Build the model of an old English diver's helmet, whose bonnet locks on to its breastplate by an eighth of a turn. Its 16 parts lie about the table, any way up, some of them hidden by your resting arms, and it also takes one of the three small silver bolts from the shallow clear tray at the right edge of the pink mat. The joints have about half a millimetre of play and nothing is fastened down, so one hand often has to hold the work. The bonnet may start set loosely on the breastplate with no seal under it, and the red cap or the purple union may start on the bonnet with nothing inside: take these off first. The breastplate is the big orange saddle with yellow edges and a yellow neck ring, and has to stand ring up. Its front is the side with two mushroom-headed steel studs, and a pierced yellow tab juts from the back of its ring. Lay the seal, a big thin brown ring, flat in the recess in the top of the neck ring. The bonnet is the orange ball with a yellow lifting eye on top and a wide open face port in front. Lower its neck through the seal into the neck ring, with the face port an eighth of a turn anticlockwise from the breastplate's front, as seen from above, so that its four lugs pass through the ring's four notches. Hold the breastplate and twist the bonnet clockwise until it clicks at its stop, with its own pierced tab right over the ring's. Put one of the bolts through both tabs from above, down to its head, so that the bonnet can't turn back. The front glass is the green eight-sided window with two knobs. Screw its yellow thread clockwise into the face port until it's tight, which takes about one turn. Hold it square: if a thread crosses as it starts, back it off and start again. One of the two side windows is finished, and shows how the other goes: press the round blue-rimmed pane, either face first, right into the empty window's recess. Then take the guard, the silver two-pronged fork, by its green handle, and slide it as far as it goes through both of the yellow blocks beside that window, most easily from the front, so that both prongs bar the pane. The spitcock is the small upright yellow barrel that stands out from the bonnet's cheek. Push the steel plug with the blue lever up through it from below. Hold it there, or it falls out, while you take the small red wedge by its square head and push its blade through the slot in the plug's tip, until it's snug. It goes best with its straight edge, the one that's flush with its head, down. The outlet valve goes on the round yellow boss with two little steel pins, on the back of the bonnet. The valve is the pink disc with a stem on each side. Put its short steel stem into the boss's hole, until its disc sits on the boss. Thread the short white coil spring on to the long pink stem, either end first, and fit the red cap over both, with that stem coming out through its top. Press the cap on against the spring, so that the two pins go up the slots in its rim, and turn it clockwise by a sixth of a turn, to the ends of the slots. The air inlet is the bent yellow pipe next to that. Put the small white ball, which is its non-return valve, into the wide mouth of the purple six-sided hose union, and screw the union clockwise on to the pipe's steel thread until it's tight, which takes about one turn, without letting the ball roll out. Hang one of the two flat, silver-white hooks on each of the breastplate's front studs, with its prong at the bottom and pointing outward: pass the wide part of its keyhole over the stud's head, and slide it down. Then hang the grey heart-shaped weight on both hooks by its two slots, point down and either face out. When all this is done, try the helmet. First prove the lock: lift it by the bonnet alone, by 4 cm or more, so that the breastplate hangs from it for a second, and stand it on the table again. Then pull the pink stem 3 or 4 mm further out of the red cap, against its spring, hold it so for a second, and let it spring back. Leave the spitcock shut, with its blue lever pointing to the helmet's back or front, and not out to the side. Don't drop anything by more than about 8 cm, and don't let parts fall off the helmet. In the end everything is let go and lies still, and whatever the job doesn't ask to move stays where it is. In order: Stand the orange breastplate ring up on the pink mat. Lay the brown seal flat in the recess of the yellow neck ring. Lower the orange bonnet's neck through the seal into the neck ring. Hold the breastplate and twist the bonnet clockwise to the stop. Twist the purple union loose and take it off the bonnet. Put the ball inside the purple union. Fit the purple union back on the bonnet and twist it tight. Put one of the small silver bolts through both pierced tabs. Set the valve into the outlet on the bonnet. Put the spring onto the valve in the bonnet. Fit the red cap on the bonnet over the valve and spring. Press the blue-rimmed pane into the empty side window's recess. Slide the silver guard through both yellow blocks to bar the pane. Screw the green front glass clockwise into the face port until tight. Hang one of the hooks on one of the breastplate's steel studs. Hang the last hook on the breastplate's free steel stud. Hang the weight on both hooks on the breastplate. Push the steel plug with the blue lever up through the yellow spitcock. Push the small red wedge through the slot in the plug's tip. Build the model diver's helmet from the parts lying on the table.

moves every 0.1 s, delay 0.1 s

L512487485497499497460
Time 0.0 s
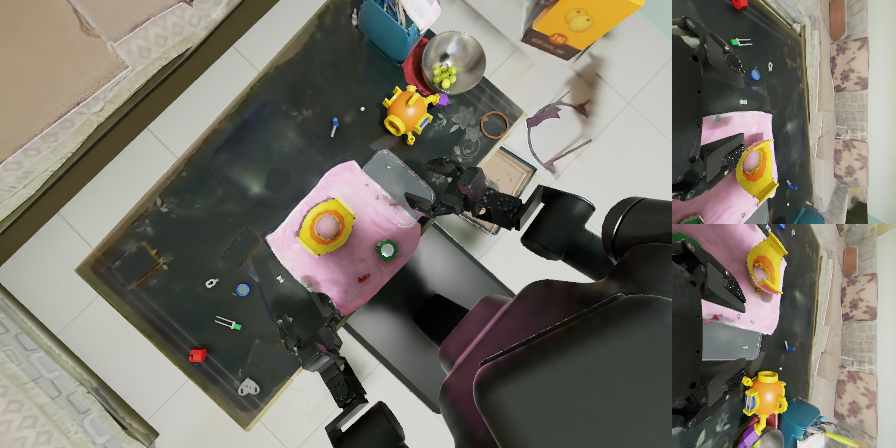C587 R549688290432559544553499585083e656618216 L472686208447557563577501564082e560615107

L523475470494498493460
L508476467492498492460e495470478
L487483470491498492467e478494485
L480486479493500495483
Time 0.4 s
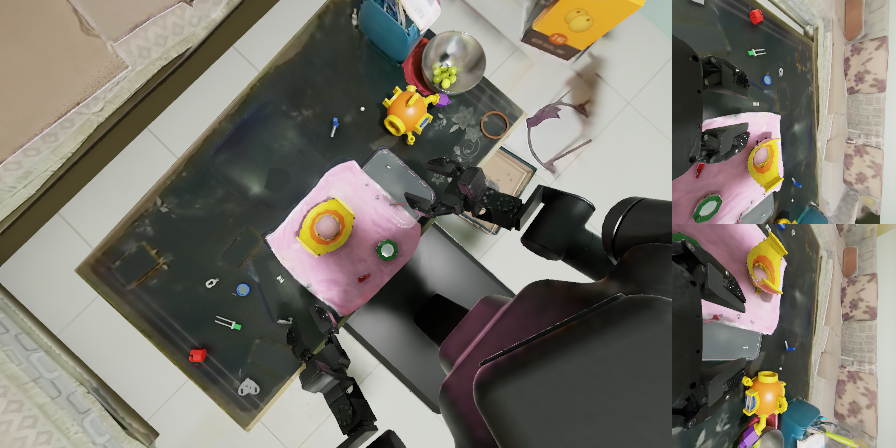C587 R549688290432559544553499585083e656618216 L477680198452568556575498566044e560610104

L473489498492499495492
L469495512490498492500
L479489531493498494500e443590570
L494486540496498496500e438563558
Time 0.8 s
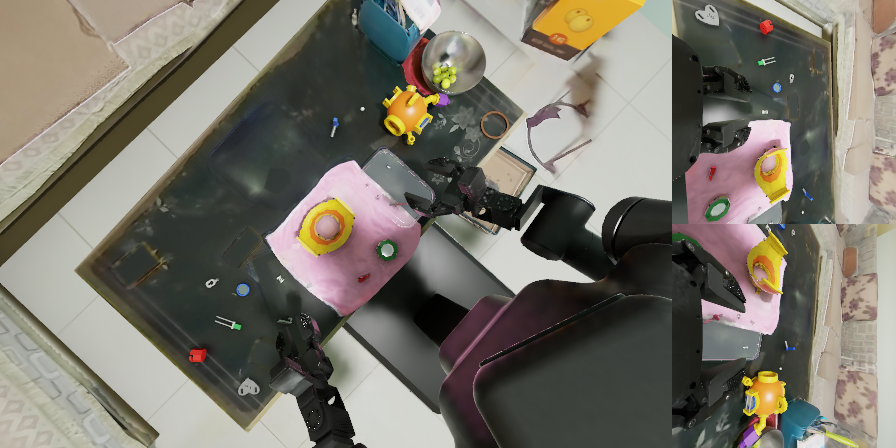C587 R549688290432559544553499585083e656618216 L471679195460580545573498568033e547626110

L505487545498501497500
L506494527498501497500e457513515
L512496531497501496500e454510514
L515497535496500495500
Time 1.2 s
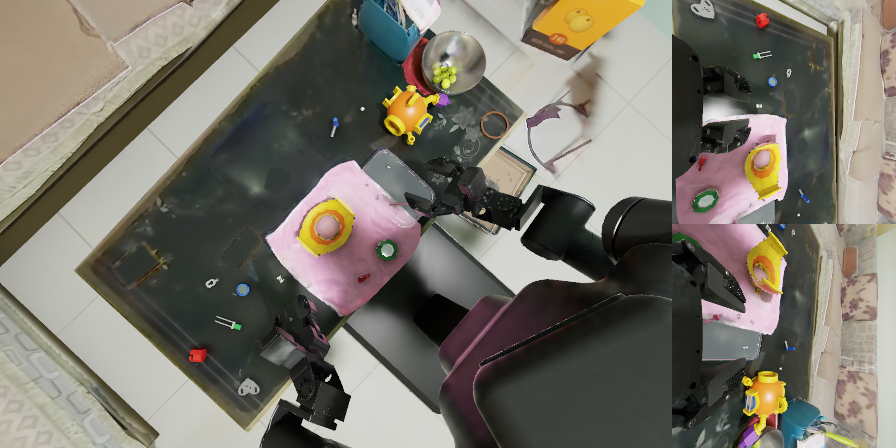C587 R549688290432559544553499585083e656618216 L471676207462583541571498570032e529640124

L521499539496501493500
L514500525498502496500e461494501
L512499523498501497500e458490500
L513499526495500497500
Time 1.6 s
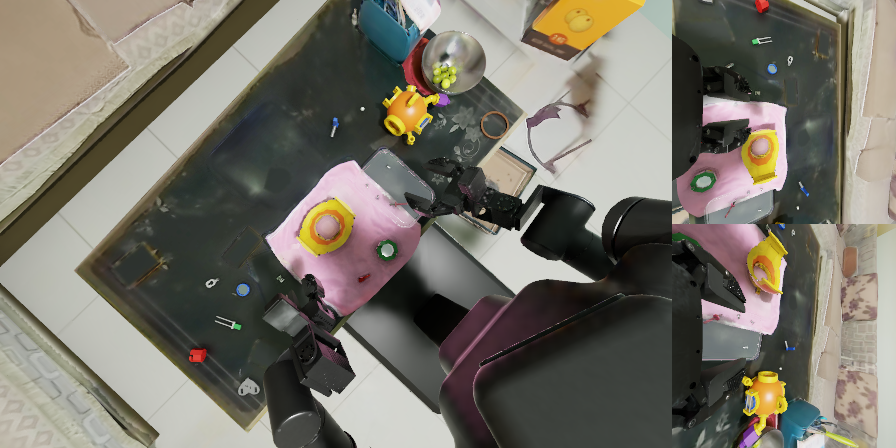C587 R549688290432559544553499585083e656618216 L476675219468587537571497571032e510640127

L519499535496501495500
L510500519496501498500
L507509518495501497500e457480519
L507517524494500495500e463487531
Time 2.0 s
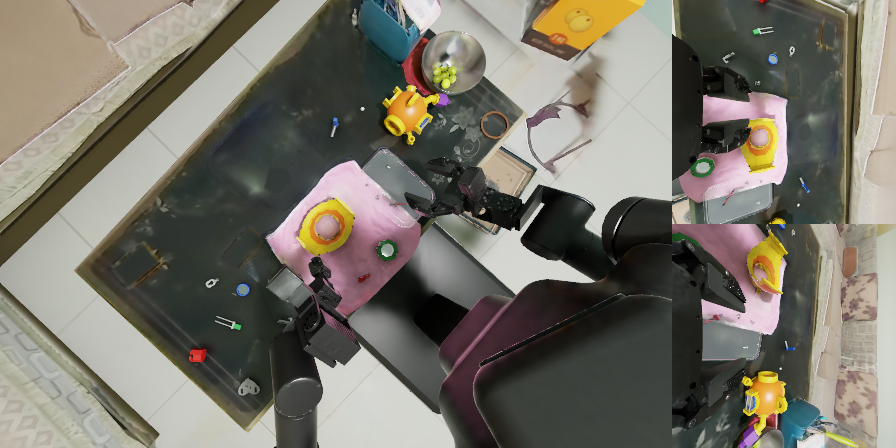C587 R549688290432559544553499585083e656618216 L481676229473591532570496572032e487632130

L506517526494500495500
L503509516497500497500
L499511508498500498500
L498516504498499498500e491494506
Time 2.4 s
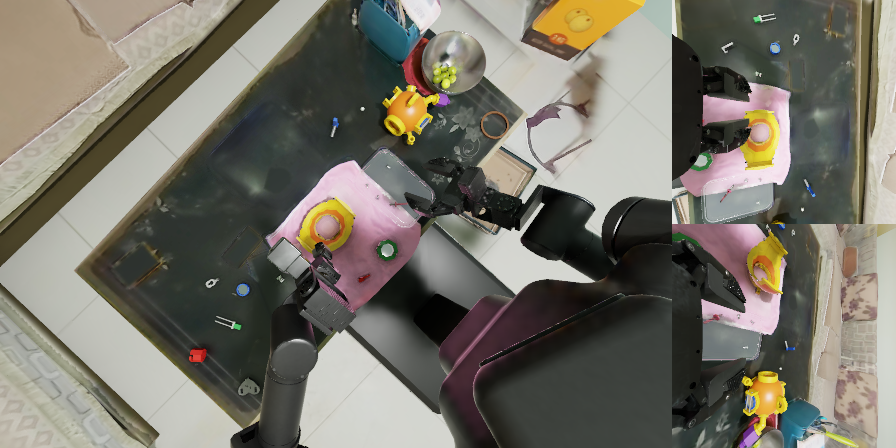C587 R549688290432559544553499585083e656618216 L482682237478594525569496572032e476628140

L498517504498499498500e489492507
L496513502498500499500
L497511502498500498500
L499509502
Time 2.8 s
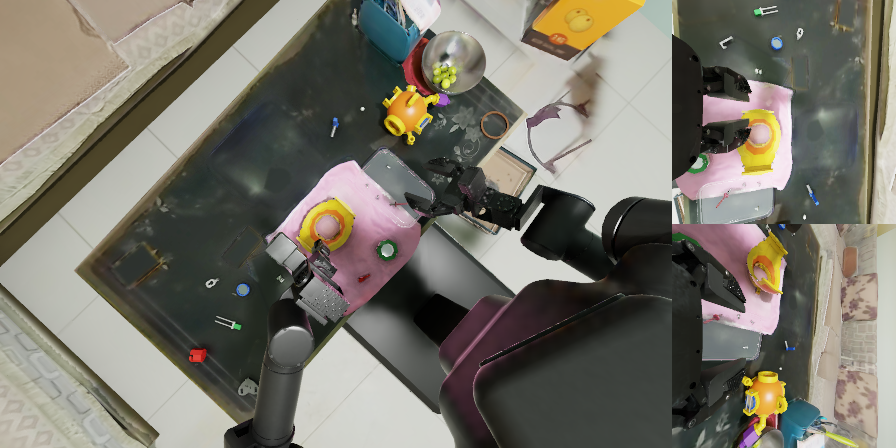C587 R549688290432559544553499585083e656618216 L481687238481595523568496573032e474627142

L500507502499500499500e492494505
L500507502e490492505
L497507501498500499500
L498507501
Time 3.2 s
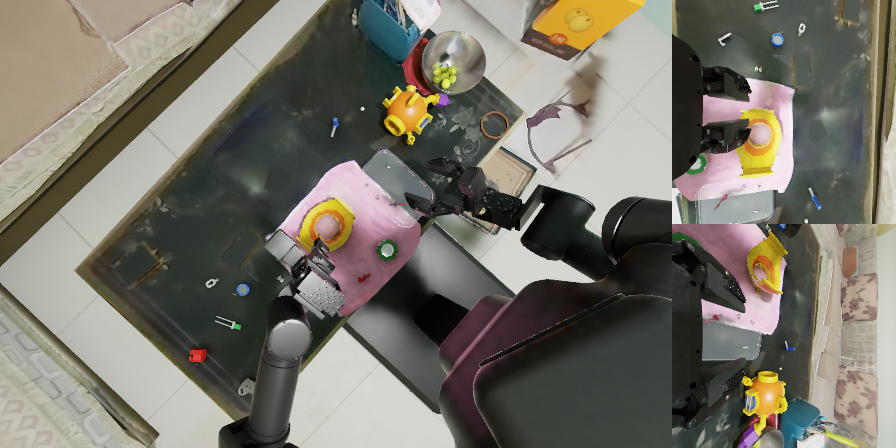C587 R549688290432559544553499585083e656618216 L481691238483596521568496573032e472625144

L499504502
hold
hold
hold
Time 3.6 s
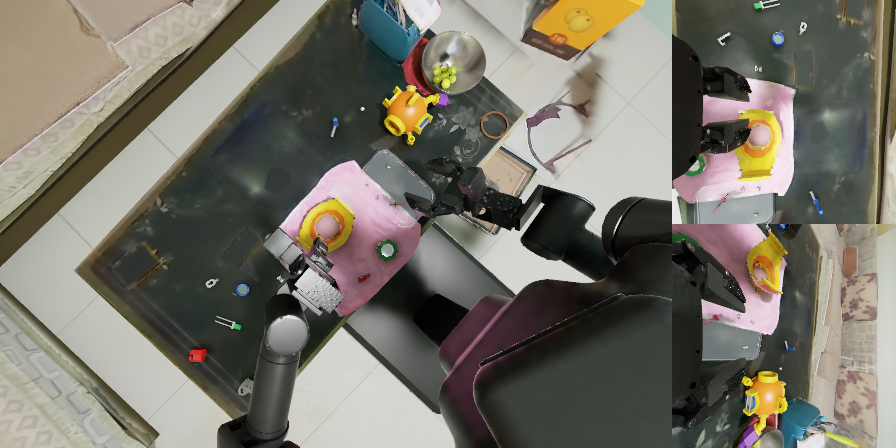C587 R549688290432559544553499585083e656618216 L480692239483596521568496573032e472626145

L499510503
L497519505
L497520504
L499516502
L499513502
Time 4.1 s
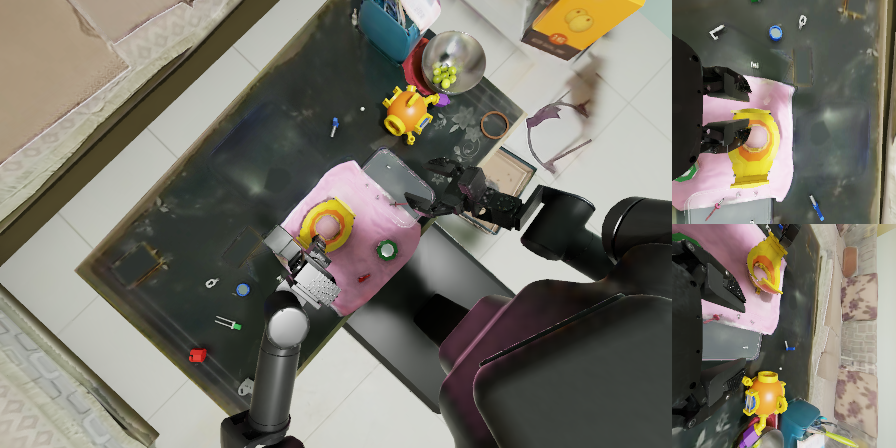C587 R549688290432559544553499585083e656618216 L479698241483596521568496573032e473627146

L499512501
L500508501e496497503
L500507500e495496503
L498506501
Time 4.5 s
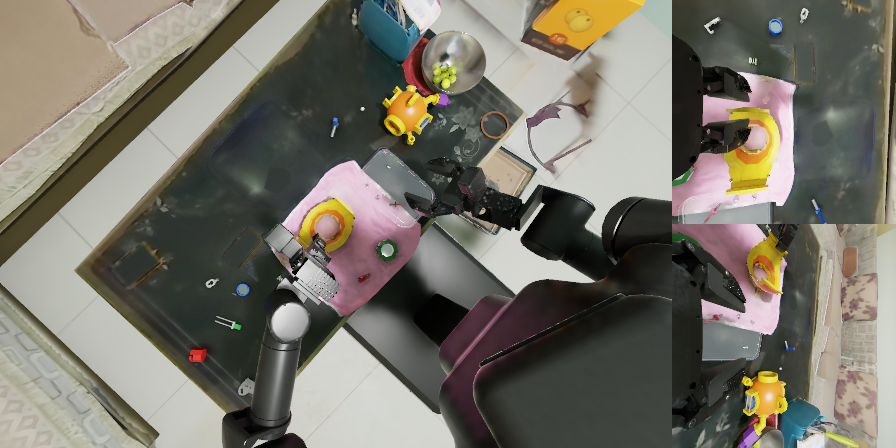C587 R549688290432559544553499585083e656618216 L479702242483596521568496573032e473627147

L497507500
L498507501
L499506501
L500503501
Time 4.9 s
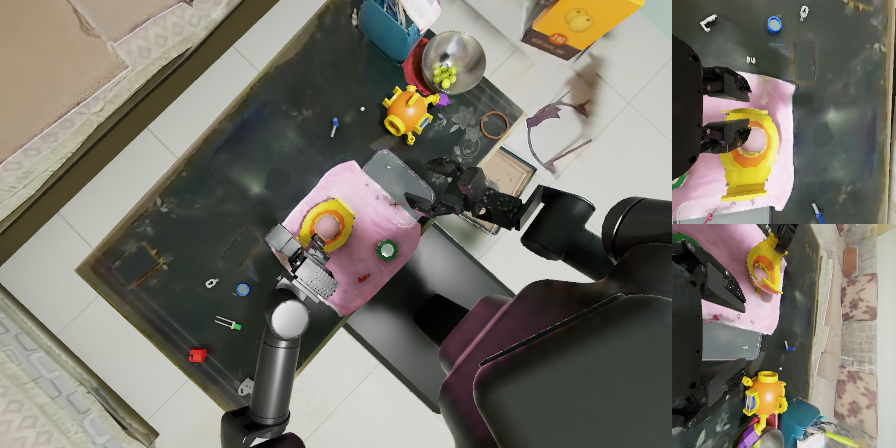C587 R549688290432559544553499585083e656618216 L478705242483596521568496573032e472627148

hold
hold
hold
L500500500500500501468
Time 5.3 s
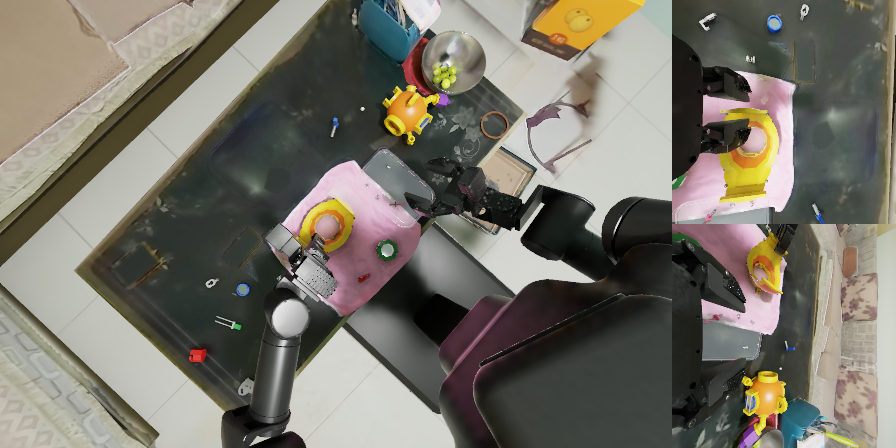C587 R549688290432559544553499585083e656618216 L478705242483596521568496573032e472627148

L500500500500500501468
L501500500500499500476
L501500500500499500491
L501500500500500500491
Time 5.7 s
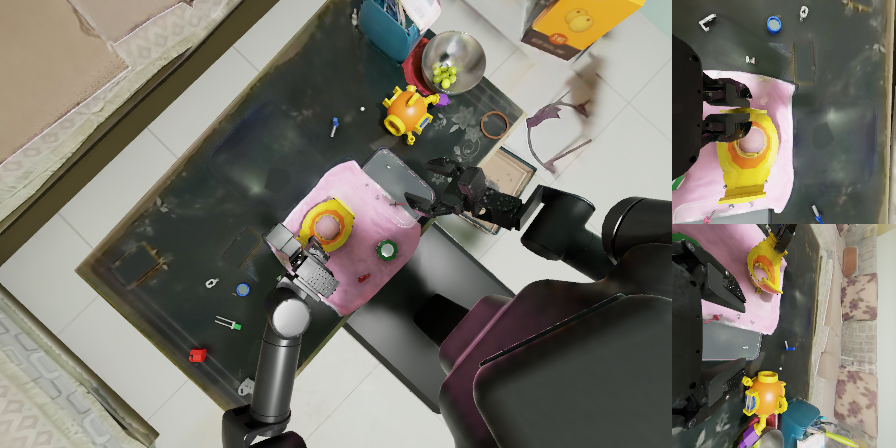C587 R549688290432559544553499585083e656618216 L478705242482596520568497574010e473627148

L501500500500500500491
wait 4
L501493500
L501485500
L500480501
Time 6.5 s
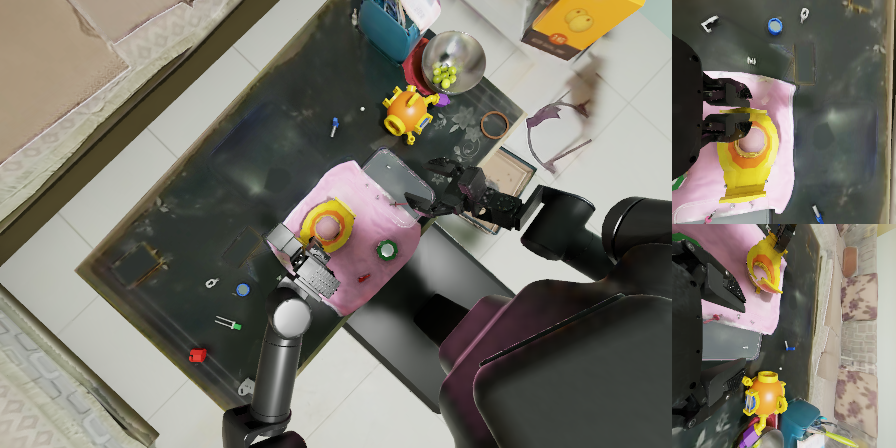C587 R549688290432559544553499585083e656618216 L479704241482596520568498573011e472627148

L497478503
L497486503
L498493503
L499497501
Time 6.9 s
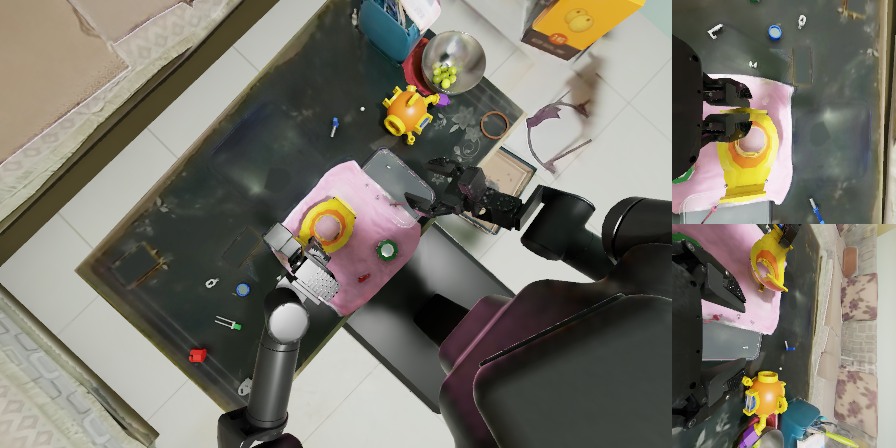C587 R549688290432559544553499585083e656618216 L478698241482596520568497574010e471626148

L499497501
L499498502
L499498502
L498498501
L498498501
L499498502
L499498502
L499498502
L499498502
L499498502
R493501498493498503460 L501500504507499495491
R486502496486496505460 L504502506513498490491
R484500501485496506460e501517531 L503504502514497489491
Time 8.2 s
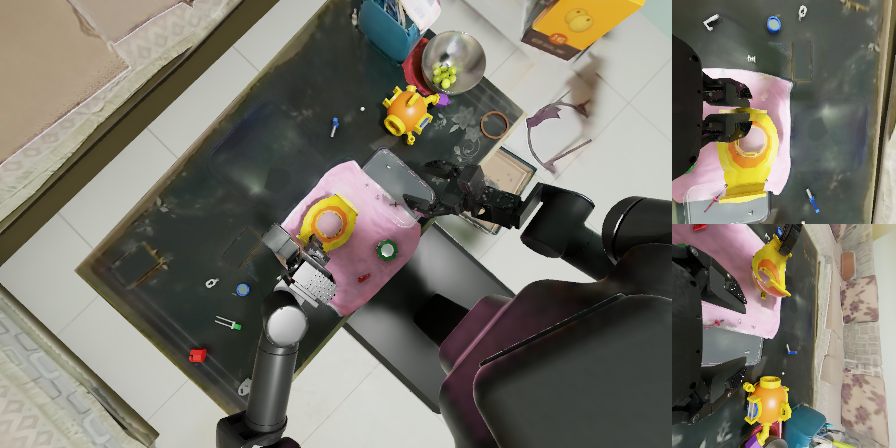C587 R547690288430560537551507585073e656620218 L480698244487595527567488573010e471625145

R483499502485496506467e502517537 L504505503515497489491
R486503502485495504483 L505504503515498489491
R485502500484495505492 L505505502514498489491
R485502501484496506500 L504505503514497488491
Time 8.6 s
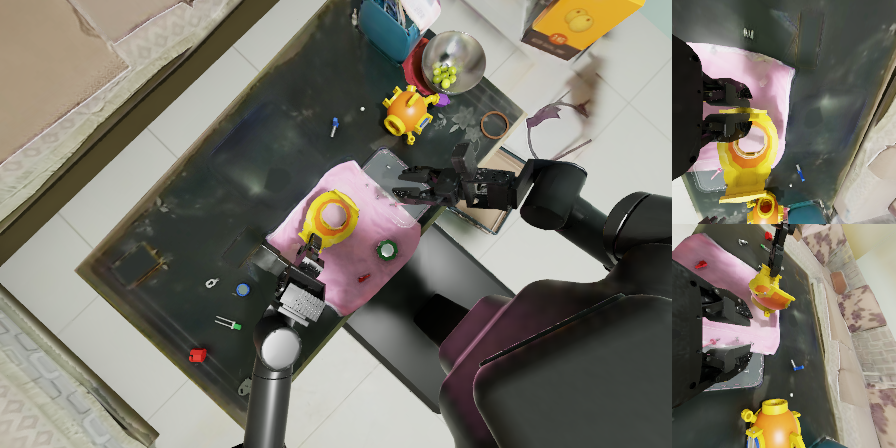C587 R539690286422561514543536583034e653628230 L482699247502586551560458568010e473621134

R485503502484496506500e492515532 L503506502514497488491
R485503501484496505500e493513535 L503506502514497489491
R486505502485496504500 L504506502514497489491
R485504500484496506500 L505506503514497489491
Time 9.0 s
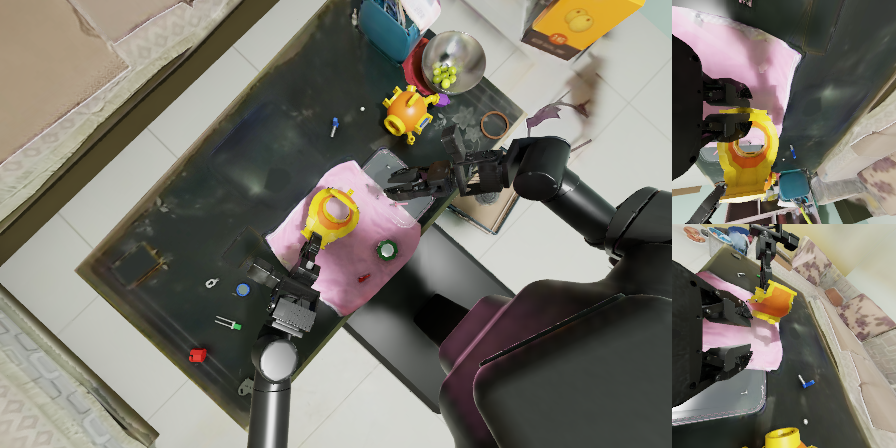C587 R533690284418557497535556575033e649633240 L484700249512573567551437559010e475620128

R485503500484496506500 L504507502514497488491
R485504500483496505500 L505506503514498488491
R483503500483496505500 L505506504514498489491e515515500
R483504499483496506500 L505505505515497488491e517517502
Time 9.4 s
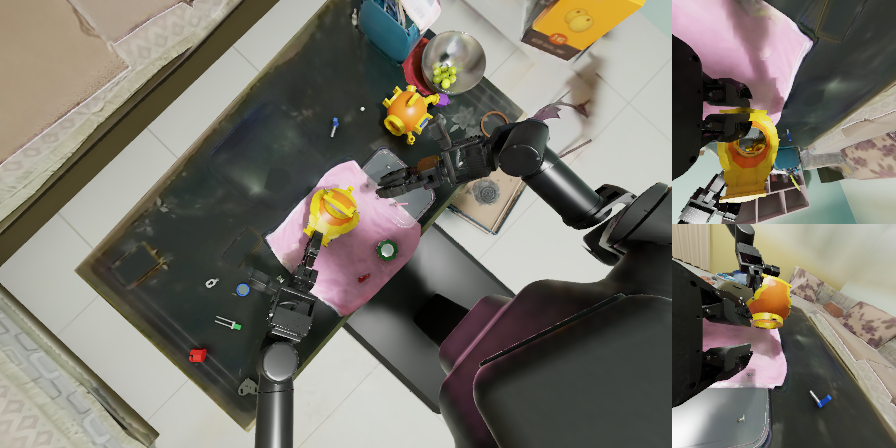C587 R527691283414547479526575561033e641639250 L486701251520554582537419545010e479623126

R484504498483496506500e481507529 L506505504515497487491
R484504497483495505500e480505529 L505506504514497488491
R484504497483495505500 L506506504514498489491
R483503497483495506500 L508506504514498488491
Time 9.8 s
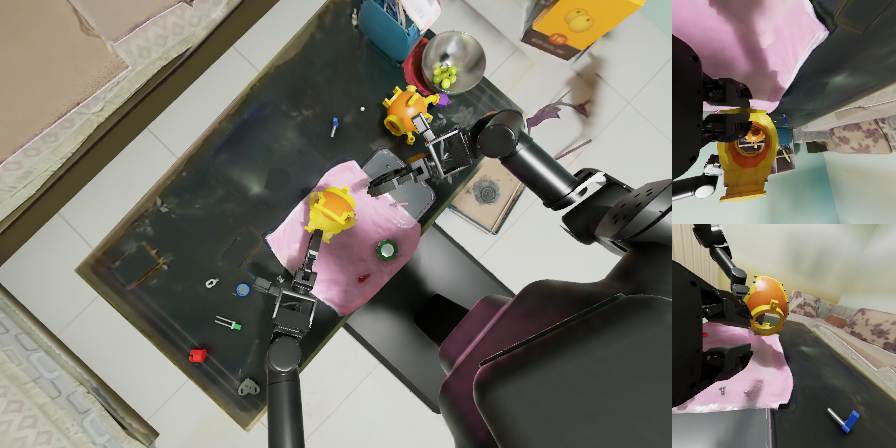C587 R520692282413532463515590542033e633642261 L487702254524530592522406525010e484630130

R484504497483495505500 L507506505514498488491
R485505497484496504500 L505504505514498489491
R487504497487497504500 L505503505512498491491
R490504498489497503500 L504504504509499493491
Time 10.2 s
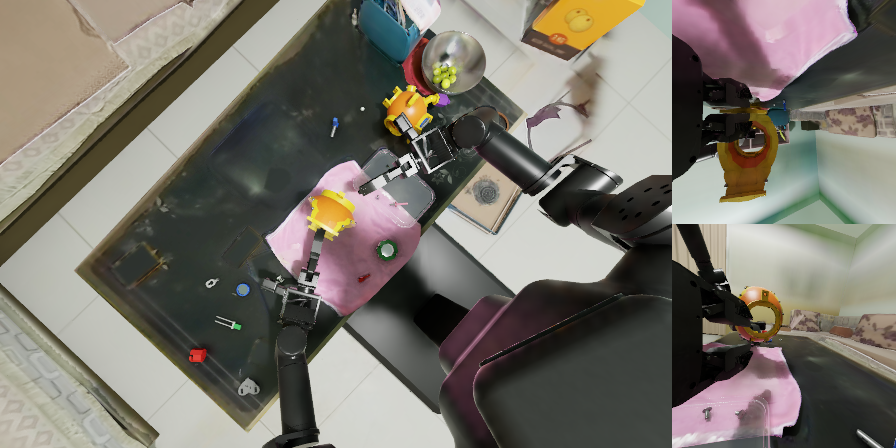C587 R514692280414515452506598520033e622643270 L490703255524506597506400505010e489637138

R494503499494498501500 L503502502505500496491
R494502499495499501500
R494501498494498502500
R492502497493498502500
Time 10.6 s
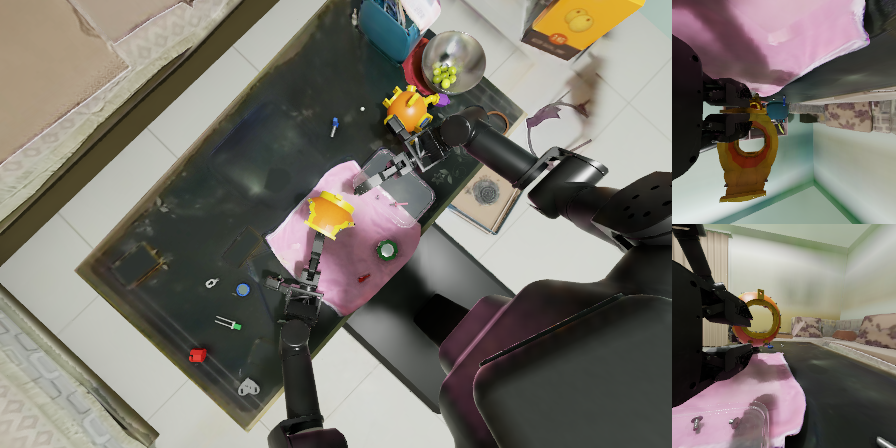C587 R512693279415508448503599510033e616643274 L490704256524499597502400499010e491639143

R492502498492498502500
R494502498493498502500
R496502500497499501500
R498501500
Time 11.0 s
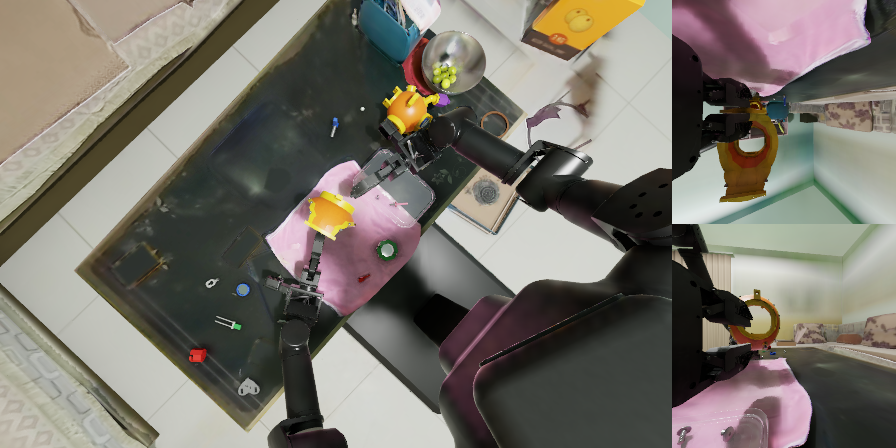C587 R509693279416500446500600501033e610643277 L490704256524499597501400499010e491639143

hold
hold
R491501493501502500500
R484501488501504501500
R484499486501503502500
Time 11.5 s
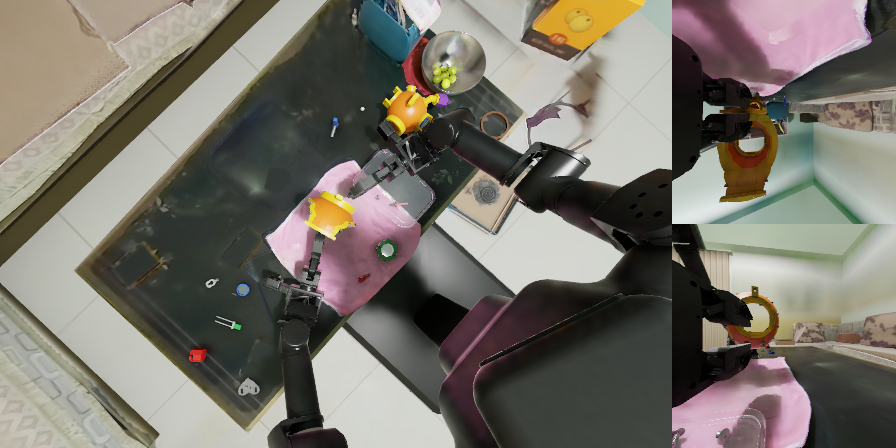C587 R507694277415501447500600501033e609644276 L490704256524499597501400499010e491639143

R488500491
R490499494500502500500
R491500496
R494499497
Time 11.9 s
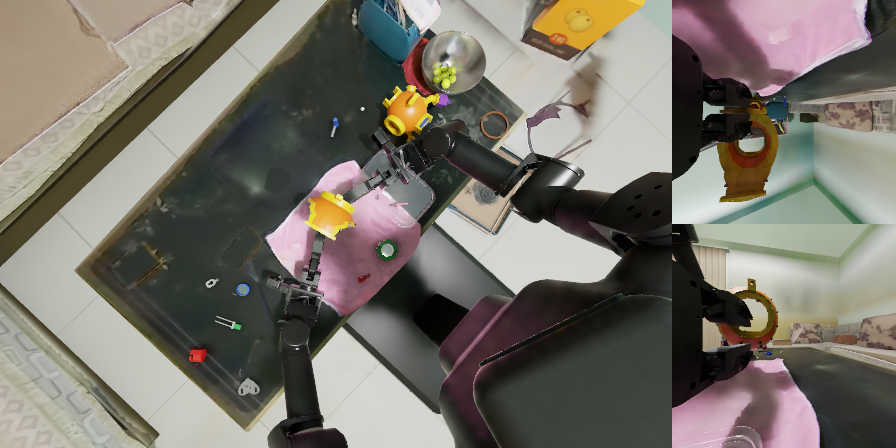C587 R502694273414500450499600502033e608646271 L490704256524499597501400499010e491639143

R494500497
R493500497
R493499497e499499503
R493500497e500498505
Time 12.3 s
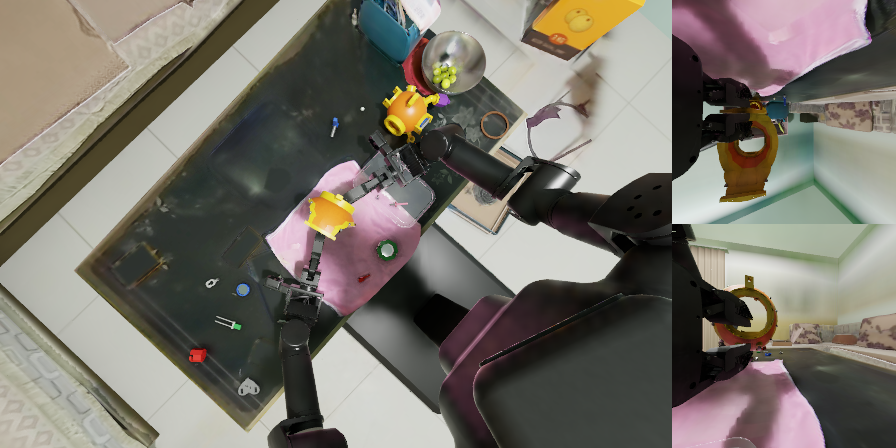C587 R499694272413500450499600502033e607646270 L490704256524499597501400499010e491639143

R497502498
hold
hold
hold
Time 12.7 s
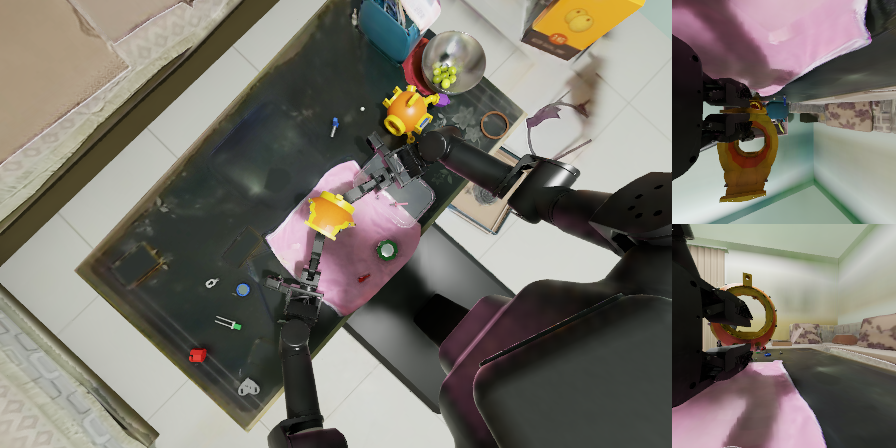C587 R498694271413500450499600502033e607646271 L490704256524499597501400499010e491639143

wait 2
R500500500501500500468
R500500500501500500468
R500500500500500501476
R501500499500500500486
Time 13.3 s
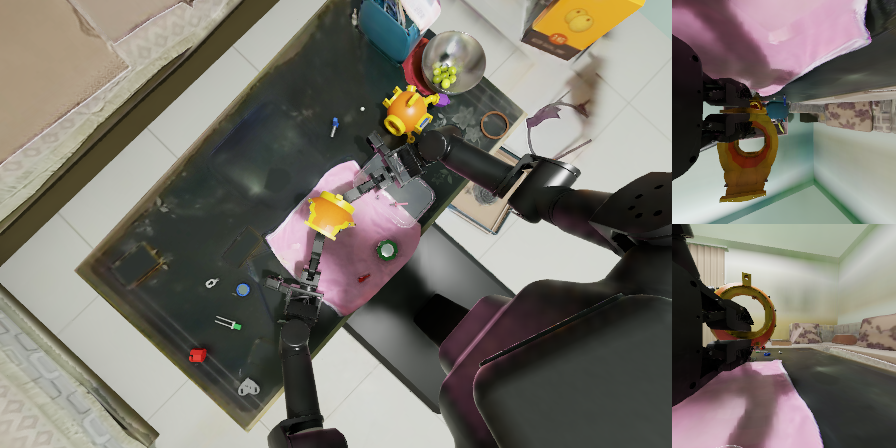C587 R498694271413501450499600503015e607646271 L490704256524499597501400498011e491639143

R501500499500500500486
R501500499500500500486
R501501499
hold
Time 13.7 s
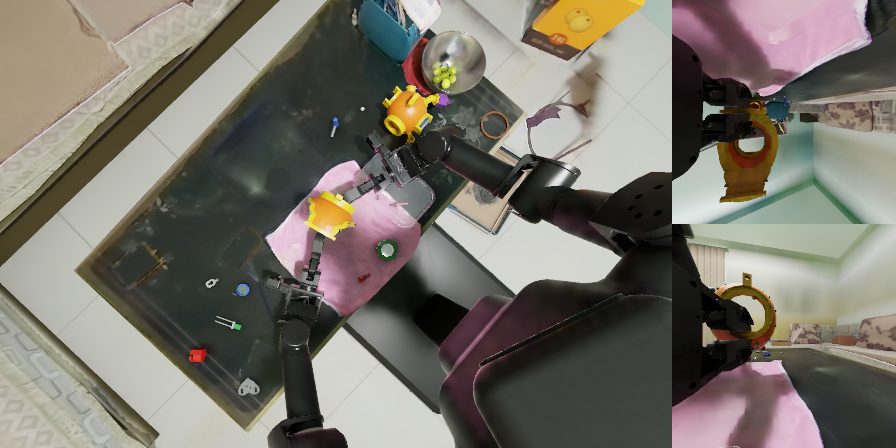C587 R498694271413500450499600503015e607646271 L490704256524499597501400498010e491639143

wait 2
L500500500500500500515
L500500500500500500515
L500500500500500500512
R499498500 L500501500499500500505
R499497501
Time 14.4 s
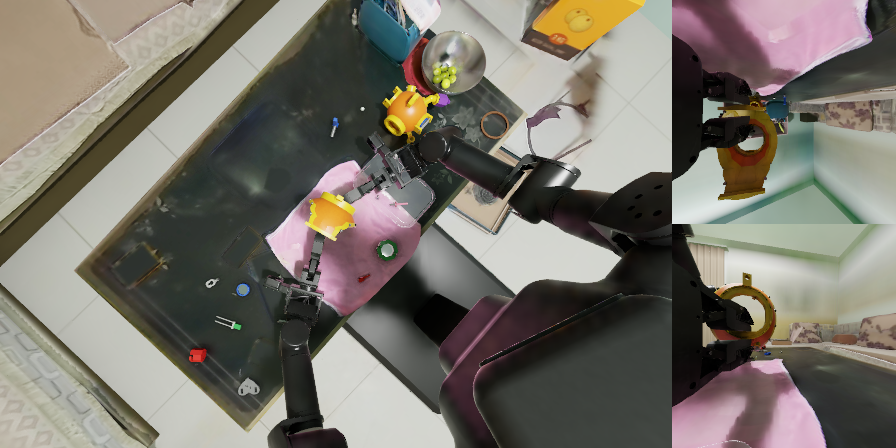C587 R498695271413501450500600503015e607646271 L491703256524499597501400498023e491639143

R499497501
R499497501 L500502499
R499497501 L500502499
R499497501
R499497501
R499498501
R499498501
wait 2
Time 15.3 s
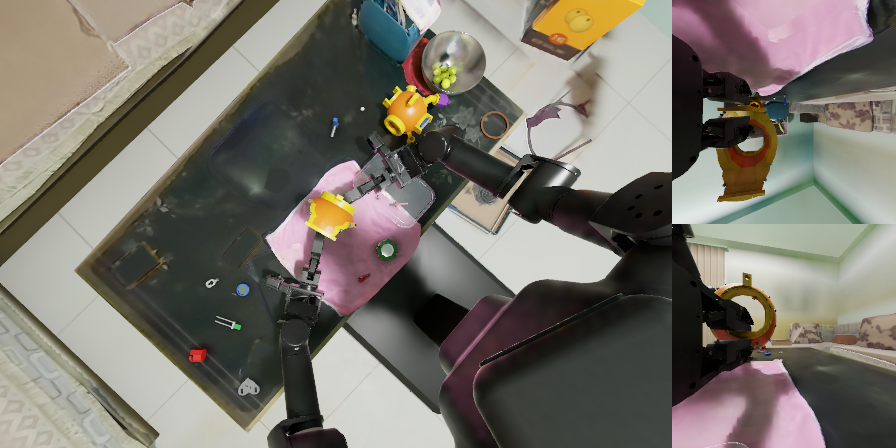C587 R498694271413501450499600503015e607646272 L491704257524499597501400499023e491639142

hold
R501499507 L496500485
R503500515 L492500471
R503501513 L493502475
R501502505507495501490 L494497478500501506500
R498501501513490502490 L492491475501503511500
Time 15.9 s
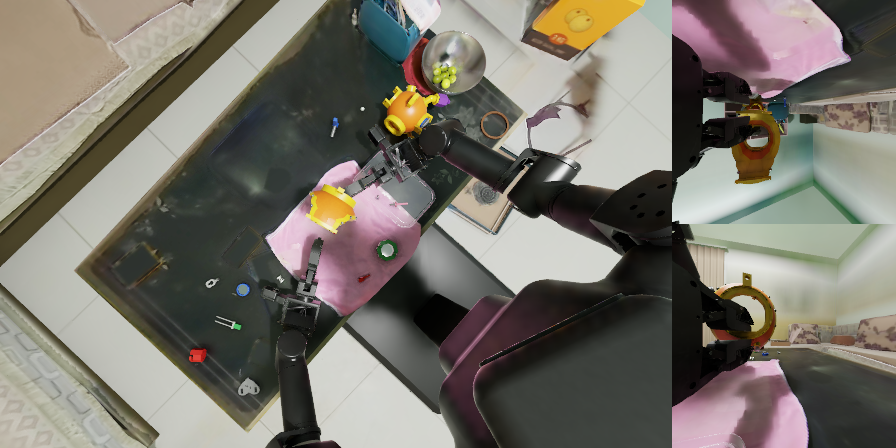C587 R499694275414501449498600504015e606644275 L488704248524500597503400499023e489637137

R495499501516489503490 L489490475501503516500
R494498498515489503490 L492489483501504518500
R494499494515489503490 L495488487501505518500
R494499495516489504490 L492488487500505518500
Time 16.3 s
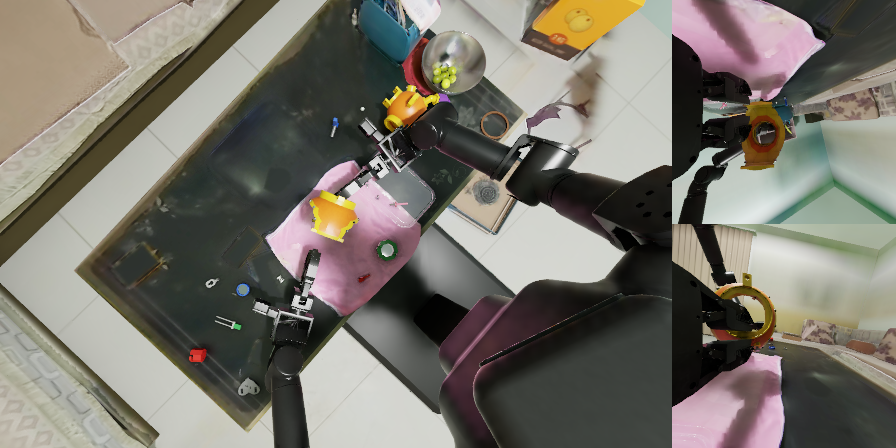C587 R497694275423511437491596527015e603641282 L485700239529507595528404498023e486629127

R494498496516488504490 L492487487500504518500
R494498496515488503490 L493487487501504518500
R493498496515489503490 L495488486501505518500
R494499496516489504490 L494488486501505518500
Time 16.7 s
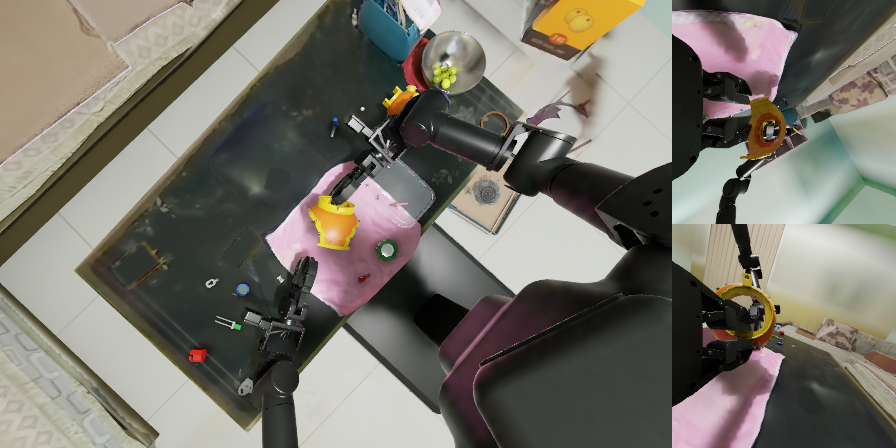C587 R496694274432520429482589543015e600639286 L482696234532514594550413496023e483622121

R495499495516489504490 L493487487501505518500
R494498496516489504490 L493488487500505518500
R494498496515488503490 L493488487500505518500e497480485
R494498496515488503490 L494487486501505518500e497479486
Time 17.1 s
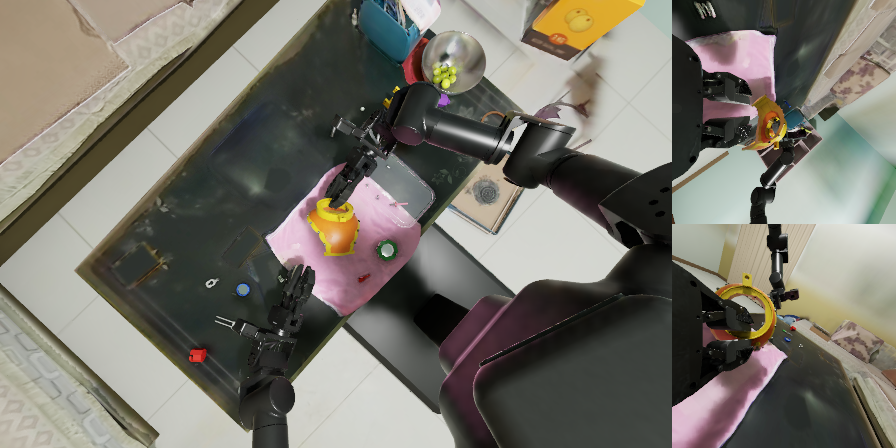C587 R494694272442533426470576557015e598637289 L479692228533524591570429493023e480614116

R494498496516489504490 L493487486501504518500
R494499496516489504490 L493488486500504518500
R494499496516489504490 L494488487501505518500
R494499497516488504490 L495488487501505518500
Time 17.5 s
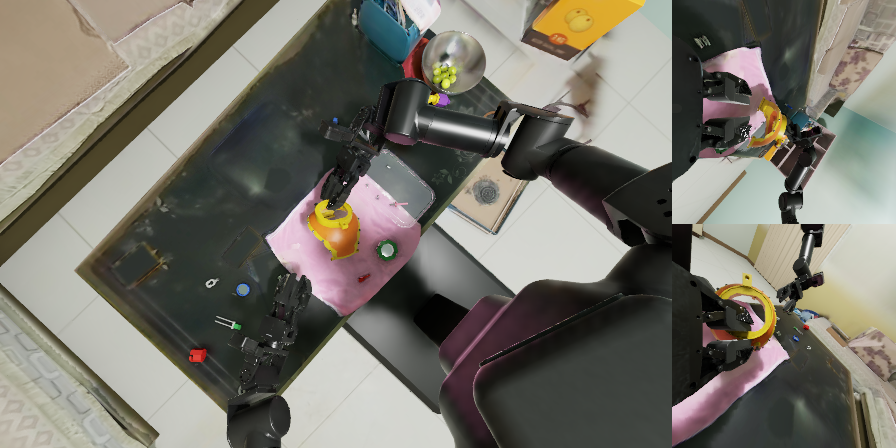C587 R491693270453549426455558568015e595633293 L475686222531533589587453487023e477603111

R494499497516488503490 L495488486500505518500
R494499496515489503490 L495488486500505518500
R494498496515489504490 L494488487501505518500
R495499497516489504490 L495488487500505518500
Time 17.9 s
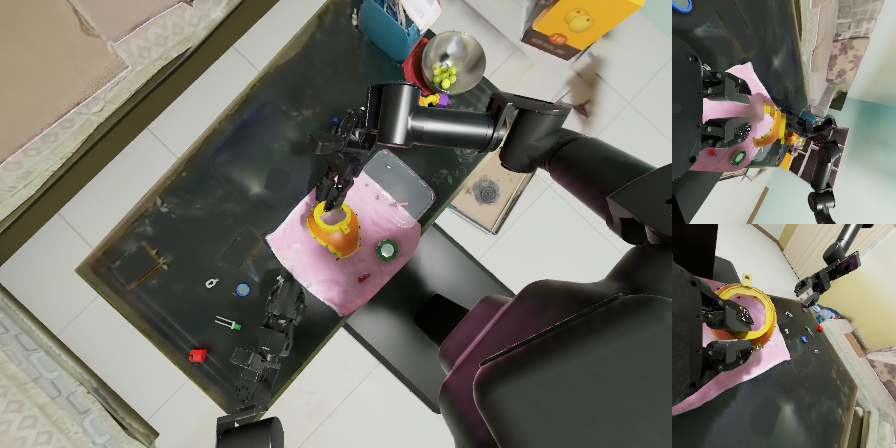C587 R490693269461560431443543570015e592631296 L472682217527541587595475482023e475593109

R494499497516489504490 L495489486500505518500
R494499497516488503490 L496489486500506517500
R494499498516488503490 L499494491500503509500
R494498497516489504490 L502497497
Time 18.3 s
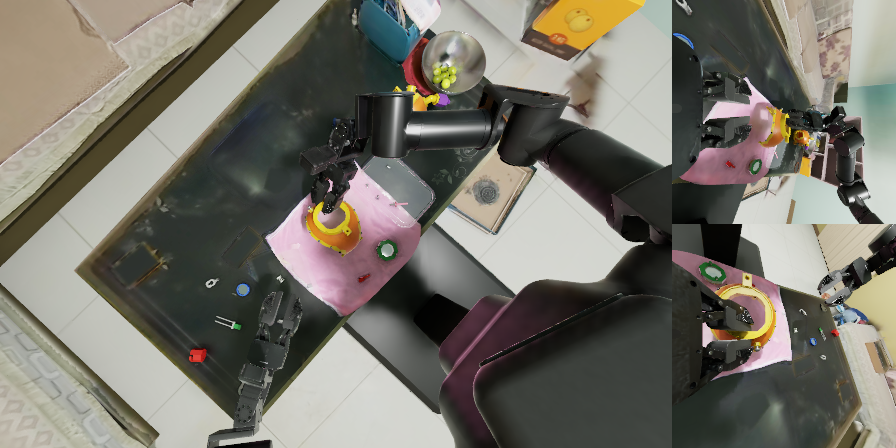C587 R488693269467573440430524568015e589628298 L469678212521547586597499476023e472583109

R494499496516489504490 L504500499
R494500497516488503490 L502500499
R494507498514490503490
R494514496512491503490
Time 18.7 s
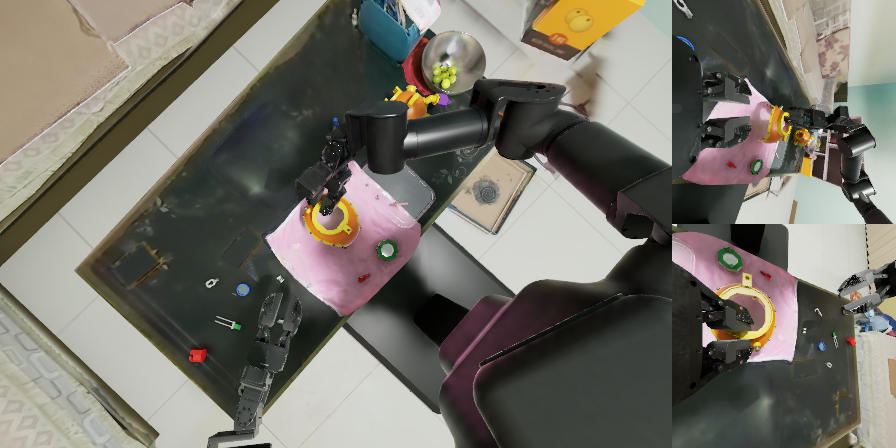C587 R485694268472584454419505558015e586625300 L469678212521547586597500476023e472582109

R498512497507494502490
R499510499502498501490
R498511503
R499513502
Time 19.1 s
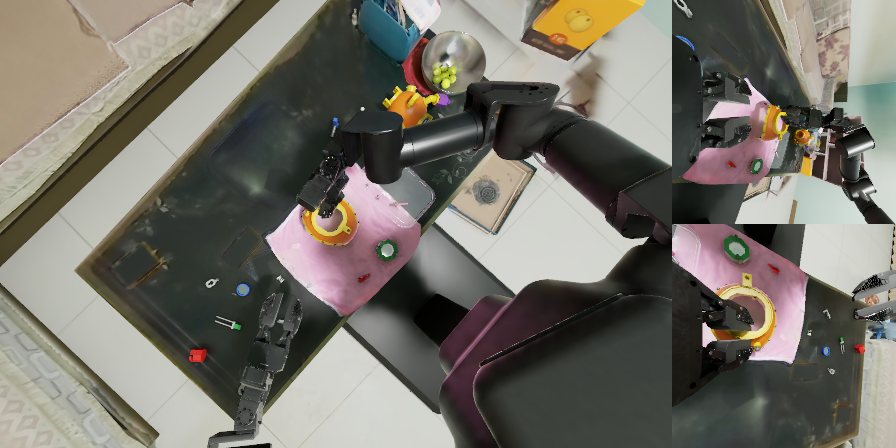C587 R485697267472586457416500554015e584625300 L469678212521547586597499476023e472582109

R499511499
R499510500
R499509501
R500509501
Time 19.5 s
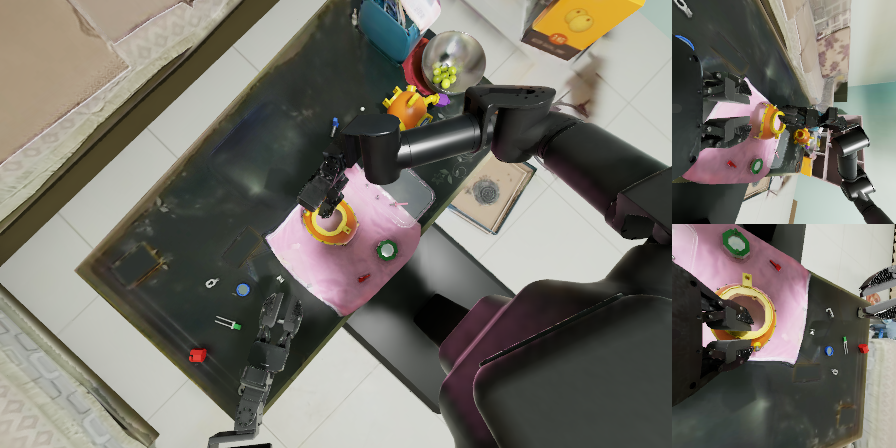C587 R485701267472586457416500554015e584626299 L469678212521547586597499476023e472582109

R499509500
R499507500
R499503500
hold
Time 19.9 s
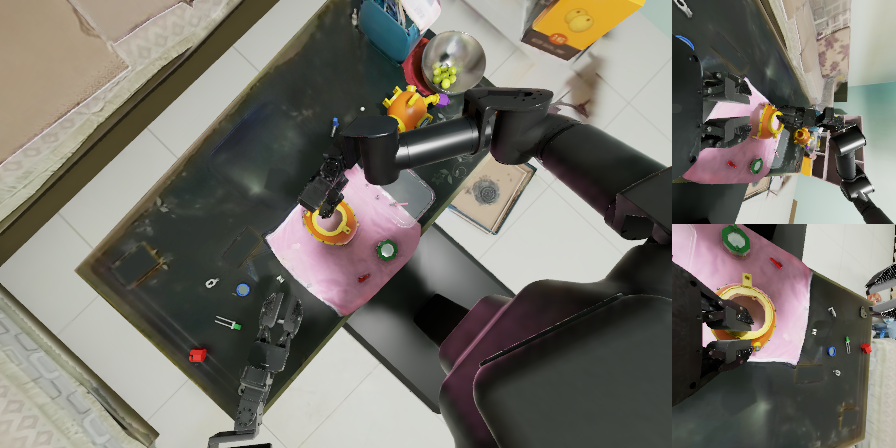C587 R485703267473586457416500554015e584626298 L469678212521547586597499476023e472582109

hold
hold
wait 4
R500501500501500500514
R500501500501500500514
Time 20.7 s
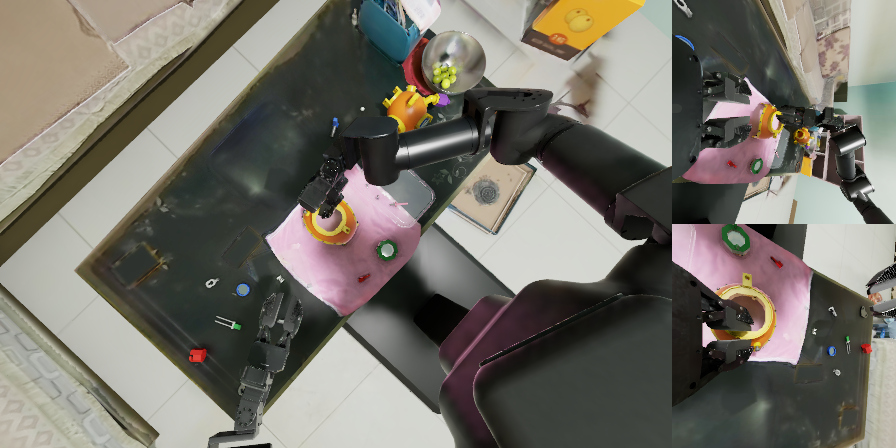C587 R485704267472586458416499554016e584627298 L469678212521547586597499476023e472582109

R501500500500500500512
R501501501500500499506
R501501501
R501501501
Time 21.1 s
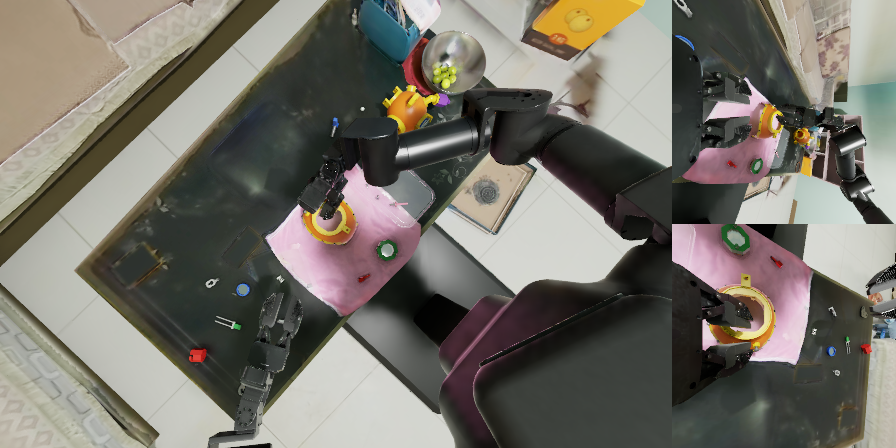C587 R484703267472586458416499554027e584626298 L469678212521547586597499476023e472582109

R502502502
R502502502
R501501502
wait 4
R503489503
R505477506
R503464508500503502500
R501458507500505502500
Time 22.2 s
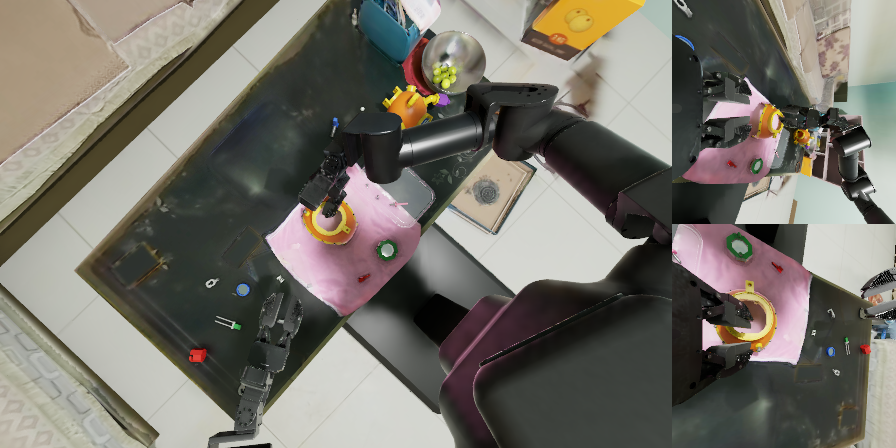C587 R486698268473587458416500555028e585625300 L469678212521547586597499476023e472582109

R500473503500503502500
R498489500
hold
hold
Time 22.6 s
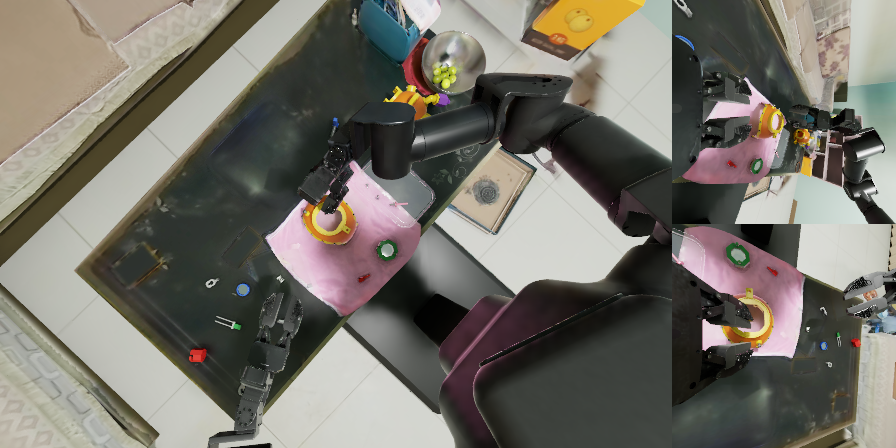C587 R486690270470586459418499558028e588623302 L469678212521547586597499476023e472582109

hold
R501477501499508502500
R501455501498515503500
R512453507498517505500
R525466512498517506500
R533485517499515504500
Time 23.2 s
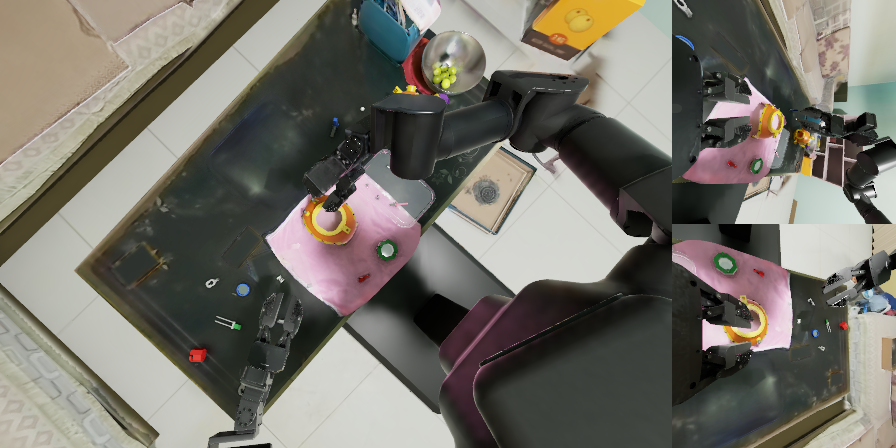C587 R490676273458584465432497574028e594623303 L469678212521547586597499476023e472582109

R532494514499511503500
R533499515499511503500
R520499509499507502500
R521499509499506501500
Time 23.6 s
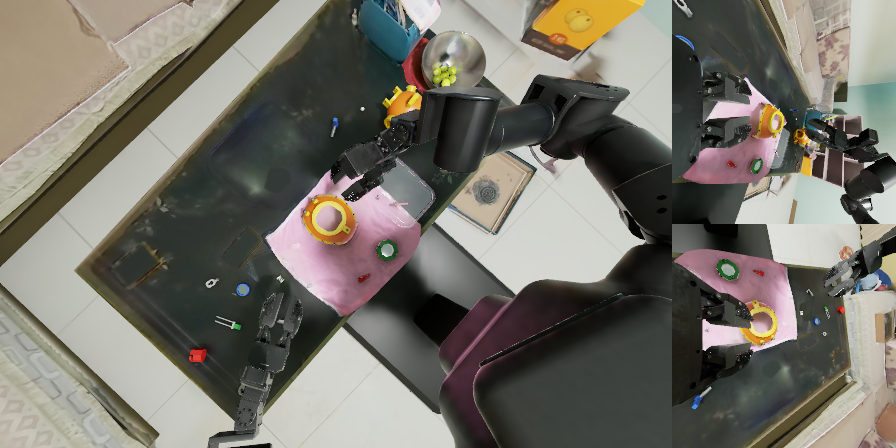C587 R503673280449581472447496584028e614626300 L469678212521547586597499476023e472582109

R526499514499509502500
R533500518499511503500
R521500510499507502500
R521500511499507501500
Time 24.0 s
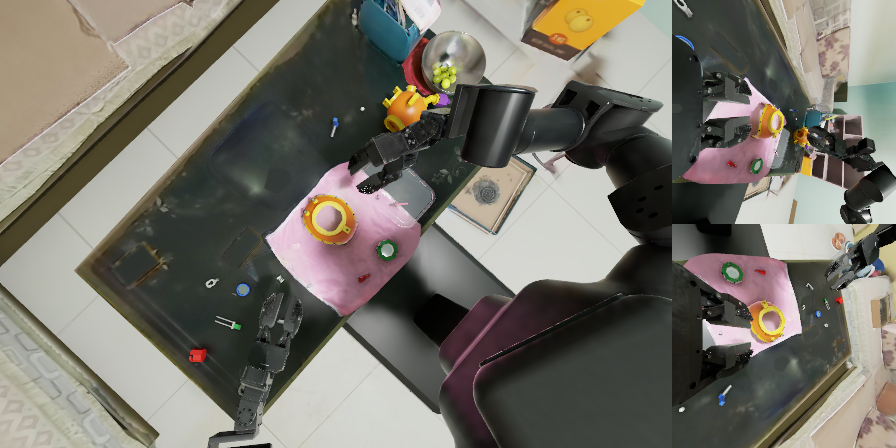C587 R512673285444580477456496590028e625626296 L469678212521547586597499476023e472582109

R526499514499509502500
R532500518499511503500
R521500511499506502500
R522500511499507501500
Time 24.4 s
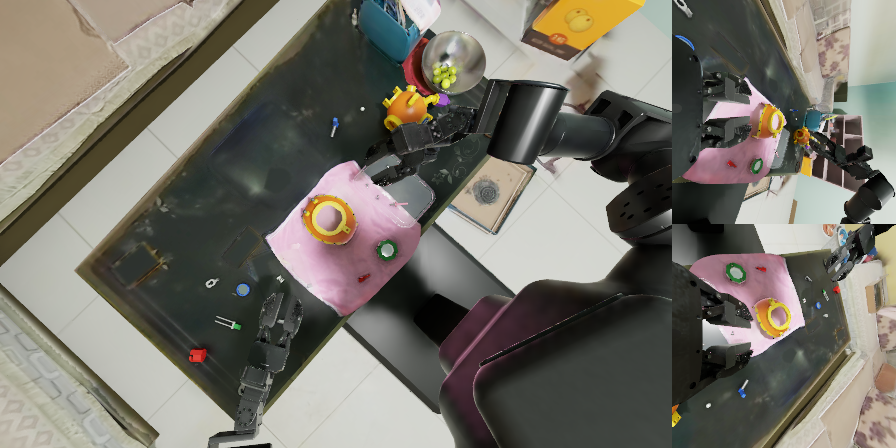C587 R521673291440578482467496594028e638625289 L469678212521547586597499476023e472582109

R527499514499509502500
R533500517499511502500
R521500511500507501500
R521500511500507502500e517499473
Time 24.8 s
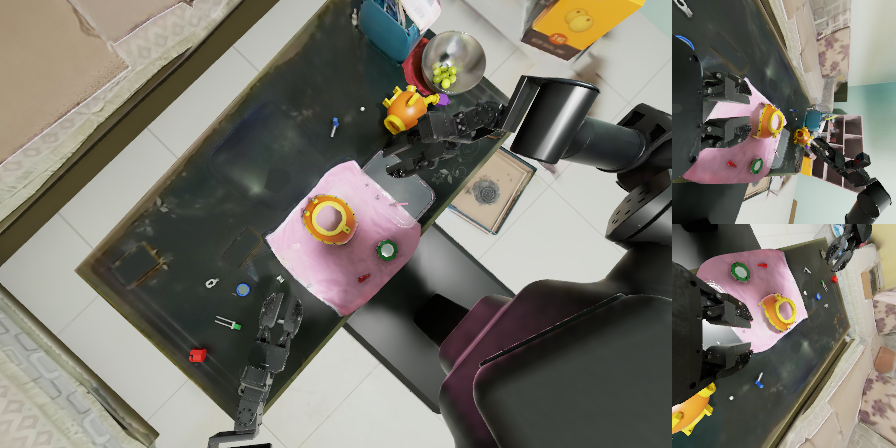C587 R532673296436576488478497598028e648623280 L469678212521547586597499476023e472582109

R526499514499509503500e521499465
R534501518498511502500
R522500512500507501500
R522500512500507501500
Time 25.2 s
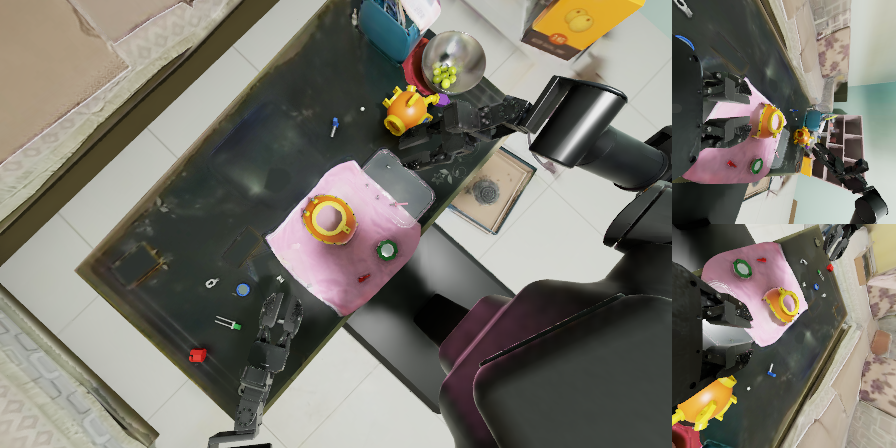C587 R541673302433574495490497599028e656622268 L469678212521547586597499476023e472582109

R527499514499508502500
R534500519499510501500
R523501513500507500500
R522501512500505500500
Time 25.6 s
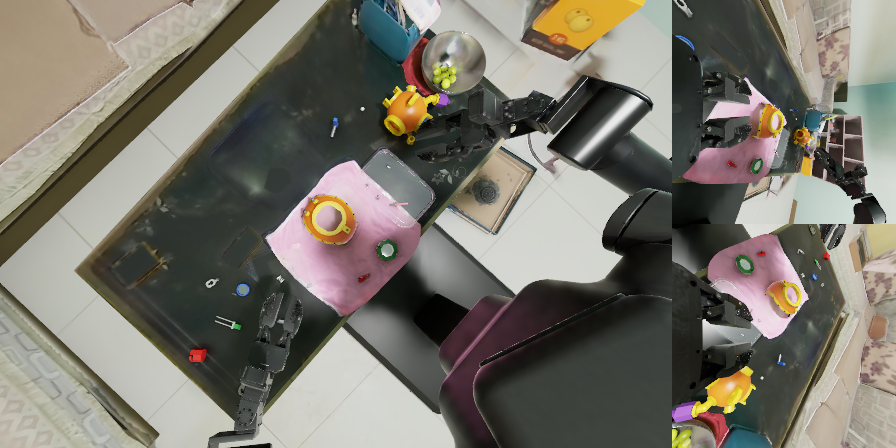C587 R552673308432573503502498600028e661620258 L469678212521547586597499476023e472582109

R528501514499505499500
R535502519499507498500
R522500513500505499500
R522501512499503498500
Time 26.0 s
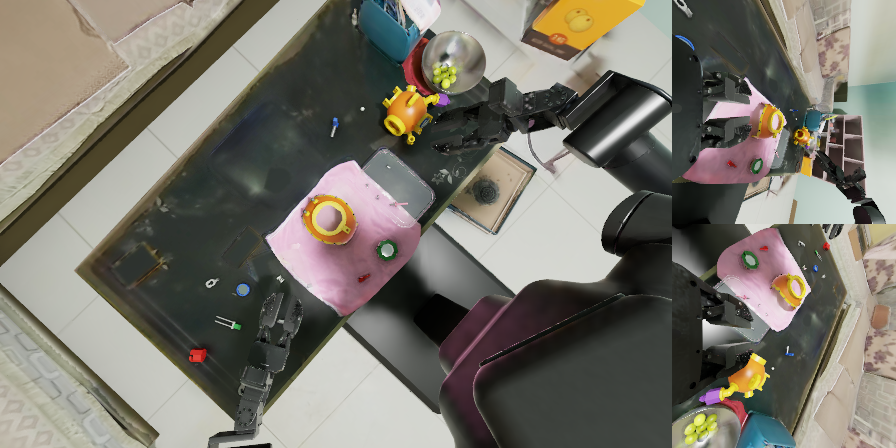C587 R561673313433574506508499600028e663618253 L469678212521547586597499476023e472582109

R528500514499502497500
R535501520500504495500
R522501513500503497500
R522501512499501496500
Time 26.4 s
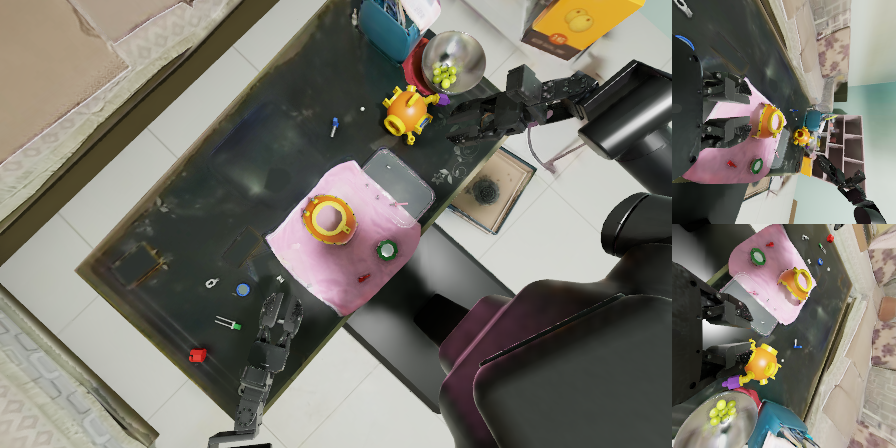C587 R571673319436576508512499599028e665615252 L469678212521547586597499476023e472582109

R529501514499500495500
R535500519500501493500
R523501512500501496500
R522501512499500496500
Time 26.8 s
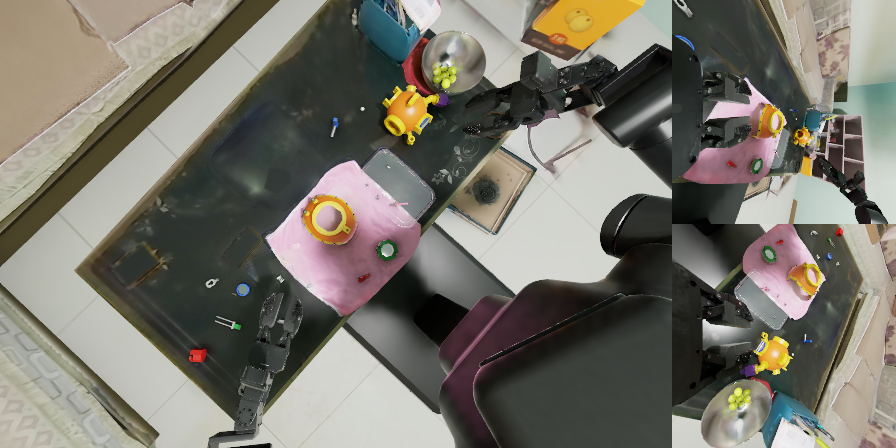C587 R582673325442581508512499599028e668611254 L469678212521547586597499476023e472582109

R529501514499500494500
R536500520500501493500
R522500512499501496500
R523501513499501496500
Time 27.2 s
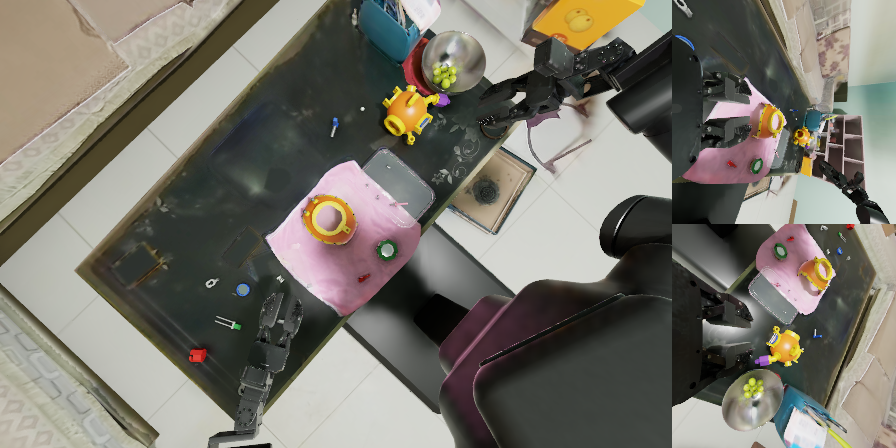C587 R591673330447585507512500599028e669608256 L469678212521547586597499476023e472582109

R529501514499500494500
R536501519500500493500
R522500512500500496500
R523501512499501496500
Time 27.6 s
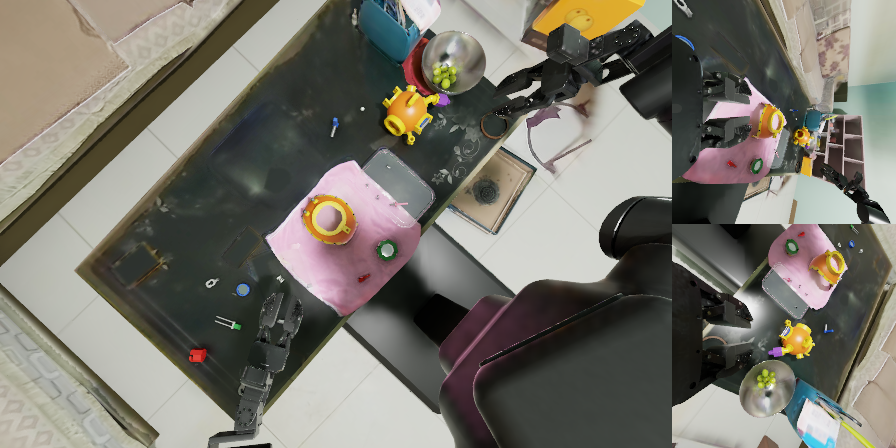C587 R603673336454589506512499599028e670603260 L469678212521547586597499476023e472582109

R528501514499500494500
R536500519499501493500
R523500511499501496500
R523501512500501496500
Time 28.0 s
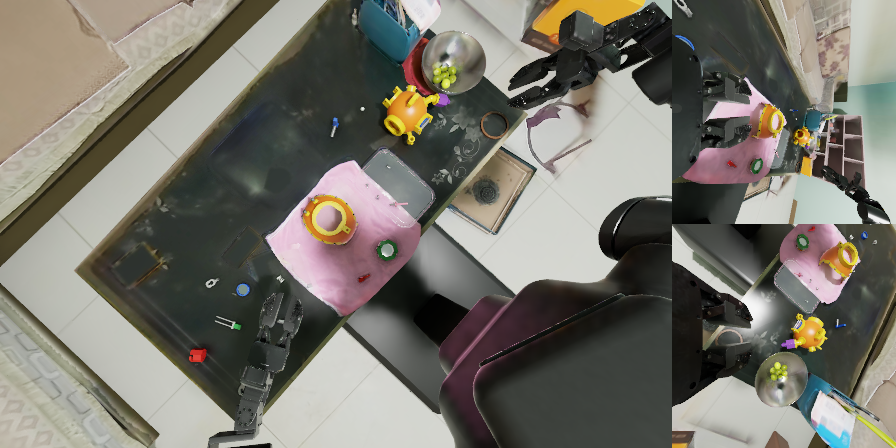C587 R612673341460591505513500599028e671600263 L469678212521547586597499476023e472582109

R528501514499500494500
R535501518499500493500
R522501511500500496500
R522508510499501495500
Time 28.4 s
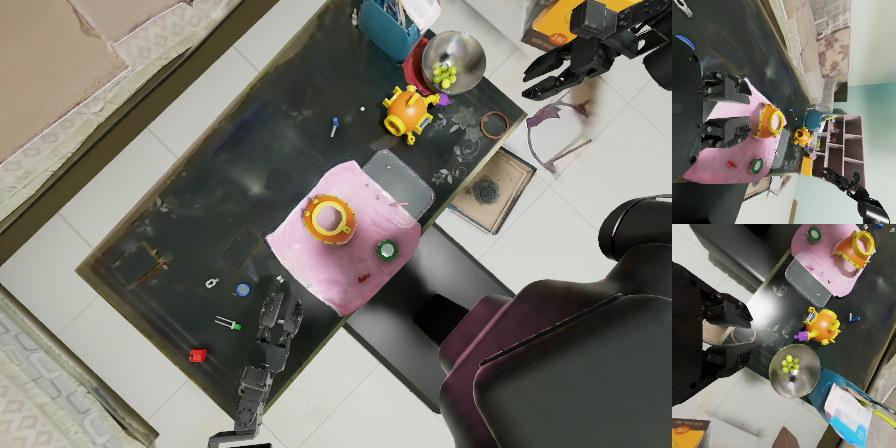C587 R622673347467594505512500599028e671597267 L469678212521547586597499476023e472582109

R527514512498500492500
R532518514498500491500
R524526509498501491500
R517534506498501491500
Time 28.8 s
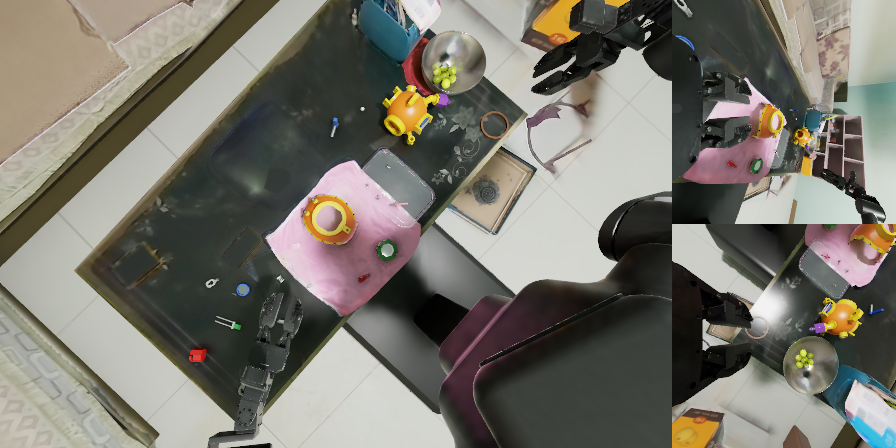C587 R632679353476597504513499599028e669595272 L469678212521547586597499476023e472582109

R511537503498500492500
R508522501499500495500
R504523499499500495500
R502531501499500494500
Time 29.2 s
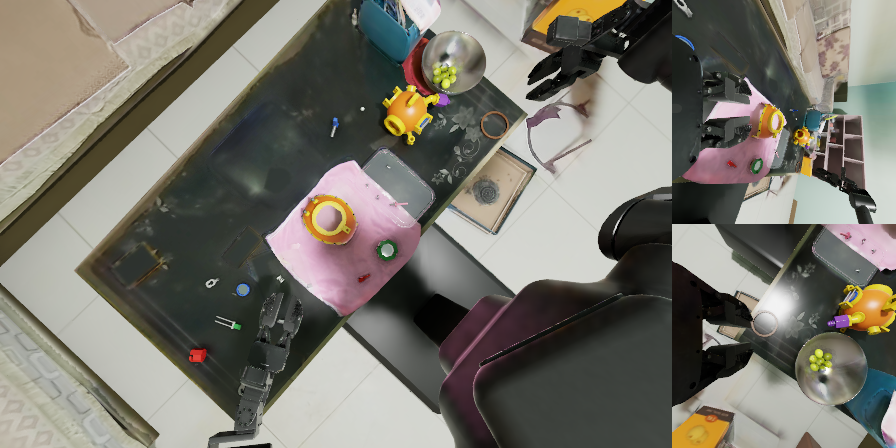C587 R636691355487599503513499599028e666596278 L469678212521547586597499476023e472582109

R501535498498500494500
R502524498498501496500
R501520498499501496500
R501519500500500496500
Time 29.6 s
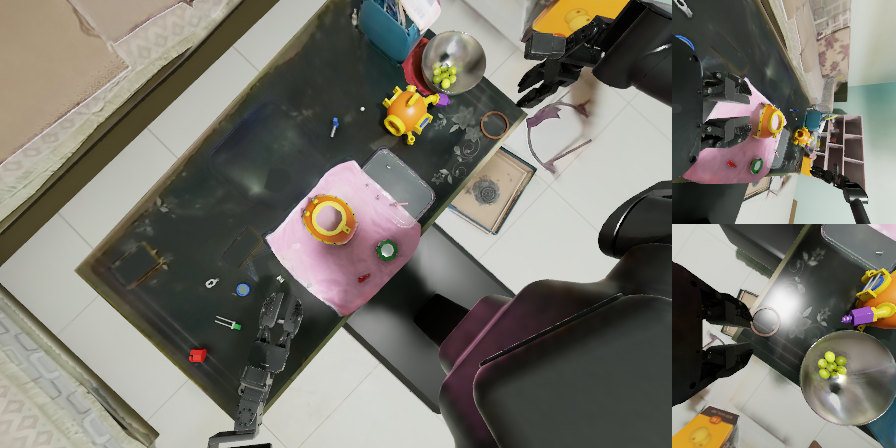C587 R636702355494600502514499599028e663598283 L469678212521547586597499476023e472582109

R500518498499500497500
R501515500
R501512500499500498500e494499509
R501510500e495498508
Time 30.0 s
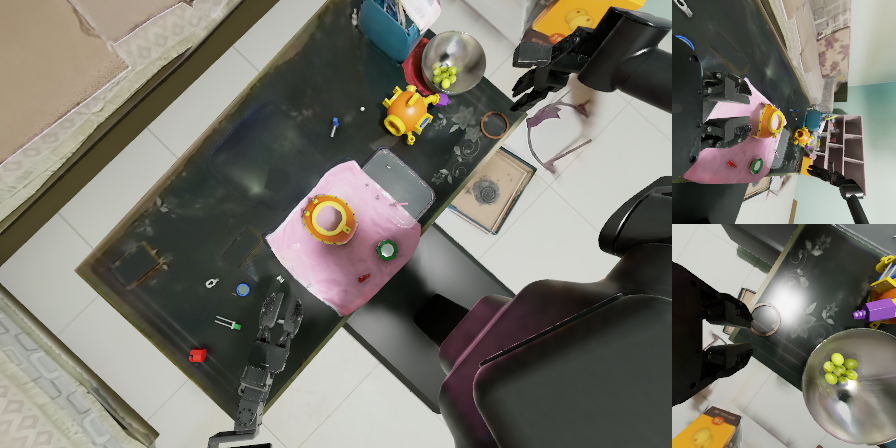C587 R636708354497600501514499599028e661599286 L469678212521547586597499476023e472582109

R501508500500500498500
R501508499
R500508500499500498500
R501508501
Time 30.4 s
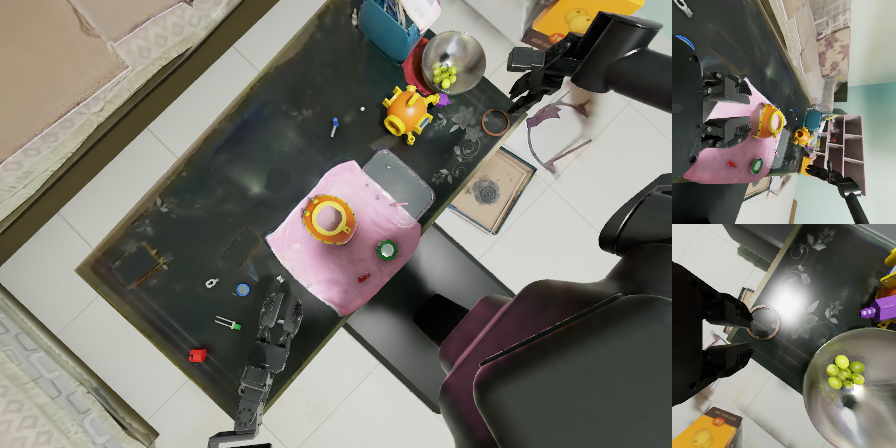C587 R636711354499600501514500599028e659599288 L469678212521547586597499476023e472582109

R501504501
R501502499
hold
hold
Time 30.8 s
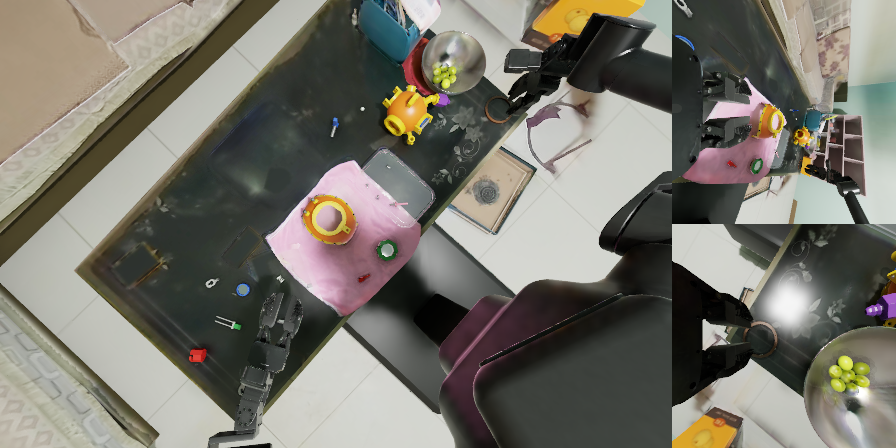C587 R636712354500600500514500599028e658600289 L469678212521547586597499476023e472582109

hold
R496509491500502500500
R494515484500504500500
R492517480499504501500
R494510488
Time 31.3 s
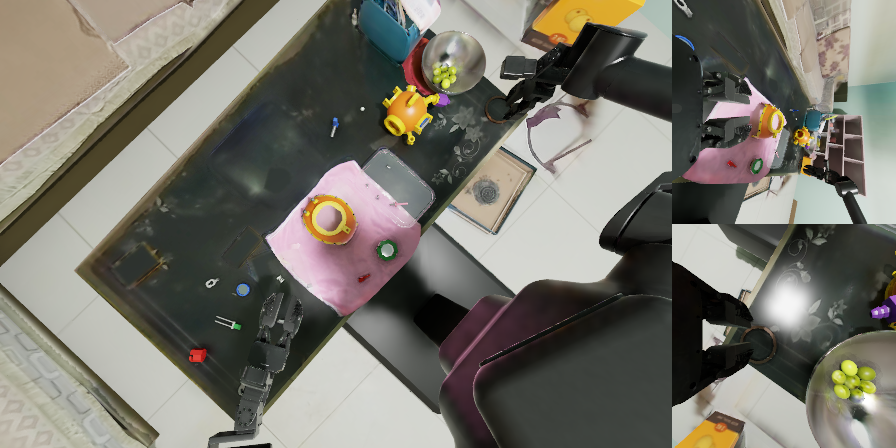C587 R635716350500600500517500599028e658602288 L469678212521547586597499476023e472582109

R496510493500502500500
R497511495
R498511494
R499509496
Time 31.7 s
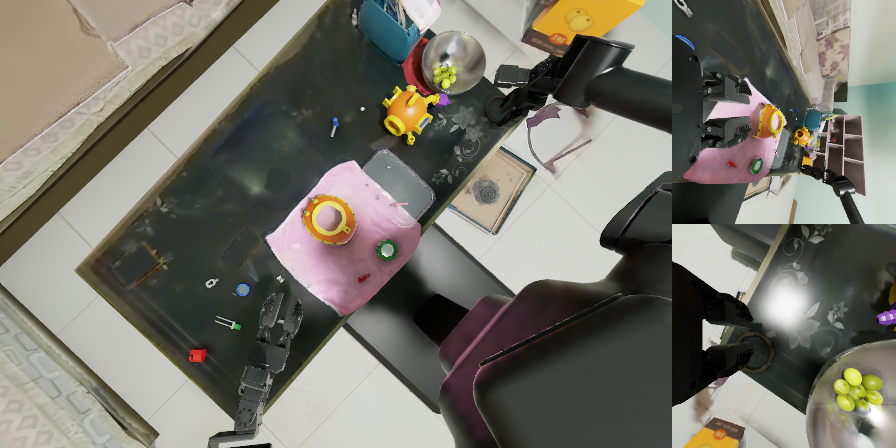C587 R634721347500600500519500598028e658605286 L469678212521547586597499476023e472582109

R500506498
R500505499
R501507500
R500508500
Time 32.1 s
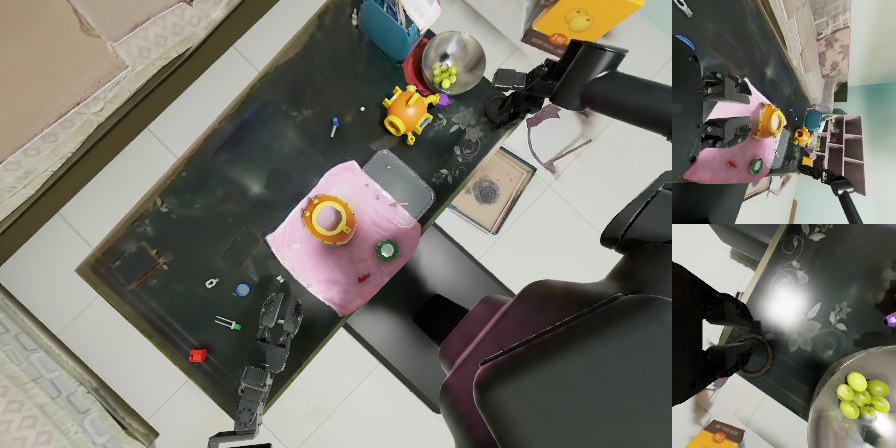C587 R633723346500600500520500598028e657606286 L469678212521547586597499476023e472582109

R501508500
R500504500
hold
hold
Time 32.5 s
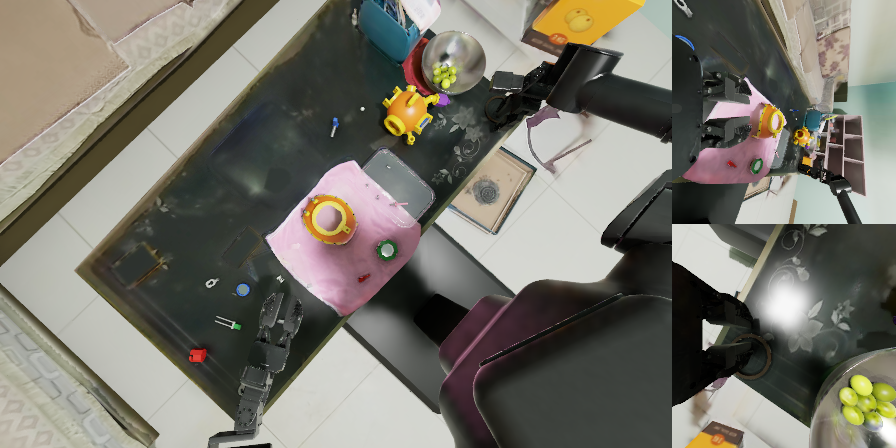C587 R633725346500600500520500598028e656607286 L469678212521547586597499476023e472582109

hold
R500501500500501500473
R500501500500501500473
R501500500500500500481
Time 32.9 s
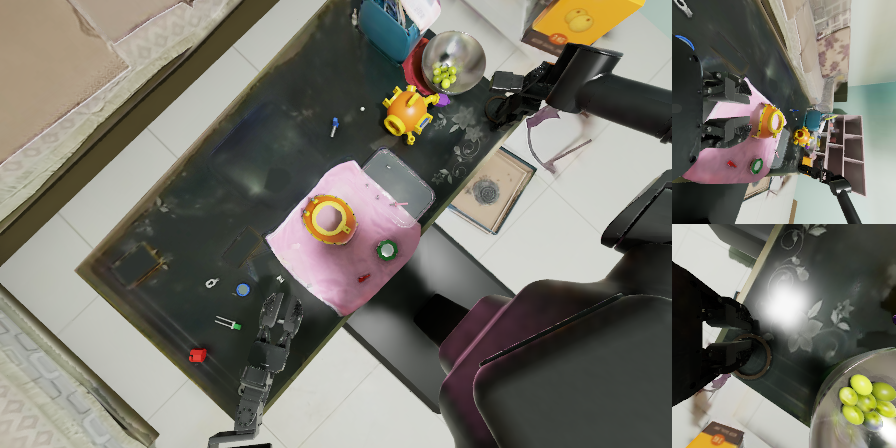C587 R633725346500600500520500598014e656607286 L469678212521547586597499476023e472582109

R501500500500500500495
R501500500500500500495
R501500500500500500495
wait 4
R500486500
R498473499501500501495
R485473493502499506495
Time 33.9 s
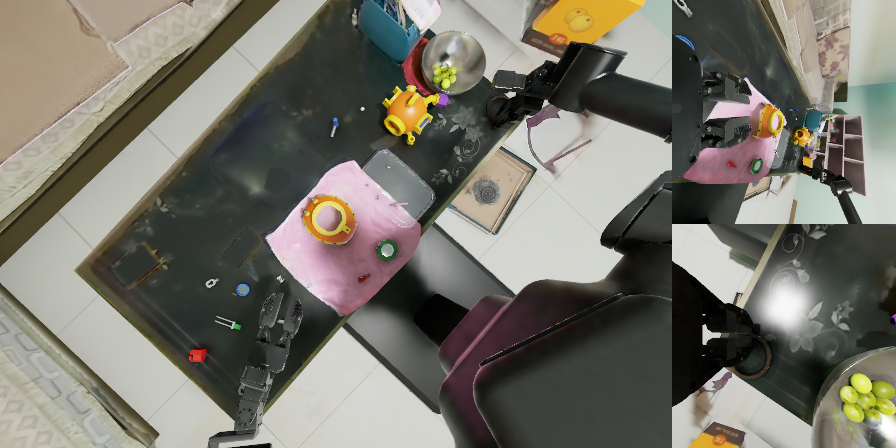C587 R634722346500600500520500598007e658606285 L469678212521547586597499476023e472582109

R475480483502498511495
R474485478502498513495
R473485480502499513495
R471485481502499513495
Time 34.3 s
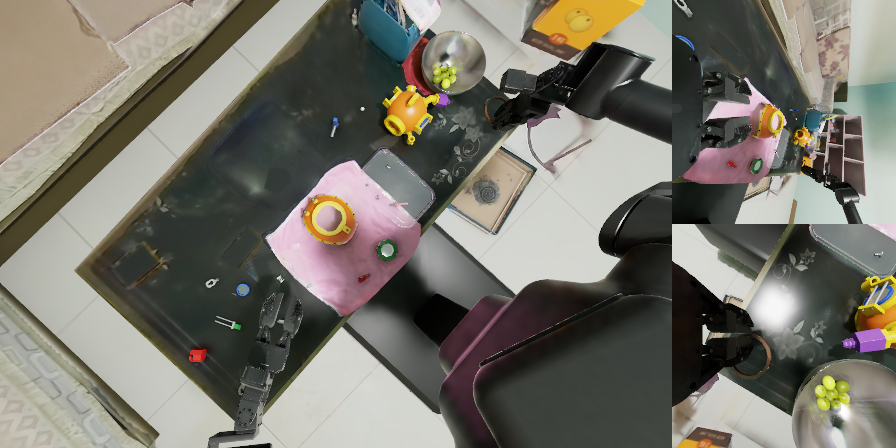C587 R624713339483598503519500598007e665603275 L469678212521547586597499476023e472582109

R470486480503498513495
R471486480503498513495
R470486479502498514495
R471486480502498514495
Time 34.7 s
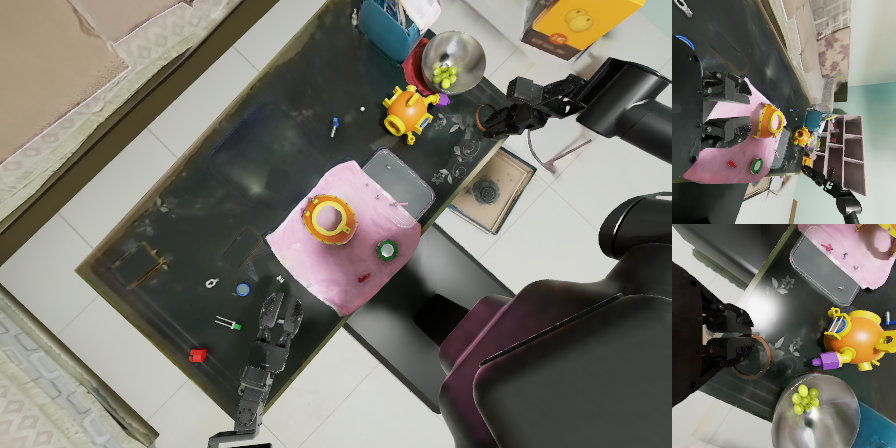C587 R614709331467594505517500599007e669604264 L469678212521547586597499476023e472582109

R471486480502498513495
R471486479503498513495
R470486480503498513495
R471488479503496512495
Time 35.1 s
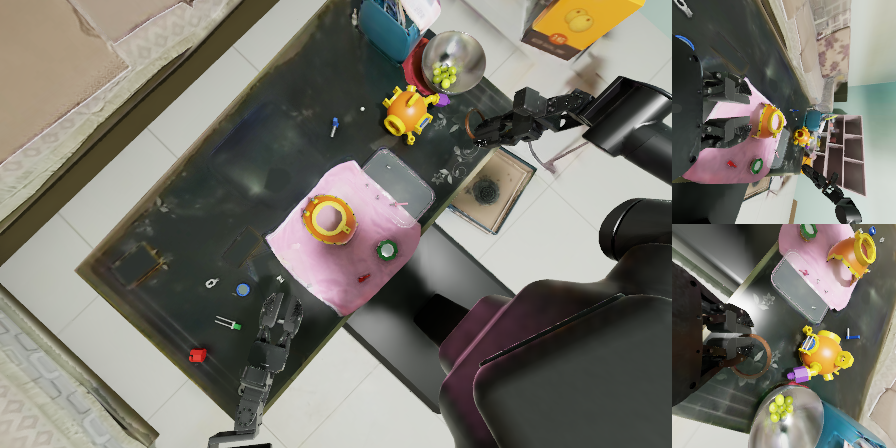C587 R603703323449586507514500599007e670605254 L469678212521547586597499476023e472582109

R469489480503494510495
R469490478503493509495
R480493486502495506495
R480495486503492504495
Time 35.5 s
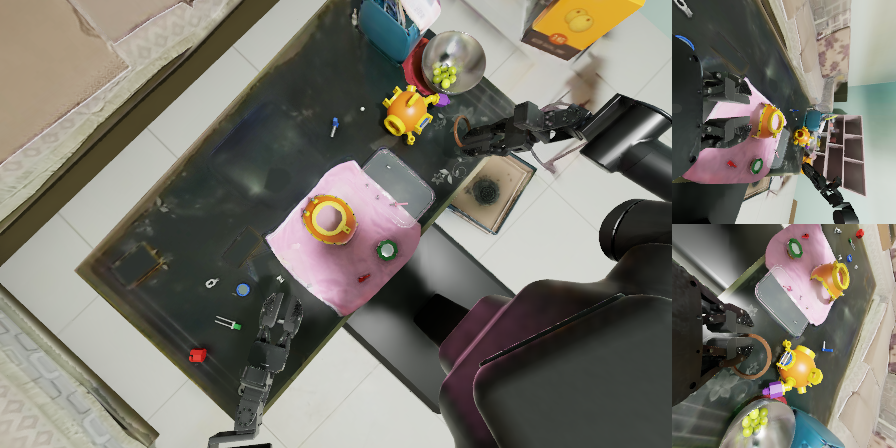C587 R591698315437577506506497600007e670606248 L469678212521547586597499476023e472582109

R473494484505487504495
R474494484504488504495
R474495486504487502495
R471496485506483501495
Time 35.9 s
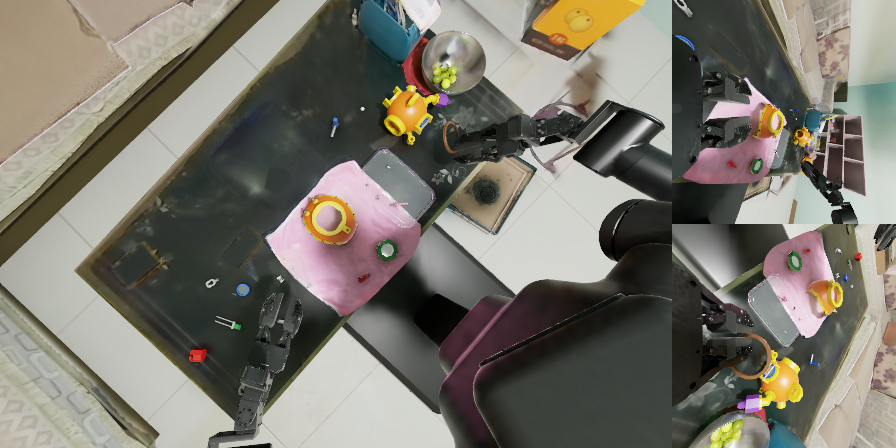C587 R583697310433575501492491599007e670606249 L469678212521547586597499476023e472582109

R468495485507480500495
R471497486507481499495
R472496487507481499495
R473497487506481498495
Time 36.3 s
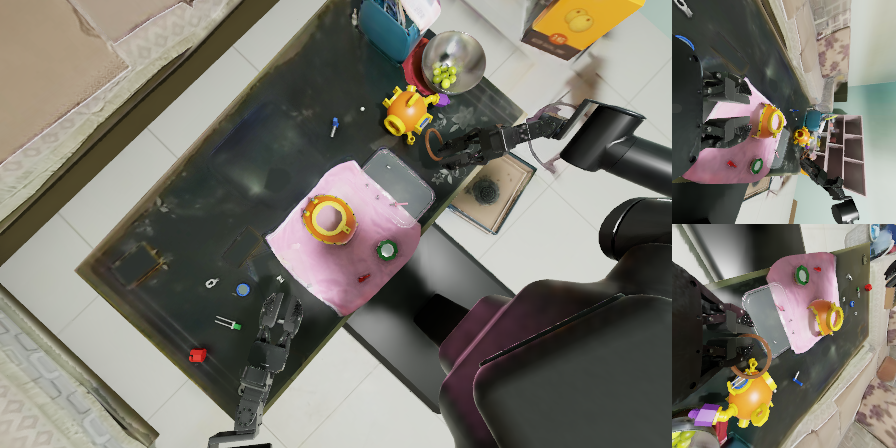C587 R572696304436576490464481591007e669606259 L469678212521547586597499476023e472582109

R483498492504489499495
R485498493504490499495
R485499492504488498495
R482497492504488499495
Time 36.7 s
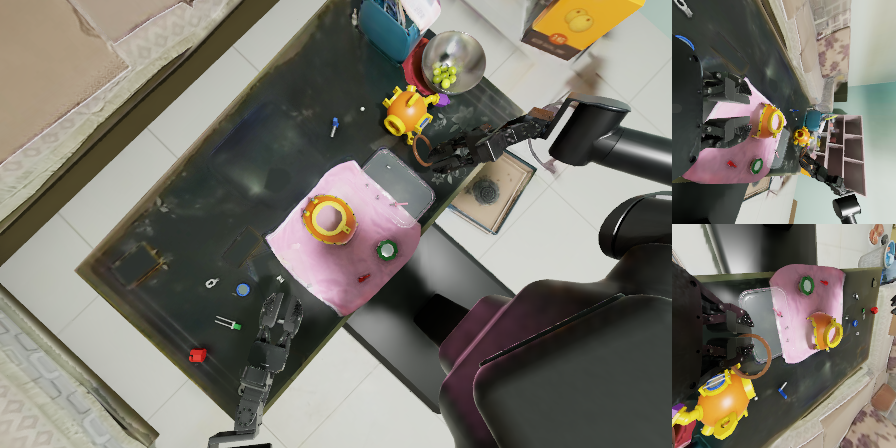C587 R566695301439578486450477583007e668606266 L469678212521547586597499476023e472582109

R489498494502493500495
R491499495502494499495
R492499496502494499495
R491498495502494500495
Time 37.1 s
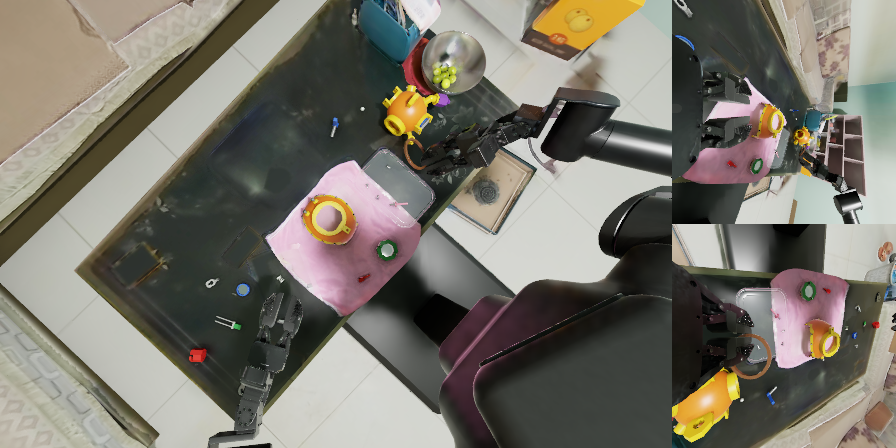C587 R562695299442580482441474577007e666605272 L469678212521547586597499476023e472582109

R492499495502494499495
R491499495502494499495
R491499496502494499495
R494499497502495499495
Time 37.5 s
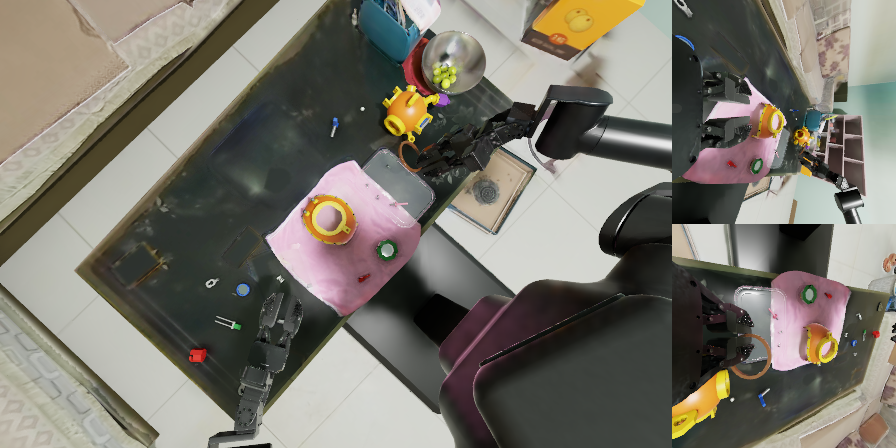C587 R559695298445581480434473570007e664605276 L469678212521547586597499476023e472582109

R496499498
R498500498
hold
hold
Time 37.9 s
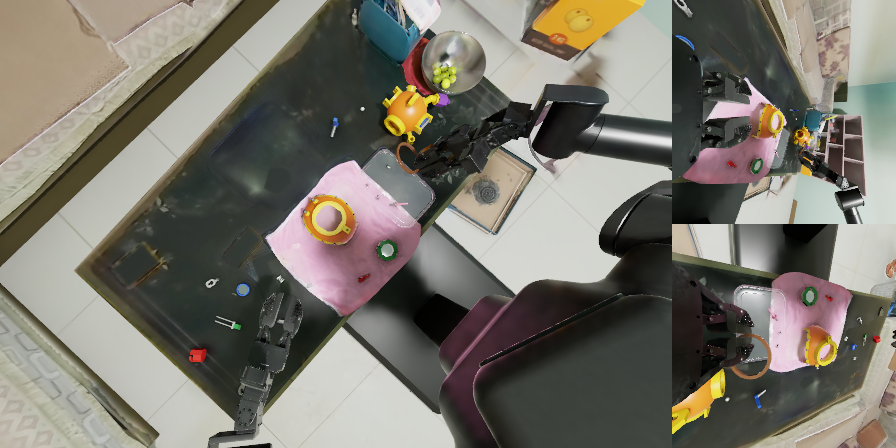C587 R558695297445581480433472569007e663605278 L469678212521547586597499476023e472582109

hold
R490499496503492499495
R481498491506485498495
R475497489507481498495
R475498488506481497495
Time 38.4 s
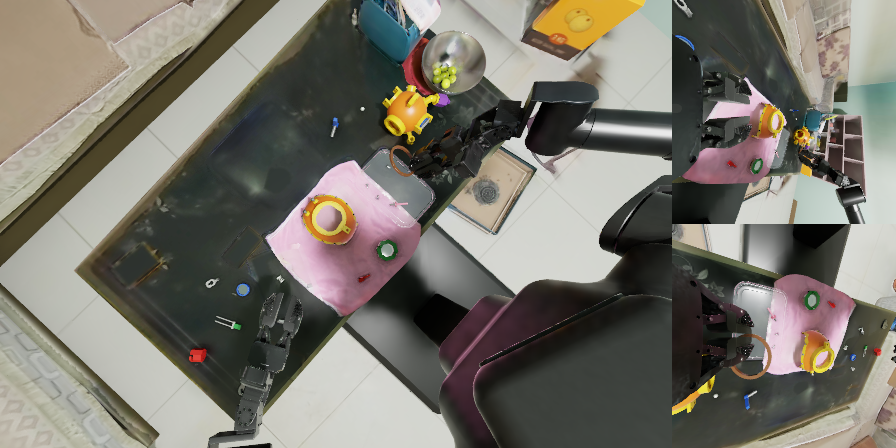C587 R554695295450584477423470557007e659605284 L469678212521547586597499476023e472582109

R476498489507481497495
R476498490507482498495
R475498489507482498495
R474498490507482498495
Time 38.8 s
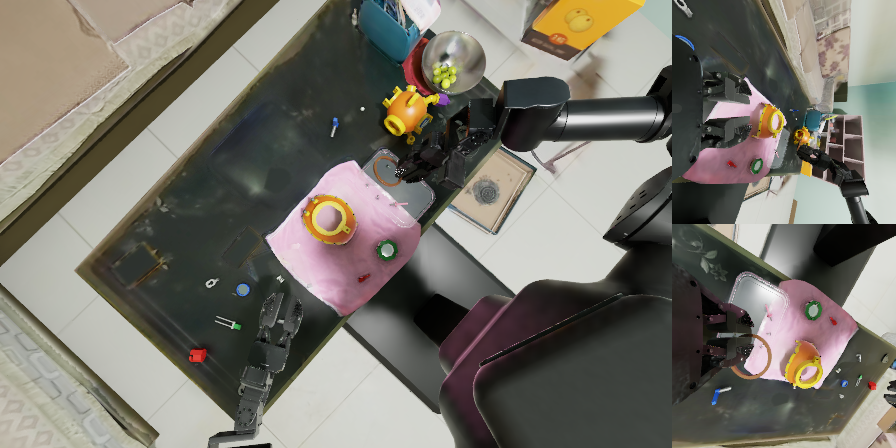C587 R544694290462589474409469528007e648609294 L469678212521547586597499476023e472582109

R473497489507481498495
R473497490507481498495
R473497490507482498495
R474498490507482498495
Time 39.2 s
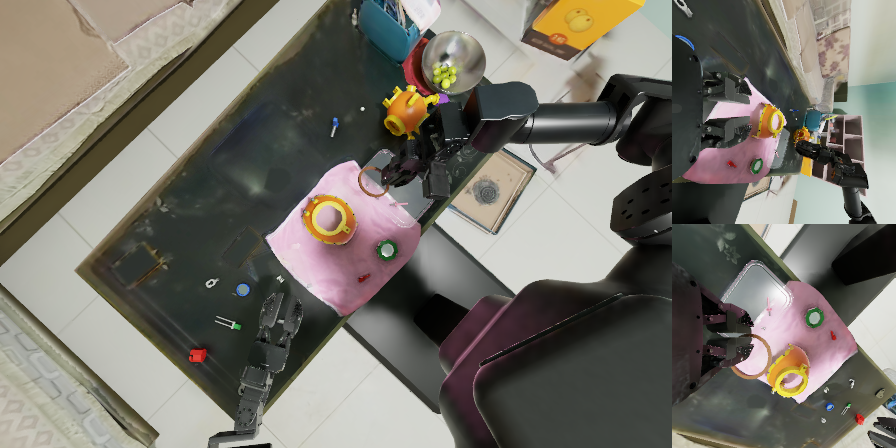C587 R534694286472593475404471499007e636619296 L469678212521547586597499476023e472582109

R475498490506482498495
R475498491507482497495
R474498492507481497495
R474498490507481498495
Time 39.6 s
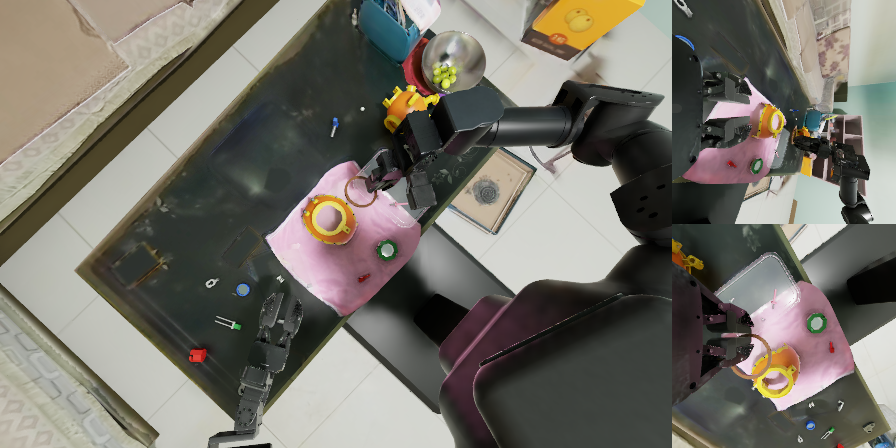C587 R526693282481596478406476474007e623625297 L469678212521547586597499476023e472582109

R475499492507482498495
R476499490507482497495
R475499491508482497495
R475498491507481497495
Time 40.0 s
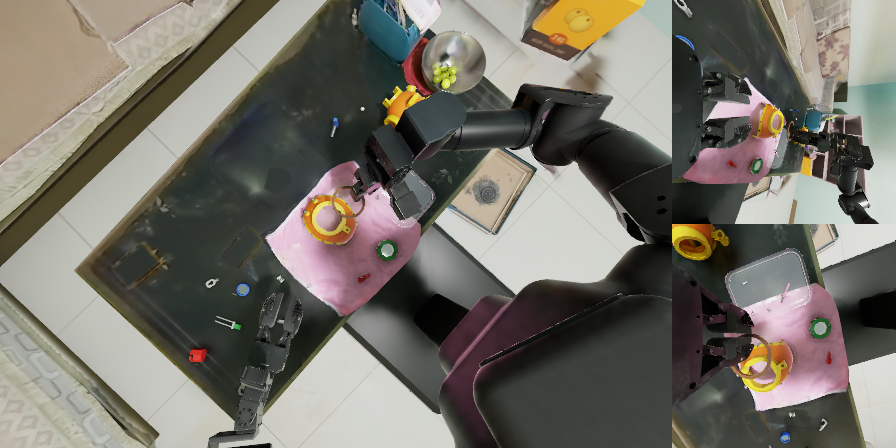C587 R517693278490598484416483448007e606628299 L469678212521547586597499476023e472582109

R476498492507481497495e456490508
R476499492508482497495e456486508
R478499492507483497495
R481500493506485498495
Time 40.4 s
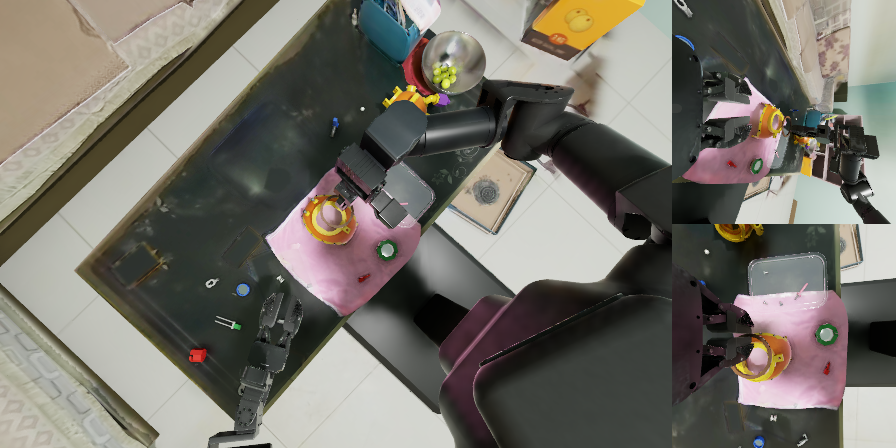C587 R507692274496600492432492427007e589626300 L469678212521547586597499476023e472582109

R485500497505488498495
R491504498503493498495e482488504
R496508499502497499495e490489506
R499509501
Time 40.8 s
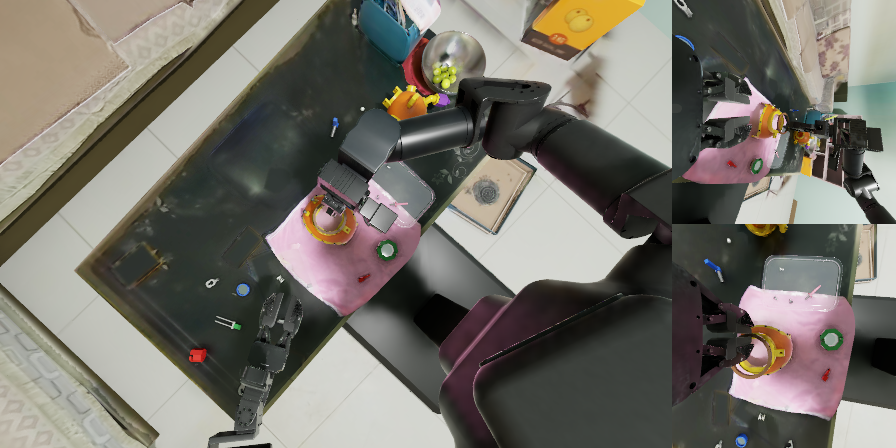C587 R502693272499600497443497418007e578623299 L469678212521547586597499476023e472582109

R499508501501498499495
R498507500
R498507499501498500495
R498507499
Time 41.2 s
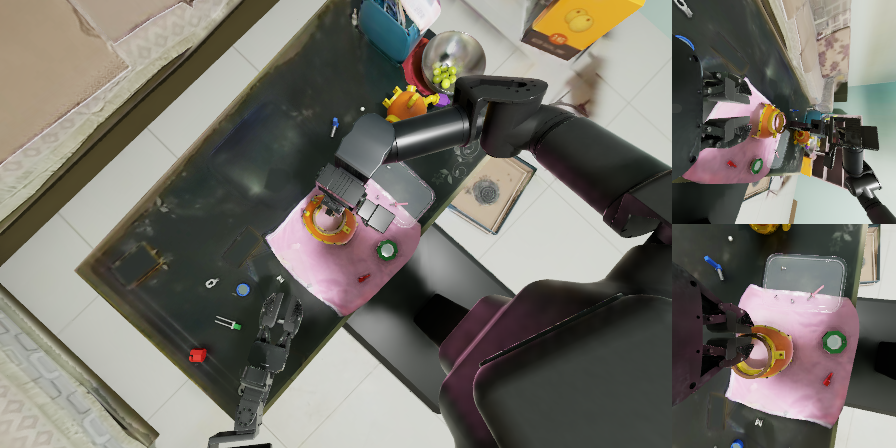C587 R501696272499600499445499417007e577621300 L469678212521547586597499476023e472582109

R499504498e496495503
Re497494504
hold
hold
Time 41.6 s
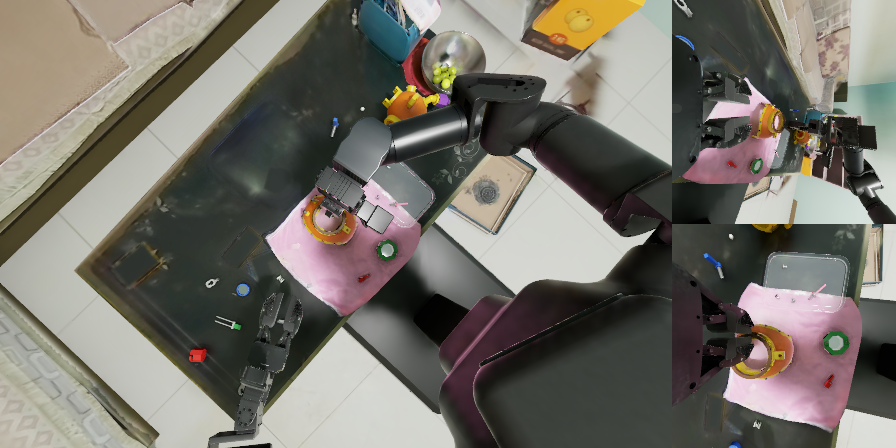C587 R501697272499600500446499416007e575620300 L469678212521547586597499476023e472582109

hold
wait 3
R500502501501500497495
R499504503503500494495
R498505502503500495495
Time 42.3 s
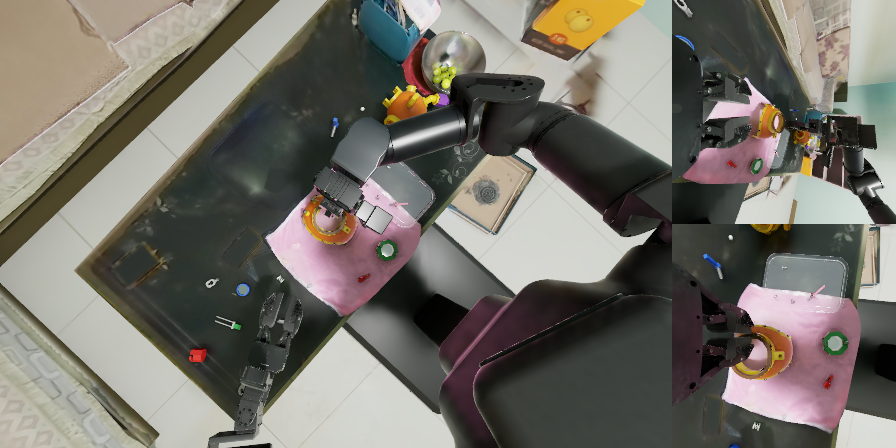C587 R501698272502600500446502416007e574620300 L469678212521547586597499476023e472582109

R499504500
R500503499499500500495e498494504
R499503499e500493505
R500503502498499502495
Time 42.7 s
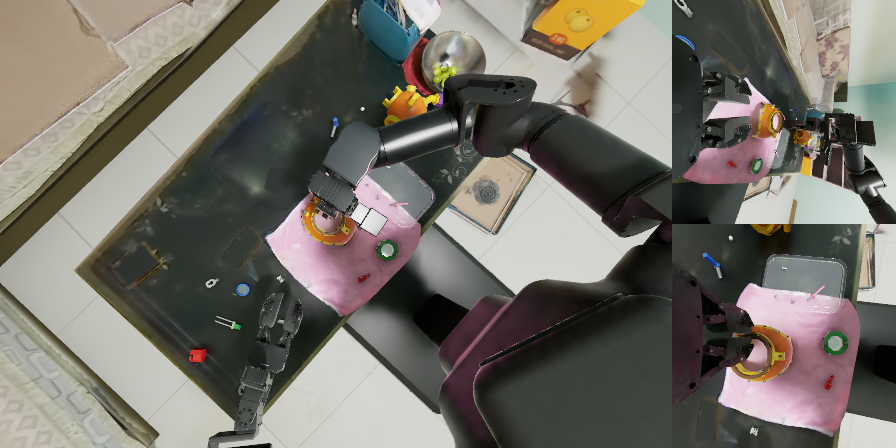C587 R500699271504600501446503416007e571619299 L469678212521547586597499476023e472582109

R501504501497500503495
R502503502
R502502501
R501502501
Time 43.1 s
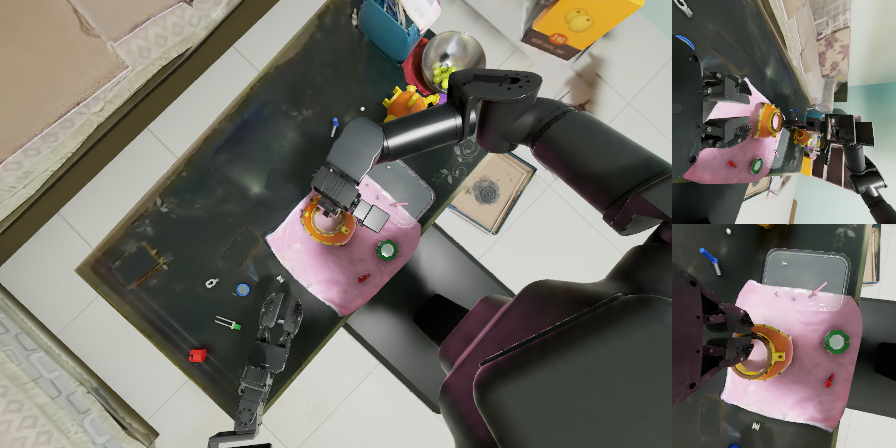C587 R500699271501600498446499416007e573618300 L469678212521547586597499476023e472582109

R501502501
R502502501
R502502501
R501502501
R501502501
R501502501
R502502501
R502502501
R501502501
R501502501
R501502501500500499514
R501502501500500499509
R501501501500500500506
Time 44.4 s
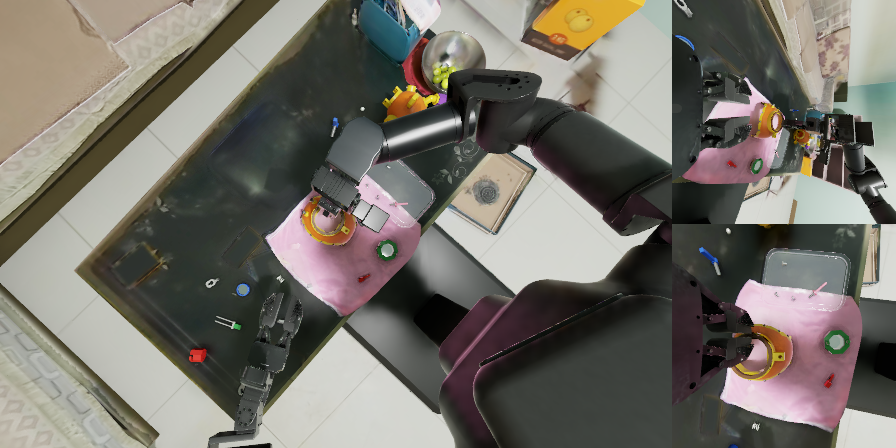C587 R500699272502600498446499416010e573618300 L469678212521547586597499476023e472582109

hold
hold
hold
hold
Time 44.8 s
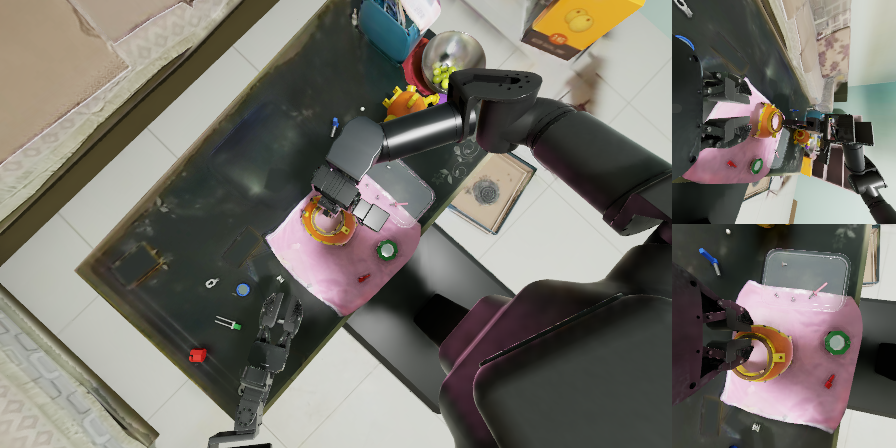C587 R500700272502600498446499416014e573618301 L469678212521547586597499476023e472582109

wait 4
R500487500500500500540
R500474501500500500540
R506473512499507500540
R514480523498514500526
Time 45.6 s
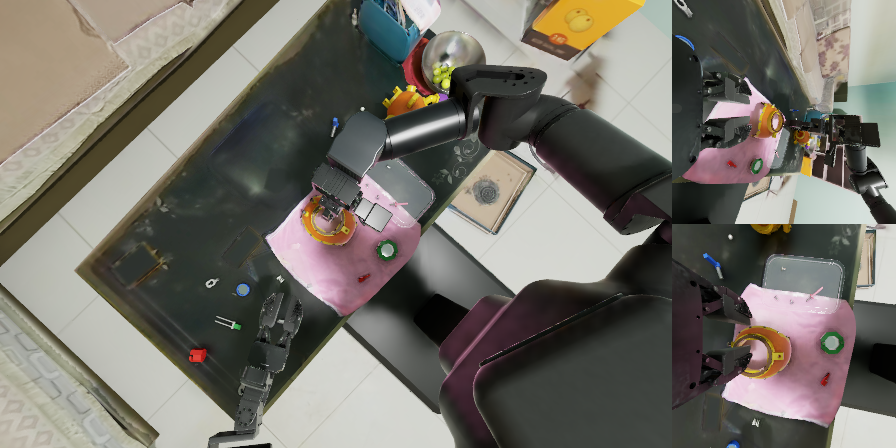C587 R501694272502600497445499417045e574617302 L469678212521547586597499476023e472582109

R512491519499511500515
R512495516499511500508
R517496520497515500500e527492512
R515498520498512500500e522490511
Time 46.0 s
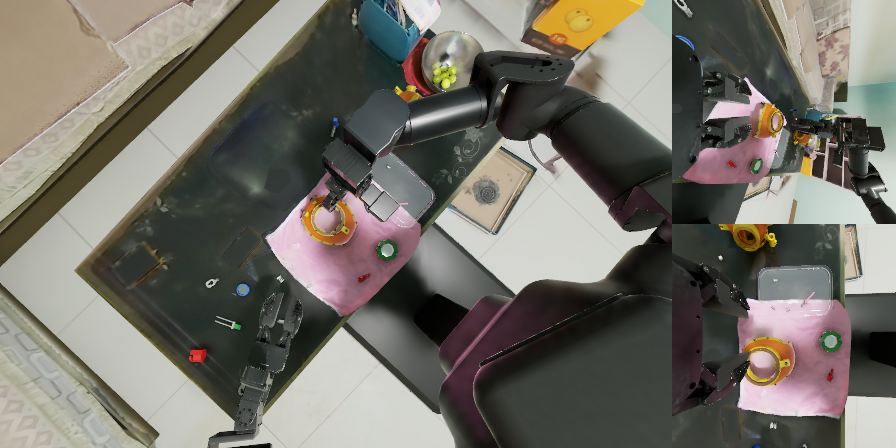C587 R507690280502600494430497428066e583616306 L469678212521547586597499476023e472582109

R515497520499512500500
R518495521498515500500
R515497520498512499500
R513497517498512500500
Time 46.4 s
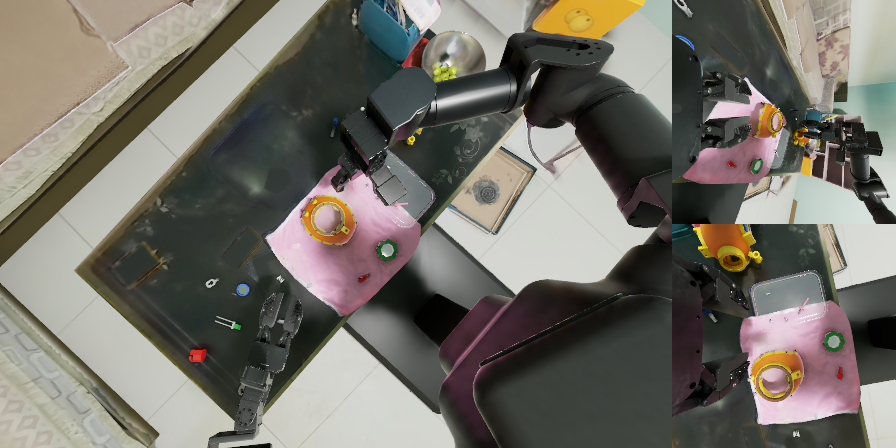C587 R514689291501600491417496444066e595612311 L469678212521547586597499476023e472582109

R517497522497516500500
R515498520498513500500
R514497518498512500500
R518496522497515500500
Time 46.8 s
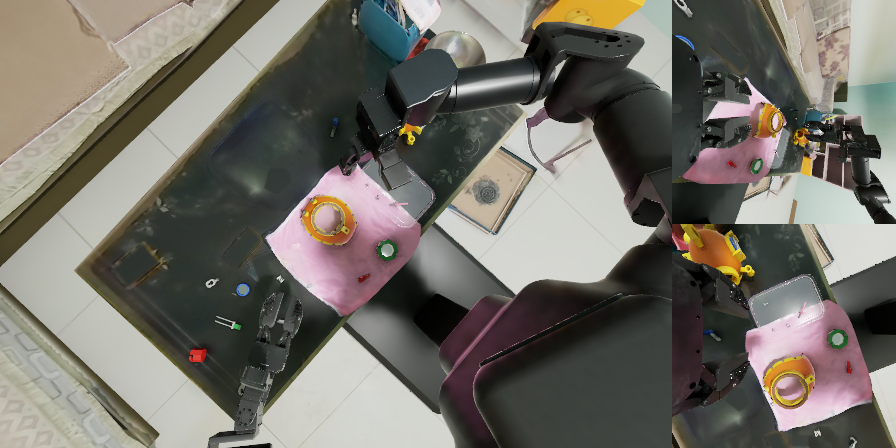C587 R519688297499599489409495459066e602610312 L469678212521547586597499476023e472582109

R515497521499512500500
R514497519498513500500
R517496521497516500500
R515497521499512499500
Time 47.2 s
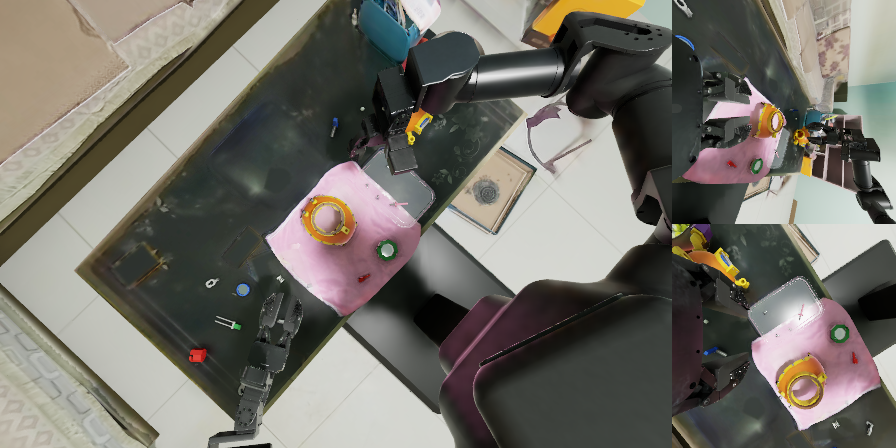C587 R527687308497599485402494481066e611607313 L469678212521547586597499476023e472582109

R514497518498512500500
R518497522497516500500
R516498522499513499500
R514497520498512500500
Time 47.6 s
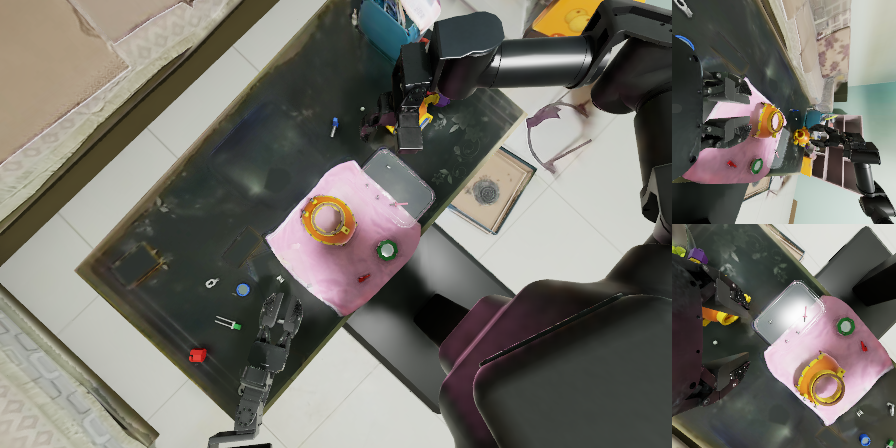C587 R532686315495599484400494497066e618604313 L469678212521547586597499476023e472582109

R518497523497516500500
R516498523499513499500
R514498520498512500500
R518497524497516500500
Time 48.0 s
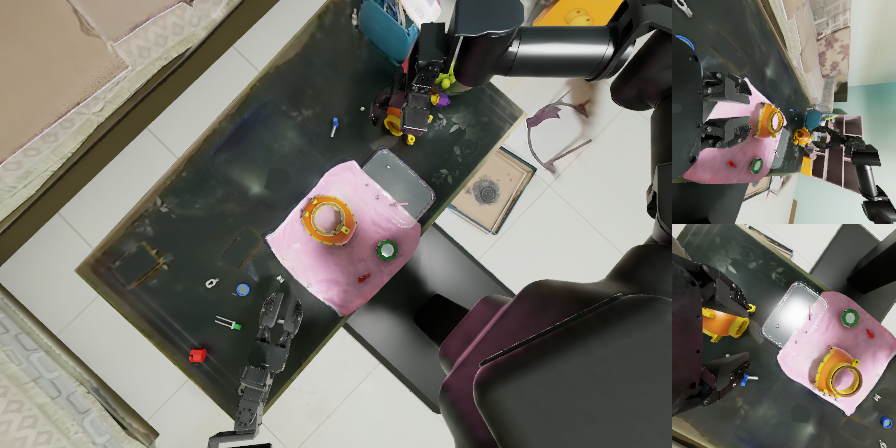C587 R538685322492598482401495515066e623601313 L469678212521547586597499476023e472582109

R517498524499514499500
R515498521499513499500
R518497523497516500500
R516497522498513500500
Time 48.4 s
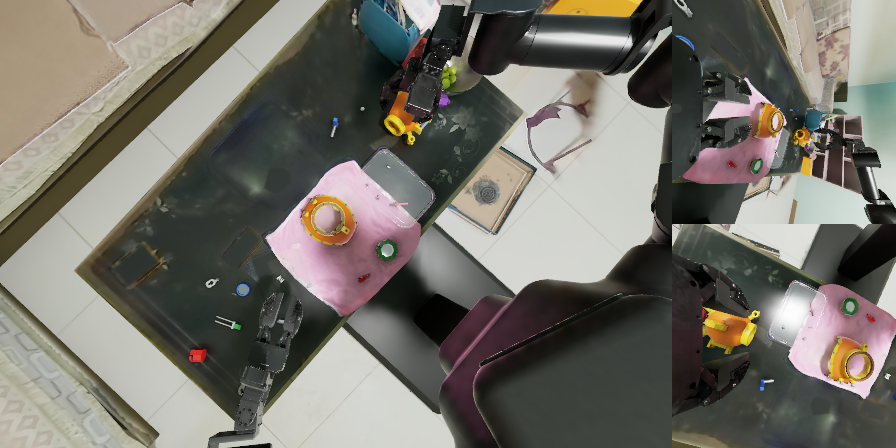C587 R545683333488597480407496537066e628597313 L469678212521547586597499476023e472582109

R514498520499512499500
R514498519498513500500
R516497522498513500500
R510499514499507499500
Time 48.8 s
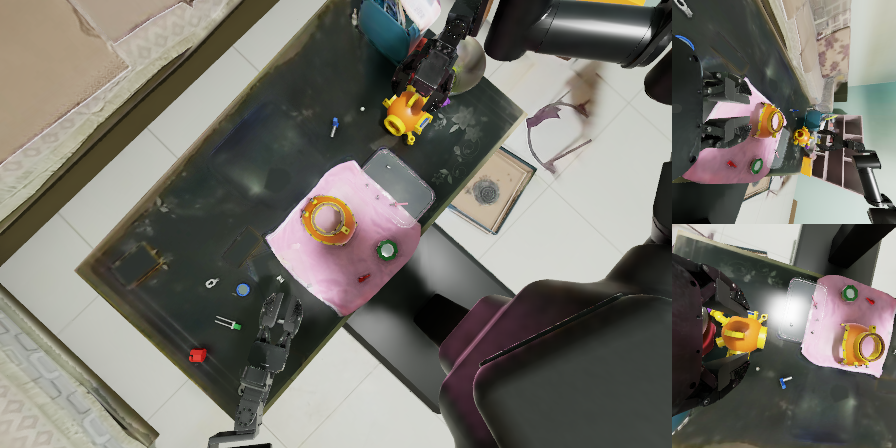C587 R550682340485597480415498552066e631595312 L469678212521547586597499476023e472582109

R507499510500506499500
R507499510499507500500
R508498511499506500500
R507499509499505500500
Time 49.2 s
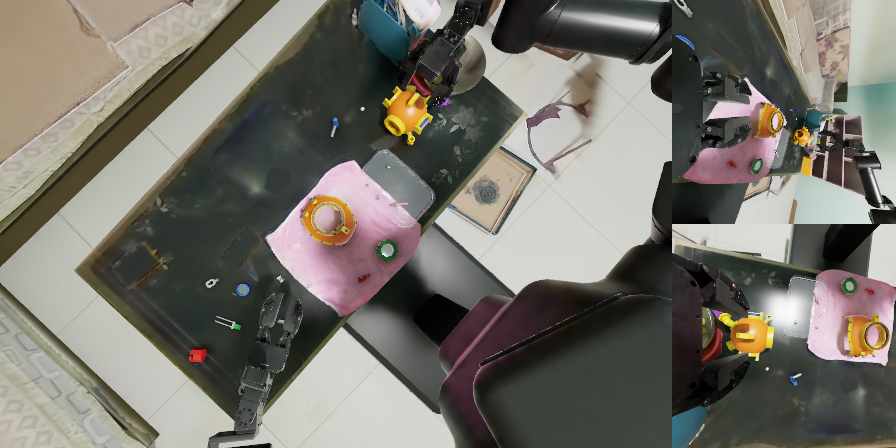C587 R553682344484597480419499558066e632594312 L469678212521547586597499476023e472582109

R505499507499505500500
R505499508500505500500
R505499508500505500500
R505499507499504500500e502504498
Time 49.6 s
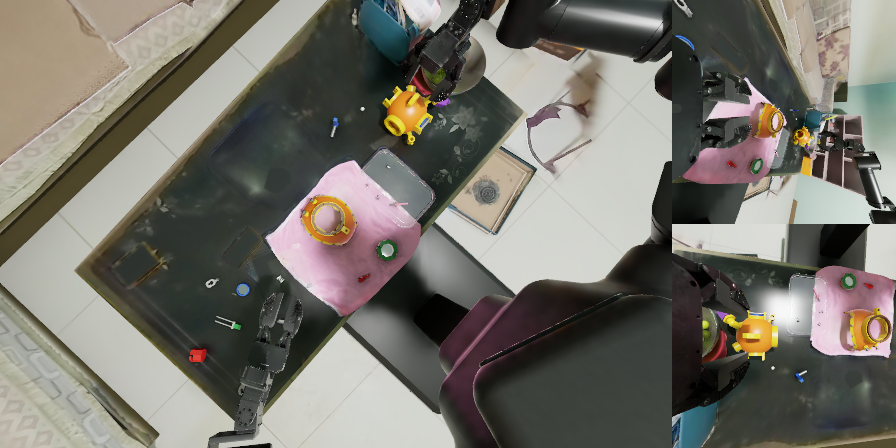C587 R555682346483597481422499563066e633593312 L469678212521547586597499476023e472582109

R504500505499503500500e501505498
R501500503
R500500501
hold
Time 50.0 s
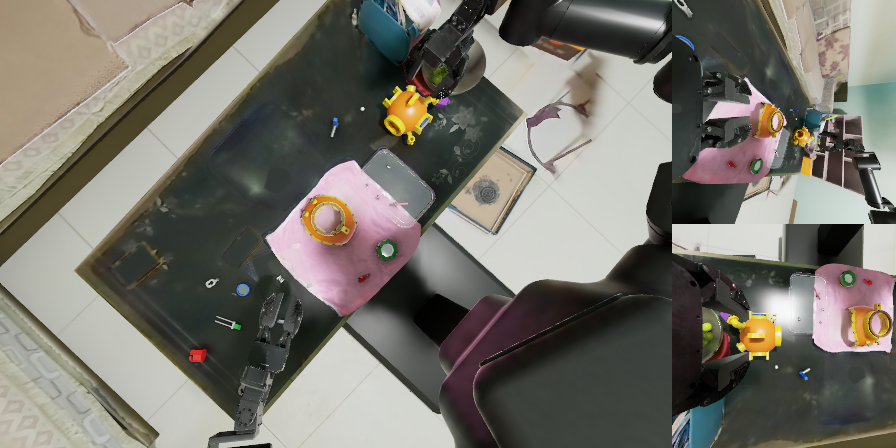C587 R556681348483597481424499565066e633594312 L469678212521547586597499476023e472582109

hold
R498510497500501500463
R496517495500501500463
R496520494499500500469
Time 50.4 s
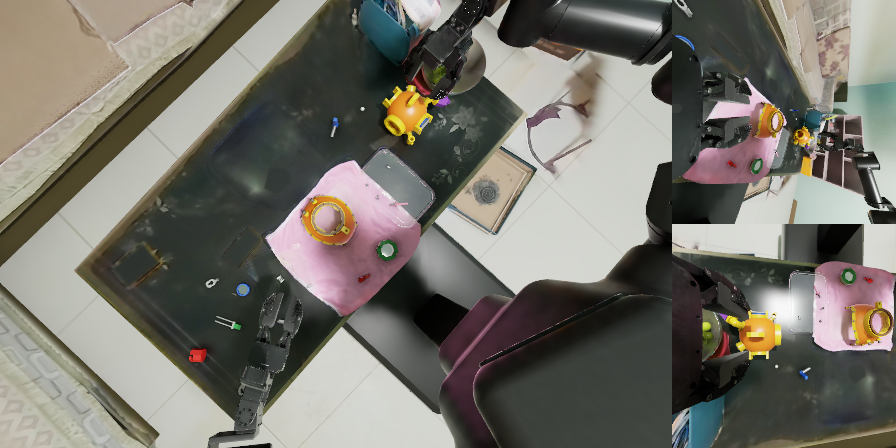C587 R555684347482597481425499566044e632595312 L469678212521547586597499476023e472582109

R498514497499500500486
R499511498
R499510499
R499510498
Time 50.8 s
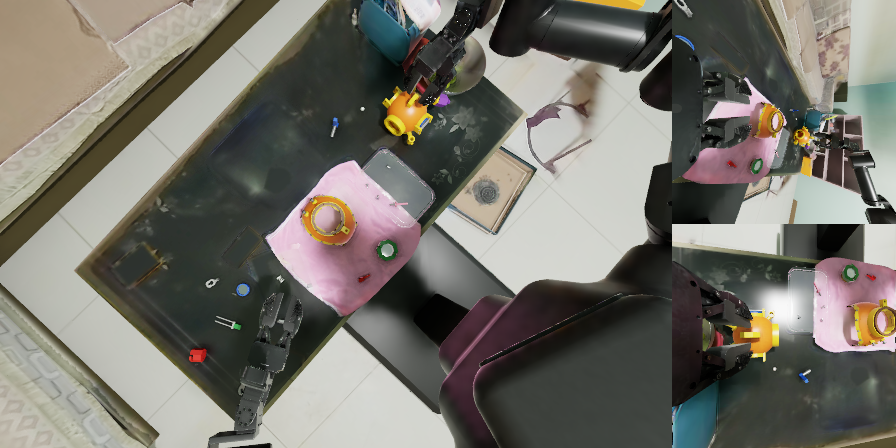C587 R554689346482596480425499566031e631598311 L469678212521547586597499476023e472582109

R500507499
R500507499
R500508499
R500509498
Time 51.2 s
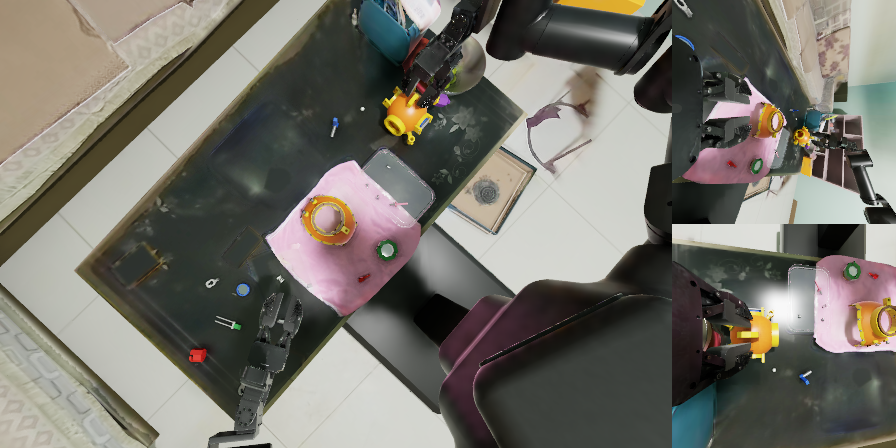C587 R554691346482596480425499566031e630599311 L469678212521547586597499476023e472582109

R500507498
R500504499
hold
hold
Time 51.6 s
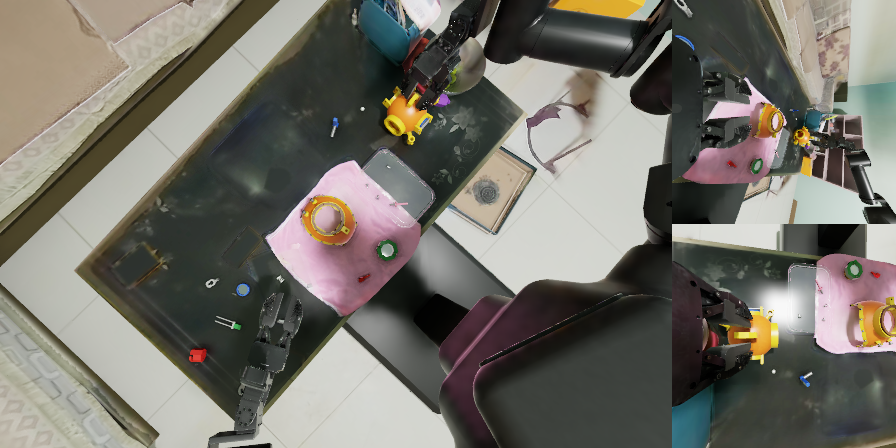C587 R554693346482596480425500566031e630600311 L469678212521547586597499476023e472582109

hold
hold
R500500500500500500470
R500500500500500500470
R500500500500500500479
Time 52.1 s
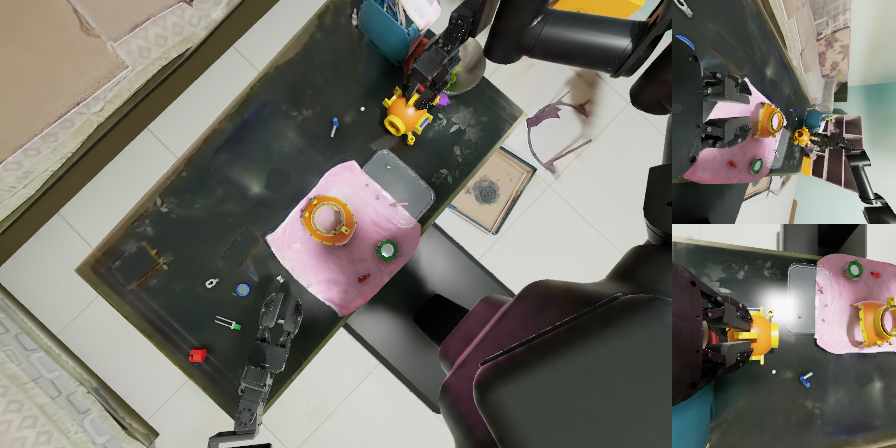C587 R554693346482596480425500566017e630600311 L469678212521547586597499476023e472582109

R500500500500500500491
R500500500500500500490
R500500500500500499490
hold
hold
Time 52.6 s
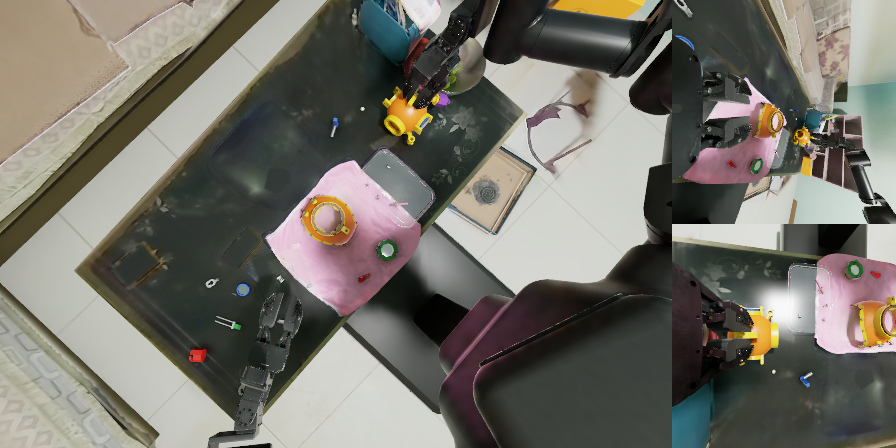C587 R554693346483596480425500566011e630600311 L469678212521547586597499476023e472582109

hold
hold
R501490500 L513504507502495500500
R501480500 L525507514505490500500
R498477501 L532508513505492498500
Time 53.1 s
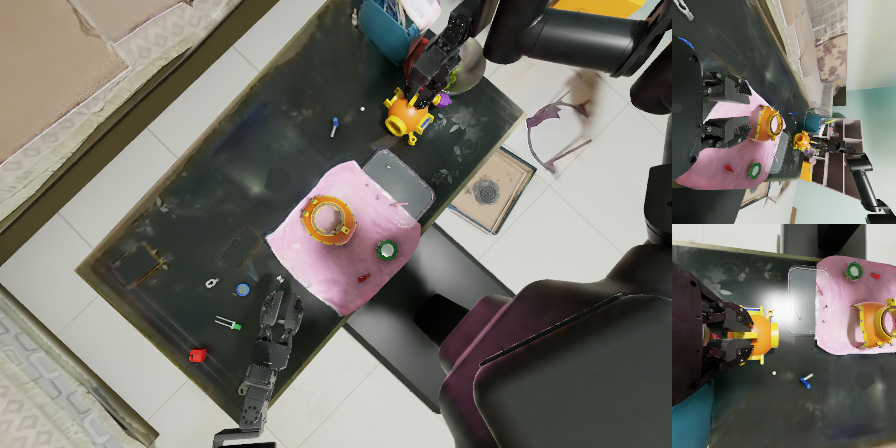C587 R555691345485597479425502566011e630599311 L473679215514544589599502484023e473585108

R495474503 L530508513505491498500
R496472502 L530509515506489499500
R497474503 L531509513505491498500
R498469505501502502490 L528508512504492498500
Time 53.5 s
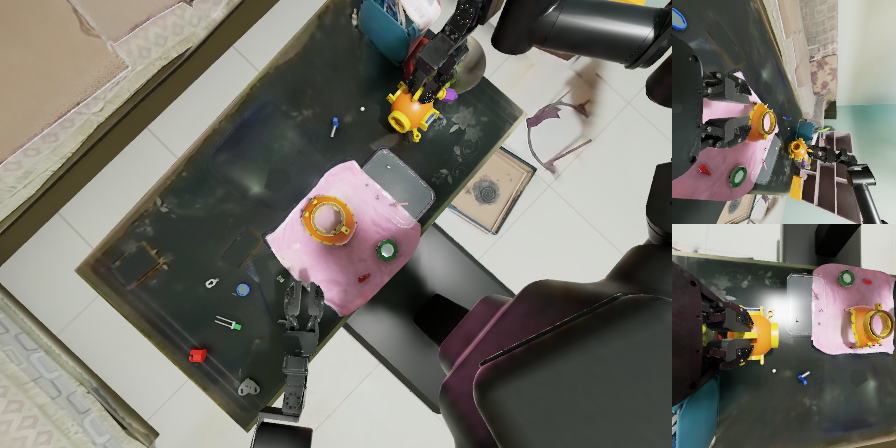C587 R555683345484597480425502566011e632595312 L482682220503538592600502496023e477595107

R501463507501504502490 L526507513505490500500
R502458510502504502490 L530508514506490499500
R500462497501505501490 L531509514505490498500
R499465484501506501490 L529510514505489499500
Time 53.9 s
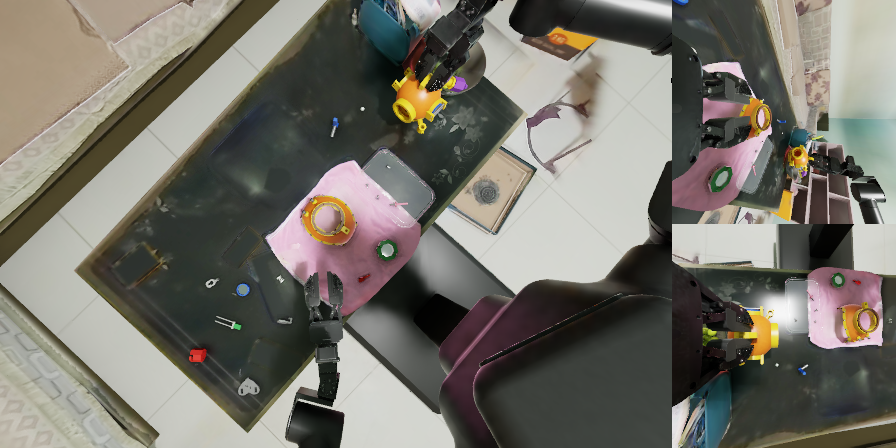C587 R557669347482597481430501571011e637587311 L494685227488530595599501512023e487609107

R497470480501504501490 L528509513505490499500
R496479475501503501490 L517507507503495499500
R493487468501504501490 L505503502e510506499
R493490463501503501490
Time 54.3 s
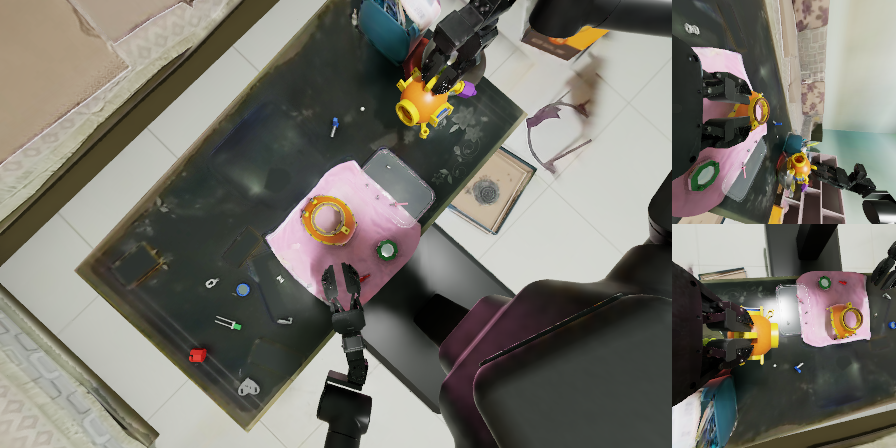C587 R556661338481597483435500576011e641581310 L501688230480526595598500520023e495618107

R495492475
R493492477500502500490
R488491473501505500490
R483489465501503501490
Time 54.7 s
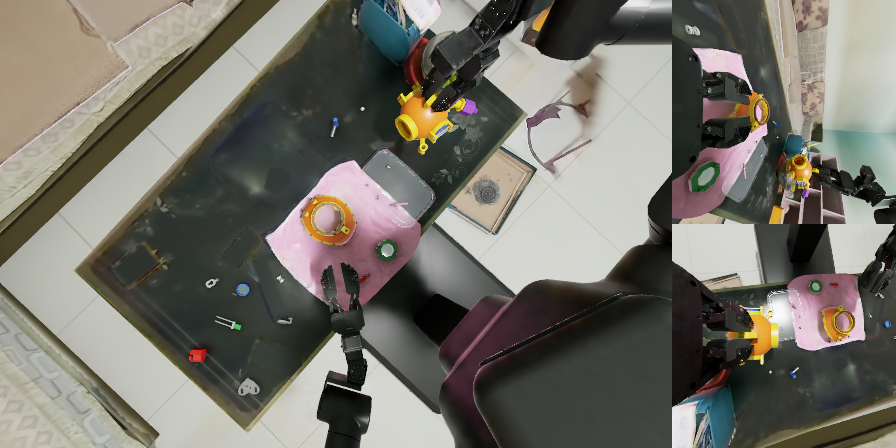C587 R555660327481597484439501580011e643578309 L500688230480526595598500521023e496618107

R488491477
R485491481501502502490
R479490479501504501490
R473488470500503502490
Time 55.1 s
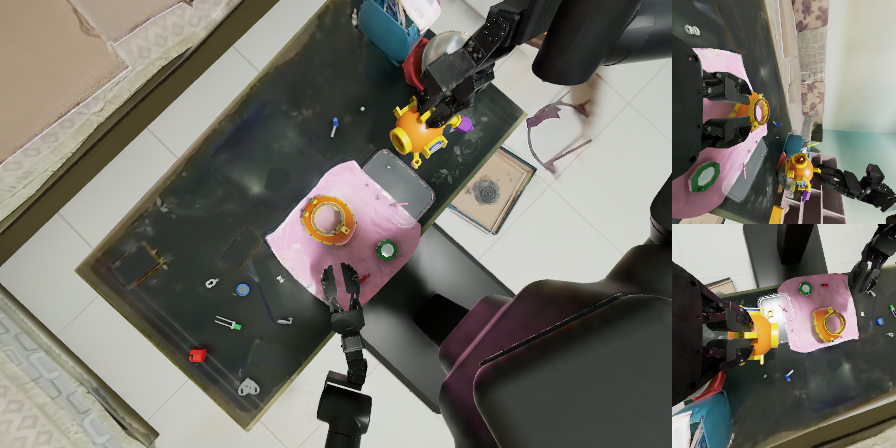C587 R550657316480597485444501583011e640581310 L500688230480526595598500520023e496618107

R481491481
R480491484501502502490e479524506
R476491482501504501490e467529509
R470491471500503501490
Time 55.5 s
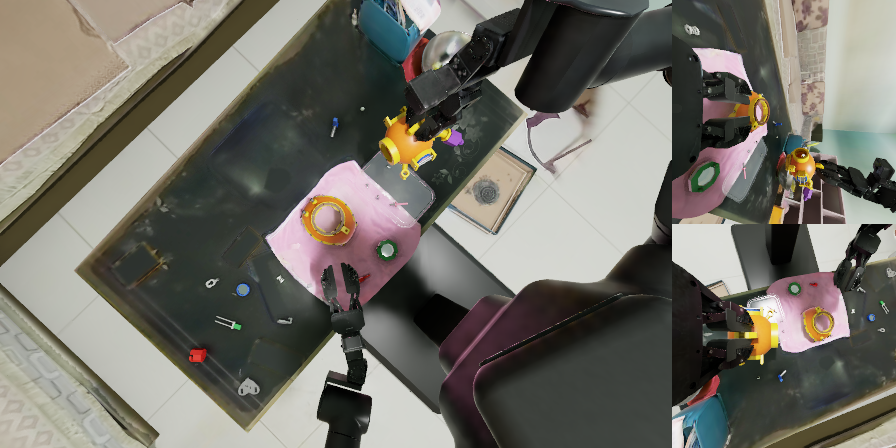C587 R543655308479597487448500585011e631590313 L500688230480526595598500520023e496618107

R481493483
R480492484501501501490
R477492481501504501490
R468487477502505501490e455452519
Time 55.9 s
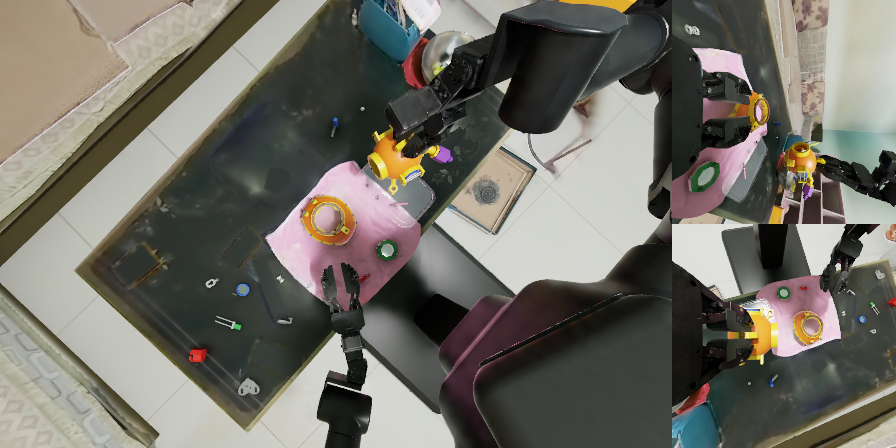C587 R536654299479597485449502586011e619593317 L500688230480526595598500520023e496618107

R472485483503505501490e461458515
R469481477502506501490e454464512
R465479474502507501490e450471509
R461480473502507501490e449473505
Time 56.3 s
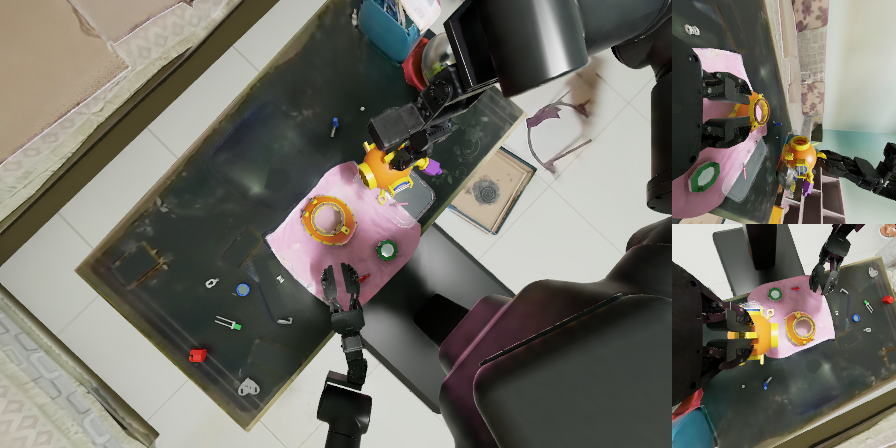C587 R527653291478597487454501589011e606583320 L500688230480526595598500520023e496618107

R470484481501506501490e464476503
R471487484502506501490e469475500
R473491484502505501490
R472492478500504501490
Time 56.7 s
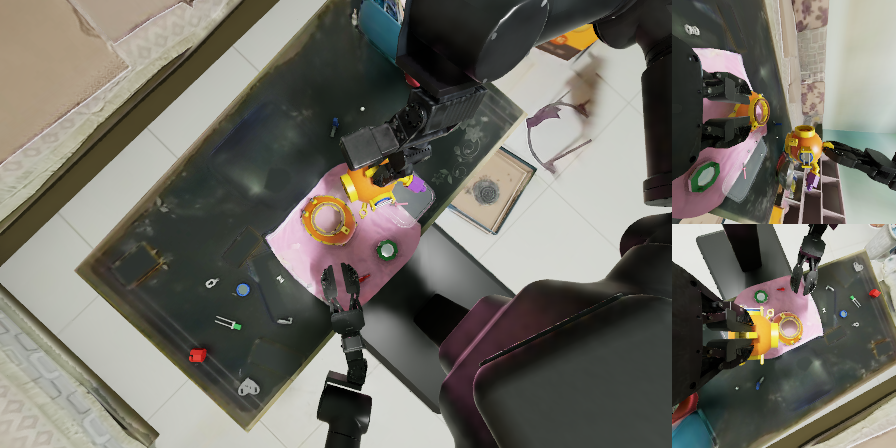C587 R518648282477597490459500591011e594576321 L500688230480526595598500520023e496618107

R481494487500503500490
R480494487501504500490e480481495
R476493482501505501490e475479493
R472491476500504501490
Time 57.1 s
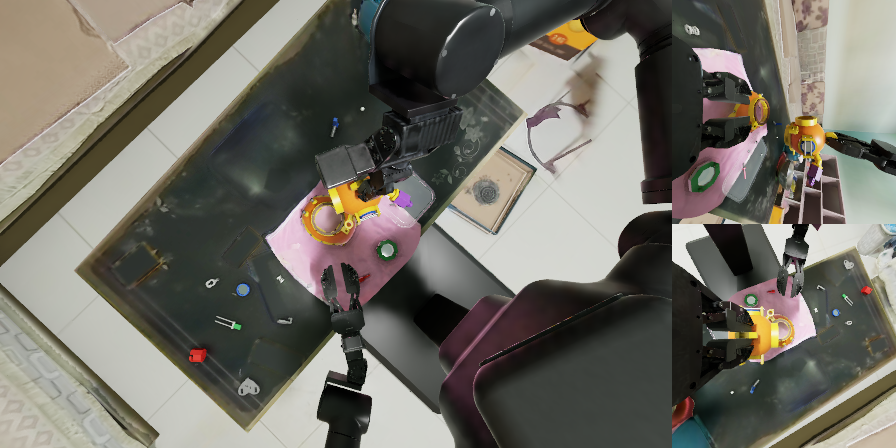C587 R510646274477597491464500593011e583570319 L500688230480526595598500520023e496618107

R482494487
R480500488500504501490
R475506484501506501490
R472508478500506501490
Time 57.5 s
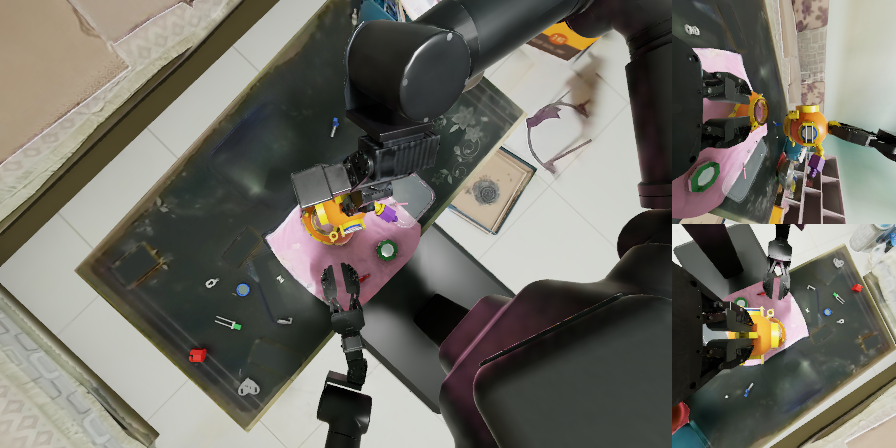C587 R500647266476597493470500595011e573567315 L500688230480526595598500520023e496618107

R480518487500505500490
R487525496500505500490
R493526499500505500490
R493520498499504500490
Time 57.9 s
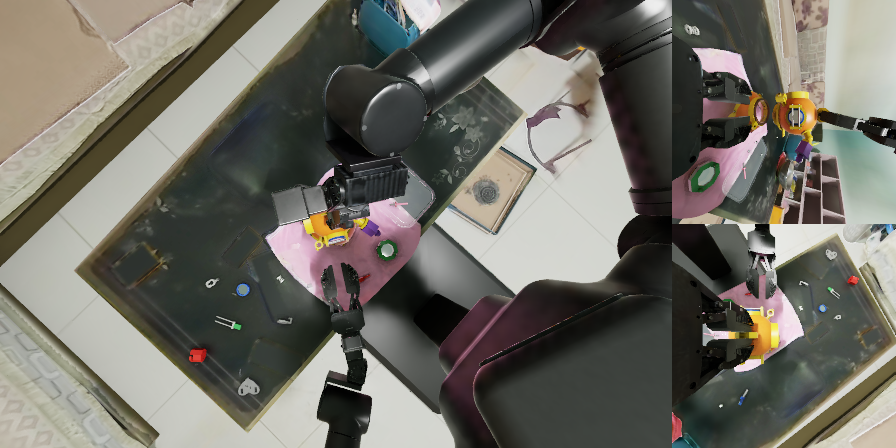C587 R494654262475597495476499597011e566570312 L500688230480526595598500520023e496618107

R494513498
R496510499
R497509499
R498509498
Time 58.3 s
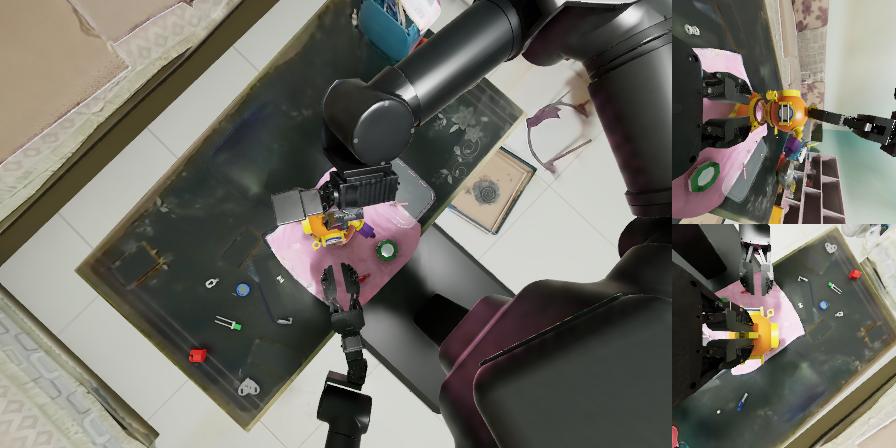C587 R493660262475597495478500597011e565574312 L500688230480526595598500520023e496618107

R498507498
R498506499
R498506499
R498506499
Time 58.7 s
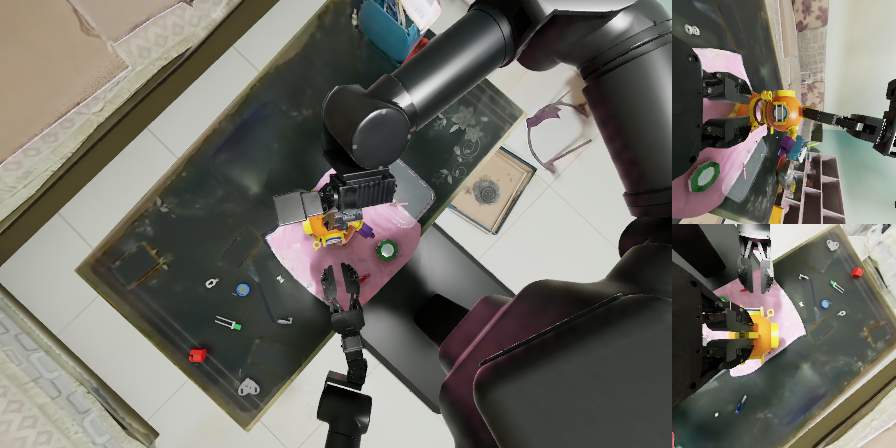C587 R493664262475597495478500597011e565576312 L500688230480526595598500520023e496618107

R498504498
R497501499e501507500
R497499499e501506500
R497498499
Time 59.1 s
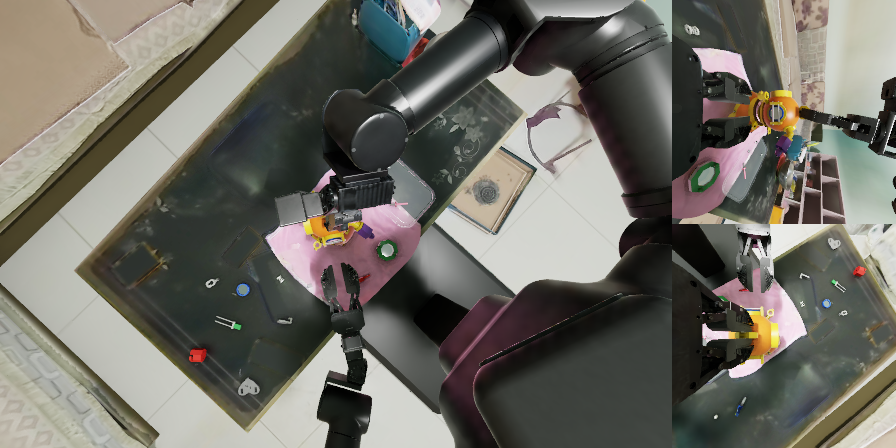C587 R493666262476597495478500598011e565578311 L500688230480526595598500520023e496618107

R497497499
R497497500
R498498500
hold
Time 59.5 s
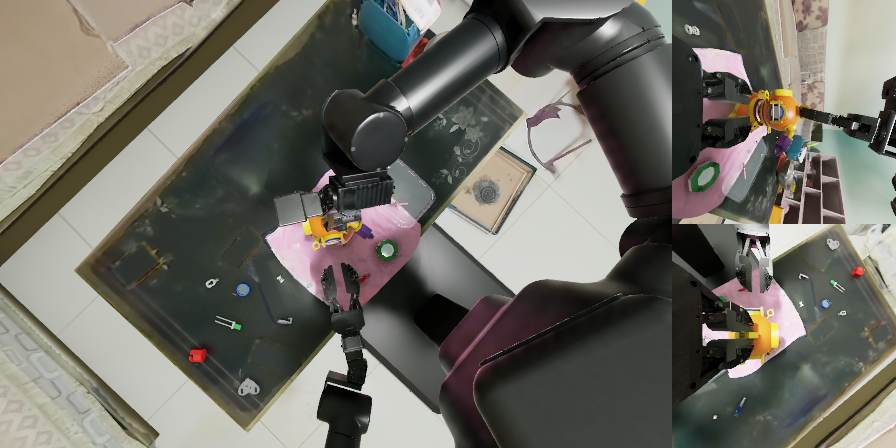C587 R493665262475597494478500598011e565579312 L500688230480526595598500520023e496618107

hold
R500500500500501501490
R501502500500500502490
R502503500
R501503498
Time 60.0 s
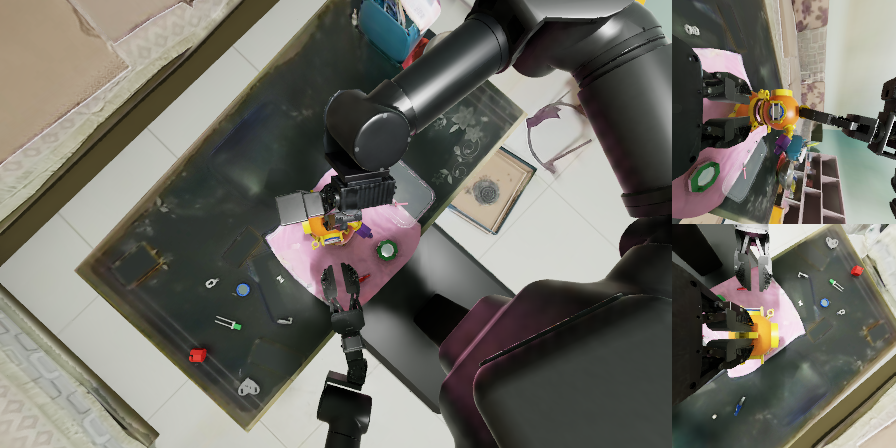C587 R493666262474596495478499598011e566579312 L500688230480526595598500520023e496618107

R499501499
R498501500
R500501501
hold
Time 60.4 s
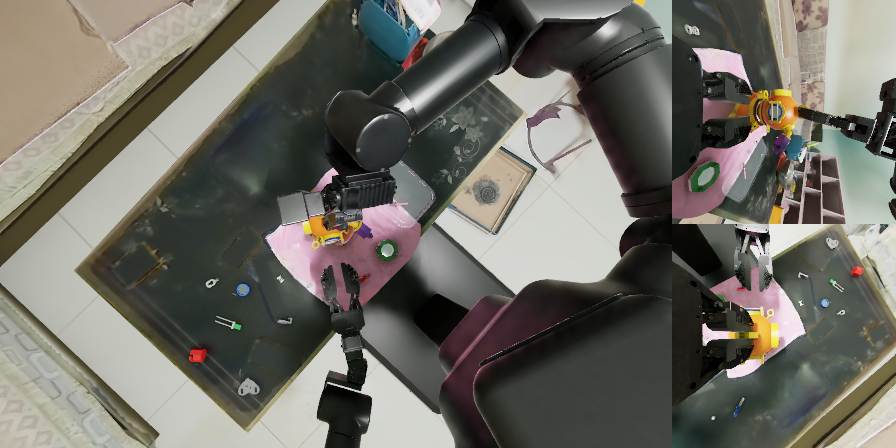C587 R493667262474596495478500598011e566580312 L500688230480526595598500520023e496618107

R502501500
R502501499
R501501498
R500501497
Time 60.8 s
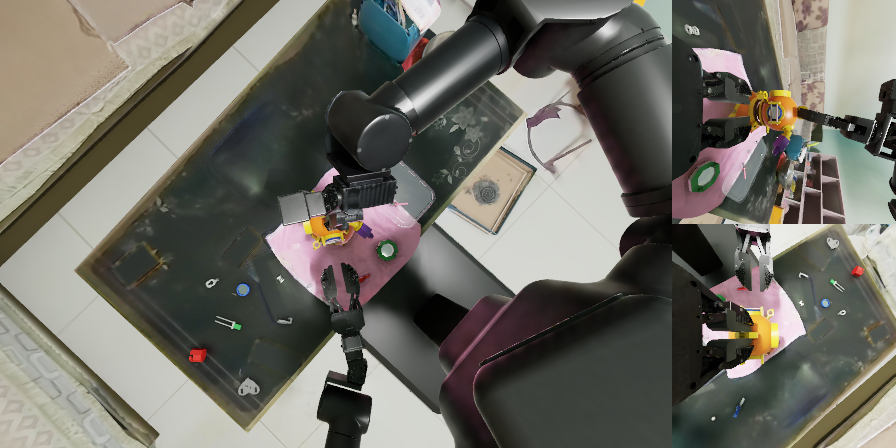C587 R493667262474596494478500598011e566580312 L500688230480526595598500520023e496618107

R500501497
R499501497
R499501499
R499502500
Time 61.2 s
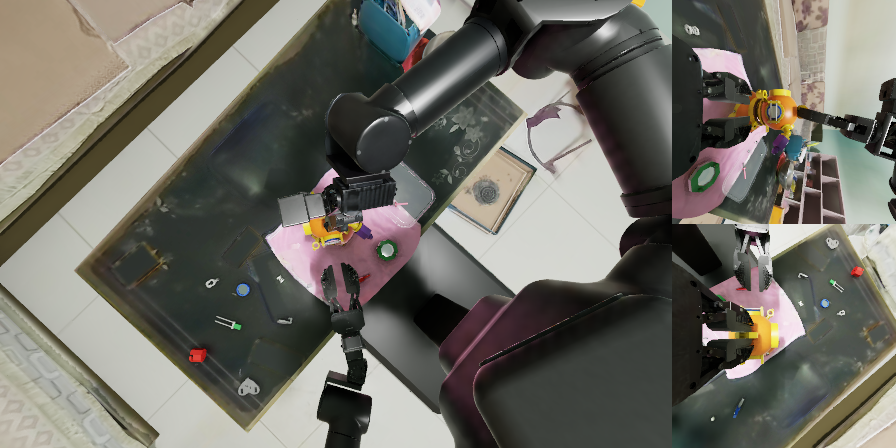C587 R493667261473596495478499598011e566580312 L500688230480526595598500520023e496618107

R500502501
R500502502
R501501501
R502501500
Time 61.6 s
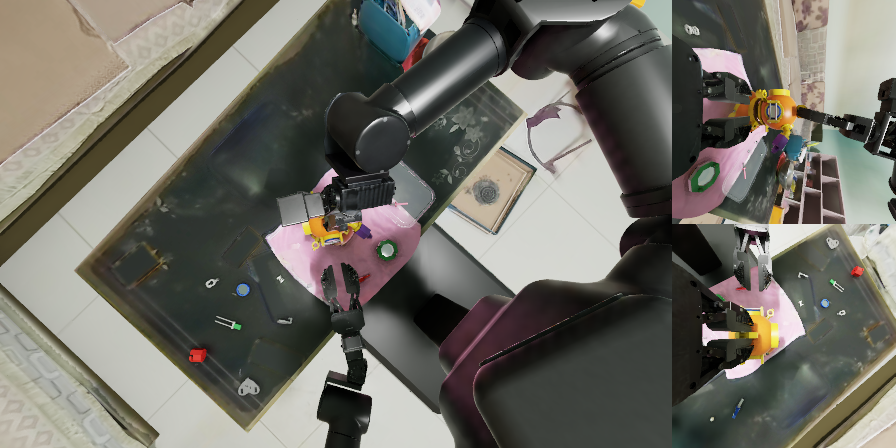C587 R492668262473596494478500598011e566581312 L500688230480526595598500520023e496618107

R502501500
hold
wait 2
R500504499
R500506500
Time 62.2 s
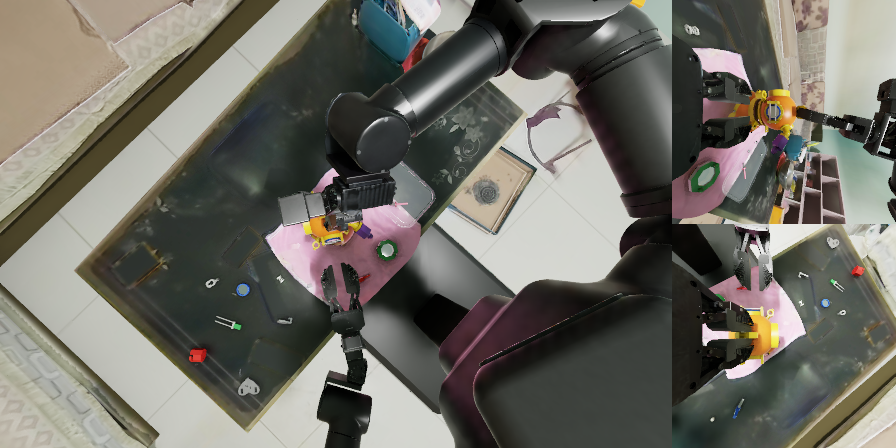C587 R493668262473596494478500598011e566581312 L500688230480526595598500520023e496618107

R500506500
R500506500
R499507500500501500490
R499506500
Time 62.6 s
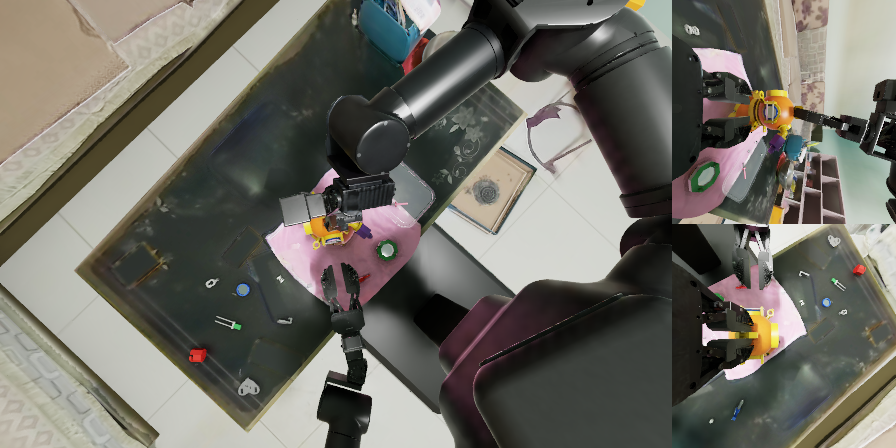C587 R493670262473596494478500598011e566582312 L500688230480526595598500520023e496618107

R499503500
hold
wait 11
L490511500500501500500
L479521501500503500500
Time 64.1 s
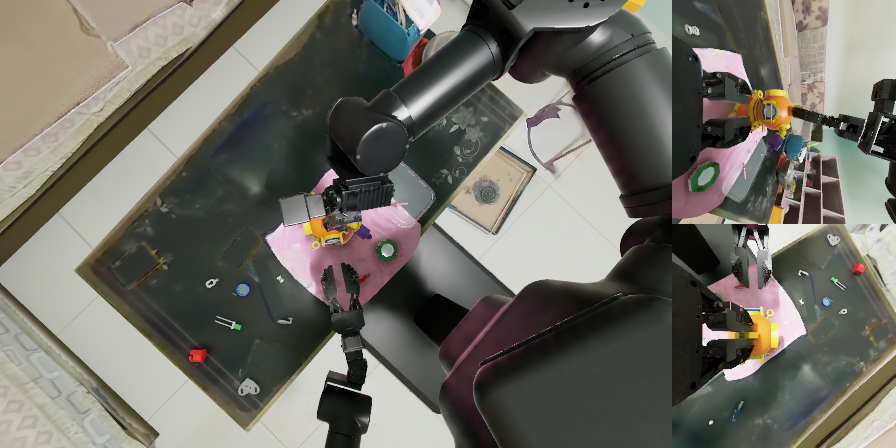C587 R492671262473596495479500598011e566583312 L500688230481526595598499520023e496619107

L470526501499503500500
L478515502
L479516502500502501500
L477521502501503501500
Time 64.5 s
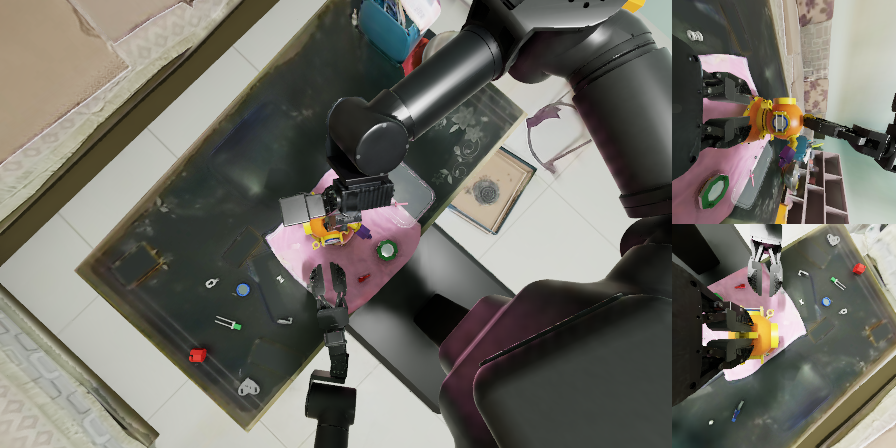C587 R492671262473596495479500598011e566583312 L492697231486526596599499514023e496623111

L469526501500503501500
L479516501
L478515502500501501500
L477521503500503500500
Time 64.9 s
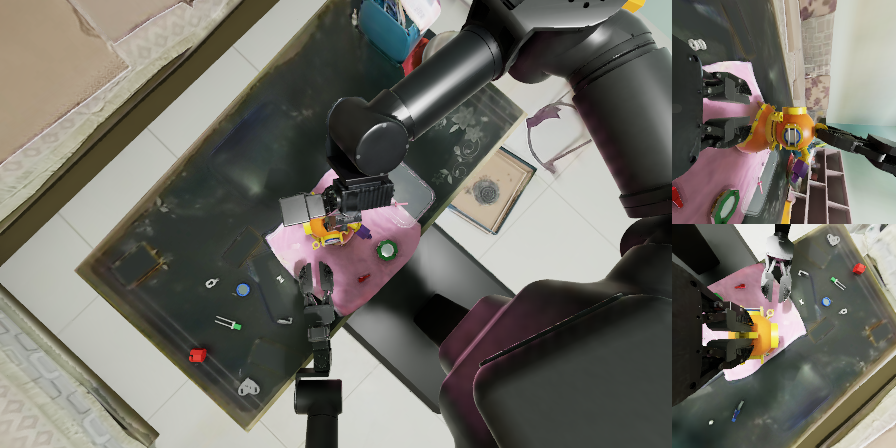C587 R492671262473596495479500598011e566583312 L484705231490526596599499510023e496628116

L470526503500503501500
L478515502
L484513513500501501500
L487516523500504500500
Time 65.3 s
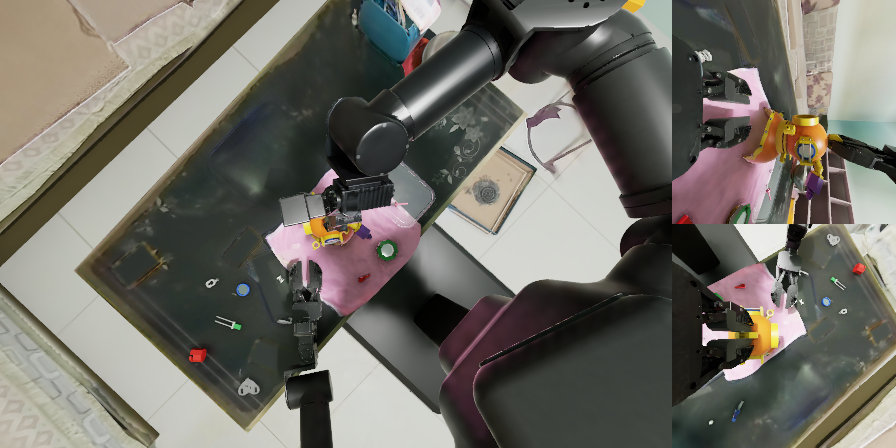C587 R492671262473596495479500598011e566583312 L476713231494526596600499507023e497633123

L485518529501504500500
L489513532500503501500
L495508536500503501500
L499504534501503500500e504512529
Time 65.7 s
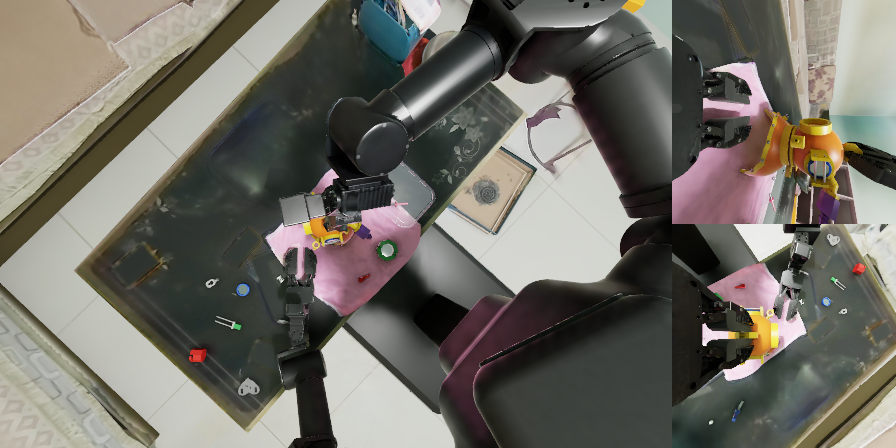C587 R492671262473596495479500598011e566583312 L473719244500526596600499500023e497640136

L499503532e505510526
L498501531
L497499520
L498499517
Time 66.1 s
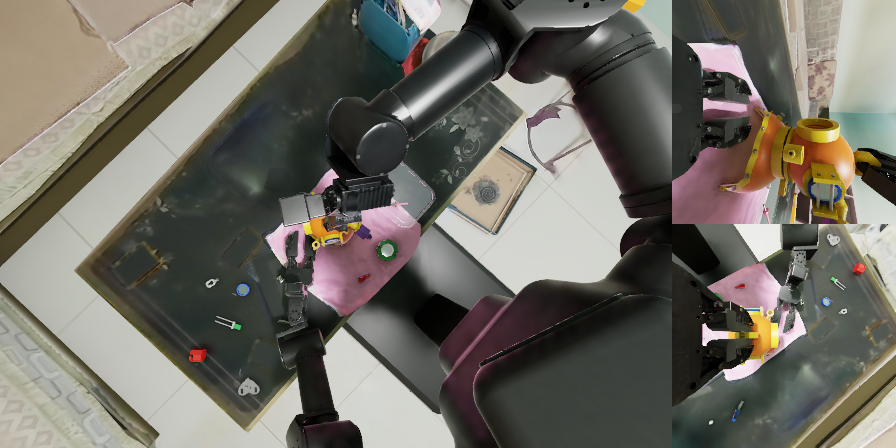C587 R492671262473596495479500598011e566583312 L473720255501526597600499499023e498643145

L498502517
L500499520
L499499512
L499500509
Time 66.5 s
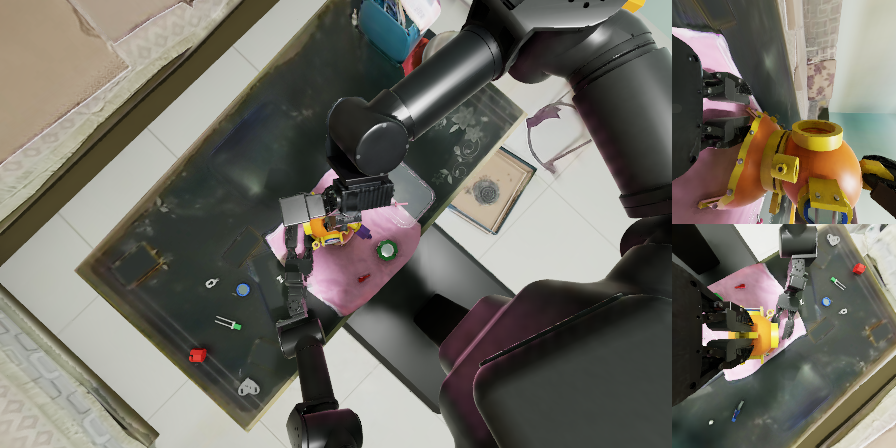C587 R492671262473596495479500598011e566583312 L473720261501525597600499499023e498644150

L499501509
L500500510
L499500509
L499501508
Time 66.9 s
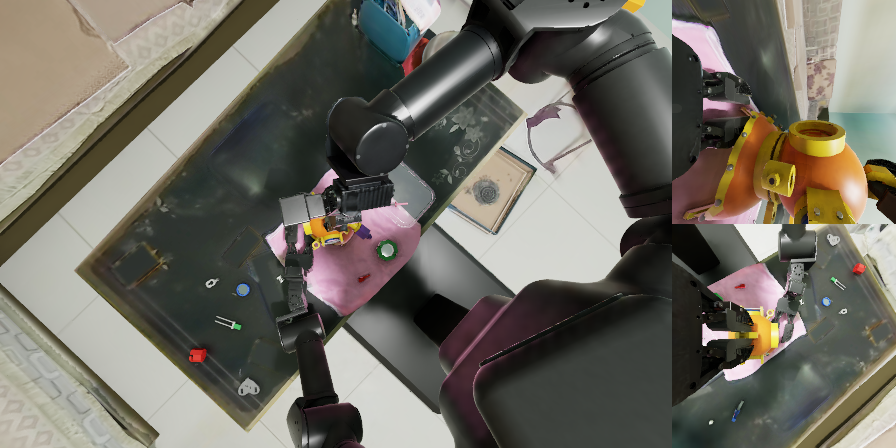C587 R492671262473596495479500598011e566583312 L473720265501526597600499499023e498645153

L499500508
L499500507
L499500505
L499501502
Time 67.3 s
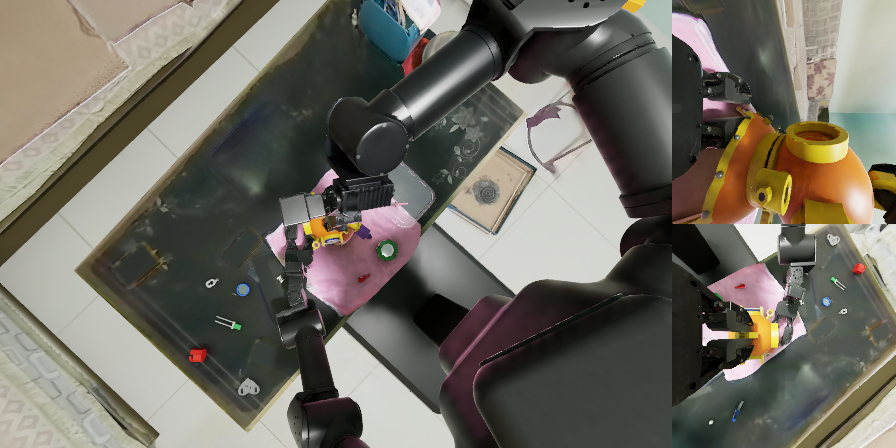C587 R492671262473596495479500598011e566583312 L472720268501526597600499499023e498645155

hold
hold
hold
hold
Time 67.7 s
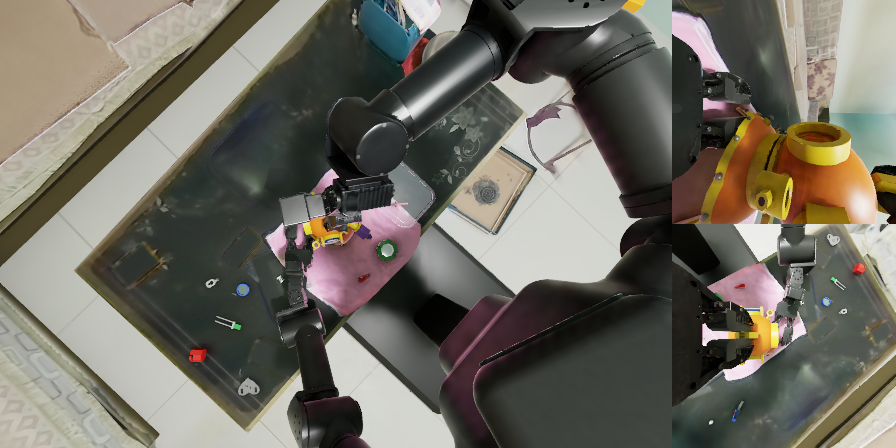C587 R492671262473596495479500598011e566583312 L472720268501526597600499499023e498645156

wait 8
L500500500500501500477
L500500500500501500477
L499500501500500501484
R502501499 L498499501500499500490
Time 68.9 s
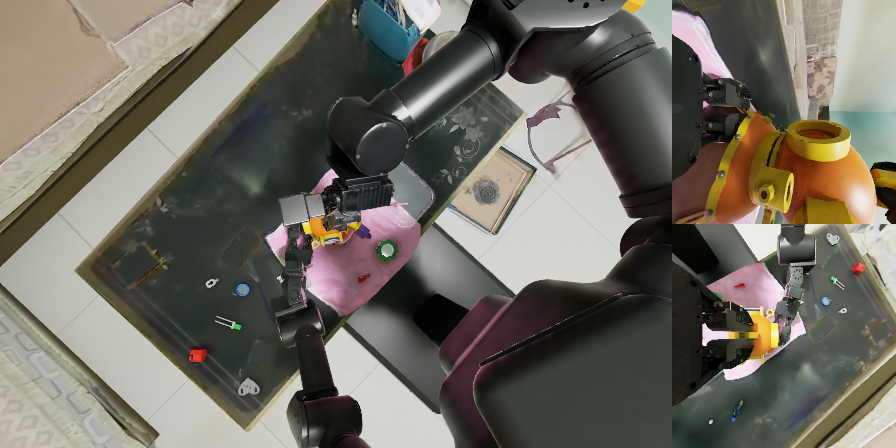C587 R492671262473596495479499598011e566583312 L473721268502526597600499498011e498645156

R502501499 L498499501500499500490
R502502499 L499500501500499500490
R502502499
R502502499
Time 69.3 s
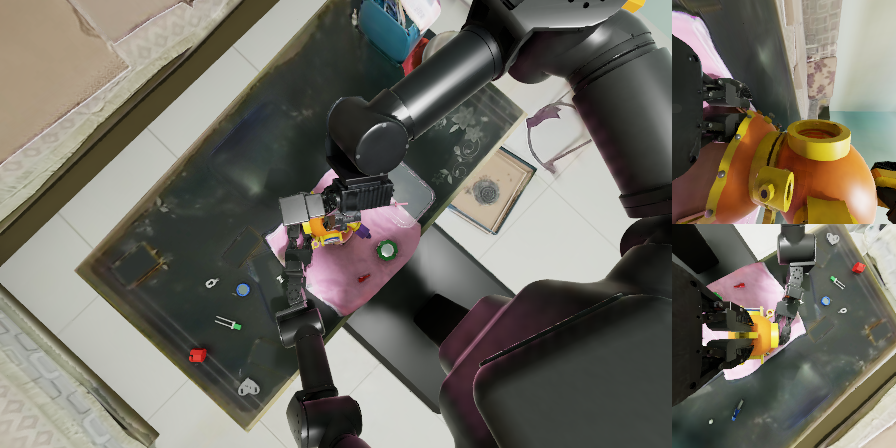C587 R492671262473596495479499598011e566583312 L473721268501526597600500499011e498645156

R502502499
R502501499
R502502499
R502502499
R502502499
R502501499
R502501499
R502502499
R502502499
R502502499
R502502499
R502504499
R502506499
R502506499499505500490
R503505499499511500490
R504505499500513499490
R504505499500513499490
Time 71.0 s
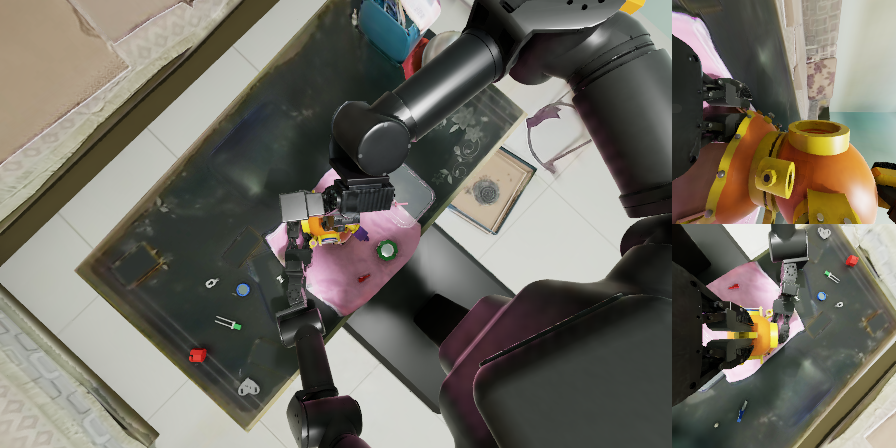C587 R491671262471596498492499600011e567585312 L472721268501526597600500499011e498645156

R504505499500513499490
R504505499499513499490
R504505498499512499490
R504505498499512499490
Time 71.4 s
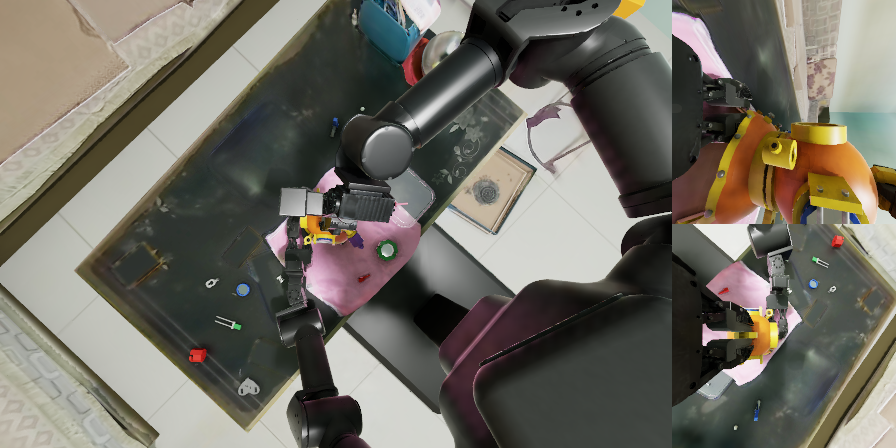C587 R491671263471596503508499600011e568587312 L472721268501526597600500499011e498645156

R504505498499513499490
R504505498499513498490
R504505498499513498490
R504505498499513499490
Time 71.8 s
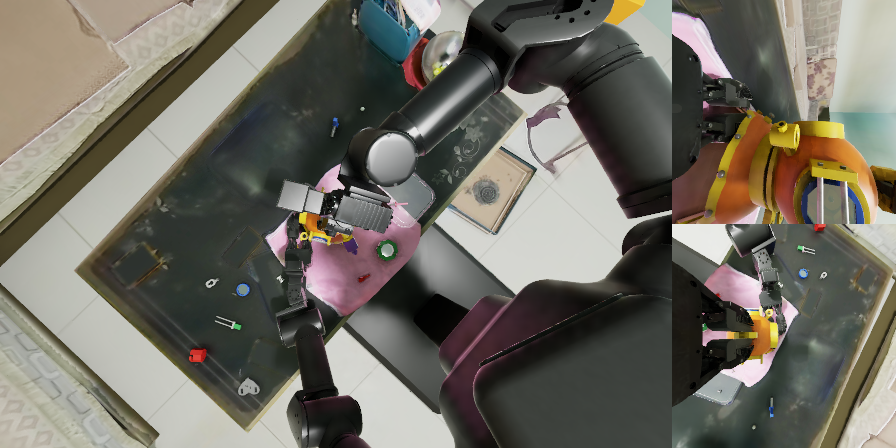C587 R491671263473596508527499596011e569590312 L472721268501526597600500499011e498645156

R504505498499512499490
R504505498499512499490
R504505498499513499490
R504505497499513499490
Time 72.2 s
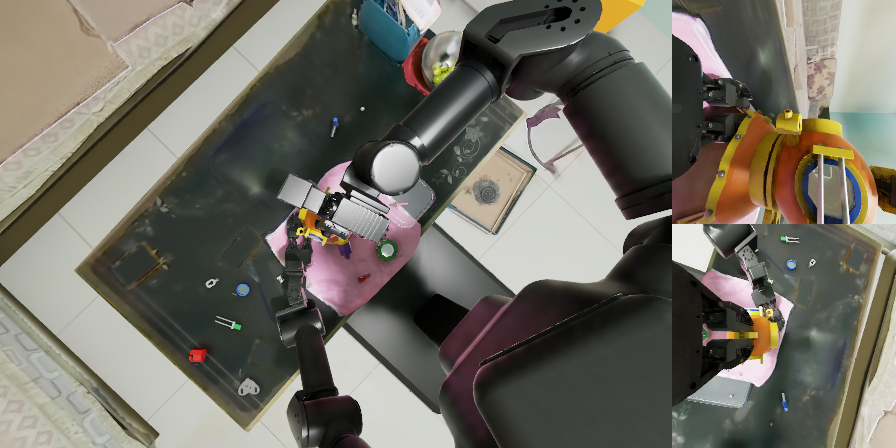C587 R491671263475596514547500588011e569593311 L472721268501526597600500499011e498645156

R503505497499513499490e493497498
R503505497499512499490e491493498
R503505498500506499490
R504505498
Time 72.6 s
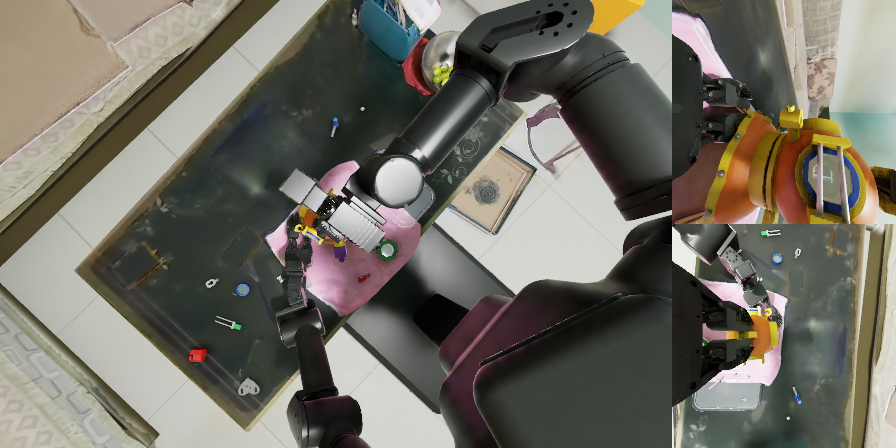C587 R491671263477596517560500580013e568593311 L472721268501526597600500499011e498645156

R504505498
R504505498
R504505498
R504505498
R504505498
R504505498
R504505498
R504505498
R504505498
R504505498
R504505498
R504505498 L500500500500500500514
R504505498 L500500500500500500514
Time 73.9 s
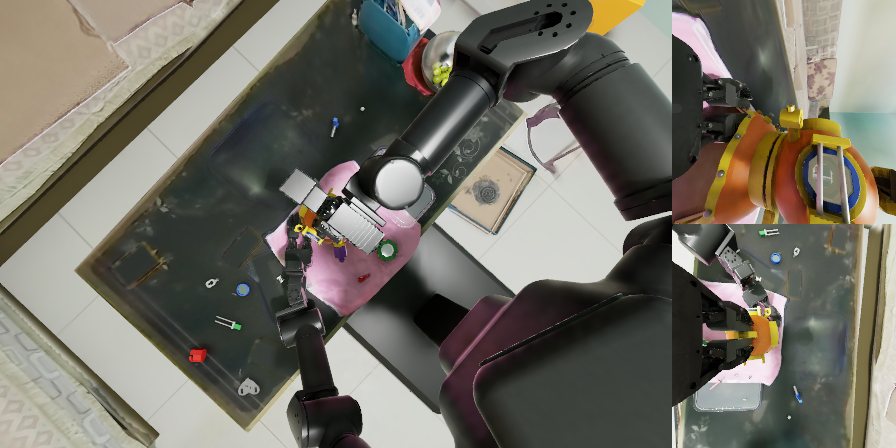C587 R491671263477596517560500580013e567593311 L472721268501526597600500499011e498645156

R504505498 L500500500500500500512
R504504499 L497501498499500500506
R504504499 L497501498
R504504499 L498501498
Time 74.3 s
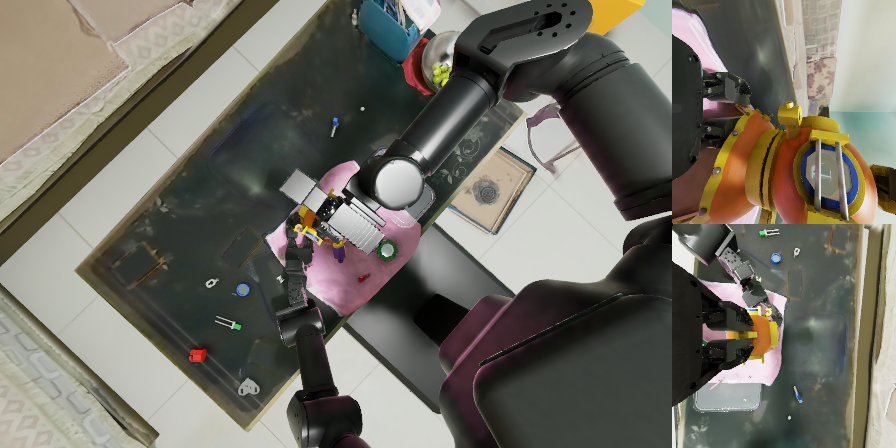C587 R491671263477596517560500580012e567593311 L473720269502526597600500498023e498645156

R503504499 L498501498
R503504499 L498502498
R504504499 L498502498
R504504499 L498502498
R504504499 L498502498
R504504499 L498502498
R504504499 L498502498
R504504499 L498502498
R504504499 L498502498
R504504499 L499501499
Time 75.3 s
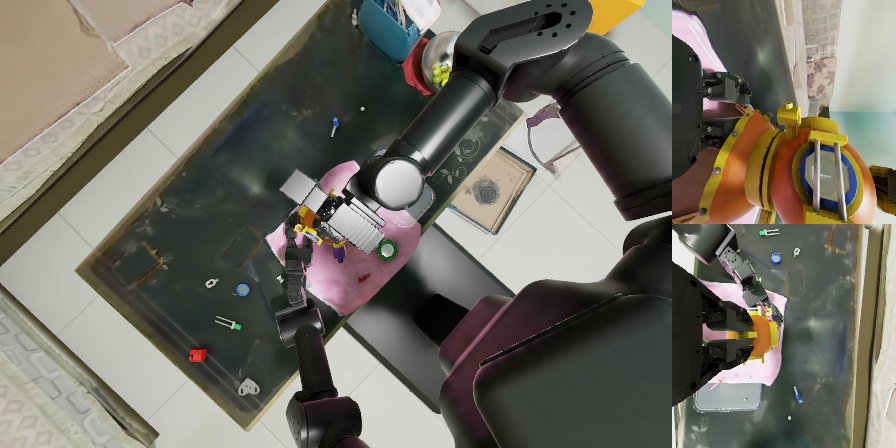C587 R491671263477596517560500580012e567593310 L473720269502526597600500498023e498645155

R504504499
R504504499
R504504499
R504504499
R504504499
R504504499 L499500485500500500528
R504504499 L498500470500500500528
R504504499 L498502470500499500521
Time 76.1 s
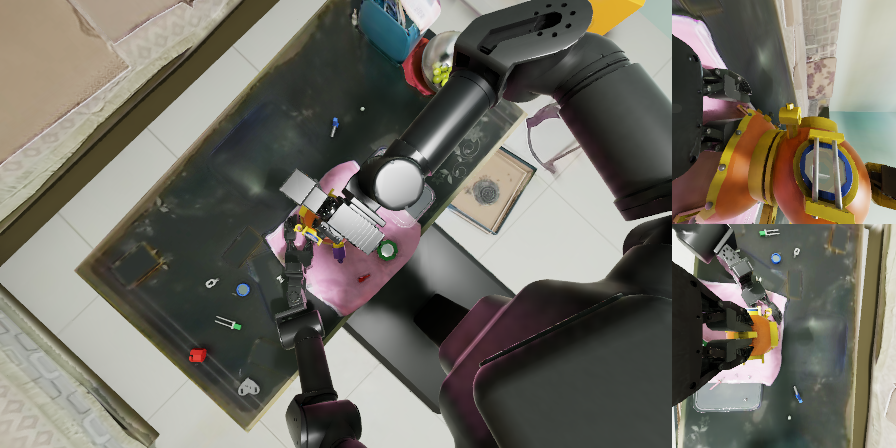C587 R491671263477596517560500580012e567593310 L472720263501526596600500499043e498644151

R504504499 L499501471500500500509
R504504499 L500498469
R504504499 L497500471
R504504499 L502495474501499508500
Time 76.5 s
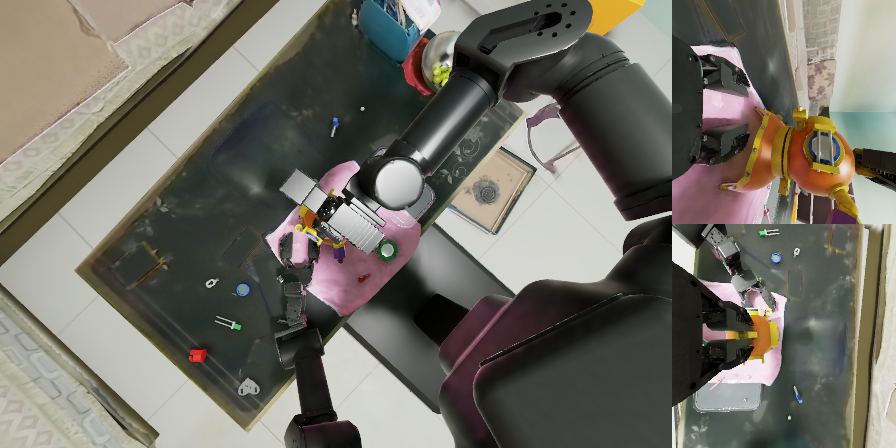C587 R491671263477596517560500580012e567593310 L472721251501527596600500499050e498642142

R504504499 L506488474503499515500
R504504499 L510487473503499518500
R504504499 L510487478503499518500
R504504499 L510485482504500519500
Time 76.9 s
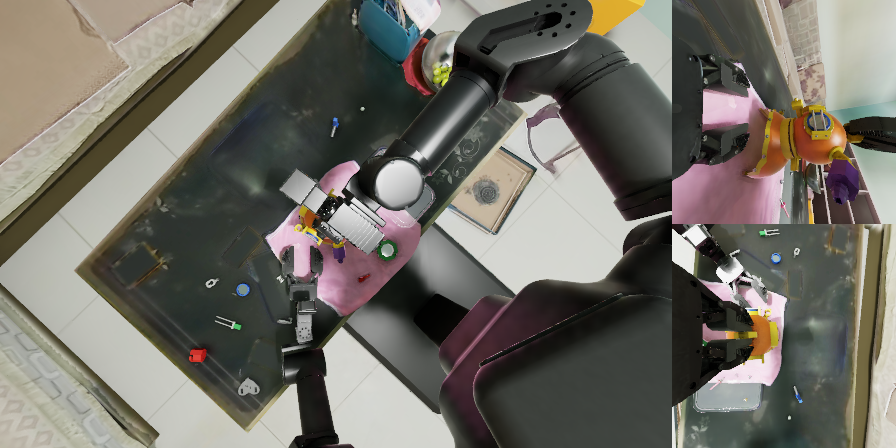C587 R491671263477596517560500580012e567593310 L474716242493523597598521502051e498640134

R504504499 L508485481503499519500
R504504499 L508485481503499519500
R504504499 L509486481503499519500
R504504499 L509486482503499519500e509492480
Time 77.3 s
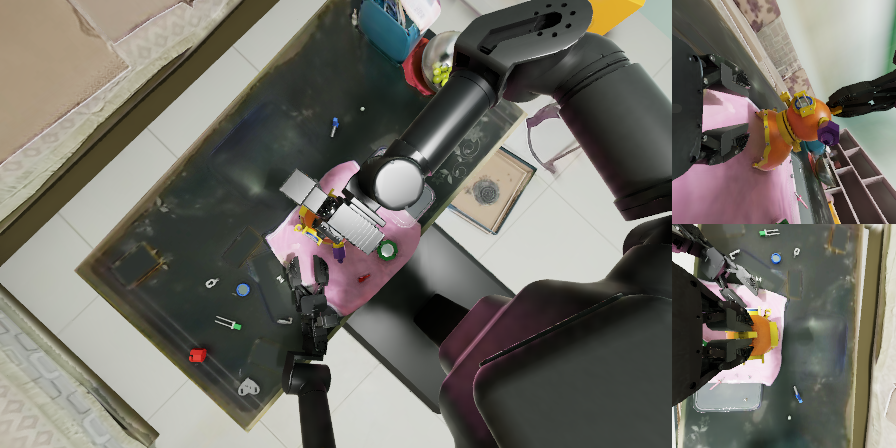C587 R491671263477596517560500580012e567593310 L478709234485515598586551505051e499636125

R504504499 L509486482503499519500e509491480
R504504499 L507486481503498519500
R504504499 L508486481502499519500
R504504499 L509485482502499519500
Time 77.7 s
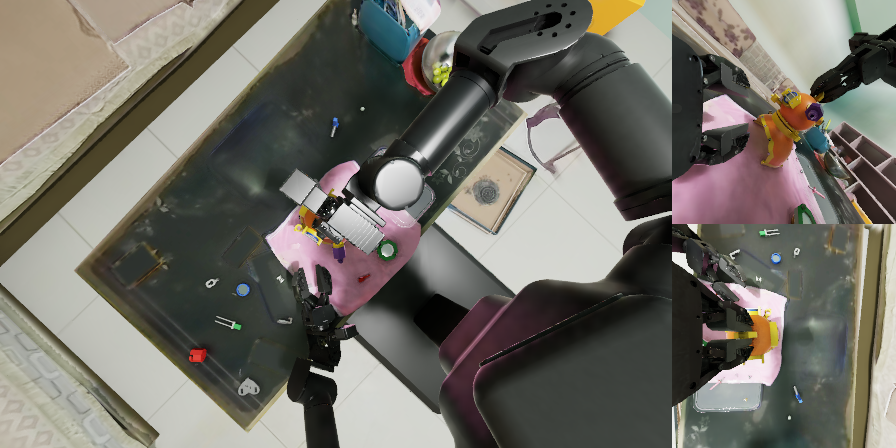C587 R491671263477596517560500580012e567593310 L480704228480508598571570509051e502633119

R504504499 L509485482503499519500
R504504499 L509486484503499519500
R504504499 L510488486503499519500
R504504499 L511487490503499519500
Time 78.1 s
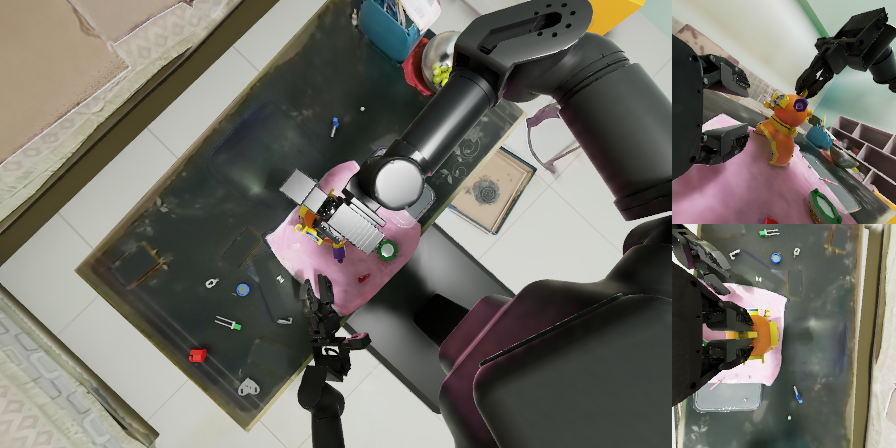C587 R491671263477596517560500580012e567593310 L484697221478497597545589513051e505629112

R504504499 L512487492502499519500
R504504499 L512487497503498519500
R504504499 L513488500503498519500
R504504499 L515488505503498518500
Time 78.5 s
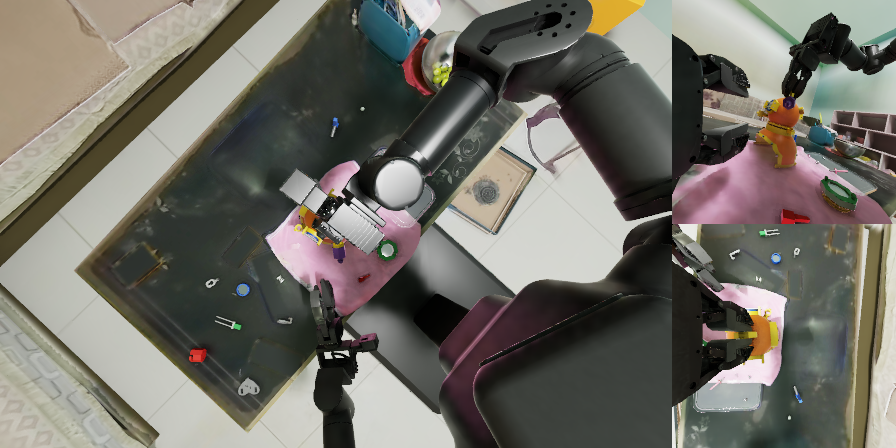C587 R491671263477596517560500580012e567593310 L488693219478489597521596516051e508628110

R504504499 L515488507503499518500
R504504499 L516488511504499519500
R504504499 L517489512504498519500
R504504499 L516490512503498517500
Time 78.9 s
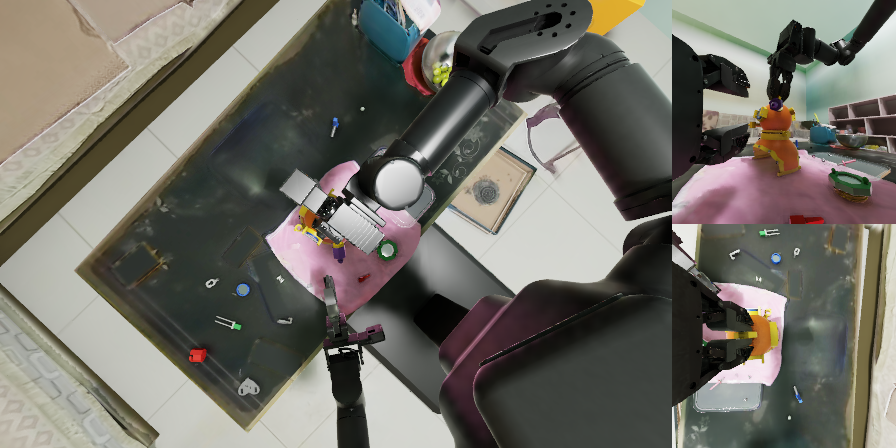C587 R491671263477596517560500580012e567593310 L495687223481478596490597521051e515631112

R504504499 L513492510502499514500
R503504499 L510494508502499511500
R504504499 L506497505501500506500
R504504499 L504498505501500505500
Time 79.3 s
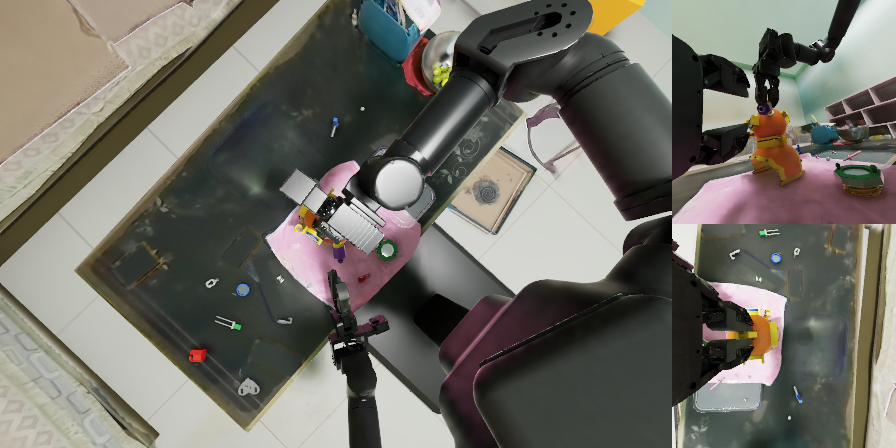C587 R491671263477596517560500580012e567593310 L499684226483473595475594523051e519633114

R504504499 L504497505501499507500
R504504499 L505497505501499507500
R504504499 L506497505501500506500
R504504499 L505497505501500506500
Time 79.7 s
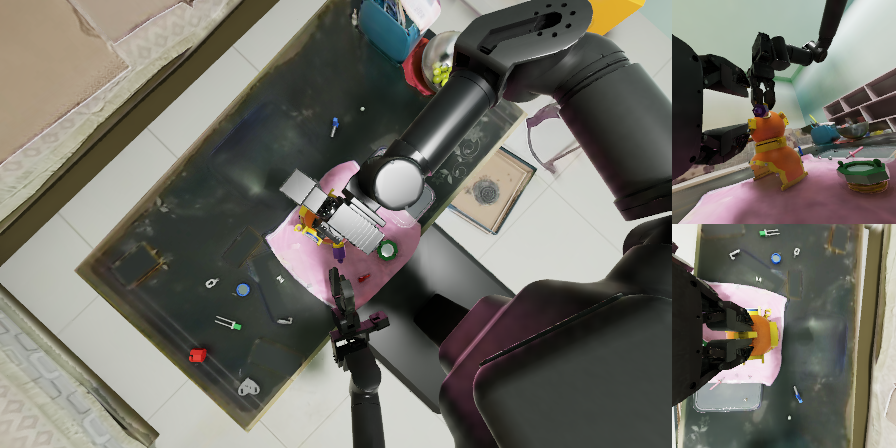C587 R491671263477596517560500580012e567593310 L501683228485470594466591523051e520635115

R504504499 L505497505501499506500
R504504499 L503499503501499504500
R504504499 L501500502
R504504499
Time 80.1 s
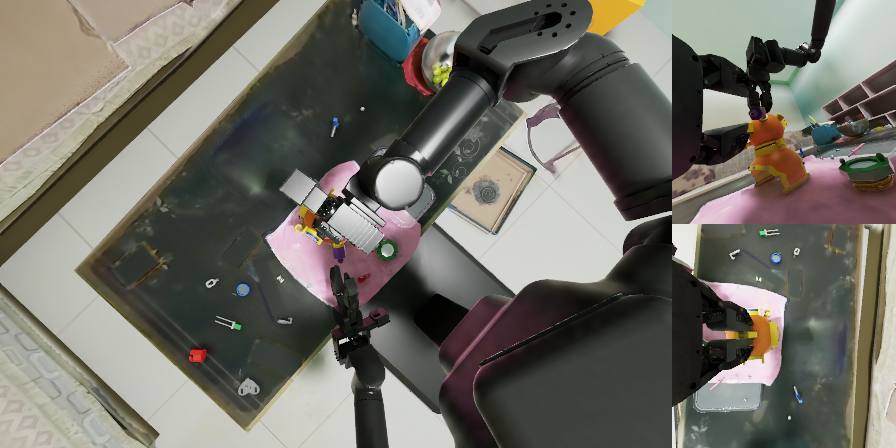C587 R491671263477596517560500580012e567593310 L503682229487468594460589524051e522636117

R504504499
R504504499
R504504499
R504504499
R504504499
R504504499
R504504499
R504504499
R504504499
R504504499
R504504499
R504504499 L500500510499501500500
R504504499 L500500517
R504504499 L500497519
R504504499 L501497516
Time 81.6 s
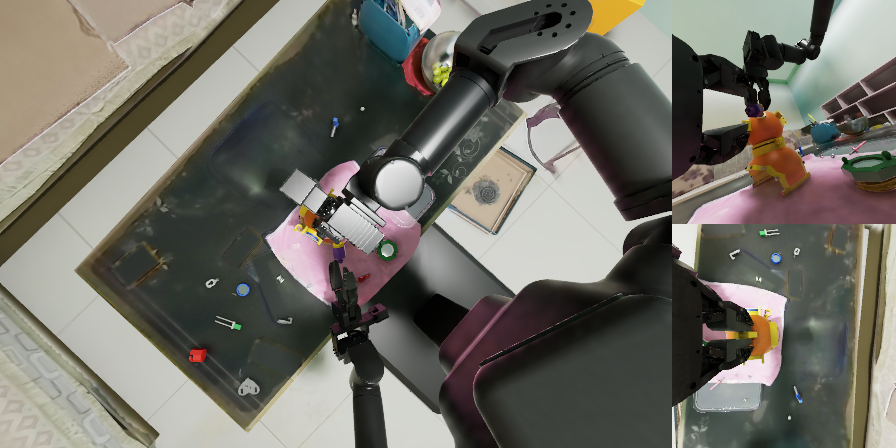C587 R491671263477596517560500580012e567593310 L502682233487470594460589523051e521637118

R504504499 L500497512
R504504499 L500497509
R504504499 L500497506
R504504499 L501497506
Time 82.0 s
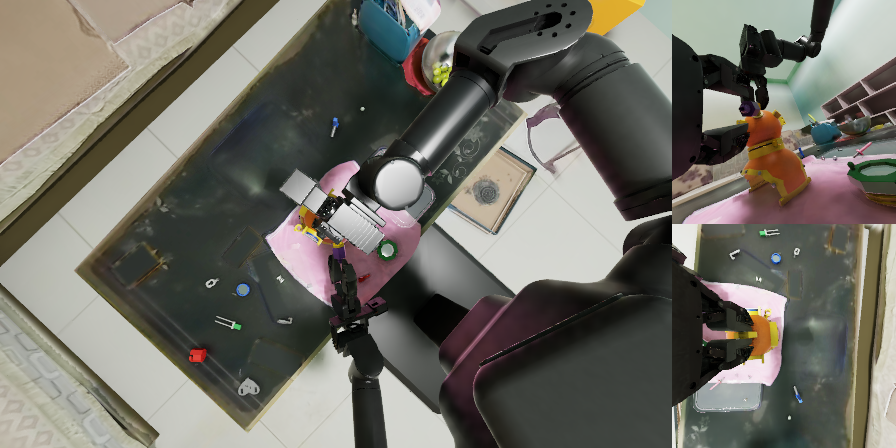C587 R491671263477596517560500580012e567593310 L501681238487470594460589523051e521639121

R504504499 L501497507
R504504499 L501496508
R504504499 L500496508
R504504499 L500497505
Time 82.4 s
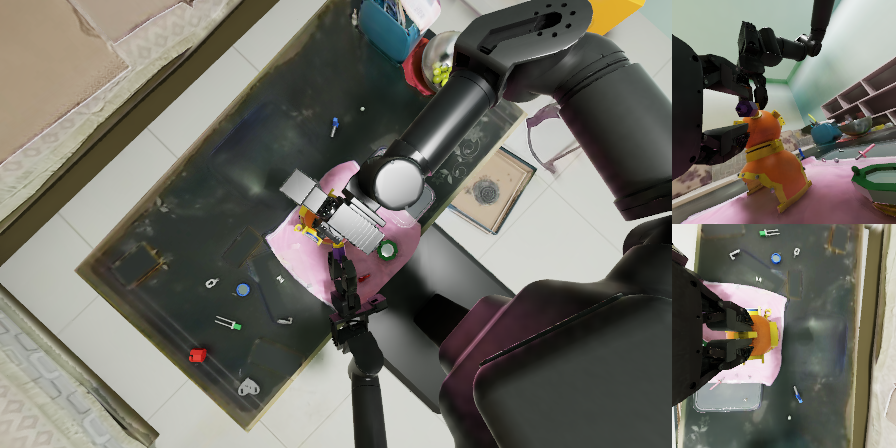C587 R491671263477596517560500580012e567593310 L501681241487470594460589523051e521639121

R504504499 L501498502
R504504499
R504504499
R504504499
R504504499
R504504499
R504504499
R504504499
R504504499
R504504499
R504504499
R504504499
R504504499 L500500500500500499460
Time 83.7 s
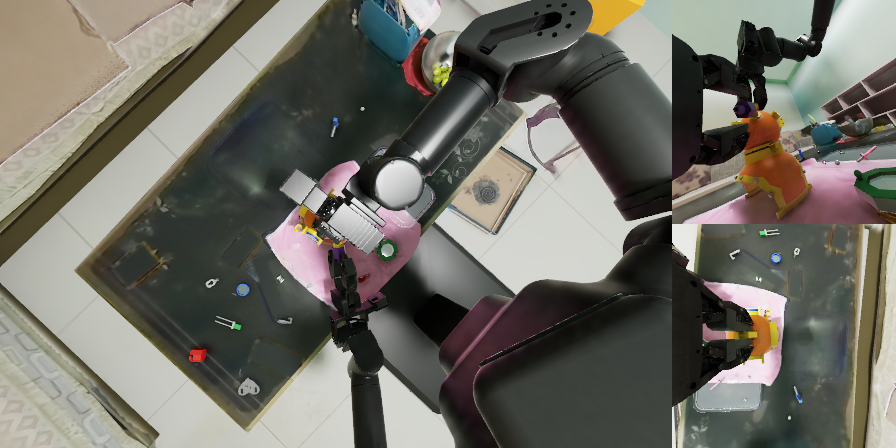C587 R491671263477596517560500580012e567593310 L501680241487469594460589524051e521639122

R504504499 L500500500500500499460
R504504499 L500500499500500500460
R504504499 L499501499500500500471
R504504499 L499501499500500500471
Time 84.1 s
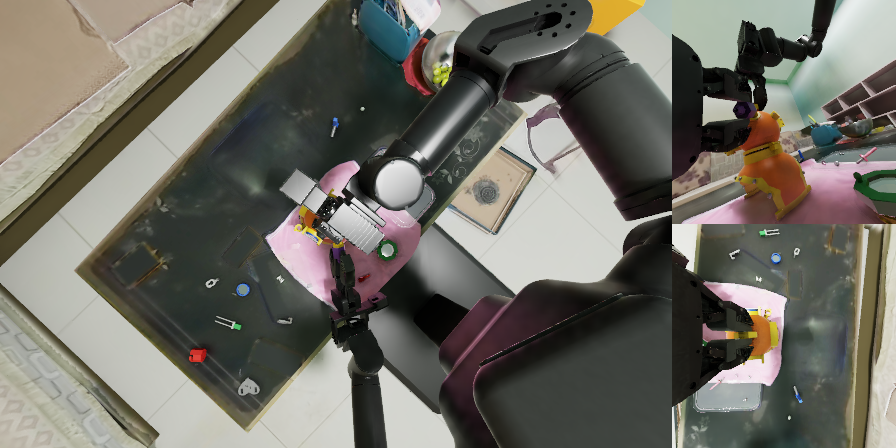C587 R491671263477596517560500580012e567593310 L502680241487469594461589524031e520639122

R504504499 L499501500500500500471
R504504499 L499501500
R504504499
R504504499
R504504499
R504504499
R504504499
R504504499
R504504499
R504504499
R504504499
R504504499
R504504499
R504504499
R504504499 L500500499502507479490
R504504499 L500500499504514458490
R504504499 L500500499505517452490
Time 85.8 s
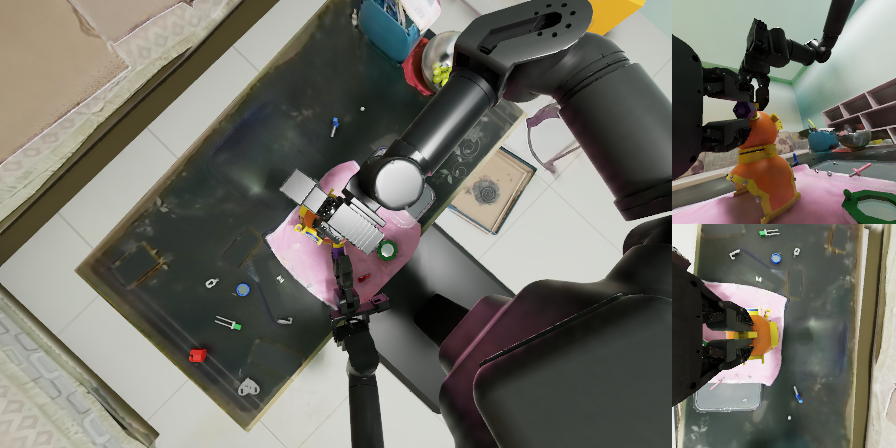C587 R491671263477596517560500580012e567593310 L502680241487468594482594529031e518639122

R504504499 L499500499505516453490
R504504499 L499501499505517452490
R504504499 L499501499505517452490
R504504499 L499501500503510473490
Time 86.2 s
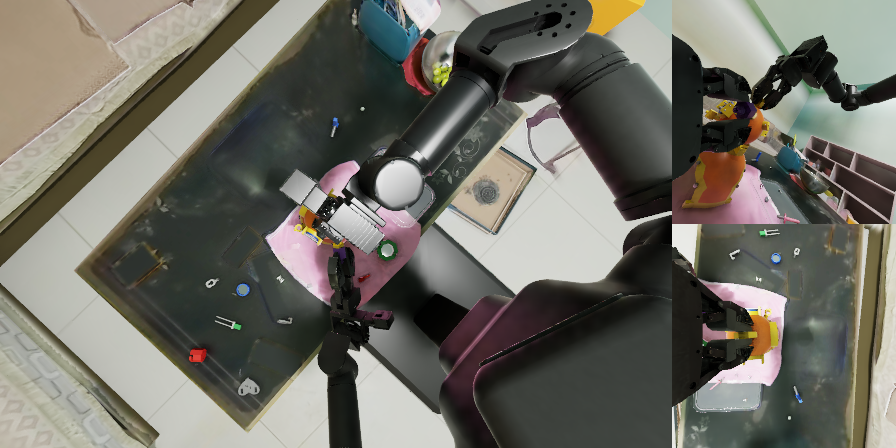C587 R491671263477596517560500580012e567593310 L502680241487468594563571532031e508639124

R504504499 L500502500500503494490
R504504499
R504504499
R504504499
R504504499
R504504499
R504504499
R504504499
R504504499
R504504499
R504504499
R504504499
R504504499 L500502500499500500524
R504504499 L500502500499500500523
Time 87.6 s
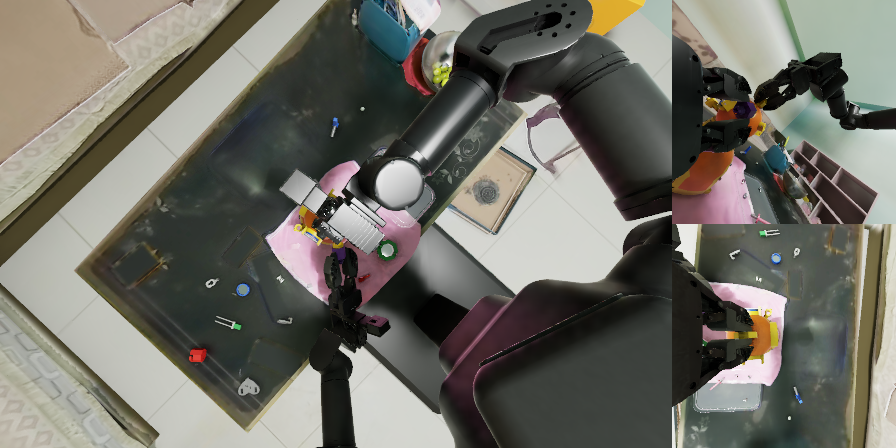C587 R491671263477596517560500580012e567593310 L502680241488468594568567531032e506639127

R504504499 L501501500500500501520
R504504499 L501499499500500501510
R504504499
R504504499
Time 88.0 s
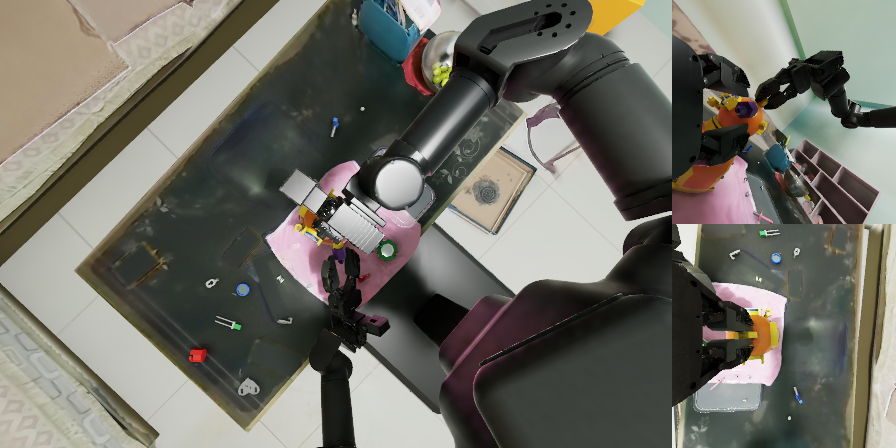C587 R491671263477596517560500580012e567593310 L502681241488469594567567531052e506639127

R504504499
R504504499
R504504499
R504504499
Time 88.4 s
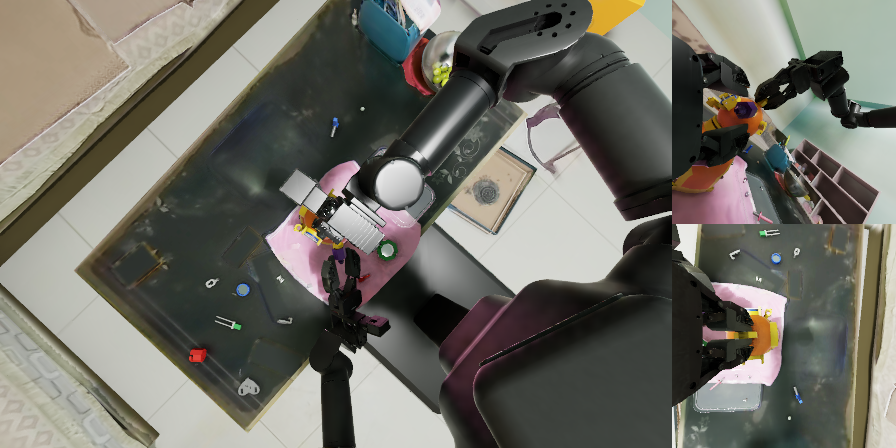C587 R491671263477596517560500580012e567593310 L502680241488469594567567531052e506639126

R504504499
R504504499
R504504499
R504504499
R504504499
R504504499
R504504499
R504504499
R504504499
R504504499
R504504499
R504504499
R504504499 L500501499500500499500
R504504499 L500501499498494518500
R504504499 L500501500496487537500
R504504499 L501498499496485543500
R504504499 L501498499496485543500
R504504499 L501498499496485544500
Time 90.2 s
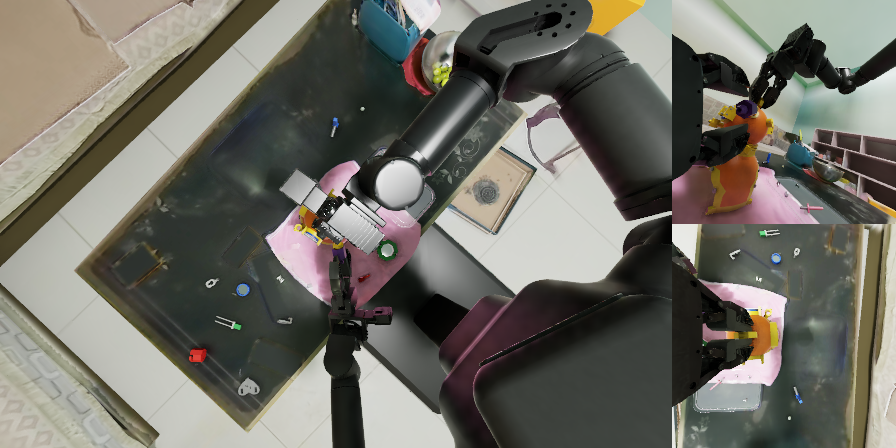C587 R491671263477596517560500580012e567593310 L501681241488469594519593533052e511638122

R504504499 L501499500496485544500
R504504499 L502499500498491524500
R504504499 L501501500499497505500
R504504499
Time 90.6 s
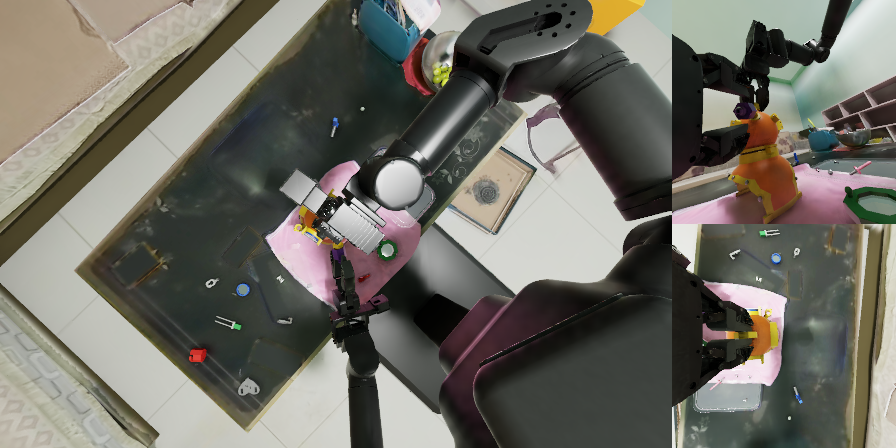C587 R491671263477596517560500580012e567593310 L502680240487469594471592527052e519639121

R504504499
R504504499
R504504499
R504504499
R504504499
R504504499
R504504499
R504504499
R504504499
R504504499
R504504499 L500500500500500500460
R504504499 L500500500500500500460
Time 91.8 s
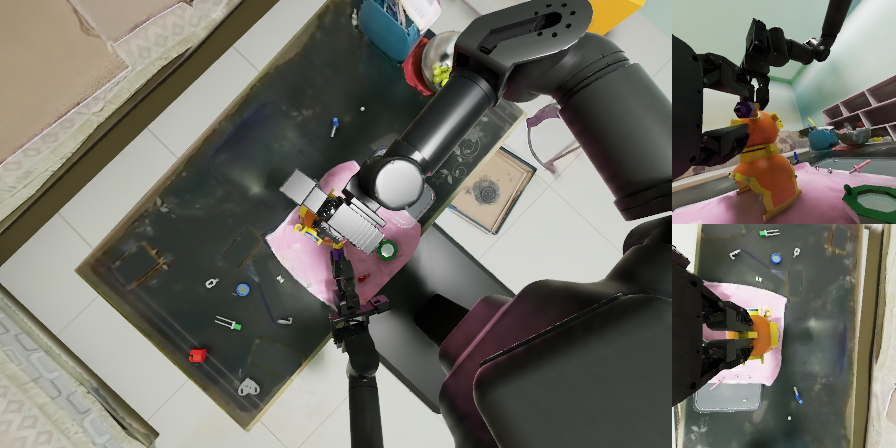C587 R491671263477596517560500580012e567593310 L501680240487469594471592526049e519639121

R504504499 L500500500500500500460
R504504499 L500501500500500500470
R504504499 L500501500500500500470
R504504499 L500501500500500500470
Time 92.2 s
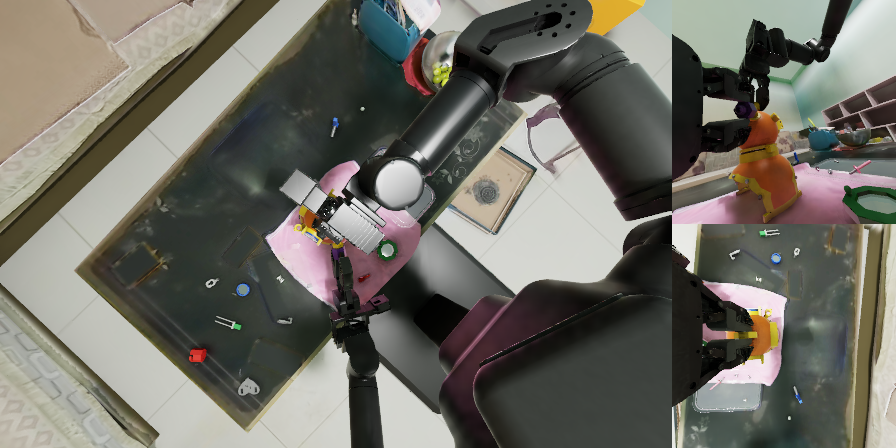C587 R491671263477596517560500580012e567593310 L501680240487469594471592527031e518638121

R504504499
R504504499
R504504499
R504504499
R504504499
R504504499
R504504499
R504504499
R504504499
R504504499
R504504499
R504504499
R504504499
R504504499 L500500500502507480490
R504504499 L500500500504514460490
R504504499 L500500499504517453490
R504504499 L500500499504516453490
R504504499 L500500500504516453490
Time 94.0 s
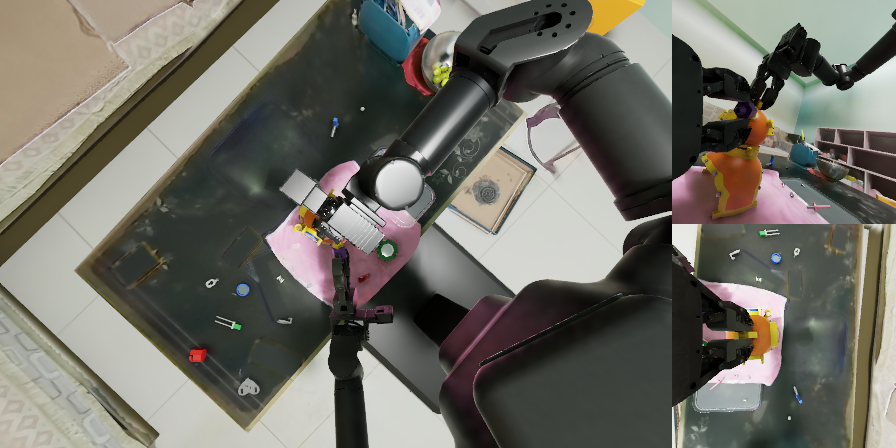C587 R491671263477596517560500580012e567593310 L502680240487469594538586534030e510638123

R504504499 L500500500505516453490
R504504499 L500501500504513463490
R504504499 L500501500503509473490
R504504499 L500501500502508477490
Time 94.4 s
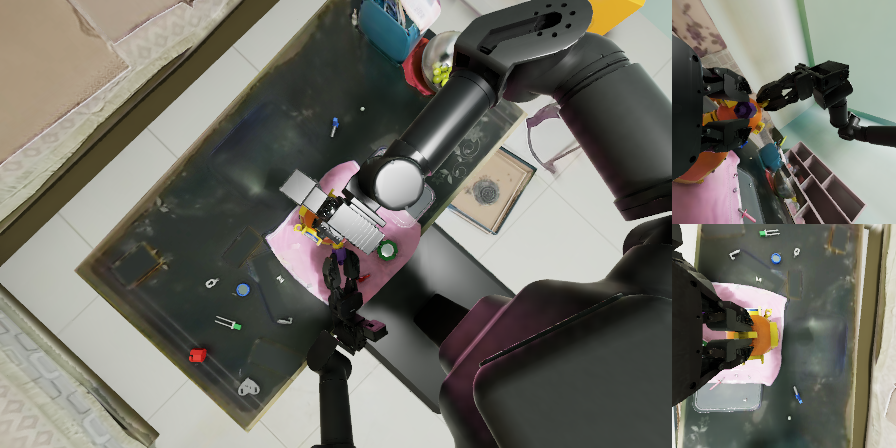C587 R491671263477596517560500580012e567593310 L502680240488469594583549527030e504640130

R504504499 L501501500502508477490
R504504499 L501501500502507480490
R504504499 L501501500501505483490
R504504499 L501502501501505484490
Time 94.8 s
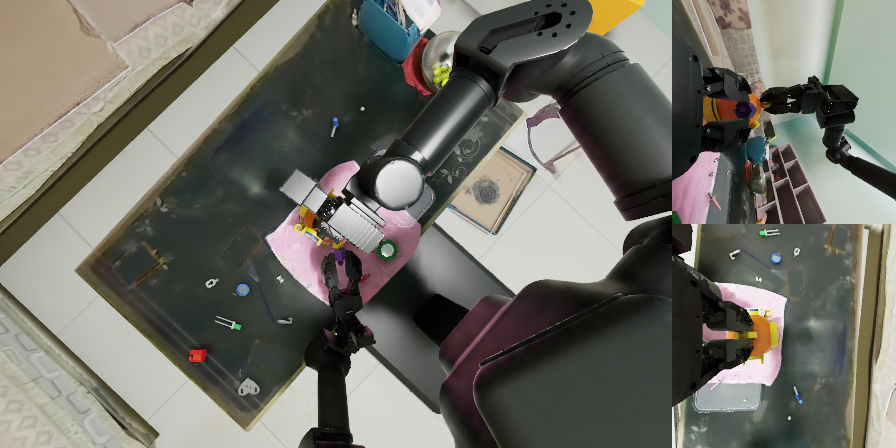C587 R491671263477596517560500580012e567593310 L502680240488469594596521519030e503643136

R504504499 L501501501502505484490
R504504499 L501501500502505484490
R504504499 L501501500501506484490
R504504499 L501502501501506484490
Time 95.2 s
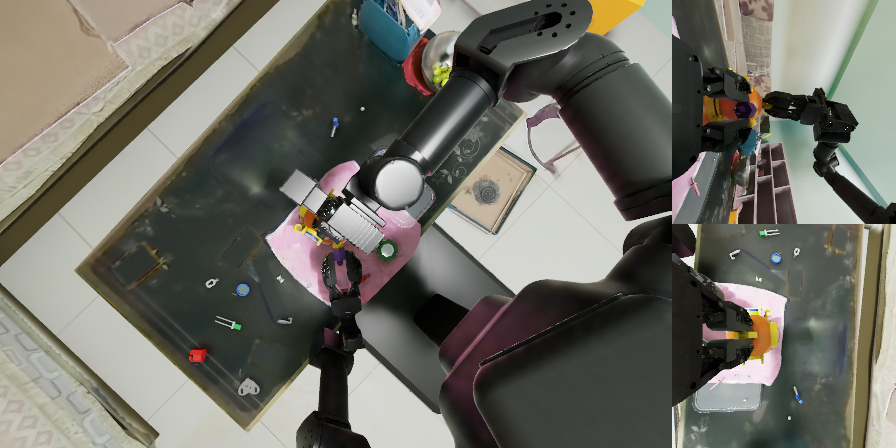C587 R491671263477596517560500580012e567593310 L502680239488469594599497512030e502644141

R504504499 L502501501501506484490
R504504499 L502501501501506484490
R504504499 L502502500501505483490
R504504499 L502502500501504482490
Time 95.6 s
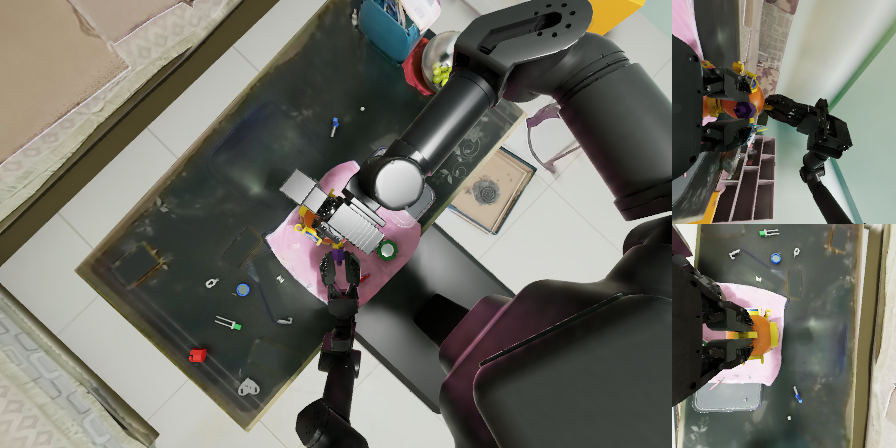C587 R491671263477596517560500580012e567593310 L502680239490469595598479504030e502644144

R504504499 L502502500501505482490
R504504499 L502502500501507479490
R504504499 L502501500501508476490e497492479
R504504499 L502501500502508474490e501492474
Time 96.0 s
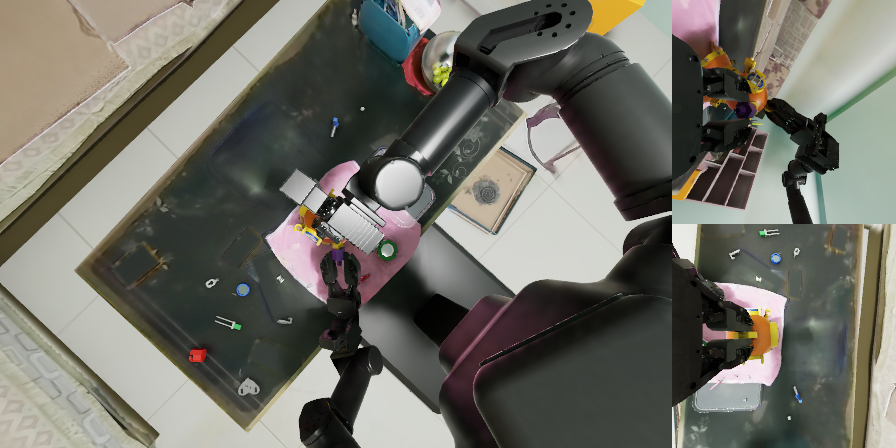C587 R491671263477596517560500580012e567593310 L502680239490469594589454495030e500643141

R504504499 L501501500502507473490
R504504499 L502501500502511463490
R504504499 L502501500503515454490
R504504499 L502501500504516450490
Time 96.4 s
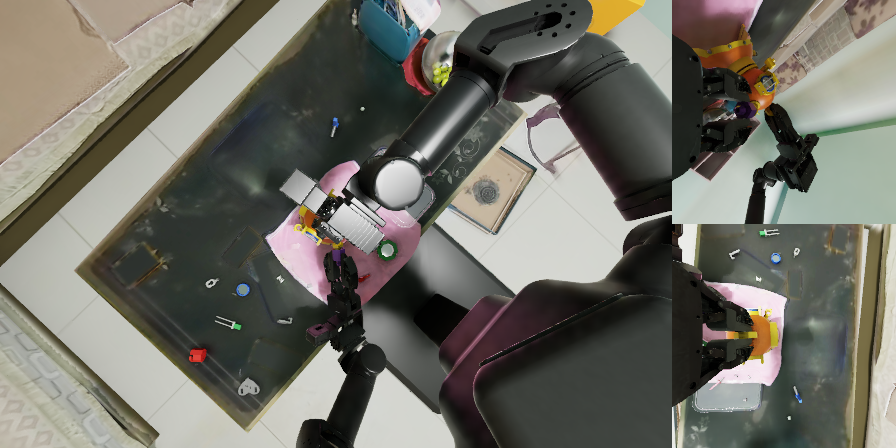C587 R491671263477596517560500580012e567593310 L501680239489468594558421480030e497639132

R504504499 L502501500504516450490
R504504499 L502501500503513461490e491491492
R504504499 L503500500502510472490e496495495
R504504499 L503500499502508475490
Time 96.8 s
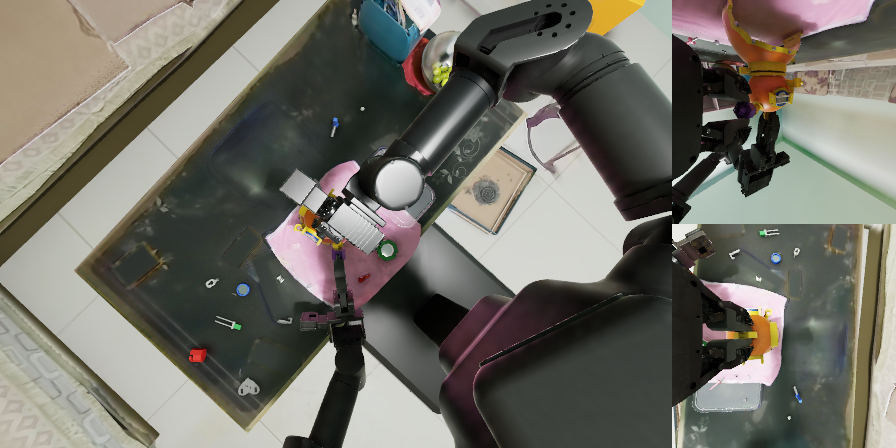C587 R491671263477596517560500580012e567593310 L501680239488468594497405468030e491634129

R504504499 L503500500502509475490
R504504499 L503500500502509476490
R504504499 L503500501502509476490
R504504499 L503500501503509476490
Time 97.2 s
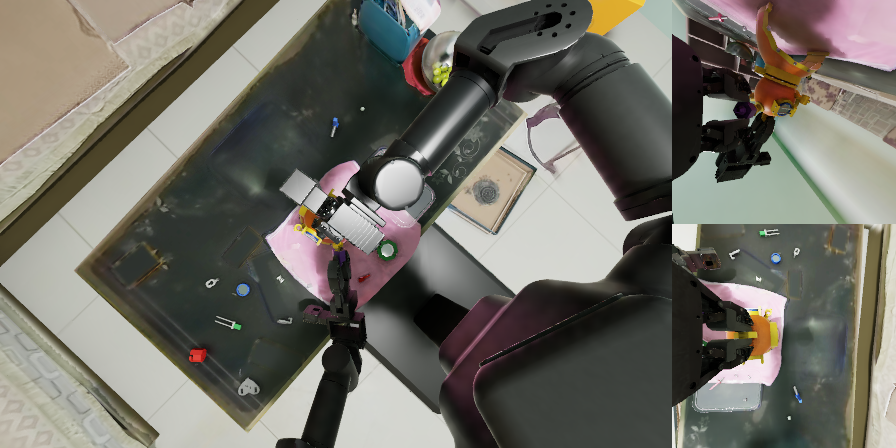C587 R491671263477596517560500580012e567593310 L501680238488469594456417466030e489633130

R504504499 L503500501503509476490
R504504499 L503500501501506486490
R504504499 L502499501500502496490
R504504499 L502499501
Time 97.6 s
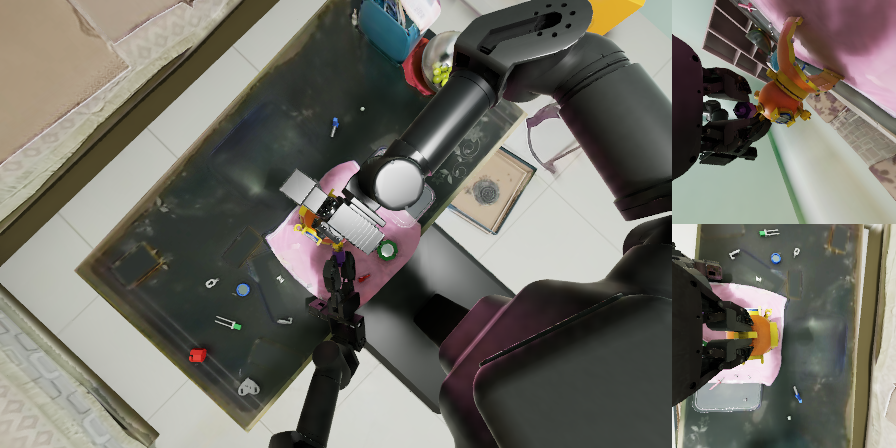C587 R491671263477596517560500580012e567593310 L501680238488468594438429468030e488634133

R504504499 L503499501
R504504499 L503499501
R504504499 L503499501
R504504499 L503499501
R504504499 L503499501
R504504499 L502499500
R504504499 L502499500
R504504499 L502499500
R504504499 L502499500
R504504499 L502499500
R504504499
R504504499
R504504499
R504504499
R504504499 L502500498
R504504499 L502501495
R504504499 L502501496
R503504500 L501501497
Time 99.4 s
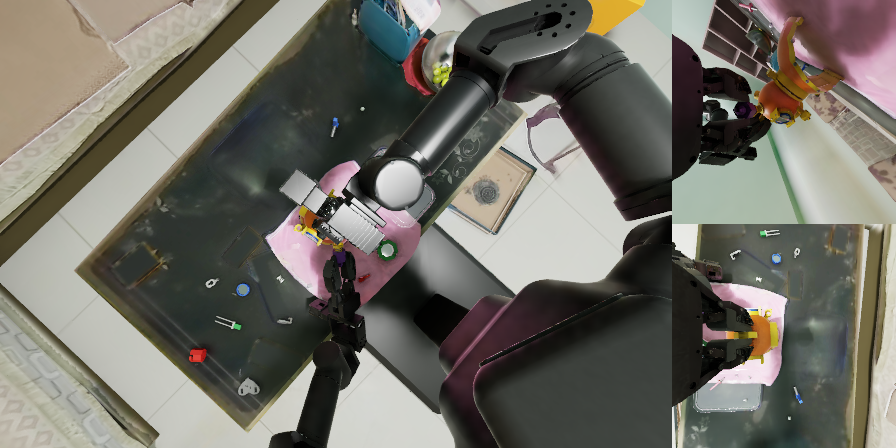C587 R491671263477596517560500580012e567593310 L501680238488468594438429468030e488634133

R503504500 L501501498
R503504500 L501501498
R503504500 L501501498
R503504501 L501501498
R503504501 L501501498
R503504501 L501501498
R503504501 L501501499
R503504501
R503504501 L501501498
R503504501 L501501498
R503504501
R503504501 L500501498500502496490
R503504501 L500500498501503492490
R503504501 L500501500501504490490
R503504501 L497501502501502490490
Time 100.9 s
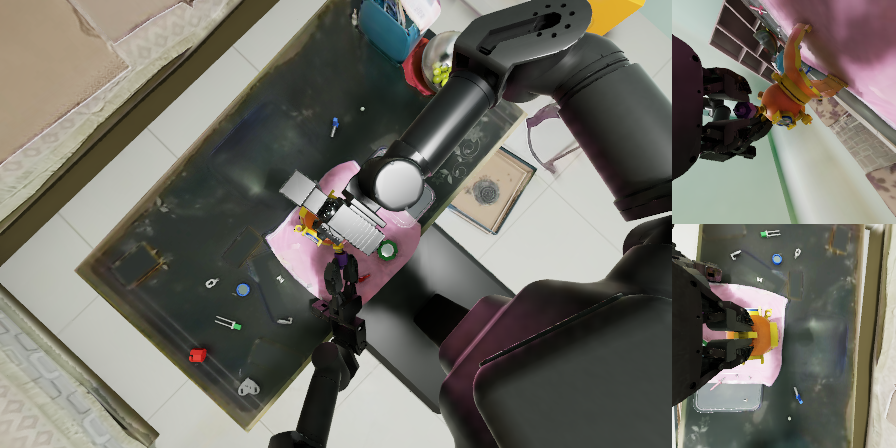C587 R491671262477596517560500580012e567593310 L503680237489468594430435470030e487634133

R503504501 L493502502500500496490
R503504501 L493502502
R503504501 L494502502
R503504501 L495502501
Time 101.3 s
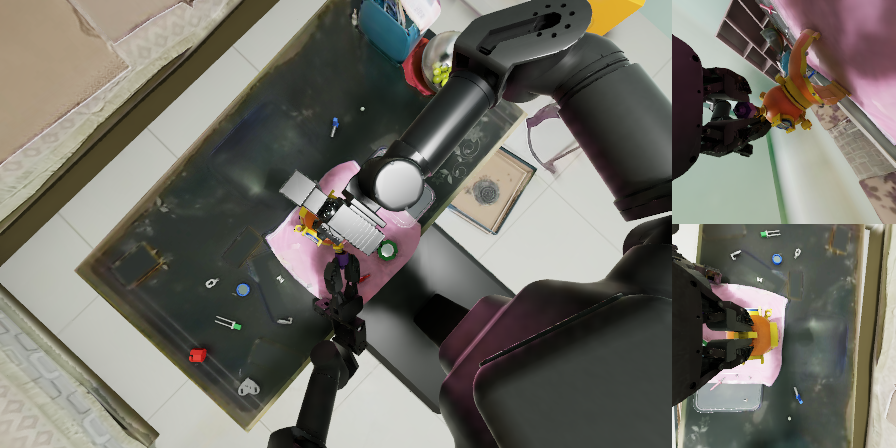C587 R491671262477596517560500580012e567593310 L503680237489468594426440471030e488634134

R503504501 L496501501
R503504501 L496501501
R503504501 L495501500
R503504501 L494501500
R503504501 L494502500
R503504501 L495502501
R503504501 L495502501
R503504501 L495502501
R503504501 L495502501
R503504501 L495502501
R503504501 L495502501
R503504501 L495502501
R503504501 L496501501
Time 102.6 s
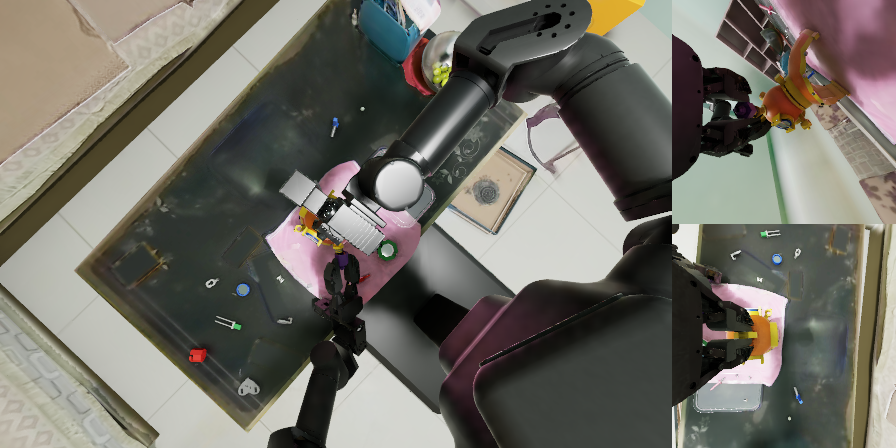C587 R491671262477596517560500580012e567593310 L503680236489468594426440471030e488634134

R503504501 L497500501
R503504501 L498500501
R503504501 L498500501
R503504501 L498500501
R503504501 L498500501
R503504501 L498500501
R503504501
R503504501
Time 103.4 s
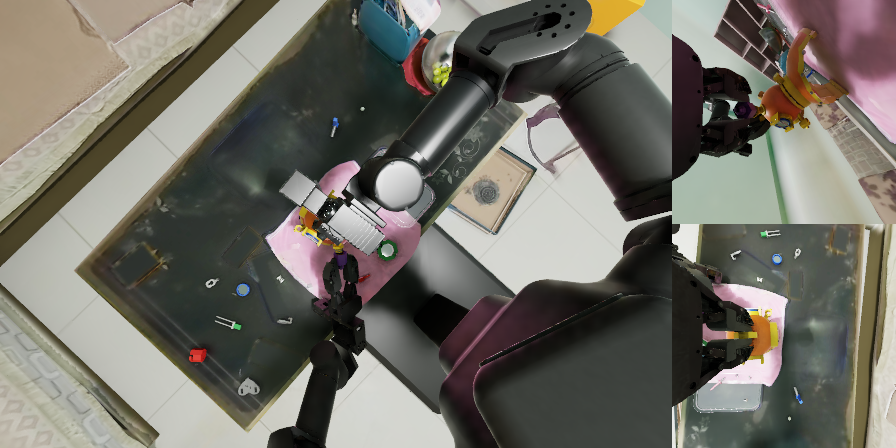C587 R491671262477596517560500580012e567593310 L502680237488468594426439470030e487634135

R503504501
R503504501
R503504501500500499526
R503504501500500499526
R503504501500500499522
R503502501500500499510
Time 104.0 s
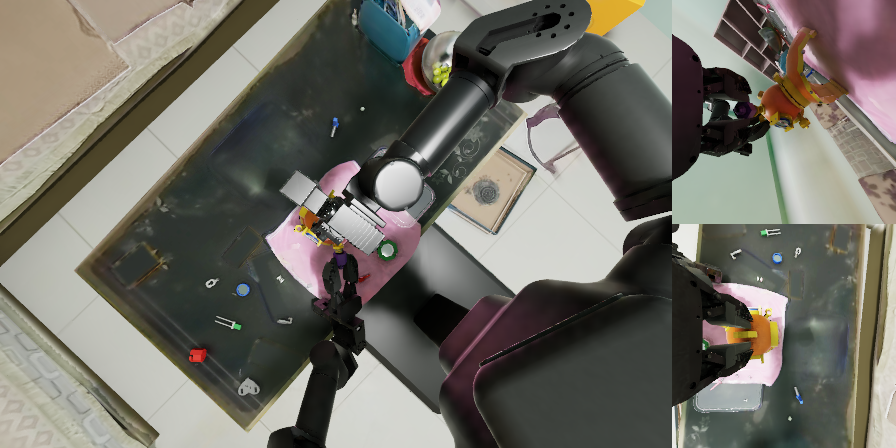C587 R492672262478596517560500580033e567593310 L502680237488468594426439470030e487634135

R502501501
hold
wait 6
R500489500 L500501496499498506490
R501480499 L500501493499497510490
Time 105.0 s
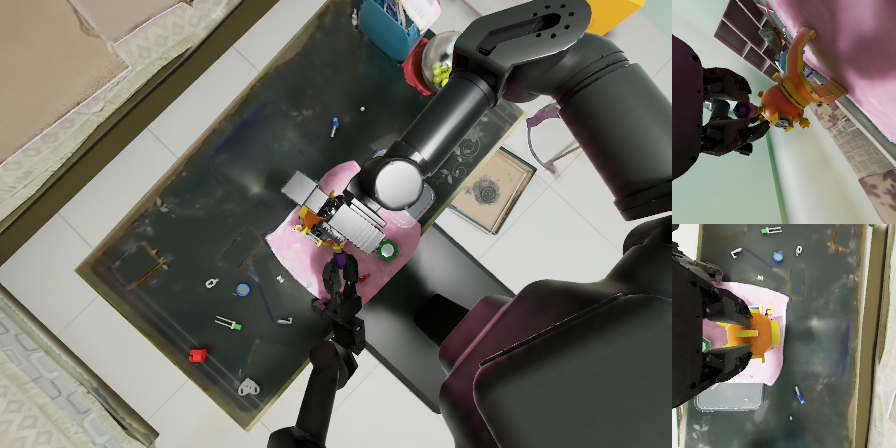C587 R493672263479596517560499580036e567592311 L502681237488468594429436470030e488634134

R498479498 L501501491499497509490
R500484502500501502500e500477505 L502500494499497507490
R502488506500501503500e503474506 L502499495499498506490
R502490509501501503500 L502498496500499505490
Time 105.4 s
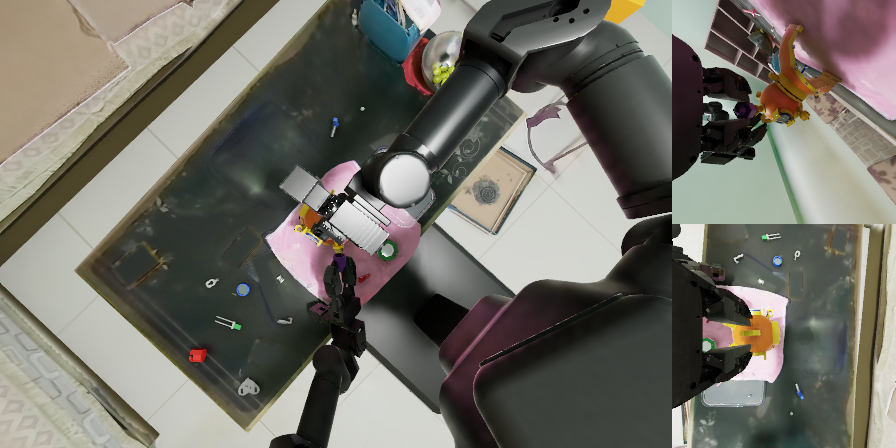C587 R493666263478596516561501579036e568588312 L502681235488468594437429468030e488633131

R503493506501501502500 L501499497500499504490
R502494504500501502500 L501499497500499503490
R502494505500501502500e503482503 L501499497500499503490
R501493504500501503500e502479503 L501499497500499503490
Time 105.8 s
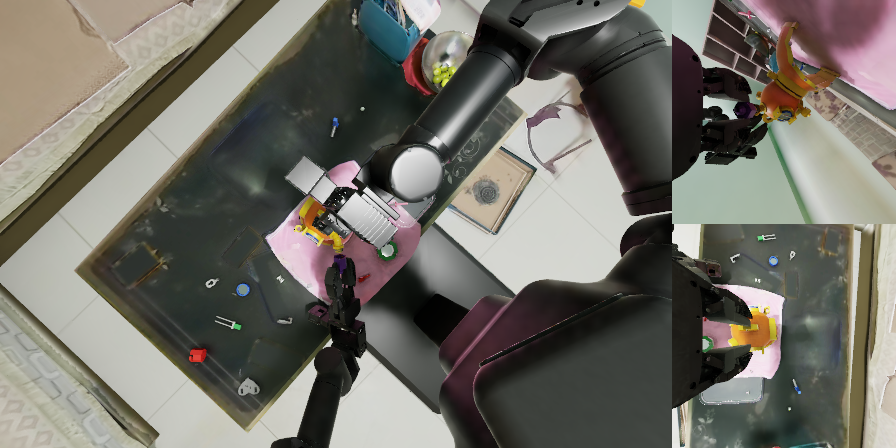C587 R494663266476595517562502578036e570583314 L502681234489468594442425468030e488632130

R501493506 L501499497500499503490
R502497502 L501499497
L501499498
R500499498e499494500
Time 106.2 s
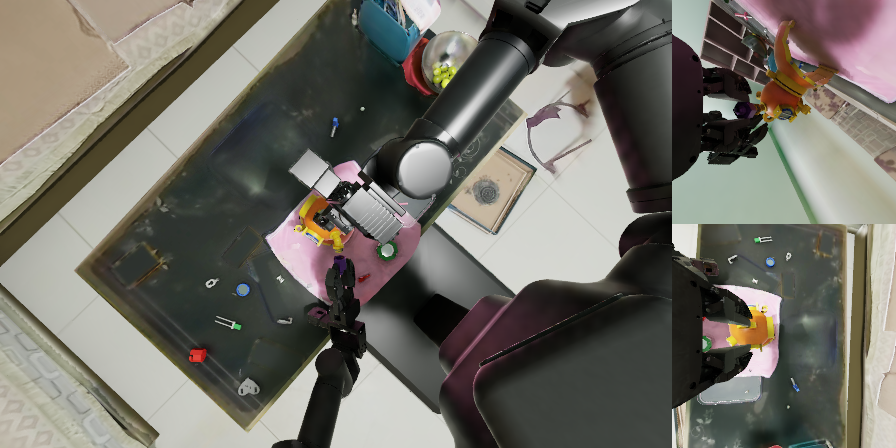C587 R494661268474595518563503578036e571578315 L502681233489468594445423467030e488632129

Re498494500
hold
R500499498
R499499498
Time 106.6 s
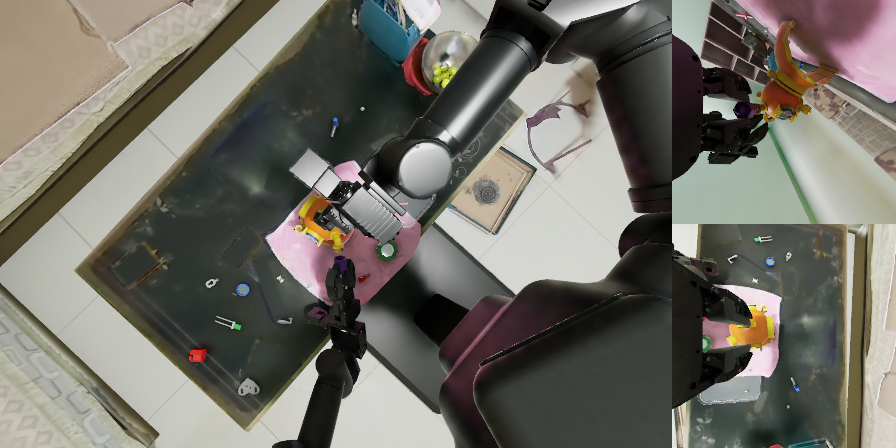C587 R494661268474595518563503578036e572577315 L502680233489468594445423467030e488632129

R499500498
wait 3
R504497514500503505495 L500499498499498505490
R509495528500505510495 L501499496499497510490
R514495535500507510500 L501499494499496511490
R510498517500504505500 L501499496499498506490
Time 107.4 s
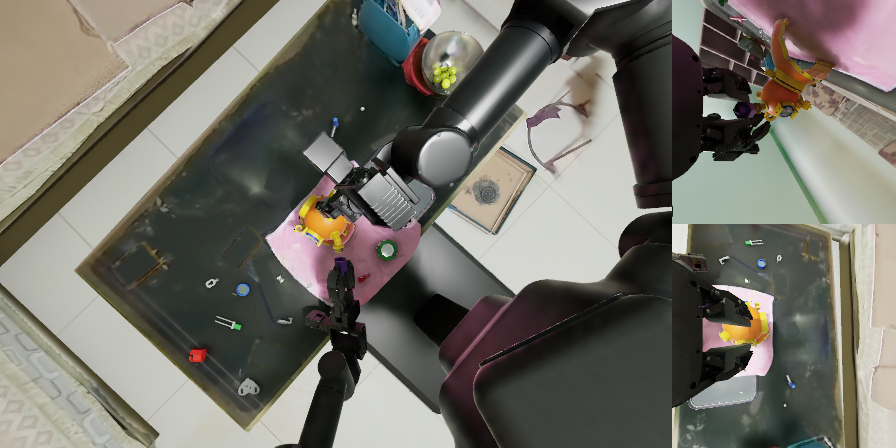C587 R496659276466592519566509575033e580577318 L502680232489468594454418466030e488631128

R509497518500504506500 L501499496499498506490
R510495526500505509500 L500498496499497510490
R514496535500507510500 L501498495499496511490
R509498518499503506500 L501499497499498506490
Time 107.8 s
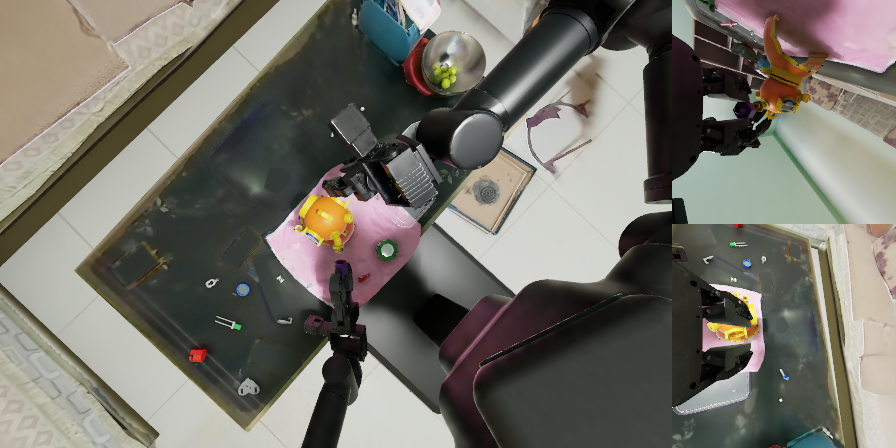C587 R499657288455586523570518569032e595578321 L502679230489468594468412466030e489630125

R510500518499504505500
R510499526500506507500
R515501535500508508500
R509501519500504505500
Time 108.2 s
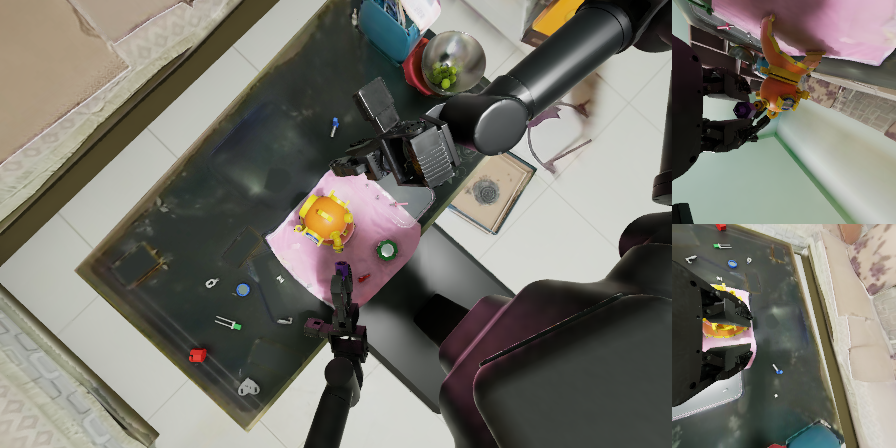C587 R502656299448581526573526564032e607579321 L503679230489468594469411466030e489630124

R510507519500505502500
R509511525500507503500
R514515534500509503500e521512495
R509510520500505501500e513510496
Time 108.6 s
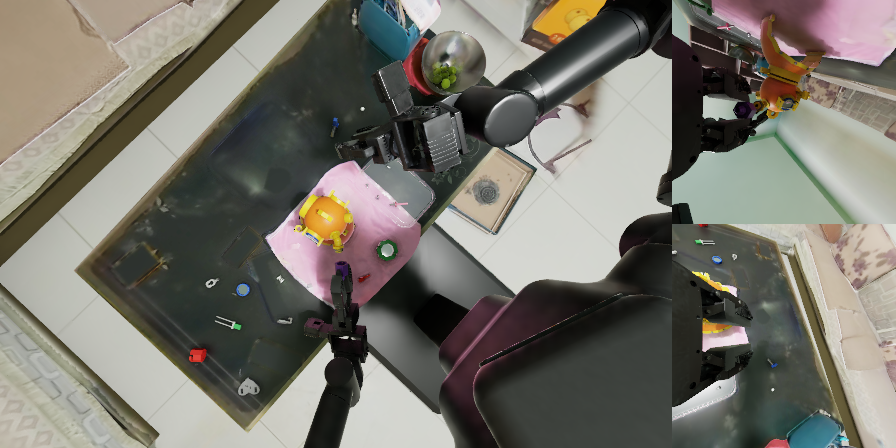C587 R505659307447579530576529558032e614581320 L503679230489468594469411466030e489630124

R507514517500506498500
R507520521500507498500
R510526527500509497500
R507518517500506497500
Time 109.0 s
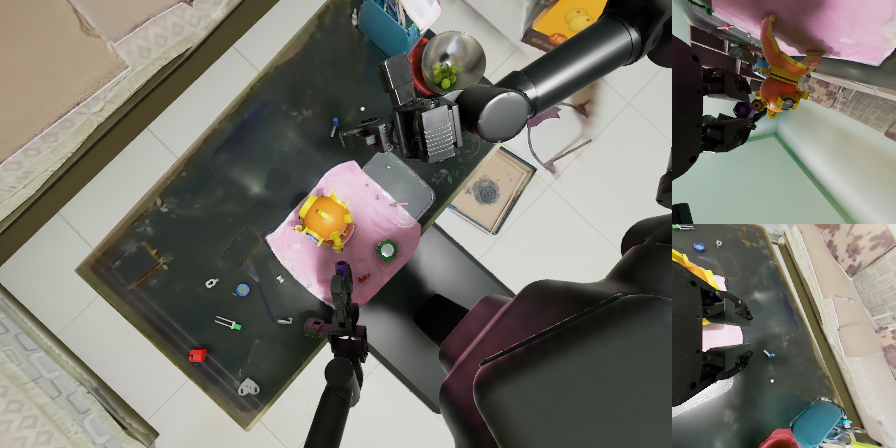C587 R508665315451580534581528551032e616584319 L503679230489468594469411466030e489630124

R506519514500505497500
R507525518499507496500
R510531522499509494500
R506518514500505496500
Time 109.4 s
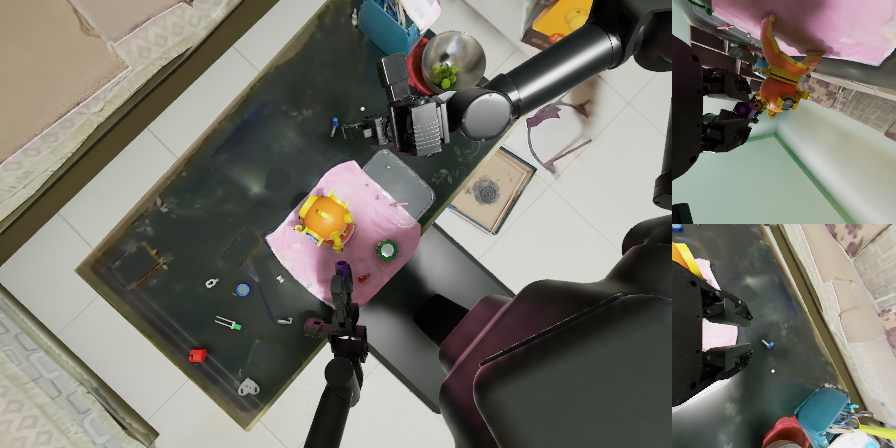C587 R511674322459583538587524543032e613587319 L503679230489468594469411466030e489630124

R506519514500505496500e495511499
R508525519500507495500e492514499
R509531522499509494500
R505518515500506497500
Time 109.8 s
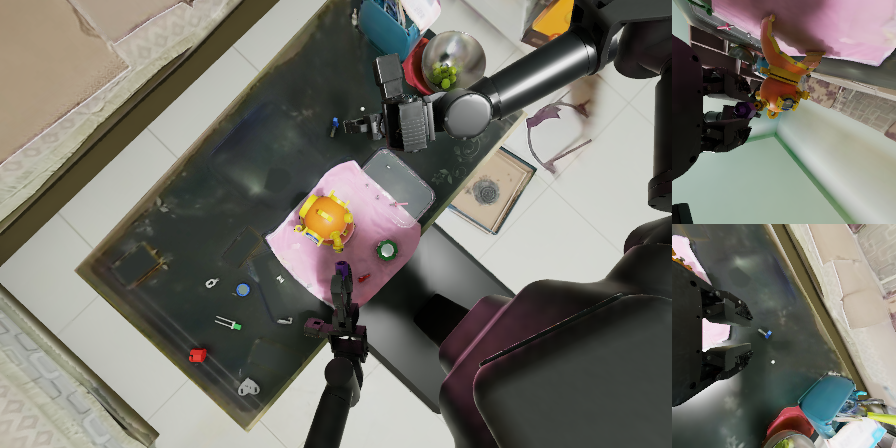C587 R513684329468585541592518535032e610591319 L503679230489468594469411466030e489630124

R505517515500505497500
R507524519500507496500
R509529523500509494500
R506518514500505496500
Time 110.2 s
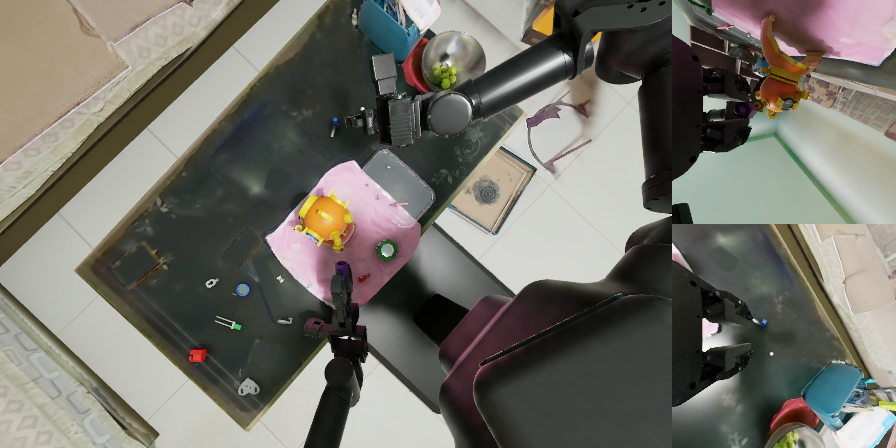C587 R515693336476587543596513526032e605594319 L503679230489468594469411466030e489630124

R506518515500505497500
R507525519499507496500
R509528521500508495500
R506517515501505496500e492513495
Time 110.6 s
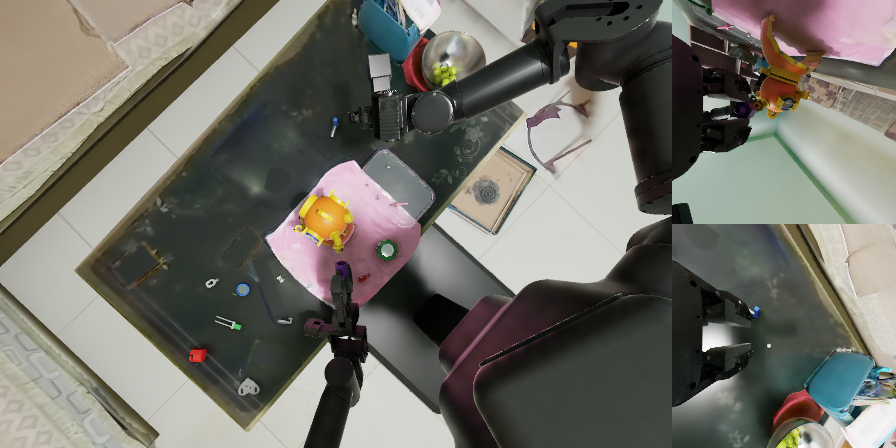C587 R518703343487588545598507516032e599598317 L503679230489468594469411466030e489630124

R505514512500504497500e494512495
R504514511499505498500
R503514511500504498500
R503511509500503498500
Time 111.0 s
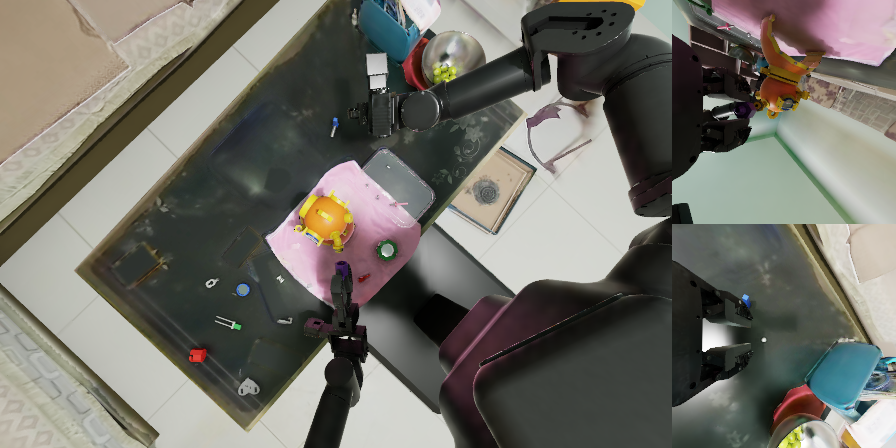C587 R520708347492589546599503511032e596602316 L503679230489468594469411466030e489630124

R503509507500503498500
R502507506
R501506504499502499500
R502506504
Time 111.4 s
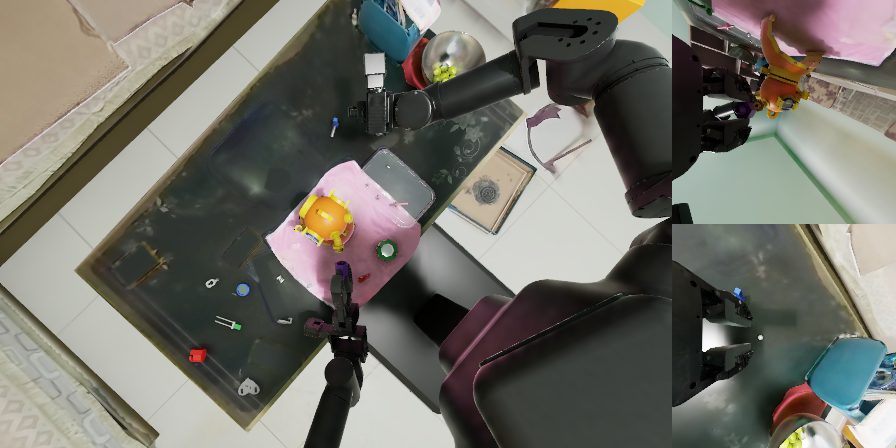C587 R520711350495589546600501508032e593604315 L503679230489468594469411466030e489630124

R501506505500502499500
R502507505
R501504502
R502501501
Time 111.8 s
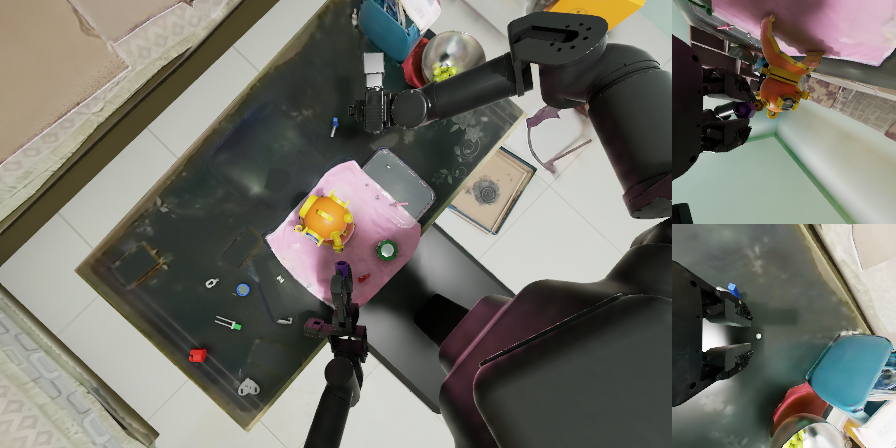C587 R521714352497589546600500506032e591605314 L503679230489468594469411466030e489630124

hold
hold
R500508506492501499500
R500514511485501499500
R499505517491501500500
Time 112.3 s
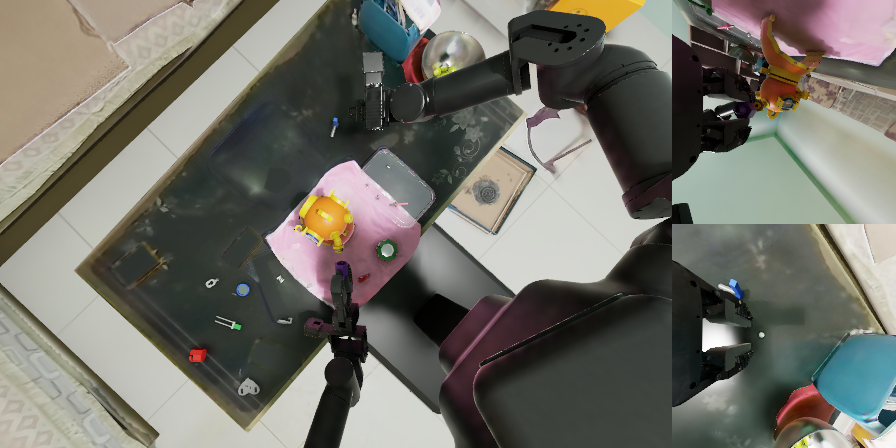C587 R521717351498593537600499506032e590605314 L503679230489468594469411466030e489630124

R500504515496501500500
R499510506495500500500
R500510507495501500500
R502509507496501499500
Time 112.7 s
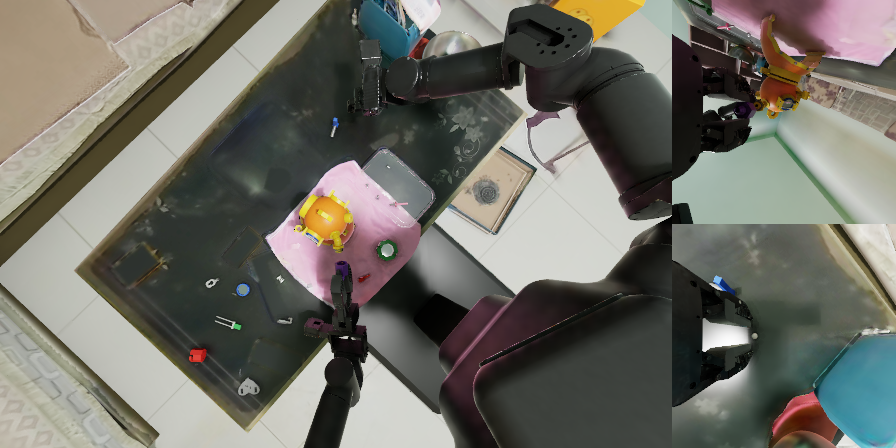C587 R521720355499596529600500506032e585605313 L503679230489468594469411466030e489630124

R501505505
R500505503
R500506501
R500508500
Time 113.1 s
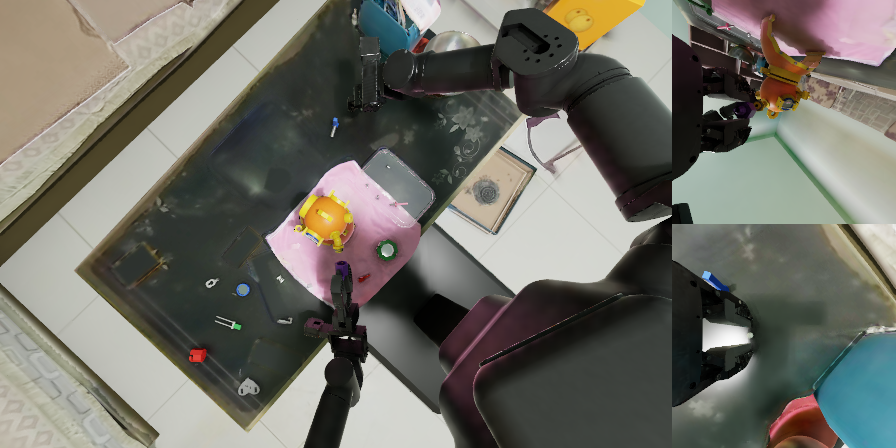C587 R521722357500596526600499505032e582607311 L503679230489468594469411466030e489630124

R501508501
R502506501
R502503500
hold
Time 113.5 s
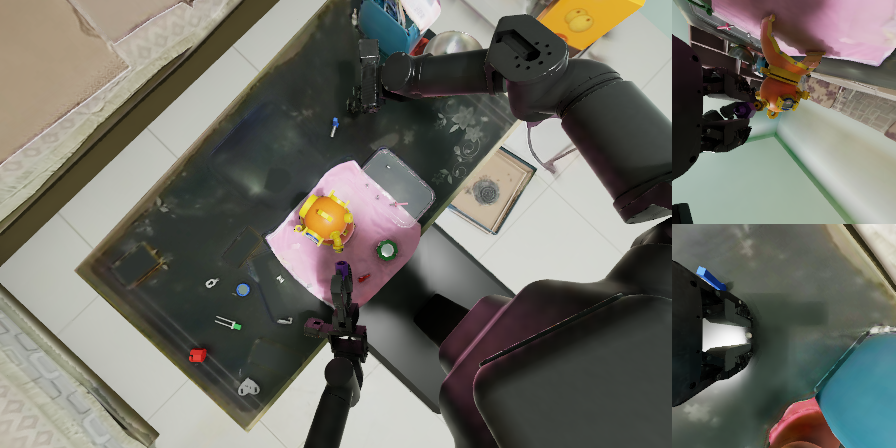C587 R521725357500596526600499505032e580608310 L503679230489468594469411466030e489630124

hold
hold
R500501499500500500469
R500501499500500500469
R500501500500500500477
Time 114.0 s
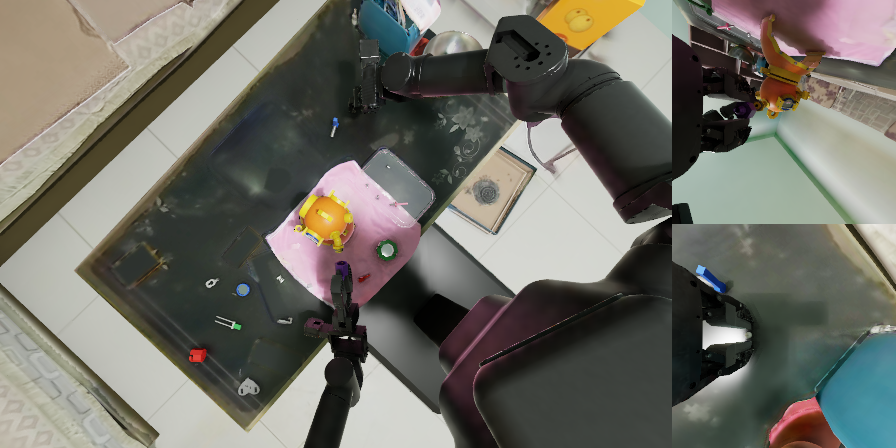C587 R521725357500596526600499505018e580608310 L503679230489468594469411466030e489630124

R500500500500500500490
R500500499500500500490
R500500499500500500490
hold
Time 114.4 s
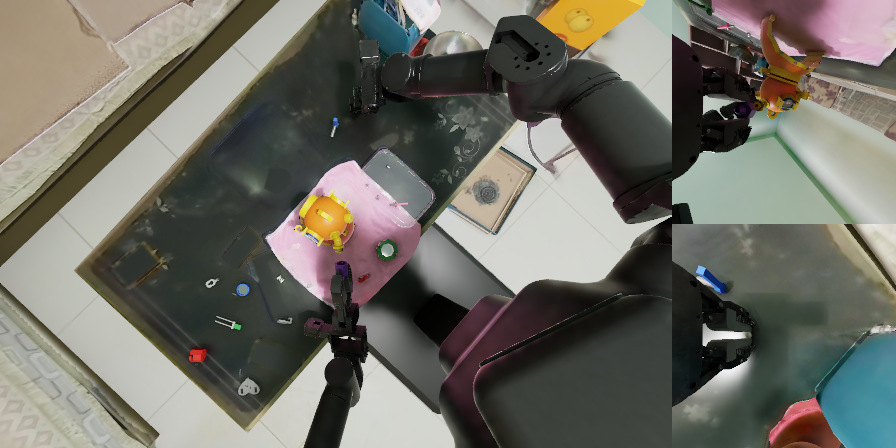C587 R521725357499596526600499505012e581608310 L503679230489468594469411466030e489630124

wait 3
R501488500 L501483504505499506490
R500475499 L501466507510499512490
R495464490501492503490 L501457509512500514490
R491462477502485506490 L501458509512500515490
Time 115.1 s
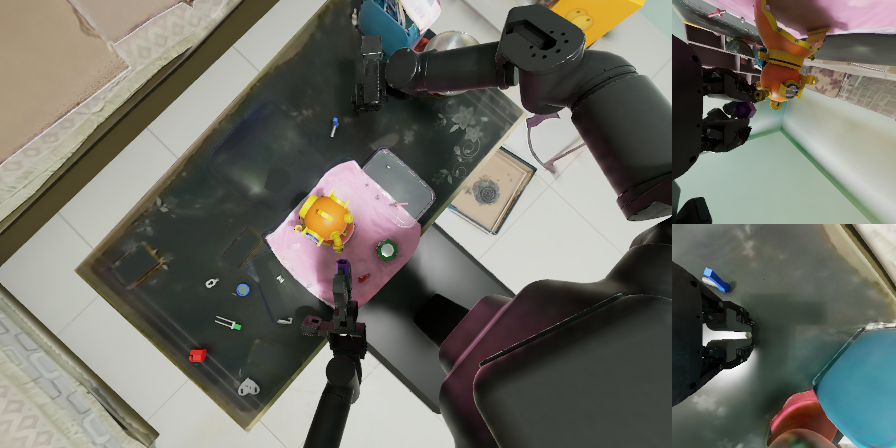C587 R522719357500596527600498507012e586605313 L504671231492459591479411459030e488629124

R493465468502482506490 L501457509512499515490
R493467465502481505490 L502457509512499514490e500499498
R493467465502482505490e534487504 L501458508512499514490e500499499
R494466466502482505490e533489501 L501459508512499514490
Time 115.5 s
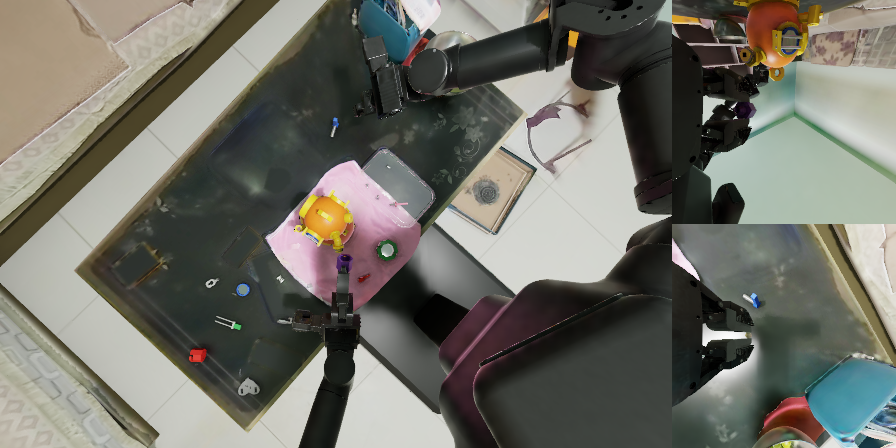C587 R521703344485595529594505534012e602595318 L504651236504443582501418443030e486628125

R493466465502481506490 L502458509512500514490
R494466466502481506490 L501457509512500514490
R494466467502482506490 L501457509512499515490
R494466467503482506490 L501458509513499515490e496500505
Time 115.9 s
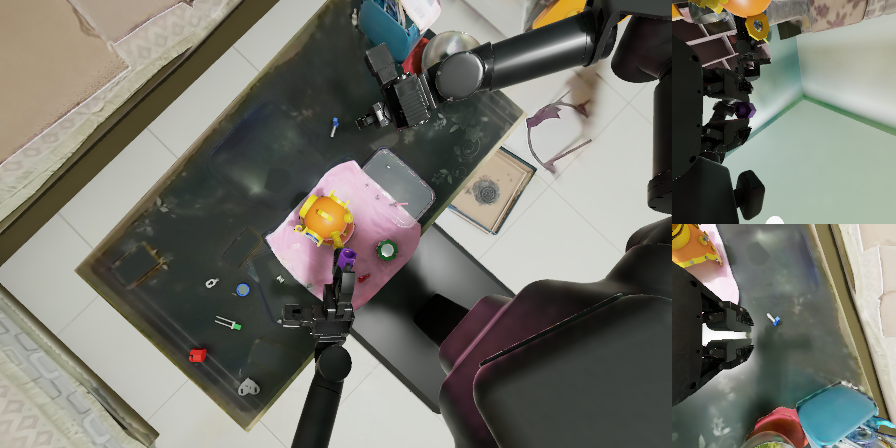C587 R520692332472592526584510554012e612591319 L505636239515433573515428432030e484627126

R494466467503481506490 L501463511513499514490e498504509
R495466467503481505490 L502468513512499514490
R495468471503483505490 L504484518511500513490
R494469472502484505490 L503497522511500513490
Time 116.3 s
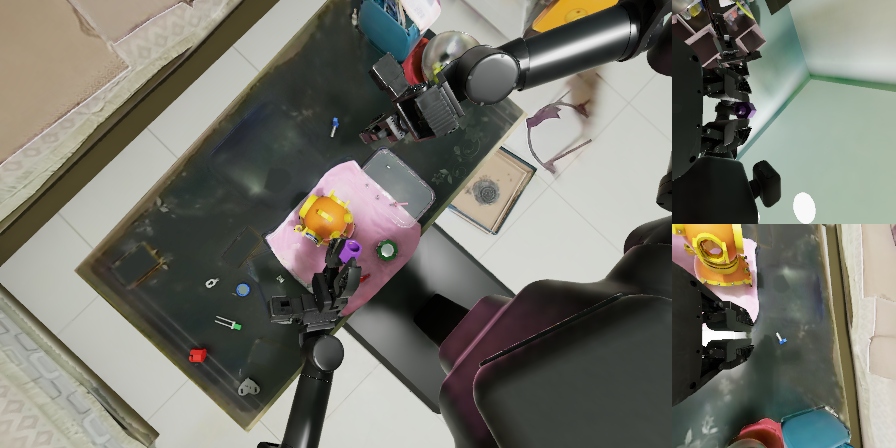C587 R519680319460589521566512574012e621586318 L507623243530427562529445421030e483629130

R496477480502488504490 L502504518508499509490
R496476481502488504490 L502508520508499509490
R497474477502486504490 L505513524508499511490
R496476481502489504490e510498497 L504510522507499509490
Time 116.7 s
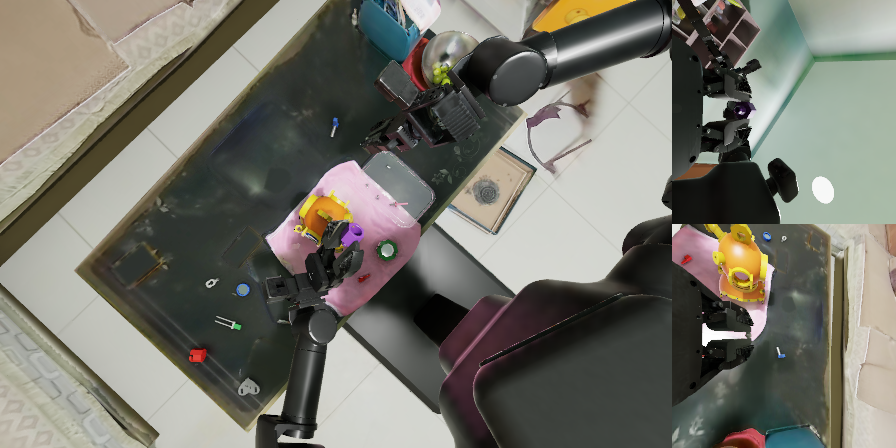C587 R519670310452586514550514586012e626583317 L508625251541425553537461416030e483634141

R496477481502489504490e509499497 L501505511503500504490
R497475477503486504490 L499502503
R497478480502488504490
R496477481502488504490 Le504503499
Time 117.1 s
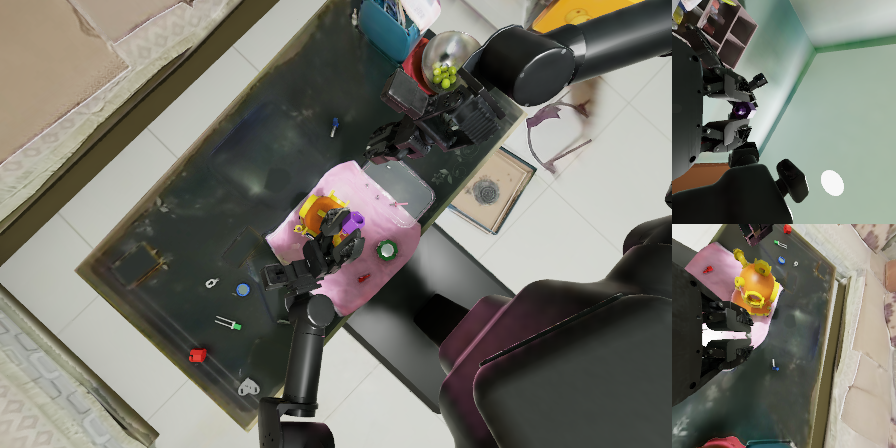C587 R518661301445584507533514593012e629581316 L508627255545426550539466414030e484637149

R497474479503487504490 Le504503499
R496477482503489504490
R497477481503488504490
R497474478503486504490
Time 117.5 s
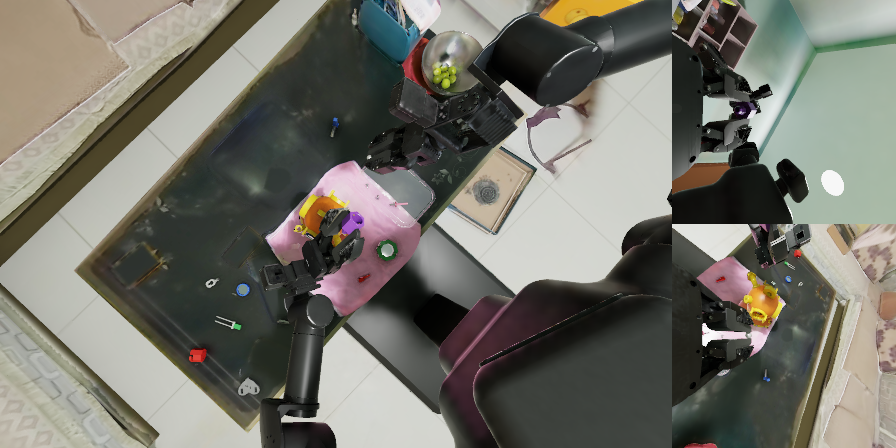C587 R517653292441581500517512598012e631579315 L508627255545426550539467414030e485637148

R497476482502489504490
R497477482502489504490
R498475478503486504490
R497477481503488504490
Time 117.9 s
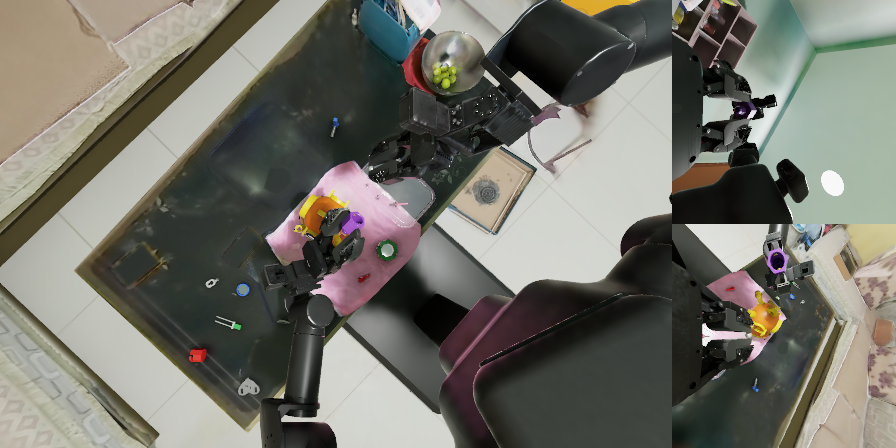C587 R517644283438578491499511599012e632576315 L508627255545426550539466414030e485637148

R497477482503489504490
R497474478503486504490
R497477481503488504490
R496478482503489504490
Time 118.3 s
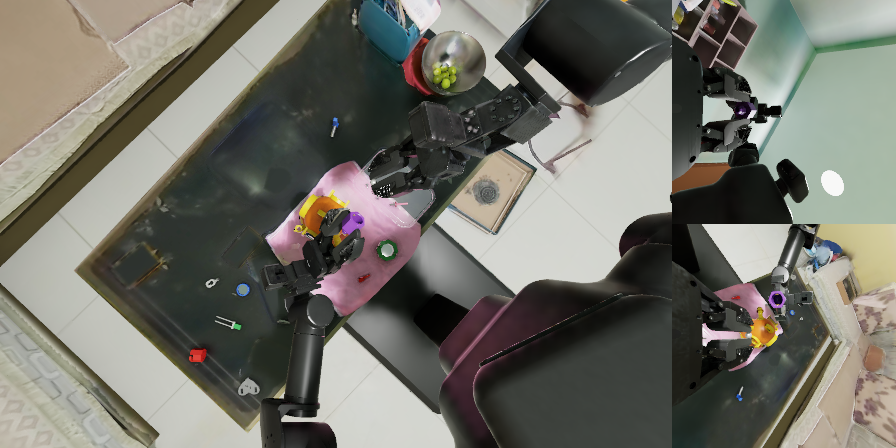C587 R517635275436575482481507598012e631574315 L508627255545426550539466414030e485637148

R498478480502488504490
R497478482503488504490
R498487491502494502490
R498489492502495502490
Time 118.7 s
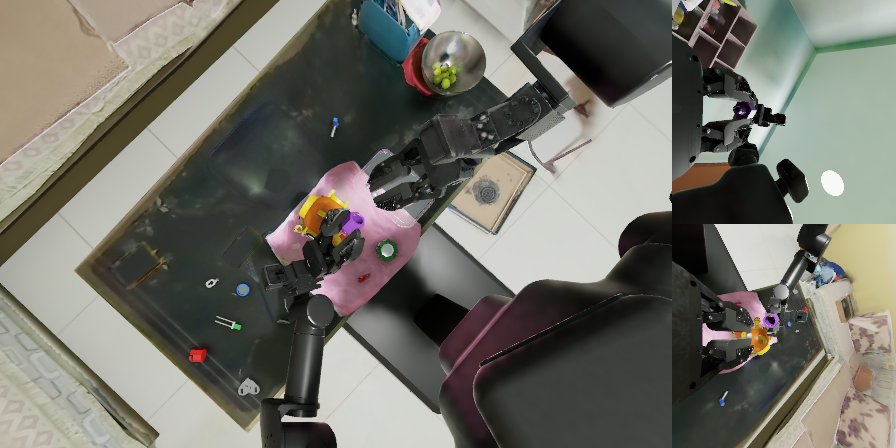C587 R517627267436573474466504594012e630572316 L508627255545426550539466414030e485637148

R499489491501494502490
R498488490501494502490e494502502
R498490493502495502490e494502503
R498492494501496501490
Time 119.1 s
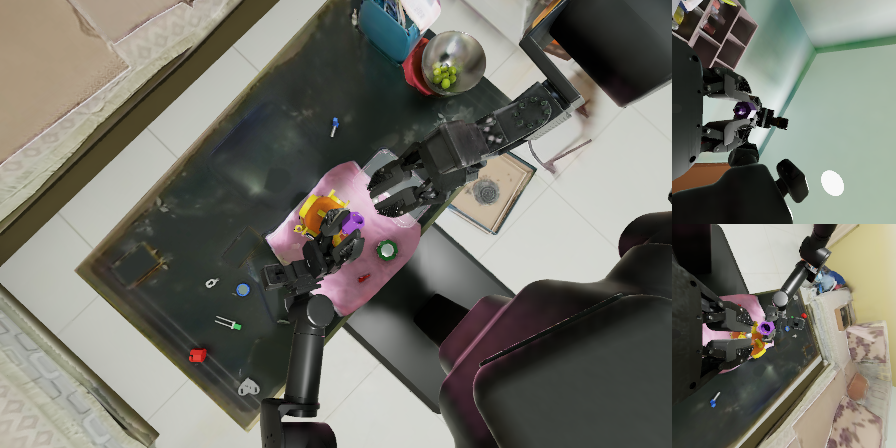C587 R516623264437571470459502591012e628571316 L508627255545426550539466414030e485637148

R499494495501497501490
R499493495501497501490
R499493495501497501490
R499493495501497501490
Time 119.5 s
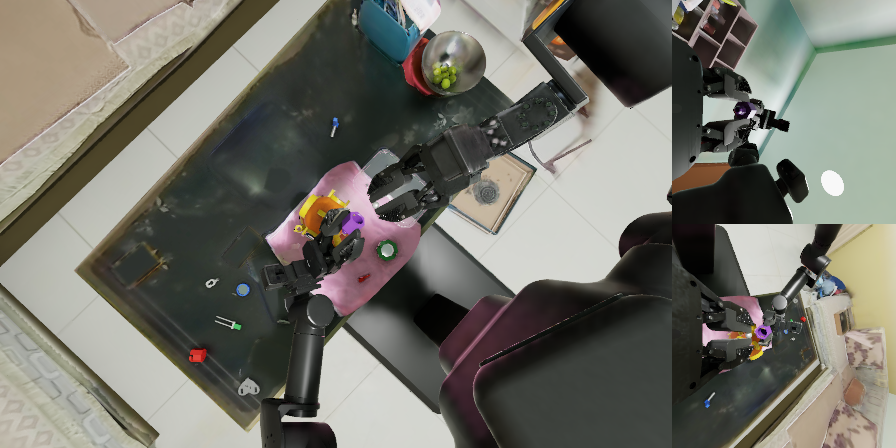C587 R516621262437571468455500589012e627571317 L508627255545426550539466414030e485637148

R499496497
R500498499
hold
hold
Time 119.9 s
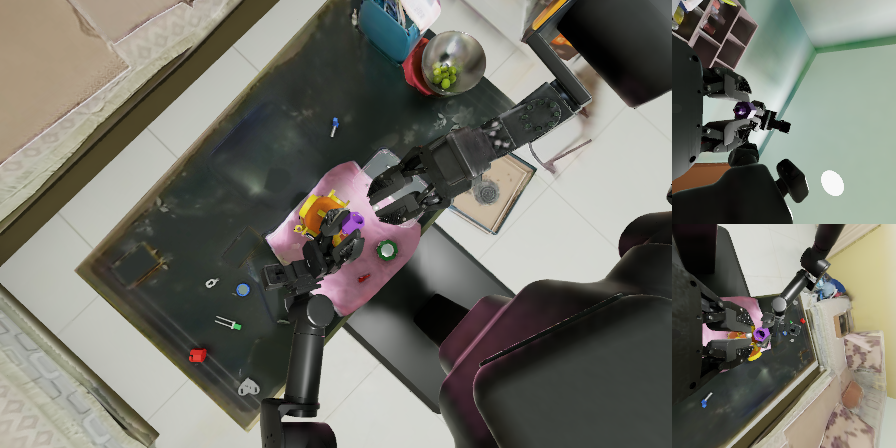C587 R516620260438571467453500589012e626571317 L508627255545426550539466414030e485637148

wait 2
R493502498
R488504497500499501490
R487505496
R491504497
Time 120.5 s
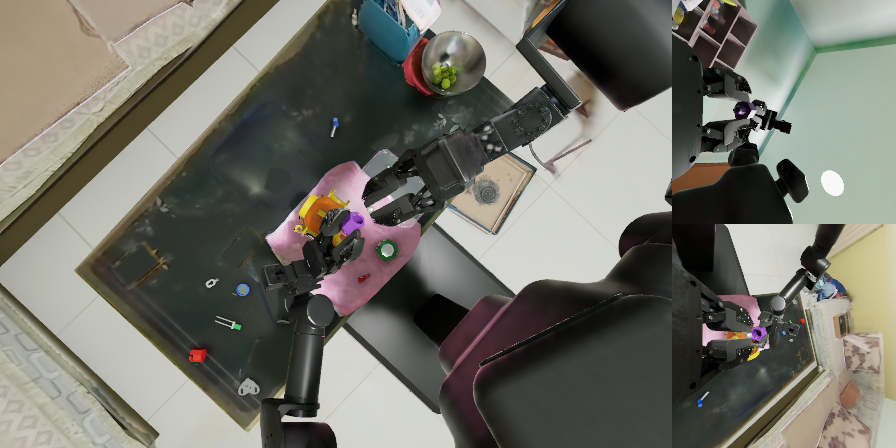C587 R513621259437570467452499588012e623571318 L508627255545426550539466414030e485637148

R493504497
R494505497
R495506496
R495506497
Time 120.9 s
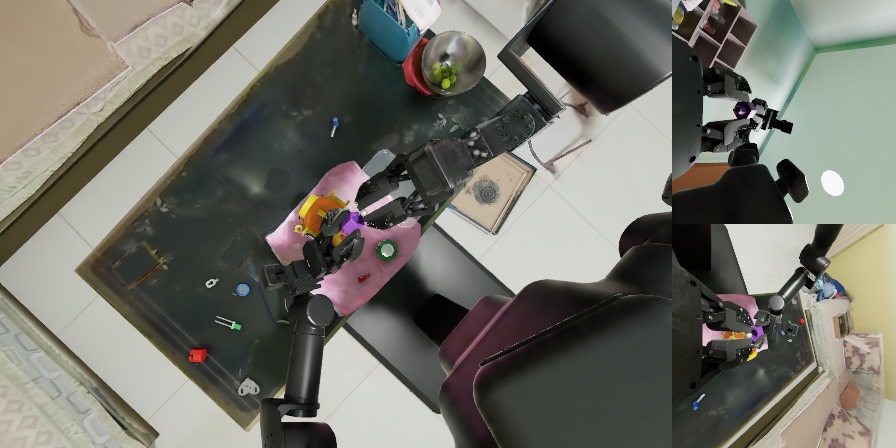C587 R511622258437570467452499588012e620572319 L508627255545426550539466414030e485637148

R496506497
R497504497
R498502498
hold
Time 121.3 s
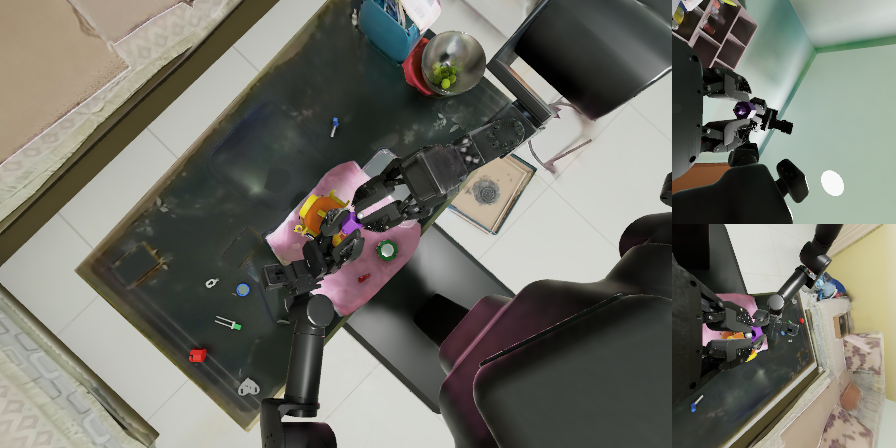C587 R510624257437570467452499588012e618573319 L508627255545426550539466414030e485637148

hold
hold
R498501498
R497501497
R498501498
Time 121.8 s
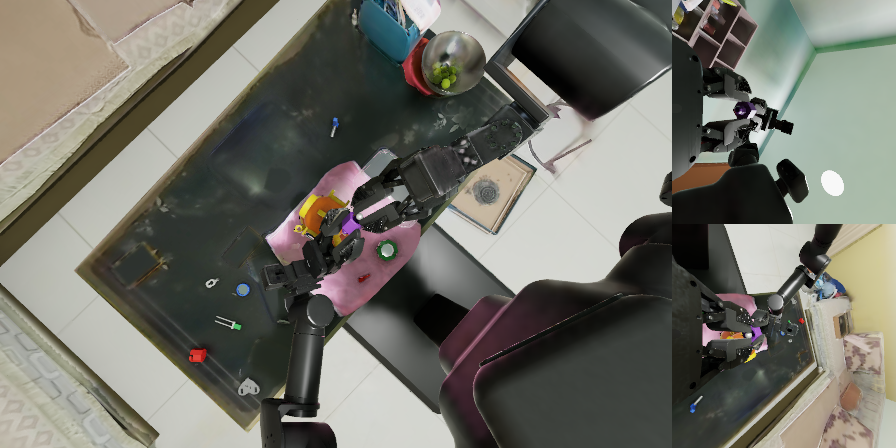C587 R509624257437570467453499588012e617573320 L508627255545426550539466414030e485637148

R499500498
R500500498
R500500498
R500500498
R500500498
R500500498
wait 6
R500501498499500500514
R500501498499500500509
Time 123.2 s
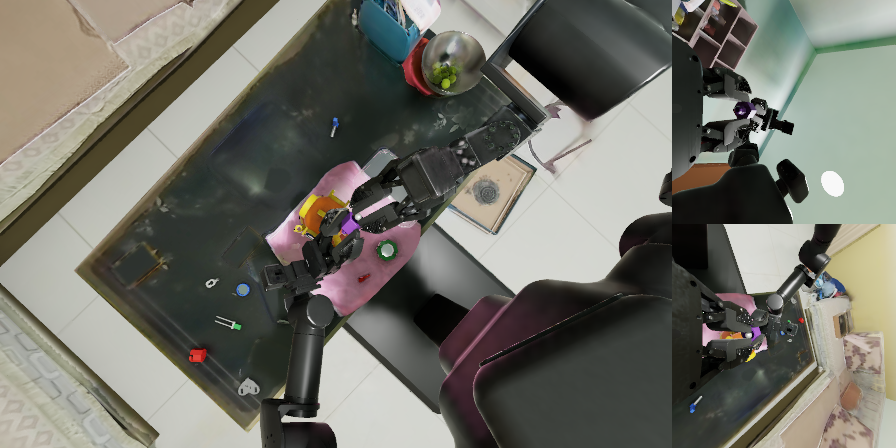C587 R509624257437570467453499588012e616573320 L508627255545426550539466414030e485637148

R500501498499500500506
R501501497
R501501497
R501501497
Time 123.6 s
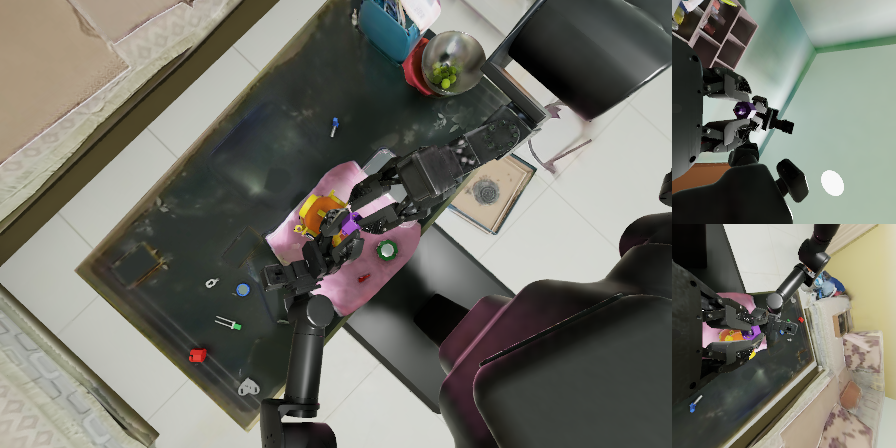C587 R508624257436570468454499589018e616573320 L508627255545426550539466414030e485637148

R501501497
R501501497
R501501497
R501501497
R501501497
R501501497
R501501497
R501501497
R501501497
R501501497
R501501497
R501501497
R501501497
R509492501499499499538 L499506488496500494490
R517483505499499499538 L497512474491501487490
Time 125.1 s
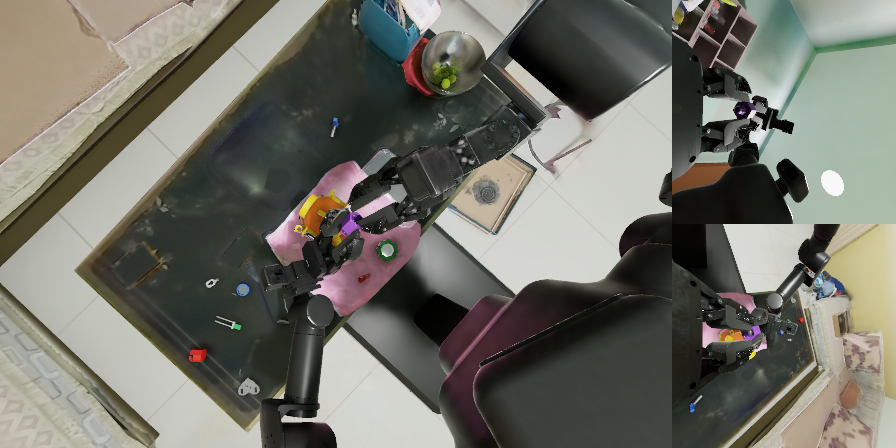C587 R510623256438570466453501588026e618572319 L508627254543425550538465414030e485637146

R511485508501500501530 L497513479492501491490
R512484508504495501513 L497514479492501491490
R519480509505490500500 L495514473491501487490
R511483510505494501500 L497514479492500491490
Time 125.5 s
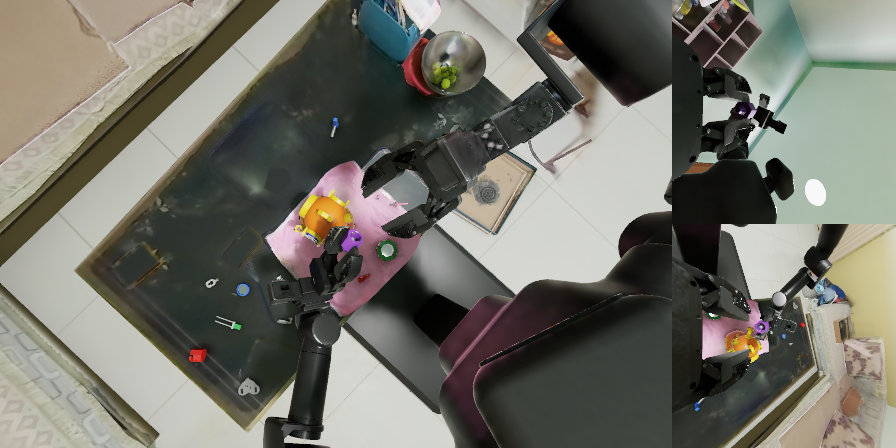C587 R516618259440571464448499585056e623570318 L507631245533424556530452418030e486635138

R509486508506491501500 L498514479492500491490
R514485507507485499500 L495514473491501487490
R509487507505491500500 L497514479492501490490
R507489507505491501500 L497513479492501491490
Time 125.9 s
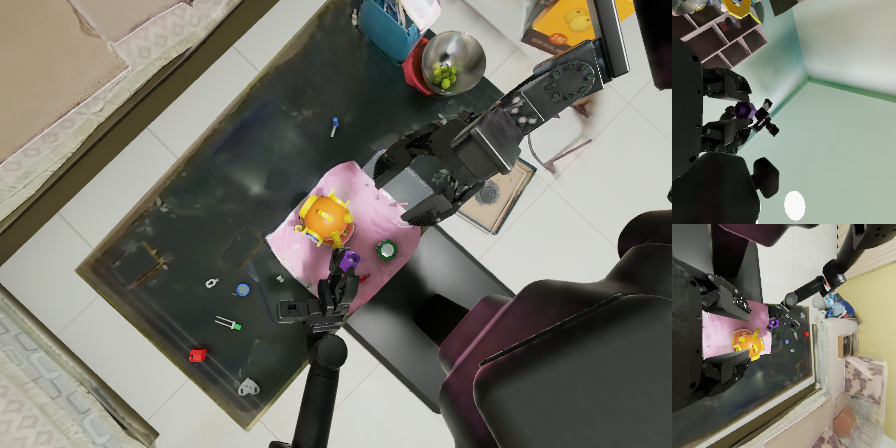C587 R521612261446574460435493576056e626568317 L507635236522426564521439423030e488631128

R511488508507485500500 L495515473490501487490
R509490506508482500500 L495523470487501485490e506484473
R505496504508482500500 L497524474488502484490e507487477
R499506501508482499500 L495525480488501484490
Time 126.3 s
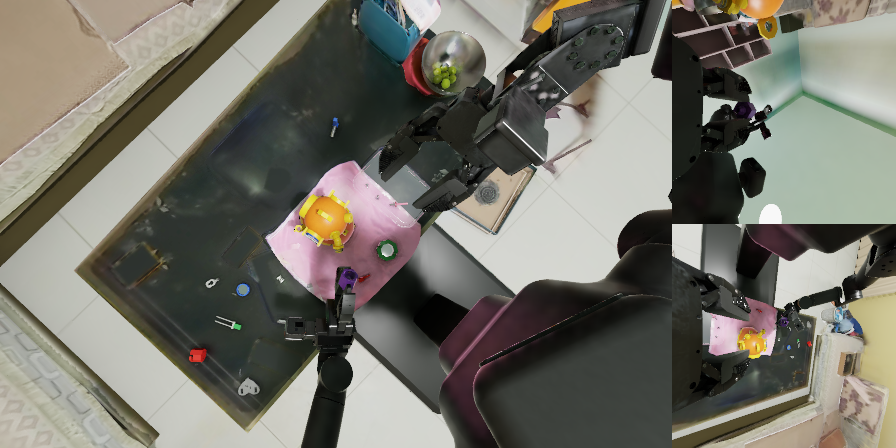C587 R524608265455578457420486559056e627567316 L506641226510432573506427431030e489626119

R495513499507483498500 L495527484488501485490
R491519498507483498500 L497531490488501485490
R487523498507482499500e472514509 L497534495488501485490
R487525497507482498500e470516508 L497536501488501485490
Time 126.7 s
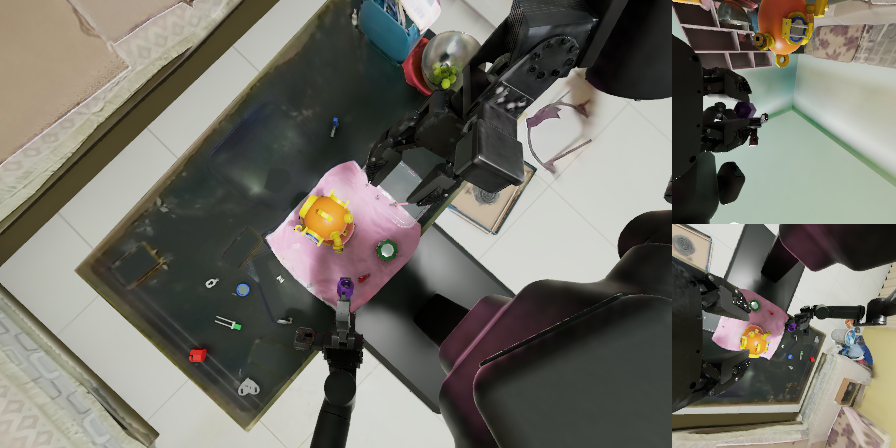C587 R521613265466584457408480534056e619569319 L504651222497443582487419443030e490623115

R487524496506483498500 L497538504488502485490
R486524498506483498500 L498539506488502484490
R486525499507482498500 L497539508488501485490
R486525499507482498500 L497538508489501485490
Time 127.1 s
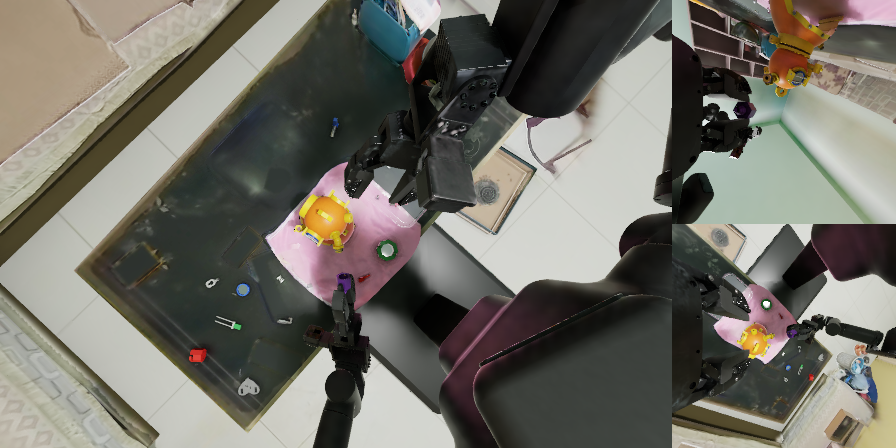C587 R515623264478589459402479506056e606574321 L504666224488459590466416457030e492626116

R486525499507483498500 L496538508489501485490e509509504
R486525500507483499500 L497523504493501492490e507505501
R485524499507483499500 L496508499
R485524500508483498500 L496504498
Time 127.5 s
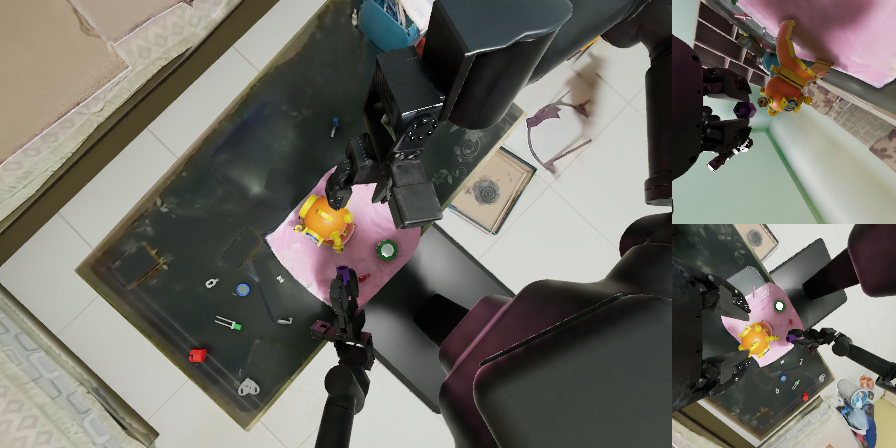C587 R509633263489593465404481478056e594576321 L504676227484470594452419466030e494628118

R485524500508483498500 L497504498
R485525500508483499500e469512493 L498503498
R485525501508483499500e470512492 L498503498
R486524500507483498500 L498503498
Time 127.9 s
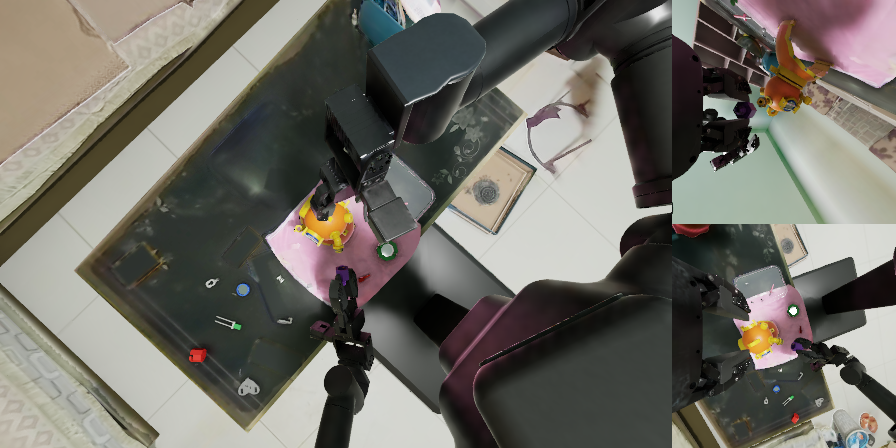C587 R503642262498597475413486452056e581579318 L503677227484471594452419467030e494628118

R485524501507483498500 L498503498
R491515501504490499500 L498503498
R492513502504492499500 L498503498
R490514502505490500500 L498502499
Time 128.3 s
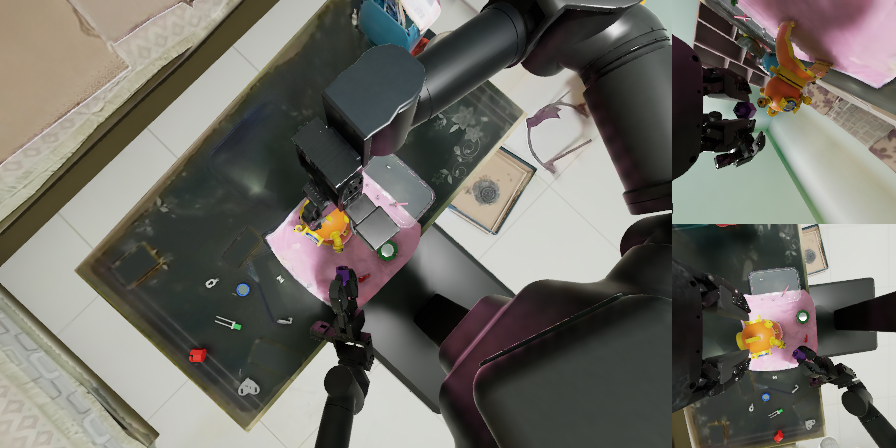C587 R498650262503599483425492435056e570582314 L503677227484471594452419467030e494628118

R491515500505489499500 L498501499
R495508502503494499500
R496507502503496500500
R495507502503495500500e491494496
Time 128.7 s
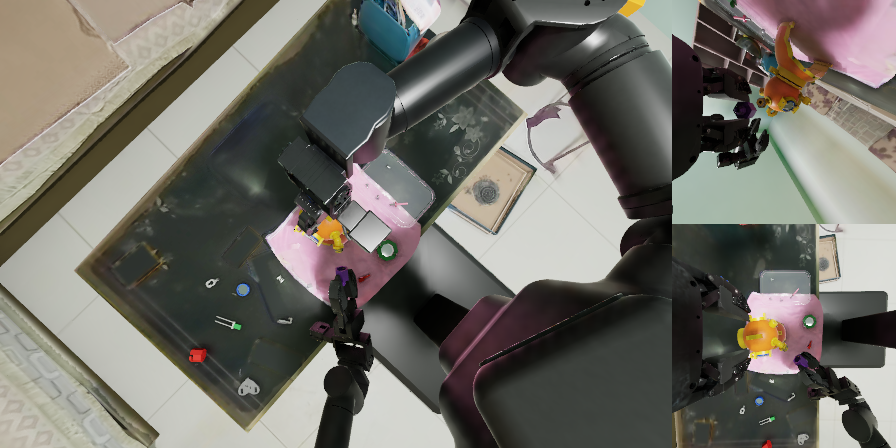C587 R495654262505599490434496425056e564582311 L503677226484471594452419467030e494628118

R495508500502494500500e489493495
R495506503503496500500
R496506503503496500500
R495505501503495500500
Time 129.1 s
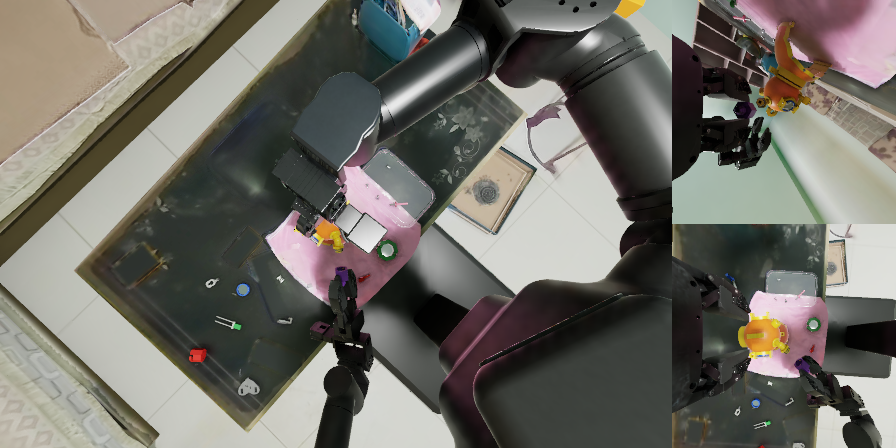C587 R494657262506600493439498421056e561581309 L503677226484471594452419467030e494628118

R495505502502496500500
R497503502
R499501503
hold
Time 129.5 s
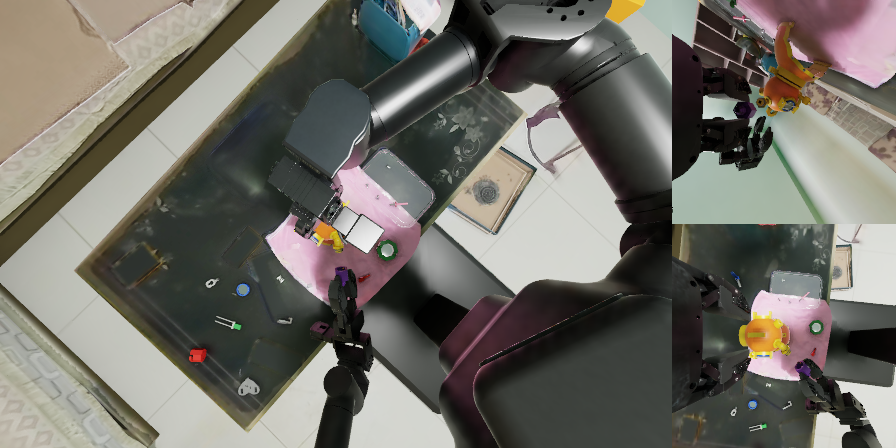C587 R492659262506600495443500418056e559581308 L503677226484471594452419467030e494628118

hold
R500510501501500500480
R500518500501499500480
R502521499500499500484
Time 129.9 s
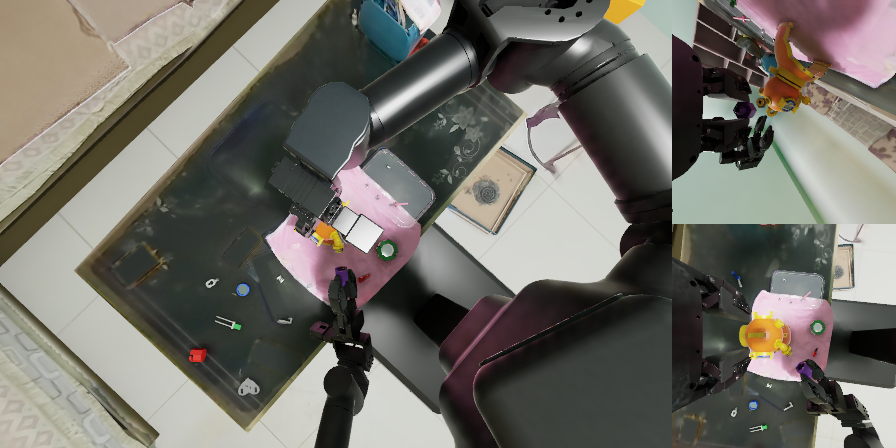C587 R492662262506600496443500418043e559582307 L503677226484471594452419467030e494628118

R502512500500500500493
R502509500
R500509501
R501510501
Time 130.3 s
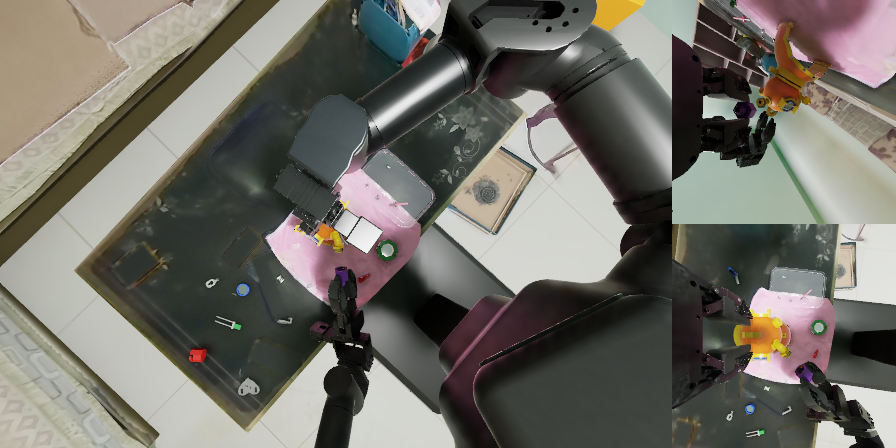C587 R493667262506600496444500417037e558585307 L503677226484471594452419467030e494628118

R500509500
R500508500
R501508500
R501508500500499500500
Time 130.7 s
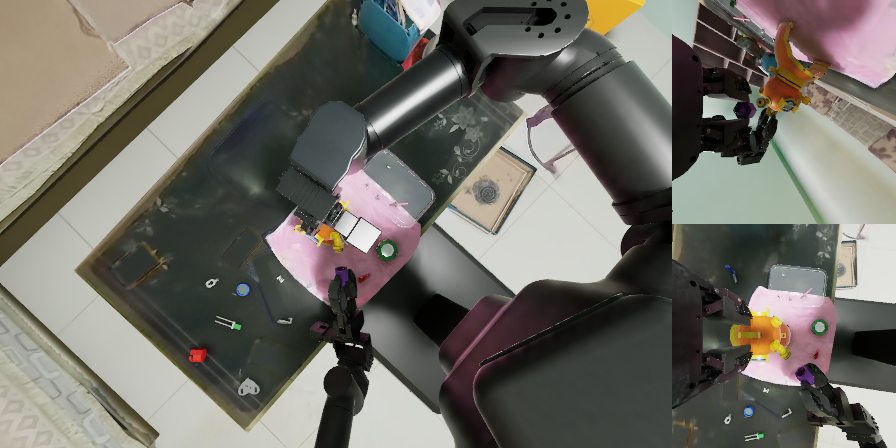C587 R493669262506600496443500418037e558586306 L503677226484471594452419467030e494628118

R500506500
R500503500
hold
hold
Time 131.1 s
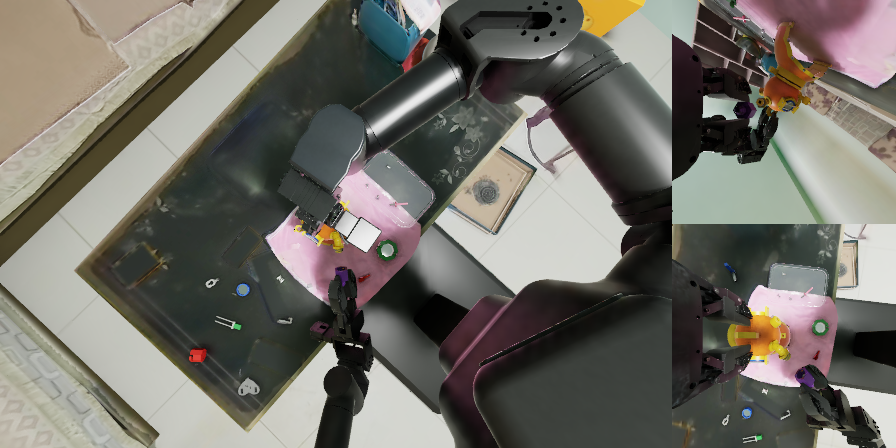C587 R493671262506600496444500417037e558587306 L503677226484471594452419467030e494628118

hold
R500500500500500500464
R500500500500500500464
R500500500500500500473
R500500500500500500490
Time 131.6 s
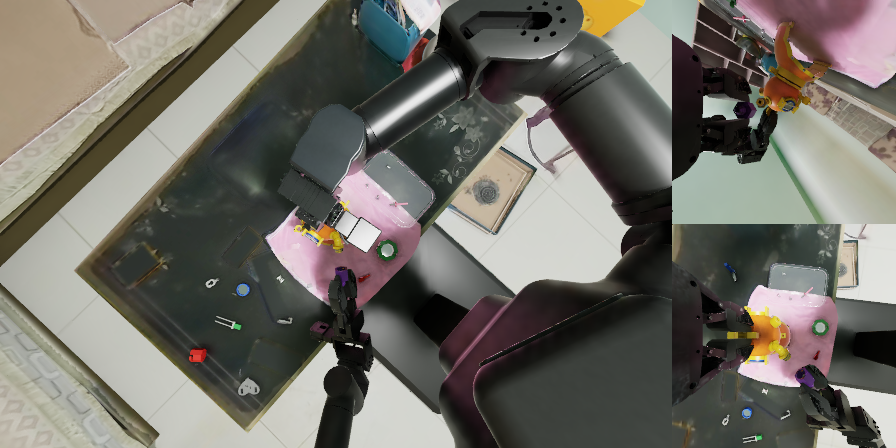C587 R493671262506600496444500417011e558587306 L503677226484471594452419467030e494628118

R500500501500500500490
R500500501500500500490
hold
hold
hold
hold
R500501500
R500502500
R500502500
R500502501
R500502501
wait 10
L499503507
L499506513500499501490
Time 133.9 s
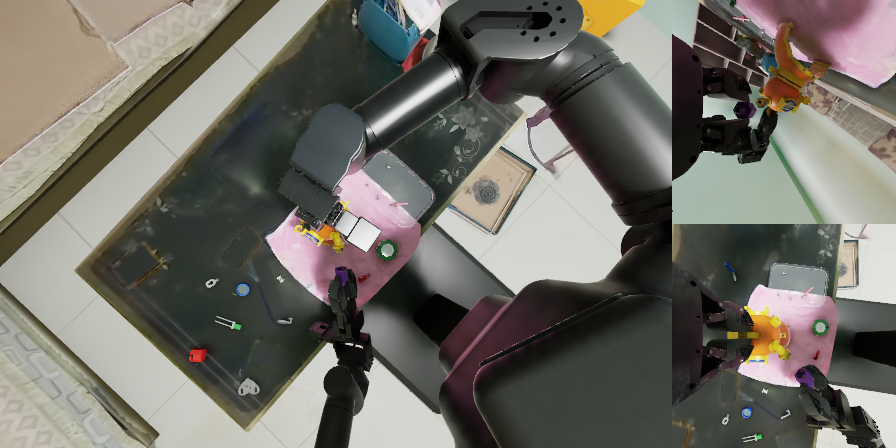C587 R493671262506600496444500417011e558587306 L503678227484472595452418468031e495629118

L499505515
L499502509
L499501507
L499502508
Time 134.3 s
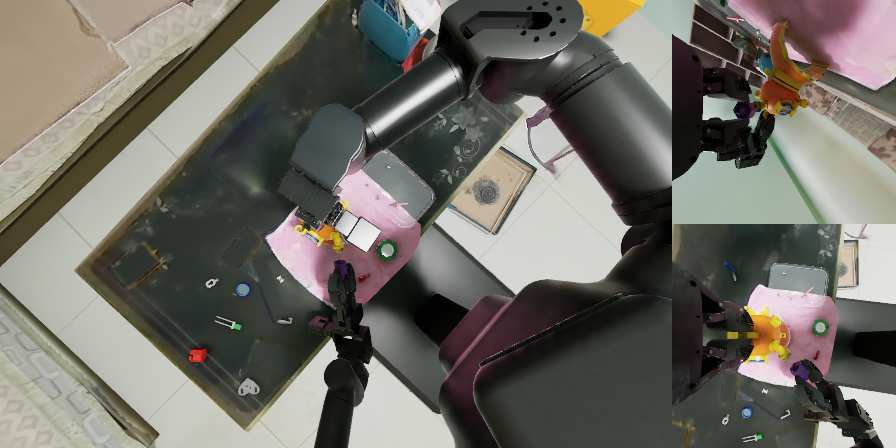C587 R493671262506600496444500417011e558587306 L502680230483472594453418467031e496631121

L499502509
L499502508501499500490
L500502508
L500502508
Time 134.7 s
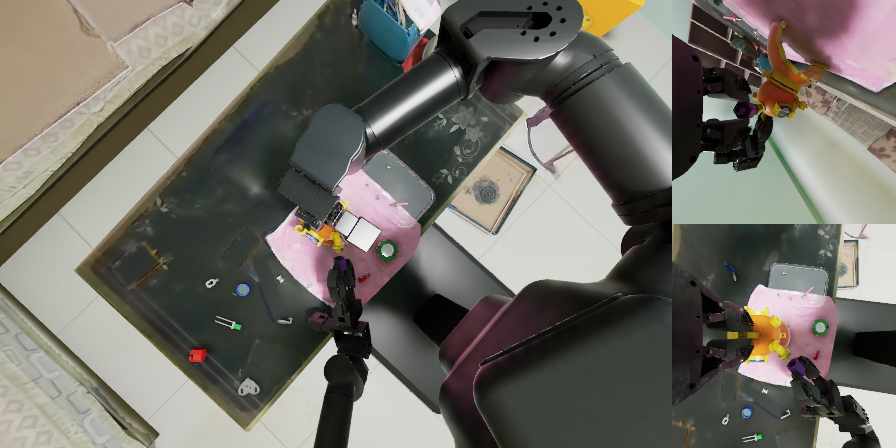C587 R493671262506600496444500417011e558587306 L502681233483471594453418466031e496633122

L499501505
L500499503
hold
hold
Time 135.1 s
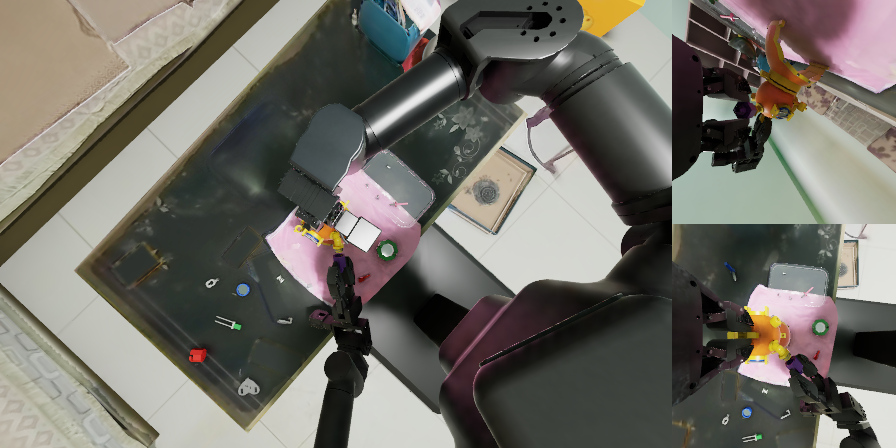C587 R493671262506600496444500417011e558587306 L502681235482471594454418466031e497634124

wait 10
L500499502
L500498505499499500490
L500497506
L500497504
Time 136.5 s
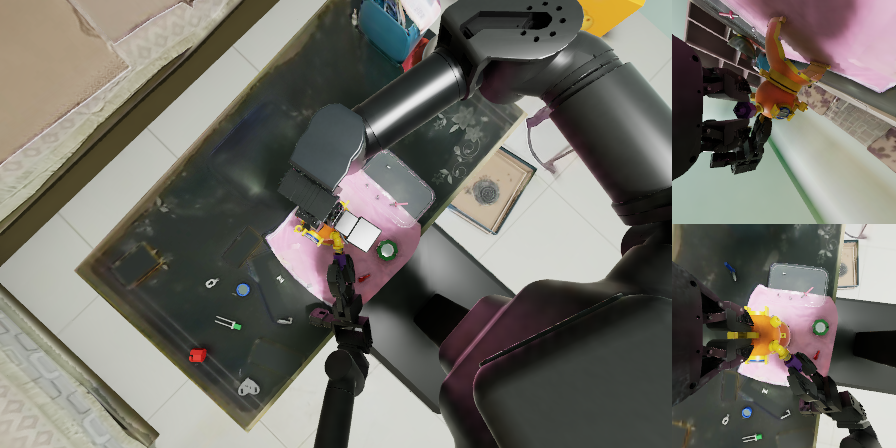C587 R493671262506600496444500417011e558587306 L502681236482471594454418466031e497634124

L500499503
L499500503
L499499504
L499499503
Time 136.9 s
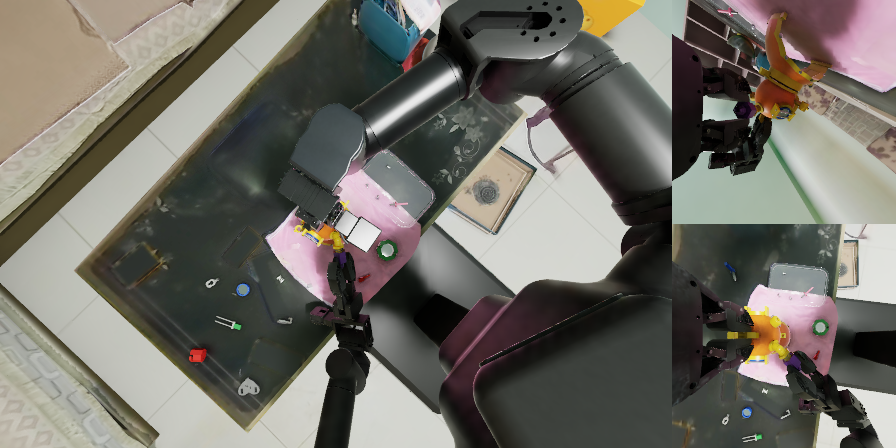C587 R493671262506600496444500417011e558587306 L502680238482472594454418466031e497634124

hold
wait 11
L500500500499497507490
L500500500498495514490
R501502500 L501499500498494516490
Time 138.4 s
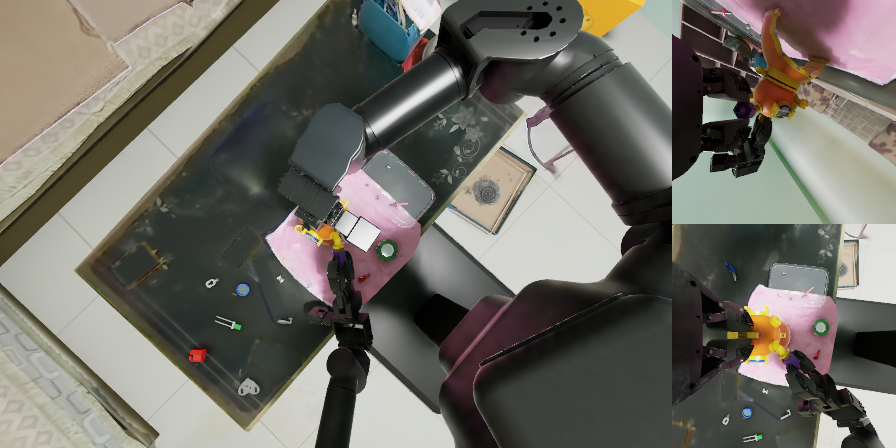C587 R493671262506600496444500417011e558587306 L501680238481471594461414466030e497634124

R501502500 L501499500498494516490
R501502500 L501500500498495516490
R501502499 L501500500498495516490
R501502499 L501500500499495516490
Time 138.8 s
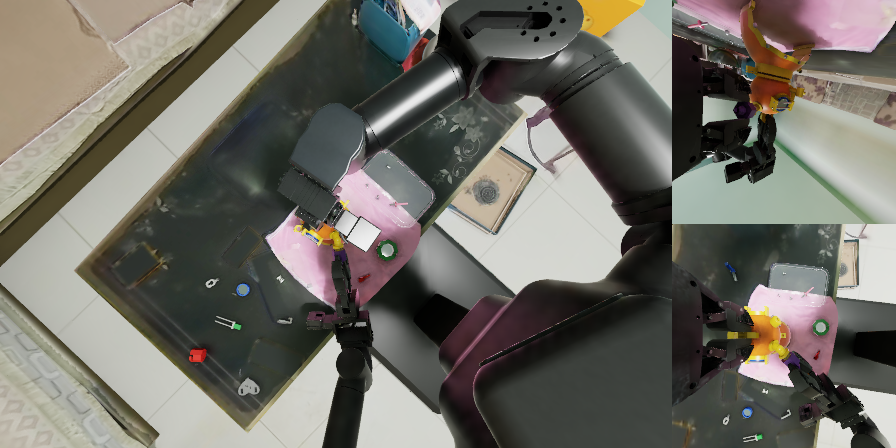C587 R493671262506600496444500417011e558587306 L501680238481470593486407467030e500635123

R501502500 L501500500499494516490
R501502500 L501500500498494516490
R501502499 L501500500498494516490
R501502499 L501500500498495516490
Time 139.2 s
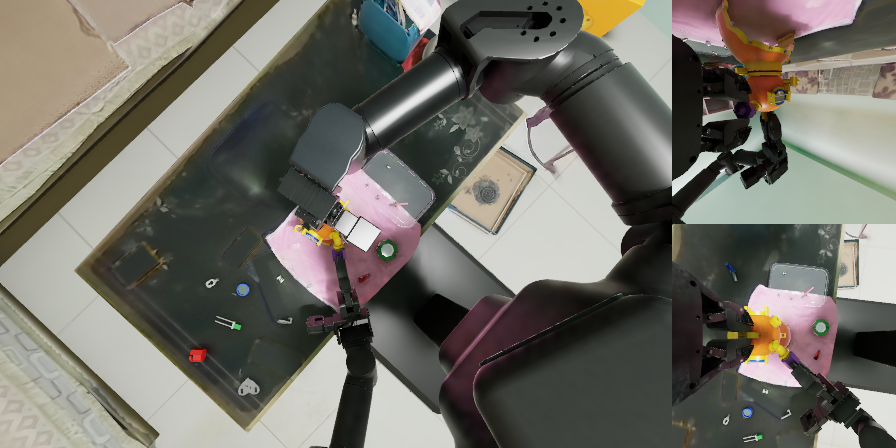C587 R493671262506600496444500417011e558587306 L501680238480468593514406470030e504637124

R501502500 L501500500498495516490
R501502499 L501500500498495516490e515506502
R501502499 L501500500498494516490e516506502
R501502499 L501500500498494517490
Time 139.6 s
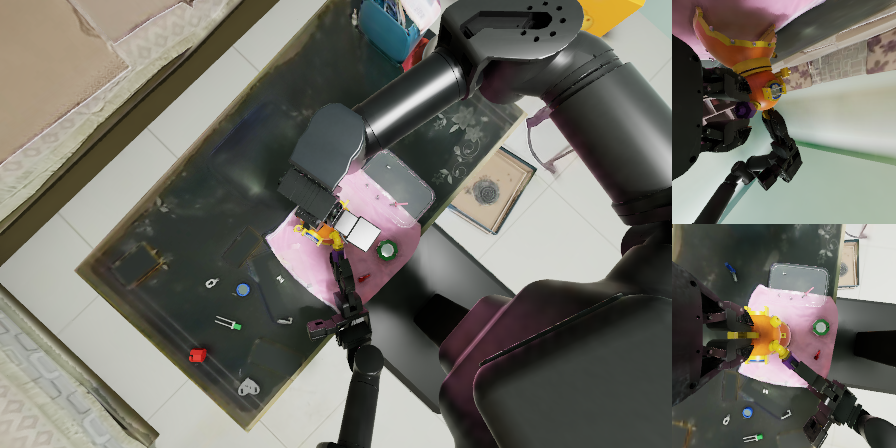C587 R493671262506600496444500417011e558587306 L501680239481467592536410475030e508639125

R501502499 L501500500498494517490
R501502499 L501500500499495516490
R501502499 L501500500499495516490
R501502499 L501500500498494517490
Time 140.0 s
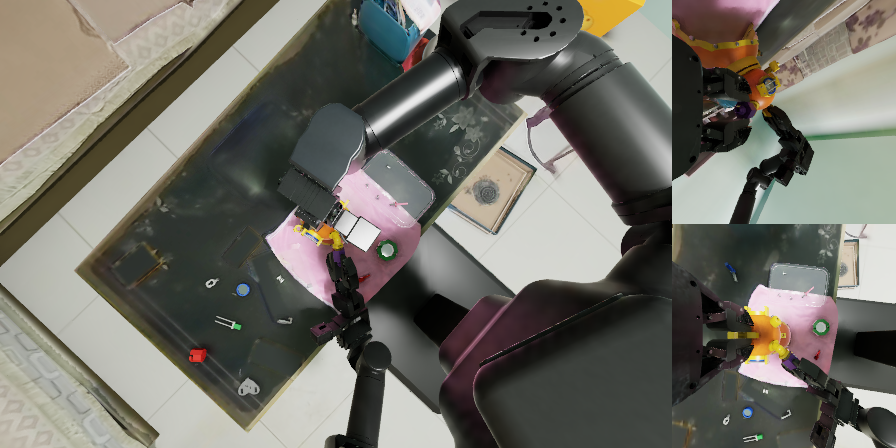C587 R493671262506600496444500417011e558587306 L501679239482465592558421481030e512641128

R501502499 L501501500498494517490
R501502499 L502501500498495517490
R501502499 L501500500498495517490
R501502499 L501500500498495516490
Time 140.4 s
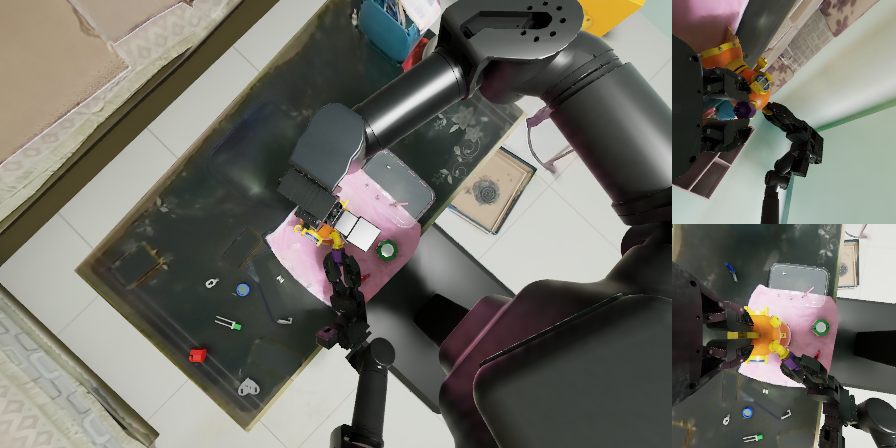C587 R493671262506600496444500417011e558587306 L502679239483464592579439491030e516644132

R501502499 L501500500498495516490
R501502499 L501501500498495517490
R501502499 L501501500498495517490e516506511
R501502499 L501501501498494517490e518505511
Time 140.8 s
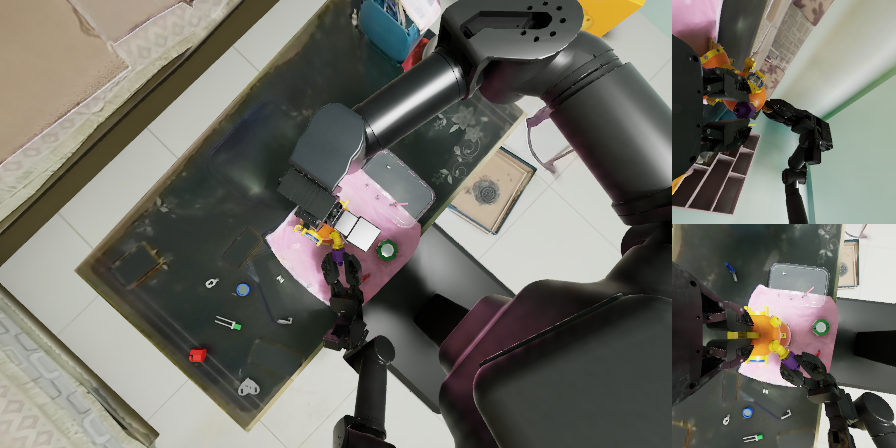C587 R493671262506600496444500417011e558587306 L502679239485463592590457498030e518646136

R501502499 L500501500498494517490
R501502499 L501501500498494517490
R501502499 L501501500498495517490
R501502499 L501501500498495516490
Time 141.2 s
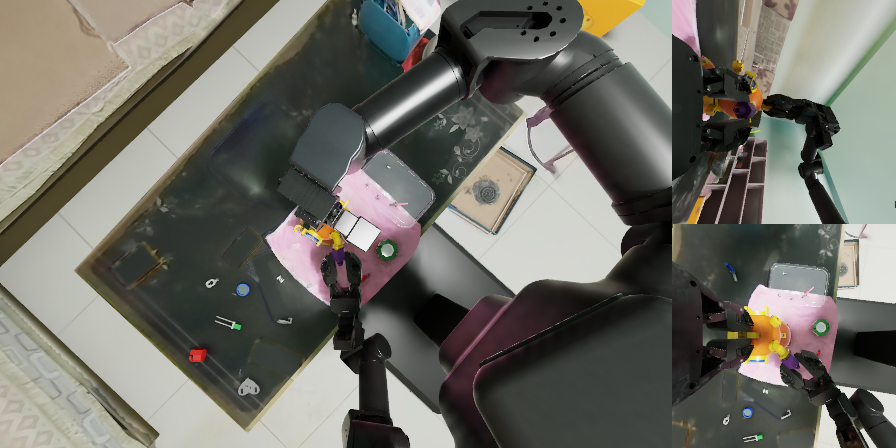C587 R493671262506600496444500417011e558587306 L502679239486462592598480507030e523648141

R501502499 L500501500498495517490e515504515
R501502499 L500501500499497510490e513502510
R501502499 L499501500500498502490
R501502499
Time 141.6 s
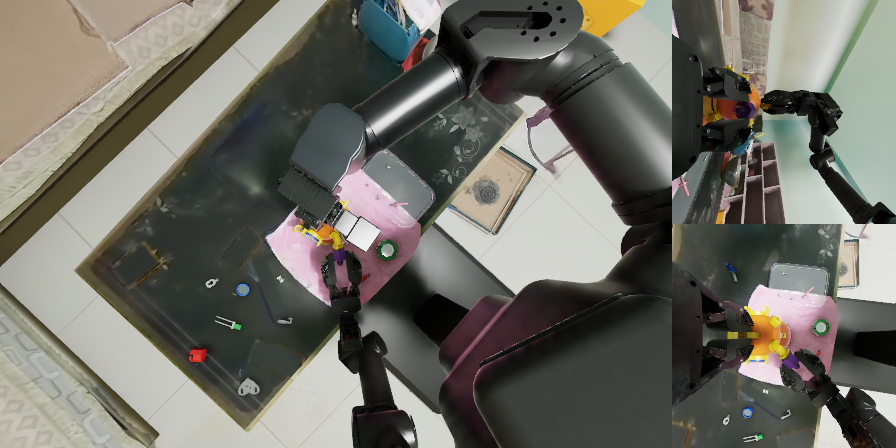C587 R493671262506600496444500417011e558587306 L502680239487462592599498513030e527649146

R501502499
R501502499
R501502499
R501502499
R501502499
R501502499
R501502499
R501502499
R501502499
R501502499
R501502499 L501500500499498507490
R501502499 L501500500498495514490
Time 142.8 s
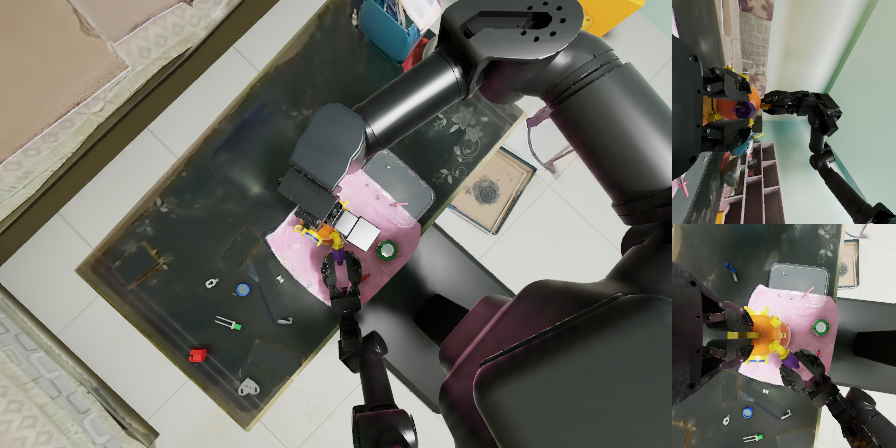C587 R493671262506600496444500417011e558587306 L502680239487462592599500513030e528649147

R501502499 L500500500498494517490
R501502499 L499499500496494516490
R501502499 L498499499498495509490e521499511
R501502499 L498499499499498503490e510500506
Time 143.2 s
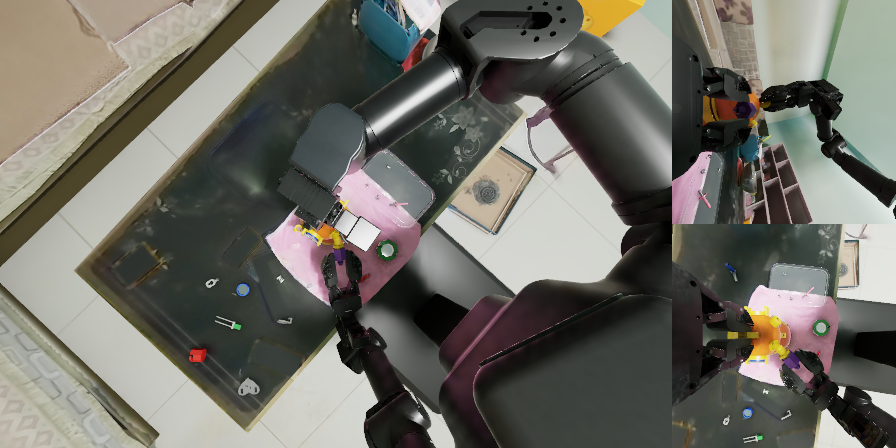C587 R493671262506600496444500417011e558587306 L502680239490465593596522519030e534650152

R501502499
R501502499
R501502499
R501502499
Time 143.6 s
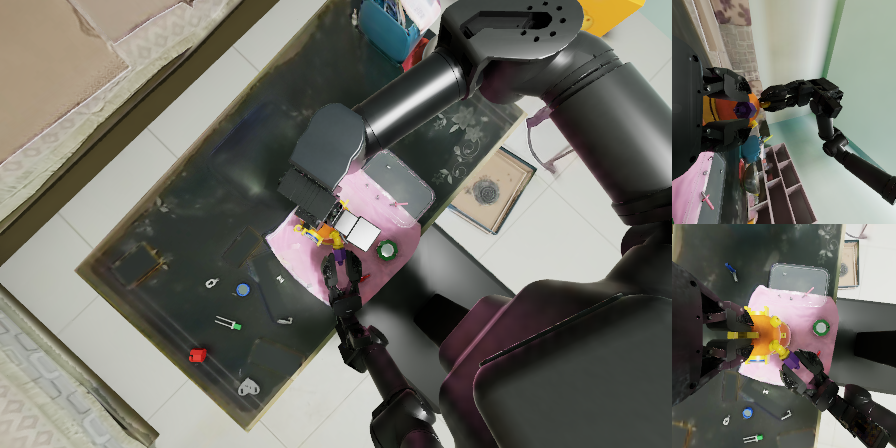C587 R493671262506600496444500417011e558587306 L502680239489465593595522520030e537649152

R501502499
R501502499
R501502499
R501502499
R501502499
R501502499
R501502499
R501502499
R501502499
R501502499
R501502499
R501502499
R501502499
R501502499
R501502499
R501502499
R501502499
R501502499
R501502499
R501502499
R501502499
R501502499 L500500500500497507490
R501502499 L500499500496495514490
R502502498 L500500499500497512490
R502502498 L500500499501497512490e468499480
R502502498 L500500500502495516490e473499481
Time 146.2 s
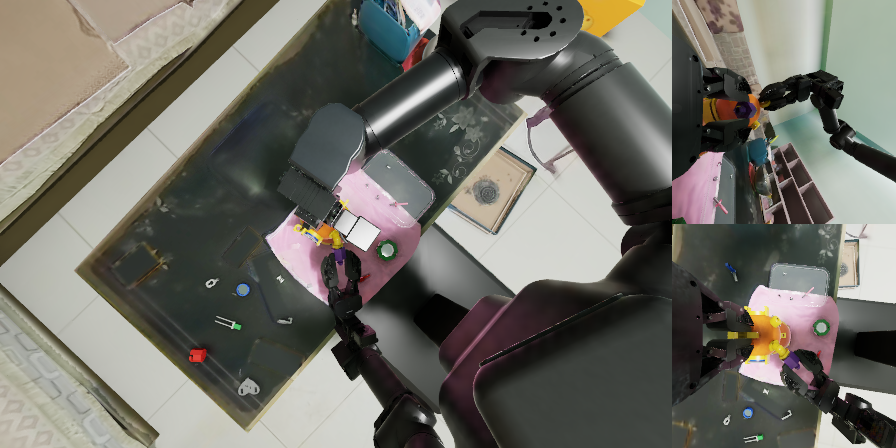C587 R492671262505600496444500417011e558587306 L502680240488468594591534523030e537649150

R502502498 L502501499500495523490e483498483
R502502498 L501501499499494526490e496497485
R502502497 L501500499498493527490e504496484
R502502497 L501500499498493525490
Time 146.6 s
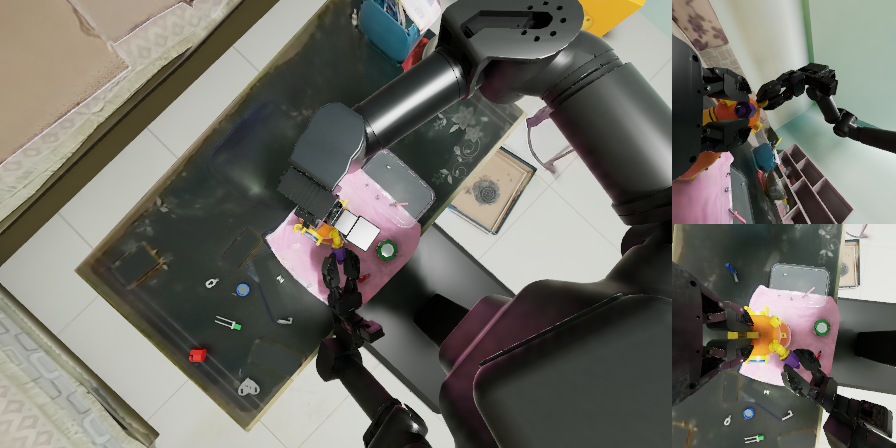C587 R492671263505600497444500417011e558587306 L502680240489466593579554529030e533648144

R502502497 L501500499498494521490
R502502497 L501500499498494518490
R502502497 L501500499497494517490e503493479
R502502497 L501500499497494517490e499492476
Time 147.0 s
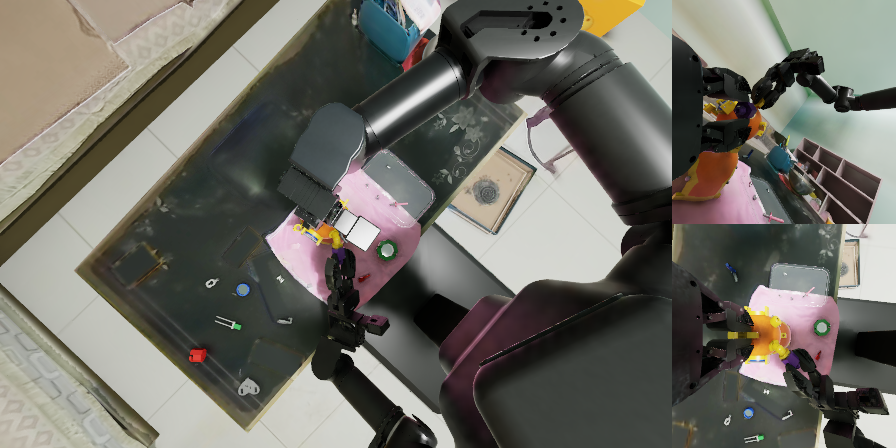C587 R492671263505600496444500417011e558587306 L502680240491466594556576533031e537646139

R502502498 L502500499498495518490
R502502498 L502500500498494518490
R502502498 L501500500498494517490
R502502498 L501500500498494517490e499493485
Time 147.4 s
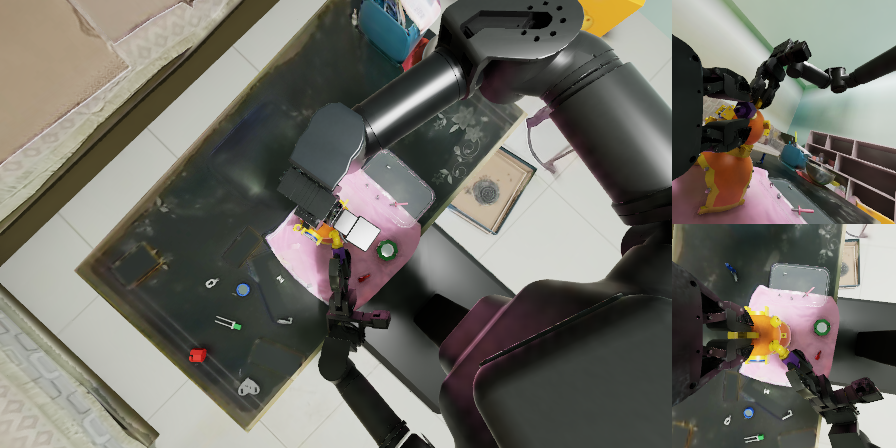C587 R492671262505600496444500417011e558587306 L502680240491468594528590533031e539644132

R502502498 L501500500498494517490e496493483
R502502498 L502500499498495518490
R502502498 L501500499498494518490
R502502498 L501500500498494517490
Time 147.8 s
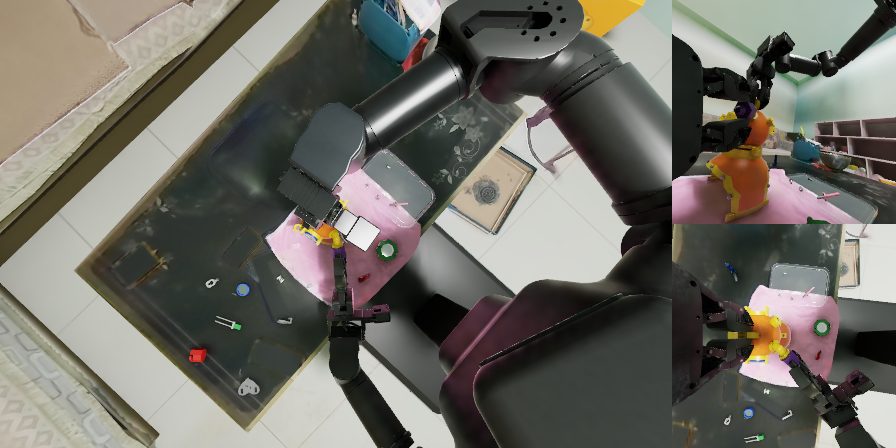C587 R492671262505600496444500417011e558587306 L502680240491469595505595531031e540642128

R502502498 L501500500498494517490e499496491
R502502498 L501500500498494518490e496496490
R502502498 L502500500498494518490
R502502498 L501500500499494517490
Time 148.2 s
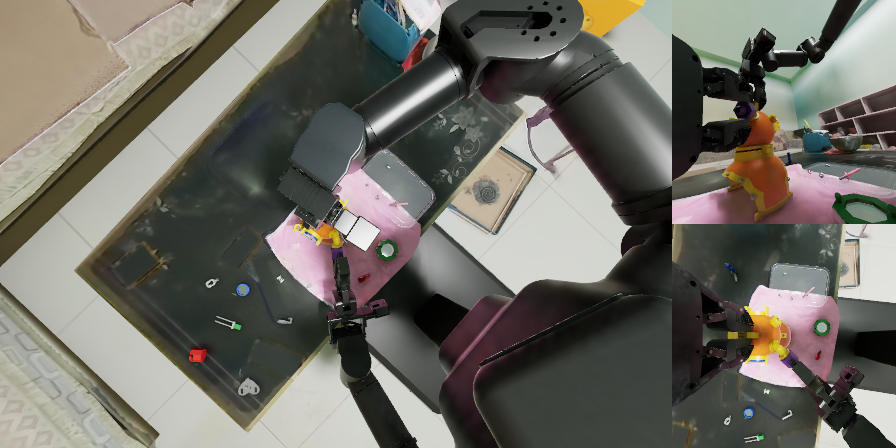C587 R492671262505600496444500417011e558587306 L501680240491471595478594527031e541640126

R502502498 L501500500499494517490e500498497
R502502498 L501500500498494518490e497499496
R502502498 L501500500498494518490
R502502498 L501500499498494518490
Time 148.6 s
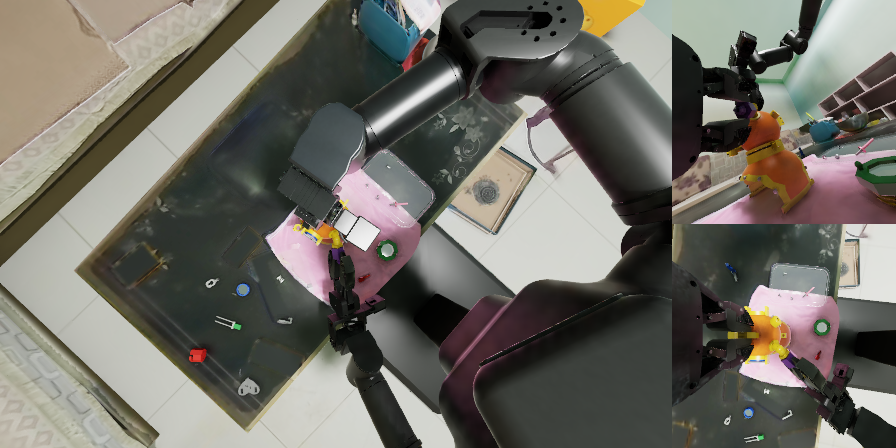C587 R492671262505600496444500417011e558587306 L501680240490472595450584520031e542640126

R502502498 L501500499499496510490e498500499
R502502498 Le494500497
R502502498
R502502498
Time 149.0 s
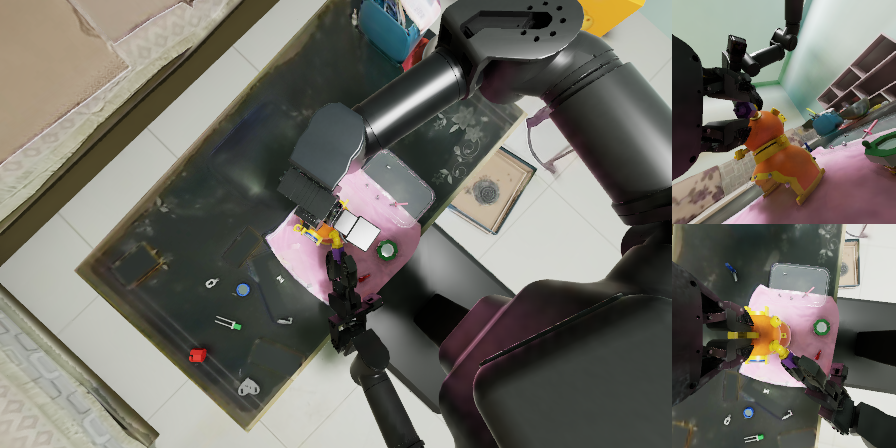C587 R492671262505600496444500417011e558587306 L501680240488472595443580517031e542640126

R502502498
R502502498
R502502498
R502502498
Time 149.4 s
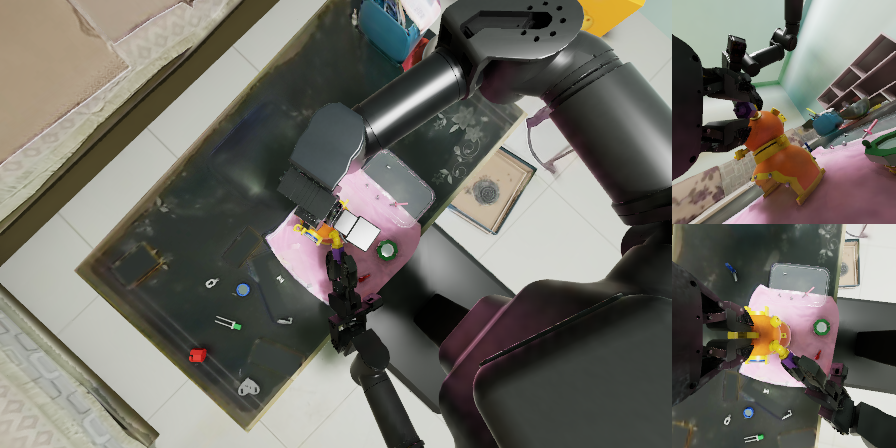C587 R492671262505600496444500417011e558587306 L501680240488472595442580517031e542640126

R502502498
R502502498
R502502498
R502502498
R502502499
R502502499 L500499500500500500524
R502502498 L500499500500500500523
R502502498 L500500501500500500521
R502502499 L498503500499500500510
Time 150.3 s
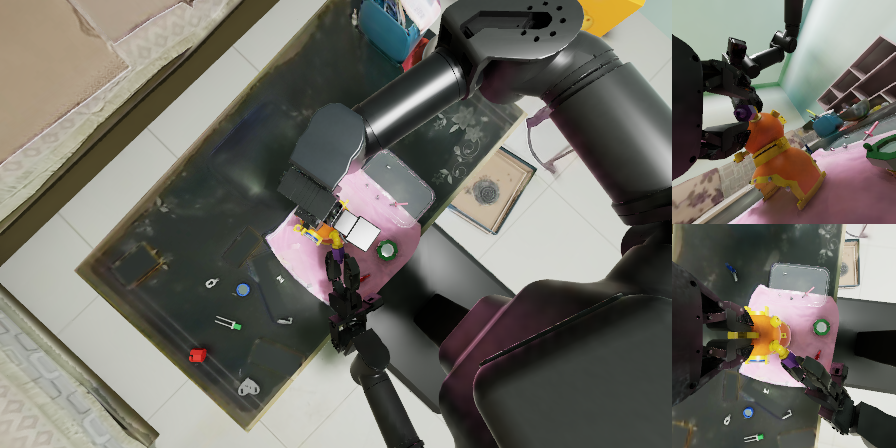C587 R492671262505600496444500417011e558587306 L502679240489471595442579518046e542640126

R502502499 L498503500
R502502498 L498503499
R502502498 L498503499
R502502499 L498504499
R502502499 L498503499
R502502498 L498503500
R502502498 L498504500
R502502499 L498504500
R502502499 L498503499
R502502498 L498503499
R502502498 L498503500
R502502499 L498504500
R502502499 L498504499
R502502498 L498503499
R502502498 L498503500
R502502499 L498503500
R502502499 L498503500
R502502498 L496505500500497501500
R502502498 L494506500501495503500
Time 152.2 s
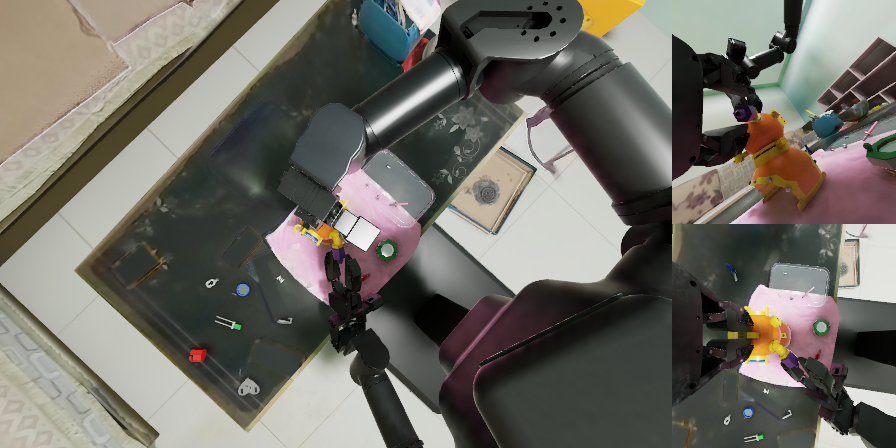C587 R492671262505600496444500417011e558587306 L502679240489470595441579518052e541640125

R502502499 L495505500502502483500
R502502499 L496503499503511463500e471497485
R502502498 L498500499504515456500e463497484
R502502498 L500500500505515456500
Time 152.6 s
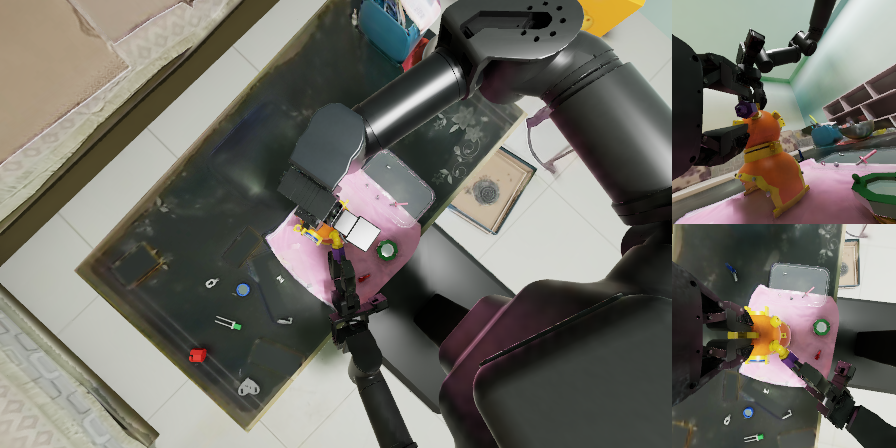C587 R492671262505600496444500417011e558587306 L501681240486470594472592526052e537640125

R502502499 L500500501505514456500
R502502499 L498502500504515456500
R502502498 L497502500502509475500
R502502498 L497502501500502494500
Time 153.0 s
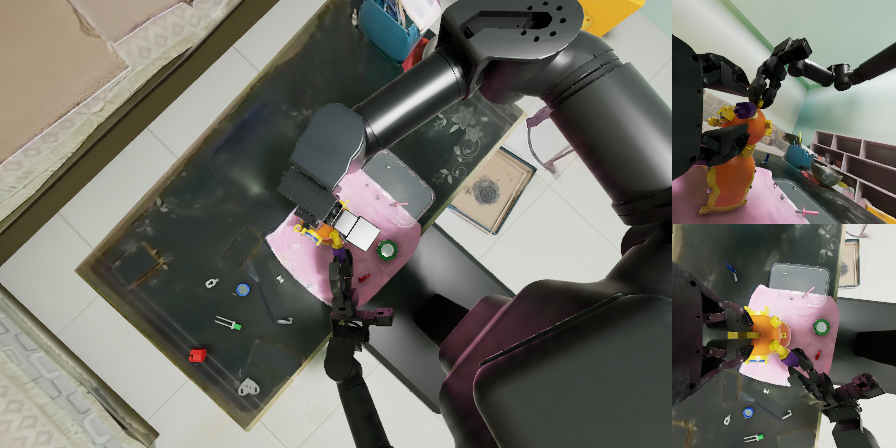C587 R492671262505600496444500417011e558587306 L501680240487469594537587534052e527641124

R502502499 L500502500
R502502499
R502502498
R502502498 L499502500
R502502499 L499502500
R502502499
R502502499
R502502498
R502502498
R502502499
R502502499
R502502499
R502502498 L501499500
R502502498 L502498500501501500500
R502502499 L502498500
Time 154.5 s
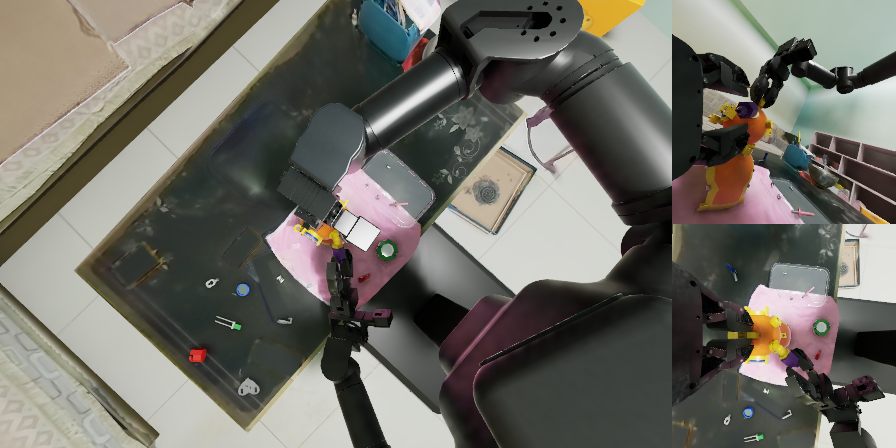C587 R492671262505600496444500417011e558587306 L501680240487470594537587533052e526641124

R502502499
R502502499
R502502498
R502502498
R502502499
R502502499
R502502499
R502502498
R502502498
R502502499
R502502499
R502502499
R502502499 L500500500500500500460
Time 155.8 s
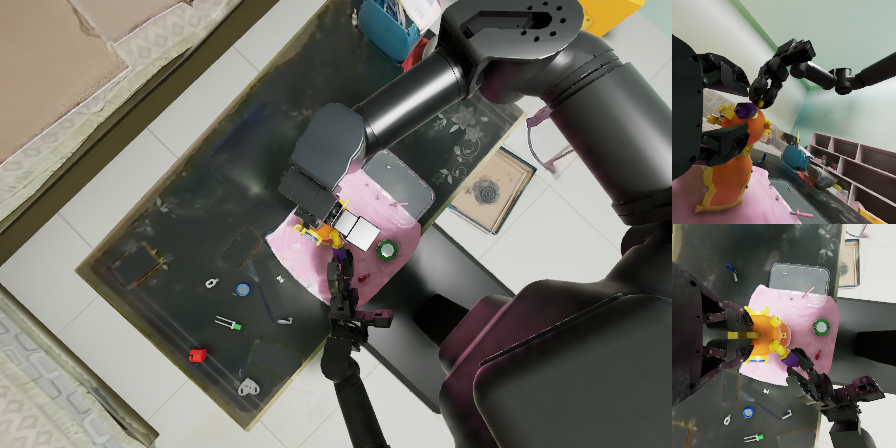C587 R492671262505600496444500417011e558587306 L501680240487469594537587533052e525641124

R502502498 L500500500500500500460
R502502498 L500500500500500500460
R502502499 L500500500500500500470
R502502499 L500500500500500500470
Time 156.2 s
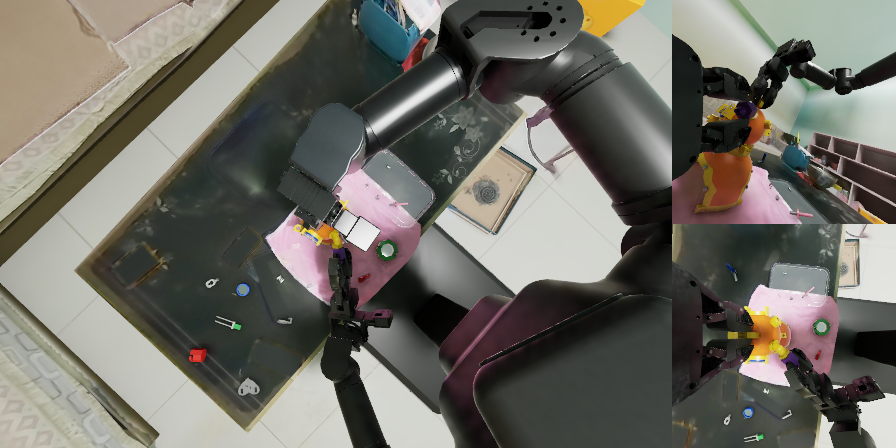C587 R492671262505600496444500417011e558587306 L501680240488469594537587533031e526641124

R502502499 L500500500500500500470
R502502498
R502502499
R502502499
R502502499
R502502498
R502502498
R502502499
R502502499
R502502499
R502502498
R502502498
R502502499
R502502499
R502502499 L500500500498495515490
R502502498 L500500500497490531490
R502502498 L500500500496487536490
R502502499 L500500500496487535490
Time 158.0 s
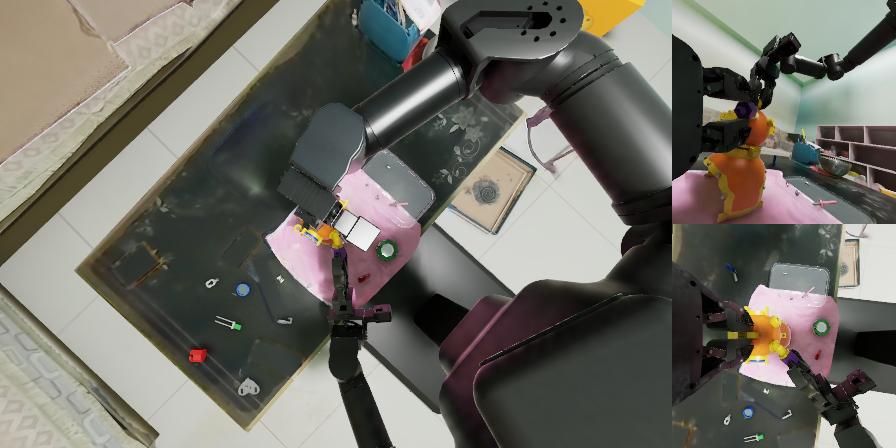C587 R492671262505600496444500417011e558587306 L501680240488469594508594532031e529640123

R502502499 L500499500496488535490
R502502499 L500499500496488535490
R502502498 L500500500498492520490
R502502498 L500500500500497505490
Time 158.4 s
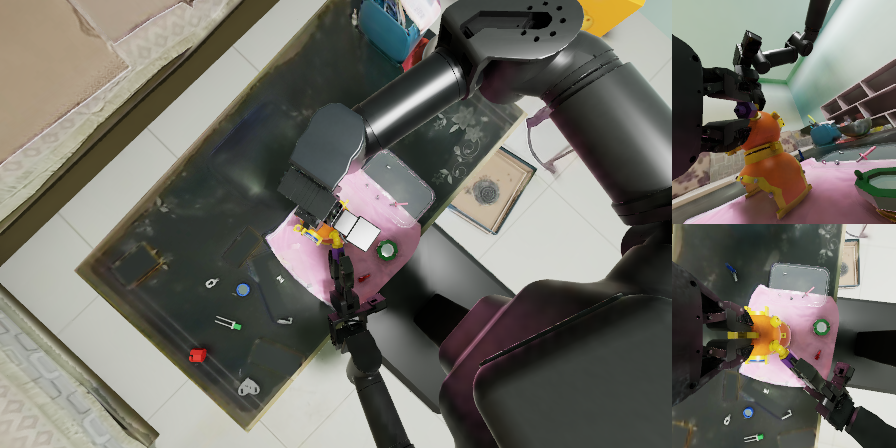C587 R492671262505600496444500417011e558587306 L501680240487469594456587523031e538640124

R502502499
R502502499
R502502499
R502502499
R502502499
R502502499
R502502499
R502502499
R502502499
R502502499
R502502499
R502502499 L500500500498494517490
R502502499 L500500500497489534490
R502502499 L500500500498492522490
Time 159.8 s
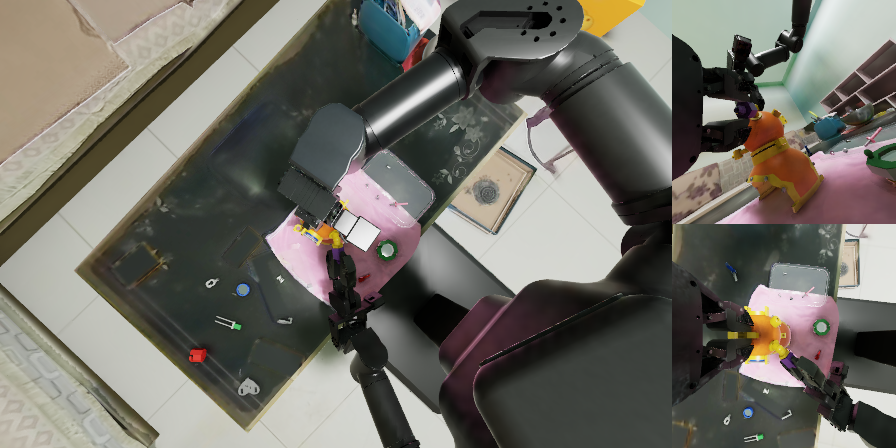C587 R492671262505600496444500417011e558587306 L501680240487469594441579518031e540640126

R502501499 L500500500500498506490e497501501
R502501499 Le494500498
R502502499
R502502499
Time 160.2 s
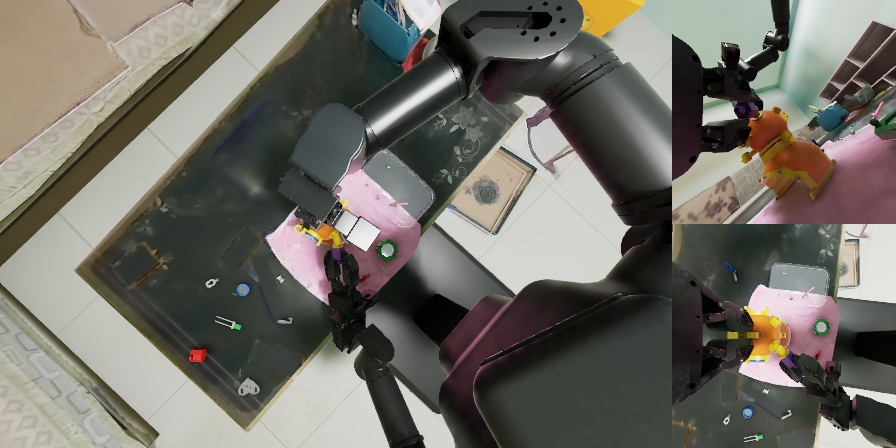C587 R493671262505600496444500417011e558587306 L501680240487469594431571514031e542641129

R502501499
R502501499
R502502499
R502502499
R502501499
R502501499
R502502499
R502502499
R502501499 L500500500498495513490
R502501499 L500500500497491526490
R502502499 L499500500498493518490
R501502500 L498500500500498505468e494502501
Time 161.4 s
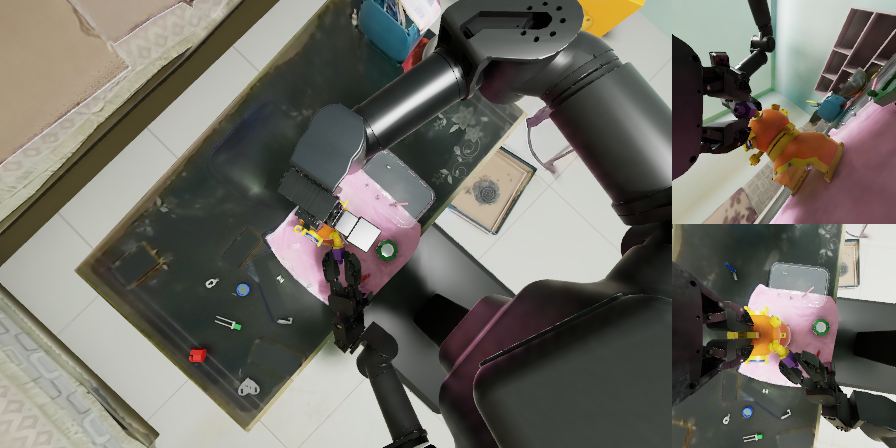C587 R493671262505600496444500417011e558587306 L501680240487469594417556507033e543642131

L498499500500499500468e492501498
R501501500 L498499501500500500468
R502501500
R502502500
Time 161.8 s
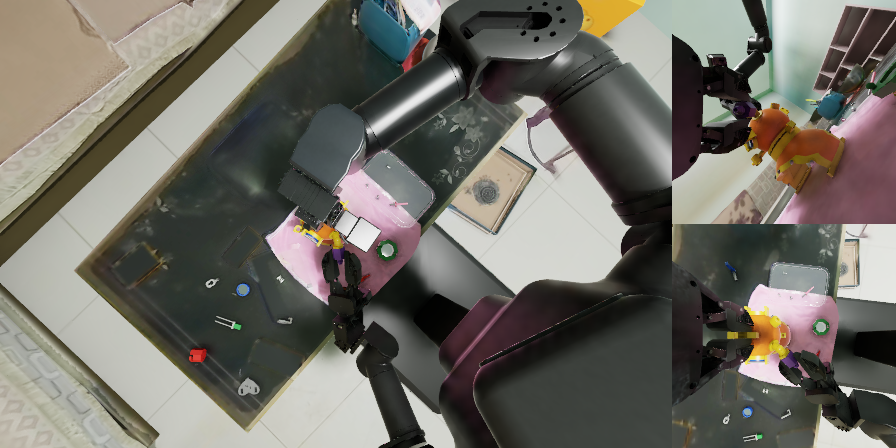C587 R493671262505600496444500417011e558587306 L501680240487469594416554506033e541643131

R501502500
R501501500
R502501500
R502502500
R502502500
R502501500
R502501500
R502502500 L499499500500499500521
R502502500 L499499500500499500521
R502501500 L500499500500500500518
R502501500 L502502499500500500509
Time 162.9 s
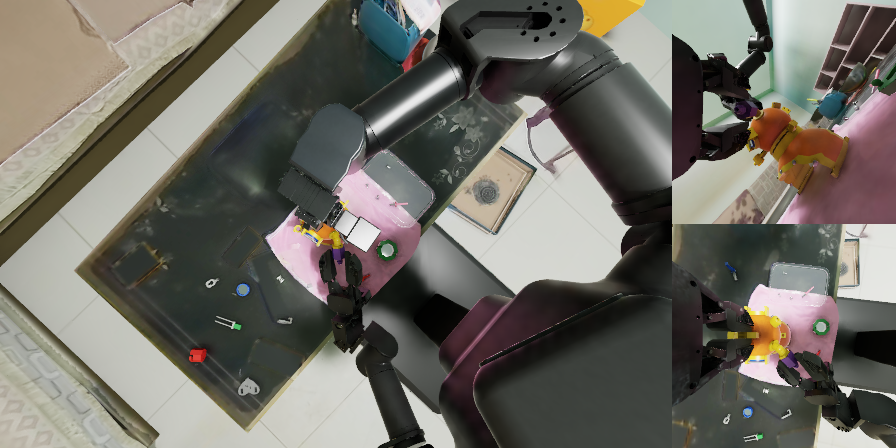C587 R493671262505600496444500417011e558587306 L500679241487468594416553506047e541643131

R502501500 L502502499
R502502500 L502503499
R502502500 L503503498
R502501500 L503503498
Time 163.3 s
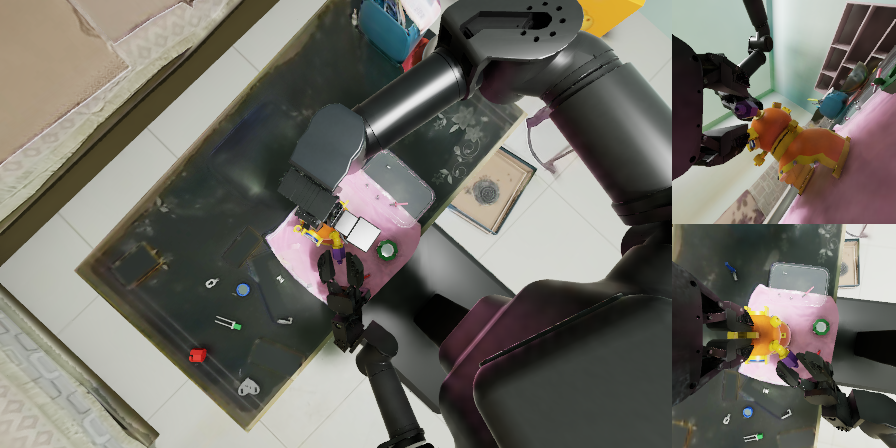C587 R493671262505600496444500417011e558587306 L500679241486468594415553506052e541643131

R502501500 L503503498
R502501500 L503503498
R502501500 L503503499
R502502500 L502502499
R502502500 L501501499
R502501500 L501501499
R502501500
R502502500
R502502500
R502501500
R502501500
R502502500
R502501500
R502501500500500500526
R502502500500500500526
R501501499500500500522
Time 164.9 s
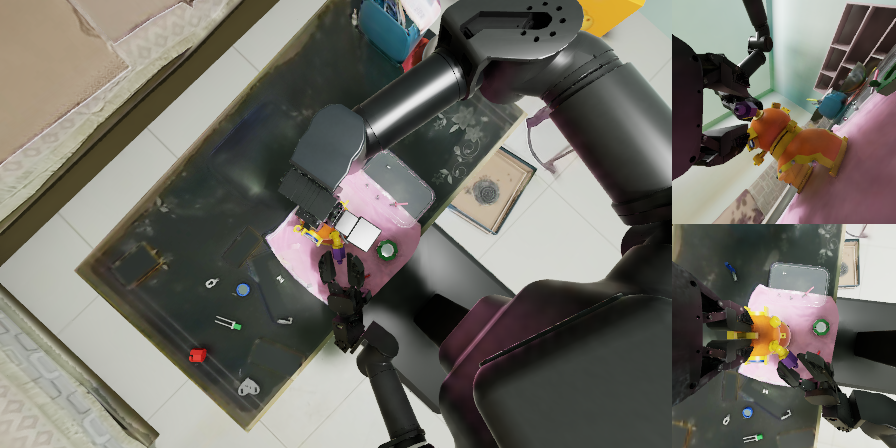C587 R493672262505600496444500417020e558587306 L501679240486468594416553506052e542643131

R499499499500500500510
R499498499
R499498499
R499498500
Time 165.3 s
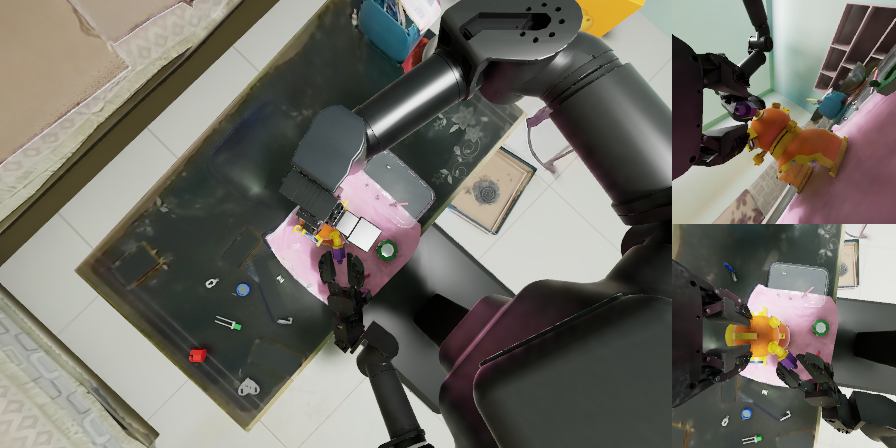C587 R493672262506600496444500417035e559587307 L501679240486468594416553506052e542643131

R499498500
R499498500
R499498499
R499498499
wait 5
R499487500
R499475500
R505472509
R513476517
R517487519
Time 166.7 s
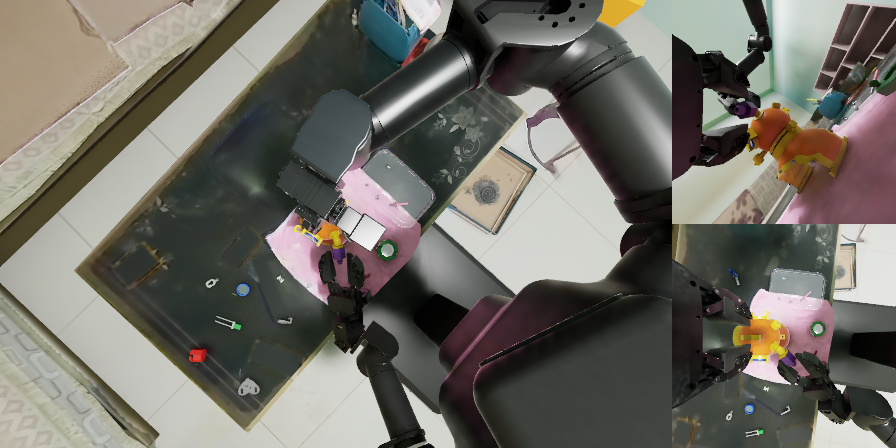C587 R495663264506600496444500417035e560584308 L501679240486468594416553506052e542643131

R514495514
R512499511500501500500
R510500509
R509500508
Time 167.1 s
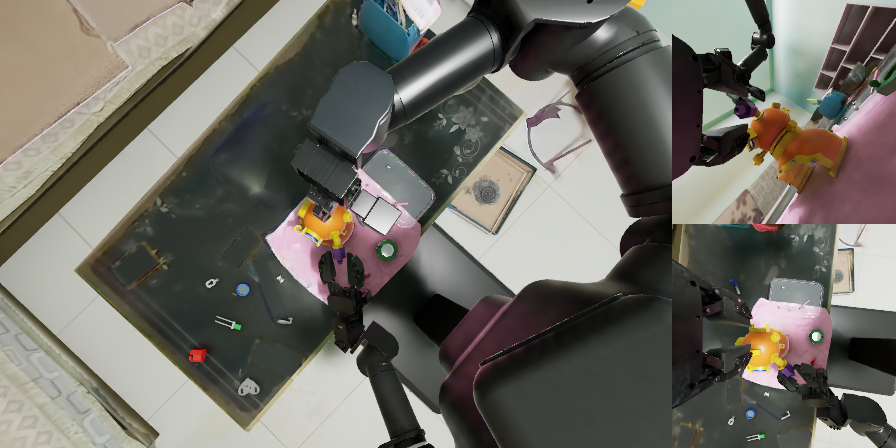C587 R500661269506600496443500418035e567582312 L501679240486468594416553506052e542643131

R507501506
R506501506
R506501505
R506500506
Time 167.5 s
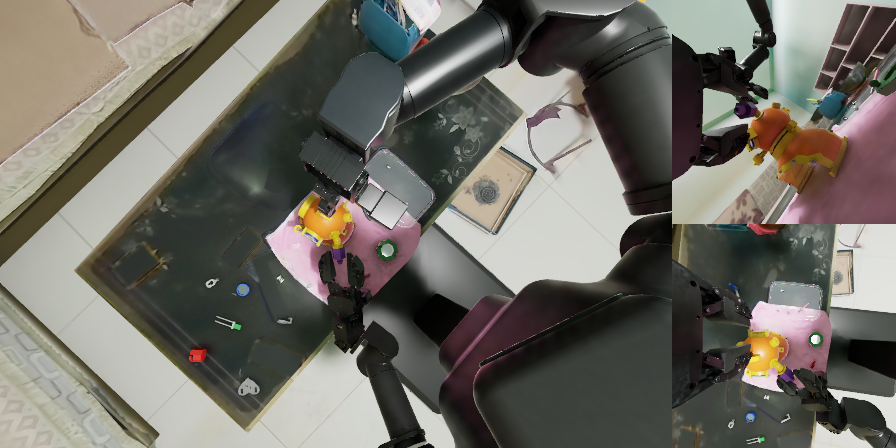C587 R502661272506600496443500418035e570581314 L501679240486468594416553506052e542643131

R506500505
R504501503
R502501501
hold
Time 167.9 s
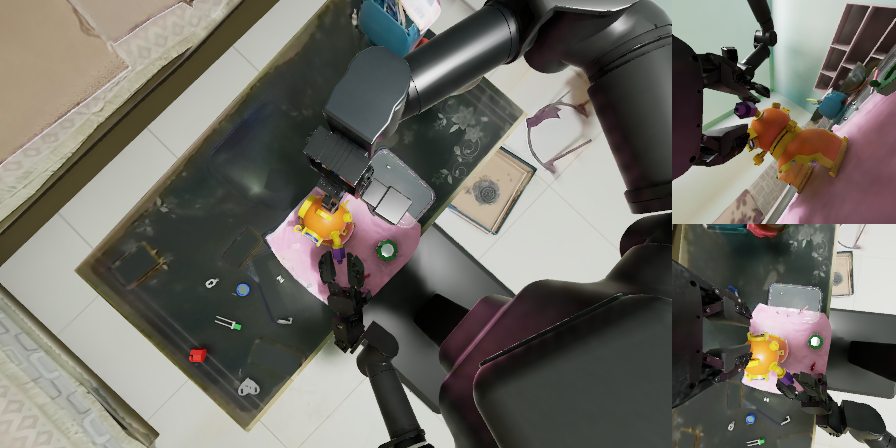C587 R504661273506600496443500418035e572581315 L501679240486468594416553506052e542643131

hold
R514495505500507500495
R527490510500514500495
R523491508500511500500
R520491503499511500500
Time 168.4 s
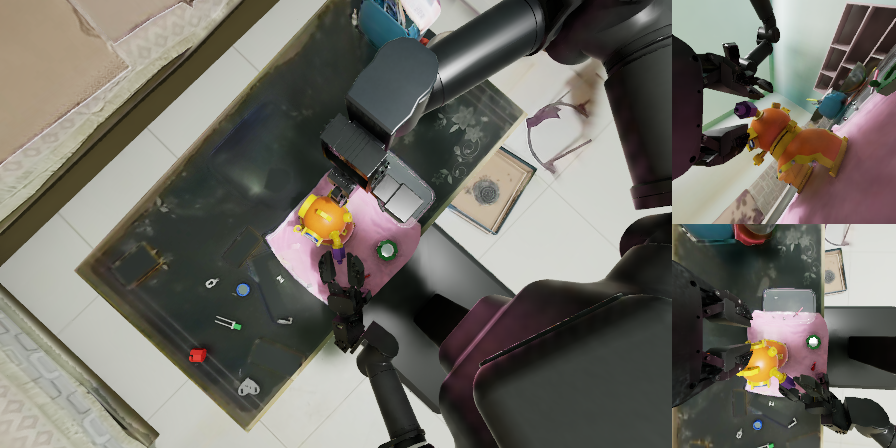C587 R510659276505600496434500425032e580580318 L501679240486468594416553506052e542643131

R524491503499516500500
R524500505499518500500
R520509501499517500500
R516524500499518500500
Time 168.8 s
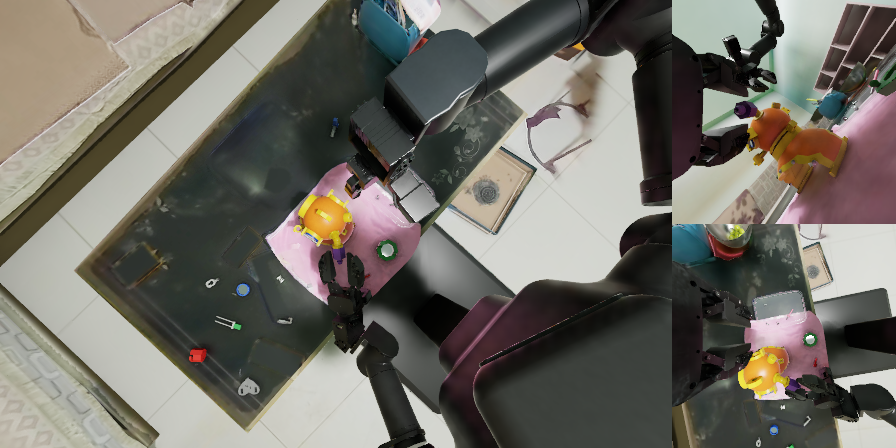C587 R519658279503600493417499445031e592581320 L501679240486468594416553506052e542643131

R514533500499518499500
R510523499499510498500
R509523499499510499500
R508530501499515500500
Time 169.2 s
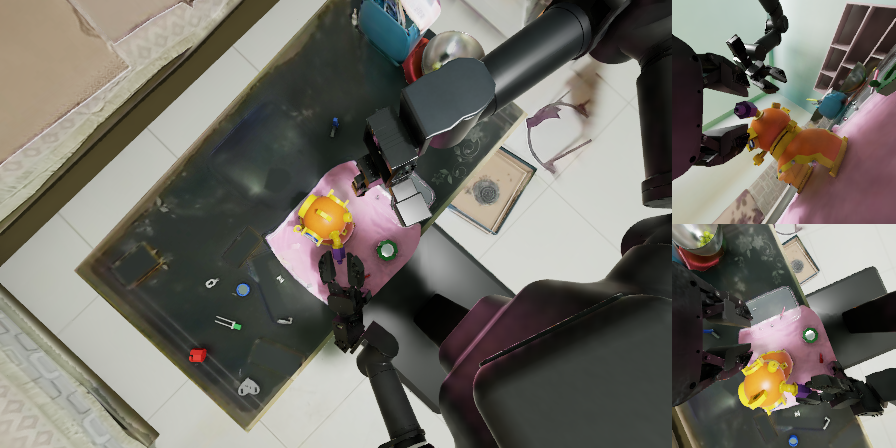C587 R522667279502600492408499460031e596584320 L501679240486468594416553506052e542643131

R510525499499511499500
R509524499499511499500e507517497
R508530500499515500500e509521496
R509524498499511499500
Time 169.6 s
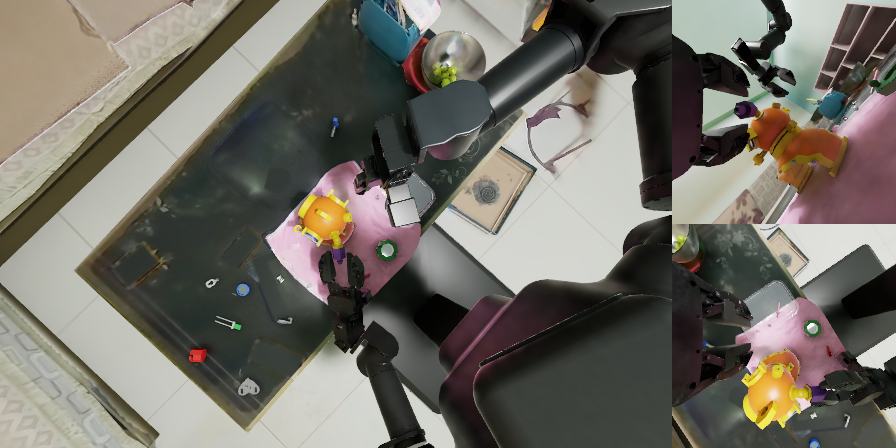C587 R525677280500600491402498478031e599589320 L501679240486468594416553506052e542643131

R509523499499511499500
R508530501499515500500
R509524500499511499500
R510525500499512499500
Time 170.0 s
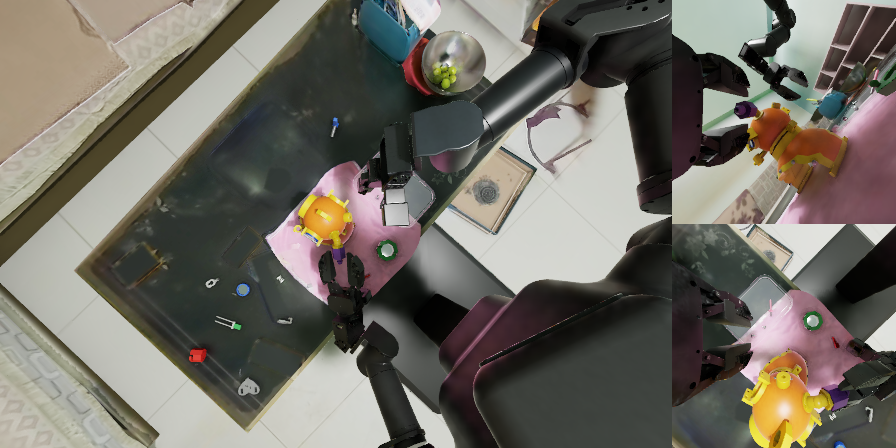C587 R528688280499599490400499497031e601596318 L501679240486468594416553506052e542643131

R508531502500516500500
R509524500499511498500
R508522499499509498500
R505523501499512500500
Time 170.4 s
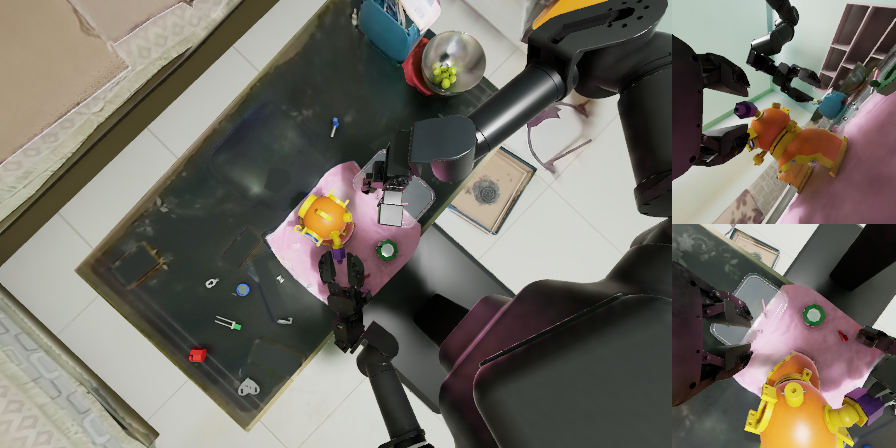C587 R530697281497599490401499514031e603601316 L501679240486468594416553506052e542643131

R508524500499512499500
R505514500500507499500
R503511500500505500500e504510495
R502512500499506500500
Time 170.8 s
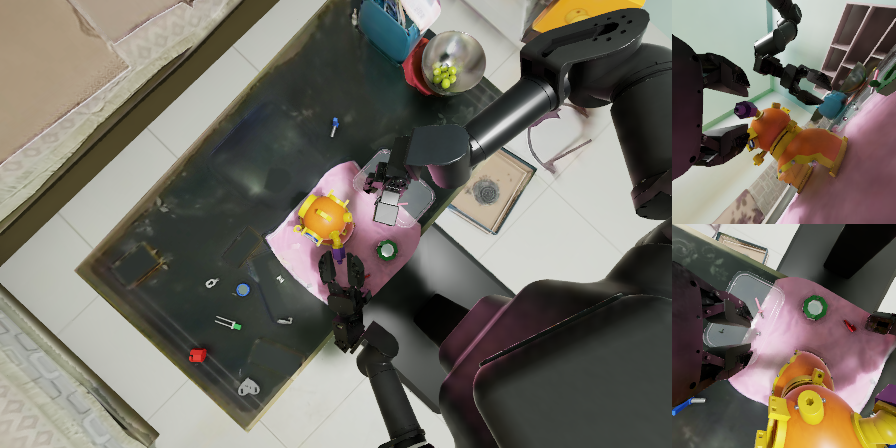C587 R532704281497599490403500525031e603605315 L501679240486468594416553506052e542643131

R504513501499506500500
R503510501500505500500
R503508500500504500500
R502508500500504500500
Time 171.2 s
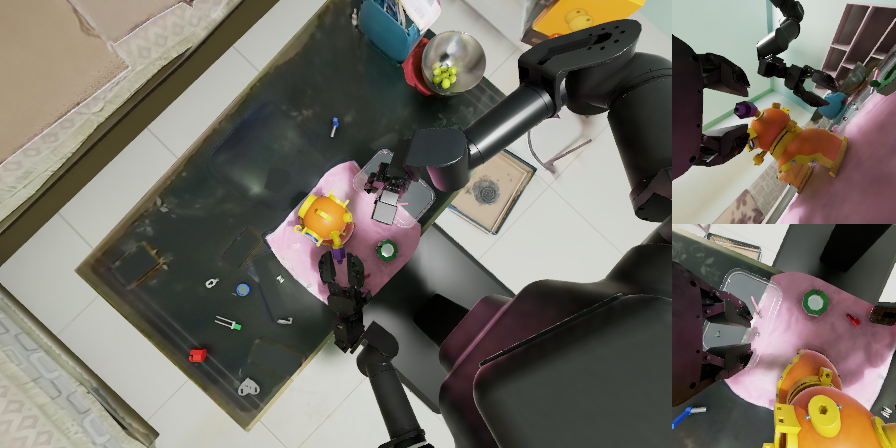C587 R533708281496599489405499532031e605608313 L501679240486468594416553506052e542643131

R502508500500504499500
R502508500500504499500
R501506500500503500500
R501503500
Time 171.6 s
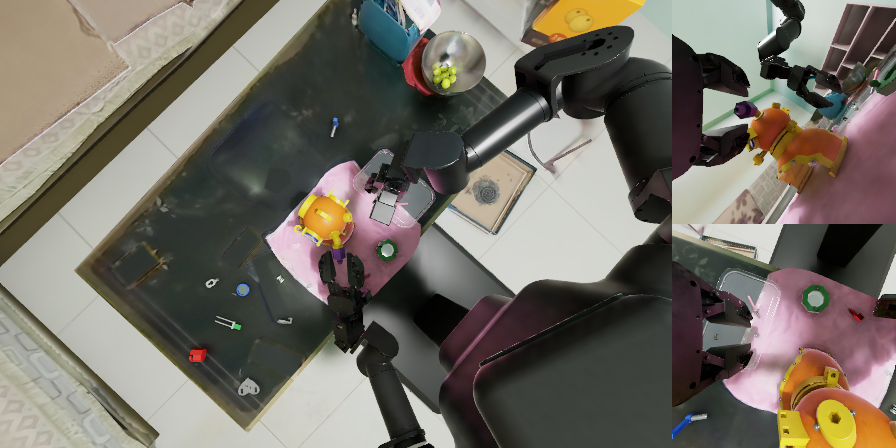C587 R533711281496599490407500536031e605610313 L501679240486468594416553506052e542643131

hold
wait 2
L501502495
L501504490
L500505489
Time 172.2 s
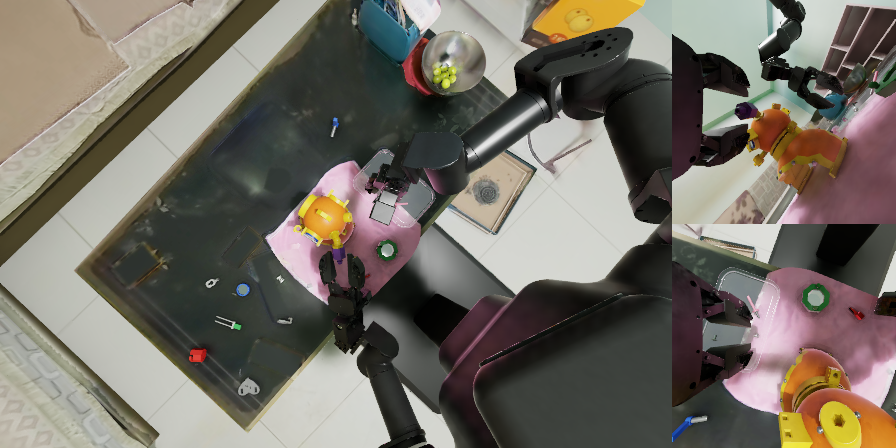C587 R534711281495599490407500537031e605610312 L501680239487468594416553506052e541642130

L500504490e488499492
L500503492e486499492
L503504494
L502502496
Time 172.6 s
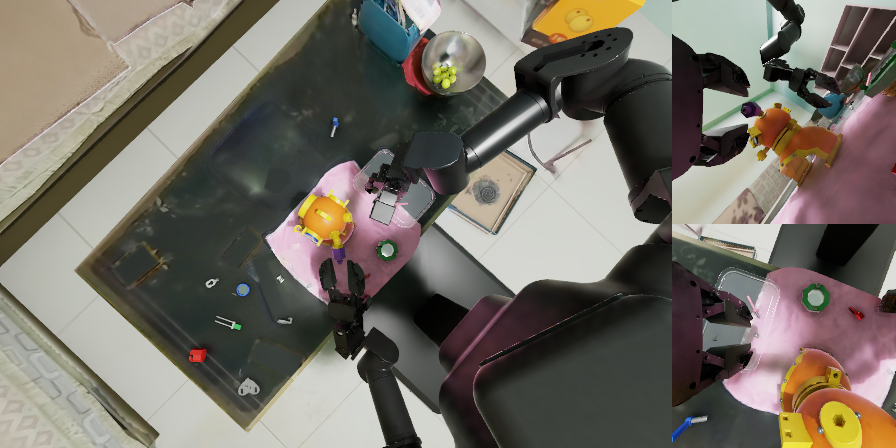C587 R534711281495599490407500537031e605610312 L501681235486469594416553506052e538641127

L499500497492500498500
L498498499485499496500
L502496497490501498500
L504497498e494494491
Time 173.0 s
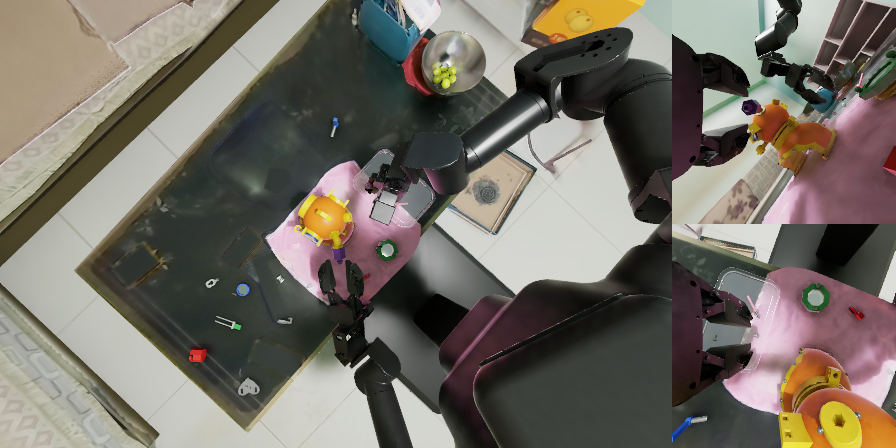C587 R534711281495599490407500537031e605610312 L501681235485481597417556498052e537638120

hold
hold
hold
hold
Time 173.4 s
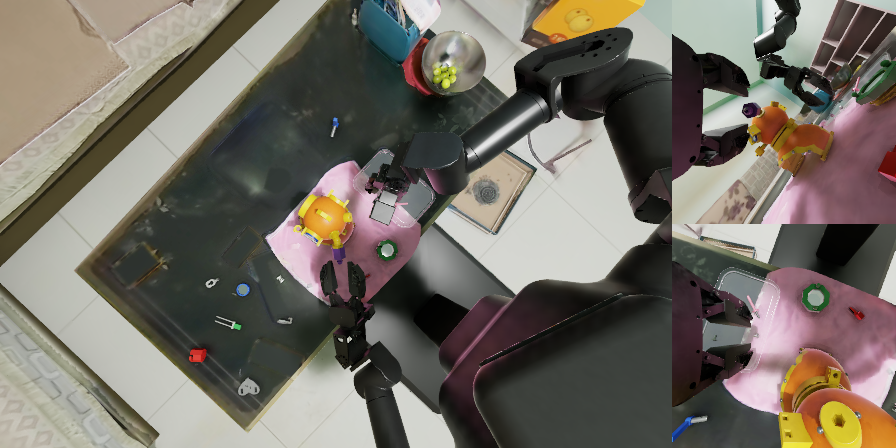C587 R534711281495599490407500537031e605610312 L501681234486482597418557498052e535635117

hold
L498497505493499498500
L497494510485498496500
L500488510483500496500
L500488509482500496500
L499489510482500496500
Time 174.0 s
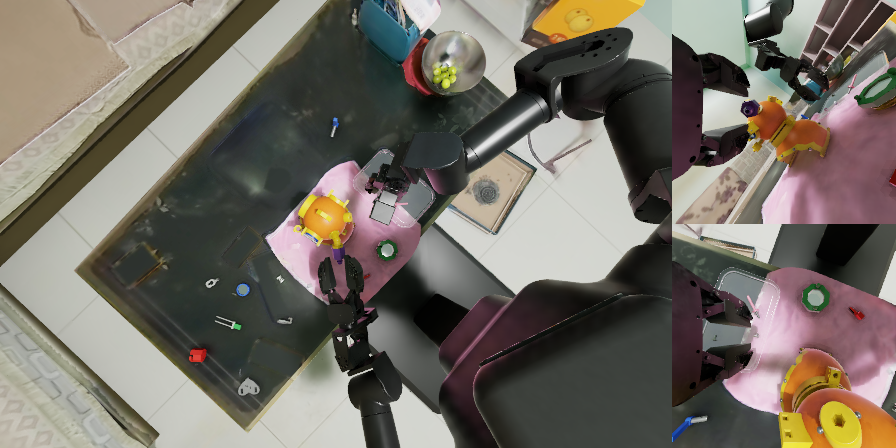C587 R534711281495599490407500537031e605610312 L499679238482504598422560484052e530630109

L500488511483500495500
L498488511483500495500
L498487511483500496500
L497486512483500497500
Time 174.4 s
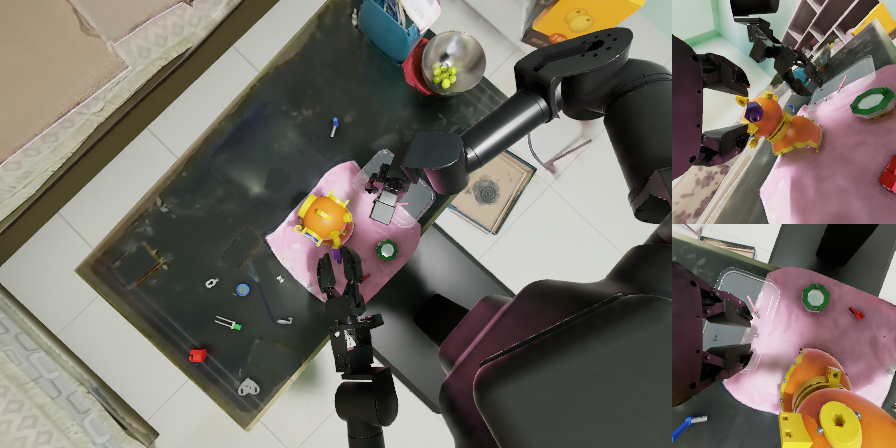C587 R534711281495599490407500537031e605610312 L498677242482532593427560466052e520624104

L496485513483500496500
L495484514483500496500
L494483515484500497500
L495483516485500497500
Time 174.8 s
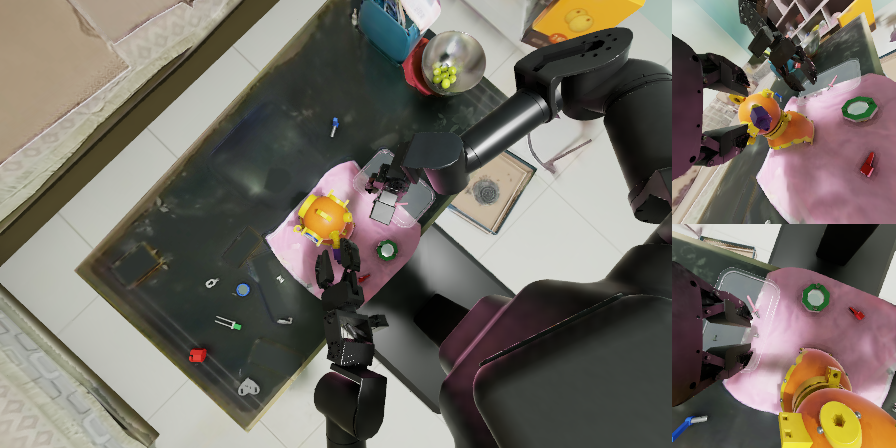C587 R534711281495599490407500537031e605610312 L497674246485561578433552447052e509629113

L494483516485499497500
L495484517484500496500
L495485517484500496500
L495485518484500496500
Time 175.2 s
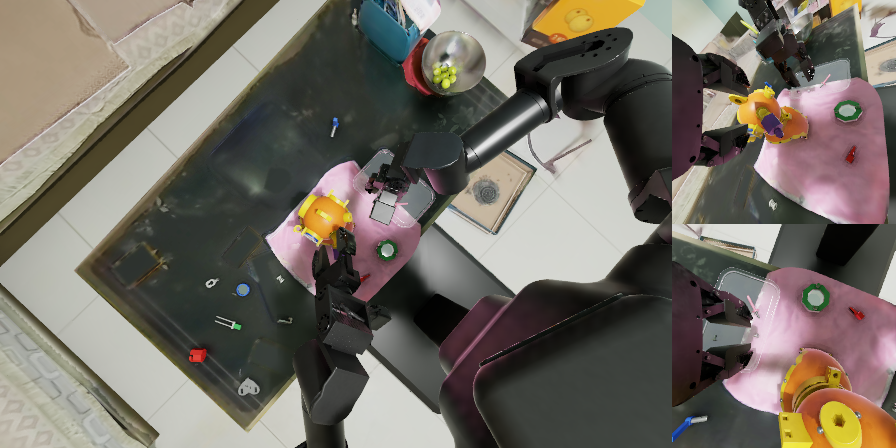C587 R534711281495599490407500537031e605610312 L495670249488578562437543435052e500638130

L497486517484500496500
L497487517484500496500
L497487516483499496500
L497487515483499496500e449469548
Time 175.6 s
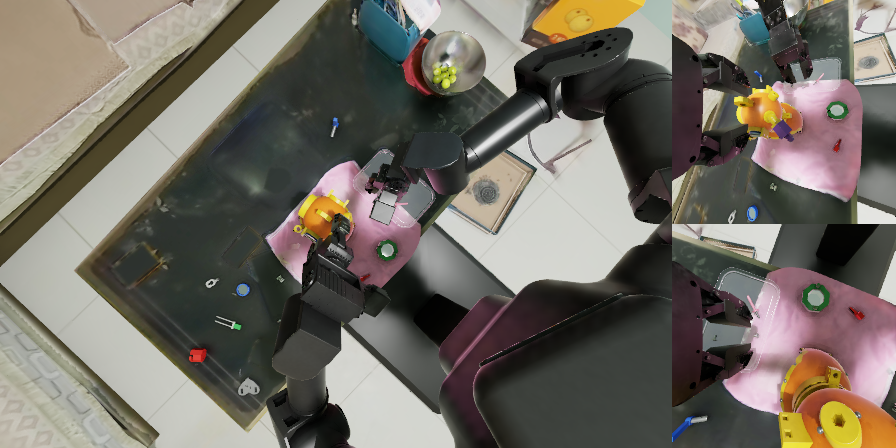C587 R534711281495599490407500537031e605610312 L494666254494592540440529425052e489640153

L497488515483500496500e434449542
L490490511482500498500
L492489512482500498500
L493488512482499497500e469444545
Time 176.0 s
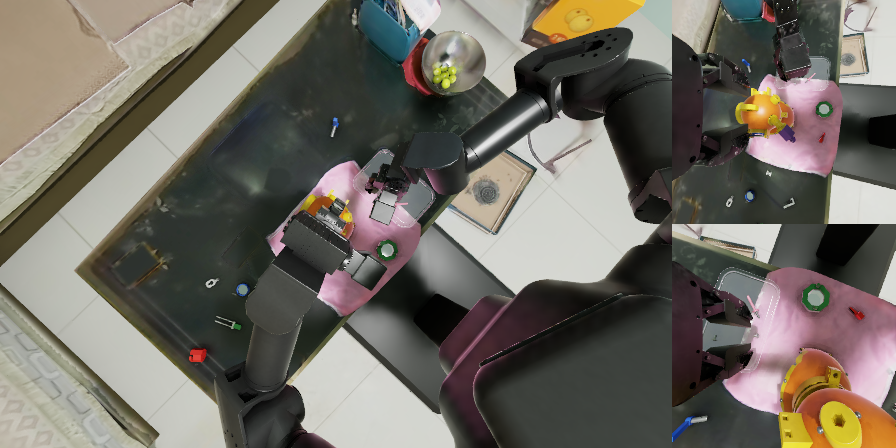C587 R534711281495599490407500537031e605610312 L493662259503599512443511418052e469622173

L493488513482499497500
L494492509490499500500
L498497504e496486510
Le497494501
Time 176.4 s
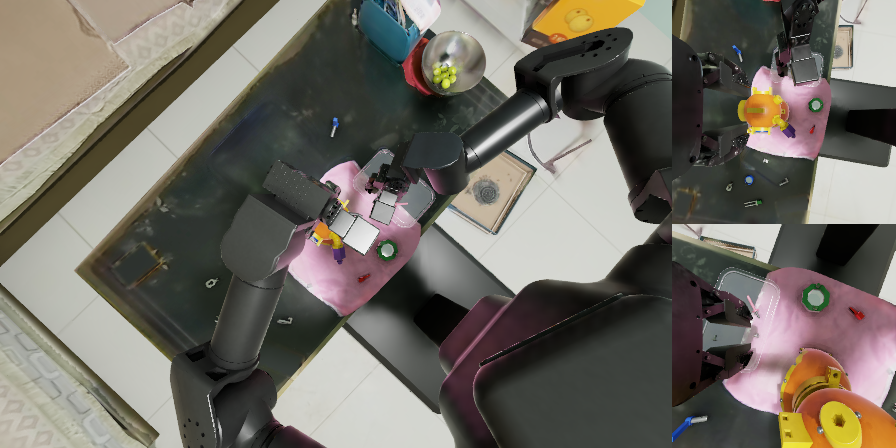C587 R534711281495599490407500537031e605610312 L491659262506600497445500417052e462608184

hold
hold
hold
L501509500499500500484
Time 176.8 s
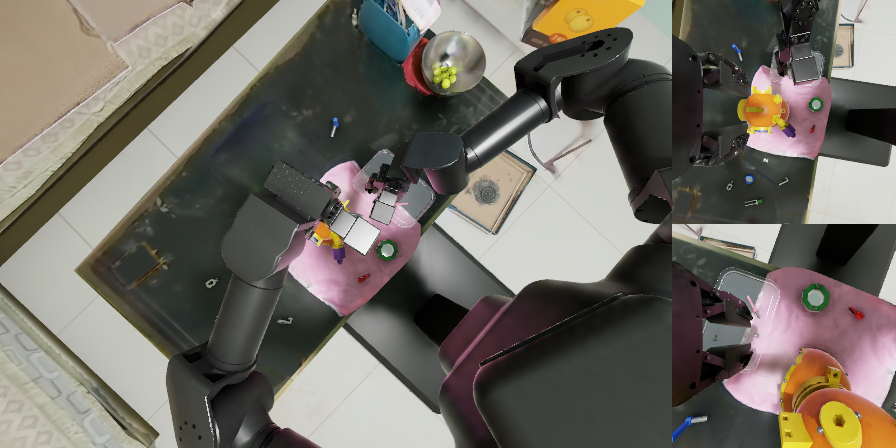C587 R534711281495599490407500537031e605610312 L491659262506600497445500417052e461607184

L501517500499500500484
L502519499499500500487e497493500
L502512499499501499494e493486501
L498508499
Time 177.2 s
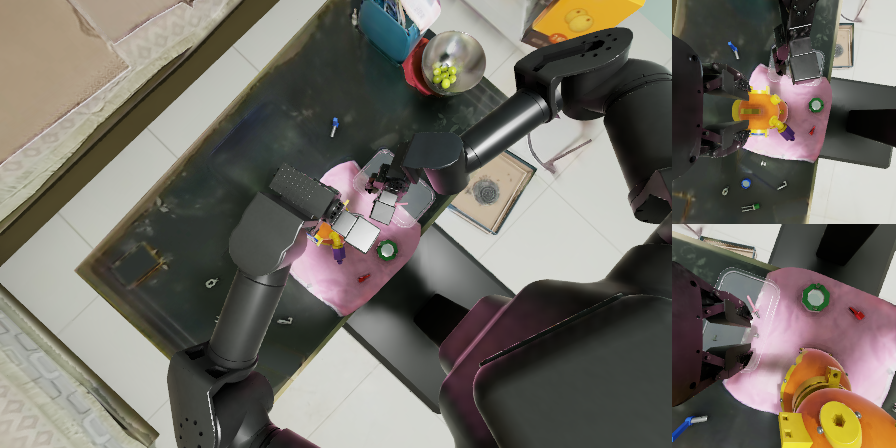C587 R534711281495599490407500537031e605610312 L492665262507600496444500417037e461607184

L498509500
L500510499
L501509499e495486502
L501509499e493482503
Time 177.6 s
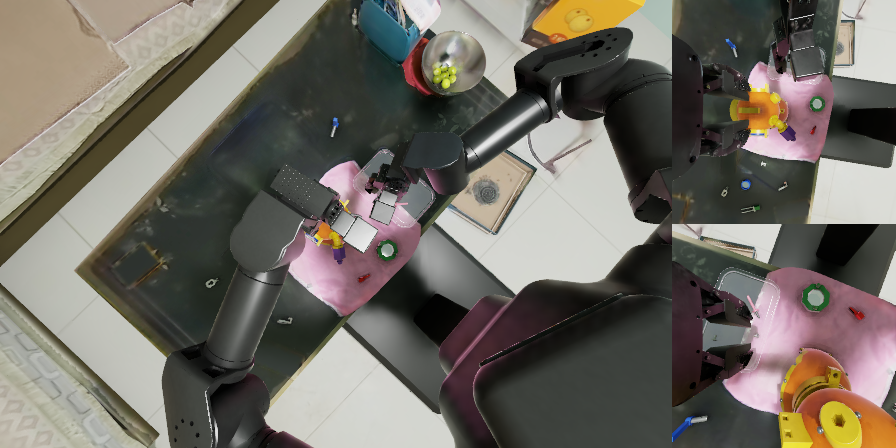C587 R534711281495599490407500537031e605610312 L493667262507600496444500417037e460605184

L496507499
L499507499
L500505500
L501503500e498491503
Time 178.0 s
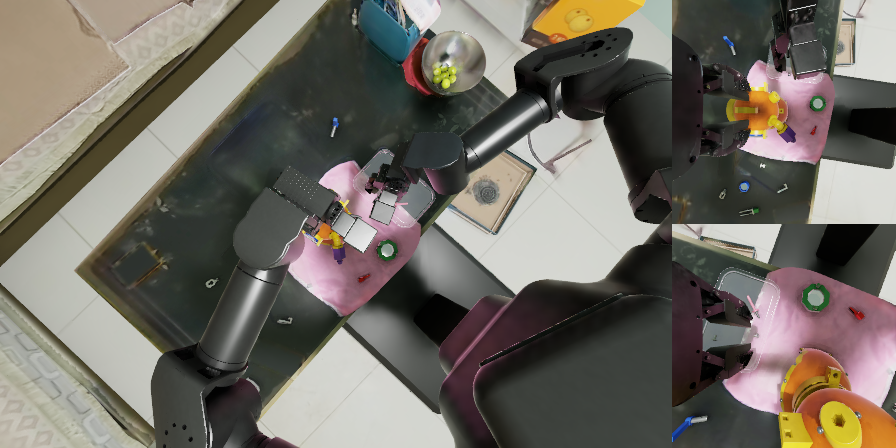C587 R534711281495599490407500537031e605610312 L492670262506600495444500417037e459601185

Le498491503
L498499500
hold
hold
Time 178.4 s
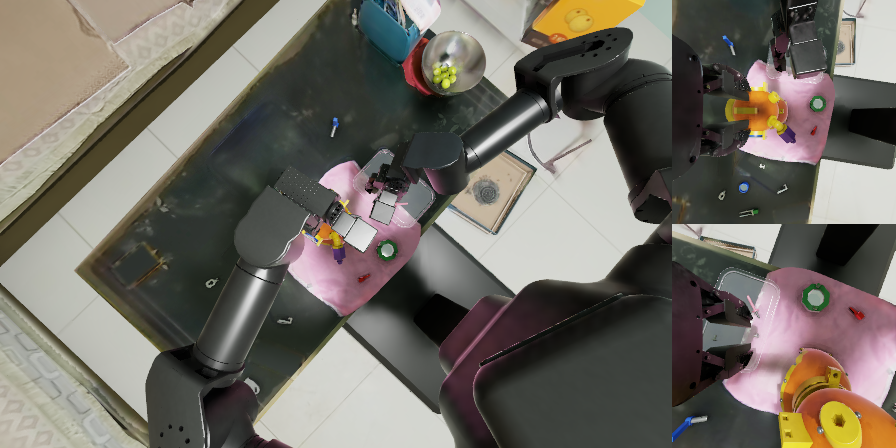C587 R534711281495599490407500537031e605610312 L492671262506600495444500417037e458599185

hold
L500500499500500501463
L500500499500500501463
L500500500500500500472
L499500500500499500490
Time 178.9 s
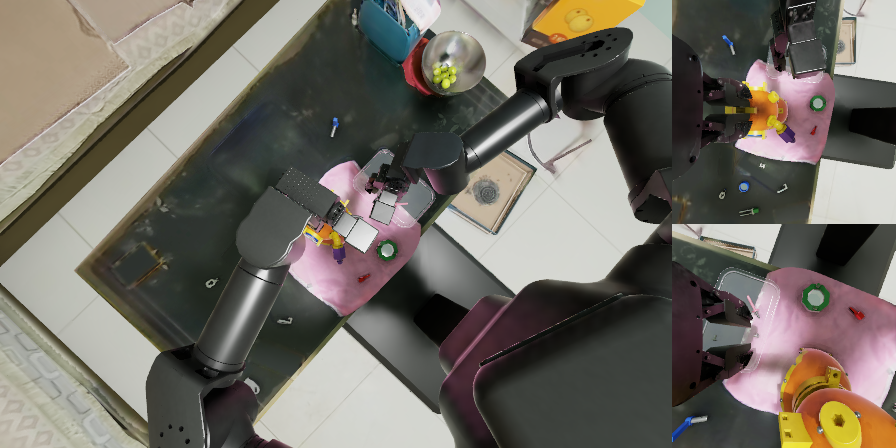C587 R534711281495599490407500537031e605610312 L493670261506600495444499417011e458599185

L499500501500499500490
L499500501500500500490
L500500500
hold
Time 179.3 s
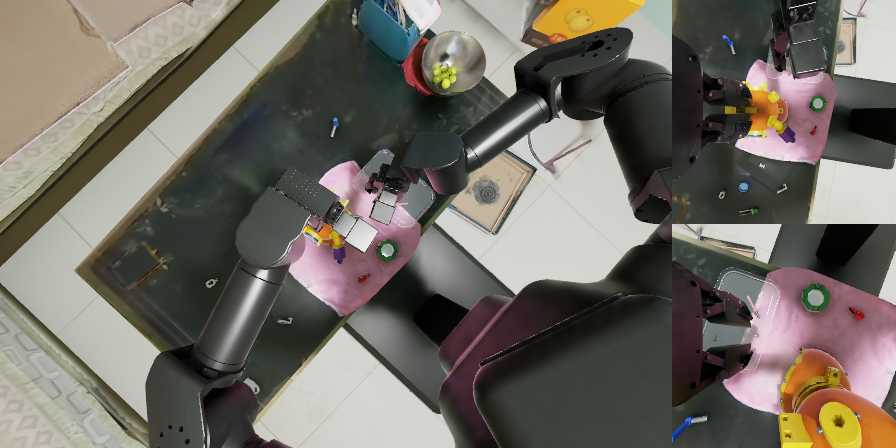C587 R534711281495599490407500537031e605610312 L492670261506600495444499417011e458599185

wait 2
R500510499
R499518499
R501520498
R502514499
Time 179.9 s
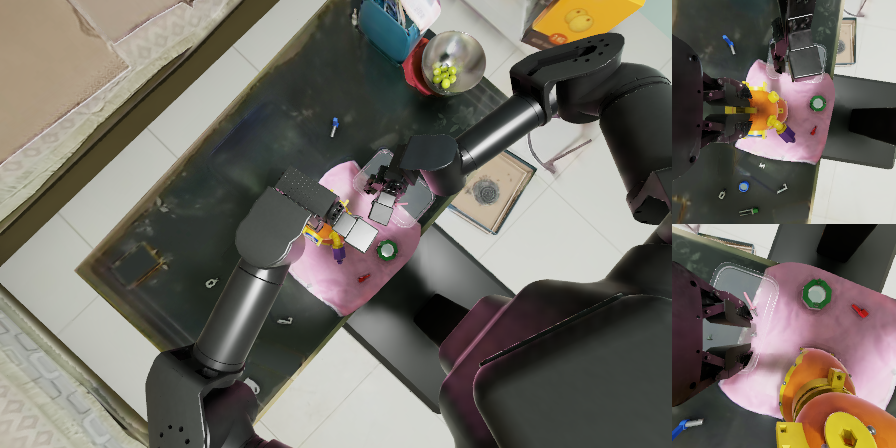C587 R533716281495599490407499538031e604612311 L492670261506600495444499417011e458599185

R501511498
R500510499
R501510499
R501507500
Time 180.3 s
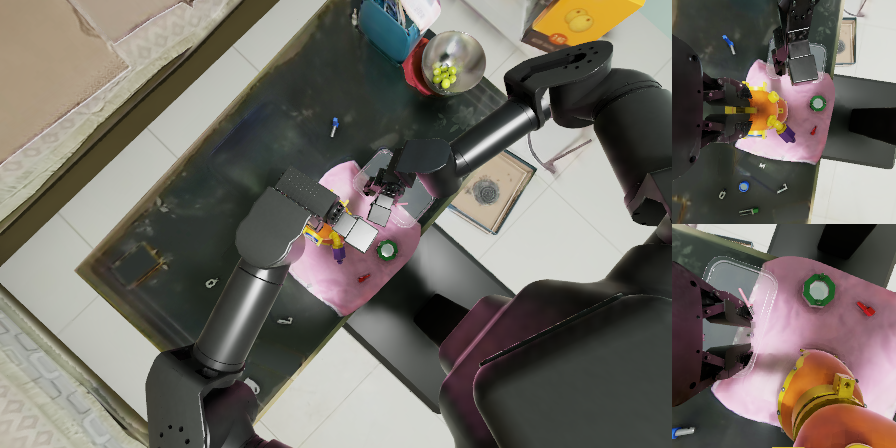C587 R533720281495599490407499538031e603614310 L492670261506600495444499417011e458599185

R501507499
R500507499
R501508499
R501506499
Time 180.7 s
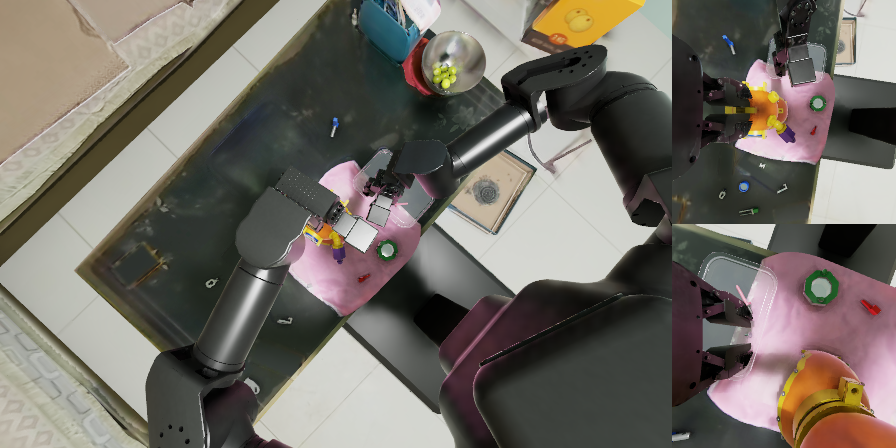C587 R533722281495599490407499538031e602615310 L492670261506600495444499417011e458599185

R502504499
R501502499
hold
hold
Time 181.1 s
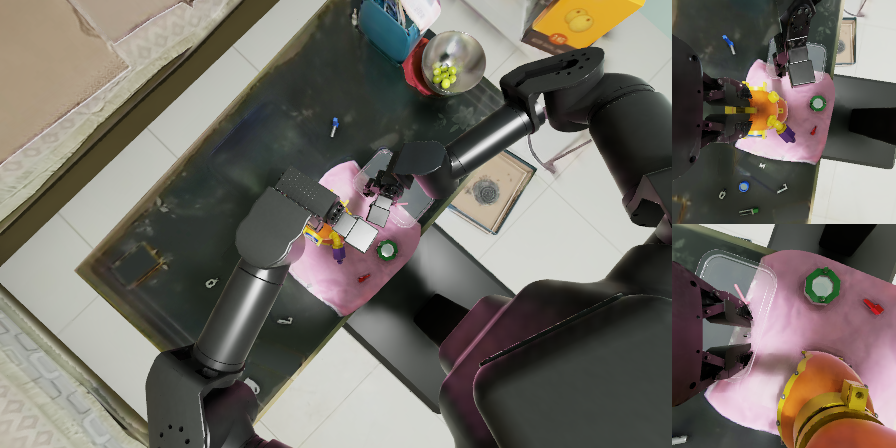C587 R533724280495599490407500538031e602616309 L492670261506600495444499417011e458599185

hold
R500500499499500500469
R500500500499500500469
R500500501500500500478
R501500501500500500490
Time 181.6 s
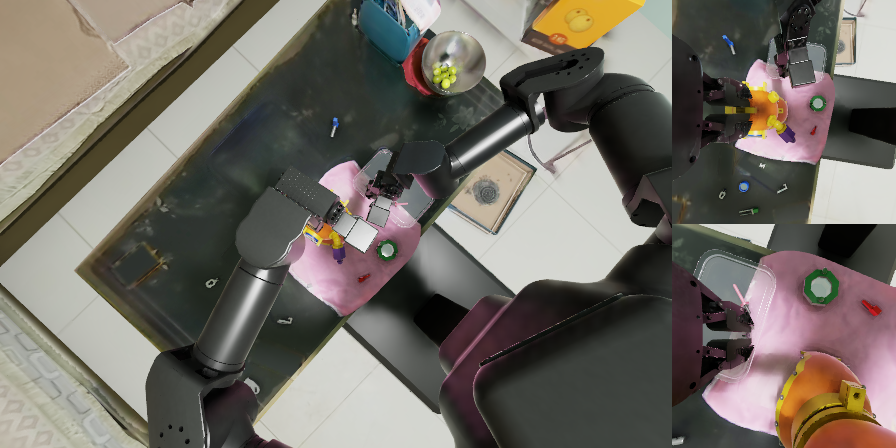C587 R533724280495599489407500537012e602616309 L492670261506600495444499417011e458599185

R501500501500500500490
R501500501500500500490
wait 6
R500487500
R500474500500501501490
R497472495496506507490
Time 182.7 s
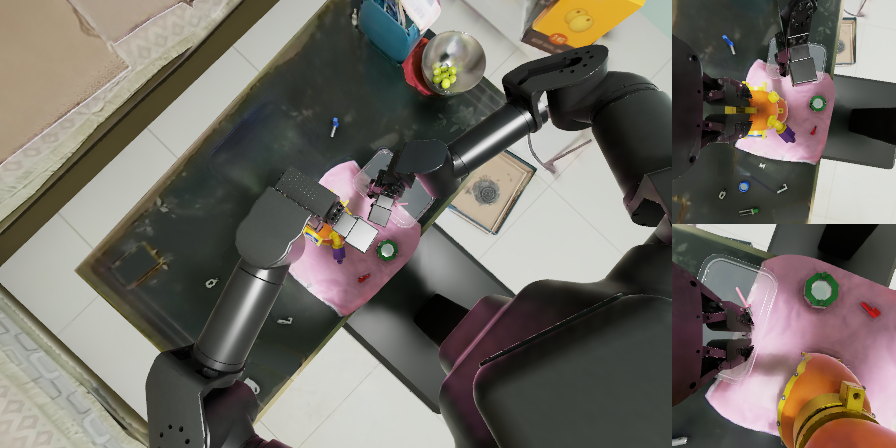C587 R534721280496599489407500538012e604615310 L492670261506600495444499417011e458599185

R497478489493510512490
R500485487492511513490
R499487484491511513490
R499488487491511513490
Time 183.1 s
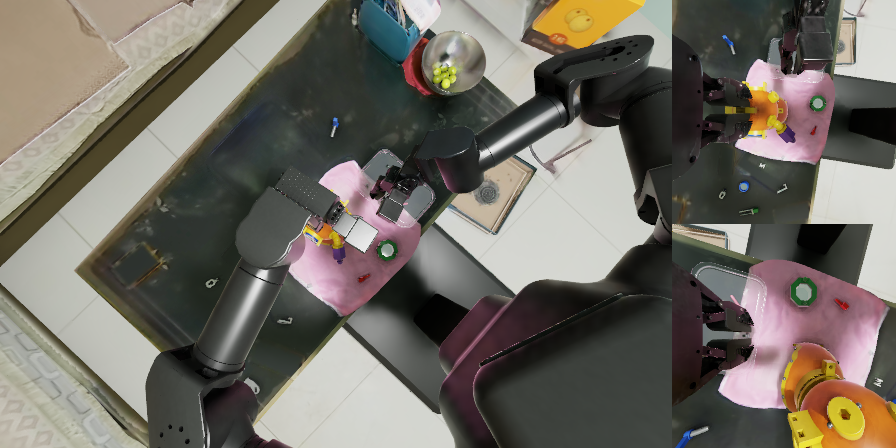C587 R533713276476595481416489553012e618611310 L492670261506600495444499417011e458599185

R500489487491511513490
R501489487491511513490
R501489487492511512490
R501490488492511512490
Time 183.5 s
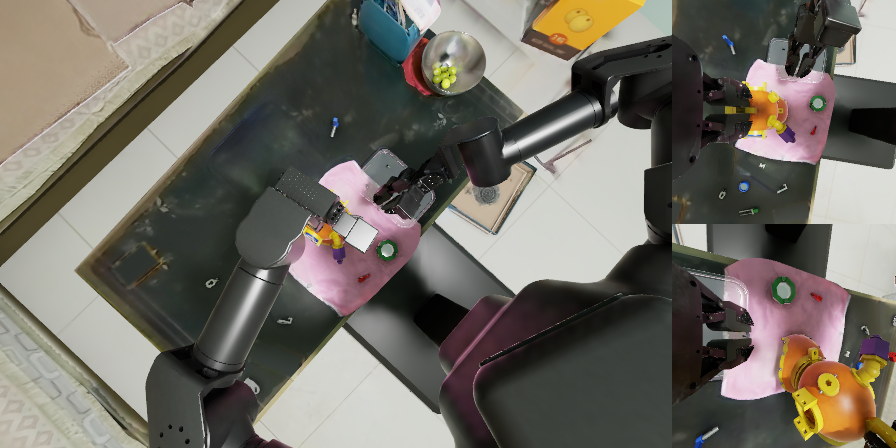C587 R533709272457587475427483566012e629608308 L492670261506600495444499417011e458599185

R501489487491511513490
R502490488491511512490
R503492489492511512490
R502491488492511512490
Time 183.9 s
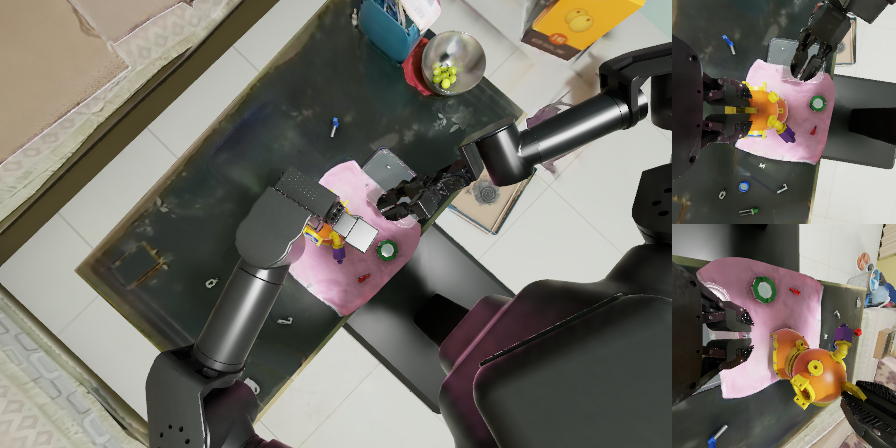C587 R532703267435572474444479580012e638604305 L492670261506600495444499417011e458599185

R504493488491512512490
R504493488491512512490
R506494488491511511490
R505493487491511511490
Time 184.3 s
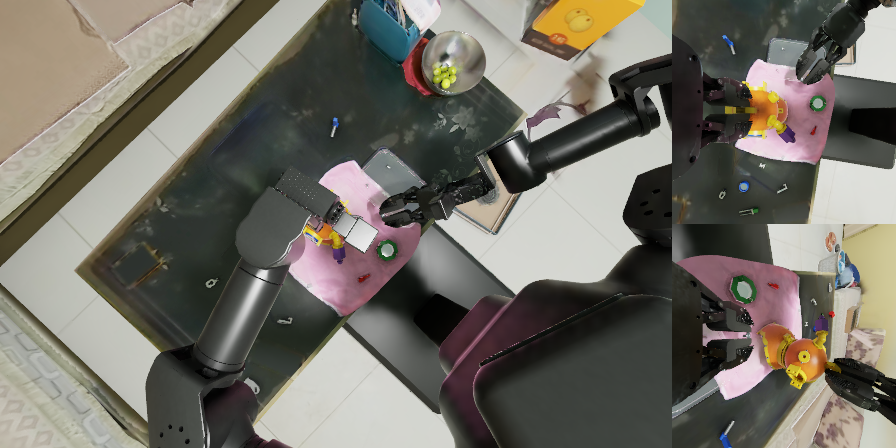C587 R533699263421557478460481590012e642604303 L492670261506600495444499417011e458599185

R503493487491511512490e508515485
R503493486491511512490e507518483
R503493489492512512490
R503492489492511512490
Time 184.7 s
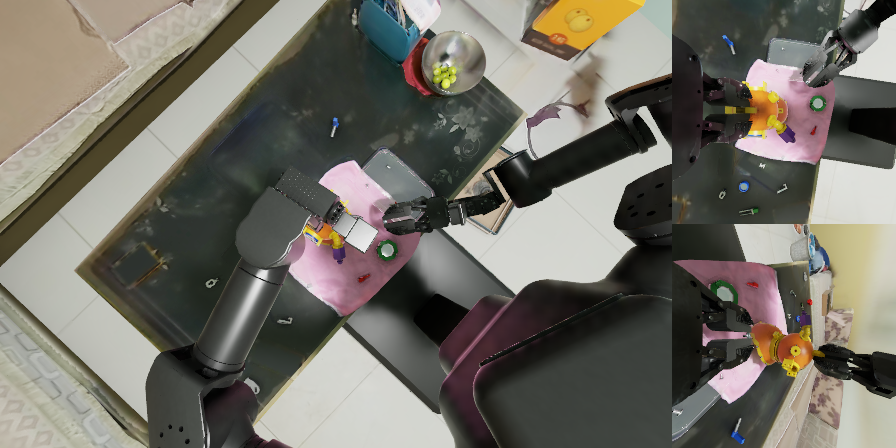C587 R534695259409540485479487597012e644610297 L492670261506600495444499417011e458599185

R503493487491511512490
R503493488491511512490
R503493488492511512490
R503498493495507507490
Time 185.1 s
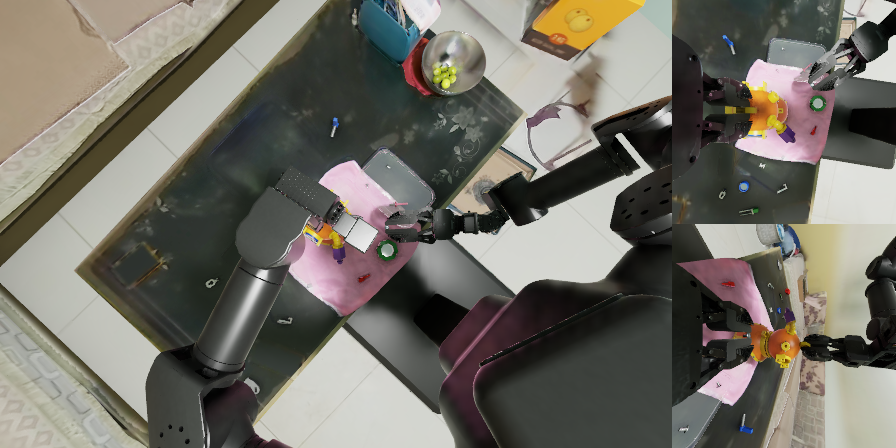C587 R534690255402519499499498600012e645619290 L492670261506600495444499417011e458599185

R501502496498502501490
hold
hold
hold
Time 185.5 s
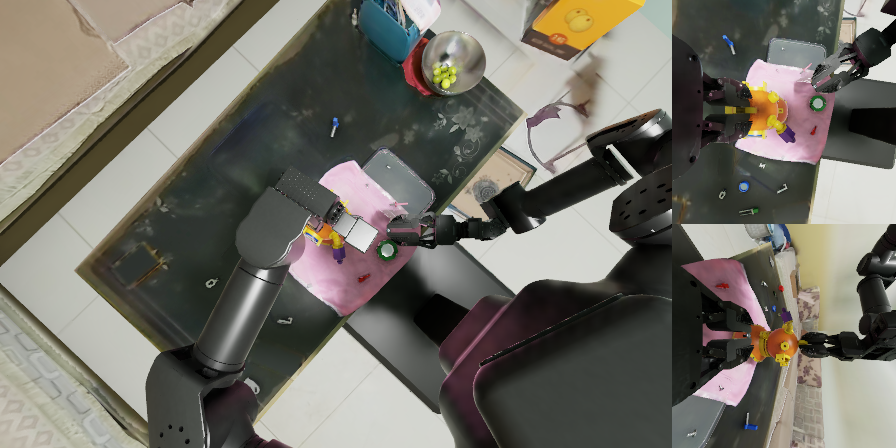C587 R535690253402518500500500600012e644621287 L492670261506600495444499417011e458599185

hold
L500496500
L500492499
L502493501500495500490
L505495505500491500490e498491503
L505496505501490500490e498490503
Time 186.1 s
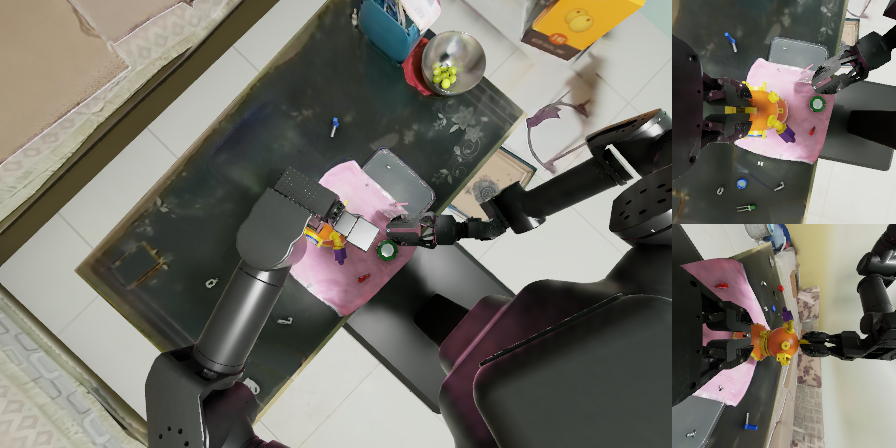C587 R535690253402518500500500600012e644621287 L493670261506600494449498414011e458598185

L504496503501490500490
L501497502501489500490
L501498502500489499490
L502501502500491499490e499495501
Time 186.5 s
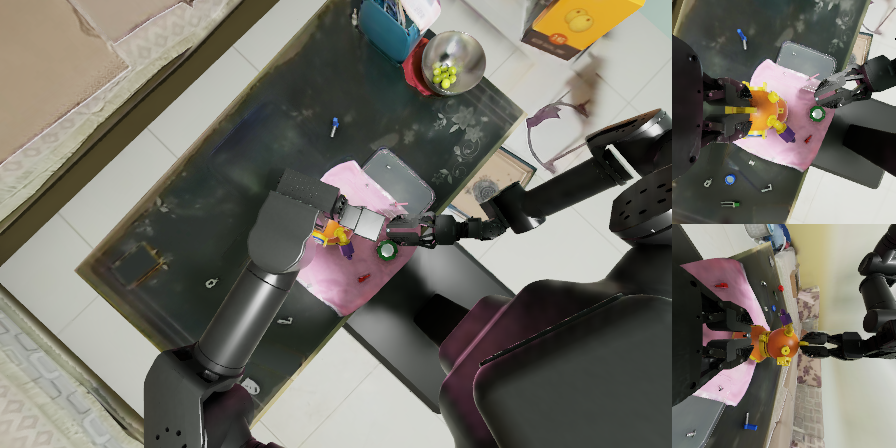C587 R535690253402518500500500600012e644621287 L493669262507600496465498406011e458597185

L502503501501493500490e499494501
L501504500501495501490
L500503501500496500490
L499503500
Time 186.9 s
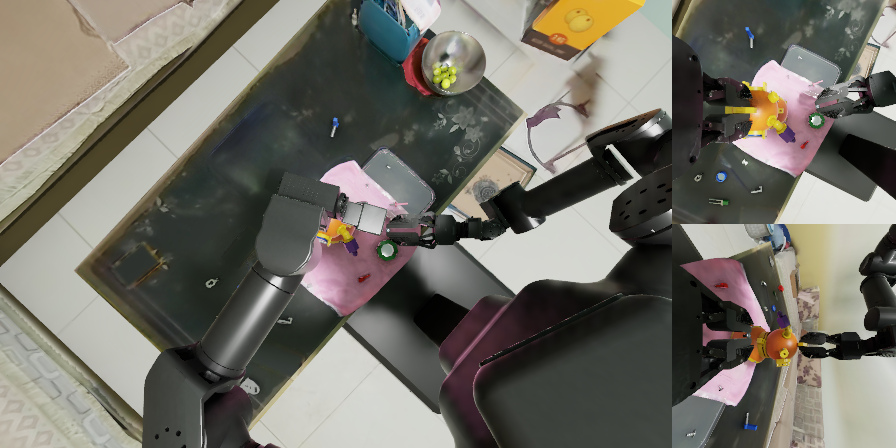C587 R535690253402518500500500600012e644621287 L494670262507600497473499404011e457596185

L500502499
L500502499
L500502499
L500502499
L500502499
L500502499
L500502499
L500502499
L500502499
L500502499
L500502499
L500502499
R486502504 L500502499
R471503507 L500502499
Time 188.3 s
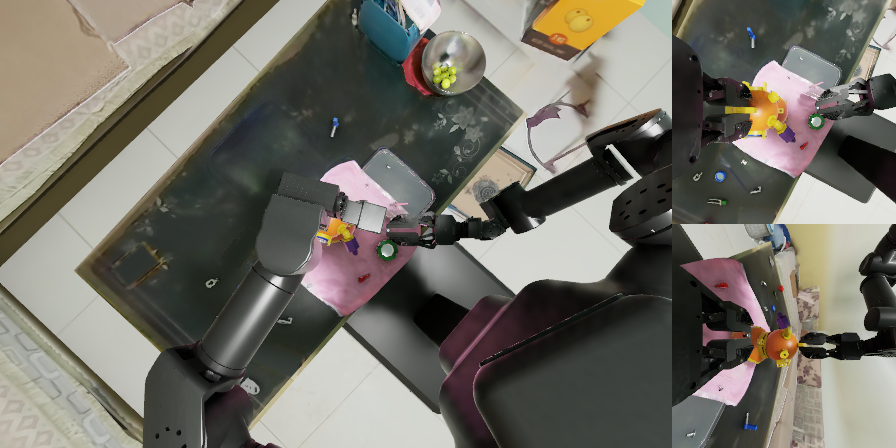C587 R534691254402519500500500600012e644622287 L494670263507600497474499404011e458596186

R468501508501500502490 L500502499
R472501507 L500502499
R476504507 L500502499
R479503506 L500502499
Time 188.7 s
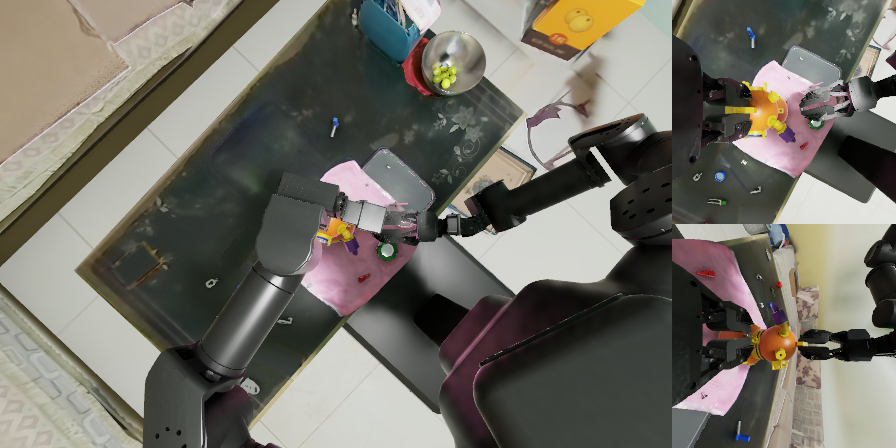C587 R521691256402517500500500600012e639626287 L494670263507600497474499404011e458596186

R483502505 L500502499
R489502503 L500502499
R491501503 L500502499
R491502502 L500502499
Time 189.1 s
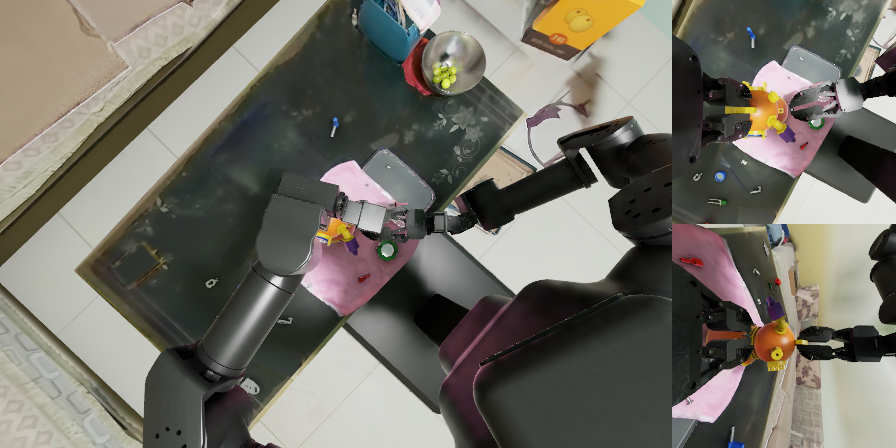C587 R516692257401517500500500600012e636629286 L494670263507600497474499404011e458596186

R491501503 L500502499
R493501502 L500502499
R493501502 L500502499
R493501502 L500502499
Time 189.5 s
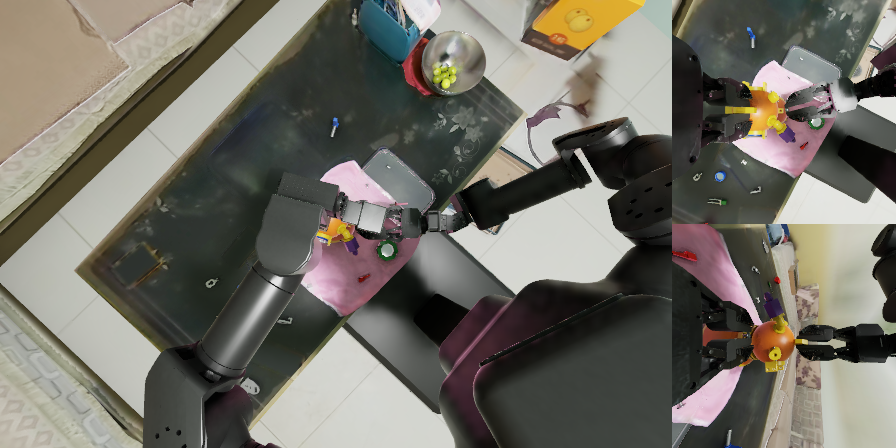C587 R513692258401517500500500600012e634630286 L494670263507600497474499404011e458596186

R494501502 L500502499
R497502501e501503496 L500502499
R500502501 L500502499
R502502500 L500502499
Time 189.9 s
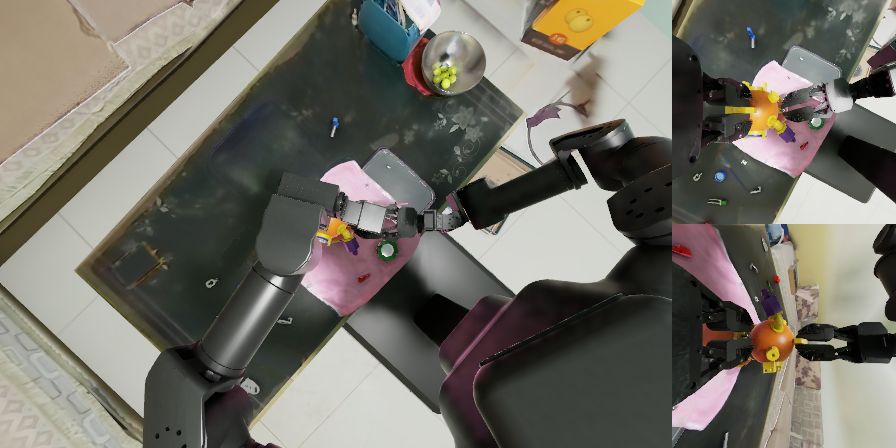C587 R510692258401517500500500600012e634630286 L494670263507600497474499404011e458596186

R501502500 L500502499
R501501499 L500502499
L500502499
L500502499
L500502499
L500502499
L500502499
L500502499
L500502499
L500502499
R497502501 L500502499
R495504501 L500502499
R493505501 L500502499
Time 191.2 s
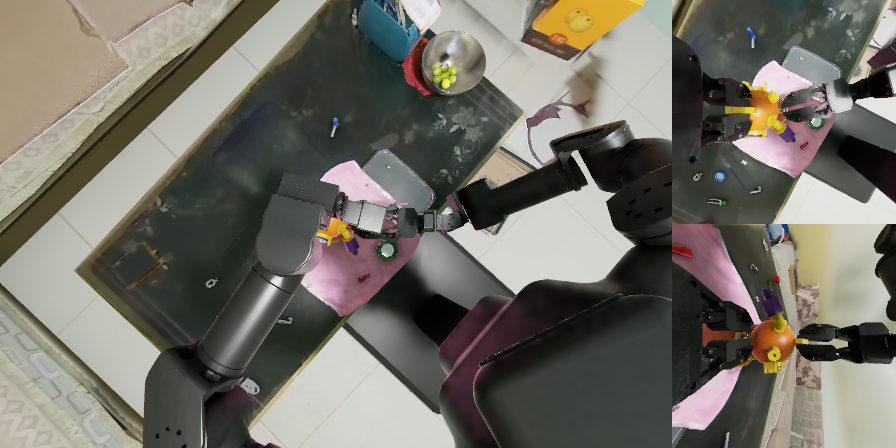C587 R510693258401517500500500600012e634631285 L494670263507600497474499404011e458596186

R495503502 L500502499
R496503502 L500502499
R496505502 L500502499
R497506502 L500502499
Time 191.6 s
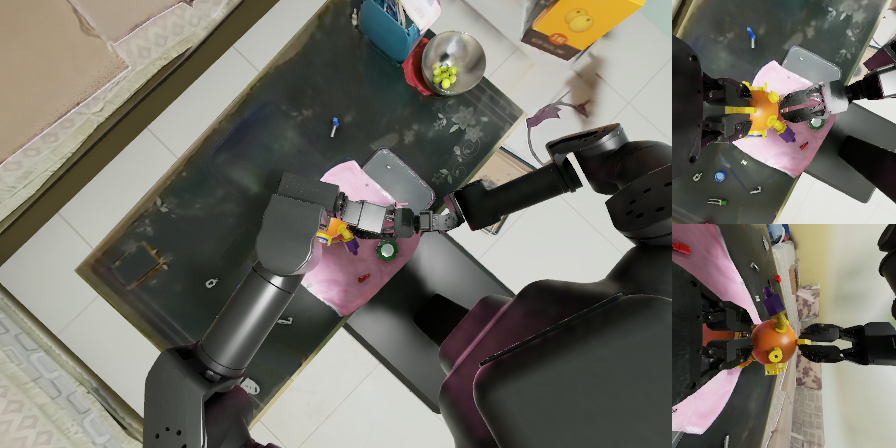C587 R509694258402517500500500600012e632632284 L494670263507600497474499404011e458596186

R499505502 L500502499
R500504502 L500502499
R500502501 L500502499
R500502501 L500502499
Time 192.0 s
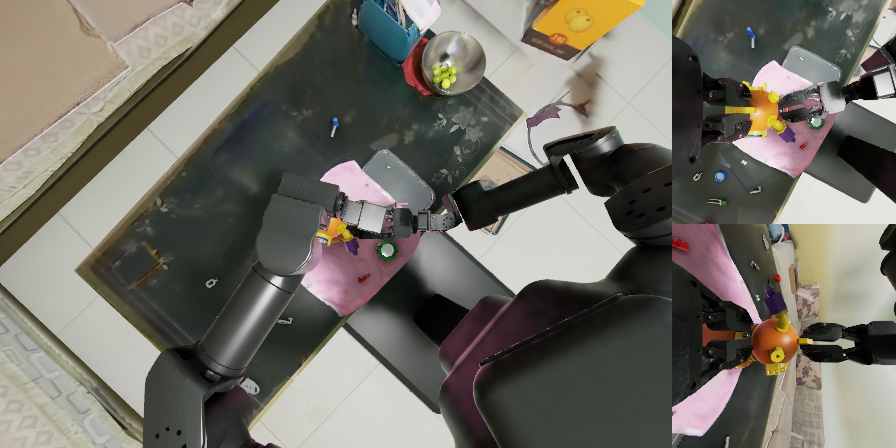C587 R508695258401517500500500600012e631633283 L494670263507600497474499404011e458596186

R500502501 L500502499
R500502501 L500502499
R500502501 L500502499
R500502501 L500502499
R500502501 L500502499
L500502499
L500502499
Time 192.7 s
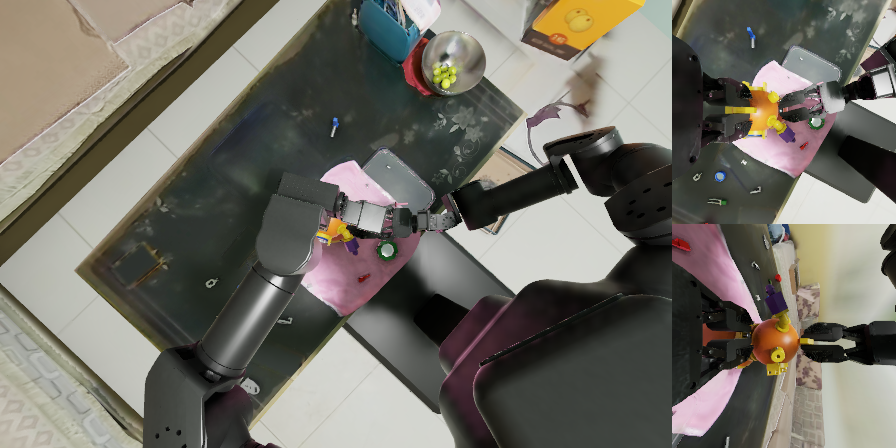C587 R508695258401517500500500600012e631633283 L494670263507600497474499403011e458596186

L500502499
L500502499
L500502499
R501503500 L500502499
R501506500 L500502499
R501505500 L500502499
R501503500 L500502499
L500502499
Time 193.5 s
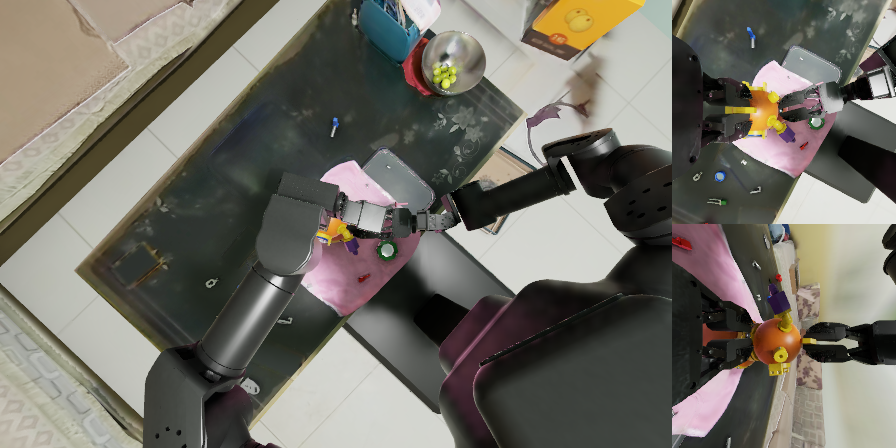C587 R508697258401517500500500600012e631634283 L494670263507600497474499403011e458596186

L500502499
L500502499
L500502499
L500502499
L500502499
L500502499
L500502499
L500502499
L500502499
L500502499
L500502499
R500501500500500500514 L500502499
R500500500500500500512 L500502499
R500500500500500500509 L500502499
L500502499
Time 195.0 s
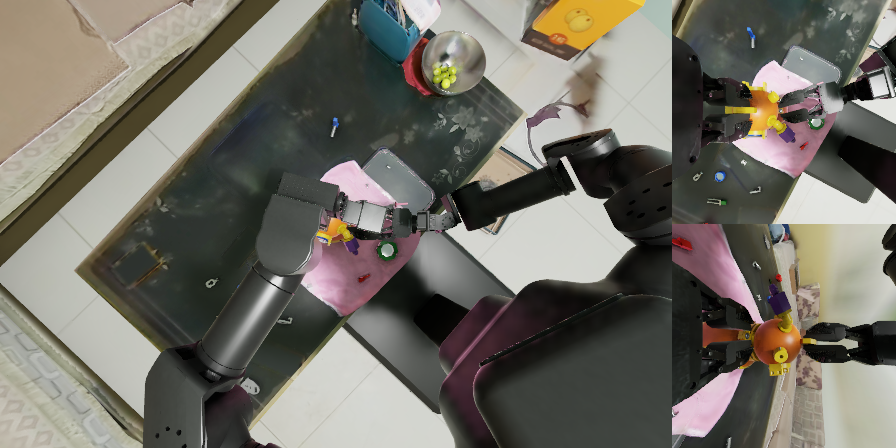C587 R508697258401517500500500600021e631634283 L494670263507600497474499403011e458596186

L500502499
R498496500 L500502499
R498496500 L500502499
R498497500 L499502499
R498497499 L499502499
R498497499 L500502499
R498498499 L500502499
R498498499 L500502499
R498498500 L500502499
R498498500 L500502499
R498498500 L500502499
R498498499 L500502499
R498498499 L500502499
R499498499 L500502499
R499498499 L500502499
R498498499 L500502499
R499499499 L500502499
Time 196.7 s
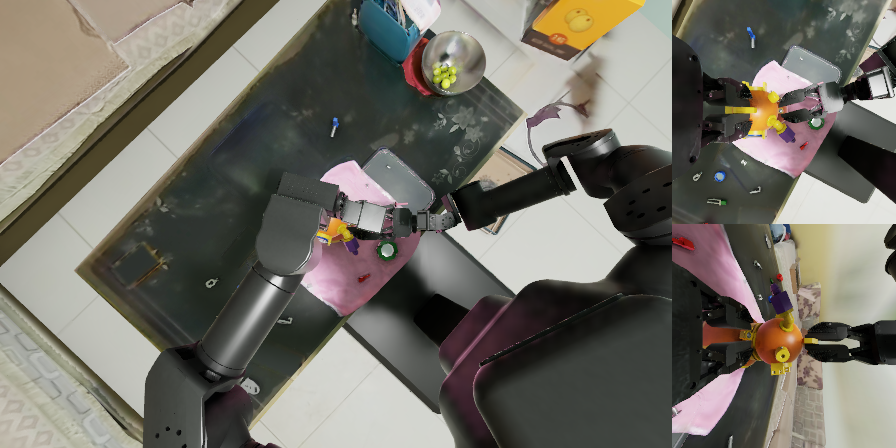C587 R509698259402517500500500600021e632633283 L494670263507600497474499403011e458596186

L500502499
R510497499 L500502499
R521495499 L500502499
R532499502500500497500 L500502499
R535503504500499495500 L500502499
R525503504499499496500 L500502499
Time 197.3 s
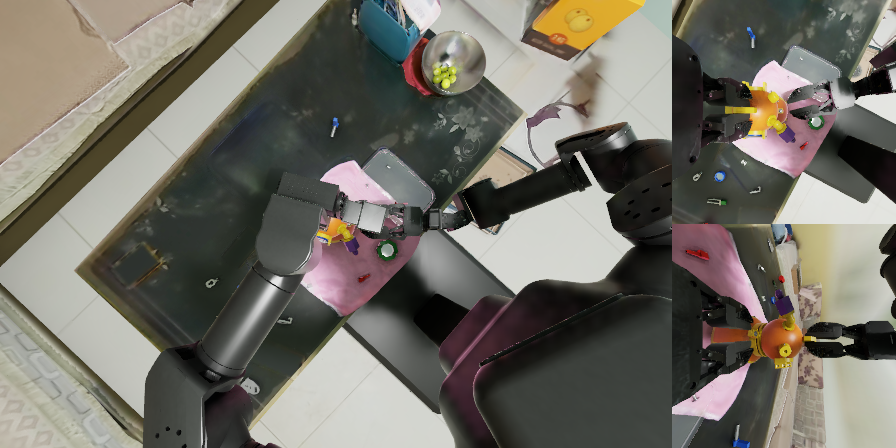C587 R518697260402520501500499600021e636629285 L494670263507600497474499403011e458596186

R524505505499499494500 L500502499
R528507508500499492500 L500502499
R531510510500499491500 L500502499
R530509508499498492500 L500502499
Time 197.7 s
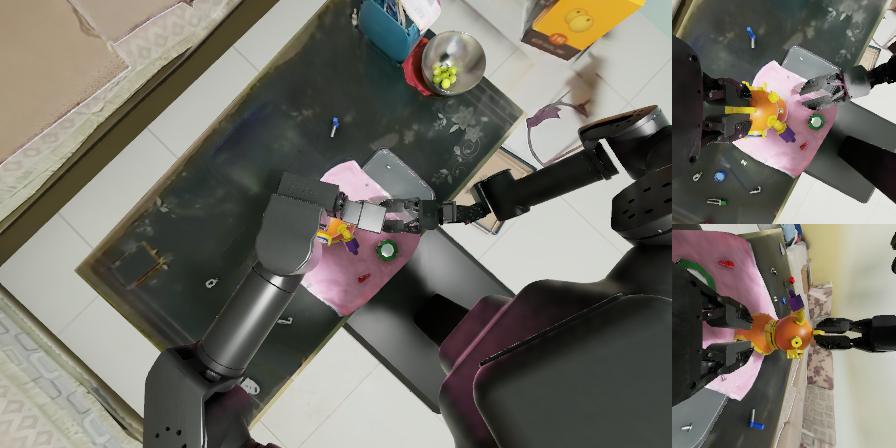C587 R529700264404529500500499600021e642622289 L494670263507600497474499403011e458596186

R532509509499498491500 L500502499
R531509510500499491500 L500502499
R530509509500499492500e512480504 L500502499
R530509508500499492500e511481504 L500502499
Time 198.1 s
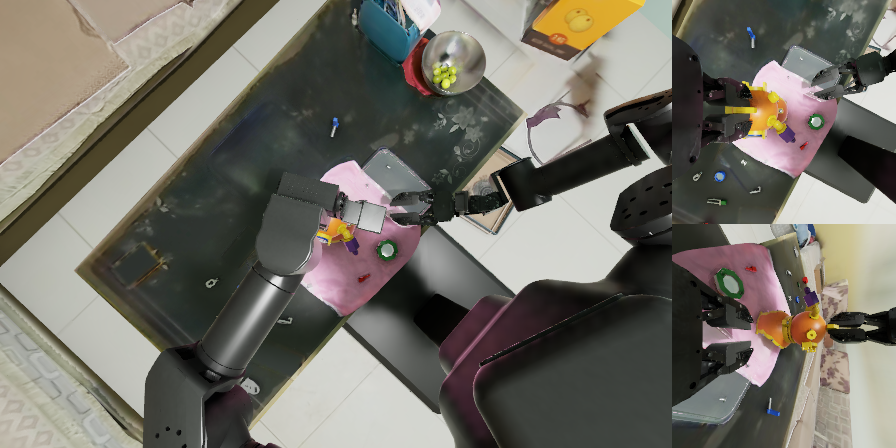C587 R543704269409542498497499600021e646612294 L494670263507600497474499403011e458596186

R529509510500499492500 L500502499
R517504506500499495500 L500502499
R514504504500499496500 L500502499
R514504503499499496500 L500502499
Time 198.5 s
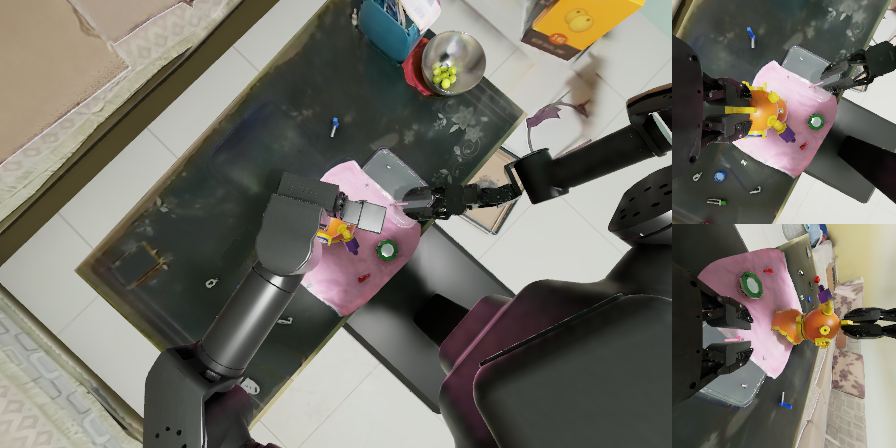C587 R551707273413549497496499600021e649607295 L494670263507600497474499403011e458596186

R515505504500500496500 L500502499
R512504502500500496500 L500502499
R510503501500499497500 L500502499
R507502501500499498500 L500502499
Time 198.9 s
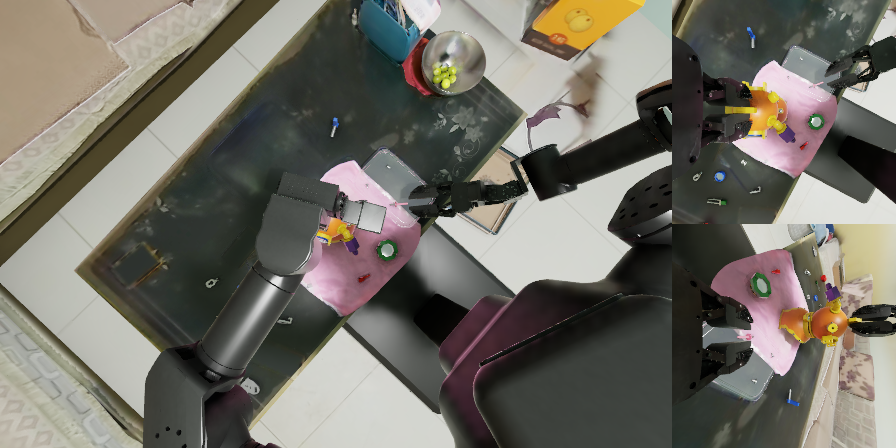C587 R556709275416554497496499600021e649604296 L494670263507600497474499403011e458596186

R507502501 L500502499
R508502501499500498500 L500502499
R508503502 L500502499
R506502501500500498500 L500502499
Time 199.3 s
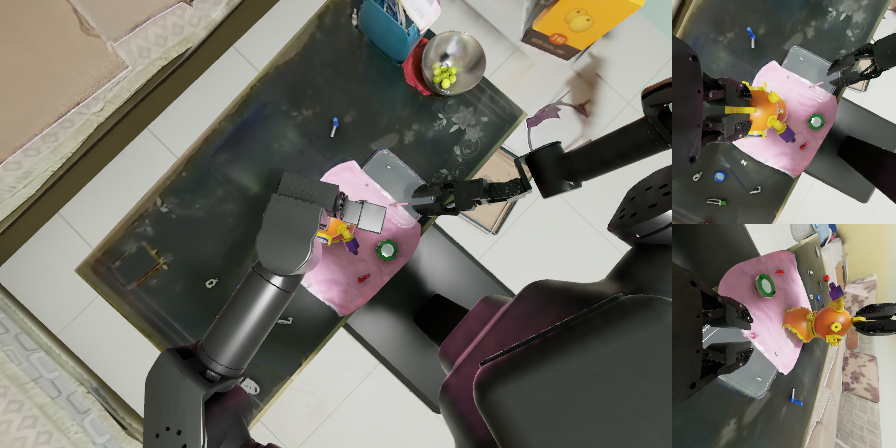C587 R559710276417556497496499600021e650602297 L494670263507600497474499403011e458596186

R503501500 L500502499
L500502499
L500502499
L500502499
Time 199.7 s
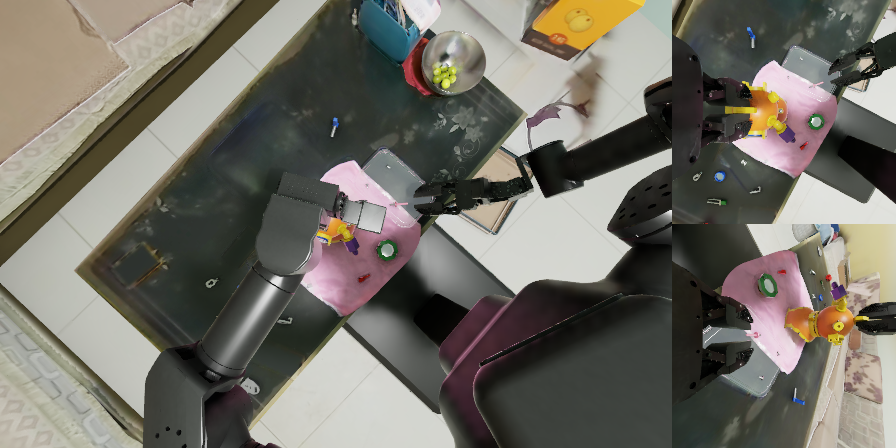C587 R560710276418557497496499600021e650603297 L494670263507600497474499403011e458596186

L500502499
L500502499
L500502499
L500502499
L500502499
L500502499
L500502499
L500502499
L500502499
R495509500 L500502499
R490516499 L500502499
R488517500 L500502499
R491511503 L500502499
R493509503 L500502499
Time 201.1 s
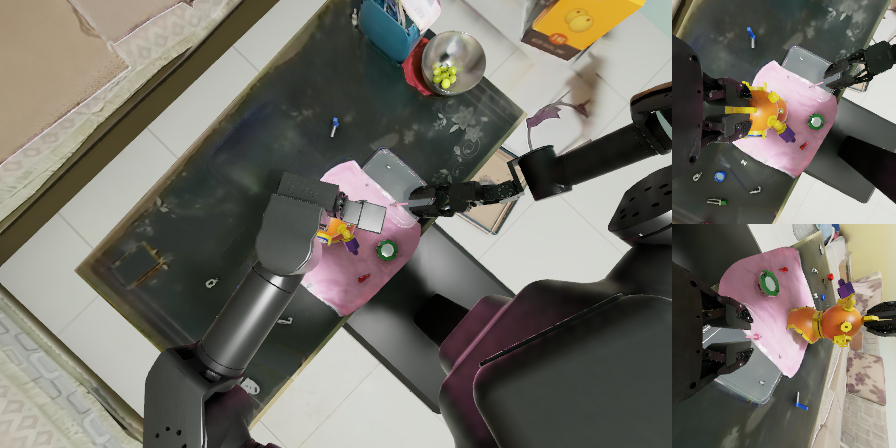C587 R557716275418557497496500600022e649607295 L494670263507600497474499403011e458596186

R493509502 L500502499
R493508501 L500502499
R494506502 L500502499
R494506502 L500502499
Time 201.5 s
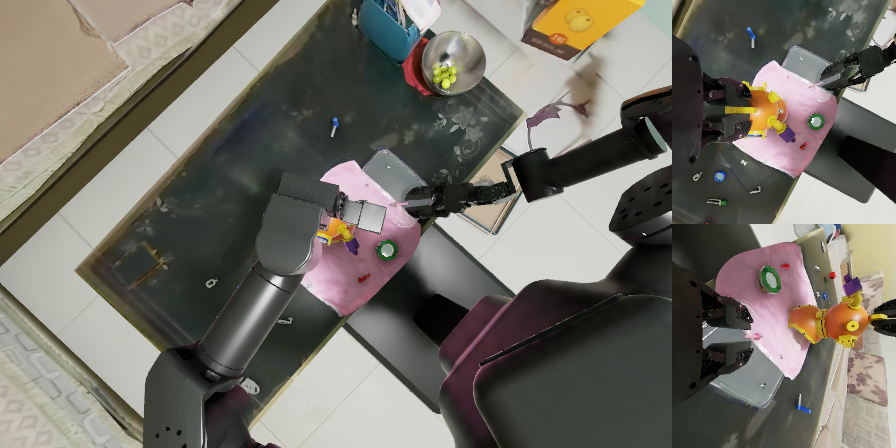C587 R555719275418557497496500600022e648610294 L494670263507600497474499403011e458596186

R494506502 L500502499
R495506502 L500502499
R495505502 L500502499
R497502502 L500502499
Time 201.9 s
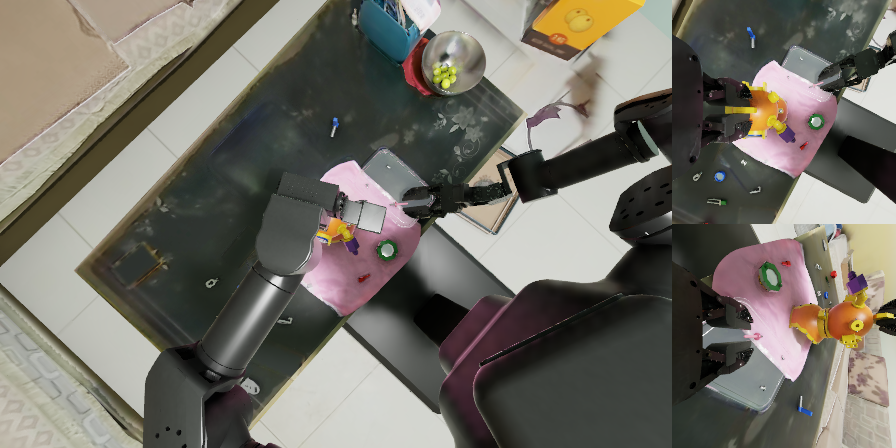C587 R553721275418557497496500600022e647612293 L494670263507600497474499403011e458596186

R498500502 L500502499
R498500502 L500502499
R498500502 L500502499
R498500502 L500502499
R498500501 L500502499
R498500501 L500502499
L500502499
L500502499
L500502499
L500502499
L500502499
L500502499
R500500500500500500479 L500502499
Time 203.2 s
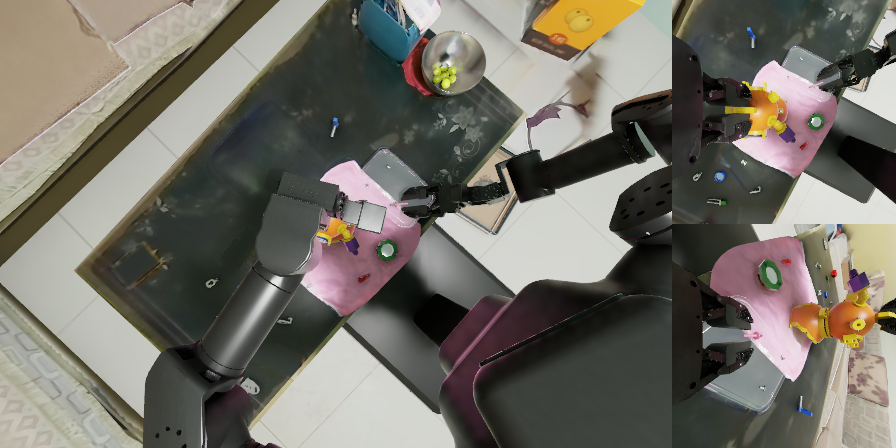C587 R553721276418557497496499600022e646613293 L494670263507600497474499403011e458596186

R500500500500500500479 L500502499
R500500500500500500486 L500502499
L500502499
L500502499
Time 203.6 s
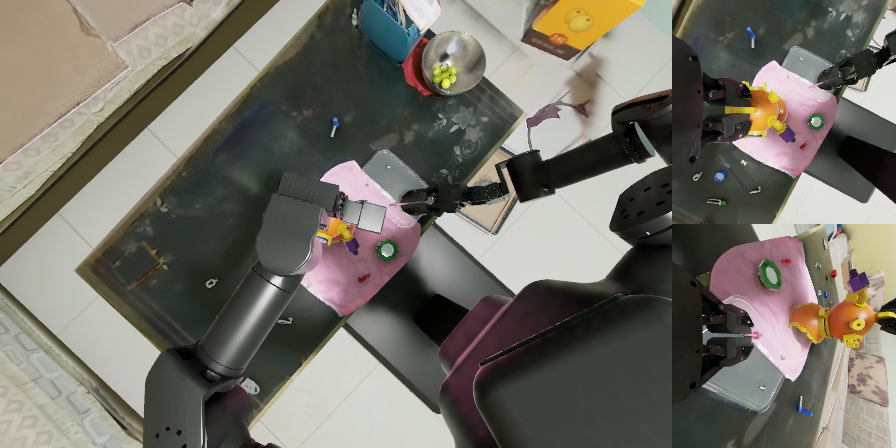C587 R553721276418557497496499600005e647612294 L494670263507600497474499403011e458596186

L500502499
L500502499
L500502499
L500502499
L500502499
L500502499
L500502499
L500502499
L500502499
L500502499
L500502499
L500502499
L500502499
L500502499
R500488500 L500502499
R500476500 L500502499
R490465499502497500496 L500502499
R481460497504493500496 L500502499
R471454498506491501496 L500502499
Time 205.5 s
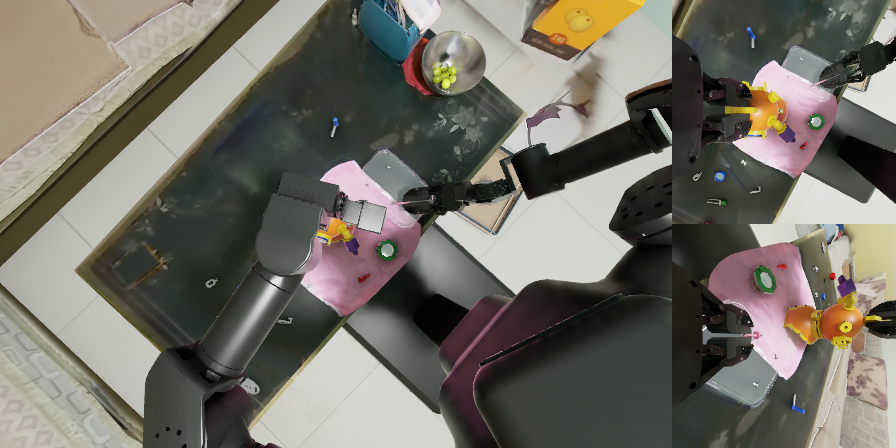C587 R551712276419558496493497600005e648605297 L494670263507600497474499403011e458596186

R469454498507490500496 L500502499
R467453497507488500496 L500502499
R467453497507488500496 L500502499
R467453499507489501496 L500502499
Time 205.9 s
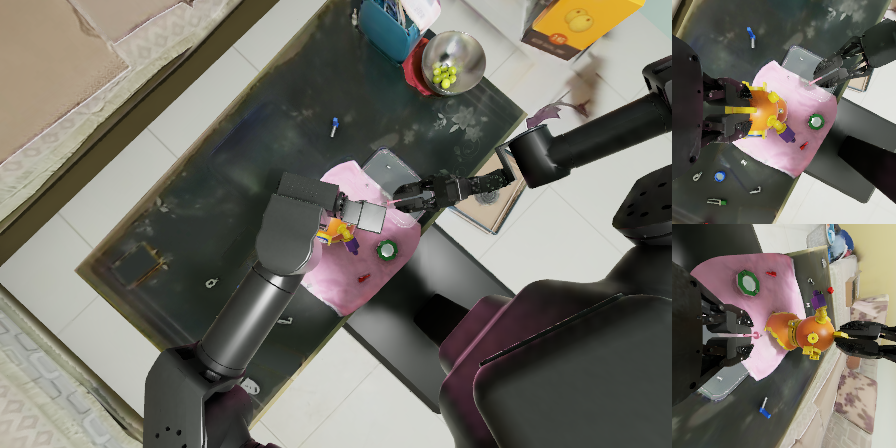C587 R540696275421560489477488597005e647595302 L494670263507600497474499403011e458596186

R468453498507489501496 L500502499
R468455498508489500496 L500502499
R468455497507489500496 L500502499
R475471497504493501496 L500502499
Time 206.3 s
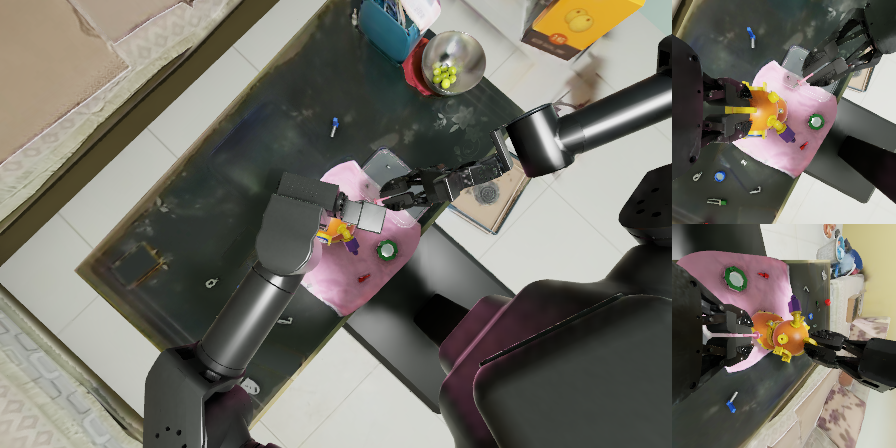C587 R527677273425563482460478589005e645590306 L494670263507600497474499403011e458596186

R483489498502498502496 L500502499
R492501497 L500502499
R493501498 L500502499
R493501499 L500502499
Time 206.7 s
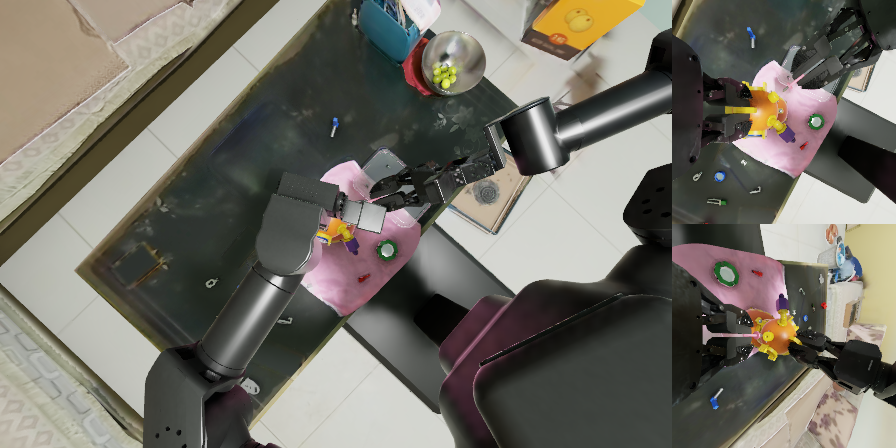C587 R522675272424562481459477588005e643592306 L494670263507600497474499403011e458596186

R492501499 L500502499
R493501500501499500496 L500502499
R496501500 L500502499
R499500501e502504497 L500502499
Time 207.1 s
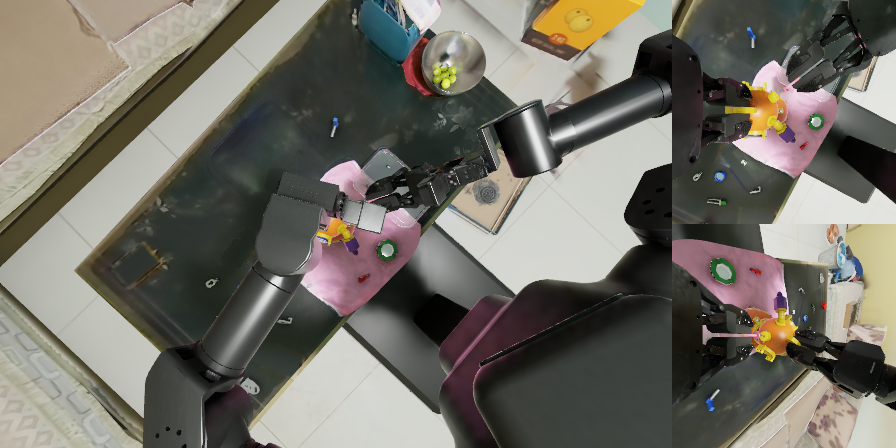C587 R520675271424562481458476588005e641596306 L494670263507600497474499403011e458596186

L500502499
L500502499
L500502499
L500502499
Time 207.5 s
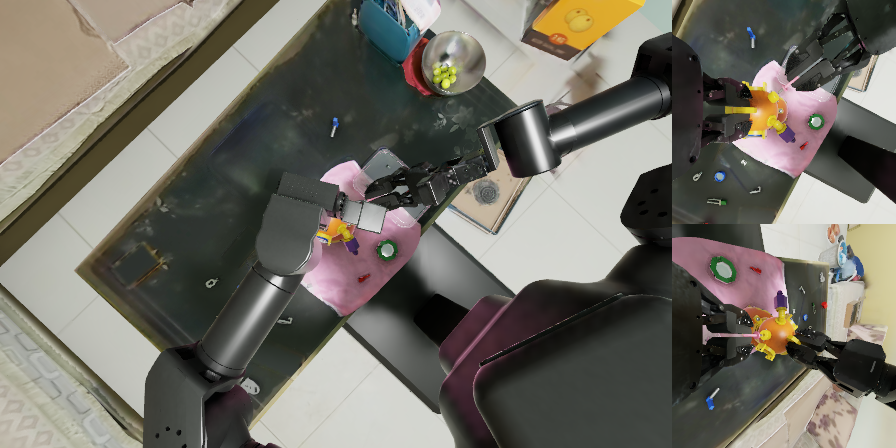C587 R520675272424562481459476588005e642597306 L494670263507600497474499403011e458596186

L500502499
L500502499
L500502499
L500502499
L500502499
L500502499
L500502499
R497501499 L500502499
R494502498 L500502499
R495501500 L500502499
R496501502 L500502499
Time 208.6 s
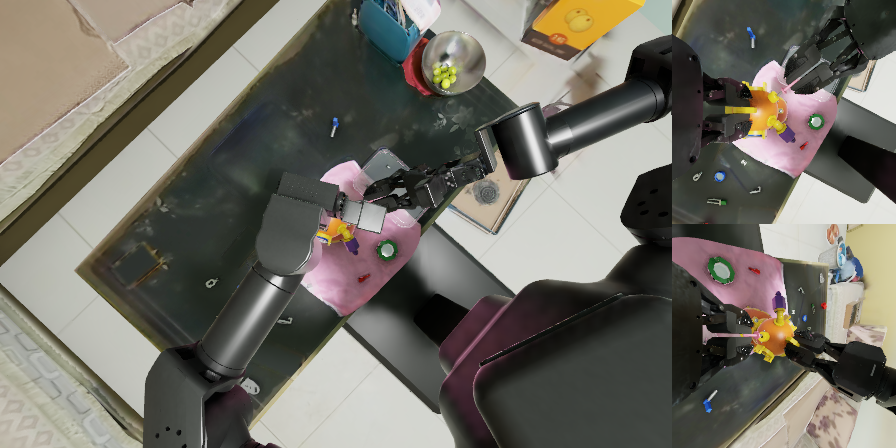C587 R518675270424562481458476588005e641599306 L494670263507600497474499403011e458596186

R497502502 L500502499
R496502501 L500502499
R496502500 L500502499
R497502500 L502502499
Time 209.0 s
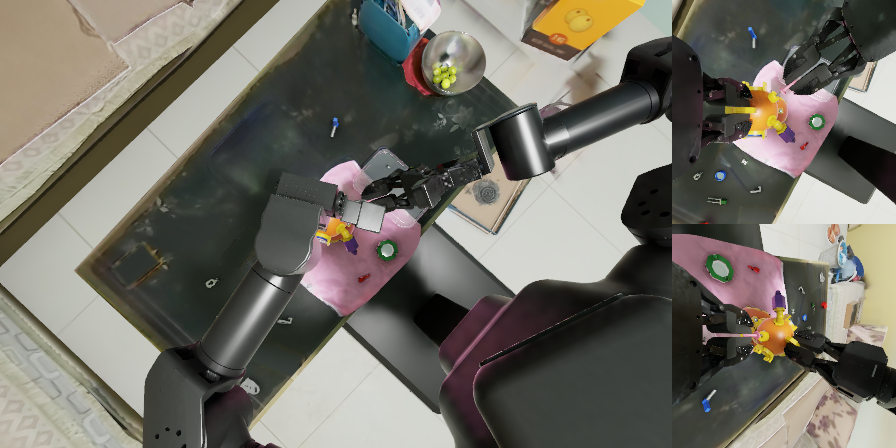C587 R517676271424562481458475588005e640600305 L493670263507600497475499403011e457596185

R499502500 L503502499
L503502499
L503502499
L503502499
L504502499
L504502499
L503502499
L503502499
L504502499
L504502498
L503502498
L503502499
R501500501 L503502499
R502498503 L504502499
R502498503 L504502499
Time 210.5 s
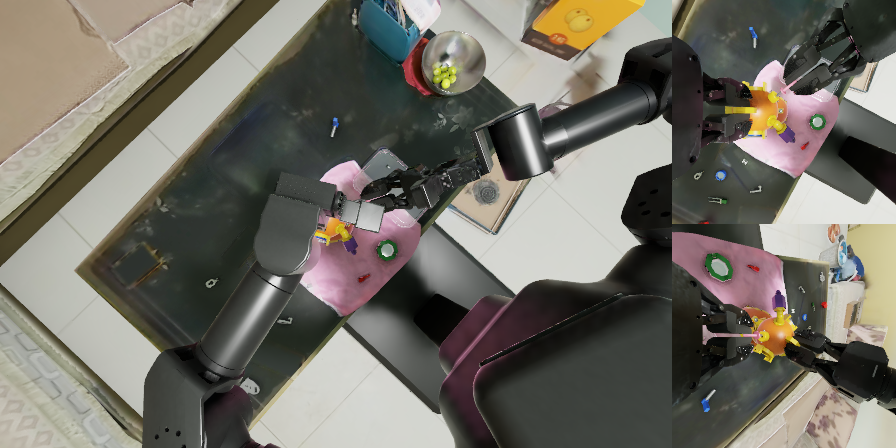C587 R517676271424562481458476588005e640600305 L493670263507600497475499403011e457596185

R501499503 L504502498
L503502498
L503502499
L503502499
L504502498
L504502498
L503502499
L503502499
L504502498
L504502498
L503502499
L503502499
R497501499500501499496 L504502498
R495502499501501498496 L504502498
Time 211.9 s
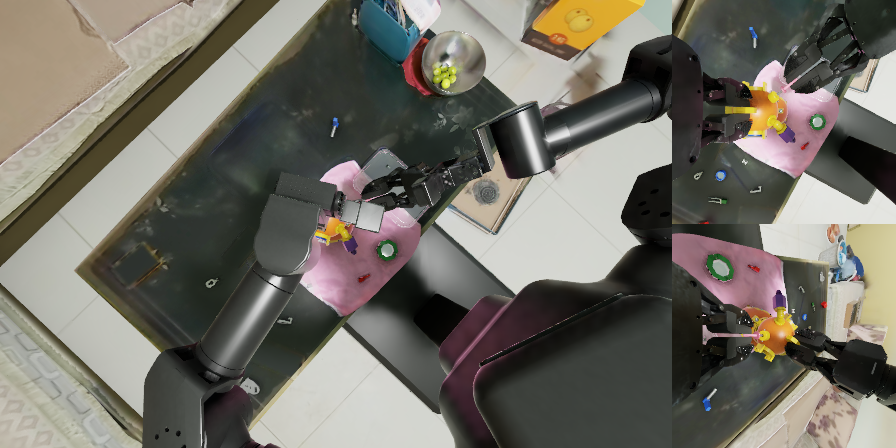C587 R517676272424563481458476588005e640599306 L493670263507600497475499403011e457596185

R495501498 L503502499
R498500499 L503502499
R500500498 L504502498
R500500497 L504502498
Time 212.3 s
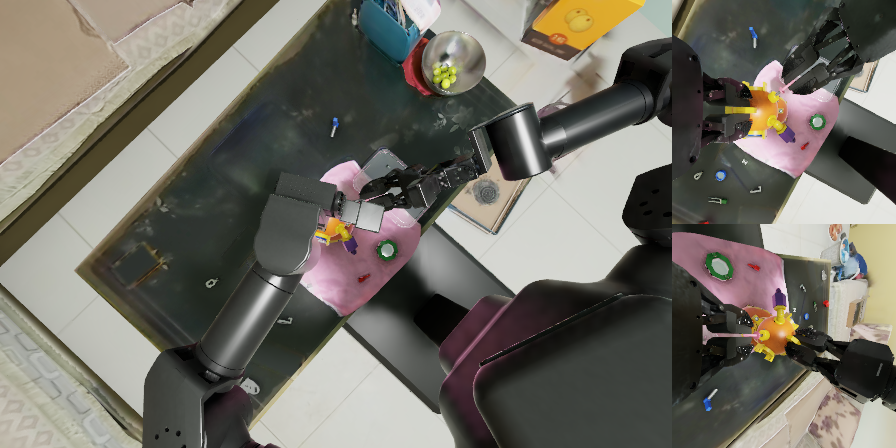C587 R516676272425564482459476588005e639601306 L493670263507600497475499403011e457596185

R499499497 L503502499
R499498497 L503502499
R498498499 L503502498
R498499500 L504502498
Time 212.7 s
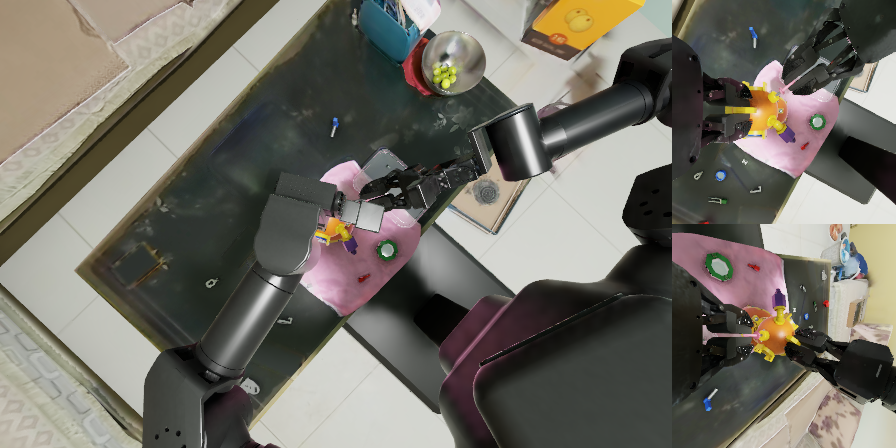C587 R516676271425564482459476588005e639601306 L493670263507600497475499403011e457596185

R498500500 L504502498
R498501500 L503502499
R499501500 L503502499
R500501499 L503502498
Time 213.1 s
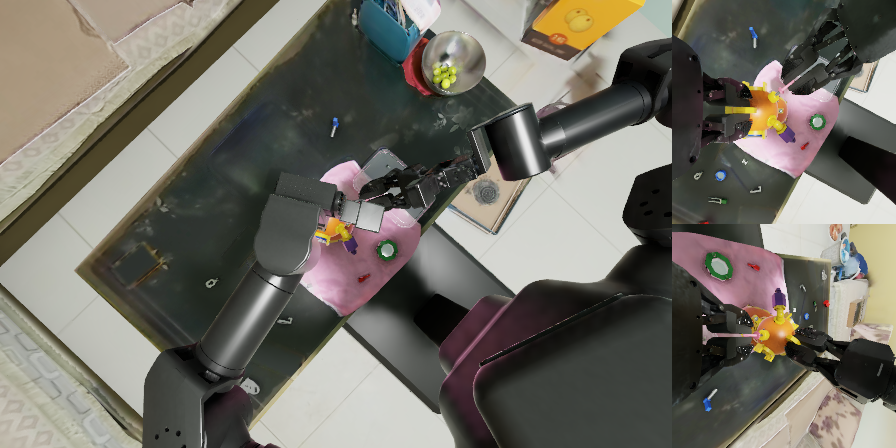C587 R516676271425564482459476588005e639602306 L493670263507600497475499403011e457596185

R500501498 L503502498
R499500497 L503502498
R499499497 L503502498
R499498498 L503502499
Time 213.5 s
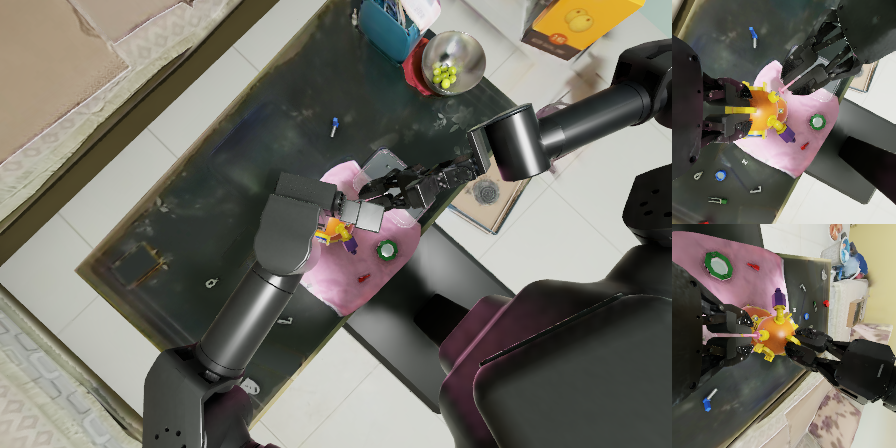C587 R516677271425564482459476588005e639602306 L493670263507600497475499403011e457596185

R499499499 L504502499
R498500499 L504502498
L503502498
L503502498
L503502498
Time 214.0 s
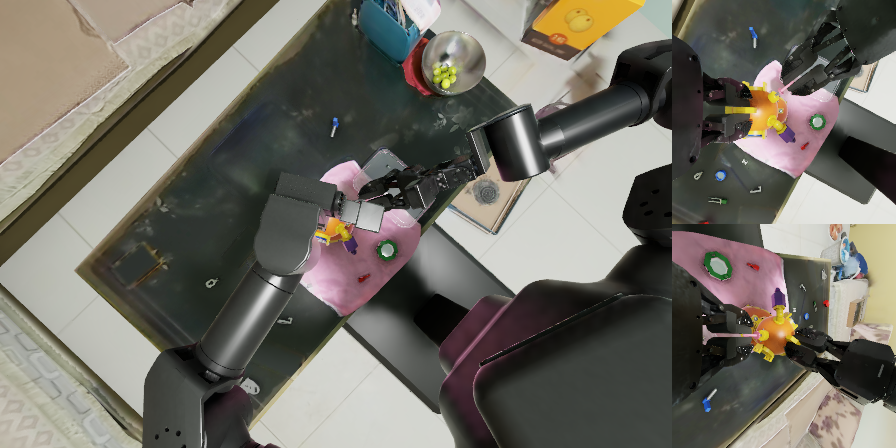C587 R515677271425564483459476588005e638603305 L493670263507600497475499403011e457596185

L503502499
L503502499
L504502498
L504502498
L503502498
L503502498
L503502498
L503502499
L503502499
L504502498
R497501499 L504502498
R495502498 L503502498
R495502498 L503502498
R495502498 L503502499
R494502498 L503502499
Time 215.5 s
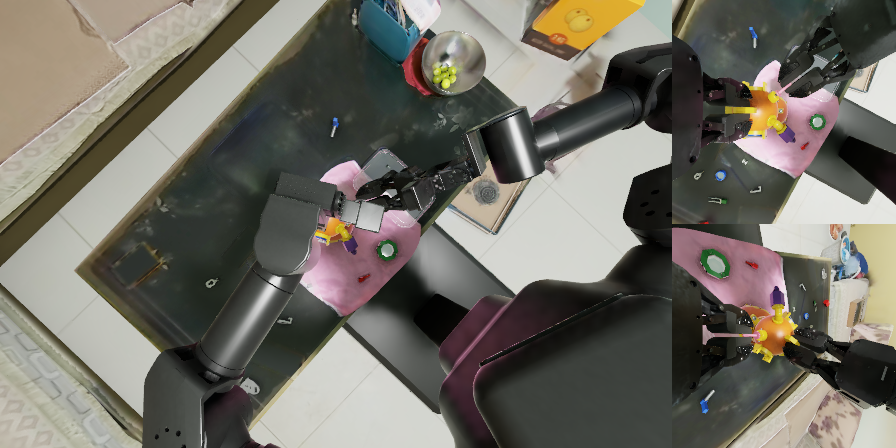C587 R514677271425564483459476588005e637605305 L493670263507600497475499403011e457596185

R495502498 L504502498
R498501499 L504502498
L503502499
L504502499
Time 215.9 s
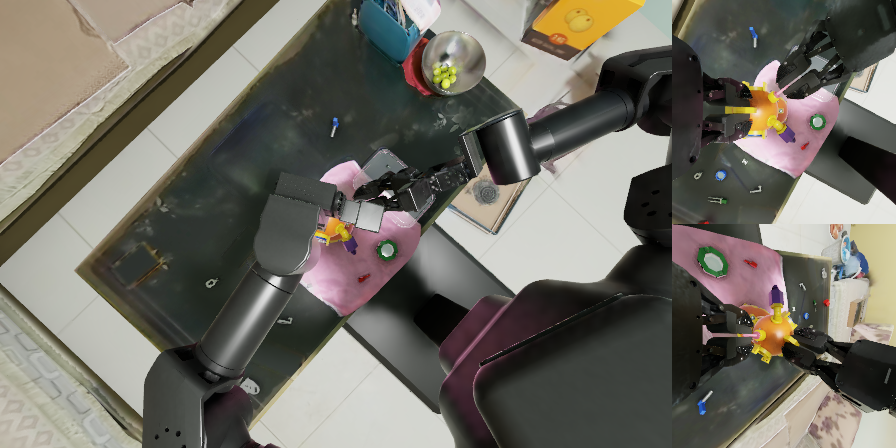C587 R513678270425564483459476588005e636606305 L493670263507600497475499403011e457596185

L504502498
L504502498
L504502499
L504502499
L504502498
L504502498
L504502499
L504502499
L504502498
L504502498
R499500499499500500514 L504502499
R499500499499500500514 L504502499
R500500500500500500511 L504502498
R501502502500500500505 L504502498
R501502502 L504502498
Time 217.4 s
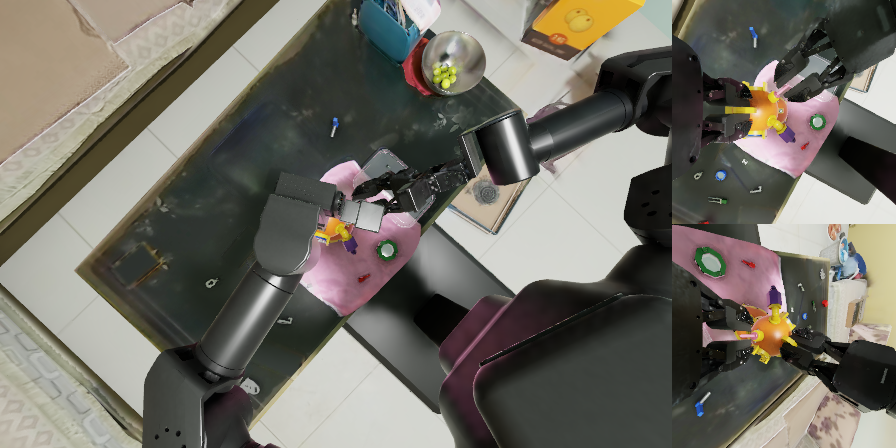C587 R512677269424563482459476588017e636607305 L493670263507600497475499403011e457596185

R503503502 L504502498
R503503502 L504502498
R503503502 L504502498
R503503501 L504502498
R503503501 L504502498
R503503501 L504502498
R503503501 L504502498
R503503501 L504502498
R502502501 L504502498
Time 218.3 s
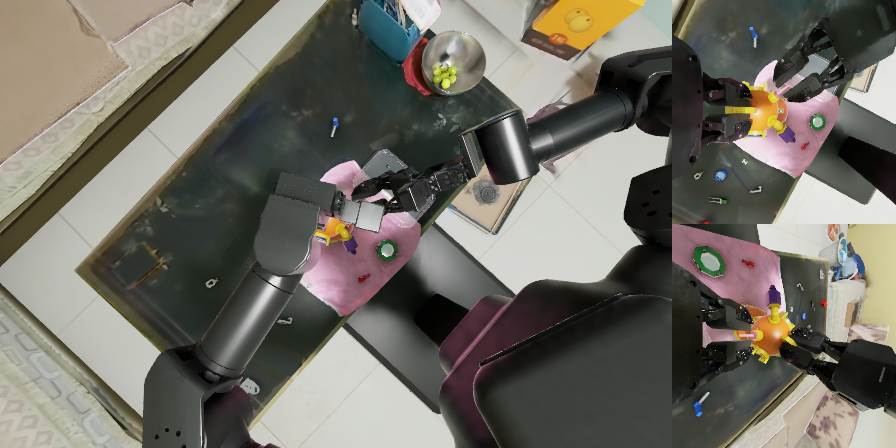C587 R512677269424563482459476588017e636607305 L493670263507600497475499403011e457596185

R501502501 L504502498
L504502498
L504502498
L504502498
L504502498
L504502498
L504502498
L504502498500501499526
L504502498500501499526
L503501499500501500522
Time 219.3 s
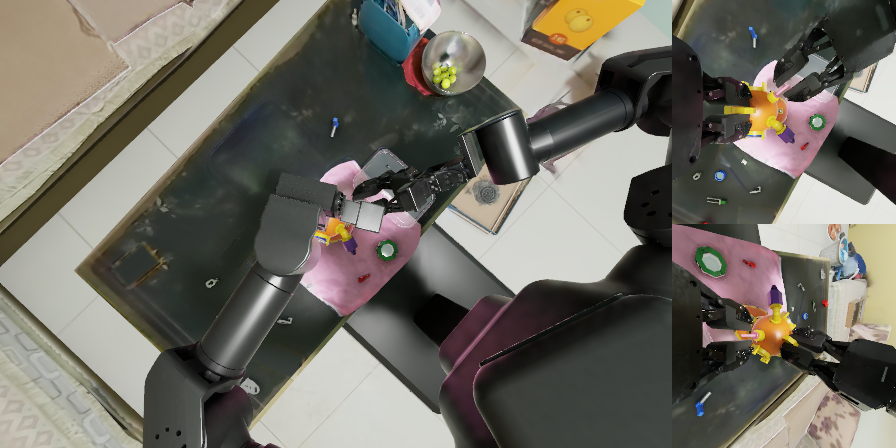C587 R512678270425563482459476588017e636607305 L494671262507600497475499403026e457596185

L501499500500501500510
hold
L501498500
L501498501
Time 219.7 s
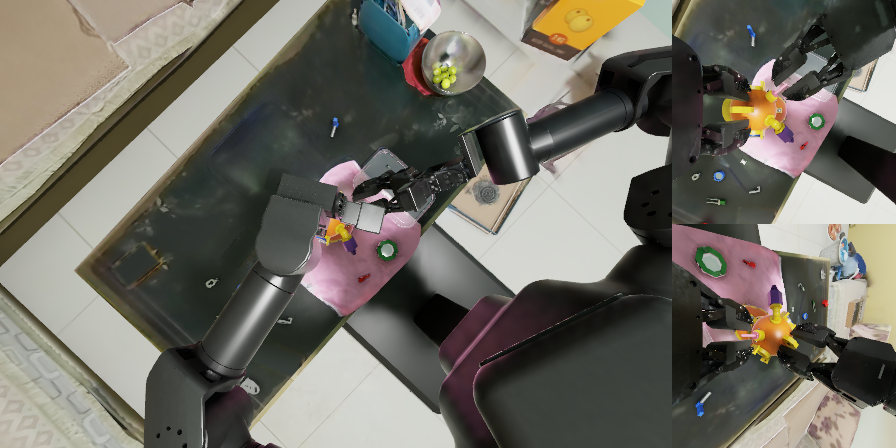C587 R512678270425563482459476588017e636607305 L494671262507600497474499403035e457596185

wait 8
L500490500
L500479500
L499473501
L498473501
L498484501e497486500
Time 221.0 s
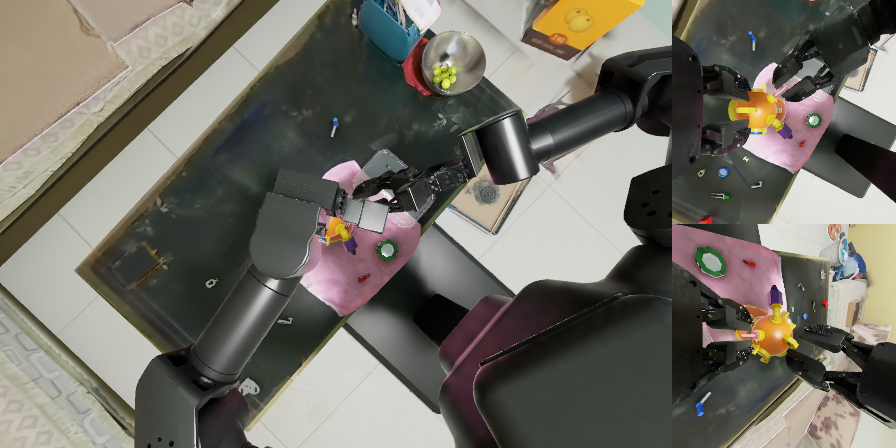C587 R512678270425563482459476588017e636607305 L494662262508600496474499404035e457593186

L499495501e498491500
L498501499
L500501498
hold
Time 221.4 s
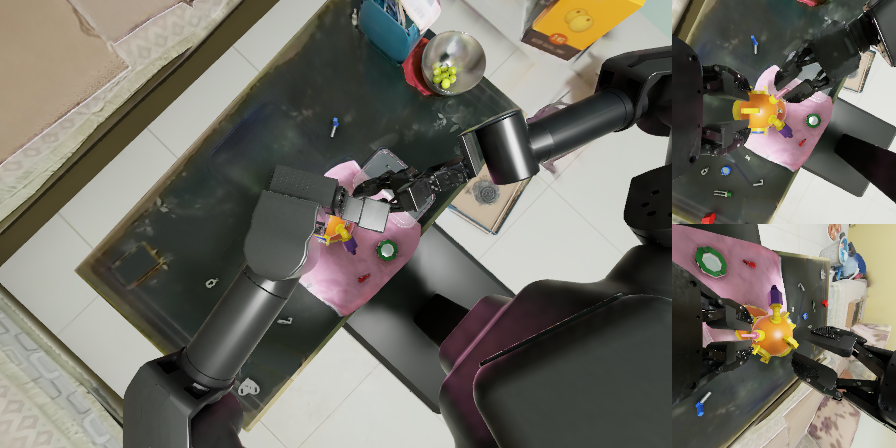C587 R512678270425563482459476588017e636606305 L494660263507600497474499404035e456591186

hold
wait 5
R509492502
R519484504
R522475506
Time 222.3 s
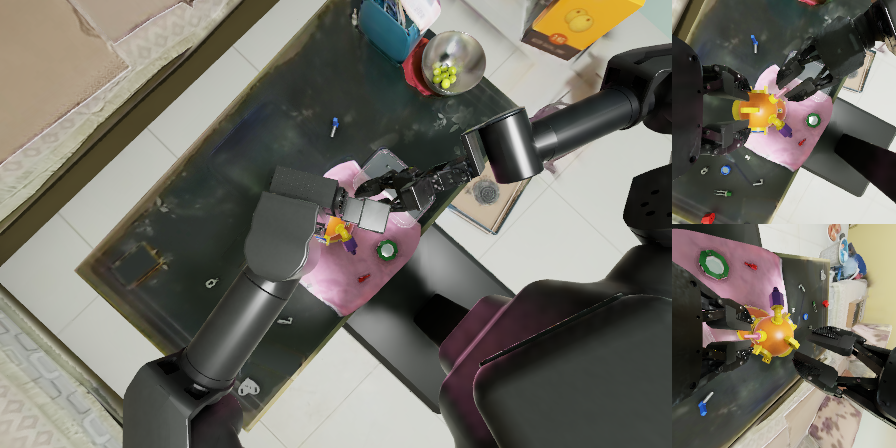C587 R515677270425564482459477588017e638603305 L494661262507600497474499403035e456591186

R522472504
R522461504
R522452503
R511467502
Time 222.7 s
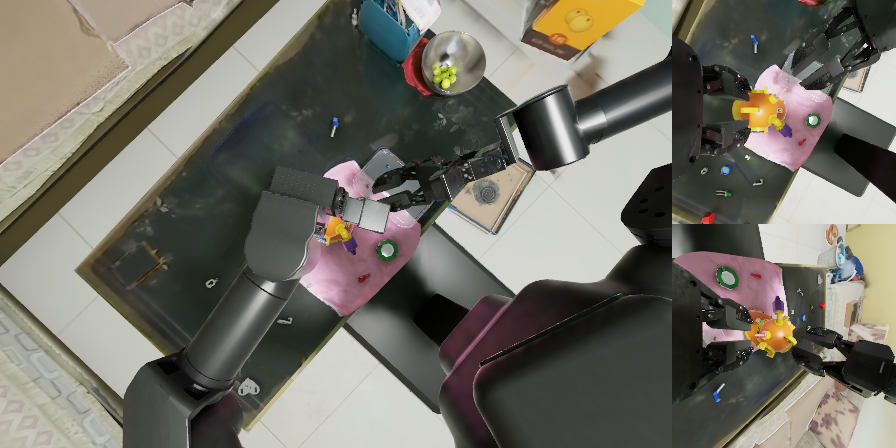C587 R525664273425564482459477588017e644585307 L494661262507600497474499403035e456591186

R501487500
R499497499
R499498499
R499498500
R499498500
R499498500
R499498500
R499498500
R499498500
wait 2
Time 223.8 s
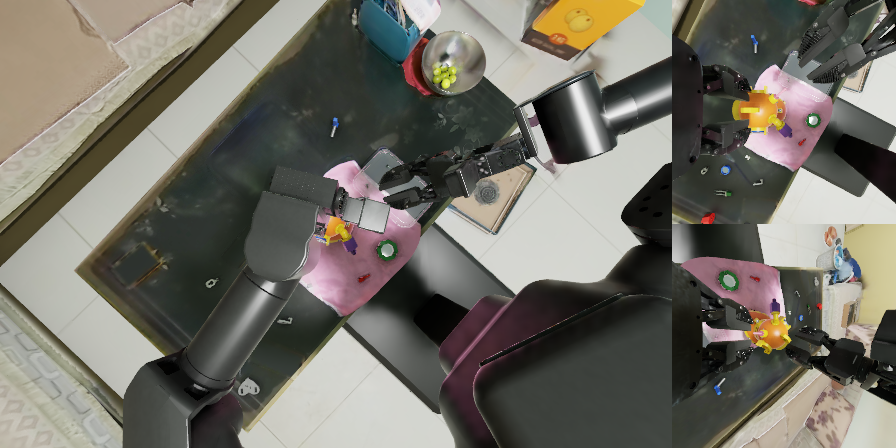C587 R526659273425563482459476588017e646576307 L494661262507600497474499403035e456591186

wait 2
R498499498500499500500e499503501
R491497493499496502500e497511502
R481493486496493505500e495522502
R473490483495491508500e494532501
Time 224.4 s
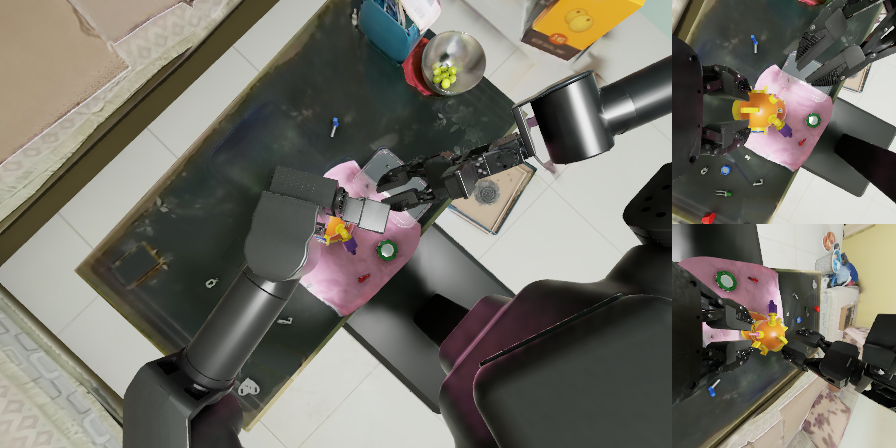C587 R524657271424561478455477586017e646579307 L494661262507600497474499403035e456591186

R469486483494490510500e493541498
R468483487493491510500e495548492
R470482496493492511500e497553485
R475483507494495511500e499555476
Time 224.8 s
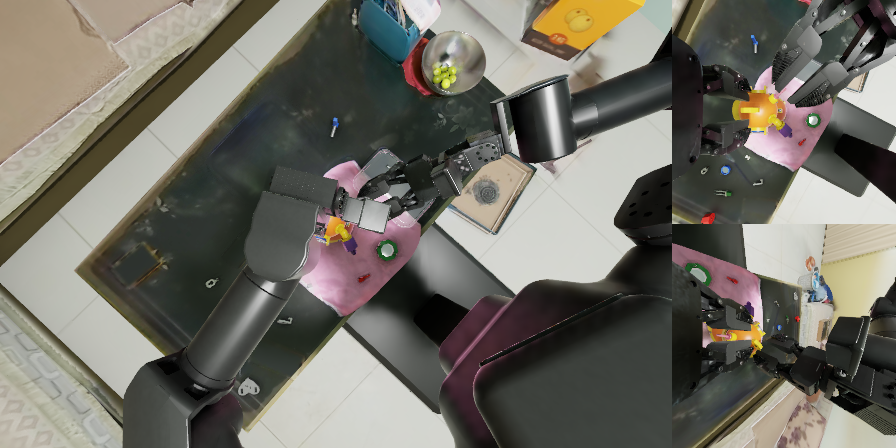C587 R512650263422548460446478581017e643596304 L494661262507600497474499403035e456591186

R483491522495499509500e503554467
R494499534495502506500e505552458
R508512545495506503500e508546450
R523525551495509500500e511538444
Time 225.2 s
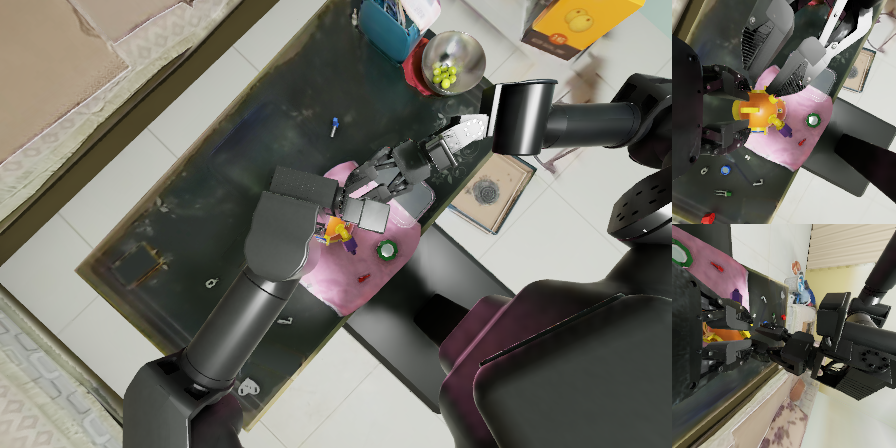C587 R507647273418534455446477581017e645619288 L494661262507600497474499403035e456591186

R539538551494511495500e512530441
R552546547494512492500e512522440
R561549538493512490500e512514442
R565549528493512489500e510507448
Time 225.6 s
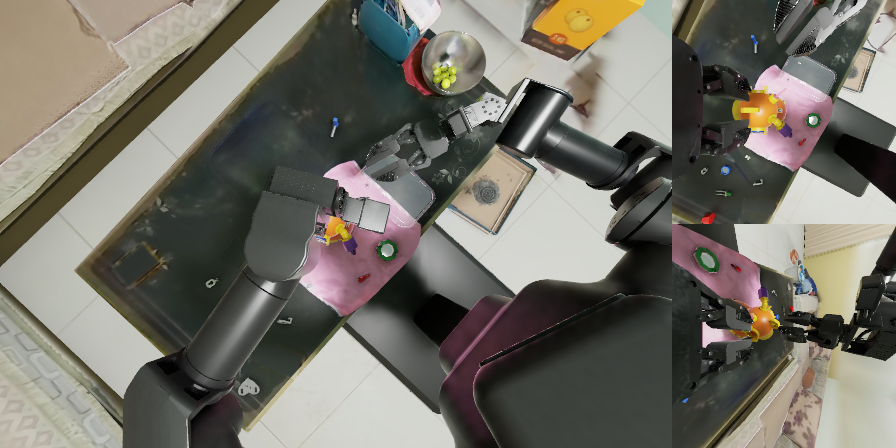C587 R522661289415538463455486588017e649629268 L494661262507600497474499403035e456591186

R561543518494510490500e508502456
R550534509495507492500e506500467
R531521504496505495500e503499480
R514509501498502497500e501499492
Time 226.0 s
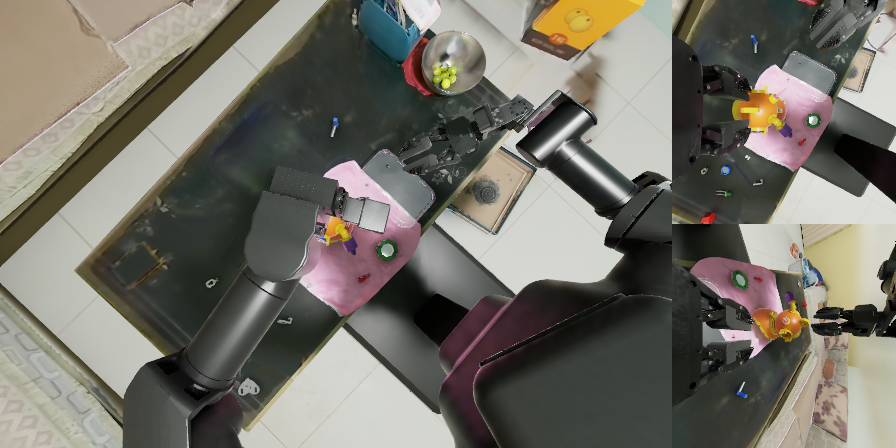C587 R543676296417546469464498593017e652631253 L494661262507600497474499403035e456591186

R504504500
R501502500
hold
R501502499
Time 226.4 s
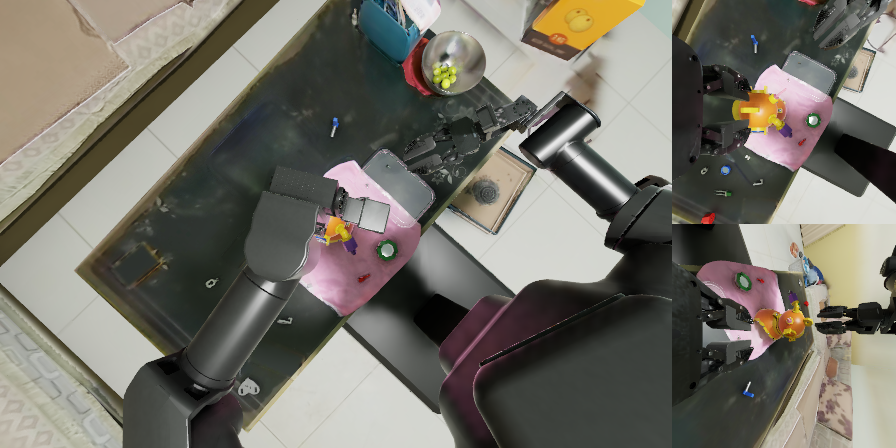C587 R545677296417547470465499594018e653630251 L494661262507600497474499403035e456590185

R501502499
R501502499
R501502499
R501502499
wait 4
L490497489500502500500
L480493478499505499500
L474491473499506498500
L484493484500504499500
L484494483499504499500e494487482
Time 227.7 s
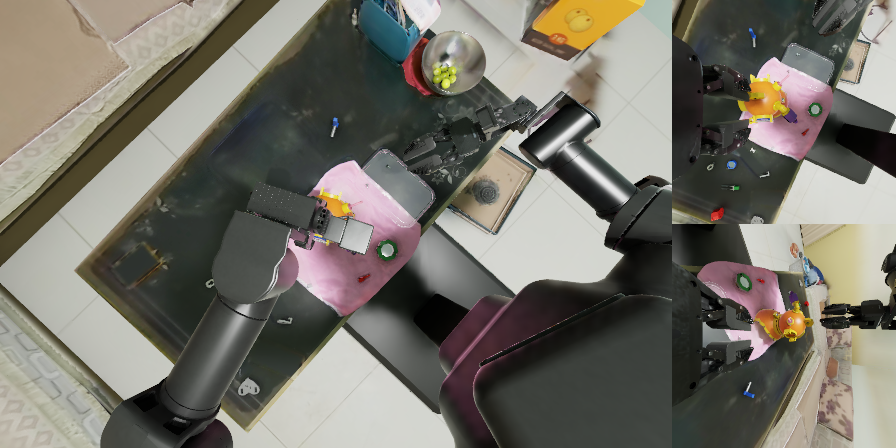C587 R545677296417547470465499594018e653631251 L487658254509600496468499405035e453588176

L482493478499506498500e493485477
L473493473499506499500
L482496482499504499500
L483505483499504499500
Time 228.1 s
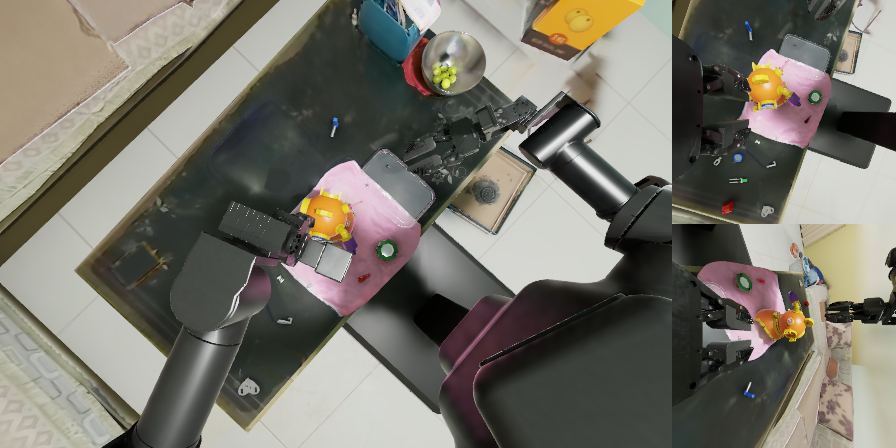C587 R545677296417547470465499594018e653631251 L480656246511599494460498408035e451584167

L481512479499507498500
L476516474498507498500
L485510483499504499500
L490517488499503499500e500499494
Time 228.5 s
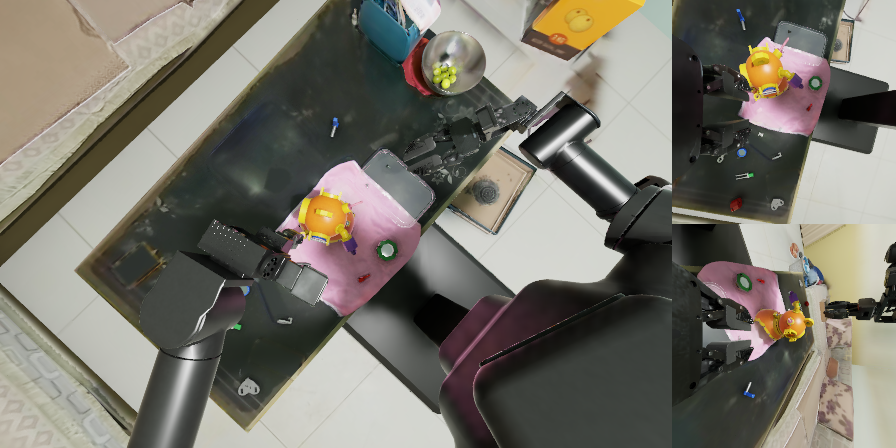C587 R545677296417547470465499594018e653631251 L473660237512599491452498412035e451585161

L490526488499505498500e500503497
L485532483498506499500
L491522488499504499500
L493523489498504499500
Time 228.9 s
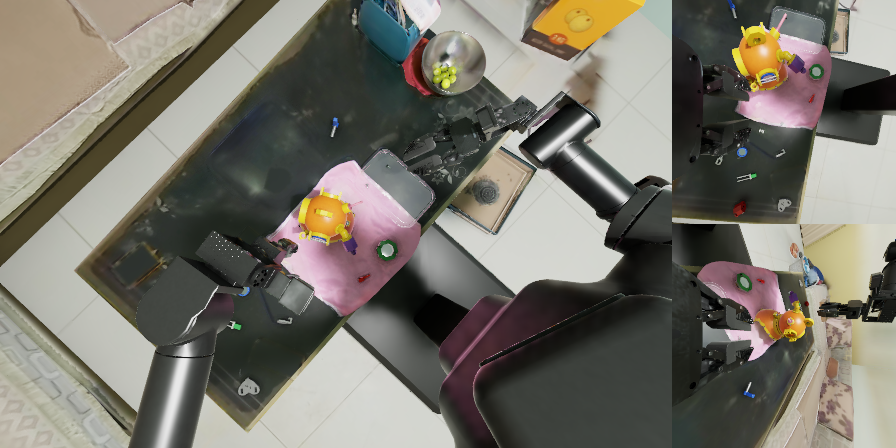C587 R545677296417547470465499594018e653631251 L468670232513599490446498416035e451587159

L490528489499505498500
L489534486498506498500
L493523489498504499500
L494523490499504499500
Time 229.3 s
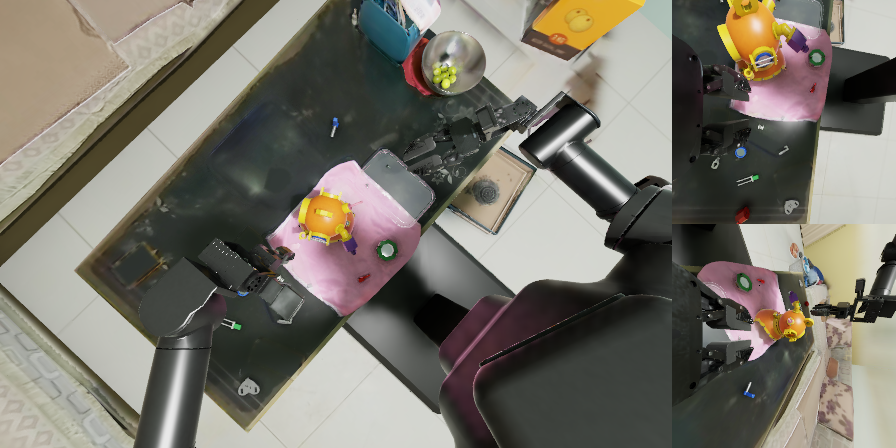C587 R545677296417547470465499594018e653631251 L465680227514598487440498420035e452590160

L491528490499505498500
L489535485498506498500
L494523490499504499500
L494522490498504499500
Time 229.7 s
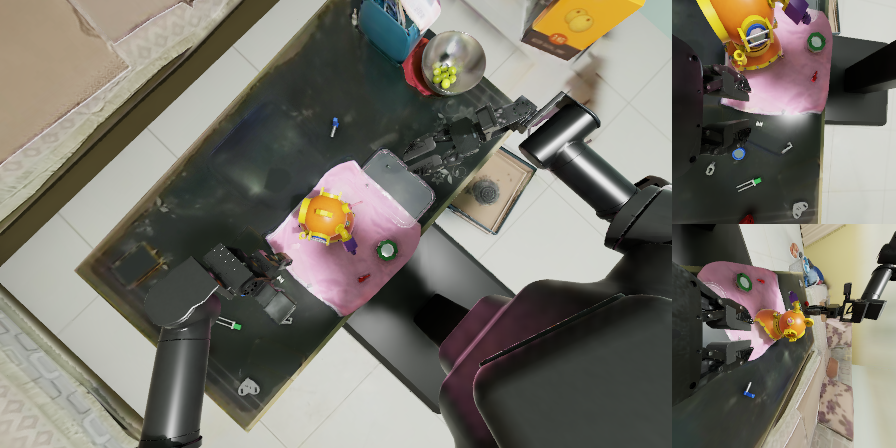C587 R545677296417547470465499594018e653631251 L461690224515598486435499424035e453593162

L492528490499505499500
L490533486498505499500e506518509
L494523489498504499500e505515507
L496518493499503498500
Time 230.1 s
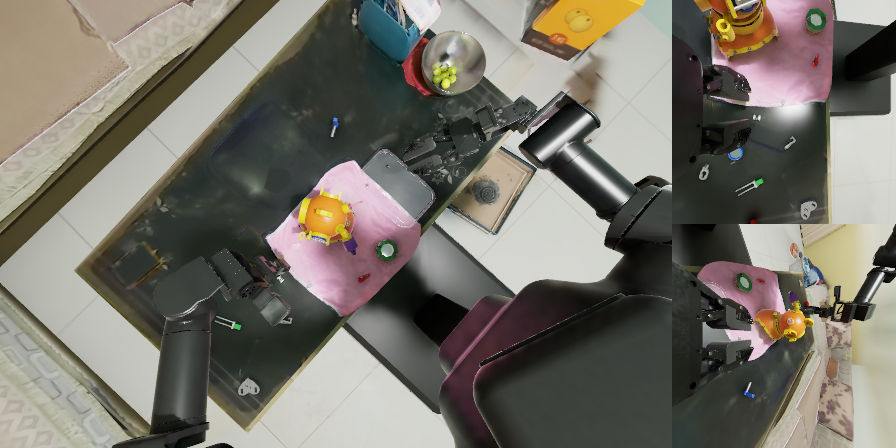C587 R545677296417547470465499594018e653631251 L458700219515597483430499429035e454598165

L496517495500503498500
L494517493499503499500
L496513495
L497510496499502500500
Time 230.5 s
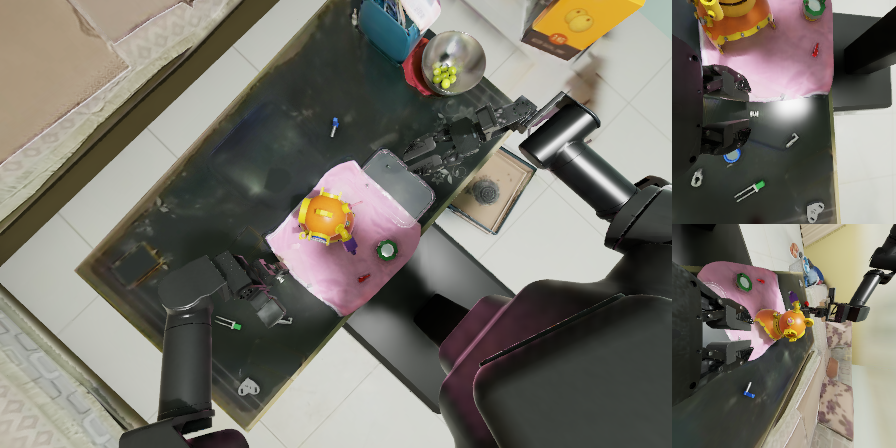C587 R545677296417547470465499594018e653631251 L456707217516597482427500431035e455601168

L499509496
L499508497500502499500
L499508496
L498507497499501500500
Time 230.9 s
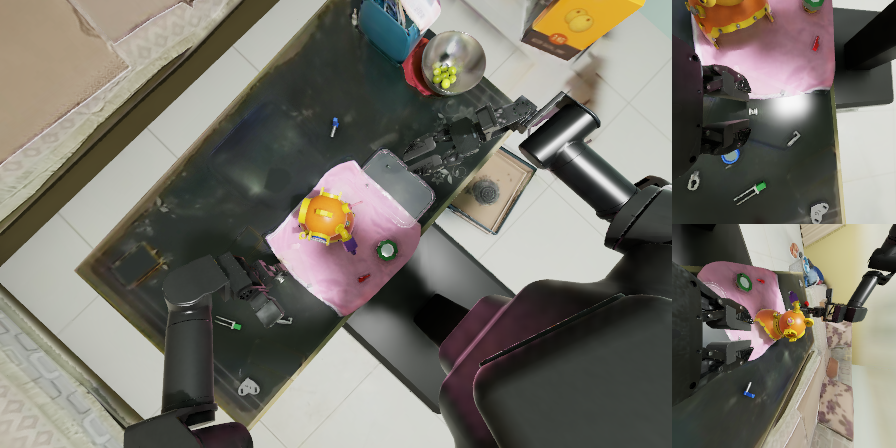C587 R545677296417547470465499594018e653631251 L454710215516597482426500433035e456602170

L499507498
L500505499500501500500
L500502498
L501501499
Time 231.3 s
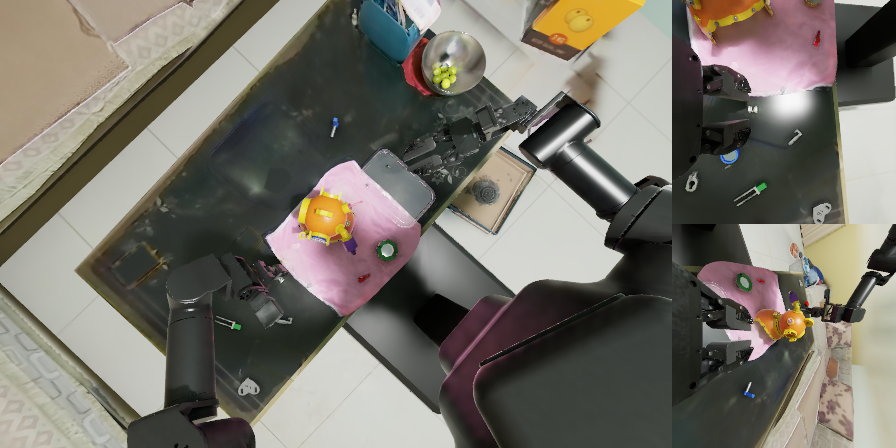C587 R545677296417547470465499594018e653631251 L454712215516597481425500434035e456603171

hold
hold
L500511502
L499519504499499499500
L500520504
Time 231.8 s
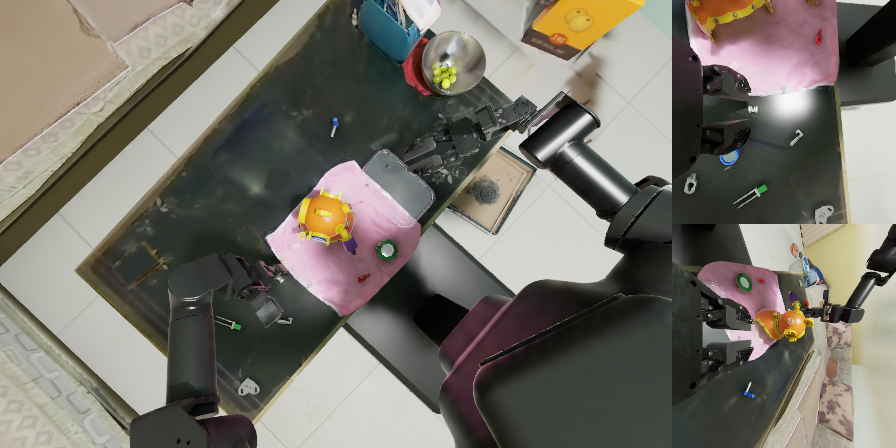C587 R545677296417547470465499594018e653631251 L454715216516597481425500434035e457604172

L499513502499499500500
L500511500
L500511499
L502511499
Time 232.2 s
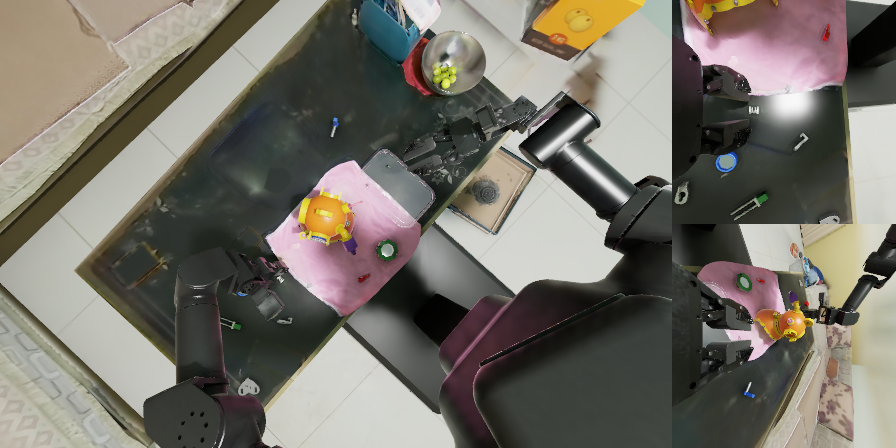C587 R545677296417547470465499594018e653631251 L453720217517597481426500433035e460607178

L501508499
L501507499
L501507498
L501508498
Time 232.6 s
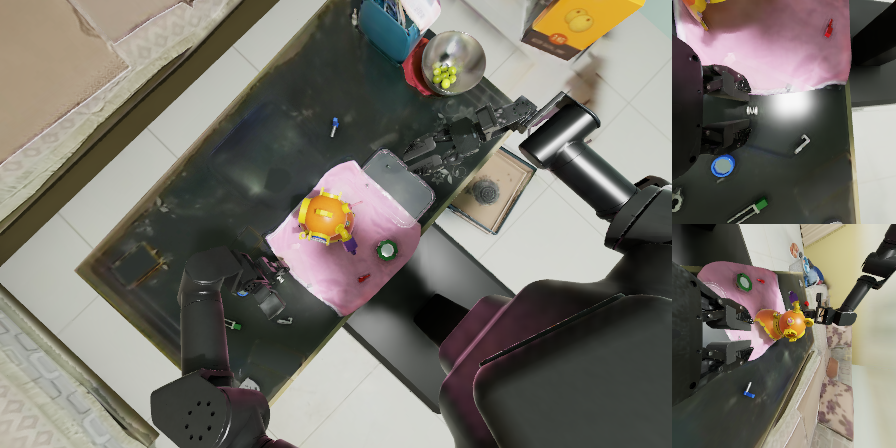C587 R545677296417547470465499594018e653631251 L454724217517597481426500433035e461609180

L501507499
L501504500
hold
hold
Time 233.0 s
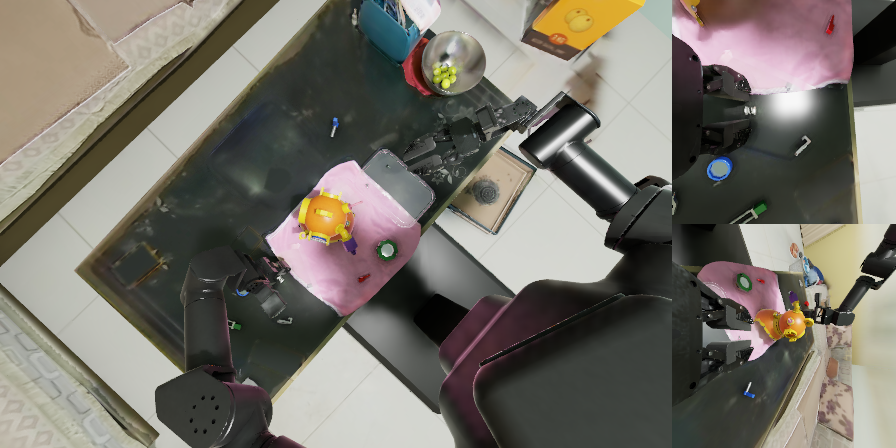C587 R545677296417547470465499594018e653631251 L454725216517597481426500433035e462610181

hold
L500501499500499500465
L500500499500499500464
L500500500500500500473
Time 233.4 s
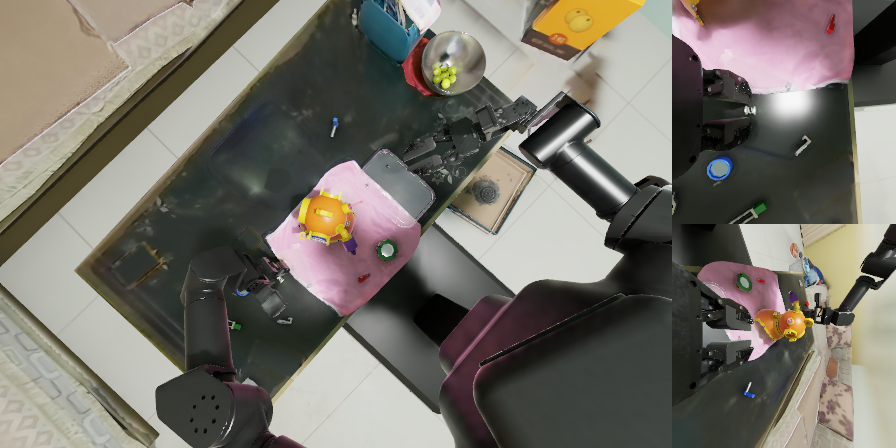C587 R545677296417547470465499594018e653631251 L454725216517597481426499433021e462610181

L500500501500500500486e502501503
L500499501500500500486
L500499501500500500486
hold
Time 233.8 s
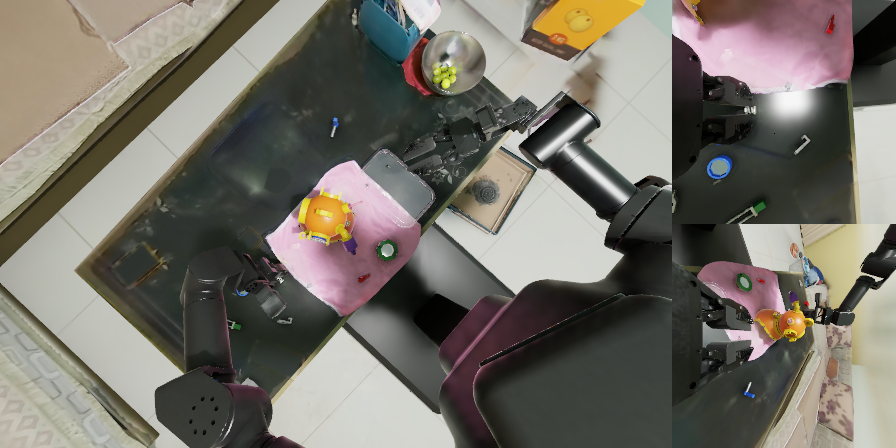C587 R545677296417547470465499594018e653631251 L454725216517597480426499433015e461609180

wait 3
L500486500
L500473500
L496461505503506500490
L493455509505513500490
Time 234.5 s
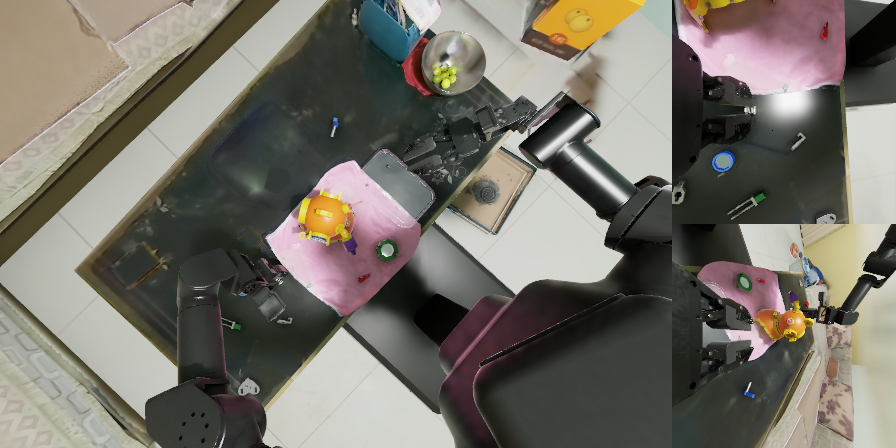C587 R545677296417547470465499594018e653631251 L454718216517597480425499434015e459606176

L496454510506517501490
L499456508507518502490
L515461500507519502490
L526465495506518502490
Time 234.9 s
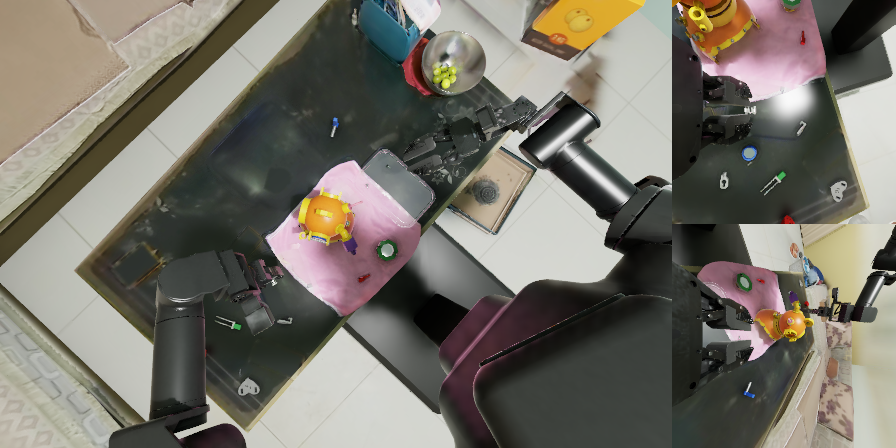C587 R545677296417547470465500594018e653631251 L454701218511598484412502453015e454598169

L537469491506518501490
L539470491506518501490
L540472495506519501490
L539473501506519502490
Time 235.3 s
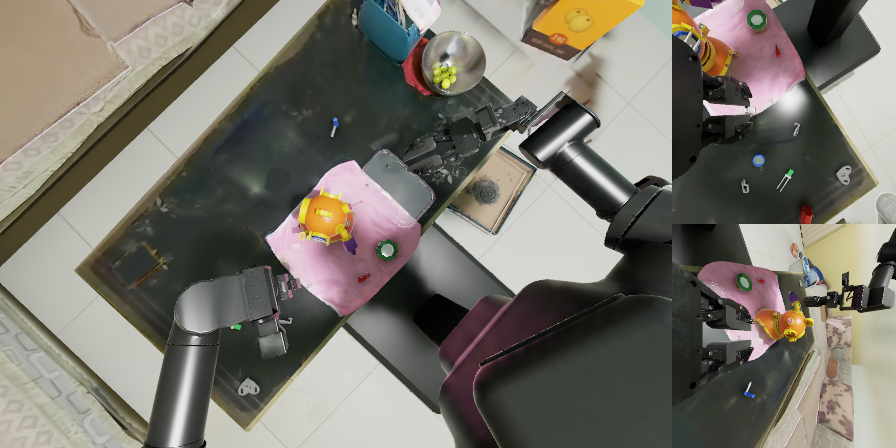C587 R545677296417547470465500594018e653631251 L468688215505599490402502478015e452593159

L534476509506517501490
L530480514505515501490
L523485514504512501490
L523486517504511501490
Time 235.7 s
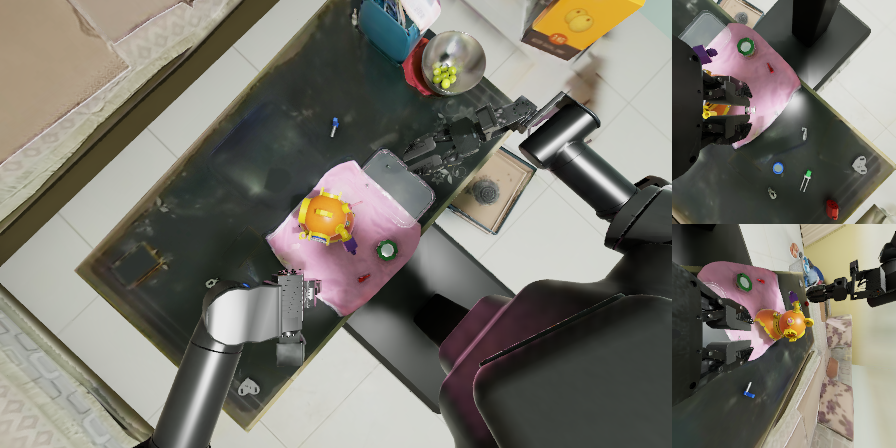C587 R545677296417547470465500594018e653631251 L481679219501600496400501501015e452590161

L522486522504512501490
L523486524504513501490
L522487524504513501490
L523487525504513501490
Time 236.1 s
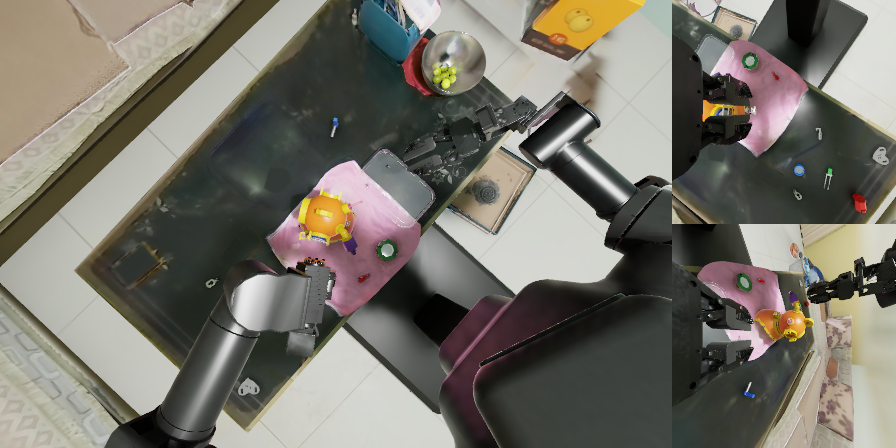C587 R545677296417547470465500594018e653631251 L491674229499600502402498520015e452589171

L523486525504512501490
L522486526504512501490
L521486526504513501490
L522487526504512501490
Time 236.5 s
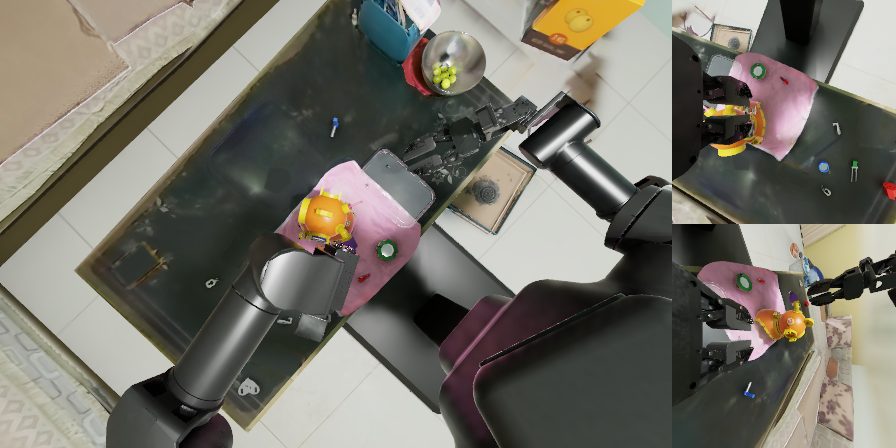C587 R545677296417547470465500594018e653631251 L499669238498600507406496535015e454587182

L522487526504512502490
L522486527504513502490e512486532
L522486526504512501490e513485529
L520486526504512502490
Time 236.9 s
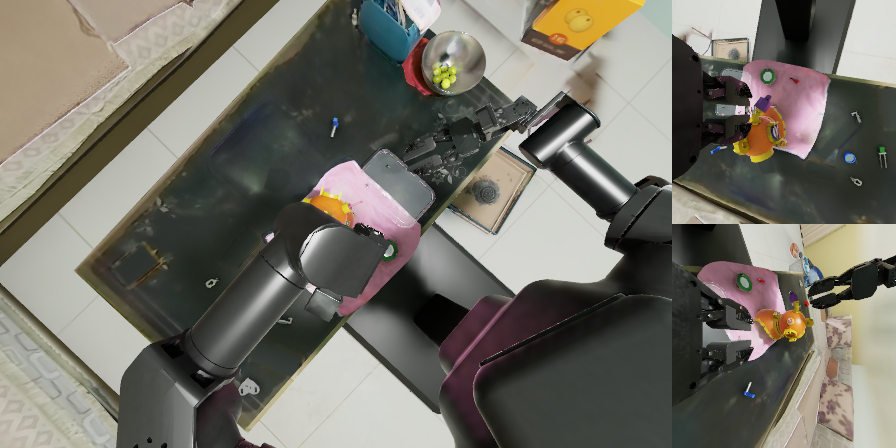C587 R545677296417547470465500594018e653631251 L509663250498599513415492552015e459584196

L521487526504513501490
L522487526504512501490
L523487526504512501490e517487524
L524488526504513501490e518487524
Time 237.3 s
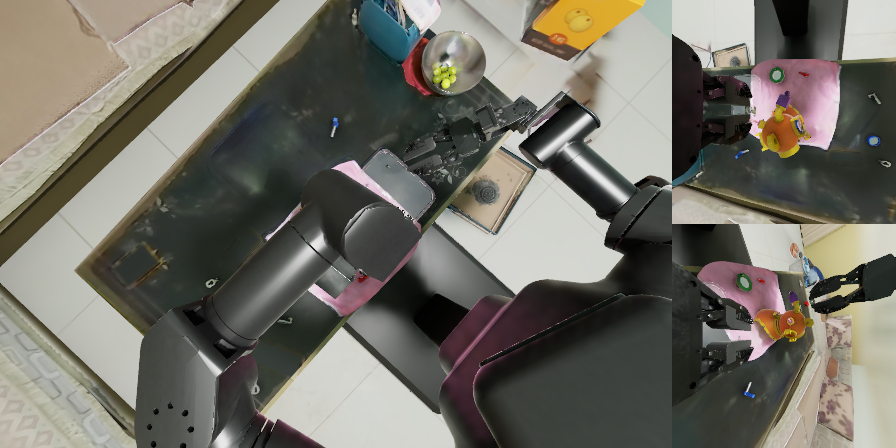C587 R545677296417547470465500594018e653631251 L516659259499598518424488564015e465582205

L519487526505512502490
L517501524505514501490
L517513524505517501490
L513523516504515501490e504509502
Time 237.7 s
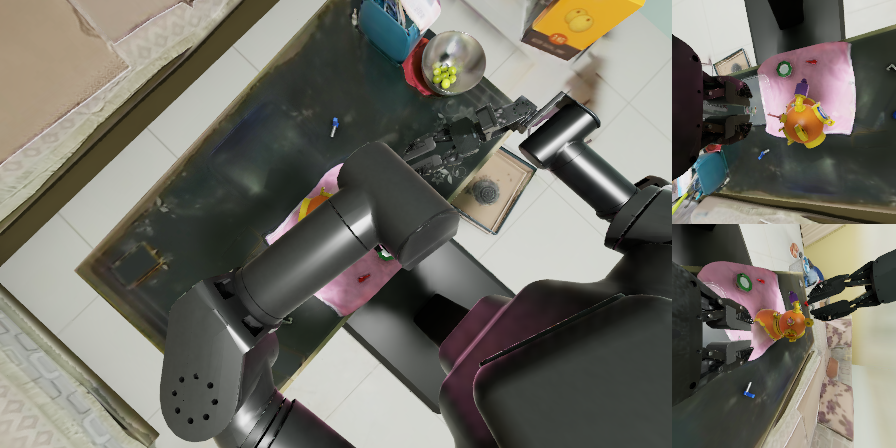C587 R545677296417547470465500594018e653631251 L524659271502597524441482579016e471581213

L507523510504512501490e497495498
L500524505503510502490
L497519504503508502490
L499512501501505501490
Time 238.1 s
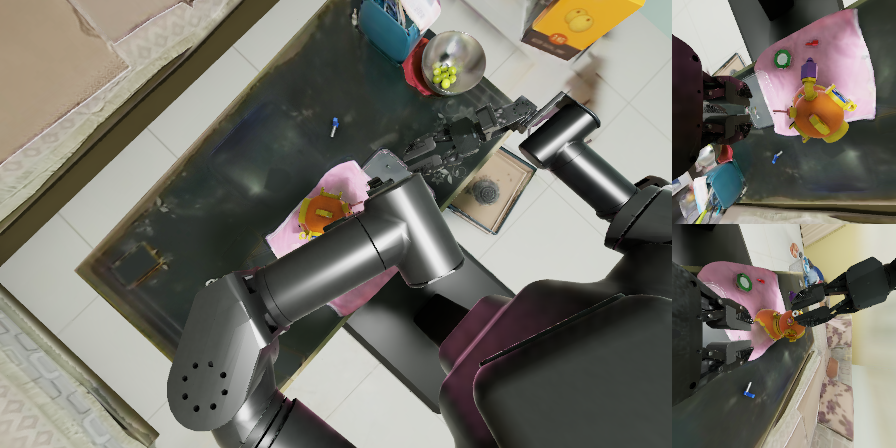C587 R545677296417547470465500594018e653631251 L526666275505596528453477585016e471582213

L495508498e497484499
L493506498e496483497
L488506498500501501490
L490505499
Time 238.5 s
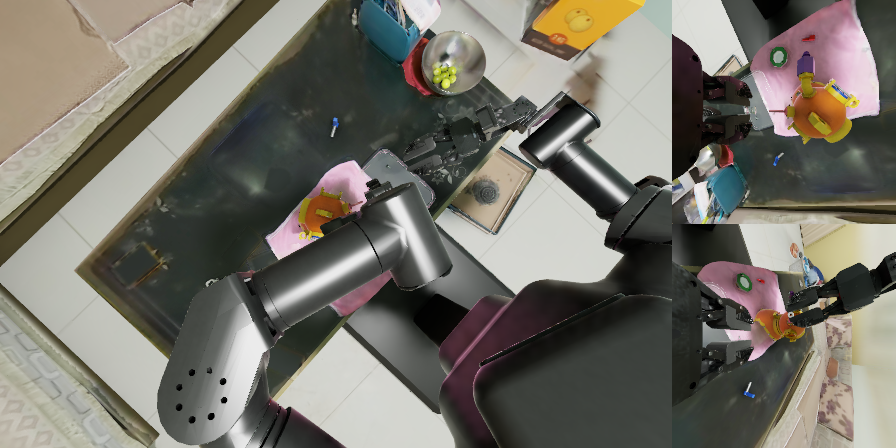C587 R545677296417547470465500594018e653631251 L525670275505596529456476587016e470578212

L493505498
L494505498501501500490
L494505497
L496504497
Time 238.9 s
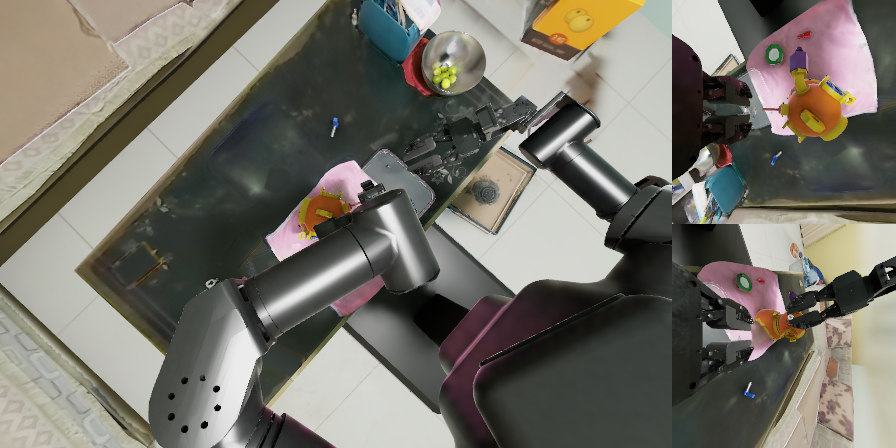C587 R545677296417547470465500594018e653631251 L522672274505595530457476587016e468577210

L499502499
hold
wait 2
L500504499
L499507499501500499490
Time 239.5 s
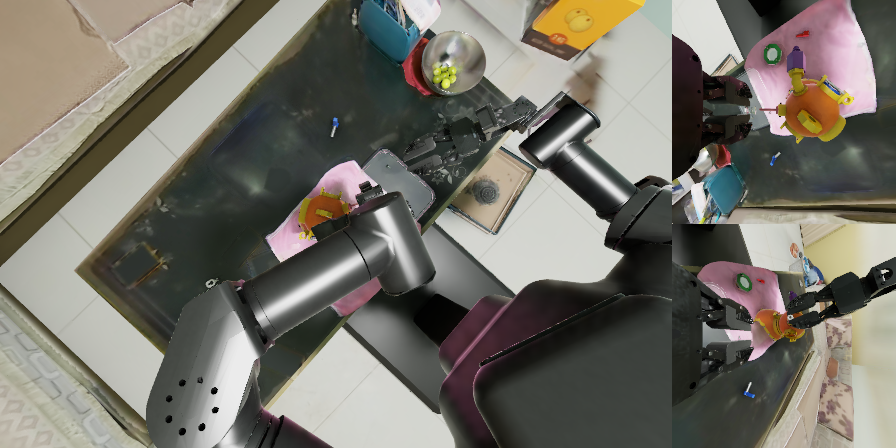C587 R545677296417547470465500594018e653631251 L521672274505595530457475587016e467577209

L499508499
L498506498
L498503498
L496502498
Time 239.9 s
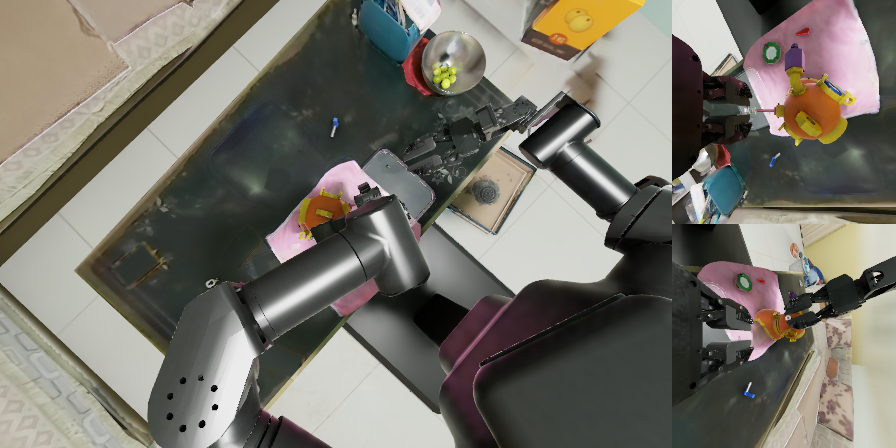C587 R545677296417547470465500594018e653631251 L521675274506595531457475587016e467579208

L496503498
L495503498
L497501499e496505495
Le498505497
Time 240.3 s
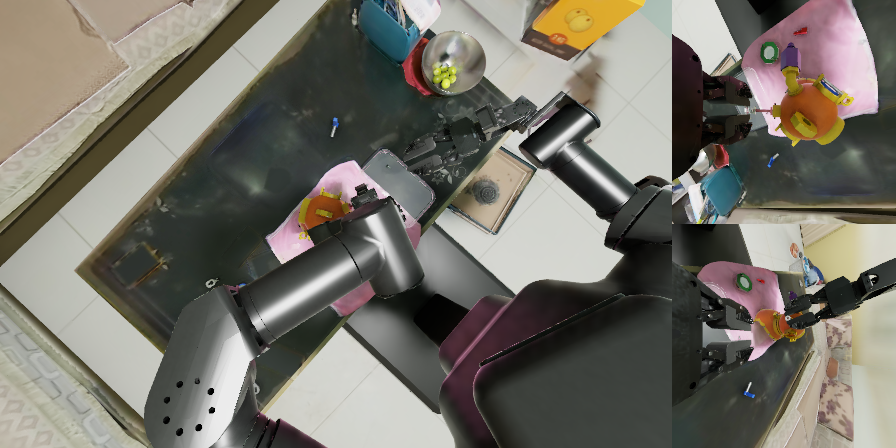C587 R545677296417547470465500594018e653631251 L519676273506595530457475587016e466579207

hold
hold
hold
L496502498
L492504497
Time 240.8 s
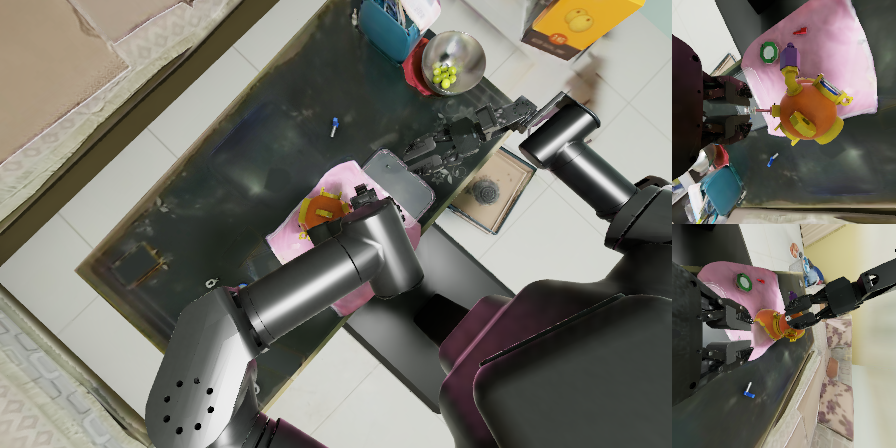C587 R545677296417547470465500594018e653631251 L519676273506595531457475587016e466580207

L491505496
L492503497
L494503498
L493503498
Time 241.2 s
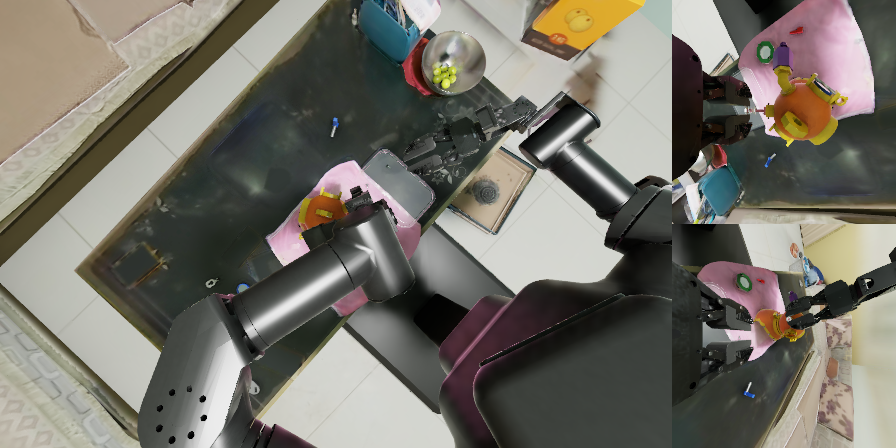C587 R545677296417547470465500594018e653631251 L517677272507595531457475587016e464580204

L491504497e495505492
L489505496e495506492
L493505496
hold
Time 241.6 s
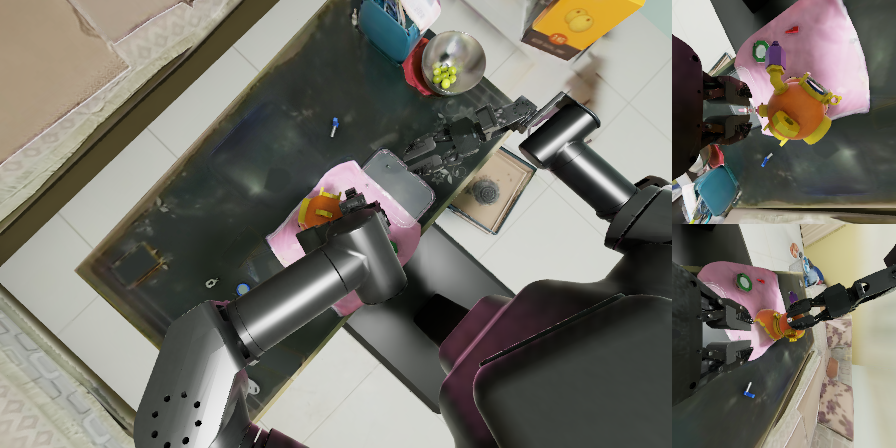C587 R545677296417547470465500594018e653631251 L513678271506595531457475587016e463581202

hold
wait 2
L501500499500500500514
L501500499500500500514
L500500500500500500512
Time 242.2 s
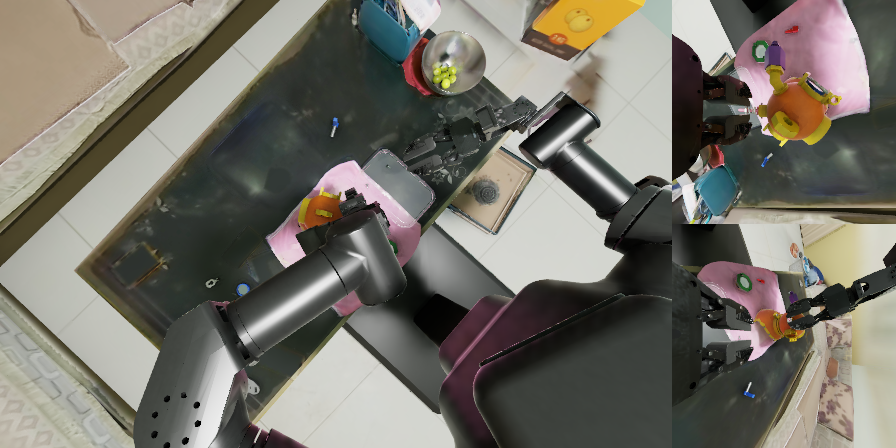C587 R545677296417547470465500594018e653631251 L514678271506595531457475587019e462581202

L499500501501500500506
hold
hold
hold
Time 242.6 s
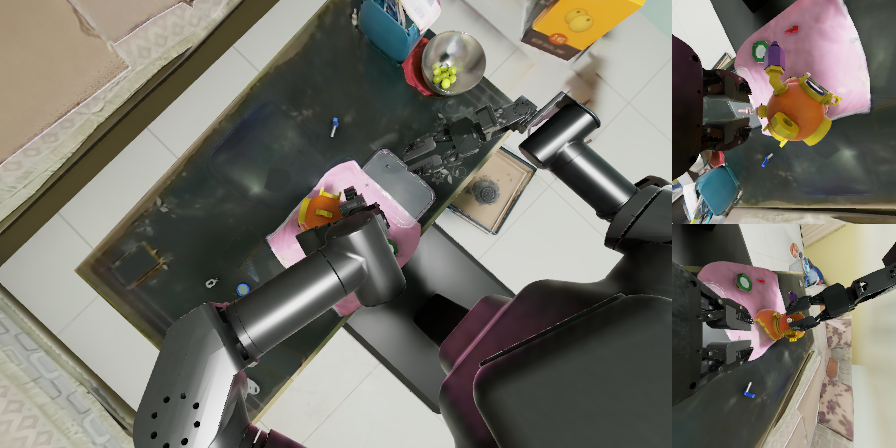C587 R545677296417547470465500594018e653631251 L514678271506595531457474586028e462581201

hold
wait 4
L499489497500500500526
L498478493500500500526
L497472493500500500520
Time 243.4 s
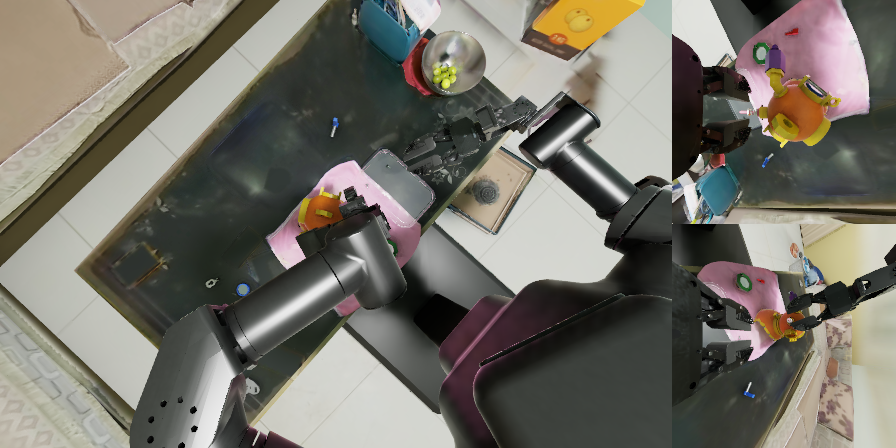C587 R545677296417547470465500594018e653631251 L514676270506595531457475587039e462580201

L497471494500500500509
L498482497
L499493500
hold
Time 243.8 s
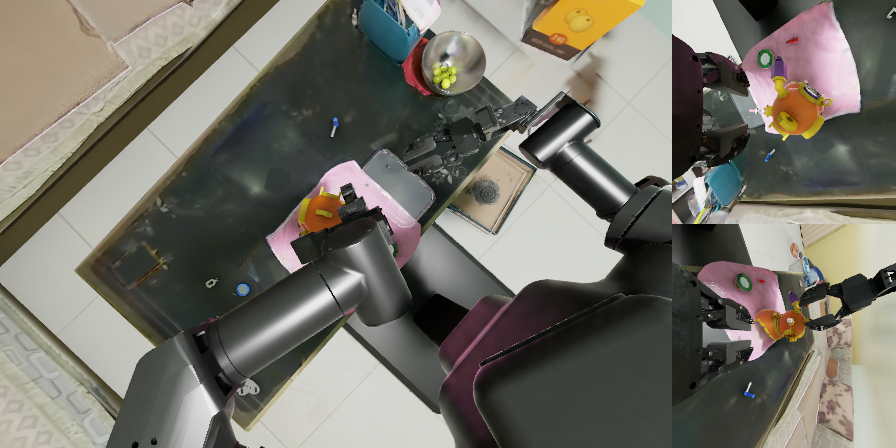C587 R545677296417547470465500594018e653631251 L513668268507595531457475587054e460576198

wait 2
L506499499499500498500e500502501
L524498498498499492500e501507501
L548495495496499483500e501516501
L572487494495498474500e502524501
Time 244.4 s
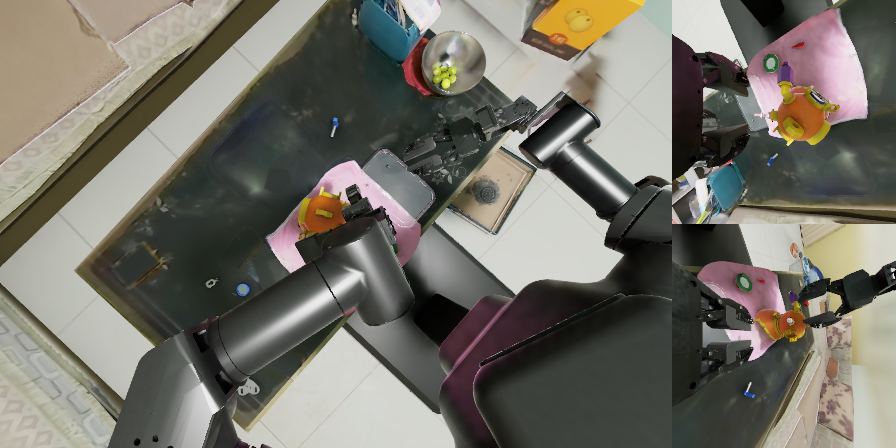C587 R545677296417547470465500594018e653631251 L523667267517594528454483587054e460580199

L588473494494497466500e504531500
L597454496492496460500e505537499
L597431501491494454500e508542497
L588407508491492449500e510545494
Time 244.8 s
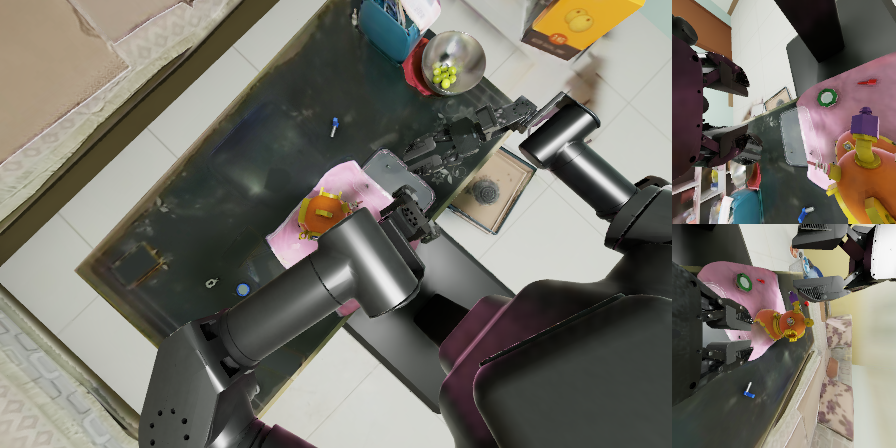C587 R545677296417547470465500594018e653631251 L555653265558579523448513585054e462590198

L568386515491491446500e512546491
L539371523491489445500e514546488
L505366532491487444500e516546486
L469371538491486445500e518544483
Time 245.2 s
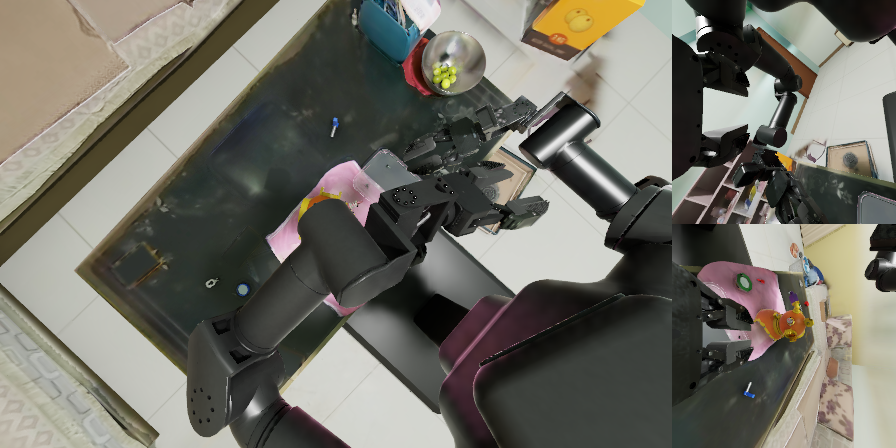C587 R545677296417547470465500594018e653631251 L579599274595511530470561573054e468610194

L438385540492486447500e519541482
L415404539492485451500e520537481
L402429535492486456500e519532481
L400452529494487461500e518527482
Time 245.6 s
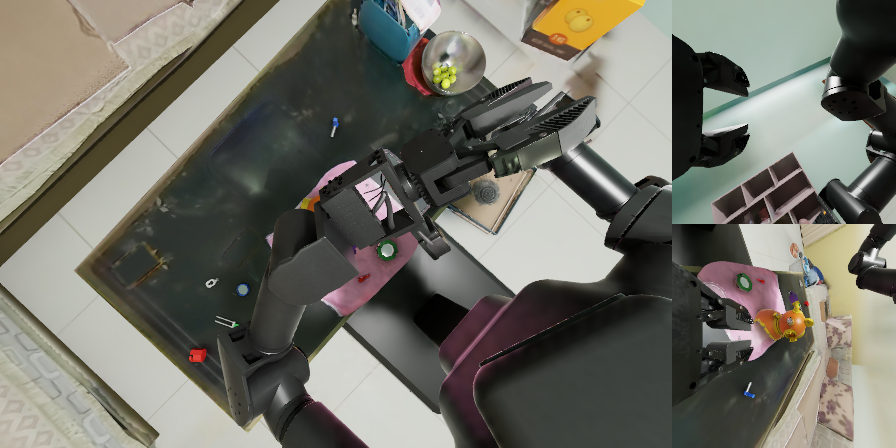C587 R545677296417547470465500594018e653631251 L553561286578458546503576565054e474623188

L409472522495489468500e515521484
L429486514496492477500e512515488
L456494507497495487500e507509492
L482498503499498494500e504504497
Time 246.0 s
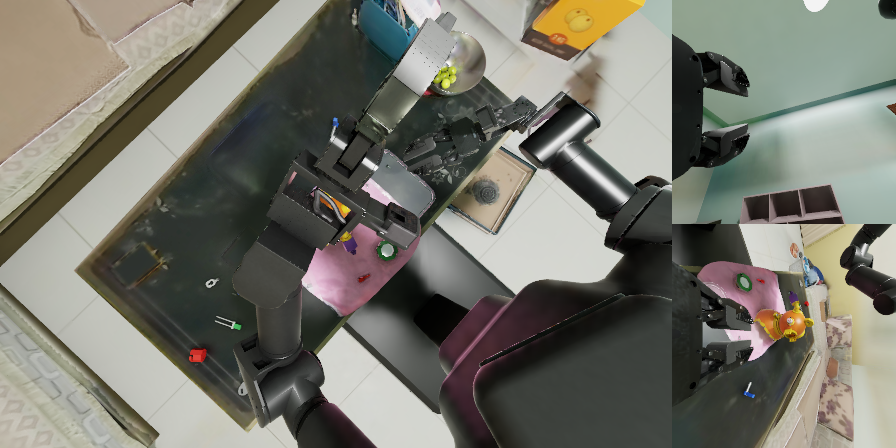C587 R545677296417547470465500594018e653631251 L519550293547434559526574562054e479631182

L496500501
hold
hold
hold
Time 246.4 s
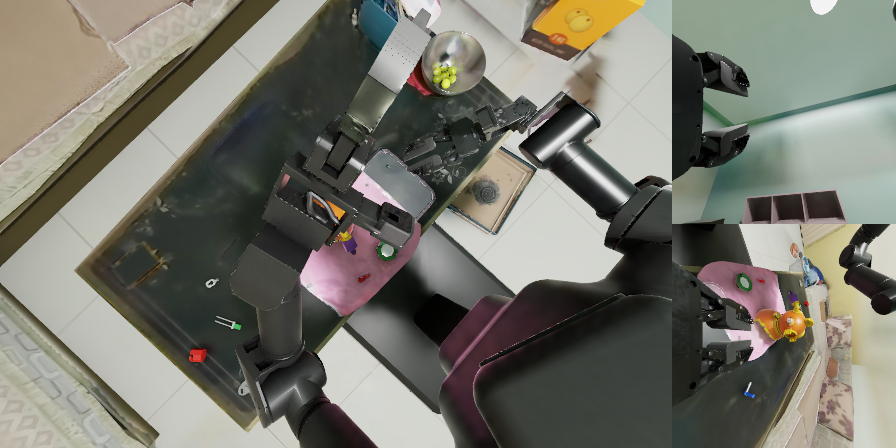C587 R545677296417547470465500594018e653631251 L518550293546433559527573563054e481632181

hold
L492500502499499498500e501501498
L470498504498496491500e504505495
L437499506497492482500e509510490
L405507505496489474500e514515484
L376522501494486466500e518518479
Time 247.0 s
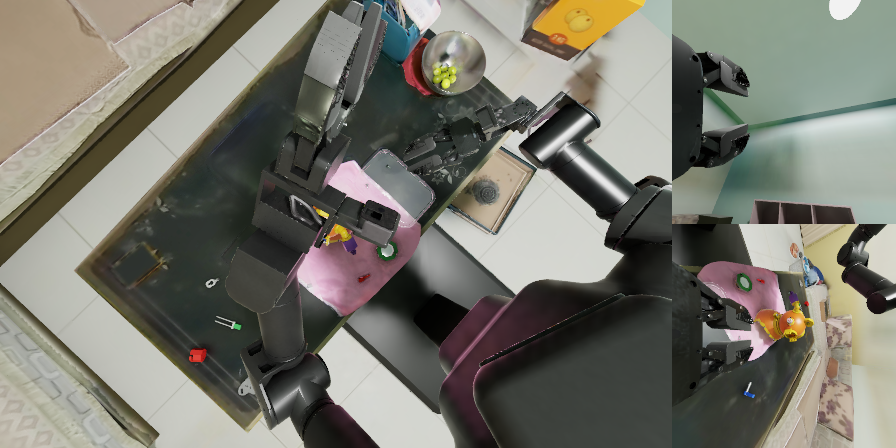C587 R545677296417547470465500594018e653631251 L501550294529428563535569563054e483635179

L353544491493483460500e523520474
L338573475492480456500e527521469
L400554479495487473500e518513480
L401573465495485471500e520512477
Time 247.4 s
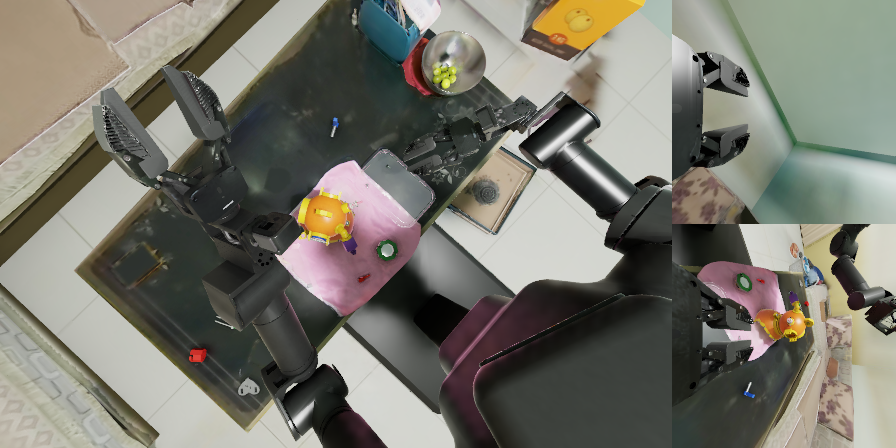C587 R545677296417547470465500594018e653631251 L445569288475432569553550568054e492642169

L375611437494480459500e528514469
L406592450493484470500e521510475
L423602434495484471500e523508474
L416636399496479461500e529508467
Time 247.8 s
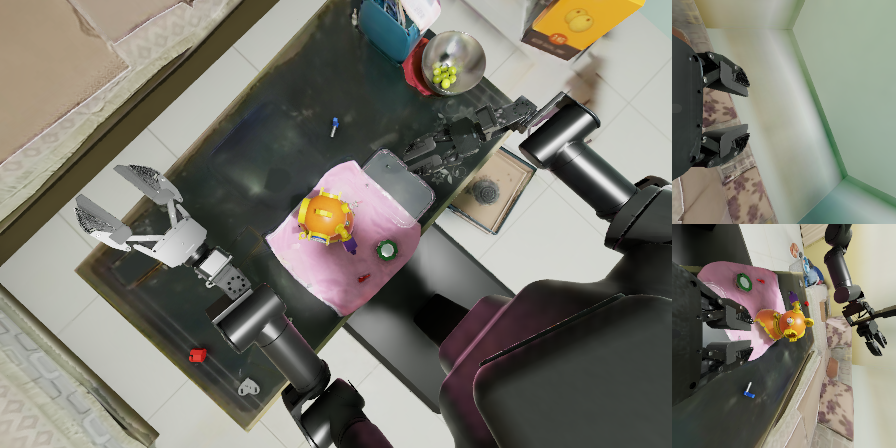C587 R545677296417547470465500594018e653631251 L405606265432458561555527579054e502646158

L439612420494483471500e522505473
L462608410495483473500e523503473
L469628379497479466500e529501468
L480602404495484474500e522500474
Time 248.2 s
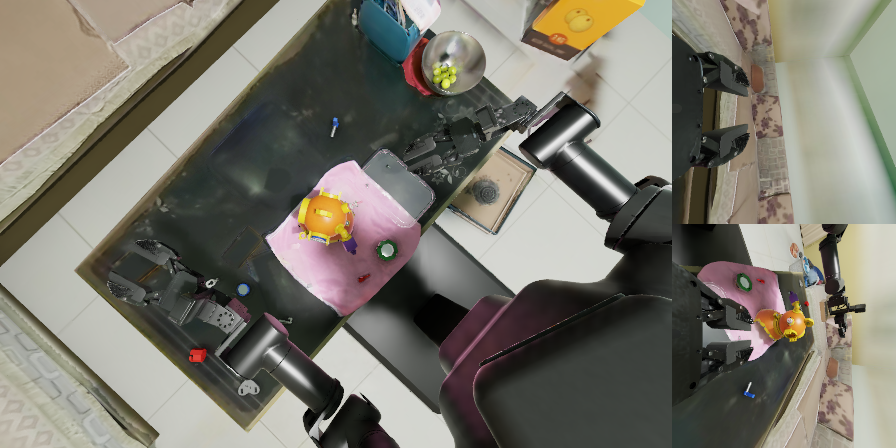C587 R545677296417547470465500594018e653631251 L385651230410495543543510590054e510648150

L499586407497485478500e521498476
L509593387499481475500e524496473
L510575410496486481500e519496479
L517556425498488485500e516496483
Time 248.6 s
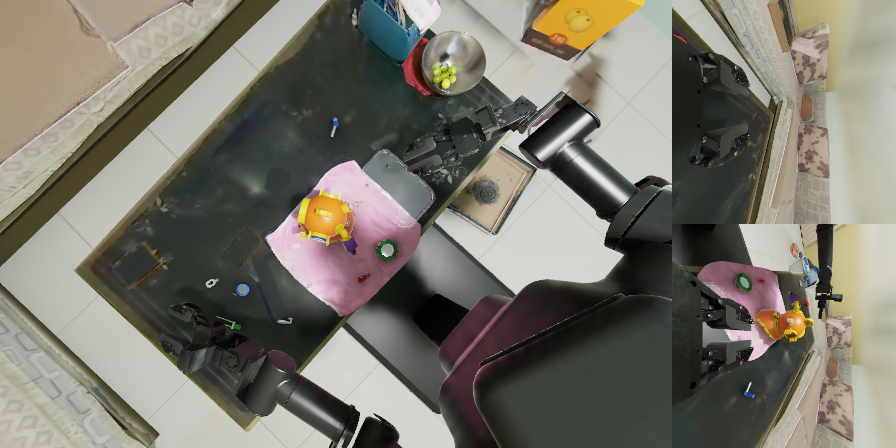C587 R545677296417547470465500594018e653631251 L387695184407533518520503598054e521647138

L521553421500487484500e516494482
L526555416498487484500e516494481
L517530450499492491500e510496489
L506510481500497497500e504498496
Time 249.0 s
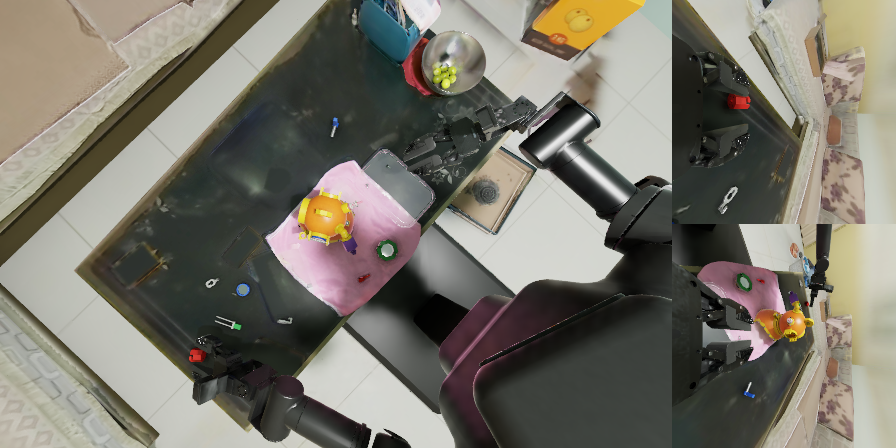C587 R545677296417547470465500594018e653631251 L395711160413549506507500600054e526645133

L501501496
hold
hold
hold
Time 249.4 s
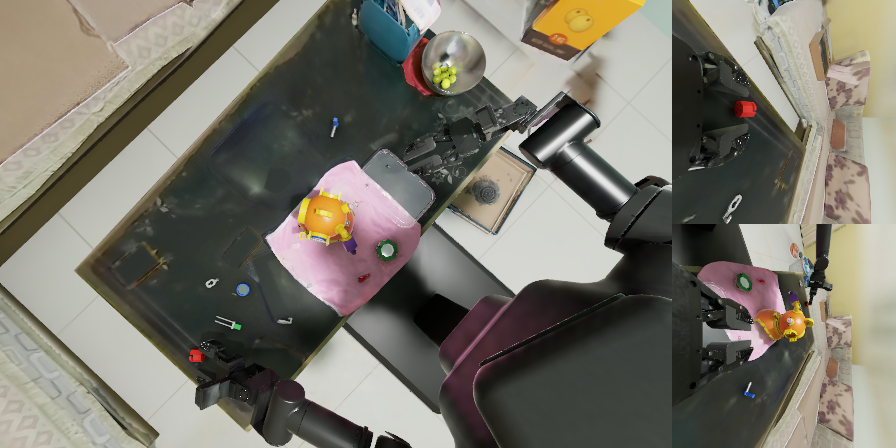C587 R545677296417547470465500594018e653631251 L396713158414550505505500600054e526645132

hold
R500500500500500500539 L496508499
R500500500500500500539 L494515499
R500500500500500500530 L494518499
R500500500500500500513 L495510501e487498497
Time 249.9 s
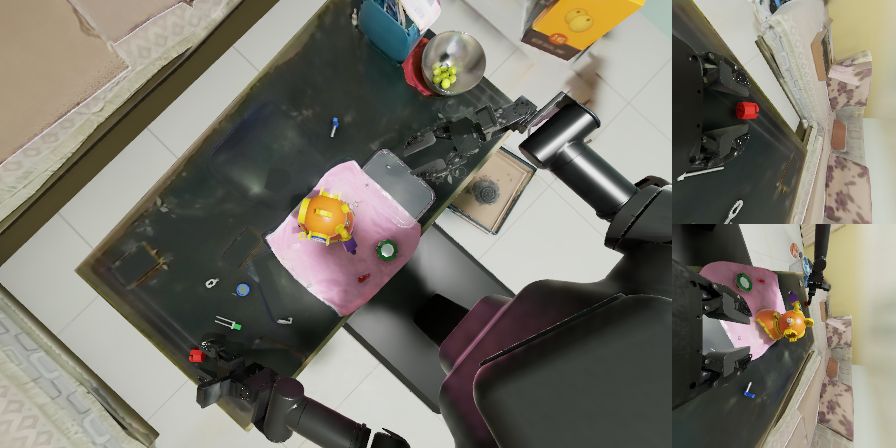C587 R545677296417547470465500594048e653631251 L395717157414550505505499600054e525645133

L495508501e486497494
L495507501
L496509501
L495504502
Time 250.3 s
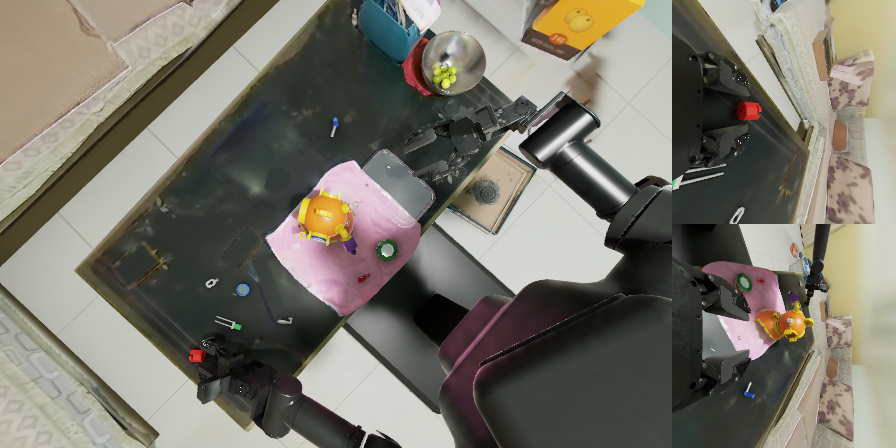C587 R545677296417547470465500594056e653631251 L393720157414550505505499600054e521645133

L495503501
L495504501e490498499
L494506501e488498499
L496504501
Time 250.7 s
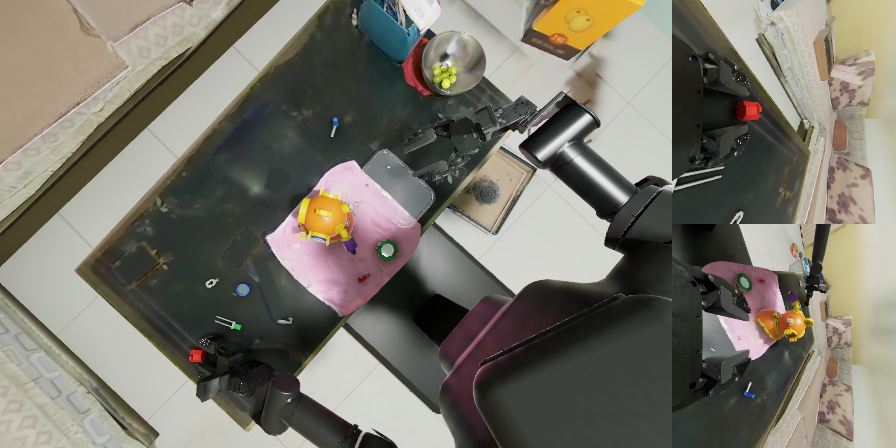C587 R545677296417547470465500594056e653631251 L391722157413550505505499600054e518645133

L498502502
hold
hold
hold
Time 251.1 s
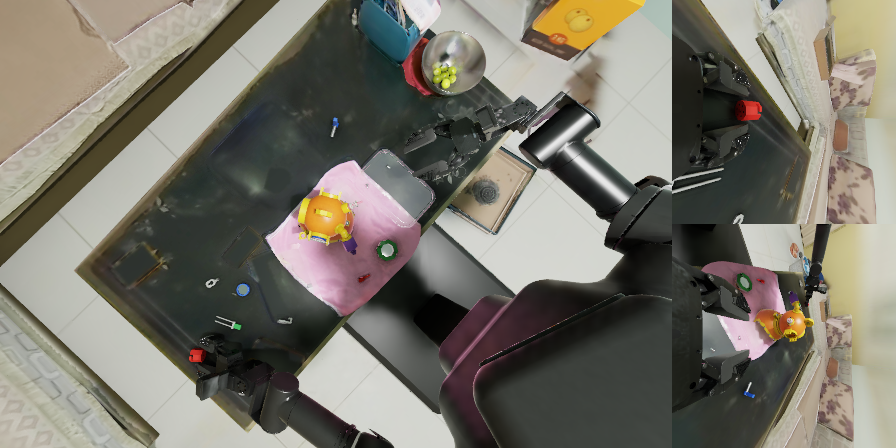C587 R545677296417547470465500594056e652631251 L391723157414550505505499600054e516645133

hold
R498499499e499501499
R492497498500499502500e496503501
R483492495500497505500e492507504
R473488492501495508500e488510507
R465483489501493509500e483513510
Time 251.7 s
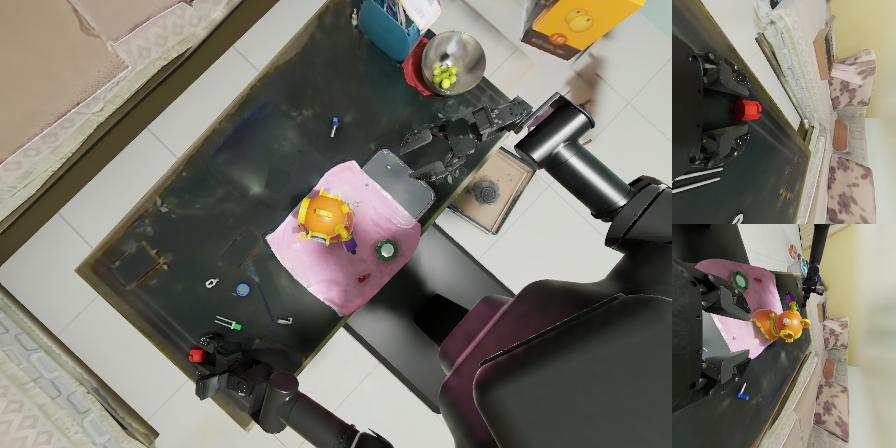C587 R539675294416543467462497592056e649633253 L391723157414550505505499600054e516645134

R459479486501492511500e479515513
R453473483502490513500e475516516
R449469479502488514500e470516518
R446463475503486515500e466516521
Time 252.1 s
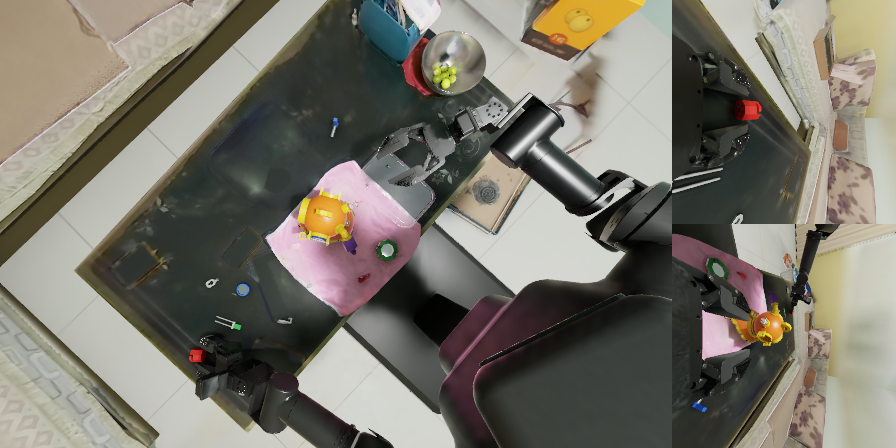C587 R522665287415529456451488586056e639639258 L391723157414550505505499600054e516645134

R445458470504485516500e463514523
R446454465506483517500e459512526
R449451460507482517500e456509528
R452449455508480517500e453505530
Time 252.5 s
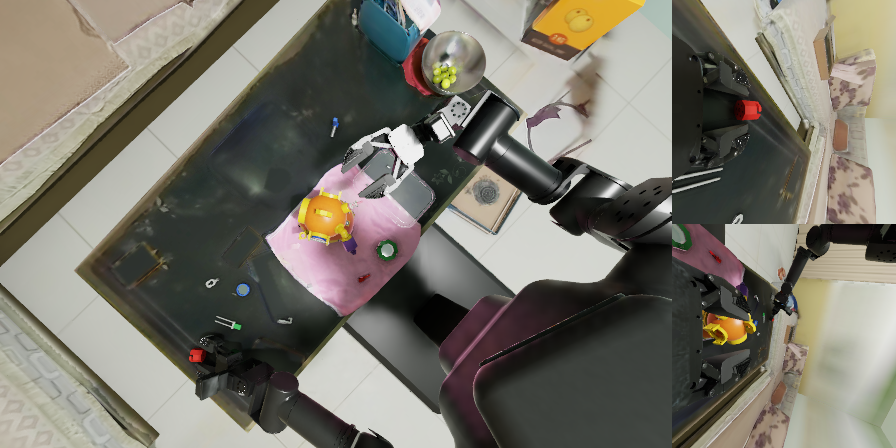C587 R504650275421515441439473574056e626643266 L391723157414550505505499600054e516645134

R458448451509479517500e450501532
R463449447511478516500e448495533
R471453444513477516500e446490533
R478457443515476515500e446484533
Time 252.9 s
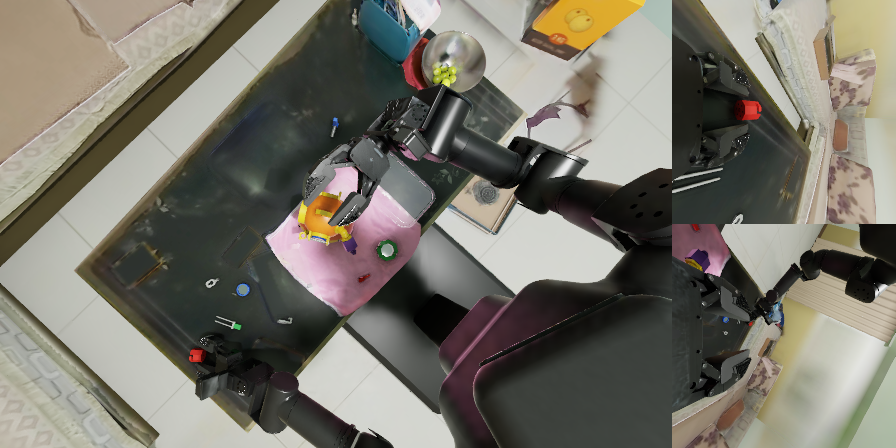C587 R487627251442507419430445545056e603642279 L391723157414550505505499600054e516645134

R485465444517476514500e447478533
R492472446518476513500e448471532
R499481449520476511500e450466530
R503490455522477510500e453461527
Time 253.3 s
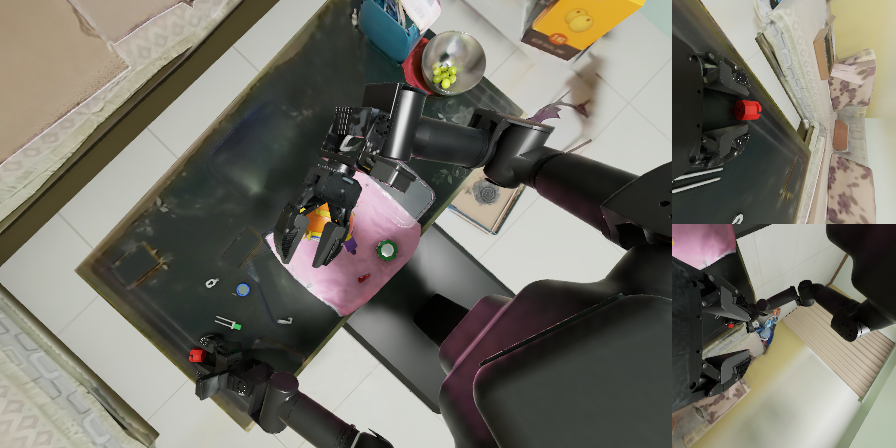C587 R484617232466518408432428511056e585633290 L391723157414550505505499600054e516645134

R506497463523478509500e456456525
R508506472524479508500e460452522
R509512482525481507500e464449519
R510517492526483505500e469447516
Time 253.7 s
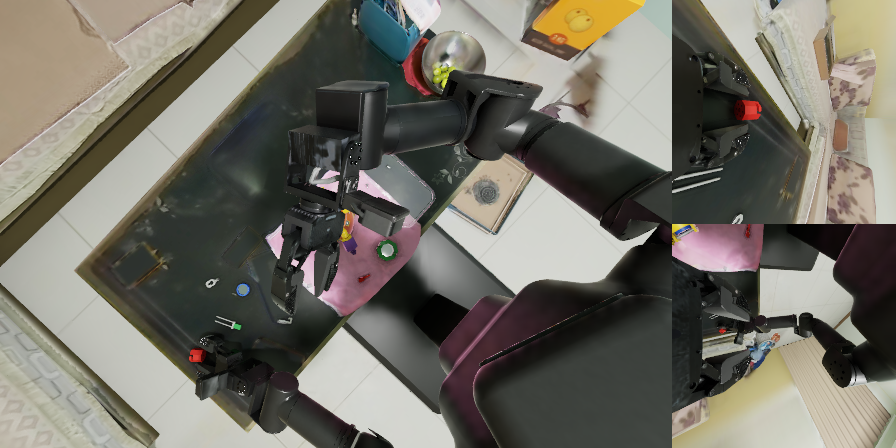C587 R488616218490544411446422468056e568616298 L391723157414550505505499600054e516645134

R509520503527484504500e473445513
R507521514527486503500e476444509
R505520524526488502500e481445507
R504518532526490502500e486446504
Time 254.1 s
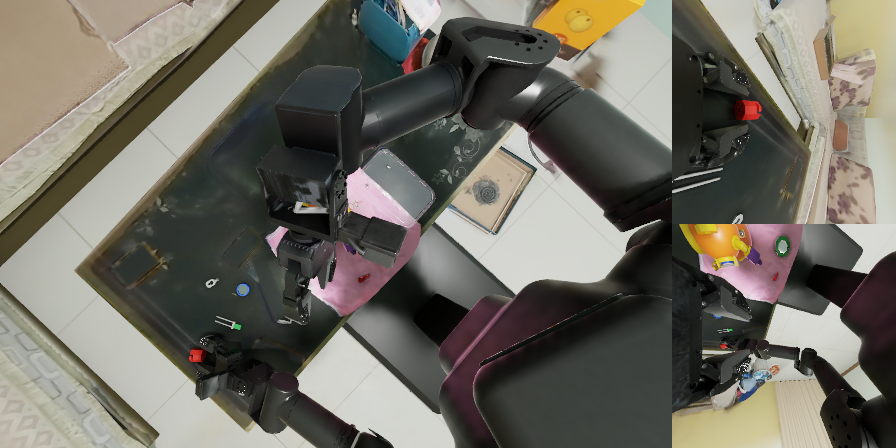C587 R491625222505576435463441428056e557592303 L391723157414550505505499600054e516645134

R502515538525492502500e490448502
R501510543524493501500e493450499
R500506547523495501500e495453497
R499501547521497501500e498457496
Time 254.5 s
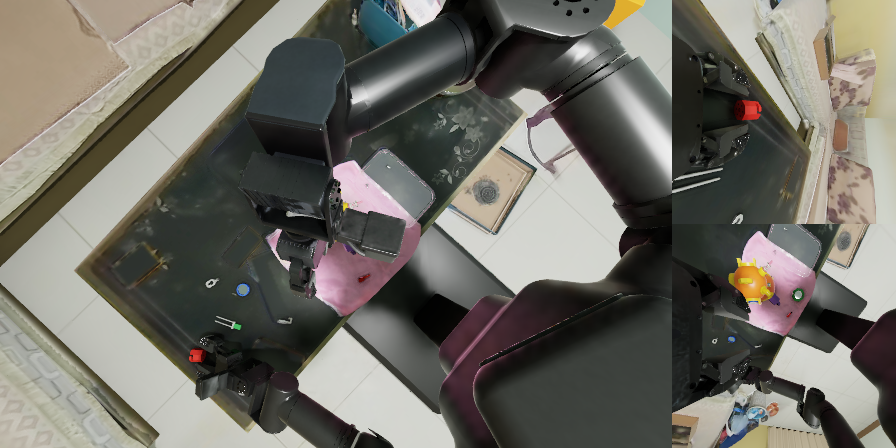C587 R492630238508593464473467409056e553573303 L391723157414550505505499600054e516645134

R499497547519498501500e500461495
R499494544517498500500e501465494
R500492539515499500500e501470494
R500492534513500500500e502475495
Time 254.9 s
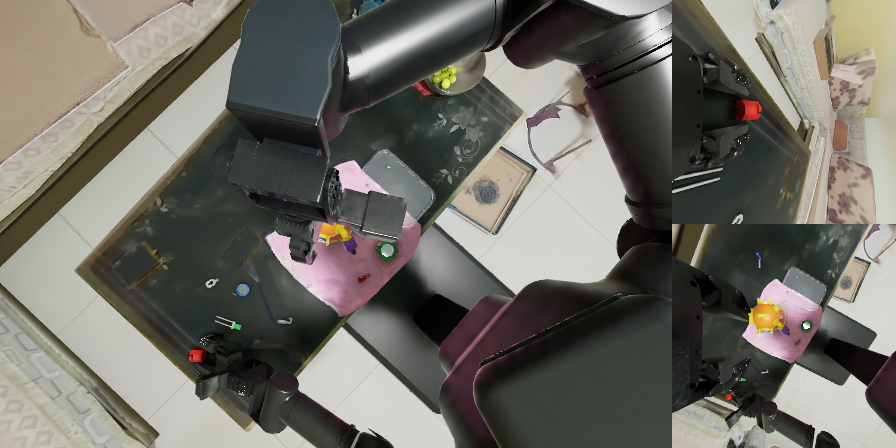C587 R491628255507599487476489403056e553559301 L391723157414550505505499600054e516645134

R500492528510500500500e503480495
R500493520507500500500e502486496
R500495512504500500500e502491498
R500498505e501496499
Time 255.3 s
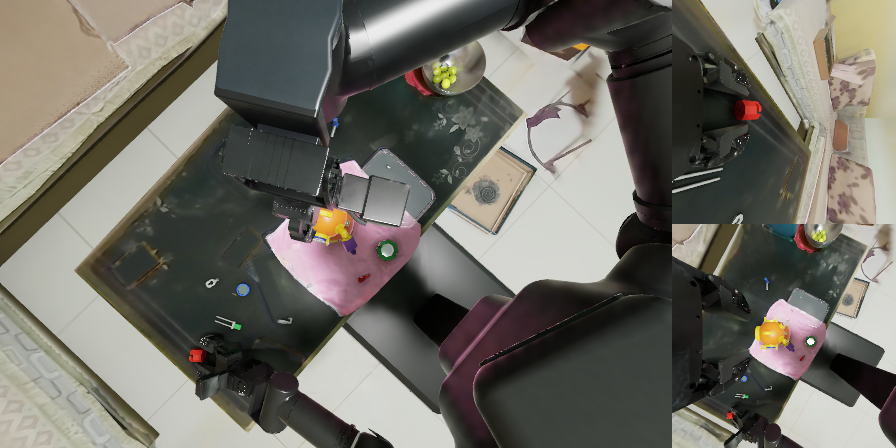C587 R491626262507600497476499403056e554553300 L391723157414550505505499600054e516645134

hold
hold
hold
hold
R501514500 L500500500500499500460
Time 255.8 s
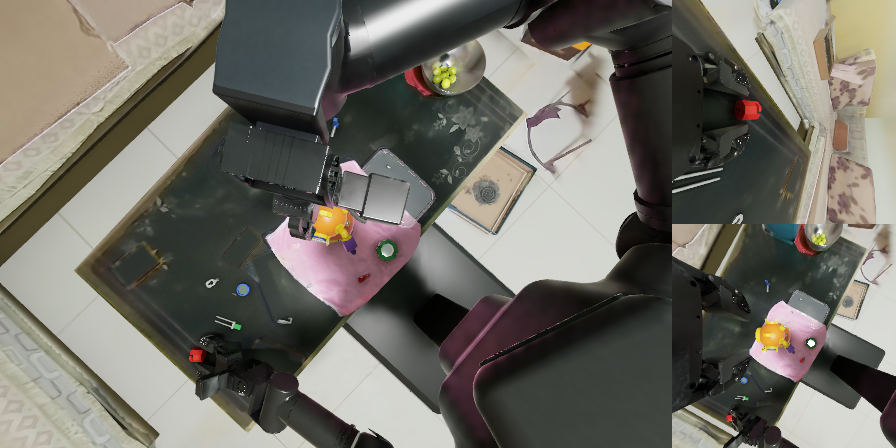C587 R491625263507600498476500403056e554553300 L391723157414550505505499600054e516645134

R501529500 L500500500500499500460
R503538499 L501500500500500500460
R504538499 L501500500500500500466
R504537498 L501500500500500500466
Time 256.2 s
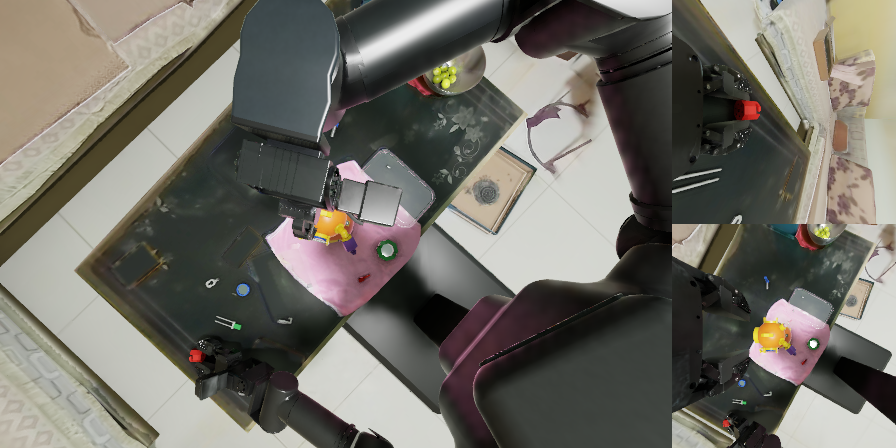C587 R491638263506600498477500403056e553559301 L391723157413550504505500600036e516645133

R503534499 L501500500500500500466
R503522499e500519504 Le497497495
R502518499e501518504 Le496497494
R500517498
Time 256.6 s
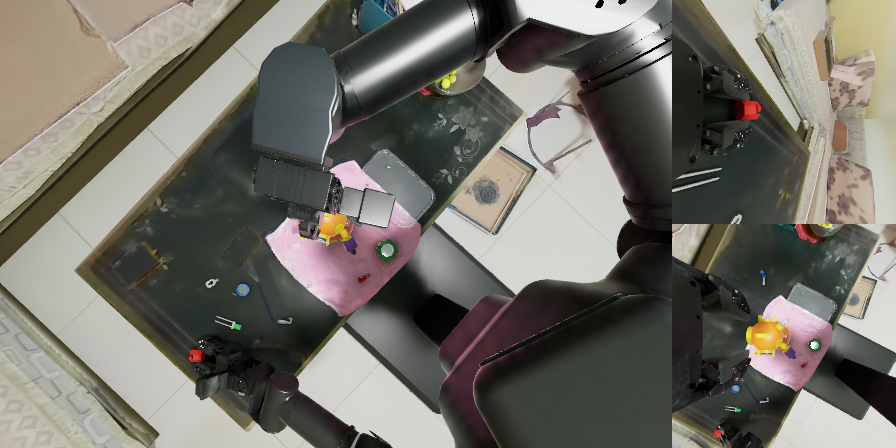C587 R492648264507600498477500403056e552565302 L391723157413550504504499600036e516644133

R501517498 L501502499
R501514499 L501502499
R501511499
R501510499
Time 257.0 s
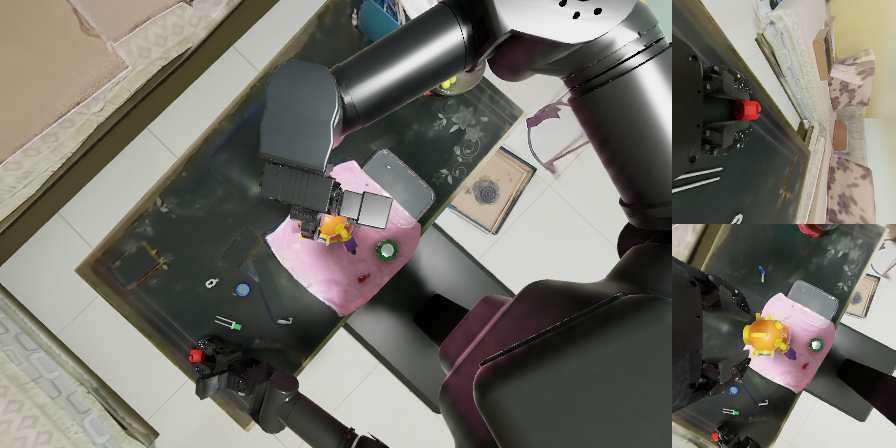C587 R492654263507600498476500403056e552569302 L391723157413550504505500600036e515644132

R501509499
R501509500
R500508500e501512502
R500508500e501512502
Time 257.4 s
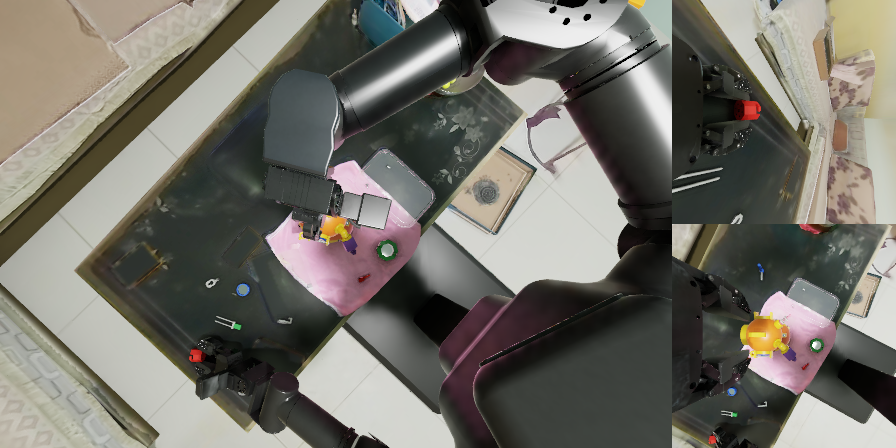C587 R492657263507600498477500403056e552571303 L391723157413550504505500600036e515644132

R500504499
hold
hold
hold
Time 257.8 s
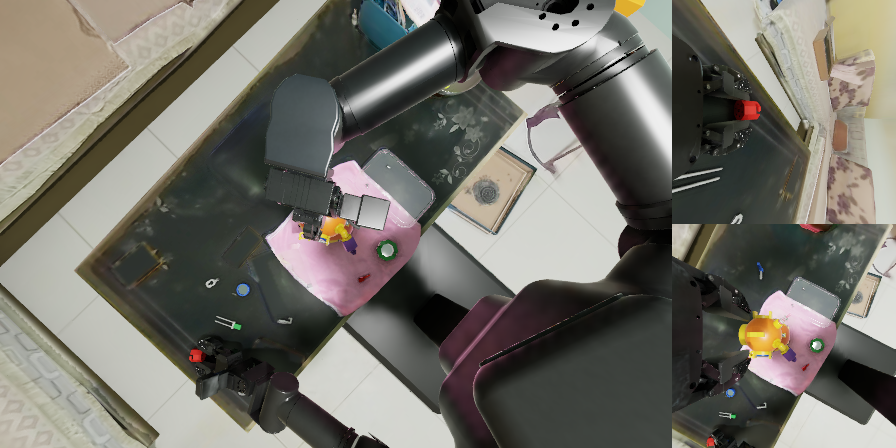C587 R492658263507600498476500403056e552574303 L391723157413550504505500600036e515644132

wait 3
R500511500500500500481
R501519500500500500481
R502521499500501500484
R501512499500501500493
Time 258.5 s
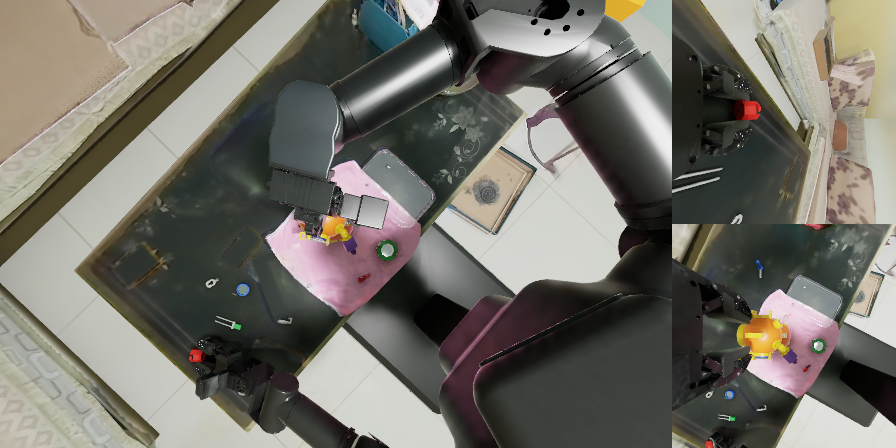C587 R492663264506600498476500403041e552576303 L391723157413550504505500600036e515644132

R502509499
R501510500
R501511500
R501510500
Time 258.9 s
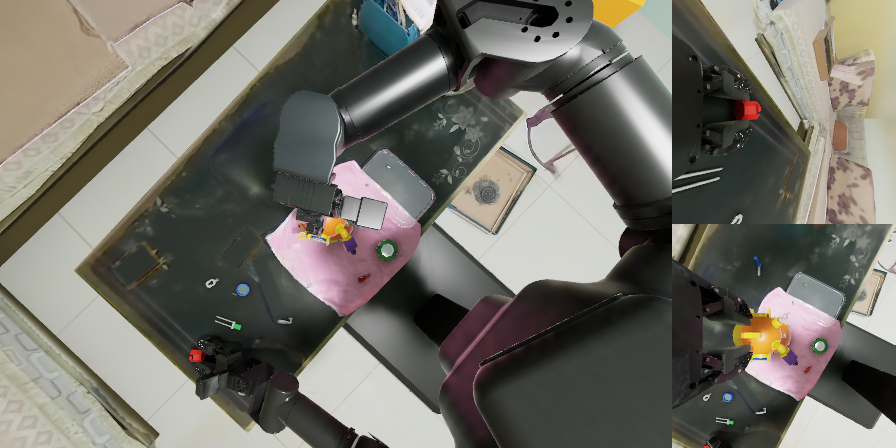C587 R492667264506600498475499403037e552579303 L391723157413550504505500600036e515644132

R501508499e500511499
R501508499e501512499
R500508498
R500506500
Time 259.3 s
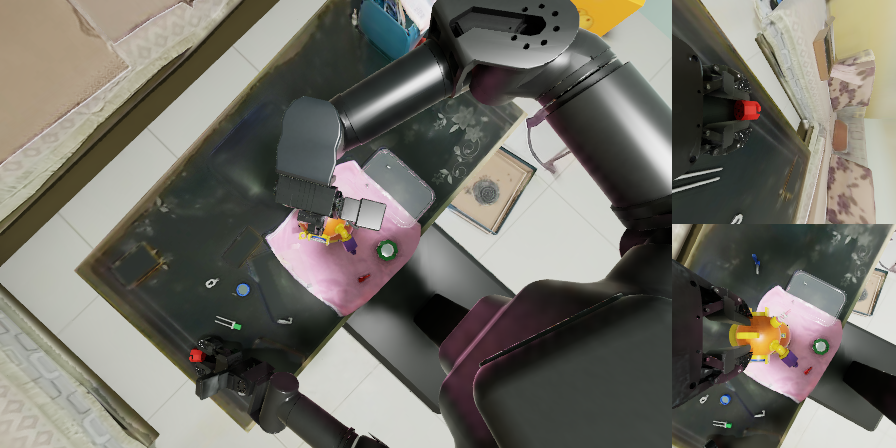C587 R492670264506600498476500403037e552582302 L391723157413550504505500600036e515644132

R500503499
hold
hold
hold
R500500499500500500463
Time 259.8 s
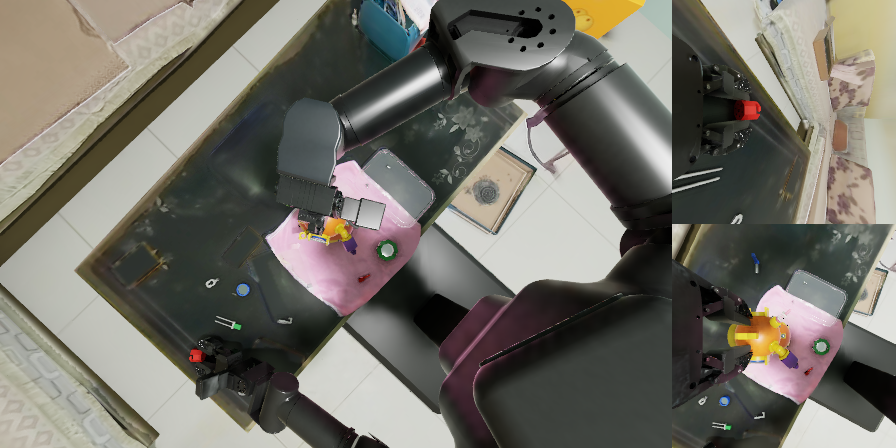C587 R492671264506600498475500403037e552583302 L391723157413550504505500600036e515644132

R500500499500500500463
R500500500500500500472
R500500500500500500491
R500500500500500500490
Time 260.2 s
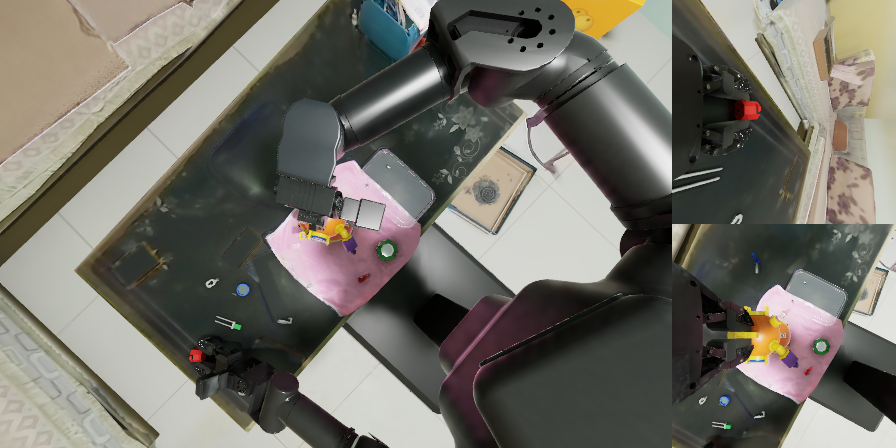C587 R492671263506600498475499403011e552583302 L391723157413550504505500600036e516643131

R500500500500500500490
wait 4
R500496500 L501486500
R500492500 L502473501501500499490
R501493500500506500490 L512470506505502496490
R500494499500511501490 L523477511508503492490
R501496499500511501490 L527485511507503492490
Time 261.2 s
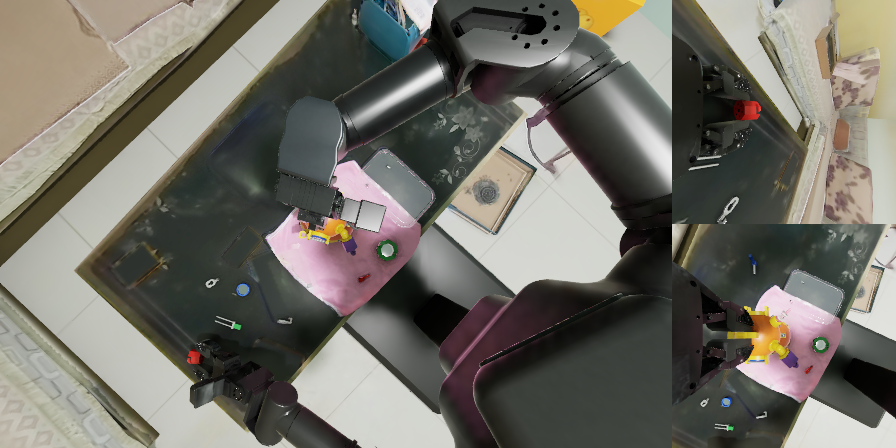C587 R493670264507600498470500405011e553583303 L395715160416554508506494600036e519641126

R502497497500511500490 L526484512508504492490
R502497497500512500490 L529485513509504491490
R501496497499512500490 L526485511508503492490
R501496497499512501490 L527486511508503492490
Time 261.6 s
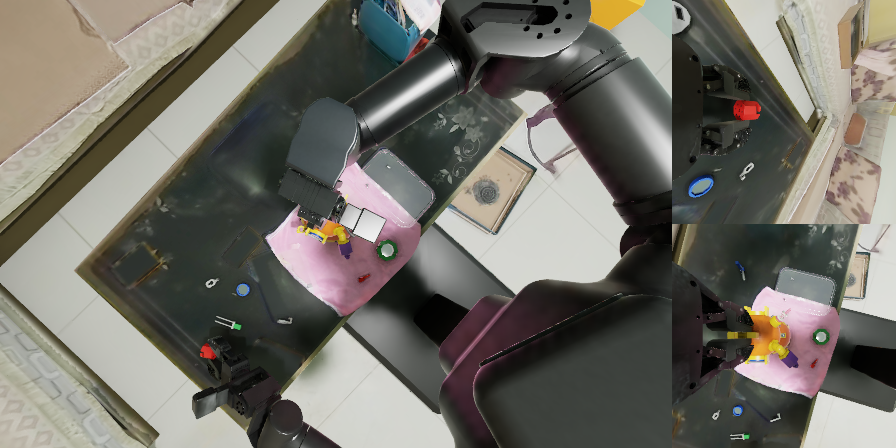C587 R494670264507600497452501412011e557583306 L408710166426564520509479597036e526637118

R501496497499512501490 L529486513509504491490
R502496497500511500490 L527487511508503492490
R501496497500512500490 L526486511508503492490
R500496497499512501490 L529486513509503490490
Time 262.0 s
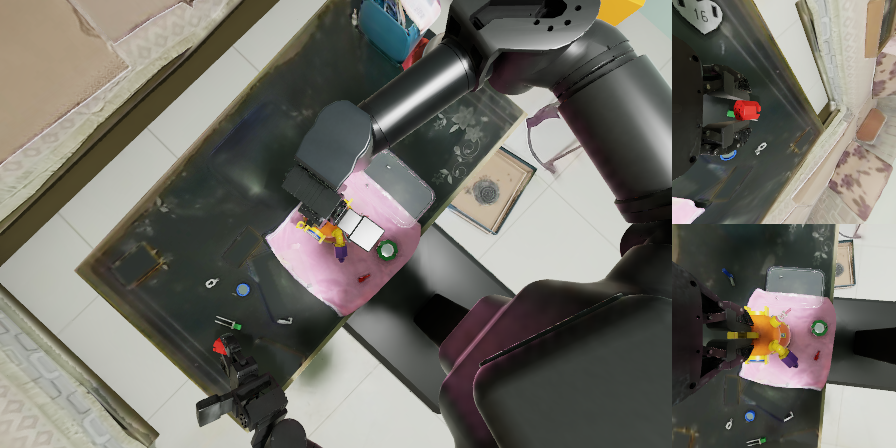C587 R495670263506600496437501422011e560584308 L420706172436570532510466593036e531634114

R501496497499511501490 L526486512508503491490
R500496497500512501490 L526486512508503492490
R499496497500512501490 L529486512509503491490
R499496498499511500490 L527487511509503492490
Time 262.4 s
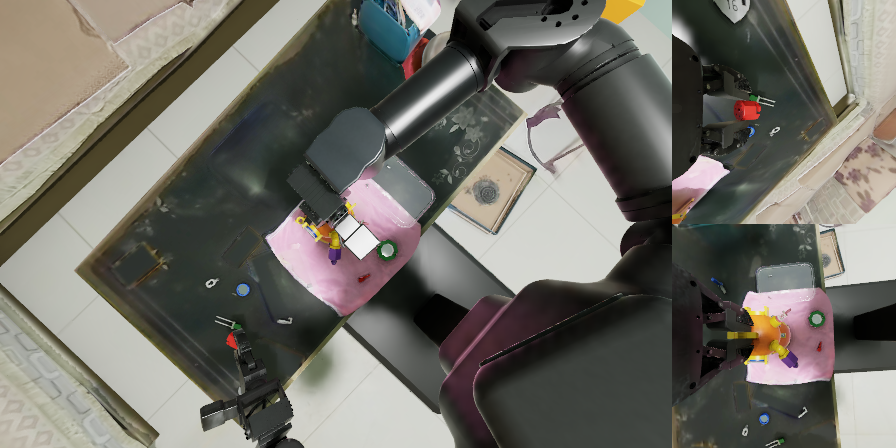C587 R495670263505600496426500433011e562585309 L430701177447573543509454588036e533631111

R500496498499512500490 L526487511508503492490
R499496499500513501490 L529486513509503491490
R499496498500511501490 L527487512508503491490
R499496498499511501490 L527488512508503491490e501490491
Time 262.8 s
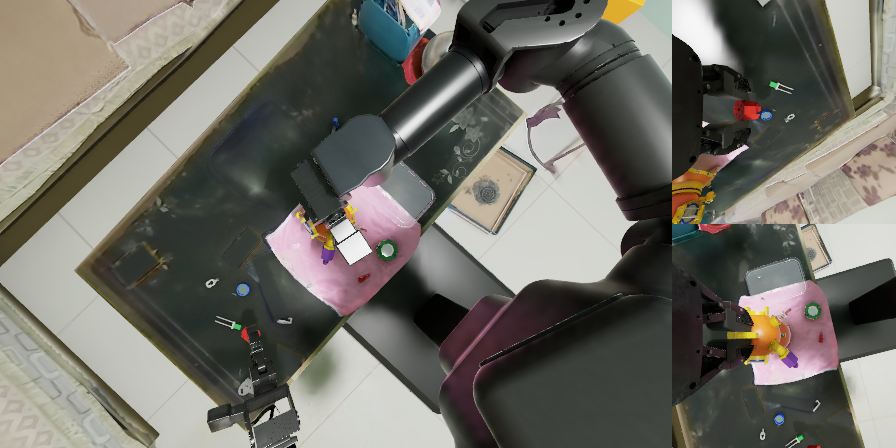C587 R495670263504600495415500447011e564586310 L442697183459573555506442581036e536628108

R498496498499512500490 L528487514509504491490e501490491
R498496499500512500490 L527488512508504492490
R498496498500511501490 L527487512508503491490
R499496497500512501490 L529486513509503490490
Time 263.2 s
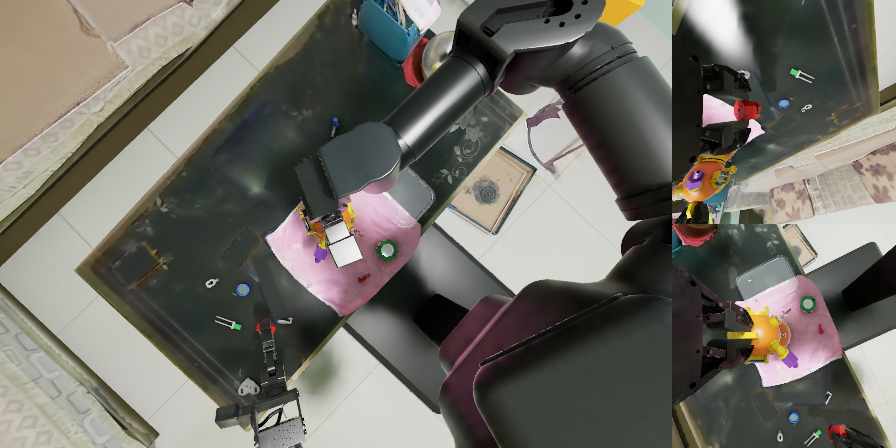C587 R495670263503600494406501465011e564588310 L455691190473569567500430572036e537625106

R498496497499511501490 L527488513508504491490
R498495498499511501490 L527488512508504492490
R497495497500513501490 L530488513509503491490
R498496498500512501490 L529489512508503491490
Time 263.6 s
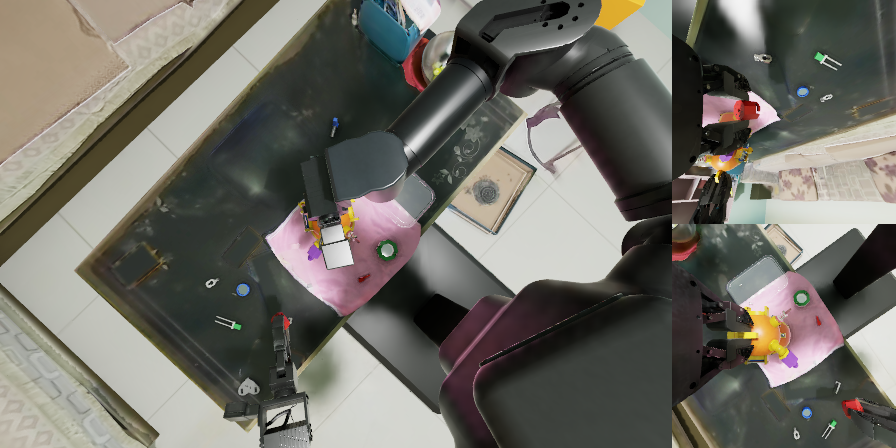C587 R495670263502600494402501480011e564589310 L465687195483563575495423564036e538623104

R498496496499511501490 L529489513508503490490
R498496497499512501490 L530488514509504490490
R497496498500511501490 L529490513509504491490
R497496497500511501490 L528490513508503491490
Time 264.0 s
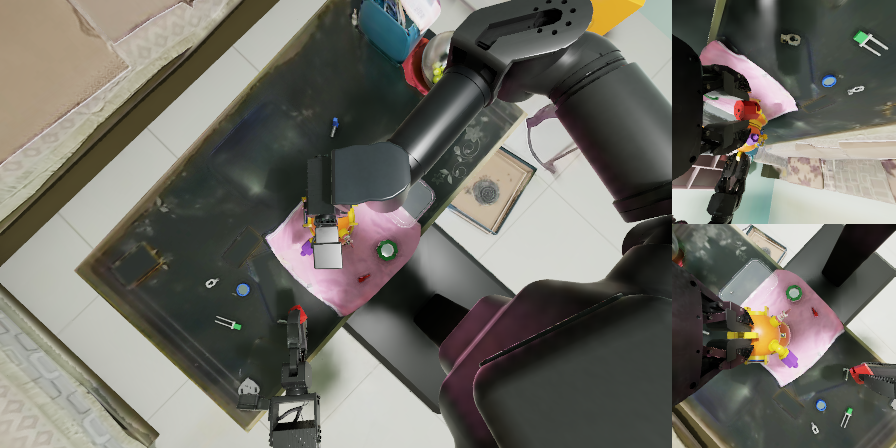C587 R495670263501600494400501498011e564591309 L477682201495554584487417553036e539622104

R497496497500512501490 L531488514509503490490
R497496497500511501490 L529488513508503490490
R497499498499511501490 L529489512508503490490
R497503498499512501490 L529489513509504491490
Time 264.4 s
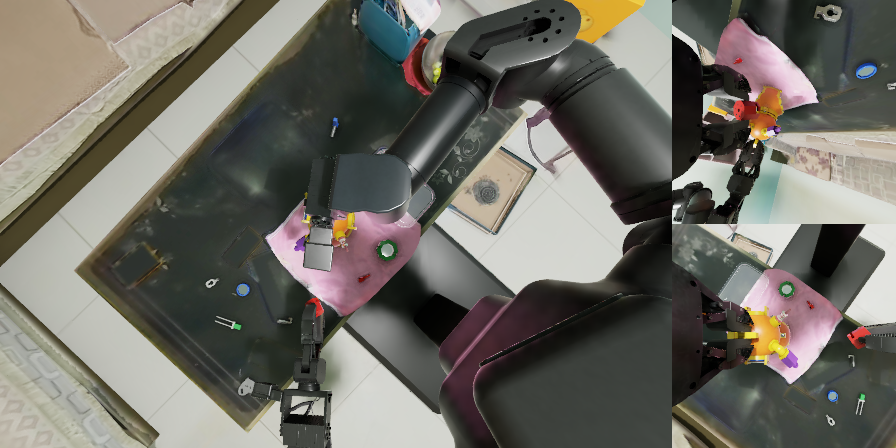C587 R495670262500600494401501515011e562593307 L488677206506543590477413543036e540622103

R498504498500511501490 L528490512508503491490
R498503498500506501490 L516493508505502495490
R500502499 L513494507504502496490
R501502499 L512494507504501495490
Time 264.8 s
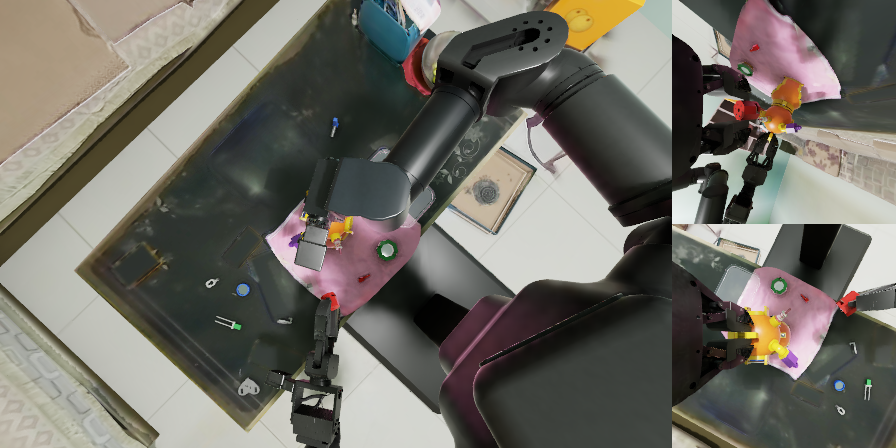C587 R494671262498600494403500526011e561595306 L498674210513534593470412536036e540622104

R501502499 L513494507504501495490
R501502499 L511495505504501497490
R501502499 L508495505503501498490
R501502499 L506496504502501498490
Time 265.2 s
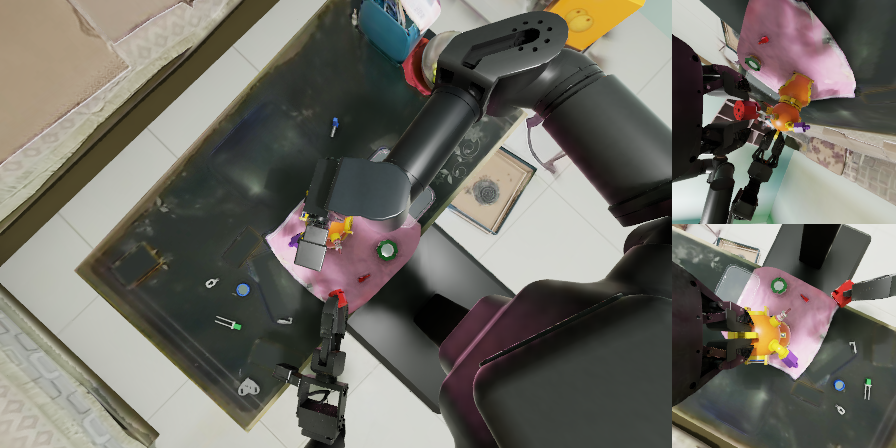C587 R494671262498600494404500526011e561595306 L502672213517528595466412532036e541623104

R501502500 L506496504502501498490
R501502500 L506497504502501498490
R501502499 L506497504503501498490
R501502499 L504497503
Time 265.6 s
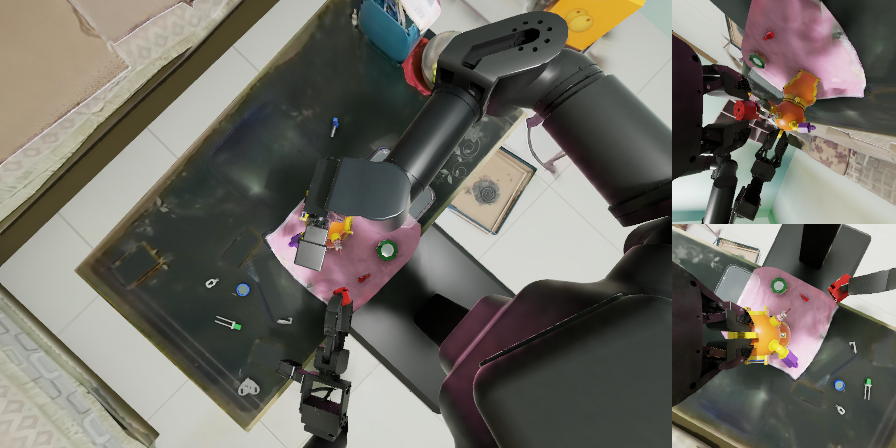C587 R494671262498600494404500526011e561595306 L505671214519525595463412530036e541623105

R501502499 L502498502
R501502499
R501502499
R501502499
R501502499
R501502499
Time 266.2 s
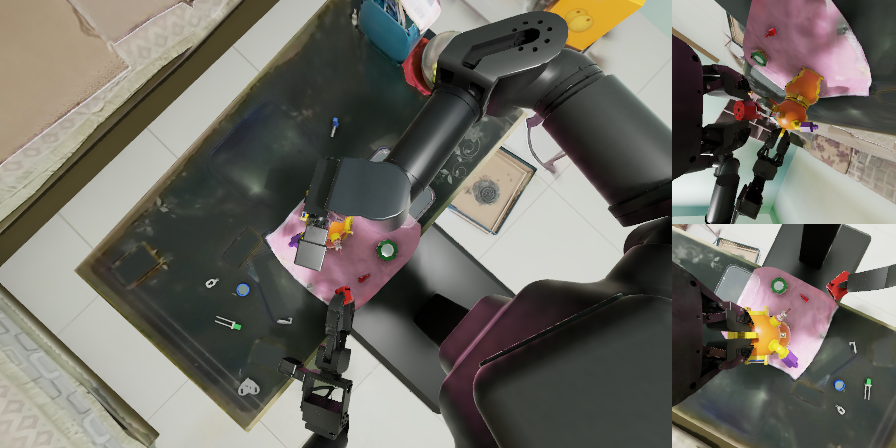C587 R494671262498600494404500526011e561595306 L506670215519523595463412529036e541624105

R501502499
R501502499
R501502499
R501502499
R501502499
R501502499
R501502499
R501502499 L501501515
R501502499 L502501527
R501502499 L503498527
R501502499 L501499523
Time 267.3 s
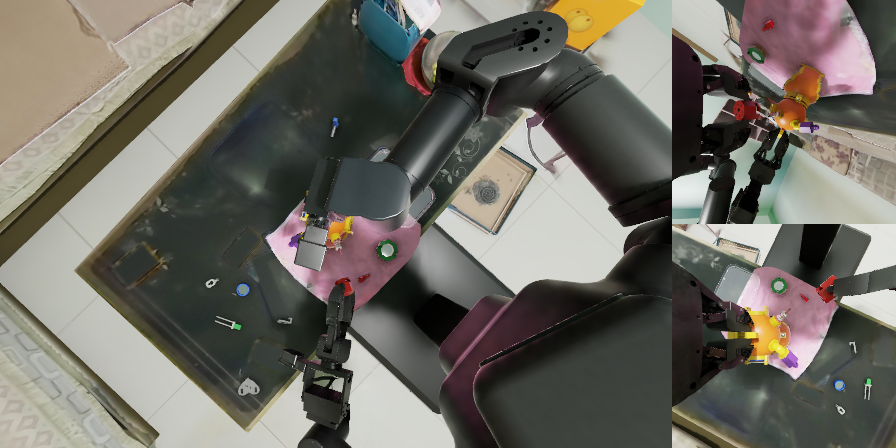C587 R494671262498600494404500526011e561595306 L506671222519524595463412529036e541627108

R501502499 L500500520
R501502499 L500499518500499500490
R501502499 L500500515
R501502499 L501500511e493502501
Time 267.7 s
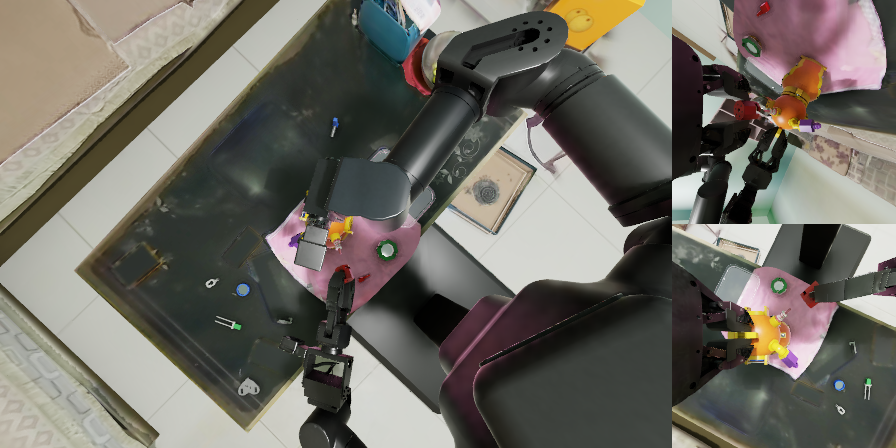C587 R494671262498600494404500526011e561595306 L506671229518524595462412529036e540630111

R501502499 L499501508e490501499
R501502499 L499502506
R501502499 L498502507
R501502499 L498503507
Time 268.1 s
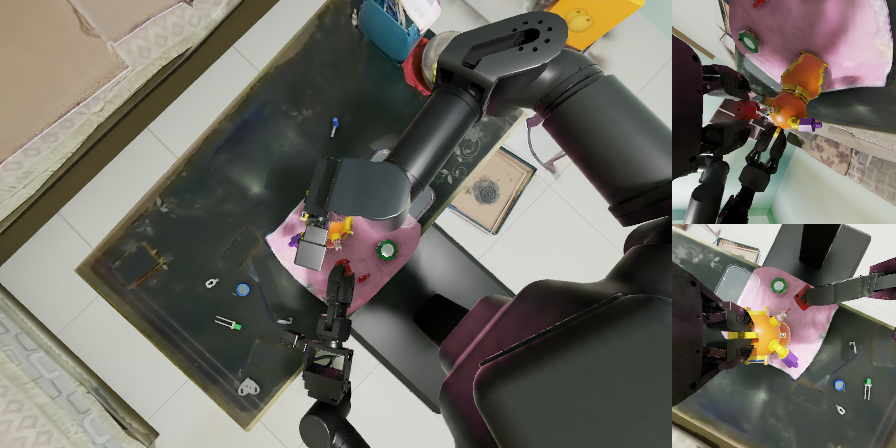C587 R494671262498600494404500526011e561595306 L506671232518524595462412529036e538631112

R501502499 L498504507
R501502499 L498503506
R501502499 L498502503
R501502499
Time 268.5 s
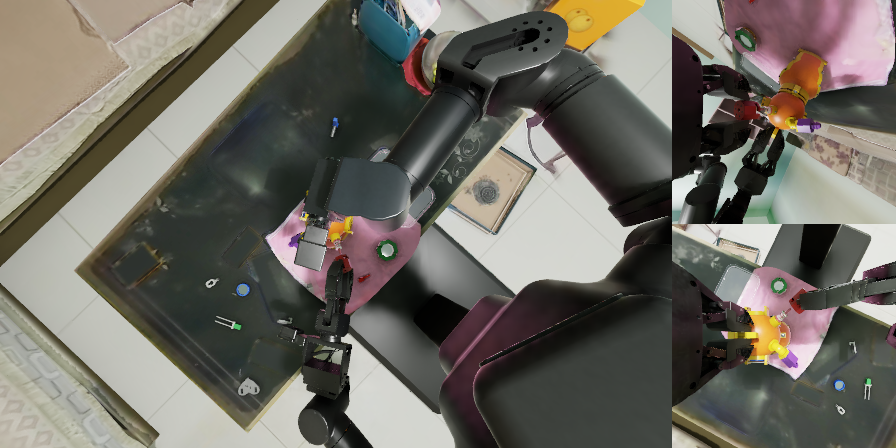C587 R494671262498600494404500526011e561595306 L505672234518524595462412529036e537632113

R501502499
R501502499
R501502499
R501502499
R501502499
R501502499
R501502499
R501502499
R501502499
R501502499
R501502499
R501502499 L499502505
R501502499 L499505510
R501502499 L497506513500501500490
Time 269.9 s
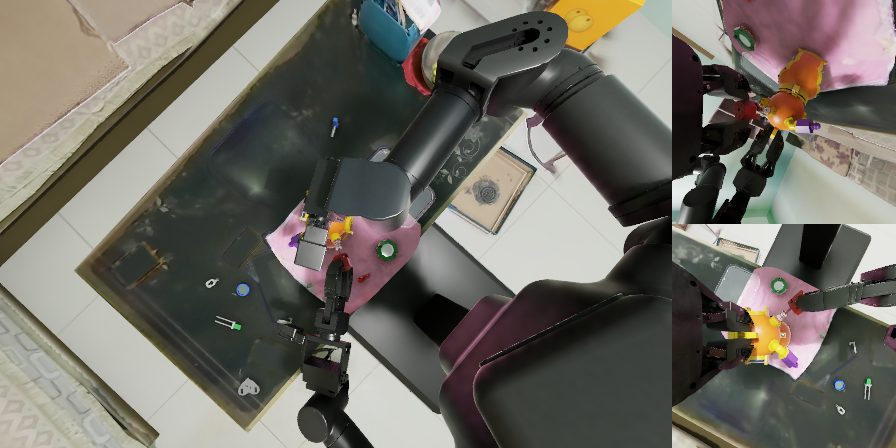C587 R494671262498600494404500526011e561595306 L505673235518524595463412529036e536633114

R501502499 L497506513
R501502499 L497503509
R501502499 L498503507
R501502499 L498504508
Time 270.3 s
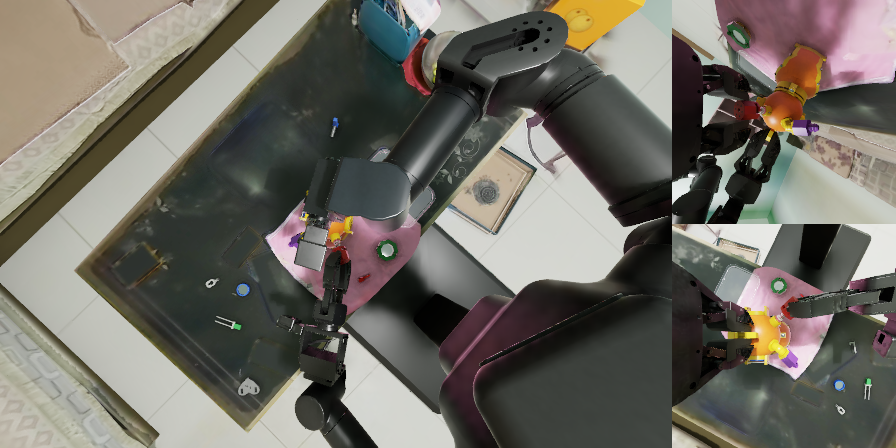C587 R494671262498600494404500526011e561595306 L504675239520524595463412530036e534636117

R501502499 L498504508e492503503
R501502499 L499502505e492501500
R501502499 L499502504
R501502499 L498503506
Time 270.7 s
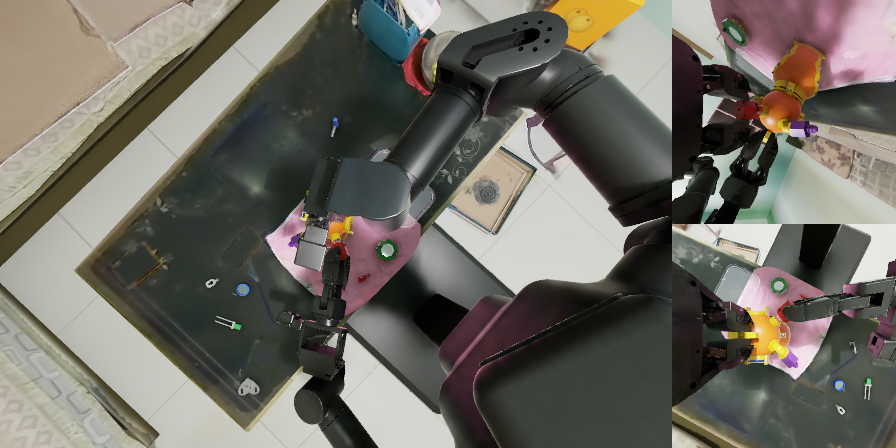C587 R494671262498600494404500526011e561595306 L503676242520524595463412530036e532637118

R501502499 L498502505
R501502499 L499502504
R501502499 L499502504
R501502499 L498501503
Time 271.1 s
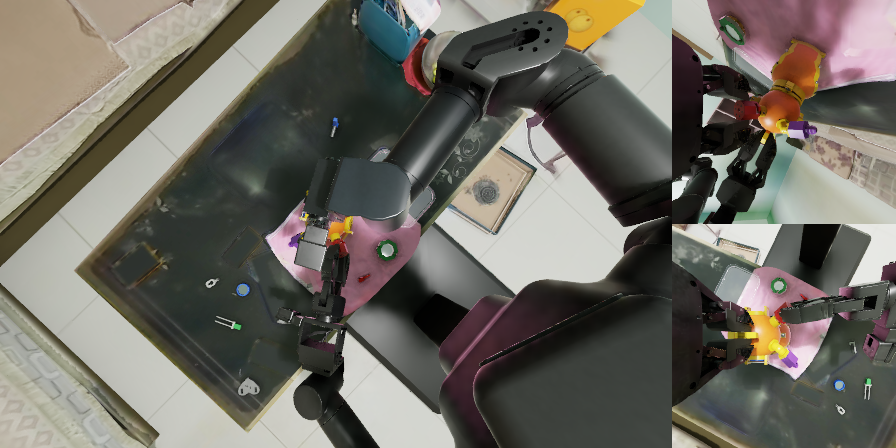C587 R494671262498600494404500526011e561595306 L503677243520524595463412530036e531638119

R501502499 L499500502
R501502499
R501502499
R501502499
R501502499
R501502499
R501502499
R501502499
R501502499
R501502499
R501502499
R501502499
R501502499 L499500501501501500490
R501502499 L498500503
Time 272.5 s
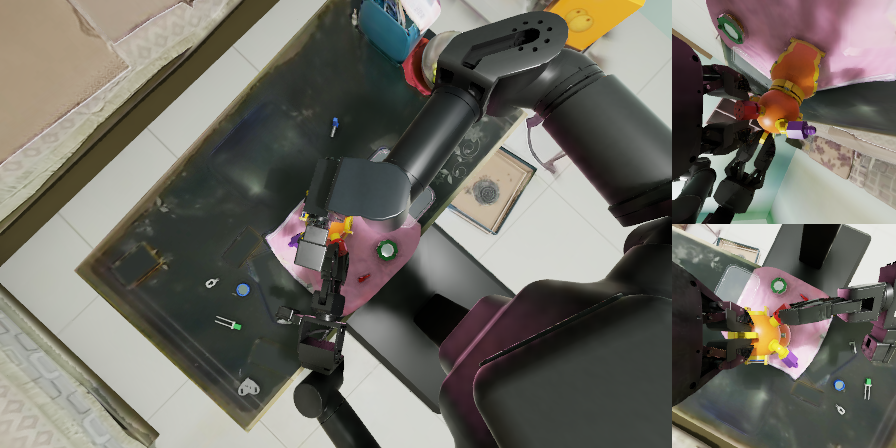C587 R494671262498600494404500526011e561595306 L503677244519524595463412529036e531638120

R501502499 L498501504
R501502499 L498501504
R501502499 L498502504
R501502499 L498502504
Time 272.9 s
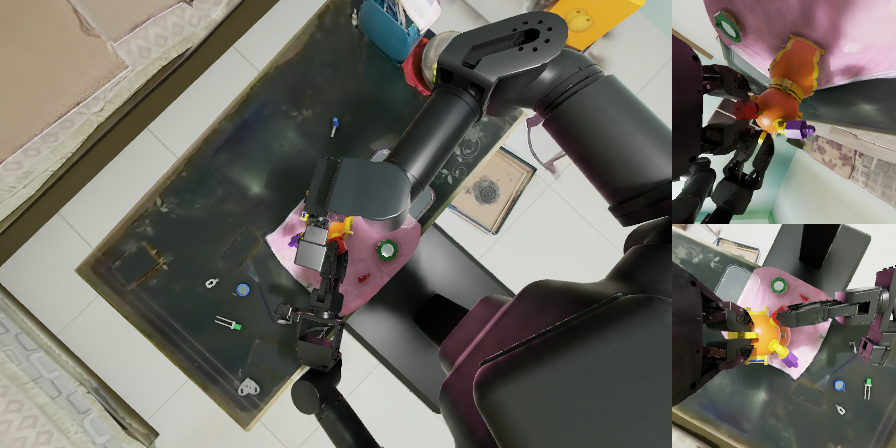C587 R494671262498600494404500526011e561595306 L502678245520523595463412529036e529639121

R501502499 L499501502
R501502499
R501502499
R501502499
R501502499
R501502499
R501502499
R501502499
R501502499
R501502499
R501502499
R501502499
R501502499
R501502499 L499501503
R501502499 L498502506
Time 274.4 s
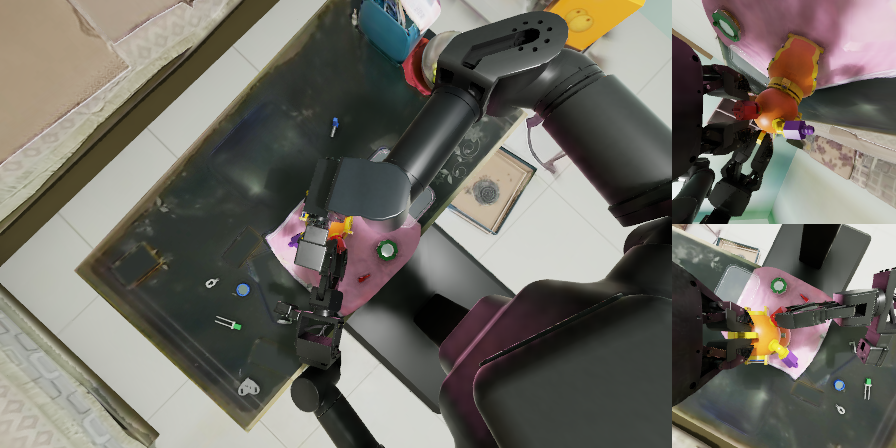C587 R494671262498600494404500526011e561595306 L502678246520523595463412529036e529639122

R501502499 L498503507
R501502499 L498502505
R501502499 L499500502
R501502499
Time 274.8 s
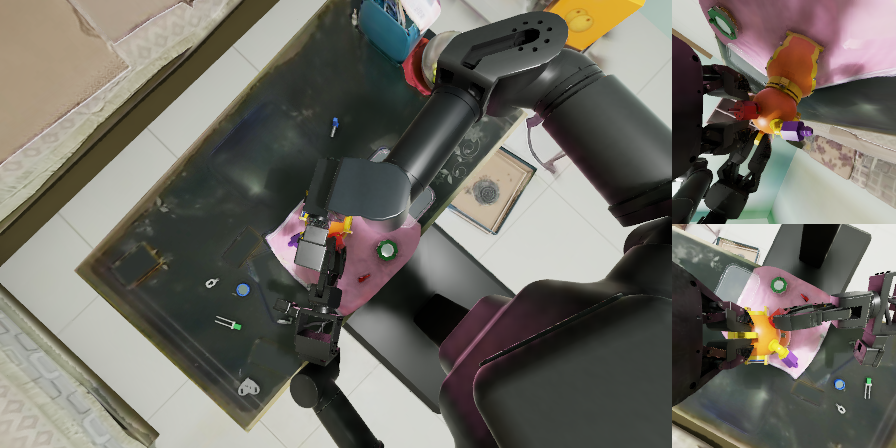C587 R494671262498600494404499527011e561595306 L501679248520523595463412529036e528640123

R501502499
R502502499
R502502499
R502502499
R501502499
R501502499
R502502499
R502502499
R502502499
R502502499
R501502498 L500501501
R501502498 L500501502
R502502499 L500501502498503508490
R502502498 L500502501495506515490
R502502497 L500502500494508518490
R502502497 L500502500495509517490
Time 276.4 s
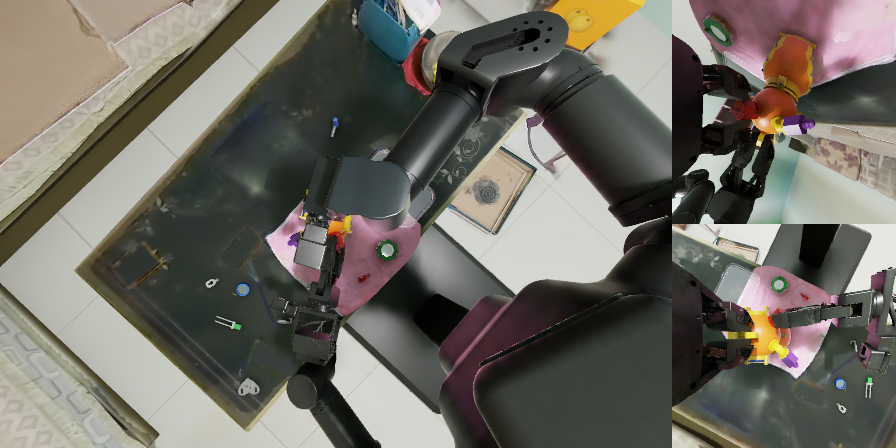C587 R494671263497600494404499527011e561595306 L501679248522531592479409536036e526640123

R502502497 L500502500495509517490
R502502497 L500502500495508518490
R502502497 L500502500495508518490
R502502497 L500502499494509518490
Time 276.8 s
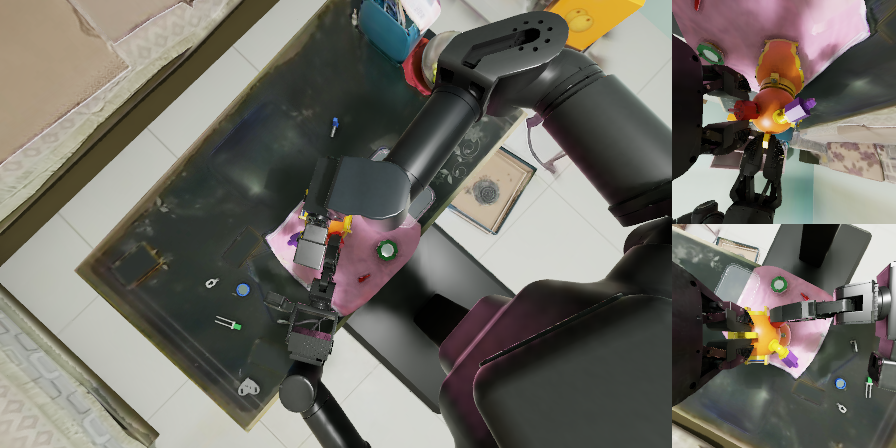C587 R494671263497600494404499527011e561595306 L501680248524542588503410543036e521640122

R502502497 L500502499494509518490
R502502497 L500502499495508518490
R502502497 L500502499495508518490
R502502497 L500502499494509517490
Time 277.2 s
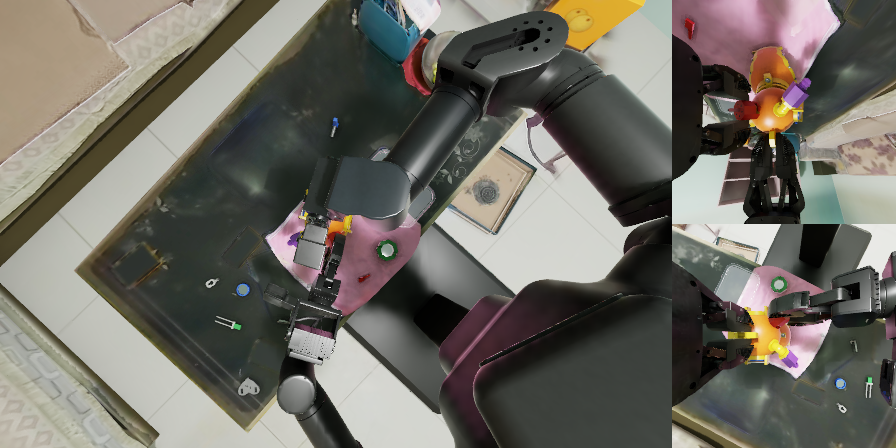C587 R494671263497600494404499527011e561595306 L501680248521555581530418548036e516639122

R502502497 L500502499494509517490
R502502497 L500502499495509518490
R502502497 L500502499495508518490
R502502497 L500502499495508518490
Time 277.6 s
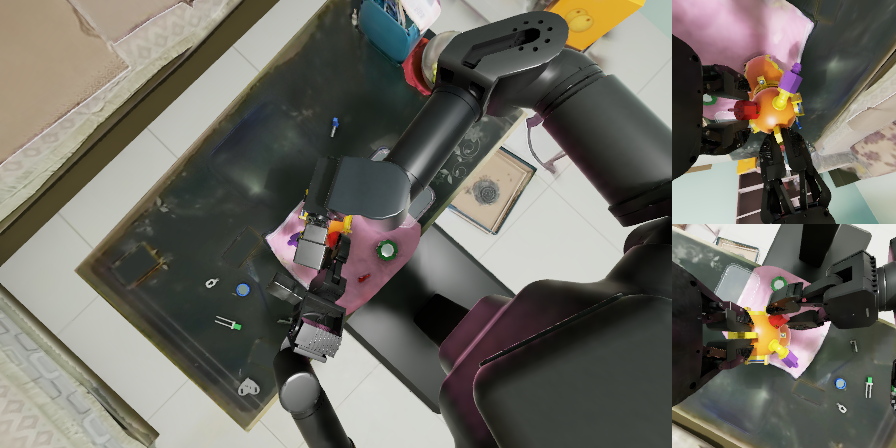C587 R494671263497600494404499527011e561595306 L501681248515566574554432549036e511639124

R502502497 L500502499497505511490
R502502497 L500502499498502504490
R502502497 L500502499
R502502497
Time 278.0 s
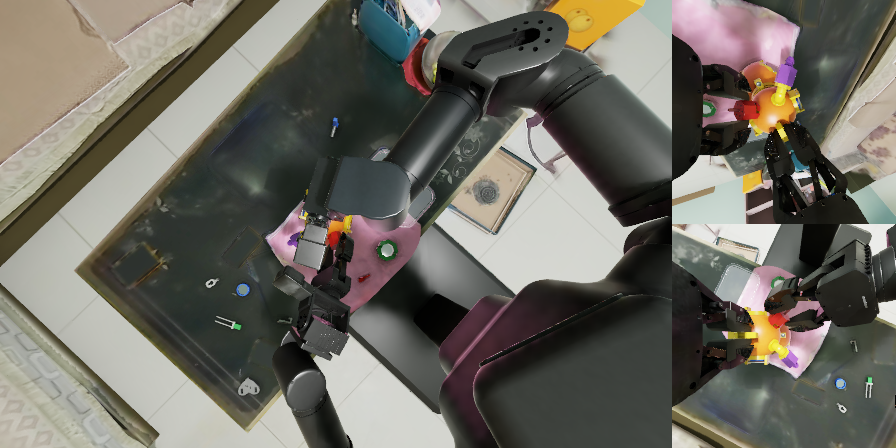C587 R494671263497600494404499527011e561595306 L501681248511570570564441549036e509639125

R502502497 L500502499
R502502497 L500502499
R502502497 L500502499
R502502497 L500502499
R502502497 L500502499
R502502497 L500502499
R502502497 L500502499
R502502497 L500502499
R502502497 L500502499
R502502497 L500502499500501500514
R502502497 L500502499500501500514
R502502497 L500502499499500500512
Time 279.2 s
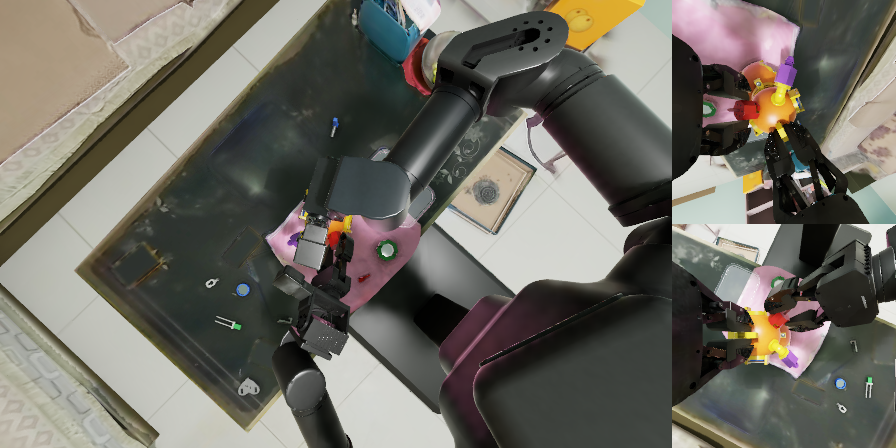C587 R494671263497600494404499527011e561595306 L501681248511570570565441548040e509639125

R502502497 L500501498499500500506
R502502497
R502502497
R502502497
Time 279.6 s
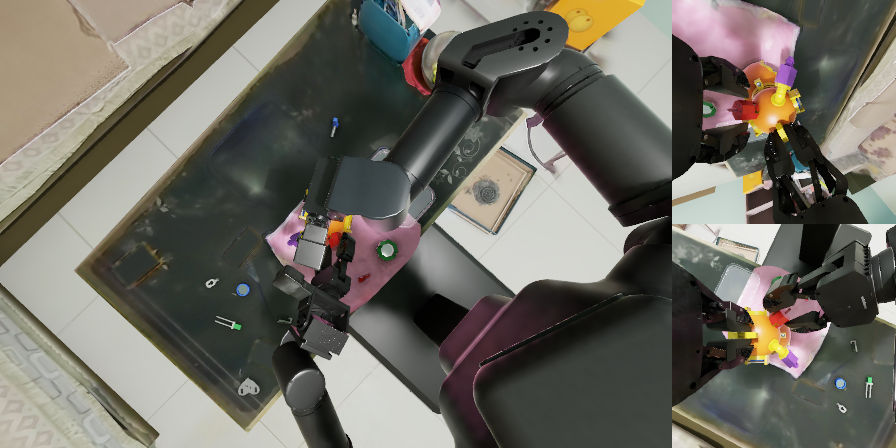C587 R494671263497600494404499527011e561595306 L501681247511570570565441549048e509639125

R502502497
R502502497
R502502497
R502502497
R502502497
R502502497
R502502497
R502502497
R502502497
R502502497
R502502497
R502502497
R502502497
R502502497
R502502497500499499526 L498492492500500500509
R502502497500499499526 L497483483500500500509
R502501498499500499522 L489484478499498502507
R501500500499500500510 L484489476497497502500
L476503479495494503500
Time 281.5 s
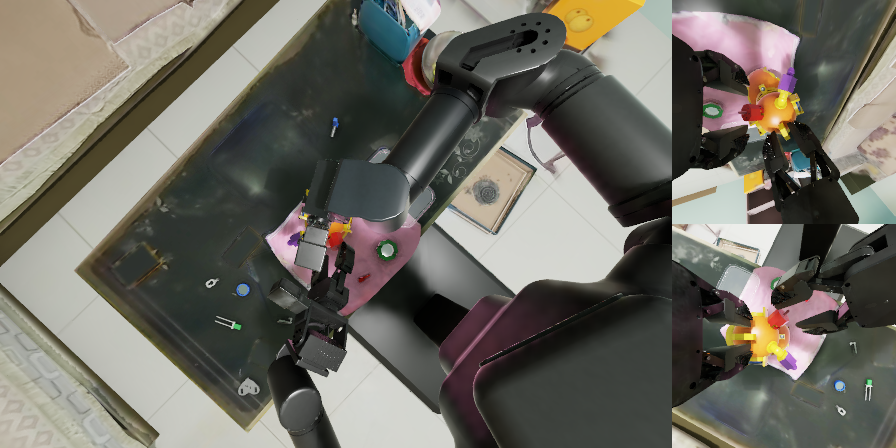C587 R494672262498600494404500526034e561595306 L499676240510572569564442550056e508636120

L471513483493492504500
L471518485492491503500
L471518486493491503500
L471519486493491504500
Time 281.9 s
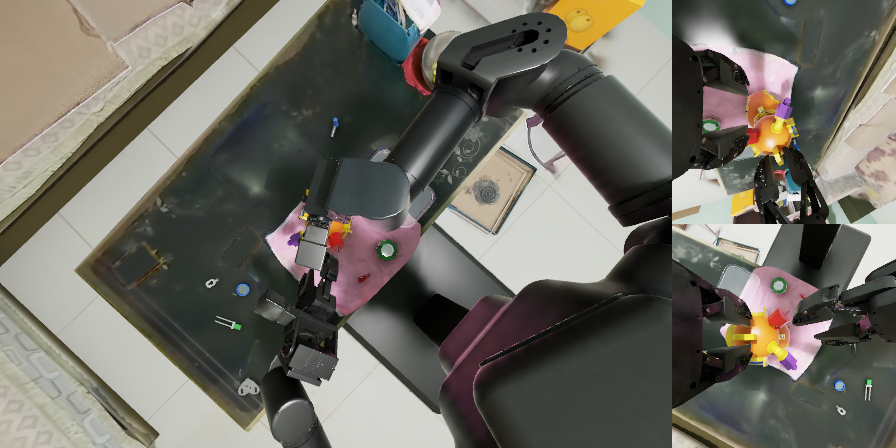C587 R494672262498600493404500526036e561596306 L486682232498579561560452564056e507633117

L471519485493491504500
L471518486493492503500
L471518486493492503500
L470517487493491504500
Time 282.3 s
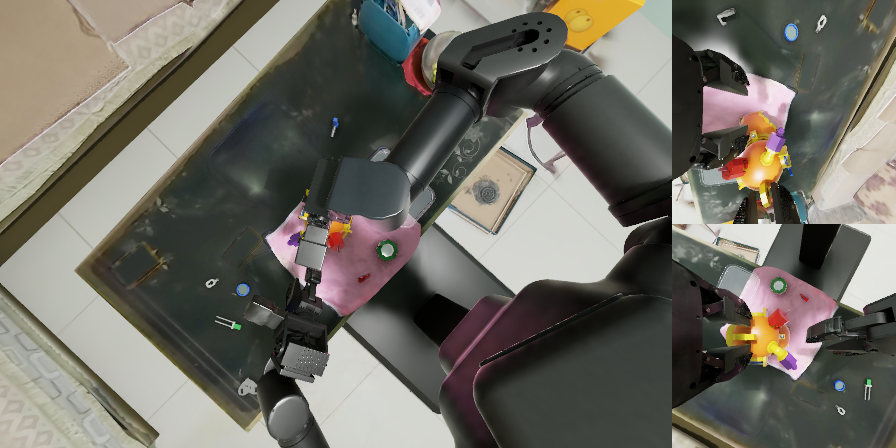C587 R494672262498600493404500526036e561596306 L476689226489584553555461574056e508633117

L470518487493491504500
L471518488494491503500
L471517487493492503500
L472517487493492504500
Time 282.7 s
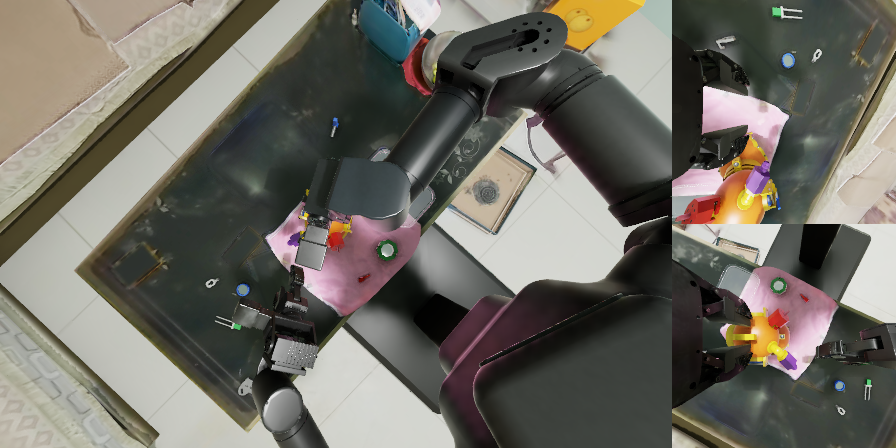C587 R494672262498600493404500526036e561596306 L464697220479588542546471584056e507635119

L471517488493491504500
L472518487493491503500
L472518488494492503500
L472518488494492504500
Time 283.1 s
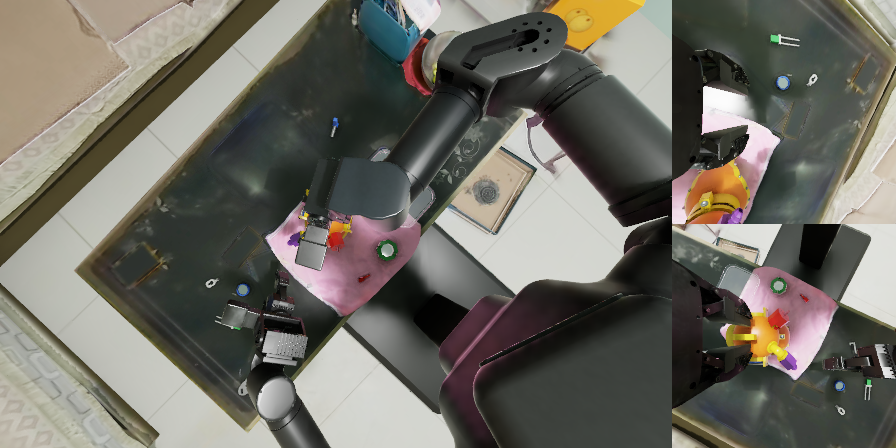C587 R494672262498600493404500526036e561596306 L453704213471591529537483591056e505636122

L474516489494492504500
L484510494496495502500
L487508496497496501500
L486508495497496502500
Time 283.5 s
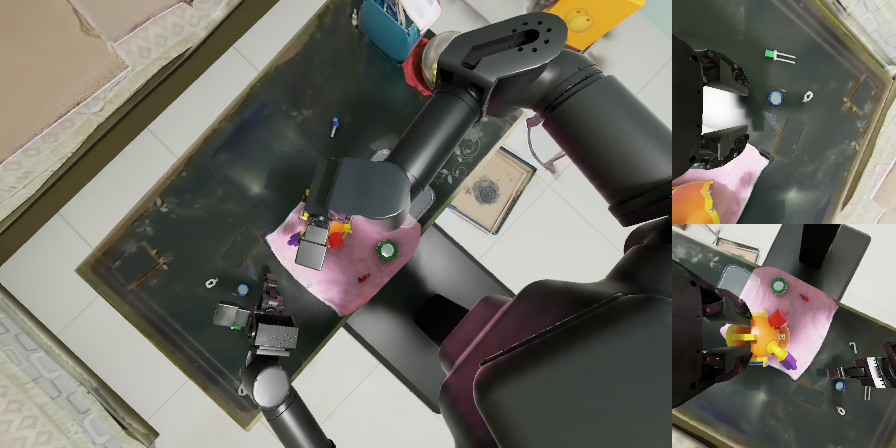C587 R494672262498600493404500526036e561596306 L444710209465592519529491595056e504638125

L486507495497496502500
L489506496497497501500
L491505498498497501500
L493504499499498501500
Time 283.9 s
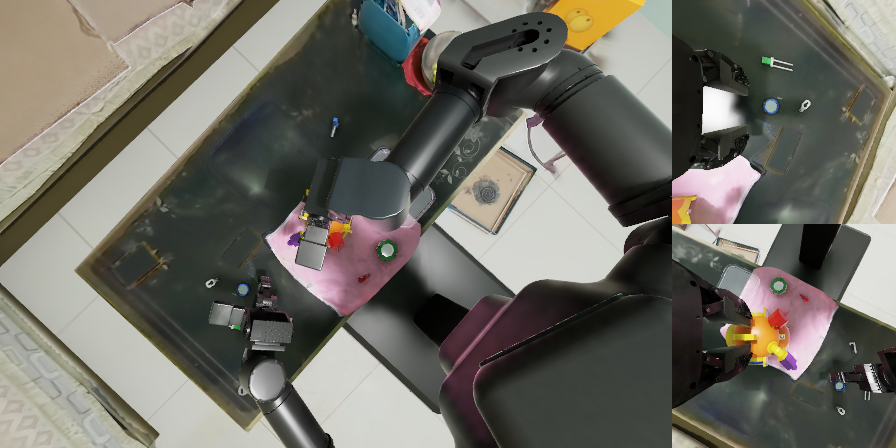C587 R494672262498600493404500526036e561596306 L439713206462592513524496597056e503639128

L495503499499498501500
L494503499499498501500
L494503499499498501500
L494503499499498501500
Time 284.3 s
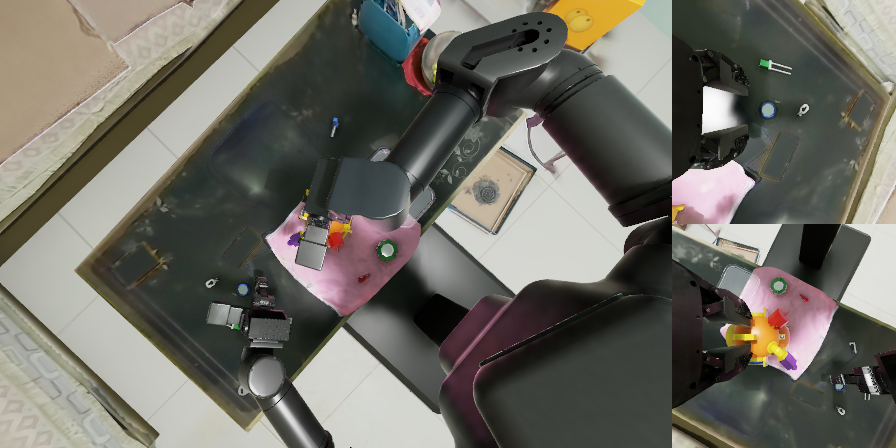C587 R494672262498600493404500526036e561596306 L437715205461592510522498598056e503639129

L497501500
hold
hold
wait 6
R500489500500500500521 L493503503498500492500
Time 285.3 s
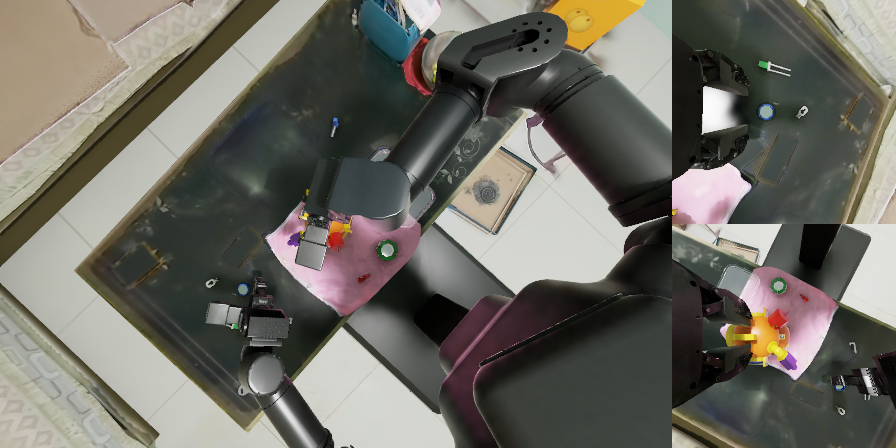C587 R494672262498600493404500526036e561595306 L436715204460591509520499598056e501639131

R500479500500500500521 L486506505496500484500
R498473501501500501516 L477503507496500483500
R499473501501500500507 L476502507496500483500
R499484501 L479506507496500483500
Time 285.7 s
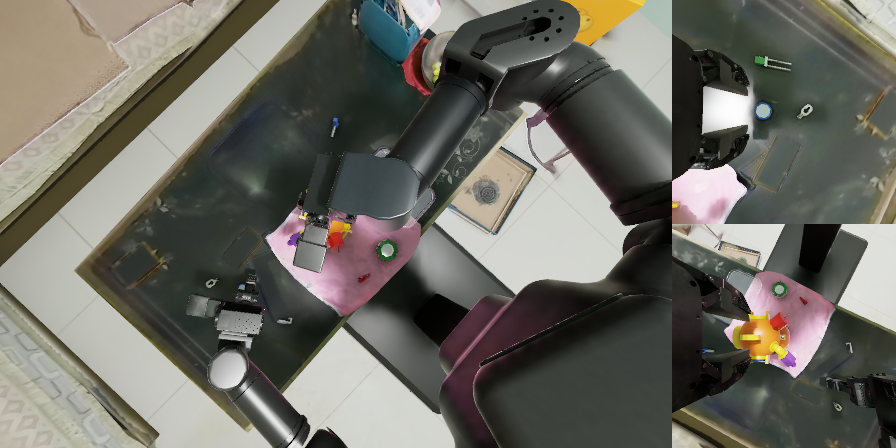C587 R495664262499600494403500526055e561591307 L432718206481598504521500598056e490638141

R498495501 L479508507496499484500
L487504506498500490500
L494504504499500496500
L499511501
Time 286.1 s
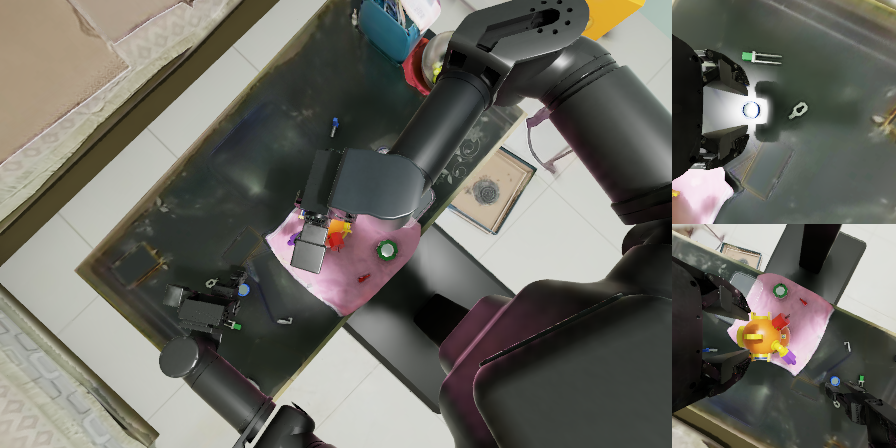C587 R494661262498600494403500526056e560589307 L425721207499600501520499598056e476631155

L501510499
L500508500
L500508499
L501509499
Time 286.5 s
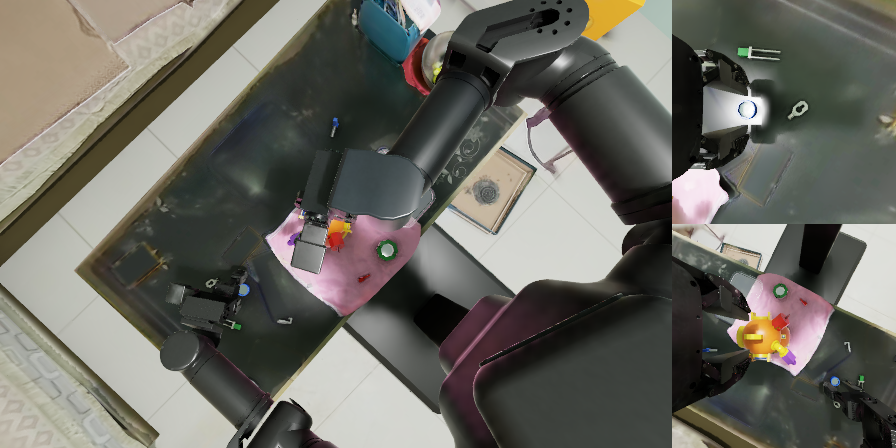C587 R494661262498600494403500526056e560589307 L425724208500600500520500598056e474630158

L500506499
L500505500
L500505500
L501504500
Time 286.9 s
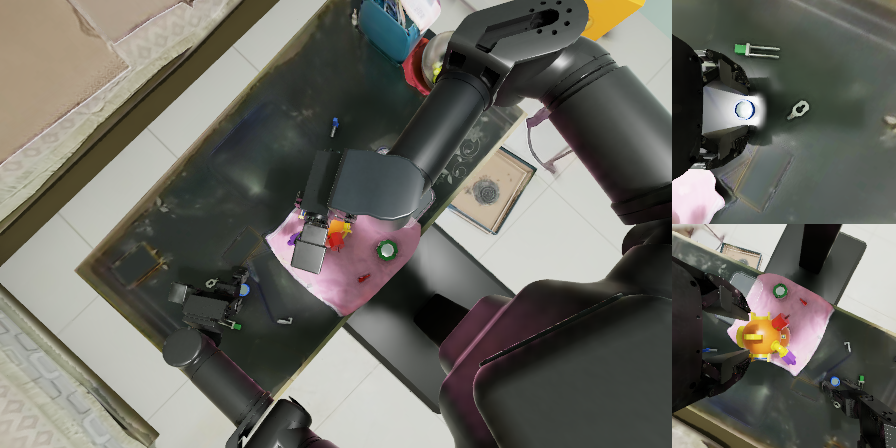C587 R495661262498600494403500526056e560589307 L425727208500600500520500598056e474630159

L501503499
L501503499
L501504499
L501505498
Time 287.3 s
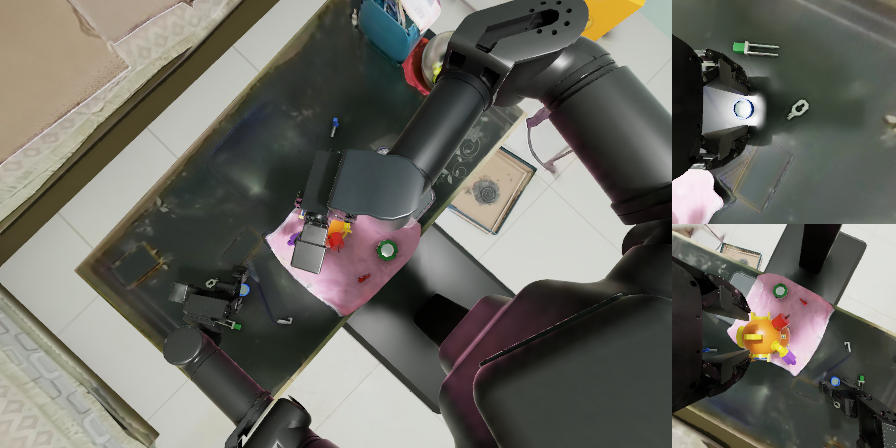C587 R494661262498600494403500526056e560589307 L425727208500600501521500598057e474630159

L502505498
L503505497
L503505497
L503504497
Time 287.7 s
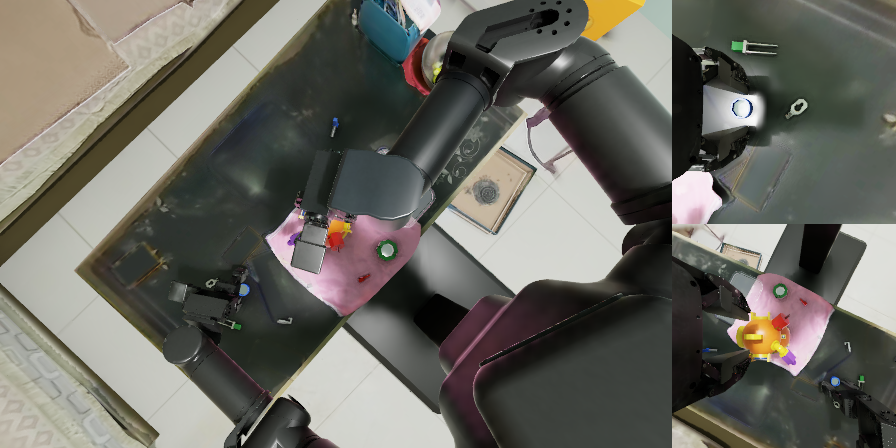C587 R494661262498600494403500526056e561589308 L424727208499600501521499598059e474630160

L503504496
L503504496
L503504496
L503504496
L503504496
L503504496
L503504496
L503504496
L503504496
L503504496
R501501501e502499501 L503504496
R504505506499498499500e505494504 L503504496
R508510512498495497500e510487509 L503504496
R509511518497494497500e514481511 L503504496
R511510517494495498500e518477513 L503504496
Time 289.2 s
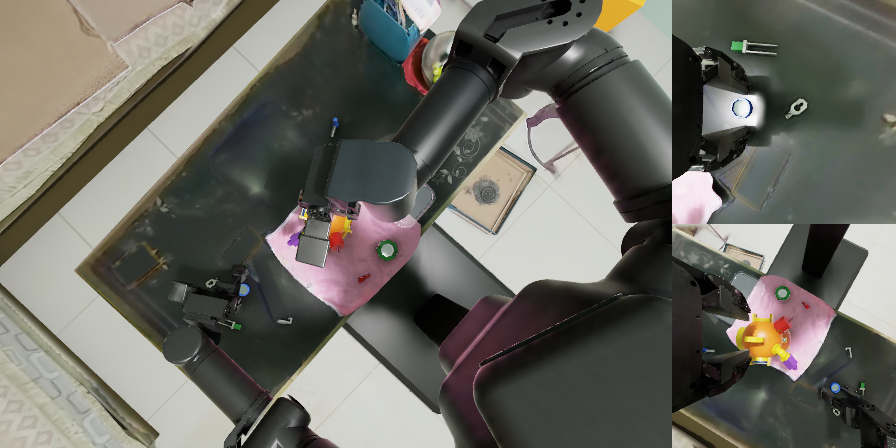C587 R497665265502599490402504520056e564585310 L424727208499600501521499598059e474630160

R510507514490497500500e521474513 L503504496
R505501509487500502500e523474512 L503504496
R499493506485503505500e523475511 L503504496
R493486504484506508500e524477509 L503504496
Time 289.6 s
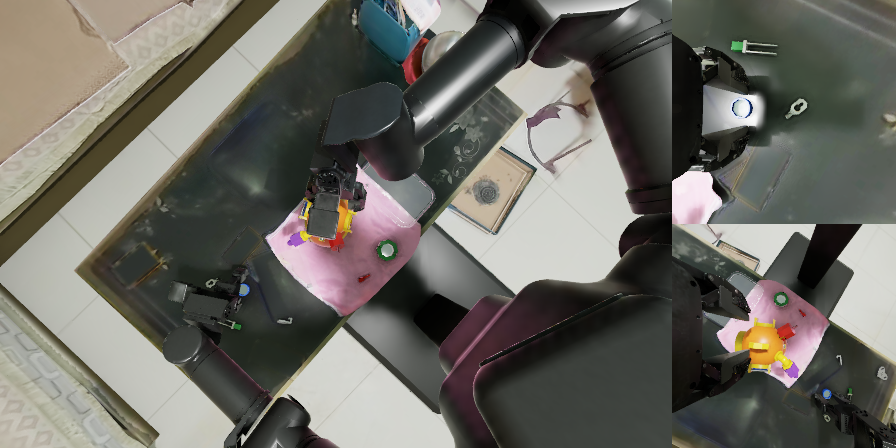C587 R500667267502596474402506517056e571577314 L424727208499600501521499598059e474630160

R489482504486508508500e522481507 L503504496
R488481503489507508500e516486505 L503504496
R491486503493505506500e511491503 L503504496
R496494503497502502500e505496501 L503504496
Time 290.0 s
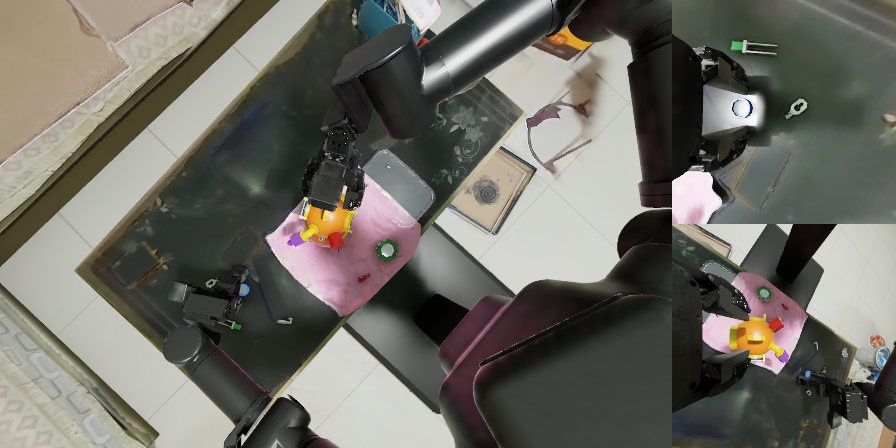C587 R496660267489589456403500526056e578570317 L424727208499600501521499598059e474630160

R499498502 L503504496
L503504496
L503504496
L503504496
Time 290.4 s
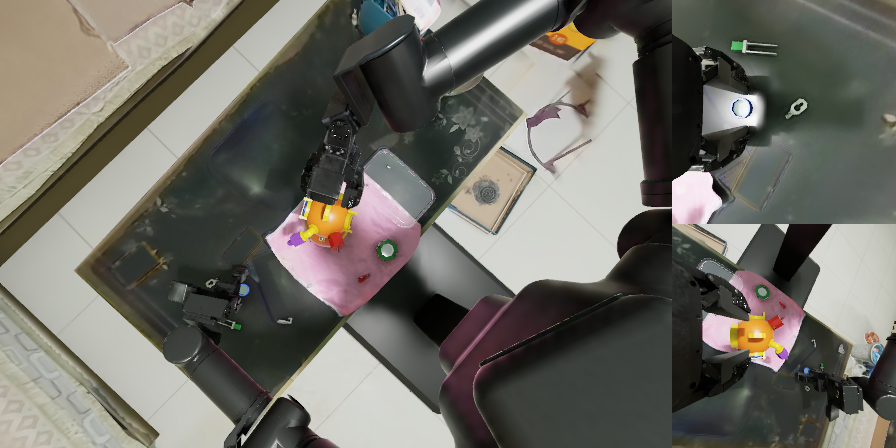C587 R495659267487588455404500527056e579570317 L424727208499600501521499598059e474630160

L503504496
L503504496
L503504496
L503504496
L503504496
L503504496
L503504496
L503504496
L503504496
R499509495500500500480 L503500496499500499488
R497517492500500500480 L503497496499500499488
R499520490500500500484 L503496497500500499490
R500512495500500500493 L502498497500500500495
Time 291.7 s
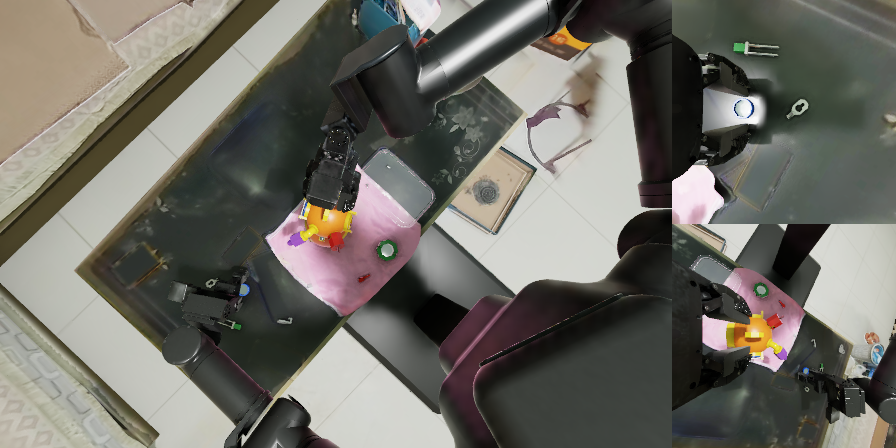C587 R494664265487588455404499527038e577571317 L425726208500600500521500598049e474630159

R500510495 L500497498
R499510495 L500497499
R500511495 L500496499
R499509496 L501497498
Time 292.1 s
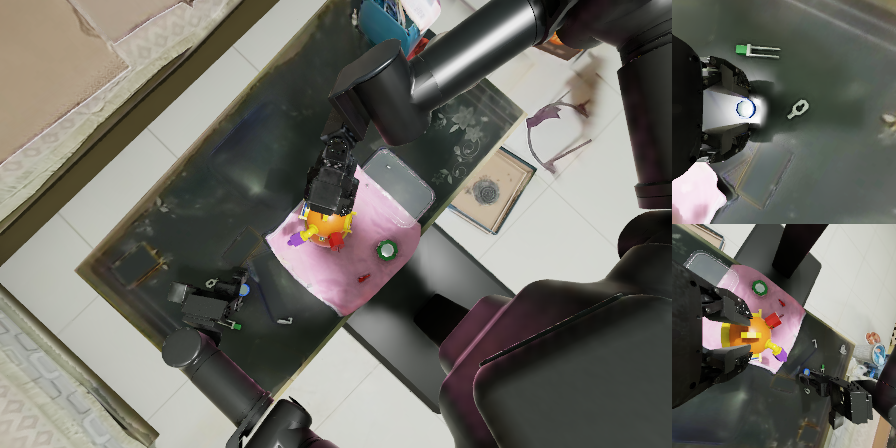C587 R494667264487588455404499527037e575573316 L425725208500600500521500598048e474630158

R499509495 L500498498
R499508496 L500498498
R500509496 L500497498
R500507497 L500497499
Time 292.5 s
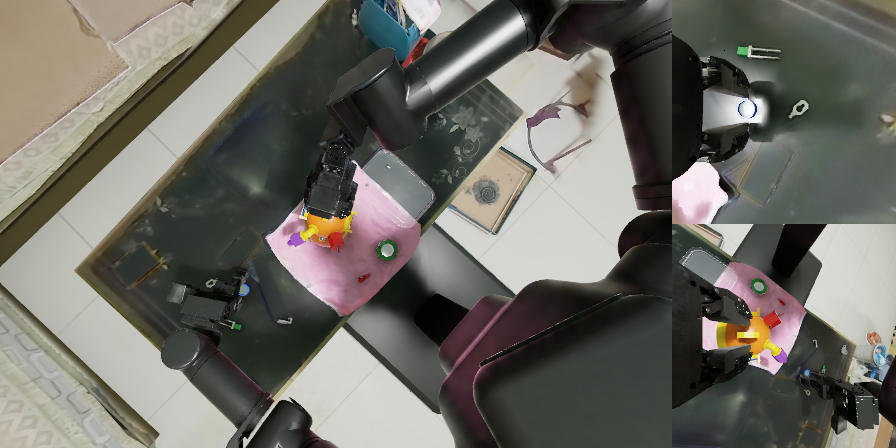C587 R493670263487588455404499527037e574575316 L425724208500600500521500598048e474630158

R501504498 L500499498
R500502499
hold
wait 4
R500500500500501500464 L501500500500500500460
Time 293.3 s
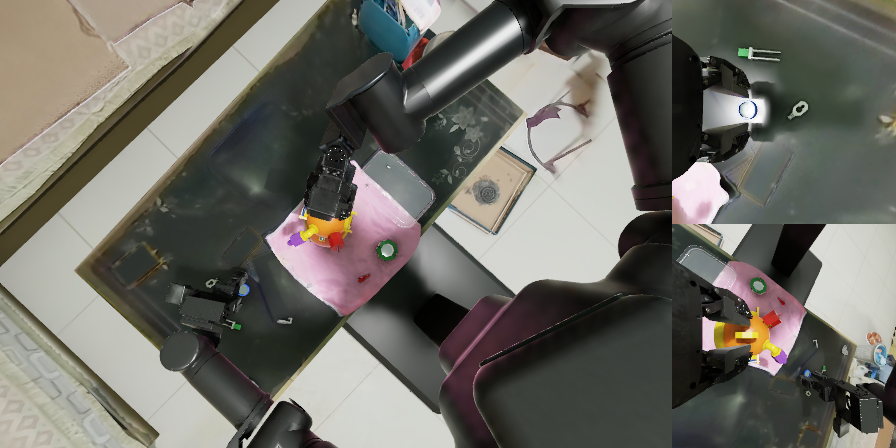C587 R494671262487588455404499527037e574575316 L425724207500600500521500598048e474630158

R500500500500501500464 L500500500500500500460
R501500499500500500473 L500500500500500500461
R501500499500500500491 L500501500500500500463
R500500500500500500490 L500500499500500500463
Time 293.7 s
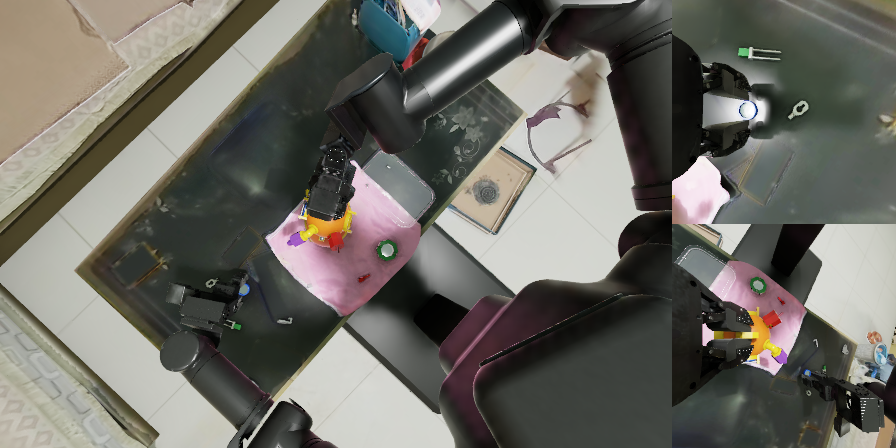C587 R493671262487588455404499527011e574576316 L425724208500600500521500598038e474630157

R500500499499500500490 L500500499500500500463
R501500499
R501500499
R500500499
R500500499
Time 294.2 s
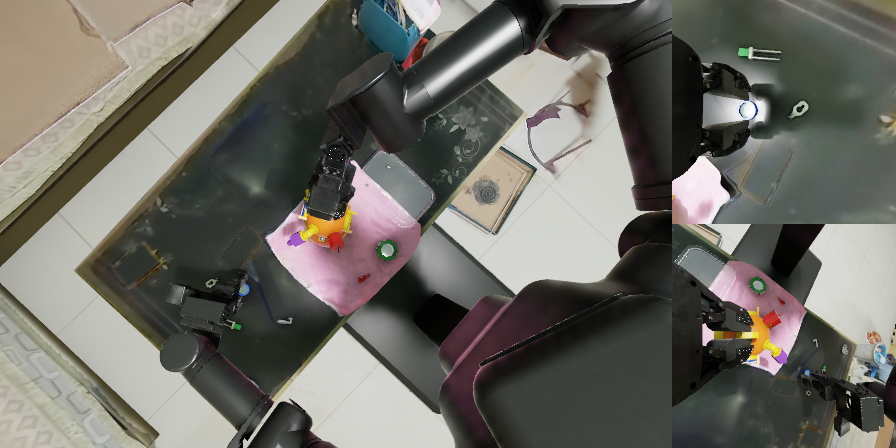C587 R493671262487588455404499527011e574576316 L425724207500600501521499598038e475630157

R500496500 L501487500
R500492500 L502474500501499500490
R500492500500507500490 L510472505510498499490
R499493498500514501490 L521477505516497498490
R498493497500516501490 L527483501518497498490
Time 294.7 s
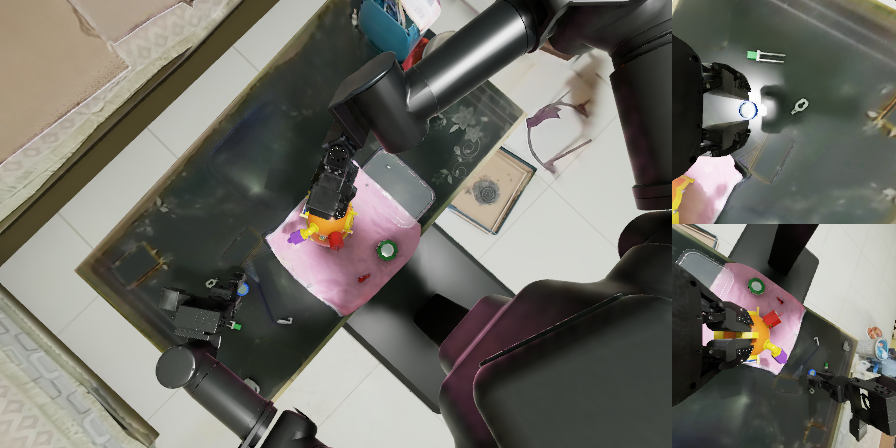C587 R494671263484589456406500535011e575575316 L428714209501600509519491598038e478632150

R498494496500516501490 L528485502519497498490
R498494496500516501490 L527486501518497498490
R498494496499516501490 L527486502518496498490
R498494497499516502490 L527485502518496498490
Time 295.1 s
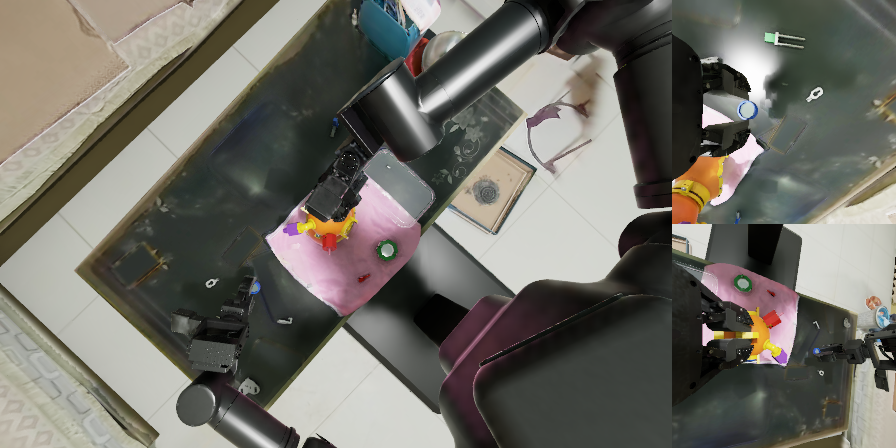C587 R494670262474589462418500557011e578576317 L439707212502593536515464592038e490636136

R497494497500516502490 L529485502518497497490
R497494498500516501490 L528485502518497497490
R496494498500515501490 L527485503519496498490
R496494499500516502490 L527485503519496498490
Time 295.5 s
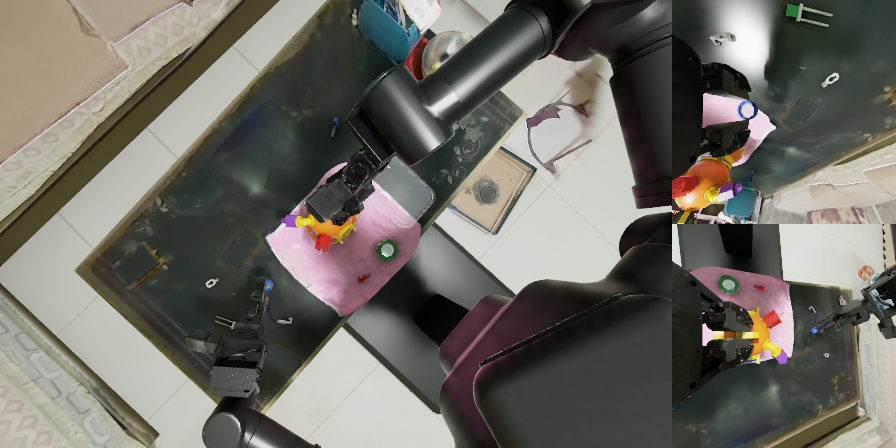C587 R494670262466589470434500575011e579580318 L450700215502579561510439579038e505639127

R496494500500516502490 L528486501518496497490
R497495499499516501490 L527485502518497497490
R496495499499516501490 L527485502518497498490
R496495499500517502490 L527485503518496498490
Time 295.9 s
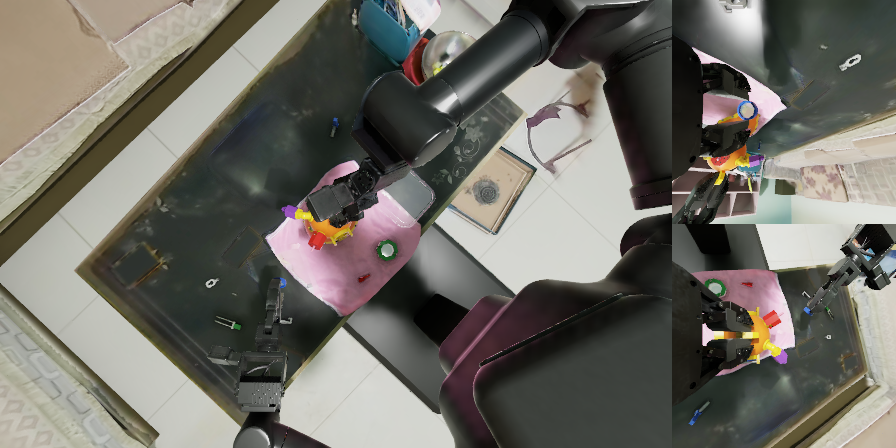C587 R494670262459589480456500590011e580584318 L462692217500556583505418556038e521640123

R496495500500517502490 L528486503518496497490
R496495499499509501490 L516493501510498498490e516493488
R496495499499508501490 L513494500508498499490e511491486
R496495500500511502490 L516490502511498499490
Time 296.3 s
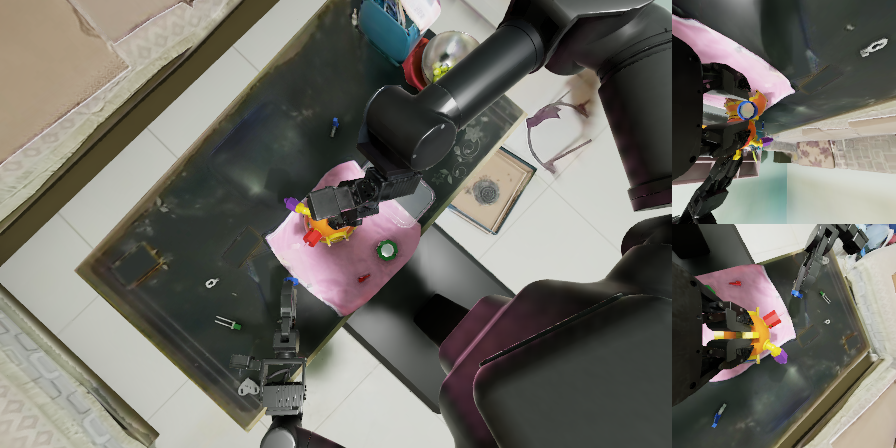C587 R494670262456589487472500596011e581586317 L469687219498541591502409541038e531639121

R496495499500510502490 L521493502511499498490
R497495497499505501490 L511496502506499499490
R497497498499504501490 L507496502504499499490e503493490
R497499499500505501490 L507494503506499499490e501491488
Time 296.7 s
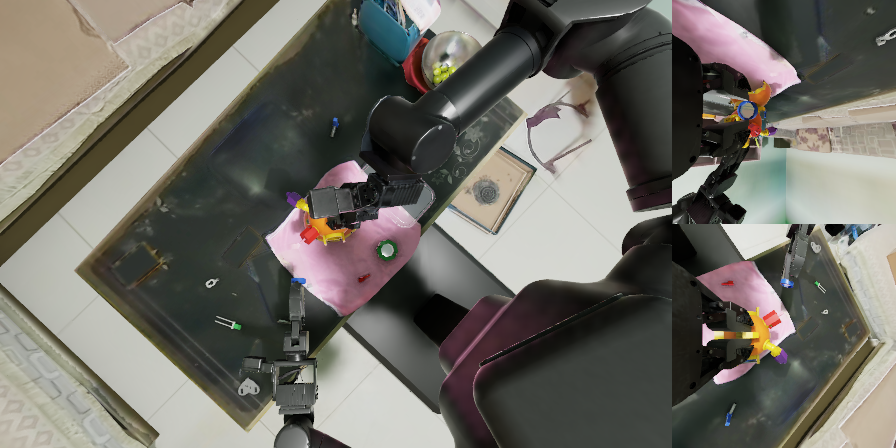C587 R494670263455589493483499599011e581588317 L475684219496529596500404529038e536637119

R497499499500505501490 L511497501505500499490
R498500498500504501490 L509498501504499499490
R498501499500504501490 L507497502505499500490
R499502499500504501490 L507496502505499500490e501494493
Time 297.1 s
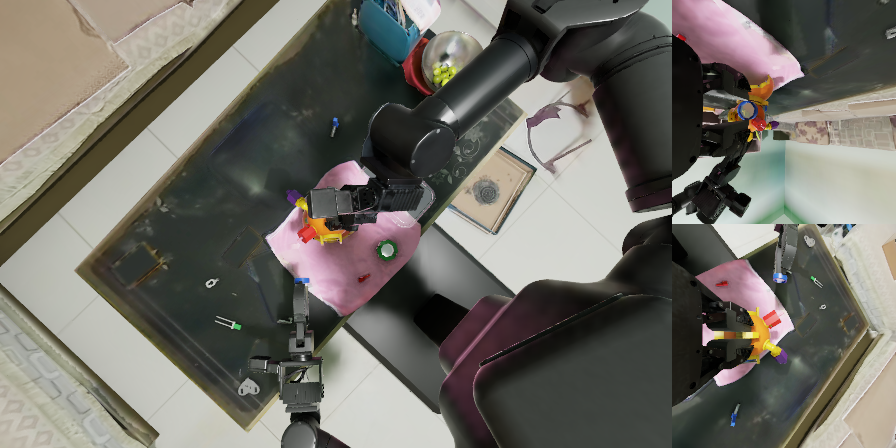C587 R493670262453588496490499600011e581590317 L478682220496521598500402521038e537635116

R500502500500504500490 L507497502504499499490e499493491
R501503500500503500490 L507498501
R501503500 L504499501
R502502500
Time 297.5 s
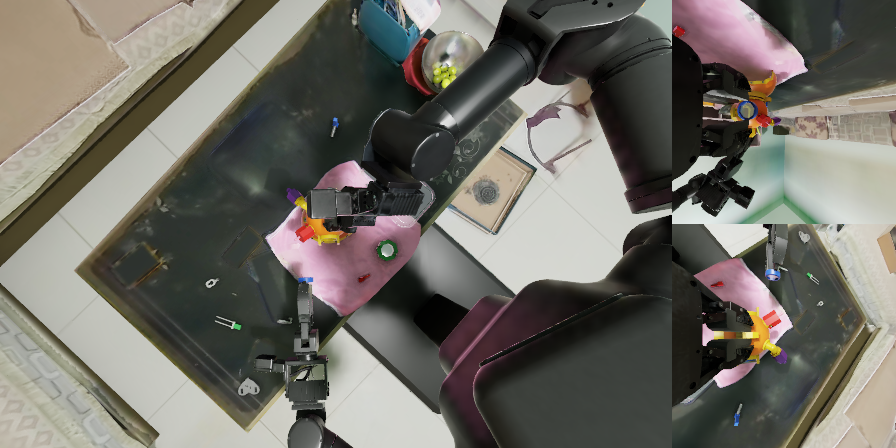C587 R492670262452588498494499600011e581591317 L480681220495517598499402517038e538633115

R502502500
R502502500
R502502501
R502502501
R502502500
R502502500
R502502501
R502502501
R502502500
R502502500
R502502501
R502502501 L511501510
R502502500 L522502520
R502502500 L528502523
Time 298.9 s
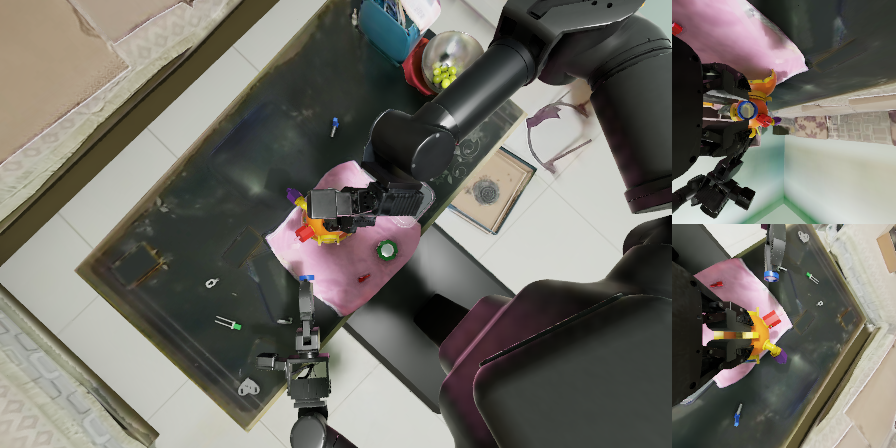C587 R492670262452588498494499600011e581591317 L482681223495517598499402517038e539633115

R502502501 L524502521e508497498
R502502501 L521502518e502495495
R502502500 L521503515
R502502500 L517502512
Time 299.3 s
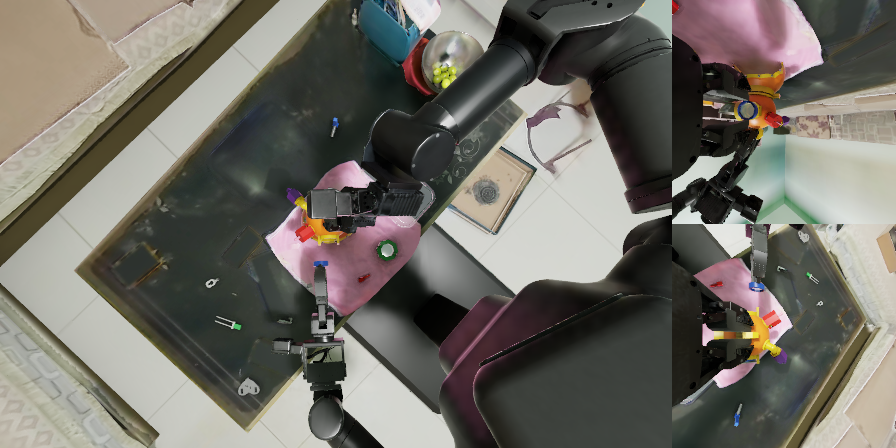C587 R492670262452588498494499600011e581591317 L491681232494517598499401517038e543633116

R502502501 L511501509
R502502501 L506502509e492497494
R502502500 L502503509e487498492
R502502500 L503503507
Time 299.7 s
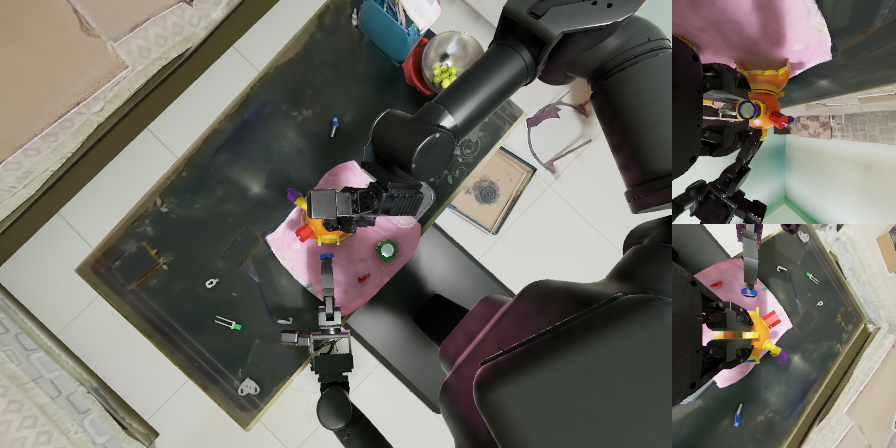C587 R492670262452588498494499600011e581591317 L494682236494517598499401517038e544633117

R502502501 L502502507
R502502501 L500502507
R502502500 L500503508e492501499
R502502500 L500503507e490500497
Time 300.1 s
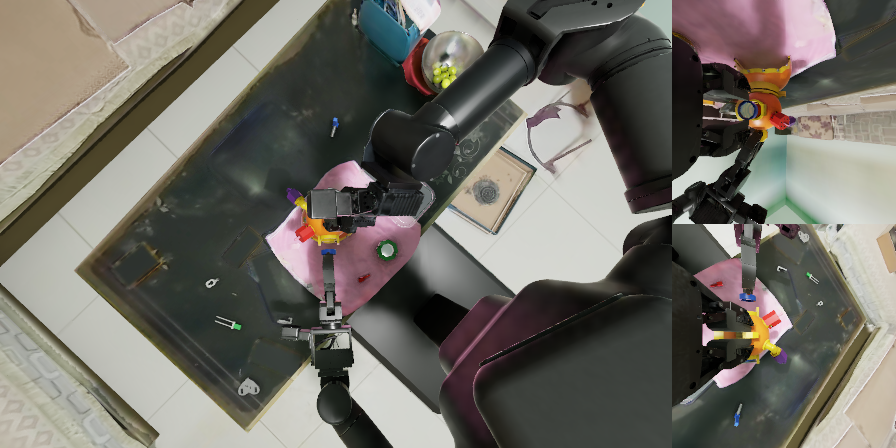C587 R492670262452588498494499600011e581591317 L495682239495517598499401517038e541634117

R502502501 L502502503
R502502501 L501501501
R502502500
R502502500
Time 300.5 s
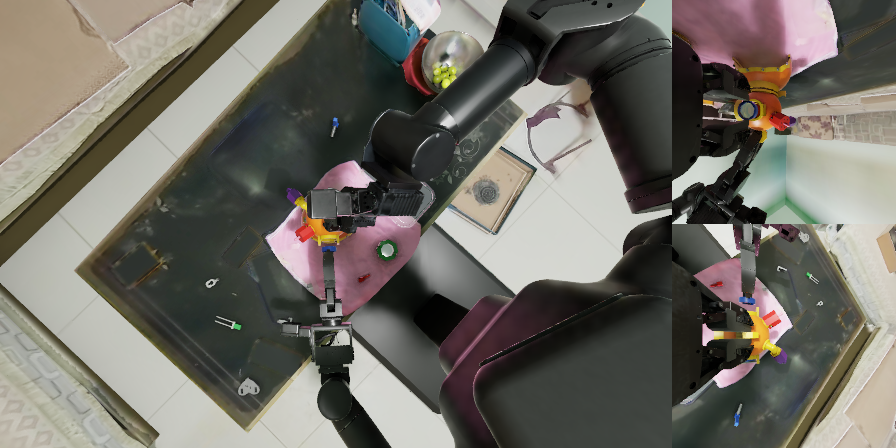C587 R492670262452588498494499600011e581591317 L495683240495517598499401517038e539634116

R502502501
R502502501
R502502500
R502502500
R502502501
R502502501
R502502500
R502502500
R502502501
R502502501 L500501504501499500490
R502502500 L501502508
R502502500 L502501509
R502502501 L500500506
R502502501 L500501505e492500498
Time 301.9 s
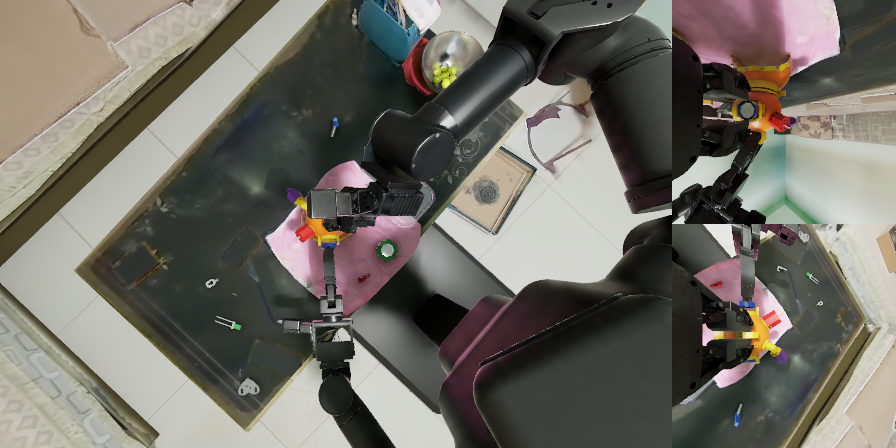C587 R492670262452588498494499600011e581591317 L495683243494516598499401516038e539635118

R502502500 L500501507e491500498
R502502500 L502501506
R502502501 L501500505
R502502501 L500501505
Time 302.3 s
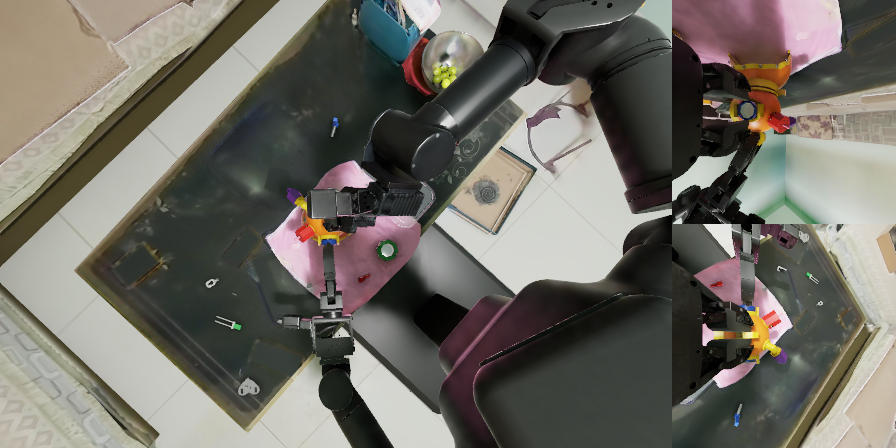C587 R492670262452588498494499600011e581591317 L495684245494516598499401516038e537636118

R502502500 L500500504
R502502500
R502502501
R502502501
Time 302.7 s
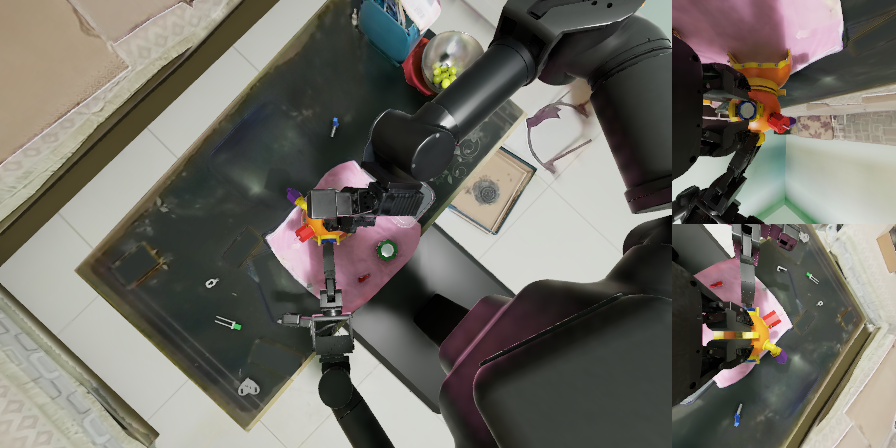C587 R492670262452588498494499600011e581591317 L495684246494516598499401516038e537636118

R502502500
R502502500
R502502501
R502502501
R502502500
R502502501
R502502501
R502502501
R502502501
R502502501 L500501503
R502502501 L500501506
R502502501 L500501505
R502502500 L500500502
R502502500
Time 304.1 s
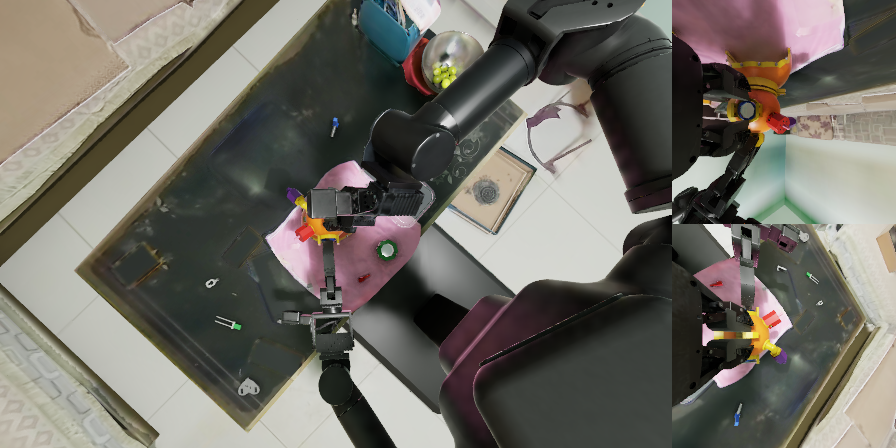C587 R492670262452588498494499600011e581591317 L495684247494516598499401516038e537637120

R502502500
R502502500
R502502500
R502502499
R502502499
R502502500
R502502500
R502502500
R502502499
R502502499
R502502500
R502502500 L500500501500499500514
R502502500 L500500501500499500510
R502502499 L501500500500500500508
R502502499 L501500499
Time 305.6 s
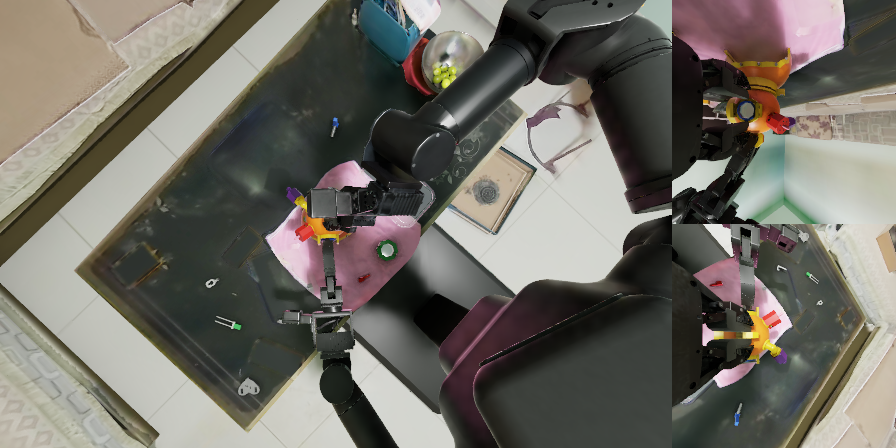C587 R492670262452588498495499600011e581591317 L495684248493516598499401516047e537637120

R502502499
R502502499
R502502499
R502502499
R502502499
R502502499
R502502499
R502502499
R502502499
R502502499
R502502499
R502502499
R502502499
R502502499
R502502499
R502502499
R502502499500500499526
R502502499500500499526
R502501499499500499522
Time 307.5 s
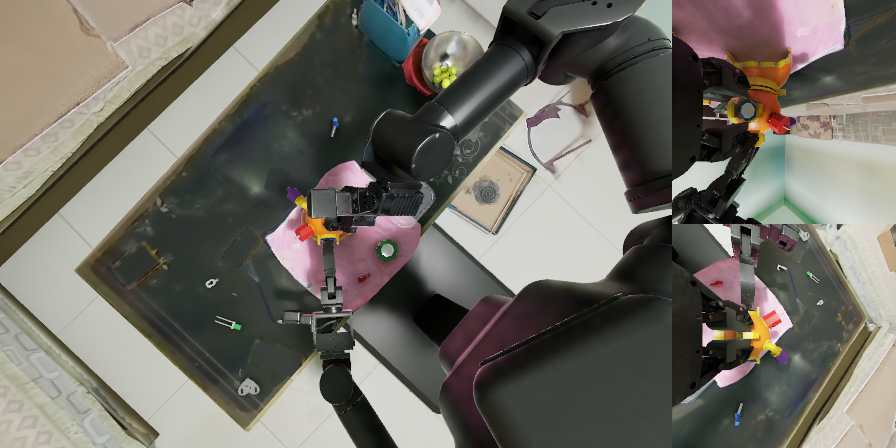C587 R493671262453588498495499600026e581591317 L495684248493516598499401516047e537637120

R500500500500500500510
hold
hold
hold
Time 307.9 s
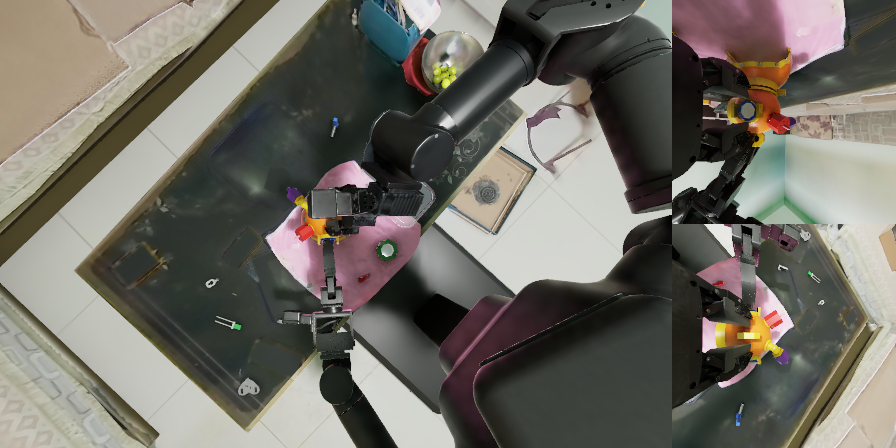C587 R493671262453588498495499600035e581590317 L495684248493516598499401516047e537637119

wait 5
R502487500500500500521 L500498488
R503474500500500500521 L500496475
R500471501500497504516 L492502469495500502500
R499478501500494507507 L485507472491500504500
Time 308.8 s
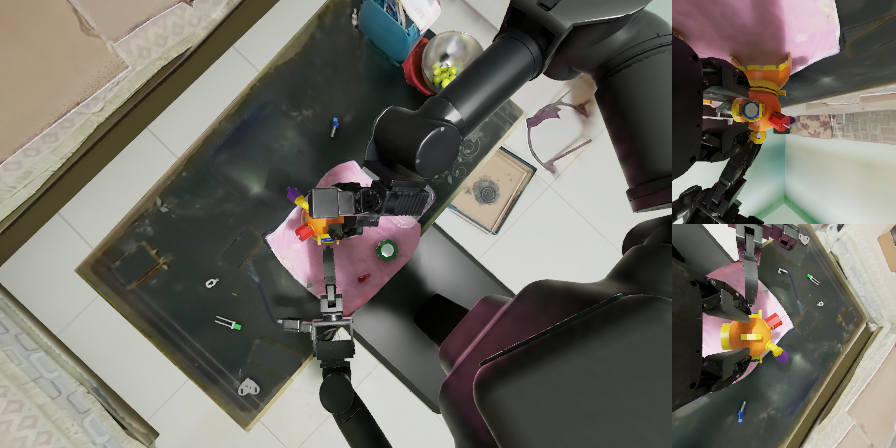C587 R494666262453588498494499600052e582588317 L495683241494517598499401517047e537634116

R502485500500494507500 L482506478491499505500
R501491500500497504500 L490503487495499503500
R500494500500494507500 L497500496
R499494500500489513500
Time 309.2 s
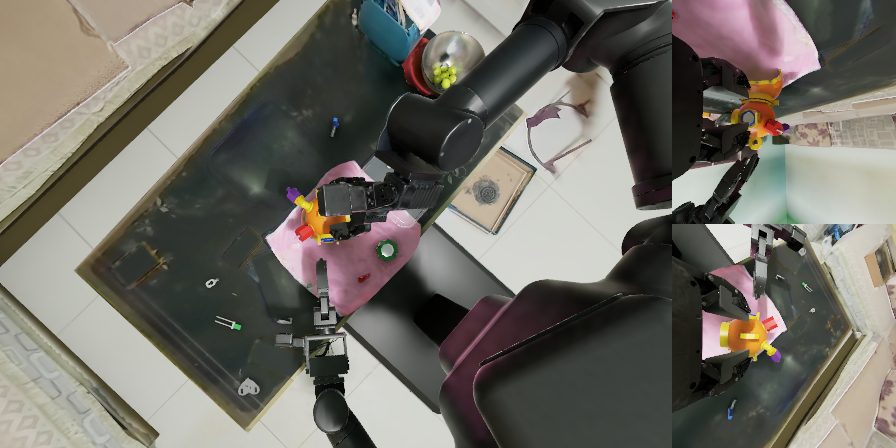C587 R493660262443582493485498599056e590587319 L490685234492526596503404527047e536630111

R502495499499488514500
R502495496499488514500
R502496497499488513500
R504498496499488513500
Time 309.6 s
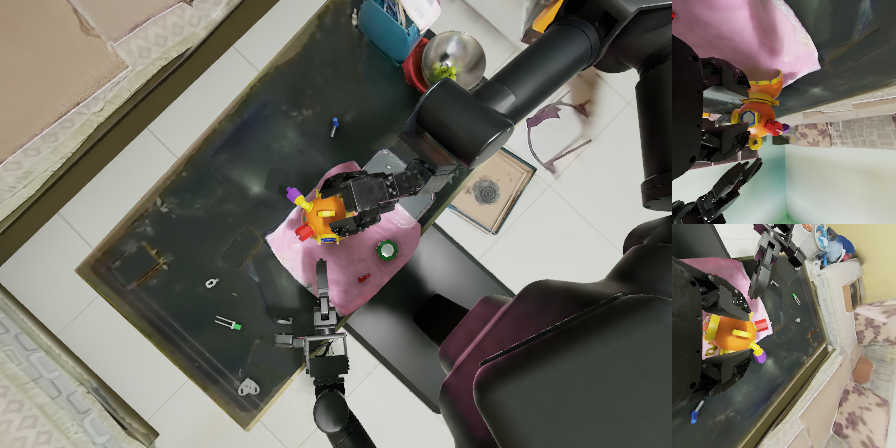C587 R492657262429568481468493594056e603588320 L490685234492526596504404527047e536630111

R503497498499488514500
R504498497499488513500
R503498499499488513500
R502499500499488513500
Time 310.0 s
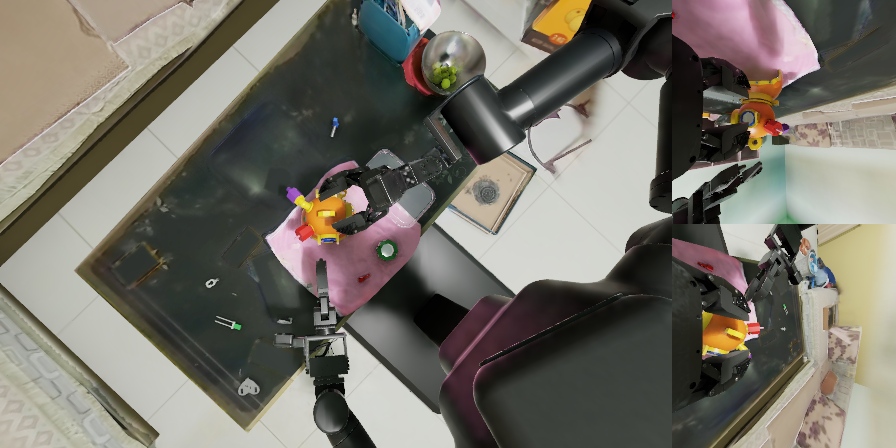C587 R493654261422553468454486588056e614590319 L490685234492526596504404527047e536630111

R502500502499489513500
R501500502499489513500
R501501503500488513500
R501500504501488513500
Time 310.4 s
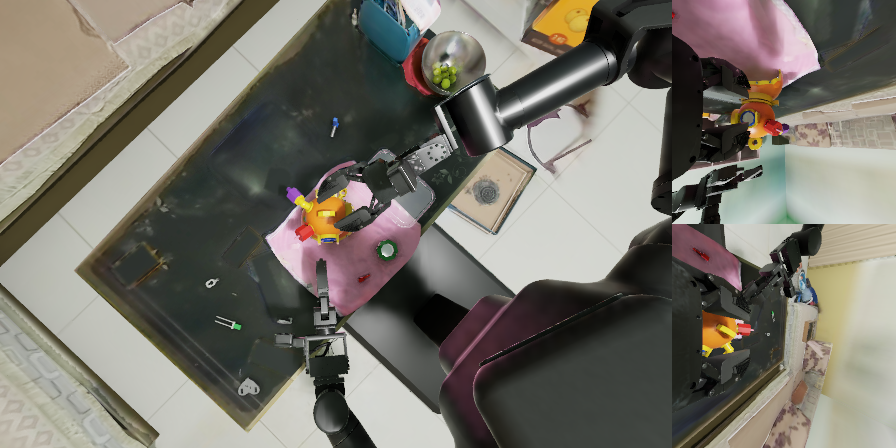C587 R493652260420536453443476578056e618593317 L490685234492526596504404527047e536630111

R500500503502487512500
R500501503502487511500
R499501504503487511500
R499500505505486511500
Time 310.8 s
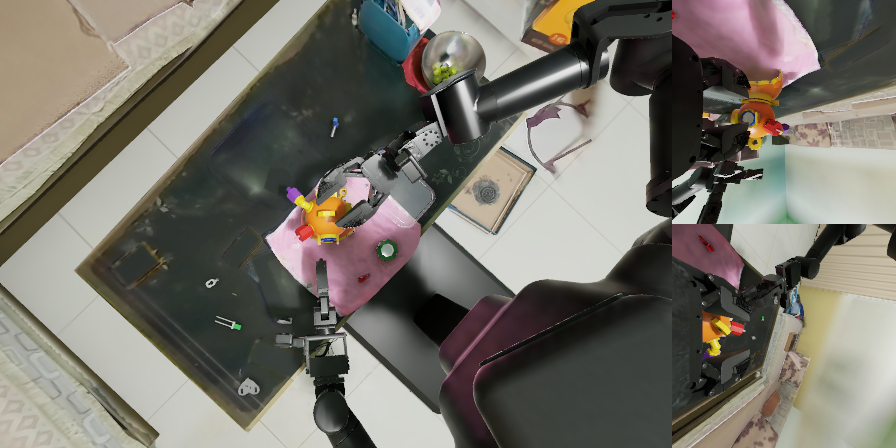C587 R493650259426522437434463565056e614598316 L490685234492526596504404527047e536630111

R498500505506486510500
R498500505507486509500
R498501504509486508500
R498501505510486508500
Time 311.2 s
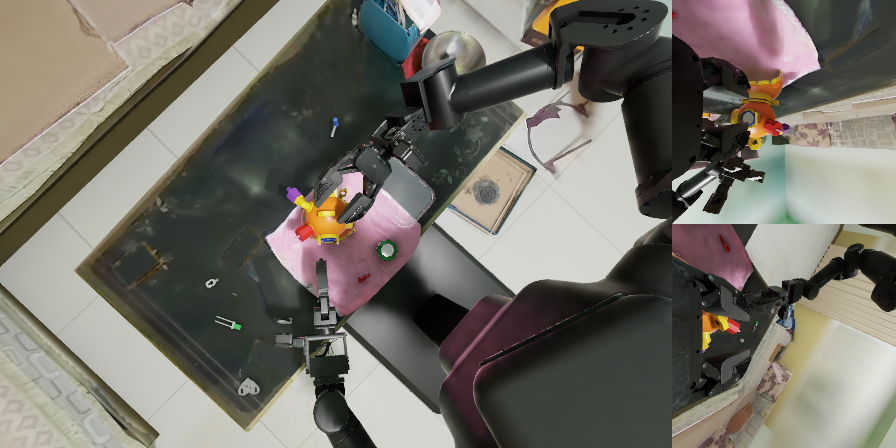C587 R494650259438518424428449546056e604602316 L490685234492526596504404527047e536630111

R497499505510486507500
R497501505511486505500
R497500505507492503500
R497499505503498502500
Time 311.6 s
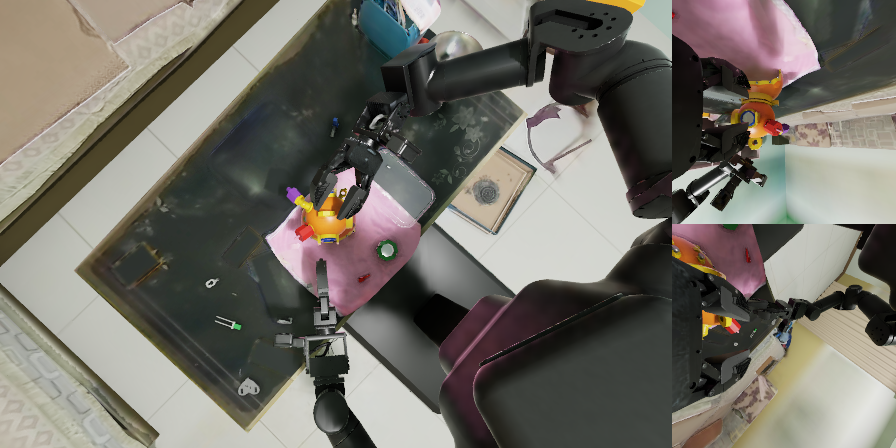C587 R494651259453524415426437524056e595603315 L490685234492526596504404527047e536630111

R499500503
hold
hold
hold
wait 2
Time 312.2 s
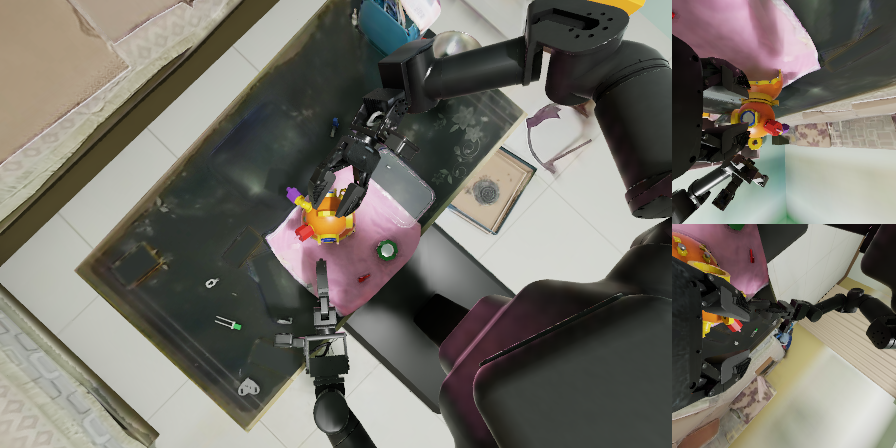C587 R493651260453525415426436522056e593603315 L490685234492526596504404527047e536630111

hold
R500501500505495501500
R501502500511489503500
R499501501514487503500
R498501502514487503500
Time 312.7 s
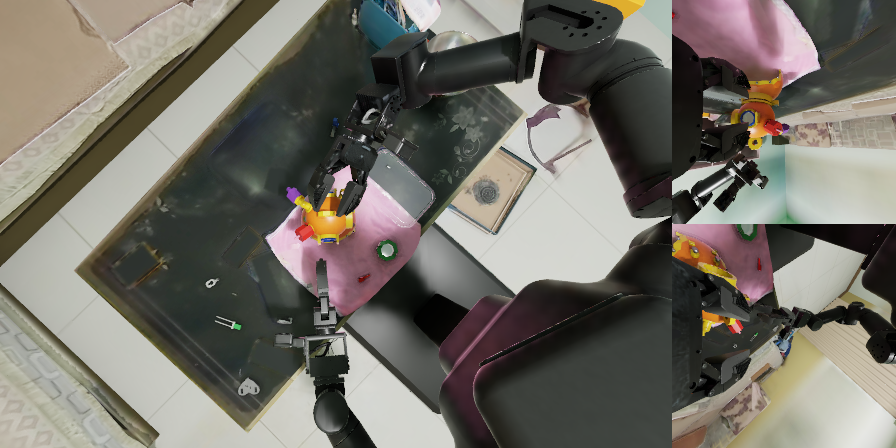C587 R494651260462532413426433508056e589602315 L490685234492526596504404527047e536630111

R498502502514487503500
R498503502514487502500
R498502502515488502500
R499503502515488503500
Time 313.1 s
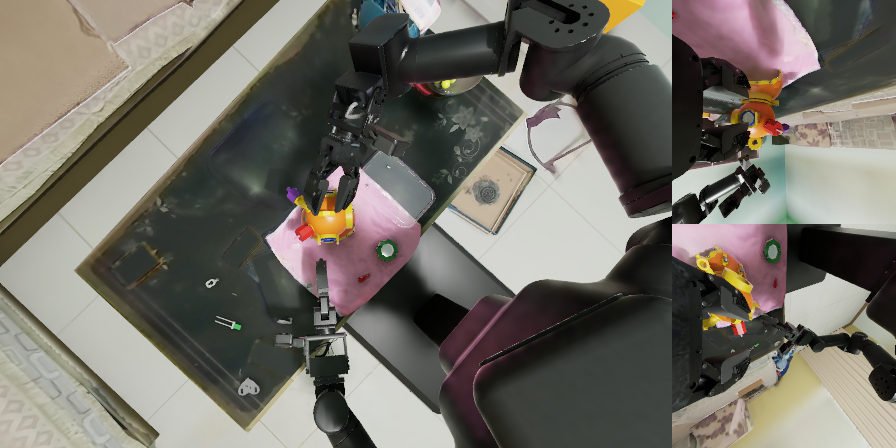C587 R494653260478551417431432476056e578597314 L490685234492526596504404527047e536630111

R500503502514487502500
R499503501514487502500
R499503501515487502500
R500503502515487502500
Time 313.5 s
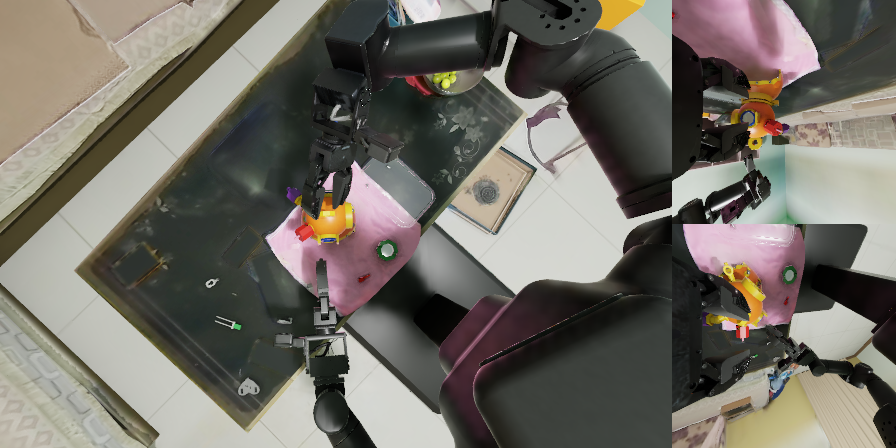C587 R494654261491567426440437450056e570592312 L490685234492526596504404527047e536630111

R500502501515487503500
R500503502515488502500
R500502500514487502500
R500502499514486502500
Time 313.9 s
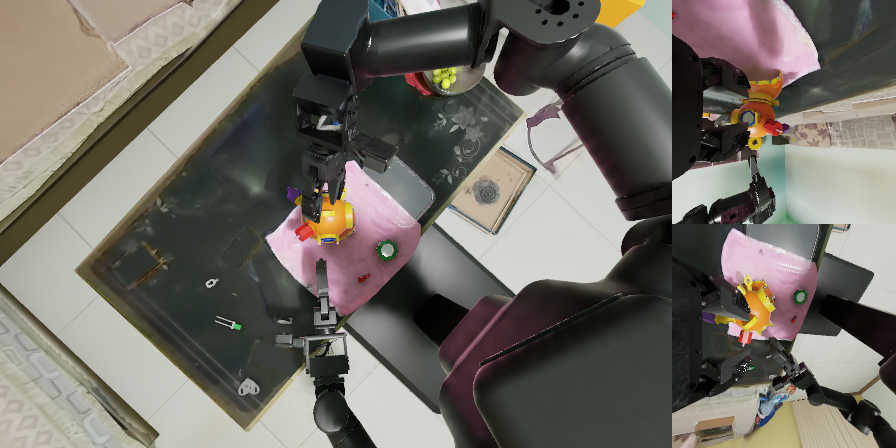C587 R494655261499579439452446431056e564587310 L490685234492526596504404527047e536630111

R500503501514487502500
R500503502515487502500
R501503500515487502500
R501502499514487502500
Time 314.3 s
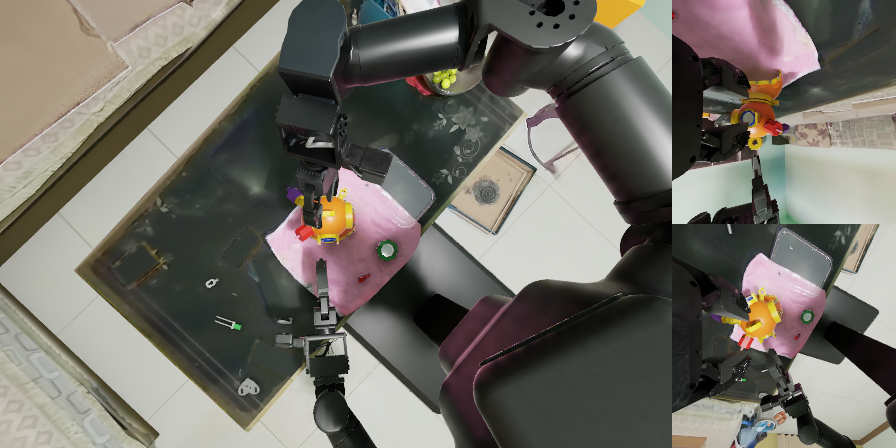C587 R494656262506590458468461413056e557583306 L490685234492526596504404527047e536630111

R501502500514487502500
R500503500514487502500
R501503500514486502500
R501503500515486502500
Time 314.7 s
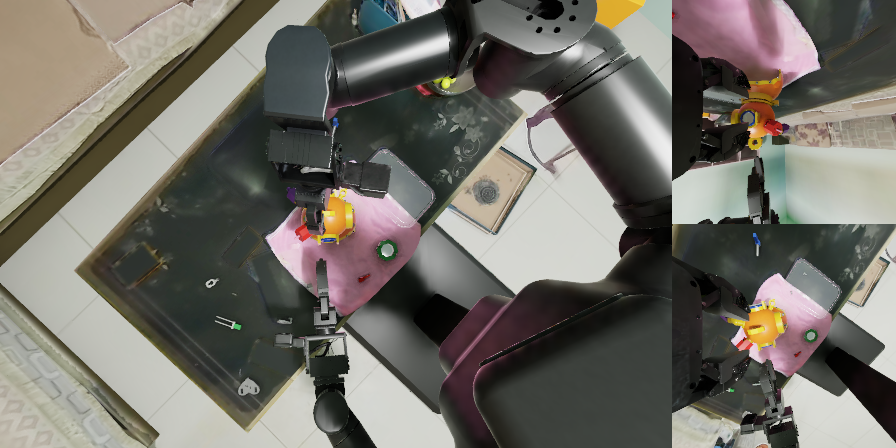C587 R493658263509598481489482402056e552578302 L490685234492526596504404527047e536630111

R501502500515486502500
R500503499514487502500
R501502500508493501500
R501501499503498500500
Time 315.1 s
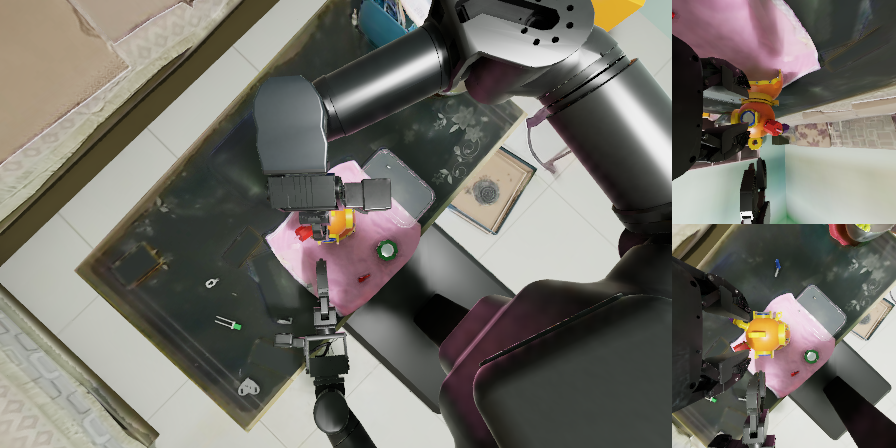C587 R493658263507600499505499400056e548575299 L490685234492526596504404527047e536630111

hold
hold
hold
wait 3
R501510500499500500480 L489505490494500502486
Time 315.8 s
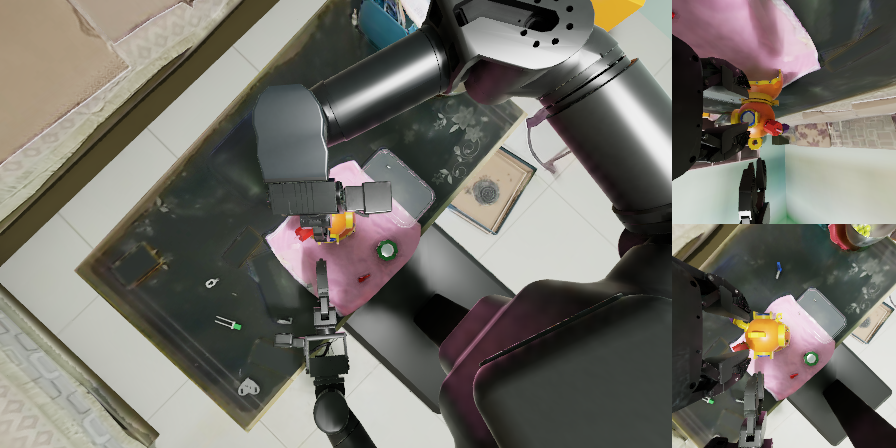C587 R493658263507600501506500400056e548576299 L490685234492526596504404527047e536630110

R502520501499500500480 L478511480488500505486
R503521500499500500484 L476509479489500506489
R503521500499500500493 L478509480489500506495
R502522500 L476511478487500506500
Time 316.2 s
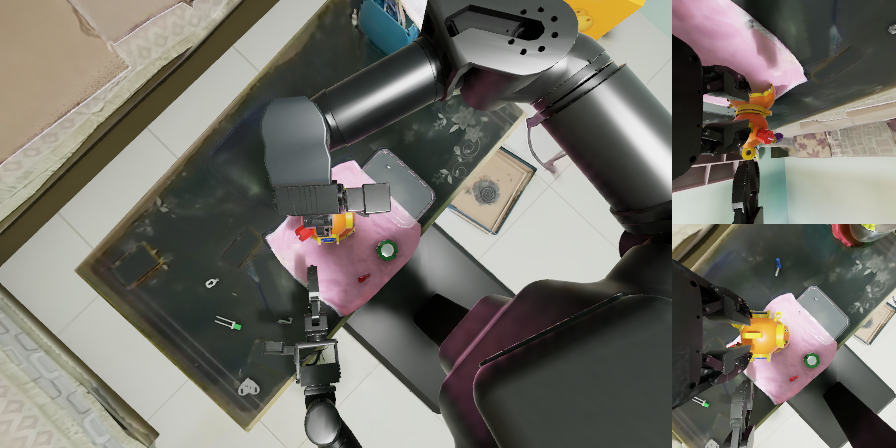C587 R494666263507600501507500400037e548580299 L482690227489541591509410542034e532628107

R502521499 L477509479488500506500
R501510500 L478509479488500506500
R500503499 L477511477487500506500
L478509480489500505500
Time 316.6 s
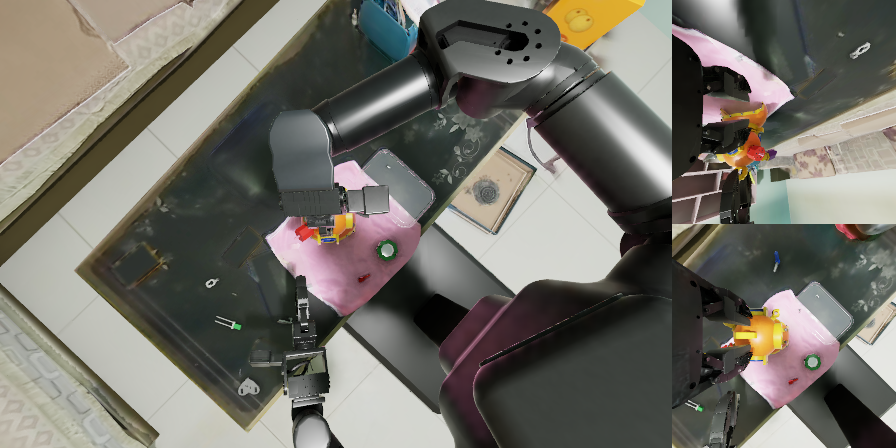C587 R495671263507600500507500400037e549583299 L474694219485554583515419556033e529625105

L477509480489500506500
L475511478487500506500
L477508480488500506500
L477508481489500506500
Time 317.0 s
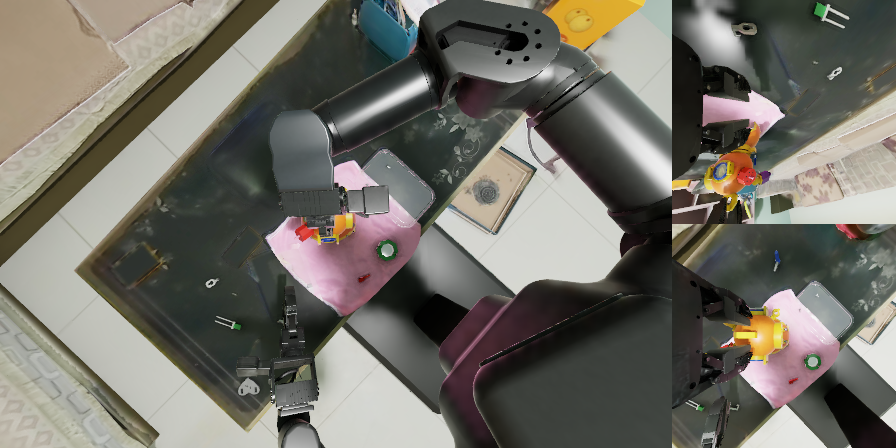C587 R494671263507600500506500400037e549584299 L465698210481567572520431569033e524623103

L475510478487500506500
L476509480488500506500
L475509480488501506500
L474511478487500506500
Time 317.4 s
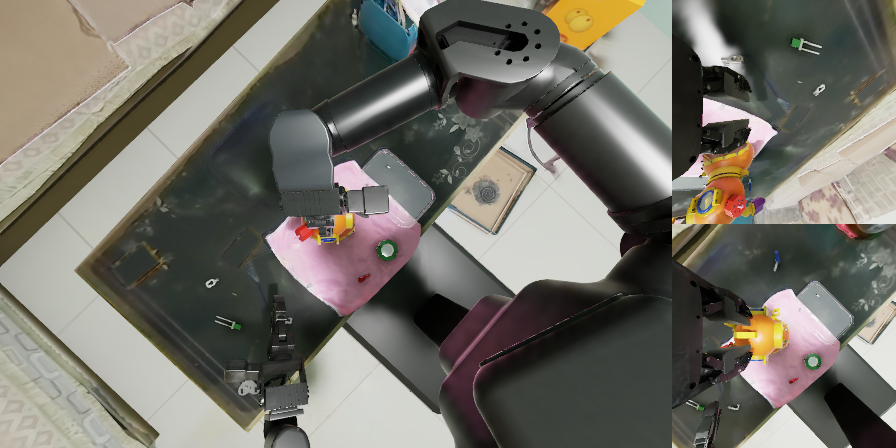C587 R494671263507600500506500400037e549584299 L455703200475578558525448581033e519622102

L476509480489500506500e489501503
L477509481489500506500
Re501505500 L474511477486500506500
Re501505500 L476509481488500506500
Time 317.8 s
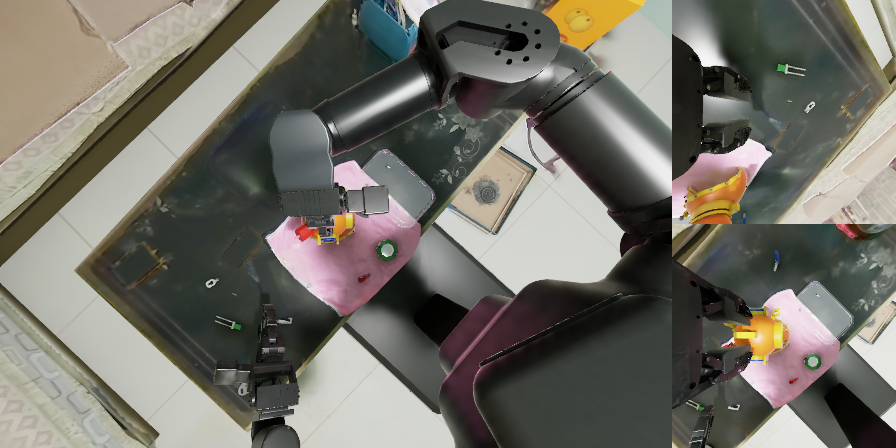C587 R494671263507600500506500400037e549584299 L446706192469584545528463589033e514622103

L477509481489500506500
L477510479488500505500
L478509481489500505500
L487505490493500503500
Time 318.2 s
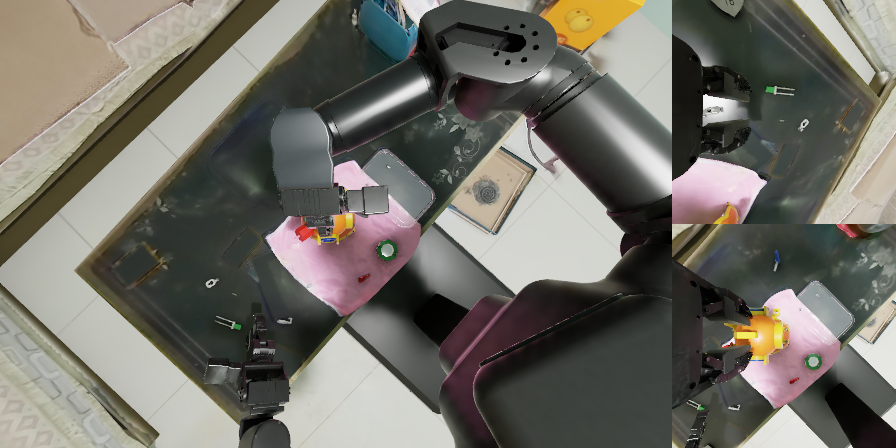C587 R494671263507600500506500400037e549585299 L437710184462588530530481594033e509622104

L490505491494500502500
L489504490494500503500
L488504490494500503500
L491504492496500502500
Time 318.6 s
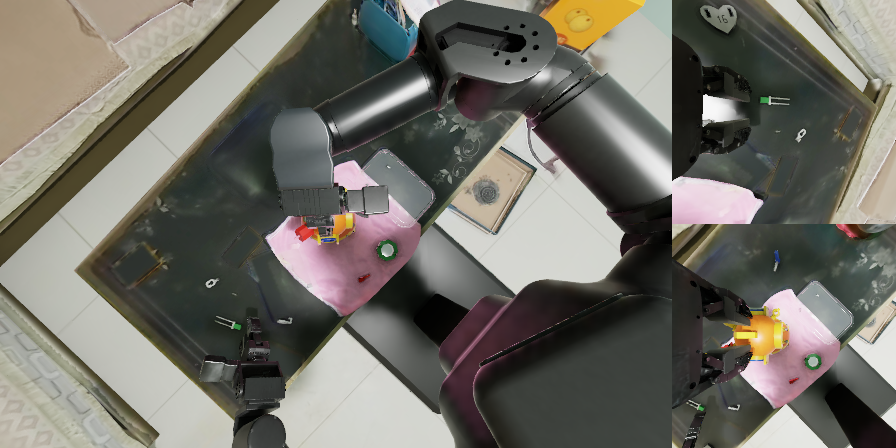C587 R494671263507600500506500400037e549585299 L433712179458588521530491595033e506622106

L492503493496500502500
L494503494497500502500
L494503495497501501500
L493503494497500501500
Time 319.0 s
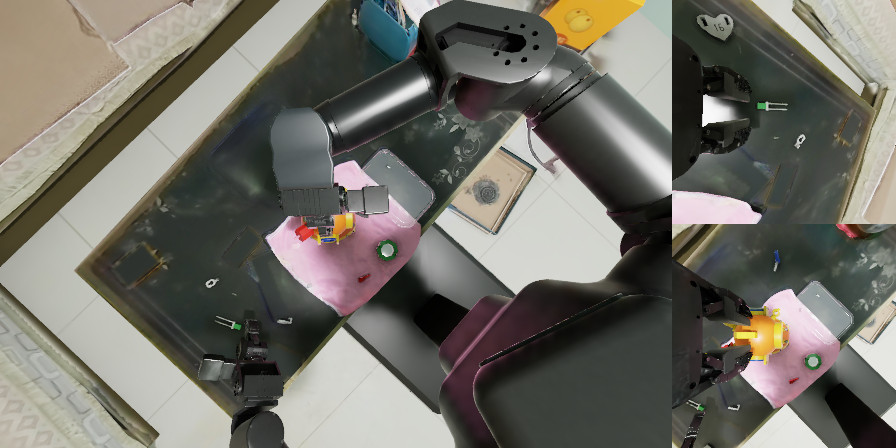C587 R494671263507600500506500400037e549585299 L430713177457588518530495595033e505622106

L493502494497500502500
L496502496
L498501497
L498500498
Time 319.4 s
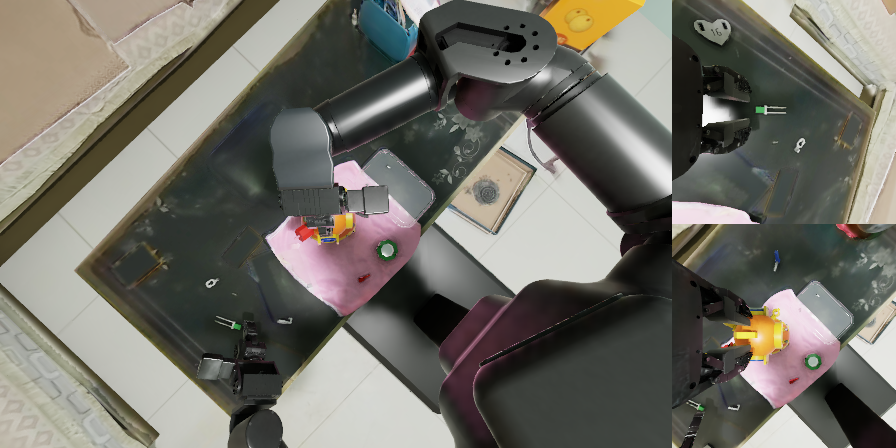C587 R494671263507600500506500400037e549585299 L429714176455588515530499595033e504623107

L498500499
L498500499
hold
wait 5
R500500500500500500464 L493507502
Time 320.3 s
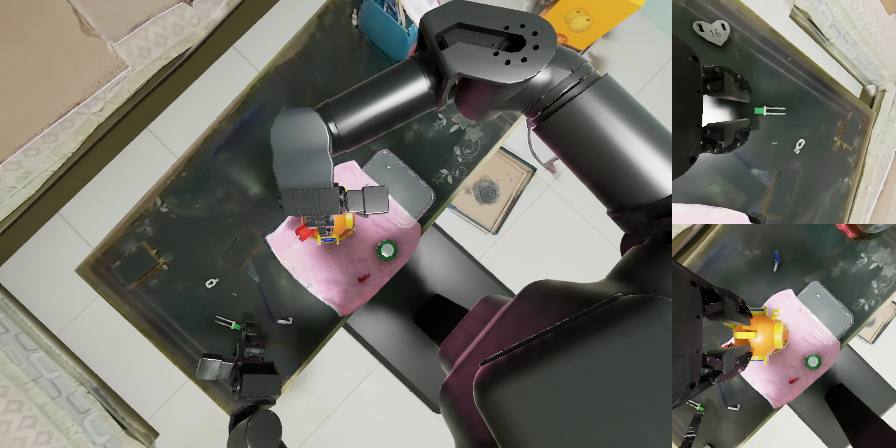C587 R494671263507600500506500400037e549585299 L428714176455588515530499595033e503623108

R500500500500500500464 L488513504499500500500
R500500500500500500473 L487514505
R500500500500500500490 L491509505
R500500500500500500490 L495509503
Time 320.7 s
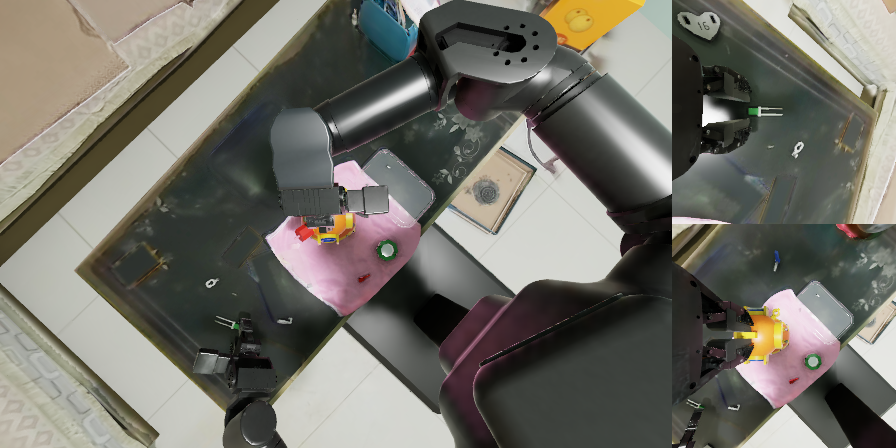C587 R494671263507600500506500400011e549585299 L424718177455588514530500595033e501625110

R500500500500500500490 L497509502
L498509502
L497506502
L498506502
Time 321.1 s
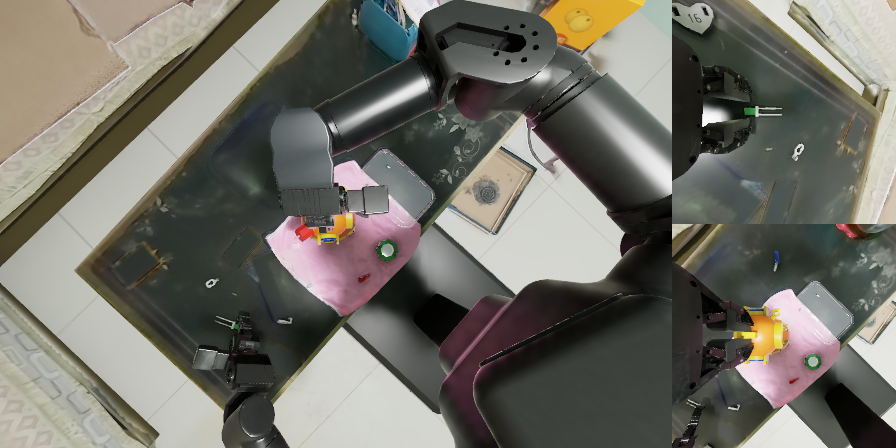C587 R494671263507600500506500400011e549585299 L422722177455588514531500595033e499626112

L498507502
L499508501
L499506501
L500503501
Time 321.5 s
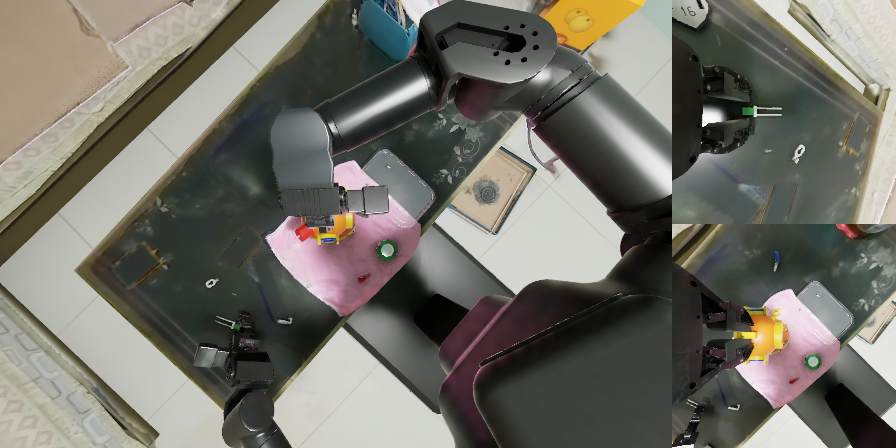C587 R494671263507600500506500400011e549585299 L421724177455588514530500595033e499627114

hold
hold
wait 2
L500500500500501500467
L500500500500501500467
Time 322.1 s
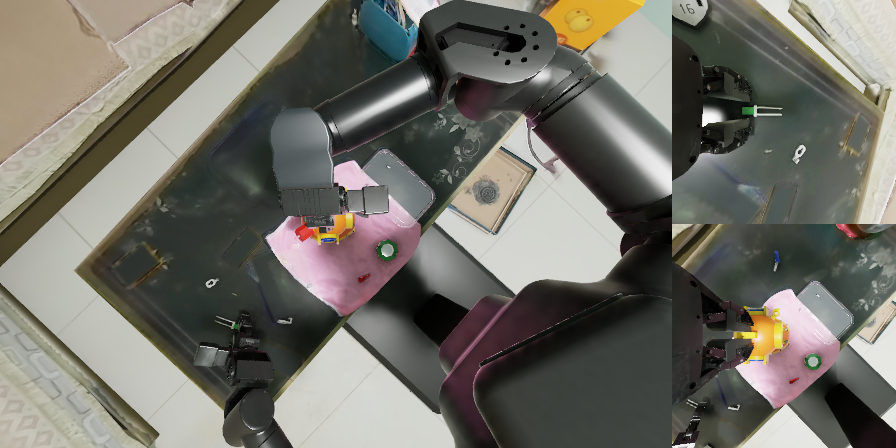C587 R494671263507600500506500400011e549585299 L421725178455588515531500595025e499628114

L500500499499500500476
L500500499499500500487
L500500500500500500487
L501500500500500499487
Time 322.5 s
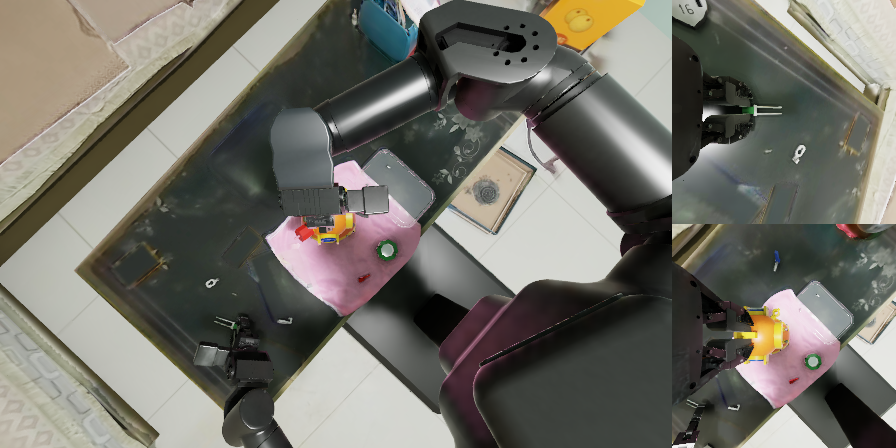C587 R494671263507600500506500400011e549585299 L421725178455588514531500595014e499628114

hold
hold
hold
hold
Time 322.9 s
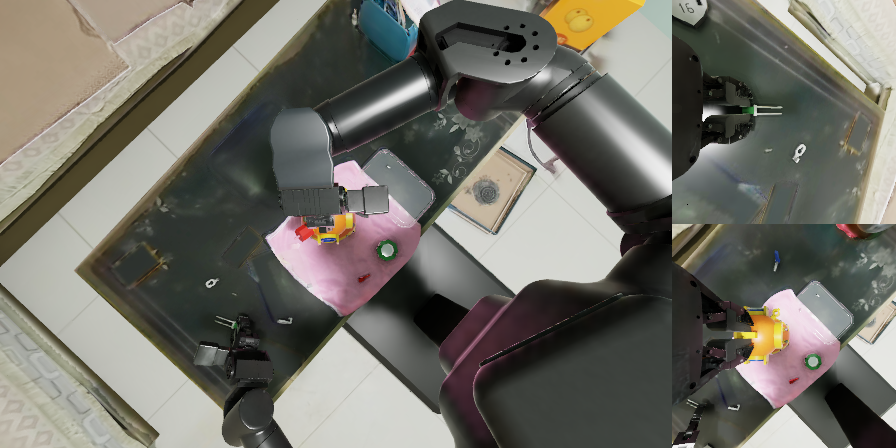C587 R494671263507600500506500400011e549585299 L422725178456589515531500595014e499627113

R500496500 L501487499
R500492500 L502474500
R500492500500504500490 L513473505507501499490
R499494499500509501490 L526480509512501496490
R500497499500509501490 L530488505510501495490
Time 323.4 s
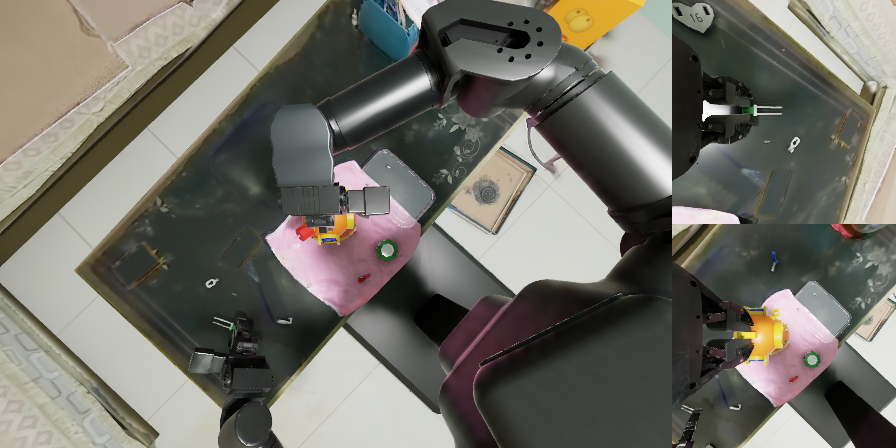C587 R495670263508600500502499400011e550584300 L425716180457588520531493595014e501624110

R501498499500509501490 L528488507511501495490
R500497498500510501490 L531487508512501495490
R500498498500509500490 L530489507511500495490
R500498497500509500490 L531490507511500495490
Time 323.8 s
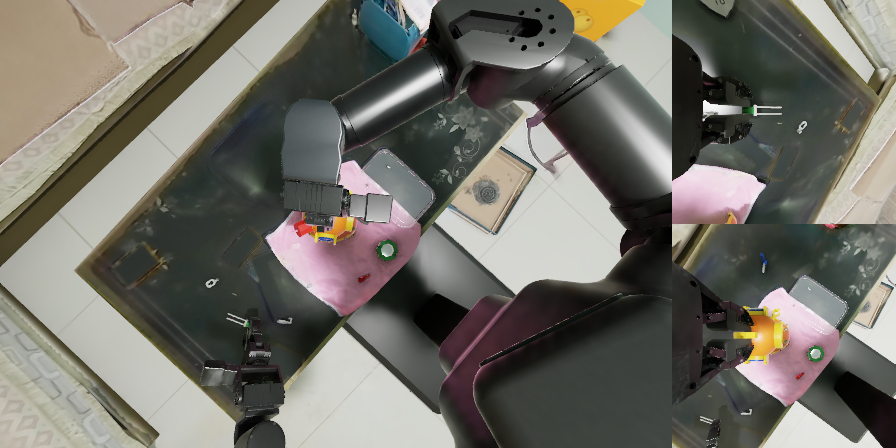C587 R495670263507600499486500401011e553584303 L439711184465586537532474591014e510620103

R499498498500510500490 L532488508513500495490
R499498499500509501490 L531489507512501495490
R499498499500509501490 L530489507511501495490
R500497498499510500490 L531487509512500495490
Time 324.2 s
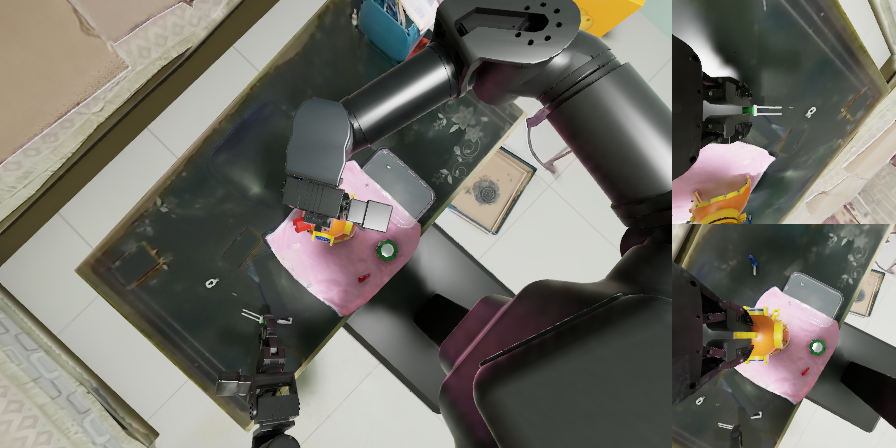C587 R496670263507600499474500403011e555584304 L449707188470581550531458585014e518618099

R499497497499509500490 L530489508511500495490
R498501498500509501490 L530490507511501495490
R497504498500510501490 L531487508513501495490
R498505498500509501490 L530489507511500495490
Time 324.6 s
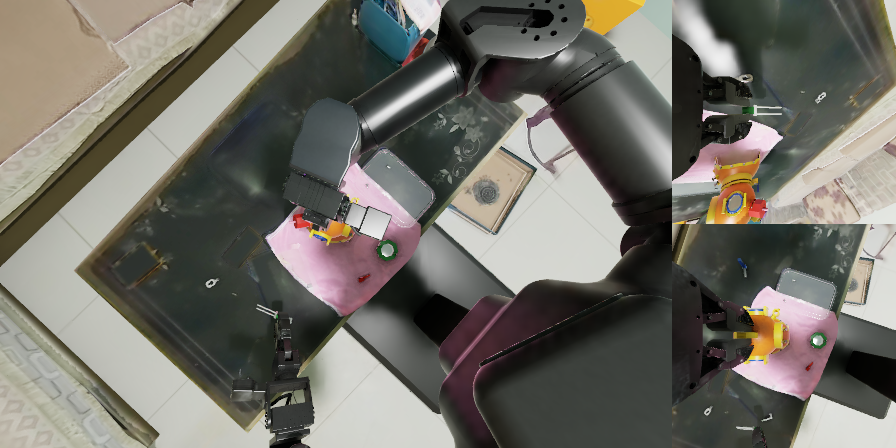C587 R496671263507600497461500408011e557585306 L462702192477573565528442576014e526615097

R499502498500504501490 L530490507511500495490
L532487509513501495490
L530490507511501495490
Re502506500 L531490507511501495490
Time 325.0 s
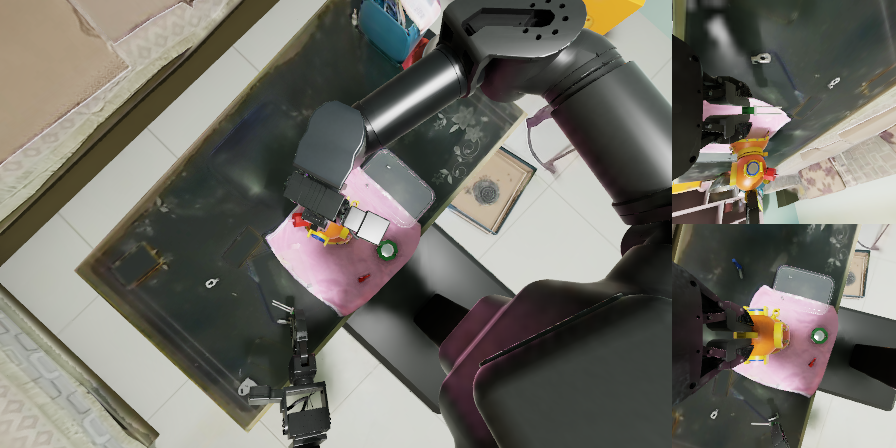C587 R495671262506600497456500410011e558586307 L474697196482561577525427564014e534612096

Re502506500 L532488509512500495490e522497501
L531490508511500495490e521498502
L531489509511501495490
L533488509512501494490
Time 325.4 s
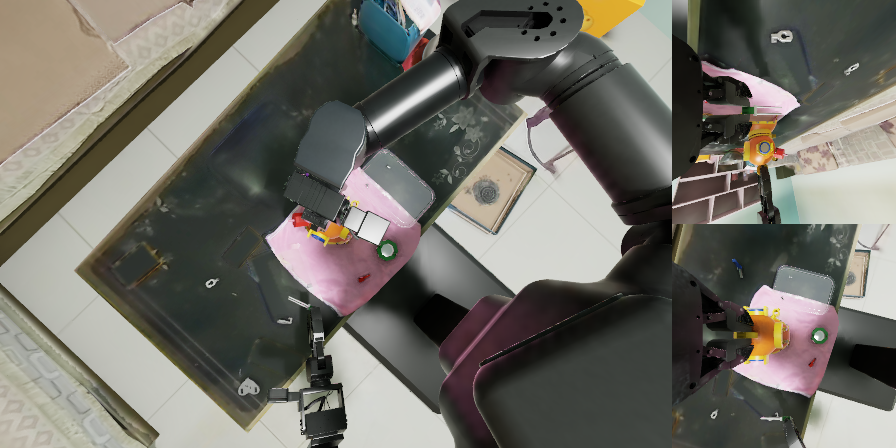C587 R495671262506600497456500410011e559588307 L486692200486549586520416550014e541611096

L530489508511501494490
L530490508511501495490
L530489508512500495490
L530491507510500495490
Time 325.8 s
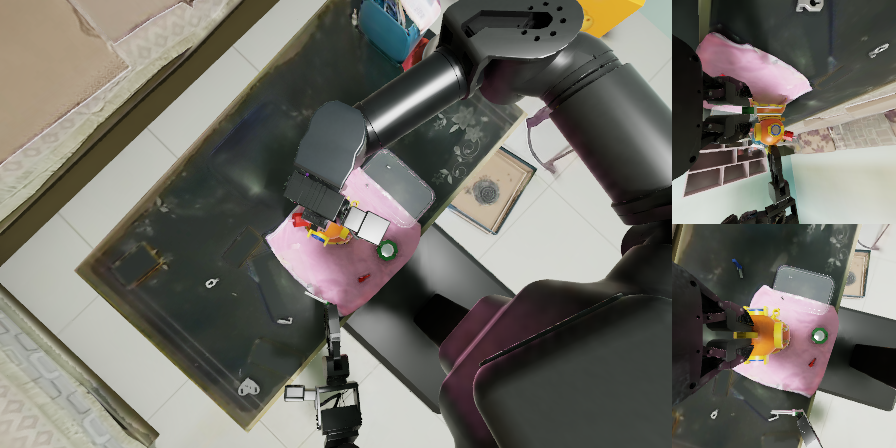C587 R495671262506600497456500410011e559588307 L498686204491533594515407534014e546610097

L518496504506500497490
L514496504505500497490
L514495504505500498490
L514494504505501498490
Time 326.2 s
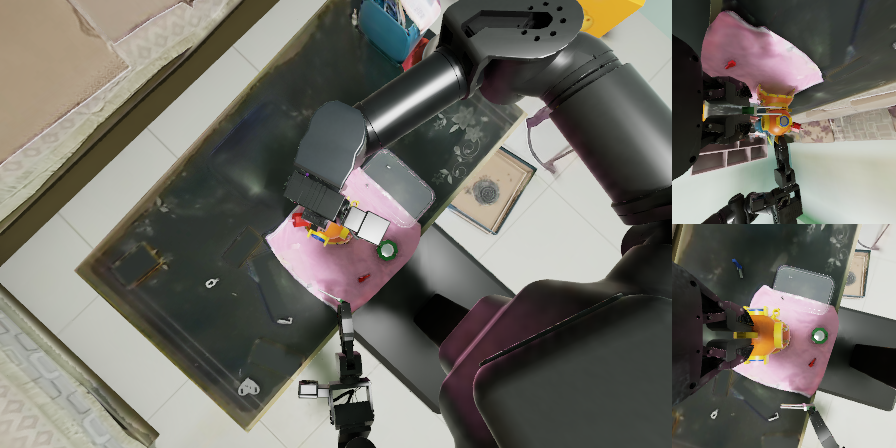C587 R495671262506600497456500410011e559588307 L507684207493523597511403524014e549610098

L511496503504500498490
L509497503504500498490
L508497502503500499490
L507497502503500499490
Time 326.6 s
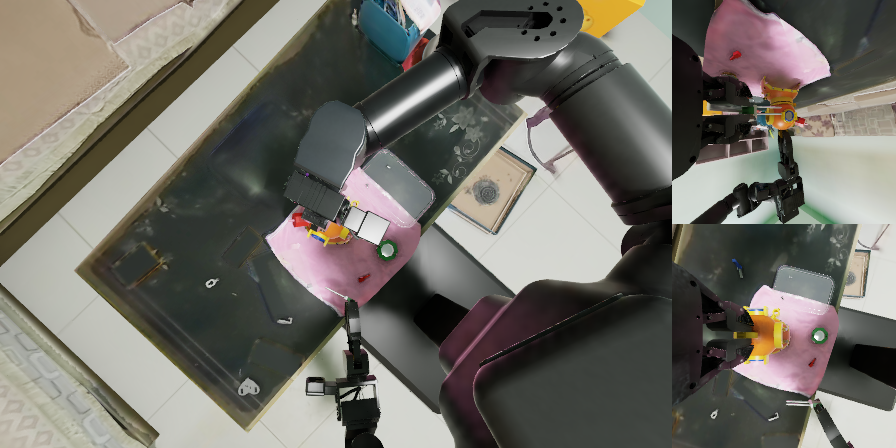C587 R495671262506600497456500410011e559588307 L510682208494518598509402519014e551610099

L507497502503500499490
L507498502503500499490
L505498502
L502499502
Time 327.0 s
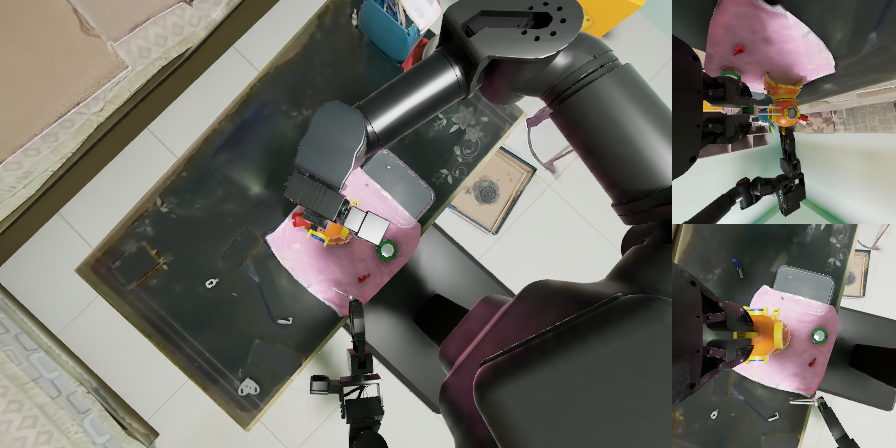C587 R495671262506600497456500410011e559588307 L513681208494515599507401515014e551611100

hold
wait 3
L503500515
L506502530
L508501536
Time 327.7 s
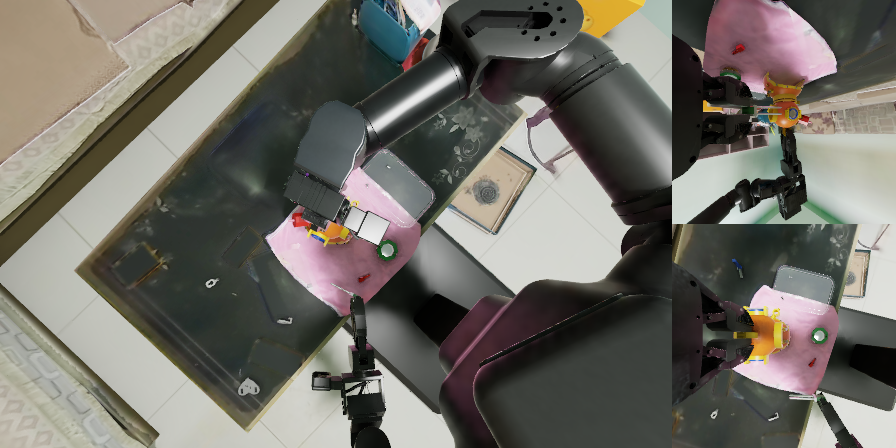C587 R495671262506600497456500410011e559588307 L514682212494515599507402516014e552612101

L507501535
L506501531e495516509
L504500526e492513506
L505502520
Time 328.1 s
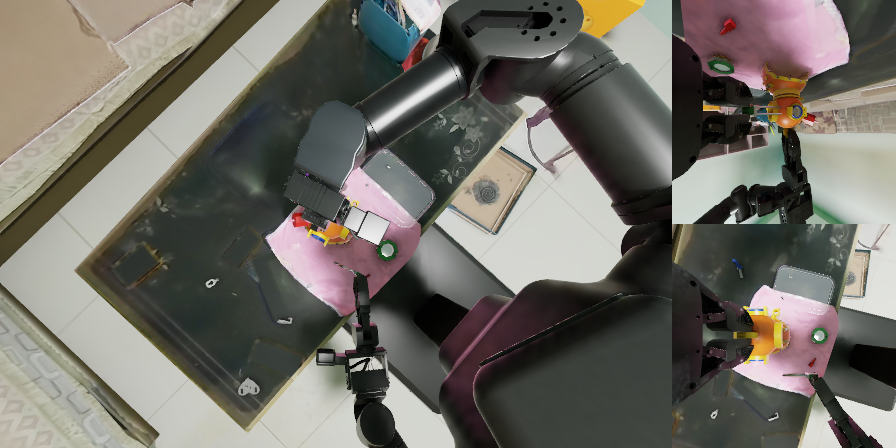C587 R495671262506600497456500410011e559588307 L516683225494515599507401515014e553619106

L504501515
L498501510
L494501507e488505500
L493501506e486505498
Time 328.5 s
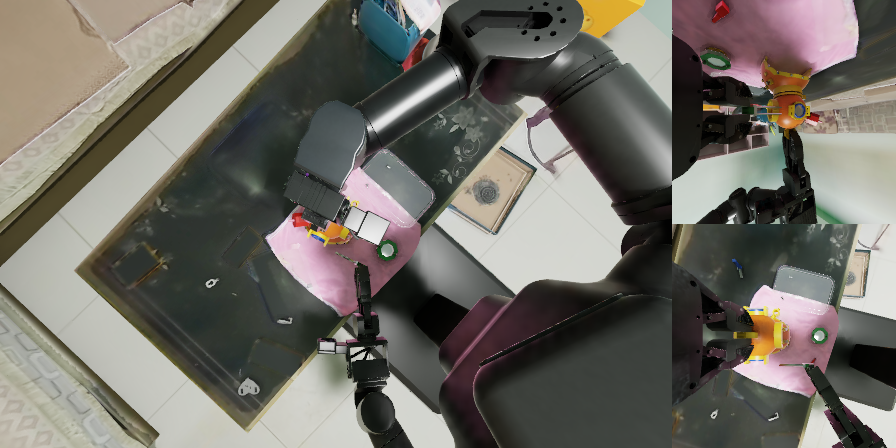C587 R495671262506600497456500410011e559588307 L516683231494514599507401515014e551622108

L495501505
L495500505
L495500504
L495501504
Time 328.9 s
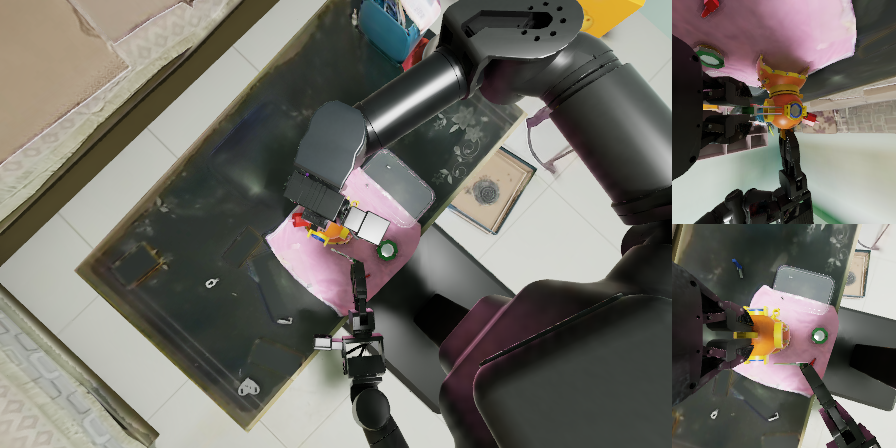C587 R495671262506600497456500410011e559588307 L514683233494514599507401515014e548624108

L496501502
hold
hold
hold
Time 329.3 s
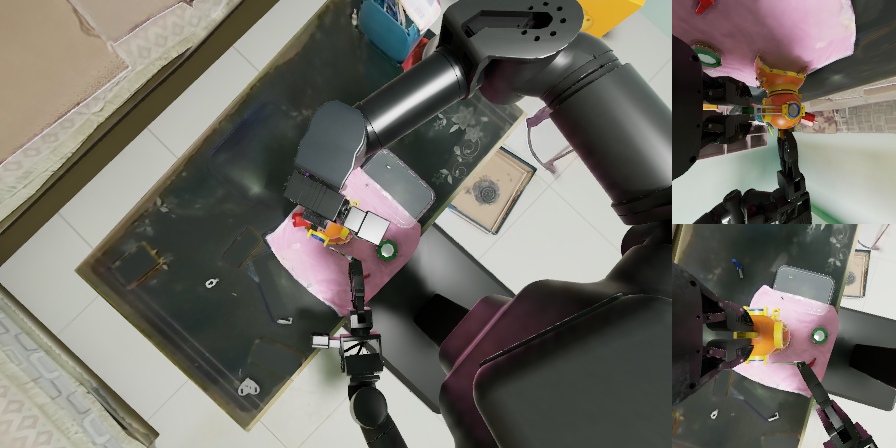C587 R495671262506600497456500410011e559588307 L512683234494514599507401515014e547625109

L497501501500502500490
L495502503500503500490
L493501504
L494501503
L495501502
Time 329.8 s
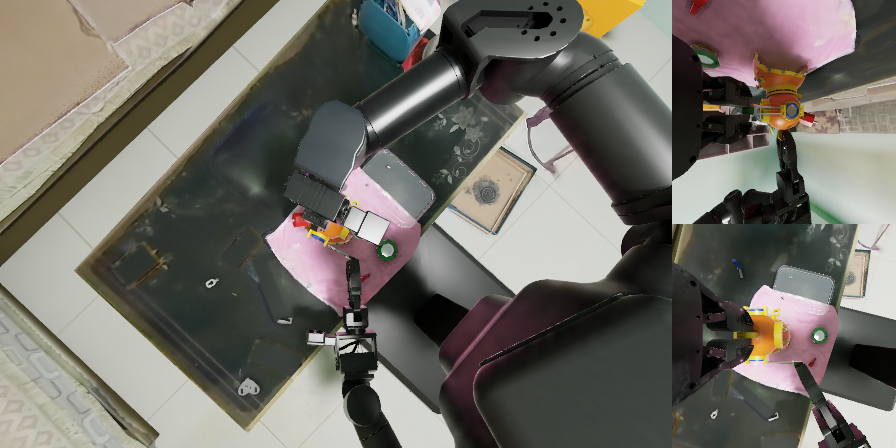C587 R495671262506600497456500410011e559588307 L511684235496514599508401514014e544627109

L495501502
L495500502
L496500501
hold
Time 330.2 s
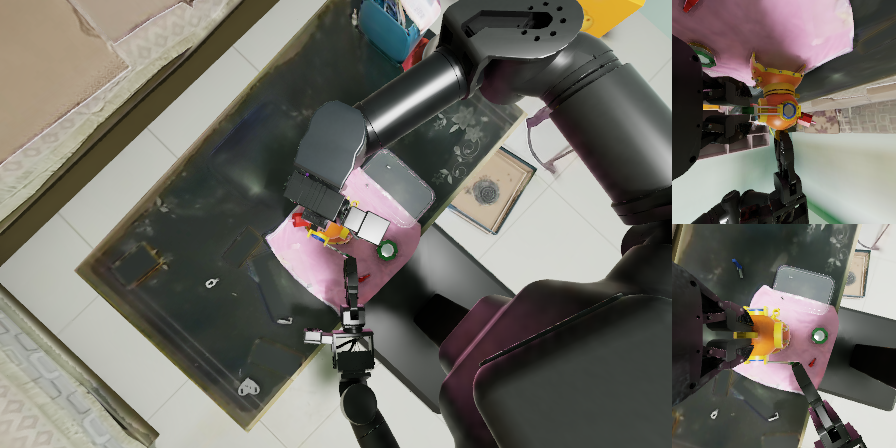C587 R495671262506600497456500410011e559588307 L509684236497514599508401514014e543628110

hold
hold
L495501502500501500490
L490501505
L487500507
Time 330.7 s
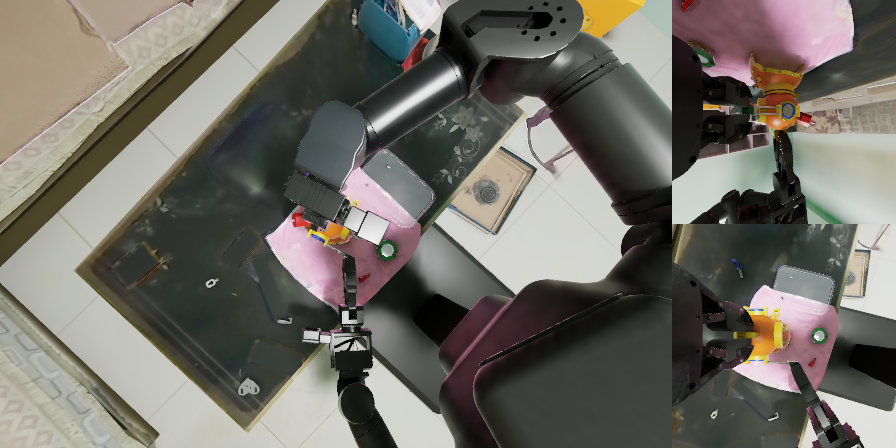C587 R495671262506600497456500410011e559588307 L508684236497514599508401514014e542628110

L488500507
L488500507
L489500506
L493500504500501500490
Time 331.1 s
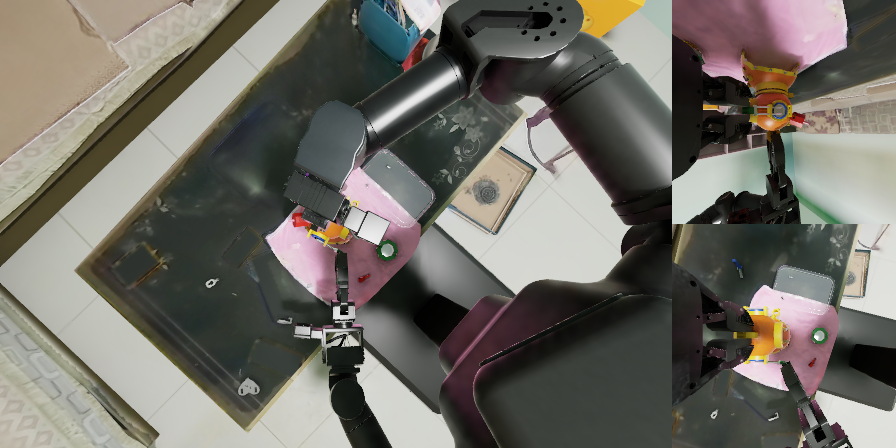C587 R495671262506600497456500410011e559588307 L503684239497514599508401514014e538631112

L494500503
L493500503
L494500503
L494500503
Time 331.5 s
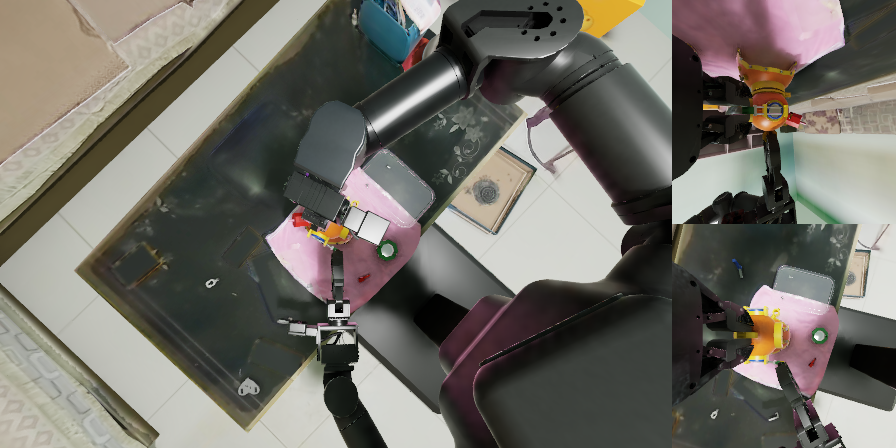C587 R495671262506600497456500410011e559588307 L500684240499514599507401514014e536633113

L493500503
L493500503
L493500502
L496500501
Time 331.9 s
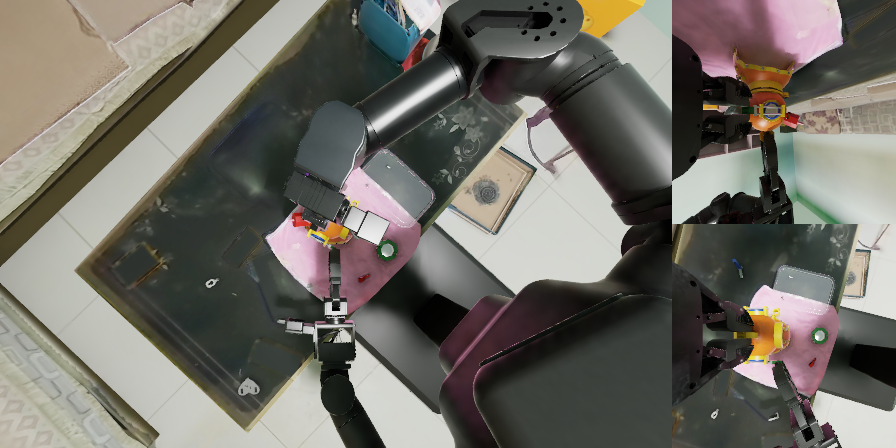C587 R495671262506600497456500410011e559588307 L499684241499514599507401514014e535633114

L496500501
L497500500
L497500500
L497500500
L497500500
L497500500
L497500500
L497500500
L497500500
L498500500
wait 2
L497500501
L495500502
L493500503
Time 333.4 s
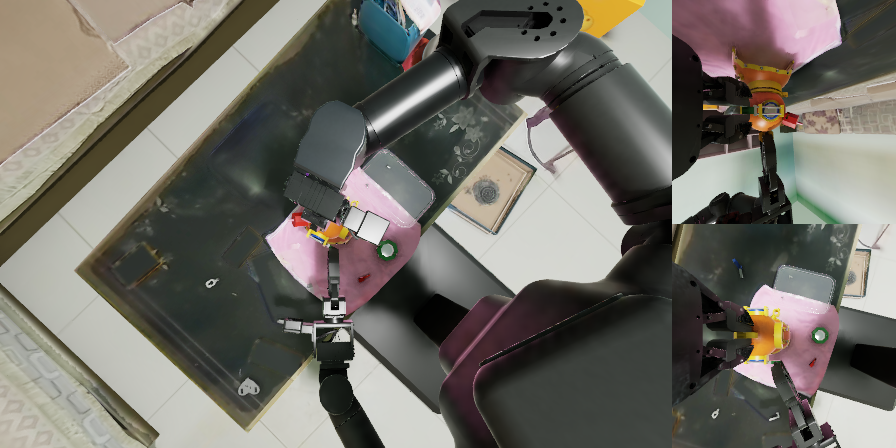C587 R495671262505600497455500410011e559588307 L498684242499514599508401514014e534634114

L495500503
L496500502
R502501500 L497500501
R502501499
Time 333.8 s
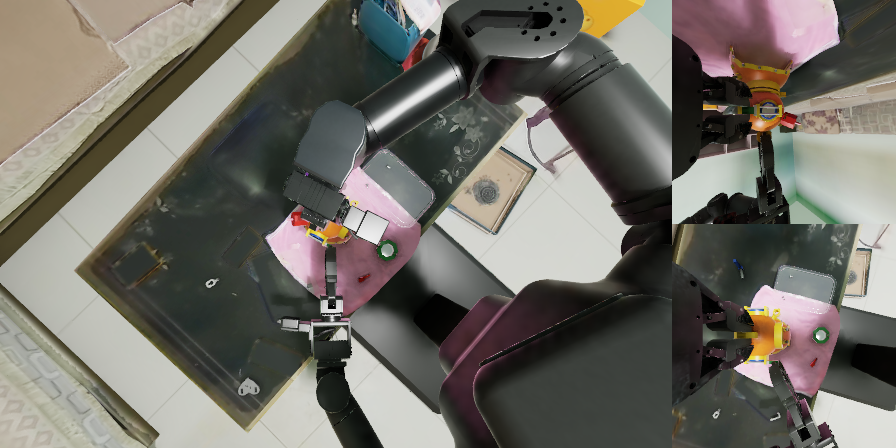C587 R495671263505600497455500411011e559588307 L496684242499514599507401514014e533635115

R503501499
R503501499
R503501499
R503501499
R503501499
R503501499
R503501499
R503501499
R503501499
R503501499
R503501499 L499500500500500500514
R503501499 L499500500500500500514
R503501499 L499500500500500500512
R503501499 L506500500500502499506
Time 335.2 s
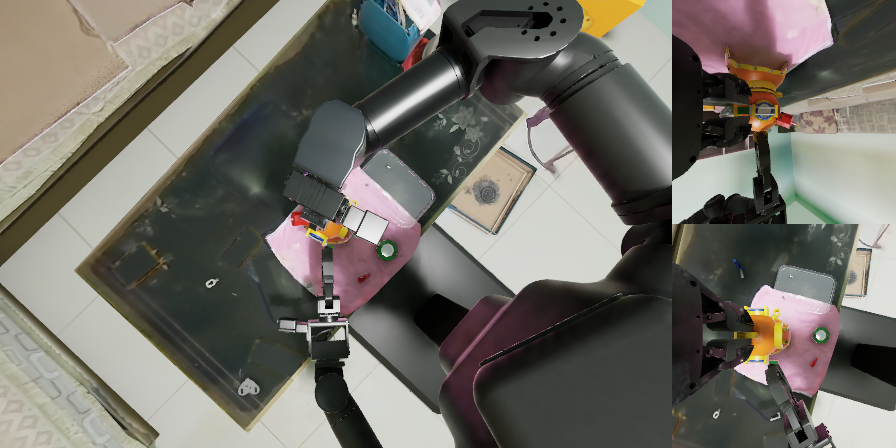C587 R495671263505600497455500411011e559588307 L494684242497514599508401514025e533635115

R503501499 L507500500
R502501499 L506500500
R502501499 L506500501
R502501499 L506500501
R502501499 L506500501
R502501499 L506500501
R502501499 L506500500
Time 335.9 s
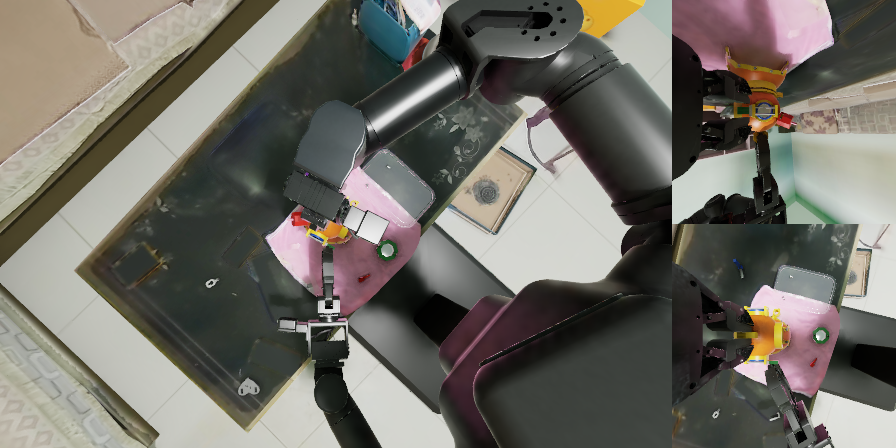C587 R495671263505600497455500411011e559588307 L494684242498514599508401514027e532635115

R502501499 L504500500
R502501499 L502500500
R502501499 L502500500
R502501499 L502500500
R502501499 L502500500
R502501499
R502501499
R502501499
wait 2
L500498487500500500540
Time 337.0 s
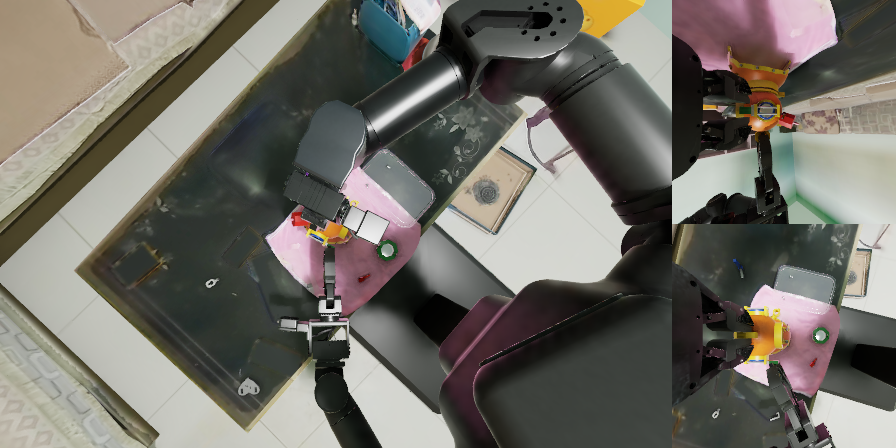C587 R495671263505600497455500410011e559588307 L495684242499514599508401514027e532633114

L500496475500500500540
L500497466495503503540
L500497465490507507530
L499496467488510509518
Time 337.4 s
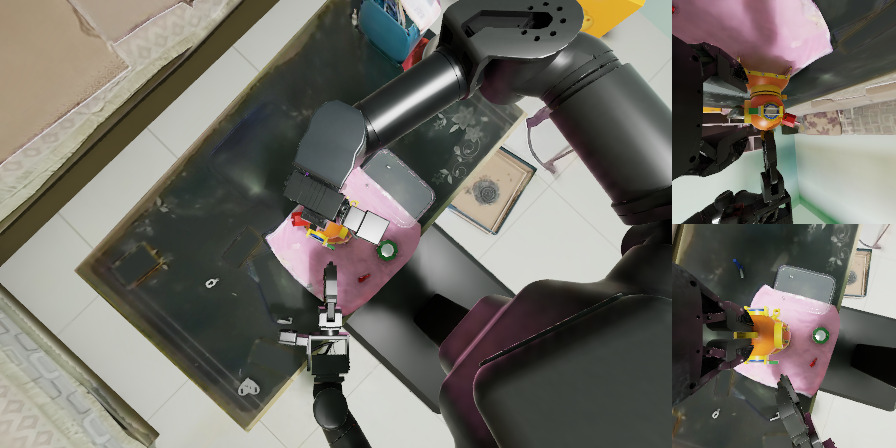C587 R495671263505600497455500410011e559588307 L496683231503520598513403520072e530627107

L499496470487511510510
L501497475487510510500
L504498479487510510500
L509502487487511509500
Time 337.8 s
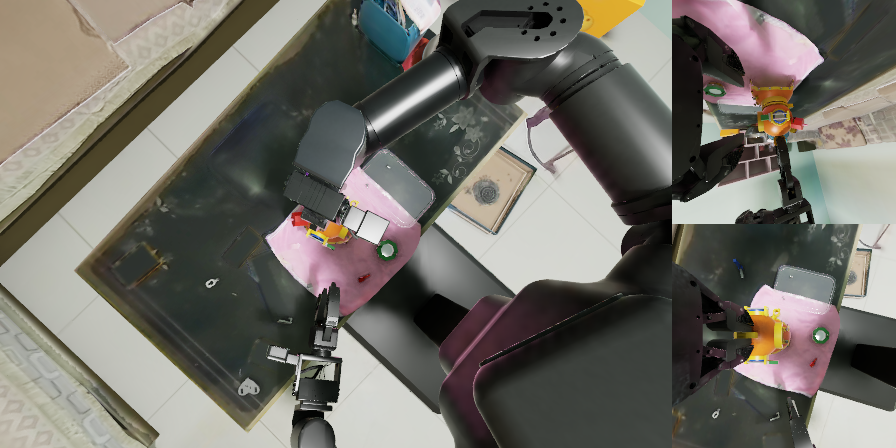C587 R495671263505600497455500410011e559588307 L497682221512538592527410533083e523618099

L511505494488511509500
L516507503488511509500
L520510510488511510500
L523510515489512510500
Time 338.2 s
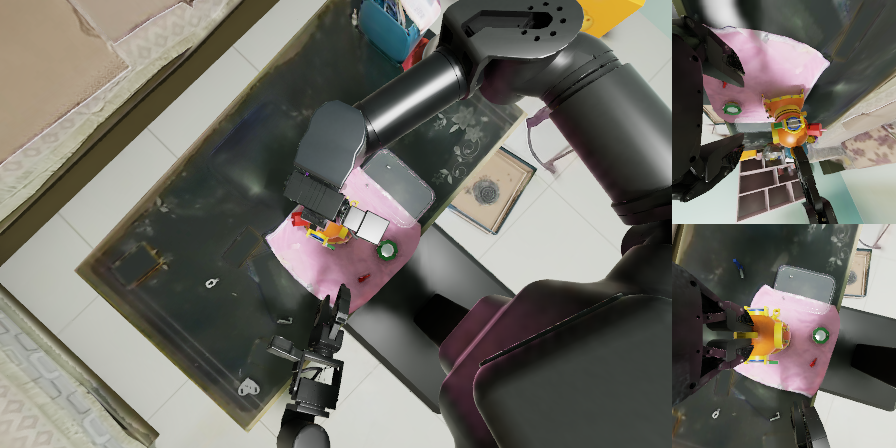C587 R495671263505600497455500410011e559588307 L503687220520559578546424546083e514617100

L523511517488512509500
L523510518489512509500
L524509519489512509500
L524510518489511509500
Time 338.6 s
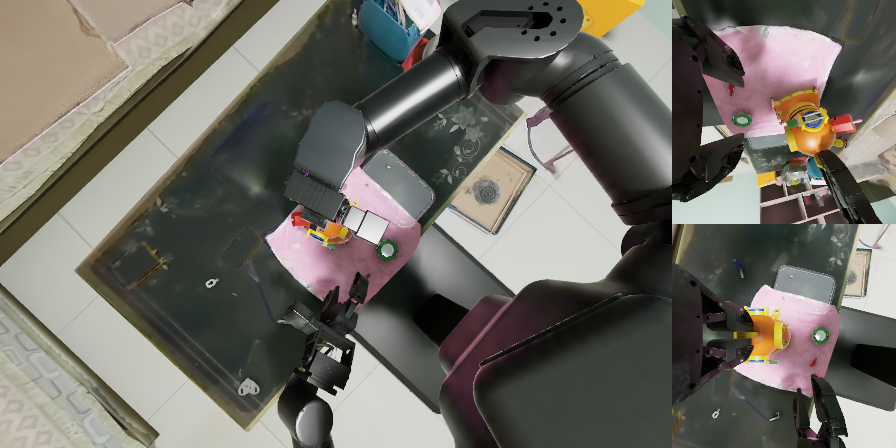C587 R495671263505600497455500410011e559588307 L511693224522574563561439550083e507624107

L524510520490511509500
L524511519489512509500
L524511519489512508500
L524511520489511508500
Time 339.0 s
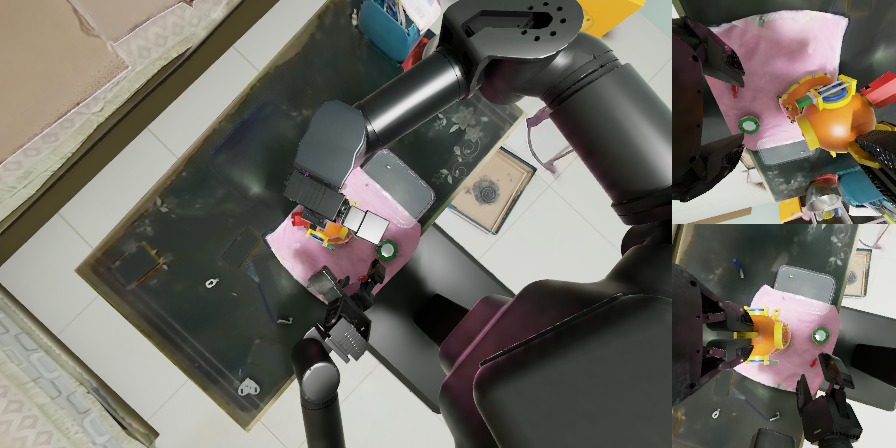C587 R495671263505600497455500410011e559588307 L519699230520587544576458549083e504636124

L524512519488511509500
L526511519488512509500
L525511519489512508500
L516506512494507504500
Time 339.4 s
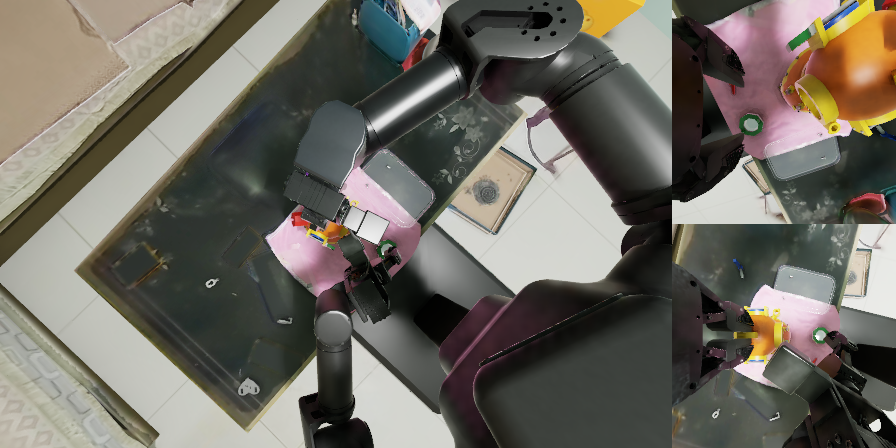C587 R495671263505600497455500410011e559588307 L529705237512597522589479542083e503645147

L513506510494506504500e489500531
L512509508492507506500e483497536
L515507511493508506500
L508503507496504504500
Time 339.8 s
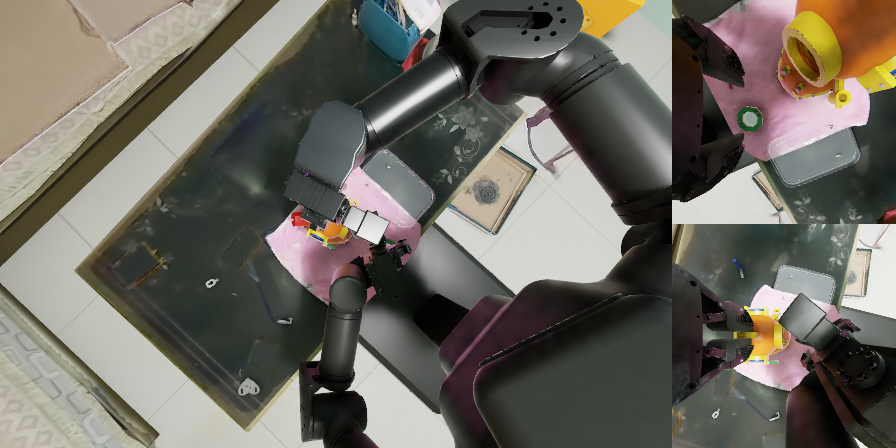C587 R495671263505600497455500410011e559588307 L534708240509599513592487536083e500646159

L505503506497503503500e480490524
L506504505496504503500e481489526
L505504505496504504500
L505503505497503503500
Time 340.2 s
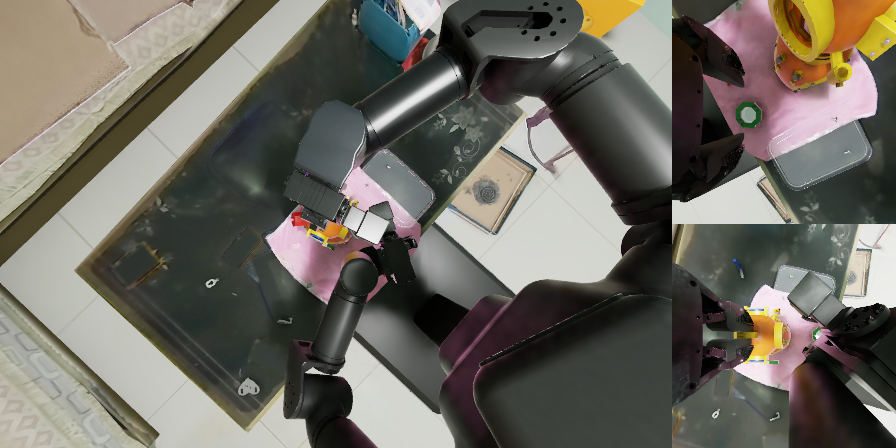C587 R495671263505600497455500410011e559588307 L537709242505600506594493532083e493642169

L505503504497503503500
L505503504497503503500e491490524
L505503505497503503500
L503502504498502502500
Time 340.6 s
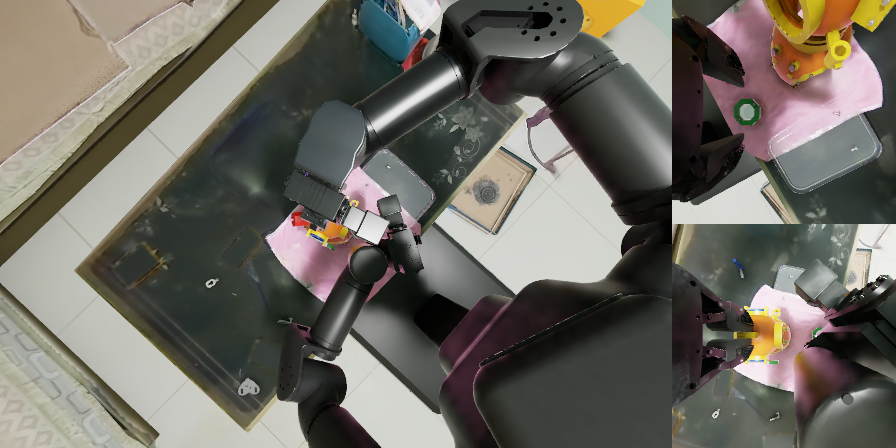C587 R495671263505600497455500410011e559588307 L539711243501600501596498528083e490640177

L502500502
Le493495505
Le494495505
hold
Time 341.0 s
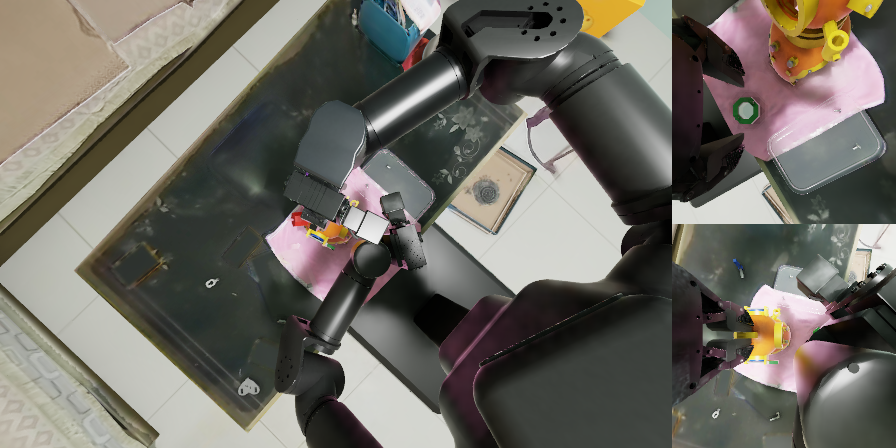C587 R495671263505600497455500410011e559588307 L539711244500600500596500527083e489638181

hold
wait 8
L502509494
L504517488
L505519485499499500500
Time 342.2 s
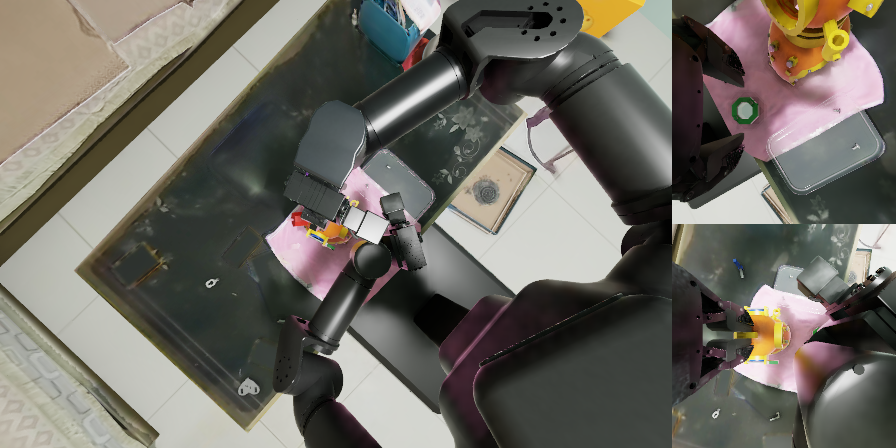C587 R495671263505600497455500410011e559588307 L540714242500600501596500527083e488638180

L504513489e492495500
L502511494e489492505
L497510497
L498510497
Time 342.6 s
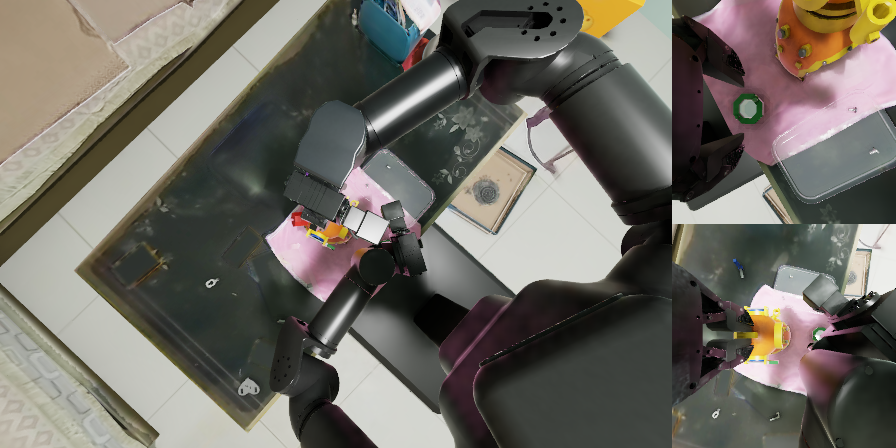C587 R495671263505600497455500410011e559588307 L542718240501600500596499528083e487637180

L499509498
L500509498e496496504
L500509498e495495506
L499508500
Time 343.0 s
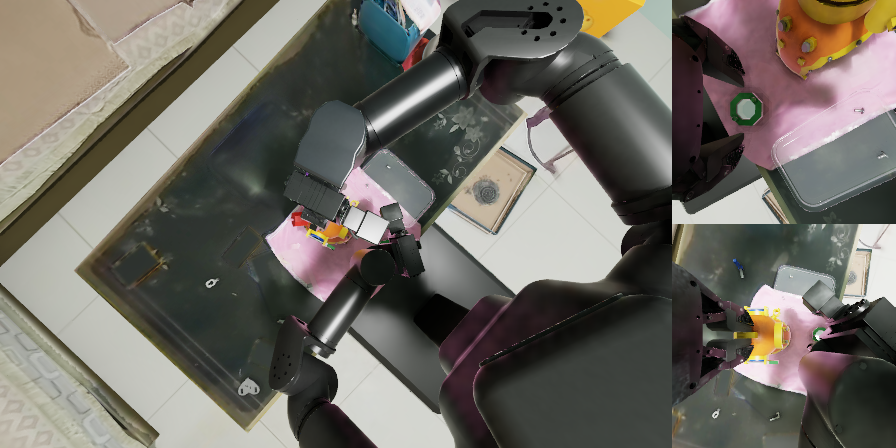C587 R495671262505600497455500410011e559588307 L542722239501600500596499529083e487637180

L499507500
L500503500
hold
hold
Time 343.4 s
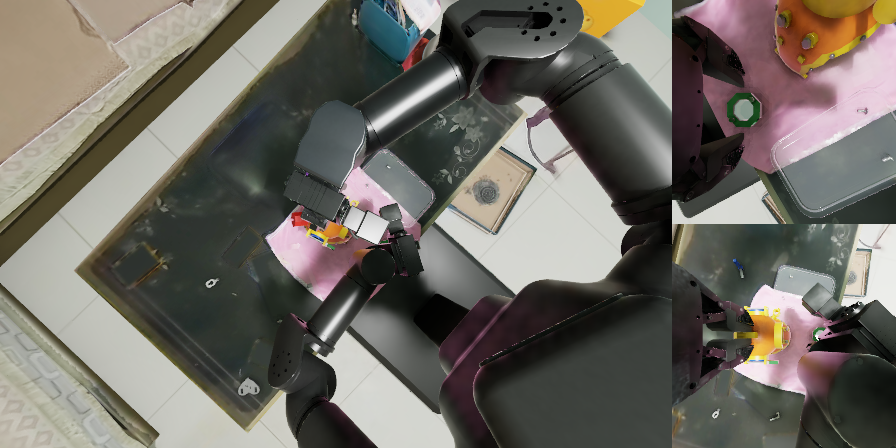C587 R495671262505600497455500410011e559588307 L541724239500600500596500528083e486636181

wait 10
L500500500500499500460
L500500500500499500460
L500500500500500500460
L499500501500500500460
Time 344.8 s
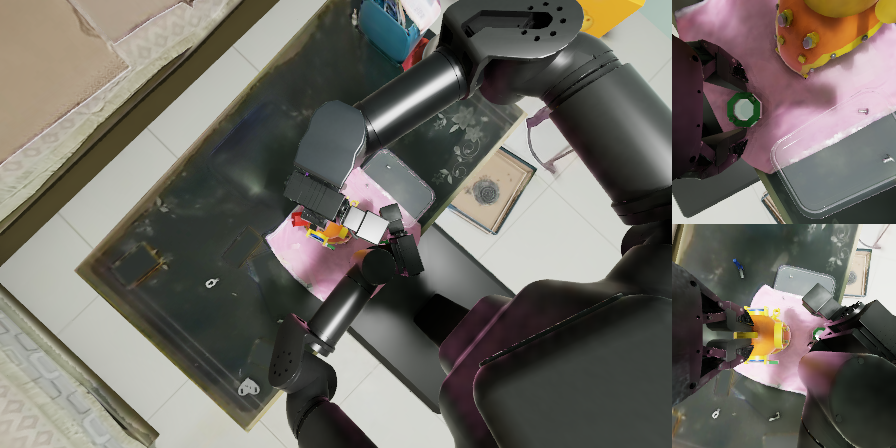C587 R495671262505600497455500410011e559588307 L541724239500600500596500529065e486636181

L499500501500500500460
L500500501500500500460
L500500500500500500460
hold
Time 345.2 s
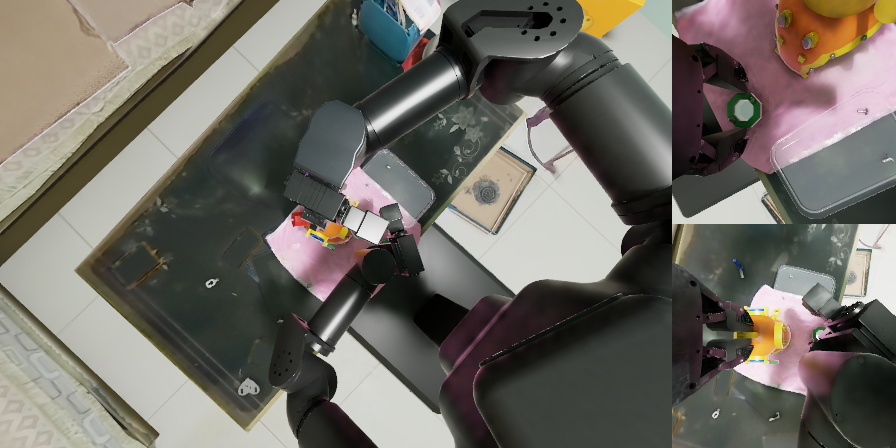C587 R495671262505600497455500410011e559588307 L541724239500600500596500529064e486636181

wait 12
L499487500
L499475500
L499469502503497496490
L496471501505494494490
L491480496506490491490e474487473
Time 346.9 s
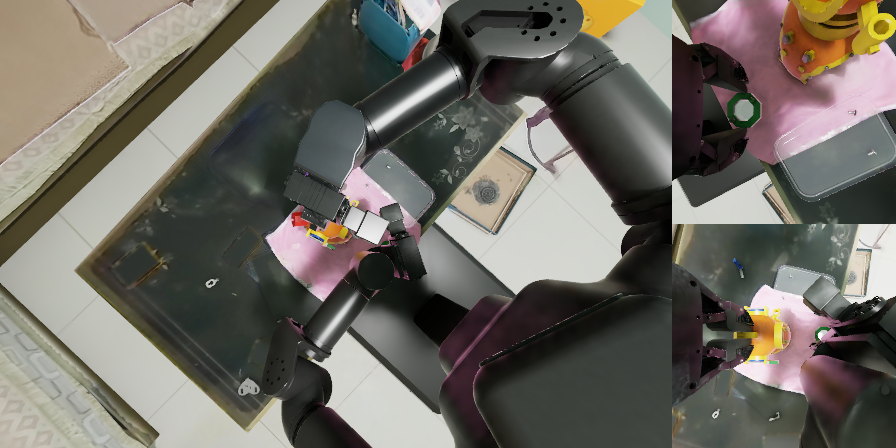C587 R495671262505600497455500410011e559588307 L541715238503600502595497531064e483635177

L491487494507488488490e474486465
L485492492507488489490
L487492494507487489490
L489492493507487488490
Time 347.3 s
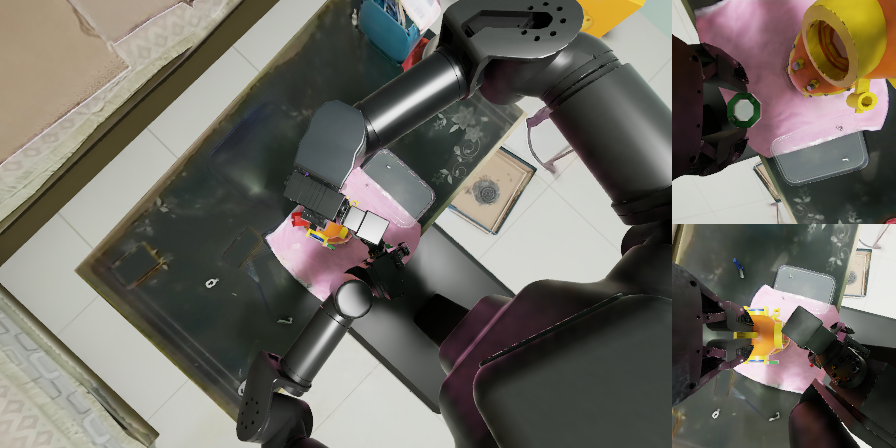C587 R495671262505600497455500410011e559588307 L536709236519597516585476547064e474629160

L489492493508487488490
L488493492508487488490
L489493492507487488490
L488493492507487488490
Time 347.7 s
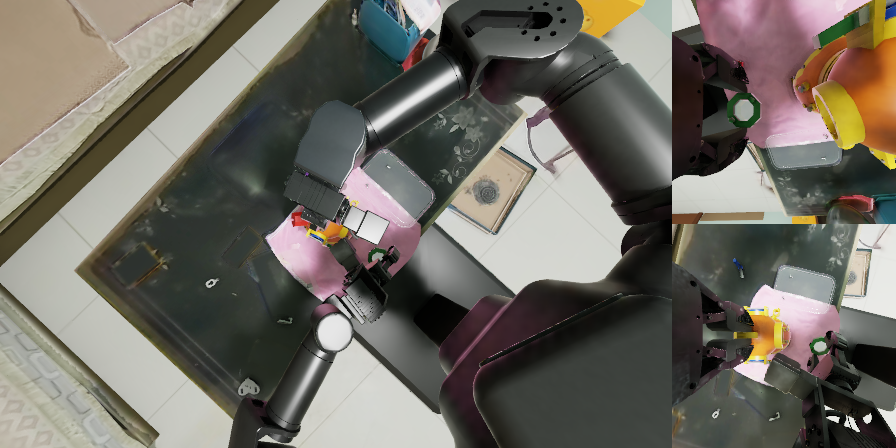C587 R495671262505600497455500410011e559588307 L532706234530590530571458556064e471624145

L488492492507487488490
L488493492507487488490
L489493492507487488490
L489493492507487488490
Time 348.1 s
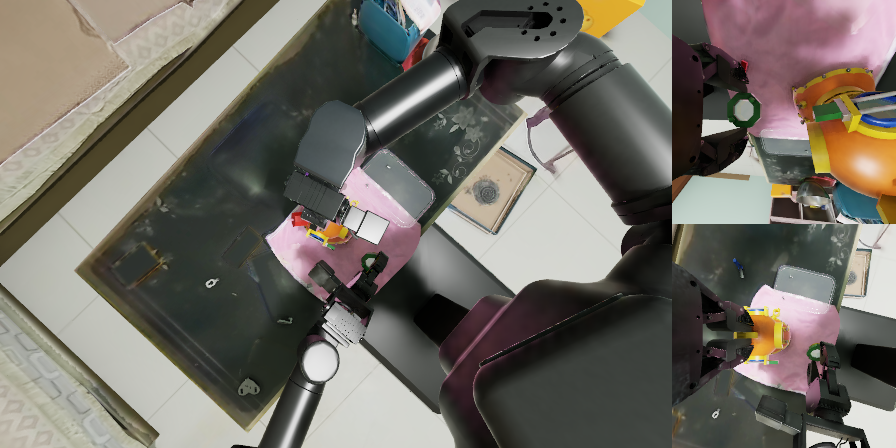C587 R495671262505600497455500410011e559588307 L528703232538580547551440561064e471617130

L488493491506487488490
L488494491506487488490
L488495492507487488490
L488496491507487488490
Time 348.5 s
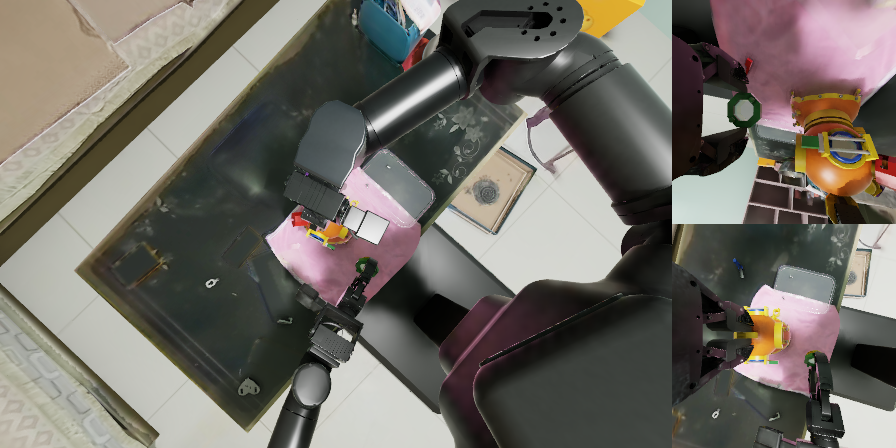C587 R495671262505600497455500410011e559588307 L523698229541564565524424560064e473609120

L488495491506487488490
L487495491506487488490
L488495491507488488490
L488496491506488488490
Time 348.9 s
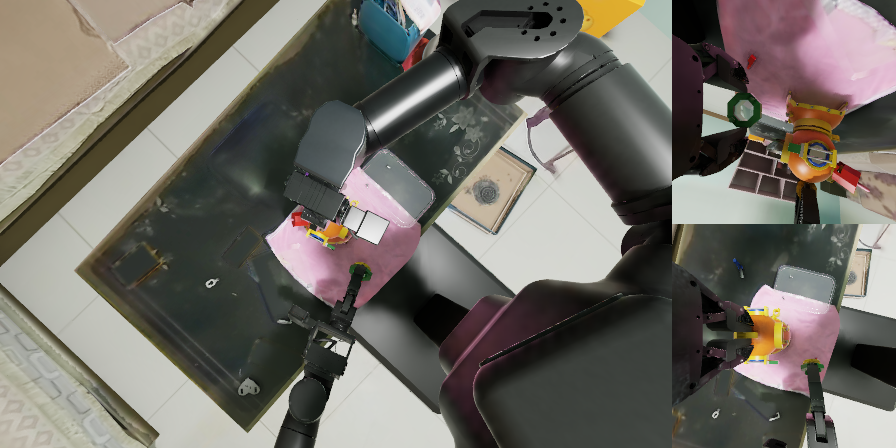C587 R495671262505600497455500410011e559588307 L517695226538549579500415552064e474606116

L489496491506487488490
L490495491507487487490
L490496490506488487490
L489496491506488488490
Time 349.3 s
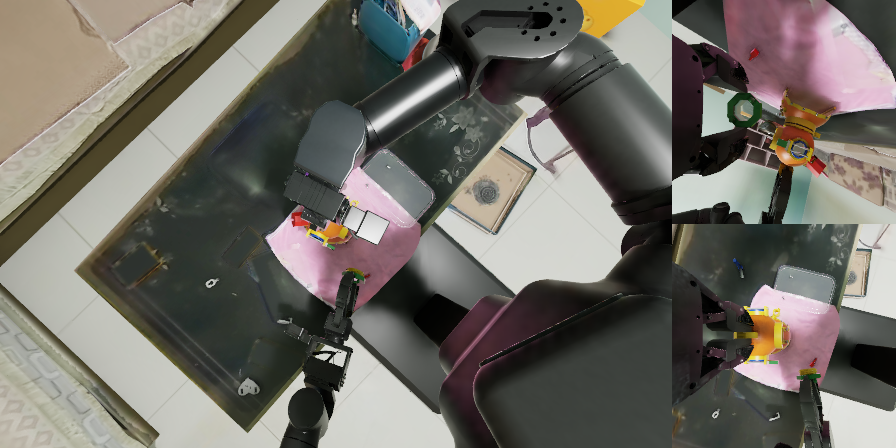C587 R495671262505600497455500410011e559588307 L512692223529533590475412541064e476605113

L489495492507487488490e509506494
L491495491507487487490e510508495
L490495492507487487490
L489495493507488487490
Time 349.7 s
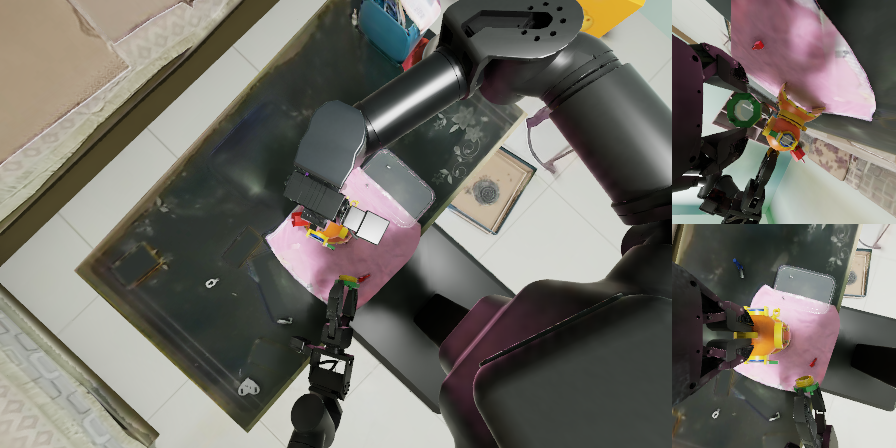C587 R495671262505600497455500410011e559588307 L508689220518520596457414526064e478607112

L489494493507488487490
L495498496503493493490
L497499496503494493490
L494496496505492492490
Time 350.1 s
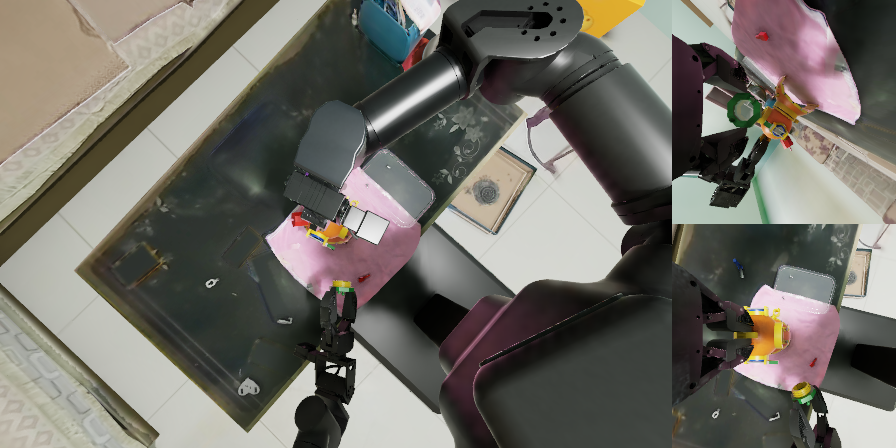C587 R495671262505600497455500410011e559588307 L503686218505509599441420510064e480610112

L495497495504492492490
L498499497502496495490
L498499498502496496490
L496497498503495495490
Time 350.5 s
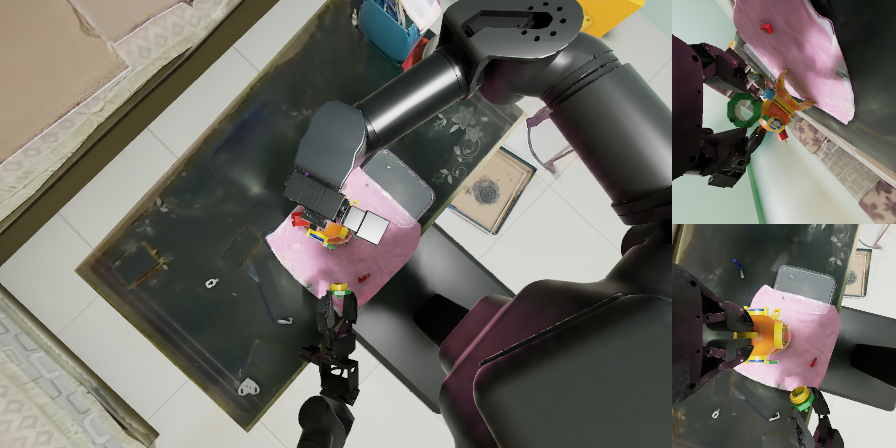C587 R495671262505600497455500410011e559588307 L501685216498504600435424502064e482612112

L496497497504494493490
L496498497504494494490
L498499498502496496490
hold
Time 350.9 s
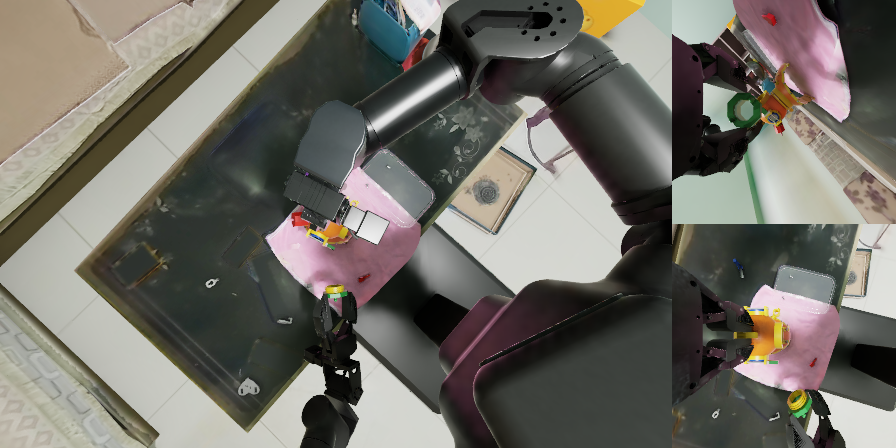C587 R495671262505600497455500410011e559588307 L499684215490500600430429493064e483613112

hold
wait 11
R501496500
R500491500
R499492500500507500490
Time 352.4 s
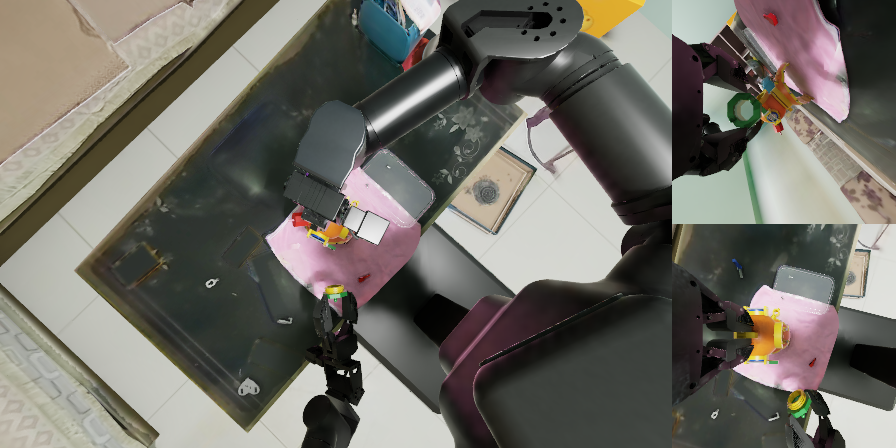C587 R496671262506600497456500410011e559588307 L499684215489499599430430492064e483614112

R496493500500515501490
R495493500500518501490
R495493499499517502490
R495493499500517502490
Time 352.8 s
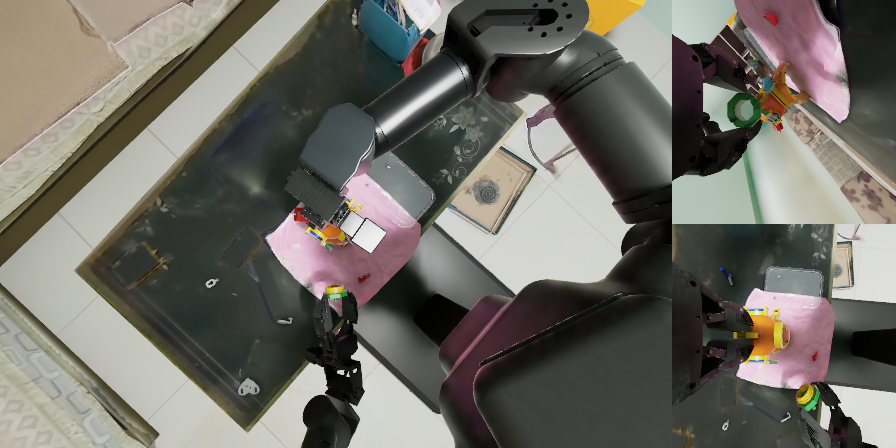C587 R496671262506600496437501423011e562589308 L499684215489499599430430492064e483614112

R495493499500517502490
R495493499500517502490
R495493500499517502490
R495493500499517501490
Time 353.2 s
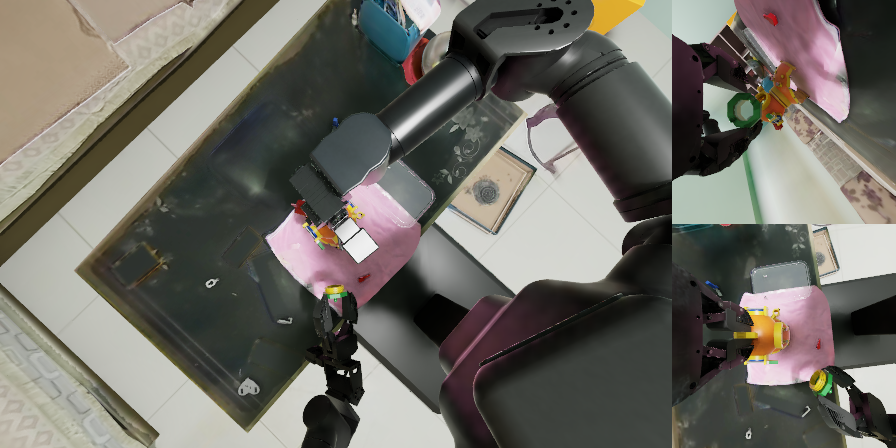C587 R496671262505600495420501440011e564591309 L499684215489499599430430492064e483614112

R495493500500517501490
R495493500500517502490
R495493500500517502490
R494493501500517502490e499498500
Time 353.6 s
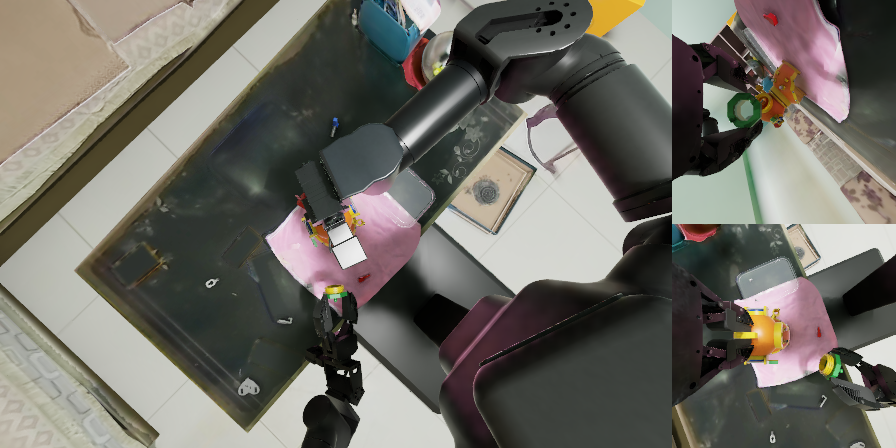C587 R496671262504600494409501459011e565592310 L499684215489499599430430492064e483614112

R494493500500517502490e498497499
R494496500500514502490
R494499500500511502490
R495502500500511501490
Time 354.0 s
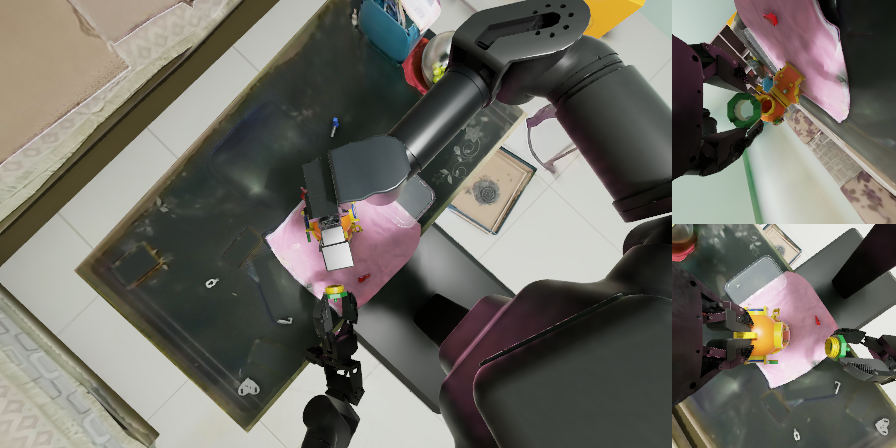C587 R496671262502600493402501480011e565593309 L499684215489499599430430492064e483614112

R496502501500508501490
R498501501500504501490
R499501502
R499501502
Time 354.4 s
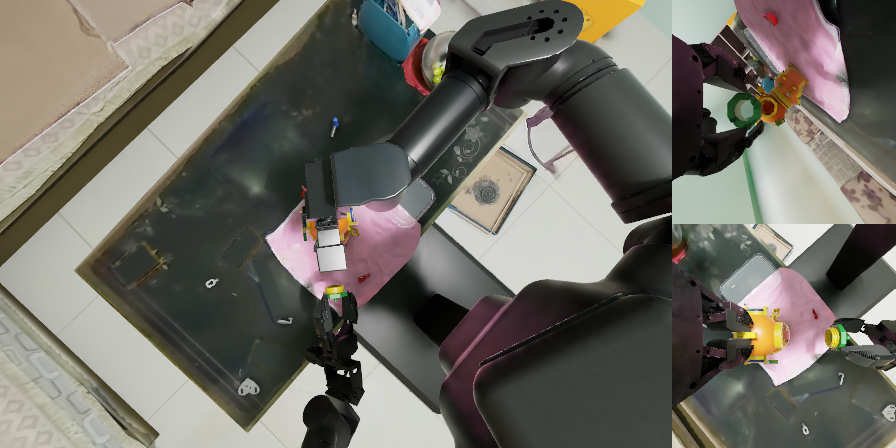C587 R495671261500600493401500487011e565594309 L499684215489499599430430492064e483614112

R499501502
R499501502
R499501502
R499501502
R499501502
R499501502
R499501502
R499501502
R499501502
R499501502
R499501502 L500502515
R499501502 L499504530
R499501502 L496502536
R499501502 L495502533
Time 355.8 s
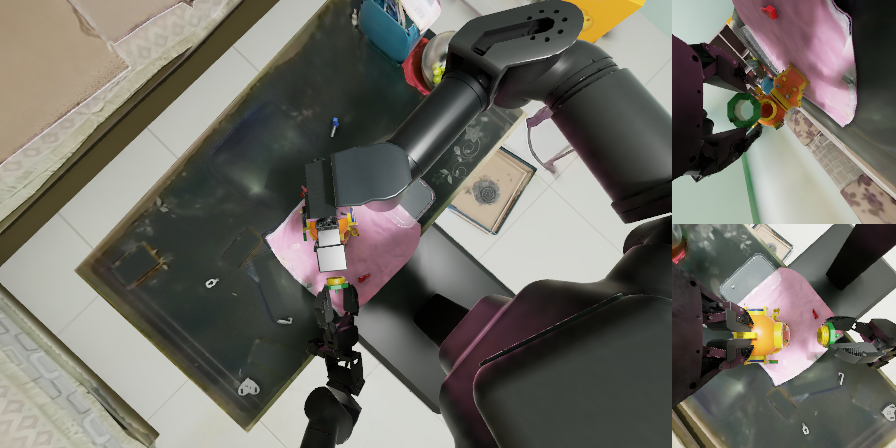C587 R495671261500600493401500487011e565594309 L499685224490500599429430492064e484618115

R499501502 L495503529
R499501502 L496502525
R499501502 L495502521
R499501502 L496502515
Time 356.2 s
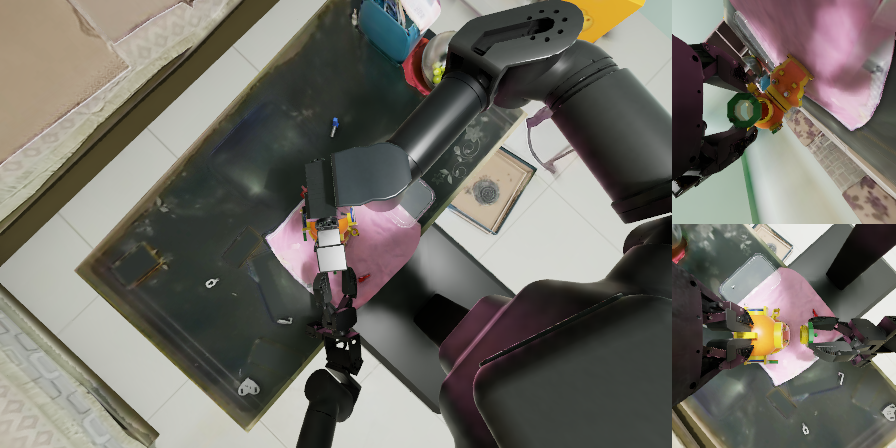C587 R495671261500600493401500487011e565594309 L498686234490500599429430492064e485622119

R499501502 L496501511
R499501502 L497501510
R499501502 L496500510
R499501502 L496500509e505505501
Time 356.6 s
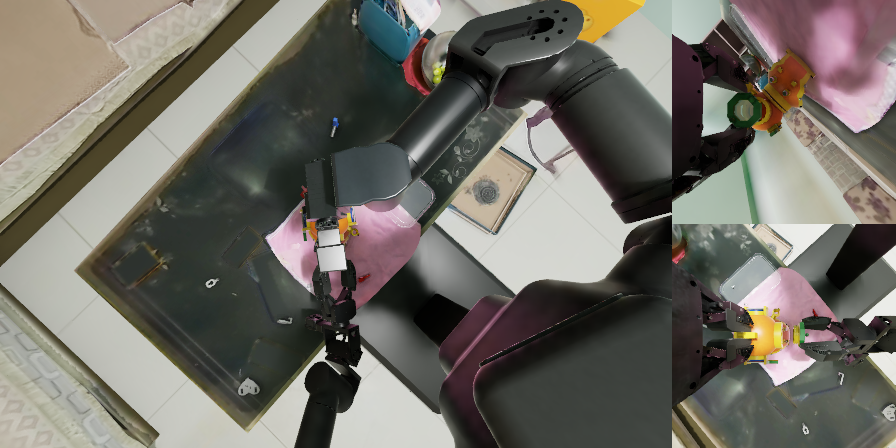C587 R495671261500600493401500487011e565594309 L498686237490499599429430492064e485624121

R499501502 L496500508e505505500
R499501502 L497501507
R499501502 L498501507
R499501502 L498501504
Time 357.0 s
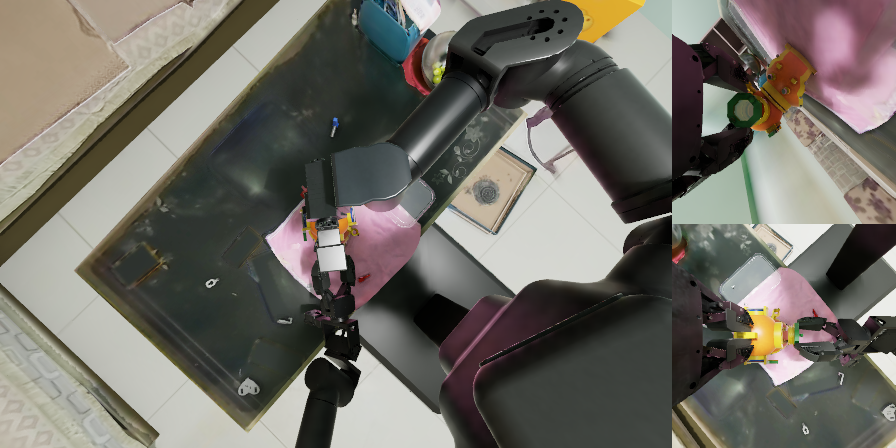C587 R495671261500600493401500487011e565594309 L498686241490499599429430492064e486626121

R499501502 L497500502
R499501502 L497500501
R499501502 L497500501
R499501502 L497500501
R499501502 L497500501
R499501502 L497500500
R499501502 L498501500
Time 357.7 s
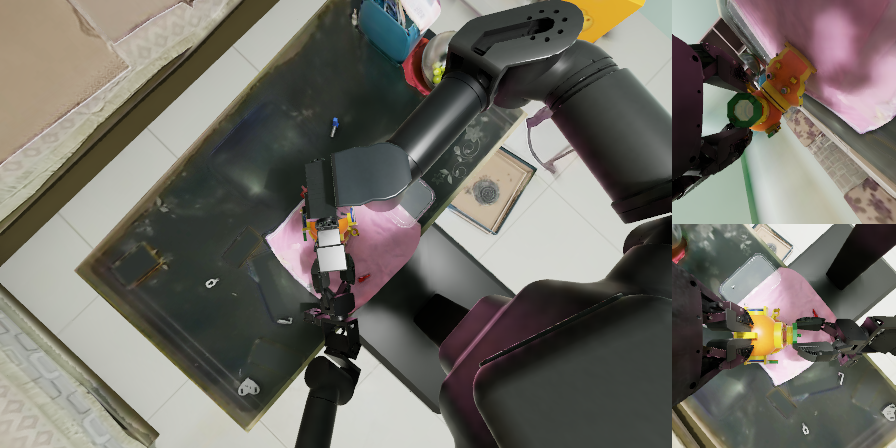C587 R495671261500600493401500487011e565594309 L497686241489499599429430492064e487626122

R499501502
R499501502
R499501502
R499501502
R499501502
R499501502 L501499504500499500490
R499501502 L501499507
R499501502 L502499508
R499501502 L500500507
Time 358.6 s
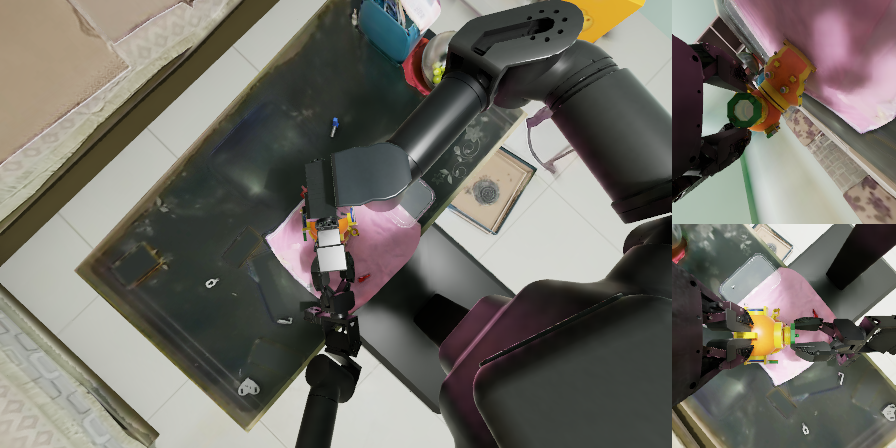C587 R495671261500600493401500487011e565594309 L497687243489500599429430492064e487627122

R499501502 L499499507
R499501502 L499500505
R499501502 L499500505
R499501502 L500500503
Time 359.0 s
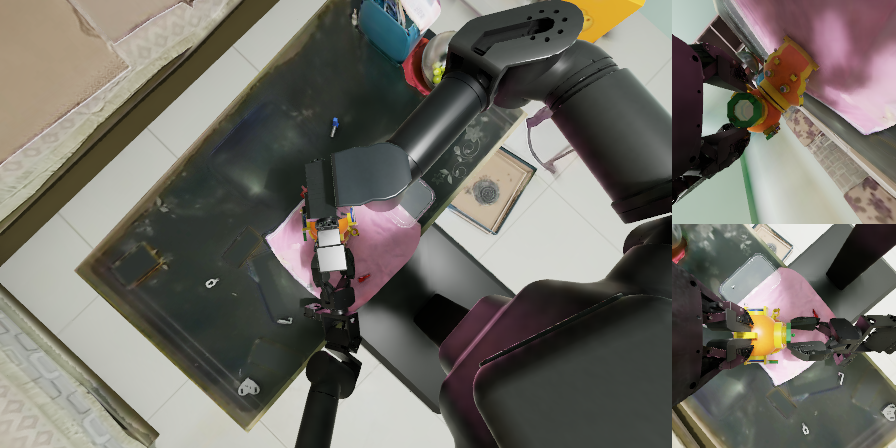C587 R495671261500600493401500487011e565594309 L497686245488500599429430492064e487628123

R499501502
R499501502
R499501502
R499501502
R499501502
R499501502
R499501502
R499501502
R499501502
R499501502
R499501502
R499501502
R499501502 L500500501498500523490
R499501502 L500500501496500546490
L501499500495500553490
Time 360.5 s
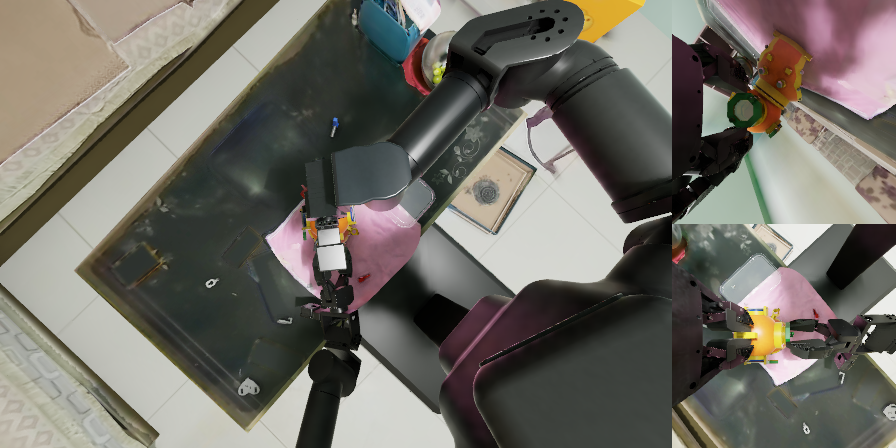C587 R495671262500600493401499488011e565594309 L497687246488499599448415493064e487628123

L501500500495500553490
L502500500495499553490
L502500499495499553490e516511501
L502500499495500553490e516512503
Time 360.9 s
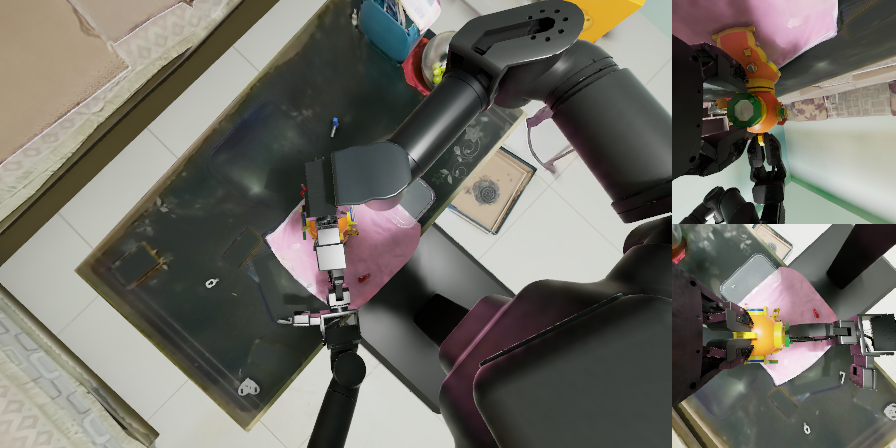C587 R494671262500600493401499488011e565594309 L497687247488500599524403503064e490630123

L501501499495500554490
L502501499496501542490
L502501499497501532490
L502501500497501528490
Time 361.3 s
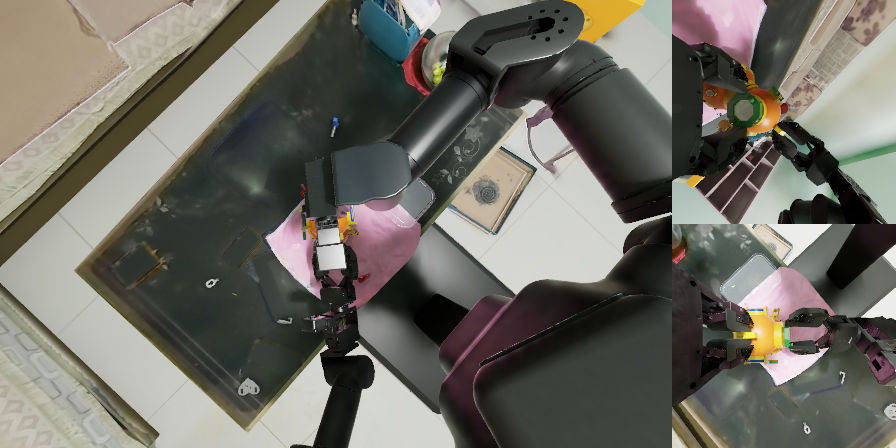C587 R494671262500600493401499488011e565594309 L497687247487501599579440511064e494633125

L502501500497501527490
L501501500498501527490
L501501500498501527490
L501501500497501527490
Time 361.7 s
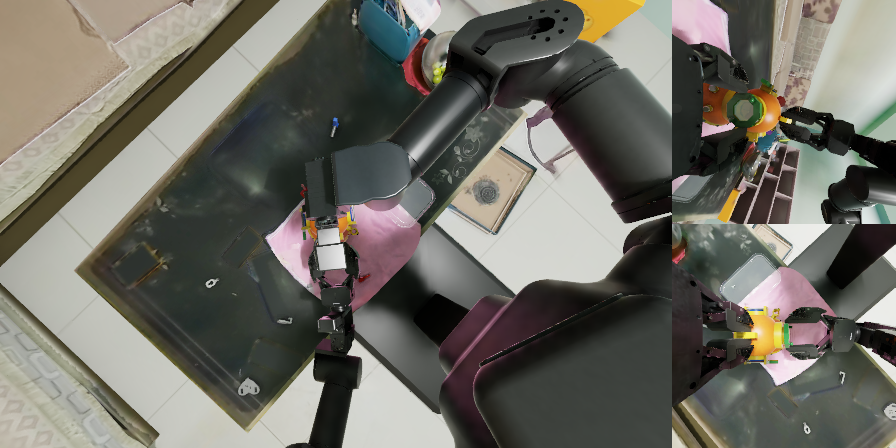C587 R494671262500600493401499488011e565594309 L497687247487501599596476513064e493634127

L501501500497501528490
L500501500496501539490e498494492
L500501500494500550490e497491488
L500501500494500554490
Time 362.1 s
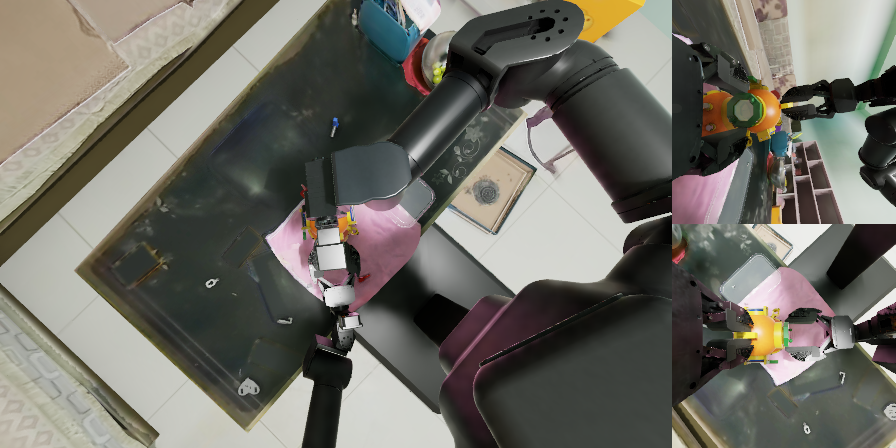C587 R494671262500600493401499488011e565594309 L497687247487501599592537512064e492632125

L500501500494500554490
L500500500494500554490
L500500499494500554490
L500500499495500554490
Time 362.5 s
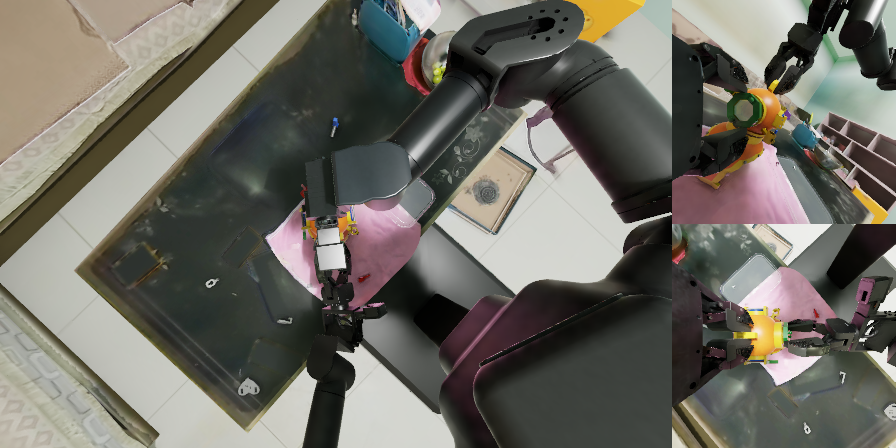C587 R494671262500600493401499488011e565594309 L496687248487500599546588506064e491629122

L501500499495500554490
L501500499497500531490
L501500499499500507490
Le504500497
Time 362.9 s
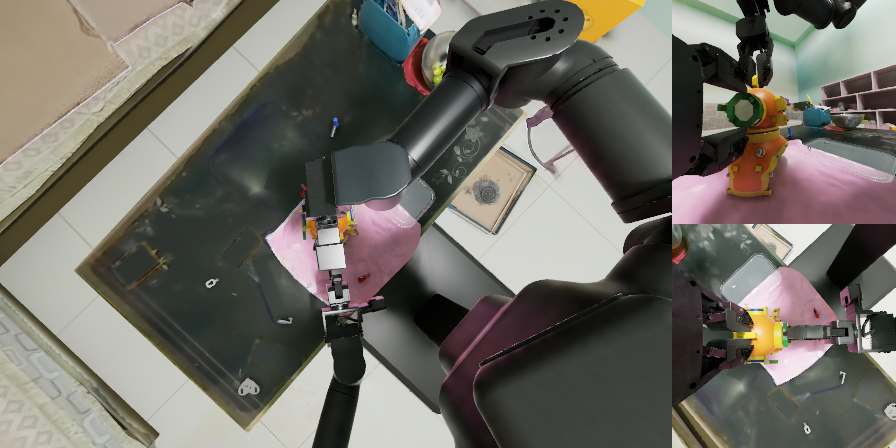C587 R494671262500600493401499488011e565594309 L496687248487500599492600499064e494631121

Le504500497
hold
hold
hold
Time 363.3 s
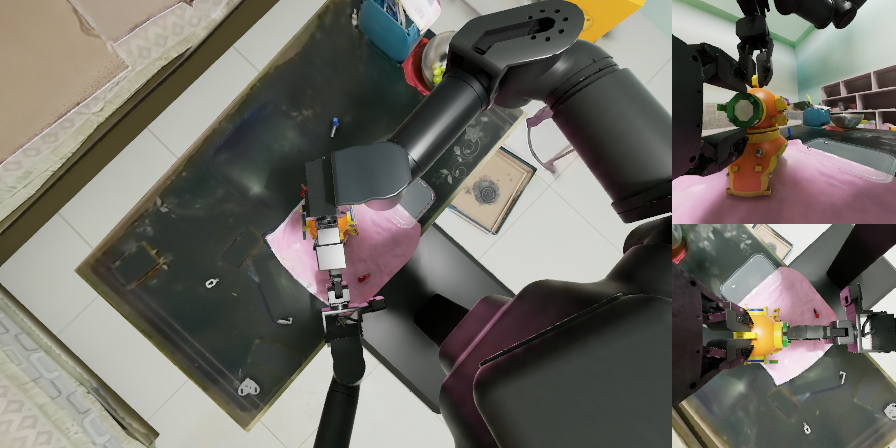C587 R494671262500600493401499488011e565594309 L496687248487500599492600499064e494631121

hold
L501500499500500501520
L500500499500500501520
L500501499500500500517
L500502499500500499510
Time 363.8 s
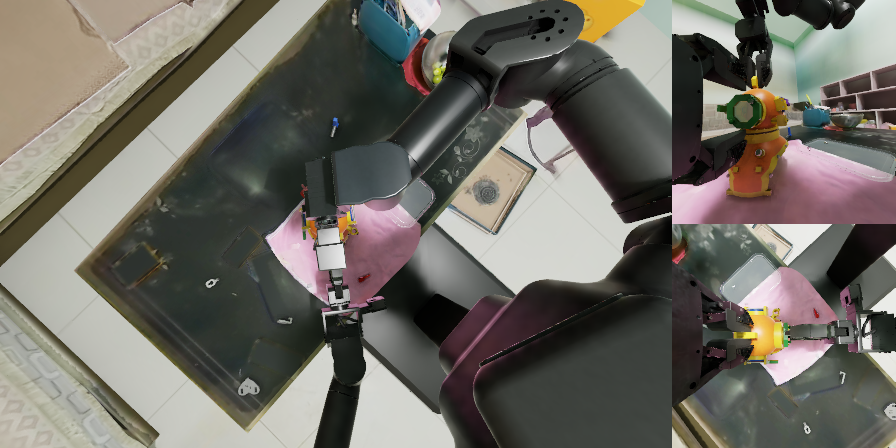C587 R494671262500600493401499488011e565594309 L496687248487500599491600499076e494631121

hold
hold
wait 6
L500500500499501500500
hold
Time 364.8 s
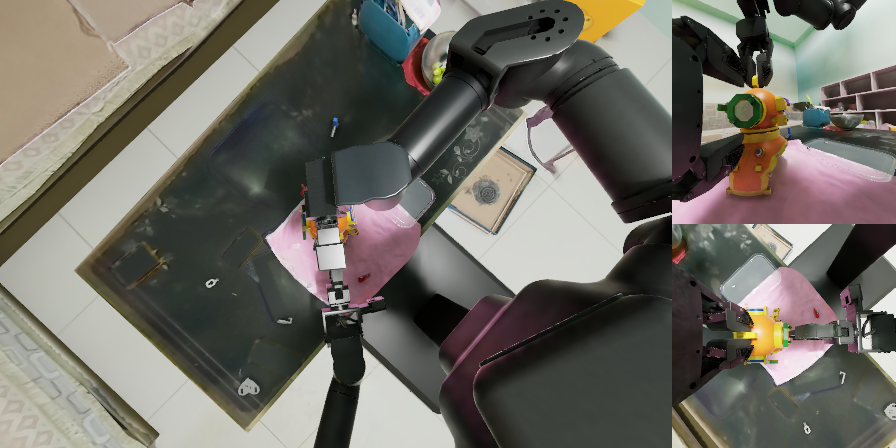C587 R494671262500600493401499488011e565594309 L496687247487500599492600499083e494630121

L499498500501501478500
L500498500504500455500
L496496501506499448500
L496498501505499449500
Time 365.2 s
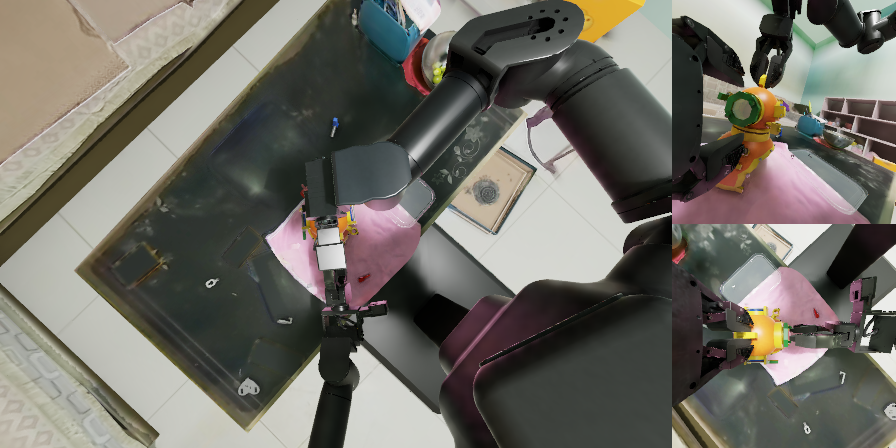C587 R494671262500600493401499488011e565594309 L497688247489501599534594503083e492629121

L495499501505500449500
L496499501505500448500
L496500501504499448500
L498500500504499448500
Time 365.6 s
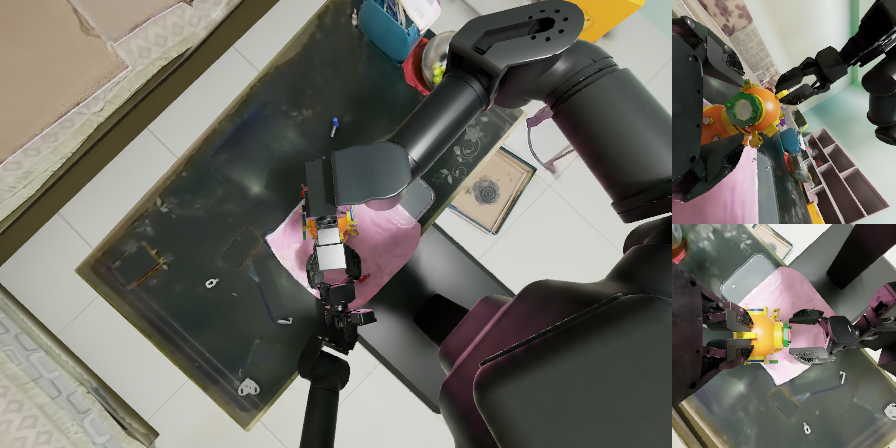C587 R494671262500600493401499488011e565594309 L497687248489501599590543509083e492631124

L499500500503499470500
L500502499501500492500e507504500
Le505502498
hold
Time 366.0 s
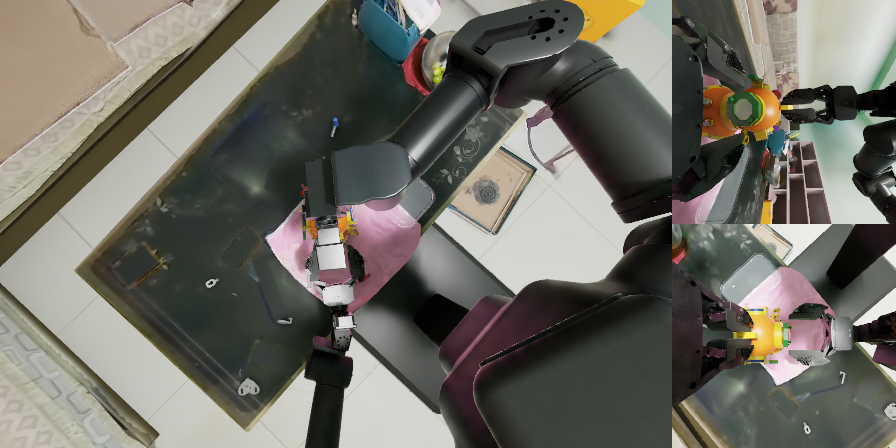C587 R494671262500600493401499488011e565594309 L497687248489501599599508510083e494634126

hold
hold
hold
L500500500500499500460
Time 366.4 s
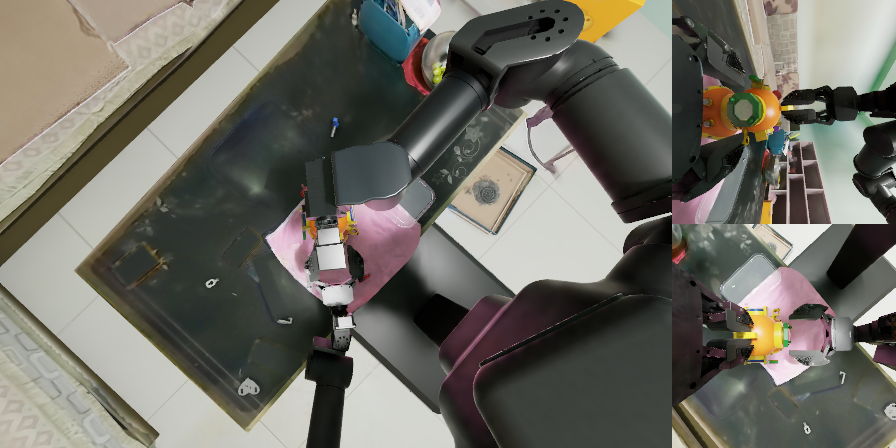C587 R494671262500600493401499488011e565594309 L497687248489501599599508511083e495634125

L500500500500500500460
L500500500500500500460
L500499500500500501460
L501499500500500501460
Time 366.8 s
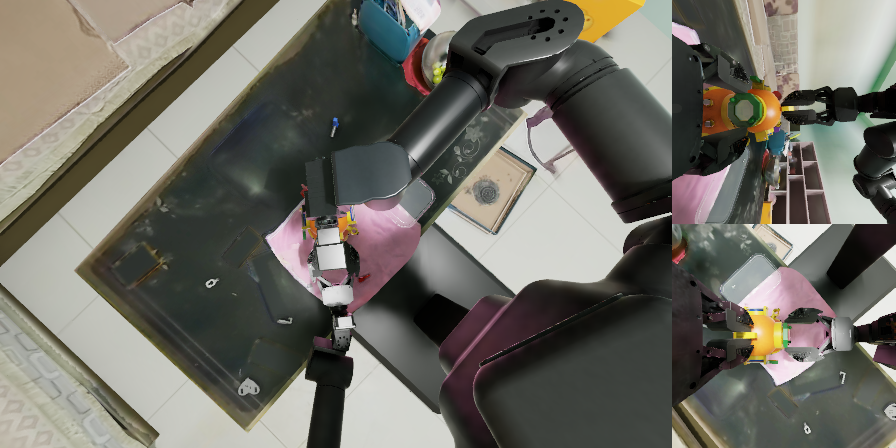C587 R494671262500600493401499488011e565594309 L496687247489501599599508511063e495634125

L500499501500500500460
L500500500500500500460
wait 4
L500499501498500520490
L500499501497500541490
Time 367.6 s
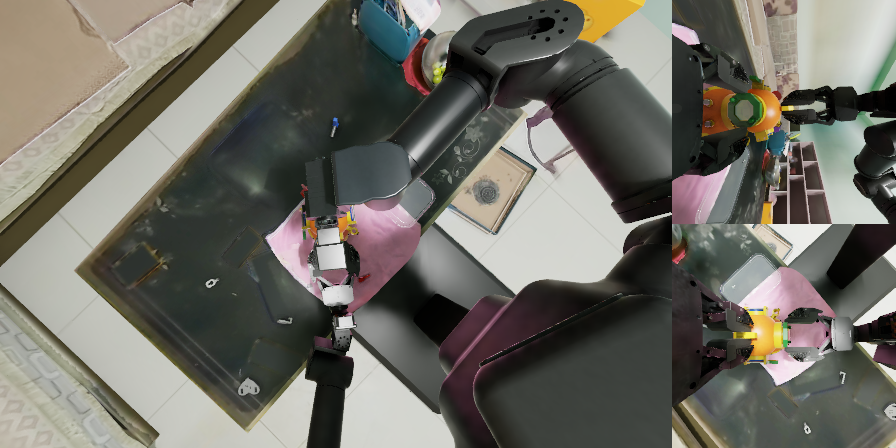C587 R494671262500600493401499488011e565594309 L496687248488501599597519512063e494633124

L499499501496500548490
L500499501496500548490
L500499501496500548490
L499499501496500548490
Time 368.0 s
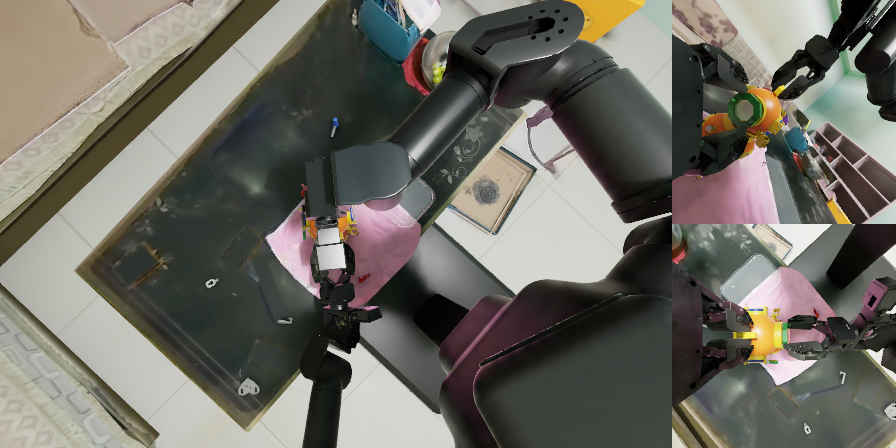C587 R494671262500600493401499488011e565594309 L496687248488500599568573508063e493631122

L499499501496499548490
L500499501496499547490e512504495
L500499501496499547490
L499499500496499547490
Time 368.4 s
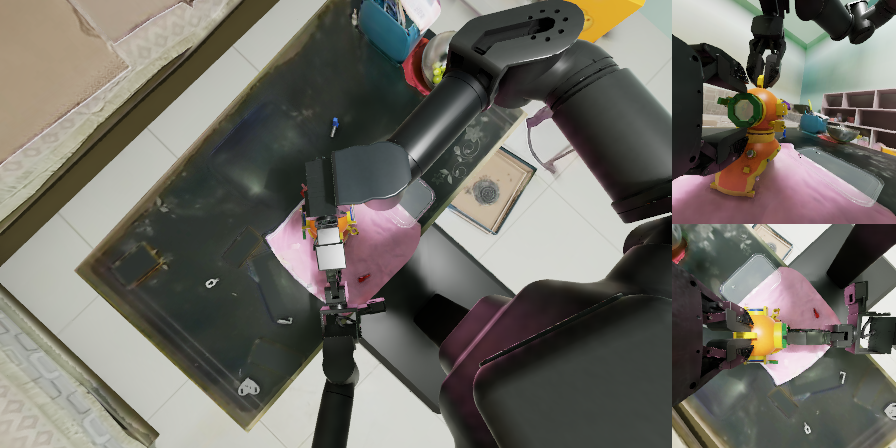C587 R494671262500600493401499488011e565594309 L496687248488500599503600501063e495631120

L500499500498499527490
L500499500500499507490
hold
hold
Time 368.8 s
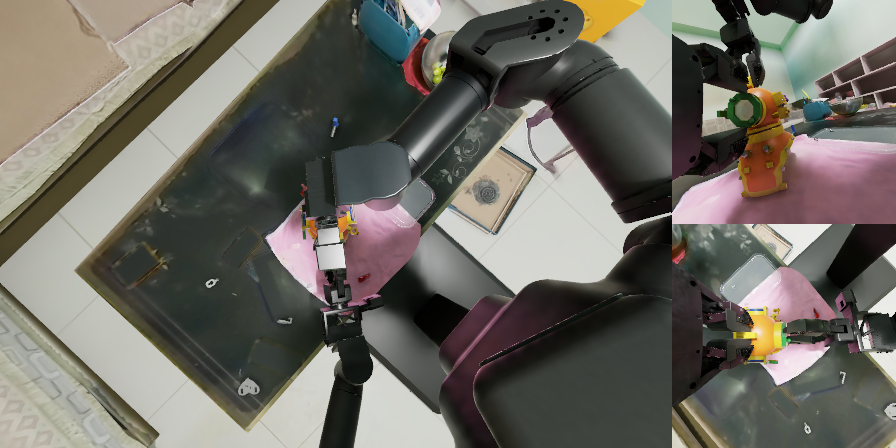C587 R494671262500600493401499488011e565594309 L496687248487499599472596497063e498632121

hold
L500499500499500514490
L500499500498500528490
L500499501498500533490
L500499501497500533490
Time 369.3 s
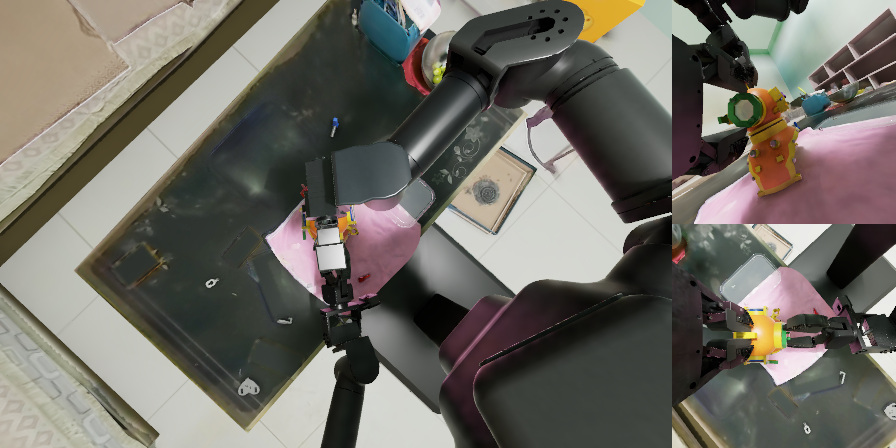C587 R494671262500600493401499488011e565594309 L496687248487499599448585494063e499634122

L500499501499500519490
L500499501500500505490
hold
hold
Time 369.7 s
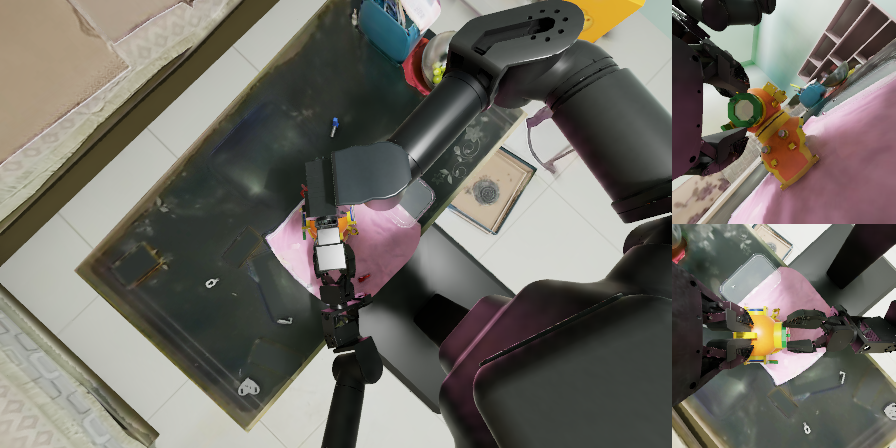C587 R494671262500600493401499488011e565594309 L496687248487499599430571492063e499635123

hold
L499499501499500514490
L499499501498500528490
L500499501498500533490
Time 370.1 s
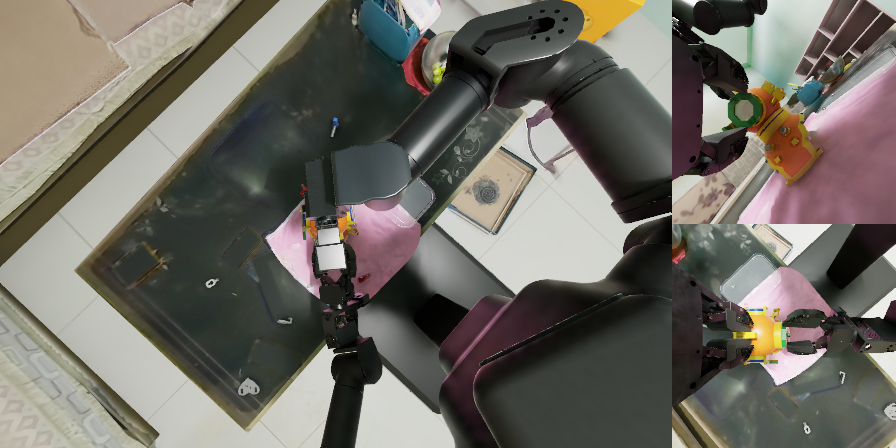C587 R494671262500600493401499488011e565594309 L496687248487499599418557490065e499635124

L500498500498500534460
L499498500499501520460
L498497500501501506460
L499496501501500501460
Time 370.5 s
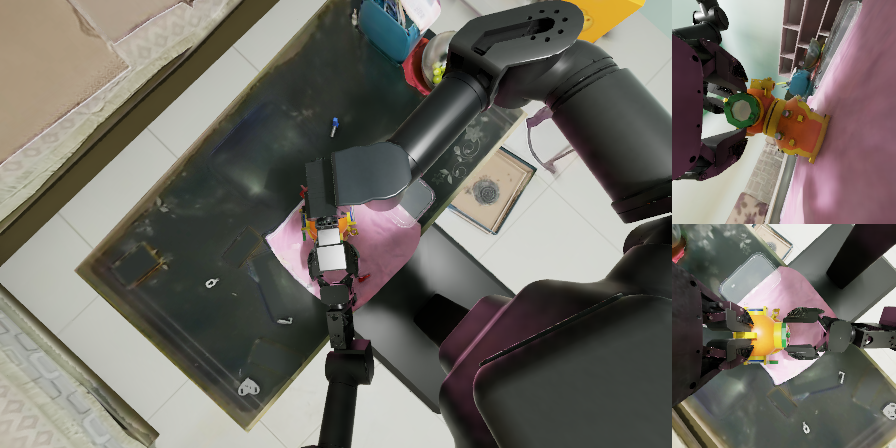C587 R494671261500600493401499488011e565594309 L496688248488499599406531488068e499636126

L499495501501500501460
L499495501
L499495501
L499495501
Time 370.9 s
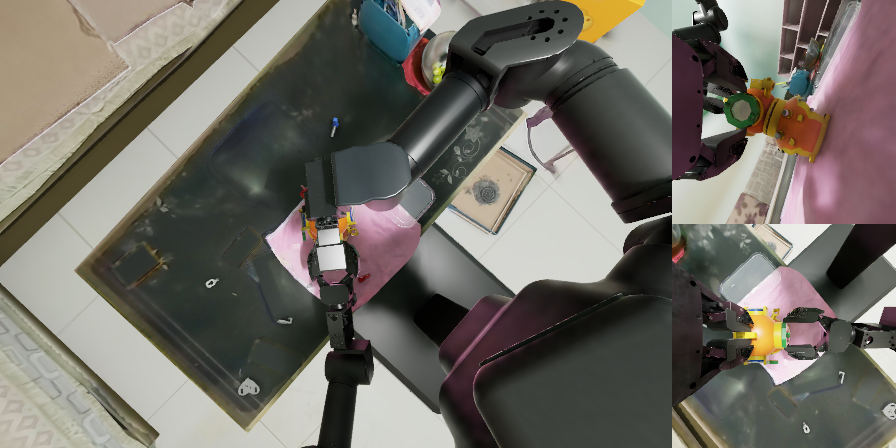C587 R494671261500600493401499488011e565594309 L496688248488500599405530488068e499636126

L499495501
L499496501
L499496501
L499496501
L499496501
L499496501
L499496501501500500516
L499496501501500500516
L499497501501500500514
L500506499499500500508
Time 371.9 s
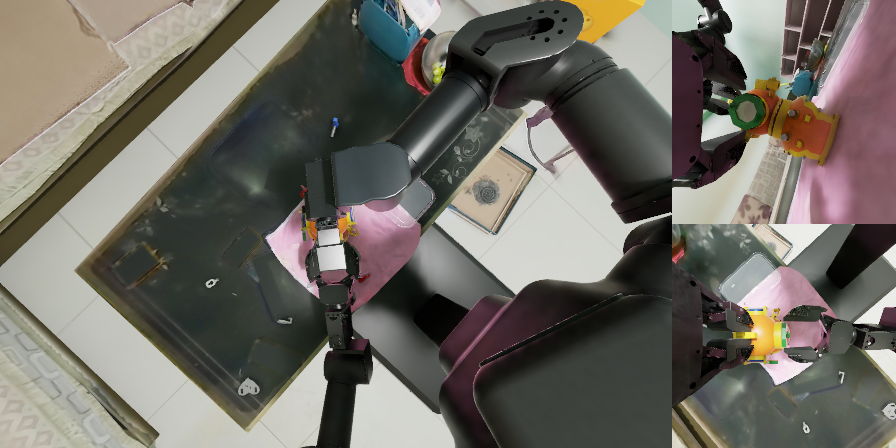C587 R494671261500600493401499488011e565594309 L495684249488496599405530490077e499636126

L502510497
L501510498
L501510498497500499500
L501509498497500499500
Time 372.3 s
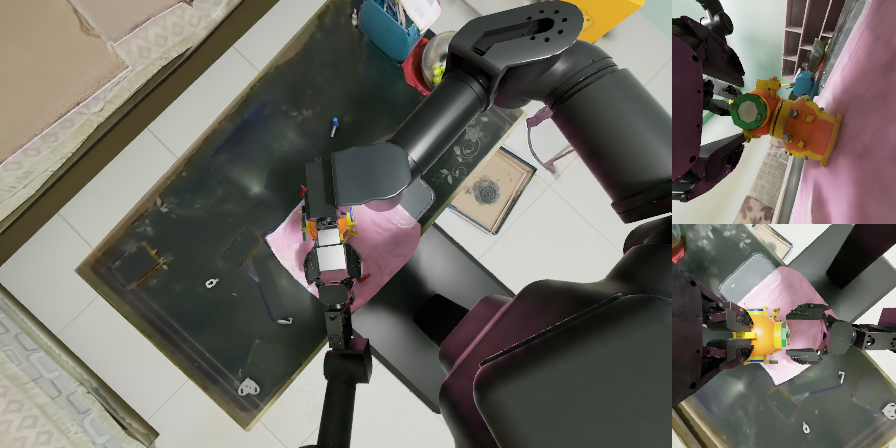C587 R494671261500600493401499488011e565594309 L495684249488495599405529490083e499636126

L501509498497500499500
L501510498497499499500
L501510498497499499500
L501510498497500498500
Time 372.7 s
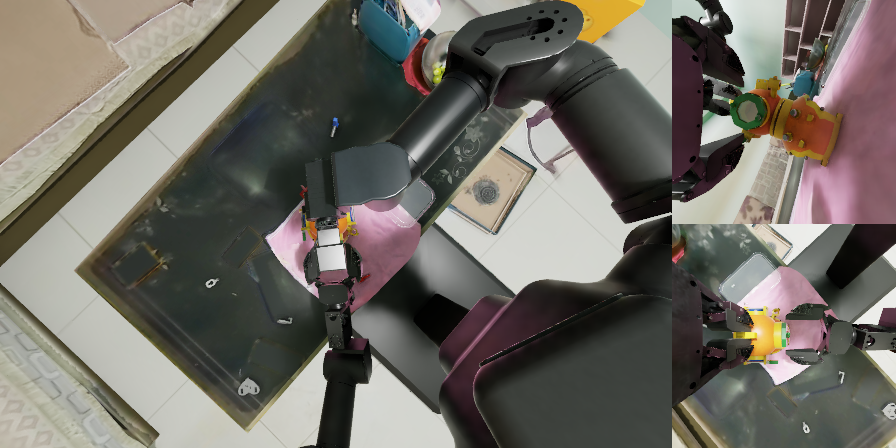C587 R494671261500600493401499488011e565594309 L495684249488496599405529490083e499636126

L502510498497500498500
L502510497
L502510497
L502510497
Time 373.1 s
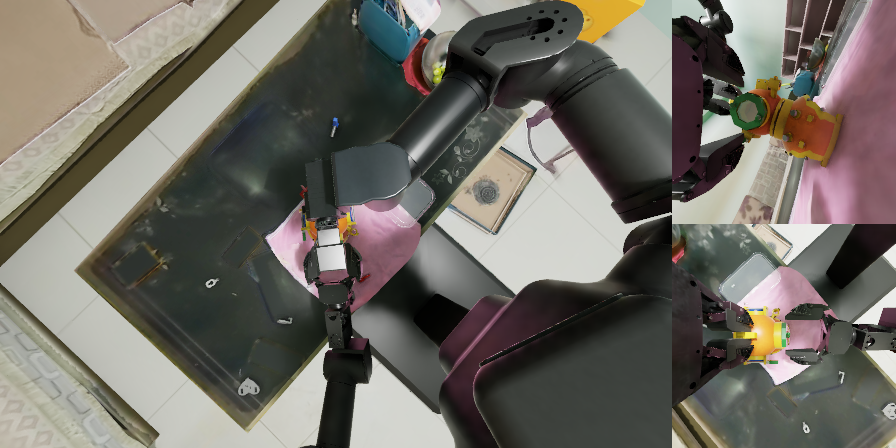C587 R494671261500600493401499488011e565594309 L495684249488496599405529490083e499636126

L502510497
L502510497
L501507498
L500505499
L500503499
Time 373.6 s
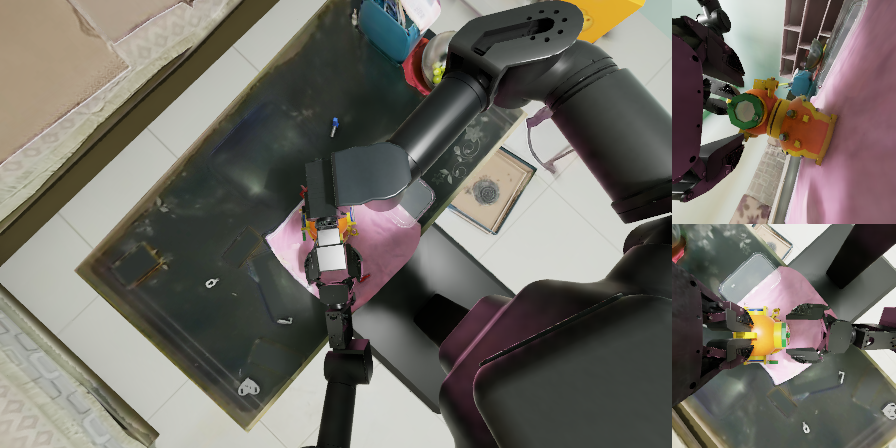C587 R494671261500600493401499488011e565594309 L495686249488498599405530489083e499636125

L500502499
L500502499
L501502499
L501502500
L501502500
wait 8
L500500489
L501501481
L502501479
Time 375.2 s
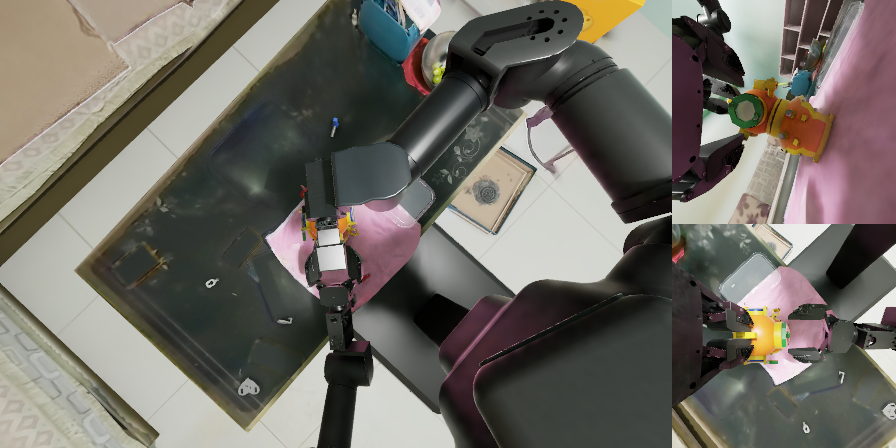C587 R494671261500600493401499488011e565594309 L496686246488498599405530489083e499635125

L502500488
L499500490502499498500
L497498491503497496500
L497501490502497496500
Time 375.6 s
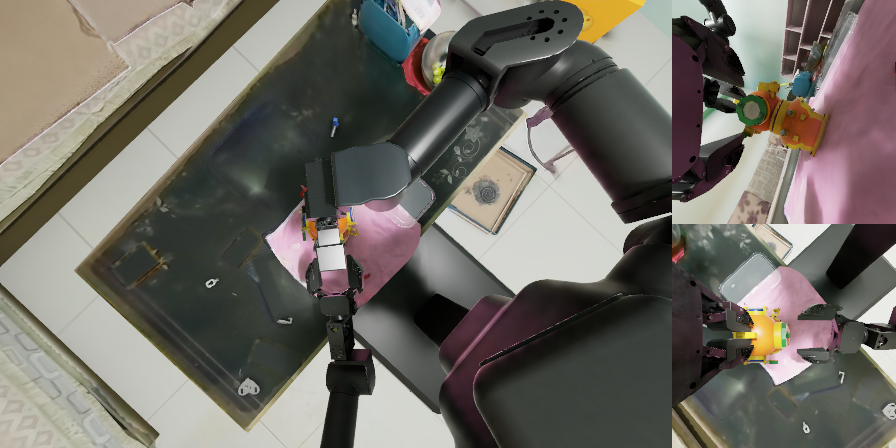C587 R494671261500600493401499488011e565594309 L495687240486497599406533487083e500634122

L499499492502498497500
L498500492501497497500
L499499493501498496500
L498499493502498496500
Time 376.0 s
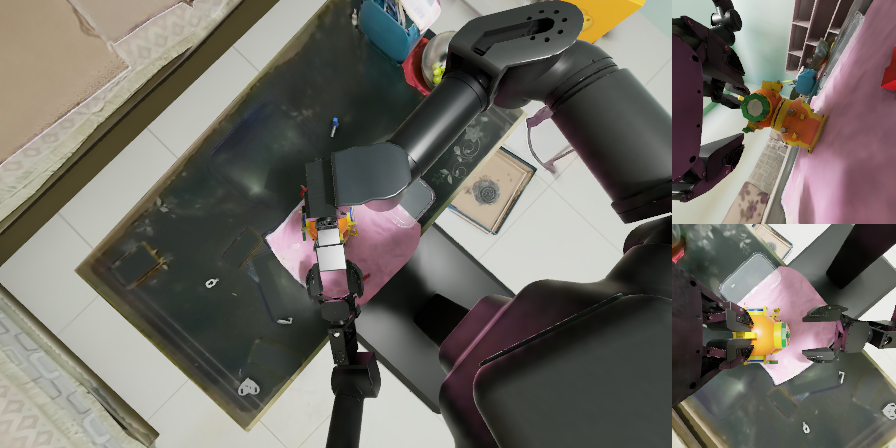C587 R494671261500600493401499488011e565594309 L495687237483496598408537485083e502635121

L498498495502498498500
L499500497
hold
hold
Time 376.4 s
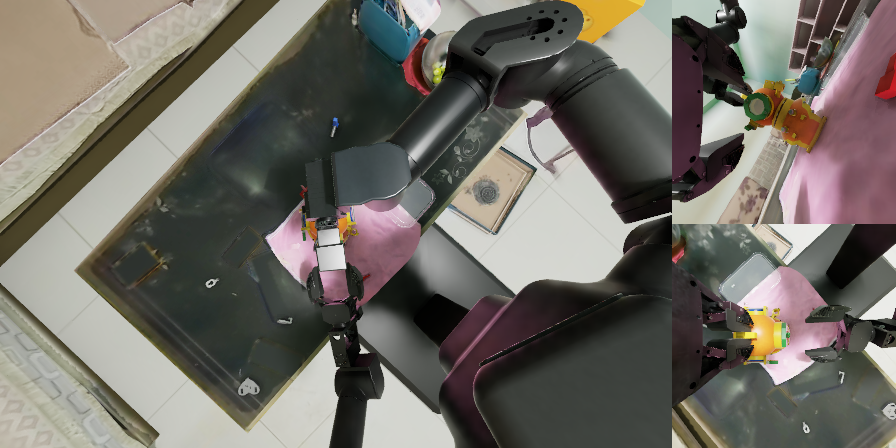C587 R494671261500600493401499488011e565594309 L495687236481495598410540484083e503635121

hold
L495499491503496494460
L491499482506491487460
L492501478506489484460
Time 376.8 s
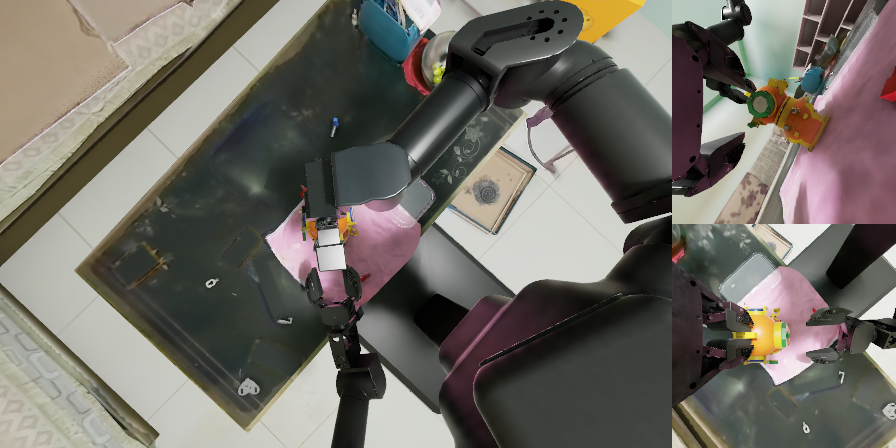C587 R494671261500600493401499488011e565594309 L492686232474492596414548481066e506635120

L493501478506490484473
L491500478507490484490
L491500478507489484500
L492500478507489485500
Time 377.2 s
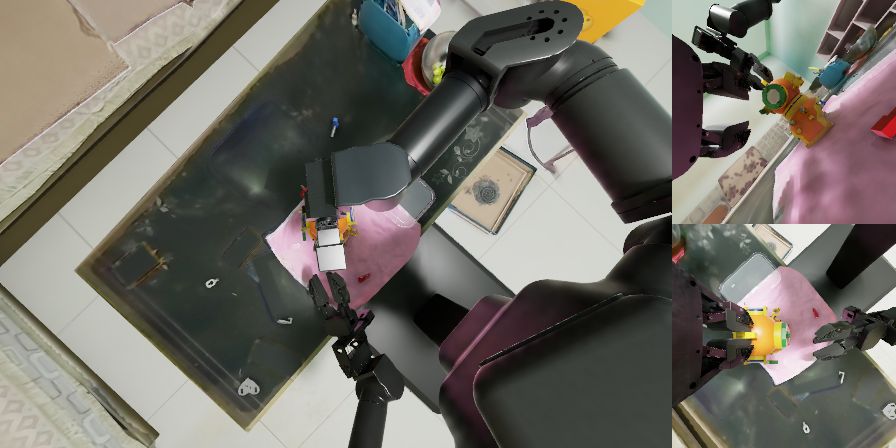C587 R494671261500600493401499488011e565594309 L489687224460490591429566475040e511635118

L491500478507489485500
L489499478507489484500
L489499478507489484500
L489499478507489484500e515491485
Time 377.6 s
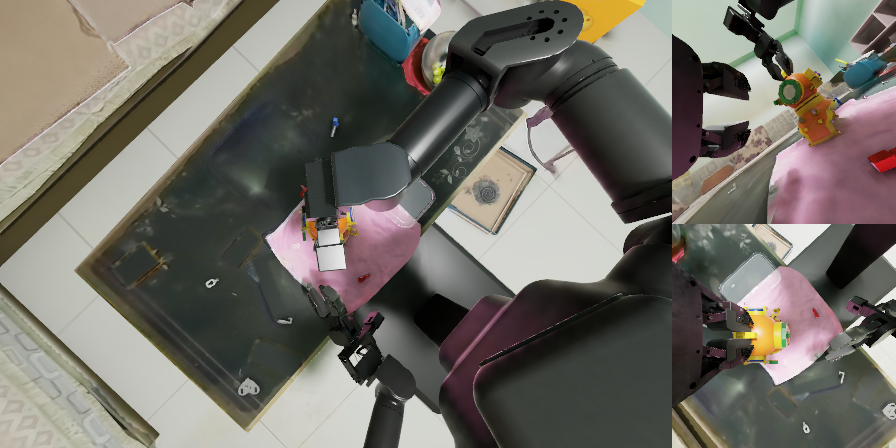C587 R494671261500600493401499488011e565594309 L485687214444492582449582474040e516634115

L489499477507489485500e515490485
L489499476507489485500
L489500477507489485500
L489499478507489485500
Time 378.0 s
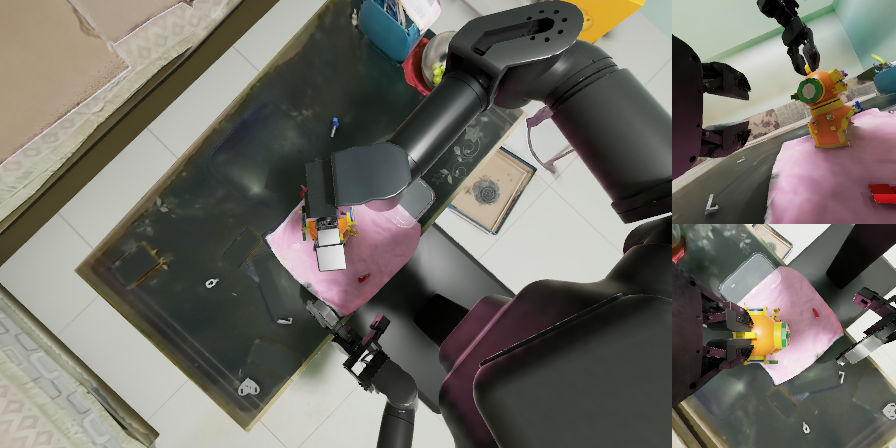C587 R494671261500600493401499488011e565594309 L481687205431497572472593477040e521630110

L489499478507489484500
L489499478507490484500
L489499478507490485500
L489499479507489486500
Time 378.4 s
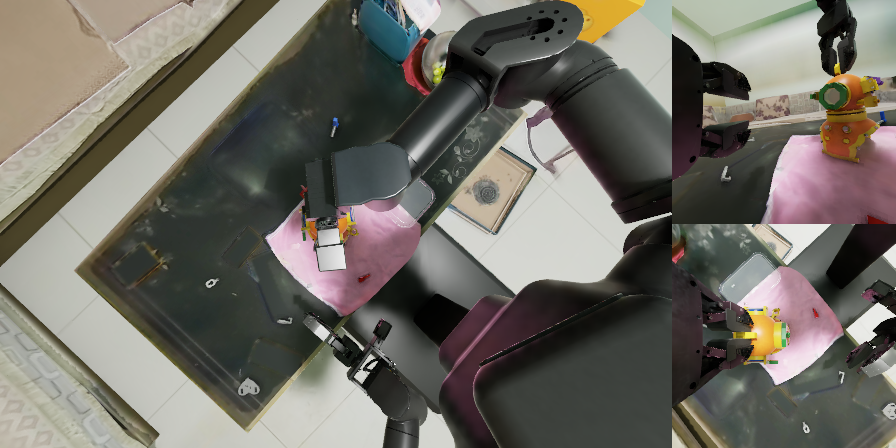C587 R494671261500600493401499488011e565594309 L477688196421507561497599485040e523625104

L490500480507489486500
L491501482508489486500
L491501483508488486500
L492502485509488486500
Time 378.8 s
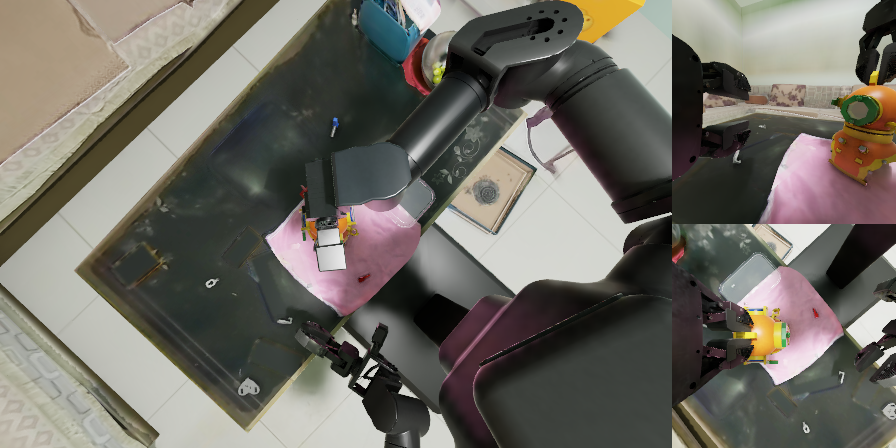C587 R494671261500600493401499488011e565594309 L474689188415518549520598497040e526619100

L493503487509488487500
L493504488509488487500
L494504490509488487500
L495505491509487487500
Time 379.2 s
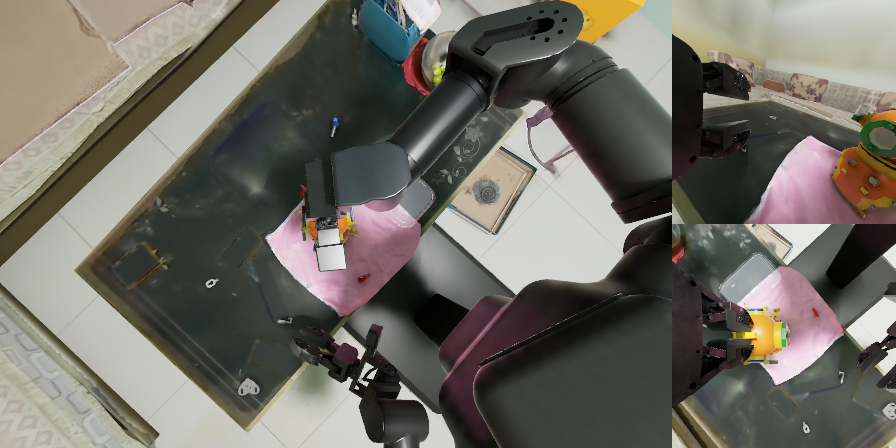C587 R494671261500600493401499488011e565594309 L472691182412530537537592515040e530616098

L495506492509487488500
L495506494510487488500
L496507495510487488500
L497507497509487489500
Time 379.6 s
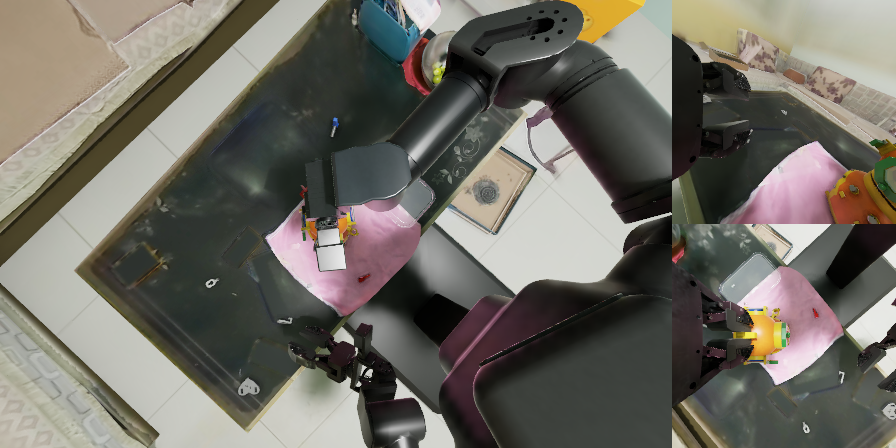C587 R494671261500600493401499488011e565594309 L471695179413542526549580534040e537616098

L497508498509487489500
L497509499510486489500
L497509499510486490500
L498509500510486490500
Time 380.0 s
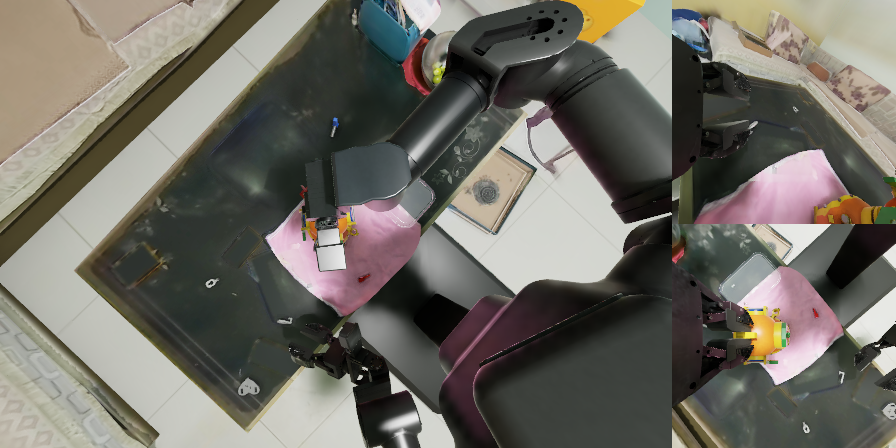C587 R494671261500600493401499488011e565594309 L471700178417554516553566554040e545618102

L497508501510486490500
L496508501510486490500
L496509501510486489500
L497509501510486489500
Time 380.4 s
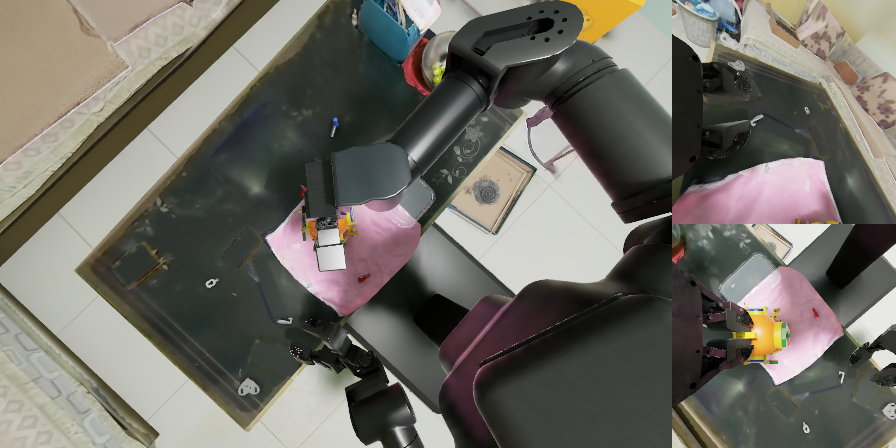C587 R494671261500600493401499488011e565594309 L472705178424565508549548572040e552621107

L496508500510486490500e504510511
L496509500510486490500e498509508
L495509500509487490500
L496510500509486490500
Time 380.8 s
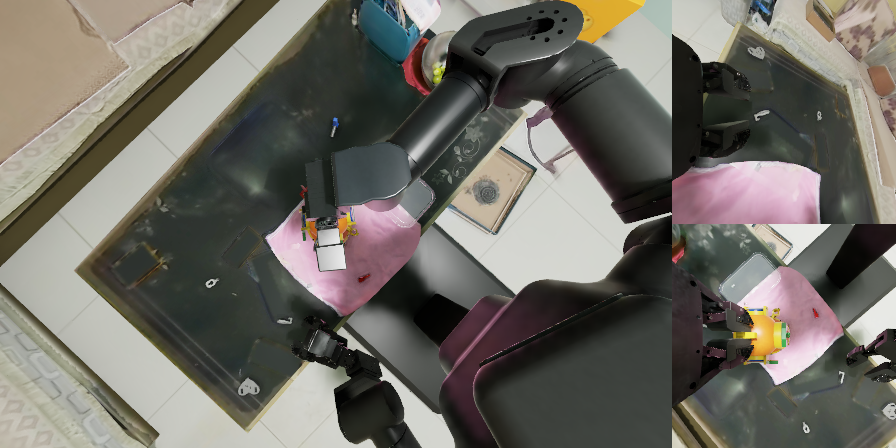C587 R494671261500600493401499488011e565594309 L472709179434575505540529587040e555625112

L497510500509486490500
L496505500506492494500e489505498
L496504499505493495500e482503491
L497506499505492494500
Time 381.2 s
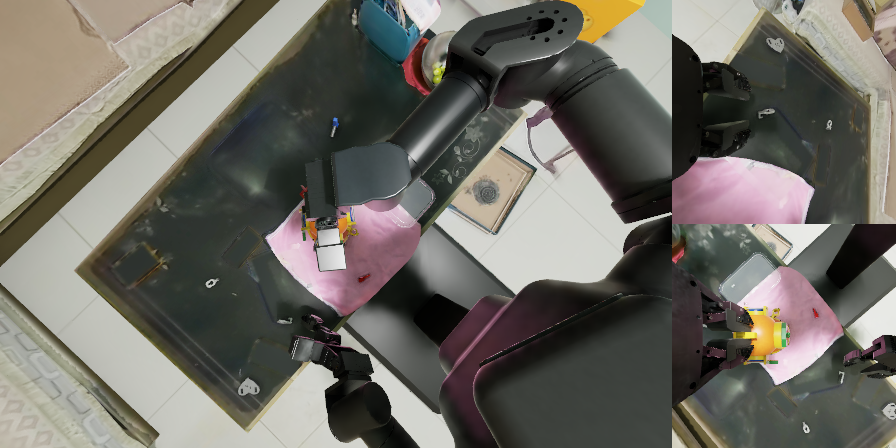C587 R494671261500600493401499488011e565594309 L472713179444583504528515595040e557628117

L498506500506491494500
L497505500506492494500e490504499
L498506500506492493500e485503494
L496506499505492494500
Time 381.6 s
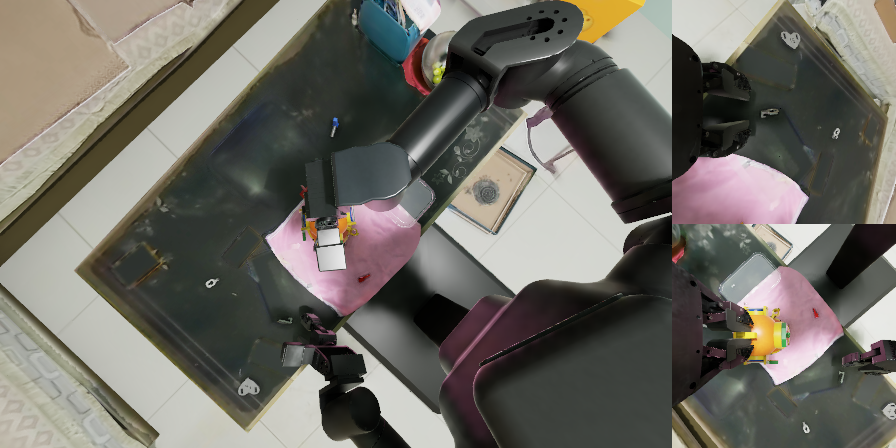C587 R494671261500600493401499488011e565594309 L472716179453588505516503599040e554630117

L496504500503494497500
L497501500501497499500e490500495
L498499501e490498492
hold
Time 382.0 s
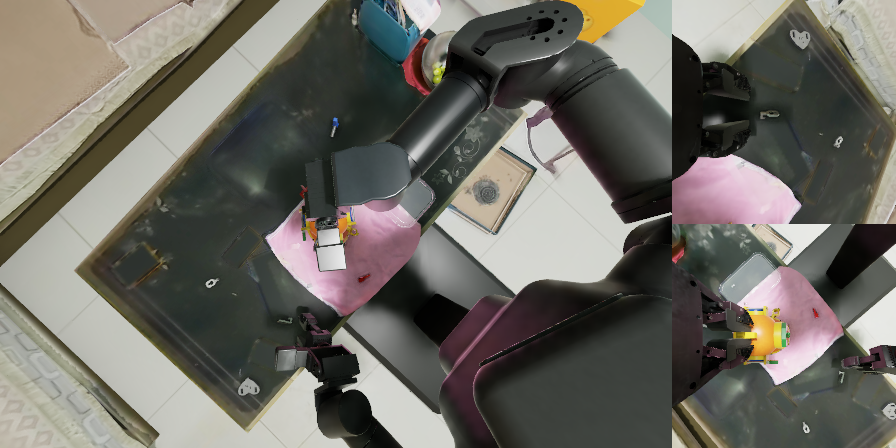C587 R494671261500600493401499488011e565594309 L472717179455589505510500599040e551630116

hold
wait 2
L486501502500501495500
L473502504499501490500
L457499505498500490500
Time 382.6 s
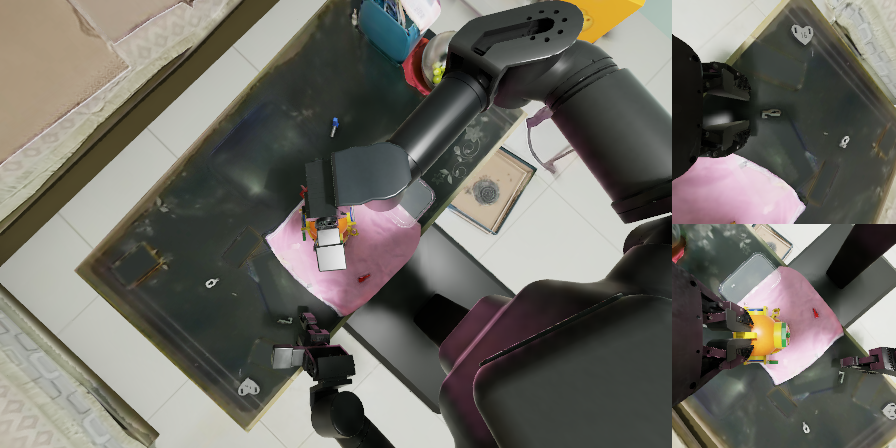C587 R494671261500600493401499488011e565594309 L471718179462592505512499599040e545632116

L458499508499500490500e439518514
L468504507500500493500e453509508
L479510503499500497500
L493513501
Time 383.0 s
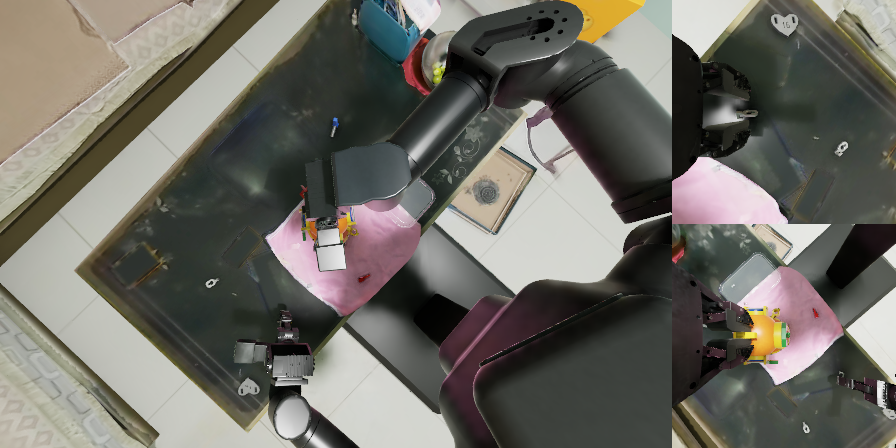C587 R494671261500600493401499488011e565594309 L457721180474597503511500599040e526639121

L497512499
L498507495
L499502493
L498500492
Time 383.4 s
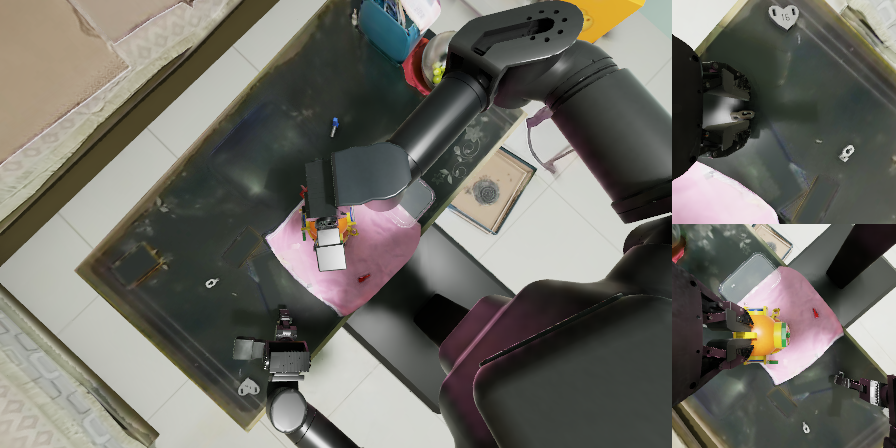C587 R494671261500600493401499488011e565594309 L456724179474597503512500599040e525639121

L498500491
L497499491
L498499491
L498499492
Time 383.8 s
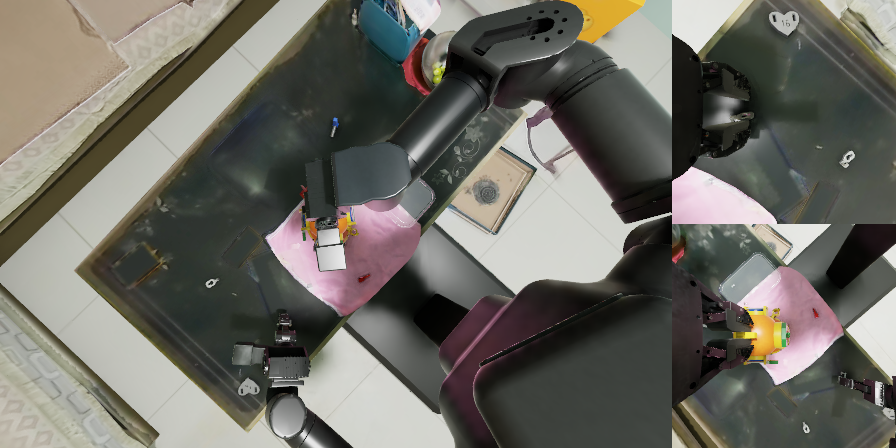C587 R494671261500600493401499488011e565594309 L456724176474597503511500599040e525638119

L498499492
L499496496
L500493500
L500490506
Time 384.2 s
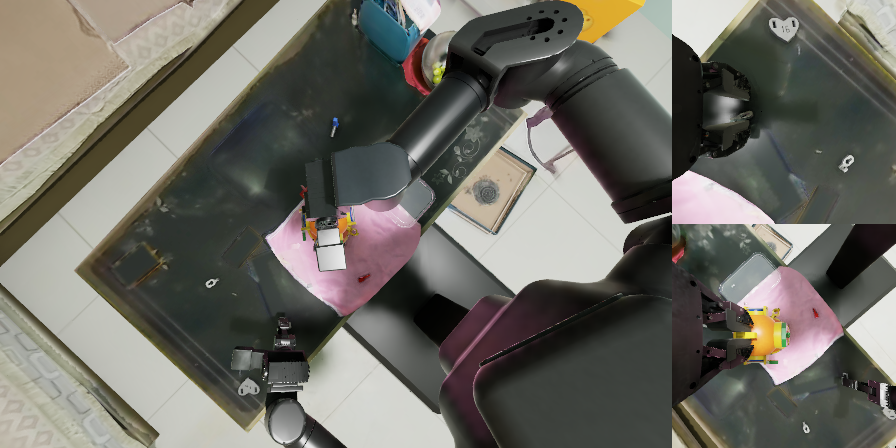C587 R494671261500600493401499488011e565594309 L456723174474597503511500599040e525637118

L500488508
L499491507
L499496504
hold
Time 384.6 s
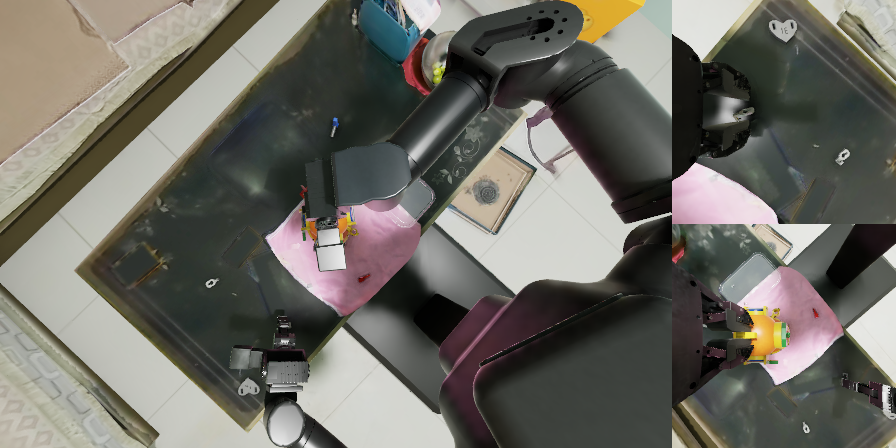C587 R494671261500600493401499488011e565594309 L456720176474597503512500599040e525638119

hold
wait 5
L499500501495496497478
L499499502489492494478
L499499509488491493483
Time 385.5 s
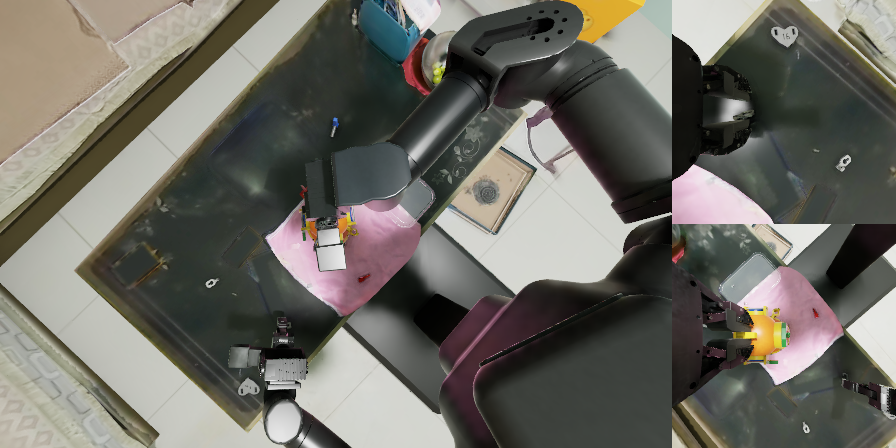C587 R494671261500600493401499488011e565594309 L456719175478597493506509599025e521639122

L499499510488491493493
L499499509487490493500
L498499506487491493500e383440474
L502502492481491492500e379432495
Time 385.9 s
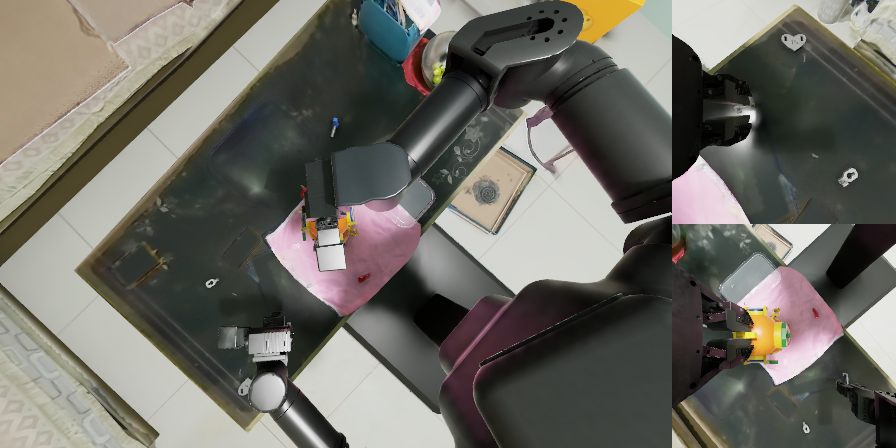C587 R494671261500600493401499488011e565594309 L454718183489597480495519598019e503637128

L504504483477489491500e397438523
L498502480476487491500e413445542
L492498479475485492500e428452554
L487500477479488496500e451464543
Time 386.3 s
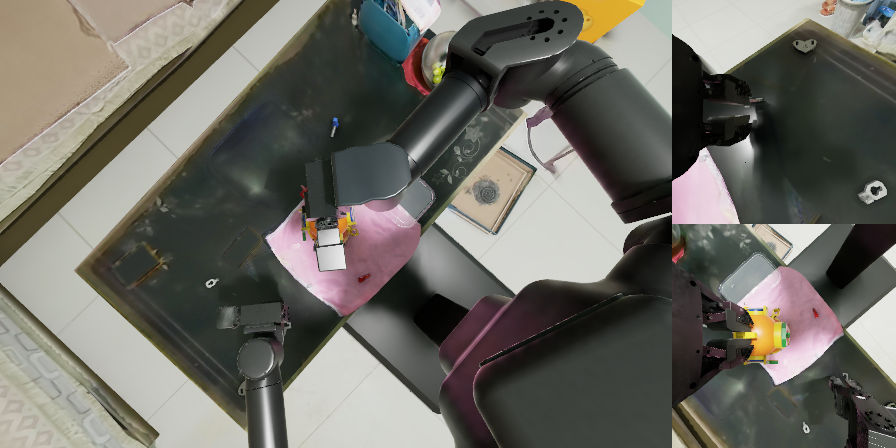C587 R494671261500600493401499488011e565594309 L459720184505592462490538592019e475622132

L484501479485491499500e470476529
L486502485492496501500
L495505492
L501507495
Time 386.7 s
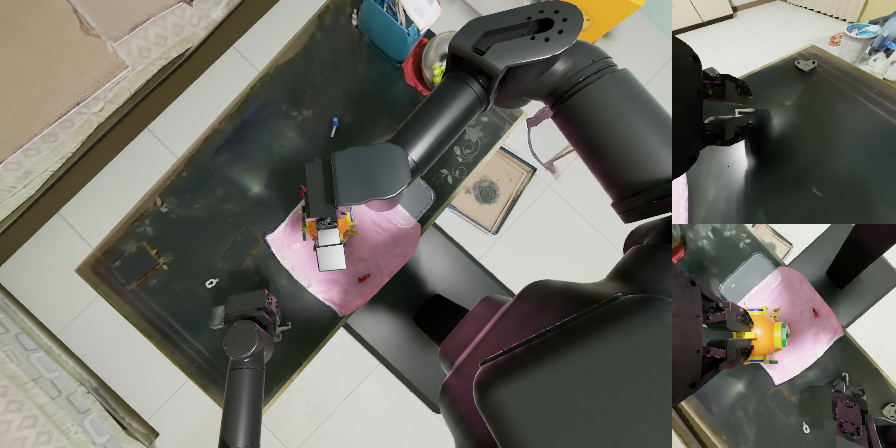C587 R494671261500600493401499488011e565594309 L455721178510586451484550585019e465615141

L501507495e496495503
L502505496e494493504
L499501497
L498500498
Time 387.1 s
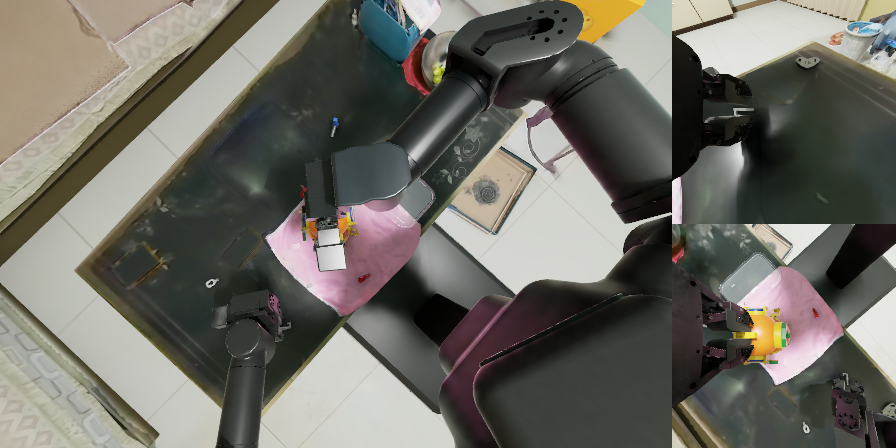C587 R494671261500600493401499488011e565594309 L456722177510586451484550585019e464614142

L499501498
hold
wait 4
L500500499500500500482
L500500499500500500482
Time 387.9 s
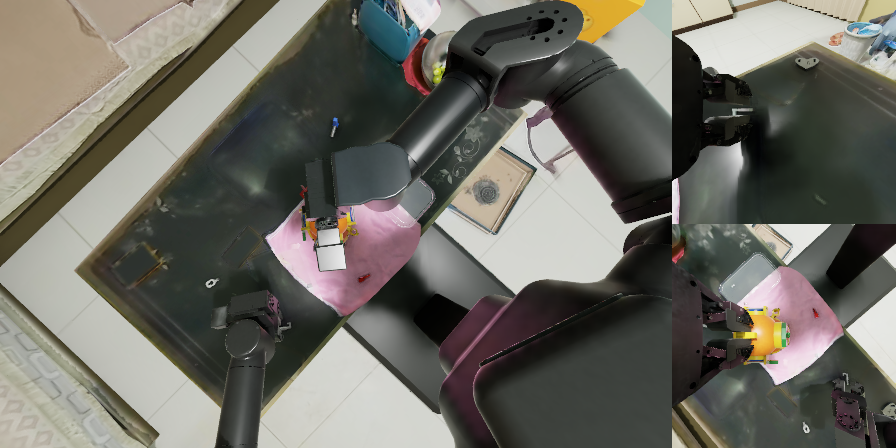C587 R494671261500600493401499488011e565594309 L456723177510586451484550585016e464614142

L500500500500500500488
hold
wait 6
L501498499508500502496
L501495498516500503496
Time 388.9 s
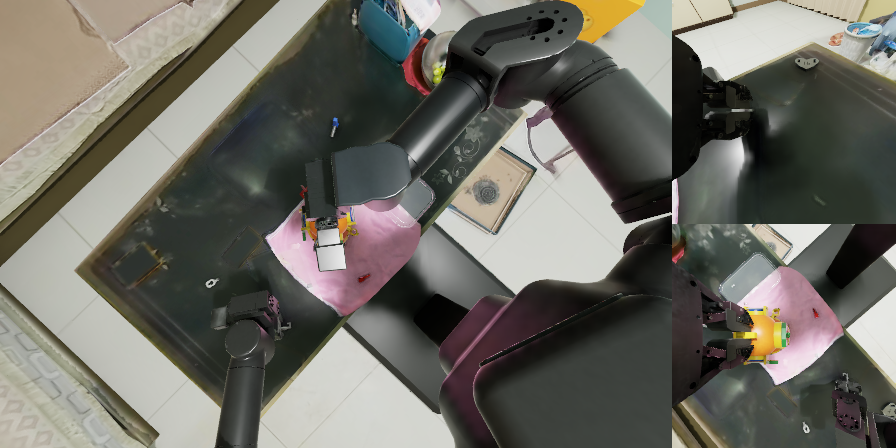C587 R494671261500600493401499488011e565594309 L456723177509588453484548586005e464613140

L500495493518499503496
L500497494518499503496
L501499494518500503496
L501499493518500503496
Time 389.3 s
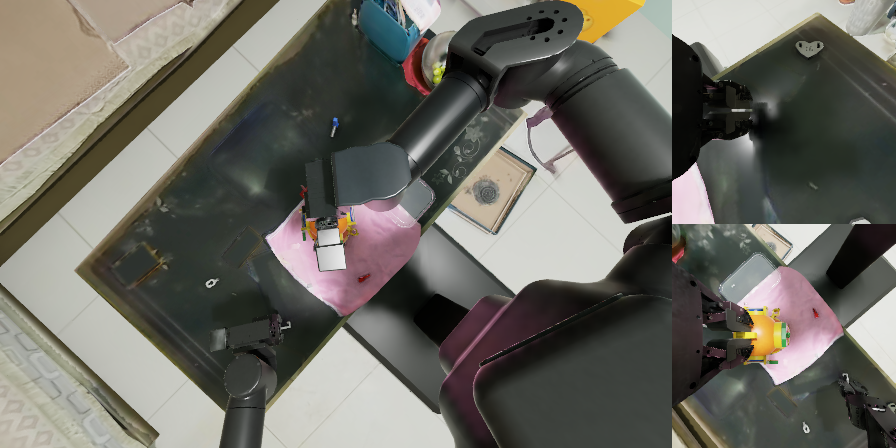C587 R494671261500600493401499488011e565594309 L455721177504597478481523596005e466604126

L501499493518500503496
L502500492517500503496
L503500492517500503496
L503501491517500502496
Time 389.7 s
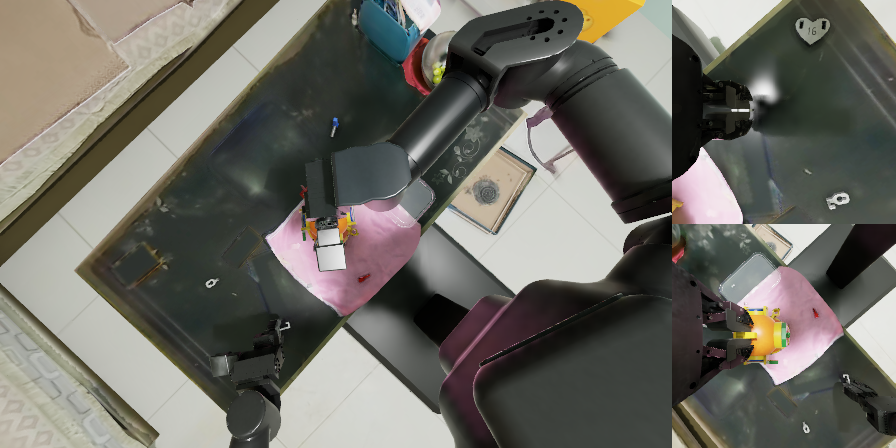C587 R494671261500600493401499488011e565594309 L455721177498600506481494598005e469594115

L503501491517500502496
L502501491517500503496
L502502490517500503496
L502502489517500503496
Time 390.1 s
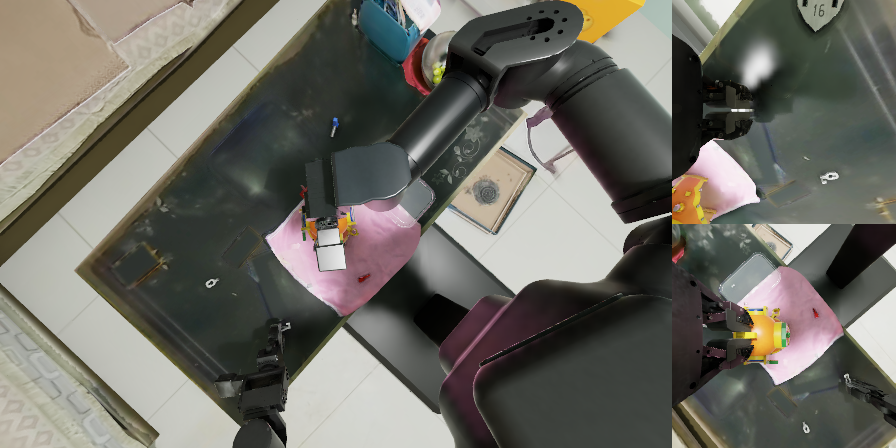C587 R494671261500600493401499488011e565594309 L456720176493593537482463591005e472588110

L502504489517500503496
L502507490516500502496
L503507492508500501496
L503505494
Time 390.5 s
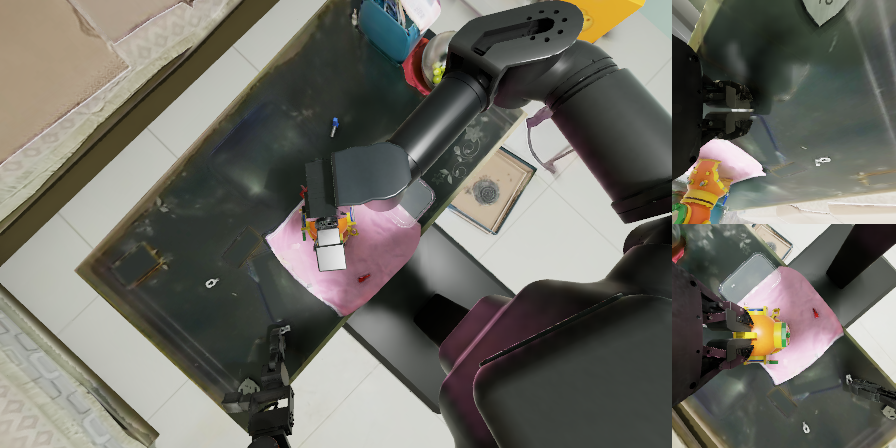C587 R494671261500600493401499488011e565594309 L456722173489583555484444581005e473588108

hold
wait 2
L500500500500500500514
L500500500500500500509
L500500500500500500506
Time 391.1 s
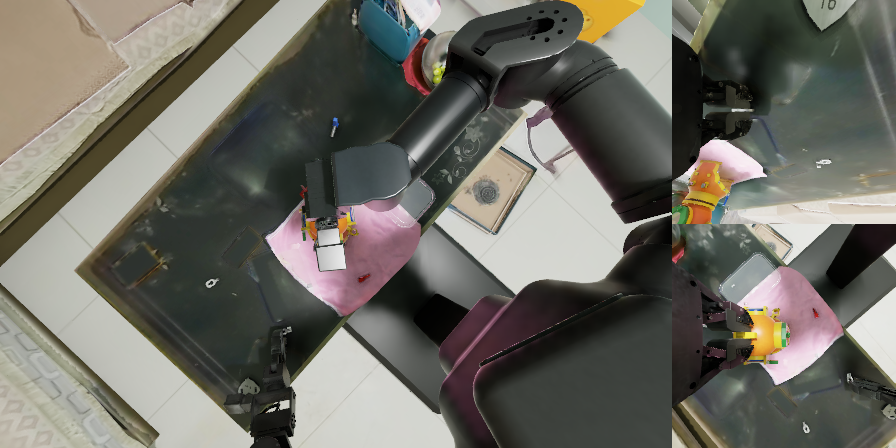C587 R494671261500600493401499488011e565594309 L456722173489583555484444581008e473589109

hold
hold
hold
hold
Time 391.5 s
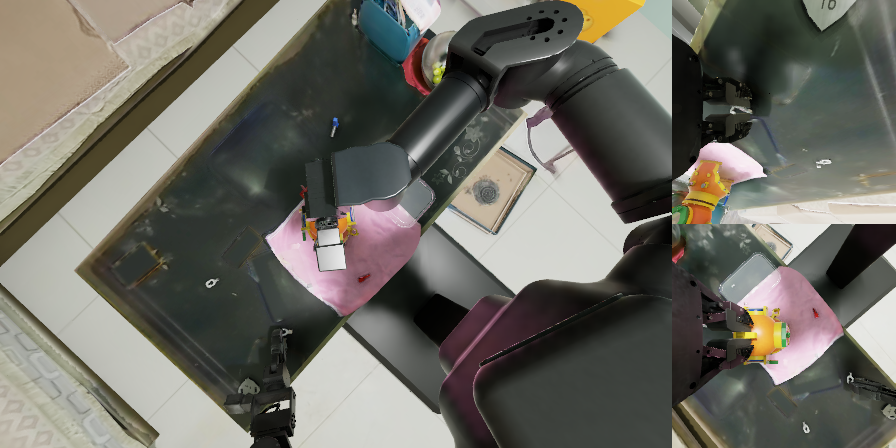C587 R494671261500600493401499488011e565594309 L456722173489583555484444581012e474588108

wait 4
L500497496
L501493493
L500491491497501498500
L501490491494501496500
L494490498490501495500
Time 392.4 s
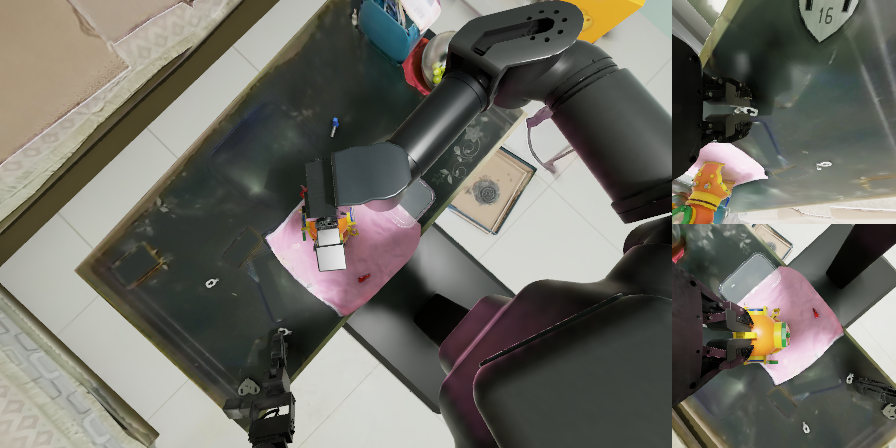C587 R494671261500600493401499488011e565594309 L457720169492586551483448584012e474585108

L491492503486502493500
L488492509485502492500
L487492509485502492500
L488492509486502493500
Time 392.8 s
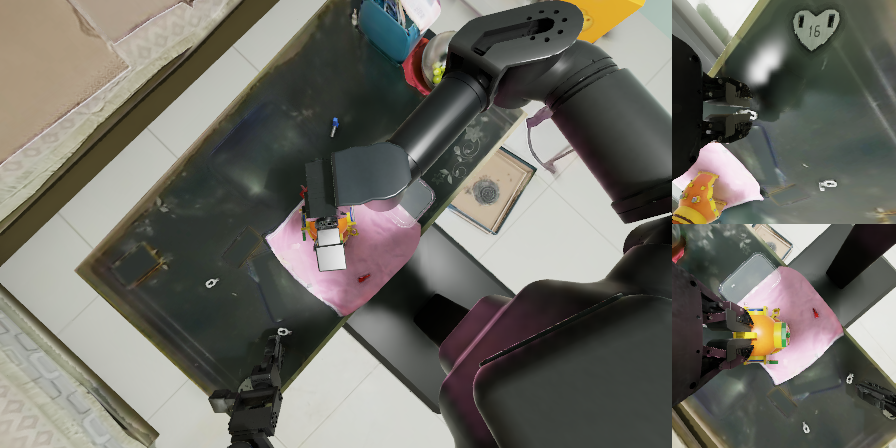C587 R494671261500600493401499488011e565594309 L455718169504595532480469593012e473584109

L489493508488501494500
L491495507491501495500
L492495506491501495500
L492495505489501494500
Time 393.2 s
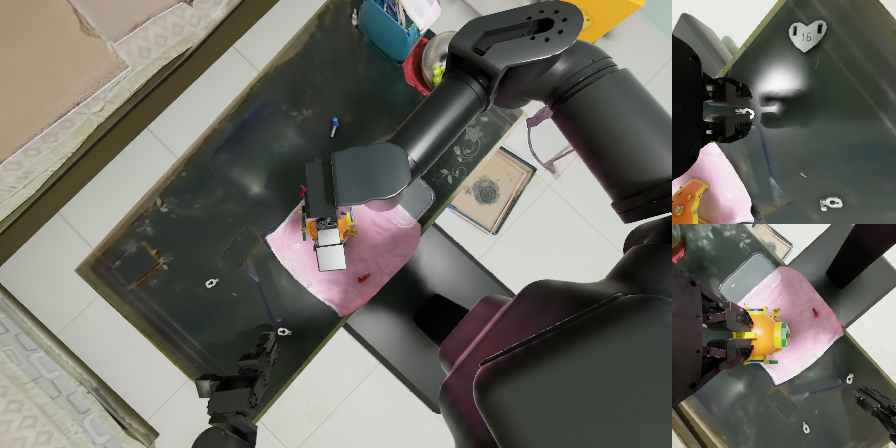C587 R494671261500600493401499488011e565594309 L452716169515598512480491598012e470589113

L492495506491501495500
L494497506496500498500
L497499503
hold
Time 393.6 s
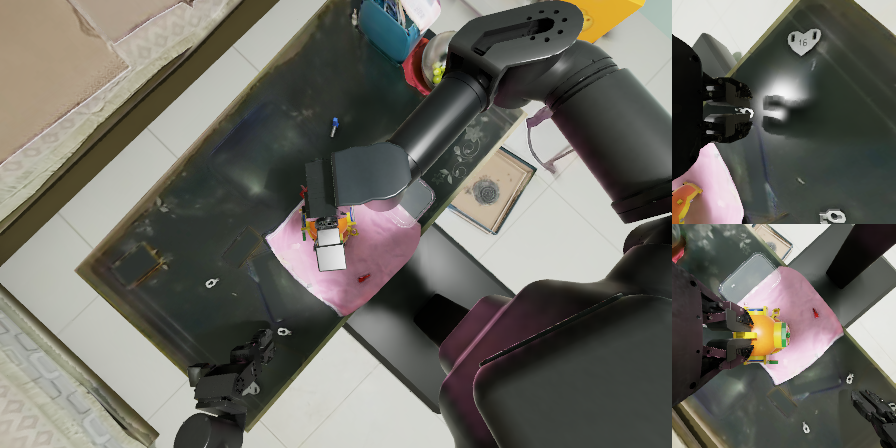C587 R494671261500600493401499488011e565594309 L451715171520598504480500598012e468593116

hold
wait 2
L499499500500500500527
L499499500500500500527
L500500500500500500521
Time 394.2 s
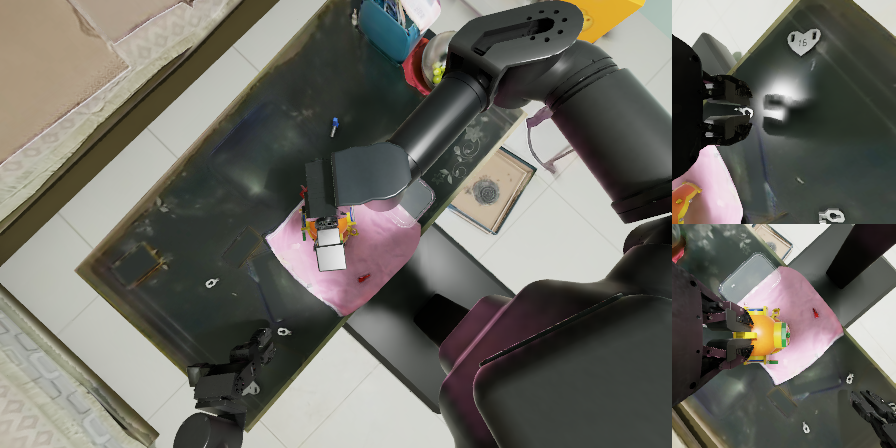C587 R494671261500600493401499488011e565594309 L450715171520598504480500598030e468593116

L500500500500501500509
hold
hold
hold
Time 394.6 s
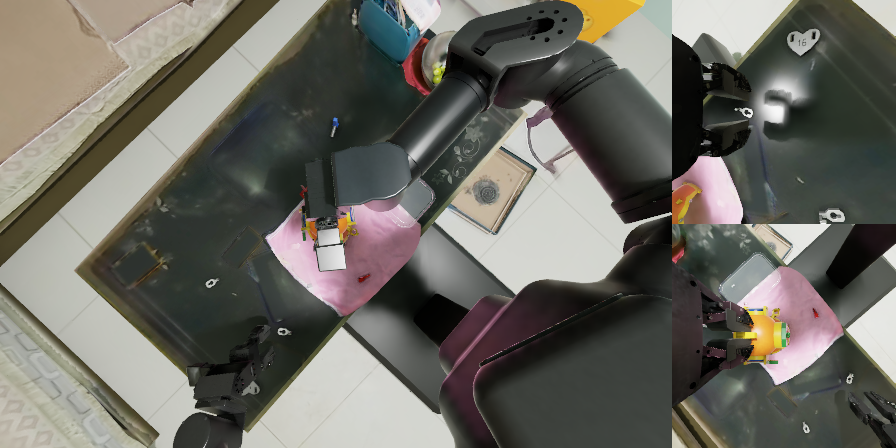C587 R494671261500600493401499488011e565594309 L450715171520598504481500598038e468593116

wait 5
L505503502500506504500
L510507504500512508500
L516508505500515509500
L516509504500516510500
L514510503500513508500
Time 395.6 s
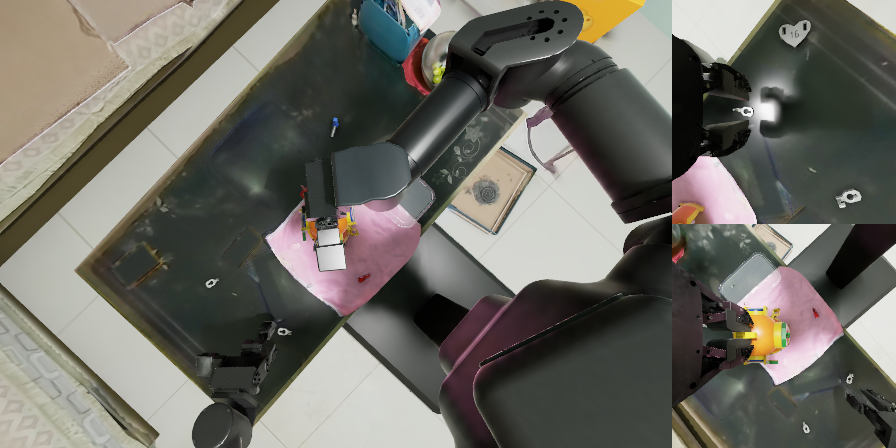C587 R494671261500600493401499488011e565594309 L453718173506600501501499600038e468593116

L512511501500508504500
L509510501500506503500
L506507501500504502500
L505507500
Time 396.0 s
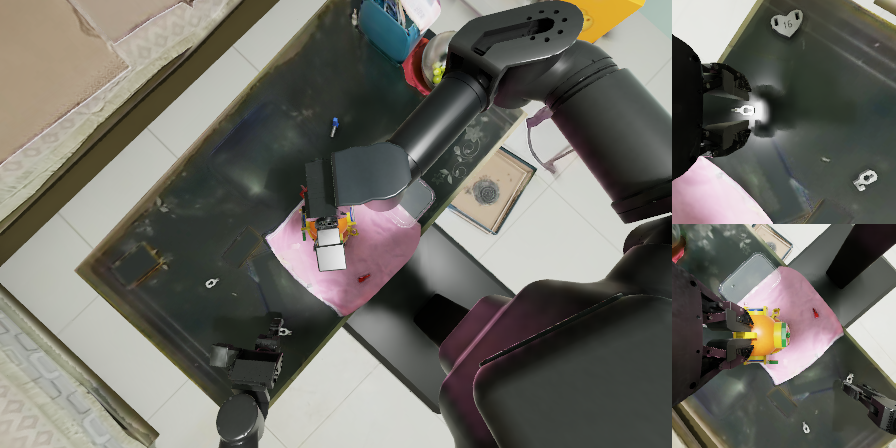C587 R494671261500600493401499488011e565594309 L456721174501600501510499599038e469595116

L503508499
L502509499
L502508499
L501506499
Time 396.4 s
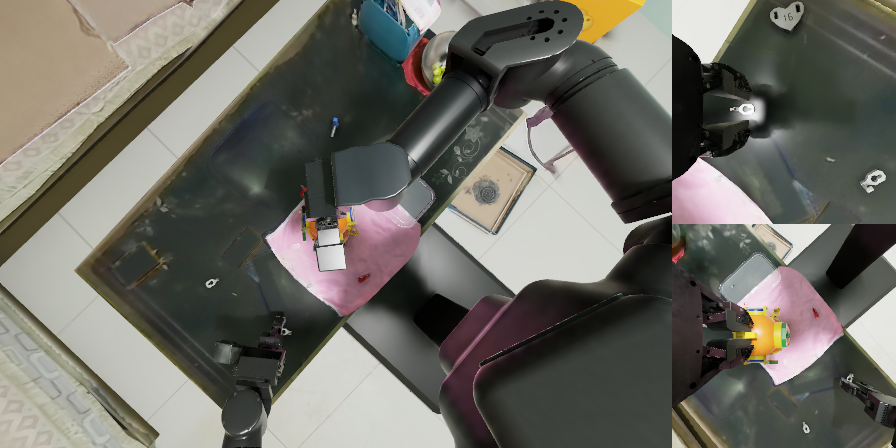C587 R494671261500600493401499488011e565594309 L457724175501600501511499599038e469597117

L501504498
L501502499
L502501499
L502501499
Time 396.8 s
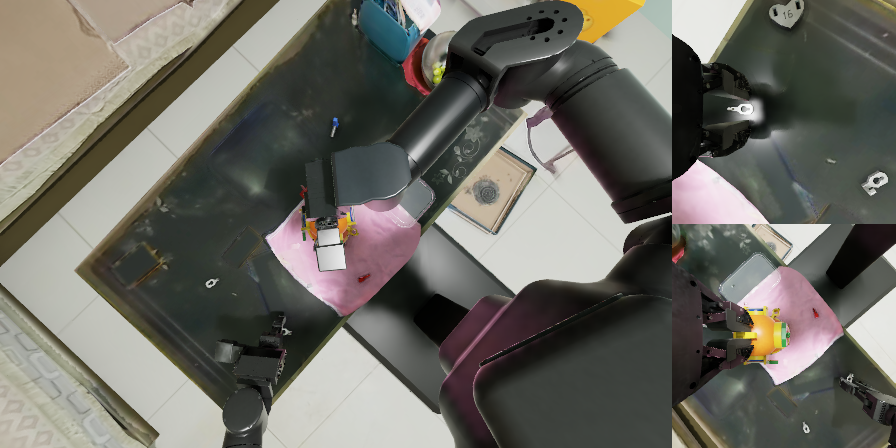C587 R494671261500600493401499488011e565594309 L456725174501600501511499599038e468597118

L501501498
L501501498
L502501498
L502501499
L502501499
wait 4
L501500500500500500461
L500500500500500500461
L500500500500500500470
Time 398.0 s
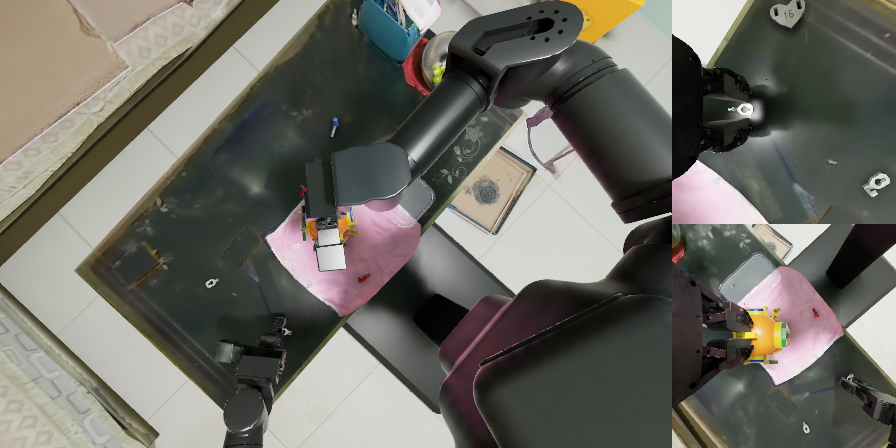C587 R494671261500600493401499488011e565594309 L457725174501600501511499599020e469597117

L500500499500500500481
L500500499500500500481
L500500500500500500481
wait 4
L501486500500501501490
L501473502501502501490
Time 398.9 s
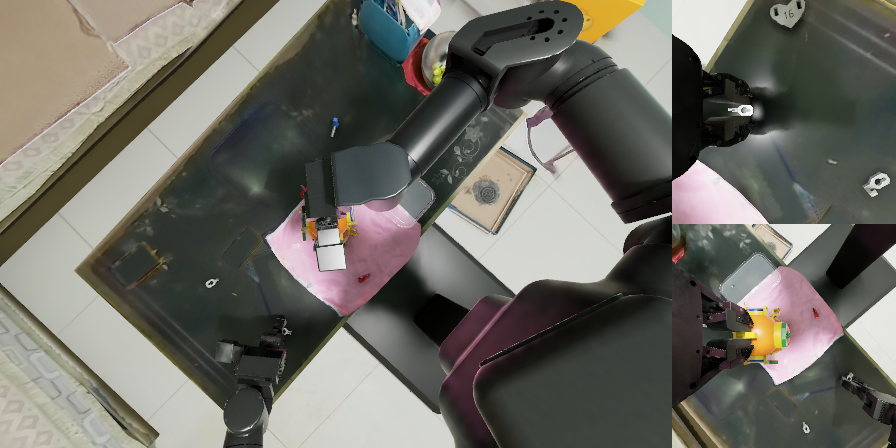C587 R494671261500600493401499488011e565594309 L458724174501600500512500599020e469596117

L504475513505507505490
L509483524509512508490
L518490527510514508490
L518493524510514509490
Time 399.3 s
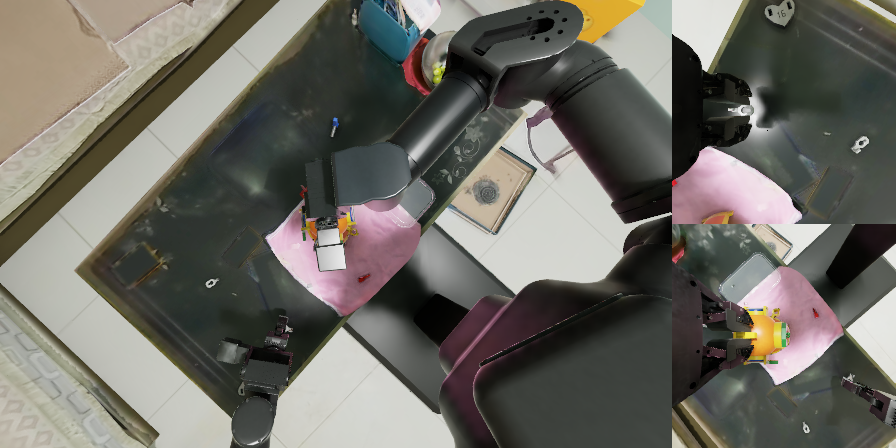C587 R494671261500600493401499488011e565594309 L459716181493599509524493597020e470592114

L518494524510515509490
L519494523509515508490
L518493524509514508490
L519493526510514509490
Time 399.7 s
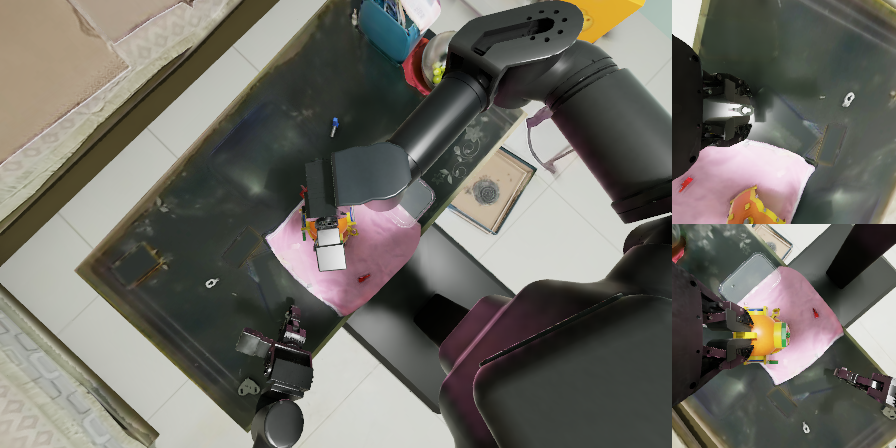C587 R494671261500600493401499488011e565594309 L466713193482594527548484587020e471593113

L519494525510515509490
L520495524509515508490
L518494525509514508490
L519493526510514508490
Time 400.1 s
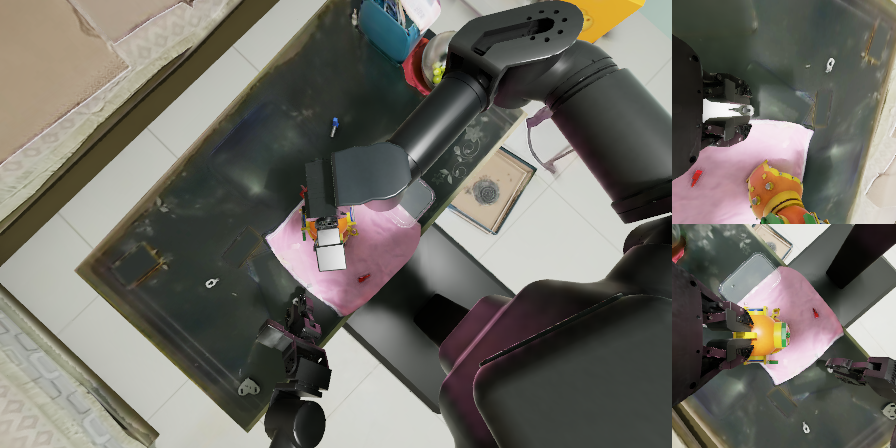C587 R494671261500600493401499488011e565594309 L472710202477588542565482574020e471596113

L518494525510514509490
L518495524509514509490
L518495524509515509490
L517494525509515509490
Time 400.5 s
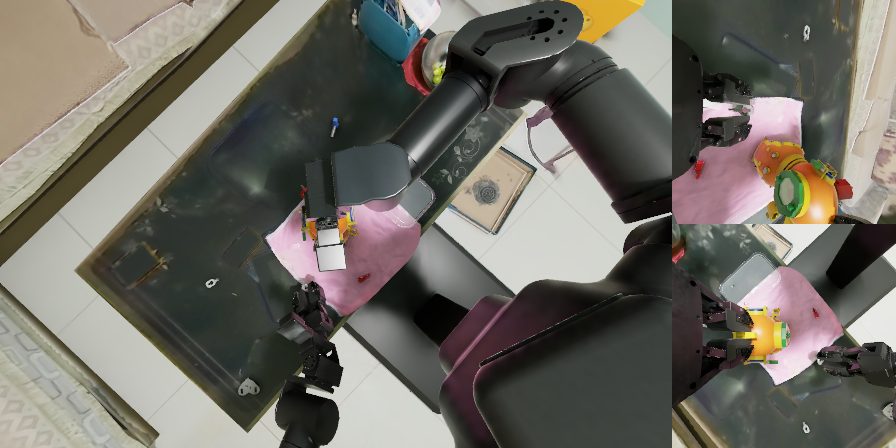C587 R494671261500600493401499488011e565594309 L479707215477576561583483553020e472601115

L516495524509514509490e507515501
L516494525510514509490e507516502
L516495524509514508490
L515494525509514509490
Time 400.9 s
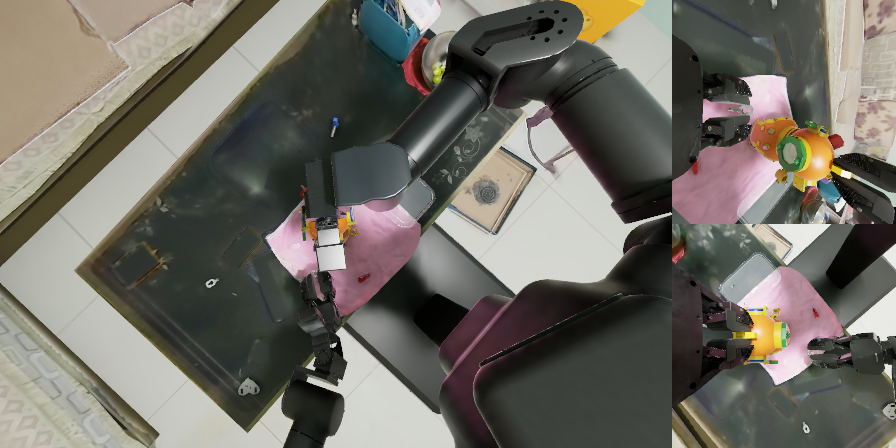C587 R494671261500600493401499488011e565594309 L485704224481565573593488535020e474606116

L513494524509513509490
L511496520508511507490
L508497516506508506490
L504498509503504503490
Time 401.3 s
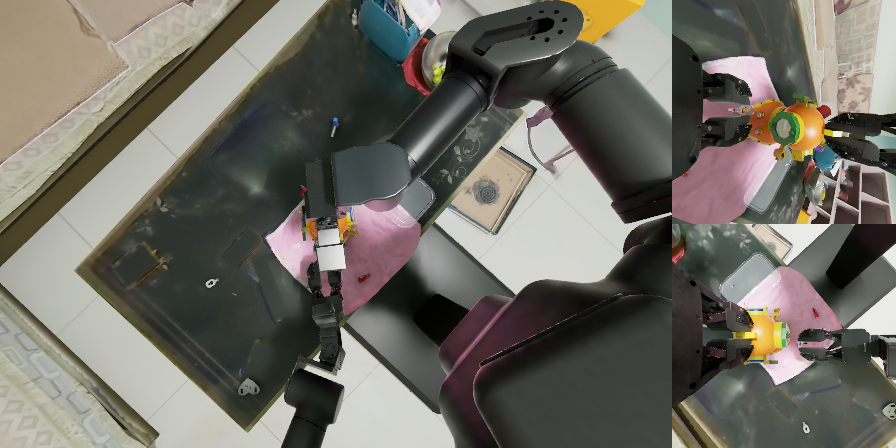C587 R494671261500600493401499488011e565594309 L491702233488554583598496517020e475611119

L501501508502502501490
L499504509
L499503510501501501490
L499502509
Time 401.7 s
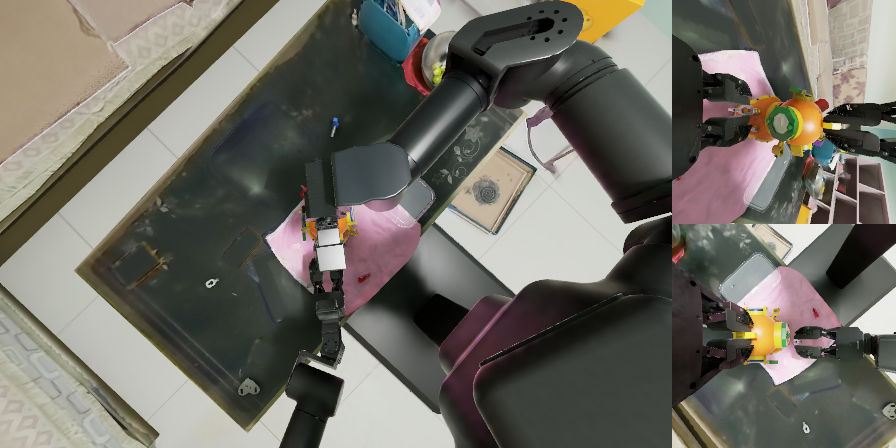C587 R494671261500600493401499488011e565594309 L492703237490552585599497513020e475614121

L497503508500501501490
L498503508500501501490
L497502508501501501490
L498501506
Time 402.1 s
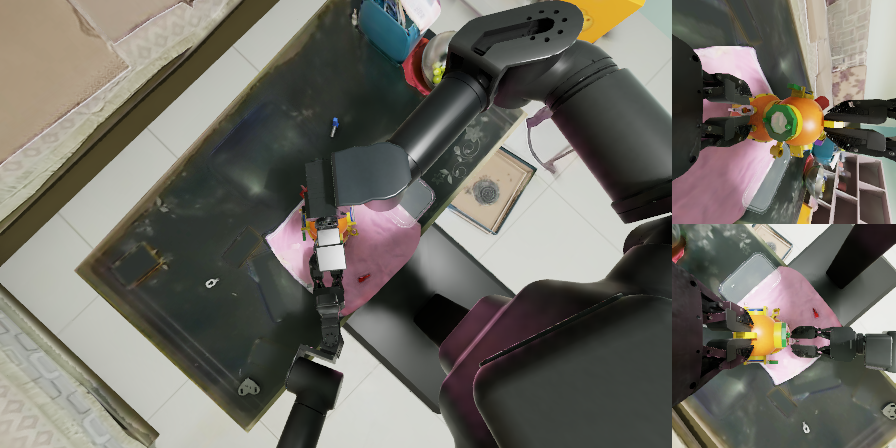C587 R494671261500600493401499488011e565594309 L492704239491551585599498512020e475616123

L498500504
L498500502
L498500501
L498500501
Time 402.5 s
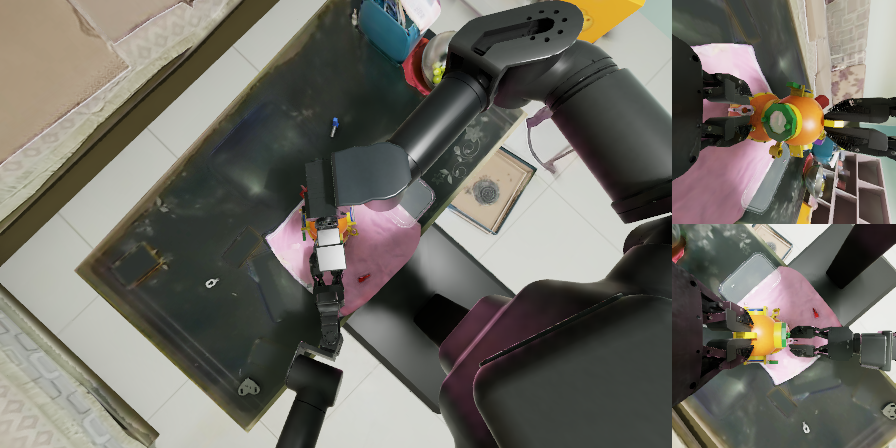C587 R494671261500600493401499488011e565594309 L492704240491551586599498512020e475616124

L498499501
L498499501
L498500501
L498500501
L498499501
L498499501
L498499501
L498499501
L498499501
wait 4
L499500503497499500490
L498500506495498499490
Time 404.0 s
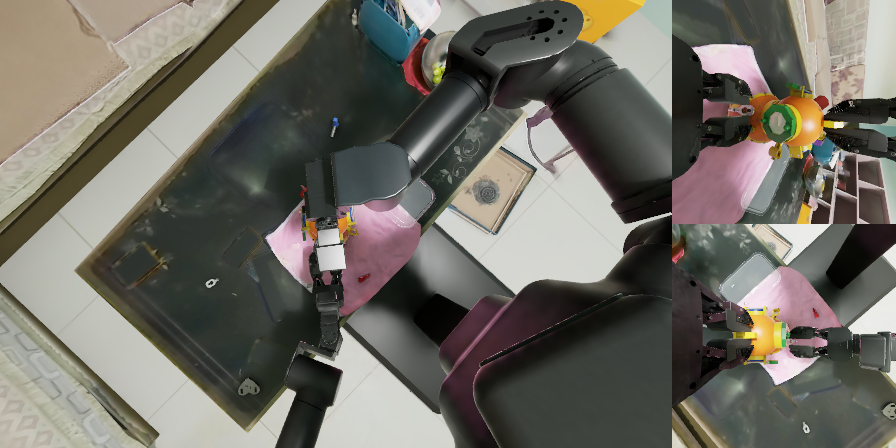C587 R494671261500600493401499488011e565594309 L492705240490552585599499512020e475616124

L499498508496498499490
L500499506
L501500505
L500502504
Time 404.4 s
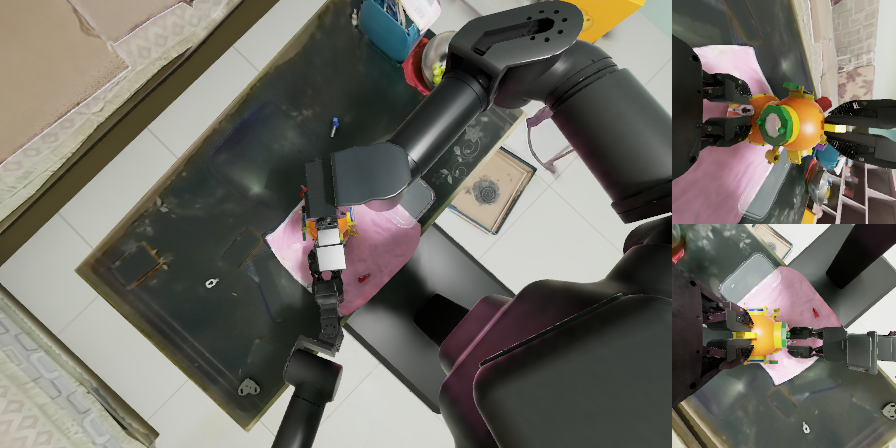C587 R494671261500600493401499488011e565594309 L491704242489556582599498514020e474616125

L500503505
L500503504
L500502505
L499500504
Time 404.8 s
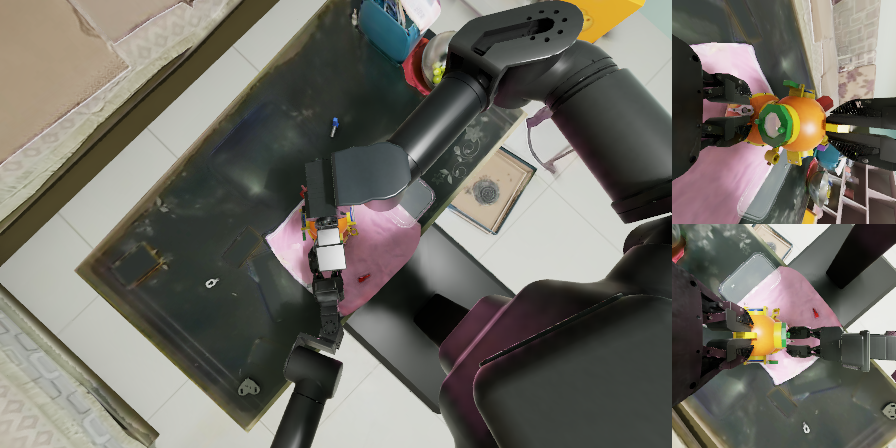C587 R494671261500600493401499488011e565594309 L491706243489556582599498514020e474617126

L499499502
L499499502
L500499502
L500499502
L500499502
L500499502
L499499502
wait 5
L500500502
L500501504
L499500503
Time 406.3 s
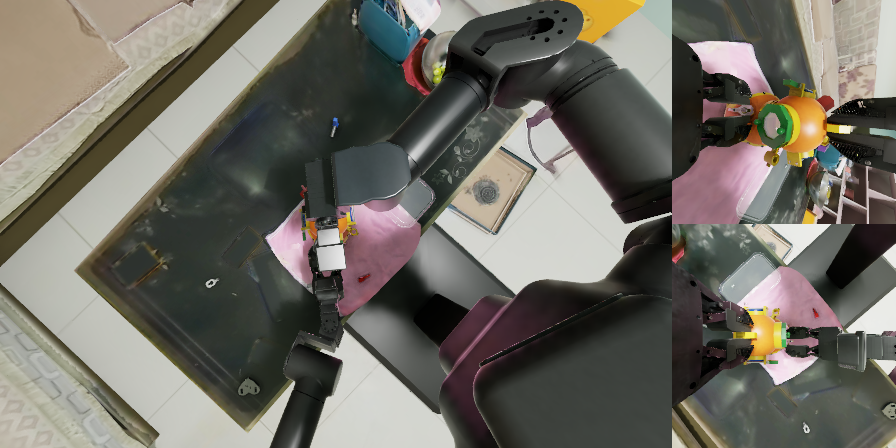C587 R494671261500600493401499488011e565594309 L491706244489556582599498514020e474618127

hold
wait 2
L500501500
L500502499500501499490
L500502499
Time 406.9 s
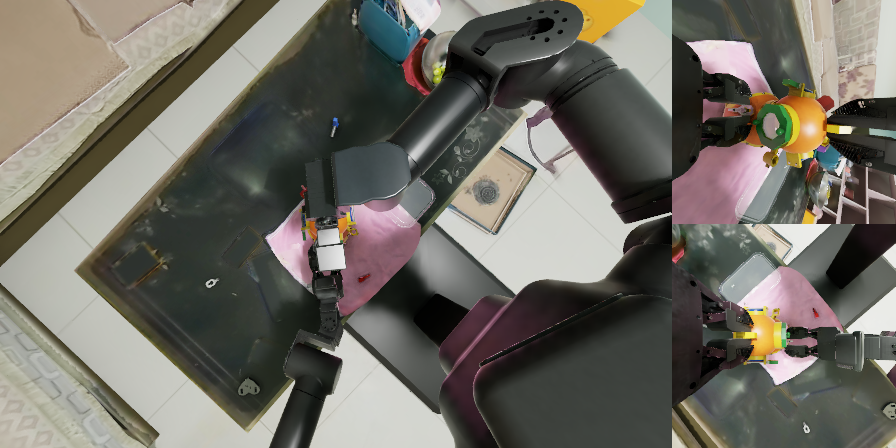C587 R494671261500600493401499488011e565594309 L491706245490556582599498514020e474618127

L499502498
L500503498
L501504498
L502504497
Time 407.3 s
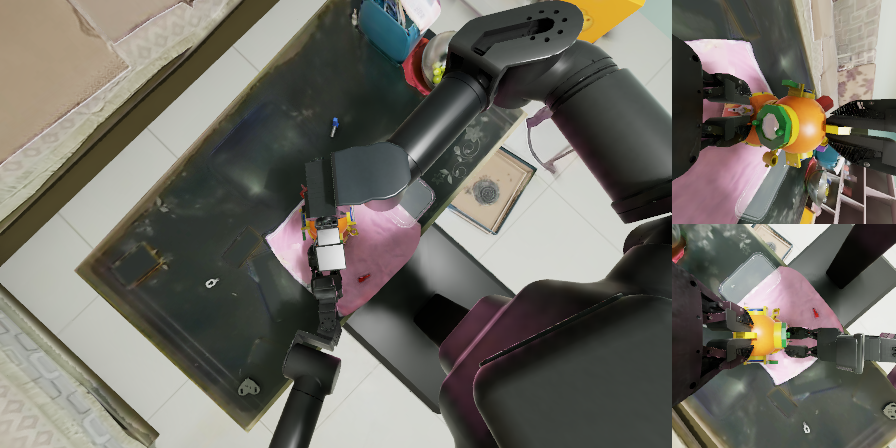C587 R494671262500600493401499488011e565594309 L491706245491555583599497513020e474618127

L503504497
L502505497
L501505496
L501506496
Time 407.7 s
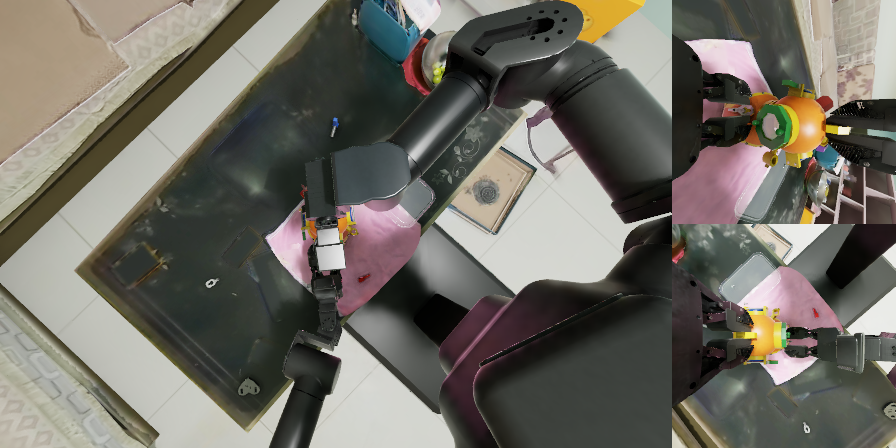C587 R494671262500600493401499488011e565594309 L491706245490555583599497513020e474618127

L501507495
L501508494
L502509494
L502509494
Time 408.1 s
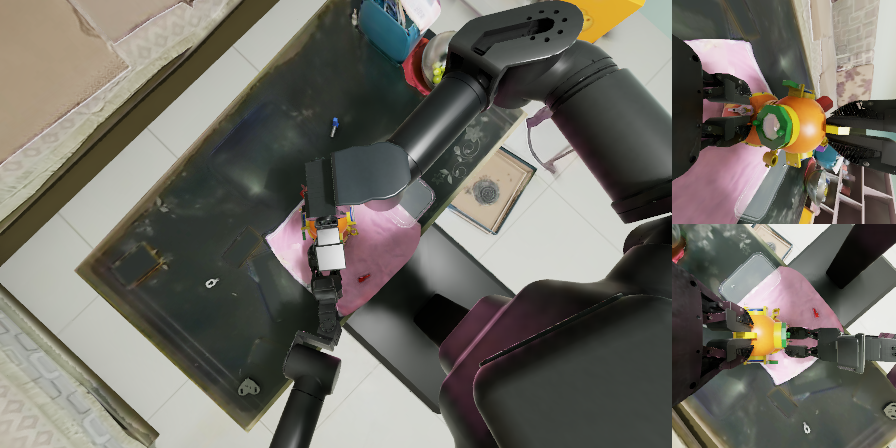C587 R494671262500600493401499488011e565594309 L491706245491554583599497513020e474619127

L502509494
L502509494
L502509494
L502509494
L502509494
L502509494
L502509494
L502509494
L502509494
L502509494
L502509494
L502509494
L502505496
L503501498
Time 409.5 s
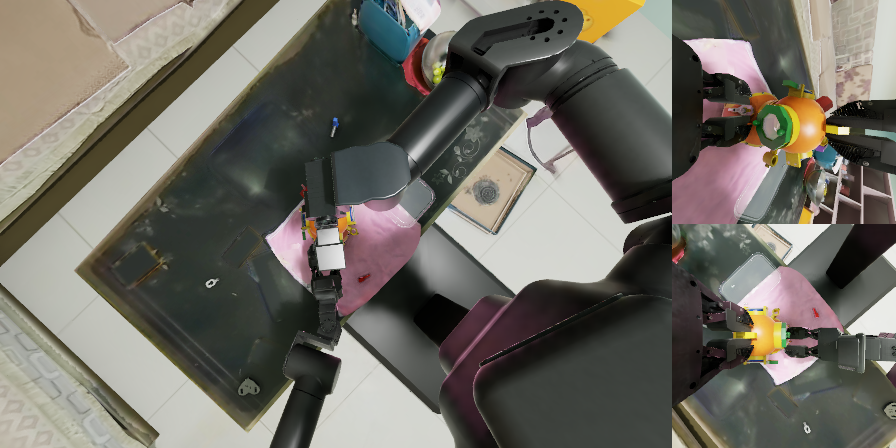C587 R494671262500600493401499488011e565594309 L491706245490554584599497513020e474619127

L503502498
L503502498
L502504496
L500504496
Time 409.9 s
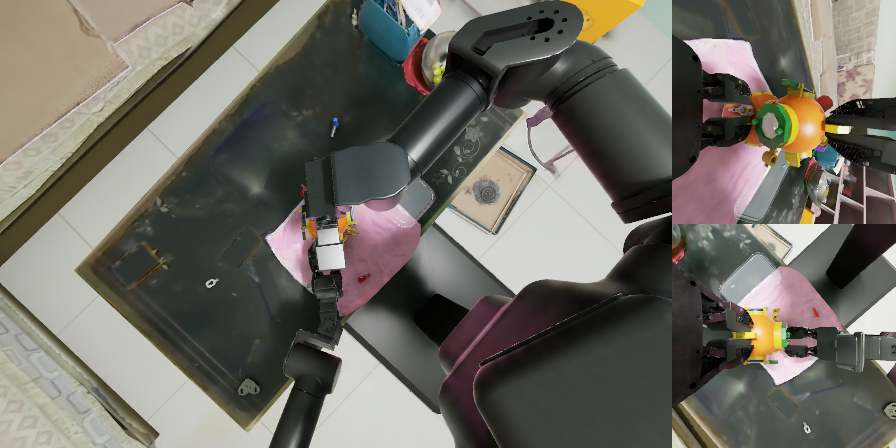C587 R494671262500600493401499488011e565594309 L491706246490555583599497513020e474619128

L499505496
L498505496
L500505495
L501506495
L502507495
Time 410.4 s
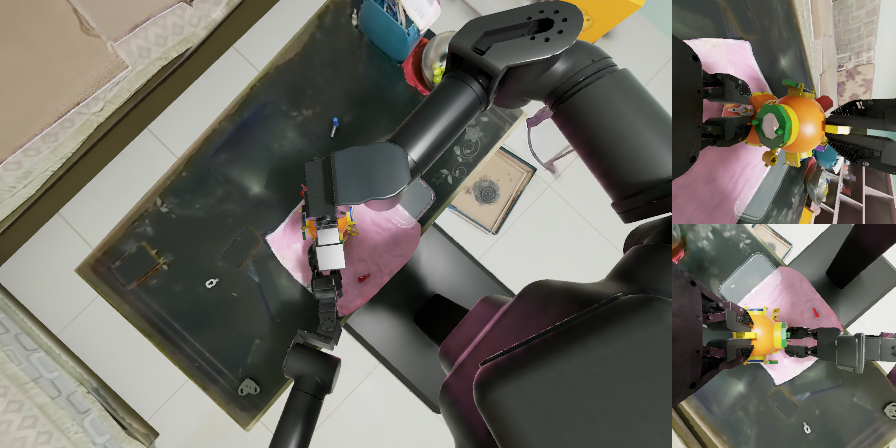C587 R494671262500600493401499488011e565594309 L491706245491555583599497513020e474618127

L503508495
L502508494
L502509494
L502509494
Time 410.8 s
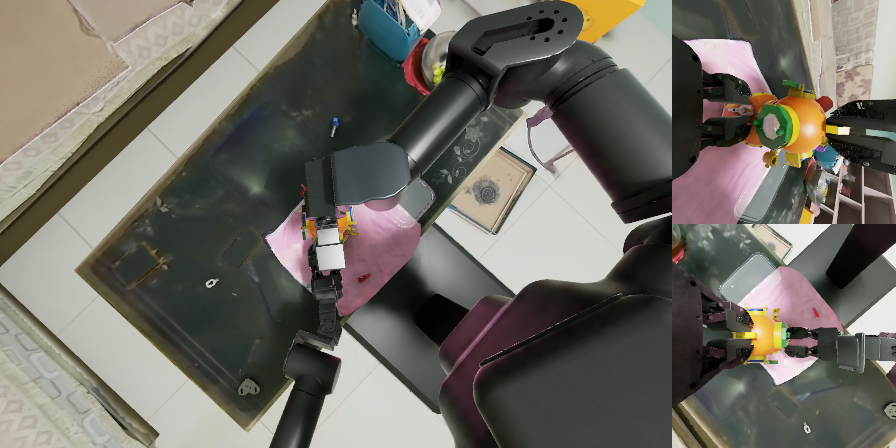C587 R494671262500600493401499488011e565594309 L491706245490554583599497513020e474619127

L502509494
L502509494
L502509494
L502509494
L502509494
L502509494
L502509494
L502509494
L502509494
L502509494
L502509494
L502509494
L501504495501500501490
L501500496504500501490
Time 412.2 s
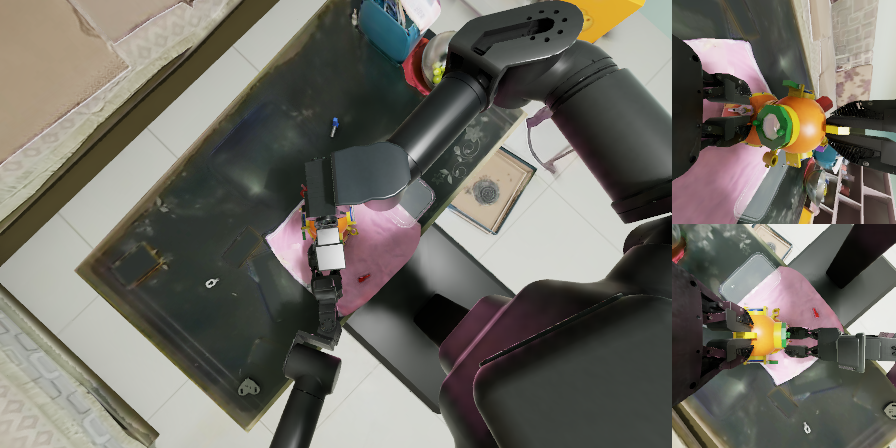C587 R494671262500600493401499489011e565594309 L490706245490553584599498513020e475619127

L501501496
L501503496
L502504496
L503504496
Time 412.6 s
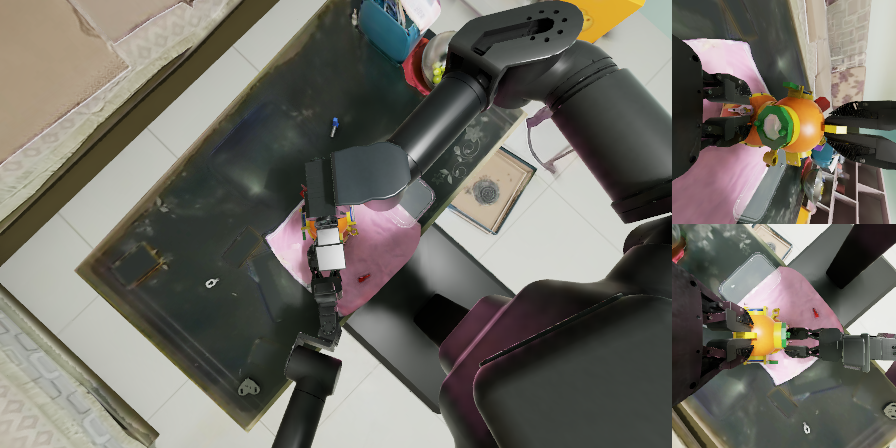C587 R494671262500600493401499488011e565594309 L490706245490551586599498513020e475619127

L504504496
L505504496
L504505496
L502506495
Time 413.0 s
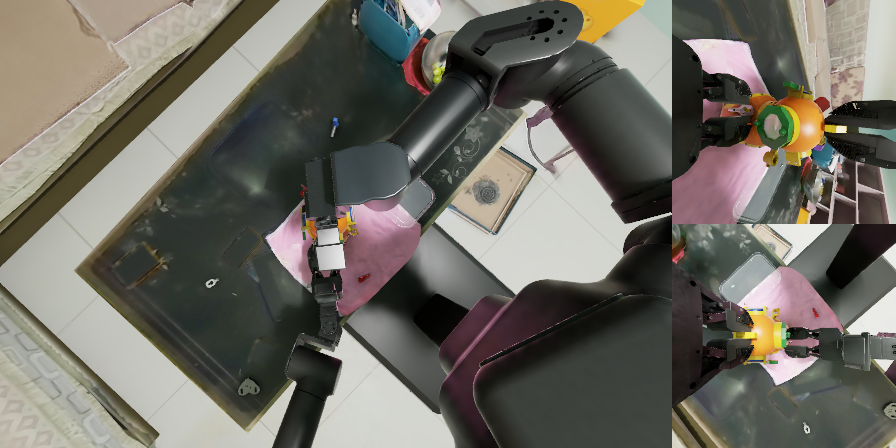C587 R494671262500600493401499488011e565594309 L490706245489550586599498513020e475620127

L502507495
L502507494
L503507494
L504508494
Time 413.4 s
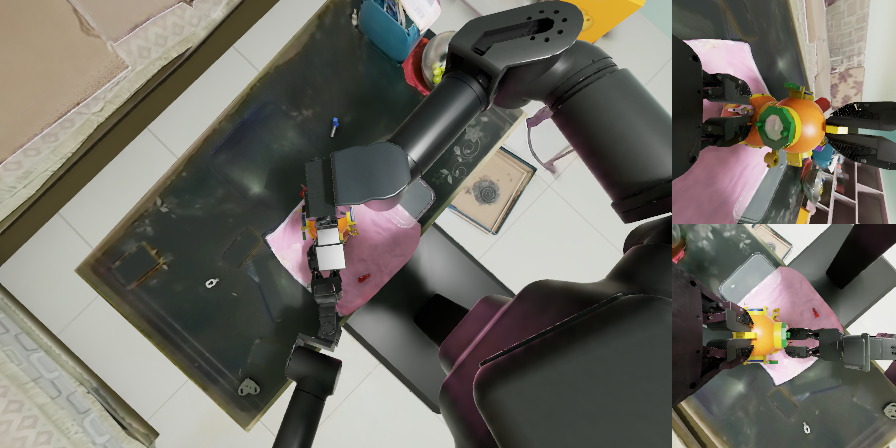C587 R494671262500600493401499488011e565594309 L490706245489550586599498513020e476620127

L504507494
L504506495
L503506495
L503505495
L503505495
L503505495
L503506495
L503506495
L503505496
L502505496
L502505496
L502505496
L502505496
L502505496
L502504496
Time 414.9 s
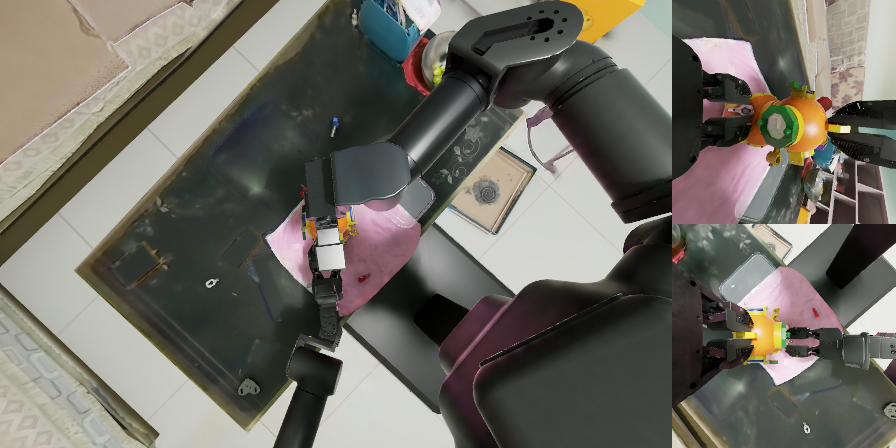C587 R494671262500600493401499488011e565594309 L491707244490550586599498513020e476620127

L501503497
L501503497
L501502498
L501502498
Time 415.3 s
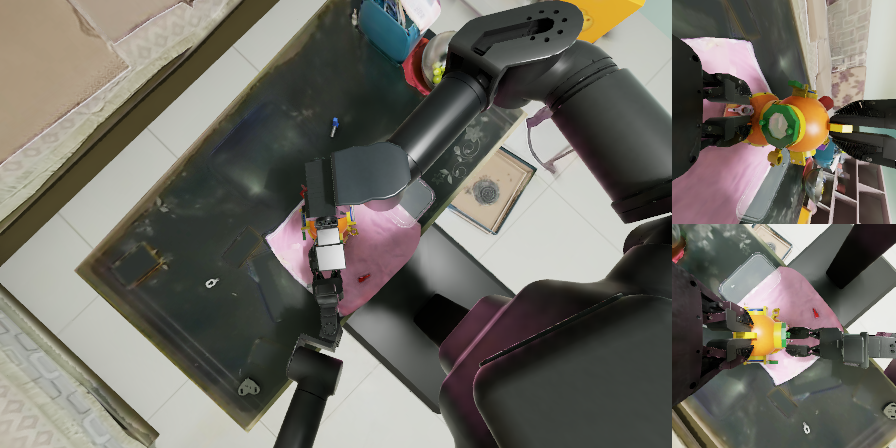C587 R494671261500600493401499488011e565594309 L491708244490551586599498513020e476620127

L500501498
L500501498
L500501498
L501501498
L501501498
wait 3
L500501499499500500514
L500501499500500500512
L500500500500500500510
L499497503
L499496504
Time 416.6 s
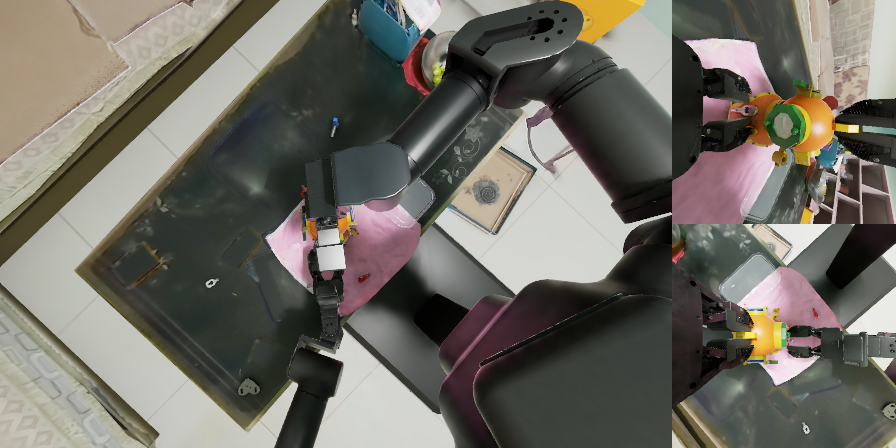C587 R494671261500600493401499488011e565594309 L492709242490552585599498513030e476620127

L499496505
L499496505
L499496505
L499496505
L499496505
L499496504
L499497503
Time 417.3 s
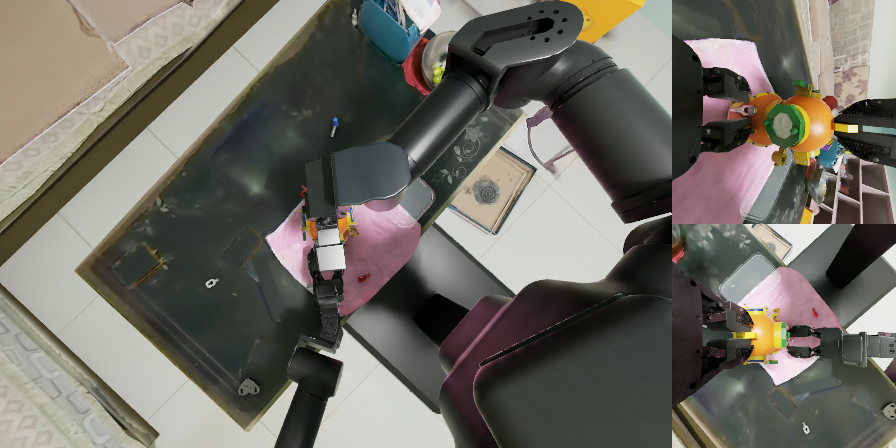C587 R494671261500600493401499488011e565594309 L491709243490552585599498513031e476620127

L500498502
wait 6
L501493489500500500508
L502487478500500500508
L490492474498493498506
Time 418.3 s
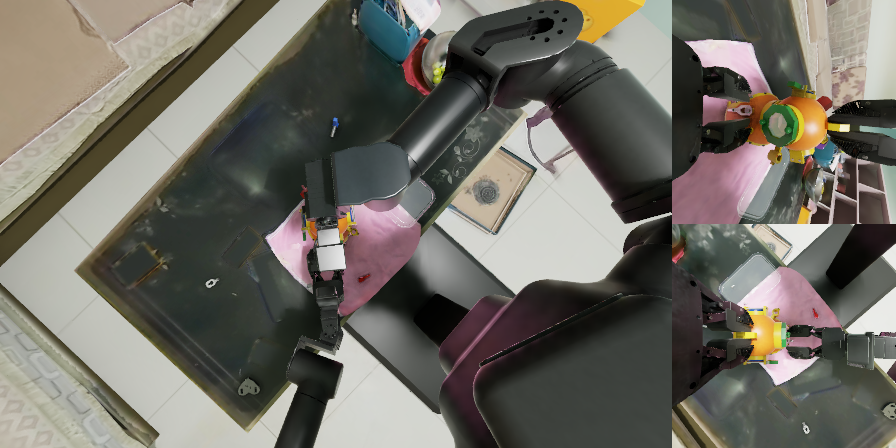C587 R494671261500600493401499488011e565594309 L491706241490551586599498513034e476618125

L479498478497486495500
L472501486497483494500
L470504490496482494500
L469504492496481494500
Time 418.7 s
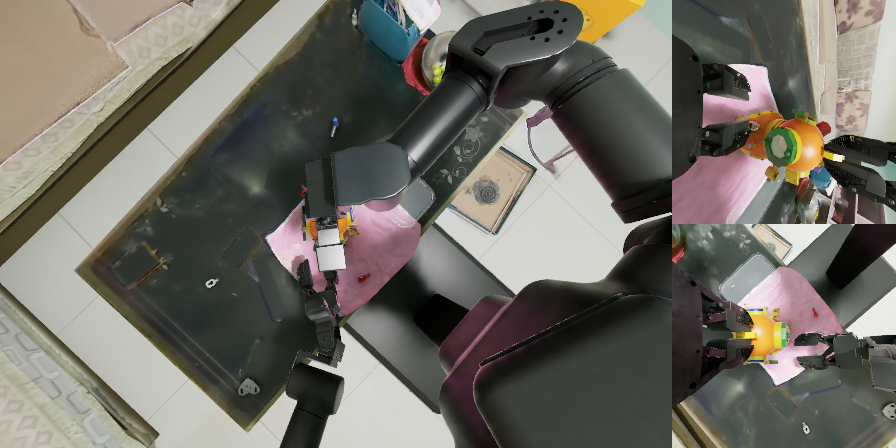C587 R494671261500600493401499488011e565594309 L482705234477555580594492533038e475614121

L469504493497481494500
L470504493497482495500
L471504493497482495500
L470504493497482494500
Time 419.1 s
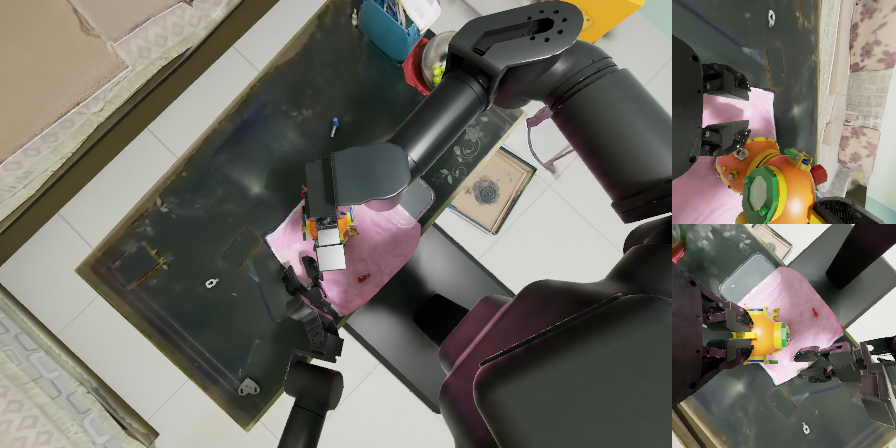C587 R494671261500600493401499488011e565594309 L469706230460561569581488558038e476615121

L470504494497482494500
L469503494497482494500
L468502494497482495500e503507503
L467503493497481495500e504508504
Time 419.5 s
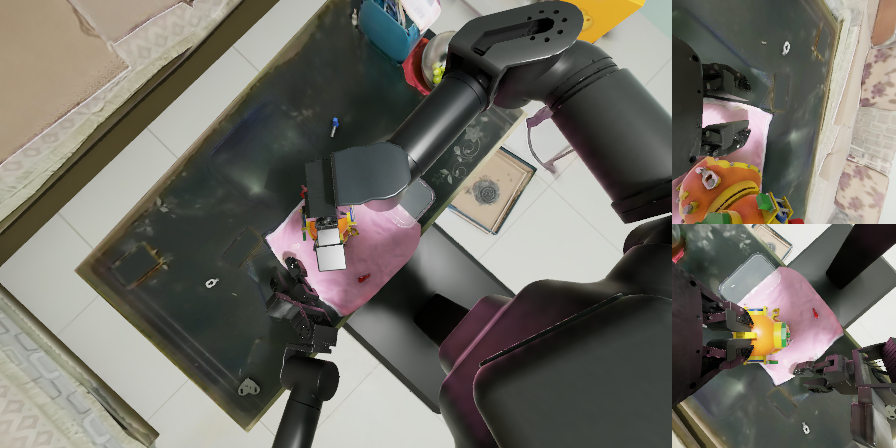C587 R494671261500600493401499488011e565594309 L457708227450568554562484577038e475616123

L469505493497481494500
L469504493497481494500
L467502494497481495500
L466502494497482495500
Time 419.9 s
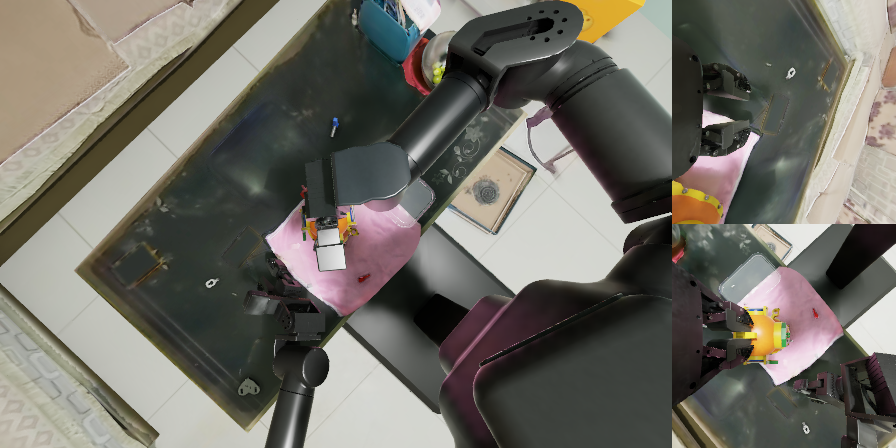C587 R494671261500600493401499488011e565594309 L443710223443575533533484593038e476620127

L467503494497482495500
L466502494497481495500
L467502495497481495500
L466502494497481495500
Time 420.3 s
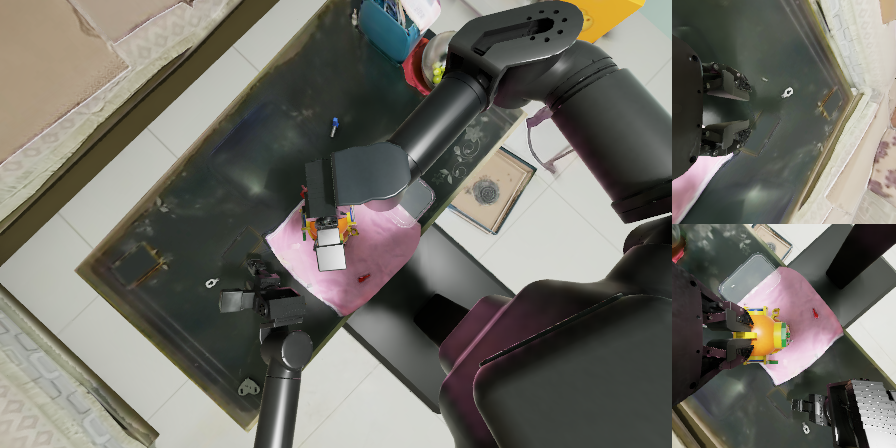C587 R494671261500600493401499488011e565594309 L430711220443581514506487599038e475623134

L467502494497481495500
L467502494497481495500
L467502495497481495500e500510525
L469502494498483495500e500508525
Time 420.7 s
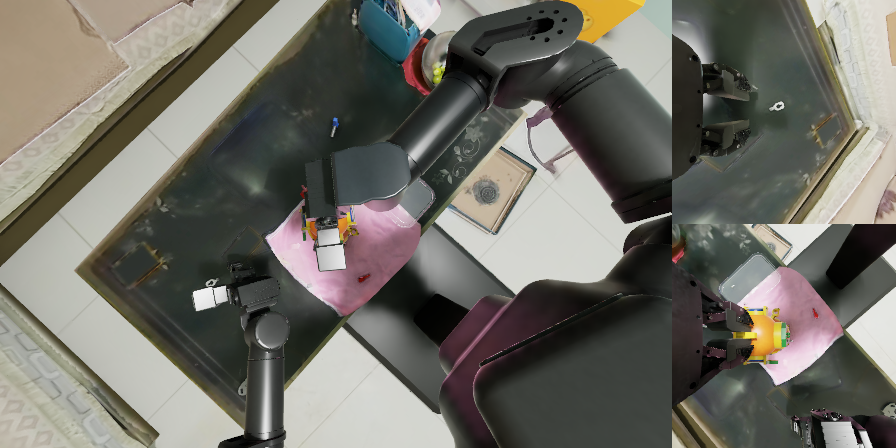C587 R494671261500600493401499488011e565594309 L419712217448585498482492598038e473626142

L475502495498486496500
L479502495498488497500
L489501499499494498500
L490501498499495498500
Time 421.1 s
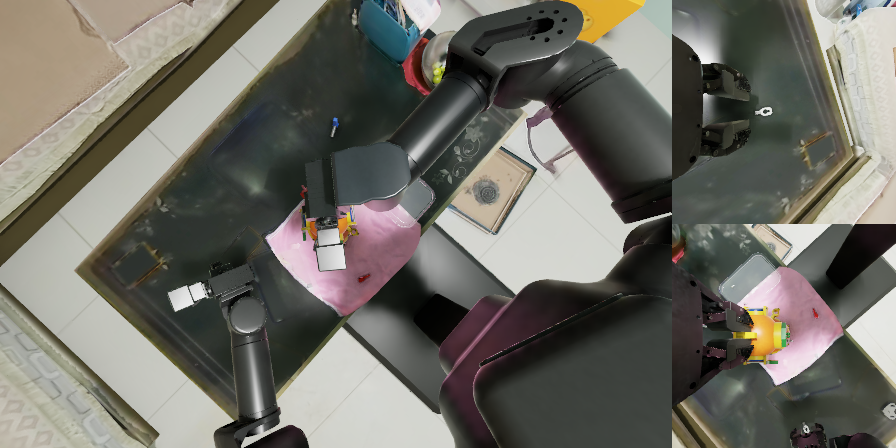C587 R494671261500600493401499488011e565594309 L409713216454588486463495593038e473628151

L490502496499494498500
L490501497499494499500
L492501498499495499500
L493501498499495498500
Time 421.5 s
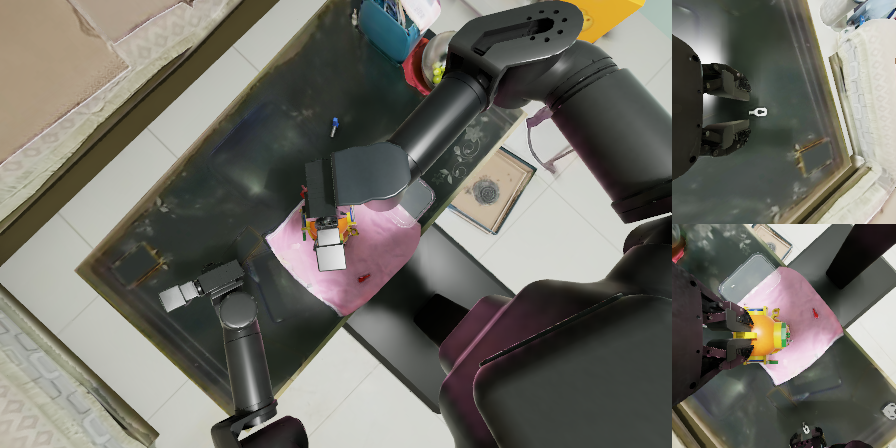C587 R494671261500600493401499488011e565594309 L406714215457588482457497590038e472628154

L492500497499495498500
L492500498499496499500
L494501498499497499500
L497501499
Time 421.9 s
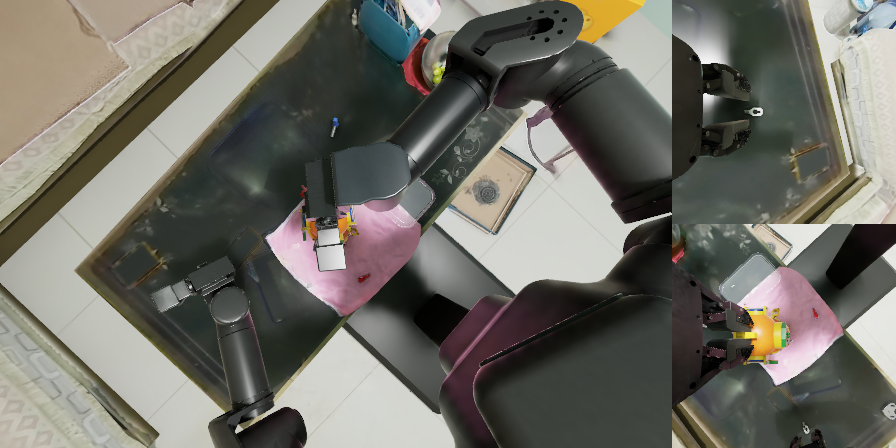C587 R494671261500600493401499488011e565594309 L403714214460589478451499587038e471627158

hold
hold
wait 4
L495508497504500493500
L490514496507500488500
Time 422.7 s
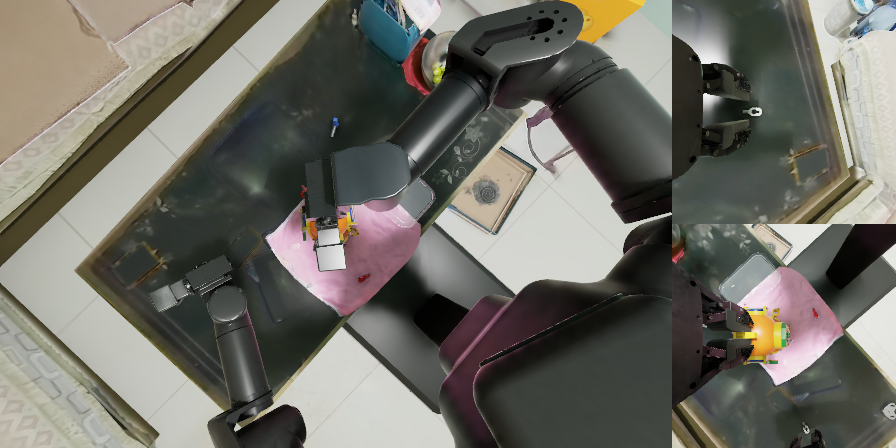C587 R494671261500600493401499488011e565594309 L403715214463590479451500587038e471627159

L487508493504499492500
L490507496502500495500
L494510499503501495500
L494510498503500496500
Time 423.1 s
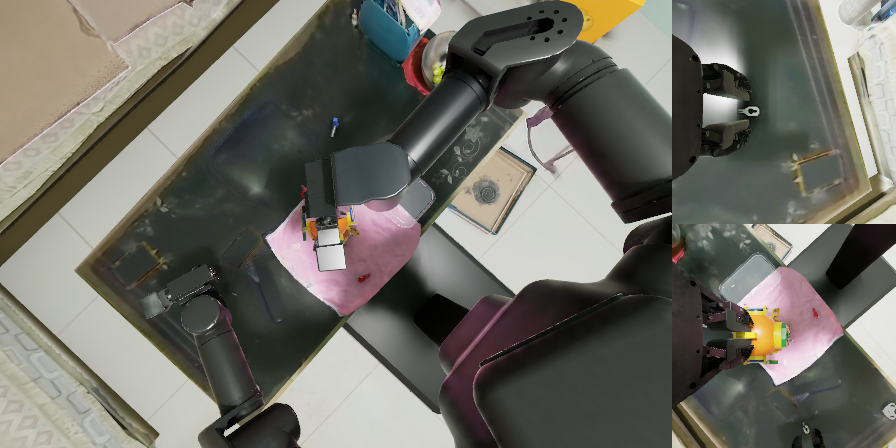C587 R494671261500600493401499488011e565594309 L400719212473595485451500587038e469625161

L494507498502499497500
L497504500
L498504500
L499506500
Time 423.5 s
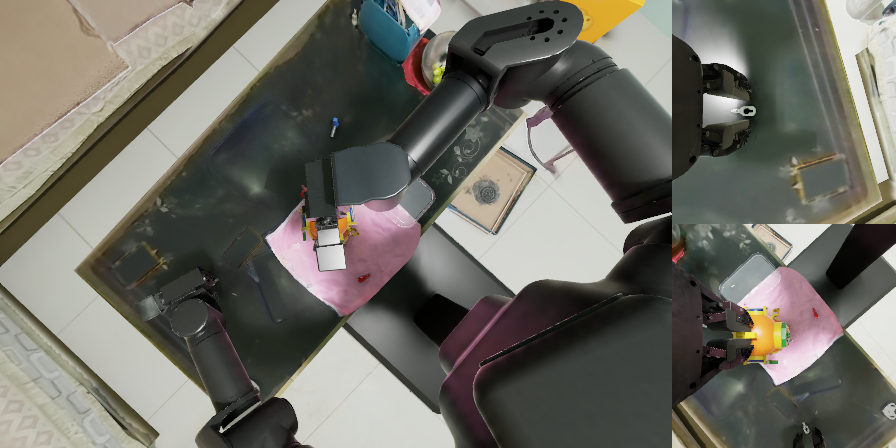C587 R494671261500600493401499488011e565594309 L398722212477596488451499587038e468624164

L499508499
L499507499
L499505499
L499502500
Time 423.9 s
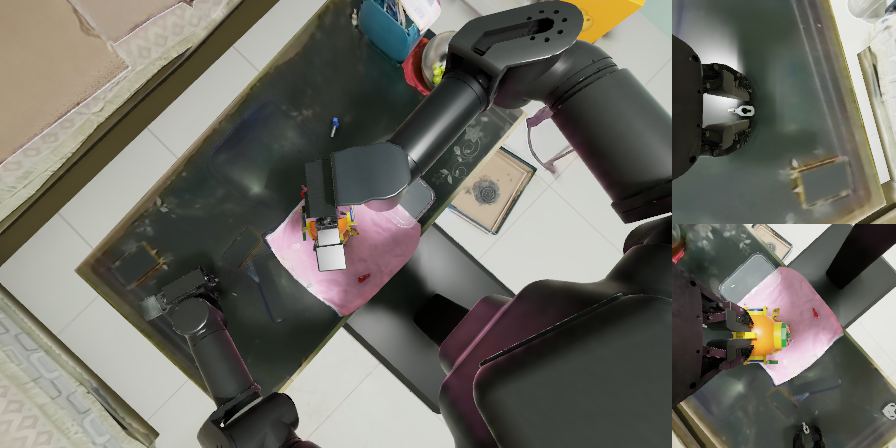C587 R494671261500600493401499488011e565594309 L398725211477597488450499587038e468624166

hold
hold
hold
hold
L500500500500500500462
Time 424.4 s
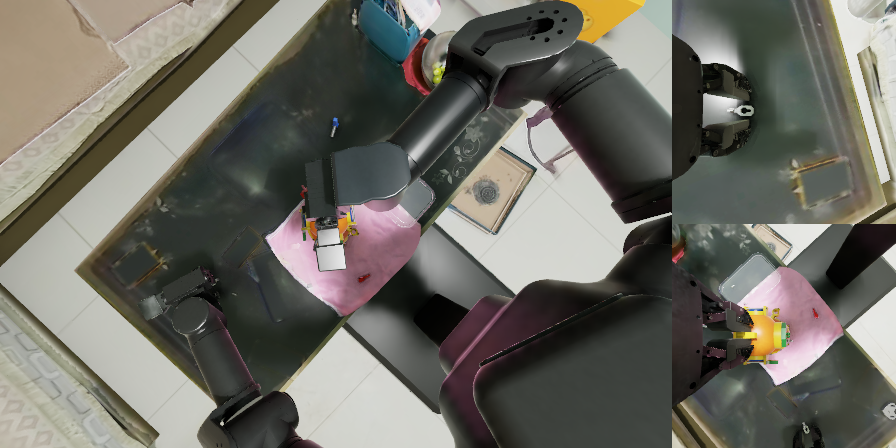C587 R494671261500600493401499488011e565594309 L398725211477597488451499587038e468624167

L500500500500500500462
L500500500500500500471
L501501500500500499481
L501501500500500499481
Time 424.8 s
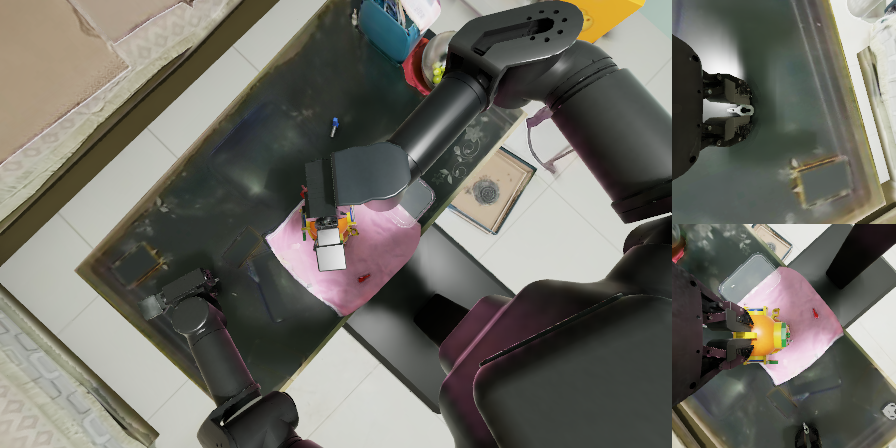C587 R494671261500600493401499488011e565594309 L398725211477597488451499587020e468624167

L501501500500500500481
hold
hold
hold
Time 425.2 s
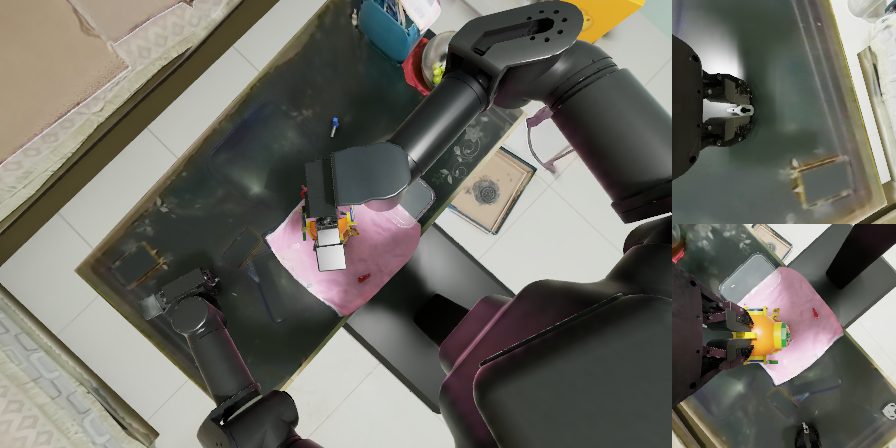C587 R494671261500600493401499488011e565594309 L398725212477597488451499587020e468624166

hold
L501488499
L502475499500501500490
L512475503503507505490
L525484506505513509490
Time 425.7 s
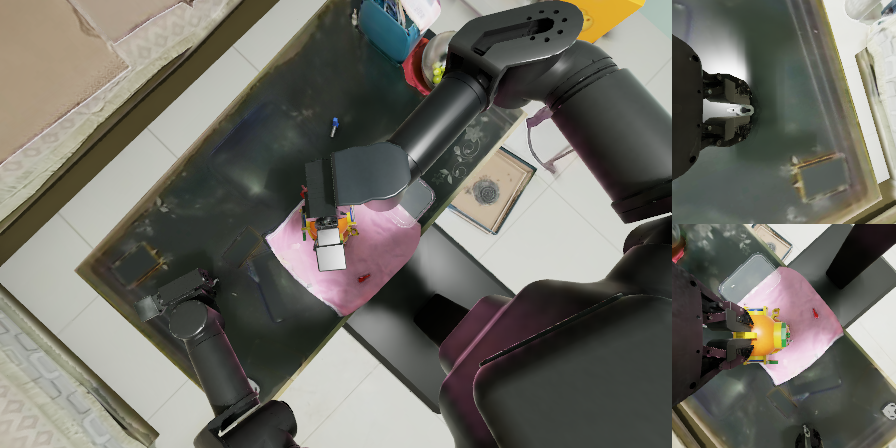C587 R494671261500600493401499488011e565594309 L399717213474596490454496589020e469624158

L536495505505516509490
L536496505505516509490
L535496504505516509490
L536497504505516509490
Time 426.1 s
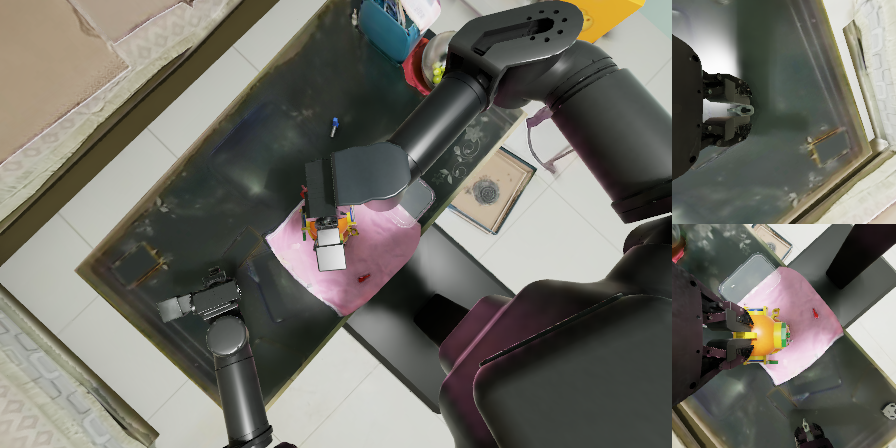C587 R494671261500600493401499488011e565594309 L413715216460591505477484596020e473624141

L535497504504516509490
L536496504504516509490
L535495505505516509490e513499475
L535496504505516509490e514499477
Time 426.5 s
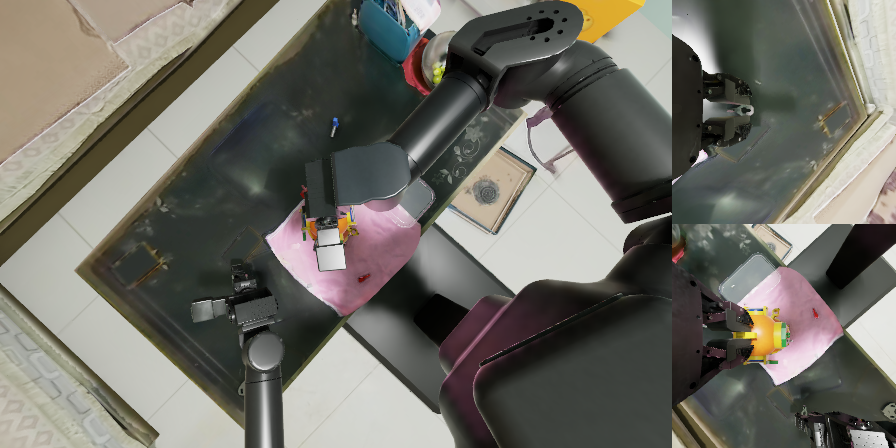C587 R494671261500600493401499488011e565594309 L425713219451585520499477597020e476623131

L535497504505515509490
L534496504505515509490
L536497505504516509490
L535496504504515509490
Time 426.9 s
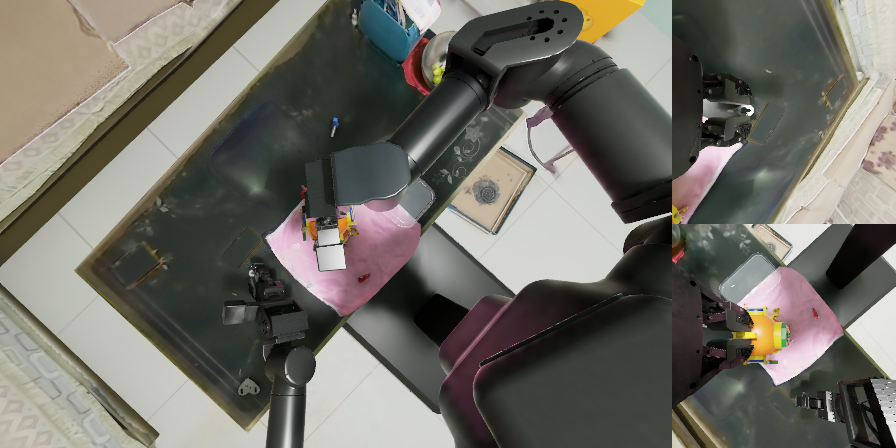C587 R494671261500600493401499488011e565594309 L439711222446576537525472593020e481622123

L535496505505515509490
L535496505505516509490
L535497505505516509490
L534496505505515509490
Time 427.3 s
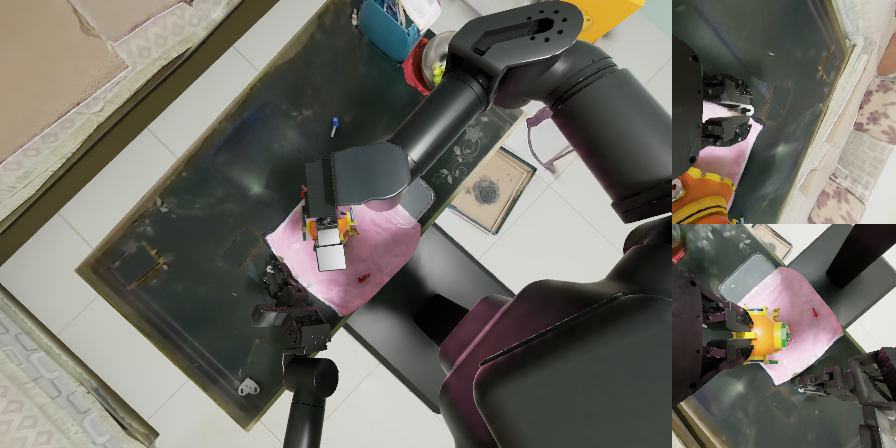C587 R494671261500600493401499488011e565594309 L453708226447564555549470582020e484621119

L534497504504515510490
L533497504504515510490
L534497505505515509490
L534496505505515509490
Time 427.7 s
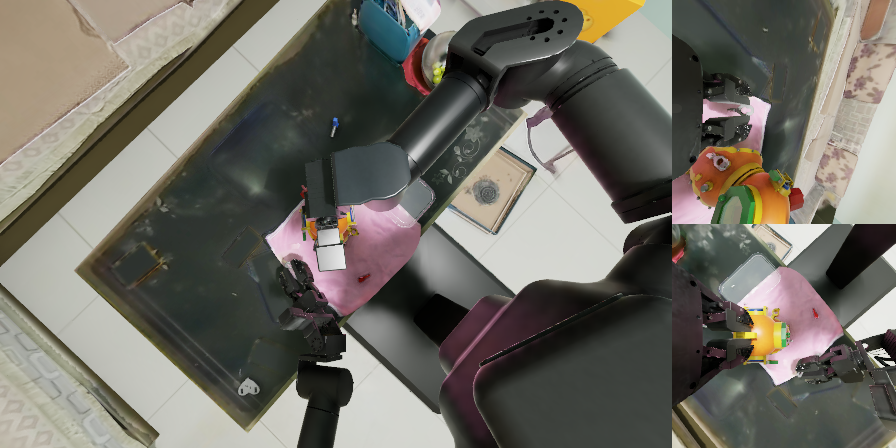C587 R494671261500600493401499488011e565594309 L467706229453553571570474566020e487622117

L534496505505515509490
L533496506505515509490
L533496506505515510490e511506498
L533496506505515510490e511507498
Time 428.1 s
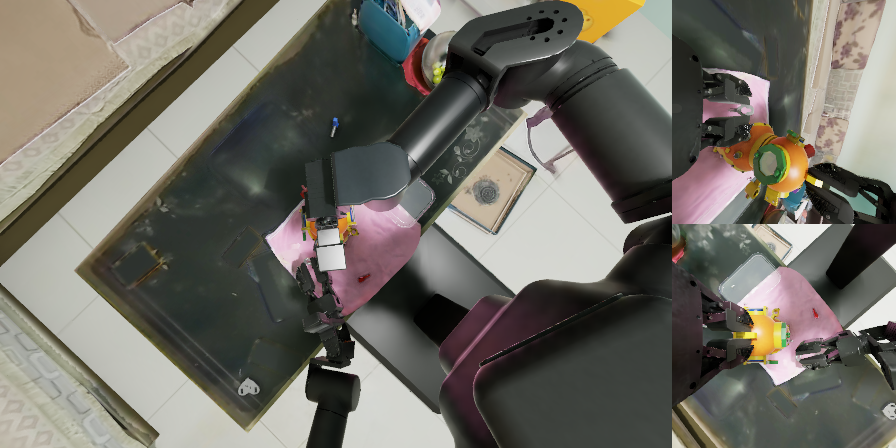C587 R494671261500600493401499488011e565594309 L481704232464541584586481547020e489623116

L531496505505515509490
L529496506505514509490
L517498504503508506490
L515497504503507505490
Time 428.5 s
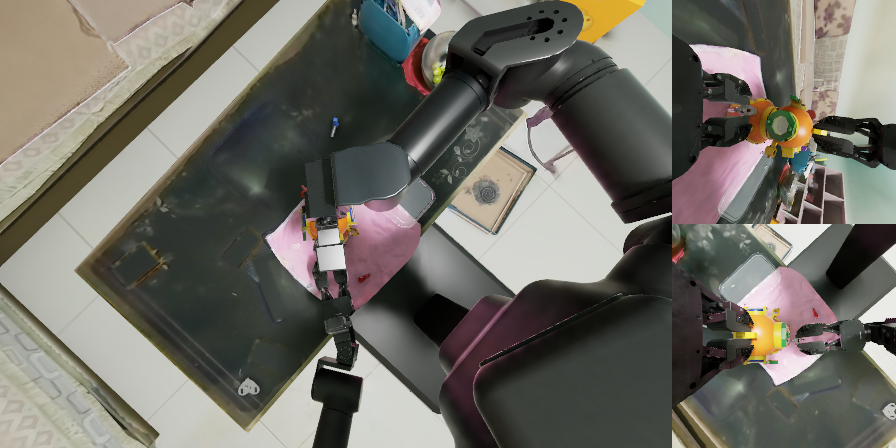C587 R494671261500600493401499488011e565594309 L494702234477532592596490527020e492626116

L516496505503509506490
L517497505503509506490
L511497504502506504490
L505500506502503502490
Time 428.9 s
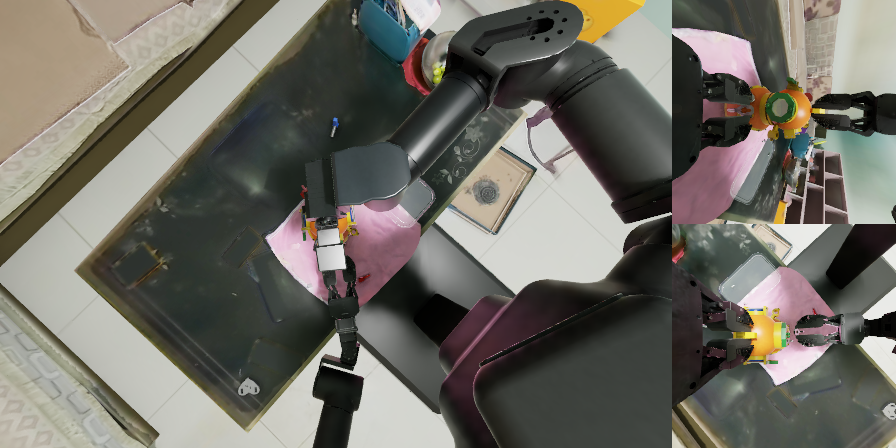C587 R494671261500600493401499488011e565594309 L501701236486527595599496515020e493627117

L501503509
L500503509501501501490
L500502508
L500503508500501502490
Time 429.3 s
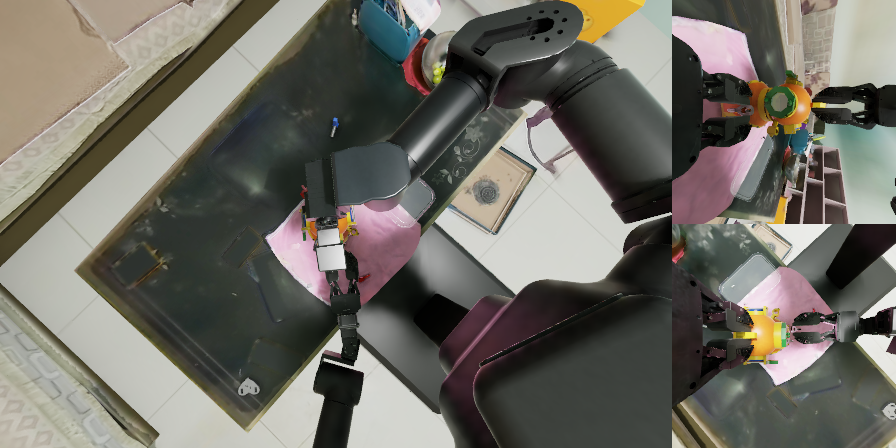C587 R494671261500600493401499488011e565594309 L502702239488526596599497513020e494629119

L500503508
L500503508
L499502505
L499500502
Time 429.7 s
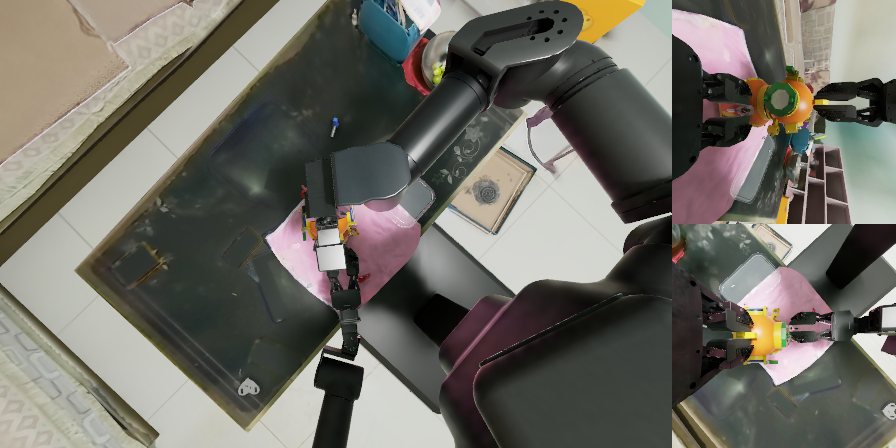C587 R494671261500600493401499488011e565594309 L503703241489526596599498512020e494631121

L498500501
L498500501
L498500501
L498500501
L498500501
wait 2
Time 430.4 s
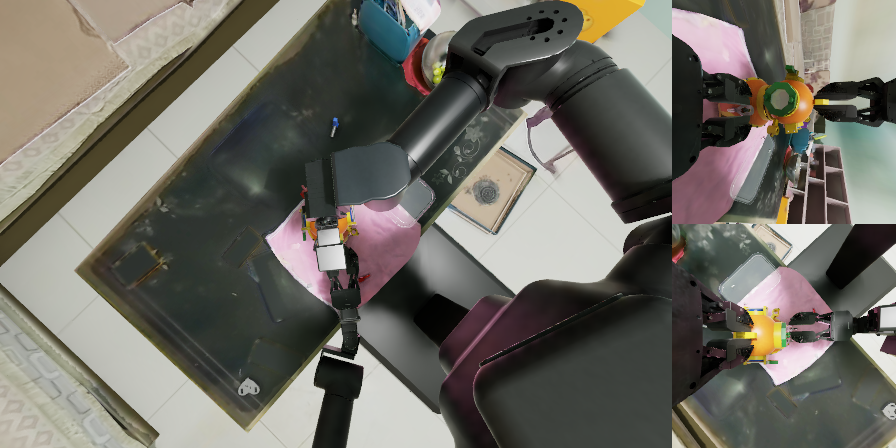C587 R494671261500600493401499488011e565594309 L503703242489526596599499512020e494630121

hold
L499501503496501500490
L499503506493501500490
L499500506494500500490
L499500505497500500490
L500500504
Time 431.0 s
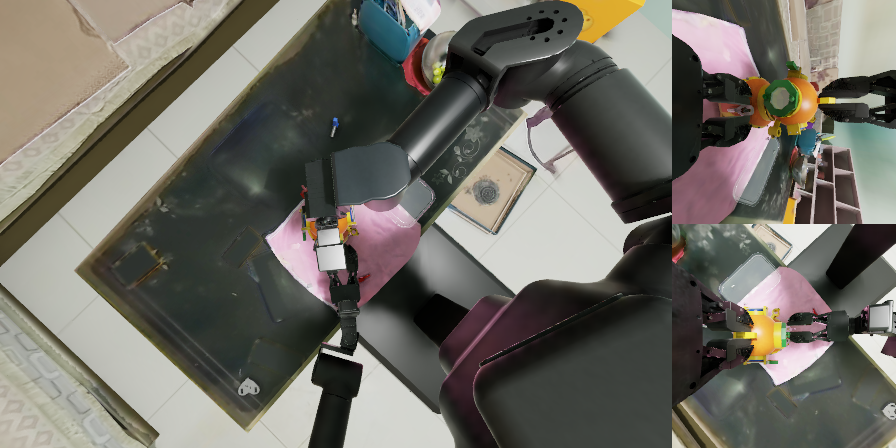C587 R494671261500600493401499488011e565594309 L502705243489533594599500511020e492629121

L500501504
L500502504
L499502503
L499502504
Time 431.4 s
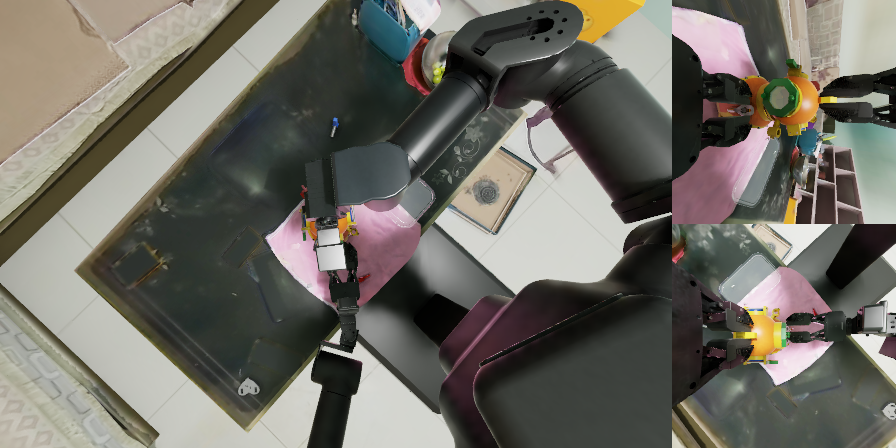C587 R494671261500600493401499488011e565594309 L502705245490534594599500511020e492630122

L500501503
hold
hold
hold
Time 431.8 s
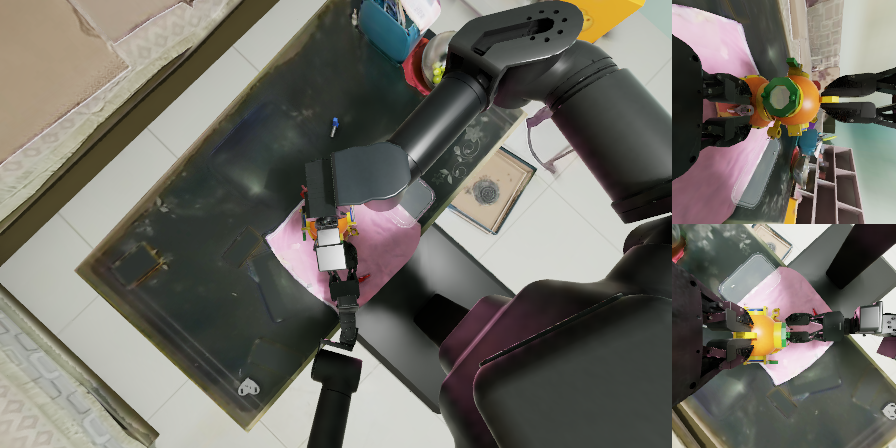C587 R494671261500600493401499488011e565594309 L502706245490534594599500511020e492631123

L499500499504500500490
L499501498507500501490
L499501498505500500490
L498502498
L499502499
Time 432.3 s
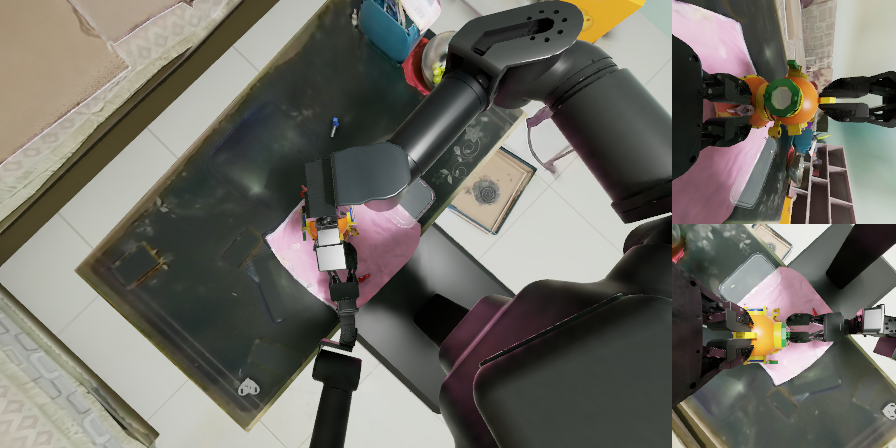C587 R494671261500600493401499488011e565594309 L502706245490527596599499510020e494633124

L500502499
L501502498
L502502498
L501503498
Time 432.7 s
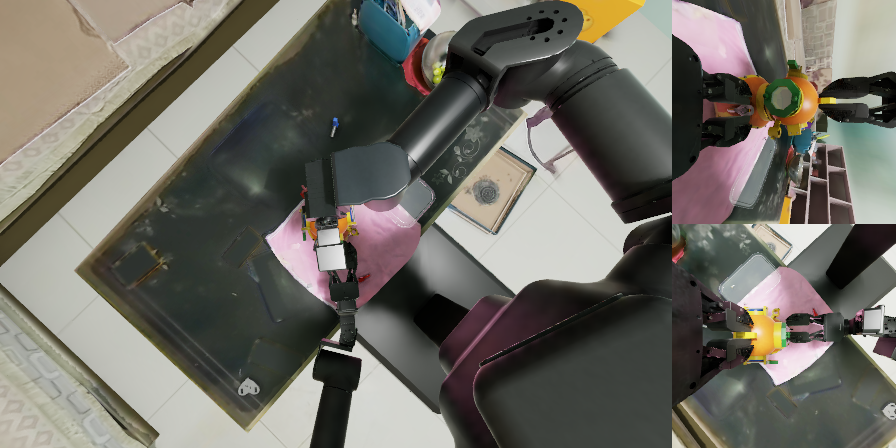C587 R494671261500600493401499488011e565594309 L502706245490527596599499511020e495633124

L500503497
L500504497
L499505496
L500506496
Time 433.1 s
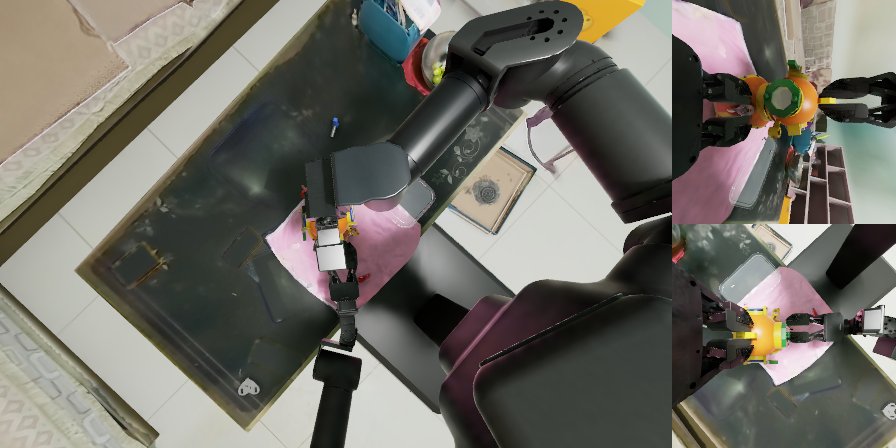C587 R494671261500600493401499488011e565594309 L502706245490526596599499511020e495633124

L501507495
L500507495
L500507495
L500507495
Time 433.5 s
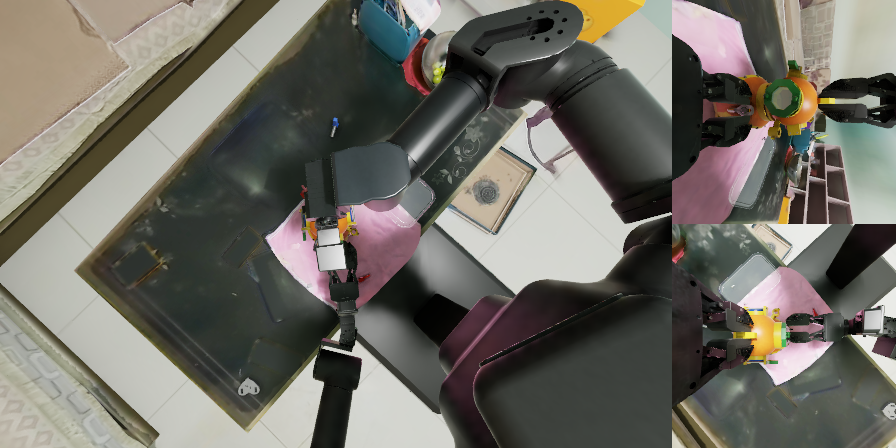C587 R494671261500600493401499488011e565594309 L502706245490526596599499511020e495633124

L500507495
L500507495
L500507495
L500506496
L501506496
L500507495
L500507495
L501506496
L501506496
L500507495
L500507496495500500490
L500507496493500500490
L500506496494500500490
L500506495497500500490
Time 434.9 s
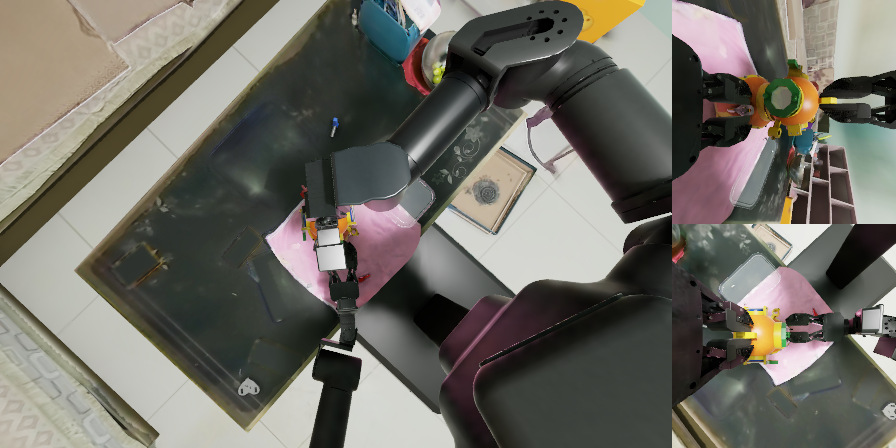C587 R494671261500600493401499488011e565594309 L502706246490529595599499511020e494632124

L501506494
L502505494
L501506495
L500506495
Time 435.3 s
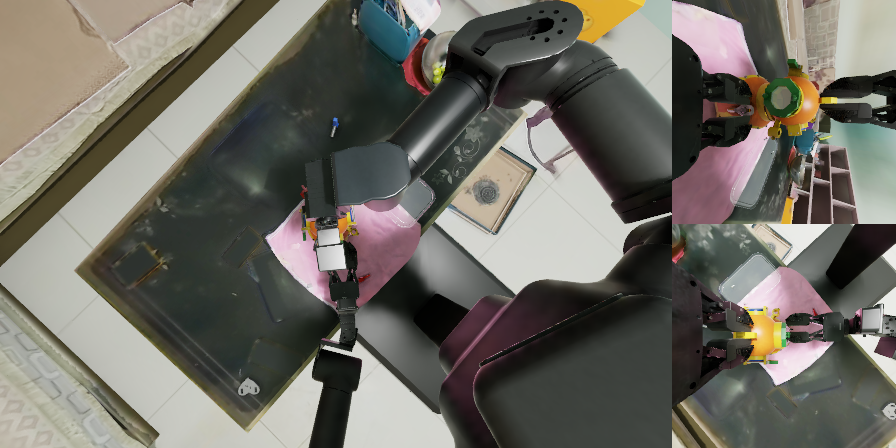C587 R494671261500600493401499488011e565594309 L502706245490530595599499511020e494632123

L500506495
L500506495
L500506495
L500506495
L500506496
L500506496
L500506496
L500506496
L500506496
L500506496
L500506496
L500506496
L500506496
L500506496496500500490
L500506496493500500490
L500506496494500500490
L500505495497500500490
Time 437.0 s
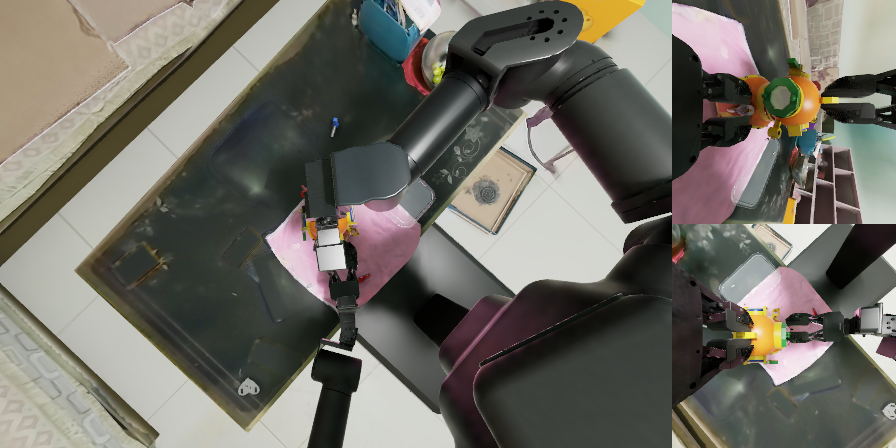C587 R494671261500600493401499488011e565594309 L502706245490534594599499511020e492631123

L501505495
L502505495
L501505495
L500506496
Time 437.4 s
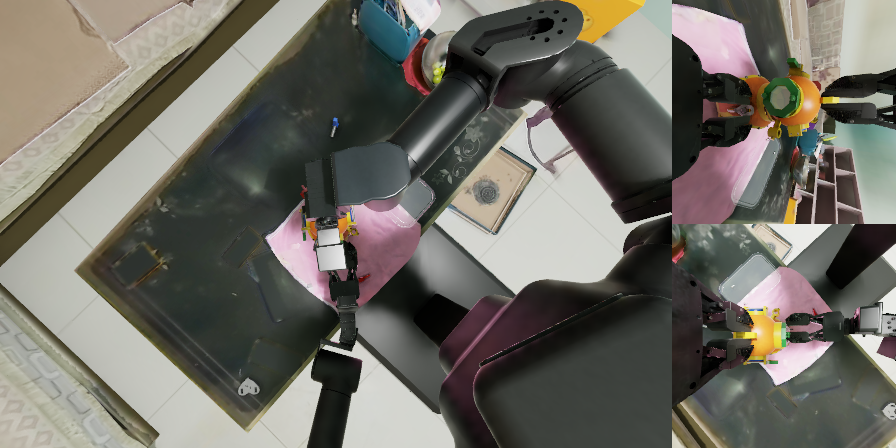C587 R494671261500600493401499488011e565594309 L502706245490534594599499511020e492630122

L500506496
L500506496
L500506496
L500506496
L500506496
L500506496
L500506496
L500506496
L500506496
L500506496
L500506496
L500506496
L500506496
L500506496
L500506496
L500506496
L499506496
L501505495
L502505495
L501505495
L500506496
L500506496
L500506496
L500506496
L500506496
L500506496
L500506496
L500506496
L500506496
L500506496
L500506496
L500506496
L500506496
L500506496
L500503497500500501490
L500501499501501501490
L500500500
L499499501
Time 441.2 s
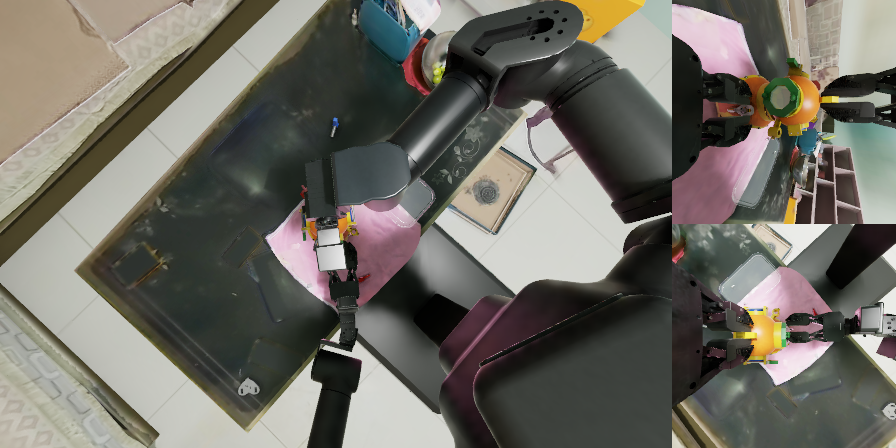C587 R494671261500600493401499488011e565594309 L502706245490533594599500511020e492631123

L499500502
L499500502
L500501502
L500501502
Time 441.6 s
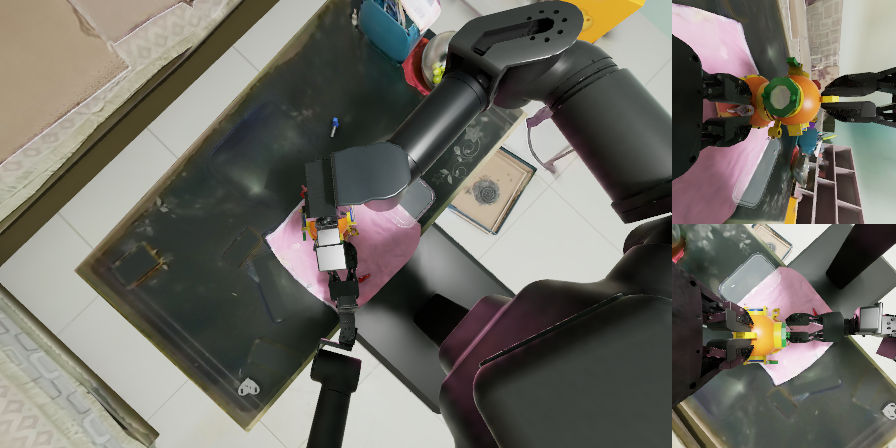C587 R494671261500600493401499488011e565594309 L502706246490533594599500510020e492631123

hold
L500498502
L500498502
L500497502
L500498502
L500498502
L500498502
L500498502
L500498502
L500498502
L500498502
L500498502
L500498501
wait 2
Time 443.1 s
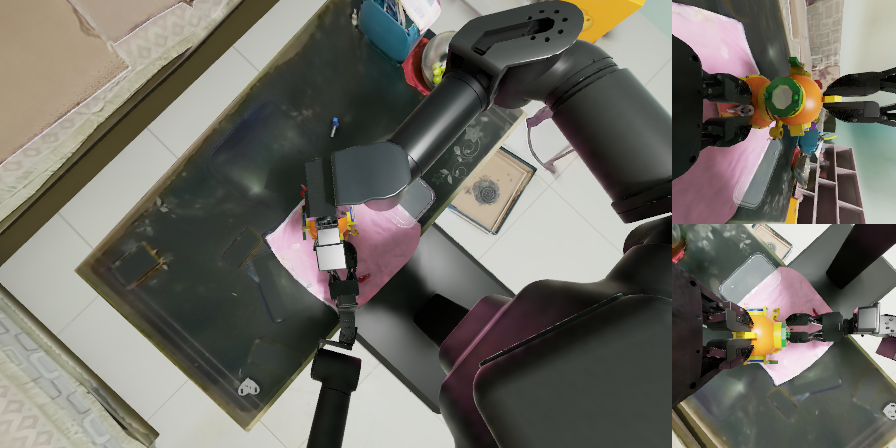C587 R494671262500600493401499488011e565594309 L502707246490534594599500510020e492631123

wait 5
L499501499
L499502499
L499503498
L500503497501500501490
L501504497
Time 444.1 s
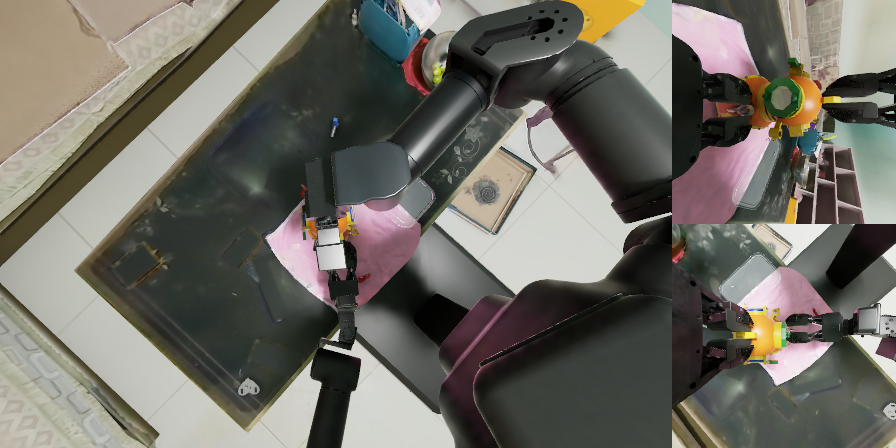C587 R494671262500600493401499488011e565594309 L502707246490532594599500510020e493631123

L501505496502500500490
L501505496
L501506495502500500490
L501506496
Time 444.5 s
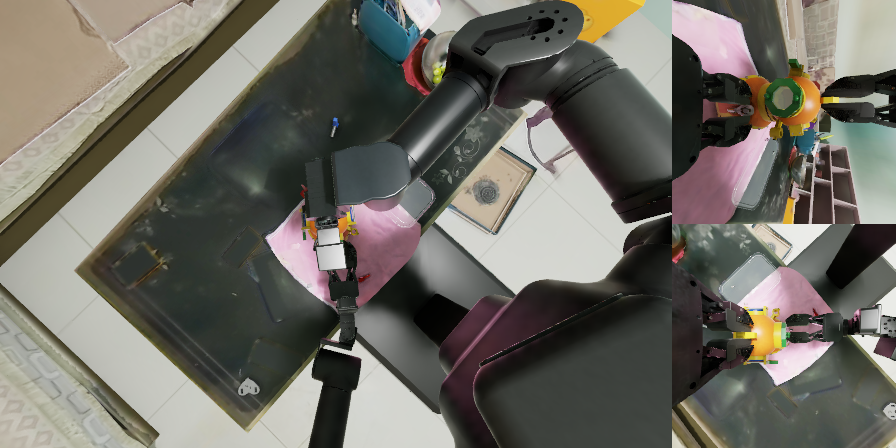C587 R494671262500600493401499488011e565594309 L502707246490528595599500511020e494633124

L501506496
L500505496
L500503497
L500503497
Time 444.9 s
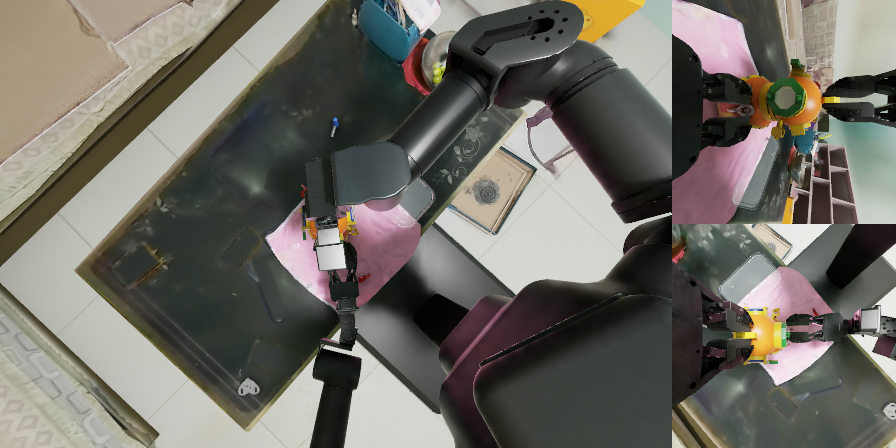C587 R494671262500600493401499488011e565594309 L502708245490528595599500510020e495633124

L500503497
L500503497
L500503497
L500503498
L500503498
L500502498
L500502498
L500502498
L500502498
L500502498
L500502498
L500502498
L500502498
L500502498
L500502498
L500502499
L500502499499500500514
L500501499499500500512
L500500499500500500510
L501498501
L501498502
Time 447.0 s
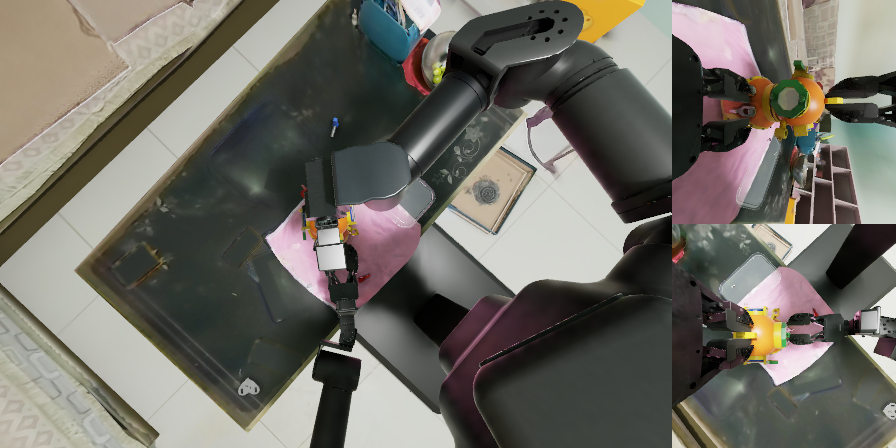C587 R494671262500600493401499488011e565594309 L502709244490530595599501511030e495633124

L502498502
L502498502
L502498503
L502498503
L502498502
L502498502
L502498502
L501498502
L501498502
L501498502
L501498502
L501498502
L501499502
L501499502
hold
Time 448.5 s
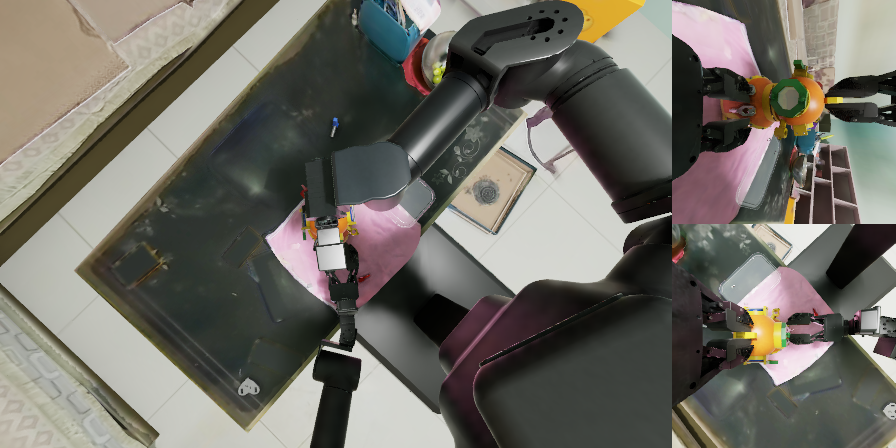C587 R494671262500600493401499488011e565594309 L502709244490529595599500511030e495633124

hold
hold
L501496488500500500540
L502492476500500500540
L496496468499494498540
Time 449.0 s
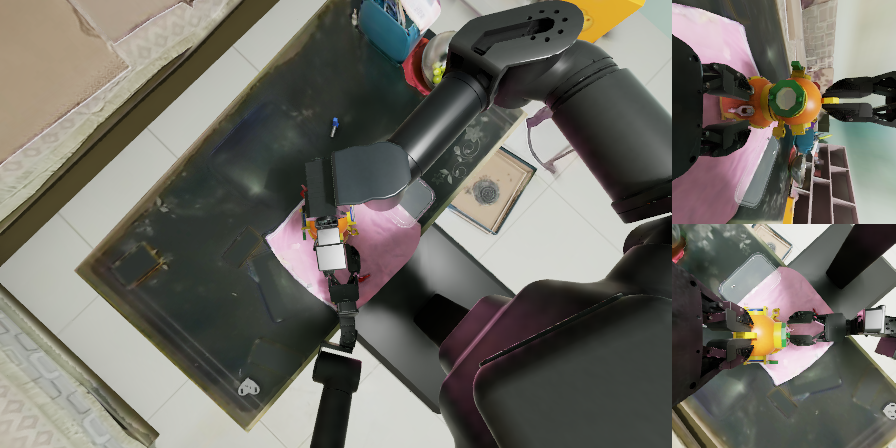C587 R494671262500600493401499488011e565594309 L502707240490528595599500511056e495632122

L491499468500488495526
L488501472500484493514
L486503475500482493507
L485503478500482493500
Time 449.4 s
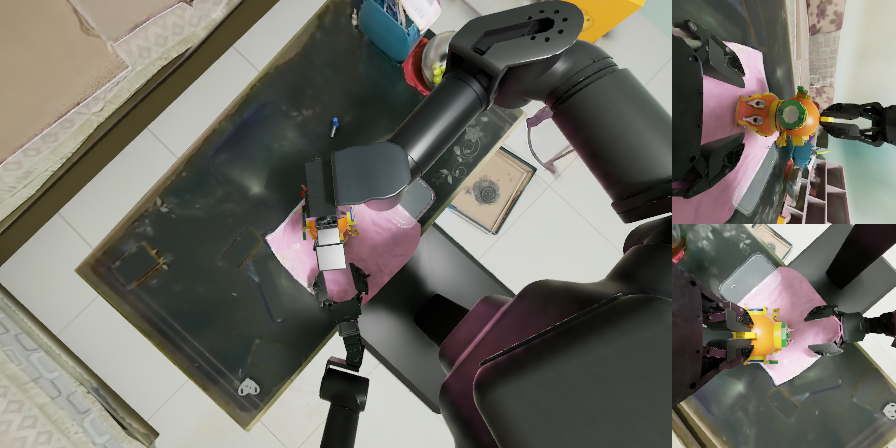C587 R494671262500600493401499488011e565594309 L498706231475529592596494528082e497629117

L486503479501482492500
L485503478501482492500
L486504477500482493500
L485504477500482493500
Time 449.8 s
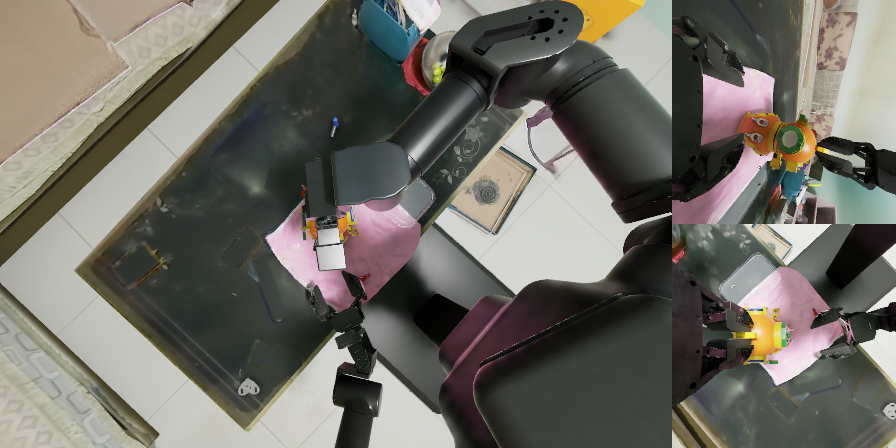C587 R494671262500600493401499488011e565594309 L492707222455531584584484552083e503630115

L485503478501482492500
L485502479501482492500e518501493
L486502479501482493500e519501494
L485502477501482493500
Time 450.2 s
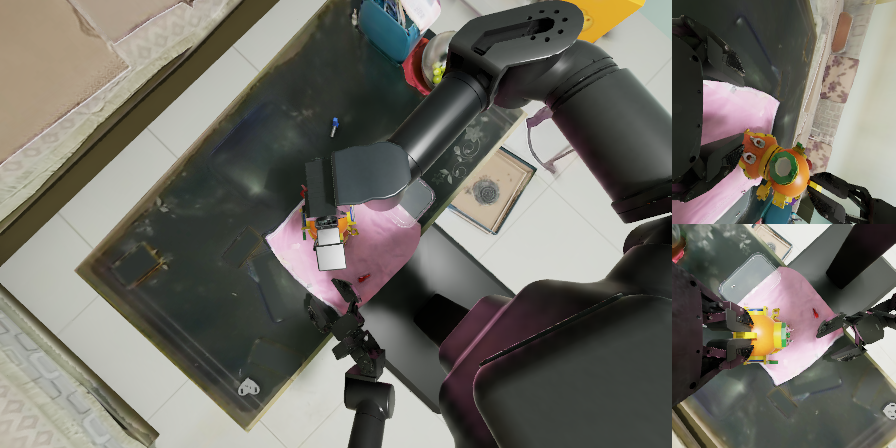C587 R494671262500600493401499488011e565594309 L486708213438536570566475571083e508630113

L485502478500482493500
L484502478500481493500
L485501479501482493500
L485502478501482492500
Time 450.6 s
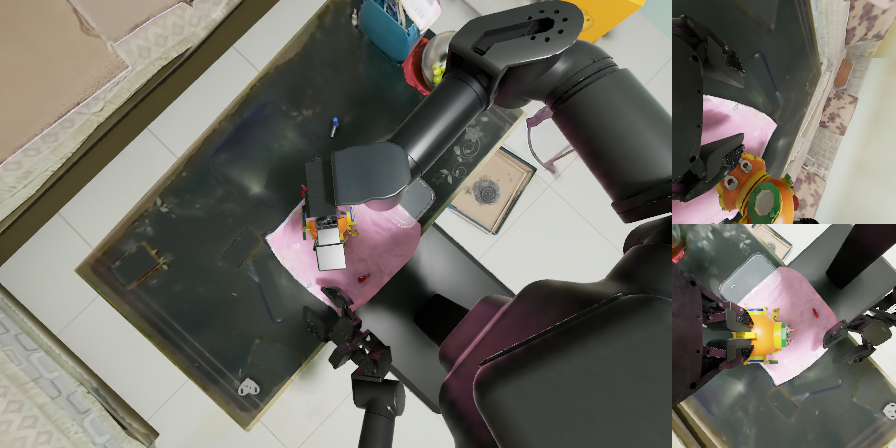C587 R494671262500600493401499488011e565594309 L479709203425543550539468586083e514631112

L485502479501482493500
L485502479501482493500
L485502479501482493500
L484501478502482492500e510500498
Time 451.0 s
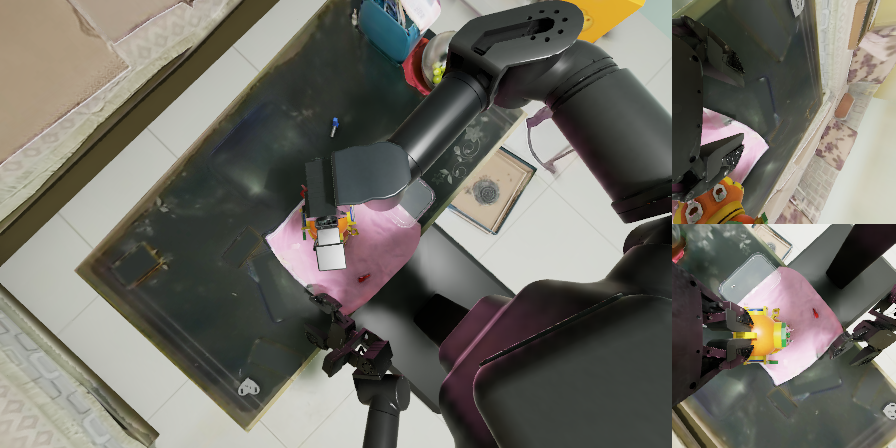C587 R494671262500600493401499488011e565594309 L473710194419550530513464593083e517631112

L485501478502482492500e509499497
L485502476502482492500
L484502477503482492500
L483501477503483491500
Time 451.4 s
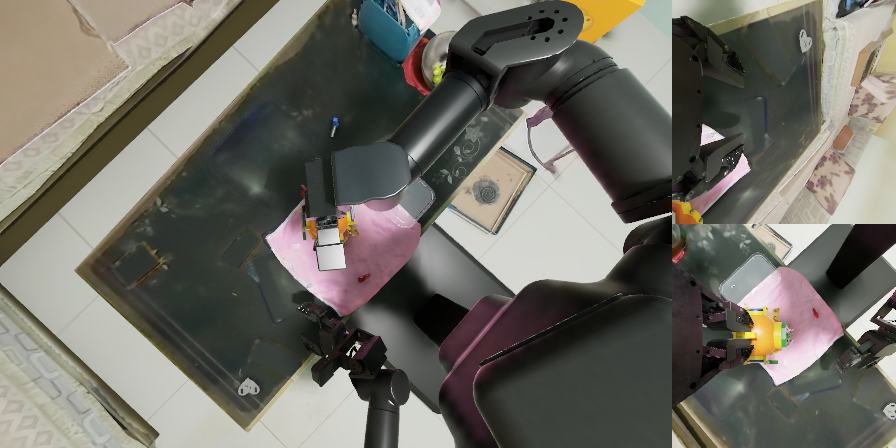C587 R494671262500600493401499488011e565594309 L468711186420558514488461591083e519631111

L483501477503483491500
L482501476504484491500
L483501476505484491500
L482500476505484490500
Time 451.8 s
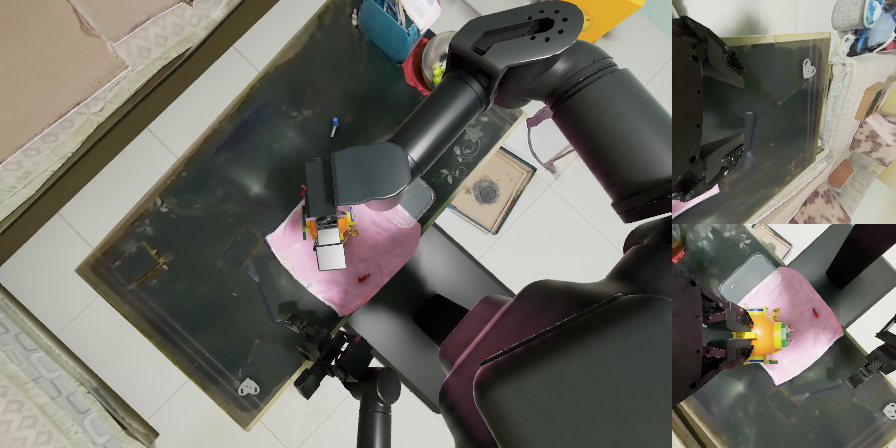C587 R494671262500600493401499488011e565594309 L461712176427568499461460583083e516630110

L482501476505485490500
L481500476506485490500e491488490
L482500475506485490500e492486490
L481500475506485490500
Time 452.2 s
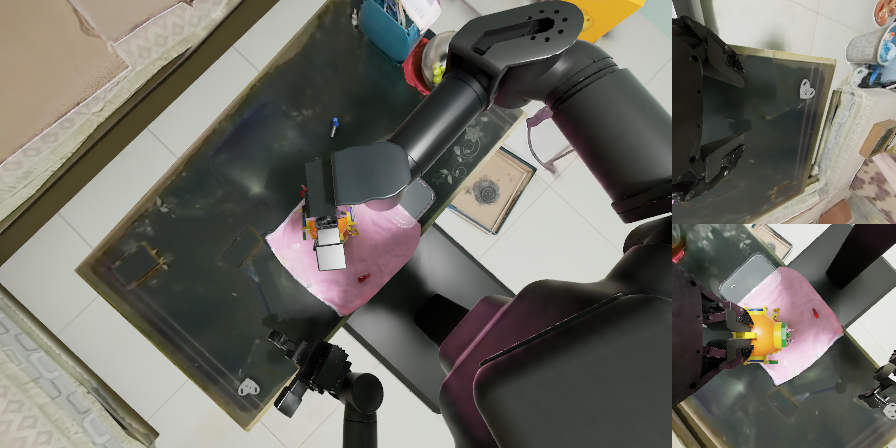C587 R494671262500600493401499488011e565594309 L455713166440579490438461568083e512626107

L480500475506485490500
L481499476507485490500
L481499475507486491500
L481500475506486490500
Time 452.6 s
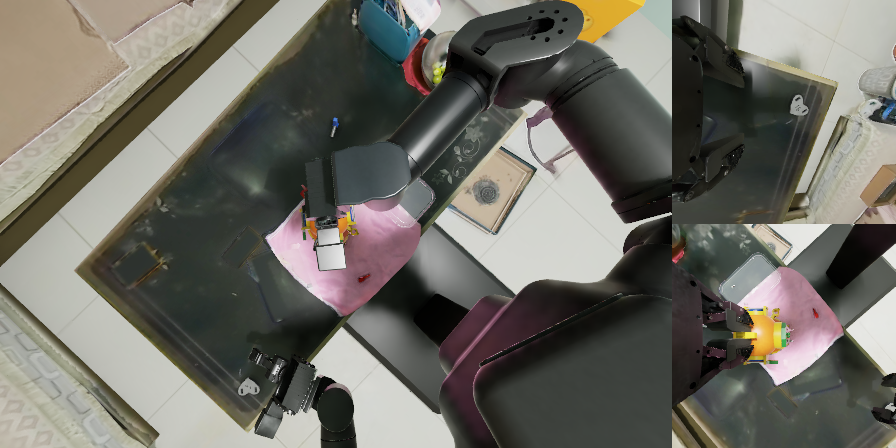C587 R494671262500600493401499488011e565594309 L449714157455589488420466549083e508620103

L480500474506485490500
L478499475506485491500
L480499474506485491500
L480500474506485490500
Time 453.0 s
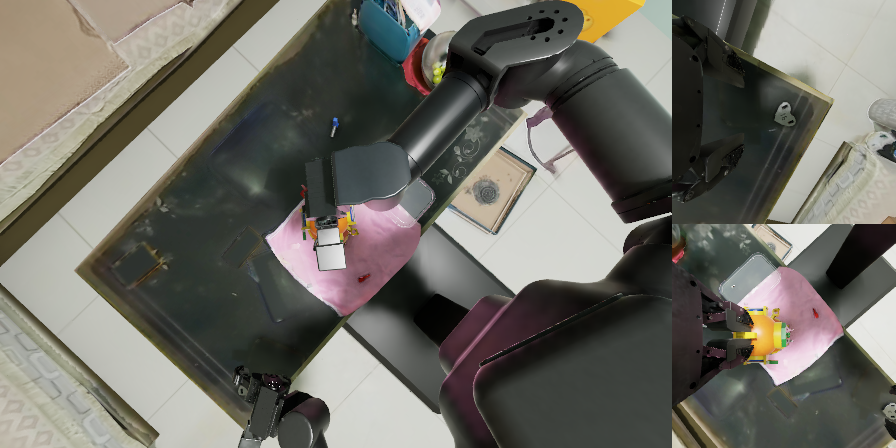C587 R494671262500600493401499488011e565594309 L442715147472595489407476528083e508616101

L480500474506485490500e502505503
L486499484504490495500e503505503
L487499487504491496500
L490501486504491493500
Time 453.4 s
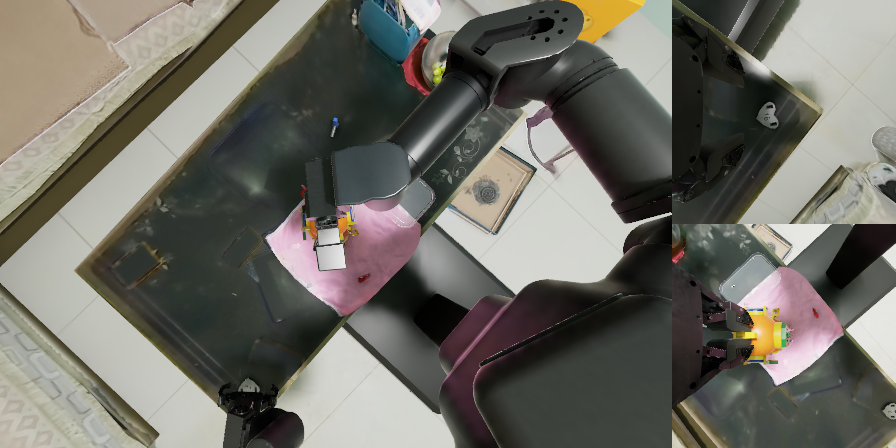C587 R494671262500600493401499488011e565594309 L437715139485599492402485510083e509617101

L486499484503491494500
L490499492502495497500
L492499494502496498500
L494500493502495497500
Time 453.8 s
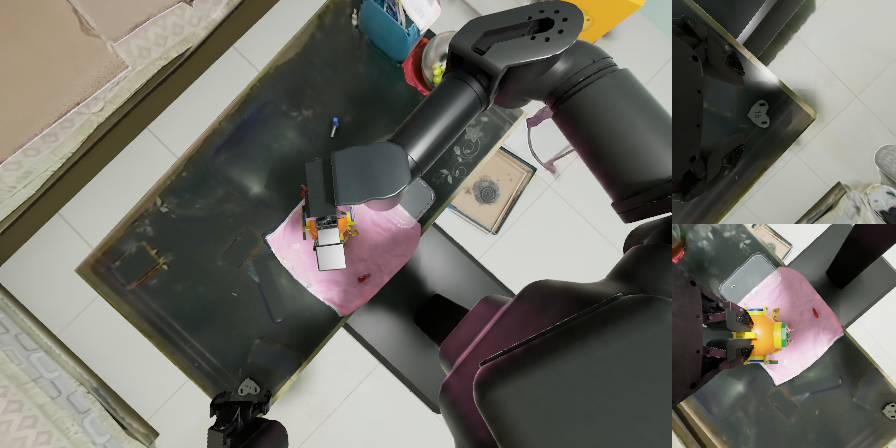C587 R494671262500600493401499488011e565594309 L434716134493600496400493499083e506618102

L493499492502495497500
L493499494502496498500
L493499494502497498500
L494499494502497497500
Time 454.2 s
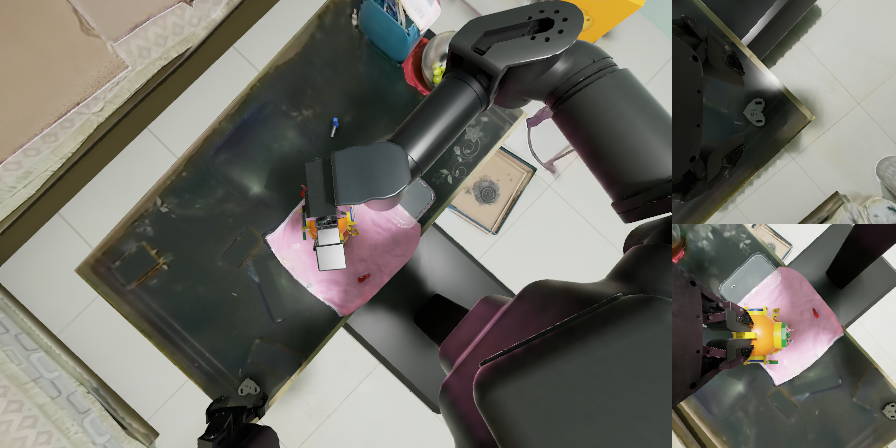C587 R494671262500600493401499488011e565594309 L432716131497600499400497493083e505618103

L494499493502496497500
L495499496501497499500
L497499498
hold
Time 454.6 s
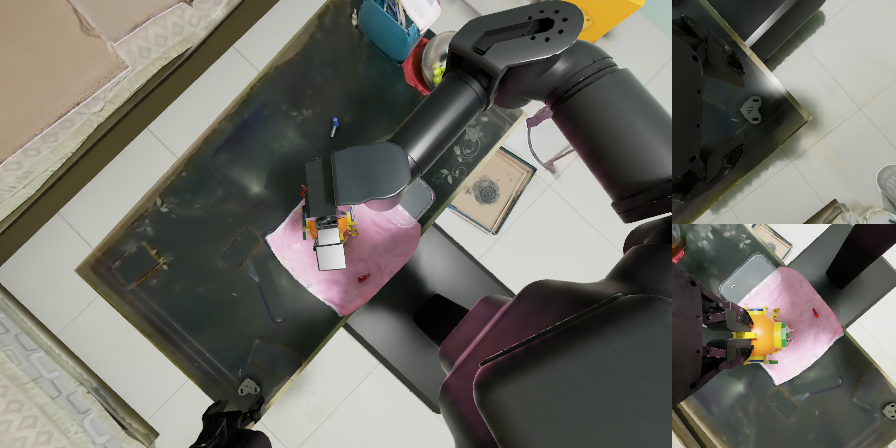C587 R494671262500600493401499488011e565594309 L430716129500600500401500489083e503619104

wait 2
L500509499
L500516499
L503519500
L502513500
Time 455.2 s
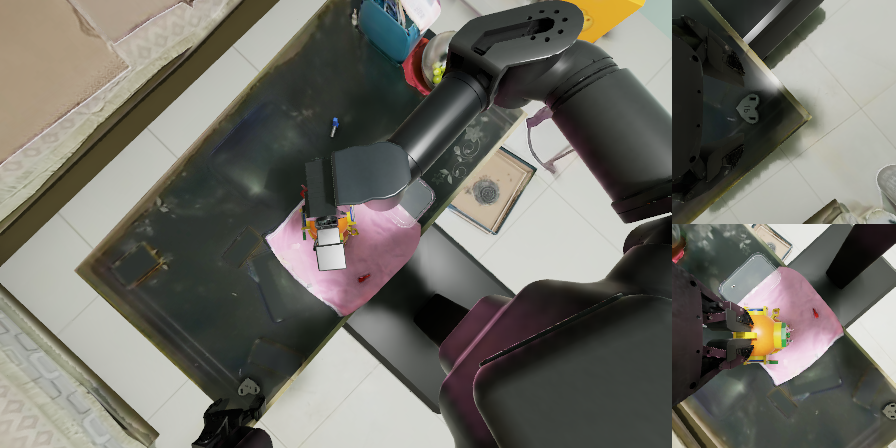C587 R494671262500600493401499488011e565594309 L430720129499600500401499489083e503620105

L502510500
L501509501
L501509501
L501507501
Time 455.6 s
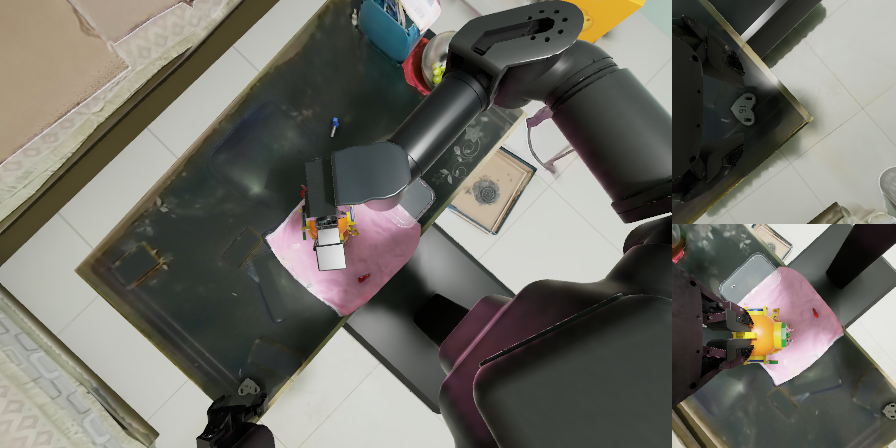C587 R494671262500600493401499488011e565594309 L430724128499600500401499489083e503621106

L501506501
L501507501
L501508501
L501506501
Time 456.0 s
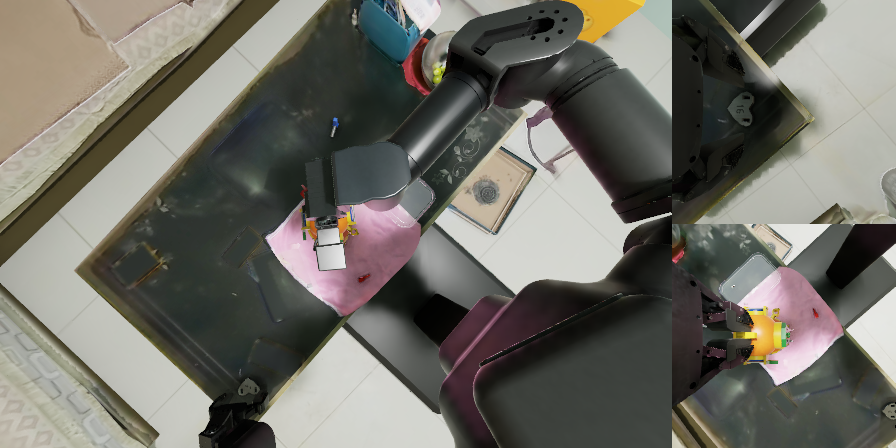C587 R494671262500600493401499488011e565594309 L430727128499600500401499489083e503622107

L501503501
hold
hold
hold
L501501500500501500460
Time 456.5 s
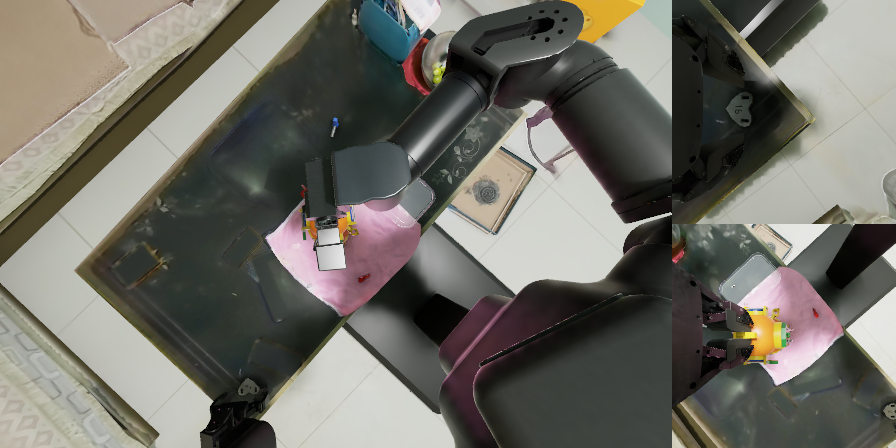C587 R494671262500600493401499488011e565594309 L430727129499600500401499489083e502623108

L500501500500501500460
L500500499500500500460
L501500499499500500460
L501500499500500500460
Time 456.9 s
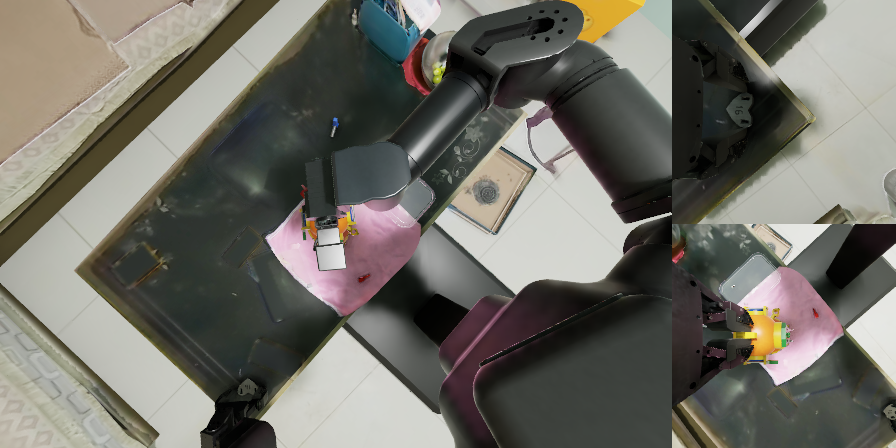C587 R494671262500600493401499488011e565594309 L430728129499600500401499490067e502623108

L501500500500500500460
hold
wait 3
L501487501500501500490
L501474501
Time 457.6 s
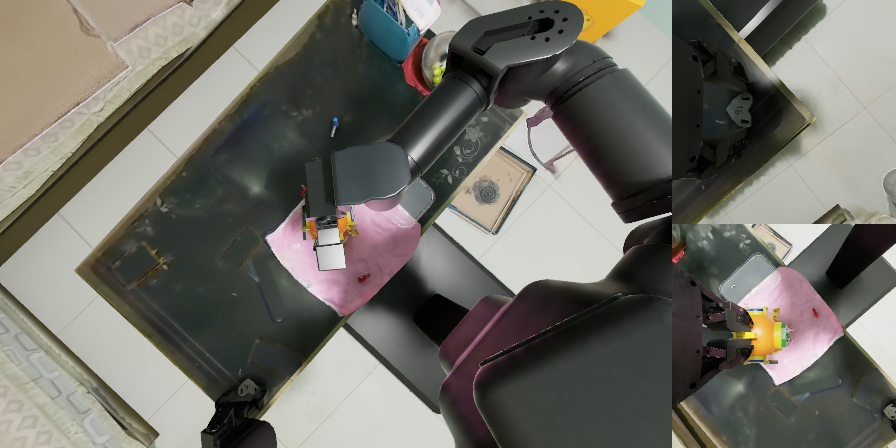C587 R494671262500600493401499488011e565594309 L431727129499600500401499490067e503622107

L504477509499508505490
L510487517499515509490
L519496521500517509490
L518497520499517509490
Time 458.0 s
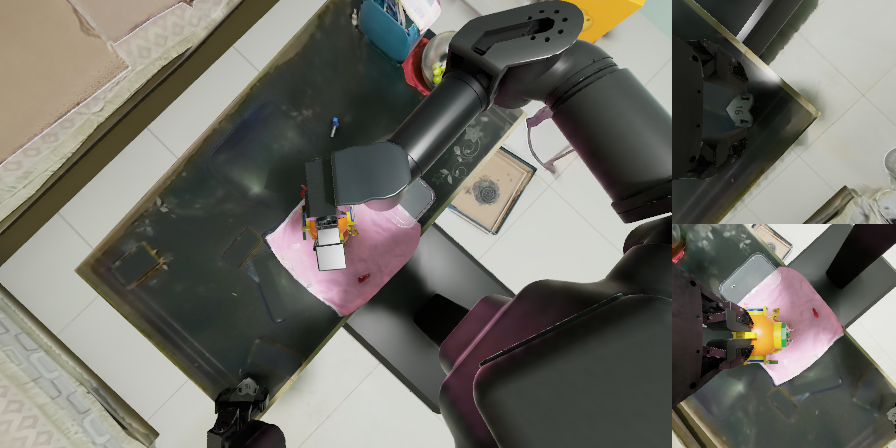C587 R494671262500600493401499488011e565594309 L433720134491600500401491504067e508619102

L517498520499517509490
L518498522499517509490e519496493
L519499521499517508490e518496494
L519499522500517508490
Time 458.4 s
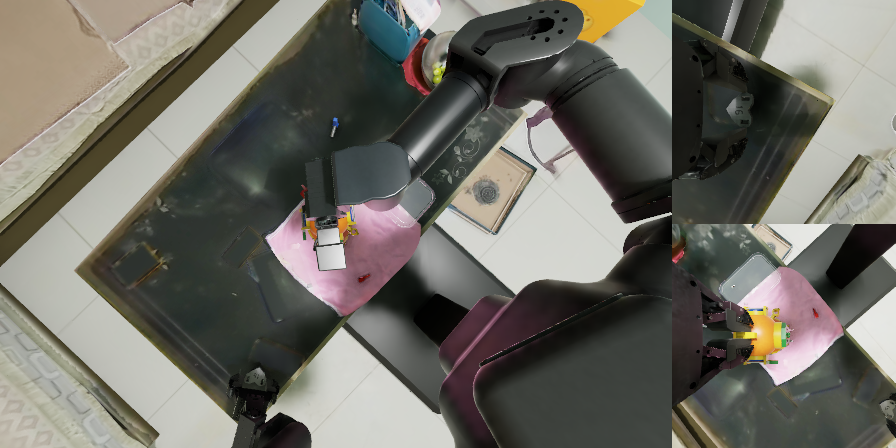C587 R494671262500600493401499488011e565594309 L439718143477597502407477528067e515616099

L518499521499517509490
L519500521499516509490
L519499522499517508490
L518499522499517508490
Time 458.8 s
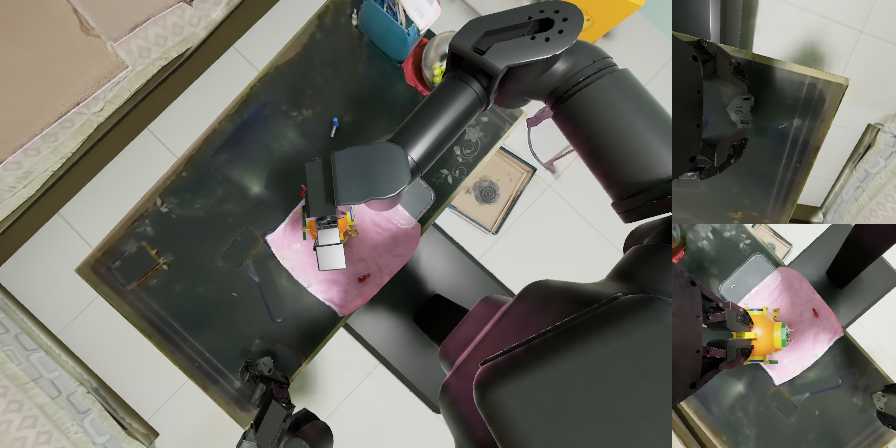C587 R494671262500600493401499488011e565594309 L444717152464593507420465549067e519613096

L518499522499517509490
L519499522499517508490
L519499522499517508490
L517499523499517509490e504498499
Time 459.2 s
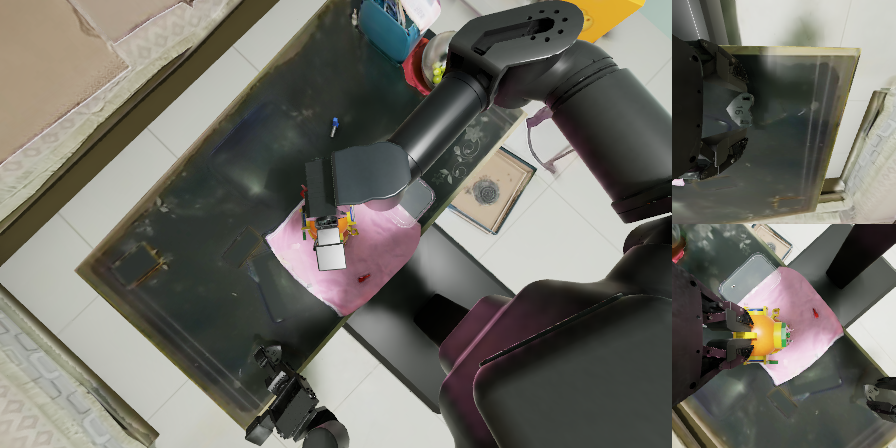C587 R494671262500600493401499488011e565594309 L450716161455588516439457567067e520611095

L519500522499517509490e505500499
L518499521499517509490
L518500520499517508490
L517500521499517508490
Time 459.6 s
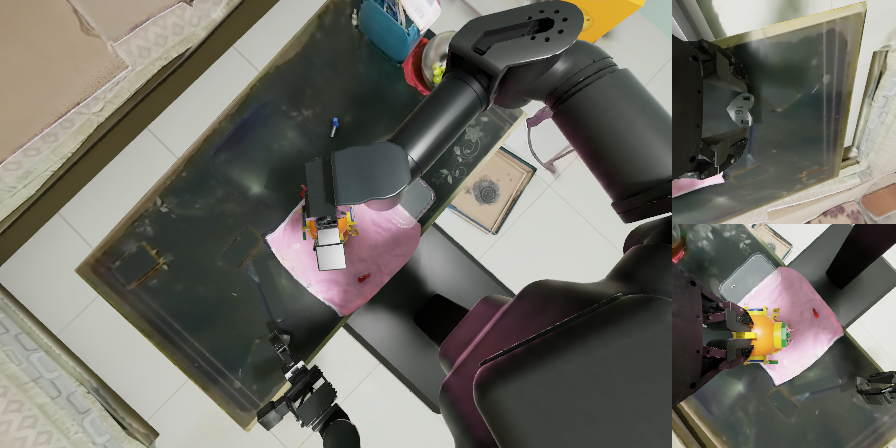C587 R494671262500600493401499488011e565594309 L457715172448580528467450580067e521611095

L517500521499517509490
L517499522499517509490
L517499522499517509490
L516499522499517509490
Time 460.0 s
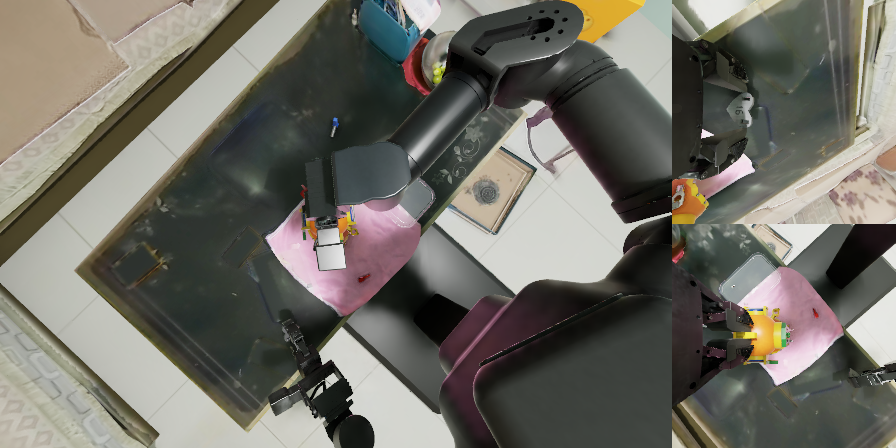C587 R494671262500600493401499488011e565594309 L463714180445575538491449586067e520611095

L516499521499517509490
L515499522499517510490e502506503
L515499522499516510490e502507504
L515499522499516509490
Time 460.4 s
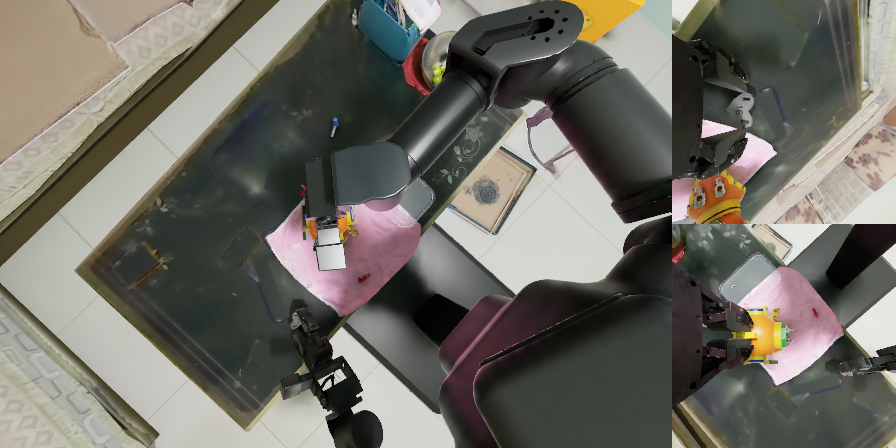C587 R494671262500600493401499488011e565594309 L469713189446567551519451585067e519613096

L516499522499517509490
L515499521499517510490
L515499521499517510490
L515499522499517509490
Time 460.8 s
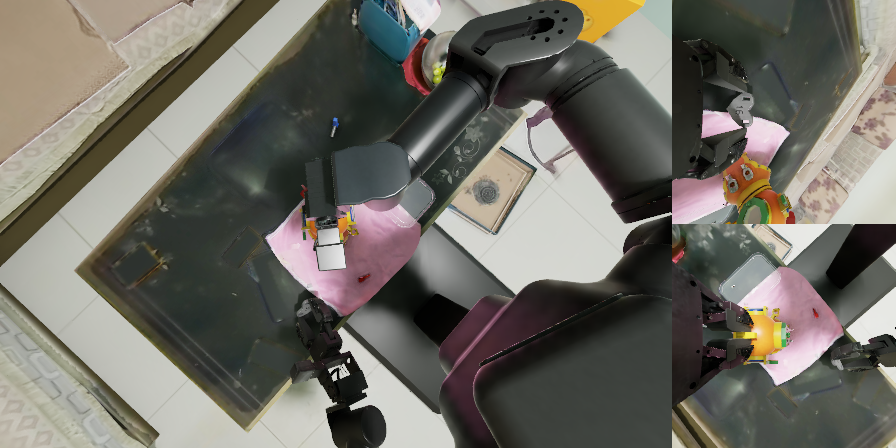C587 R494671262500600493401499488011e565594309 L476712199451561562545457578067e518615098

L514498522499516509490
L514498522499516510490
L515499522499517510490
L515499522499517510490
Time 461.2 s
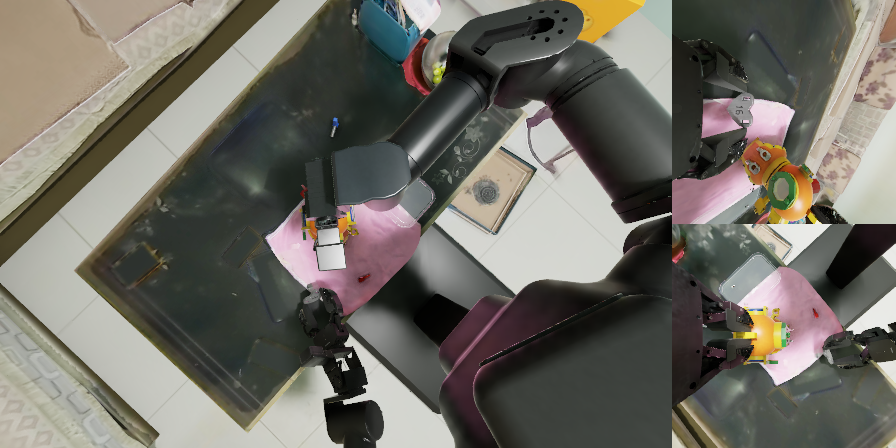C587 R494671262500600493401499488011e565594309 L482712208459556572568466565067e515618100

L514498522499517510490
L514498522499517510490
L513498522499517510490e494507507
L514498522499516510490e494507507
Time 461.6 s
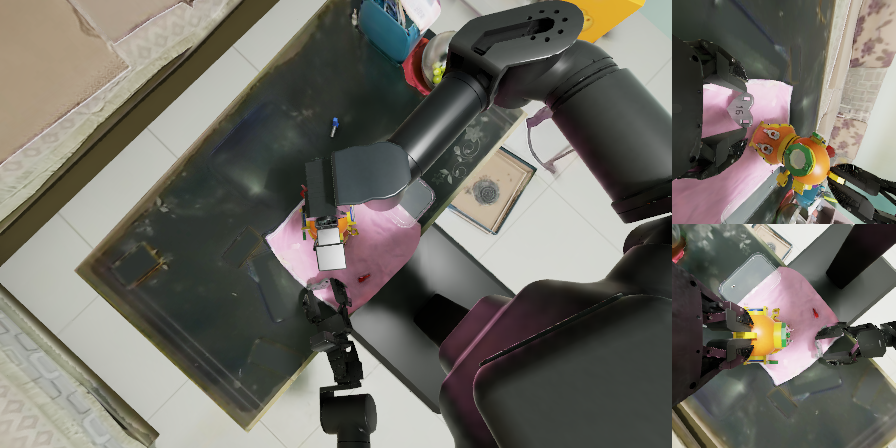C587 R494671262500600493401499488011e565594309 L489711217470552580586478546067e511620102

L513498522500516510490
L514497523500517509490
L512499520499515509490
L510498518499513508490
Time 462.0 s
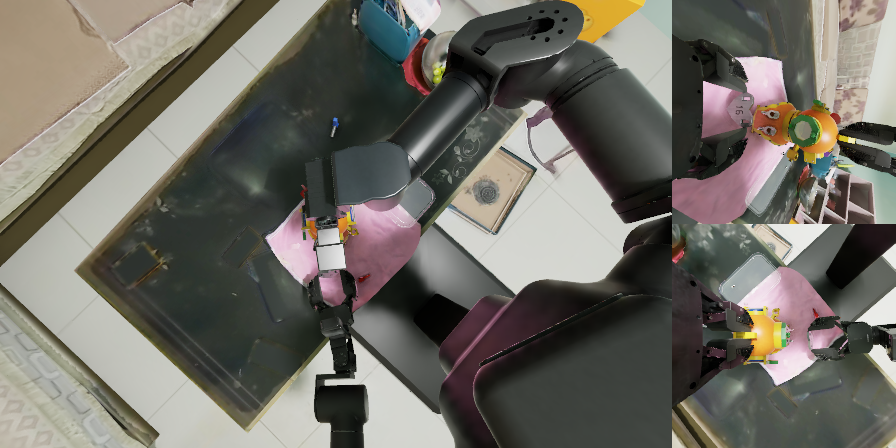C587 R494671262500600493401499488011e565594309 L495710226483550585596490525067e508623106

L509497516500511506490
L503500513500506504490
L500503511500502502490
L500504509
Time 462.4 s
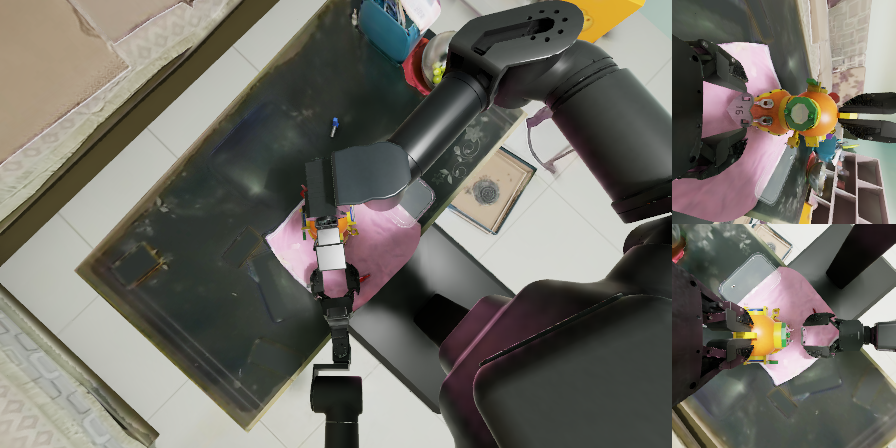C587 R494671262500600493401499488011e565594309 L498710232490550586599498513067e505625108

L500504507500501501490
L499504507
L499504507500501501490
L499503507
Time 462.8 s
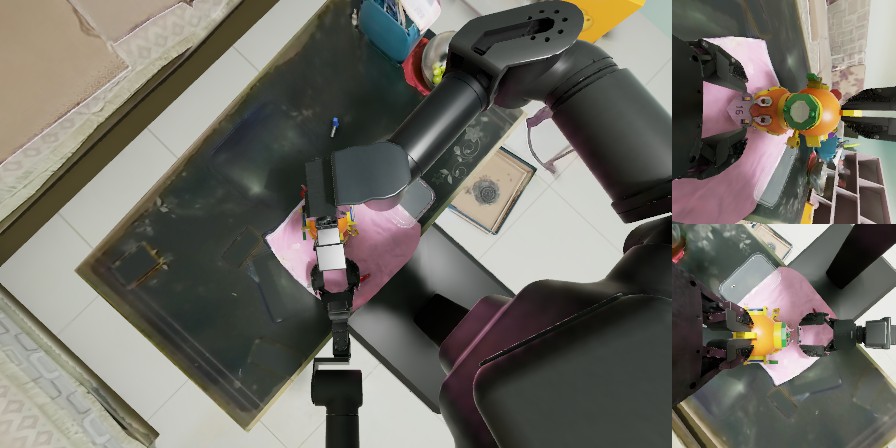C587 R494671262500600493401499488011e565594309 L498711235490549586599499512067e506627111

L499503504
L499501502
hold
hold
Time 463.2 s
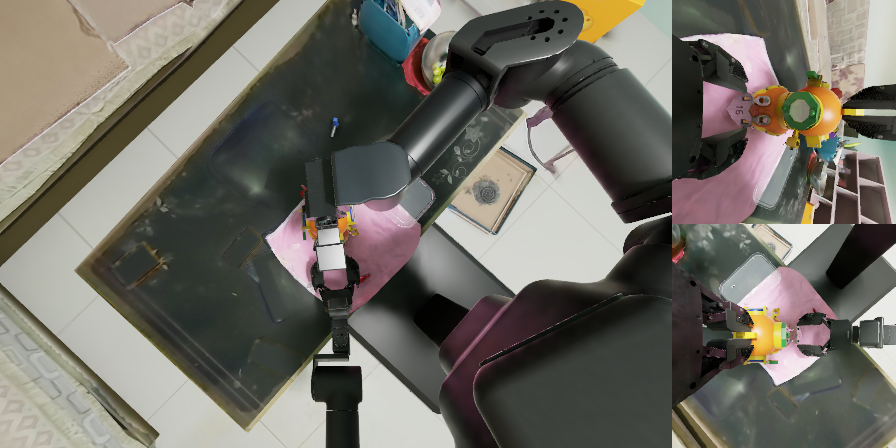C587 R494671262500600493401499488011e565594309 L498712236491549586599499512067e506629112

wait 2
L499502502499500499490
L499504505499499497490
L500503505
L500502502
hold
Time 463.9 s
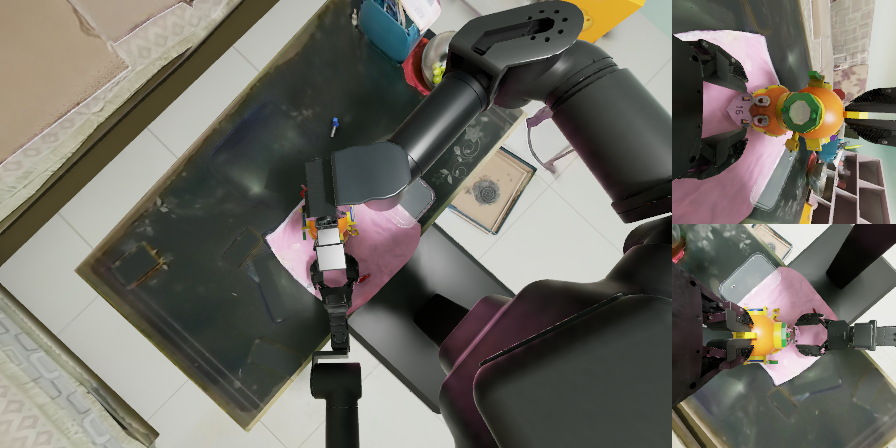C587 R494671262500600493401499488011e565594309 L498713237491550586599496512067e506630113

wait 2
L500501501
L500502503499499500490
L499502504
L500501505
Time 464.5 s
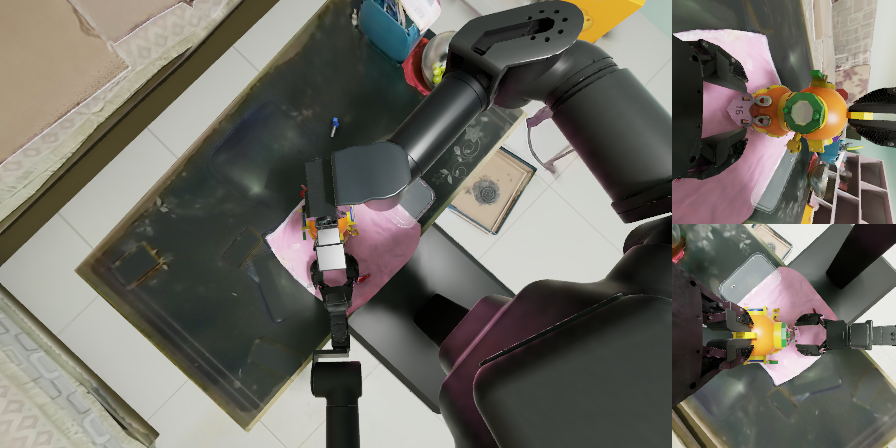C587 R494671262500600493401499488011e565594309 L498714238491551585599497513067e507630113

L499500504
L500502503
L499502502
hold
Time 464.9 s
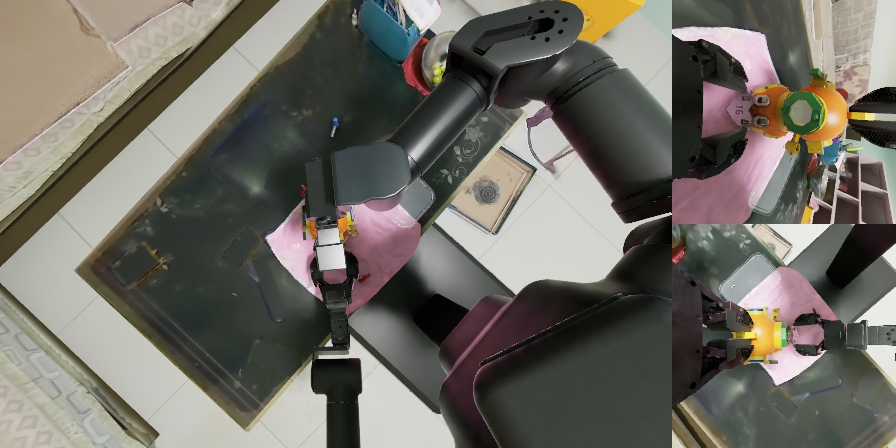C587 R494671262500600493401499488011e565594309 L497714240490551585599496513067e507631115

hold
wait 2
L500502502
L500504504
L500502504
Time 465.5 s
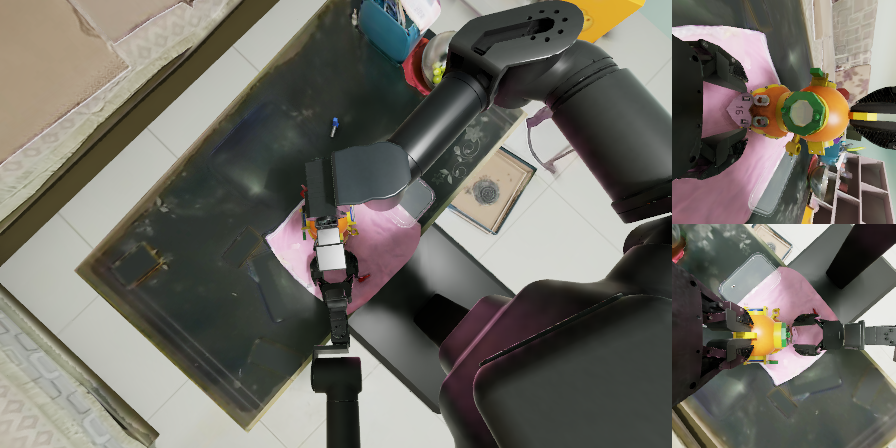C587 R494671262500600493401499488011e565594309 L497715240490551585599497513067e507632115

L500503501
L501504499
L501505497
L501506496
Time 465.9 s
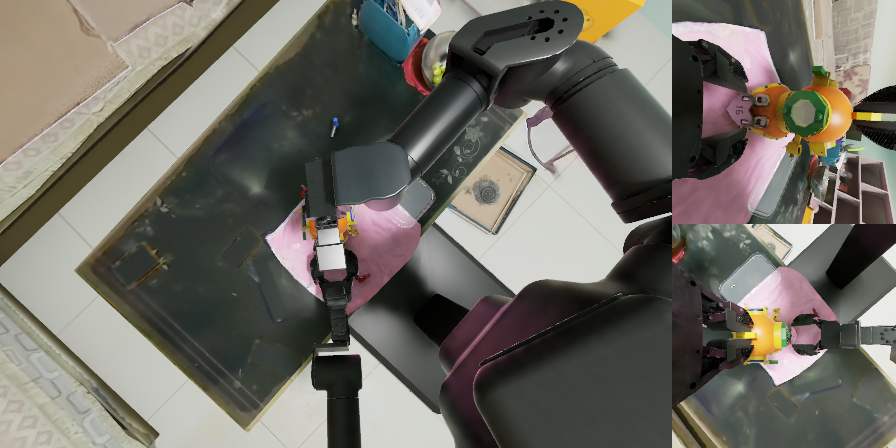C587 R494671262500600493401499488011e565594309 L497716241490551586599497513067e508633116

L501505496
L501505496
L501502498
hold
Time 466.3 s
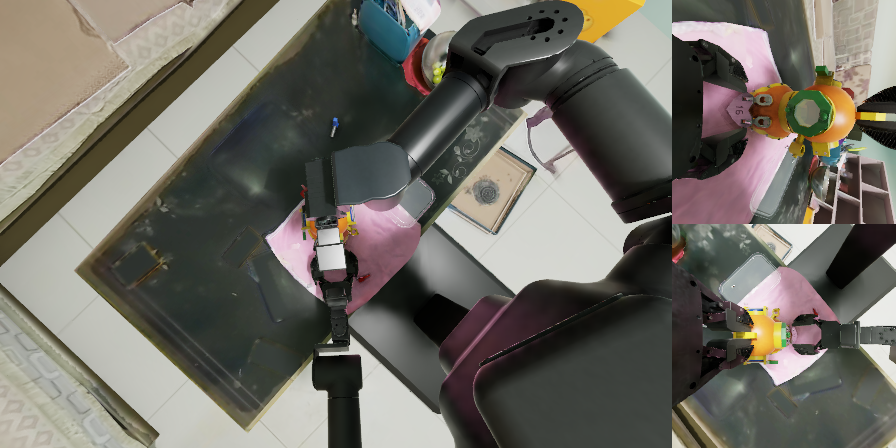C587 R494671262500600493401499488011e565594309 L497717240490551586599497513067e508633116

hold
L500501499500500500514
L500501499500500500514
L500501499500500500512
L501500500500500500507
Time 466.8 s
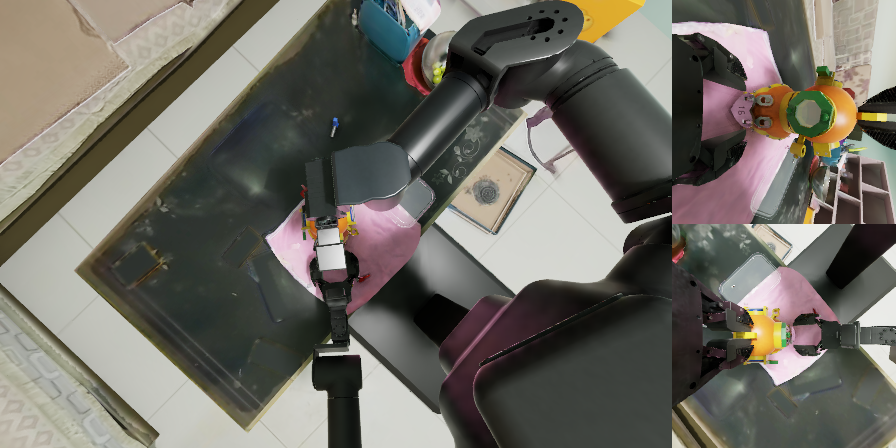C587 R494671262500600493401499488011e565594309 L497717240490551586599497513075e508633116

hold
hold
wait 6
R499500500500500500526
R499500500500500500526
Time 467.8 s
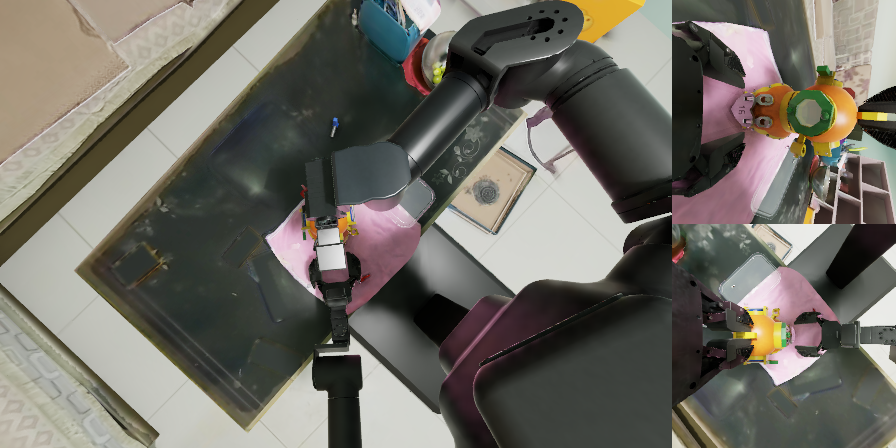C587 R494672262500600493401499488012e565594309 L497718240490551585599497513080e508633116

R499499500500500500522
R498498499500500500510
R497497499
R497497499
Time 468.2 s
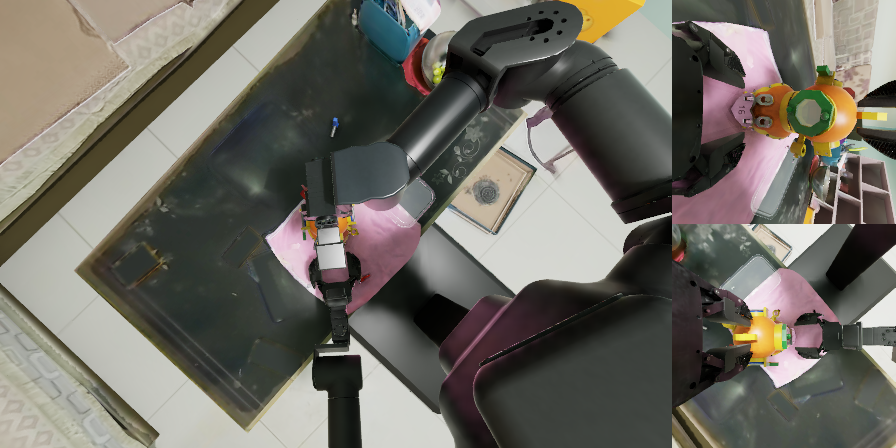C587 R495672262501600493401501489035e565594309 L497718240490551585599497513080e508633116

R497497499
R496497499
R496496499
R497496499
R497496498
R496496498
R496496498
R497496498
R497496499
R497496499
R496496499
R496496499
R497496499
R497496499
R497496499
R497486499 L501494491
R496478499 L501490484
R495475500 L500491482
R497481503500501502500 L501494487499503501500
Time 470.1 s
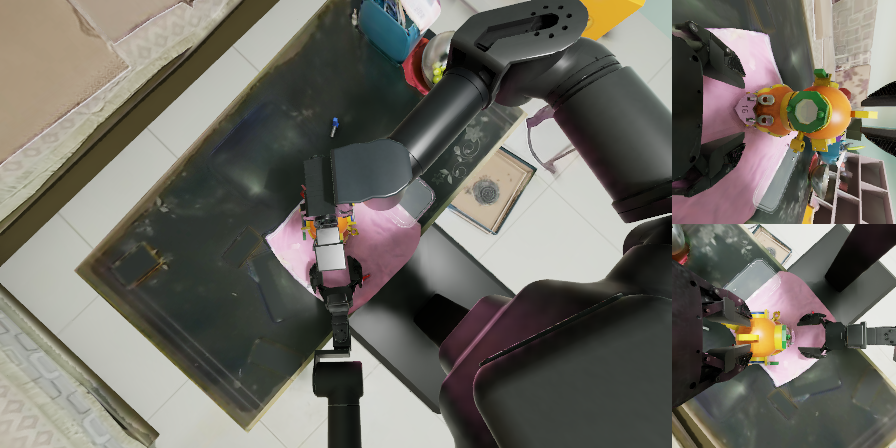C587 R495668262502600493401501489035e565592309 L498715236490551585599497513080e507630113

R497486506500503503500 L502496492498504501500
R498489506500503502500 L501497494497504502500
R498490505500503502500 L502498495498504501500
R498490504500503502500 L501498496498504501500
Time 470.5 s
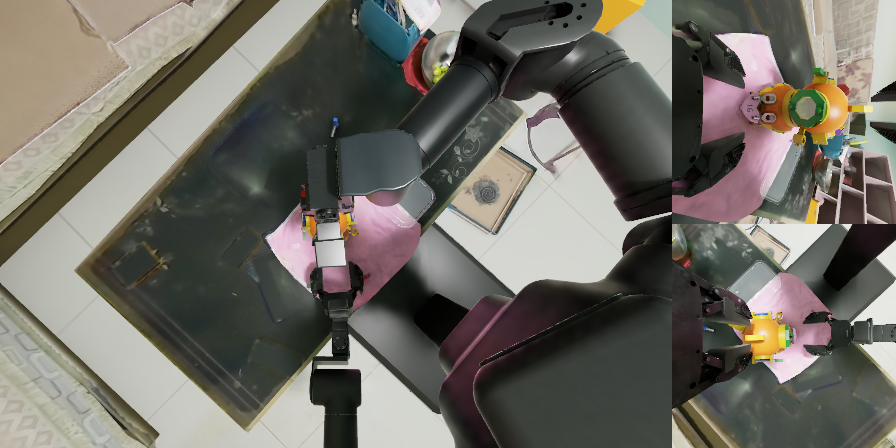C587 R495664264500600493400500492035e566591311 L499714233494553584600498508080e505627110

R498490504499502502500 L501499496498503502500
R497490504499502502500 L501497496499503502500
R497491504 L501498497499503501500
R497494501 L500500498
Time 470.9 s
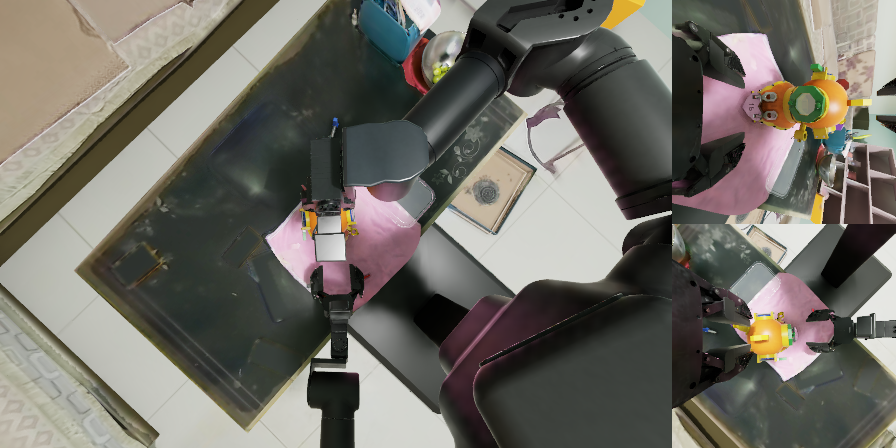C587 R496662266499600492400498496035e568590312 L500713231496555583600500504080e503625110

R497496500
R498496500
R498496500
R497496500
R497497499
R497497499
R497497499
R497497499
R497497499
R497497500
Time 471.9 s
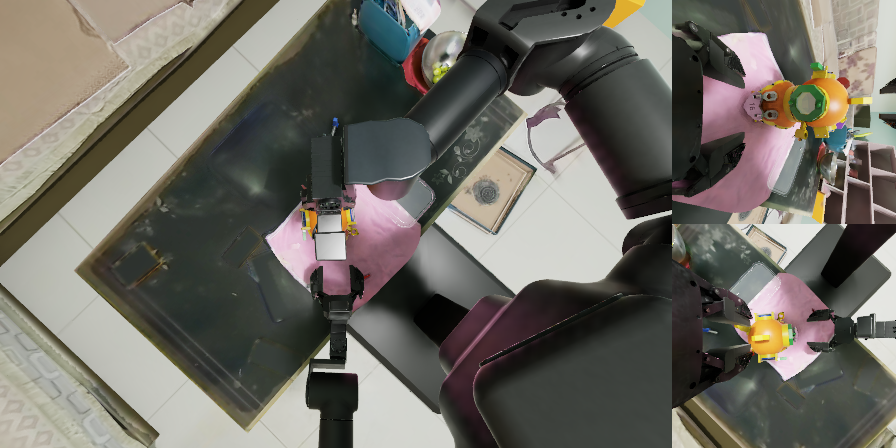C587 R495661266498600492400498496035e568590312 L500713231497555583600500503080e502625109

R498498500
hold
hold
hold
R501496514499508502493 L504500496496507503460
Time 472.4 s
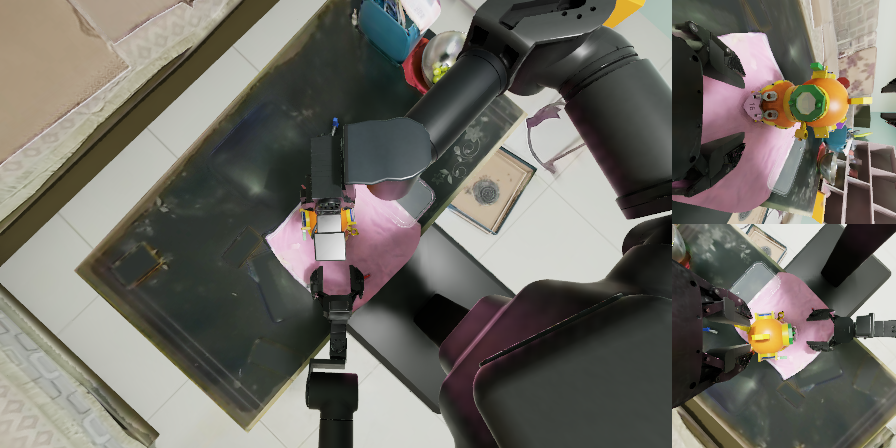C587 R495661266498600492400498496035e569590312 L500713231497555583600500503080e501624109

R504493529498516504493 L509499493493513505460
R504496522499512503494 L505497497496509504460
R505497519498511503500 L506497498495509504468
R506495526497515504500 L510499494492514505485
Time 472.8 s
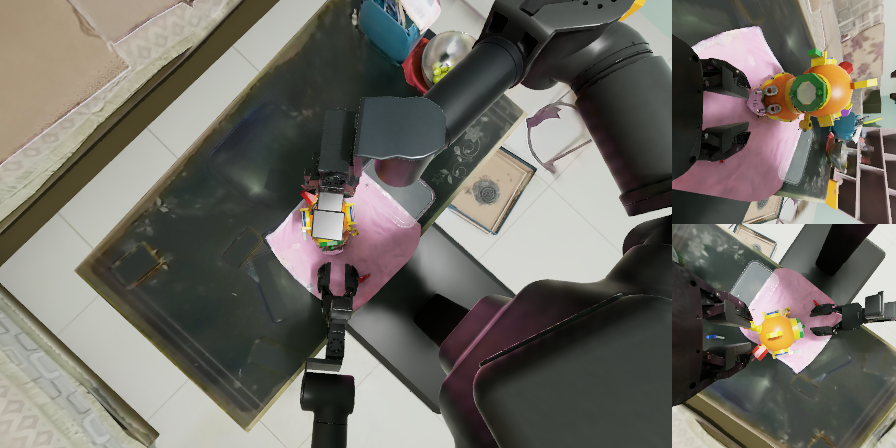C587 R496658274492599491401494512030e575590315 L503713229505562578599505490041e497622110

R507494537497519505500 L509496494492516506493
R506494534497518505500 L508497494492516506500
R507498533497519505500 L510498494492516506500
R506501532497519505500 L509497495492515506500
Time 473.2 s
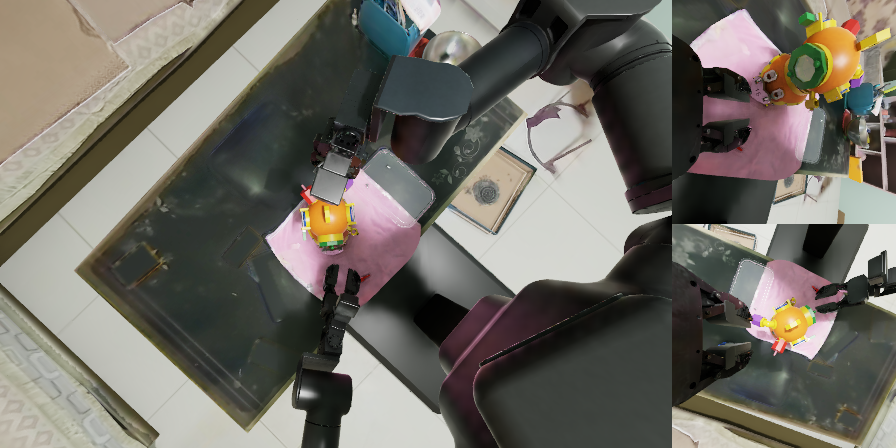C587 R497656288483598490408488537029e585592317 L507713225517572567594509467031e491619111

R507507529497519504500 L509497495492516506500
R506510528497519504500 L509496495493516506500
R506515527497518504500 L508497495493516506500
R506518528497519505500 L510497494492516506500
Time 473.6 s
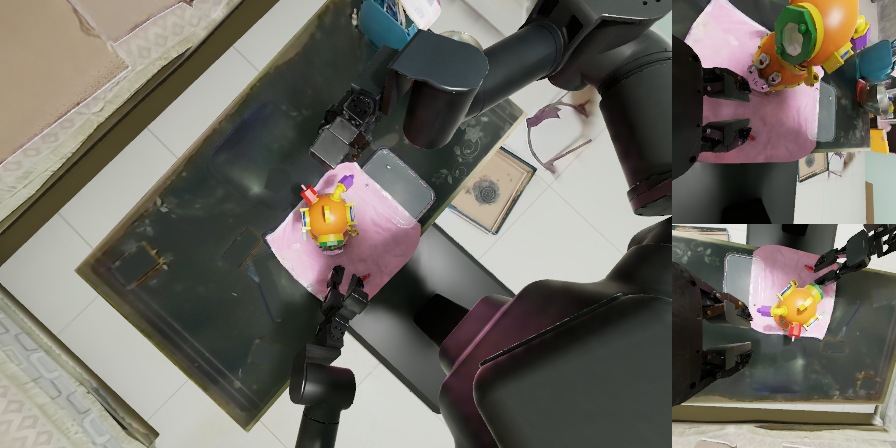C587 R498659300474596492422484561029e592596317 L511713222525581553583510445031e486620115

R507523526497519505500 L509497496492515507500
R507526524497519504500 L511496497493516506500
R507530523496519504500e511522491 L511497496493516506500
R506531522496519504500 L509497496493515506500
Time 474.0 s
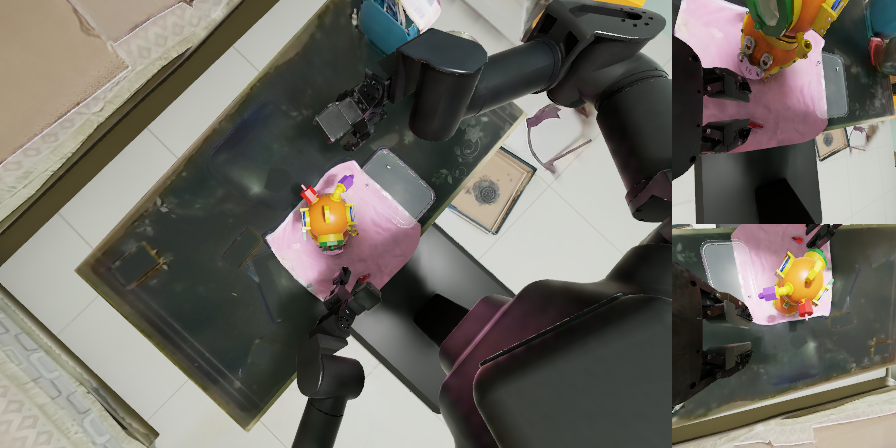C587 R500667311465594497442481579029e598604315 L514712218528589535567508426031e482622121

R505520514498512502500 L507497499496509503500
R504520512498512502500 L506498499496510504500
R503525517497516504500 L508499495493513505500
R506521513497512502500 L508498499496509503500
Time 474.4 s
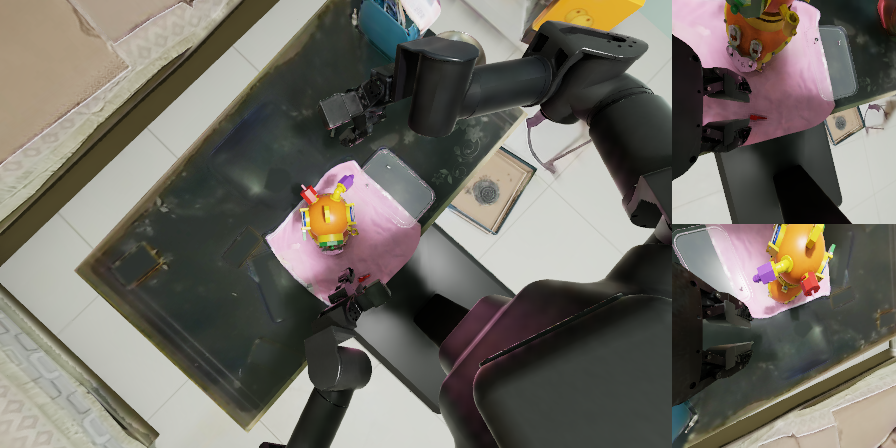C587 R500676318460592502461481590029e601612311 L517712216527594522553504415031e480624128

R506521513497512502500 L506498499496510504500
R503524518498515504500 L507499494493513505500
R506522512498511502500 L507498499496509503500
R506522512497512502500 L502499501499503501500
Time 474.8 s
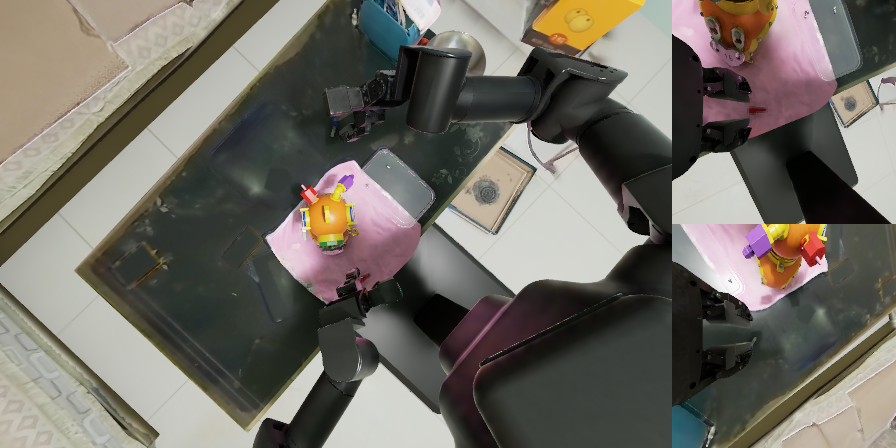C587 R502686325457590508480482596029e603622305 L520711214524597509538499408031e477627135

R504525519497516504500
R506521513497511502500
R506519511498510502500
R502518514498512504500
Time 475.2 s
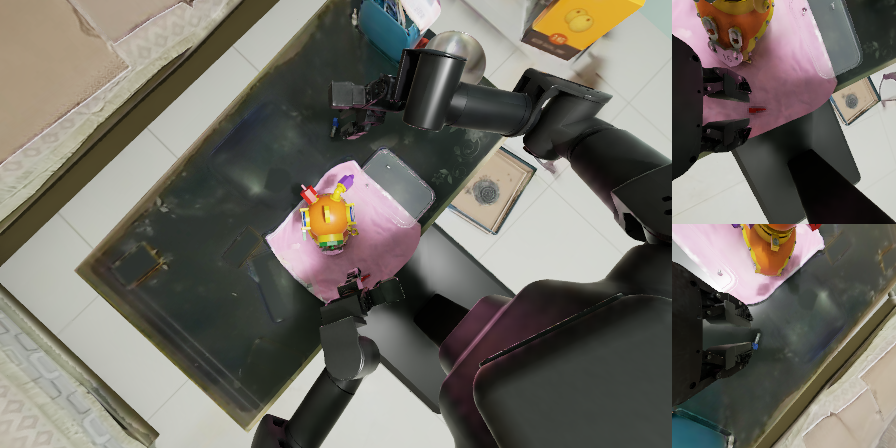C587 R502692330455588512496484599029e603627300 L520711214524597509538499408031e477627136

R505522512497512503500e500510489
R504513508498507501500e501503497
R503509508499506501500
R501510507499506502500
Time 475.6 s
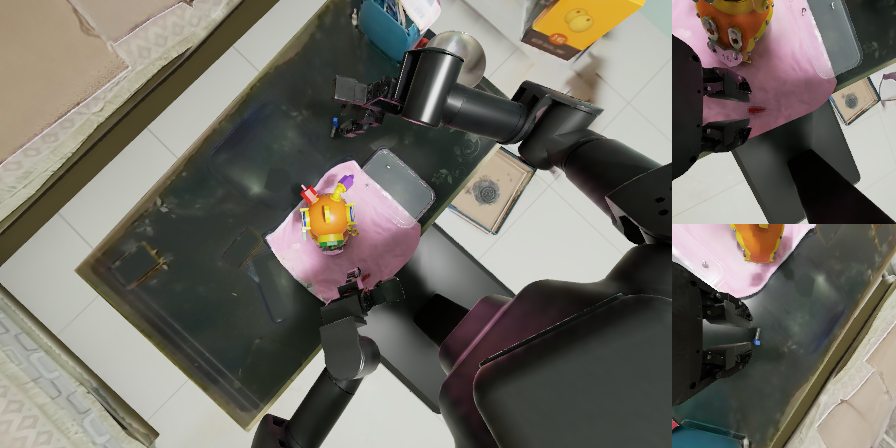C587 R503698335454587516509487599029e603631296 L520711214524597509538499408031e477627136

R503512506499506501500
R503510505499505500500
R502507505499504501500
R503507505500504501500
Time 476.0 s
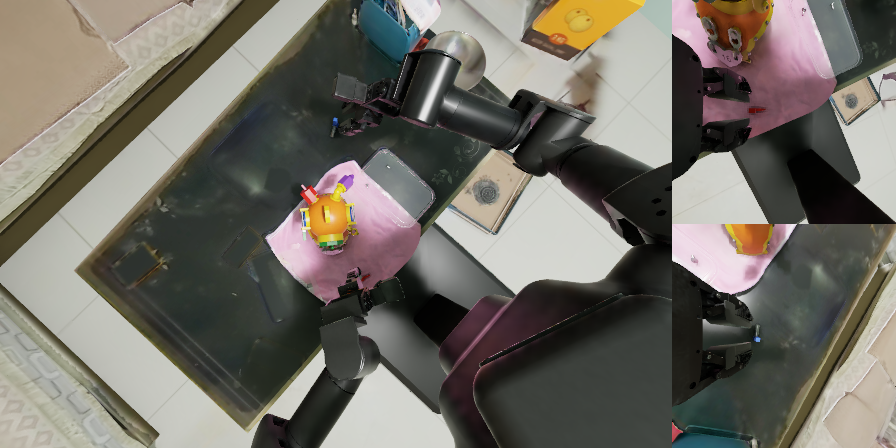C587 R503701337453587518517488598029e602633294 L520711214524597509538499408031e477627136

R503508505500504501500
R502508504499504501500
R502506504
R501503501
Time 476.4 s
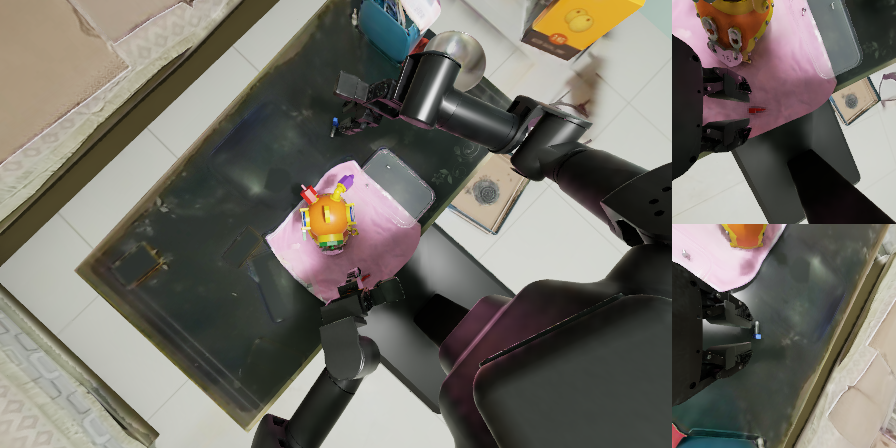C587 R503703339453586520522489597029e602635292 L520711214524597509538499408031e477627136

hold
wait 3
R496510504500503500500 L498510499
R491517506500505500500 L496519498
R490519505500505499500 L496520497
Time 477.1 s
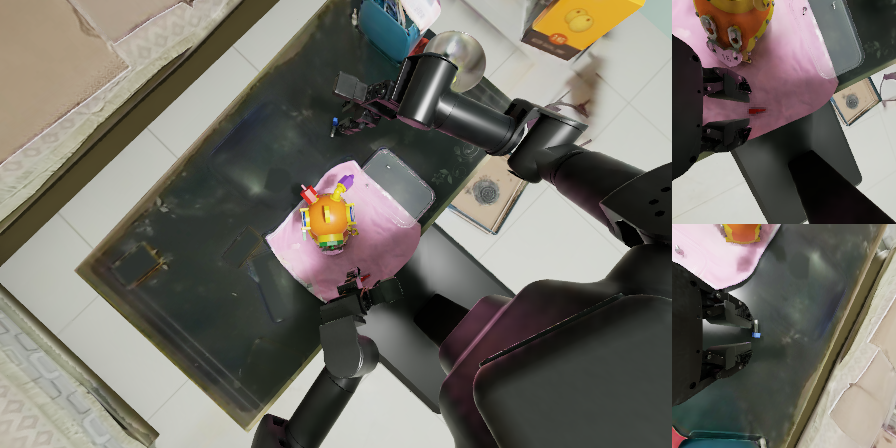C587 R502707340454586522526489596029e599635291 L519715214524597509538499407031e477627136

R494512505500503500500 L498513498
R496509503500502500500 L500510499500501500500
R497510503 L501509500
R495509502 L502509500
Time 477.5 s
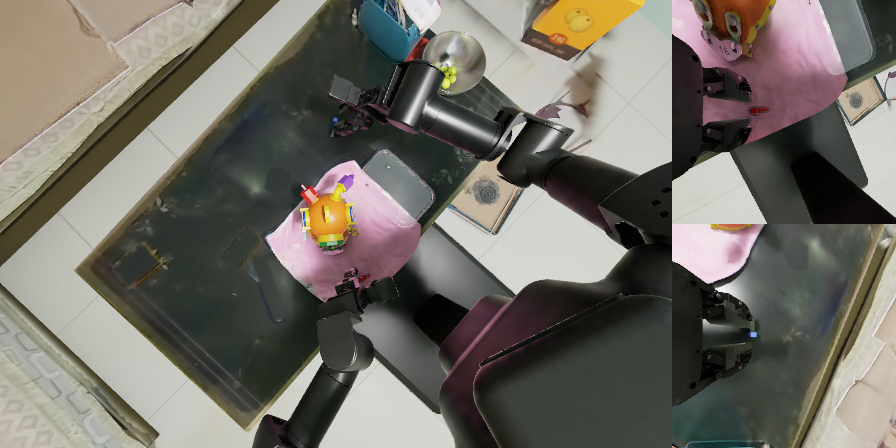C587 R500711341455586524529489595029e595636289 L518719214524597509537499407031e478628136

R497507502 L502507499
R498506502 L503507499
R498506502 L503507499
R497507501 L503507499
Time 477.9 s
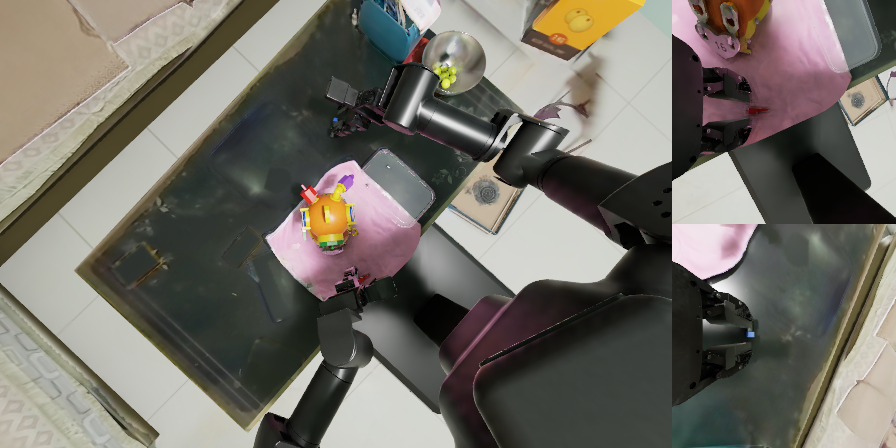C587 R499715342455586524530488595029e593636289 L518723214523597509537500407031e479629136

R497506500 L503506499
R498503500 L502504500
R500501500 L502501500
hold
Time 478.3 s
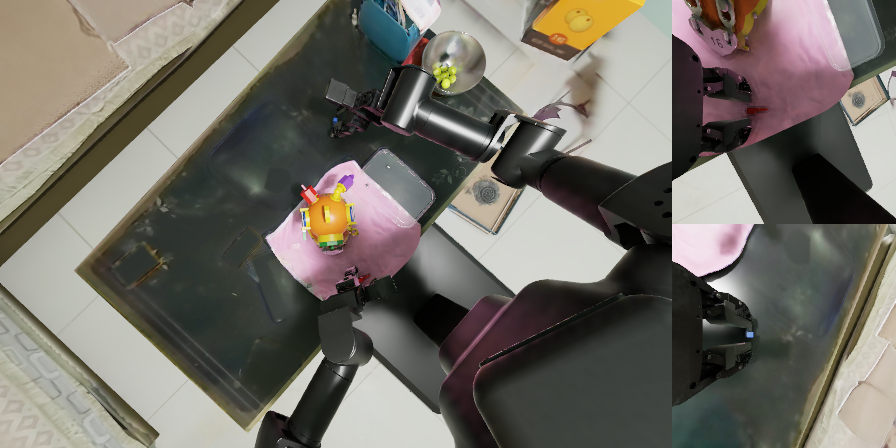C587 R498716343455586524529489595029e592636288 L518724214524597509537499407031e479629137

hold
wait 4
R500500500500500500472 L501500500501500500469
R500500500500501500472 L501500500501500500469
R500500500500501500480 L500500499500500500478
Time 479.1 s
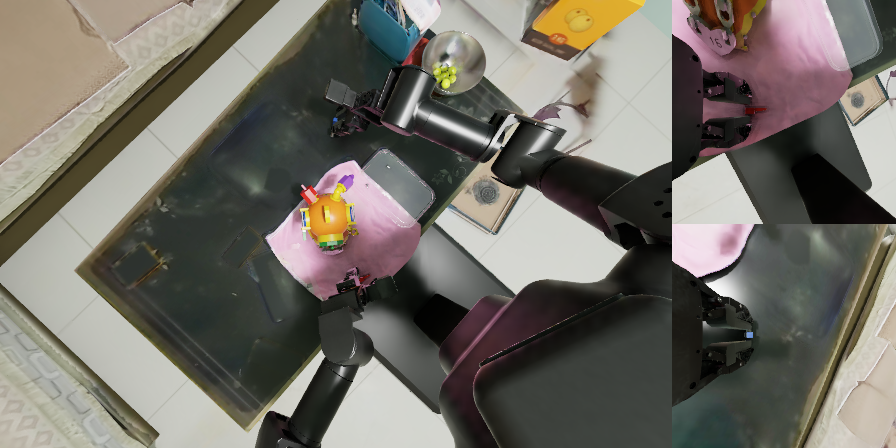C587 R498716342455586524529489595016e592636288 L519724214524597509537500407017e479629137

R500500500500500500491 L499500499500500500490
R500500500500500500491 L499500499500500500490
R500500500500500500491 L499500500500500500490
hold
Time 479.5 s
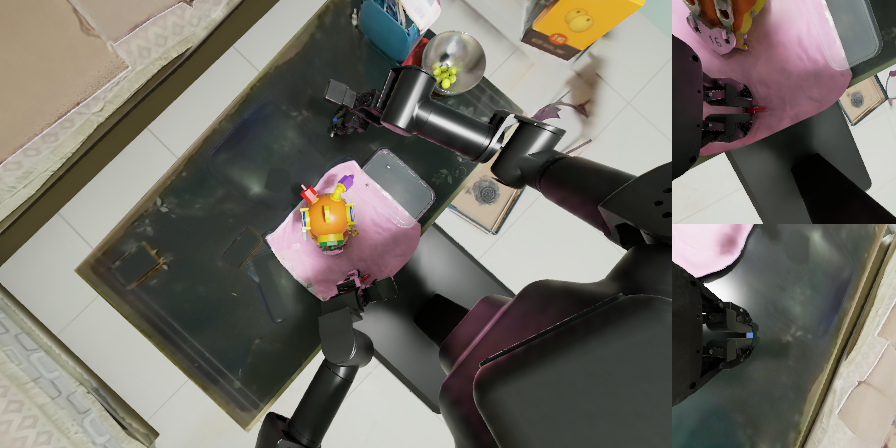C587 R498716342455586524530489595010e592637288 L519724214524597510537500407011e479629136

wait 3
R501487499499500500491 L499487500500499500490
R501474498 L499474500500498499490
R505477487492501504491 L501473504500494494490
R510487473486501507491 L502480506500489489490
R513497480490501504491 L500489505501492492490
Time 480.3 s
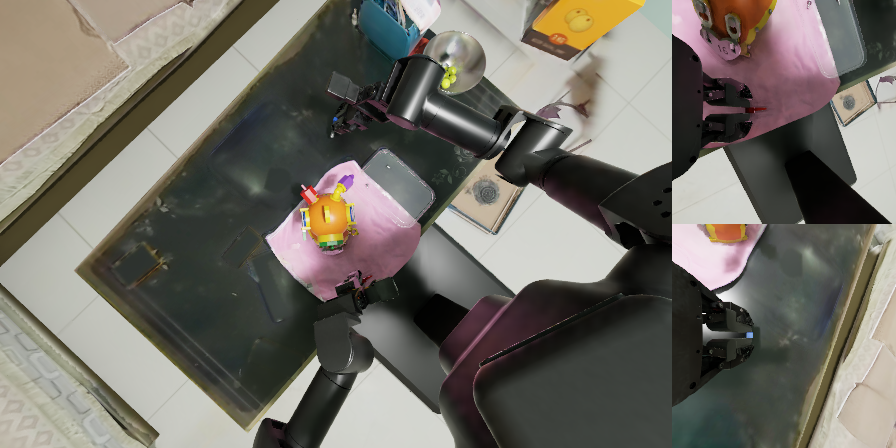C587 R500709336452586515530501595010e596637289 L520715215532594511545496411011e478627134

R513499480490501504491 L501492504501492492490
R513499471485501506491 L504491504500489489490
R513501480489501504491 L501493503500492492490
R513500481489501504491 L500493504500492492490
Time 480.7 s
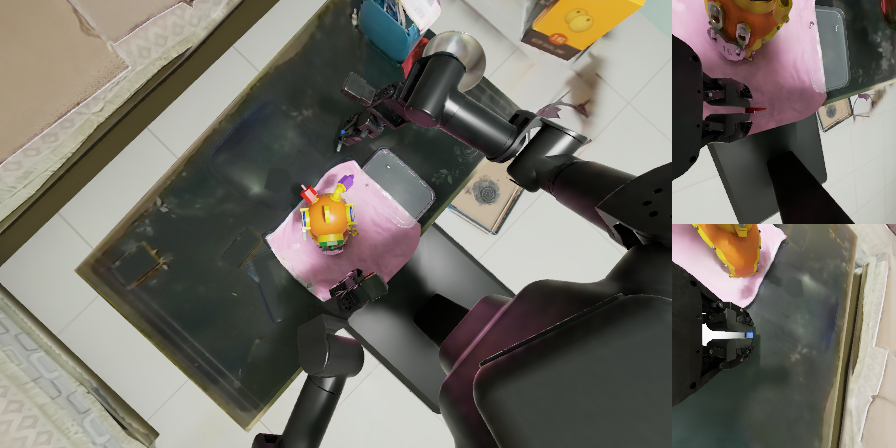C587 R505709328447585503530516594010e603638287 L521712216541590516553491416011e479626130

R513498472486501506491 L503491504500489489490
R513501480490501504491 L500494503500491492490
R513501479489501504491e518500496 L500494502500491492490
R513499472485501506491e521499495 L503492504500489489490
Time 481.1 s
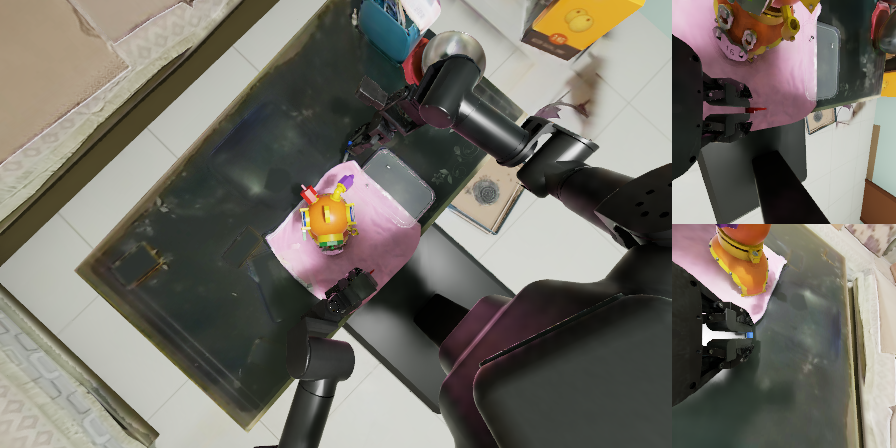C587 R509709318442581489529533590010e609639284 L523709218550584523562485423011e480625127

R513501482490501504491 L500495502500492492490
R513501480490502504491 L500495502500492492490
R513498472486501506491 L502492504500489489490
R512501479489501504491 L501494502500492492490
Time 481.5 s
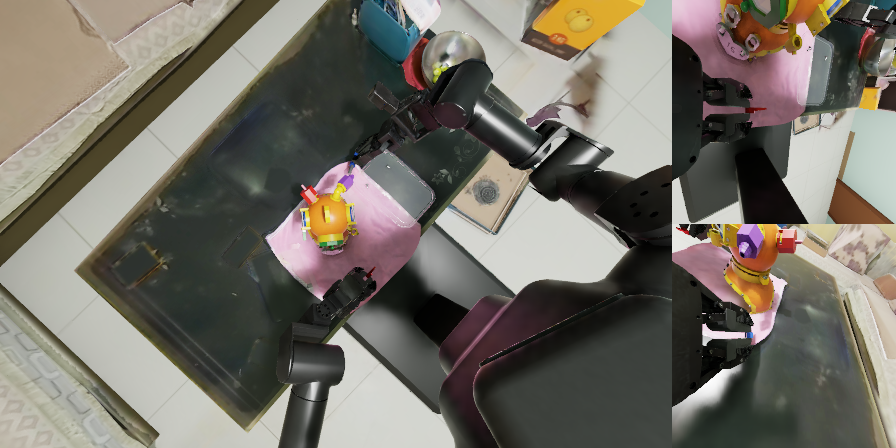C587 R514708308436573476527551582010e616640282 L524705220558576531568476431011e482624124

R512501480489501504491 L501494502500492492490
R513499473485501506491 L503492504500489489490
R513502480489501504491 L501495502499492492490
R514503480489502504491 L501495502499492492490
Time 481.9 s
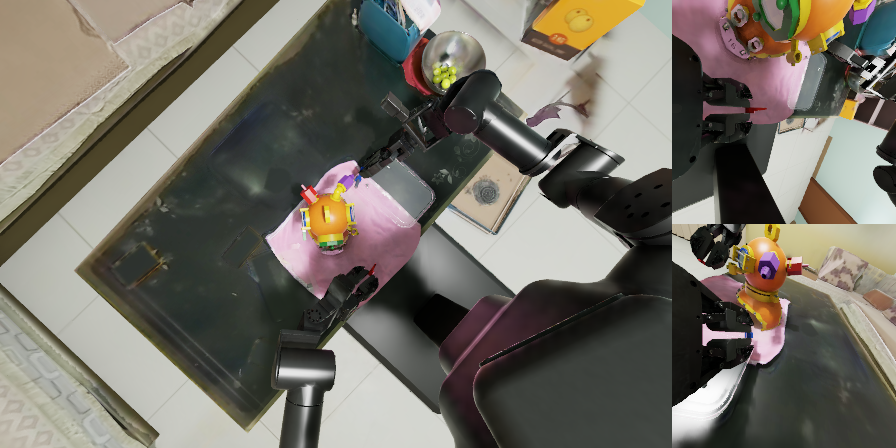C587 R520709297432563463524567570010e622640278 L525702222563567539573466441011e485623120

R514499473485502506491 L502491504500489489490
R513503479489501503491 L501494503500491491490
R512502479489501503491e511498496 L501495502500492491490
R513498473485501506491 L503492504500489489490
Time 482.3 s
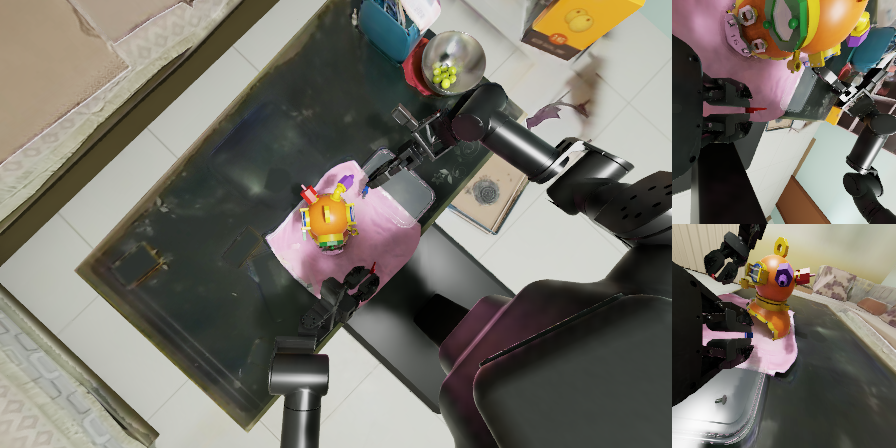C587 R524708289428552455520578559010e626640275 L526699223566559547575457449011e487623118

R514504477489501503491 L502495503500492492490
R512504477488501504491 L503494502500492491490
R510499471484501507491 L503491505500488488490
R505503467482501506491 L504491505500486486490
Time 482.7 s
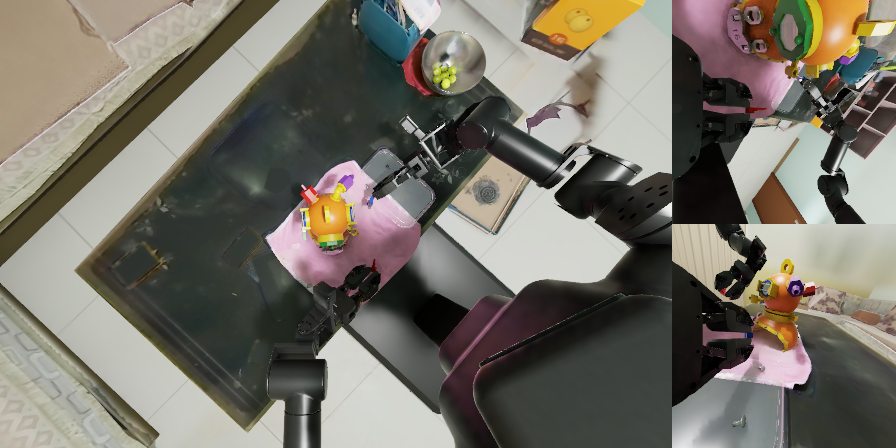C587 R529707278423535446513591540010e628640273 L527695226566547559574445461011e491623115

R496502469481501506491 L504491505500487486490
R483500475481501507491 L503492506500487485490
R475500479482501507491 L503492507500486485490e522506492
R470500480484501506491 L503494507500486486490e524507492
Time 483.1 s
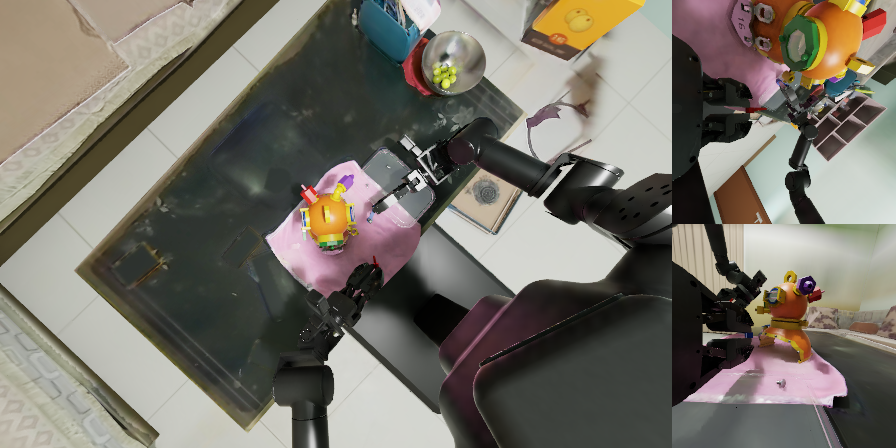C587 R525707267420512441504599514010e621643271 L528690229562533571567431473011e497624112

R470501480485501505491 L503494507500487486490
R482501489492501503491 L502495508500487486490
R494501497 L502496509500486486490
R500501503 L502497509500486485490
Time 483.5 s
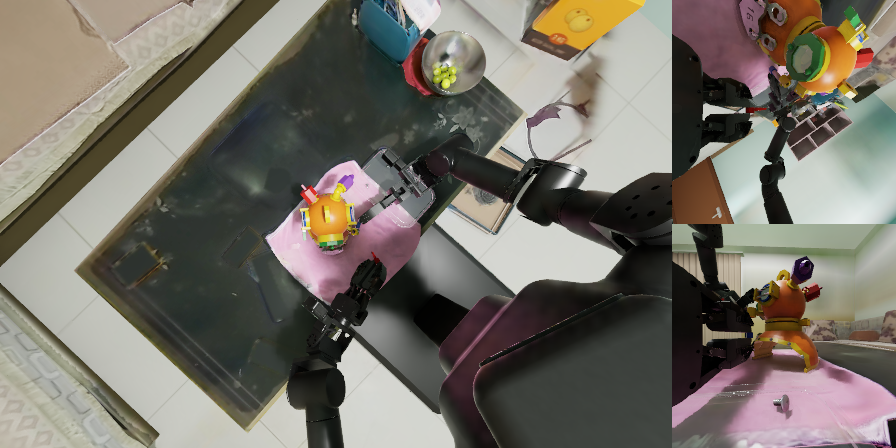C587 R517707261420501440500600501010e611646270 L529688232554522581558420483011e505627110

L502498509500487485490
L501499510500487486490
L500500511500487486490
L500500511500487485490
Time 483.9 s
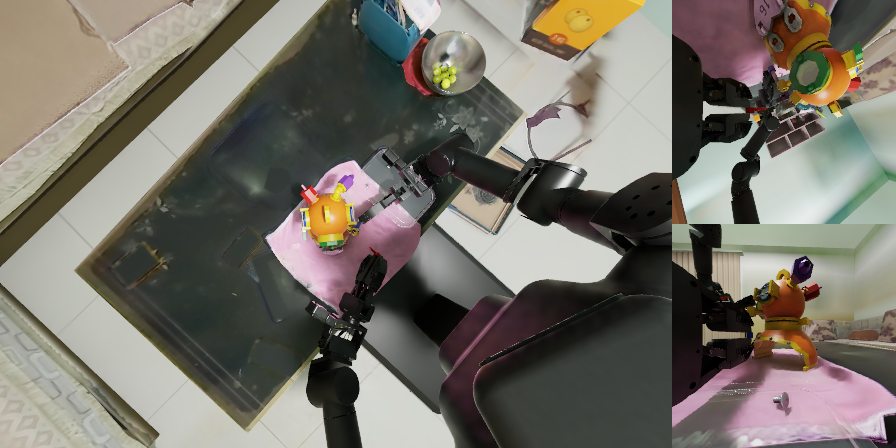C587 R517708261420501440501600501010e611646270 L529686237541511591543410491011e515630110

L500501512500486485490
L501501512500486486490
Re502498505 L502501512500487486490
Re502498505 L502501510500488487490
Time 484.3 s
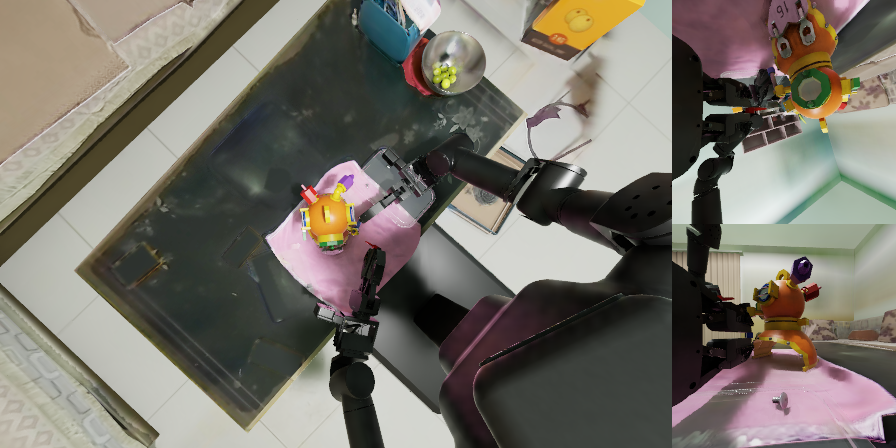C587 R517707262419501441500600501010e611646270 L528686242523503597524403497011e526633112

R501501498 L502501509500490488490
R500500498 L502501507500492490490
L501501507500492491490
L501501507500492491490
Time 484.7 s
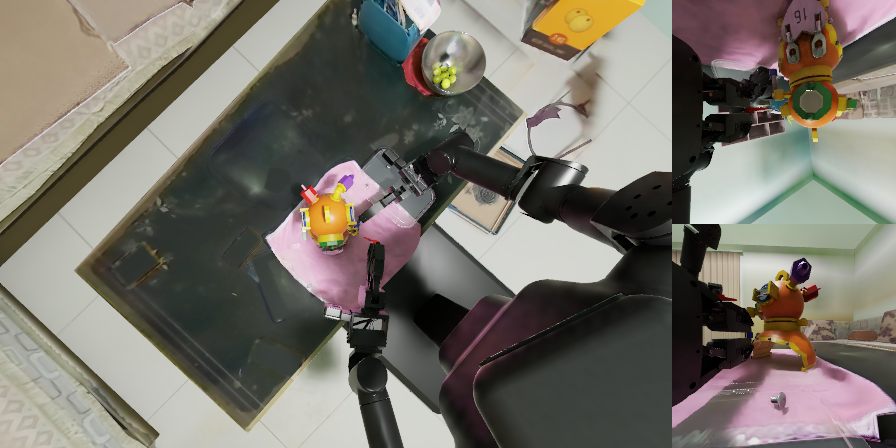C587 R517707262419501441500600502010e612645272 L528686246510499600509400499011e534634115

L502500507500492491490
L502500505500494494490
L503501502500498497490
L502501500
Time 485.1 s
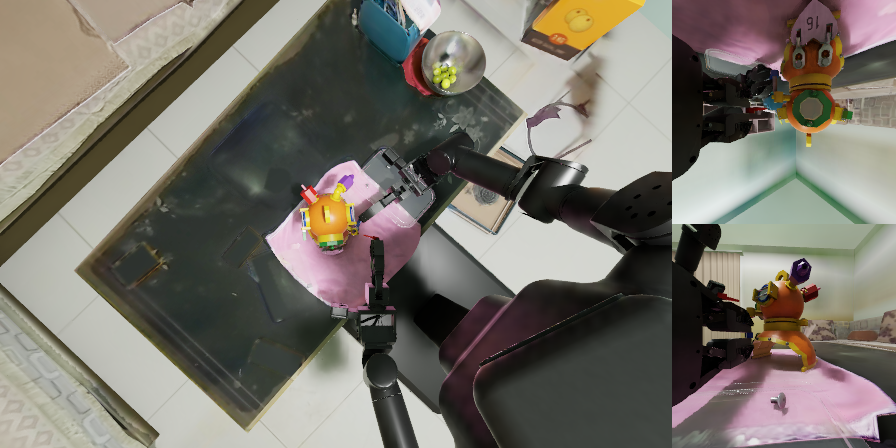C587 R517707262419501441500600502011e611645271 L528686248500498600500400498011e540635117

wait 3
R497502497
R494503495500499501491
R493502495
R493499497
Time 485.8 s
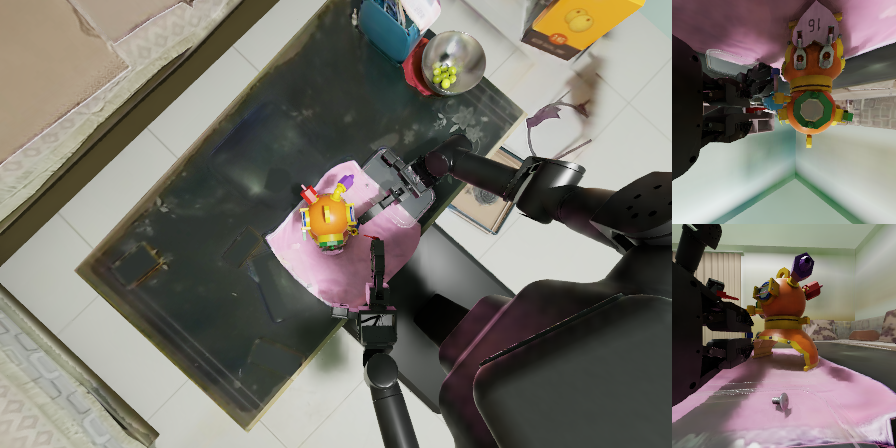C587 R516708260420501440500600501011e611646271 L528686248500499600499400499011e540635117

R494498497
R495496498
R498494499
R499494501
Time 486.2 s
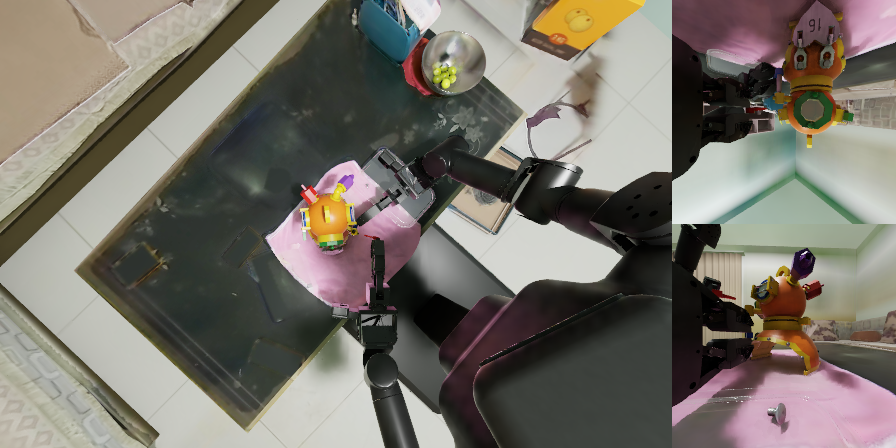C587 R514707259420501440500600501011e610646271 L528686248500499600499400499011e540635117

R500494501
R499495501
R499498500
hold
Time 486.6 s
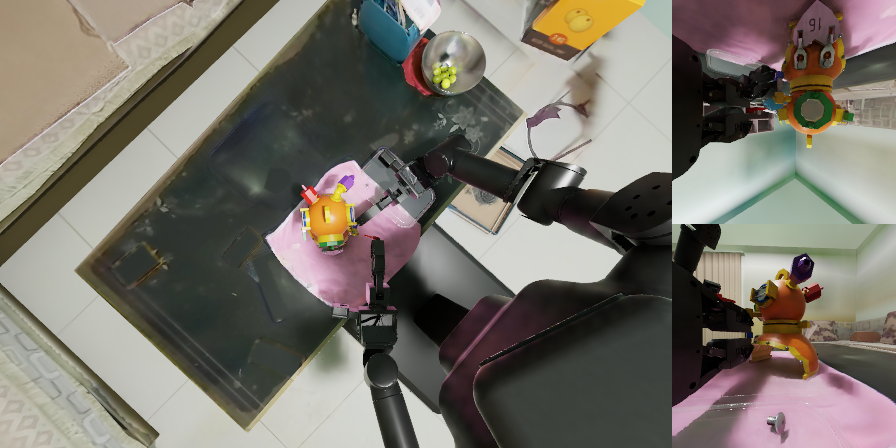C587 R515706259420501440500600502011e611646270 L528686248500499600499400499011e540635117

hold
R500496500
R500492500
R500489500
R500490501
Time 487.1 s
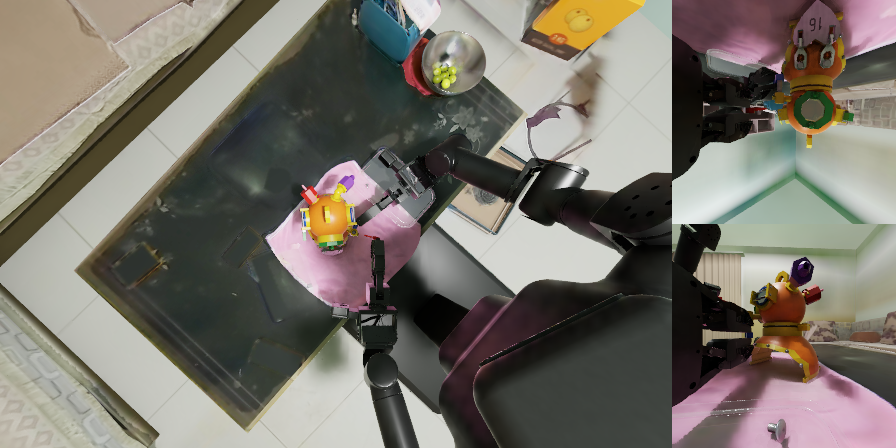C587 R514703259420501440500600501011e612645270 L528686248500499600499400499011e540635117

R499491501501497500491
R498491502501494500491
R497491502501492500491
R497492502500491500491
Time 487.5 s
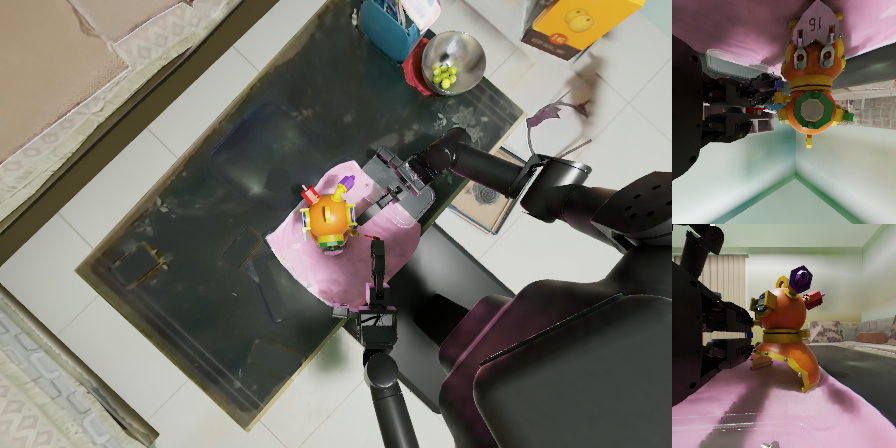C587 R514700259424501436500600502011e612645272 L528686248500499600499400499011e540635117

R498493502500494500491
R498495501
R499497501
R499498501
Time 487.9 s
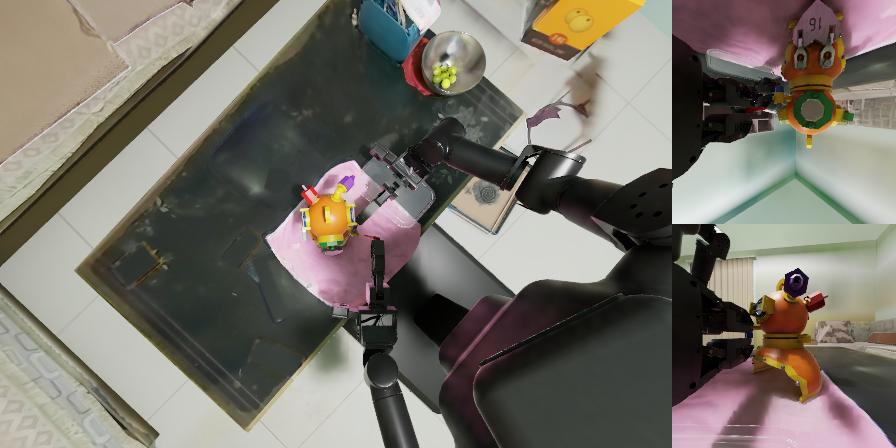C587 R514698259428501430500600502011e609644276 L528686248500499600499400499011e540635117

hold
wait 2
L494503501
L490505501499501500490
L491504501
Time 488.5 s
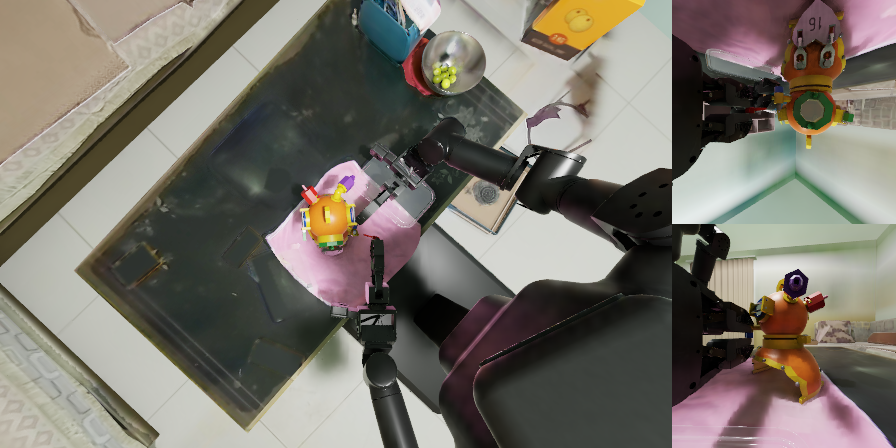C587 R514698259428501430500600502011e609644276 L527687248501499600499400499011e540635118

L491504500500501501490
L492504500
L491504500500501501490
L494503501
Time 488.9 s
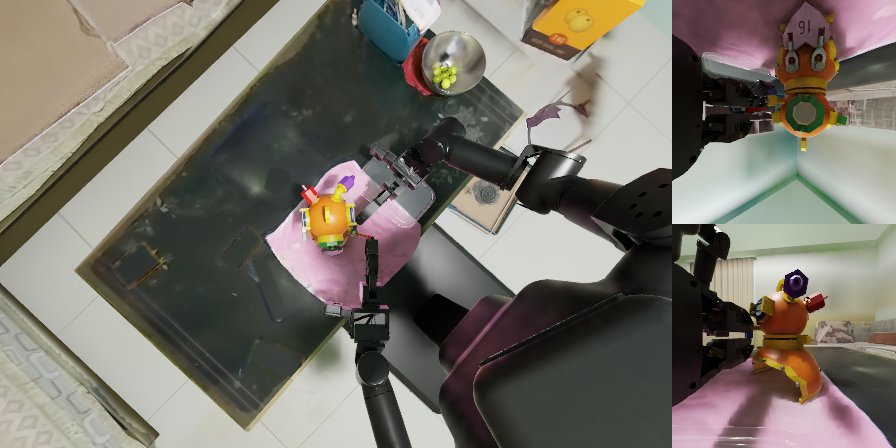C587 R514698259428501430500600502011e609644276 L524688248503499600500400499011e537636118

L494502501
L494501501
L494501501
L493502501
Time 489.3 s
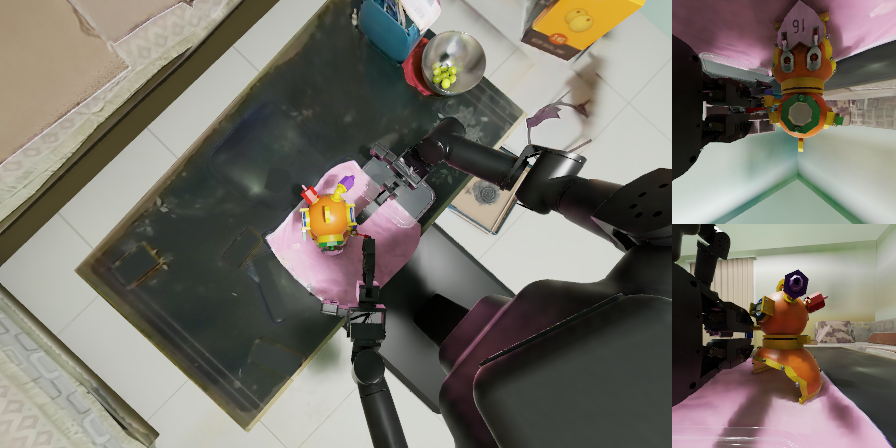C587 R514698259428501430500600502011e609644276 L522688249503499600500400499011e535637119

L495501500
L496501499
L497501499
L497501499
L497501499
L497501499
L497501499
L497501499
L497501499
L497501500
L497501500
L497501499
L497501499
L495502501
L493503501
L491502502
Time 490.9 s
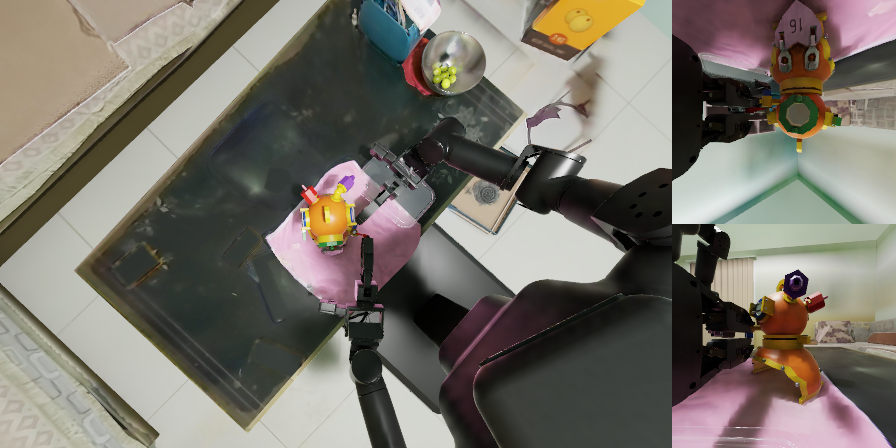C587 R514698259428501430500600502011e609644276 L521688249504499600500400499011e534637119

L491502502
L491502502
L493502501
L493502501
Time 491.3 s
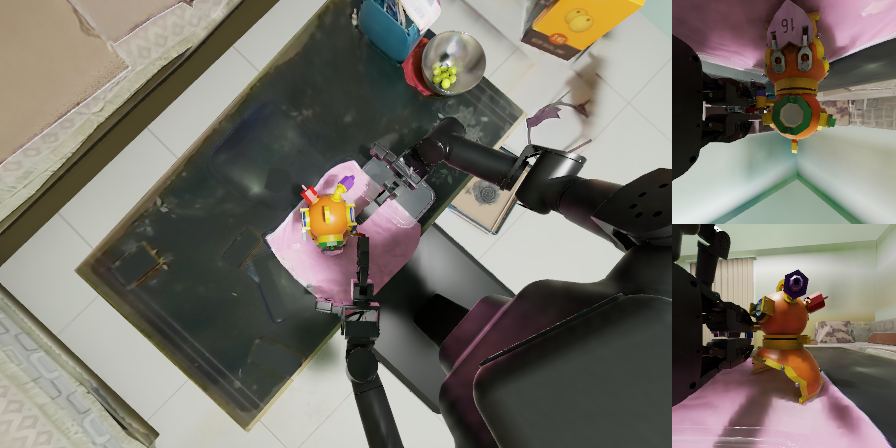C587 R514698259428501430500600502011e609644276 L519689250503499600500400499011e533638120

L493501501
L495501500
L496501500
L496501500
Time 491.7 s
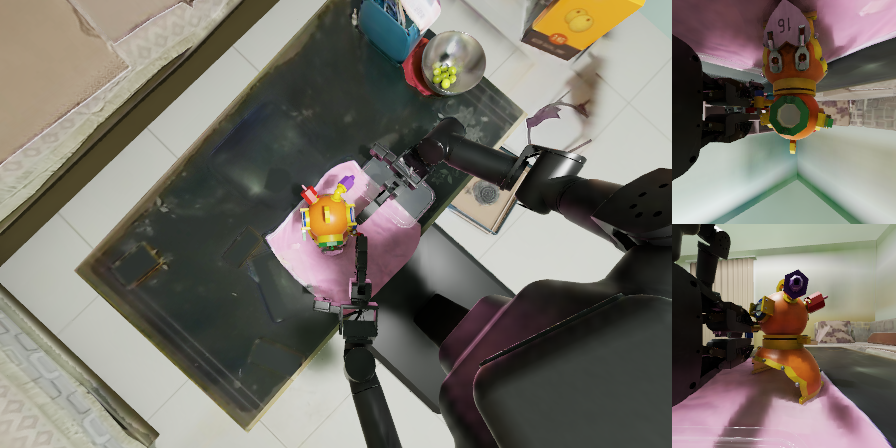C587 R513698259428501430500600502011e609644276 L518689250504499600500400499011e532638121

L496501500
L496501500
L496501500
L497501500
L497501500
L497501500
L497501500
L497501500
L497501500
L497501500
R501500500500500500514 L497501500
R501500500500500500513 L497501500
R500500500500500500511 L497501500
R500502498500499499505 L502501500
R500502497 L503501500
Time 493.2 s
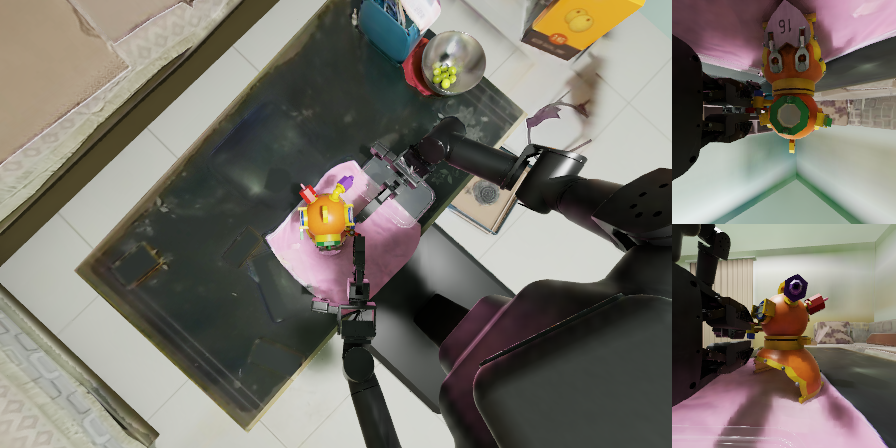C587 R513697260428501431499600502022e609644276 L516689250503499600500400499011e532639121

R501502497 L503501500
R501503496 L502500500
R501503496 L502500500
R501503496 L502501500
R501503496 L502501500
R501503496 L502500500
R501503496 L502500500
R501502497 L502500500
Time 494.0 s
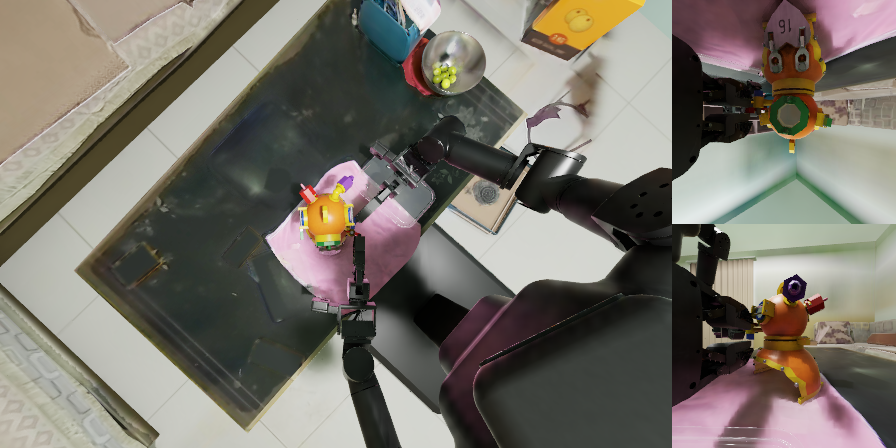C587 R513697260428501431500600502022e609643277 L516689250503499600500400499011e532639121

R501501498 L502500500
L502500500
L502500500
hold
hold
hold
hold
hold
L501501500
hold
hold
L500501500
L499501500
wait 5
L499501500499499500516
L499501500499499500516
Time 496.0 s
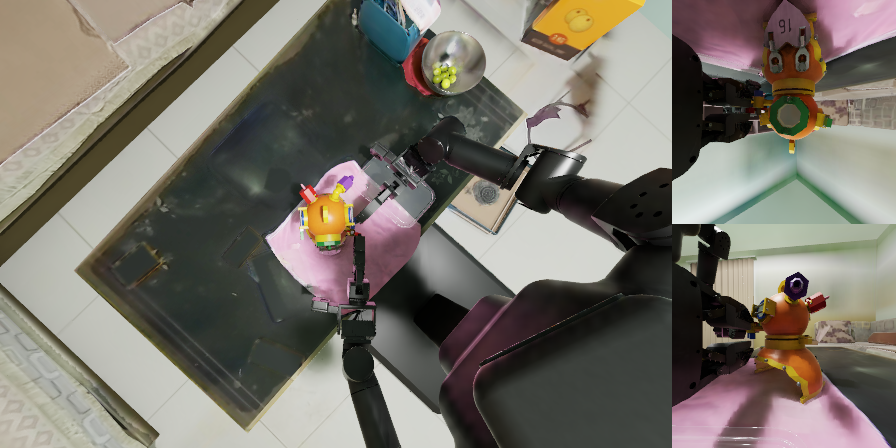C587 R514697260428501430500600502022e609643277 L516689251503499600500400499011e532639121

L499501500500499500514
L498498500501500500506
L498496501
L497496502
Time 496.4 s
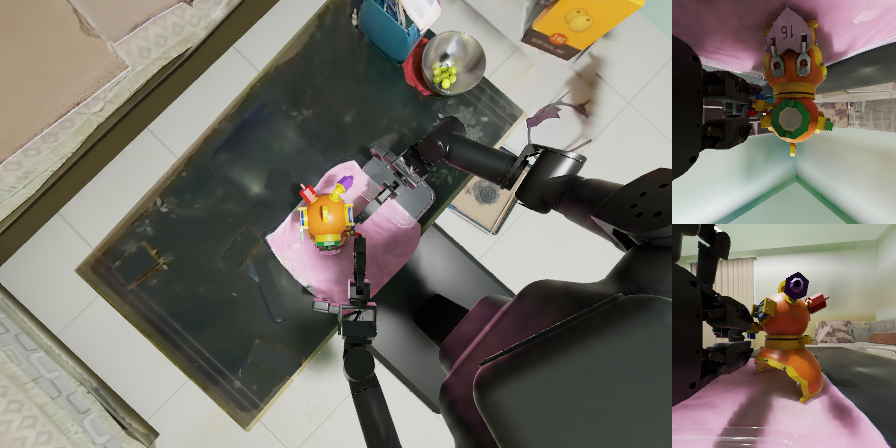C587 R514697260428501430500600502022e609643277 L517690250503500600500400500025e532639121

L497496502
L497496502
L498496501
L498496501
L498496501
L498496501
L498497501
L498497501
L498497501
L498497501
L498497501
L498497501
L499497500
L499498500
hold
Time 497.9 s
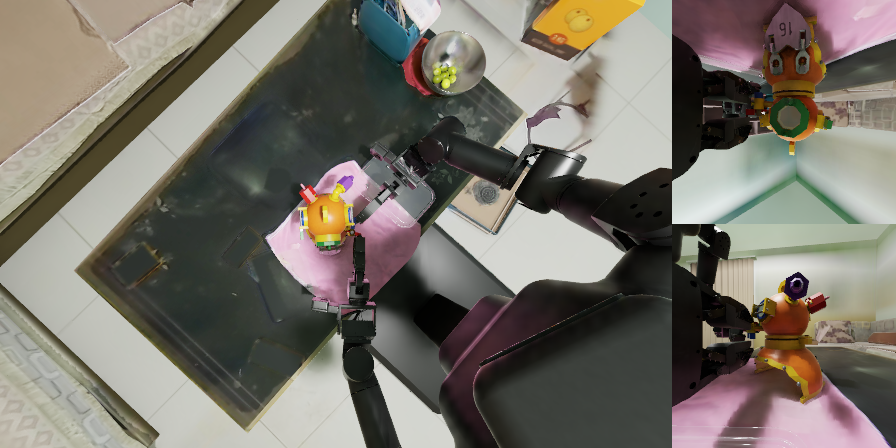C587 R514697260428501430500600502022e609643277 L516689251503499600500400499025e532638120

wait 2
L499500493
L499500487
L499501486
L500500492
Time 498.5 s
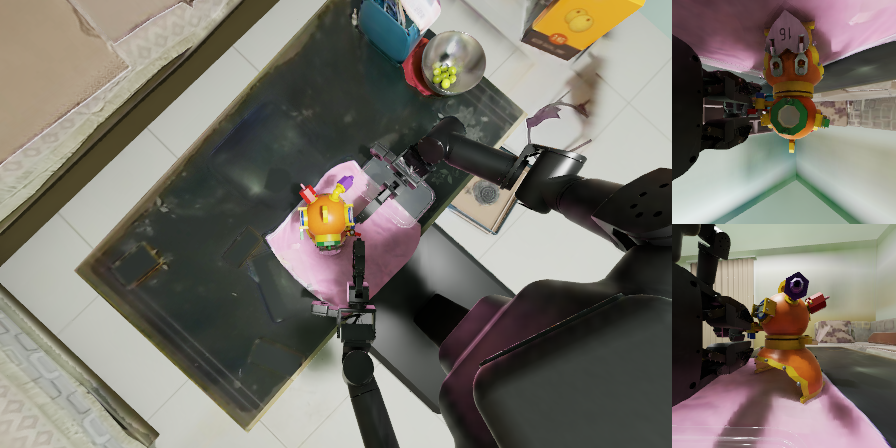C587 R514697260428501430500600502022e609643277 L516689247503499600500400499025e532637119

L500500494
L500499493
L499500492
L500500492
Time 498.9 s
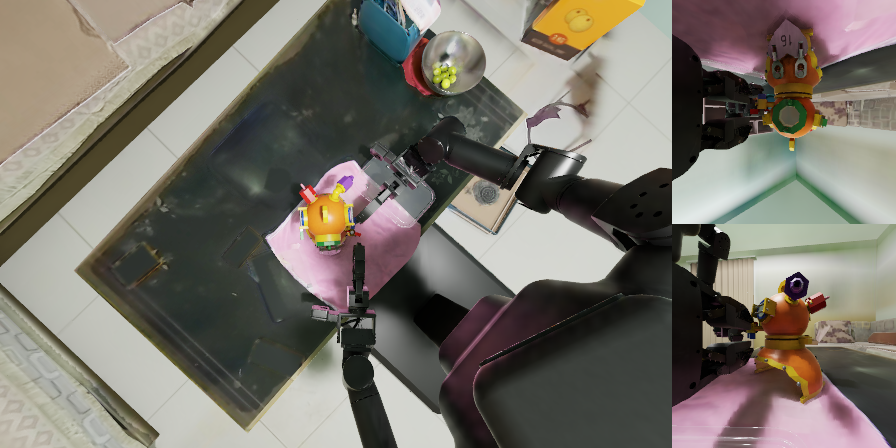C587 R514697260428501430500600502022e609643277 L516689245503499600500400499025e532636117

L500500492
L500500493
L500500496
hold
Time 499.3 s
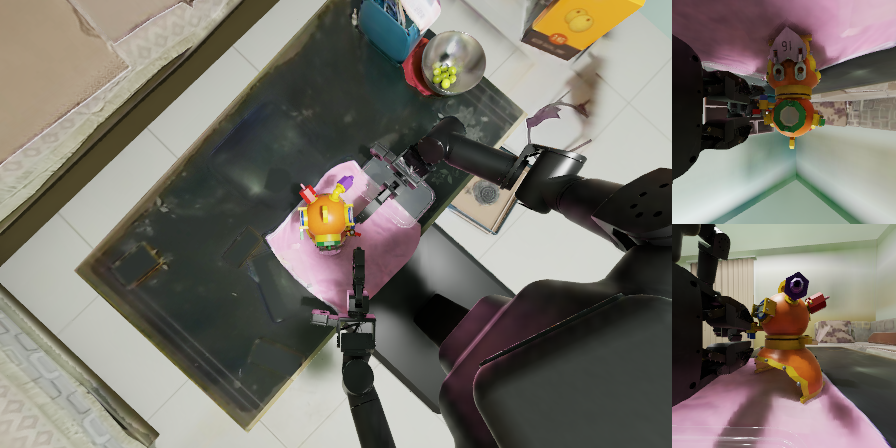C587 R514697260428501430500600502022e609643277 L516689242503499600500400499025e531635115

hold
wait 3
R509500509 L497491502497503507531
R519500518 L495483504493505514531
R521493525503501500500 L493479504494505515524
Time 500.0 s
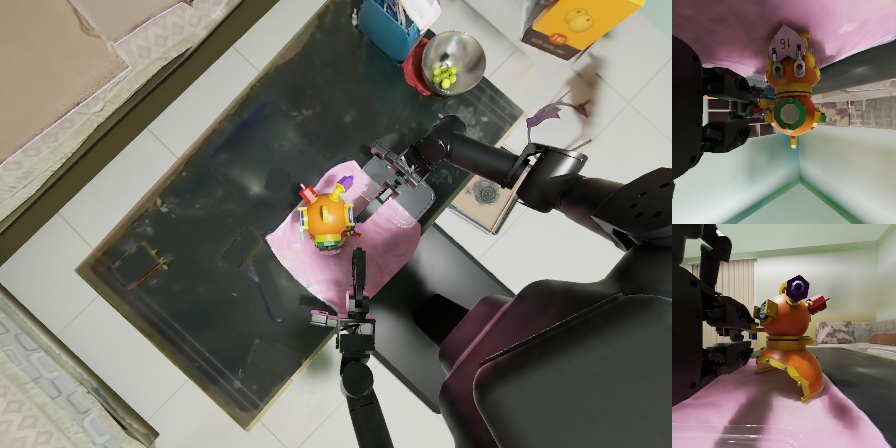C587 R516697261429501430500600501022e610643278 L515688242505504600506400503039e530633114

R518484526505501501500 L496482503495505513510
R515479525506501502500 L497485502495505511500
R514479525506501501500 L496485502496505510500
R514476525506501501500 L497486502496505510500
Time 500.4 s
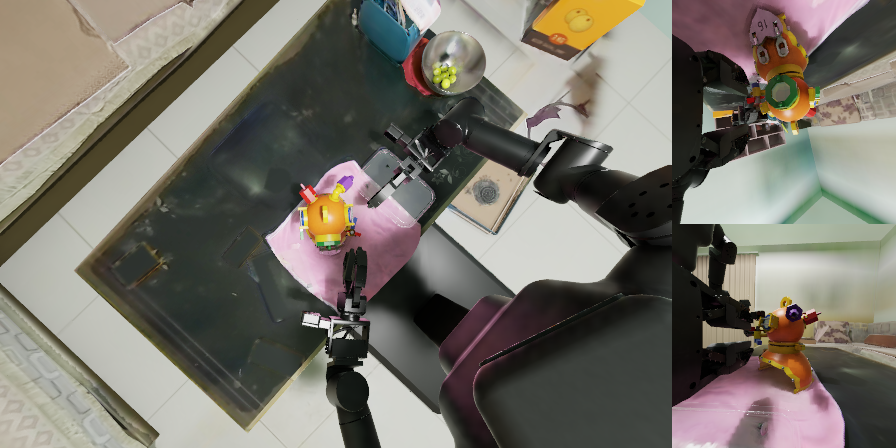C587 R523692271428505431499600508022e618639282 L513681243511513599524404510056e525630109

R513474526507501501500 L497487502495505511500
R509482517505501501500 L499490502497503507500
R504482518506501501500 L498490502497503507500
R503479523507501501500 L498490502495504509500
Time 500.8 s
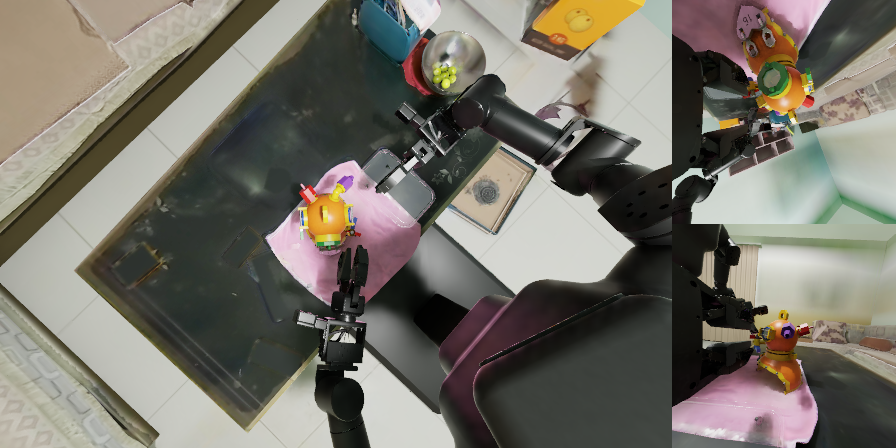C587 R528683280427510432499599517022e625634286 L512676244514522597538409515056e520627107

R502473531509502502500 L496485503495505511500
R500482520506501501500e508487512 L497489502498503507500
R490485518506501501500e499490514 L497490502498503507500
R482488521507501501500 L497490502496504510500
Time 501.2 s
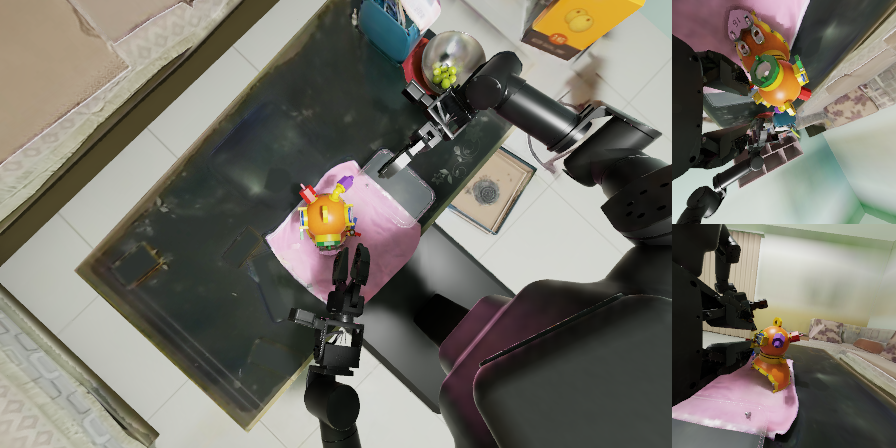C587 R527676289426515435497597525022e627631289 L511672245516528595548414518056e515625106

R477482526508501502500 L495484504495505511500
R484488518506501501500 L496489503497503507500
R480491515505501501500 L497489503498503507500
R473492516505501501500 L497490502496504509500
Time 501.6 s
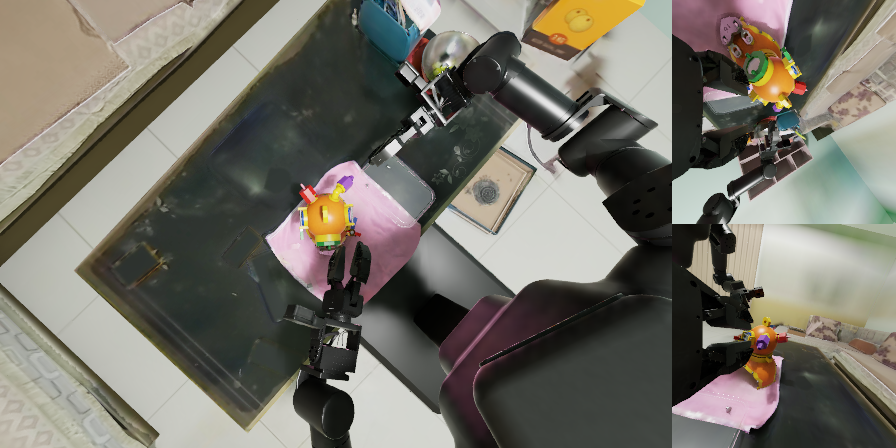C587 R520671296425520437497594534022e623629294 L510668246517536592558421520056e510624106

R467488520507501502500e477494516 L495484504496505511500
R478492514505501501500e486493513 L496489503497503508500
R479493514505500500500 L497489503497503508500
R473493517505501500500 L497489502496504509500
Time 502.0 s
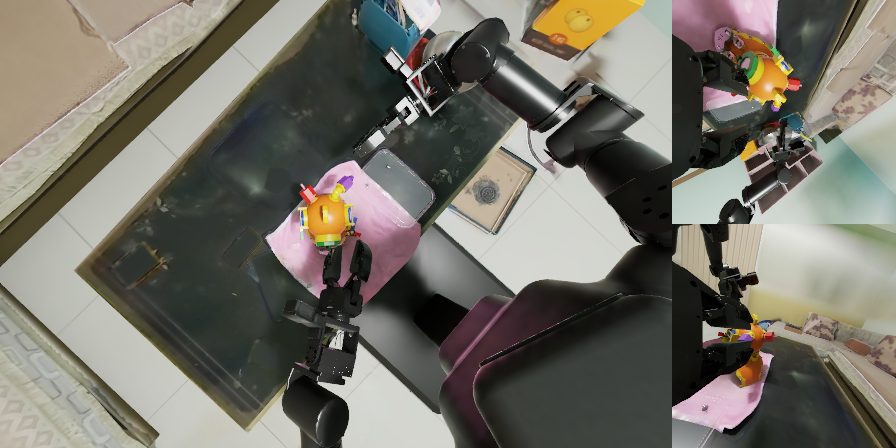C587 R510668301424524440496591542022e615628298 L508664246516544588569431522056e504623107

R466488519506501502500 L496484504496505511500
R478493513504501501500 L496489503497503508500
R491496506 L495487505497505510500
R498499502 L494487504494506514500
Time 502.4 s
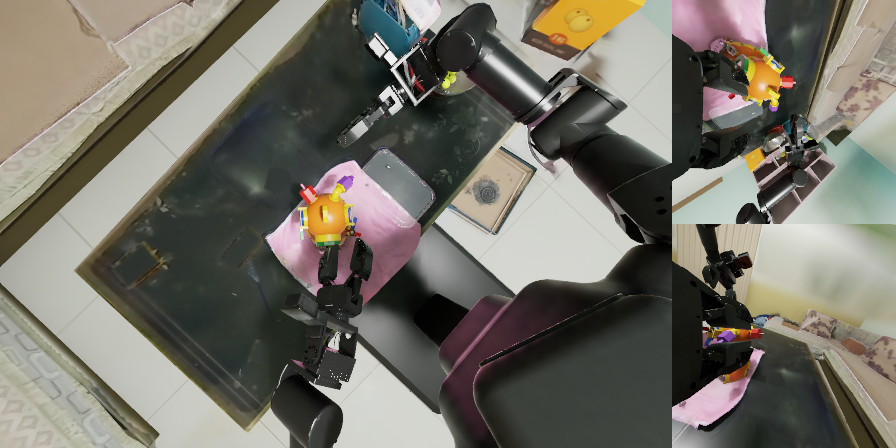C587 R500666307423527442495588547022e608627300 L507660247515551585578441522056e496622110

L490485508494507517500
L490489509493508517500
Re502496504 L487496511493508517500
Re502495504 L485500513494508517500
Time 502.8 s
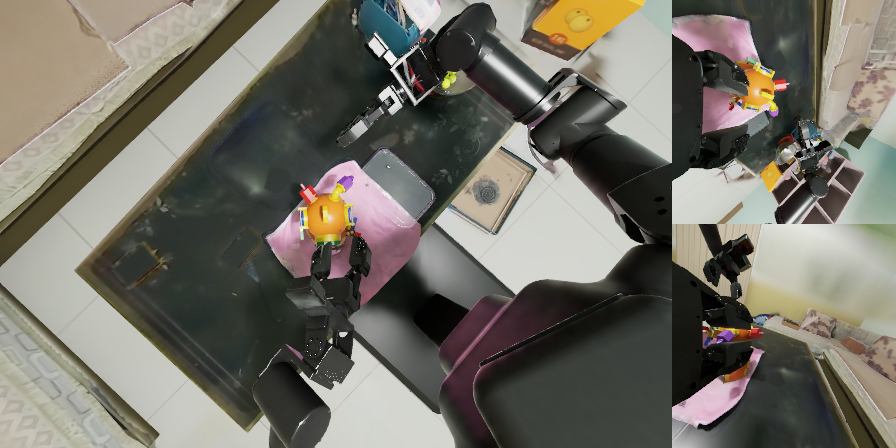C587 R500666306423527442495588547022e607626300 L503657249510564576591463520056e485624121

R501501502 L486504512494507516500
L488504511495506513500
R500499502 L491504509496505510500
L495502505498502506500
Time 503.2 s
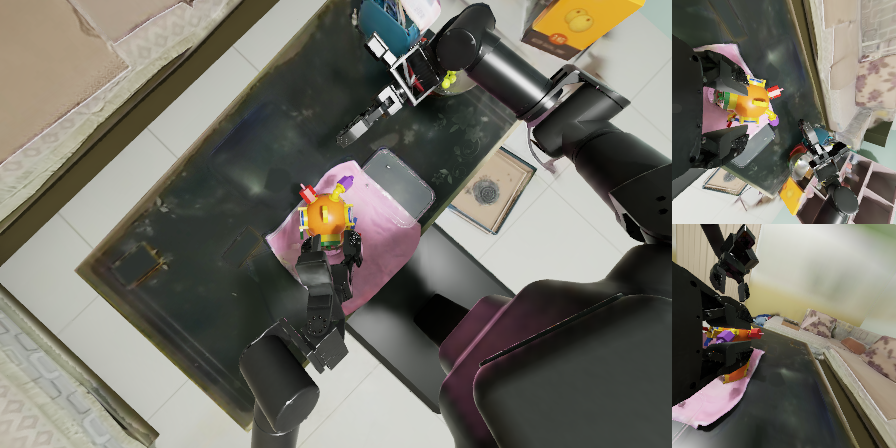C587 R500666306423527442496588547022e608626301 L498659252502572570598483514056e477626134

L496502504498502505500
L496504504497503505500
L494503505497503506500
L494503505497502506500
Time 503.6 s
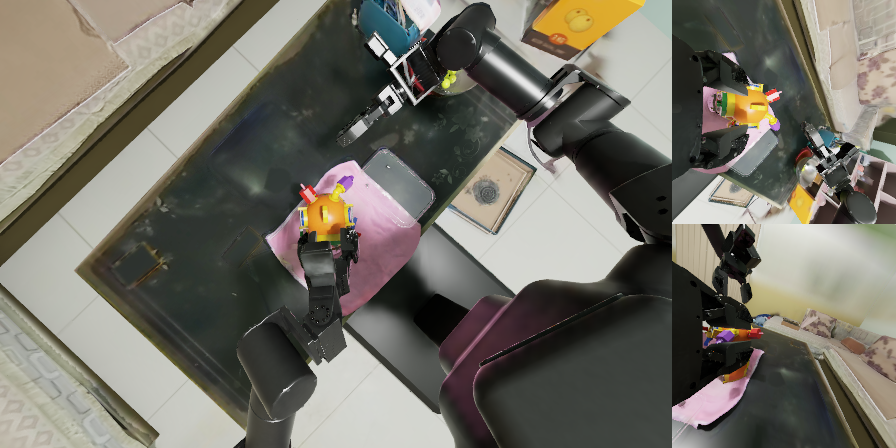C587 R500666307423527442496588547022e608625301 L495660254498575566599493510056e474626140

L495503505498502506500
L496503504498502505500
L498502502499501502500
hold
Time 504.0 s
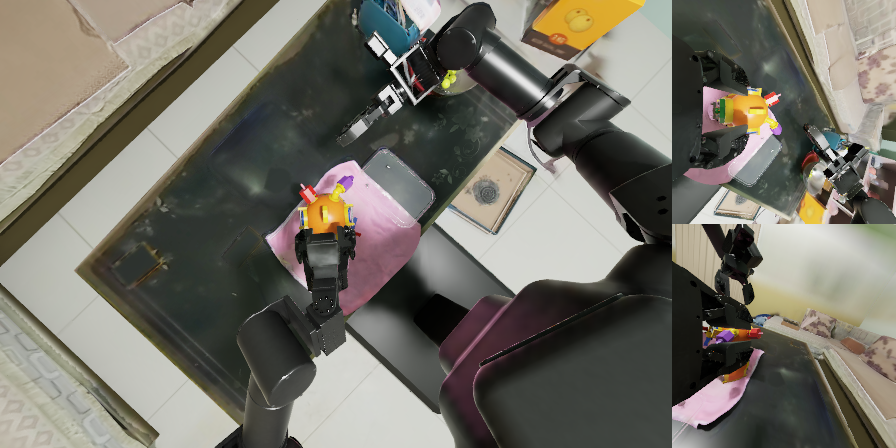C587 R500666307423527442496588547022e608625301 L494661255495576564600499509056e473626144

hold
hold
hold
L499508507500500500480
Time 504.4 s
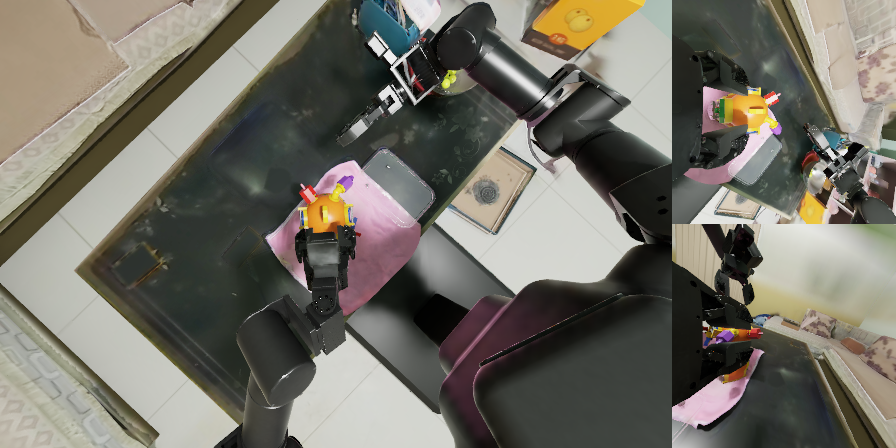C587 R500666307423527442496588547022e608625301 L494661255495576564600499508056e473626145

L499513513500500500480
L502515512499501500484
L502509507499501500493
L501506506
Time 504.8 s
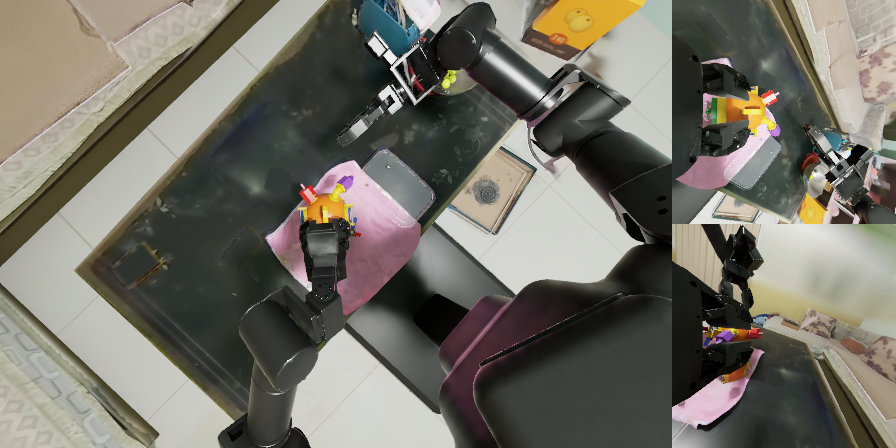C587 R500665307423527442496588547022e608625301 L493665259496576564600499508037e474628147

L501506507
L501507506e497498504
L501506505e496497503
L499506505
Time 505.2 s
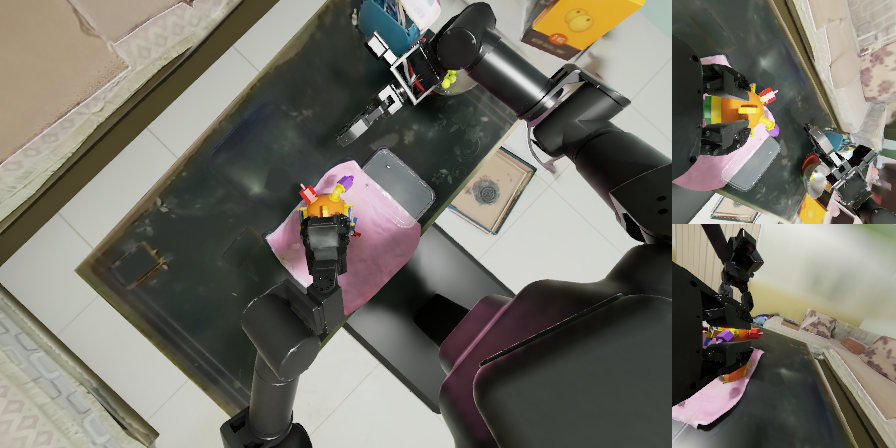C587 R500665307423527442496588547022e608625301 L493668262496576564600499508037e474629149

L500506505
L501505506
L501503504
L501501502
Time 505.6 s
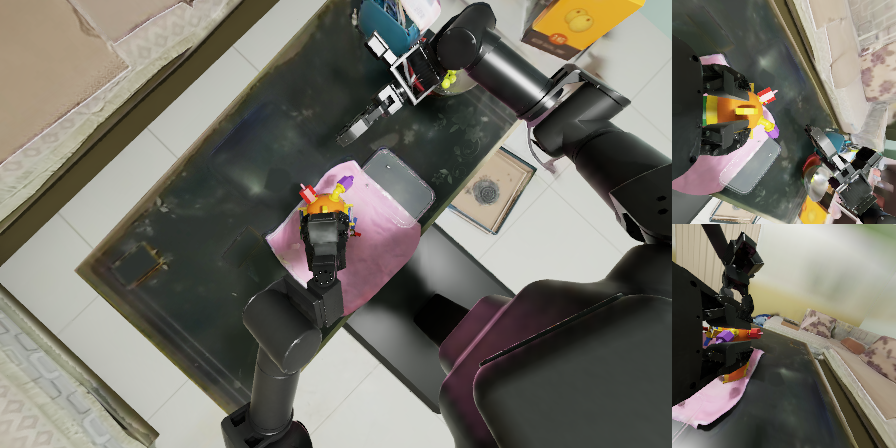C587 R500665307423527442496588547022e608625301 L493670263496577564600499508037e474629150

hold
hold
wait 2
L500500501500500500464
L500500500500500500464
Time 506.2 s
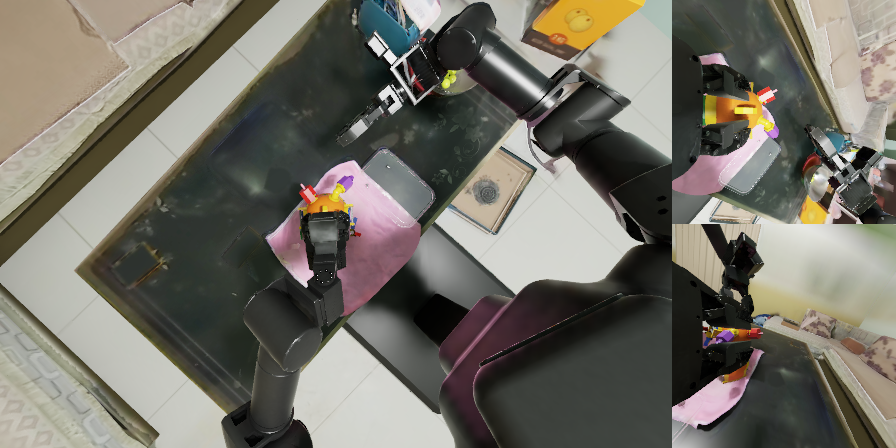C587 R500665307423527442496588547022e608625301 L493670264496577564600499508032e474629151

L500500500500500500473
L500500500500500500490
L500500500500500500490
L500500500500500500490
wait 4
L500491500
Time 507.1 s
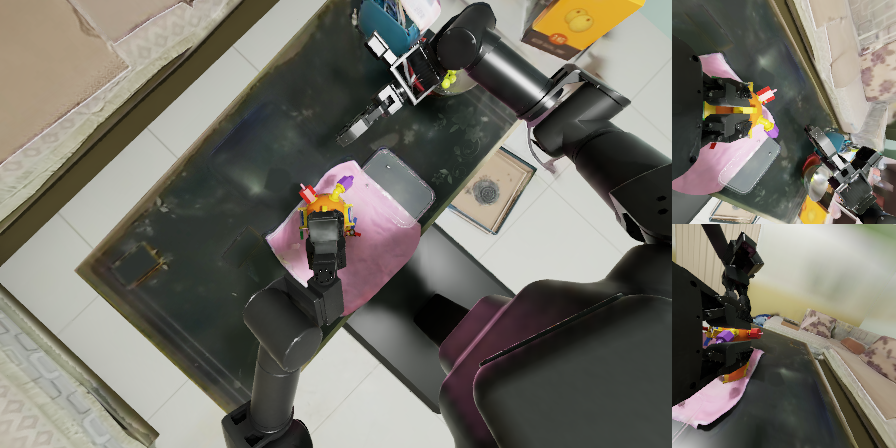C587 R500665307423527442496588547022e608625301 L493670264496577564600499508011e474629151

L500481500
L500474502
L498469506
L497469505
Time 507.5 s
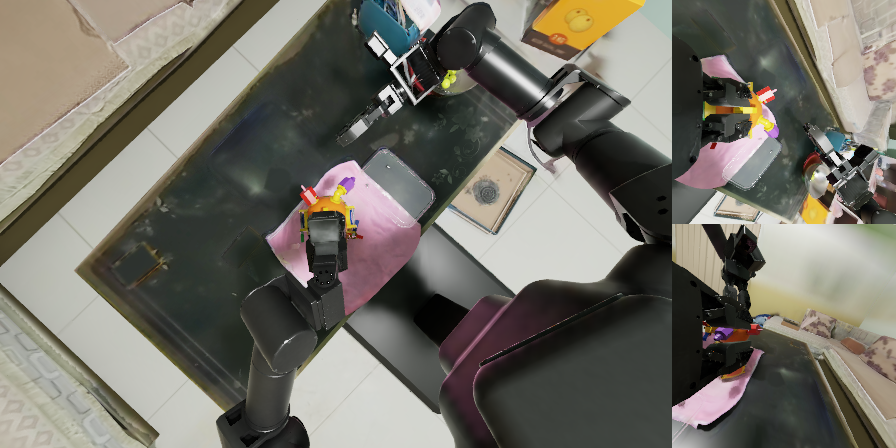C587 R500665307423527442496588547022e608625301 L494665262496578562600499508011e472628153

L499469505
L499469505
L498470504e486484509
L499480504e490488505
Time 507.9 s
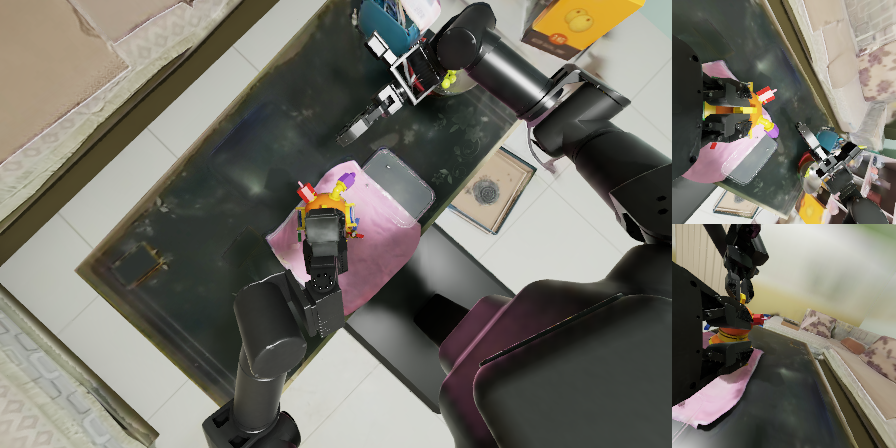C587 R500665307423527442496588547022e608625301 L494655263496578563600499508011e469624157

L498490503
L499495502
L500495502
L500495502
L500495502
L500495502
L500495502
L499496502
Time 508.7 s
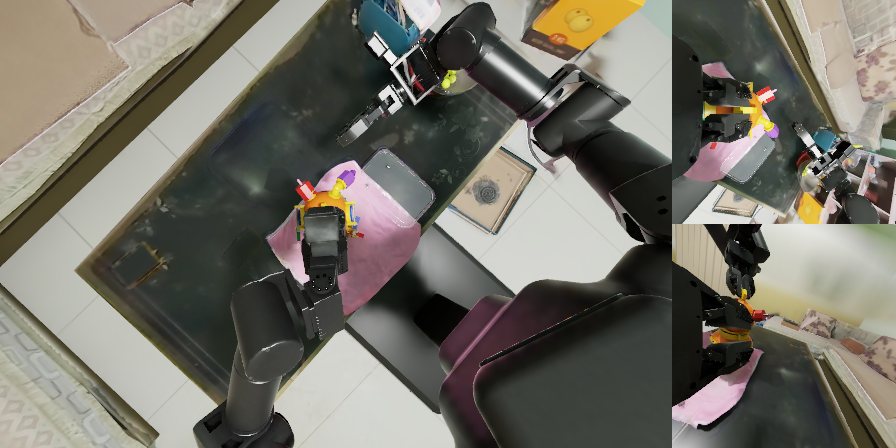C587 R500665307423527442496588547022e608625301 L494653263496577563600499508011e467622157

L499497502
L499498501
L499498501
L500498501
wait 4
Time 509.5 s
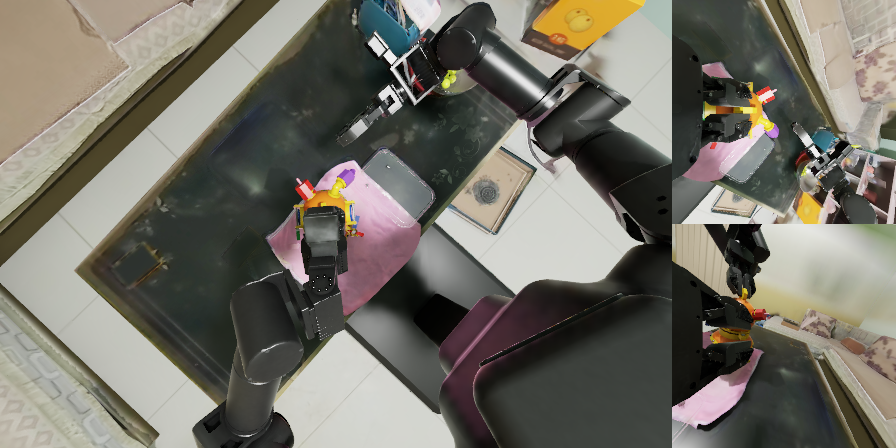C587 R500665307423527442496588547022e608625301 L493652263496577564600499508011e467622157

hold
hold
hold
hold
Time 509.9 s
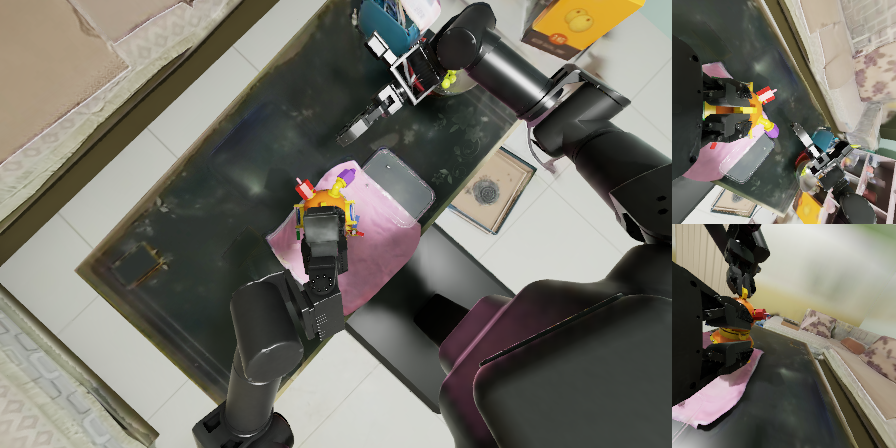C587 R500665307423527442496588547022e608625301 L493652264496577564600499508011e467622157

hold
hold
hold
hold
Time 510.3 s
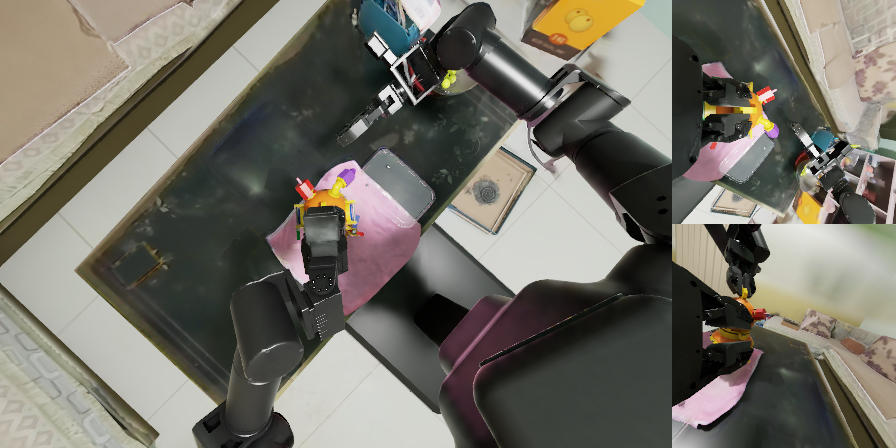C587 R500665307423527442496588547022e608625301 L493652264496577564600499508011e467622157

hold
hold
hold
L500511500
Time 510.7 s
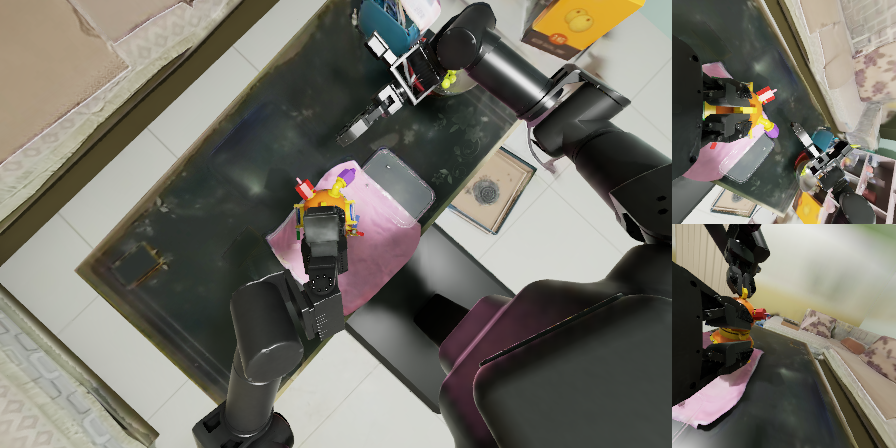C587 R500665307423527442496588547022e608625301 L493652264496577564600499508011e467622157

L500522500
L500530498
L501528497
L501519497
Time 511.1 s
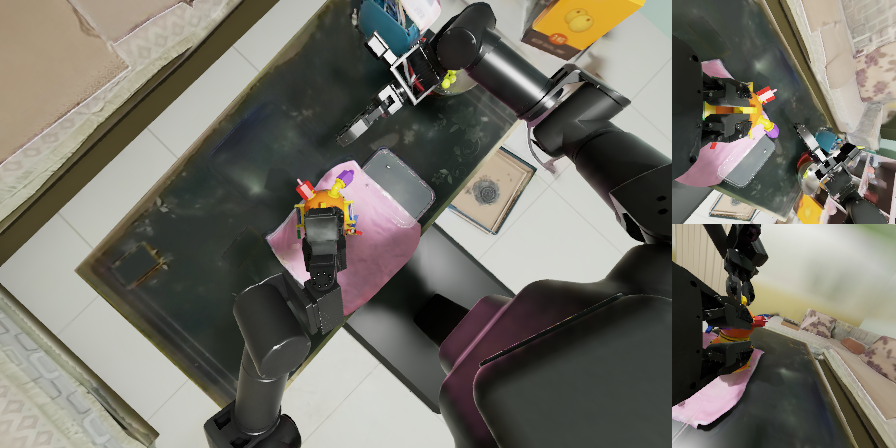C587 R500665307423527442496588547022e608625301 L493659264496576564600499508011e470625155

L501515498
L501515499
L501514498
L502512497
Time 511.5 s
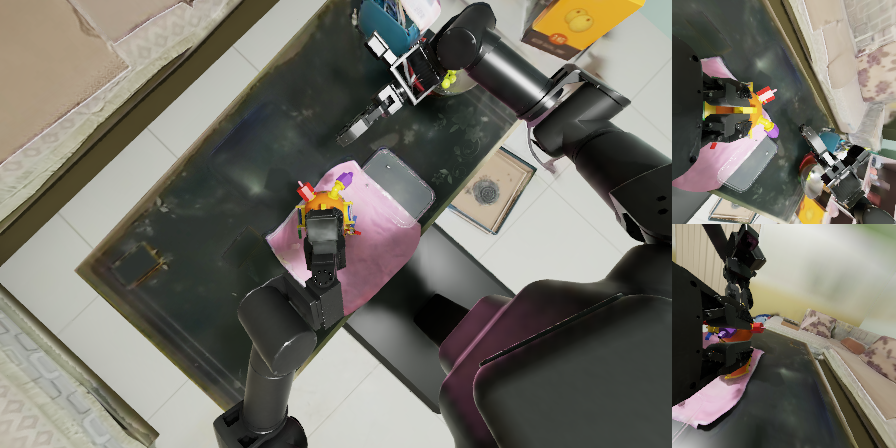C587 R500665307423527442496588547022e608625301 L493665264495576565600499508011e472627153

L501511498
L500510499
L501510498
L501510498
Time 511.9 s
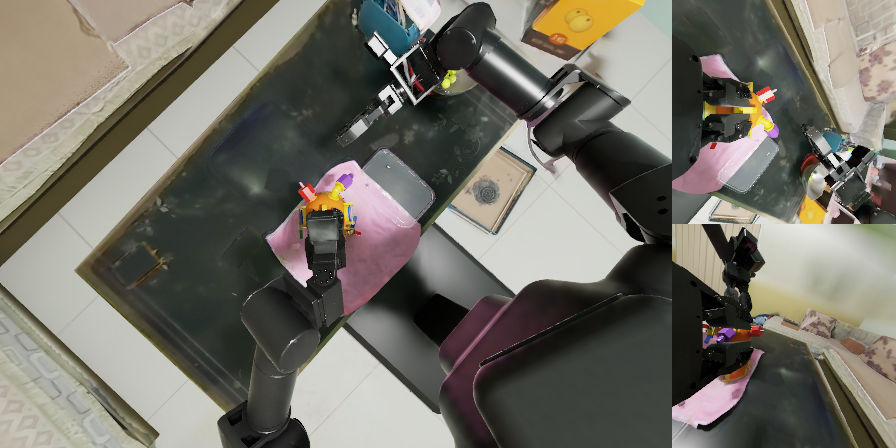C587 R500665307423527442496588547022e608625301 L493668264496576564600499508011e473628152

L501510498
L501507498
L501505498
L500504498
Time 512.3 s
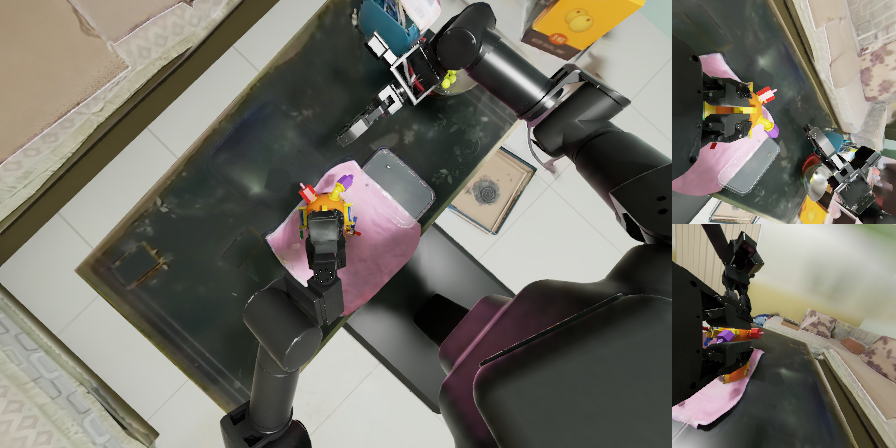C587 R500665307423527442496588547022e608625301 L493670264496576564600499508011e474629151

L500504498
L500503498
L501503498
L501503498
L501503498
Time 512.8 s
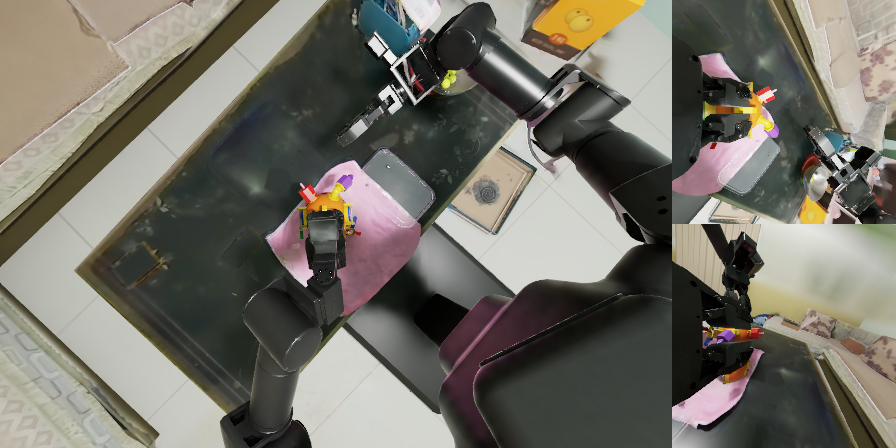C587 R500665307423527442496588547022e608625301 L493670264496576564600499508011e474629151

L501503498
L501503498
L501503498
L500503499
L500502499
L500502498
L500502498
L500502499
L501502499
L501502498
L501502498
L500502499
L500502499
R490504490 L500502498
R480508479 L500502498
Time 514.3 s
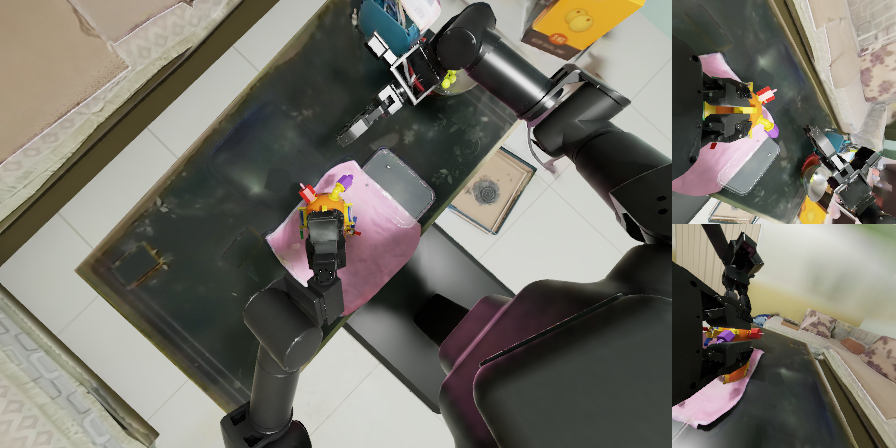C587 R499666307423528443496588548022e607626301 L493670264495576564600499508011e474629151

R479507476 L501502499
R480507478500499501500 L501502499
R479507479 L501502498
R480507477 L501502498
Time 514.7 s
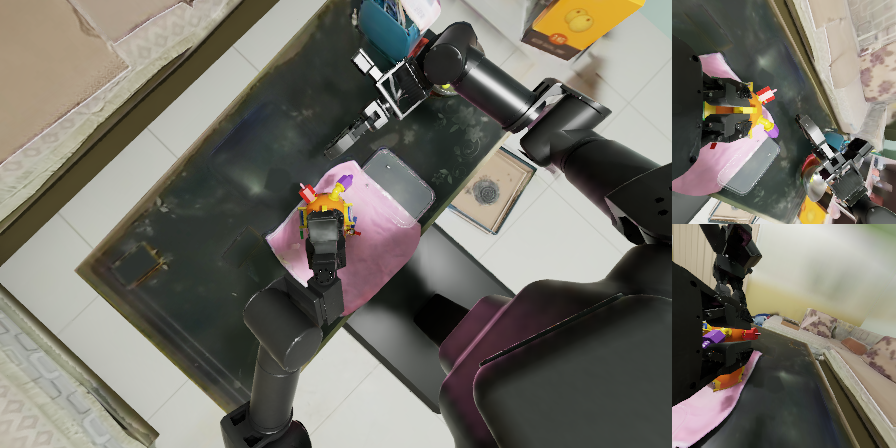C587 R491669298423527442495588548022e604630298 L493670264495576564600499508011e474629151

R489504486 L500502499
R492503489 L500502499
R490504489 L501502498
R490504487 L501502498
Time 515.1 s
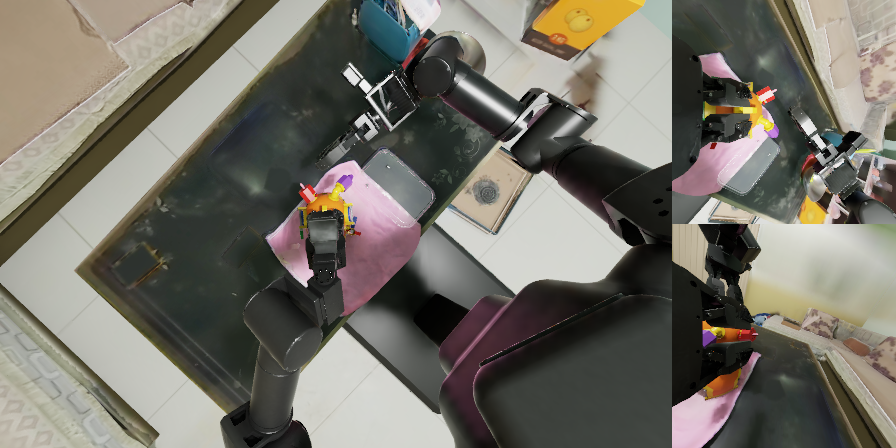C587 R486671293423527442495588548022e600632295 L493670264495576564600499508011e474629151

R492504490 L500502499
R494503492 L500502499
R494503493 L501502498
R495503494 L501502498
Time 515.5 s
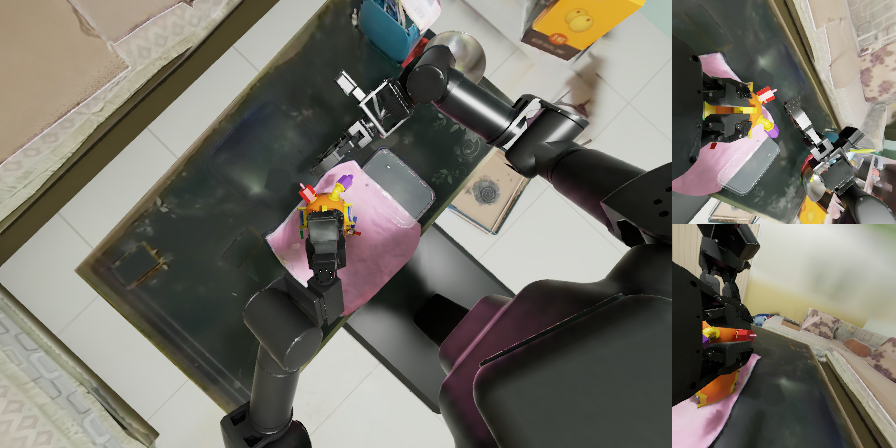C587 R483672289423527442495588548022e598634293 L493670264495576564600499508011e474629151

R495503493 L500502499
R495503494 L500502499
R496503495e498499502 L501502498
R498502497 L501502498
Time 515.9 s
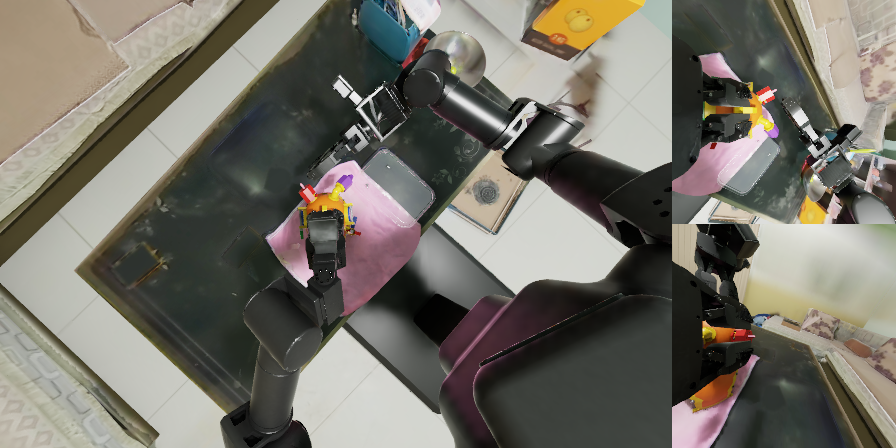C587 R481672287423527442495588547022e597634292 L493670264495576564600499508011e474629151

R501502500 L500502499
L500502499
L501502498
L501502498
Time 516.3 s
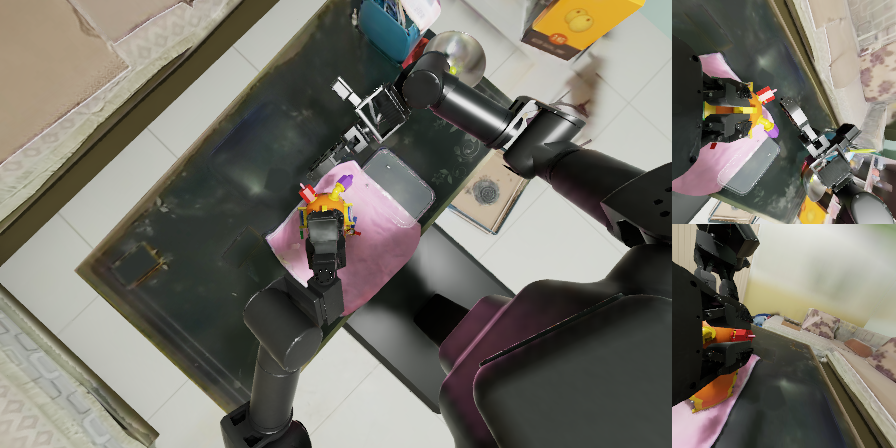C587 R481673287423527442495588548022e597634293 L493670264495576564600499508011e474629151

L500502499
L500502499
L501502498
L501502498
L500502499
L500502499
L501502498
L501502498
R495503496 L500502499
R492505493500499500500 L501502499
R491505491 L501502498
R495502496 L500502498
R496503497 L500502499
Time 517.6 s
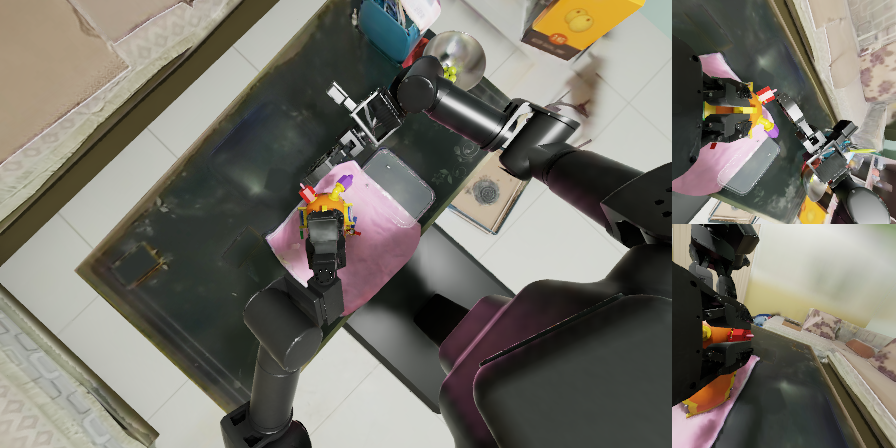C587 R479674284424527441494588547022e595634292 L493670264495576564600499508011e474629151

R495504497 L501502499
R494503494 L501502498
R494503495 L501502498
R495504496 L501502499
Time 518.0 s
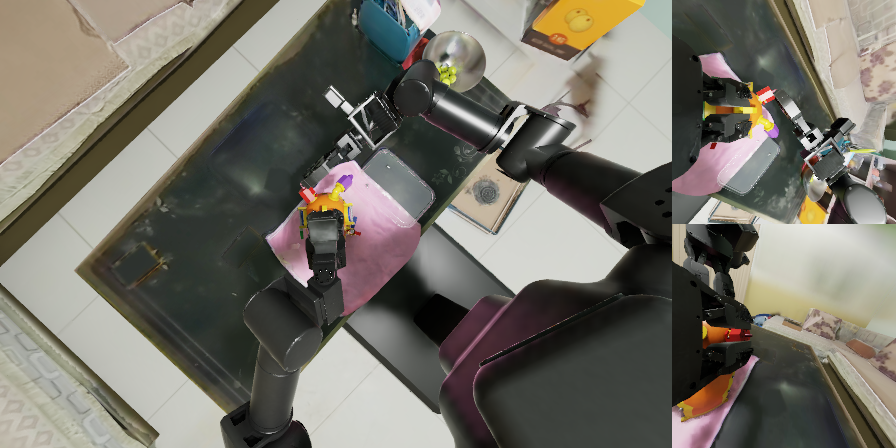C587 R477675283424527441494588547022e594635291 L493670264495576564600499508011e474629151

R496503497 L501502499
R498501499 L501502498
L500502498
L500502499
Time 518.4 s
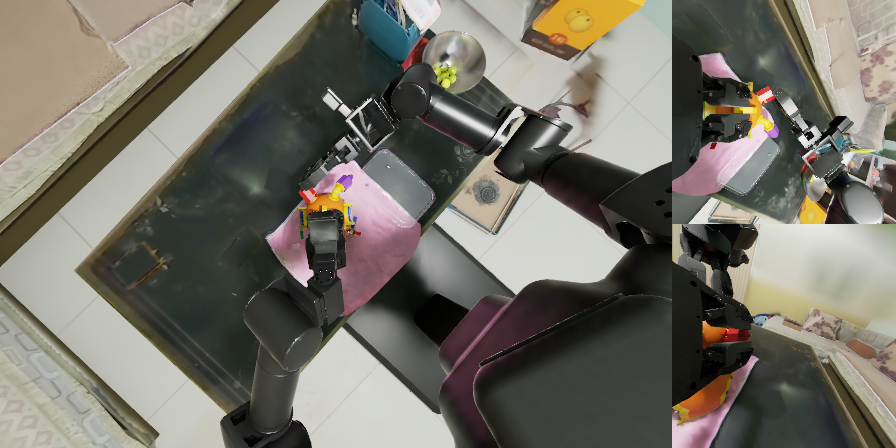C587 R476676282424527441494588547022e593635291 L493670264495576564600499508011e474629151

L501502499
L501502498
L501502498
L501502499
L501502499
L501502498
L501502498
L500502499
L501502499
L501502498
R500500500500499501478 L500502498
R500500500500499501478 L500502499
R500500499500500500485 L501502499
R501502500500501499495 L501502498
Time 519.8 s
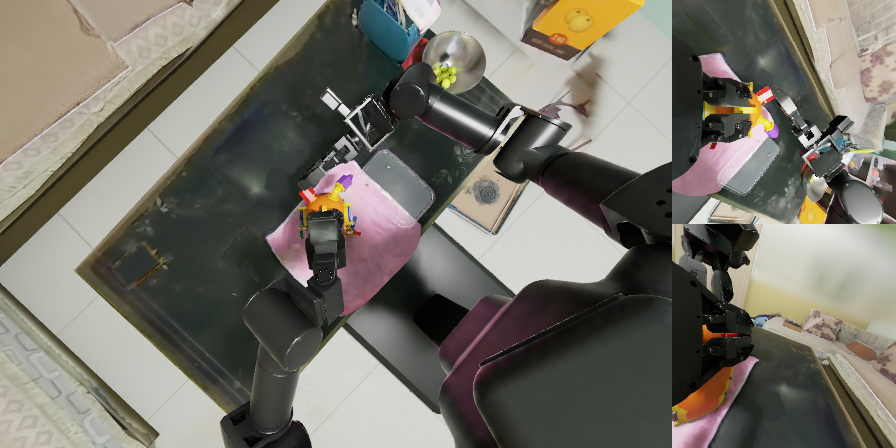C587 R476675282424526441493588547006e593635291 L493670264495576564600499508011e474629151

R501502500500500500495 L501502498
R501502500500500500495 L501502498
L501502499
L501502499
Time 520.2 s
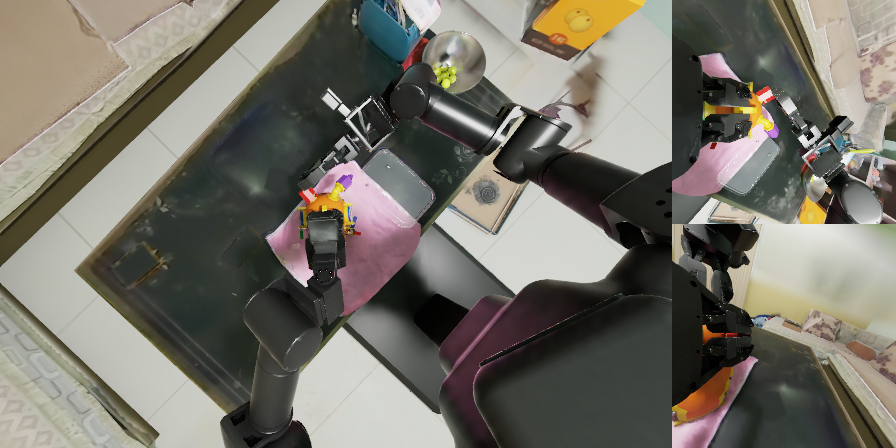C587 R476675282424526441493588547006e593635291 L493670264495576564600499508011e474629151

L501502498
L501502498
L501502499
L501502499
L501502498
L501502498
L501502499
L501502499
L501502499
L501502498
L501502498
R500500501 L501502499
R499500502 L501502499
R499499503 L501502499
R498499503 L501502499
R498499503 L501502499
R498499503 L501502499
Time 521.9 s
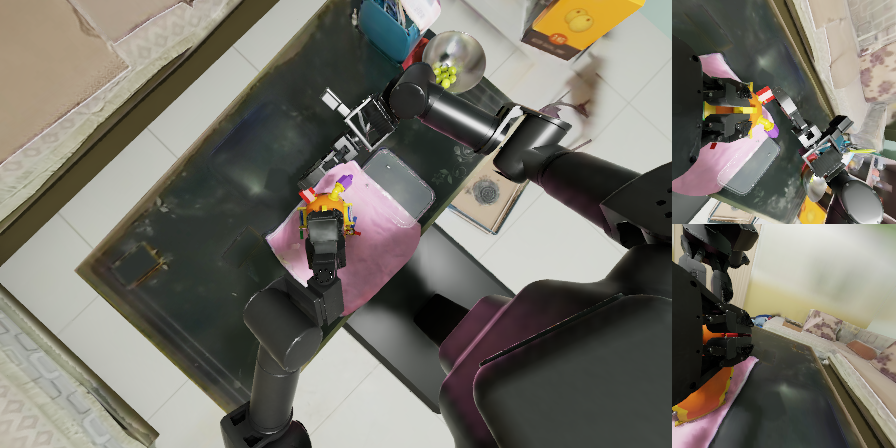C587 R476676282424526440493588547006e593635291 L493670264495576564600499508011e474629151

R499499503 L501502499
R499499503 L501502498
R498499503 L501502498
R498499503 L501502499
R499499503 L501501499
R499499503 L501501498
R498499503 L501502498
R498499503 L501502498
R499499503 L501501498
R499499503 L501502498
R498498503 L501502498
R498498503 L501502498
R498498504 L501502498
R497497504 L501501498
R497497505 L501501499
R497497505 L501501499
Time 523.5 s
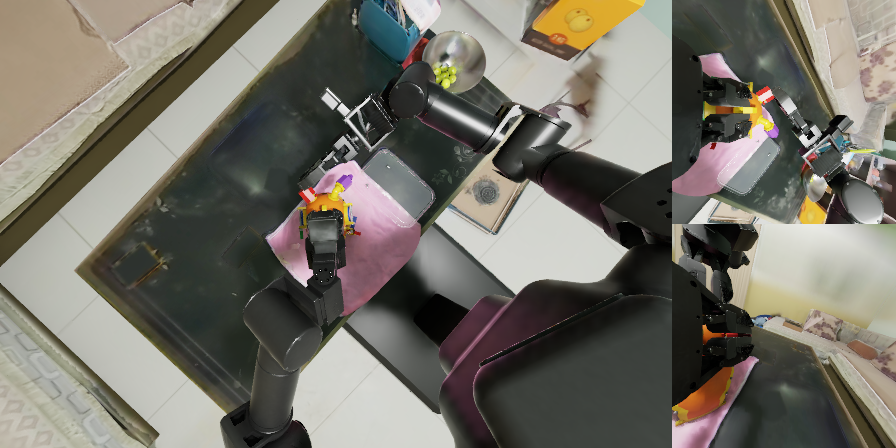C587 R476676282424526440494588547006e592634291 L493670264495576565600499508011e474629151

R497497504 L501501499
R497497504 L501501499
R497497504 L501501499
R497497505
R497497505
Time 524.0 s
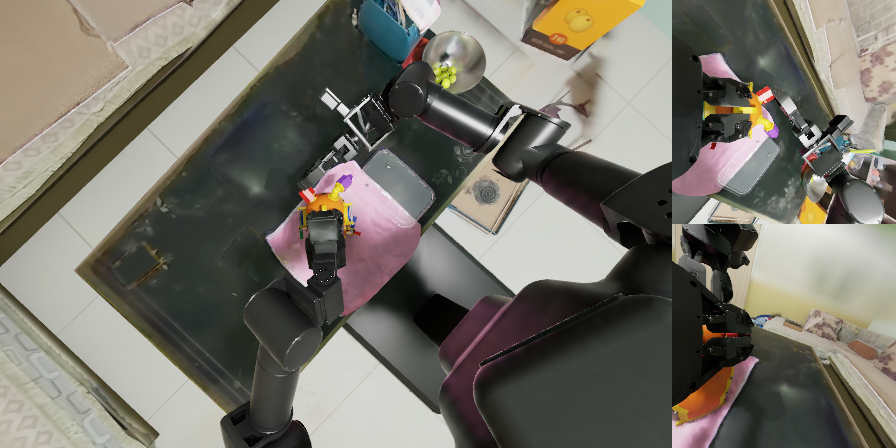C587 R476676282424526440494588546006e592634291 L493670264495576564600499508011e474629151

R498497504
R498497504
R498497504
R498497504
R498497504
R498497504
R498497504
R497498503501502501495
R497498502501503502495
R497499503501502502495
R498499504
R499499504501499501495
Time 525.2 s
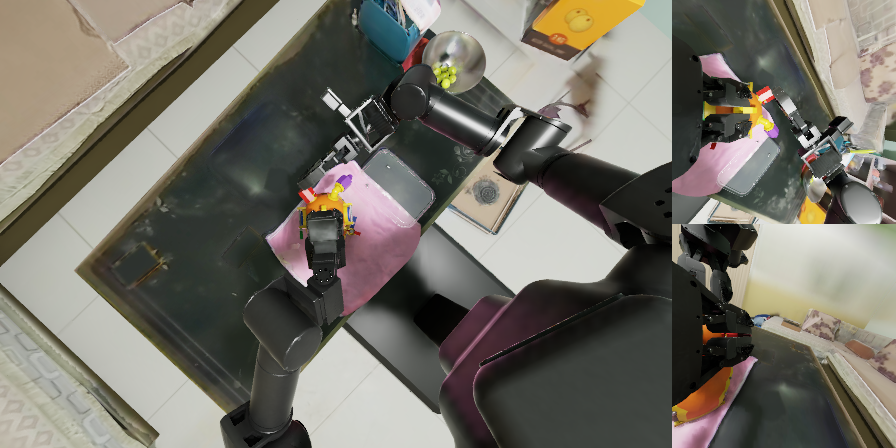C587 R476676282423526441494588547006e593635291 L493670264495576564600499508011e474629151

R500498504501498500495
R499497504500500499495
R498496503499501498495
R497497503500502500495
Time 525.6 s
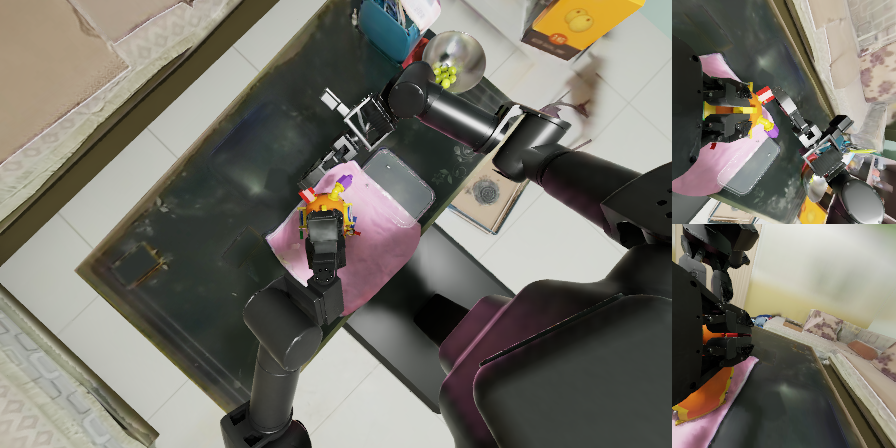C587 R476676282424527440494588547006e592634291 L493670264495576564600499508011e474629151

R497498502
R497498503
R498498503
R498498503
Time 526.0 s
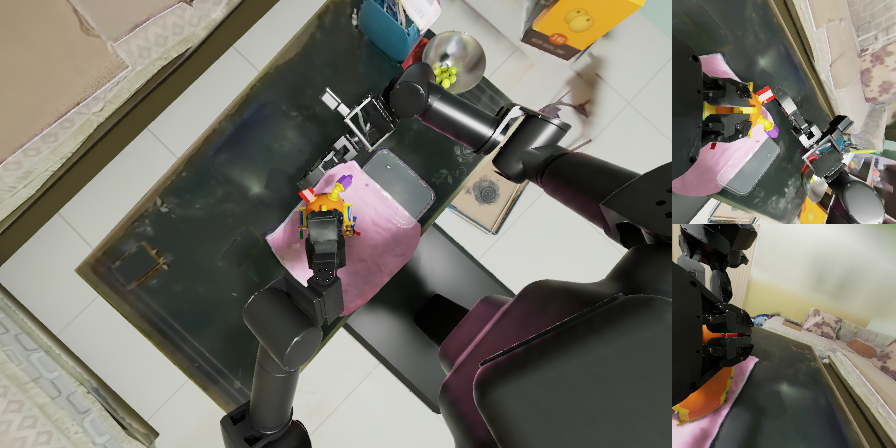C587 R476676282424527441495588547006e592635291 L493670264495576564600499508011e474629151

R497498503
R497498503
R498498503
R498498503
R497498503
R497498503
R498498503
R498498503
R497498503
R497498503
R498498503
R498498503
R497498503501500501514
R497497503501500501508
R497496503500500501505
R498495500
R498495499
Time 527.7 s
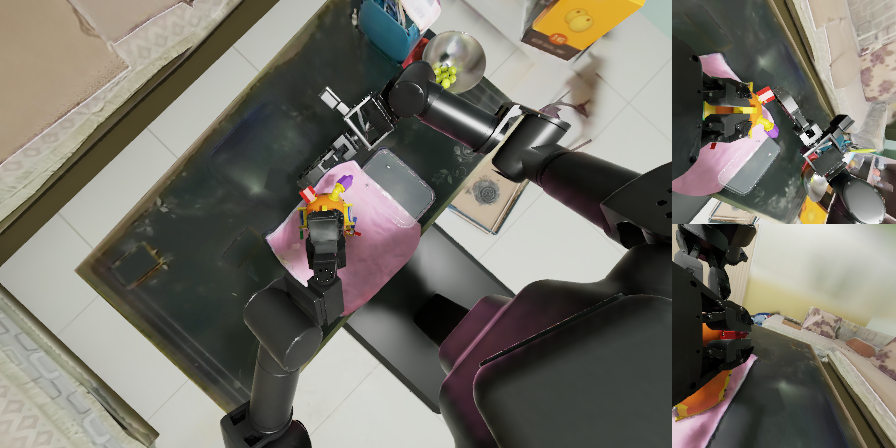C587 R475676284424528442495588548013e592634291 L493670264495576564600499508011e474629151

R499495498
R499495499
R498495499
R498495498
R498495498
R499495498
R499495498
R498495498
R498495499
R498495499
R498495499
R499495498
R499495498
R499495499
R499495499
R498495499499499501507
R498494499499499501507
R498495499500500501506
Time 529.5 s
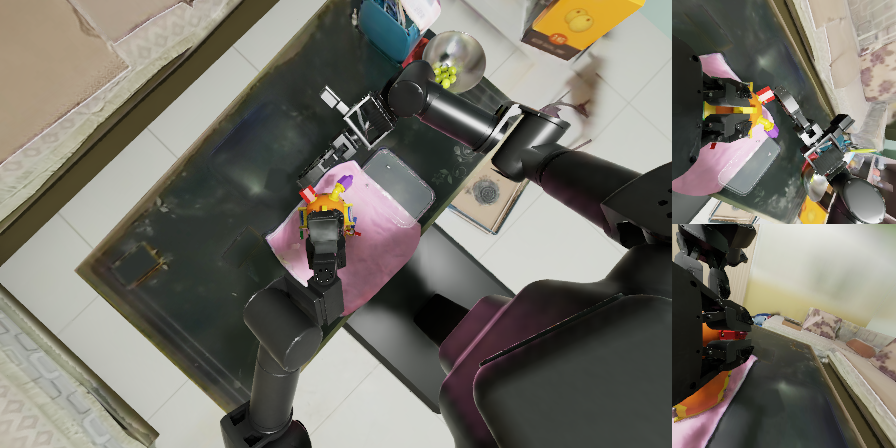C587 R475676284424527441494588548018e592634291 L493670264495576564600499508011e474629151

R499496498
R499496498
R499496499
R499496499
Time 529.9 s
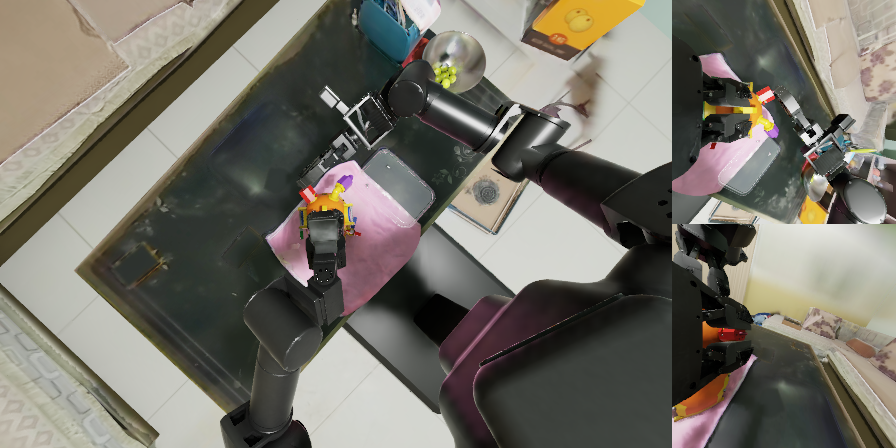C587 R475676284424527441495588548020e592634291 L493670264496576564600499508011e474629151

R499496499
R499496499
R499497499
R499497499
R499498499
hold
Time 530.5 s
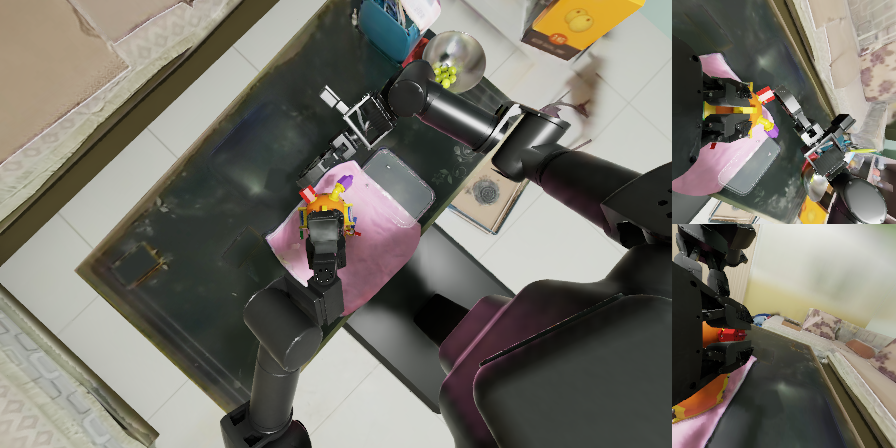C587 R475675283424527441494588548020e592634291 L493670264496576564600499508011e474629151

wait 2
R501500498
R502501497
R502501498
hold
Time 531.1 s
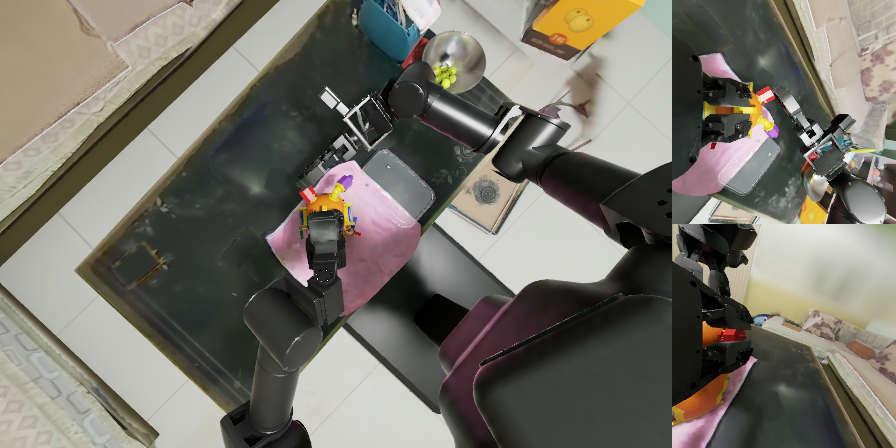C587 R475675282424526441494588547020e592635291 L493670264496576564600499508011e474629151

hold
hold
hold
R500501501500500500480
R500501500500500500480
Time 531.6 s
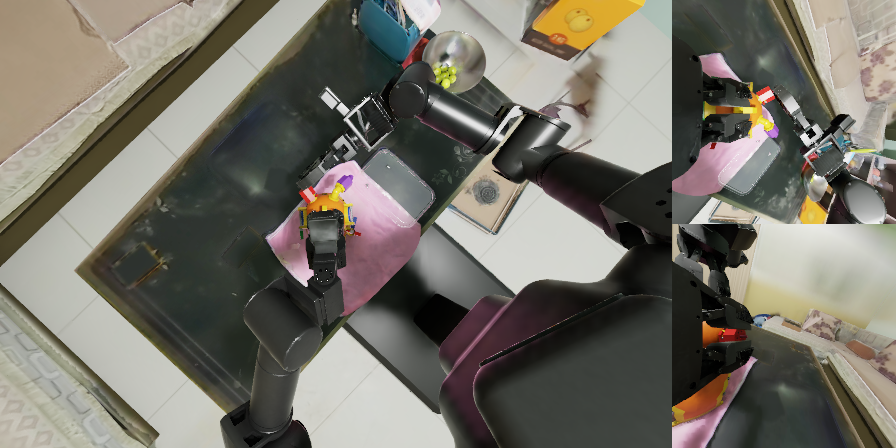C587 R475675282424526441494588547017e592635291 L493670264496576564600499508011e474629151

R500501500500500500487
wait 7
R500500500
R499500501
R499499502
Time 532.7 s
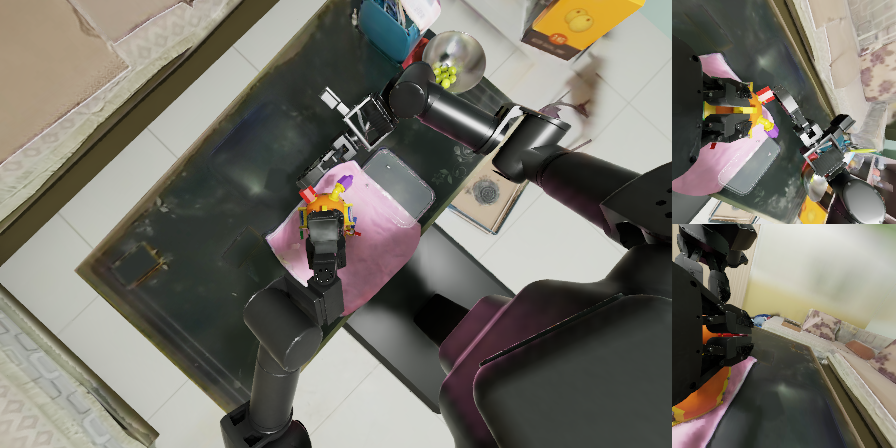C587 R475675283424526441494588547005e592635291 L493670264496576564600499508011e474629151

R499499502
R498499503
R498498503
R498498503
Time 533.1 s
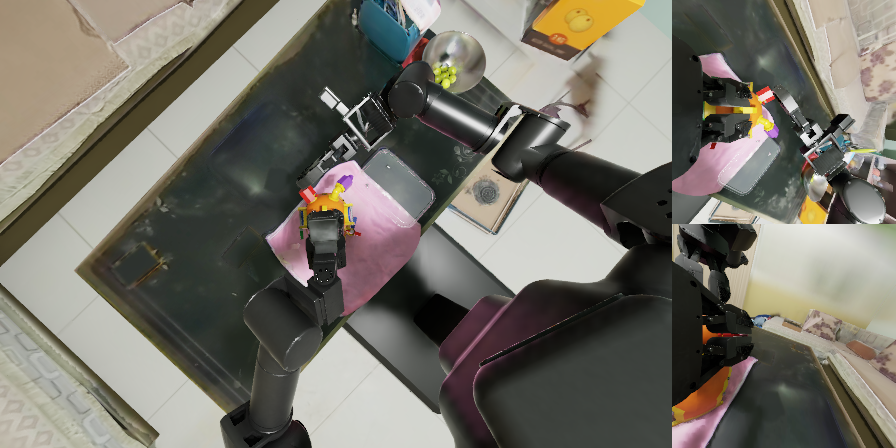C587 R475675283424526441494588547005e592634291 L493670264496576564600499508011e474629151

R498498503
R498498503
R498498503
R499499503
R499499502
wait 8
R499499501
hold
hold
hold
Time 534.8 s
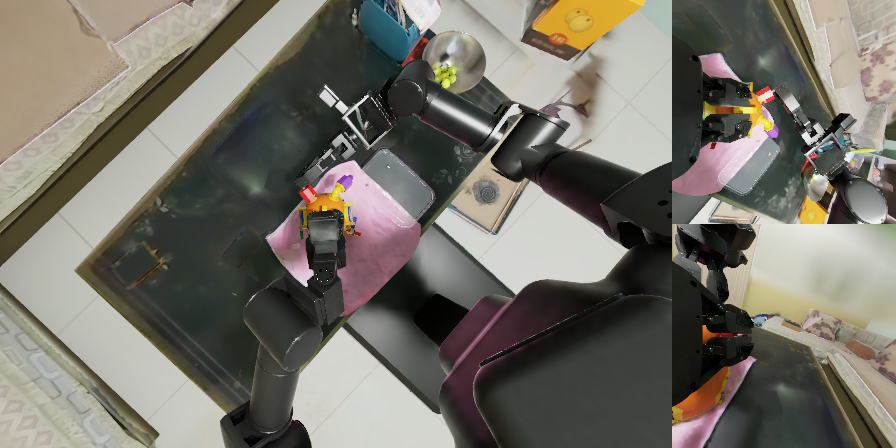C587 R474675283424526441494588547005e591634292 L493670264496576564600499508011e474629151

hold
hold
hold
hold
hold
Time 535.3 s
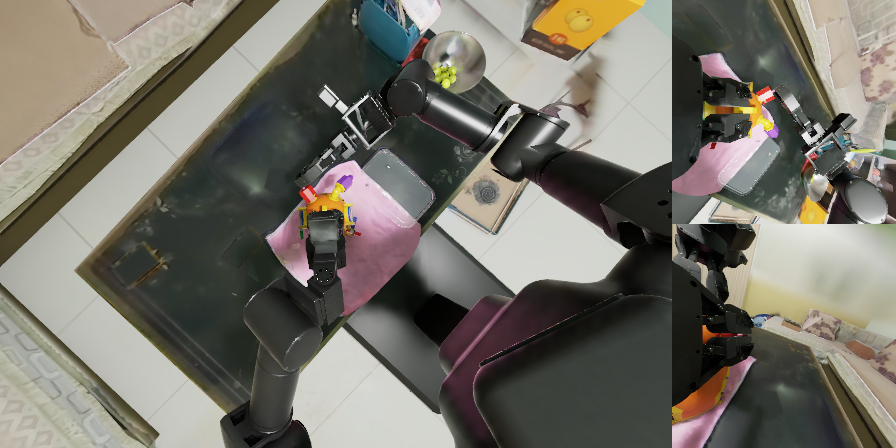C587 R474675283424526441494588547005e591634292 L493670264496576564600499508011e474629151

hold
hold
hold
hold
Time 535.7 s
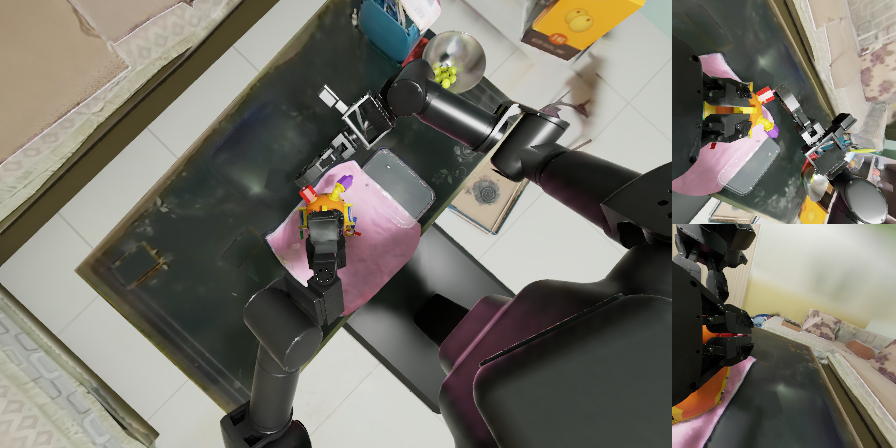C587 R474675283424526441494588547005e591634292 L493670264496576564600499508011e474629151

hold
hold
hold
R501500500
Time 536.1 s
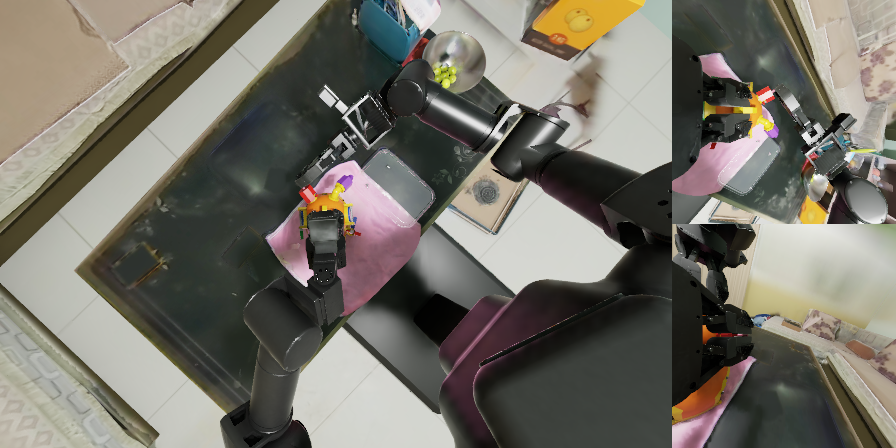C587 R474675283424526441494588547005e591634292 L493670264496576564600499508011e474629151

R501501499
hold
hold
hold
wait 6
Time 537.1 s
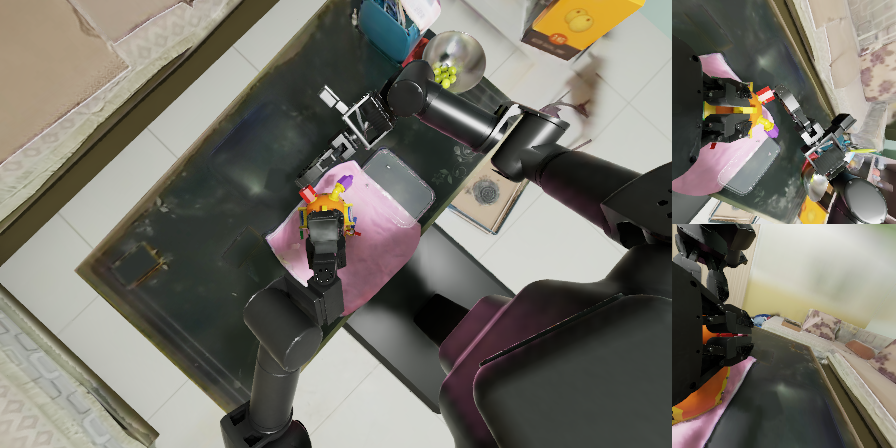C587 R474675283424526441494588547005e591634291 L493670264496576564600499508011e474629151

hold
hold
hold
hold
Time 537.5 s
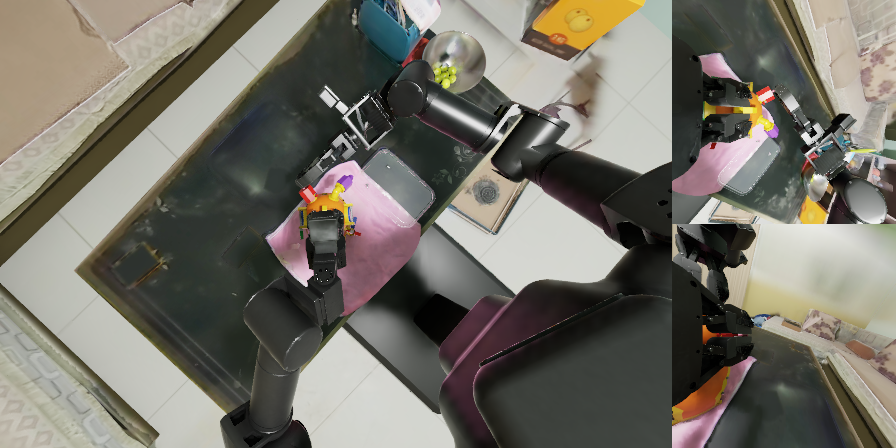C587 R474675283424526441494588547005e591634291 L493670264496576564600499508011e474629151

hold
hold
hold
R500500500500500499527
R500500500500500500527
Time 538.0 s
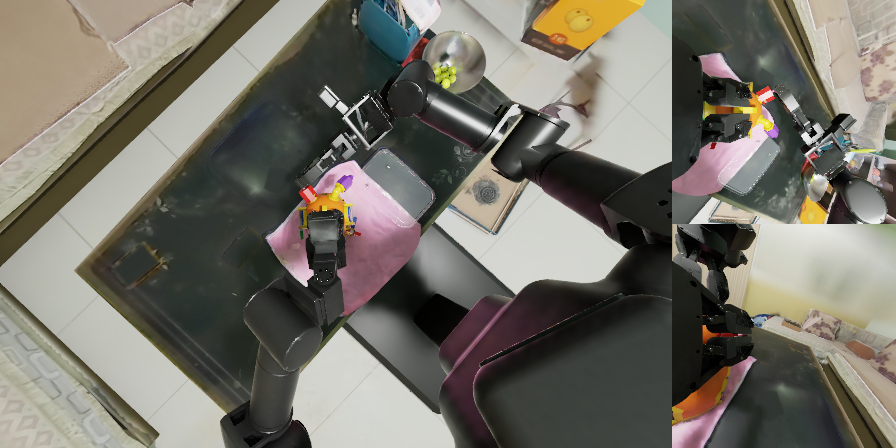C587 R474675283424526441494588547006e591634291 L493670264496576564600499508011e474629151

R500499500500499500522
R501500499500499500509
hold
R501502498
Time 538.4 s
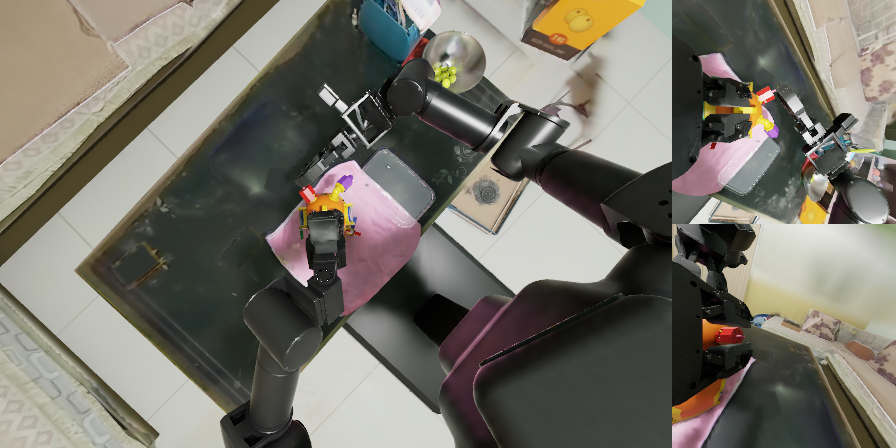C587 R474674284424526441493588548029e591634292 L493670264496576564600499508011e474629151

R501502498
R501502498
R501502498
R501502498
R501502498
R501502498
R501501499
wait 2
L500501500500500500530
L500501500500500500530
L498500500500500501525
L494496502501499501511
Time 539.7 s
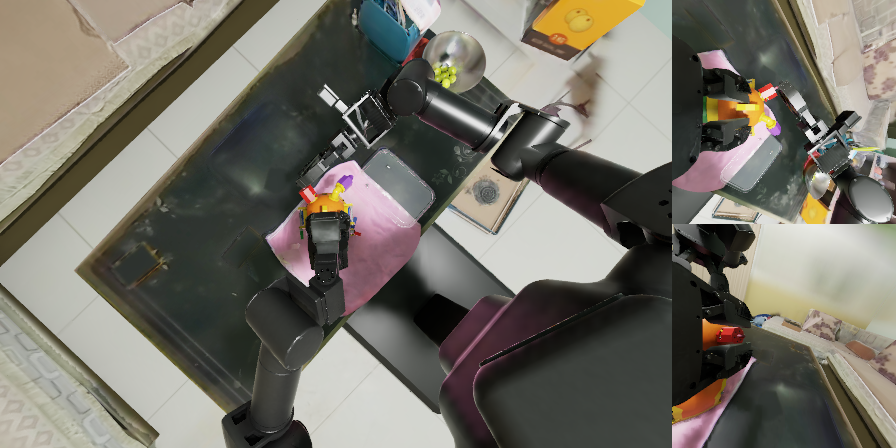C587 R474674284424526441493588548030e591634292 L495671263497577563600498507036e474629151

L494495503
L494495503
L493495504
L493495504
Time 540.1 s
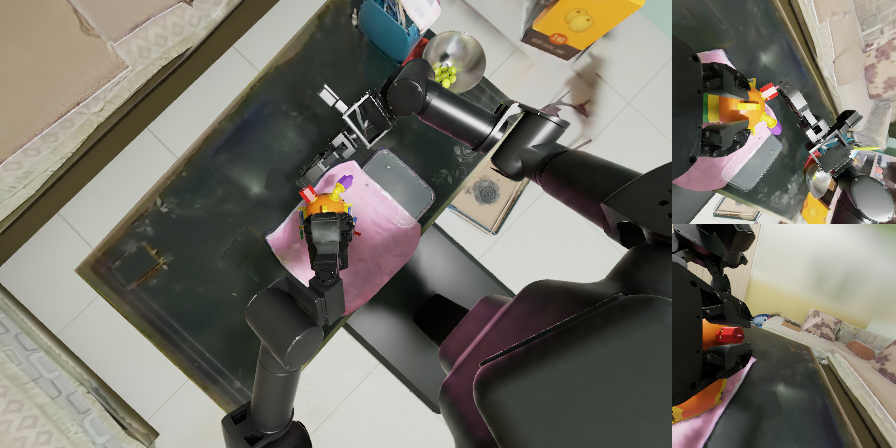C587 R474674284424526441493588548030e591634292 L495672263498577563600497507039e474629151

L493495504
L493495504
L493494504
L495495503
L496496502
L496496502
L496496502
L496496503
L496496503
L496496502
L496496502
L496496503
L496496503
L496496502
R508498506 L497485500
R516495512 L497474498
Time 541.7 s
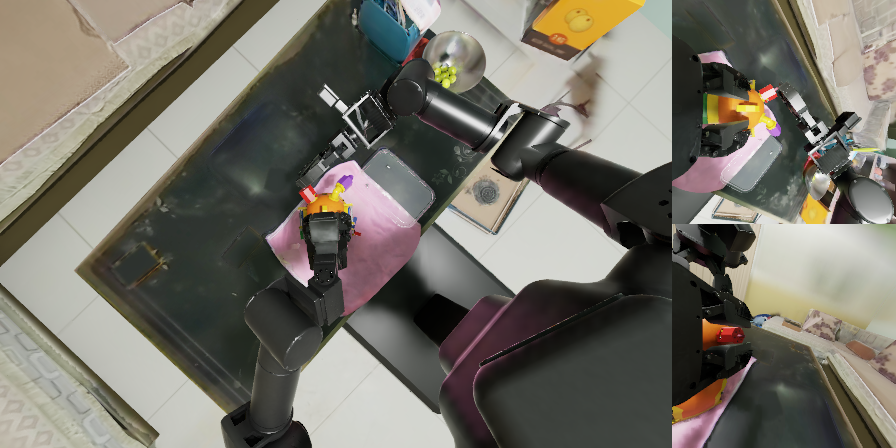C587 R475674284424526441493588547030e592634292 L494671263497577563600498507039e473628150

R520492516 L492467492
R519490516 L488467484
R521491517 L484474476
R522491518 L483480473
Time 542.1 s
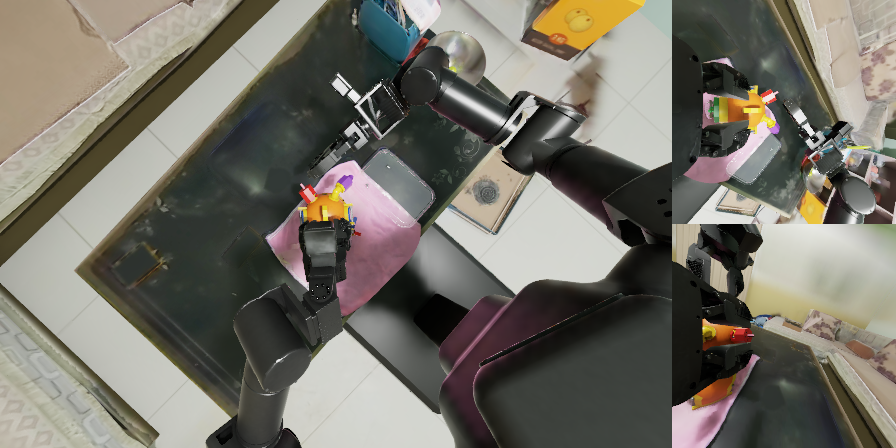C587 R483672289424526440494588547030e597632295 L493660257497577563600497507039e470624147

R520491517 L483484472
R521490518 L483484472
R523490519 L483485471
R522491519 L483486473
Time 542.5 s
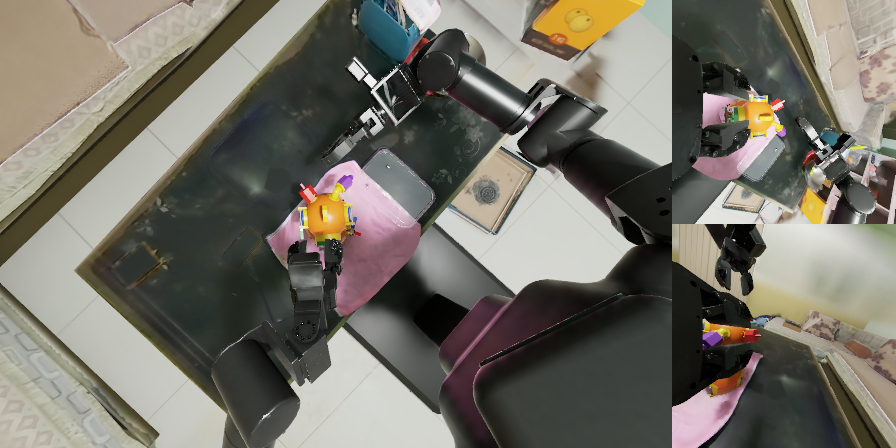C587 R493669298424526441494588547030e604629298 L488654244498577564600497507039e468614132

R513493511 L488490484
R510494509 L490492488
R510494508 L492492487
R511495510 L489492487
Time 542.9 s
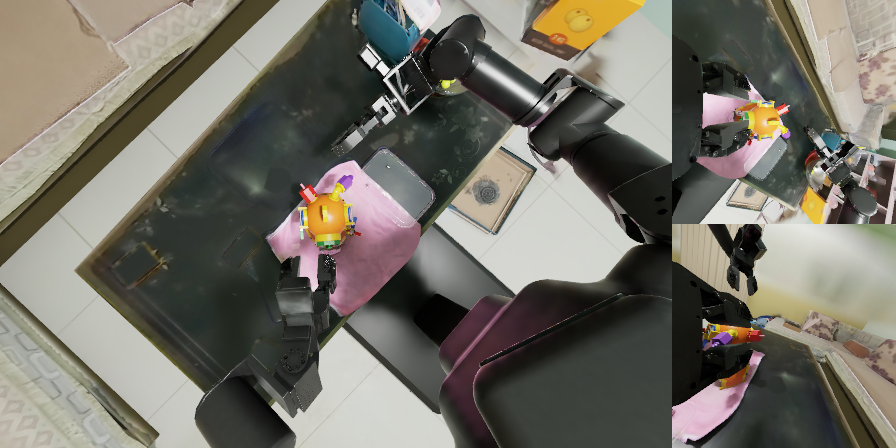C587 R498666302424526441494588547030e608626301 L485651237497577564600497507039e469605122

R509496508 L491493490
R507496506 L493494492
R505497505 L494494493
R505496505 L495495494
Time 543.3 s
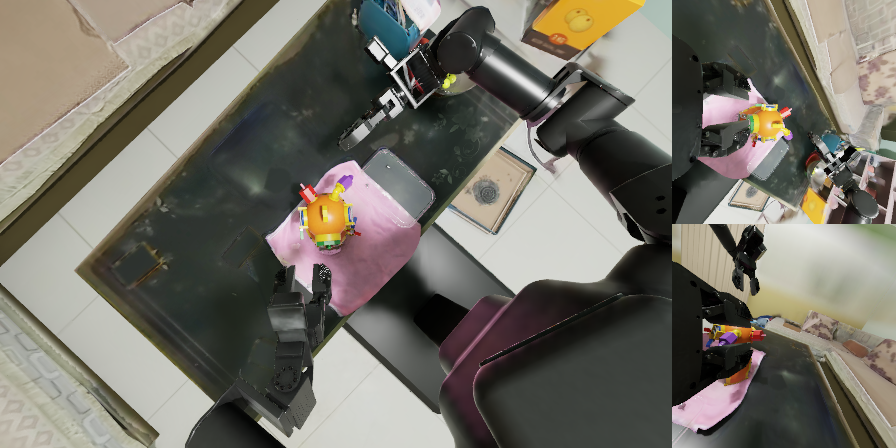C587 R501665305424526441494588547030e610625302 L483650232497577564600497508039e470598116

R505496505 L495495495
R505497505 L495495495
R504497504 L495495496
R502498503 L496496498
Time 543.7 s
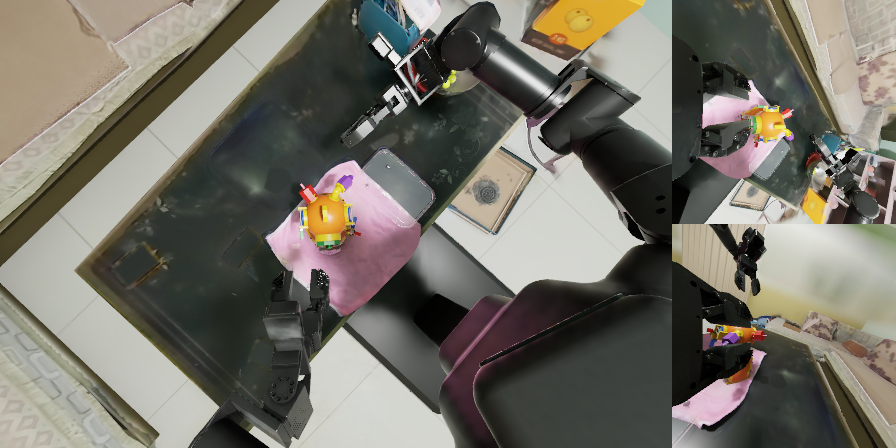C587 R503665306424526441494588547030e611624302 L482649230497577564600498508039e471593113

R500499502 L498497500
L498498501
R500499501 L498498502
R500498501 L498497502
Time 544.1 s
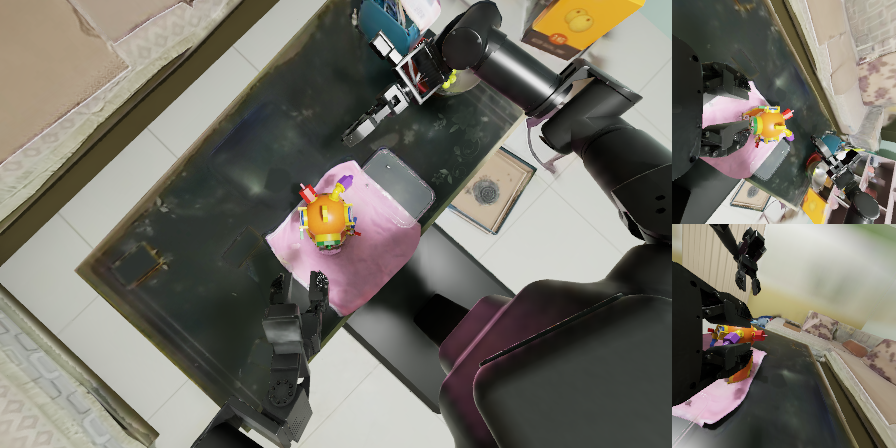C587 R503665306424526441494588547030e611624302 L482649230497577564600498508039e471593112

R500498501 L498497502
R499498501 L497497502
R499499501 L497497502
L497497502
L497497502
L497497501
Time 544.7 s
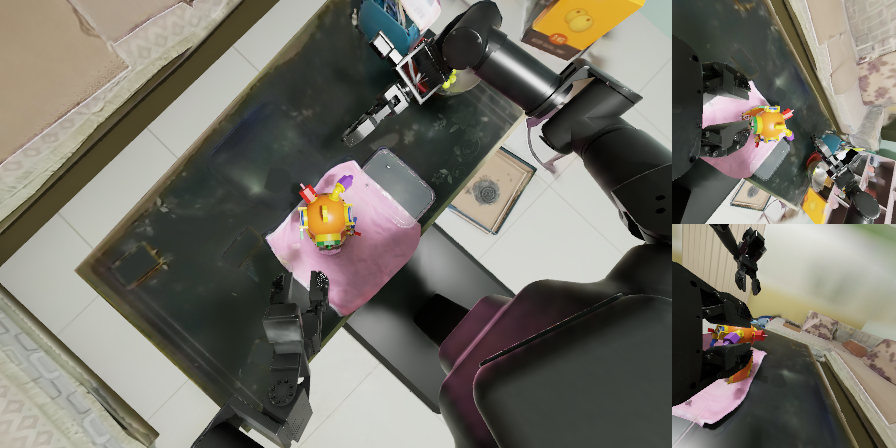C587 R503665306424526441494588547030e611624302 L482649230497577564600498508039e471593112

L497497501
L498498501
L498498502
L498497502
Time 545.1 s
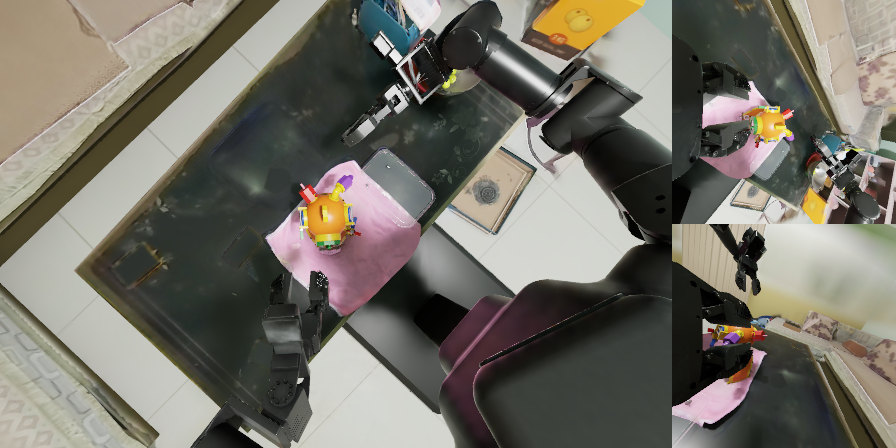C587 R503664306424526441493588547030e611624302 L482649230497577564600498508039e471593112

L498497502
L497497502
L497497502
L498497502
L498497502
L497497502
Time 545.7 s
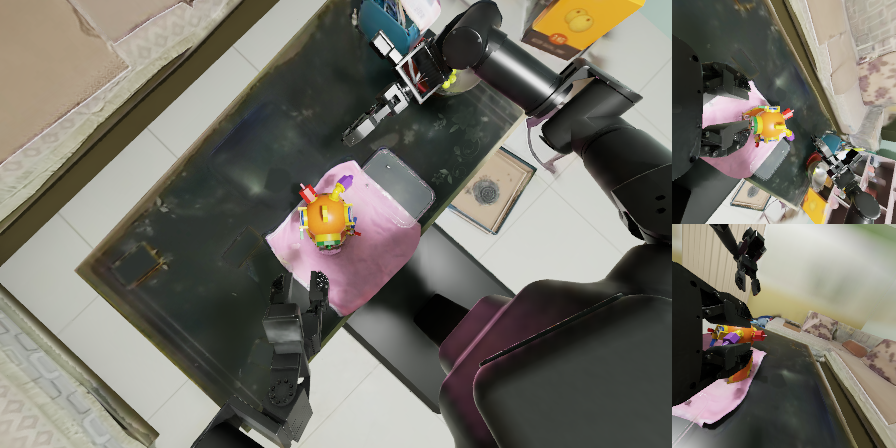C587 R503664306424526441493588547030e611624302 L482649230497577564600498508039e471593112

L497497502
L498497502
L497497502
L497497502
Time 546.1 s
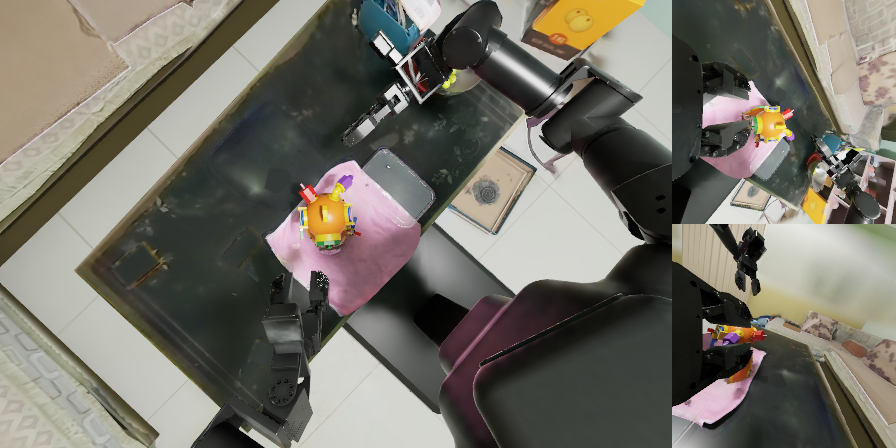C587 R503664306424526441493588547030e611624302 L482649230497577564600498508039e471593112

L497497502
L497497502
L497497502
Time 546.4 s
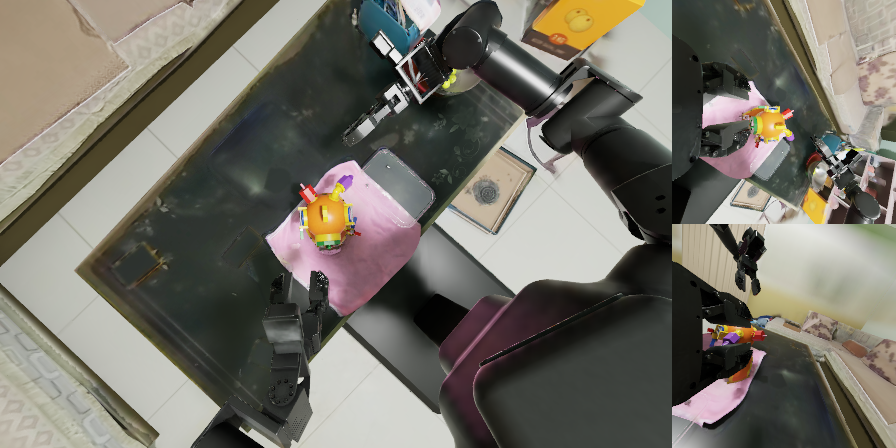C587 R503664306424526441493588547030e611624302 L482649230497577564600498508039e471593112

done
